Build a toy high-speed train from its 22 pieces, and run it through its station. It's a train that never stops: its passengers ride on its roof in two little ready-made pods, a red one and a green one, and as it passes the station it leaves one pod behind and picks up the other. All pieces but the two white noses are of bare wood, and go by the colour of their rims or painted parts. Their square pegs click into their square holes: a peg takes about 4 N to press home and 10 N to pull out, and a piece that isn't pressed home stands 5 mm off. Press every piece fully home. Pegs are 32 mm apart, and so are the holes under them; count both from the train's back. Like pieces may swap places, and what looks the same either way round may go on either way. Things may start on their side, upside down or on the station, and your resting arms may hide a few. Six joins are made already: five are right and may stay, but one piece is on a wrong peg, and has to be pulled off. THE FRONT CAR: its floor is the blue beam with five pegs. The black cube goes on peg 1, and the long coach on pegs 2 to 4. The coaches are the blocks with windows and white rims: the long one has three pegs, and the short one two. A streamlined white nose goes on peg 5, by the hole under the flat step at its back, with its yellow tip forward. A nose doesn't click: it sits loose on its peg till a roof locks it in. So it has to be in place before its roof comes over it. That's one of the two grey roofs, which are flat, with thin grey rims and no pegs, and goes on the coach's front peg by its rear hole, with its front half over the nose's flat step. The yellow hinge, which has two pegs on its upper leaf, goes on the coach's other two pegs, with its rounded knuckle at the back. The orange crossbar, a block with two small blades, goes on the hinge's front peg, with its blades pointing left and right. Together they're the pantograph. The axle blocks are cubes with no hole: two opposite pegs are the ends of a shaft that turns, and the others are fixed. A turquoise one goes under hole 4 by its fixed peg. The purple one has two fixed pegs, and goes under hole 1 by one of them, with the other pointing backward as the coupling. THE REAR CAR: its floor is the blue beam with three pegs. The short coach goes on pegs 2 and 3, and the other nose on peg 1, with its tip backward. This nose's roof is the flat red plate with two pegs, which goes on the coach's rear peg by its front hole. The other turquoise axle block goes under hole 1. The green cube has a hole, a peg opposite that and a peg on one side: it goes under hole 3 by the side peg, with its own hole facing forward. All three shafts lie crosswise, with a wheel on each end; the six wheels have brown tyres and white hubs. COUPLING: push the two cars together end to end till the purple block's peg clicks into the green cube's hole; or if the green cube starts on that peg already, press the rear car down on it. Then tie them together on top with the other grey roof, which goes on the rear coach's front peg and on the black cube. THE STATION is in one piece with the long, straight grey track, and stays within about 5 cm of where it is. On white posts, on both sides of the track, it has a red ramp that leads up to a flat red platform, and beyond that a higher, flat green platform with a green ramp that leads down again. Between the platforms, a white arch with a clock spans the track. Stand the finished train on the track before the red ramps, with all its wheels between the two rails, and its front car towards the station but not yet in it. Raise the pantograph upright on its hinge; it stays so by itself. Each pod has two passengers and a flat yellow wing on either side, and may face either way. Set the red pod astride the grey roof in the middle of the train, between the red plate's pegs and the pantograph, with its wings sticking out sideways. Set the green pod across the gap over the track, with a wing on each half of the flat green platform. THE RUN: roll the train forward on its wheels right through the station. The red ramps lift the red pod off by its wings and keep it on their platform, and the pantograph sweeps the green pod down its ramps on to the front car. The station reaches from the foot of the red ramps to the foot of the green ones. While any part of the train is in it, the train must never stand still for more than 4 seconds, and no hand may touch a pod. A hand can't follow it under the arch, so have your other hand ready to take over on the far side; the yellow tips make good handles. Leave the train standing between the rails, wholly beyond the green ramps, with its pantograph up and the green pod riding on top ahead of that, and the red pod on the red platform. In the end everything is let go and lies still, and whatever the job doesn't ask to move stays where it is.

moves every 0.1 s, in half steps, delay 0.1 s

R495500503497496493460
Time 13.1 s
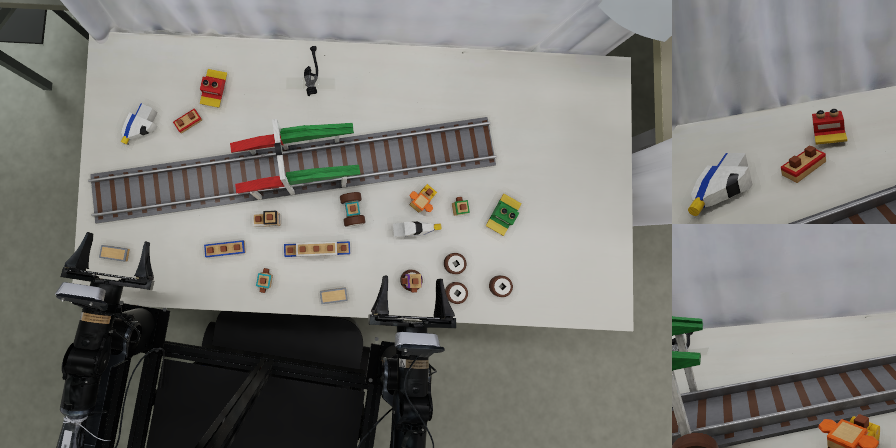C585 R535704242506509599599510493099 L392706262516510598598511483100

R491500505494494487460
R493498505494494489461
R495494503497498491481
R500494502499500494493
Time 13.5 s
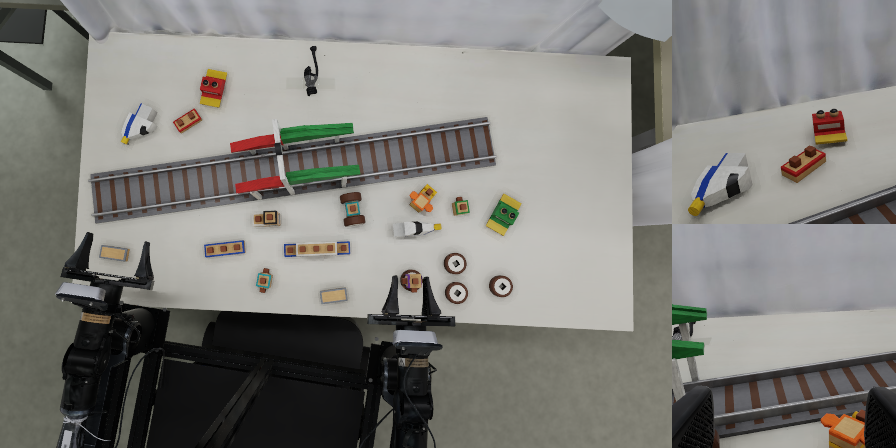C585 R534705242504511599600506496047 L392706262516510598598511483100

R500496500
R498494500
R500496500
R500496500
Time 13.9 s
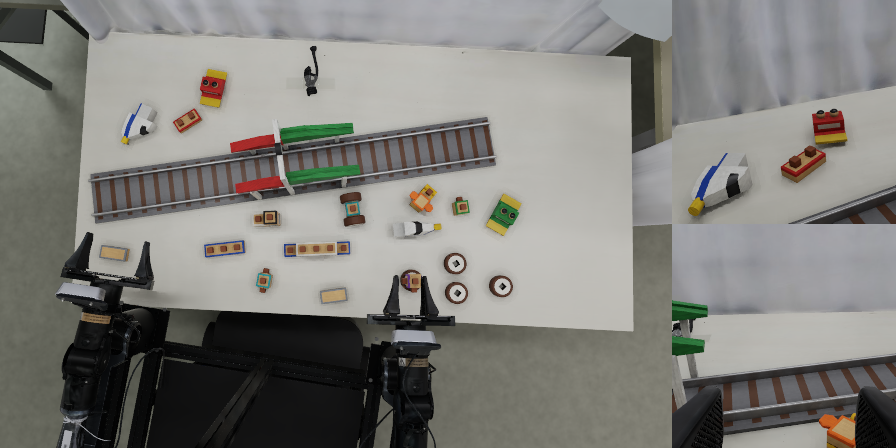C585 R534705242503511599600504496047 L392706262516510598598511483100

R500494500
R500496500
R500496500
R502496500
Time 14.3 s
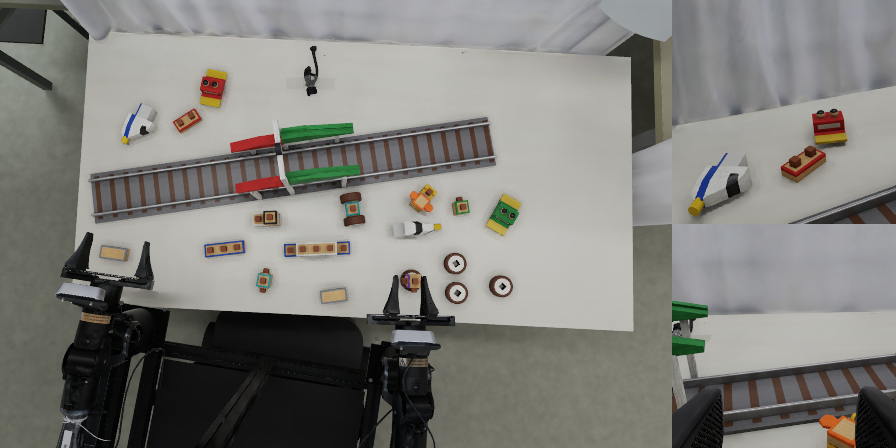C585 R534705242503511599600504496047 L392706262516510598598511483100

R502496500
R502496500
R493492505494492487500
R484486510486486473500
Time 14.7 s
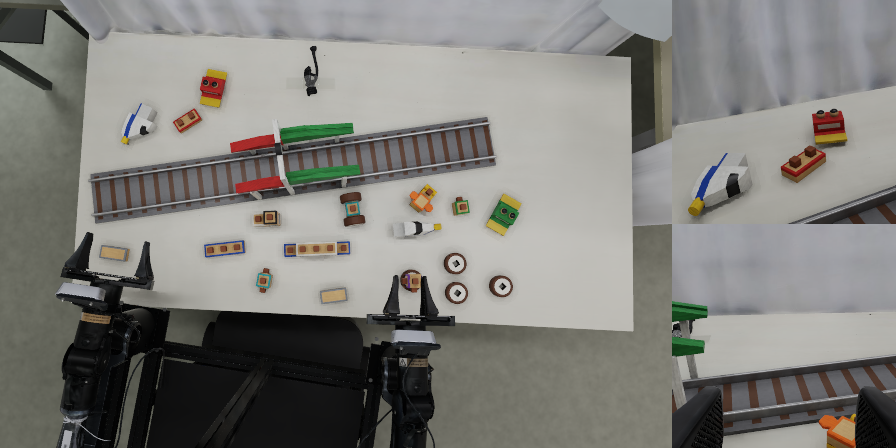C585 R534705242503512599600503496047 L392706262516510598598511483100

R478482513482480463500
R475484514481476458500
R475486516481476456500
R475488516481474456500
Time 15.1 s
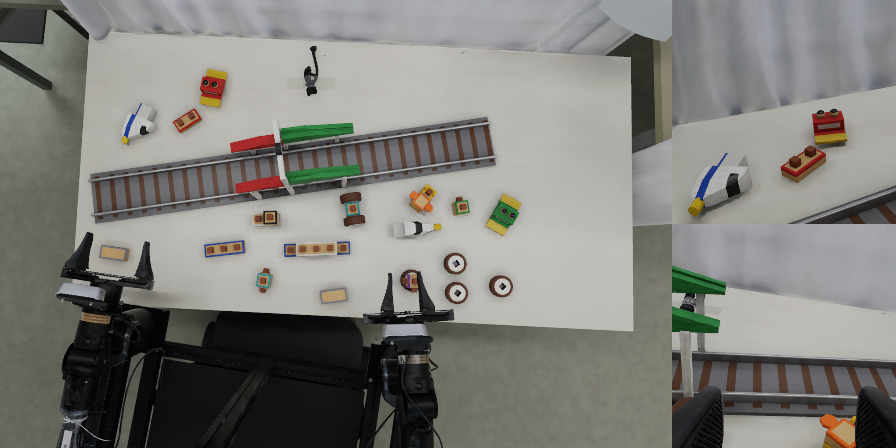C585 R529703244495522597598484509047 L392706262516510598598511483100

R475488518483474457500
R475490518485474457500
R474490520485472455500
R474490520485472455500
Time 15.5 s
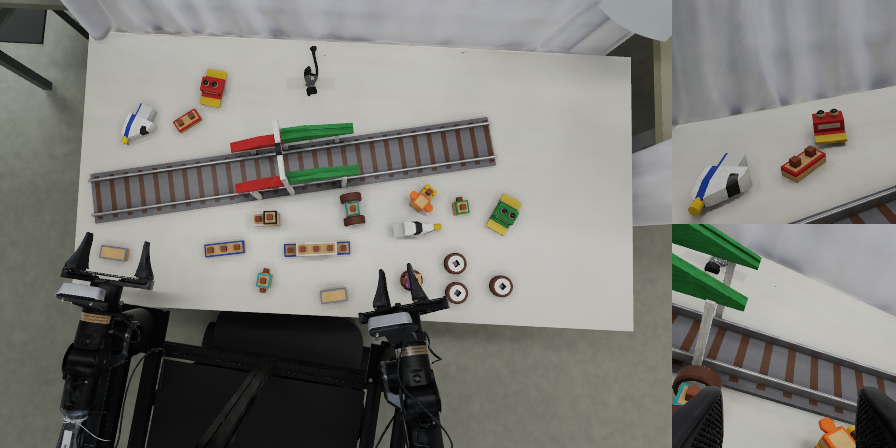C585 R524701247487533594590464525047 L392706262516510598598511483100

R474492522487470457500
R474492522487470457500
R470494521489468458500
R468496521488468460500
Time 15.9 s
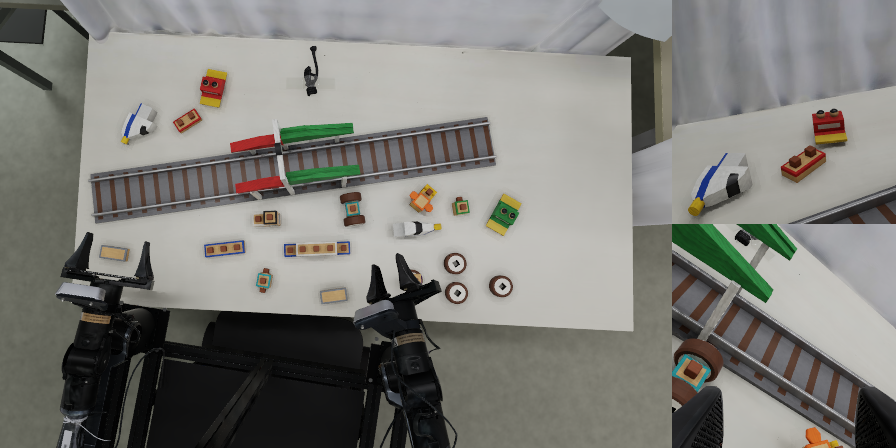C585 R520700251482543589573445541047 L392706262516510598598511483100

R466498521488468462500
R466498523488468462500
R466498523490468462500
R466500523490468460500
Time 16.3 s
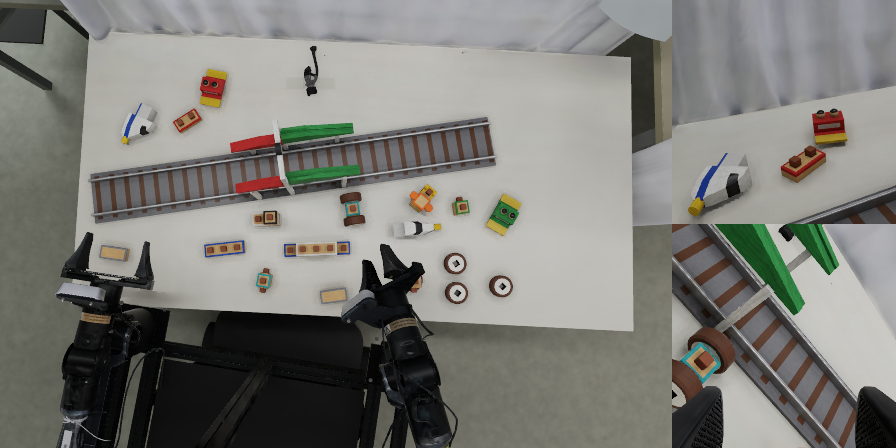C585 R514700254477553582552436556047 L392706262516510598598511483100

R466502523492468460500
R466504523492466460500
R466506523492466460500
R464506522493466458500
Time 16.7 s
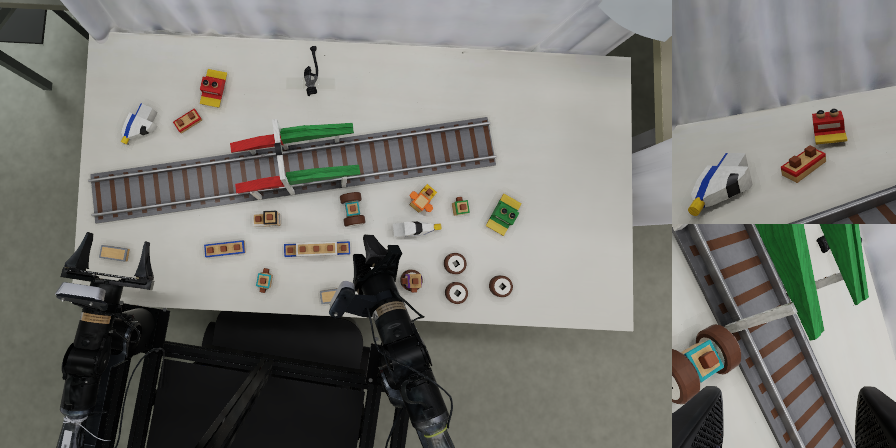C585 R508701257474561575526430566047 L392706262516510598598511483100

R462508522494466461500
R462508522494466461500
R462510522494464461500
R460512520494464461500
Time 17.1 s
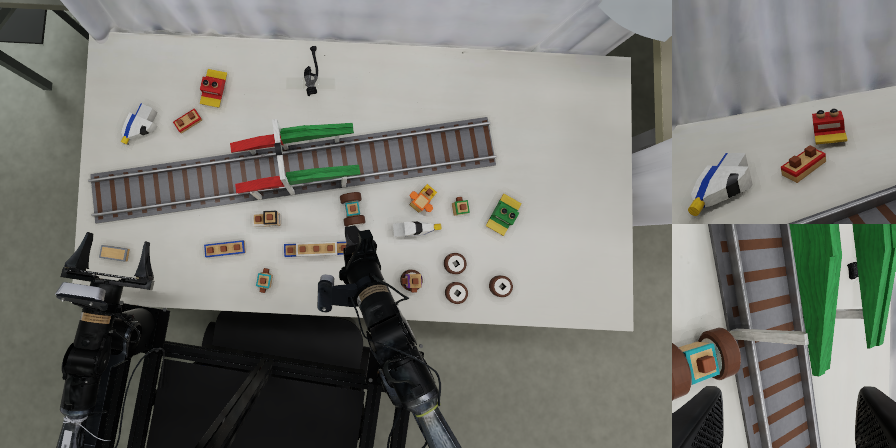C585 R501703261474569567498430571047 L392706262516510598598511483100

R460514520496464463500
R461516518496464463500
R459516517496464463500
R459518517496462463500
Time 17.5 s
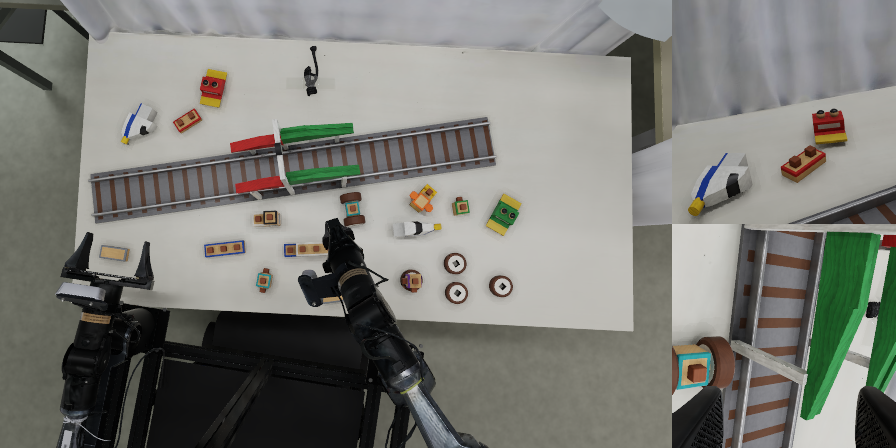C585 R494707264476576560470435570047 L392706262516510598598511483100

R457520515496462463500
R457520515496462463500
R455522513496462463500
R458522511498462463500
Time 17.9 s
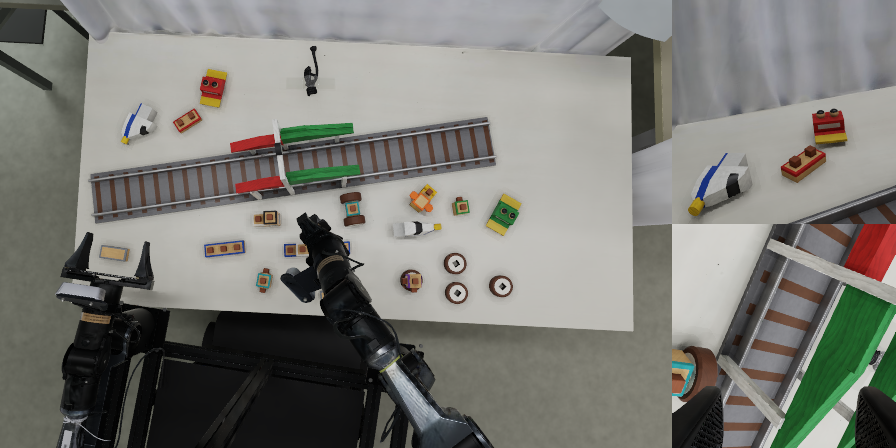C585 R487711266479582553444445562047 L392706262516510598598511483100

R456526511498462463500
R456526509498462463500
R456528509498460465500
R456528507498460465500
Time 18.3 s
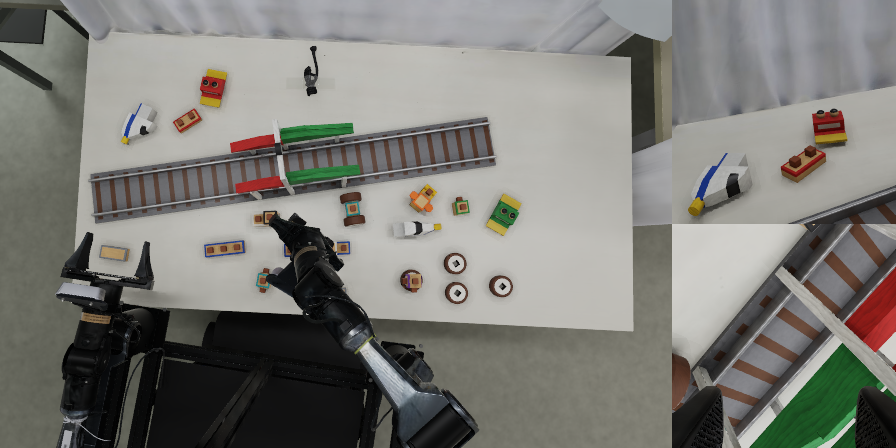C585 R479715267484586548423459549047 L392706262516510598598511483100

R455530505498460465500
R455532503498460463500
R455534501498460463500
R457534501498460465500
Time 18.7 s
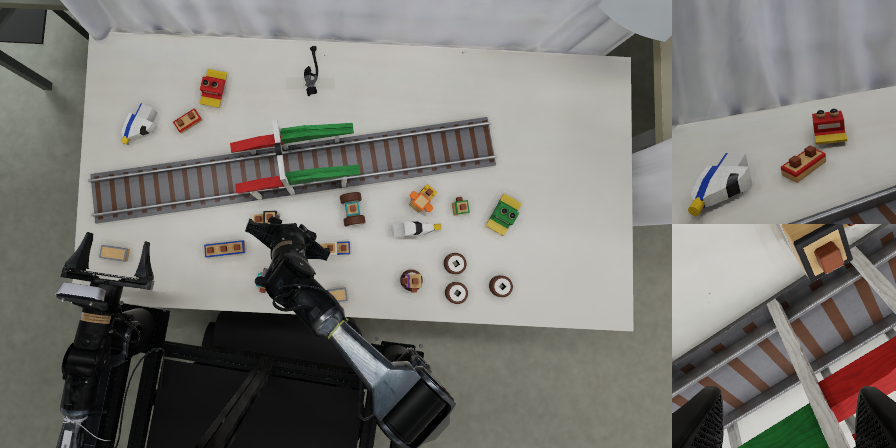C585 R471721268489589544408474530047 L392706262516510598598511483100

R458534499498460465500
R458536497498462465500
R472524497498474473500
R482526501499480480500
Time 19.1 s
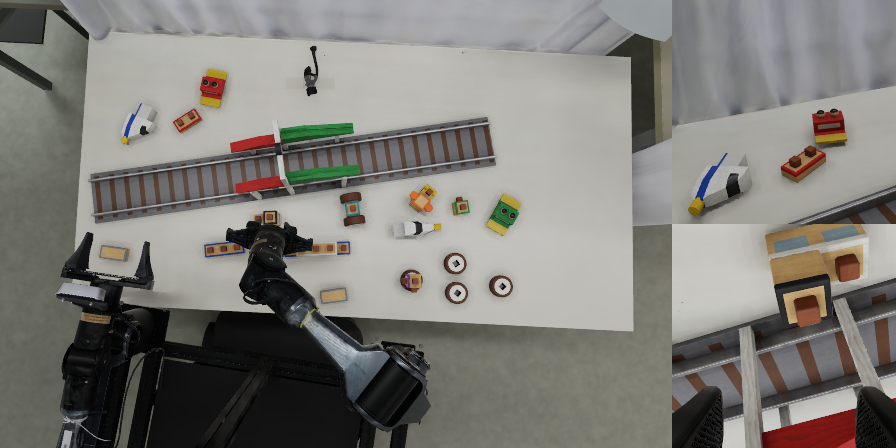C585 R464727267495591541401490510047 L392706262516510598598511483100

R487526504499482484500
R487528506499484484500
R489524506500486486500
R491516505502488488500
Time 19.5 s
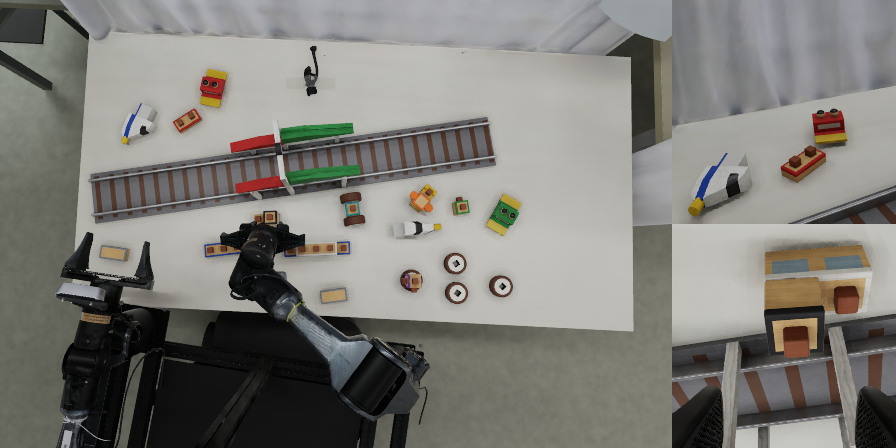C585 R461732268498592539400497502047 L392706262516510598598511483100

R495512505501492492500
R499512508501496494500
R501514508
R500514510
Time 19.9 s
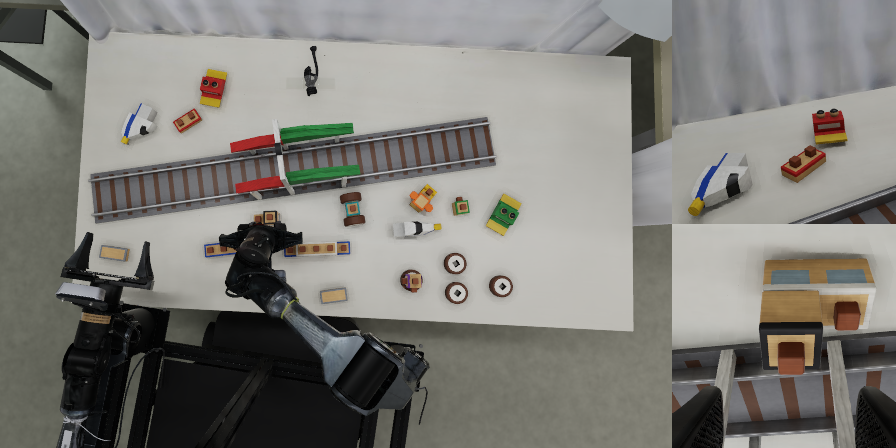C585 R461734268500592539400501499047 L392706262516510598598511483100

R500512510
R499508508
R501504506
R501502506
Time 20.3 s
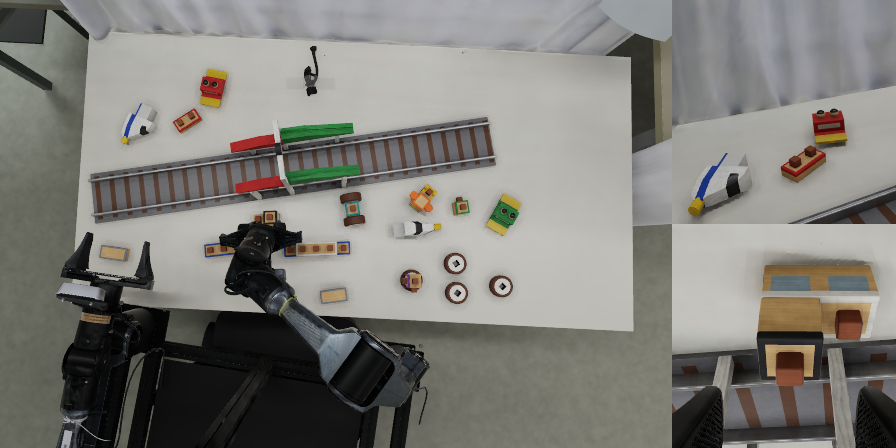C585 R461736268500592539400501499047 L392706262516510598598511483100

R503500507
R503500505
R503500505
R503500505
R503500505
R503500505
R503500505
R501500504
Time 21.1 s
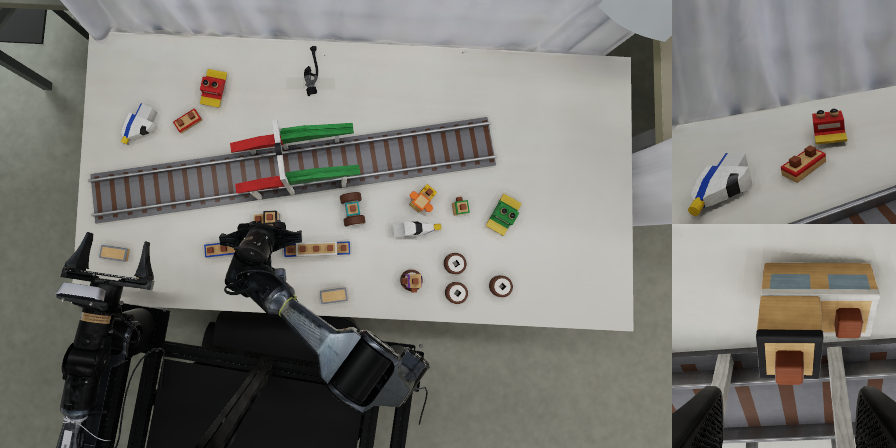C585 R461736269501592539400501498047 L392706262516510598598511483100

hold
hold
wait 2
R499512506 L500502502497500493460
R498524512 L499506504492502489460
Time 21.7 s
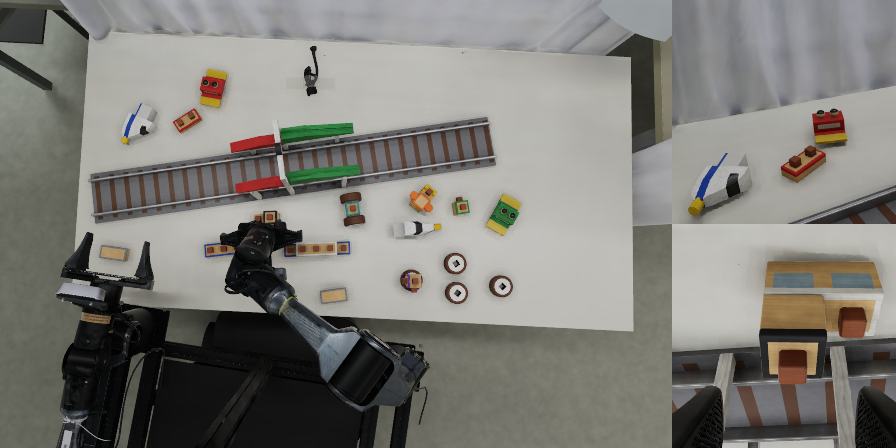C585 R461736269501592539400502498047 L392706262516510598598511483086

R498548522500498502500 L503508505482502477464
R498566526 L507510505475502467484
R500564522 L511506506470500463494
R501554516500498500500 L513502506470500461500
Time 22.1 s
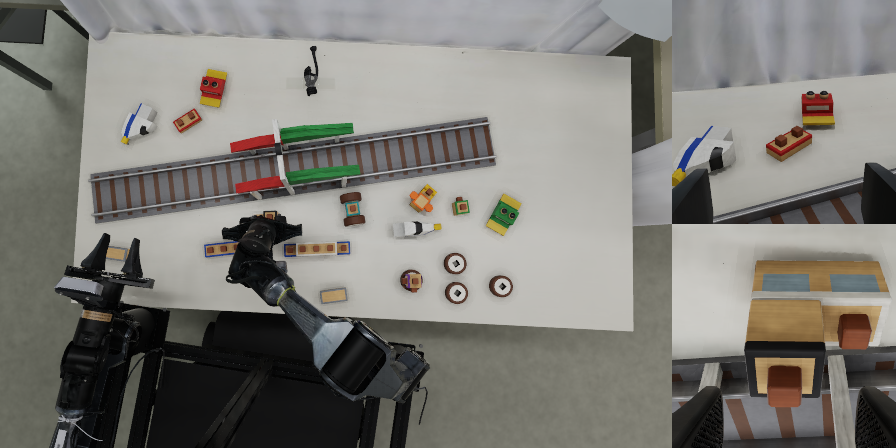C585 R460744273500592540400501497047 L393709263517520596598495483051

R502538511 L515502505468498460500
R503528509 L518502503468498460500
R504520503500500500460 L520502503466496460500
R504512499498500498460 L522502504466494460500
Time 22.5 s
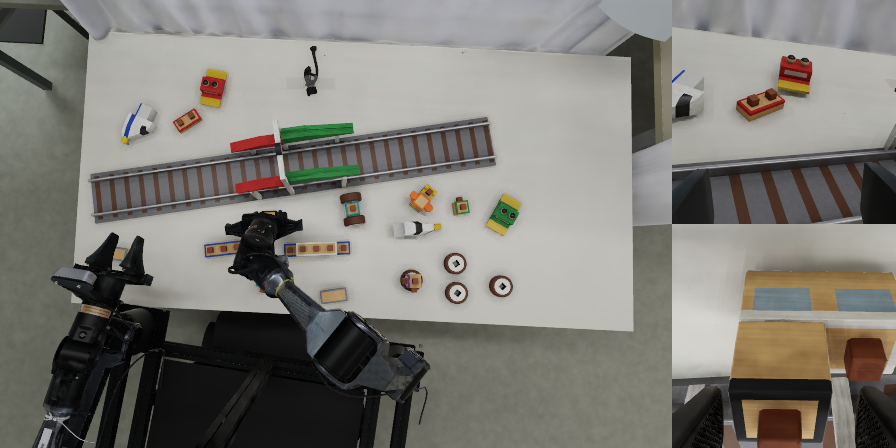C585 R460749276499591541400500497032 L395711264520533592596473488050

R505490497498500498467 L524502502466494460500
R505472495498500498469 L526502502466494460500
R502446488507506505469 L528502503466492462500
R499418482516512513469 L528504501466492462500
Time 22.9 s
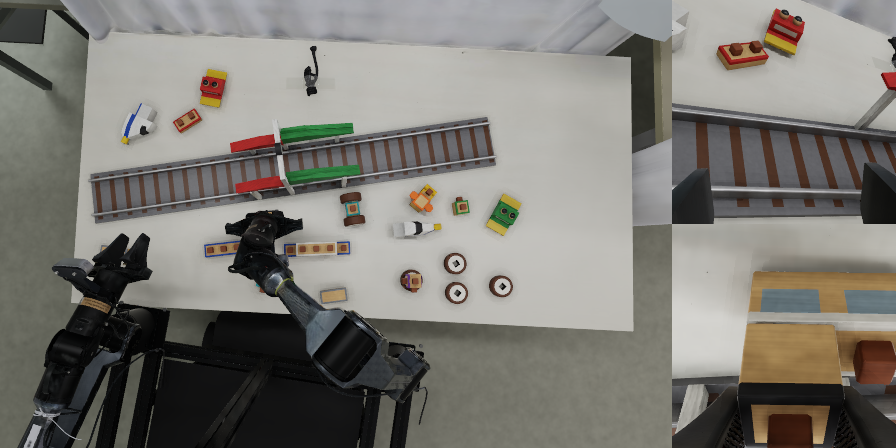C585 R460747276499591541400500497031 L398713264524546585589454500050

R497430481516510513490 L522500502476494472500
R495448471517510517490 L522500500474494473500
R496464461519510519490 L526500500470492471500
R490470450519510530490 L530500501467490468500
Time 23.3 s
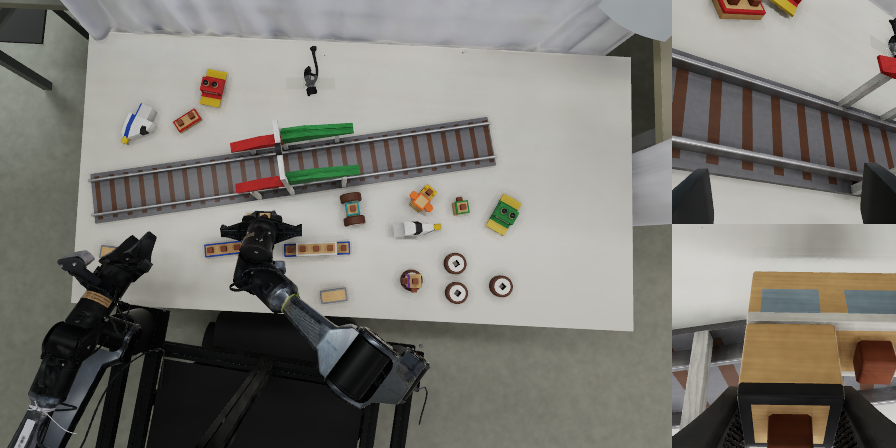C585 R460737273494586550400492503031 L401715264529555578581442511050

R477468445520506536490 L532500501463488466500
R473474443514500537490 L533500499463486466500
R475480441510498536490 L535500500463486467500
R482486452506496527490 L536502500461486467500
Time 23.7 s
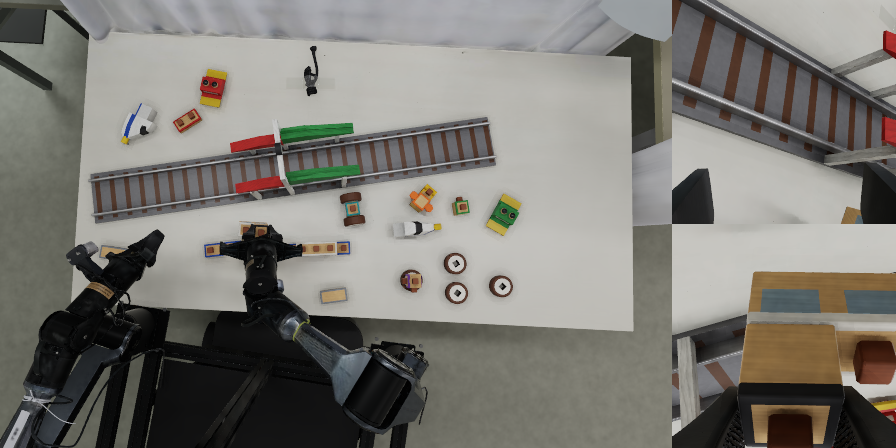C585 R457734265481579559404474503031 L405717264533565568568433530050

R486490463503498521490 L539500498461486469500
R491492478500498512490 L541500497460486471500
R496494485499498508490 L539500498460484471500
R498494489 L541500497460484471500
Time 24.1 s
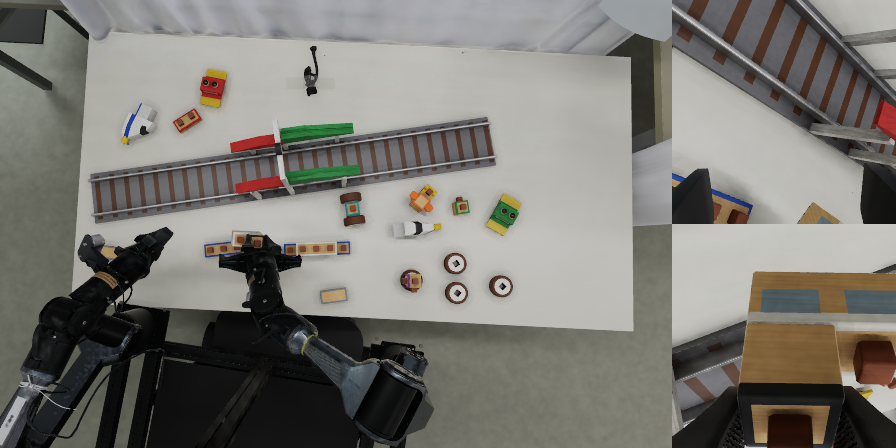C585 R455733261474576559406466502031 L411718263538573556554433551050

R499494492 L543500495460484473500
R499496492 L543498495458482475500
R499496492 L543498495458482475500
R499496492 L545498495457482477500
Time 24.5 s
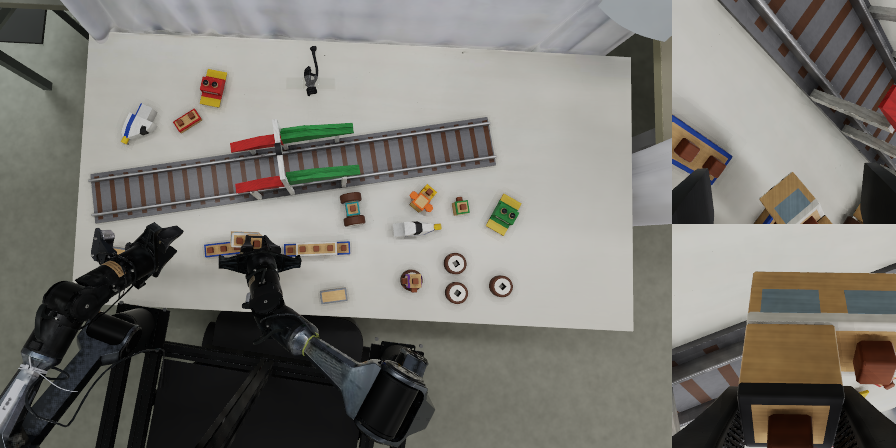C585 R455733261473576559406466502031 L416720262543579543539440570050

R501496492 L546498493457484477500
R501496494 L548498494457484479500
R501496494 L548498494455482478500
R499498494 L548498494455482480500
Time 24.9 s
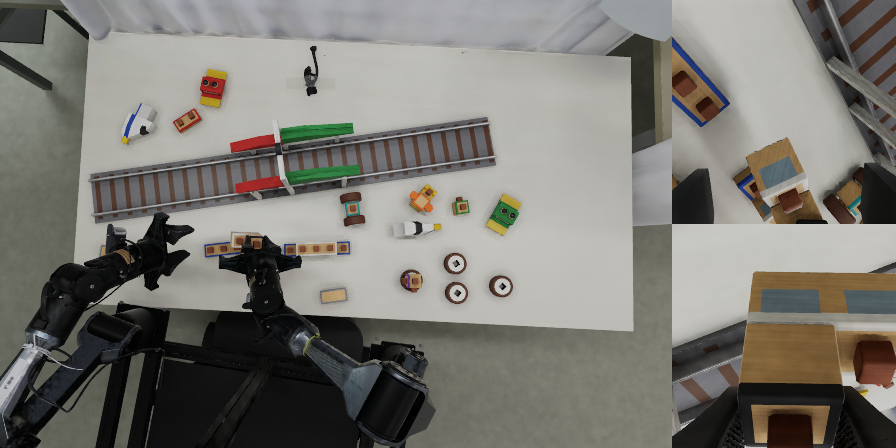C585 R455733261473576559406465502031 L423721261548583529526455585050

R499498494 L550498492455482480500
R501498494 L548502492460486483500
R501498494 L544506493470488487500
R501498496 L539508496475492490500
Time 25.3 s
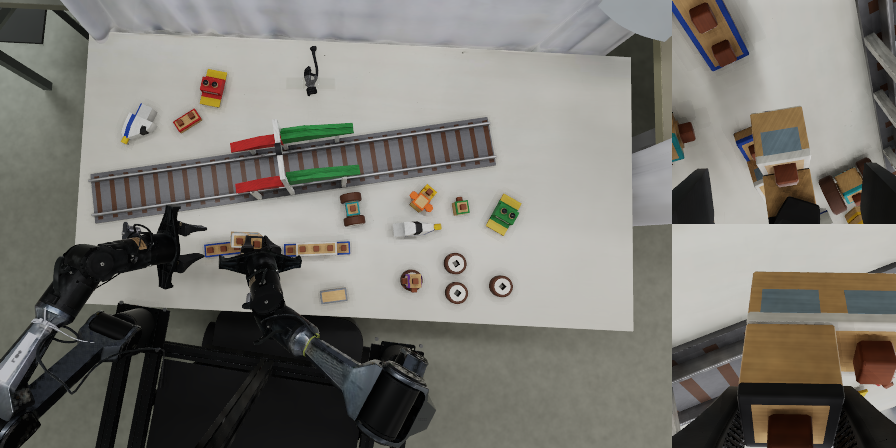C585 R455732261473576559406465502031 L429723260553584515515474595050

R499498496 L533506499481494493500
R499498494 L524500500489496494500
R499498494 L520502501495498495500
R501498496 L518504501
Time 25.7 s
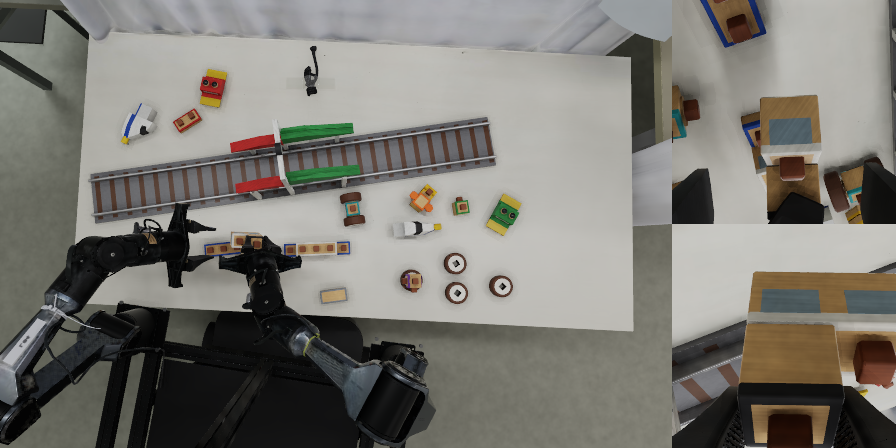C585 R455732261473576559406465502031 L432725259554584509512481597050

R499498496 L518508503
R499498496 L517510505
R499498494 L514512502
R499498496 L510510500
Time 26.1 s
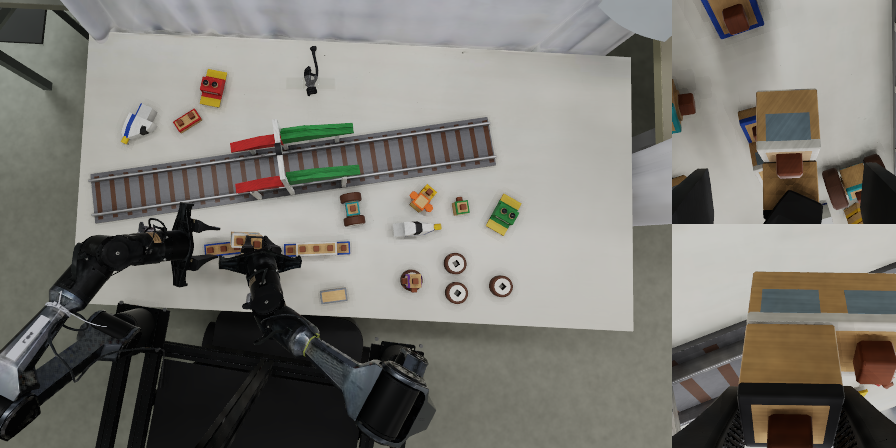C585 R455732261473576559406465502031 L434726260555583510511481598050

R501498496 L506506499
R499498496 L506504499
R499498496 L506502499
R499498494 L506502499
R499498496 L504502499
R501498496 L504502499
R499498496 L504502499
R499498494 L504502499
R499498494 L504502499
R501498496 L504502499
R501498496 L504502501
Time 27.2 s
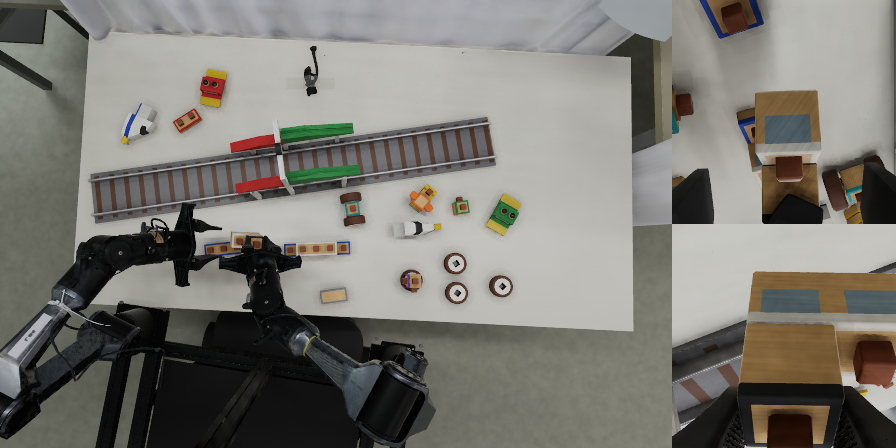C585 R455732261473576559406465502031 L435726260555583510511481598050

R501498496
R499498494
R499498494
R499498496
R501500496
R501500496 L510514502
R499500496 L520526503
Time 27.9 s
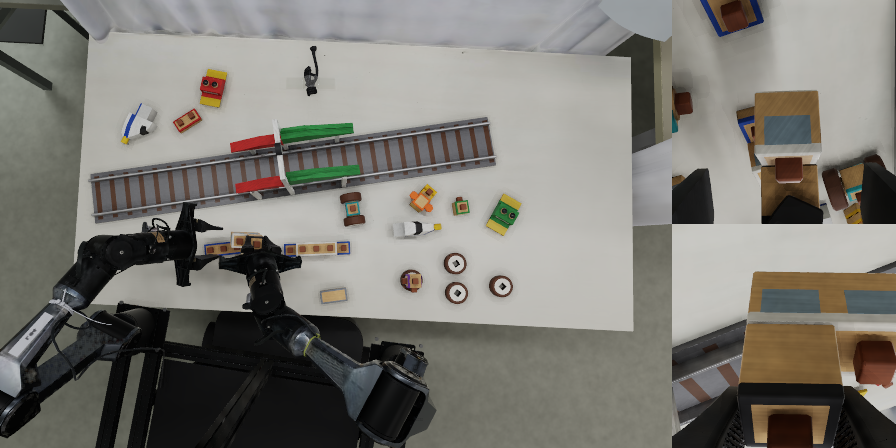C585 R455732261473576559406465502031 L436727260555583509511482598050

R499498496 L527538507
R501498496 L529540507
R499498496 L525538508
R499498496 L521530508502498498500
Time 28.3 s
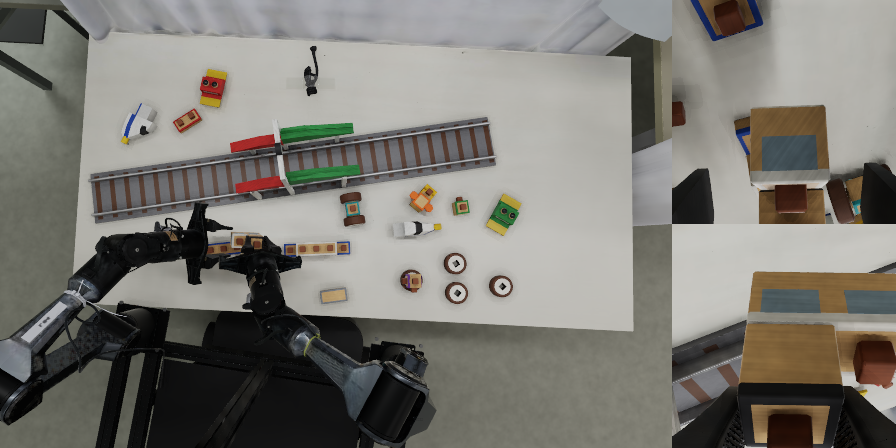C585 R455732261473576559406465502031 L440733261555583509511482598050

L513520504
L512516504
L510514502
L512514502
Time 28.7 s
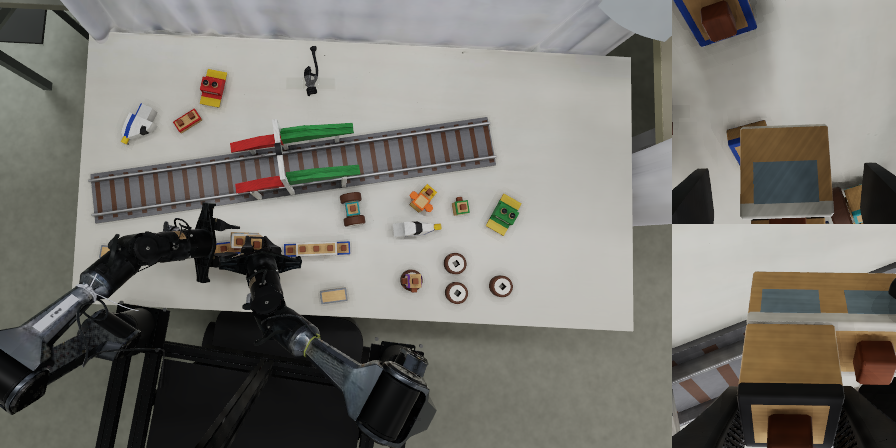C585 R455732260473576559406465502031 L442737261556582510511481598050

L510512502
L510514502
L510514502
L506512501
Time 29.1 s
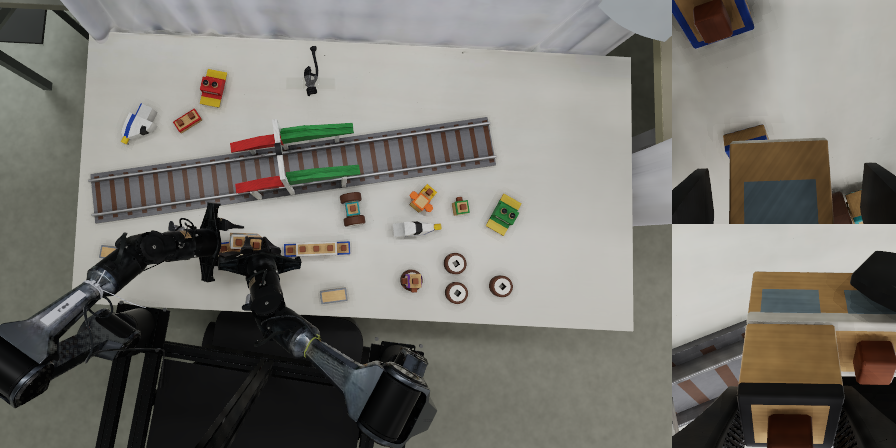C585 R454732260472576559407465502031 L444739262556582510511481598050

L504506501500500500460
L500502500500500500460
L500500500500500500464
L499500504502498500470
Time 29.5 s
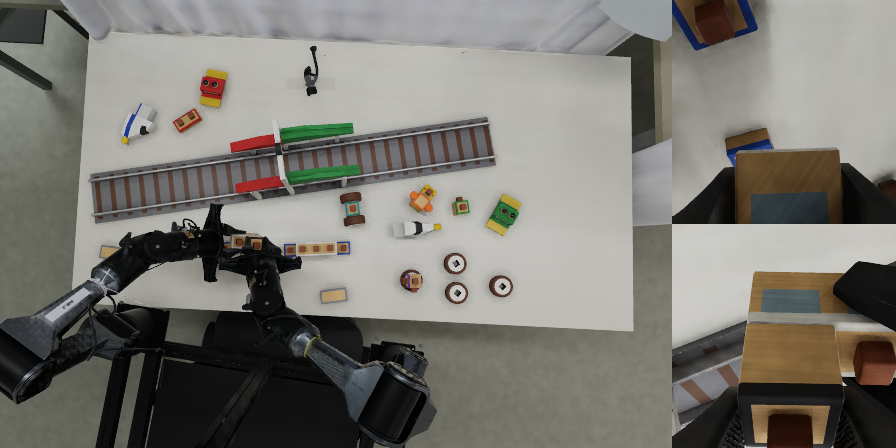C585 R455732260473576559406465502031 L445740261556583510511481598031

L499500504502498500470
L499500504502498500470
L499498504
hold
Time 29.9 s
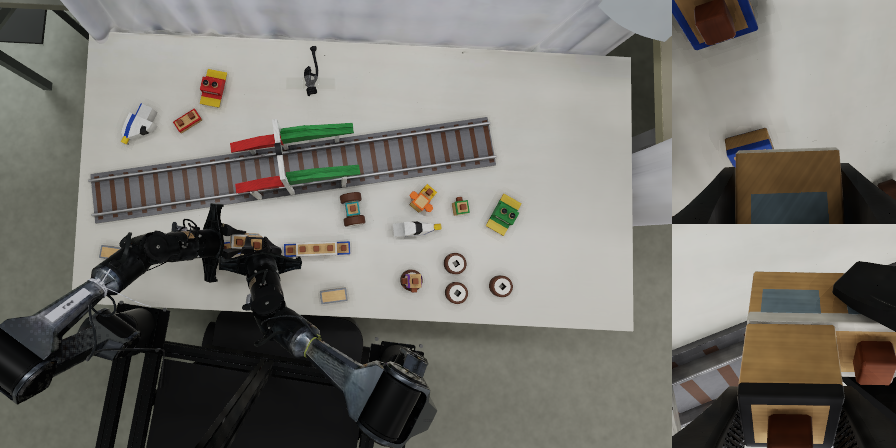C585 R455732260473576559406465502031 L445740261556583510511481598031

hold
L497498504
L497498504
hold
hold
L497498504
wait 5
R501490504502502500490 L495504505502500502490
R503480507504502501490 L490508509501498504490
R504468511506504501490 L486514510501496506490
R502458512508504503490 L482518511503496509490
R504448515510506504490 L475524514502494511490
R505442519511506506490 L471528515502494512490
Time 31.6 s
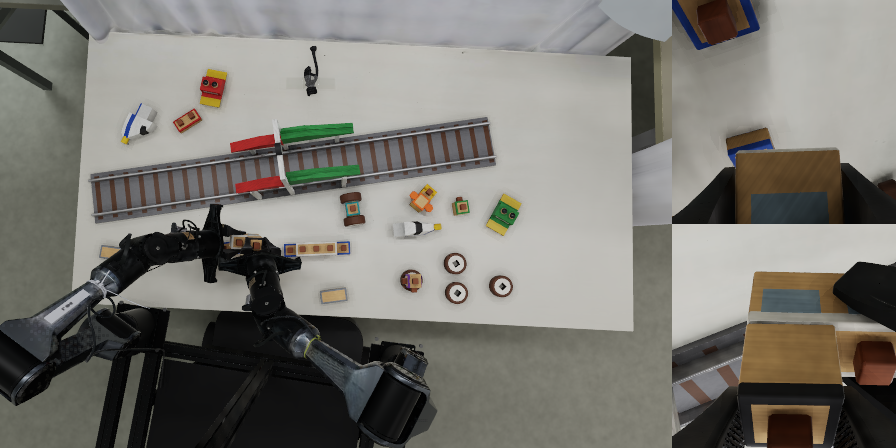C585 R455732260473576559406465502031 L445739261555583511511480597031

R505442519511506506490 L471530515500492512490
R505438519511506506490 L469534517500492514490
R503452519509506506490 L476528508498494510490
R506474513506504501490 L488518500495498505490
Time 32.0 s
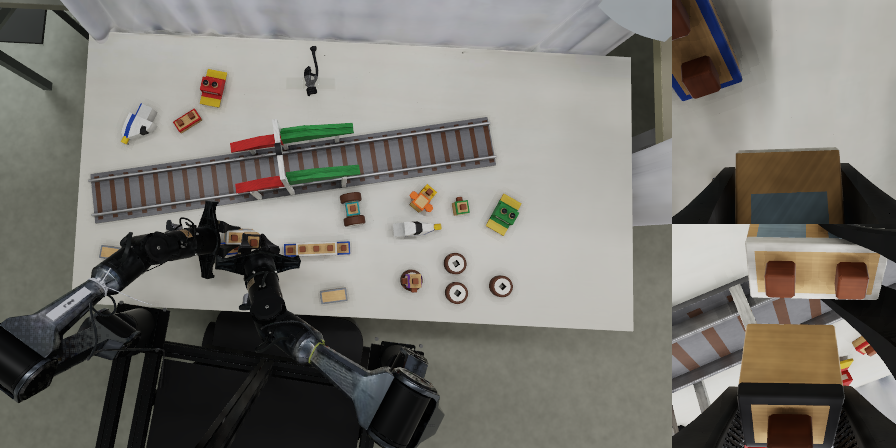C585 R454723262471572563408461502031 L440743265549586515509478597031

R508484511 L493514495495498503490
R506482511 L493514495495498503490
R506478513504504501490 L493514495495498505490
R506478513504506501490 L493514495493500505490
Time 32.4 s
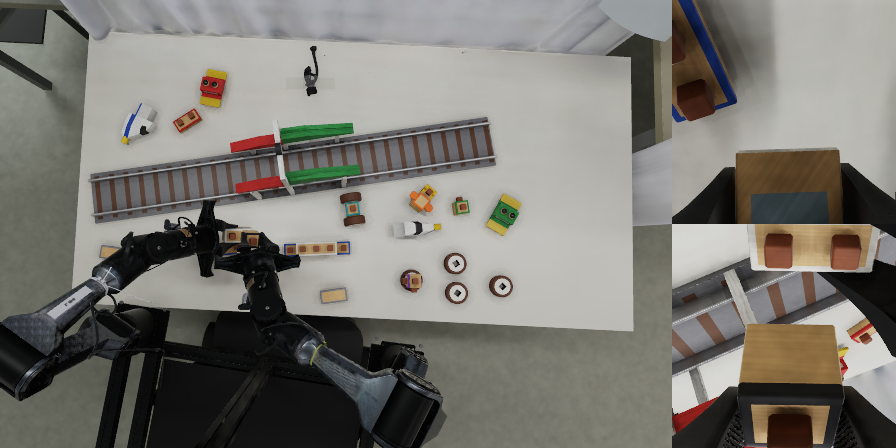C585 R454721262471571564408461501031 L439744265548586517507477597031

R506484511504506501490 L495512493493500503490
R506490511 L497508491494500501490
R507492509 L499506492
R505492509 L499506492
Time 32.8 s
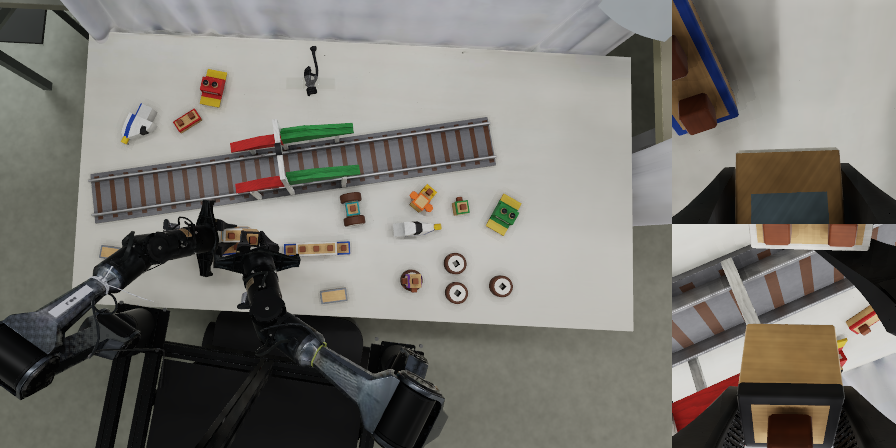C585 R455720263472571565408461502031 L438745265546587516508478597031

R505492509 L499506492
R505494509 L499506492
R505494509 L499506492
R505494509 L501506492
R505494509 L501506492
R505494509 L501504492
R505494509 L501504492
R503496507 L501504492
R501498504 L501504492
L501504492
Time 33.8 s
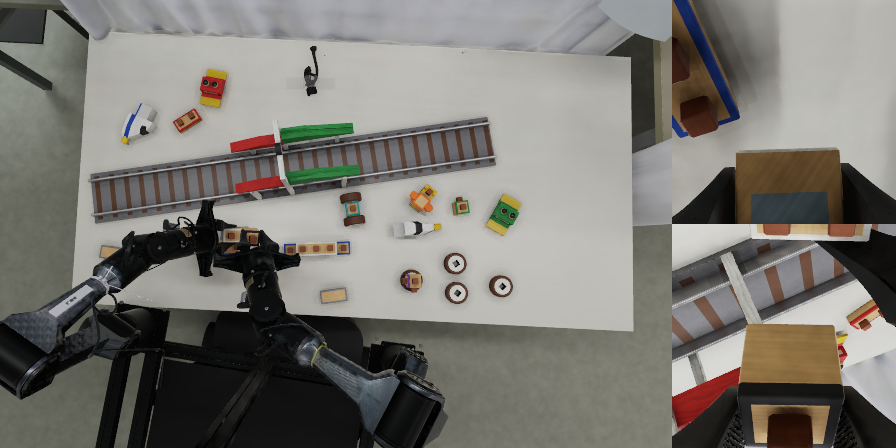C585 R455719263472570566408461502031 L438745265546587516508478597031

L501504492
L501504492
L501502494
L501502496
L501502496
L501502496
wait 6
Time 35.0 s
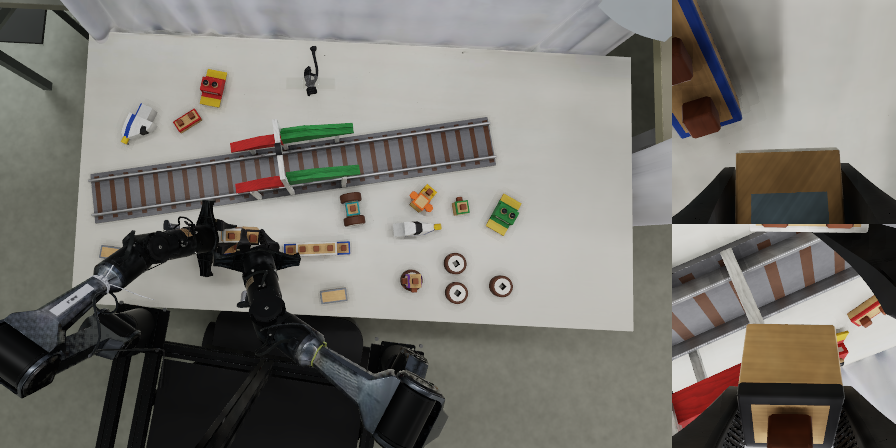C585 R455719264472570566408461502031 L438746265546587515507479598031

hold
hold
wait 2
R499526492494500499490
R496552485488500500490
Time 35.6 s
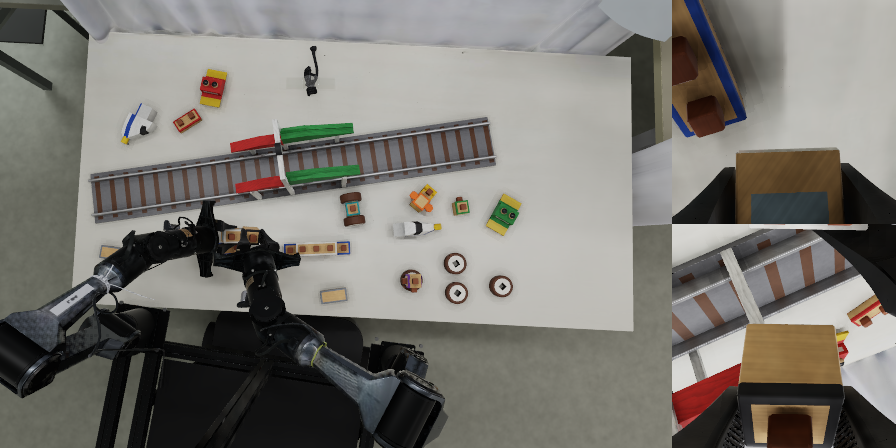C585 R455719264472570566408461503031 L438746265546587515507480598031

R495576479484500499490
R496590473480500499490
R498566477478512509490
R501540484479522517490
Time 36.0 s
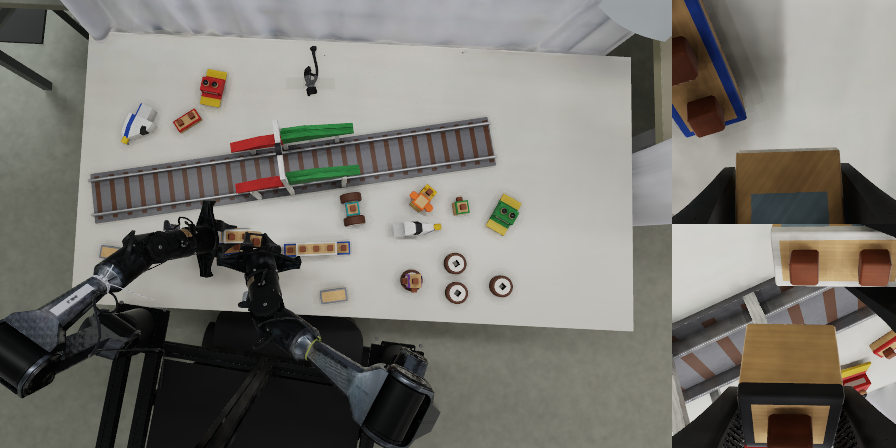C585 R455730261475575561408462509031 L438746265546587515507480598031

R506522489480534523490
R508516491480538525490
R509516493480540525490
R511514494480542525490
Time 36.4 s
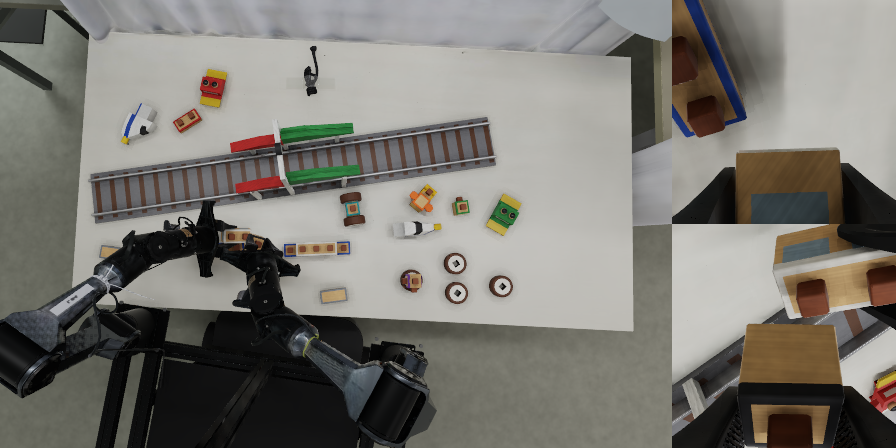C585 R455732260476578558417452529031 L438746265546587515507480598031

R511512496480544525490
R511510496480544525490
R511510496480544525490
R511512496480544525490
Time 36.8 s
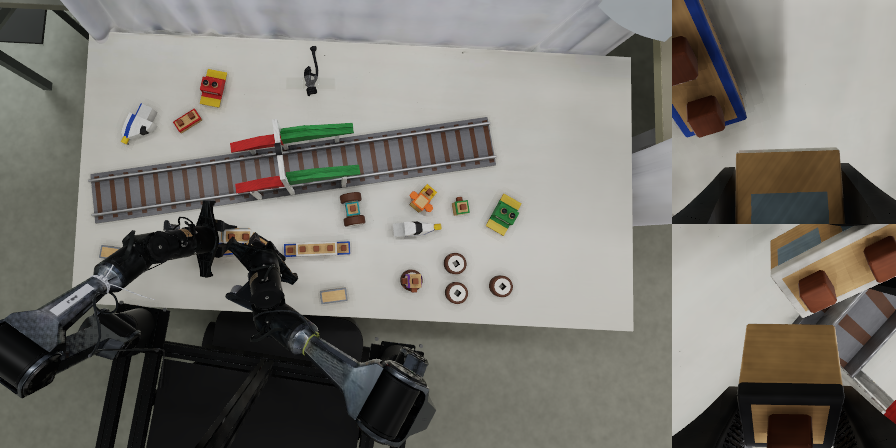C585 R457733260478580556434446552031 L438746265546587515507480598031

R511512494480544525490
R511512494480544525490
R511512494480544523490
R509510493480544523490
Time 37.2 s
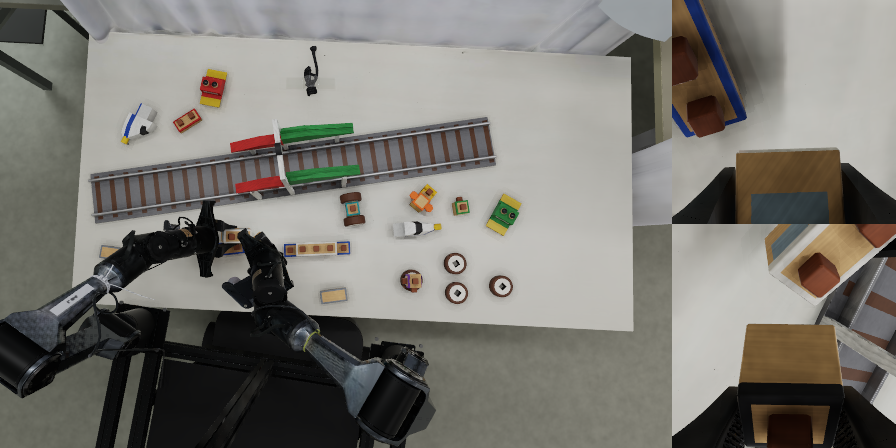C585 R459734260481583552456445571031 L438746265546587515507480598031

R509510493480544523490
R509510493482546523490
R509512493482546523490
R509512493482546523490
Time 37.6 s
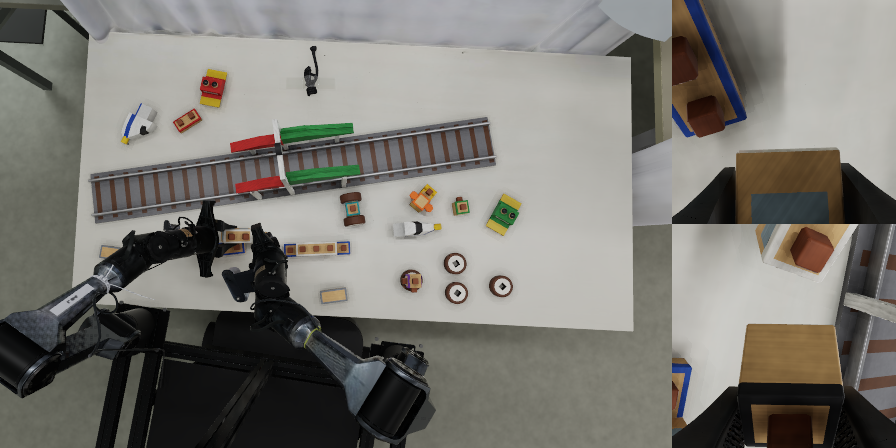C585 R461735260484585549481448584031 L438746265546587515507480598031

R509512493482544523490
R507510493482544523490
R508510491480546523490
R508510491480546523490
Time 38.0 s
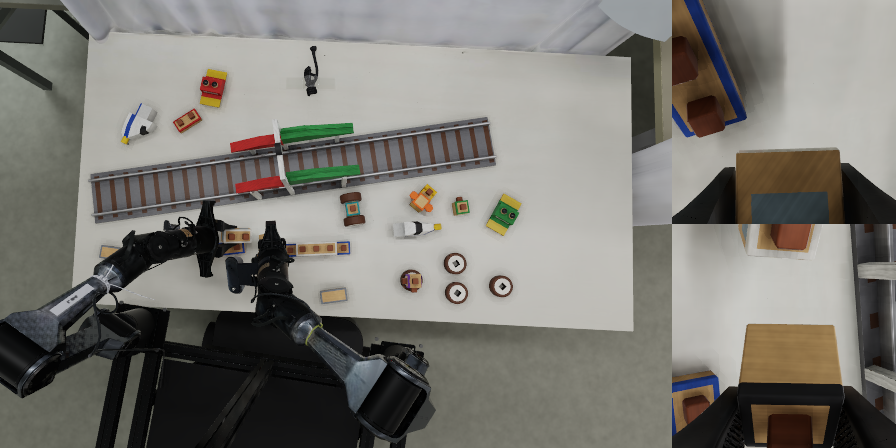C585 R462736260485588546509455589031 L438746265546587515507480598031

R508510491482546521490
R508510491482546521490
R505510493482546521490
R505508493482546521490
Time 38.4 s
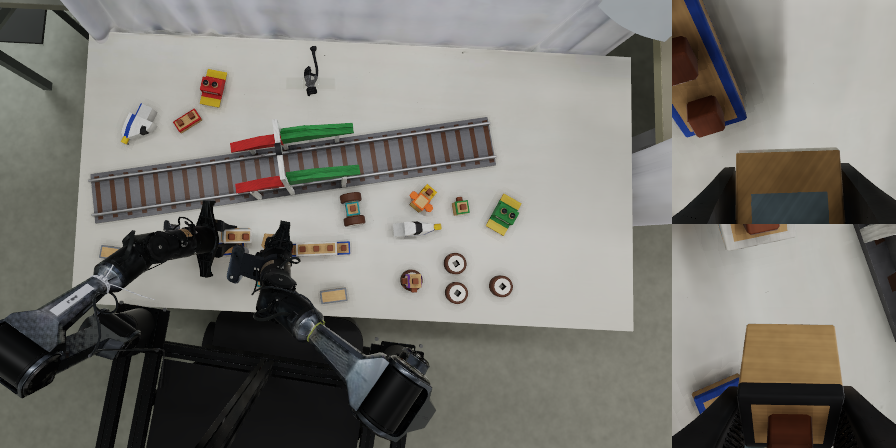C585 R464737259486590541536466587031 L438746265546587515507480598031

R505508493482546521490
R505508493483546519490
R505508493483546519490
R504508490483546519490
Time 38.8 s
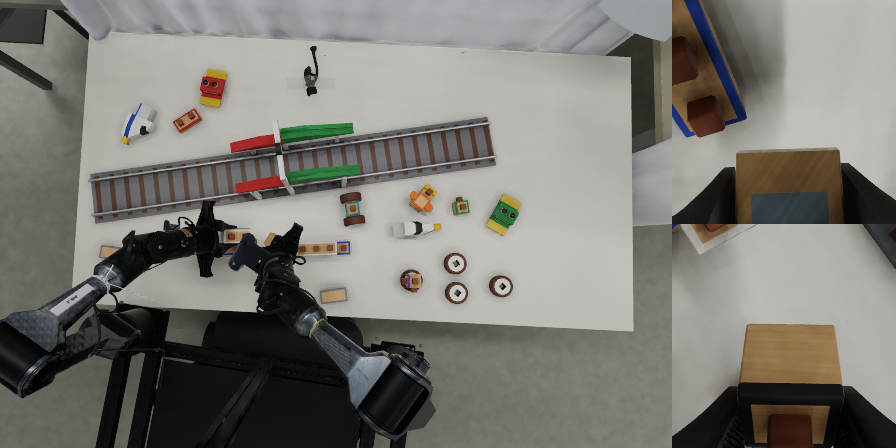C585 R465737259487592537560477577031 L438746265546587515507480598031

R504508490481546519490
R504508490481546519490
R503508492483546519490
R503508492483546519490
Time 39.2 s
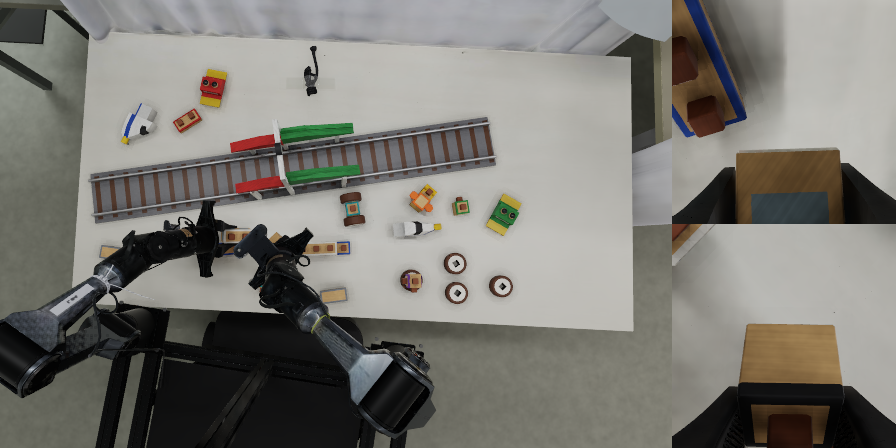C585 R467738258486594532579490561031 L438746265546587515507480598031

R501506494488532514490
R501504494493518507490
R499504494495506503490
R499504496
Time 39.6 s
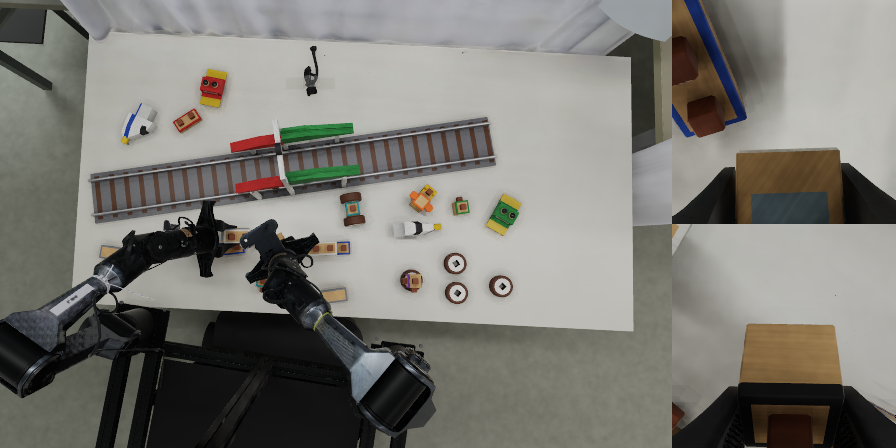C585 R467739258486594530587497550031 L438746265546587515507480598031

R499504496
R499504496
R497504495
R497504495
R497502495
R499502496
R499504496
R497504495
R497502495
R499504496493514505490
R501506494488530510490
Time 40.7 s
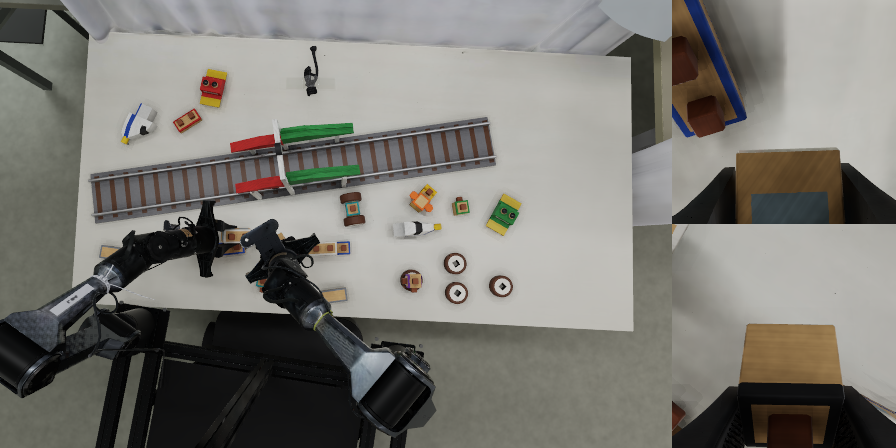C585 R467739258486594530588498548031 L438746265546587515507480598031

R501506492483542515490 L515488482492508489490
R501506492483546517490 L533476463484514475490
R501506492481546517490 L512496451475514469490
R501504494481546517490 L486520451468508470490
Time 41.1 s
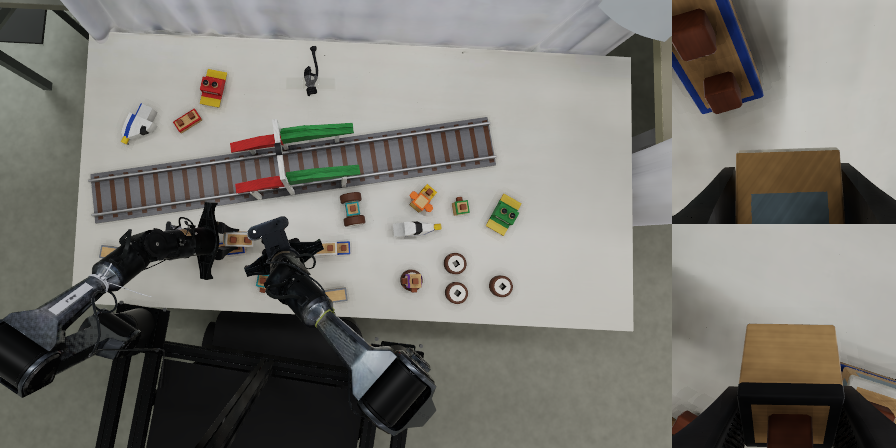C585 R468739258485595526596508526031 L441744261555584506509486599031

R501504494481546517490 L470530459471500469490
R499504494481548517490 L471526465474496463490
R499504492481548515490 L481508481484490459490
R499504494481548515490 L487496494493484456490
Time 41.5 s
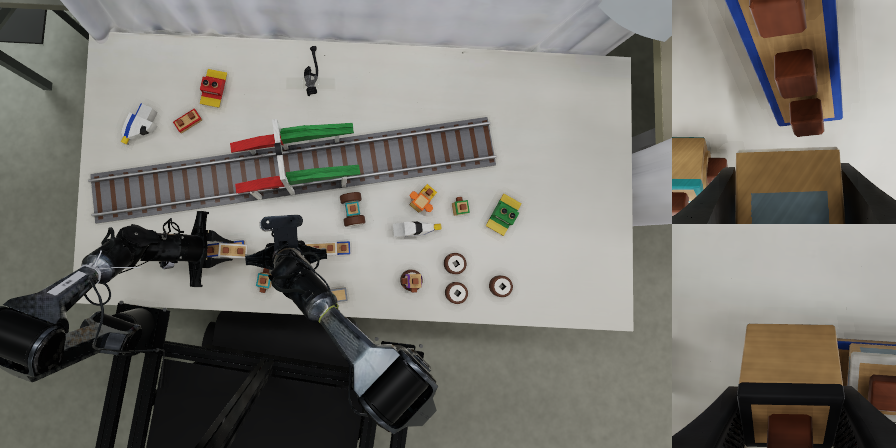C585 R469739257483596521598517499031 L435749255569572495505502600031

R499504494481546515490 L489486506503480460490
R499502496481546515490 L489482514506478463490
R497502493481546515490 L493484515507482473490
R497502493479546515490 L496486512507488481490
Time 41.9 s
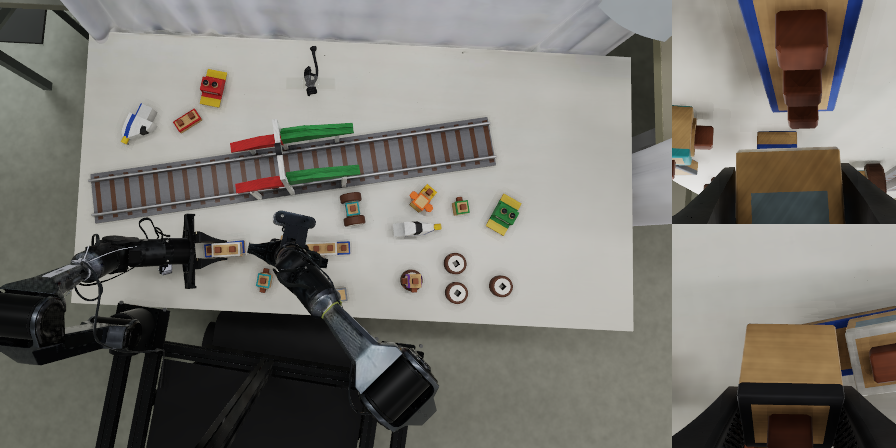C585 R470740257481597517593523472031 L433748256581558506492501600031

R497502493479546515490 L501490504504494488490
R497502495479548515490 L502492498503498492490
R497500495479548515490 L505494497
R497500495479546515490 L503496496
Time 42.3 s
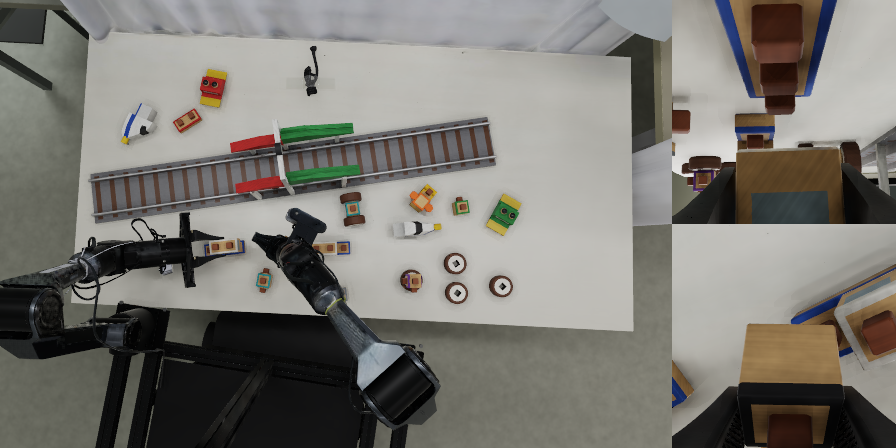C585 R470740257478597513581526447031 L433747258583555510489499599031

R496500497479546515490 L503496496
R494500497478546513490 L503496494
R494500497478546513490 L505496495
R495498495478546513490 L505496495
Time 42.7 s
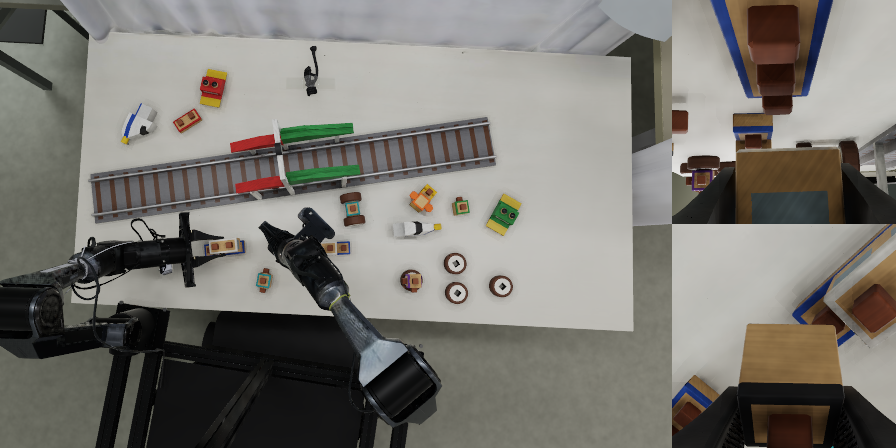C585 R470739257474596509562524426031 L433747258583555510489499599031

R494498497477546514490 L505496495
R494498497475546514490 L505496495
R494496497475546514490 L505496495
R492496497475546514490 L503496494
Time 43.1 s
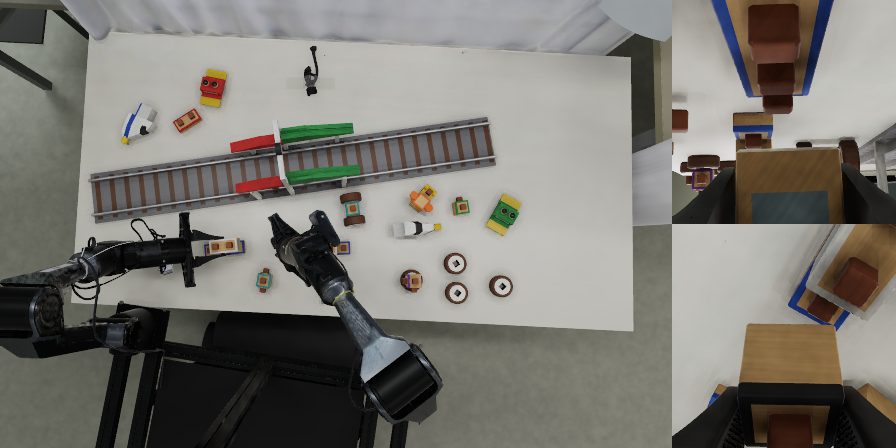C585 R470739257469595506540518410031 L433747258584554510489499599031

R492496497476546512490 L503496496
R492496499476546512490
R492502499476544512490
R494510501476540512490
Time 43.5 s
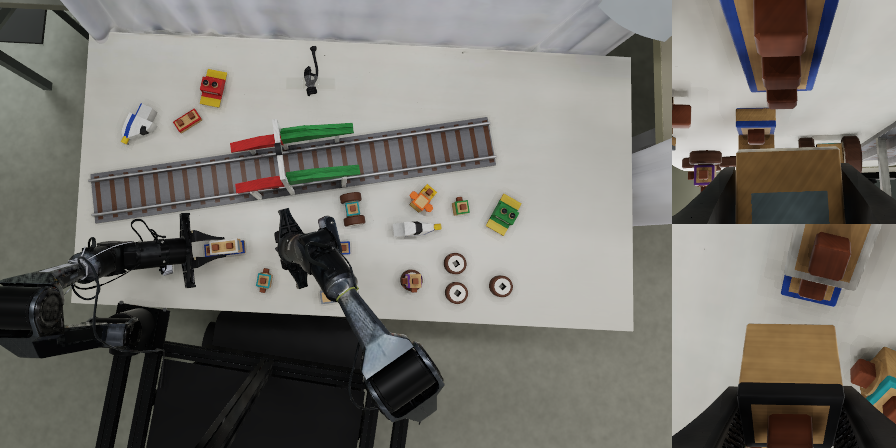C585 R470738257465593503515509402031 L433747257584553510489499599031

R494516499482528509490
R496520497489516506490
R497522495493508503490
R499526494496504501490
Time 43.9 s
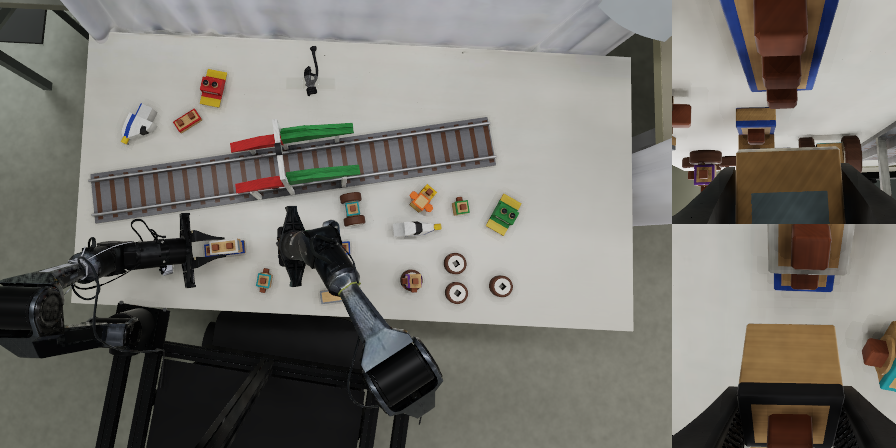C585 R469739257461592500503502400031 L434747257584553510489499599031

R501526494
R501520496
R501514496
R501510496
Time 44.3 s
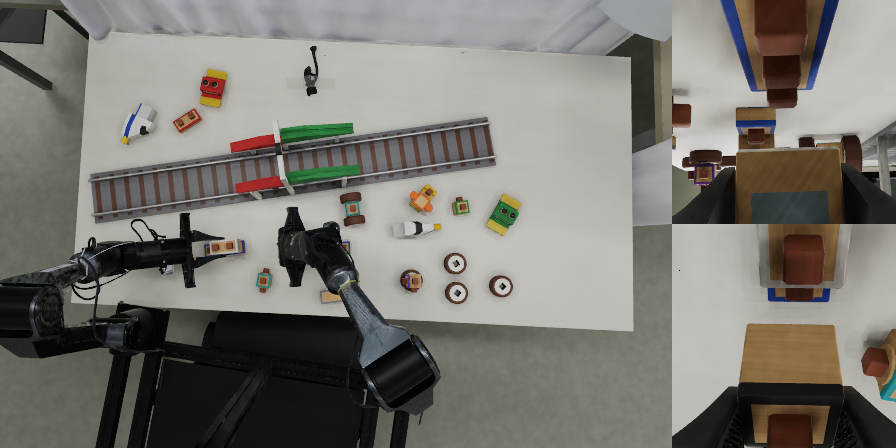C585 R469741257461592500503501400031 L434747257584553510489499599031

R501510496
R501510496
R501508496
R501506496
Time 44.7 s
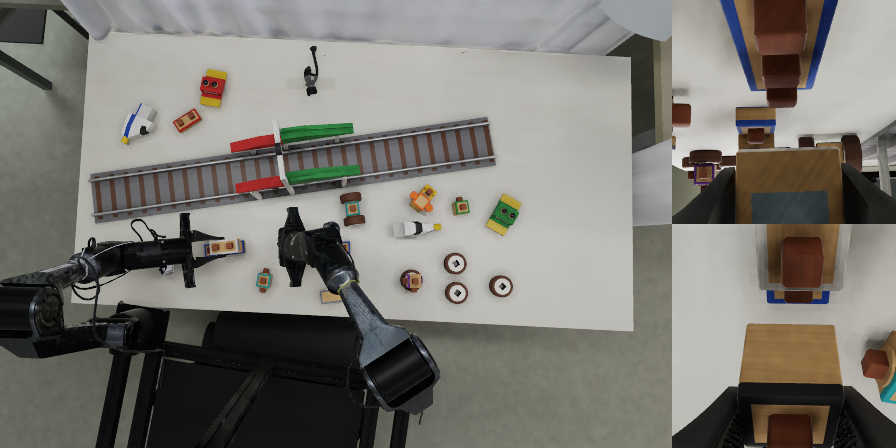C585 R469742257461592500502501400031 L434747257584553510489499599031

R501506496
R500506498
R500506498
R500504498
R500504498
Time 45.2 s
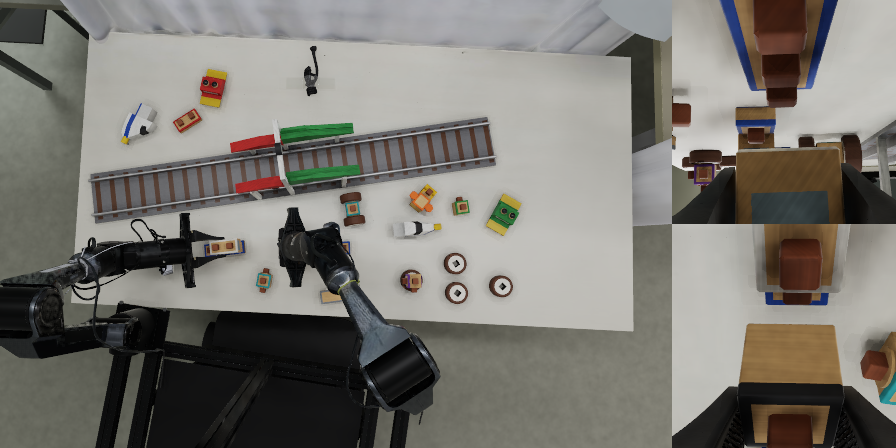C585 R469742257461592500502501400031 L434746257584553510489499599031

R500504498
R500504498
R500504498
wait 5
L500508500
L500516500
L500514500
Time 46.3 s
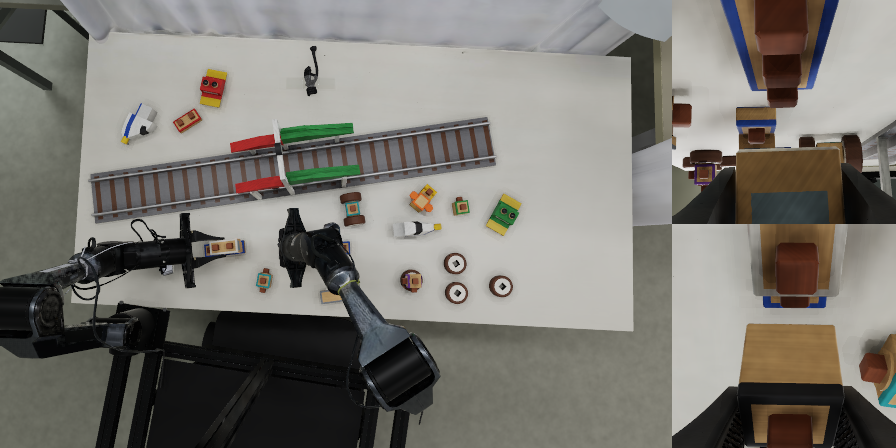C585 R469743257461592500502501400031 L434747257584553509490499599031

L500516502
L500518502
L500520502
L499518504
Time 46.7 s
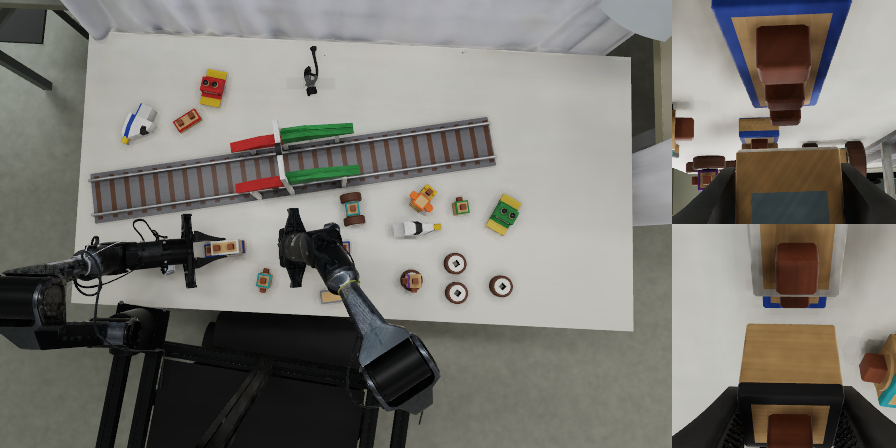C585 R469743257461592500502501400031 L434749257584553509490498600031

L499516504
L500516502
L500512502
L500508502
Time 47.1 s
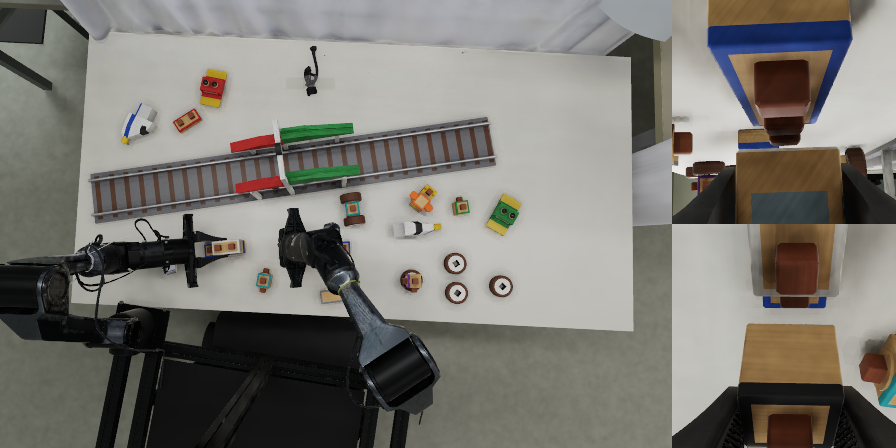C585 R469743257461592500502501400031 L434751257584553509490498600031

L500504502
L500504502
L500504502
L500504502
L500504502
L500504502
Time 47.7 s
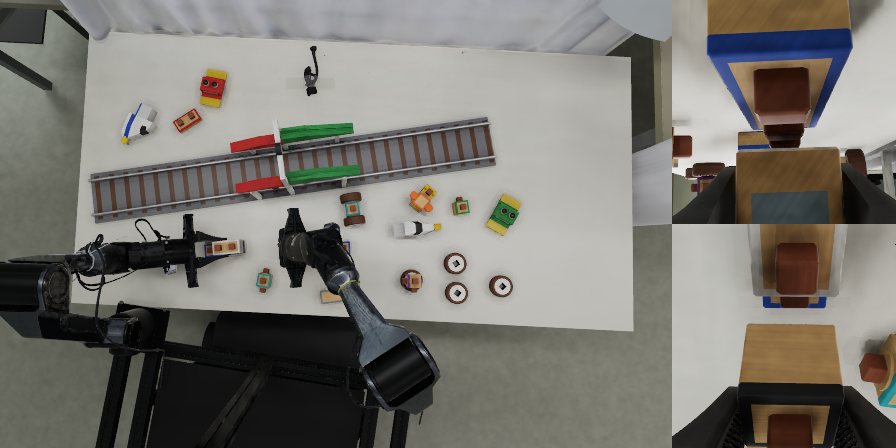C585 R469743257461592500502501400031 L434752257584553509490498600031

hold
hold
hold
L500504500
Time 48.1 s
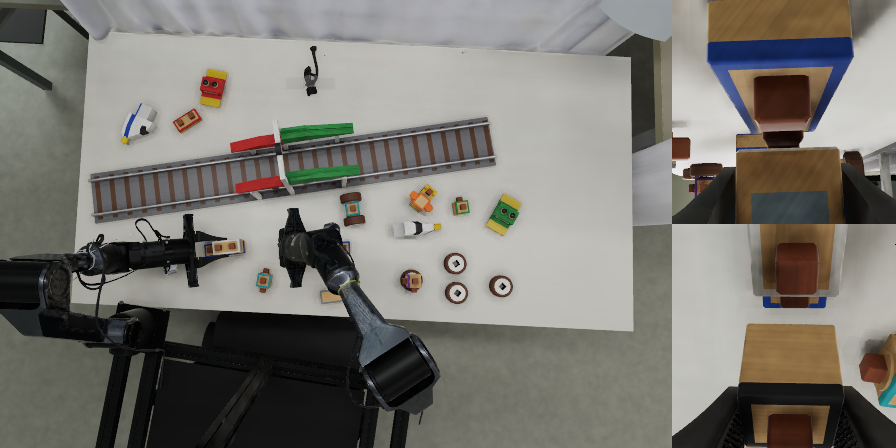C585 R469743257461592500502501400031 L434752257584553509489499599031

L498508498
L498510498
L498510500
L498508500
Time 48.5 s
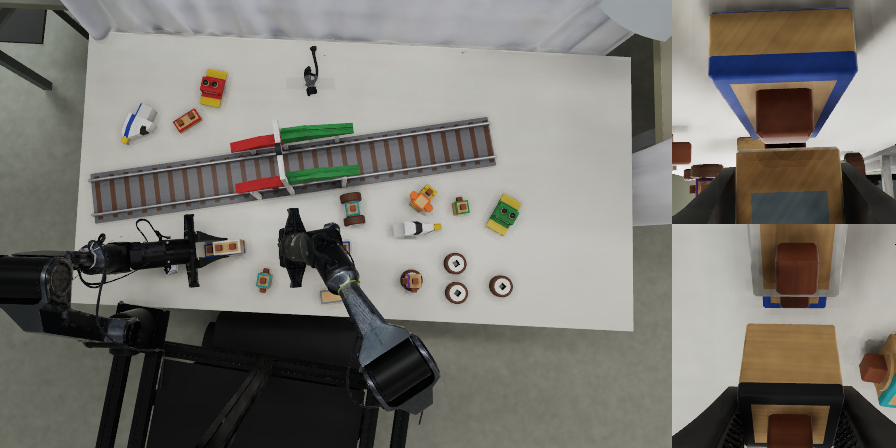C585 R469743257461592500502501400031 L434753257585552509490499599031

L496508499
L496508499
L496508499
L494508499
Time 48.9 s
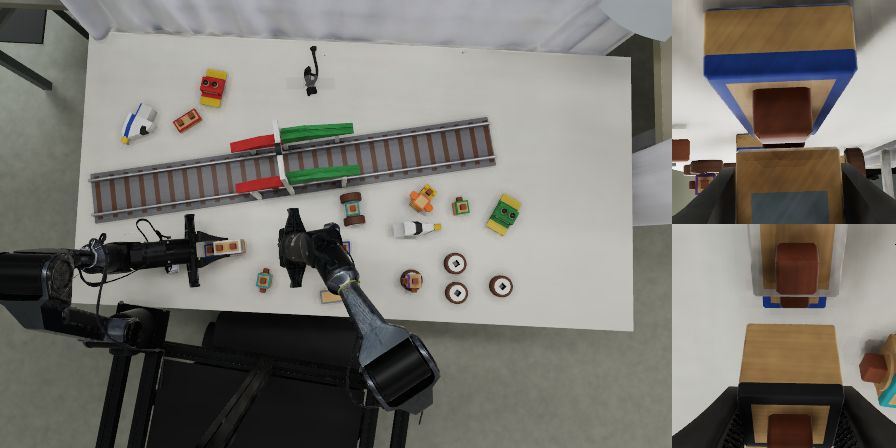C585 R469743257461592500502501400031 L434753257585551510489498599031

L494508499
L494508499
L494508499
L494508499
L496508499
L496508497
L496508497
L496508497
L494508497
L491506494
L491506494
L491504494
L493506495
L495508495
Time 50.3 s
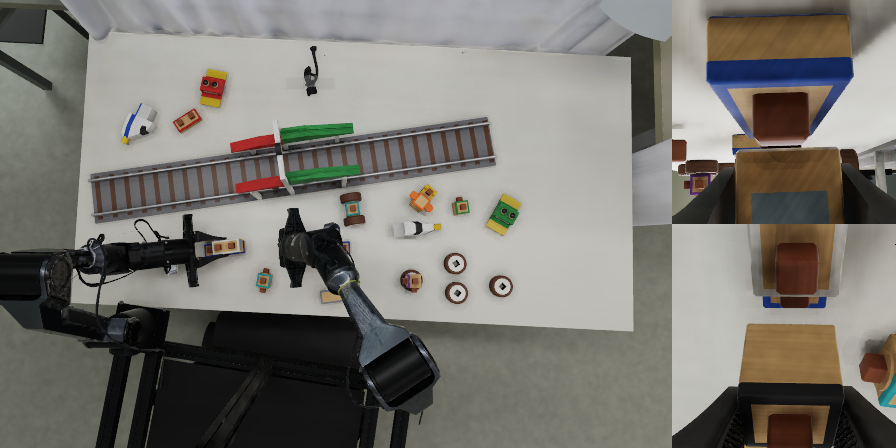C585 R469743257461592500502501400031 L433753258585551511488499599031

L497508495
L497508495
L497508493
L497508493
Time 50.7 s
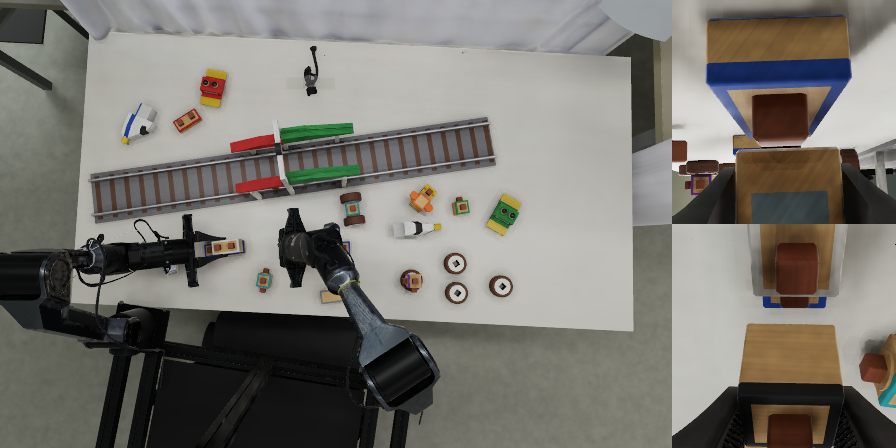C585 R469743257461592500502501400031 L433753258585551511488498599031

L497508493
L497508493
L497508493
L497508495
L497508495
L497506495
L497506495
L497506495
L497506495
L498492498500500502490
L500476500
L500478500
L504480503
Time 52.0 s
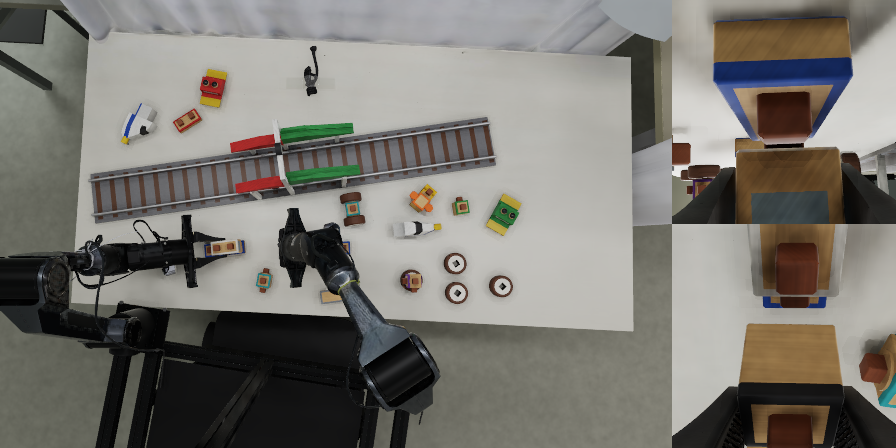C585 R469743257461592500502501400031 L432752257584554510488499599031

L506484503503500494490
L505484505503500494490
L505484505503500494490
L505484505503500494490
L507484505503500494490
L507484505505500495490
L507484505505500495490
L505484505505500495490
L505484507503500494490
L505484507503500494490
L507484505503500494490
L507484507505500495490
L507484507505500495490
L505490505503500494490
L506496503
L506498503503500496490
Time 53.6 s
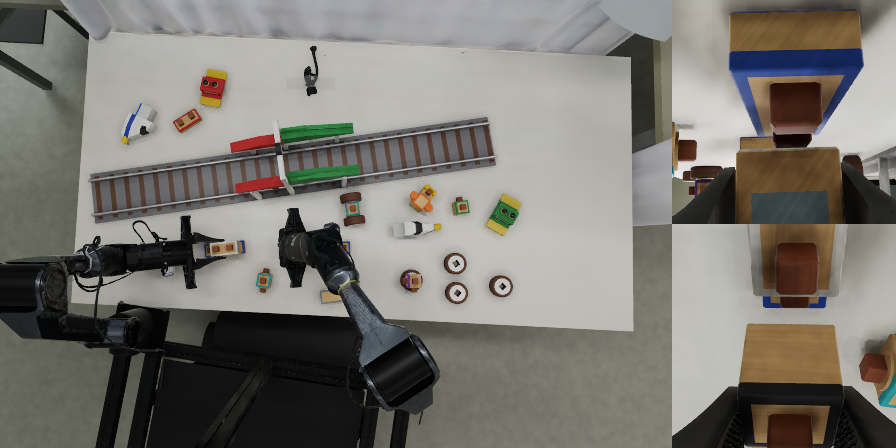C585 R469743257461592500502501400031 L432752256584554509489500599031

L505494505
L505492507
L505492507
L505490507
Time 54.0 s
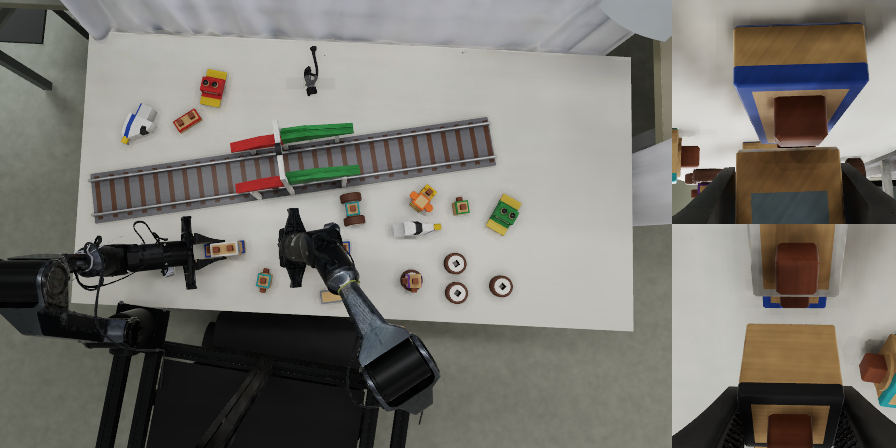C585 R469743257461592500502501400031 L432753256584554509489499599031

L505492505
L505492505
L505490507
L505492507
L505492505
L505490505
L505492505
L505492505
L505490505
L505490505
L505492505
L505496505
L505500505500500498490
L505498505
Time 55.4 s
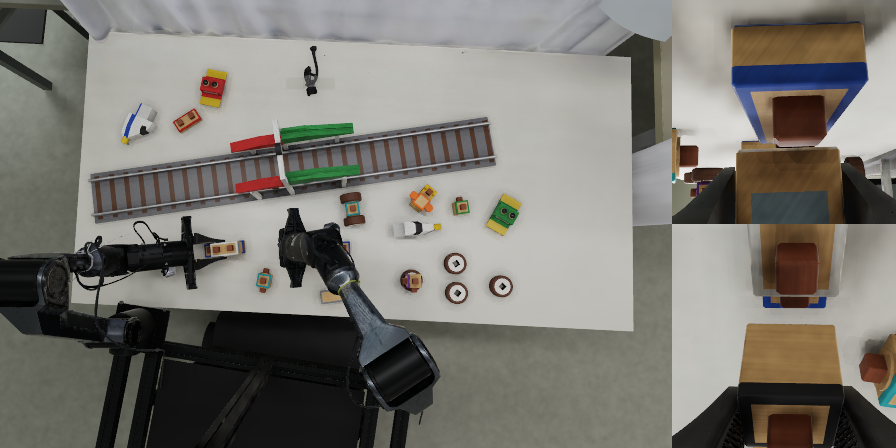C585 R469743257461592500502501400031 L432753256584553510489499599031

L504498503
L504498503
L503498505
L503498505
L504498503
L504498503
L503498505
L503498505
L503498505
L503498505
L503498505
L504498503
hold
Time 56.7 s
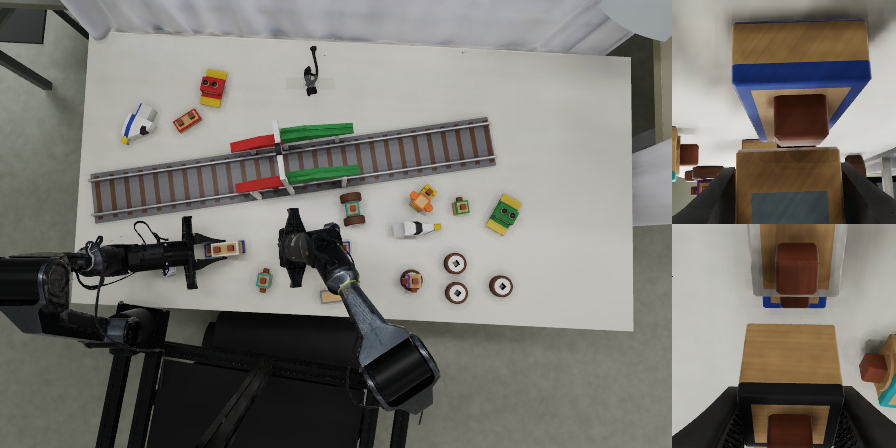C585 R469743257461592500502501400031 L433753256584553509489499599031

hold
L501502504
L505506509
L505506507
L501506506
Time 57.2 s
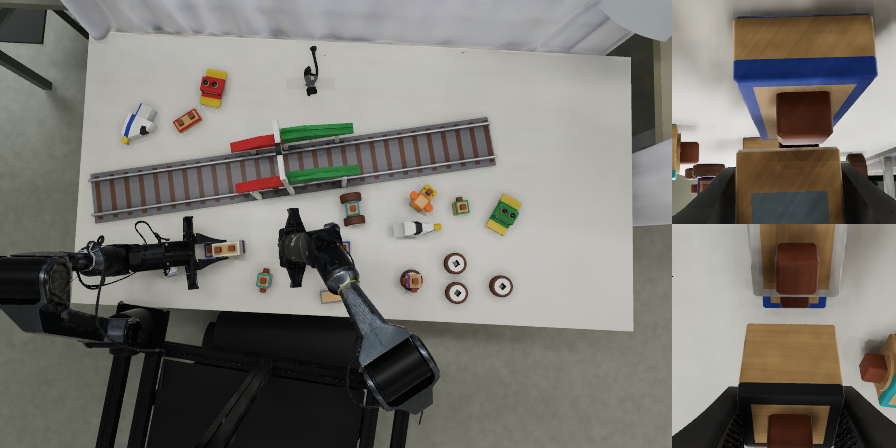C585 R469743257461592500502501400031 L434753256585552509489500599031

L499506506
L497506506
L497506506
L497506506
L497506506
L497506506
L497506506
L497506504
L495506503
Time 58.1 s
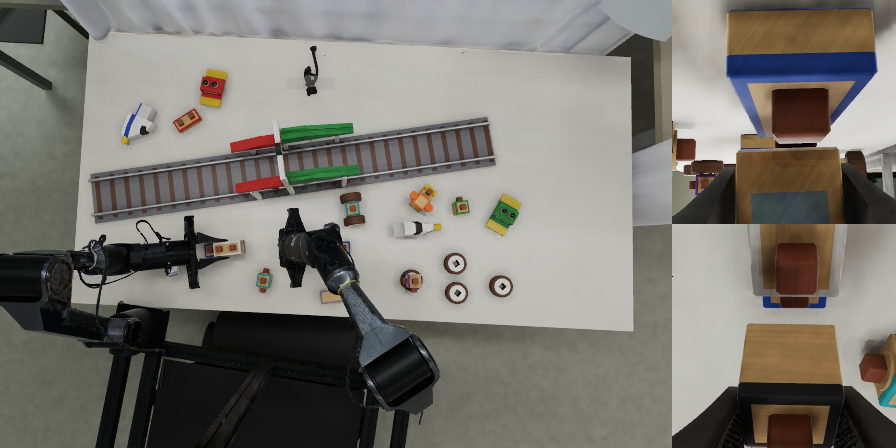C585 R469743257461592500502501400031 L434753256585552509489500599031

L497504504
L497504504
L497504504
L497504504
L498504502
L496504501
L496504501
L498504502
L495504507
L492504511
L494504511
L499504506
L500504502
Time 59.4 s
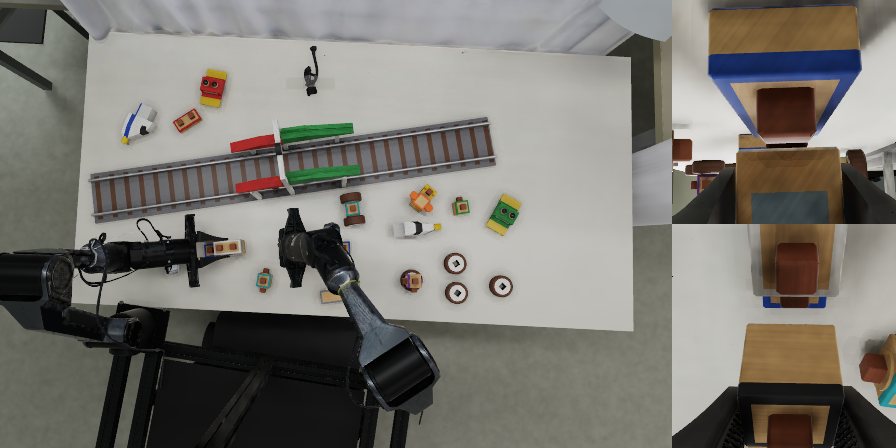C585 R469743257461592500502501400031 L434753257585552509490499600031

L500504500
L499504496
L495504493
L491504490
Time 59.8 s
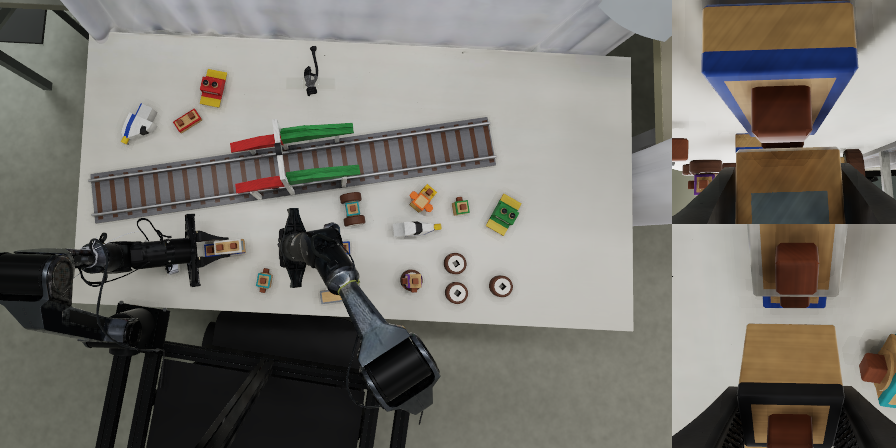C585 R469743257461592500502501400031 L434753257585552509490499599031

L489504494
L487504496
L484504497
L486504500
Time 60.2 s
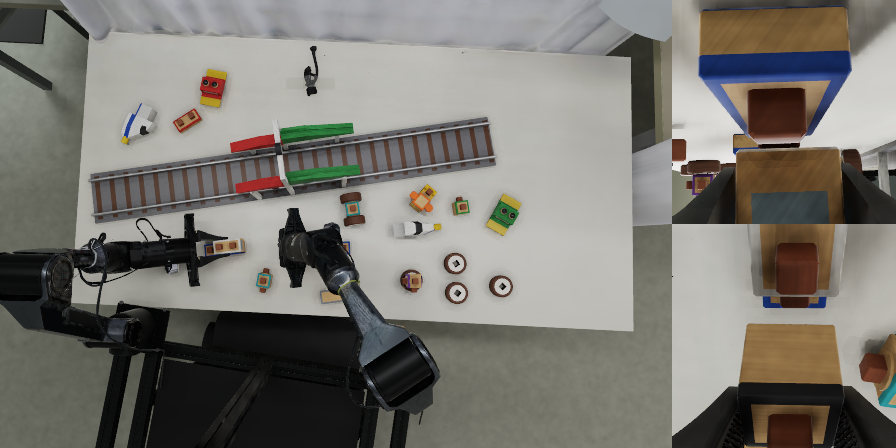C585 R469743257461592500502501400031 L434753258585552510489499599031

L489504504
L497504506
L501504506
L506504503
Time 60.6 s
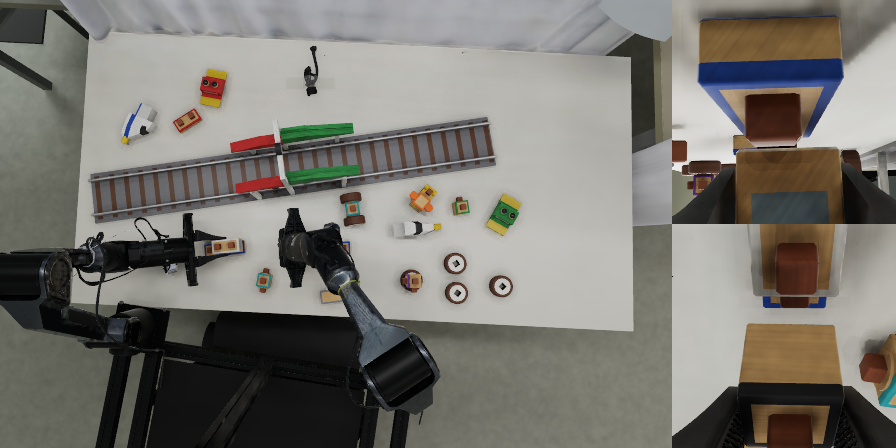C585 R469743257461592500502501400031 L433753258585552509489500599031

L510504502
L509504495
L506504491
L498504486
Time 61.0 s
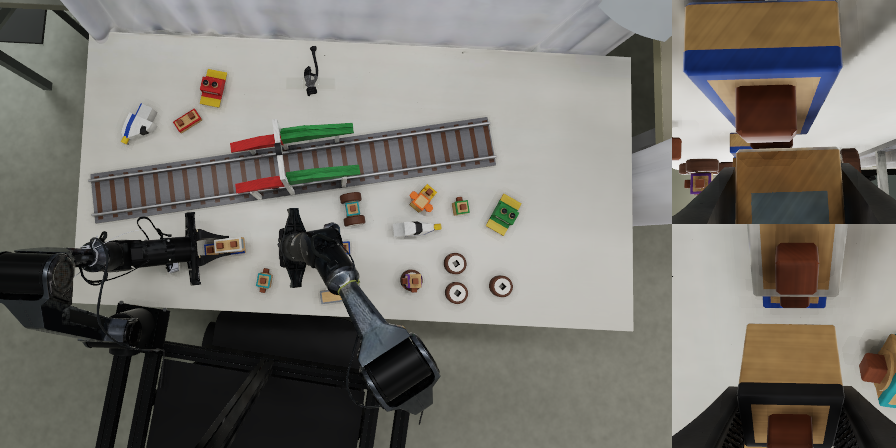C585 R469743257461592500502501400031 L435753258585551510489500599031

L493504481
L490506488
L489508494
L489508494
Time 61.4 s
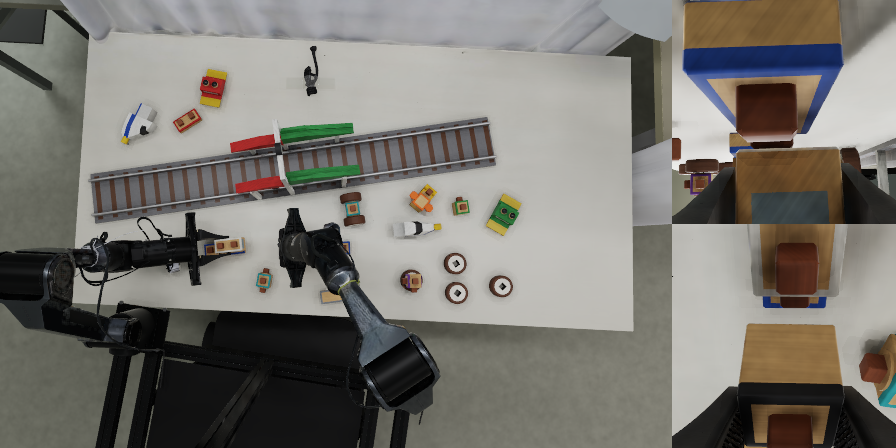C585 R469743257461592500502501400031 L435753258585551510489499599031

L491506494
L491506494
L491506494
L493508495
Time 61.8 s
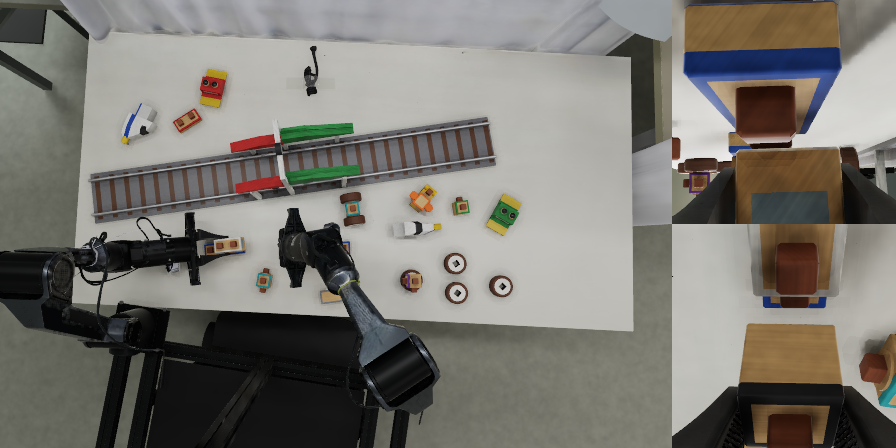C585 R469743257461592500502501400031 L434753258585551510489499599031

L493506495
L493506495
L493508493
L493506495
L493506495
L493506493
L493506495
L493508495
L493506495
L491496494
L491486494
L473472490
L462460488500500500490
L466458484
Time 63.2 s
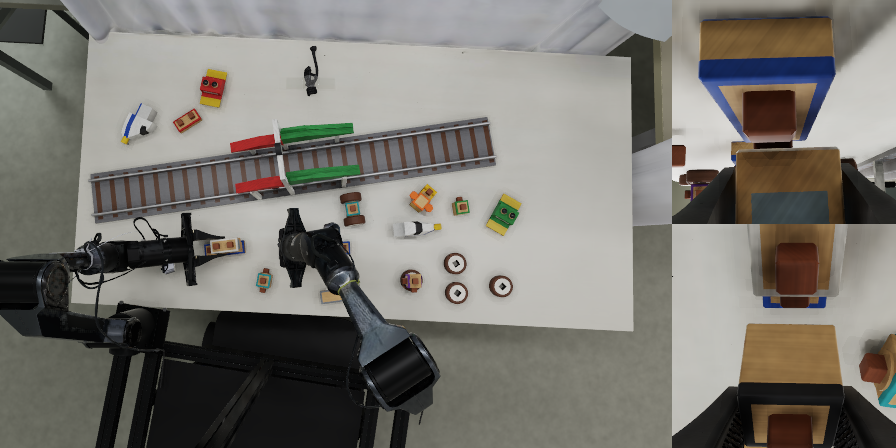C585 R469743257461592500502501400031 L430751258583555510488499599031

L477462482501502494490
L490470484501502492490
L500474488500502490490
L508478489500502490490
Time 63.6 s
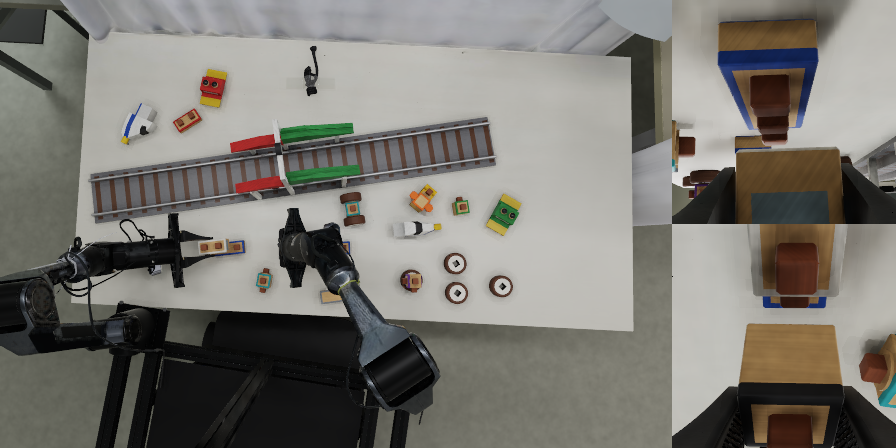C585 R469743257461592500502501400031 L426749257582557510489499599031

L510478489500502490490
L510478489500502490490
L510478489502502490490
L512478490502502490490
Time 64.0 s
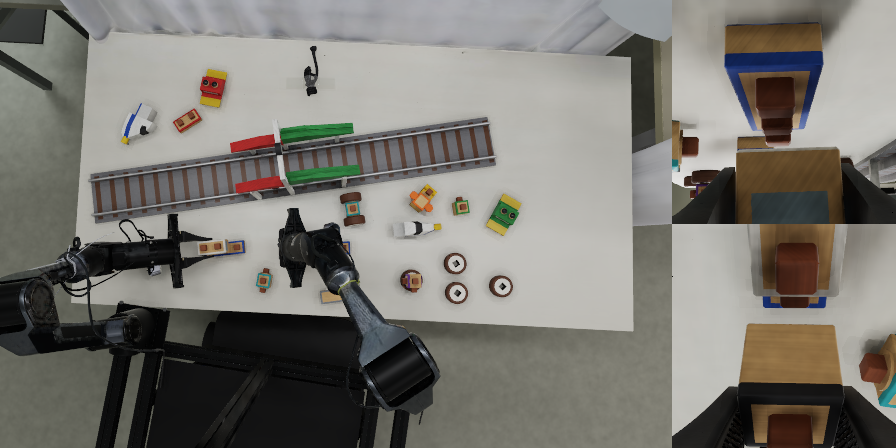C585 R469743257461592500502501400031 L426749257582557509489499599031

L512478490502502490490
L510478491502502490490
L510478491502500490490
L510478491502502490490
L510478491502502490490
L510478491502502488490
L510478489502502490490
L524480490502502488490
L536482490500500488490
L532482491502500488490
L532484491500500490490
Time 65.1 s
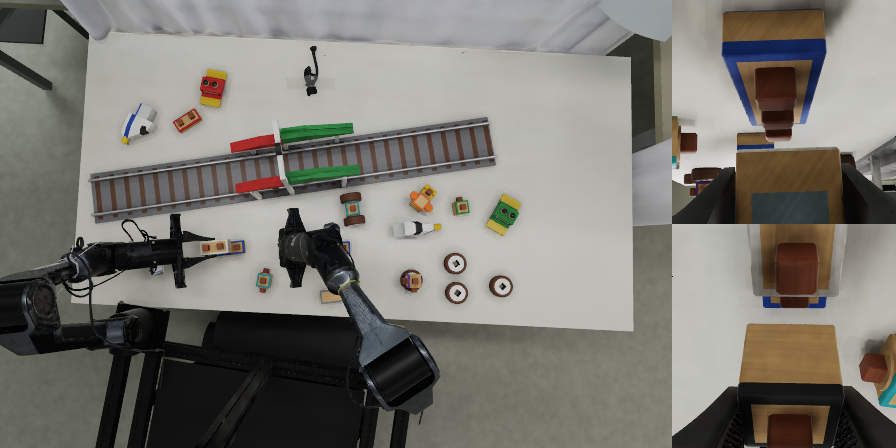C585 R469743257461592500502501400031 L428749257582556510488499599031

L530486491499500492490
L532488491499500492490
L528490492499500492490
L526492492501500492490
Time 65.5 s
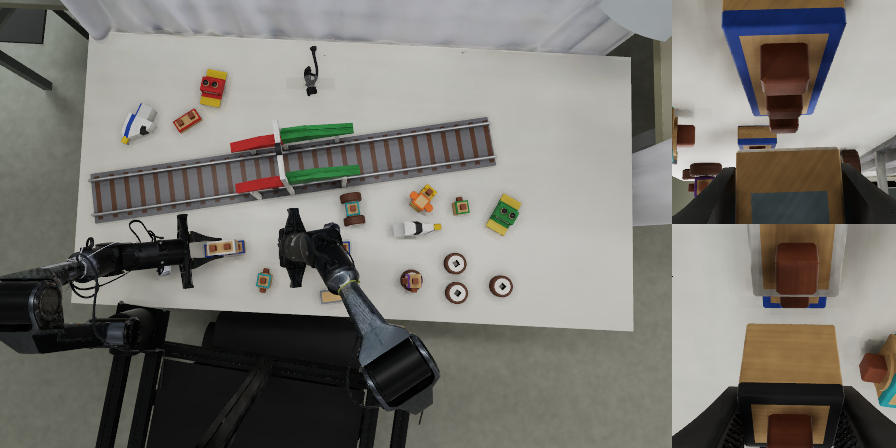C585 R469743257461592500502501400031 L432749257583555510489500599031

L522490491501500492490
L515494492501500492490
L509498493501500492490
L507496493501500494490
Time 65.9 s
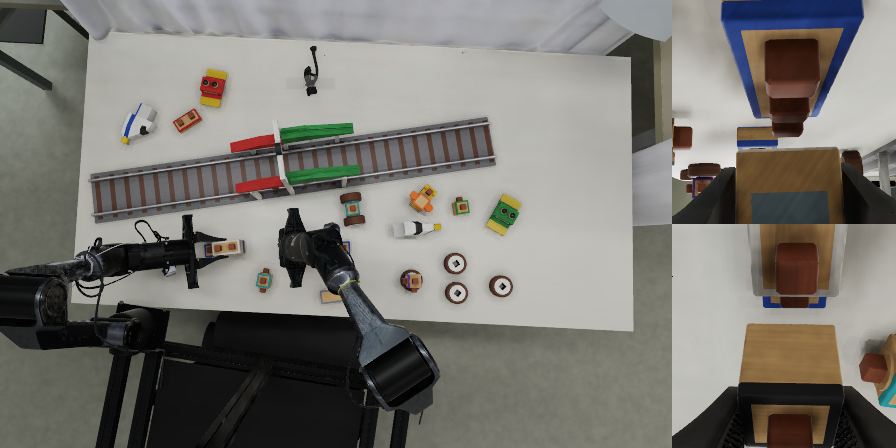C585 R469743257461592500502501400031 L434751257583555510488500599031

L507490493501500492490
L507486493501500492490
L507486493501502492490
L507484493501502492490
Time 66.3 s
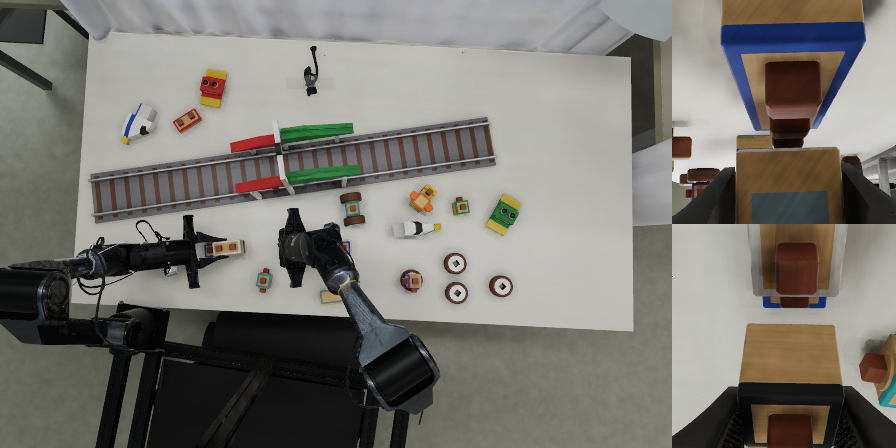C585 R469743257461592500502501400031 L434751257583555510488499599031

L507484493501500492490
L507484493501500492490
L507484493501502492490
L507484493501502492490
L507484493501500492490
L508484491501500492490
L507484493501502492490
L507484493501502492490
L505488495501500494490
L503494496
L500498498501500496490
L500496500
L502492498
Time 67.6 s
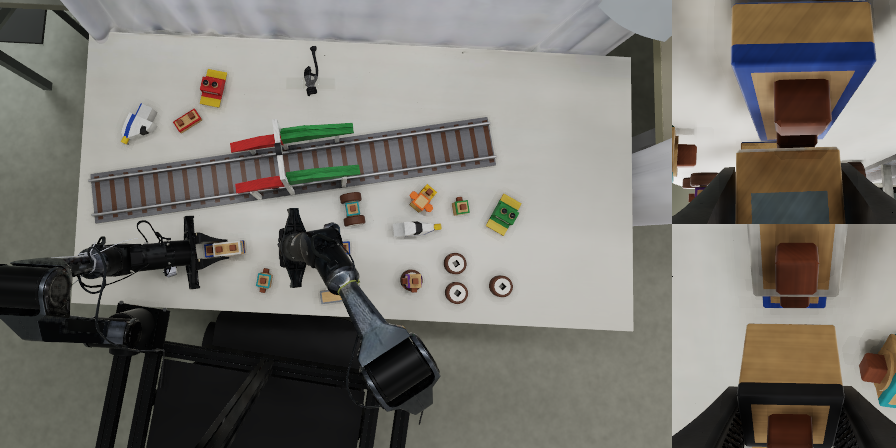C585 R469743257461592500502501400031 L433753256582556509489500599031

L502488498501500494490
L502488498501500494490
L502488500501498494490
L504488499501500494490
L504488499501500494490
L502488498501500494490
L502488498501500494490
L502488498501500494490
L504488499501500494490
L504488499501500494490
L504488499501500494490
L504488499501500494490
L502488498501500494490
L502488498501500494490
L504488499
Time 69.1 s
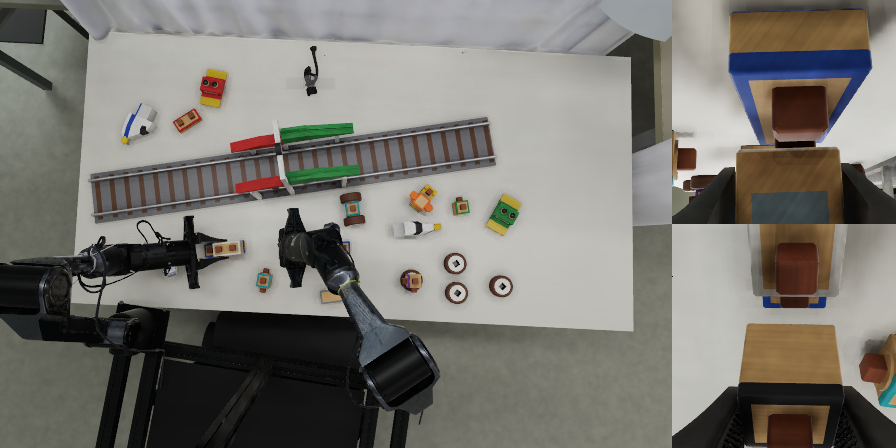C585 R469743257461592500502501400031 L433753256582556510489500599031

L504488499
L504494501
L502500502
hold
hold
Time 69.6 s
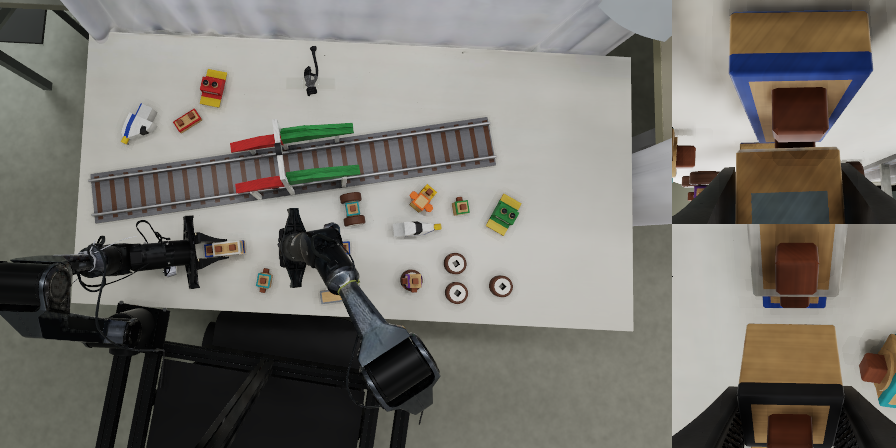C585 R469743257461592500502501400031 L433753256583555509489500599031

hold
hold
hold
hold
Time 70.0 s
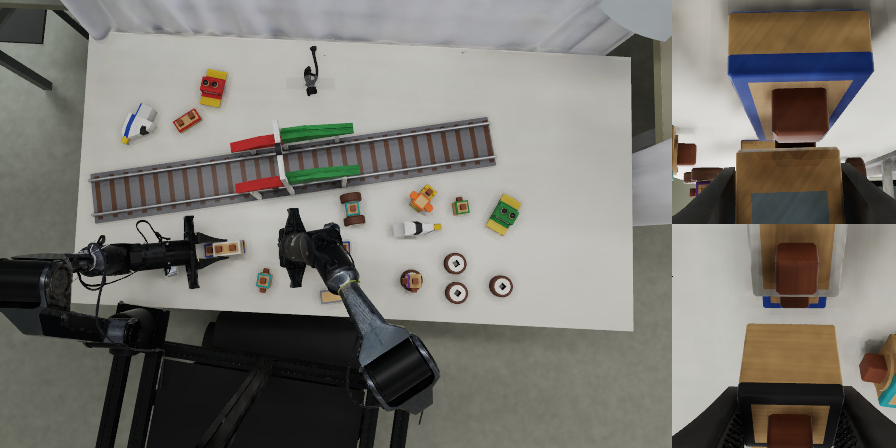C585 R469743257461592500502501400031 L434753256584554509489500599031

L499502504
L499506506503500496490
L497506504
L497504504
L497506504
L496506501
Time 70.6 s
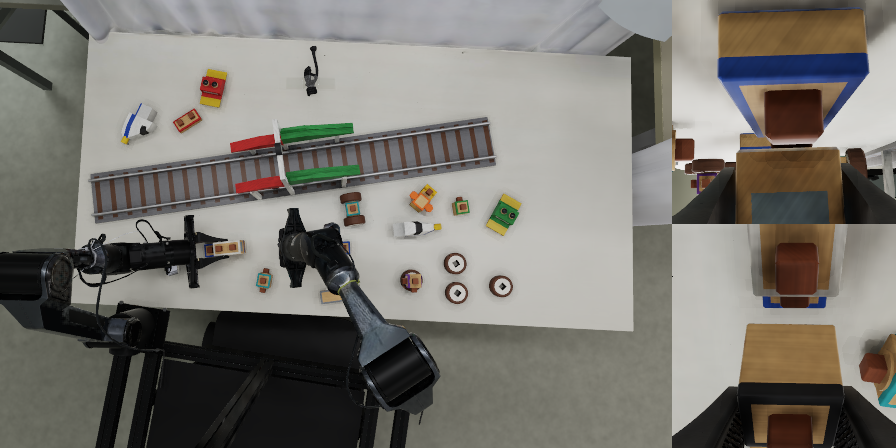C585 R469743257461592500502501400031 L434753257585551509490499599031

L496506501
L496506501
L496506501
L496506501
L496506501
L496506501
L496506501
L496506501
L498504502
L495504503
L493504503
L491504503
L491504505
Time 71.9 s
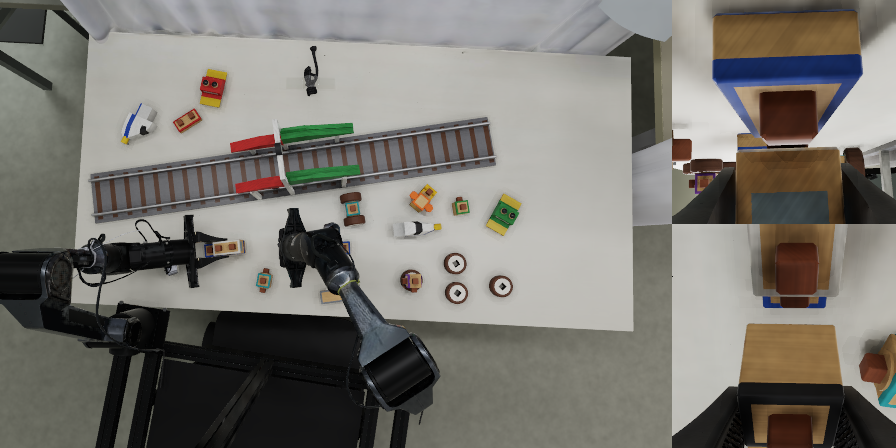C585 R469743257461592500502501400031 L433753257585551510489499599031

L496506501
L498508500
L498508500
L498508500
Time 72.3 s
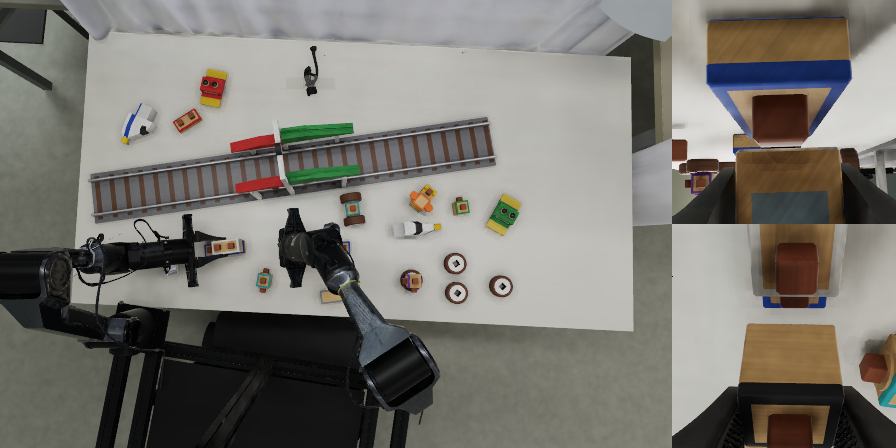C585 R469743257461592500502501400031 L433753258585551510488499599031

L498506498
L498506500
L498506498
L498506498
L498506498
L498506500
L498506498
L498506500
L498506500
L498506498
L498506498
L500490500500500502490
L500476500
L500478500
L505480497
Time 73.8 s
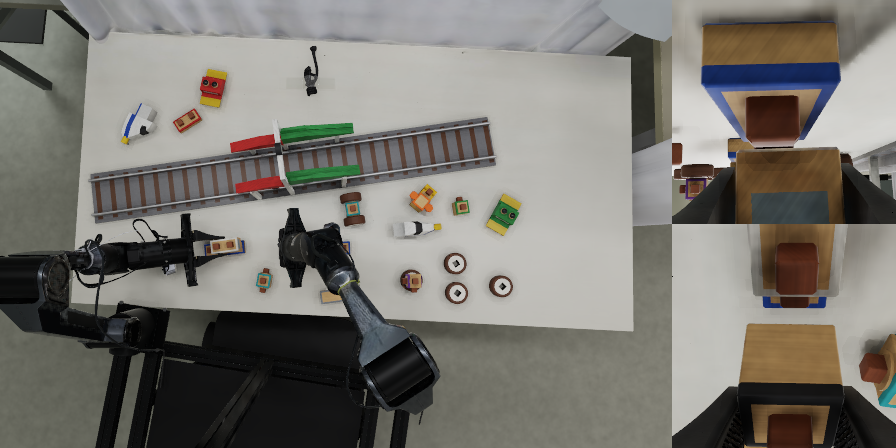C585 R469743257461592500502501400031 L432753258583554511486500599031

L509480497503504492490
L510480500503504492490
L510480500503504492490
L511480498503504492490
L511480498503504492490
L511480498503504492490
L510480500503504492490
L510480500503504492490
L510480500503504492490
L511480498503502492490
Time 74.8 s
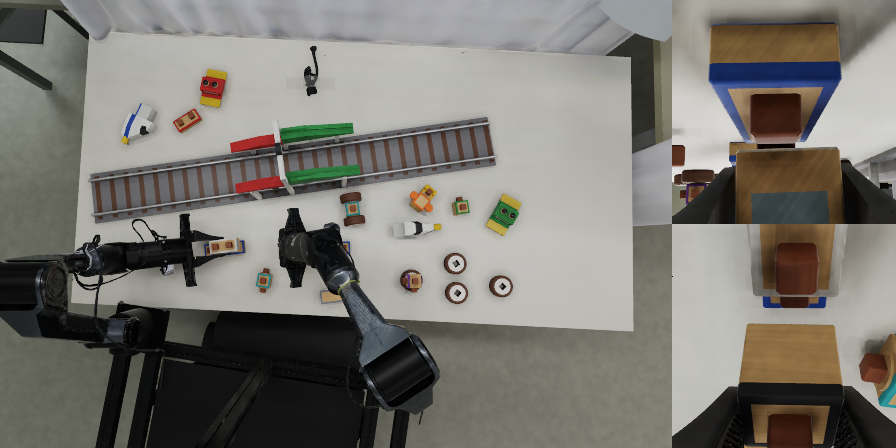C585 R469743257461592500502501400031 L432753258583555511487500599031

L510480500503502492490
L508482499503502492490
L509484497501502492490
L511484498501502492490
L511484498501502492490
L509484497503502492490
L509484497503504492490
L511484498501504492490
L511484498501502492490
L511484498501502492490
L511484498501502492490
L509490497501502494490
L507496497
L507498497501502496490
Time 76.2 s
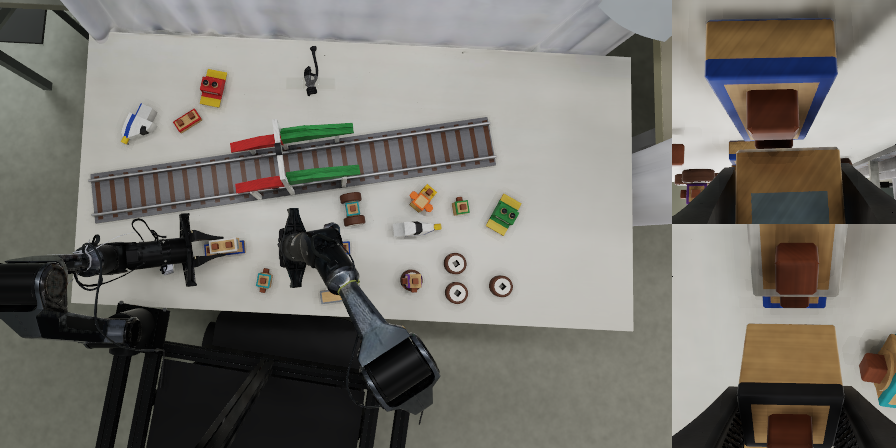C585 R469743257461592500502501400031 L432753258583555511487500599031

L507496497
L506494499
L506494499
L506494499
L506494499
L504494499
L504494499
L504494499
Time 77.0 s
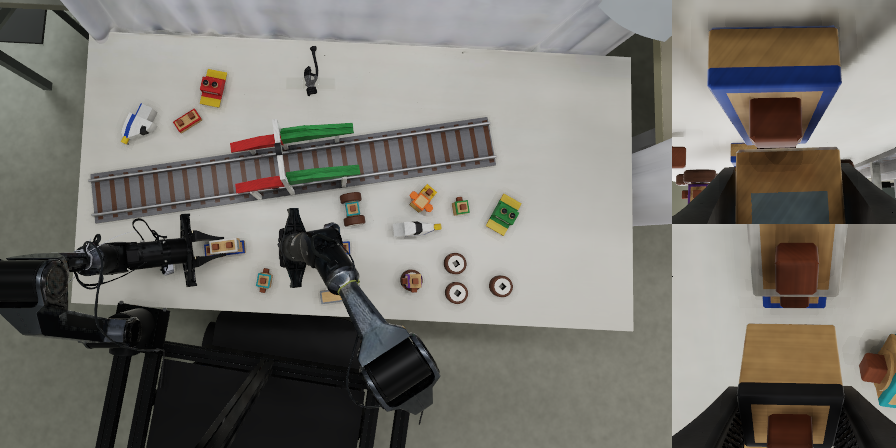C585 R469743257461592500502501400031 L432753258583554511487500599031

L504494499
L504494499
L506494499
L506494499
L504494499
L504494499
L504494499
L509496497
L513500494
L513500496
L509500493
L505500493
L504500490
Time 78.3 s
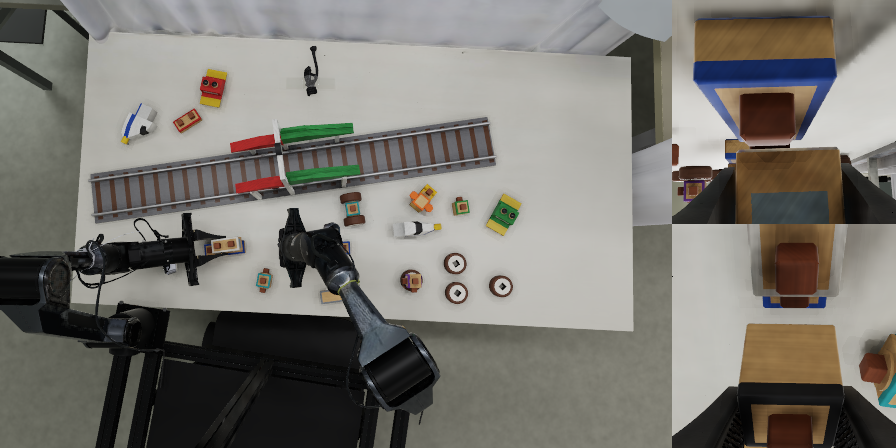C585 R469743257461592500502501400031 L433753258584553512487499599031

L504500490
L503500492
L503500492
L503500492
L504500490
L504500490
L504500490
L503500492
L503500492
L503500494
L503500494
L505502493
L506504491
L508504491
L507502493498504502490
L505502493
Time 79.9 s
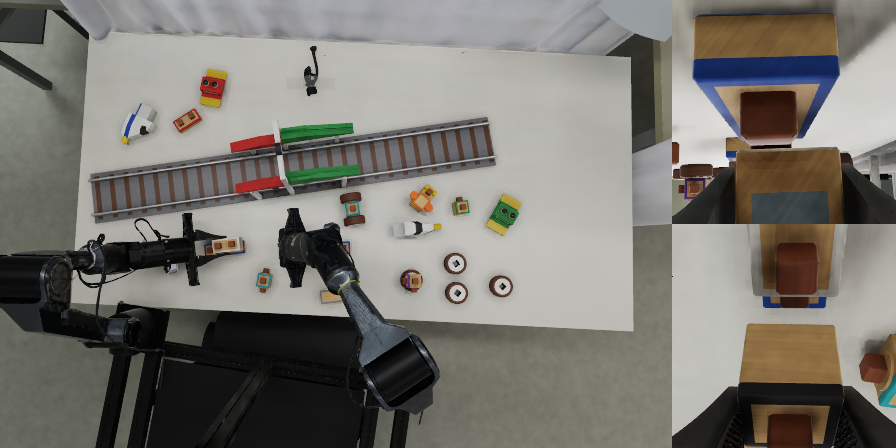C585 R469743257461592500502501400031 L434753258584553511488499599031

L503504492
L501504494
L501504494
L501504494
L501504494
L501504496
L501504496
L499504496
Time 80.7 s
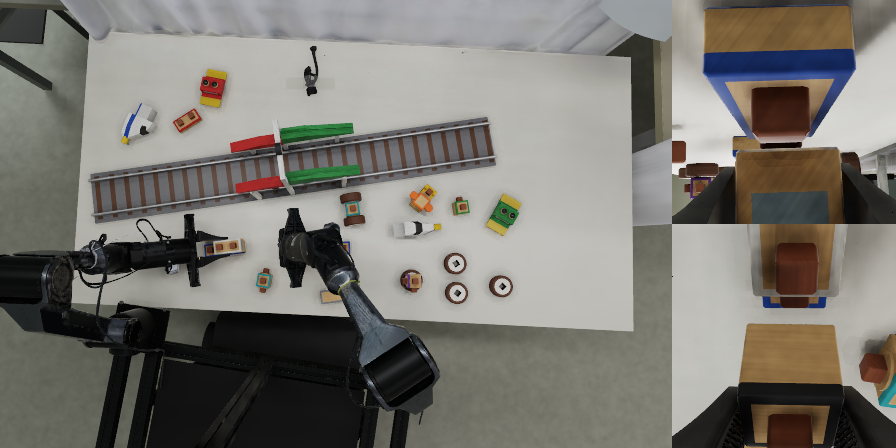C585 R469743257461592500502501400031 L434753258584553510488499599031

L499504496
L499504496
L499504496
L499504496
L498502498
L500500500500500500490
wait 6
L500502498
L503502494
L501502494498502502490
L501502494
L501502494
L501502496
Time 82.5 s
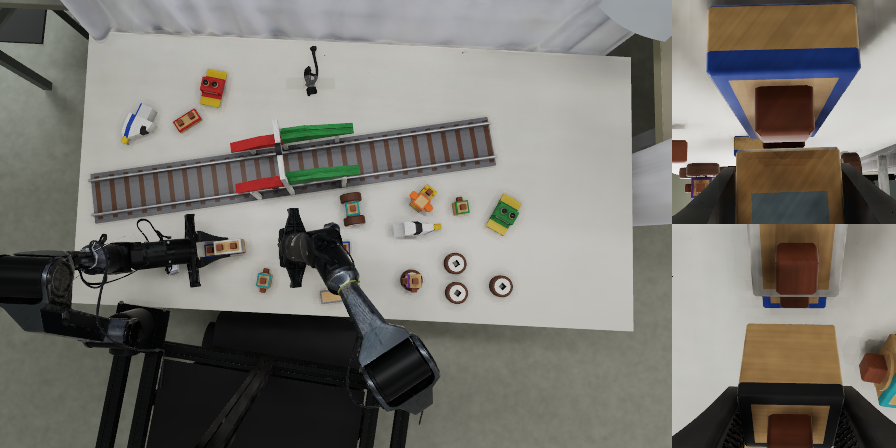C585 R469743257461592500502501400031 L434753257584553510489500599031

L501502496
L499502496
hold
L498502498
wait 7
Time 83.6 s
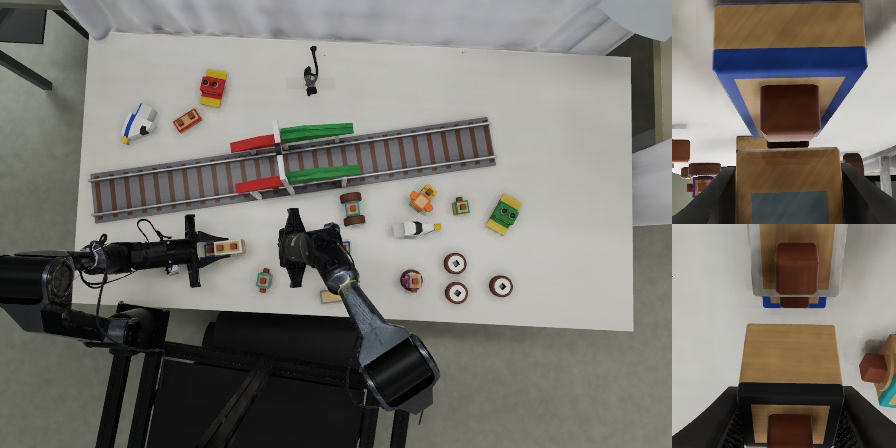C585 R469743257461592500502501400031 L434753257584553509489500599031

hold
L500500500
hold
hold
hold
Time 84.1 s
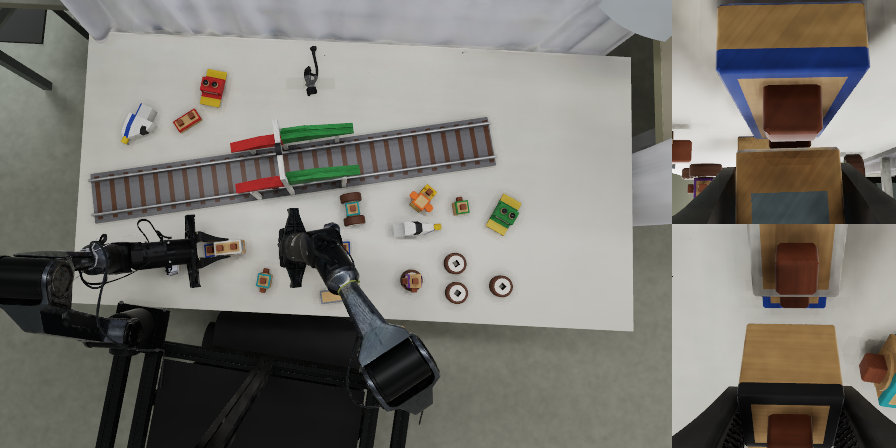C585 R469743257461592500502501400031 L434753257584553509489501599031

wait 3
L500502498500498498490
L501502494
L499502494500500500490
L499502496
L499502496
L499502496
L499502496
L499502496
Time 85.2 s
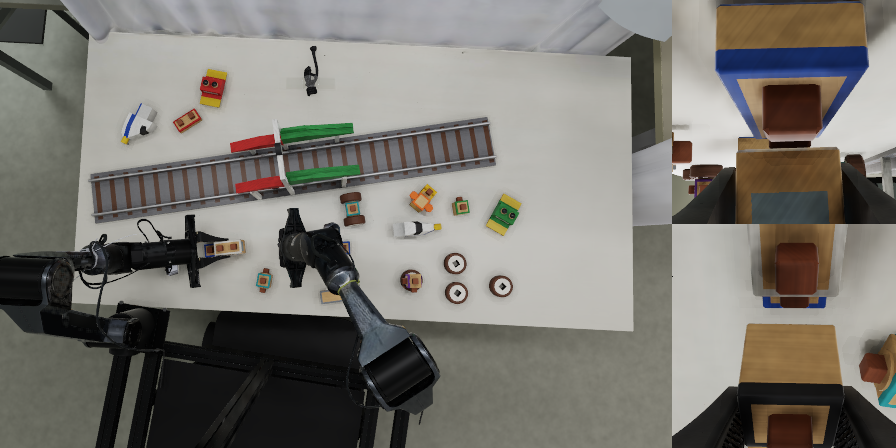C585 R469743257461592500502501400031 L434753257584553509489500599031

L499500496
L499500496
L499500496
L499500496
L501502496
L501500494
L499500496
L499500496
L501500496
L500500498
L500500500500500500490
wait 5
L498502498
L497502495500498500490
L495502491500496500490
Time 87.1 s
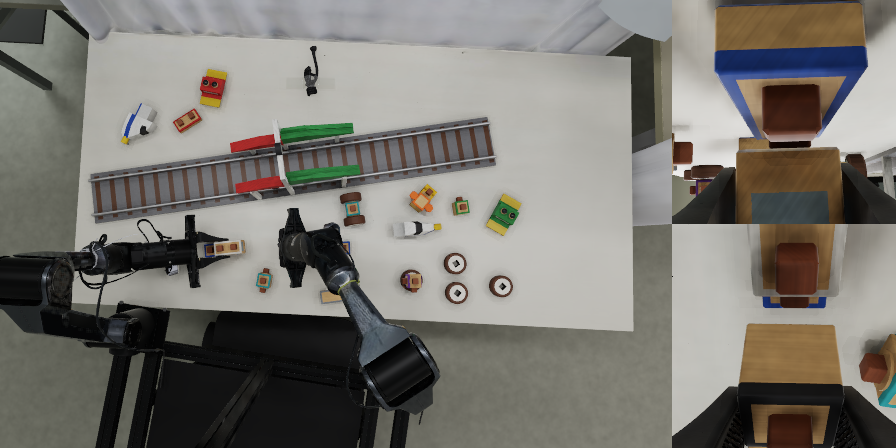C585 R469743257461592500502501400031 L434753257584553509490499599031

L496504489500494500490
L493504495
L490504498
L493504505
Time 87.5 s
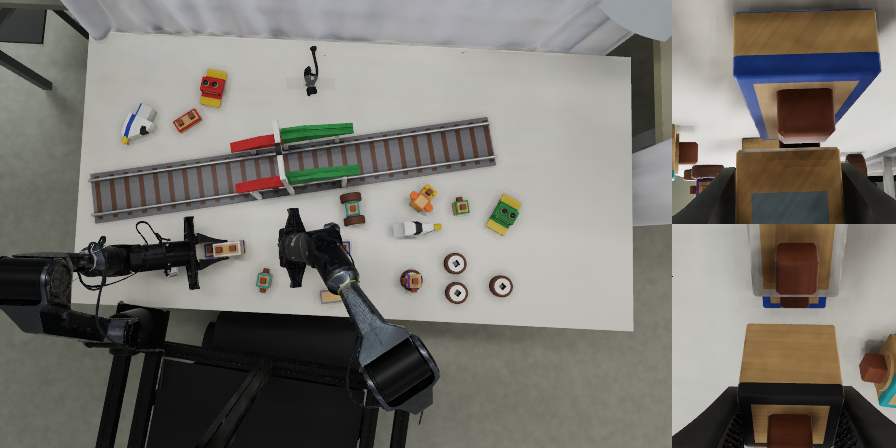C585 R469743257461592500502501400031 L433753256584553510488499599031

L496502512
L502502514
L505502517
L512502512
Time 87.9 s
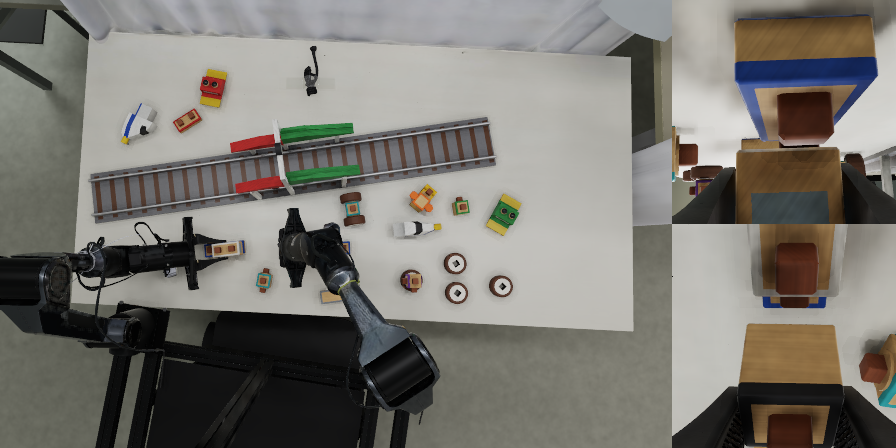C585 R469743257461592500502501400031 L433753256584553510488499599031

L512502512498502500490
L511502510
L507502507
L503502507
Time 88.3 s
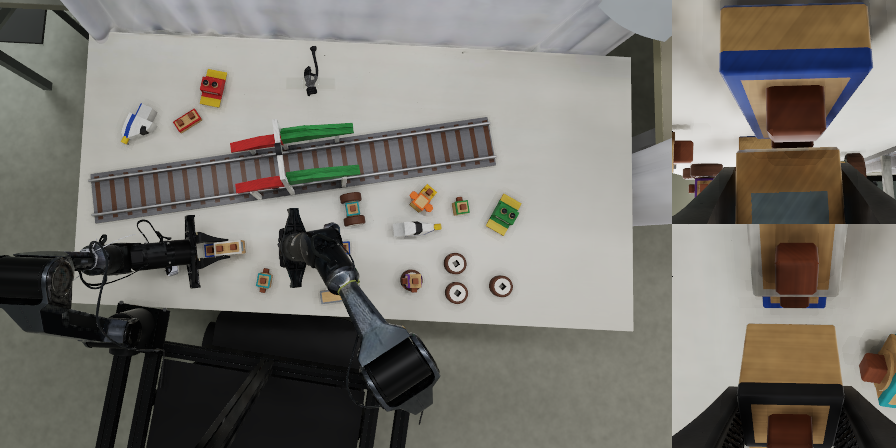C585 R469743257461592500502501400031 L434753257584553509489500599031

L503502507
L503502507
L503502507
L503502507
L503502507
L501502506
L501502506
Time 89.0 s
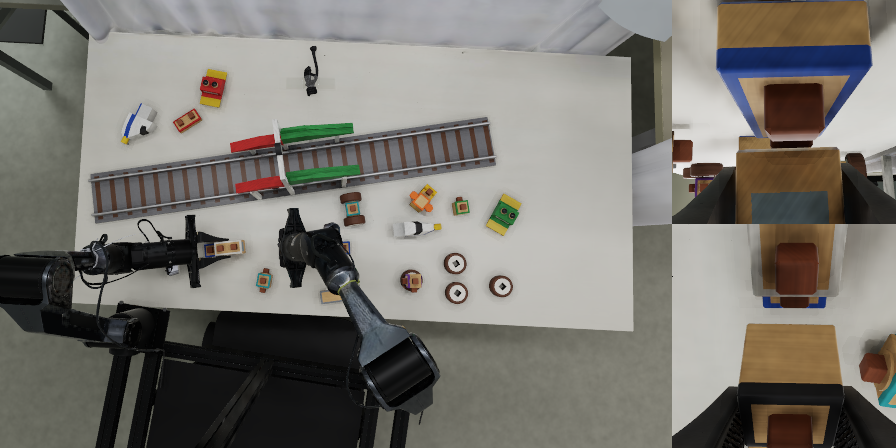C585 R469743257461592500502501400031 L435753257584553509489500599031

L501502504
L501502504
L499502504
L499502504
L499502504
L499502504
L499502504
L499502504
hold
L500500502
L500500500
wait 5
L496490499
L492480501
L474470498
L460456495503500494490
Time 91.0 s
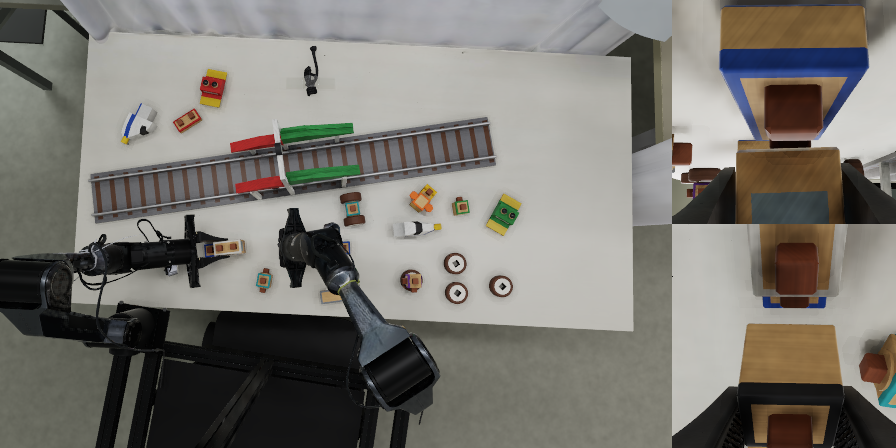C585 R469743257461592500502501400031 L433752257582556509488501599031

L466456494505500493490
L479464492505502493490
L493468491504502490490
L501472492504502488490
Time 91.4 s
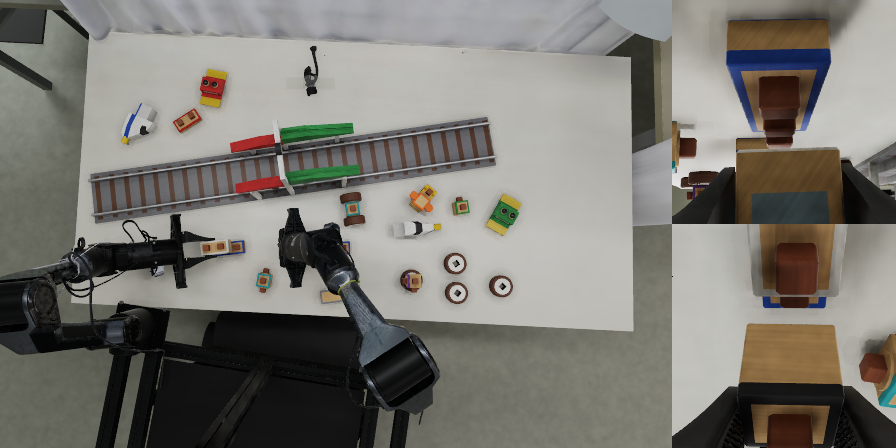C585 R469743257461592500502501400031 L426750257581557510488500599031

L507474493502502488490
L511474494502504488490
L511474494504504488490
L511474494504504488490
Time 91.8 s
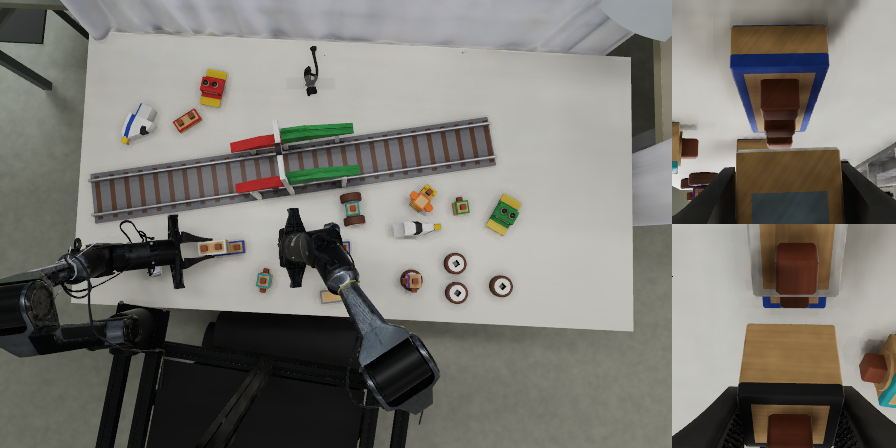C585 R469743257461592500502501400031 L426750257581558510488500599031

L511474496504502488490
L513474496504502488490
L513474496504502488490
L511476496502502488490
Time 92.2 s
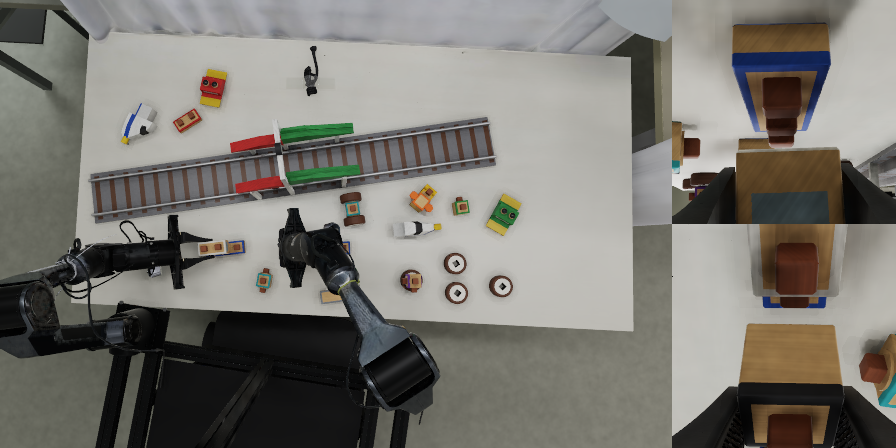C585 R469743257461592500502501400031 L426749257581558510488500599031

L511476496502502488490
L511476496502502488490
L513476496504502488490
L513476496504502488490
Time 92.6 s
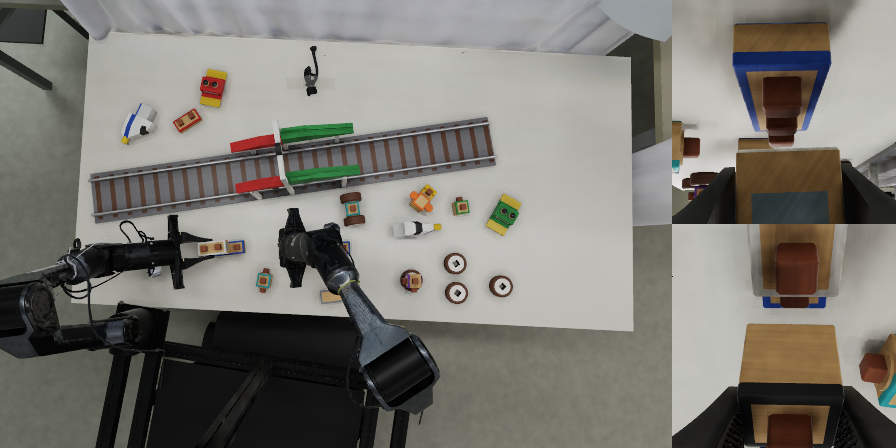C585 R469743257461592500502501400031 L426749257581558510488500599031

L525478496504502487490
L535480496504502487490
L533480497502502488490
L533482497502502488490
L531486497502502488490
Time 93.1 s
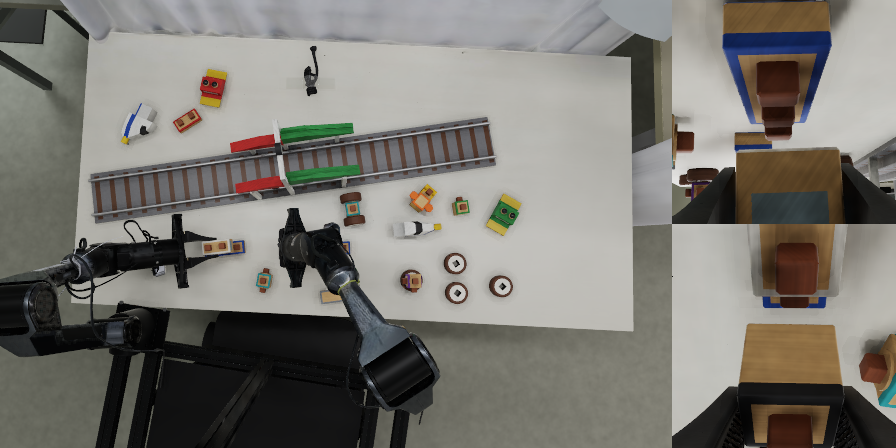C585 R469743257461592500502501400031 L429749257582557510488500599031

L531488497502502490490
L529488497504500490490
L529488497504500490490
L523486498504500490490
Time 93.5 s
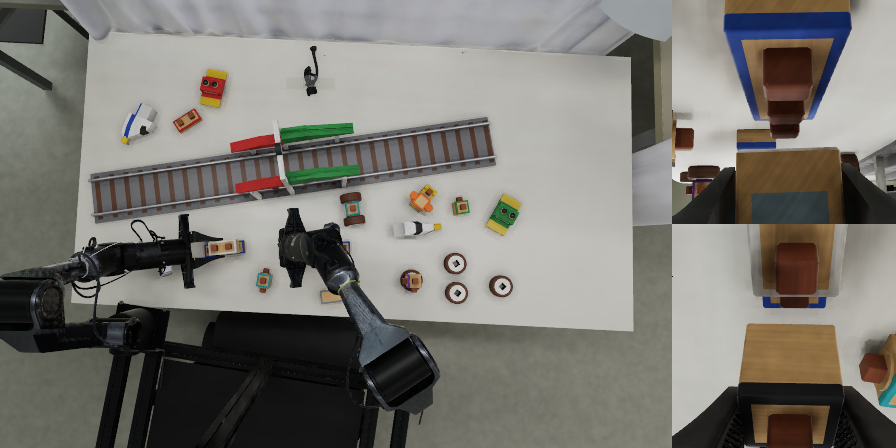C585 R469743257461592500502501400031 L433750257582556510488500599031

L517490497501502492490
L513494496501502492490
L511494496501502492490
L509490495503502492490
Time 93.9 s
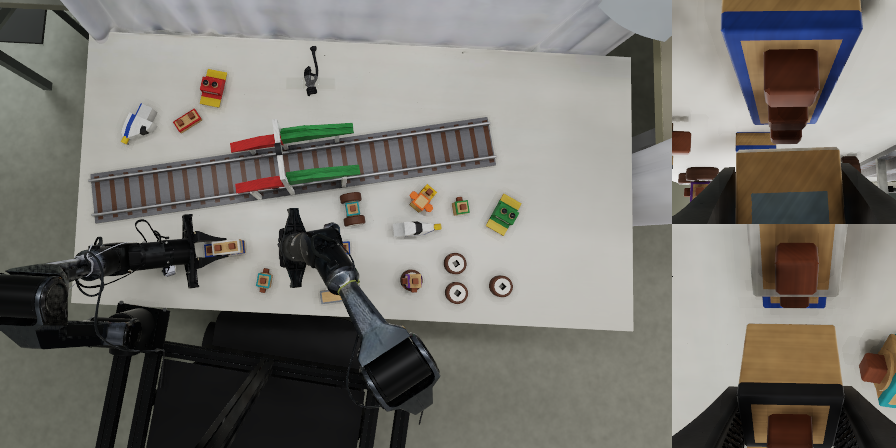C585 R469743257461592500502501400031 L434751257582556510488501599031

L509484497504502490490
L509484497504502490490
L509484497504502490490
L509482497504500490490
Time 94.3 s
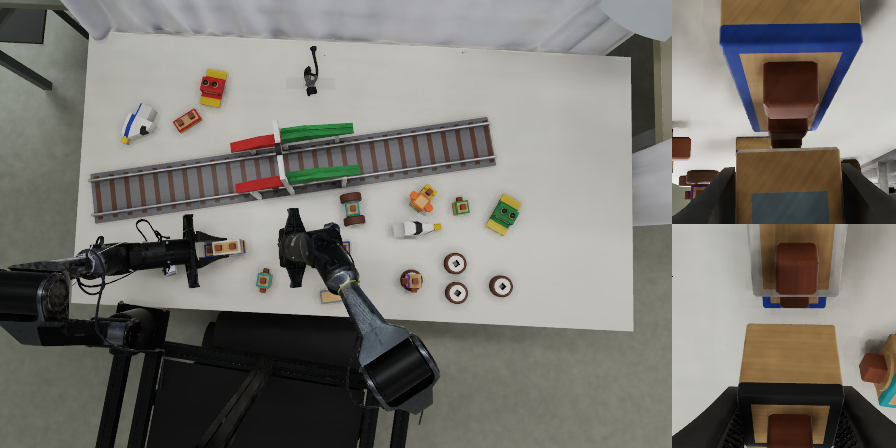C585 R469743257461592500502501400031 L434751257582556510488500599031

L509482497504500490490
L509482497504500490490
L509480497504500490490
L509480497504502490490
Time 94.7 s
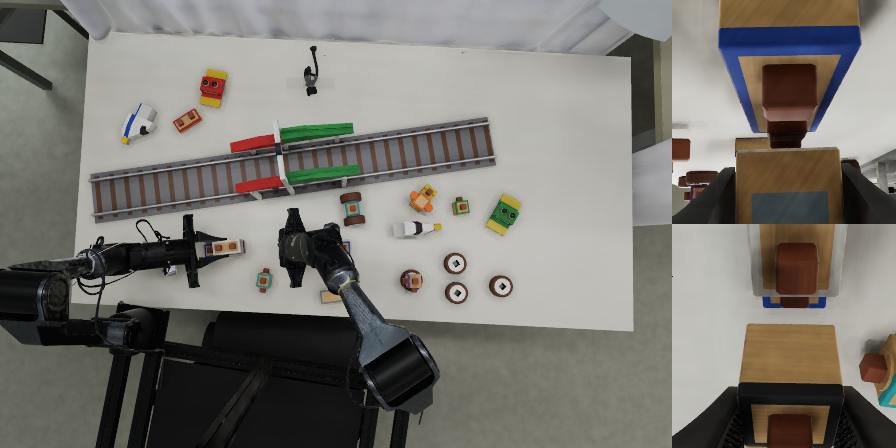C585 R469743257461592500502501400031 L434752257582556510488500599031

L509480497504502490490
L508480499504500490490
L511482498504500490490
L506486499503500492490
L504492499501502494490
L502496498501502496490
L500496498
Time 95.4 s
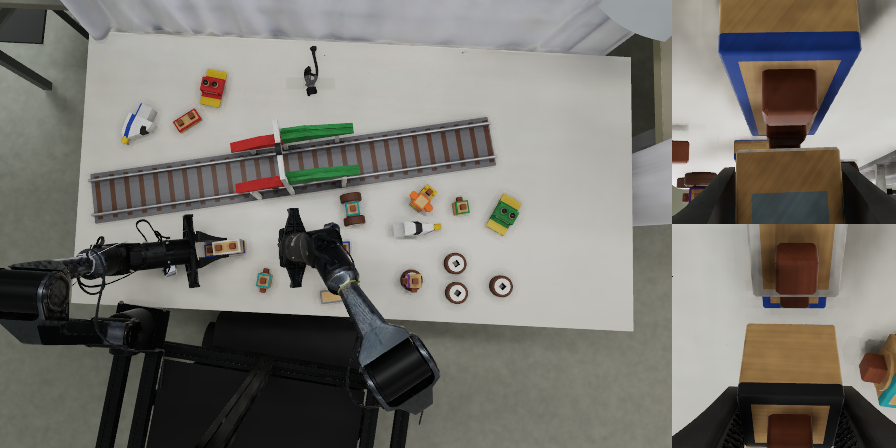C585 R469743257461592500502501400031 L433752257582557510487501599031

L503492496503502494490
L507488497503502492490
L507488497503502492490
L506486499503502492490
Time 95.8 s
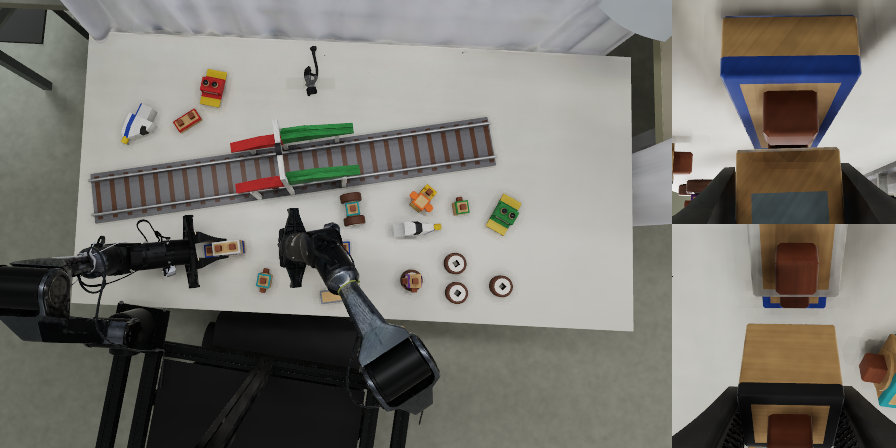C585 R469743257461592500502501400031 L433753257581558509488501599031

L506484499503502492490
L506484499503500492490
L506484499503500492490
L508484499503502492490
L508482499504502490490
L508482499504500490490
L508482499504500490490
L508482499504502490490
L508482499504502490490
L508482499504500490490
L508482499504500490490
L499510496503500496490
L489538494502500500490
L477550494496504510490
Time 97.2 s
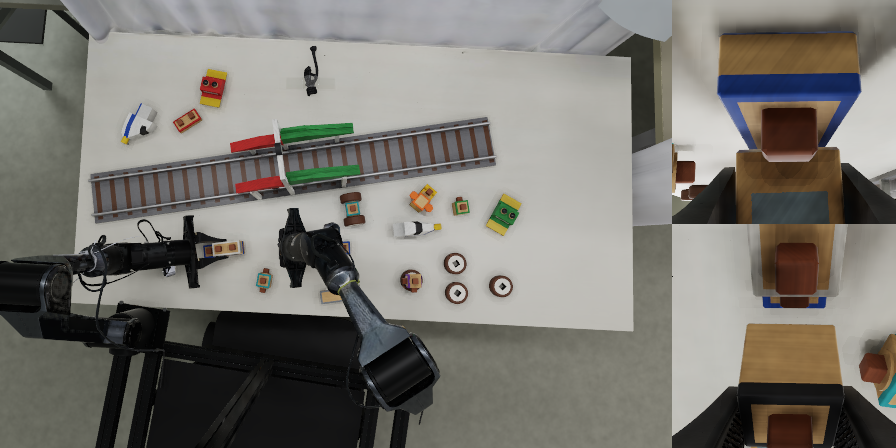C585 R469743257461592500502501400031 L433755257582557509489501599031

L479542492498504512490
L481534495498502514490
L481532493497502516490
L481532495497502516490
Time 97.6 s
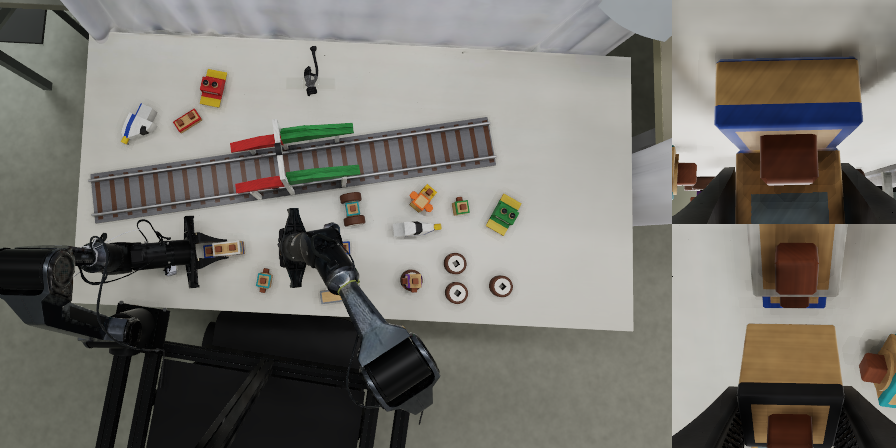C585 R469743257461592500502501400031 L433756256583555508489501599031

L481534493495500515490
L481534493495500515490
L481534493495500515490
L481532493495500515490
L481532495497500516490
L481534495495500515490
L481534495495500515490
L481534493495500515490
L481532495497500516490
L481532495497500516490
L485524495498500512490
L494510497499500504490
L500502500500500500490
hold
L498504500
L498504498
L498504500
L498504500
L498504500
L498504498
L498504500
L498504500
L498504500
L498504498
L498504500
L498504500
L498504500
R496502497500498500490 L500502500
R495502493498496500490 L500500500
R497502493 L500500500500500500524
R499502496 L500500500500500500524
L500500500500500500520
L506488503503500494500
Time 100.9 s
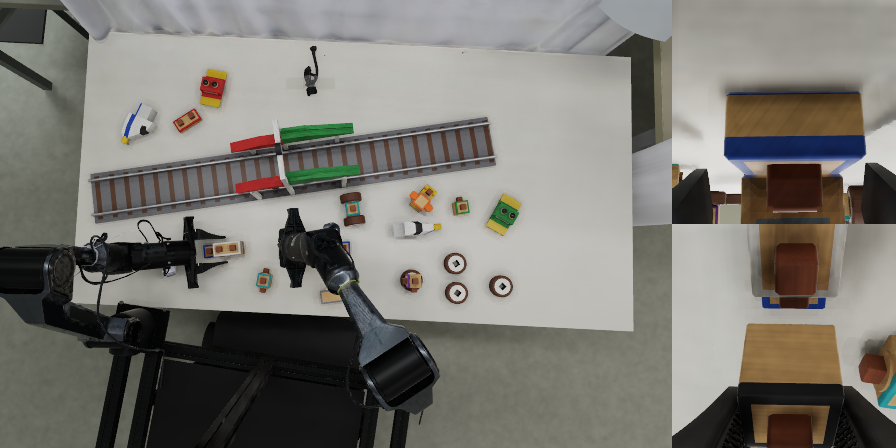C585 R469743256461592500502501400031 L431758256581558508489502599053

L510484504503500492500
L510484504503500492500
L510484504503500492500
R498512500 L504474503503500492500
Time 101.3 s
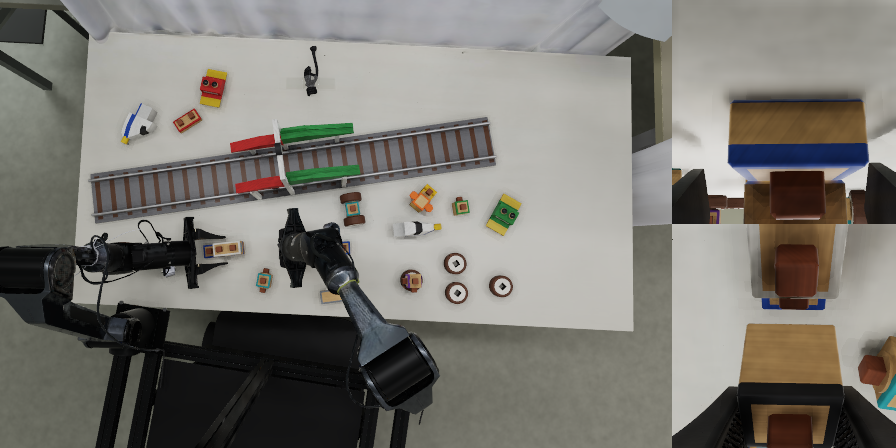C585 R469743256461592500503501400031 L431758256581559507490502599053

R498524502 L499462504503500492500
R500528502 L497454504504500490500
R504526501 L496452501504500490500
R506518503 L498456502503500492500
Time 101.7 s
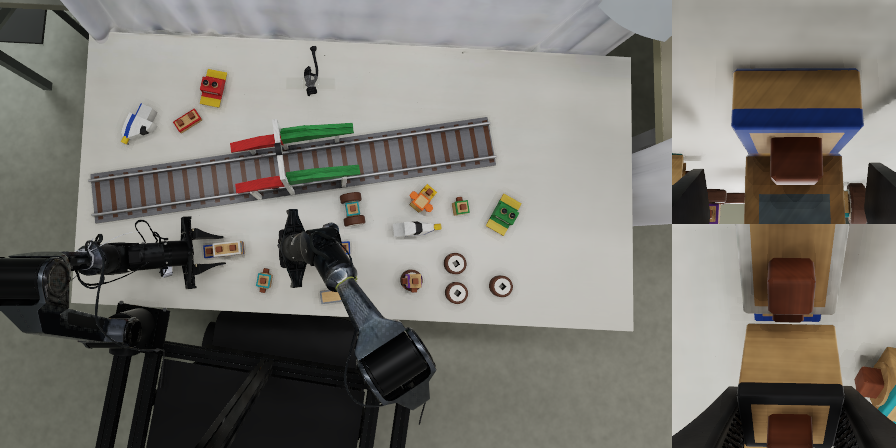C585 R469747256461592498504499400031 L430755256581559507489502599053

R506514503 L500458502503500492500
R506512503 L500462502503502492500
R506510503 L499468504503502492500
R506510503 L501466504505502493500
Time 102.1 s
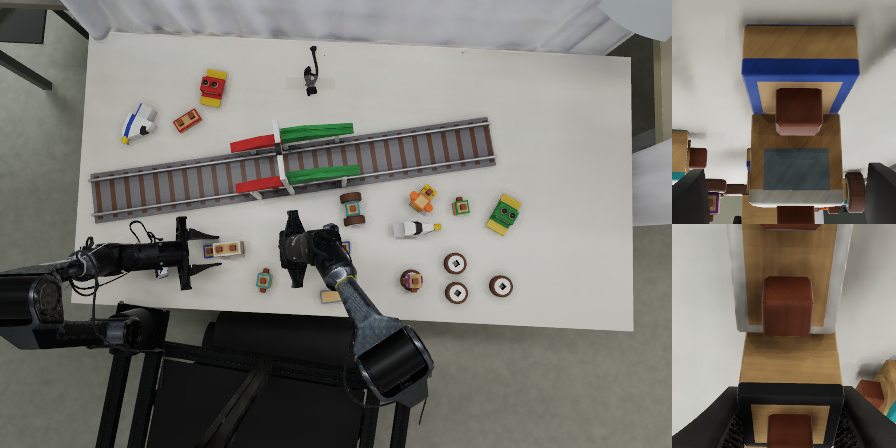C585 R469748255461592498505500400031 L429752255581559507489503599053

R505512505 L501464504506502491500
R505512505 L503466505506500491500
R505508505 L503470505506502491500
R505506505 L507474505506502491500
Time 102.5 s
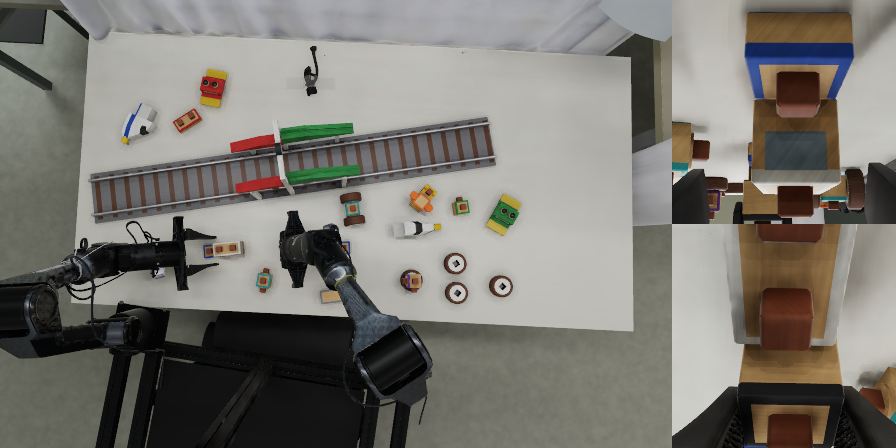C585 R469749255461592498505500400031 L428750255580559507489503599053

R506504503 L508476503506502491500
R506504503 L510476504506502491500
R508502503 L509476506506502491500
R505502505 L510476504506502491500
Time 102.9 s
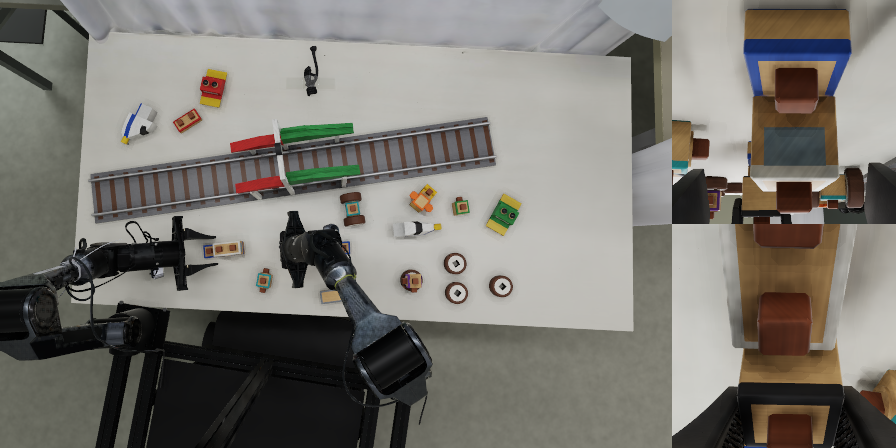C585 R469750255461592498505500400031 L428750255580559507489503599053

R505502505 L510478504506502491500
R505502505 L510478504506502491500
R505502505 L510478504506502491500
R505502505 L508478503506502491500
R505502505 L508478503506502491500
R504500503 L510478504506502491500
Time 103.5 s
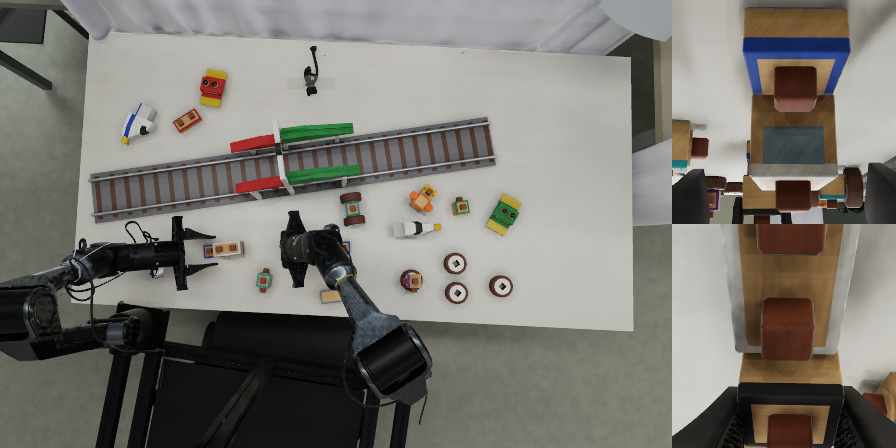C585 R470750256461592498504500400031 L428750255580559508489503599053

L510478504506502491500
L510478504506502491500
L510478504506502491500
R500504500 L510478504506502491500
R502506502 L508478503506502491500
R500508502 L508478503506502491500
R500510500 L510478504506502491500
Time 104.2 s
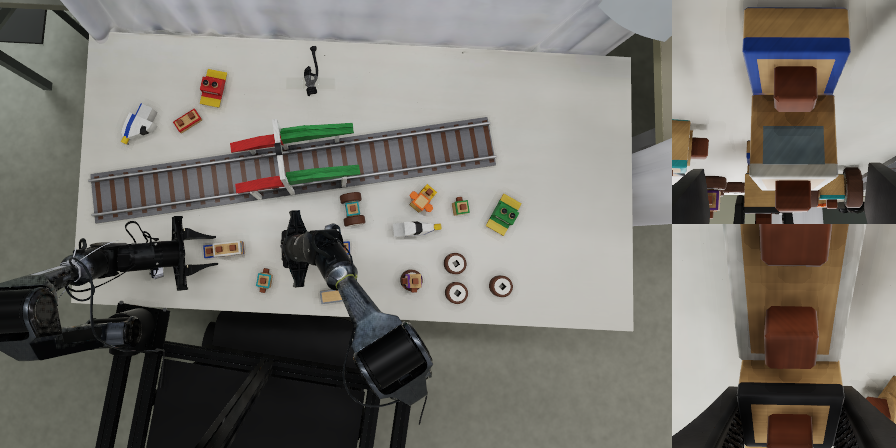C585 R470750256461592499504500400031 L428750255580559508489503599053

R500508500 L510478504506502491500
R500506498 L510478504506502491500
L510478504506502491500
L510478504506502491500
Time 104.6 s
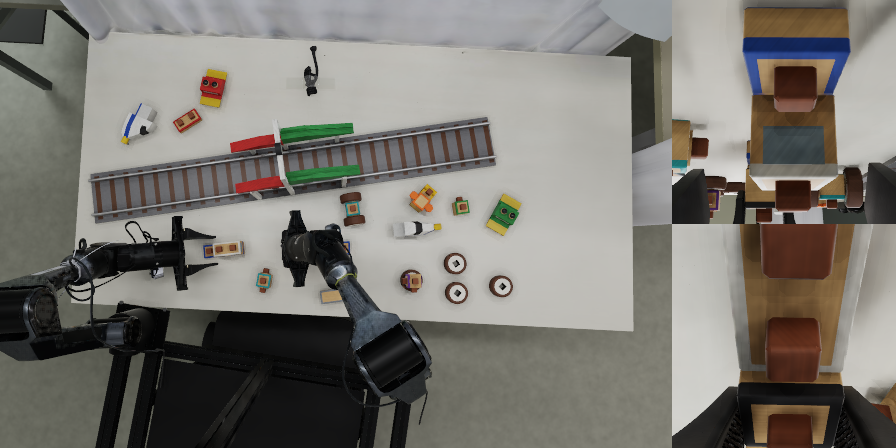C585 R470751256461592499504500400031 L428750255580559508489503599053

L508478503506502491500
L508478503506502491500
L510478504506502491500
L510478504506502491500
L510478504506502491500
L510478504506502491500
L510478504506502491500
L508478503506502491500
L508478503506502491500
R503514496 L510478504506502491500
R506528491496500497490 L510478504506502491500
R505526493 L510478504506502491500
R510530487495500495490 L510478504506502491500
R513534482493498495490 L508478503506502491500
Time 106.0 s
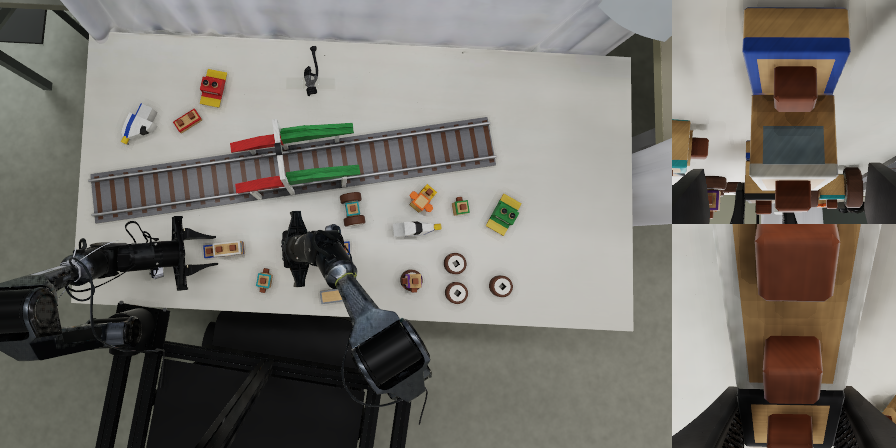C585 R470753256461592499504500400031 L428750255580559508489503599053

R513532484493498495490 L508478503506502491500
R513530484493498493490 L508480503504502490500
R513530484493498493490 L508482503504502490500
R508518491497500495490 L508482501504502490500
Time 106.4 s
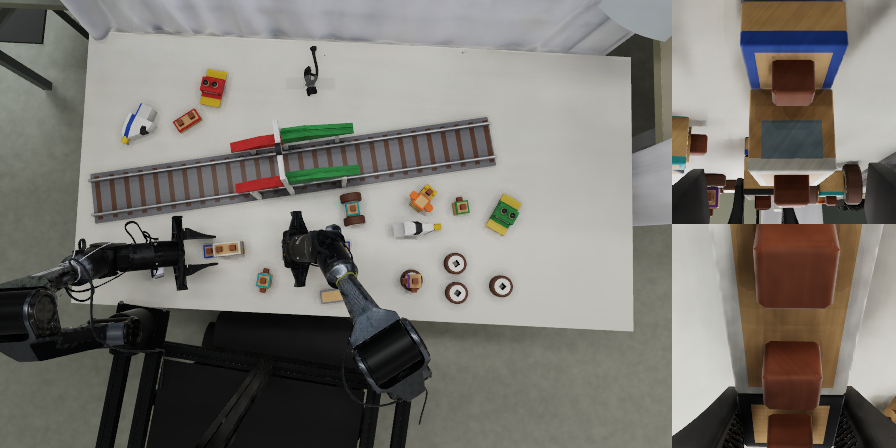C585 R470753256460592499504500400031 L428749256581559508488502599053

R502508498498500498490 L508482501503502492500
R502504500500500498490 L508484501503502492500
R500500502502502500490 L508484501503502492500
L508484501503502492500
L508484501503502492500
L508484501503502492500
L508484501503502492500
L508484501503502492500
L508484501503502492500
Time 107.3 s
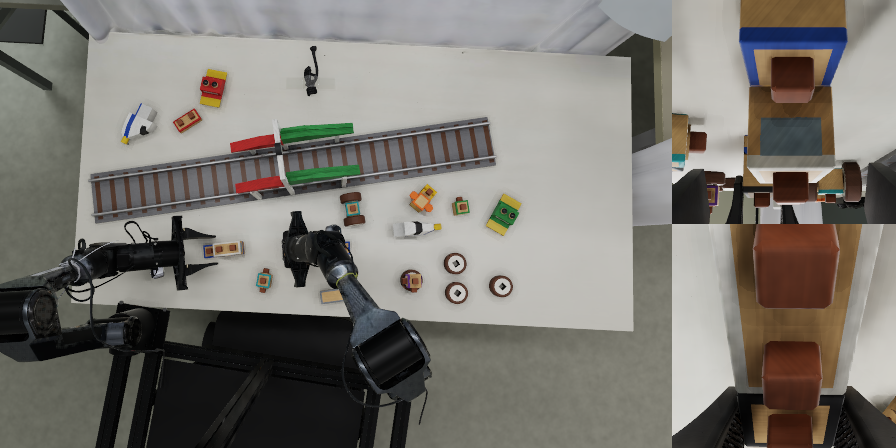C585 R470753256460592499503501400031 L428749256581558508489502599053

L506486503503502494500
L504490503
L502494502
hold
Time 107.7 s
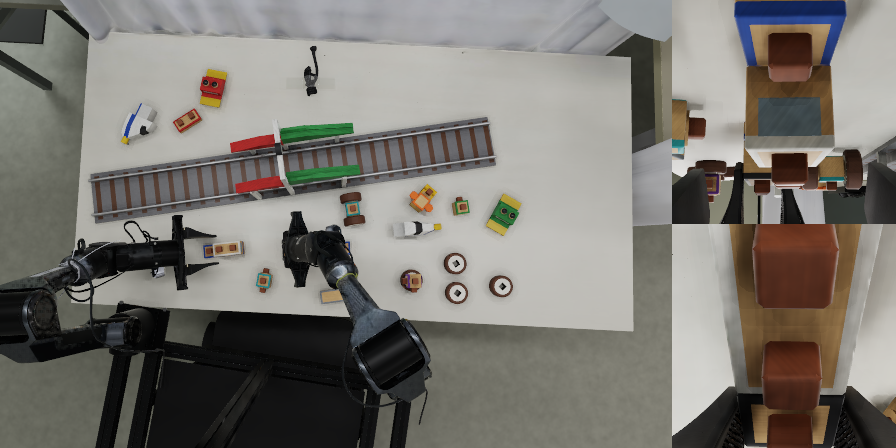C585 R470753256460592499503501400031 L429747256582556508489501599053

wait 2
R502502502500500498524 L500492500502502498500
R502502502500500498524 L502486500
R500500502500500500520 L502484500502504500500
R499496496 L502482500
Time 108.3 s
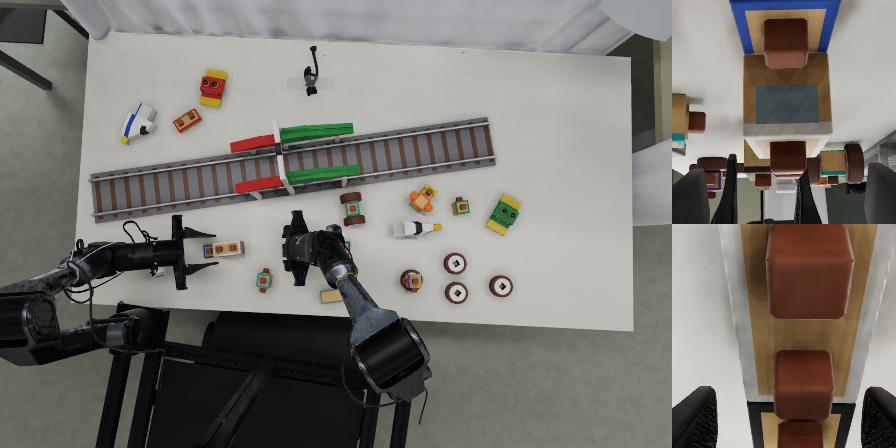C585 R470754257460592501502502400054 L429745256583556508490500599053

R499496494 L502484500
R499496492 L502488498
R497494493 L502494498
R497494493
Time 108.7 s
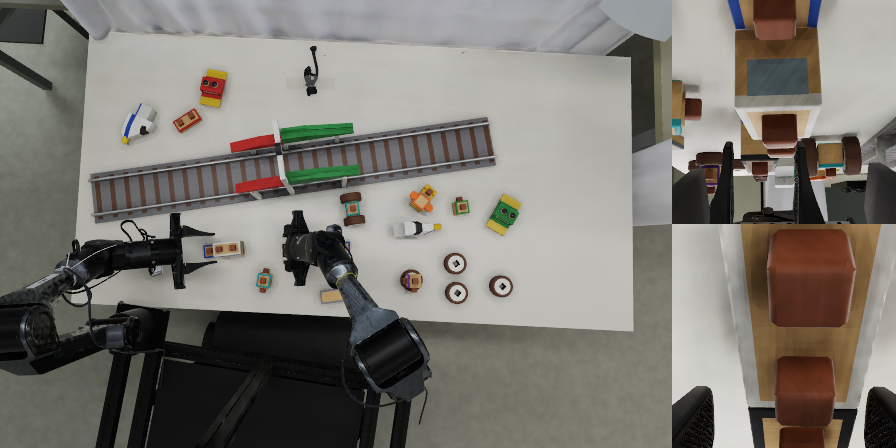C585 R471754257461592501502502400054 L429743257582556508490500600053

R497494493
R497494493
R497494493
R497494493
R497494493
R497494493
R497494495
R497494495
R496494497
R496494497
R496494497
R496494497
R498494498
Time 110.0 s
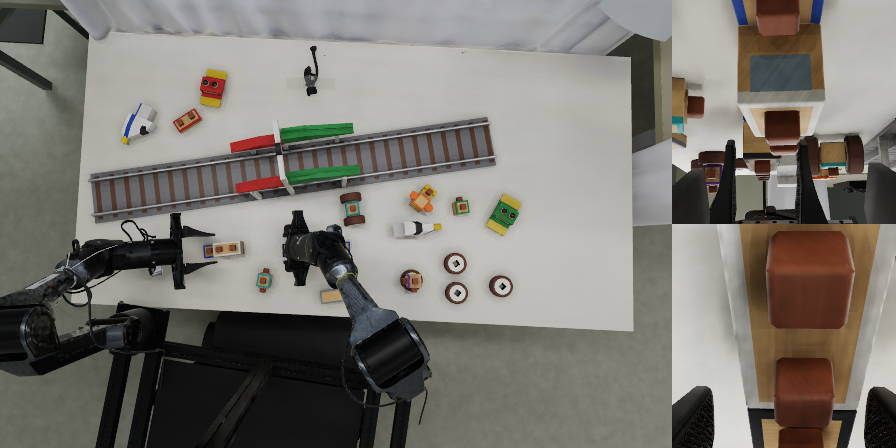C585 R471754257461592501502502400054 L429743256582556508491500600053

R498494500
R498496502
R496496501
R500476502 L508490499508516501500
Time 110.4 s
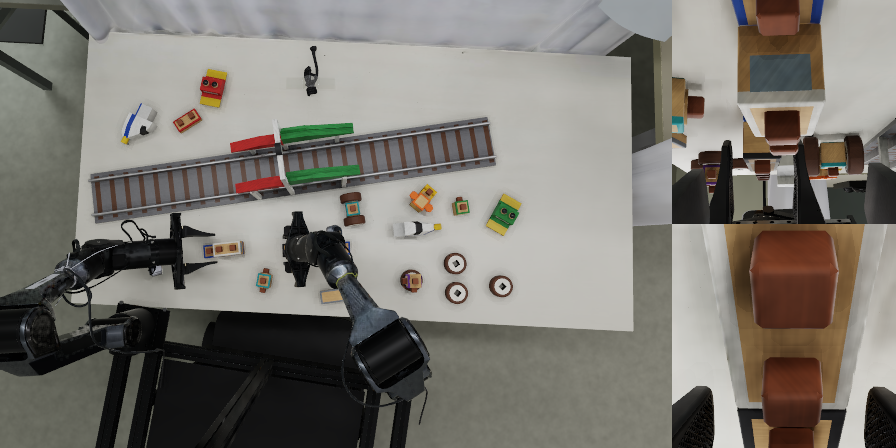C585 R471754256461592500502501400054 L429743256582556508491500600053

R504456503 L516478499516528503500
R527444510502500498508 L521478497519536505500
R549440520503500496508 L521484495519536505500
R555450523 L517492497515528505500
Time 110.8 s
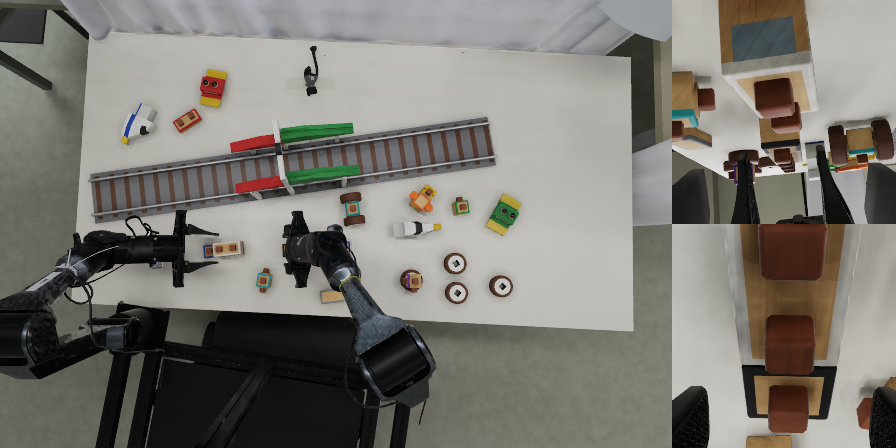C585 R473747257461592500504501400061 L432740257582557499508490599053

R567468523 L514496498514526502500
R576482521503502496500 L516500499514526502500
R586488522505500495500 L516502499516528503500
R563494510 L511504498512520504500
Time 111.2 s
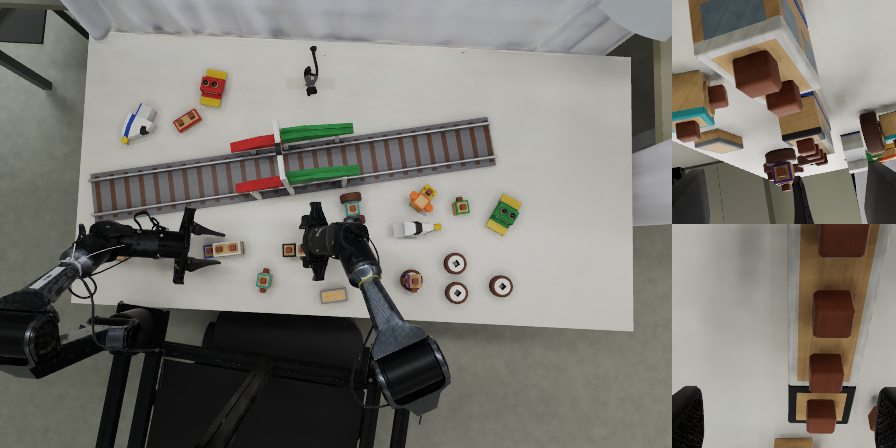C585 R485743261462592502501503400061 L435739257580559492522483596053

R568498503 L511504498512520504500
R575500500499500496500 L512504498512522502500
R589498501 L514504500516526503500
R565498499 L510504500512520502500
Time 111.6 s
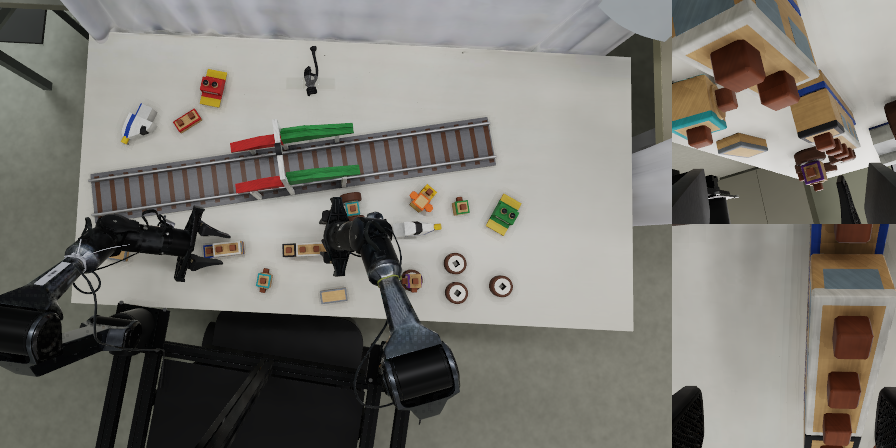C585 R496743263464593502501503400061 L437739257578561487534476591053

R566498491501498496500 L511504498512520502500
R573498486501500496500 L512504498512522502500
R588498484499500494500 L514504498514526502500
R565498488 L510504500510520502500
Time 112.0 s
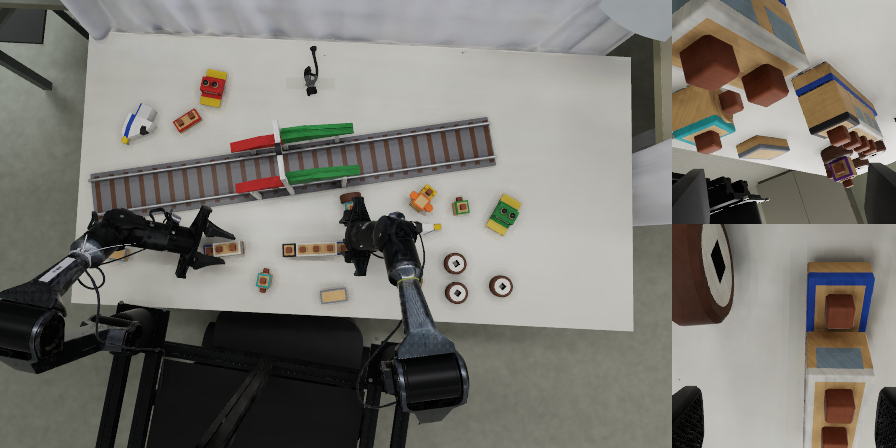C585 R508742262465594503500503400061 L439739257576563482545471585053

R564498482 L511504498512520502500
R571498475 L512504498514524502500
R586498470498500498500 L514504498516528503500
R561498476 L510506500512520502500
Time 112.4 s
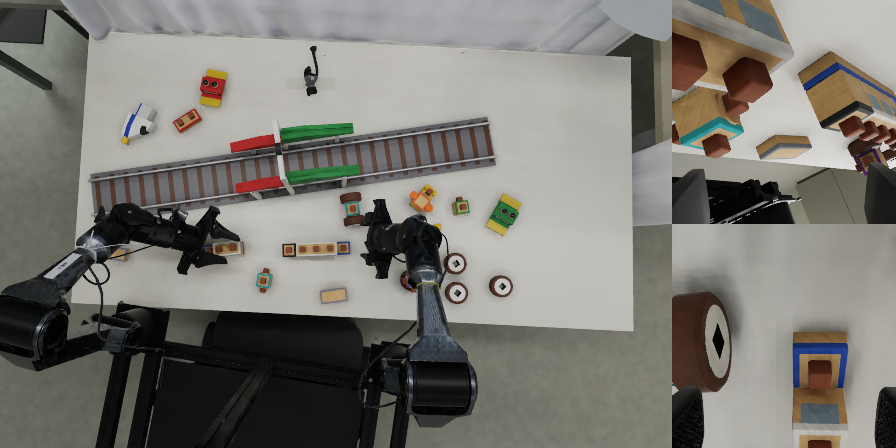C585 R519742260466594503500503400061 L441739257573565477555465576053

R560498469 L511506498512520502500
R565498462 L512506498514522502500
R579496454498500498500 L514504500516526503500
R557498465 L510506502512518502500
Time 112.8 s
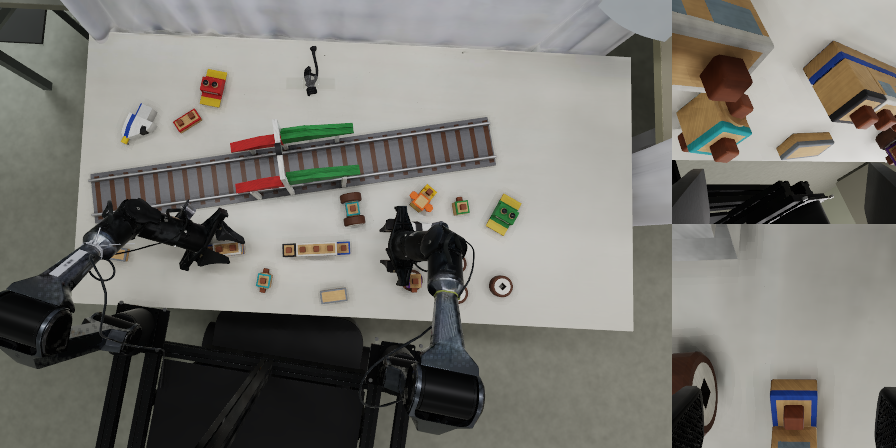C585 R530741256467594503499503400061 L443738256569567473564461566053

R552498458496500499500 L510506502512520502500
R557496451 L512506500514522500500
R567496438496502501500 L514506500516526501500
R548496453 L510506500512520500500
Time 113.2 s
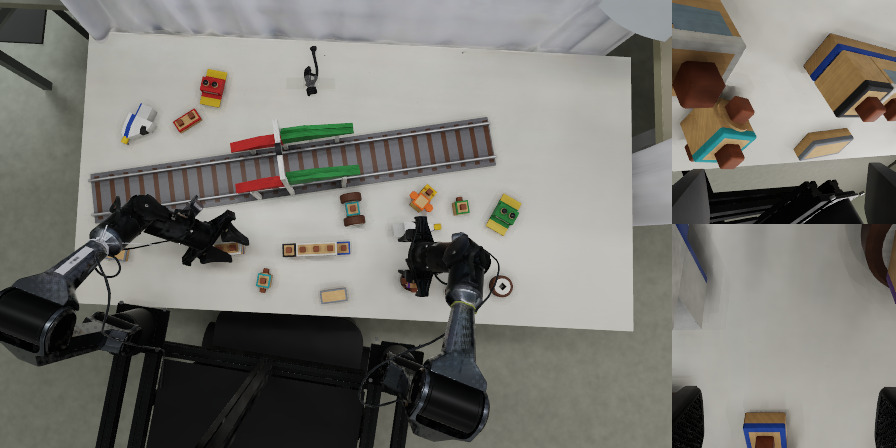C585 R540741249467594503497502400061 L445738257565570470571457555053

R543498448 L512506500514522502500
R544496440497500504500 L514506500516526501500
R543496438 L514506500516526501500
R533496445 L516506501520532501500
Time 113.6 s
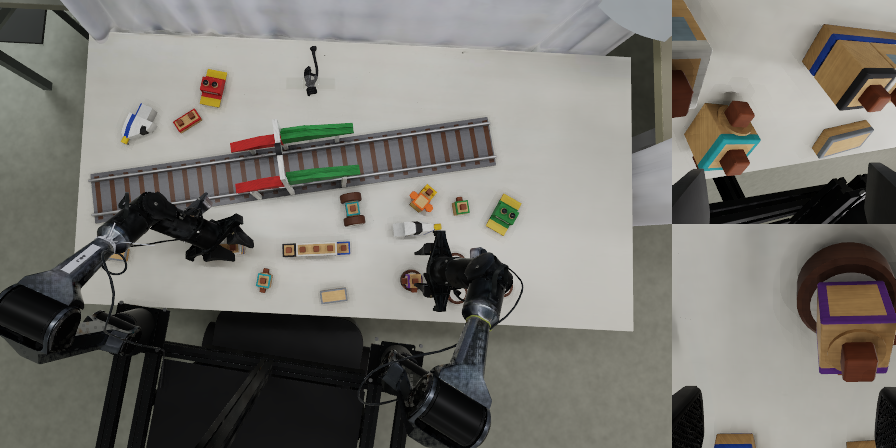C585 R547740242466594503496502400061 L447738257561572468578453542053

R524496453498500502500 L520506501522536502500
R513498468 L522504500526540500500
R503500480 L524506500526542500500
R498500488 L524506502528542501500
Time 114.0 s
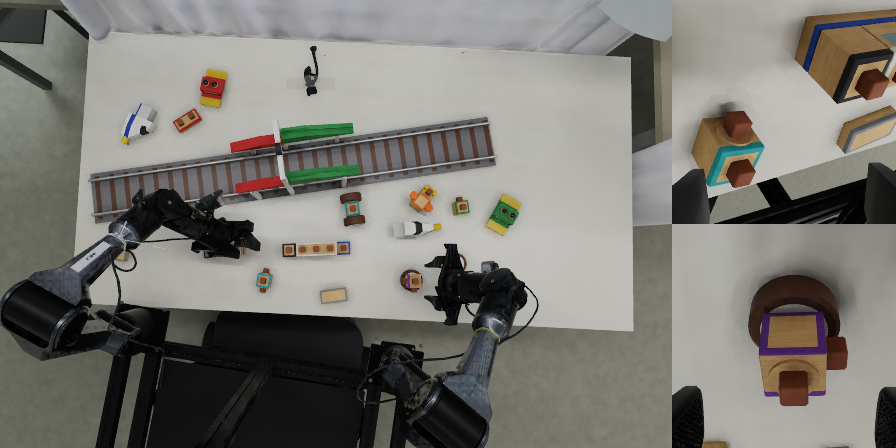C585 R551740237465594503496501400061 L451738256554577465584449519053

R497500491 L524506502528542501500
R499500492 L524506504528542501500
R499500492 L524506504528542501500
R499500492 L525508506528542501500
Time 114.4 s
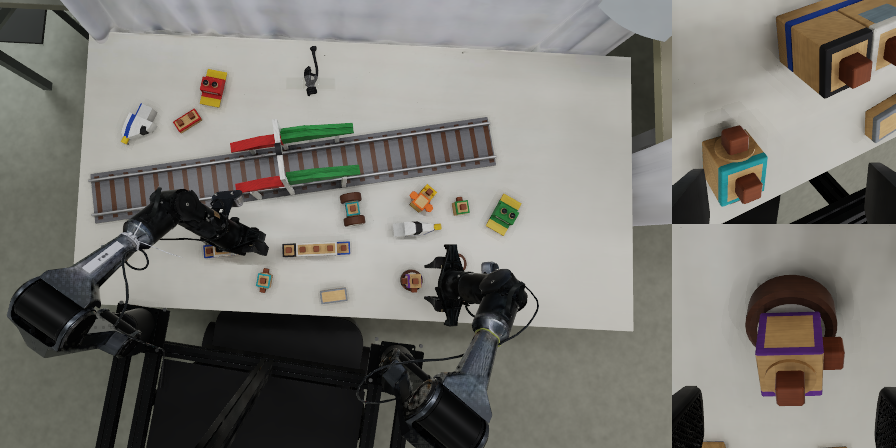C585 R550739237465594503496501400061 L455738256546582465585449491053

R499500492 L526508504528542501500
R499500492 L525506506528542501500
R497500493 L527506507529542499500
R499500496 L527504507529542499500
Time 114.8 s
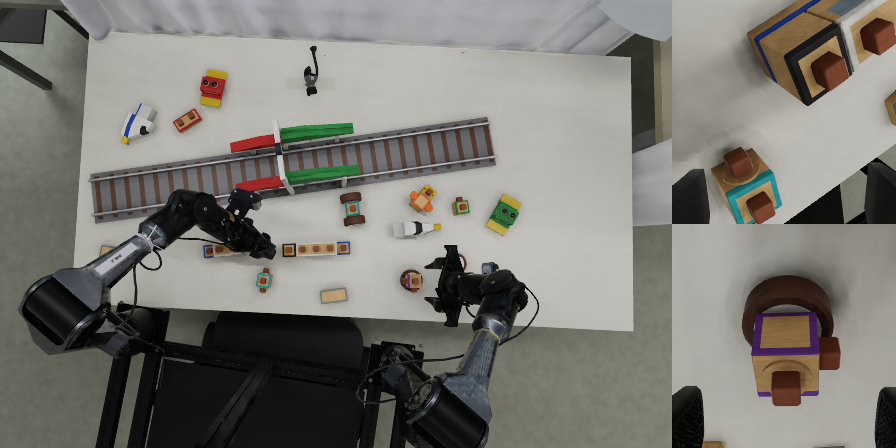C585 R550739236465594502496501400061 L460738256537587468580452464053

L527506507529542499500
L529506509529542499500
L529506509531542499500
L531504509531542499500
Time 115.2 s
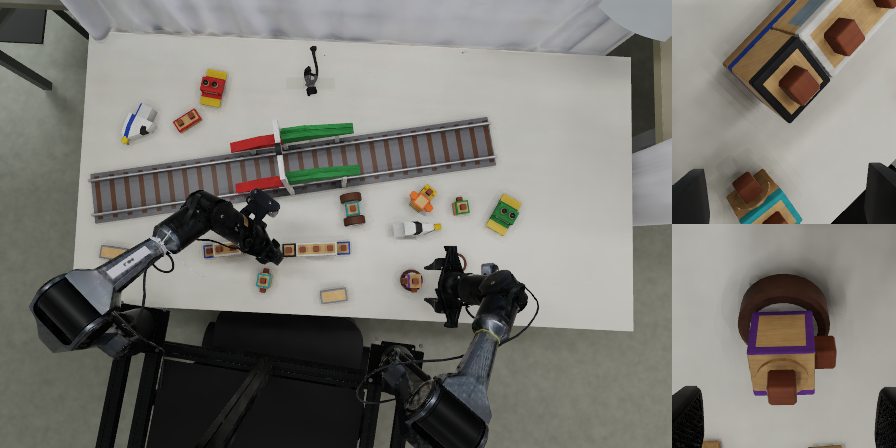C585 R550739236465594502496501400061 L464738256530591472568459440053

L533504509531542499500
L535504510531542499500
L535504510529542499500
L533504509529542499500
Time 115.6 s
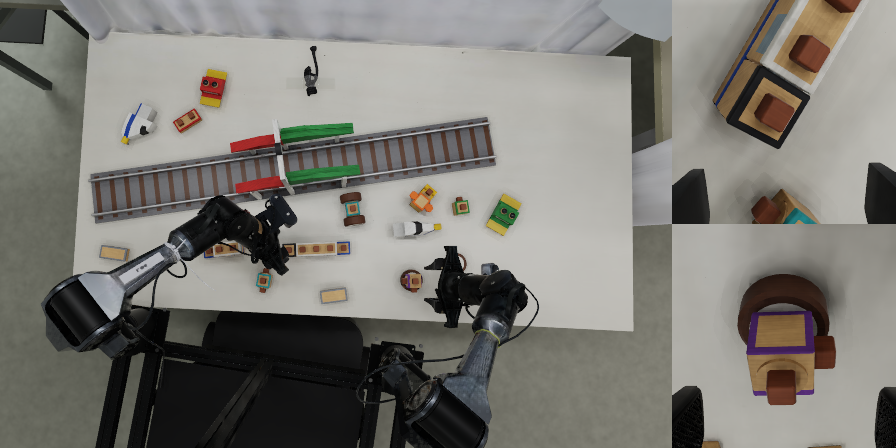C585 R550739236465594502496501400061 L469738256524595479552469420053

L535502510529542499500
L535504508529542499500
L537502506529542499500
L537504506529544499500
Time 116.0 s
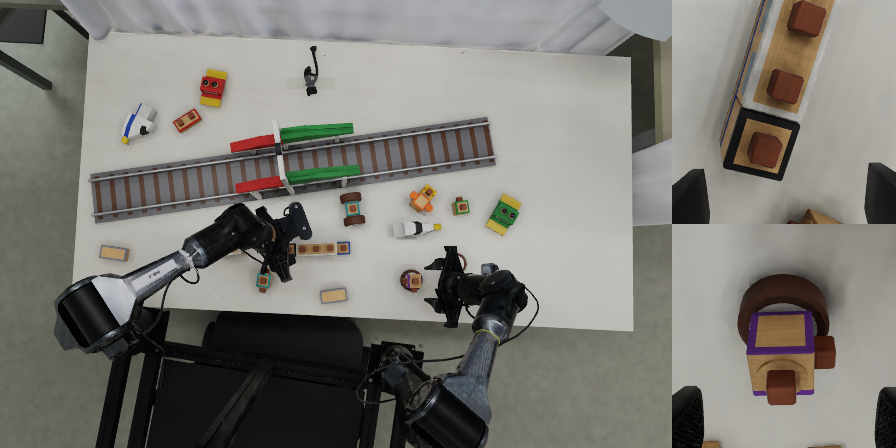C585 R550739236465594502496501400061 L474737256519597487531481407053

L537504506531544499500
L537514506527538498500
L535520508523530498500
L531522507517524497500
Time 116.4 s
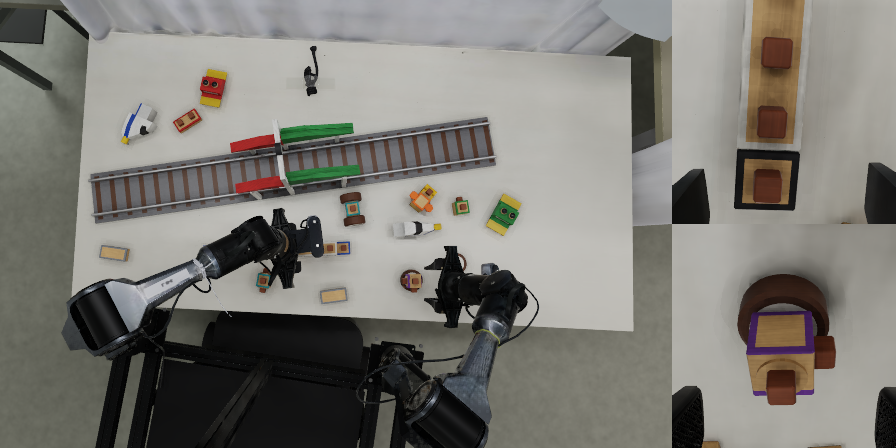C585 R550739236465594502496501400061 L478739255516599495510494401053

L525516508513516496500
L521516510509510495500
L519516509505504495500
L517520509505502495500
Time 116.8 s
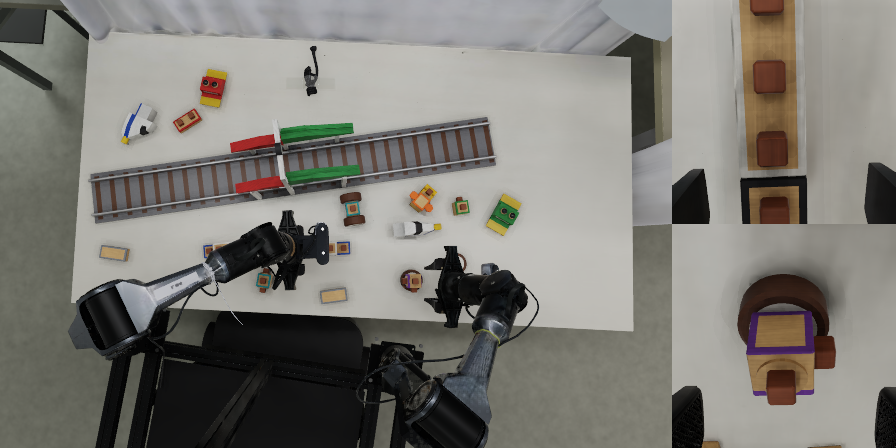C585 R550739236465594502496501400061 L480741255515599498503497400053

L515520507503502494500
L515518507503502494500
L509516506
L508514503
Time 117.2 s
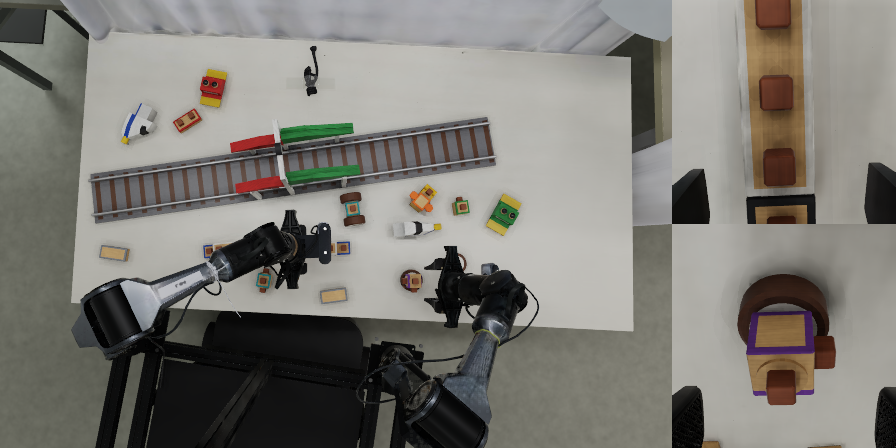C585 R550739236465594502496501400061 L481743256516599499503498400053

L506512503
L506510503
L506510501
L506512501
L506512503
L506510503
L506510503
L506510503
L506510503
L506510503
L506510503
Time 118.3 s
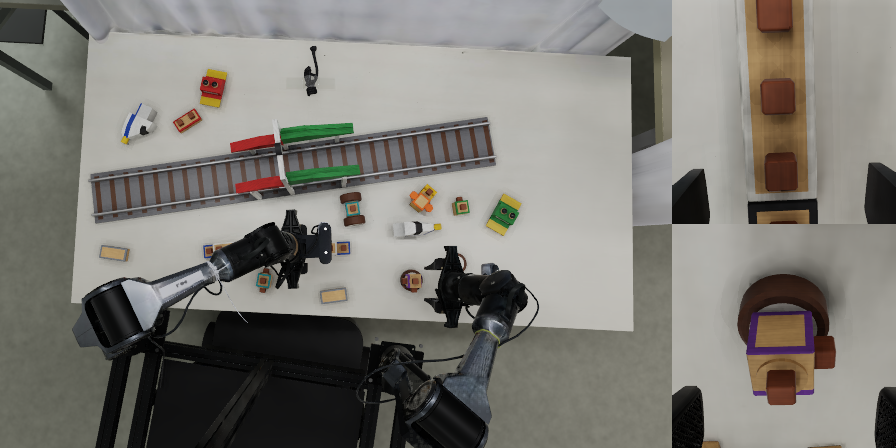C585 R550739236465594502496501400061 L481743256517599499502499400053

L504508501
L502506500
hold
hold
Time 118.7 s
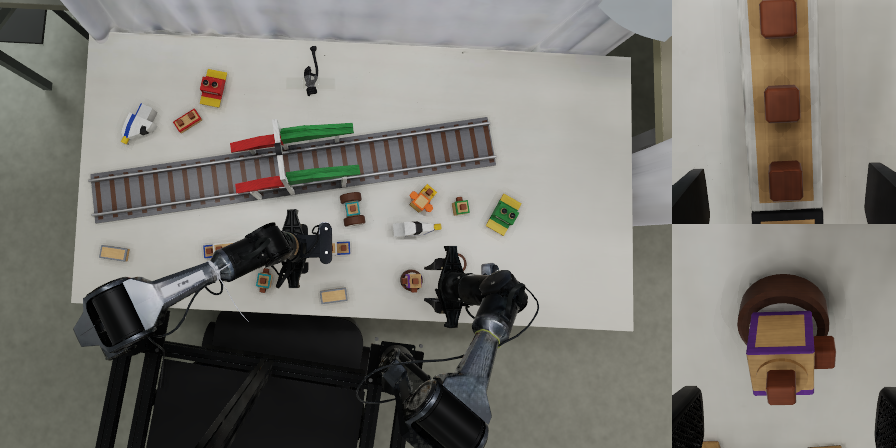C585 R550739236465594502496501400061 L482744256517599500502499400053

hold
L504514499
L508528499
L514552502
L518570501500498500500
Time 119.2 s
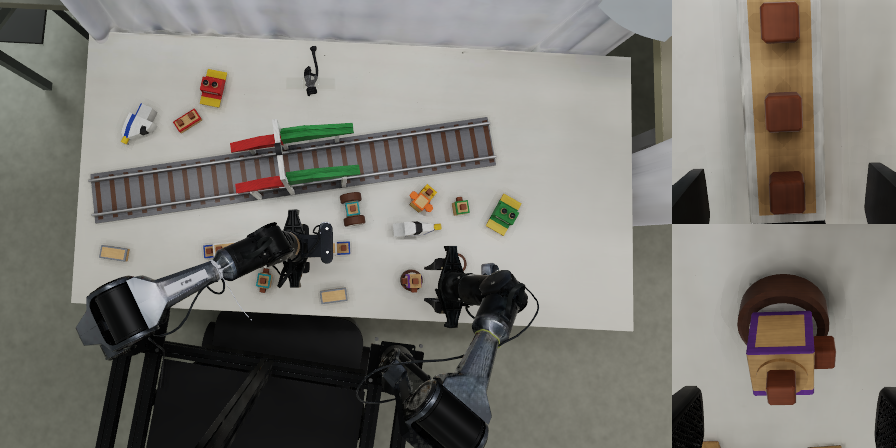C585 R550739236465594502496501400061 L483748256517598499502499400053

L518566501
L516552499
L512534500
L510524500
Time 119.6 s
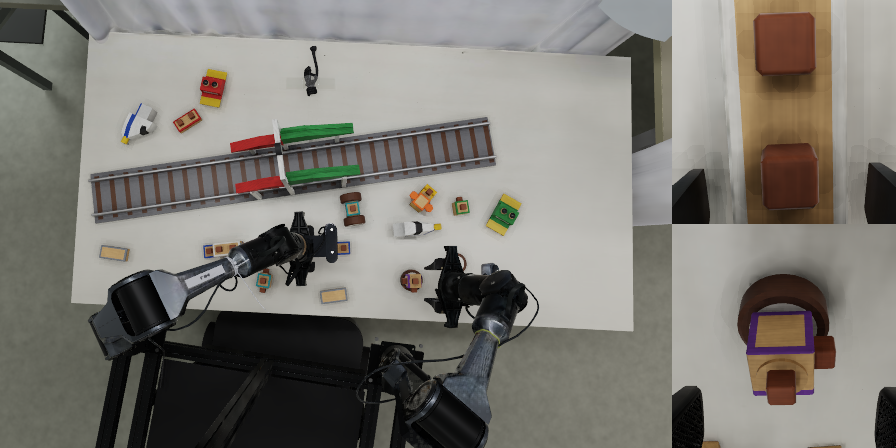C585 R550739236465594502496501400061 L485758256517599499503499400053

L506514499500500498460
L502506498500500500460
L502500498500500500460
L502498498500500500470
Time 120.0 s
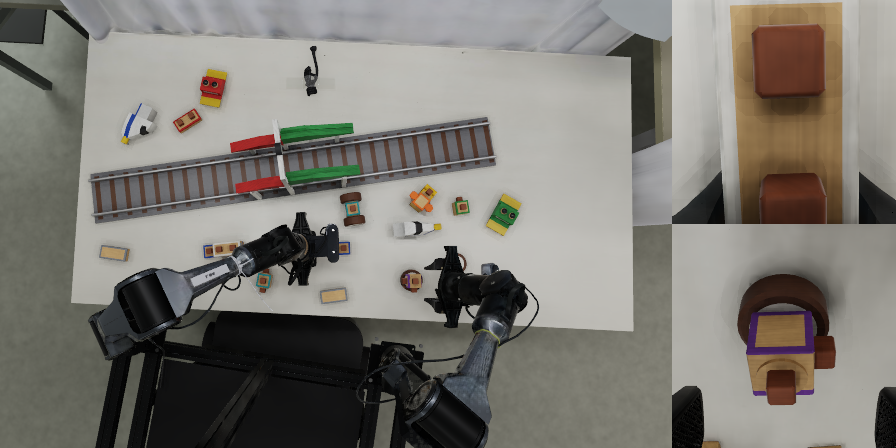C585 R550739236465594502496501400061 L485760256517598500503499400031

L500500498500500500470
L500500498500500500470
L500478498
L500458498
L489440490488490498490
L483424483479480494490
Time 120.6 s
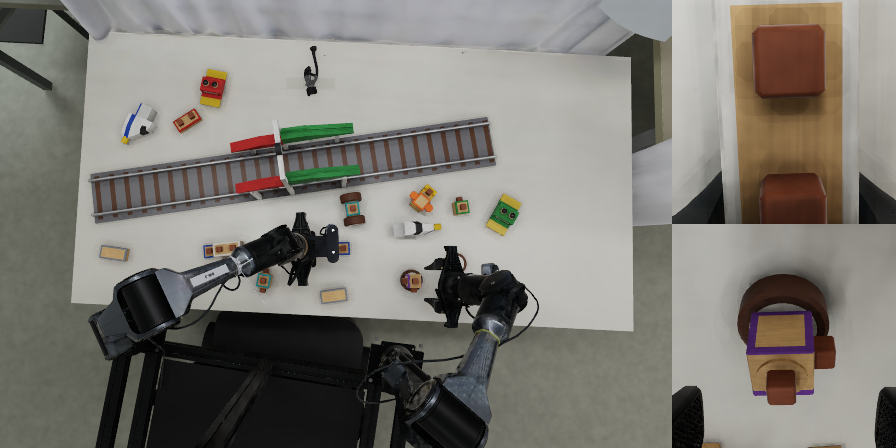C585 R550739236465594502496501400061 L484758255516599498503498400031

R494514499500498500500 L482430477469470491490
R488528500500496500500 L477446478463466492490
R479552503502492500500 L476464476461464492490
R475572506502490498500 L476472474461464492490
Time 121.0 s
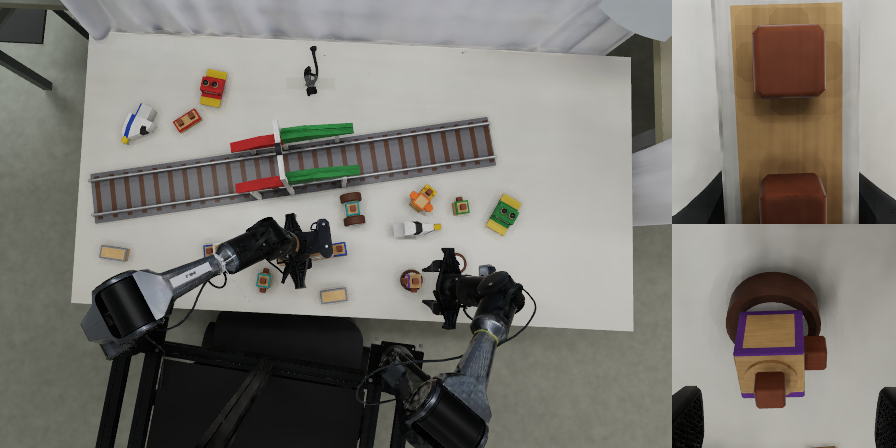C585 R549743234465594500498499400061 L482750252523596485519480404031

R476570508502492498500 L480470474461464490490
R480558511 L486466475461466490490
R488540512 L489462478462466488490
R490532511 L491460480464466486490
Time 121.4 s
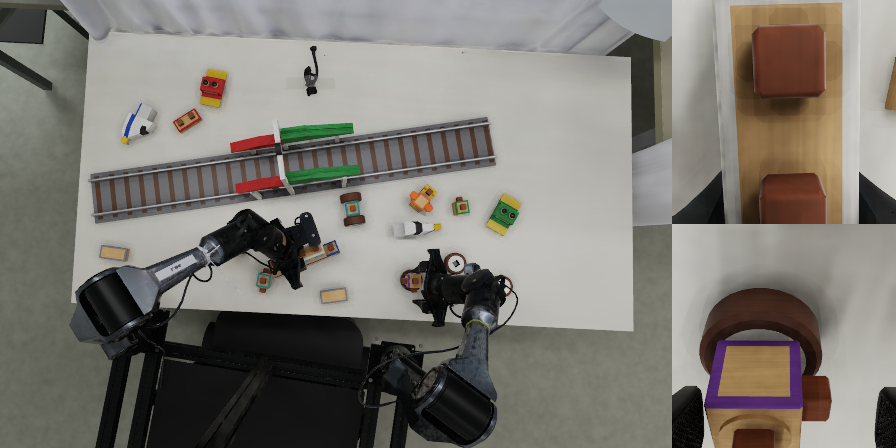C585 R545752234465594499502499400061 L479747249532590471537460416031

R496520510504500499460 L495458483464466484490
R499512508502500498460 L496456487464466484490
R499488508502500498460 L500452490464466482490
R499468508502502500460 L501450494466466482490
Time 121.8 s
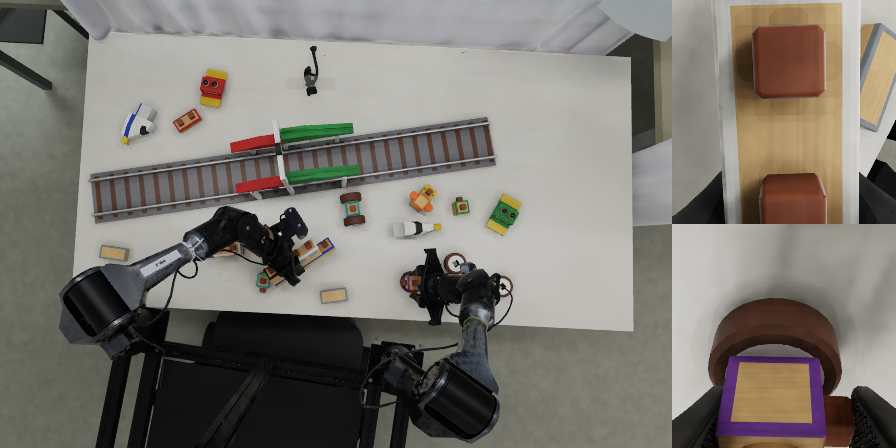C585 R544754235465594499503500400042 L478743247545582463550443434031

R479450515502506502460 L503450496470470483490
R464436524503510507460 L502452498472472483490
R455436529503512507490 L502456500476476484490
R440450533504514511490 L502456502478478484490
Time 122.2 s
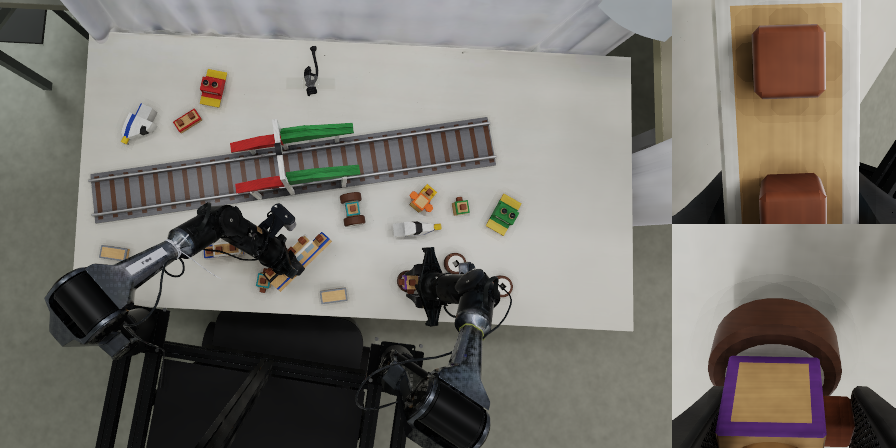C585 R540746236463593501500501400042 L478738248557573462556431453031

R425462534504518515490 L501456504478478484490
R415470537505520517490 L501456504478478484490
R439480526504516515490 L502462500484486487490
R436482518499516516490 L502462502486486486490
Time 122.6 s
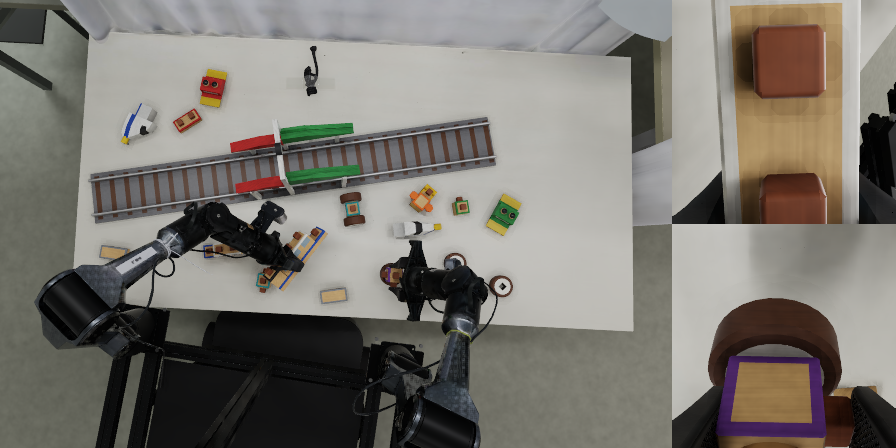C585 R528741240457590506492502400042 L478735249566565464557424468031

R429480515499516516490 L501460506484484485490
R412476516497520520490 L500456510481480483490
R437482514500516514490 L501460506486486486490
R438482510497518516490 L501460508486486484490
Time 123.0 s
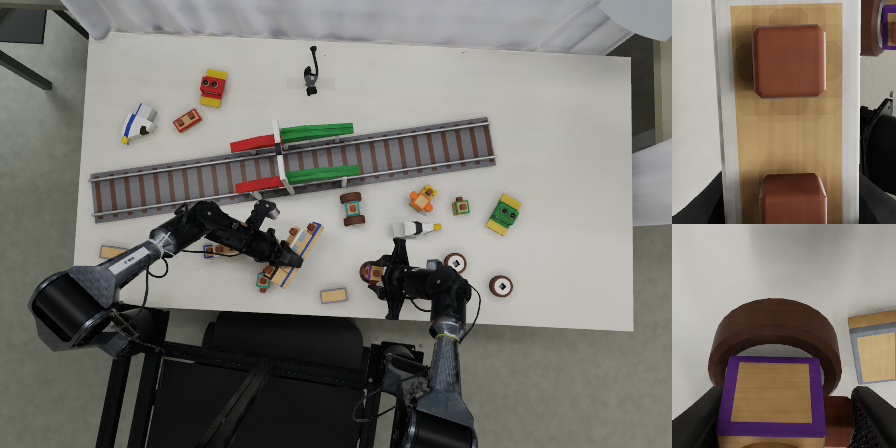C585 R516738241449586507485499401042 L478732251573559467556420481031

R432480507497518518490 L500458510486484484490
R416476504494520521490 L498454514483480481490
R438480506495516515490 L501458508488488484490
R439478502493516517490 L500458510488488484490
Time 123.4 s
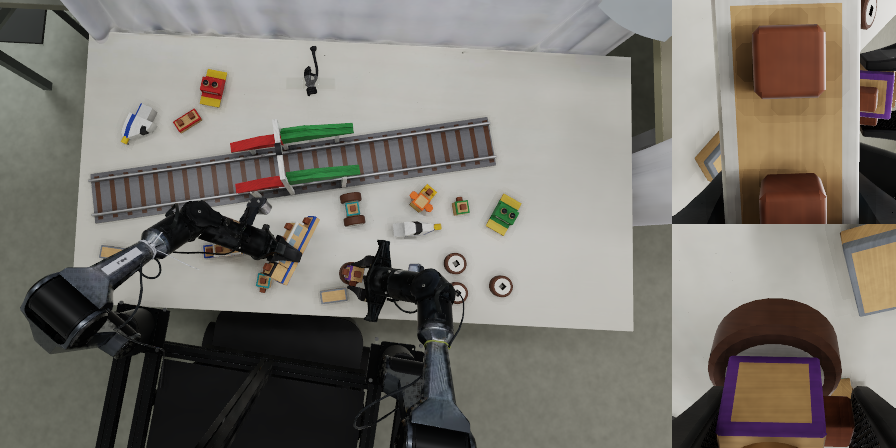C585 R505735240442581508479494402042 L478729254580553472553416493031

R434476495491518519490 L498458512488486484490
R424472492488520522490 L496456513487484482490
R444478495491516517490 L499462508490488484490
R452480498493514515490 L499466504494494487490
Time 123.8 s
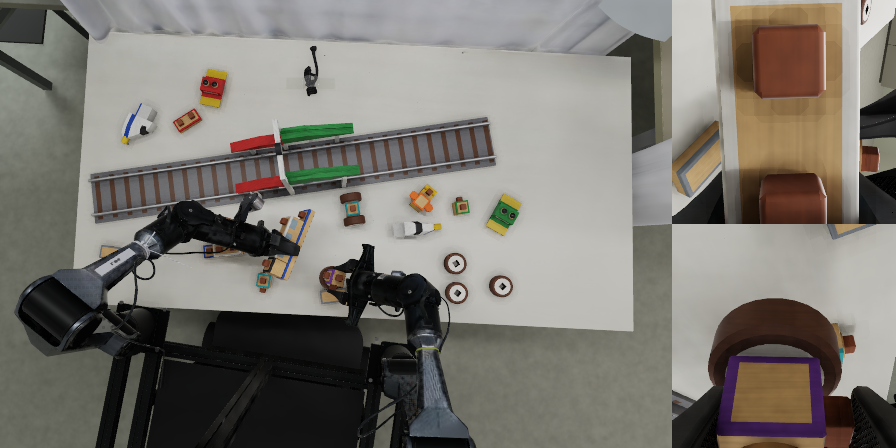C585 R495731238435576507473486405042 L477726257585548477550413503031

R455482501494512513490 L502470500496498489490
R455482501494512511490 L500470500498498489490
R461482502494510511490 L500472500498500489490
R469484503494510509490 L500472498498500489490
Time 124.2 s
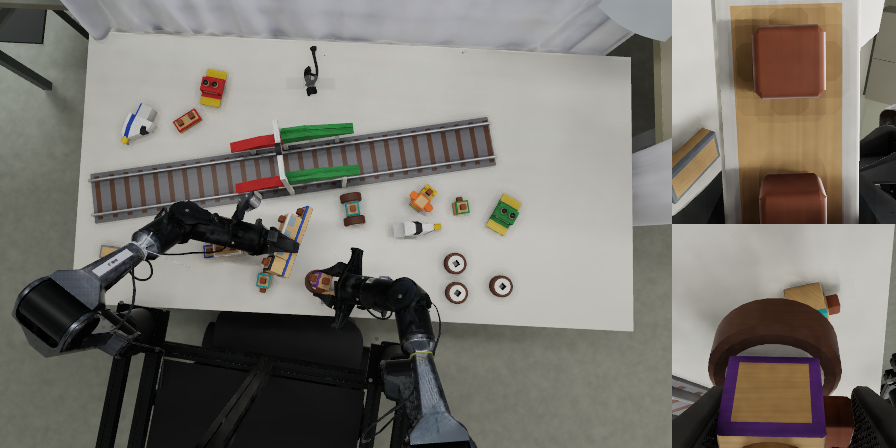C585 R489729237431572507471482406042 L477725258586546479548413505031

R475486504495508507490 L500472498498500489490
R479488507497508504490 L501474496498502489490
R480488513500506502490 L501474496499504492490
R481488517502506502490 L501474494499504492490
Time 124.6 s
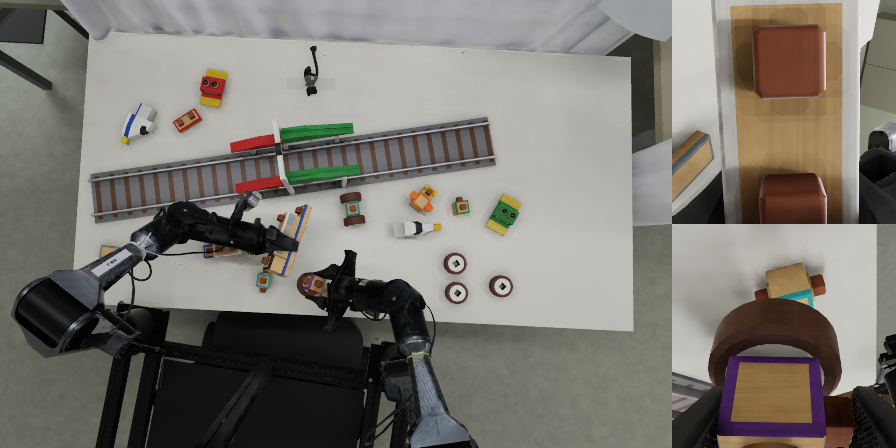C585 R485728235430571506470478407042 L477725258587545479548412507031

R480484521504506503490 L503476494499504492490
R482486521504506503490 L503476494499504492490
R489488520502506502490 L501476494501504492490
R491490519502506502490 L501476494501504492490
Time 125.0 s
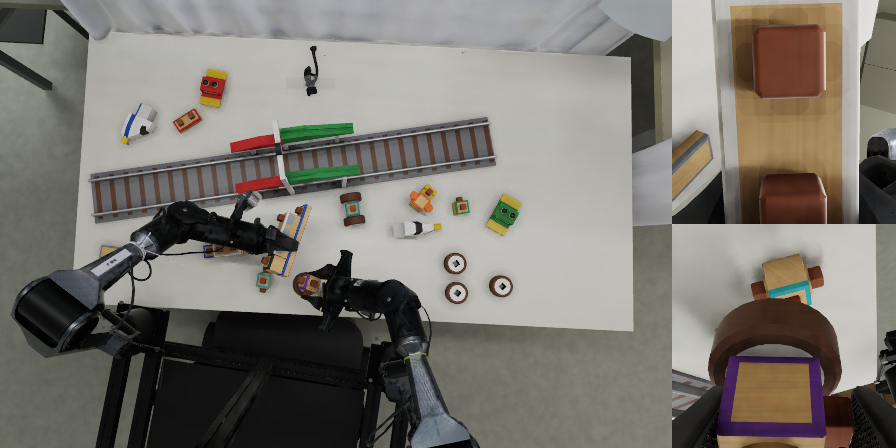C585 R484727236430571507469478407042 L477725258587545479548412507031

R493490517 L503476494499504492490
R493492517 L503476494499504492490
R493492517 L501476494501504492490
R495492517 L501476494501504492490
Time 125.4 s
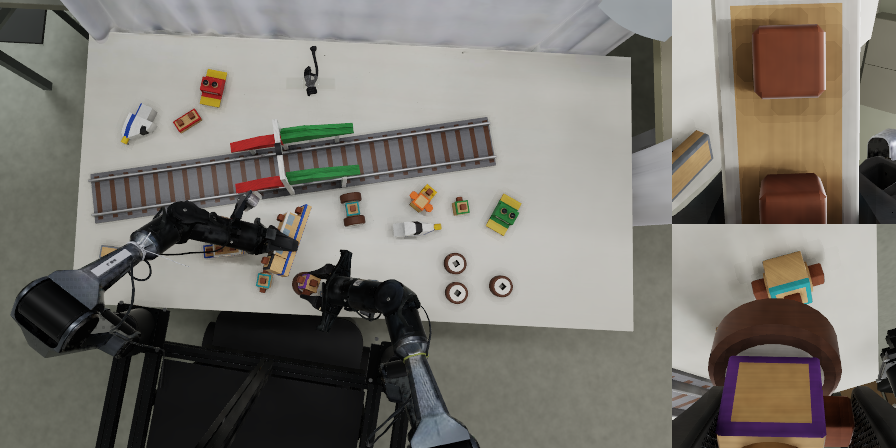C585 R483727236430571507469478408042 L477724258587545479547412507031

R495492517 L503476494499504492490
R495492517 L503476494499504492490
R493492517 L501476494501504492490
R493492517 L501476494501504492490
R496494513 L501476494499504492490
R496494510 L503476494499504492490
R496496510 L503476494499504492490
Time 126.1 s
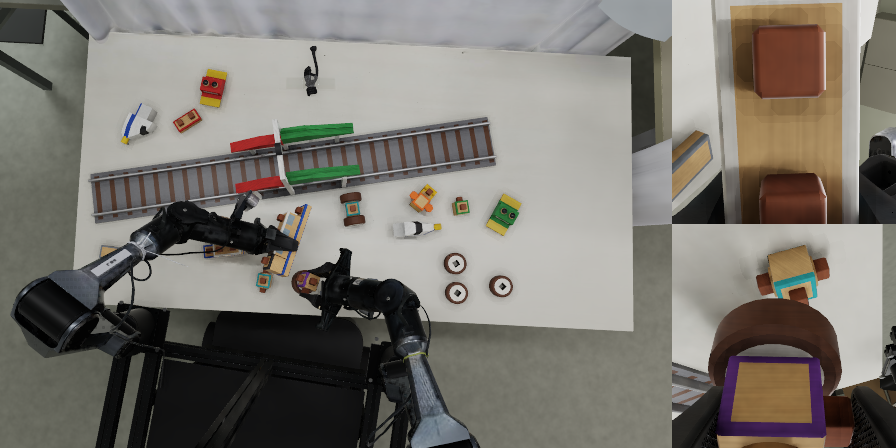C585 R483727237430571508468478408042 L477724258587545479547412507031

R496496510 L501476494501504492490
R496496510 L501476494501504492490
R496494510 L503476494499504492490
R496496510 L503476494499504492490
R496496510 L501476494501504492490
R497498508 L501476494501504492490
R497498506 L501478494499504492490
R497498506 L503476494499504492490
R497498506 L503476494501504492490
R497498506 L501476494501504492490
R499498506 L503476494499504492490
R499498506 L501478494499504492490
R499498504 L501478494499504492490
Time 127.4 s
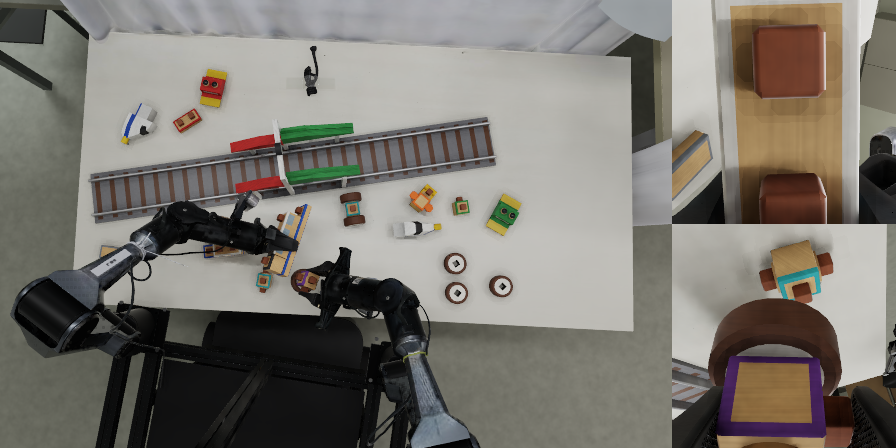C585 R483726238429570509467479408042 L477724258587545479547412507031

L503476494501504492490
L503476494501504492490
L501478494499504492490
L501478494499504492490
R493502507500498502490 L503478494501504492490
R489506508501498504490 L503476494501504492490
R489506508 L501478494499504492490
R487504506501498504490 L503478494499504492490
R485504506501496504490 L503478494499504492490
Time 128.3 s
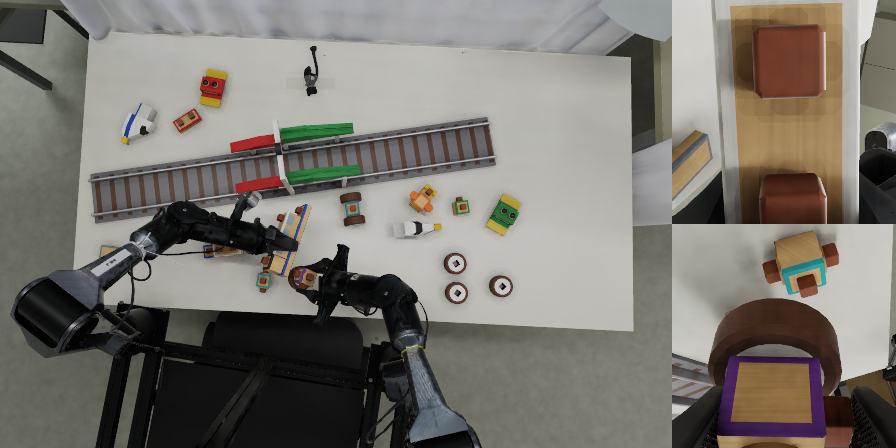C585 R481727239428569508468477408042 L477724258587545479547412507031

R485502506501496504490 L503478494499504492490
R489500504 L503478494499504492490
R491498503 L501478494499504492490
R491498503 L501480496501502494490
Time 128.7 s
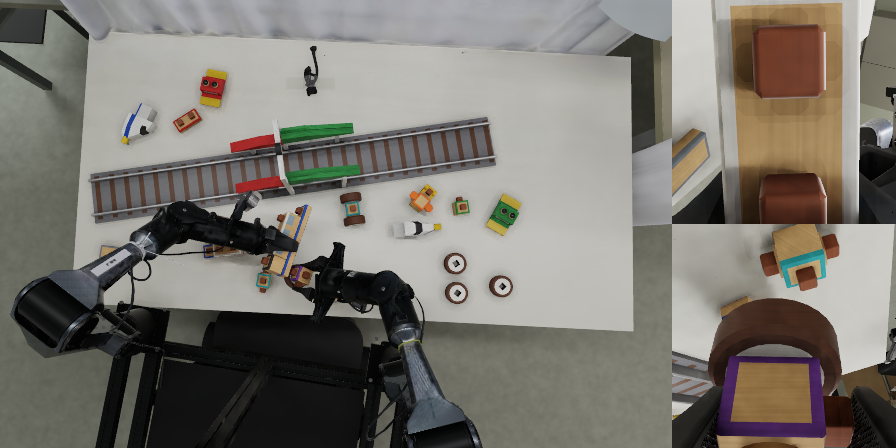C585 R479727240427568508469476408042 L477724257587544478546412507031

R493498503 L500484498
L502488500
L502490500
L502492500
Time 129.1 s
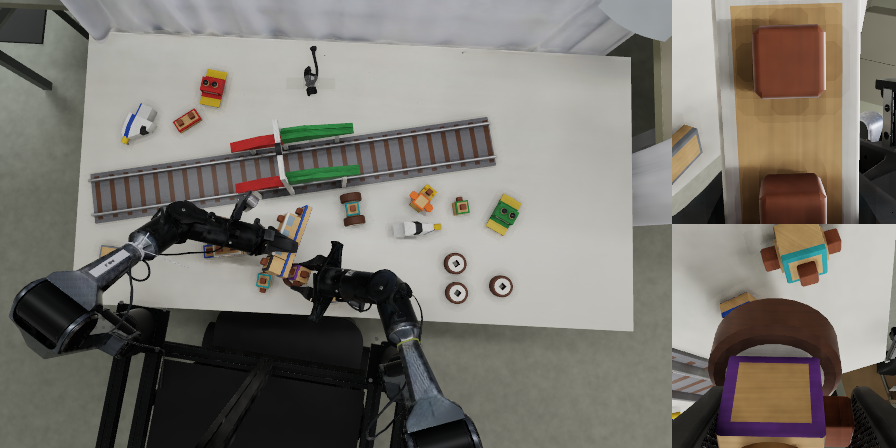C585 R478727241427568508470477407042 L477722257588543478545411507031

L500492500
L500492500
L502492500
L502492500
L500492500
L500492500
L500492500
L502492500
L502492500
R503490496500500498490 L500492500
R503480494499502496490 L500492500
R503482492 L502492500
R501488492 L502494500
R501496492 L500494500
R501498494 L500494500
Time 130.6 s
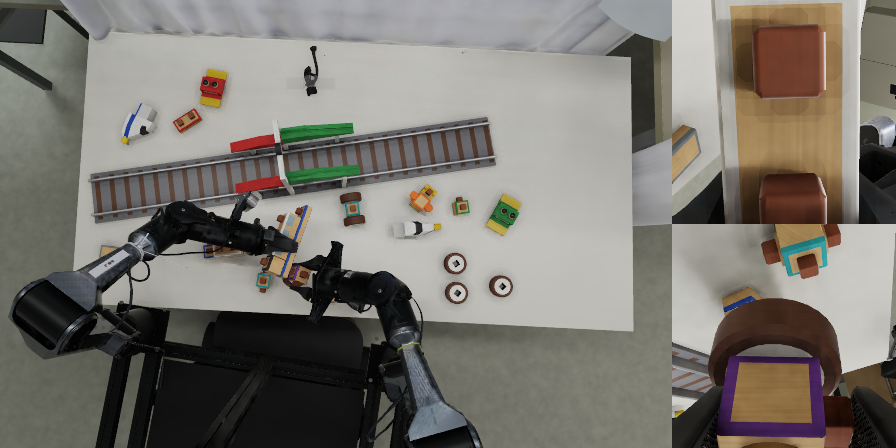C585 R478725240428569508468477408042 L477722257588543478545411507031

R503496494 L502494500
R503496494 L502494500
R503496494 L500494500
R501498494 L500494500
R501498494 L502494500
R501498496 L502494500
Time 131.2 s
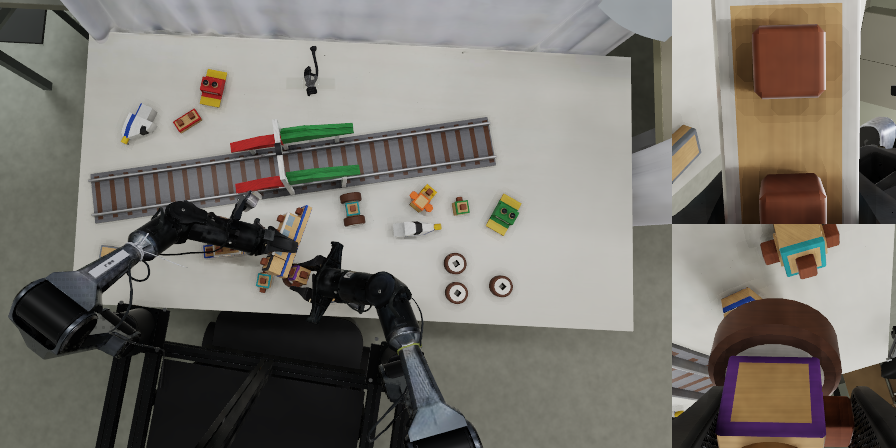C585 R478725240428569508468478408042 L477722257588543478545411507031

R501498496 L500494500
R501498496 L500494500
R501498496 L502494500
R501498496 L502494500
R501498496 L500494500
R501498496 L500494500
L500494500
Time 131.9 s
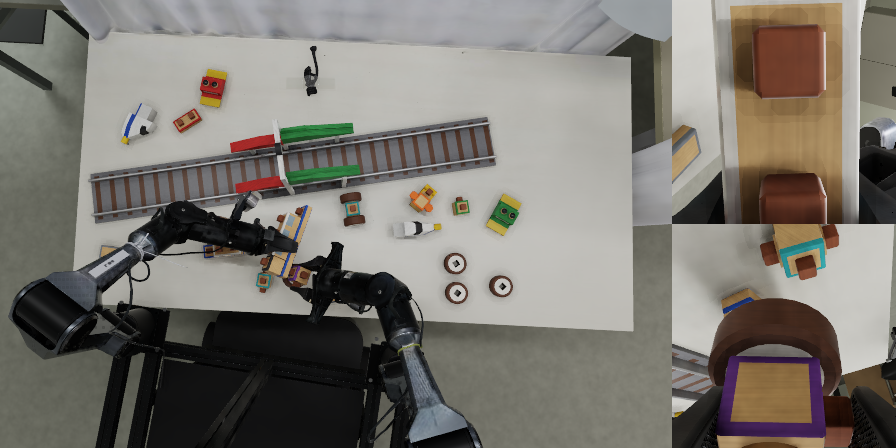C585 R478725240428569508468478408042 L477722257588543478545411507031

L502494500
L502494500
L500494500
L500494500
R498500502 L502494500
R494498501 L502496500
R493498503 L500496500
R491498505 L500496500
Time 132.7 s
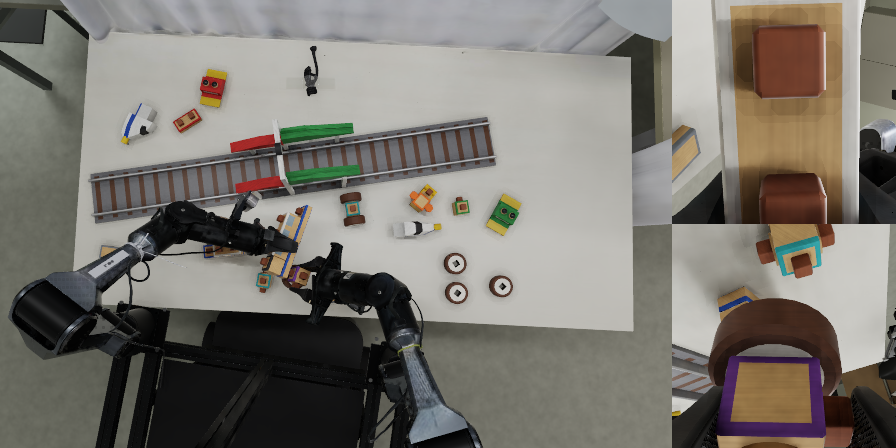C585 R478724240428569508469477408042 L477722257588543478545411506031

R495498505 L502496500
R495500505 L502496500
R497500508 L502496498
R497500508 L502496498
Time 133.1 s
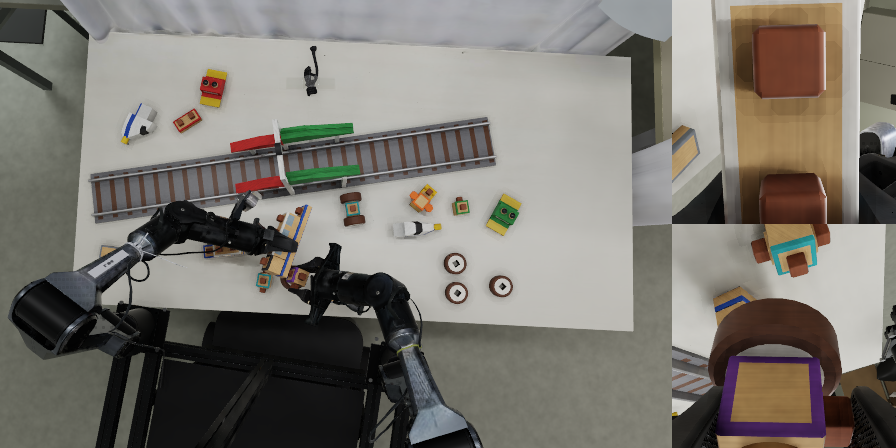C585 R477724239428569507469477408042 L477722258588543479545411506031

R497500508 L502496498
R497500508
R497500508
R497500508
R499500506
R499498506
R499498506
R499498506
R499498506
R499498506
R499498506
R499498504
R499498504
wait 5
R501496504
R501494506
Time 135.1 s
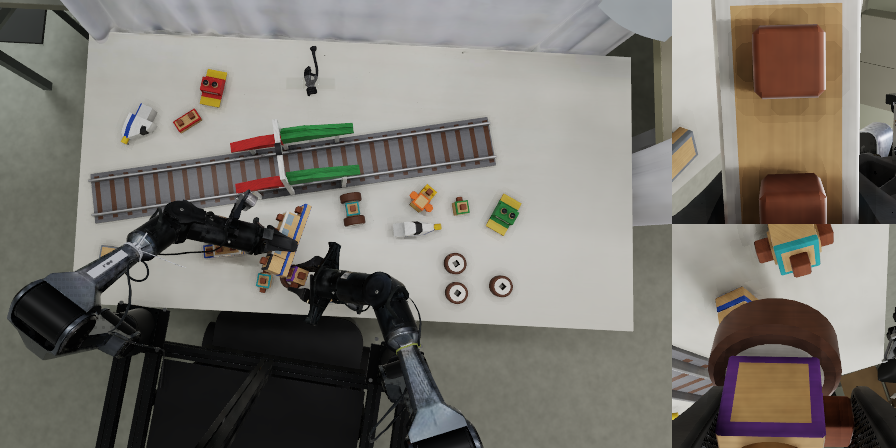C585 R477725240428569507469478408042 L477722258588542479545411507031

R503492507
R501490506
R499492504
R495492503
R495492503
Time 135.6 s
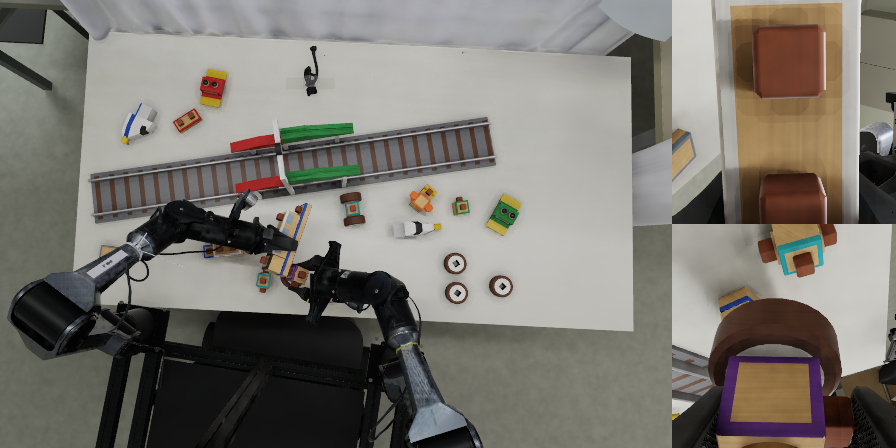C585 R478724240429570507469478408042 L477721258588542479544411507031

R497492504
R497492504
R497492504
R497492504
R497492504
R497492504
R497492504
R497492504
R497494504
R497494504
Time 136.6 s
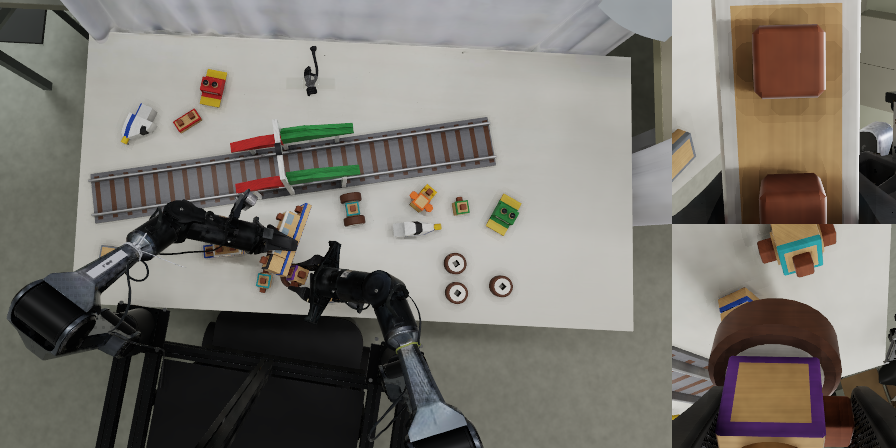C585 R478724240429570507469477408042 L477721258588542479544411507031

R497494504
R497494504
R502496502
R504496499
R507498497
R511500496
R509500497
R507502497
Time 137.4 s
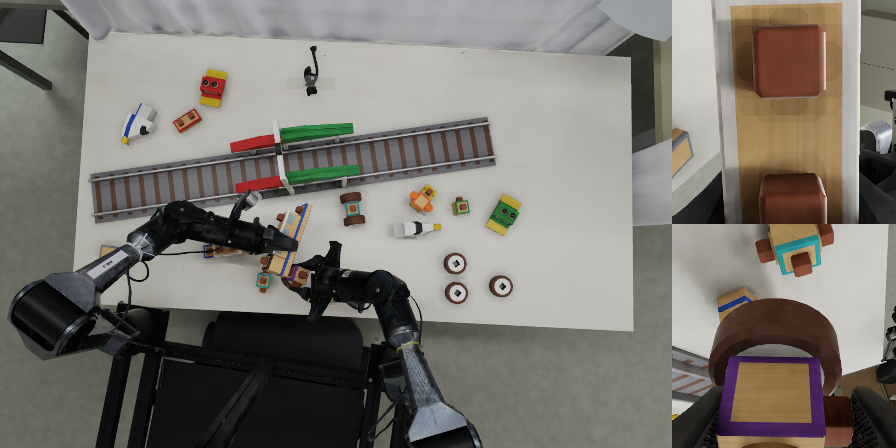C585 R478724240428569507469477408042 L477721258588542479544411507031

R507502497 L498502502
R505502495 L498502502
R505502495
R505502495
R505502495 L498502502
R505502495
R505502495
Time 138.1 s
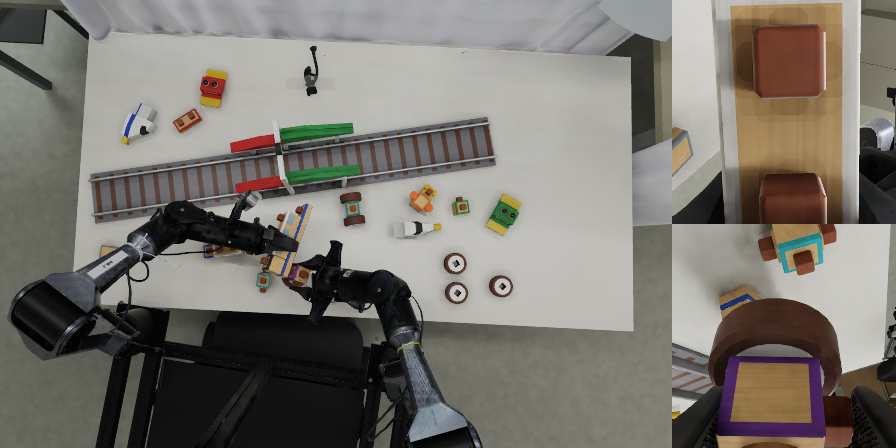C585 R478724241428569508468477408042 L477721258588542479544411507031

R503504494
R501506494
R501506494
R501506494
R499506494
R499504496
R499504496
R499506496
R499506496
R499506496
R501506496
R501506496
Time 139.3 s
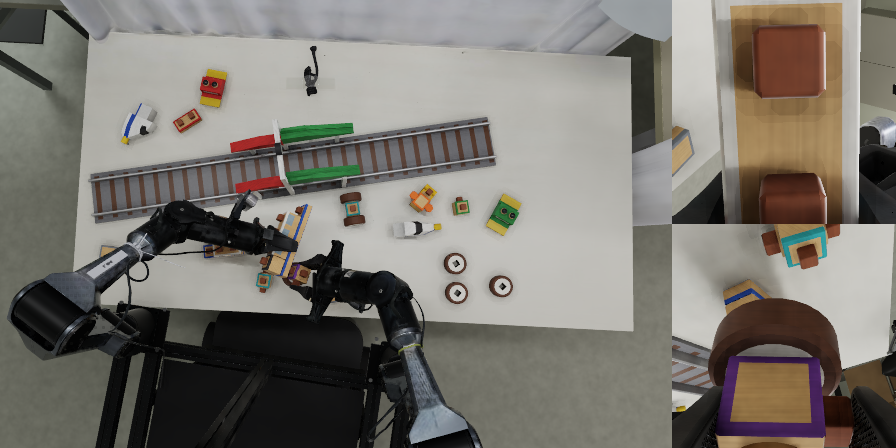C585 R478723241428569508468478408042 L477721258588542478544411506031

R501506496
R501506496
R501506496
R501506496
R501504496
R501504496
R501504496
R501504496
R501504496
R501504496
R501504496
R501504496
R500502498
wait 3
R499502496
R499502494
R499502496
hold
hold
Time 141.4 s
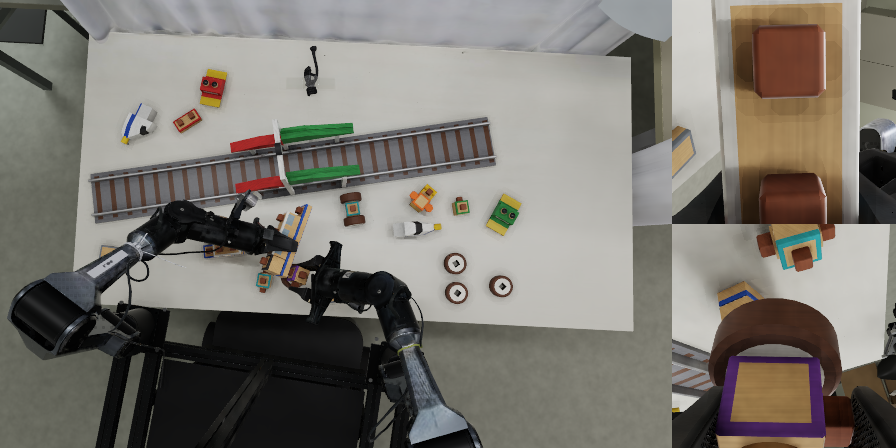C585 R478723240428569508469478408042 L477721258588542478544411506031

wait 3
R500500500
R496498501
R493496503
R493496505
R493494505
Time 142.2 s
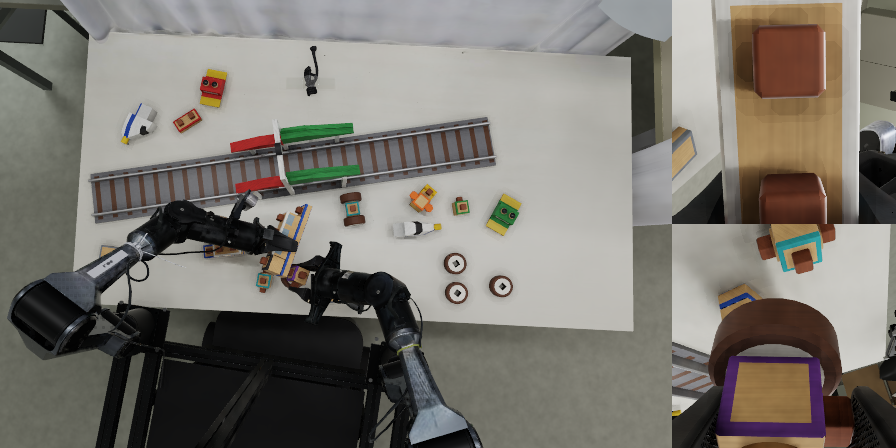C585 R478724240428569508468477408042 L477721258588542479545411506031

R493494505
R493494505
R495494505
R495494505
R495492505
R495494505
R495494505
R495494505
R495494505
R495494505
R495494505
R495494503
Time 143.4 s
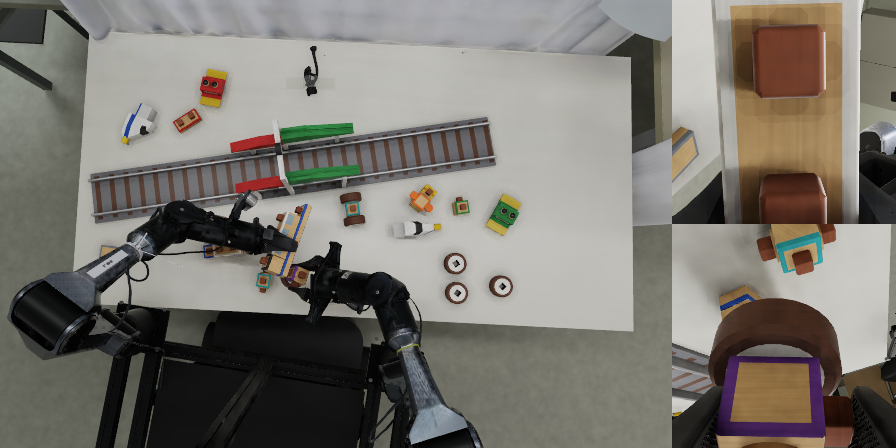C585 R478724240429569508468477408042 L477722258588543479545411506031

R495494503
R496494501
R496494501
R493490505 L503500494
R492484509504500503490 L503502492498502500490
R490480511505500505490 L504504490
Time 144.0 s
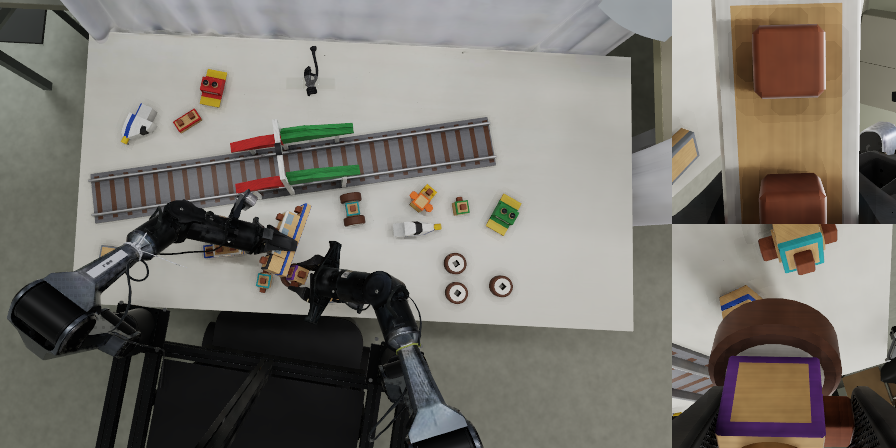C585 R477723241429570508469478408042 L477722258588543479545411506031

R490480511505502505490 L504506488498504500490
R492484509 L502506490
R494484509 L502506490
R494486509 L501506492
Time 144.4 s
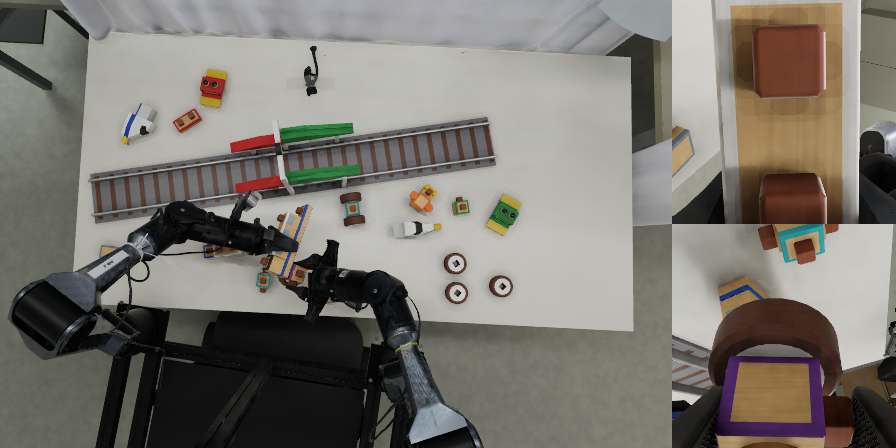C585 R476723241428569508469479407042 L477721257588542479544411507031

R499492506502502502490 L499504496
R501496504500502502490 L498504500500502500490
R501498504 L498504500
R504500501 L496502501
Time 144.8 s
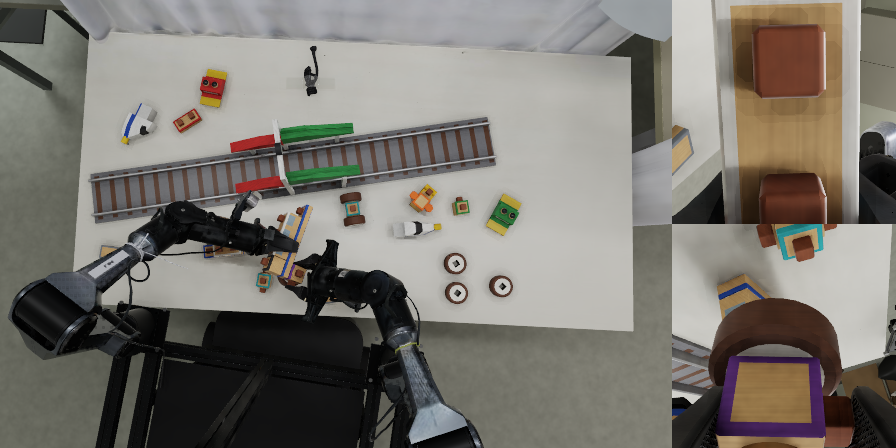C585 R476723241428569508469478408042 L477722257588542478544411507031

R504502499500502500490 L495500503
R504502499 L495500503
L495500503
R504502499 L495500503
R504502499 L495500503
L496500501
R504502499
R504502499
R504502499
R504502499
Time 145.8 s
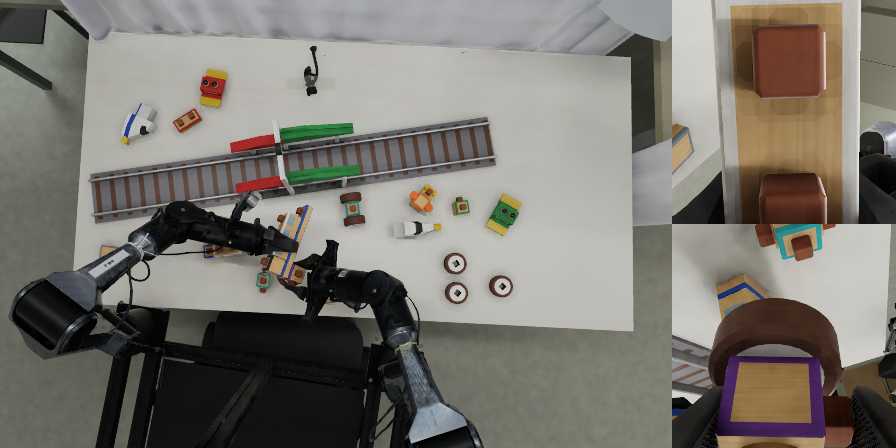C585 R476723241428569508469477408042 L477721257588542478544411508031

R504502501
R504502501
R504504501
R504504501
R502502500
R500500500
R500500500500500500524
R502500500500500500524
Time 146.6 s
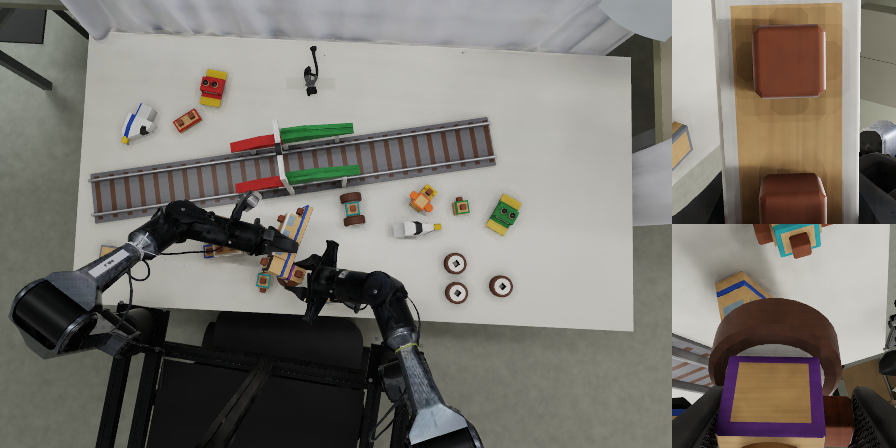C585 R476722241427568508468477408044 L477721257588541477544410507031

R502500500500500500520
hold
hold
hold
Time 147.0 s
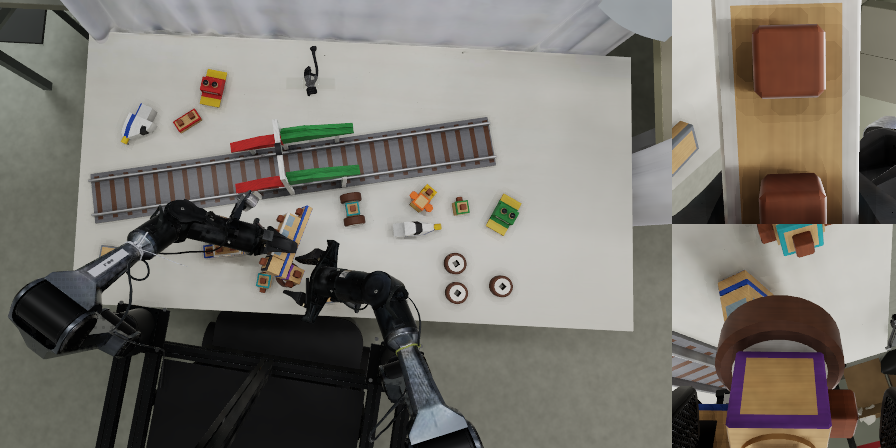C585 R476722241427568509468477408065 L477722257588542477544411506031

hold
R505482497
R511464496
R537464510499502492507
R559472526501504484507
R560484528499506482500
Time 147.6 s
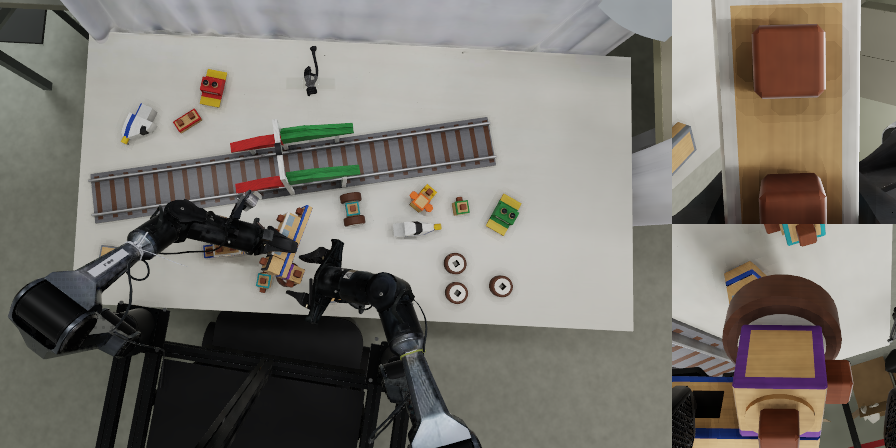C585 R481718243429570511465479409071 L477721257588542477544410506031

R564502529500506478500 L495500503504500503490
R568518529498508477500 L489500504508500503490
R575528535498508475500 L483500505509502506490
R555524525497506481500 L485500504510502504490
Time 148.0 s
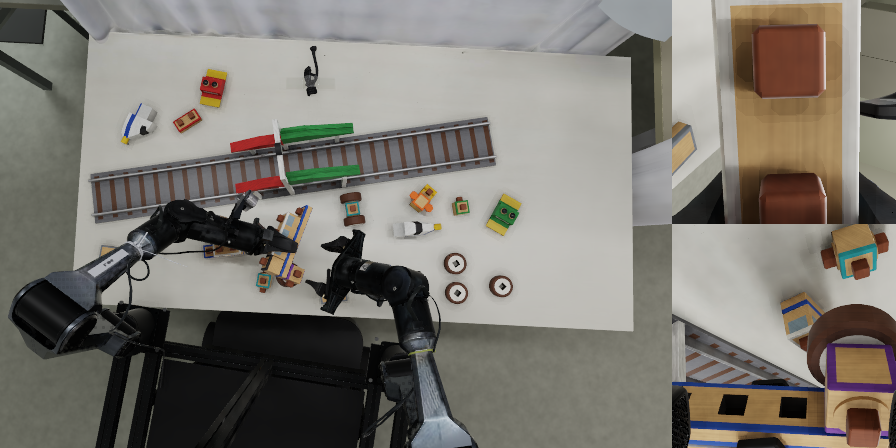C585 R492719249439578515458484411071 L476721257588542477545411505031

R557524524497504481500 L477500504513502506490
R565524523497506479500 L470500507515504509490
R579530527496508475500 L462500508519504509490
R560522520497504481500 L468502507515504509490
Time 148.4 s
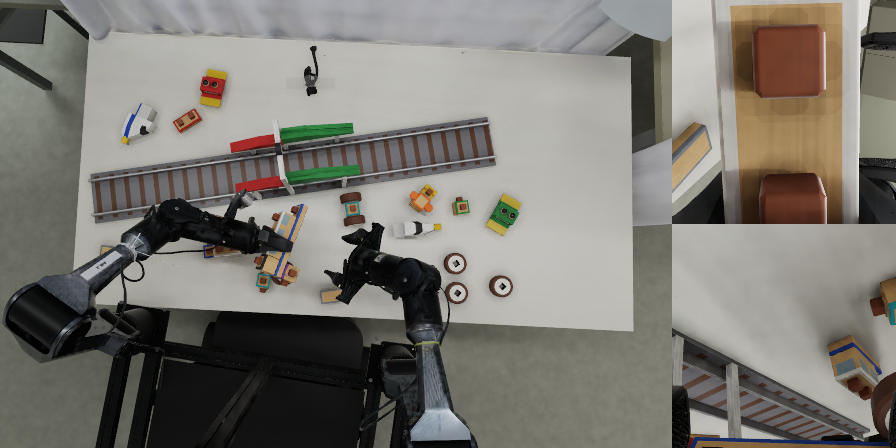C585 R502723252448584517452488413071 L473721258586546478547412499031

R562522518495504481500 L477502504511502506490
R570522518495506479500 L481502503509502506490
R584526518494508477500 L481502503509502506490
R565520513495506481500 L485502504509502506490
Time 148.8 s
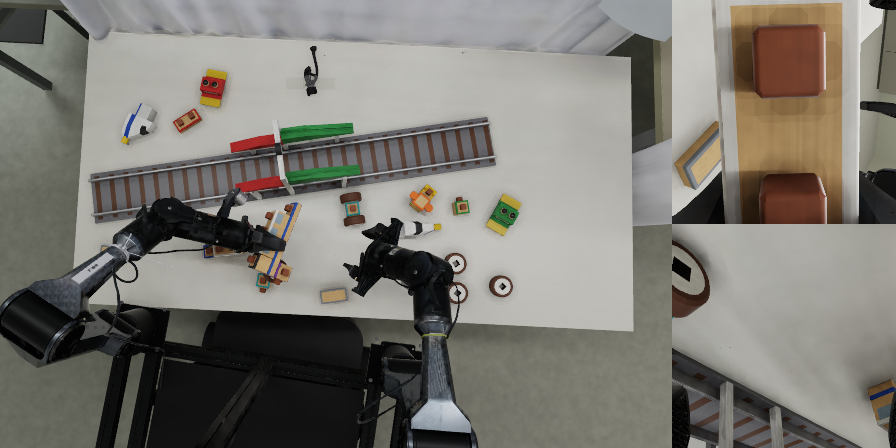C585 R513727255457589517448491415071 L470721259585549479549413495031

R567520511495506481500 L489502502506500503490
R575520510495506481500 L493502503
R589524511494508477500 L493502503
R567518509495504481500 L493500503
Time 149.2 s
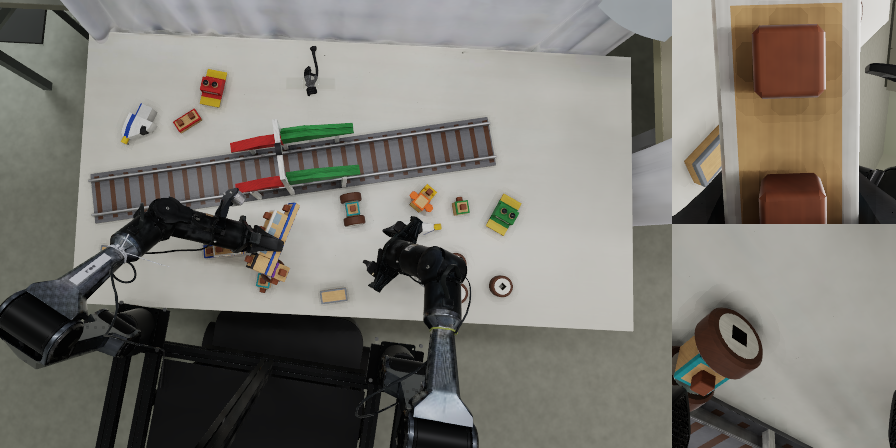C585 R524730255466593516443493418071 L469721259584550479550413494031

R568516505495504481500 L495500503
R577516503493504481500 L495500503
R591520501491506478500 L496500501
R571516502493504483500 L496500501
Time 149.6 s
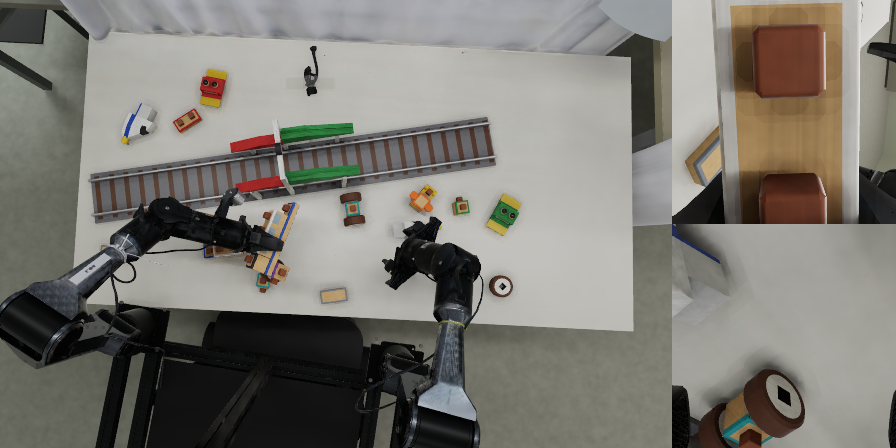C585 R536733255475596513439495421071 L469721259584550479550413494031

R571514498493504481500 L496500501
R578514493493504481500 L496500501
R593516489491506478500 L495500503
R572512492493504483500 L495500503
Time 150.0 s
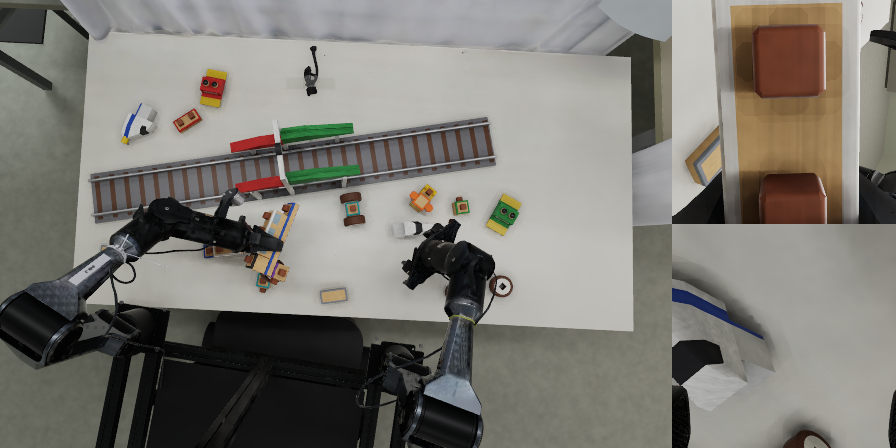C585 R547735253484598509436496423071 L469721259584550479550413494031

R573510490493502483500 L497502504
R577510486491504482500
R588512482489504480500
R571510487490502484500
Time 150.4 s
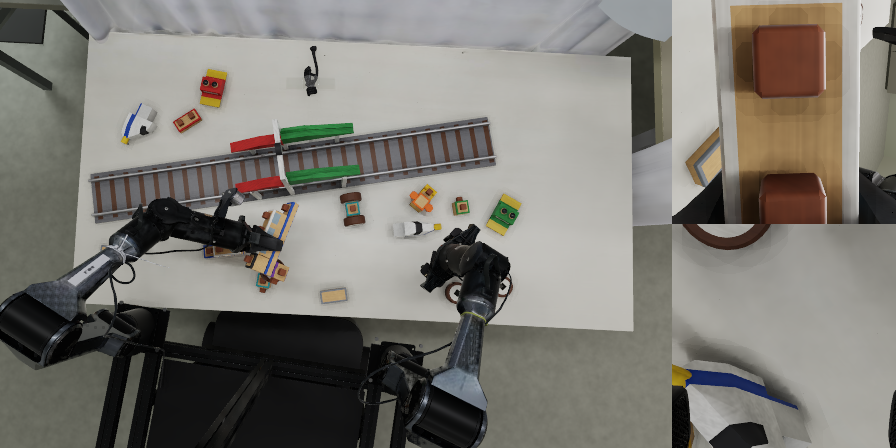C585 R558737249492600505433498426071 L469721259584550479550413494031

R561514488492502485500
R553516488494500487500
R551518488494500489500
R542518489493500491500
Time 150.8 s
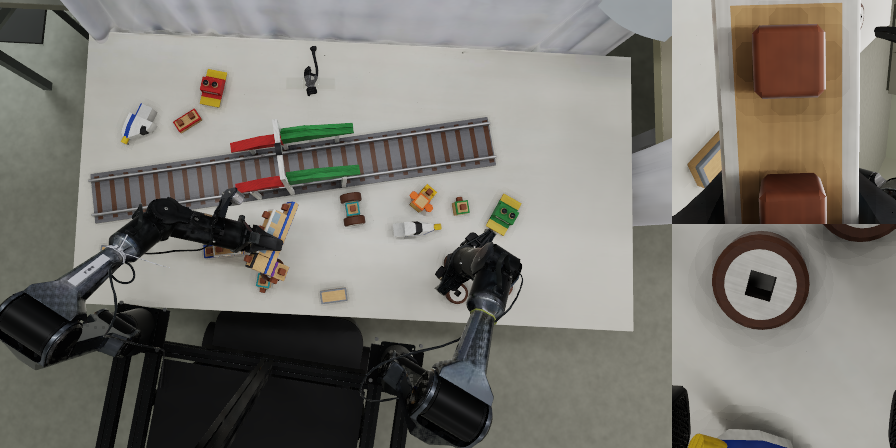C585 R566739247497600501431499427071 L469721259584550480550414493031

R536518490493500491500
R530514493495500491500
R523516496497500493500
R514520498
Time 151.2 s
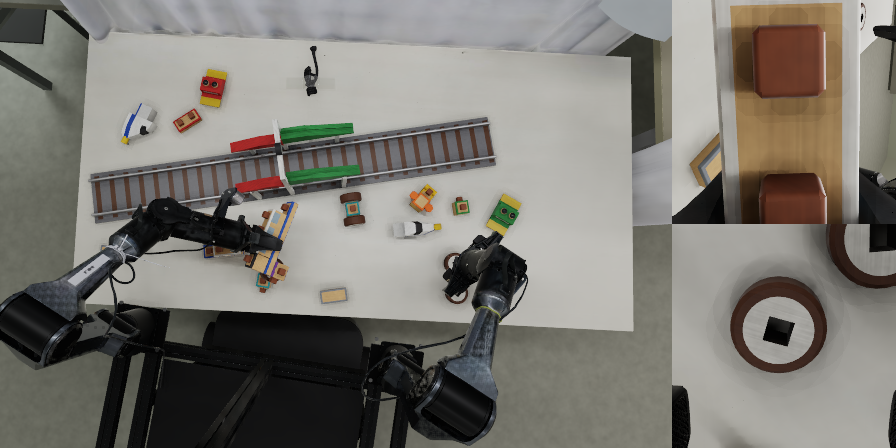C585 R570741246501600500431500427071 L469721259584550480550414493031

R509524497
R507524497
R507520497
R507514497
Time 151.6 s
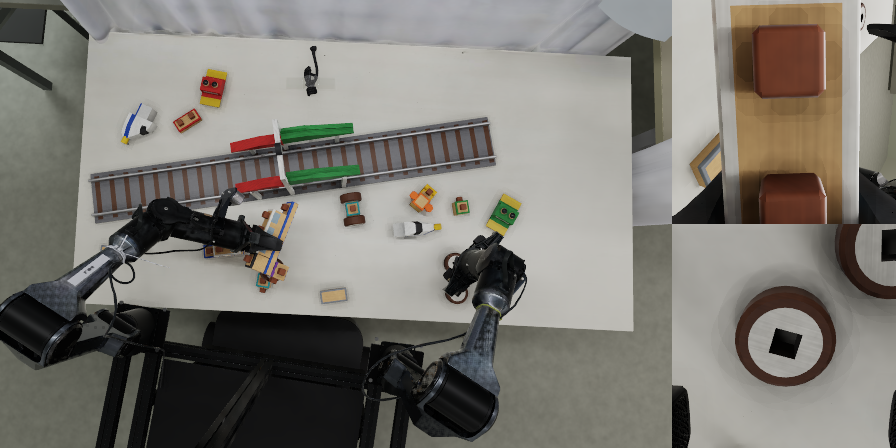C585 R571743246501600500431500428071 L469721259584550480550414493031

R507510497
R505508495
R505508495
R505506497
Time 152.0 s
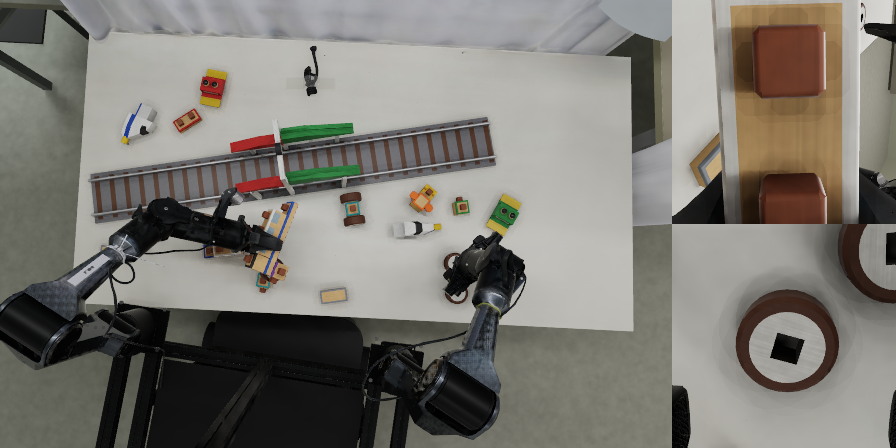C585 R571744246501600499431500427071 L469721259584550480550414493031

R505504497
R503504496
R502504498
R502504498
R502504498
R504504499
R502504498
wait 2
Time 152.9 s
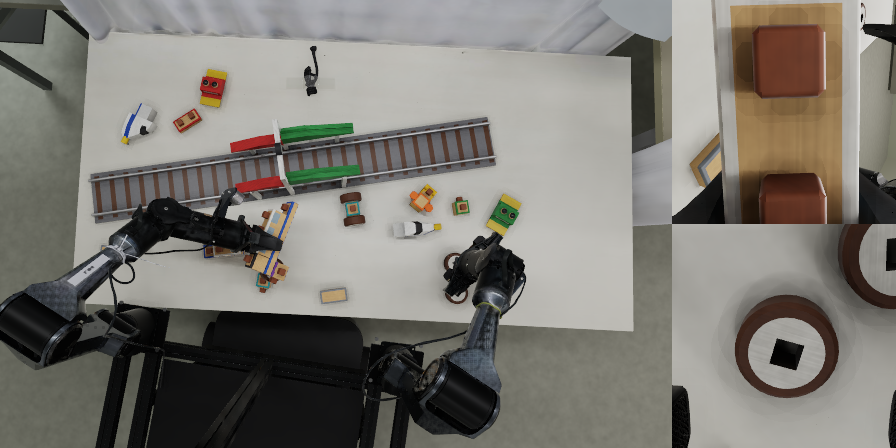C585 R571745246502600499431500427071 L469721259584550480550414493031

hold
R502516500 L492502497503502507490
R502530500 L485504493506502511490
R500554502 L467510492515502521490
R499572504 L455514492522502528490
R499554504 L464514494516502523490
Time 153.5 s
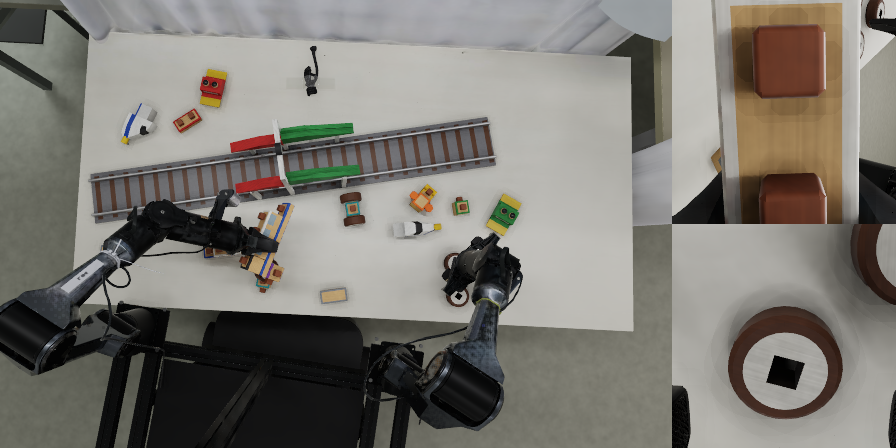C585 R571752245501600498431499428071 L464722258579559483557419485031

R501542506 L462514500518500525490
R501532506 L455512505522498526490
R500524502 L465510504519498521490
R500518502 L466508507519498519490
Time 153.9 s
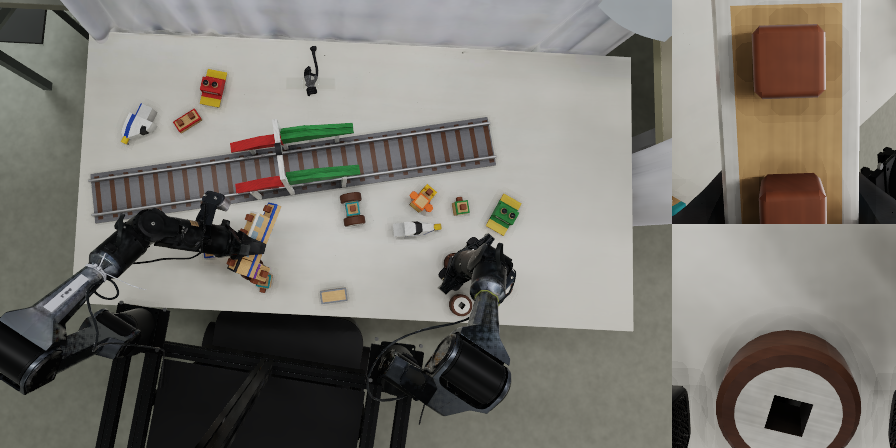C585 R571758245502600498431500428071 L457723259570570490567430476031

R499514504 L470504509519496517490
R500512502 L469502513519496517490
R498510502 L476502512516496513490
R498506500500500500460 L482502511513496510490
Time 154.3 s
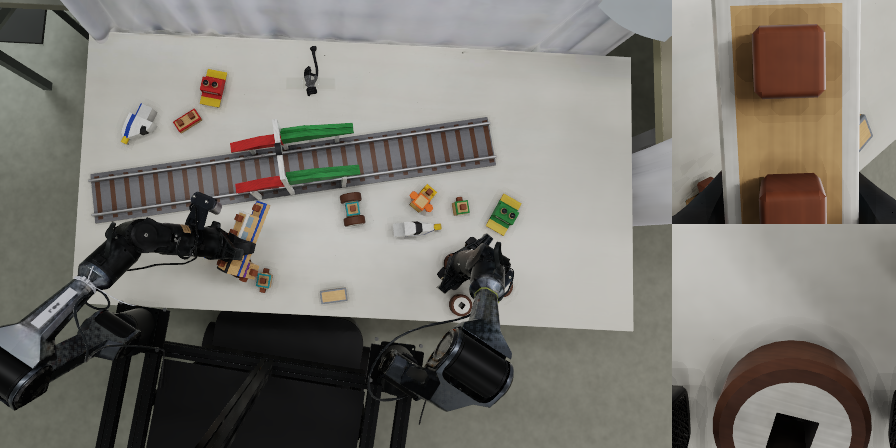C585 R572760246502600499431500428071 L452723260564577497573438470031

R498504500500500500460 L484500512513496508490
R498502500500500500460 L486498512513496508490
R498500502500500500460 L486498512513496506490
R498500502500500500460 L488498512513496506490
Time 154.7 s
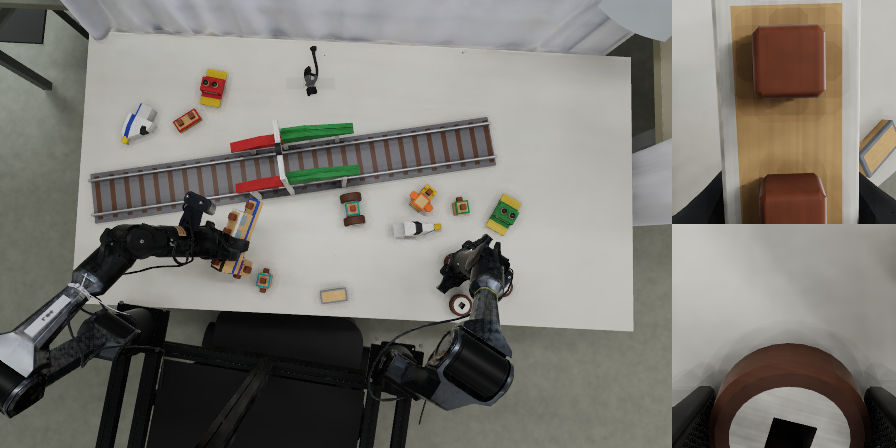C585 R572761246502600499431500428051 L449723261561580503575444466031

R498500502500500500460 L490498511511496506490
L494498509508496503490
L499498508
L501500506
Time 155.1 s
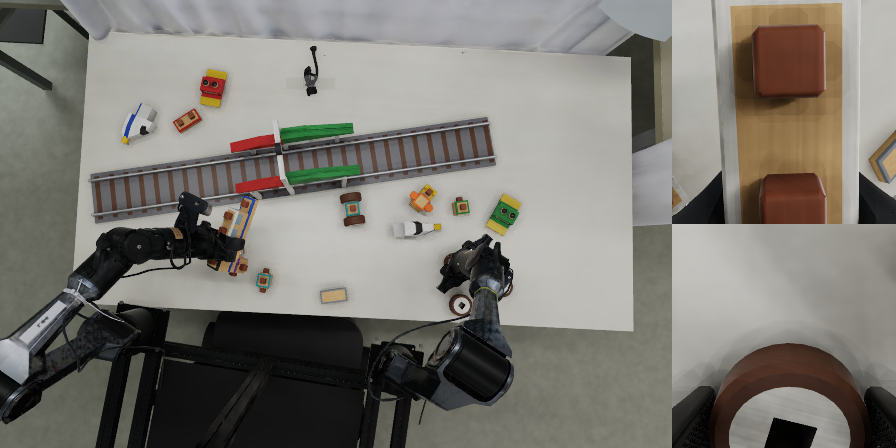C585 R572761246502600499430500428051 L447722262559581506577447465031

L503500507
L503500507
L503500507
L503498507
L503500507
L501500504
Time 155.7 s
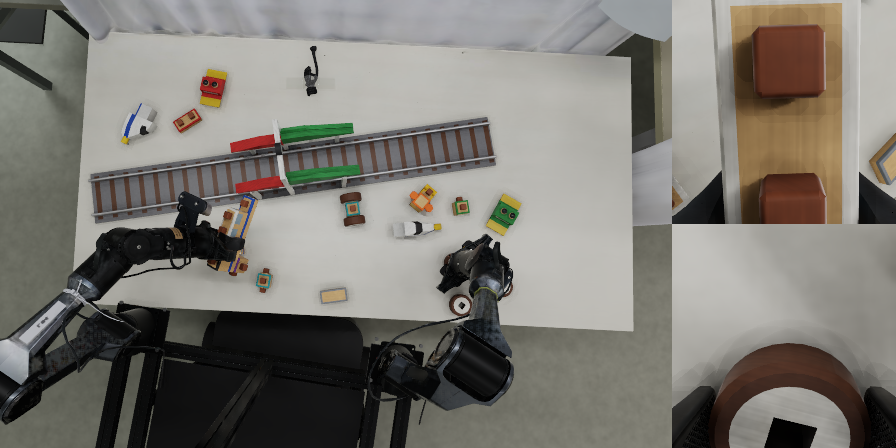C585 R572761246502600498430500428051 L447722262559581507577447465031

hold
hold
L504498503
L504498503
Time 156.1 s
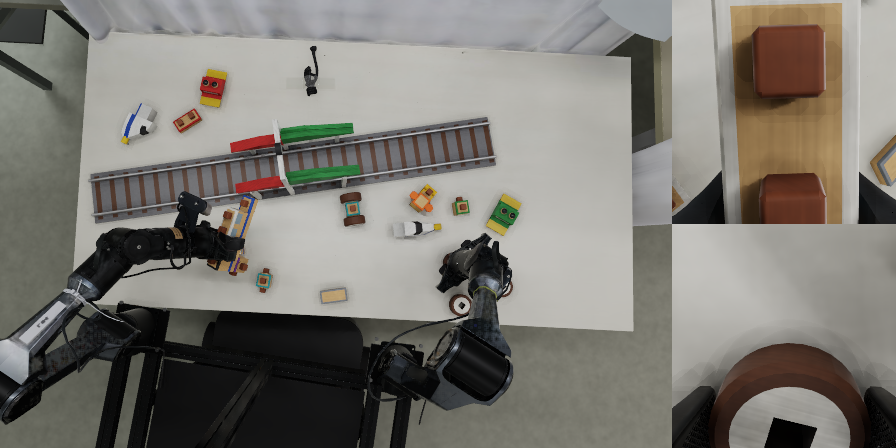C585 R571761246502600498431500427051 L447722262559581507577447465031

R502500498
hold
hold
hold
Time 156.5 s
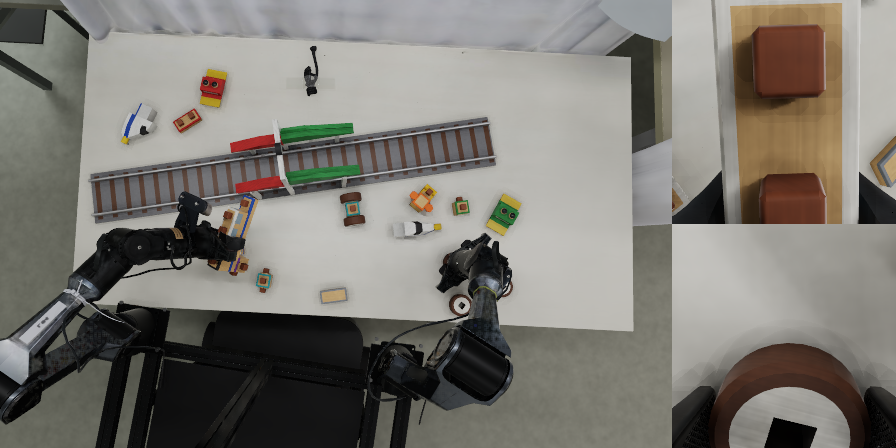C585 R571761246502600498431500427051 L448723262559581507577447465031

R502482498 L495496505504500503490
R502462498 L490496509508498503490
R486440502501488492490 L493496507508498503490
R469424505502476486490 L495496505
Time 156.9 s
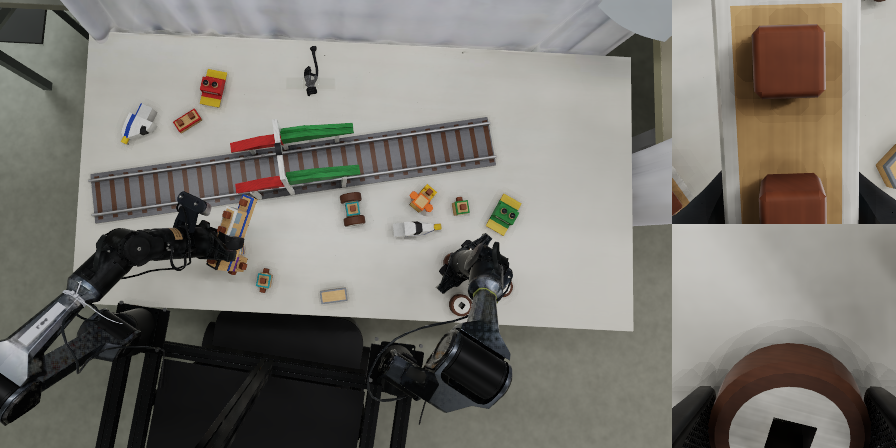C585 R571757246503600499431501427051 L447722263557581510578449464031

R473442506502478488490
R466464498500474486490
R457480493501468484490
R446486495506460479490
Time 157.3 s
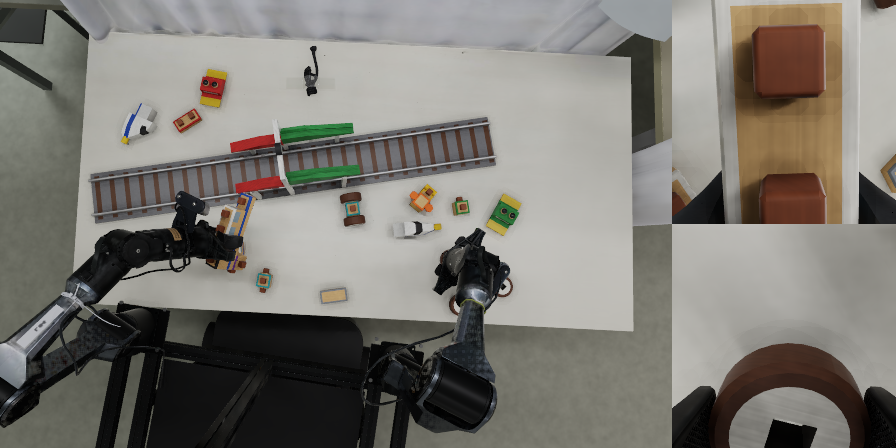C585 R564750247510600502444507418051 L446722263557581511578450463031

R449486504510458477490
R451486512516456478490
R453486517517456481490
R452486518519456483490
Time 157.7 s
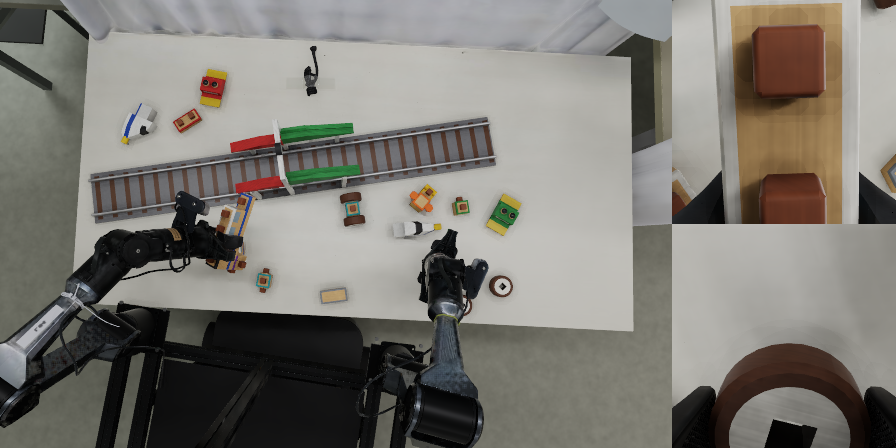C585 R555748247519598510466516407051 L446722263557581511578450463031

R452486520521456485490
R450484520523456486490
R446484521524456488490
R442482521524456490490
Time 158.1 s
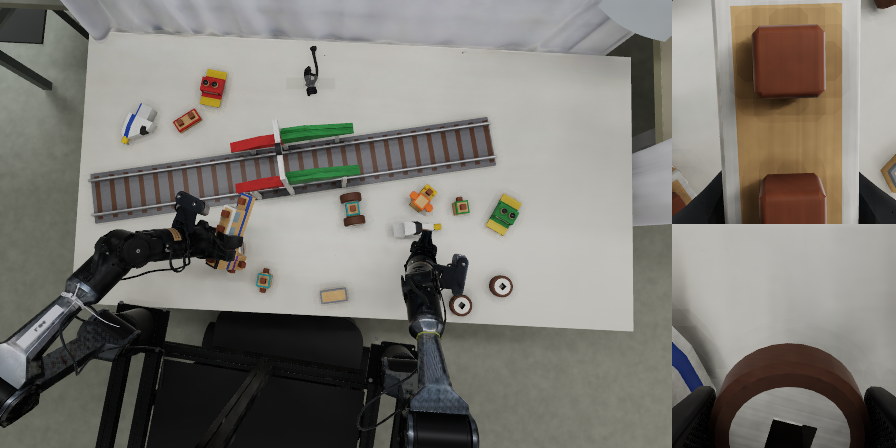C585 R547747250521594525491528404051 L446722263557581511578450463031

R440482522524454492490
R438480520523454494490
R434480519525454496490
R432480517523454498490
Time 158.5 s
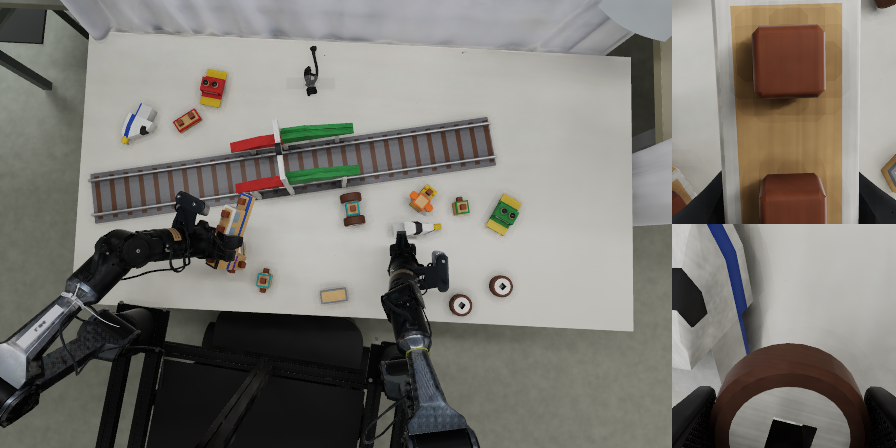C585 R537745253516590541515538409051 L446722263557581511578450463031

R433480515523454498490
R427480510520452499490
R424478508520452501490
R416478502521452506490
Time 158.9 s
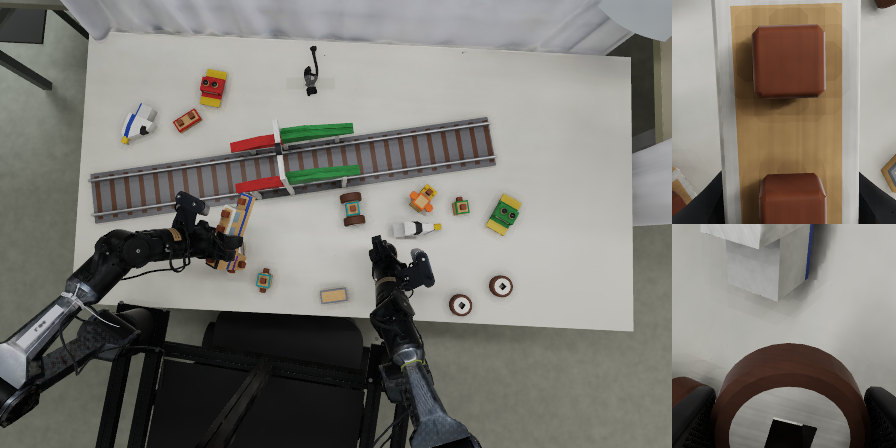C585 R525743254504585552536547420051 L446722263557581511578450463031

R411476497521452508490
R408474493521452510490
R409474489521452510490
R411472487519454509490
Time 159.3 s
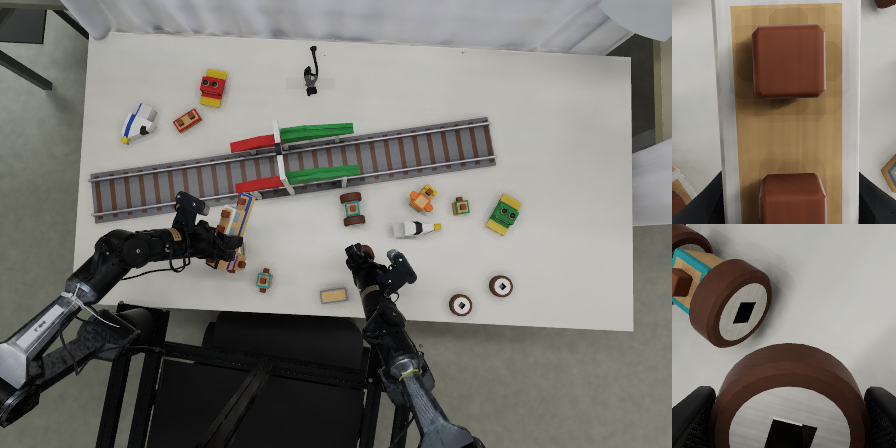C585 R511740253486580558552556436051 L446722263557581511578450463031

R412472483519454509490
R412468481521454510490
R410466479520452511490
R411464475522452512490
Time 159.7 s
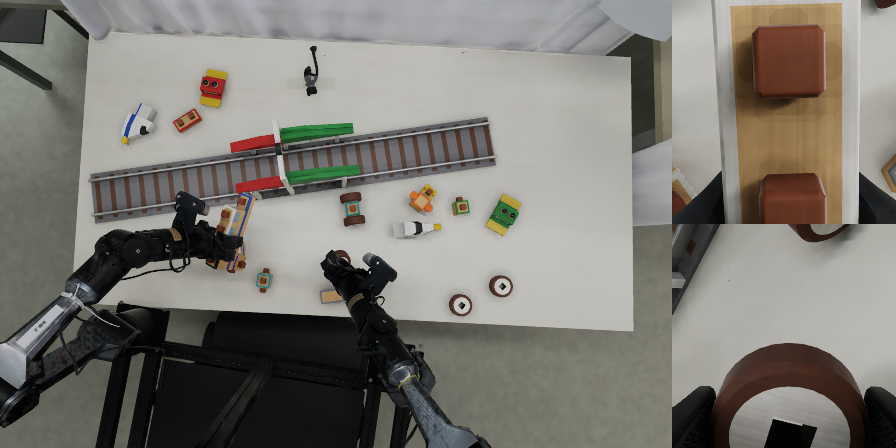C585 R497737250467574559563564455051 L446722263557581511578450463031

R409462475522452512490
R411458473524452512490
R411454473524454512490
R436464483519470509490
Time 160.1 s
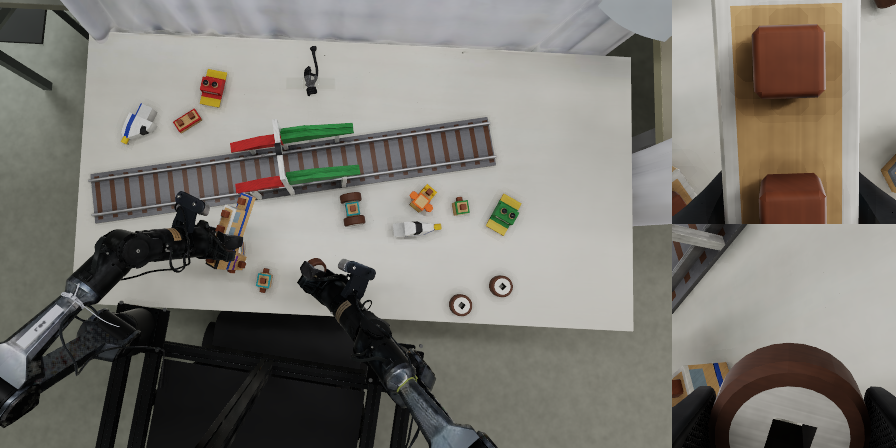C585 R483732246448566554567571479051 L446722263557581511578450463031

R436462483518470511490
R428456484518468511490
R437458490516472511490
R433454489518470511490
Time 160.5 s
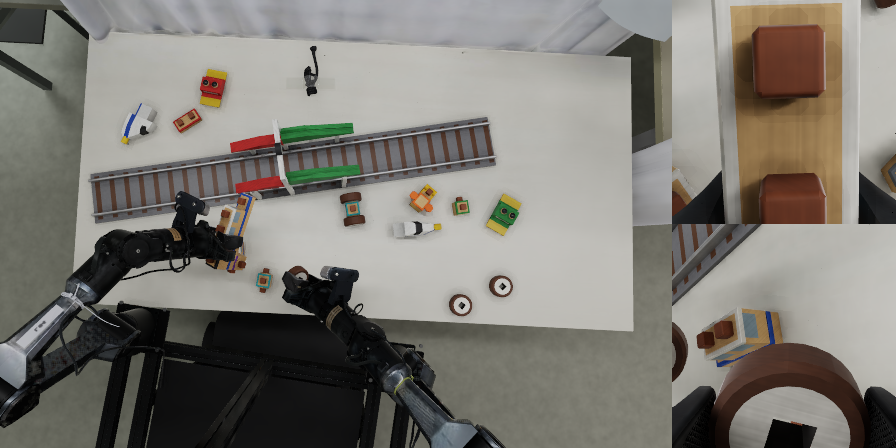C585 R474728242437560550566575493051 L446722263557581511578450463031

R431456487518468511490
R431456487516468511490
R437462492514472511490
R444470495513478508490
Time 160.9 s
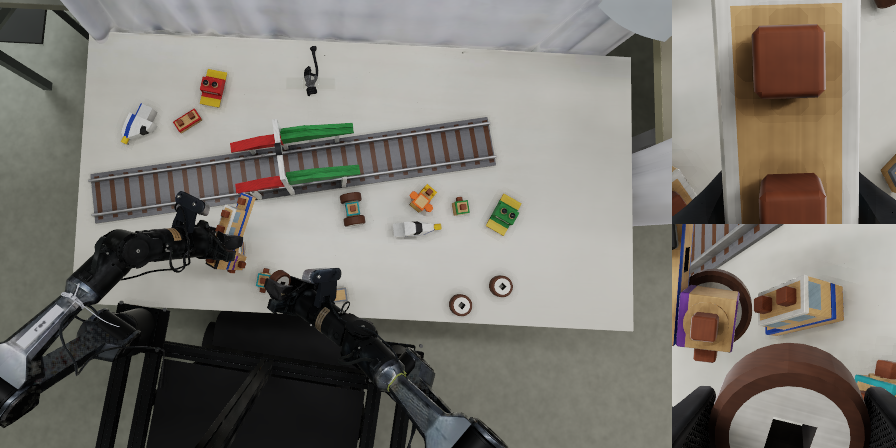C585 R465724240428554544563577508051 L446722263557581511578450463031

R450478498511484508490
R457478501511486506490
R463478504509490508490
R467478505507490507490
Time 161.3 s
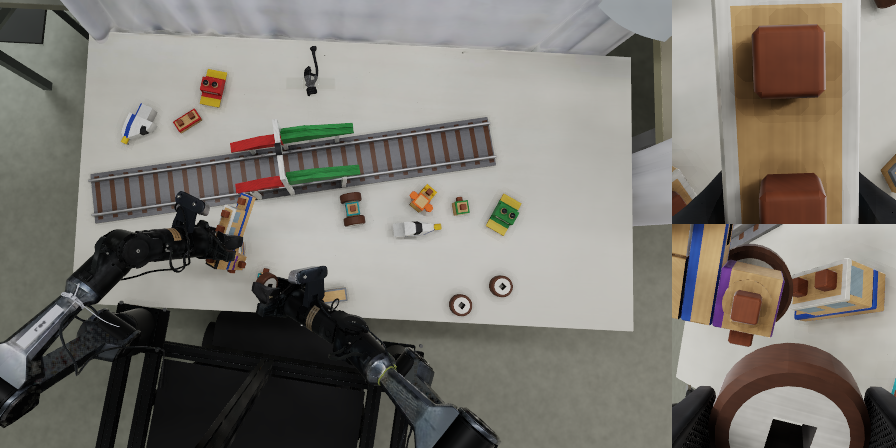C585 R459724240425552540562578514051 L446722263557581511578450463031

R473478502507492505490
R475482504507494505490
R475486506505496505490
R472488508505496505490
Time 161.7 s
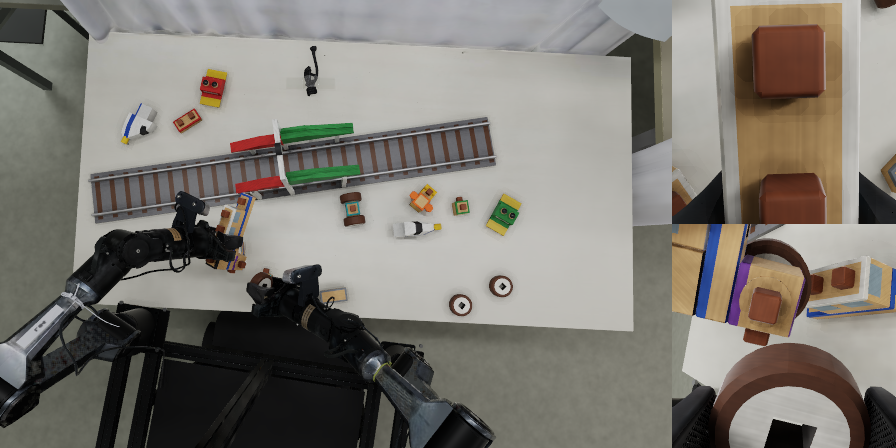C585 R457724240424552539561578516051 L446722263557581511578450463031

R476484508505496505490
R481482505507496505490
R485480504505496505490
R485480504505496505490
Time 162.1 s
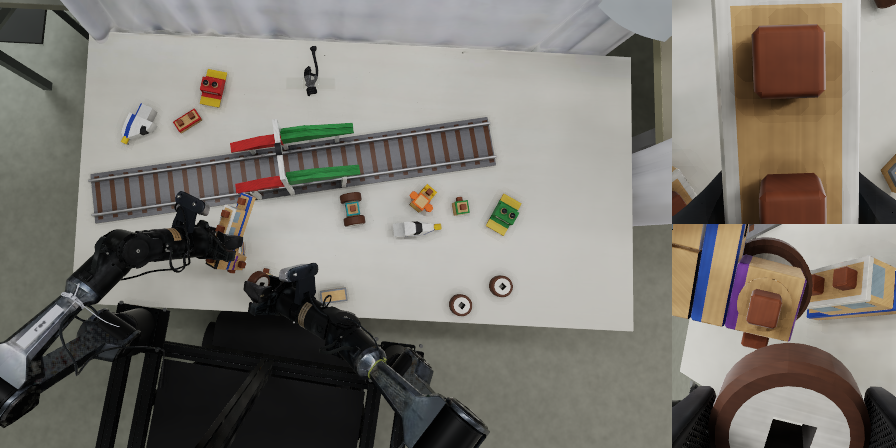C585 R456725240424552539561578516051 L446722263557581511578450463031

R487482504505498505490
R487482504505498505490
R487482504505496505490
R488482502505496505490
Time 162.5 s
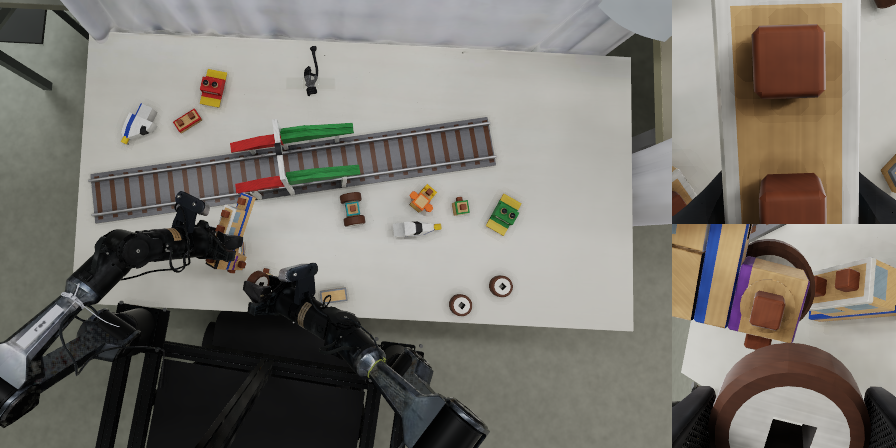C585 R456725240424552539561578516051 L446722263557581511578450463031

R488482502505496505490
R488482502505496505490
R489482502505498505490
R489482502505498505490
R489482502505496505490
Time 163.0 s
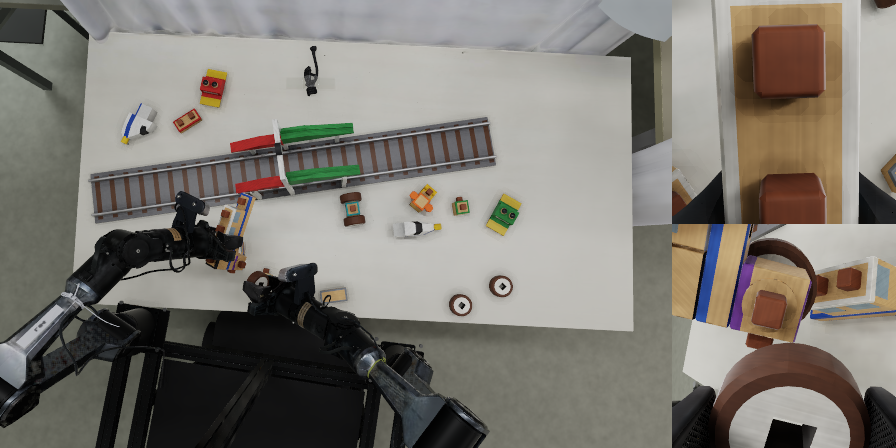C585 R456724240424551539561578516051 L446722263557581511578450463031

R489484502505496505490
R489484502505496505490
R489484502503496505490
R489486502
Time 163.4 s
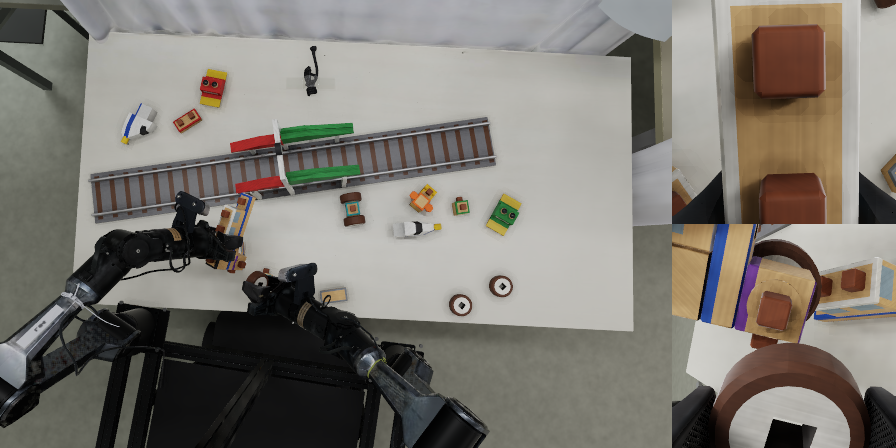C585 R455724240423551539560578516051 L446722263557581511578450463031

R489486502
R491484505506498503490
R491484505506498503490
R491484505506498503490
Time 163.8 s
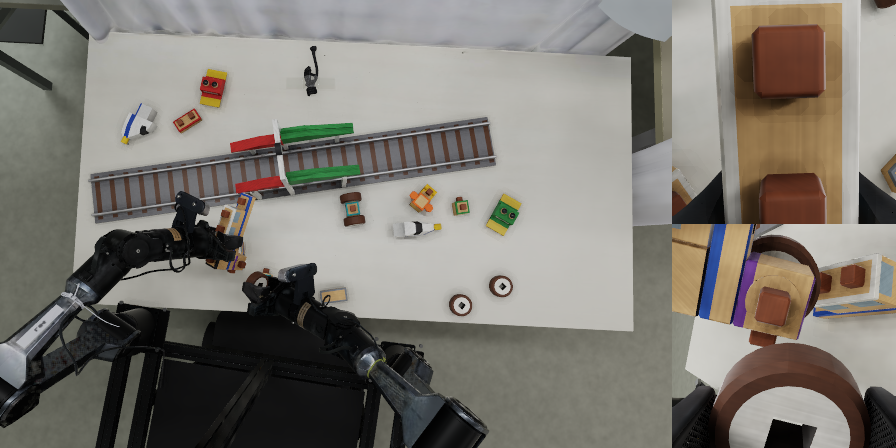C585 R455724240423551538560578517051 L446722263557581511578450463031

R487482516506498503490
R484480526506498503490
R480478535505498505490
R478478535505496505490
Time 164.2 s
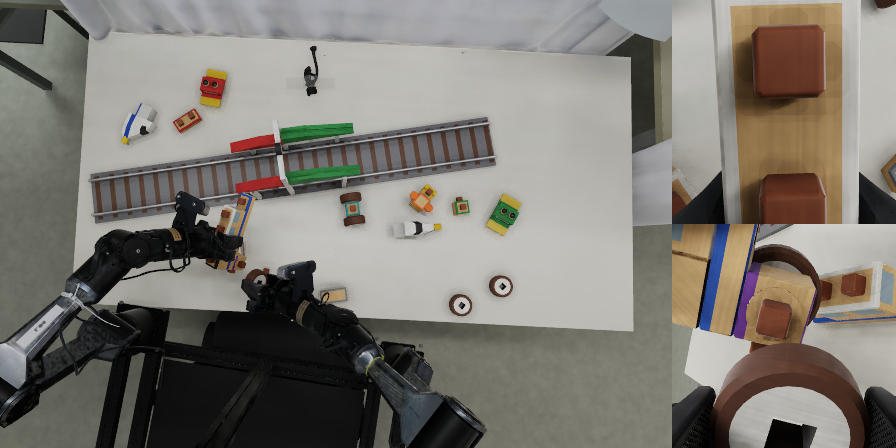C585 R454724242423551538561578516051 L446722263557581511578450463031

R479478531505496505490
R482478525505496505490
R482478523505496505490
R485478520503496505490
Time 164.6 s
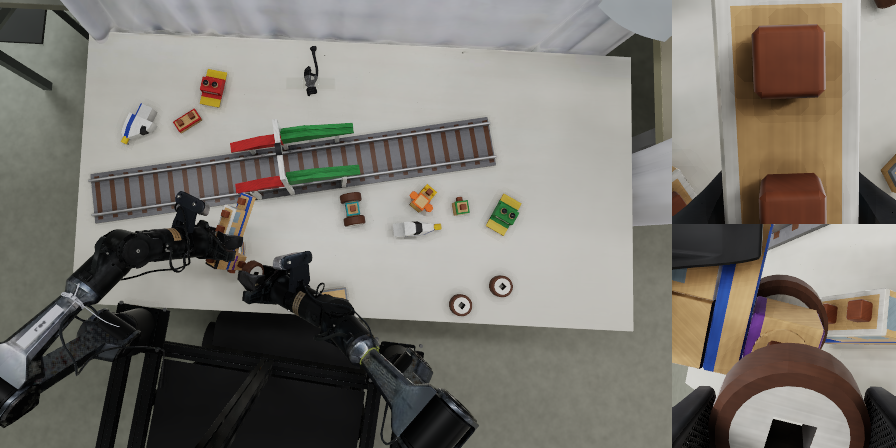C585 R453724246423551538560578517051 L446722263557581511578450463031

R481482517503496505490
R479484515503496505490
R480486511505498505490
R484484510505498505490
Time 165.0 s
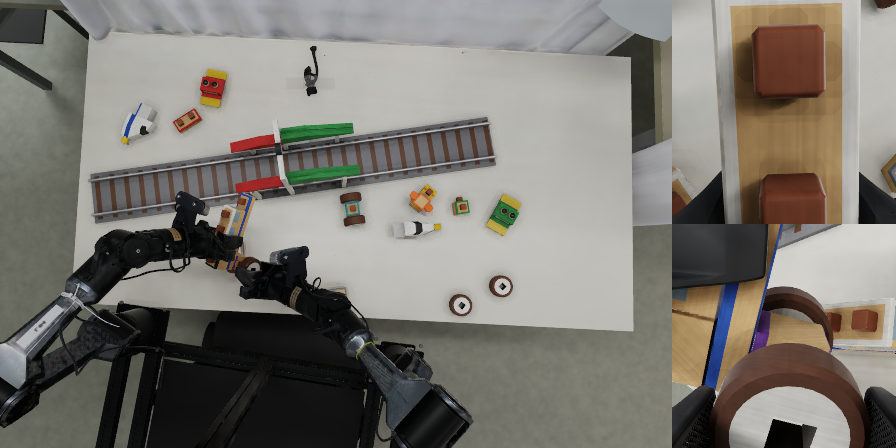C585 R451724248423552537560578517051 L446722263557581511578450463031

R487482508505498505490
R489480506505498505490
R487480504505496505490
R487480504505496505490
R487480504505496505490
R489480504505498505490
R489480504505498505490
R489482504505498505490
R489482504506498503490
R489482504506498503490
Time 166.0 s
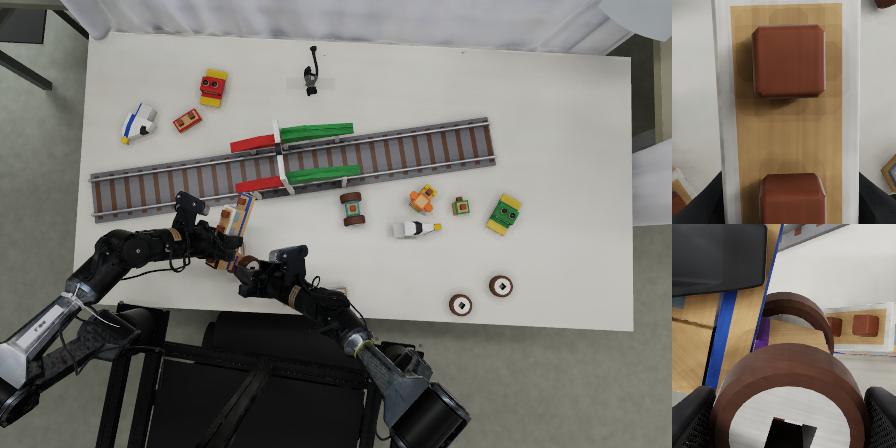C585 R451724248423551537560578517051 L446722263557581511578450463031

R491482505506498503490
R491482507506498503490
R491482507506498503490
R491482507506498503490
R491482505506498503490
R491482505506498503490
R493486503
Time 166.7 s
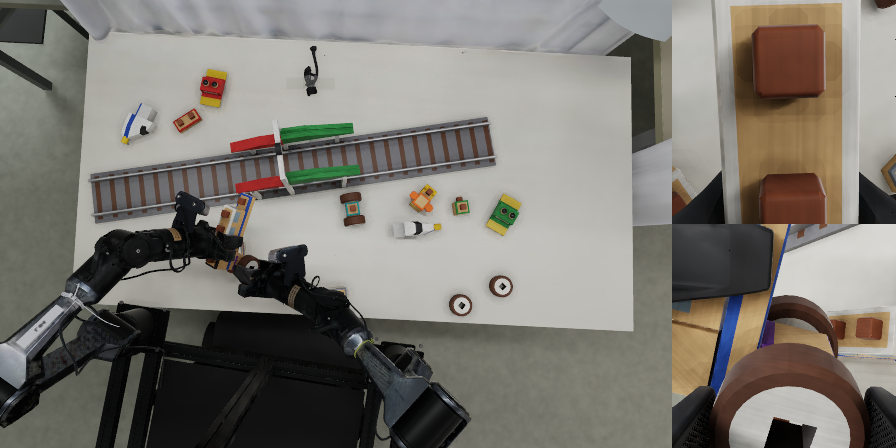C585 R451723249422551538559579517051 L446722263557581511578450463031

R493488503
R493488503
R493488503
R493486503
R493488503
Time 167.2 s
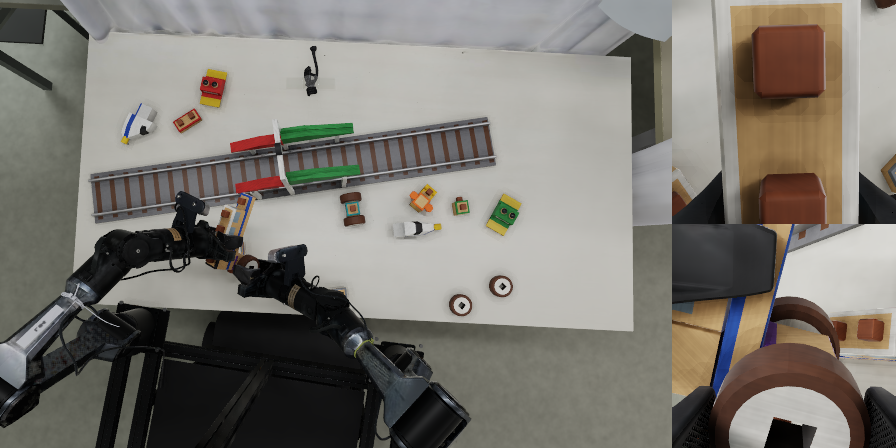C585 R450723249422550538559578518051 L446722263557582511578450463031

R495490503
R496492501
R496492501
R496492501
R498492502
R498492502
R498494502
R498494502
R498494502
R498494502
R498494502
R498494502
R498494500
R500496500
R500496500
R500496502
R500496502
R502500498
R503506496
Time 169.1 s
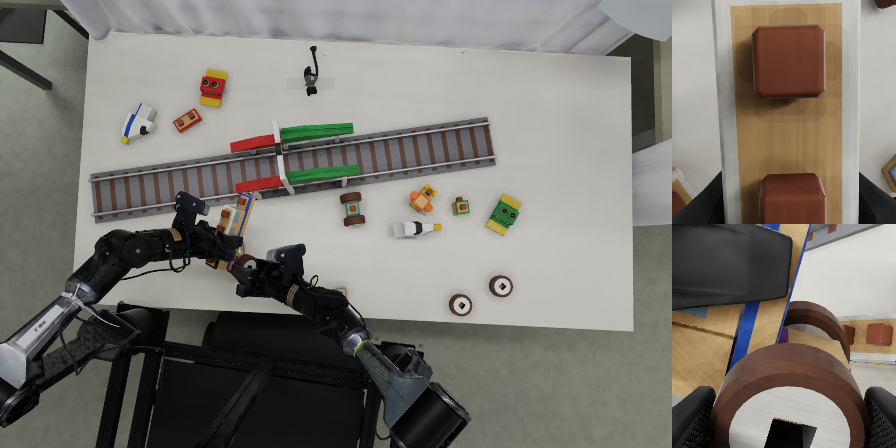C585 R450722249422550538559579519051 L446722263557582511578450463031

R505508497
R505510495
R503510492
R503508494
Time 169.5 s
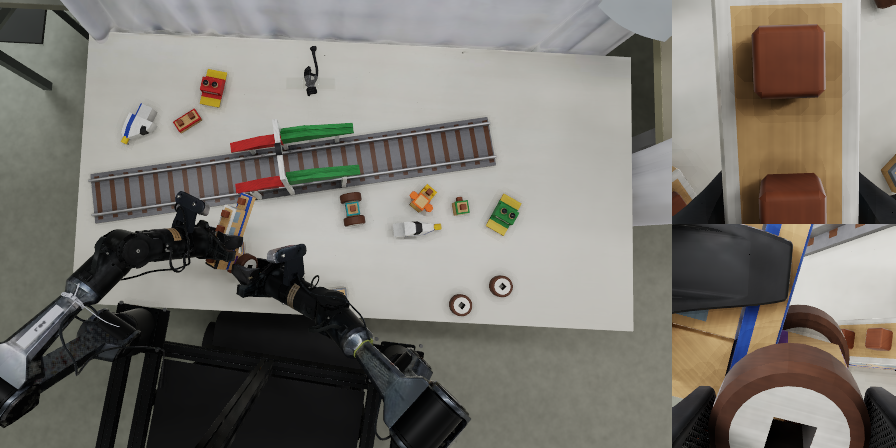C585 R450722249422549539559579520051 L446722263557582511578450463031

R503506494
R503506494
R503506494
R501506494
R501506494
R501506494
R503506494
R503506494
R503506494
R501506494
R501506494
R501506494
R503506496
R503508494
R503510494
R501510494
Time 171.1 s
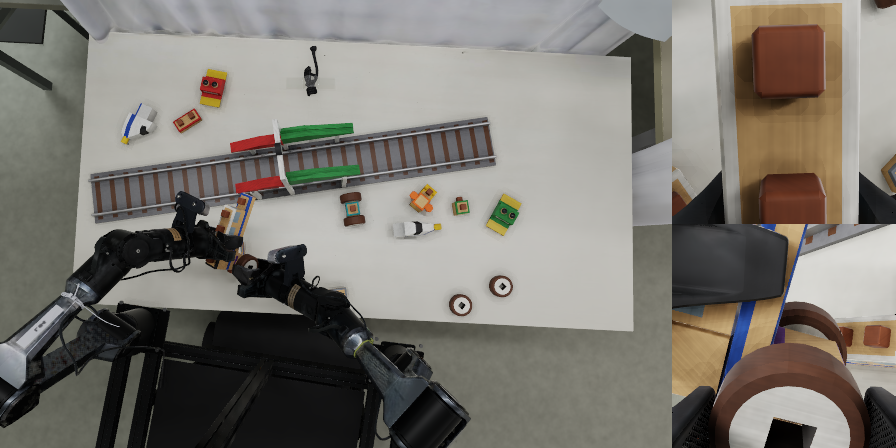C585 R450723249422549538559579520051 L446722263557582511578450463031

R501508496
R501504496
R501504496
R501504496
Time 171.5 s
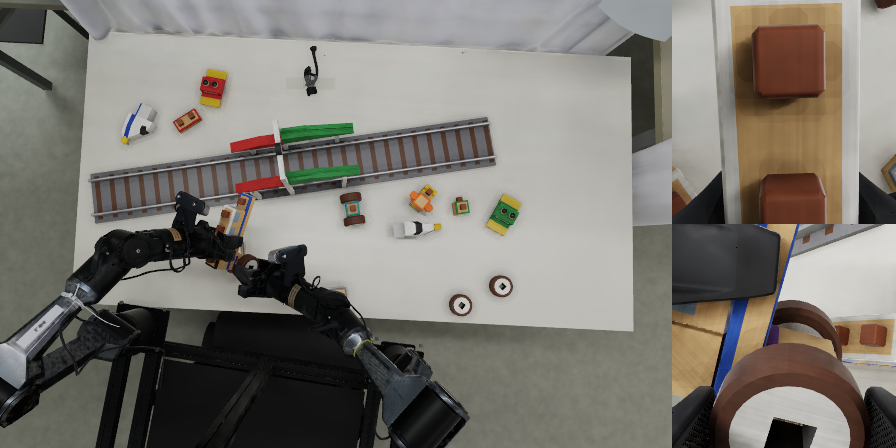C585 R450723249422549538559579519051 L446722263557582511578450463031

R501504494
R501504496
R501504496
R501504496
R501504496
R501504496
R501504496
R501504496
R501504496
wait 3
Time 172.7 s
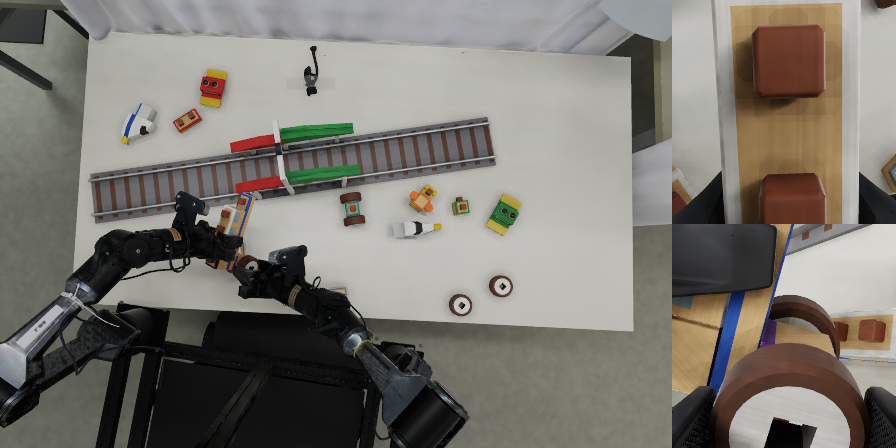C585 R450724248422549538559579519051 L446722263557582511578450463031

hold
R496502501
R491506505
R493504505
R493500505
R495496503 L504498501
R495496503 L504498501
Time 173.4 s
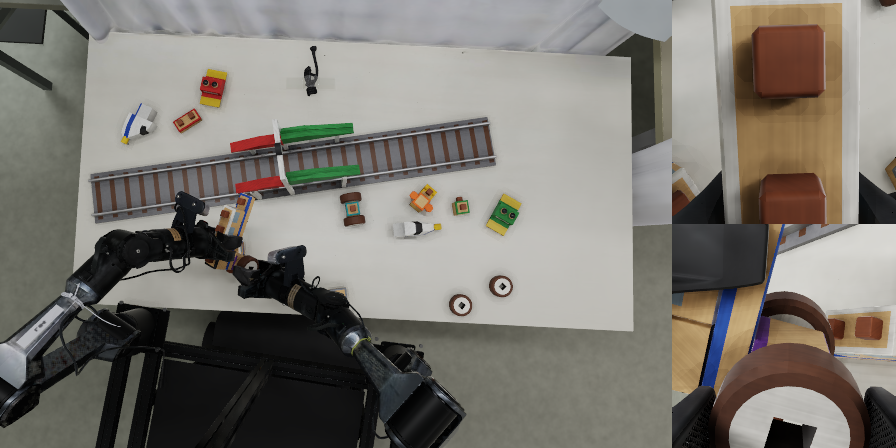C585 R450725248422550538559579519051 L446722263556582511579451463031

R495496503 L504498501
R495496503
R495496503 L504498501
R495496503
R495496503
R495496503
R495496503
R497496504
R497496504
R495496503
R495494505
R495494505
R495494505
R495494505
R495494505
R495494505
R495494505
R495494505
R495494505
R495494505
R495494505
R495494505
R497494506
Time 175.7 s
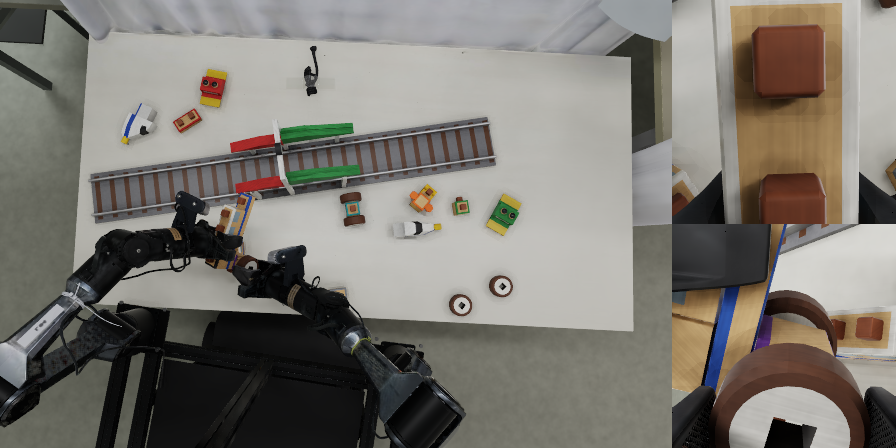C585 R450725248422549538559579519051 L446722264556582511579451463031

R497496504
R498498502
R498496502
R498496502
R498498502
R498498502
R497496504
R498498502
R498498502
R498496502
R498498502
R499498504
R499496506
R499496506
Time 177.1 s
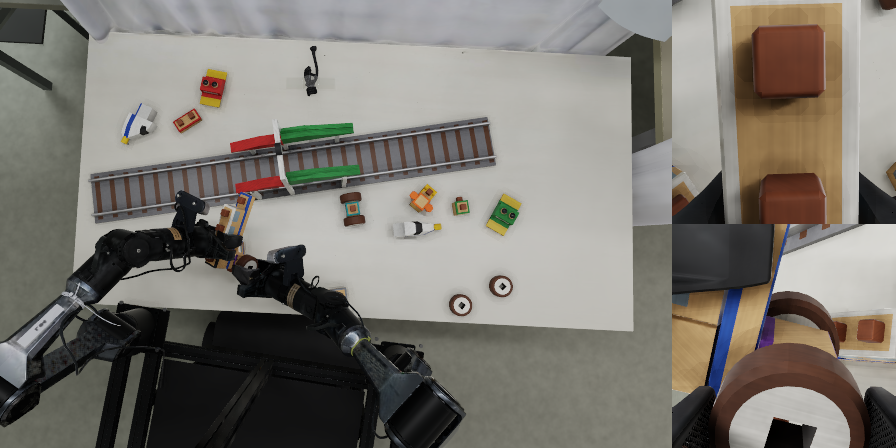C585 R450725249422550538559579519051 L446722264556582511579451463031

R499496506
R497496504
R497496504
R497496504
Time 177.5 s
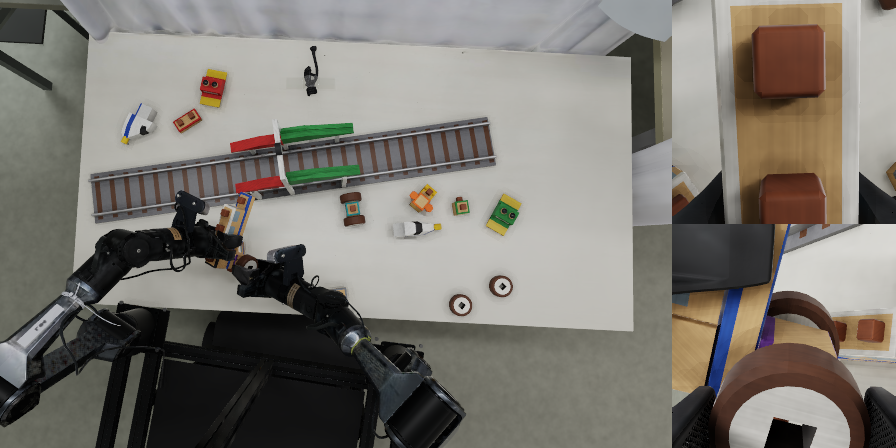C585 R450725249422550538559578519051 L446722264556582511579451463031

R499496506
R499496506
R497496504
R497496504
R497496504
R499496504
R499496506
R499496506
R497496504
R497496504
R491502505 L503496496498500498490
R485508508 L505494495
R485508508 L510490491495498495490
R485508504 L514484486491498492490
R488506502500498502490 L519480485489496490490
R488504500 L521478481489496490490
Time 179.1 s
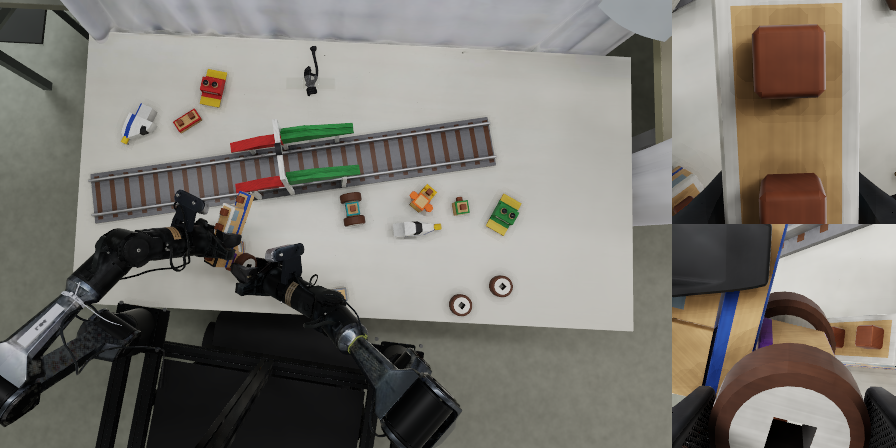C585 R449726250422550539559578519051 L445723264555583512579452462031

R490504500 L521478481489496490490
R490504500 L521478481490496488490
R492502501 L516482486491498490490
R494500501 L514488488495500493490
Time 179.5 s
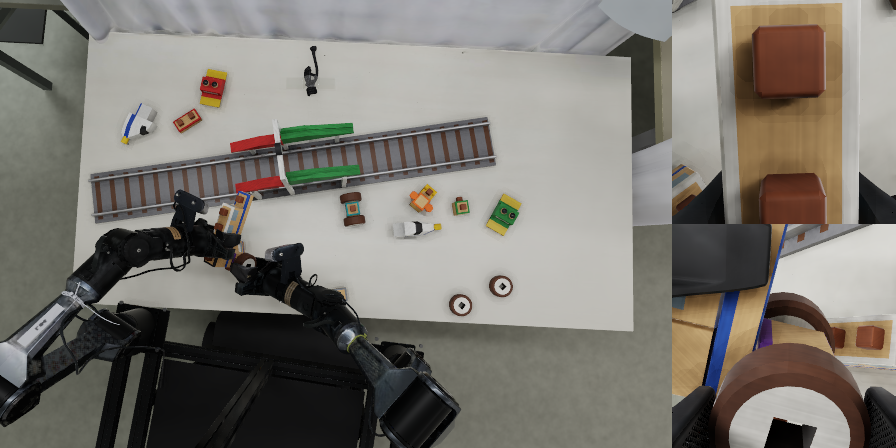C585 R449726250422550538559578519051 L445723264555583512580453463031

R494498501 L511490492495500493490
R496498501 L507492493497500495490
R496496501 L505496497498500498490
R496496501 L500500498500500498490
R496494501 L500502500
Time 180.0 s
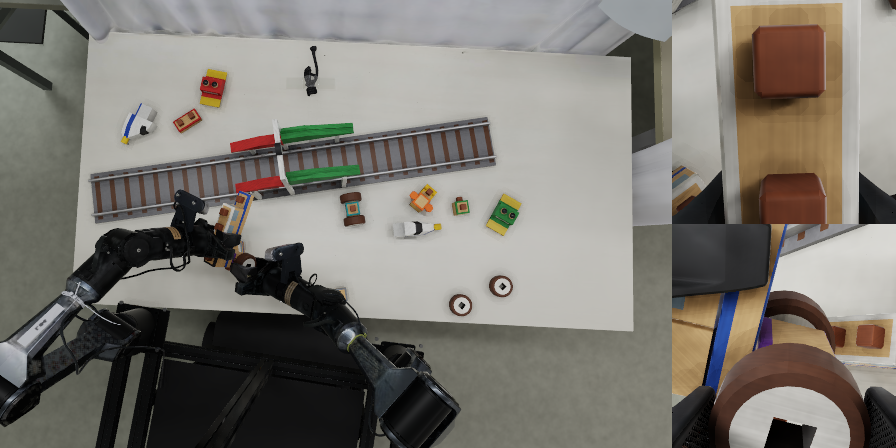C585 R449726250422550538559579518051 L445723264555583512579453462031

R496496501
R496496501
R498496502
R498496502
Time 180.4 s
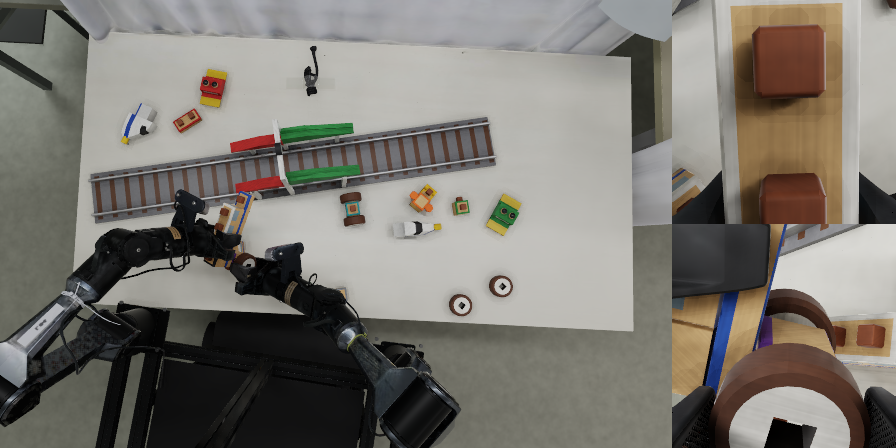C585 R449726250422550538559579518051 L445723264555582512579453461031

R496496501
R496496501
R498494502
R498496502
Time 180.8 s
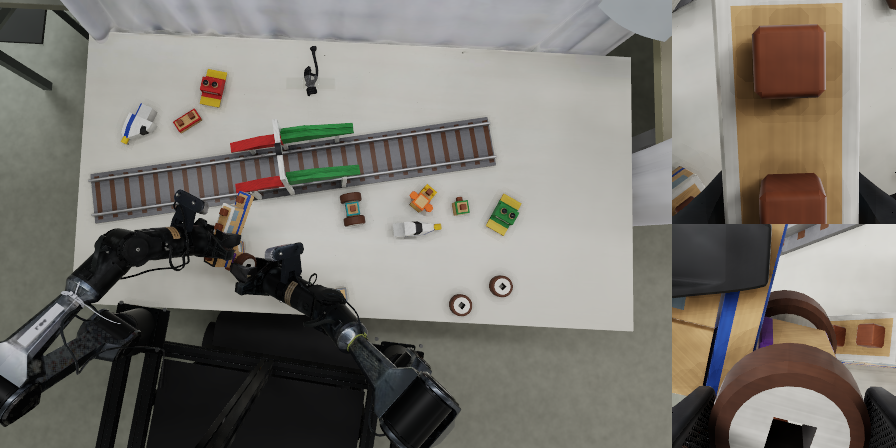C585 R449726250422550538559579518051 L445723264556582512579452462031

R498496502
R496494501
R496494501
R498496502
R496494501
R491500505504500503490 L500498498
R487506508 L503496496
R485506506 L505494493496500497490
R486506502 L510490489495498495490
R488504500 L517484485491498492490
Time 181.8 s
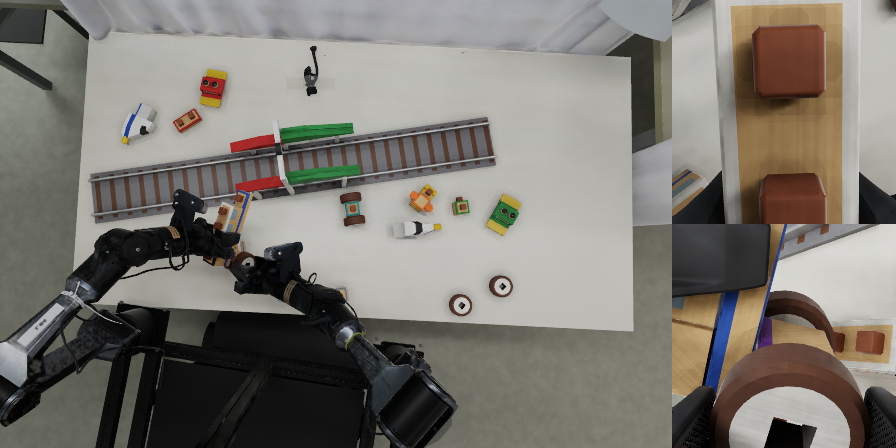C585 R448727250422549539559578519051 L444723265555583513580453462031

R488504500 L522480479489498490490
R488504500 L522480479489498490490
R488504498 L522480479489498490490
R490502498 L517484485491498492490
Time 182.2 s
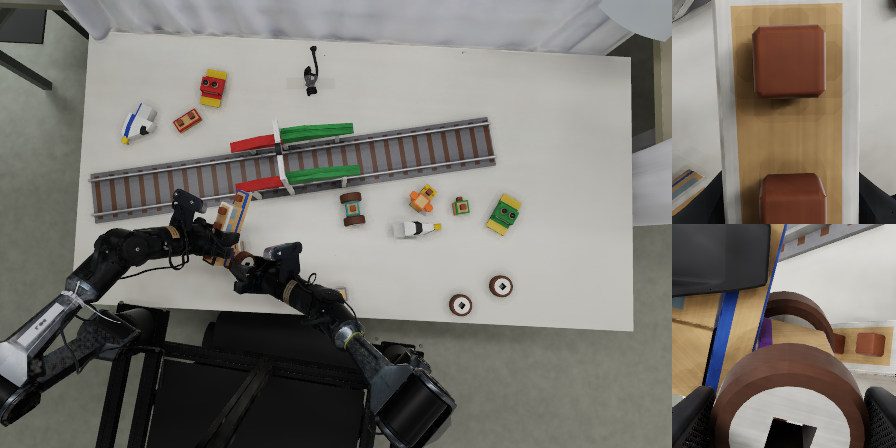C585 R448727251422549539559578519051 L444724265555583513580453462031

R490502498 L514488486493500495490
R492500499 L512492490494500497490
R492500499 L512492490
R492498499 L507494493496500497490
R494498499 L505496497500502500490
R494496499 L502500498
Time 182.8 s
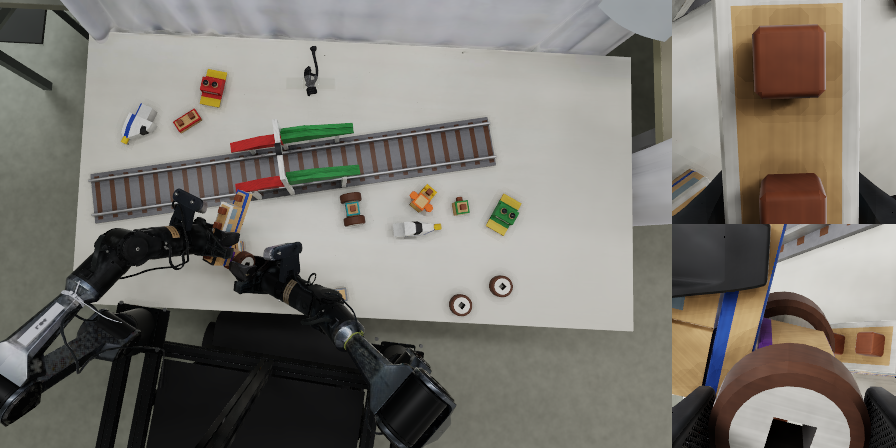C585 R448727251422549539559579519051 L444724265555583513580453462031

R494496499
R494496499 L502498498
R494496499
R494496499
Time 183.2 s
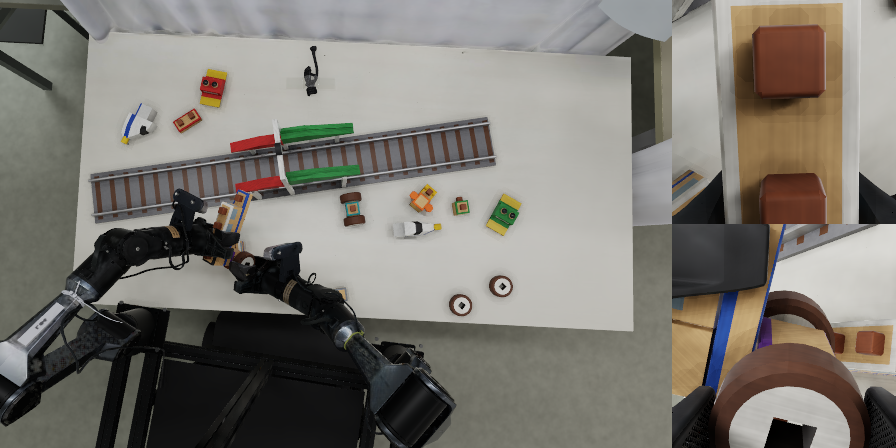C585 R448727250422549539559579519051 L444724265555583513579453461031

R494496499
R494496499
R494496499
R494496499
R494496499
R494496499
R494496499
R494496499
R494496499
R494494501503498505490 L505496497
R493492503503498505490 L505496495498500498490
R495494505503498505490 L505494493
R497498508 L507494493496500497490
R497502508 L507494493
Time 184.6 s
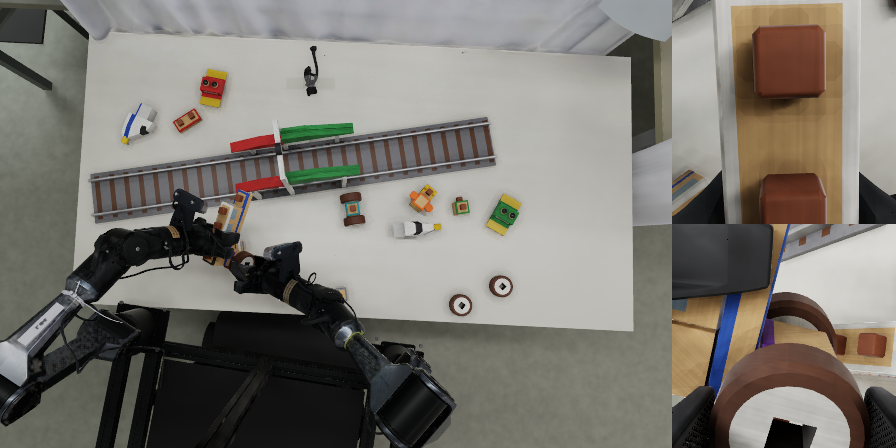C585 R448726251422548539558579519051 L444724265555583513579453461031

R497506504 L507494493
R496508497 L508494491
R495510493 L508494489
R495506493 L508494489
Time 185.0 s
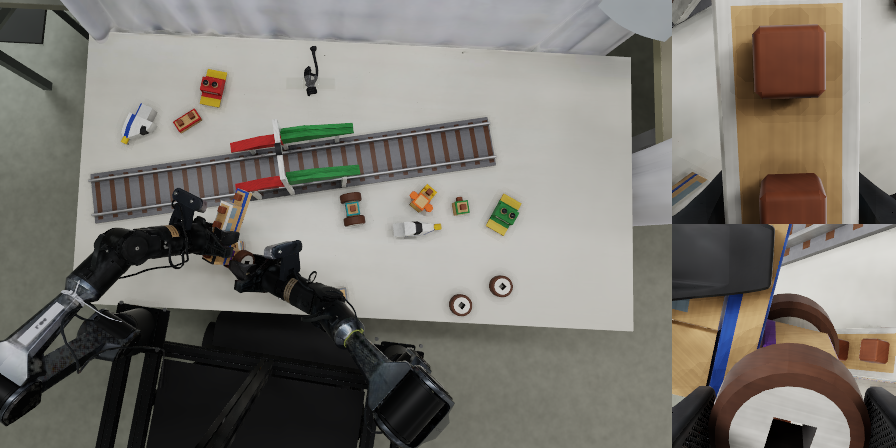C585 R448727251421547539557579521051 L444724266555583514580453462031

R491504490 L508494489
R491502494 L508494489
R488500496 L510494489
R490498500 L510494489494500497490
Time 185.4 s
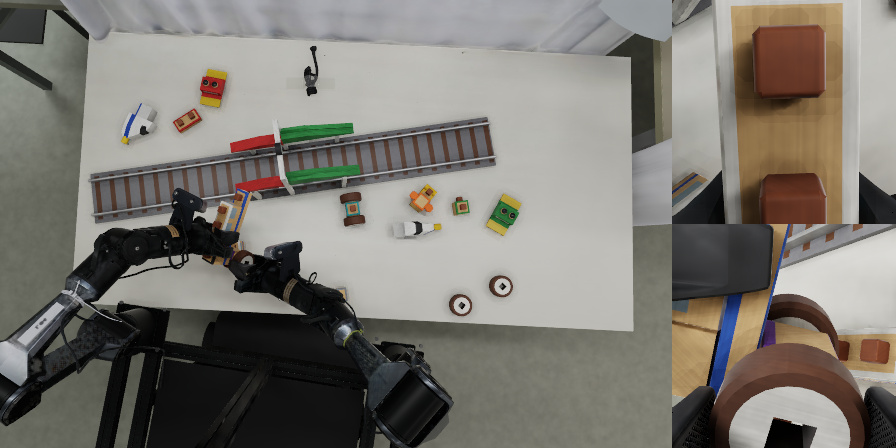C585 R447727251421547540557579520051 L444724266555583514580454461031

R491498503 L510492489
R488504502 L515488484493498495490
R486508502 L520482477489498492490
R486508502 L520482479489498492490
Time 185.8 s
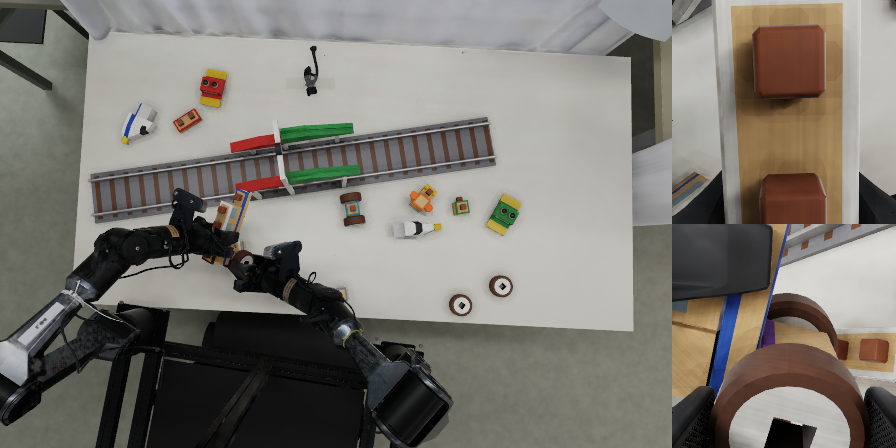C585 R447727251421548539558579520051 L444724266554583514580454461031

R488504502 L520482479489498490490
R490502500 L517486483491498492490
R492502501 L514490486493500495490
R492500501 L512492490495500495490
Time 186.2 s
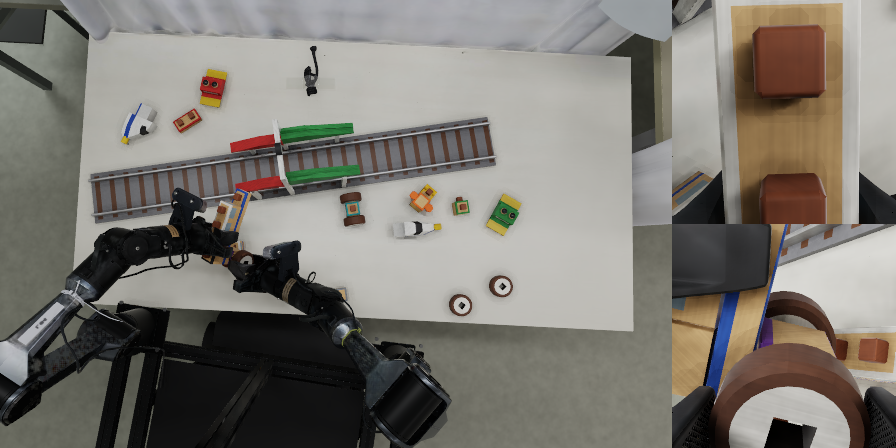C585 R447728251421548539558579520051 L443724266554583514580455461031

R492500501 L512490490495500495490
R494500501 L508494491496500497490
R494498501 L505498495498500498490
R496498501 L502500498500500500490
R496498501
R496498501
R496498501
R496498501
R496498501
R496498501
R496498501
R496498501
R496498501
R496498501
R496498501
R496498501
R496498501
R496498501
R501498504
R507498505500500500490
R506496503
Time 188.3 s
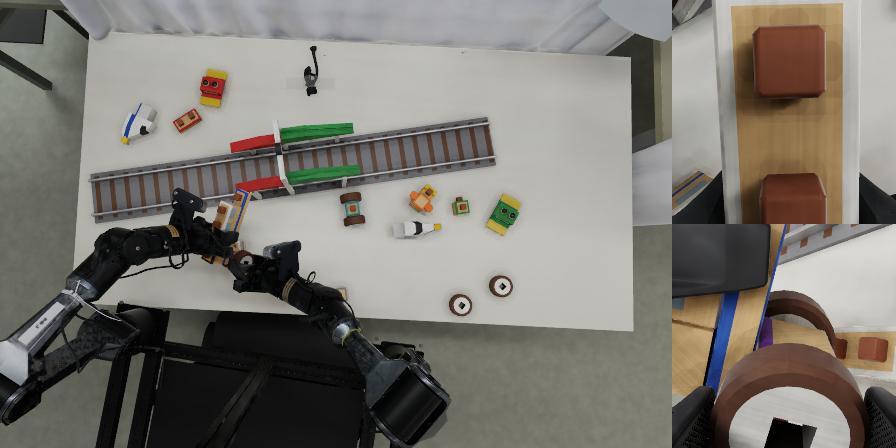C585 R447728251421548539558579520051 L444724266554583514580455461031

R504498503
R504498503
R502498502
hold
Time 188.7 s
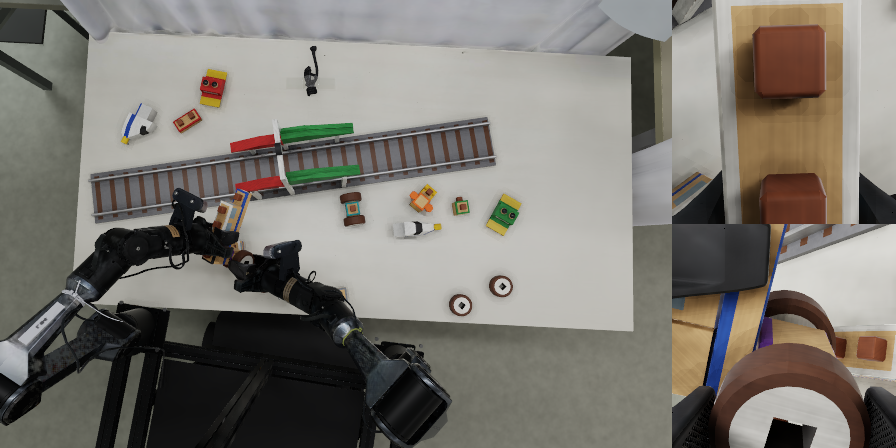C585 R447727251421548538558579520051 L444724266554583514580454461031

hold
R504498503
R502498502
R502498502
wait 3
R502498502
R502498502
R502498502
R502498502
R509494495
R516490486
R516490478502500502490
R512496474
R509500473504498503490 L493502505
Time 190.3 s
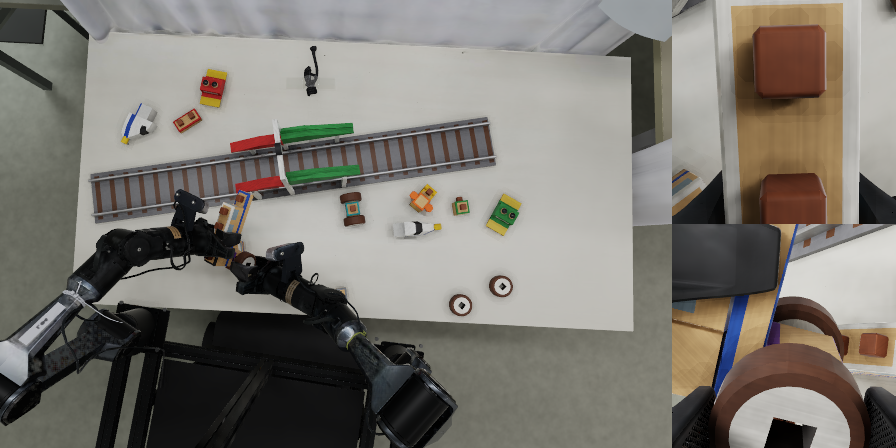C585 R449726250421547539557579520051 L445724264556582512579452463031

R505502472 L490502509506502503490
R505502472 L490502511508502503490
R504500474504498503490 L490502513508502503490
R506498475 L490502513508502503490
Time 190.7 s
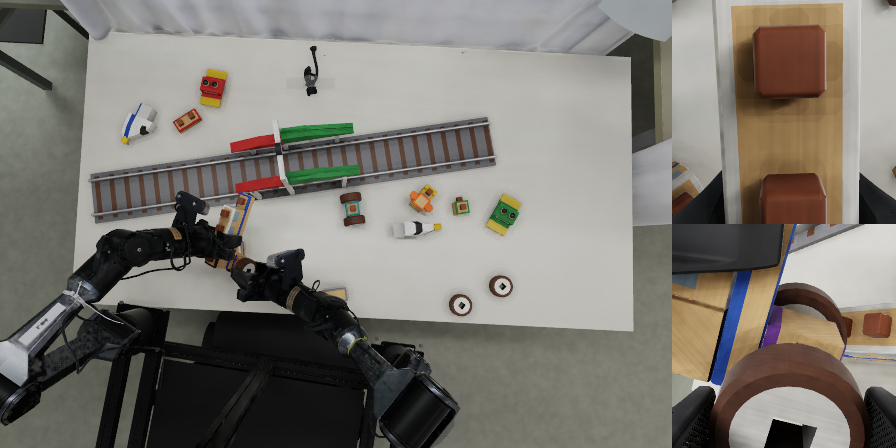C585 R448726246420546539557580521051 L446724264556582511579451463031

R505498481 L488504512507502505490
R506498487 L488504512507502505490
R508498491 L486504512507504505490
R507498493 L486506512509504506490
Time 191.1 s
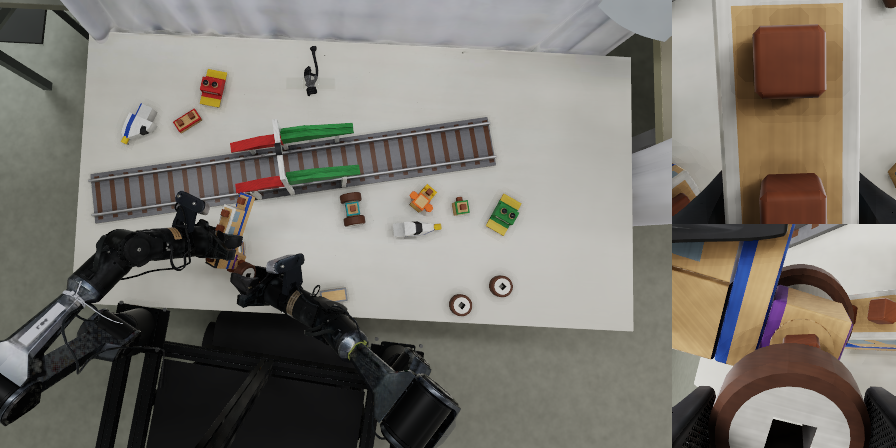C585 R448726245420546539556580522051 L446723264557582511579450464031

R507498493 L486506512509504506490
R507498493 L486506512507502505490
R507498493 L486506512507502505490
R507498493 L486506512507502505490
R507498493 L486506512507502505490
R505498495 L486506512509504506490
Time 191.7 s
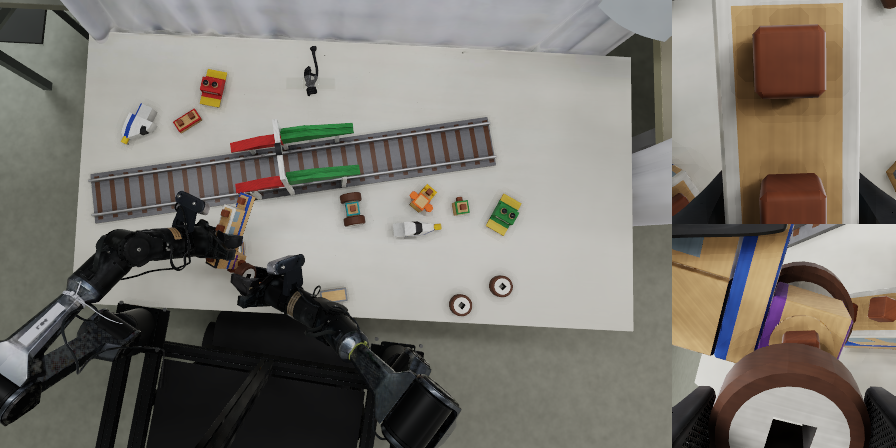C585 R449726244420545539556580523051 L446723264557582511579450464031

R504498499 L486506512507504505490
L488506510507504505490
L488508510507502507490
L488508510507502507490
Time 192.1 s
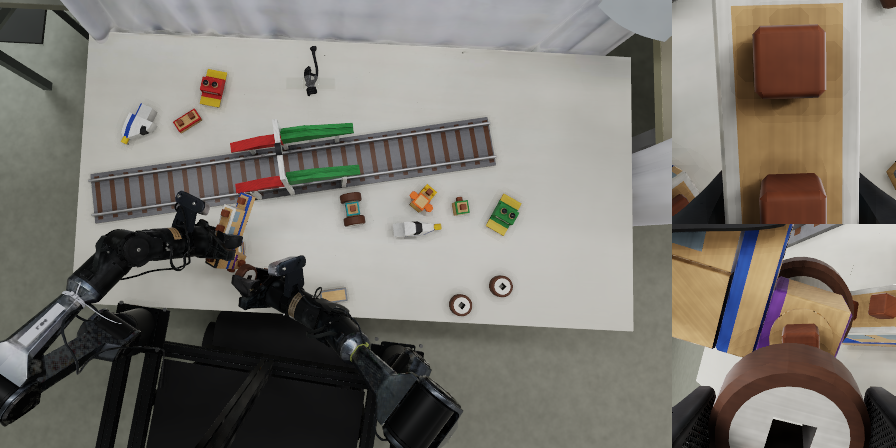C585 R449726244420545539556580523051 L446723264557582511579450463031

L486506512507502505490
L488506512507502505490
L488506512507502505490
R502498500504496499490 L488506510507502505490
R502496500507494495490 L488506510507502505490
R507494505516488488490 L488506510507502505490
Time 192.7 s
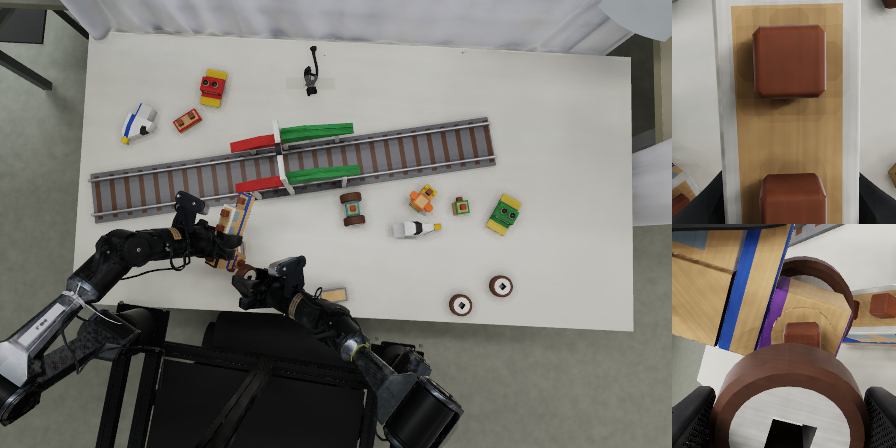C585 R449726244419545539555580525051 L446723264557582511579450464031

R511492508523484482490 L488506512507502505490
R515492517524484478490 L488508512507502505490
R513490520522486479490 L488508512507502505490
R511490522516492486490 L488508512507502505490
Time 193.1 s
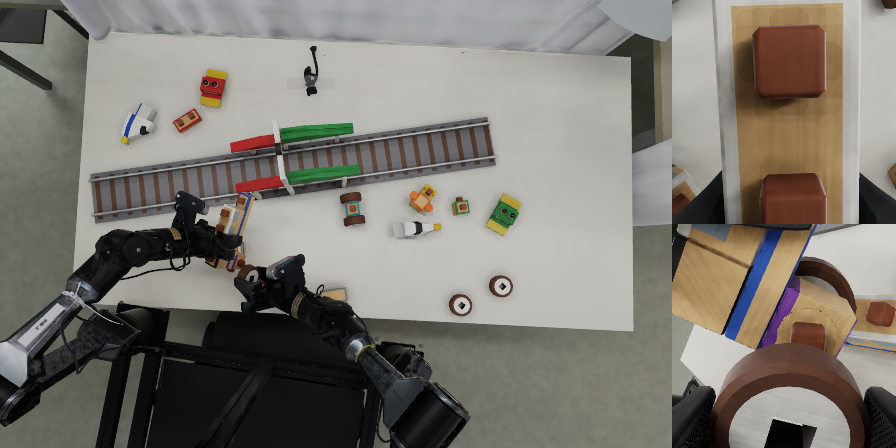C585 R451724244420547536559571539051 L446723264557582511579450463031

R506494523510496491490 L488506512507502505490
R504496525505500495490 L488508512507502505490
R502496525 L490506509505502505490
R497502520 L490506509505502505490
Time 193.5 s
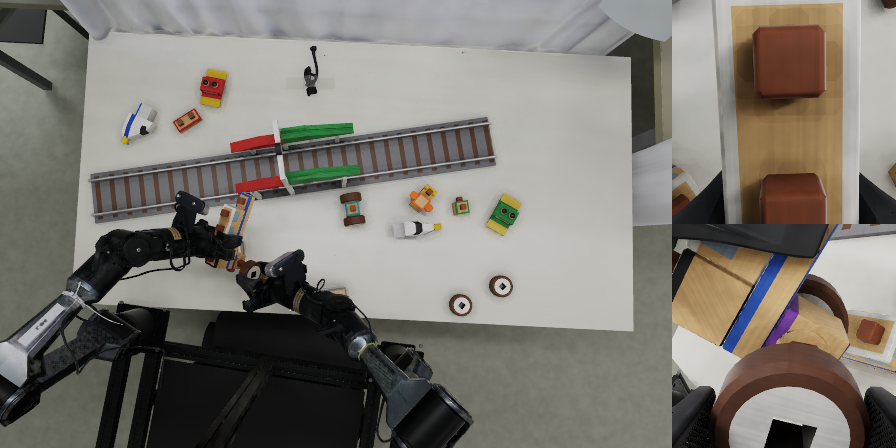C585 R452723246420548536560568543051 L446723264557582511579451463031

R491506517 L490506509505502505490
R491506515 L490506509505502505490
R494504513 L490506509505502505490
R496502512 L490506509505502505490
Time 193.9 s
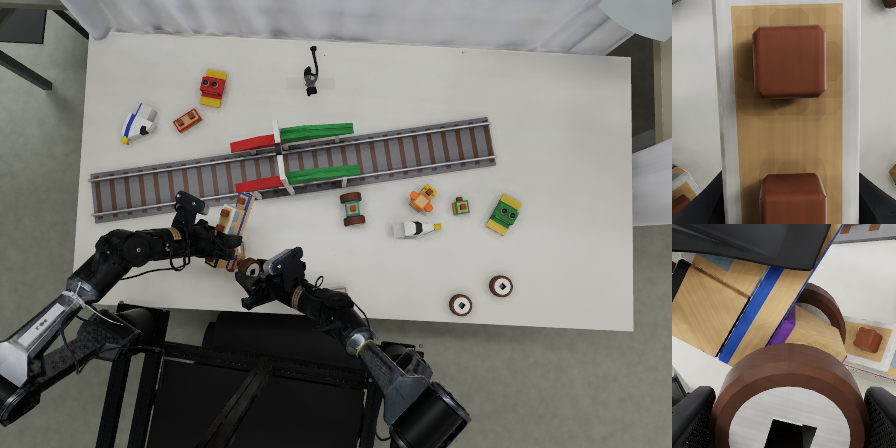C585 R451724247420548536560567543051 L446723264556582511579451462031

R498504510 L490506509
R498504510 L495504507
R498504510 L497502506
R498504510 L498502502
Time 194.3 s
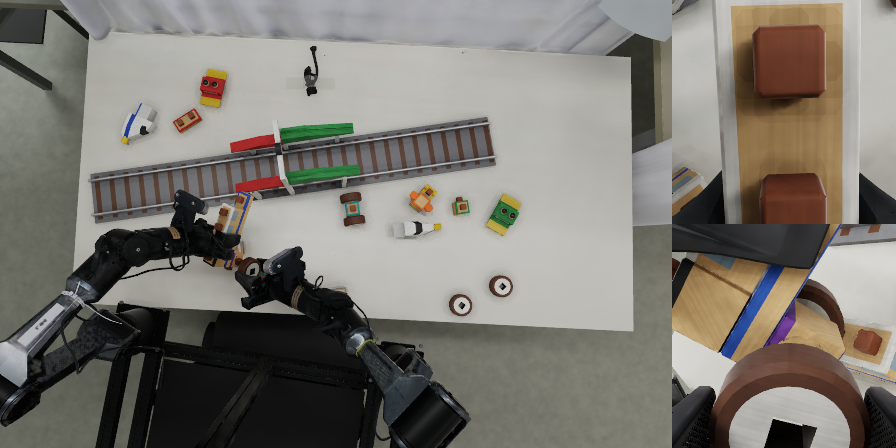C585 R451724247420548536560567543051 L445724265555582512579453461031

R498504510
R498504510
R497504508
R497502508
R499502508
R499502508
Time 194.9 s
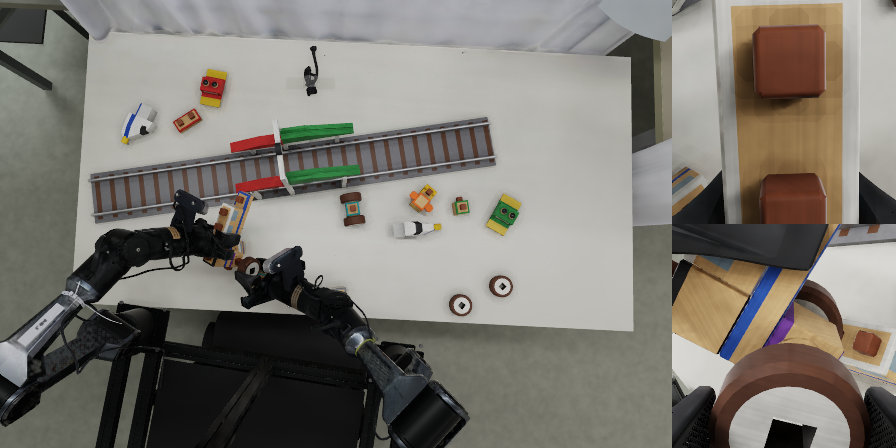C585 R451724248420548536560567543051 L445724265555583513579453461031

R499502506
R499502506
R499502506
R499502506
R499502506
R499502506
R499502506
R499502506
R499504508502502500490
R497506508
R495506507504502503490
R491504507505502505490
R489502504505500505490
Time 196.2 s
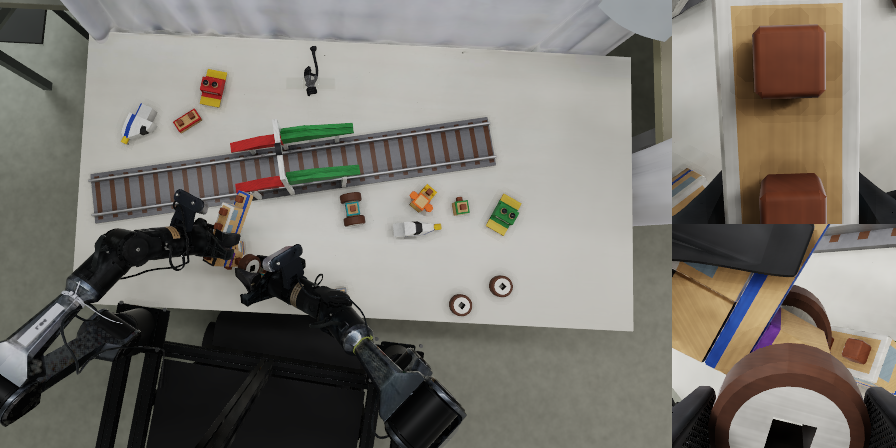C585 R450725249421548539561566543051 L445724265555583513579453461031

R489504502
R490504500
R489502502
R490500500
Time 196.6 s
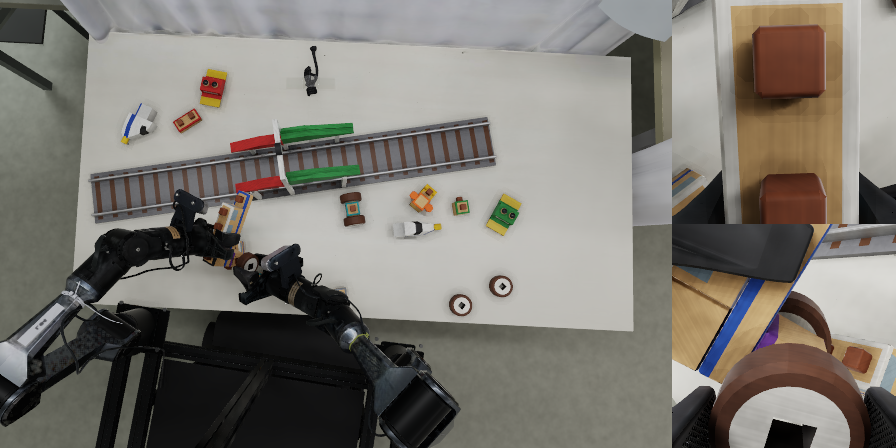C585 R449726250421548539561566544051 L445724265555583513579453461031

R492496501
R494494501
R494492501
R494492501
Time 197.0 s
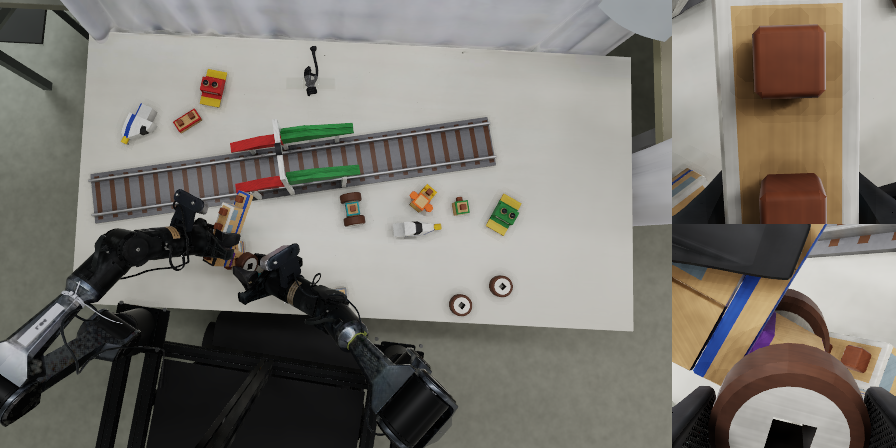C585 R449726250421547539561566544051 L445724265555583513579453461031

R494494499
R494494499
R496494499
R496494499
R496494499
R496494499
R496494499
R496494499
R496496499
R496496499
R496496499
R496496499
R496496499
R496496501
R496496501
R496498501
hold
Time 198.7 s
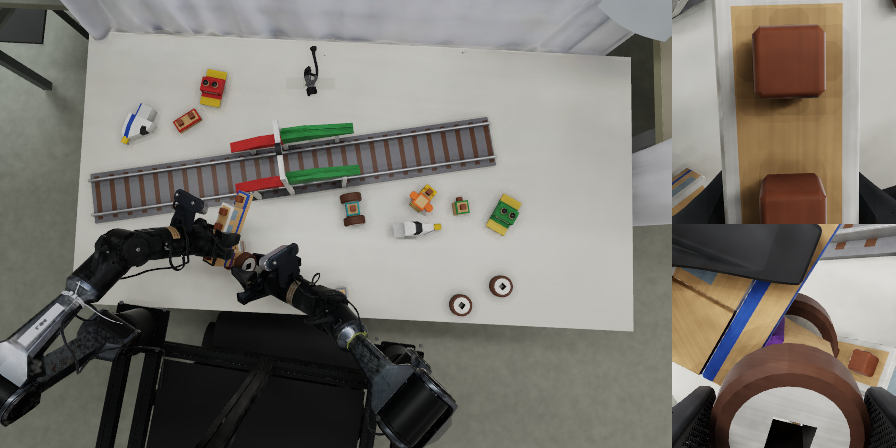C585 R448726250420546539560567544051 L445724265555583513579453461031

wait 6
R498500502
R496502501
R495504503
R493504503
R496502501
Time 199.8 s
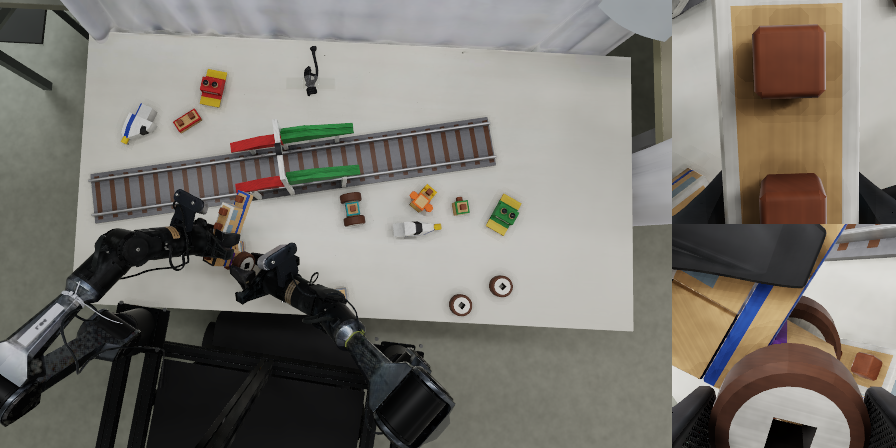C585 R447726250420546539560567544051 L444724265555583513579453461031

hold
hold
hold
R493504503 L503498496498500498490
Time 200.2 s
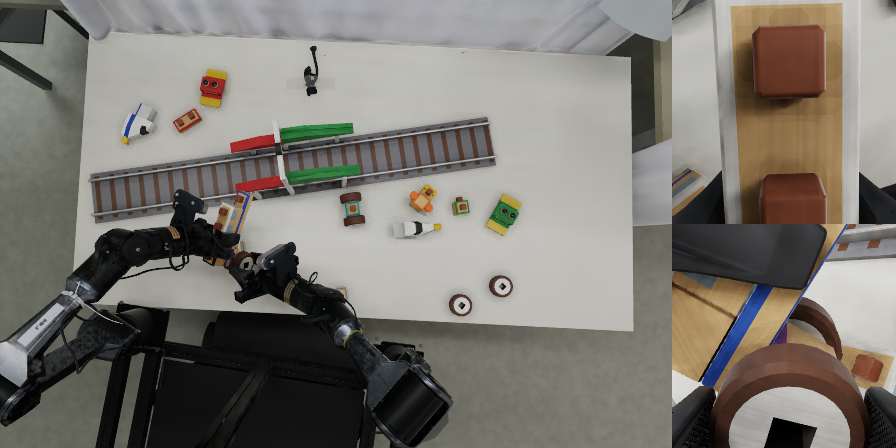C585 R447727250420546539560567544051 L444724265555583513579453461031

R487508506 L507496495496498497490
R487508504 L510490489495498495490
R491506503 L514486486491496492490
R494504501 L519484485491496492490
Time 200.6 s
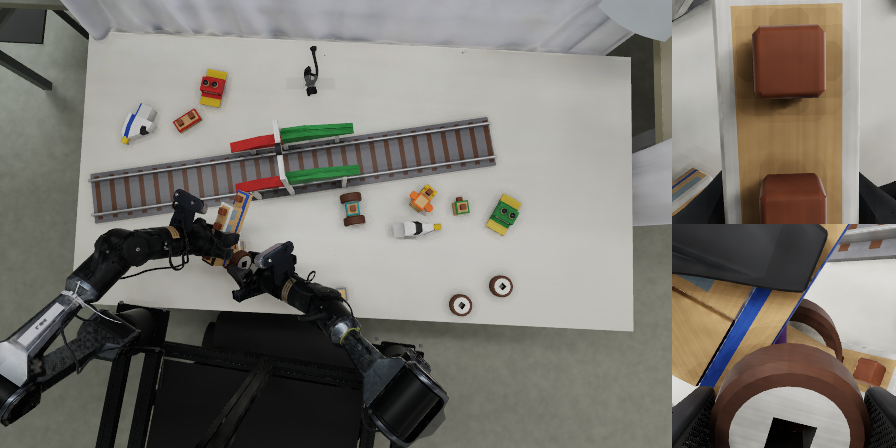C585 R446728251420546539560567544051 L444724265554583513579454460031

R494504501 L521482483489496490490
R496502501 L519482483489498490490
R496502499 L519482485491498490490
R498500500 L514486490495500495490
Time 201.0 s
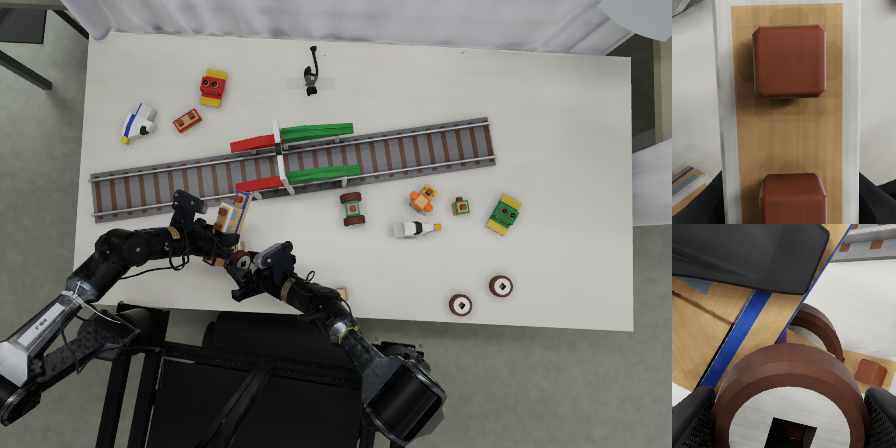C585 R445728251420546539560567544051 L444724265555583513580453462031

R500500500 L509490495499500496490
L506492499500500498490
R502498500 L504496501
L499500504502502500490
R504496501 L497502508504502501490
R504496499 L495504507506502503490
R502496498 L495504507506502503490
R502496498 L497504508
R502496498 L497504508
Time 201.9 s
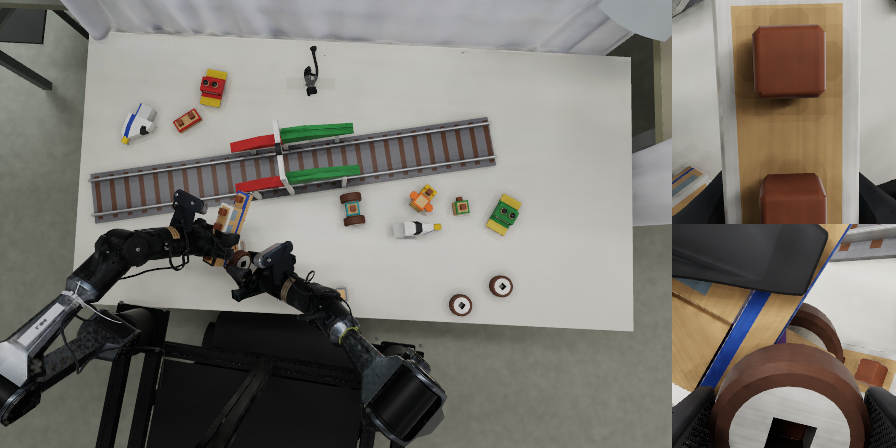C585 R445728251420546539560567544051 L444724265555583512580453461031

R502496498 L497504508
R502496498 L497504508
R502496498 L497504508
R502496498 L497502508
L497502508
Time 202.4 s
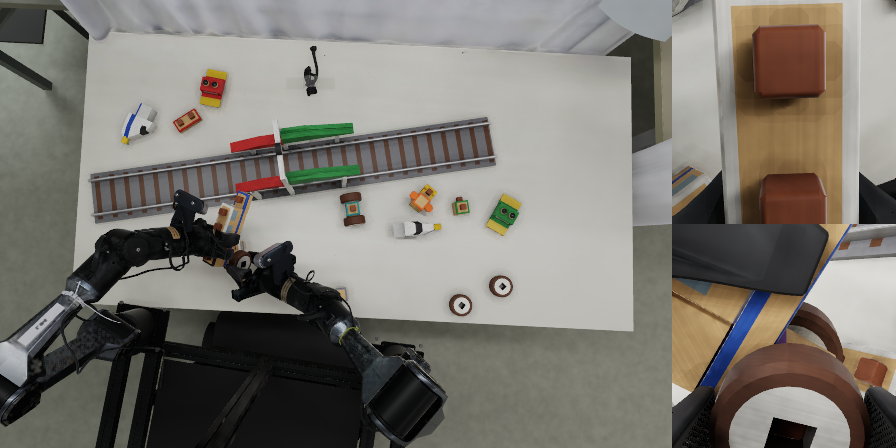C585 R446728251420547539560567544051 L444724265555583512579453461031

L497502508
L495502507
L495502507
L495502507
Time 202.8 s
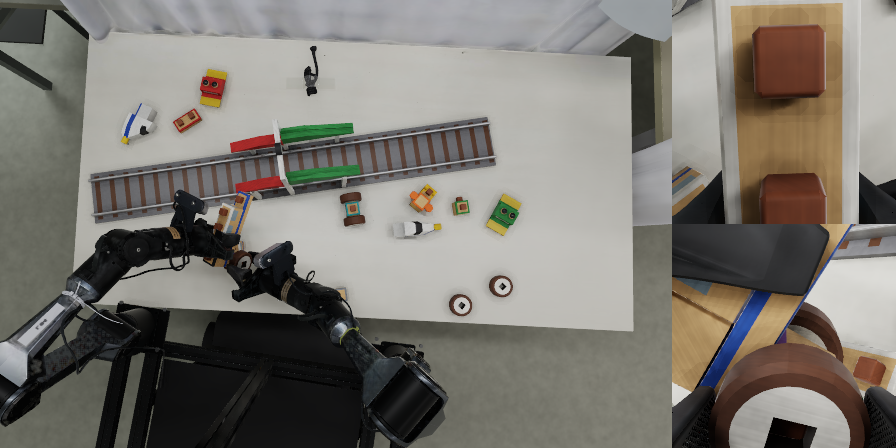C585 R446728251421547539560566544051 L445724265555583512579453461031

L495502507
R500498500500502502524 L495502507
R500498500500502502524 L495504507
R500498500500502502520 L495502507
R502510500 L503498494
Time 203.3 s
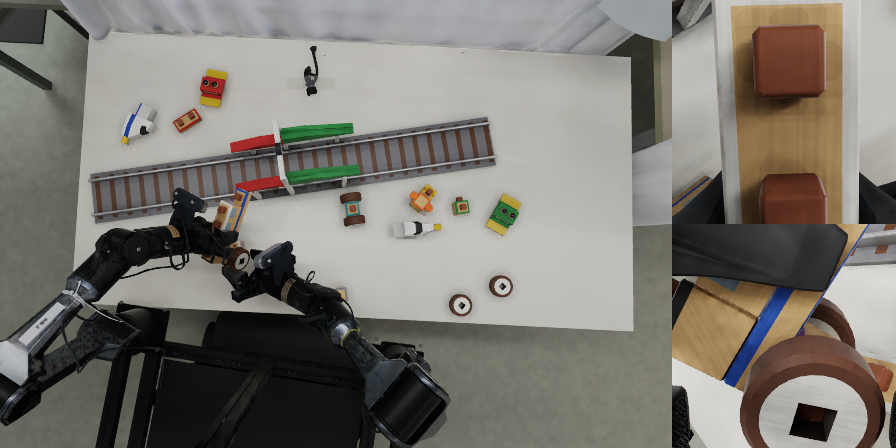C585 R445725251420545539559567545074 L443725267553584516580458458031

R504514501 L506496489492498497490
R504516501 L508494487492498497490
R504516501 L508494487491498494490
R511498498 L508494487491498494490
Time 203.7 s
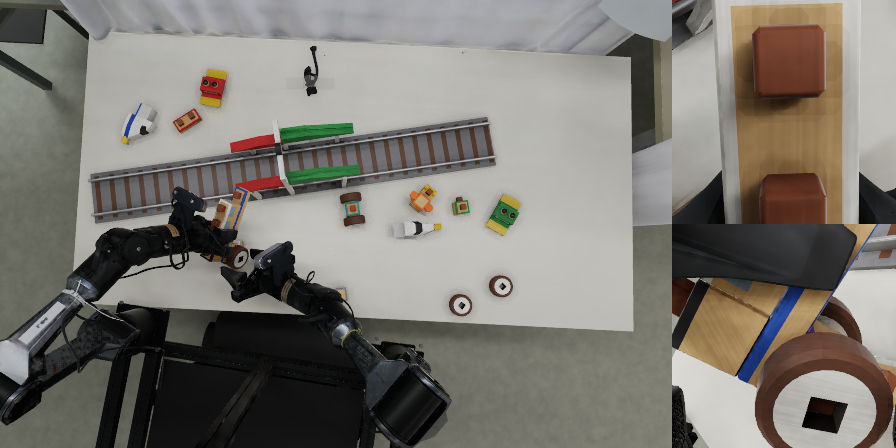C585 R445725251419544539559567545074 L443725267552584516580458457031

R515482494 L508494487491498494490
R534472514502508490477 L509494485491498494490
R551476535505516483477 L511494486491498494490
R548488542505518481488 L511494486491498494490
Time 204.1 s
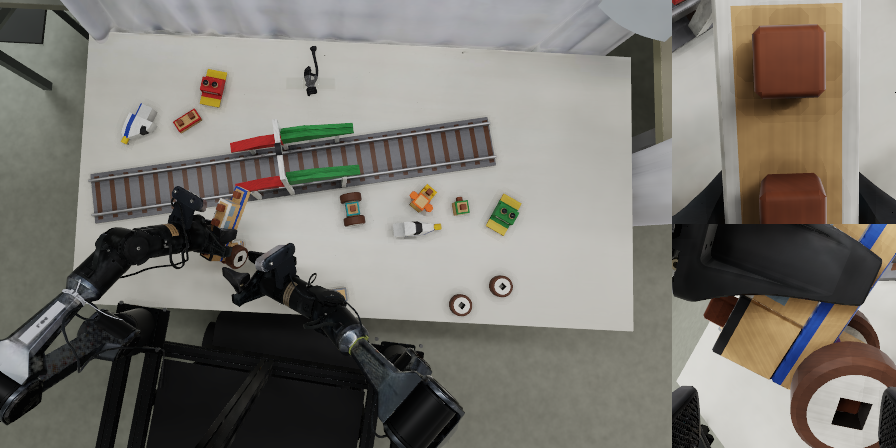C585 R449718252420544542560566545052 L442725268552584517580459457031

R550504555506520477500 L503494492491494494490
R554518566508522475500 L498492498491490494490
R556524568509524473500 L496492501491488494490
R562528567507524469500 L484492514489482494490
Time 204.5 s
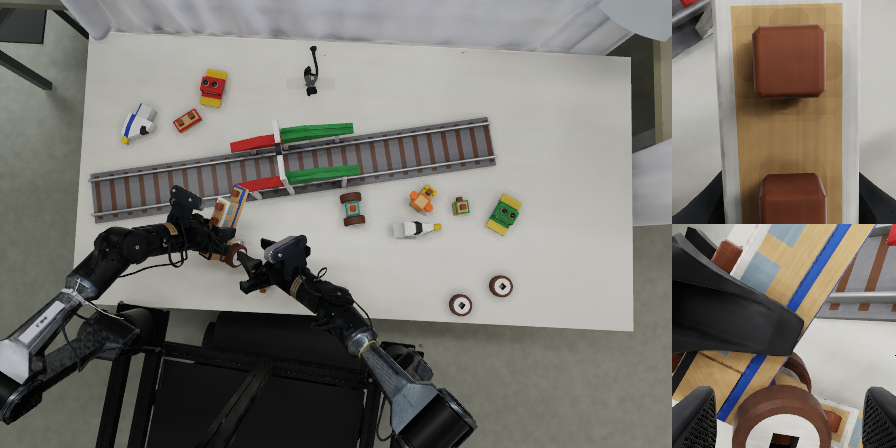C585 R456717260430548552571556543052 L441725269552584518581459458031

R568530568503524468500 L470492523489476492490
R567532562499524467500 L467490527489474492490
R572534556497522467500 L468490523489476492490
R576538553496522465500 L473490518489476492490
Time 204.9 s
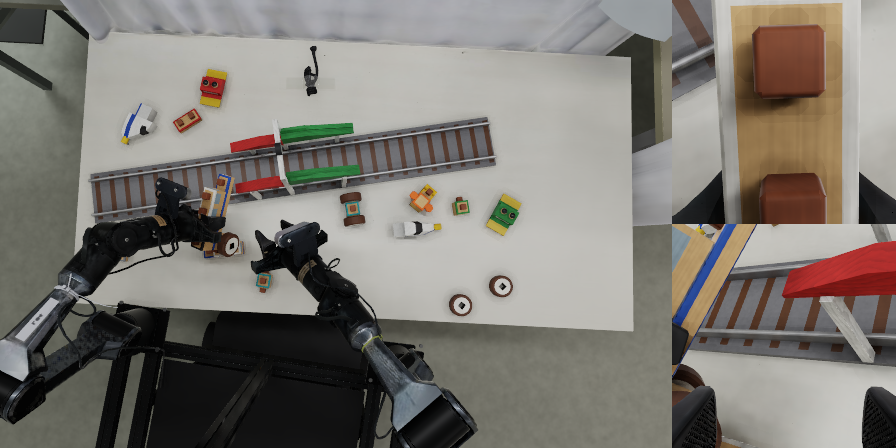C585 R466718270444555562582543536052 L434725275549584524585458469031

R575538549493522466500 L475490514489478490490
R580538546491522466500 L485490506489482490490
R584536542492522464500 L492490501491486490490
R583536538492520464500 L501490494491490490490
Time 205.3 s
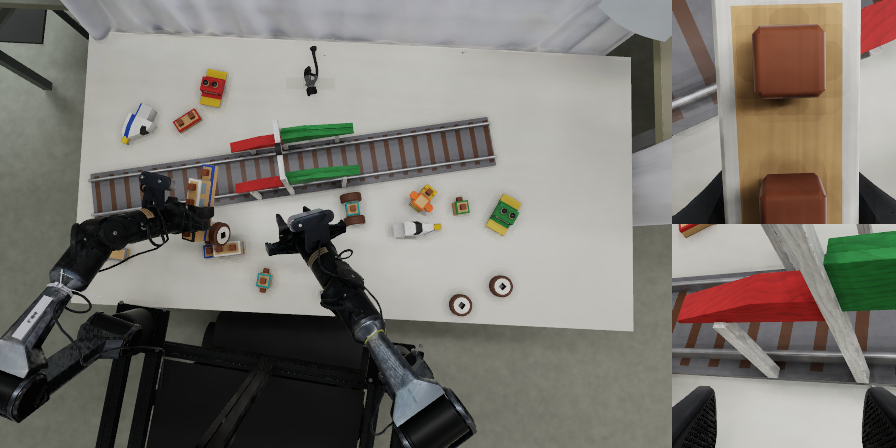C585 R478721277460563567591530527052 L429725279548584528588458477031

R588536531487522465500 L506490491491494490490
R593536527485522465500 L510488489491494490490
R588534521485520467500 L512488488491496490490
R590538509475516467500 L514490486491496490490
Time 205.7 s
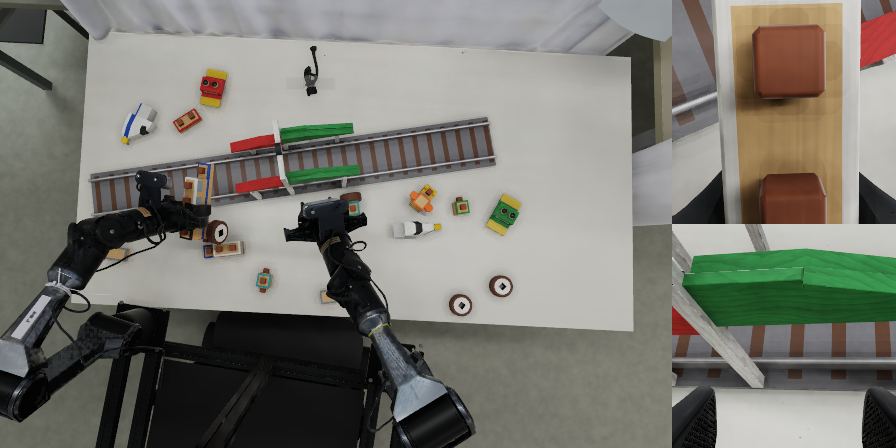C585 R491723282478570568597515517052 L428725280547584528588458478031

R592542497467514466500 L514490486491496492490
R571540489468510474500 L514488486491496492490
R559544475463504480500 L514488486491496490490
R552542470460498483500 L512488488493498493490
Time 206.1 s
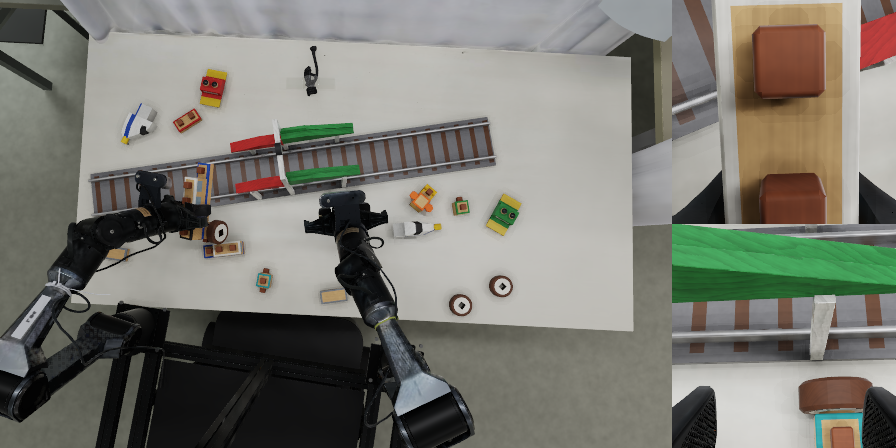C585 R503726282491580560599503511052 L428725280547584528588457479031

R544540469462498486500 L514488488493498493490
R530544468463494490500 L514488486493498491490
R519544471466492494500 L514488488493498493490
R514544474468492497500 L514488488493498493490
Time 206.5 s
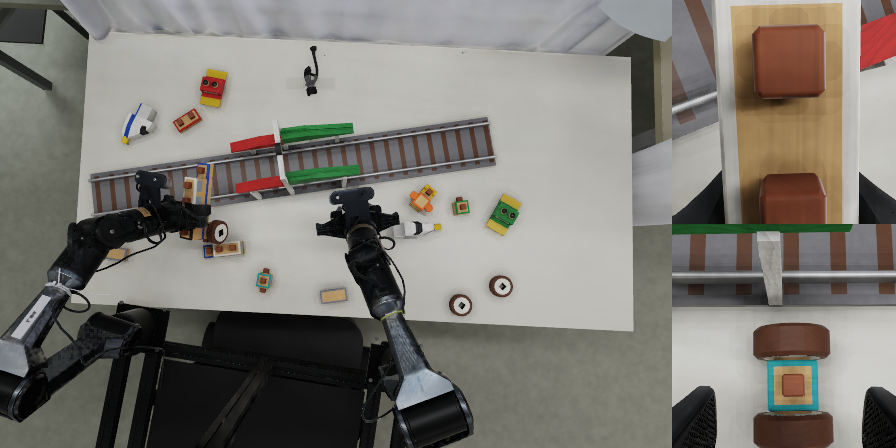C585 R509730278495588547599499514052 L428725280547584528588457479031

R510538477472494499500 L514488486493498491490
R504536487480498501500 L514488488493498493490
R503534492486500500500 L514488488493498493490
R501534496488500500500 L514488486493498491490
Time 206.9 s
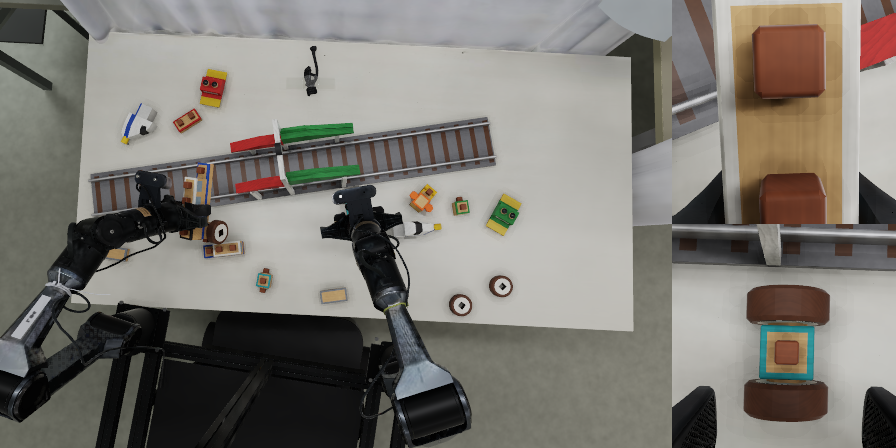C585 R509733276493592539599501516052 L428725280547584528588457479031

R500536500490500500500 L512488488493498493490
R500534502492500501500 L514488488493498493490
R500528500494502501500 L514488486493498491490
R500522498494502499500 L514488486493498493490
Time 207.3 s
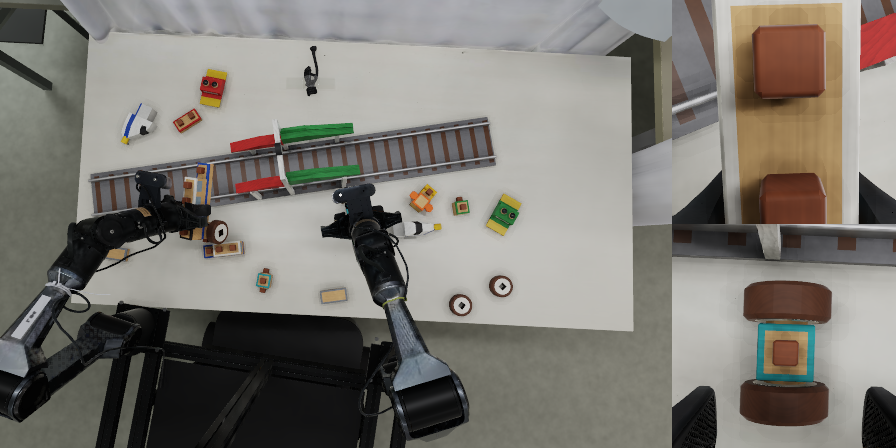C585 R509735277493592538598500517052 L428725280547584528588457479031

R501522494492502499500 L514488488493498493490
R501522492492502501500 L514488486493498491490
R501522492492502499500 L514488488493498491490
R501522492492502499500 L514488488493498493490
R501522492492502501500 L514488486493498493490
R501522492492502499500 L514488486493498493490
R501522492492502499500 L512488488493498493490
R501522492492502501500 L512488488493498493490
R501522492490502498500 L514488488493498491490
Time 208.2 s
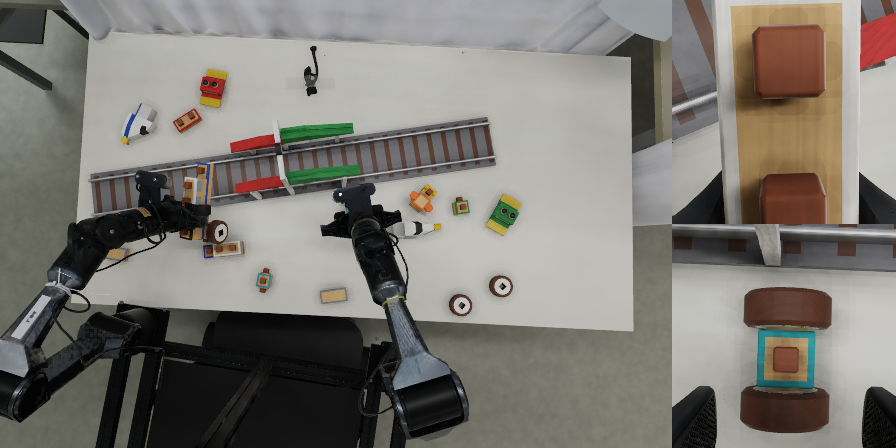C585 R509735277493592539599501517052 L428725280547584528588457479031

R501522492492500499500 L514488486493498491490
R501522492492502501500 L514488486493498493490
R499536496492502499500 L514488486493498493490
R498548502492502499500 L514488486493498491490
R494574509490502498500 L512488488493498493490
R493592515490502496500 L514488488493498493490
R496590513492502497500 L514488486493498491490
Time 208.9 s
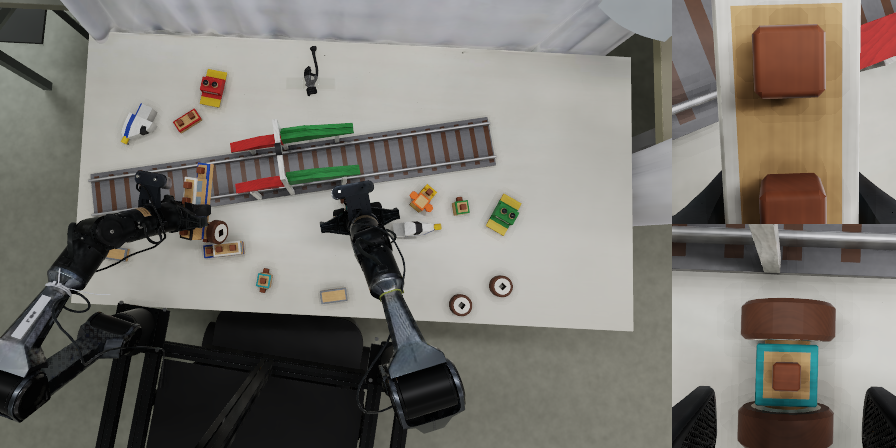C585 R509742280493592539599500516052 L428725280547584528588457479031

R497578508492502497500 L514488486493498493490
R500560502494502499500 L514488486493498493490
R500550498492502499500 L514488486493498491490
R501538494492502499460 L512488488493498493490
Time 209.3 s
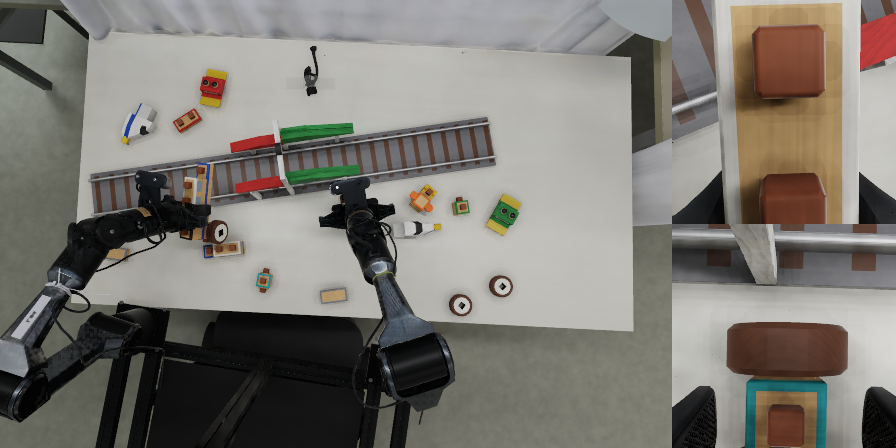C585 R508749283494592539599500516052 L428725280547584528588457479031

R502530490492502499460 L514488488493498493490
R504524490492500499462 L514488486493498491490
R502524488492500499482 L514488486493498491490
R502524488492500499488 L514488488493498493490
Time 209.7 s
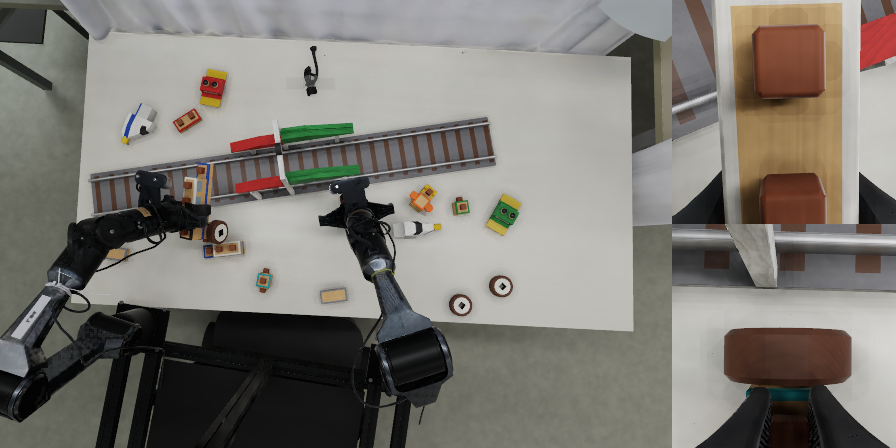C585 R508750283494592539599500516013 L428725280547584528588457479031

R502524488492500499488 L514488486493498493490
R502524488492502499488 L514488486493498491490
R502508488492500499490 L514488488493498493490
R500492488492502499490 L514488488493498493490
R482468475490506498490 L514488486493498491490
R463444466488510500490 L512488488493498493490
R443456452488516502490 L514488488493498493490
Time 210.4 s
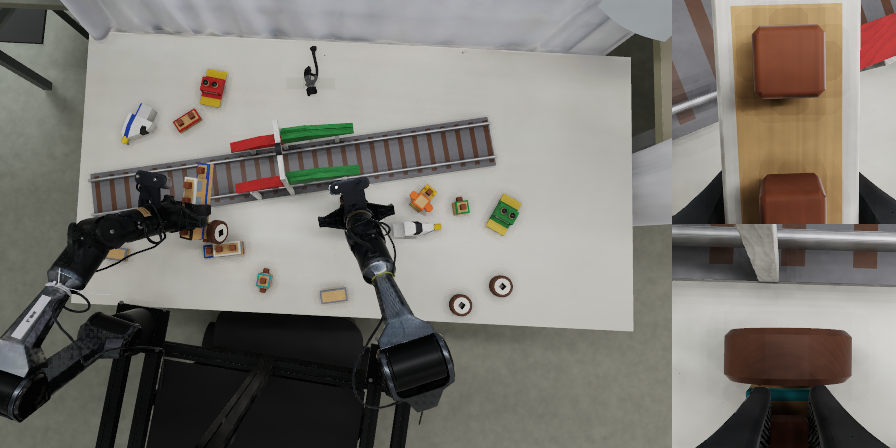C585 R506745281495592538599500514013 L428725280547584528588457479031

R436476443486520500490 L514488486493498491490
R455498454488516498490 L514488486493498493490
R459504453490518496490 L514488488493498493490
R456504450492520497490 L514488486493498491490
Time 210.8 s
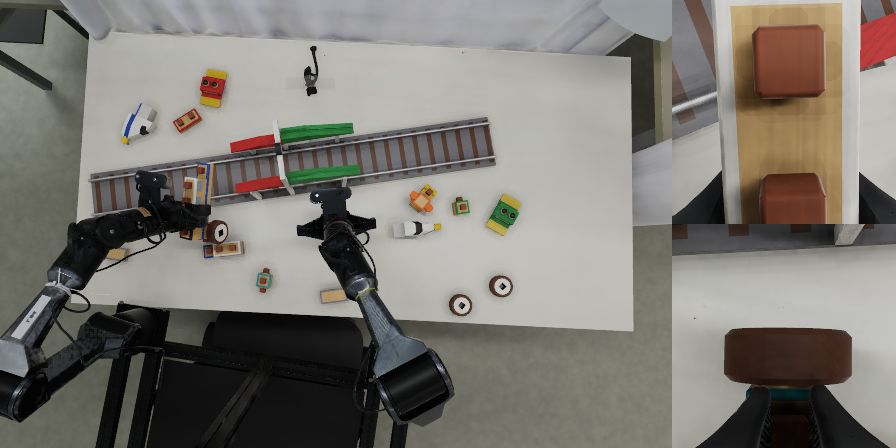C585 R497741275496594535600501507013 L428725280547584528588457479031

R466506458494518497490 L512488488493498491490
R471506457495518495490 L514488488493498493490
R475506457497518495490 L514488486493498493490
R477506456497518495490 L514488486493498491490
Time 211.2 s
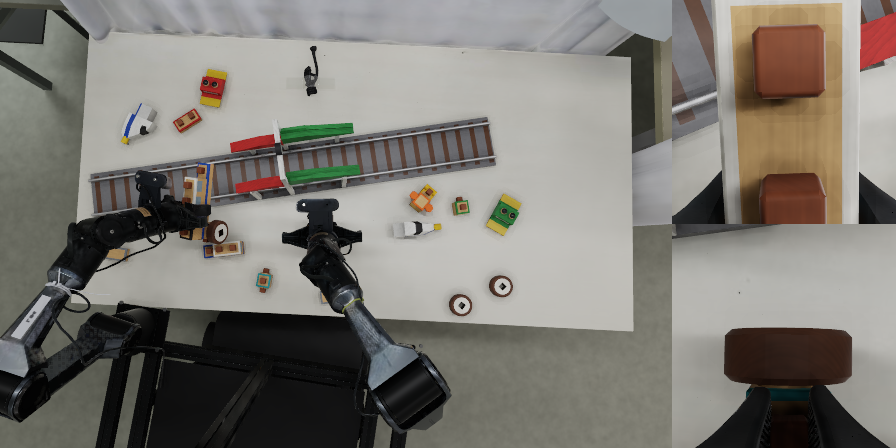C585 R489739269499593536600502498013 L428725280547584528588457479031

R482514461497516495490 L512488488493498493490
R489520466495514493490 L514488488493498493490
R497526469495512493490 L514488486491498490490
R501526472495510491490 L514488486493498493490
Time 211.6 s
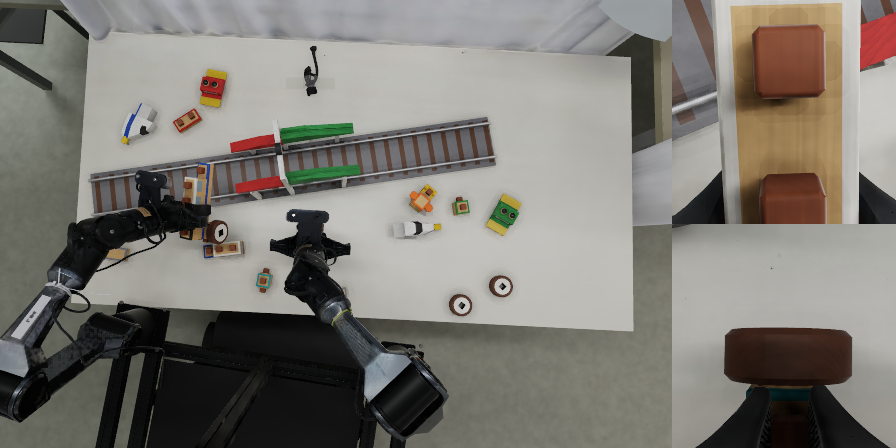C585 R484739265499592538600504491013 L428725280547584528588457479031

R506528477495508491490 L514488486493498493490
R511530482493506491490 L514488486491498490490
R512536486491504490490 L514488488493498491490
R514540488491502490490 L514488486493498493490
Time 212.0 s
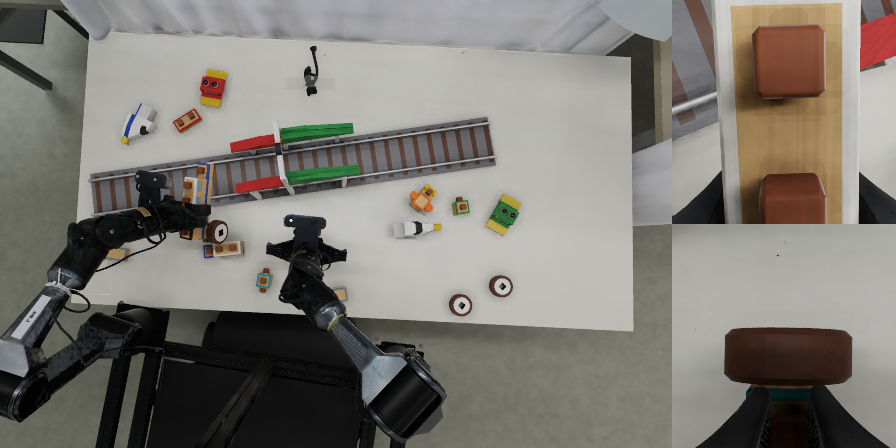C585 R484740263501592539599504489013 L428725280547584528588457479031

R512538488493502491490 L514488486493498493490
R510532489495500493490 L514488486493498493490
R508524491495500493490 L514488488493498493490
R508522491493500493490 L514488488493498493490
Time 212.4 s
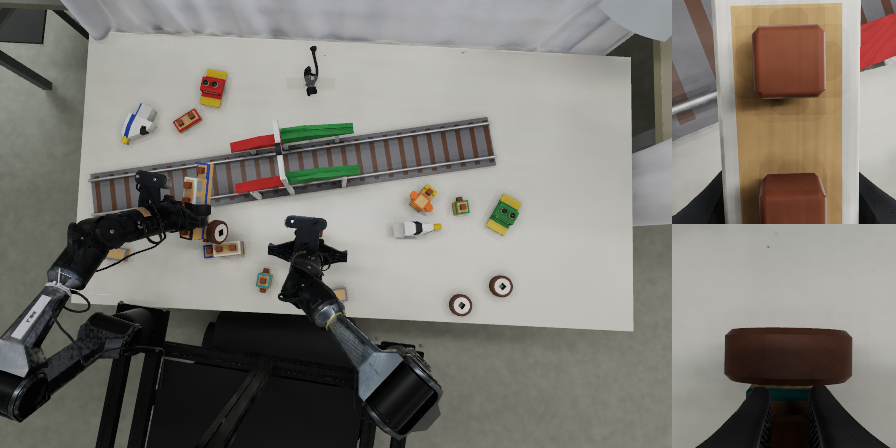C585 R484742263502592539599503489013 L428725280547584528588457479031

R508522491493502493490 L514488488493498491490
R510520491493502493490 L512488488493498491490
R510520491493502493490 L514488488493498493490
R508518491495502493490 L514488486493498493490
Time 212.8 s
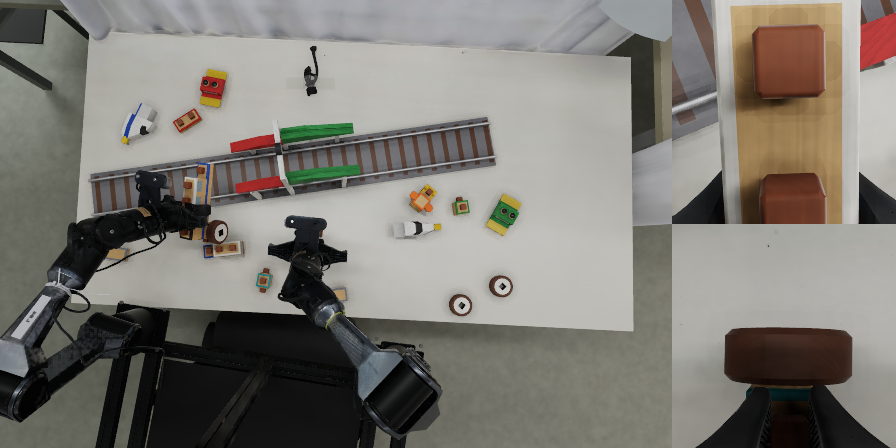C585 R484742263502592538599503489013 L428725280547584528588457479031

R508518491495502493490 L514488486491498492490
R508520491493502493490 L514488488493498493490
R510520491493500493490 L514488488493498493490
R510520491493500493490 L514488486493498491490
R510518491493502495490 L514488488493498491490
R510518491493502495490 L514488488493498493490
R508518491493500493490 L514488486493498493490
R508518491495500493490 L514488486493498493490
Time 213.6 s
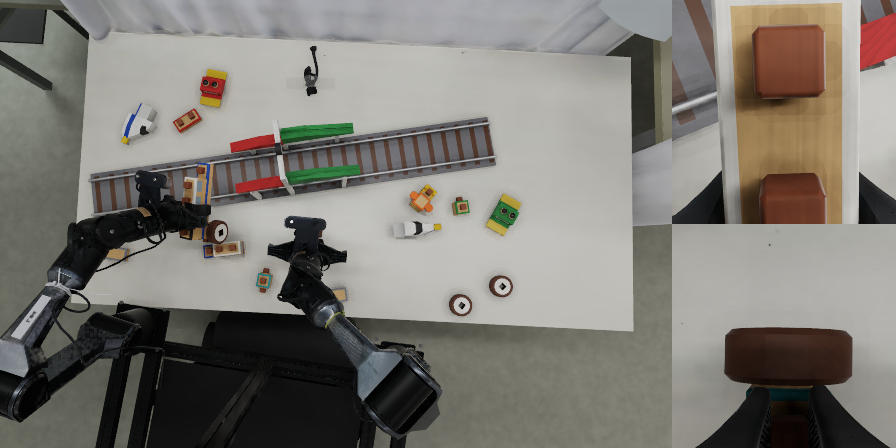C585 R484742263502592538599502489013 L428725280547584528588457479031

R508518491495502495490 L512488488493498493490
R509526495497502493490 L514488488493498493490
R510536500499502494490 L514488488493498491490
R512542500499502494490 L514488488493498491490
R512546500499502492490 L514488488493498493490
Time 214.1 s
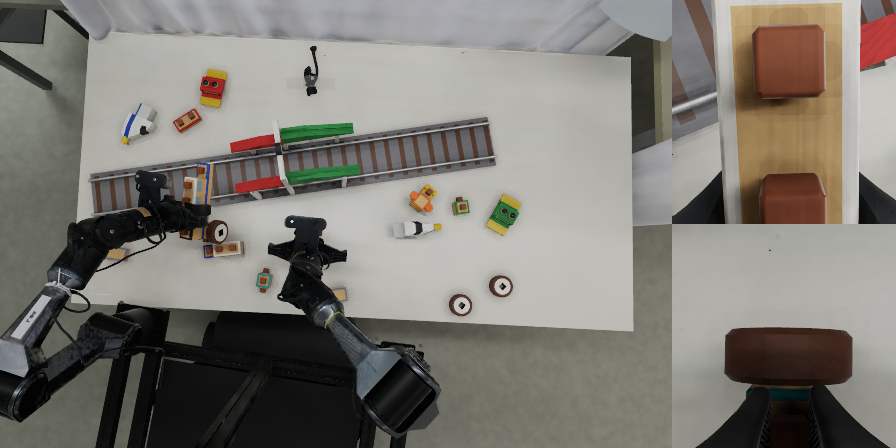C585 R484744264502592540599503488013 L428725280547584528588457479031

R511542498497502493490 L514488486493498493490
R511540496497502493490 L514488486493498491490
R511532492495500493490 L514488488493498493490
R511528492495502493490 L514488488493498493490
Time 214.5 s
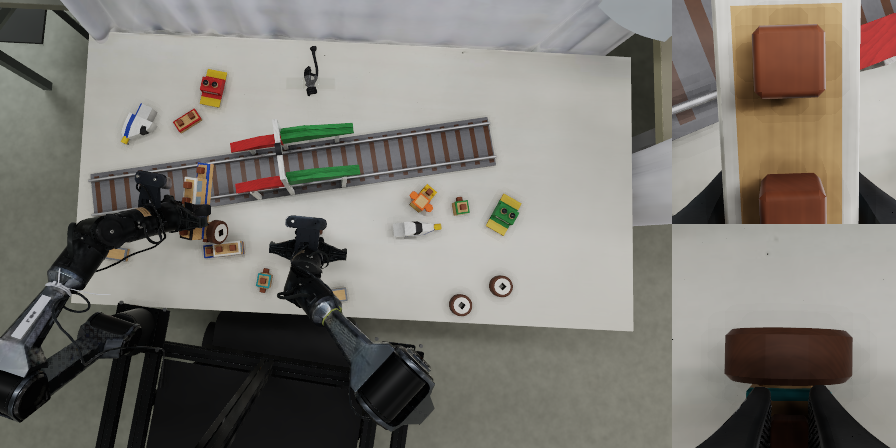C585 R484747265502591542599503488013 L428725280547584528588457479031

R512524490493502493524 L514488486493498491490
R512522490493502493524 L512488488493498493490
R512522490493500493518 L514488488493498493490
R512522490493502493500 L514488486493498491490
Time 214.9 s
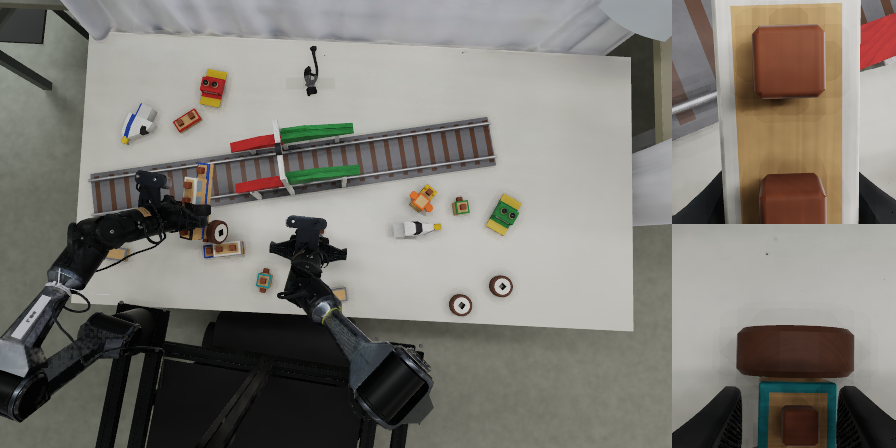C585 R484747265502591542599503488035 L428725280547584528588457479031

R510522489493502493500 L514488486493498493490
R510522489493502493500 L514488486493498493490
R512522490493502493500 L514488486493498491490
R512510490493502493500 L514488488493498491490
R510500487493502493500 L514488488493498493490
R511480484493502493500 L514488486493498493490
R509460483495502493500 L514488486493498491490
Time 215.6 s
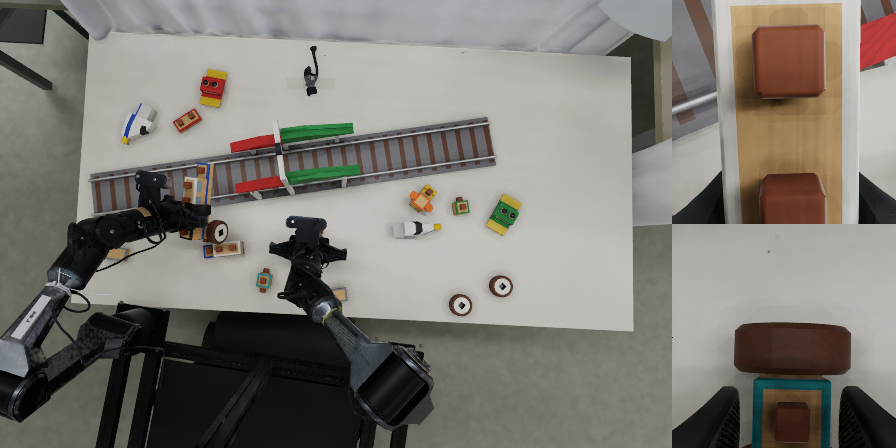C585 R484746264502591541599503489035 L428725280547584528588457479031

R509464485495502493500 L512488488493498493490
R509476485495502493500 L514488488493498493490
R508494487493502493500 L514488486491498490490
R510504489493502493500 L514488486493498493490
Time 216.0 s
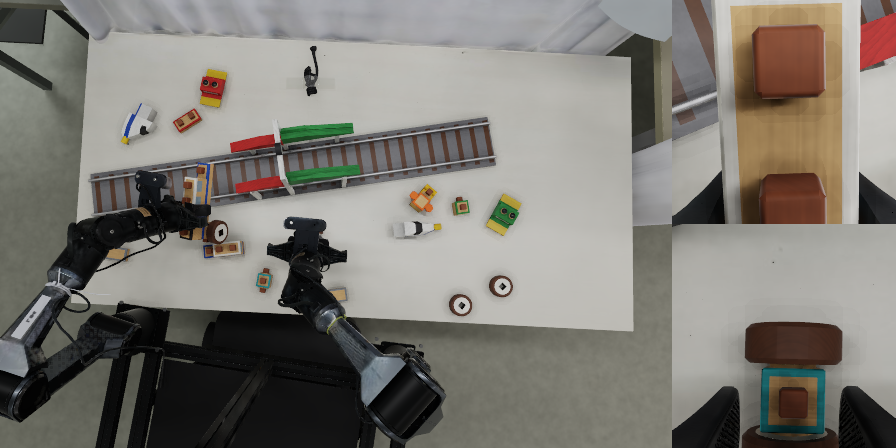C585 R484739263502591542599503489035 L428725280547584528588457479031

R508508491493502493500 L514488486493498493490
R508510491493502495500 L514488486493498491490
R507510493495502495500 L514488488493498493490
R509510493495502495500 L514488488493498493490
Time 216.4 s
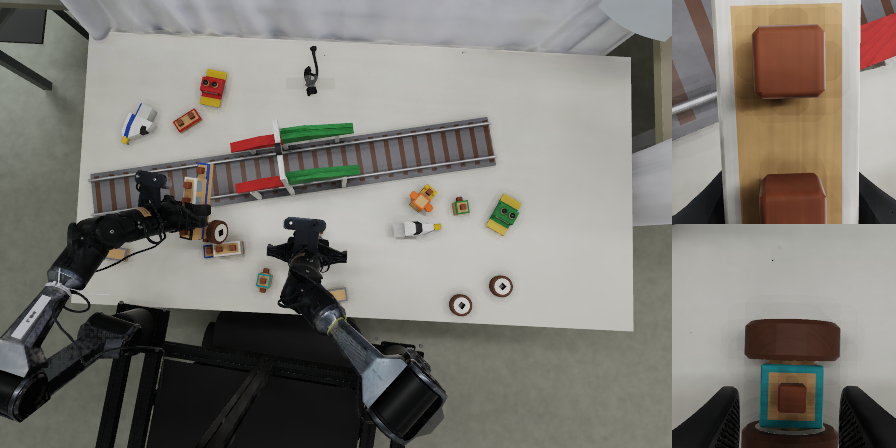C585 R484739263502591542599503489035 L428725280547584528588457479031

R507510493495502495500 L514488486493498491490
R510512491493502493500 L514488488493498493490
R510512491493502493500 L514488488493498493490
R508512491495502493500 L514488486493498491490
R507512493495502493500 L514488488493498491490
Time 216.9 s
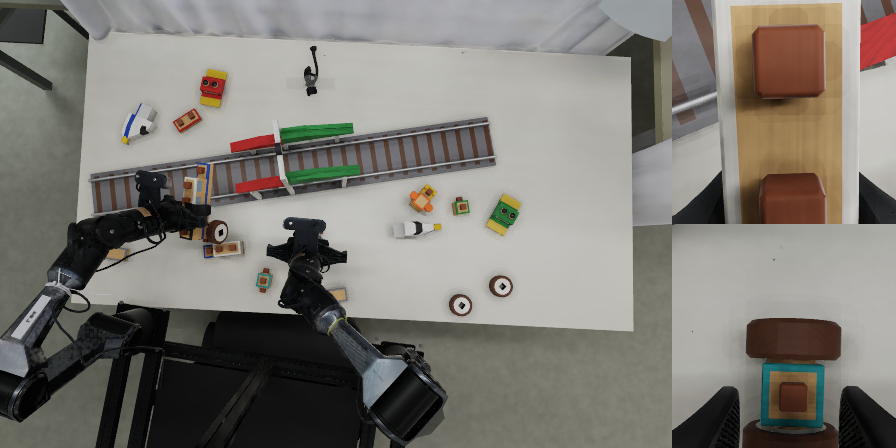C585 R484739263502591542599503489035 L428725280547584528588457479031

R509512493495504495500 L514488488493498493490
R509512493495502493500 L514488486493498493490
R522498491495502495500 L514488486491498490490
R549468486496502497500 L514488488493498493490
R573446478498500498500 L514488486493498493490
R578454472 L514488486493498491490
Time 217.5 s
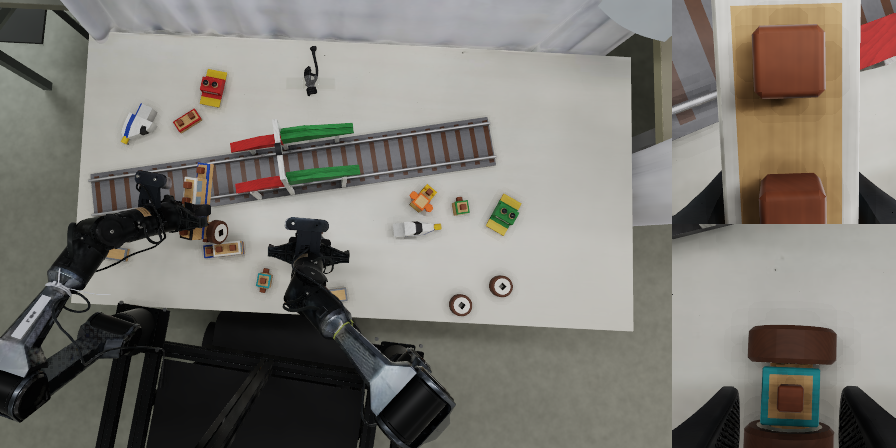C585 R487732263498589545599507490035 L428725280547584528588457479031

R555484475493502493500 L512488488493498493490
R532508481491502492500 L514488488493498493490
R519520485491502494500 L514488486493498491490
R514520488491502494500 L514488486493498493490
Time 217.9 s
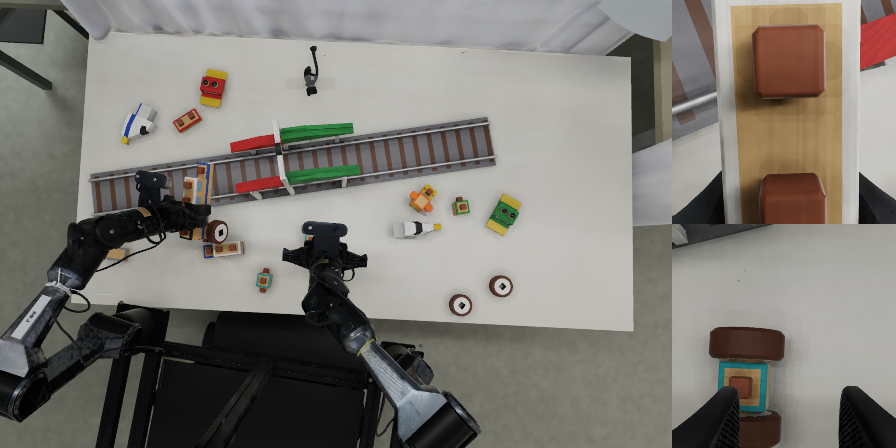C585 R493727261499589545599506490035 L428725280547584528588457479031

R512520488491502494500 L514488486493498493490
R510520489491502494500 L514488486493498491490
R510518489491502494500 L514488488493498491490
R512518490491502494500 L514488488493498493490
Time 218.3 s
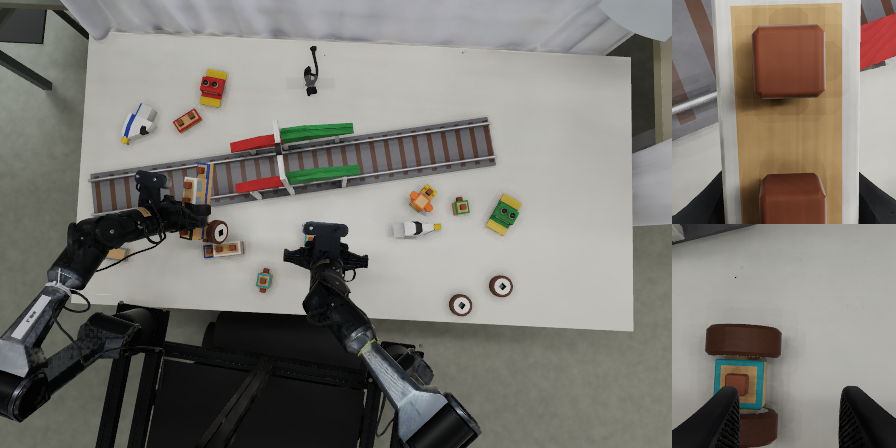C585 R493727261499589545599506491035 L428725280547584528588457479031

R512518490493502495500 L514488486493498493490
R512518490493502495500 L514488486491498490490
R510518489493504495500 L514488488493498493490
R510518491493504495500 L514488486493498493490
R510518491493502495500 L514488486493498491490
R510518491493502495500 L514488488493498493490
R510518491493502493500 L514488488493498493490
R507512495495502495500 L514488486493498491490
R503506496498500498500 L514488488493498493490
R503506496 L514488488493498493490
R503508496 L514488486493498491490
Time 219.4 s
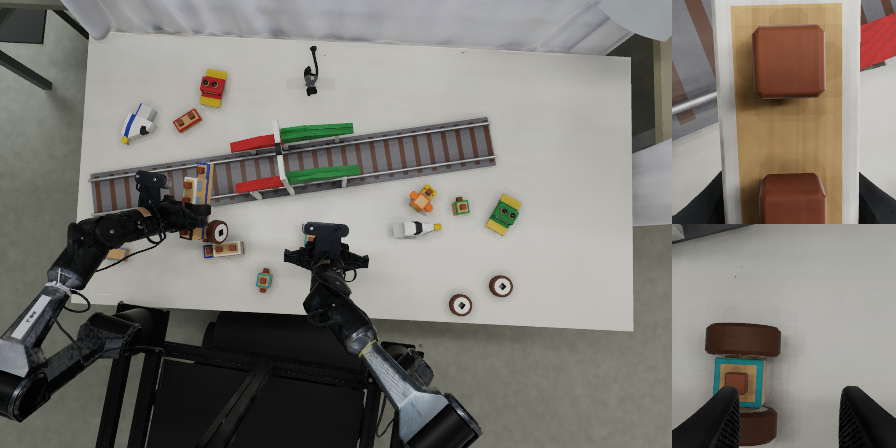C585 R493727261498589545599507491035 L428725280547584528588457479031

R505512497 L514488488493498493490
R505514497494502497500 L514488488493498493490
R505514497494502497500 L514488486491498490490
R505512495494502497500 L514488488493498491490
R503512496494502497500 L514488486493498493490
R503514496494502497500 L514488486493498493490
R505514495494502497500 L514488486493498491490
R505512497494502497500 L514488488493498493490
R505514495494502497500 L514488488493498493490
R505514495494502497500 L514488486491498490490
R505514497494502497500 L514488488493498493490
R503514496494502497500 L514488486493498493490
R505514495494502497500 L514488486493498491490
R505514495494502497500 L514488488493498493490
R503510496496502497500 L514488488493498493490
R502506498 L514488486493498491490
R502508498 L514488488493498491490
R502508498 L514488488493498493490
R502506498498500498500 L514488486493498493490
R500504500 L514488486493498491490
R500506498 L514488488493498493490
R502508498 L514488486493498493490
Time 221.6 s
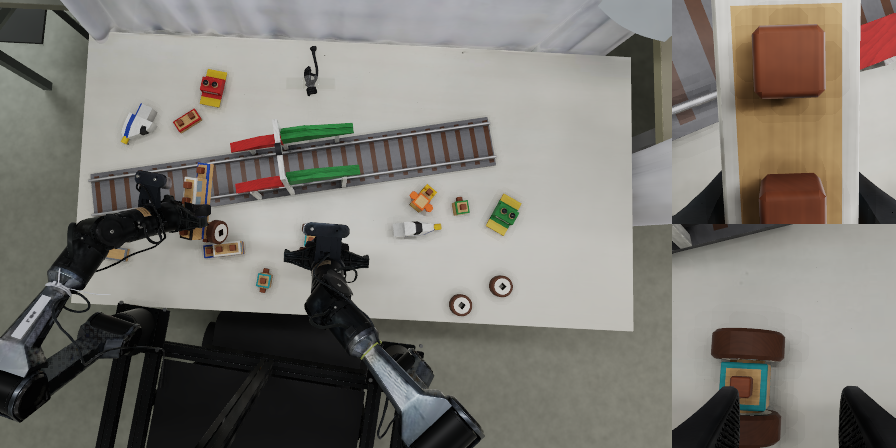C585 R493726261498589546599507491035 L428725280547584528588457479031

R502508498 L514488486493498491490
R502508498498500498500 L512488488493498493490
R500508498 L514488488493498493490
R502508498 L514488486491498490490
R502512498 L514488486493498491490
R503512496494502497500 L514488486493498493490
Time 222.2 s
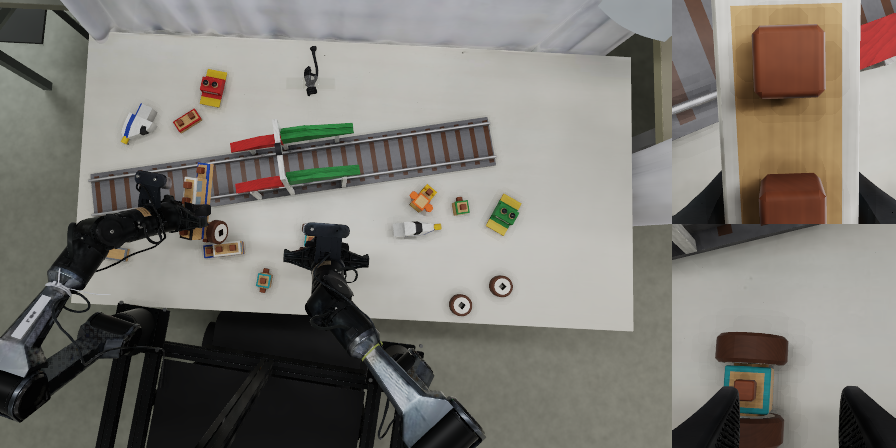C585 R493725262497588547599508492035 L428725280547584528588457479031

R503512496494502497500 L514488486493498493490
R503512496 L514488486493498491490
R503512496 L512488488493498493490
R503512496 L514488488493498493490
R503512496 L514488486493498491490
R503512496 L514488486493498493490
R502508498 L514488486493498493490
R502506498 L514488486493498491490
R502506498 L514488488493498493490
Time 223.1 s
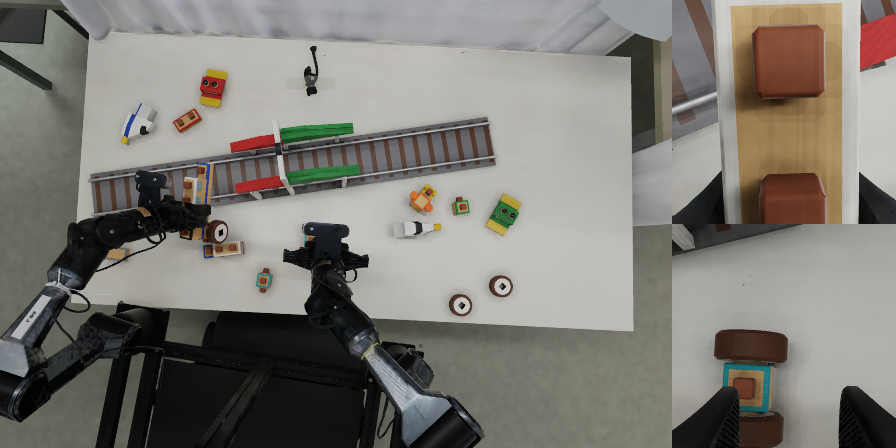C585 R493726261497589546599508491035 L428725280547584528588457479031

R502506498 L514488488493498493490
R502506498 L514488486493498491490
R502504498 L514488488493498493490
R502502498 L514488488493498493490
R502502498 L514488486493498491490
L514488488493498493490
R515502507500506498500 L510492491495498495490
R528502513500510498500 L505496497498500498490
R555500525500520500500 L505496497
R574500532500528500500 L507494495
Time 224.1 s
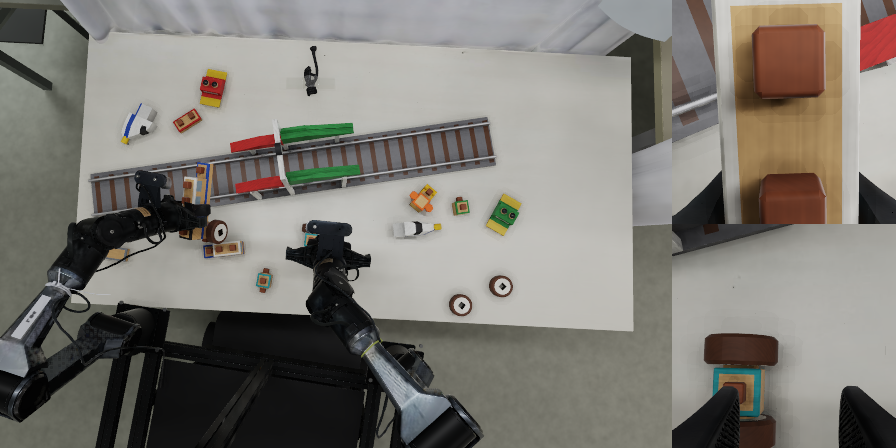C585 R497726263500589546599507486035 L427725280546584529588459478031

R570502530500526500500 L510494491495498495490
R571500526500526500500 L508496491495498495490
R577500523500528500500 L505498493495498495490
R574500520500526500500 L505498493495498495490
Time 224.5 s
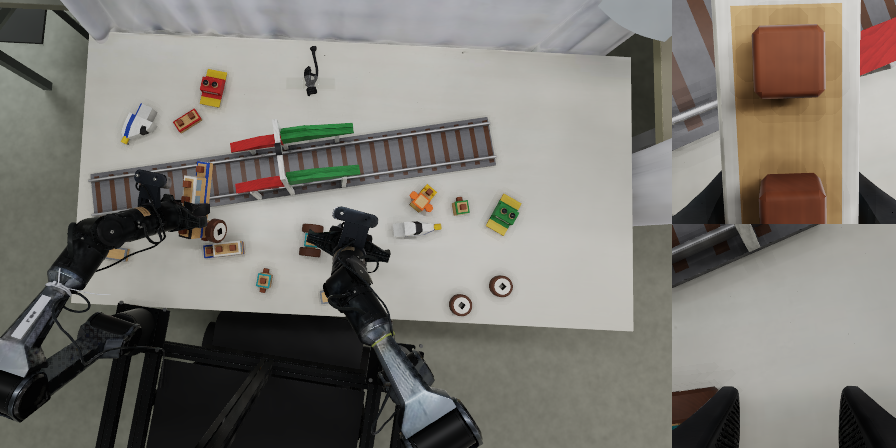C585 R509726268507589545595508469035 L427726281546584530589460477031

R576500517500528500500 L507498493495498495490
R577500515500528500500 L510496491495498495490
R573500512500526500500 L510494491495498495490
R550500506500518500500 L510494489493498495490
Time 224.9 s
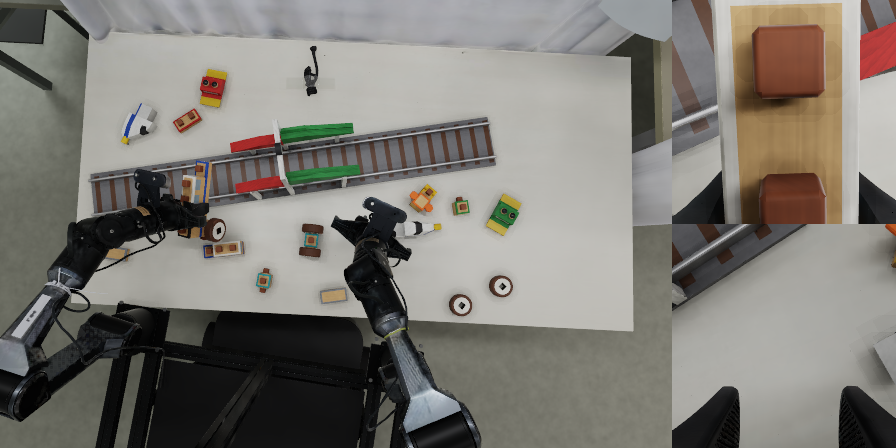C585 R522726271515589544589508454035 L426726281545584530589460477031

R540500505500514500500 L510496489493498495490
R538500502500514500500 L510496491495498495490
R538500502500514500500 L510496491495498495490
R534500502500512500500 L510496491495498495490
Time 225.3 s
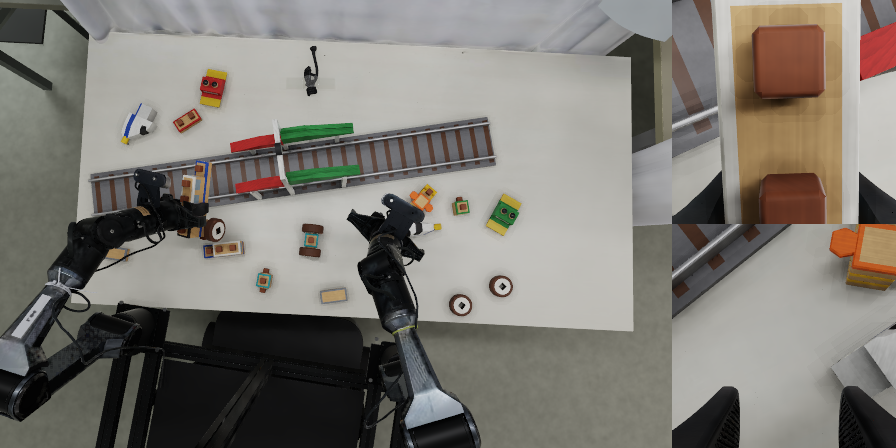C585 R528726271518589542585508447035 L426726281545584530589461476031

R528500501500510500500 L510496491493498495490
R522500502500508500500 L510496489493498495490
R520500501500506500500 L510496489493498495490
R518500501500506500500 L510494489495498493490
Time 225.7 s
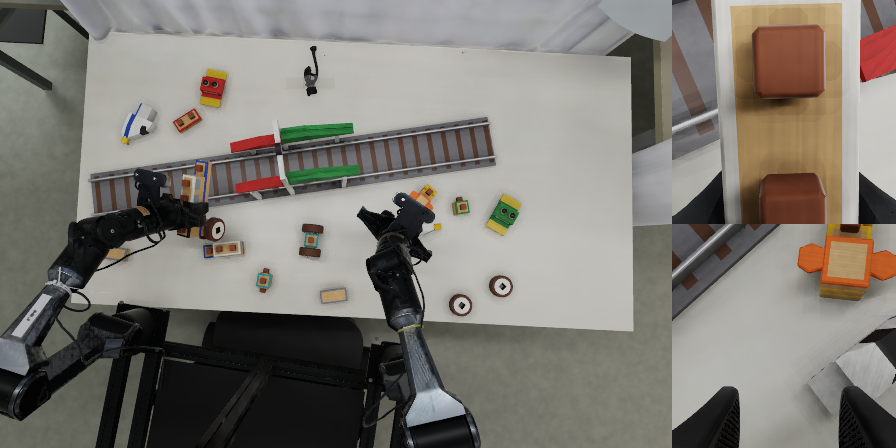C585 R532726271520589541582508443035 L426726281545584530589461476031

R520500501500506500500 L512494490493498493490
R516500501 L512494490493498493490
R510500500 L511494492493496493490
R504500501 L511494492495496493490
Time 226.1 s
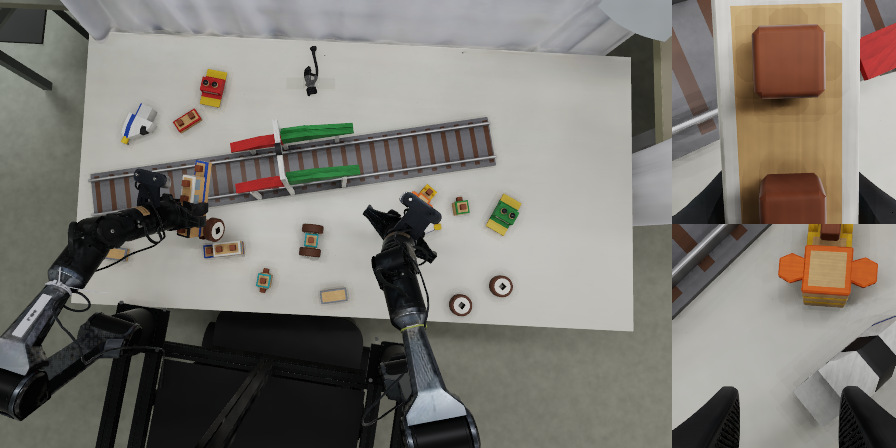C585 R535726271521589541580508440035 L426726281544584530589462476031

L511494492495496493490
L511494492493496493490
L512492490493498493490
L512492490493498493490
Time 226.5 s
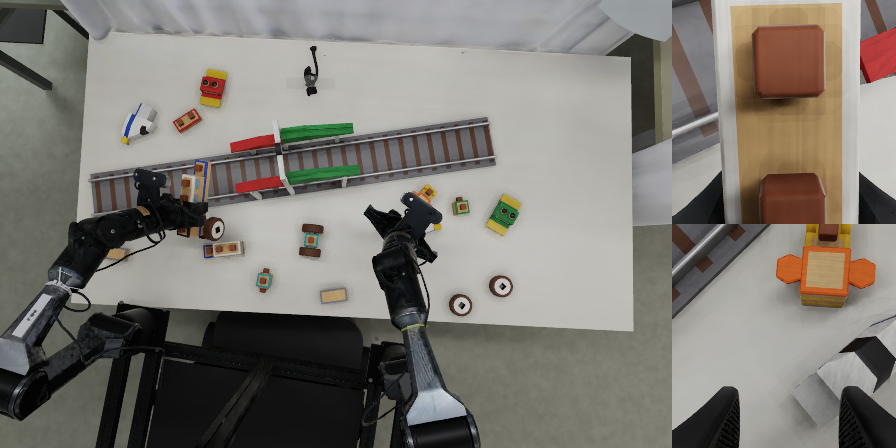C585 R535726271521589541580508440035 L426727282544584531589462476031

L512492490493498493490
L512492490493498493490
L512492490493498493490
L512494490493498493490
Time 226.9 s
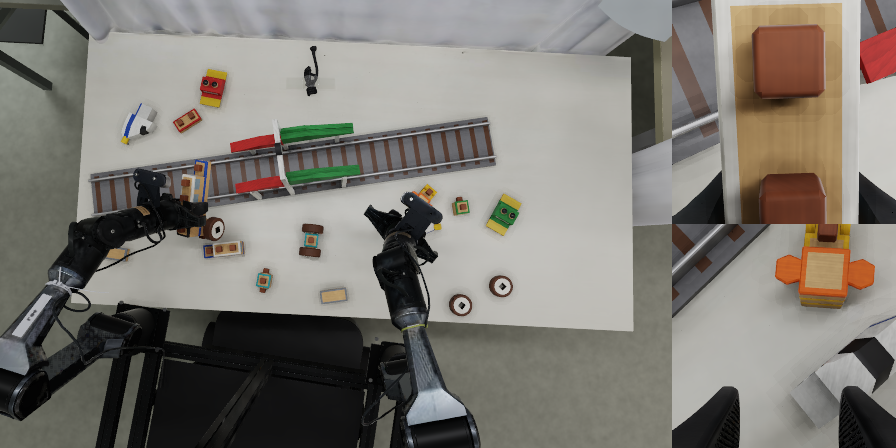C585 R535726271521589540580508441035 L426727281545584531589461476031

L510494491495498495490
L507494495
L505494497
L505494497
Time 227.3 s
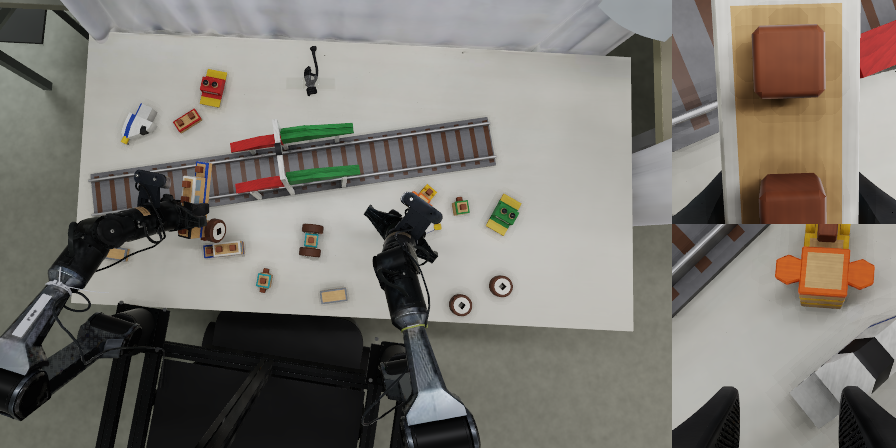C585 R535726271521589540580508441035 L426726281546584529589460478031

L505494497
L504494499
L504494499
L504494499
L505494497
L504494499
L504494499
L504494499
L511494498502508502490
L518494499501514504490
L533496497505528509490
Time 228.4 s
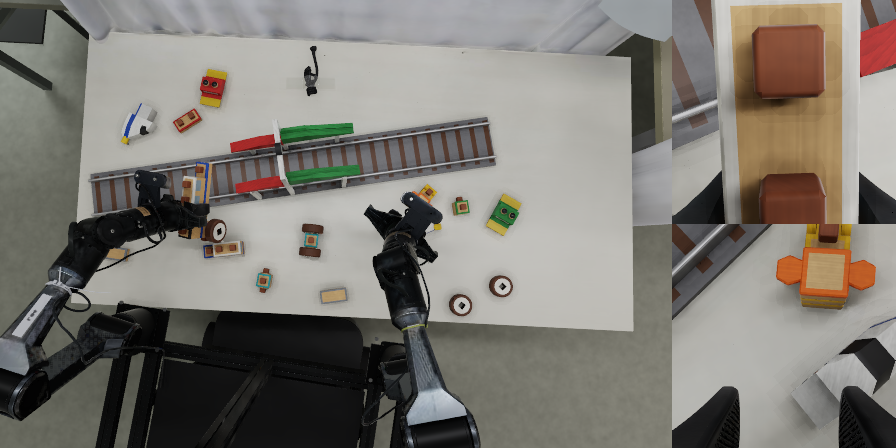C585 R535726271521589541580508441035 L427726281546584529589460477031

L545500495506538513490
L552504490508546515490
L553506486507548517490
L552506482507550517490
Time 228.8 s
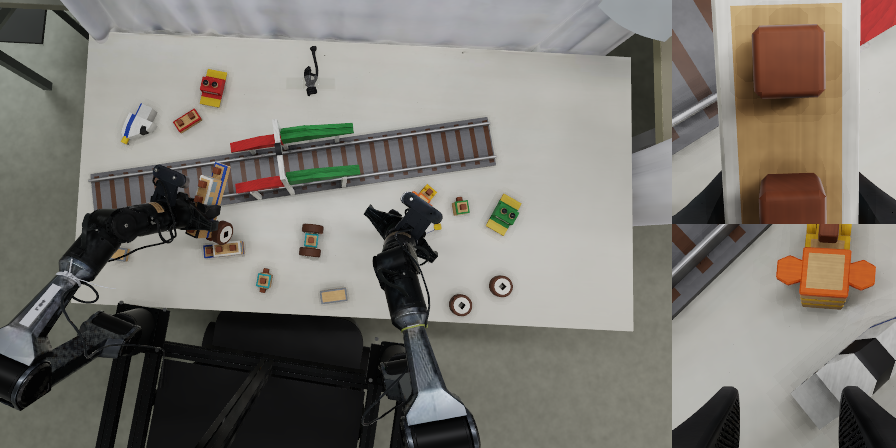C585 R535726271521589541580508441035 L435727280545587521584467457031

L552506480507550517490
L552508478507550517490
L550510478507548517490
L549510476507548517490
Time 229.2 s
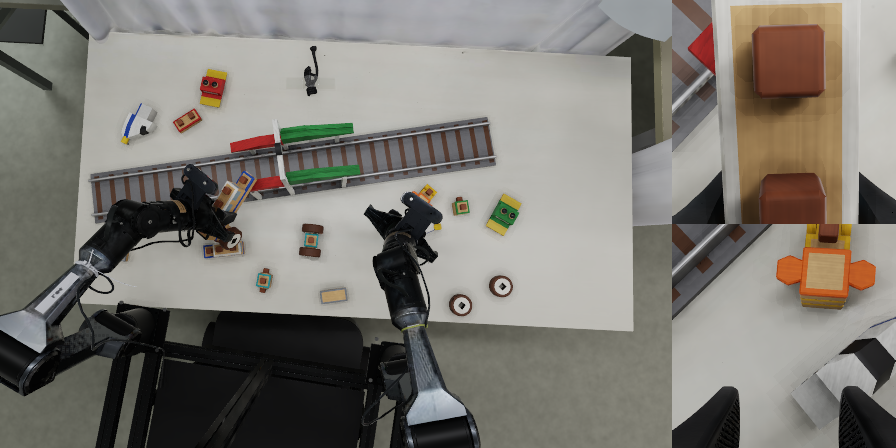C585 R535726271521589541580508441035 L444728277542590513572475435031

L549510474508550515490
L547510473508550515490
L547510473508550515490
L547510473507550517490
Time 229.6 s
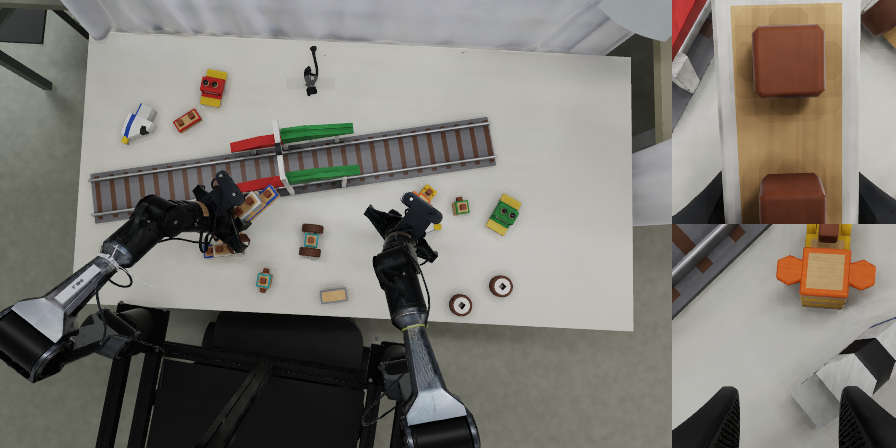C585 R535726271521589541580508441035 L452730273537593505554483418031

L547510471509550518490
L547510471509550518490
L547510473510548516490
L547510473510548516490
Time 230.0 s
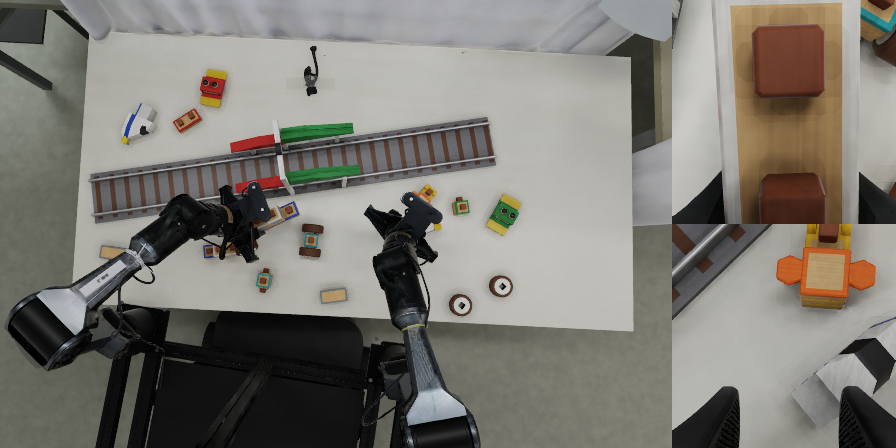C585 R535726271521589541580508441035 L460732268530595500532490406031

L547510475509548518490
L549510476509550518490
L548510480509548518490
L533506485506534513490
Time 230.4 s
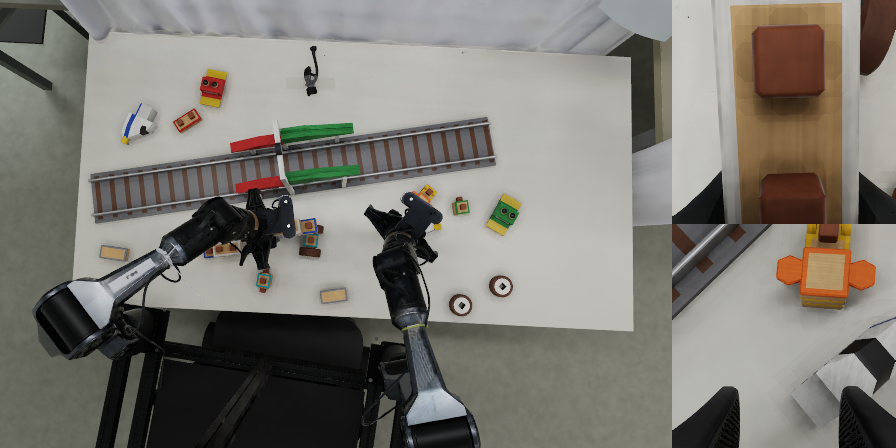C585 R535726271521589541580508441035 L469734265522598498507496400031

L526510488504528511490
L522512489505522509490
L522514491505522509490
L520512491505520507490
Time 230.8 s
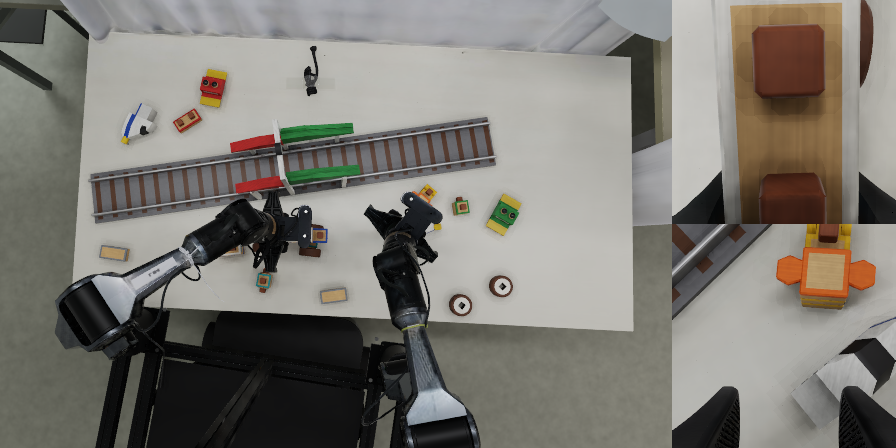C585 R535726271521589541580508441035 L473736263517599497494498400031

L513506494503514505490
L505508495503510505490
L501510496502506502490
L501514496
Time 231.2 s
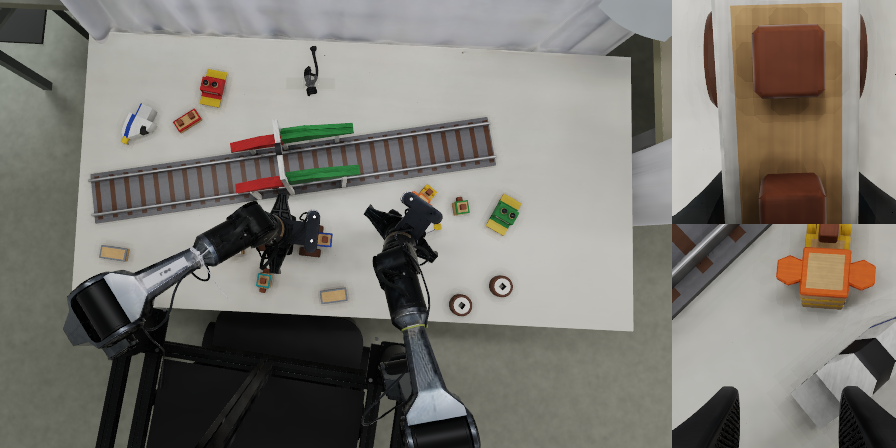C585 R535726271521589541580508441035 L475738263515599497489499401031

L501516496
L499518496
L499514496
L499508496
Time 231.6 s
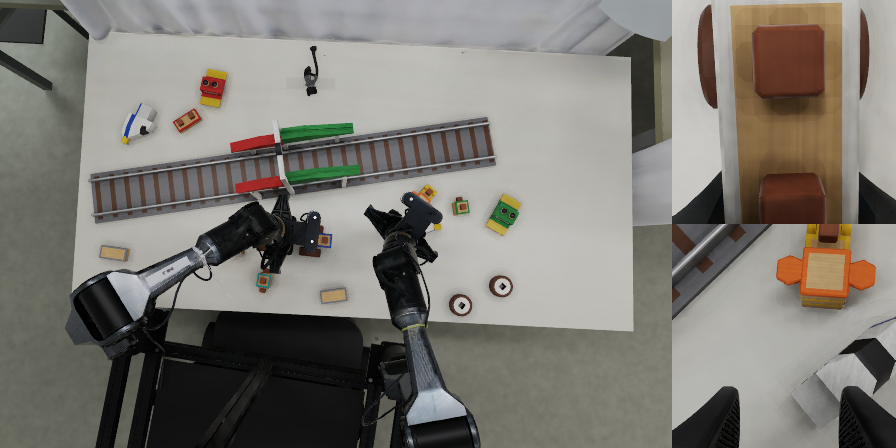C585 R535726271521589541580508441035 L474740263514599497489499401031

L501504496
L501504496
L501504496
L501504496
L501504496
L501504496
L501504496
L498502498
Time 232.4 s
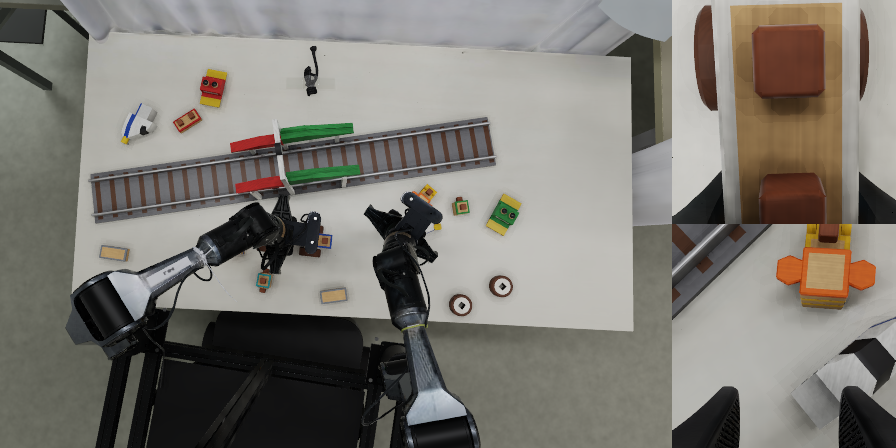C585 R535726271521589541580508441035 L474740262514599497488499401031

L498502498
hold
hold
hold
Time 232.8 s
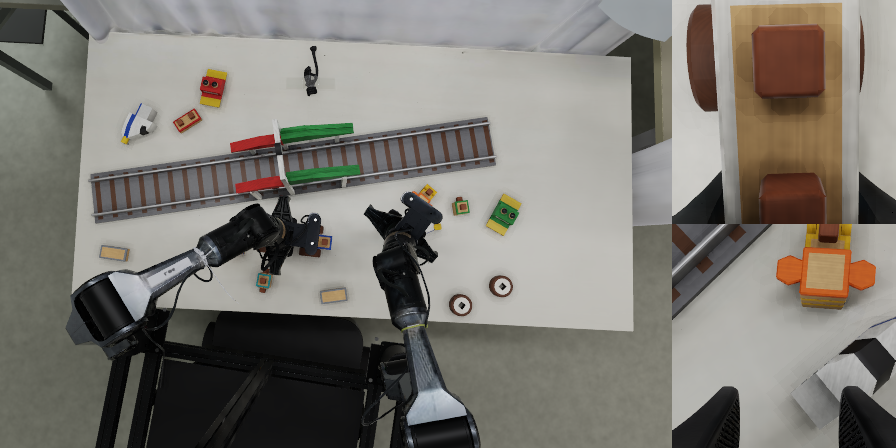C585 R535726271521589541580508441035 L474741262514599497488499401031

hold
L499504504
L499510506
L499516506
L499518506
L499518506
L499518504
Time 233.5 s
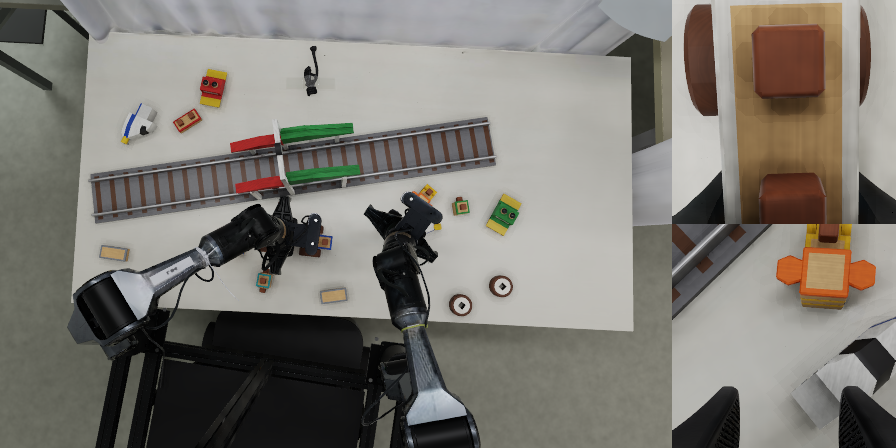C585 R535726271521589541580508441035 L475743262514599497487499401031

L499512504
L497506504
L497502504
hold
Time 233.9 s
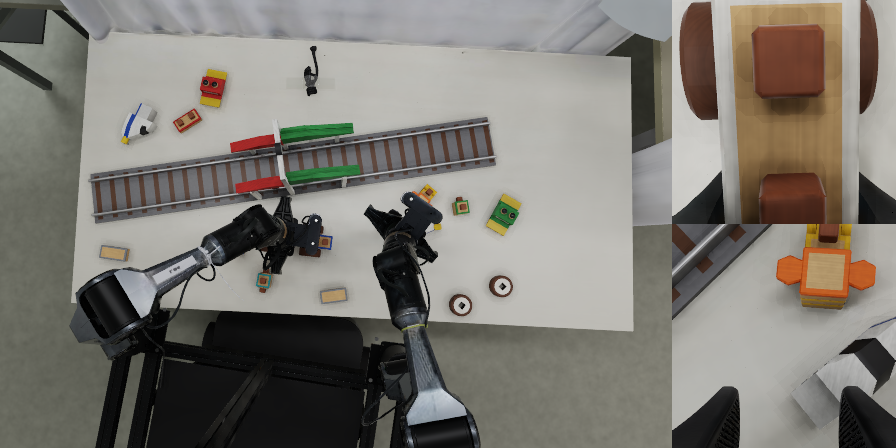C585 R535726271521589541580508441035 L474745262514599498487499401031

hold
hold
L500504502
L500508502
L500506502
L500504502
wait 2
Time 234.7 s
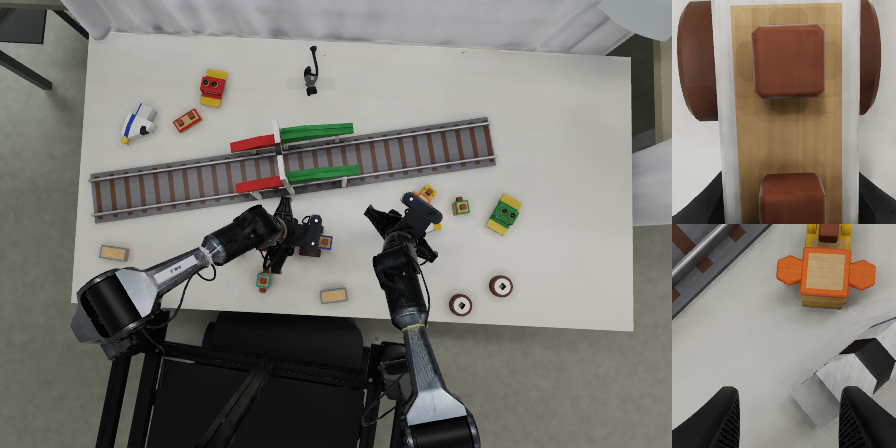C585 R535726271521589541580508441035 L474746263514599497487499401031

hold
hold
L500502502
L500500502
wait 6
L500506500
L500512500
L500510500
L500508498
L498504498
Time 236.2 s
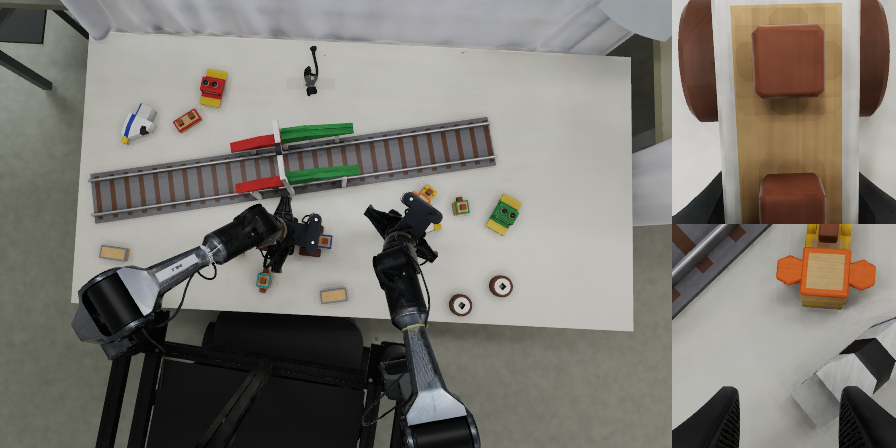C585 R535726271521589541580508441035 L474747263514599497487499401031

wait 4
L489520494497500506490
L480540489494500509490
L467554480489502516490
L454566474486502524490
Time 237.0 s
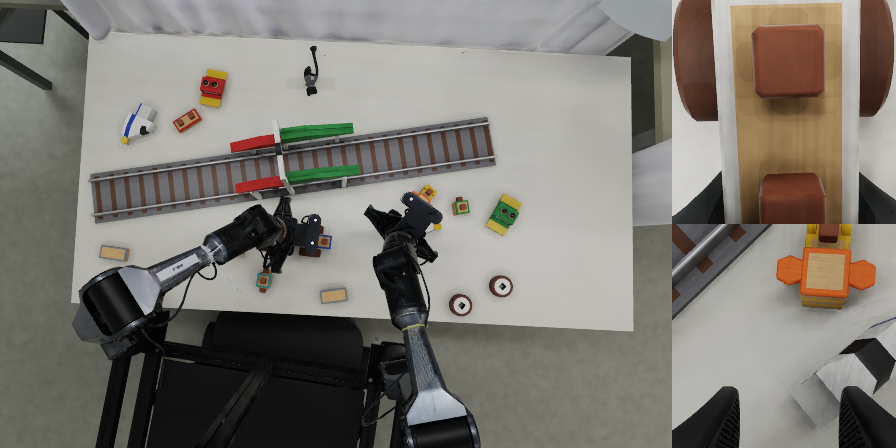C585 R535726271521589541580508441035 L474749263514599497487499401031

L448568471483504528490
L443572466481504529490
L445570467483504530490
L446568469483502530490
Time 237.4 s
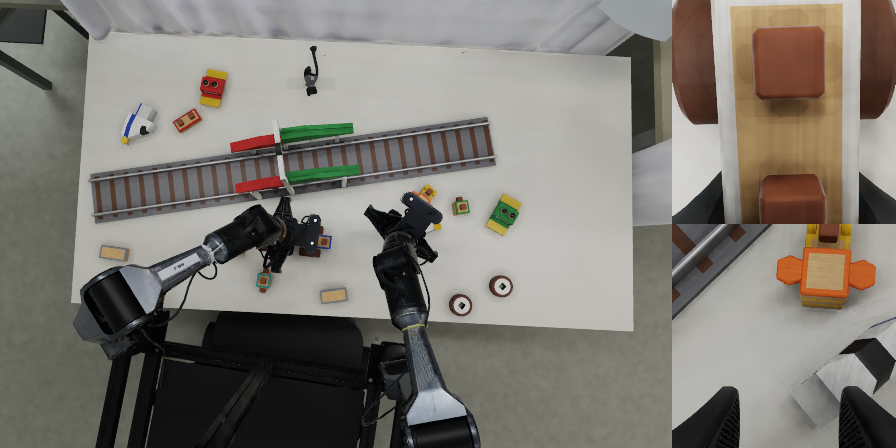C585 R535726271521589541580508441035 L474749263515599497487499401031

L469540481489500516490
L489514494497500506490
L496506497500500500490
L506496503503500496490
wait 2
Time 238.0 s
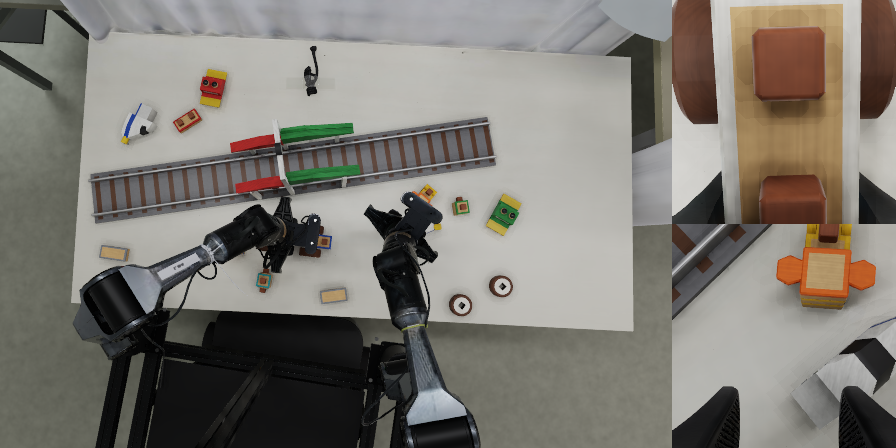C585 R535726271521589541580508441035 L474749263515599497487499401031

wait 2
L500500500500500500524
L500500500500500500524
L500500500500500500520
hold
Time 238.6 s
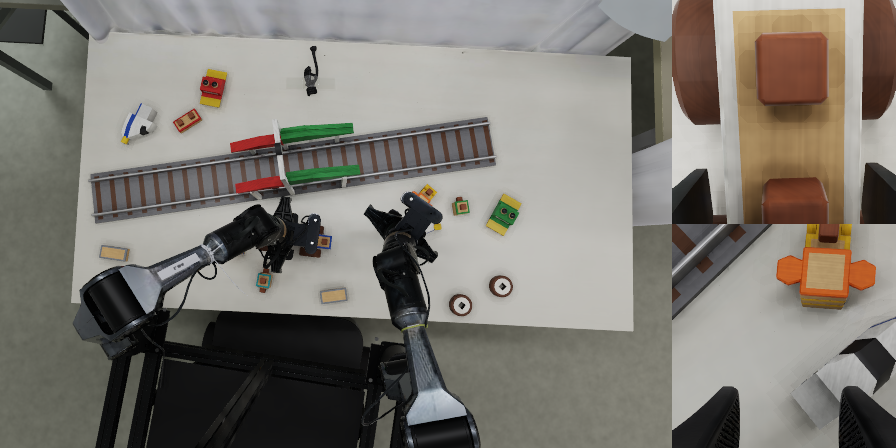C585 R535726271521589541580508441035 L474749263515599497487499401053

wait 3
L498484500
L498468500
L480442499500496502500
L462422498499494504500
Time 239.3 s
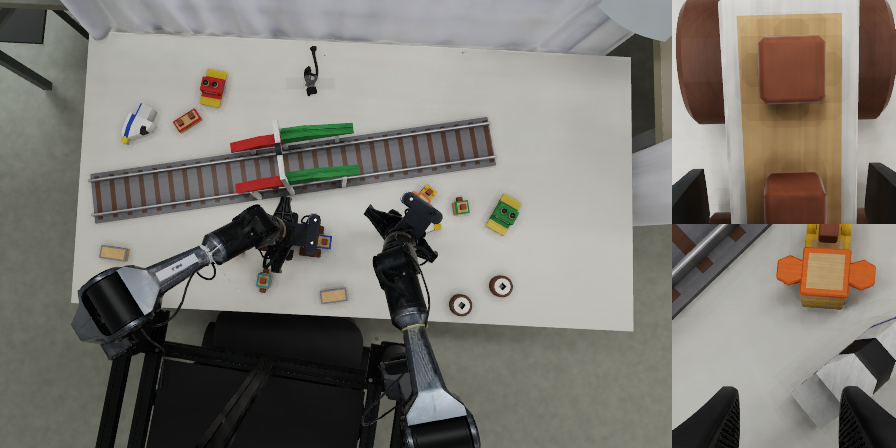C585 R535726271521589541580508441035 L474746263516599497487500401053

L436430497499490508500
L420450495498490510500
L414472492498488512500
L409490487498488514500
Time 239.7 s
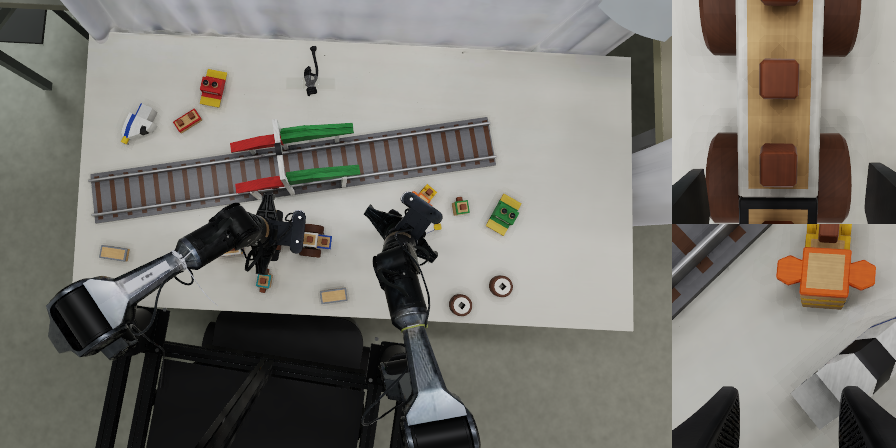C585 R535726271521589541580508441035 L464735262514599499492500400053

L405498484498486514500
L409500485500486512500
L408506483500486514500
L411512485500486514500
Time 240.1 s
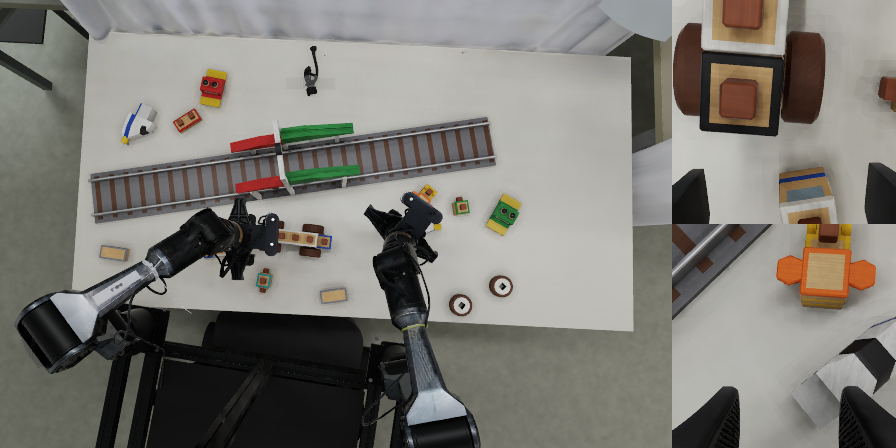C585 R535726271521589541580508441035 L450735260509600499499499400053

L417514486500486512500
L440512492500490510500
L456518495501492508500
L466522498501494506500
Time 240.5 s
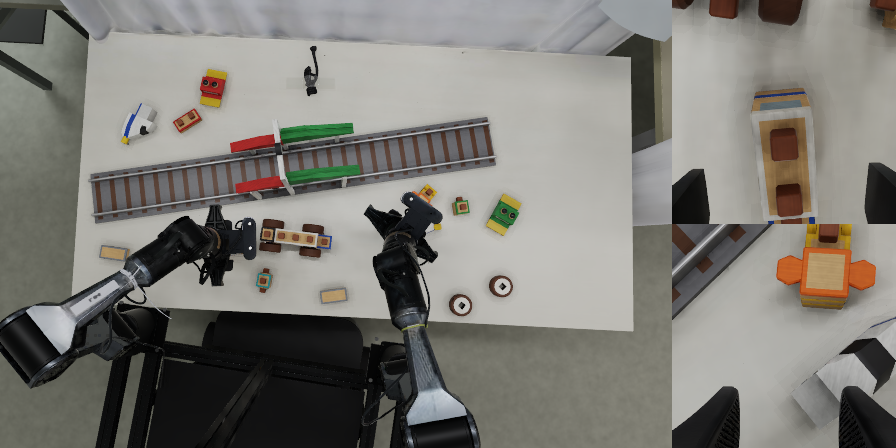C585 R535726271521589541580508441035 L440737257503600499505498400053

L468524499501494506500
L474522500501494504500
L478518500501494504500
L482516501
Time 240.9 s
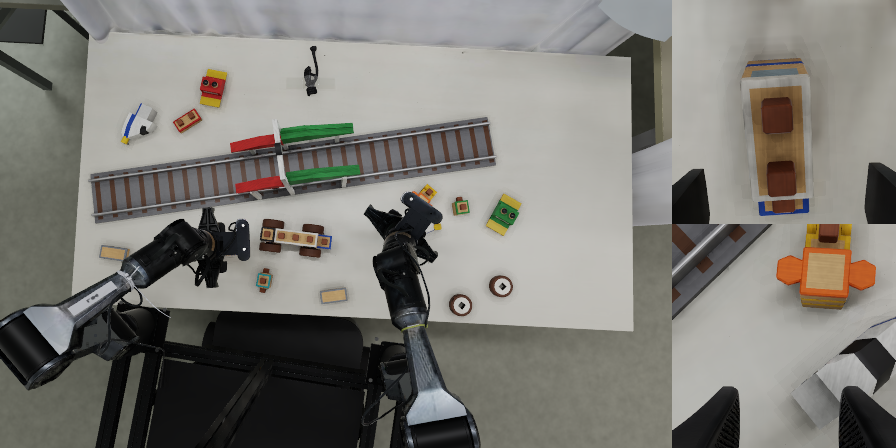C585 R535726271521589541580508441035 L436740257501600498508498400053

L488516502
L491516503
L495518505
L495518503
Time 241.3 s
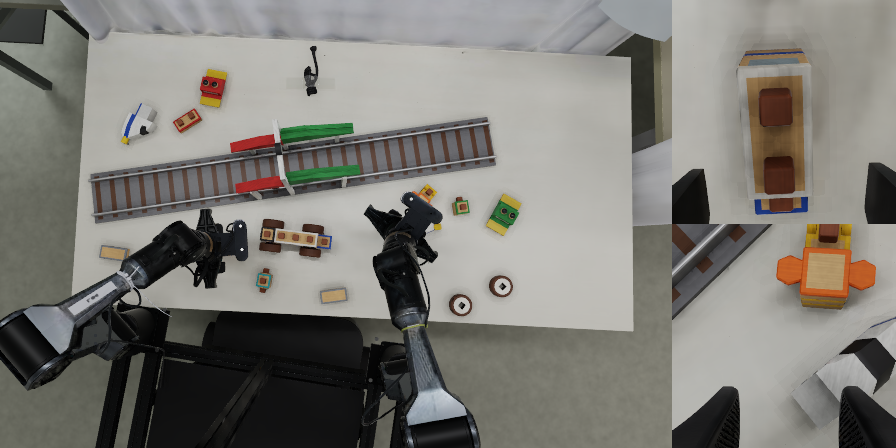C585 R535726271521589541580508441035 L435742256502600499509499400053

L495514503
L494512501
L494510501
L494508501
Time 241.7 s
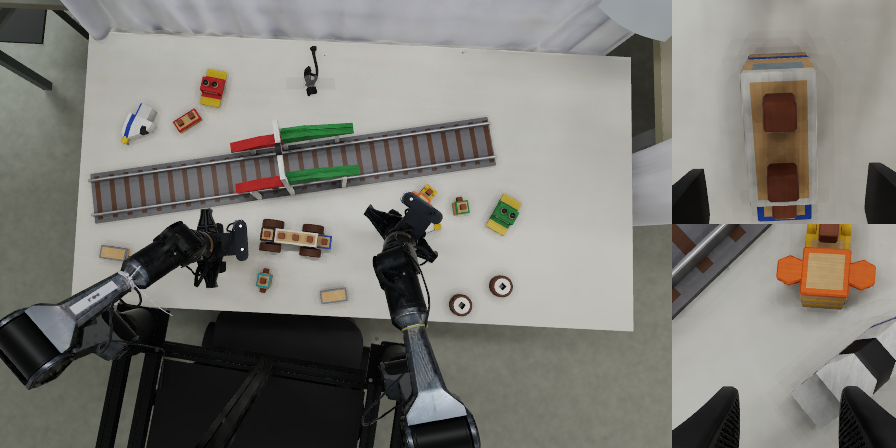C585 R535726271521589541580508441035 L435743257502600499509499400053

L494508501
L494508501
L494508501
L494508501
L494508501
L496506501
L496504501
hold
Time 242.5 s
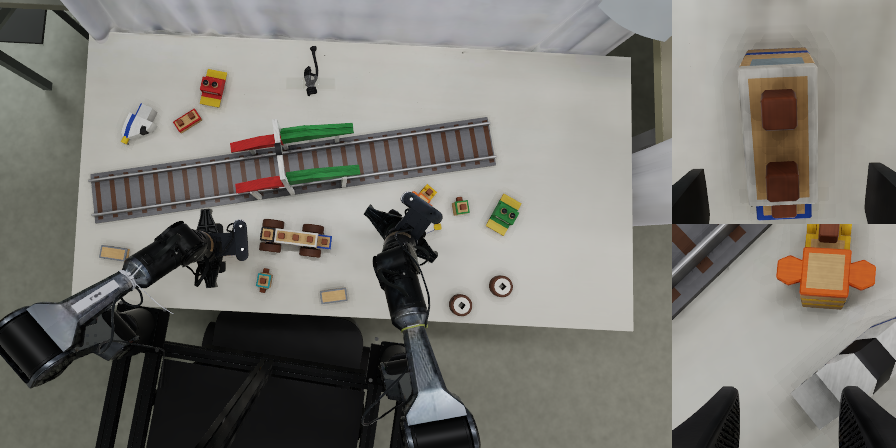C585 R535726271521589541580508441035 L434744257501600499509499400053

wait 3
L500514502
L502528500
L502556502
L504574503
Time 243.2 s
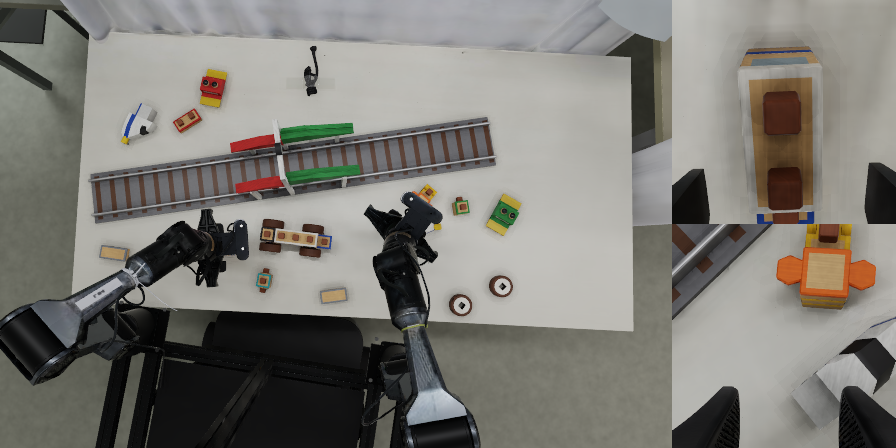C585 R535726271521589541580508441035 L434748257500600499509499400053

L504568503
L506554503
L506536501
L504528501
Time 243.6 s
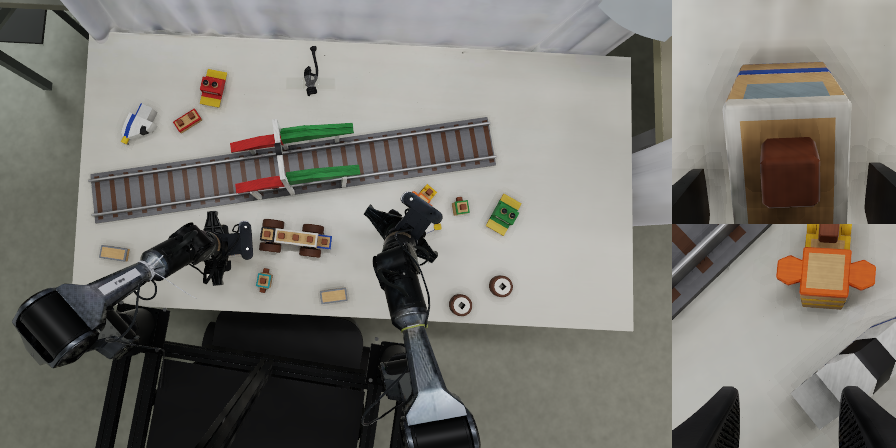C585 R535726271521589541580508441035 L434758257500600499510499400054

L504516499500500500460
L502508498500500500460
L503502496500500500460
L502500498500500498470
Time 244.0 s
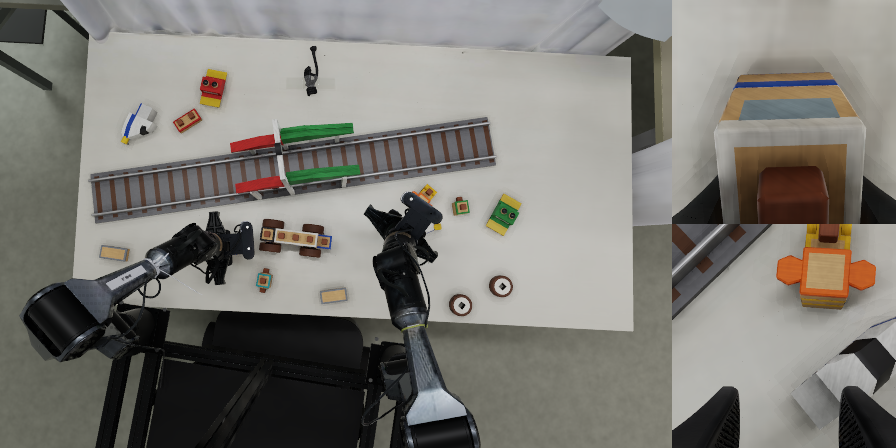C585 R535726271521589541580508441035 L434760257500600499510499401031

L502500498500500498470
L502502498500500500470
L502486498
L502470498
L520438489500508498490
L540410480500516498490
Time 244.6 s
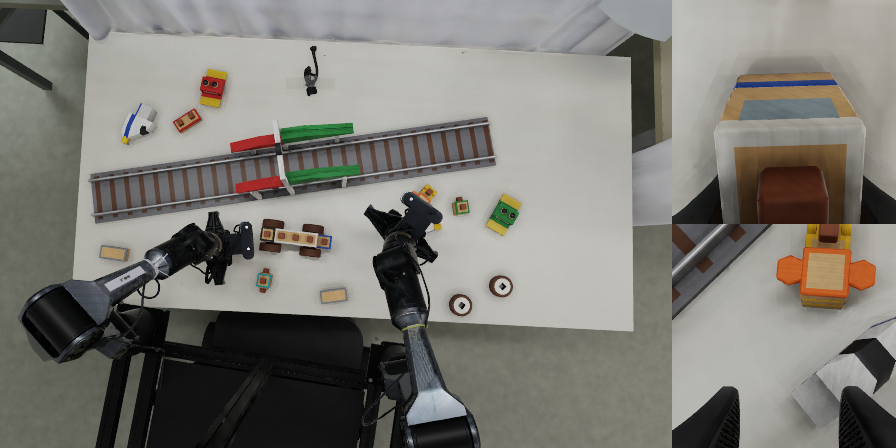C585 R535726271521589541580508441035 L434757257500600499510499401031

L560420467500524498490
L568442457500528498490
L564464454500526498490
L546474467500518498490
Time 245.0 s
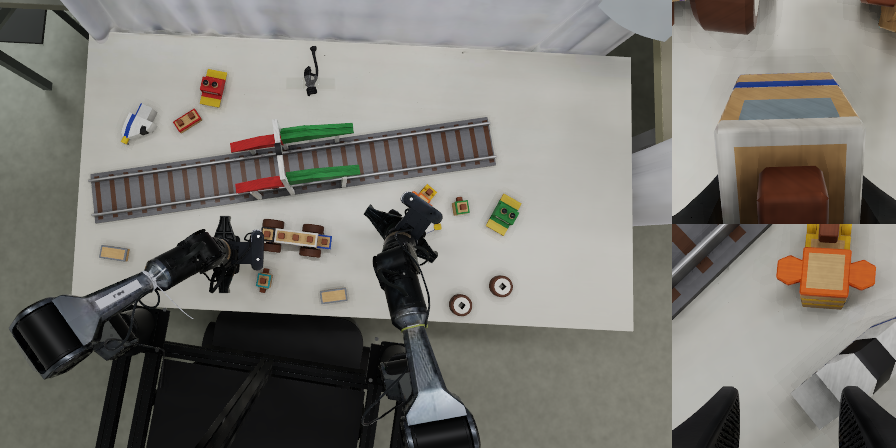C585 R535726271521589541580508441035 L444748252501600500496500400031

L540484476500514500490
L538490480500512500490
L540494480500512502490
L535494484500510500490
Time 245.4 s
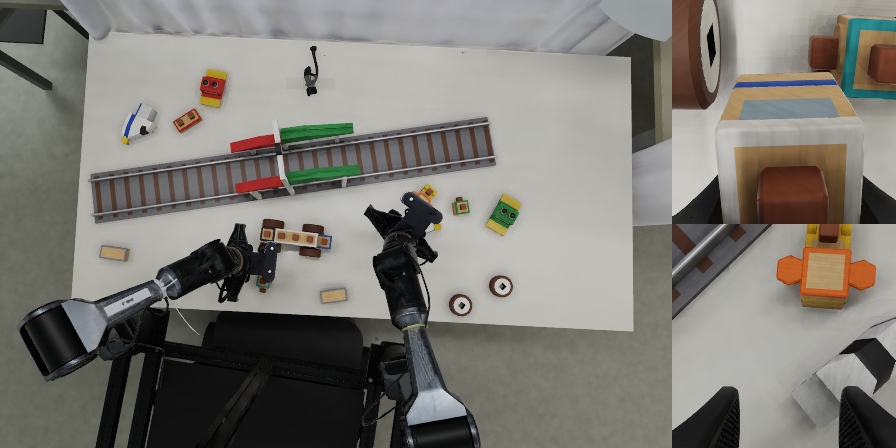C585 R535726272521589541580508441035 L450747248501600500490500401031

L531494485500510500490
L524492488500508500490
L518492491500506500490
L517492493
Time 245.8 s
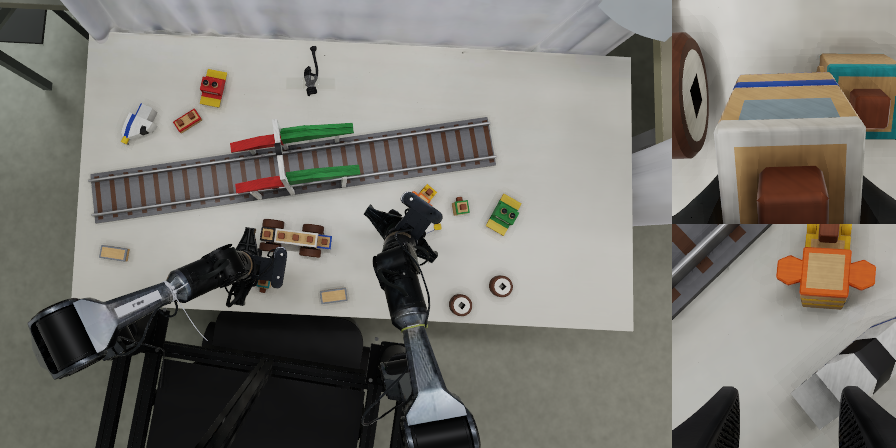C585 R535726272521589541580508441035 L453747247501600500486500401031

L519494493500506502490
L522494491500506502490
L520494491
L513492492
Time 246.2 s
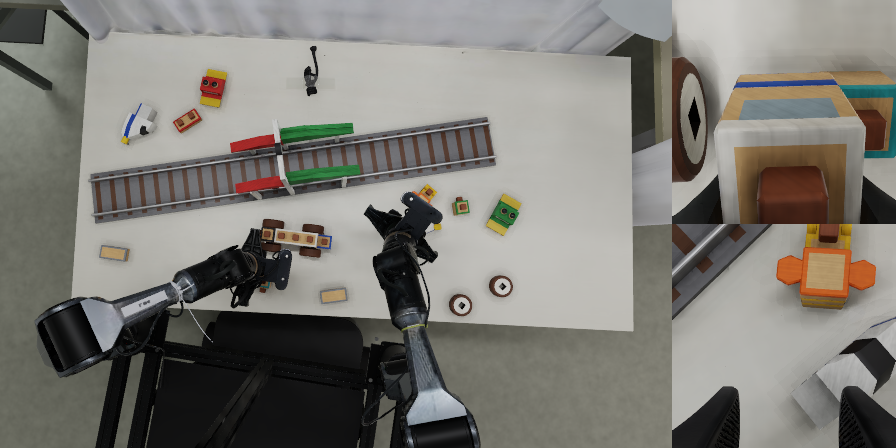C585 R535726272521589541580508441035 L455748246501600500484500401031

L509490495
L507490497
L507490497
L507492497
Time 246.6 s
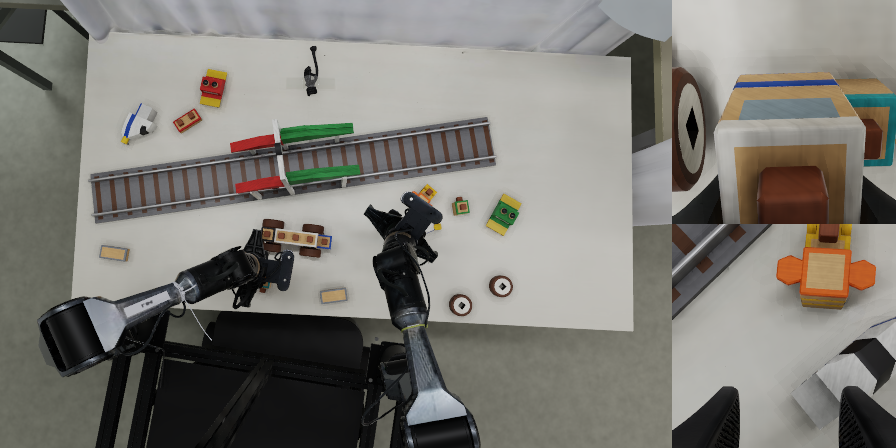C585 R535726272521589541580508441035 L456748246501600500484500401031

L507492497
L505494497
L505494497
L505494497
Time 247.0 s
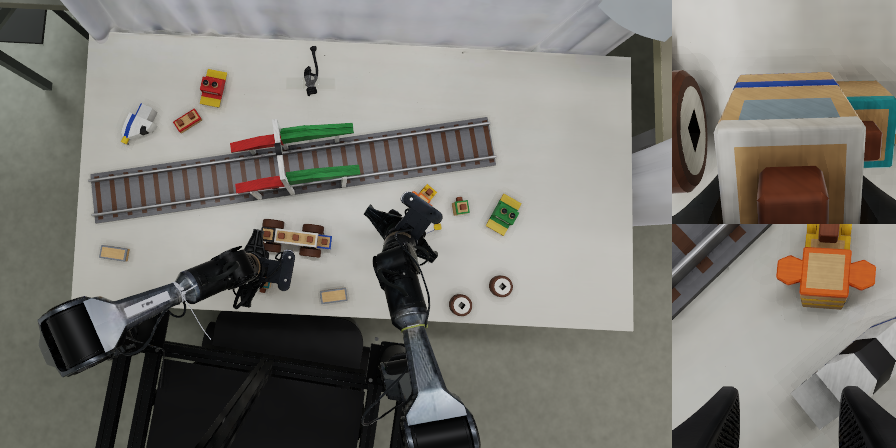C585 R535726272521589541580508441035 L456748245500600500483500401031

L503494496
L503494496
L503494496
L503496496
L503496496
L502496498
L502496498
L502496498
L514496490
L524494480
L533496469
L536498467
L533498471
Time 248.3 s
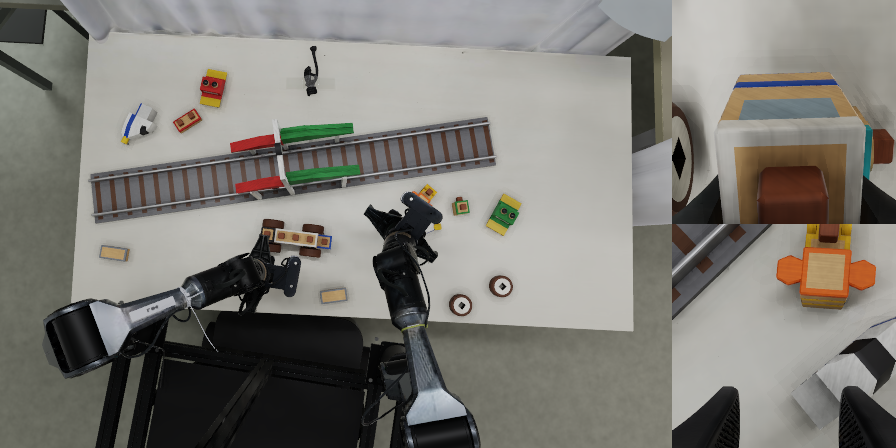C585 R535726272521589541580508441035 L461747242500600500483500401031

L522498479
L517500483
L514500486498500502490
L516502486
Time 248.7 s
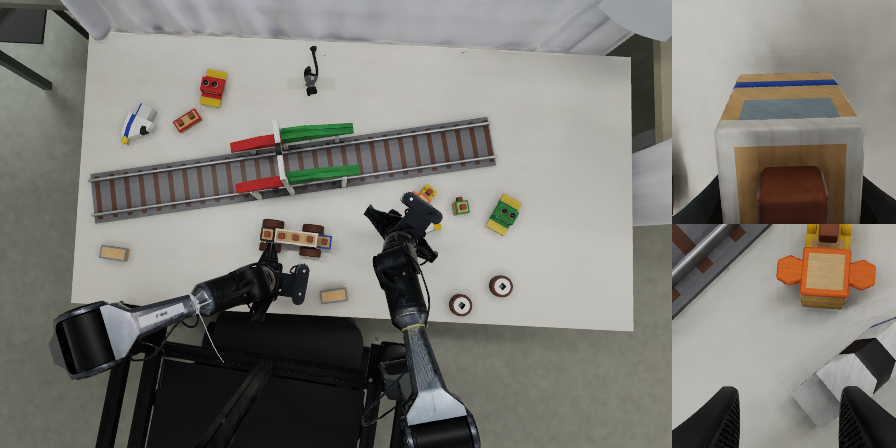C585 R535726272521589541580508441035 L464747239500600500483500401031

L516500486
L515500484
L510500489
L505504493
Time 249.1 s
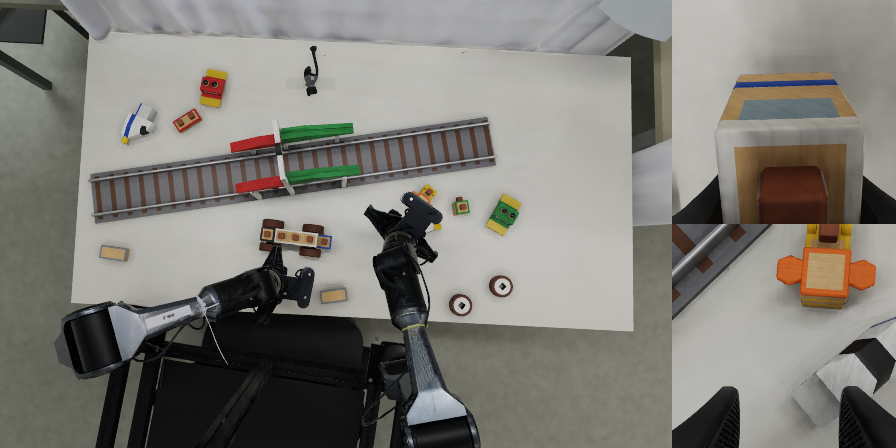C585 R535726272521589541580508441035 L466748237499600500483500402031

L503508496
L503506496
L503504496
L503502496
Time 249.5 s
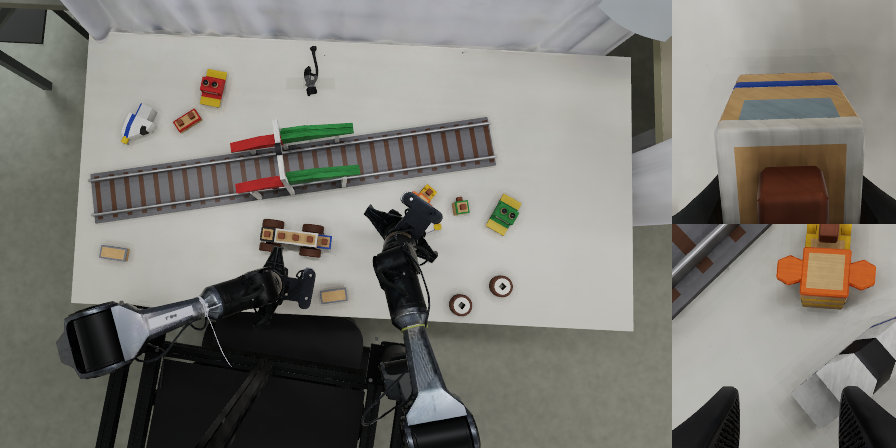C585 R535726272521589541580508441035 L466748237499600499483499402031

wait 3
L502504498
L504504499
L504502499
L504500499
L506500499
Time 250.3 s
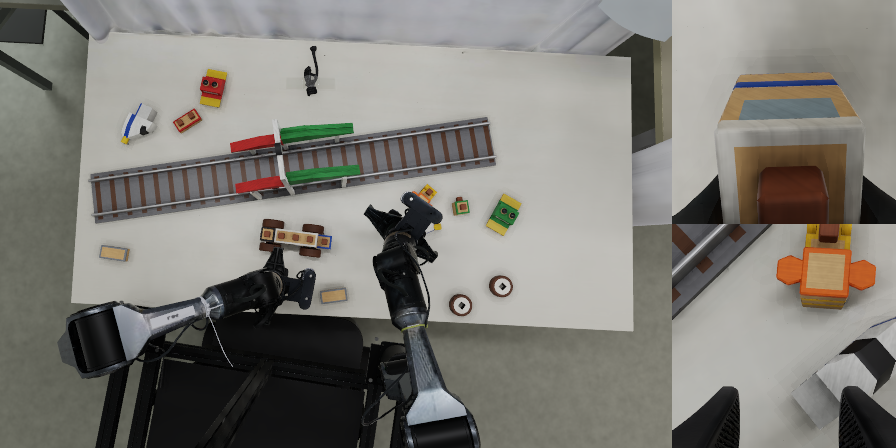C585 R535726272521589541580508441035 L466749236498600499483499402031

L506500499
L506500499
L506498501
L506498501
L506498501
L506498501
L504498501
L504498501
L506498501
L506498501
L506498501
L506498501
L506496501
L508494499
L506494501
L504496501
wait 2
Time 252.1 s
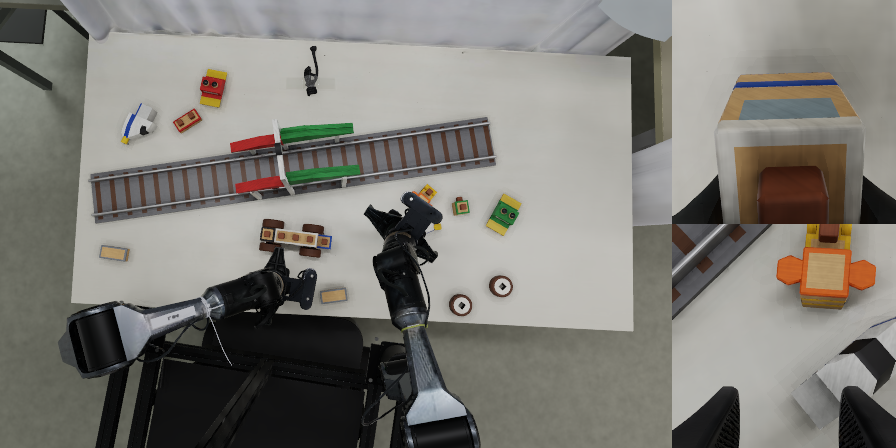C585 R535726272521589541580508441035 L467749236499600499483499402031

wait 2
L500504500
L500508500
L500508500
L500506500
L498504498
L498504500
L498504498
L498504500
L498504500
L498504500
L498504498
L498504500
L498504500
L498504500
L498504500
L496508497
L494514497
L494518497500500502490
L494522497
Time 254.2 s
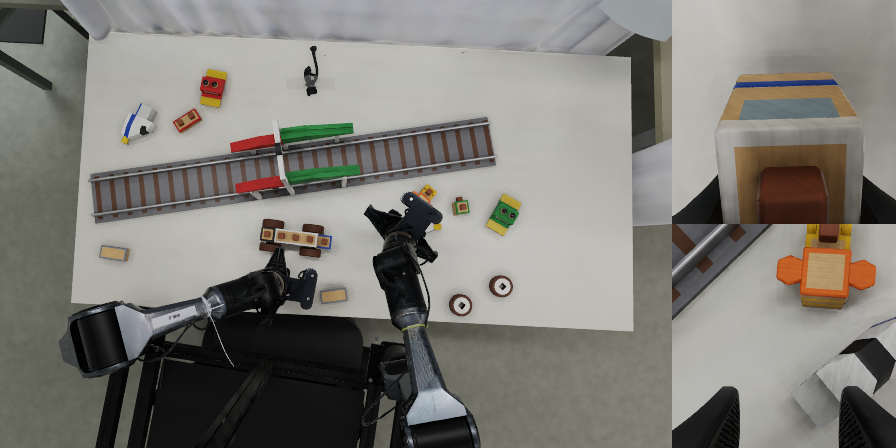C585 R535726272521589541580508441035 L467750236499600499483499402031

L494516497
L494510497
L496504497
L496500497
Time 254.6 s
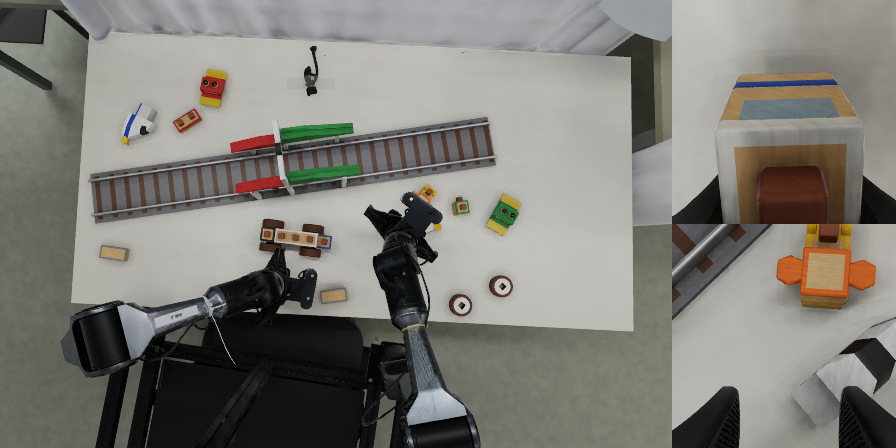C585 R535726272521589541580508441035 L467751236499600499483499401031

L496496497
L498494498
L496494497
L498496498
L498496498
L498496498
L498496498
L498496498
L498496498
L498496498
L498496498
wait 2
L500510500502500502490
L498520500501500504490
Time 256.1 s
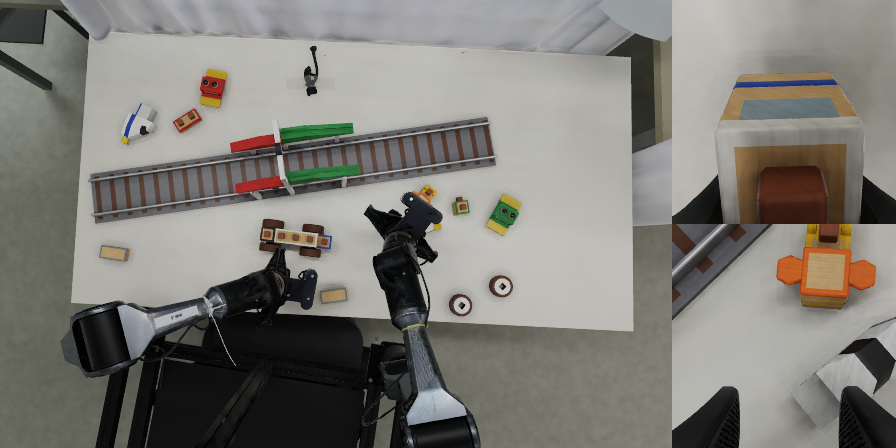C585 R535726272521589541580508441035 L467751236499600499483499401031

L498522500
L496526499501502506490
L494530499499500506490
L494528501
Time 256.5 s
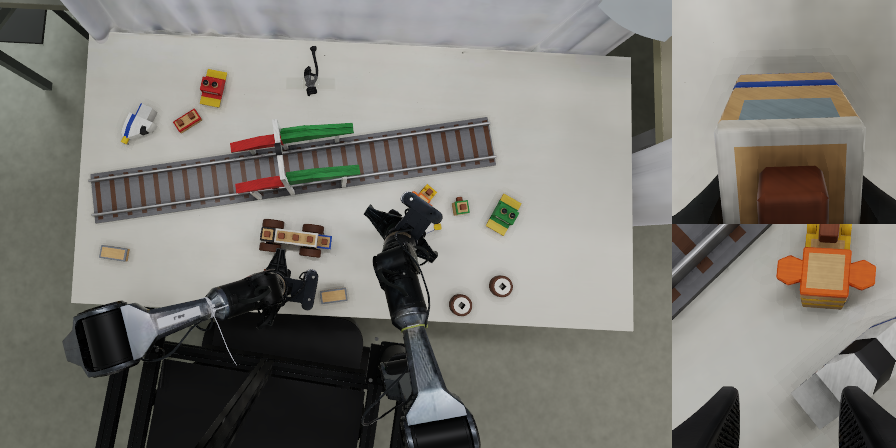C585 R535726272521589541580508441035 L467752236497600500483499402031

L496522501
L496522501
L496512501
L498504502500500502490
L497502504
L498500502
L499500504
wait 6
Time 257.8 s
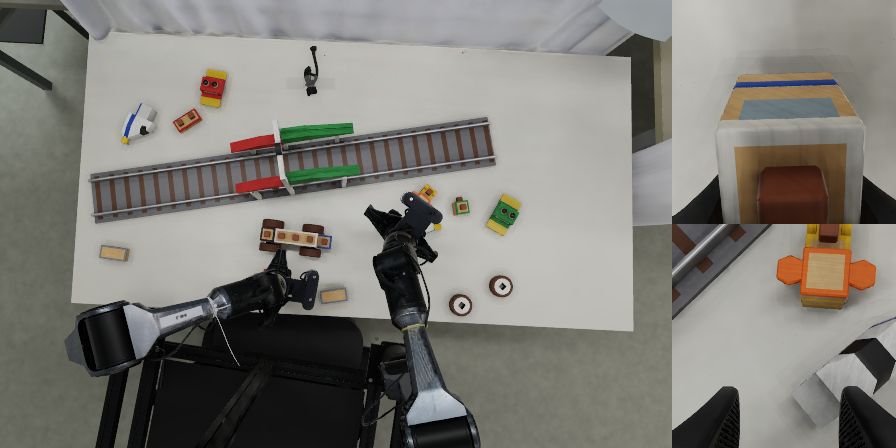C585 R535726272521589541580508441035 L467752236497600500483499402031

hold
R517500509503500494516 L500488500
R533502520508500491516 L500476500
R558504532512498486509 L500466500
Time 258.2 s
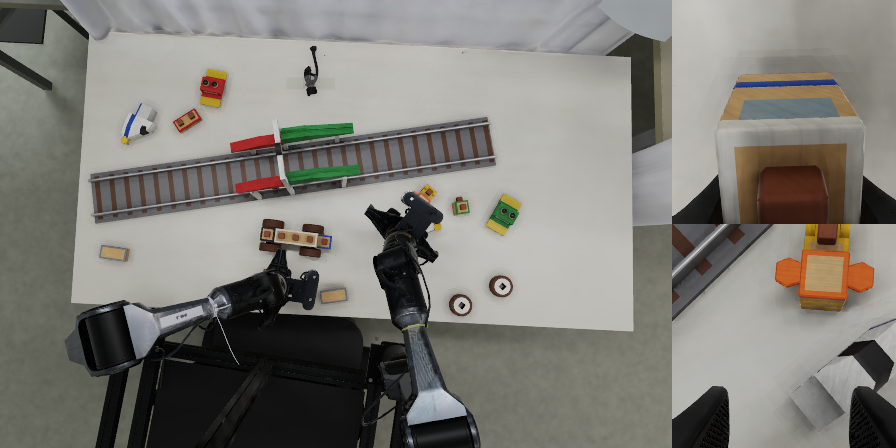C585 R537726273523588542580508441050 L467751236496600499483498402031

R573506536513494480500 L500456500
R581508538514492478500 L502452500
R583510536514488478500 L502458500
R584512534512486478500 L500468502
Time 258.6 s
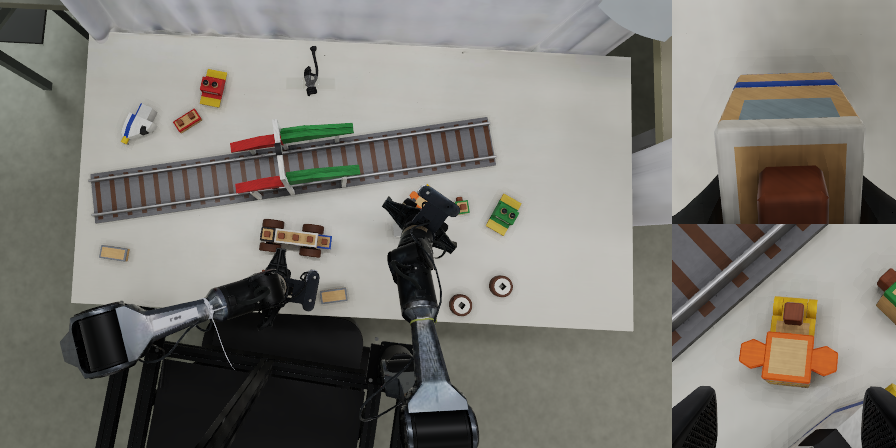C585 R550726279530581550582504443051 L467745236496600499483498402031

R584514530512484478500 L500474502
R556510519507486483500 L500482502
R553518513505480485500 L502486502
R561526510503476484500 L502490502
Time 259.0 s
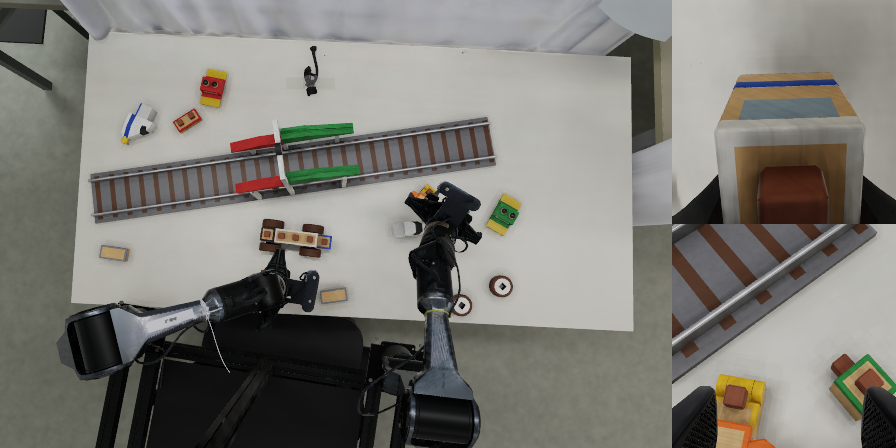C585 R561727283534575556586499449051 L467743235495600499483498402031

R566532507503474484500 L502490502
R567536499503468484500 L502492502
R566538493503464484500 L502492502
R554534491502468488500 L502492502
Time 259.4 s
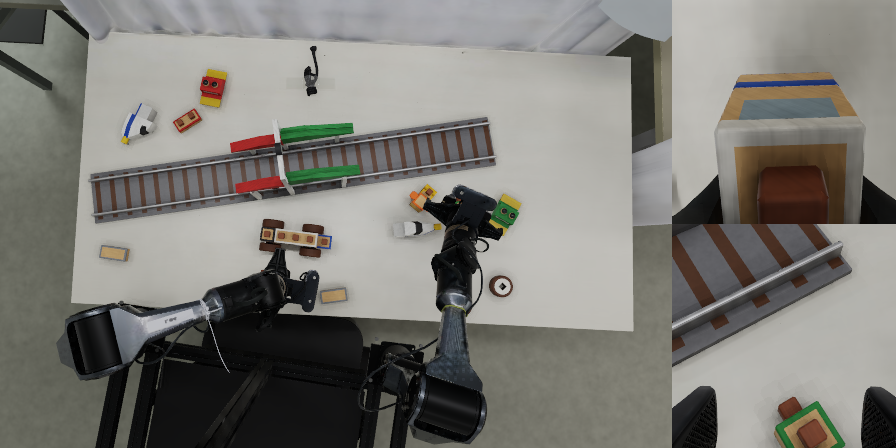C585 R574732283532571563592492462051 L467743235495600499483498402031

R552534480507466485500 L502492502
R555534473511464482500 L502492502
R544526477511472486500 L502492502
R524528467511468494500 L502494502
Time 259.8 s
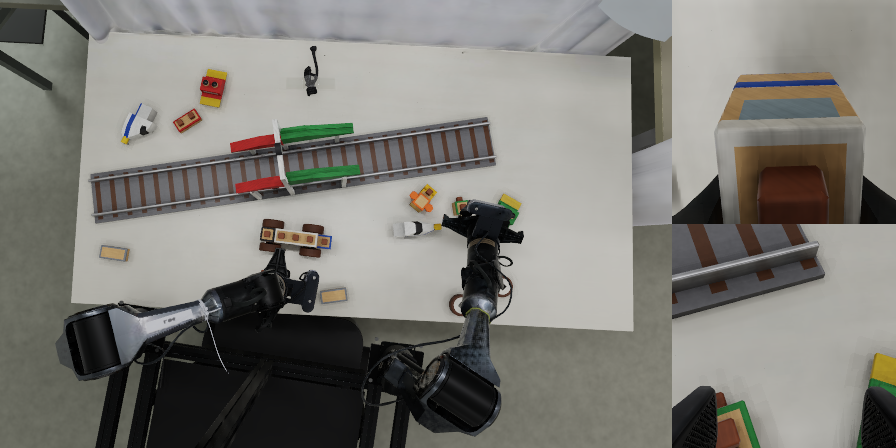C585 R584738279526567570596486478051 L467743236496600499483498402031

R508534455512462500500 L500498502
R485536443513458508500
R469530444512460512500
R463520455512466512500
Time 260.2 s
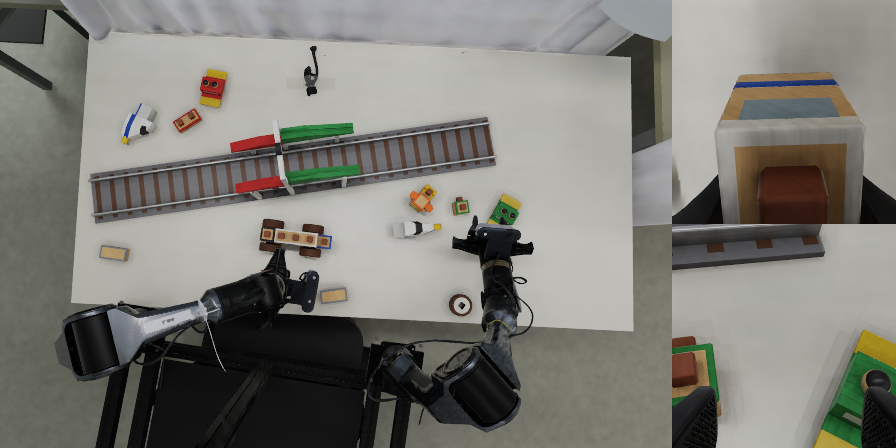C585 R584742271510562578599489495051 L467742236496600499483499402031

R460518471512472514500
R461516481510478514500
R463516488508482513500
R467514491508486511500
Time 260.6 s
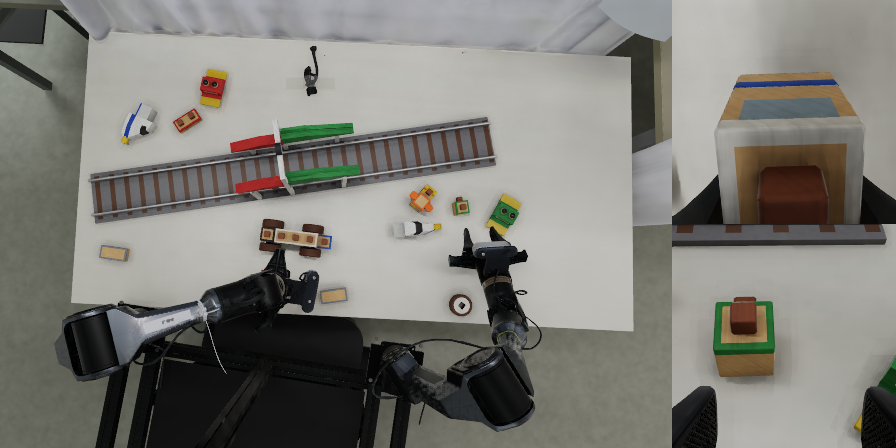C585 R579745267496558581600496507051 L467742236497600499483499402031

R477510494505490507500
R484508501503494505500
R487510506
R488512512
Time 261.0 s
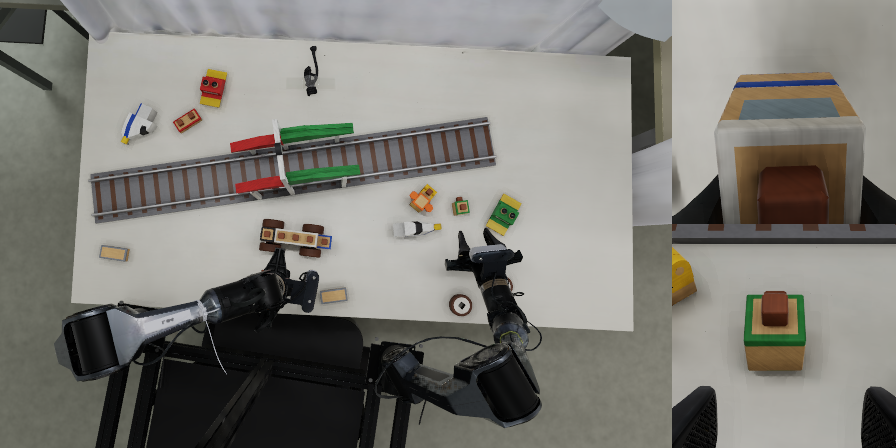C585 R577746266492557582599498511051 L467742236497600499483499402031

R491510515
R492506513
R494502509
R497500508
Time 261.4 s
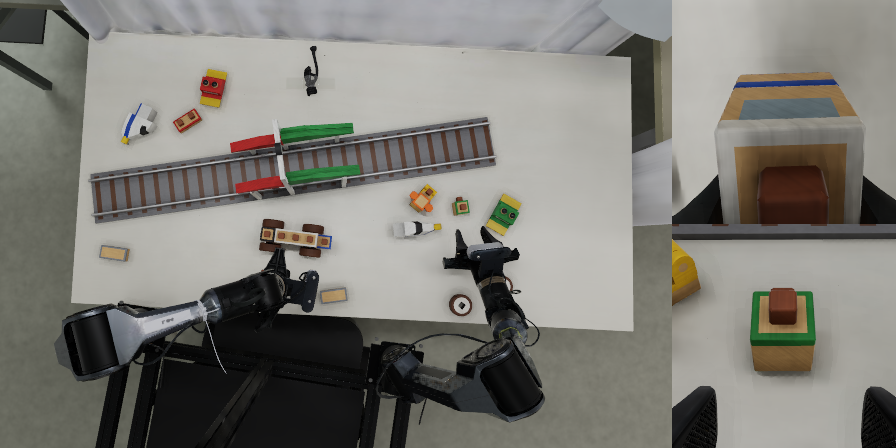C585 R576748267492557582599499511051 L467742236497600499483499402031

R497500506
R497500506
R497500504
R497500504
R497500504
R497500504
R499500504
R497498504
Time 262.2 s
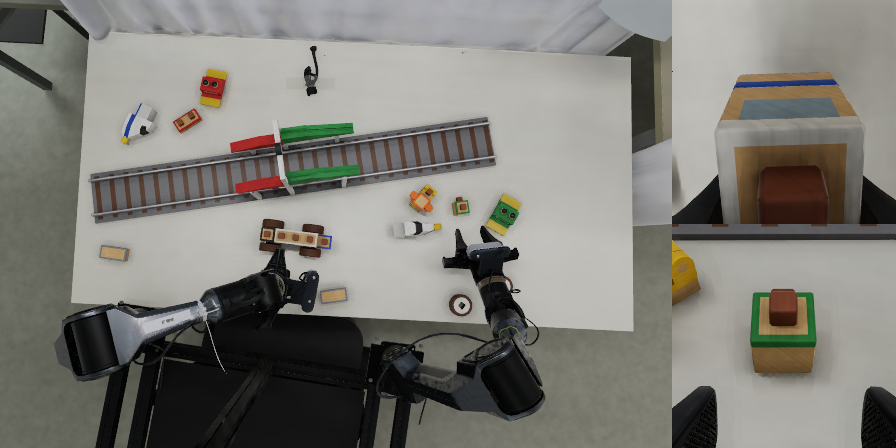C585 R576748268492557582599499511051 L467742236497600499483499402031

R497498504
R497498504
R499498504
R499498504 L500496498498494498490
R498498502 L499494496497488495490
R499496504 L498488489491474492490
R500496502 L497484483486464489490
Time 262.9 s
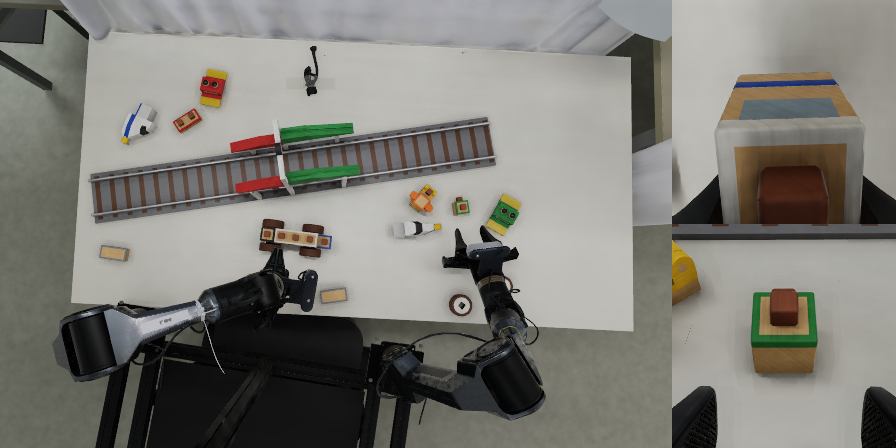C585 R576748268492557582599499511051 L466741236497600498487498401031

R500496502 L501480480480456487490
R499496504 L503476480478454484490
R499496504 L505476481478452486490
R499496504 L505474481478452486490
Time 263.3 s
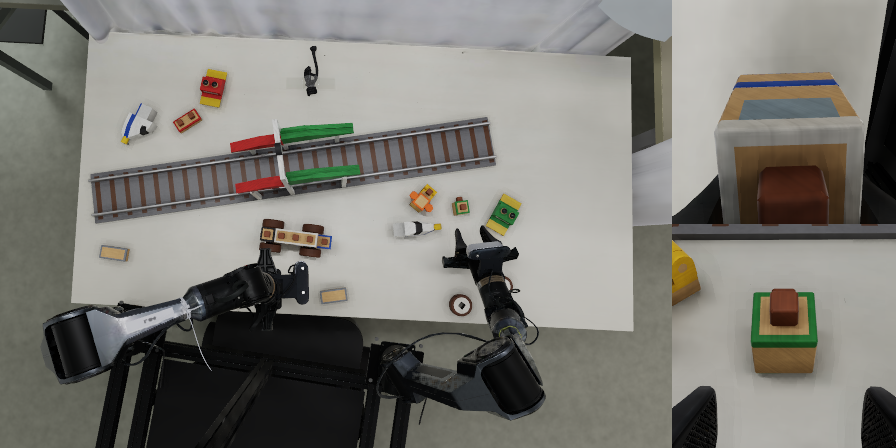C585 R576748268491557582599499511051 L465738233505599489510489401031

R500496502 L507474481478452486490
R500496502 L509472481478452486490
R498504514 L509472483478452486490
R496512526 L511470484476452488490
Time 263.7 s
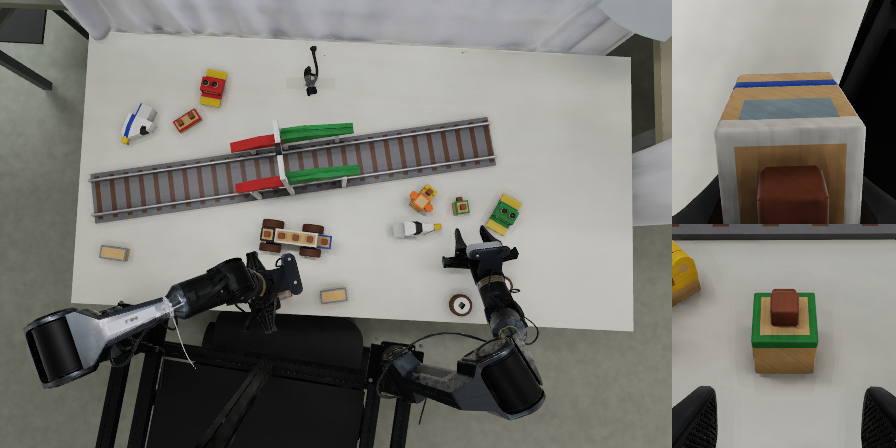C585 R576748268491556582599499511051 L465733231515597481534477409031

R494526548502498500500 L511470486476454488490
R495536564502496498500 L510468487476454488490
R498536561 L510468487476454488490
R500528549 L512466490474454488490
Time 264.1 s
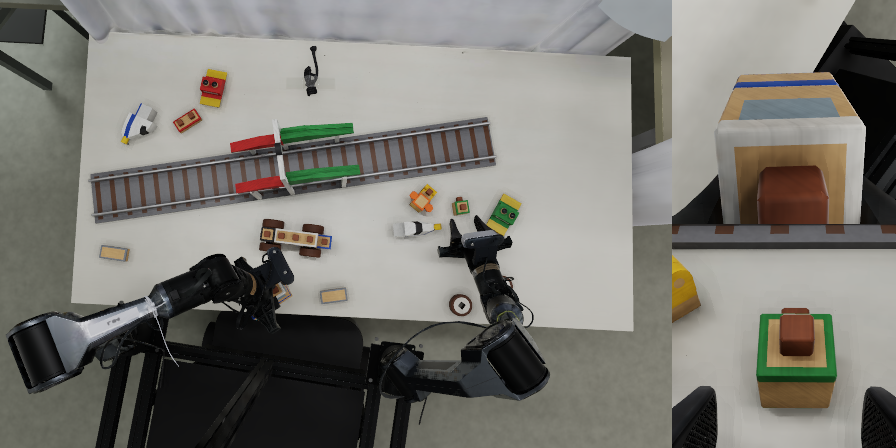C585 R574754277489556582599500513051 L466728229526593475553465423031

R503520533 L514464490474454488490
R502516525 L513464492474454488490
R504510515500500498460 L513464492472454487490
R505506507500500498460 L513462494472454487490
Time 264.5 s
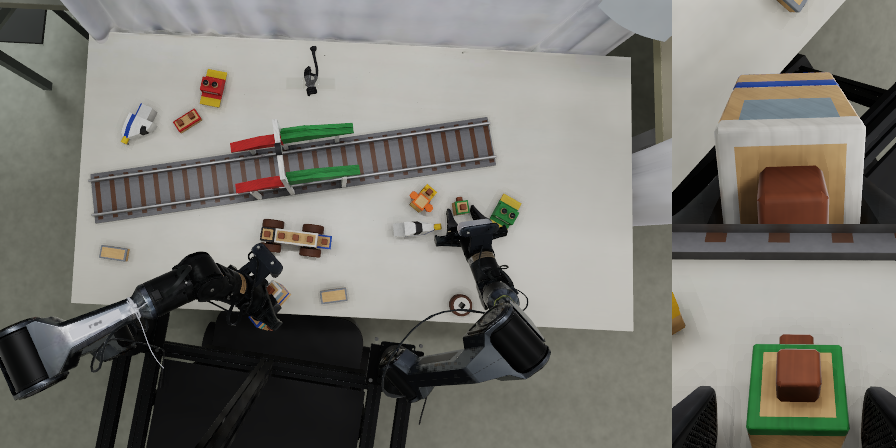C585 R573756281489555583599500513038 L466723228537588471567453443031

R506482503500500498462 L513462496470454487490
R504460503500500498470 L513460496470456487490
R489436508503496496470 L512464498473460490490
R474424512503490496470 L512468500475466490490
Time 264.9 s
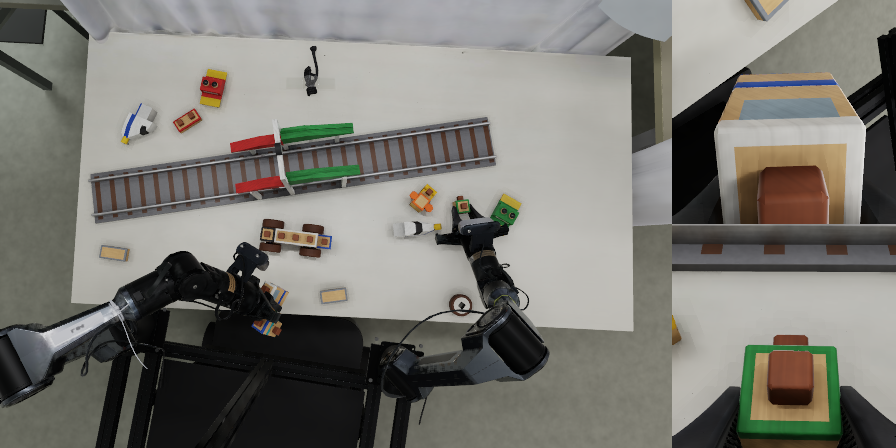C585 R574752282489554583599499513031 L467718227549581469575442467031

R461420514505486495490 L510470502477470492490
R468446509503490496490 L508478501485478493490
R458454509503486496490 L508478501485478493490
R448458510505484495490 L508476501483478493490
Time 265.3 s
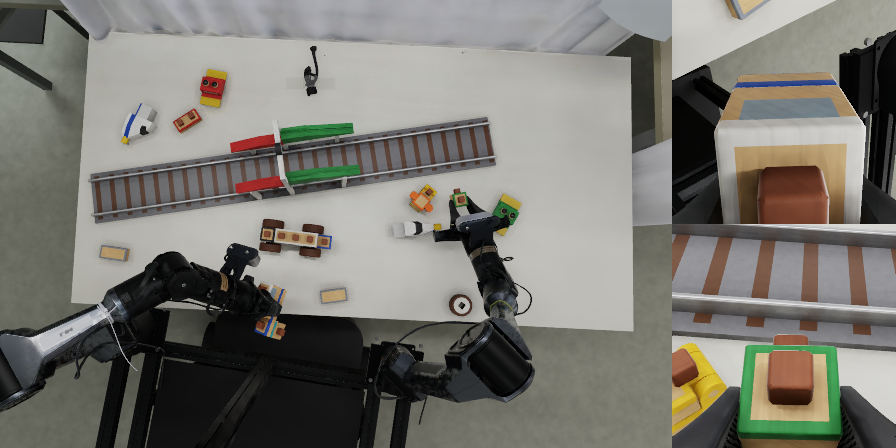C585 R568741284484551584598497520031 L467714227555577469577438483031

R433452511507480495490 L510474502481474491490
R446464507505484497490 L510478502485478491490
R440464504507482497490 L510478504483478491490
R431460503509480497490 L507476505481478493490
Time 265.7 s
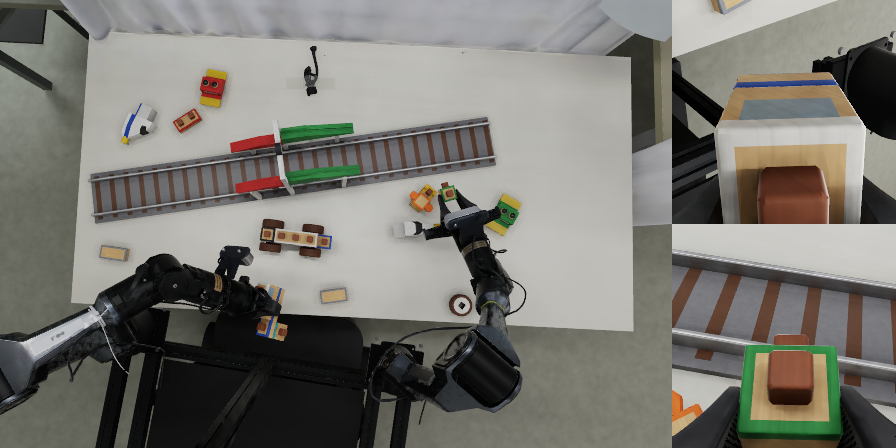C585 R559735287478549584595493529031 L468711227561573469576435497031

R418452503511476498490 L507472505479474492490
R435462499508480499490 L508476503483480493490
R436462495508480499490 L508476503483480493490
R428462492509480497490 L507476505481478491490
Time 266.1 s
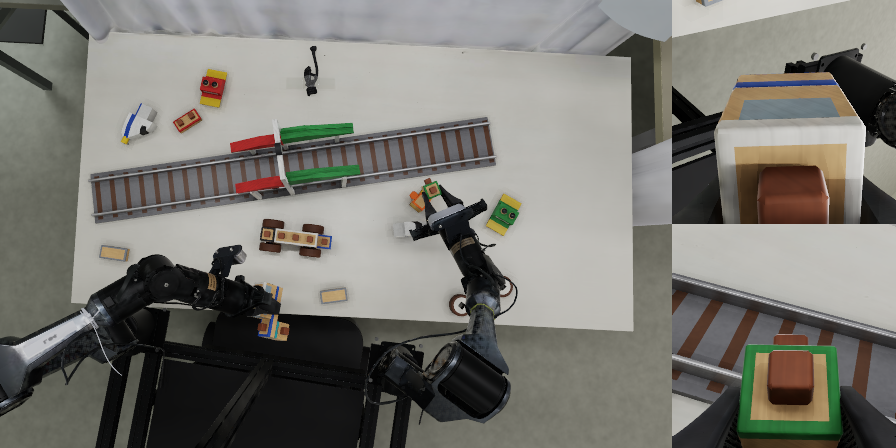C585 R549728288469545584591489540031 L468708228566569470574433510031

R418456491511476498490 L507472505479476490490
R435464491508482499490 L507476505483480491490
R436464485506480499490 L507476505483480491490
R430464482506480499490 L505474507481478491490
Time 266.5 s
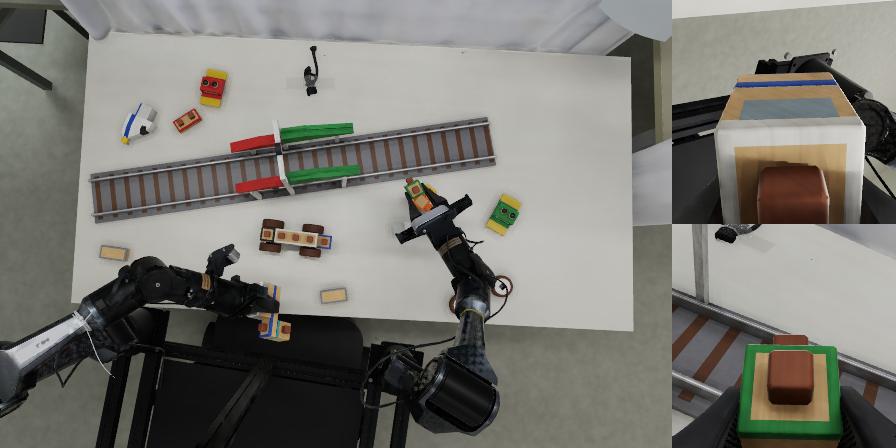C585 R538722287461541582586485549031 L468705228572564471570432524031

R418460478508476499490 L505470509477476490490
R434468481508480499490 L505476507481480493490
R437468477508480499490 L505476507481480493490
R432468471508478499490 L505474509479480490490
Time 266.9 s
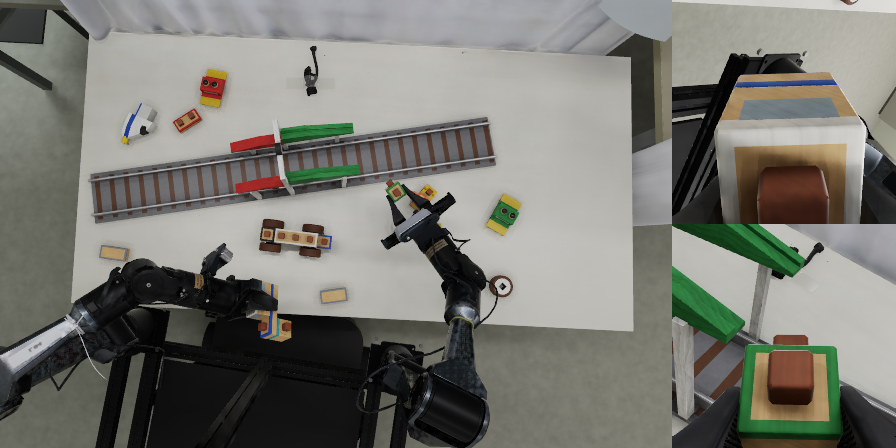C585 R527716285452538579580481557031 L468702229576559474564433537031

R420464467508474499490 L505470509477478490490
R438472471506480499490 L505476509481482491490
R440472468506480499490 L505474509481482491490
R436470461508478499490 L503474509479480490490
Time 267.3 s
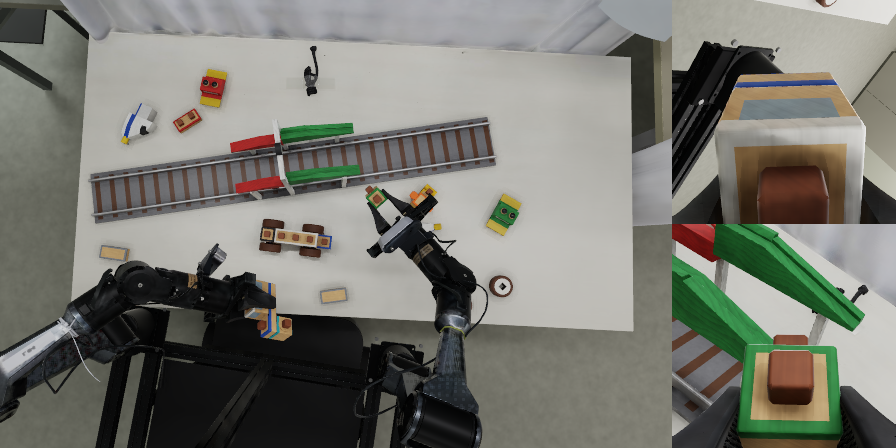C585 R516711280443535575572477565031 L468699230581553476558435549031

R424466455508474499490 L502470511477478490490
R441474464506480501490 L503476509481482491490
R444476460506480501490 L502476511479482490490
R441476454506478501490 L500474510479480490490
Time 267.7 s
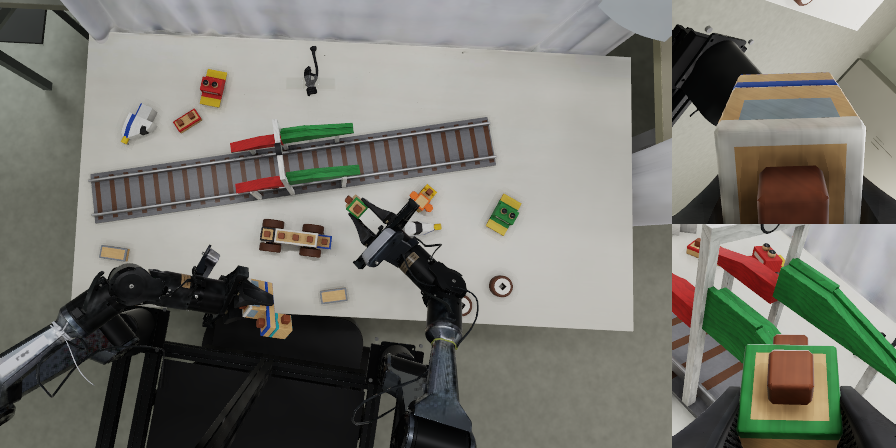C585 R506706275435532569564473572031 L467695230585548479550438561031

R430472444508474499490 L500470512476478488490
R447478455506480499490 L500474510479482490490
R449480451506480499490 L500474510479482490490
R446480445506478499490 L500474512480482489490
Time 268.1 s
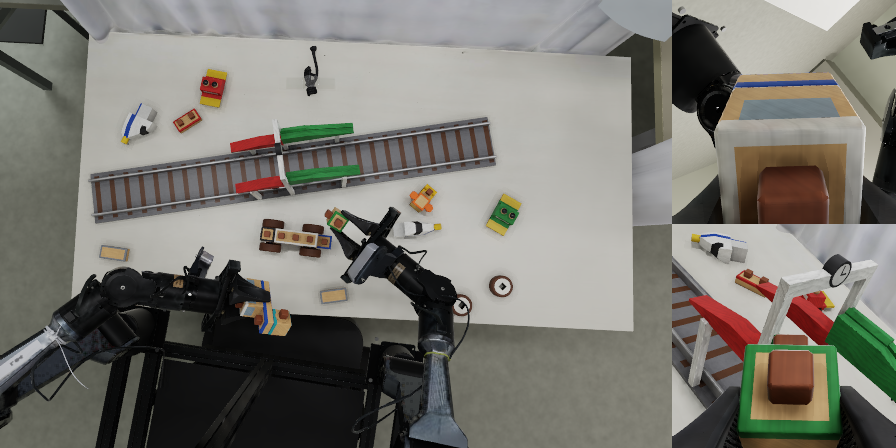C585 R497701268427529562554469578031 L467692231589543482541443571031

R440476435508474499490 L498470512476480488490
R452482447506480501490 L500476512479484490490
R457484444506480501490 L500476510479486490490
R456484436506478501490 L498476512480484489490
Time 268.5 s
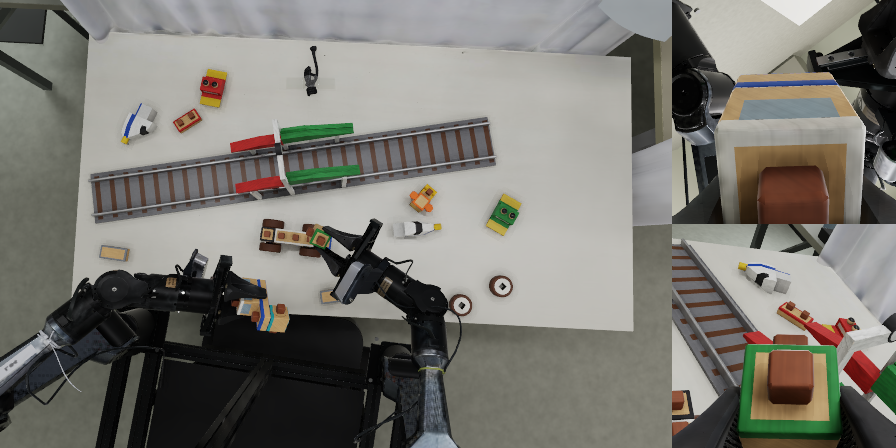C585 R489698259420526554544465583031 L466689233592537486533449579031

R449480427506474499490 L496474512478484488490
R461486441504480499490 L498478510483486491490
R468490446504482501490 L501482508487490494490
R474494449504484501490 L501486508489492494490
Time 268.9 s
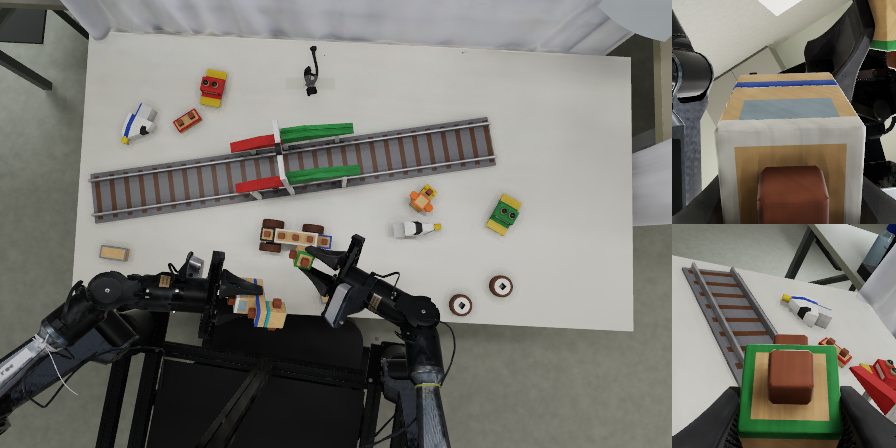C585 R482694250414524545533461586031 L465686234594532490525454585031

R474494449504484501490 L501490506491494494490
R477494456504486501490 L501490504493494495490
R482496463502488500490 L501490504493496495490
R487496469500490500490 L503490505495496495490
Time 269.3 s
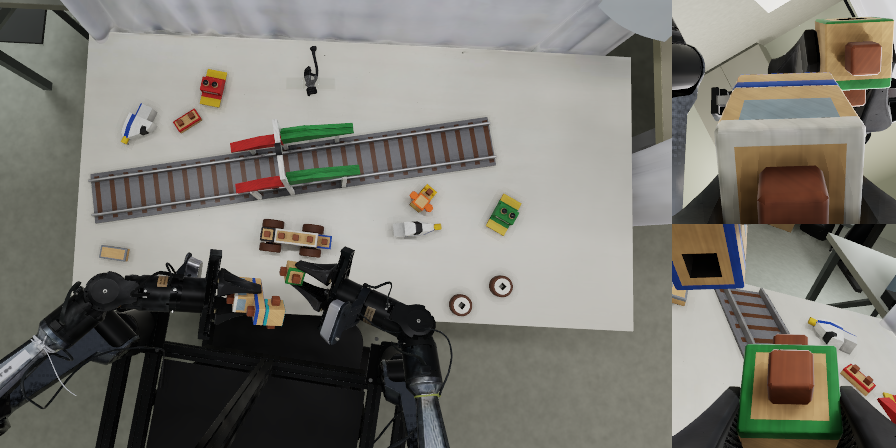C585 R478693243410523538526458587031 L465685234595531491523456587031

R493500479 L503492505494496497490
R493500483 L503494505
R493500483500496500490 L504494503
R493500481500496500490 L504494503
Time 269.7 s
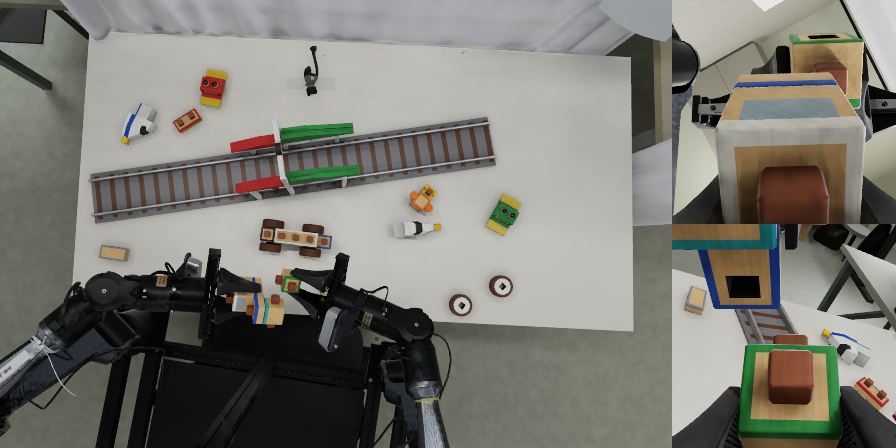C585 R476692239409522534523457588031 L465685234595530491522457588031

R495502481500496498490 L502494502
R495502481 L502494502
R498504488 L504494501
R499504494 L504494501
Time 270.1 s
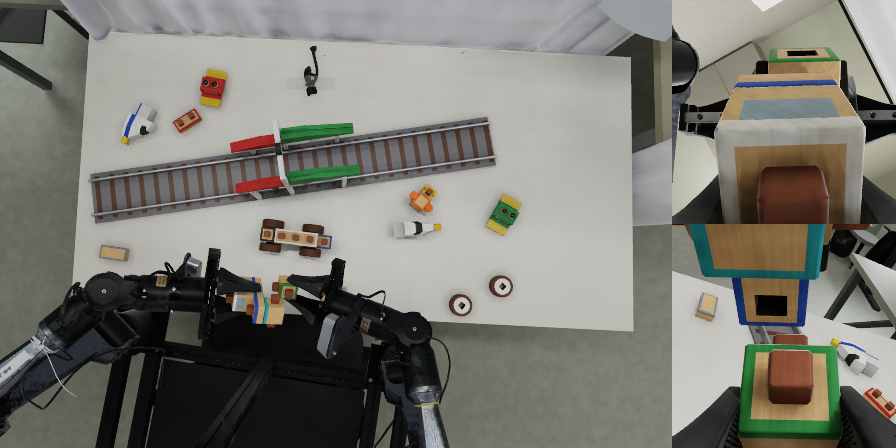C585 R475692237408522532520456588031 L465685234595530492521457588031

R502506498 L504494503
R502504498 L504494503
R502504498 L502494502
R502504500 L502494502
R502506500 L504494501
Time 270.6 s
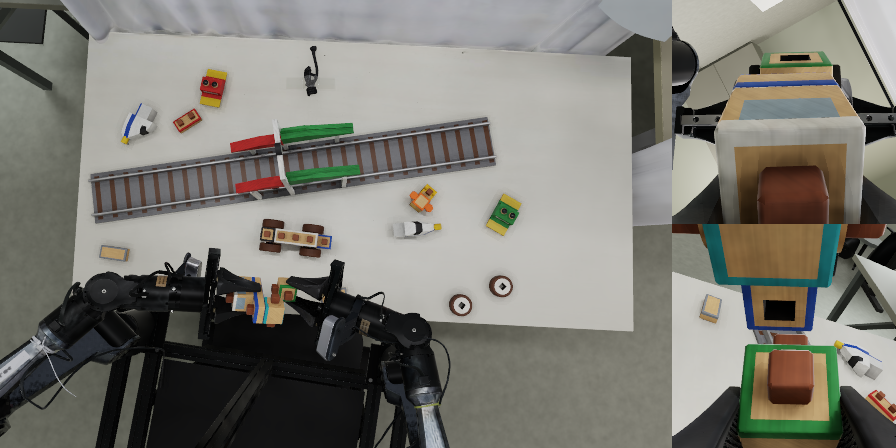C585 R475691237408522532520457588031 L465685234595530492521457588031

R504506501 L504494501
R504506501 L504496503
R502504500 L504494503
R502504500 L504494503
R502504500 L504494503
R504506501 L504494503
R496504499 L502498500
R490504498500502502490 L500500500500500500490
R492504501
R491502505
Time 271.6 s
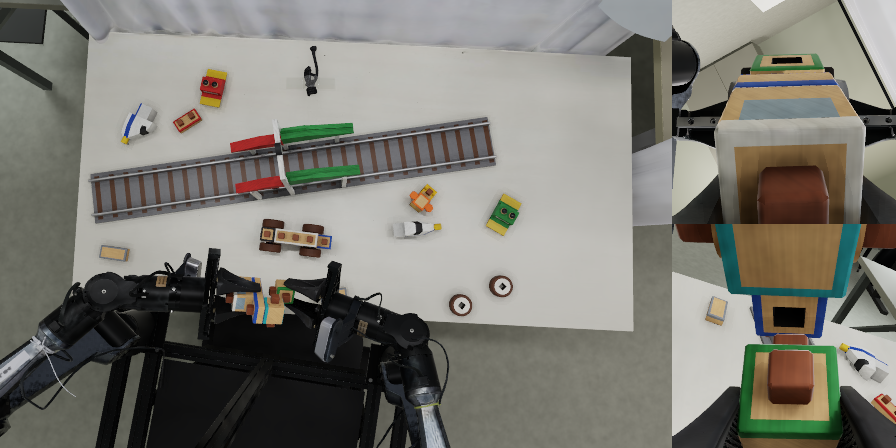C585 R473692235407522531519457588031 L465685234595531492521457588031

R489502506500506500490
R487504506498506500490 L502496502
R493504507498506500490
R496502510498506500490
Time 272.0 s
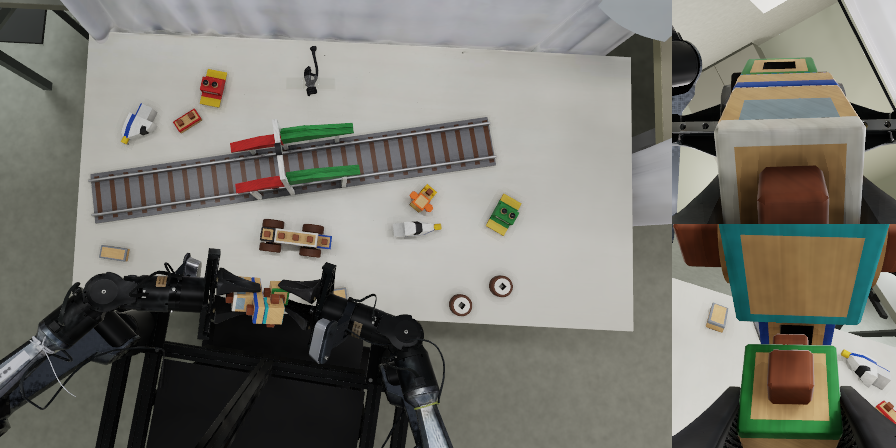C585 R471692235407521531519457588031 L465685234595531492522457588031

R496500510500506500490
R497500508
R501498508
R503500509
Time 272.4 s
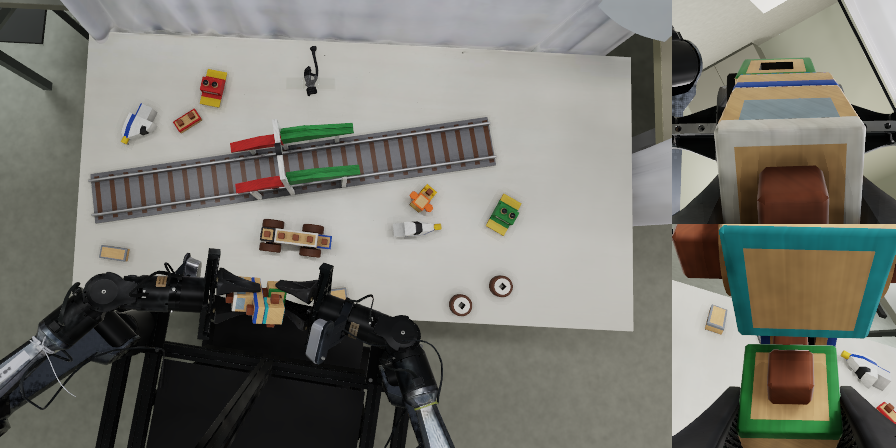C585 R470691235407521531520457588031 L465685234595531492522457588031

R503500509
R503500509
R503500509
R503500509
R503500509
R503500509
R503500509
R503500507
R505500507
R505500509
R503500509
R503500507
R503500509
R504502511
R503500509
R503500509
R503500509
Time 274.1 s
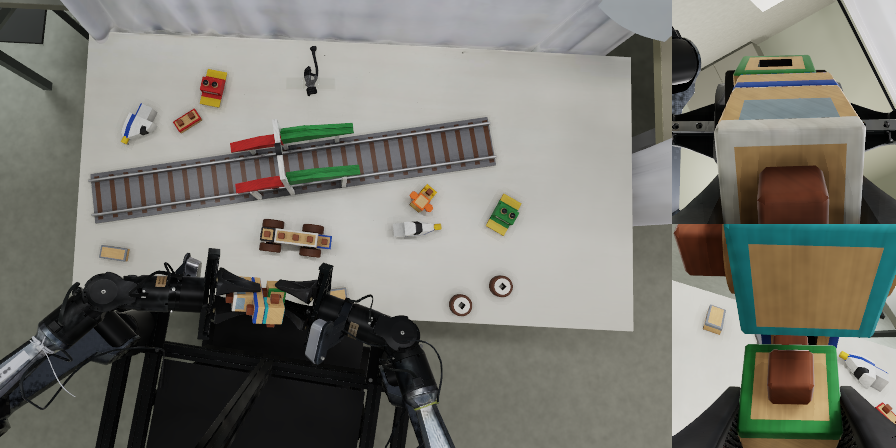C585 R470691235407521531520456588031 L465685234595530492521457588031

R503500509
R503500509
R503500509
R503500509
R503500509
R503500509
R503500509
R503500507
R503500507
R501500504
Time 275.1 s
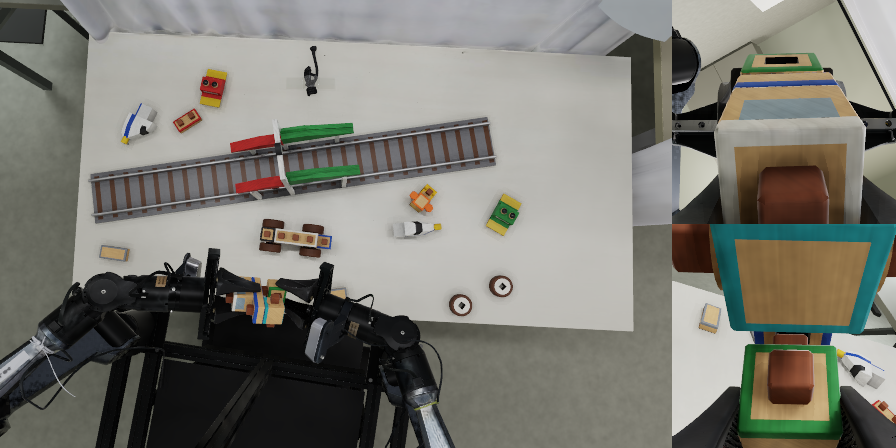C585 R470691236408521533521456588031 L465685234595530492521457588031

hold
hold
hold
R500502502
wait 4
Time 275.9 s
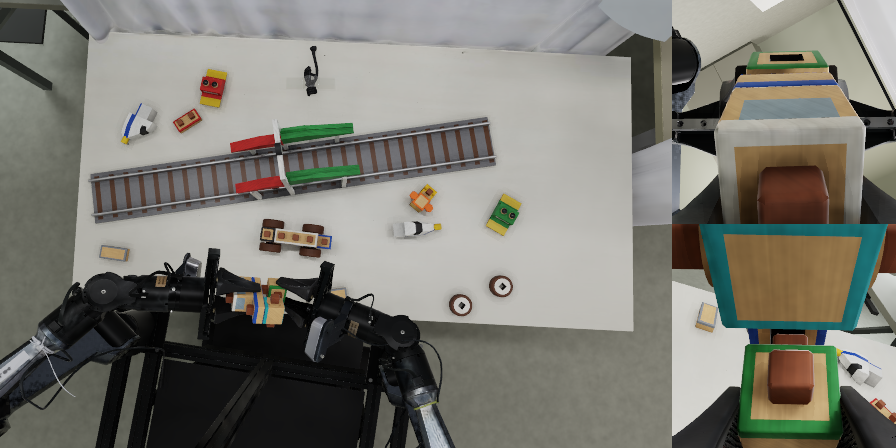C585 R470691236408521533522456587031 L465685234595530492521457588031

hold
hold
R498500500
R498502500
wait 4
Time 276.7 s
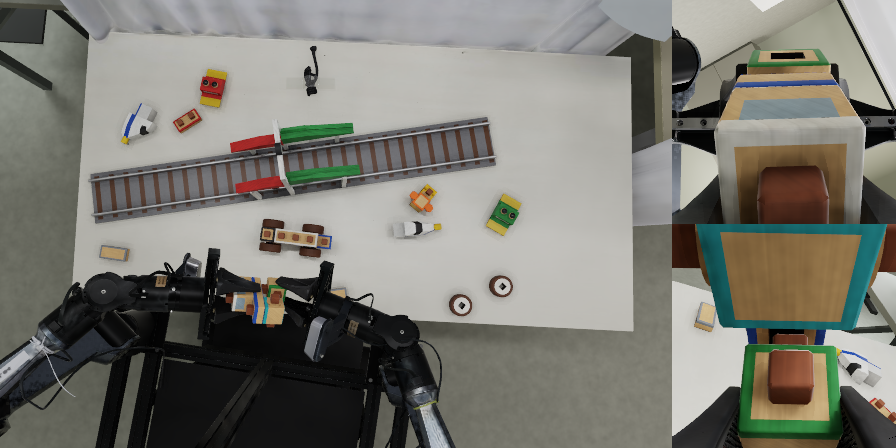C585 R470691236408521533522456587031 L465685234595530492521457588031

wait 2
R494498499
R490498498
R492498501
R494496499
R494496497
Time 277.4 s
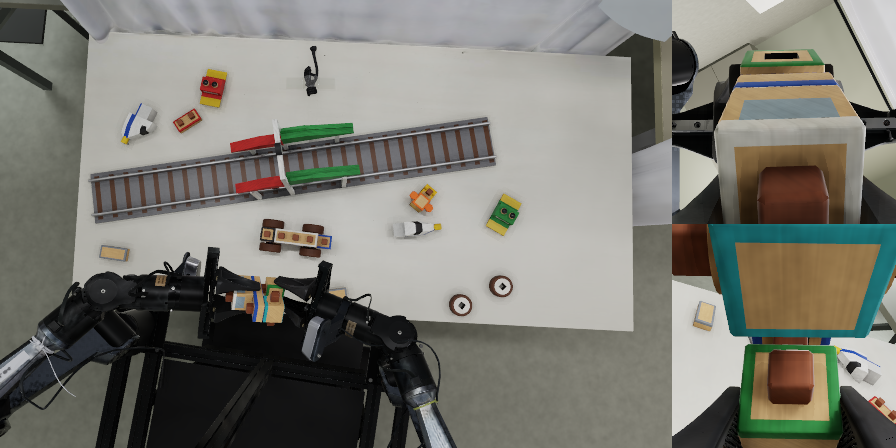C585 R469692237409521535523457587031 L465685235595530493520457588031

R497496495
R497496495
R497496495
R495496495
R495496495
R497496495
R497496495
R497496495
R495496495
R497496495
R493490493500494502490 L501502496
R488486488499492504490 L503504494
R485480483501490504490 L503504494498502502490
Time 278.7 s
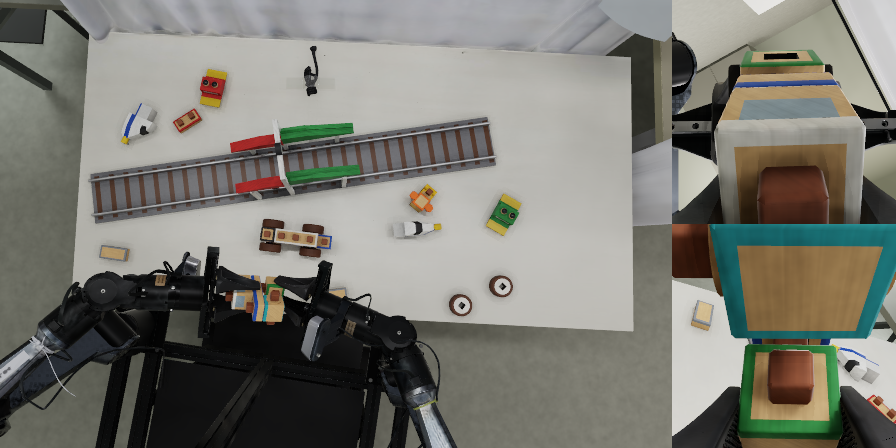C585 R469692237409521535523457587031 L465685235595530493520457588031

R483476479501486506490 L503506492
R488480484501490506490 L500506498
R488480484501490506490 L500506500
R490480486503490505490 L500506502
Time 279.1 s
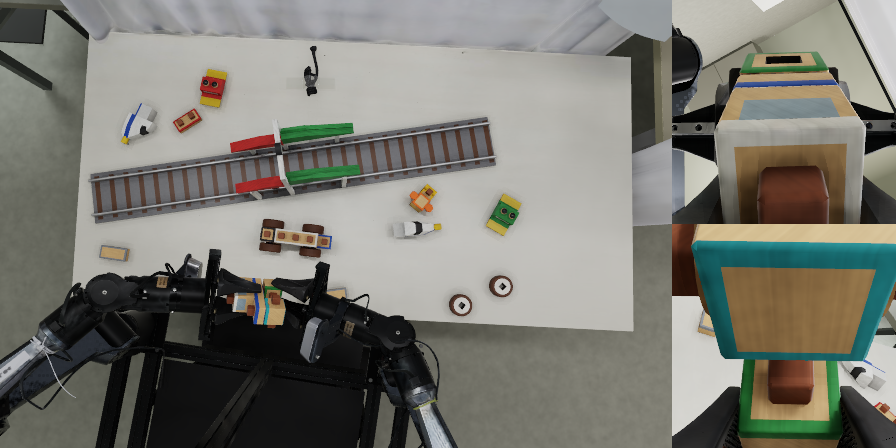C585 R468691236408521533522457588031 L465685234595530492521458588031

R491484490501494504490 L499504504
R495488493502496502490 L499502504
R496492497 L497502506
R500494500502500500490 L497502506502498500490
R501498504502502498490 L497500508
R502498502 L497500506
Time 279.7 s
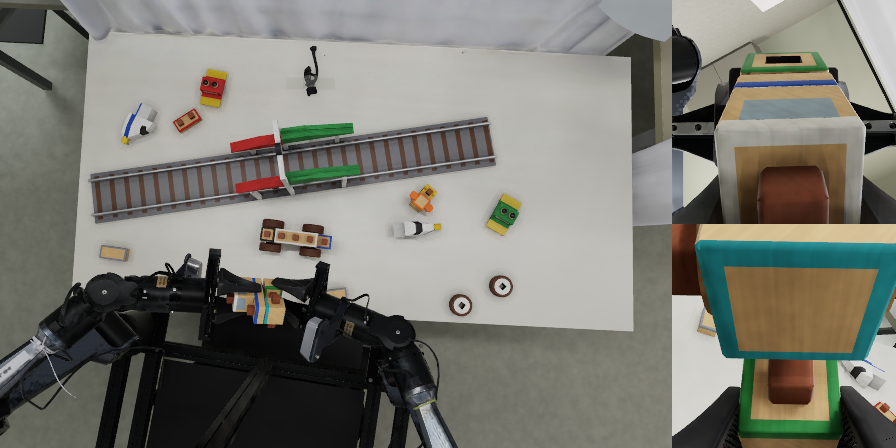C585 R468691236408521533522457588031 L465685234595530492521458588031

L497500504
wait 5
R492492497500496502490 L500502500
R483486493502494502490 L500502498500502500490
R480480487501492506490 L503504496498502502490
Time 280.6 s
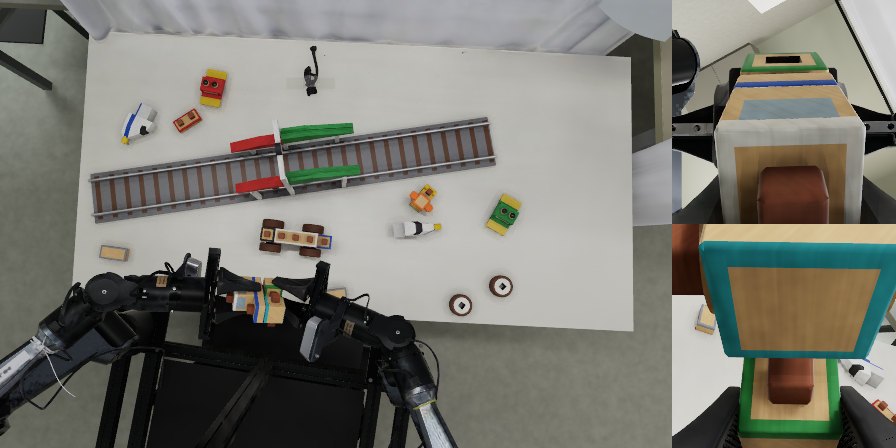C585 R468691237408521534522457587031 L465685235595530492521458588031

R479474478501488508490 L503506494
R480472474500486510490 L503508494
R478468472502484512490 L503508492496504501490
R480468474502484512490 L503508494
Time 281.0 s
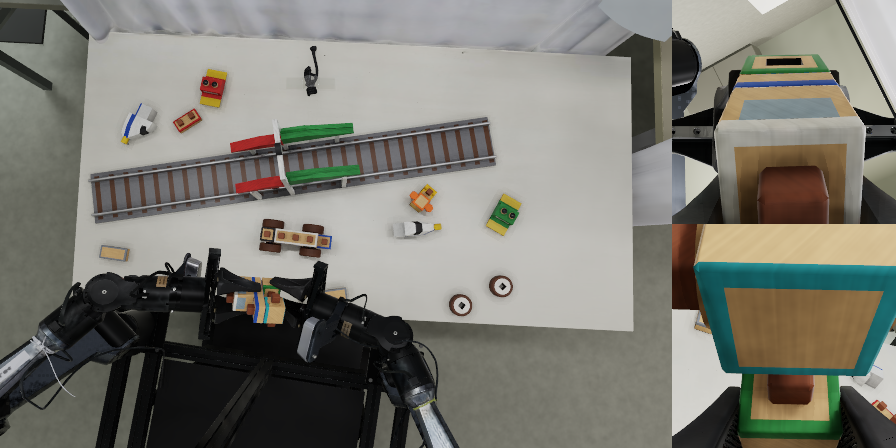C585 R468691236408522534522457587031 L465685234595531492521458588031

R480470474502484511490 L503508494
R486478484501490508490 L502506498498500502490
R492484489501494506490 L502504500
R495488493501496504490 L502502502500500500490
R496492497500498502490 L500500502
R500496502500500502490 L499500504
R501500504500502500490 L499498504500498500490
R505504509500504498490 L499498504
R506506511500506498490 L499496504502498498490
R506506511 L499496504
R505504507 L499496504
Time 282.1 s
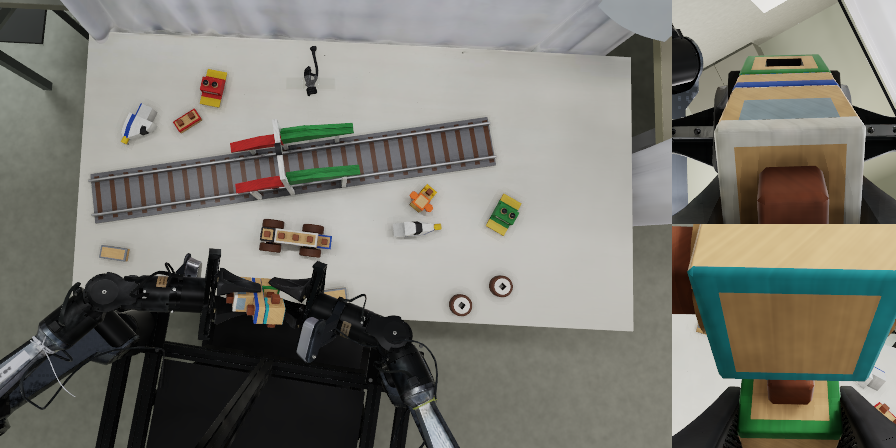C585 R467691236408521534522457587031 L465685234595531492521458588031

R503504507 L499496504
R503504507 L499496504
R505504507 L499496504
R505504507 L499498504
R503504505 L500498502
R503504505
R503504507
R505506507
R505504507
R503504505
R503504505
R502502502
R500500500500500500490
R502502502500500500524
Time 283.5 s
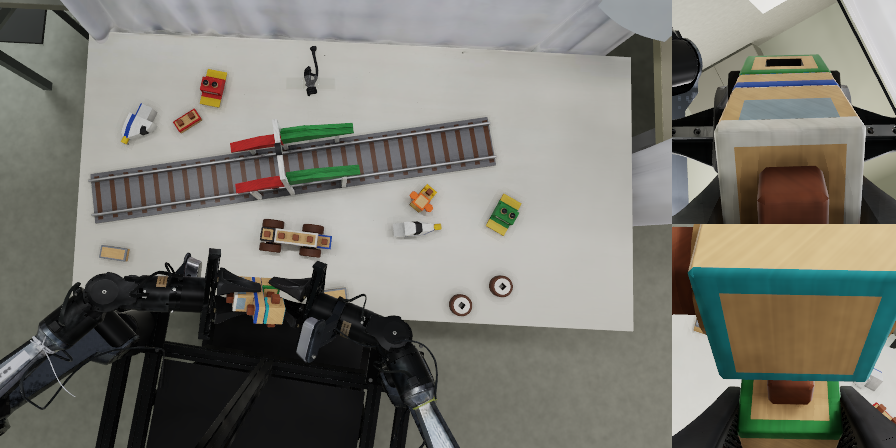C585 R467691237408521534522456587031 L465685234595531492521457588031

R502502502500500500524
R502502502500500500520
hold
L500504502
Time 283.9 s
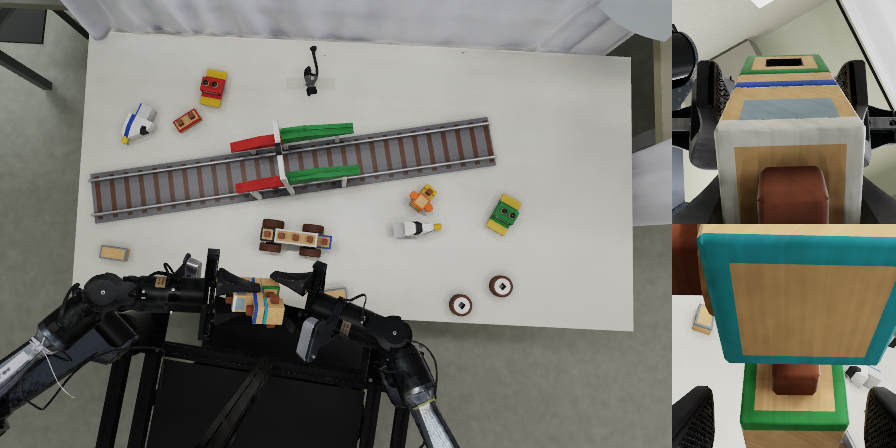C585 R467691237408521534522456587053 L465684234595529492520457588031

L500504502
L500504500
R507488497 L500504502
R511474494 L500504502
R535454500499508504520 L500504500
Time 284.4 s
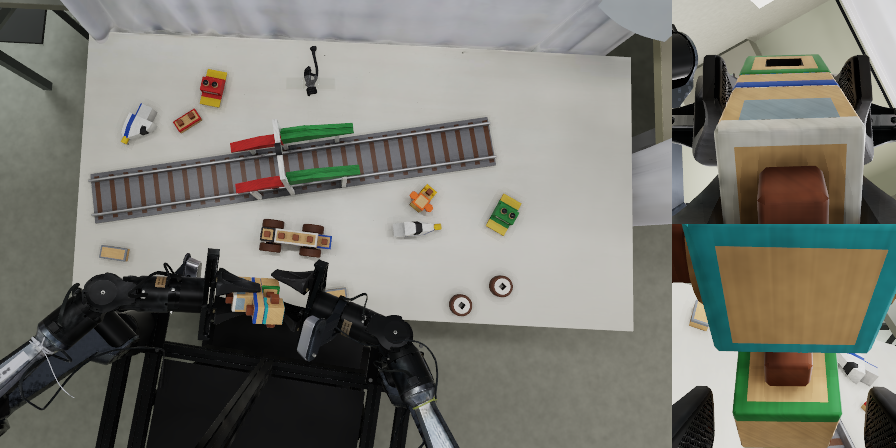C585 R468691238409523535523456587053 L465684234595529492520457588031

R556436507502518511520 L500504502
R570446520508530515510 L500504502
R572464530510536516500 L500504500
R575480539512542516500 L498506498
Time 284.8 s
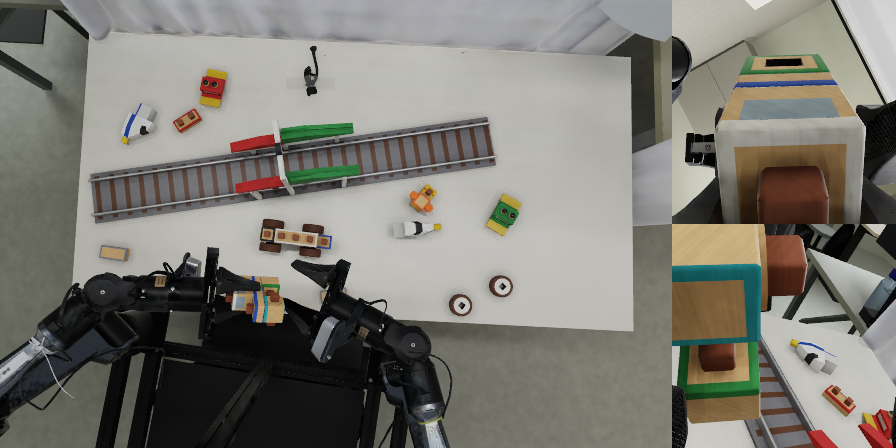C585 R479683242415516549538455581073 L465684235595529493519457588031

R576490541512542516500 L498506498
R577492539514544514500 L498506498
R577490539514544514500 L498506498
R553490525511530510500 L498506498
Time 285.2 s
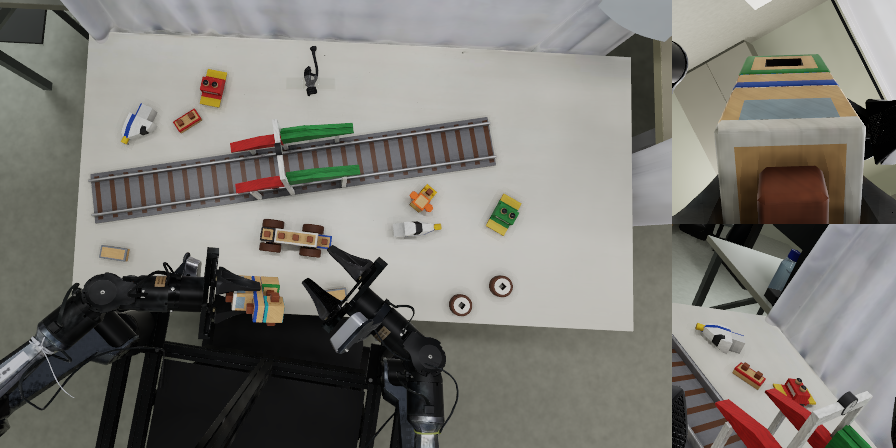C585 R491681249428506569559453565073 L465684235595529493519457588031

R559492526509532508500 L498506498
R568492529509536508500 L498504498
R555496521507530507500 L500504498
R563496523507532505500
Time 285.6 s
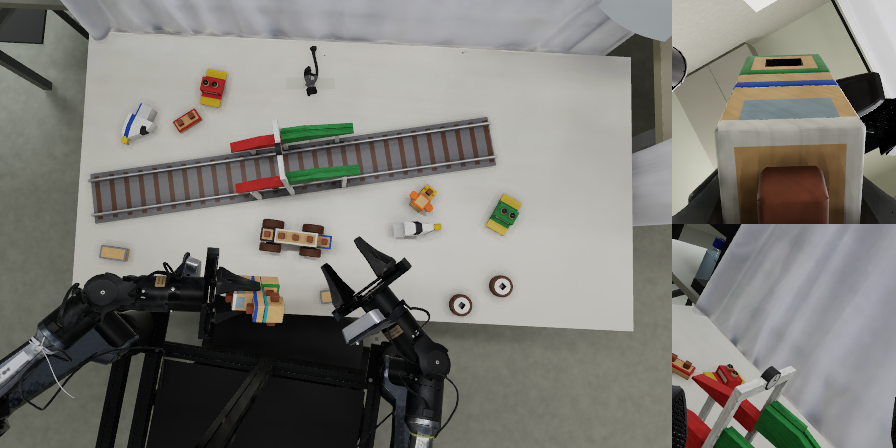C585 R501680254442500581572453551073 L465685235595530493520456588031

R571494524507536505500
R562496518507532505500
R566496517507534505500
R576496517505538505500
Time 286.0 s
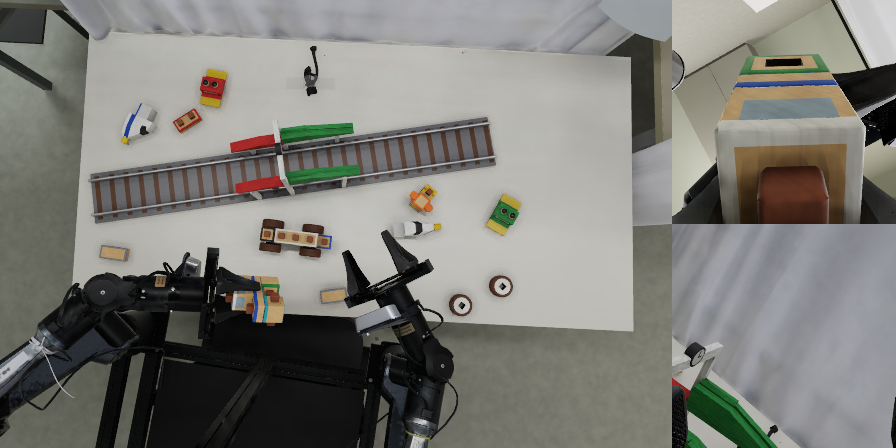C585 R511679258457496590580453536073 L465685235595530493520456588031

R567496513506532503500
R571498512504534503500
R577500511503536505500
R570500507503532505500
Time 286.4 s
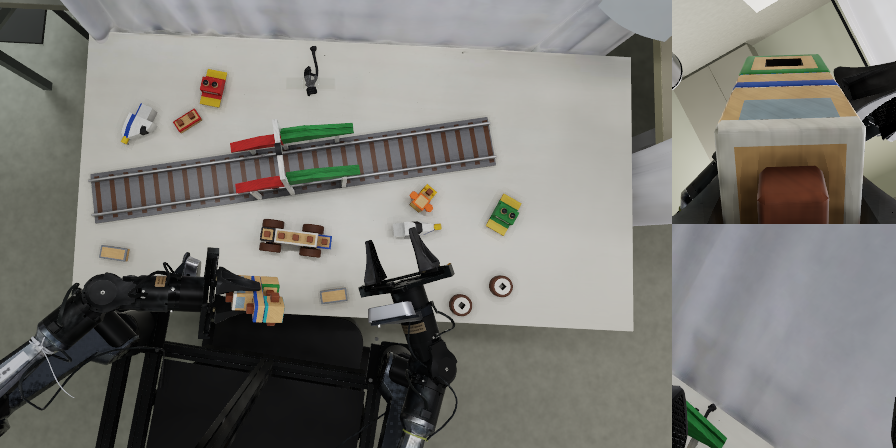C585 R523678261475493596586453519073 L465685235595530493520456588031

R576502504501534504500
R581504503501536504500
R572506504499532504500
R577510501497534504500
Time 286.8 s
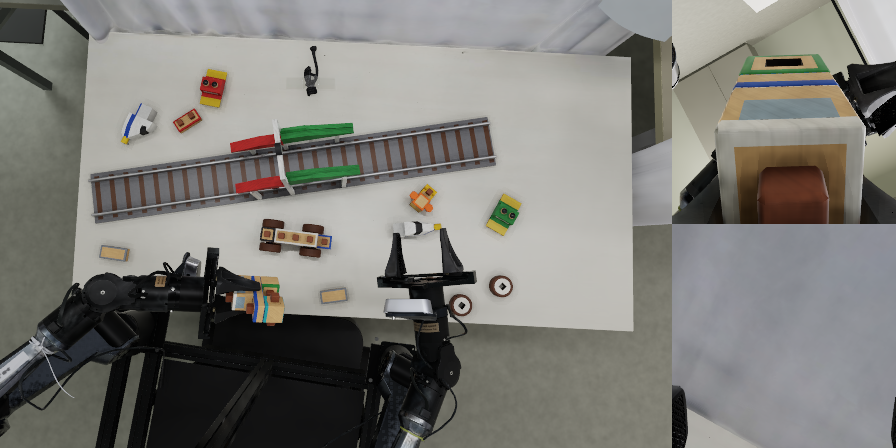C585 R535677262493491599589454502073 L465685235595530493520456588031

R584512498495538505500
R575510498497534506500
R578512495495534505500
R583512491495536505500
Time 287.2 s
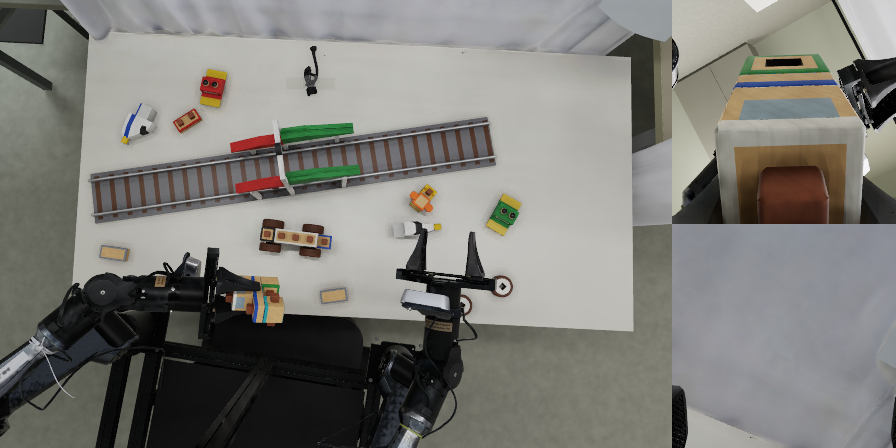C585 R548678262512493599588455486073 L465684235595530493520456588031

R575510490495532505500
R577510486493534507500
R582510483493534507500
R573508486493530507500
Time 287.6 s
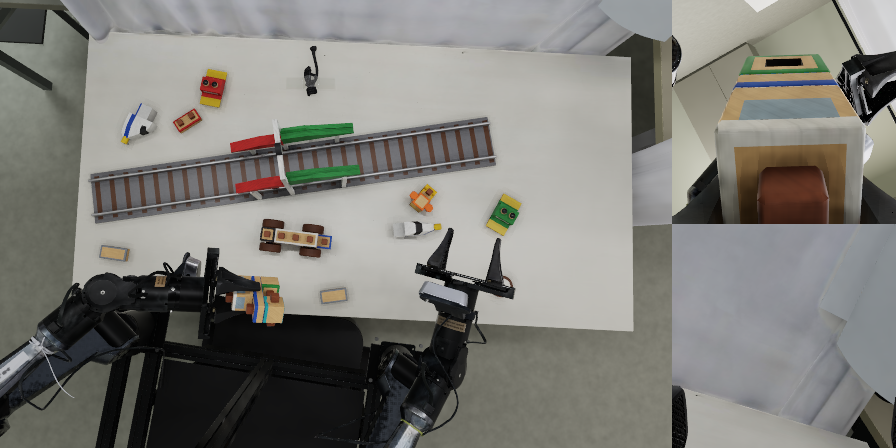C585 R561681260531498595586457471073 L465684235595530493520456588031

R574512482493532507500
R577514478490534509500
R568514479490530509500
R569518477490530511500
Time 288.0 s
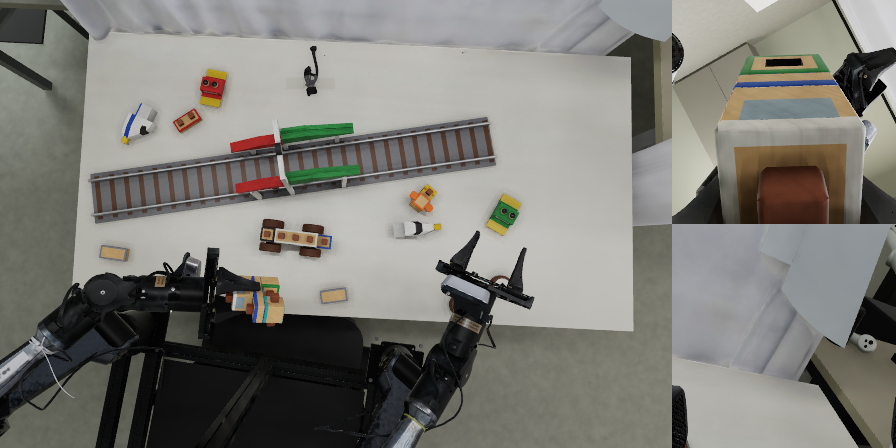C585 R573684257547505588581459459073 L465684235595530493520456588031

R571524473488532512500
R560520478488526510500
R561528474486526514500
R561536472483528519500
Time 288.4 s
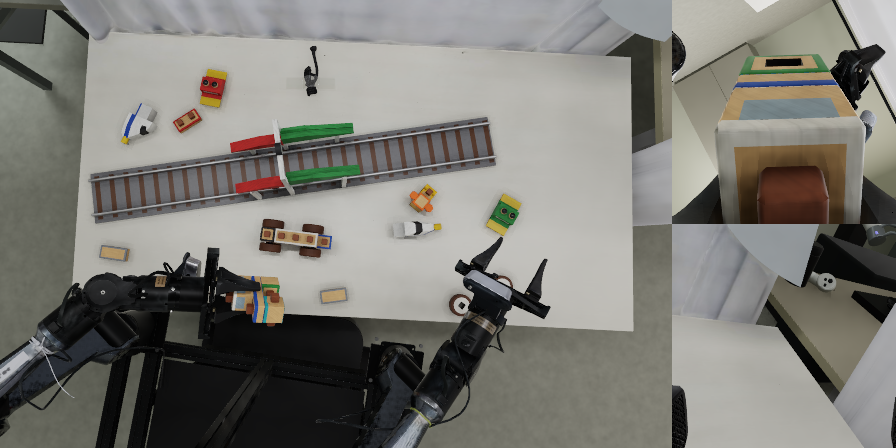C585 R583689253560515579577460449073 L465685235595530493520456588031

R548530478487522516500
R549534474485524520500
R552540470482526521500
R540530476487520516500
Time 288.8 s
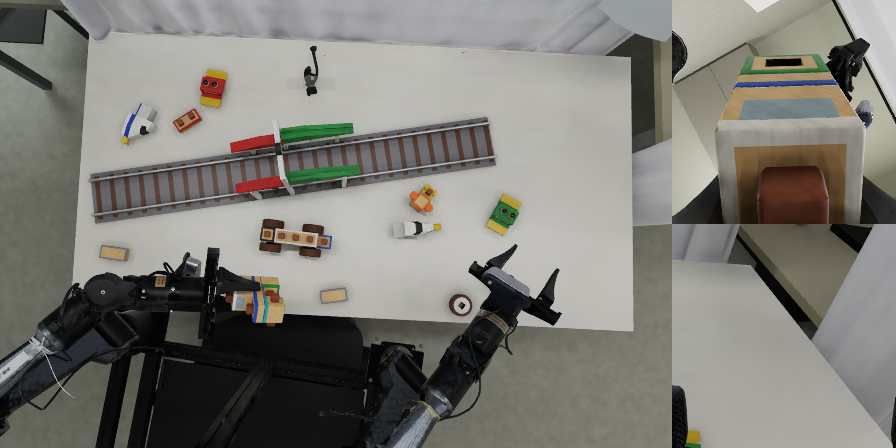C585 R592696249567530568573464443073 L465685235595530493520456588031

R539536472485522520500
R544542467482524521500
R549548459477528527500
R546552457477530529500
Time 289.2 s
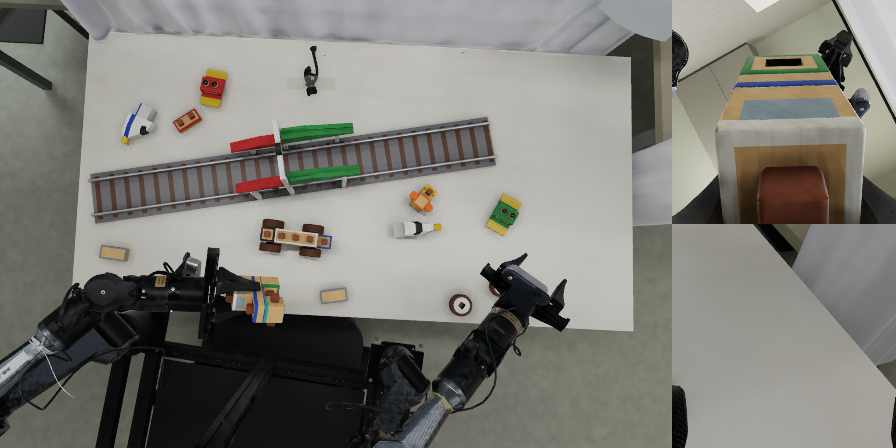C585 R600705244570546554570466438073 L465685235595530493520456588031

R530536468485522520500
R523532469487518518500
R521528473487516516500
R518528475487516518500
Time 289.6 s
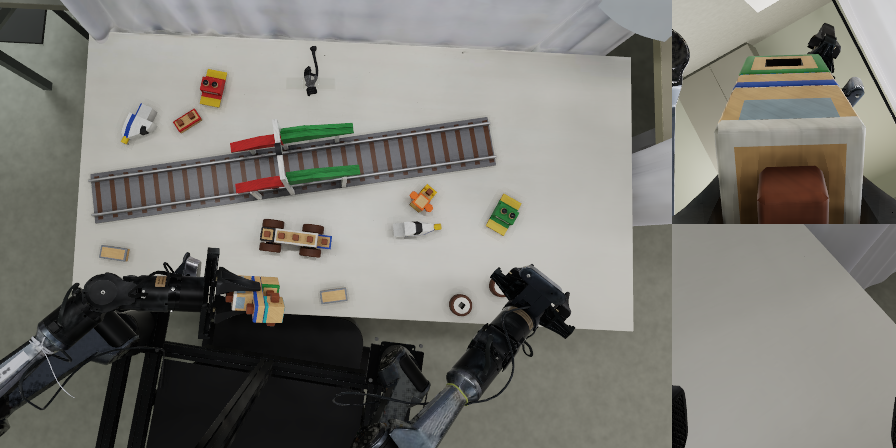C585 R604712238569559541567468433073 L465685235595530493520456588031

R513520482492512513500
R509518483492510513500
R506516487494508511500
R506514489494508511500
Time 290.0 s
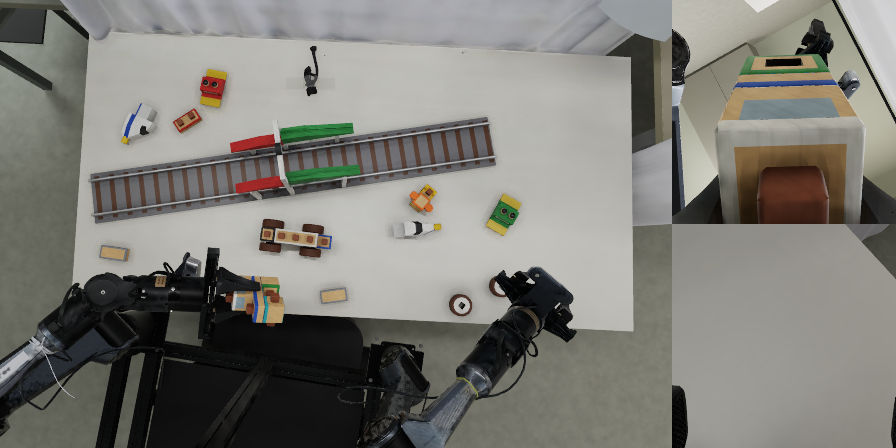C585 R606716235566567533565470431073 L465685235595530493520456588031

R504514490494506509500
R503512492494506509500
R503512492496506510500
R505510493496506510500
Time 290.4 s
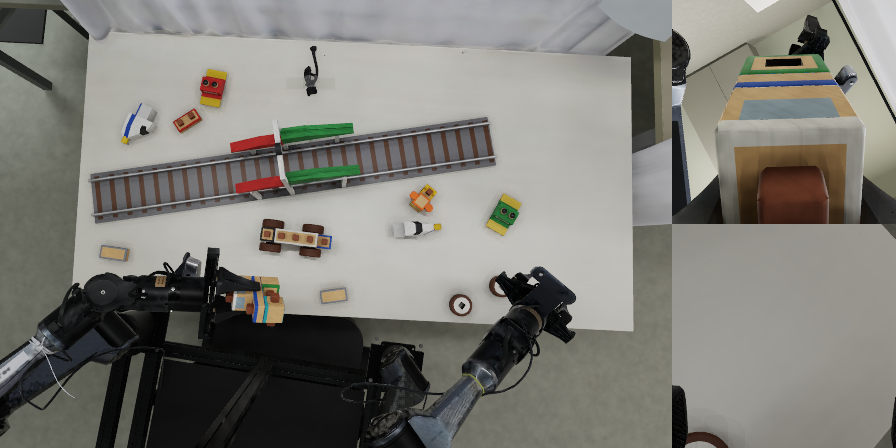C585 R606720233563572529565471430073 L465685235595530493520456588031

R503506494497504506500
hold
R502496498
R504496501
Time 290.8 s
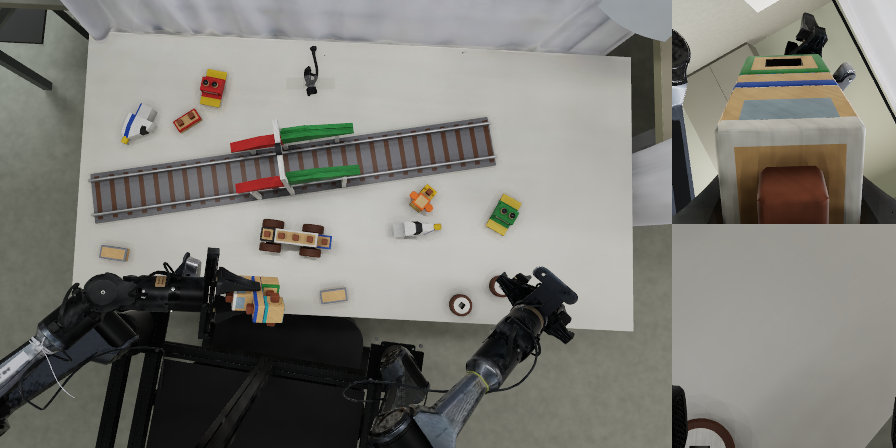C585 R606721233561574527565472429073 L465685235595530493520456588031

R504494501
R504494501
R504494501
R504494501
R504494501
R504494501
R504494501
R504494501
R502494500
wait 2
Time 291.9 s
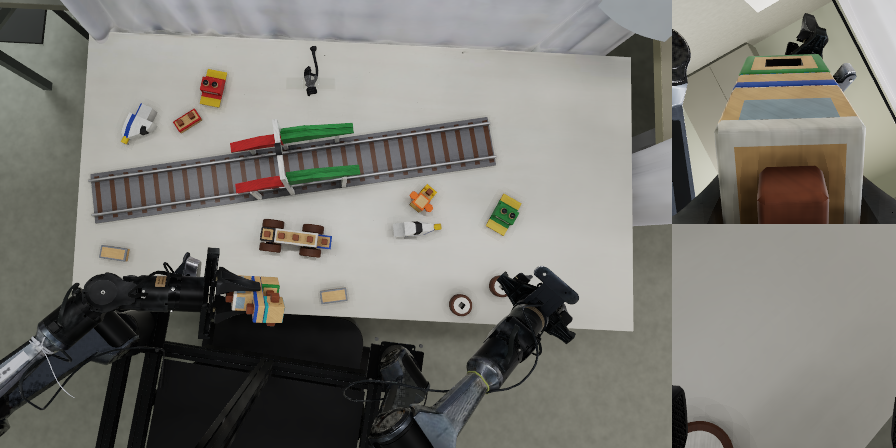C585 R606721233561574527564472429073 L465685235595530493520456588031

R495520493493504515500
R490542486489508531500
R480560485487508542500
R470566487488508549500
R461562493490504549500
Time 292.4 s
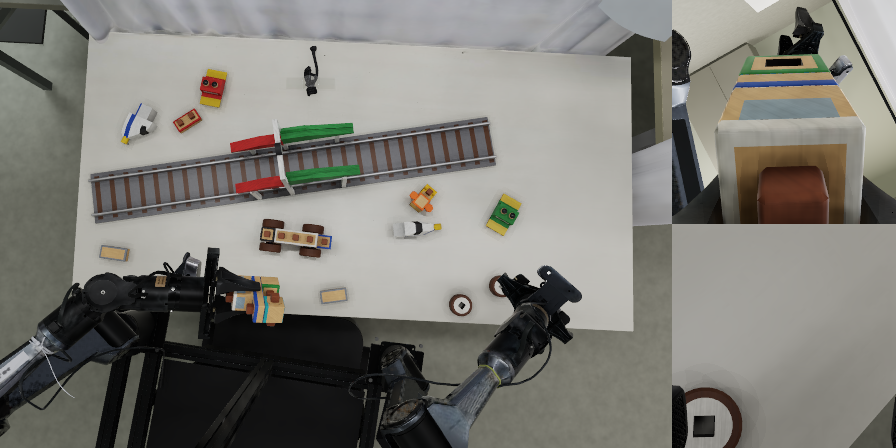C585 R605729230547586519566479428073 L465685235595530493520456588031

R458556499492502549500
R467538501496500534500
R473534506499500528500
R478532509502500523500
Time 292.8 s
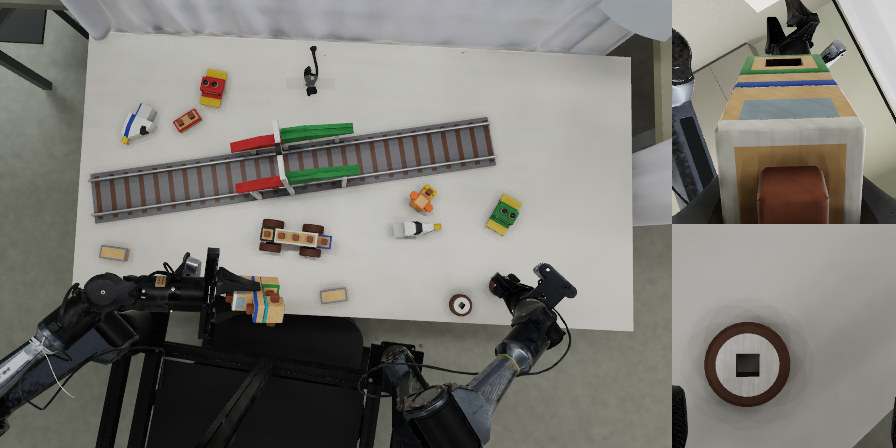C585 R599736230528595515568491428073 L465685235595530493520456588031

R480532509501500520500
R481528507501500518500
R485522506502500514500
R491518505501500508500
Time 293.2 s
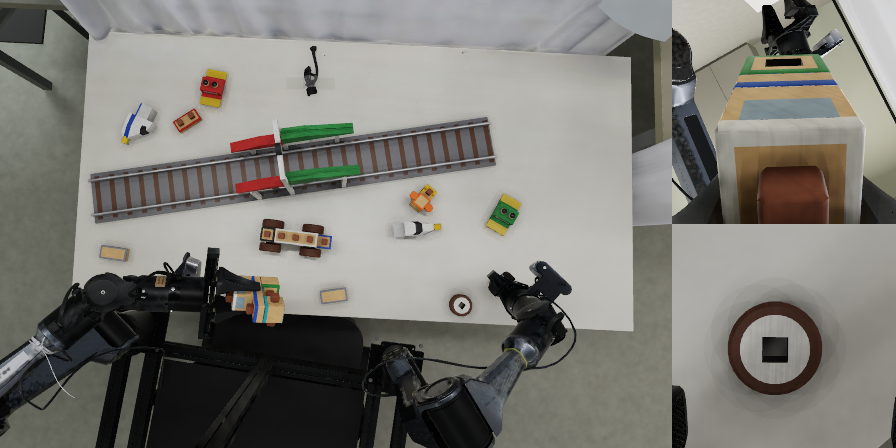C585 R597741231518597515569498428073 L465685235595530493520456588031

R495518505
R499518506
R501520506
R499518506
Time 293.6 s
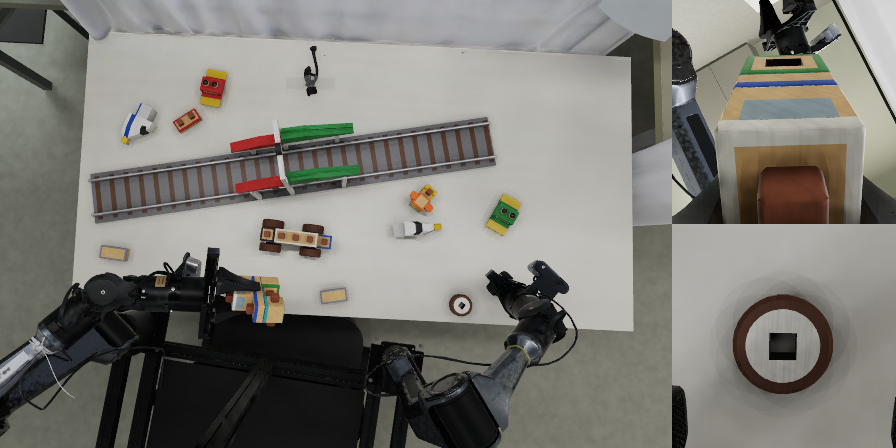C585 R597743231516598514569499428073 L465685235595530493520456588031

R497512506
R495510503
R494508501
R494508501
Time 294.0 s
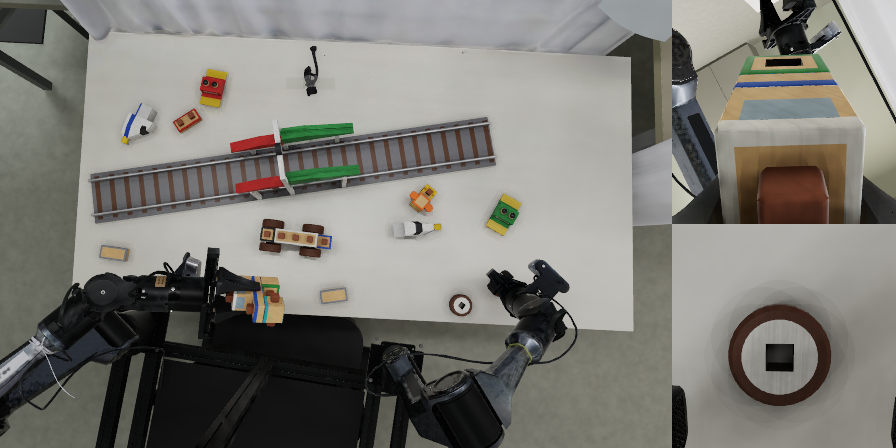C585 R597744231517597515569499427073 L465685235595530493520457588031

R491508503
R491508503
R492508501
R492508501
R492508501
R491508503
R494506501
R494506501
R494506501
R494506501 L504506503504502503490
R496504501 L505512507510504504490
R496504501 L512526512523510508490
R496504501 L518536515535514510490
R496504501 L521542518542520513490
R496504501 L523540520545522511490
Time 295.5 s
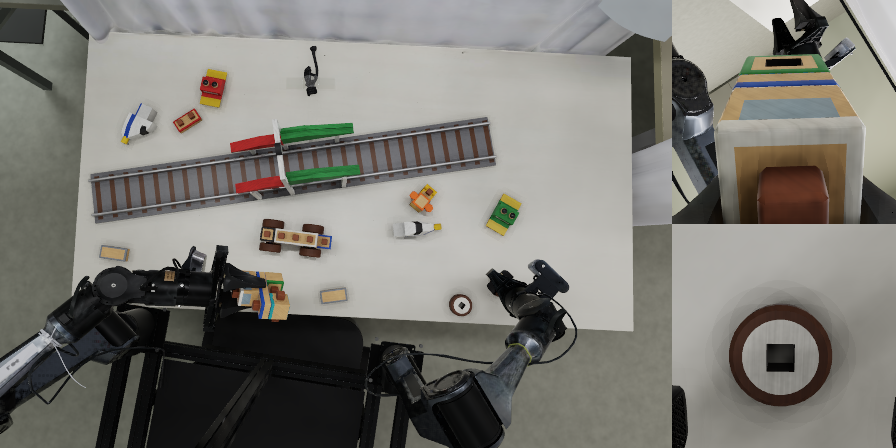C585 R597744232517597515569499427073 L467692237592537491529448581031

R497518504 L525540520545522511490
R499532506 L524540516545524509490
R503556509 L524540516545526509490
R506572513 L521542520547526510490
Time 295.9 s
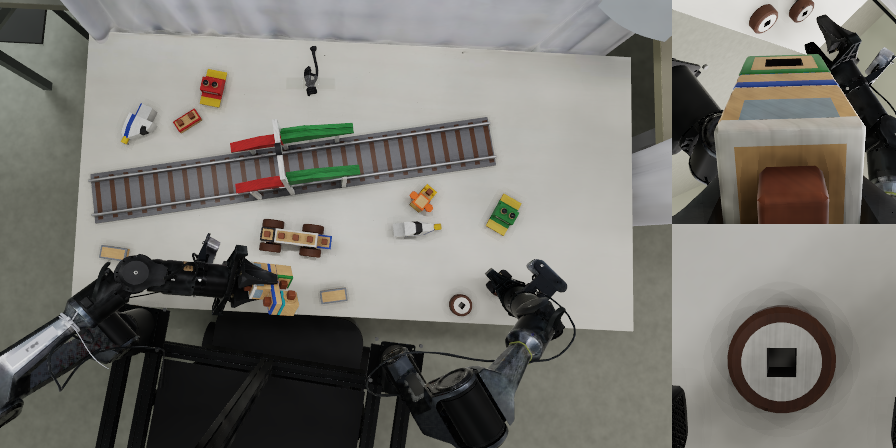C585 R597749232516598515568500427073 L470700239588546486543436563031

R506566513 L521544520545526509490
R506552511502498498500 L521544520545528508490
R505536509 L521544518543528507490
R503528507 L519544517543530507490
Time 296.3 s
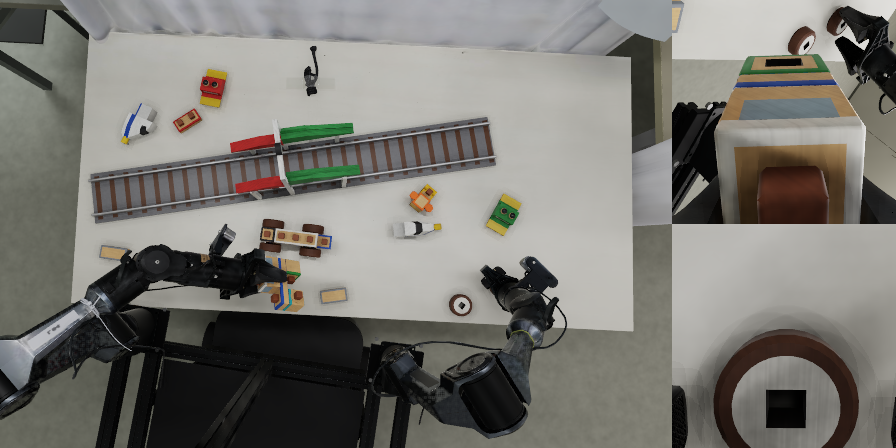C585 R598758234516597515569500427073 L473709241582554483556428541031

R501516504500498500460 L518542515541528507490
R500508502500498500460 L516540515538528504490
R498482502500500500460 L514528514530522503490
R500460502500500500460 L512516512524516500490
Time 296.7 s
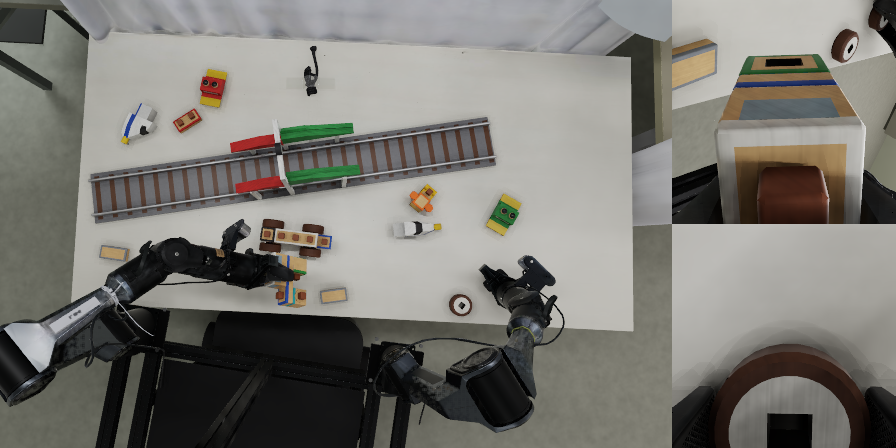C585 R599760234516597515569500428051 L474717243577561480564426520031

R483440517504498503460 L509504510516508499490
R470428532506496503460 L507496507512504498490
R461424542507494505490 L507492507509502497490
R472446532506498503490 L507492507509500497490
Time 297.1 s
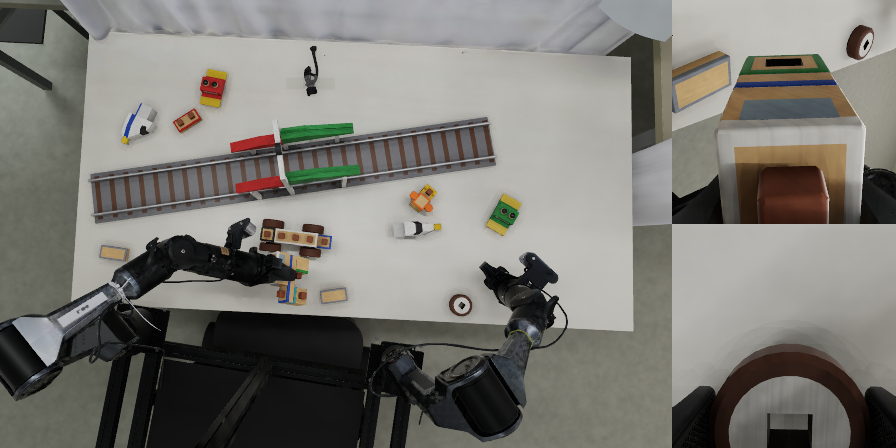C585 R595751237514597518571502430051 L475718243576562480565425515031

R464458537505498505490 L507492507507500497490
R450466544507496507490 L507492507506500499490
R436464554509494508490 L505492507506500499490
R450468542509496506490 L505492507506500499490
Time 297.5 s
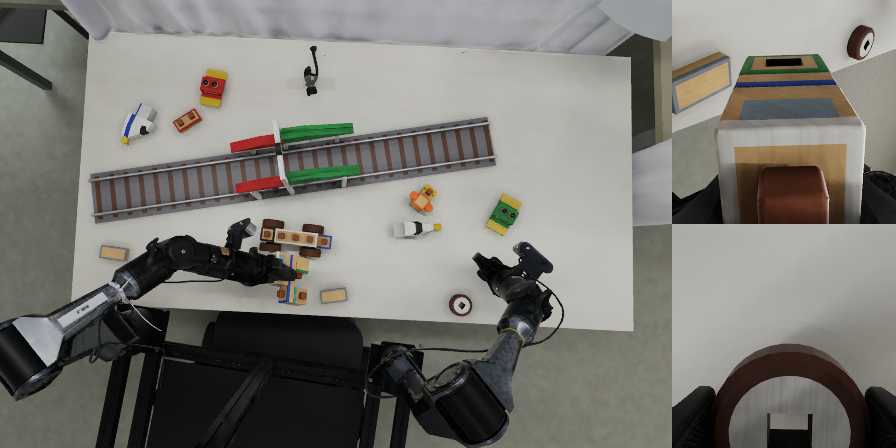C585 R588746244511597521573507432051 L475718243576562480565425514031

R447470538509496508490 L505492507507500497490
R441468539509494510490 L507492507507500497490
R428466543508492511490 L507492507507500497490
R442472533507494509490 L507492507505500497490
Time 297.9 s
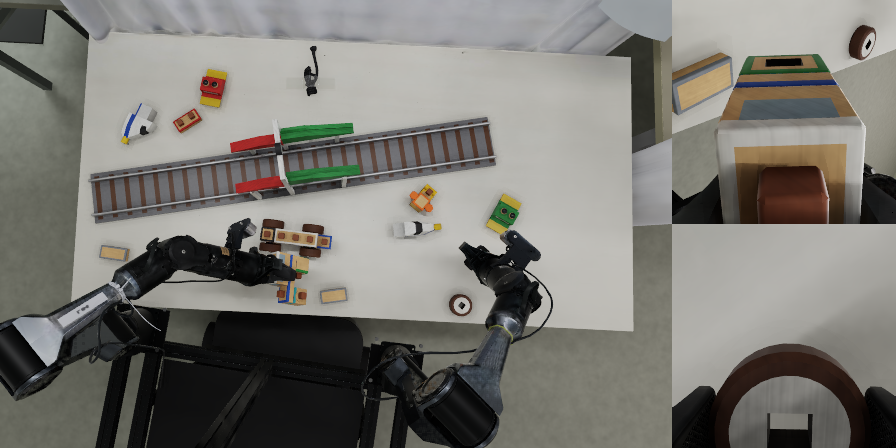C585 R579742251506596526576512436051 L475718243576562480565425514031

R438472530507494509490 L505492507
R432468529508494511490 L505492507505500497490
R422466532508492513490 L507490507
R436472522506494511490 L507490507
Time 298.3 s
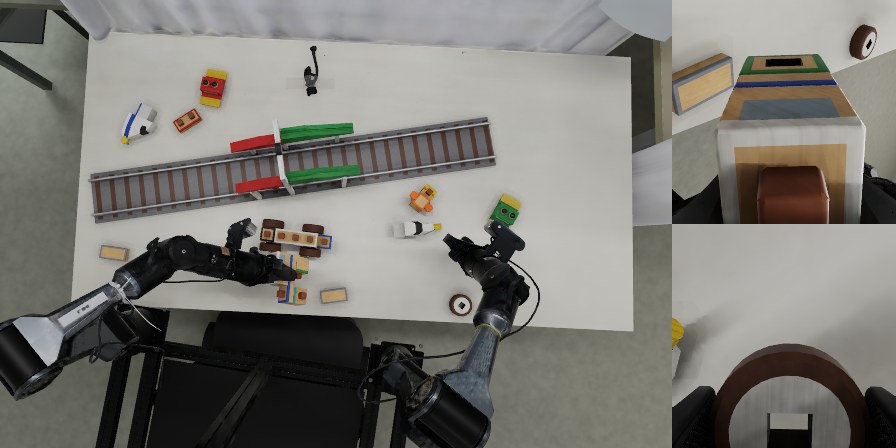C585 R568738256500596530578519440051 L475718243576562480565425513031

R432474517504492511490 L505490507
R426470516504492511490 L507490507
R416468519506490515490 L507490507
R433474511504492513490 L507490507
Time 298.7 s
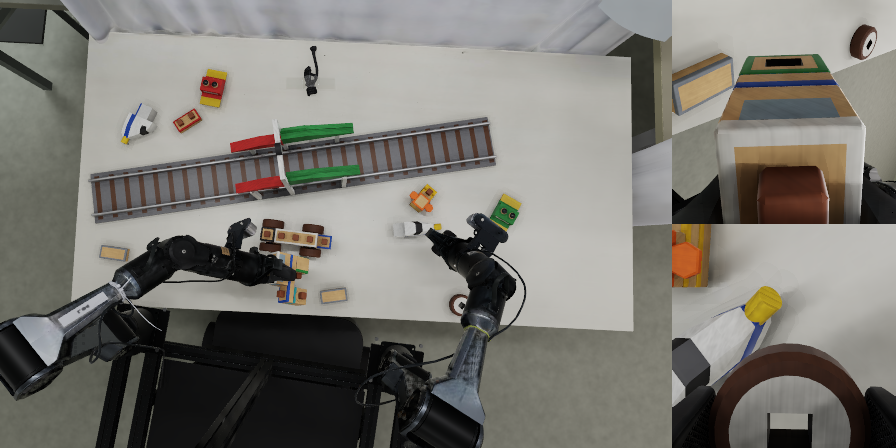C585 R557734260493595532579525444051 L475718243575562480565425513031

R430474507504492513490 L505490507
R424470504504490513490 L505490507
R412468504504488515490 L505490507
R429476498502492514490 L505490507
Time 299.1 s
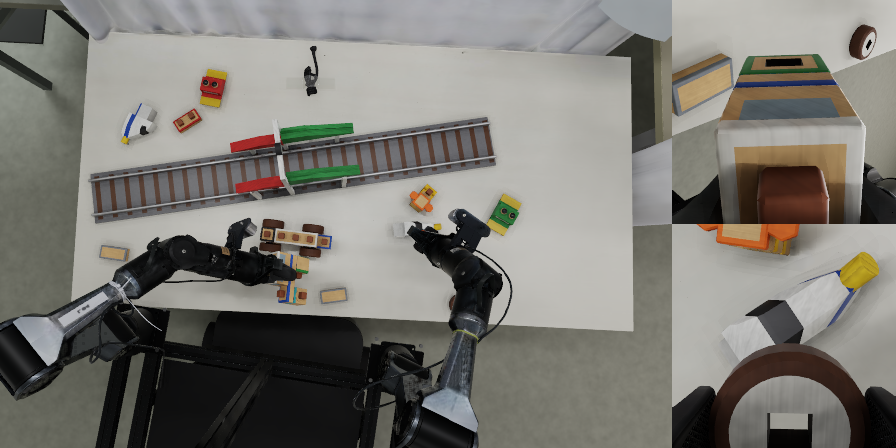C585 R546730262485593534581531450051 L475718243576562480565425513031

R428476492500490514490 L505492505
R423472489499490516490 L505492505
R411468485501486516490 L503492505
R431474487500490514490 L503492505
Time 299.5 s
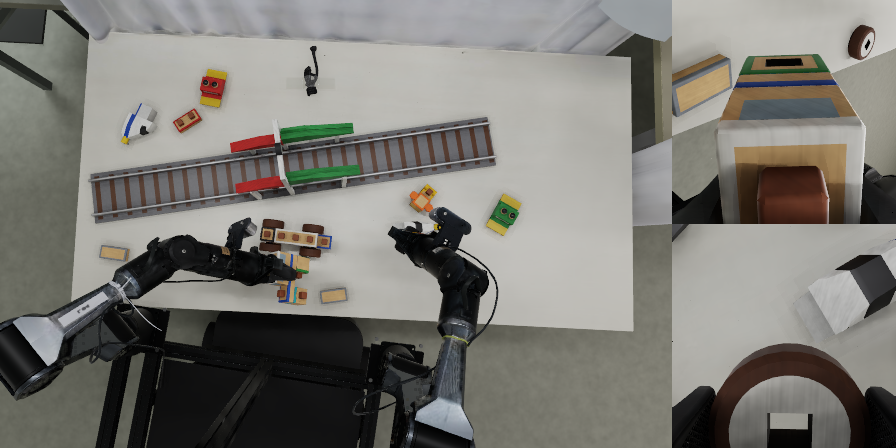C585 R534727261476591533581537455051 L475718243576562480565425513031

R430474480500490514490 L503492505
R425474475497488516490 L505492505
R413470472499484518490 L505492507
R433476475498488514490 L503494505
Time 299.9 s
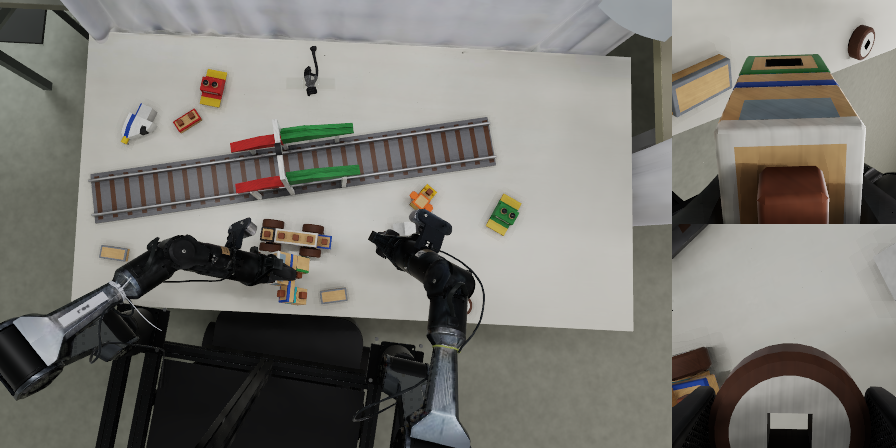C585 R523723259467589532581544461051 L475718243576562480565425513031

R434476471498488514490 L503494505
R429474464495486515490 L503494505
R420470456495484517490 L503496505
R437476463495486515490 L503496505
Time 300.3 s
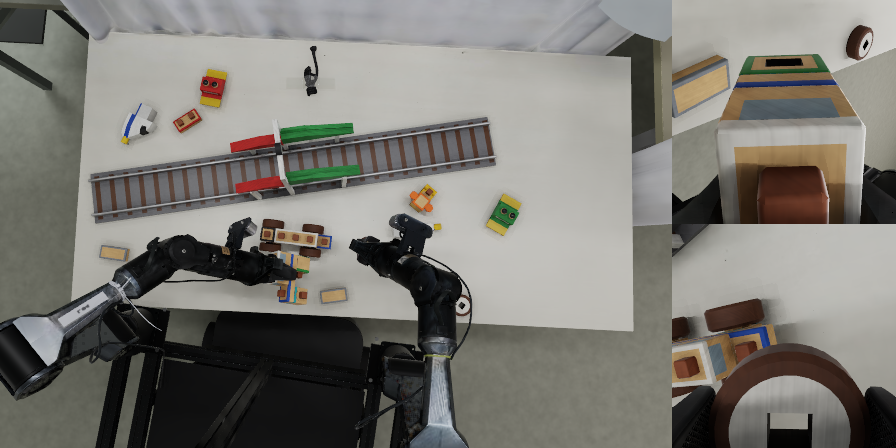C585 R512719255459586529581549467051 L475718243576562480565425513031

R440476458496486513490 L503494505
R435474451493484515490 L503496505
R428470444493482517490 L503496505
R443476452494486513490 L503496505
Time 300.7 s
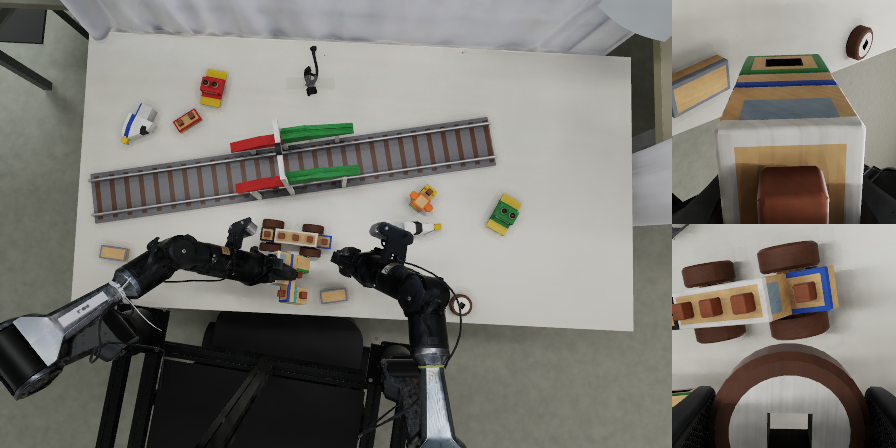C585 R501715250450584524579555473051 L475718243576562480565425512031

R451478453494486511490 L503496505
R459480457494488511490 L501496504
R461480455494488511490 L501496504
R466482460494490509490 L501496504
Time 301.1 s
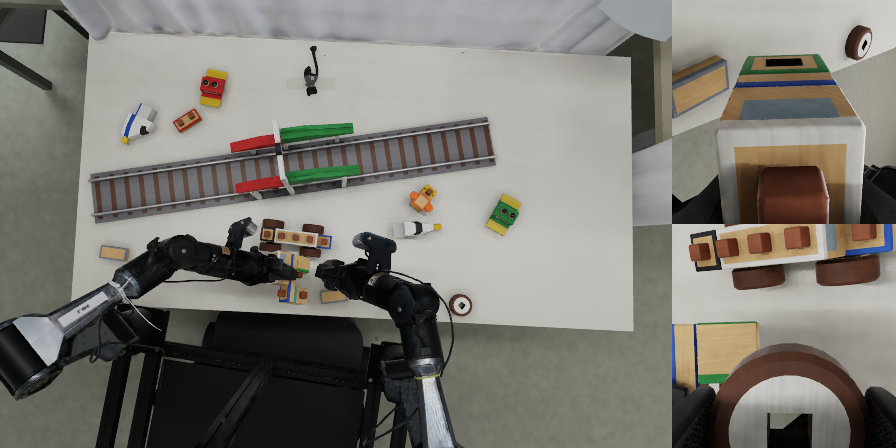C585 R494712244444581519578559478051 L475717243576562480564425512031

R471484465495490507490 L501496504
R477488470495492507490 L501496504
R486490477495494505490
R487490480495496505490
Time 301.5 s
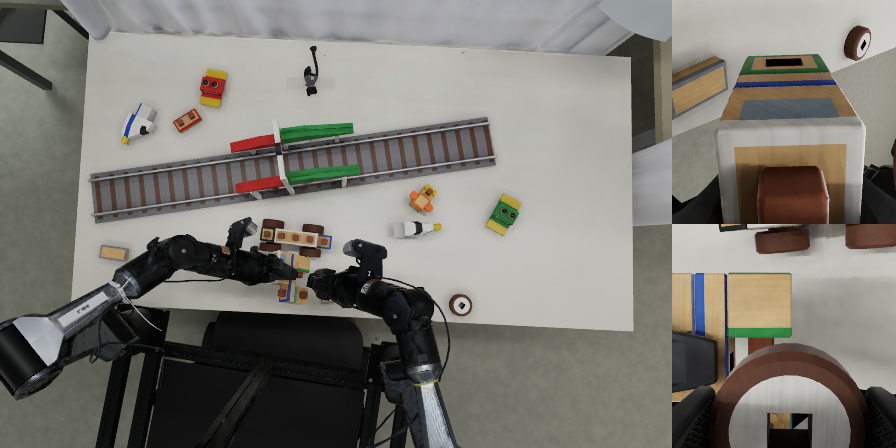C585 R491710241441579515577561480051 L476717244576562480564424512031

R487492478495496503490
R486490477497494504490
R486488475497494504490
R487490478497494506490
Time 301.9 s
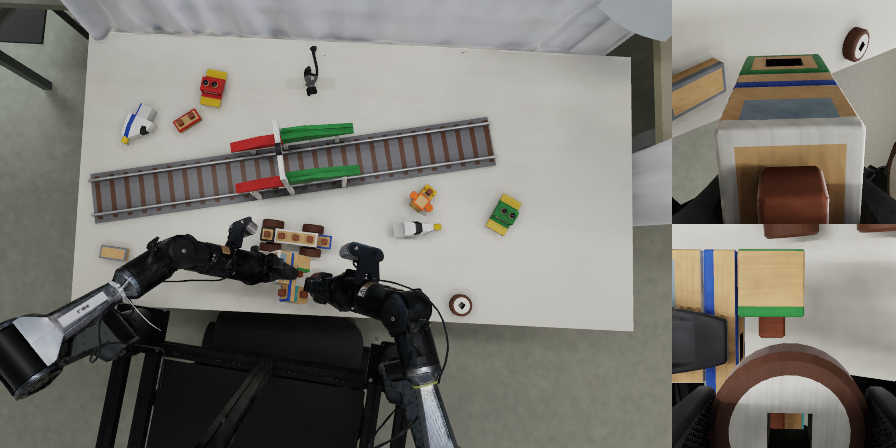C585 R489709239440579513577561481051 L476717244576562481564424512031

R491492482497496504490
R492494487
R496496487
R498496489
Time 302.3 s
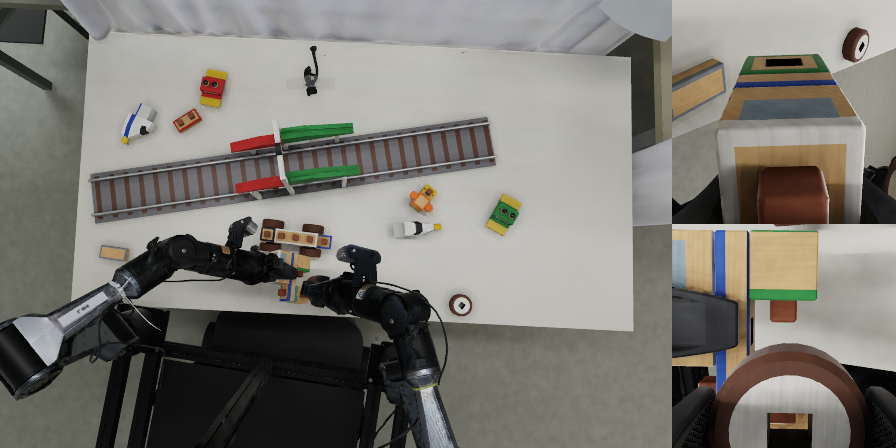C585 R488709237439578512576562481051 L476717244576562481564424512031

R498496489
R498496489
R498496489
R497496491
R497496491
R499498492
R499498492
R499498494
R499498494
R499498494
R499498494
R499498494
R499498494
R499498496
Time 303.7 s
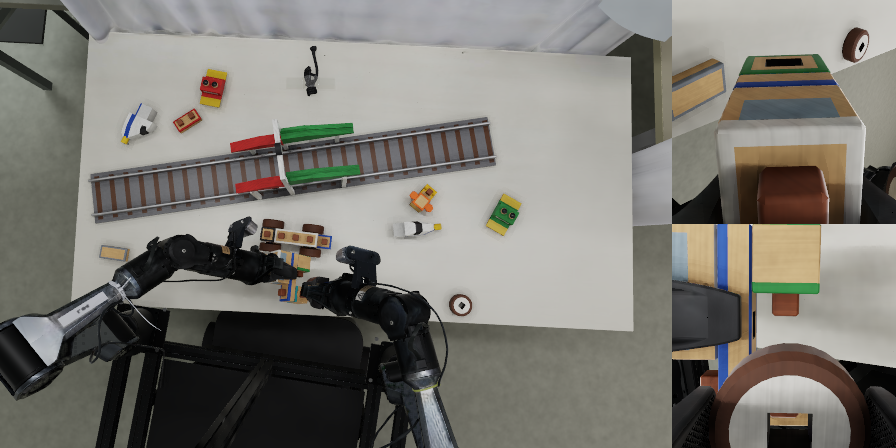C585 R488708237439578512576562481051 L476717244576562481564424512031

hold
hold
hold
R494504497
R488510496498498502490
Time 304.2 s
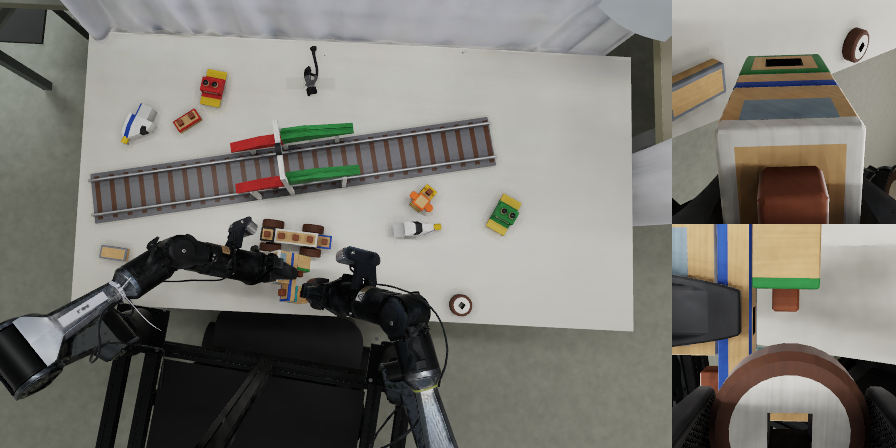C585 R487708236439578511576562482051 L476717244576562481564424512031

R487514496
R486516498
R489514504
R491514507500500500490
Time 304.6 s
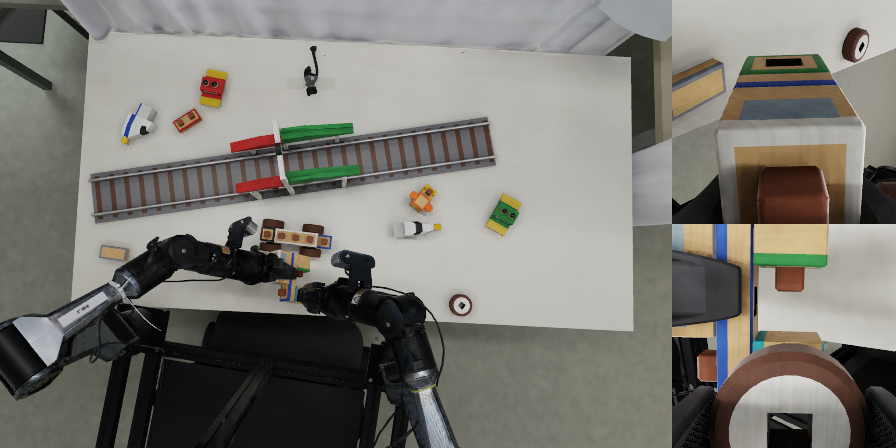C585 R485710234438578508576563482051 L476717244576562481564424512031

R490516509
R492514509
R494512509
R499508508
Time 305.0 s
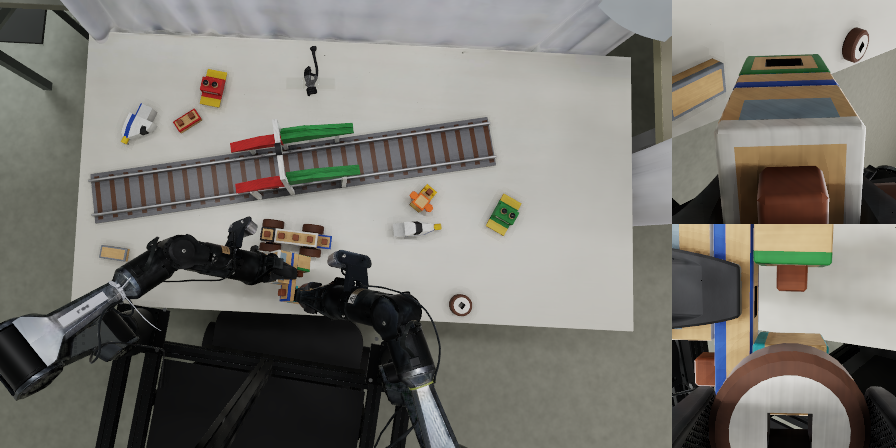C585 R484711234438578508576563482051 L476717244576562481564424512031

R499506508
R501506508
R501506508
R501506508
R501506508
R501506508
R499504506
R499504504
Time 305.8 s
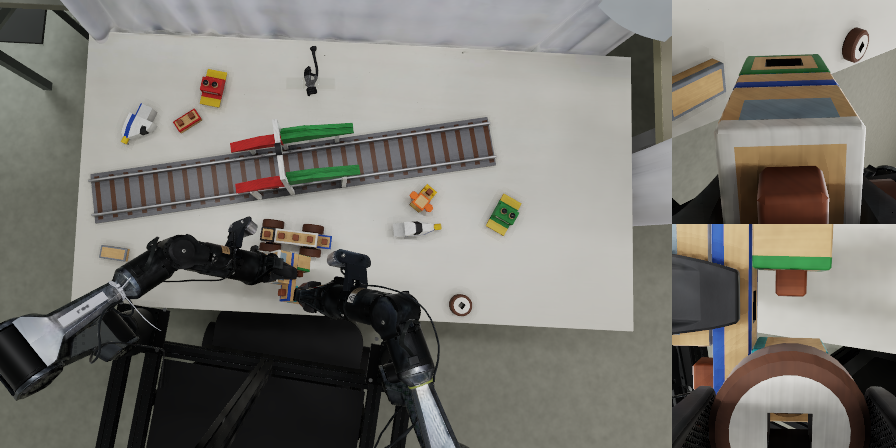C585 R484712235438578508576563482051 L476717244576562481564424512031

hold
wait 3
R500500502
R500502502
hold
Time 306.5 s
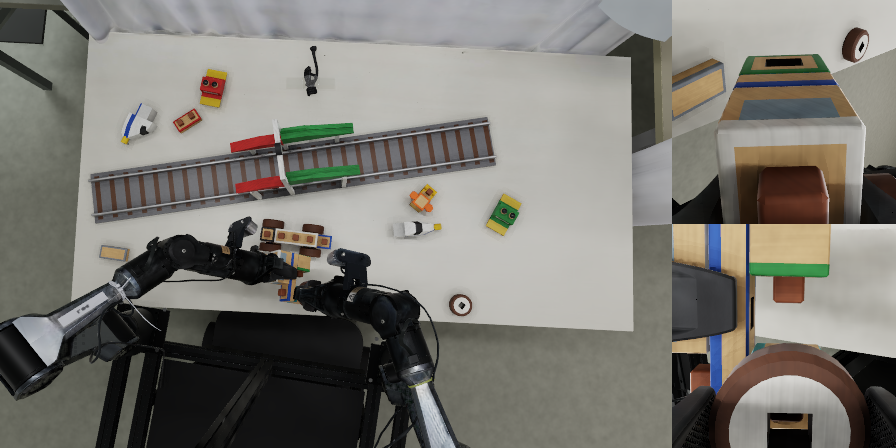C585 R484712235438578508576562482051 L476717244576562481564424512031

hold
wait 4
R496502499
R492506499
R494506499
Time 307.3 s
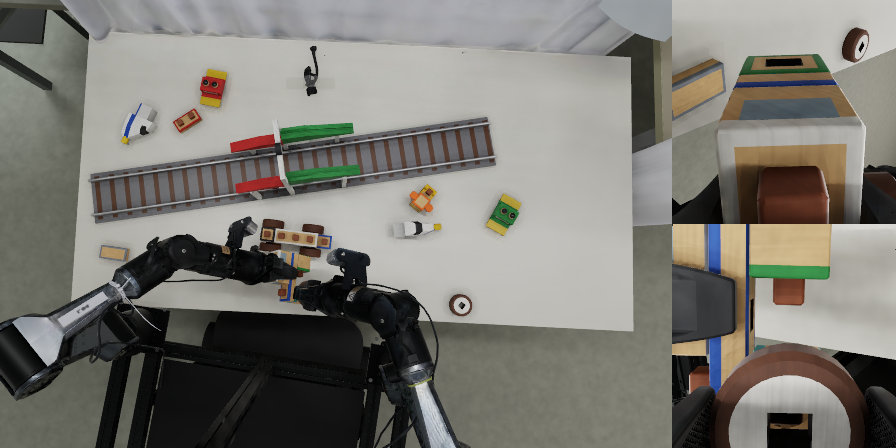C585 R483712235438578508576563483051 L476717244576562481564424512031

R496504499
hold
hold
hold
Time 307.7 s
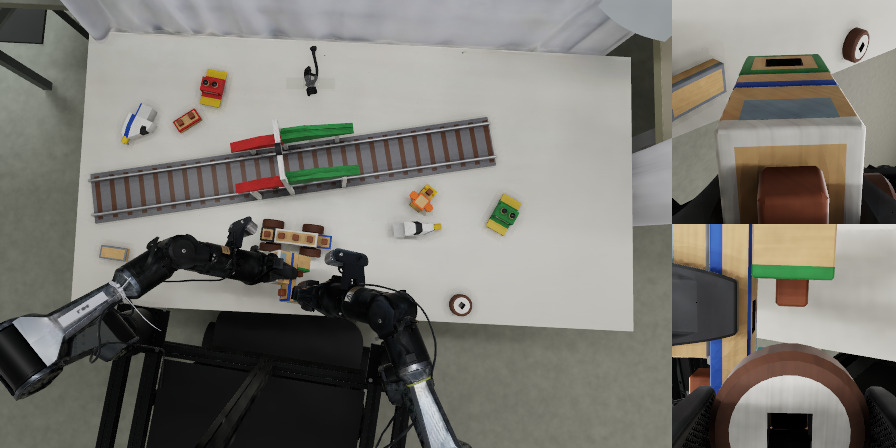C585 R483713235438578509576563483051 L476717244576562481564424512031

R495510495 L504494503500498498490
R489518492496498499490 L507486505501496496490
R490518486494498499490 L511478510501494494490
R495518483490496498490 L514468512502492490490
R497516479488496498490 L518462513500492488490
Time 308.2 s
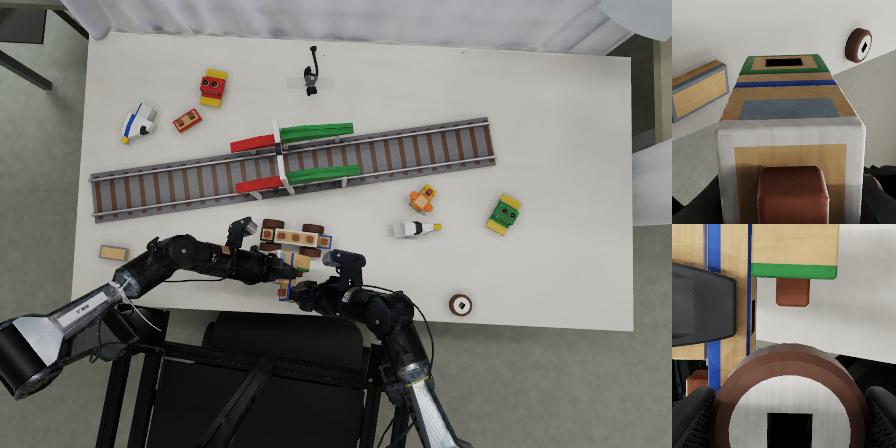C585 R482714235438578509576563483051 L475717244576562481565424511031

R498516477488494498490 L520458515500490488490
R497516479490494498490 L518460513500490488490
R499514480490494498490 L518462513500492490490
R500510486494496499490 L513474508499494492490
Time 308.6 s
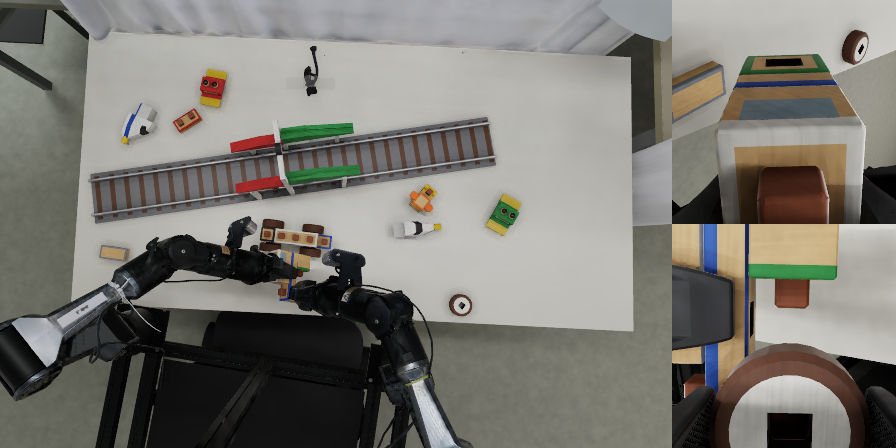C585 R482714235438578509576563483051 L476717244576562481564424512031

R500506490496498499490 L508484503499498494490
R499502492498498500490 L504490501501500496490
R501500496 L502496498500500498490
R500500498498500500490 L500500498500502500490
R500500500500500500490 L498504498
R502498502 L497508495500502502490
R501496504502500500490 L495512493500504502490
R501494504 L493516491499504504490
R499494504 L493516493
R499494504 L495516493
R499494504 L495516493
R499494504 L493514493
R499494504 L493514493
R499494504 L495516493
R500494502 L495516493
R500494502 L495514491
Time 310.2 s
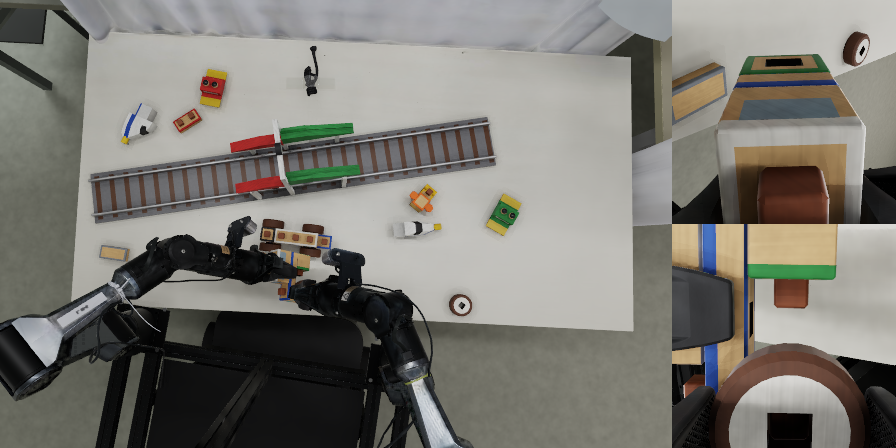C585 R482714235438578509576563483051 L475717244576562482564424512031

R500496502 L495514491
R500496502 L495514491
R500496502 L495516491
R500496502 L495516491
R500494502 L495514493
R500498502 L495514491
R500500500 L495514491
R500500500500500500524 L495514491
R500500500500500500524 L495514493
R500500500500502500520 L495514493
L497510493
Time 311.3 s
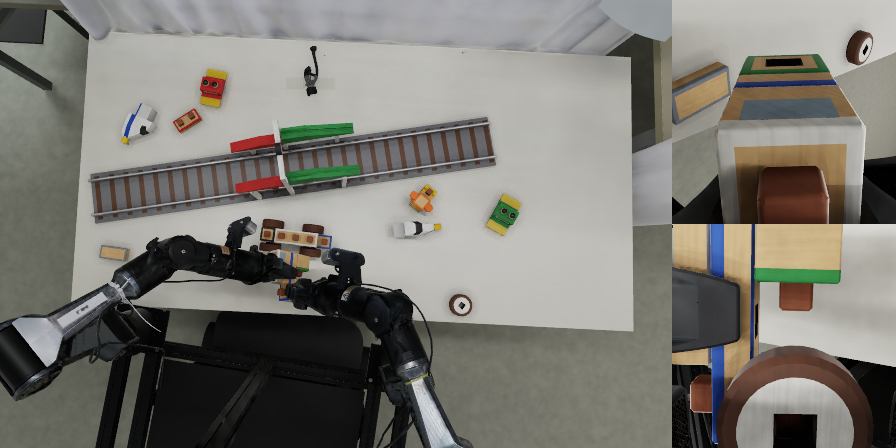C585 R481714236438578509576563483074 L475718244576563481565425511031

L499508494
L499508496
L499506496
R506484499 L499506496
R510466500 L499506496
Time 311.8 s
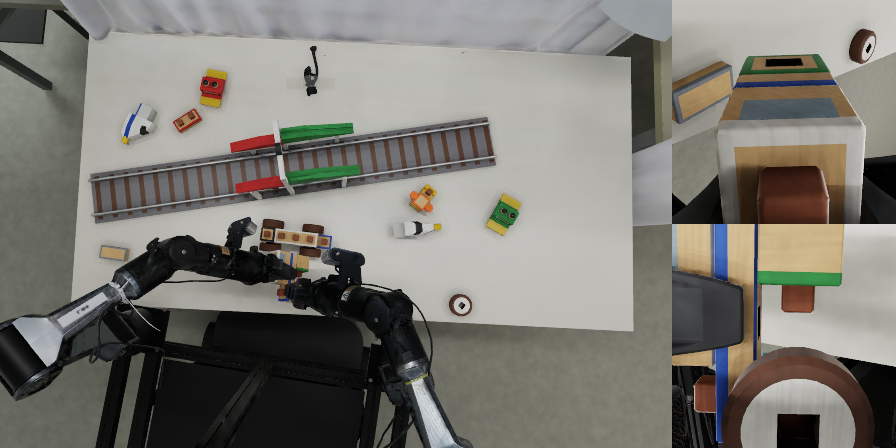C585 R481714236438578509576563482074 L475718244575563481565425511031

R535460512505504497500 L499506496
R559464524508508491500 L499506496
R557478524508506489500 L499506496
R563500525509506485500 L494510497501502504490
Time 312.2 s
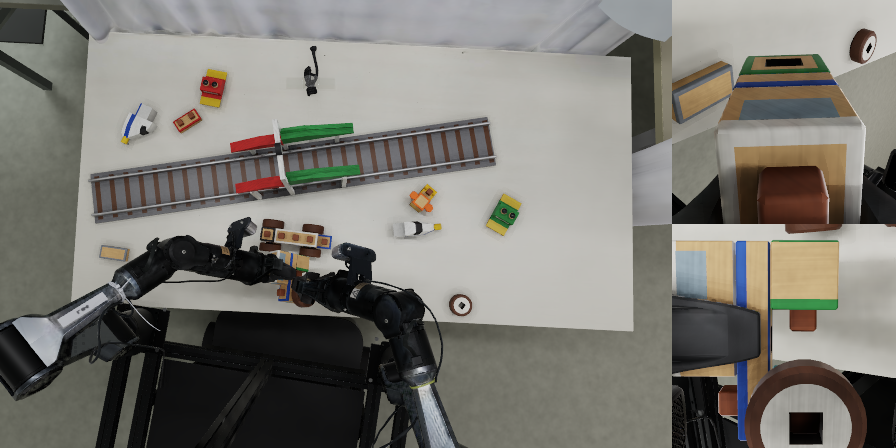C585 R488708240440578516576562480074 L475718244575563481565425511031

R566518527511508484500 L492510497505504505490
R576528531513510482500 L490512498509504506490
R554522519508506487500 L492508501506502503490
R559528514506506487500 L487508506513502506490
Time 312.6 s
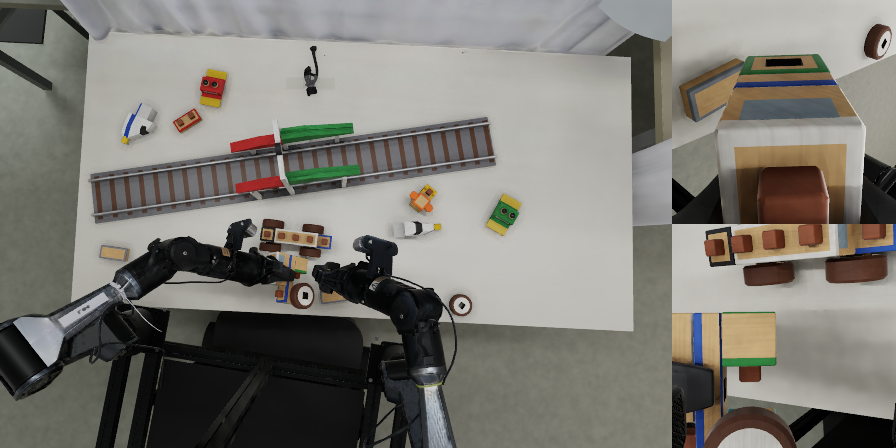C585 R498710245447582523579557479074 L474720243573566480568427507031

R568530517509508485500 L482510509521504508490
R582538520509512481500 L476512512529504511490
R586538516510512477500 L475510514531504511490
R589538511508512477500 L475508516531504511490
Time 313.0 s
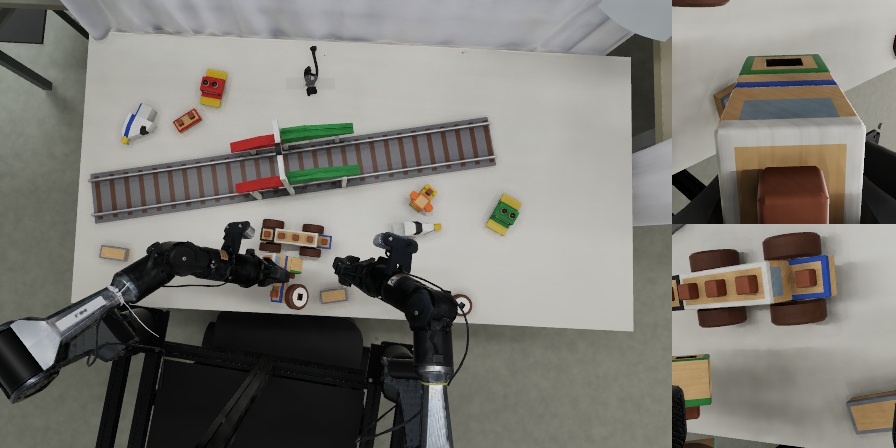C585 R509714249455584530582552476074 L470723243568572485572431495031

R590538507506510477500 L477506518531504509490
R562528502505506485500 L483502515521502506490
R561528496503506484500 L485500518524502504490
R570532491501508482500 L485496520526502504490
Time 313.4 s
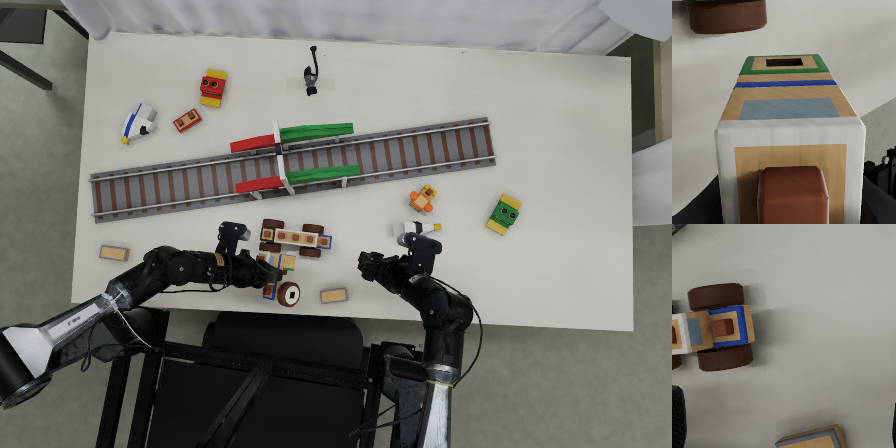C585 R521718251465587536585545473074 L467724245563577492575436484031

R585536488502510478500 L482496521532502505490
R561528488501504484500 L489496518524500502490
R559528483499504484500 L490492521524502502490
R567530477497506483500 L490490523526504500490
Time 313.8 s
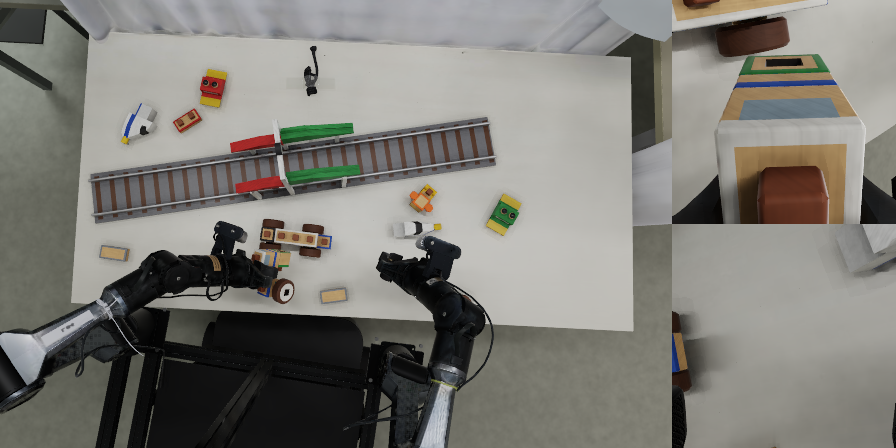C585 R532721250474589538587538469074 L464725247561580499577441474031

R582536471497508479500 L488488526530504501490
R557528477496504485500 L492488523524502500490
R555528473494504485500 L494486523524502500490
R561530463493506483500 L494484523527504498490
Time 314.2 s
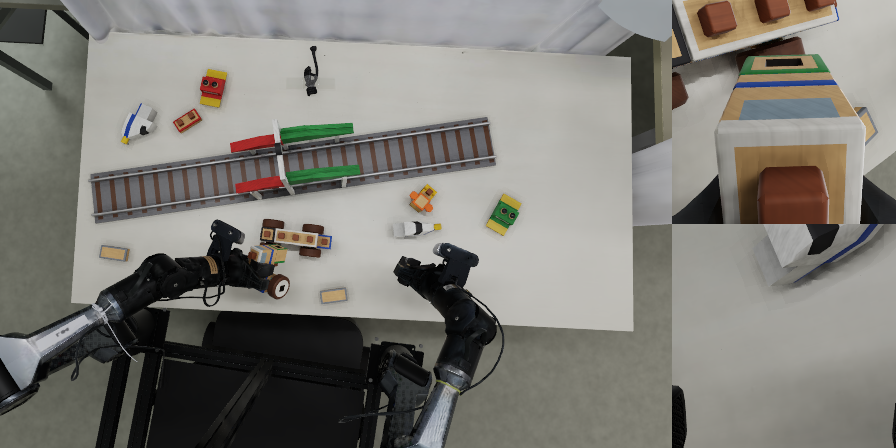C585 R543725247484591539589531465074 L462725249559581507576447463031

R574538456493508481500 L492480525533504497490
R552530466494504487500 L494482521525502496490
R549528459492502487500 L496478522525502496490
R553530452490504486500 L498476522527504496490
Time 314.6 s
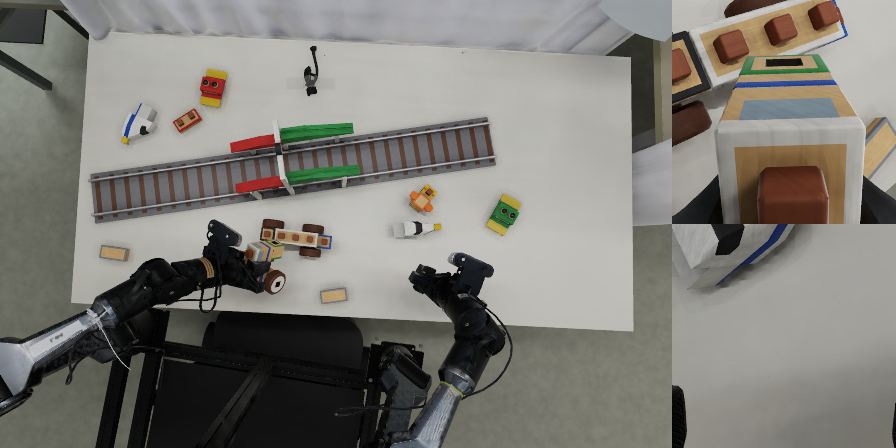C585 R553728242493592538589523460074 L461723251558580514575453453031

R563536439488506484500 L498472524533506495490
R544528455490502488500 L500476522525504496490
R539528450488502488500 L501474520523504494490
R540530442488502488500 L503472519523504494490
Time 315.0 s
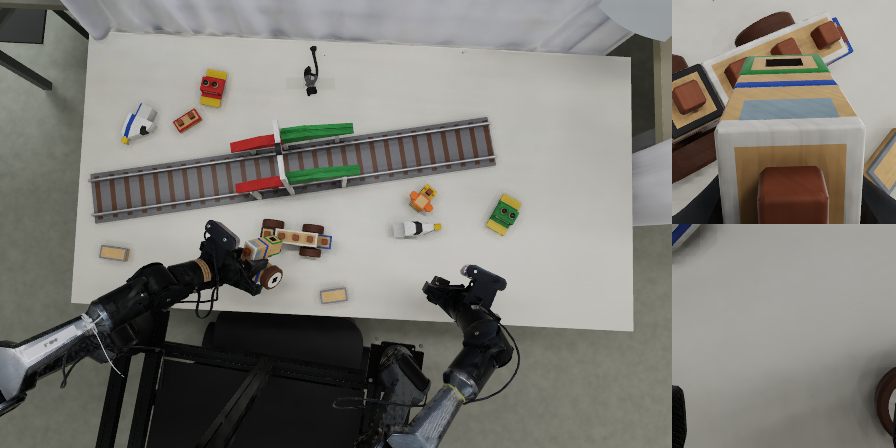C585 R561732235502594534589514457074 L460722253558578521573460445031

R544534432486504488500 L503470519526504492490
R533526447487502490500 L503472517521504493490
R524530455489500492500 L506476515517502493490
R518534462491500494500 L506478511513500492490
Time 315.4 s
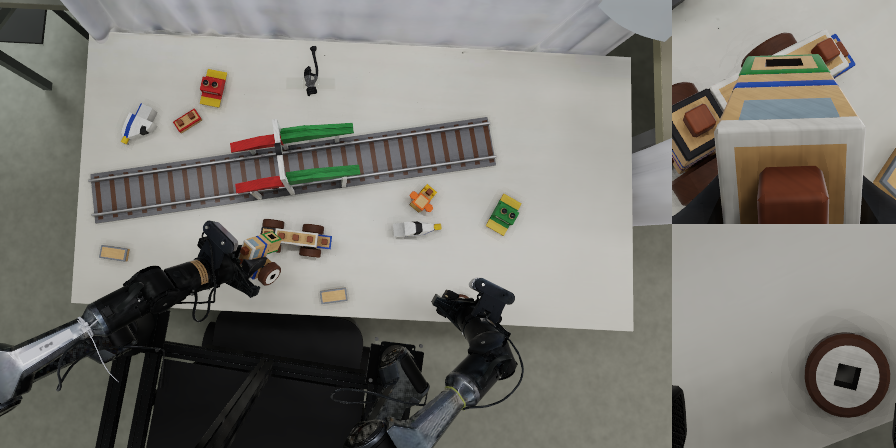C585 R568735226509595529588506453074 L459720254559576526571466438031

R514536464490500496500 L506480511511500492490
R511532469492500497500 L506480511509498493490
R509528473492500499500 L506480511507498493490
R508524477494500499500 L507480509507498493490
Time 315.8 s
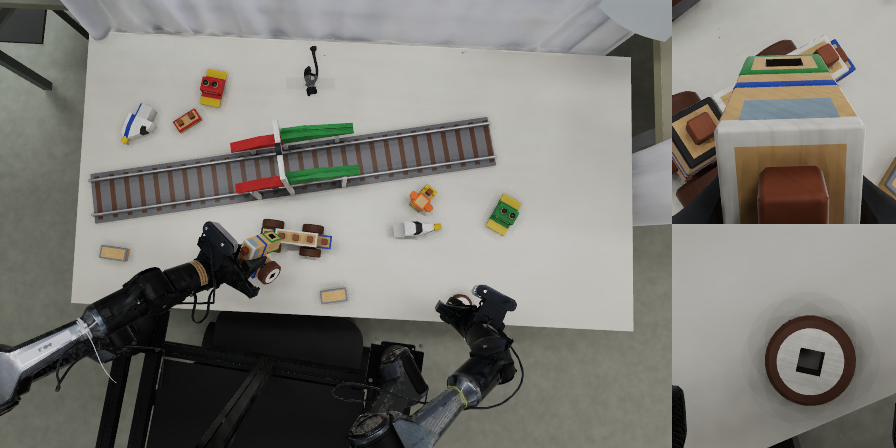C585 R571739222512596526588502452074 L459719255559576528570468437031

R503518482 L507480509508498491490
R500520488 L507480509508498491490
R497522493 L507480509506498491490
R497526495 L507482509505498493490
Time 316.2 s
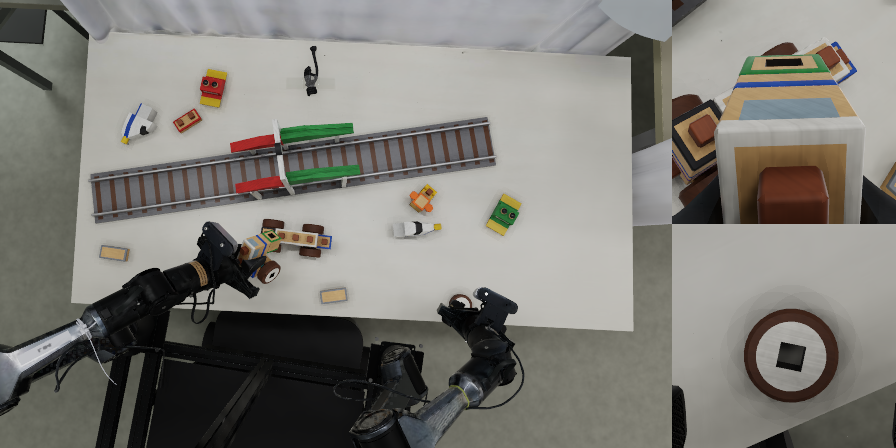C585 R572741221512596525588501452074 L459719255560575528570468436031

R496526497 L507482509505498493490
R494520497 L507482509505498493490
R492514497 L507482509505498493490
R490510496 L507482509505498493490
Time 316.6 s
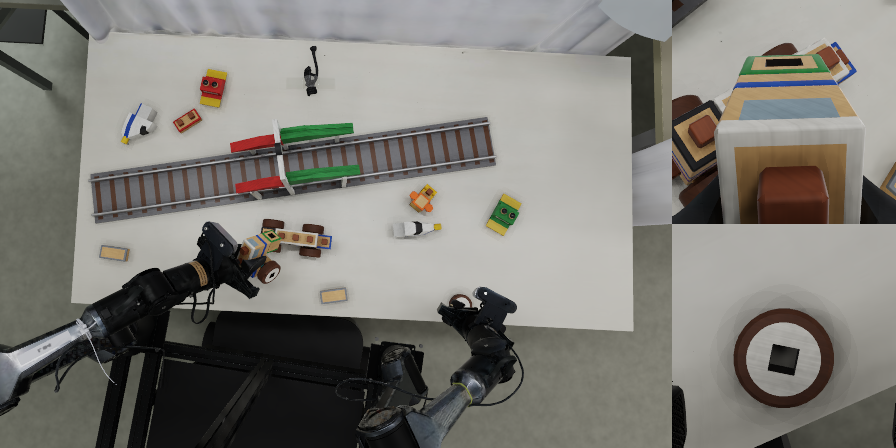C585 R573743221513596524588500452074 L459719255560575528570468436031

R490508496 L507482509505498493490
R490508496 L507482509505498493490
R492508497 L505484507503498492490
R492508499 L503488507503498494490
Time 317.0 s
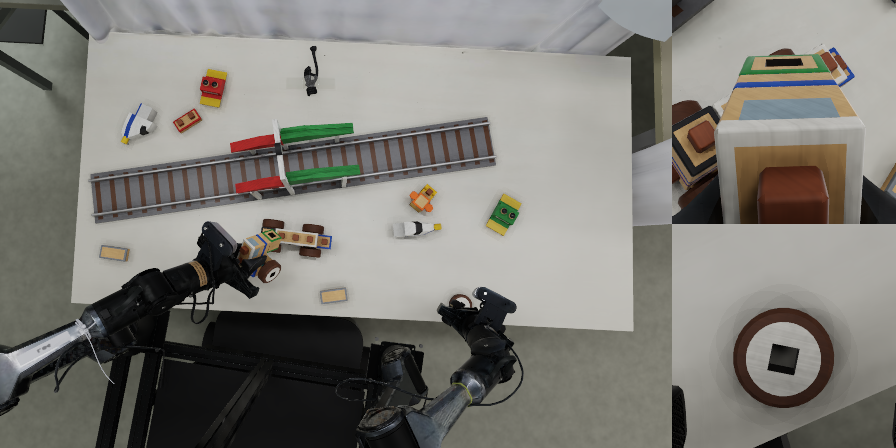C585 R573743221513596524588500452074 L460718255561573530570468436031

R490508498 L503492505
R492508497 L502496502
R492508497 L502496502
R492508497 L502496502
R492508497 L502496502
R492508497 L502496502
R492508497 L502496502
R492508499 L502496502
R490508498 L502496502
R492508497 L502496502
R494506497 L502496502
R494506497 L502496502
R494506499 L502496502
R494506499
R494506499
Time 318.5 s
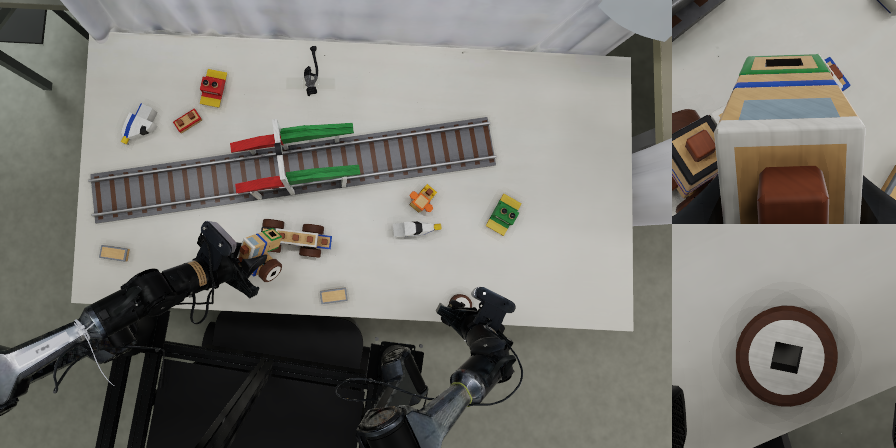C585 R572744221512596524588501452074 L460717256562573530570467436031

R494506497
R494506497
R494506497
R494504499
R494504499
R494504499
R496504497
R498518502 L497498504506502501490
R499532504 L493498505513506504490
R502558511 L489496508525512506490
R506574515498500498500 L485498508535520510490
R508568513 L484502501539524510490
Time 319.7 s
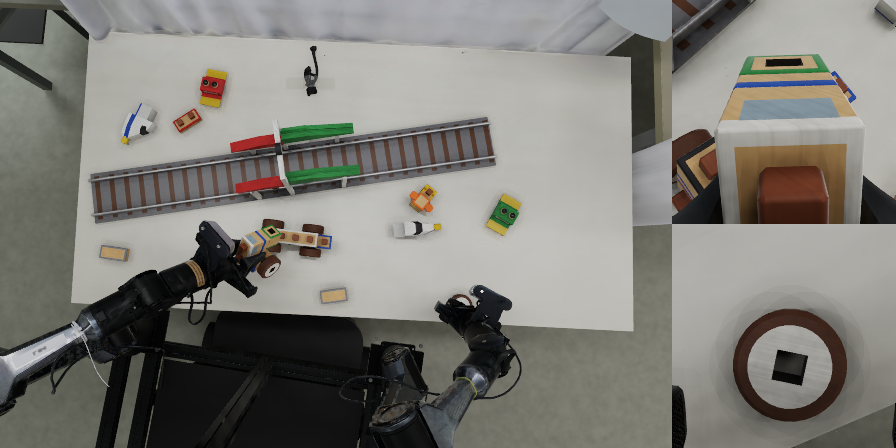C585 R572752222511597523588502452074 L459715258563569536567476430031

R508554511 L482506497540528513490
R507536507 L485506491540532513490
R503528505 L487506490540532515490
R500516502500500500460 L490508486540534515490
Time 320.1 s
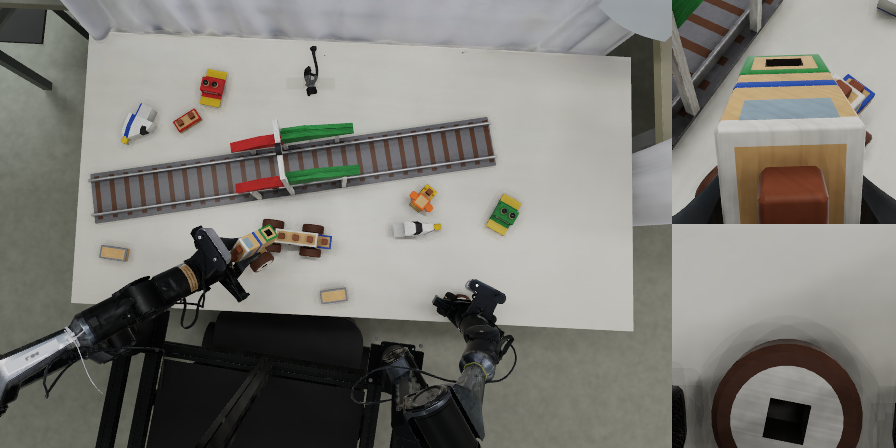C585 R574759224513596523588500452074 L457713257565564540555497417031

R496510501500500502460 L490510484538532512490
R494490499500500502460 L490510484538534512490
R494476499500500502460 L491510482538534512490
R490452513500492502460 L490510484537532512490
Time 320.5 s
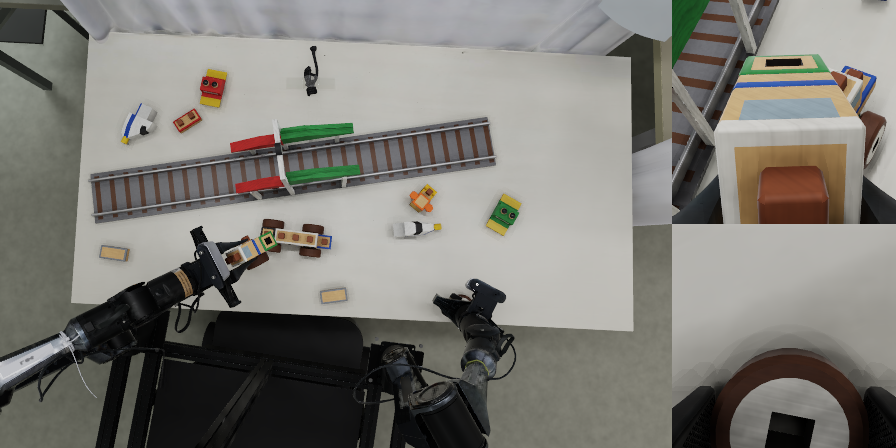C585 R574759224514596523587500451051 L456713255569559542539519410031

R488432526502482500460 L490512484533528511490
R489430531502478500490 L492512487525522510490
R479440543504470501490 L492512487527524510490
R469450556504460499490 L490514486531526511490
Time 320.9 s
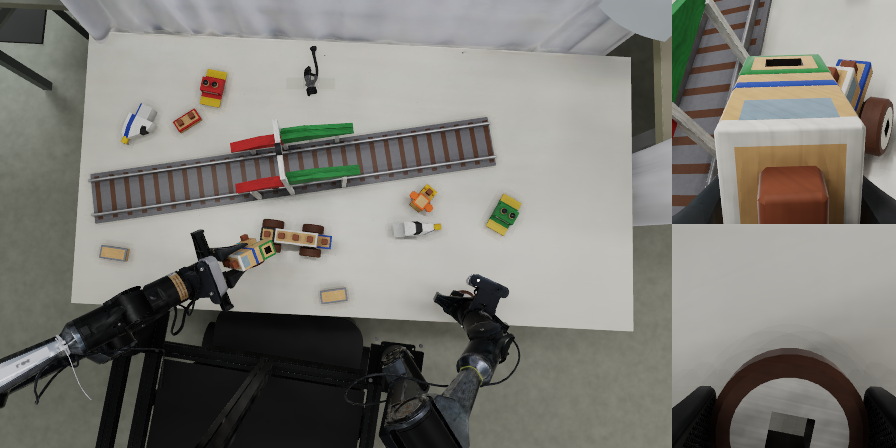C585 R572749229511596526592501461051 L456713253572555542525537410031

R459456564506454499490 L488514486537528512490
R456458568509452497490 L488512488538530512490
R450460567508452499490 L490510488540530513490
R445460566510450500490 L489508490540530513490
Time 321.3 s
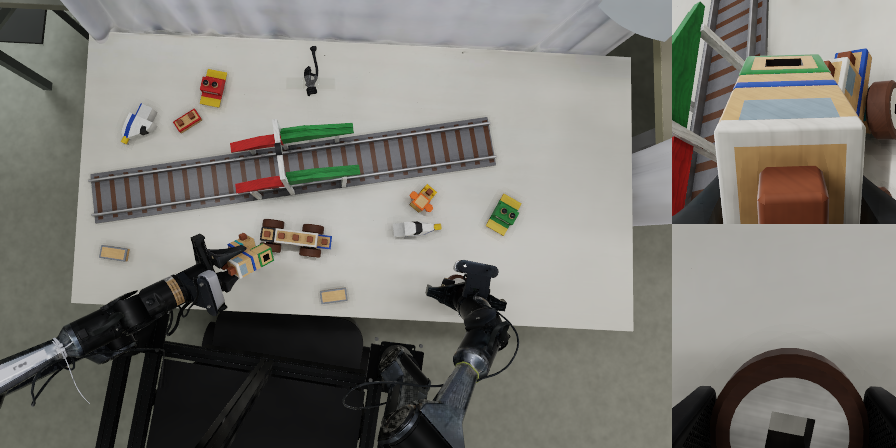C585 R565743239504595532599500485051 L455713251575550543509557418031

R439460563510450500490 L489508490541528511490
R435458560510450500490 L489508492541526511490
R432458556512452500490 L491506490541524511490
R429458551512452502490 L493504491541524511490
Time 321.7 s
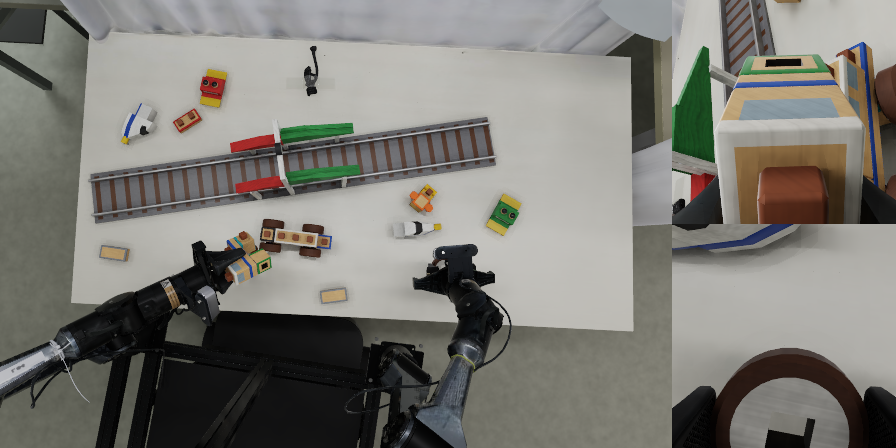C585 R555738249495593536599500513051 L454713250580544542494574433031

R450468534508466501490 L493506493529516509490
R446466530508466501490 L495504491527516507490
R438464530508462501490 L496504487531520509490
R449470524508470501490 L496506489525516508490
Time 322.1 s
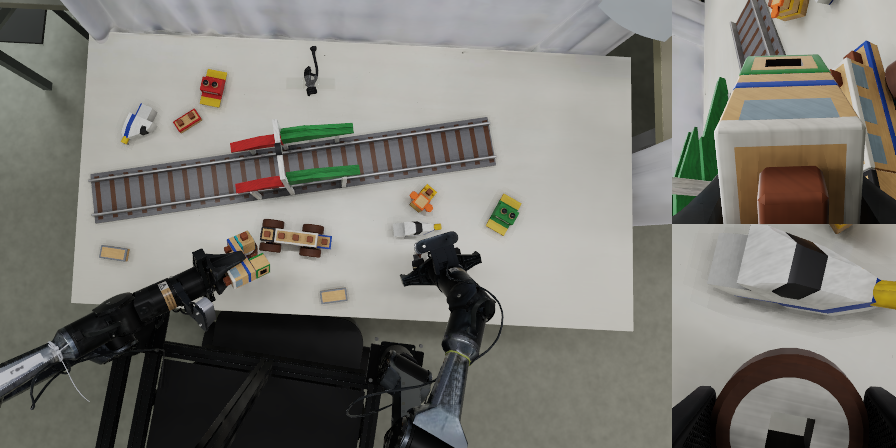C585 R546734255487592538594500533051 L454711248583538541485585449031

R443466523508468501490 L499506482525520508490
R433462523510464502490 L502506476527522509490
R444466519508470501490 L502508478519518507490
R439466516510466504490 L503510472521524508490
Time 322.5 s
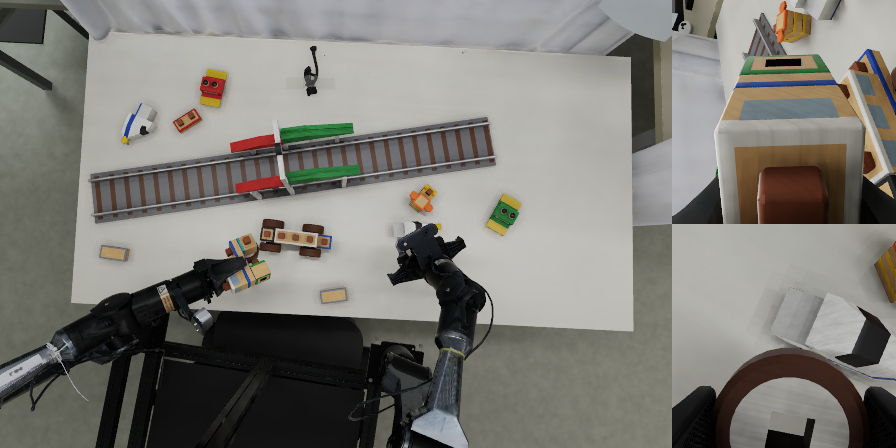C585 R536730258479590539587499549051 L455710245586535536477591465031

R431462515510462504490 L504512464521528510490
R443466511508468503490 L503512468517524509490
R438464508510468504490 L502514466516526511490
R430462507510464504490 L502516464516528511490
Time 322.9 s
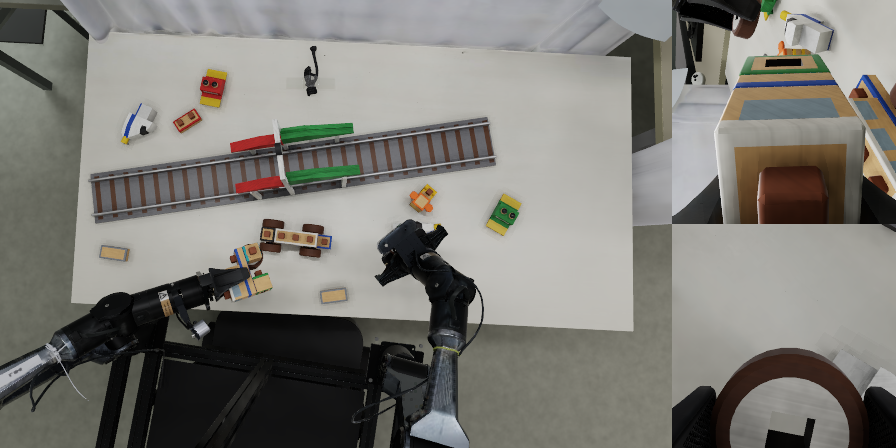C585 R527726260472588538578498563051 L456710240590534527470593480031

R440466504510470504490 L501516470513522510490
R435462499510466504490 L501516468514524512490
R428460496510462504490 L499516469516526515490
R438464496510468504490 L498512475513522510490
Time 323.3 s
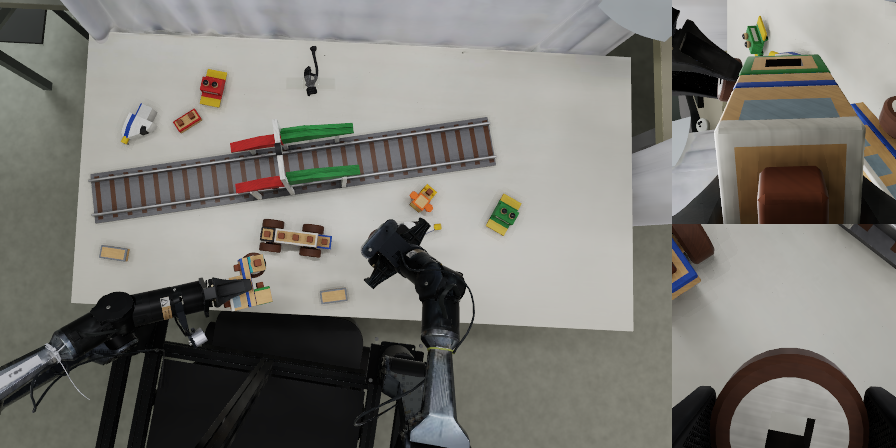C585 R517722261464586536565496576051 L456712235591538517462592495031

R435462491509466506490 L497510479514522512490
R429460488509464506490 L497510481514522514490
R441464490507470505490 L498508488512516512490
R436462483509468506490 L497510493509510510490
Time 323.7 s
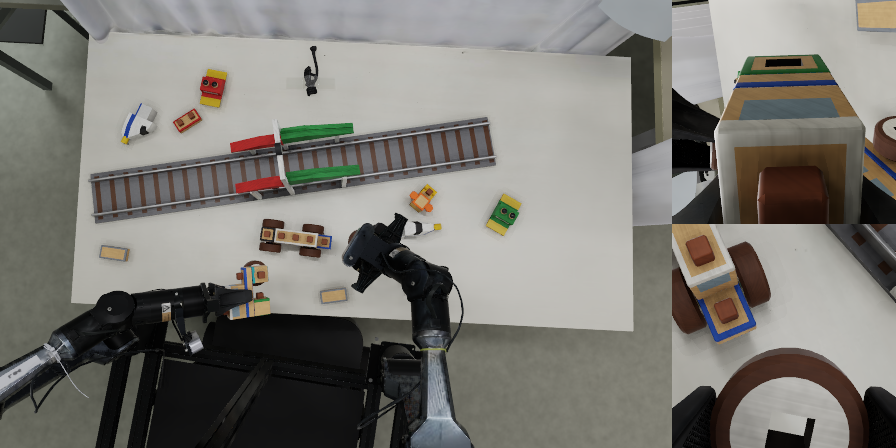C585 R506718259456584532550494586051 L456713230590543507457590509031

R429458478511462506490 L496508499505506509490
R440462480509468506490 L498506502503502507490
R437460475509466506490 L497506504
R432458471509462506490 L499506506
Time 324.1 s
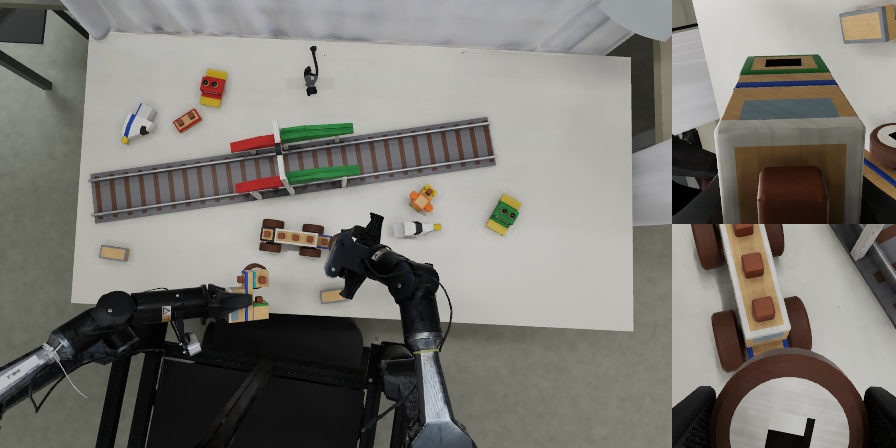C585 R497714257449582527535491593051 L455713229589545505454588514031

R443462474509468506490 L499504508
R440460468509466508490 L499504508
R436458461509464508490 L499504506
R447462467509468508490 L499504506
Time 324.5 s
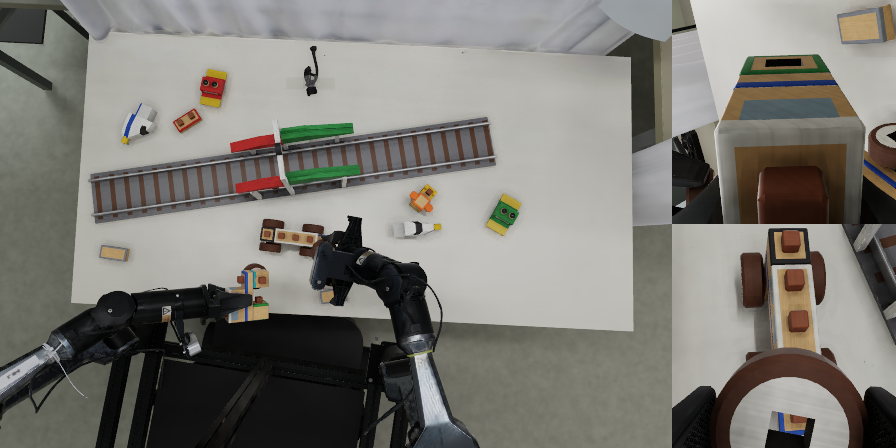C585 R487709252443579521518487598051 L455714229589545505454588514031

R446460461509466508490 L499504506
R446460457509466508490 L499504508
R450460459509468508490 L499504508
R456466462507472507490 L499504506
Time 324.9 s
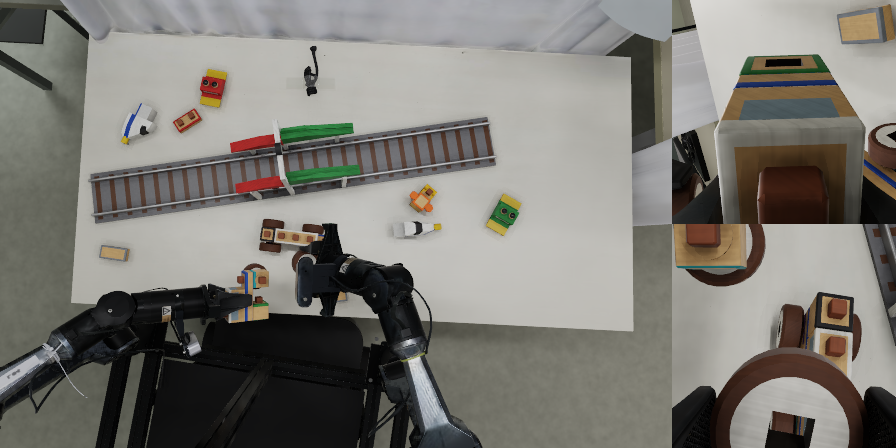C585 R479705247437577513501484599051 L455714229589545505454588514031

R461474467507476507490 L499504506
R465478468505478505490 L499504506
R470480473505482505490 L499504506
R475482478503486505490 L499504506
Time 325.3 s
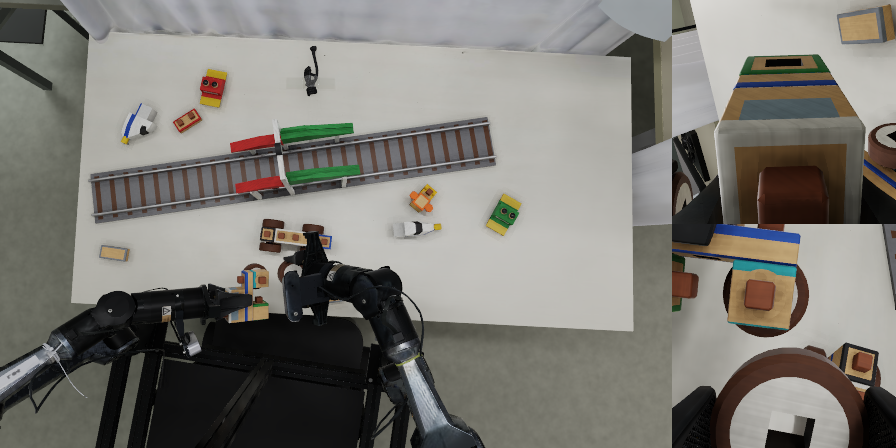C585 R473703242434575508490481598051 L455714229589545505454588514031

R484484485503490505490 L499504508
R487490490501492504490 L499504508
R489498494 L499504506
R487502496 L499504506
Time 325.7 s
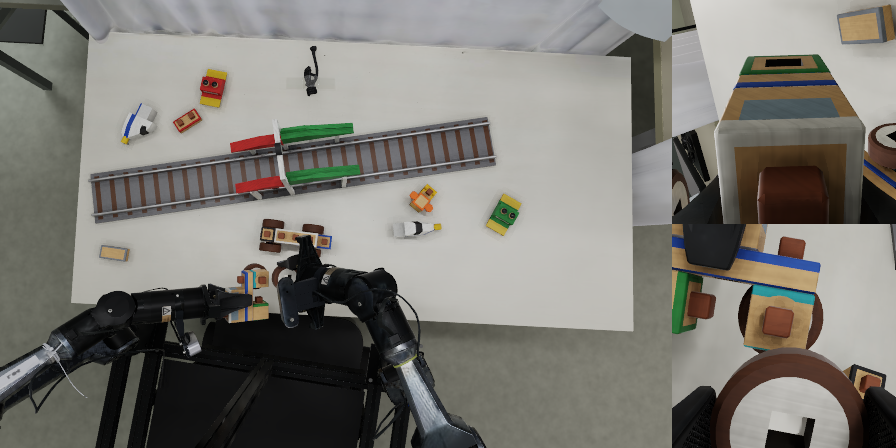C585 R471702241433574506487480597051 L455714229589545505454588514031

R487508496 L499504506
R488510496 L499504506
R492508499 L499504506
R496504497 L499504508
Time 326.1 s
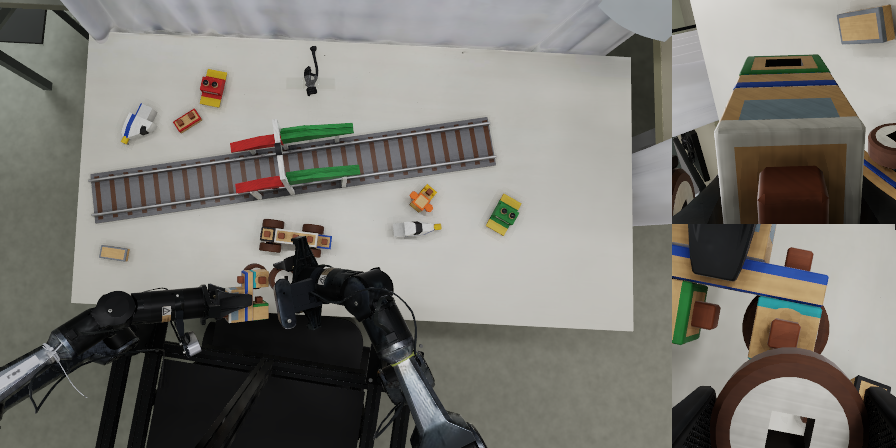C585 R470704240433574505485480597051 L455714229589545505454588514031

L499504508
L499504506
L499504506
L499504506
L499504506
L499504506
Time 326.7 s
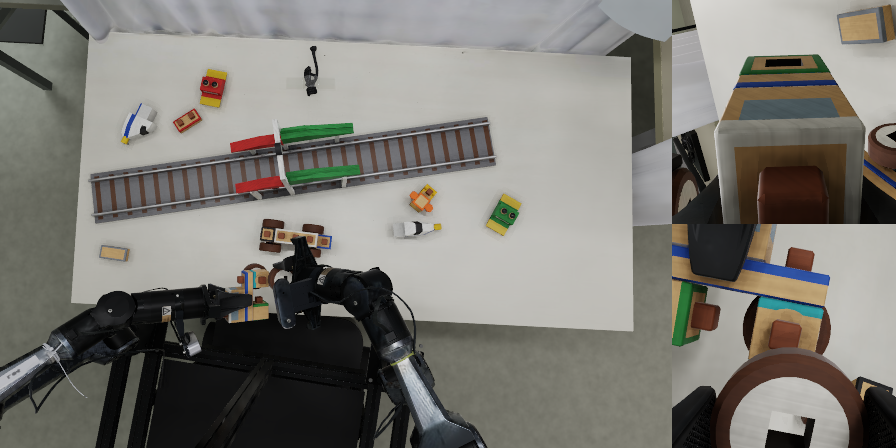C585 R470704240433574505486480597051 L455714229589545505454588514031

L499504508
L499504508
L499504506
L499504506
L499504506
R486500498502500498490 L499502504500498500490
R476500496 L500500500
R478500498502502498490
R481502503
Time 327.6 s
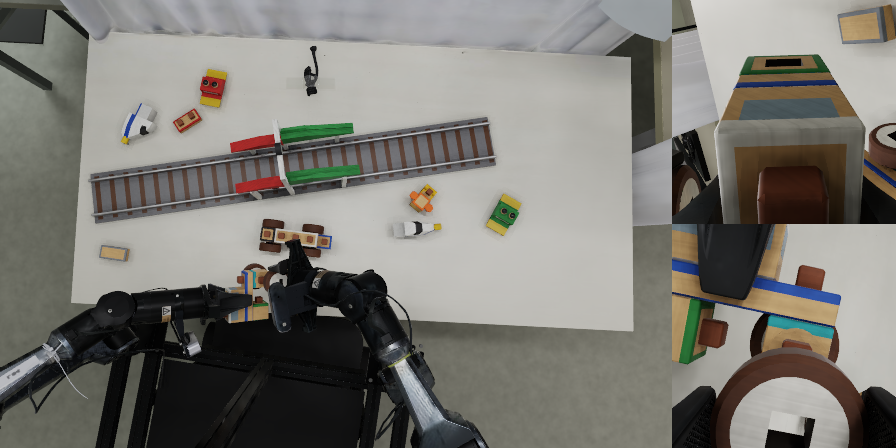C585 R467704239432574504484480597051 L455713229589545505455588514031

R483502505502506498490 L499504504
R481502505504504499490 L499504504
R483502505504504499490 L499504504
R483502505 L499504504
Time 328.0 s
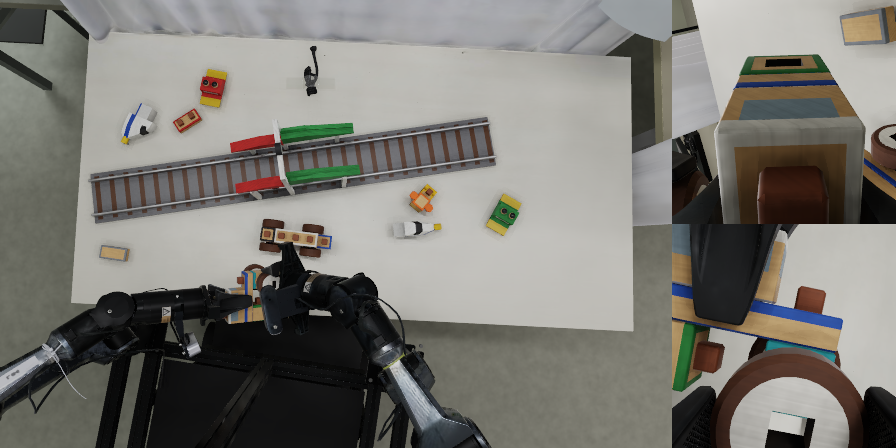C585 R463704238432574506485478596051 L455713229589545504455588514031

R489502506 L499504504
R493504507 L499504506
R496506510 L499504506
R498504510 L499504506
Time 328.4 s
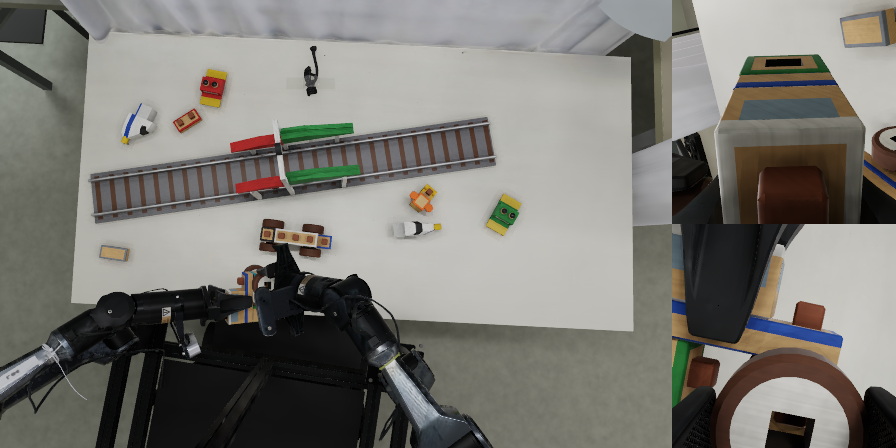C585 R462705238433574507485478596051 L455713229589545504455588514031

R499504508 L499504506
R499502506 L499504506
R499502504 L499504508
R501502504 L499504508
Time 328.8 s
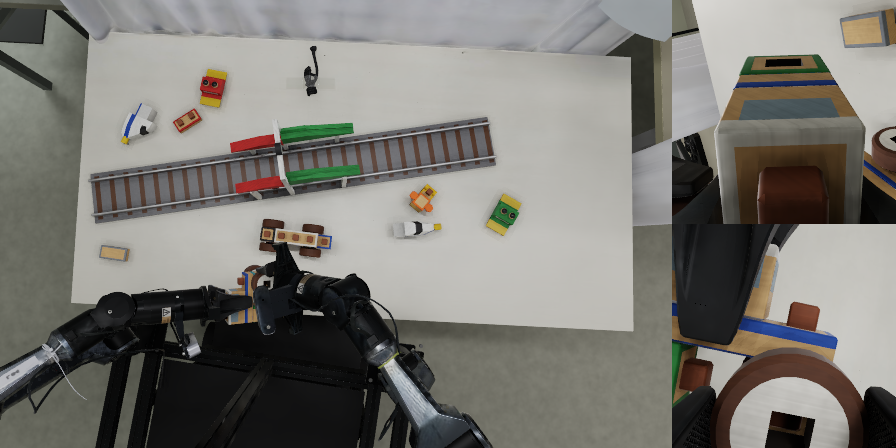C585 R461705238433574507486478596051 L455713229589545504455588514031

R501502504 L499504508
R501502504 L499504508
R501502504 L499504508
R501502504 L499504506
R501502504 L499504504
R501502504 L500504502
hold
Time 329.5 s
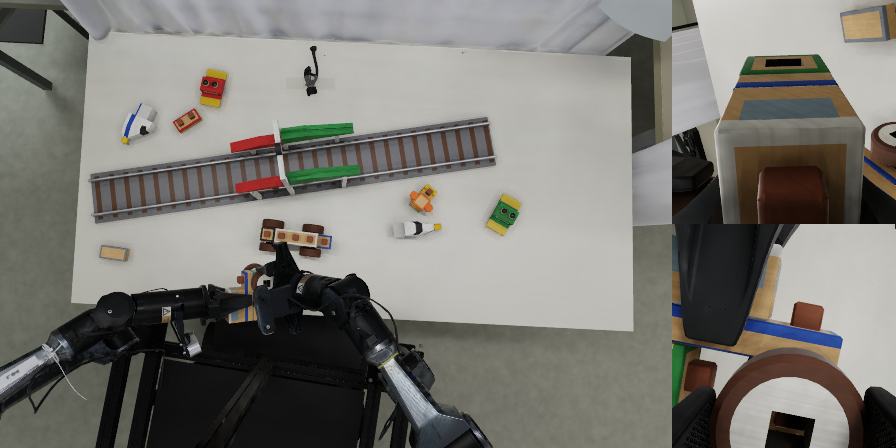C585 R462706239433574507486478596051 L455713230589545506455588513031

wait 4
L500502500
R500498502 L500500500
R500498502
hold
hold
hold
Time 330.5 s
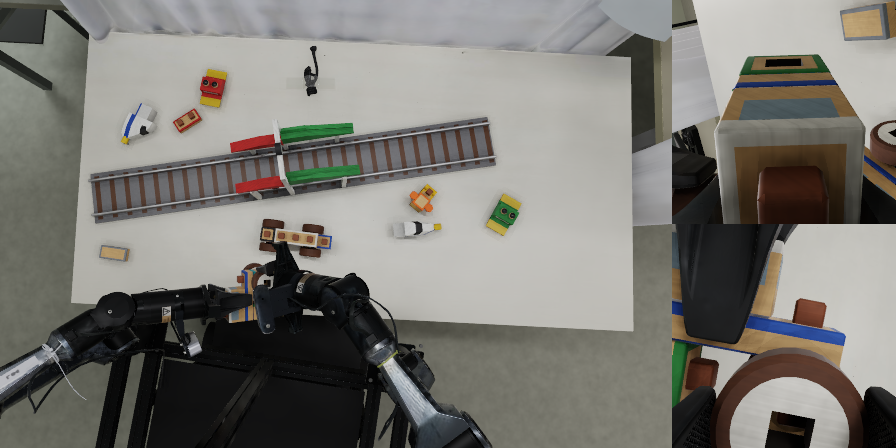C585 R462706239433574507486478597051 L456713230589545506455588513031

hold
hold
hold
hold
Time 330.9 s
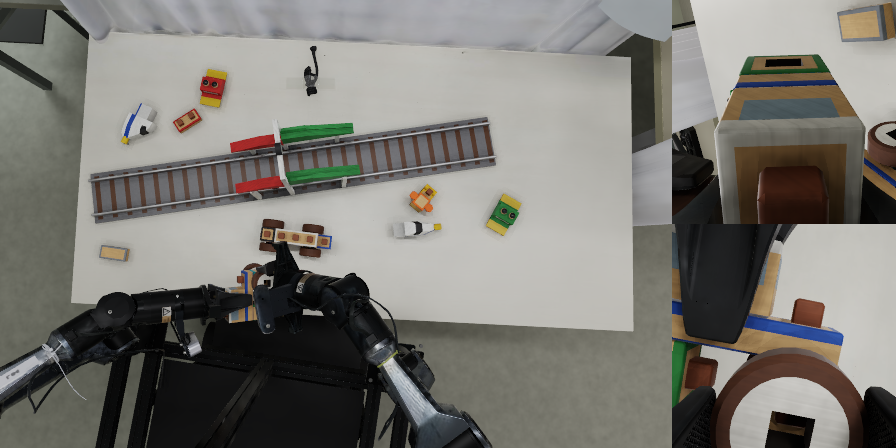C585 R462706239433574507486478597051 L455713230589545506454588513031

R500498502
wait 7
R500504502
R497508504
R497506504
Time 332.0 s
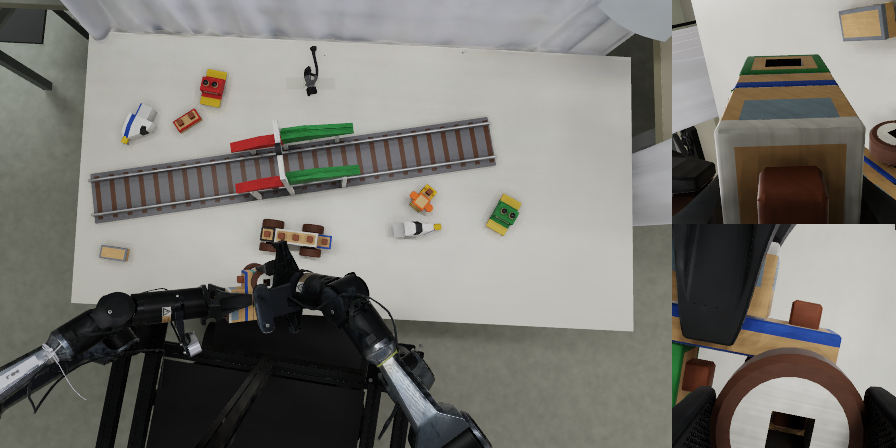C585 R461706239433574507486478597051 L455713230589545506454588513031

R498504502
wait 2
R496514501 L503492496501502496490
R492526501498502500490 L505486493501504494490
R492532499496500497490 L511476486502508490490
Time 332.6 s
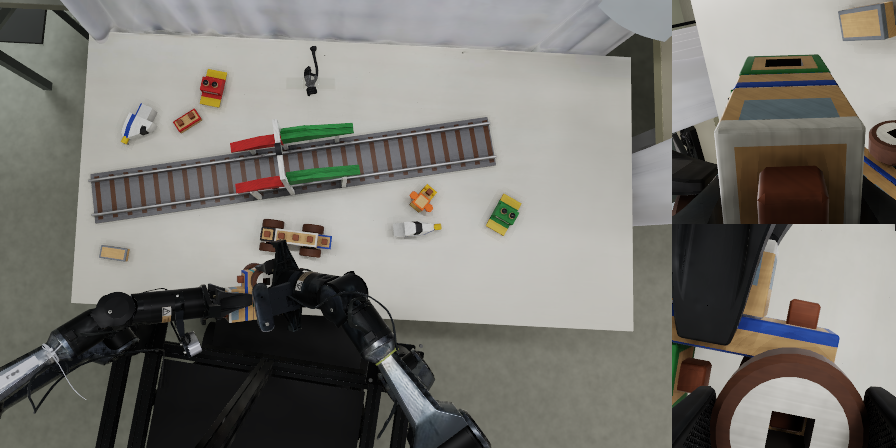C585 R461707240433574507486478596051 L456713230589545506455588513031

R497532495495500495490 L513466480502512488490
R501532494495500493490 L514462476502514486490
R503532492495500493490 L517456472504516487490
R503528492495500495490 L514458474504516487490
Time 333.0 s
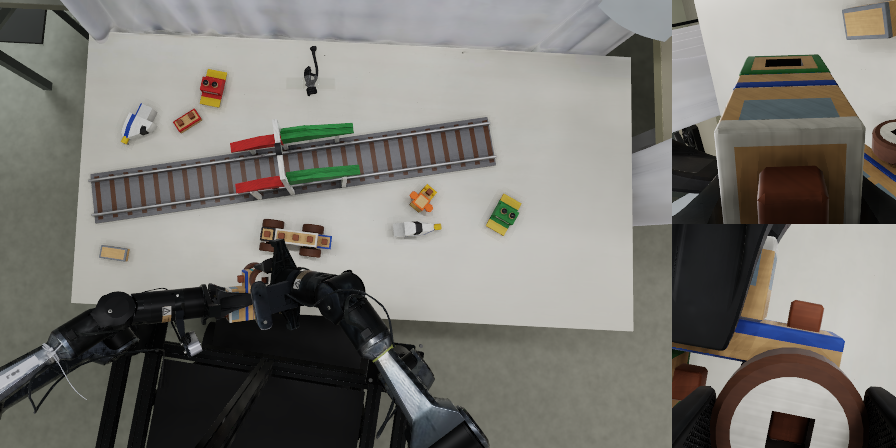C585 R460708240433574507486478597051 L456713230589545506455588513031

R503528494495500495490 L514458474502516486490
R503520496497500495490 L509472481502510490490
R502514498498502498490 L506482487501508494490
R500510498 L504488490501504496490
R500510498 L504488490501504496490
R500508498500502500490 L501494494500502498490
R500504500 L501498496
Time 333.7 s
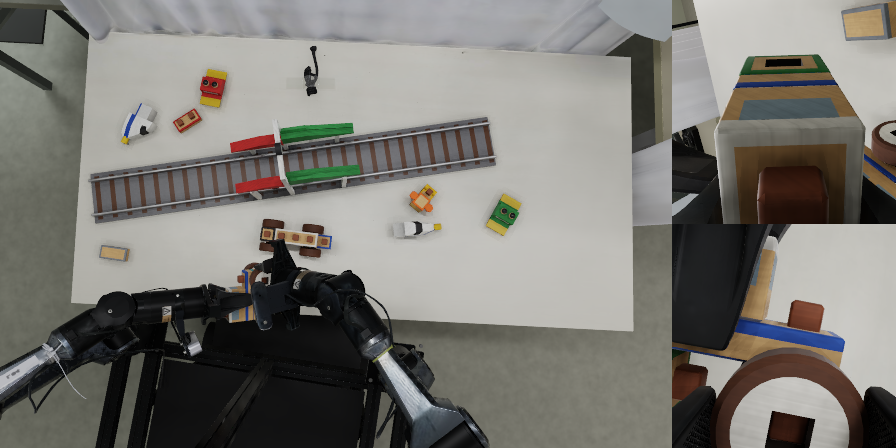C585 R460708240433574507486478597051 L456713230589545506455588513031

R500502500502502500490 L498504500500500500490
R500500500 L496508501500498502490
R500498502504502503490 L495512503499496504490
R500494502 L493516505499496506490
R500494500 L493516505499496506490
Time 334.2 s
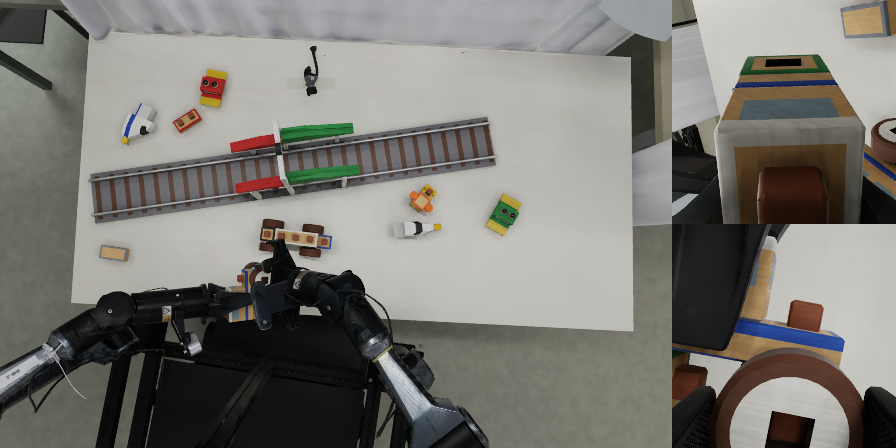C585 R460708240433574508486478597051 L456713230589545506454588513031

R500494498 L493514503497496504490
R500496498 L494514501
R498494498 L494514501
R498494498 L494514501
R498494498 L494514501
R500494498 L494514501
R500496498 L494516501
R500496498 L494514501
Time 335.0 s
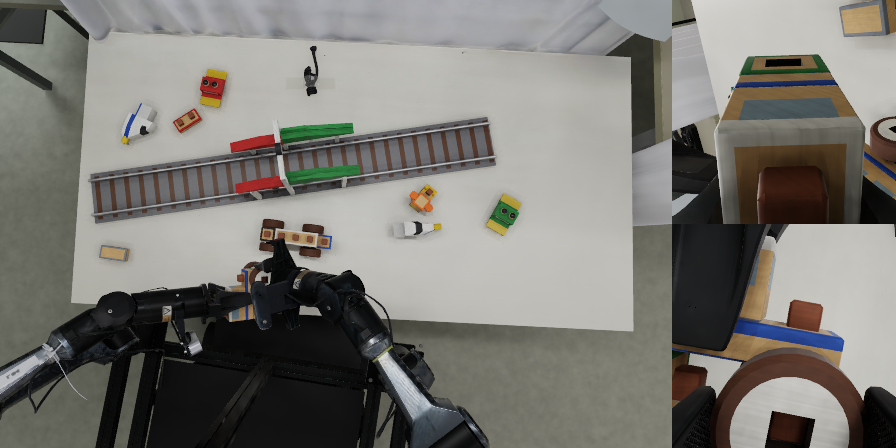C585 R460708240433574508487477596051 L456713230589545507454588513031

R500496498 L494514501
R500496498 L494514499
R501496496 L494514499
R501494496 L494514499
R501496496 L496512499
R500498498 L496514499
R500500500500500500490 L494512501
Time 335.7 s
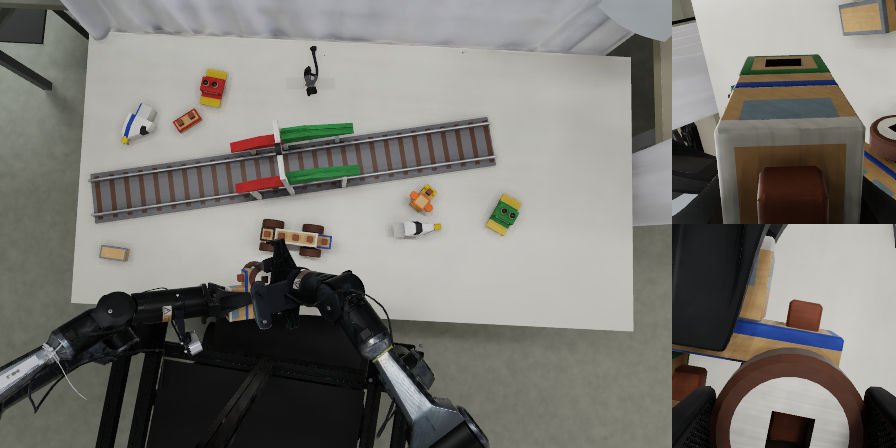C585 R460708240433574508487477596051 L456713230589545507454588514031

R500498500500500500524 L494512499
R500498500500500500524 L494512499
R500498500500500500520 L496512499
L498506500
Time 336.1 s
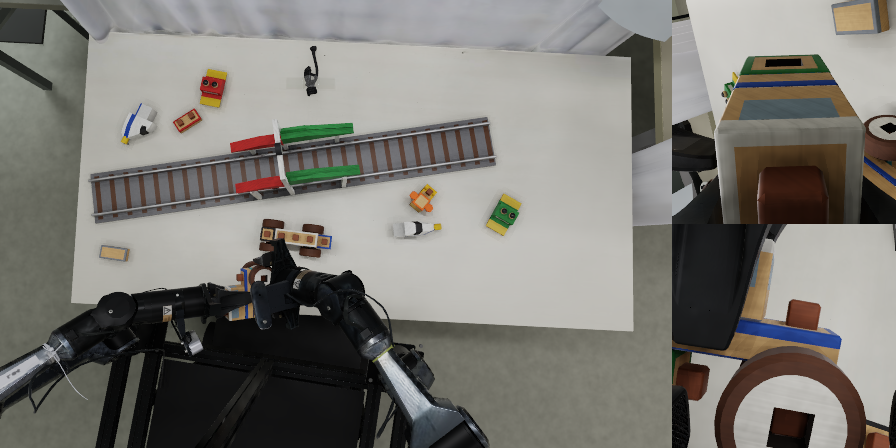C585 R460708241433574508487477596074 L455715231588547508453587512031

hold
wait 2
R504480499
R511462498
R534472514494506489477
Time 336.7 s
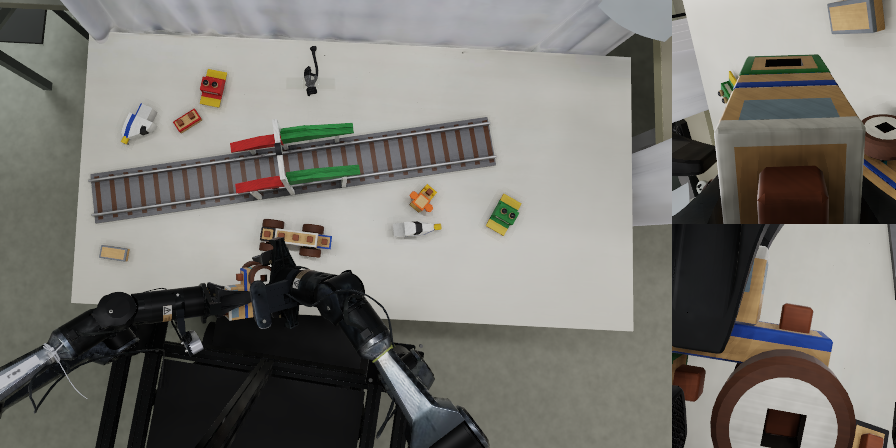C585 R460706242433574510487475596074 L455715231588547508453587512031

R558494528489512478477
R551508525489512480488
R548532526487512478500 L501502506500498502490
R550550531486514475500 L501508516498492502490
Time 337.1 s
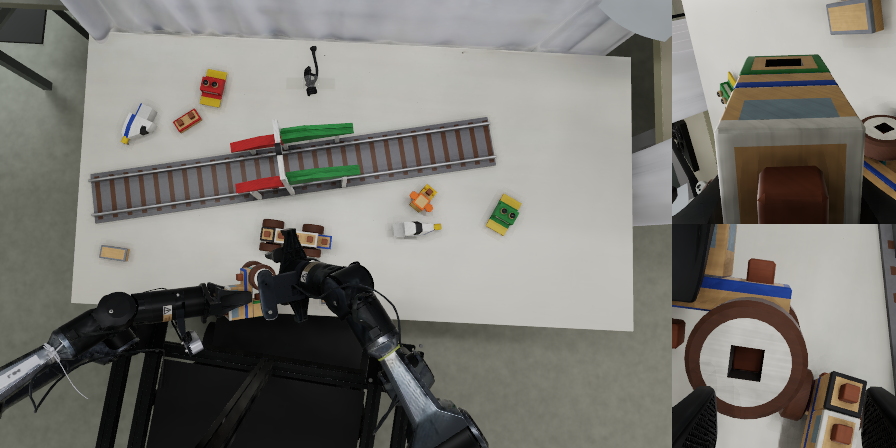C585 R467705246441580510490480598051 L455715231588547508452587512031

R553558533486516473500 L502508523498488502490
R560562532485516471500 L501514543497480504490
R564560531485518471500 L499522557495472505490
R564558531484516473500 L498524561495470505490
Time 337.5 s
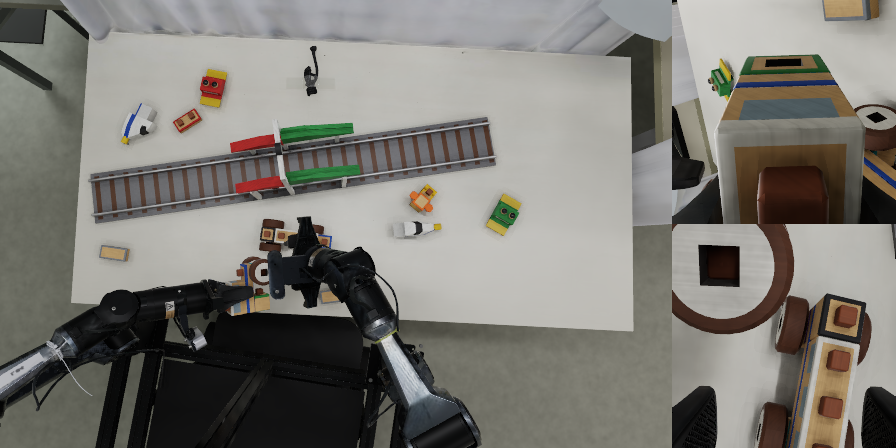C585 R476714252454588511497487599051 L455718235586549513450586506031

R566558527484516473500 L492526561495468507490
R571556524485516471500 L486528559494466509490
R569554522484516473500 L485528554494468509490
R566560517484516473500 L480532549492468513490
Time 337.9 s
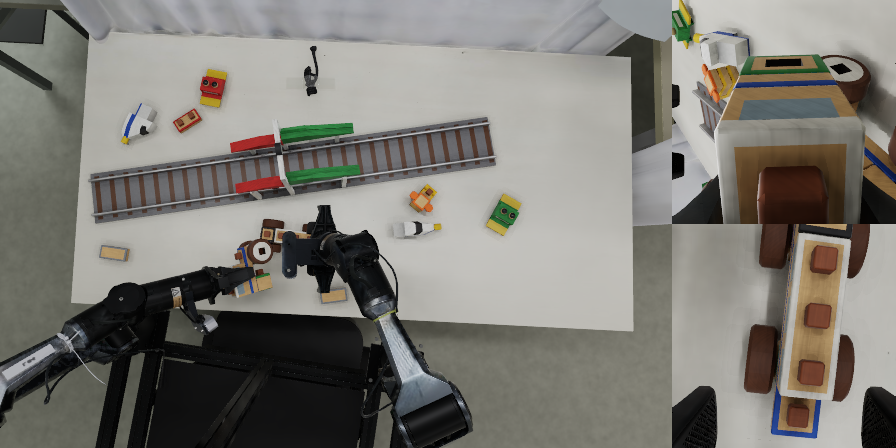C585 R487723258468594508505493600051 L454723245580554526446584494031

R562566516484516475500 L474536546489468514490
R549558510487512480500 L478530535491472515490
R530552503492508489500 L474526534489468514490
R513548496495504493500 L471524538488464514490
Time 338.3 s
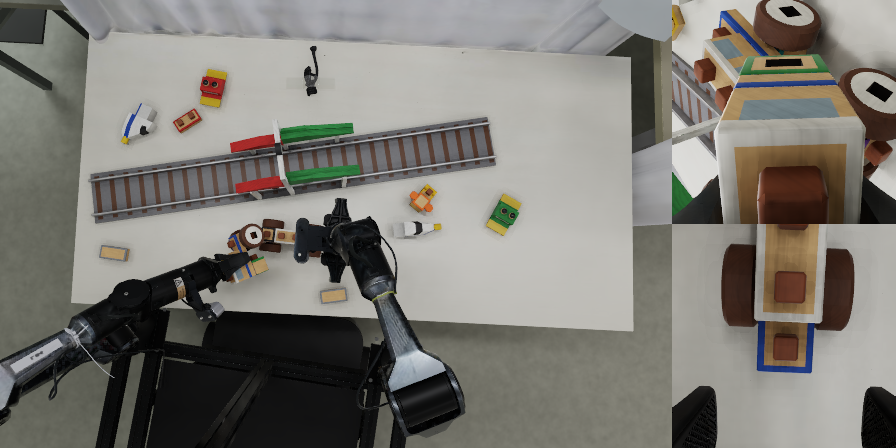C585 R494731260479598503510499599051 L450729250570562535440578480031

R505536495 L468516543488458514490
R503524494 L469506550490456513490
R503514492 L471494552492456511490
R503512492 L473488554492454509490
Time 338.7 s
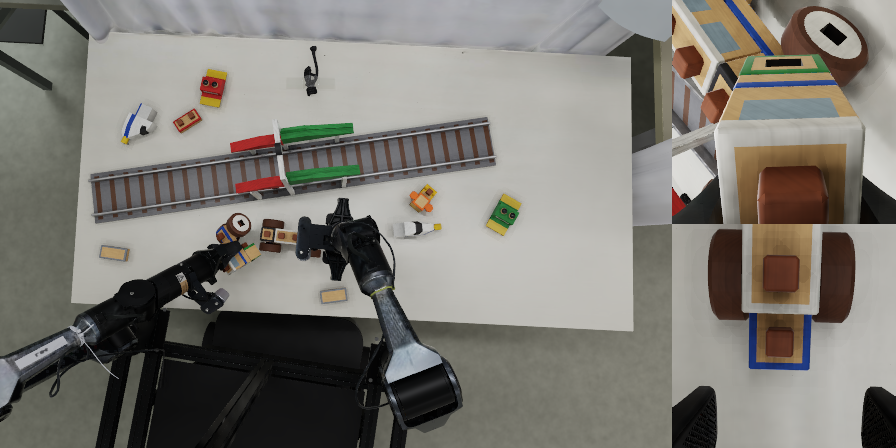C585 R495734261479598504512499599051 L444732258555570547442572461031

R503512492 L474486548490456511490
R503512492 L474488544490454509490
R503512492 L476494537486458512490
R503512492 L477500527480458511490
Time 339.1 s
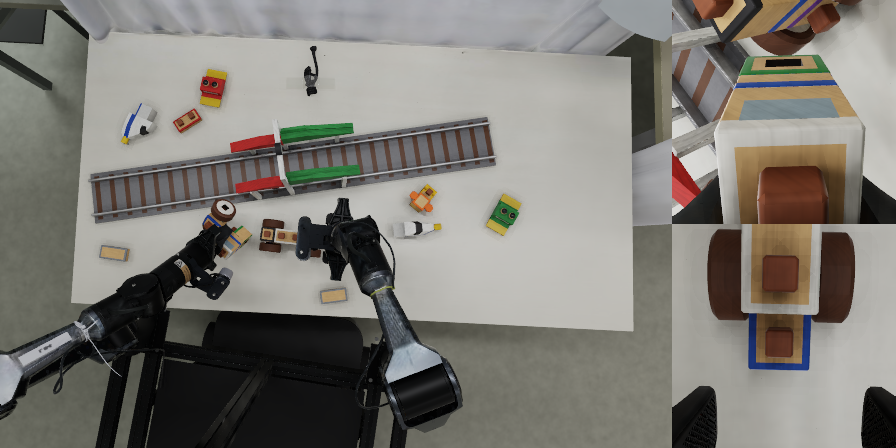C585 R495734261479598503512499599051 L439732265537576554450565443031

R503510492 L481506517476462512490
R503506494 L484510512471464514490
R501504496 L487512506469468513490
L489514504467470513490
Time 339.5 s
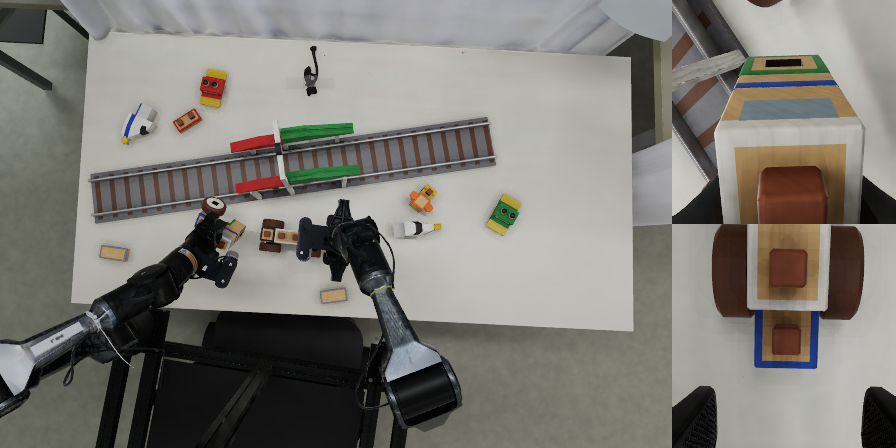C585 R495735260480598502512500599051 L436734267520586547459551424031

L494516501465472513490
L498516498464472512490
L504518499464474510490
L507518497462476508490
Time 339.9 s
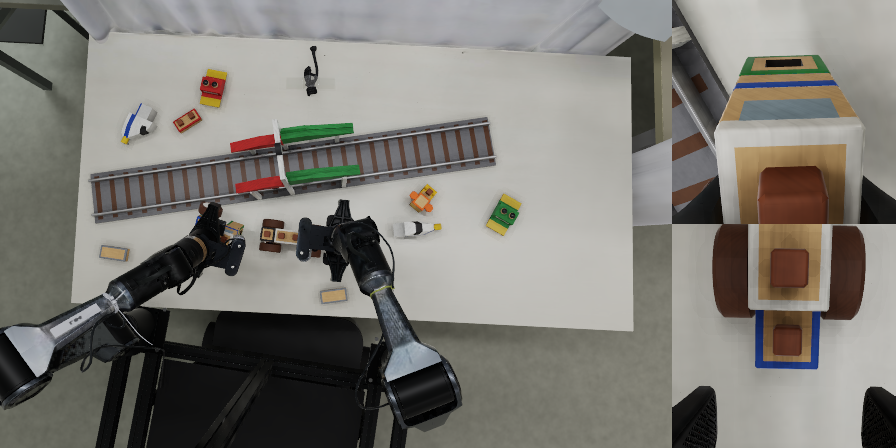C585 R495735260480598502512500599051 L436738267508595531470531410031

L510522500460476508490
L512522500460476508490
L512524502467482505490
L508524501473486504490
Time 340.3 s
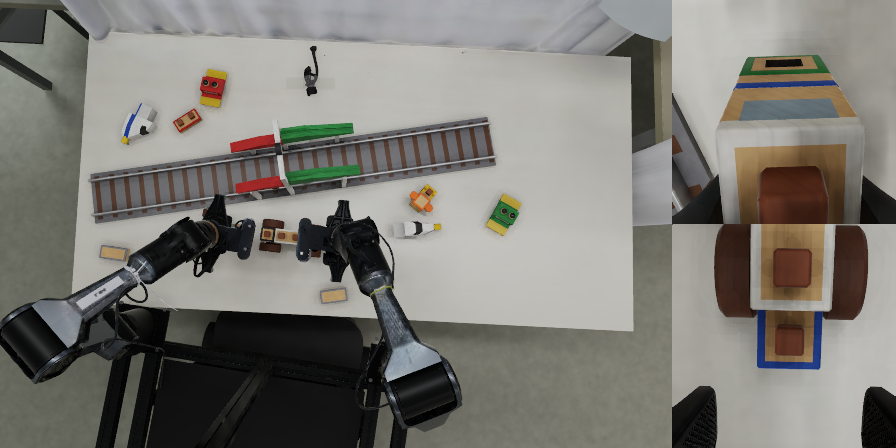C585 R495735260480598502512500599051 L438743267501599510483510402031

L506522501479490503490
L506518501484494501490
L504508501490496500490
L502506502
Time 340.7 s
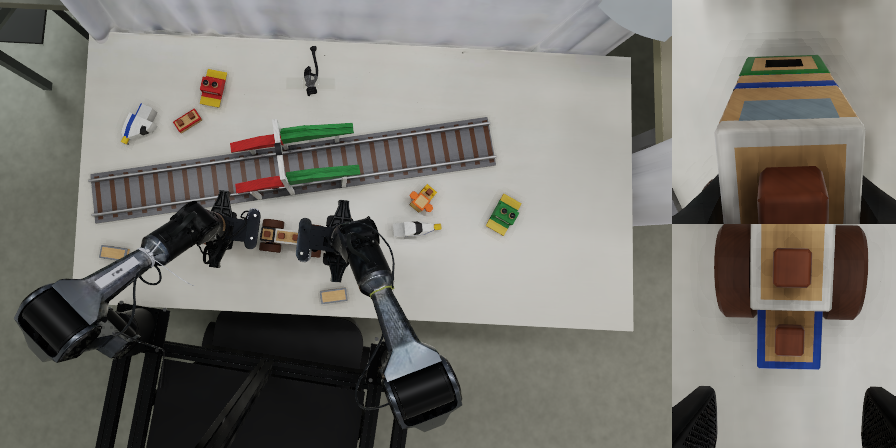C585 R495735260480598502512500599051 L439748267500600500488500401031

L500506502
L500508502
L500512502
L500510502
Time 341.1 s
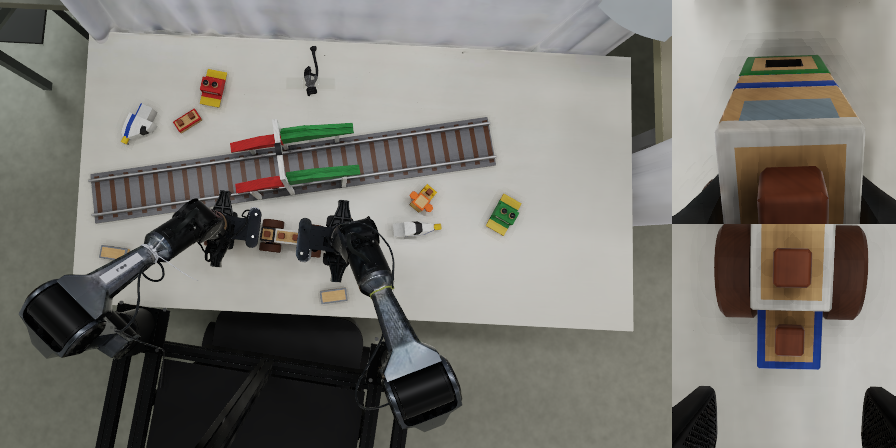C585 R495735260480598502512500599051 L439749267500600499489499401031

L500506502
L498504502
L498504502
L498504502
L498504502
L498504502
L498504502
L498504502
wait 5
R498514502
R496528501
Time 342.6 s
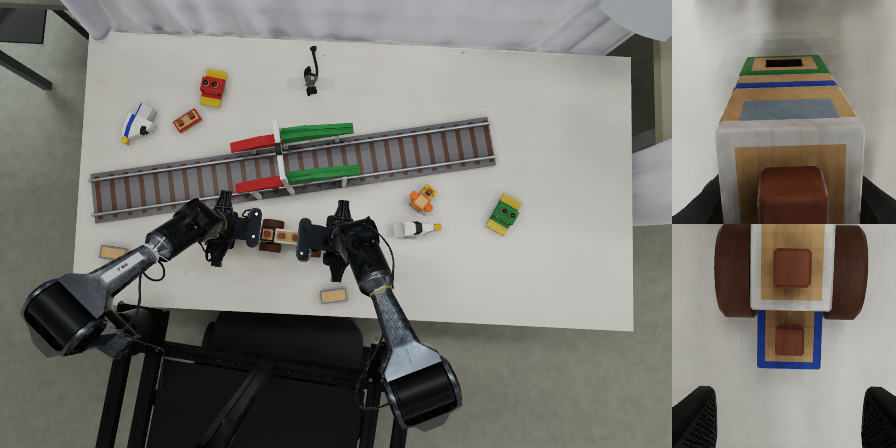C585 R495736260480598502512500599051 L439749267500600499489499401031

R491546503 L504502501
R491550503 L510502500
R489548502 L512502500
R489538502 L514500500
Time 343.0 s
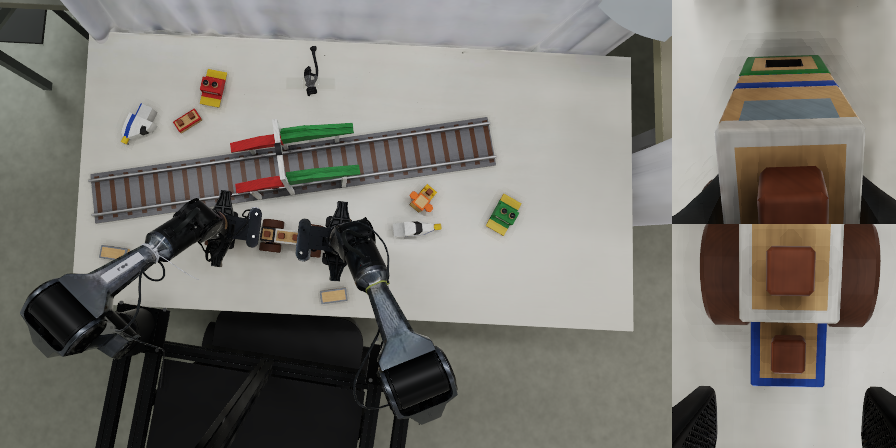C585 R494744260481598502513500599051 L439749267500600499489499401031

R489530502 L518500501502502500490
R490524500 L522500502
R492520501 L522500502
R492518501 L520500501
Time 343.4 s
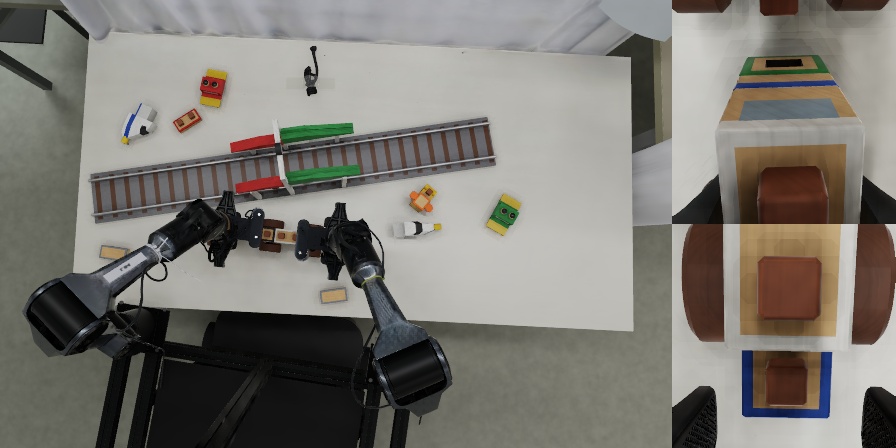C585 R493748260481598502513500599051 L441749267500600499488499401031

R494512501 L514500502
R494512499 L510500502
R494514499 L508500501
R494514499 L506500503
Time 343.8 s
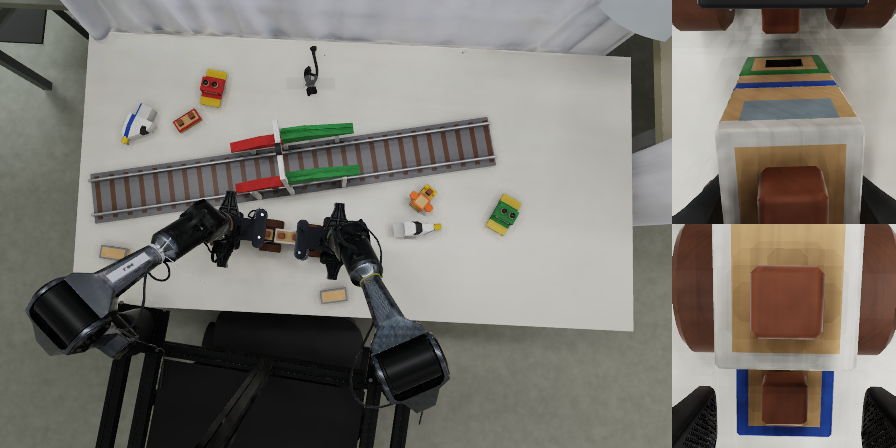C585 R493750260481598503513500599051 L442749267500600499488499401031

R494510499500500502460 L506500503
R494504499500500502460 L506500503
R496502499500500502462 L506500503
R496500499500500502469 L506500503
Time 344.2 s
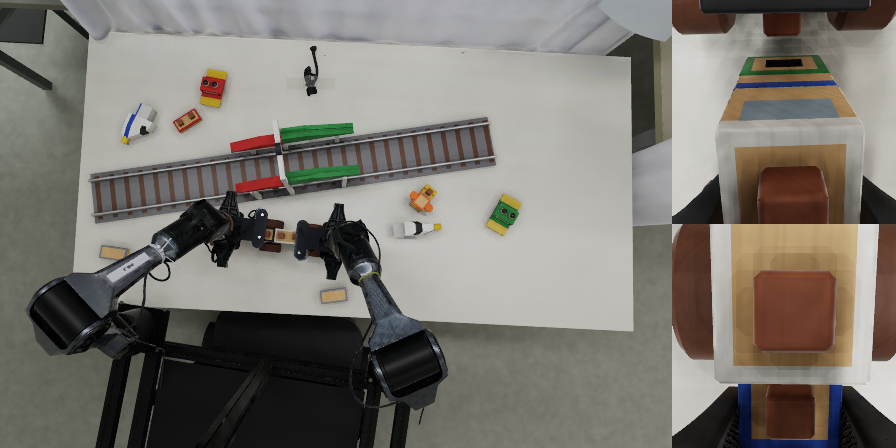C585 R493751260481598502513500599031 L442749267500600499488499401031

R496500499500500502469 L506500503
R496500499500500502469 L502500500
hold
hold
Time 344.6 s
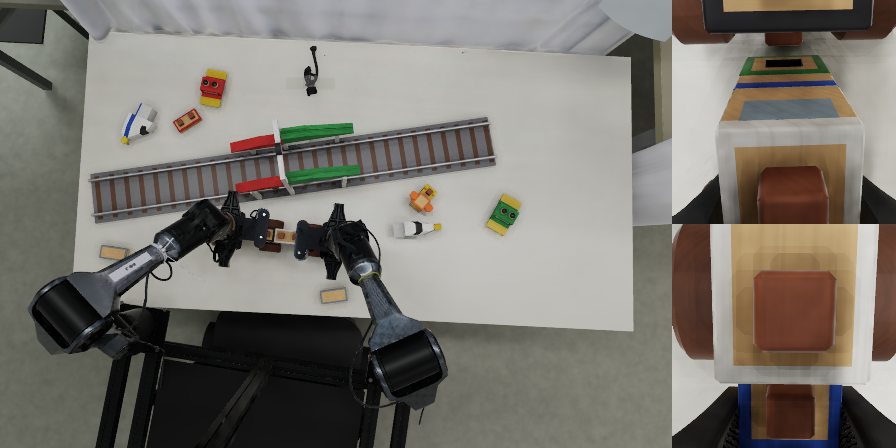C585 R493752260481598502513500599031 L443749267500600499488499401031

hold
hold
hold
hold
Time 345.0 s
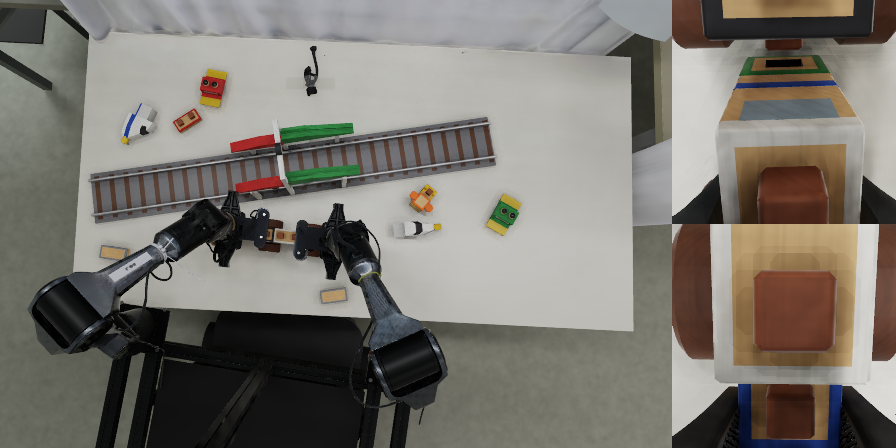C585 R492752260480598503513500599031 L443749267500600499488499401031

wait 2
L504498501
L508498499
L508498499
L508498499
L504498501
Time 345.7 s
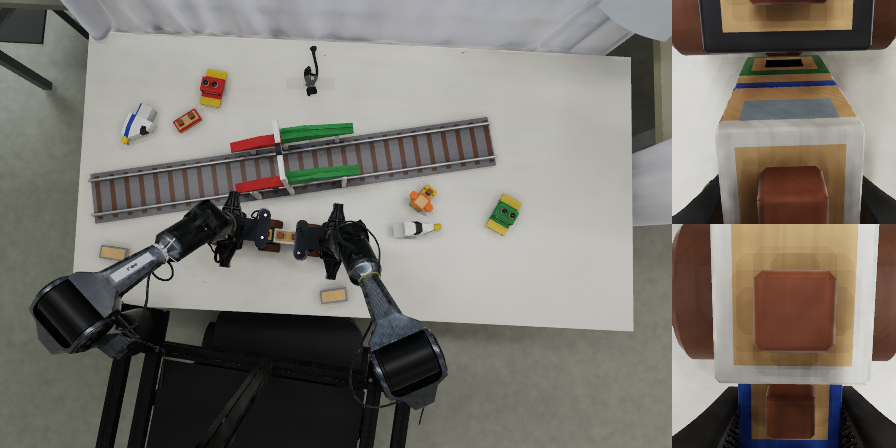C585 R492752260480598503513500599031 L444749267500600500488500401031

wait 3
L506498499
L512498498
L511498498
L506498499
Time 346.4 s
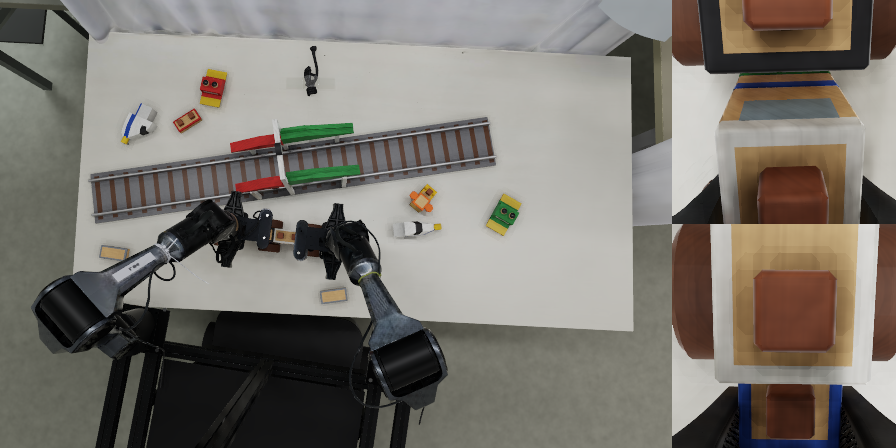C585 R492752260480598502513500599031 L444749267499600500487500401031

L506498499
L506498499
L506498499
L506498499
L506498499
L506498499
L506498499
L506498501
L504498501
L504498499
L504498501
L504496501
L504494499
L506494499
L506496499
L506496499
L506494499
L506494499
L506494499
L506496499
L506496499
L506496499
L506496499
L506496499
L506496499
L506496501
L504496501
L504496501
L504496501
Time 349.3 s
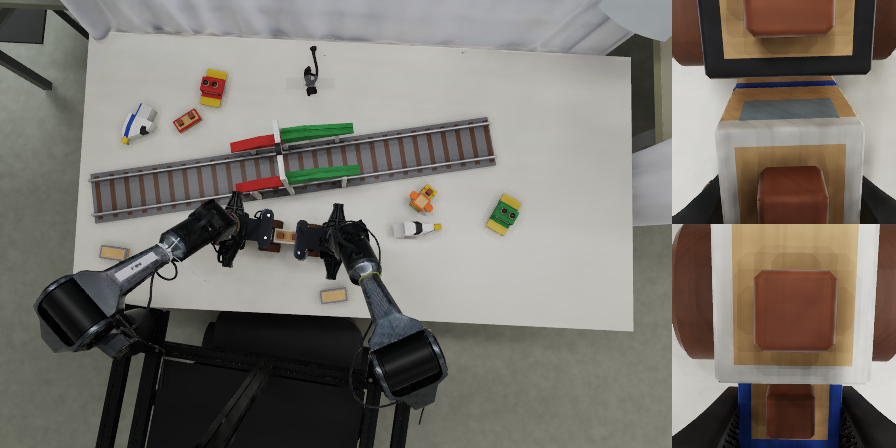C585 R492752260480598502512500599031 L444749267499600499487499401031

L504496501
L504496501
L504496501
L504496501
L504496501
L504496501
L502496500
L502498500
L498498502
L492498501
L492498501
L494498501
L494498501
L492498501
L494498501
L494498501
L492498501
L494498501
L494498501
L494498501
L492498501
L494498501
L494498501
L490502500
L488502500
L488502500
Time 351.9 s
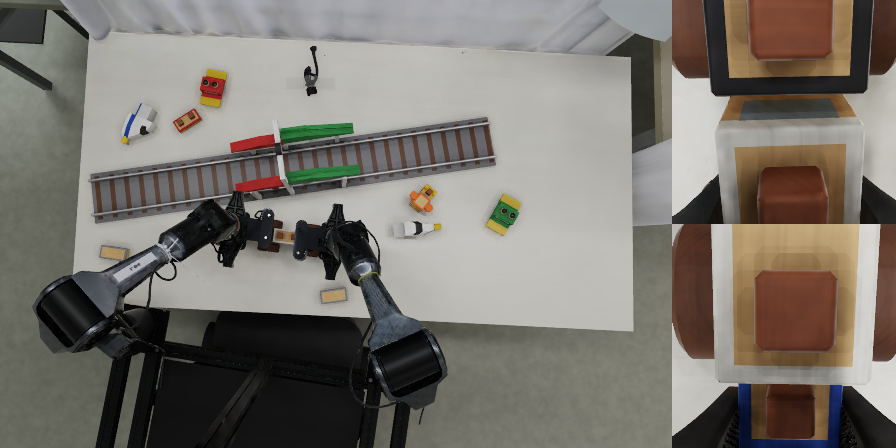C585 R492752260480598502513500599031 L445749267500600500487500401031

R499498506502500500490 L503498505502500500490
R494496509504500501490 L519496507505502497490
R488494514508500503490 L531494511507502493490
R483492519509500506490 L540492517510502487490
R480490523511502506490 L541490521511500486490
R478488525513502506490 L543488523513500484490
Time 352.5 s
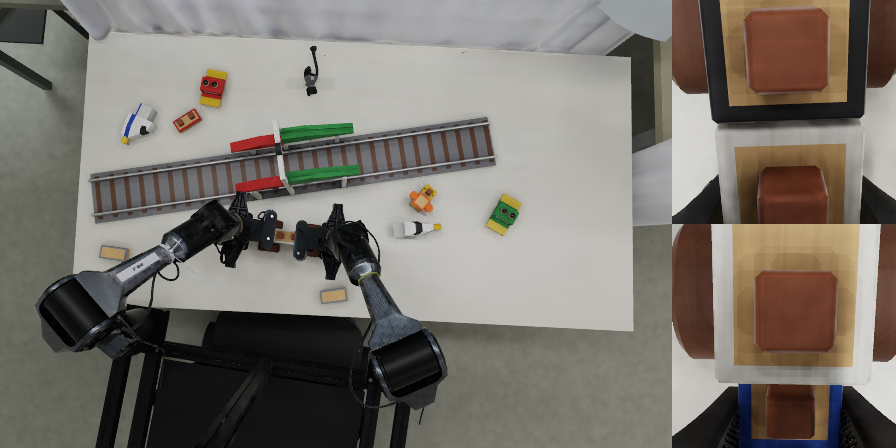C585 R492752260480598502513500599031 L447749266501600500486500401031

R478488525511502506490 L541488523513500484490
R478490525511500506490 L541488523513500484490
R483492515507500505490 L524492514508498491490
R490496511506500503490 L511494510505498497490
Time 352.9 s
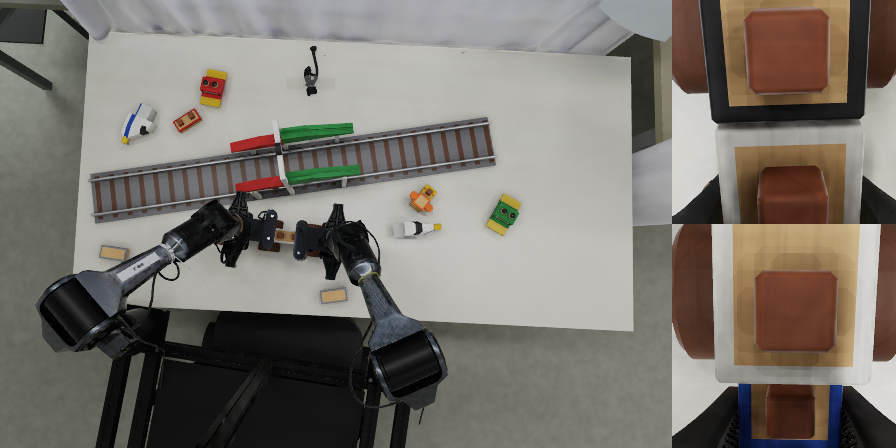C585 R492752260481598503513500599031 L447749267501600500486500401031

R492496509504500503490 L505494507502498498490
R495498503502500500490 L497498504500498502490
R500500502500500500490 L490498500499498504490
R500500498 L486500498497498506490
R503502496498498500490 L480502497497498508490
R505504495496498497490 L477502494494498509490
R508504491 L471504491494498511490
R510504491494500497490 L467504491494498513490
R510504491 L467504491494498513490
R510504491 L469504491494498513490
R509504493 L469504493494498513490
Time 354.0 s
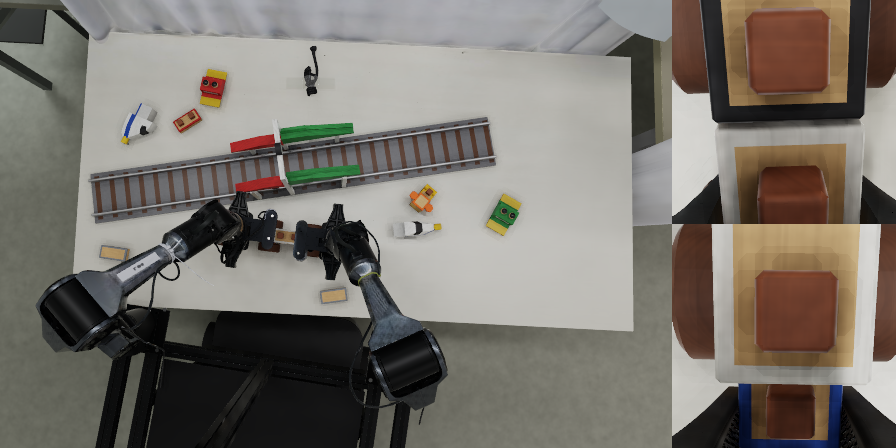C585 R492752260480598502513500599031 L447749266500600500486500401031

R510504491 L469504493494500513490
R507504493 L469504493494500511490
R507504493 L469504493494500511490
R507504493 L469504493494500511490
R507504493 L469504493494498511490
R507504493 L469504493494498511490
R507504493 L469504493494498511490
R507504493 L469504493494500511490
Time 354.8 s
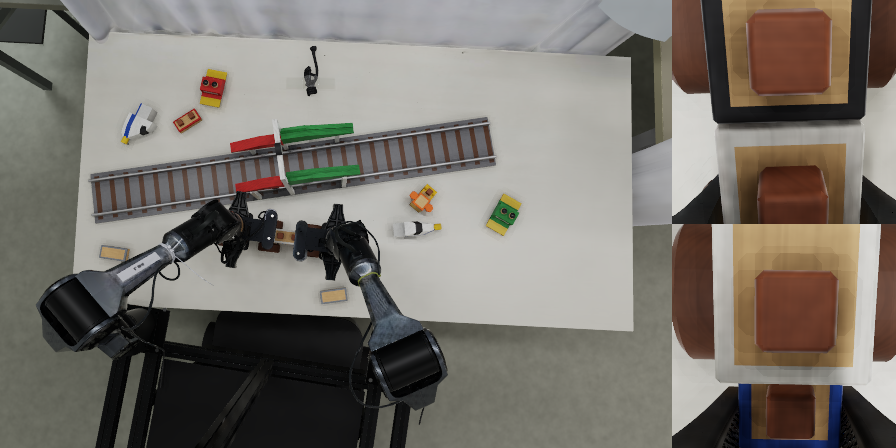C585 R492752260481598502513501599031 L447749266500600499487499401031

R505504493 L471504493496500512490
R505504495 L473504493496500512490
R507504495 L473504493496500512490
R505504495 L473504493496500512490
R505504497 L472504495496500512490
R507504495 L472504495496500512490
R507504495 L472504495496500510490
R507504497 L472504495496500510490
R507504497 L473504493496500512490
R507504497 L472504495496500510490
R505504497 L472504495496500510490
R505504497 L480504497497500508490
R505504497 L486502498497500506490
R505504497 L492502499500500502490
R505504497 L498500500
R507504497 L496500501500500502524
R505504497 L496500501500500502524
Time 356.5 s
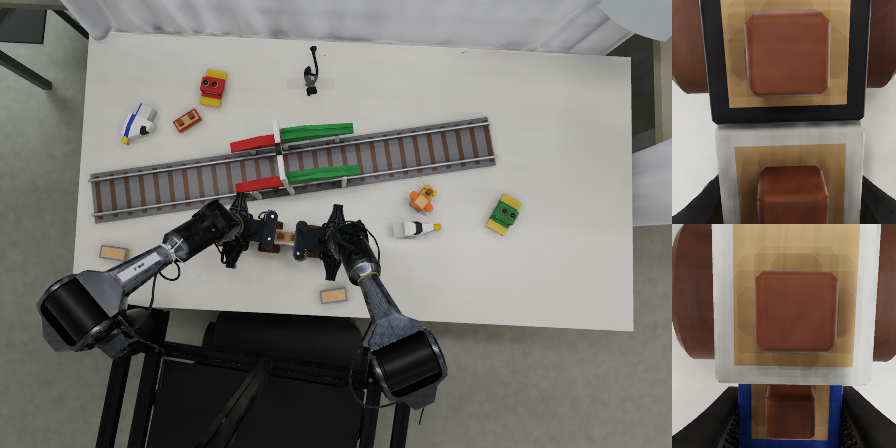C585 R492751259481598501513501599031 L447749266500600499487499401033

R505504497 L494500501500500502520
R503504496 L492504499
R503504496 L490504498
R503504496 L490504498
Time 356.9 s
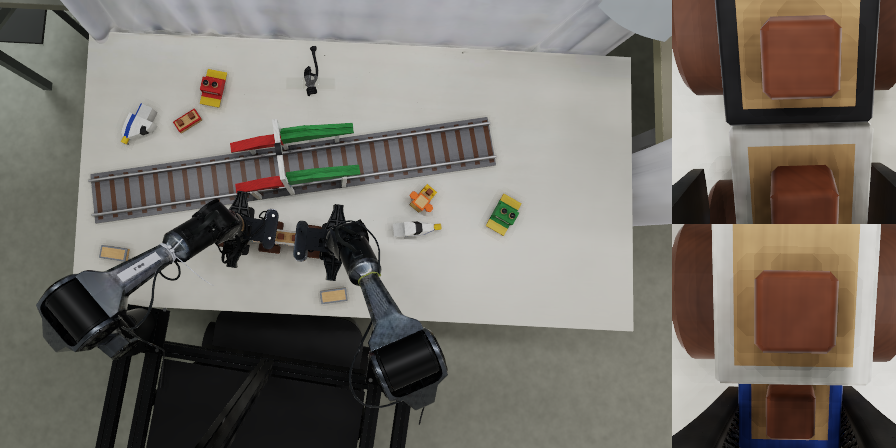C585 R492751259481598501513501599031 L448749266501600499487500401053

R503504496 L490504498
R503504496 L490484498
R502504498 L490464498
R502504498 L472446510500490500530
R502504498 L454438521498482498530
R503504496 L450450522498478498518
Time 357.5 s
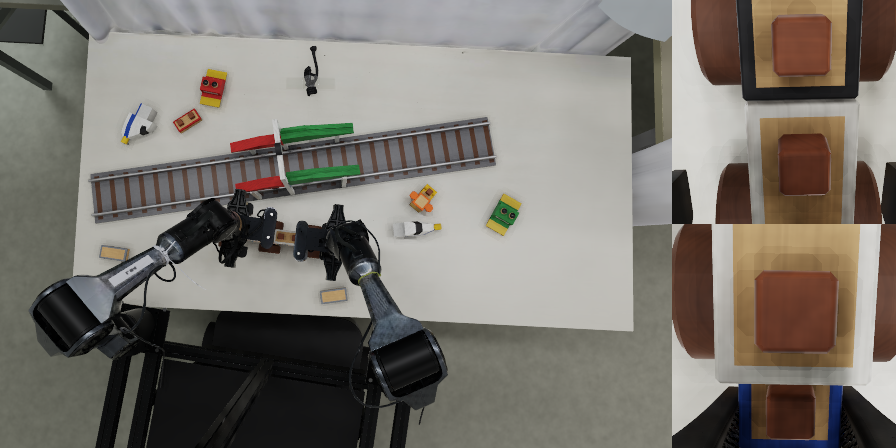C585 R492751259481598501513501599031 L446741268503600501490501401081

R500502500500500500490 L440464533499472496500
R498500502 L431478539499466492500
R498498502 L438488534499470494500
R498498502502500500524 L435496536499468494500
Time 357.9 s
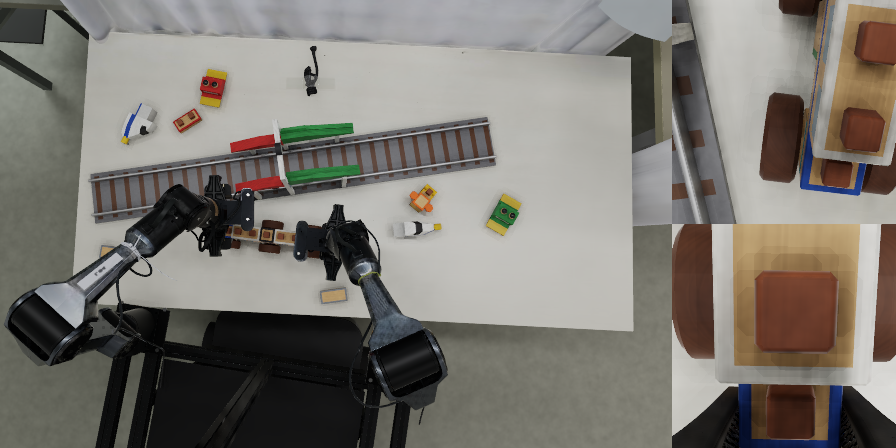C585 R492751259481598501512501599031 L438734275508600503507502400083

R498500502502500500524 L432500542499464494500
R496500501502500500520 L443504535501470494500
R494480509 L442504543503468492500
R492462513508502503500 L439506549504466490500
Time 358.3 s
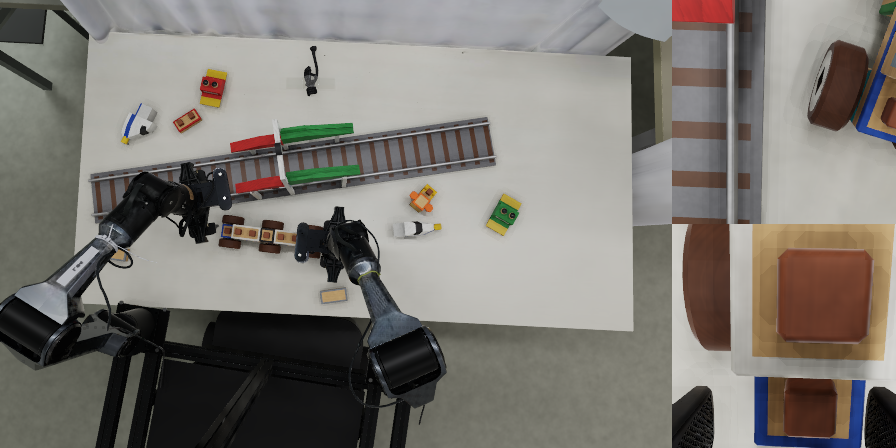C585 R493753257483598498512505599054 L430733282512599506523503403083

R491458515507502505500 L446506544503470492500
R506442527512498504500 L442506547503468492500
R522432538514496500500 L439508551503466492500
R528430541516496499500 L441508549503468492500
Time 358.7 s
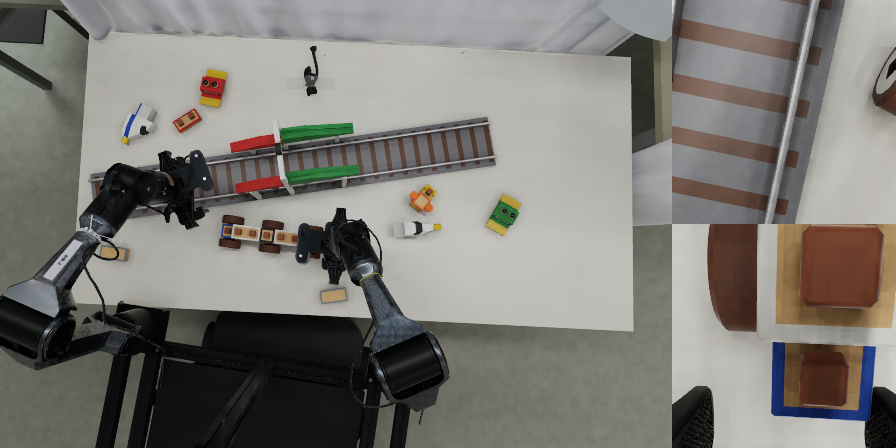C585 R496748257484599495512507599054 L422732290516598511540504409083

R545444544517492495500 L438510555505470493500
R560456544515488492500 L438512559505468493500
R567464546516486490500 L437512561505468493500
R570466544516486490500 L433512562505468493500
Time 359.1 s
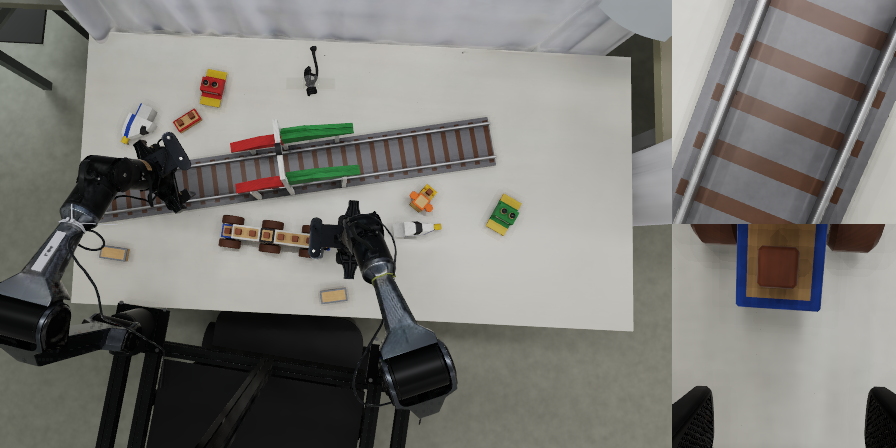C585 R506744260490599496507505600054 L413732299518597518556505417083

R572466542516486490500 L431514562505468493500
R574466541514486488500 L427514563507468493500
R575466537514486488500 L425516563507468493500
R573466534512488488500 L423516560507470493500
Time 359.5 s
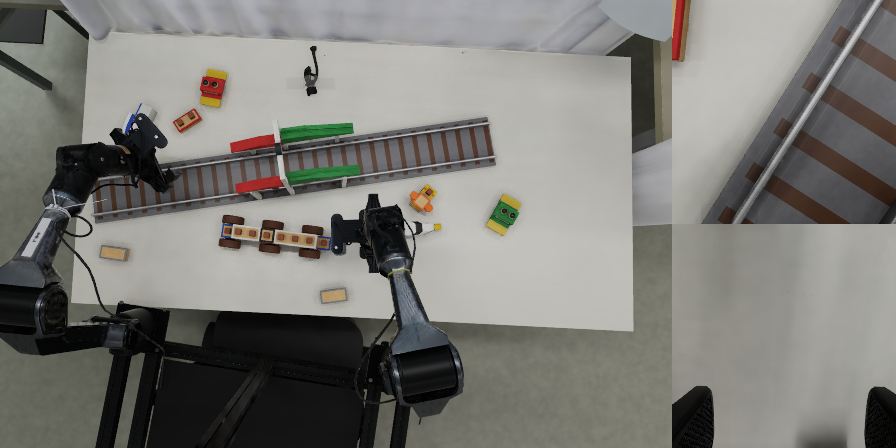C585 R519742263498600496501504600054 L402733310519595525570505429083

R574466530512488488500 L423516560507470493500
R552468529513490492500 L442516543505478497500
R542480527513492494500 L443516541503478496500
R538490527513492496500 L436518544503476494500
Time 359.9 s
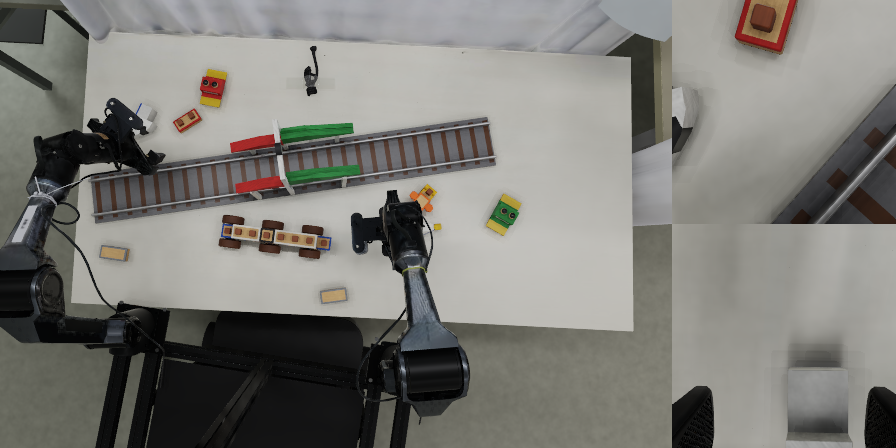C585 R530741263504600495496505600054 L392734318518593531579505438083

R542496525511494494500 L427520549505472493500
R532496526513494496500 L437518538503476494500
R518500525512496498500 L449522536503480492500
R504504525512496500500 L462526534501484492500
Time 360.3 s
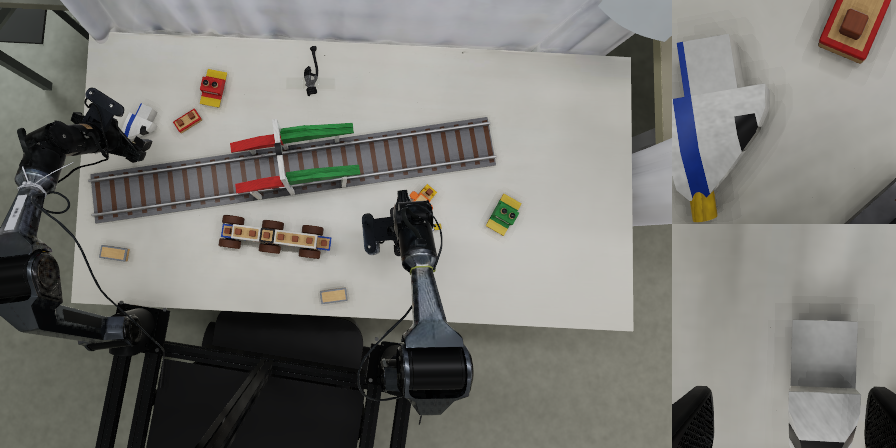C585 R536741263507600494494506600054 L383736325517592536586504449083

R500506524512498500500 L466528533501484492500
R498504524512498502500 L469526529501486494500
R498502524514498502500 L472522524501488496500
R498498524514498502500 L475518518501492496500
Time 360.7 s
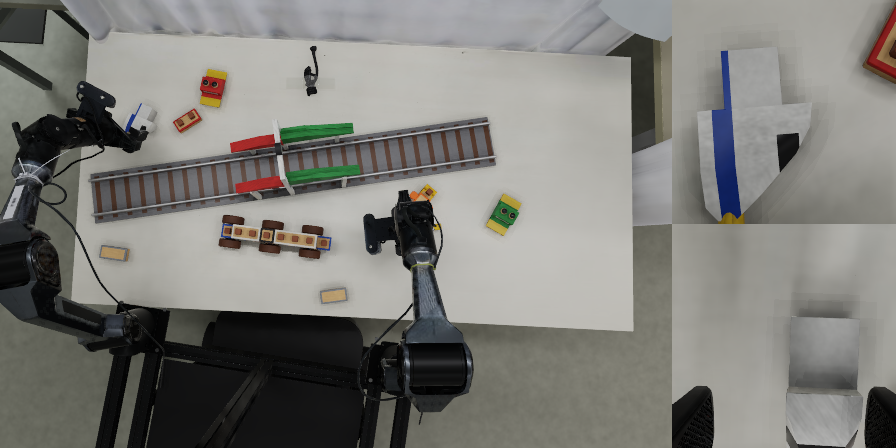C585 R536744263508600494494506600054 L380739330519591538589500455083

R496496524514498502500 L482520513500494498500
R496494522512498502500 L489522508
R496492522512498502500 L493526507
R496492522512500502500 L493526507
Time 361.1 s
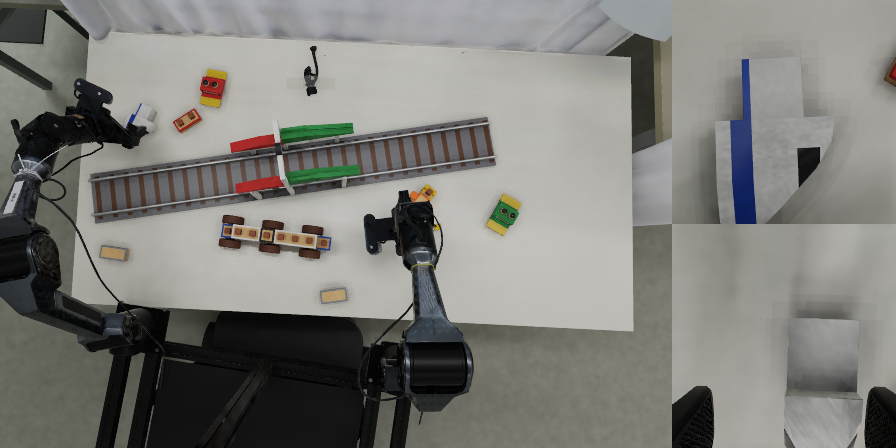C585 R536744264508600495493506600054 L379741332519590539590500457083

R496492522512500502500 L493524505
R496492524512500502500 L493518503
R496492524512500502500 L494514501
R496492524514498502500 L494510501
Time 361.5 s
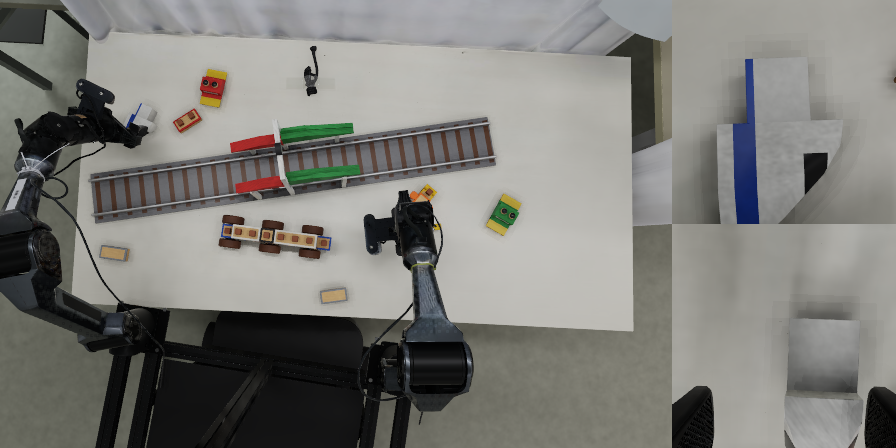C585 R536744263508600494493506600054 L378743333519590539591499458083

R496490526514500502500 L494510501
R496490526514500502500 L494510499
R496490524514500502500 L494512499
R496490524514500502500 L494512499
R496490524514500502500 L494512499
R496490524512500502500 L494512499
R496490524514498502500 L494510499
R496490524514498502500 L494510499
R496490526514500502500 L494508499
R494490523514500502500 L494508499
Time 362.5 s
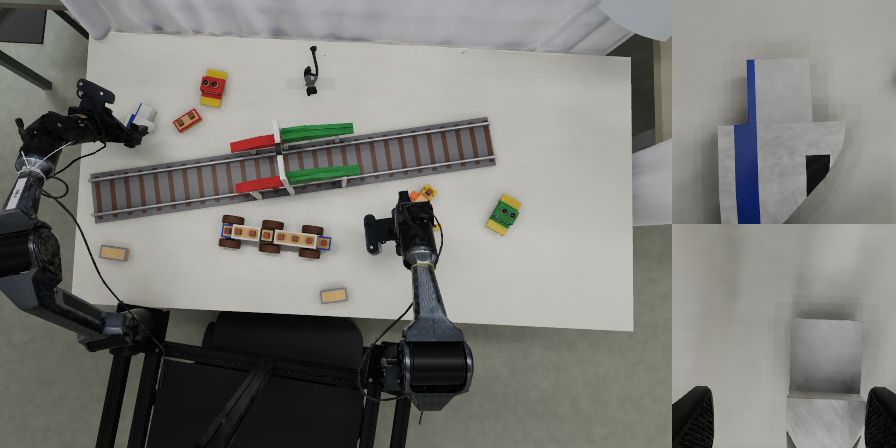C585 R537744263508600494493506600054 L378743333519590539591499458083

R494490523514500502500 L494508499
R496490524514500502500 L494506499
R496490524514500502500 L496504497
R494488523514500502500 L496504497
R494488523512500502500 L496504497
R494488523512500502500 L496504497
R494488525514500502500 L496504497
R496490526514500502500 L496504497
R496490526514500502500 L498504498
R496488526514500502500 L498504498
R496488526514500502500 L498504498
R496490526514500502500 L498504498
R497492518510500502500 L501518504
R499496506504500501500 L503530509
R499496508 L509554520
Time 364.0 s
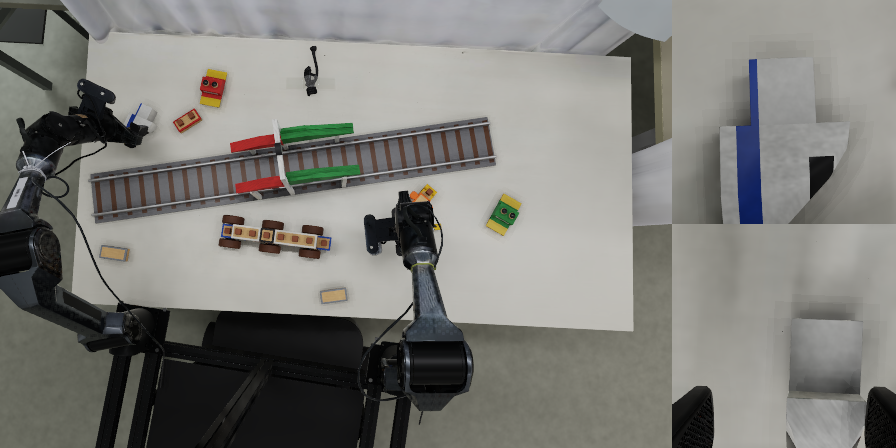C585 R537745263508600494493506600054 L378745333518590539591500458083

R499496508 L512568528
R499496506504500501500 L515562529
R500496502502500500500 L514548525
R499496504 L511530520
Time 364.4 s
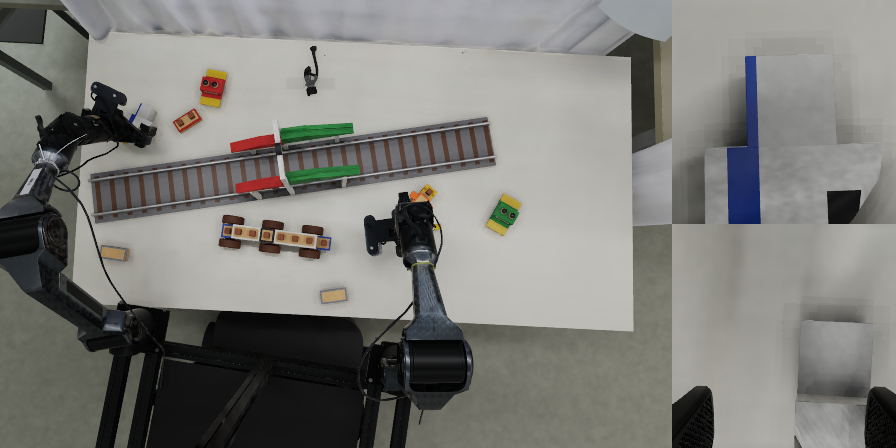C585 R537745262508599492493509599054 L379756336518591538591499458083

R499494508 L509518518
R499496508504500501500 L508508513502500500460
R499496506 L507502509502500500460
R499496508 L507486505502500500460
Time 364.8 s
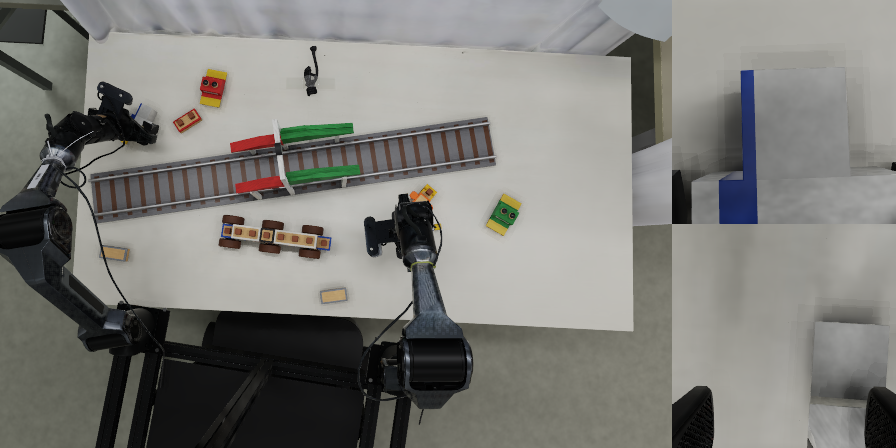C585 R537746261508599489493511599054 L380759338518591538591500458062

R498494510 L505472505502500500460
R498492512506500501500 L505462505502500500460
R498492510 L505452505502500500460
R498494510 L506450503
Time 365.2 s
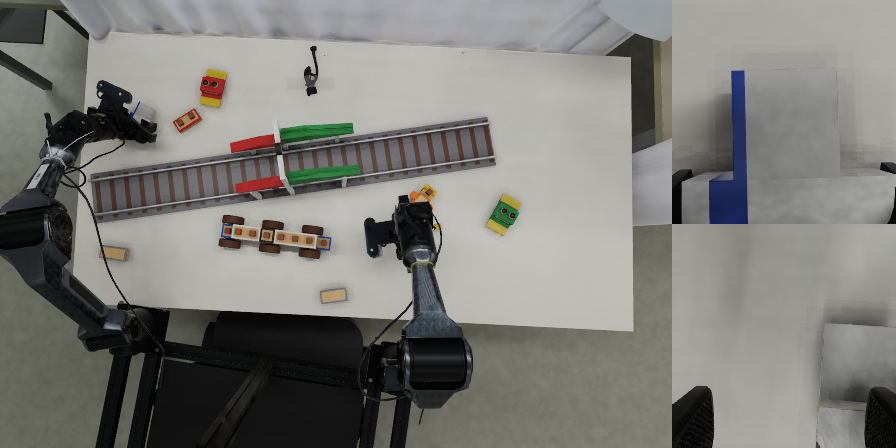C585 R537746260508599488493512599054 L379757339517591539591500459062

R498492512506500501500 L506456501
R498494512506500501500 L506462499
R498492514506500501500 L506470499
R497492516508500501500 L506470499
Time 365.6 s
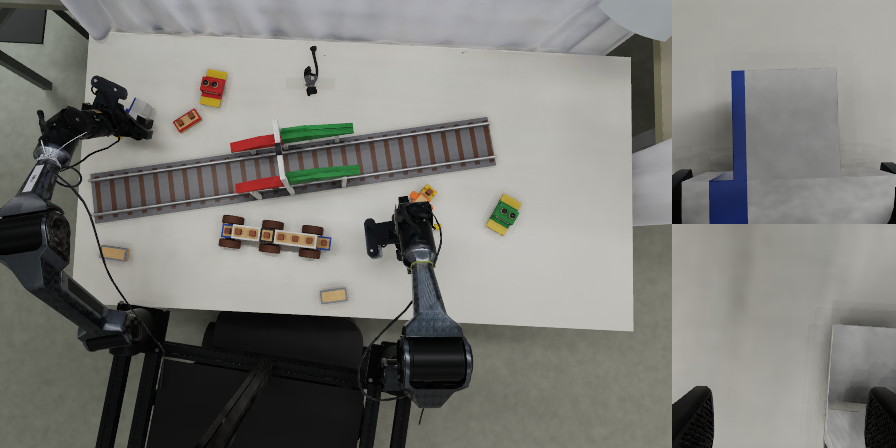C585 R537746259508599487493514599054 L379752339517590539591500459062

R497492516510500502500 L506468499
R497492518510500502500 L506468501
R497492518510500502500 L506472501
R497492516508500501500 L506478501
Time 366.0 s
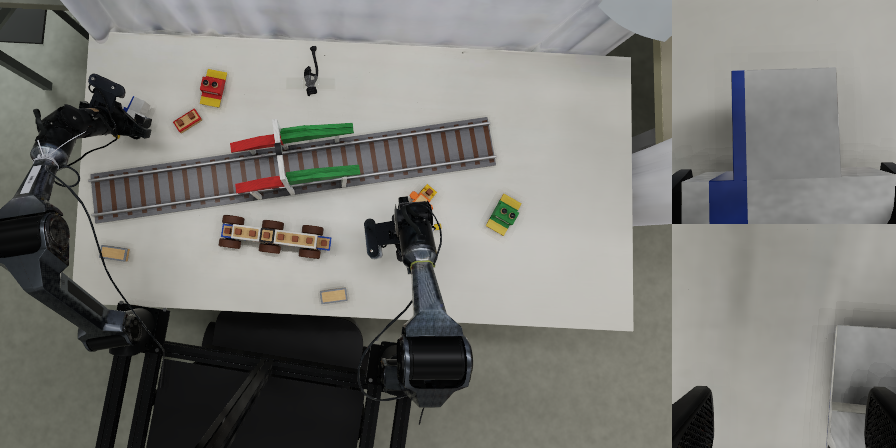C585 R537746259508599486493514599054 L379750339517590539591500459062

R497492516508500501500 L506482499
R497492516508500501500 L506484499
R497492518510500502500 L506484499
R497490518510500502500 L506484499
R497492516510500502500 L506484499
R497492518510500502500 L506484499
R497492518510500502500 L506488501
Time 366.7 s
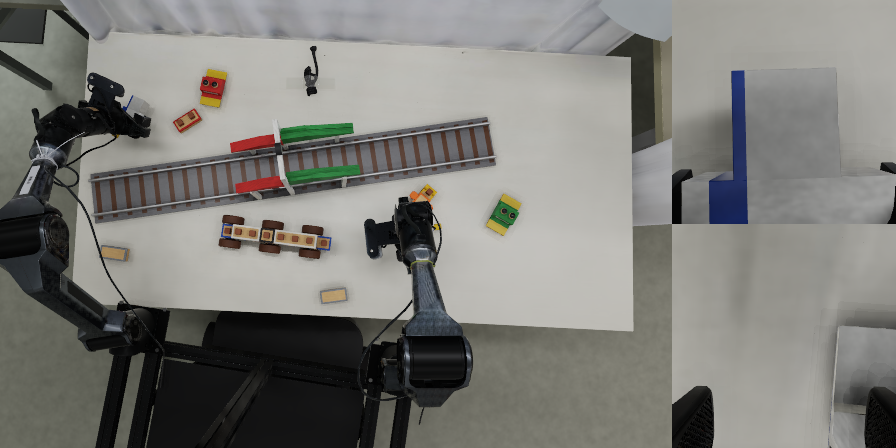C585 R537746259508599486493515599054 L380749339517590539591500459062

R497492516510500502500 L504492501
R497492516510500502500
R497492516510500502500
R497492518510500502500
R497492518510500502500
R497492516508500501500
R497492516508500501500
R497492516508500501500
R498494512506500501500 L515494494499504496490
R499496506504500501500 L533490487499506494490
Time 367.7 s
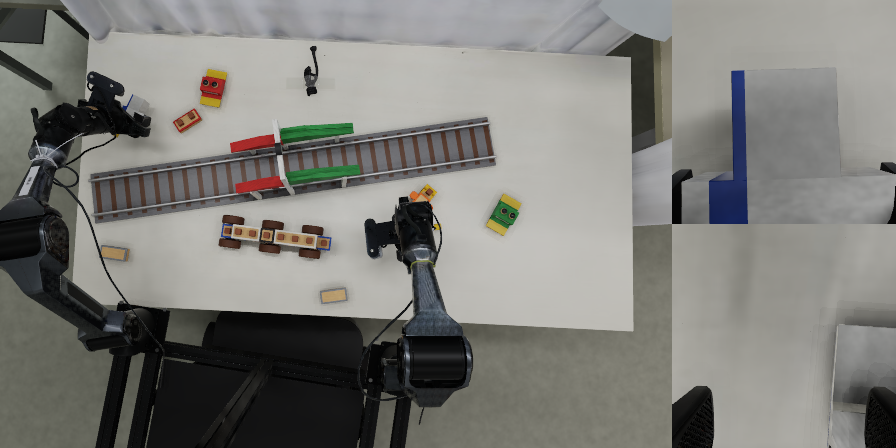C585 R537746259508599486494514599054 L380748339518590539591500458062

R499496506 L557484475500512488490
R499496508 L575480466498514486490
R499496508 L582484457497516483490
R499496508 L583484453497516483490
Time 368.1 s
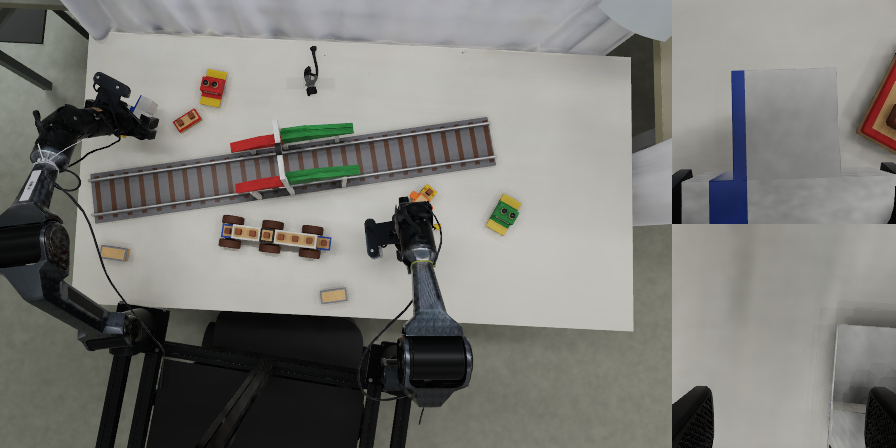C585 R537746259508599486494514599054 L390743335526589538588495453062

R499496508 L581484451497518483490
R499496508 L579484448497516481490
R499498506 L578482446497516481490
R499498504502500500500 L578480444497516481490
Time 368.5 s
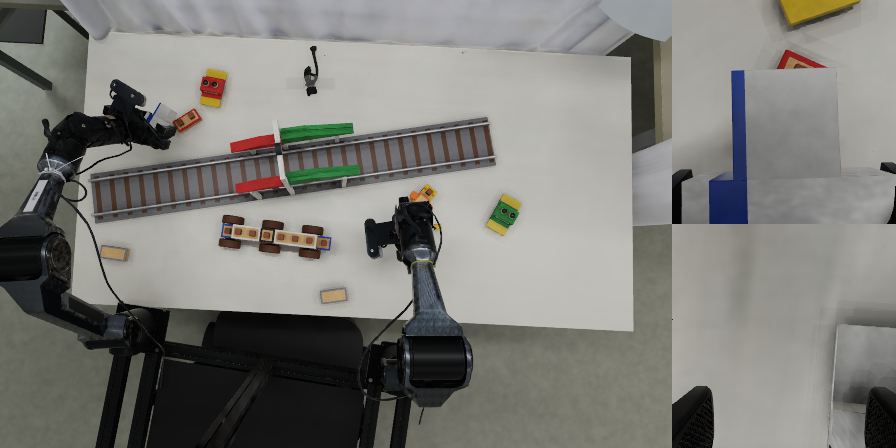C585 R537746259508599486494514599054 L403738329536586536583488446062

R500500502 L578480444499518482490
L577480442499518482490
L573480439499518482490
L573480439497516481490
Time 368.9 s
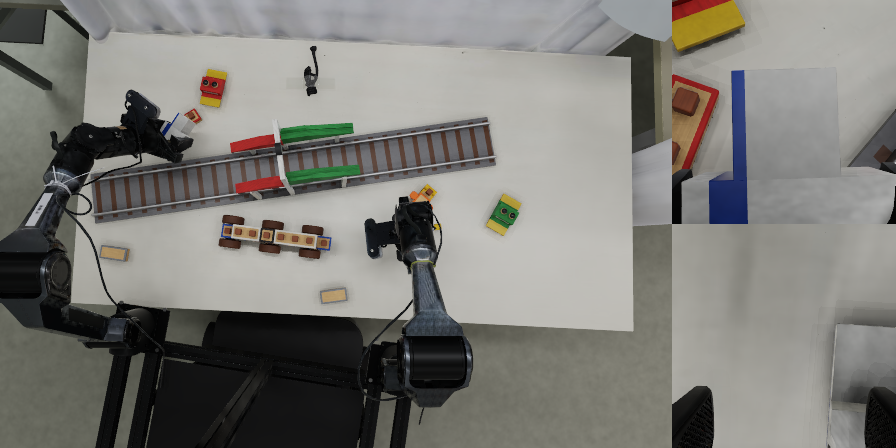C585 R537746259508599486494514599054 L415733321547582533576481438062

L571478437497516479490
L570476434499516480490
L568476434499516480490
R498500498 L566476432499516480490
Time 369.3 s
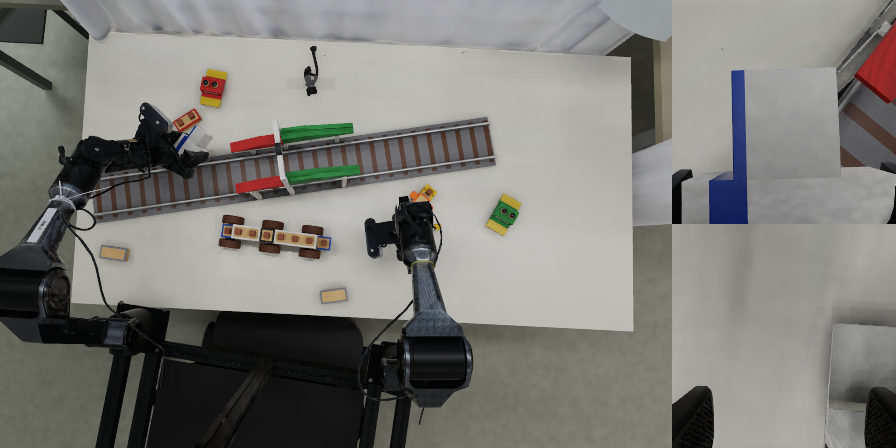C585 R537746259508599487494513599054 L426728312558576530569475432062

R499500496498500500500 L564476432499516480490
R499502496 L562476429499516480490
R499502496 L560474429500516478490
R499502496 L559472427500516478490
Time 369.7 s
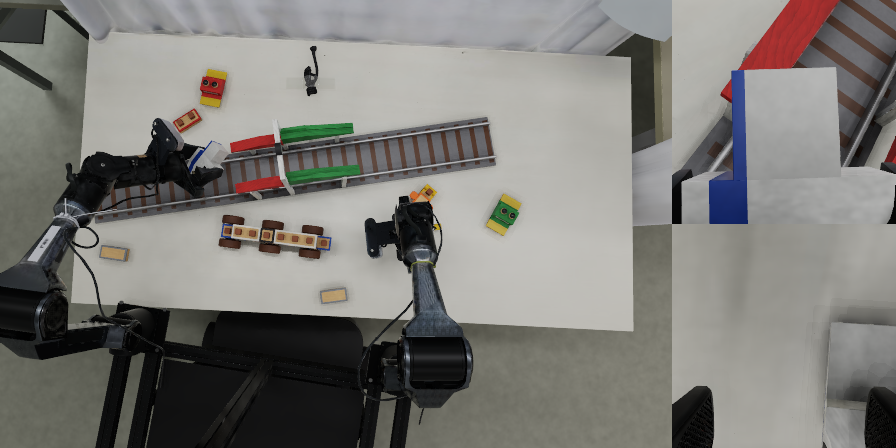C585 R537746260508599487494513599054 L436722302568569526560469426062

R499502496 L557472426502516478490
R499502494 L553470424502516478490
R499502494 L551470423502516476490
R499502494 L550470421502516476490
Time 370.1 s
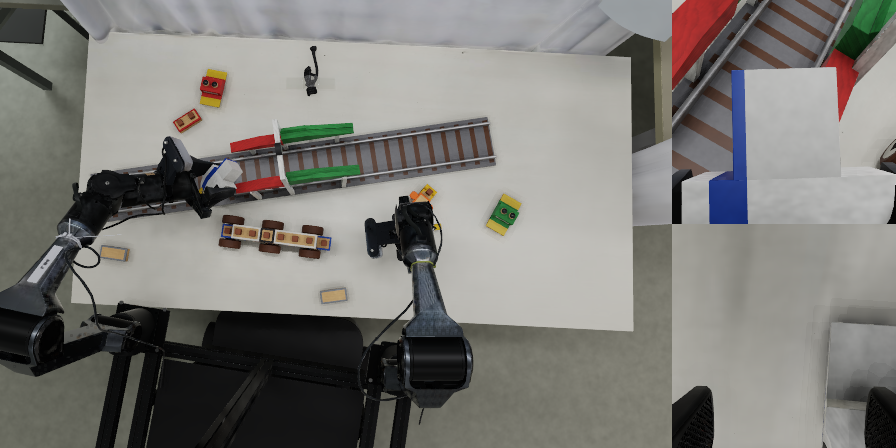C585 R537746260508599487494513599054 L445716290577560522550465420062

R499502494 L546468420502516474490
R499502494 L544468420502514474490
R499502496 L539468423502514476490
R501502496 L528478444501510482490
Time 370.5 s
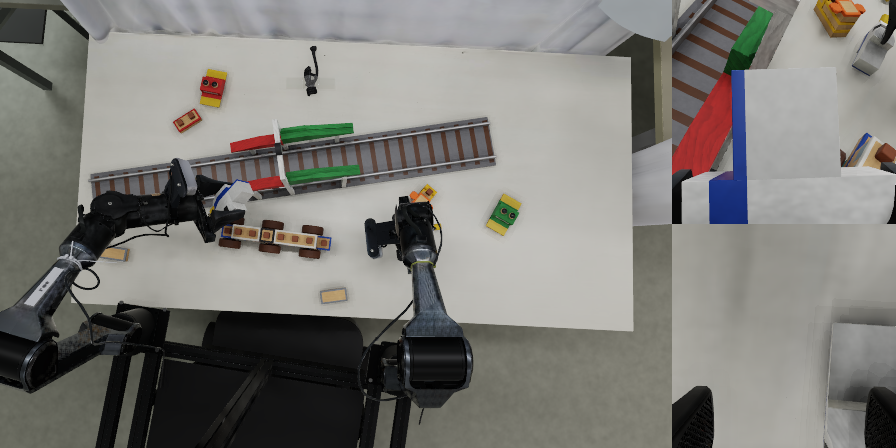C585 R537746259508599487494513599054 L452710278585549517539462416062

L520482451501508484490
L516486454501508484490
L516486454499508484490
L515488458498506486490
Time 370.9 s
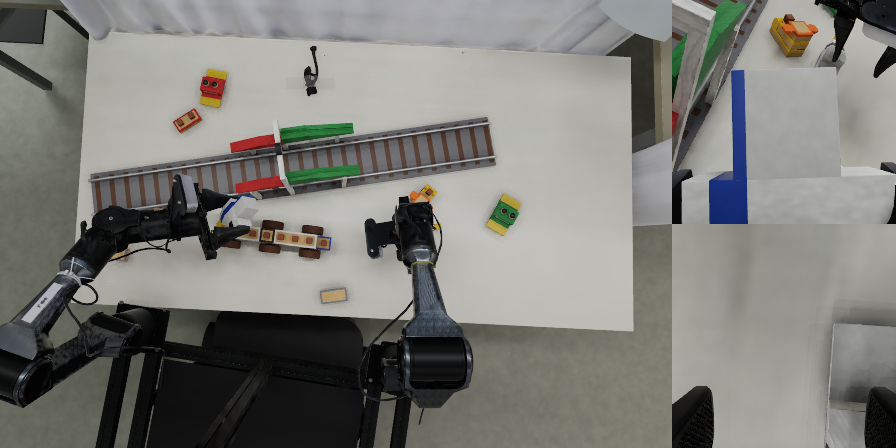C585 R537746259508599487494513599054 L455706272589542515532462414062

L512490465498506488490
L509494471500504490490
L506498479499504494490
L505498481497504493490
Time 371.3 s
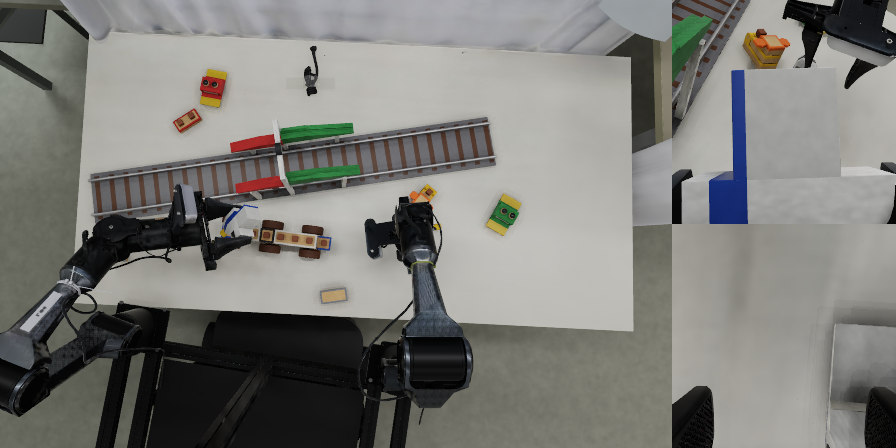C585 R537746259508599487494513599054 L456704268591538513529461412062

L505498481497504493490
L506498477497504491490
L506496475497504491490
L505498481497502493490
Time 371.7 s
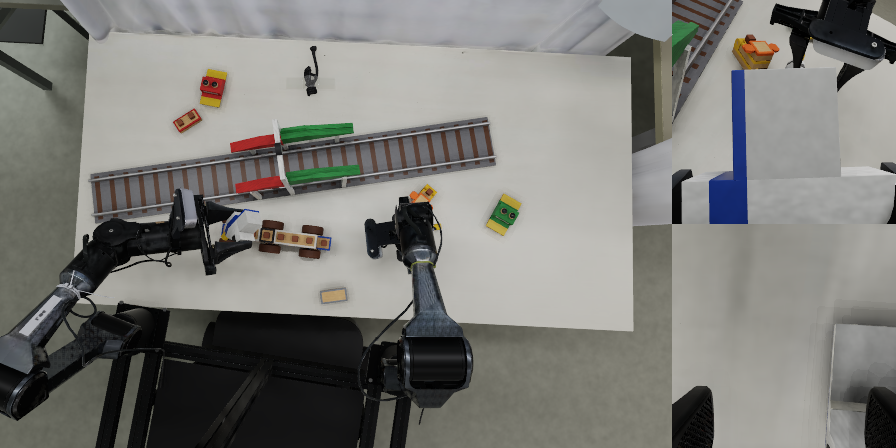C585 R537746259508599487494514599054 L457703265593536512527461412062

L502500486
L501504492
L501506494
L501506494
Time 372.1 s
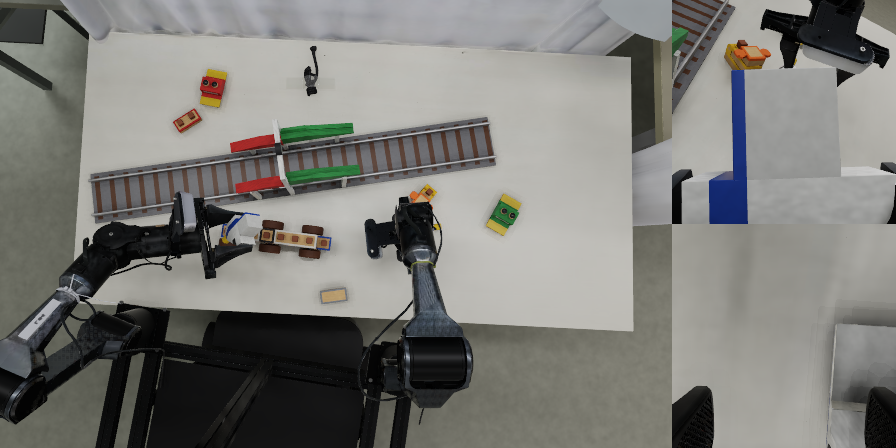C585 R537746259508599487494514599054 L457702264593535512526461412062

L501506494
L501506494
L501506494
L501506494
L501506494
L501506494
L501506496
L501504496
hold
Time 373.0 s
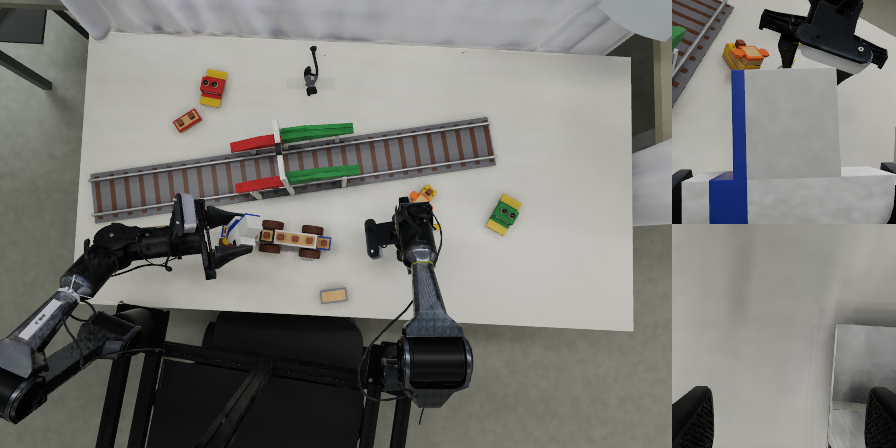C585 R537746259508599487494514599054 L457703264593534512526460412062

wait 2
R499488508504500501500
R499478518510500502500
R494486537520500503500
R488494561530500505500
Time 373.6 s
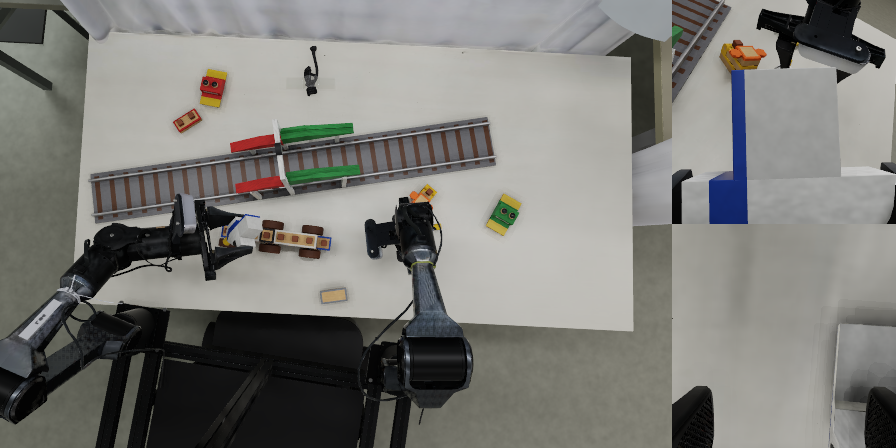C585 R537746259508599487494513599054 L457703264593534512526460412062

R492528560530500505500
R498554548524500504500
R499552528514500502500
R501548516508500501500
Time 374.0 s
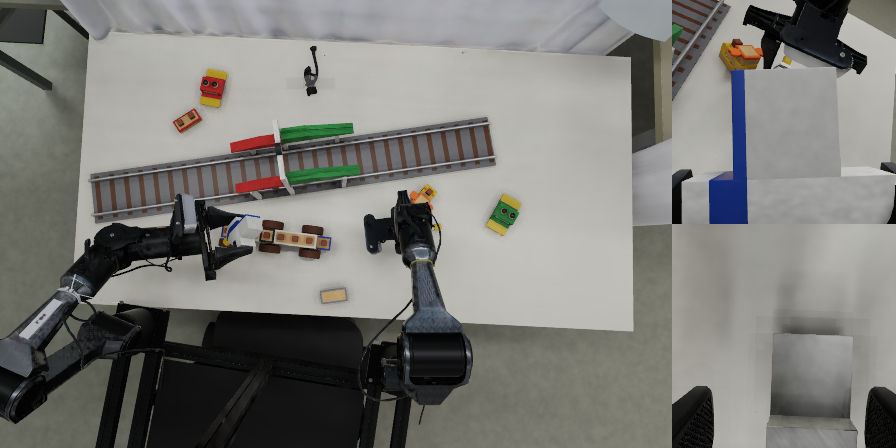C585 R537752265507600498492503600054 L457703264593534511526459412062

R504540513506502501500
R504536513506502501500
R504530513506502501500
R504516513506500501460
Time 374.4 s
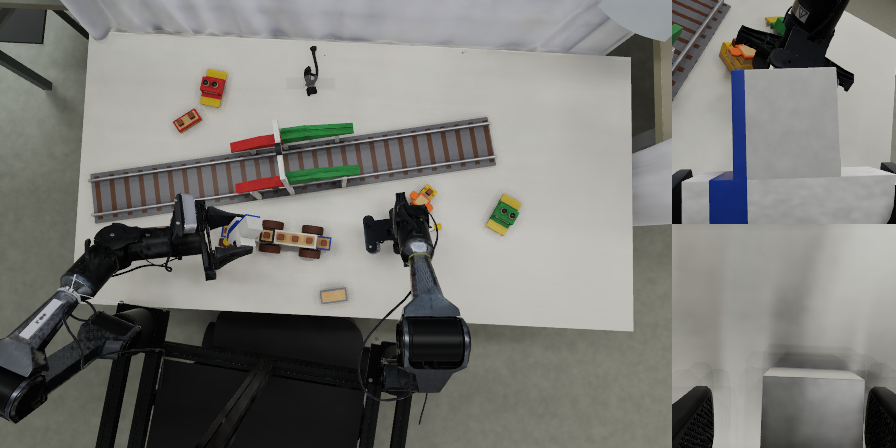C585 R537758265506600497493503600054 L457703264593534511526459412062

R504506513506500501460
R504500511506500501460
R502500511506502501468
R503500509506502501468
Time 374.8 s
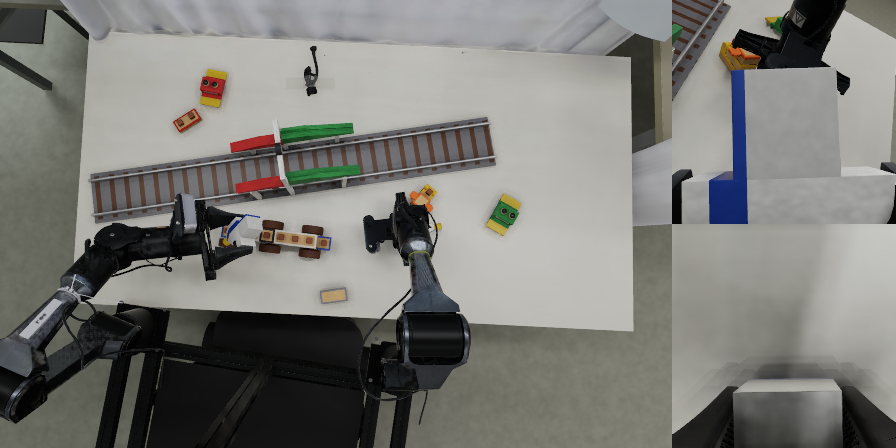C585 R537759266506600498493503600032 L457703264593534511526459412062

R503500509506502501468
R503480509
R503462509
R476432510507506507490
R447406512510508514490
R423414514511510520490
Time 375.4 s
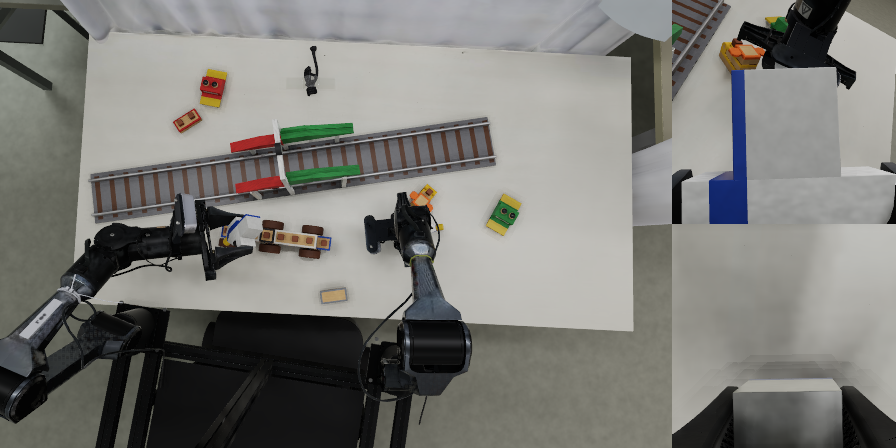C585 R535752265505600498495502600032 L457703264593534511526459412062

R409432511513512522490
R405450509510514524490
R434464509509510518490
R434464507509510520490
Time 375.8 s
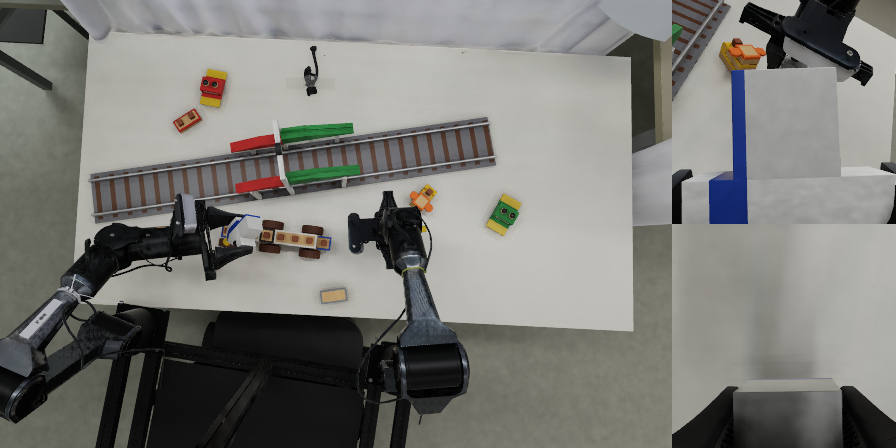C585 R522745265494600501500499600032 L457703264593534511526459412062

R426460506509510522490
R415454502508512526490
R434462505507510519490
R433460503507508519490
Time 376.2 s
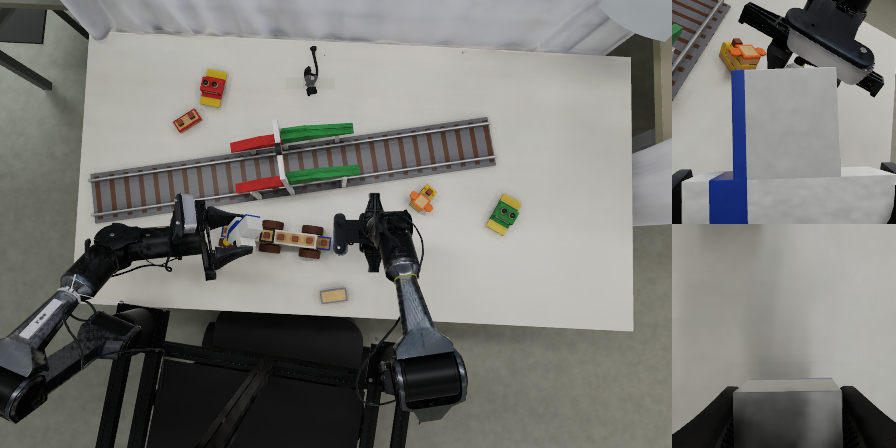C585 R511741263484599502505499600032 L457703264593534511526459412062

R427456498507508521490
R419450497506510525490
R435458499507508521490
R441464498505506519490
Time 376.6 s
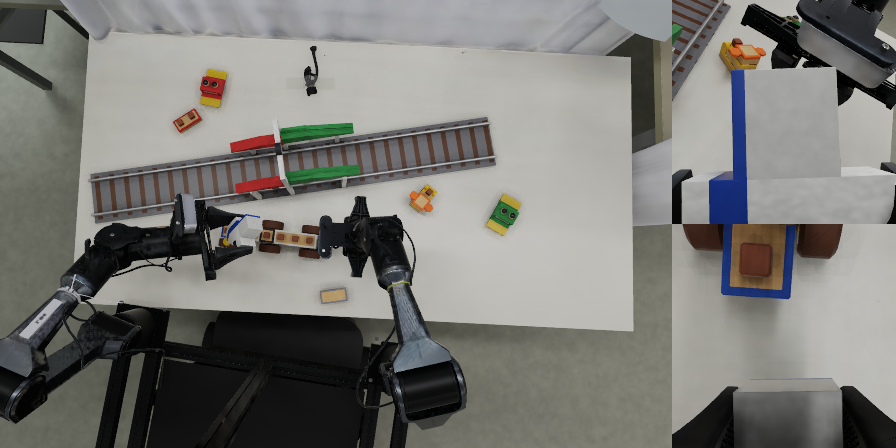C585 R502737261475597503509500600032 L457703264593534511526459412062

R447468499505506517490
R450472498503506517490
R454474498504506515490
R462476500504504513490
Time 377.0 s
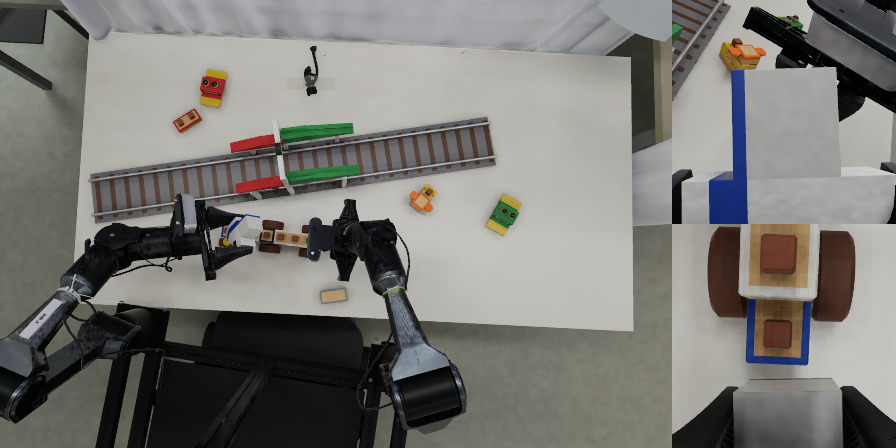C585 R495734260469595503511501599032 L457703264593534511526459412062

R467478501504504511490
R477488502505504509490
R483496505505504507490
R489502506507502507490
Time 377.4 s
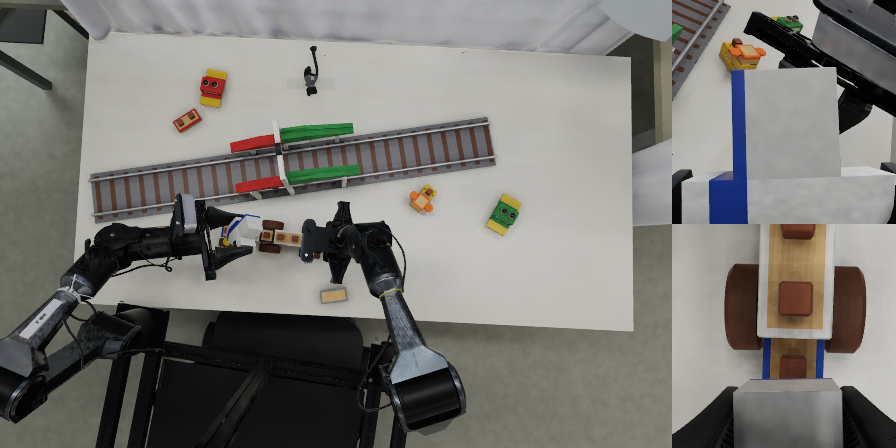C585 R492734258466594501512503599032 L457703264593534511526459412062

R489504508507502505490
R490502513507502505490
R491498515508502503490
R492494513508500503490
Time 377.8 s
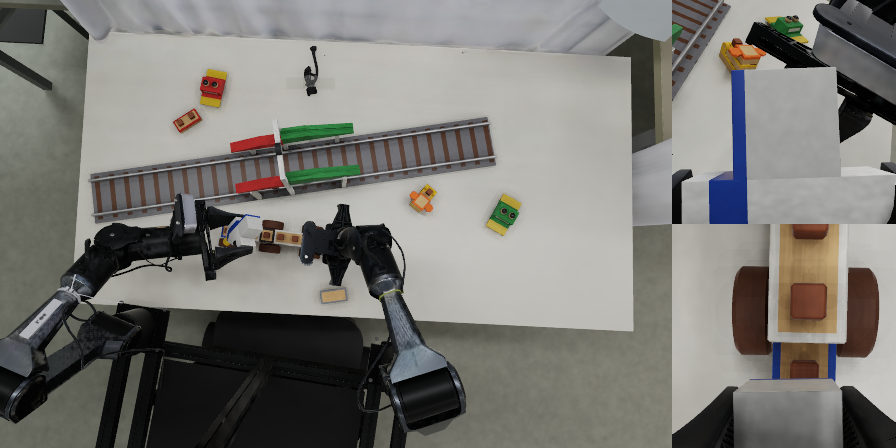C585 R492735258465594502513503599032 L457703264593534511526459412062

R492494513508500503490
R492494511506500503490
R492494511506502503490
R492494513506502503490
R492494513506502503490
R492494511506502503490
R492492513506502503490
R492492513506502503490
R492492513508502503490
R494492513508500503490
R492492513506500503490
R494494509
R497496506504502503490
R497496508
R495494507
R494494509
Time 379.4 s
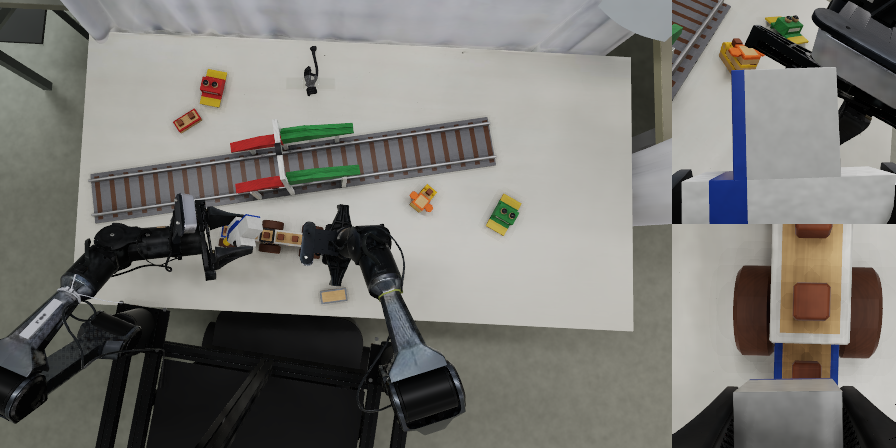C585 R492736258466594501512503599032 L457703264593534511526459412062

R494494509
R495494507504500503490
R495496505502500500490
R495496505
R497494508
R496494510
R496494510
R496494510
R496494510
R496494510
R497494508
R497494508
R497494508
R497494508
R497494508
R497494508
R497494508
R497494508
R497494506
R497496504
R498498502
R498496502
R498496502
hold
R492496509504502503490
R488494514507504505490
R488506514507504505490
R490516511505504505490
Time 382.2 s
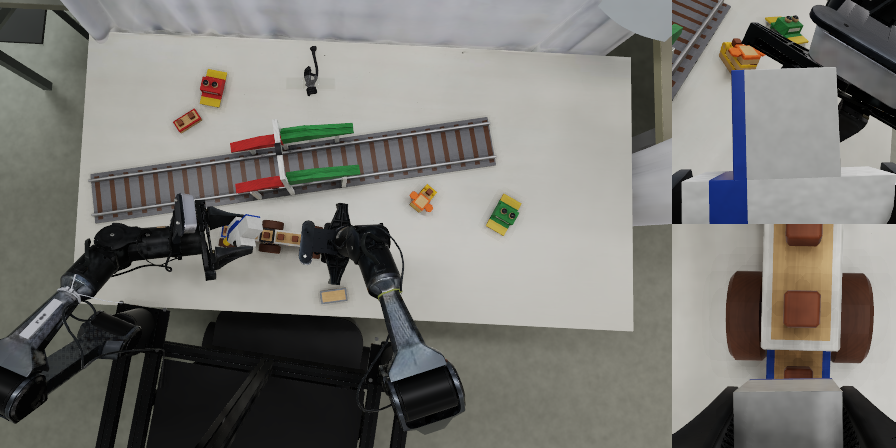C585 R490735259465593504513501599032 L457703264593534511526459412062

R493522505
R498522498
R497522495
R495522495
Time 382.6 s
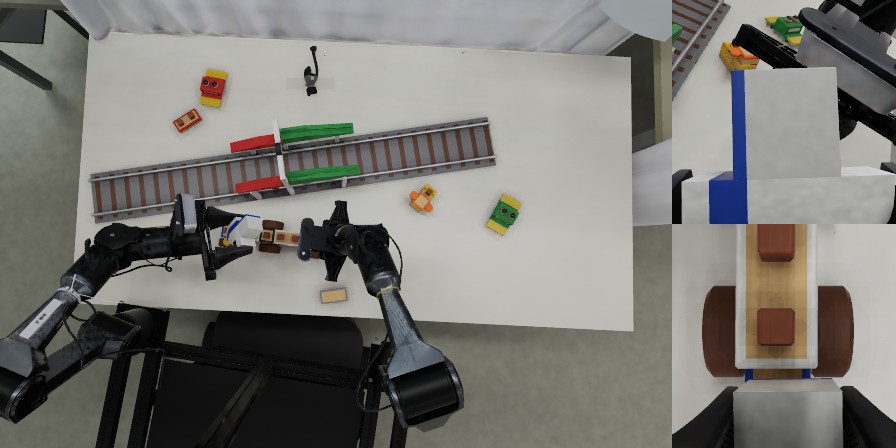C585 R490737261464593506515499599032 L457703264593534511526459412062

R493524495
R495522493
R497520493
R499518494
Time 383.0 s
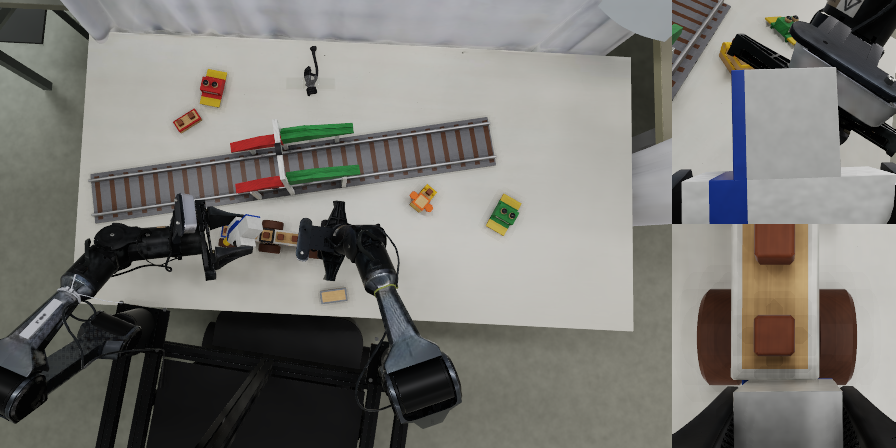C585 R489740261464593506515499599032 L457703264593534511526459412062

R501516494
R501512492
R501510492
R501508492
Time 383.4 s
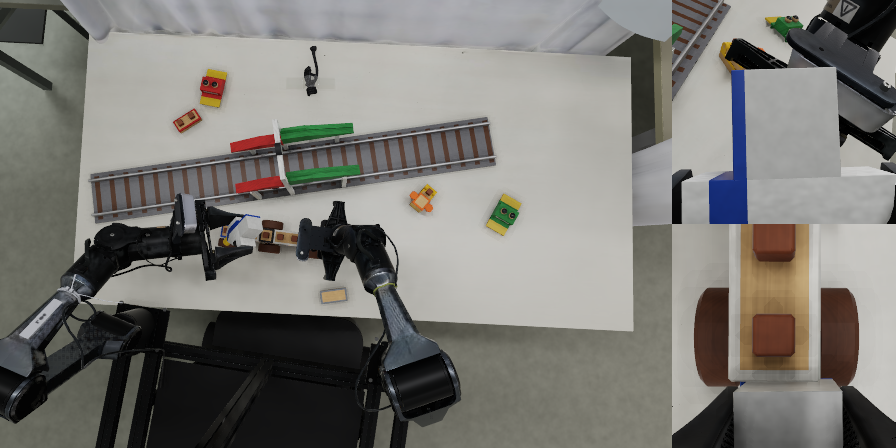C585 R489740261463593506514499599032 L457703264593534511526459412062

R501508494
R501508494
R501508494
R501508494
R501508494
R501508494
R501504496
hold
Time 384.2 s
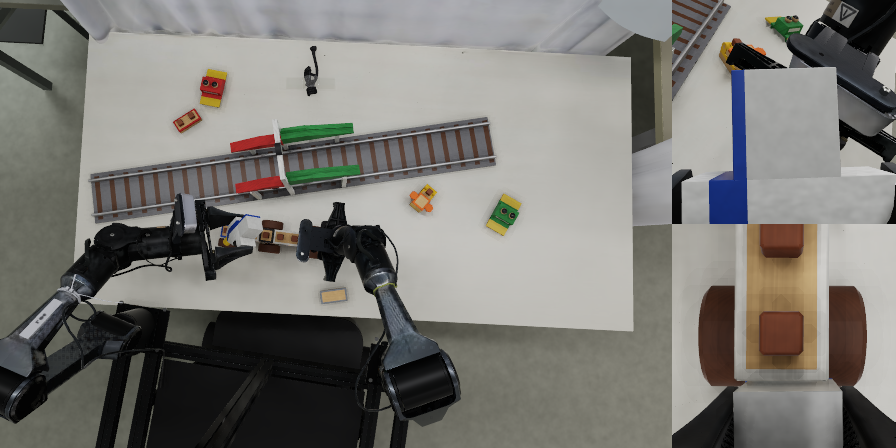C585 R489741260463593506514500599032 L457703264593534511526459412062

hold
hold
R498502498
R498504498
R498504498
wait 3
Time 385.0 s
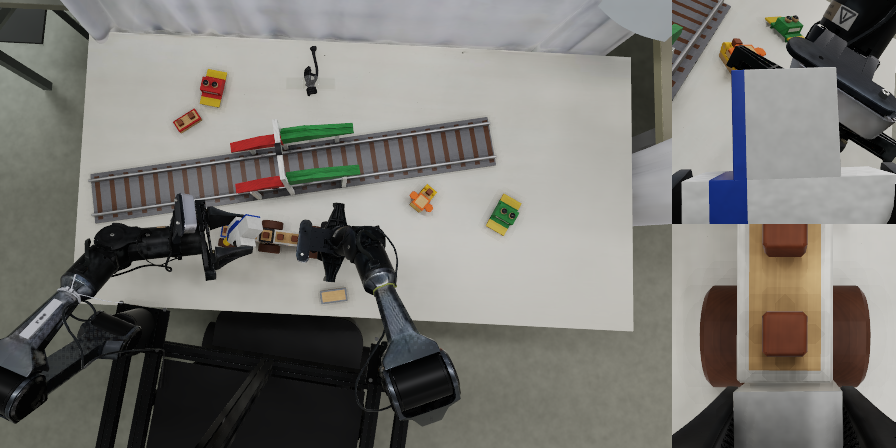C585 R488742260463593506514500599032 L457703264593534511526459412062

hold
hold
R500506498
R500510498
R500510500
R500504500
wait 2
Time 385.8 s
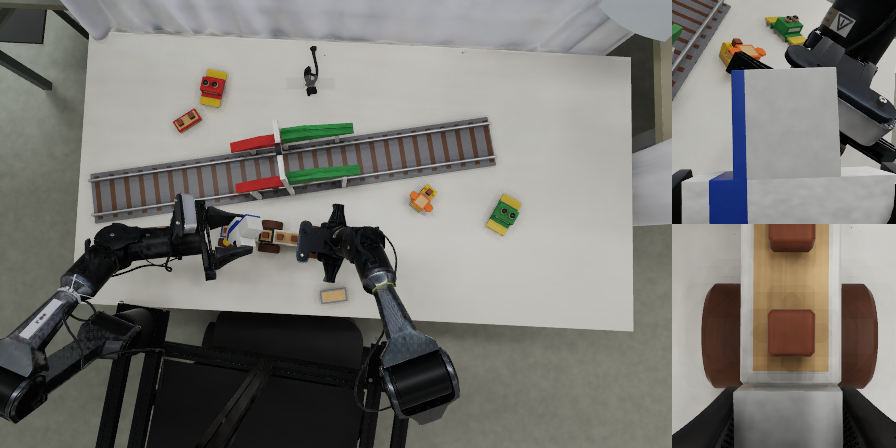C585 R488743260463593505514500599032 L457703264593534511526459412062

hold
R500506500
R500512498498498500490
R502518498
R502514498
R500508498
R500504498
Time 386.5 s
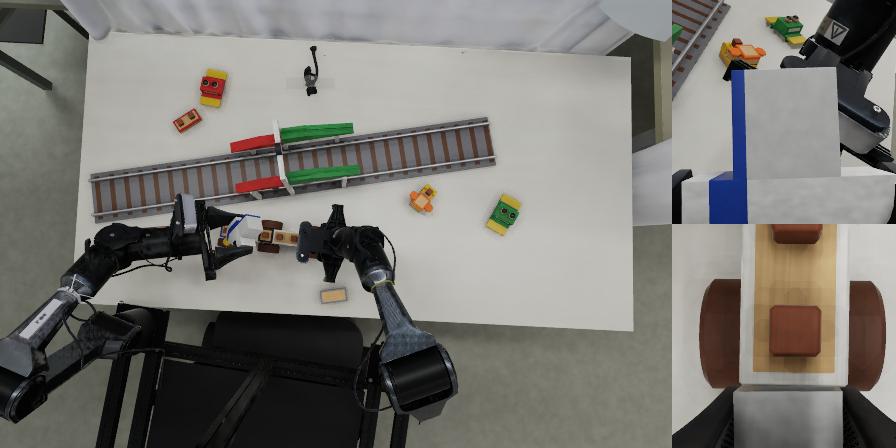C585 R488745259463593505513500599032 L457703264593534511526459412062

R502504498
R502504498
R502504498
R502504498
R502504498
R502504498
R502504498
R502504498
R500504498
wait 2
R500502500
R500500500
R500500500500500500524
R500500500500500500524
R500500500500500500520
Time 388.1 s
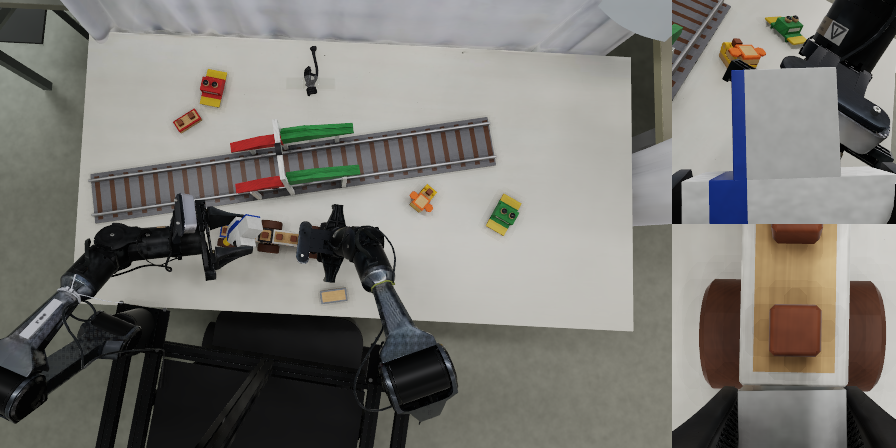C585 R488745259463593504513501599052 L457703264593534511526459412062

R500496502
R498494502
R498494502
R498494502
R502476502
R504456503
R499432504511490498500
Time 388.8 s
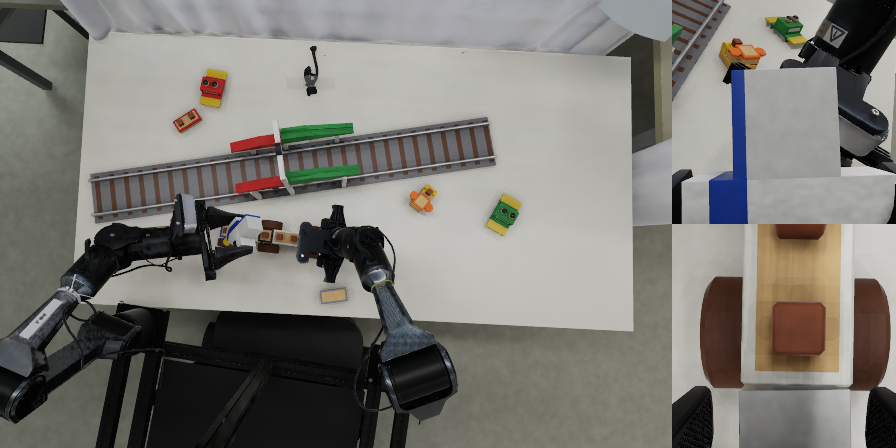C585 R488744259463593504513500599054 L457703264593534511526459412062

R497414506519480495500
R491420505526470492500
R487432504528466490500
R484442501530464489500
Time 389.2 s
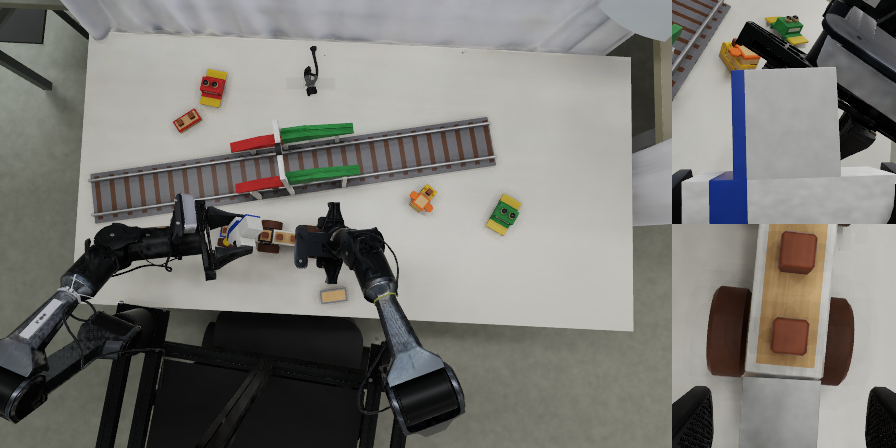C585 R487734260465593511501489599054 L457703264593534511526459412062

R481446503532462489500
R479444505534462489500
R479444507536462490500
R479442507536462490500
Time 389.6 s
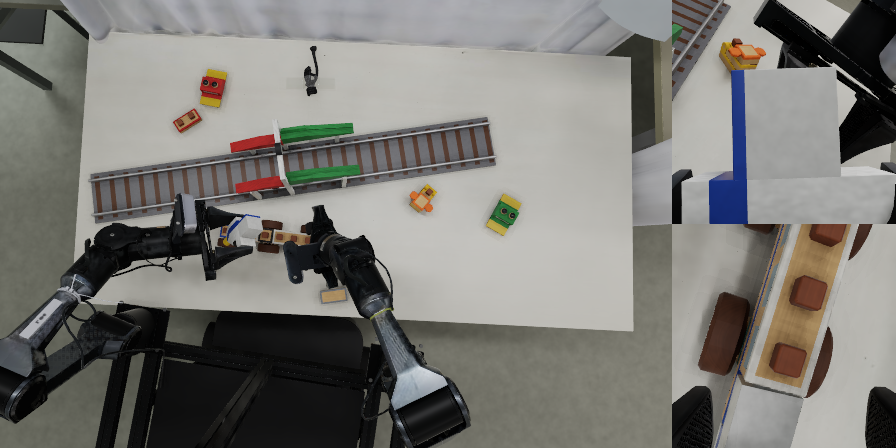C585 R484727259468593517479475595054 L457703264593534511526459412062

R478438511538462492500
R476436510540464492500
R474432510540464492500
R472430508541466495500
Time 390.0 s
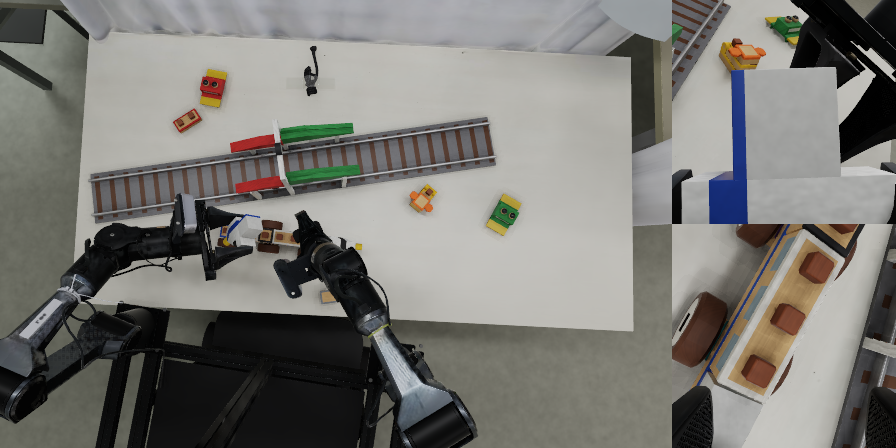C585 R481721258467591527459461583054 L457703264593534511526459412062

R472428508541466495500
R473426506541466495500
R473424504541466495500
R473422502541466495500
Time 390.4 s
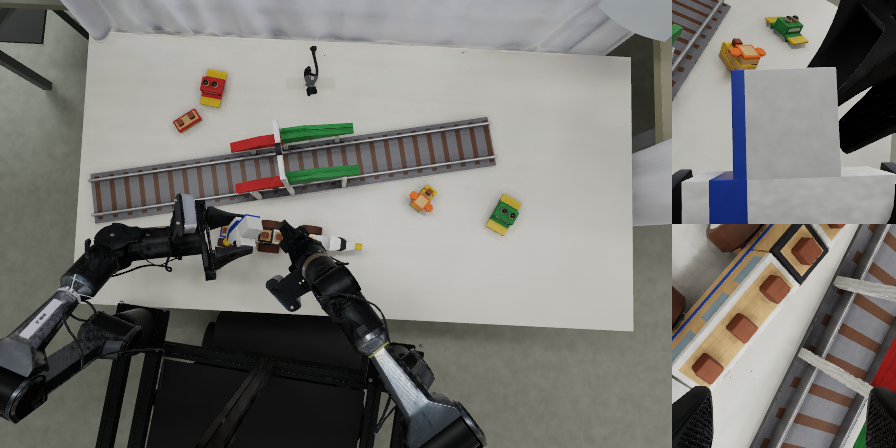C585 R477712257465586537443449565054 L457703264593534511526459412062

R472420499543466497500
R472416495543468497500
R473414493543468497500
R473412491543468499500
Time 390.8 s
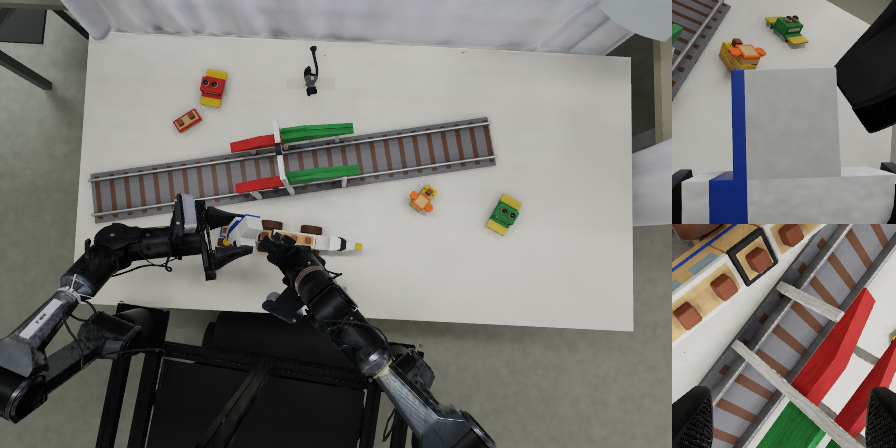C585 R472703256460579546431441541054 L457703264593534511526459412062

R473410490545468499500
R470422497543470499500
R467432503540474501500
R474454512528484503500
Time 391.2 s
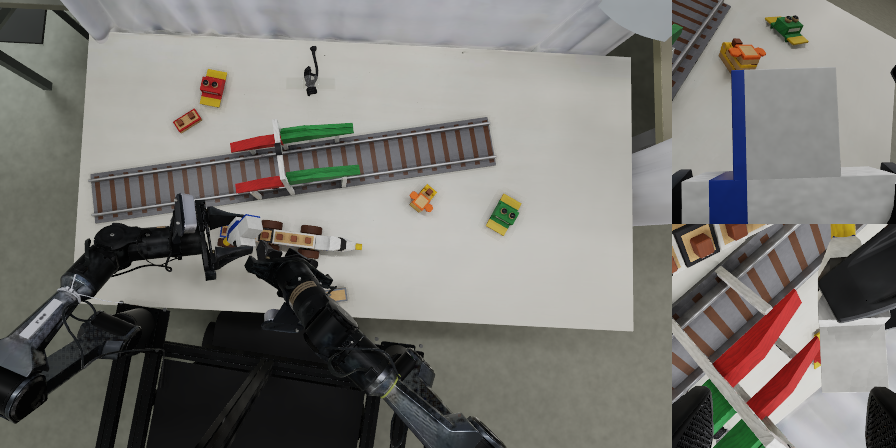C585 R468694254453571553424437516054 L457703264593534511526459412062

R480468513518492503500
R485480516512498504500
R487488516508500503500
R489488514505500505500
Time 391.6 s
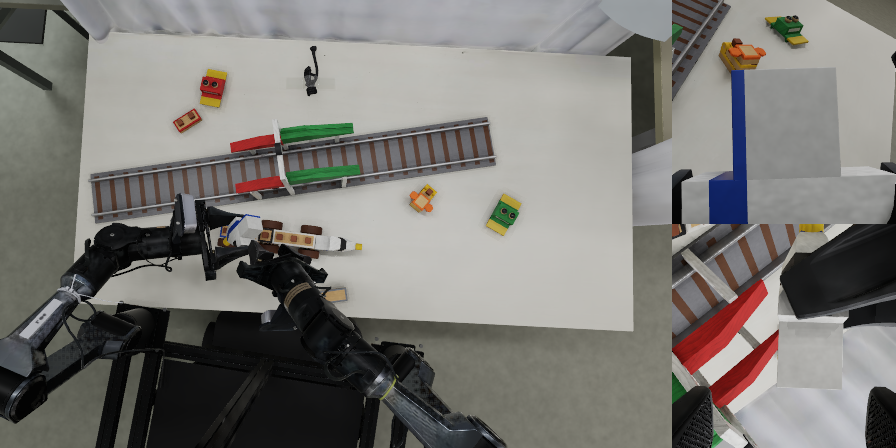C585 R466693256451567555424436510054 L457703264593534511526459412062

R492488511505500505500
R495486507
R497486506
R497488506
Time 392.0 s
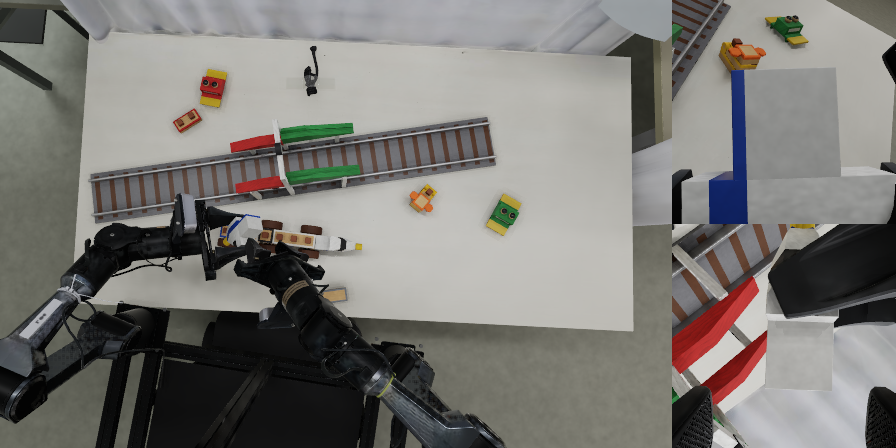C585 R465693256450566556424436508054 L457703264593534511526459412062

R497490504
R497490504
R497490504
R497490504
R499490504
R497490504
R497490504
R497490504
R499490504
R497492504
R498492502
R500492502
R499494504
R500494502500500500500
R500494502
R492502513502502502500
R484508524
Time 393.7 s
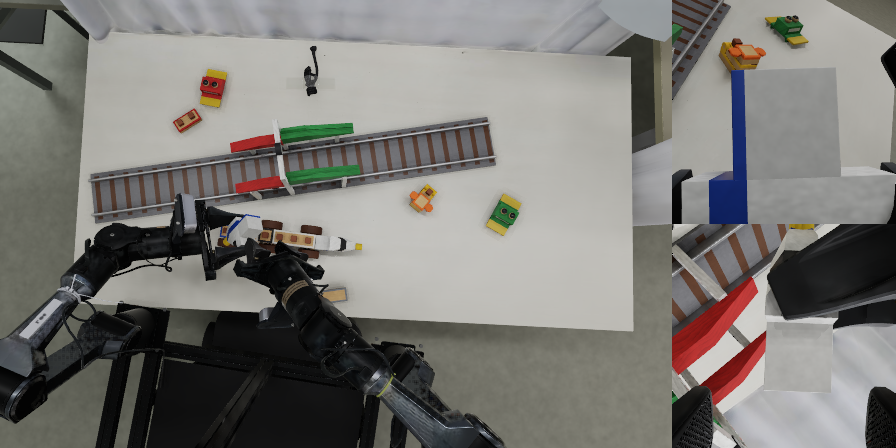C585 R464693256450566555424436508054 L457703264593534511526459412062

R476516535
R473518538
R476514537
R481508531503504505500
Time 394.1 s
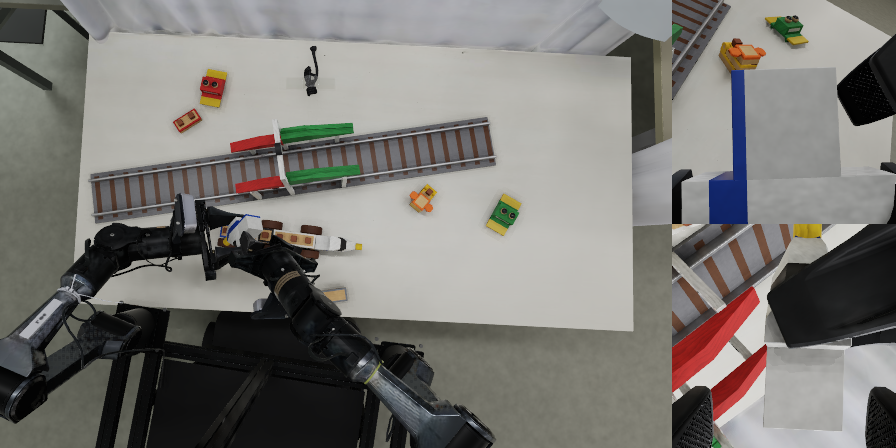C585 R460699260450567555423436509054 L457703264593534511526459412062

R486498524503504505500
R488494522503504505500
R490492523503502505500
R488490522505502505500
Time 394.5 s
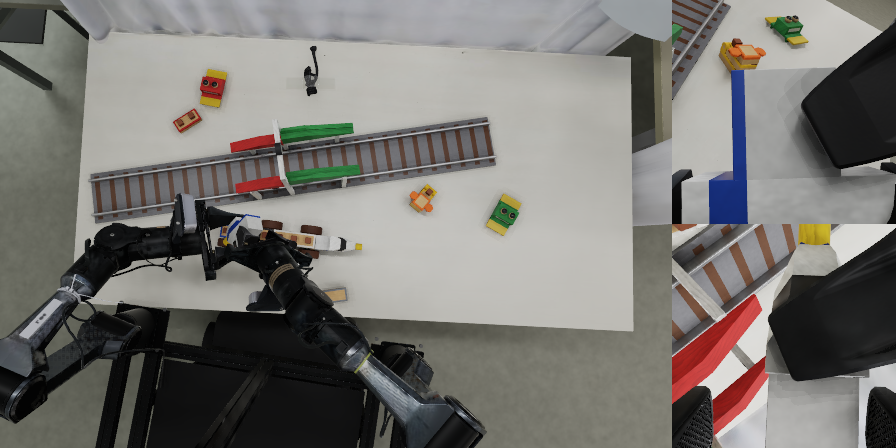C585 R459702263451568554423437510054 L457703264593534511526459412062

R489488520505502505500
R489488520505502505500
R489488520505502505500
R489488518505502505500
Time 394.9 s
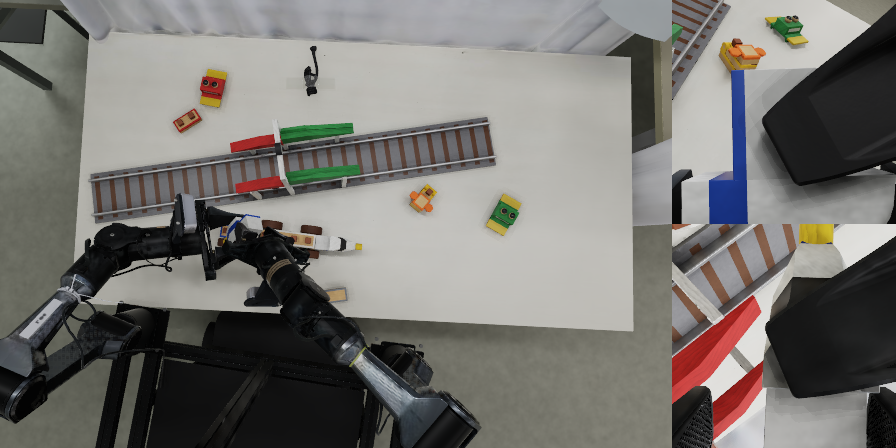C585 R457704264451568555423437510054 L457703264593534511526459412062

R493484515505502505460
R496480513505502505460
R500482512503502505460
R504490511502504502469
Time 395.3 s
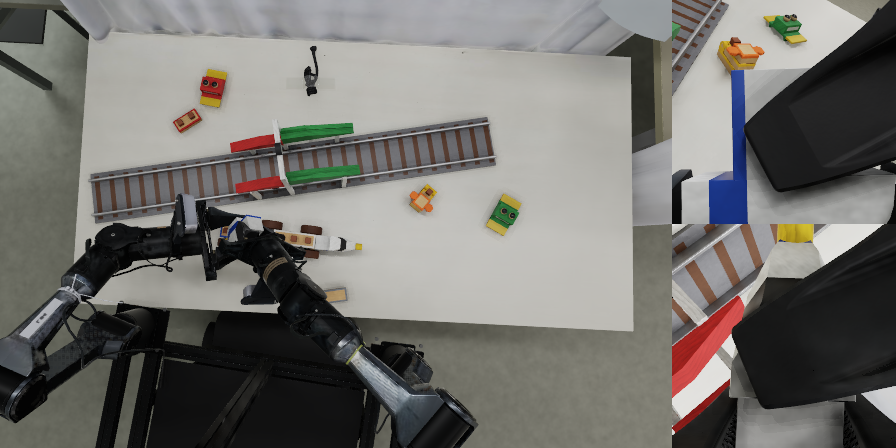C585 R456703265449566555424435508032 L458703263593534511525459412062

R506490511502504500469
R506488511502504500469
R504488511
R506490511
R506490511
R506488511
R506490511
R504488511
R506488511
R504488511
R506488511
R506490511
R506490511
R506488511
R506488511
R506488511 L500500500500500500514
R506488511 L500500500500500500514
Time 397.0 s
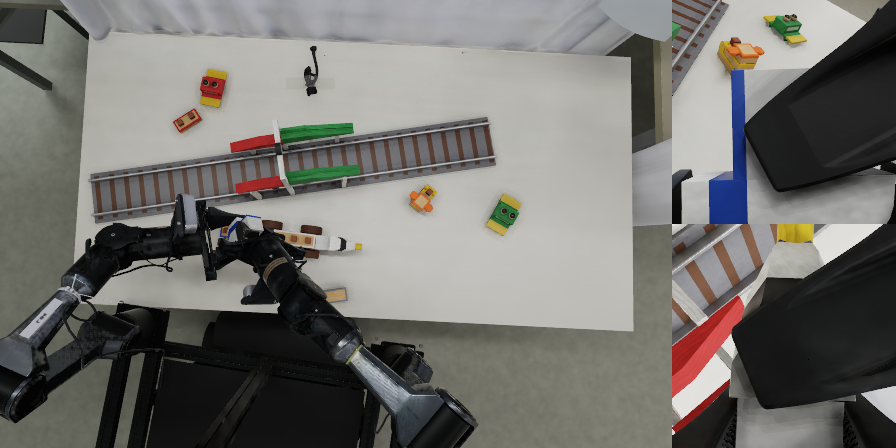C585 R456703265449566555424435508032 L458703263593534511525459412063

R506488511 L500500500500500500512
R501486506
R497488504
R498492502
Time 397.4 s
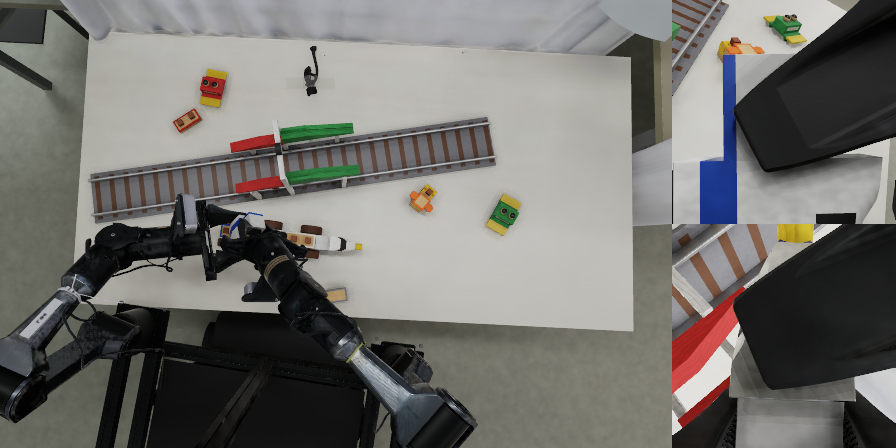C585 R457703266451566556424436509032 L458703263593534511525459412074

R498494500 L482494499
R498494500 L464488496
R498494500 L440490504497500506500
R498494500 L427500510494500511500
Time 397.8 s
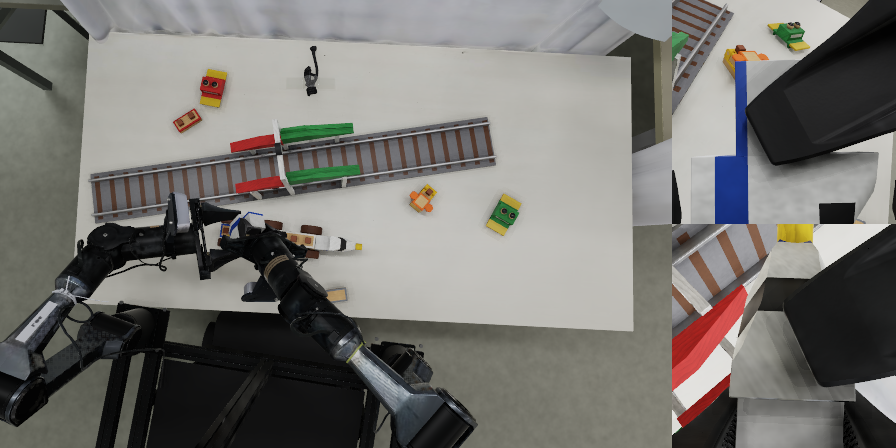C585 R457703266451566556424436509032 L453701264594533513526460412074

R498494500 L435504512494500511500
R498494500 L446512532495502517500
R498494500 L453518551494502523500
R498494500 L454528567493500529500
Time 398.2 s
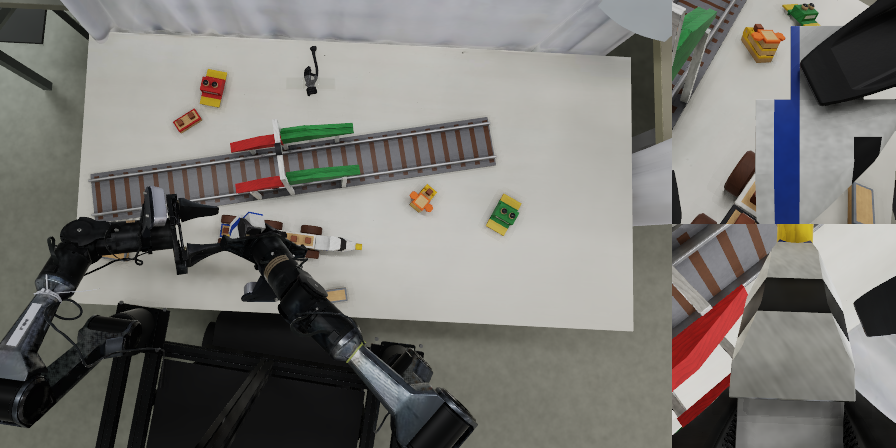C585 R457703266451566556424436509032 L443702269591541512529460413075

R498494500 L468526549492500521500
R498496500 L469528552494500523500
L466528559496500526500
L459532574499500530500
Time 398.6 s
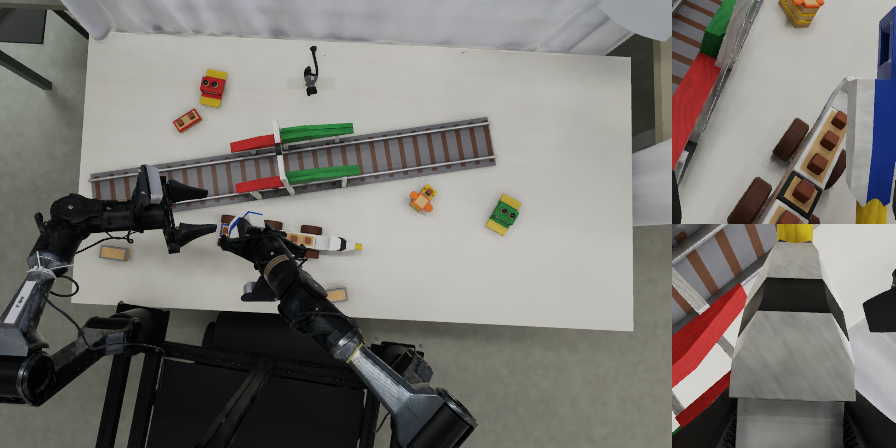C585 R457702267450566556424435509032 L438705278585552511534462414075

L469526556498498522500
R498500498 L470528558498498524477
R497502495 L469530566500498526477
R495504493500498500490 L462534581501498531487
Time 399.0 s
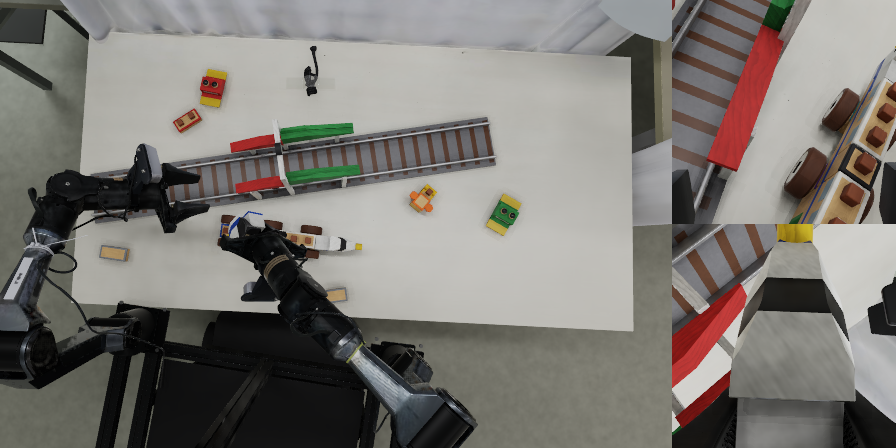C585 R457702267451566557424435510031 L433709287578562510538466414053

R497504495 L470528560502498523500
R497504495 L467530564504496523500
R497504495 L466532571504494525500
R497504495 L461536587505494529500
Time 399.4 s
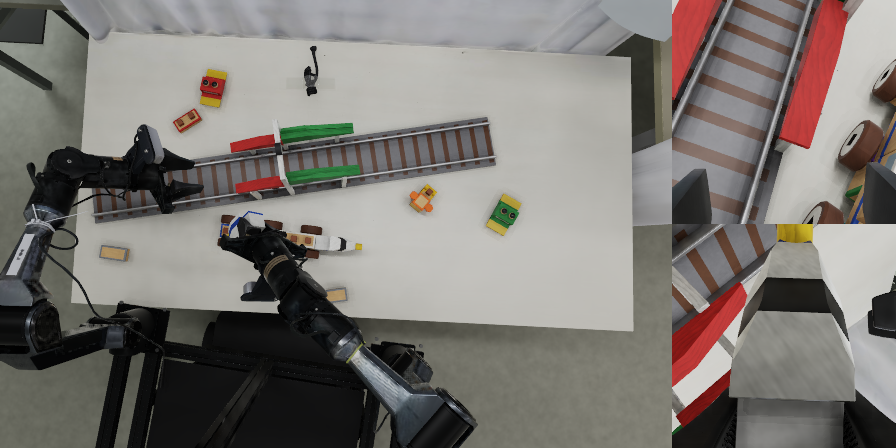C585 R457702267451566557424435510031 L429713296570571509540472413052

R497504495 L469528568505494521500
R497504495 L469530566507494521500
R497504495 L466534571506494523500
R499504496 L461538587508494528500
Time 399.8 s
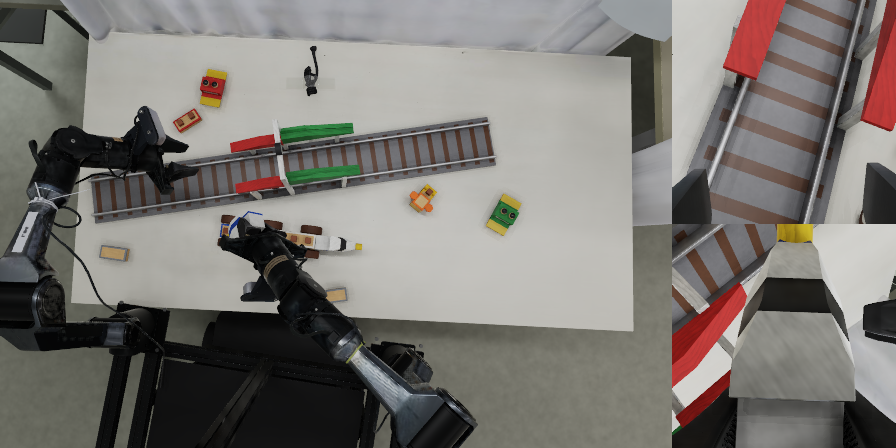C585 R456702266451566556424435509031 L424718306561578511544478413052

R498504498 L471530566507494521500
R499504496 L469532566507494521500
R499506496 L466534569507492521500
R499506496498498500490 L460540583508492526500
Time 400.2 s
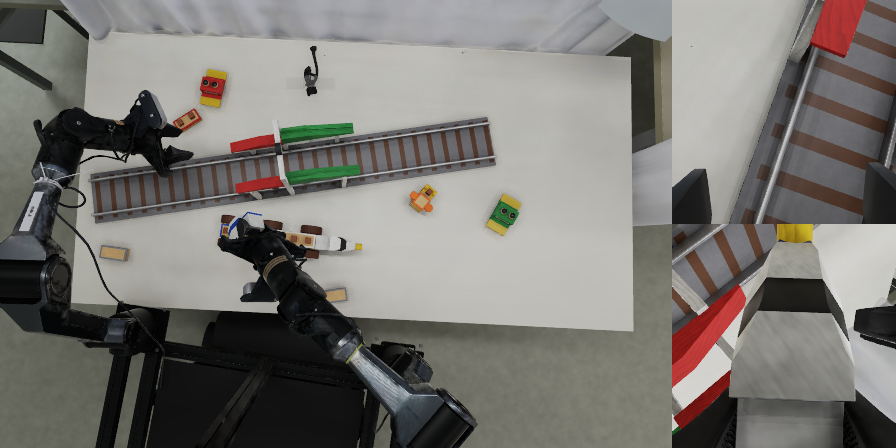C585 R456702266450566556424435509031 L419723315552584513547484413052

R501506496 L469532564507494519500
R500504498 L466534561507494519500
R500504498 L463538567507492521500
R502504498 L457542574506492523500
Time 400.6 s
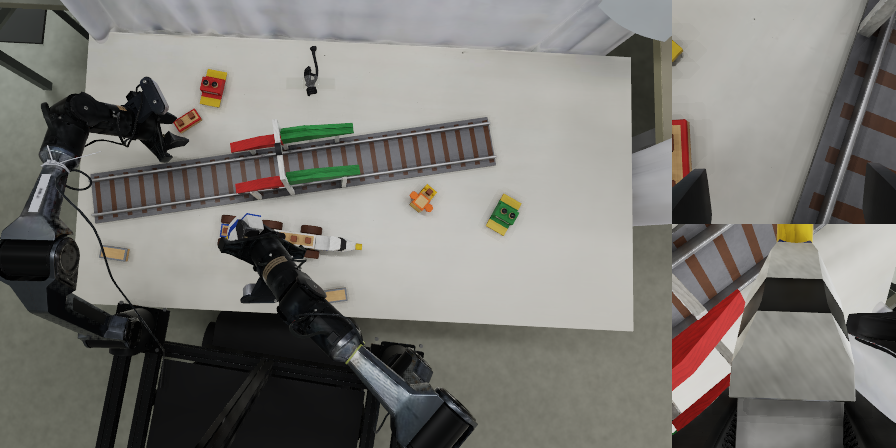C585 R456702266450566556424436508031 L414729324543589515550490414052

R502504498 L466534559507492519500
R502504498 L474534548506494515500
R502504498 L479534543506494511500
R502504498 L483534544506494511500
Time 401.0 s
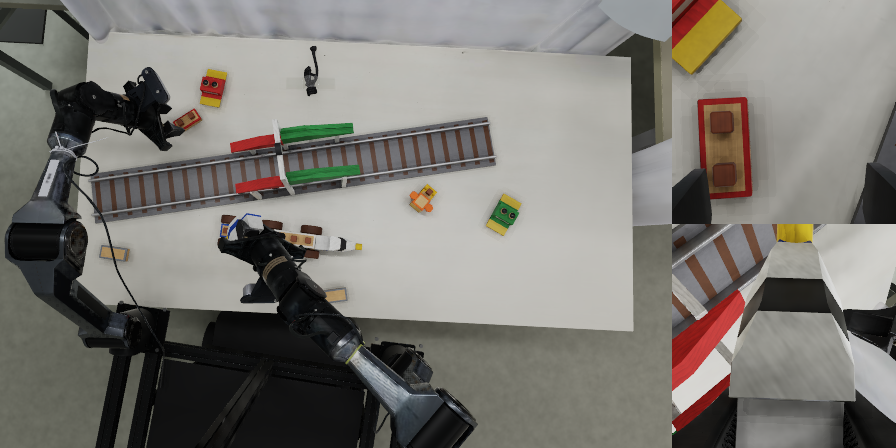C585 R456702266450566556424436508031 L410735331535592516552495415052

R502504498 L483532540506494511500
L486524536507496509500
L489520533507496507500
L492512525507496505500
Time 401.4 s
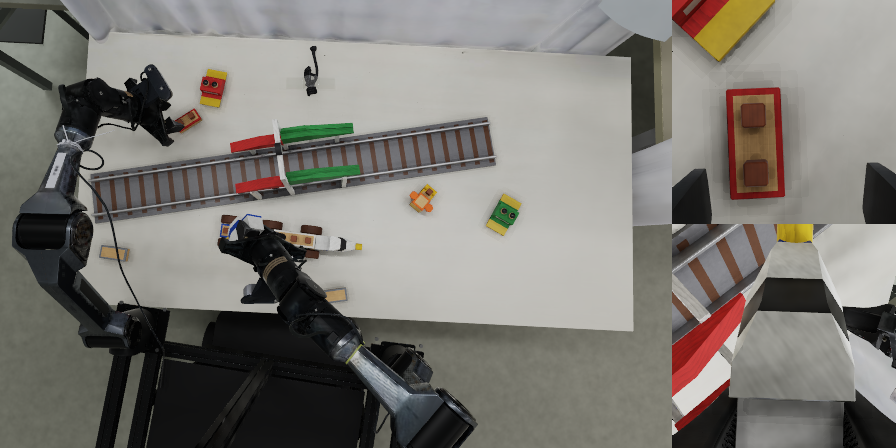C585 R456703265450567555424436508031 L408740334531594516553497415052

L496512522507496505500
L501514520508498503500
L501518520506498503500
L503522519
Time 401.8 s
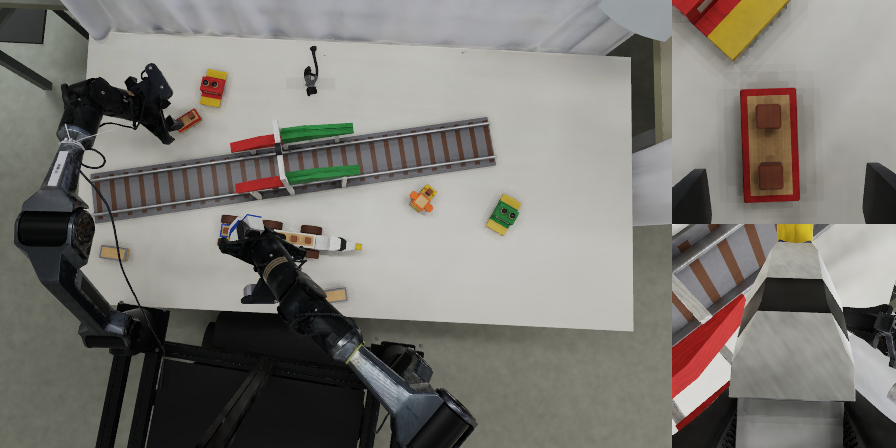C585 R456703265450567555424436508031 L407741335530594518554498416052

L503518517
L504510515506498503500
L504504515506500503500
L504502513506500503500
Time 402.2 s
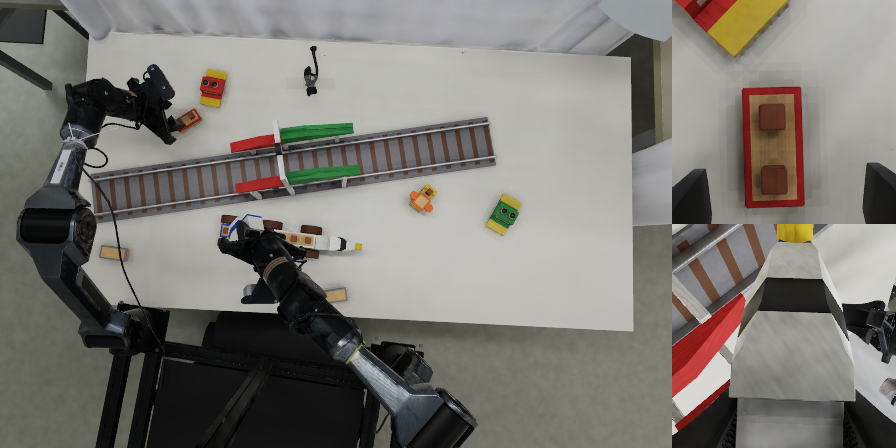C585 R456703265450567555424436508031 L407743336530594517554498416052

L504502513
L504502513
L504502513
L502502512
L502502512
L502502512
L502502512
L502500511
L500500510
L500500510
L500500510
L500500510
L500500510
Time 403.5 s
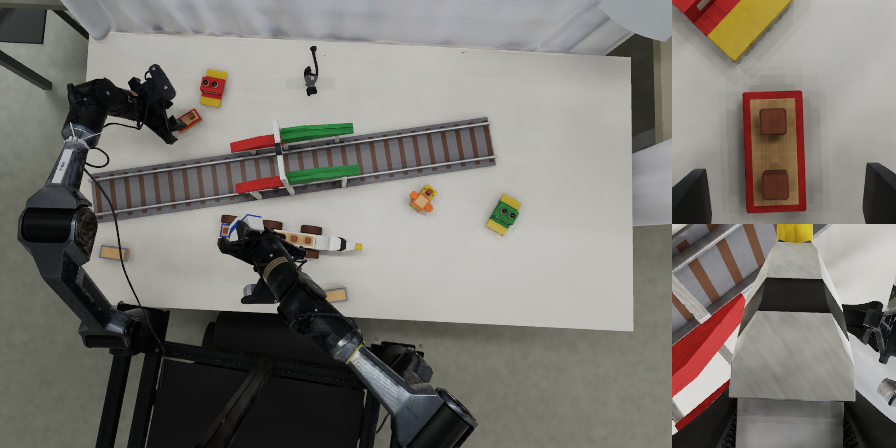C585 R456703265450567555424436508031 L407743336530594518554499416052

L501500508
L501500506
hold
hold
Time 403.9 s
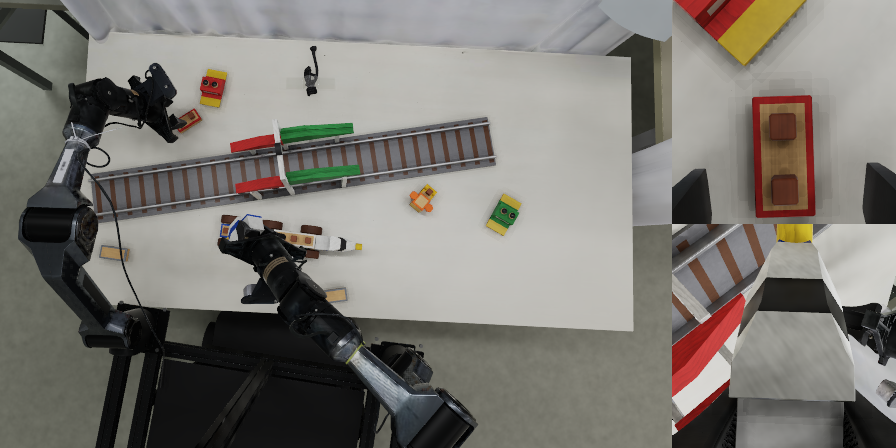C585 R456703265450567555424436508031 L407743337529594519554500416052

hold
hold
R497504504495504503490 L506514503
R497508508491508505490 L509528506
R496516513480518509490 L516552513
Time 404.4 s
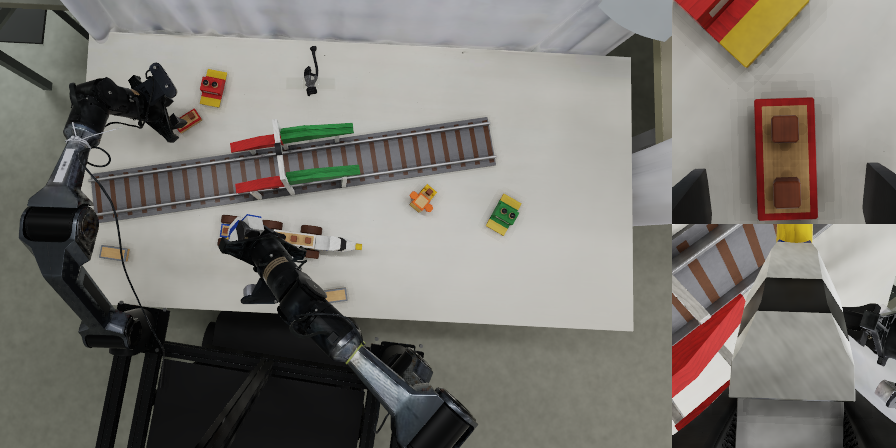C585 R456703265450567555424435509031 L408745338529594520554501416052

R495524519470526511490 L524572516
R495520517476522508490 L518556511
R495522515472524510490 L517542509
R495526517470526509490 L515530509
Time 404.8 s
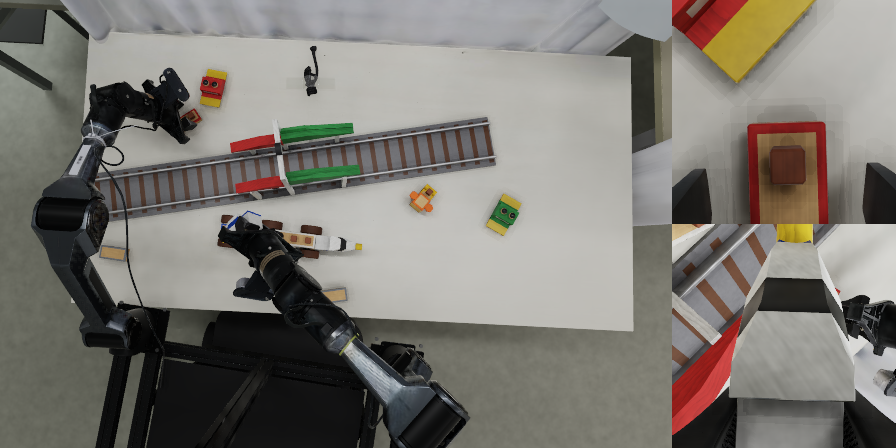C585 R454706267452570552430433525031 L410755339528594519554501416052

R495530519464532512490 L513526508
R493534517459534514490 L513522508
R493534517459534514490 L509512506501500496460
R491534515460534512490 L506504503501500496460
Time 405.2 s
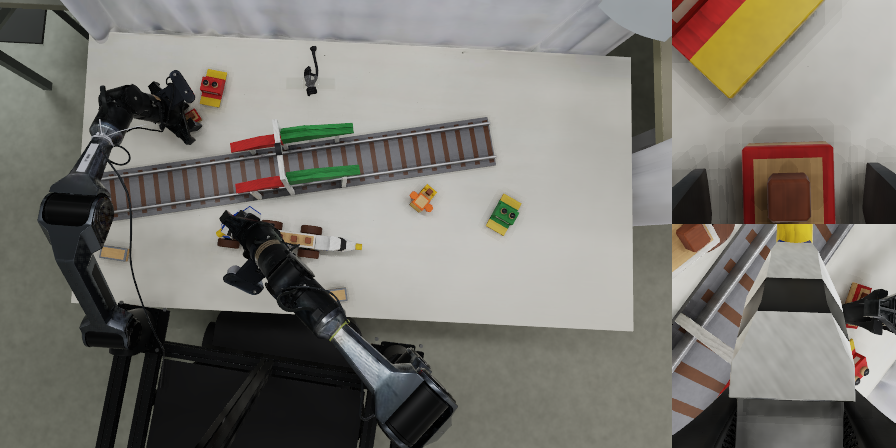C585 R453710270454576546441435548031 L412759340528594519555500416038

R490534513460534512490 L504486501501502496462
R490534513460534512490 L502472500500502498470
R490534511460534512490 L502450500500502498470
R490534511460534512490 L502432498500500498470
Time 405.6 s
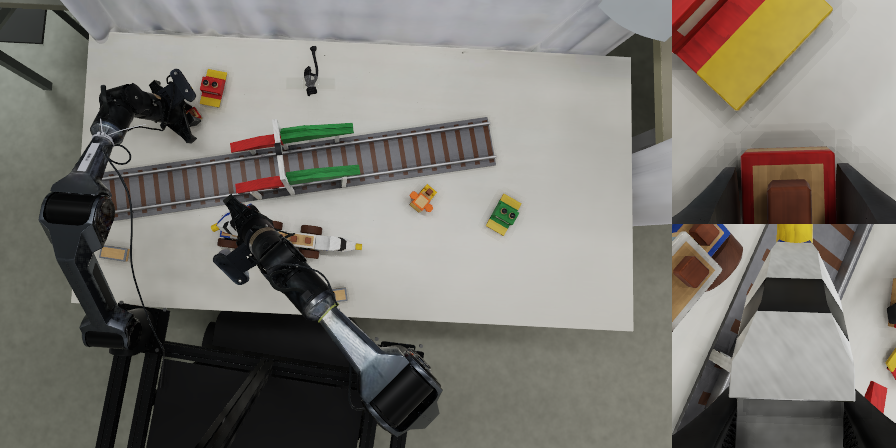C585 R451715272456582538456444570031 L412757342529594520554501416031

R489534508460532512490 L501434494
R487532508460532512490 L499446494
R487532506458532511490 L499468492
R485530504458534511490 L499482492
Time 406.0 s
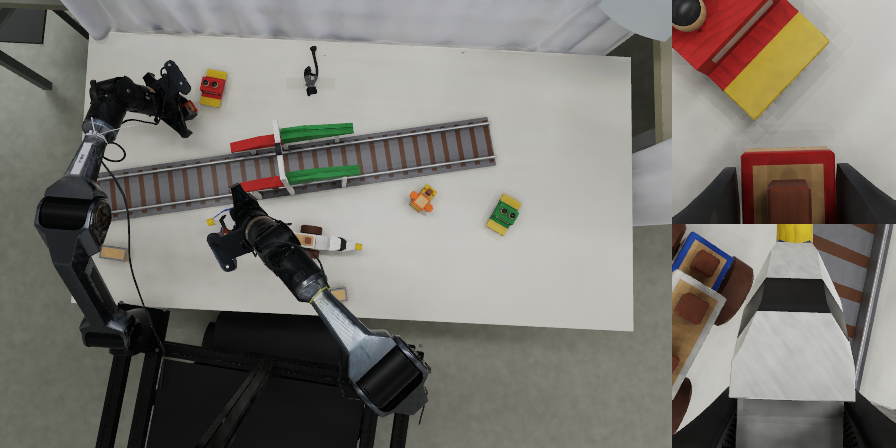C585 R448720273456585529473457586031 L412749342529593521555502416031

R485530504458534511490 L499488492
R483530503458532511490 L499490494
R486528502460530510490 L499488494
R486524500464526508490 L499488494
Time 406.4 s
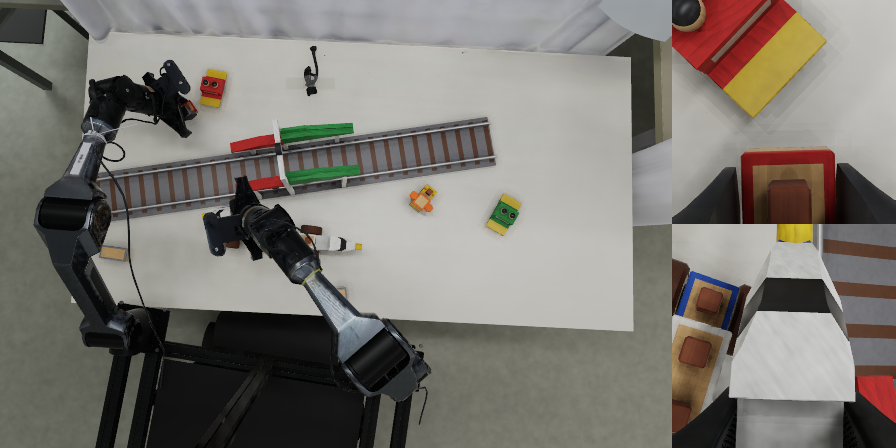C585 R445725274455587519491475596031 L412749342529593521555501416031

R490520500468522507490 L499490494
R490516500470520507490 L499490494
R490514500473518506490 L499490494
R490514498475516506490 L499490494
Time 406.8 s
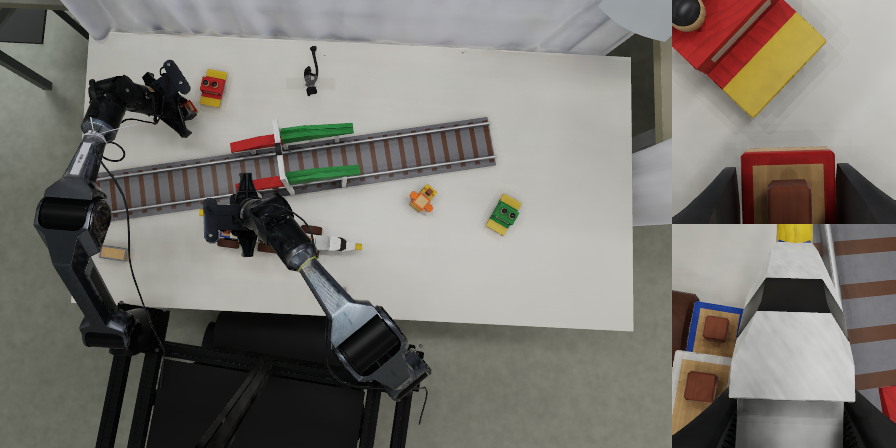C585 R443727275453587512504489599031 L412749342529593521555501416031

R492512497477514504490 L499490494
R496510497481512503490 L499490496
R498506498486506502490 L499492496
R500502498490504500490 L498496498
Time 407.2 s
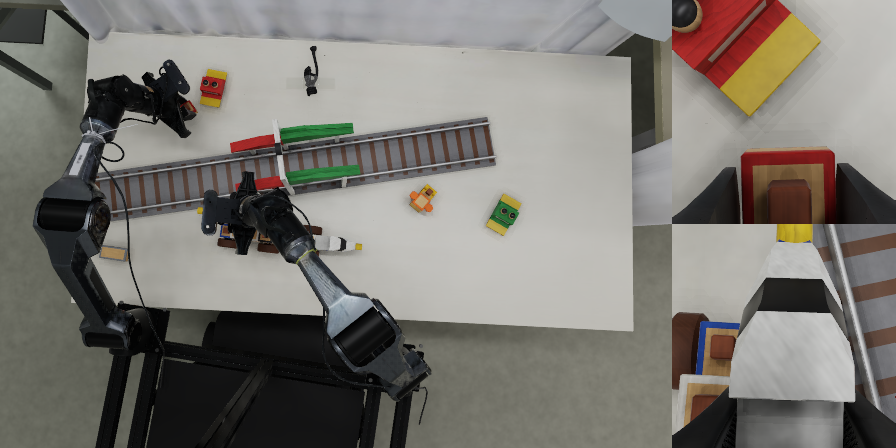C585 R442729275451587508510497599031 L413748341529593520554501416031

R500502498494502499490
hold
hold
R486506489
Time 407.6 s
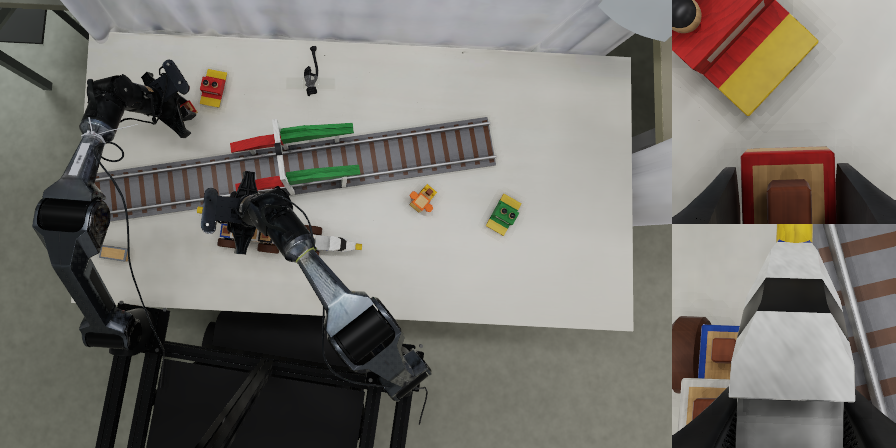C585 R442729275451587507511498599031 L413748341529593520554501416031

R469510481
R449516467
R439520464
R450516473
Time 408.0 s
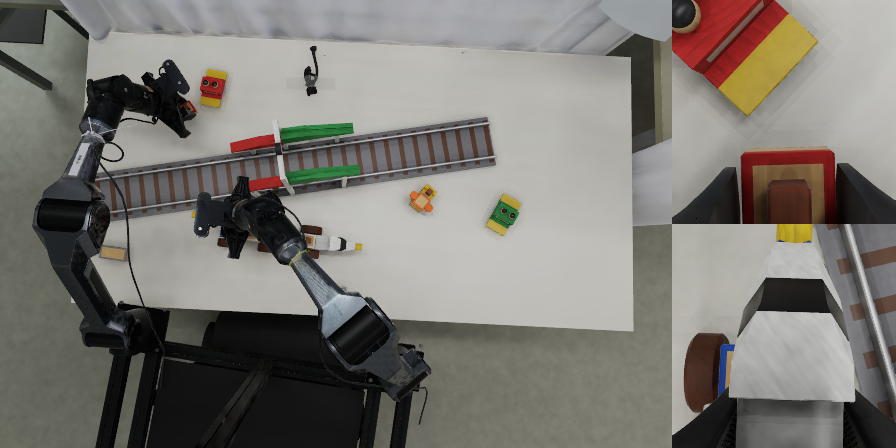C585 R436731271452587505512500599031 L413748341529593520554501416031

R464518484
R471522489
R483518495
R490512498
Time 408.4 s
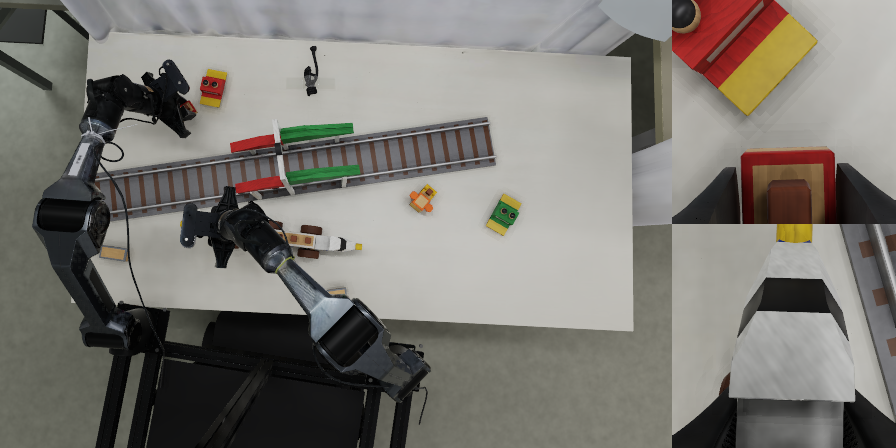C585 R430734268451587506512500599031 L413748341529593520554501416031

R498518500
R502526502
R502530500
R502530498
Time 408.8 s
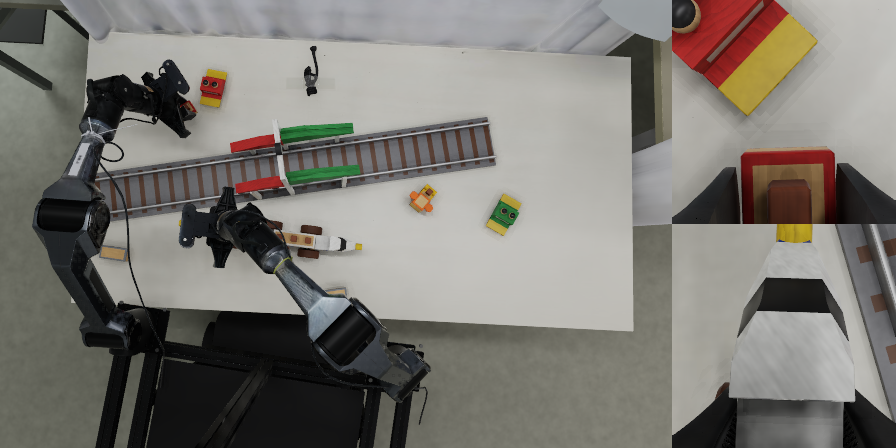C585 R430736268451587507512499599031 L413748341529593520554501416031

R505528497
R505526497
R505526497
R505524497
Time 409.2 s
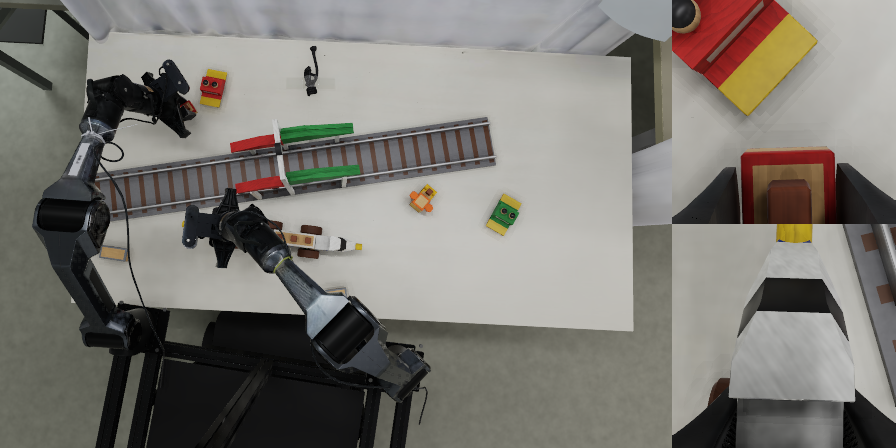C585 R430739268452587507512499599031 L413748341529593520554501416031

R505522497
R503516496
R502512498
R502510498
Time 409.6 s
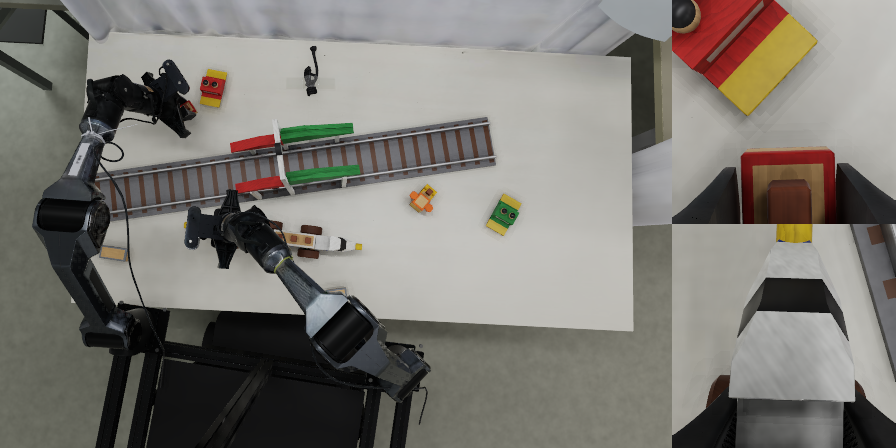C585 R431740268452587507512499599031 L413748341529593520554501416031

R502510498
R502510498
R502510498
R502510498
R502508498
R502504498
hold
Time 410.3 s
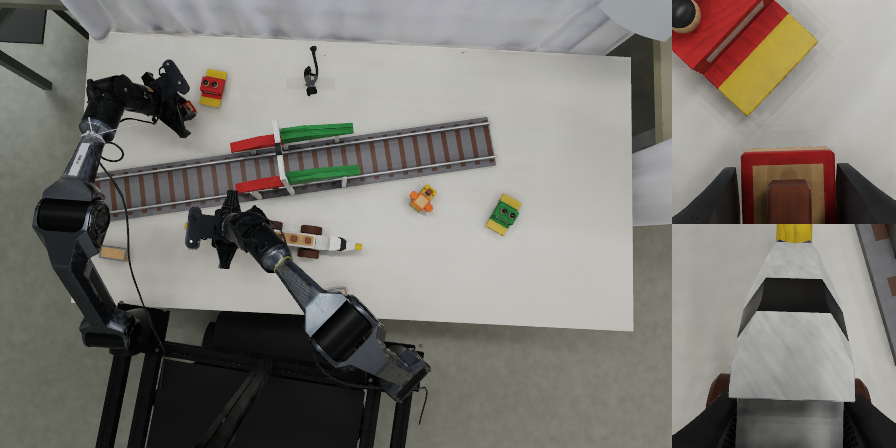C585 R431741267452588506511500599031 L413748341529593520554501416031

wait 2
R502502502
R502506502
R502508500
R502512500
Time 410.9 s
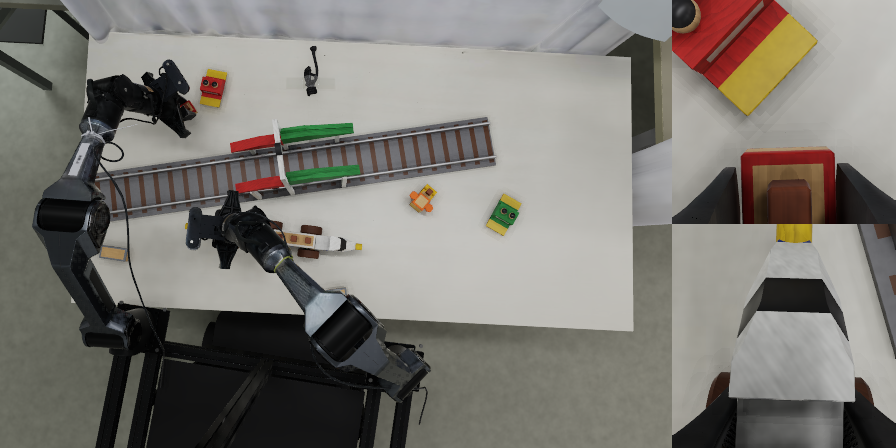C585 R431742267452587506511500599031 L413748341529593520554501416031

R502508500
R502504502
R502504500
R502504500
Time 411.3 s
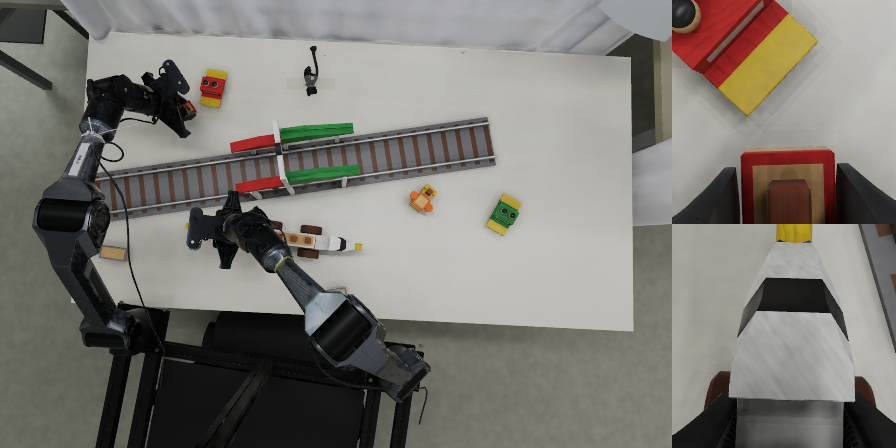C585 R431743268452587506512500599031 L413748341529593520554501416031

R502504502
R502504500
R502504500
R502504500
R502504500
R502504500
R502504500
R502504500
R502504500
R500490500
R500474500
R498472500
R498474500
R496474499
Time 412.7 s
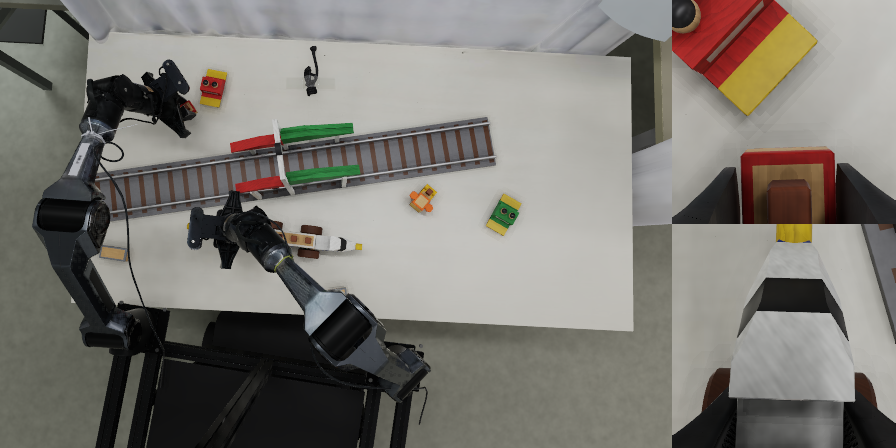C585 R431743267453588505512500599031 L413748341529593520554501416031

R496474499
R496476499
R496476499
R496476499
R496476499
R496476499
R496478501
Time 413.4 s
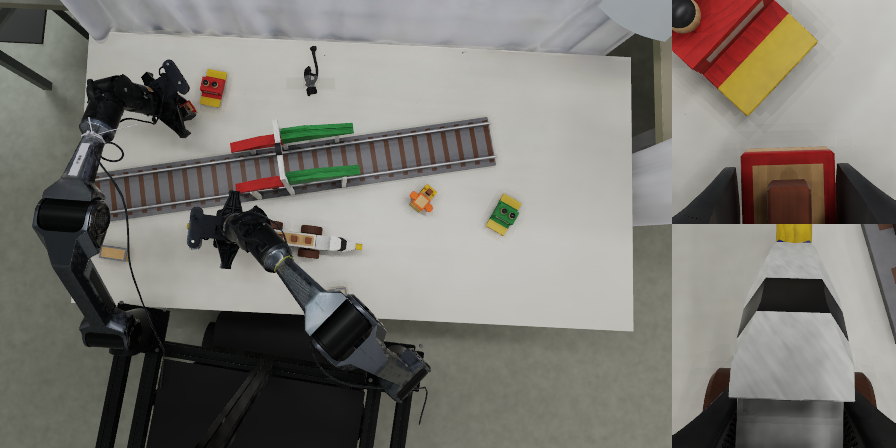C585 R431742267453588505512500599031 L413748341529593520554501416031

R496484501
R498494500
hold
hold
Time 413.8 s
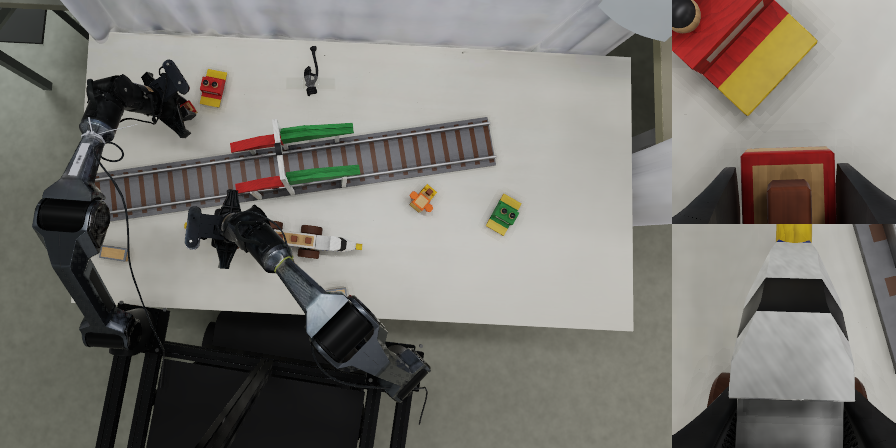C585 R431740268452588506512500599031 L413748341529593520554501416031

hold
R500504500
R500510498
R500512498
R500516500
R500518500
R500520500
R500522500
R500522500
R500520498
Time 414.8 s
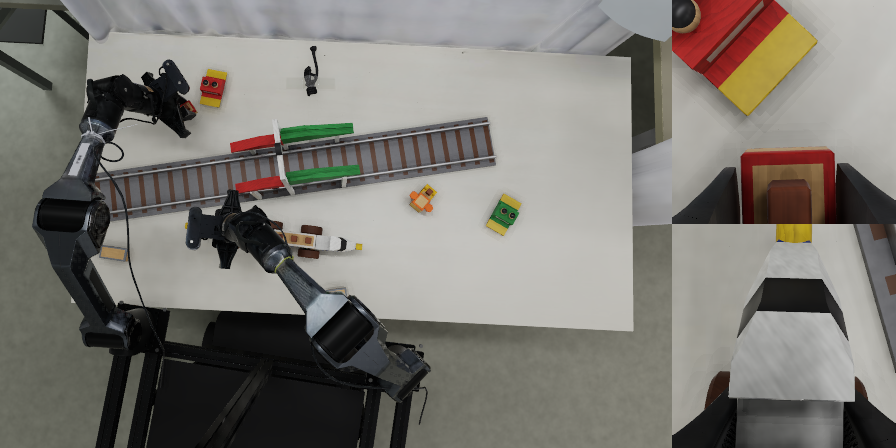C585 R431741268452587506511499599031 L413748341529593520554501416031

R500518498
R500518498
R498516500
R498516500
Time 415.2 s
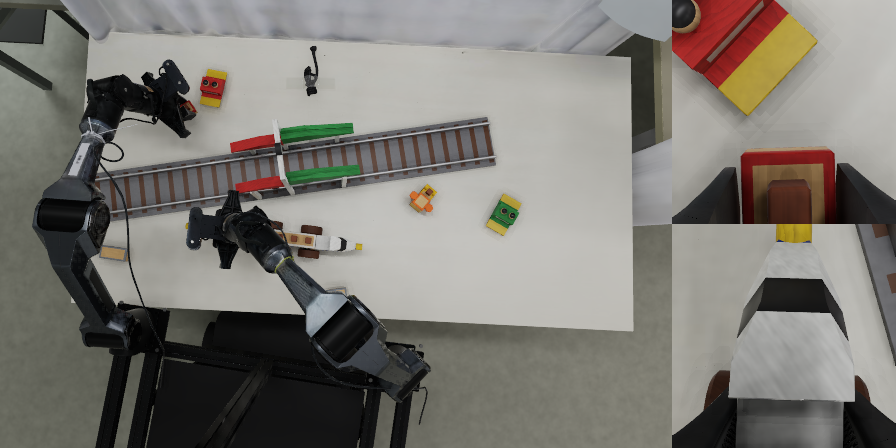C585 R431741268452588506511499599031 L413748341529593520554501416031

R498516500
R498514500
R498514500
R500512500
R500510498
R500510498
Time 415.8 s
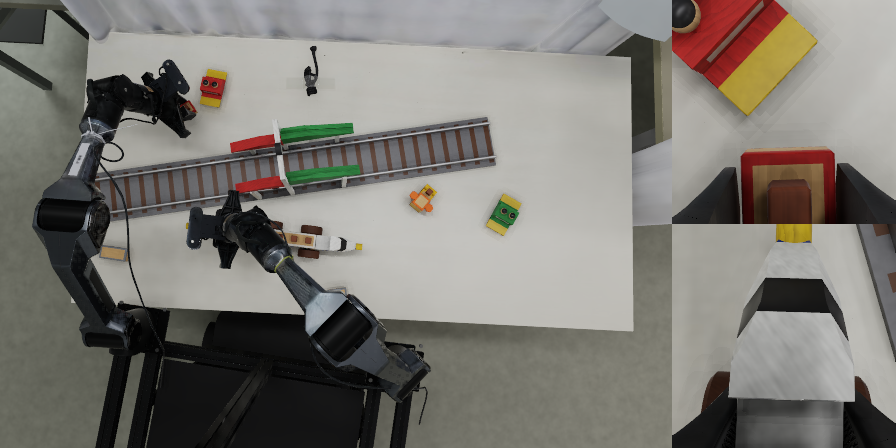C585 R431742268452587506512499599031 L413748341529593520554501416031

R500510498
R500508498
R500508498
R500508498
R500508500
R500506500
R500506500
R500506500
R500506500
R500506500
R500504500
R500504498
R500504500
R500504500
R500504498
R500504500
R500496500
R500490498
R502490498
R502490498
R504492499
R504492499
R504492499
R504492499
R504492499
R504492499
R504494499
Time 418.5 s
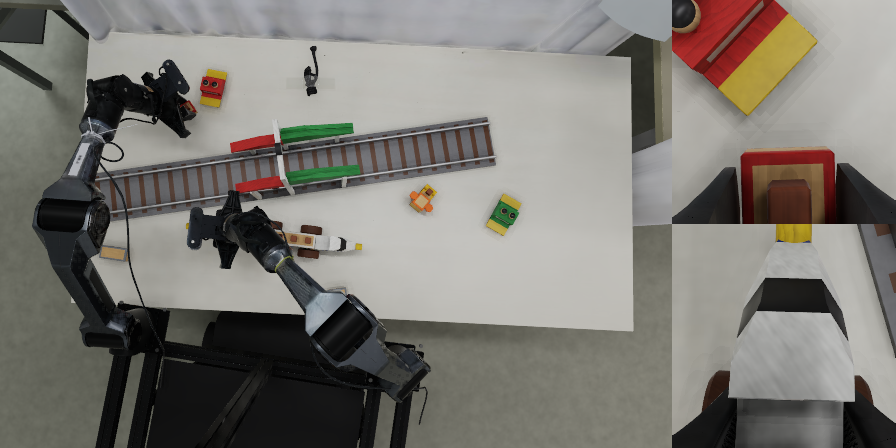C585 R431742267452587506511500599031 L413748341529593520554501416031

R504496499
hold
hold
hold
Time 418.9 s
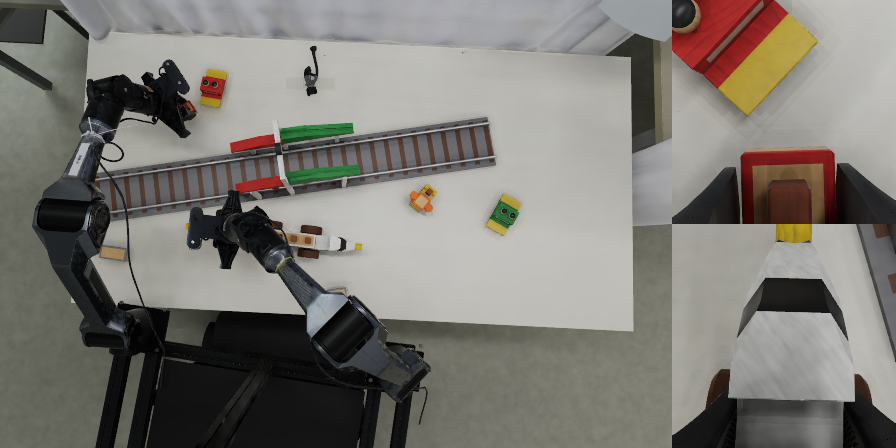C585 R431741267452587506511500599031 L413748341529593520554501416031

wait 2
R502504500
R502506500
R502508500
R502510500
R502512500
R500512502
R497510504
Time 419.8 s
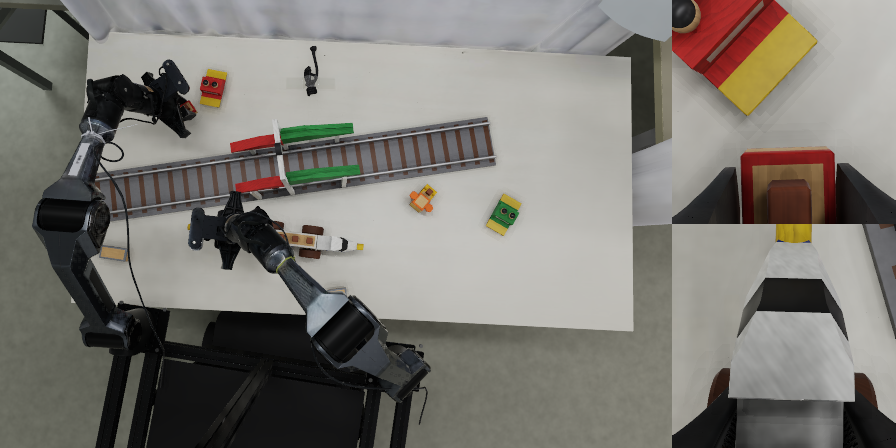C585 R432742267452588505512500599031 L413748341529593520554501416031

R495508503
R495508503
R495508503
R495508503
R495508503
R497506504
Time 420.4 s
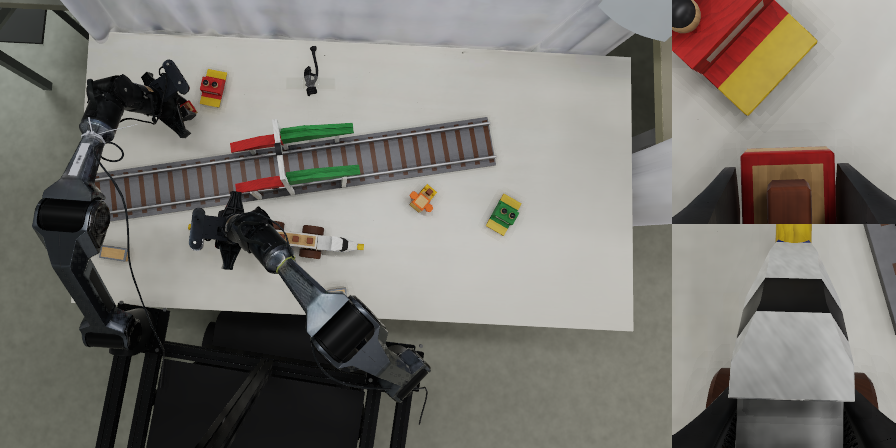C585 R432742267452588506511500599031 L413748341529593520554501416031

R498504502
hold
hold
hold
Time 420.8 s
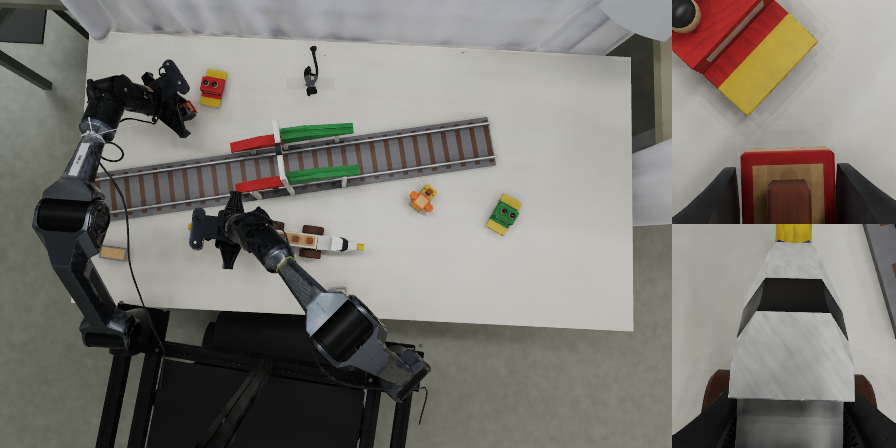C585 R432743267452588506511500599031 L413748341529593520554501416031

R500506500
R500512498
R502518498498500500490
R503520496
R503514496
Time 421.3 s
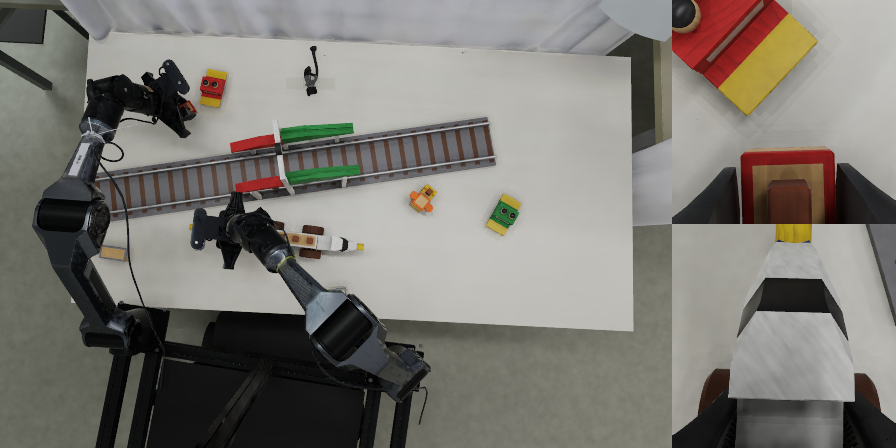C585 R432744267452587506512500599031 L413748341529593520554501416031

R503512496
R505512497
R505512497
R505512497
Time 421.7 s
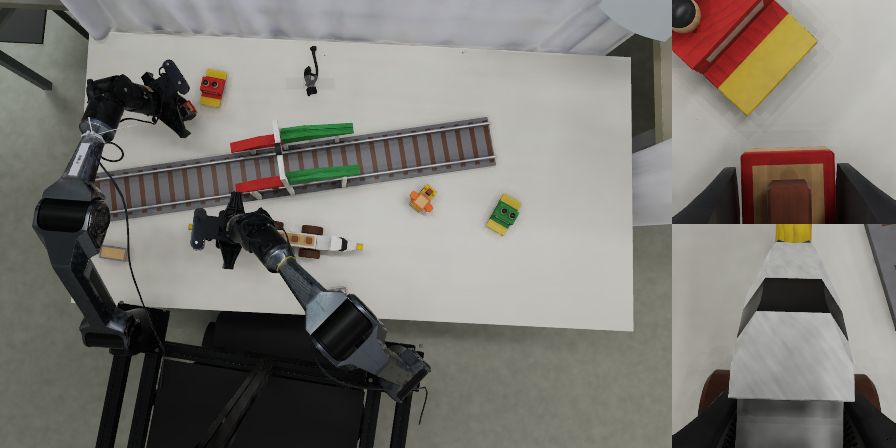C585 R432744267451587506512500599031 L413748341529593520554501416031

R505512497
R505512497
R505512497
R505512497
R505510497
R505510497
R505510497
R505510497
R505510497
R502504498
R500498500500500500490
R500498500500500500524 L511496484498504500490
R500500500500500500524 L522490467496508501490
R502486500500500500520 L533484445494512501490
R499460506 L544480428492516501490
R499442508503500505500 L546478418492518501490
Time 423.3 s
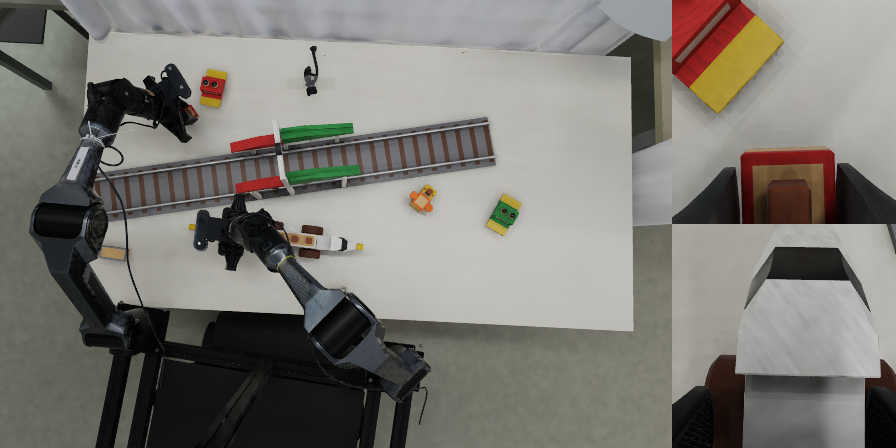C585 R433747266453588504512501599054 L416745335530594517551499414031

R497442508503500505500 L534486441494514501490
R512432500506498503500 L530486440494514501490
R527422494506496501500 L531484434494514501490
R542416489506496499500 L536480419494518501490
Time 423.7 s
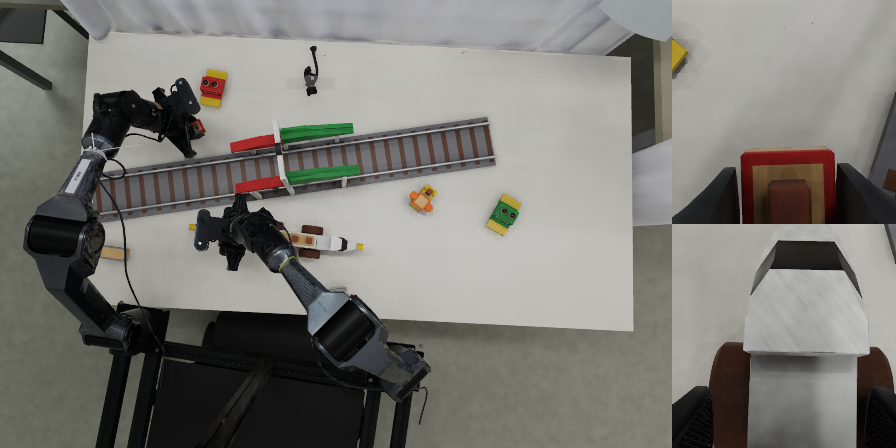C585 R436742266454589505511501599054 L421741325530595512545497410031

R534434489 L530484438496514501490
R546452479503496496500 L529484436496516499490
R557462471503494492500 L530482430496516499490
R571464465504492490500 L534478418496520499490
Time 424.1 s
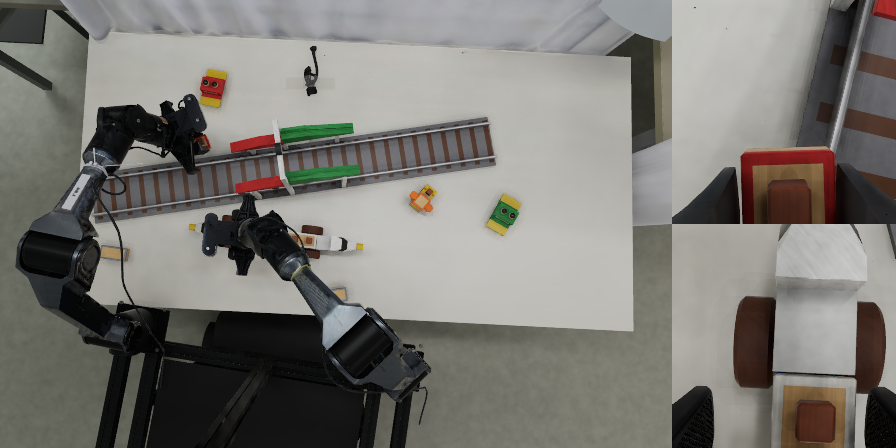C585 R444737263457590504510500600054 L425737315531595509537497407031

R553466476505492495500 L529484438496514499490
R553468472505490495500 L529484436498516500490
R558470469505490495500 L530482430498518500490
R570474459504490490500 L536480419500522500490
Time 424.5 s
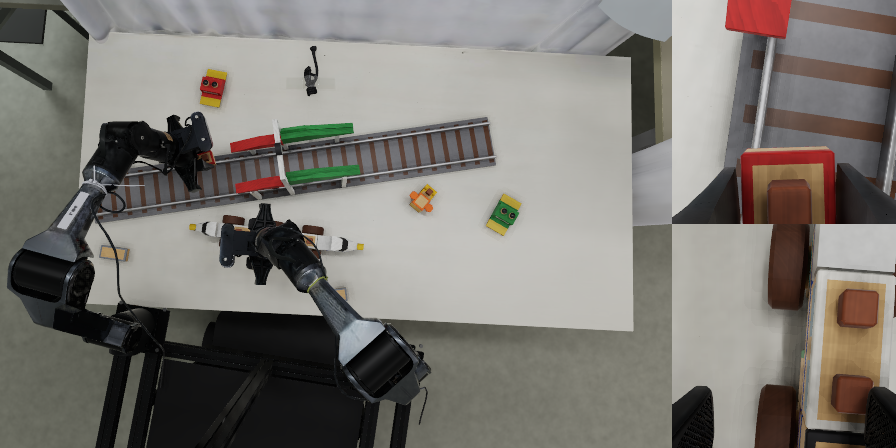C585 R454736257461592503506499600054 L430733304531595506528496404031

R551474472505492495500 L529486438498518498490
R550476470505492495500 L529486436498518498490
R556478467503490494500 L532486430500520498490
R568480458503490492500 L538482419500524498490
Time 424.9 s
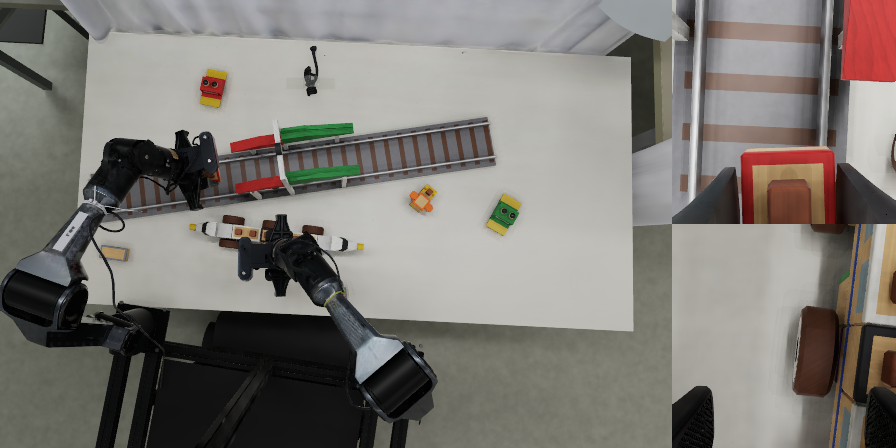C585 R464736251466594502502499600054 L434729294532595504518498402031

R550480470503492494500 L531488436500520498490
R548482467503492494500 L529490436500520498490
R553484462503492494500 L530490428498522500490
R564488454503490492500 L536488417500526498490
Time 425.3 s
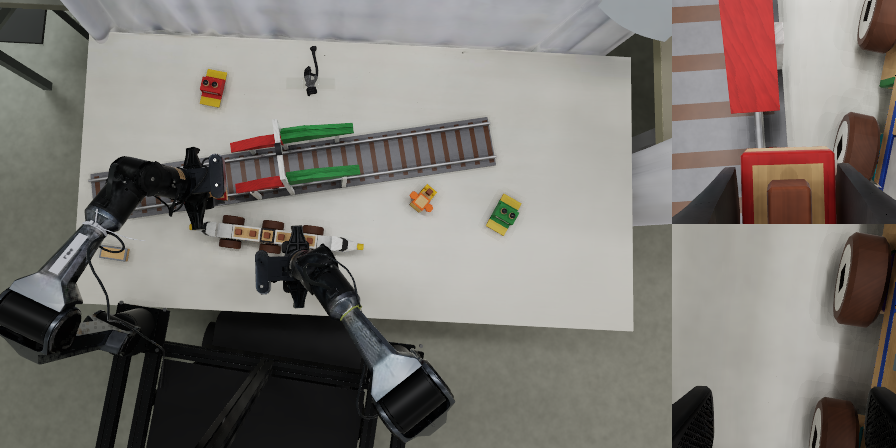C585 R474736245470596500498499600054 L439726283533594502507499400031

R548486465503492494500 L529492436498520498490
R548490465503490494500 L524498439498520500490
R553492460503490494500 L523504437498520500490
R560496453501490492500 L524508431498522500490
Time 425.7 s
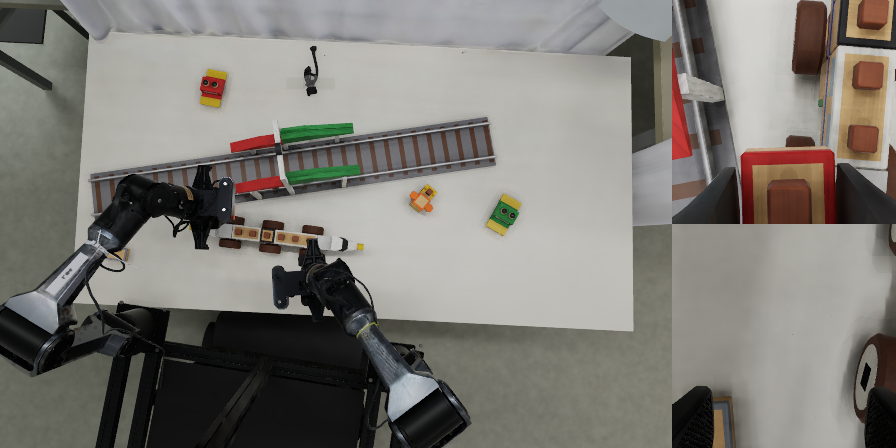C585 R483737238475597499494499600054 L444724273534594499495500400031

R544492465501492494500 L517508446498518500490
R535498471501494494500 L511514467498510500490
R528504476503494496500 L507518485
R526506478502494498500 L505520493
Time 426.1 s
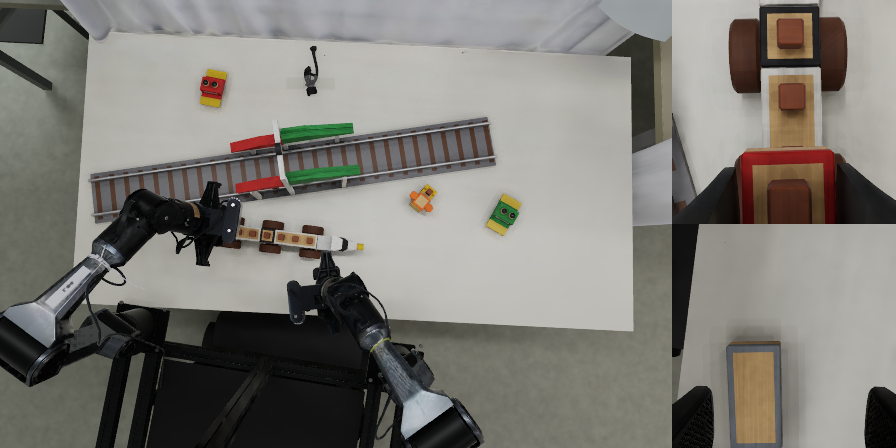C585 R491740231479598496490502599054 L445726266533594495487499401031

R521504485504496499500 L507520497
R513500492506496501500 L507518497
R508496499506498501500 L507518497
R501498504508498503500 L504514499
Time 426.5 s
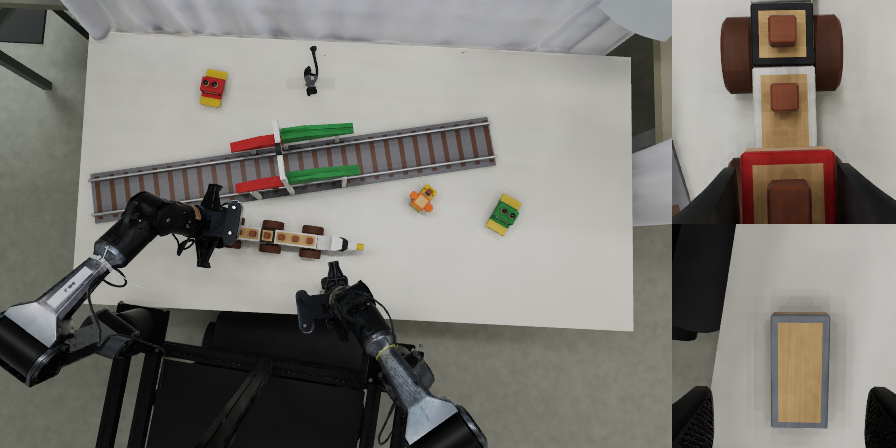C585 R495743226482598494488504599054 L445727266533594495487500401031

R494500509508498503500 L504512499
R492502511508498503500 L504512499
R490502511506498503500 L504510499
R490502511 L504510499
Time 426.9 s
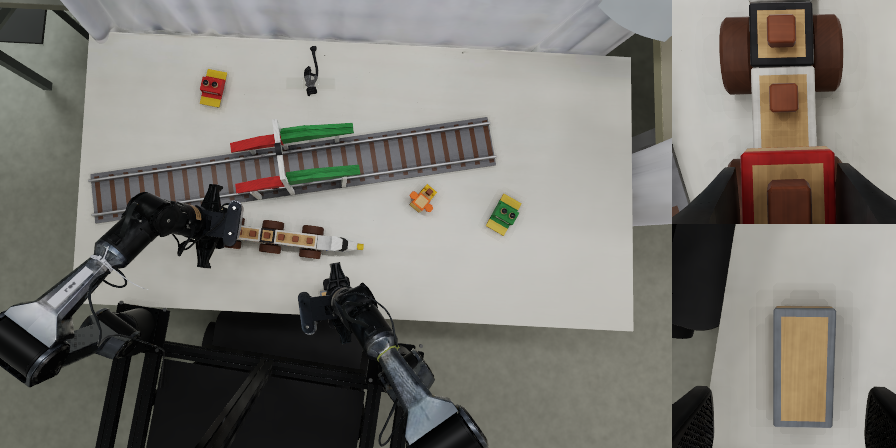C585 R495745226482598495488503599054 L445727266533594495487500401031

R490496509 L504510499
R490492509 L504510499
R491490507 L504510499
R491490507 L504510499
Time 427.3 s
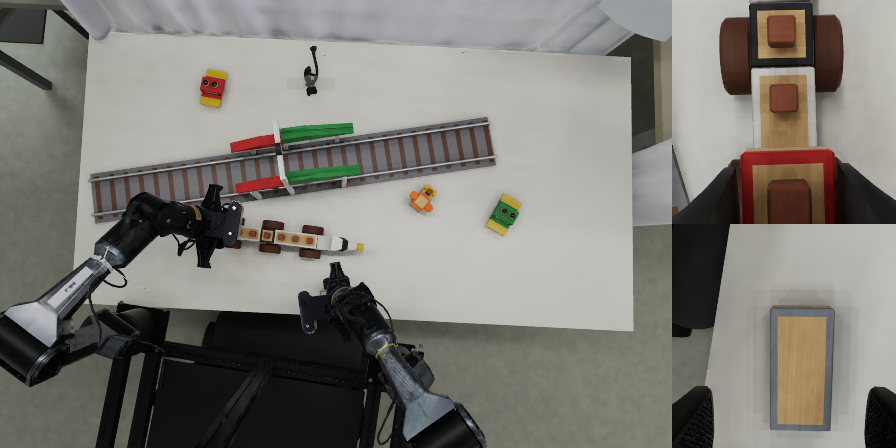C585 R495746227482598495488503599054 L446728266534594495487500401031

R491490507 L504506499
R490488509 L502504498
R490488509
R490490509
R490490509
R490490509
R490490509
R490488509
R491490507
R491490507
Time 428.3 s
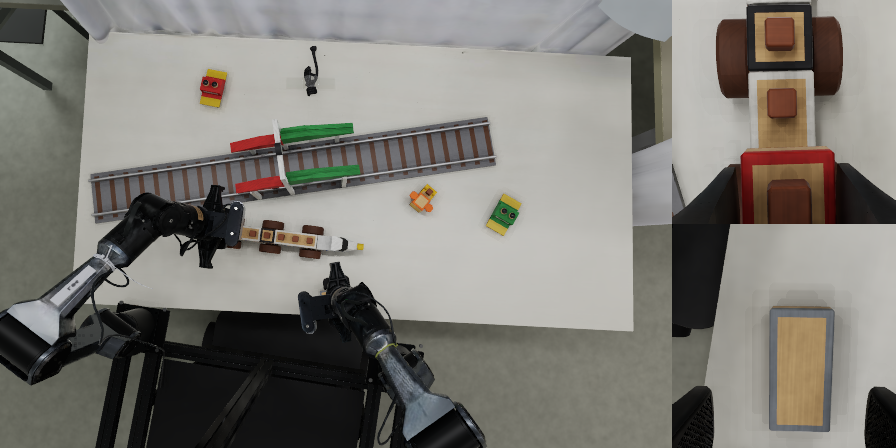C585 R495746227482598495487502599054 L446729266534594495487499401031

R493492505
R493492507
R493492507
R493492507
R493492505
R493492507
R495492505
R495492505
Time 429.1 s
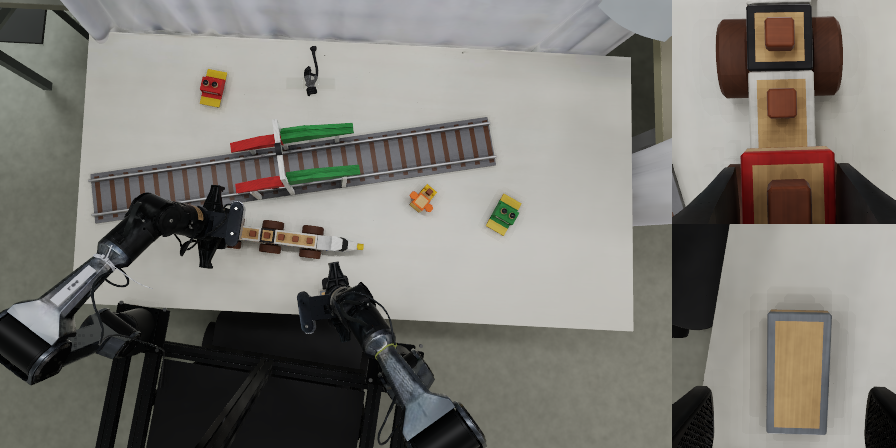C585 R494745227481598496487501599054 L446729265534594495487499401031

R497494504
R497494504
R497494504
R497494504
R497494504
R498494502
R498494502
R498496502
R498496502
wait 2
R496512501 L502514502
R492526501 L504530503
R488552500 L502532502
R488574496 L502526502
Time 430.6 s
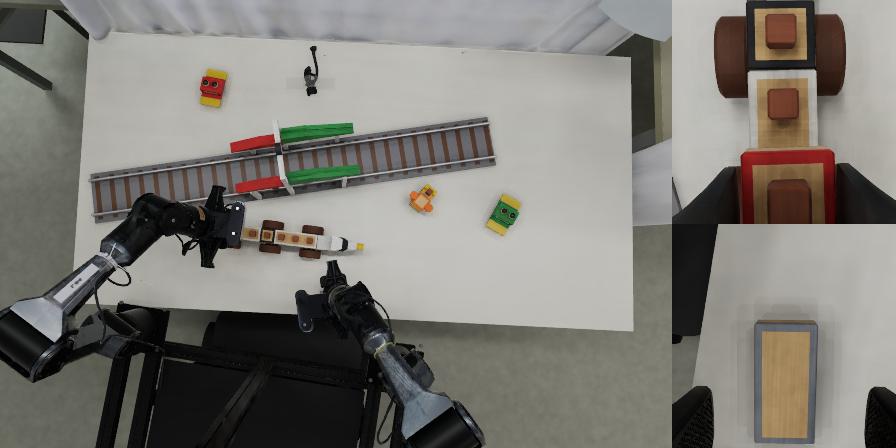C585 R493747228480598497487500599054 L446732266533594494487499401031

R491574494 L502512502
R493562495 L502504502
R497544493
R499534492
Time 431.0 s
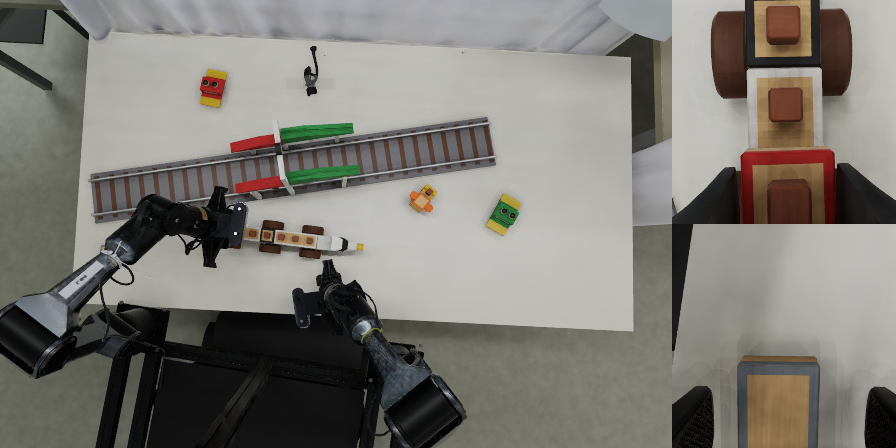C585 R490757229480598497488500599054 L446734266533594495487499401031

R503524492500500498460
R506516491498500498460
R508510491498500498460
R508510491498498498469
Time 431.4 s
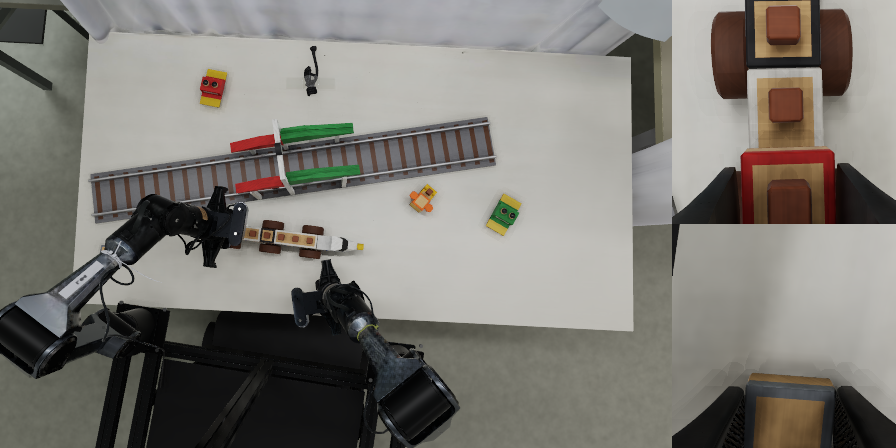C585 R490759229480598498488499599031 L446734266534594495487499401031

R508510491498498498469
R508510491498498498469
R508498489
R508484491
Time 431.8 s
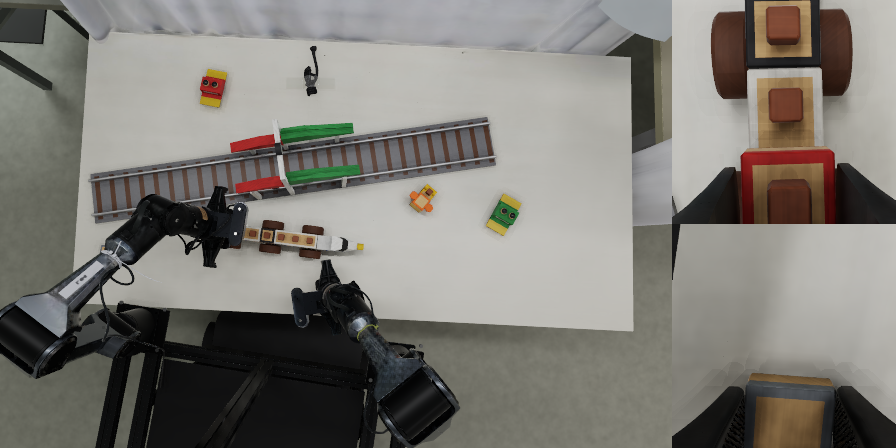C585 R490759229480598498487499599031 L446734266534594495487499401031

R508472491
R508466491
R505466495
R504470499
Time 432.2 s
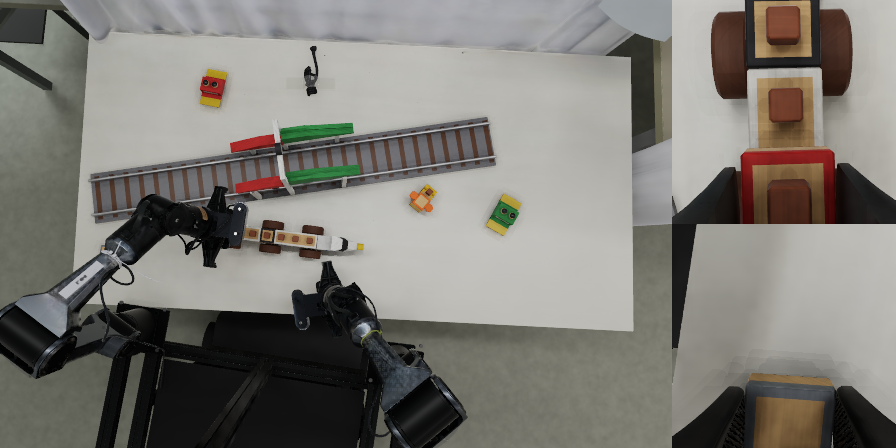C585 R490755228480598498487499599031 L446734266534594495487499401031

R502474498
R502478498
R502480498
R502478500
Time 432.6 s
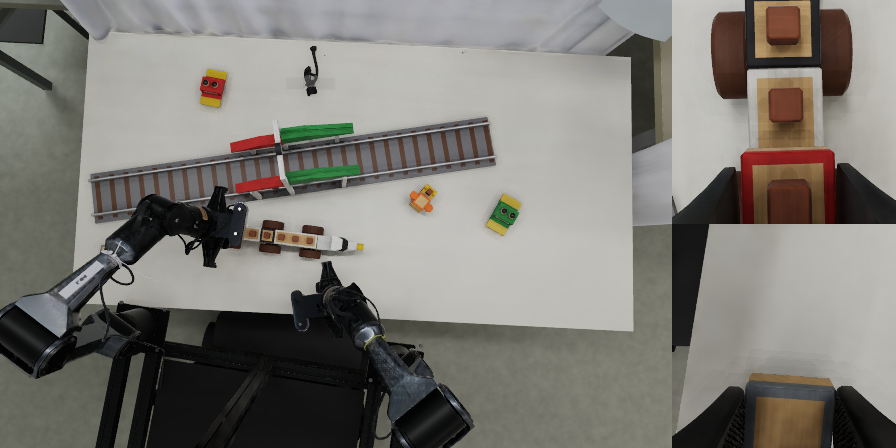C585 R490751228480598498487500599031 L446734266534594495487499401031

R502478500
R504484501
R504490499
R504494499
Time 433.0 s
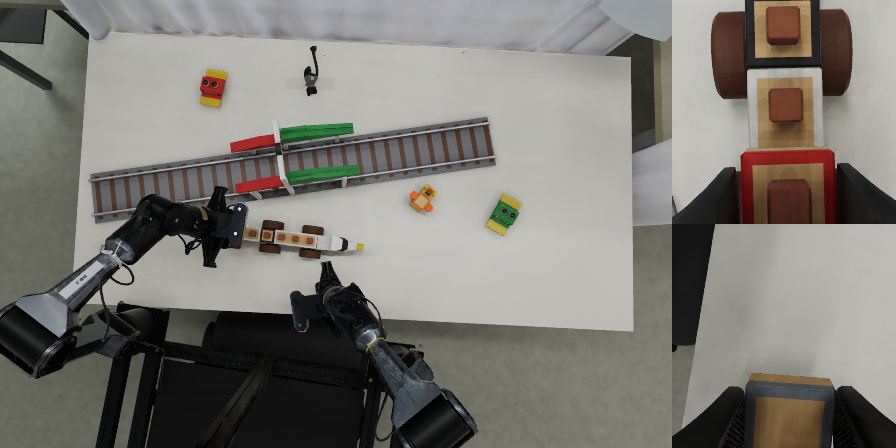C585 R490750228480598498487500599031 L446734266534594495487499401031

R502494500
R502494500
R502494500
R504494501
R504494501
R502494500
R502494500
R502494500
R502494500
R502494500
R502494500 L500502500
R502494500 L500506500
R502496500 L500508500
L500510498
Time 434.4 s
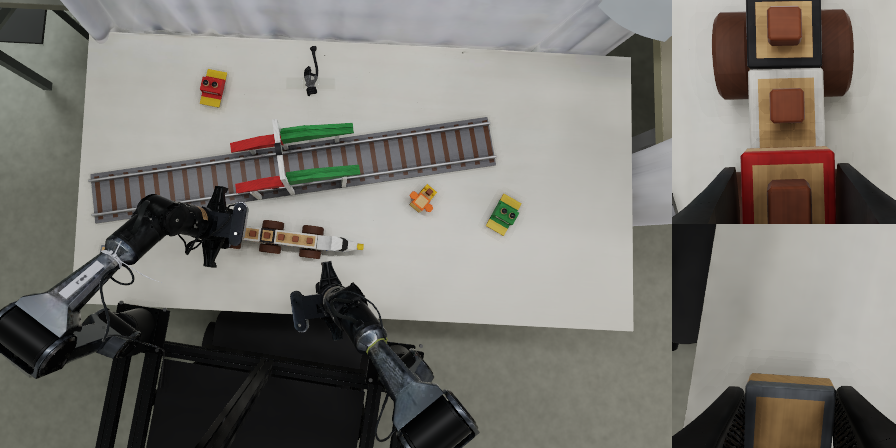C585 R491749228480598498487500599031 L446734266534594495487499401031

L500508498
L500506500
L500504500
hold
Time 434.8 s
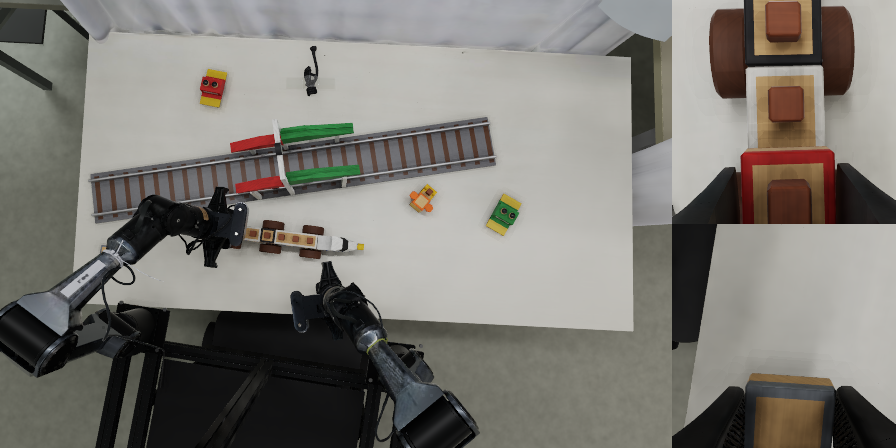C585 R491749228480598498487500599031 L446735266534594495487499401031

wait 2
L497516495
L493530491496500501490
L488534486491502503490
L485536481489502506490
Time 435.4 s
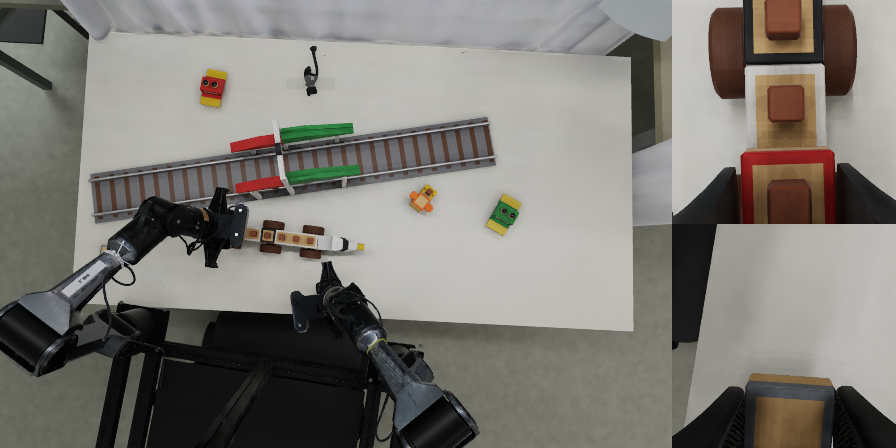C585 R491749228480598498487500599031 L447737266535594495487500401031

L483532481489502508490
L483528483490502509490
L487518490493500505490
L494506497498500502490
L499496504502498498490
L503486509505498497490
L503488507
L501488506
L501488508
L501490508
L501488508
L501488506
L501488506
L501490506
L501490508
L501488508
L501488508
L501488506
L501488506
R494488509500502500490 L501494504502500498490
R490476521500504502490 L500500500500500500490
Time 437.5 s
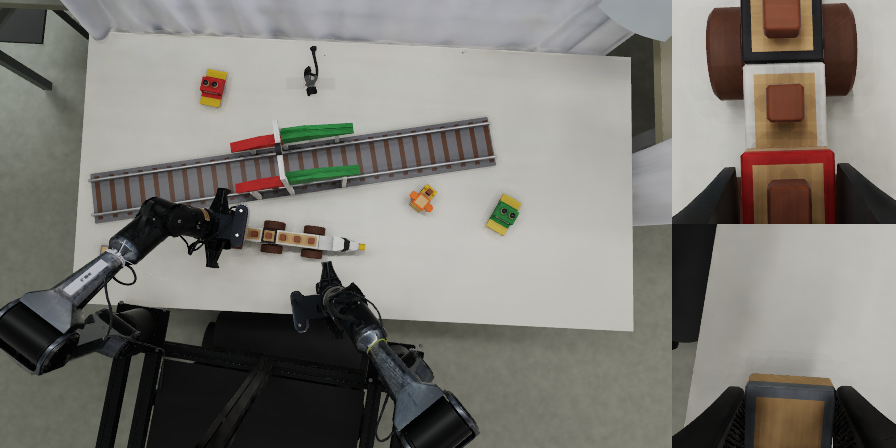C585 R490748228480598498487500599031 L447737266535593495486500401031

R484460538499510504490 L500500500500500500524
R482448550499512504490 L500498502500500500524
R484448550500514502490 L500498502500500500520
R485450554496514499490 L498484502
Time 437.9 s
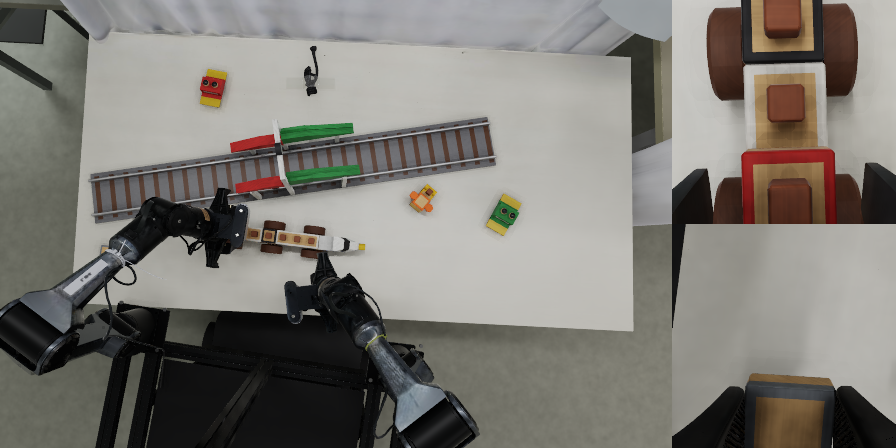C585 R486740235477597500492498600031 L447737266535593495486500401053

R489454557494514499490 L496470501
R490458559492514499490 L493458503
R492460561492516497490 L483452507498488502500
R491460565492516497490 L470454509495478503500
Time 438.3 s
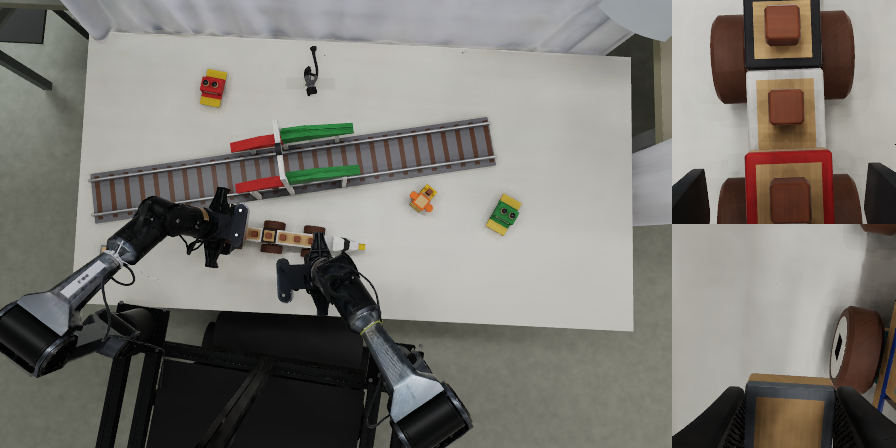C585 R484732245477597500499500600031 L447733266536593495487500401053

R494462564494516497490 L464460512493470505500
R495472568494514497490 L457470515493464507500
R496480570496514497490 L450480518490458509500
R500504549496510499490 L446488517490452511500
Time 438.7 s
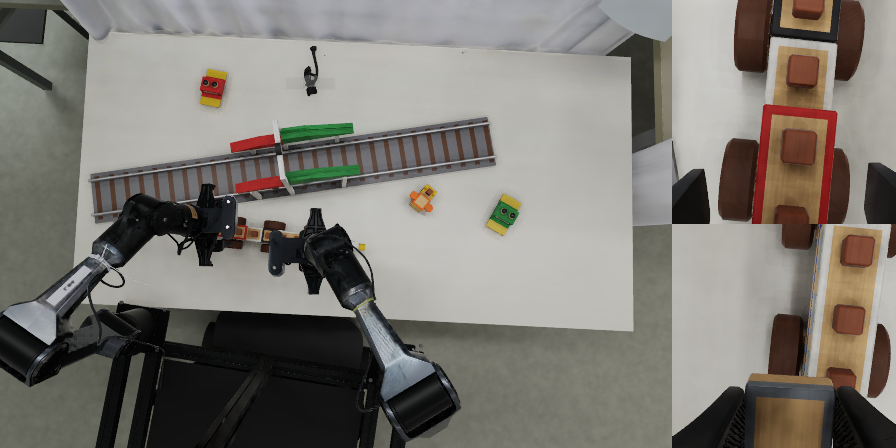C585 R482725257478598500506501600031 L442729268534594498505496400053

R502522525496508499490 L445494515490450511500
R503524509 L443500511488450510500
R501518504 L440504508489450508500
R502512502 L440504506489448508500
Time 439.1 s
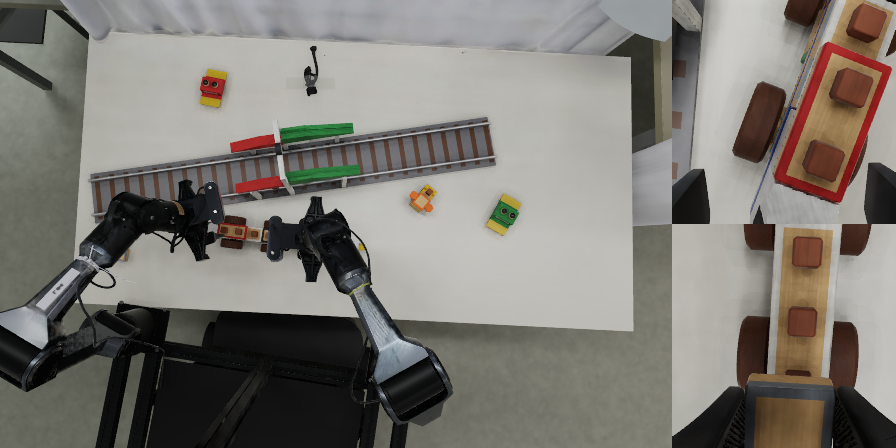C585 R482727260479598499508503600031 L434729271530595502532492406053

R502510502 L440504504489448508500
R502510502 L442502505490448509500
R502510502 L442504505490448509500
R502512502 L443504503490448509500
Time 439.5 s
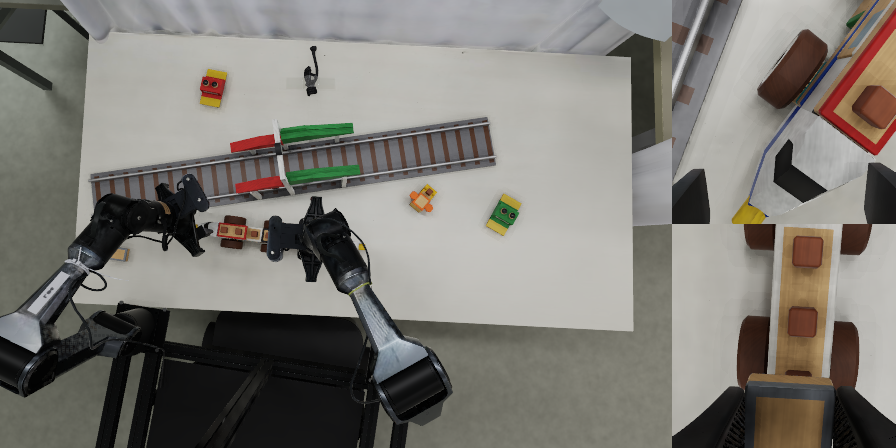C585 R482727260479598499508503600031 L426731273525597504557488419053

R502510502 L441502502490448509500
R502508502 L441502500492448509500
R500506500 L441502498493448507500
R500506500 L444504497493448507500
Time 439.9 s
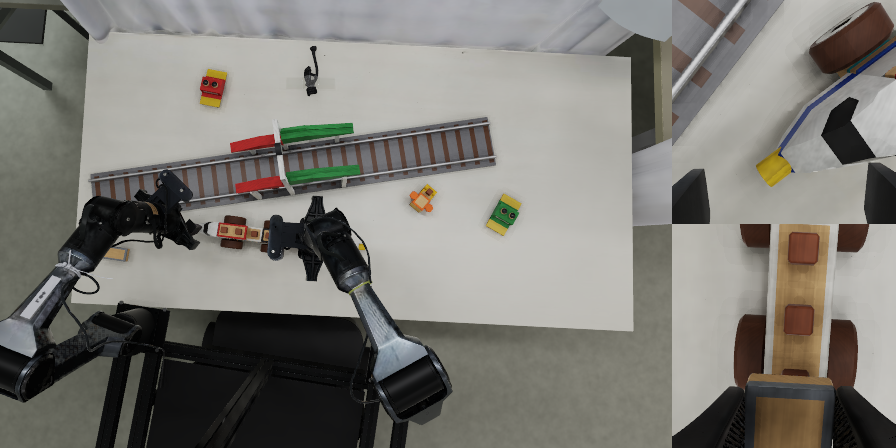C585 R482727260479598499509503600031 L417732273520598506578488439053

R500506500 L444504497493448507500
R500506500 L444502497493448507500
R500506500 L442502494495448507500
R498504500 L442502493495448507500
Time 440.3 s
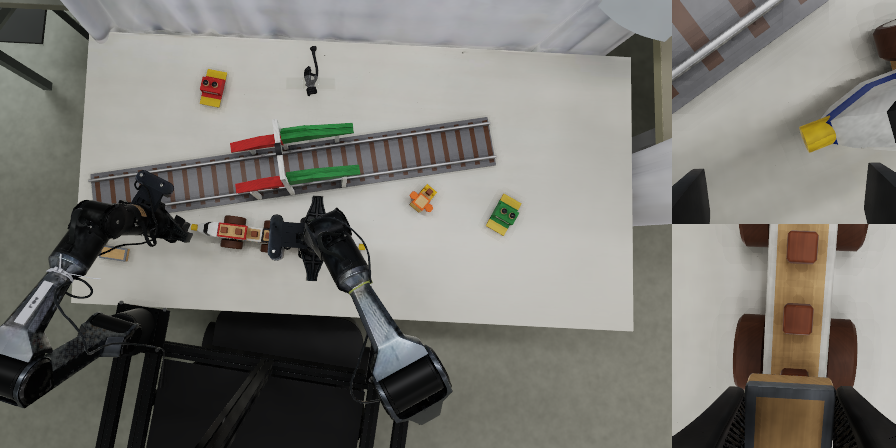C585 R482728260479598499509503600031 L409733273515599507592488463053

L445502491495448507500
L445502491495448507500
L445502491495448507500
L445502489495446507500
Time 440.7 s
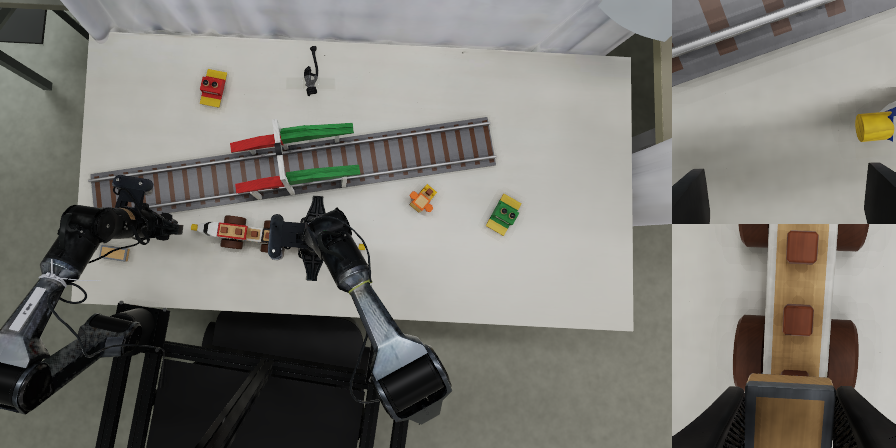C585 R482728260479598499510503599031 L402734272510599508599490491053

L445502487497446508500
L446502485497446508500
L446502485497448506500
L448502483497448506500
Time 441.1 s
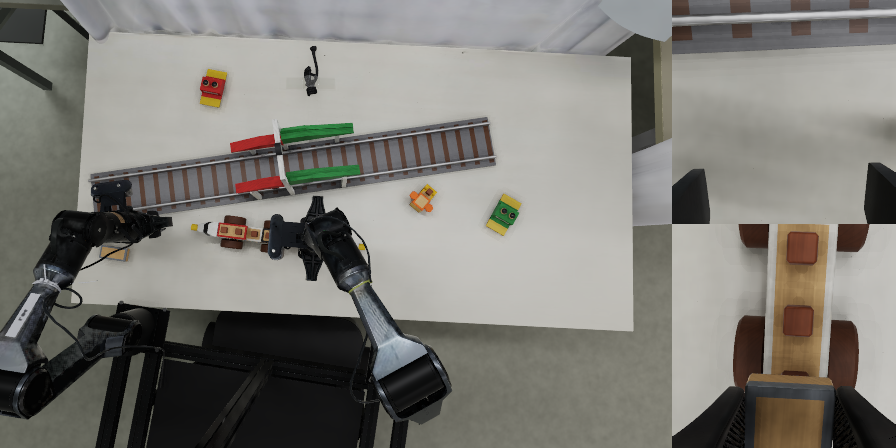C585 R482728260479598499510503599031 L394735270505600509598493520053

L448502483497448506500
L448502481499446508500
L449502479499446508500
L449502479499446508500
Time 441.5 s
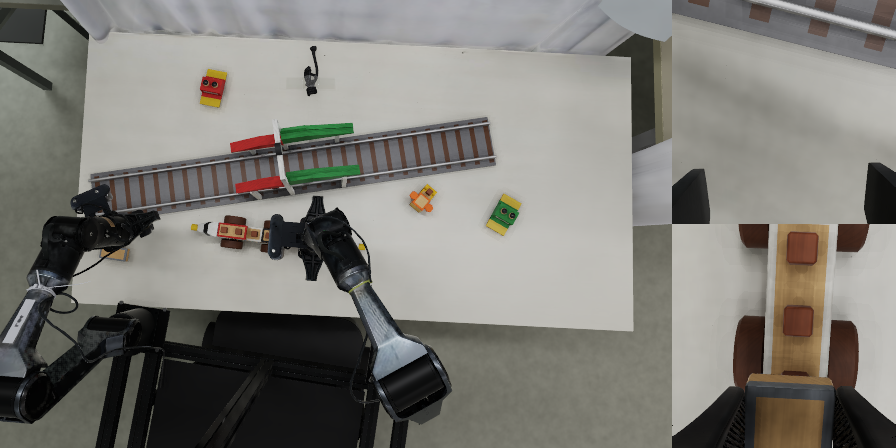C585 R482728260479598499510503599031 L387736268500600508589496546053

L449502479499448508500
L451502478501448508500
L451502476501448508500
L452502474501446506500
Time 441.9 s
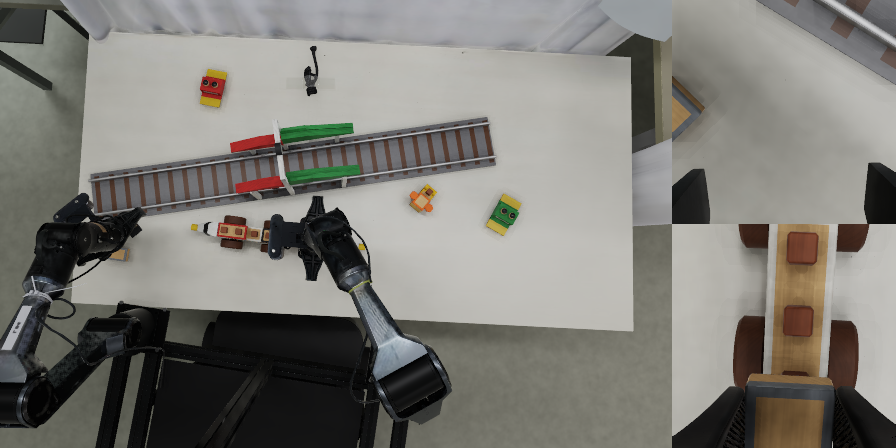C585 R482728260479598499510503599031 L380736264495600507572499569053

L453500476501446506500
L466498482501462506500
L468498483501466506500
L468498483501468506500
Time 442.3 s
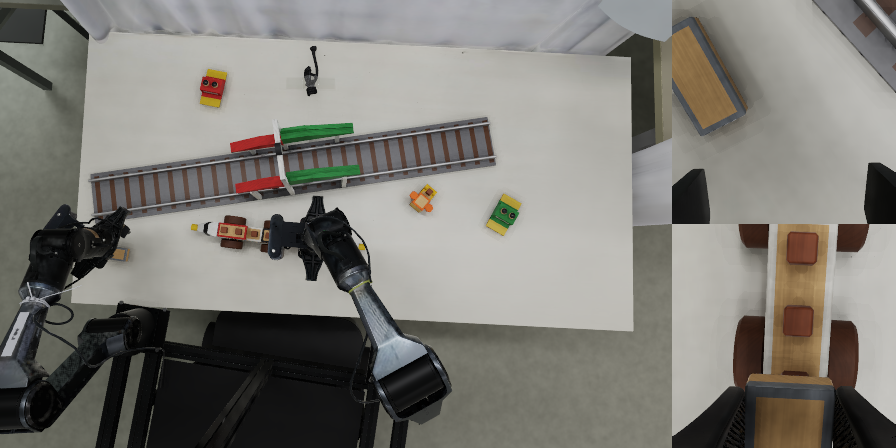C585 R482728260479598499510503599031 L375737261491599506555499584053

L469500481501468506500
L476498486501478506500
L478498486499480506500
L478498486501480506500
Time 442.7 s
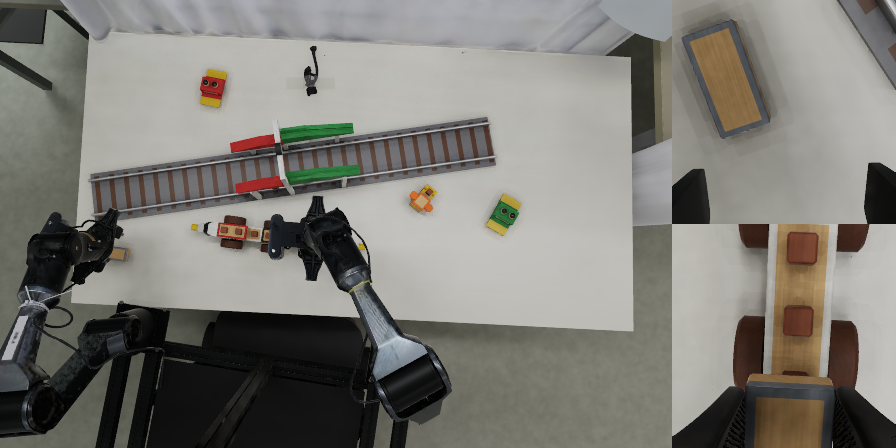C585 R482728260479598499510503599031 L372737259489599506543500590053

L476500484501476506500
L474500484501474506500
L476500486501478506500
L482498489499486504500
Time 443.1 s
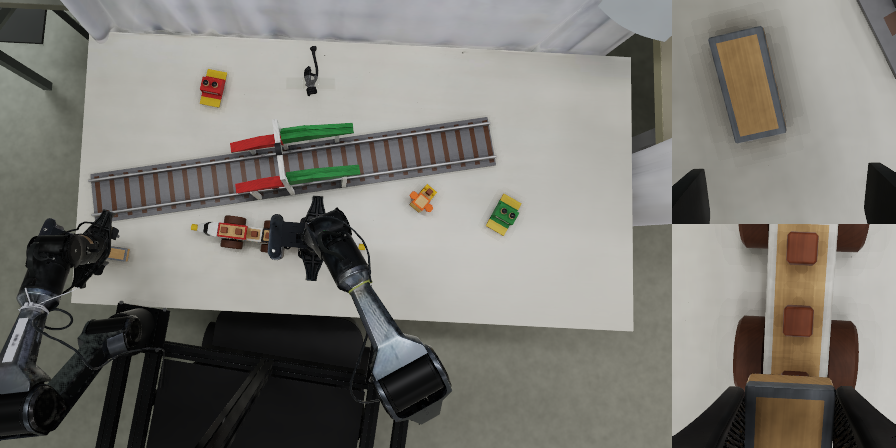C585 R482728260479598499510503599031 L370738257487599504532500595053

L487496494499492504500
L488496496
L490496496
L490496496
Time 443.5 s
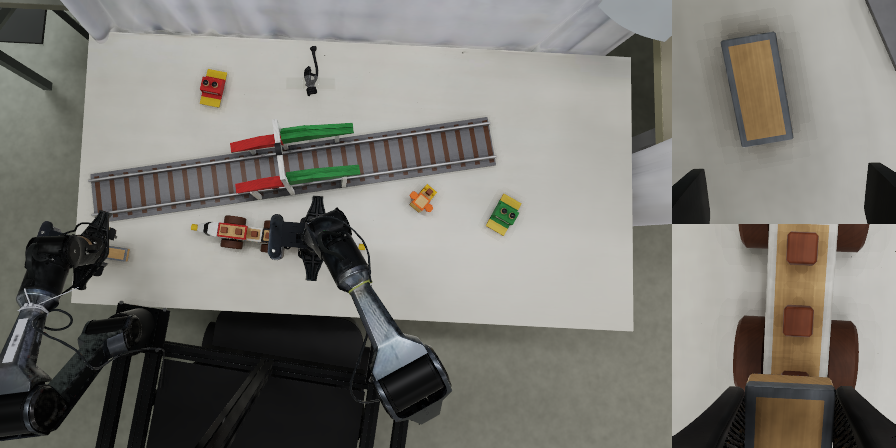C585 R482728260479598499510503599031 L369738257486599504529500596053

L490496496
L491496494
L490496496
L492496497
L492496497
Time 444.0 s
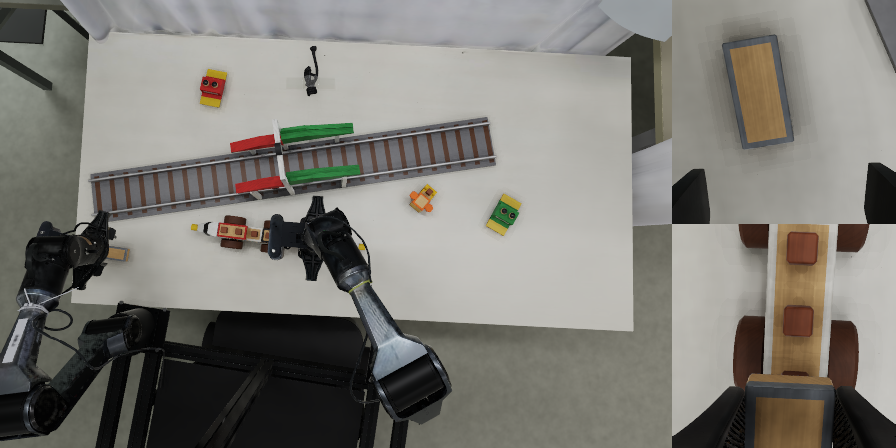C585 R482728260479598499510503599031 L369738257486599504529500596053

L492496497
L492496497
L494496497
L494496499
L494496497
L494496497
L494496497
L494496497
L494496497
L494498497
L496498497
hold
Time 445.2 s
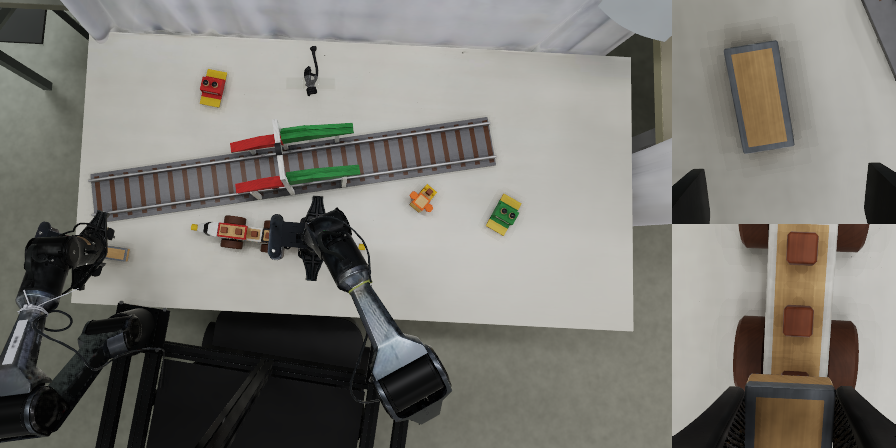C585 R482728260479598499510503599031 L368737257485599505529500596053

L491508492500490500500
L486516489502482502500
L482520489502478502500
L485518493502482502500
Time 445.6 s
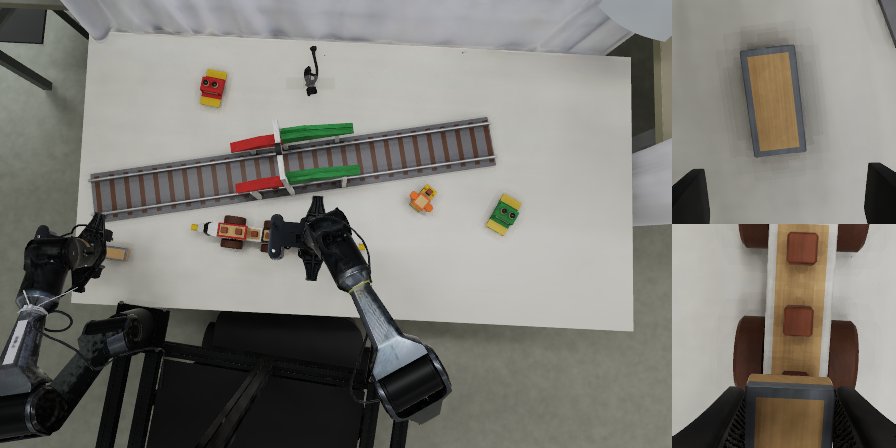C585 R482728260479598499510503599031 L367739255484599503522501598053

L490516498502490500500
L494518501
L495522503
L495524503
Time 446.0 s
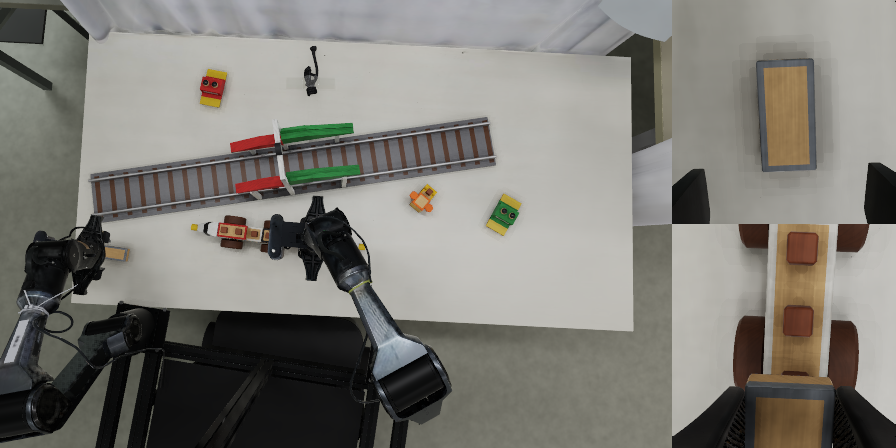C585 R482728260479598499510503599031 L365741254483599503517500599053

L495522503
L498514502
L498508502
L500506502
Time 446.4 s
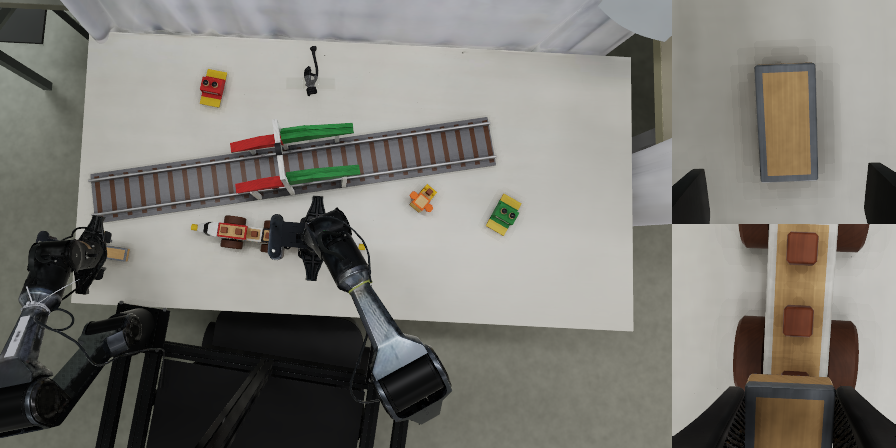C585 R482728260479598499510503599031 L365743254483599503517500599053

L500506502
L500506502
L500506502
L500506502
L500506502
L500504502
hold
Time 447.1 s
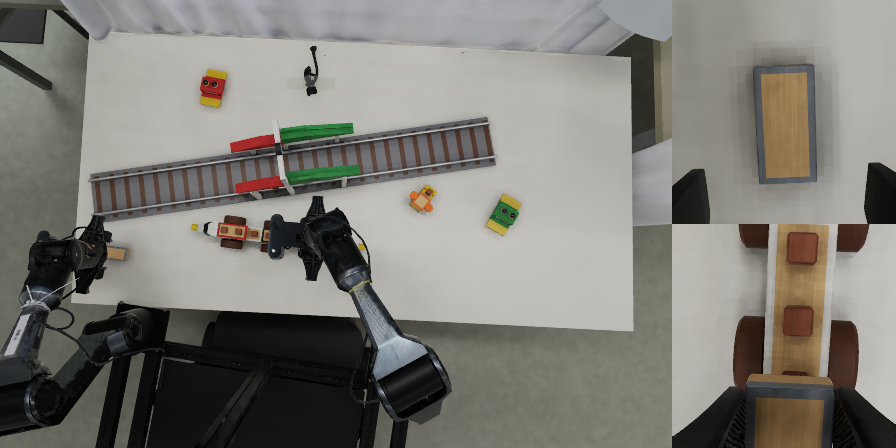C585 R482728260479598499510503599031 L365743255483599503517500599053

hold
hold
R500506500 L496516499500498502500
R498510502502498500490 L494532501
R497514504 L489556502
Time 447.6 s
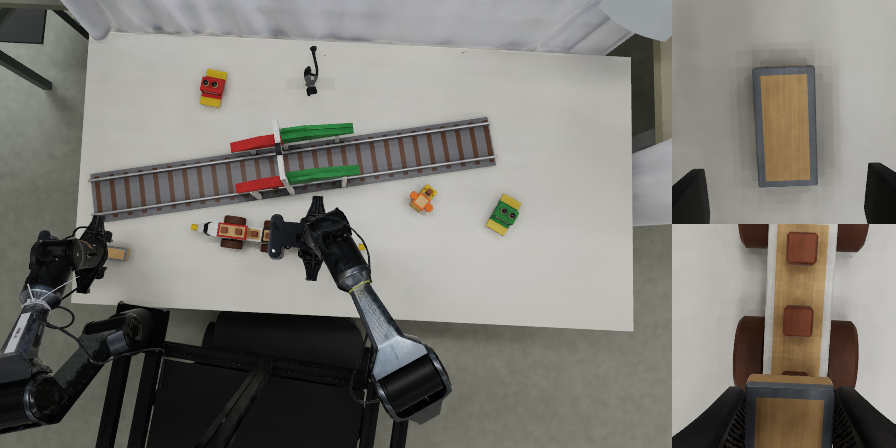C585 R482729260479598499510503599031 L365746254483599502517501599053

R495514503 L485572506
R498508502 L487566508
R498504500 L489552508
R498508500 L493536507
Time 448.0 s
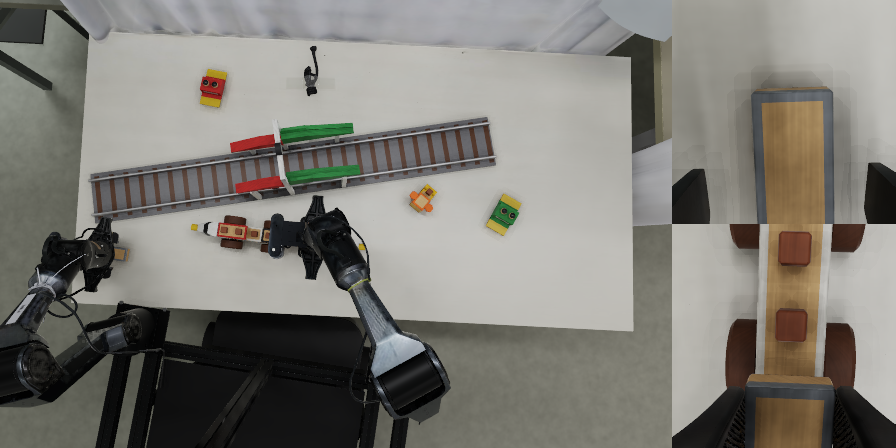C585 R482730261479598500510503599031 L362756255483598502517501599053

R498516500 L495526505
R498518500 L498516502502498500460
R498516500 L498506500502498500460
R498510500 L500490500502498500461
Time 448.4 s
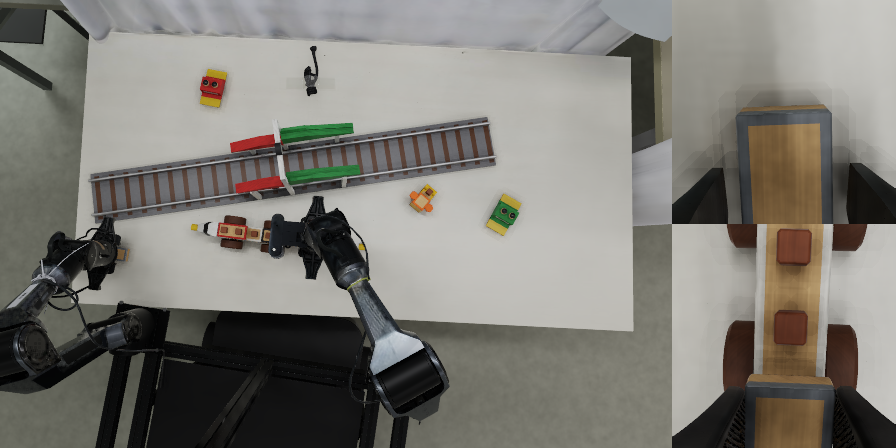C585 R482732261479598499511503599031 L362760255482598503516500599031

R498504500 L500476500500500500470
L500464500500500500470
L500460500500500500470
L500460502
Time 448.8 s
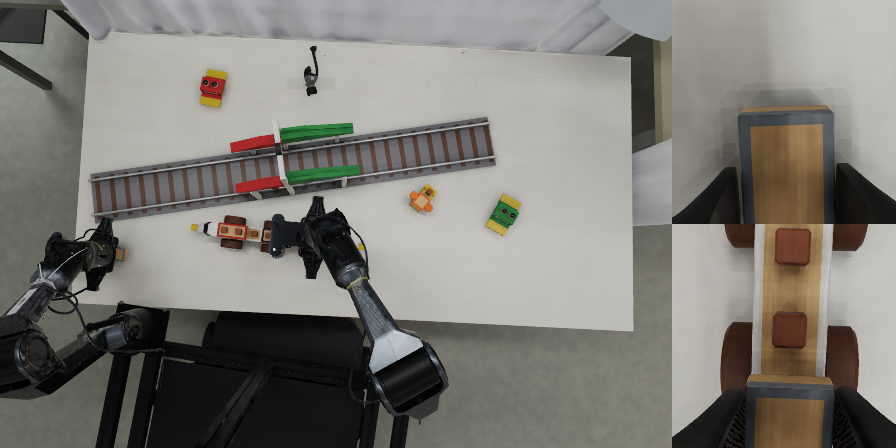C585 R482733261479598500511503599031 L362756255482598503517500599030

L500466502
L501470504
L501474504
L501474504
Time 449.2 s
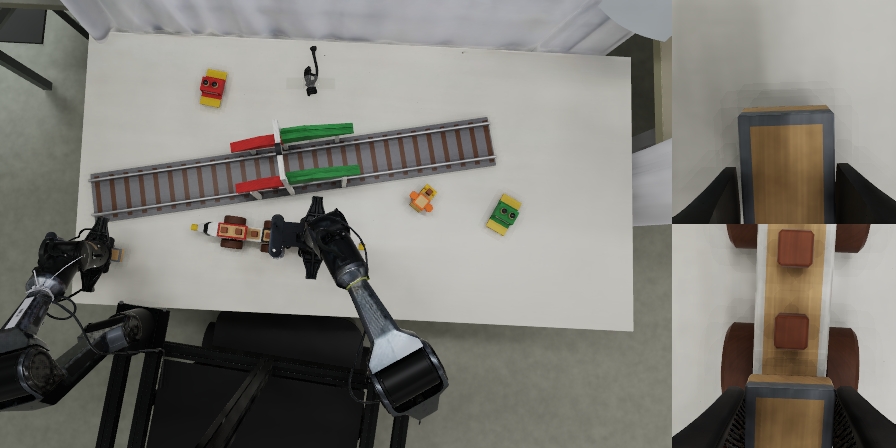C585 R482733261479598500509503600031 L362753255482598503516500599030

L501474504
L501474504
L501480506
L501484506
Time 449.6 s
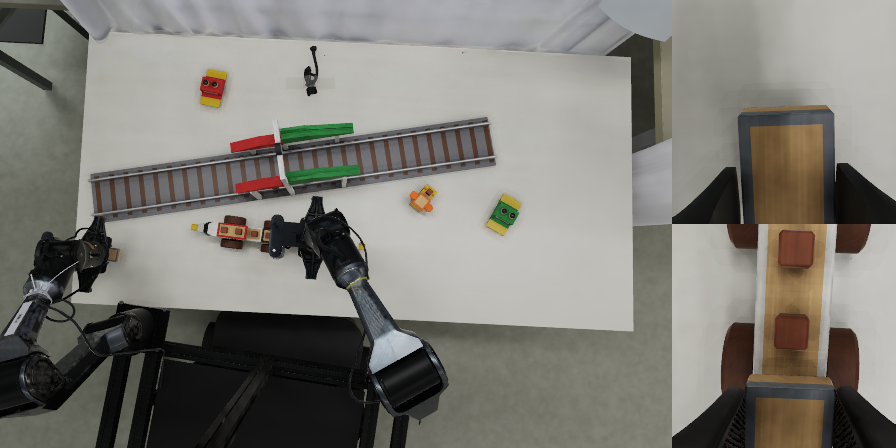C585 R482733261479598500509503600031 L362750255482598503516500599030

L501488506
L501488504
L501490504
L501490504
L501490504
L501490506
L501490504
L501490504
L501490506
L501490504
L501490504
R500504498 L501490504
R500506498 L501490504
R500510500 L501490504
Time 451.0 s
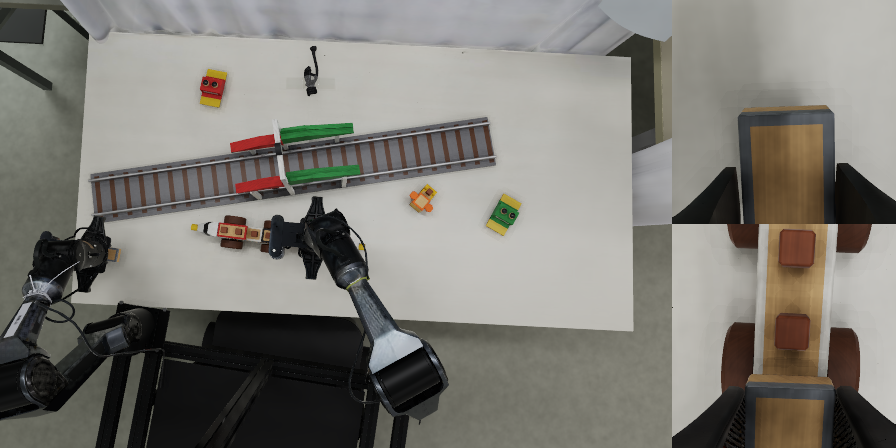C585 R482733260479598499509503600031 L362750255482598503516500599030

R500510500 L501492504
R500508500 L501496504
hold
hold
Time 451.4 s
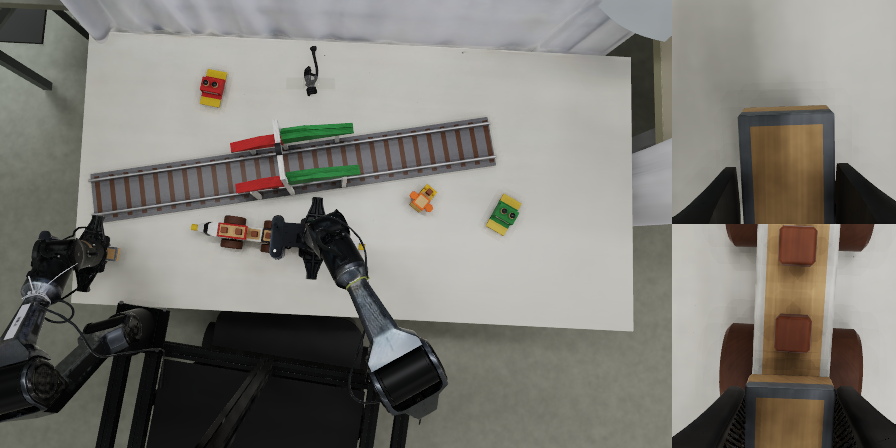C585 R482735260479598500510503600031 L362749255482598503516499599030

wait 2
R503514494
R506528491496500499490
R511534486492500497490
R513538480489498494490
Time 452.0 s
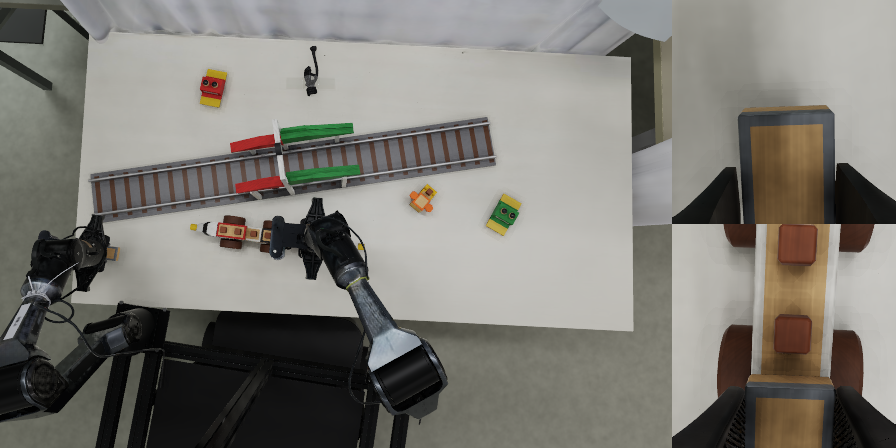C585 R481736261477597501510502600031 L362749256482598504516499599030

R515534480489498492490
R515534480489498492490
R510522487493498495490
R507508495498498498490
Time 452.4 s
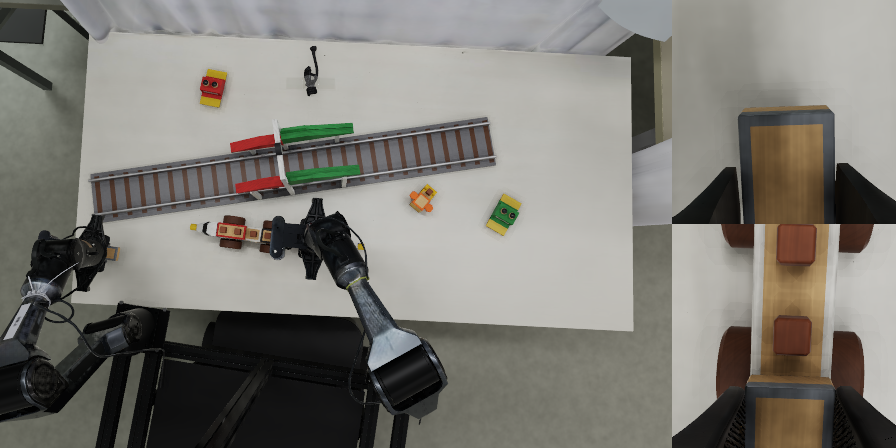C585 R481736261477597500510502599030 L362749256482598504516499599030

R502498502502500500490
R499488508506500503490
R499488508506500503490
R499490508
R497490506
R497490506
R499490506
R499490506
R499490506
R499490506
R499490506
R499490506
R497490506
R497492506
R497492504
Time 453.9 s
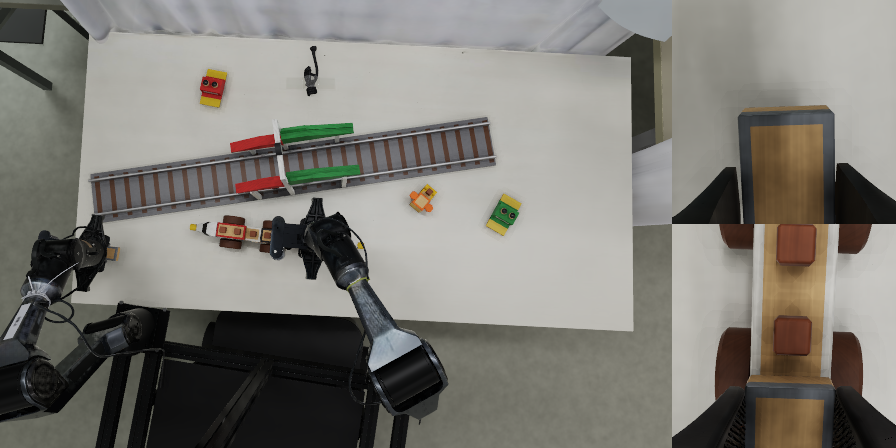C585 R481736261477597501509501600030 L362749255482598504516499599030

R497492504
R497492504
R499492504
R497492504
R498492502
R500492502
R499492504
R499492504
R500496502 L503498505498506500490
R500500500500500500490 L506496511498514500490
R500500500500500500524 L516492523496528499490
R500498500500500500524 L525488531496540499490
R502478500500500500520 L531486535496546499490
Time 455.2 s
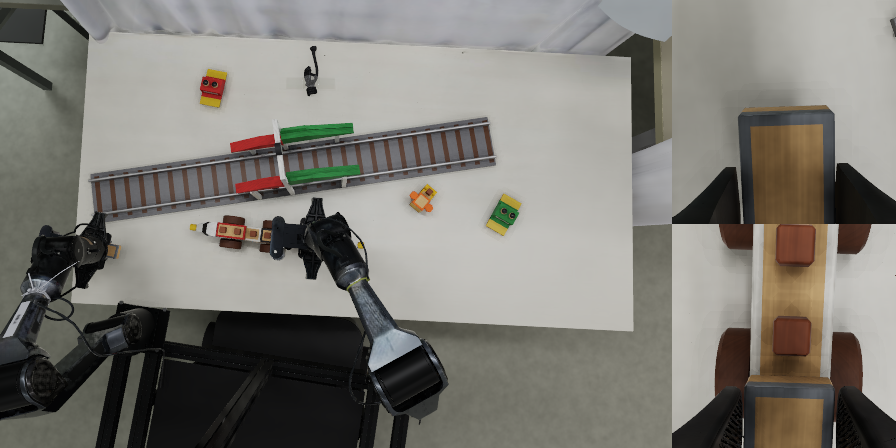C585 R481736261476597502509500600050 L363747259483598505527500596030

R504460501 L535486536496550499490
R518450511496516497500 L537488534494550499490
R533450520492530497500 L537488534494550499490
R548470528491544494500 L539488533496550499490
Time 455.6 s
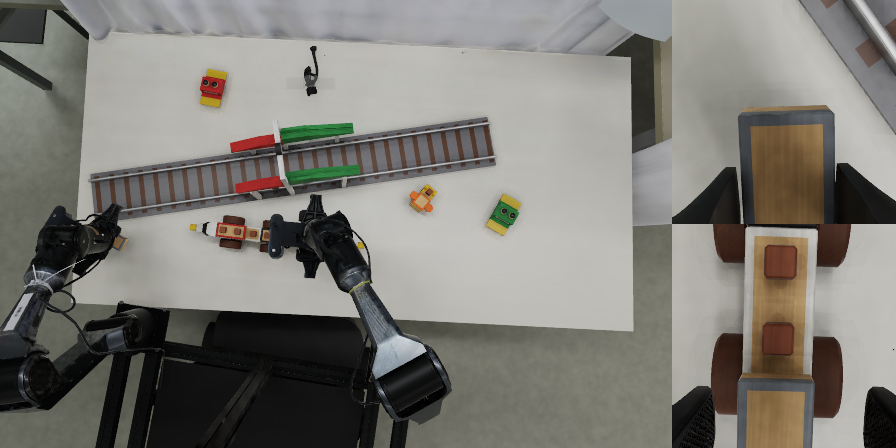C585 R481729263475597505514499599053 L369745265485599507552502585030

R553488533489548492500 L541486531496550499490
R555502533489550492500 L544486530496550499490
R555508533489552492500 L544486528496550499490
R558516532489552492500 L546488526496550499490
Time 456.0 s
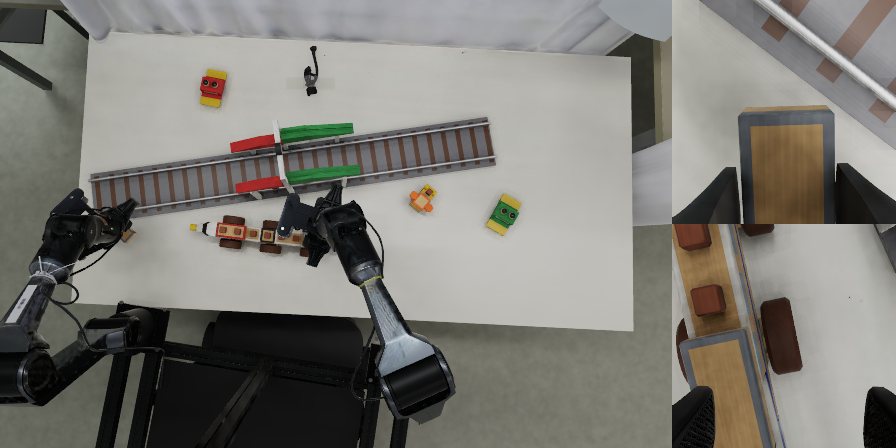C585 R489726270478597508539501592053 L376743271488599509574503568030

R558516532489552492500 L546488526496552499490
R558516532489552494500 L549488524496552499490
R558516532489552494500 L549486524496550497490
R560516530489552494500 L551486521498550498490
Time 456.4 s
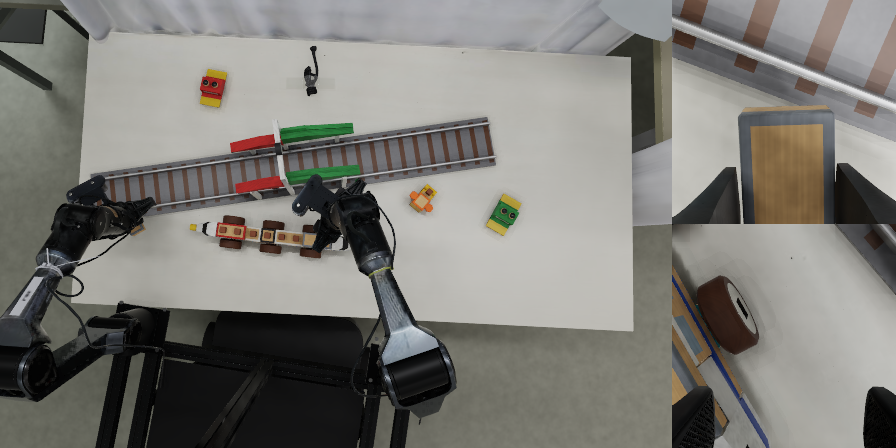C585 R497728275481598510563504577053 L384741276491599510590504544030

R562518529491552494500 L554486519498550500490
R563516527491552494500 L554486517498550500490
R563516525491552494500 L554486515498550500490
R563516523491552494500 L557486513498550500490
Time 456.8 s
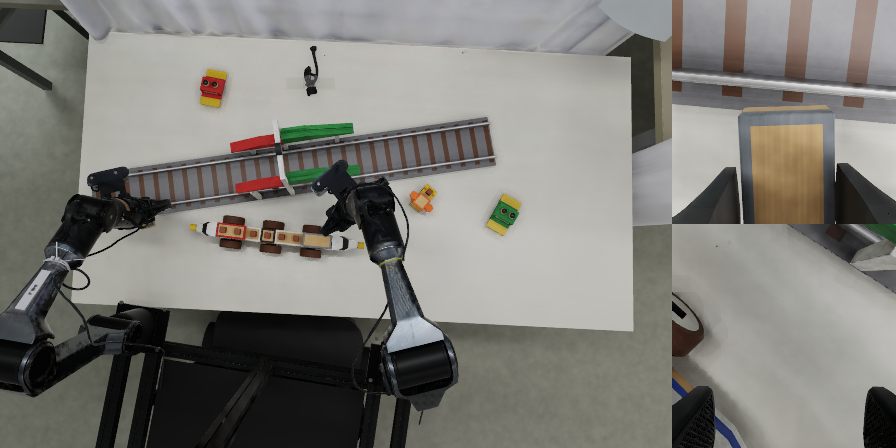C585 R506730280485598511582505557053 L392738279495599510598503518031

R565518523491552494500 L557488511498550500490
R565518521491554494500 L557488509498550498490
R565516521491554494500 L558488507498552498490
R568516517493552495500 L560486506498552498490
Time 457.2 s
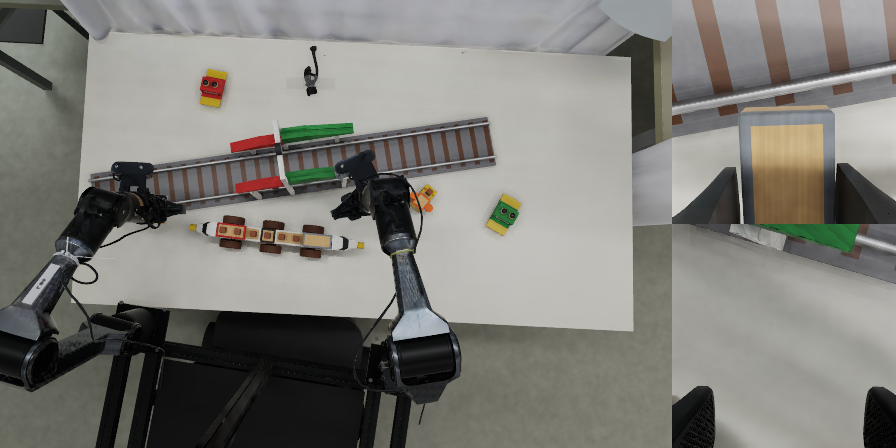C585 R515732284490599512595506532053 L402736281499599510599502490031

R568516517493552495500 L560486504500552498490
R569518513493552495500 L561486502500550498490
R568516515493552495500 L561486500500550498490
R571516514495552495500 L561486496500550498490
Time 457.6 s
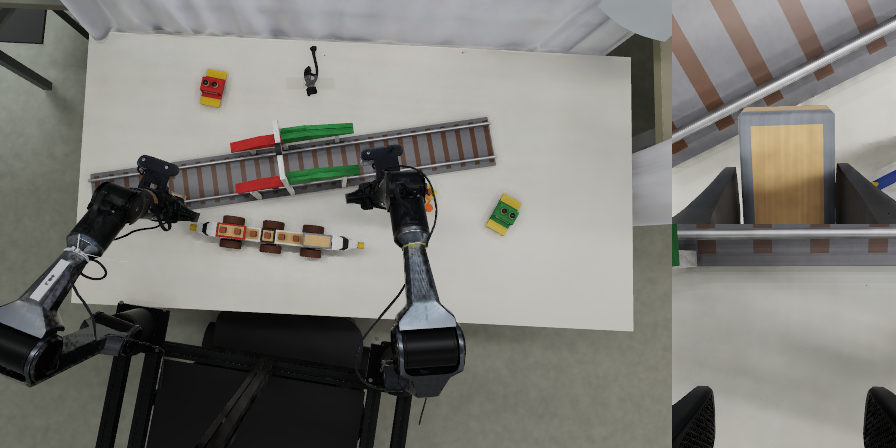C585 R525733287494599512600505505053 L412734282503599510593501463031

R571516512495554495500 L562486494500550498490
R571516510494554497500 L562486492500550498490
R571516510495554495500 L562486492500550498490
R572516508495552495500 L561486488500550498490
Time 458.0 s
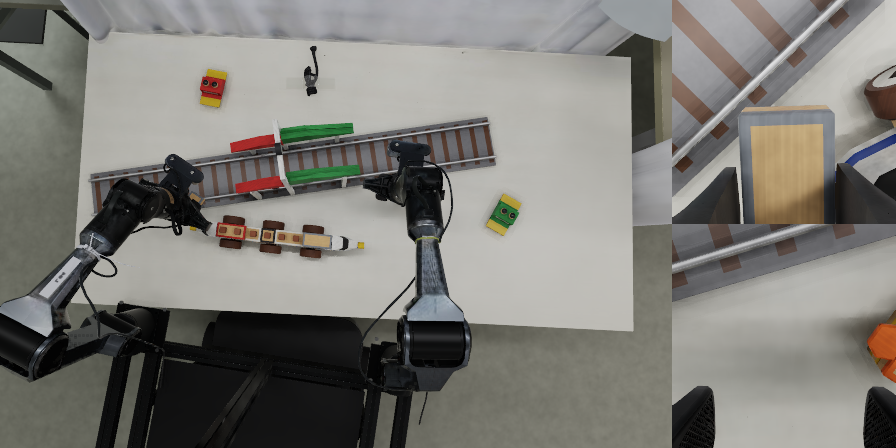C585 R535735289499599512597504477053 L422732281506599508579500439031

R572516506495552495500 L561486486500550498490
R575518502497552495500 L561486484500550498490
R575518500497552495500 L562486482500550498490
R571528500497550495500 L560486480501550496490
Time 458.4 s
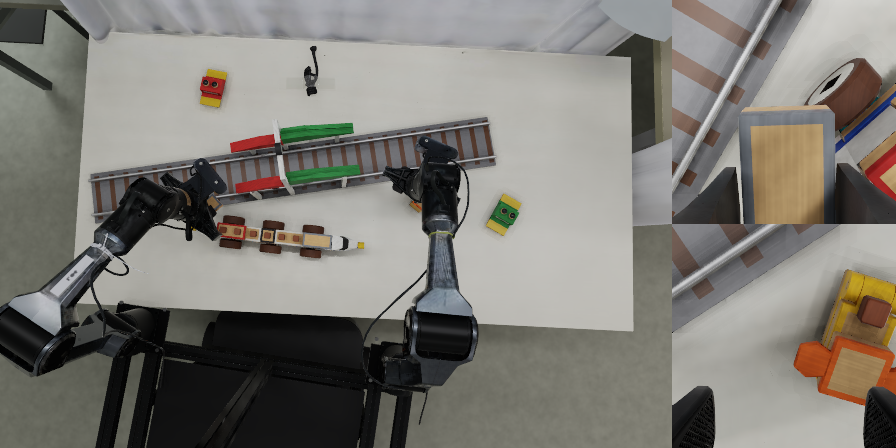C585 R546737289503599511587503452053 L432730279509599506559500419031

R566540503497546495500 L560486478501550496490
R548546504497532495500 L561486476503550496490
R532548503498518498500 L561486474503550496490
R518534501498508498500 L560486469503550496490
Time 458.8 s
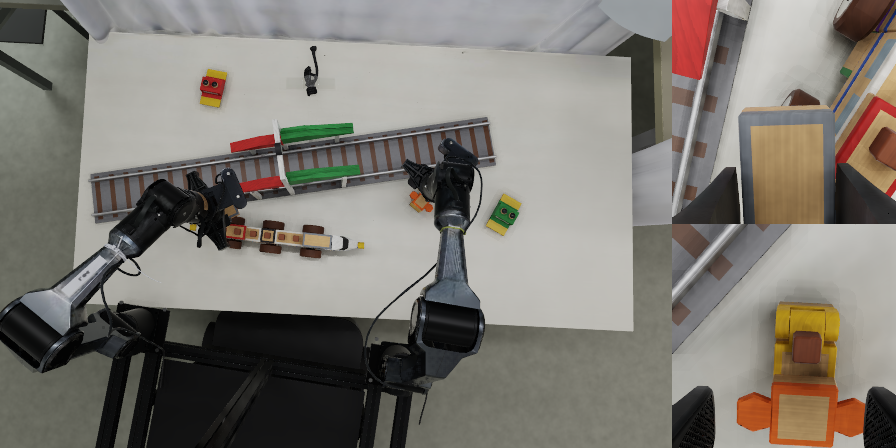C585 R553742291506599510577502436053 L442727275513599504535499406031

R513524496 L558486469501552496490
R510516491494504497500 L556486467501550496490
R510514489494502497500 L552488466501546496490
R508514489494502499500 L539490474501534496490
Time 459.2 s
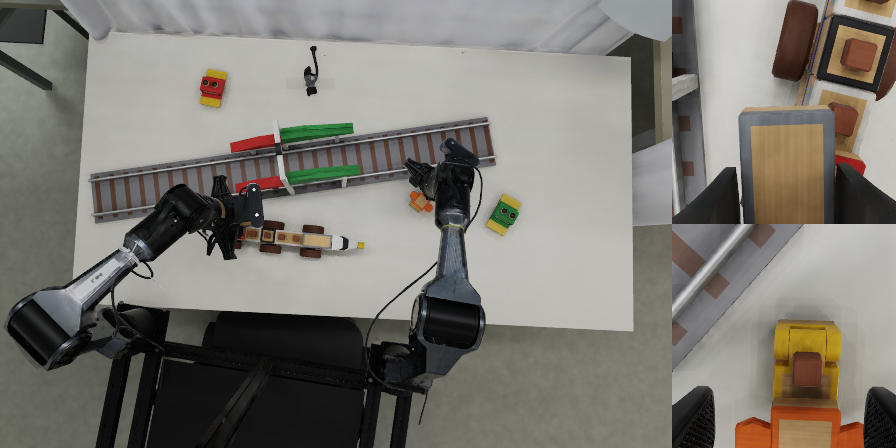C585 R554743291506599511577503436053 L452725270515599501508499400031

R508514489494502499500 L532496477501528496490
R508514491494502499500 L528502480501526496490
R508514491494504499500 L526504480501524496490
R508514491494504499500 L523504484501520496490
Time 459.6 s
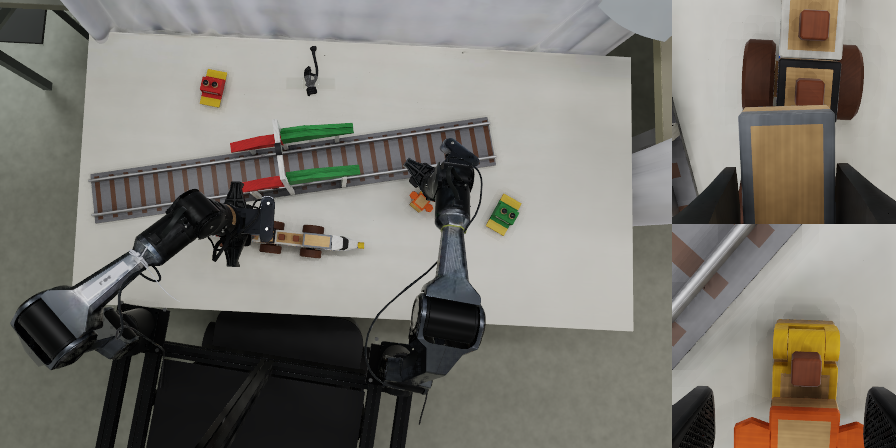C585 R554743291506599511577502436053 L456725266516599498493499400031

R508514491494502499500 L518506491502512498490
R508514491494502499500 L511512496502506498490
R508514491494502499500 L508514499
R508514491494504499500 L506518501
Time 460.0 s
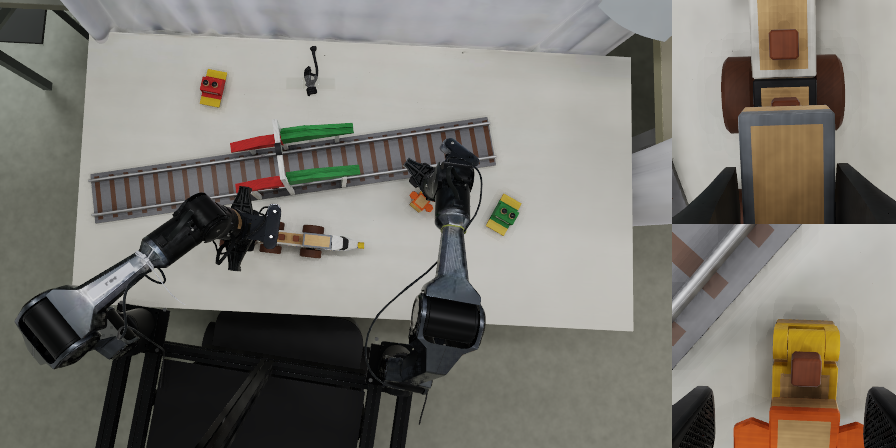C585 R554743291506599511577502436053 L457726265516599497488499401031

R508514491494504499500 L504518501
R508512491494502499500 L502516498
R508512491494502499500 L502510498
R508512491494502499500 L504508499
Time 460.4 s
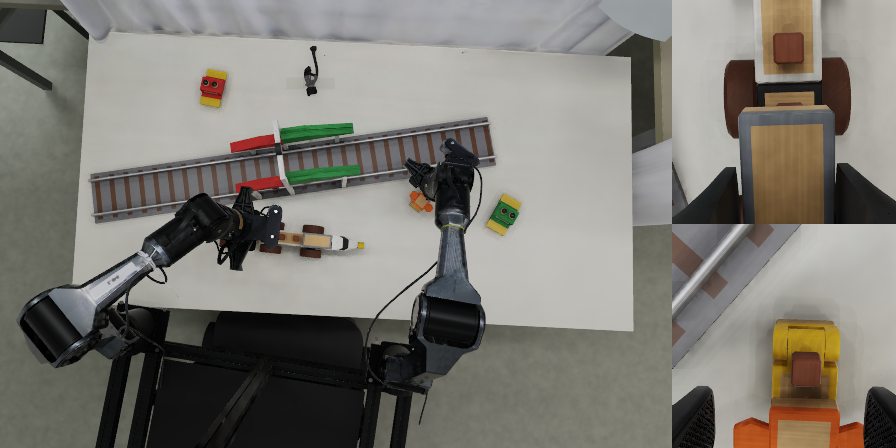C585 R554743291506599511577502436053 L458728265516599497488499401031

R508512491494504499500 L502506498
R508512491494504499500 L502506498
R508512491494504499500 L502506498
R508512491494502499500 L502506498
R508512491494502497500 L502506498
R508510491494502497500 L502506500
R508510491 L502506498
R505510493 L502506498
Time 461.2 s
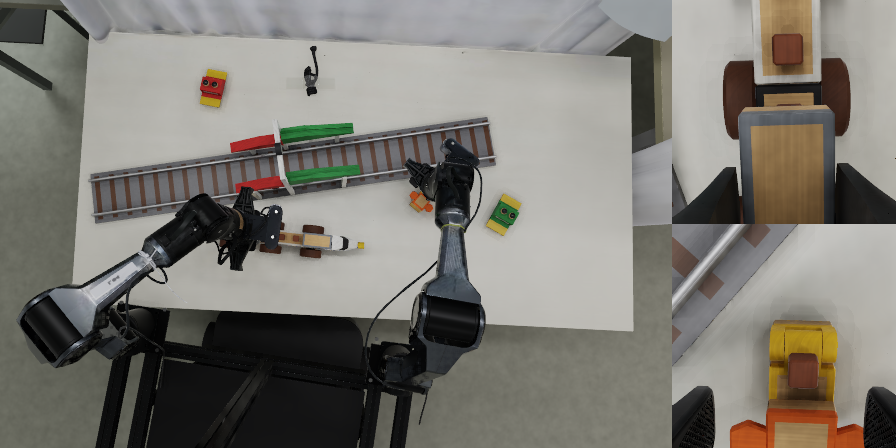C585 R554744291506599510576502435053 L458728265516599497487499401031

R505510493 L502506498
R505510493 L502506500
R505508493 L502506500
R505508493 L502506500
R505506493 L502504498
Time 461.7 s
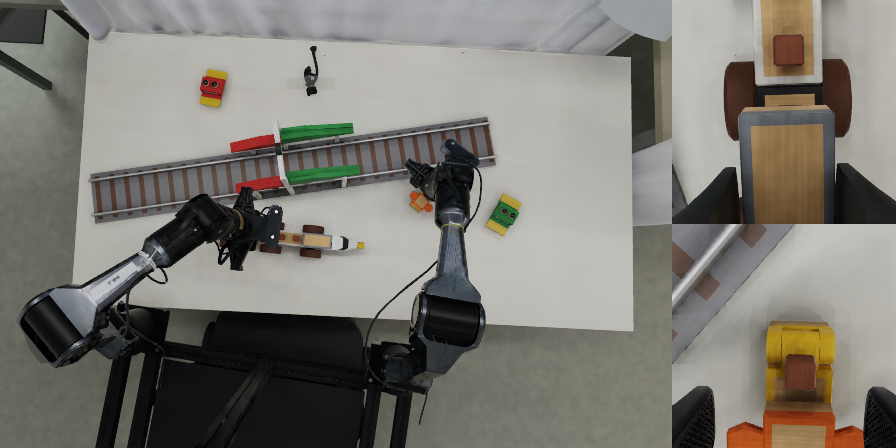C585 R554744291507599510576501435053 L458728265517599498487500401031

R503506494 L500504498
R503506494 L500504498
R503504494 L500504498
R503504494 L502504498
R503504494 L502504500
R503504494
R503504494
R503504494
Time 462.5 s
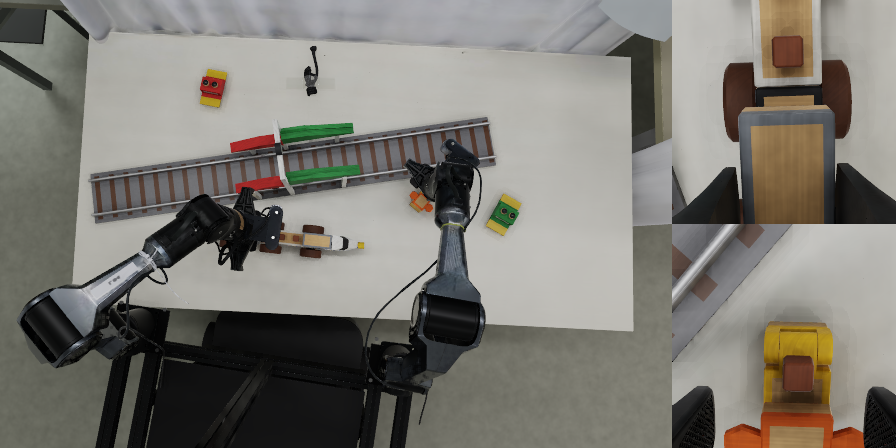C585 R554744291507599509576501435053 L458728265517599498487500401031

R501504496
R500502498
hold
hold
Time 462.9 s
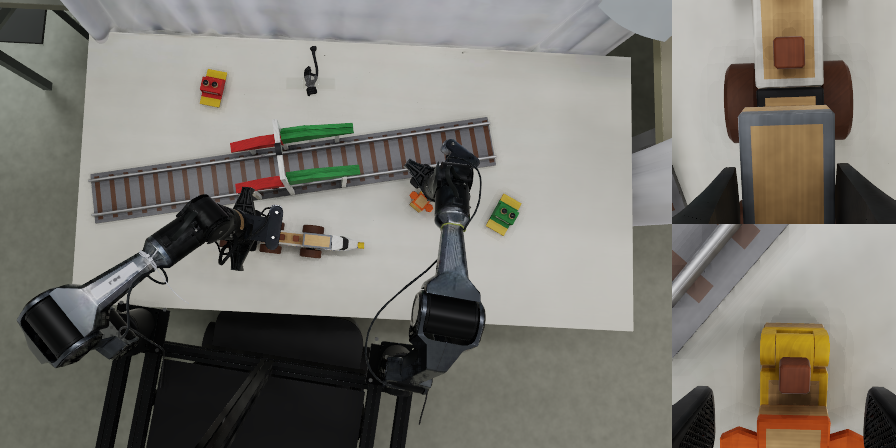C585 R555745291507599509576500435053 L458729265517599498487500401031

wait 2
R502514498 L503514496
R502528500 L505528495
R504556501 L505532495498498500490
R507576505 L504526499
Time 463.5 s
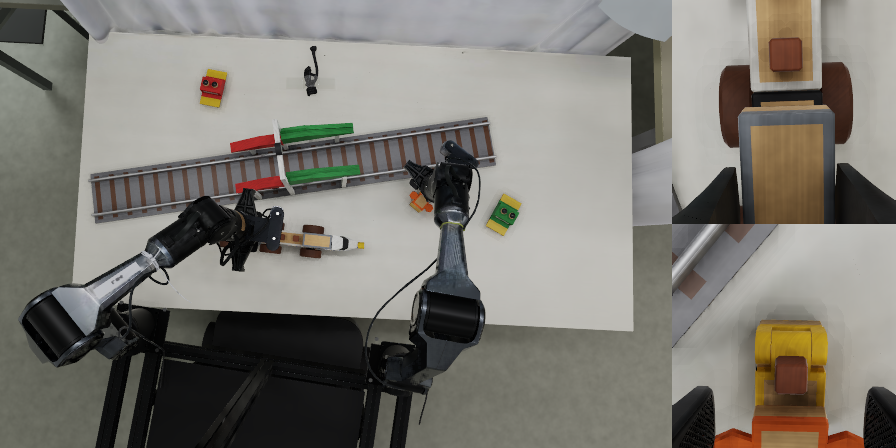C585 R555748290507599507576499435053 L458732264517599497487499401031

R507570507 L502514500
R507556507 L502506500
R505538507
R505528509
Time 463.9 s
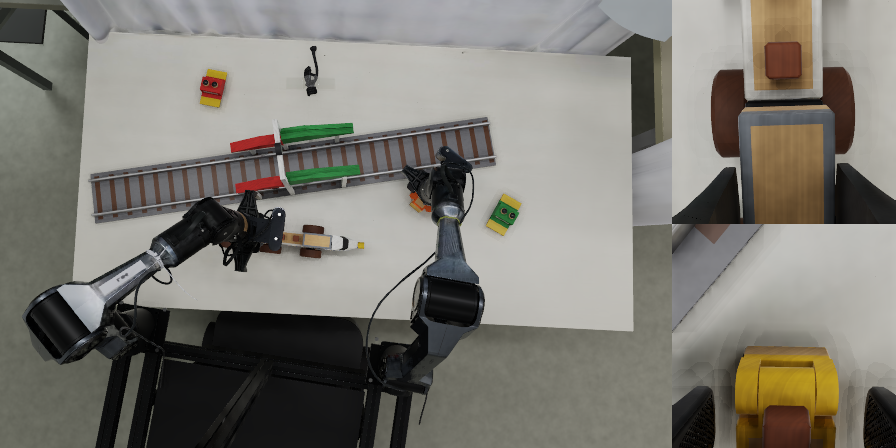C585 R555759290507600507576499435053 L459734264517599497488499401031

R503516507
R503508505
R504502503504500501460
R504502503504500501460
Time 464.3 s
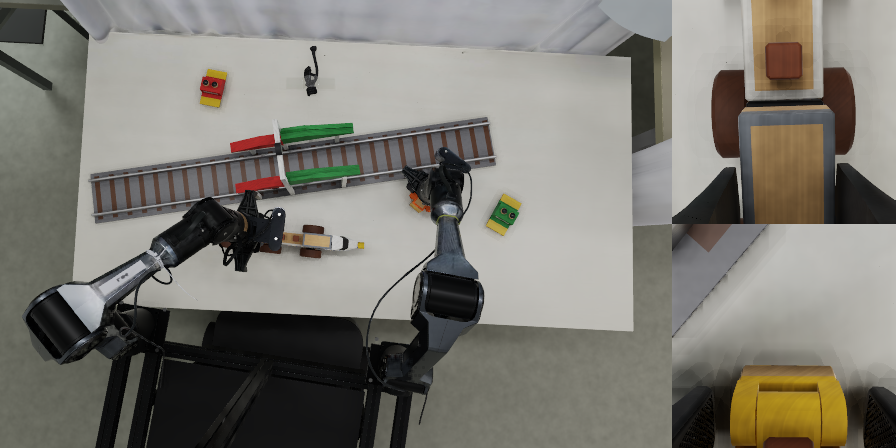C585 R555761290507599507576499435040 L459734264517599497488499401031

R502502502502500500460
R502502502502500500469
R501502504502500500469
R499502504502500500469
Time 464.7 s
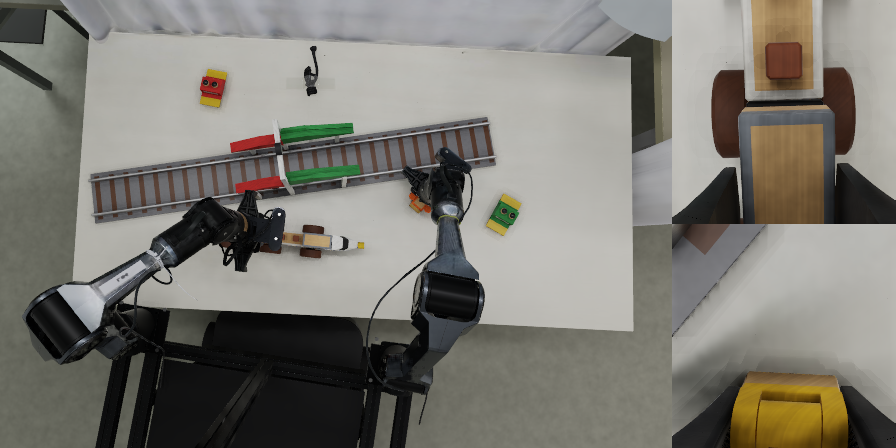C585 R556761290507599507576499435031 L459734264517599497488499401031

R501488504
R502476502
R502466502
R501456506
R501454508
R500456510
R501462508
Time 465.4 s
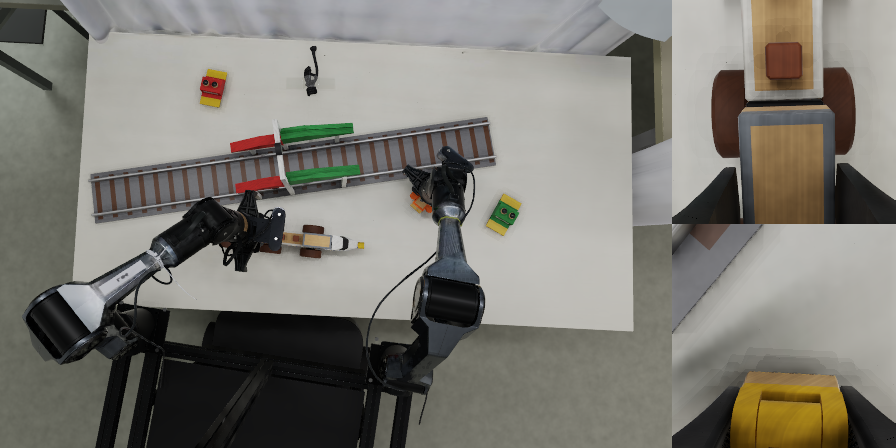C585 R556756290507600507576499435031 L459734264517599497488499401031

R501466508
R501468508
R500468510
R500468510
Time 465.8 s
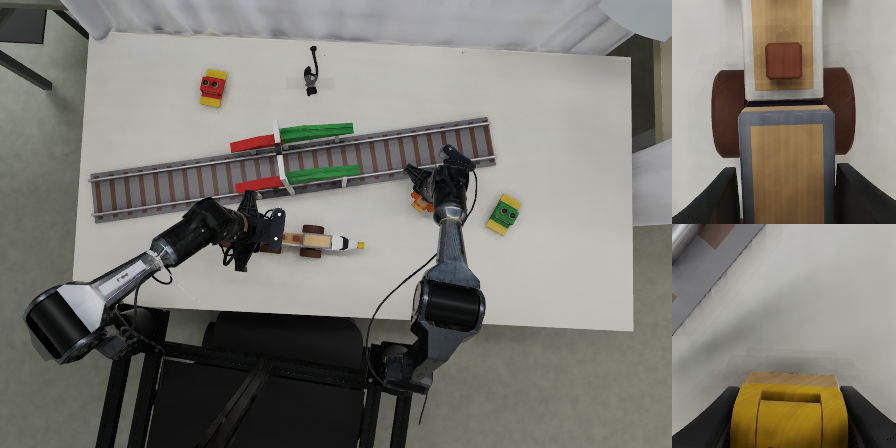C585 R556753290508600506576498435031 L459734264517599497488499401031

R500472510
R499478508
R499482508
R499484508
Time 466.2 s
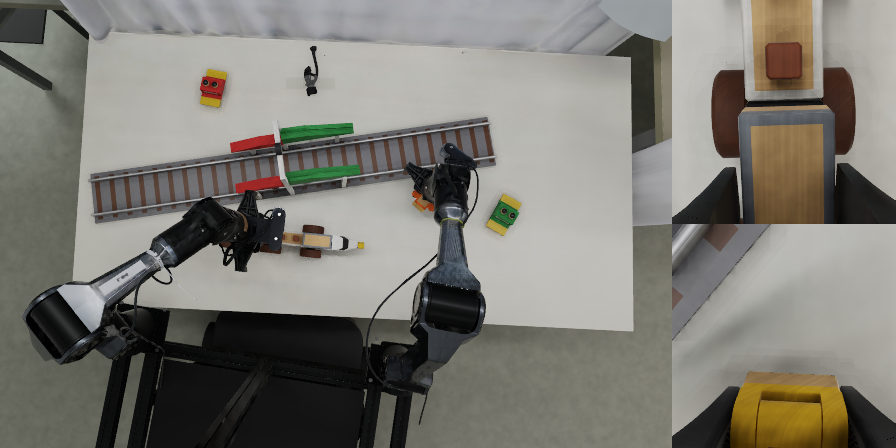C585 R556752290508599507576498435031 L459734264517599497488499401031

R499484508
R499484508
R501486508
R501492506
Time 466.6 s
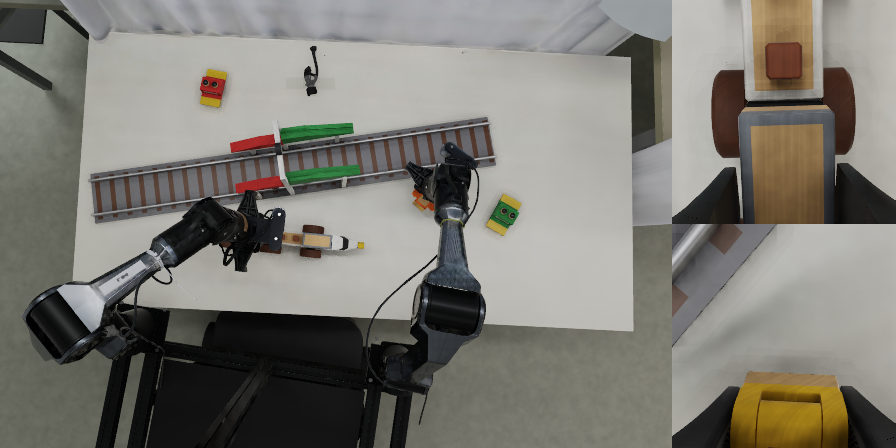C585 R556750291508599508576499435031 L459734264517599497488499401031

R500496502
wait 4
L500504500
L500510500
L500510500
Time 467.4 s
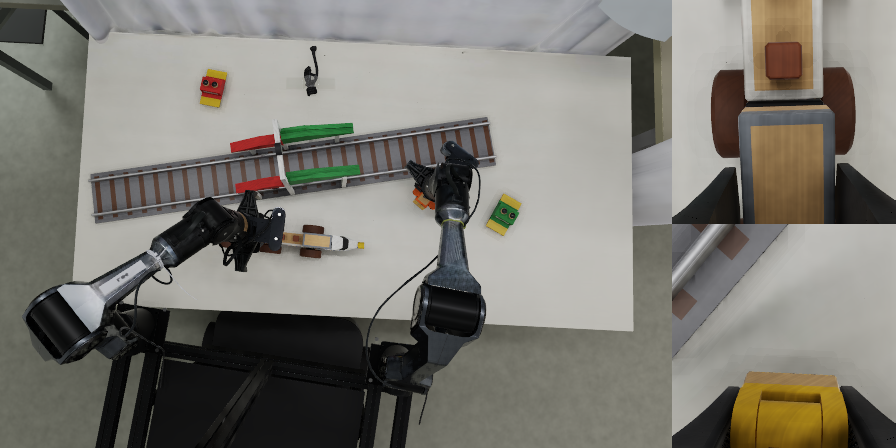C585 R556750291508599509576500435031 L459734264517599497488499401031

L500506500
hold
hold
hold
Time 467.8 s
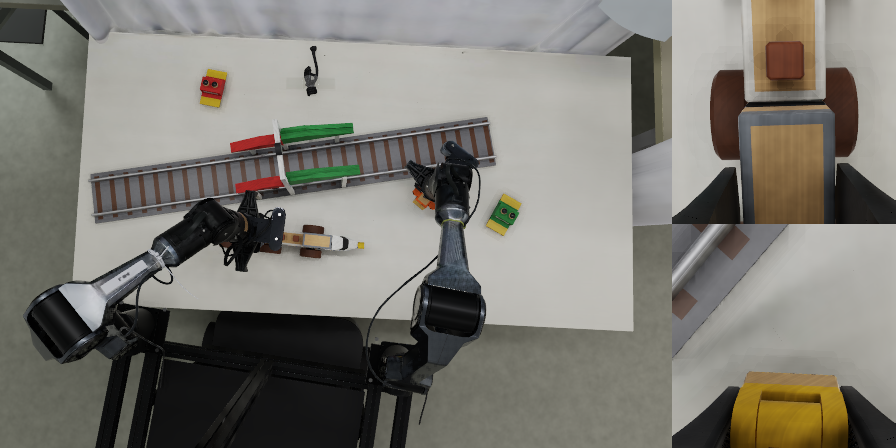C585 R556750291508599509576500435031 L459735264517599497488499401031

L494516497497502504490
L491532492497502508490
L486540488494502511490
L478548484489500514490
L475550482489500516490
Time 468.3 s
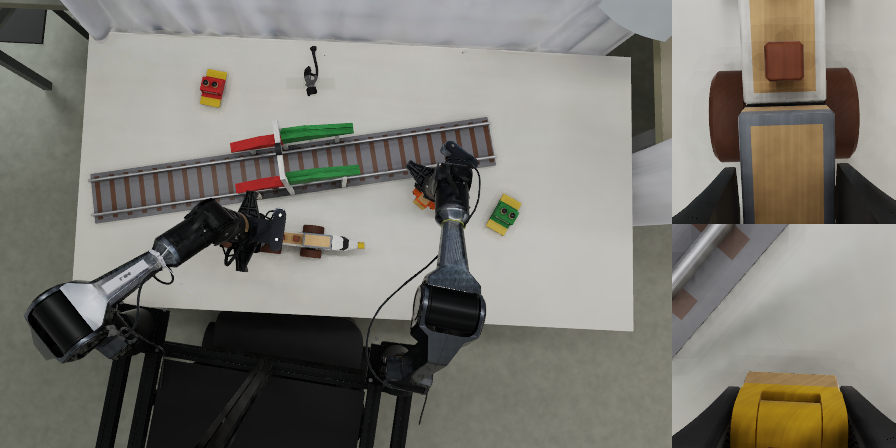C585 R556750291508599509576500435031 L459736264517599497488499401031

L473552479487502518490
L473548479489502516490
L475546482489502516490
L486528489494500509490
L493512495497500504490
L500498502502500500490
L509484508505500495490
L507486505505500495490
L505488505
L505490505
L505490505
L505490505
L505490505
L505488505
L505490505
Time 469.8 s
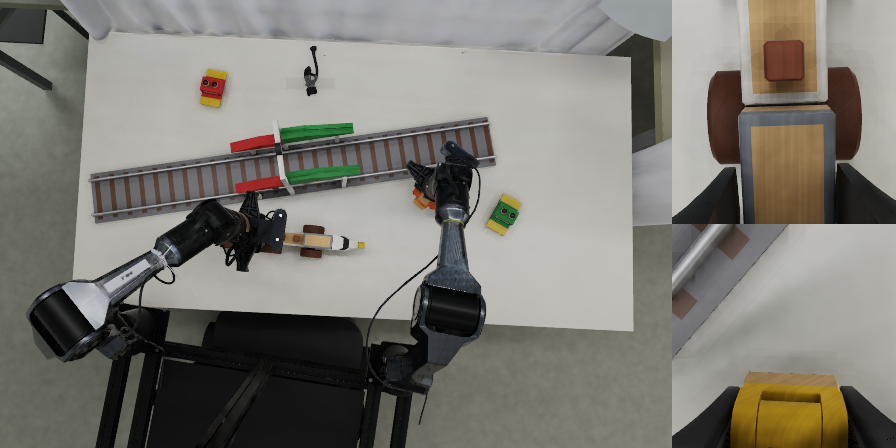C585 R556750291508599509576500435031 L459737264517598498487500401031

L505490505
L505490505
L505490505
L505490505
L505490505
L505492505
L503492505
L503492505
L503492505
L503492505
R488498498498494500490 L502496502500500498490
R479496494498488502490 L500500500500500500490
R455492489494472501490 L500500500500500500524
R436488481491460503490 L500500500500500500524
R424486479489452502490 L498480500500500500520
R423484477489450502490 L494466497
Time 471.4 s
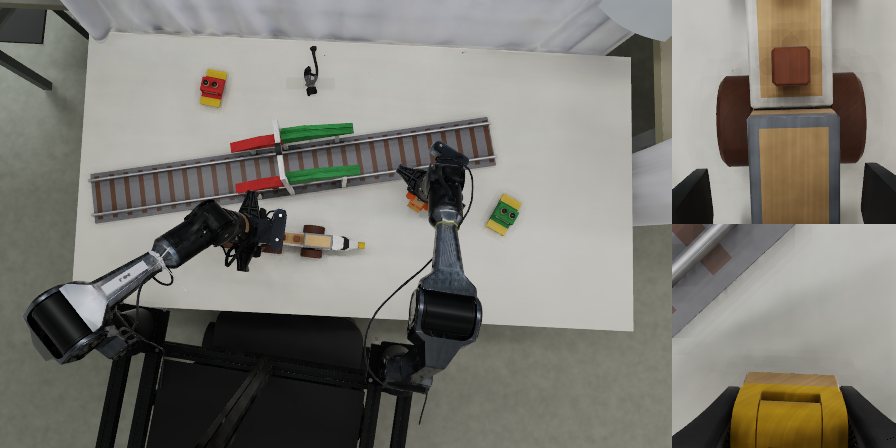C585 R548748289505600507586499449031 L460735265520598500488502401053

R430484480492454501490 L469456505495500505500
R436486481494458501490 L441456513494500509500
R448488483494466501490 L430466517494500511500
R454490484496468501490 L418482519494500511500
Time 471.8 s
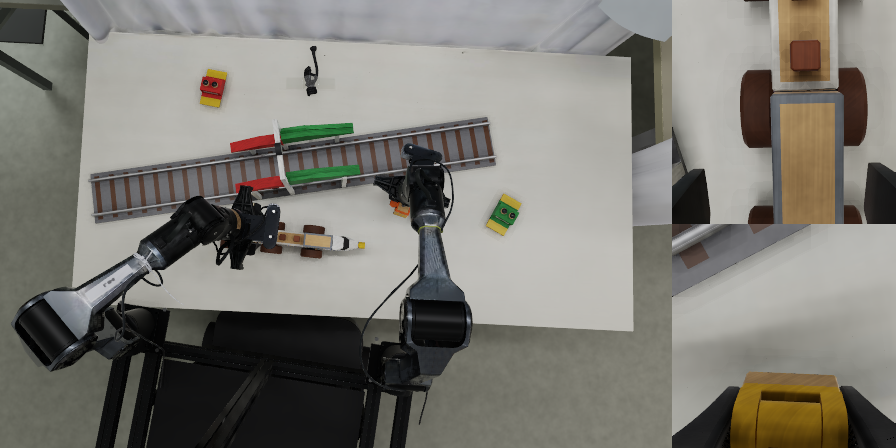C585 R538745287503600505596498471031 L456726267521598501488504401053

R456490487496468501490 L410494518494502509500
R456490487496468501490 L400504518492502509500
R465494490496476501490 L418512507490502511500
R465492490496476501490 L419514499488502510500
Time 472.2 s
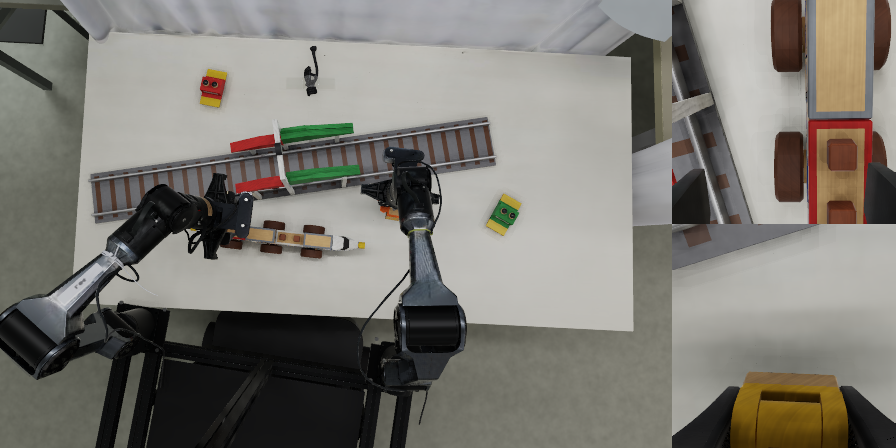C585 R531743285502600503599498487031 L444723273521598503488506401053

R463490490498474502490 L414514494489502508500
R459488491498470502490 L402514492489502508500
R467490492500476502490 L423514489489502508500
R463490492500474502490 L422514483487502506500
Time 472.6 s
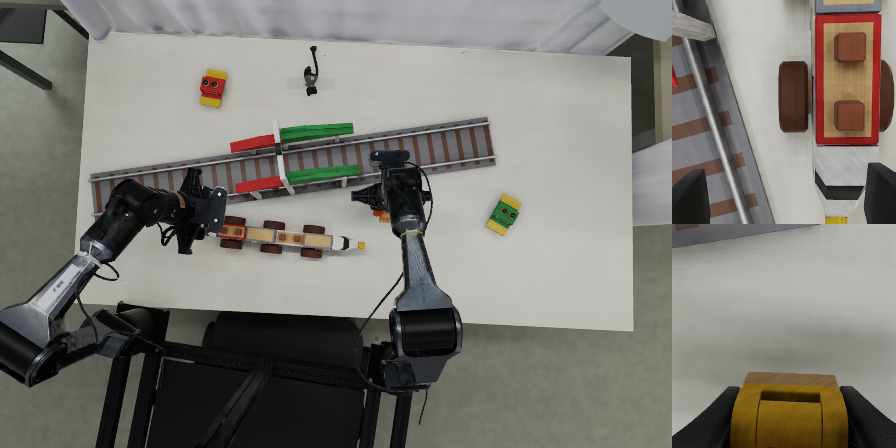C585 R526742284501600503600499501031 L432722275520598504488506401053

R459488491500470502490 L416514478487502506500
R455488491498468500490 L413514475487502506500
R447486487498462502490 L425514473487502504500
R441482488500456502490 L439516474487502504500
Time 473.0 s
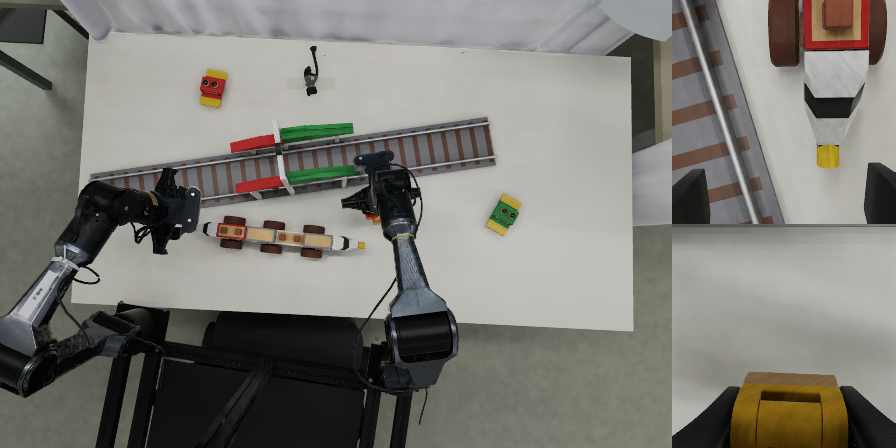C585 R520740282500600502599500517031 L420722274519598504488506401053

R435476491502452502490 L461516475487502504500
R430474493504450503490 L478516476485500504500
R430476493504450503490 L487514478485500504500
R430476493503448505490 L489514478485500504500
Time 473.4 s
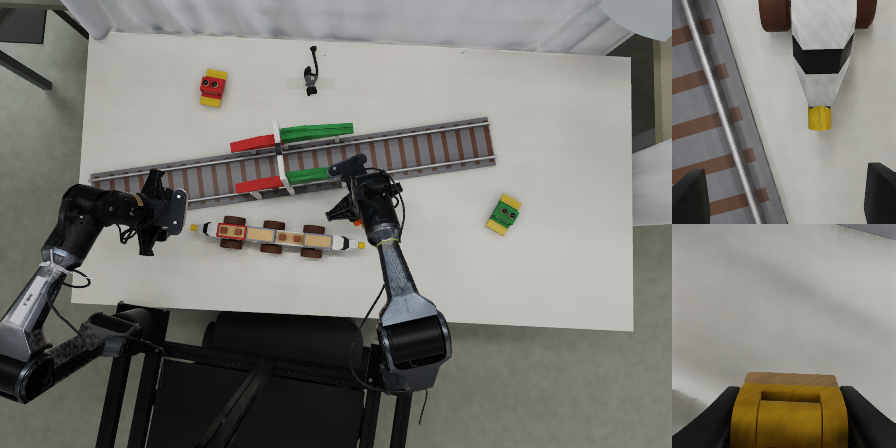C585 R509737280498600502590501543031 L417722274519598504487506401053

R429478490505448505490 L491514478485500504500
R427478490505450505490 L491514478485500504500
R425478488506450503490 L491514478485500504500
R423478485506450503490 L491516478485500504500
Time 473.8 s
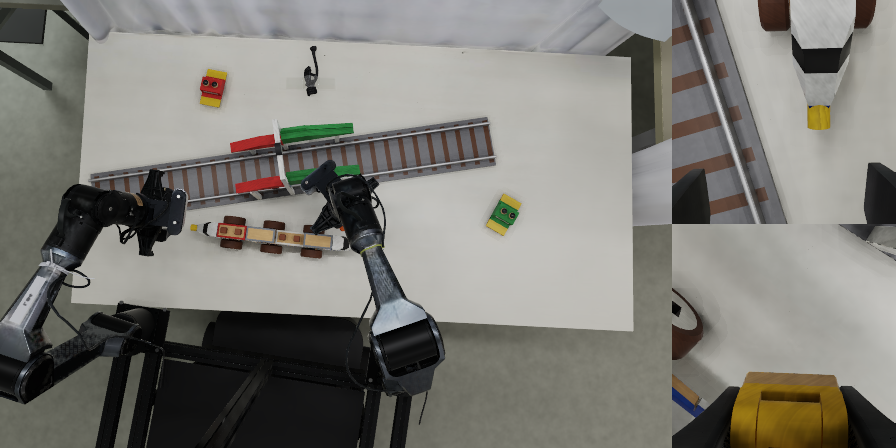C585 R498735277495600503575502566031 L417722273519598504487506401053

R424480481506450503490 L491514478485500504500
R424482479505450505490 L493512483488500502500
R423484477503450505490 L494512487489500502500
R421484473503450505490 L494512487489500502500
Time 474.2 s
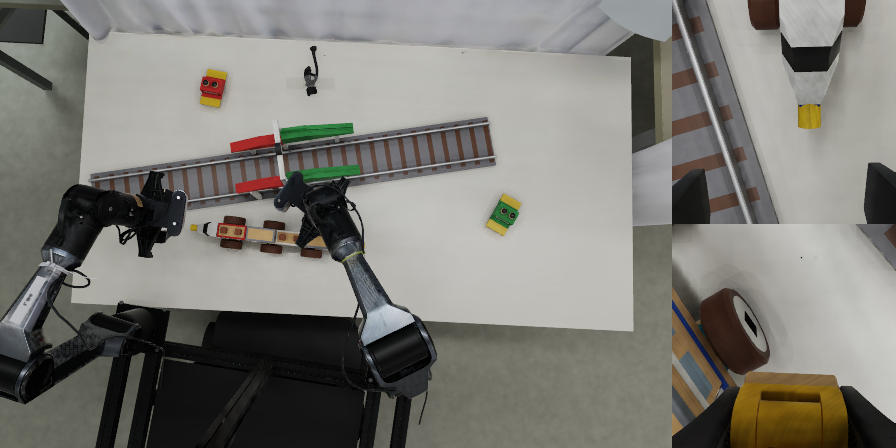C585 R487732273493600503554501584031 L416722272519598502487504401053

R424486471503452505490 L494512487489500502500
R432490471504456503490 L494512487489500502500
R445494477502464502490 L494512487489500502500
R455496480502470502490 L494512487489500502500
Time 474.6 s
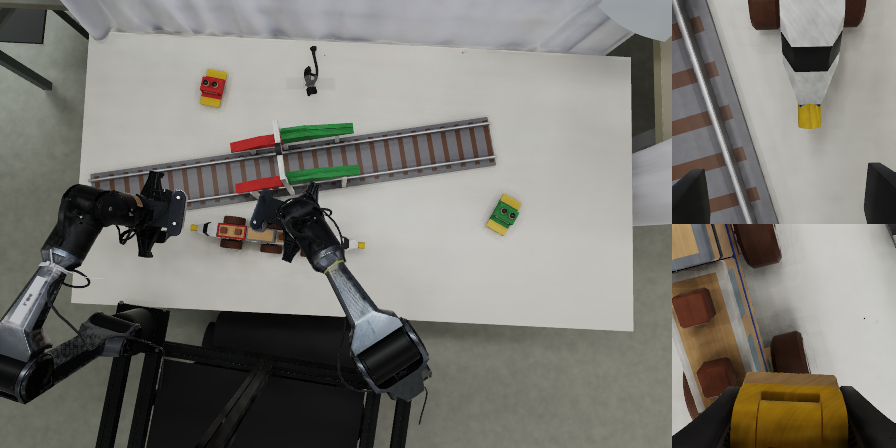C585 R476731268491600503532500595031 L416722272519598502487504401053

R460496483502476502490 L494512487489500502500
R466500484500480502490 L496510489491500503500
R470500487500484500490 L497508493
R473500490500486500490 L499504496
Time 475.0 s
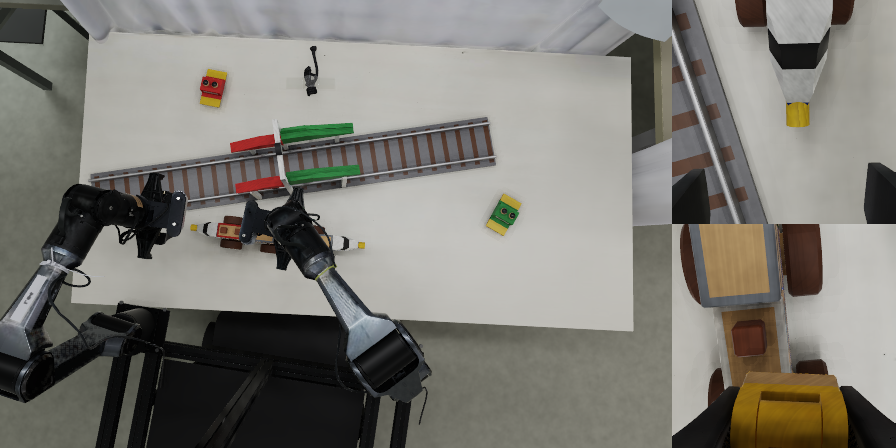C585 R472730265489599502521500598031 L416723271518598499487501401053

R477500492500490500490 L498504498
R479502492500490500490 L498504498
R479502490500488500490 L498504498
R479502490500488500490 L498502498
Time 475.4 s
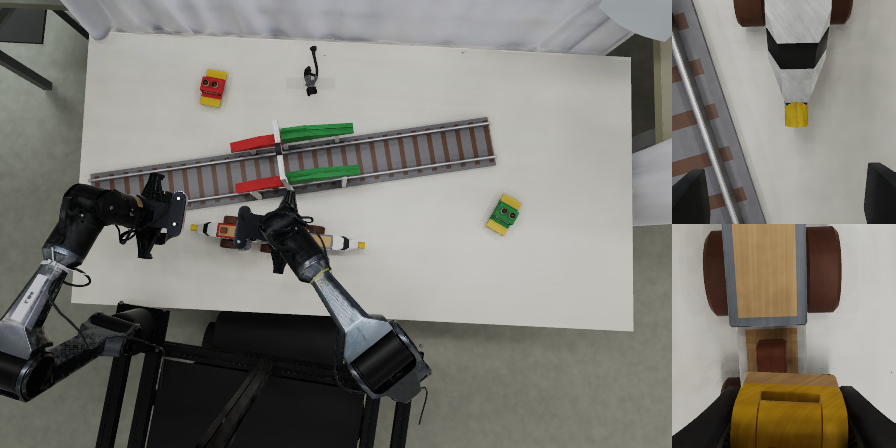C585 R469730264489599502516500599031 L416723271518598499487501401053

R483502495500492500490 L498502498
R488502498 L499502496
R490502500
R492502501
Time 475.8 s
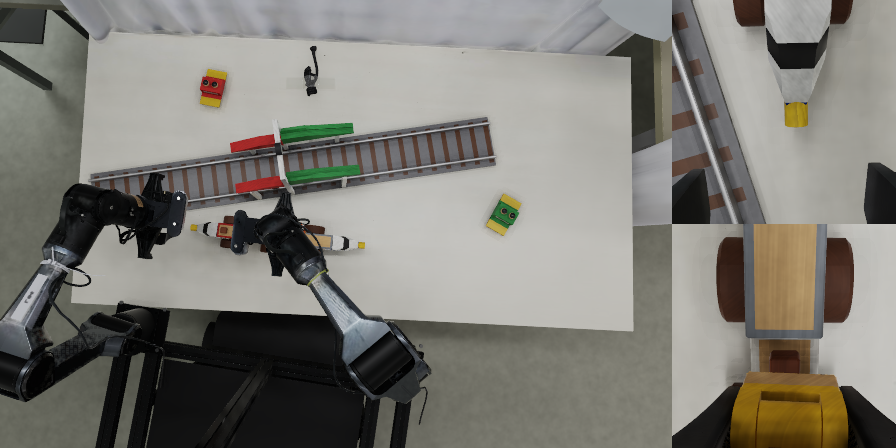C585 R468730263489599502513500599031 L415723271518598498487501401053

R492502501
R492502501
R492502501
R492502501
R494502501
R496502499
hold
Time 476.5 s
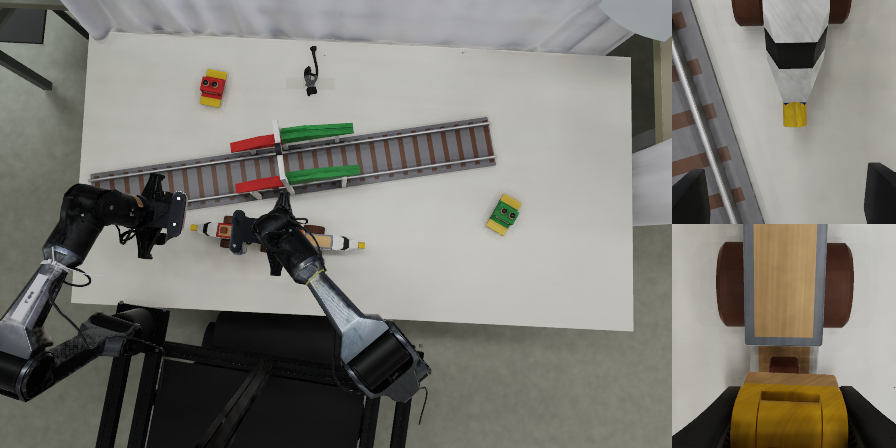C585 R468730263489599502512500599031 L415723271518598498487501401053

hold
R496506499
R496512499
R496518499
R496520497
R498522498
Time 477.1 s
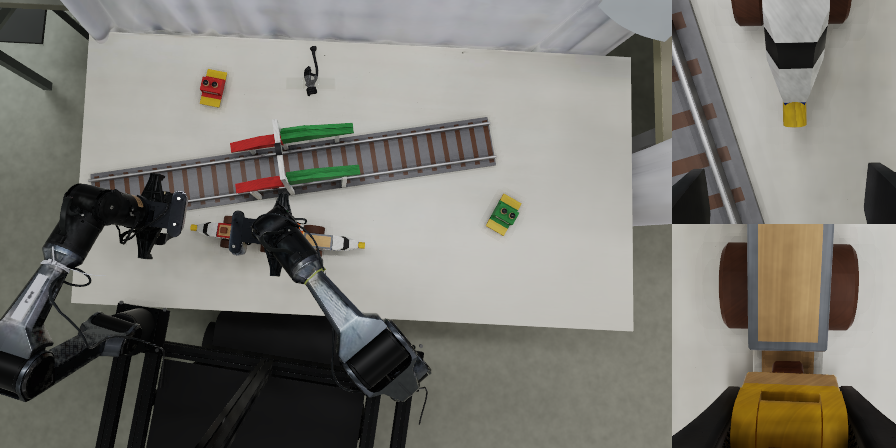C585 R467731263490599501512500599031 L415723271518598498487501401053

R498522500
R500518500
R500512500
R500510500
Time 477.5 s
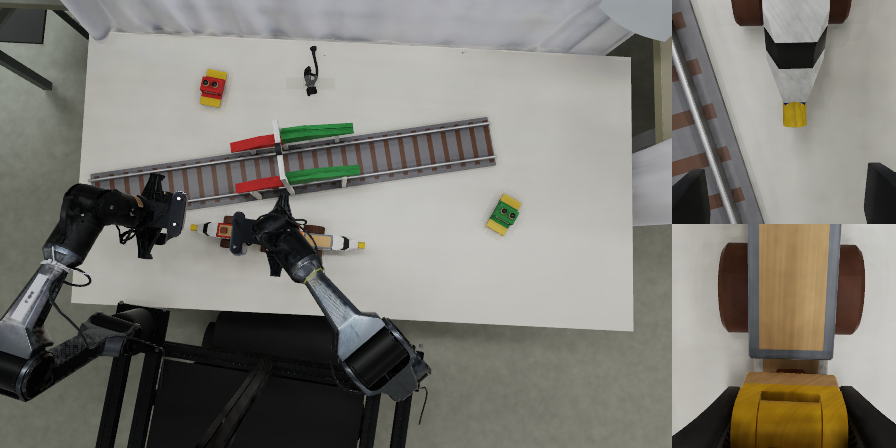C585 R467733262490600501512501599031 L415723271518598498487501401053

R500508500
R500508500
R500508500
R500508500
R500506500
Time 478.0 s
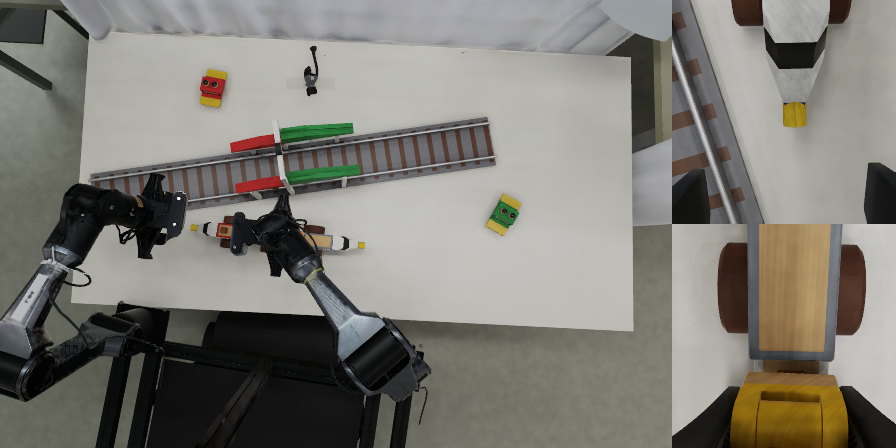C585 R467734262490599501512500599031 L415723271518598498487501401053

hold
hold
hold
hold
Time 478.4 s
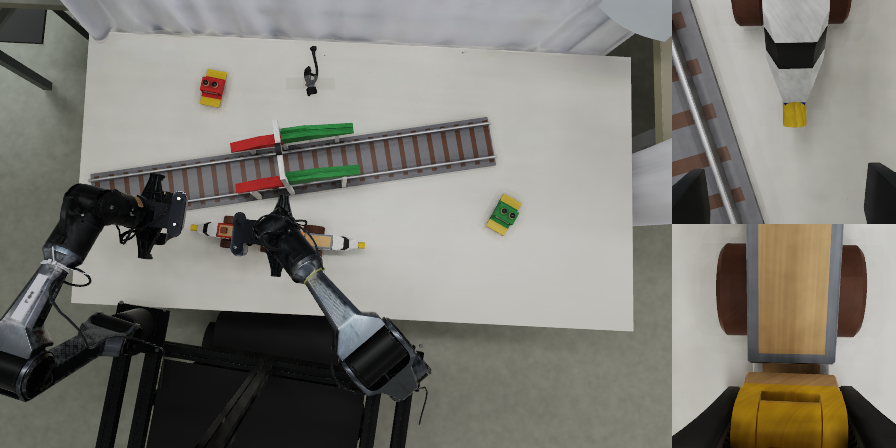C585 R467734262490599501512500599031 L415723271518598498487501401053

R498500502
R498502502
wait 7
R498498502
R498498502
R498498502
R497498504
R497496504
R498496502
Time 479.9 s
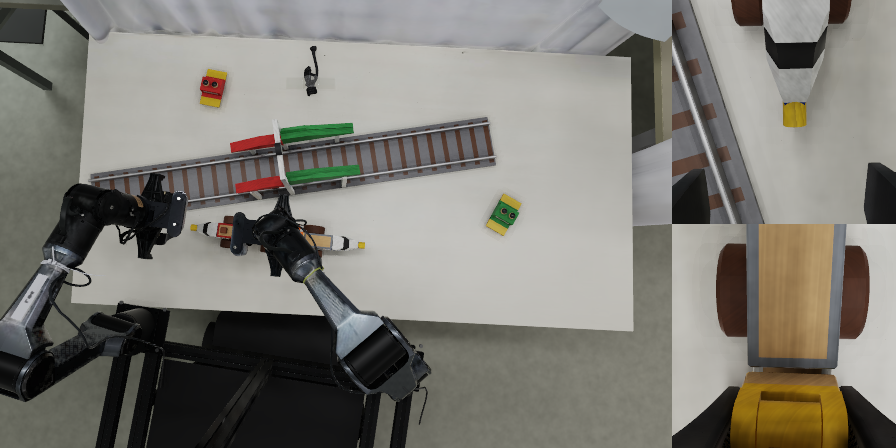C585 R467735262490599501512501599031 L415723271518598498487501401053

R498496502
hold
hold
hold
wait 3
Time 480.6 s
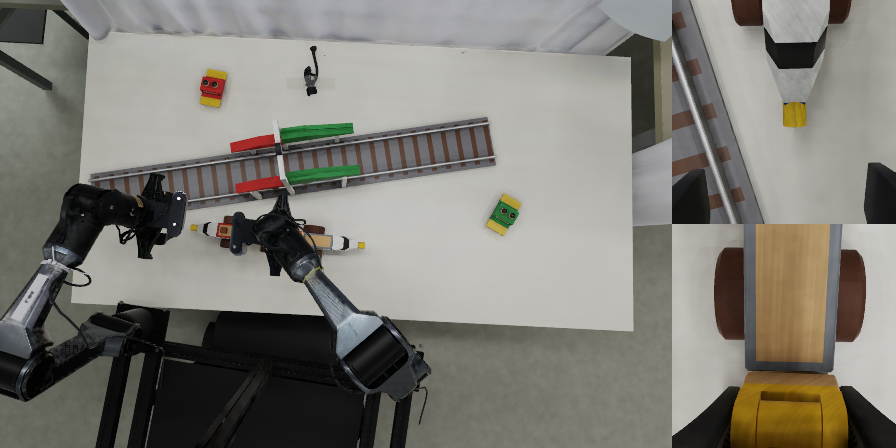C585 R467735263490599501512500599031 L415723271518598498487501401053

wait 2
R502504498
R502508498
R502510500
R502514500
R502516498
R502516498
R505516497
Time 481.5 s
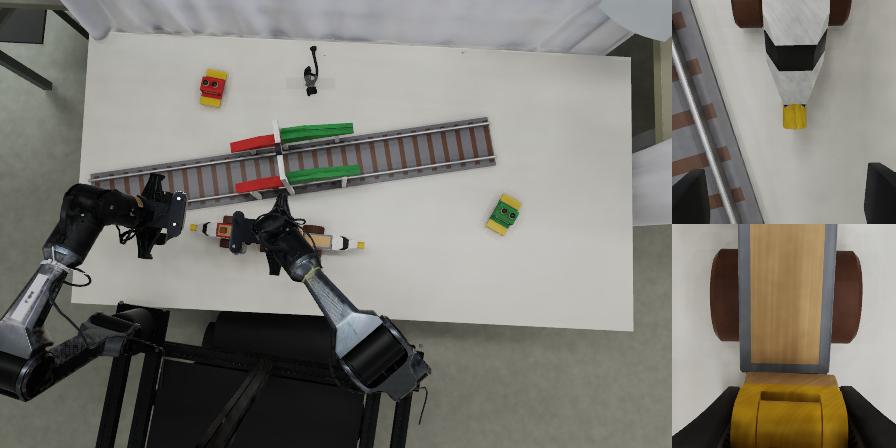C585 R466735263489599502512500599031 L415723271518598498487501401053

R505514497
R505512497
R505510497
R503510496
R505510497
R505510497
R503510496
R503510496
R503510496
R505508497
R505510497
R503508496
R501502496
R500496498
R501498496
R501498496
R501498496
R501498496
R501498496
R501498496
R501498496
R501498496
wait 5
R500498498
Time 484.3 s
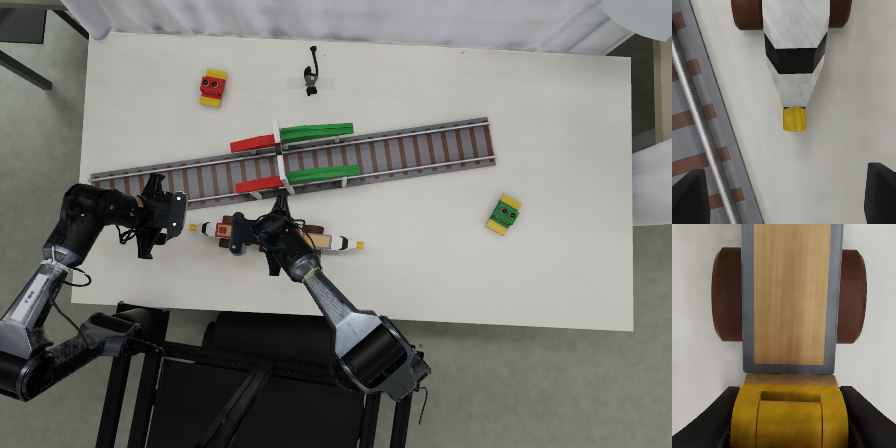C585 R466736262490599501512500599031 L415723271518598498487501401053

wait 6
R500502498
R500504498
R500508498
R500510498
R502508498
R502508498
R502508498
R502508498
R502508498
R502508498
R502508498
R502508498
R502508498
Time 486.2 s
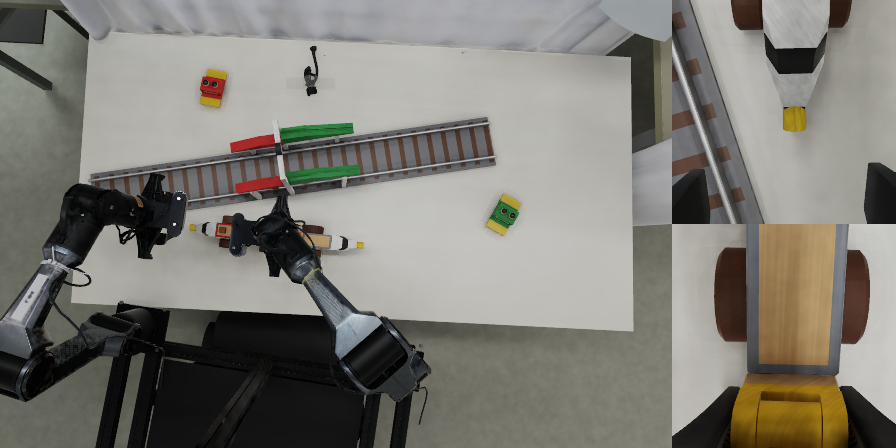C585 R466736262489599502512500599031 L415723271518598498487501401053

R502508498
R502506498
R502506498
R502506498
R502502500498498500490
R500498502
R500500502
R500504500
R500506502
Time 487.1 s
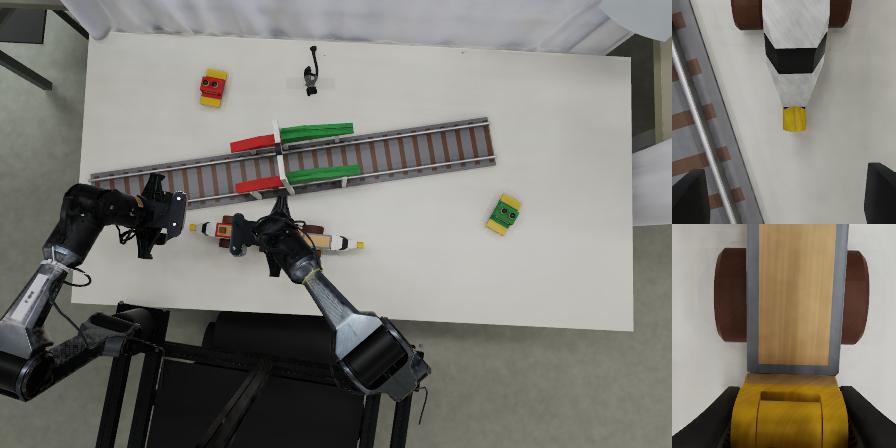C585 R466736262489599502511499599031 L415723271518598498487501401053

R500508500
R498508500
R498506500
hold
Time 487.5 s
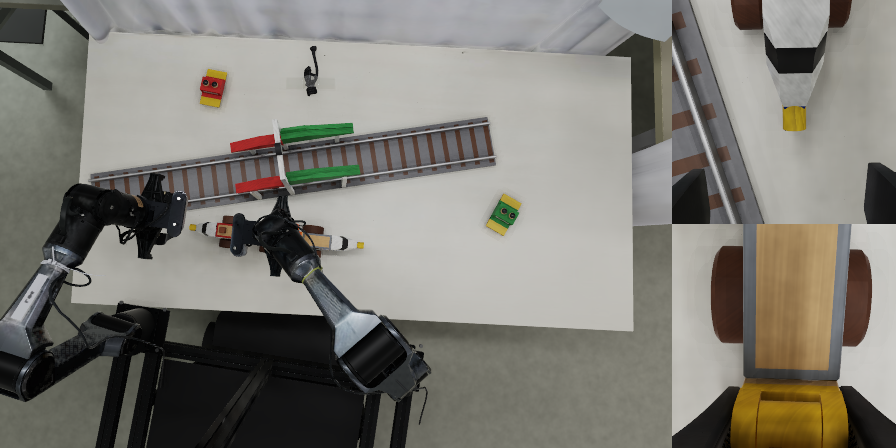C585 R466737263489599501511500599031 L415723271518598498487501401053

hold
R502514498496500499490
R505530495494500497490
R508540489491500494490
R511548486489500492490
R513552484487500492490
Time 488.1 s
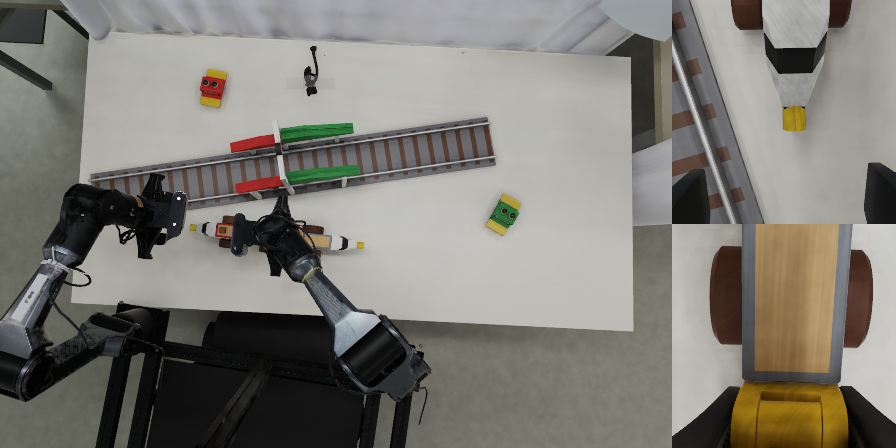C585 R466739263490599501511500599031 L415723271518598498487501401053

R515550480486500489490
R513548482487500490490
R513546484487500492490
R508528491493500495490
R502512498498500500490
R495498503502500502490
R493484507505500505490
R493486507503500505490
R495488507
R495488507
R493488507
R493488507
R493488507
R493488507
R493488505
R493490505
R493490505
R493490505
R493490505
R493490505
R497494504502500502490
R500500500500500500490
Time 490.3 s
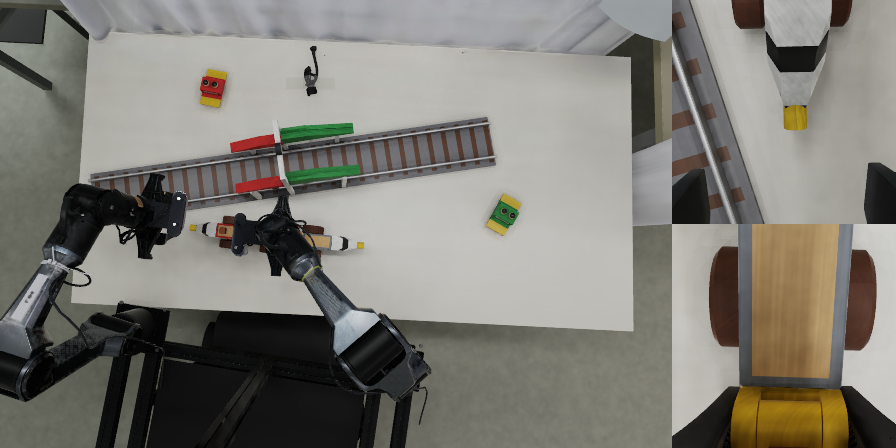C585 R466739262489599500511501599031 L415723271518598498487501401053

R500500500500500500524
R500500502500500500524
R500500502500500500520
hold
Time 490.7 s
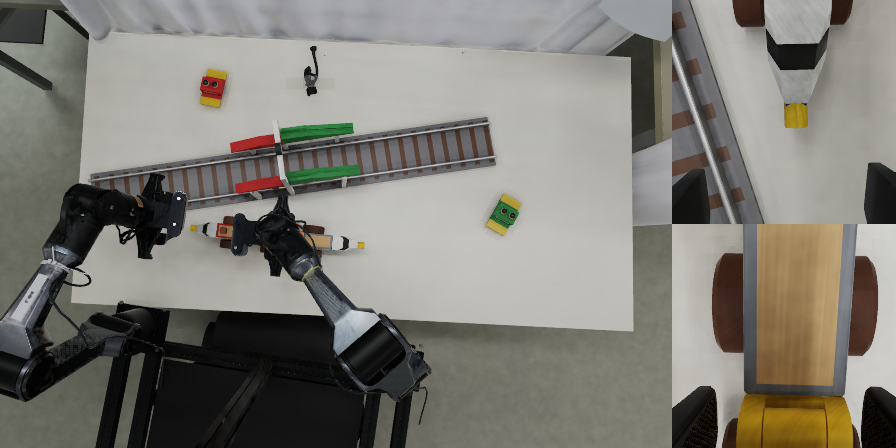C585 R466739262488599500511501599054 L415723271518598498487501401053

R504500503
R504500503
R504500503
R504480503
R506460503
R521436506505500497500
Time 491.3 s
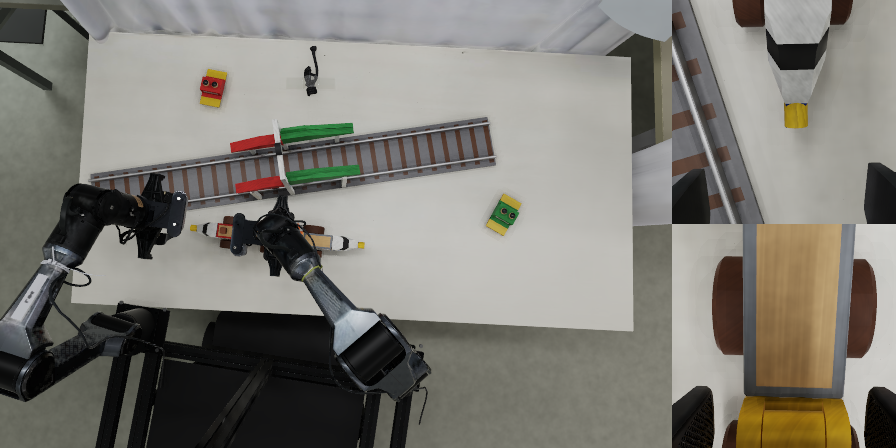C585 R465737263487599501511501599054 L415723271518598498487501401053

R537422506509498497500
R547422508511498496500
R566438515511498492500 L512500500
R580452517514498490500 L524498502
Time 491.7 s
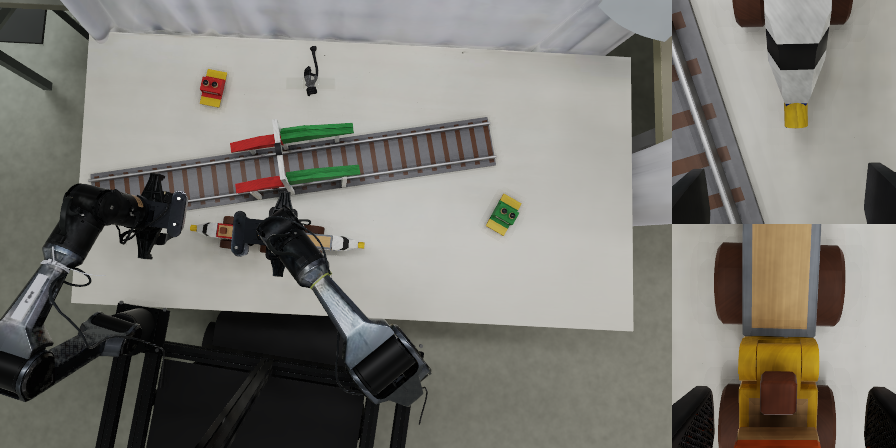C585 R470725264487599505510496599054 L416724271518598498487500401053

R590460521514500488500 L534496506
R571478512508500489500 L529492509
R575490512504502488500 L547490510
R583498514502504486500 L567488509
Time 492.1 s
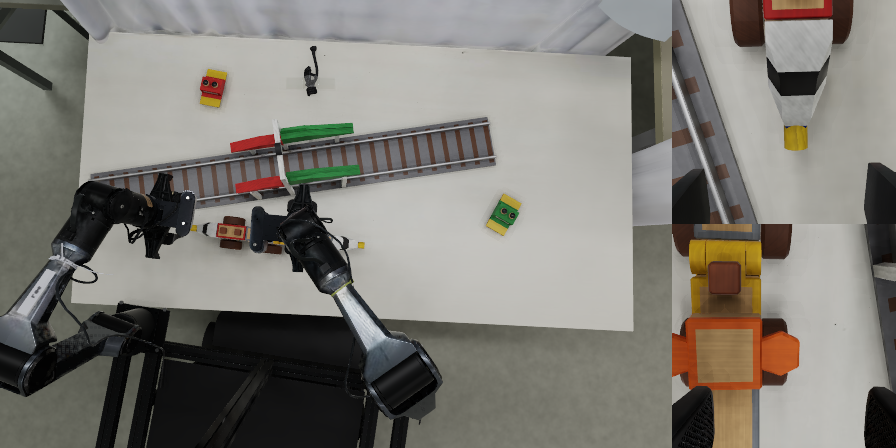C585 R480720268490599512510489599054 L420724271517598496487499401053

R596498518503506484500 L586488508
R577498513502506486500 L565488509
R577504513500506486500 L566490503
R583508514498508486500 L573490500
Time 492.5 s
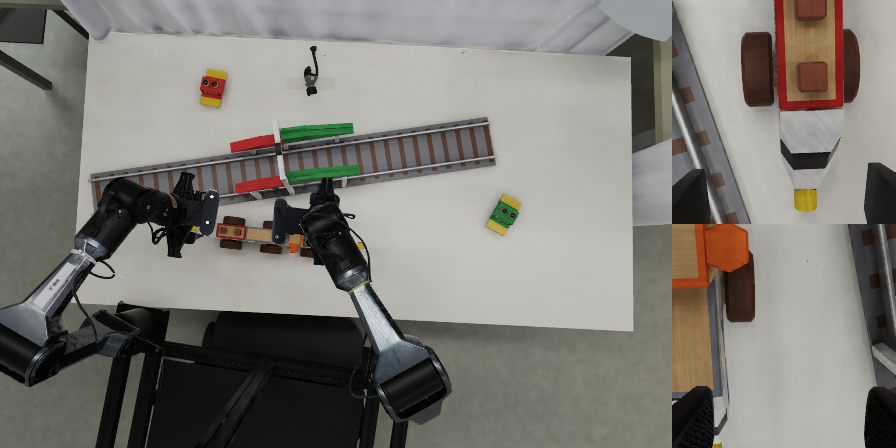C585 R492719271495599515513486598054 L431723271517599496487498401053

R597510516497510483500 L588490496
R577508511498508486500 L569492499
R576510508496508485500 L570492495505498497500
R582514507494510485500 L577492490505498495500
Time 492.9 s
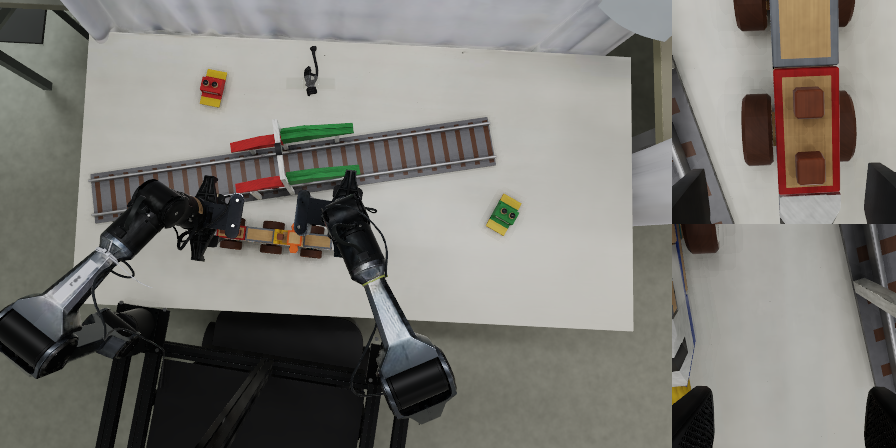C585 R504721275502599515517485597054 L442724269515599495487497401053

R596518510492512485500 L589490486505498495500
R576518504492510487500 L570490493505498495500
R577522501490510486500 L564498492507498493500
R581526499488510486500 L560508490507498493500
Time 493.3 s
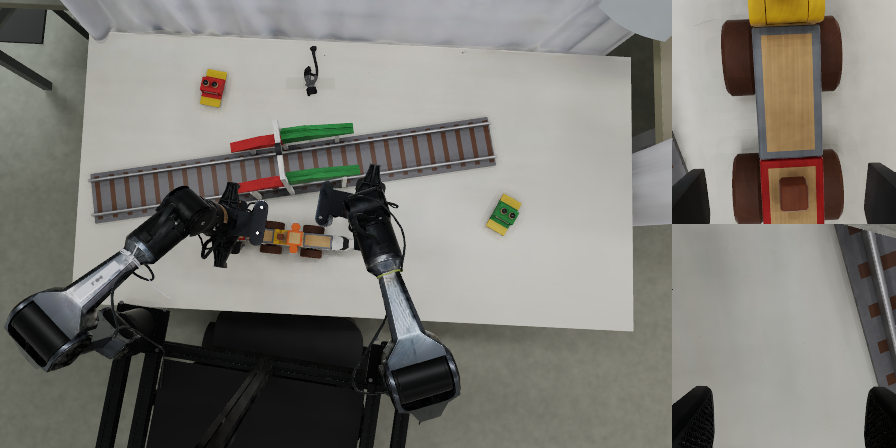C585 R515722278507599514522485596054 L453724265515599494486496401053

R595530502486512486500 L571512487507498493500
R575526498488510488500 L563506500510496489500
R576526496488510488500 L552506515512496488500
R580526495488512488500 L543506523512496486500
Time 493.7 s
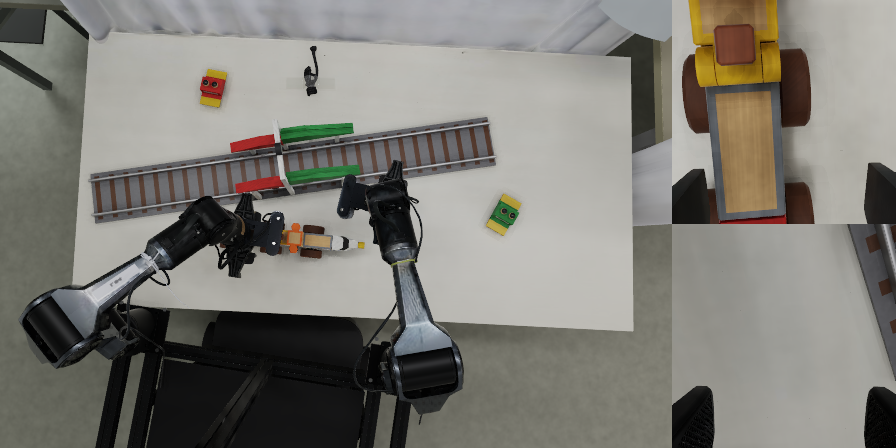C585 R527725279513599510527487596054 L457728260511599491486493401053

R594528495486514488500 L542510529515496484500
R574522494487510490500 L541506531515496482500
R574522494489510490500 L541502531517496481500
R578522495489510490500 L541498533517496481500
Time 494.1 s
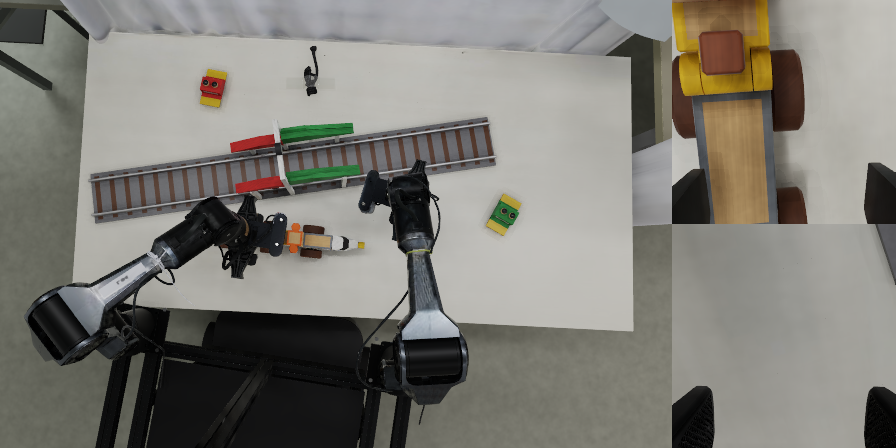C585 R539729279517598504532491594054 L457730259509599489486491401053

R590524495487512490500 L543496533518496479500
R572518496489510492500 L543494535520496479500
R572518494489510492500 L543494535520496479500
R576520492489510492500 L545494536520496479500
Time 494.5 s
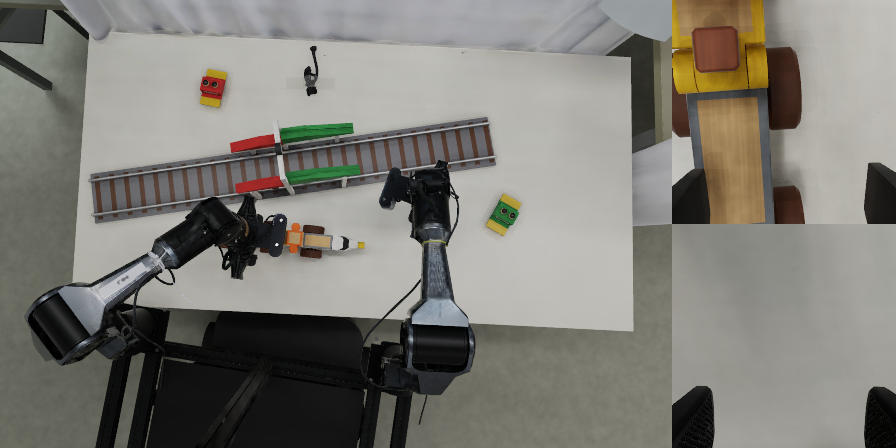C585 R550733279520598498538494592054 L457730259509599489486490401053

R589526488487512492500 L545494536520496479500
R571520489489508492500 L545494536520496479500
R573520488489508494500 L545494536520496479500
R577520488489508494500 L544494538520496479500
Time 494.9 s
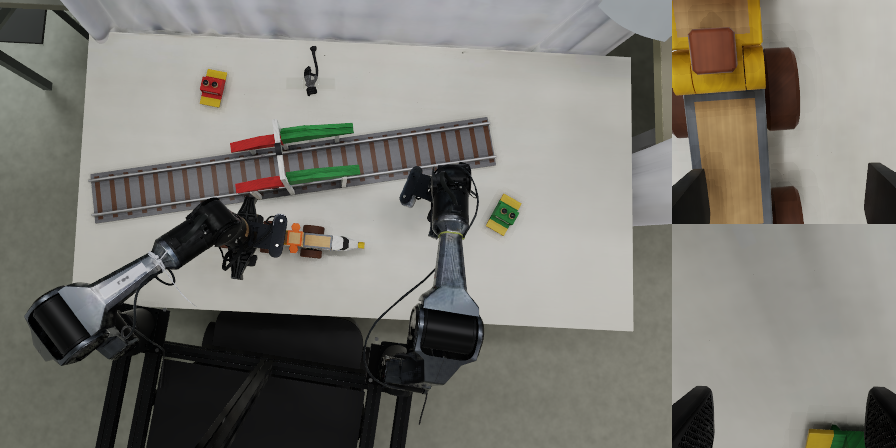C585 R561737278522597492543498590054 L457730258509599489486490401053

R589524486487510494500 L542494537520496479500
R569518485489508492500 L542494537520496479500
R571520485489508492500 L542494537520496479500
R577520486489508492500 L542494537520496479500
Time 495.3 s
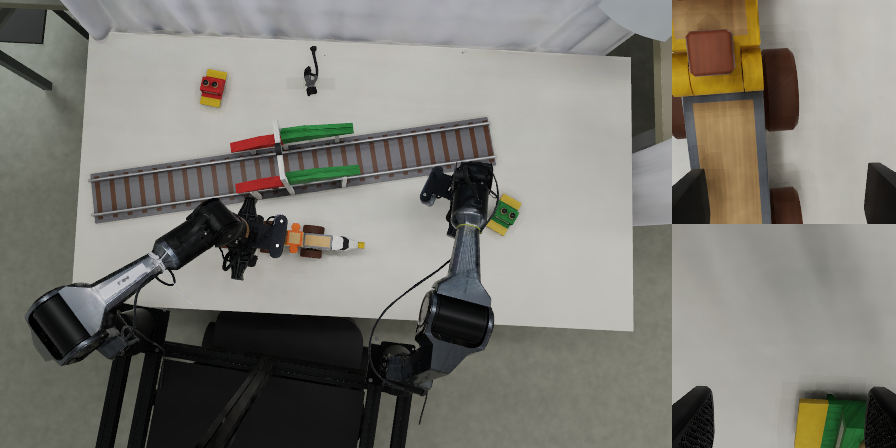C585 R573741276523596487548501588054 L457730258509599489486491401053

R587524486489508494500 L542494537518496479500
R571518485491506494500 L542494537518496479500
R562514492493504495500 L542494539518496479500
R557510497493502493500 L542494539518496479500
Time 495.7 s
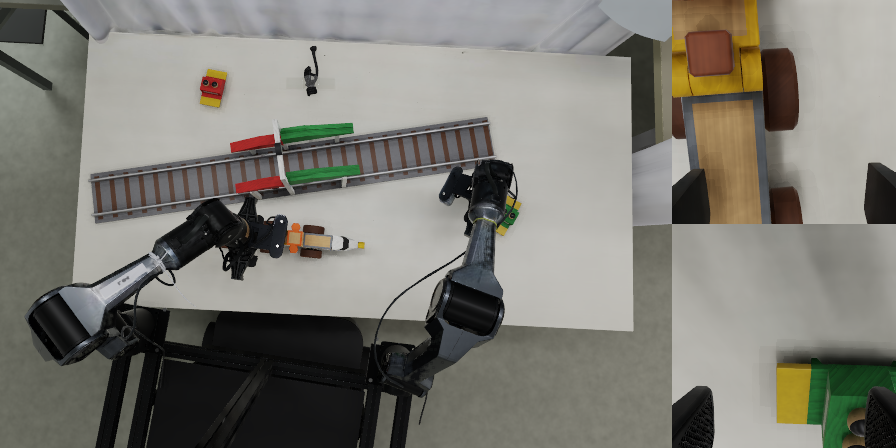C585 R584745276524595483551502586054 L457730258509599489486491402053

R555508501495500493500 L542494539518496479500
R549506498495500493500 L542494537518496479500
R541504495495500495500 L542494539518496479500
R537504496495500495500 L542494537518494479500
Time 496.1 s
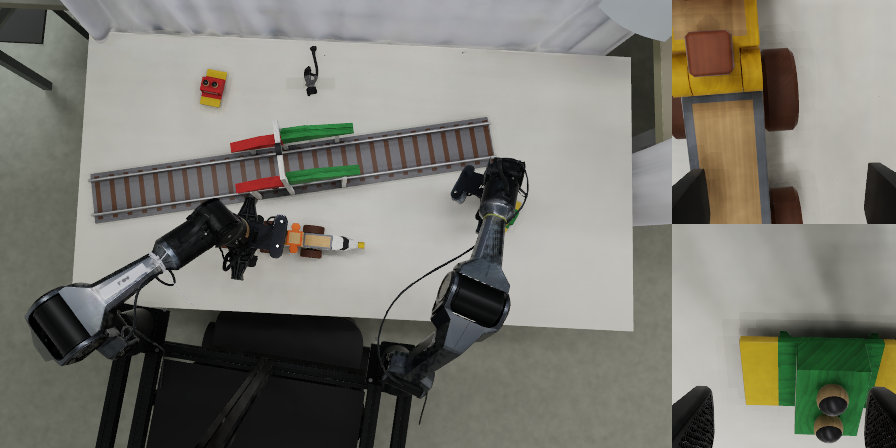C585 R591746277526595482551502586054 L457730258509599489486491402053

R527502494497500495500 L542494537518494479500
R523502496 L542494537518494479500
R520500499 L540494537518496479500
R524500504499498494500 L540494537518496479500
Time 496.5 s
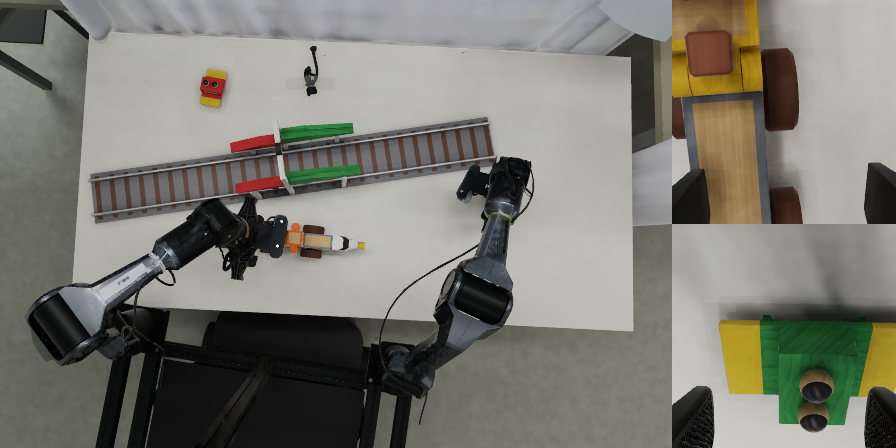C585 R594747277527595482551501586054 L457730258509599489486491401053

R524500504499498494500 L539494535517496481500
R522498504499498494500 L537494534517496481500
R518498501 L537494534515496480500
R514498498 L537494533515496480500
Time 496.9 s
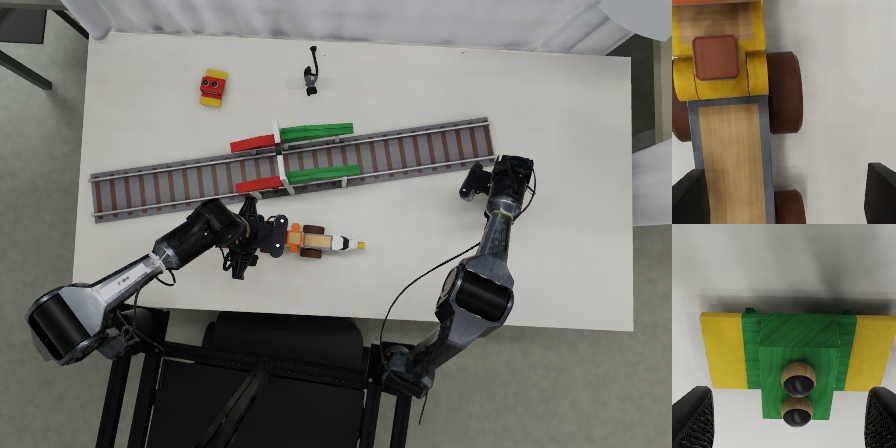C585 R595747278528594483551501586054 L458730259510599490486492401053

R512500498 L535494532515496482500
R512500498 L537494533515496482500
R511500498 L535494532515496482500
R511498498 L535494532515496482500
R511498498 L535494532515496482500
R511498496 L535494532515496482500
R511500498 L535494532515496482500
R511500498 L534494530515496482500
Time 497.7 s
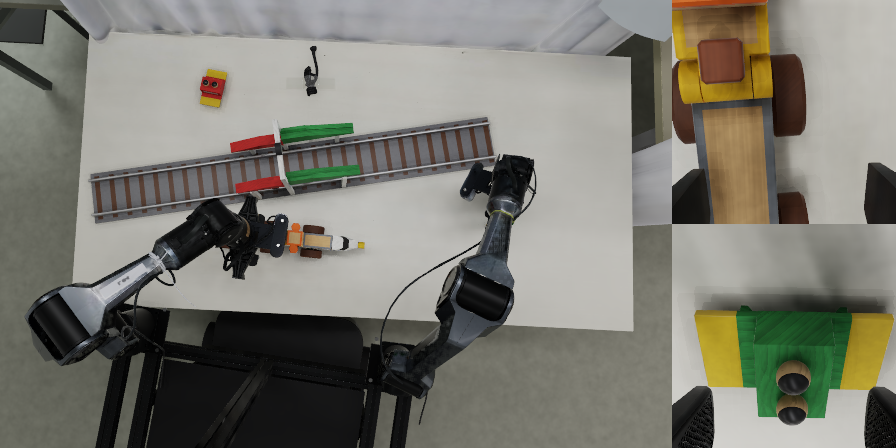C585 R595747278529594483551501586054 L458730260511599491486493401053

R511500496 L528494527512496486500
R511498496 L521496520510498489500
R511498496 L518496515508498491500
R511498496 L518496515508498491500
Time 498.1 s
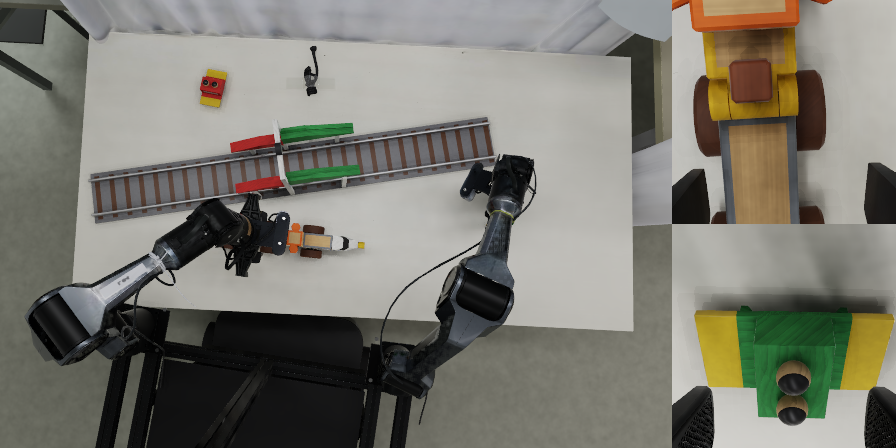C585 R596747278529594483551501586054 L460730261514599494486496401053

R511500496 L518496515508498491500
R511500496 L516496515508498491500
R511498498 L516496515508498491500
R511498496 L512496512505498493500
R511498496 L511496510505498495500
R511498498 L509498508505500495500
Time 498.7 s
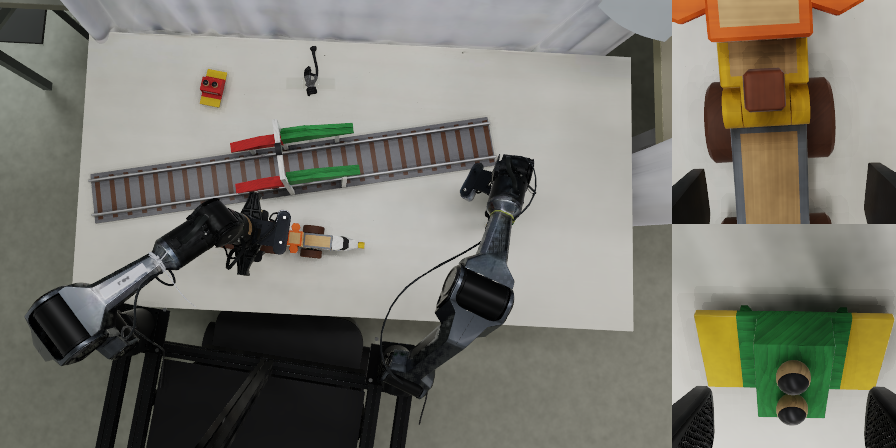C585 R596747278529594483551500586054 L461730262516599495487498401053

R511500498 L509498508505500495500
R511500496 L509496508503500494500
R511500496 L509496508
R511498496 L509498508
R511498496 L509498508
R511500496 L509498508
R511500496 L509498506
R511498498 L509498506
R511498496 L509498508
R509500497 L509498508
R506500499 L509496508
R506500499 L509498508
R507500497 L509498506
R504500499500500498500 L509498506
R502500500 L509498508
L509498508
L509498508
R503500496 L509498506
R503500496 L509498506
L507498505
R503500496 L507498505
L507498505
L507498505
L507498507
L507498507
L505498505
L505498505
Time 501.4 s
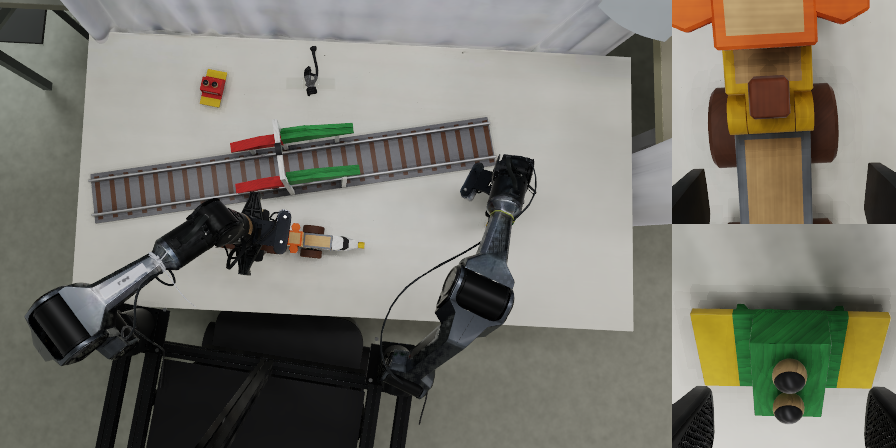C585 R596747278529594483550500586054 L462730262517599496487498401053

L506498503
L503498505
L503498505
L505498505
L503498505
L503498505
L505498505
L505498505
R509516497 L507512505
R519530493498500498500 L512526504
R522540489 L515544505502498498500
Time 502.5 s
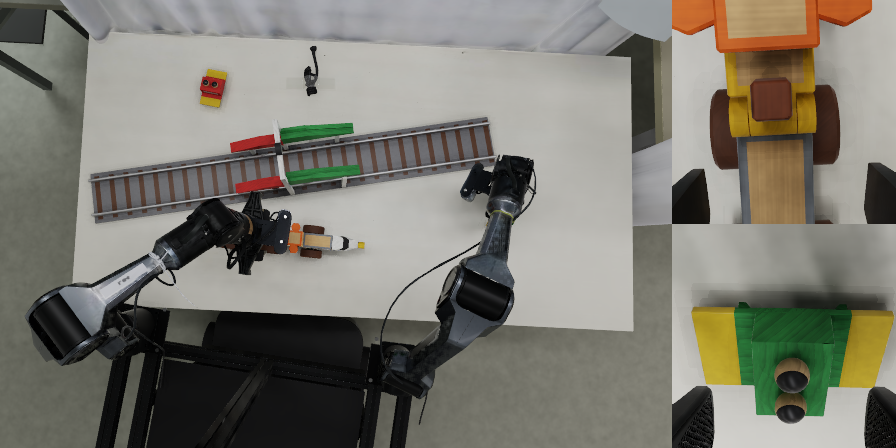C585 R597748278530594483550500587054 L462730263517598496487499401053

R522544489 L514554502
R518538491 L514552502
R513532492 L512542500
R511526494 L510534500
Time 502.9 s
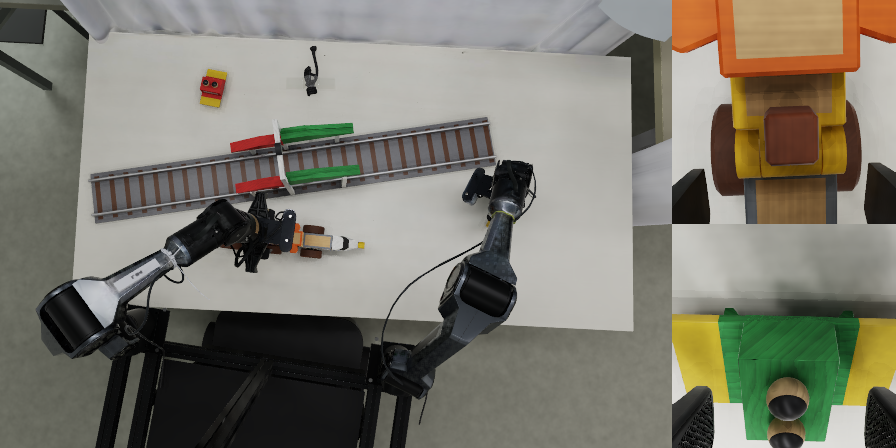C585 R599753277530594482550500587054 L464738264517598497488499401053

R509522493 L509528497
R507520495 L507526497
R507518495 L507524497
R505516495 L507516497
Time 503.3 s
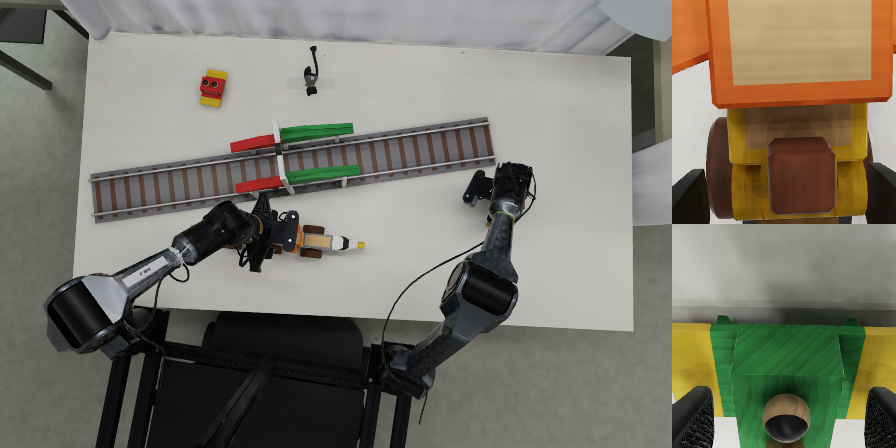C585 R600756276531594483550500587054 L465742264517598497488499401053

R505512495 L505516497
R503508494 L505518497
R503506496 L505518497
R503506496 L502514498
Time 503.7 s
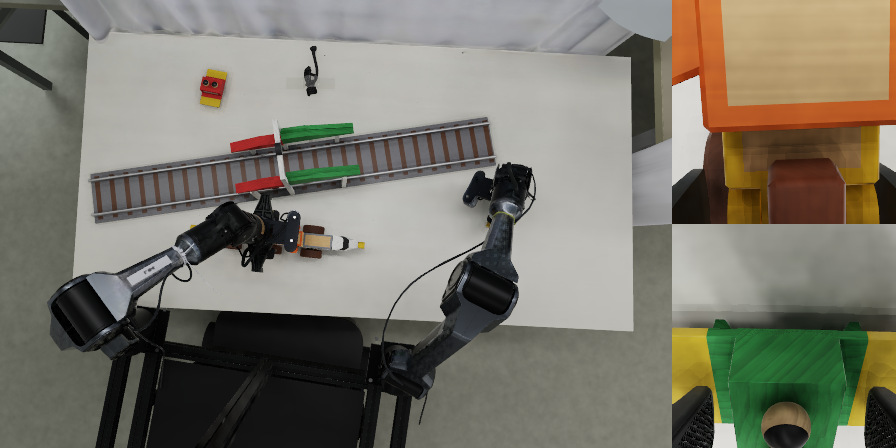C585 R600756276531594482550500587054 L465744264517598497488499401053

R503506496 L502508498
R503506496 L503506496
R503506496 L503504496
R503506496 L502504498
R503506496 L500504498
R503506496 L500504498
R502506498 L500504498
R500504498 L500504498
R500504498 L500504498
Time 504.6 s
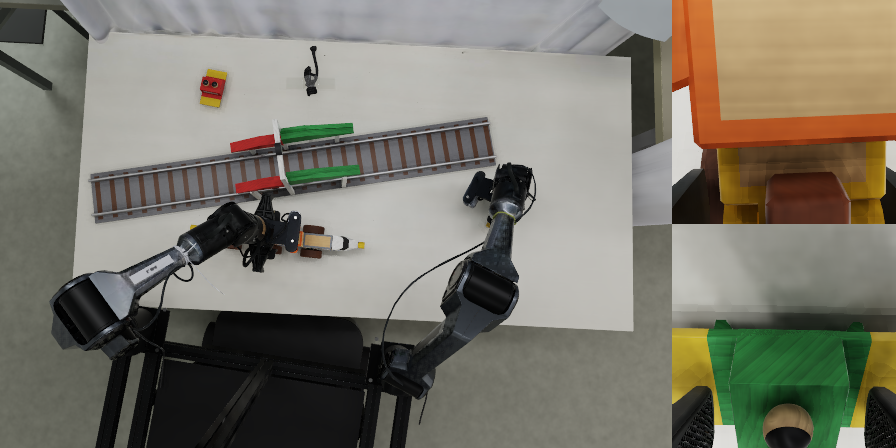C585 R601757276530594482550500586054 L465745263517598497488499401053

L502504498
hold
R500502498500500500460
R500502498498500500460
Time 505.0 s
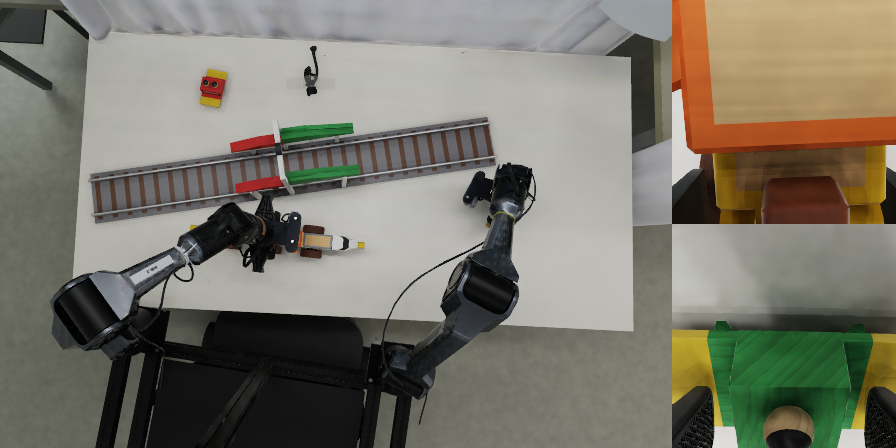C585 R601757276530594482550500586040 L466745263518598497488499401053

R502502500500500500460
R502500500500502500467
R502500502500500500467
R502500500500500500467
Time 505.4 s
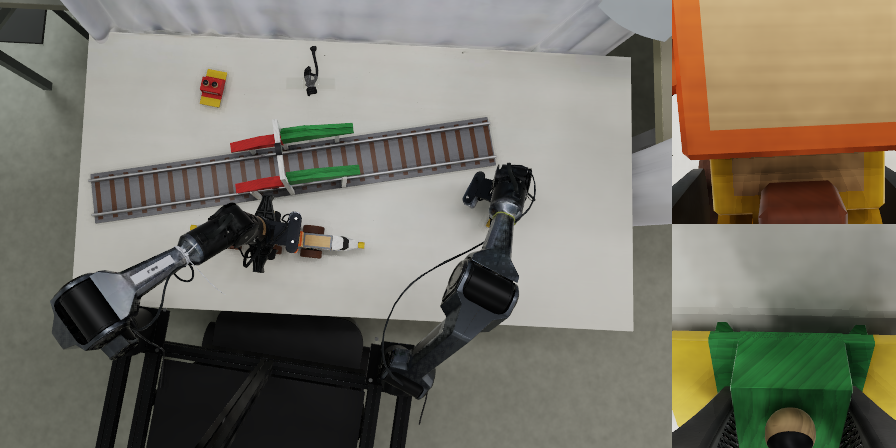C585 R601757276530594482550500586034 L466745263517598497488499401053

R502480502 L500500500500498500460
R502460502 L500500500500498500460
R478434513508512501490 L498478500500498500460
R456412523516524503490 L498456500500500500470
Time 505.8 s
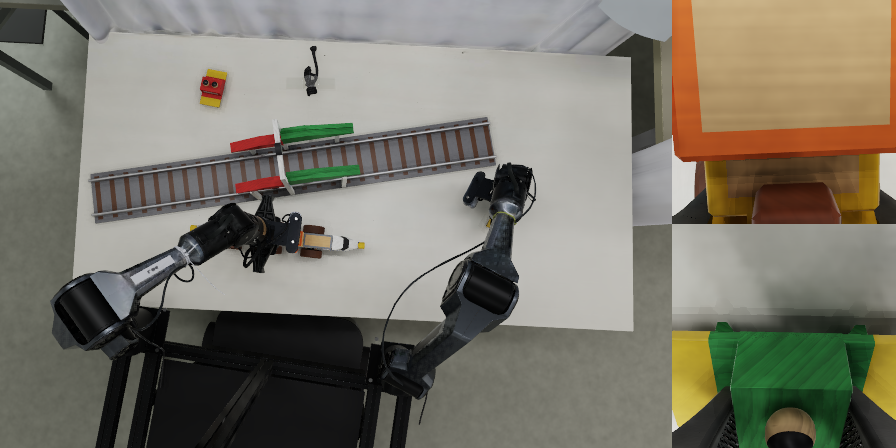C585 R601755276530594482551500586034 L466745263518598497488499401031

R441424529520532503490 L478440511500496500470
R434446532522534504490 L458424521500494500470
R435466528520532503490 L448412534502494498490
R439474524519530505490 L436420544505492497490
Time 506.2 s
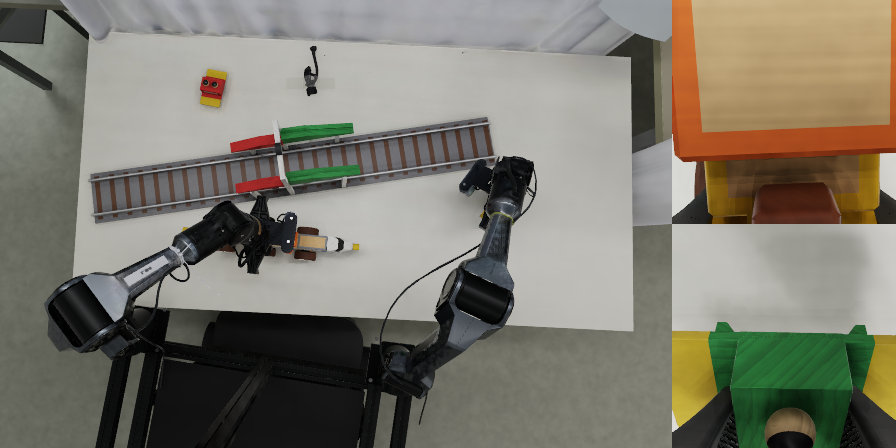C585 R592746280527595487565492575034 L460740263514599494490495401031

R440478520517530505490 L428432543507492497490
R441480517515530507490 L420444540507492497490
R453484513511522506490 L437458526505494497490
R456484511511522506490 L432460517504496499490
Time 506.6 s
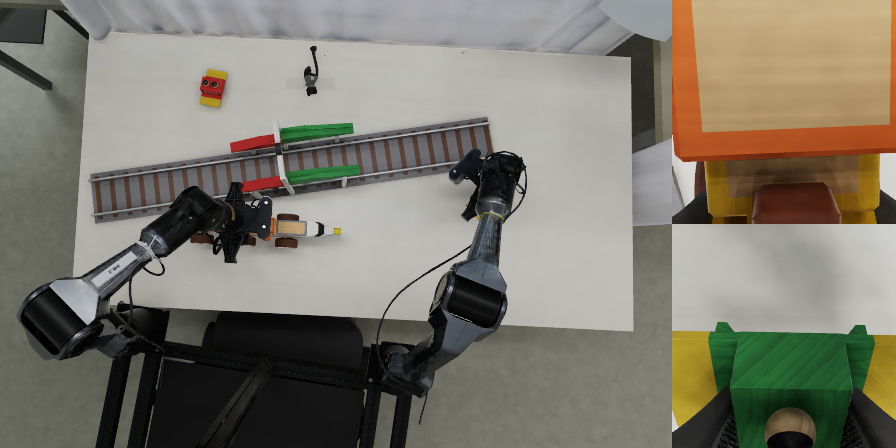C585 R585743284524597492576487564034 L449735269515599495495496400031

R452482510511524506490 L427458514504496499490
R445480513513528506490 L417456513504494499490
R454482511511520506490 L433460513504496499490
R454482509511520508490 L432462509505496497490
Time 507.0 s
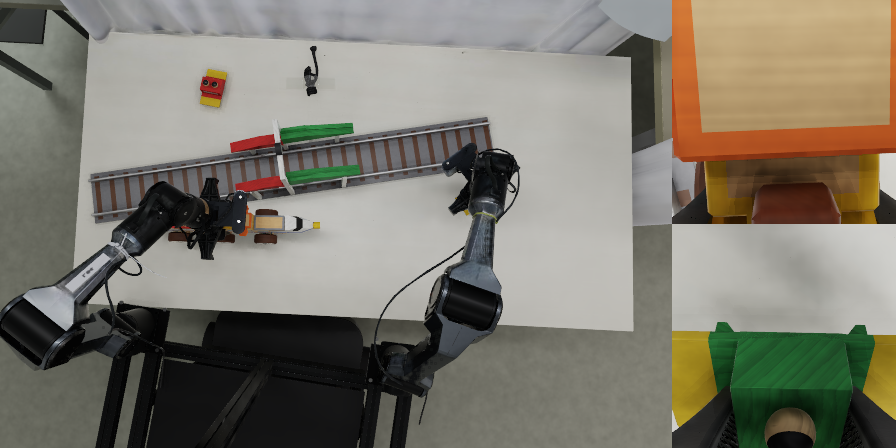C585 R578742286521598495584485553034 L437732270514599495498495400031

R452480508511524508490 L426462506505496497490
R447480512513528508490 L414460504505494497490
R456482511511522506490 L433464501505494497490
R456482509511522508490 L434466507505494497490
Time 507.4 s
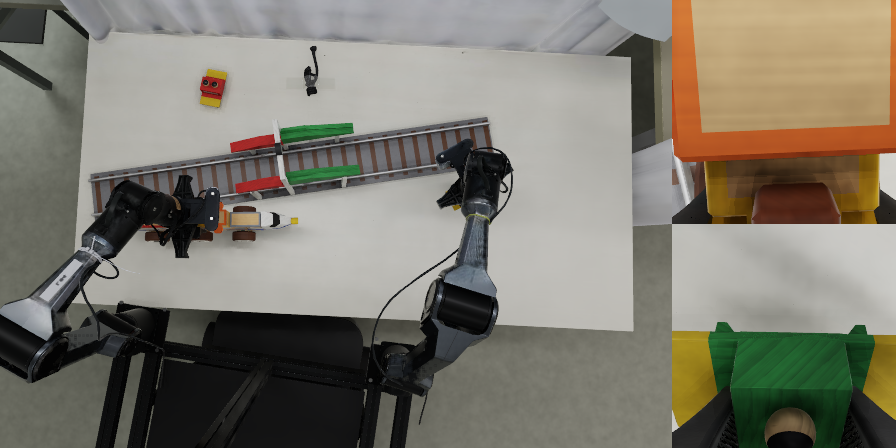C585 R573740288518598498590484541034 L425729271515599496501496400031

R452480510511524508490 L429468513507494497490
R447478512513528510490 L416466517507494497490
R456480511511520508490 L435470514507494497490
R456480509509520510490 L439474524507494497490
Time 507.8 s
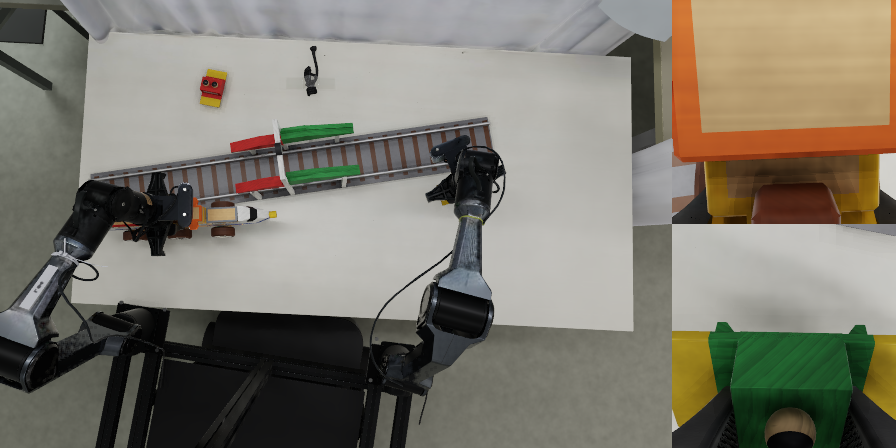C585 R567738289515599501595485528034 L414727273516599498504497400031

R454480509509524510490 L439478537509494497490
R448478510511528510490 L429480547509494497490
R456478507509522510490 L446480542509494497490
R455478505509522510490 L449484550507494497490
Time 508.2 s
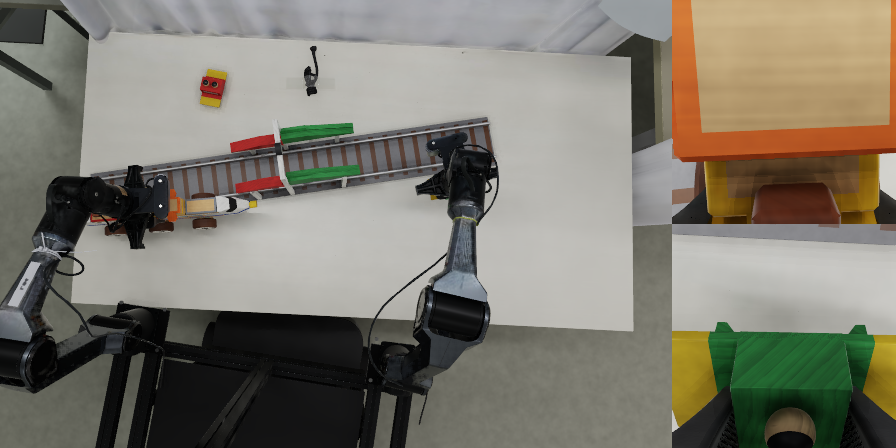C585 R561736291512599504598487515034 L404727278517599499508498400031

R452478506508522511490 L448490558505494497490
R448478506510528512490 L440492567504494499490
R457480505509520510490 L453490553506496499490
R452478506508524511490 L455496551506496499490
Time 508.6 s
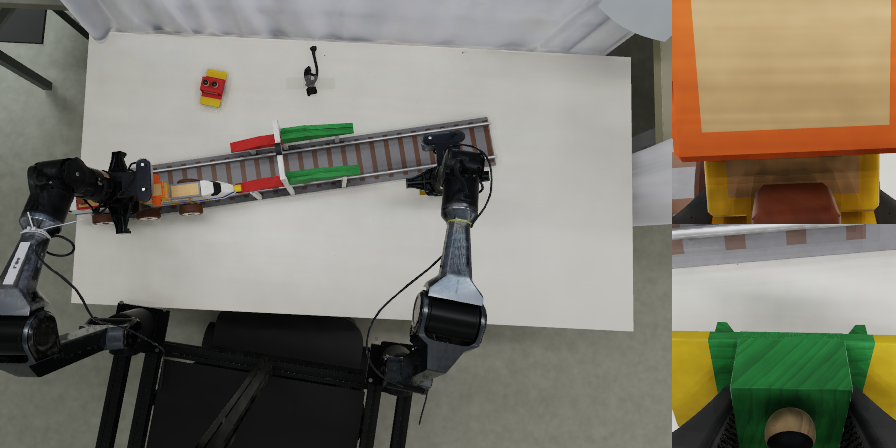C585 R555735292509599507600491502034 L396730286517598499511497401031

R448476508508526513490 L452506557506494499490
R444476507508528513490 L451508561508494499490
R436470510510534516490 L464512547508494499490
R427468510511538520490 L480512533510496500490
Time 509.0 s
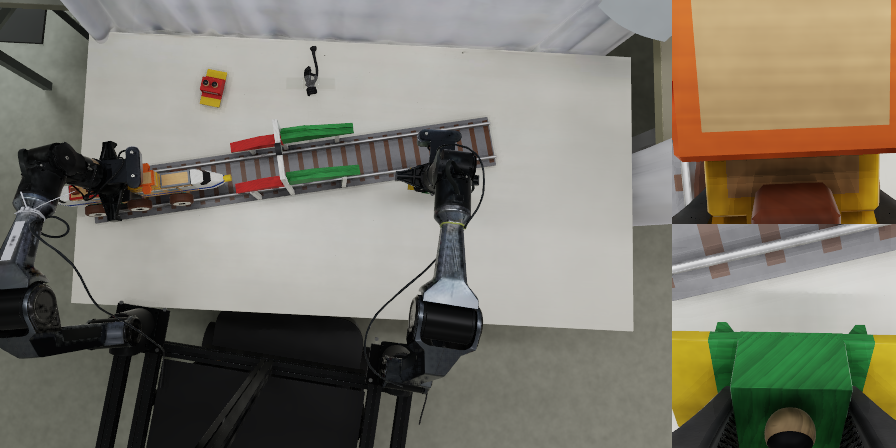C585 R549732293505599510599497486034 L389735292518598498513496401031

R421464511511544522490 L492500521508498499490
R417464511510544524490 L496490513508498499490
R417462513510544526490 L496484510506498499490
R418460515510544526490 L497482508506498499490
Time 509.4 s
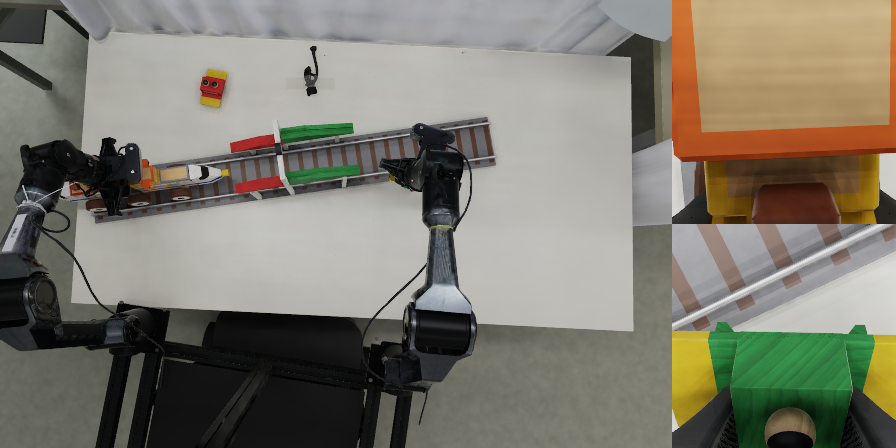C585 R538728295497599515592508463034 L389737294517598500513498401031

R418460517510544528490 L497482508506498499490
R416458521510544528490 L497482508506498499490
R415454524510544528490 L496482510506498499490
R414450528512542528490 L496480510506498499490
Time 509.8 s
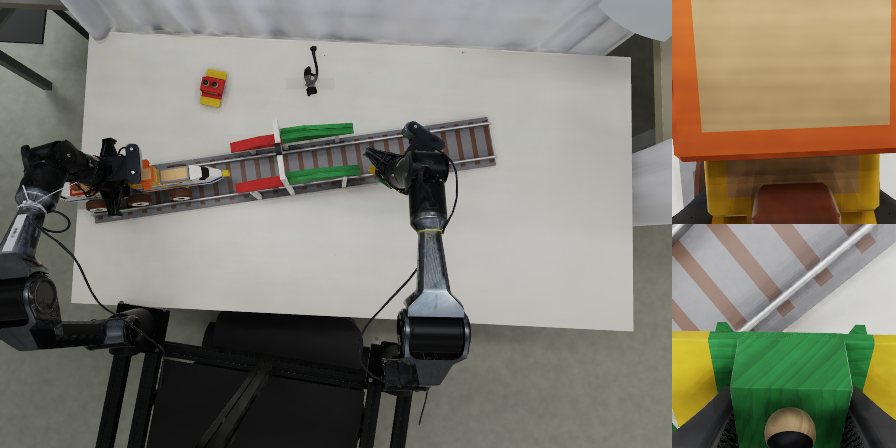C585 R526725296489598518578520441034 L389737294517598500512498401031

R414448530511542530490 L496480510506498499490
R412446532511542532490 L496480510506498499490
R410446532509542534490 L496480510506498499490
R408446529509540534490 L496480510506498499490
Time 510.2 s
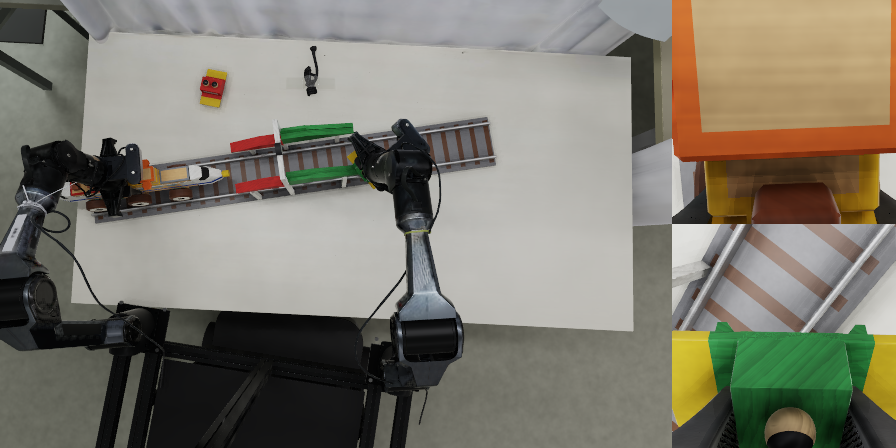C585 R514720300480595524558531425034 L389737294518598500512498401031

R406448527506538536490 L497482508
R404448527504538537490 L497482508
R404448527502536537490 L499484506
R409454523500532535490 L499488506
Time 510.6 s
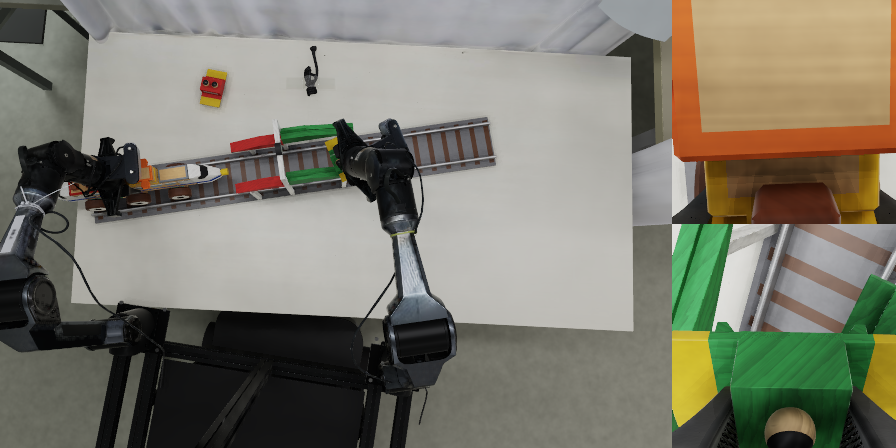C585 R500715303470591530534540415034 L388737294518598501513499401031

R428464519499524528490 L499488504
R437478516498518522490 L499488504
R445488513497512516490 L499490504
R449492512498510514490 L499490504
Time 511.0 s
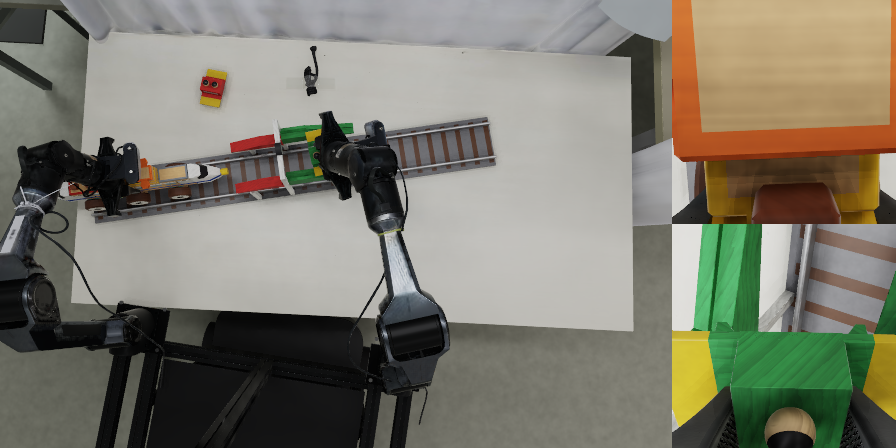C585 R491713305464588531518540410034 L388737294518598501513499401031

R454492509498506512490 L499490504
R460488510498506510490 L499490504
R468490509499502508490 L499490504
R473494506 L499490504
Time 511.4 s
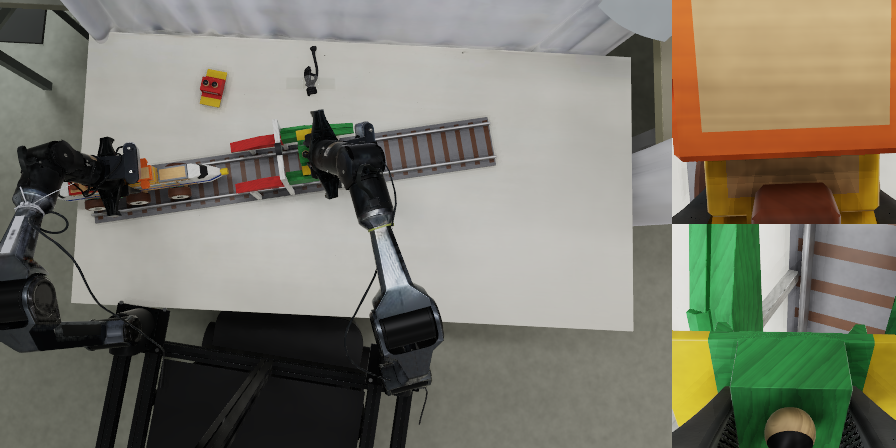C585 R486714306462588530513537408034 L388736294518598502513499401031

R475498502499498504490 L500492502
R473498502497498504490 L502496500
R475498502
R480492501
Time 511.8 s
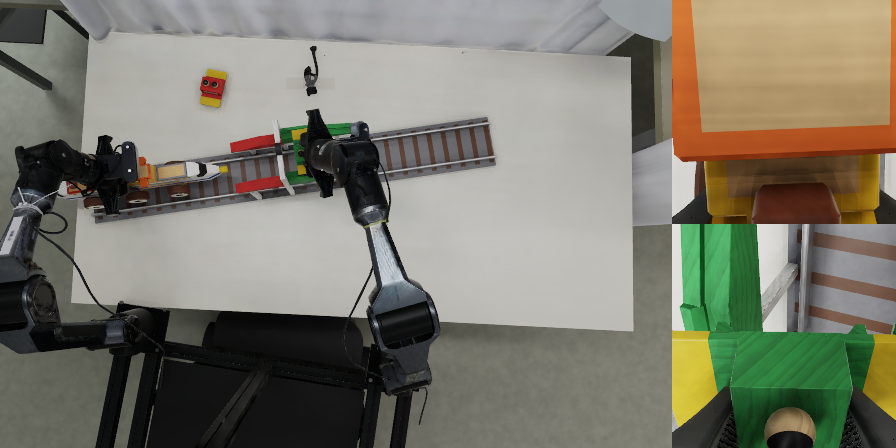C585 R484716306462588529513536407034 L388735295518598503513501401031

R484490499
R488488500
R488486500
R488486500
R488486500
R488486500
R488486500
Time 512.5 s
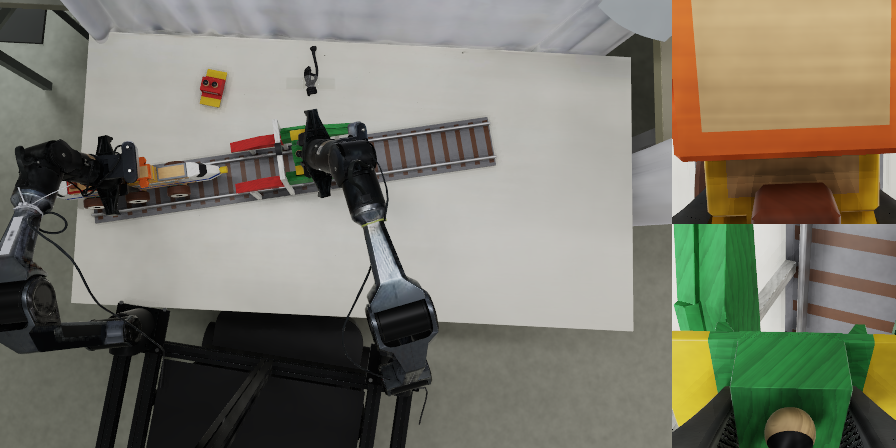C585 R483716306462588528513535407034 L388735295518598503513500401031

R488486500
R490488498
R494494499
R496496497
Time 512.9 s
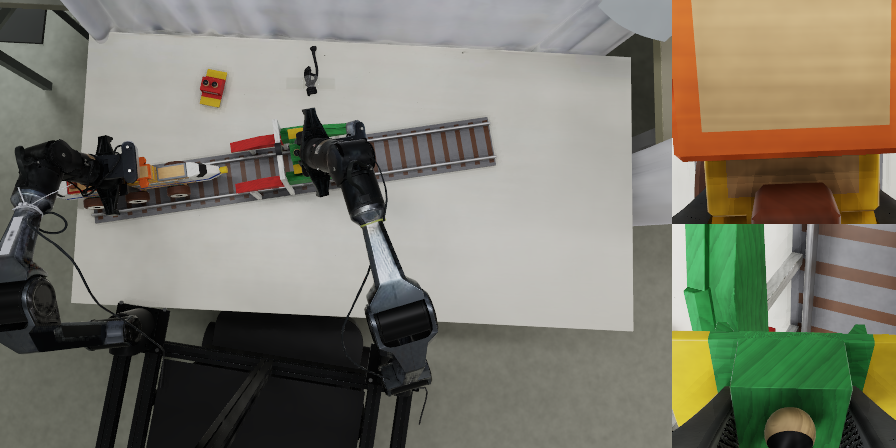C585 R482715306461587529513536408034 L388735295518598503513500401031

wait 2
R492504501496500499490 L500516500
R488510500492500499490 L500532500
R488516500490500498490 L500542500
R494520501488500498490 L500550498500500502490
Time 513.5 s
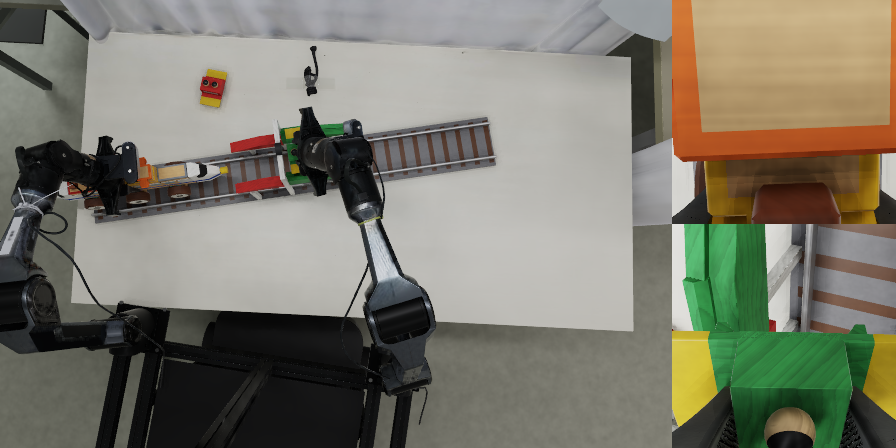C585 R480716306461588527513534407034 L388737295518598503513500401031

R500518502490500498490 L500548500
R502514502492500499490 L498544500
R504508501 L500532498
R504504501 L500524498
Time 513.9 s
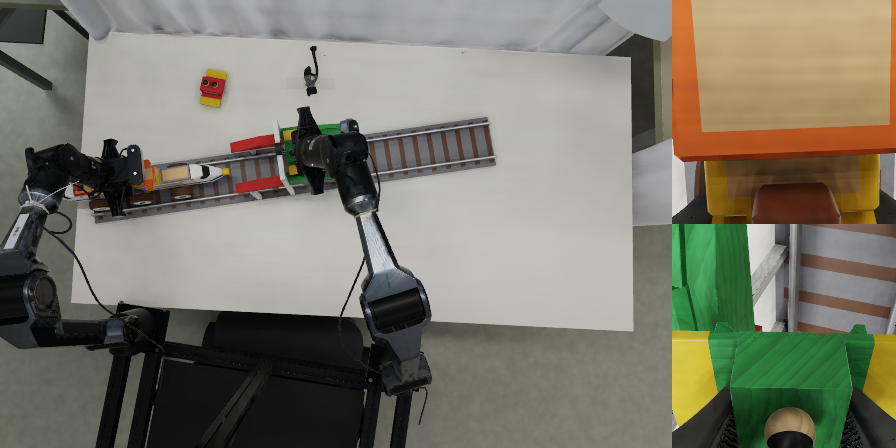C585 R480718306461589522513529405034 L388741295518598503513501401031

L500520498498500502524
L500520498498500502524
L500518498498500502520
L500520498
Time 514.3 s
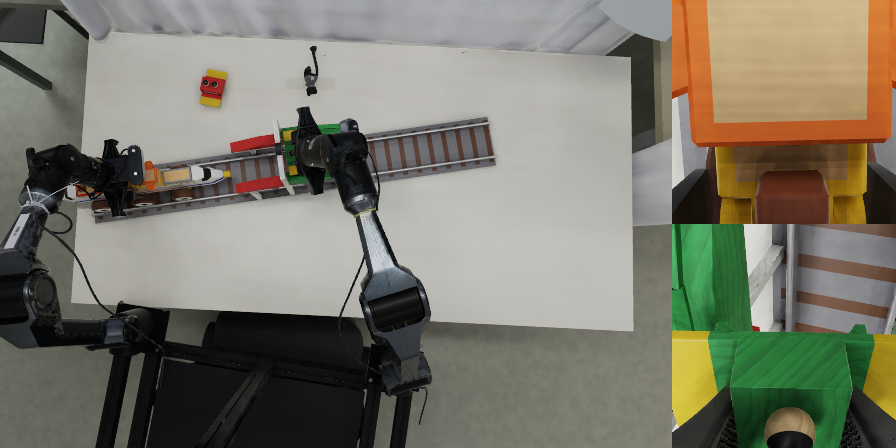C585 R479718306461589522514529405034 L388741295518598503514501401053

L501520496
L501520496
L501520494
L499502494
L499484494
L494460499498492502517
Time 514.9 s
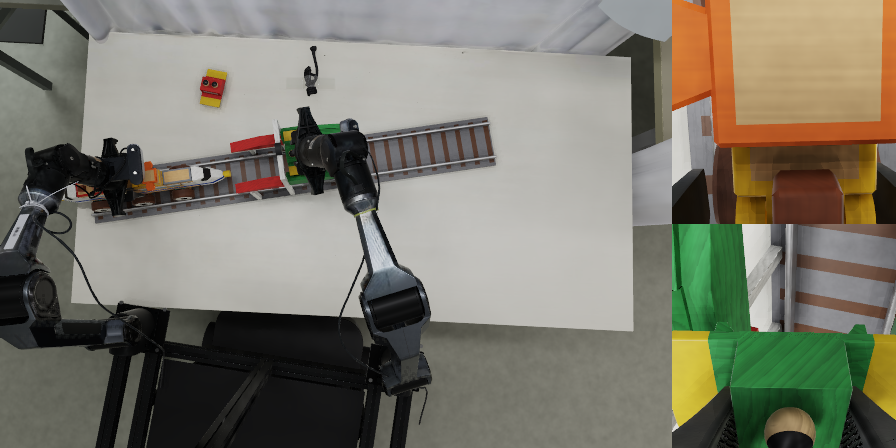C585 R480719306461590522514529405034 L388739296518598506513503401053

L490444498496486501517
L488452496496484501509
L489456508495474503500
L489460520497464504500
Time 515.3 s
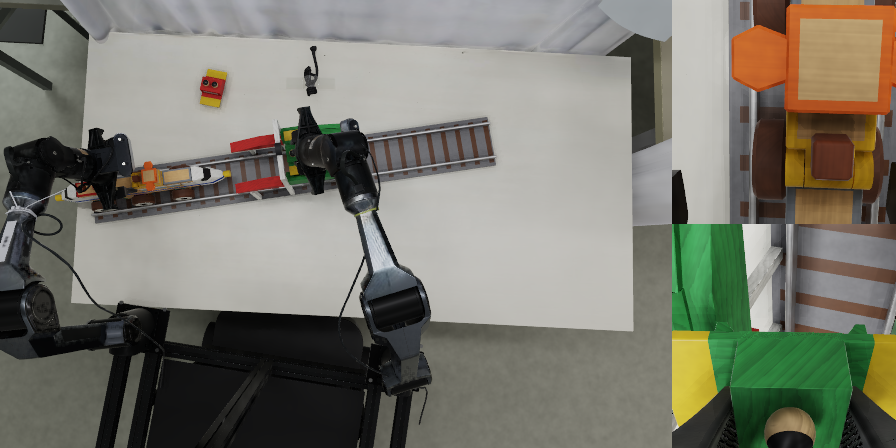C585 R480719306461590522513529405034 L388727299518598510521506402070

L499474544497458504500
L508490560498458502500
L515508557496466501500
L523524558494470501500
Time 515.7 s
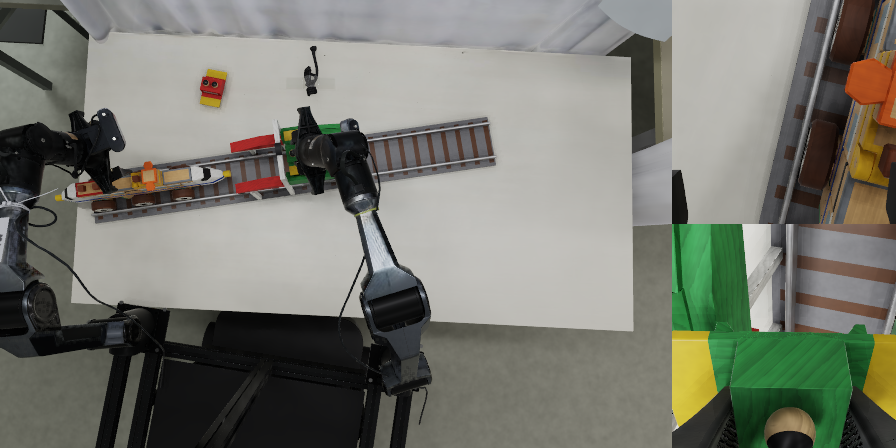C585 R480719306461590522513529405034 L389719309514597519543511410070

L530532562494470501500
L534534564494470499500
L540540567496468499500
L542544568496468497500
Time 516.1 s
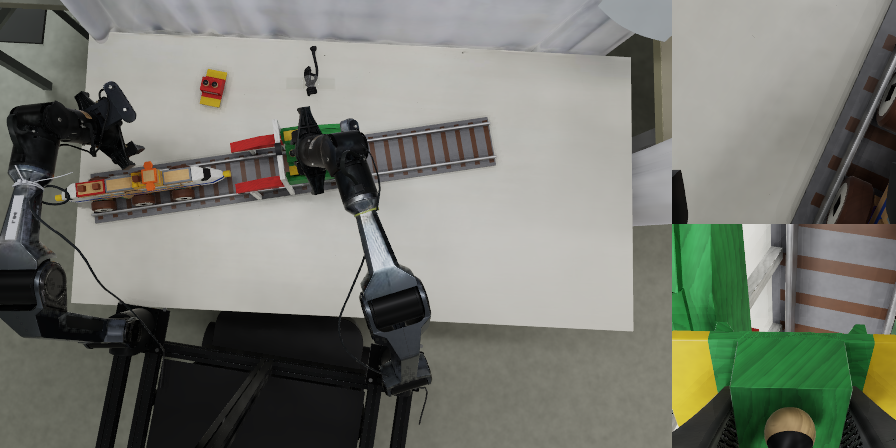C585 R480719306461590522513529405034 L394719320513597522557511418070

L542546564496468497500
L546550566498466498500
L550550567499464496500
L543550558500468498500
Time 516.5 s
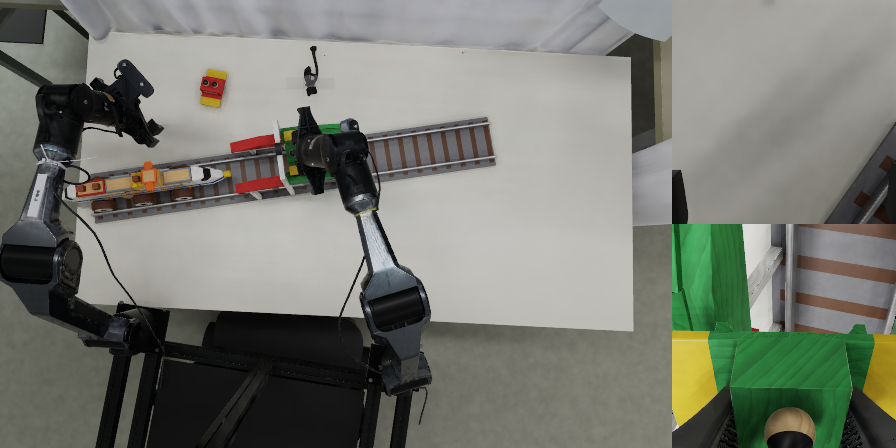C585 R480719306461590522513529405034 L402722331512596524571509430070

L545552556501466496500
L551554559501464494500
L539548547501470496500
L540548543501468494500
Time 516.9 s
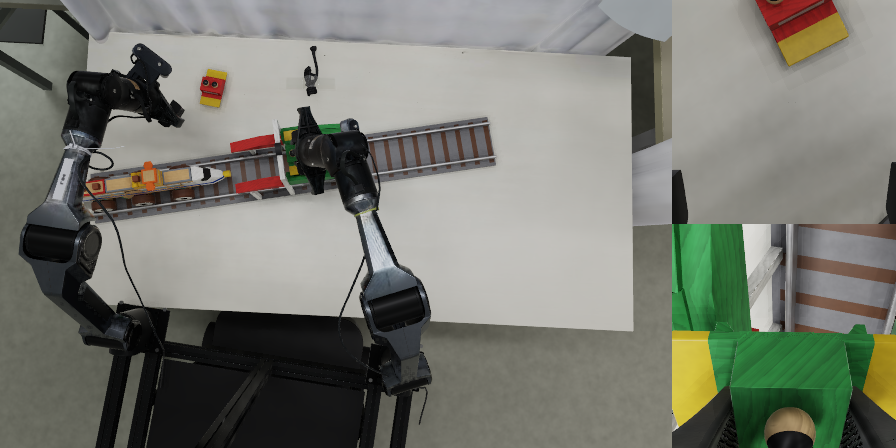C585 R480719306461590522513529405034 L410725339511595528583507444070

L541550543501464494500
L545550546502456490500
L543550544500456490500
L529544531499468494500
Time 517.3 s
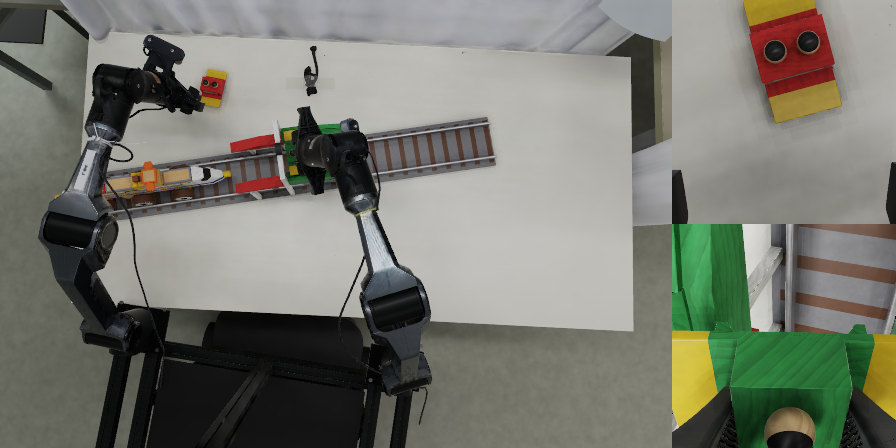C585 R480719306461590522513529405034 L418728346511594532593502463070

L518546525501476496500
L513550520498482498500
L513552522500482500500
L511550520500484500500
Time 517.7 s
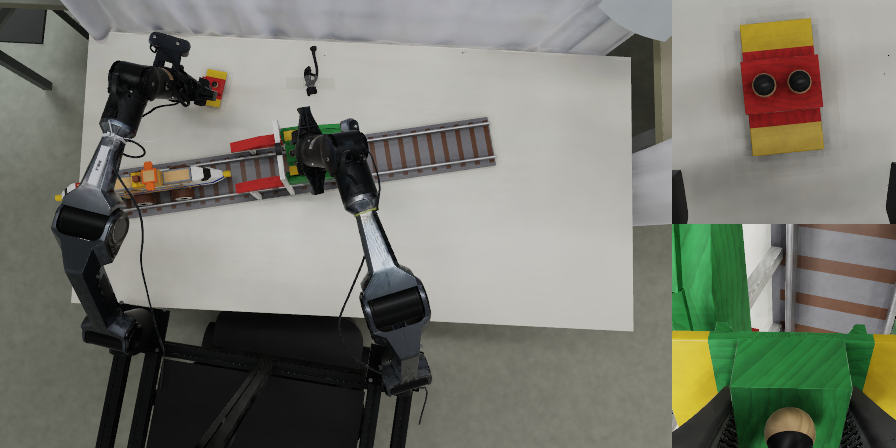C585 R480719306461590522513529405034 L420731349510594534597499475070

L508546515500490502500
L504544515500494502500
L502546514
L500548512
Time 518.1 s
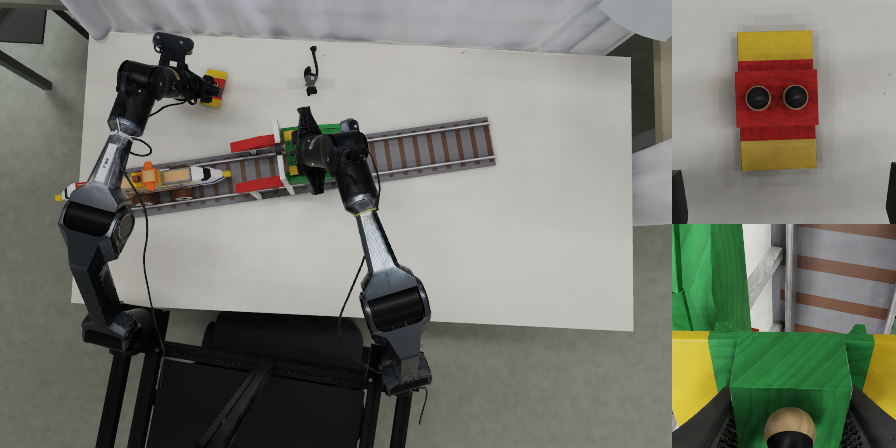C585 R480719306461590522513529405034 L422733350510593534598498479070

L500550512
L500546510
L499542508
L499536506
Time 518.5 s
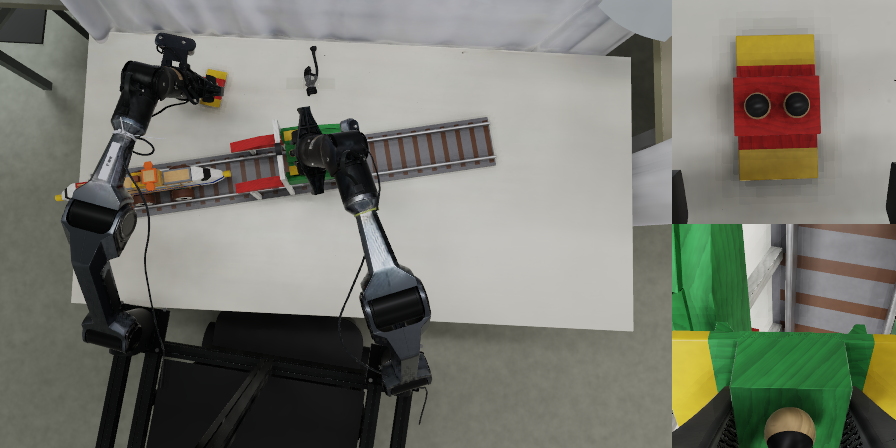C585 R480719306461590522513529405034 L422735351510593534598498479070

L499532506
L499532506
L499534506
L499534504
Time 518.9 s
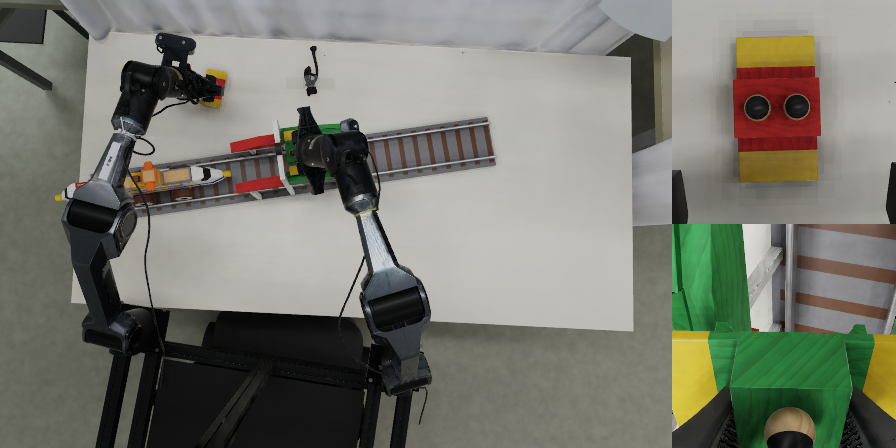C585 R480719306461590522513529405034 L422735351510593535598498479070

L497534504
L497534504
L497534504
L497534504
L497534504
L500532502
L500526498
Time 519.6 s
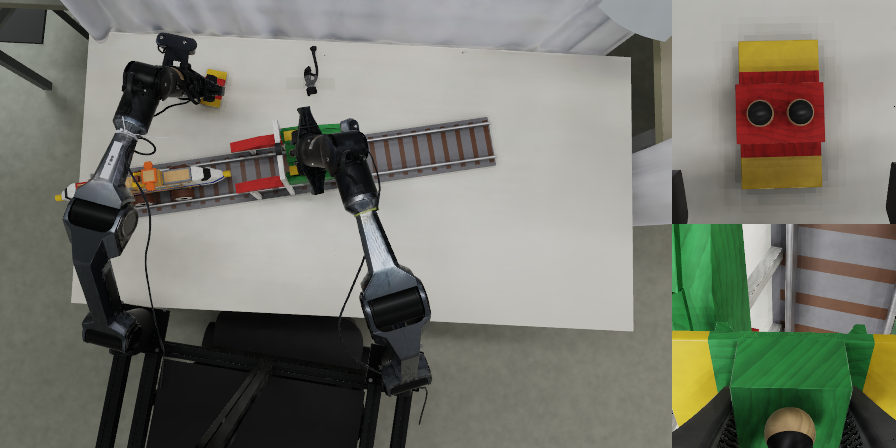C585 R480719306461590522513529405034 L422737352509593535598499479070

L500516498
L498510498
L498506498
L498506498
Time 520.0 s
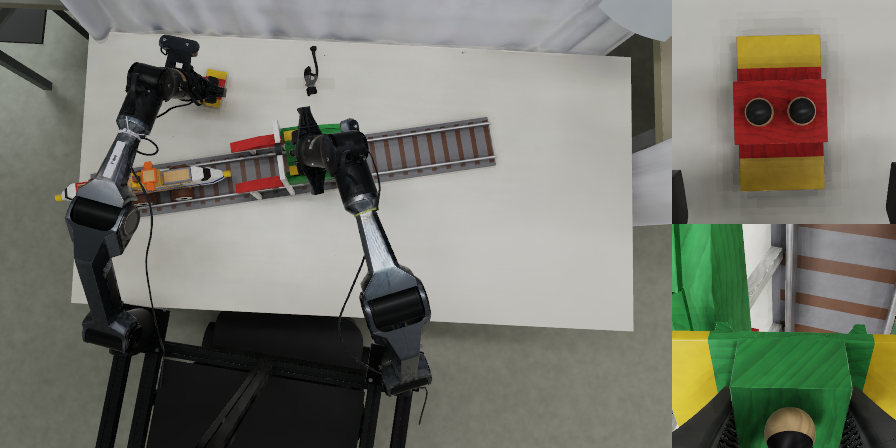C585 R480719306461590522513529405034 L422738352508593535598499479070

L498506498
L498506498
L498506498
L498506498
L498506498
L498504498
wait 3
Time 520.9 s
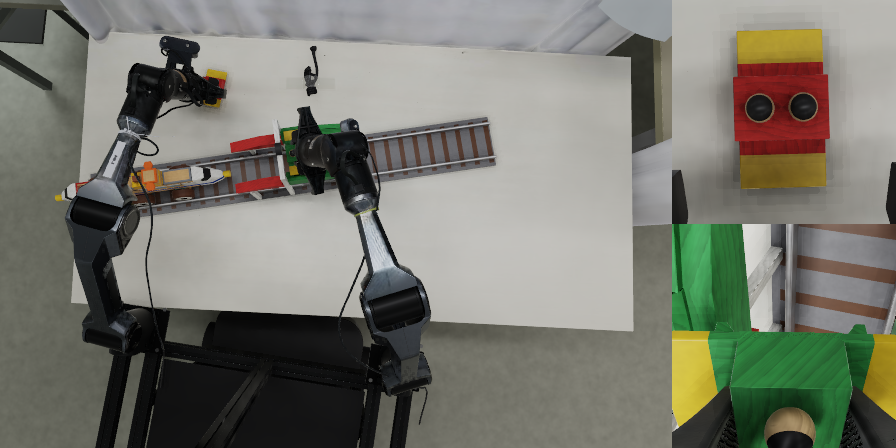C585 R480719306461590522513529405034 L422739352508594534598499479070

hold
R498502498 L501512506
L502526514
L502552525
L502568535
R498504498 L501548529
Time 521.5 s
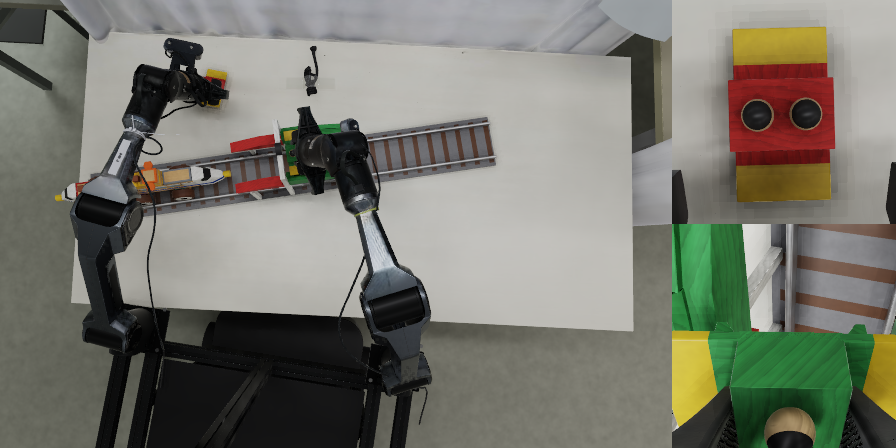C585 R480719306461590522513529405034 L422747354508594533598499479070

R498502498500500500514 L502534525
L502522523
L502516523
R498502498500500500489 L501516518
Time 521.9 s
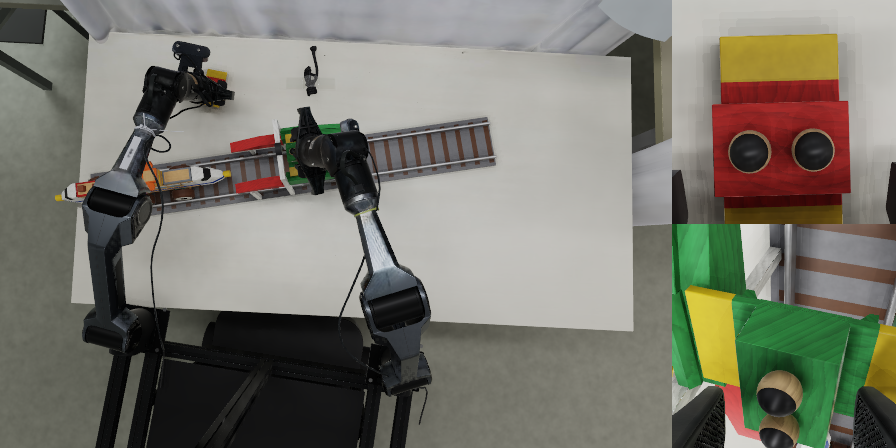C585 R480719306461590522513529405046 L423753356507594533598499479070

R498502498500500500491 L500510512
L500500510
L498494510
L499492508
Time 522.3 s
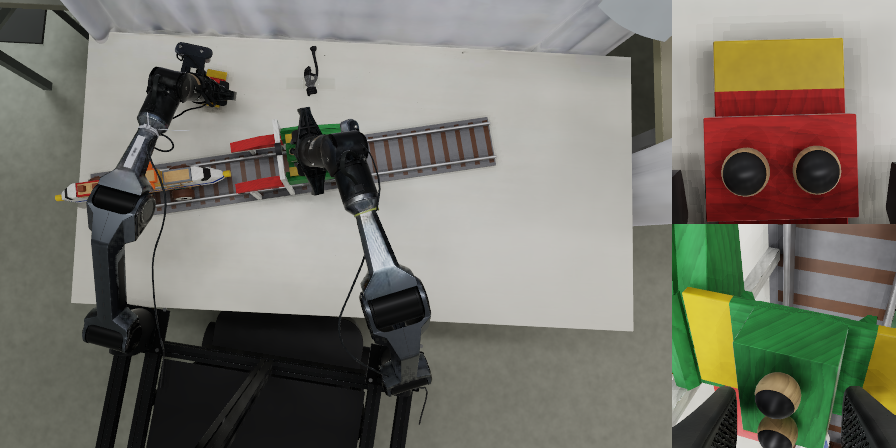C585 R480719306461590521513528405037 L423756357507594533598499479070

L499492508
L499494506502502500460
L499494506502502500460
L499494506502500500460
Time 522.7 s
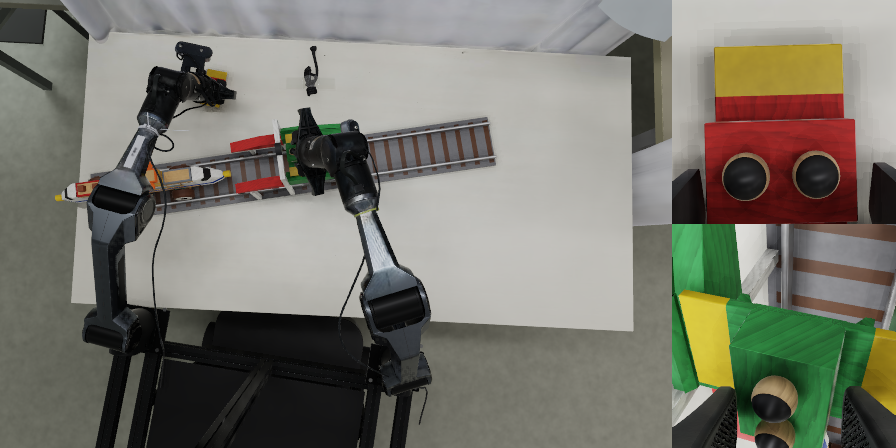C585 R480719306461590522513529405037 L423755357508594533598499479050

L497494506502500498460
L497494506502500498460
L497494506502502500460
R500500500500500500507 L497478504504500499490
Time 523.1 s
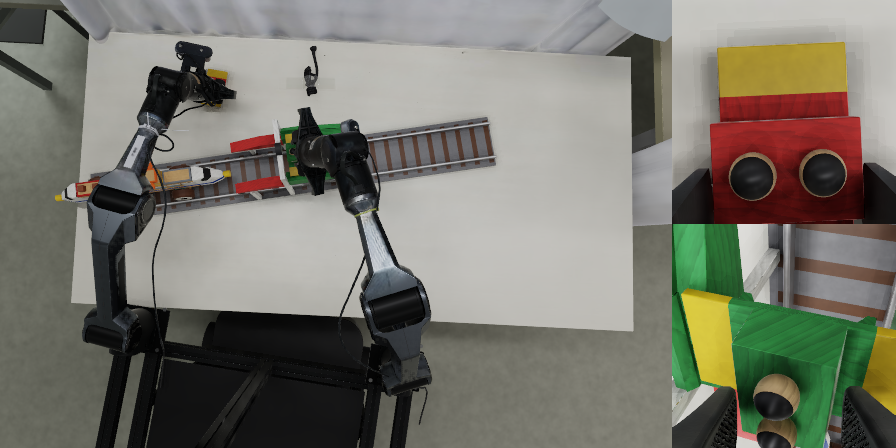C585 R480719306461590522513529405037 L423755357508594534598500479050

R500500500500500500507 L497460504507500497490
R500500500500500500513 L488434500509498497490
R500500500500500500510 L478412496511498498490
R500500500500500500505 L470408495512496498490
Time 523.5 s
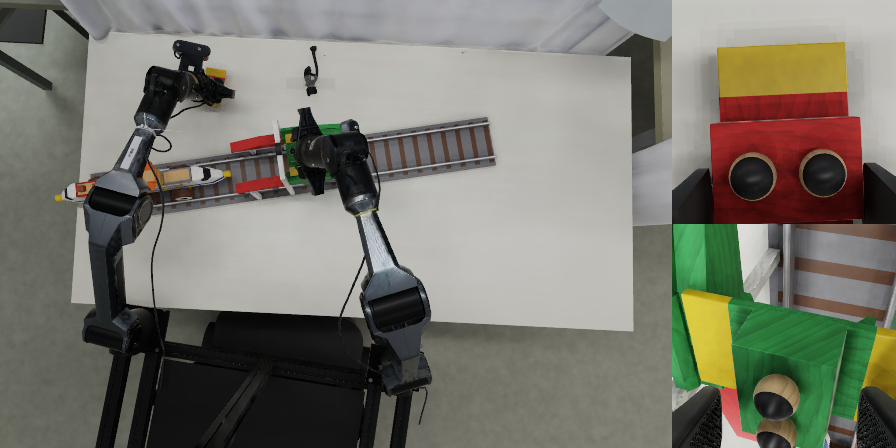C585 R480719306461590522513529405053 L423749357508593536598499480050

R502494500502500498500 L454416484509494497490
R504488501504500499500 L443426474504492499490
R506484501506500499500 L436434469502490500490
R506484501508500501500 L435438463502490500490
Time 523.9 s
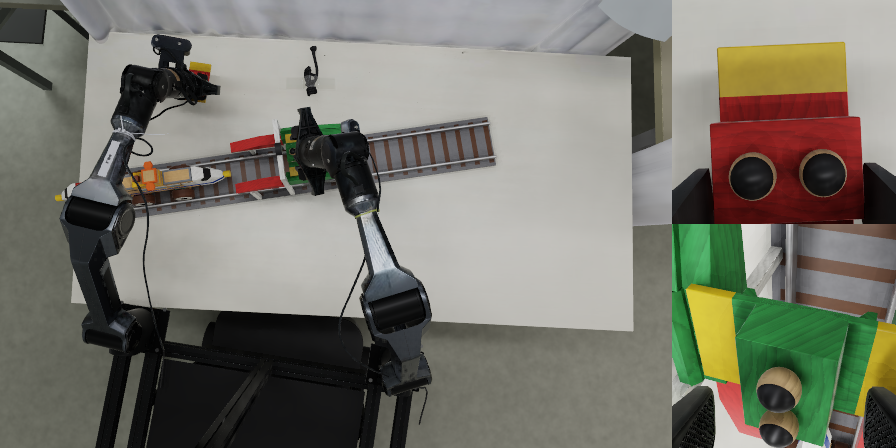C585 R480717306461589523513530406053 L415737353507592538599499484050

R506484501510500502500 L436442457500490500490
R506484501510500500500 L436444457500490500490
R512480502512500500500 L437448453502490500490
R518476501512498500500 L438450447500490500490
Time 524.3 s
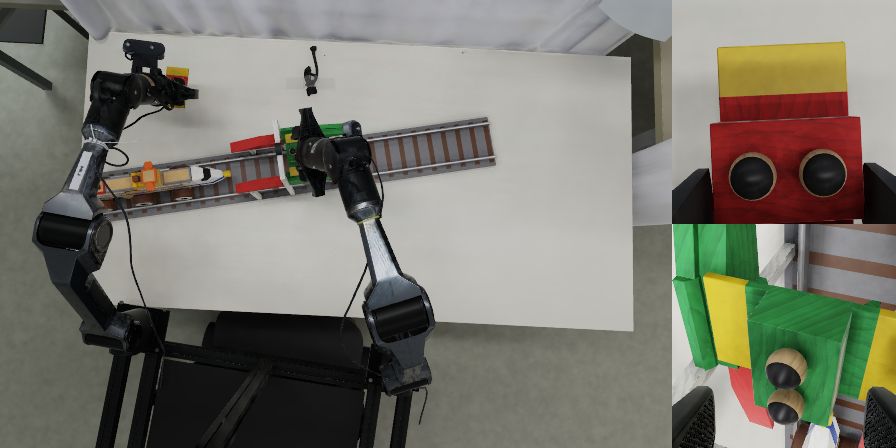C585 R481715306461588528512535407053 L406729346505592538599499489050

R524474502512498500500 L440454444500492500490
R524476502512498500500 L443456442500490500490
R522480502510500500500 L444460436500490500490
R518482503510500502500 L446462436500490500490
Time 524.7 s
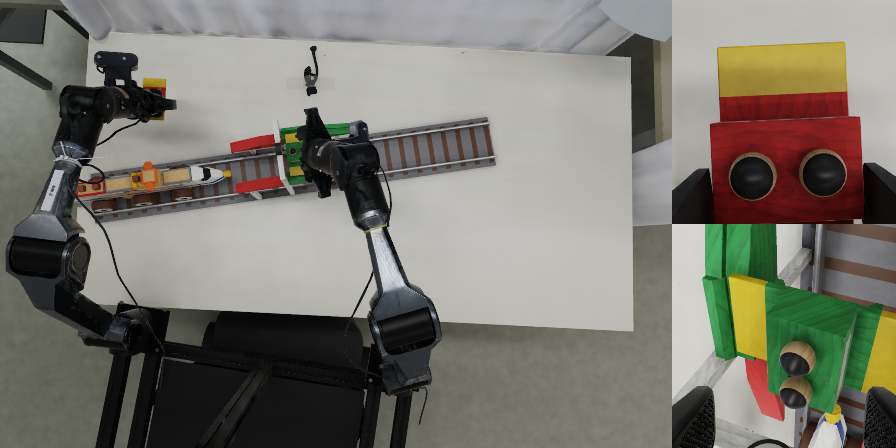C585 R484711306461586533512540409053 L397723335503593537600499495050

R512488502506498501500 L448468433500490500490
R508494503 L451470431500490500490
R504498503 L453472429500490500490
L453476427502490500490
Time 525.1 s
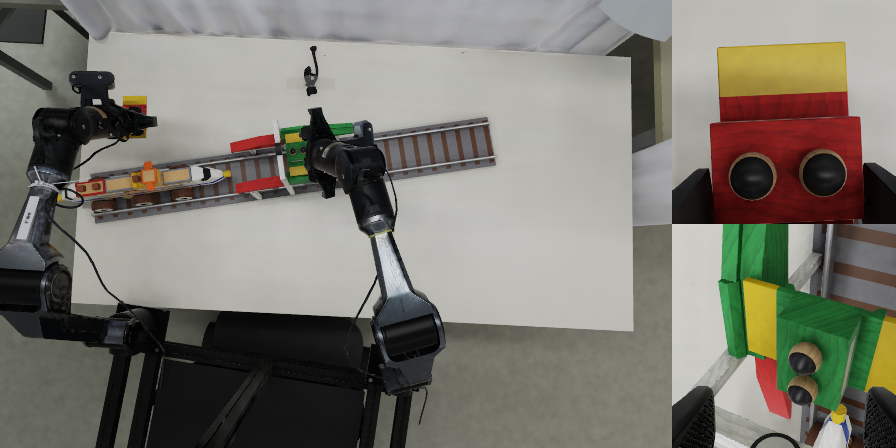C585 R485709306461585535513543410053 L389718323501593535600499501050

L456480426500490500490
L457484426500492500490
L462488423500492500490
L465492419500492500490
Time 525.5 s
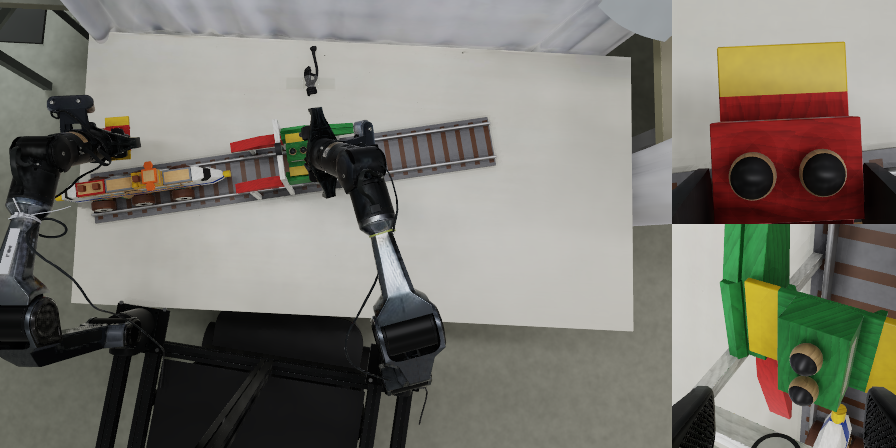C585 R485709306460585535513543411053 L382716311499594535600499506050

L468494426500492500490
L476496449500494500490
L482502461502494500490
L486508463
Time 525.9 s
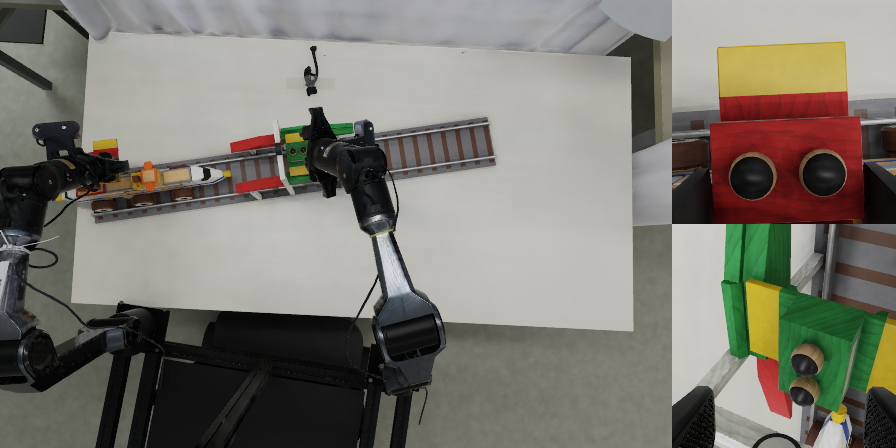C585 R485709306460585535513543411053 L379716300497594534599499510050

L487510465502496500490
L488508472
L489504478500496500490
L491502482
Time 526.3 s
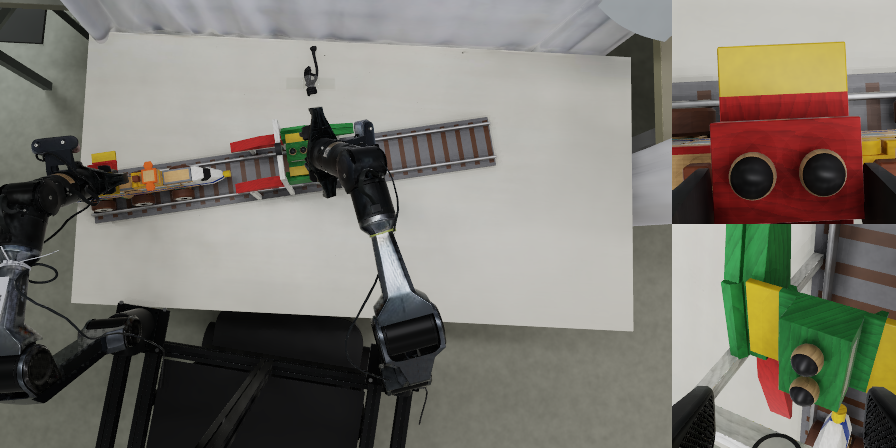C585 R485709306460585535513543411053 L377718295496594534599499512050

L491506490
L493510495
L494512499
L496512501
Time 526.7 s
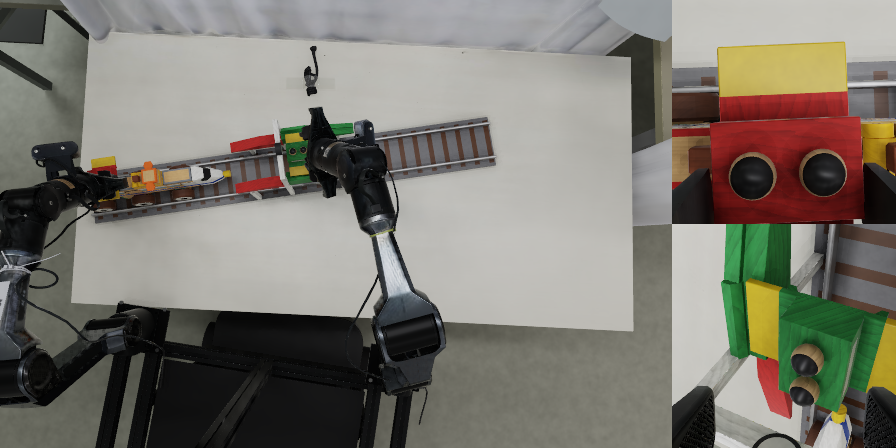C585 R485709306460585535513543411053 L377720293496594533599499513050

L496508501
L496502501
L498500502
L498498502
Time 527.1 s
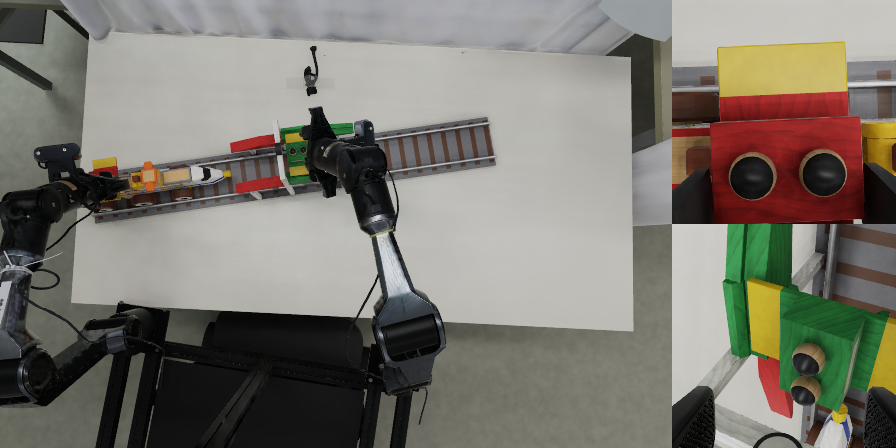C585 R485709306460585535513543411053 L377721293496594534599499513050

hold
hold
hold
hold
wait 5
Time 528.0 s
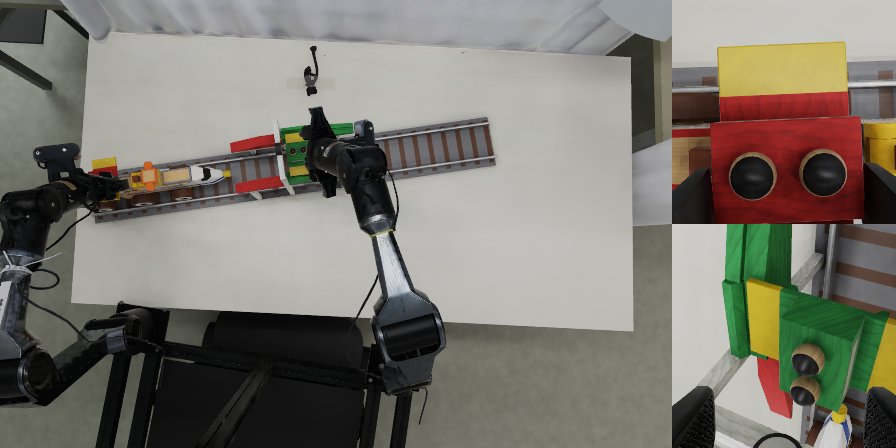C585 R485709306460585535513543411053 L376721293496594534599500513050

L500514498
L501530496502502500490
L501540494
L501540494
L502534498
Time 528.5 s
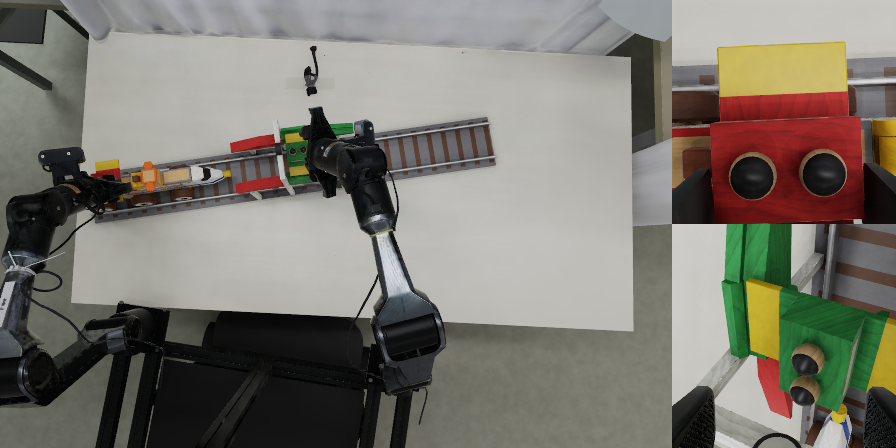C585 R485709306460585535513543411053 L376726292496594535599500512050

L502530500
L502522500
L502516498
L502510498498500498516
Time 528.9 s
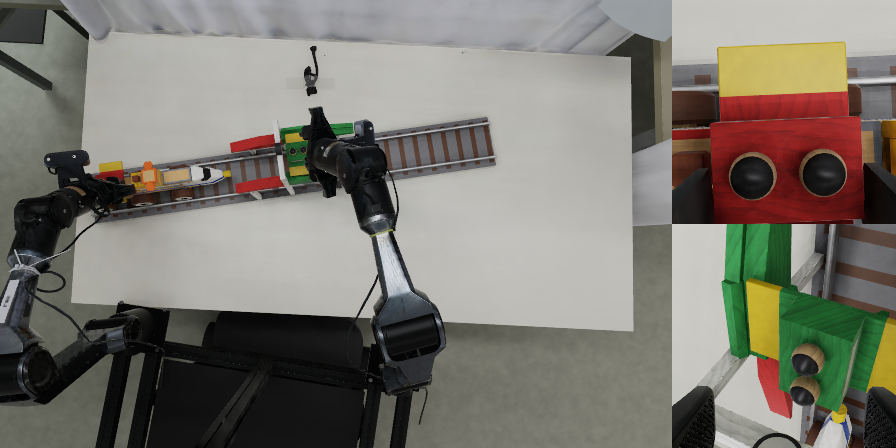C585 R485709306460585535513543411053 L376728293496593536599500512050

L502508498498500498516
L503508496498500498514
L503510496
L503510496
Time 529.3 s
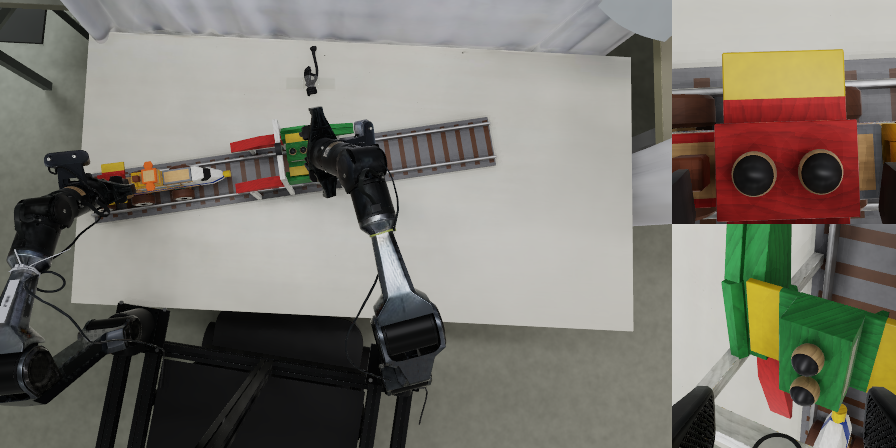C585 R485709306460585535513543411053 L376728293496593536599500511064

L503508496
L503508494
L503490492
L504470490
L510456489493512505522
L518448491490524511522
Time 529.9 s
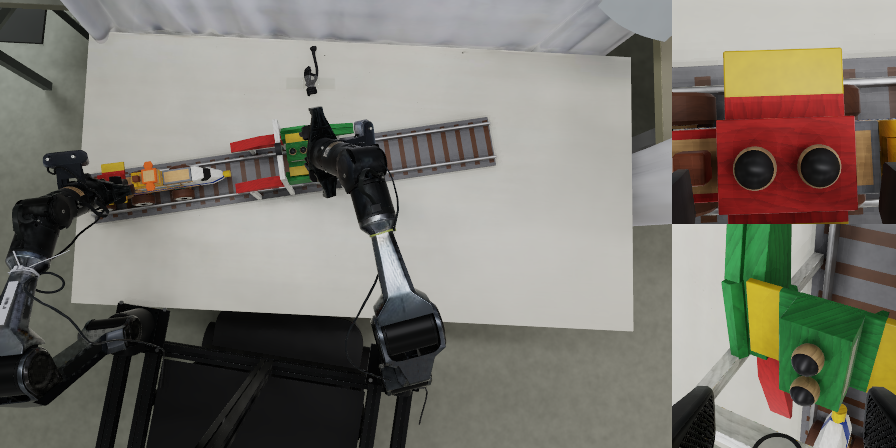C585 R485709306460585535513543411053 L376725292496593536599500511074

L521462493487536516511
L525478494487542520500
L525492496487544520500
L525502498486544522500
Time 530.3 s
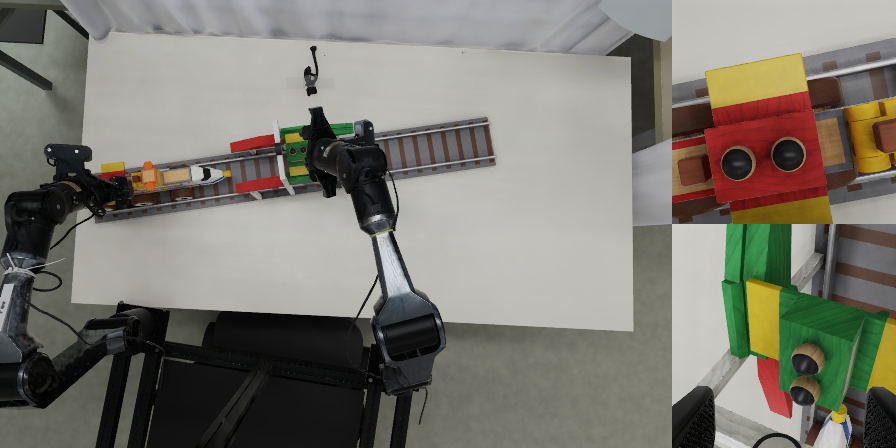C585 R485709306460585535513543411053 L380720293495594533599509490085

L525506498484546522500
L524508500484546522500
L524506500484546522500
L524506500486544522500
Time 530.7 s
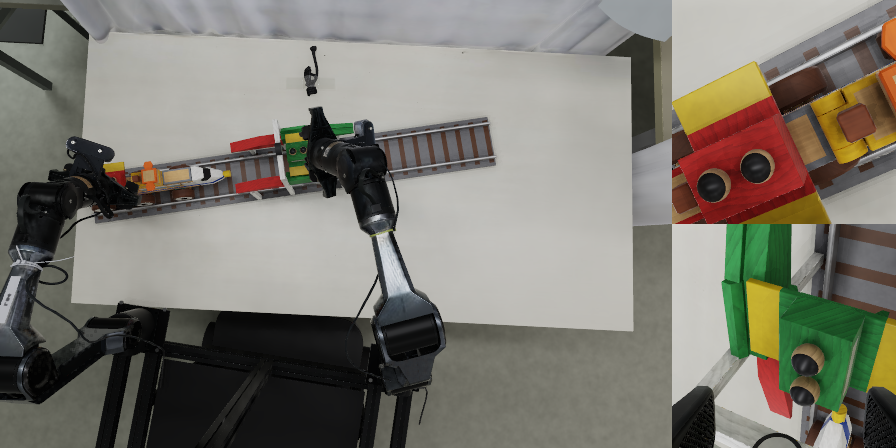C585 R485709306460585535513543411053 L384720293493595529592518465085

L525506498486544522500
L525506498486544522500
L524504500484544522500
L522504500484544522500
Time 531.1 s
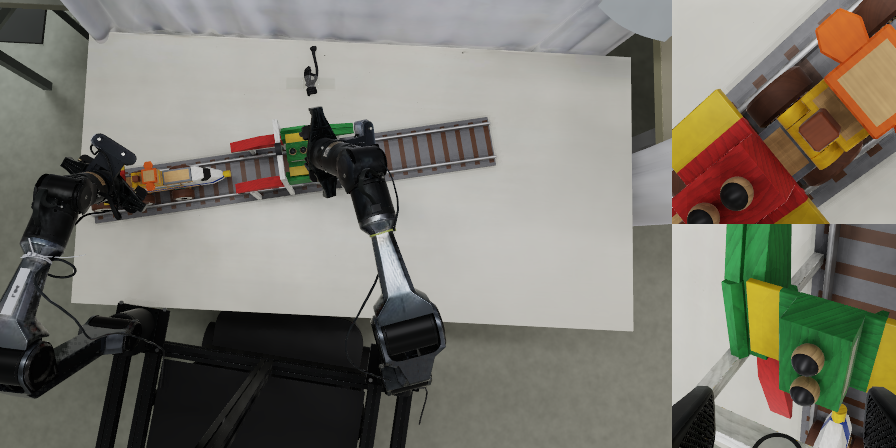C585 R485709306460585535513543411053 L388721294489596527579525443085

L522504500486544524500
L523504498486544524500
L525502498486544524500
L523502498486544524500
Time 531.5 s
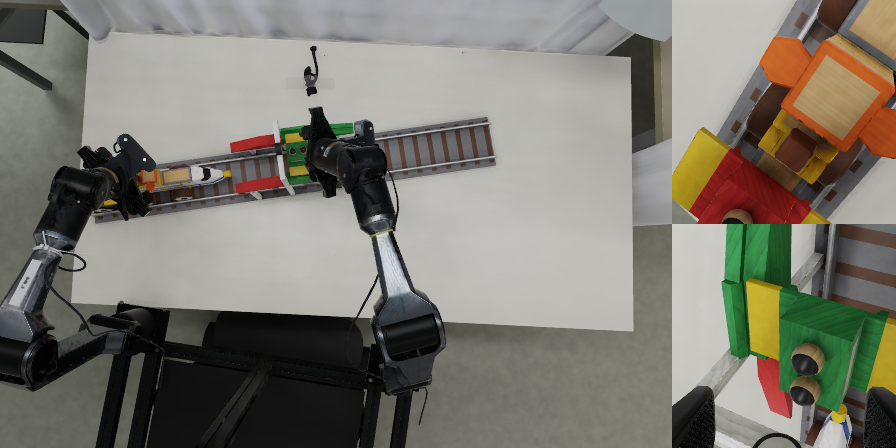C585 R485709306460585535513543411053 L393721295485596525559529425085

L523502498486544524500
L523502498484544524500
L523502498486542524500
L521502497486536522500
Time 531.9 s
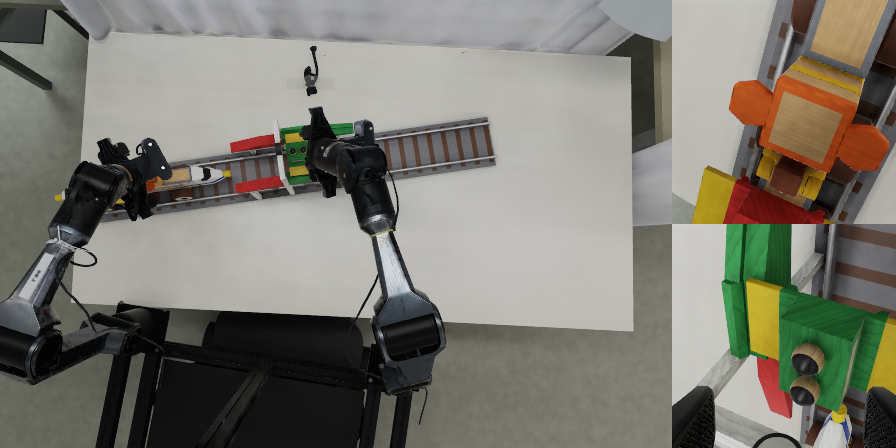C585 R485709306460585535513543411053 L397721295480595524535530411085

L517502497489528518500
L514500498489526516500
L514500498489526516500
L511500496489524514500
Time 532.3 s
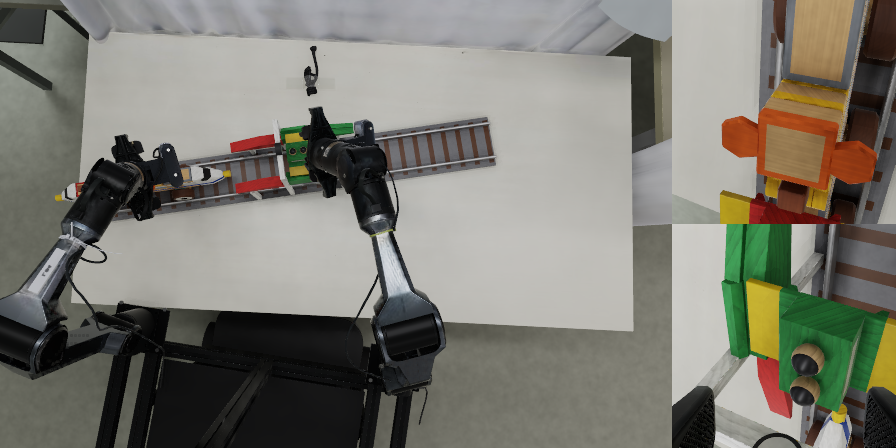C585 R485709306460585535513543411053 L400721296477594524518529406085

L509500495492518513500
L507500495492514513500
L505502495494508509500
L501502494495504507500
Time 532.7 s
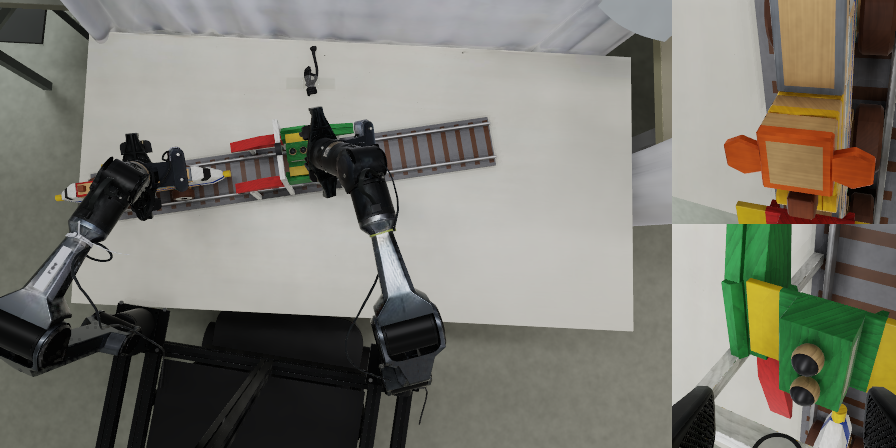C585 R485709306460585535513543411053 L402721296475594525508527404085

L499502494495502505500
L499502494495500505500
L499502494495500505500
L499502494495500503500
L499502494
L499502494
L499502494
L499502494
L499502496
hold
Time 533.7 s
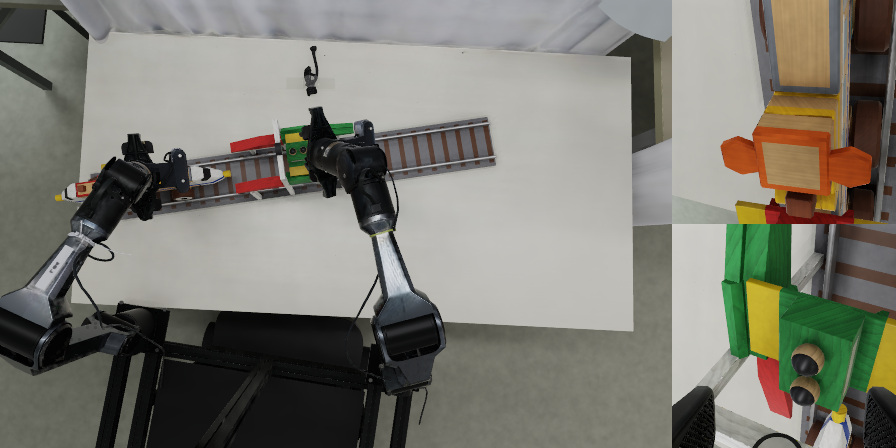C585 R485709306460585535513543411053 L401721295473594523507526404085

hold
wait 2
L496512501
L491526505
L487538508
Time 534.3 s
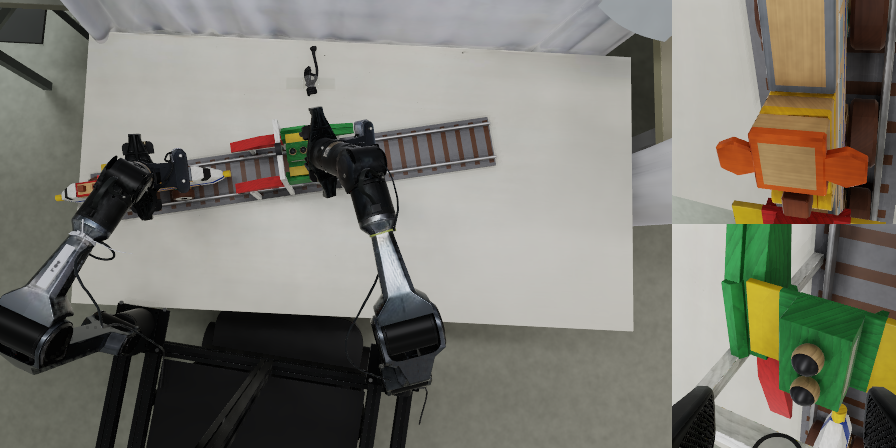C585 R485709306460585535513543411053 L401722295473594522507525403085

L484546510498500502500
L484542510
L487534508
L491522507502500500495
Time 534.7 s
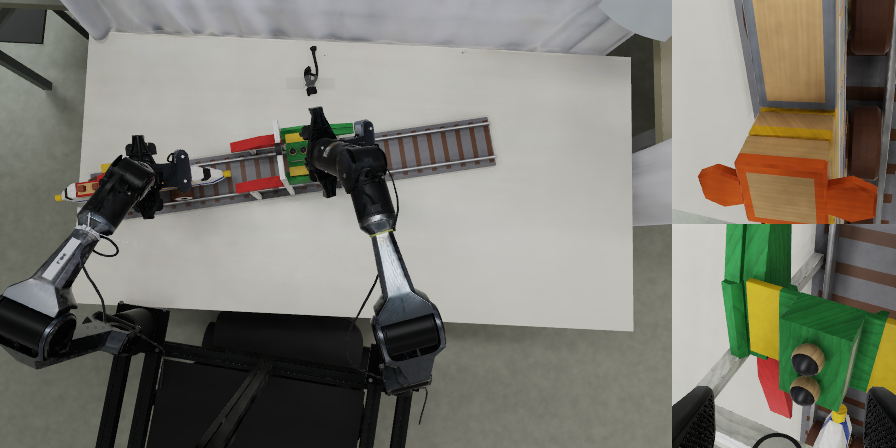C585 R485709306460585535513543411053 L400728296472594521506523403085

L493514505502500500495
L493508503502500500490
L494508501500498498490
L494508499500498498490
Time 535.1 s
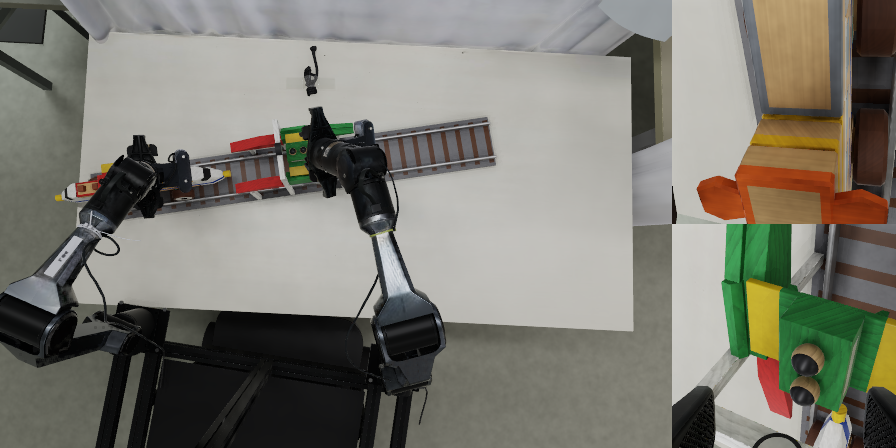C585 R485709306460585535513543411053 L399729297472594522505524403073

L496508499500498498490
L496508499500500498490
L496508499500500498490
L496508499500500500490
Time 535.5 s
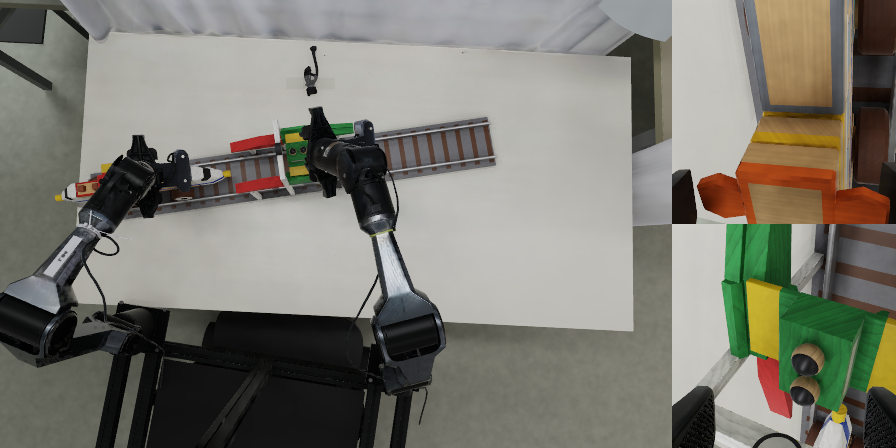C585 R485709306460585535513543411053 L399729297472594521506524403062

L496508499500498498490
L496508499500498498495
L496508499500500498495
L496506499501500492495
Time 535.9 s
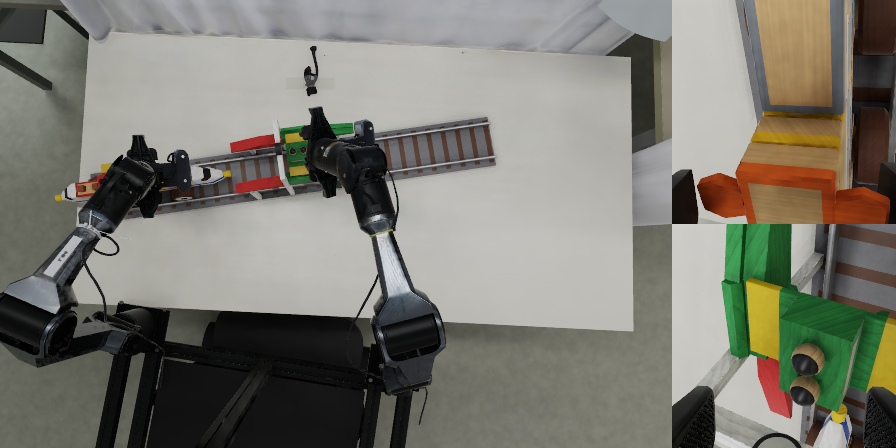C585 R485709306460585535513543411053 L399729297472594521506524403062

L496504499503500484505
L494498501505500470500
L492494501507500459500
L492492501508500451500
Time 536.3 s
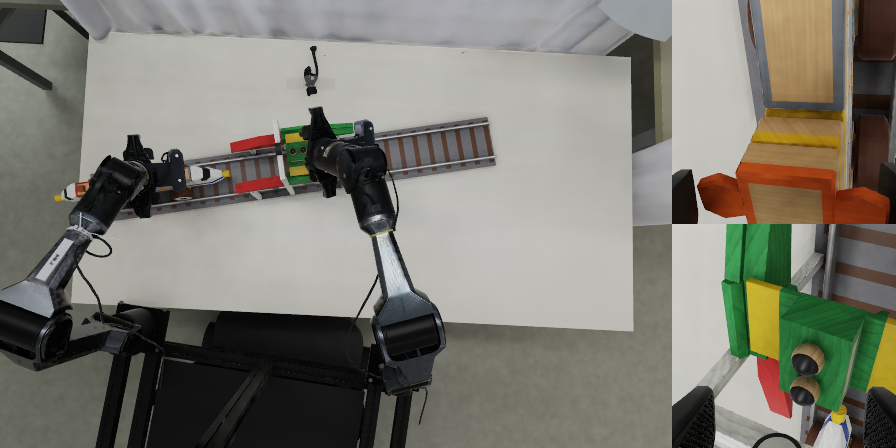C585 R485709306460585535513543411053 L398728297483596523509524403062

L492492499508500449500
L494492499509500447500
L494494499509500447500
L492494499509500447500
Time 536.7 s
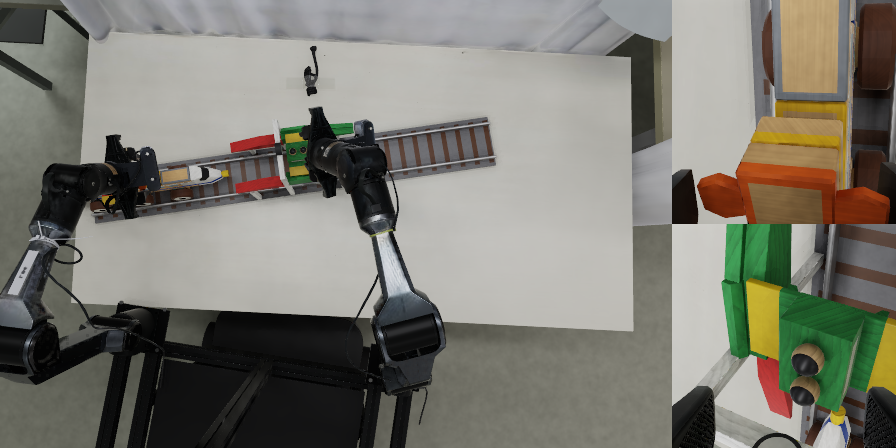C585 R485709306460585535513543411053 L397725296511596526516524404062

L492494497509500447500
L492496497508500451500
L494498497508500453500
L496500497504500464500
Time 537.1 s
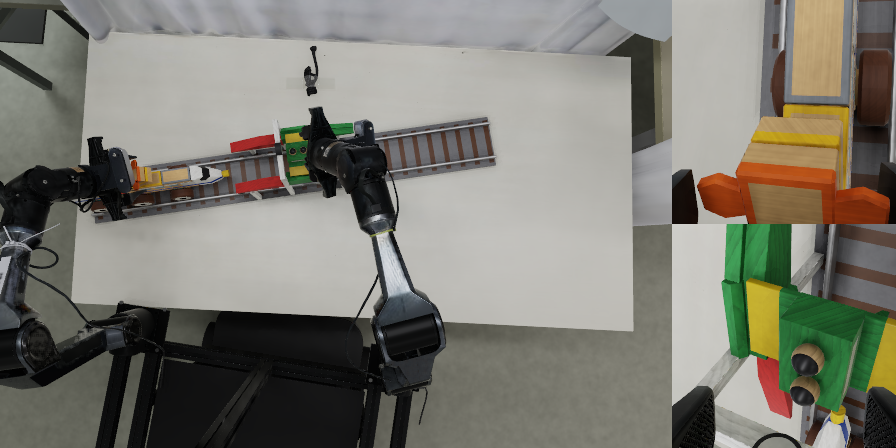C585 R485709306460585535513543411053 L395722296536588530522524405062

L498502500503500472500
L498504500501498484500
L498506500501498492500
L498506500
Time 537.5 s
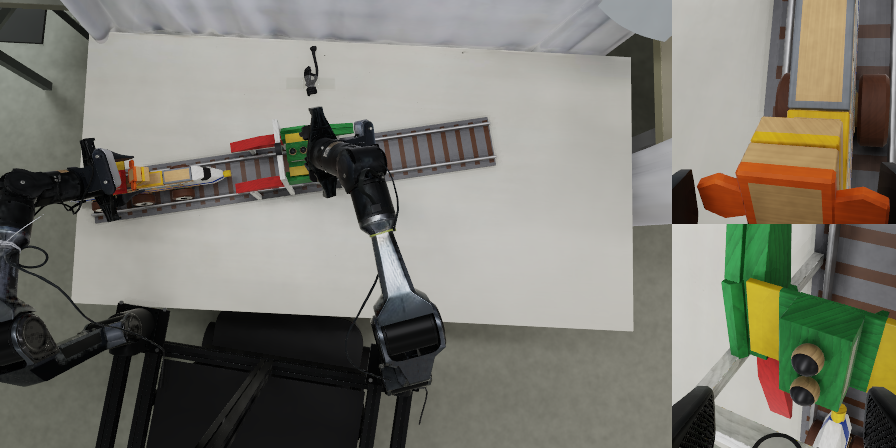C585 R485709306460585535513543411053 L395722296546583531524522406062

L500506500
L498506500
L498506500
L498506500
L498506500
L498506500
L500506500
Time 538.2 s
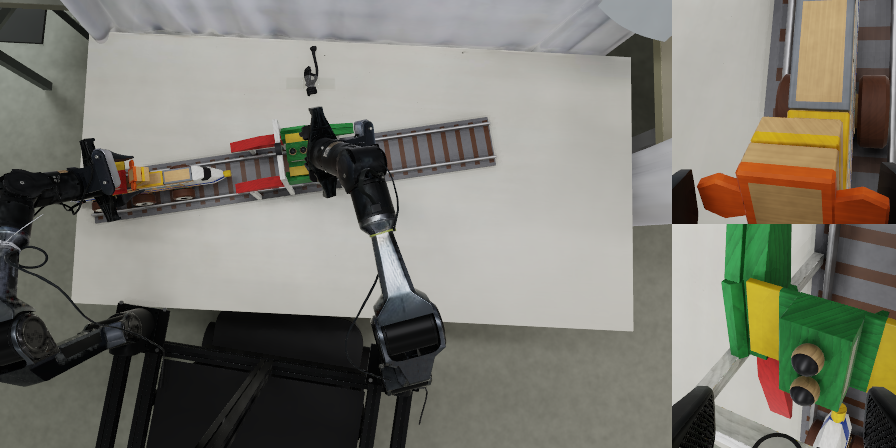C585 R485709306460585535513543411053 L395722296546583532524523406062

L500506500
L498506498
L498506500
L498506500
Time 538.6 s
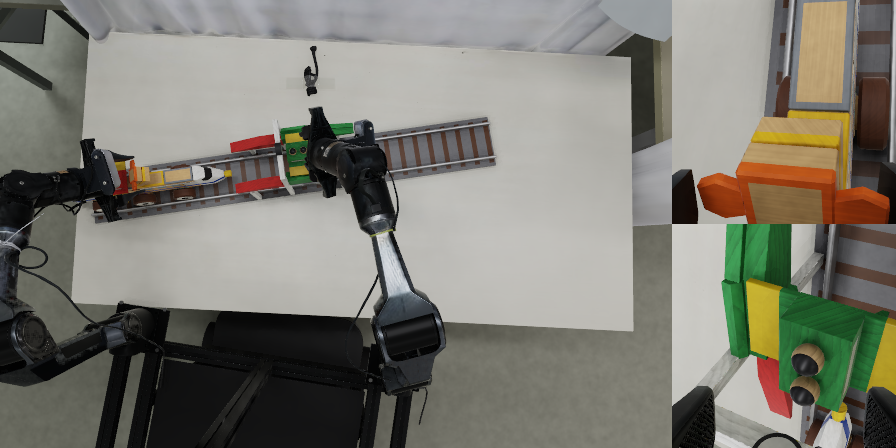C585 R485709306460585535513543411053 L395722296547582532524523406062

L498506498
L498506498498498500520
L498506500498498500520
L498504500498498500513
hold
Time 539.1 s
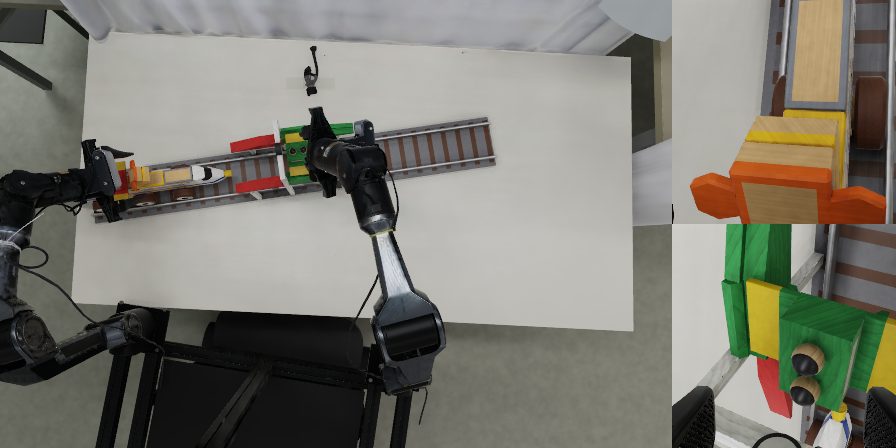C585 R485709306460585535513543411053 L395722296547582531524522405081

hold
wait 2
L496500501499496508500
L498500500498498514500
L496500499497498528500
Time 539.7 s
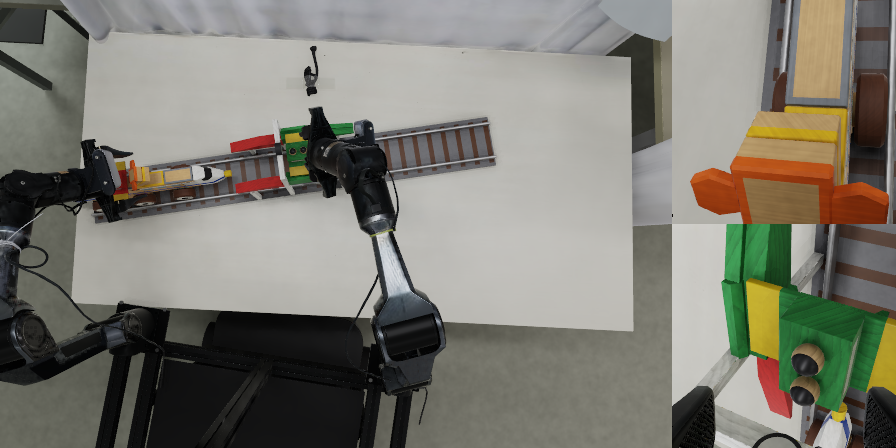C585 R485709306460585535513543411053 L394723296545584531525521406081

L498496500498500538500
L495492503498500546500
L493488507498498548500
L491488507498498548500
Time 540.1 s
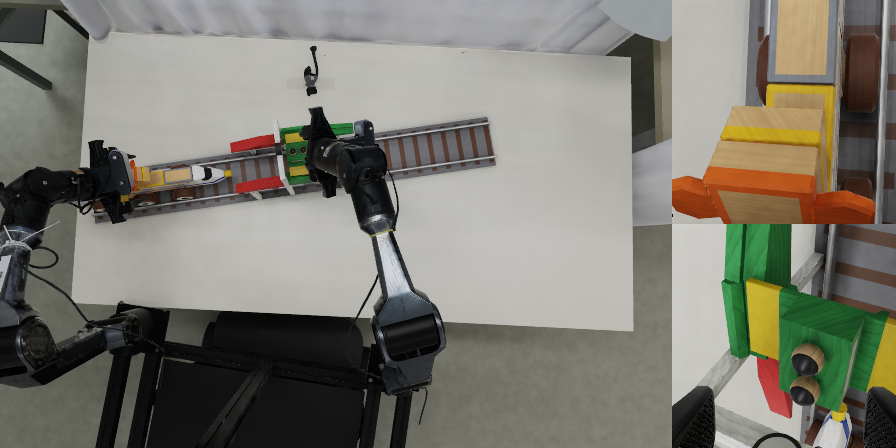C585 R485709306460585535513543411053 L394725295525593526519521404081

L491486507500498549500
L491486507500498551500
L491488505498498550500
L491490503496496550500
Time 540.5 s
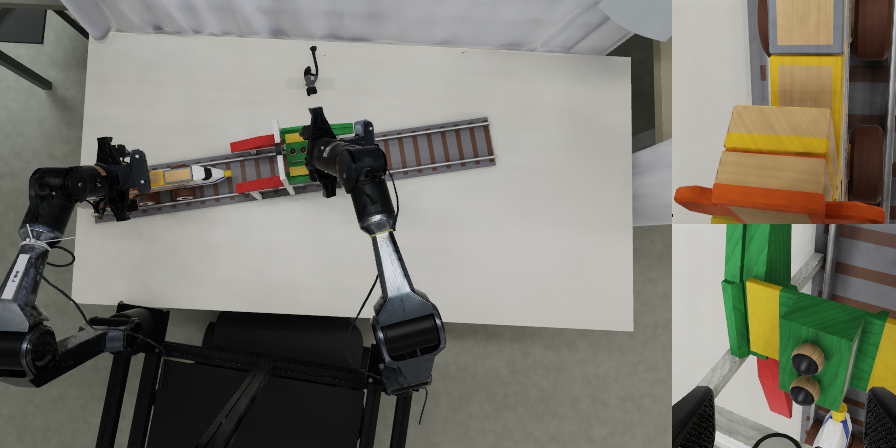C585 R485709306460585535513543411053 L393725296499597525512525404081

L492492499494496550500
L492490501496496548500
L491490503497498544500
L491490503498498534500
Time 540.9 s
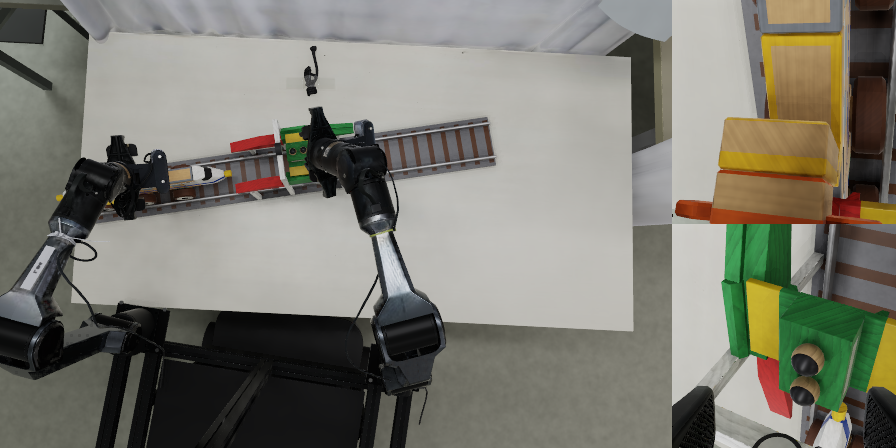C585 R485709306460585535513543411053 L393725295475594522506524403081

L493488503500498526500
L496488501502498514495
L497488504503498509495
L497490504501500504490
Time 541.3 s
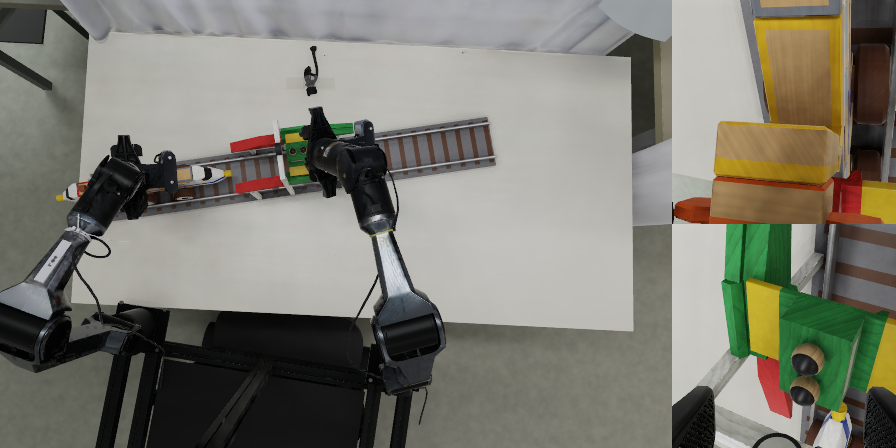C585 R485709306460585535513543411053 L392725295466592521504523403077

L500490502501500504490
L500490502501500504490
L500490502502500502490
L500490502502500502490
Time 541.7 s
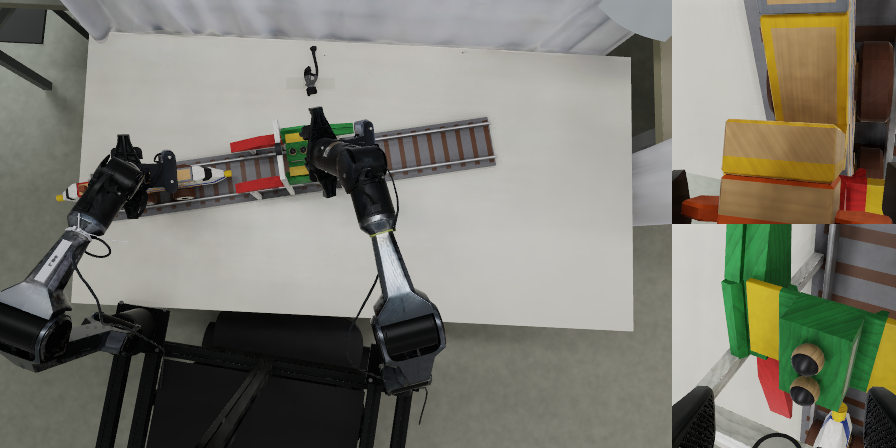C585 R485709306460585535513543411053 L392725296466592521504524403063

L500492500500500502490
L500492500500500502495
L500492500500500502495
L496492499501500496495
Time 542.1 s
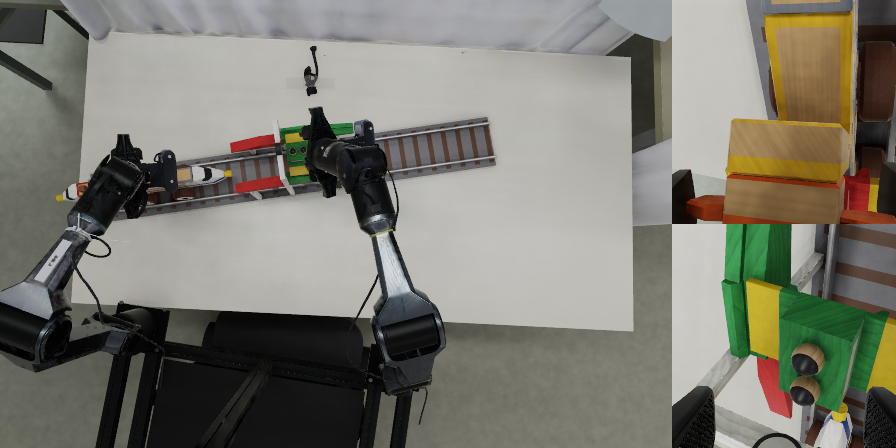C585 R485709306460585535513543411053 L392725296466592521504524403063

L494492499502500488505
L492490499504500474500
L488490498508500461500
L486490498510500453500
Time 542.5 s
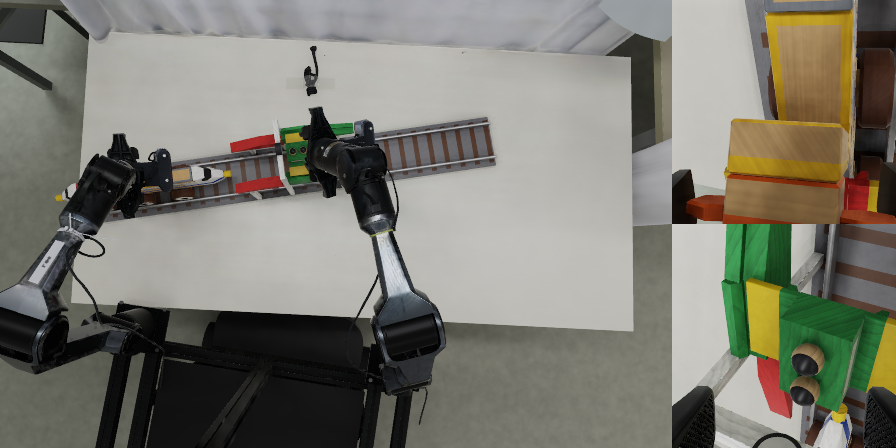C585 R485709306460585535513543411053 L390725296476595521507523403063

L488492498510502451500
L490492498510502449500
L490492498510502449500
L490494498510502449500
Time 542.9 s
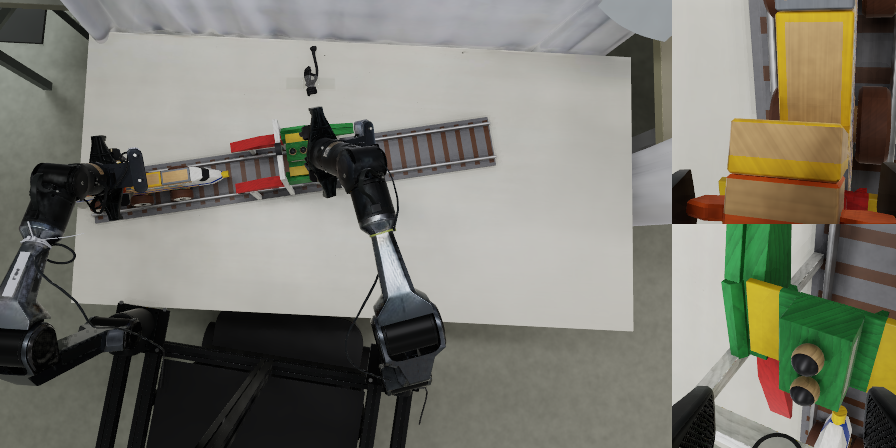C585 R485709306460585535513543411053 L388725295503597524514524404063

L492494499510502449500
L494496497510502451500
L494496497509500455500
L498496500508500465500
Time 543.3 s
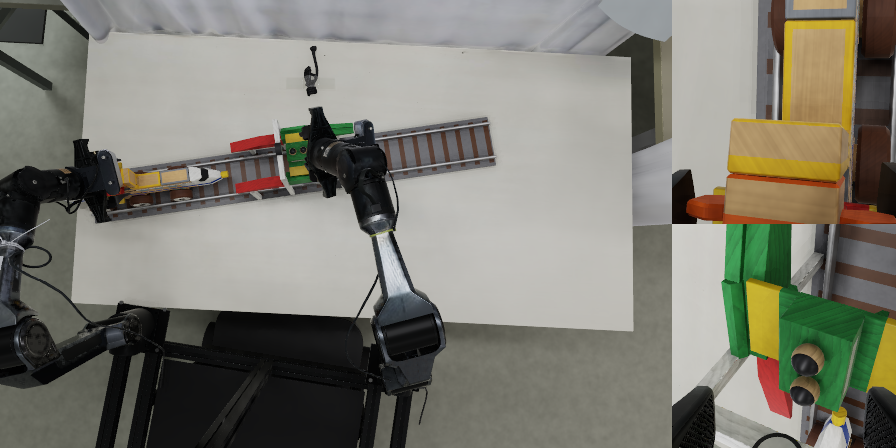C585 R485709306460585535513543411053 L386725295529591529520524405063

L500494500506500475500
L502494500503500484500
L504494499502500490500
L504492499501500494520
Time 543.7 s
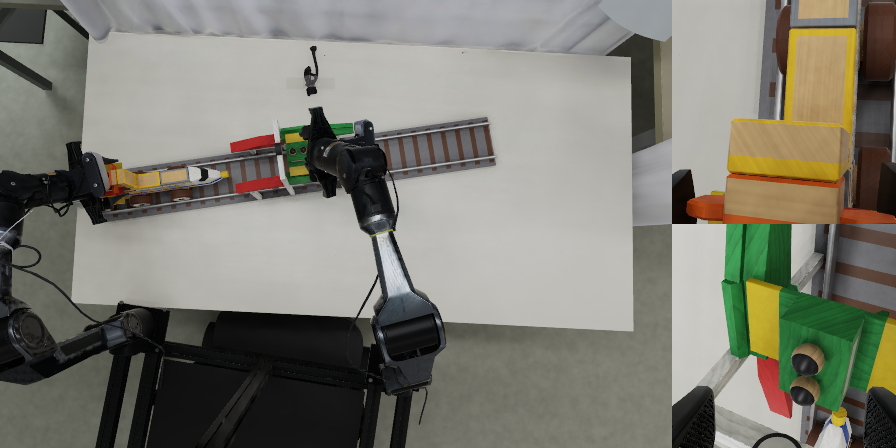C585 R485709306460585535513543411053 L385725295538588530523523405063

L504492499501500496520
L504494499500500498512
L504494499
L502494498
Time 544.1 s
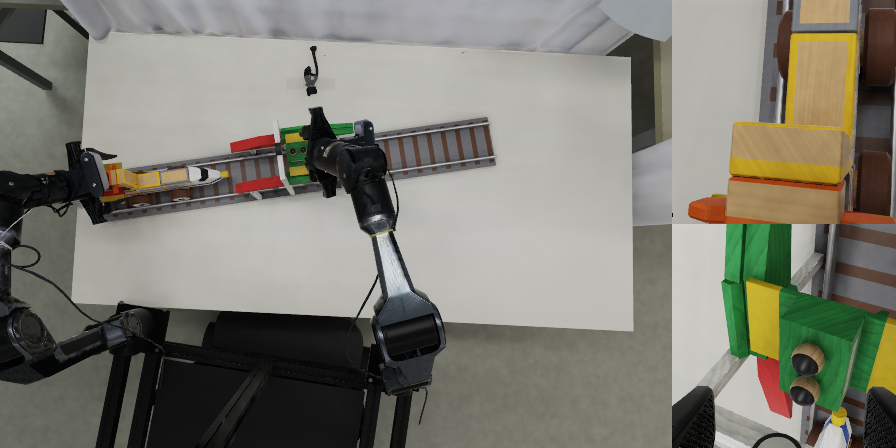C585 R485709306460585535513543411053 L385725295539587530523523405081

L502494498
L499484496
L493472491
L484452485
L477438480
L479444480
L485456483
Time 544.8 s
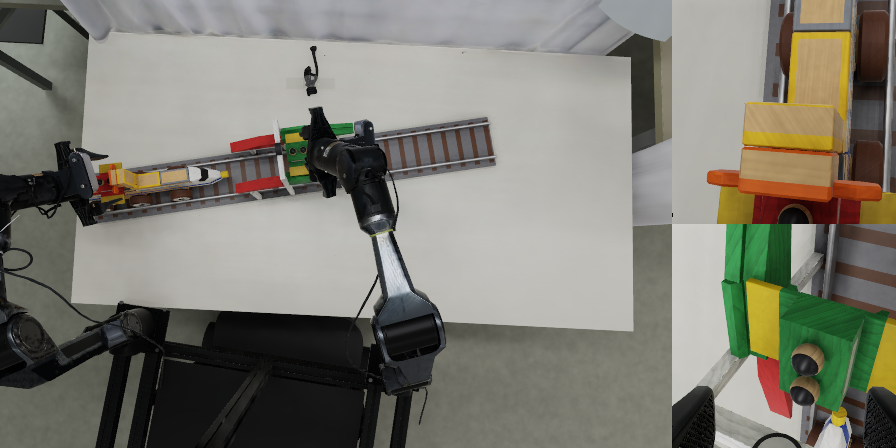C585 R485709306460585535513543411053 L383717293539587531523523406081

L492474489
L495484493
L497490495
L499490496
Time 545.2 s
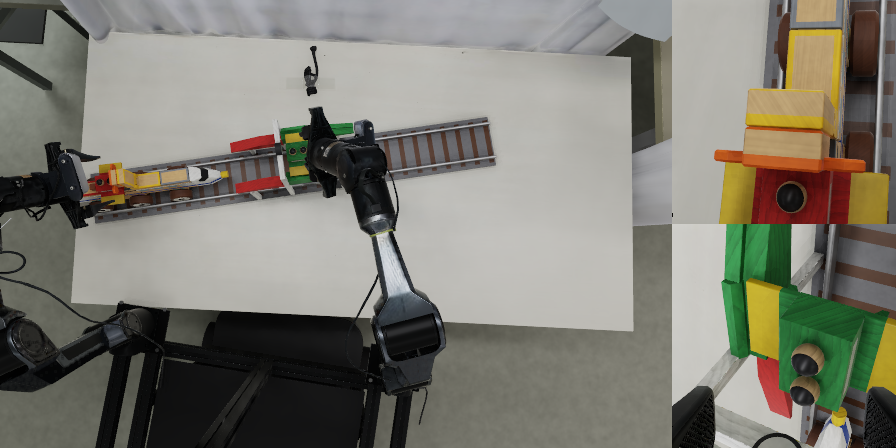C585 R485709306460585535513543411053 L382715292540587530523523405081

L499490496
L499490496
L498490498
L498490498
L498492498
L498494498
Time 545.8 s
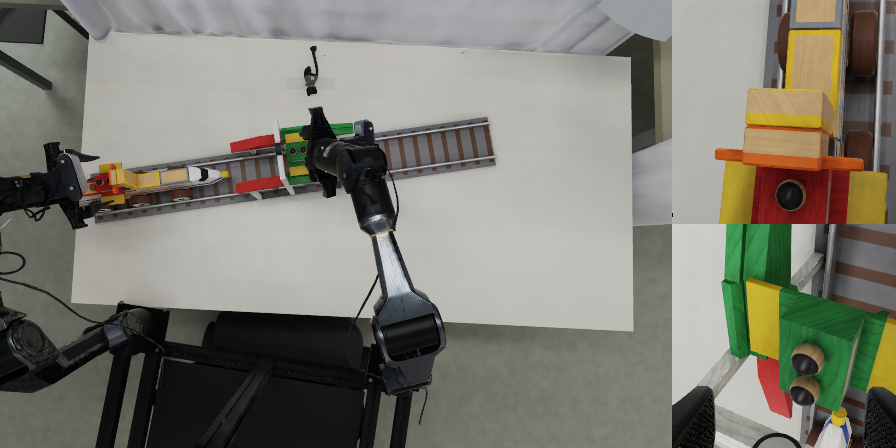C585 R485709306460585535513543411053 L382715292540587530523523405081

L498494498
L498494498
L498494498
L500496500
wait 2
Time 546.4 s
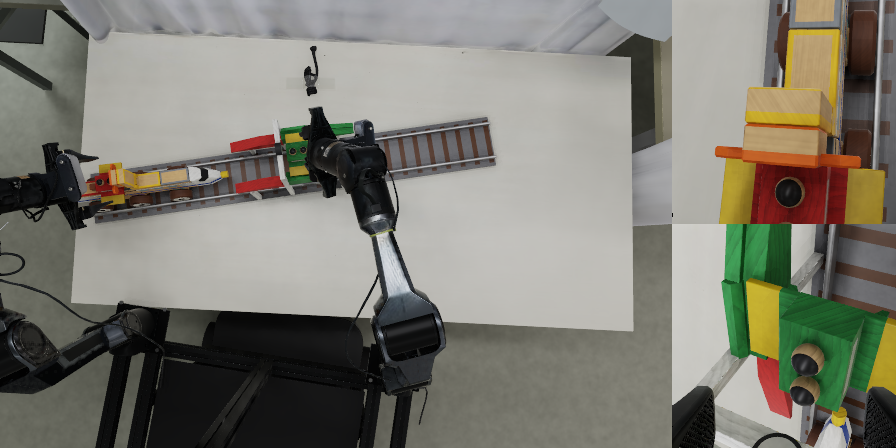C585 R485709306460585535513543411053 L381714292539587531523523405081

hold
R513508506502504498483 L496500501498494498460
R526516512505506495483 L494502501494486497460
R551526521510512491491 L488506500489478494470
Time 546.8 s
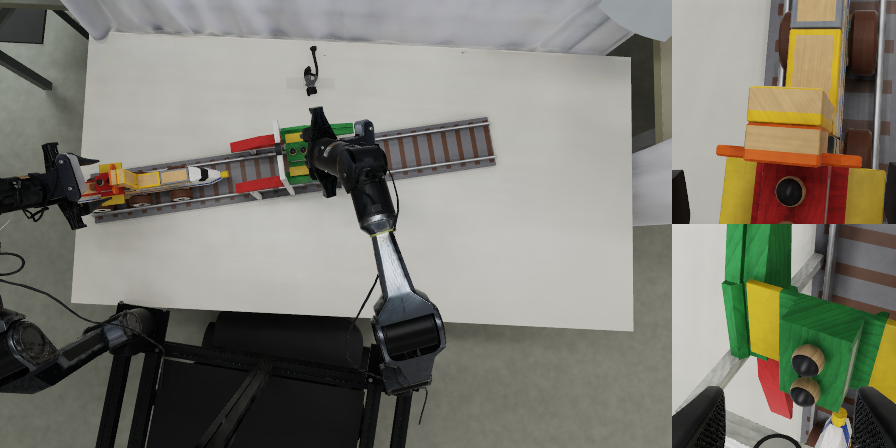C585 R486710306460585535512543410037 L381714292539587531526522406048

R571532526514514486500 L484508501487472494490
R577530525516514486500 L483508503487472494500
R581526524517512485500 L481510503485470493500
R582526520517512483500 L481512503485468493500
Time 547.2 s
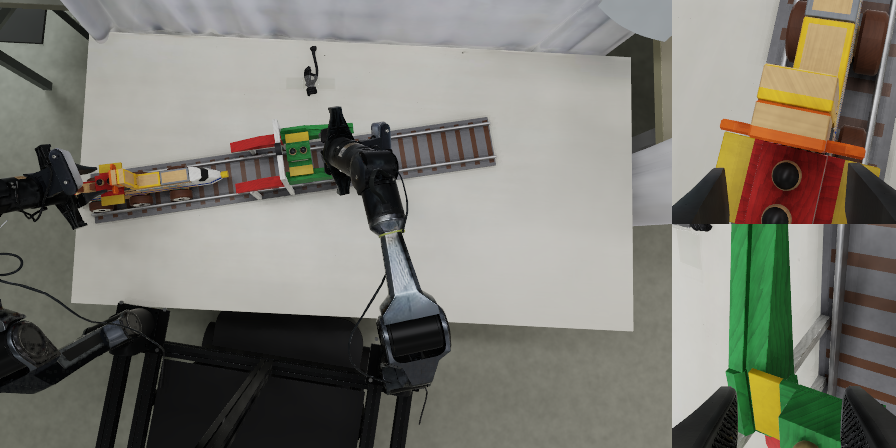C585 R497716310469585543507547412037 L379714292537588531540515410039

R580524517517510481500 L481514503485468491500
R579532513515510480500 L481514503485468491500
R579538511513508480500 L479514505485468493500
R576540508511506480500 L479514505485470493500
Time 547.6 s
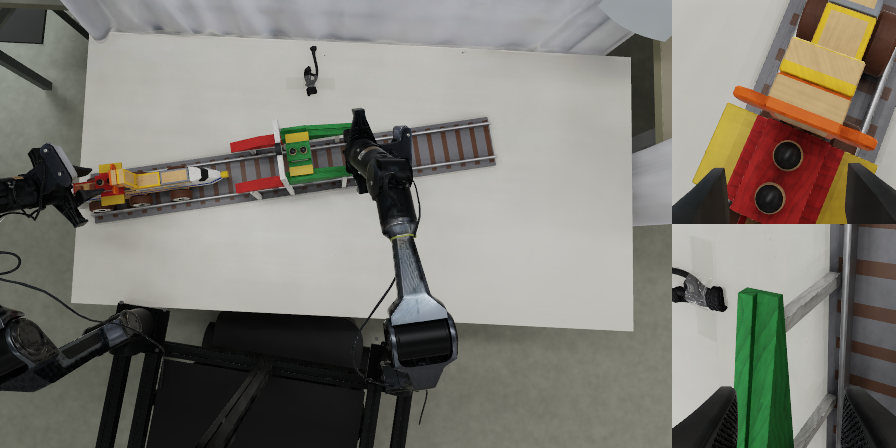C585 R510721312479584550506552415037 L376716292535589530556506417039

R570548505507504481500 L479512505485468493500
R564556503505502481500 L479512505485468493500
R559560502503502482500 L481512505487468494500
R555572499499502484500 L479514503485466493500
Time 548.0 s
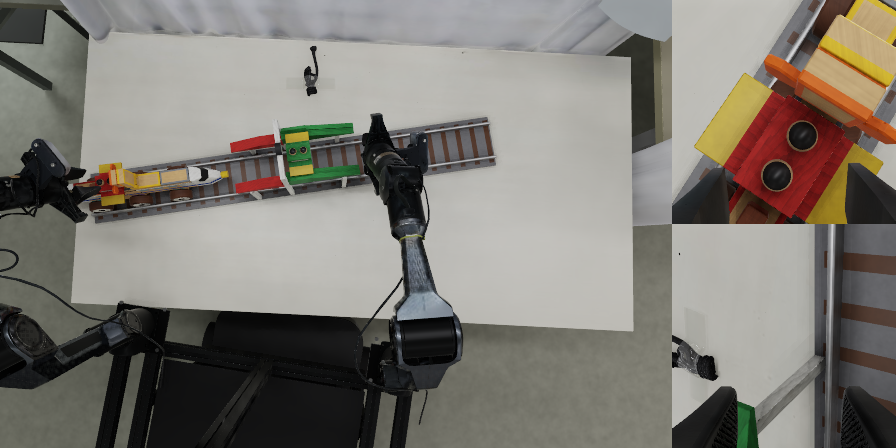C585 R521729312488585552508553416037 L373717292533590529569498428039

R551578496497500483500 L475516502483462491500
R537558496498498488500 L479514505487470494500
R527544494500498490500 L477514504487466494500
R519532495499498492500 L477514504485462493500
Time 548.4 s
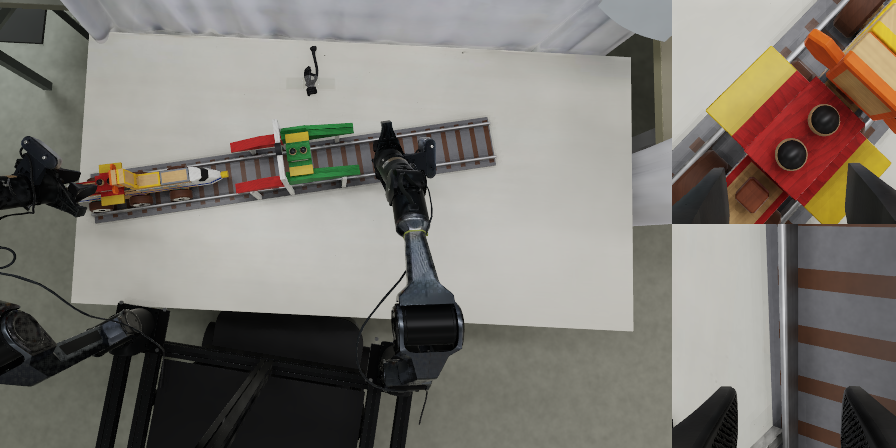C585 R527739312494586550510551414037 L370718292531591527581490442039

R512522498499498494500 L473516504483456493500
R509516497 L469516503483452493500
R506508499 L469516503483452493500
R504506499 L469516503483452493500
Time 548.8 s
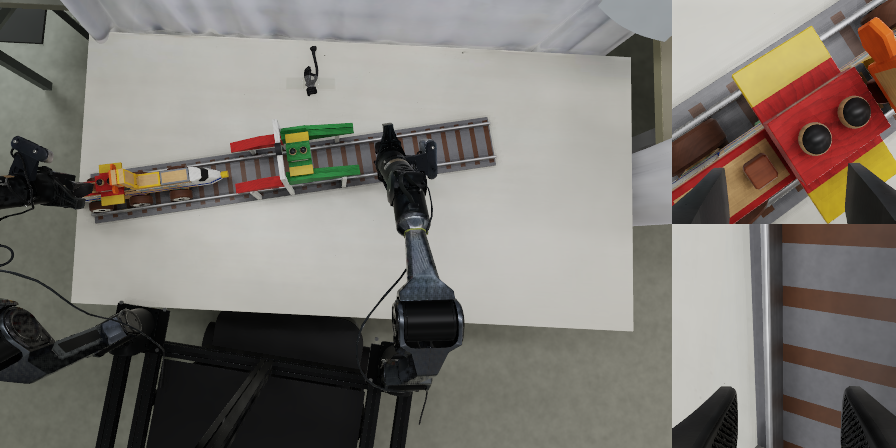C585 R528741312495587550511550414037 L366720292528593525592481465039

R504504499 L469516503483452493500
R504504499 L469516503485452493500
R504504499 L469516503485450493500
R504504499 L469516503485450493500
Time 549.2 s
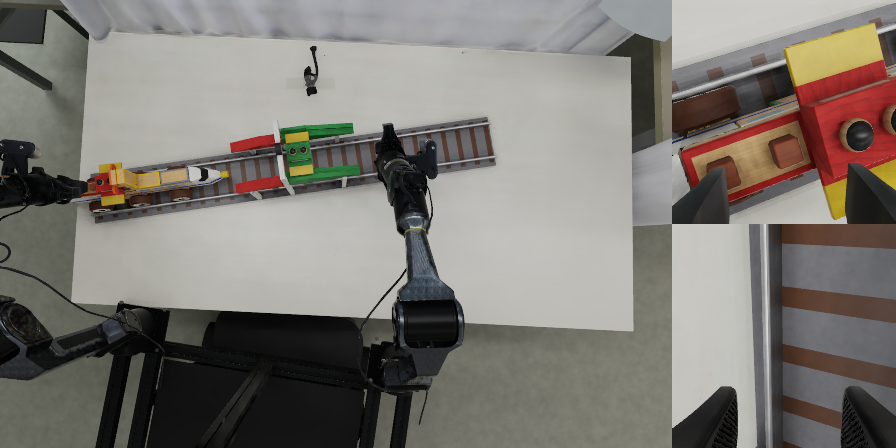C585 R528741312495587550511550414037 L362722291526594523597475492039

R504504499 L467516505487450494500
R502504498 L467516505487450496500
R502504498 L465516504487450496500
L465516504487450496500
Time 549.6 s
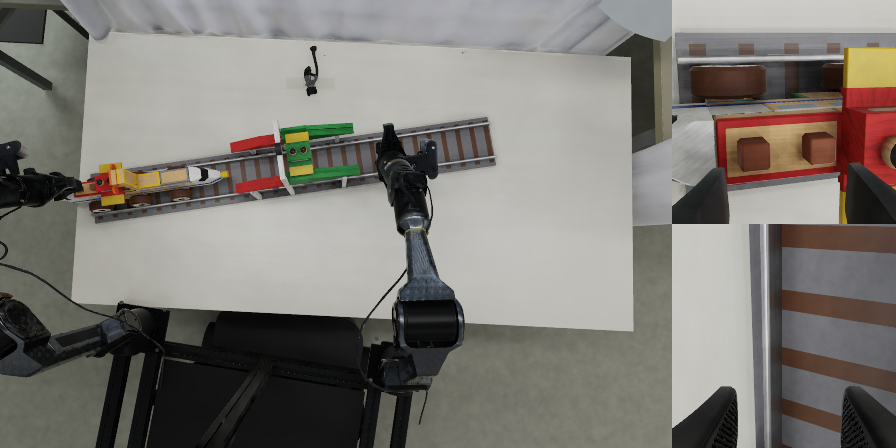C585 R529741311496587550511550414036 L357723291523595521594473521039

L465514504488450496500
L465514504488450496500
L465514504488450498500
L465516502488450498500
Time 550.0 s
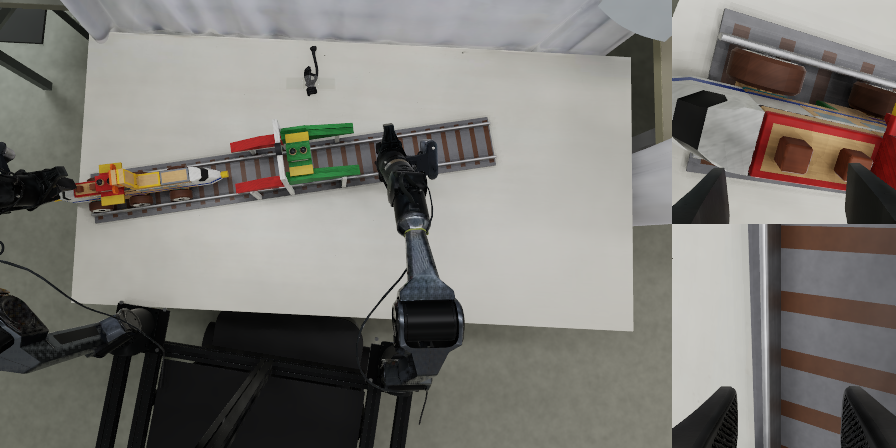C585 R529741311496587550511550414036 L353725290520596519583473548039

L465516502490450498500
L465516502490450498500
L465516502490450498500
L465516502490450498500
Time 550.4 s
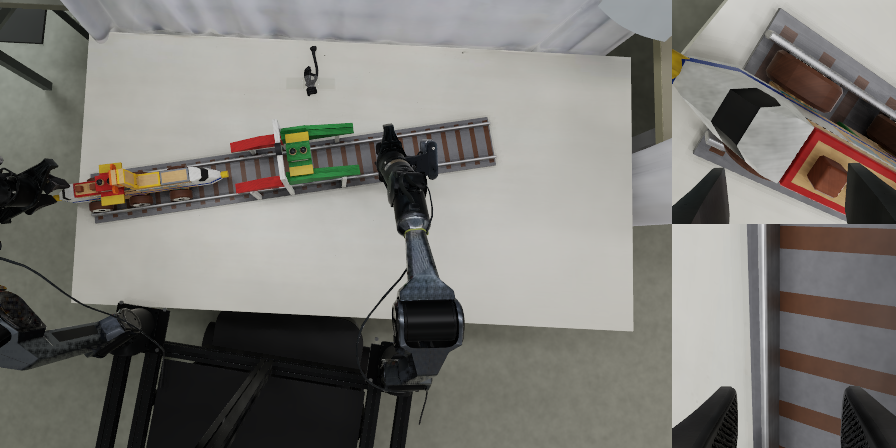C585 R529741311496587550512550414036 L348727289517597516566476571039

L465514502490450498500
L465514502492450499500
L465514500492450499500
L465516500492450501500
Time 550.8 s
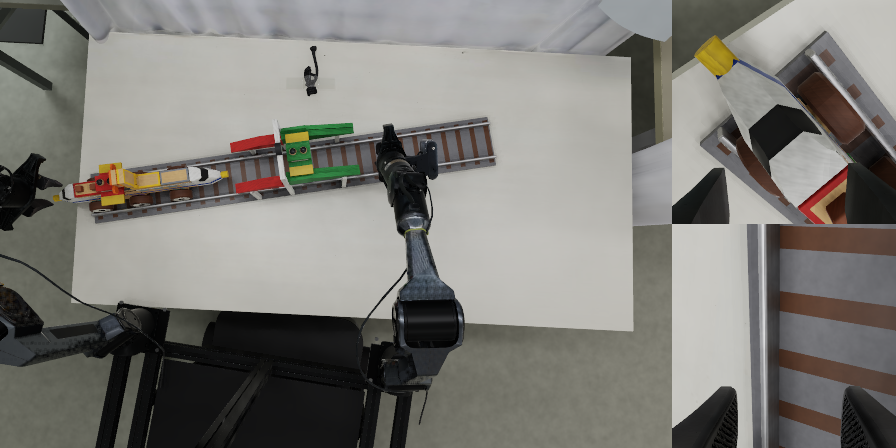C585 R529741311496587550512550414036 L344728287515598514544481588039

L465516500492450501500
L465516500492450501500
L465514500492452501500
L467512501494456501500
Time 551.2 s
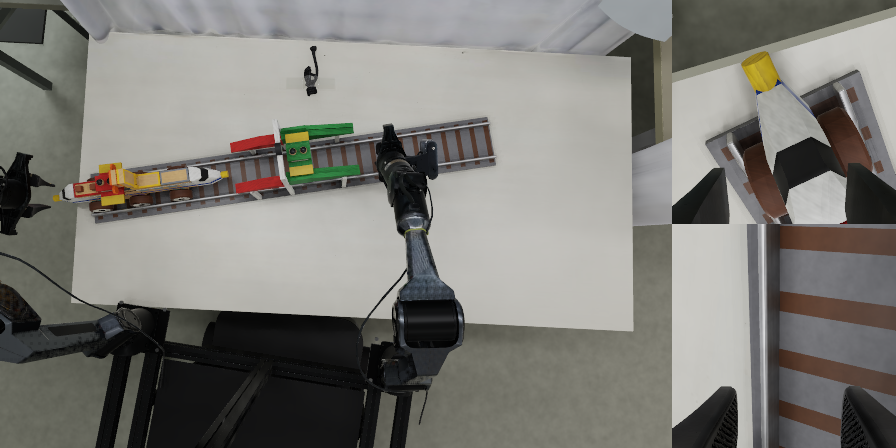C585 R529741311496587550512550414036 L340730286512599512518486597039

L471512501496464501500
L476512500496468501500
L476512500496470501500
L475510502497472504500
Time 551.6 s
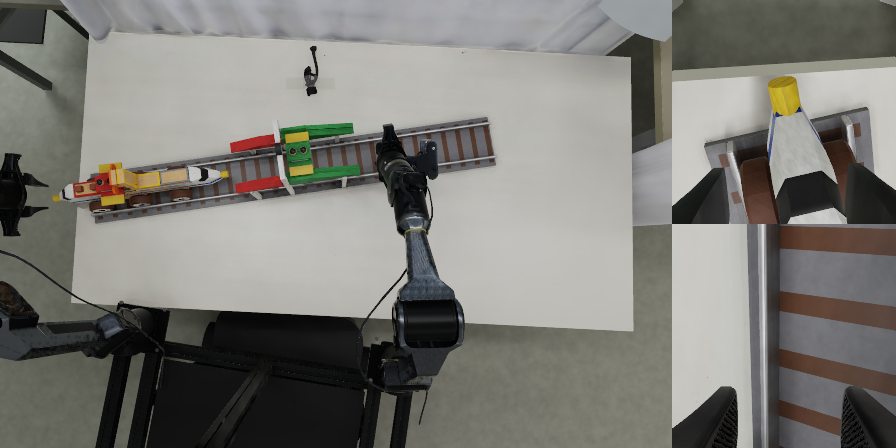C585 R529741311496587550512550414036 L337731285510599510498490600039

L479510503497478504500
L481510503499482504500
L485508504500490502500
L487508504502494502500
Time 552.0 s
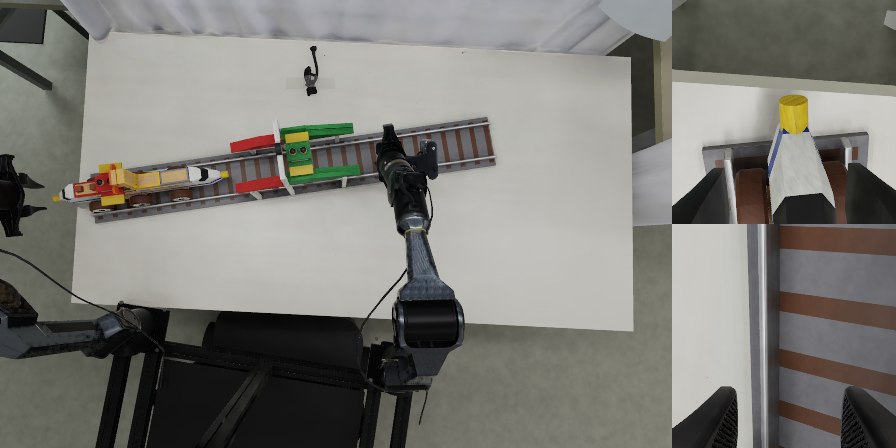C585 R529741311496587550512550414036 L336731284509599509488492599039

L489506504
L491506505
L493506505
L493506505
L493506505
L493506507
L493506507
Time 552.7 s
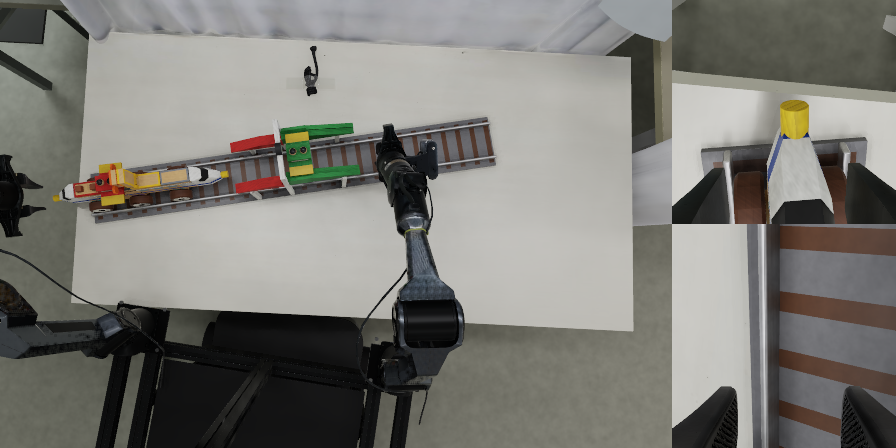C585 R529741311496587550512550414036 L335731284508599509487492599039

L493506505
L495506503
L495506503
L495506503
L495506503
L495506503
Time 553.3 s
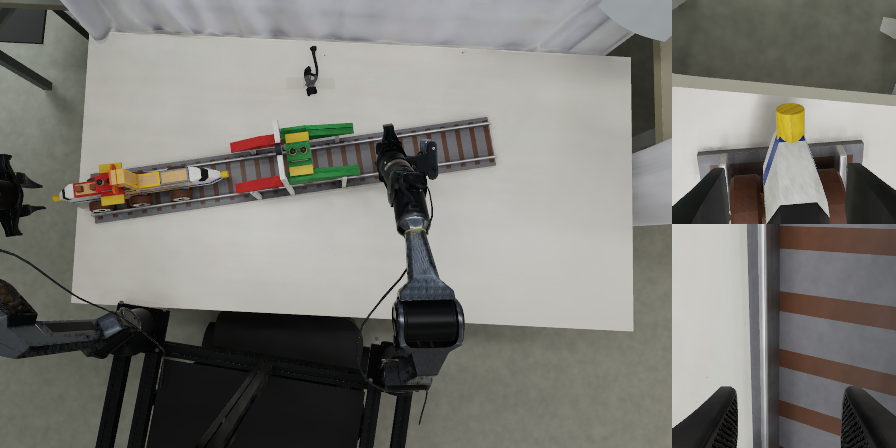C585 R529741311496587550512550414036 L335732285508599510486491599039

L496504501
L498504502
L498504502
L496504501
L498504502
L498504502
L496504501
L498504502
L498504502
L498504502
R499514508 L497518504
R497528518 L497532504
R496532522 L499552506
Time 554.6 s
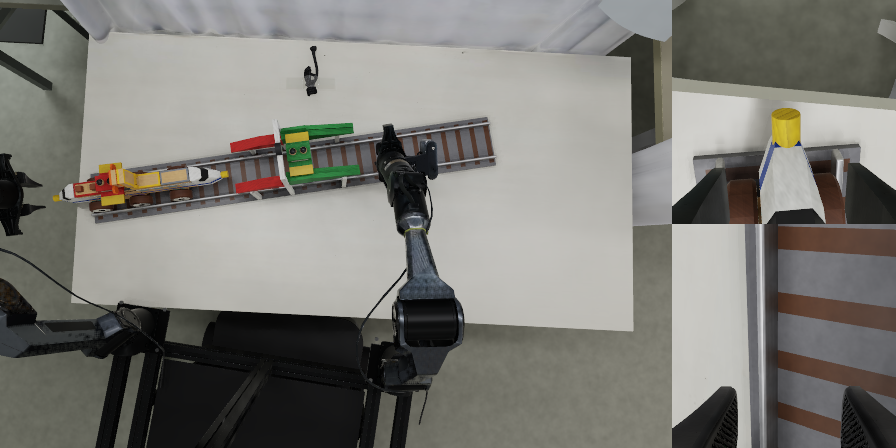C585 R529744312496587549512549414036 L334733286507599511486490599039

R496522524 L503560505
R494508523 L505558505
R494500521506498501500 L506548503
R493496517506498501500 L506538503
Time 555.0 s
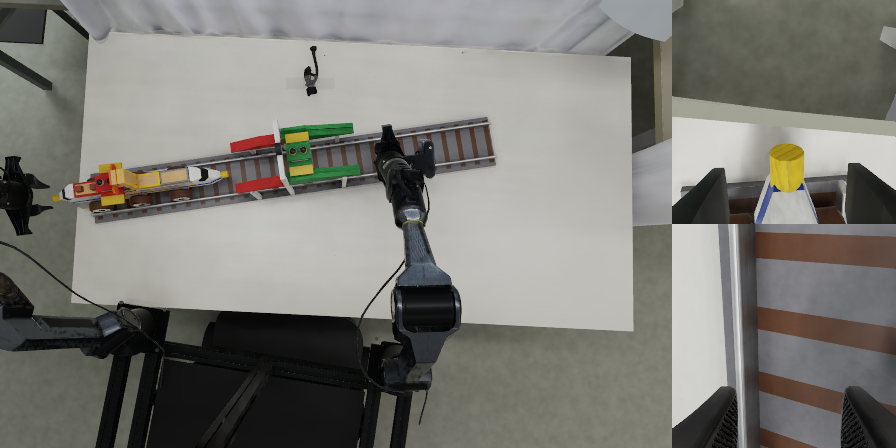C585 R529749313496588548512548413036 L333742286507599510485491598039

R493492515 L508532503
R494490513 L510528504
R494488511 L510526504
R494488511 L512520504
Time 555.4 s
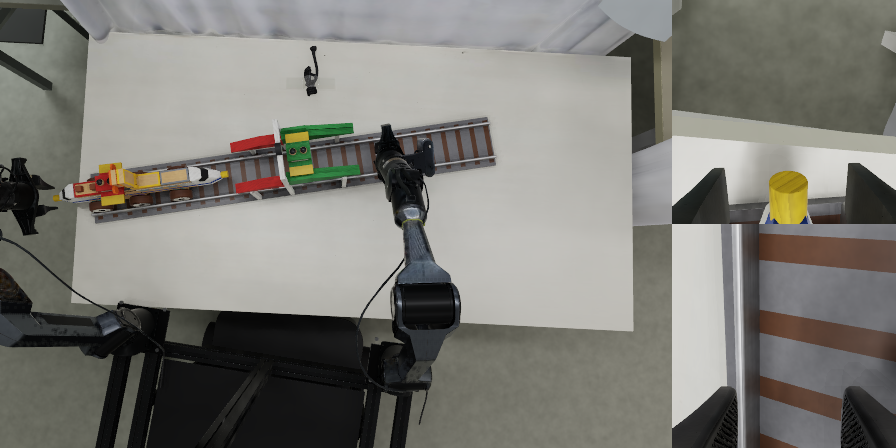C585 R529749314496587548513548414036 L333745286506599510485491598039

R494488511 L512520502
R494488511 L512522502
R494488511 L512522502
R494490509 L512516502500504498495
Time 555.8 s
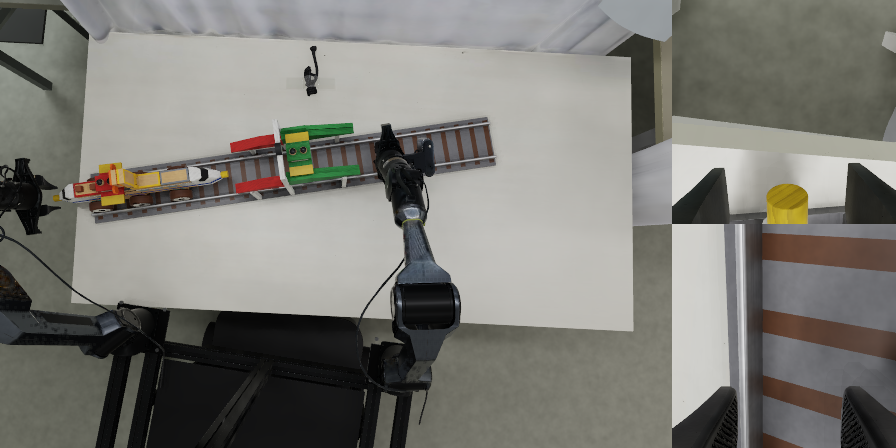C585 R529749314496587549513549414036 L333748287506599510485491598039

R495494505 L510510500500504498495
R497496504 L510508500500504498495
L510506500500504498495
L510506500500502498495
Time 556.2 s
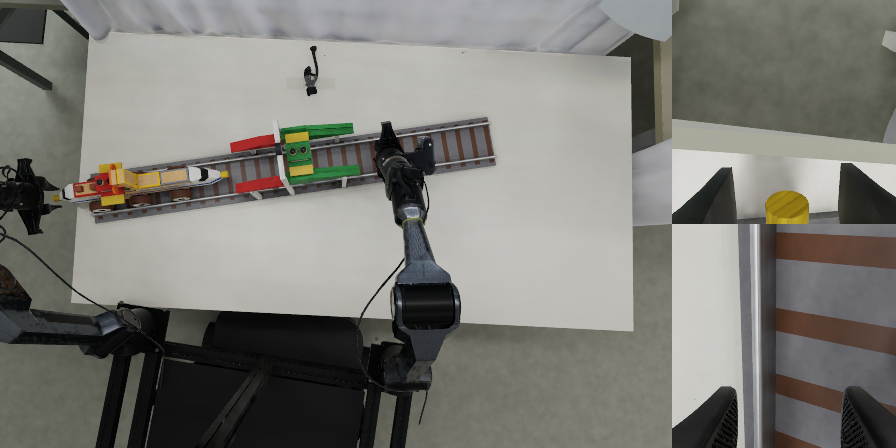C585 R529748315496586550512550414036 L333748287506599510486491599031

L510506500500502498495
L510506500500502498495
L510506500500502498495
L510504500500502498495
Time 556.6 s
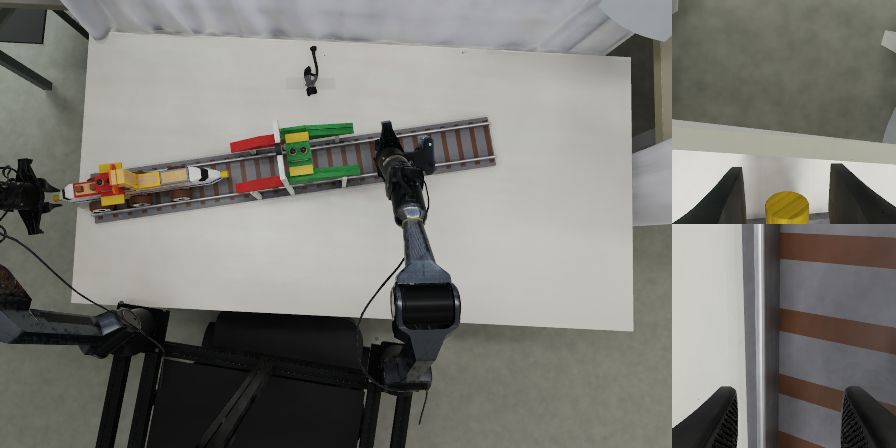C585 R529748315496586550512550414036 L333748287506599510486491599025

L510504500500502498495
L510504500500502498495
L510504500500502498495
L510504500500502498495
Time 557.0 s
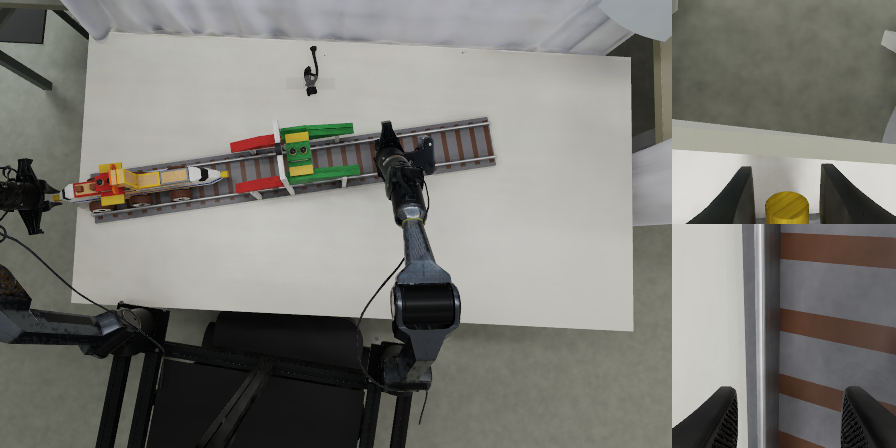C585 R529748315496586550512550414036 L334749287506599510486491599018

L508504499500502498495
L504502501500502500495
L502500500500502500495
L502500500500502500495
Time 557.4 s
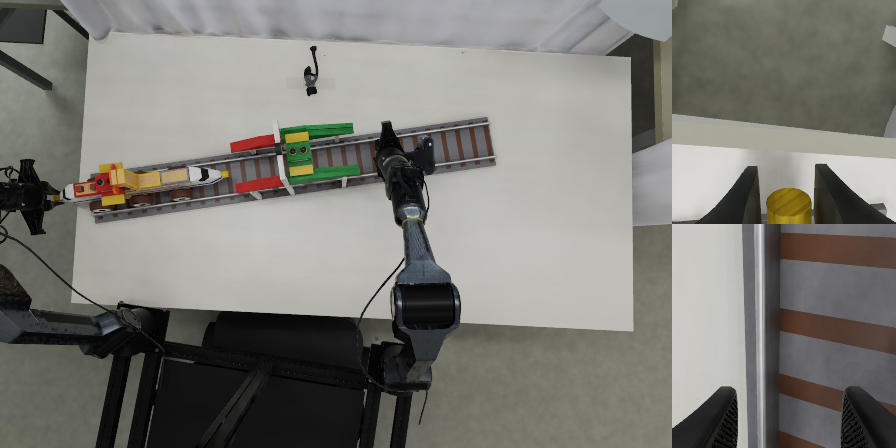C585 R529748315496586550512550414036 L334749287507599511486491599015

L502500500500502500509
hold
hold
hold
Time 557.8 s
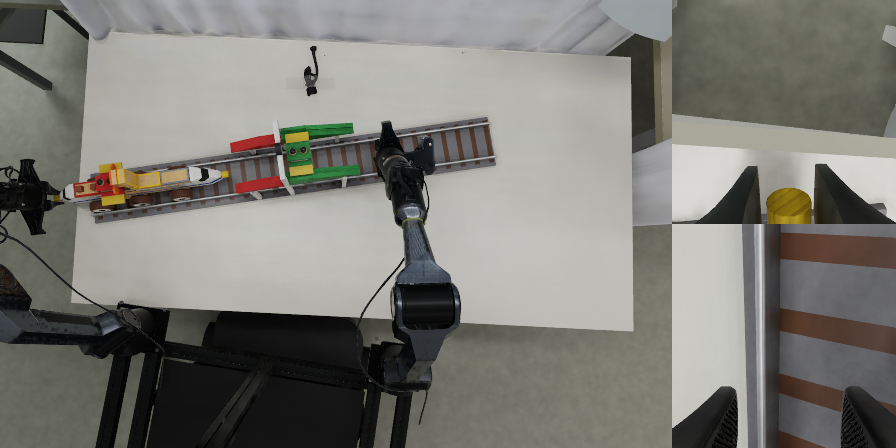C585 R529748315496586550512550414036 L334749287507599511487490599015

hold
L512500502
L522502504498500498500
L550502506499500494500
L570502507499498492500
L586500510501498492500
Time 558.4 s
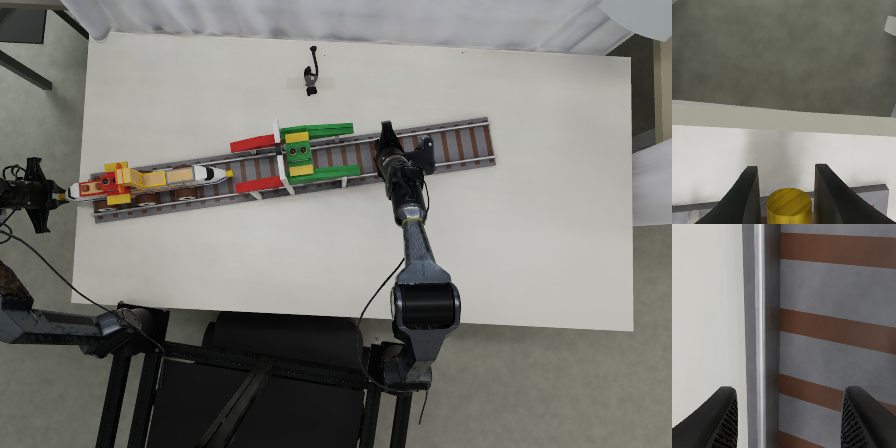C585 R529748315496586550512550414036 L340750288509599510489491599015

L589500511501496492500
L584498510501496492500
L582498509501496492500
L584498510501496492500
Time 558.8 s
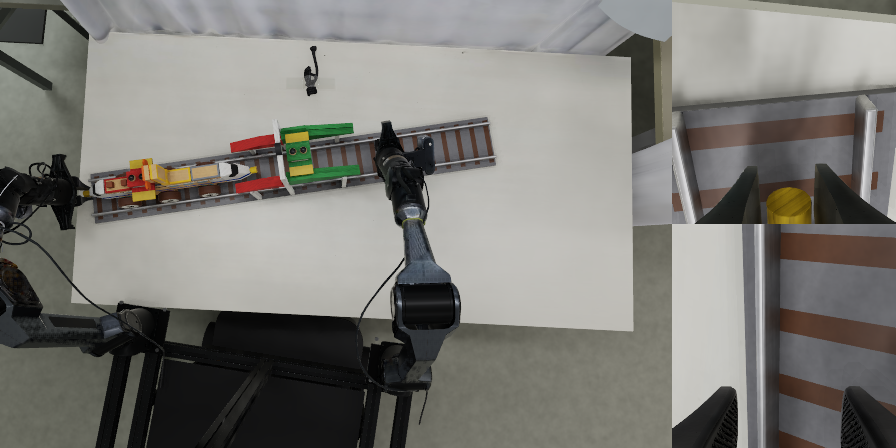C585 R529748315496586550512550414036 L354750290512599511489491599015

L580498509499496492500
L584498510499496492500
L586498510499496494500
L580498509501496494500
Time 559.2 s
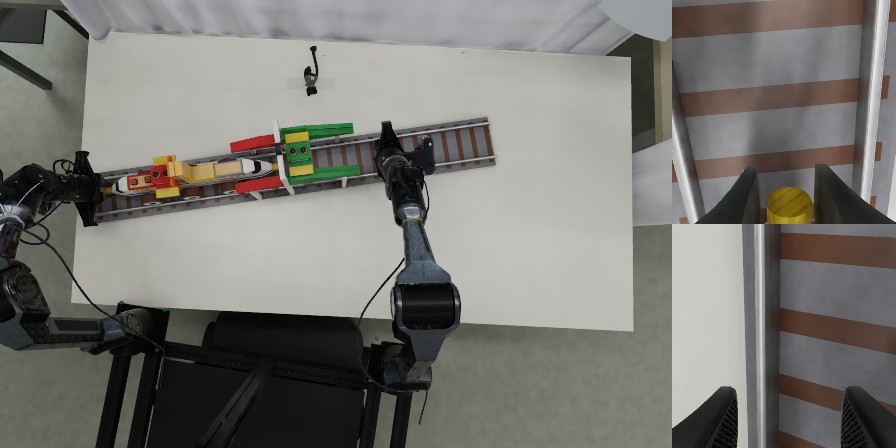C585 R529748315496586550512550414036 L368750292515598511489491599015

L582498509501496494500
L584498510501496492500
L579498511501496494500
L583498512501496494500
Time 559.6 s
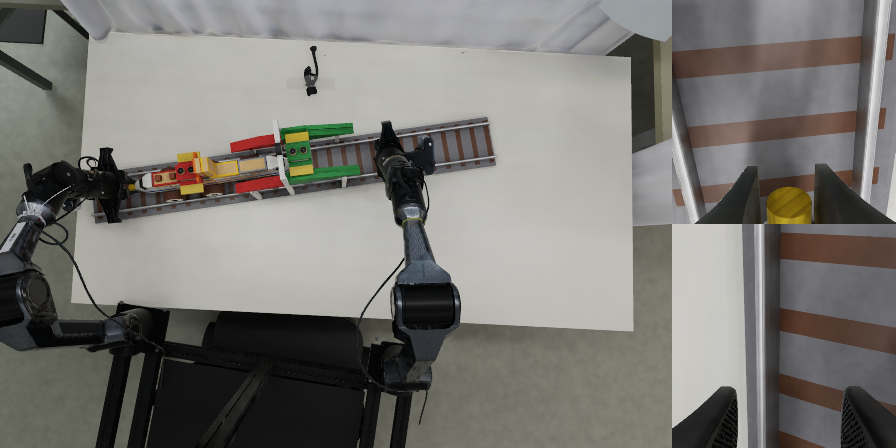C585 R529748315496586550512550414036 L381750293518598511489491599015

L585498512501496494500
L579498511499496494500
L581498511499496494500
L583498512499496494500
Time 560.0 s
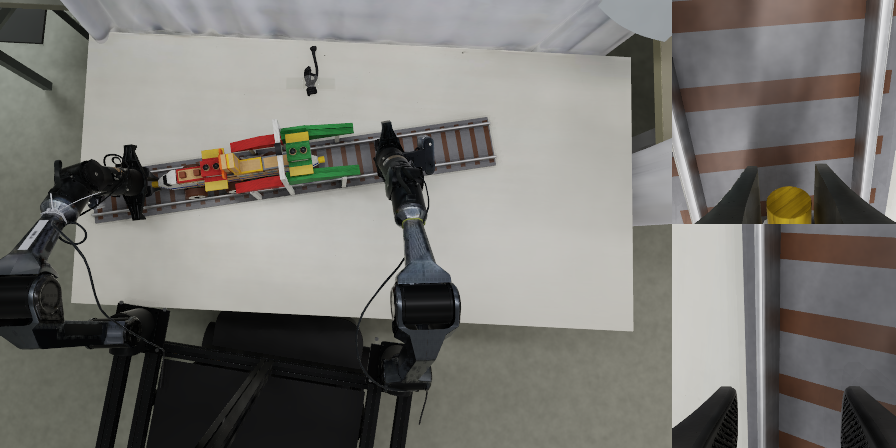C585 R529748315496586550512550414036 L394750295520597512488491599015

L581498513501498494500
L585498514499498494500
L586496516499498494500
L583496516
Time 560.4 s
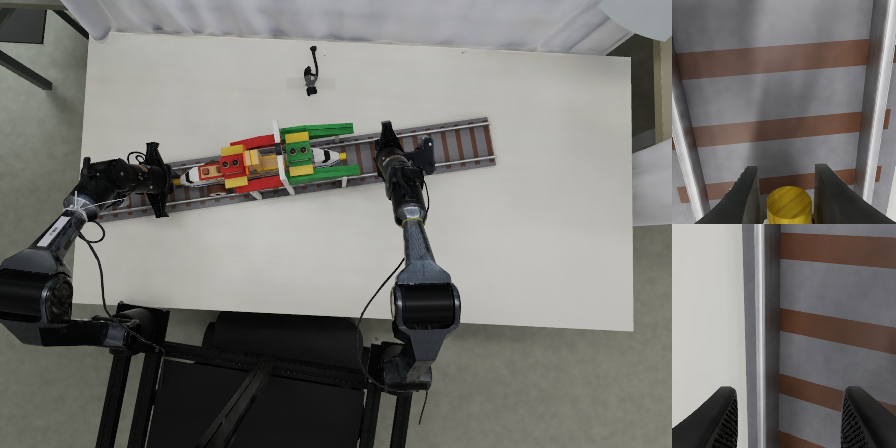C585 R529748315496586550512550414036 L408750296522597512488491599015

L585496514
L587496514501498496500
L565496513
L553496513
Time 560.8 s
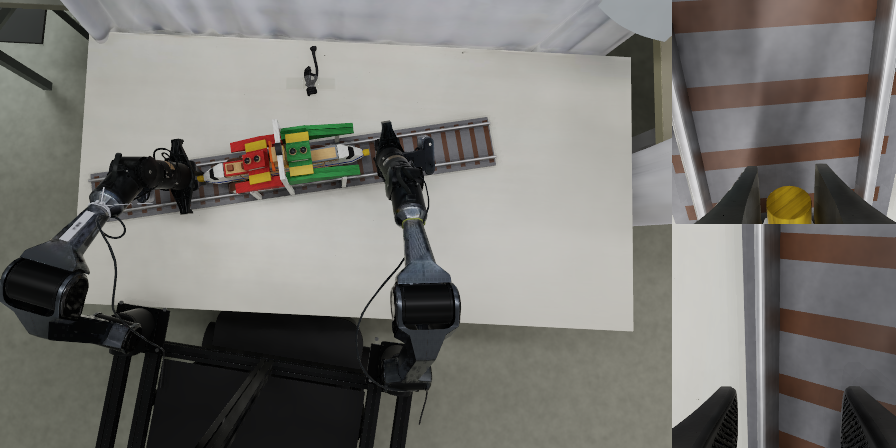C585 R529748315496586550512550414036 L421750298524596512487491599015

L547498512
L539498510
L529498511
R500500500500500500495 L515498509
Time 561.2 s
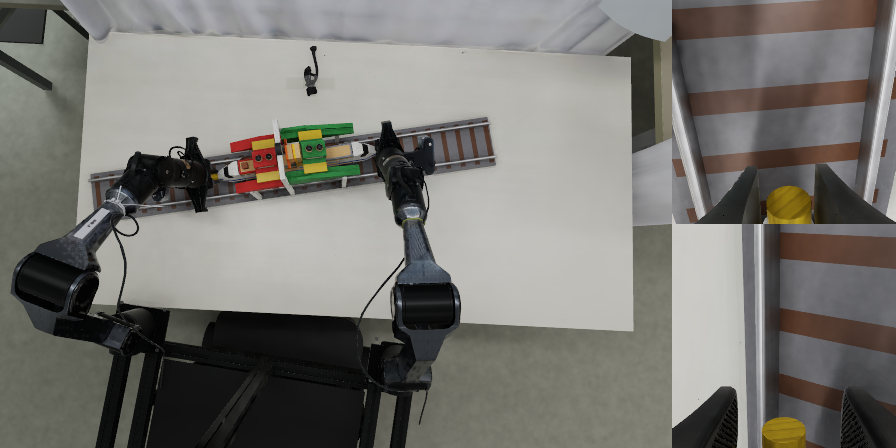C585 R529748315496586550512550414036 L427750299524596512487491599015

R500500500500500500495 L505498507
R500500500500500500495 L501498506
R500500500500500500495 L501498506
R500500500500500500495 L501498506
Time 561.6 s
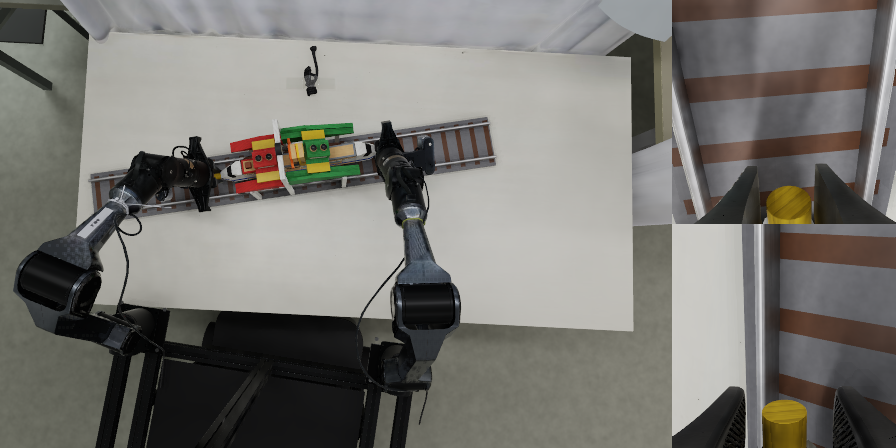C585 R529748315496586550512550414029 L428750299524596512487491599015

R500500500500500500495 L501498506
R500500500500500500495 L501498506
R500500500500500500495 L499498504
R500500500500500500495
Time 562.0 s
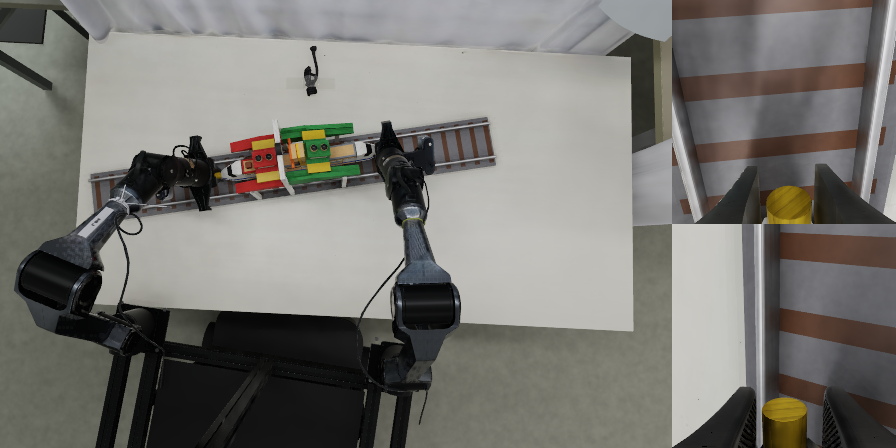C585 R529748315496586550512550414022 L428750299524596512487490599015

R500500500500500500495
R500500500500500500495
R500500500500500500495
R500500500500500500495
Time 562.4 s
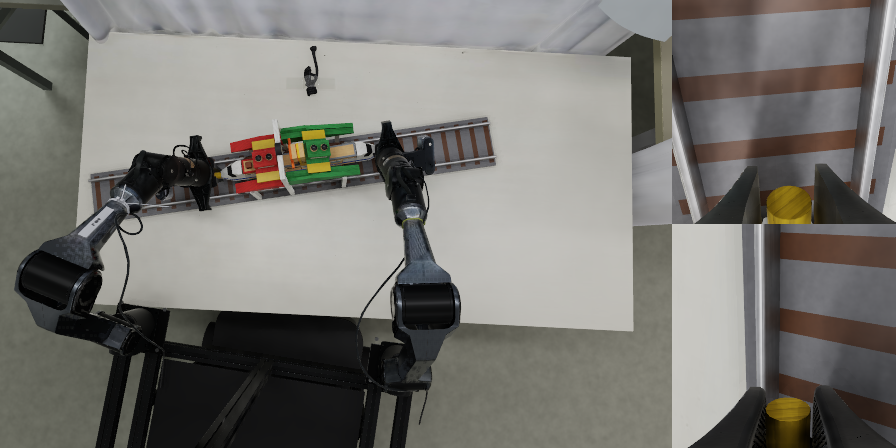C585 R529748315496586550512550414015 L428749300524596512487490599015

R500500500500500500495
R500500500500500500495
R500500500500500500495
R510500500500500500509 L500498502500498498525
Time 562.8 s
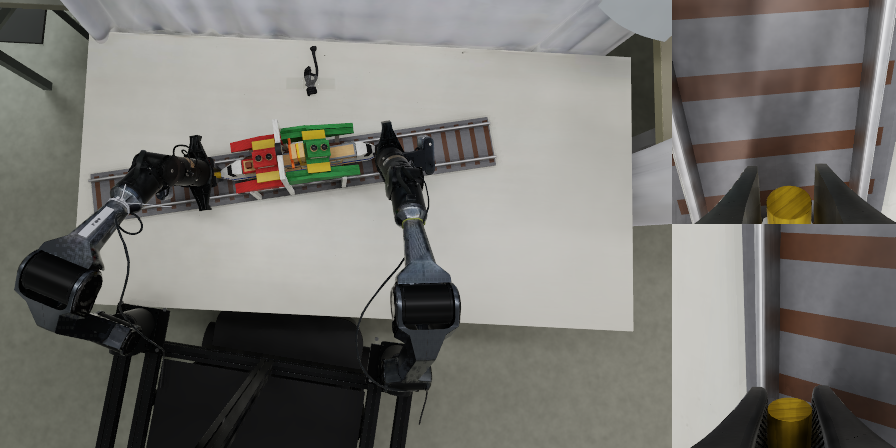C585 R529748315496586550512550414015 L428749300524596513487490599015

R518500501 L500498502500498498525
R546500504 L500500500500500498514
R574500508502500500500
R566500507
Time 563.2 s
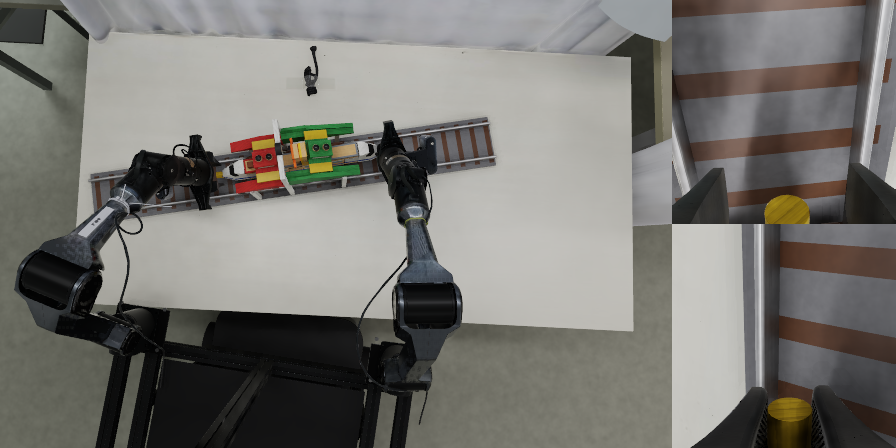C585 R533748316495586550513550414015 L428749300524596513487490599039

R572498508504502499500 L499496496
R575498510506500499500 L497492495
R583498512506500499500 L495488495
R593498513508500499500 L494482497
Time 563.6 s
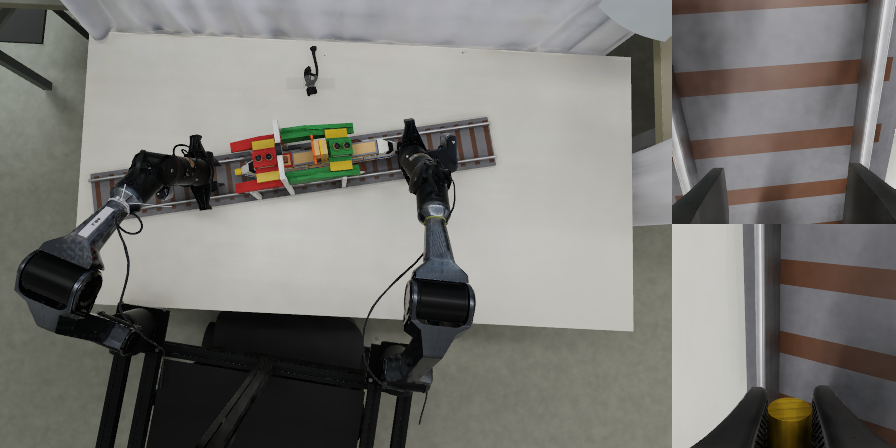C585 R544748317495585552512552416015 L428749300524596513487490599039

R597498512508500499500 L493476495
R593498511508500499500 L491474494
R593498511510500500500 L491472494
R593498511510500500500 L490472496
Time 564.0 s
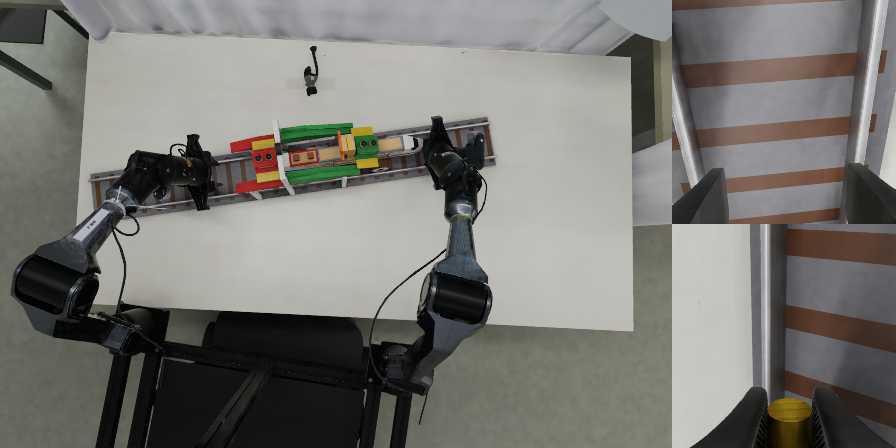C585 R559748319494583556512556418015 L428746299525596513487490599039

R591498511510500500500 L488474496
R593498511510502500500 L488474496
R595498512510502500500 L489476494
R595498512512502500500 L489476494
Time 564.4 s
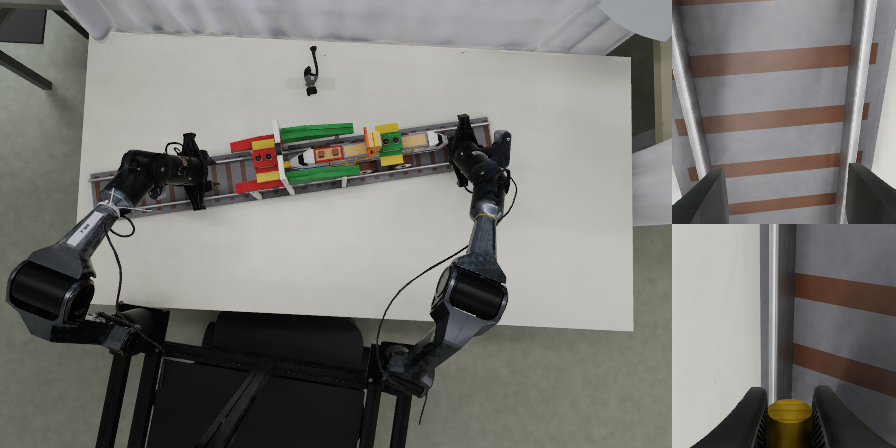C585 R572748321493580560512560421015 L427742299525596513487490599039

R595496512512502500500 L490478496
R598496510512502500500 L490482496
R594496509512502500500 L490484496
R596496510514502500500 L492488497
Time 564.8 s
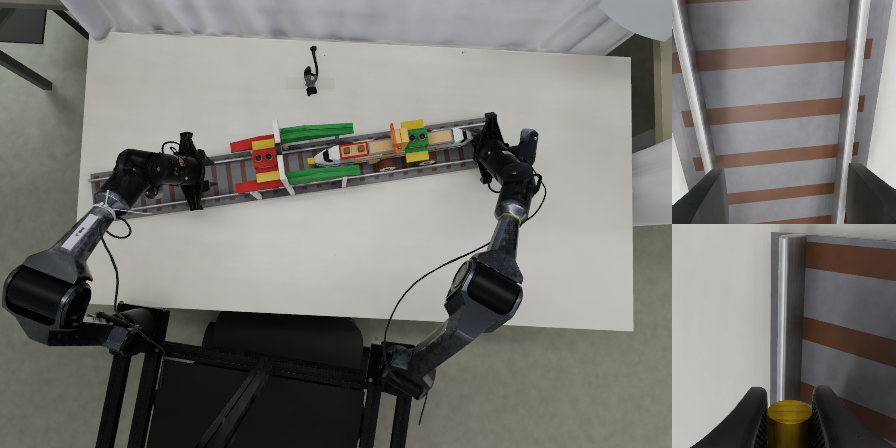C585 R587748324493576565512565425015 L426740298525596513487490599039

R598496510514502500500 L492490499
R594496509514502502500 L494494499
R590494509512502502500 L494494499
R580494507512502502500 L494494499
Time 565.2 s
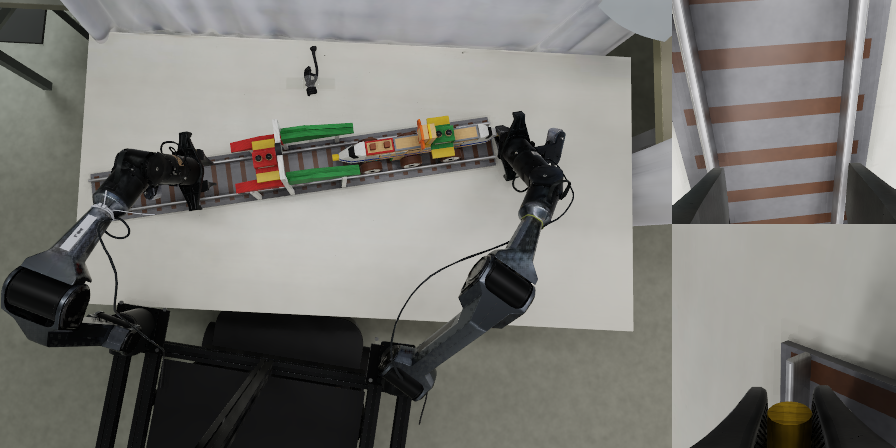C585 R601748326492571570511571430015 L426739298525596513487491599039

R568494505510502500500 L494494499
R552496503508502499500 L494494499
R542496503508500501500 L494496499
R534498502506500501500 L496496499
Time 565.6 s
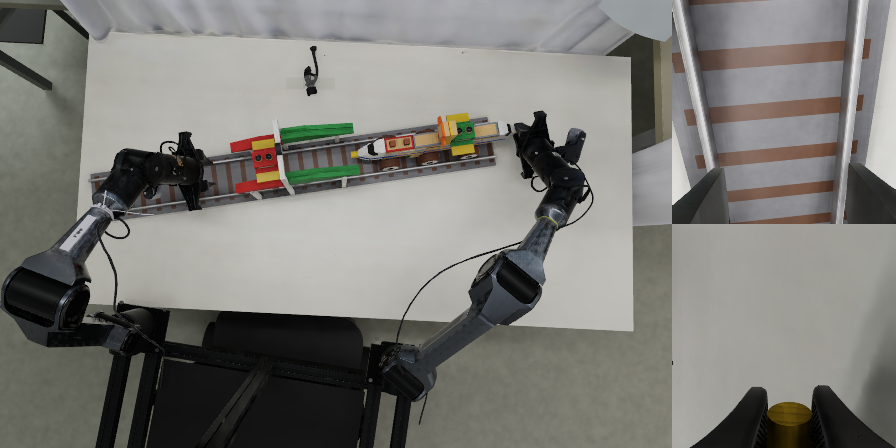C585 R610747327492567574510574433015 L426739298525596513487490599039

R532498501
R528496501504502501500
R526496500
R527498498504504501500
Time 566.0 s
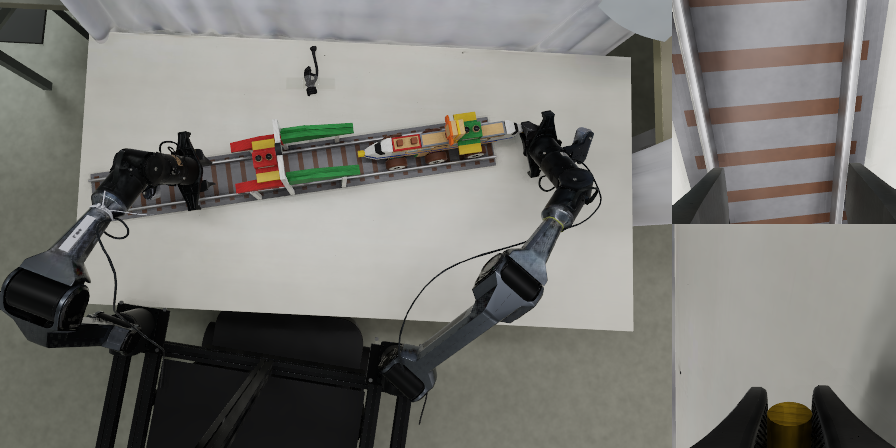C585 R613747328490566575511575435015 L426739298525596513487490599039

R529496499504504501500
R533496499504504499500
R525496498
R519498497
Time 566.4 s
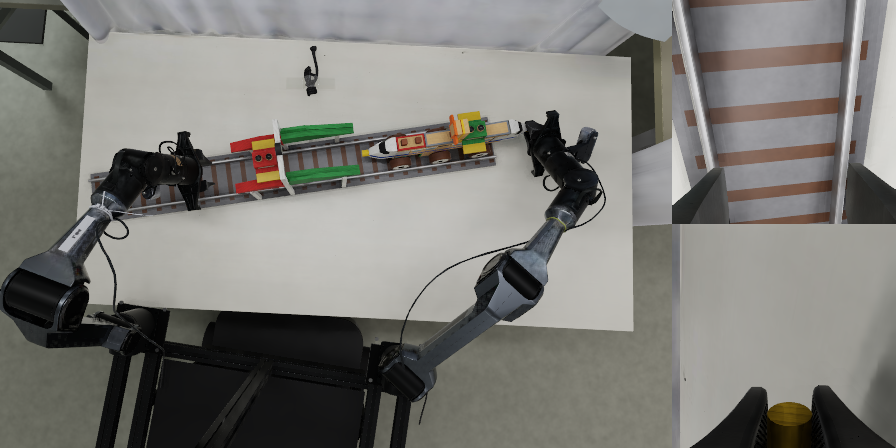C585 R616747328491564576511576436015 L426739298525596513487490599039

R513498496
R511498498
R509498497
R509498495
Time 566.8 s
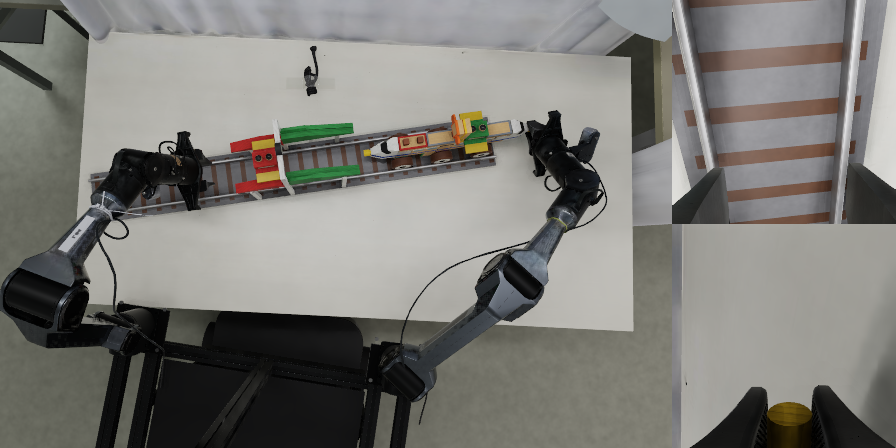C585 R616747328491564576511577437015 L426739298525596513487490599039

R509498497
R511498496
R511498496
R509498497
R509498495
R511498496
R511498496
R509498495500504500525
R509498495500504500525
R509498497500504500513
R509498497
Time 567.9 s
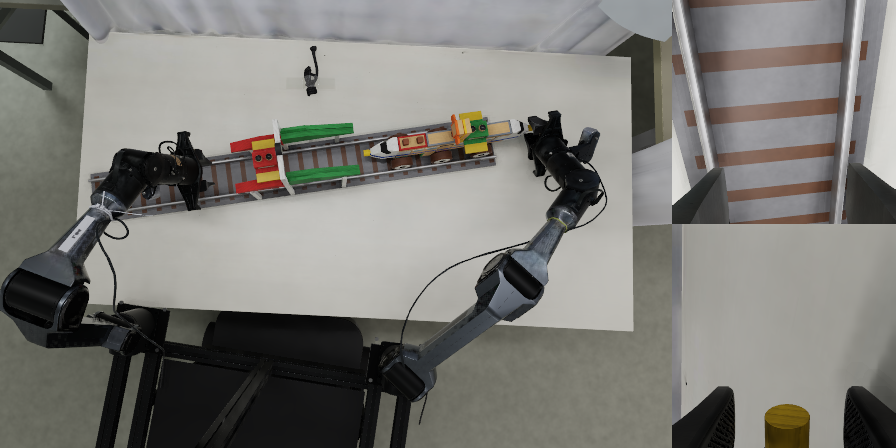C585 R616747328491564576511577437039 L426739298525596513487490599039

R509498497
R509498495
R510486487
R512474478
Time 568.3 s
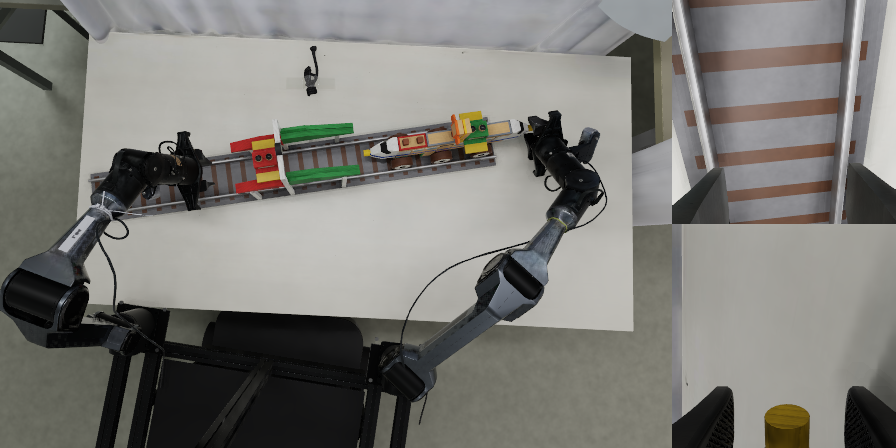C585 R616747328491564576510577436039 L426739298525596513487490599039

R515452460
R514434450
R510440453
R506452464
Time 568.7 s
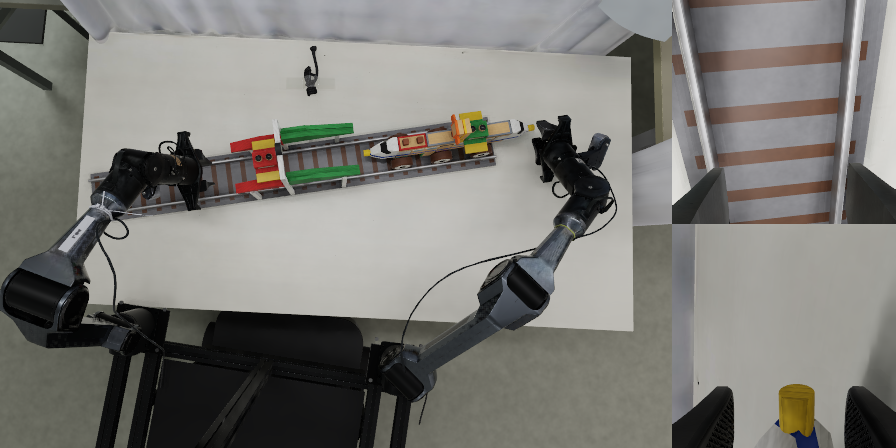C585 R619739322493564576509577436039 L426739298525596513487490599039

R499476480
R496490489
R495498493
R495498493
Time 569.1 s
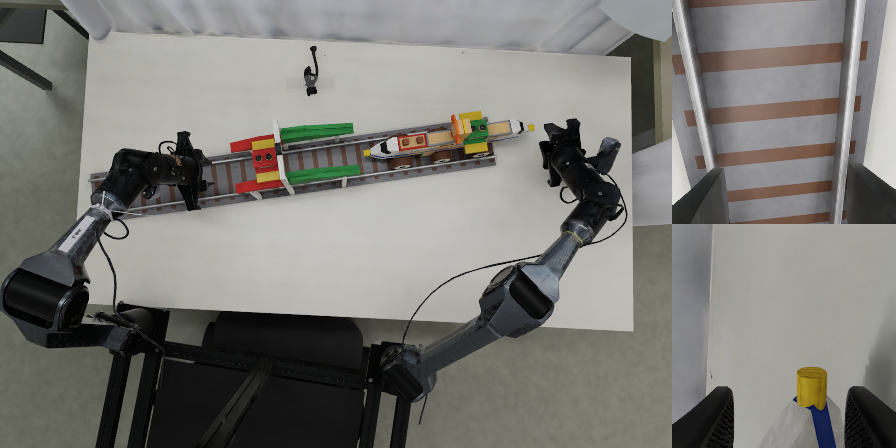C585 R619736320493564576509577436039 L426739298525596513487490599039

R497496495
R499494496
R500494498
R500496498
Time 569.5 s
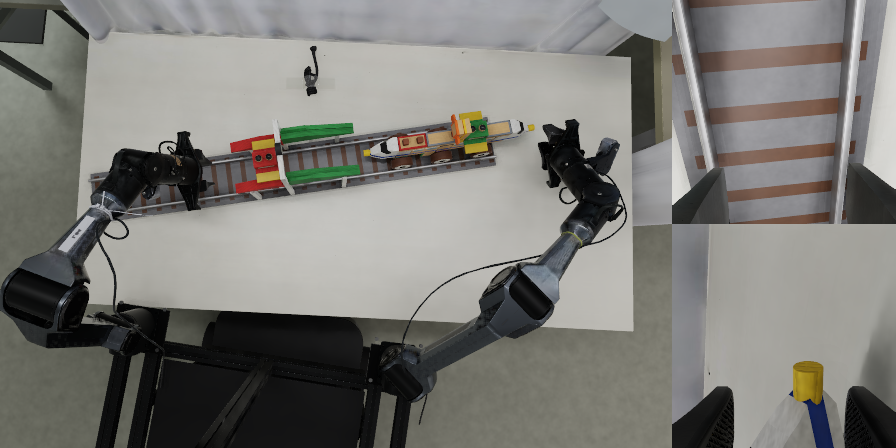C585 R619736320493564576510577436039 L426739298525596513487490599039

R500496498
R500496498
R500496498
R500496498
R500496498
R500496498
R500496498
R500496498
R500496498
R500496498
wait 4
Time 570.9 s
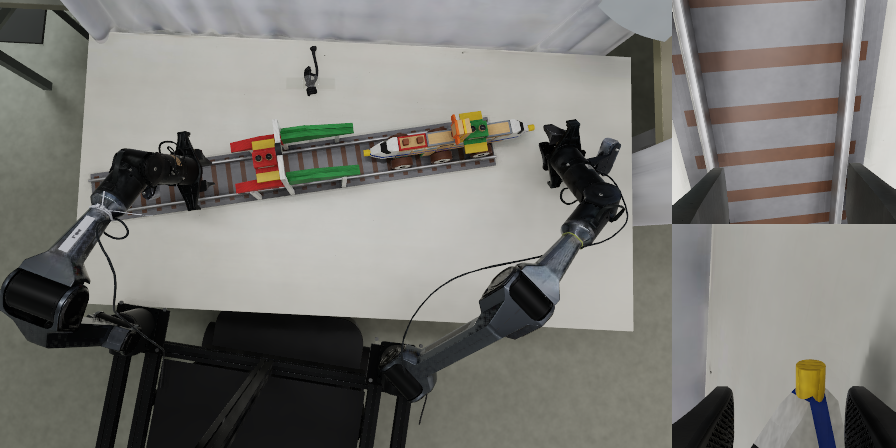C585 R619736320493564576510577436039 L426739298525596513487490599039

hold
hold
hold
hold
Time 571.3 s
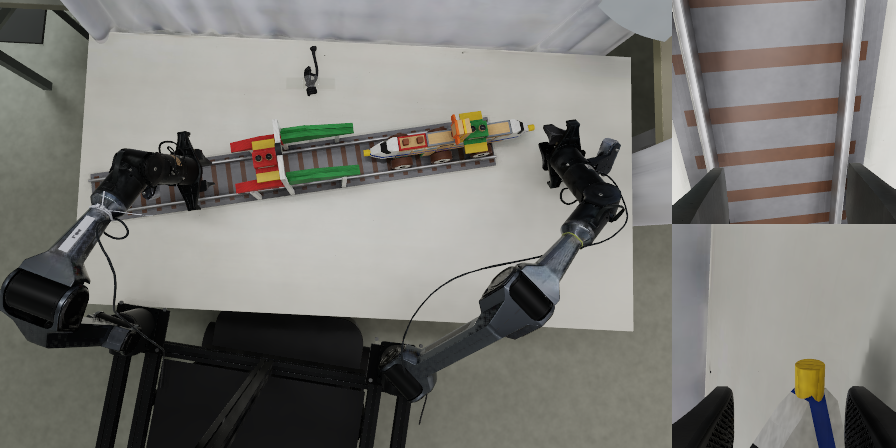C585 R619736320493564576510577436039 L426739298525596513487490599039

done
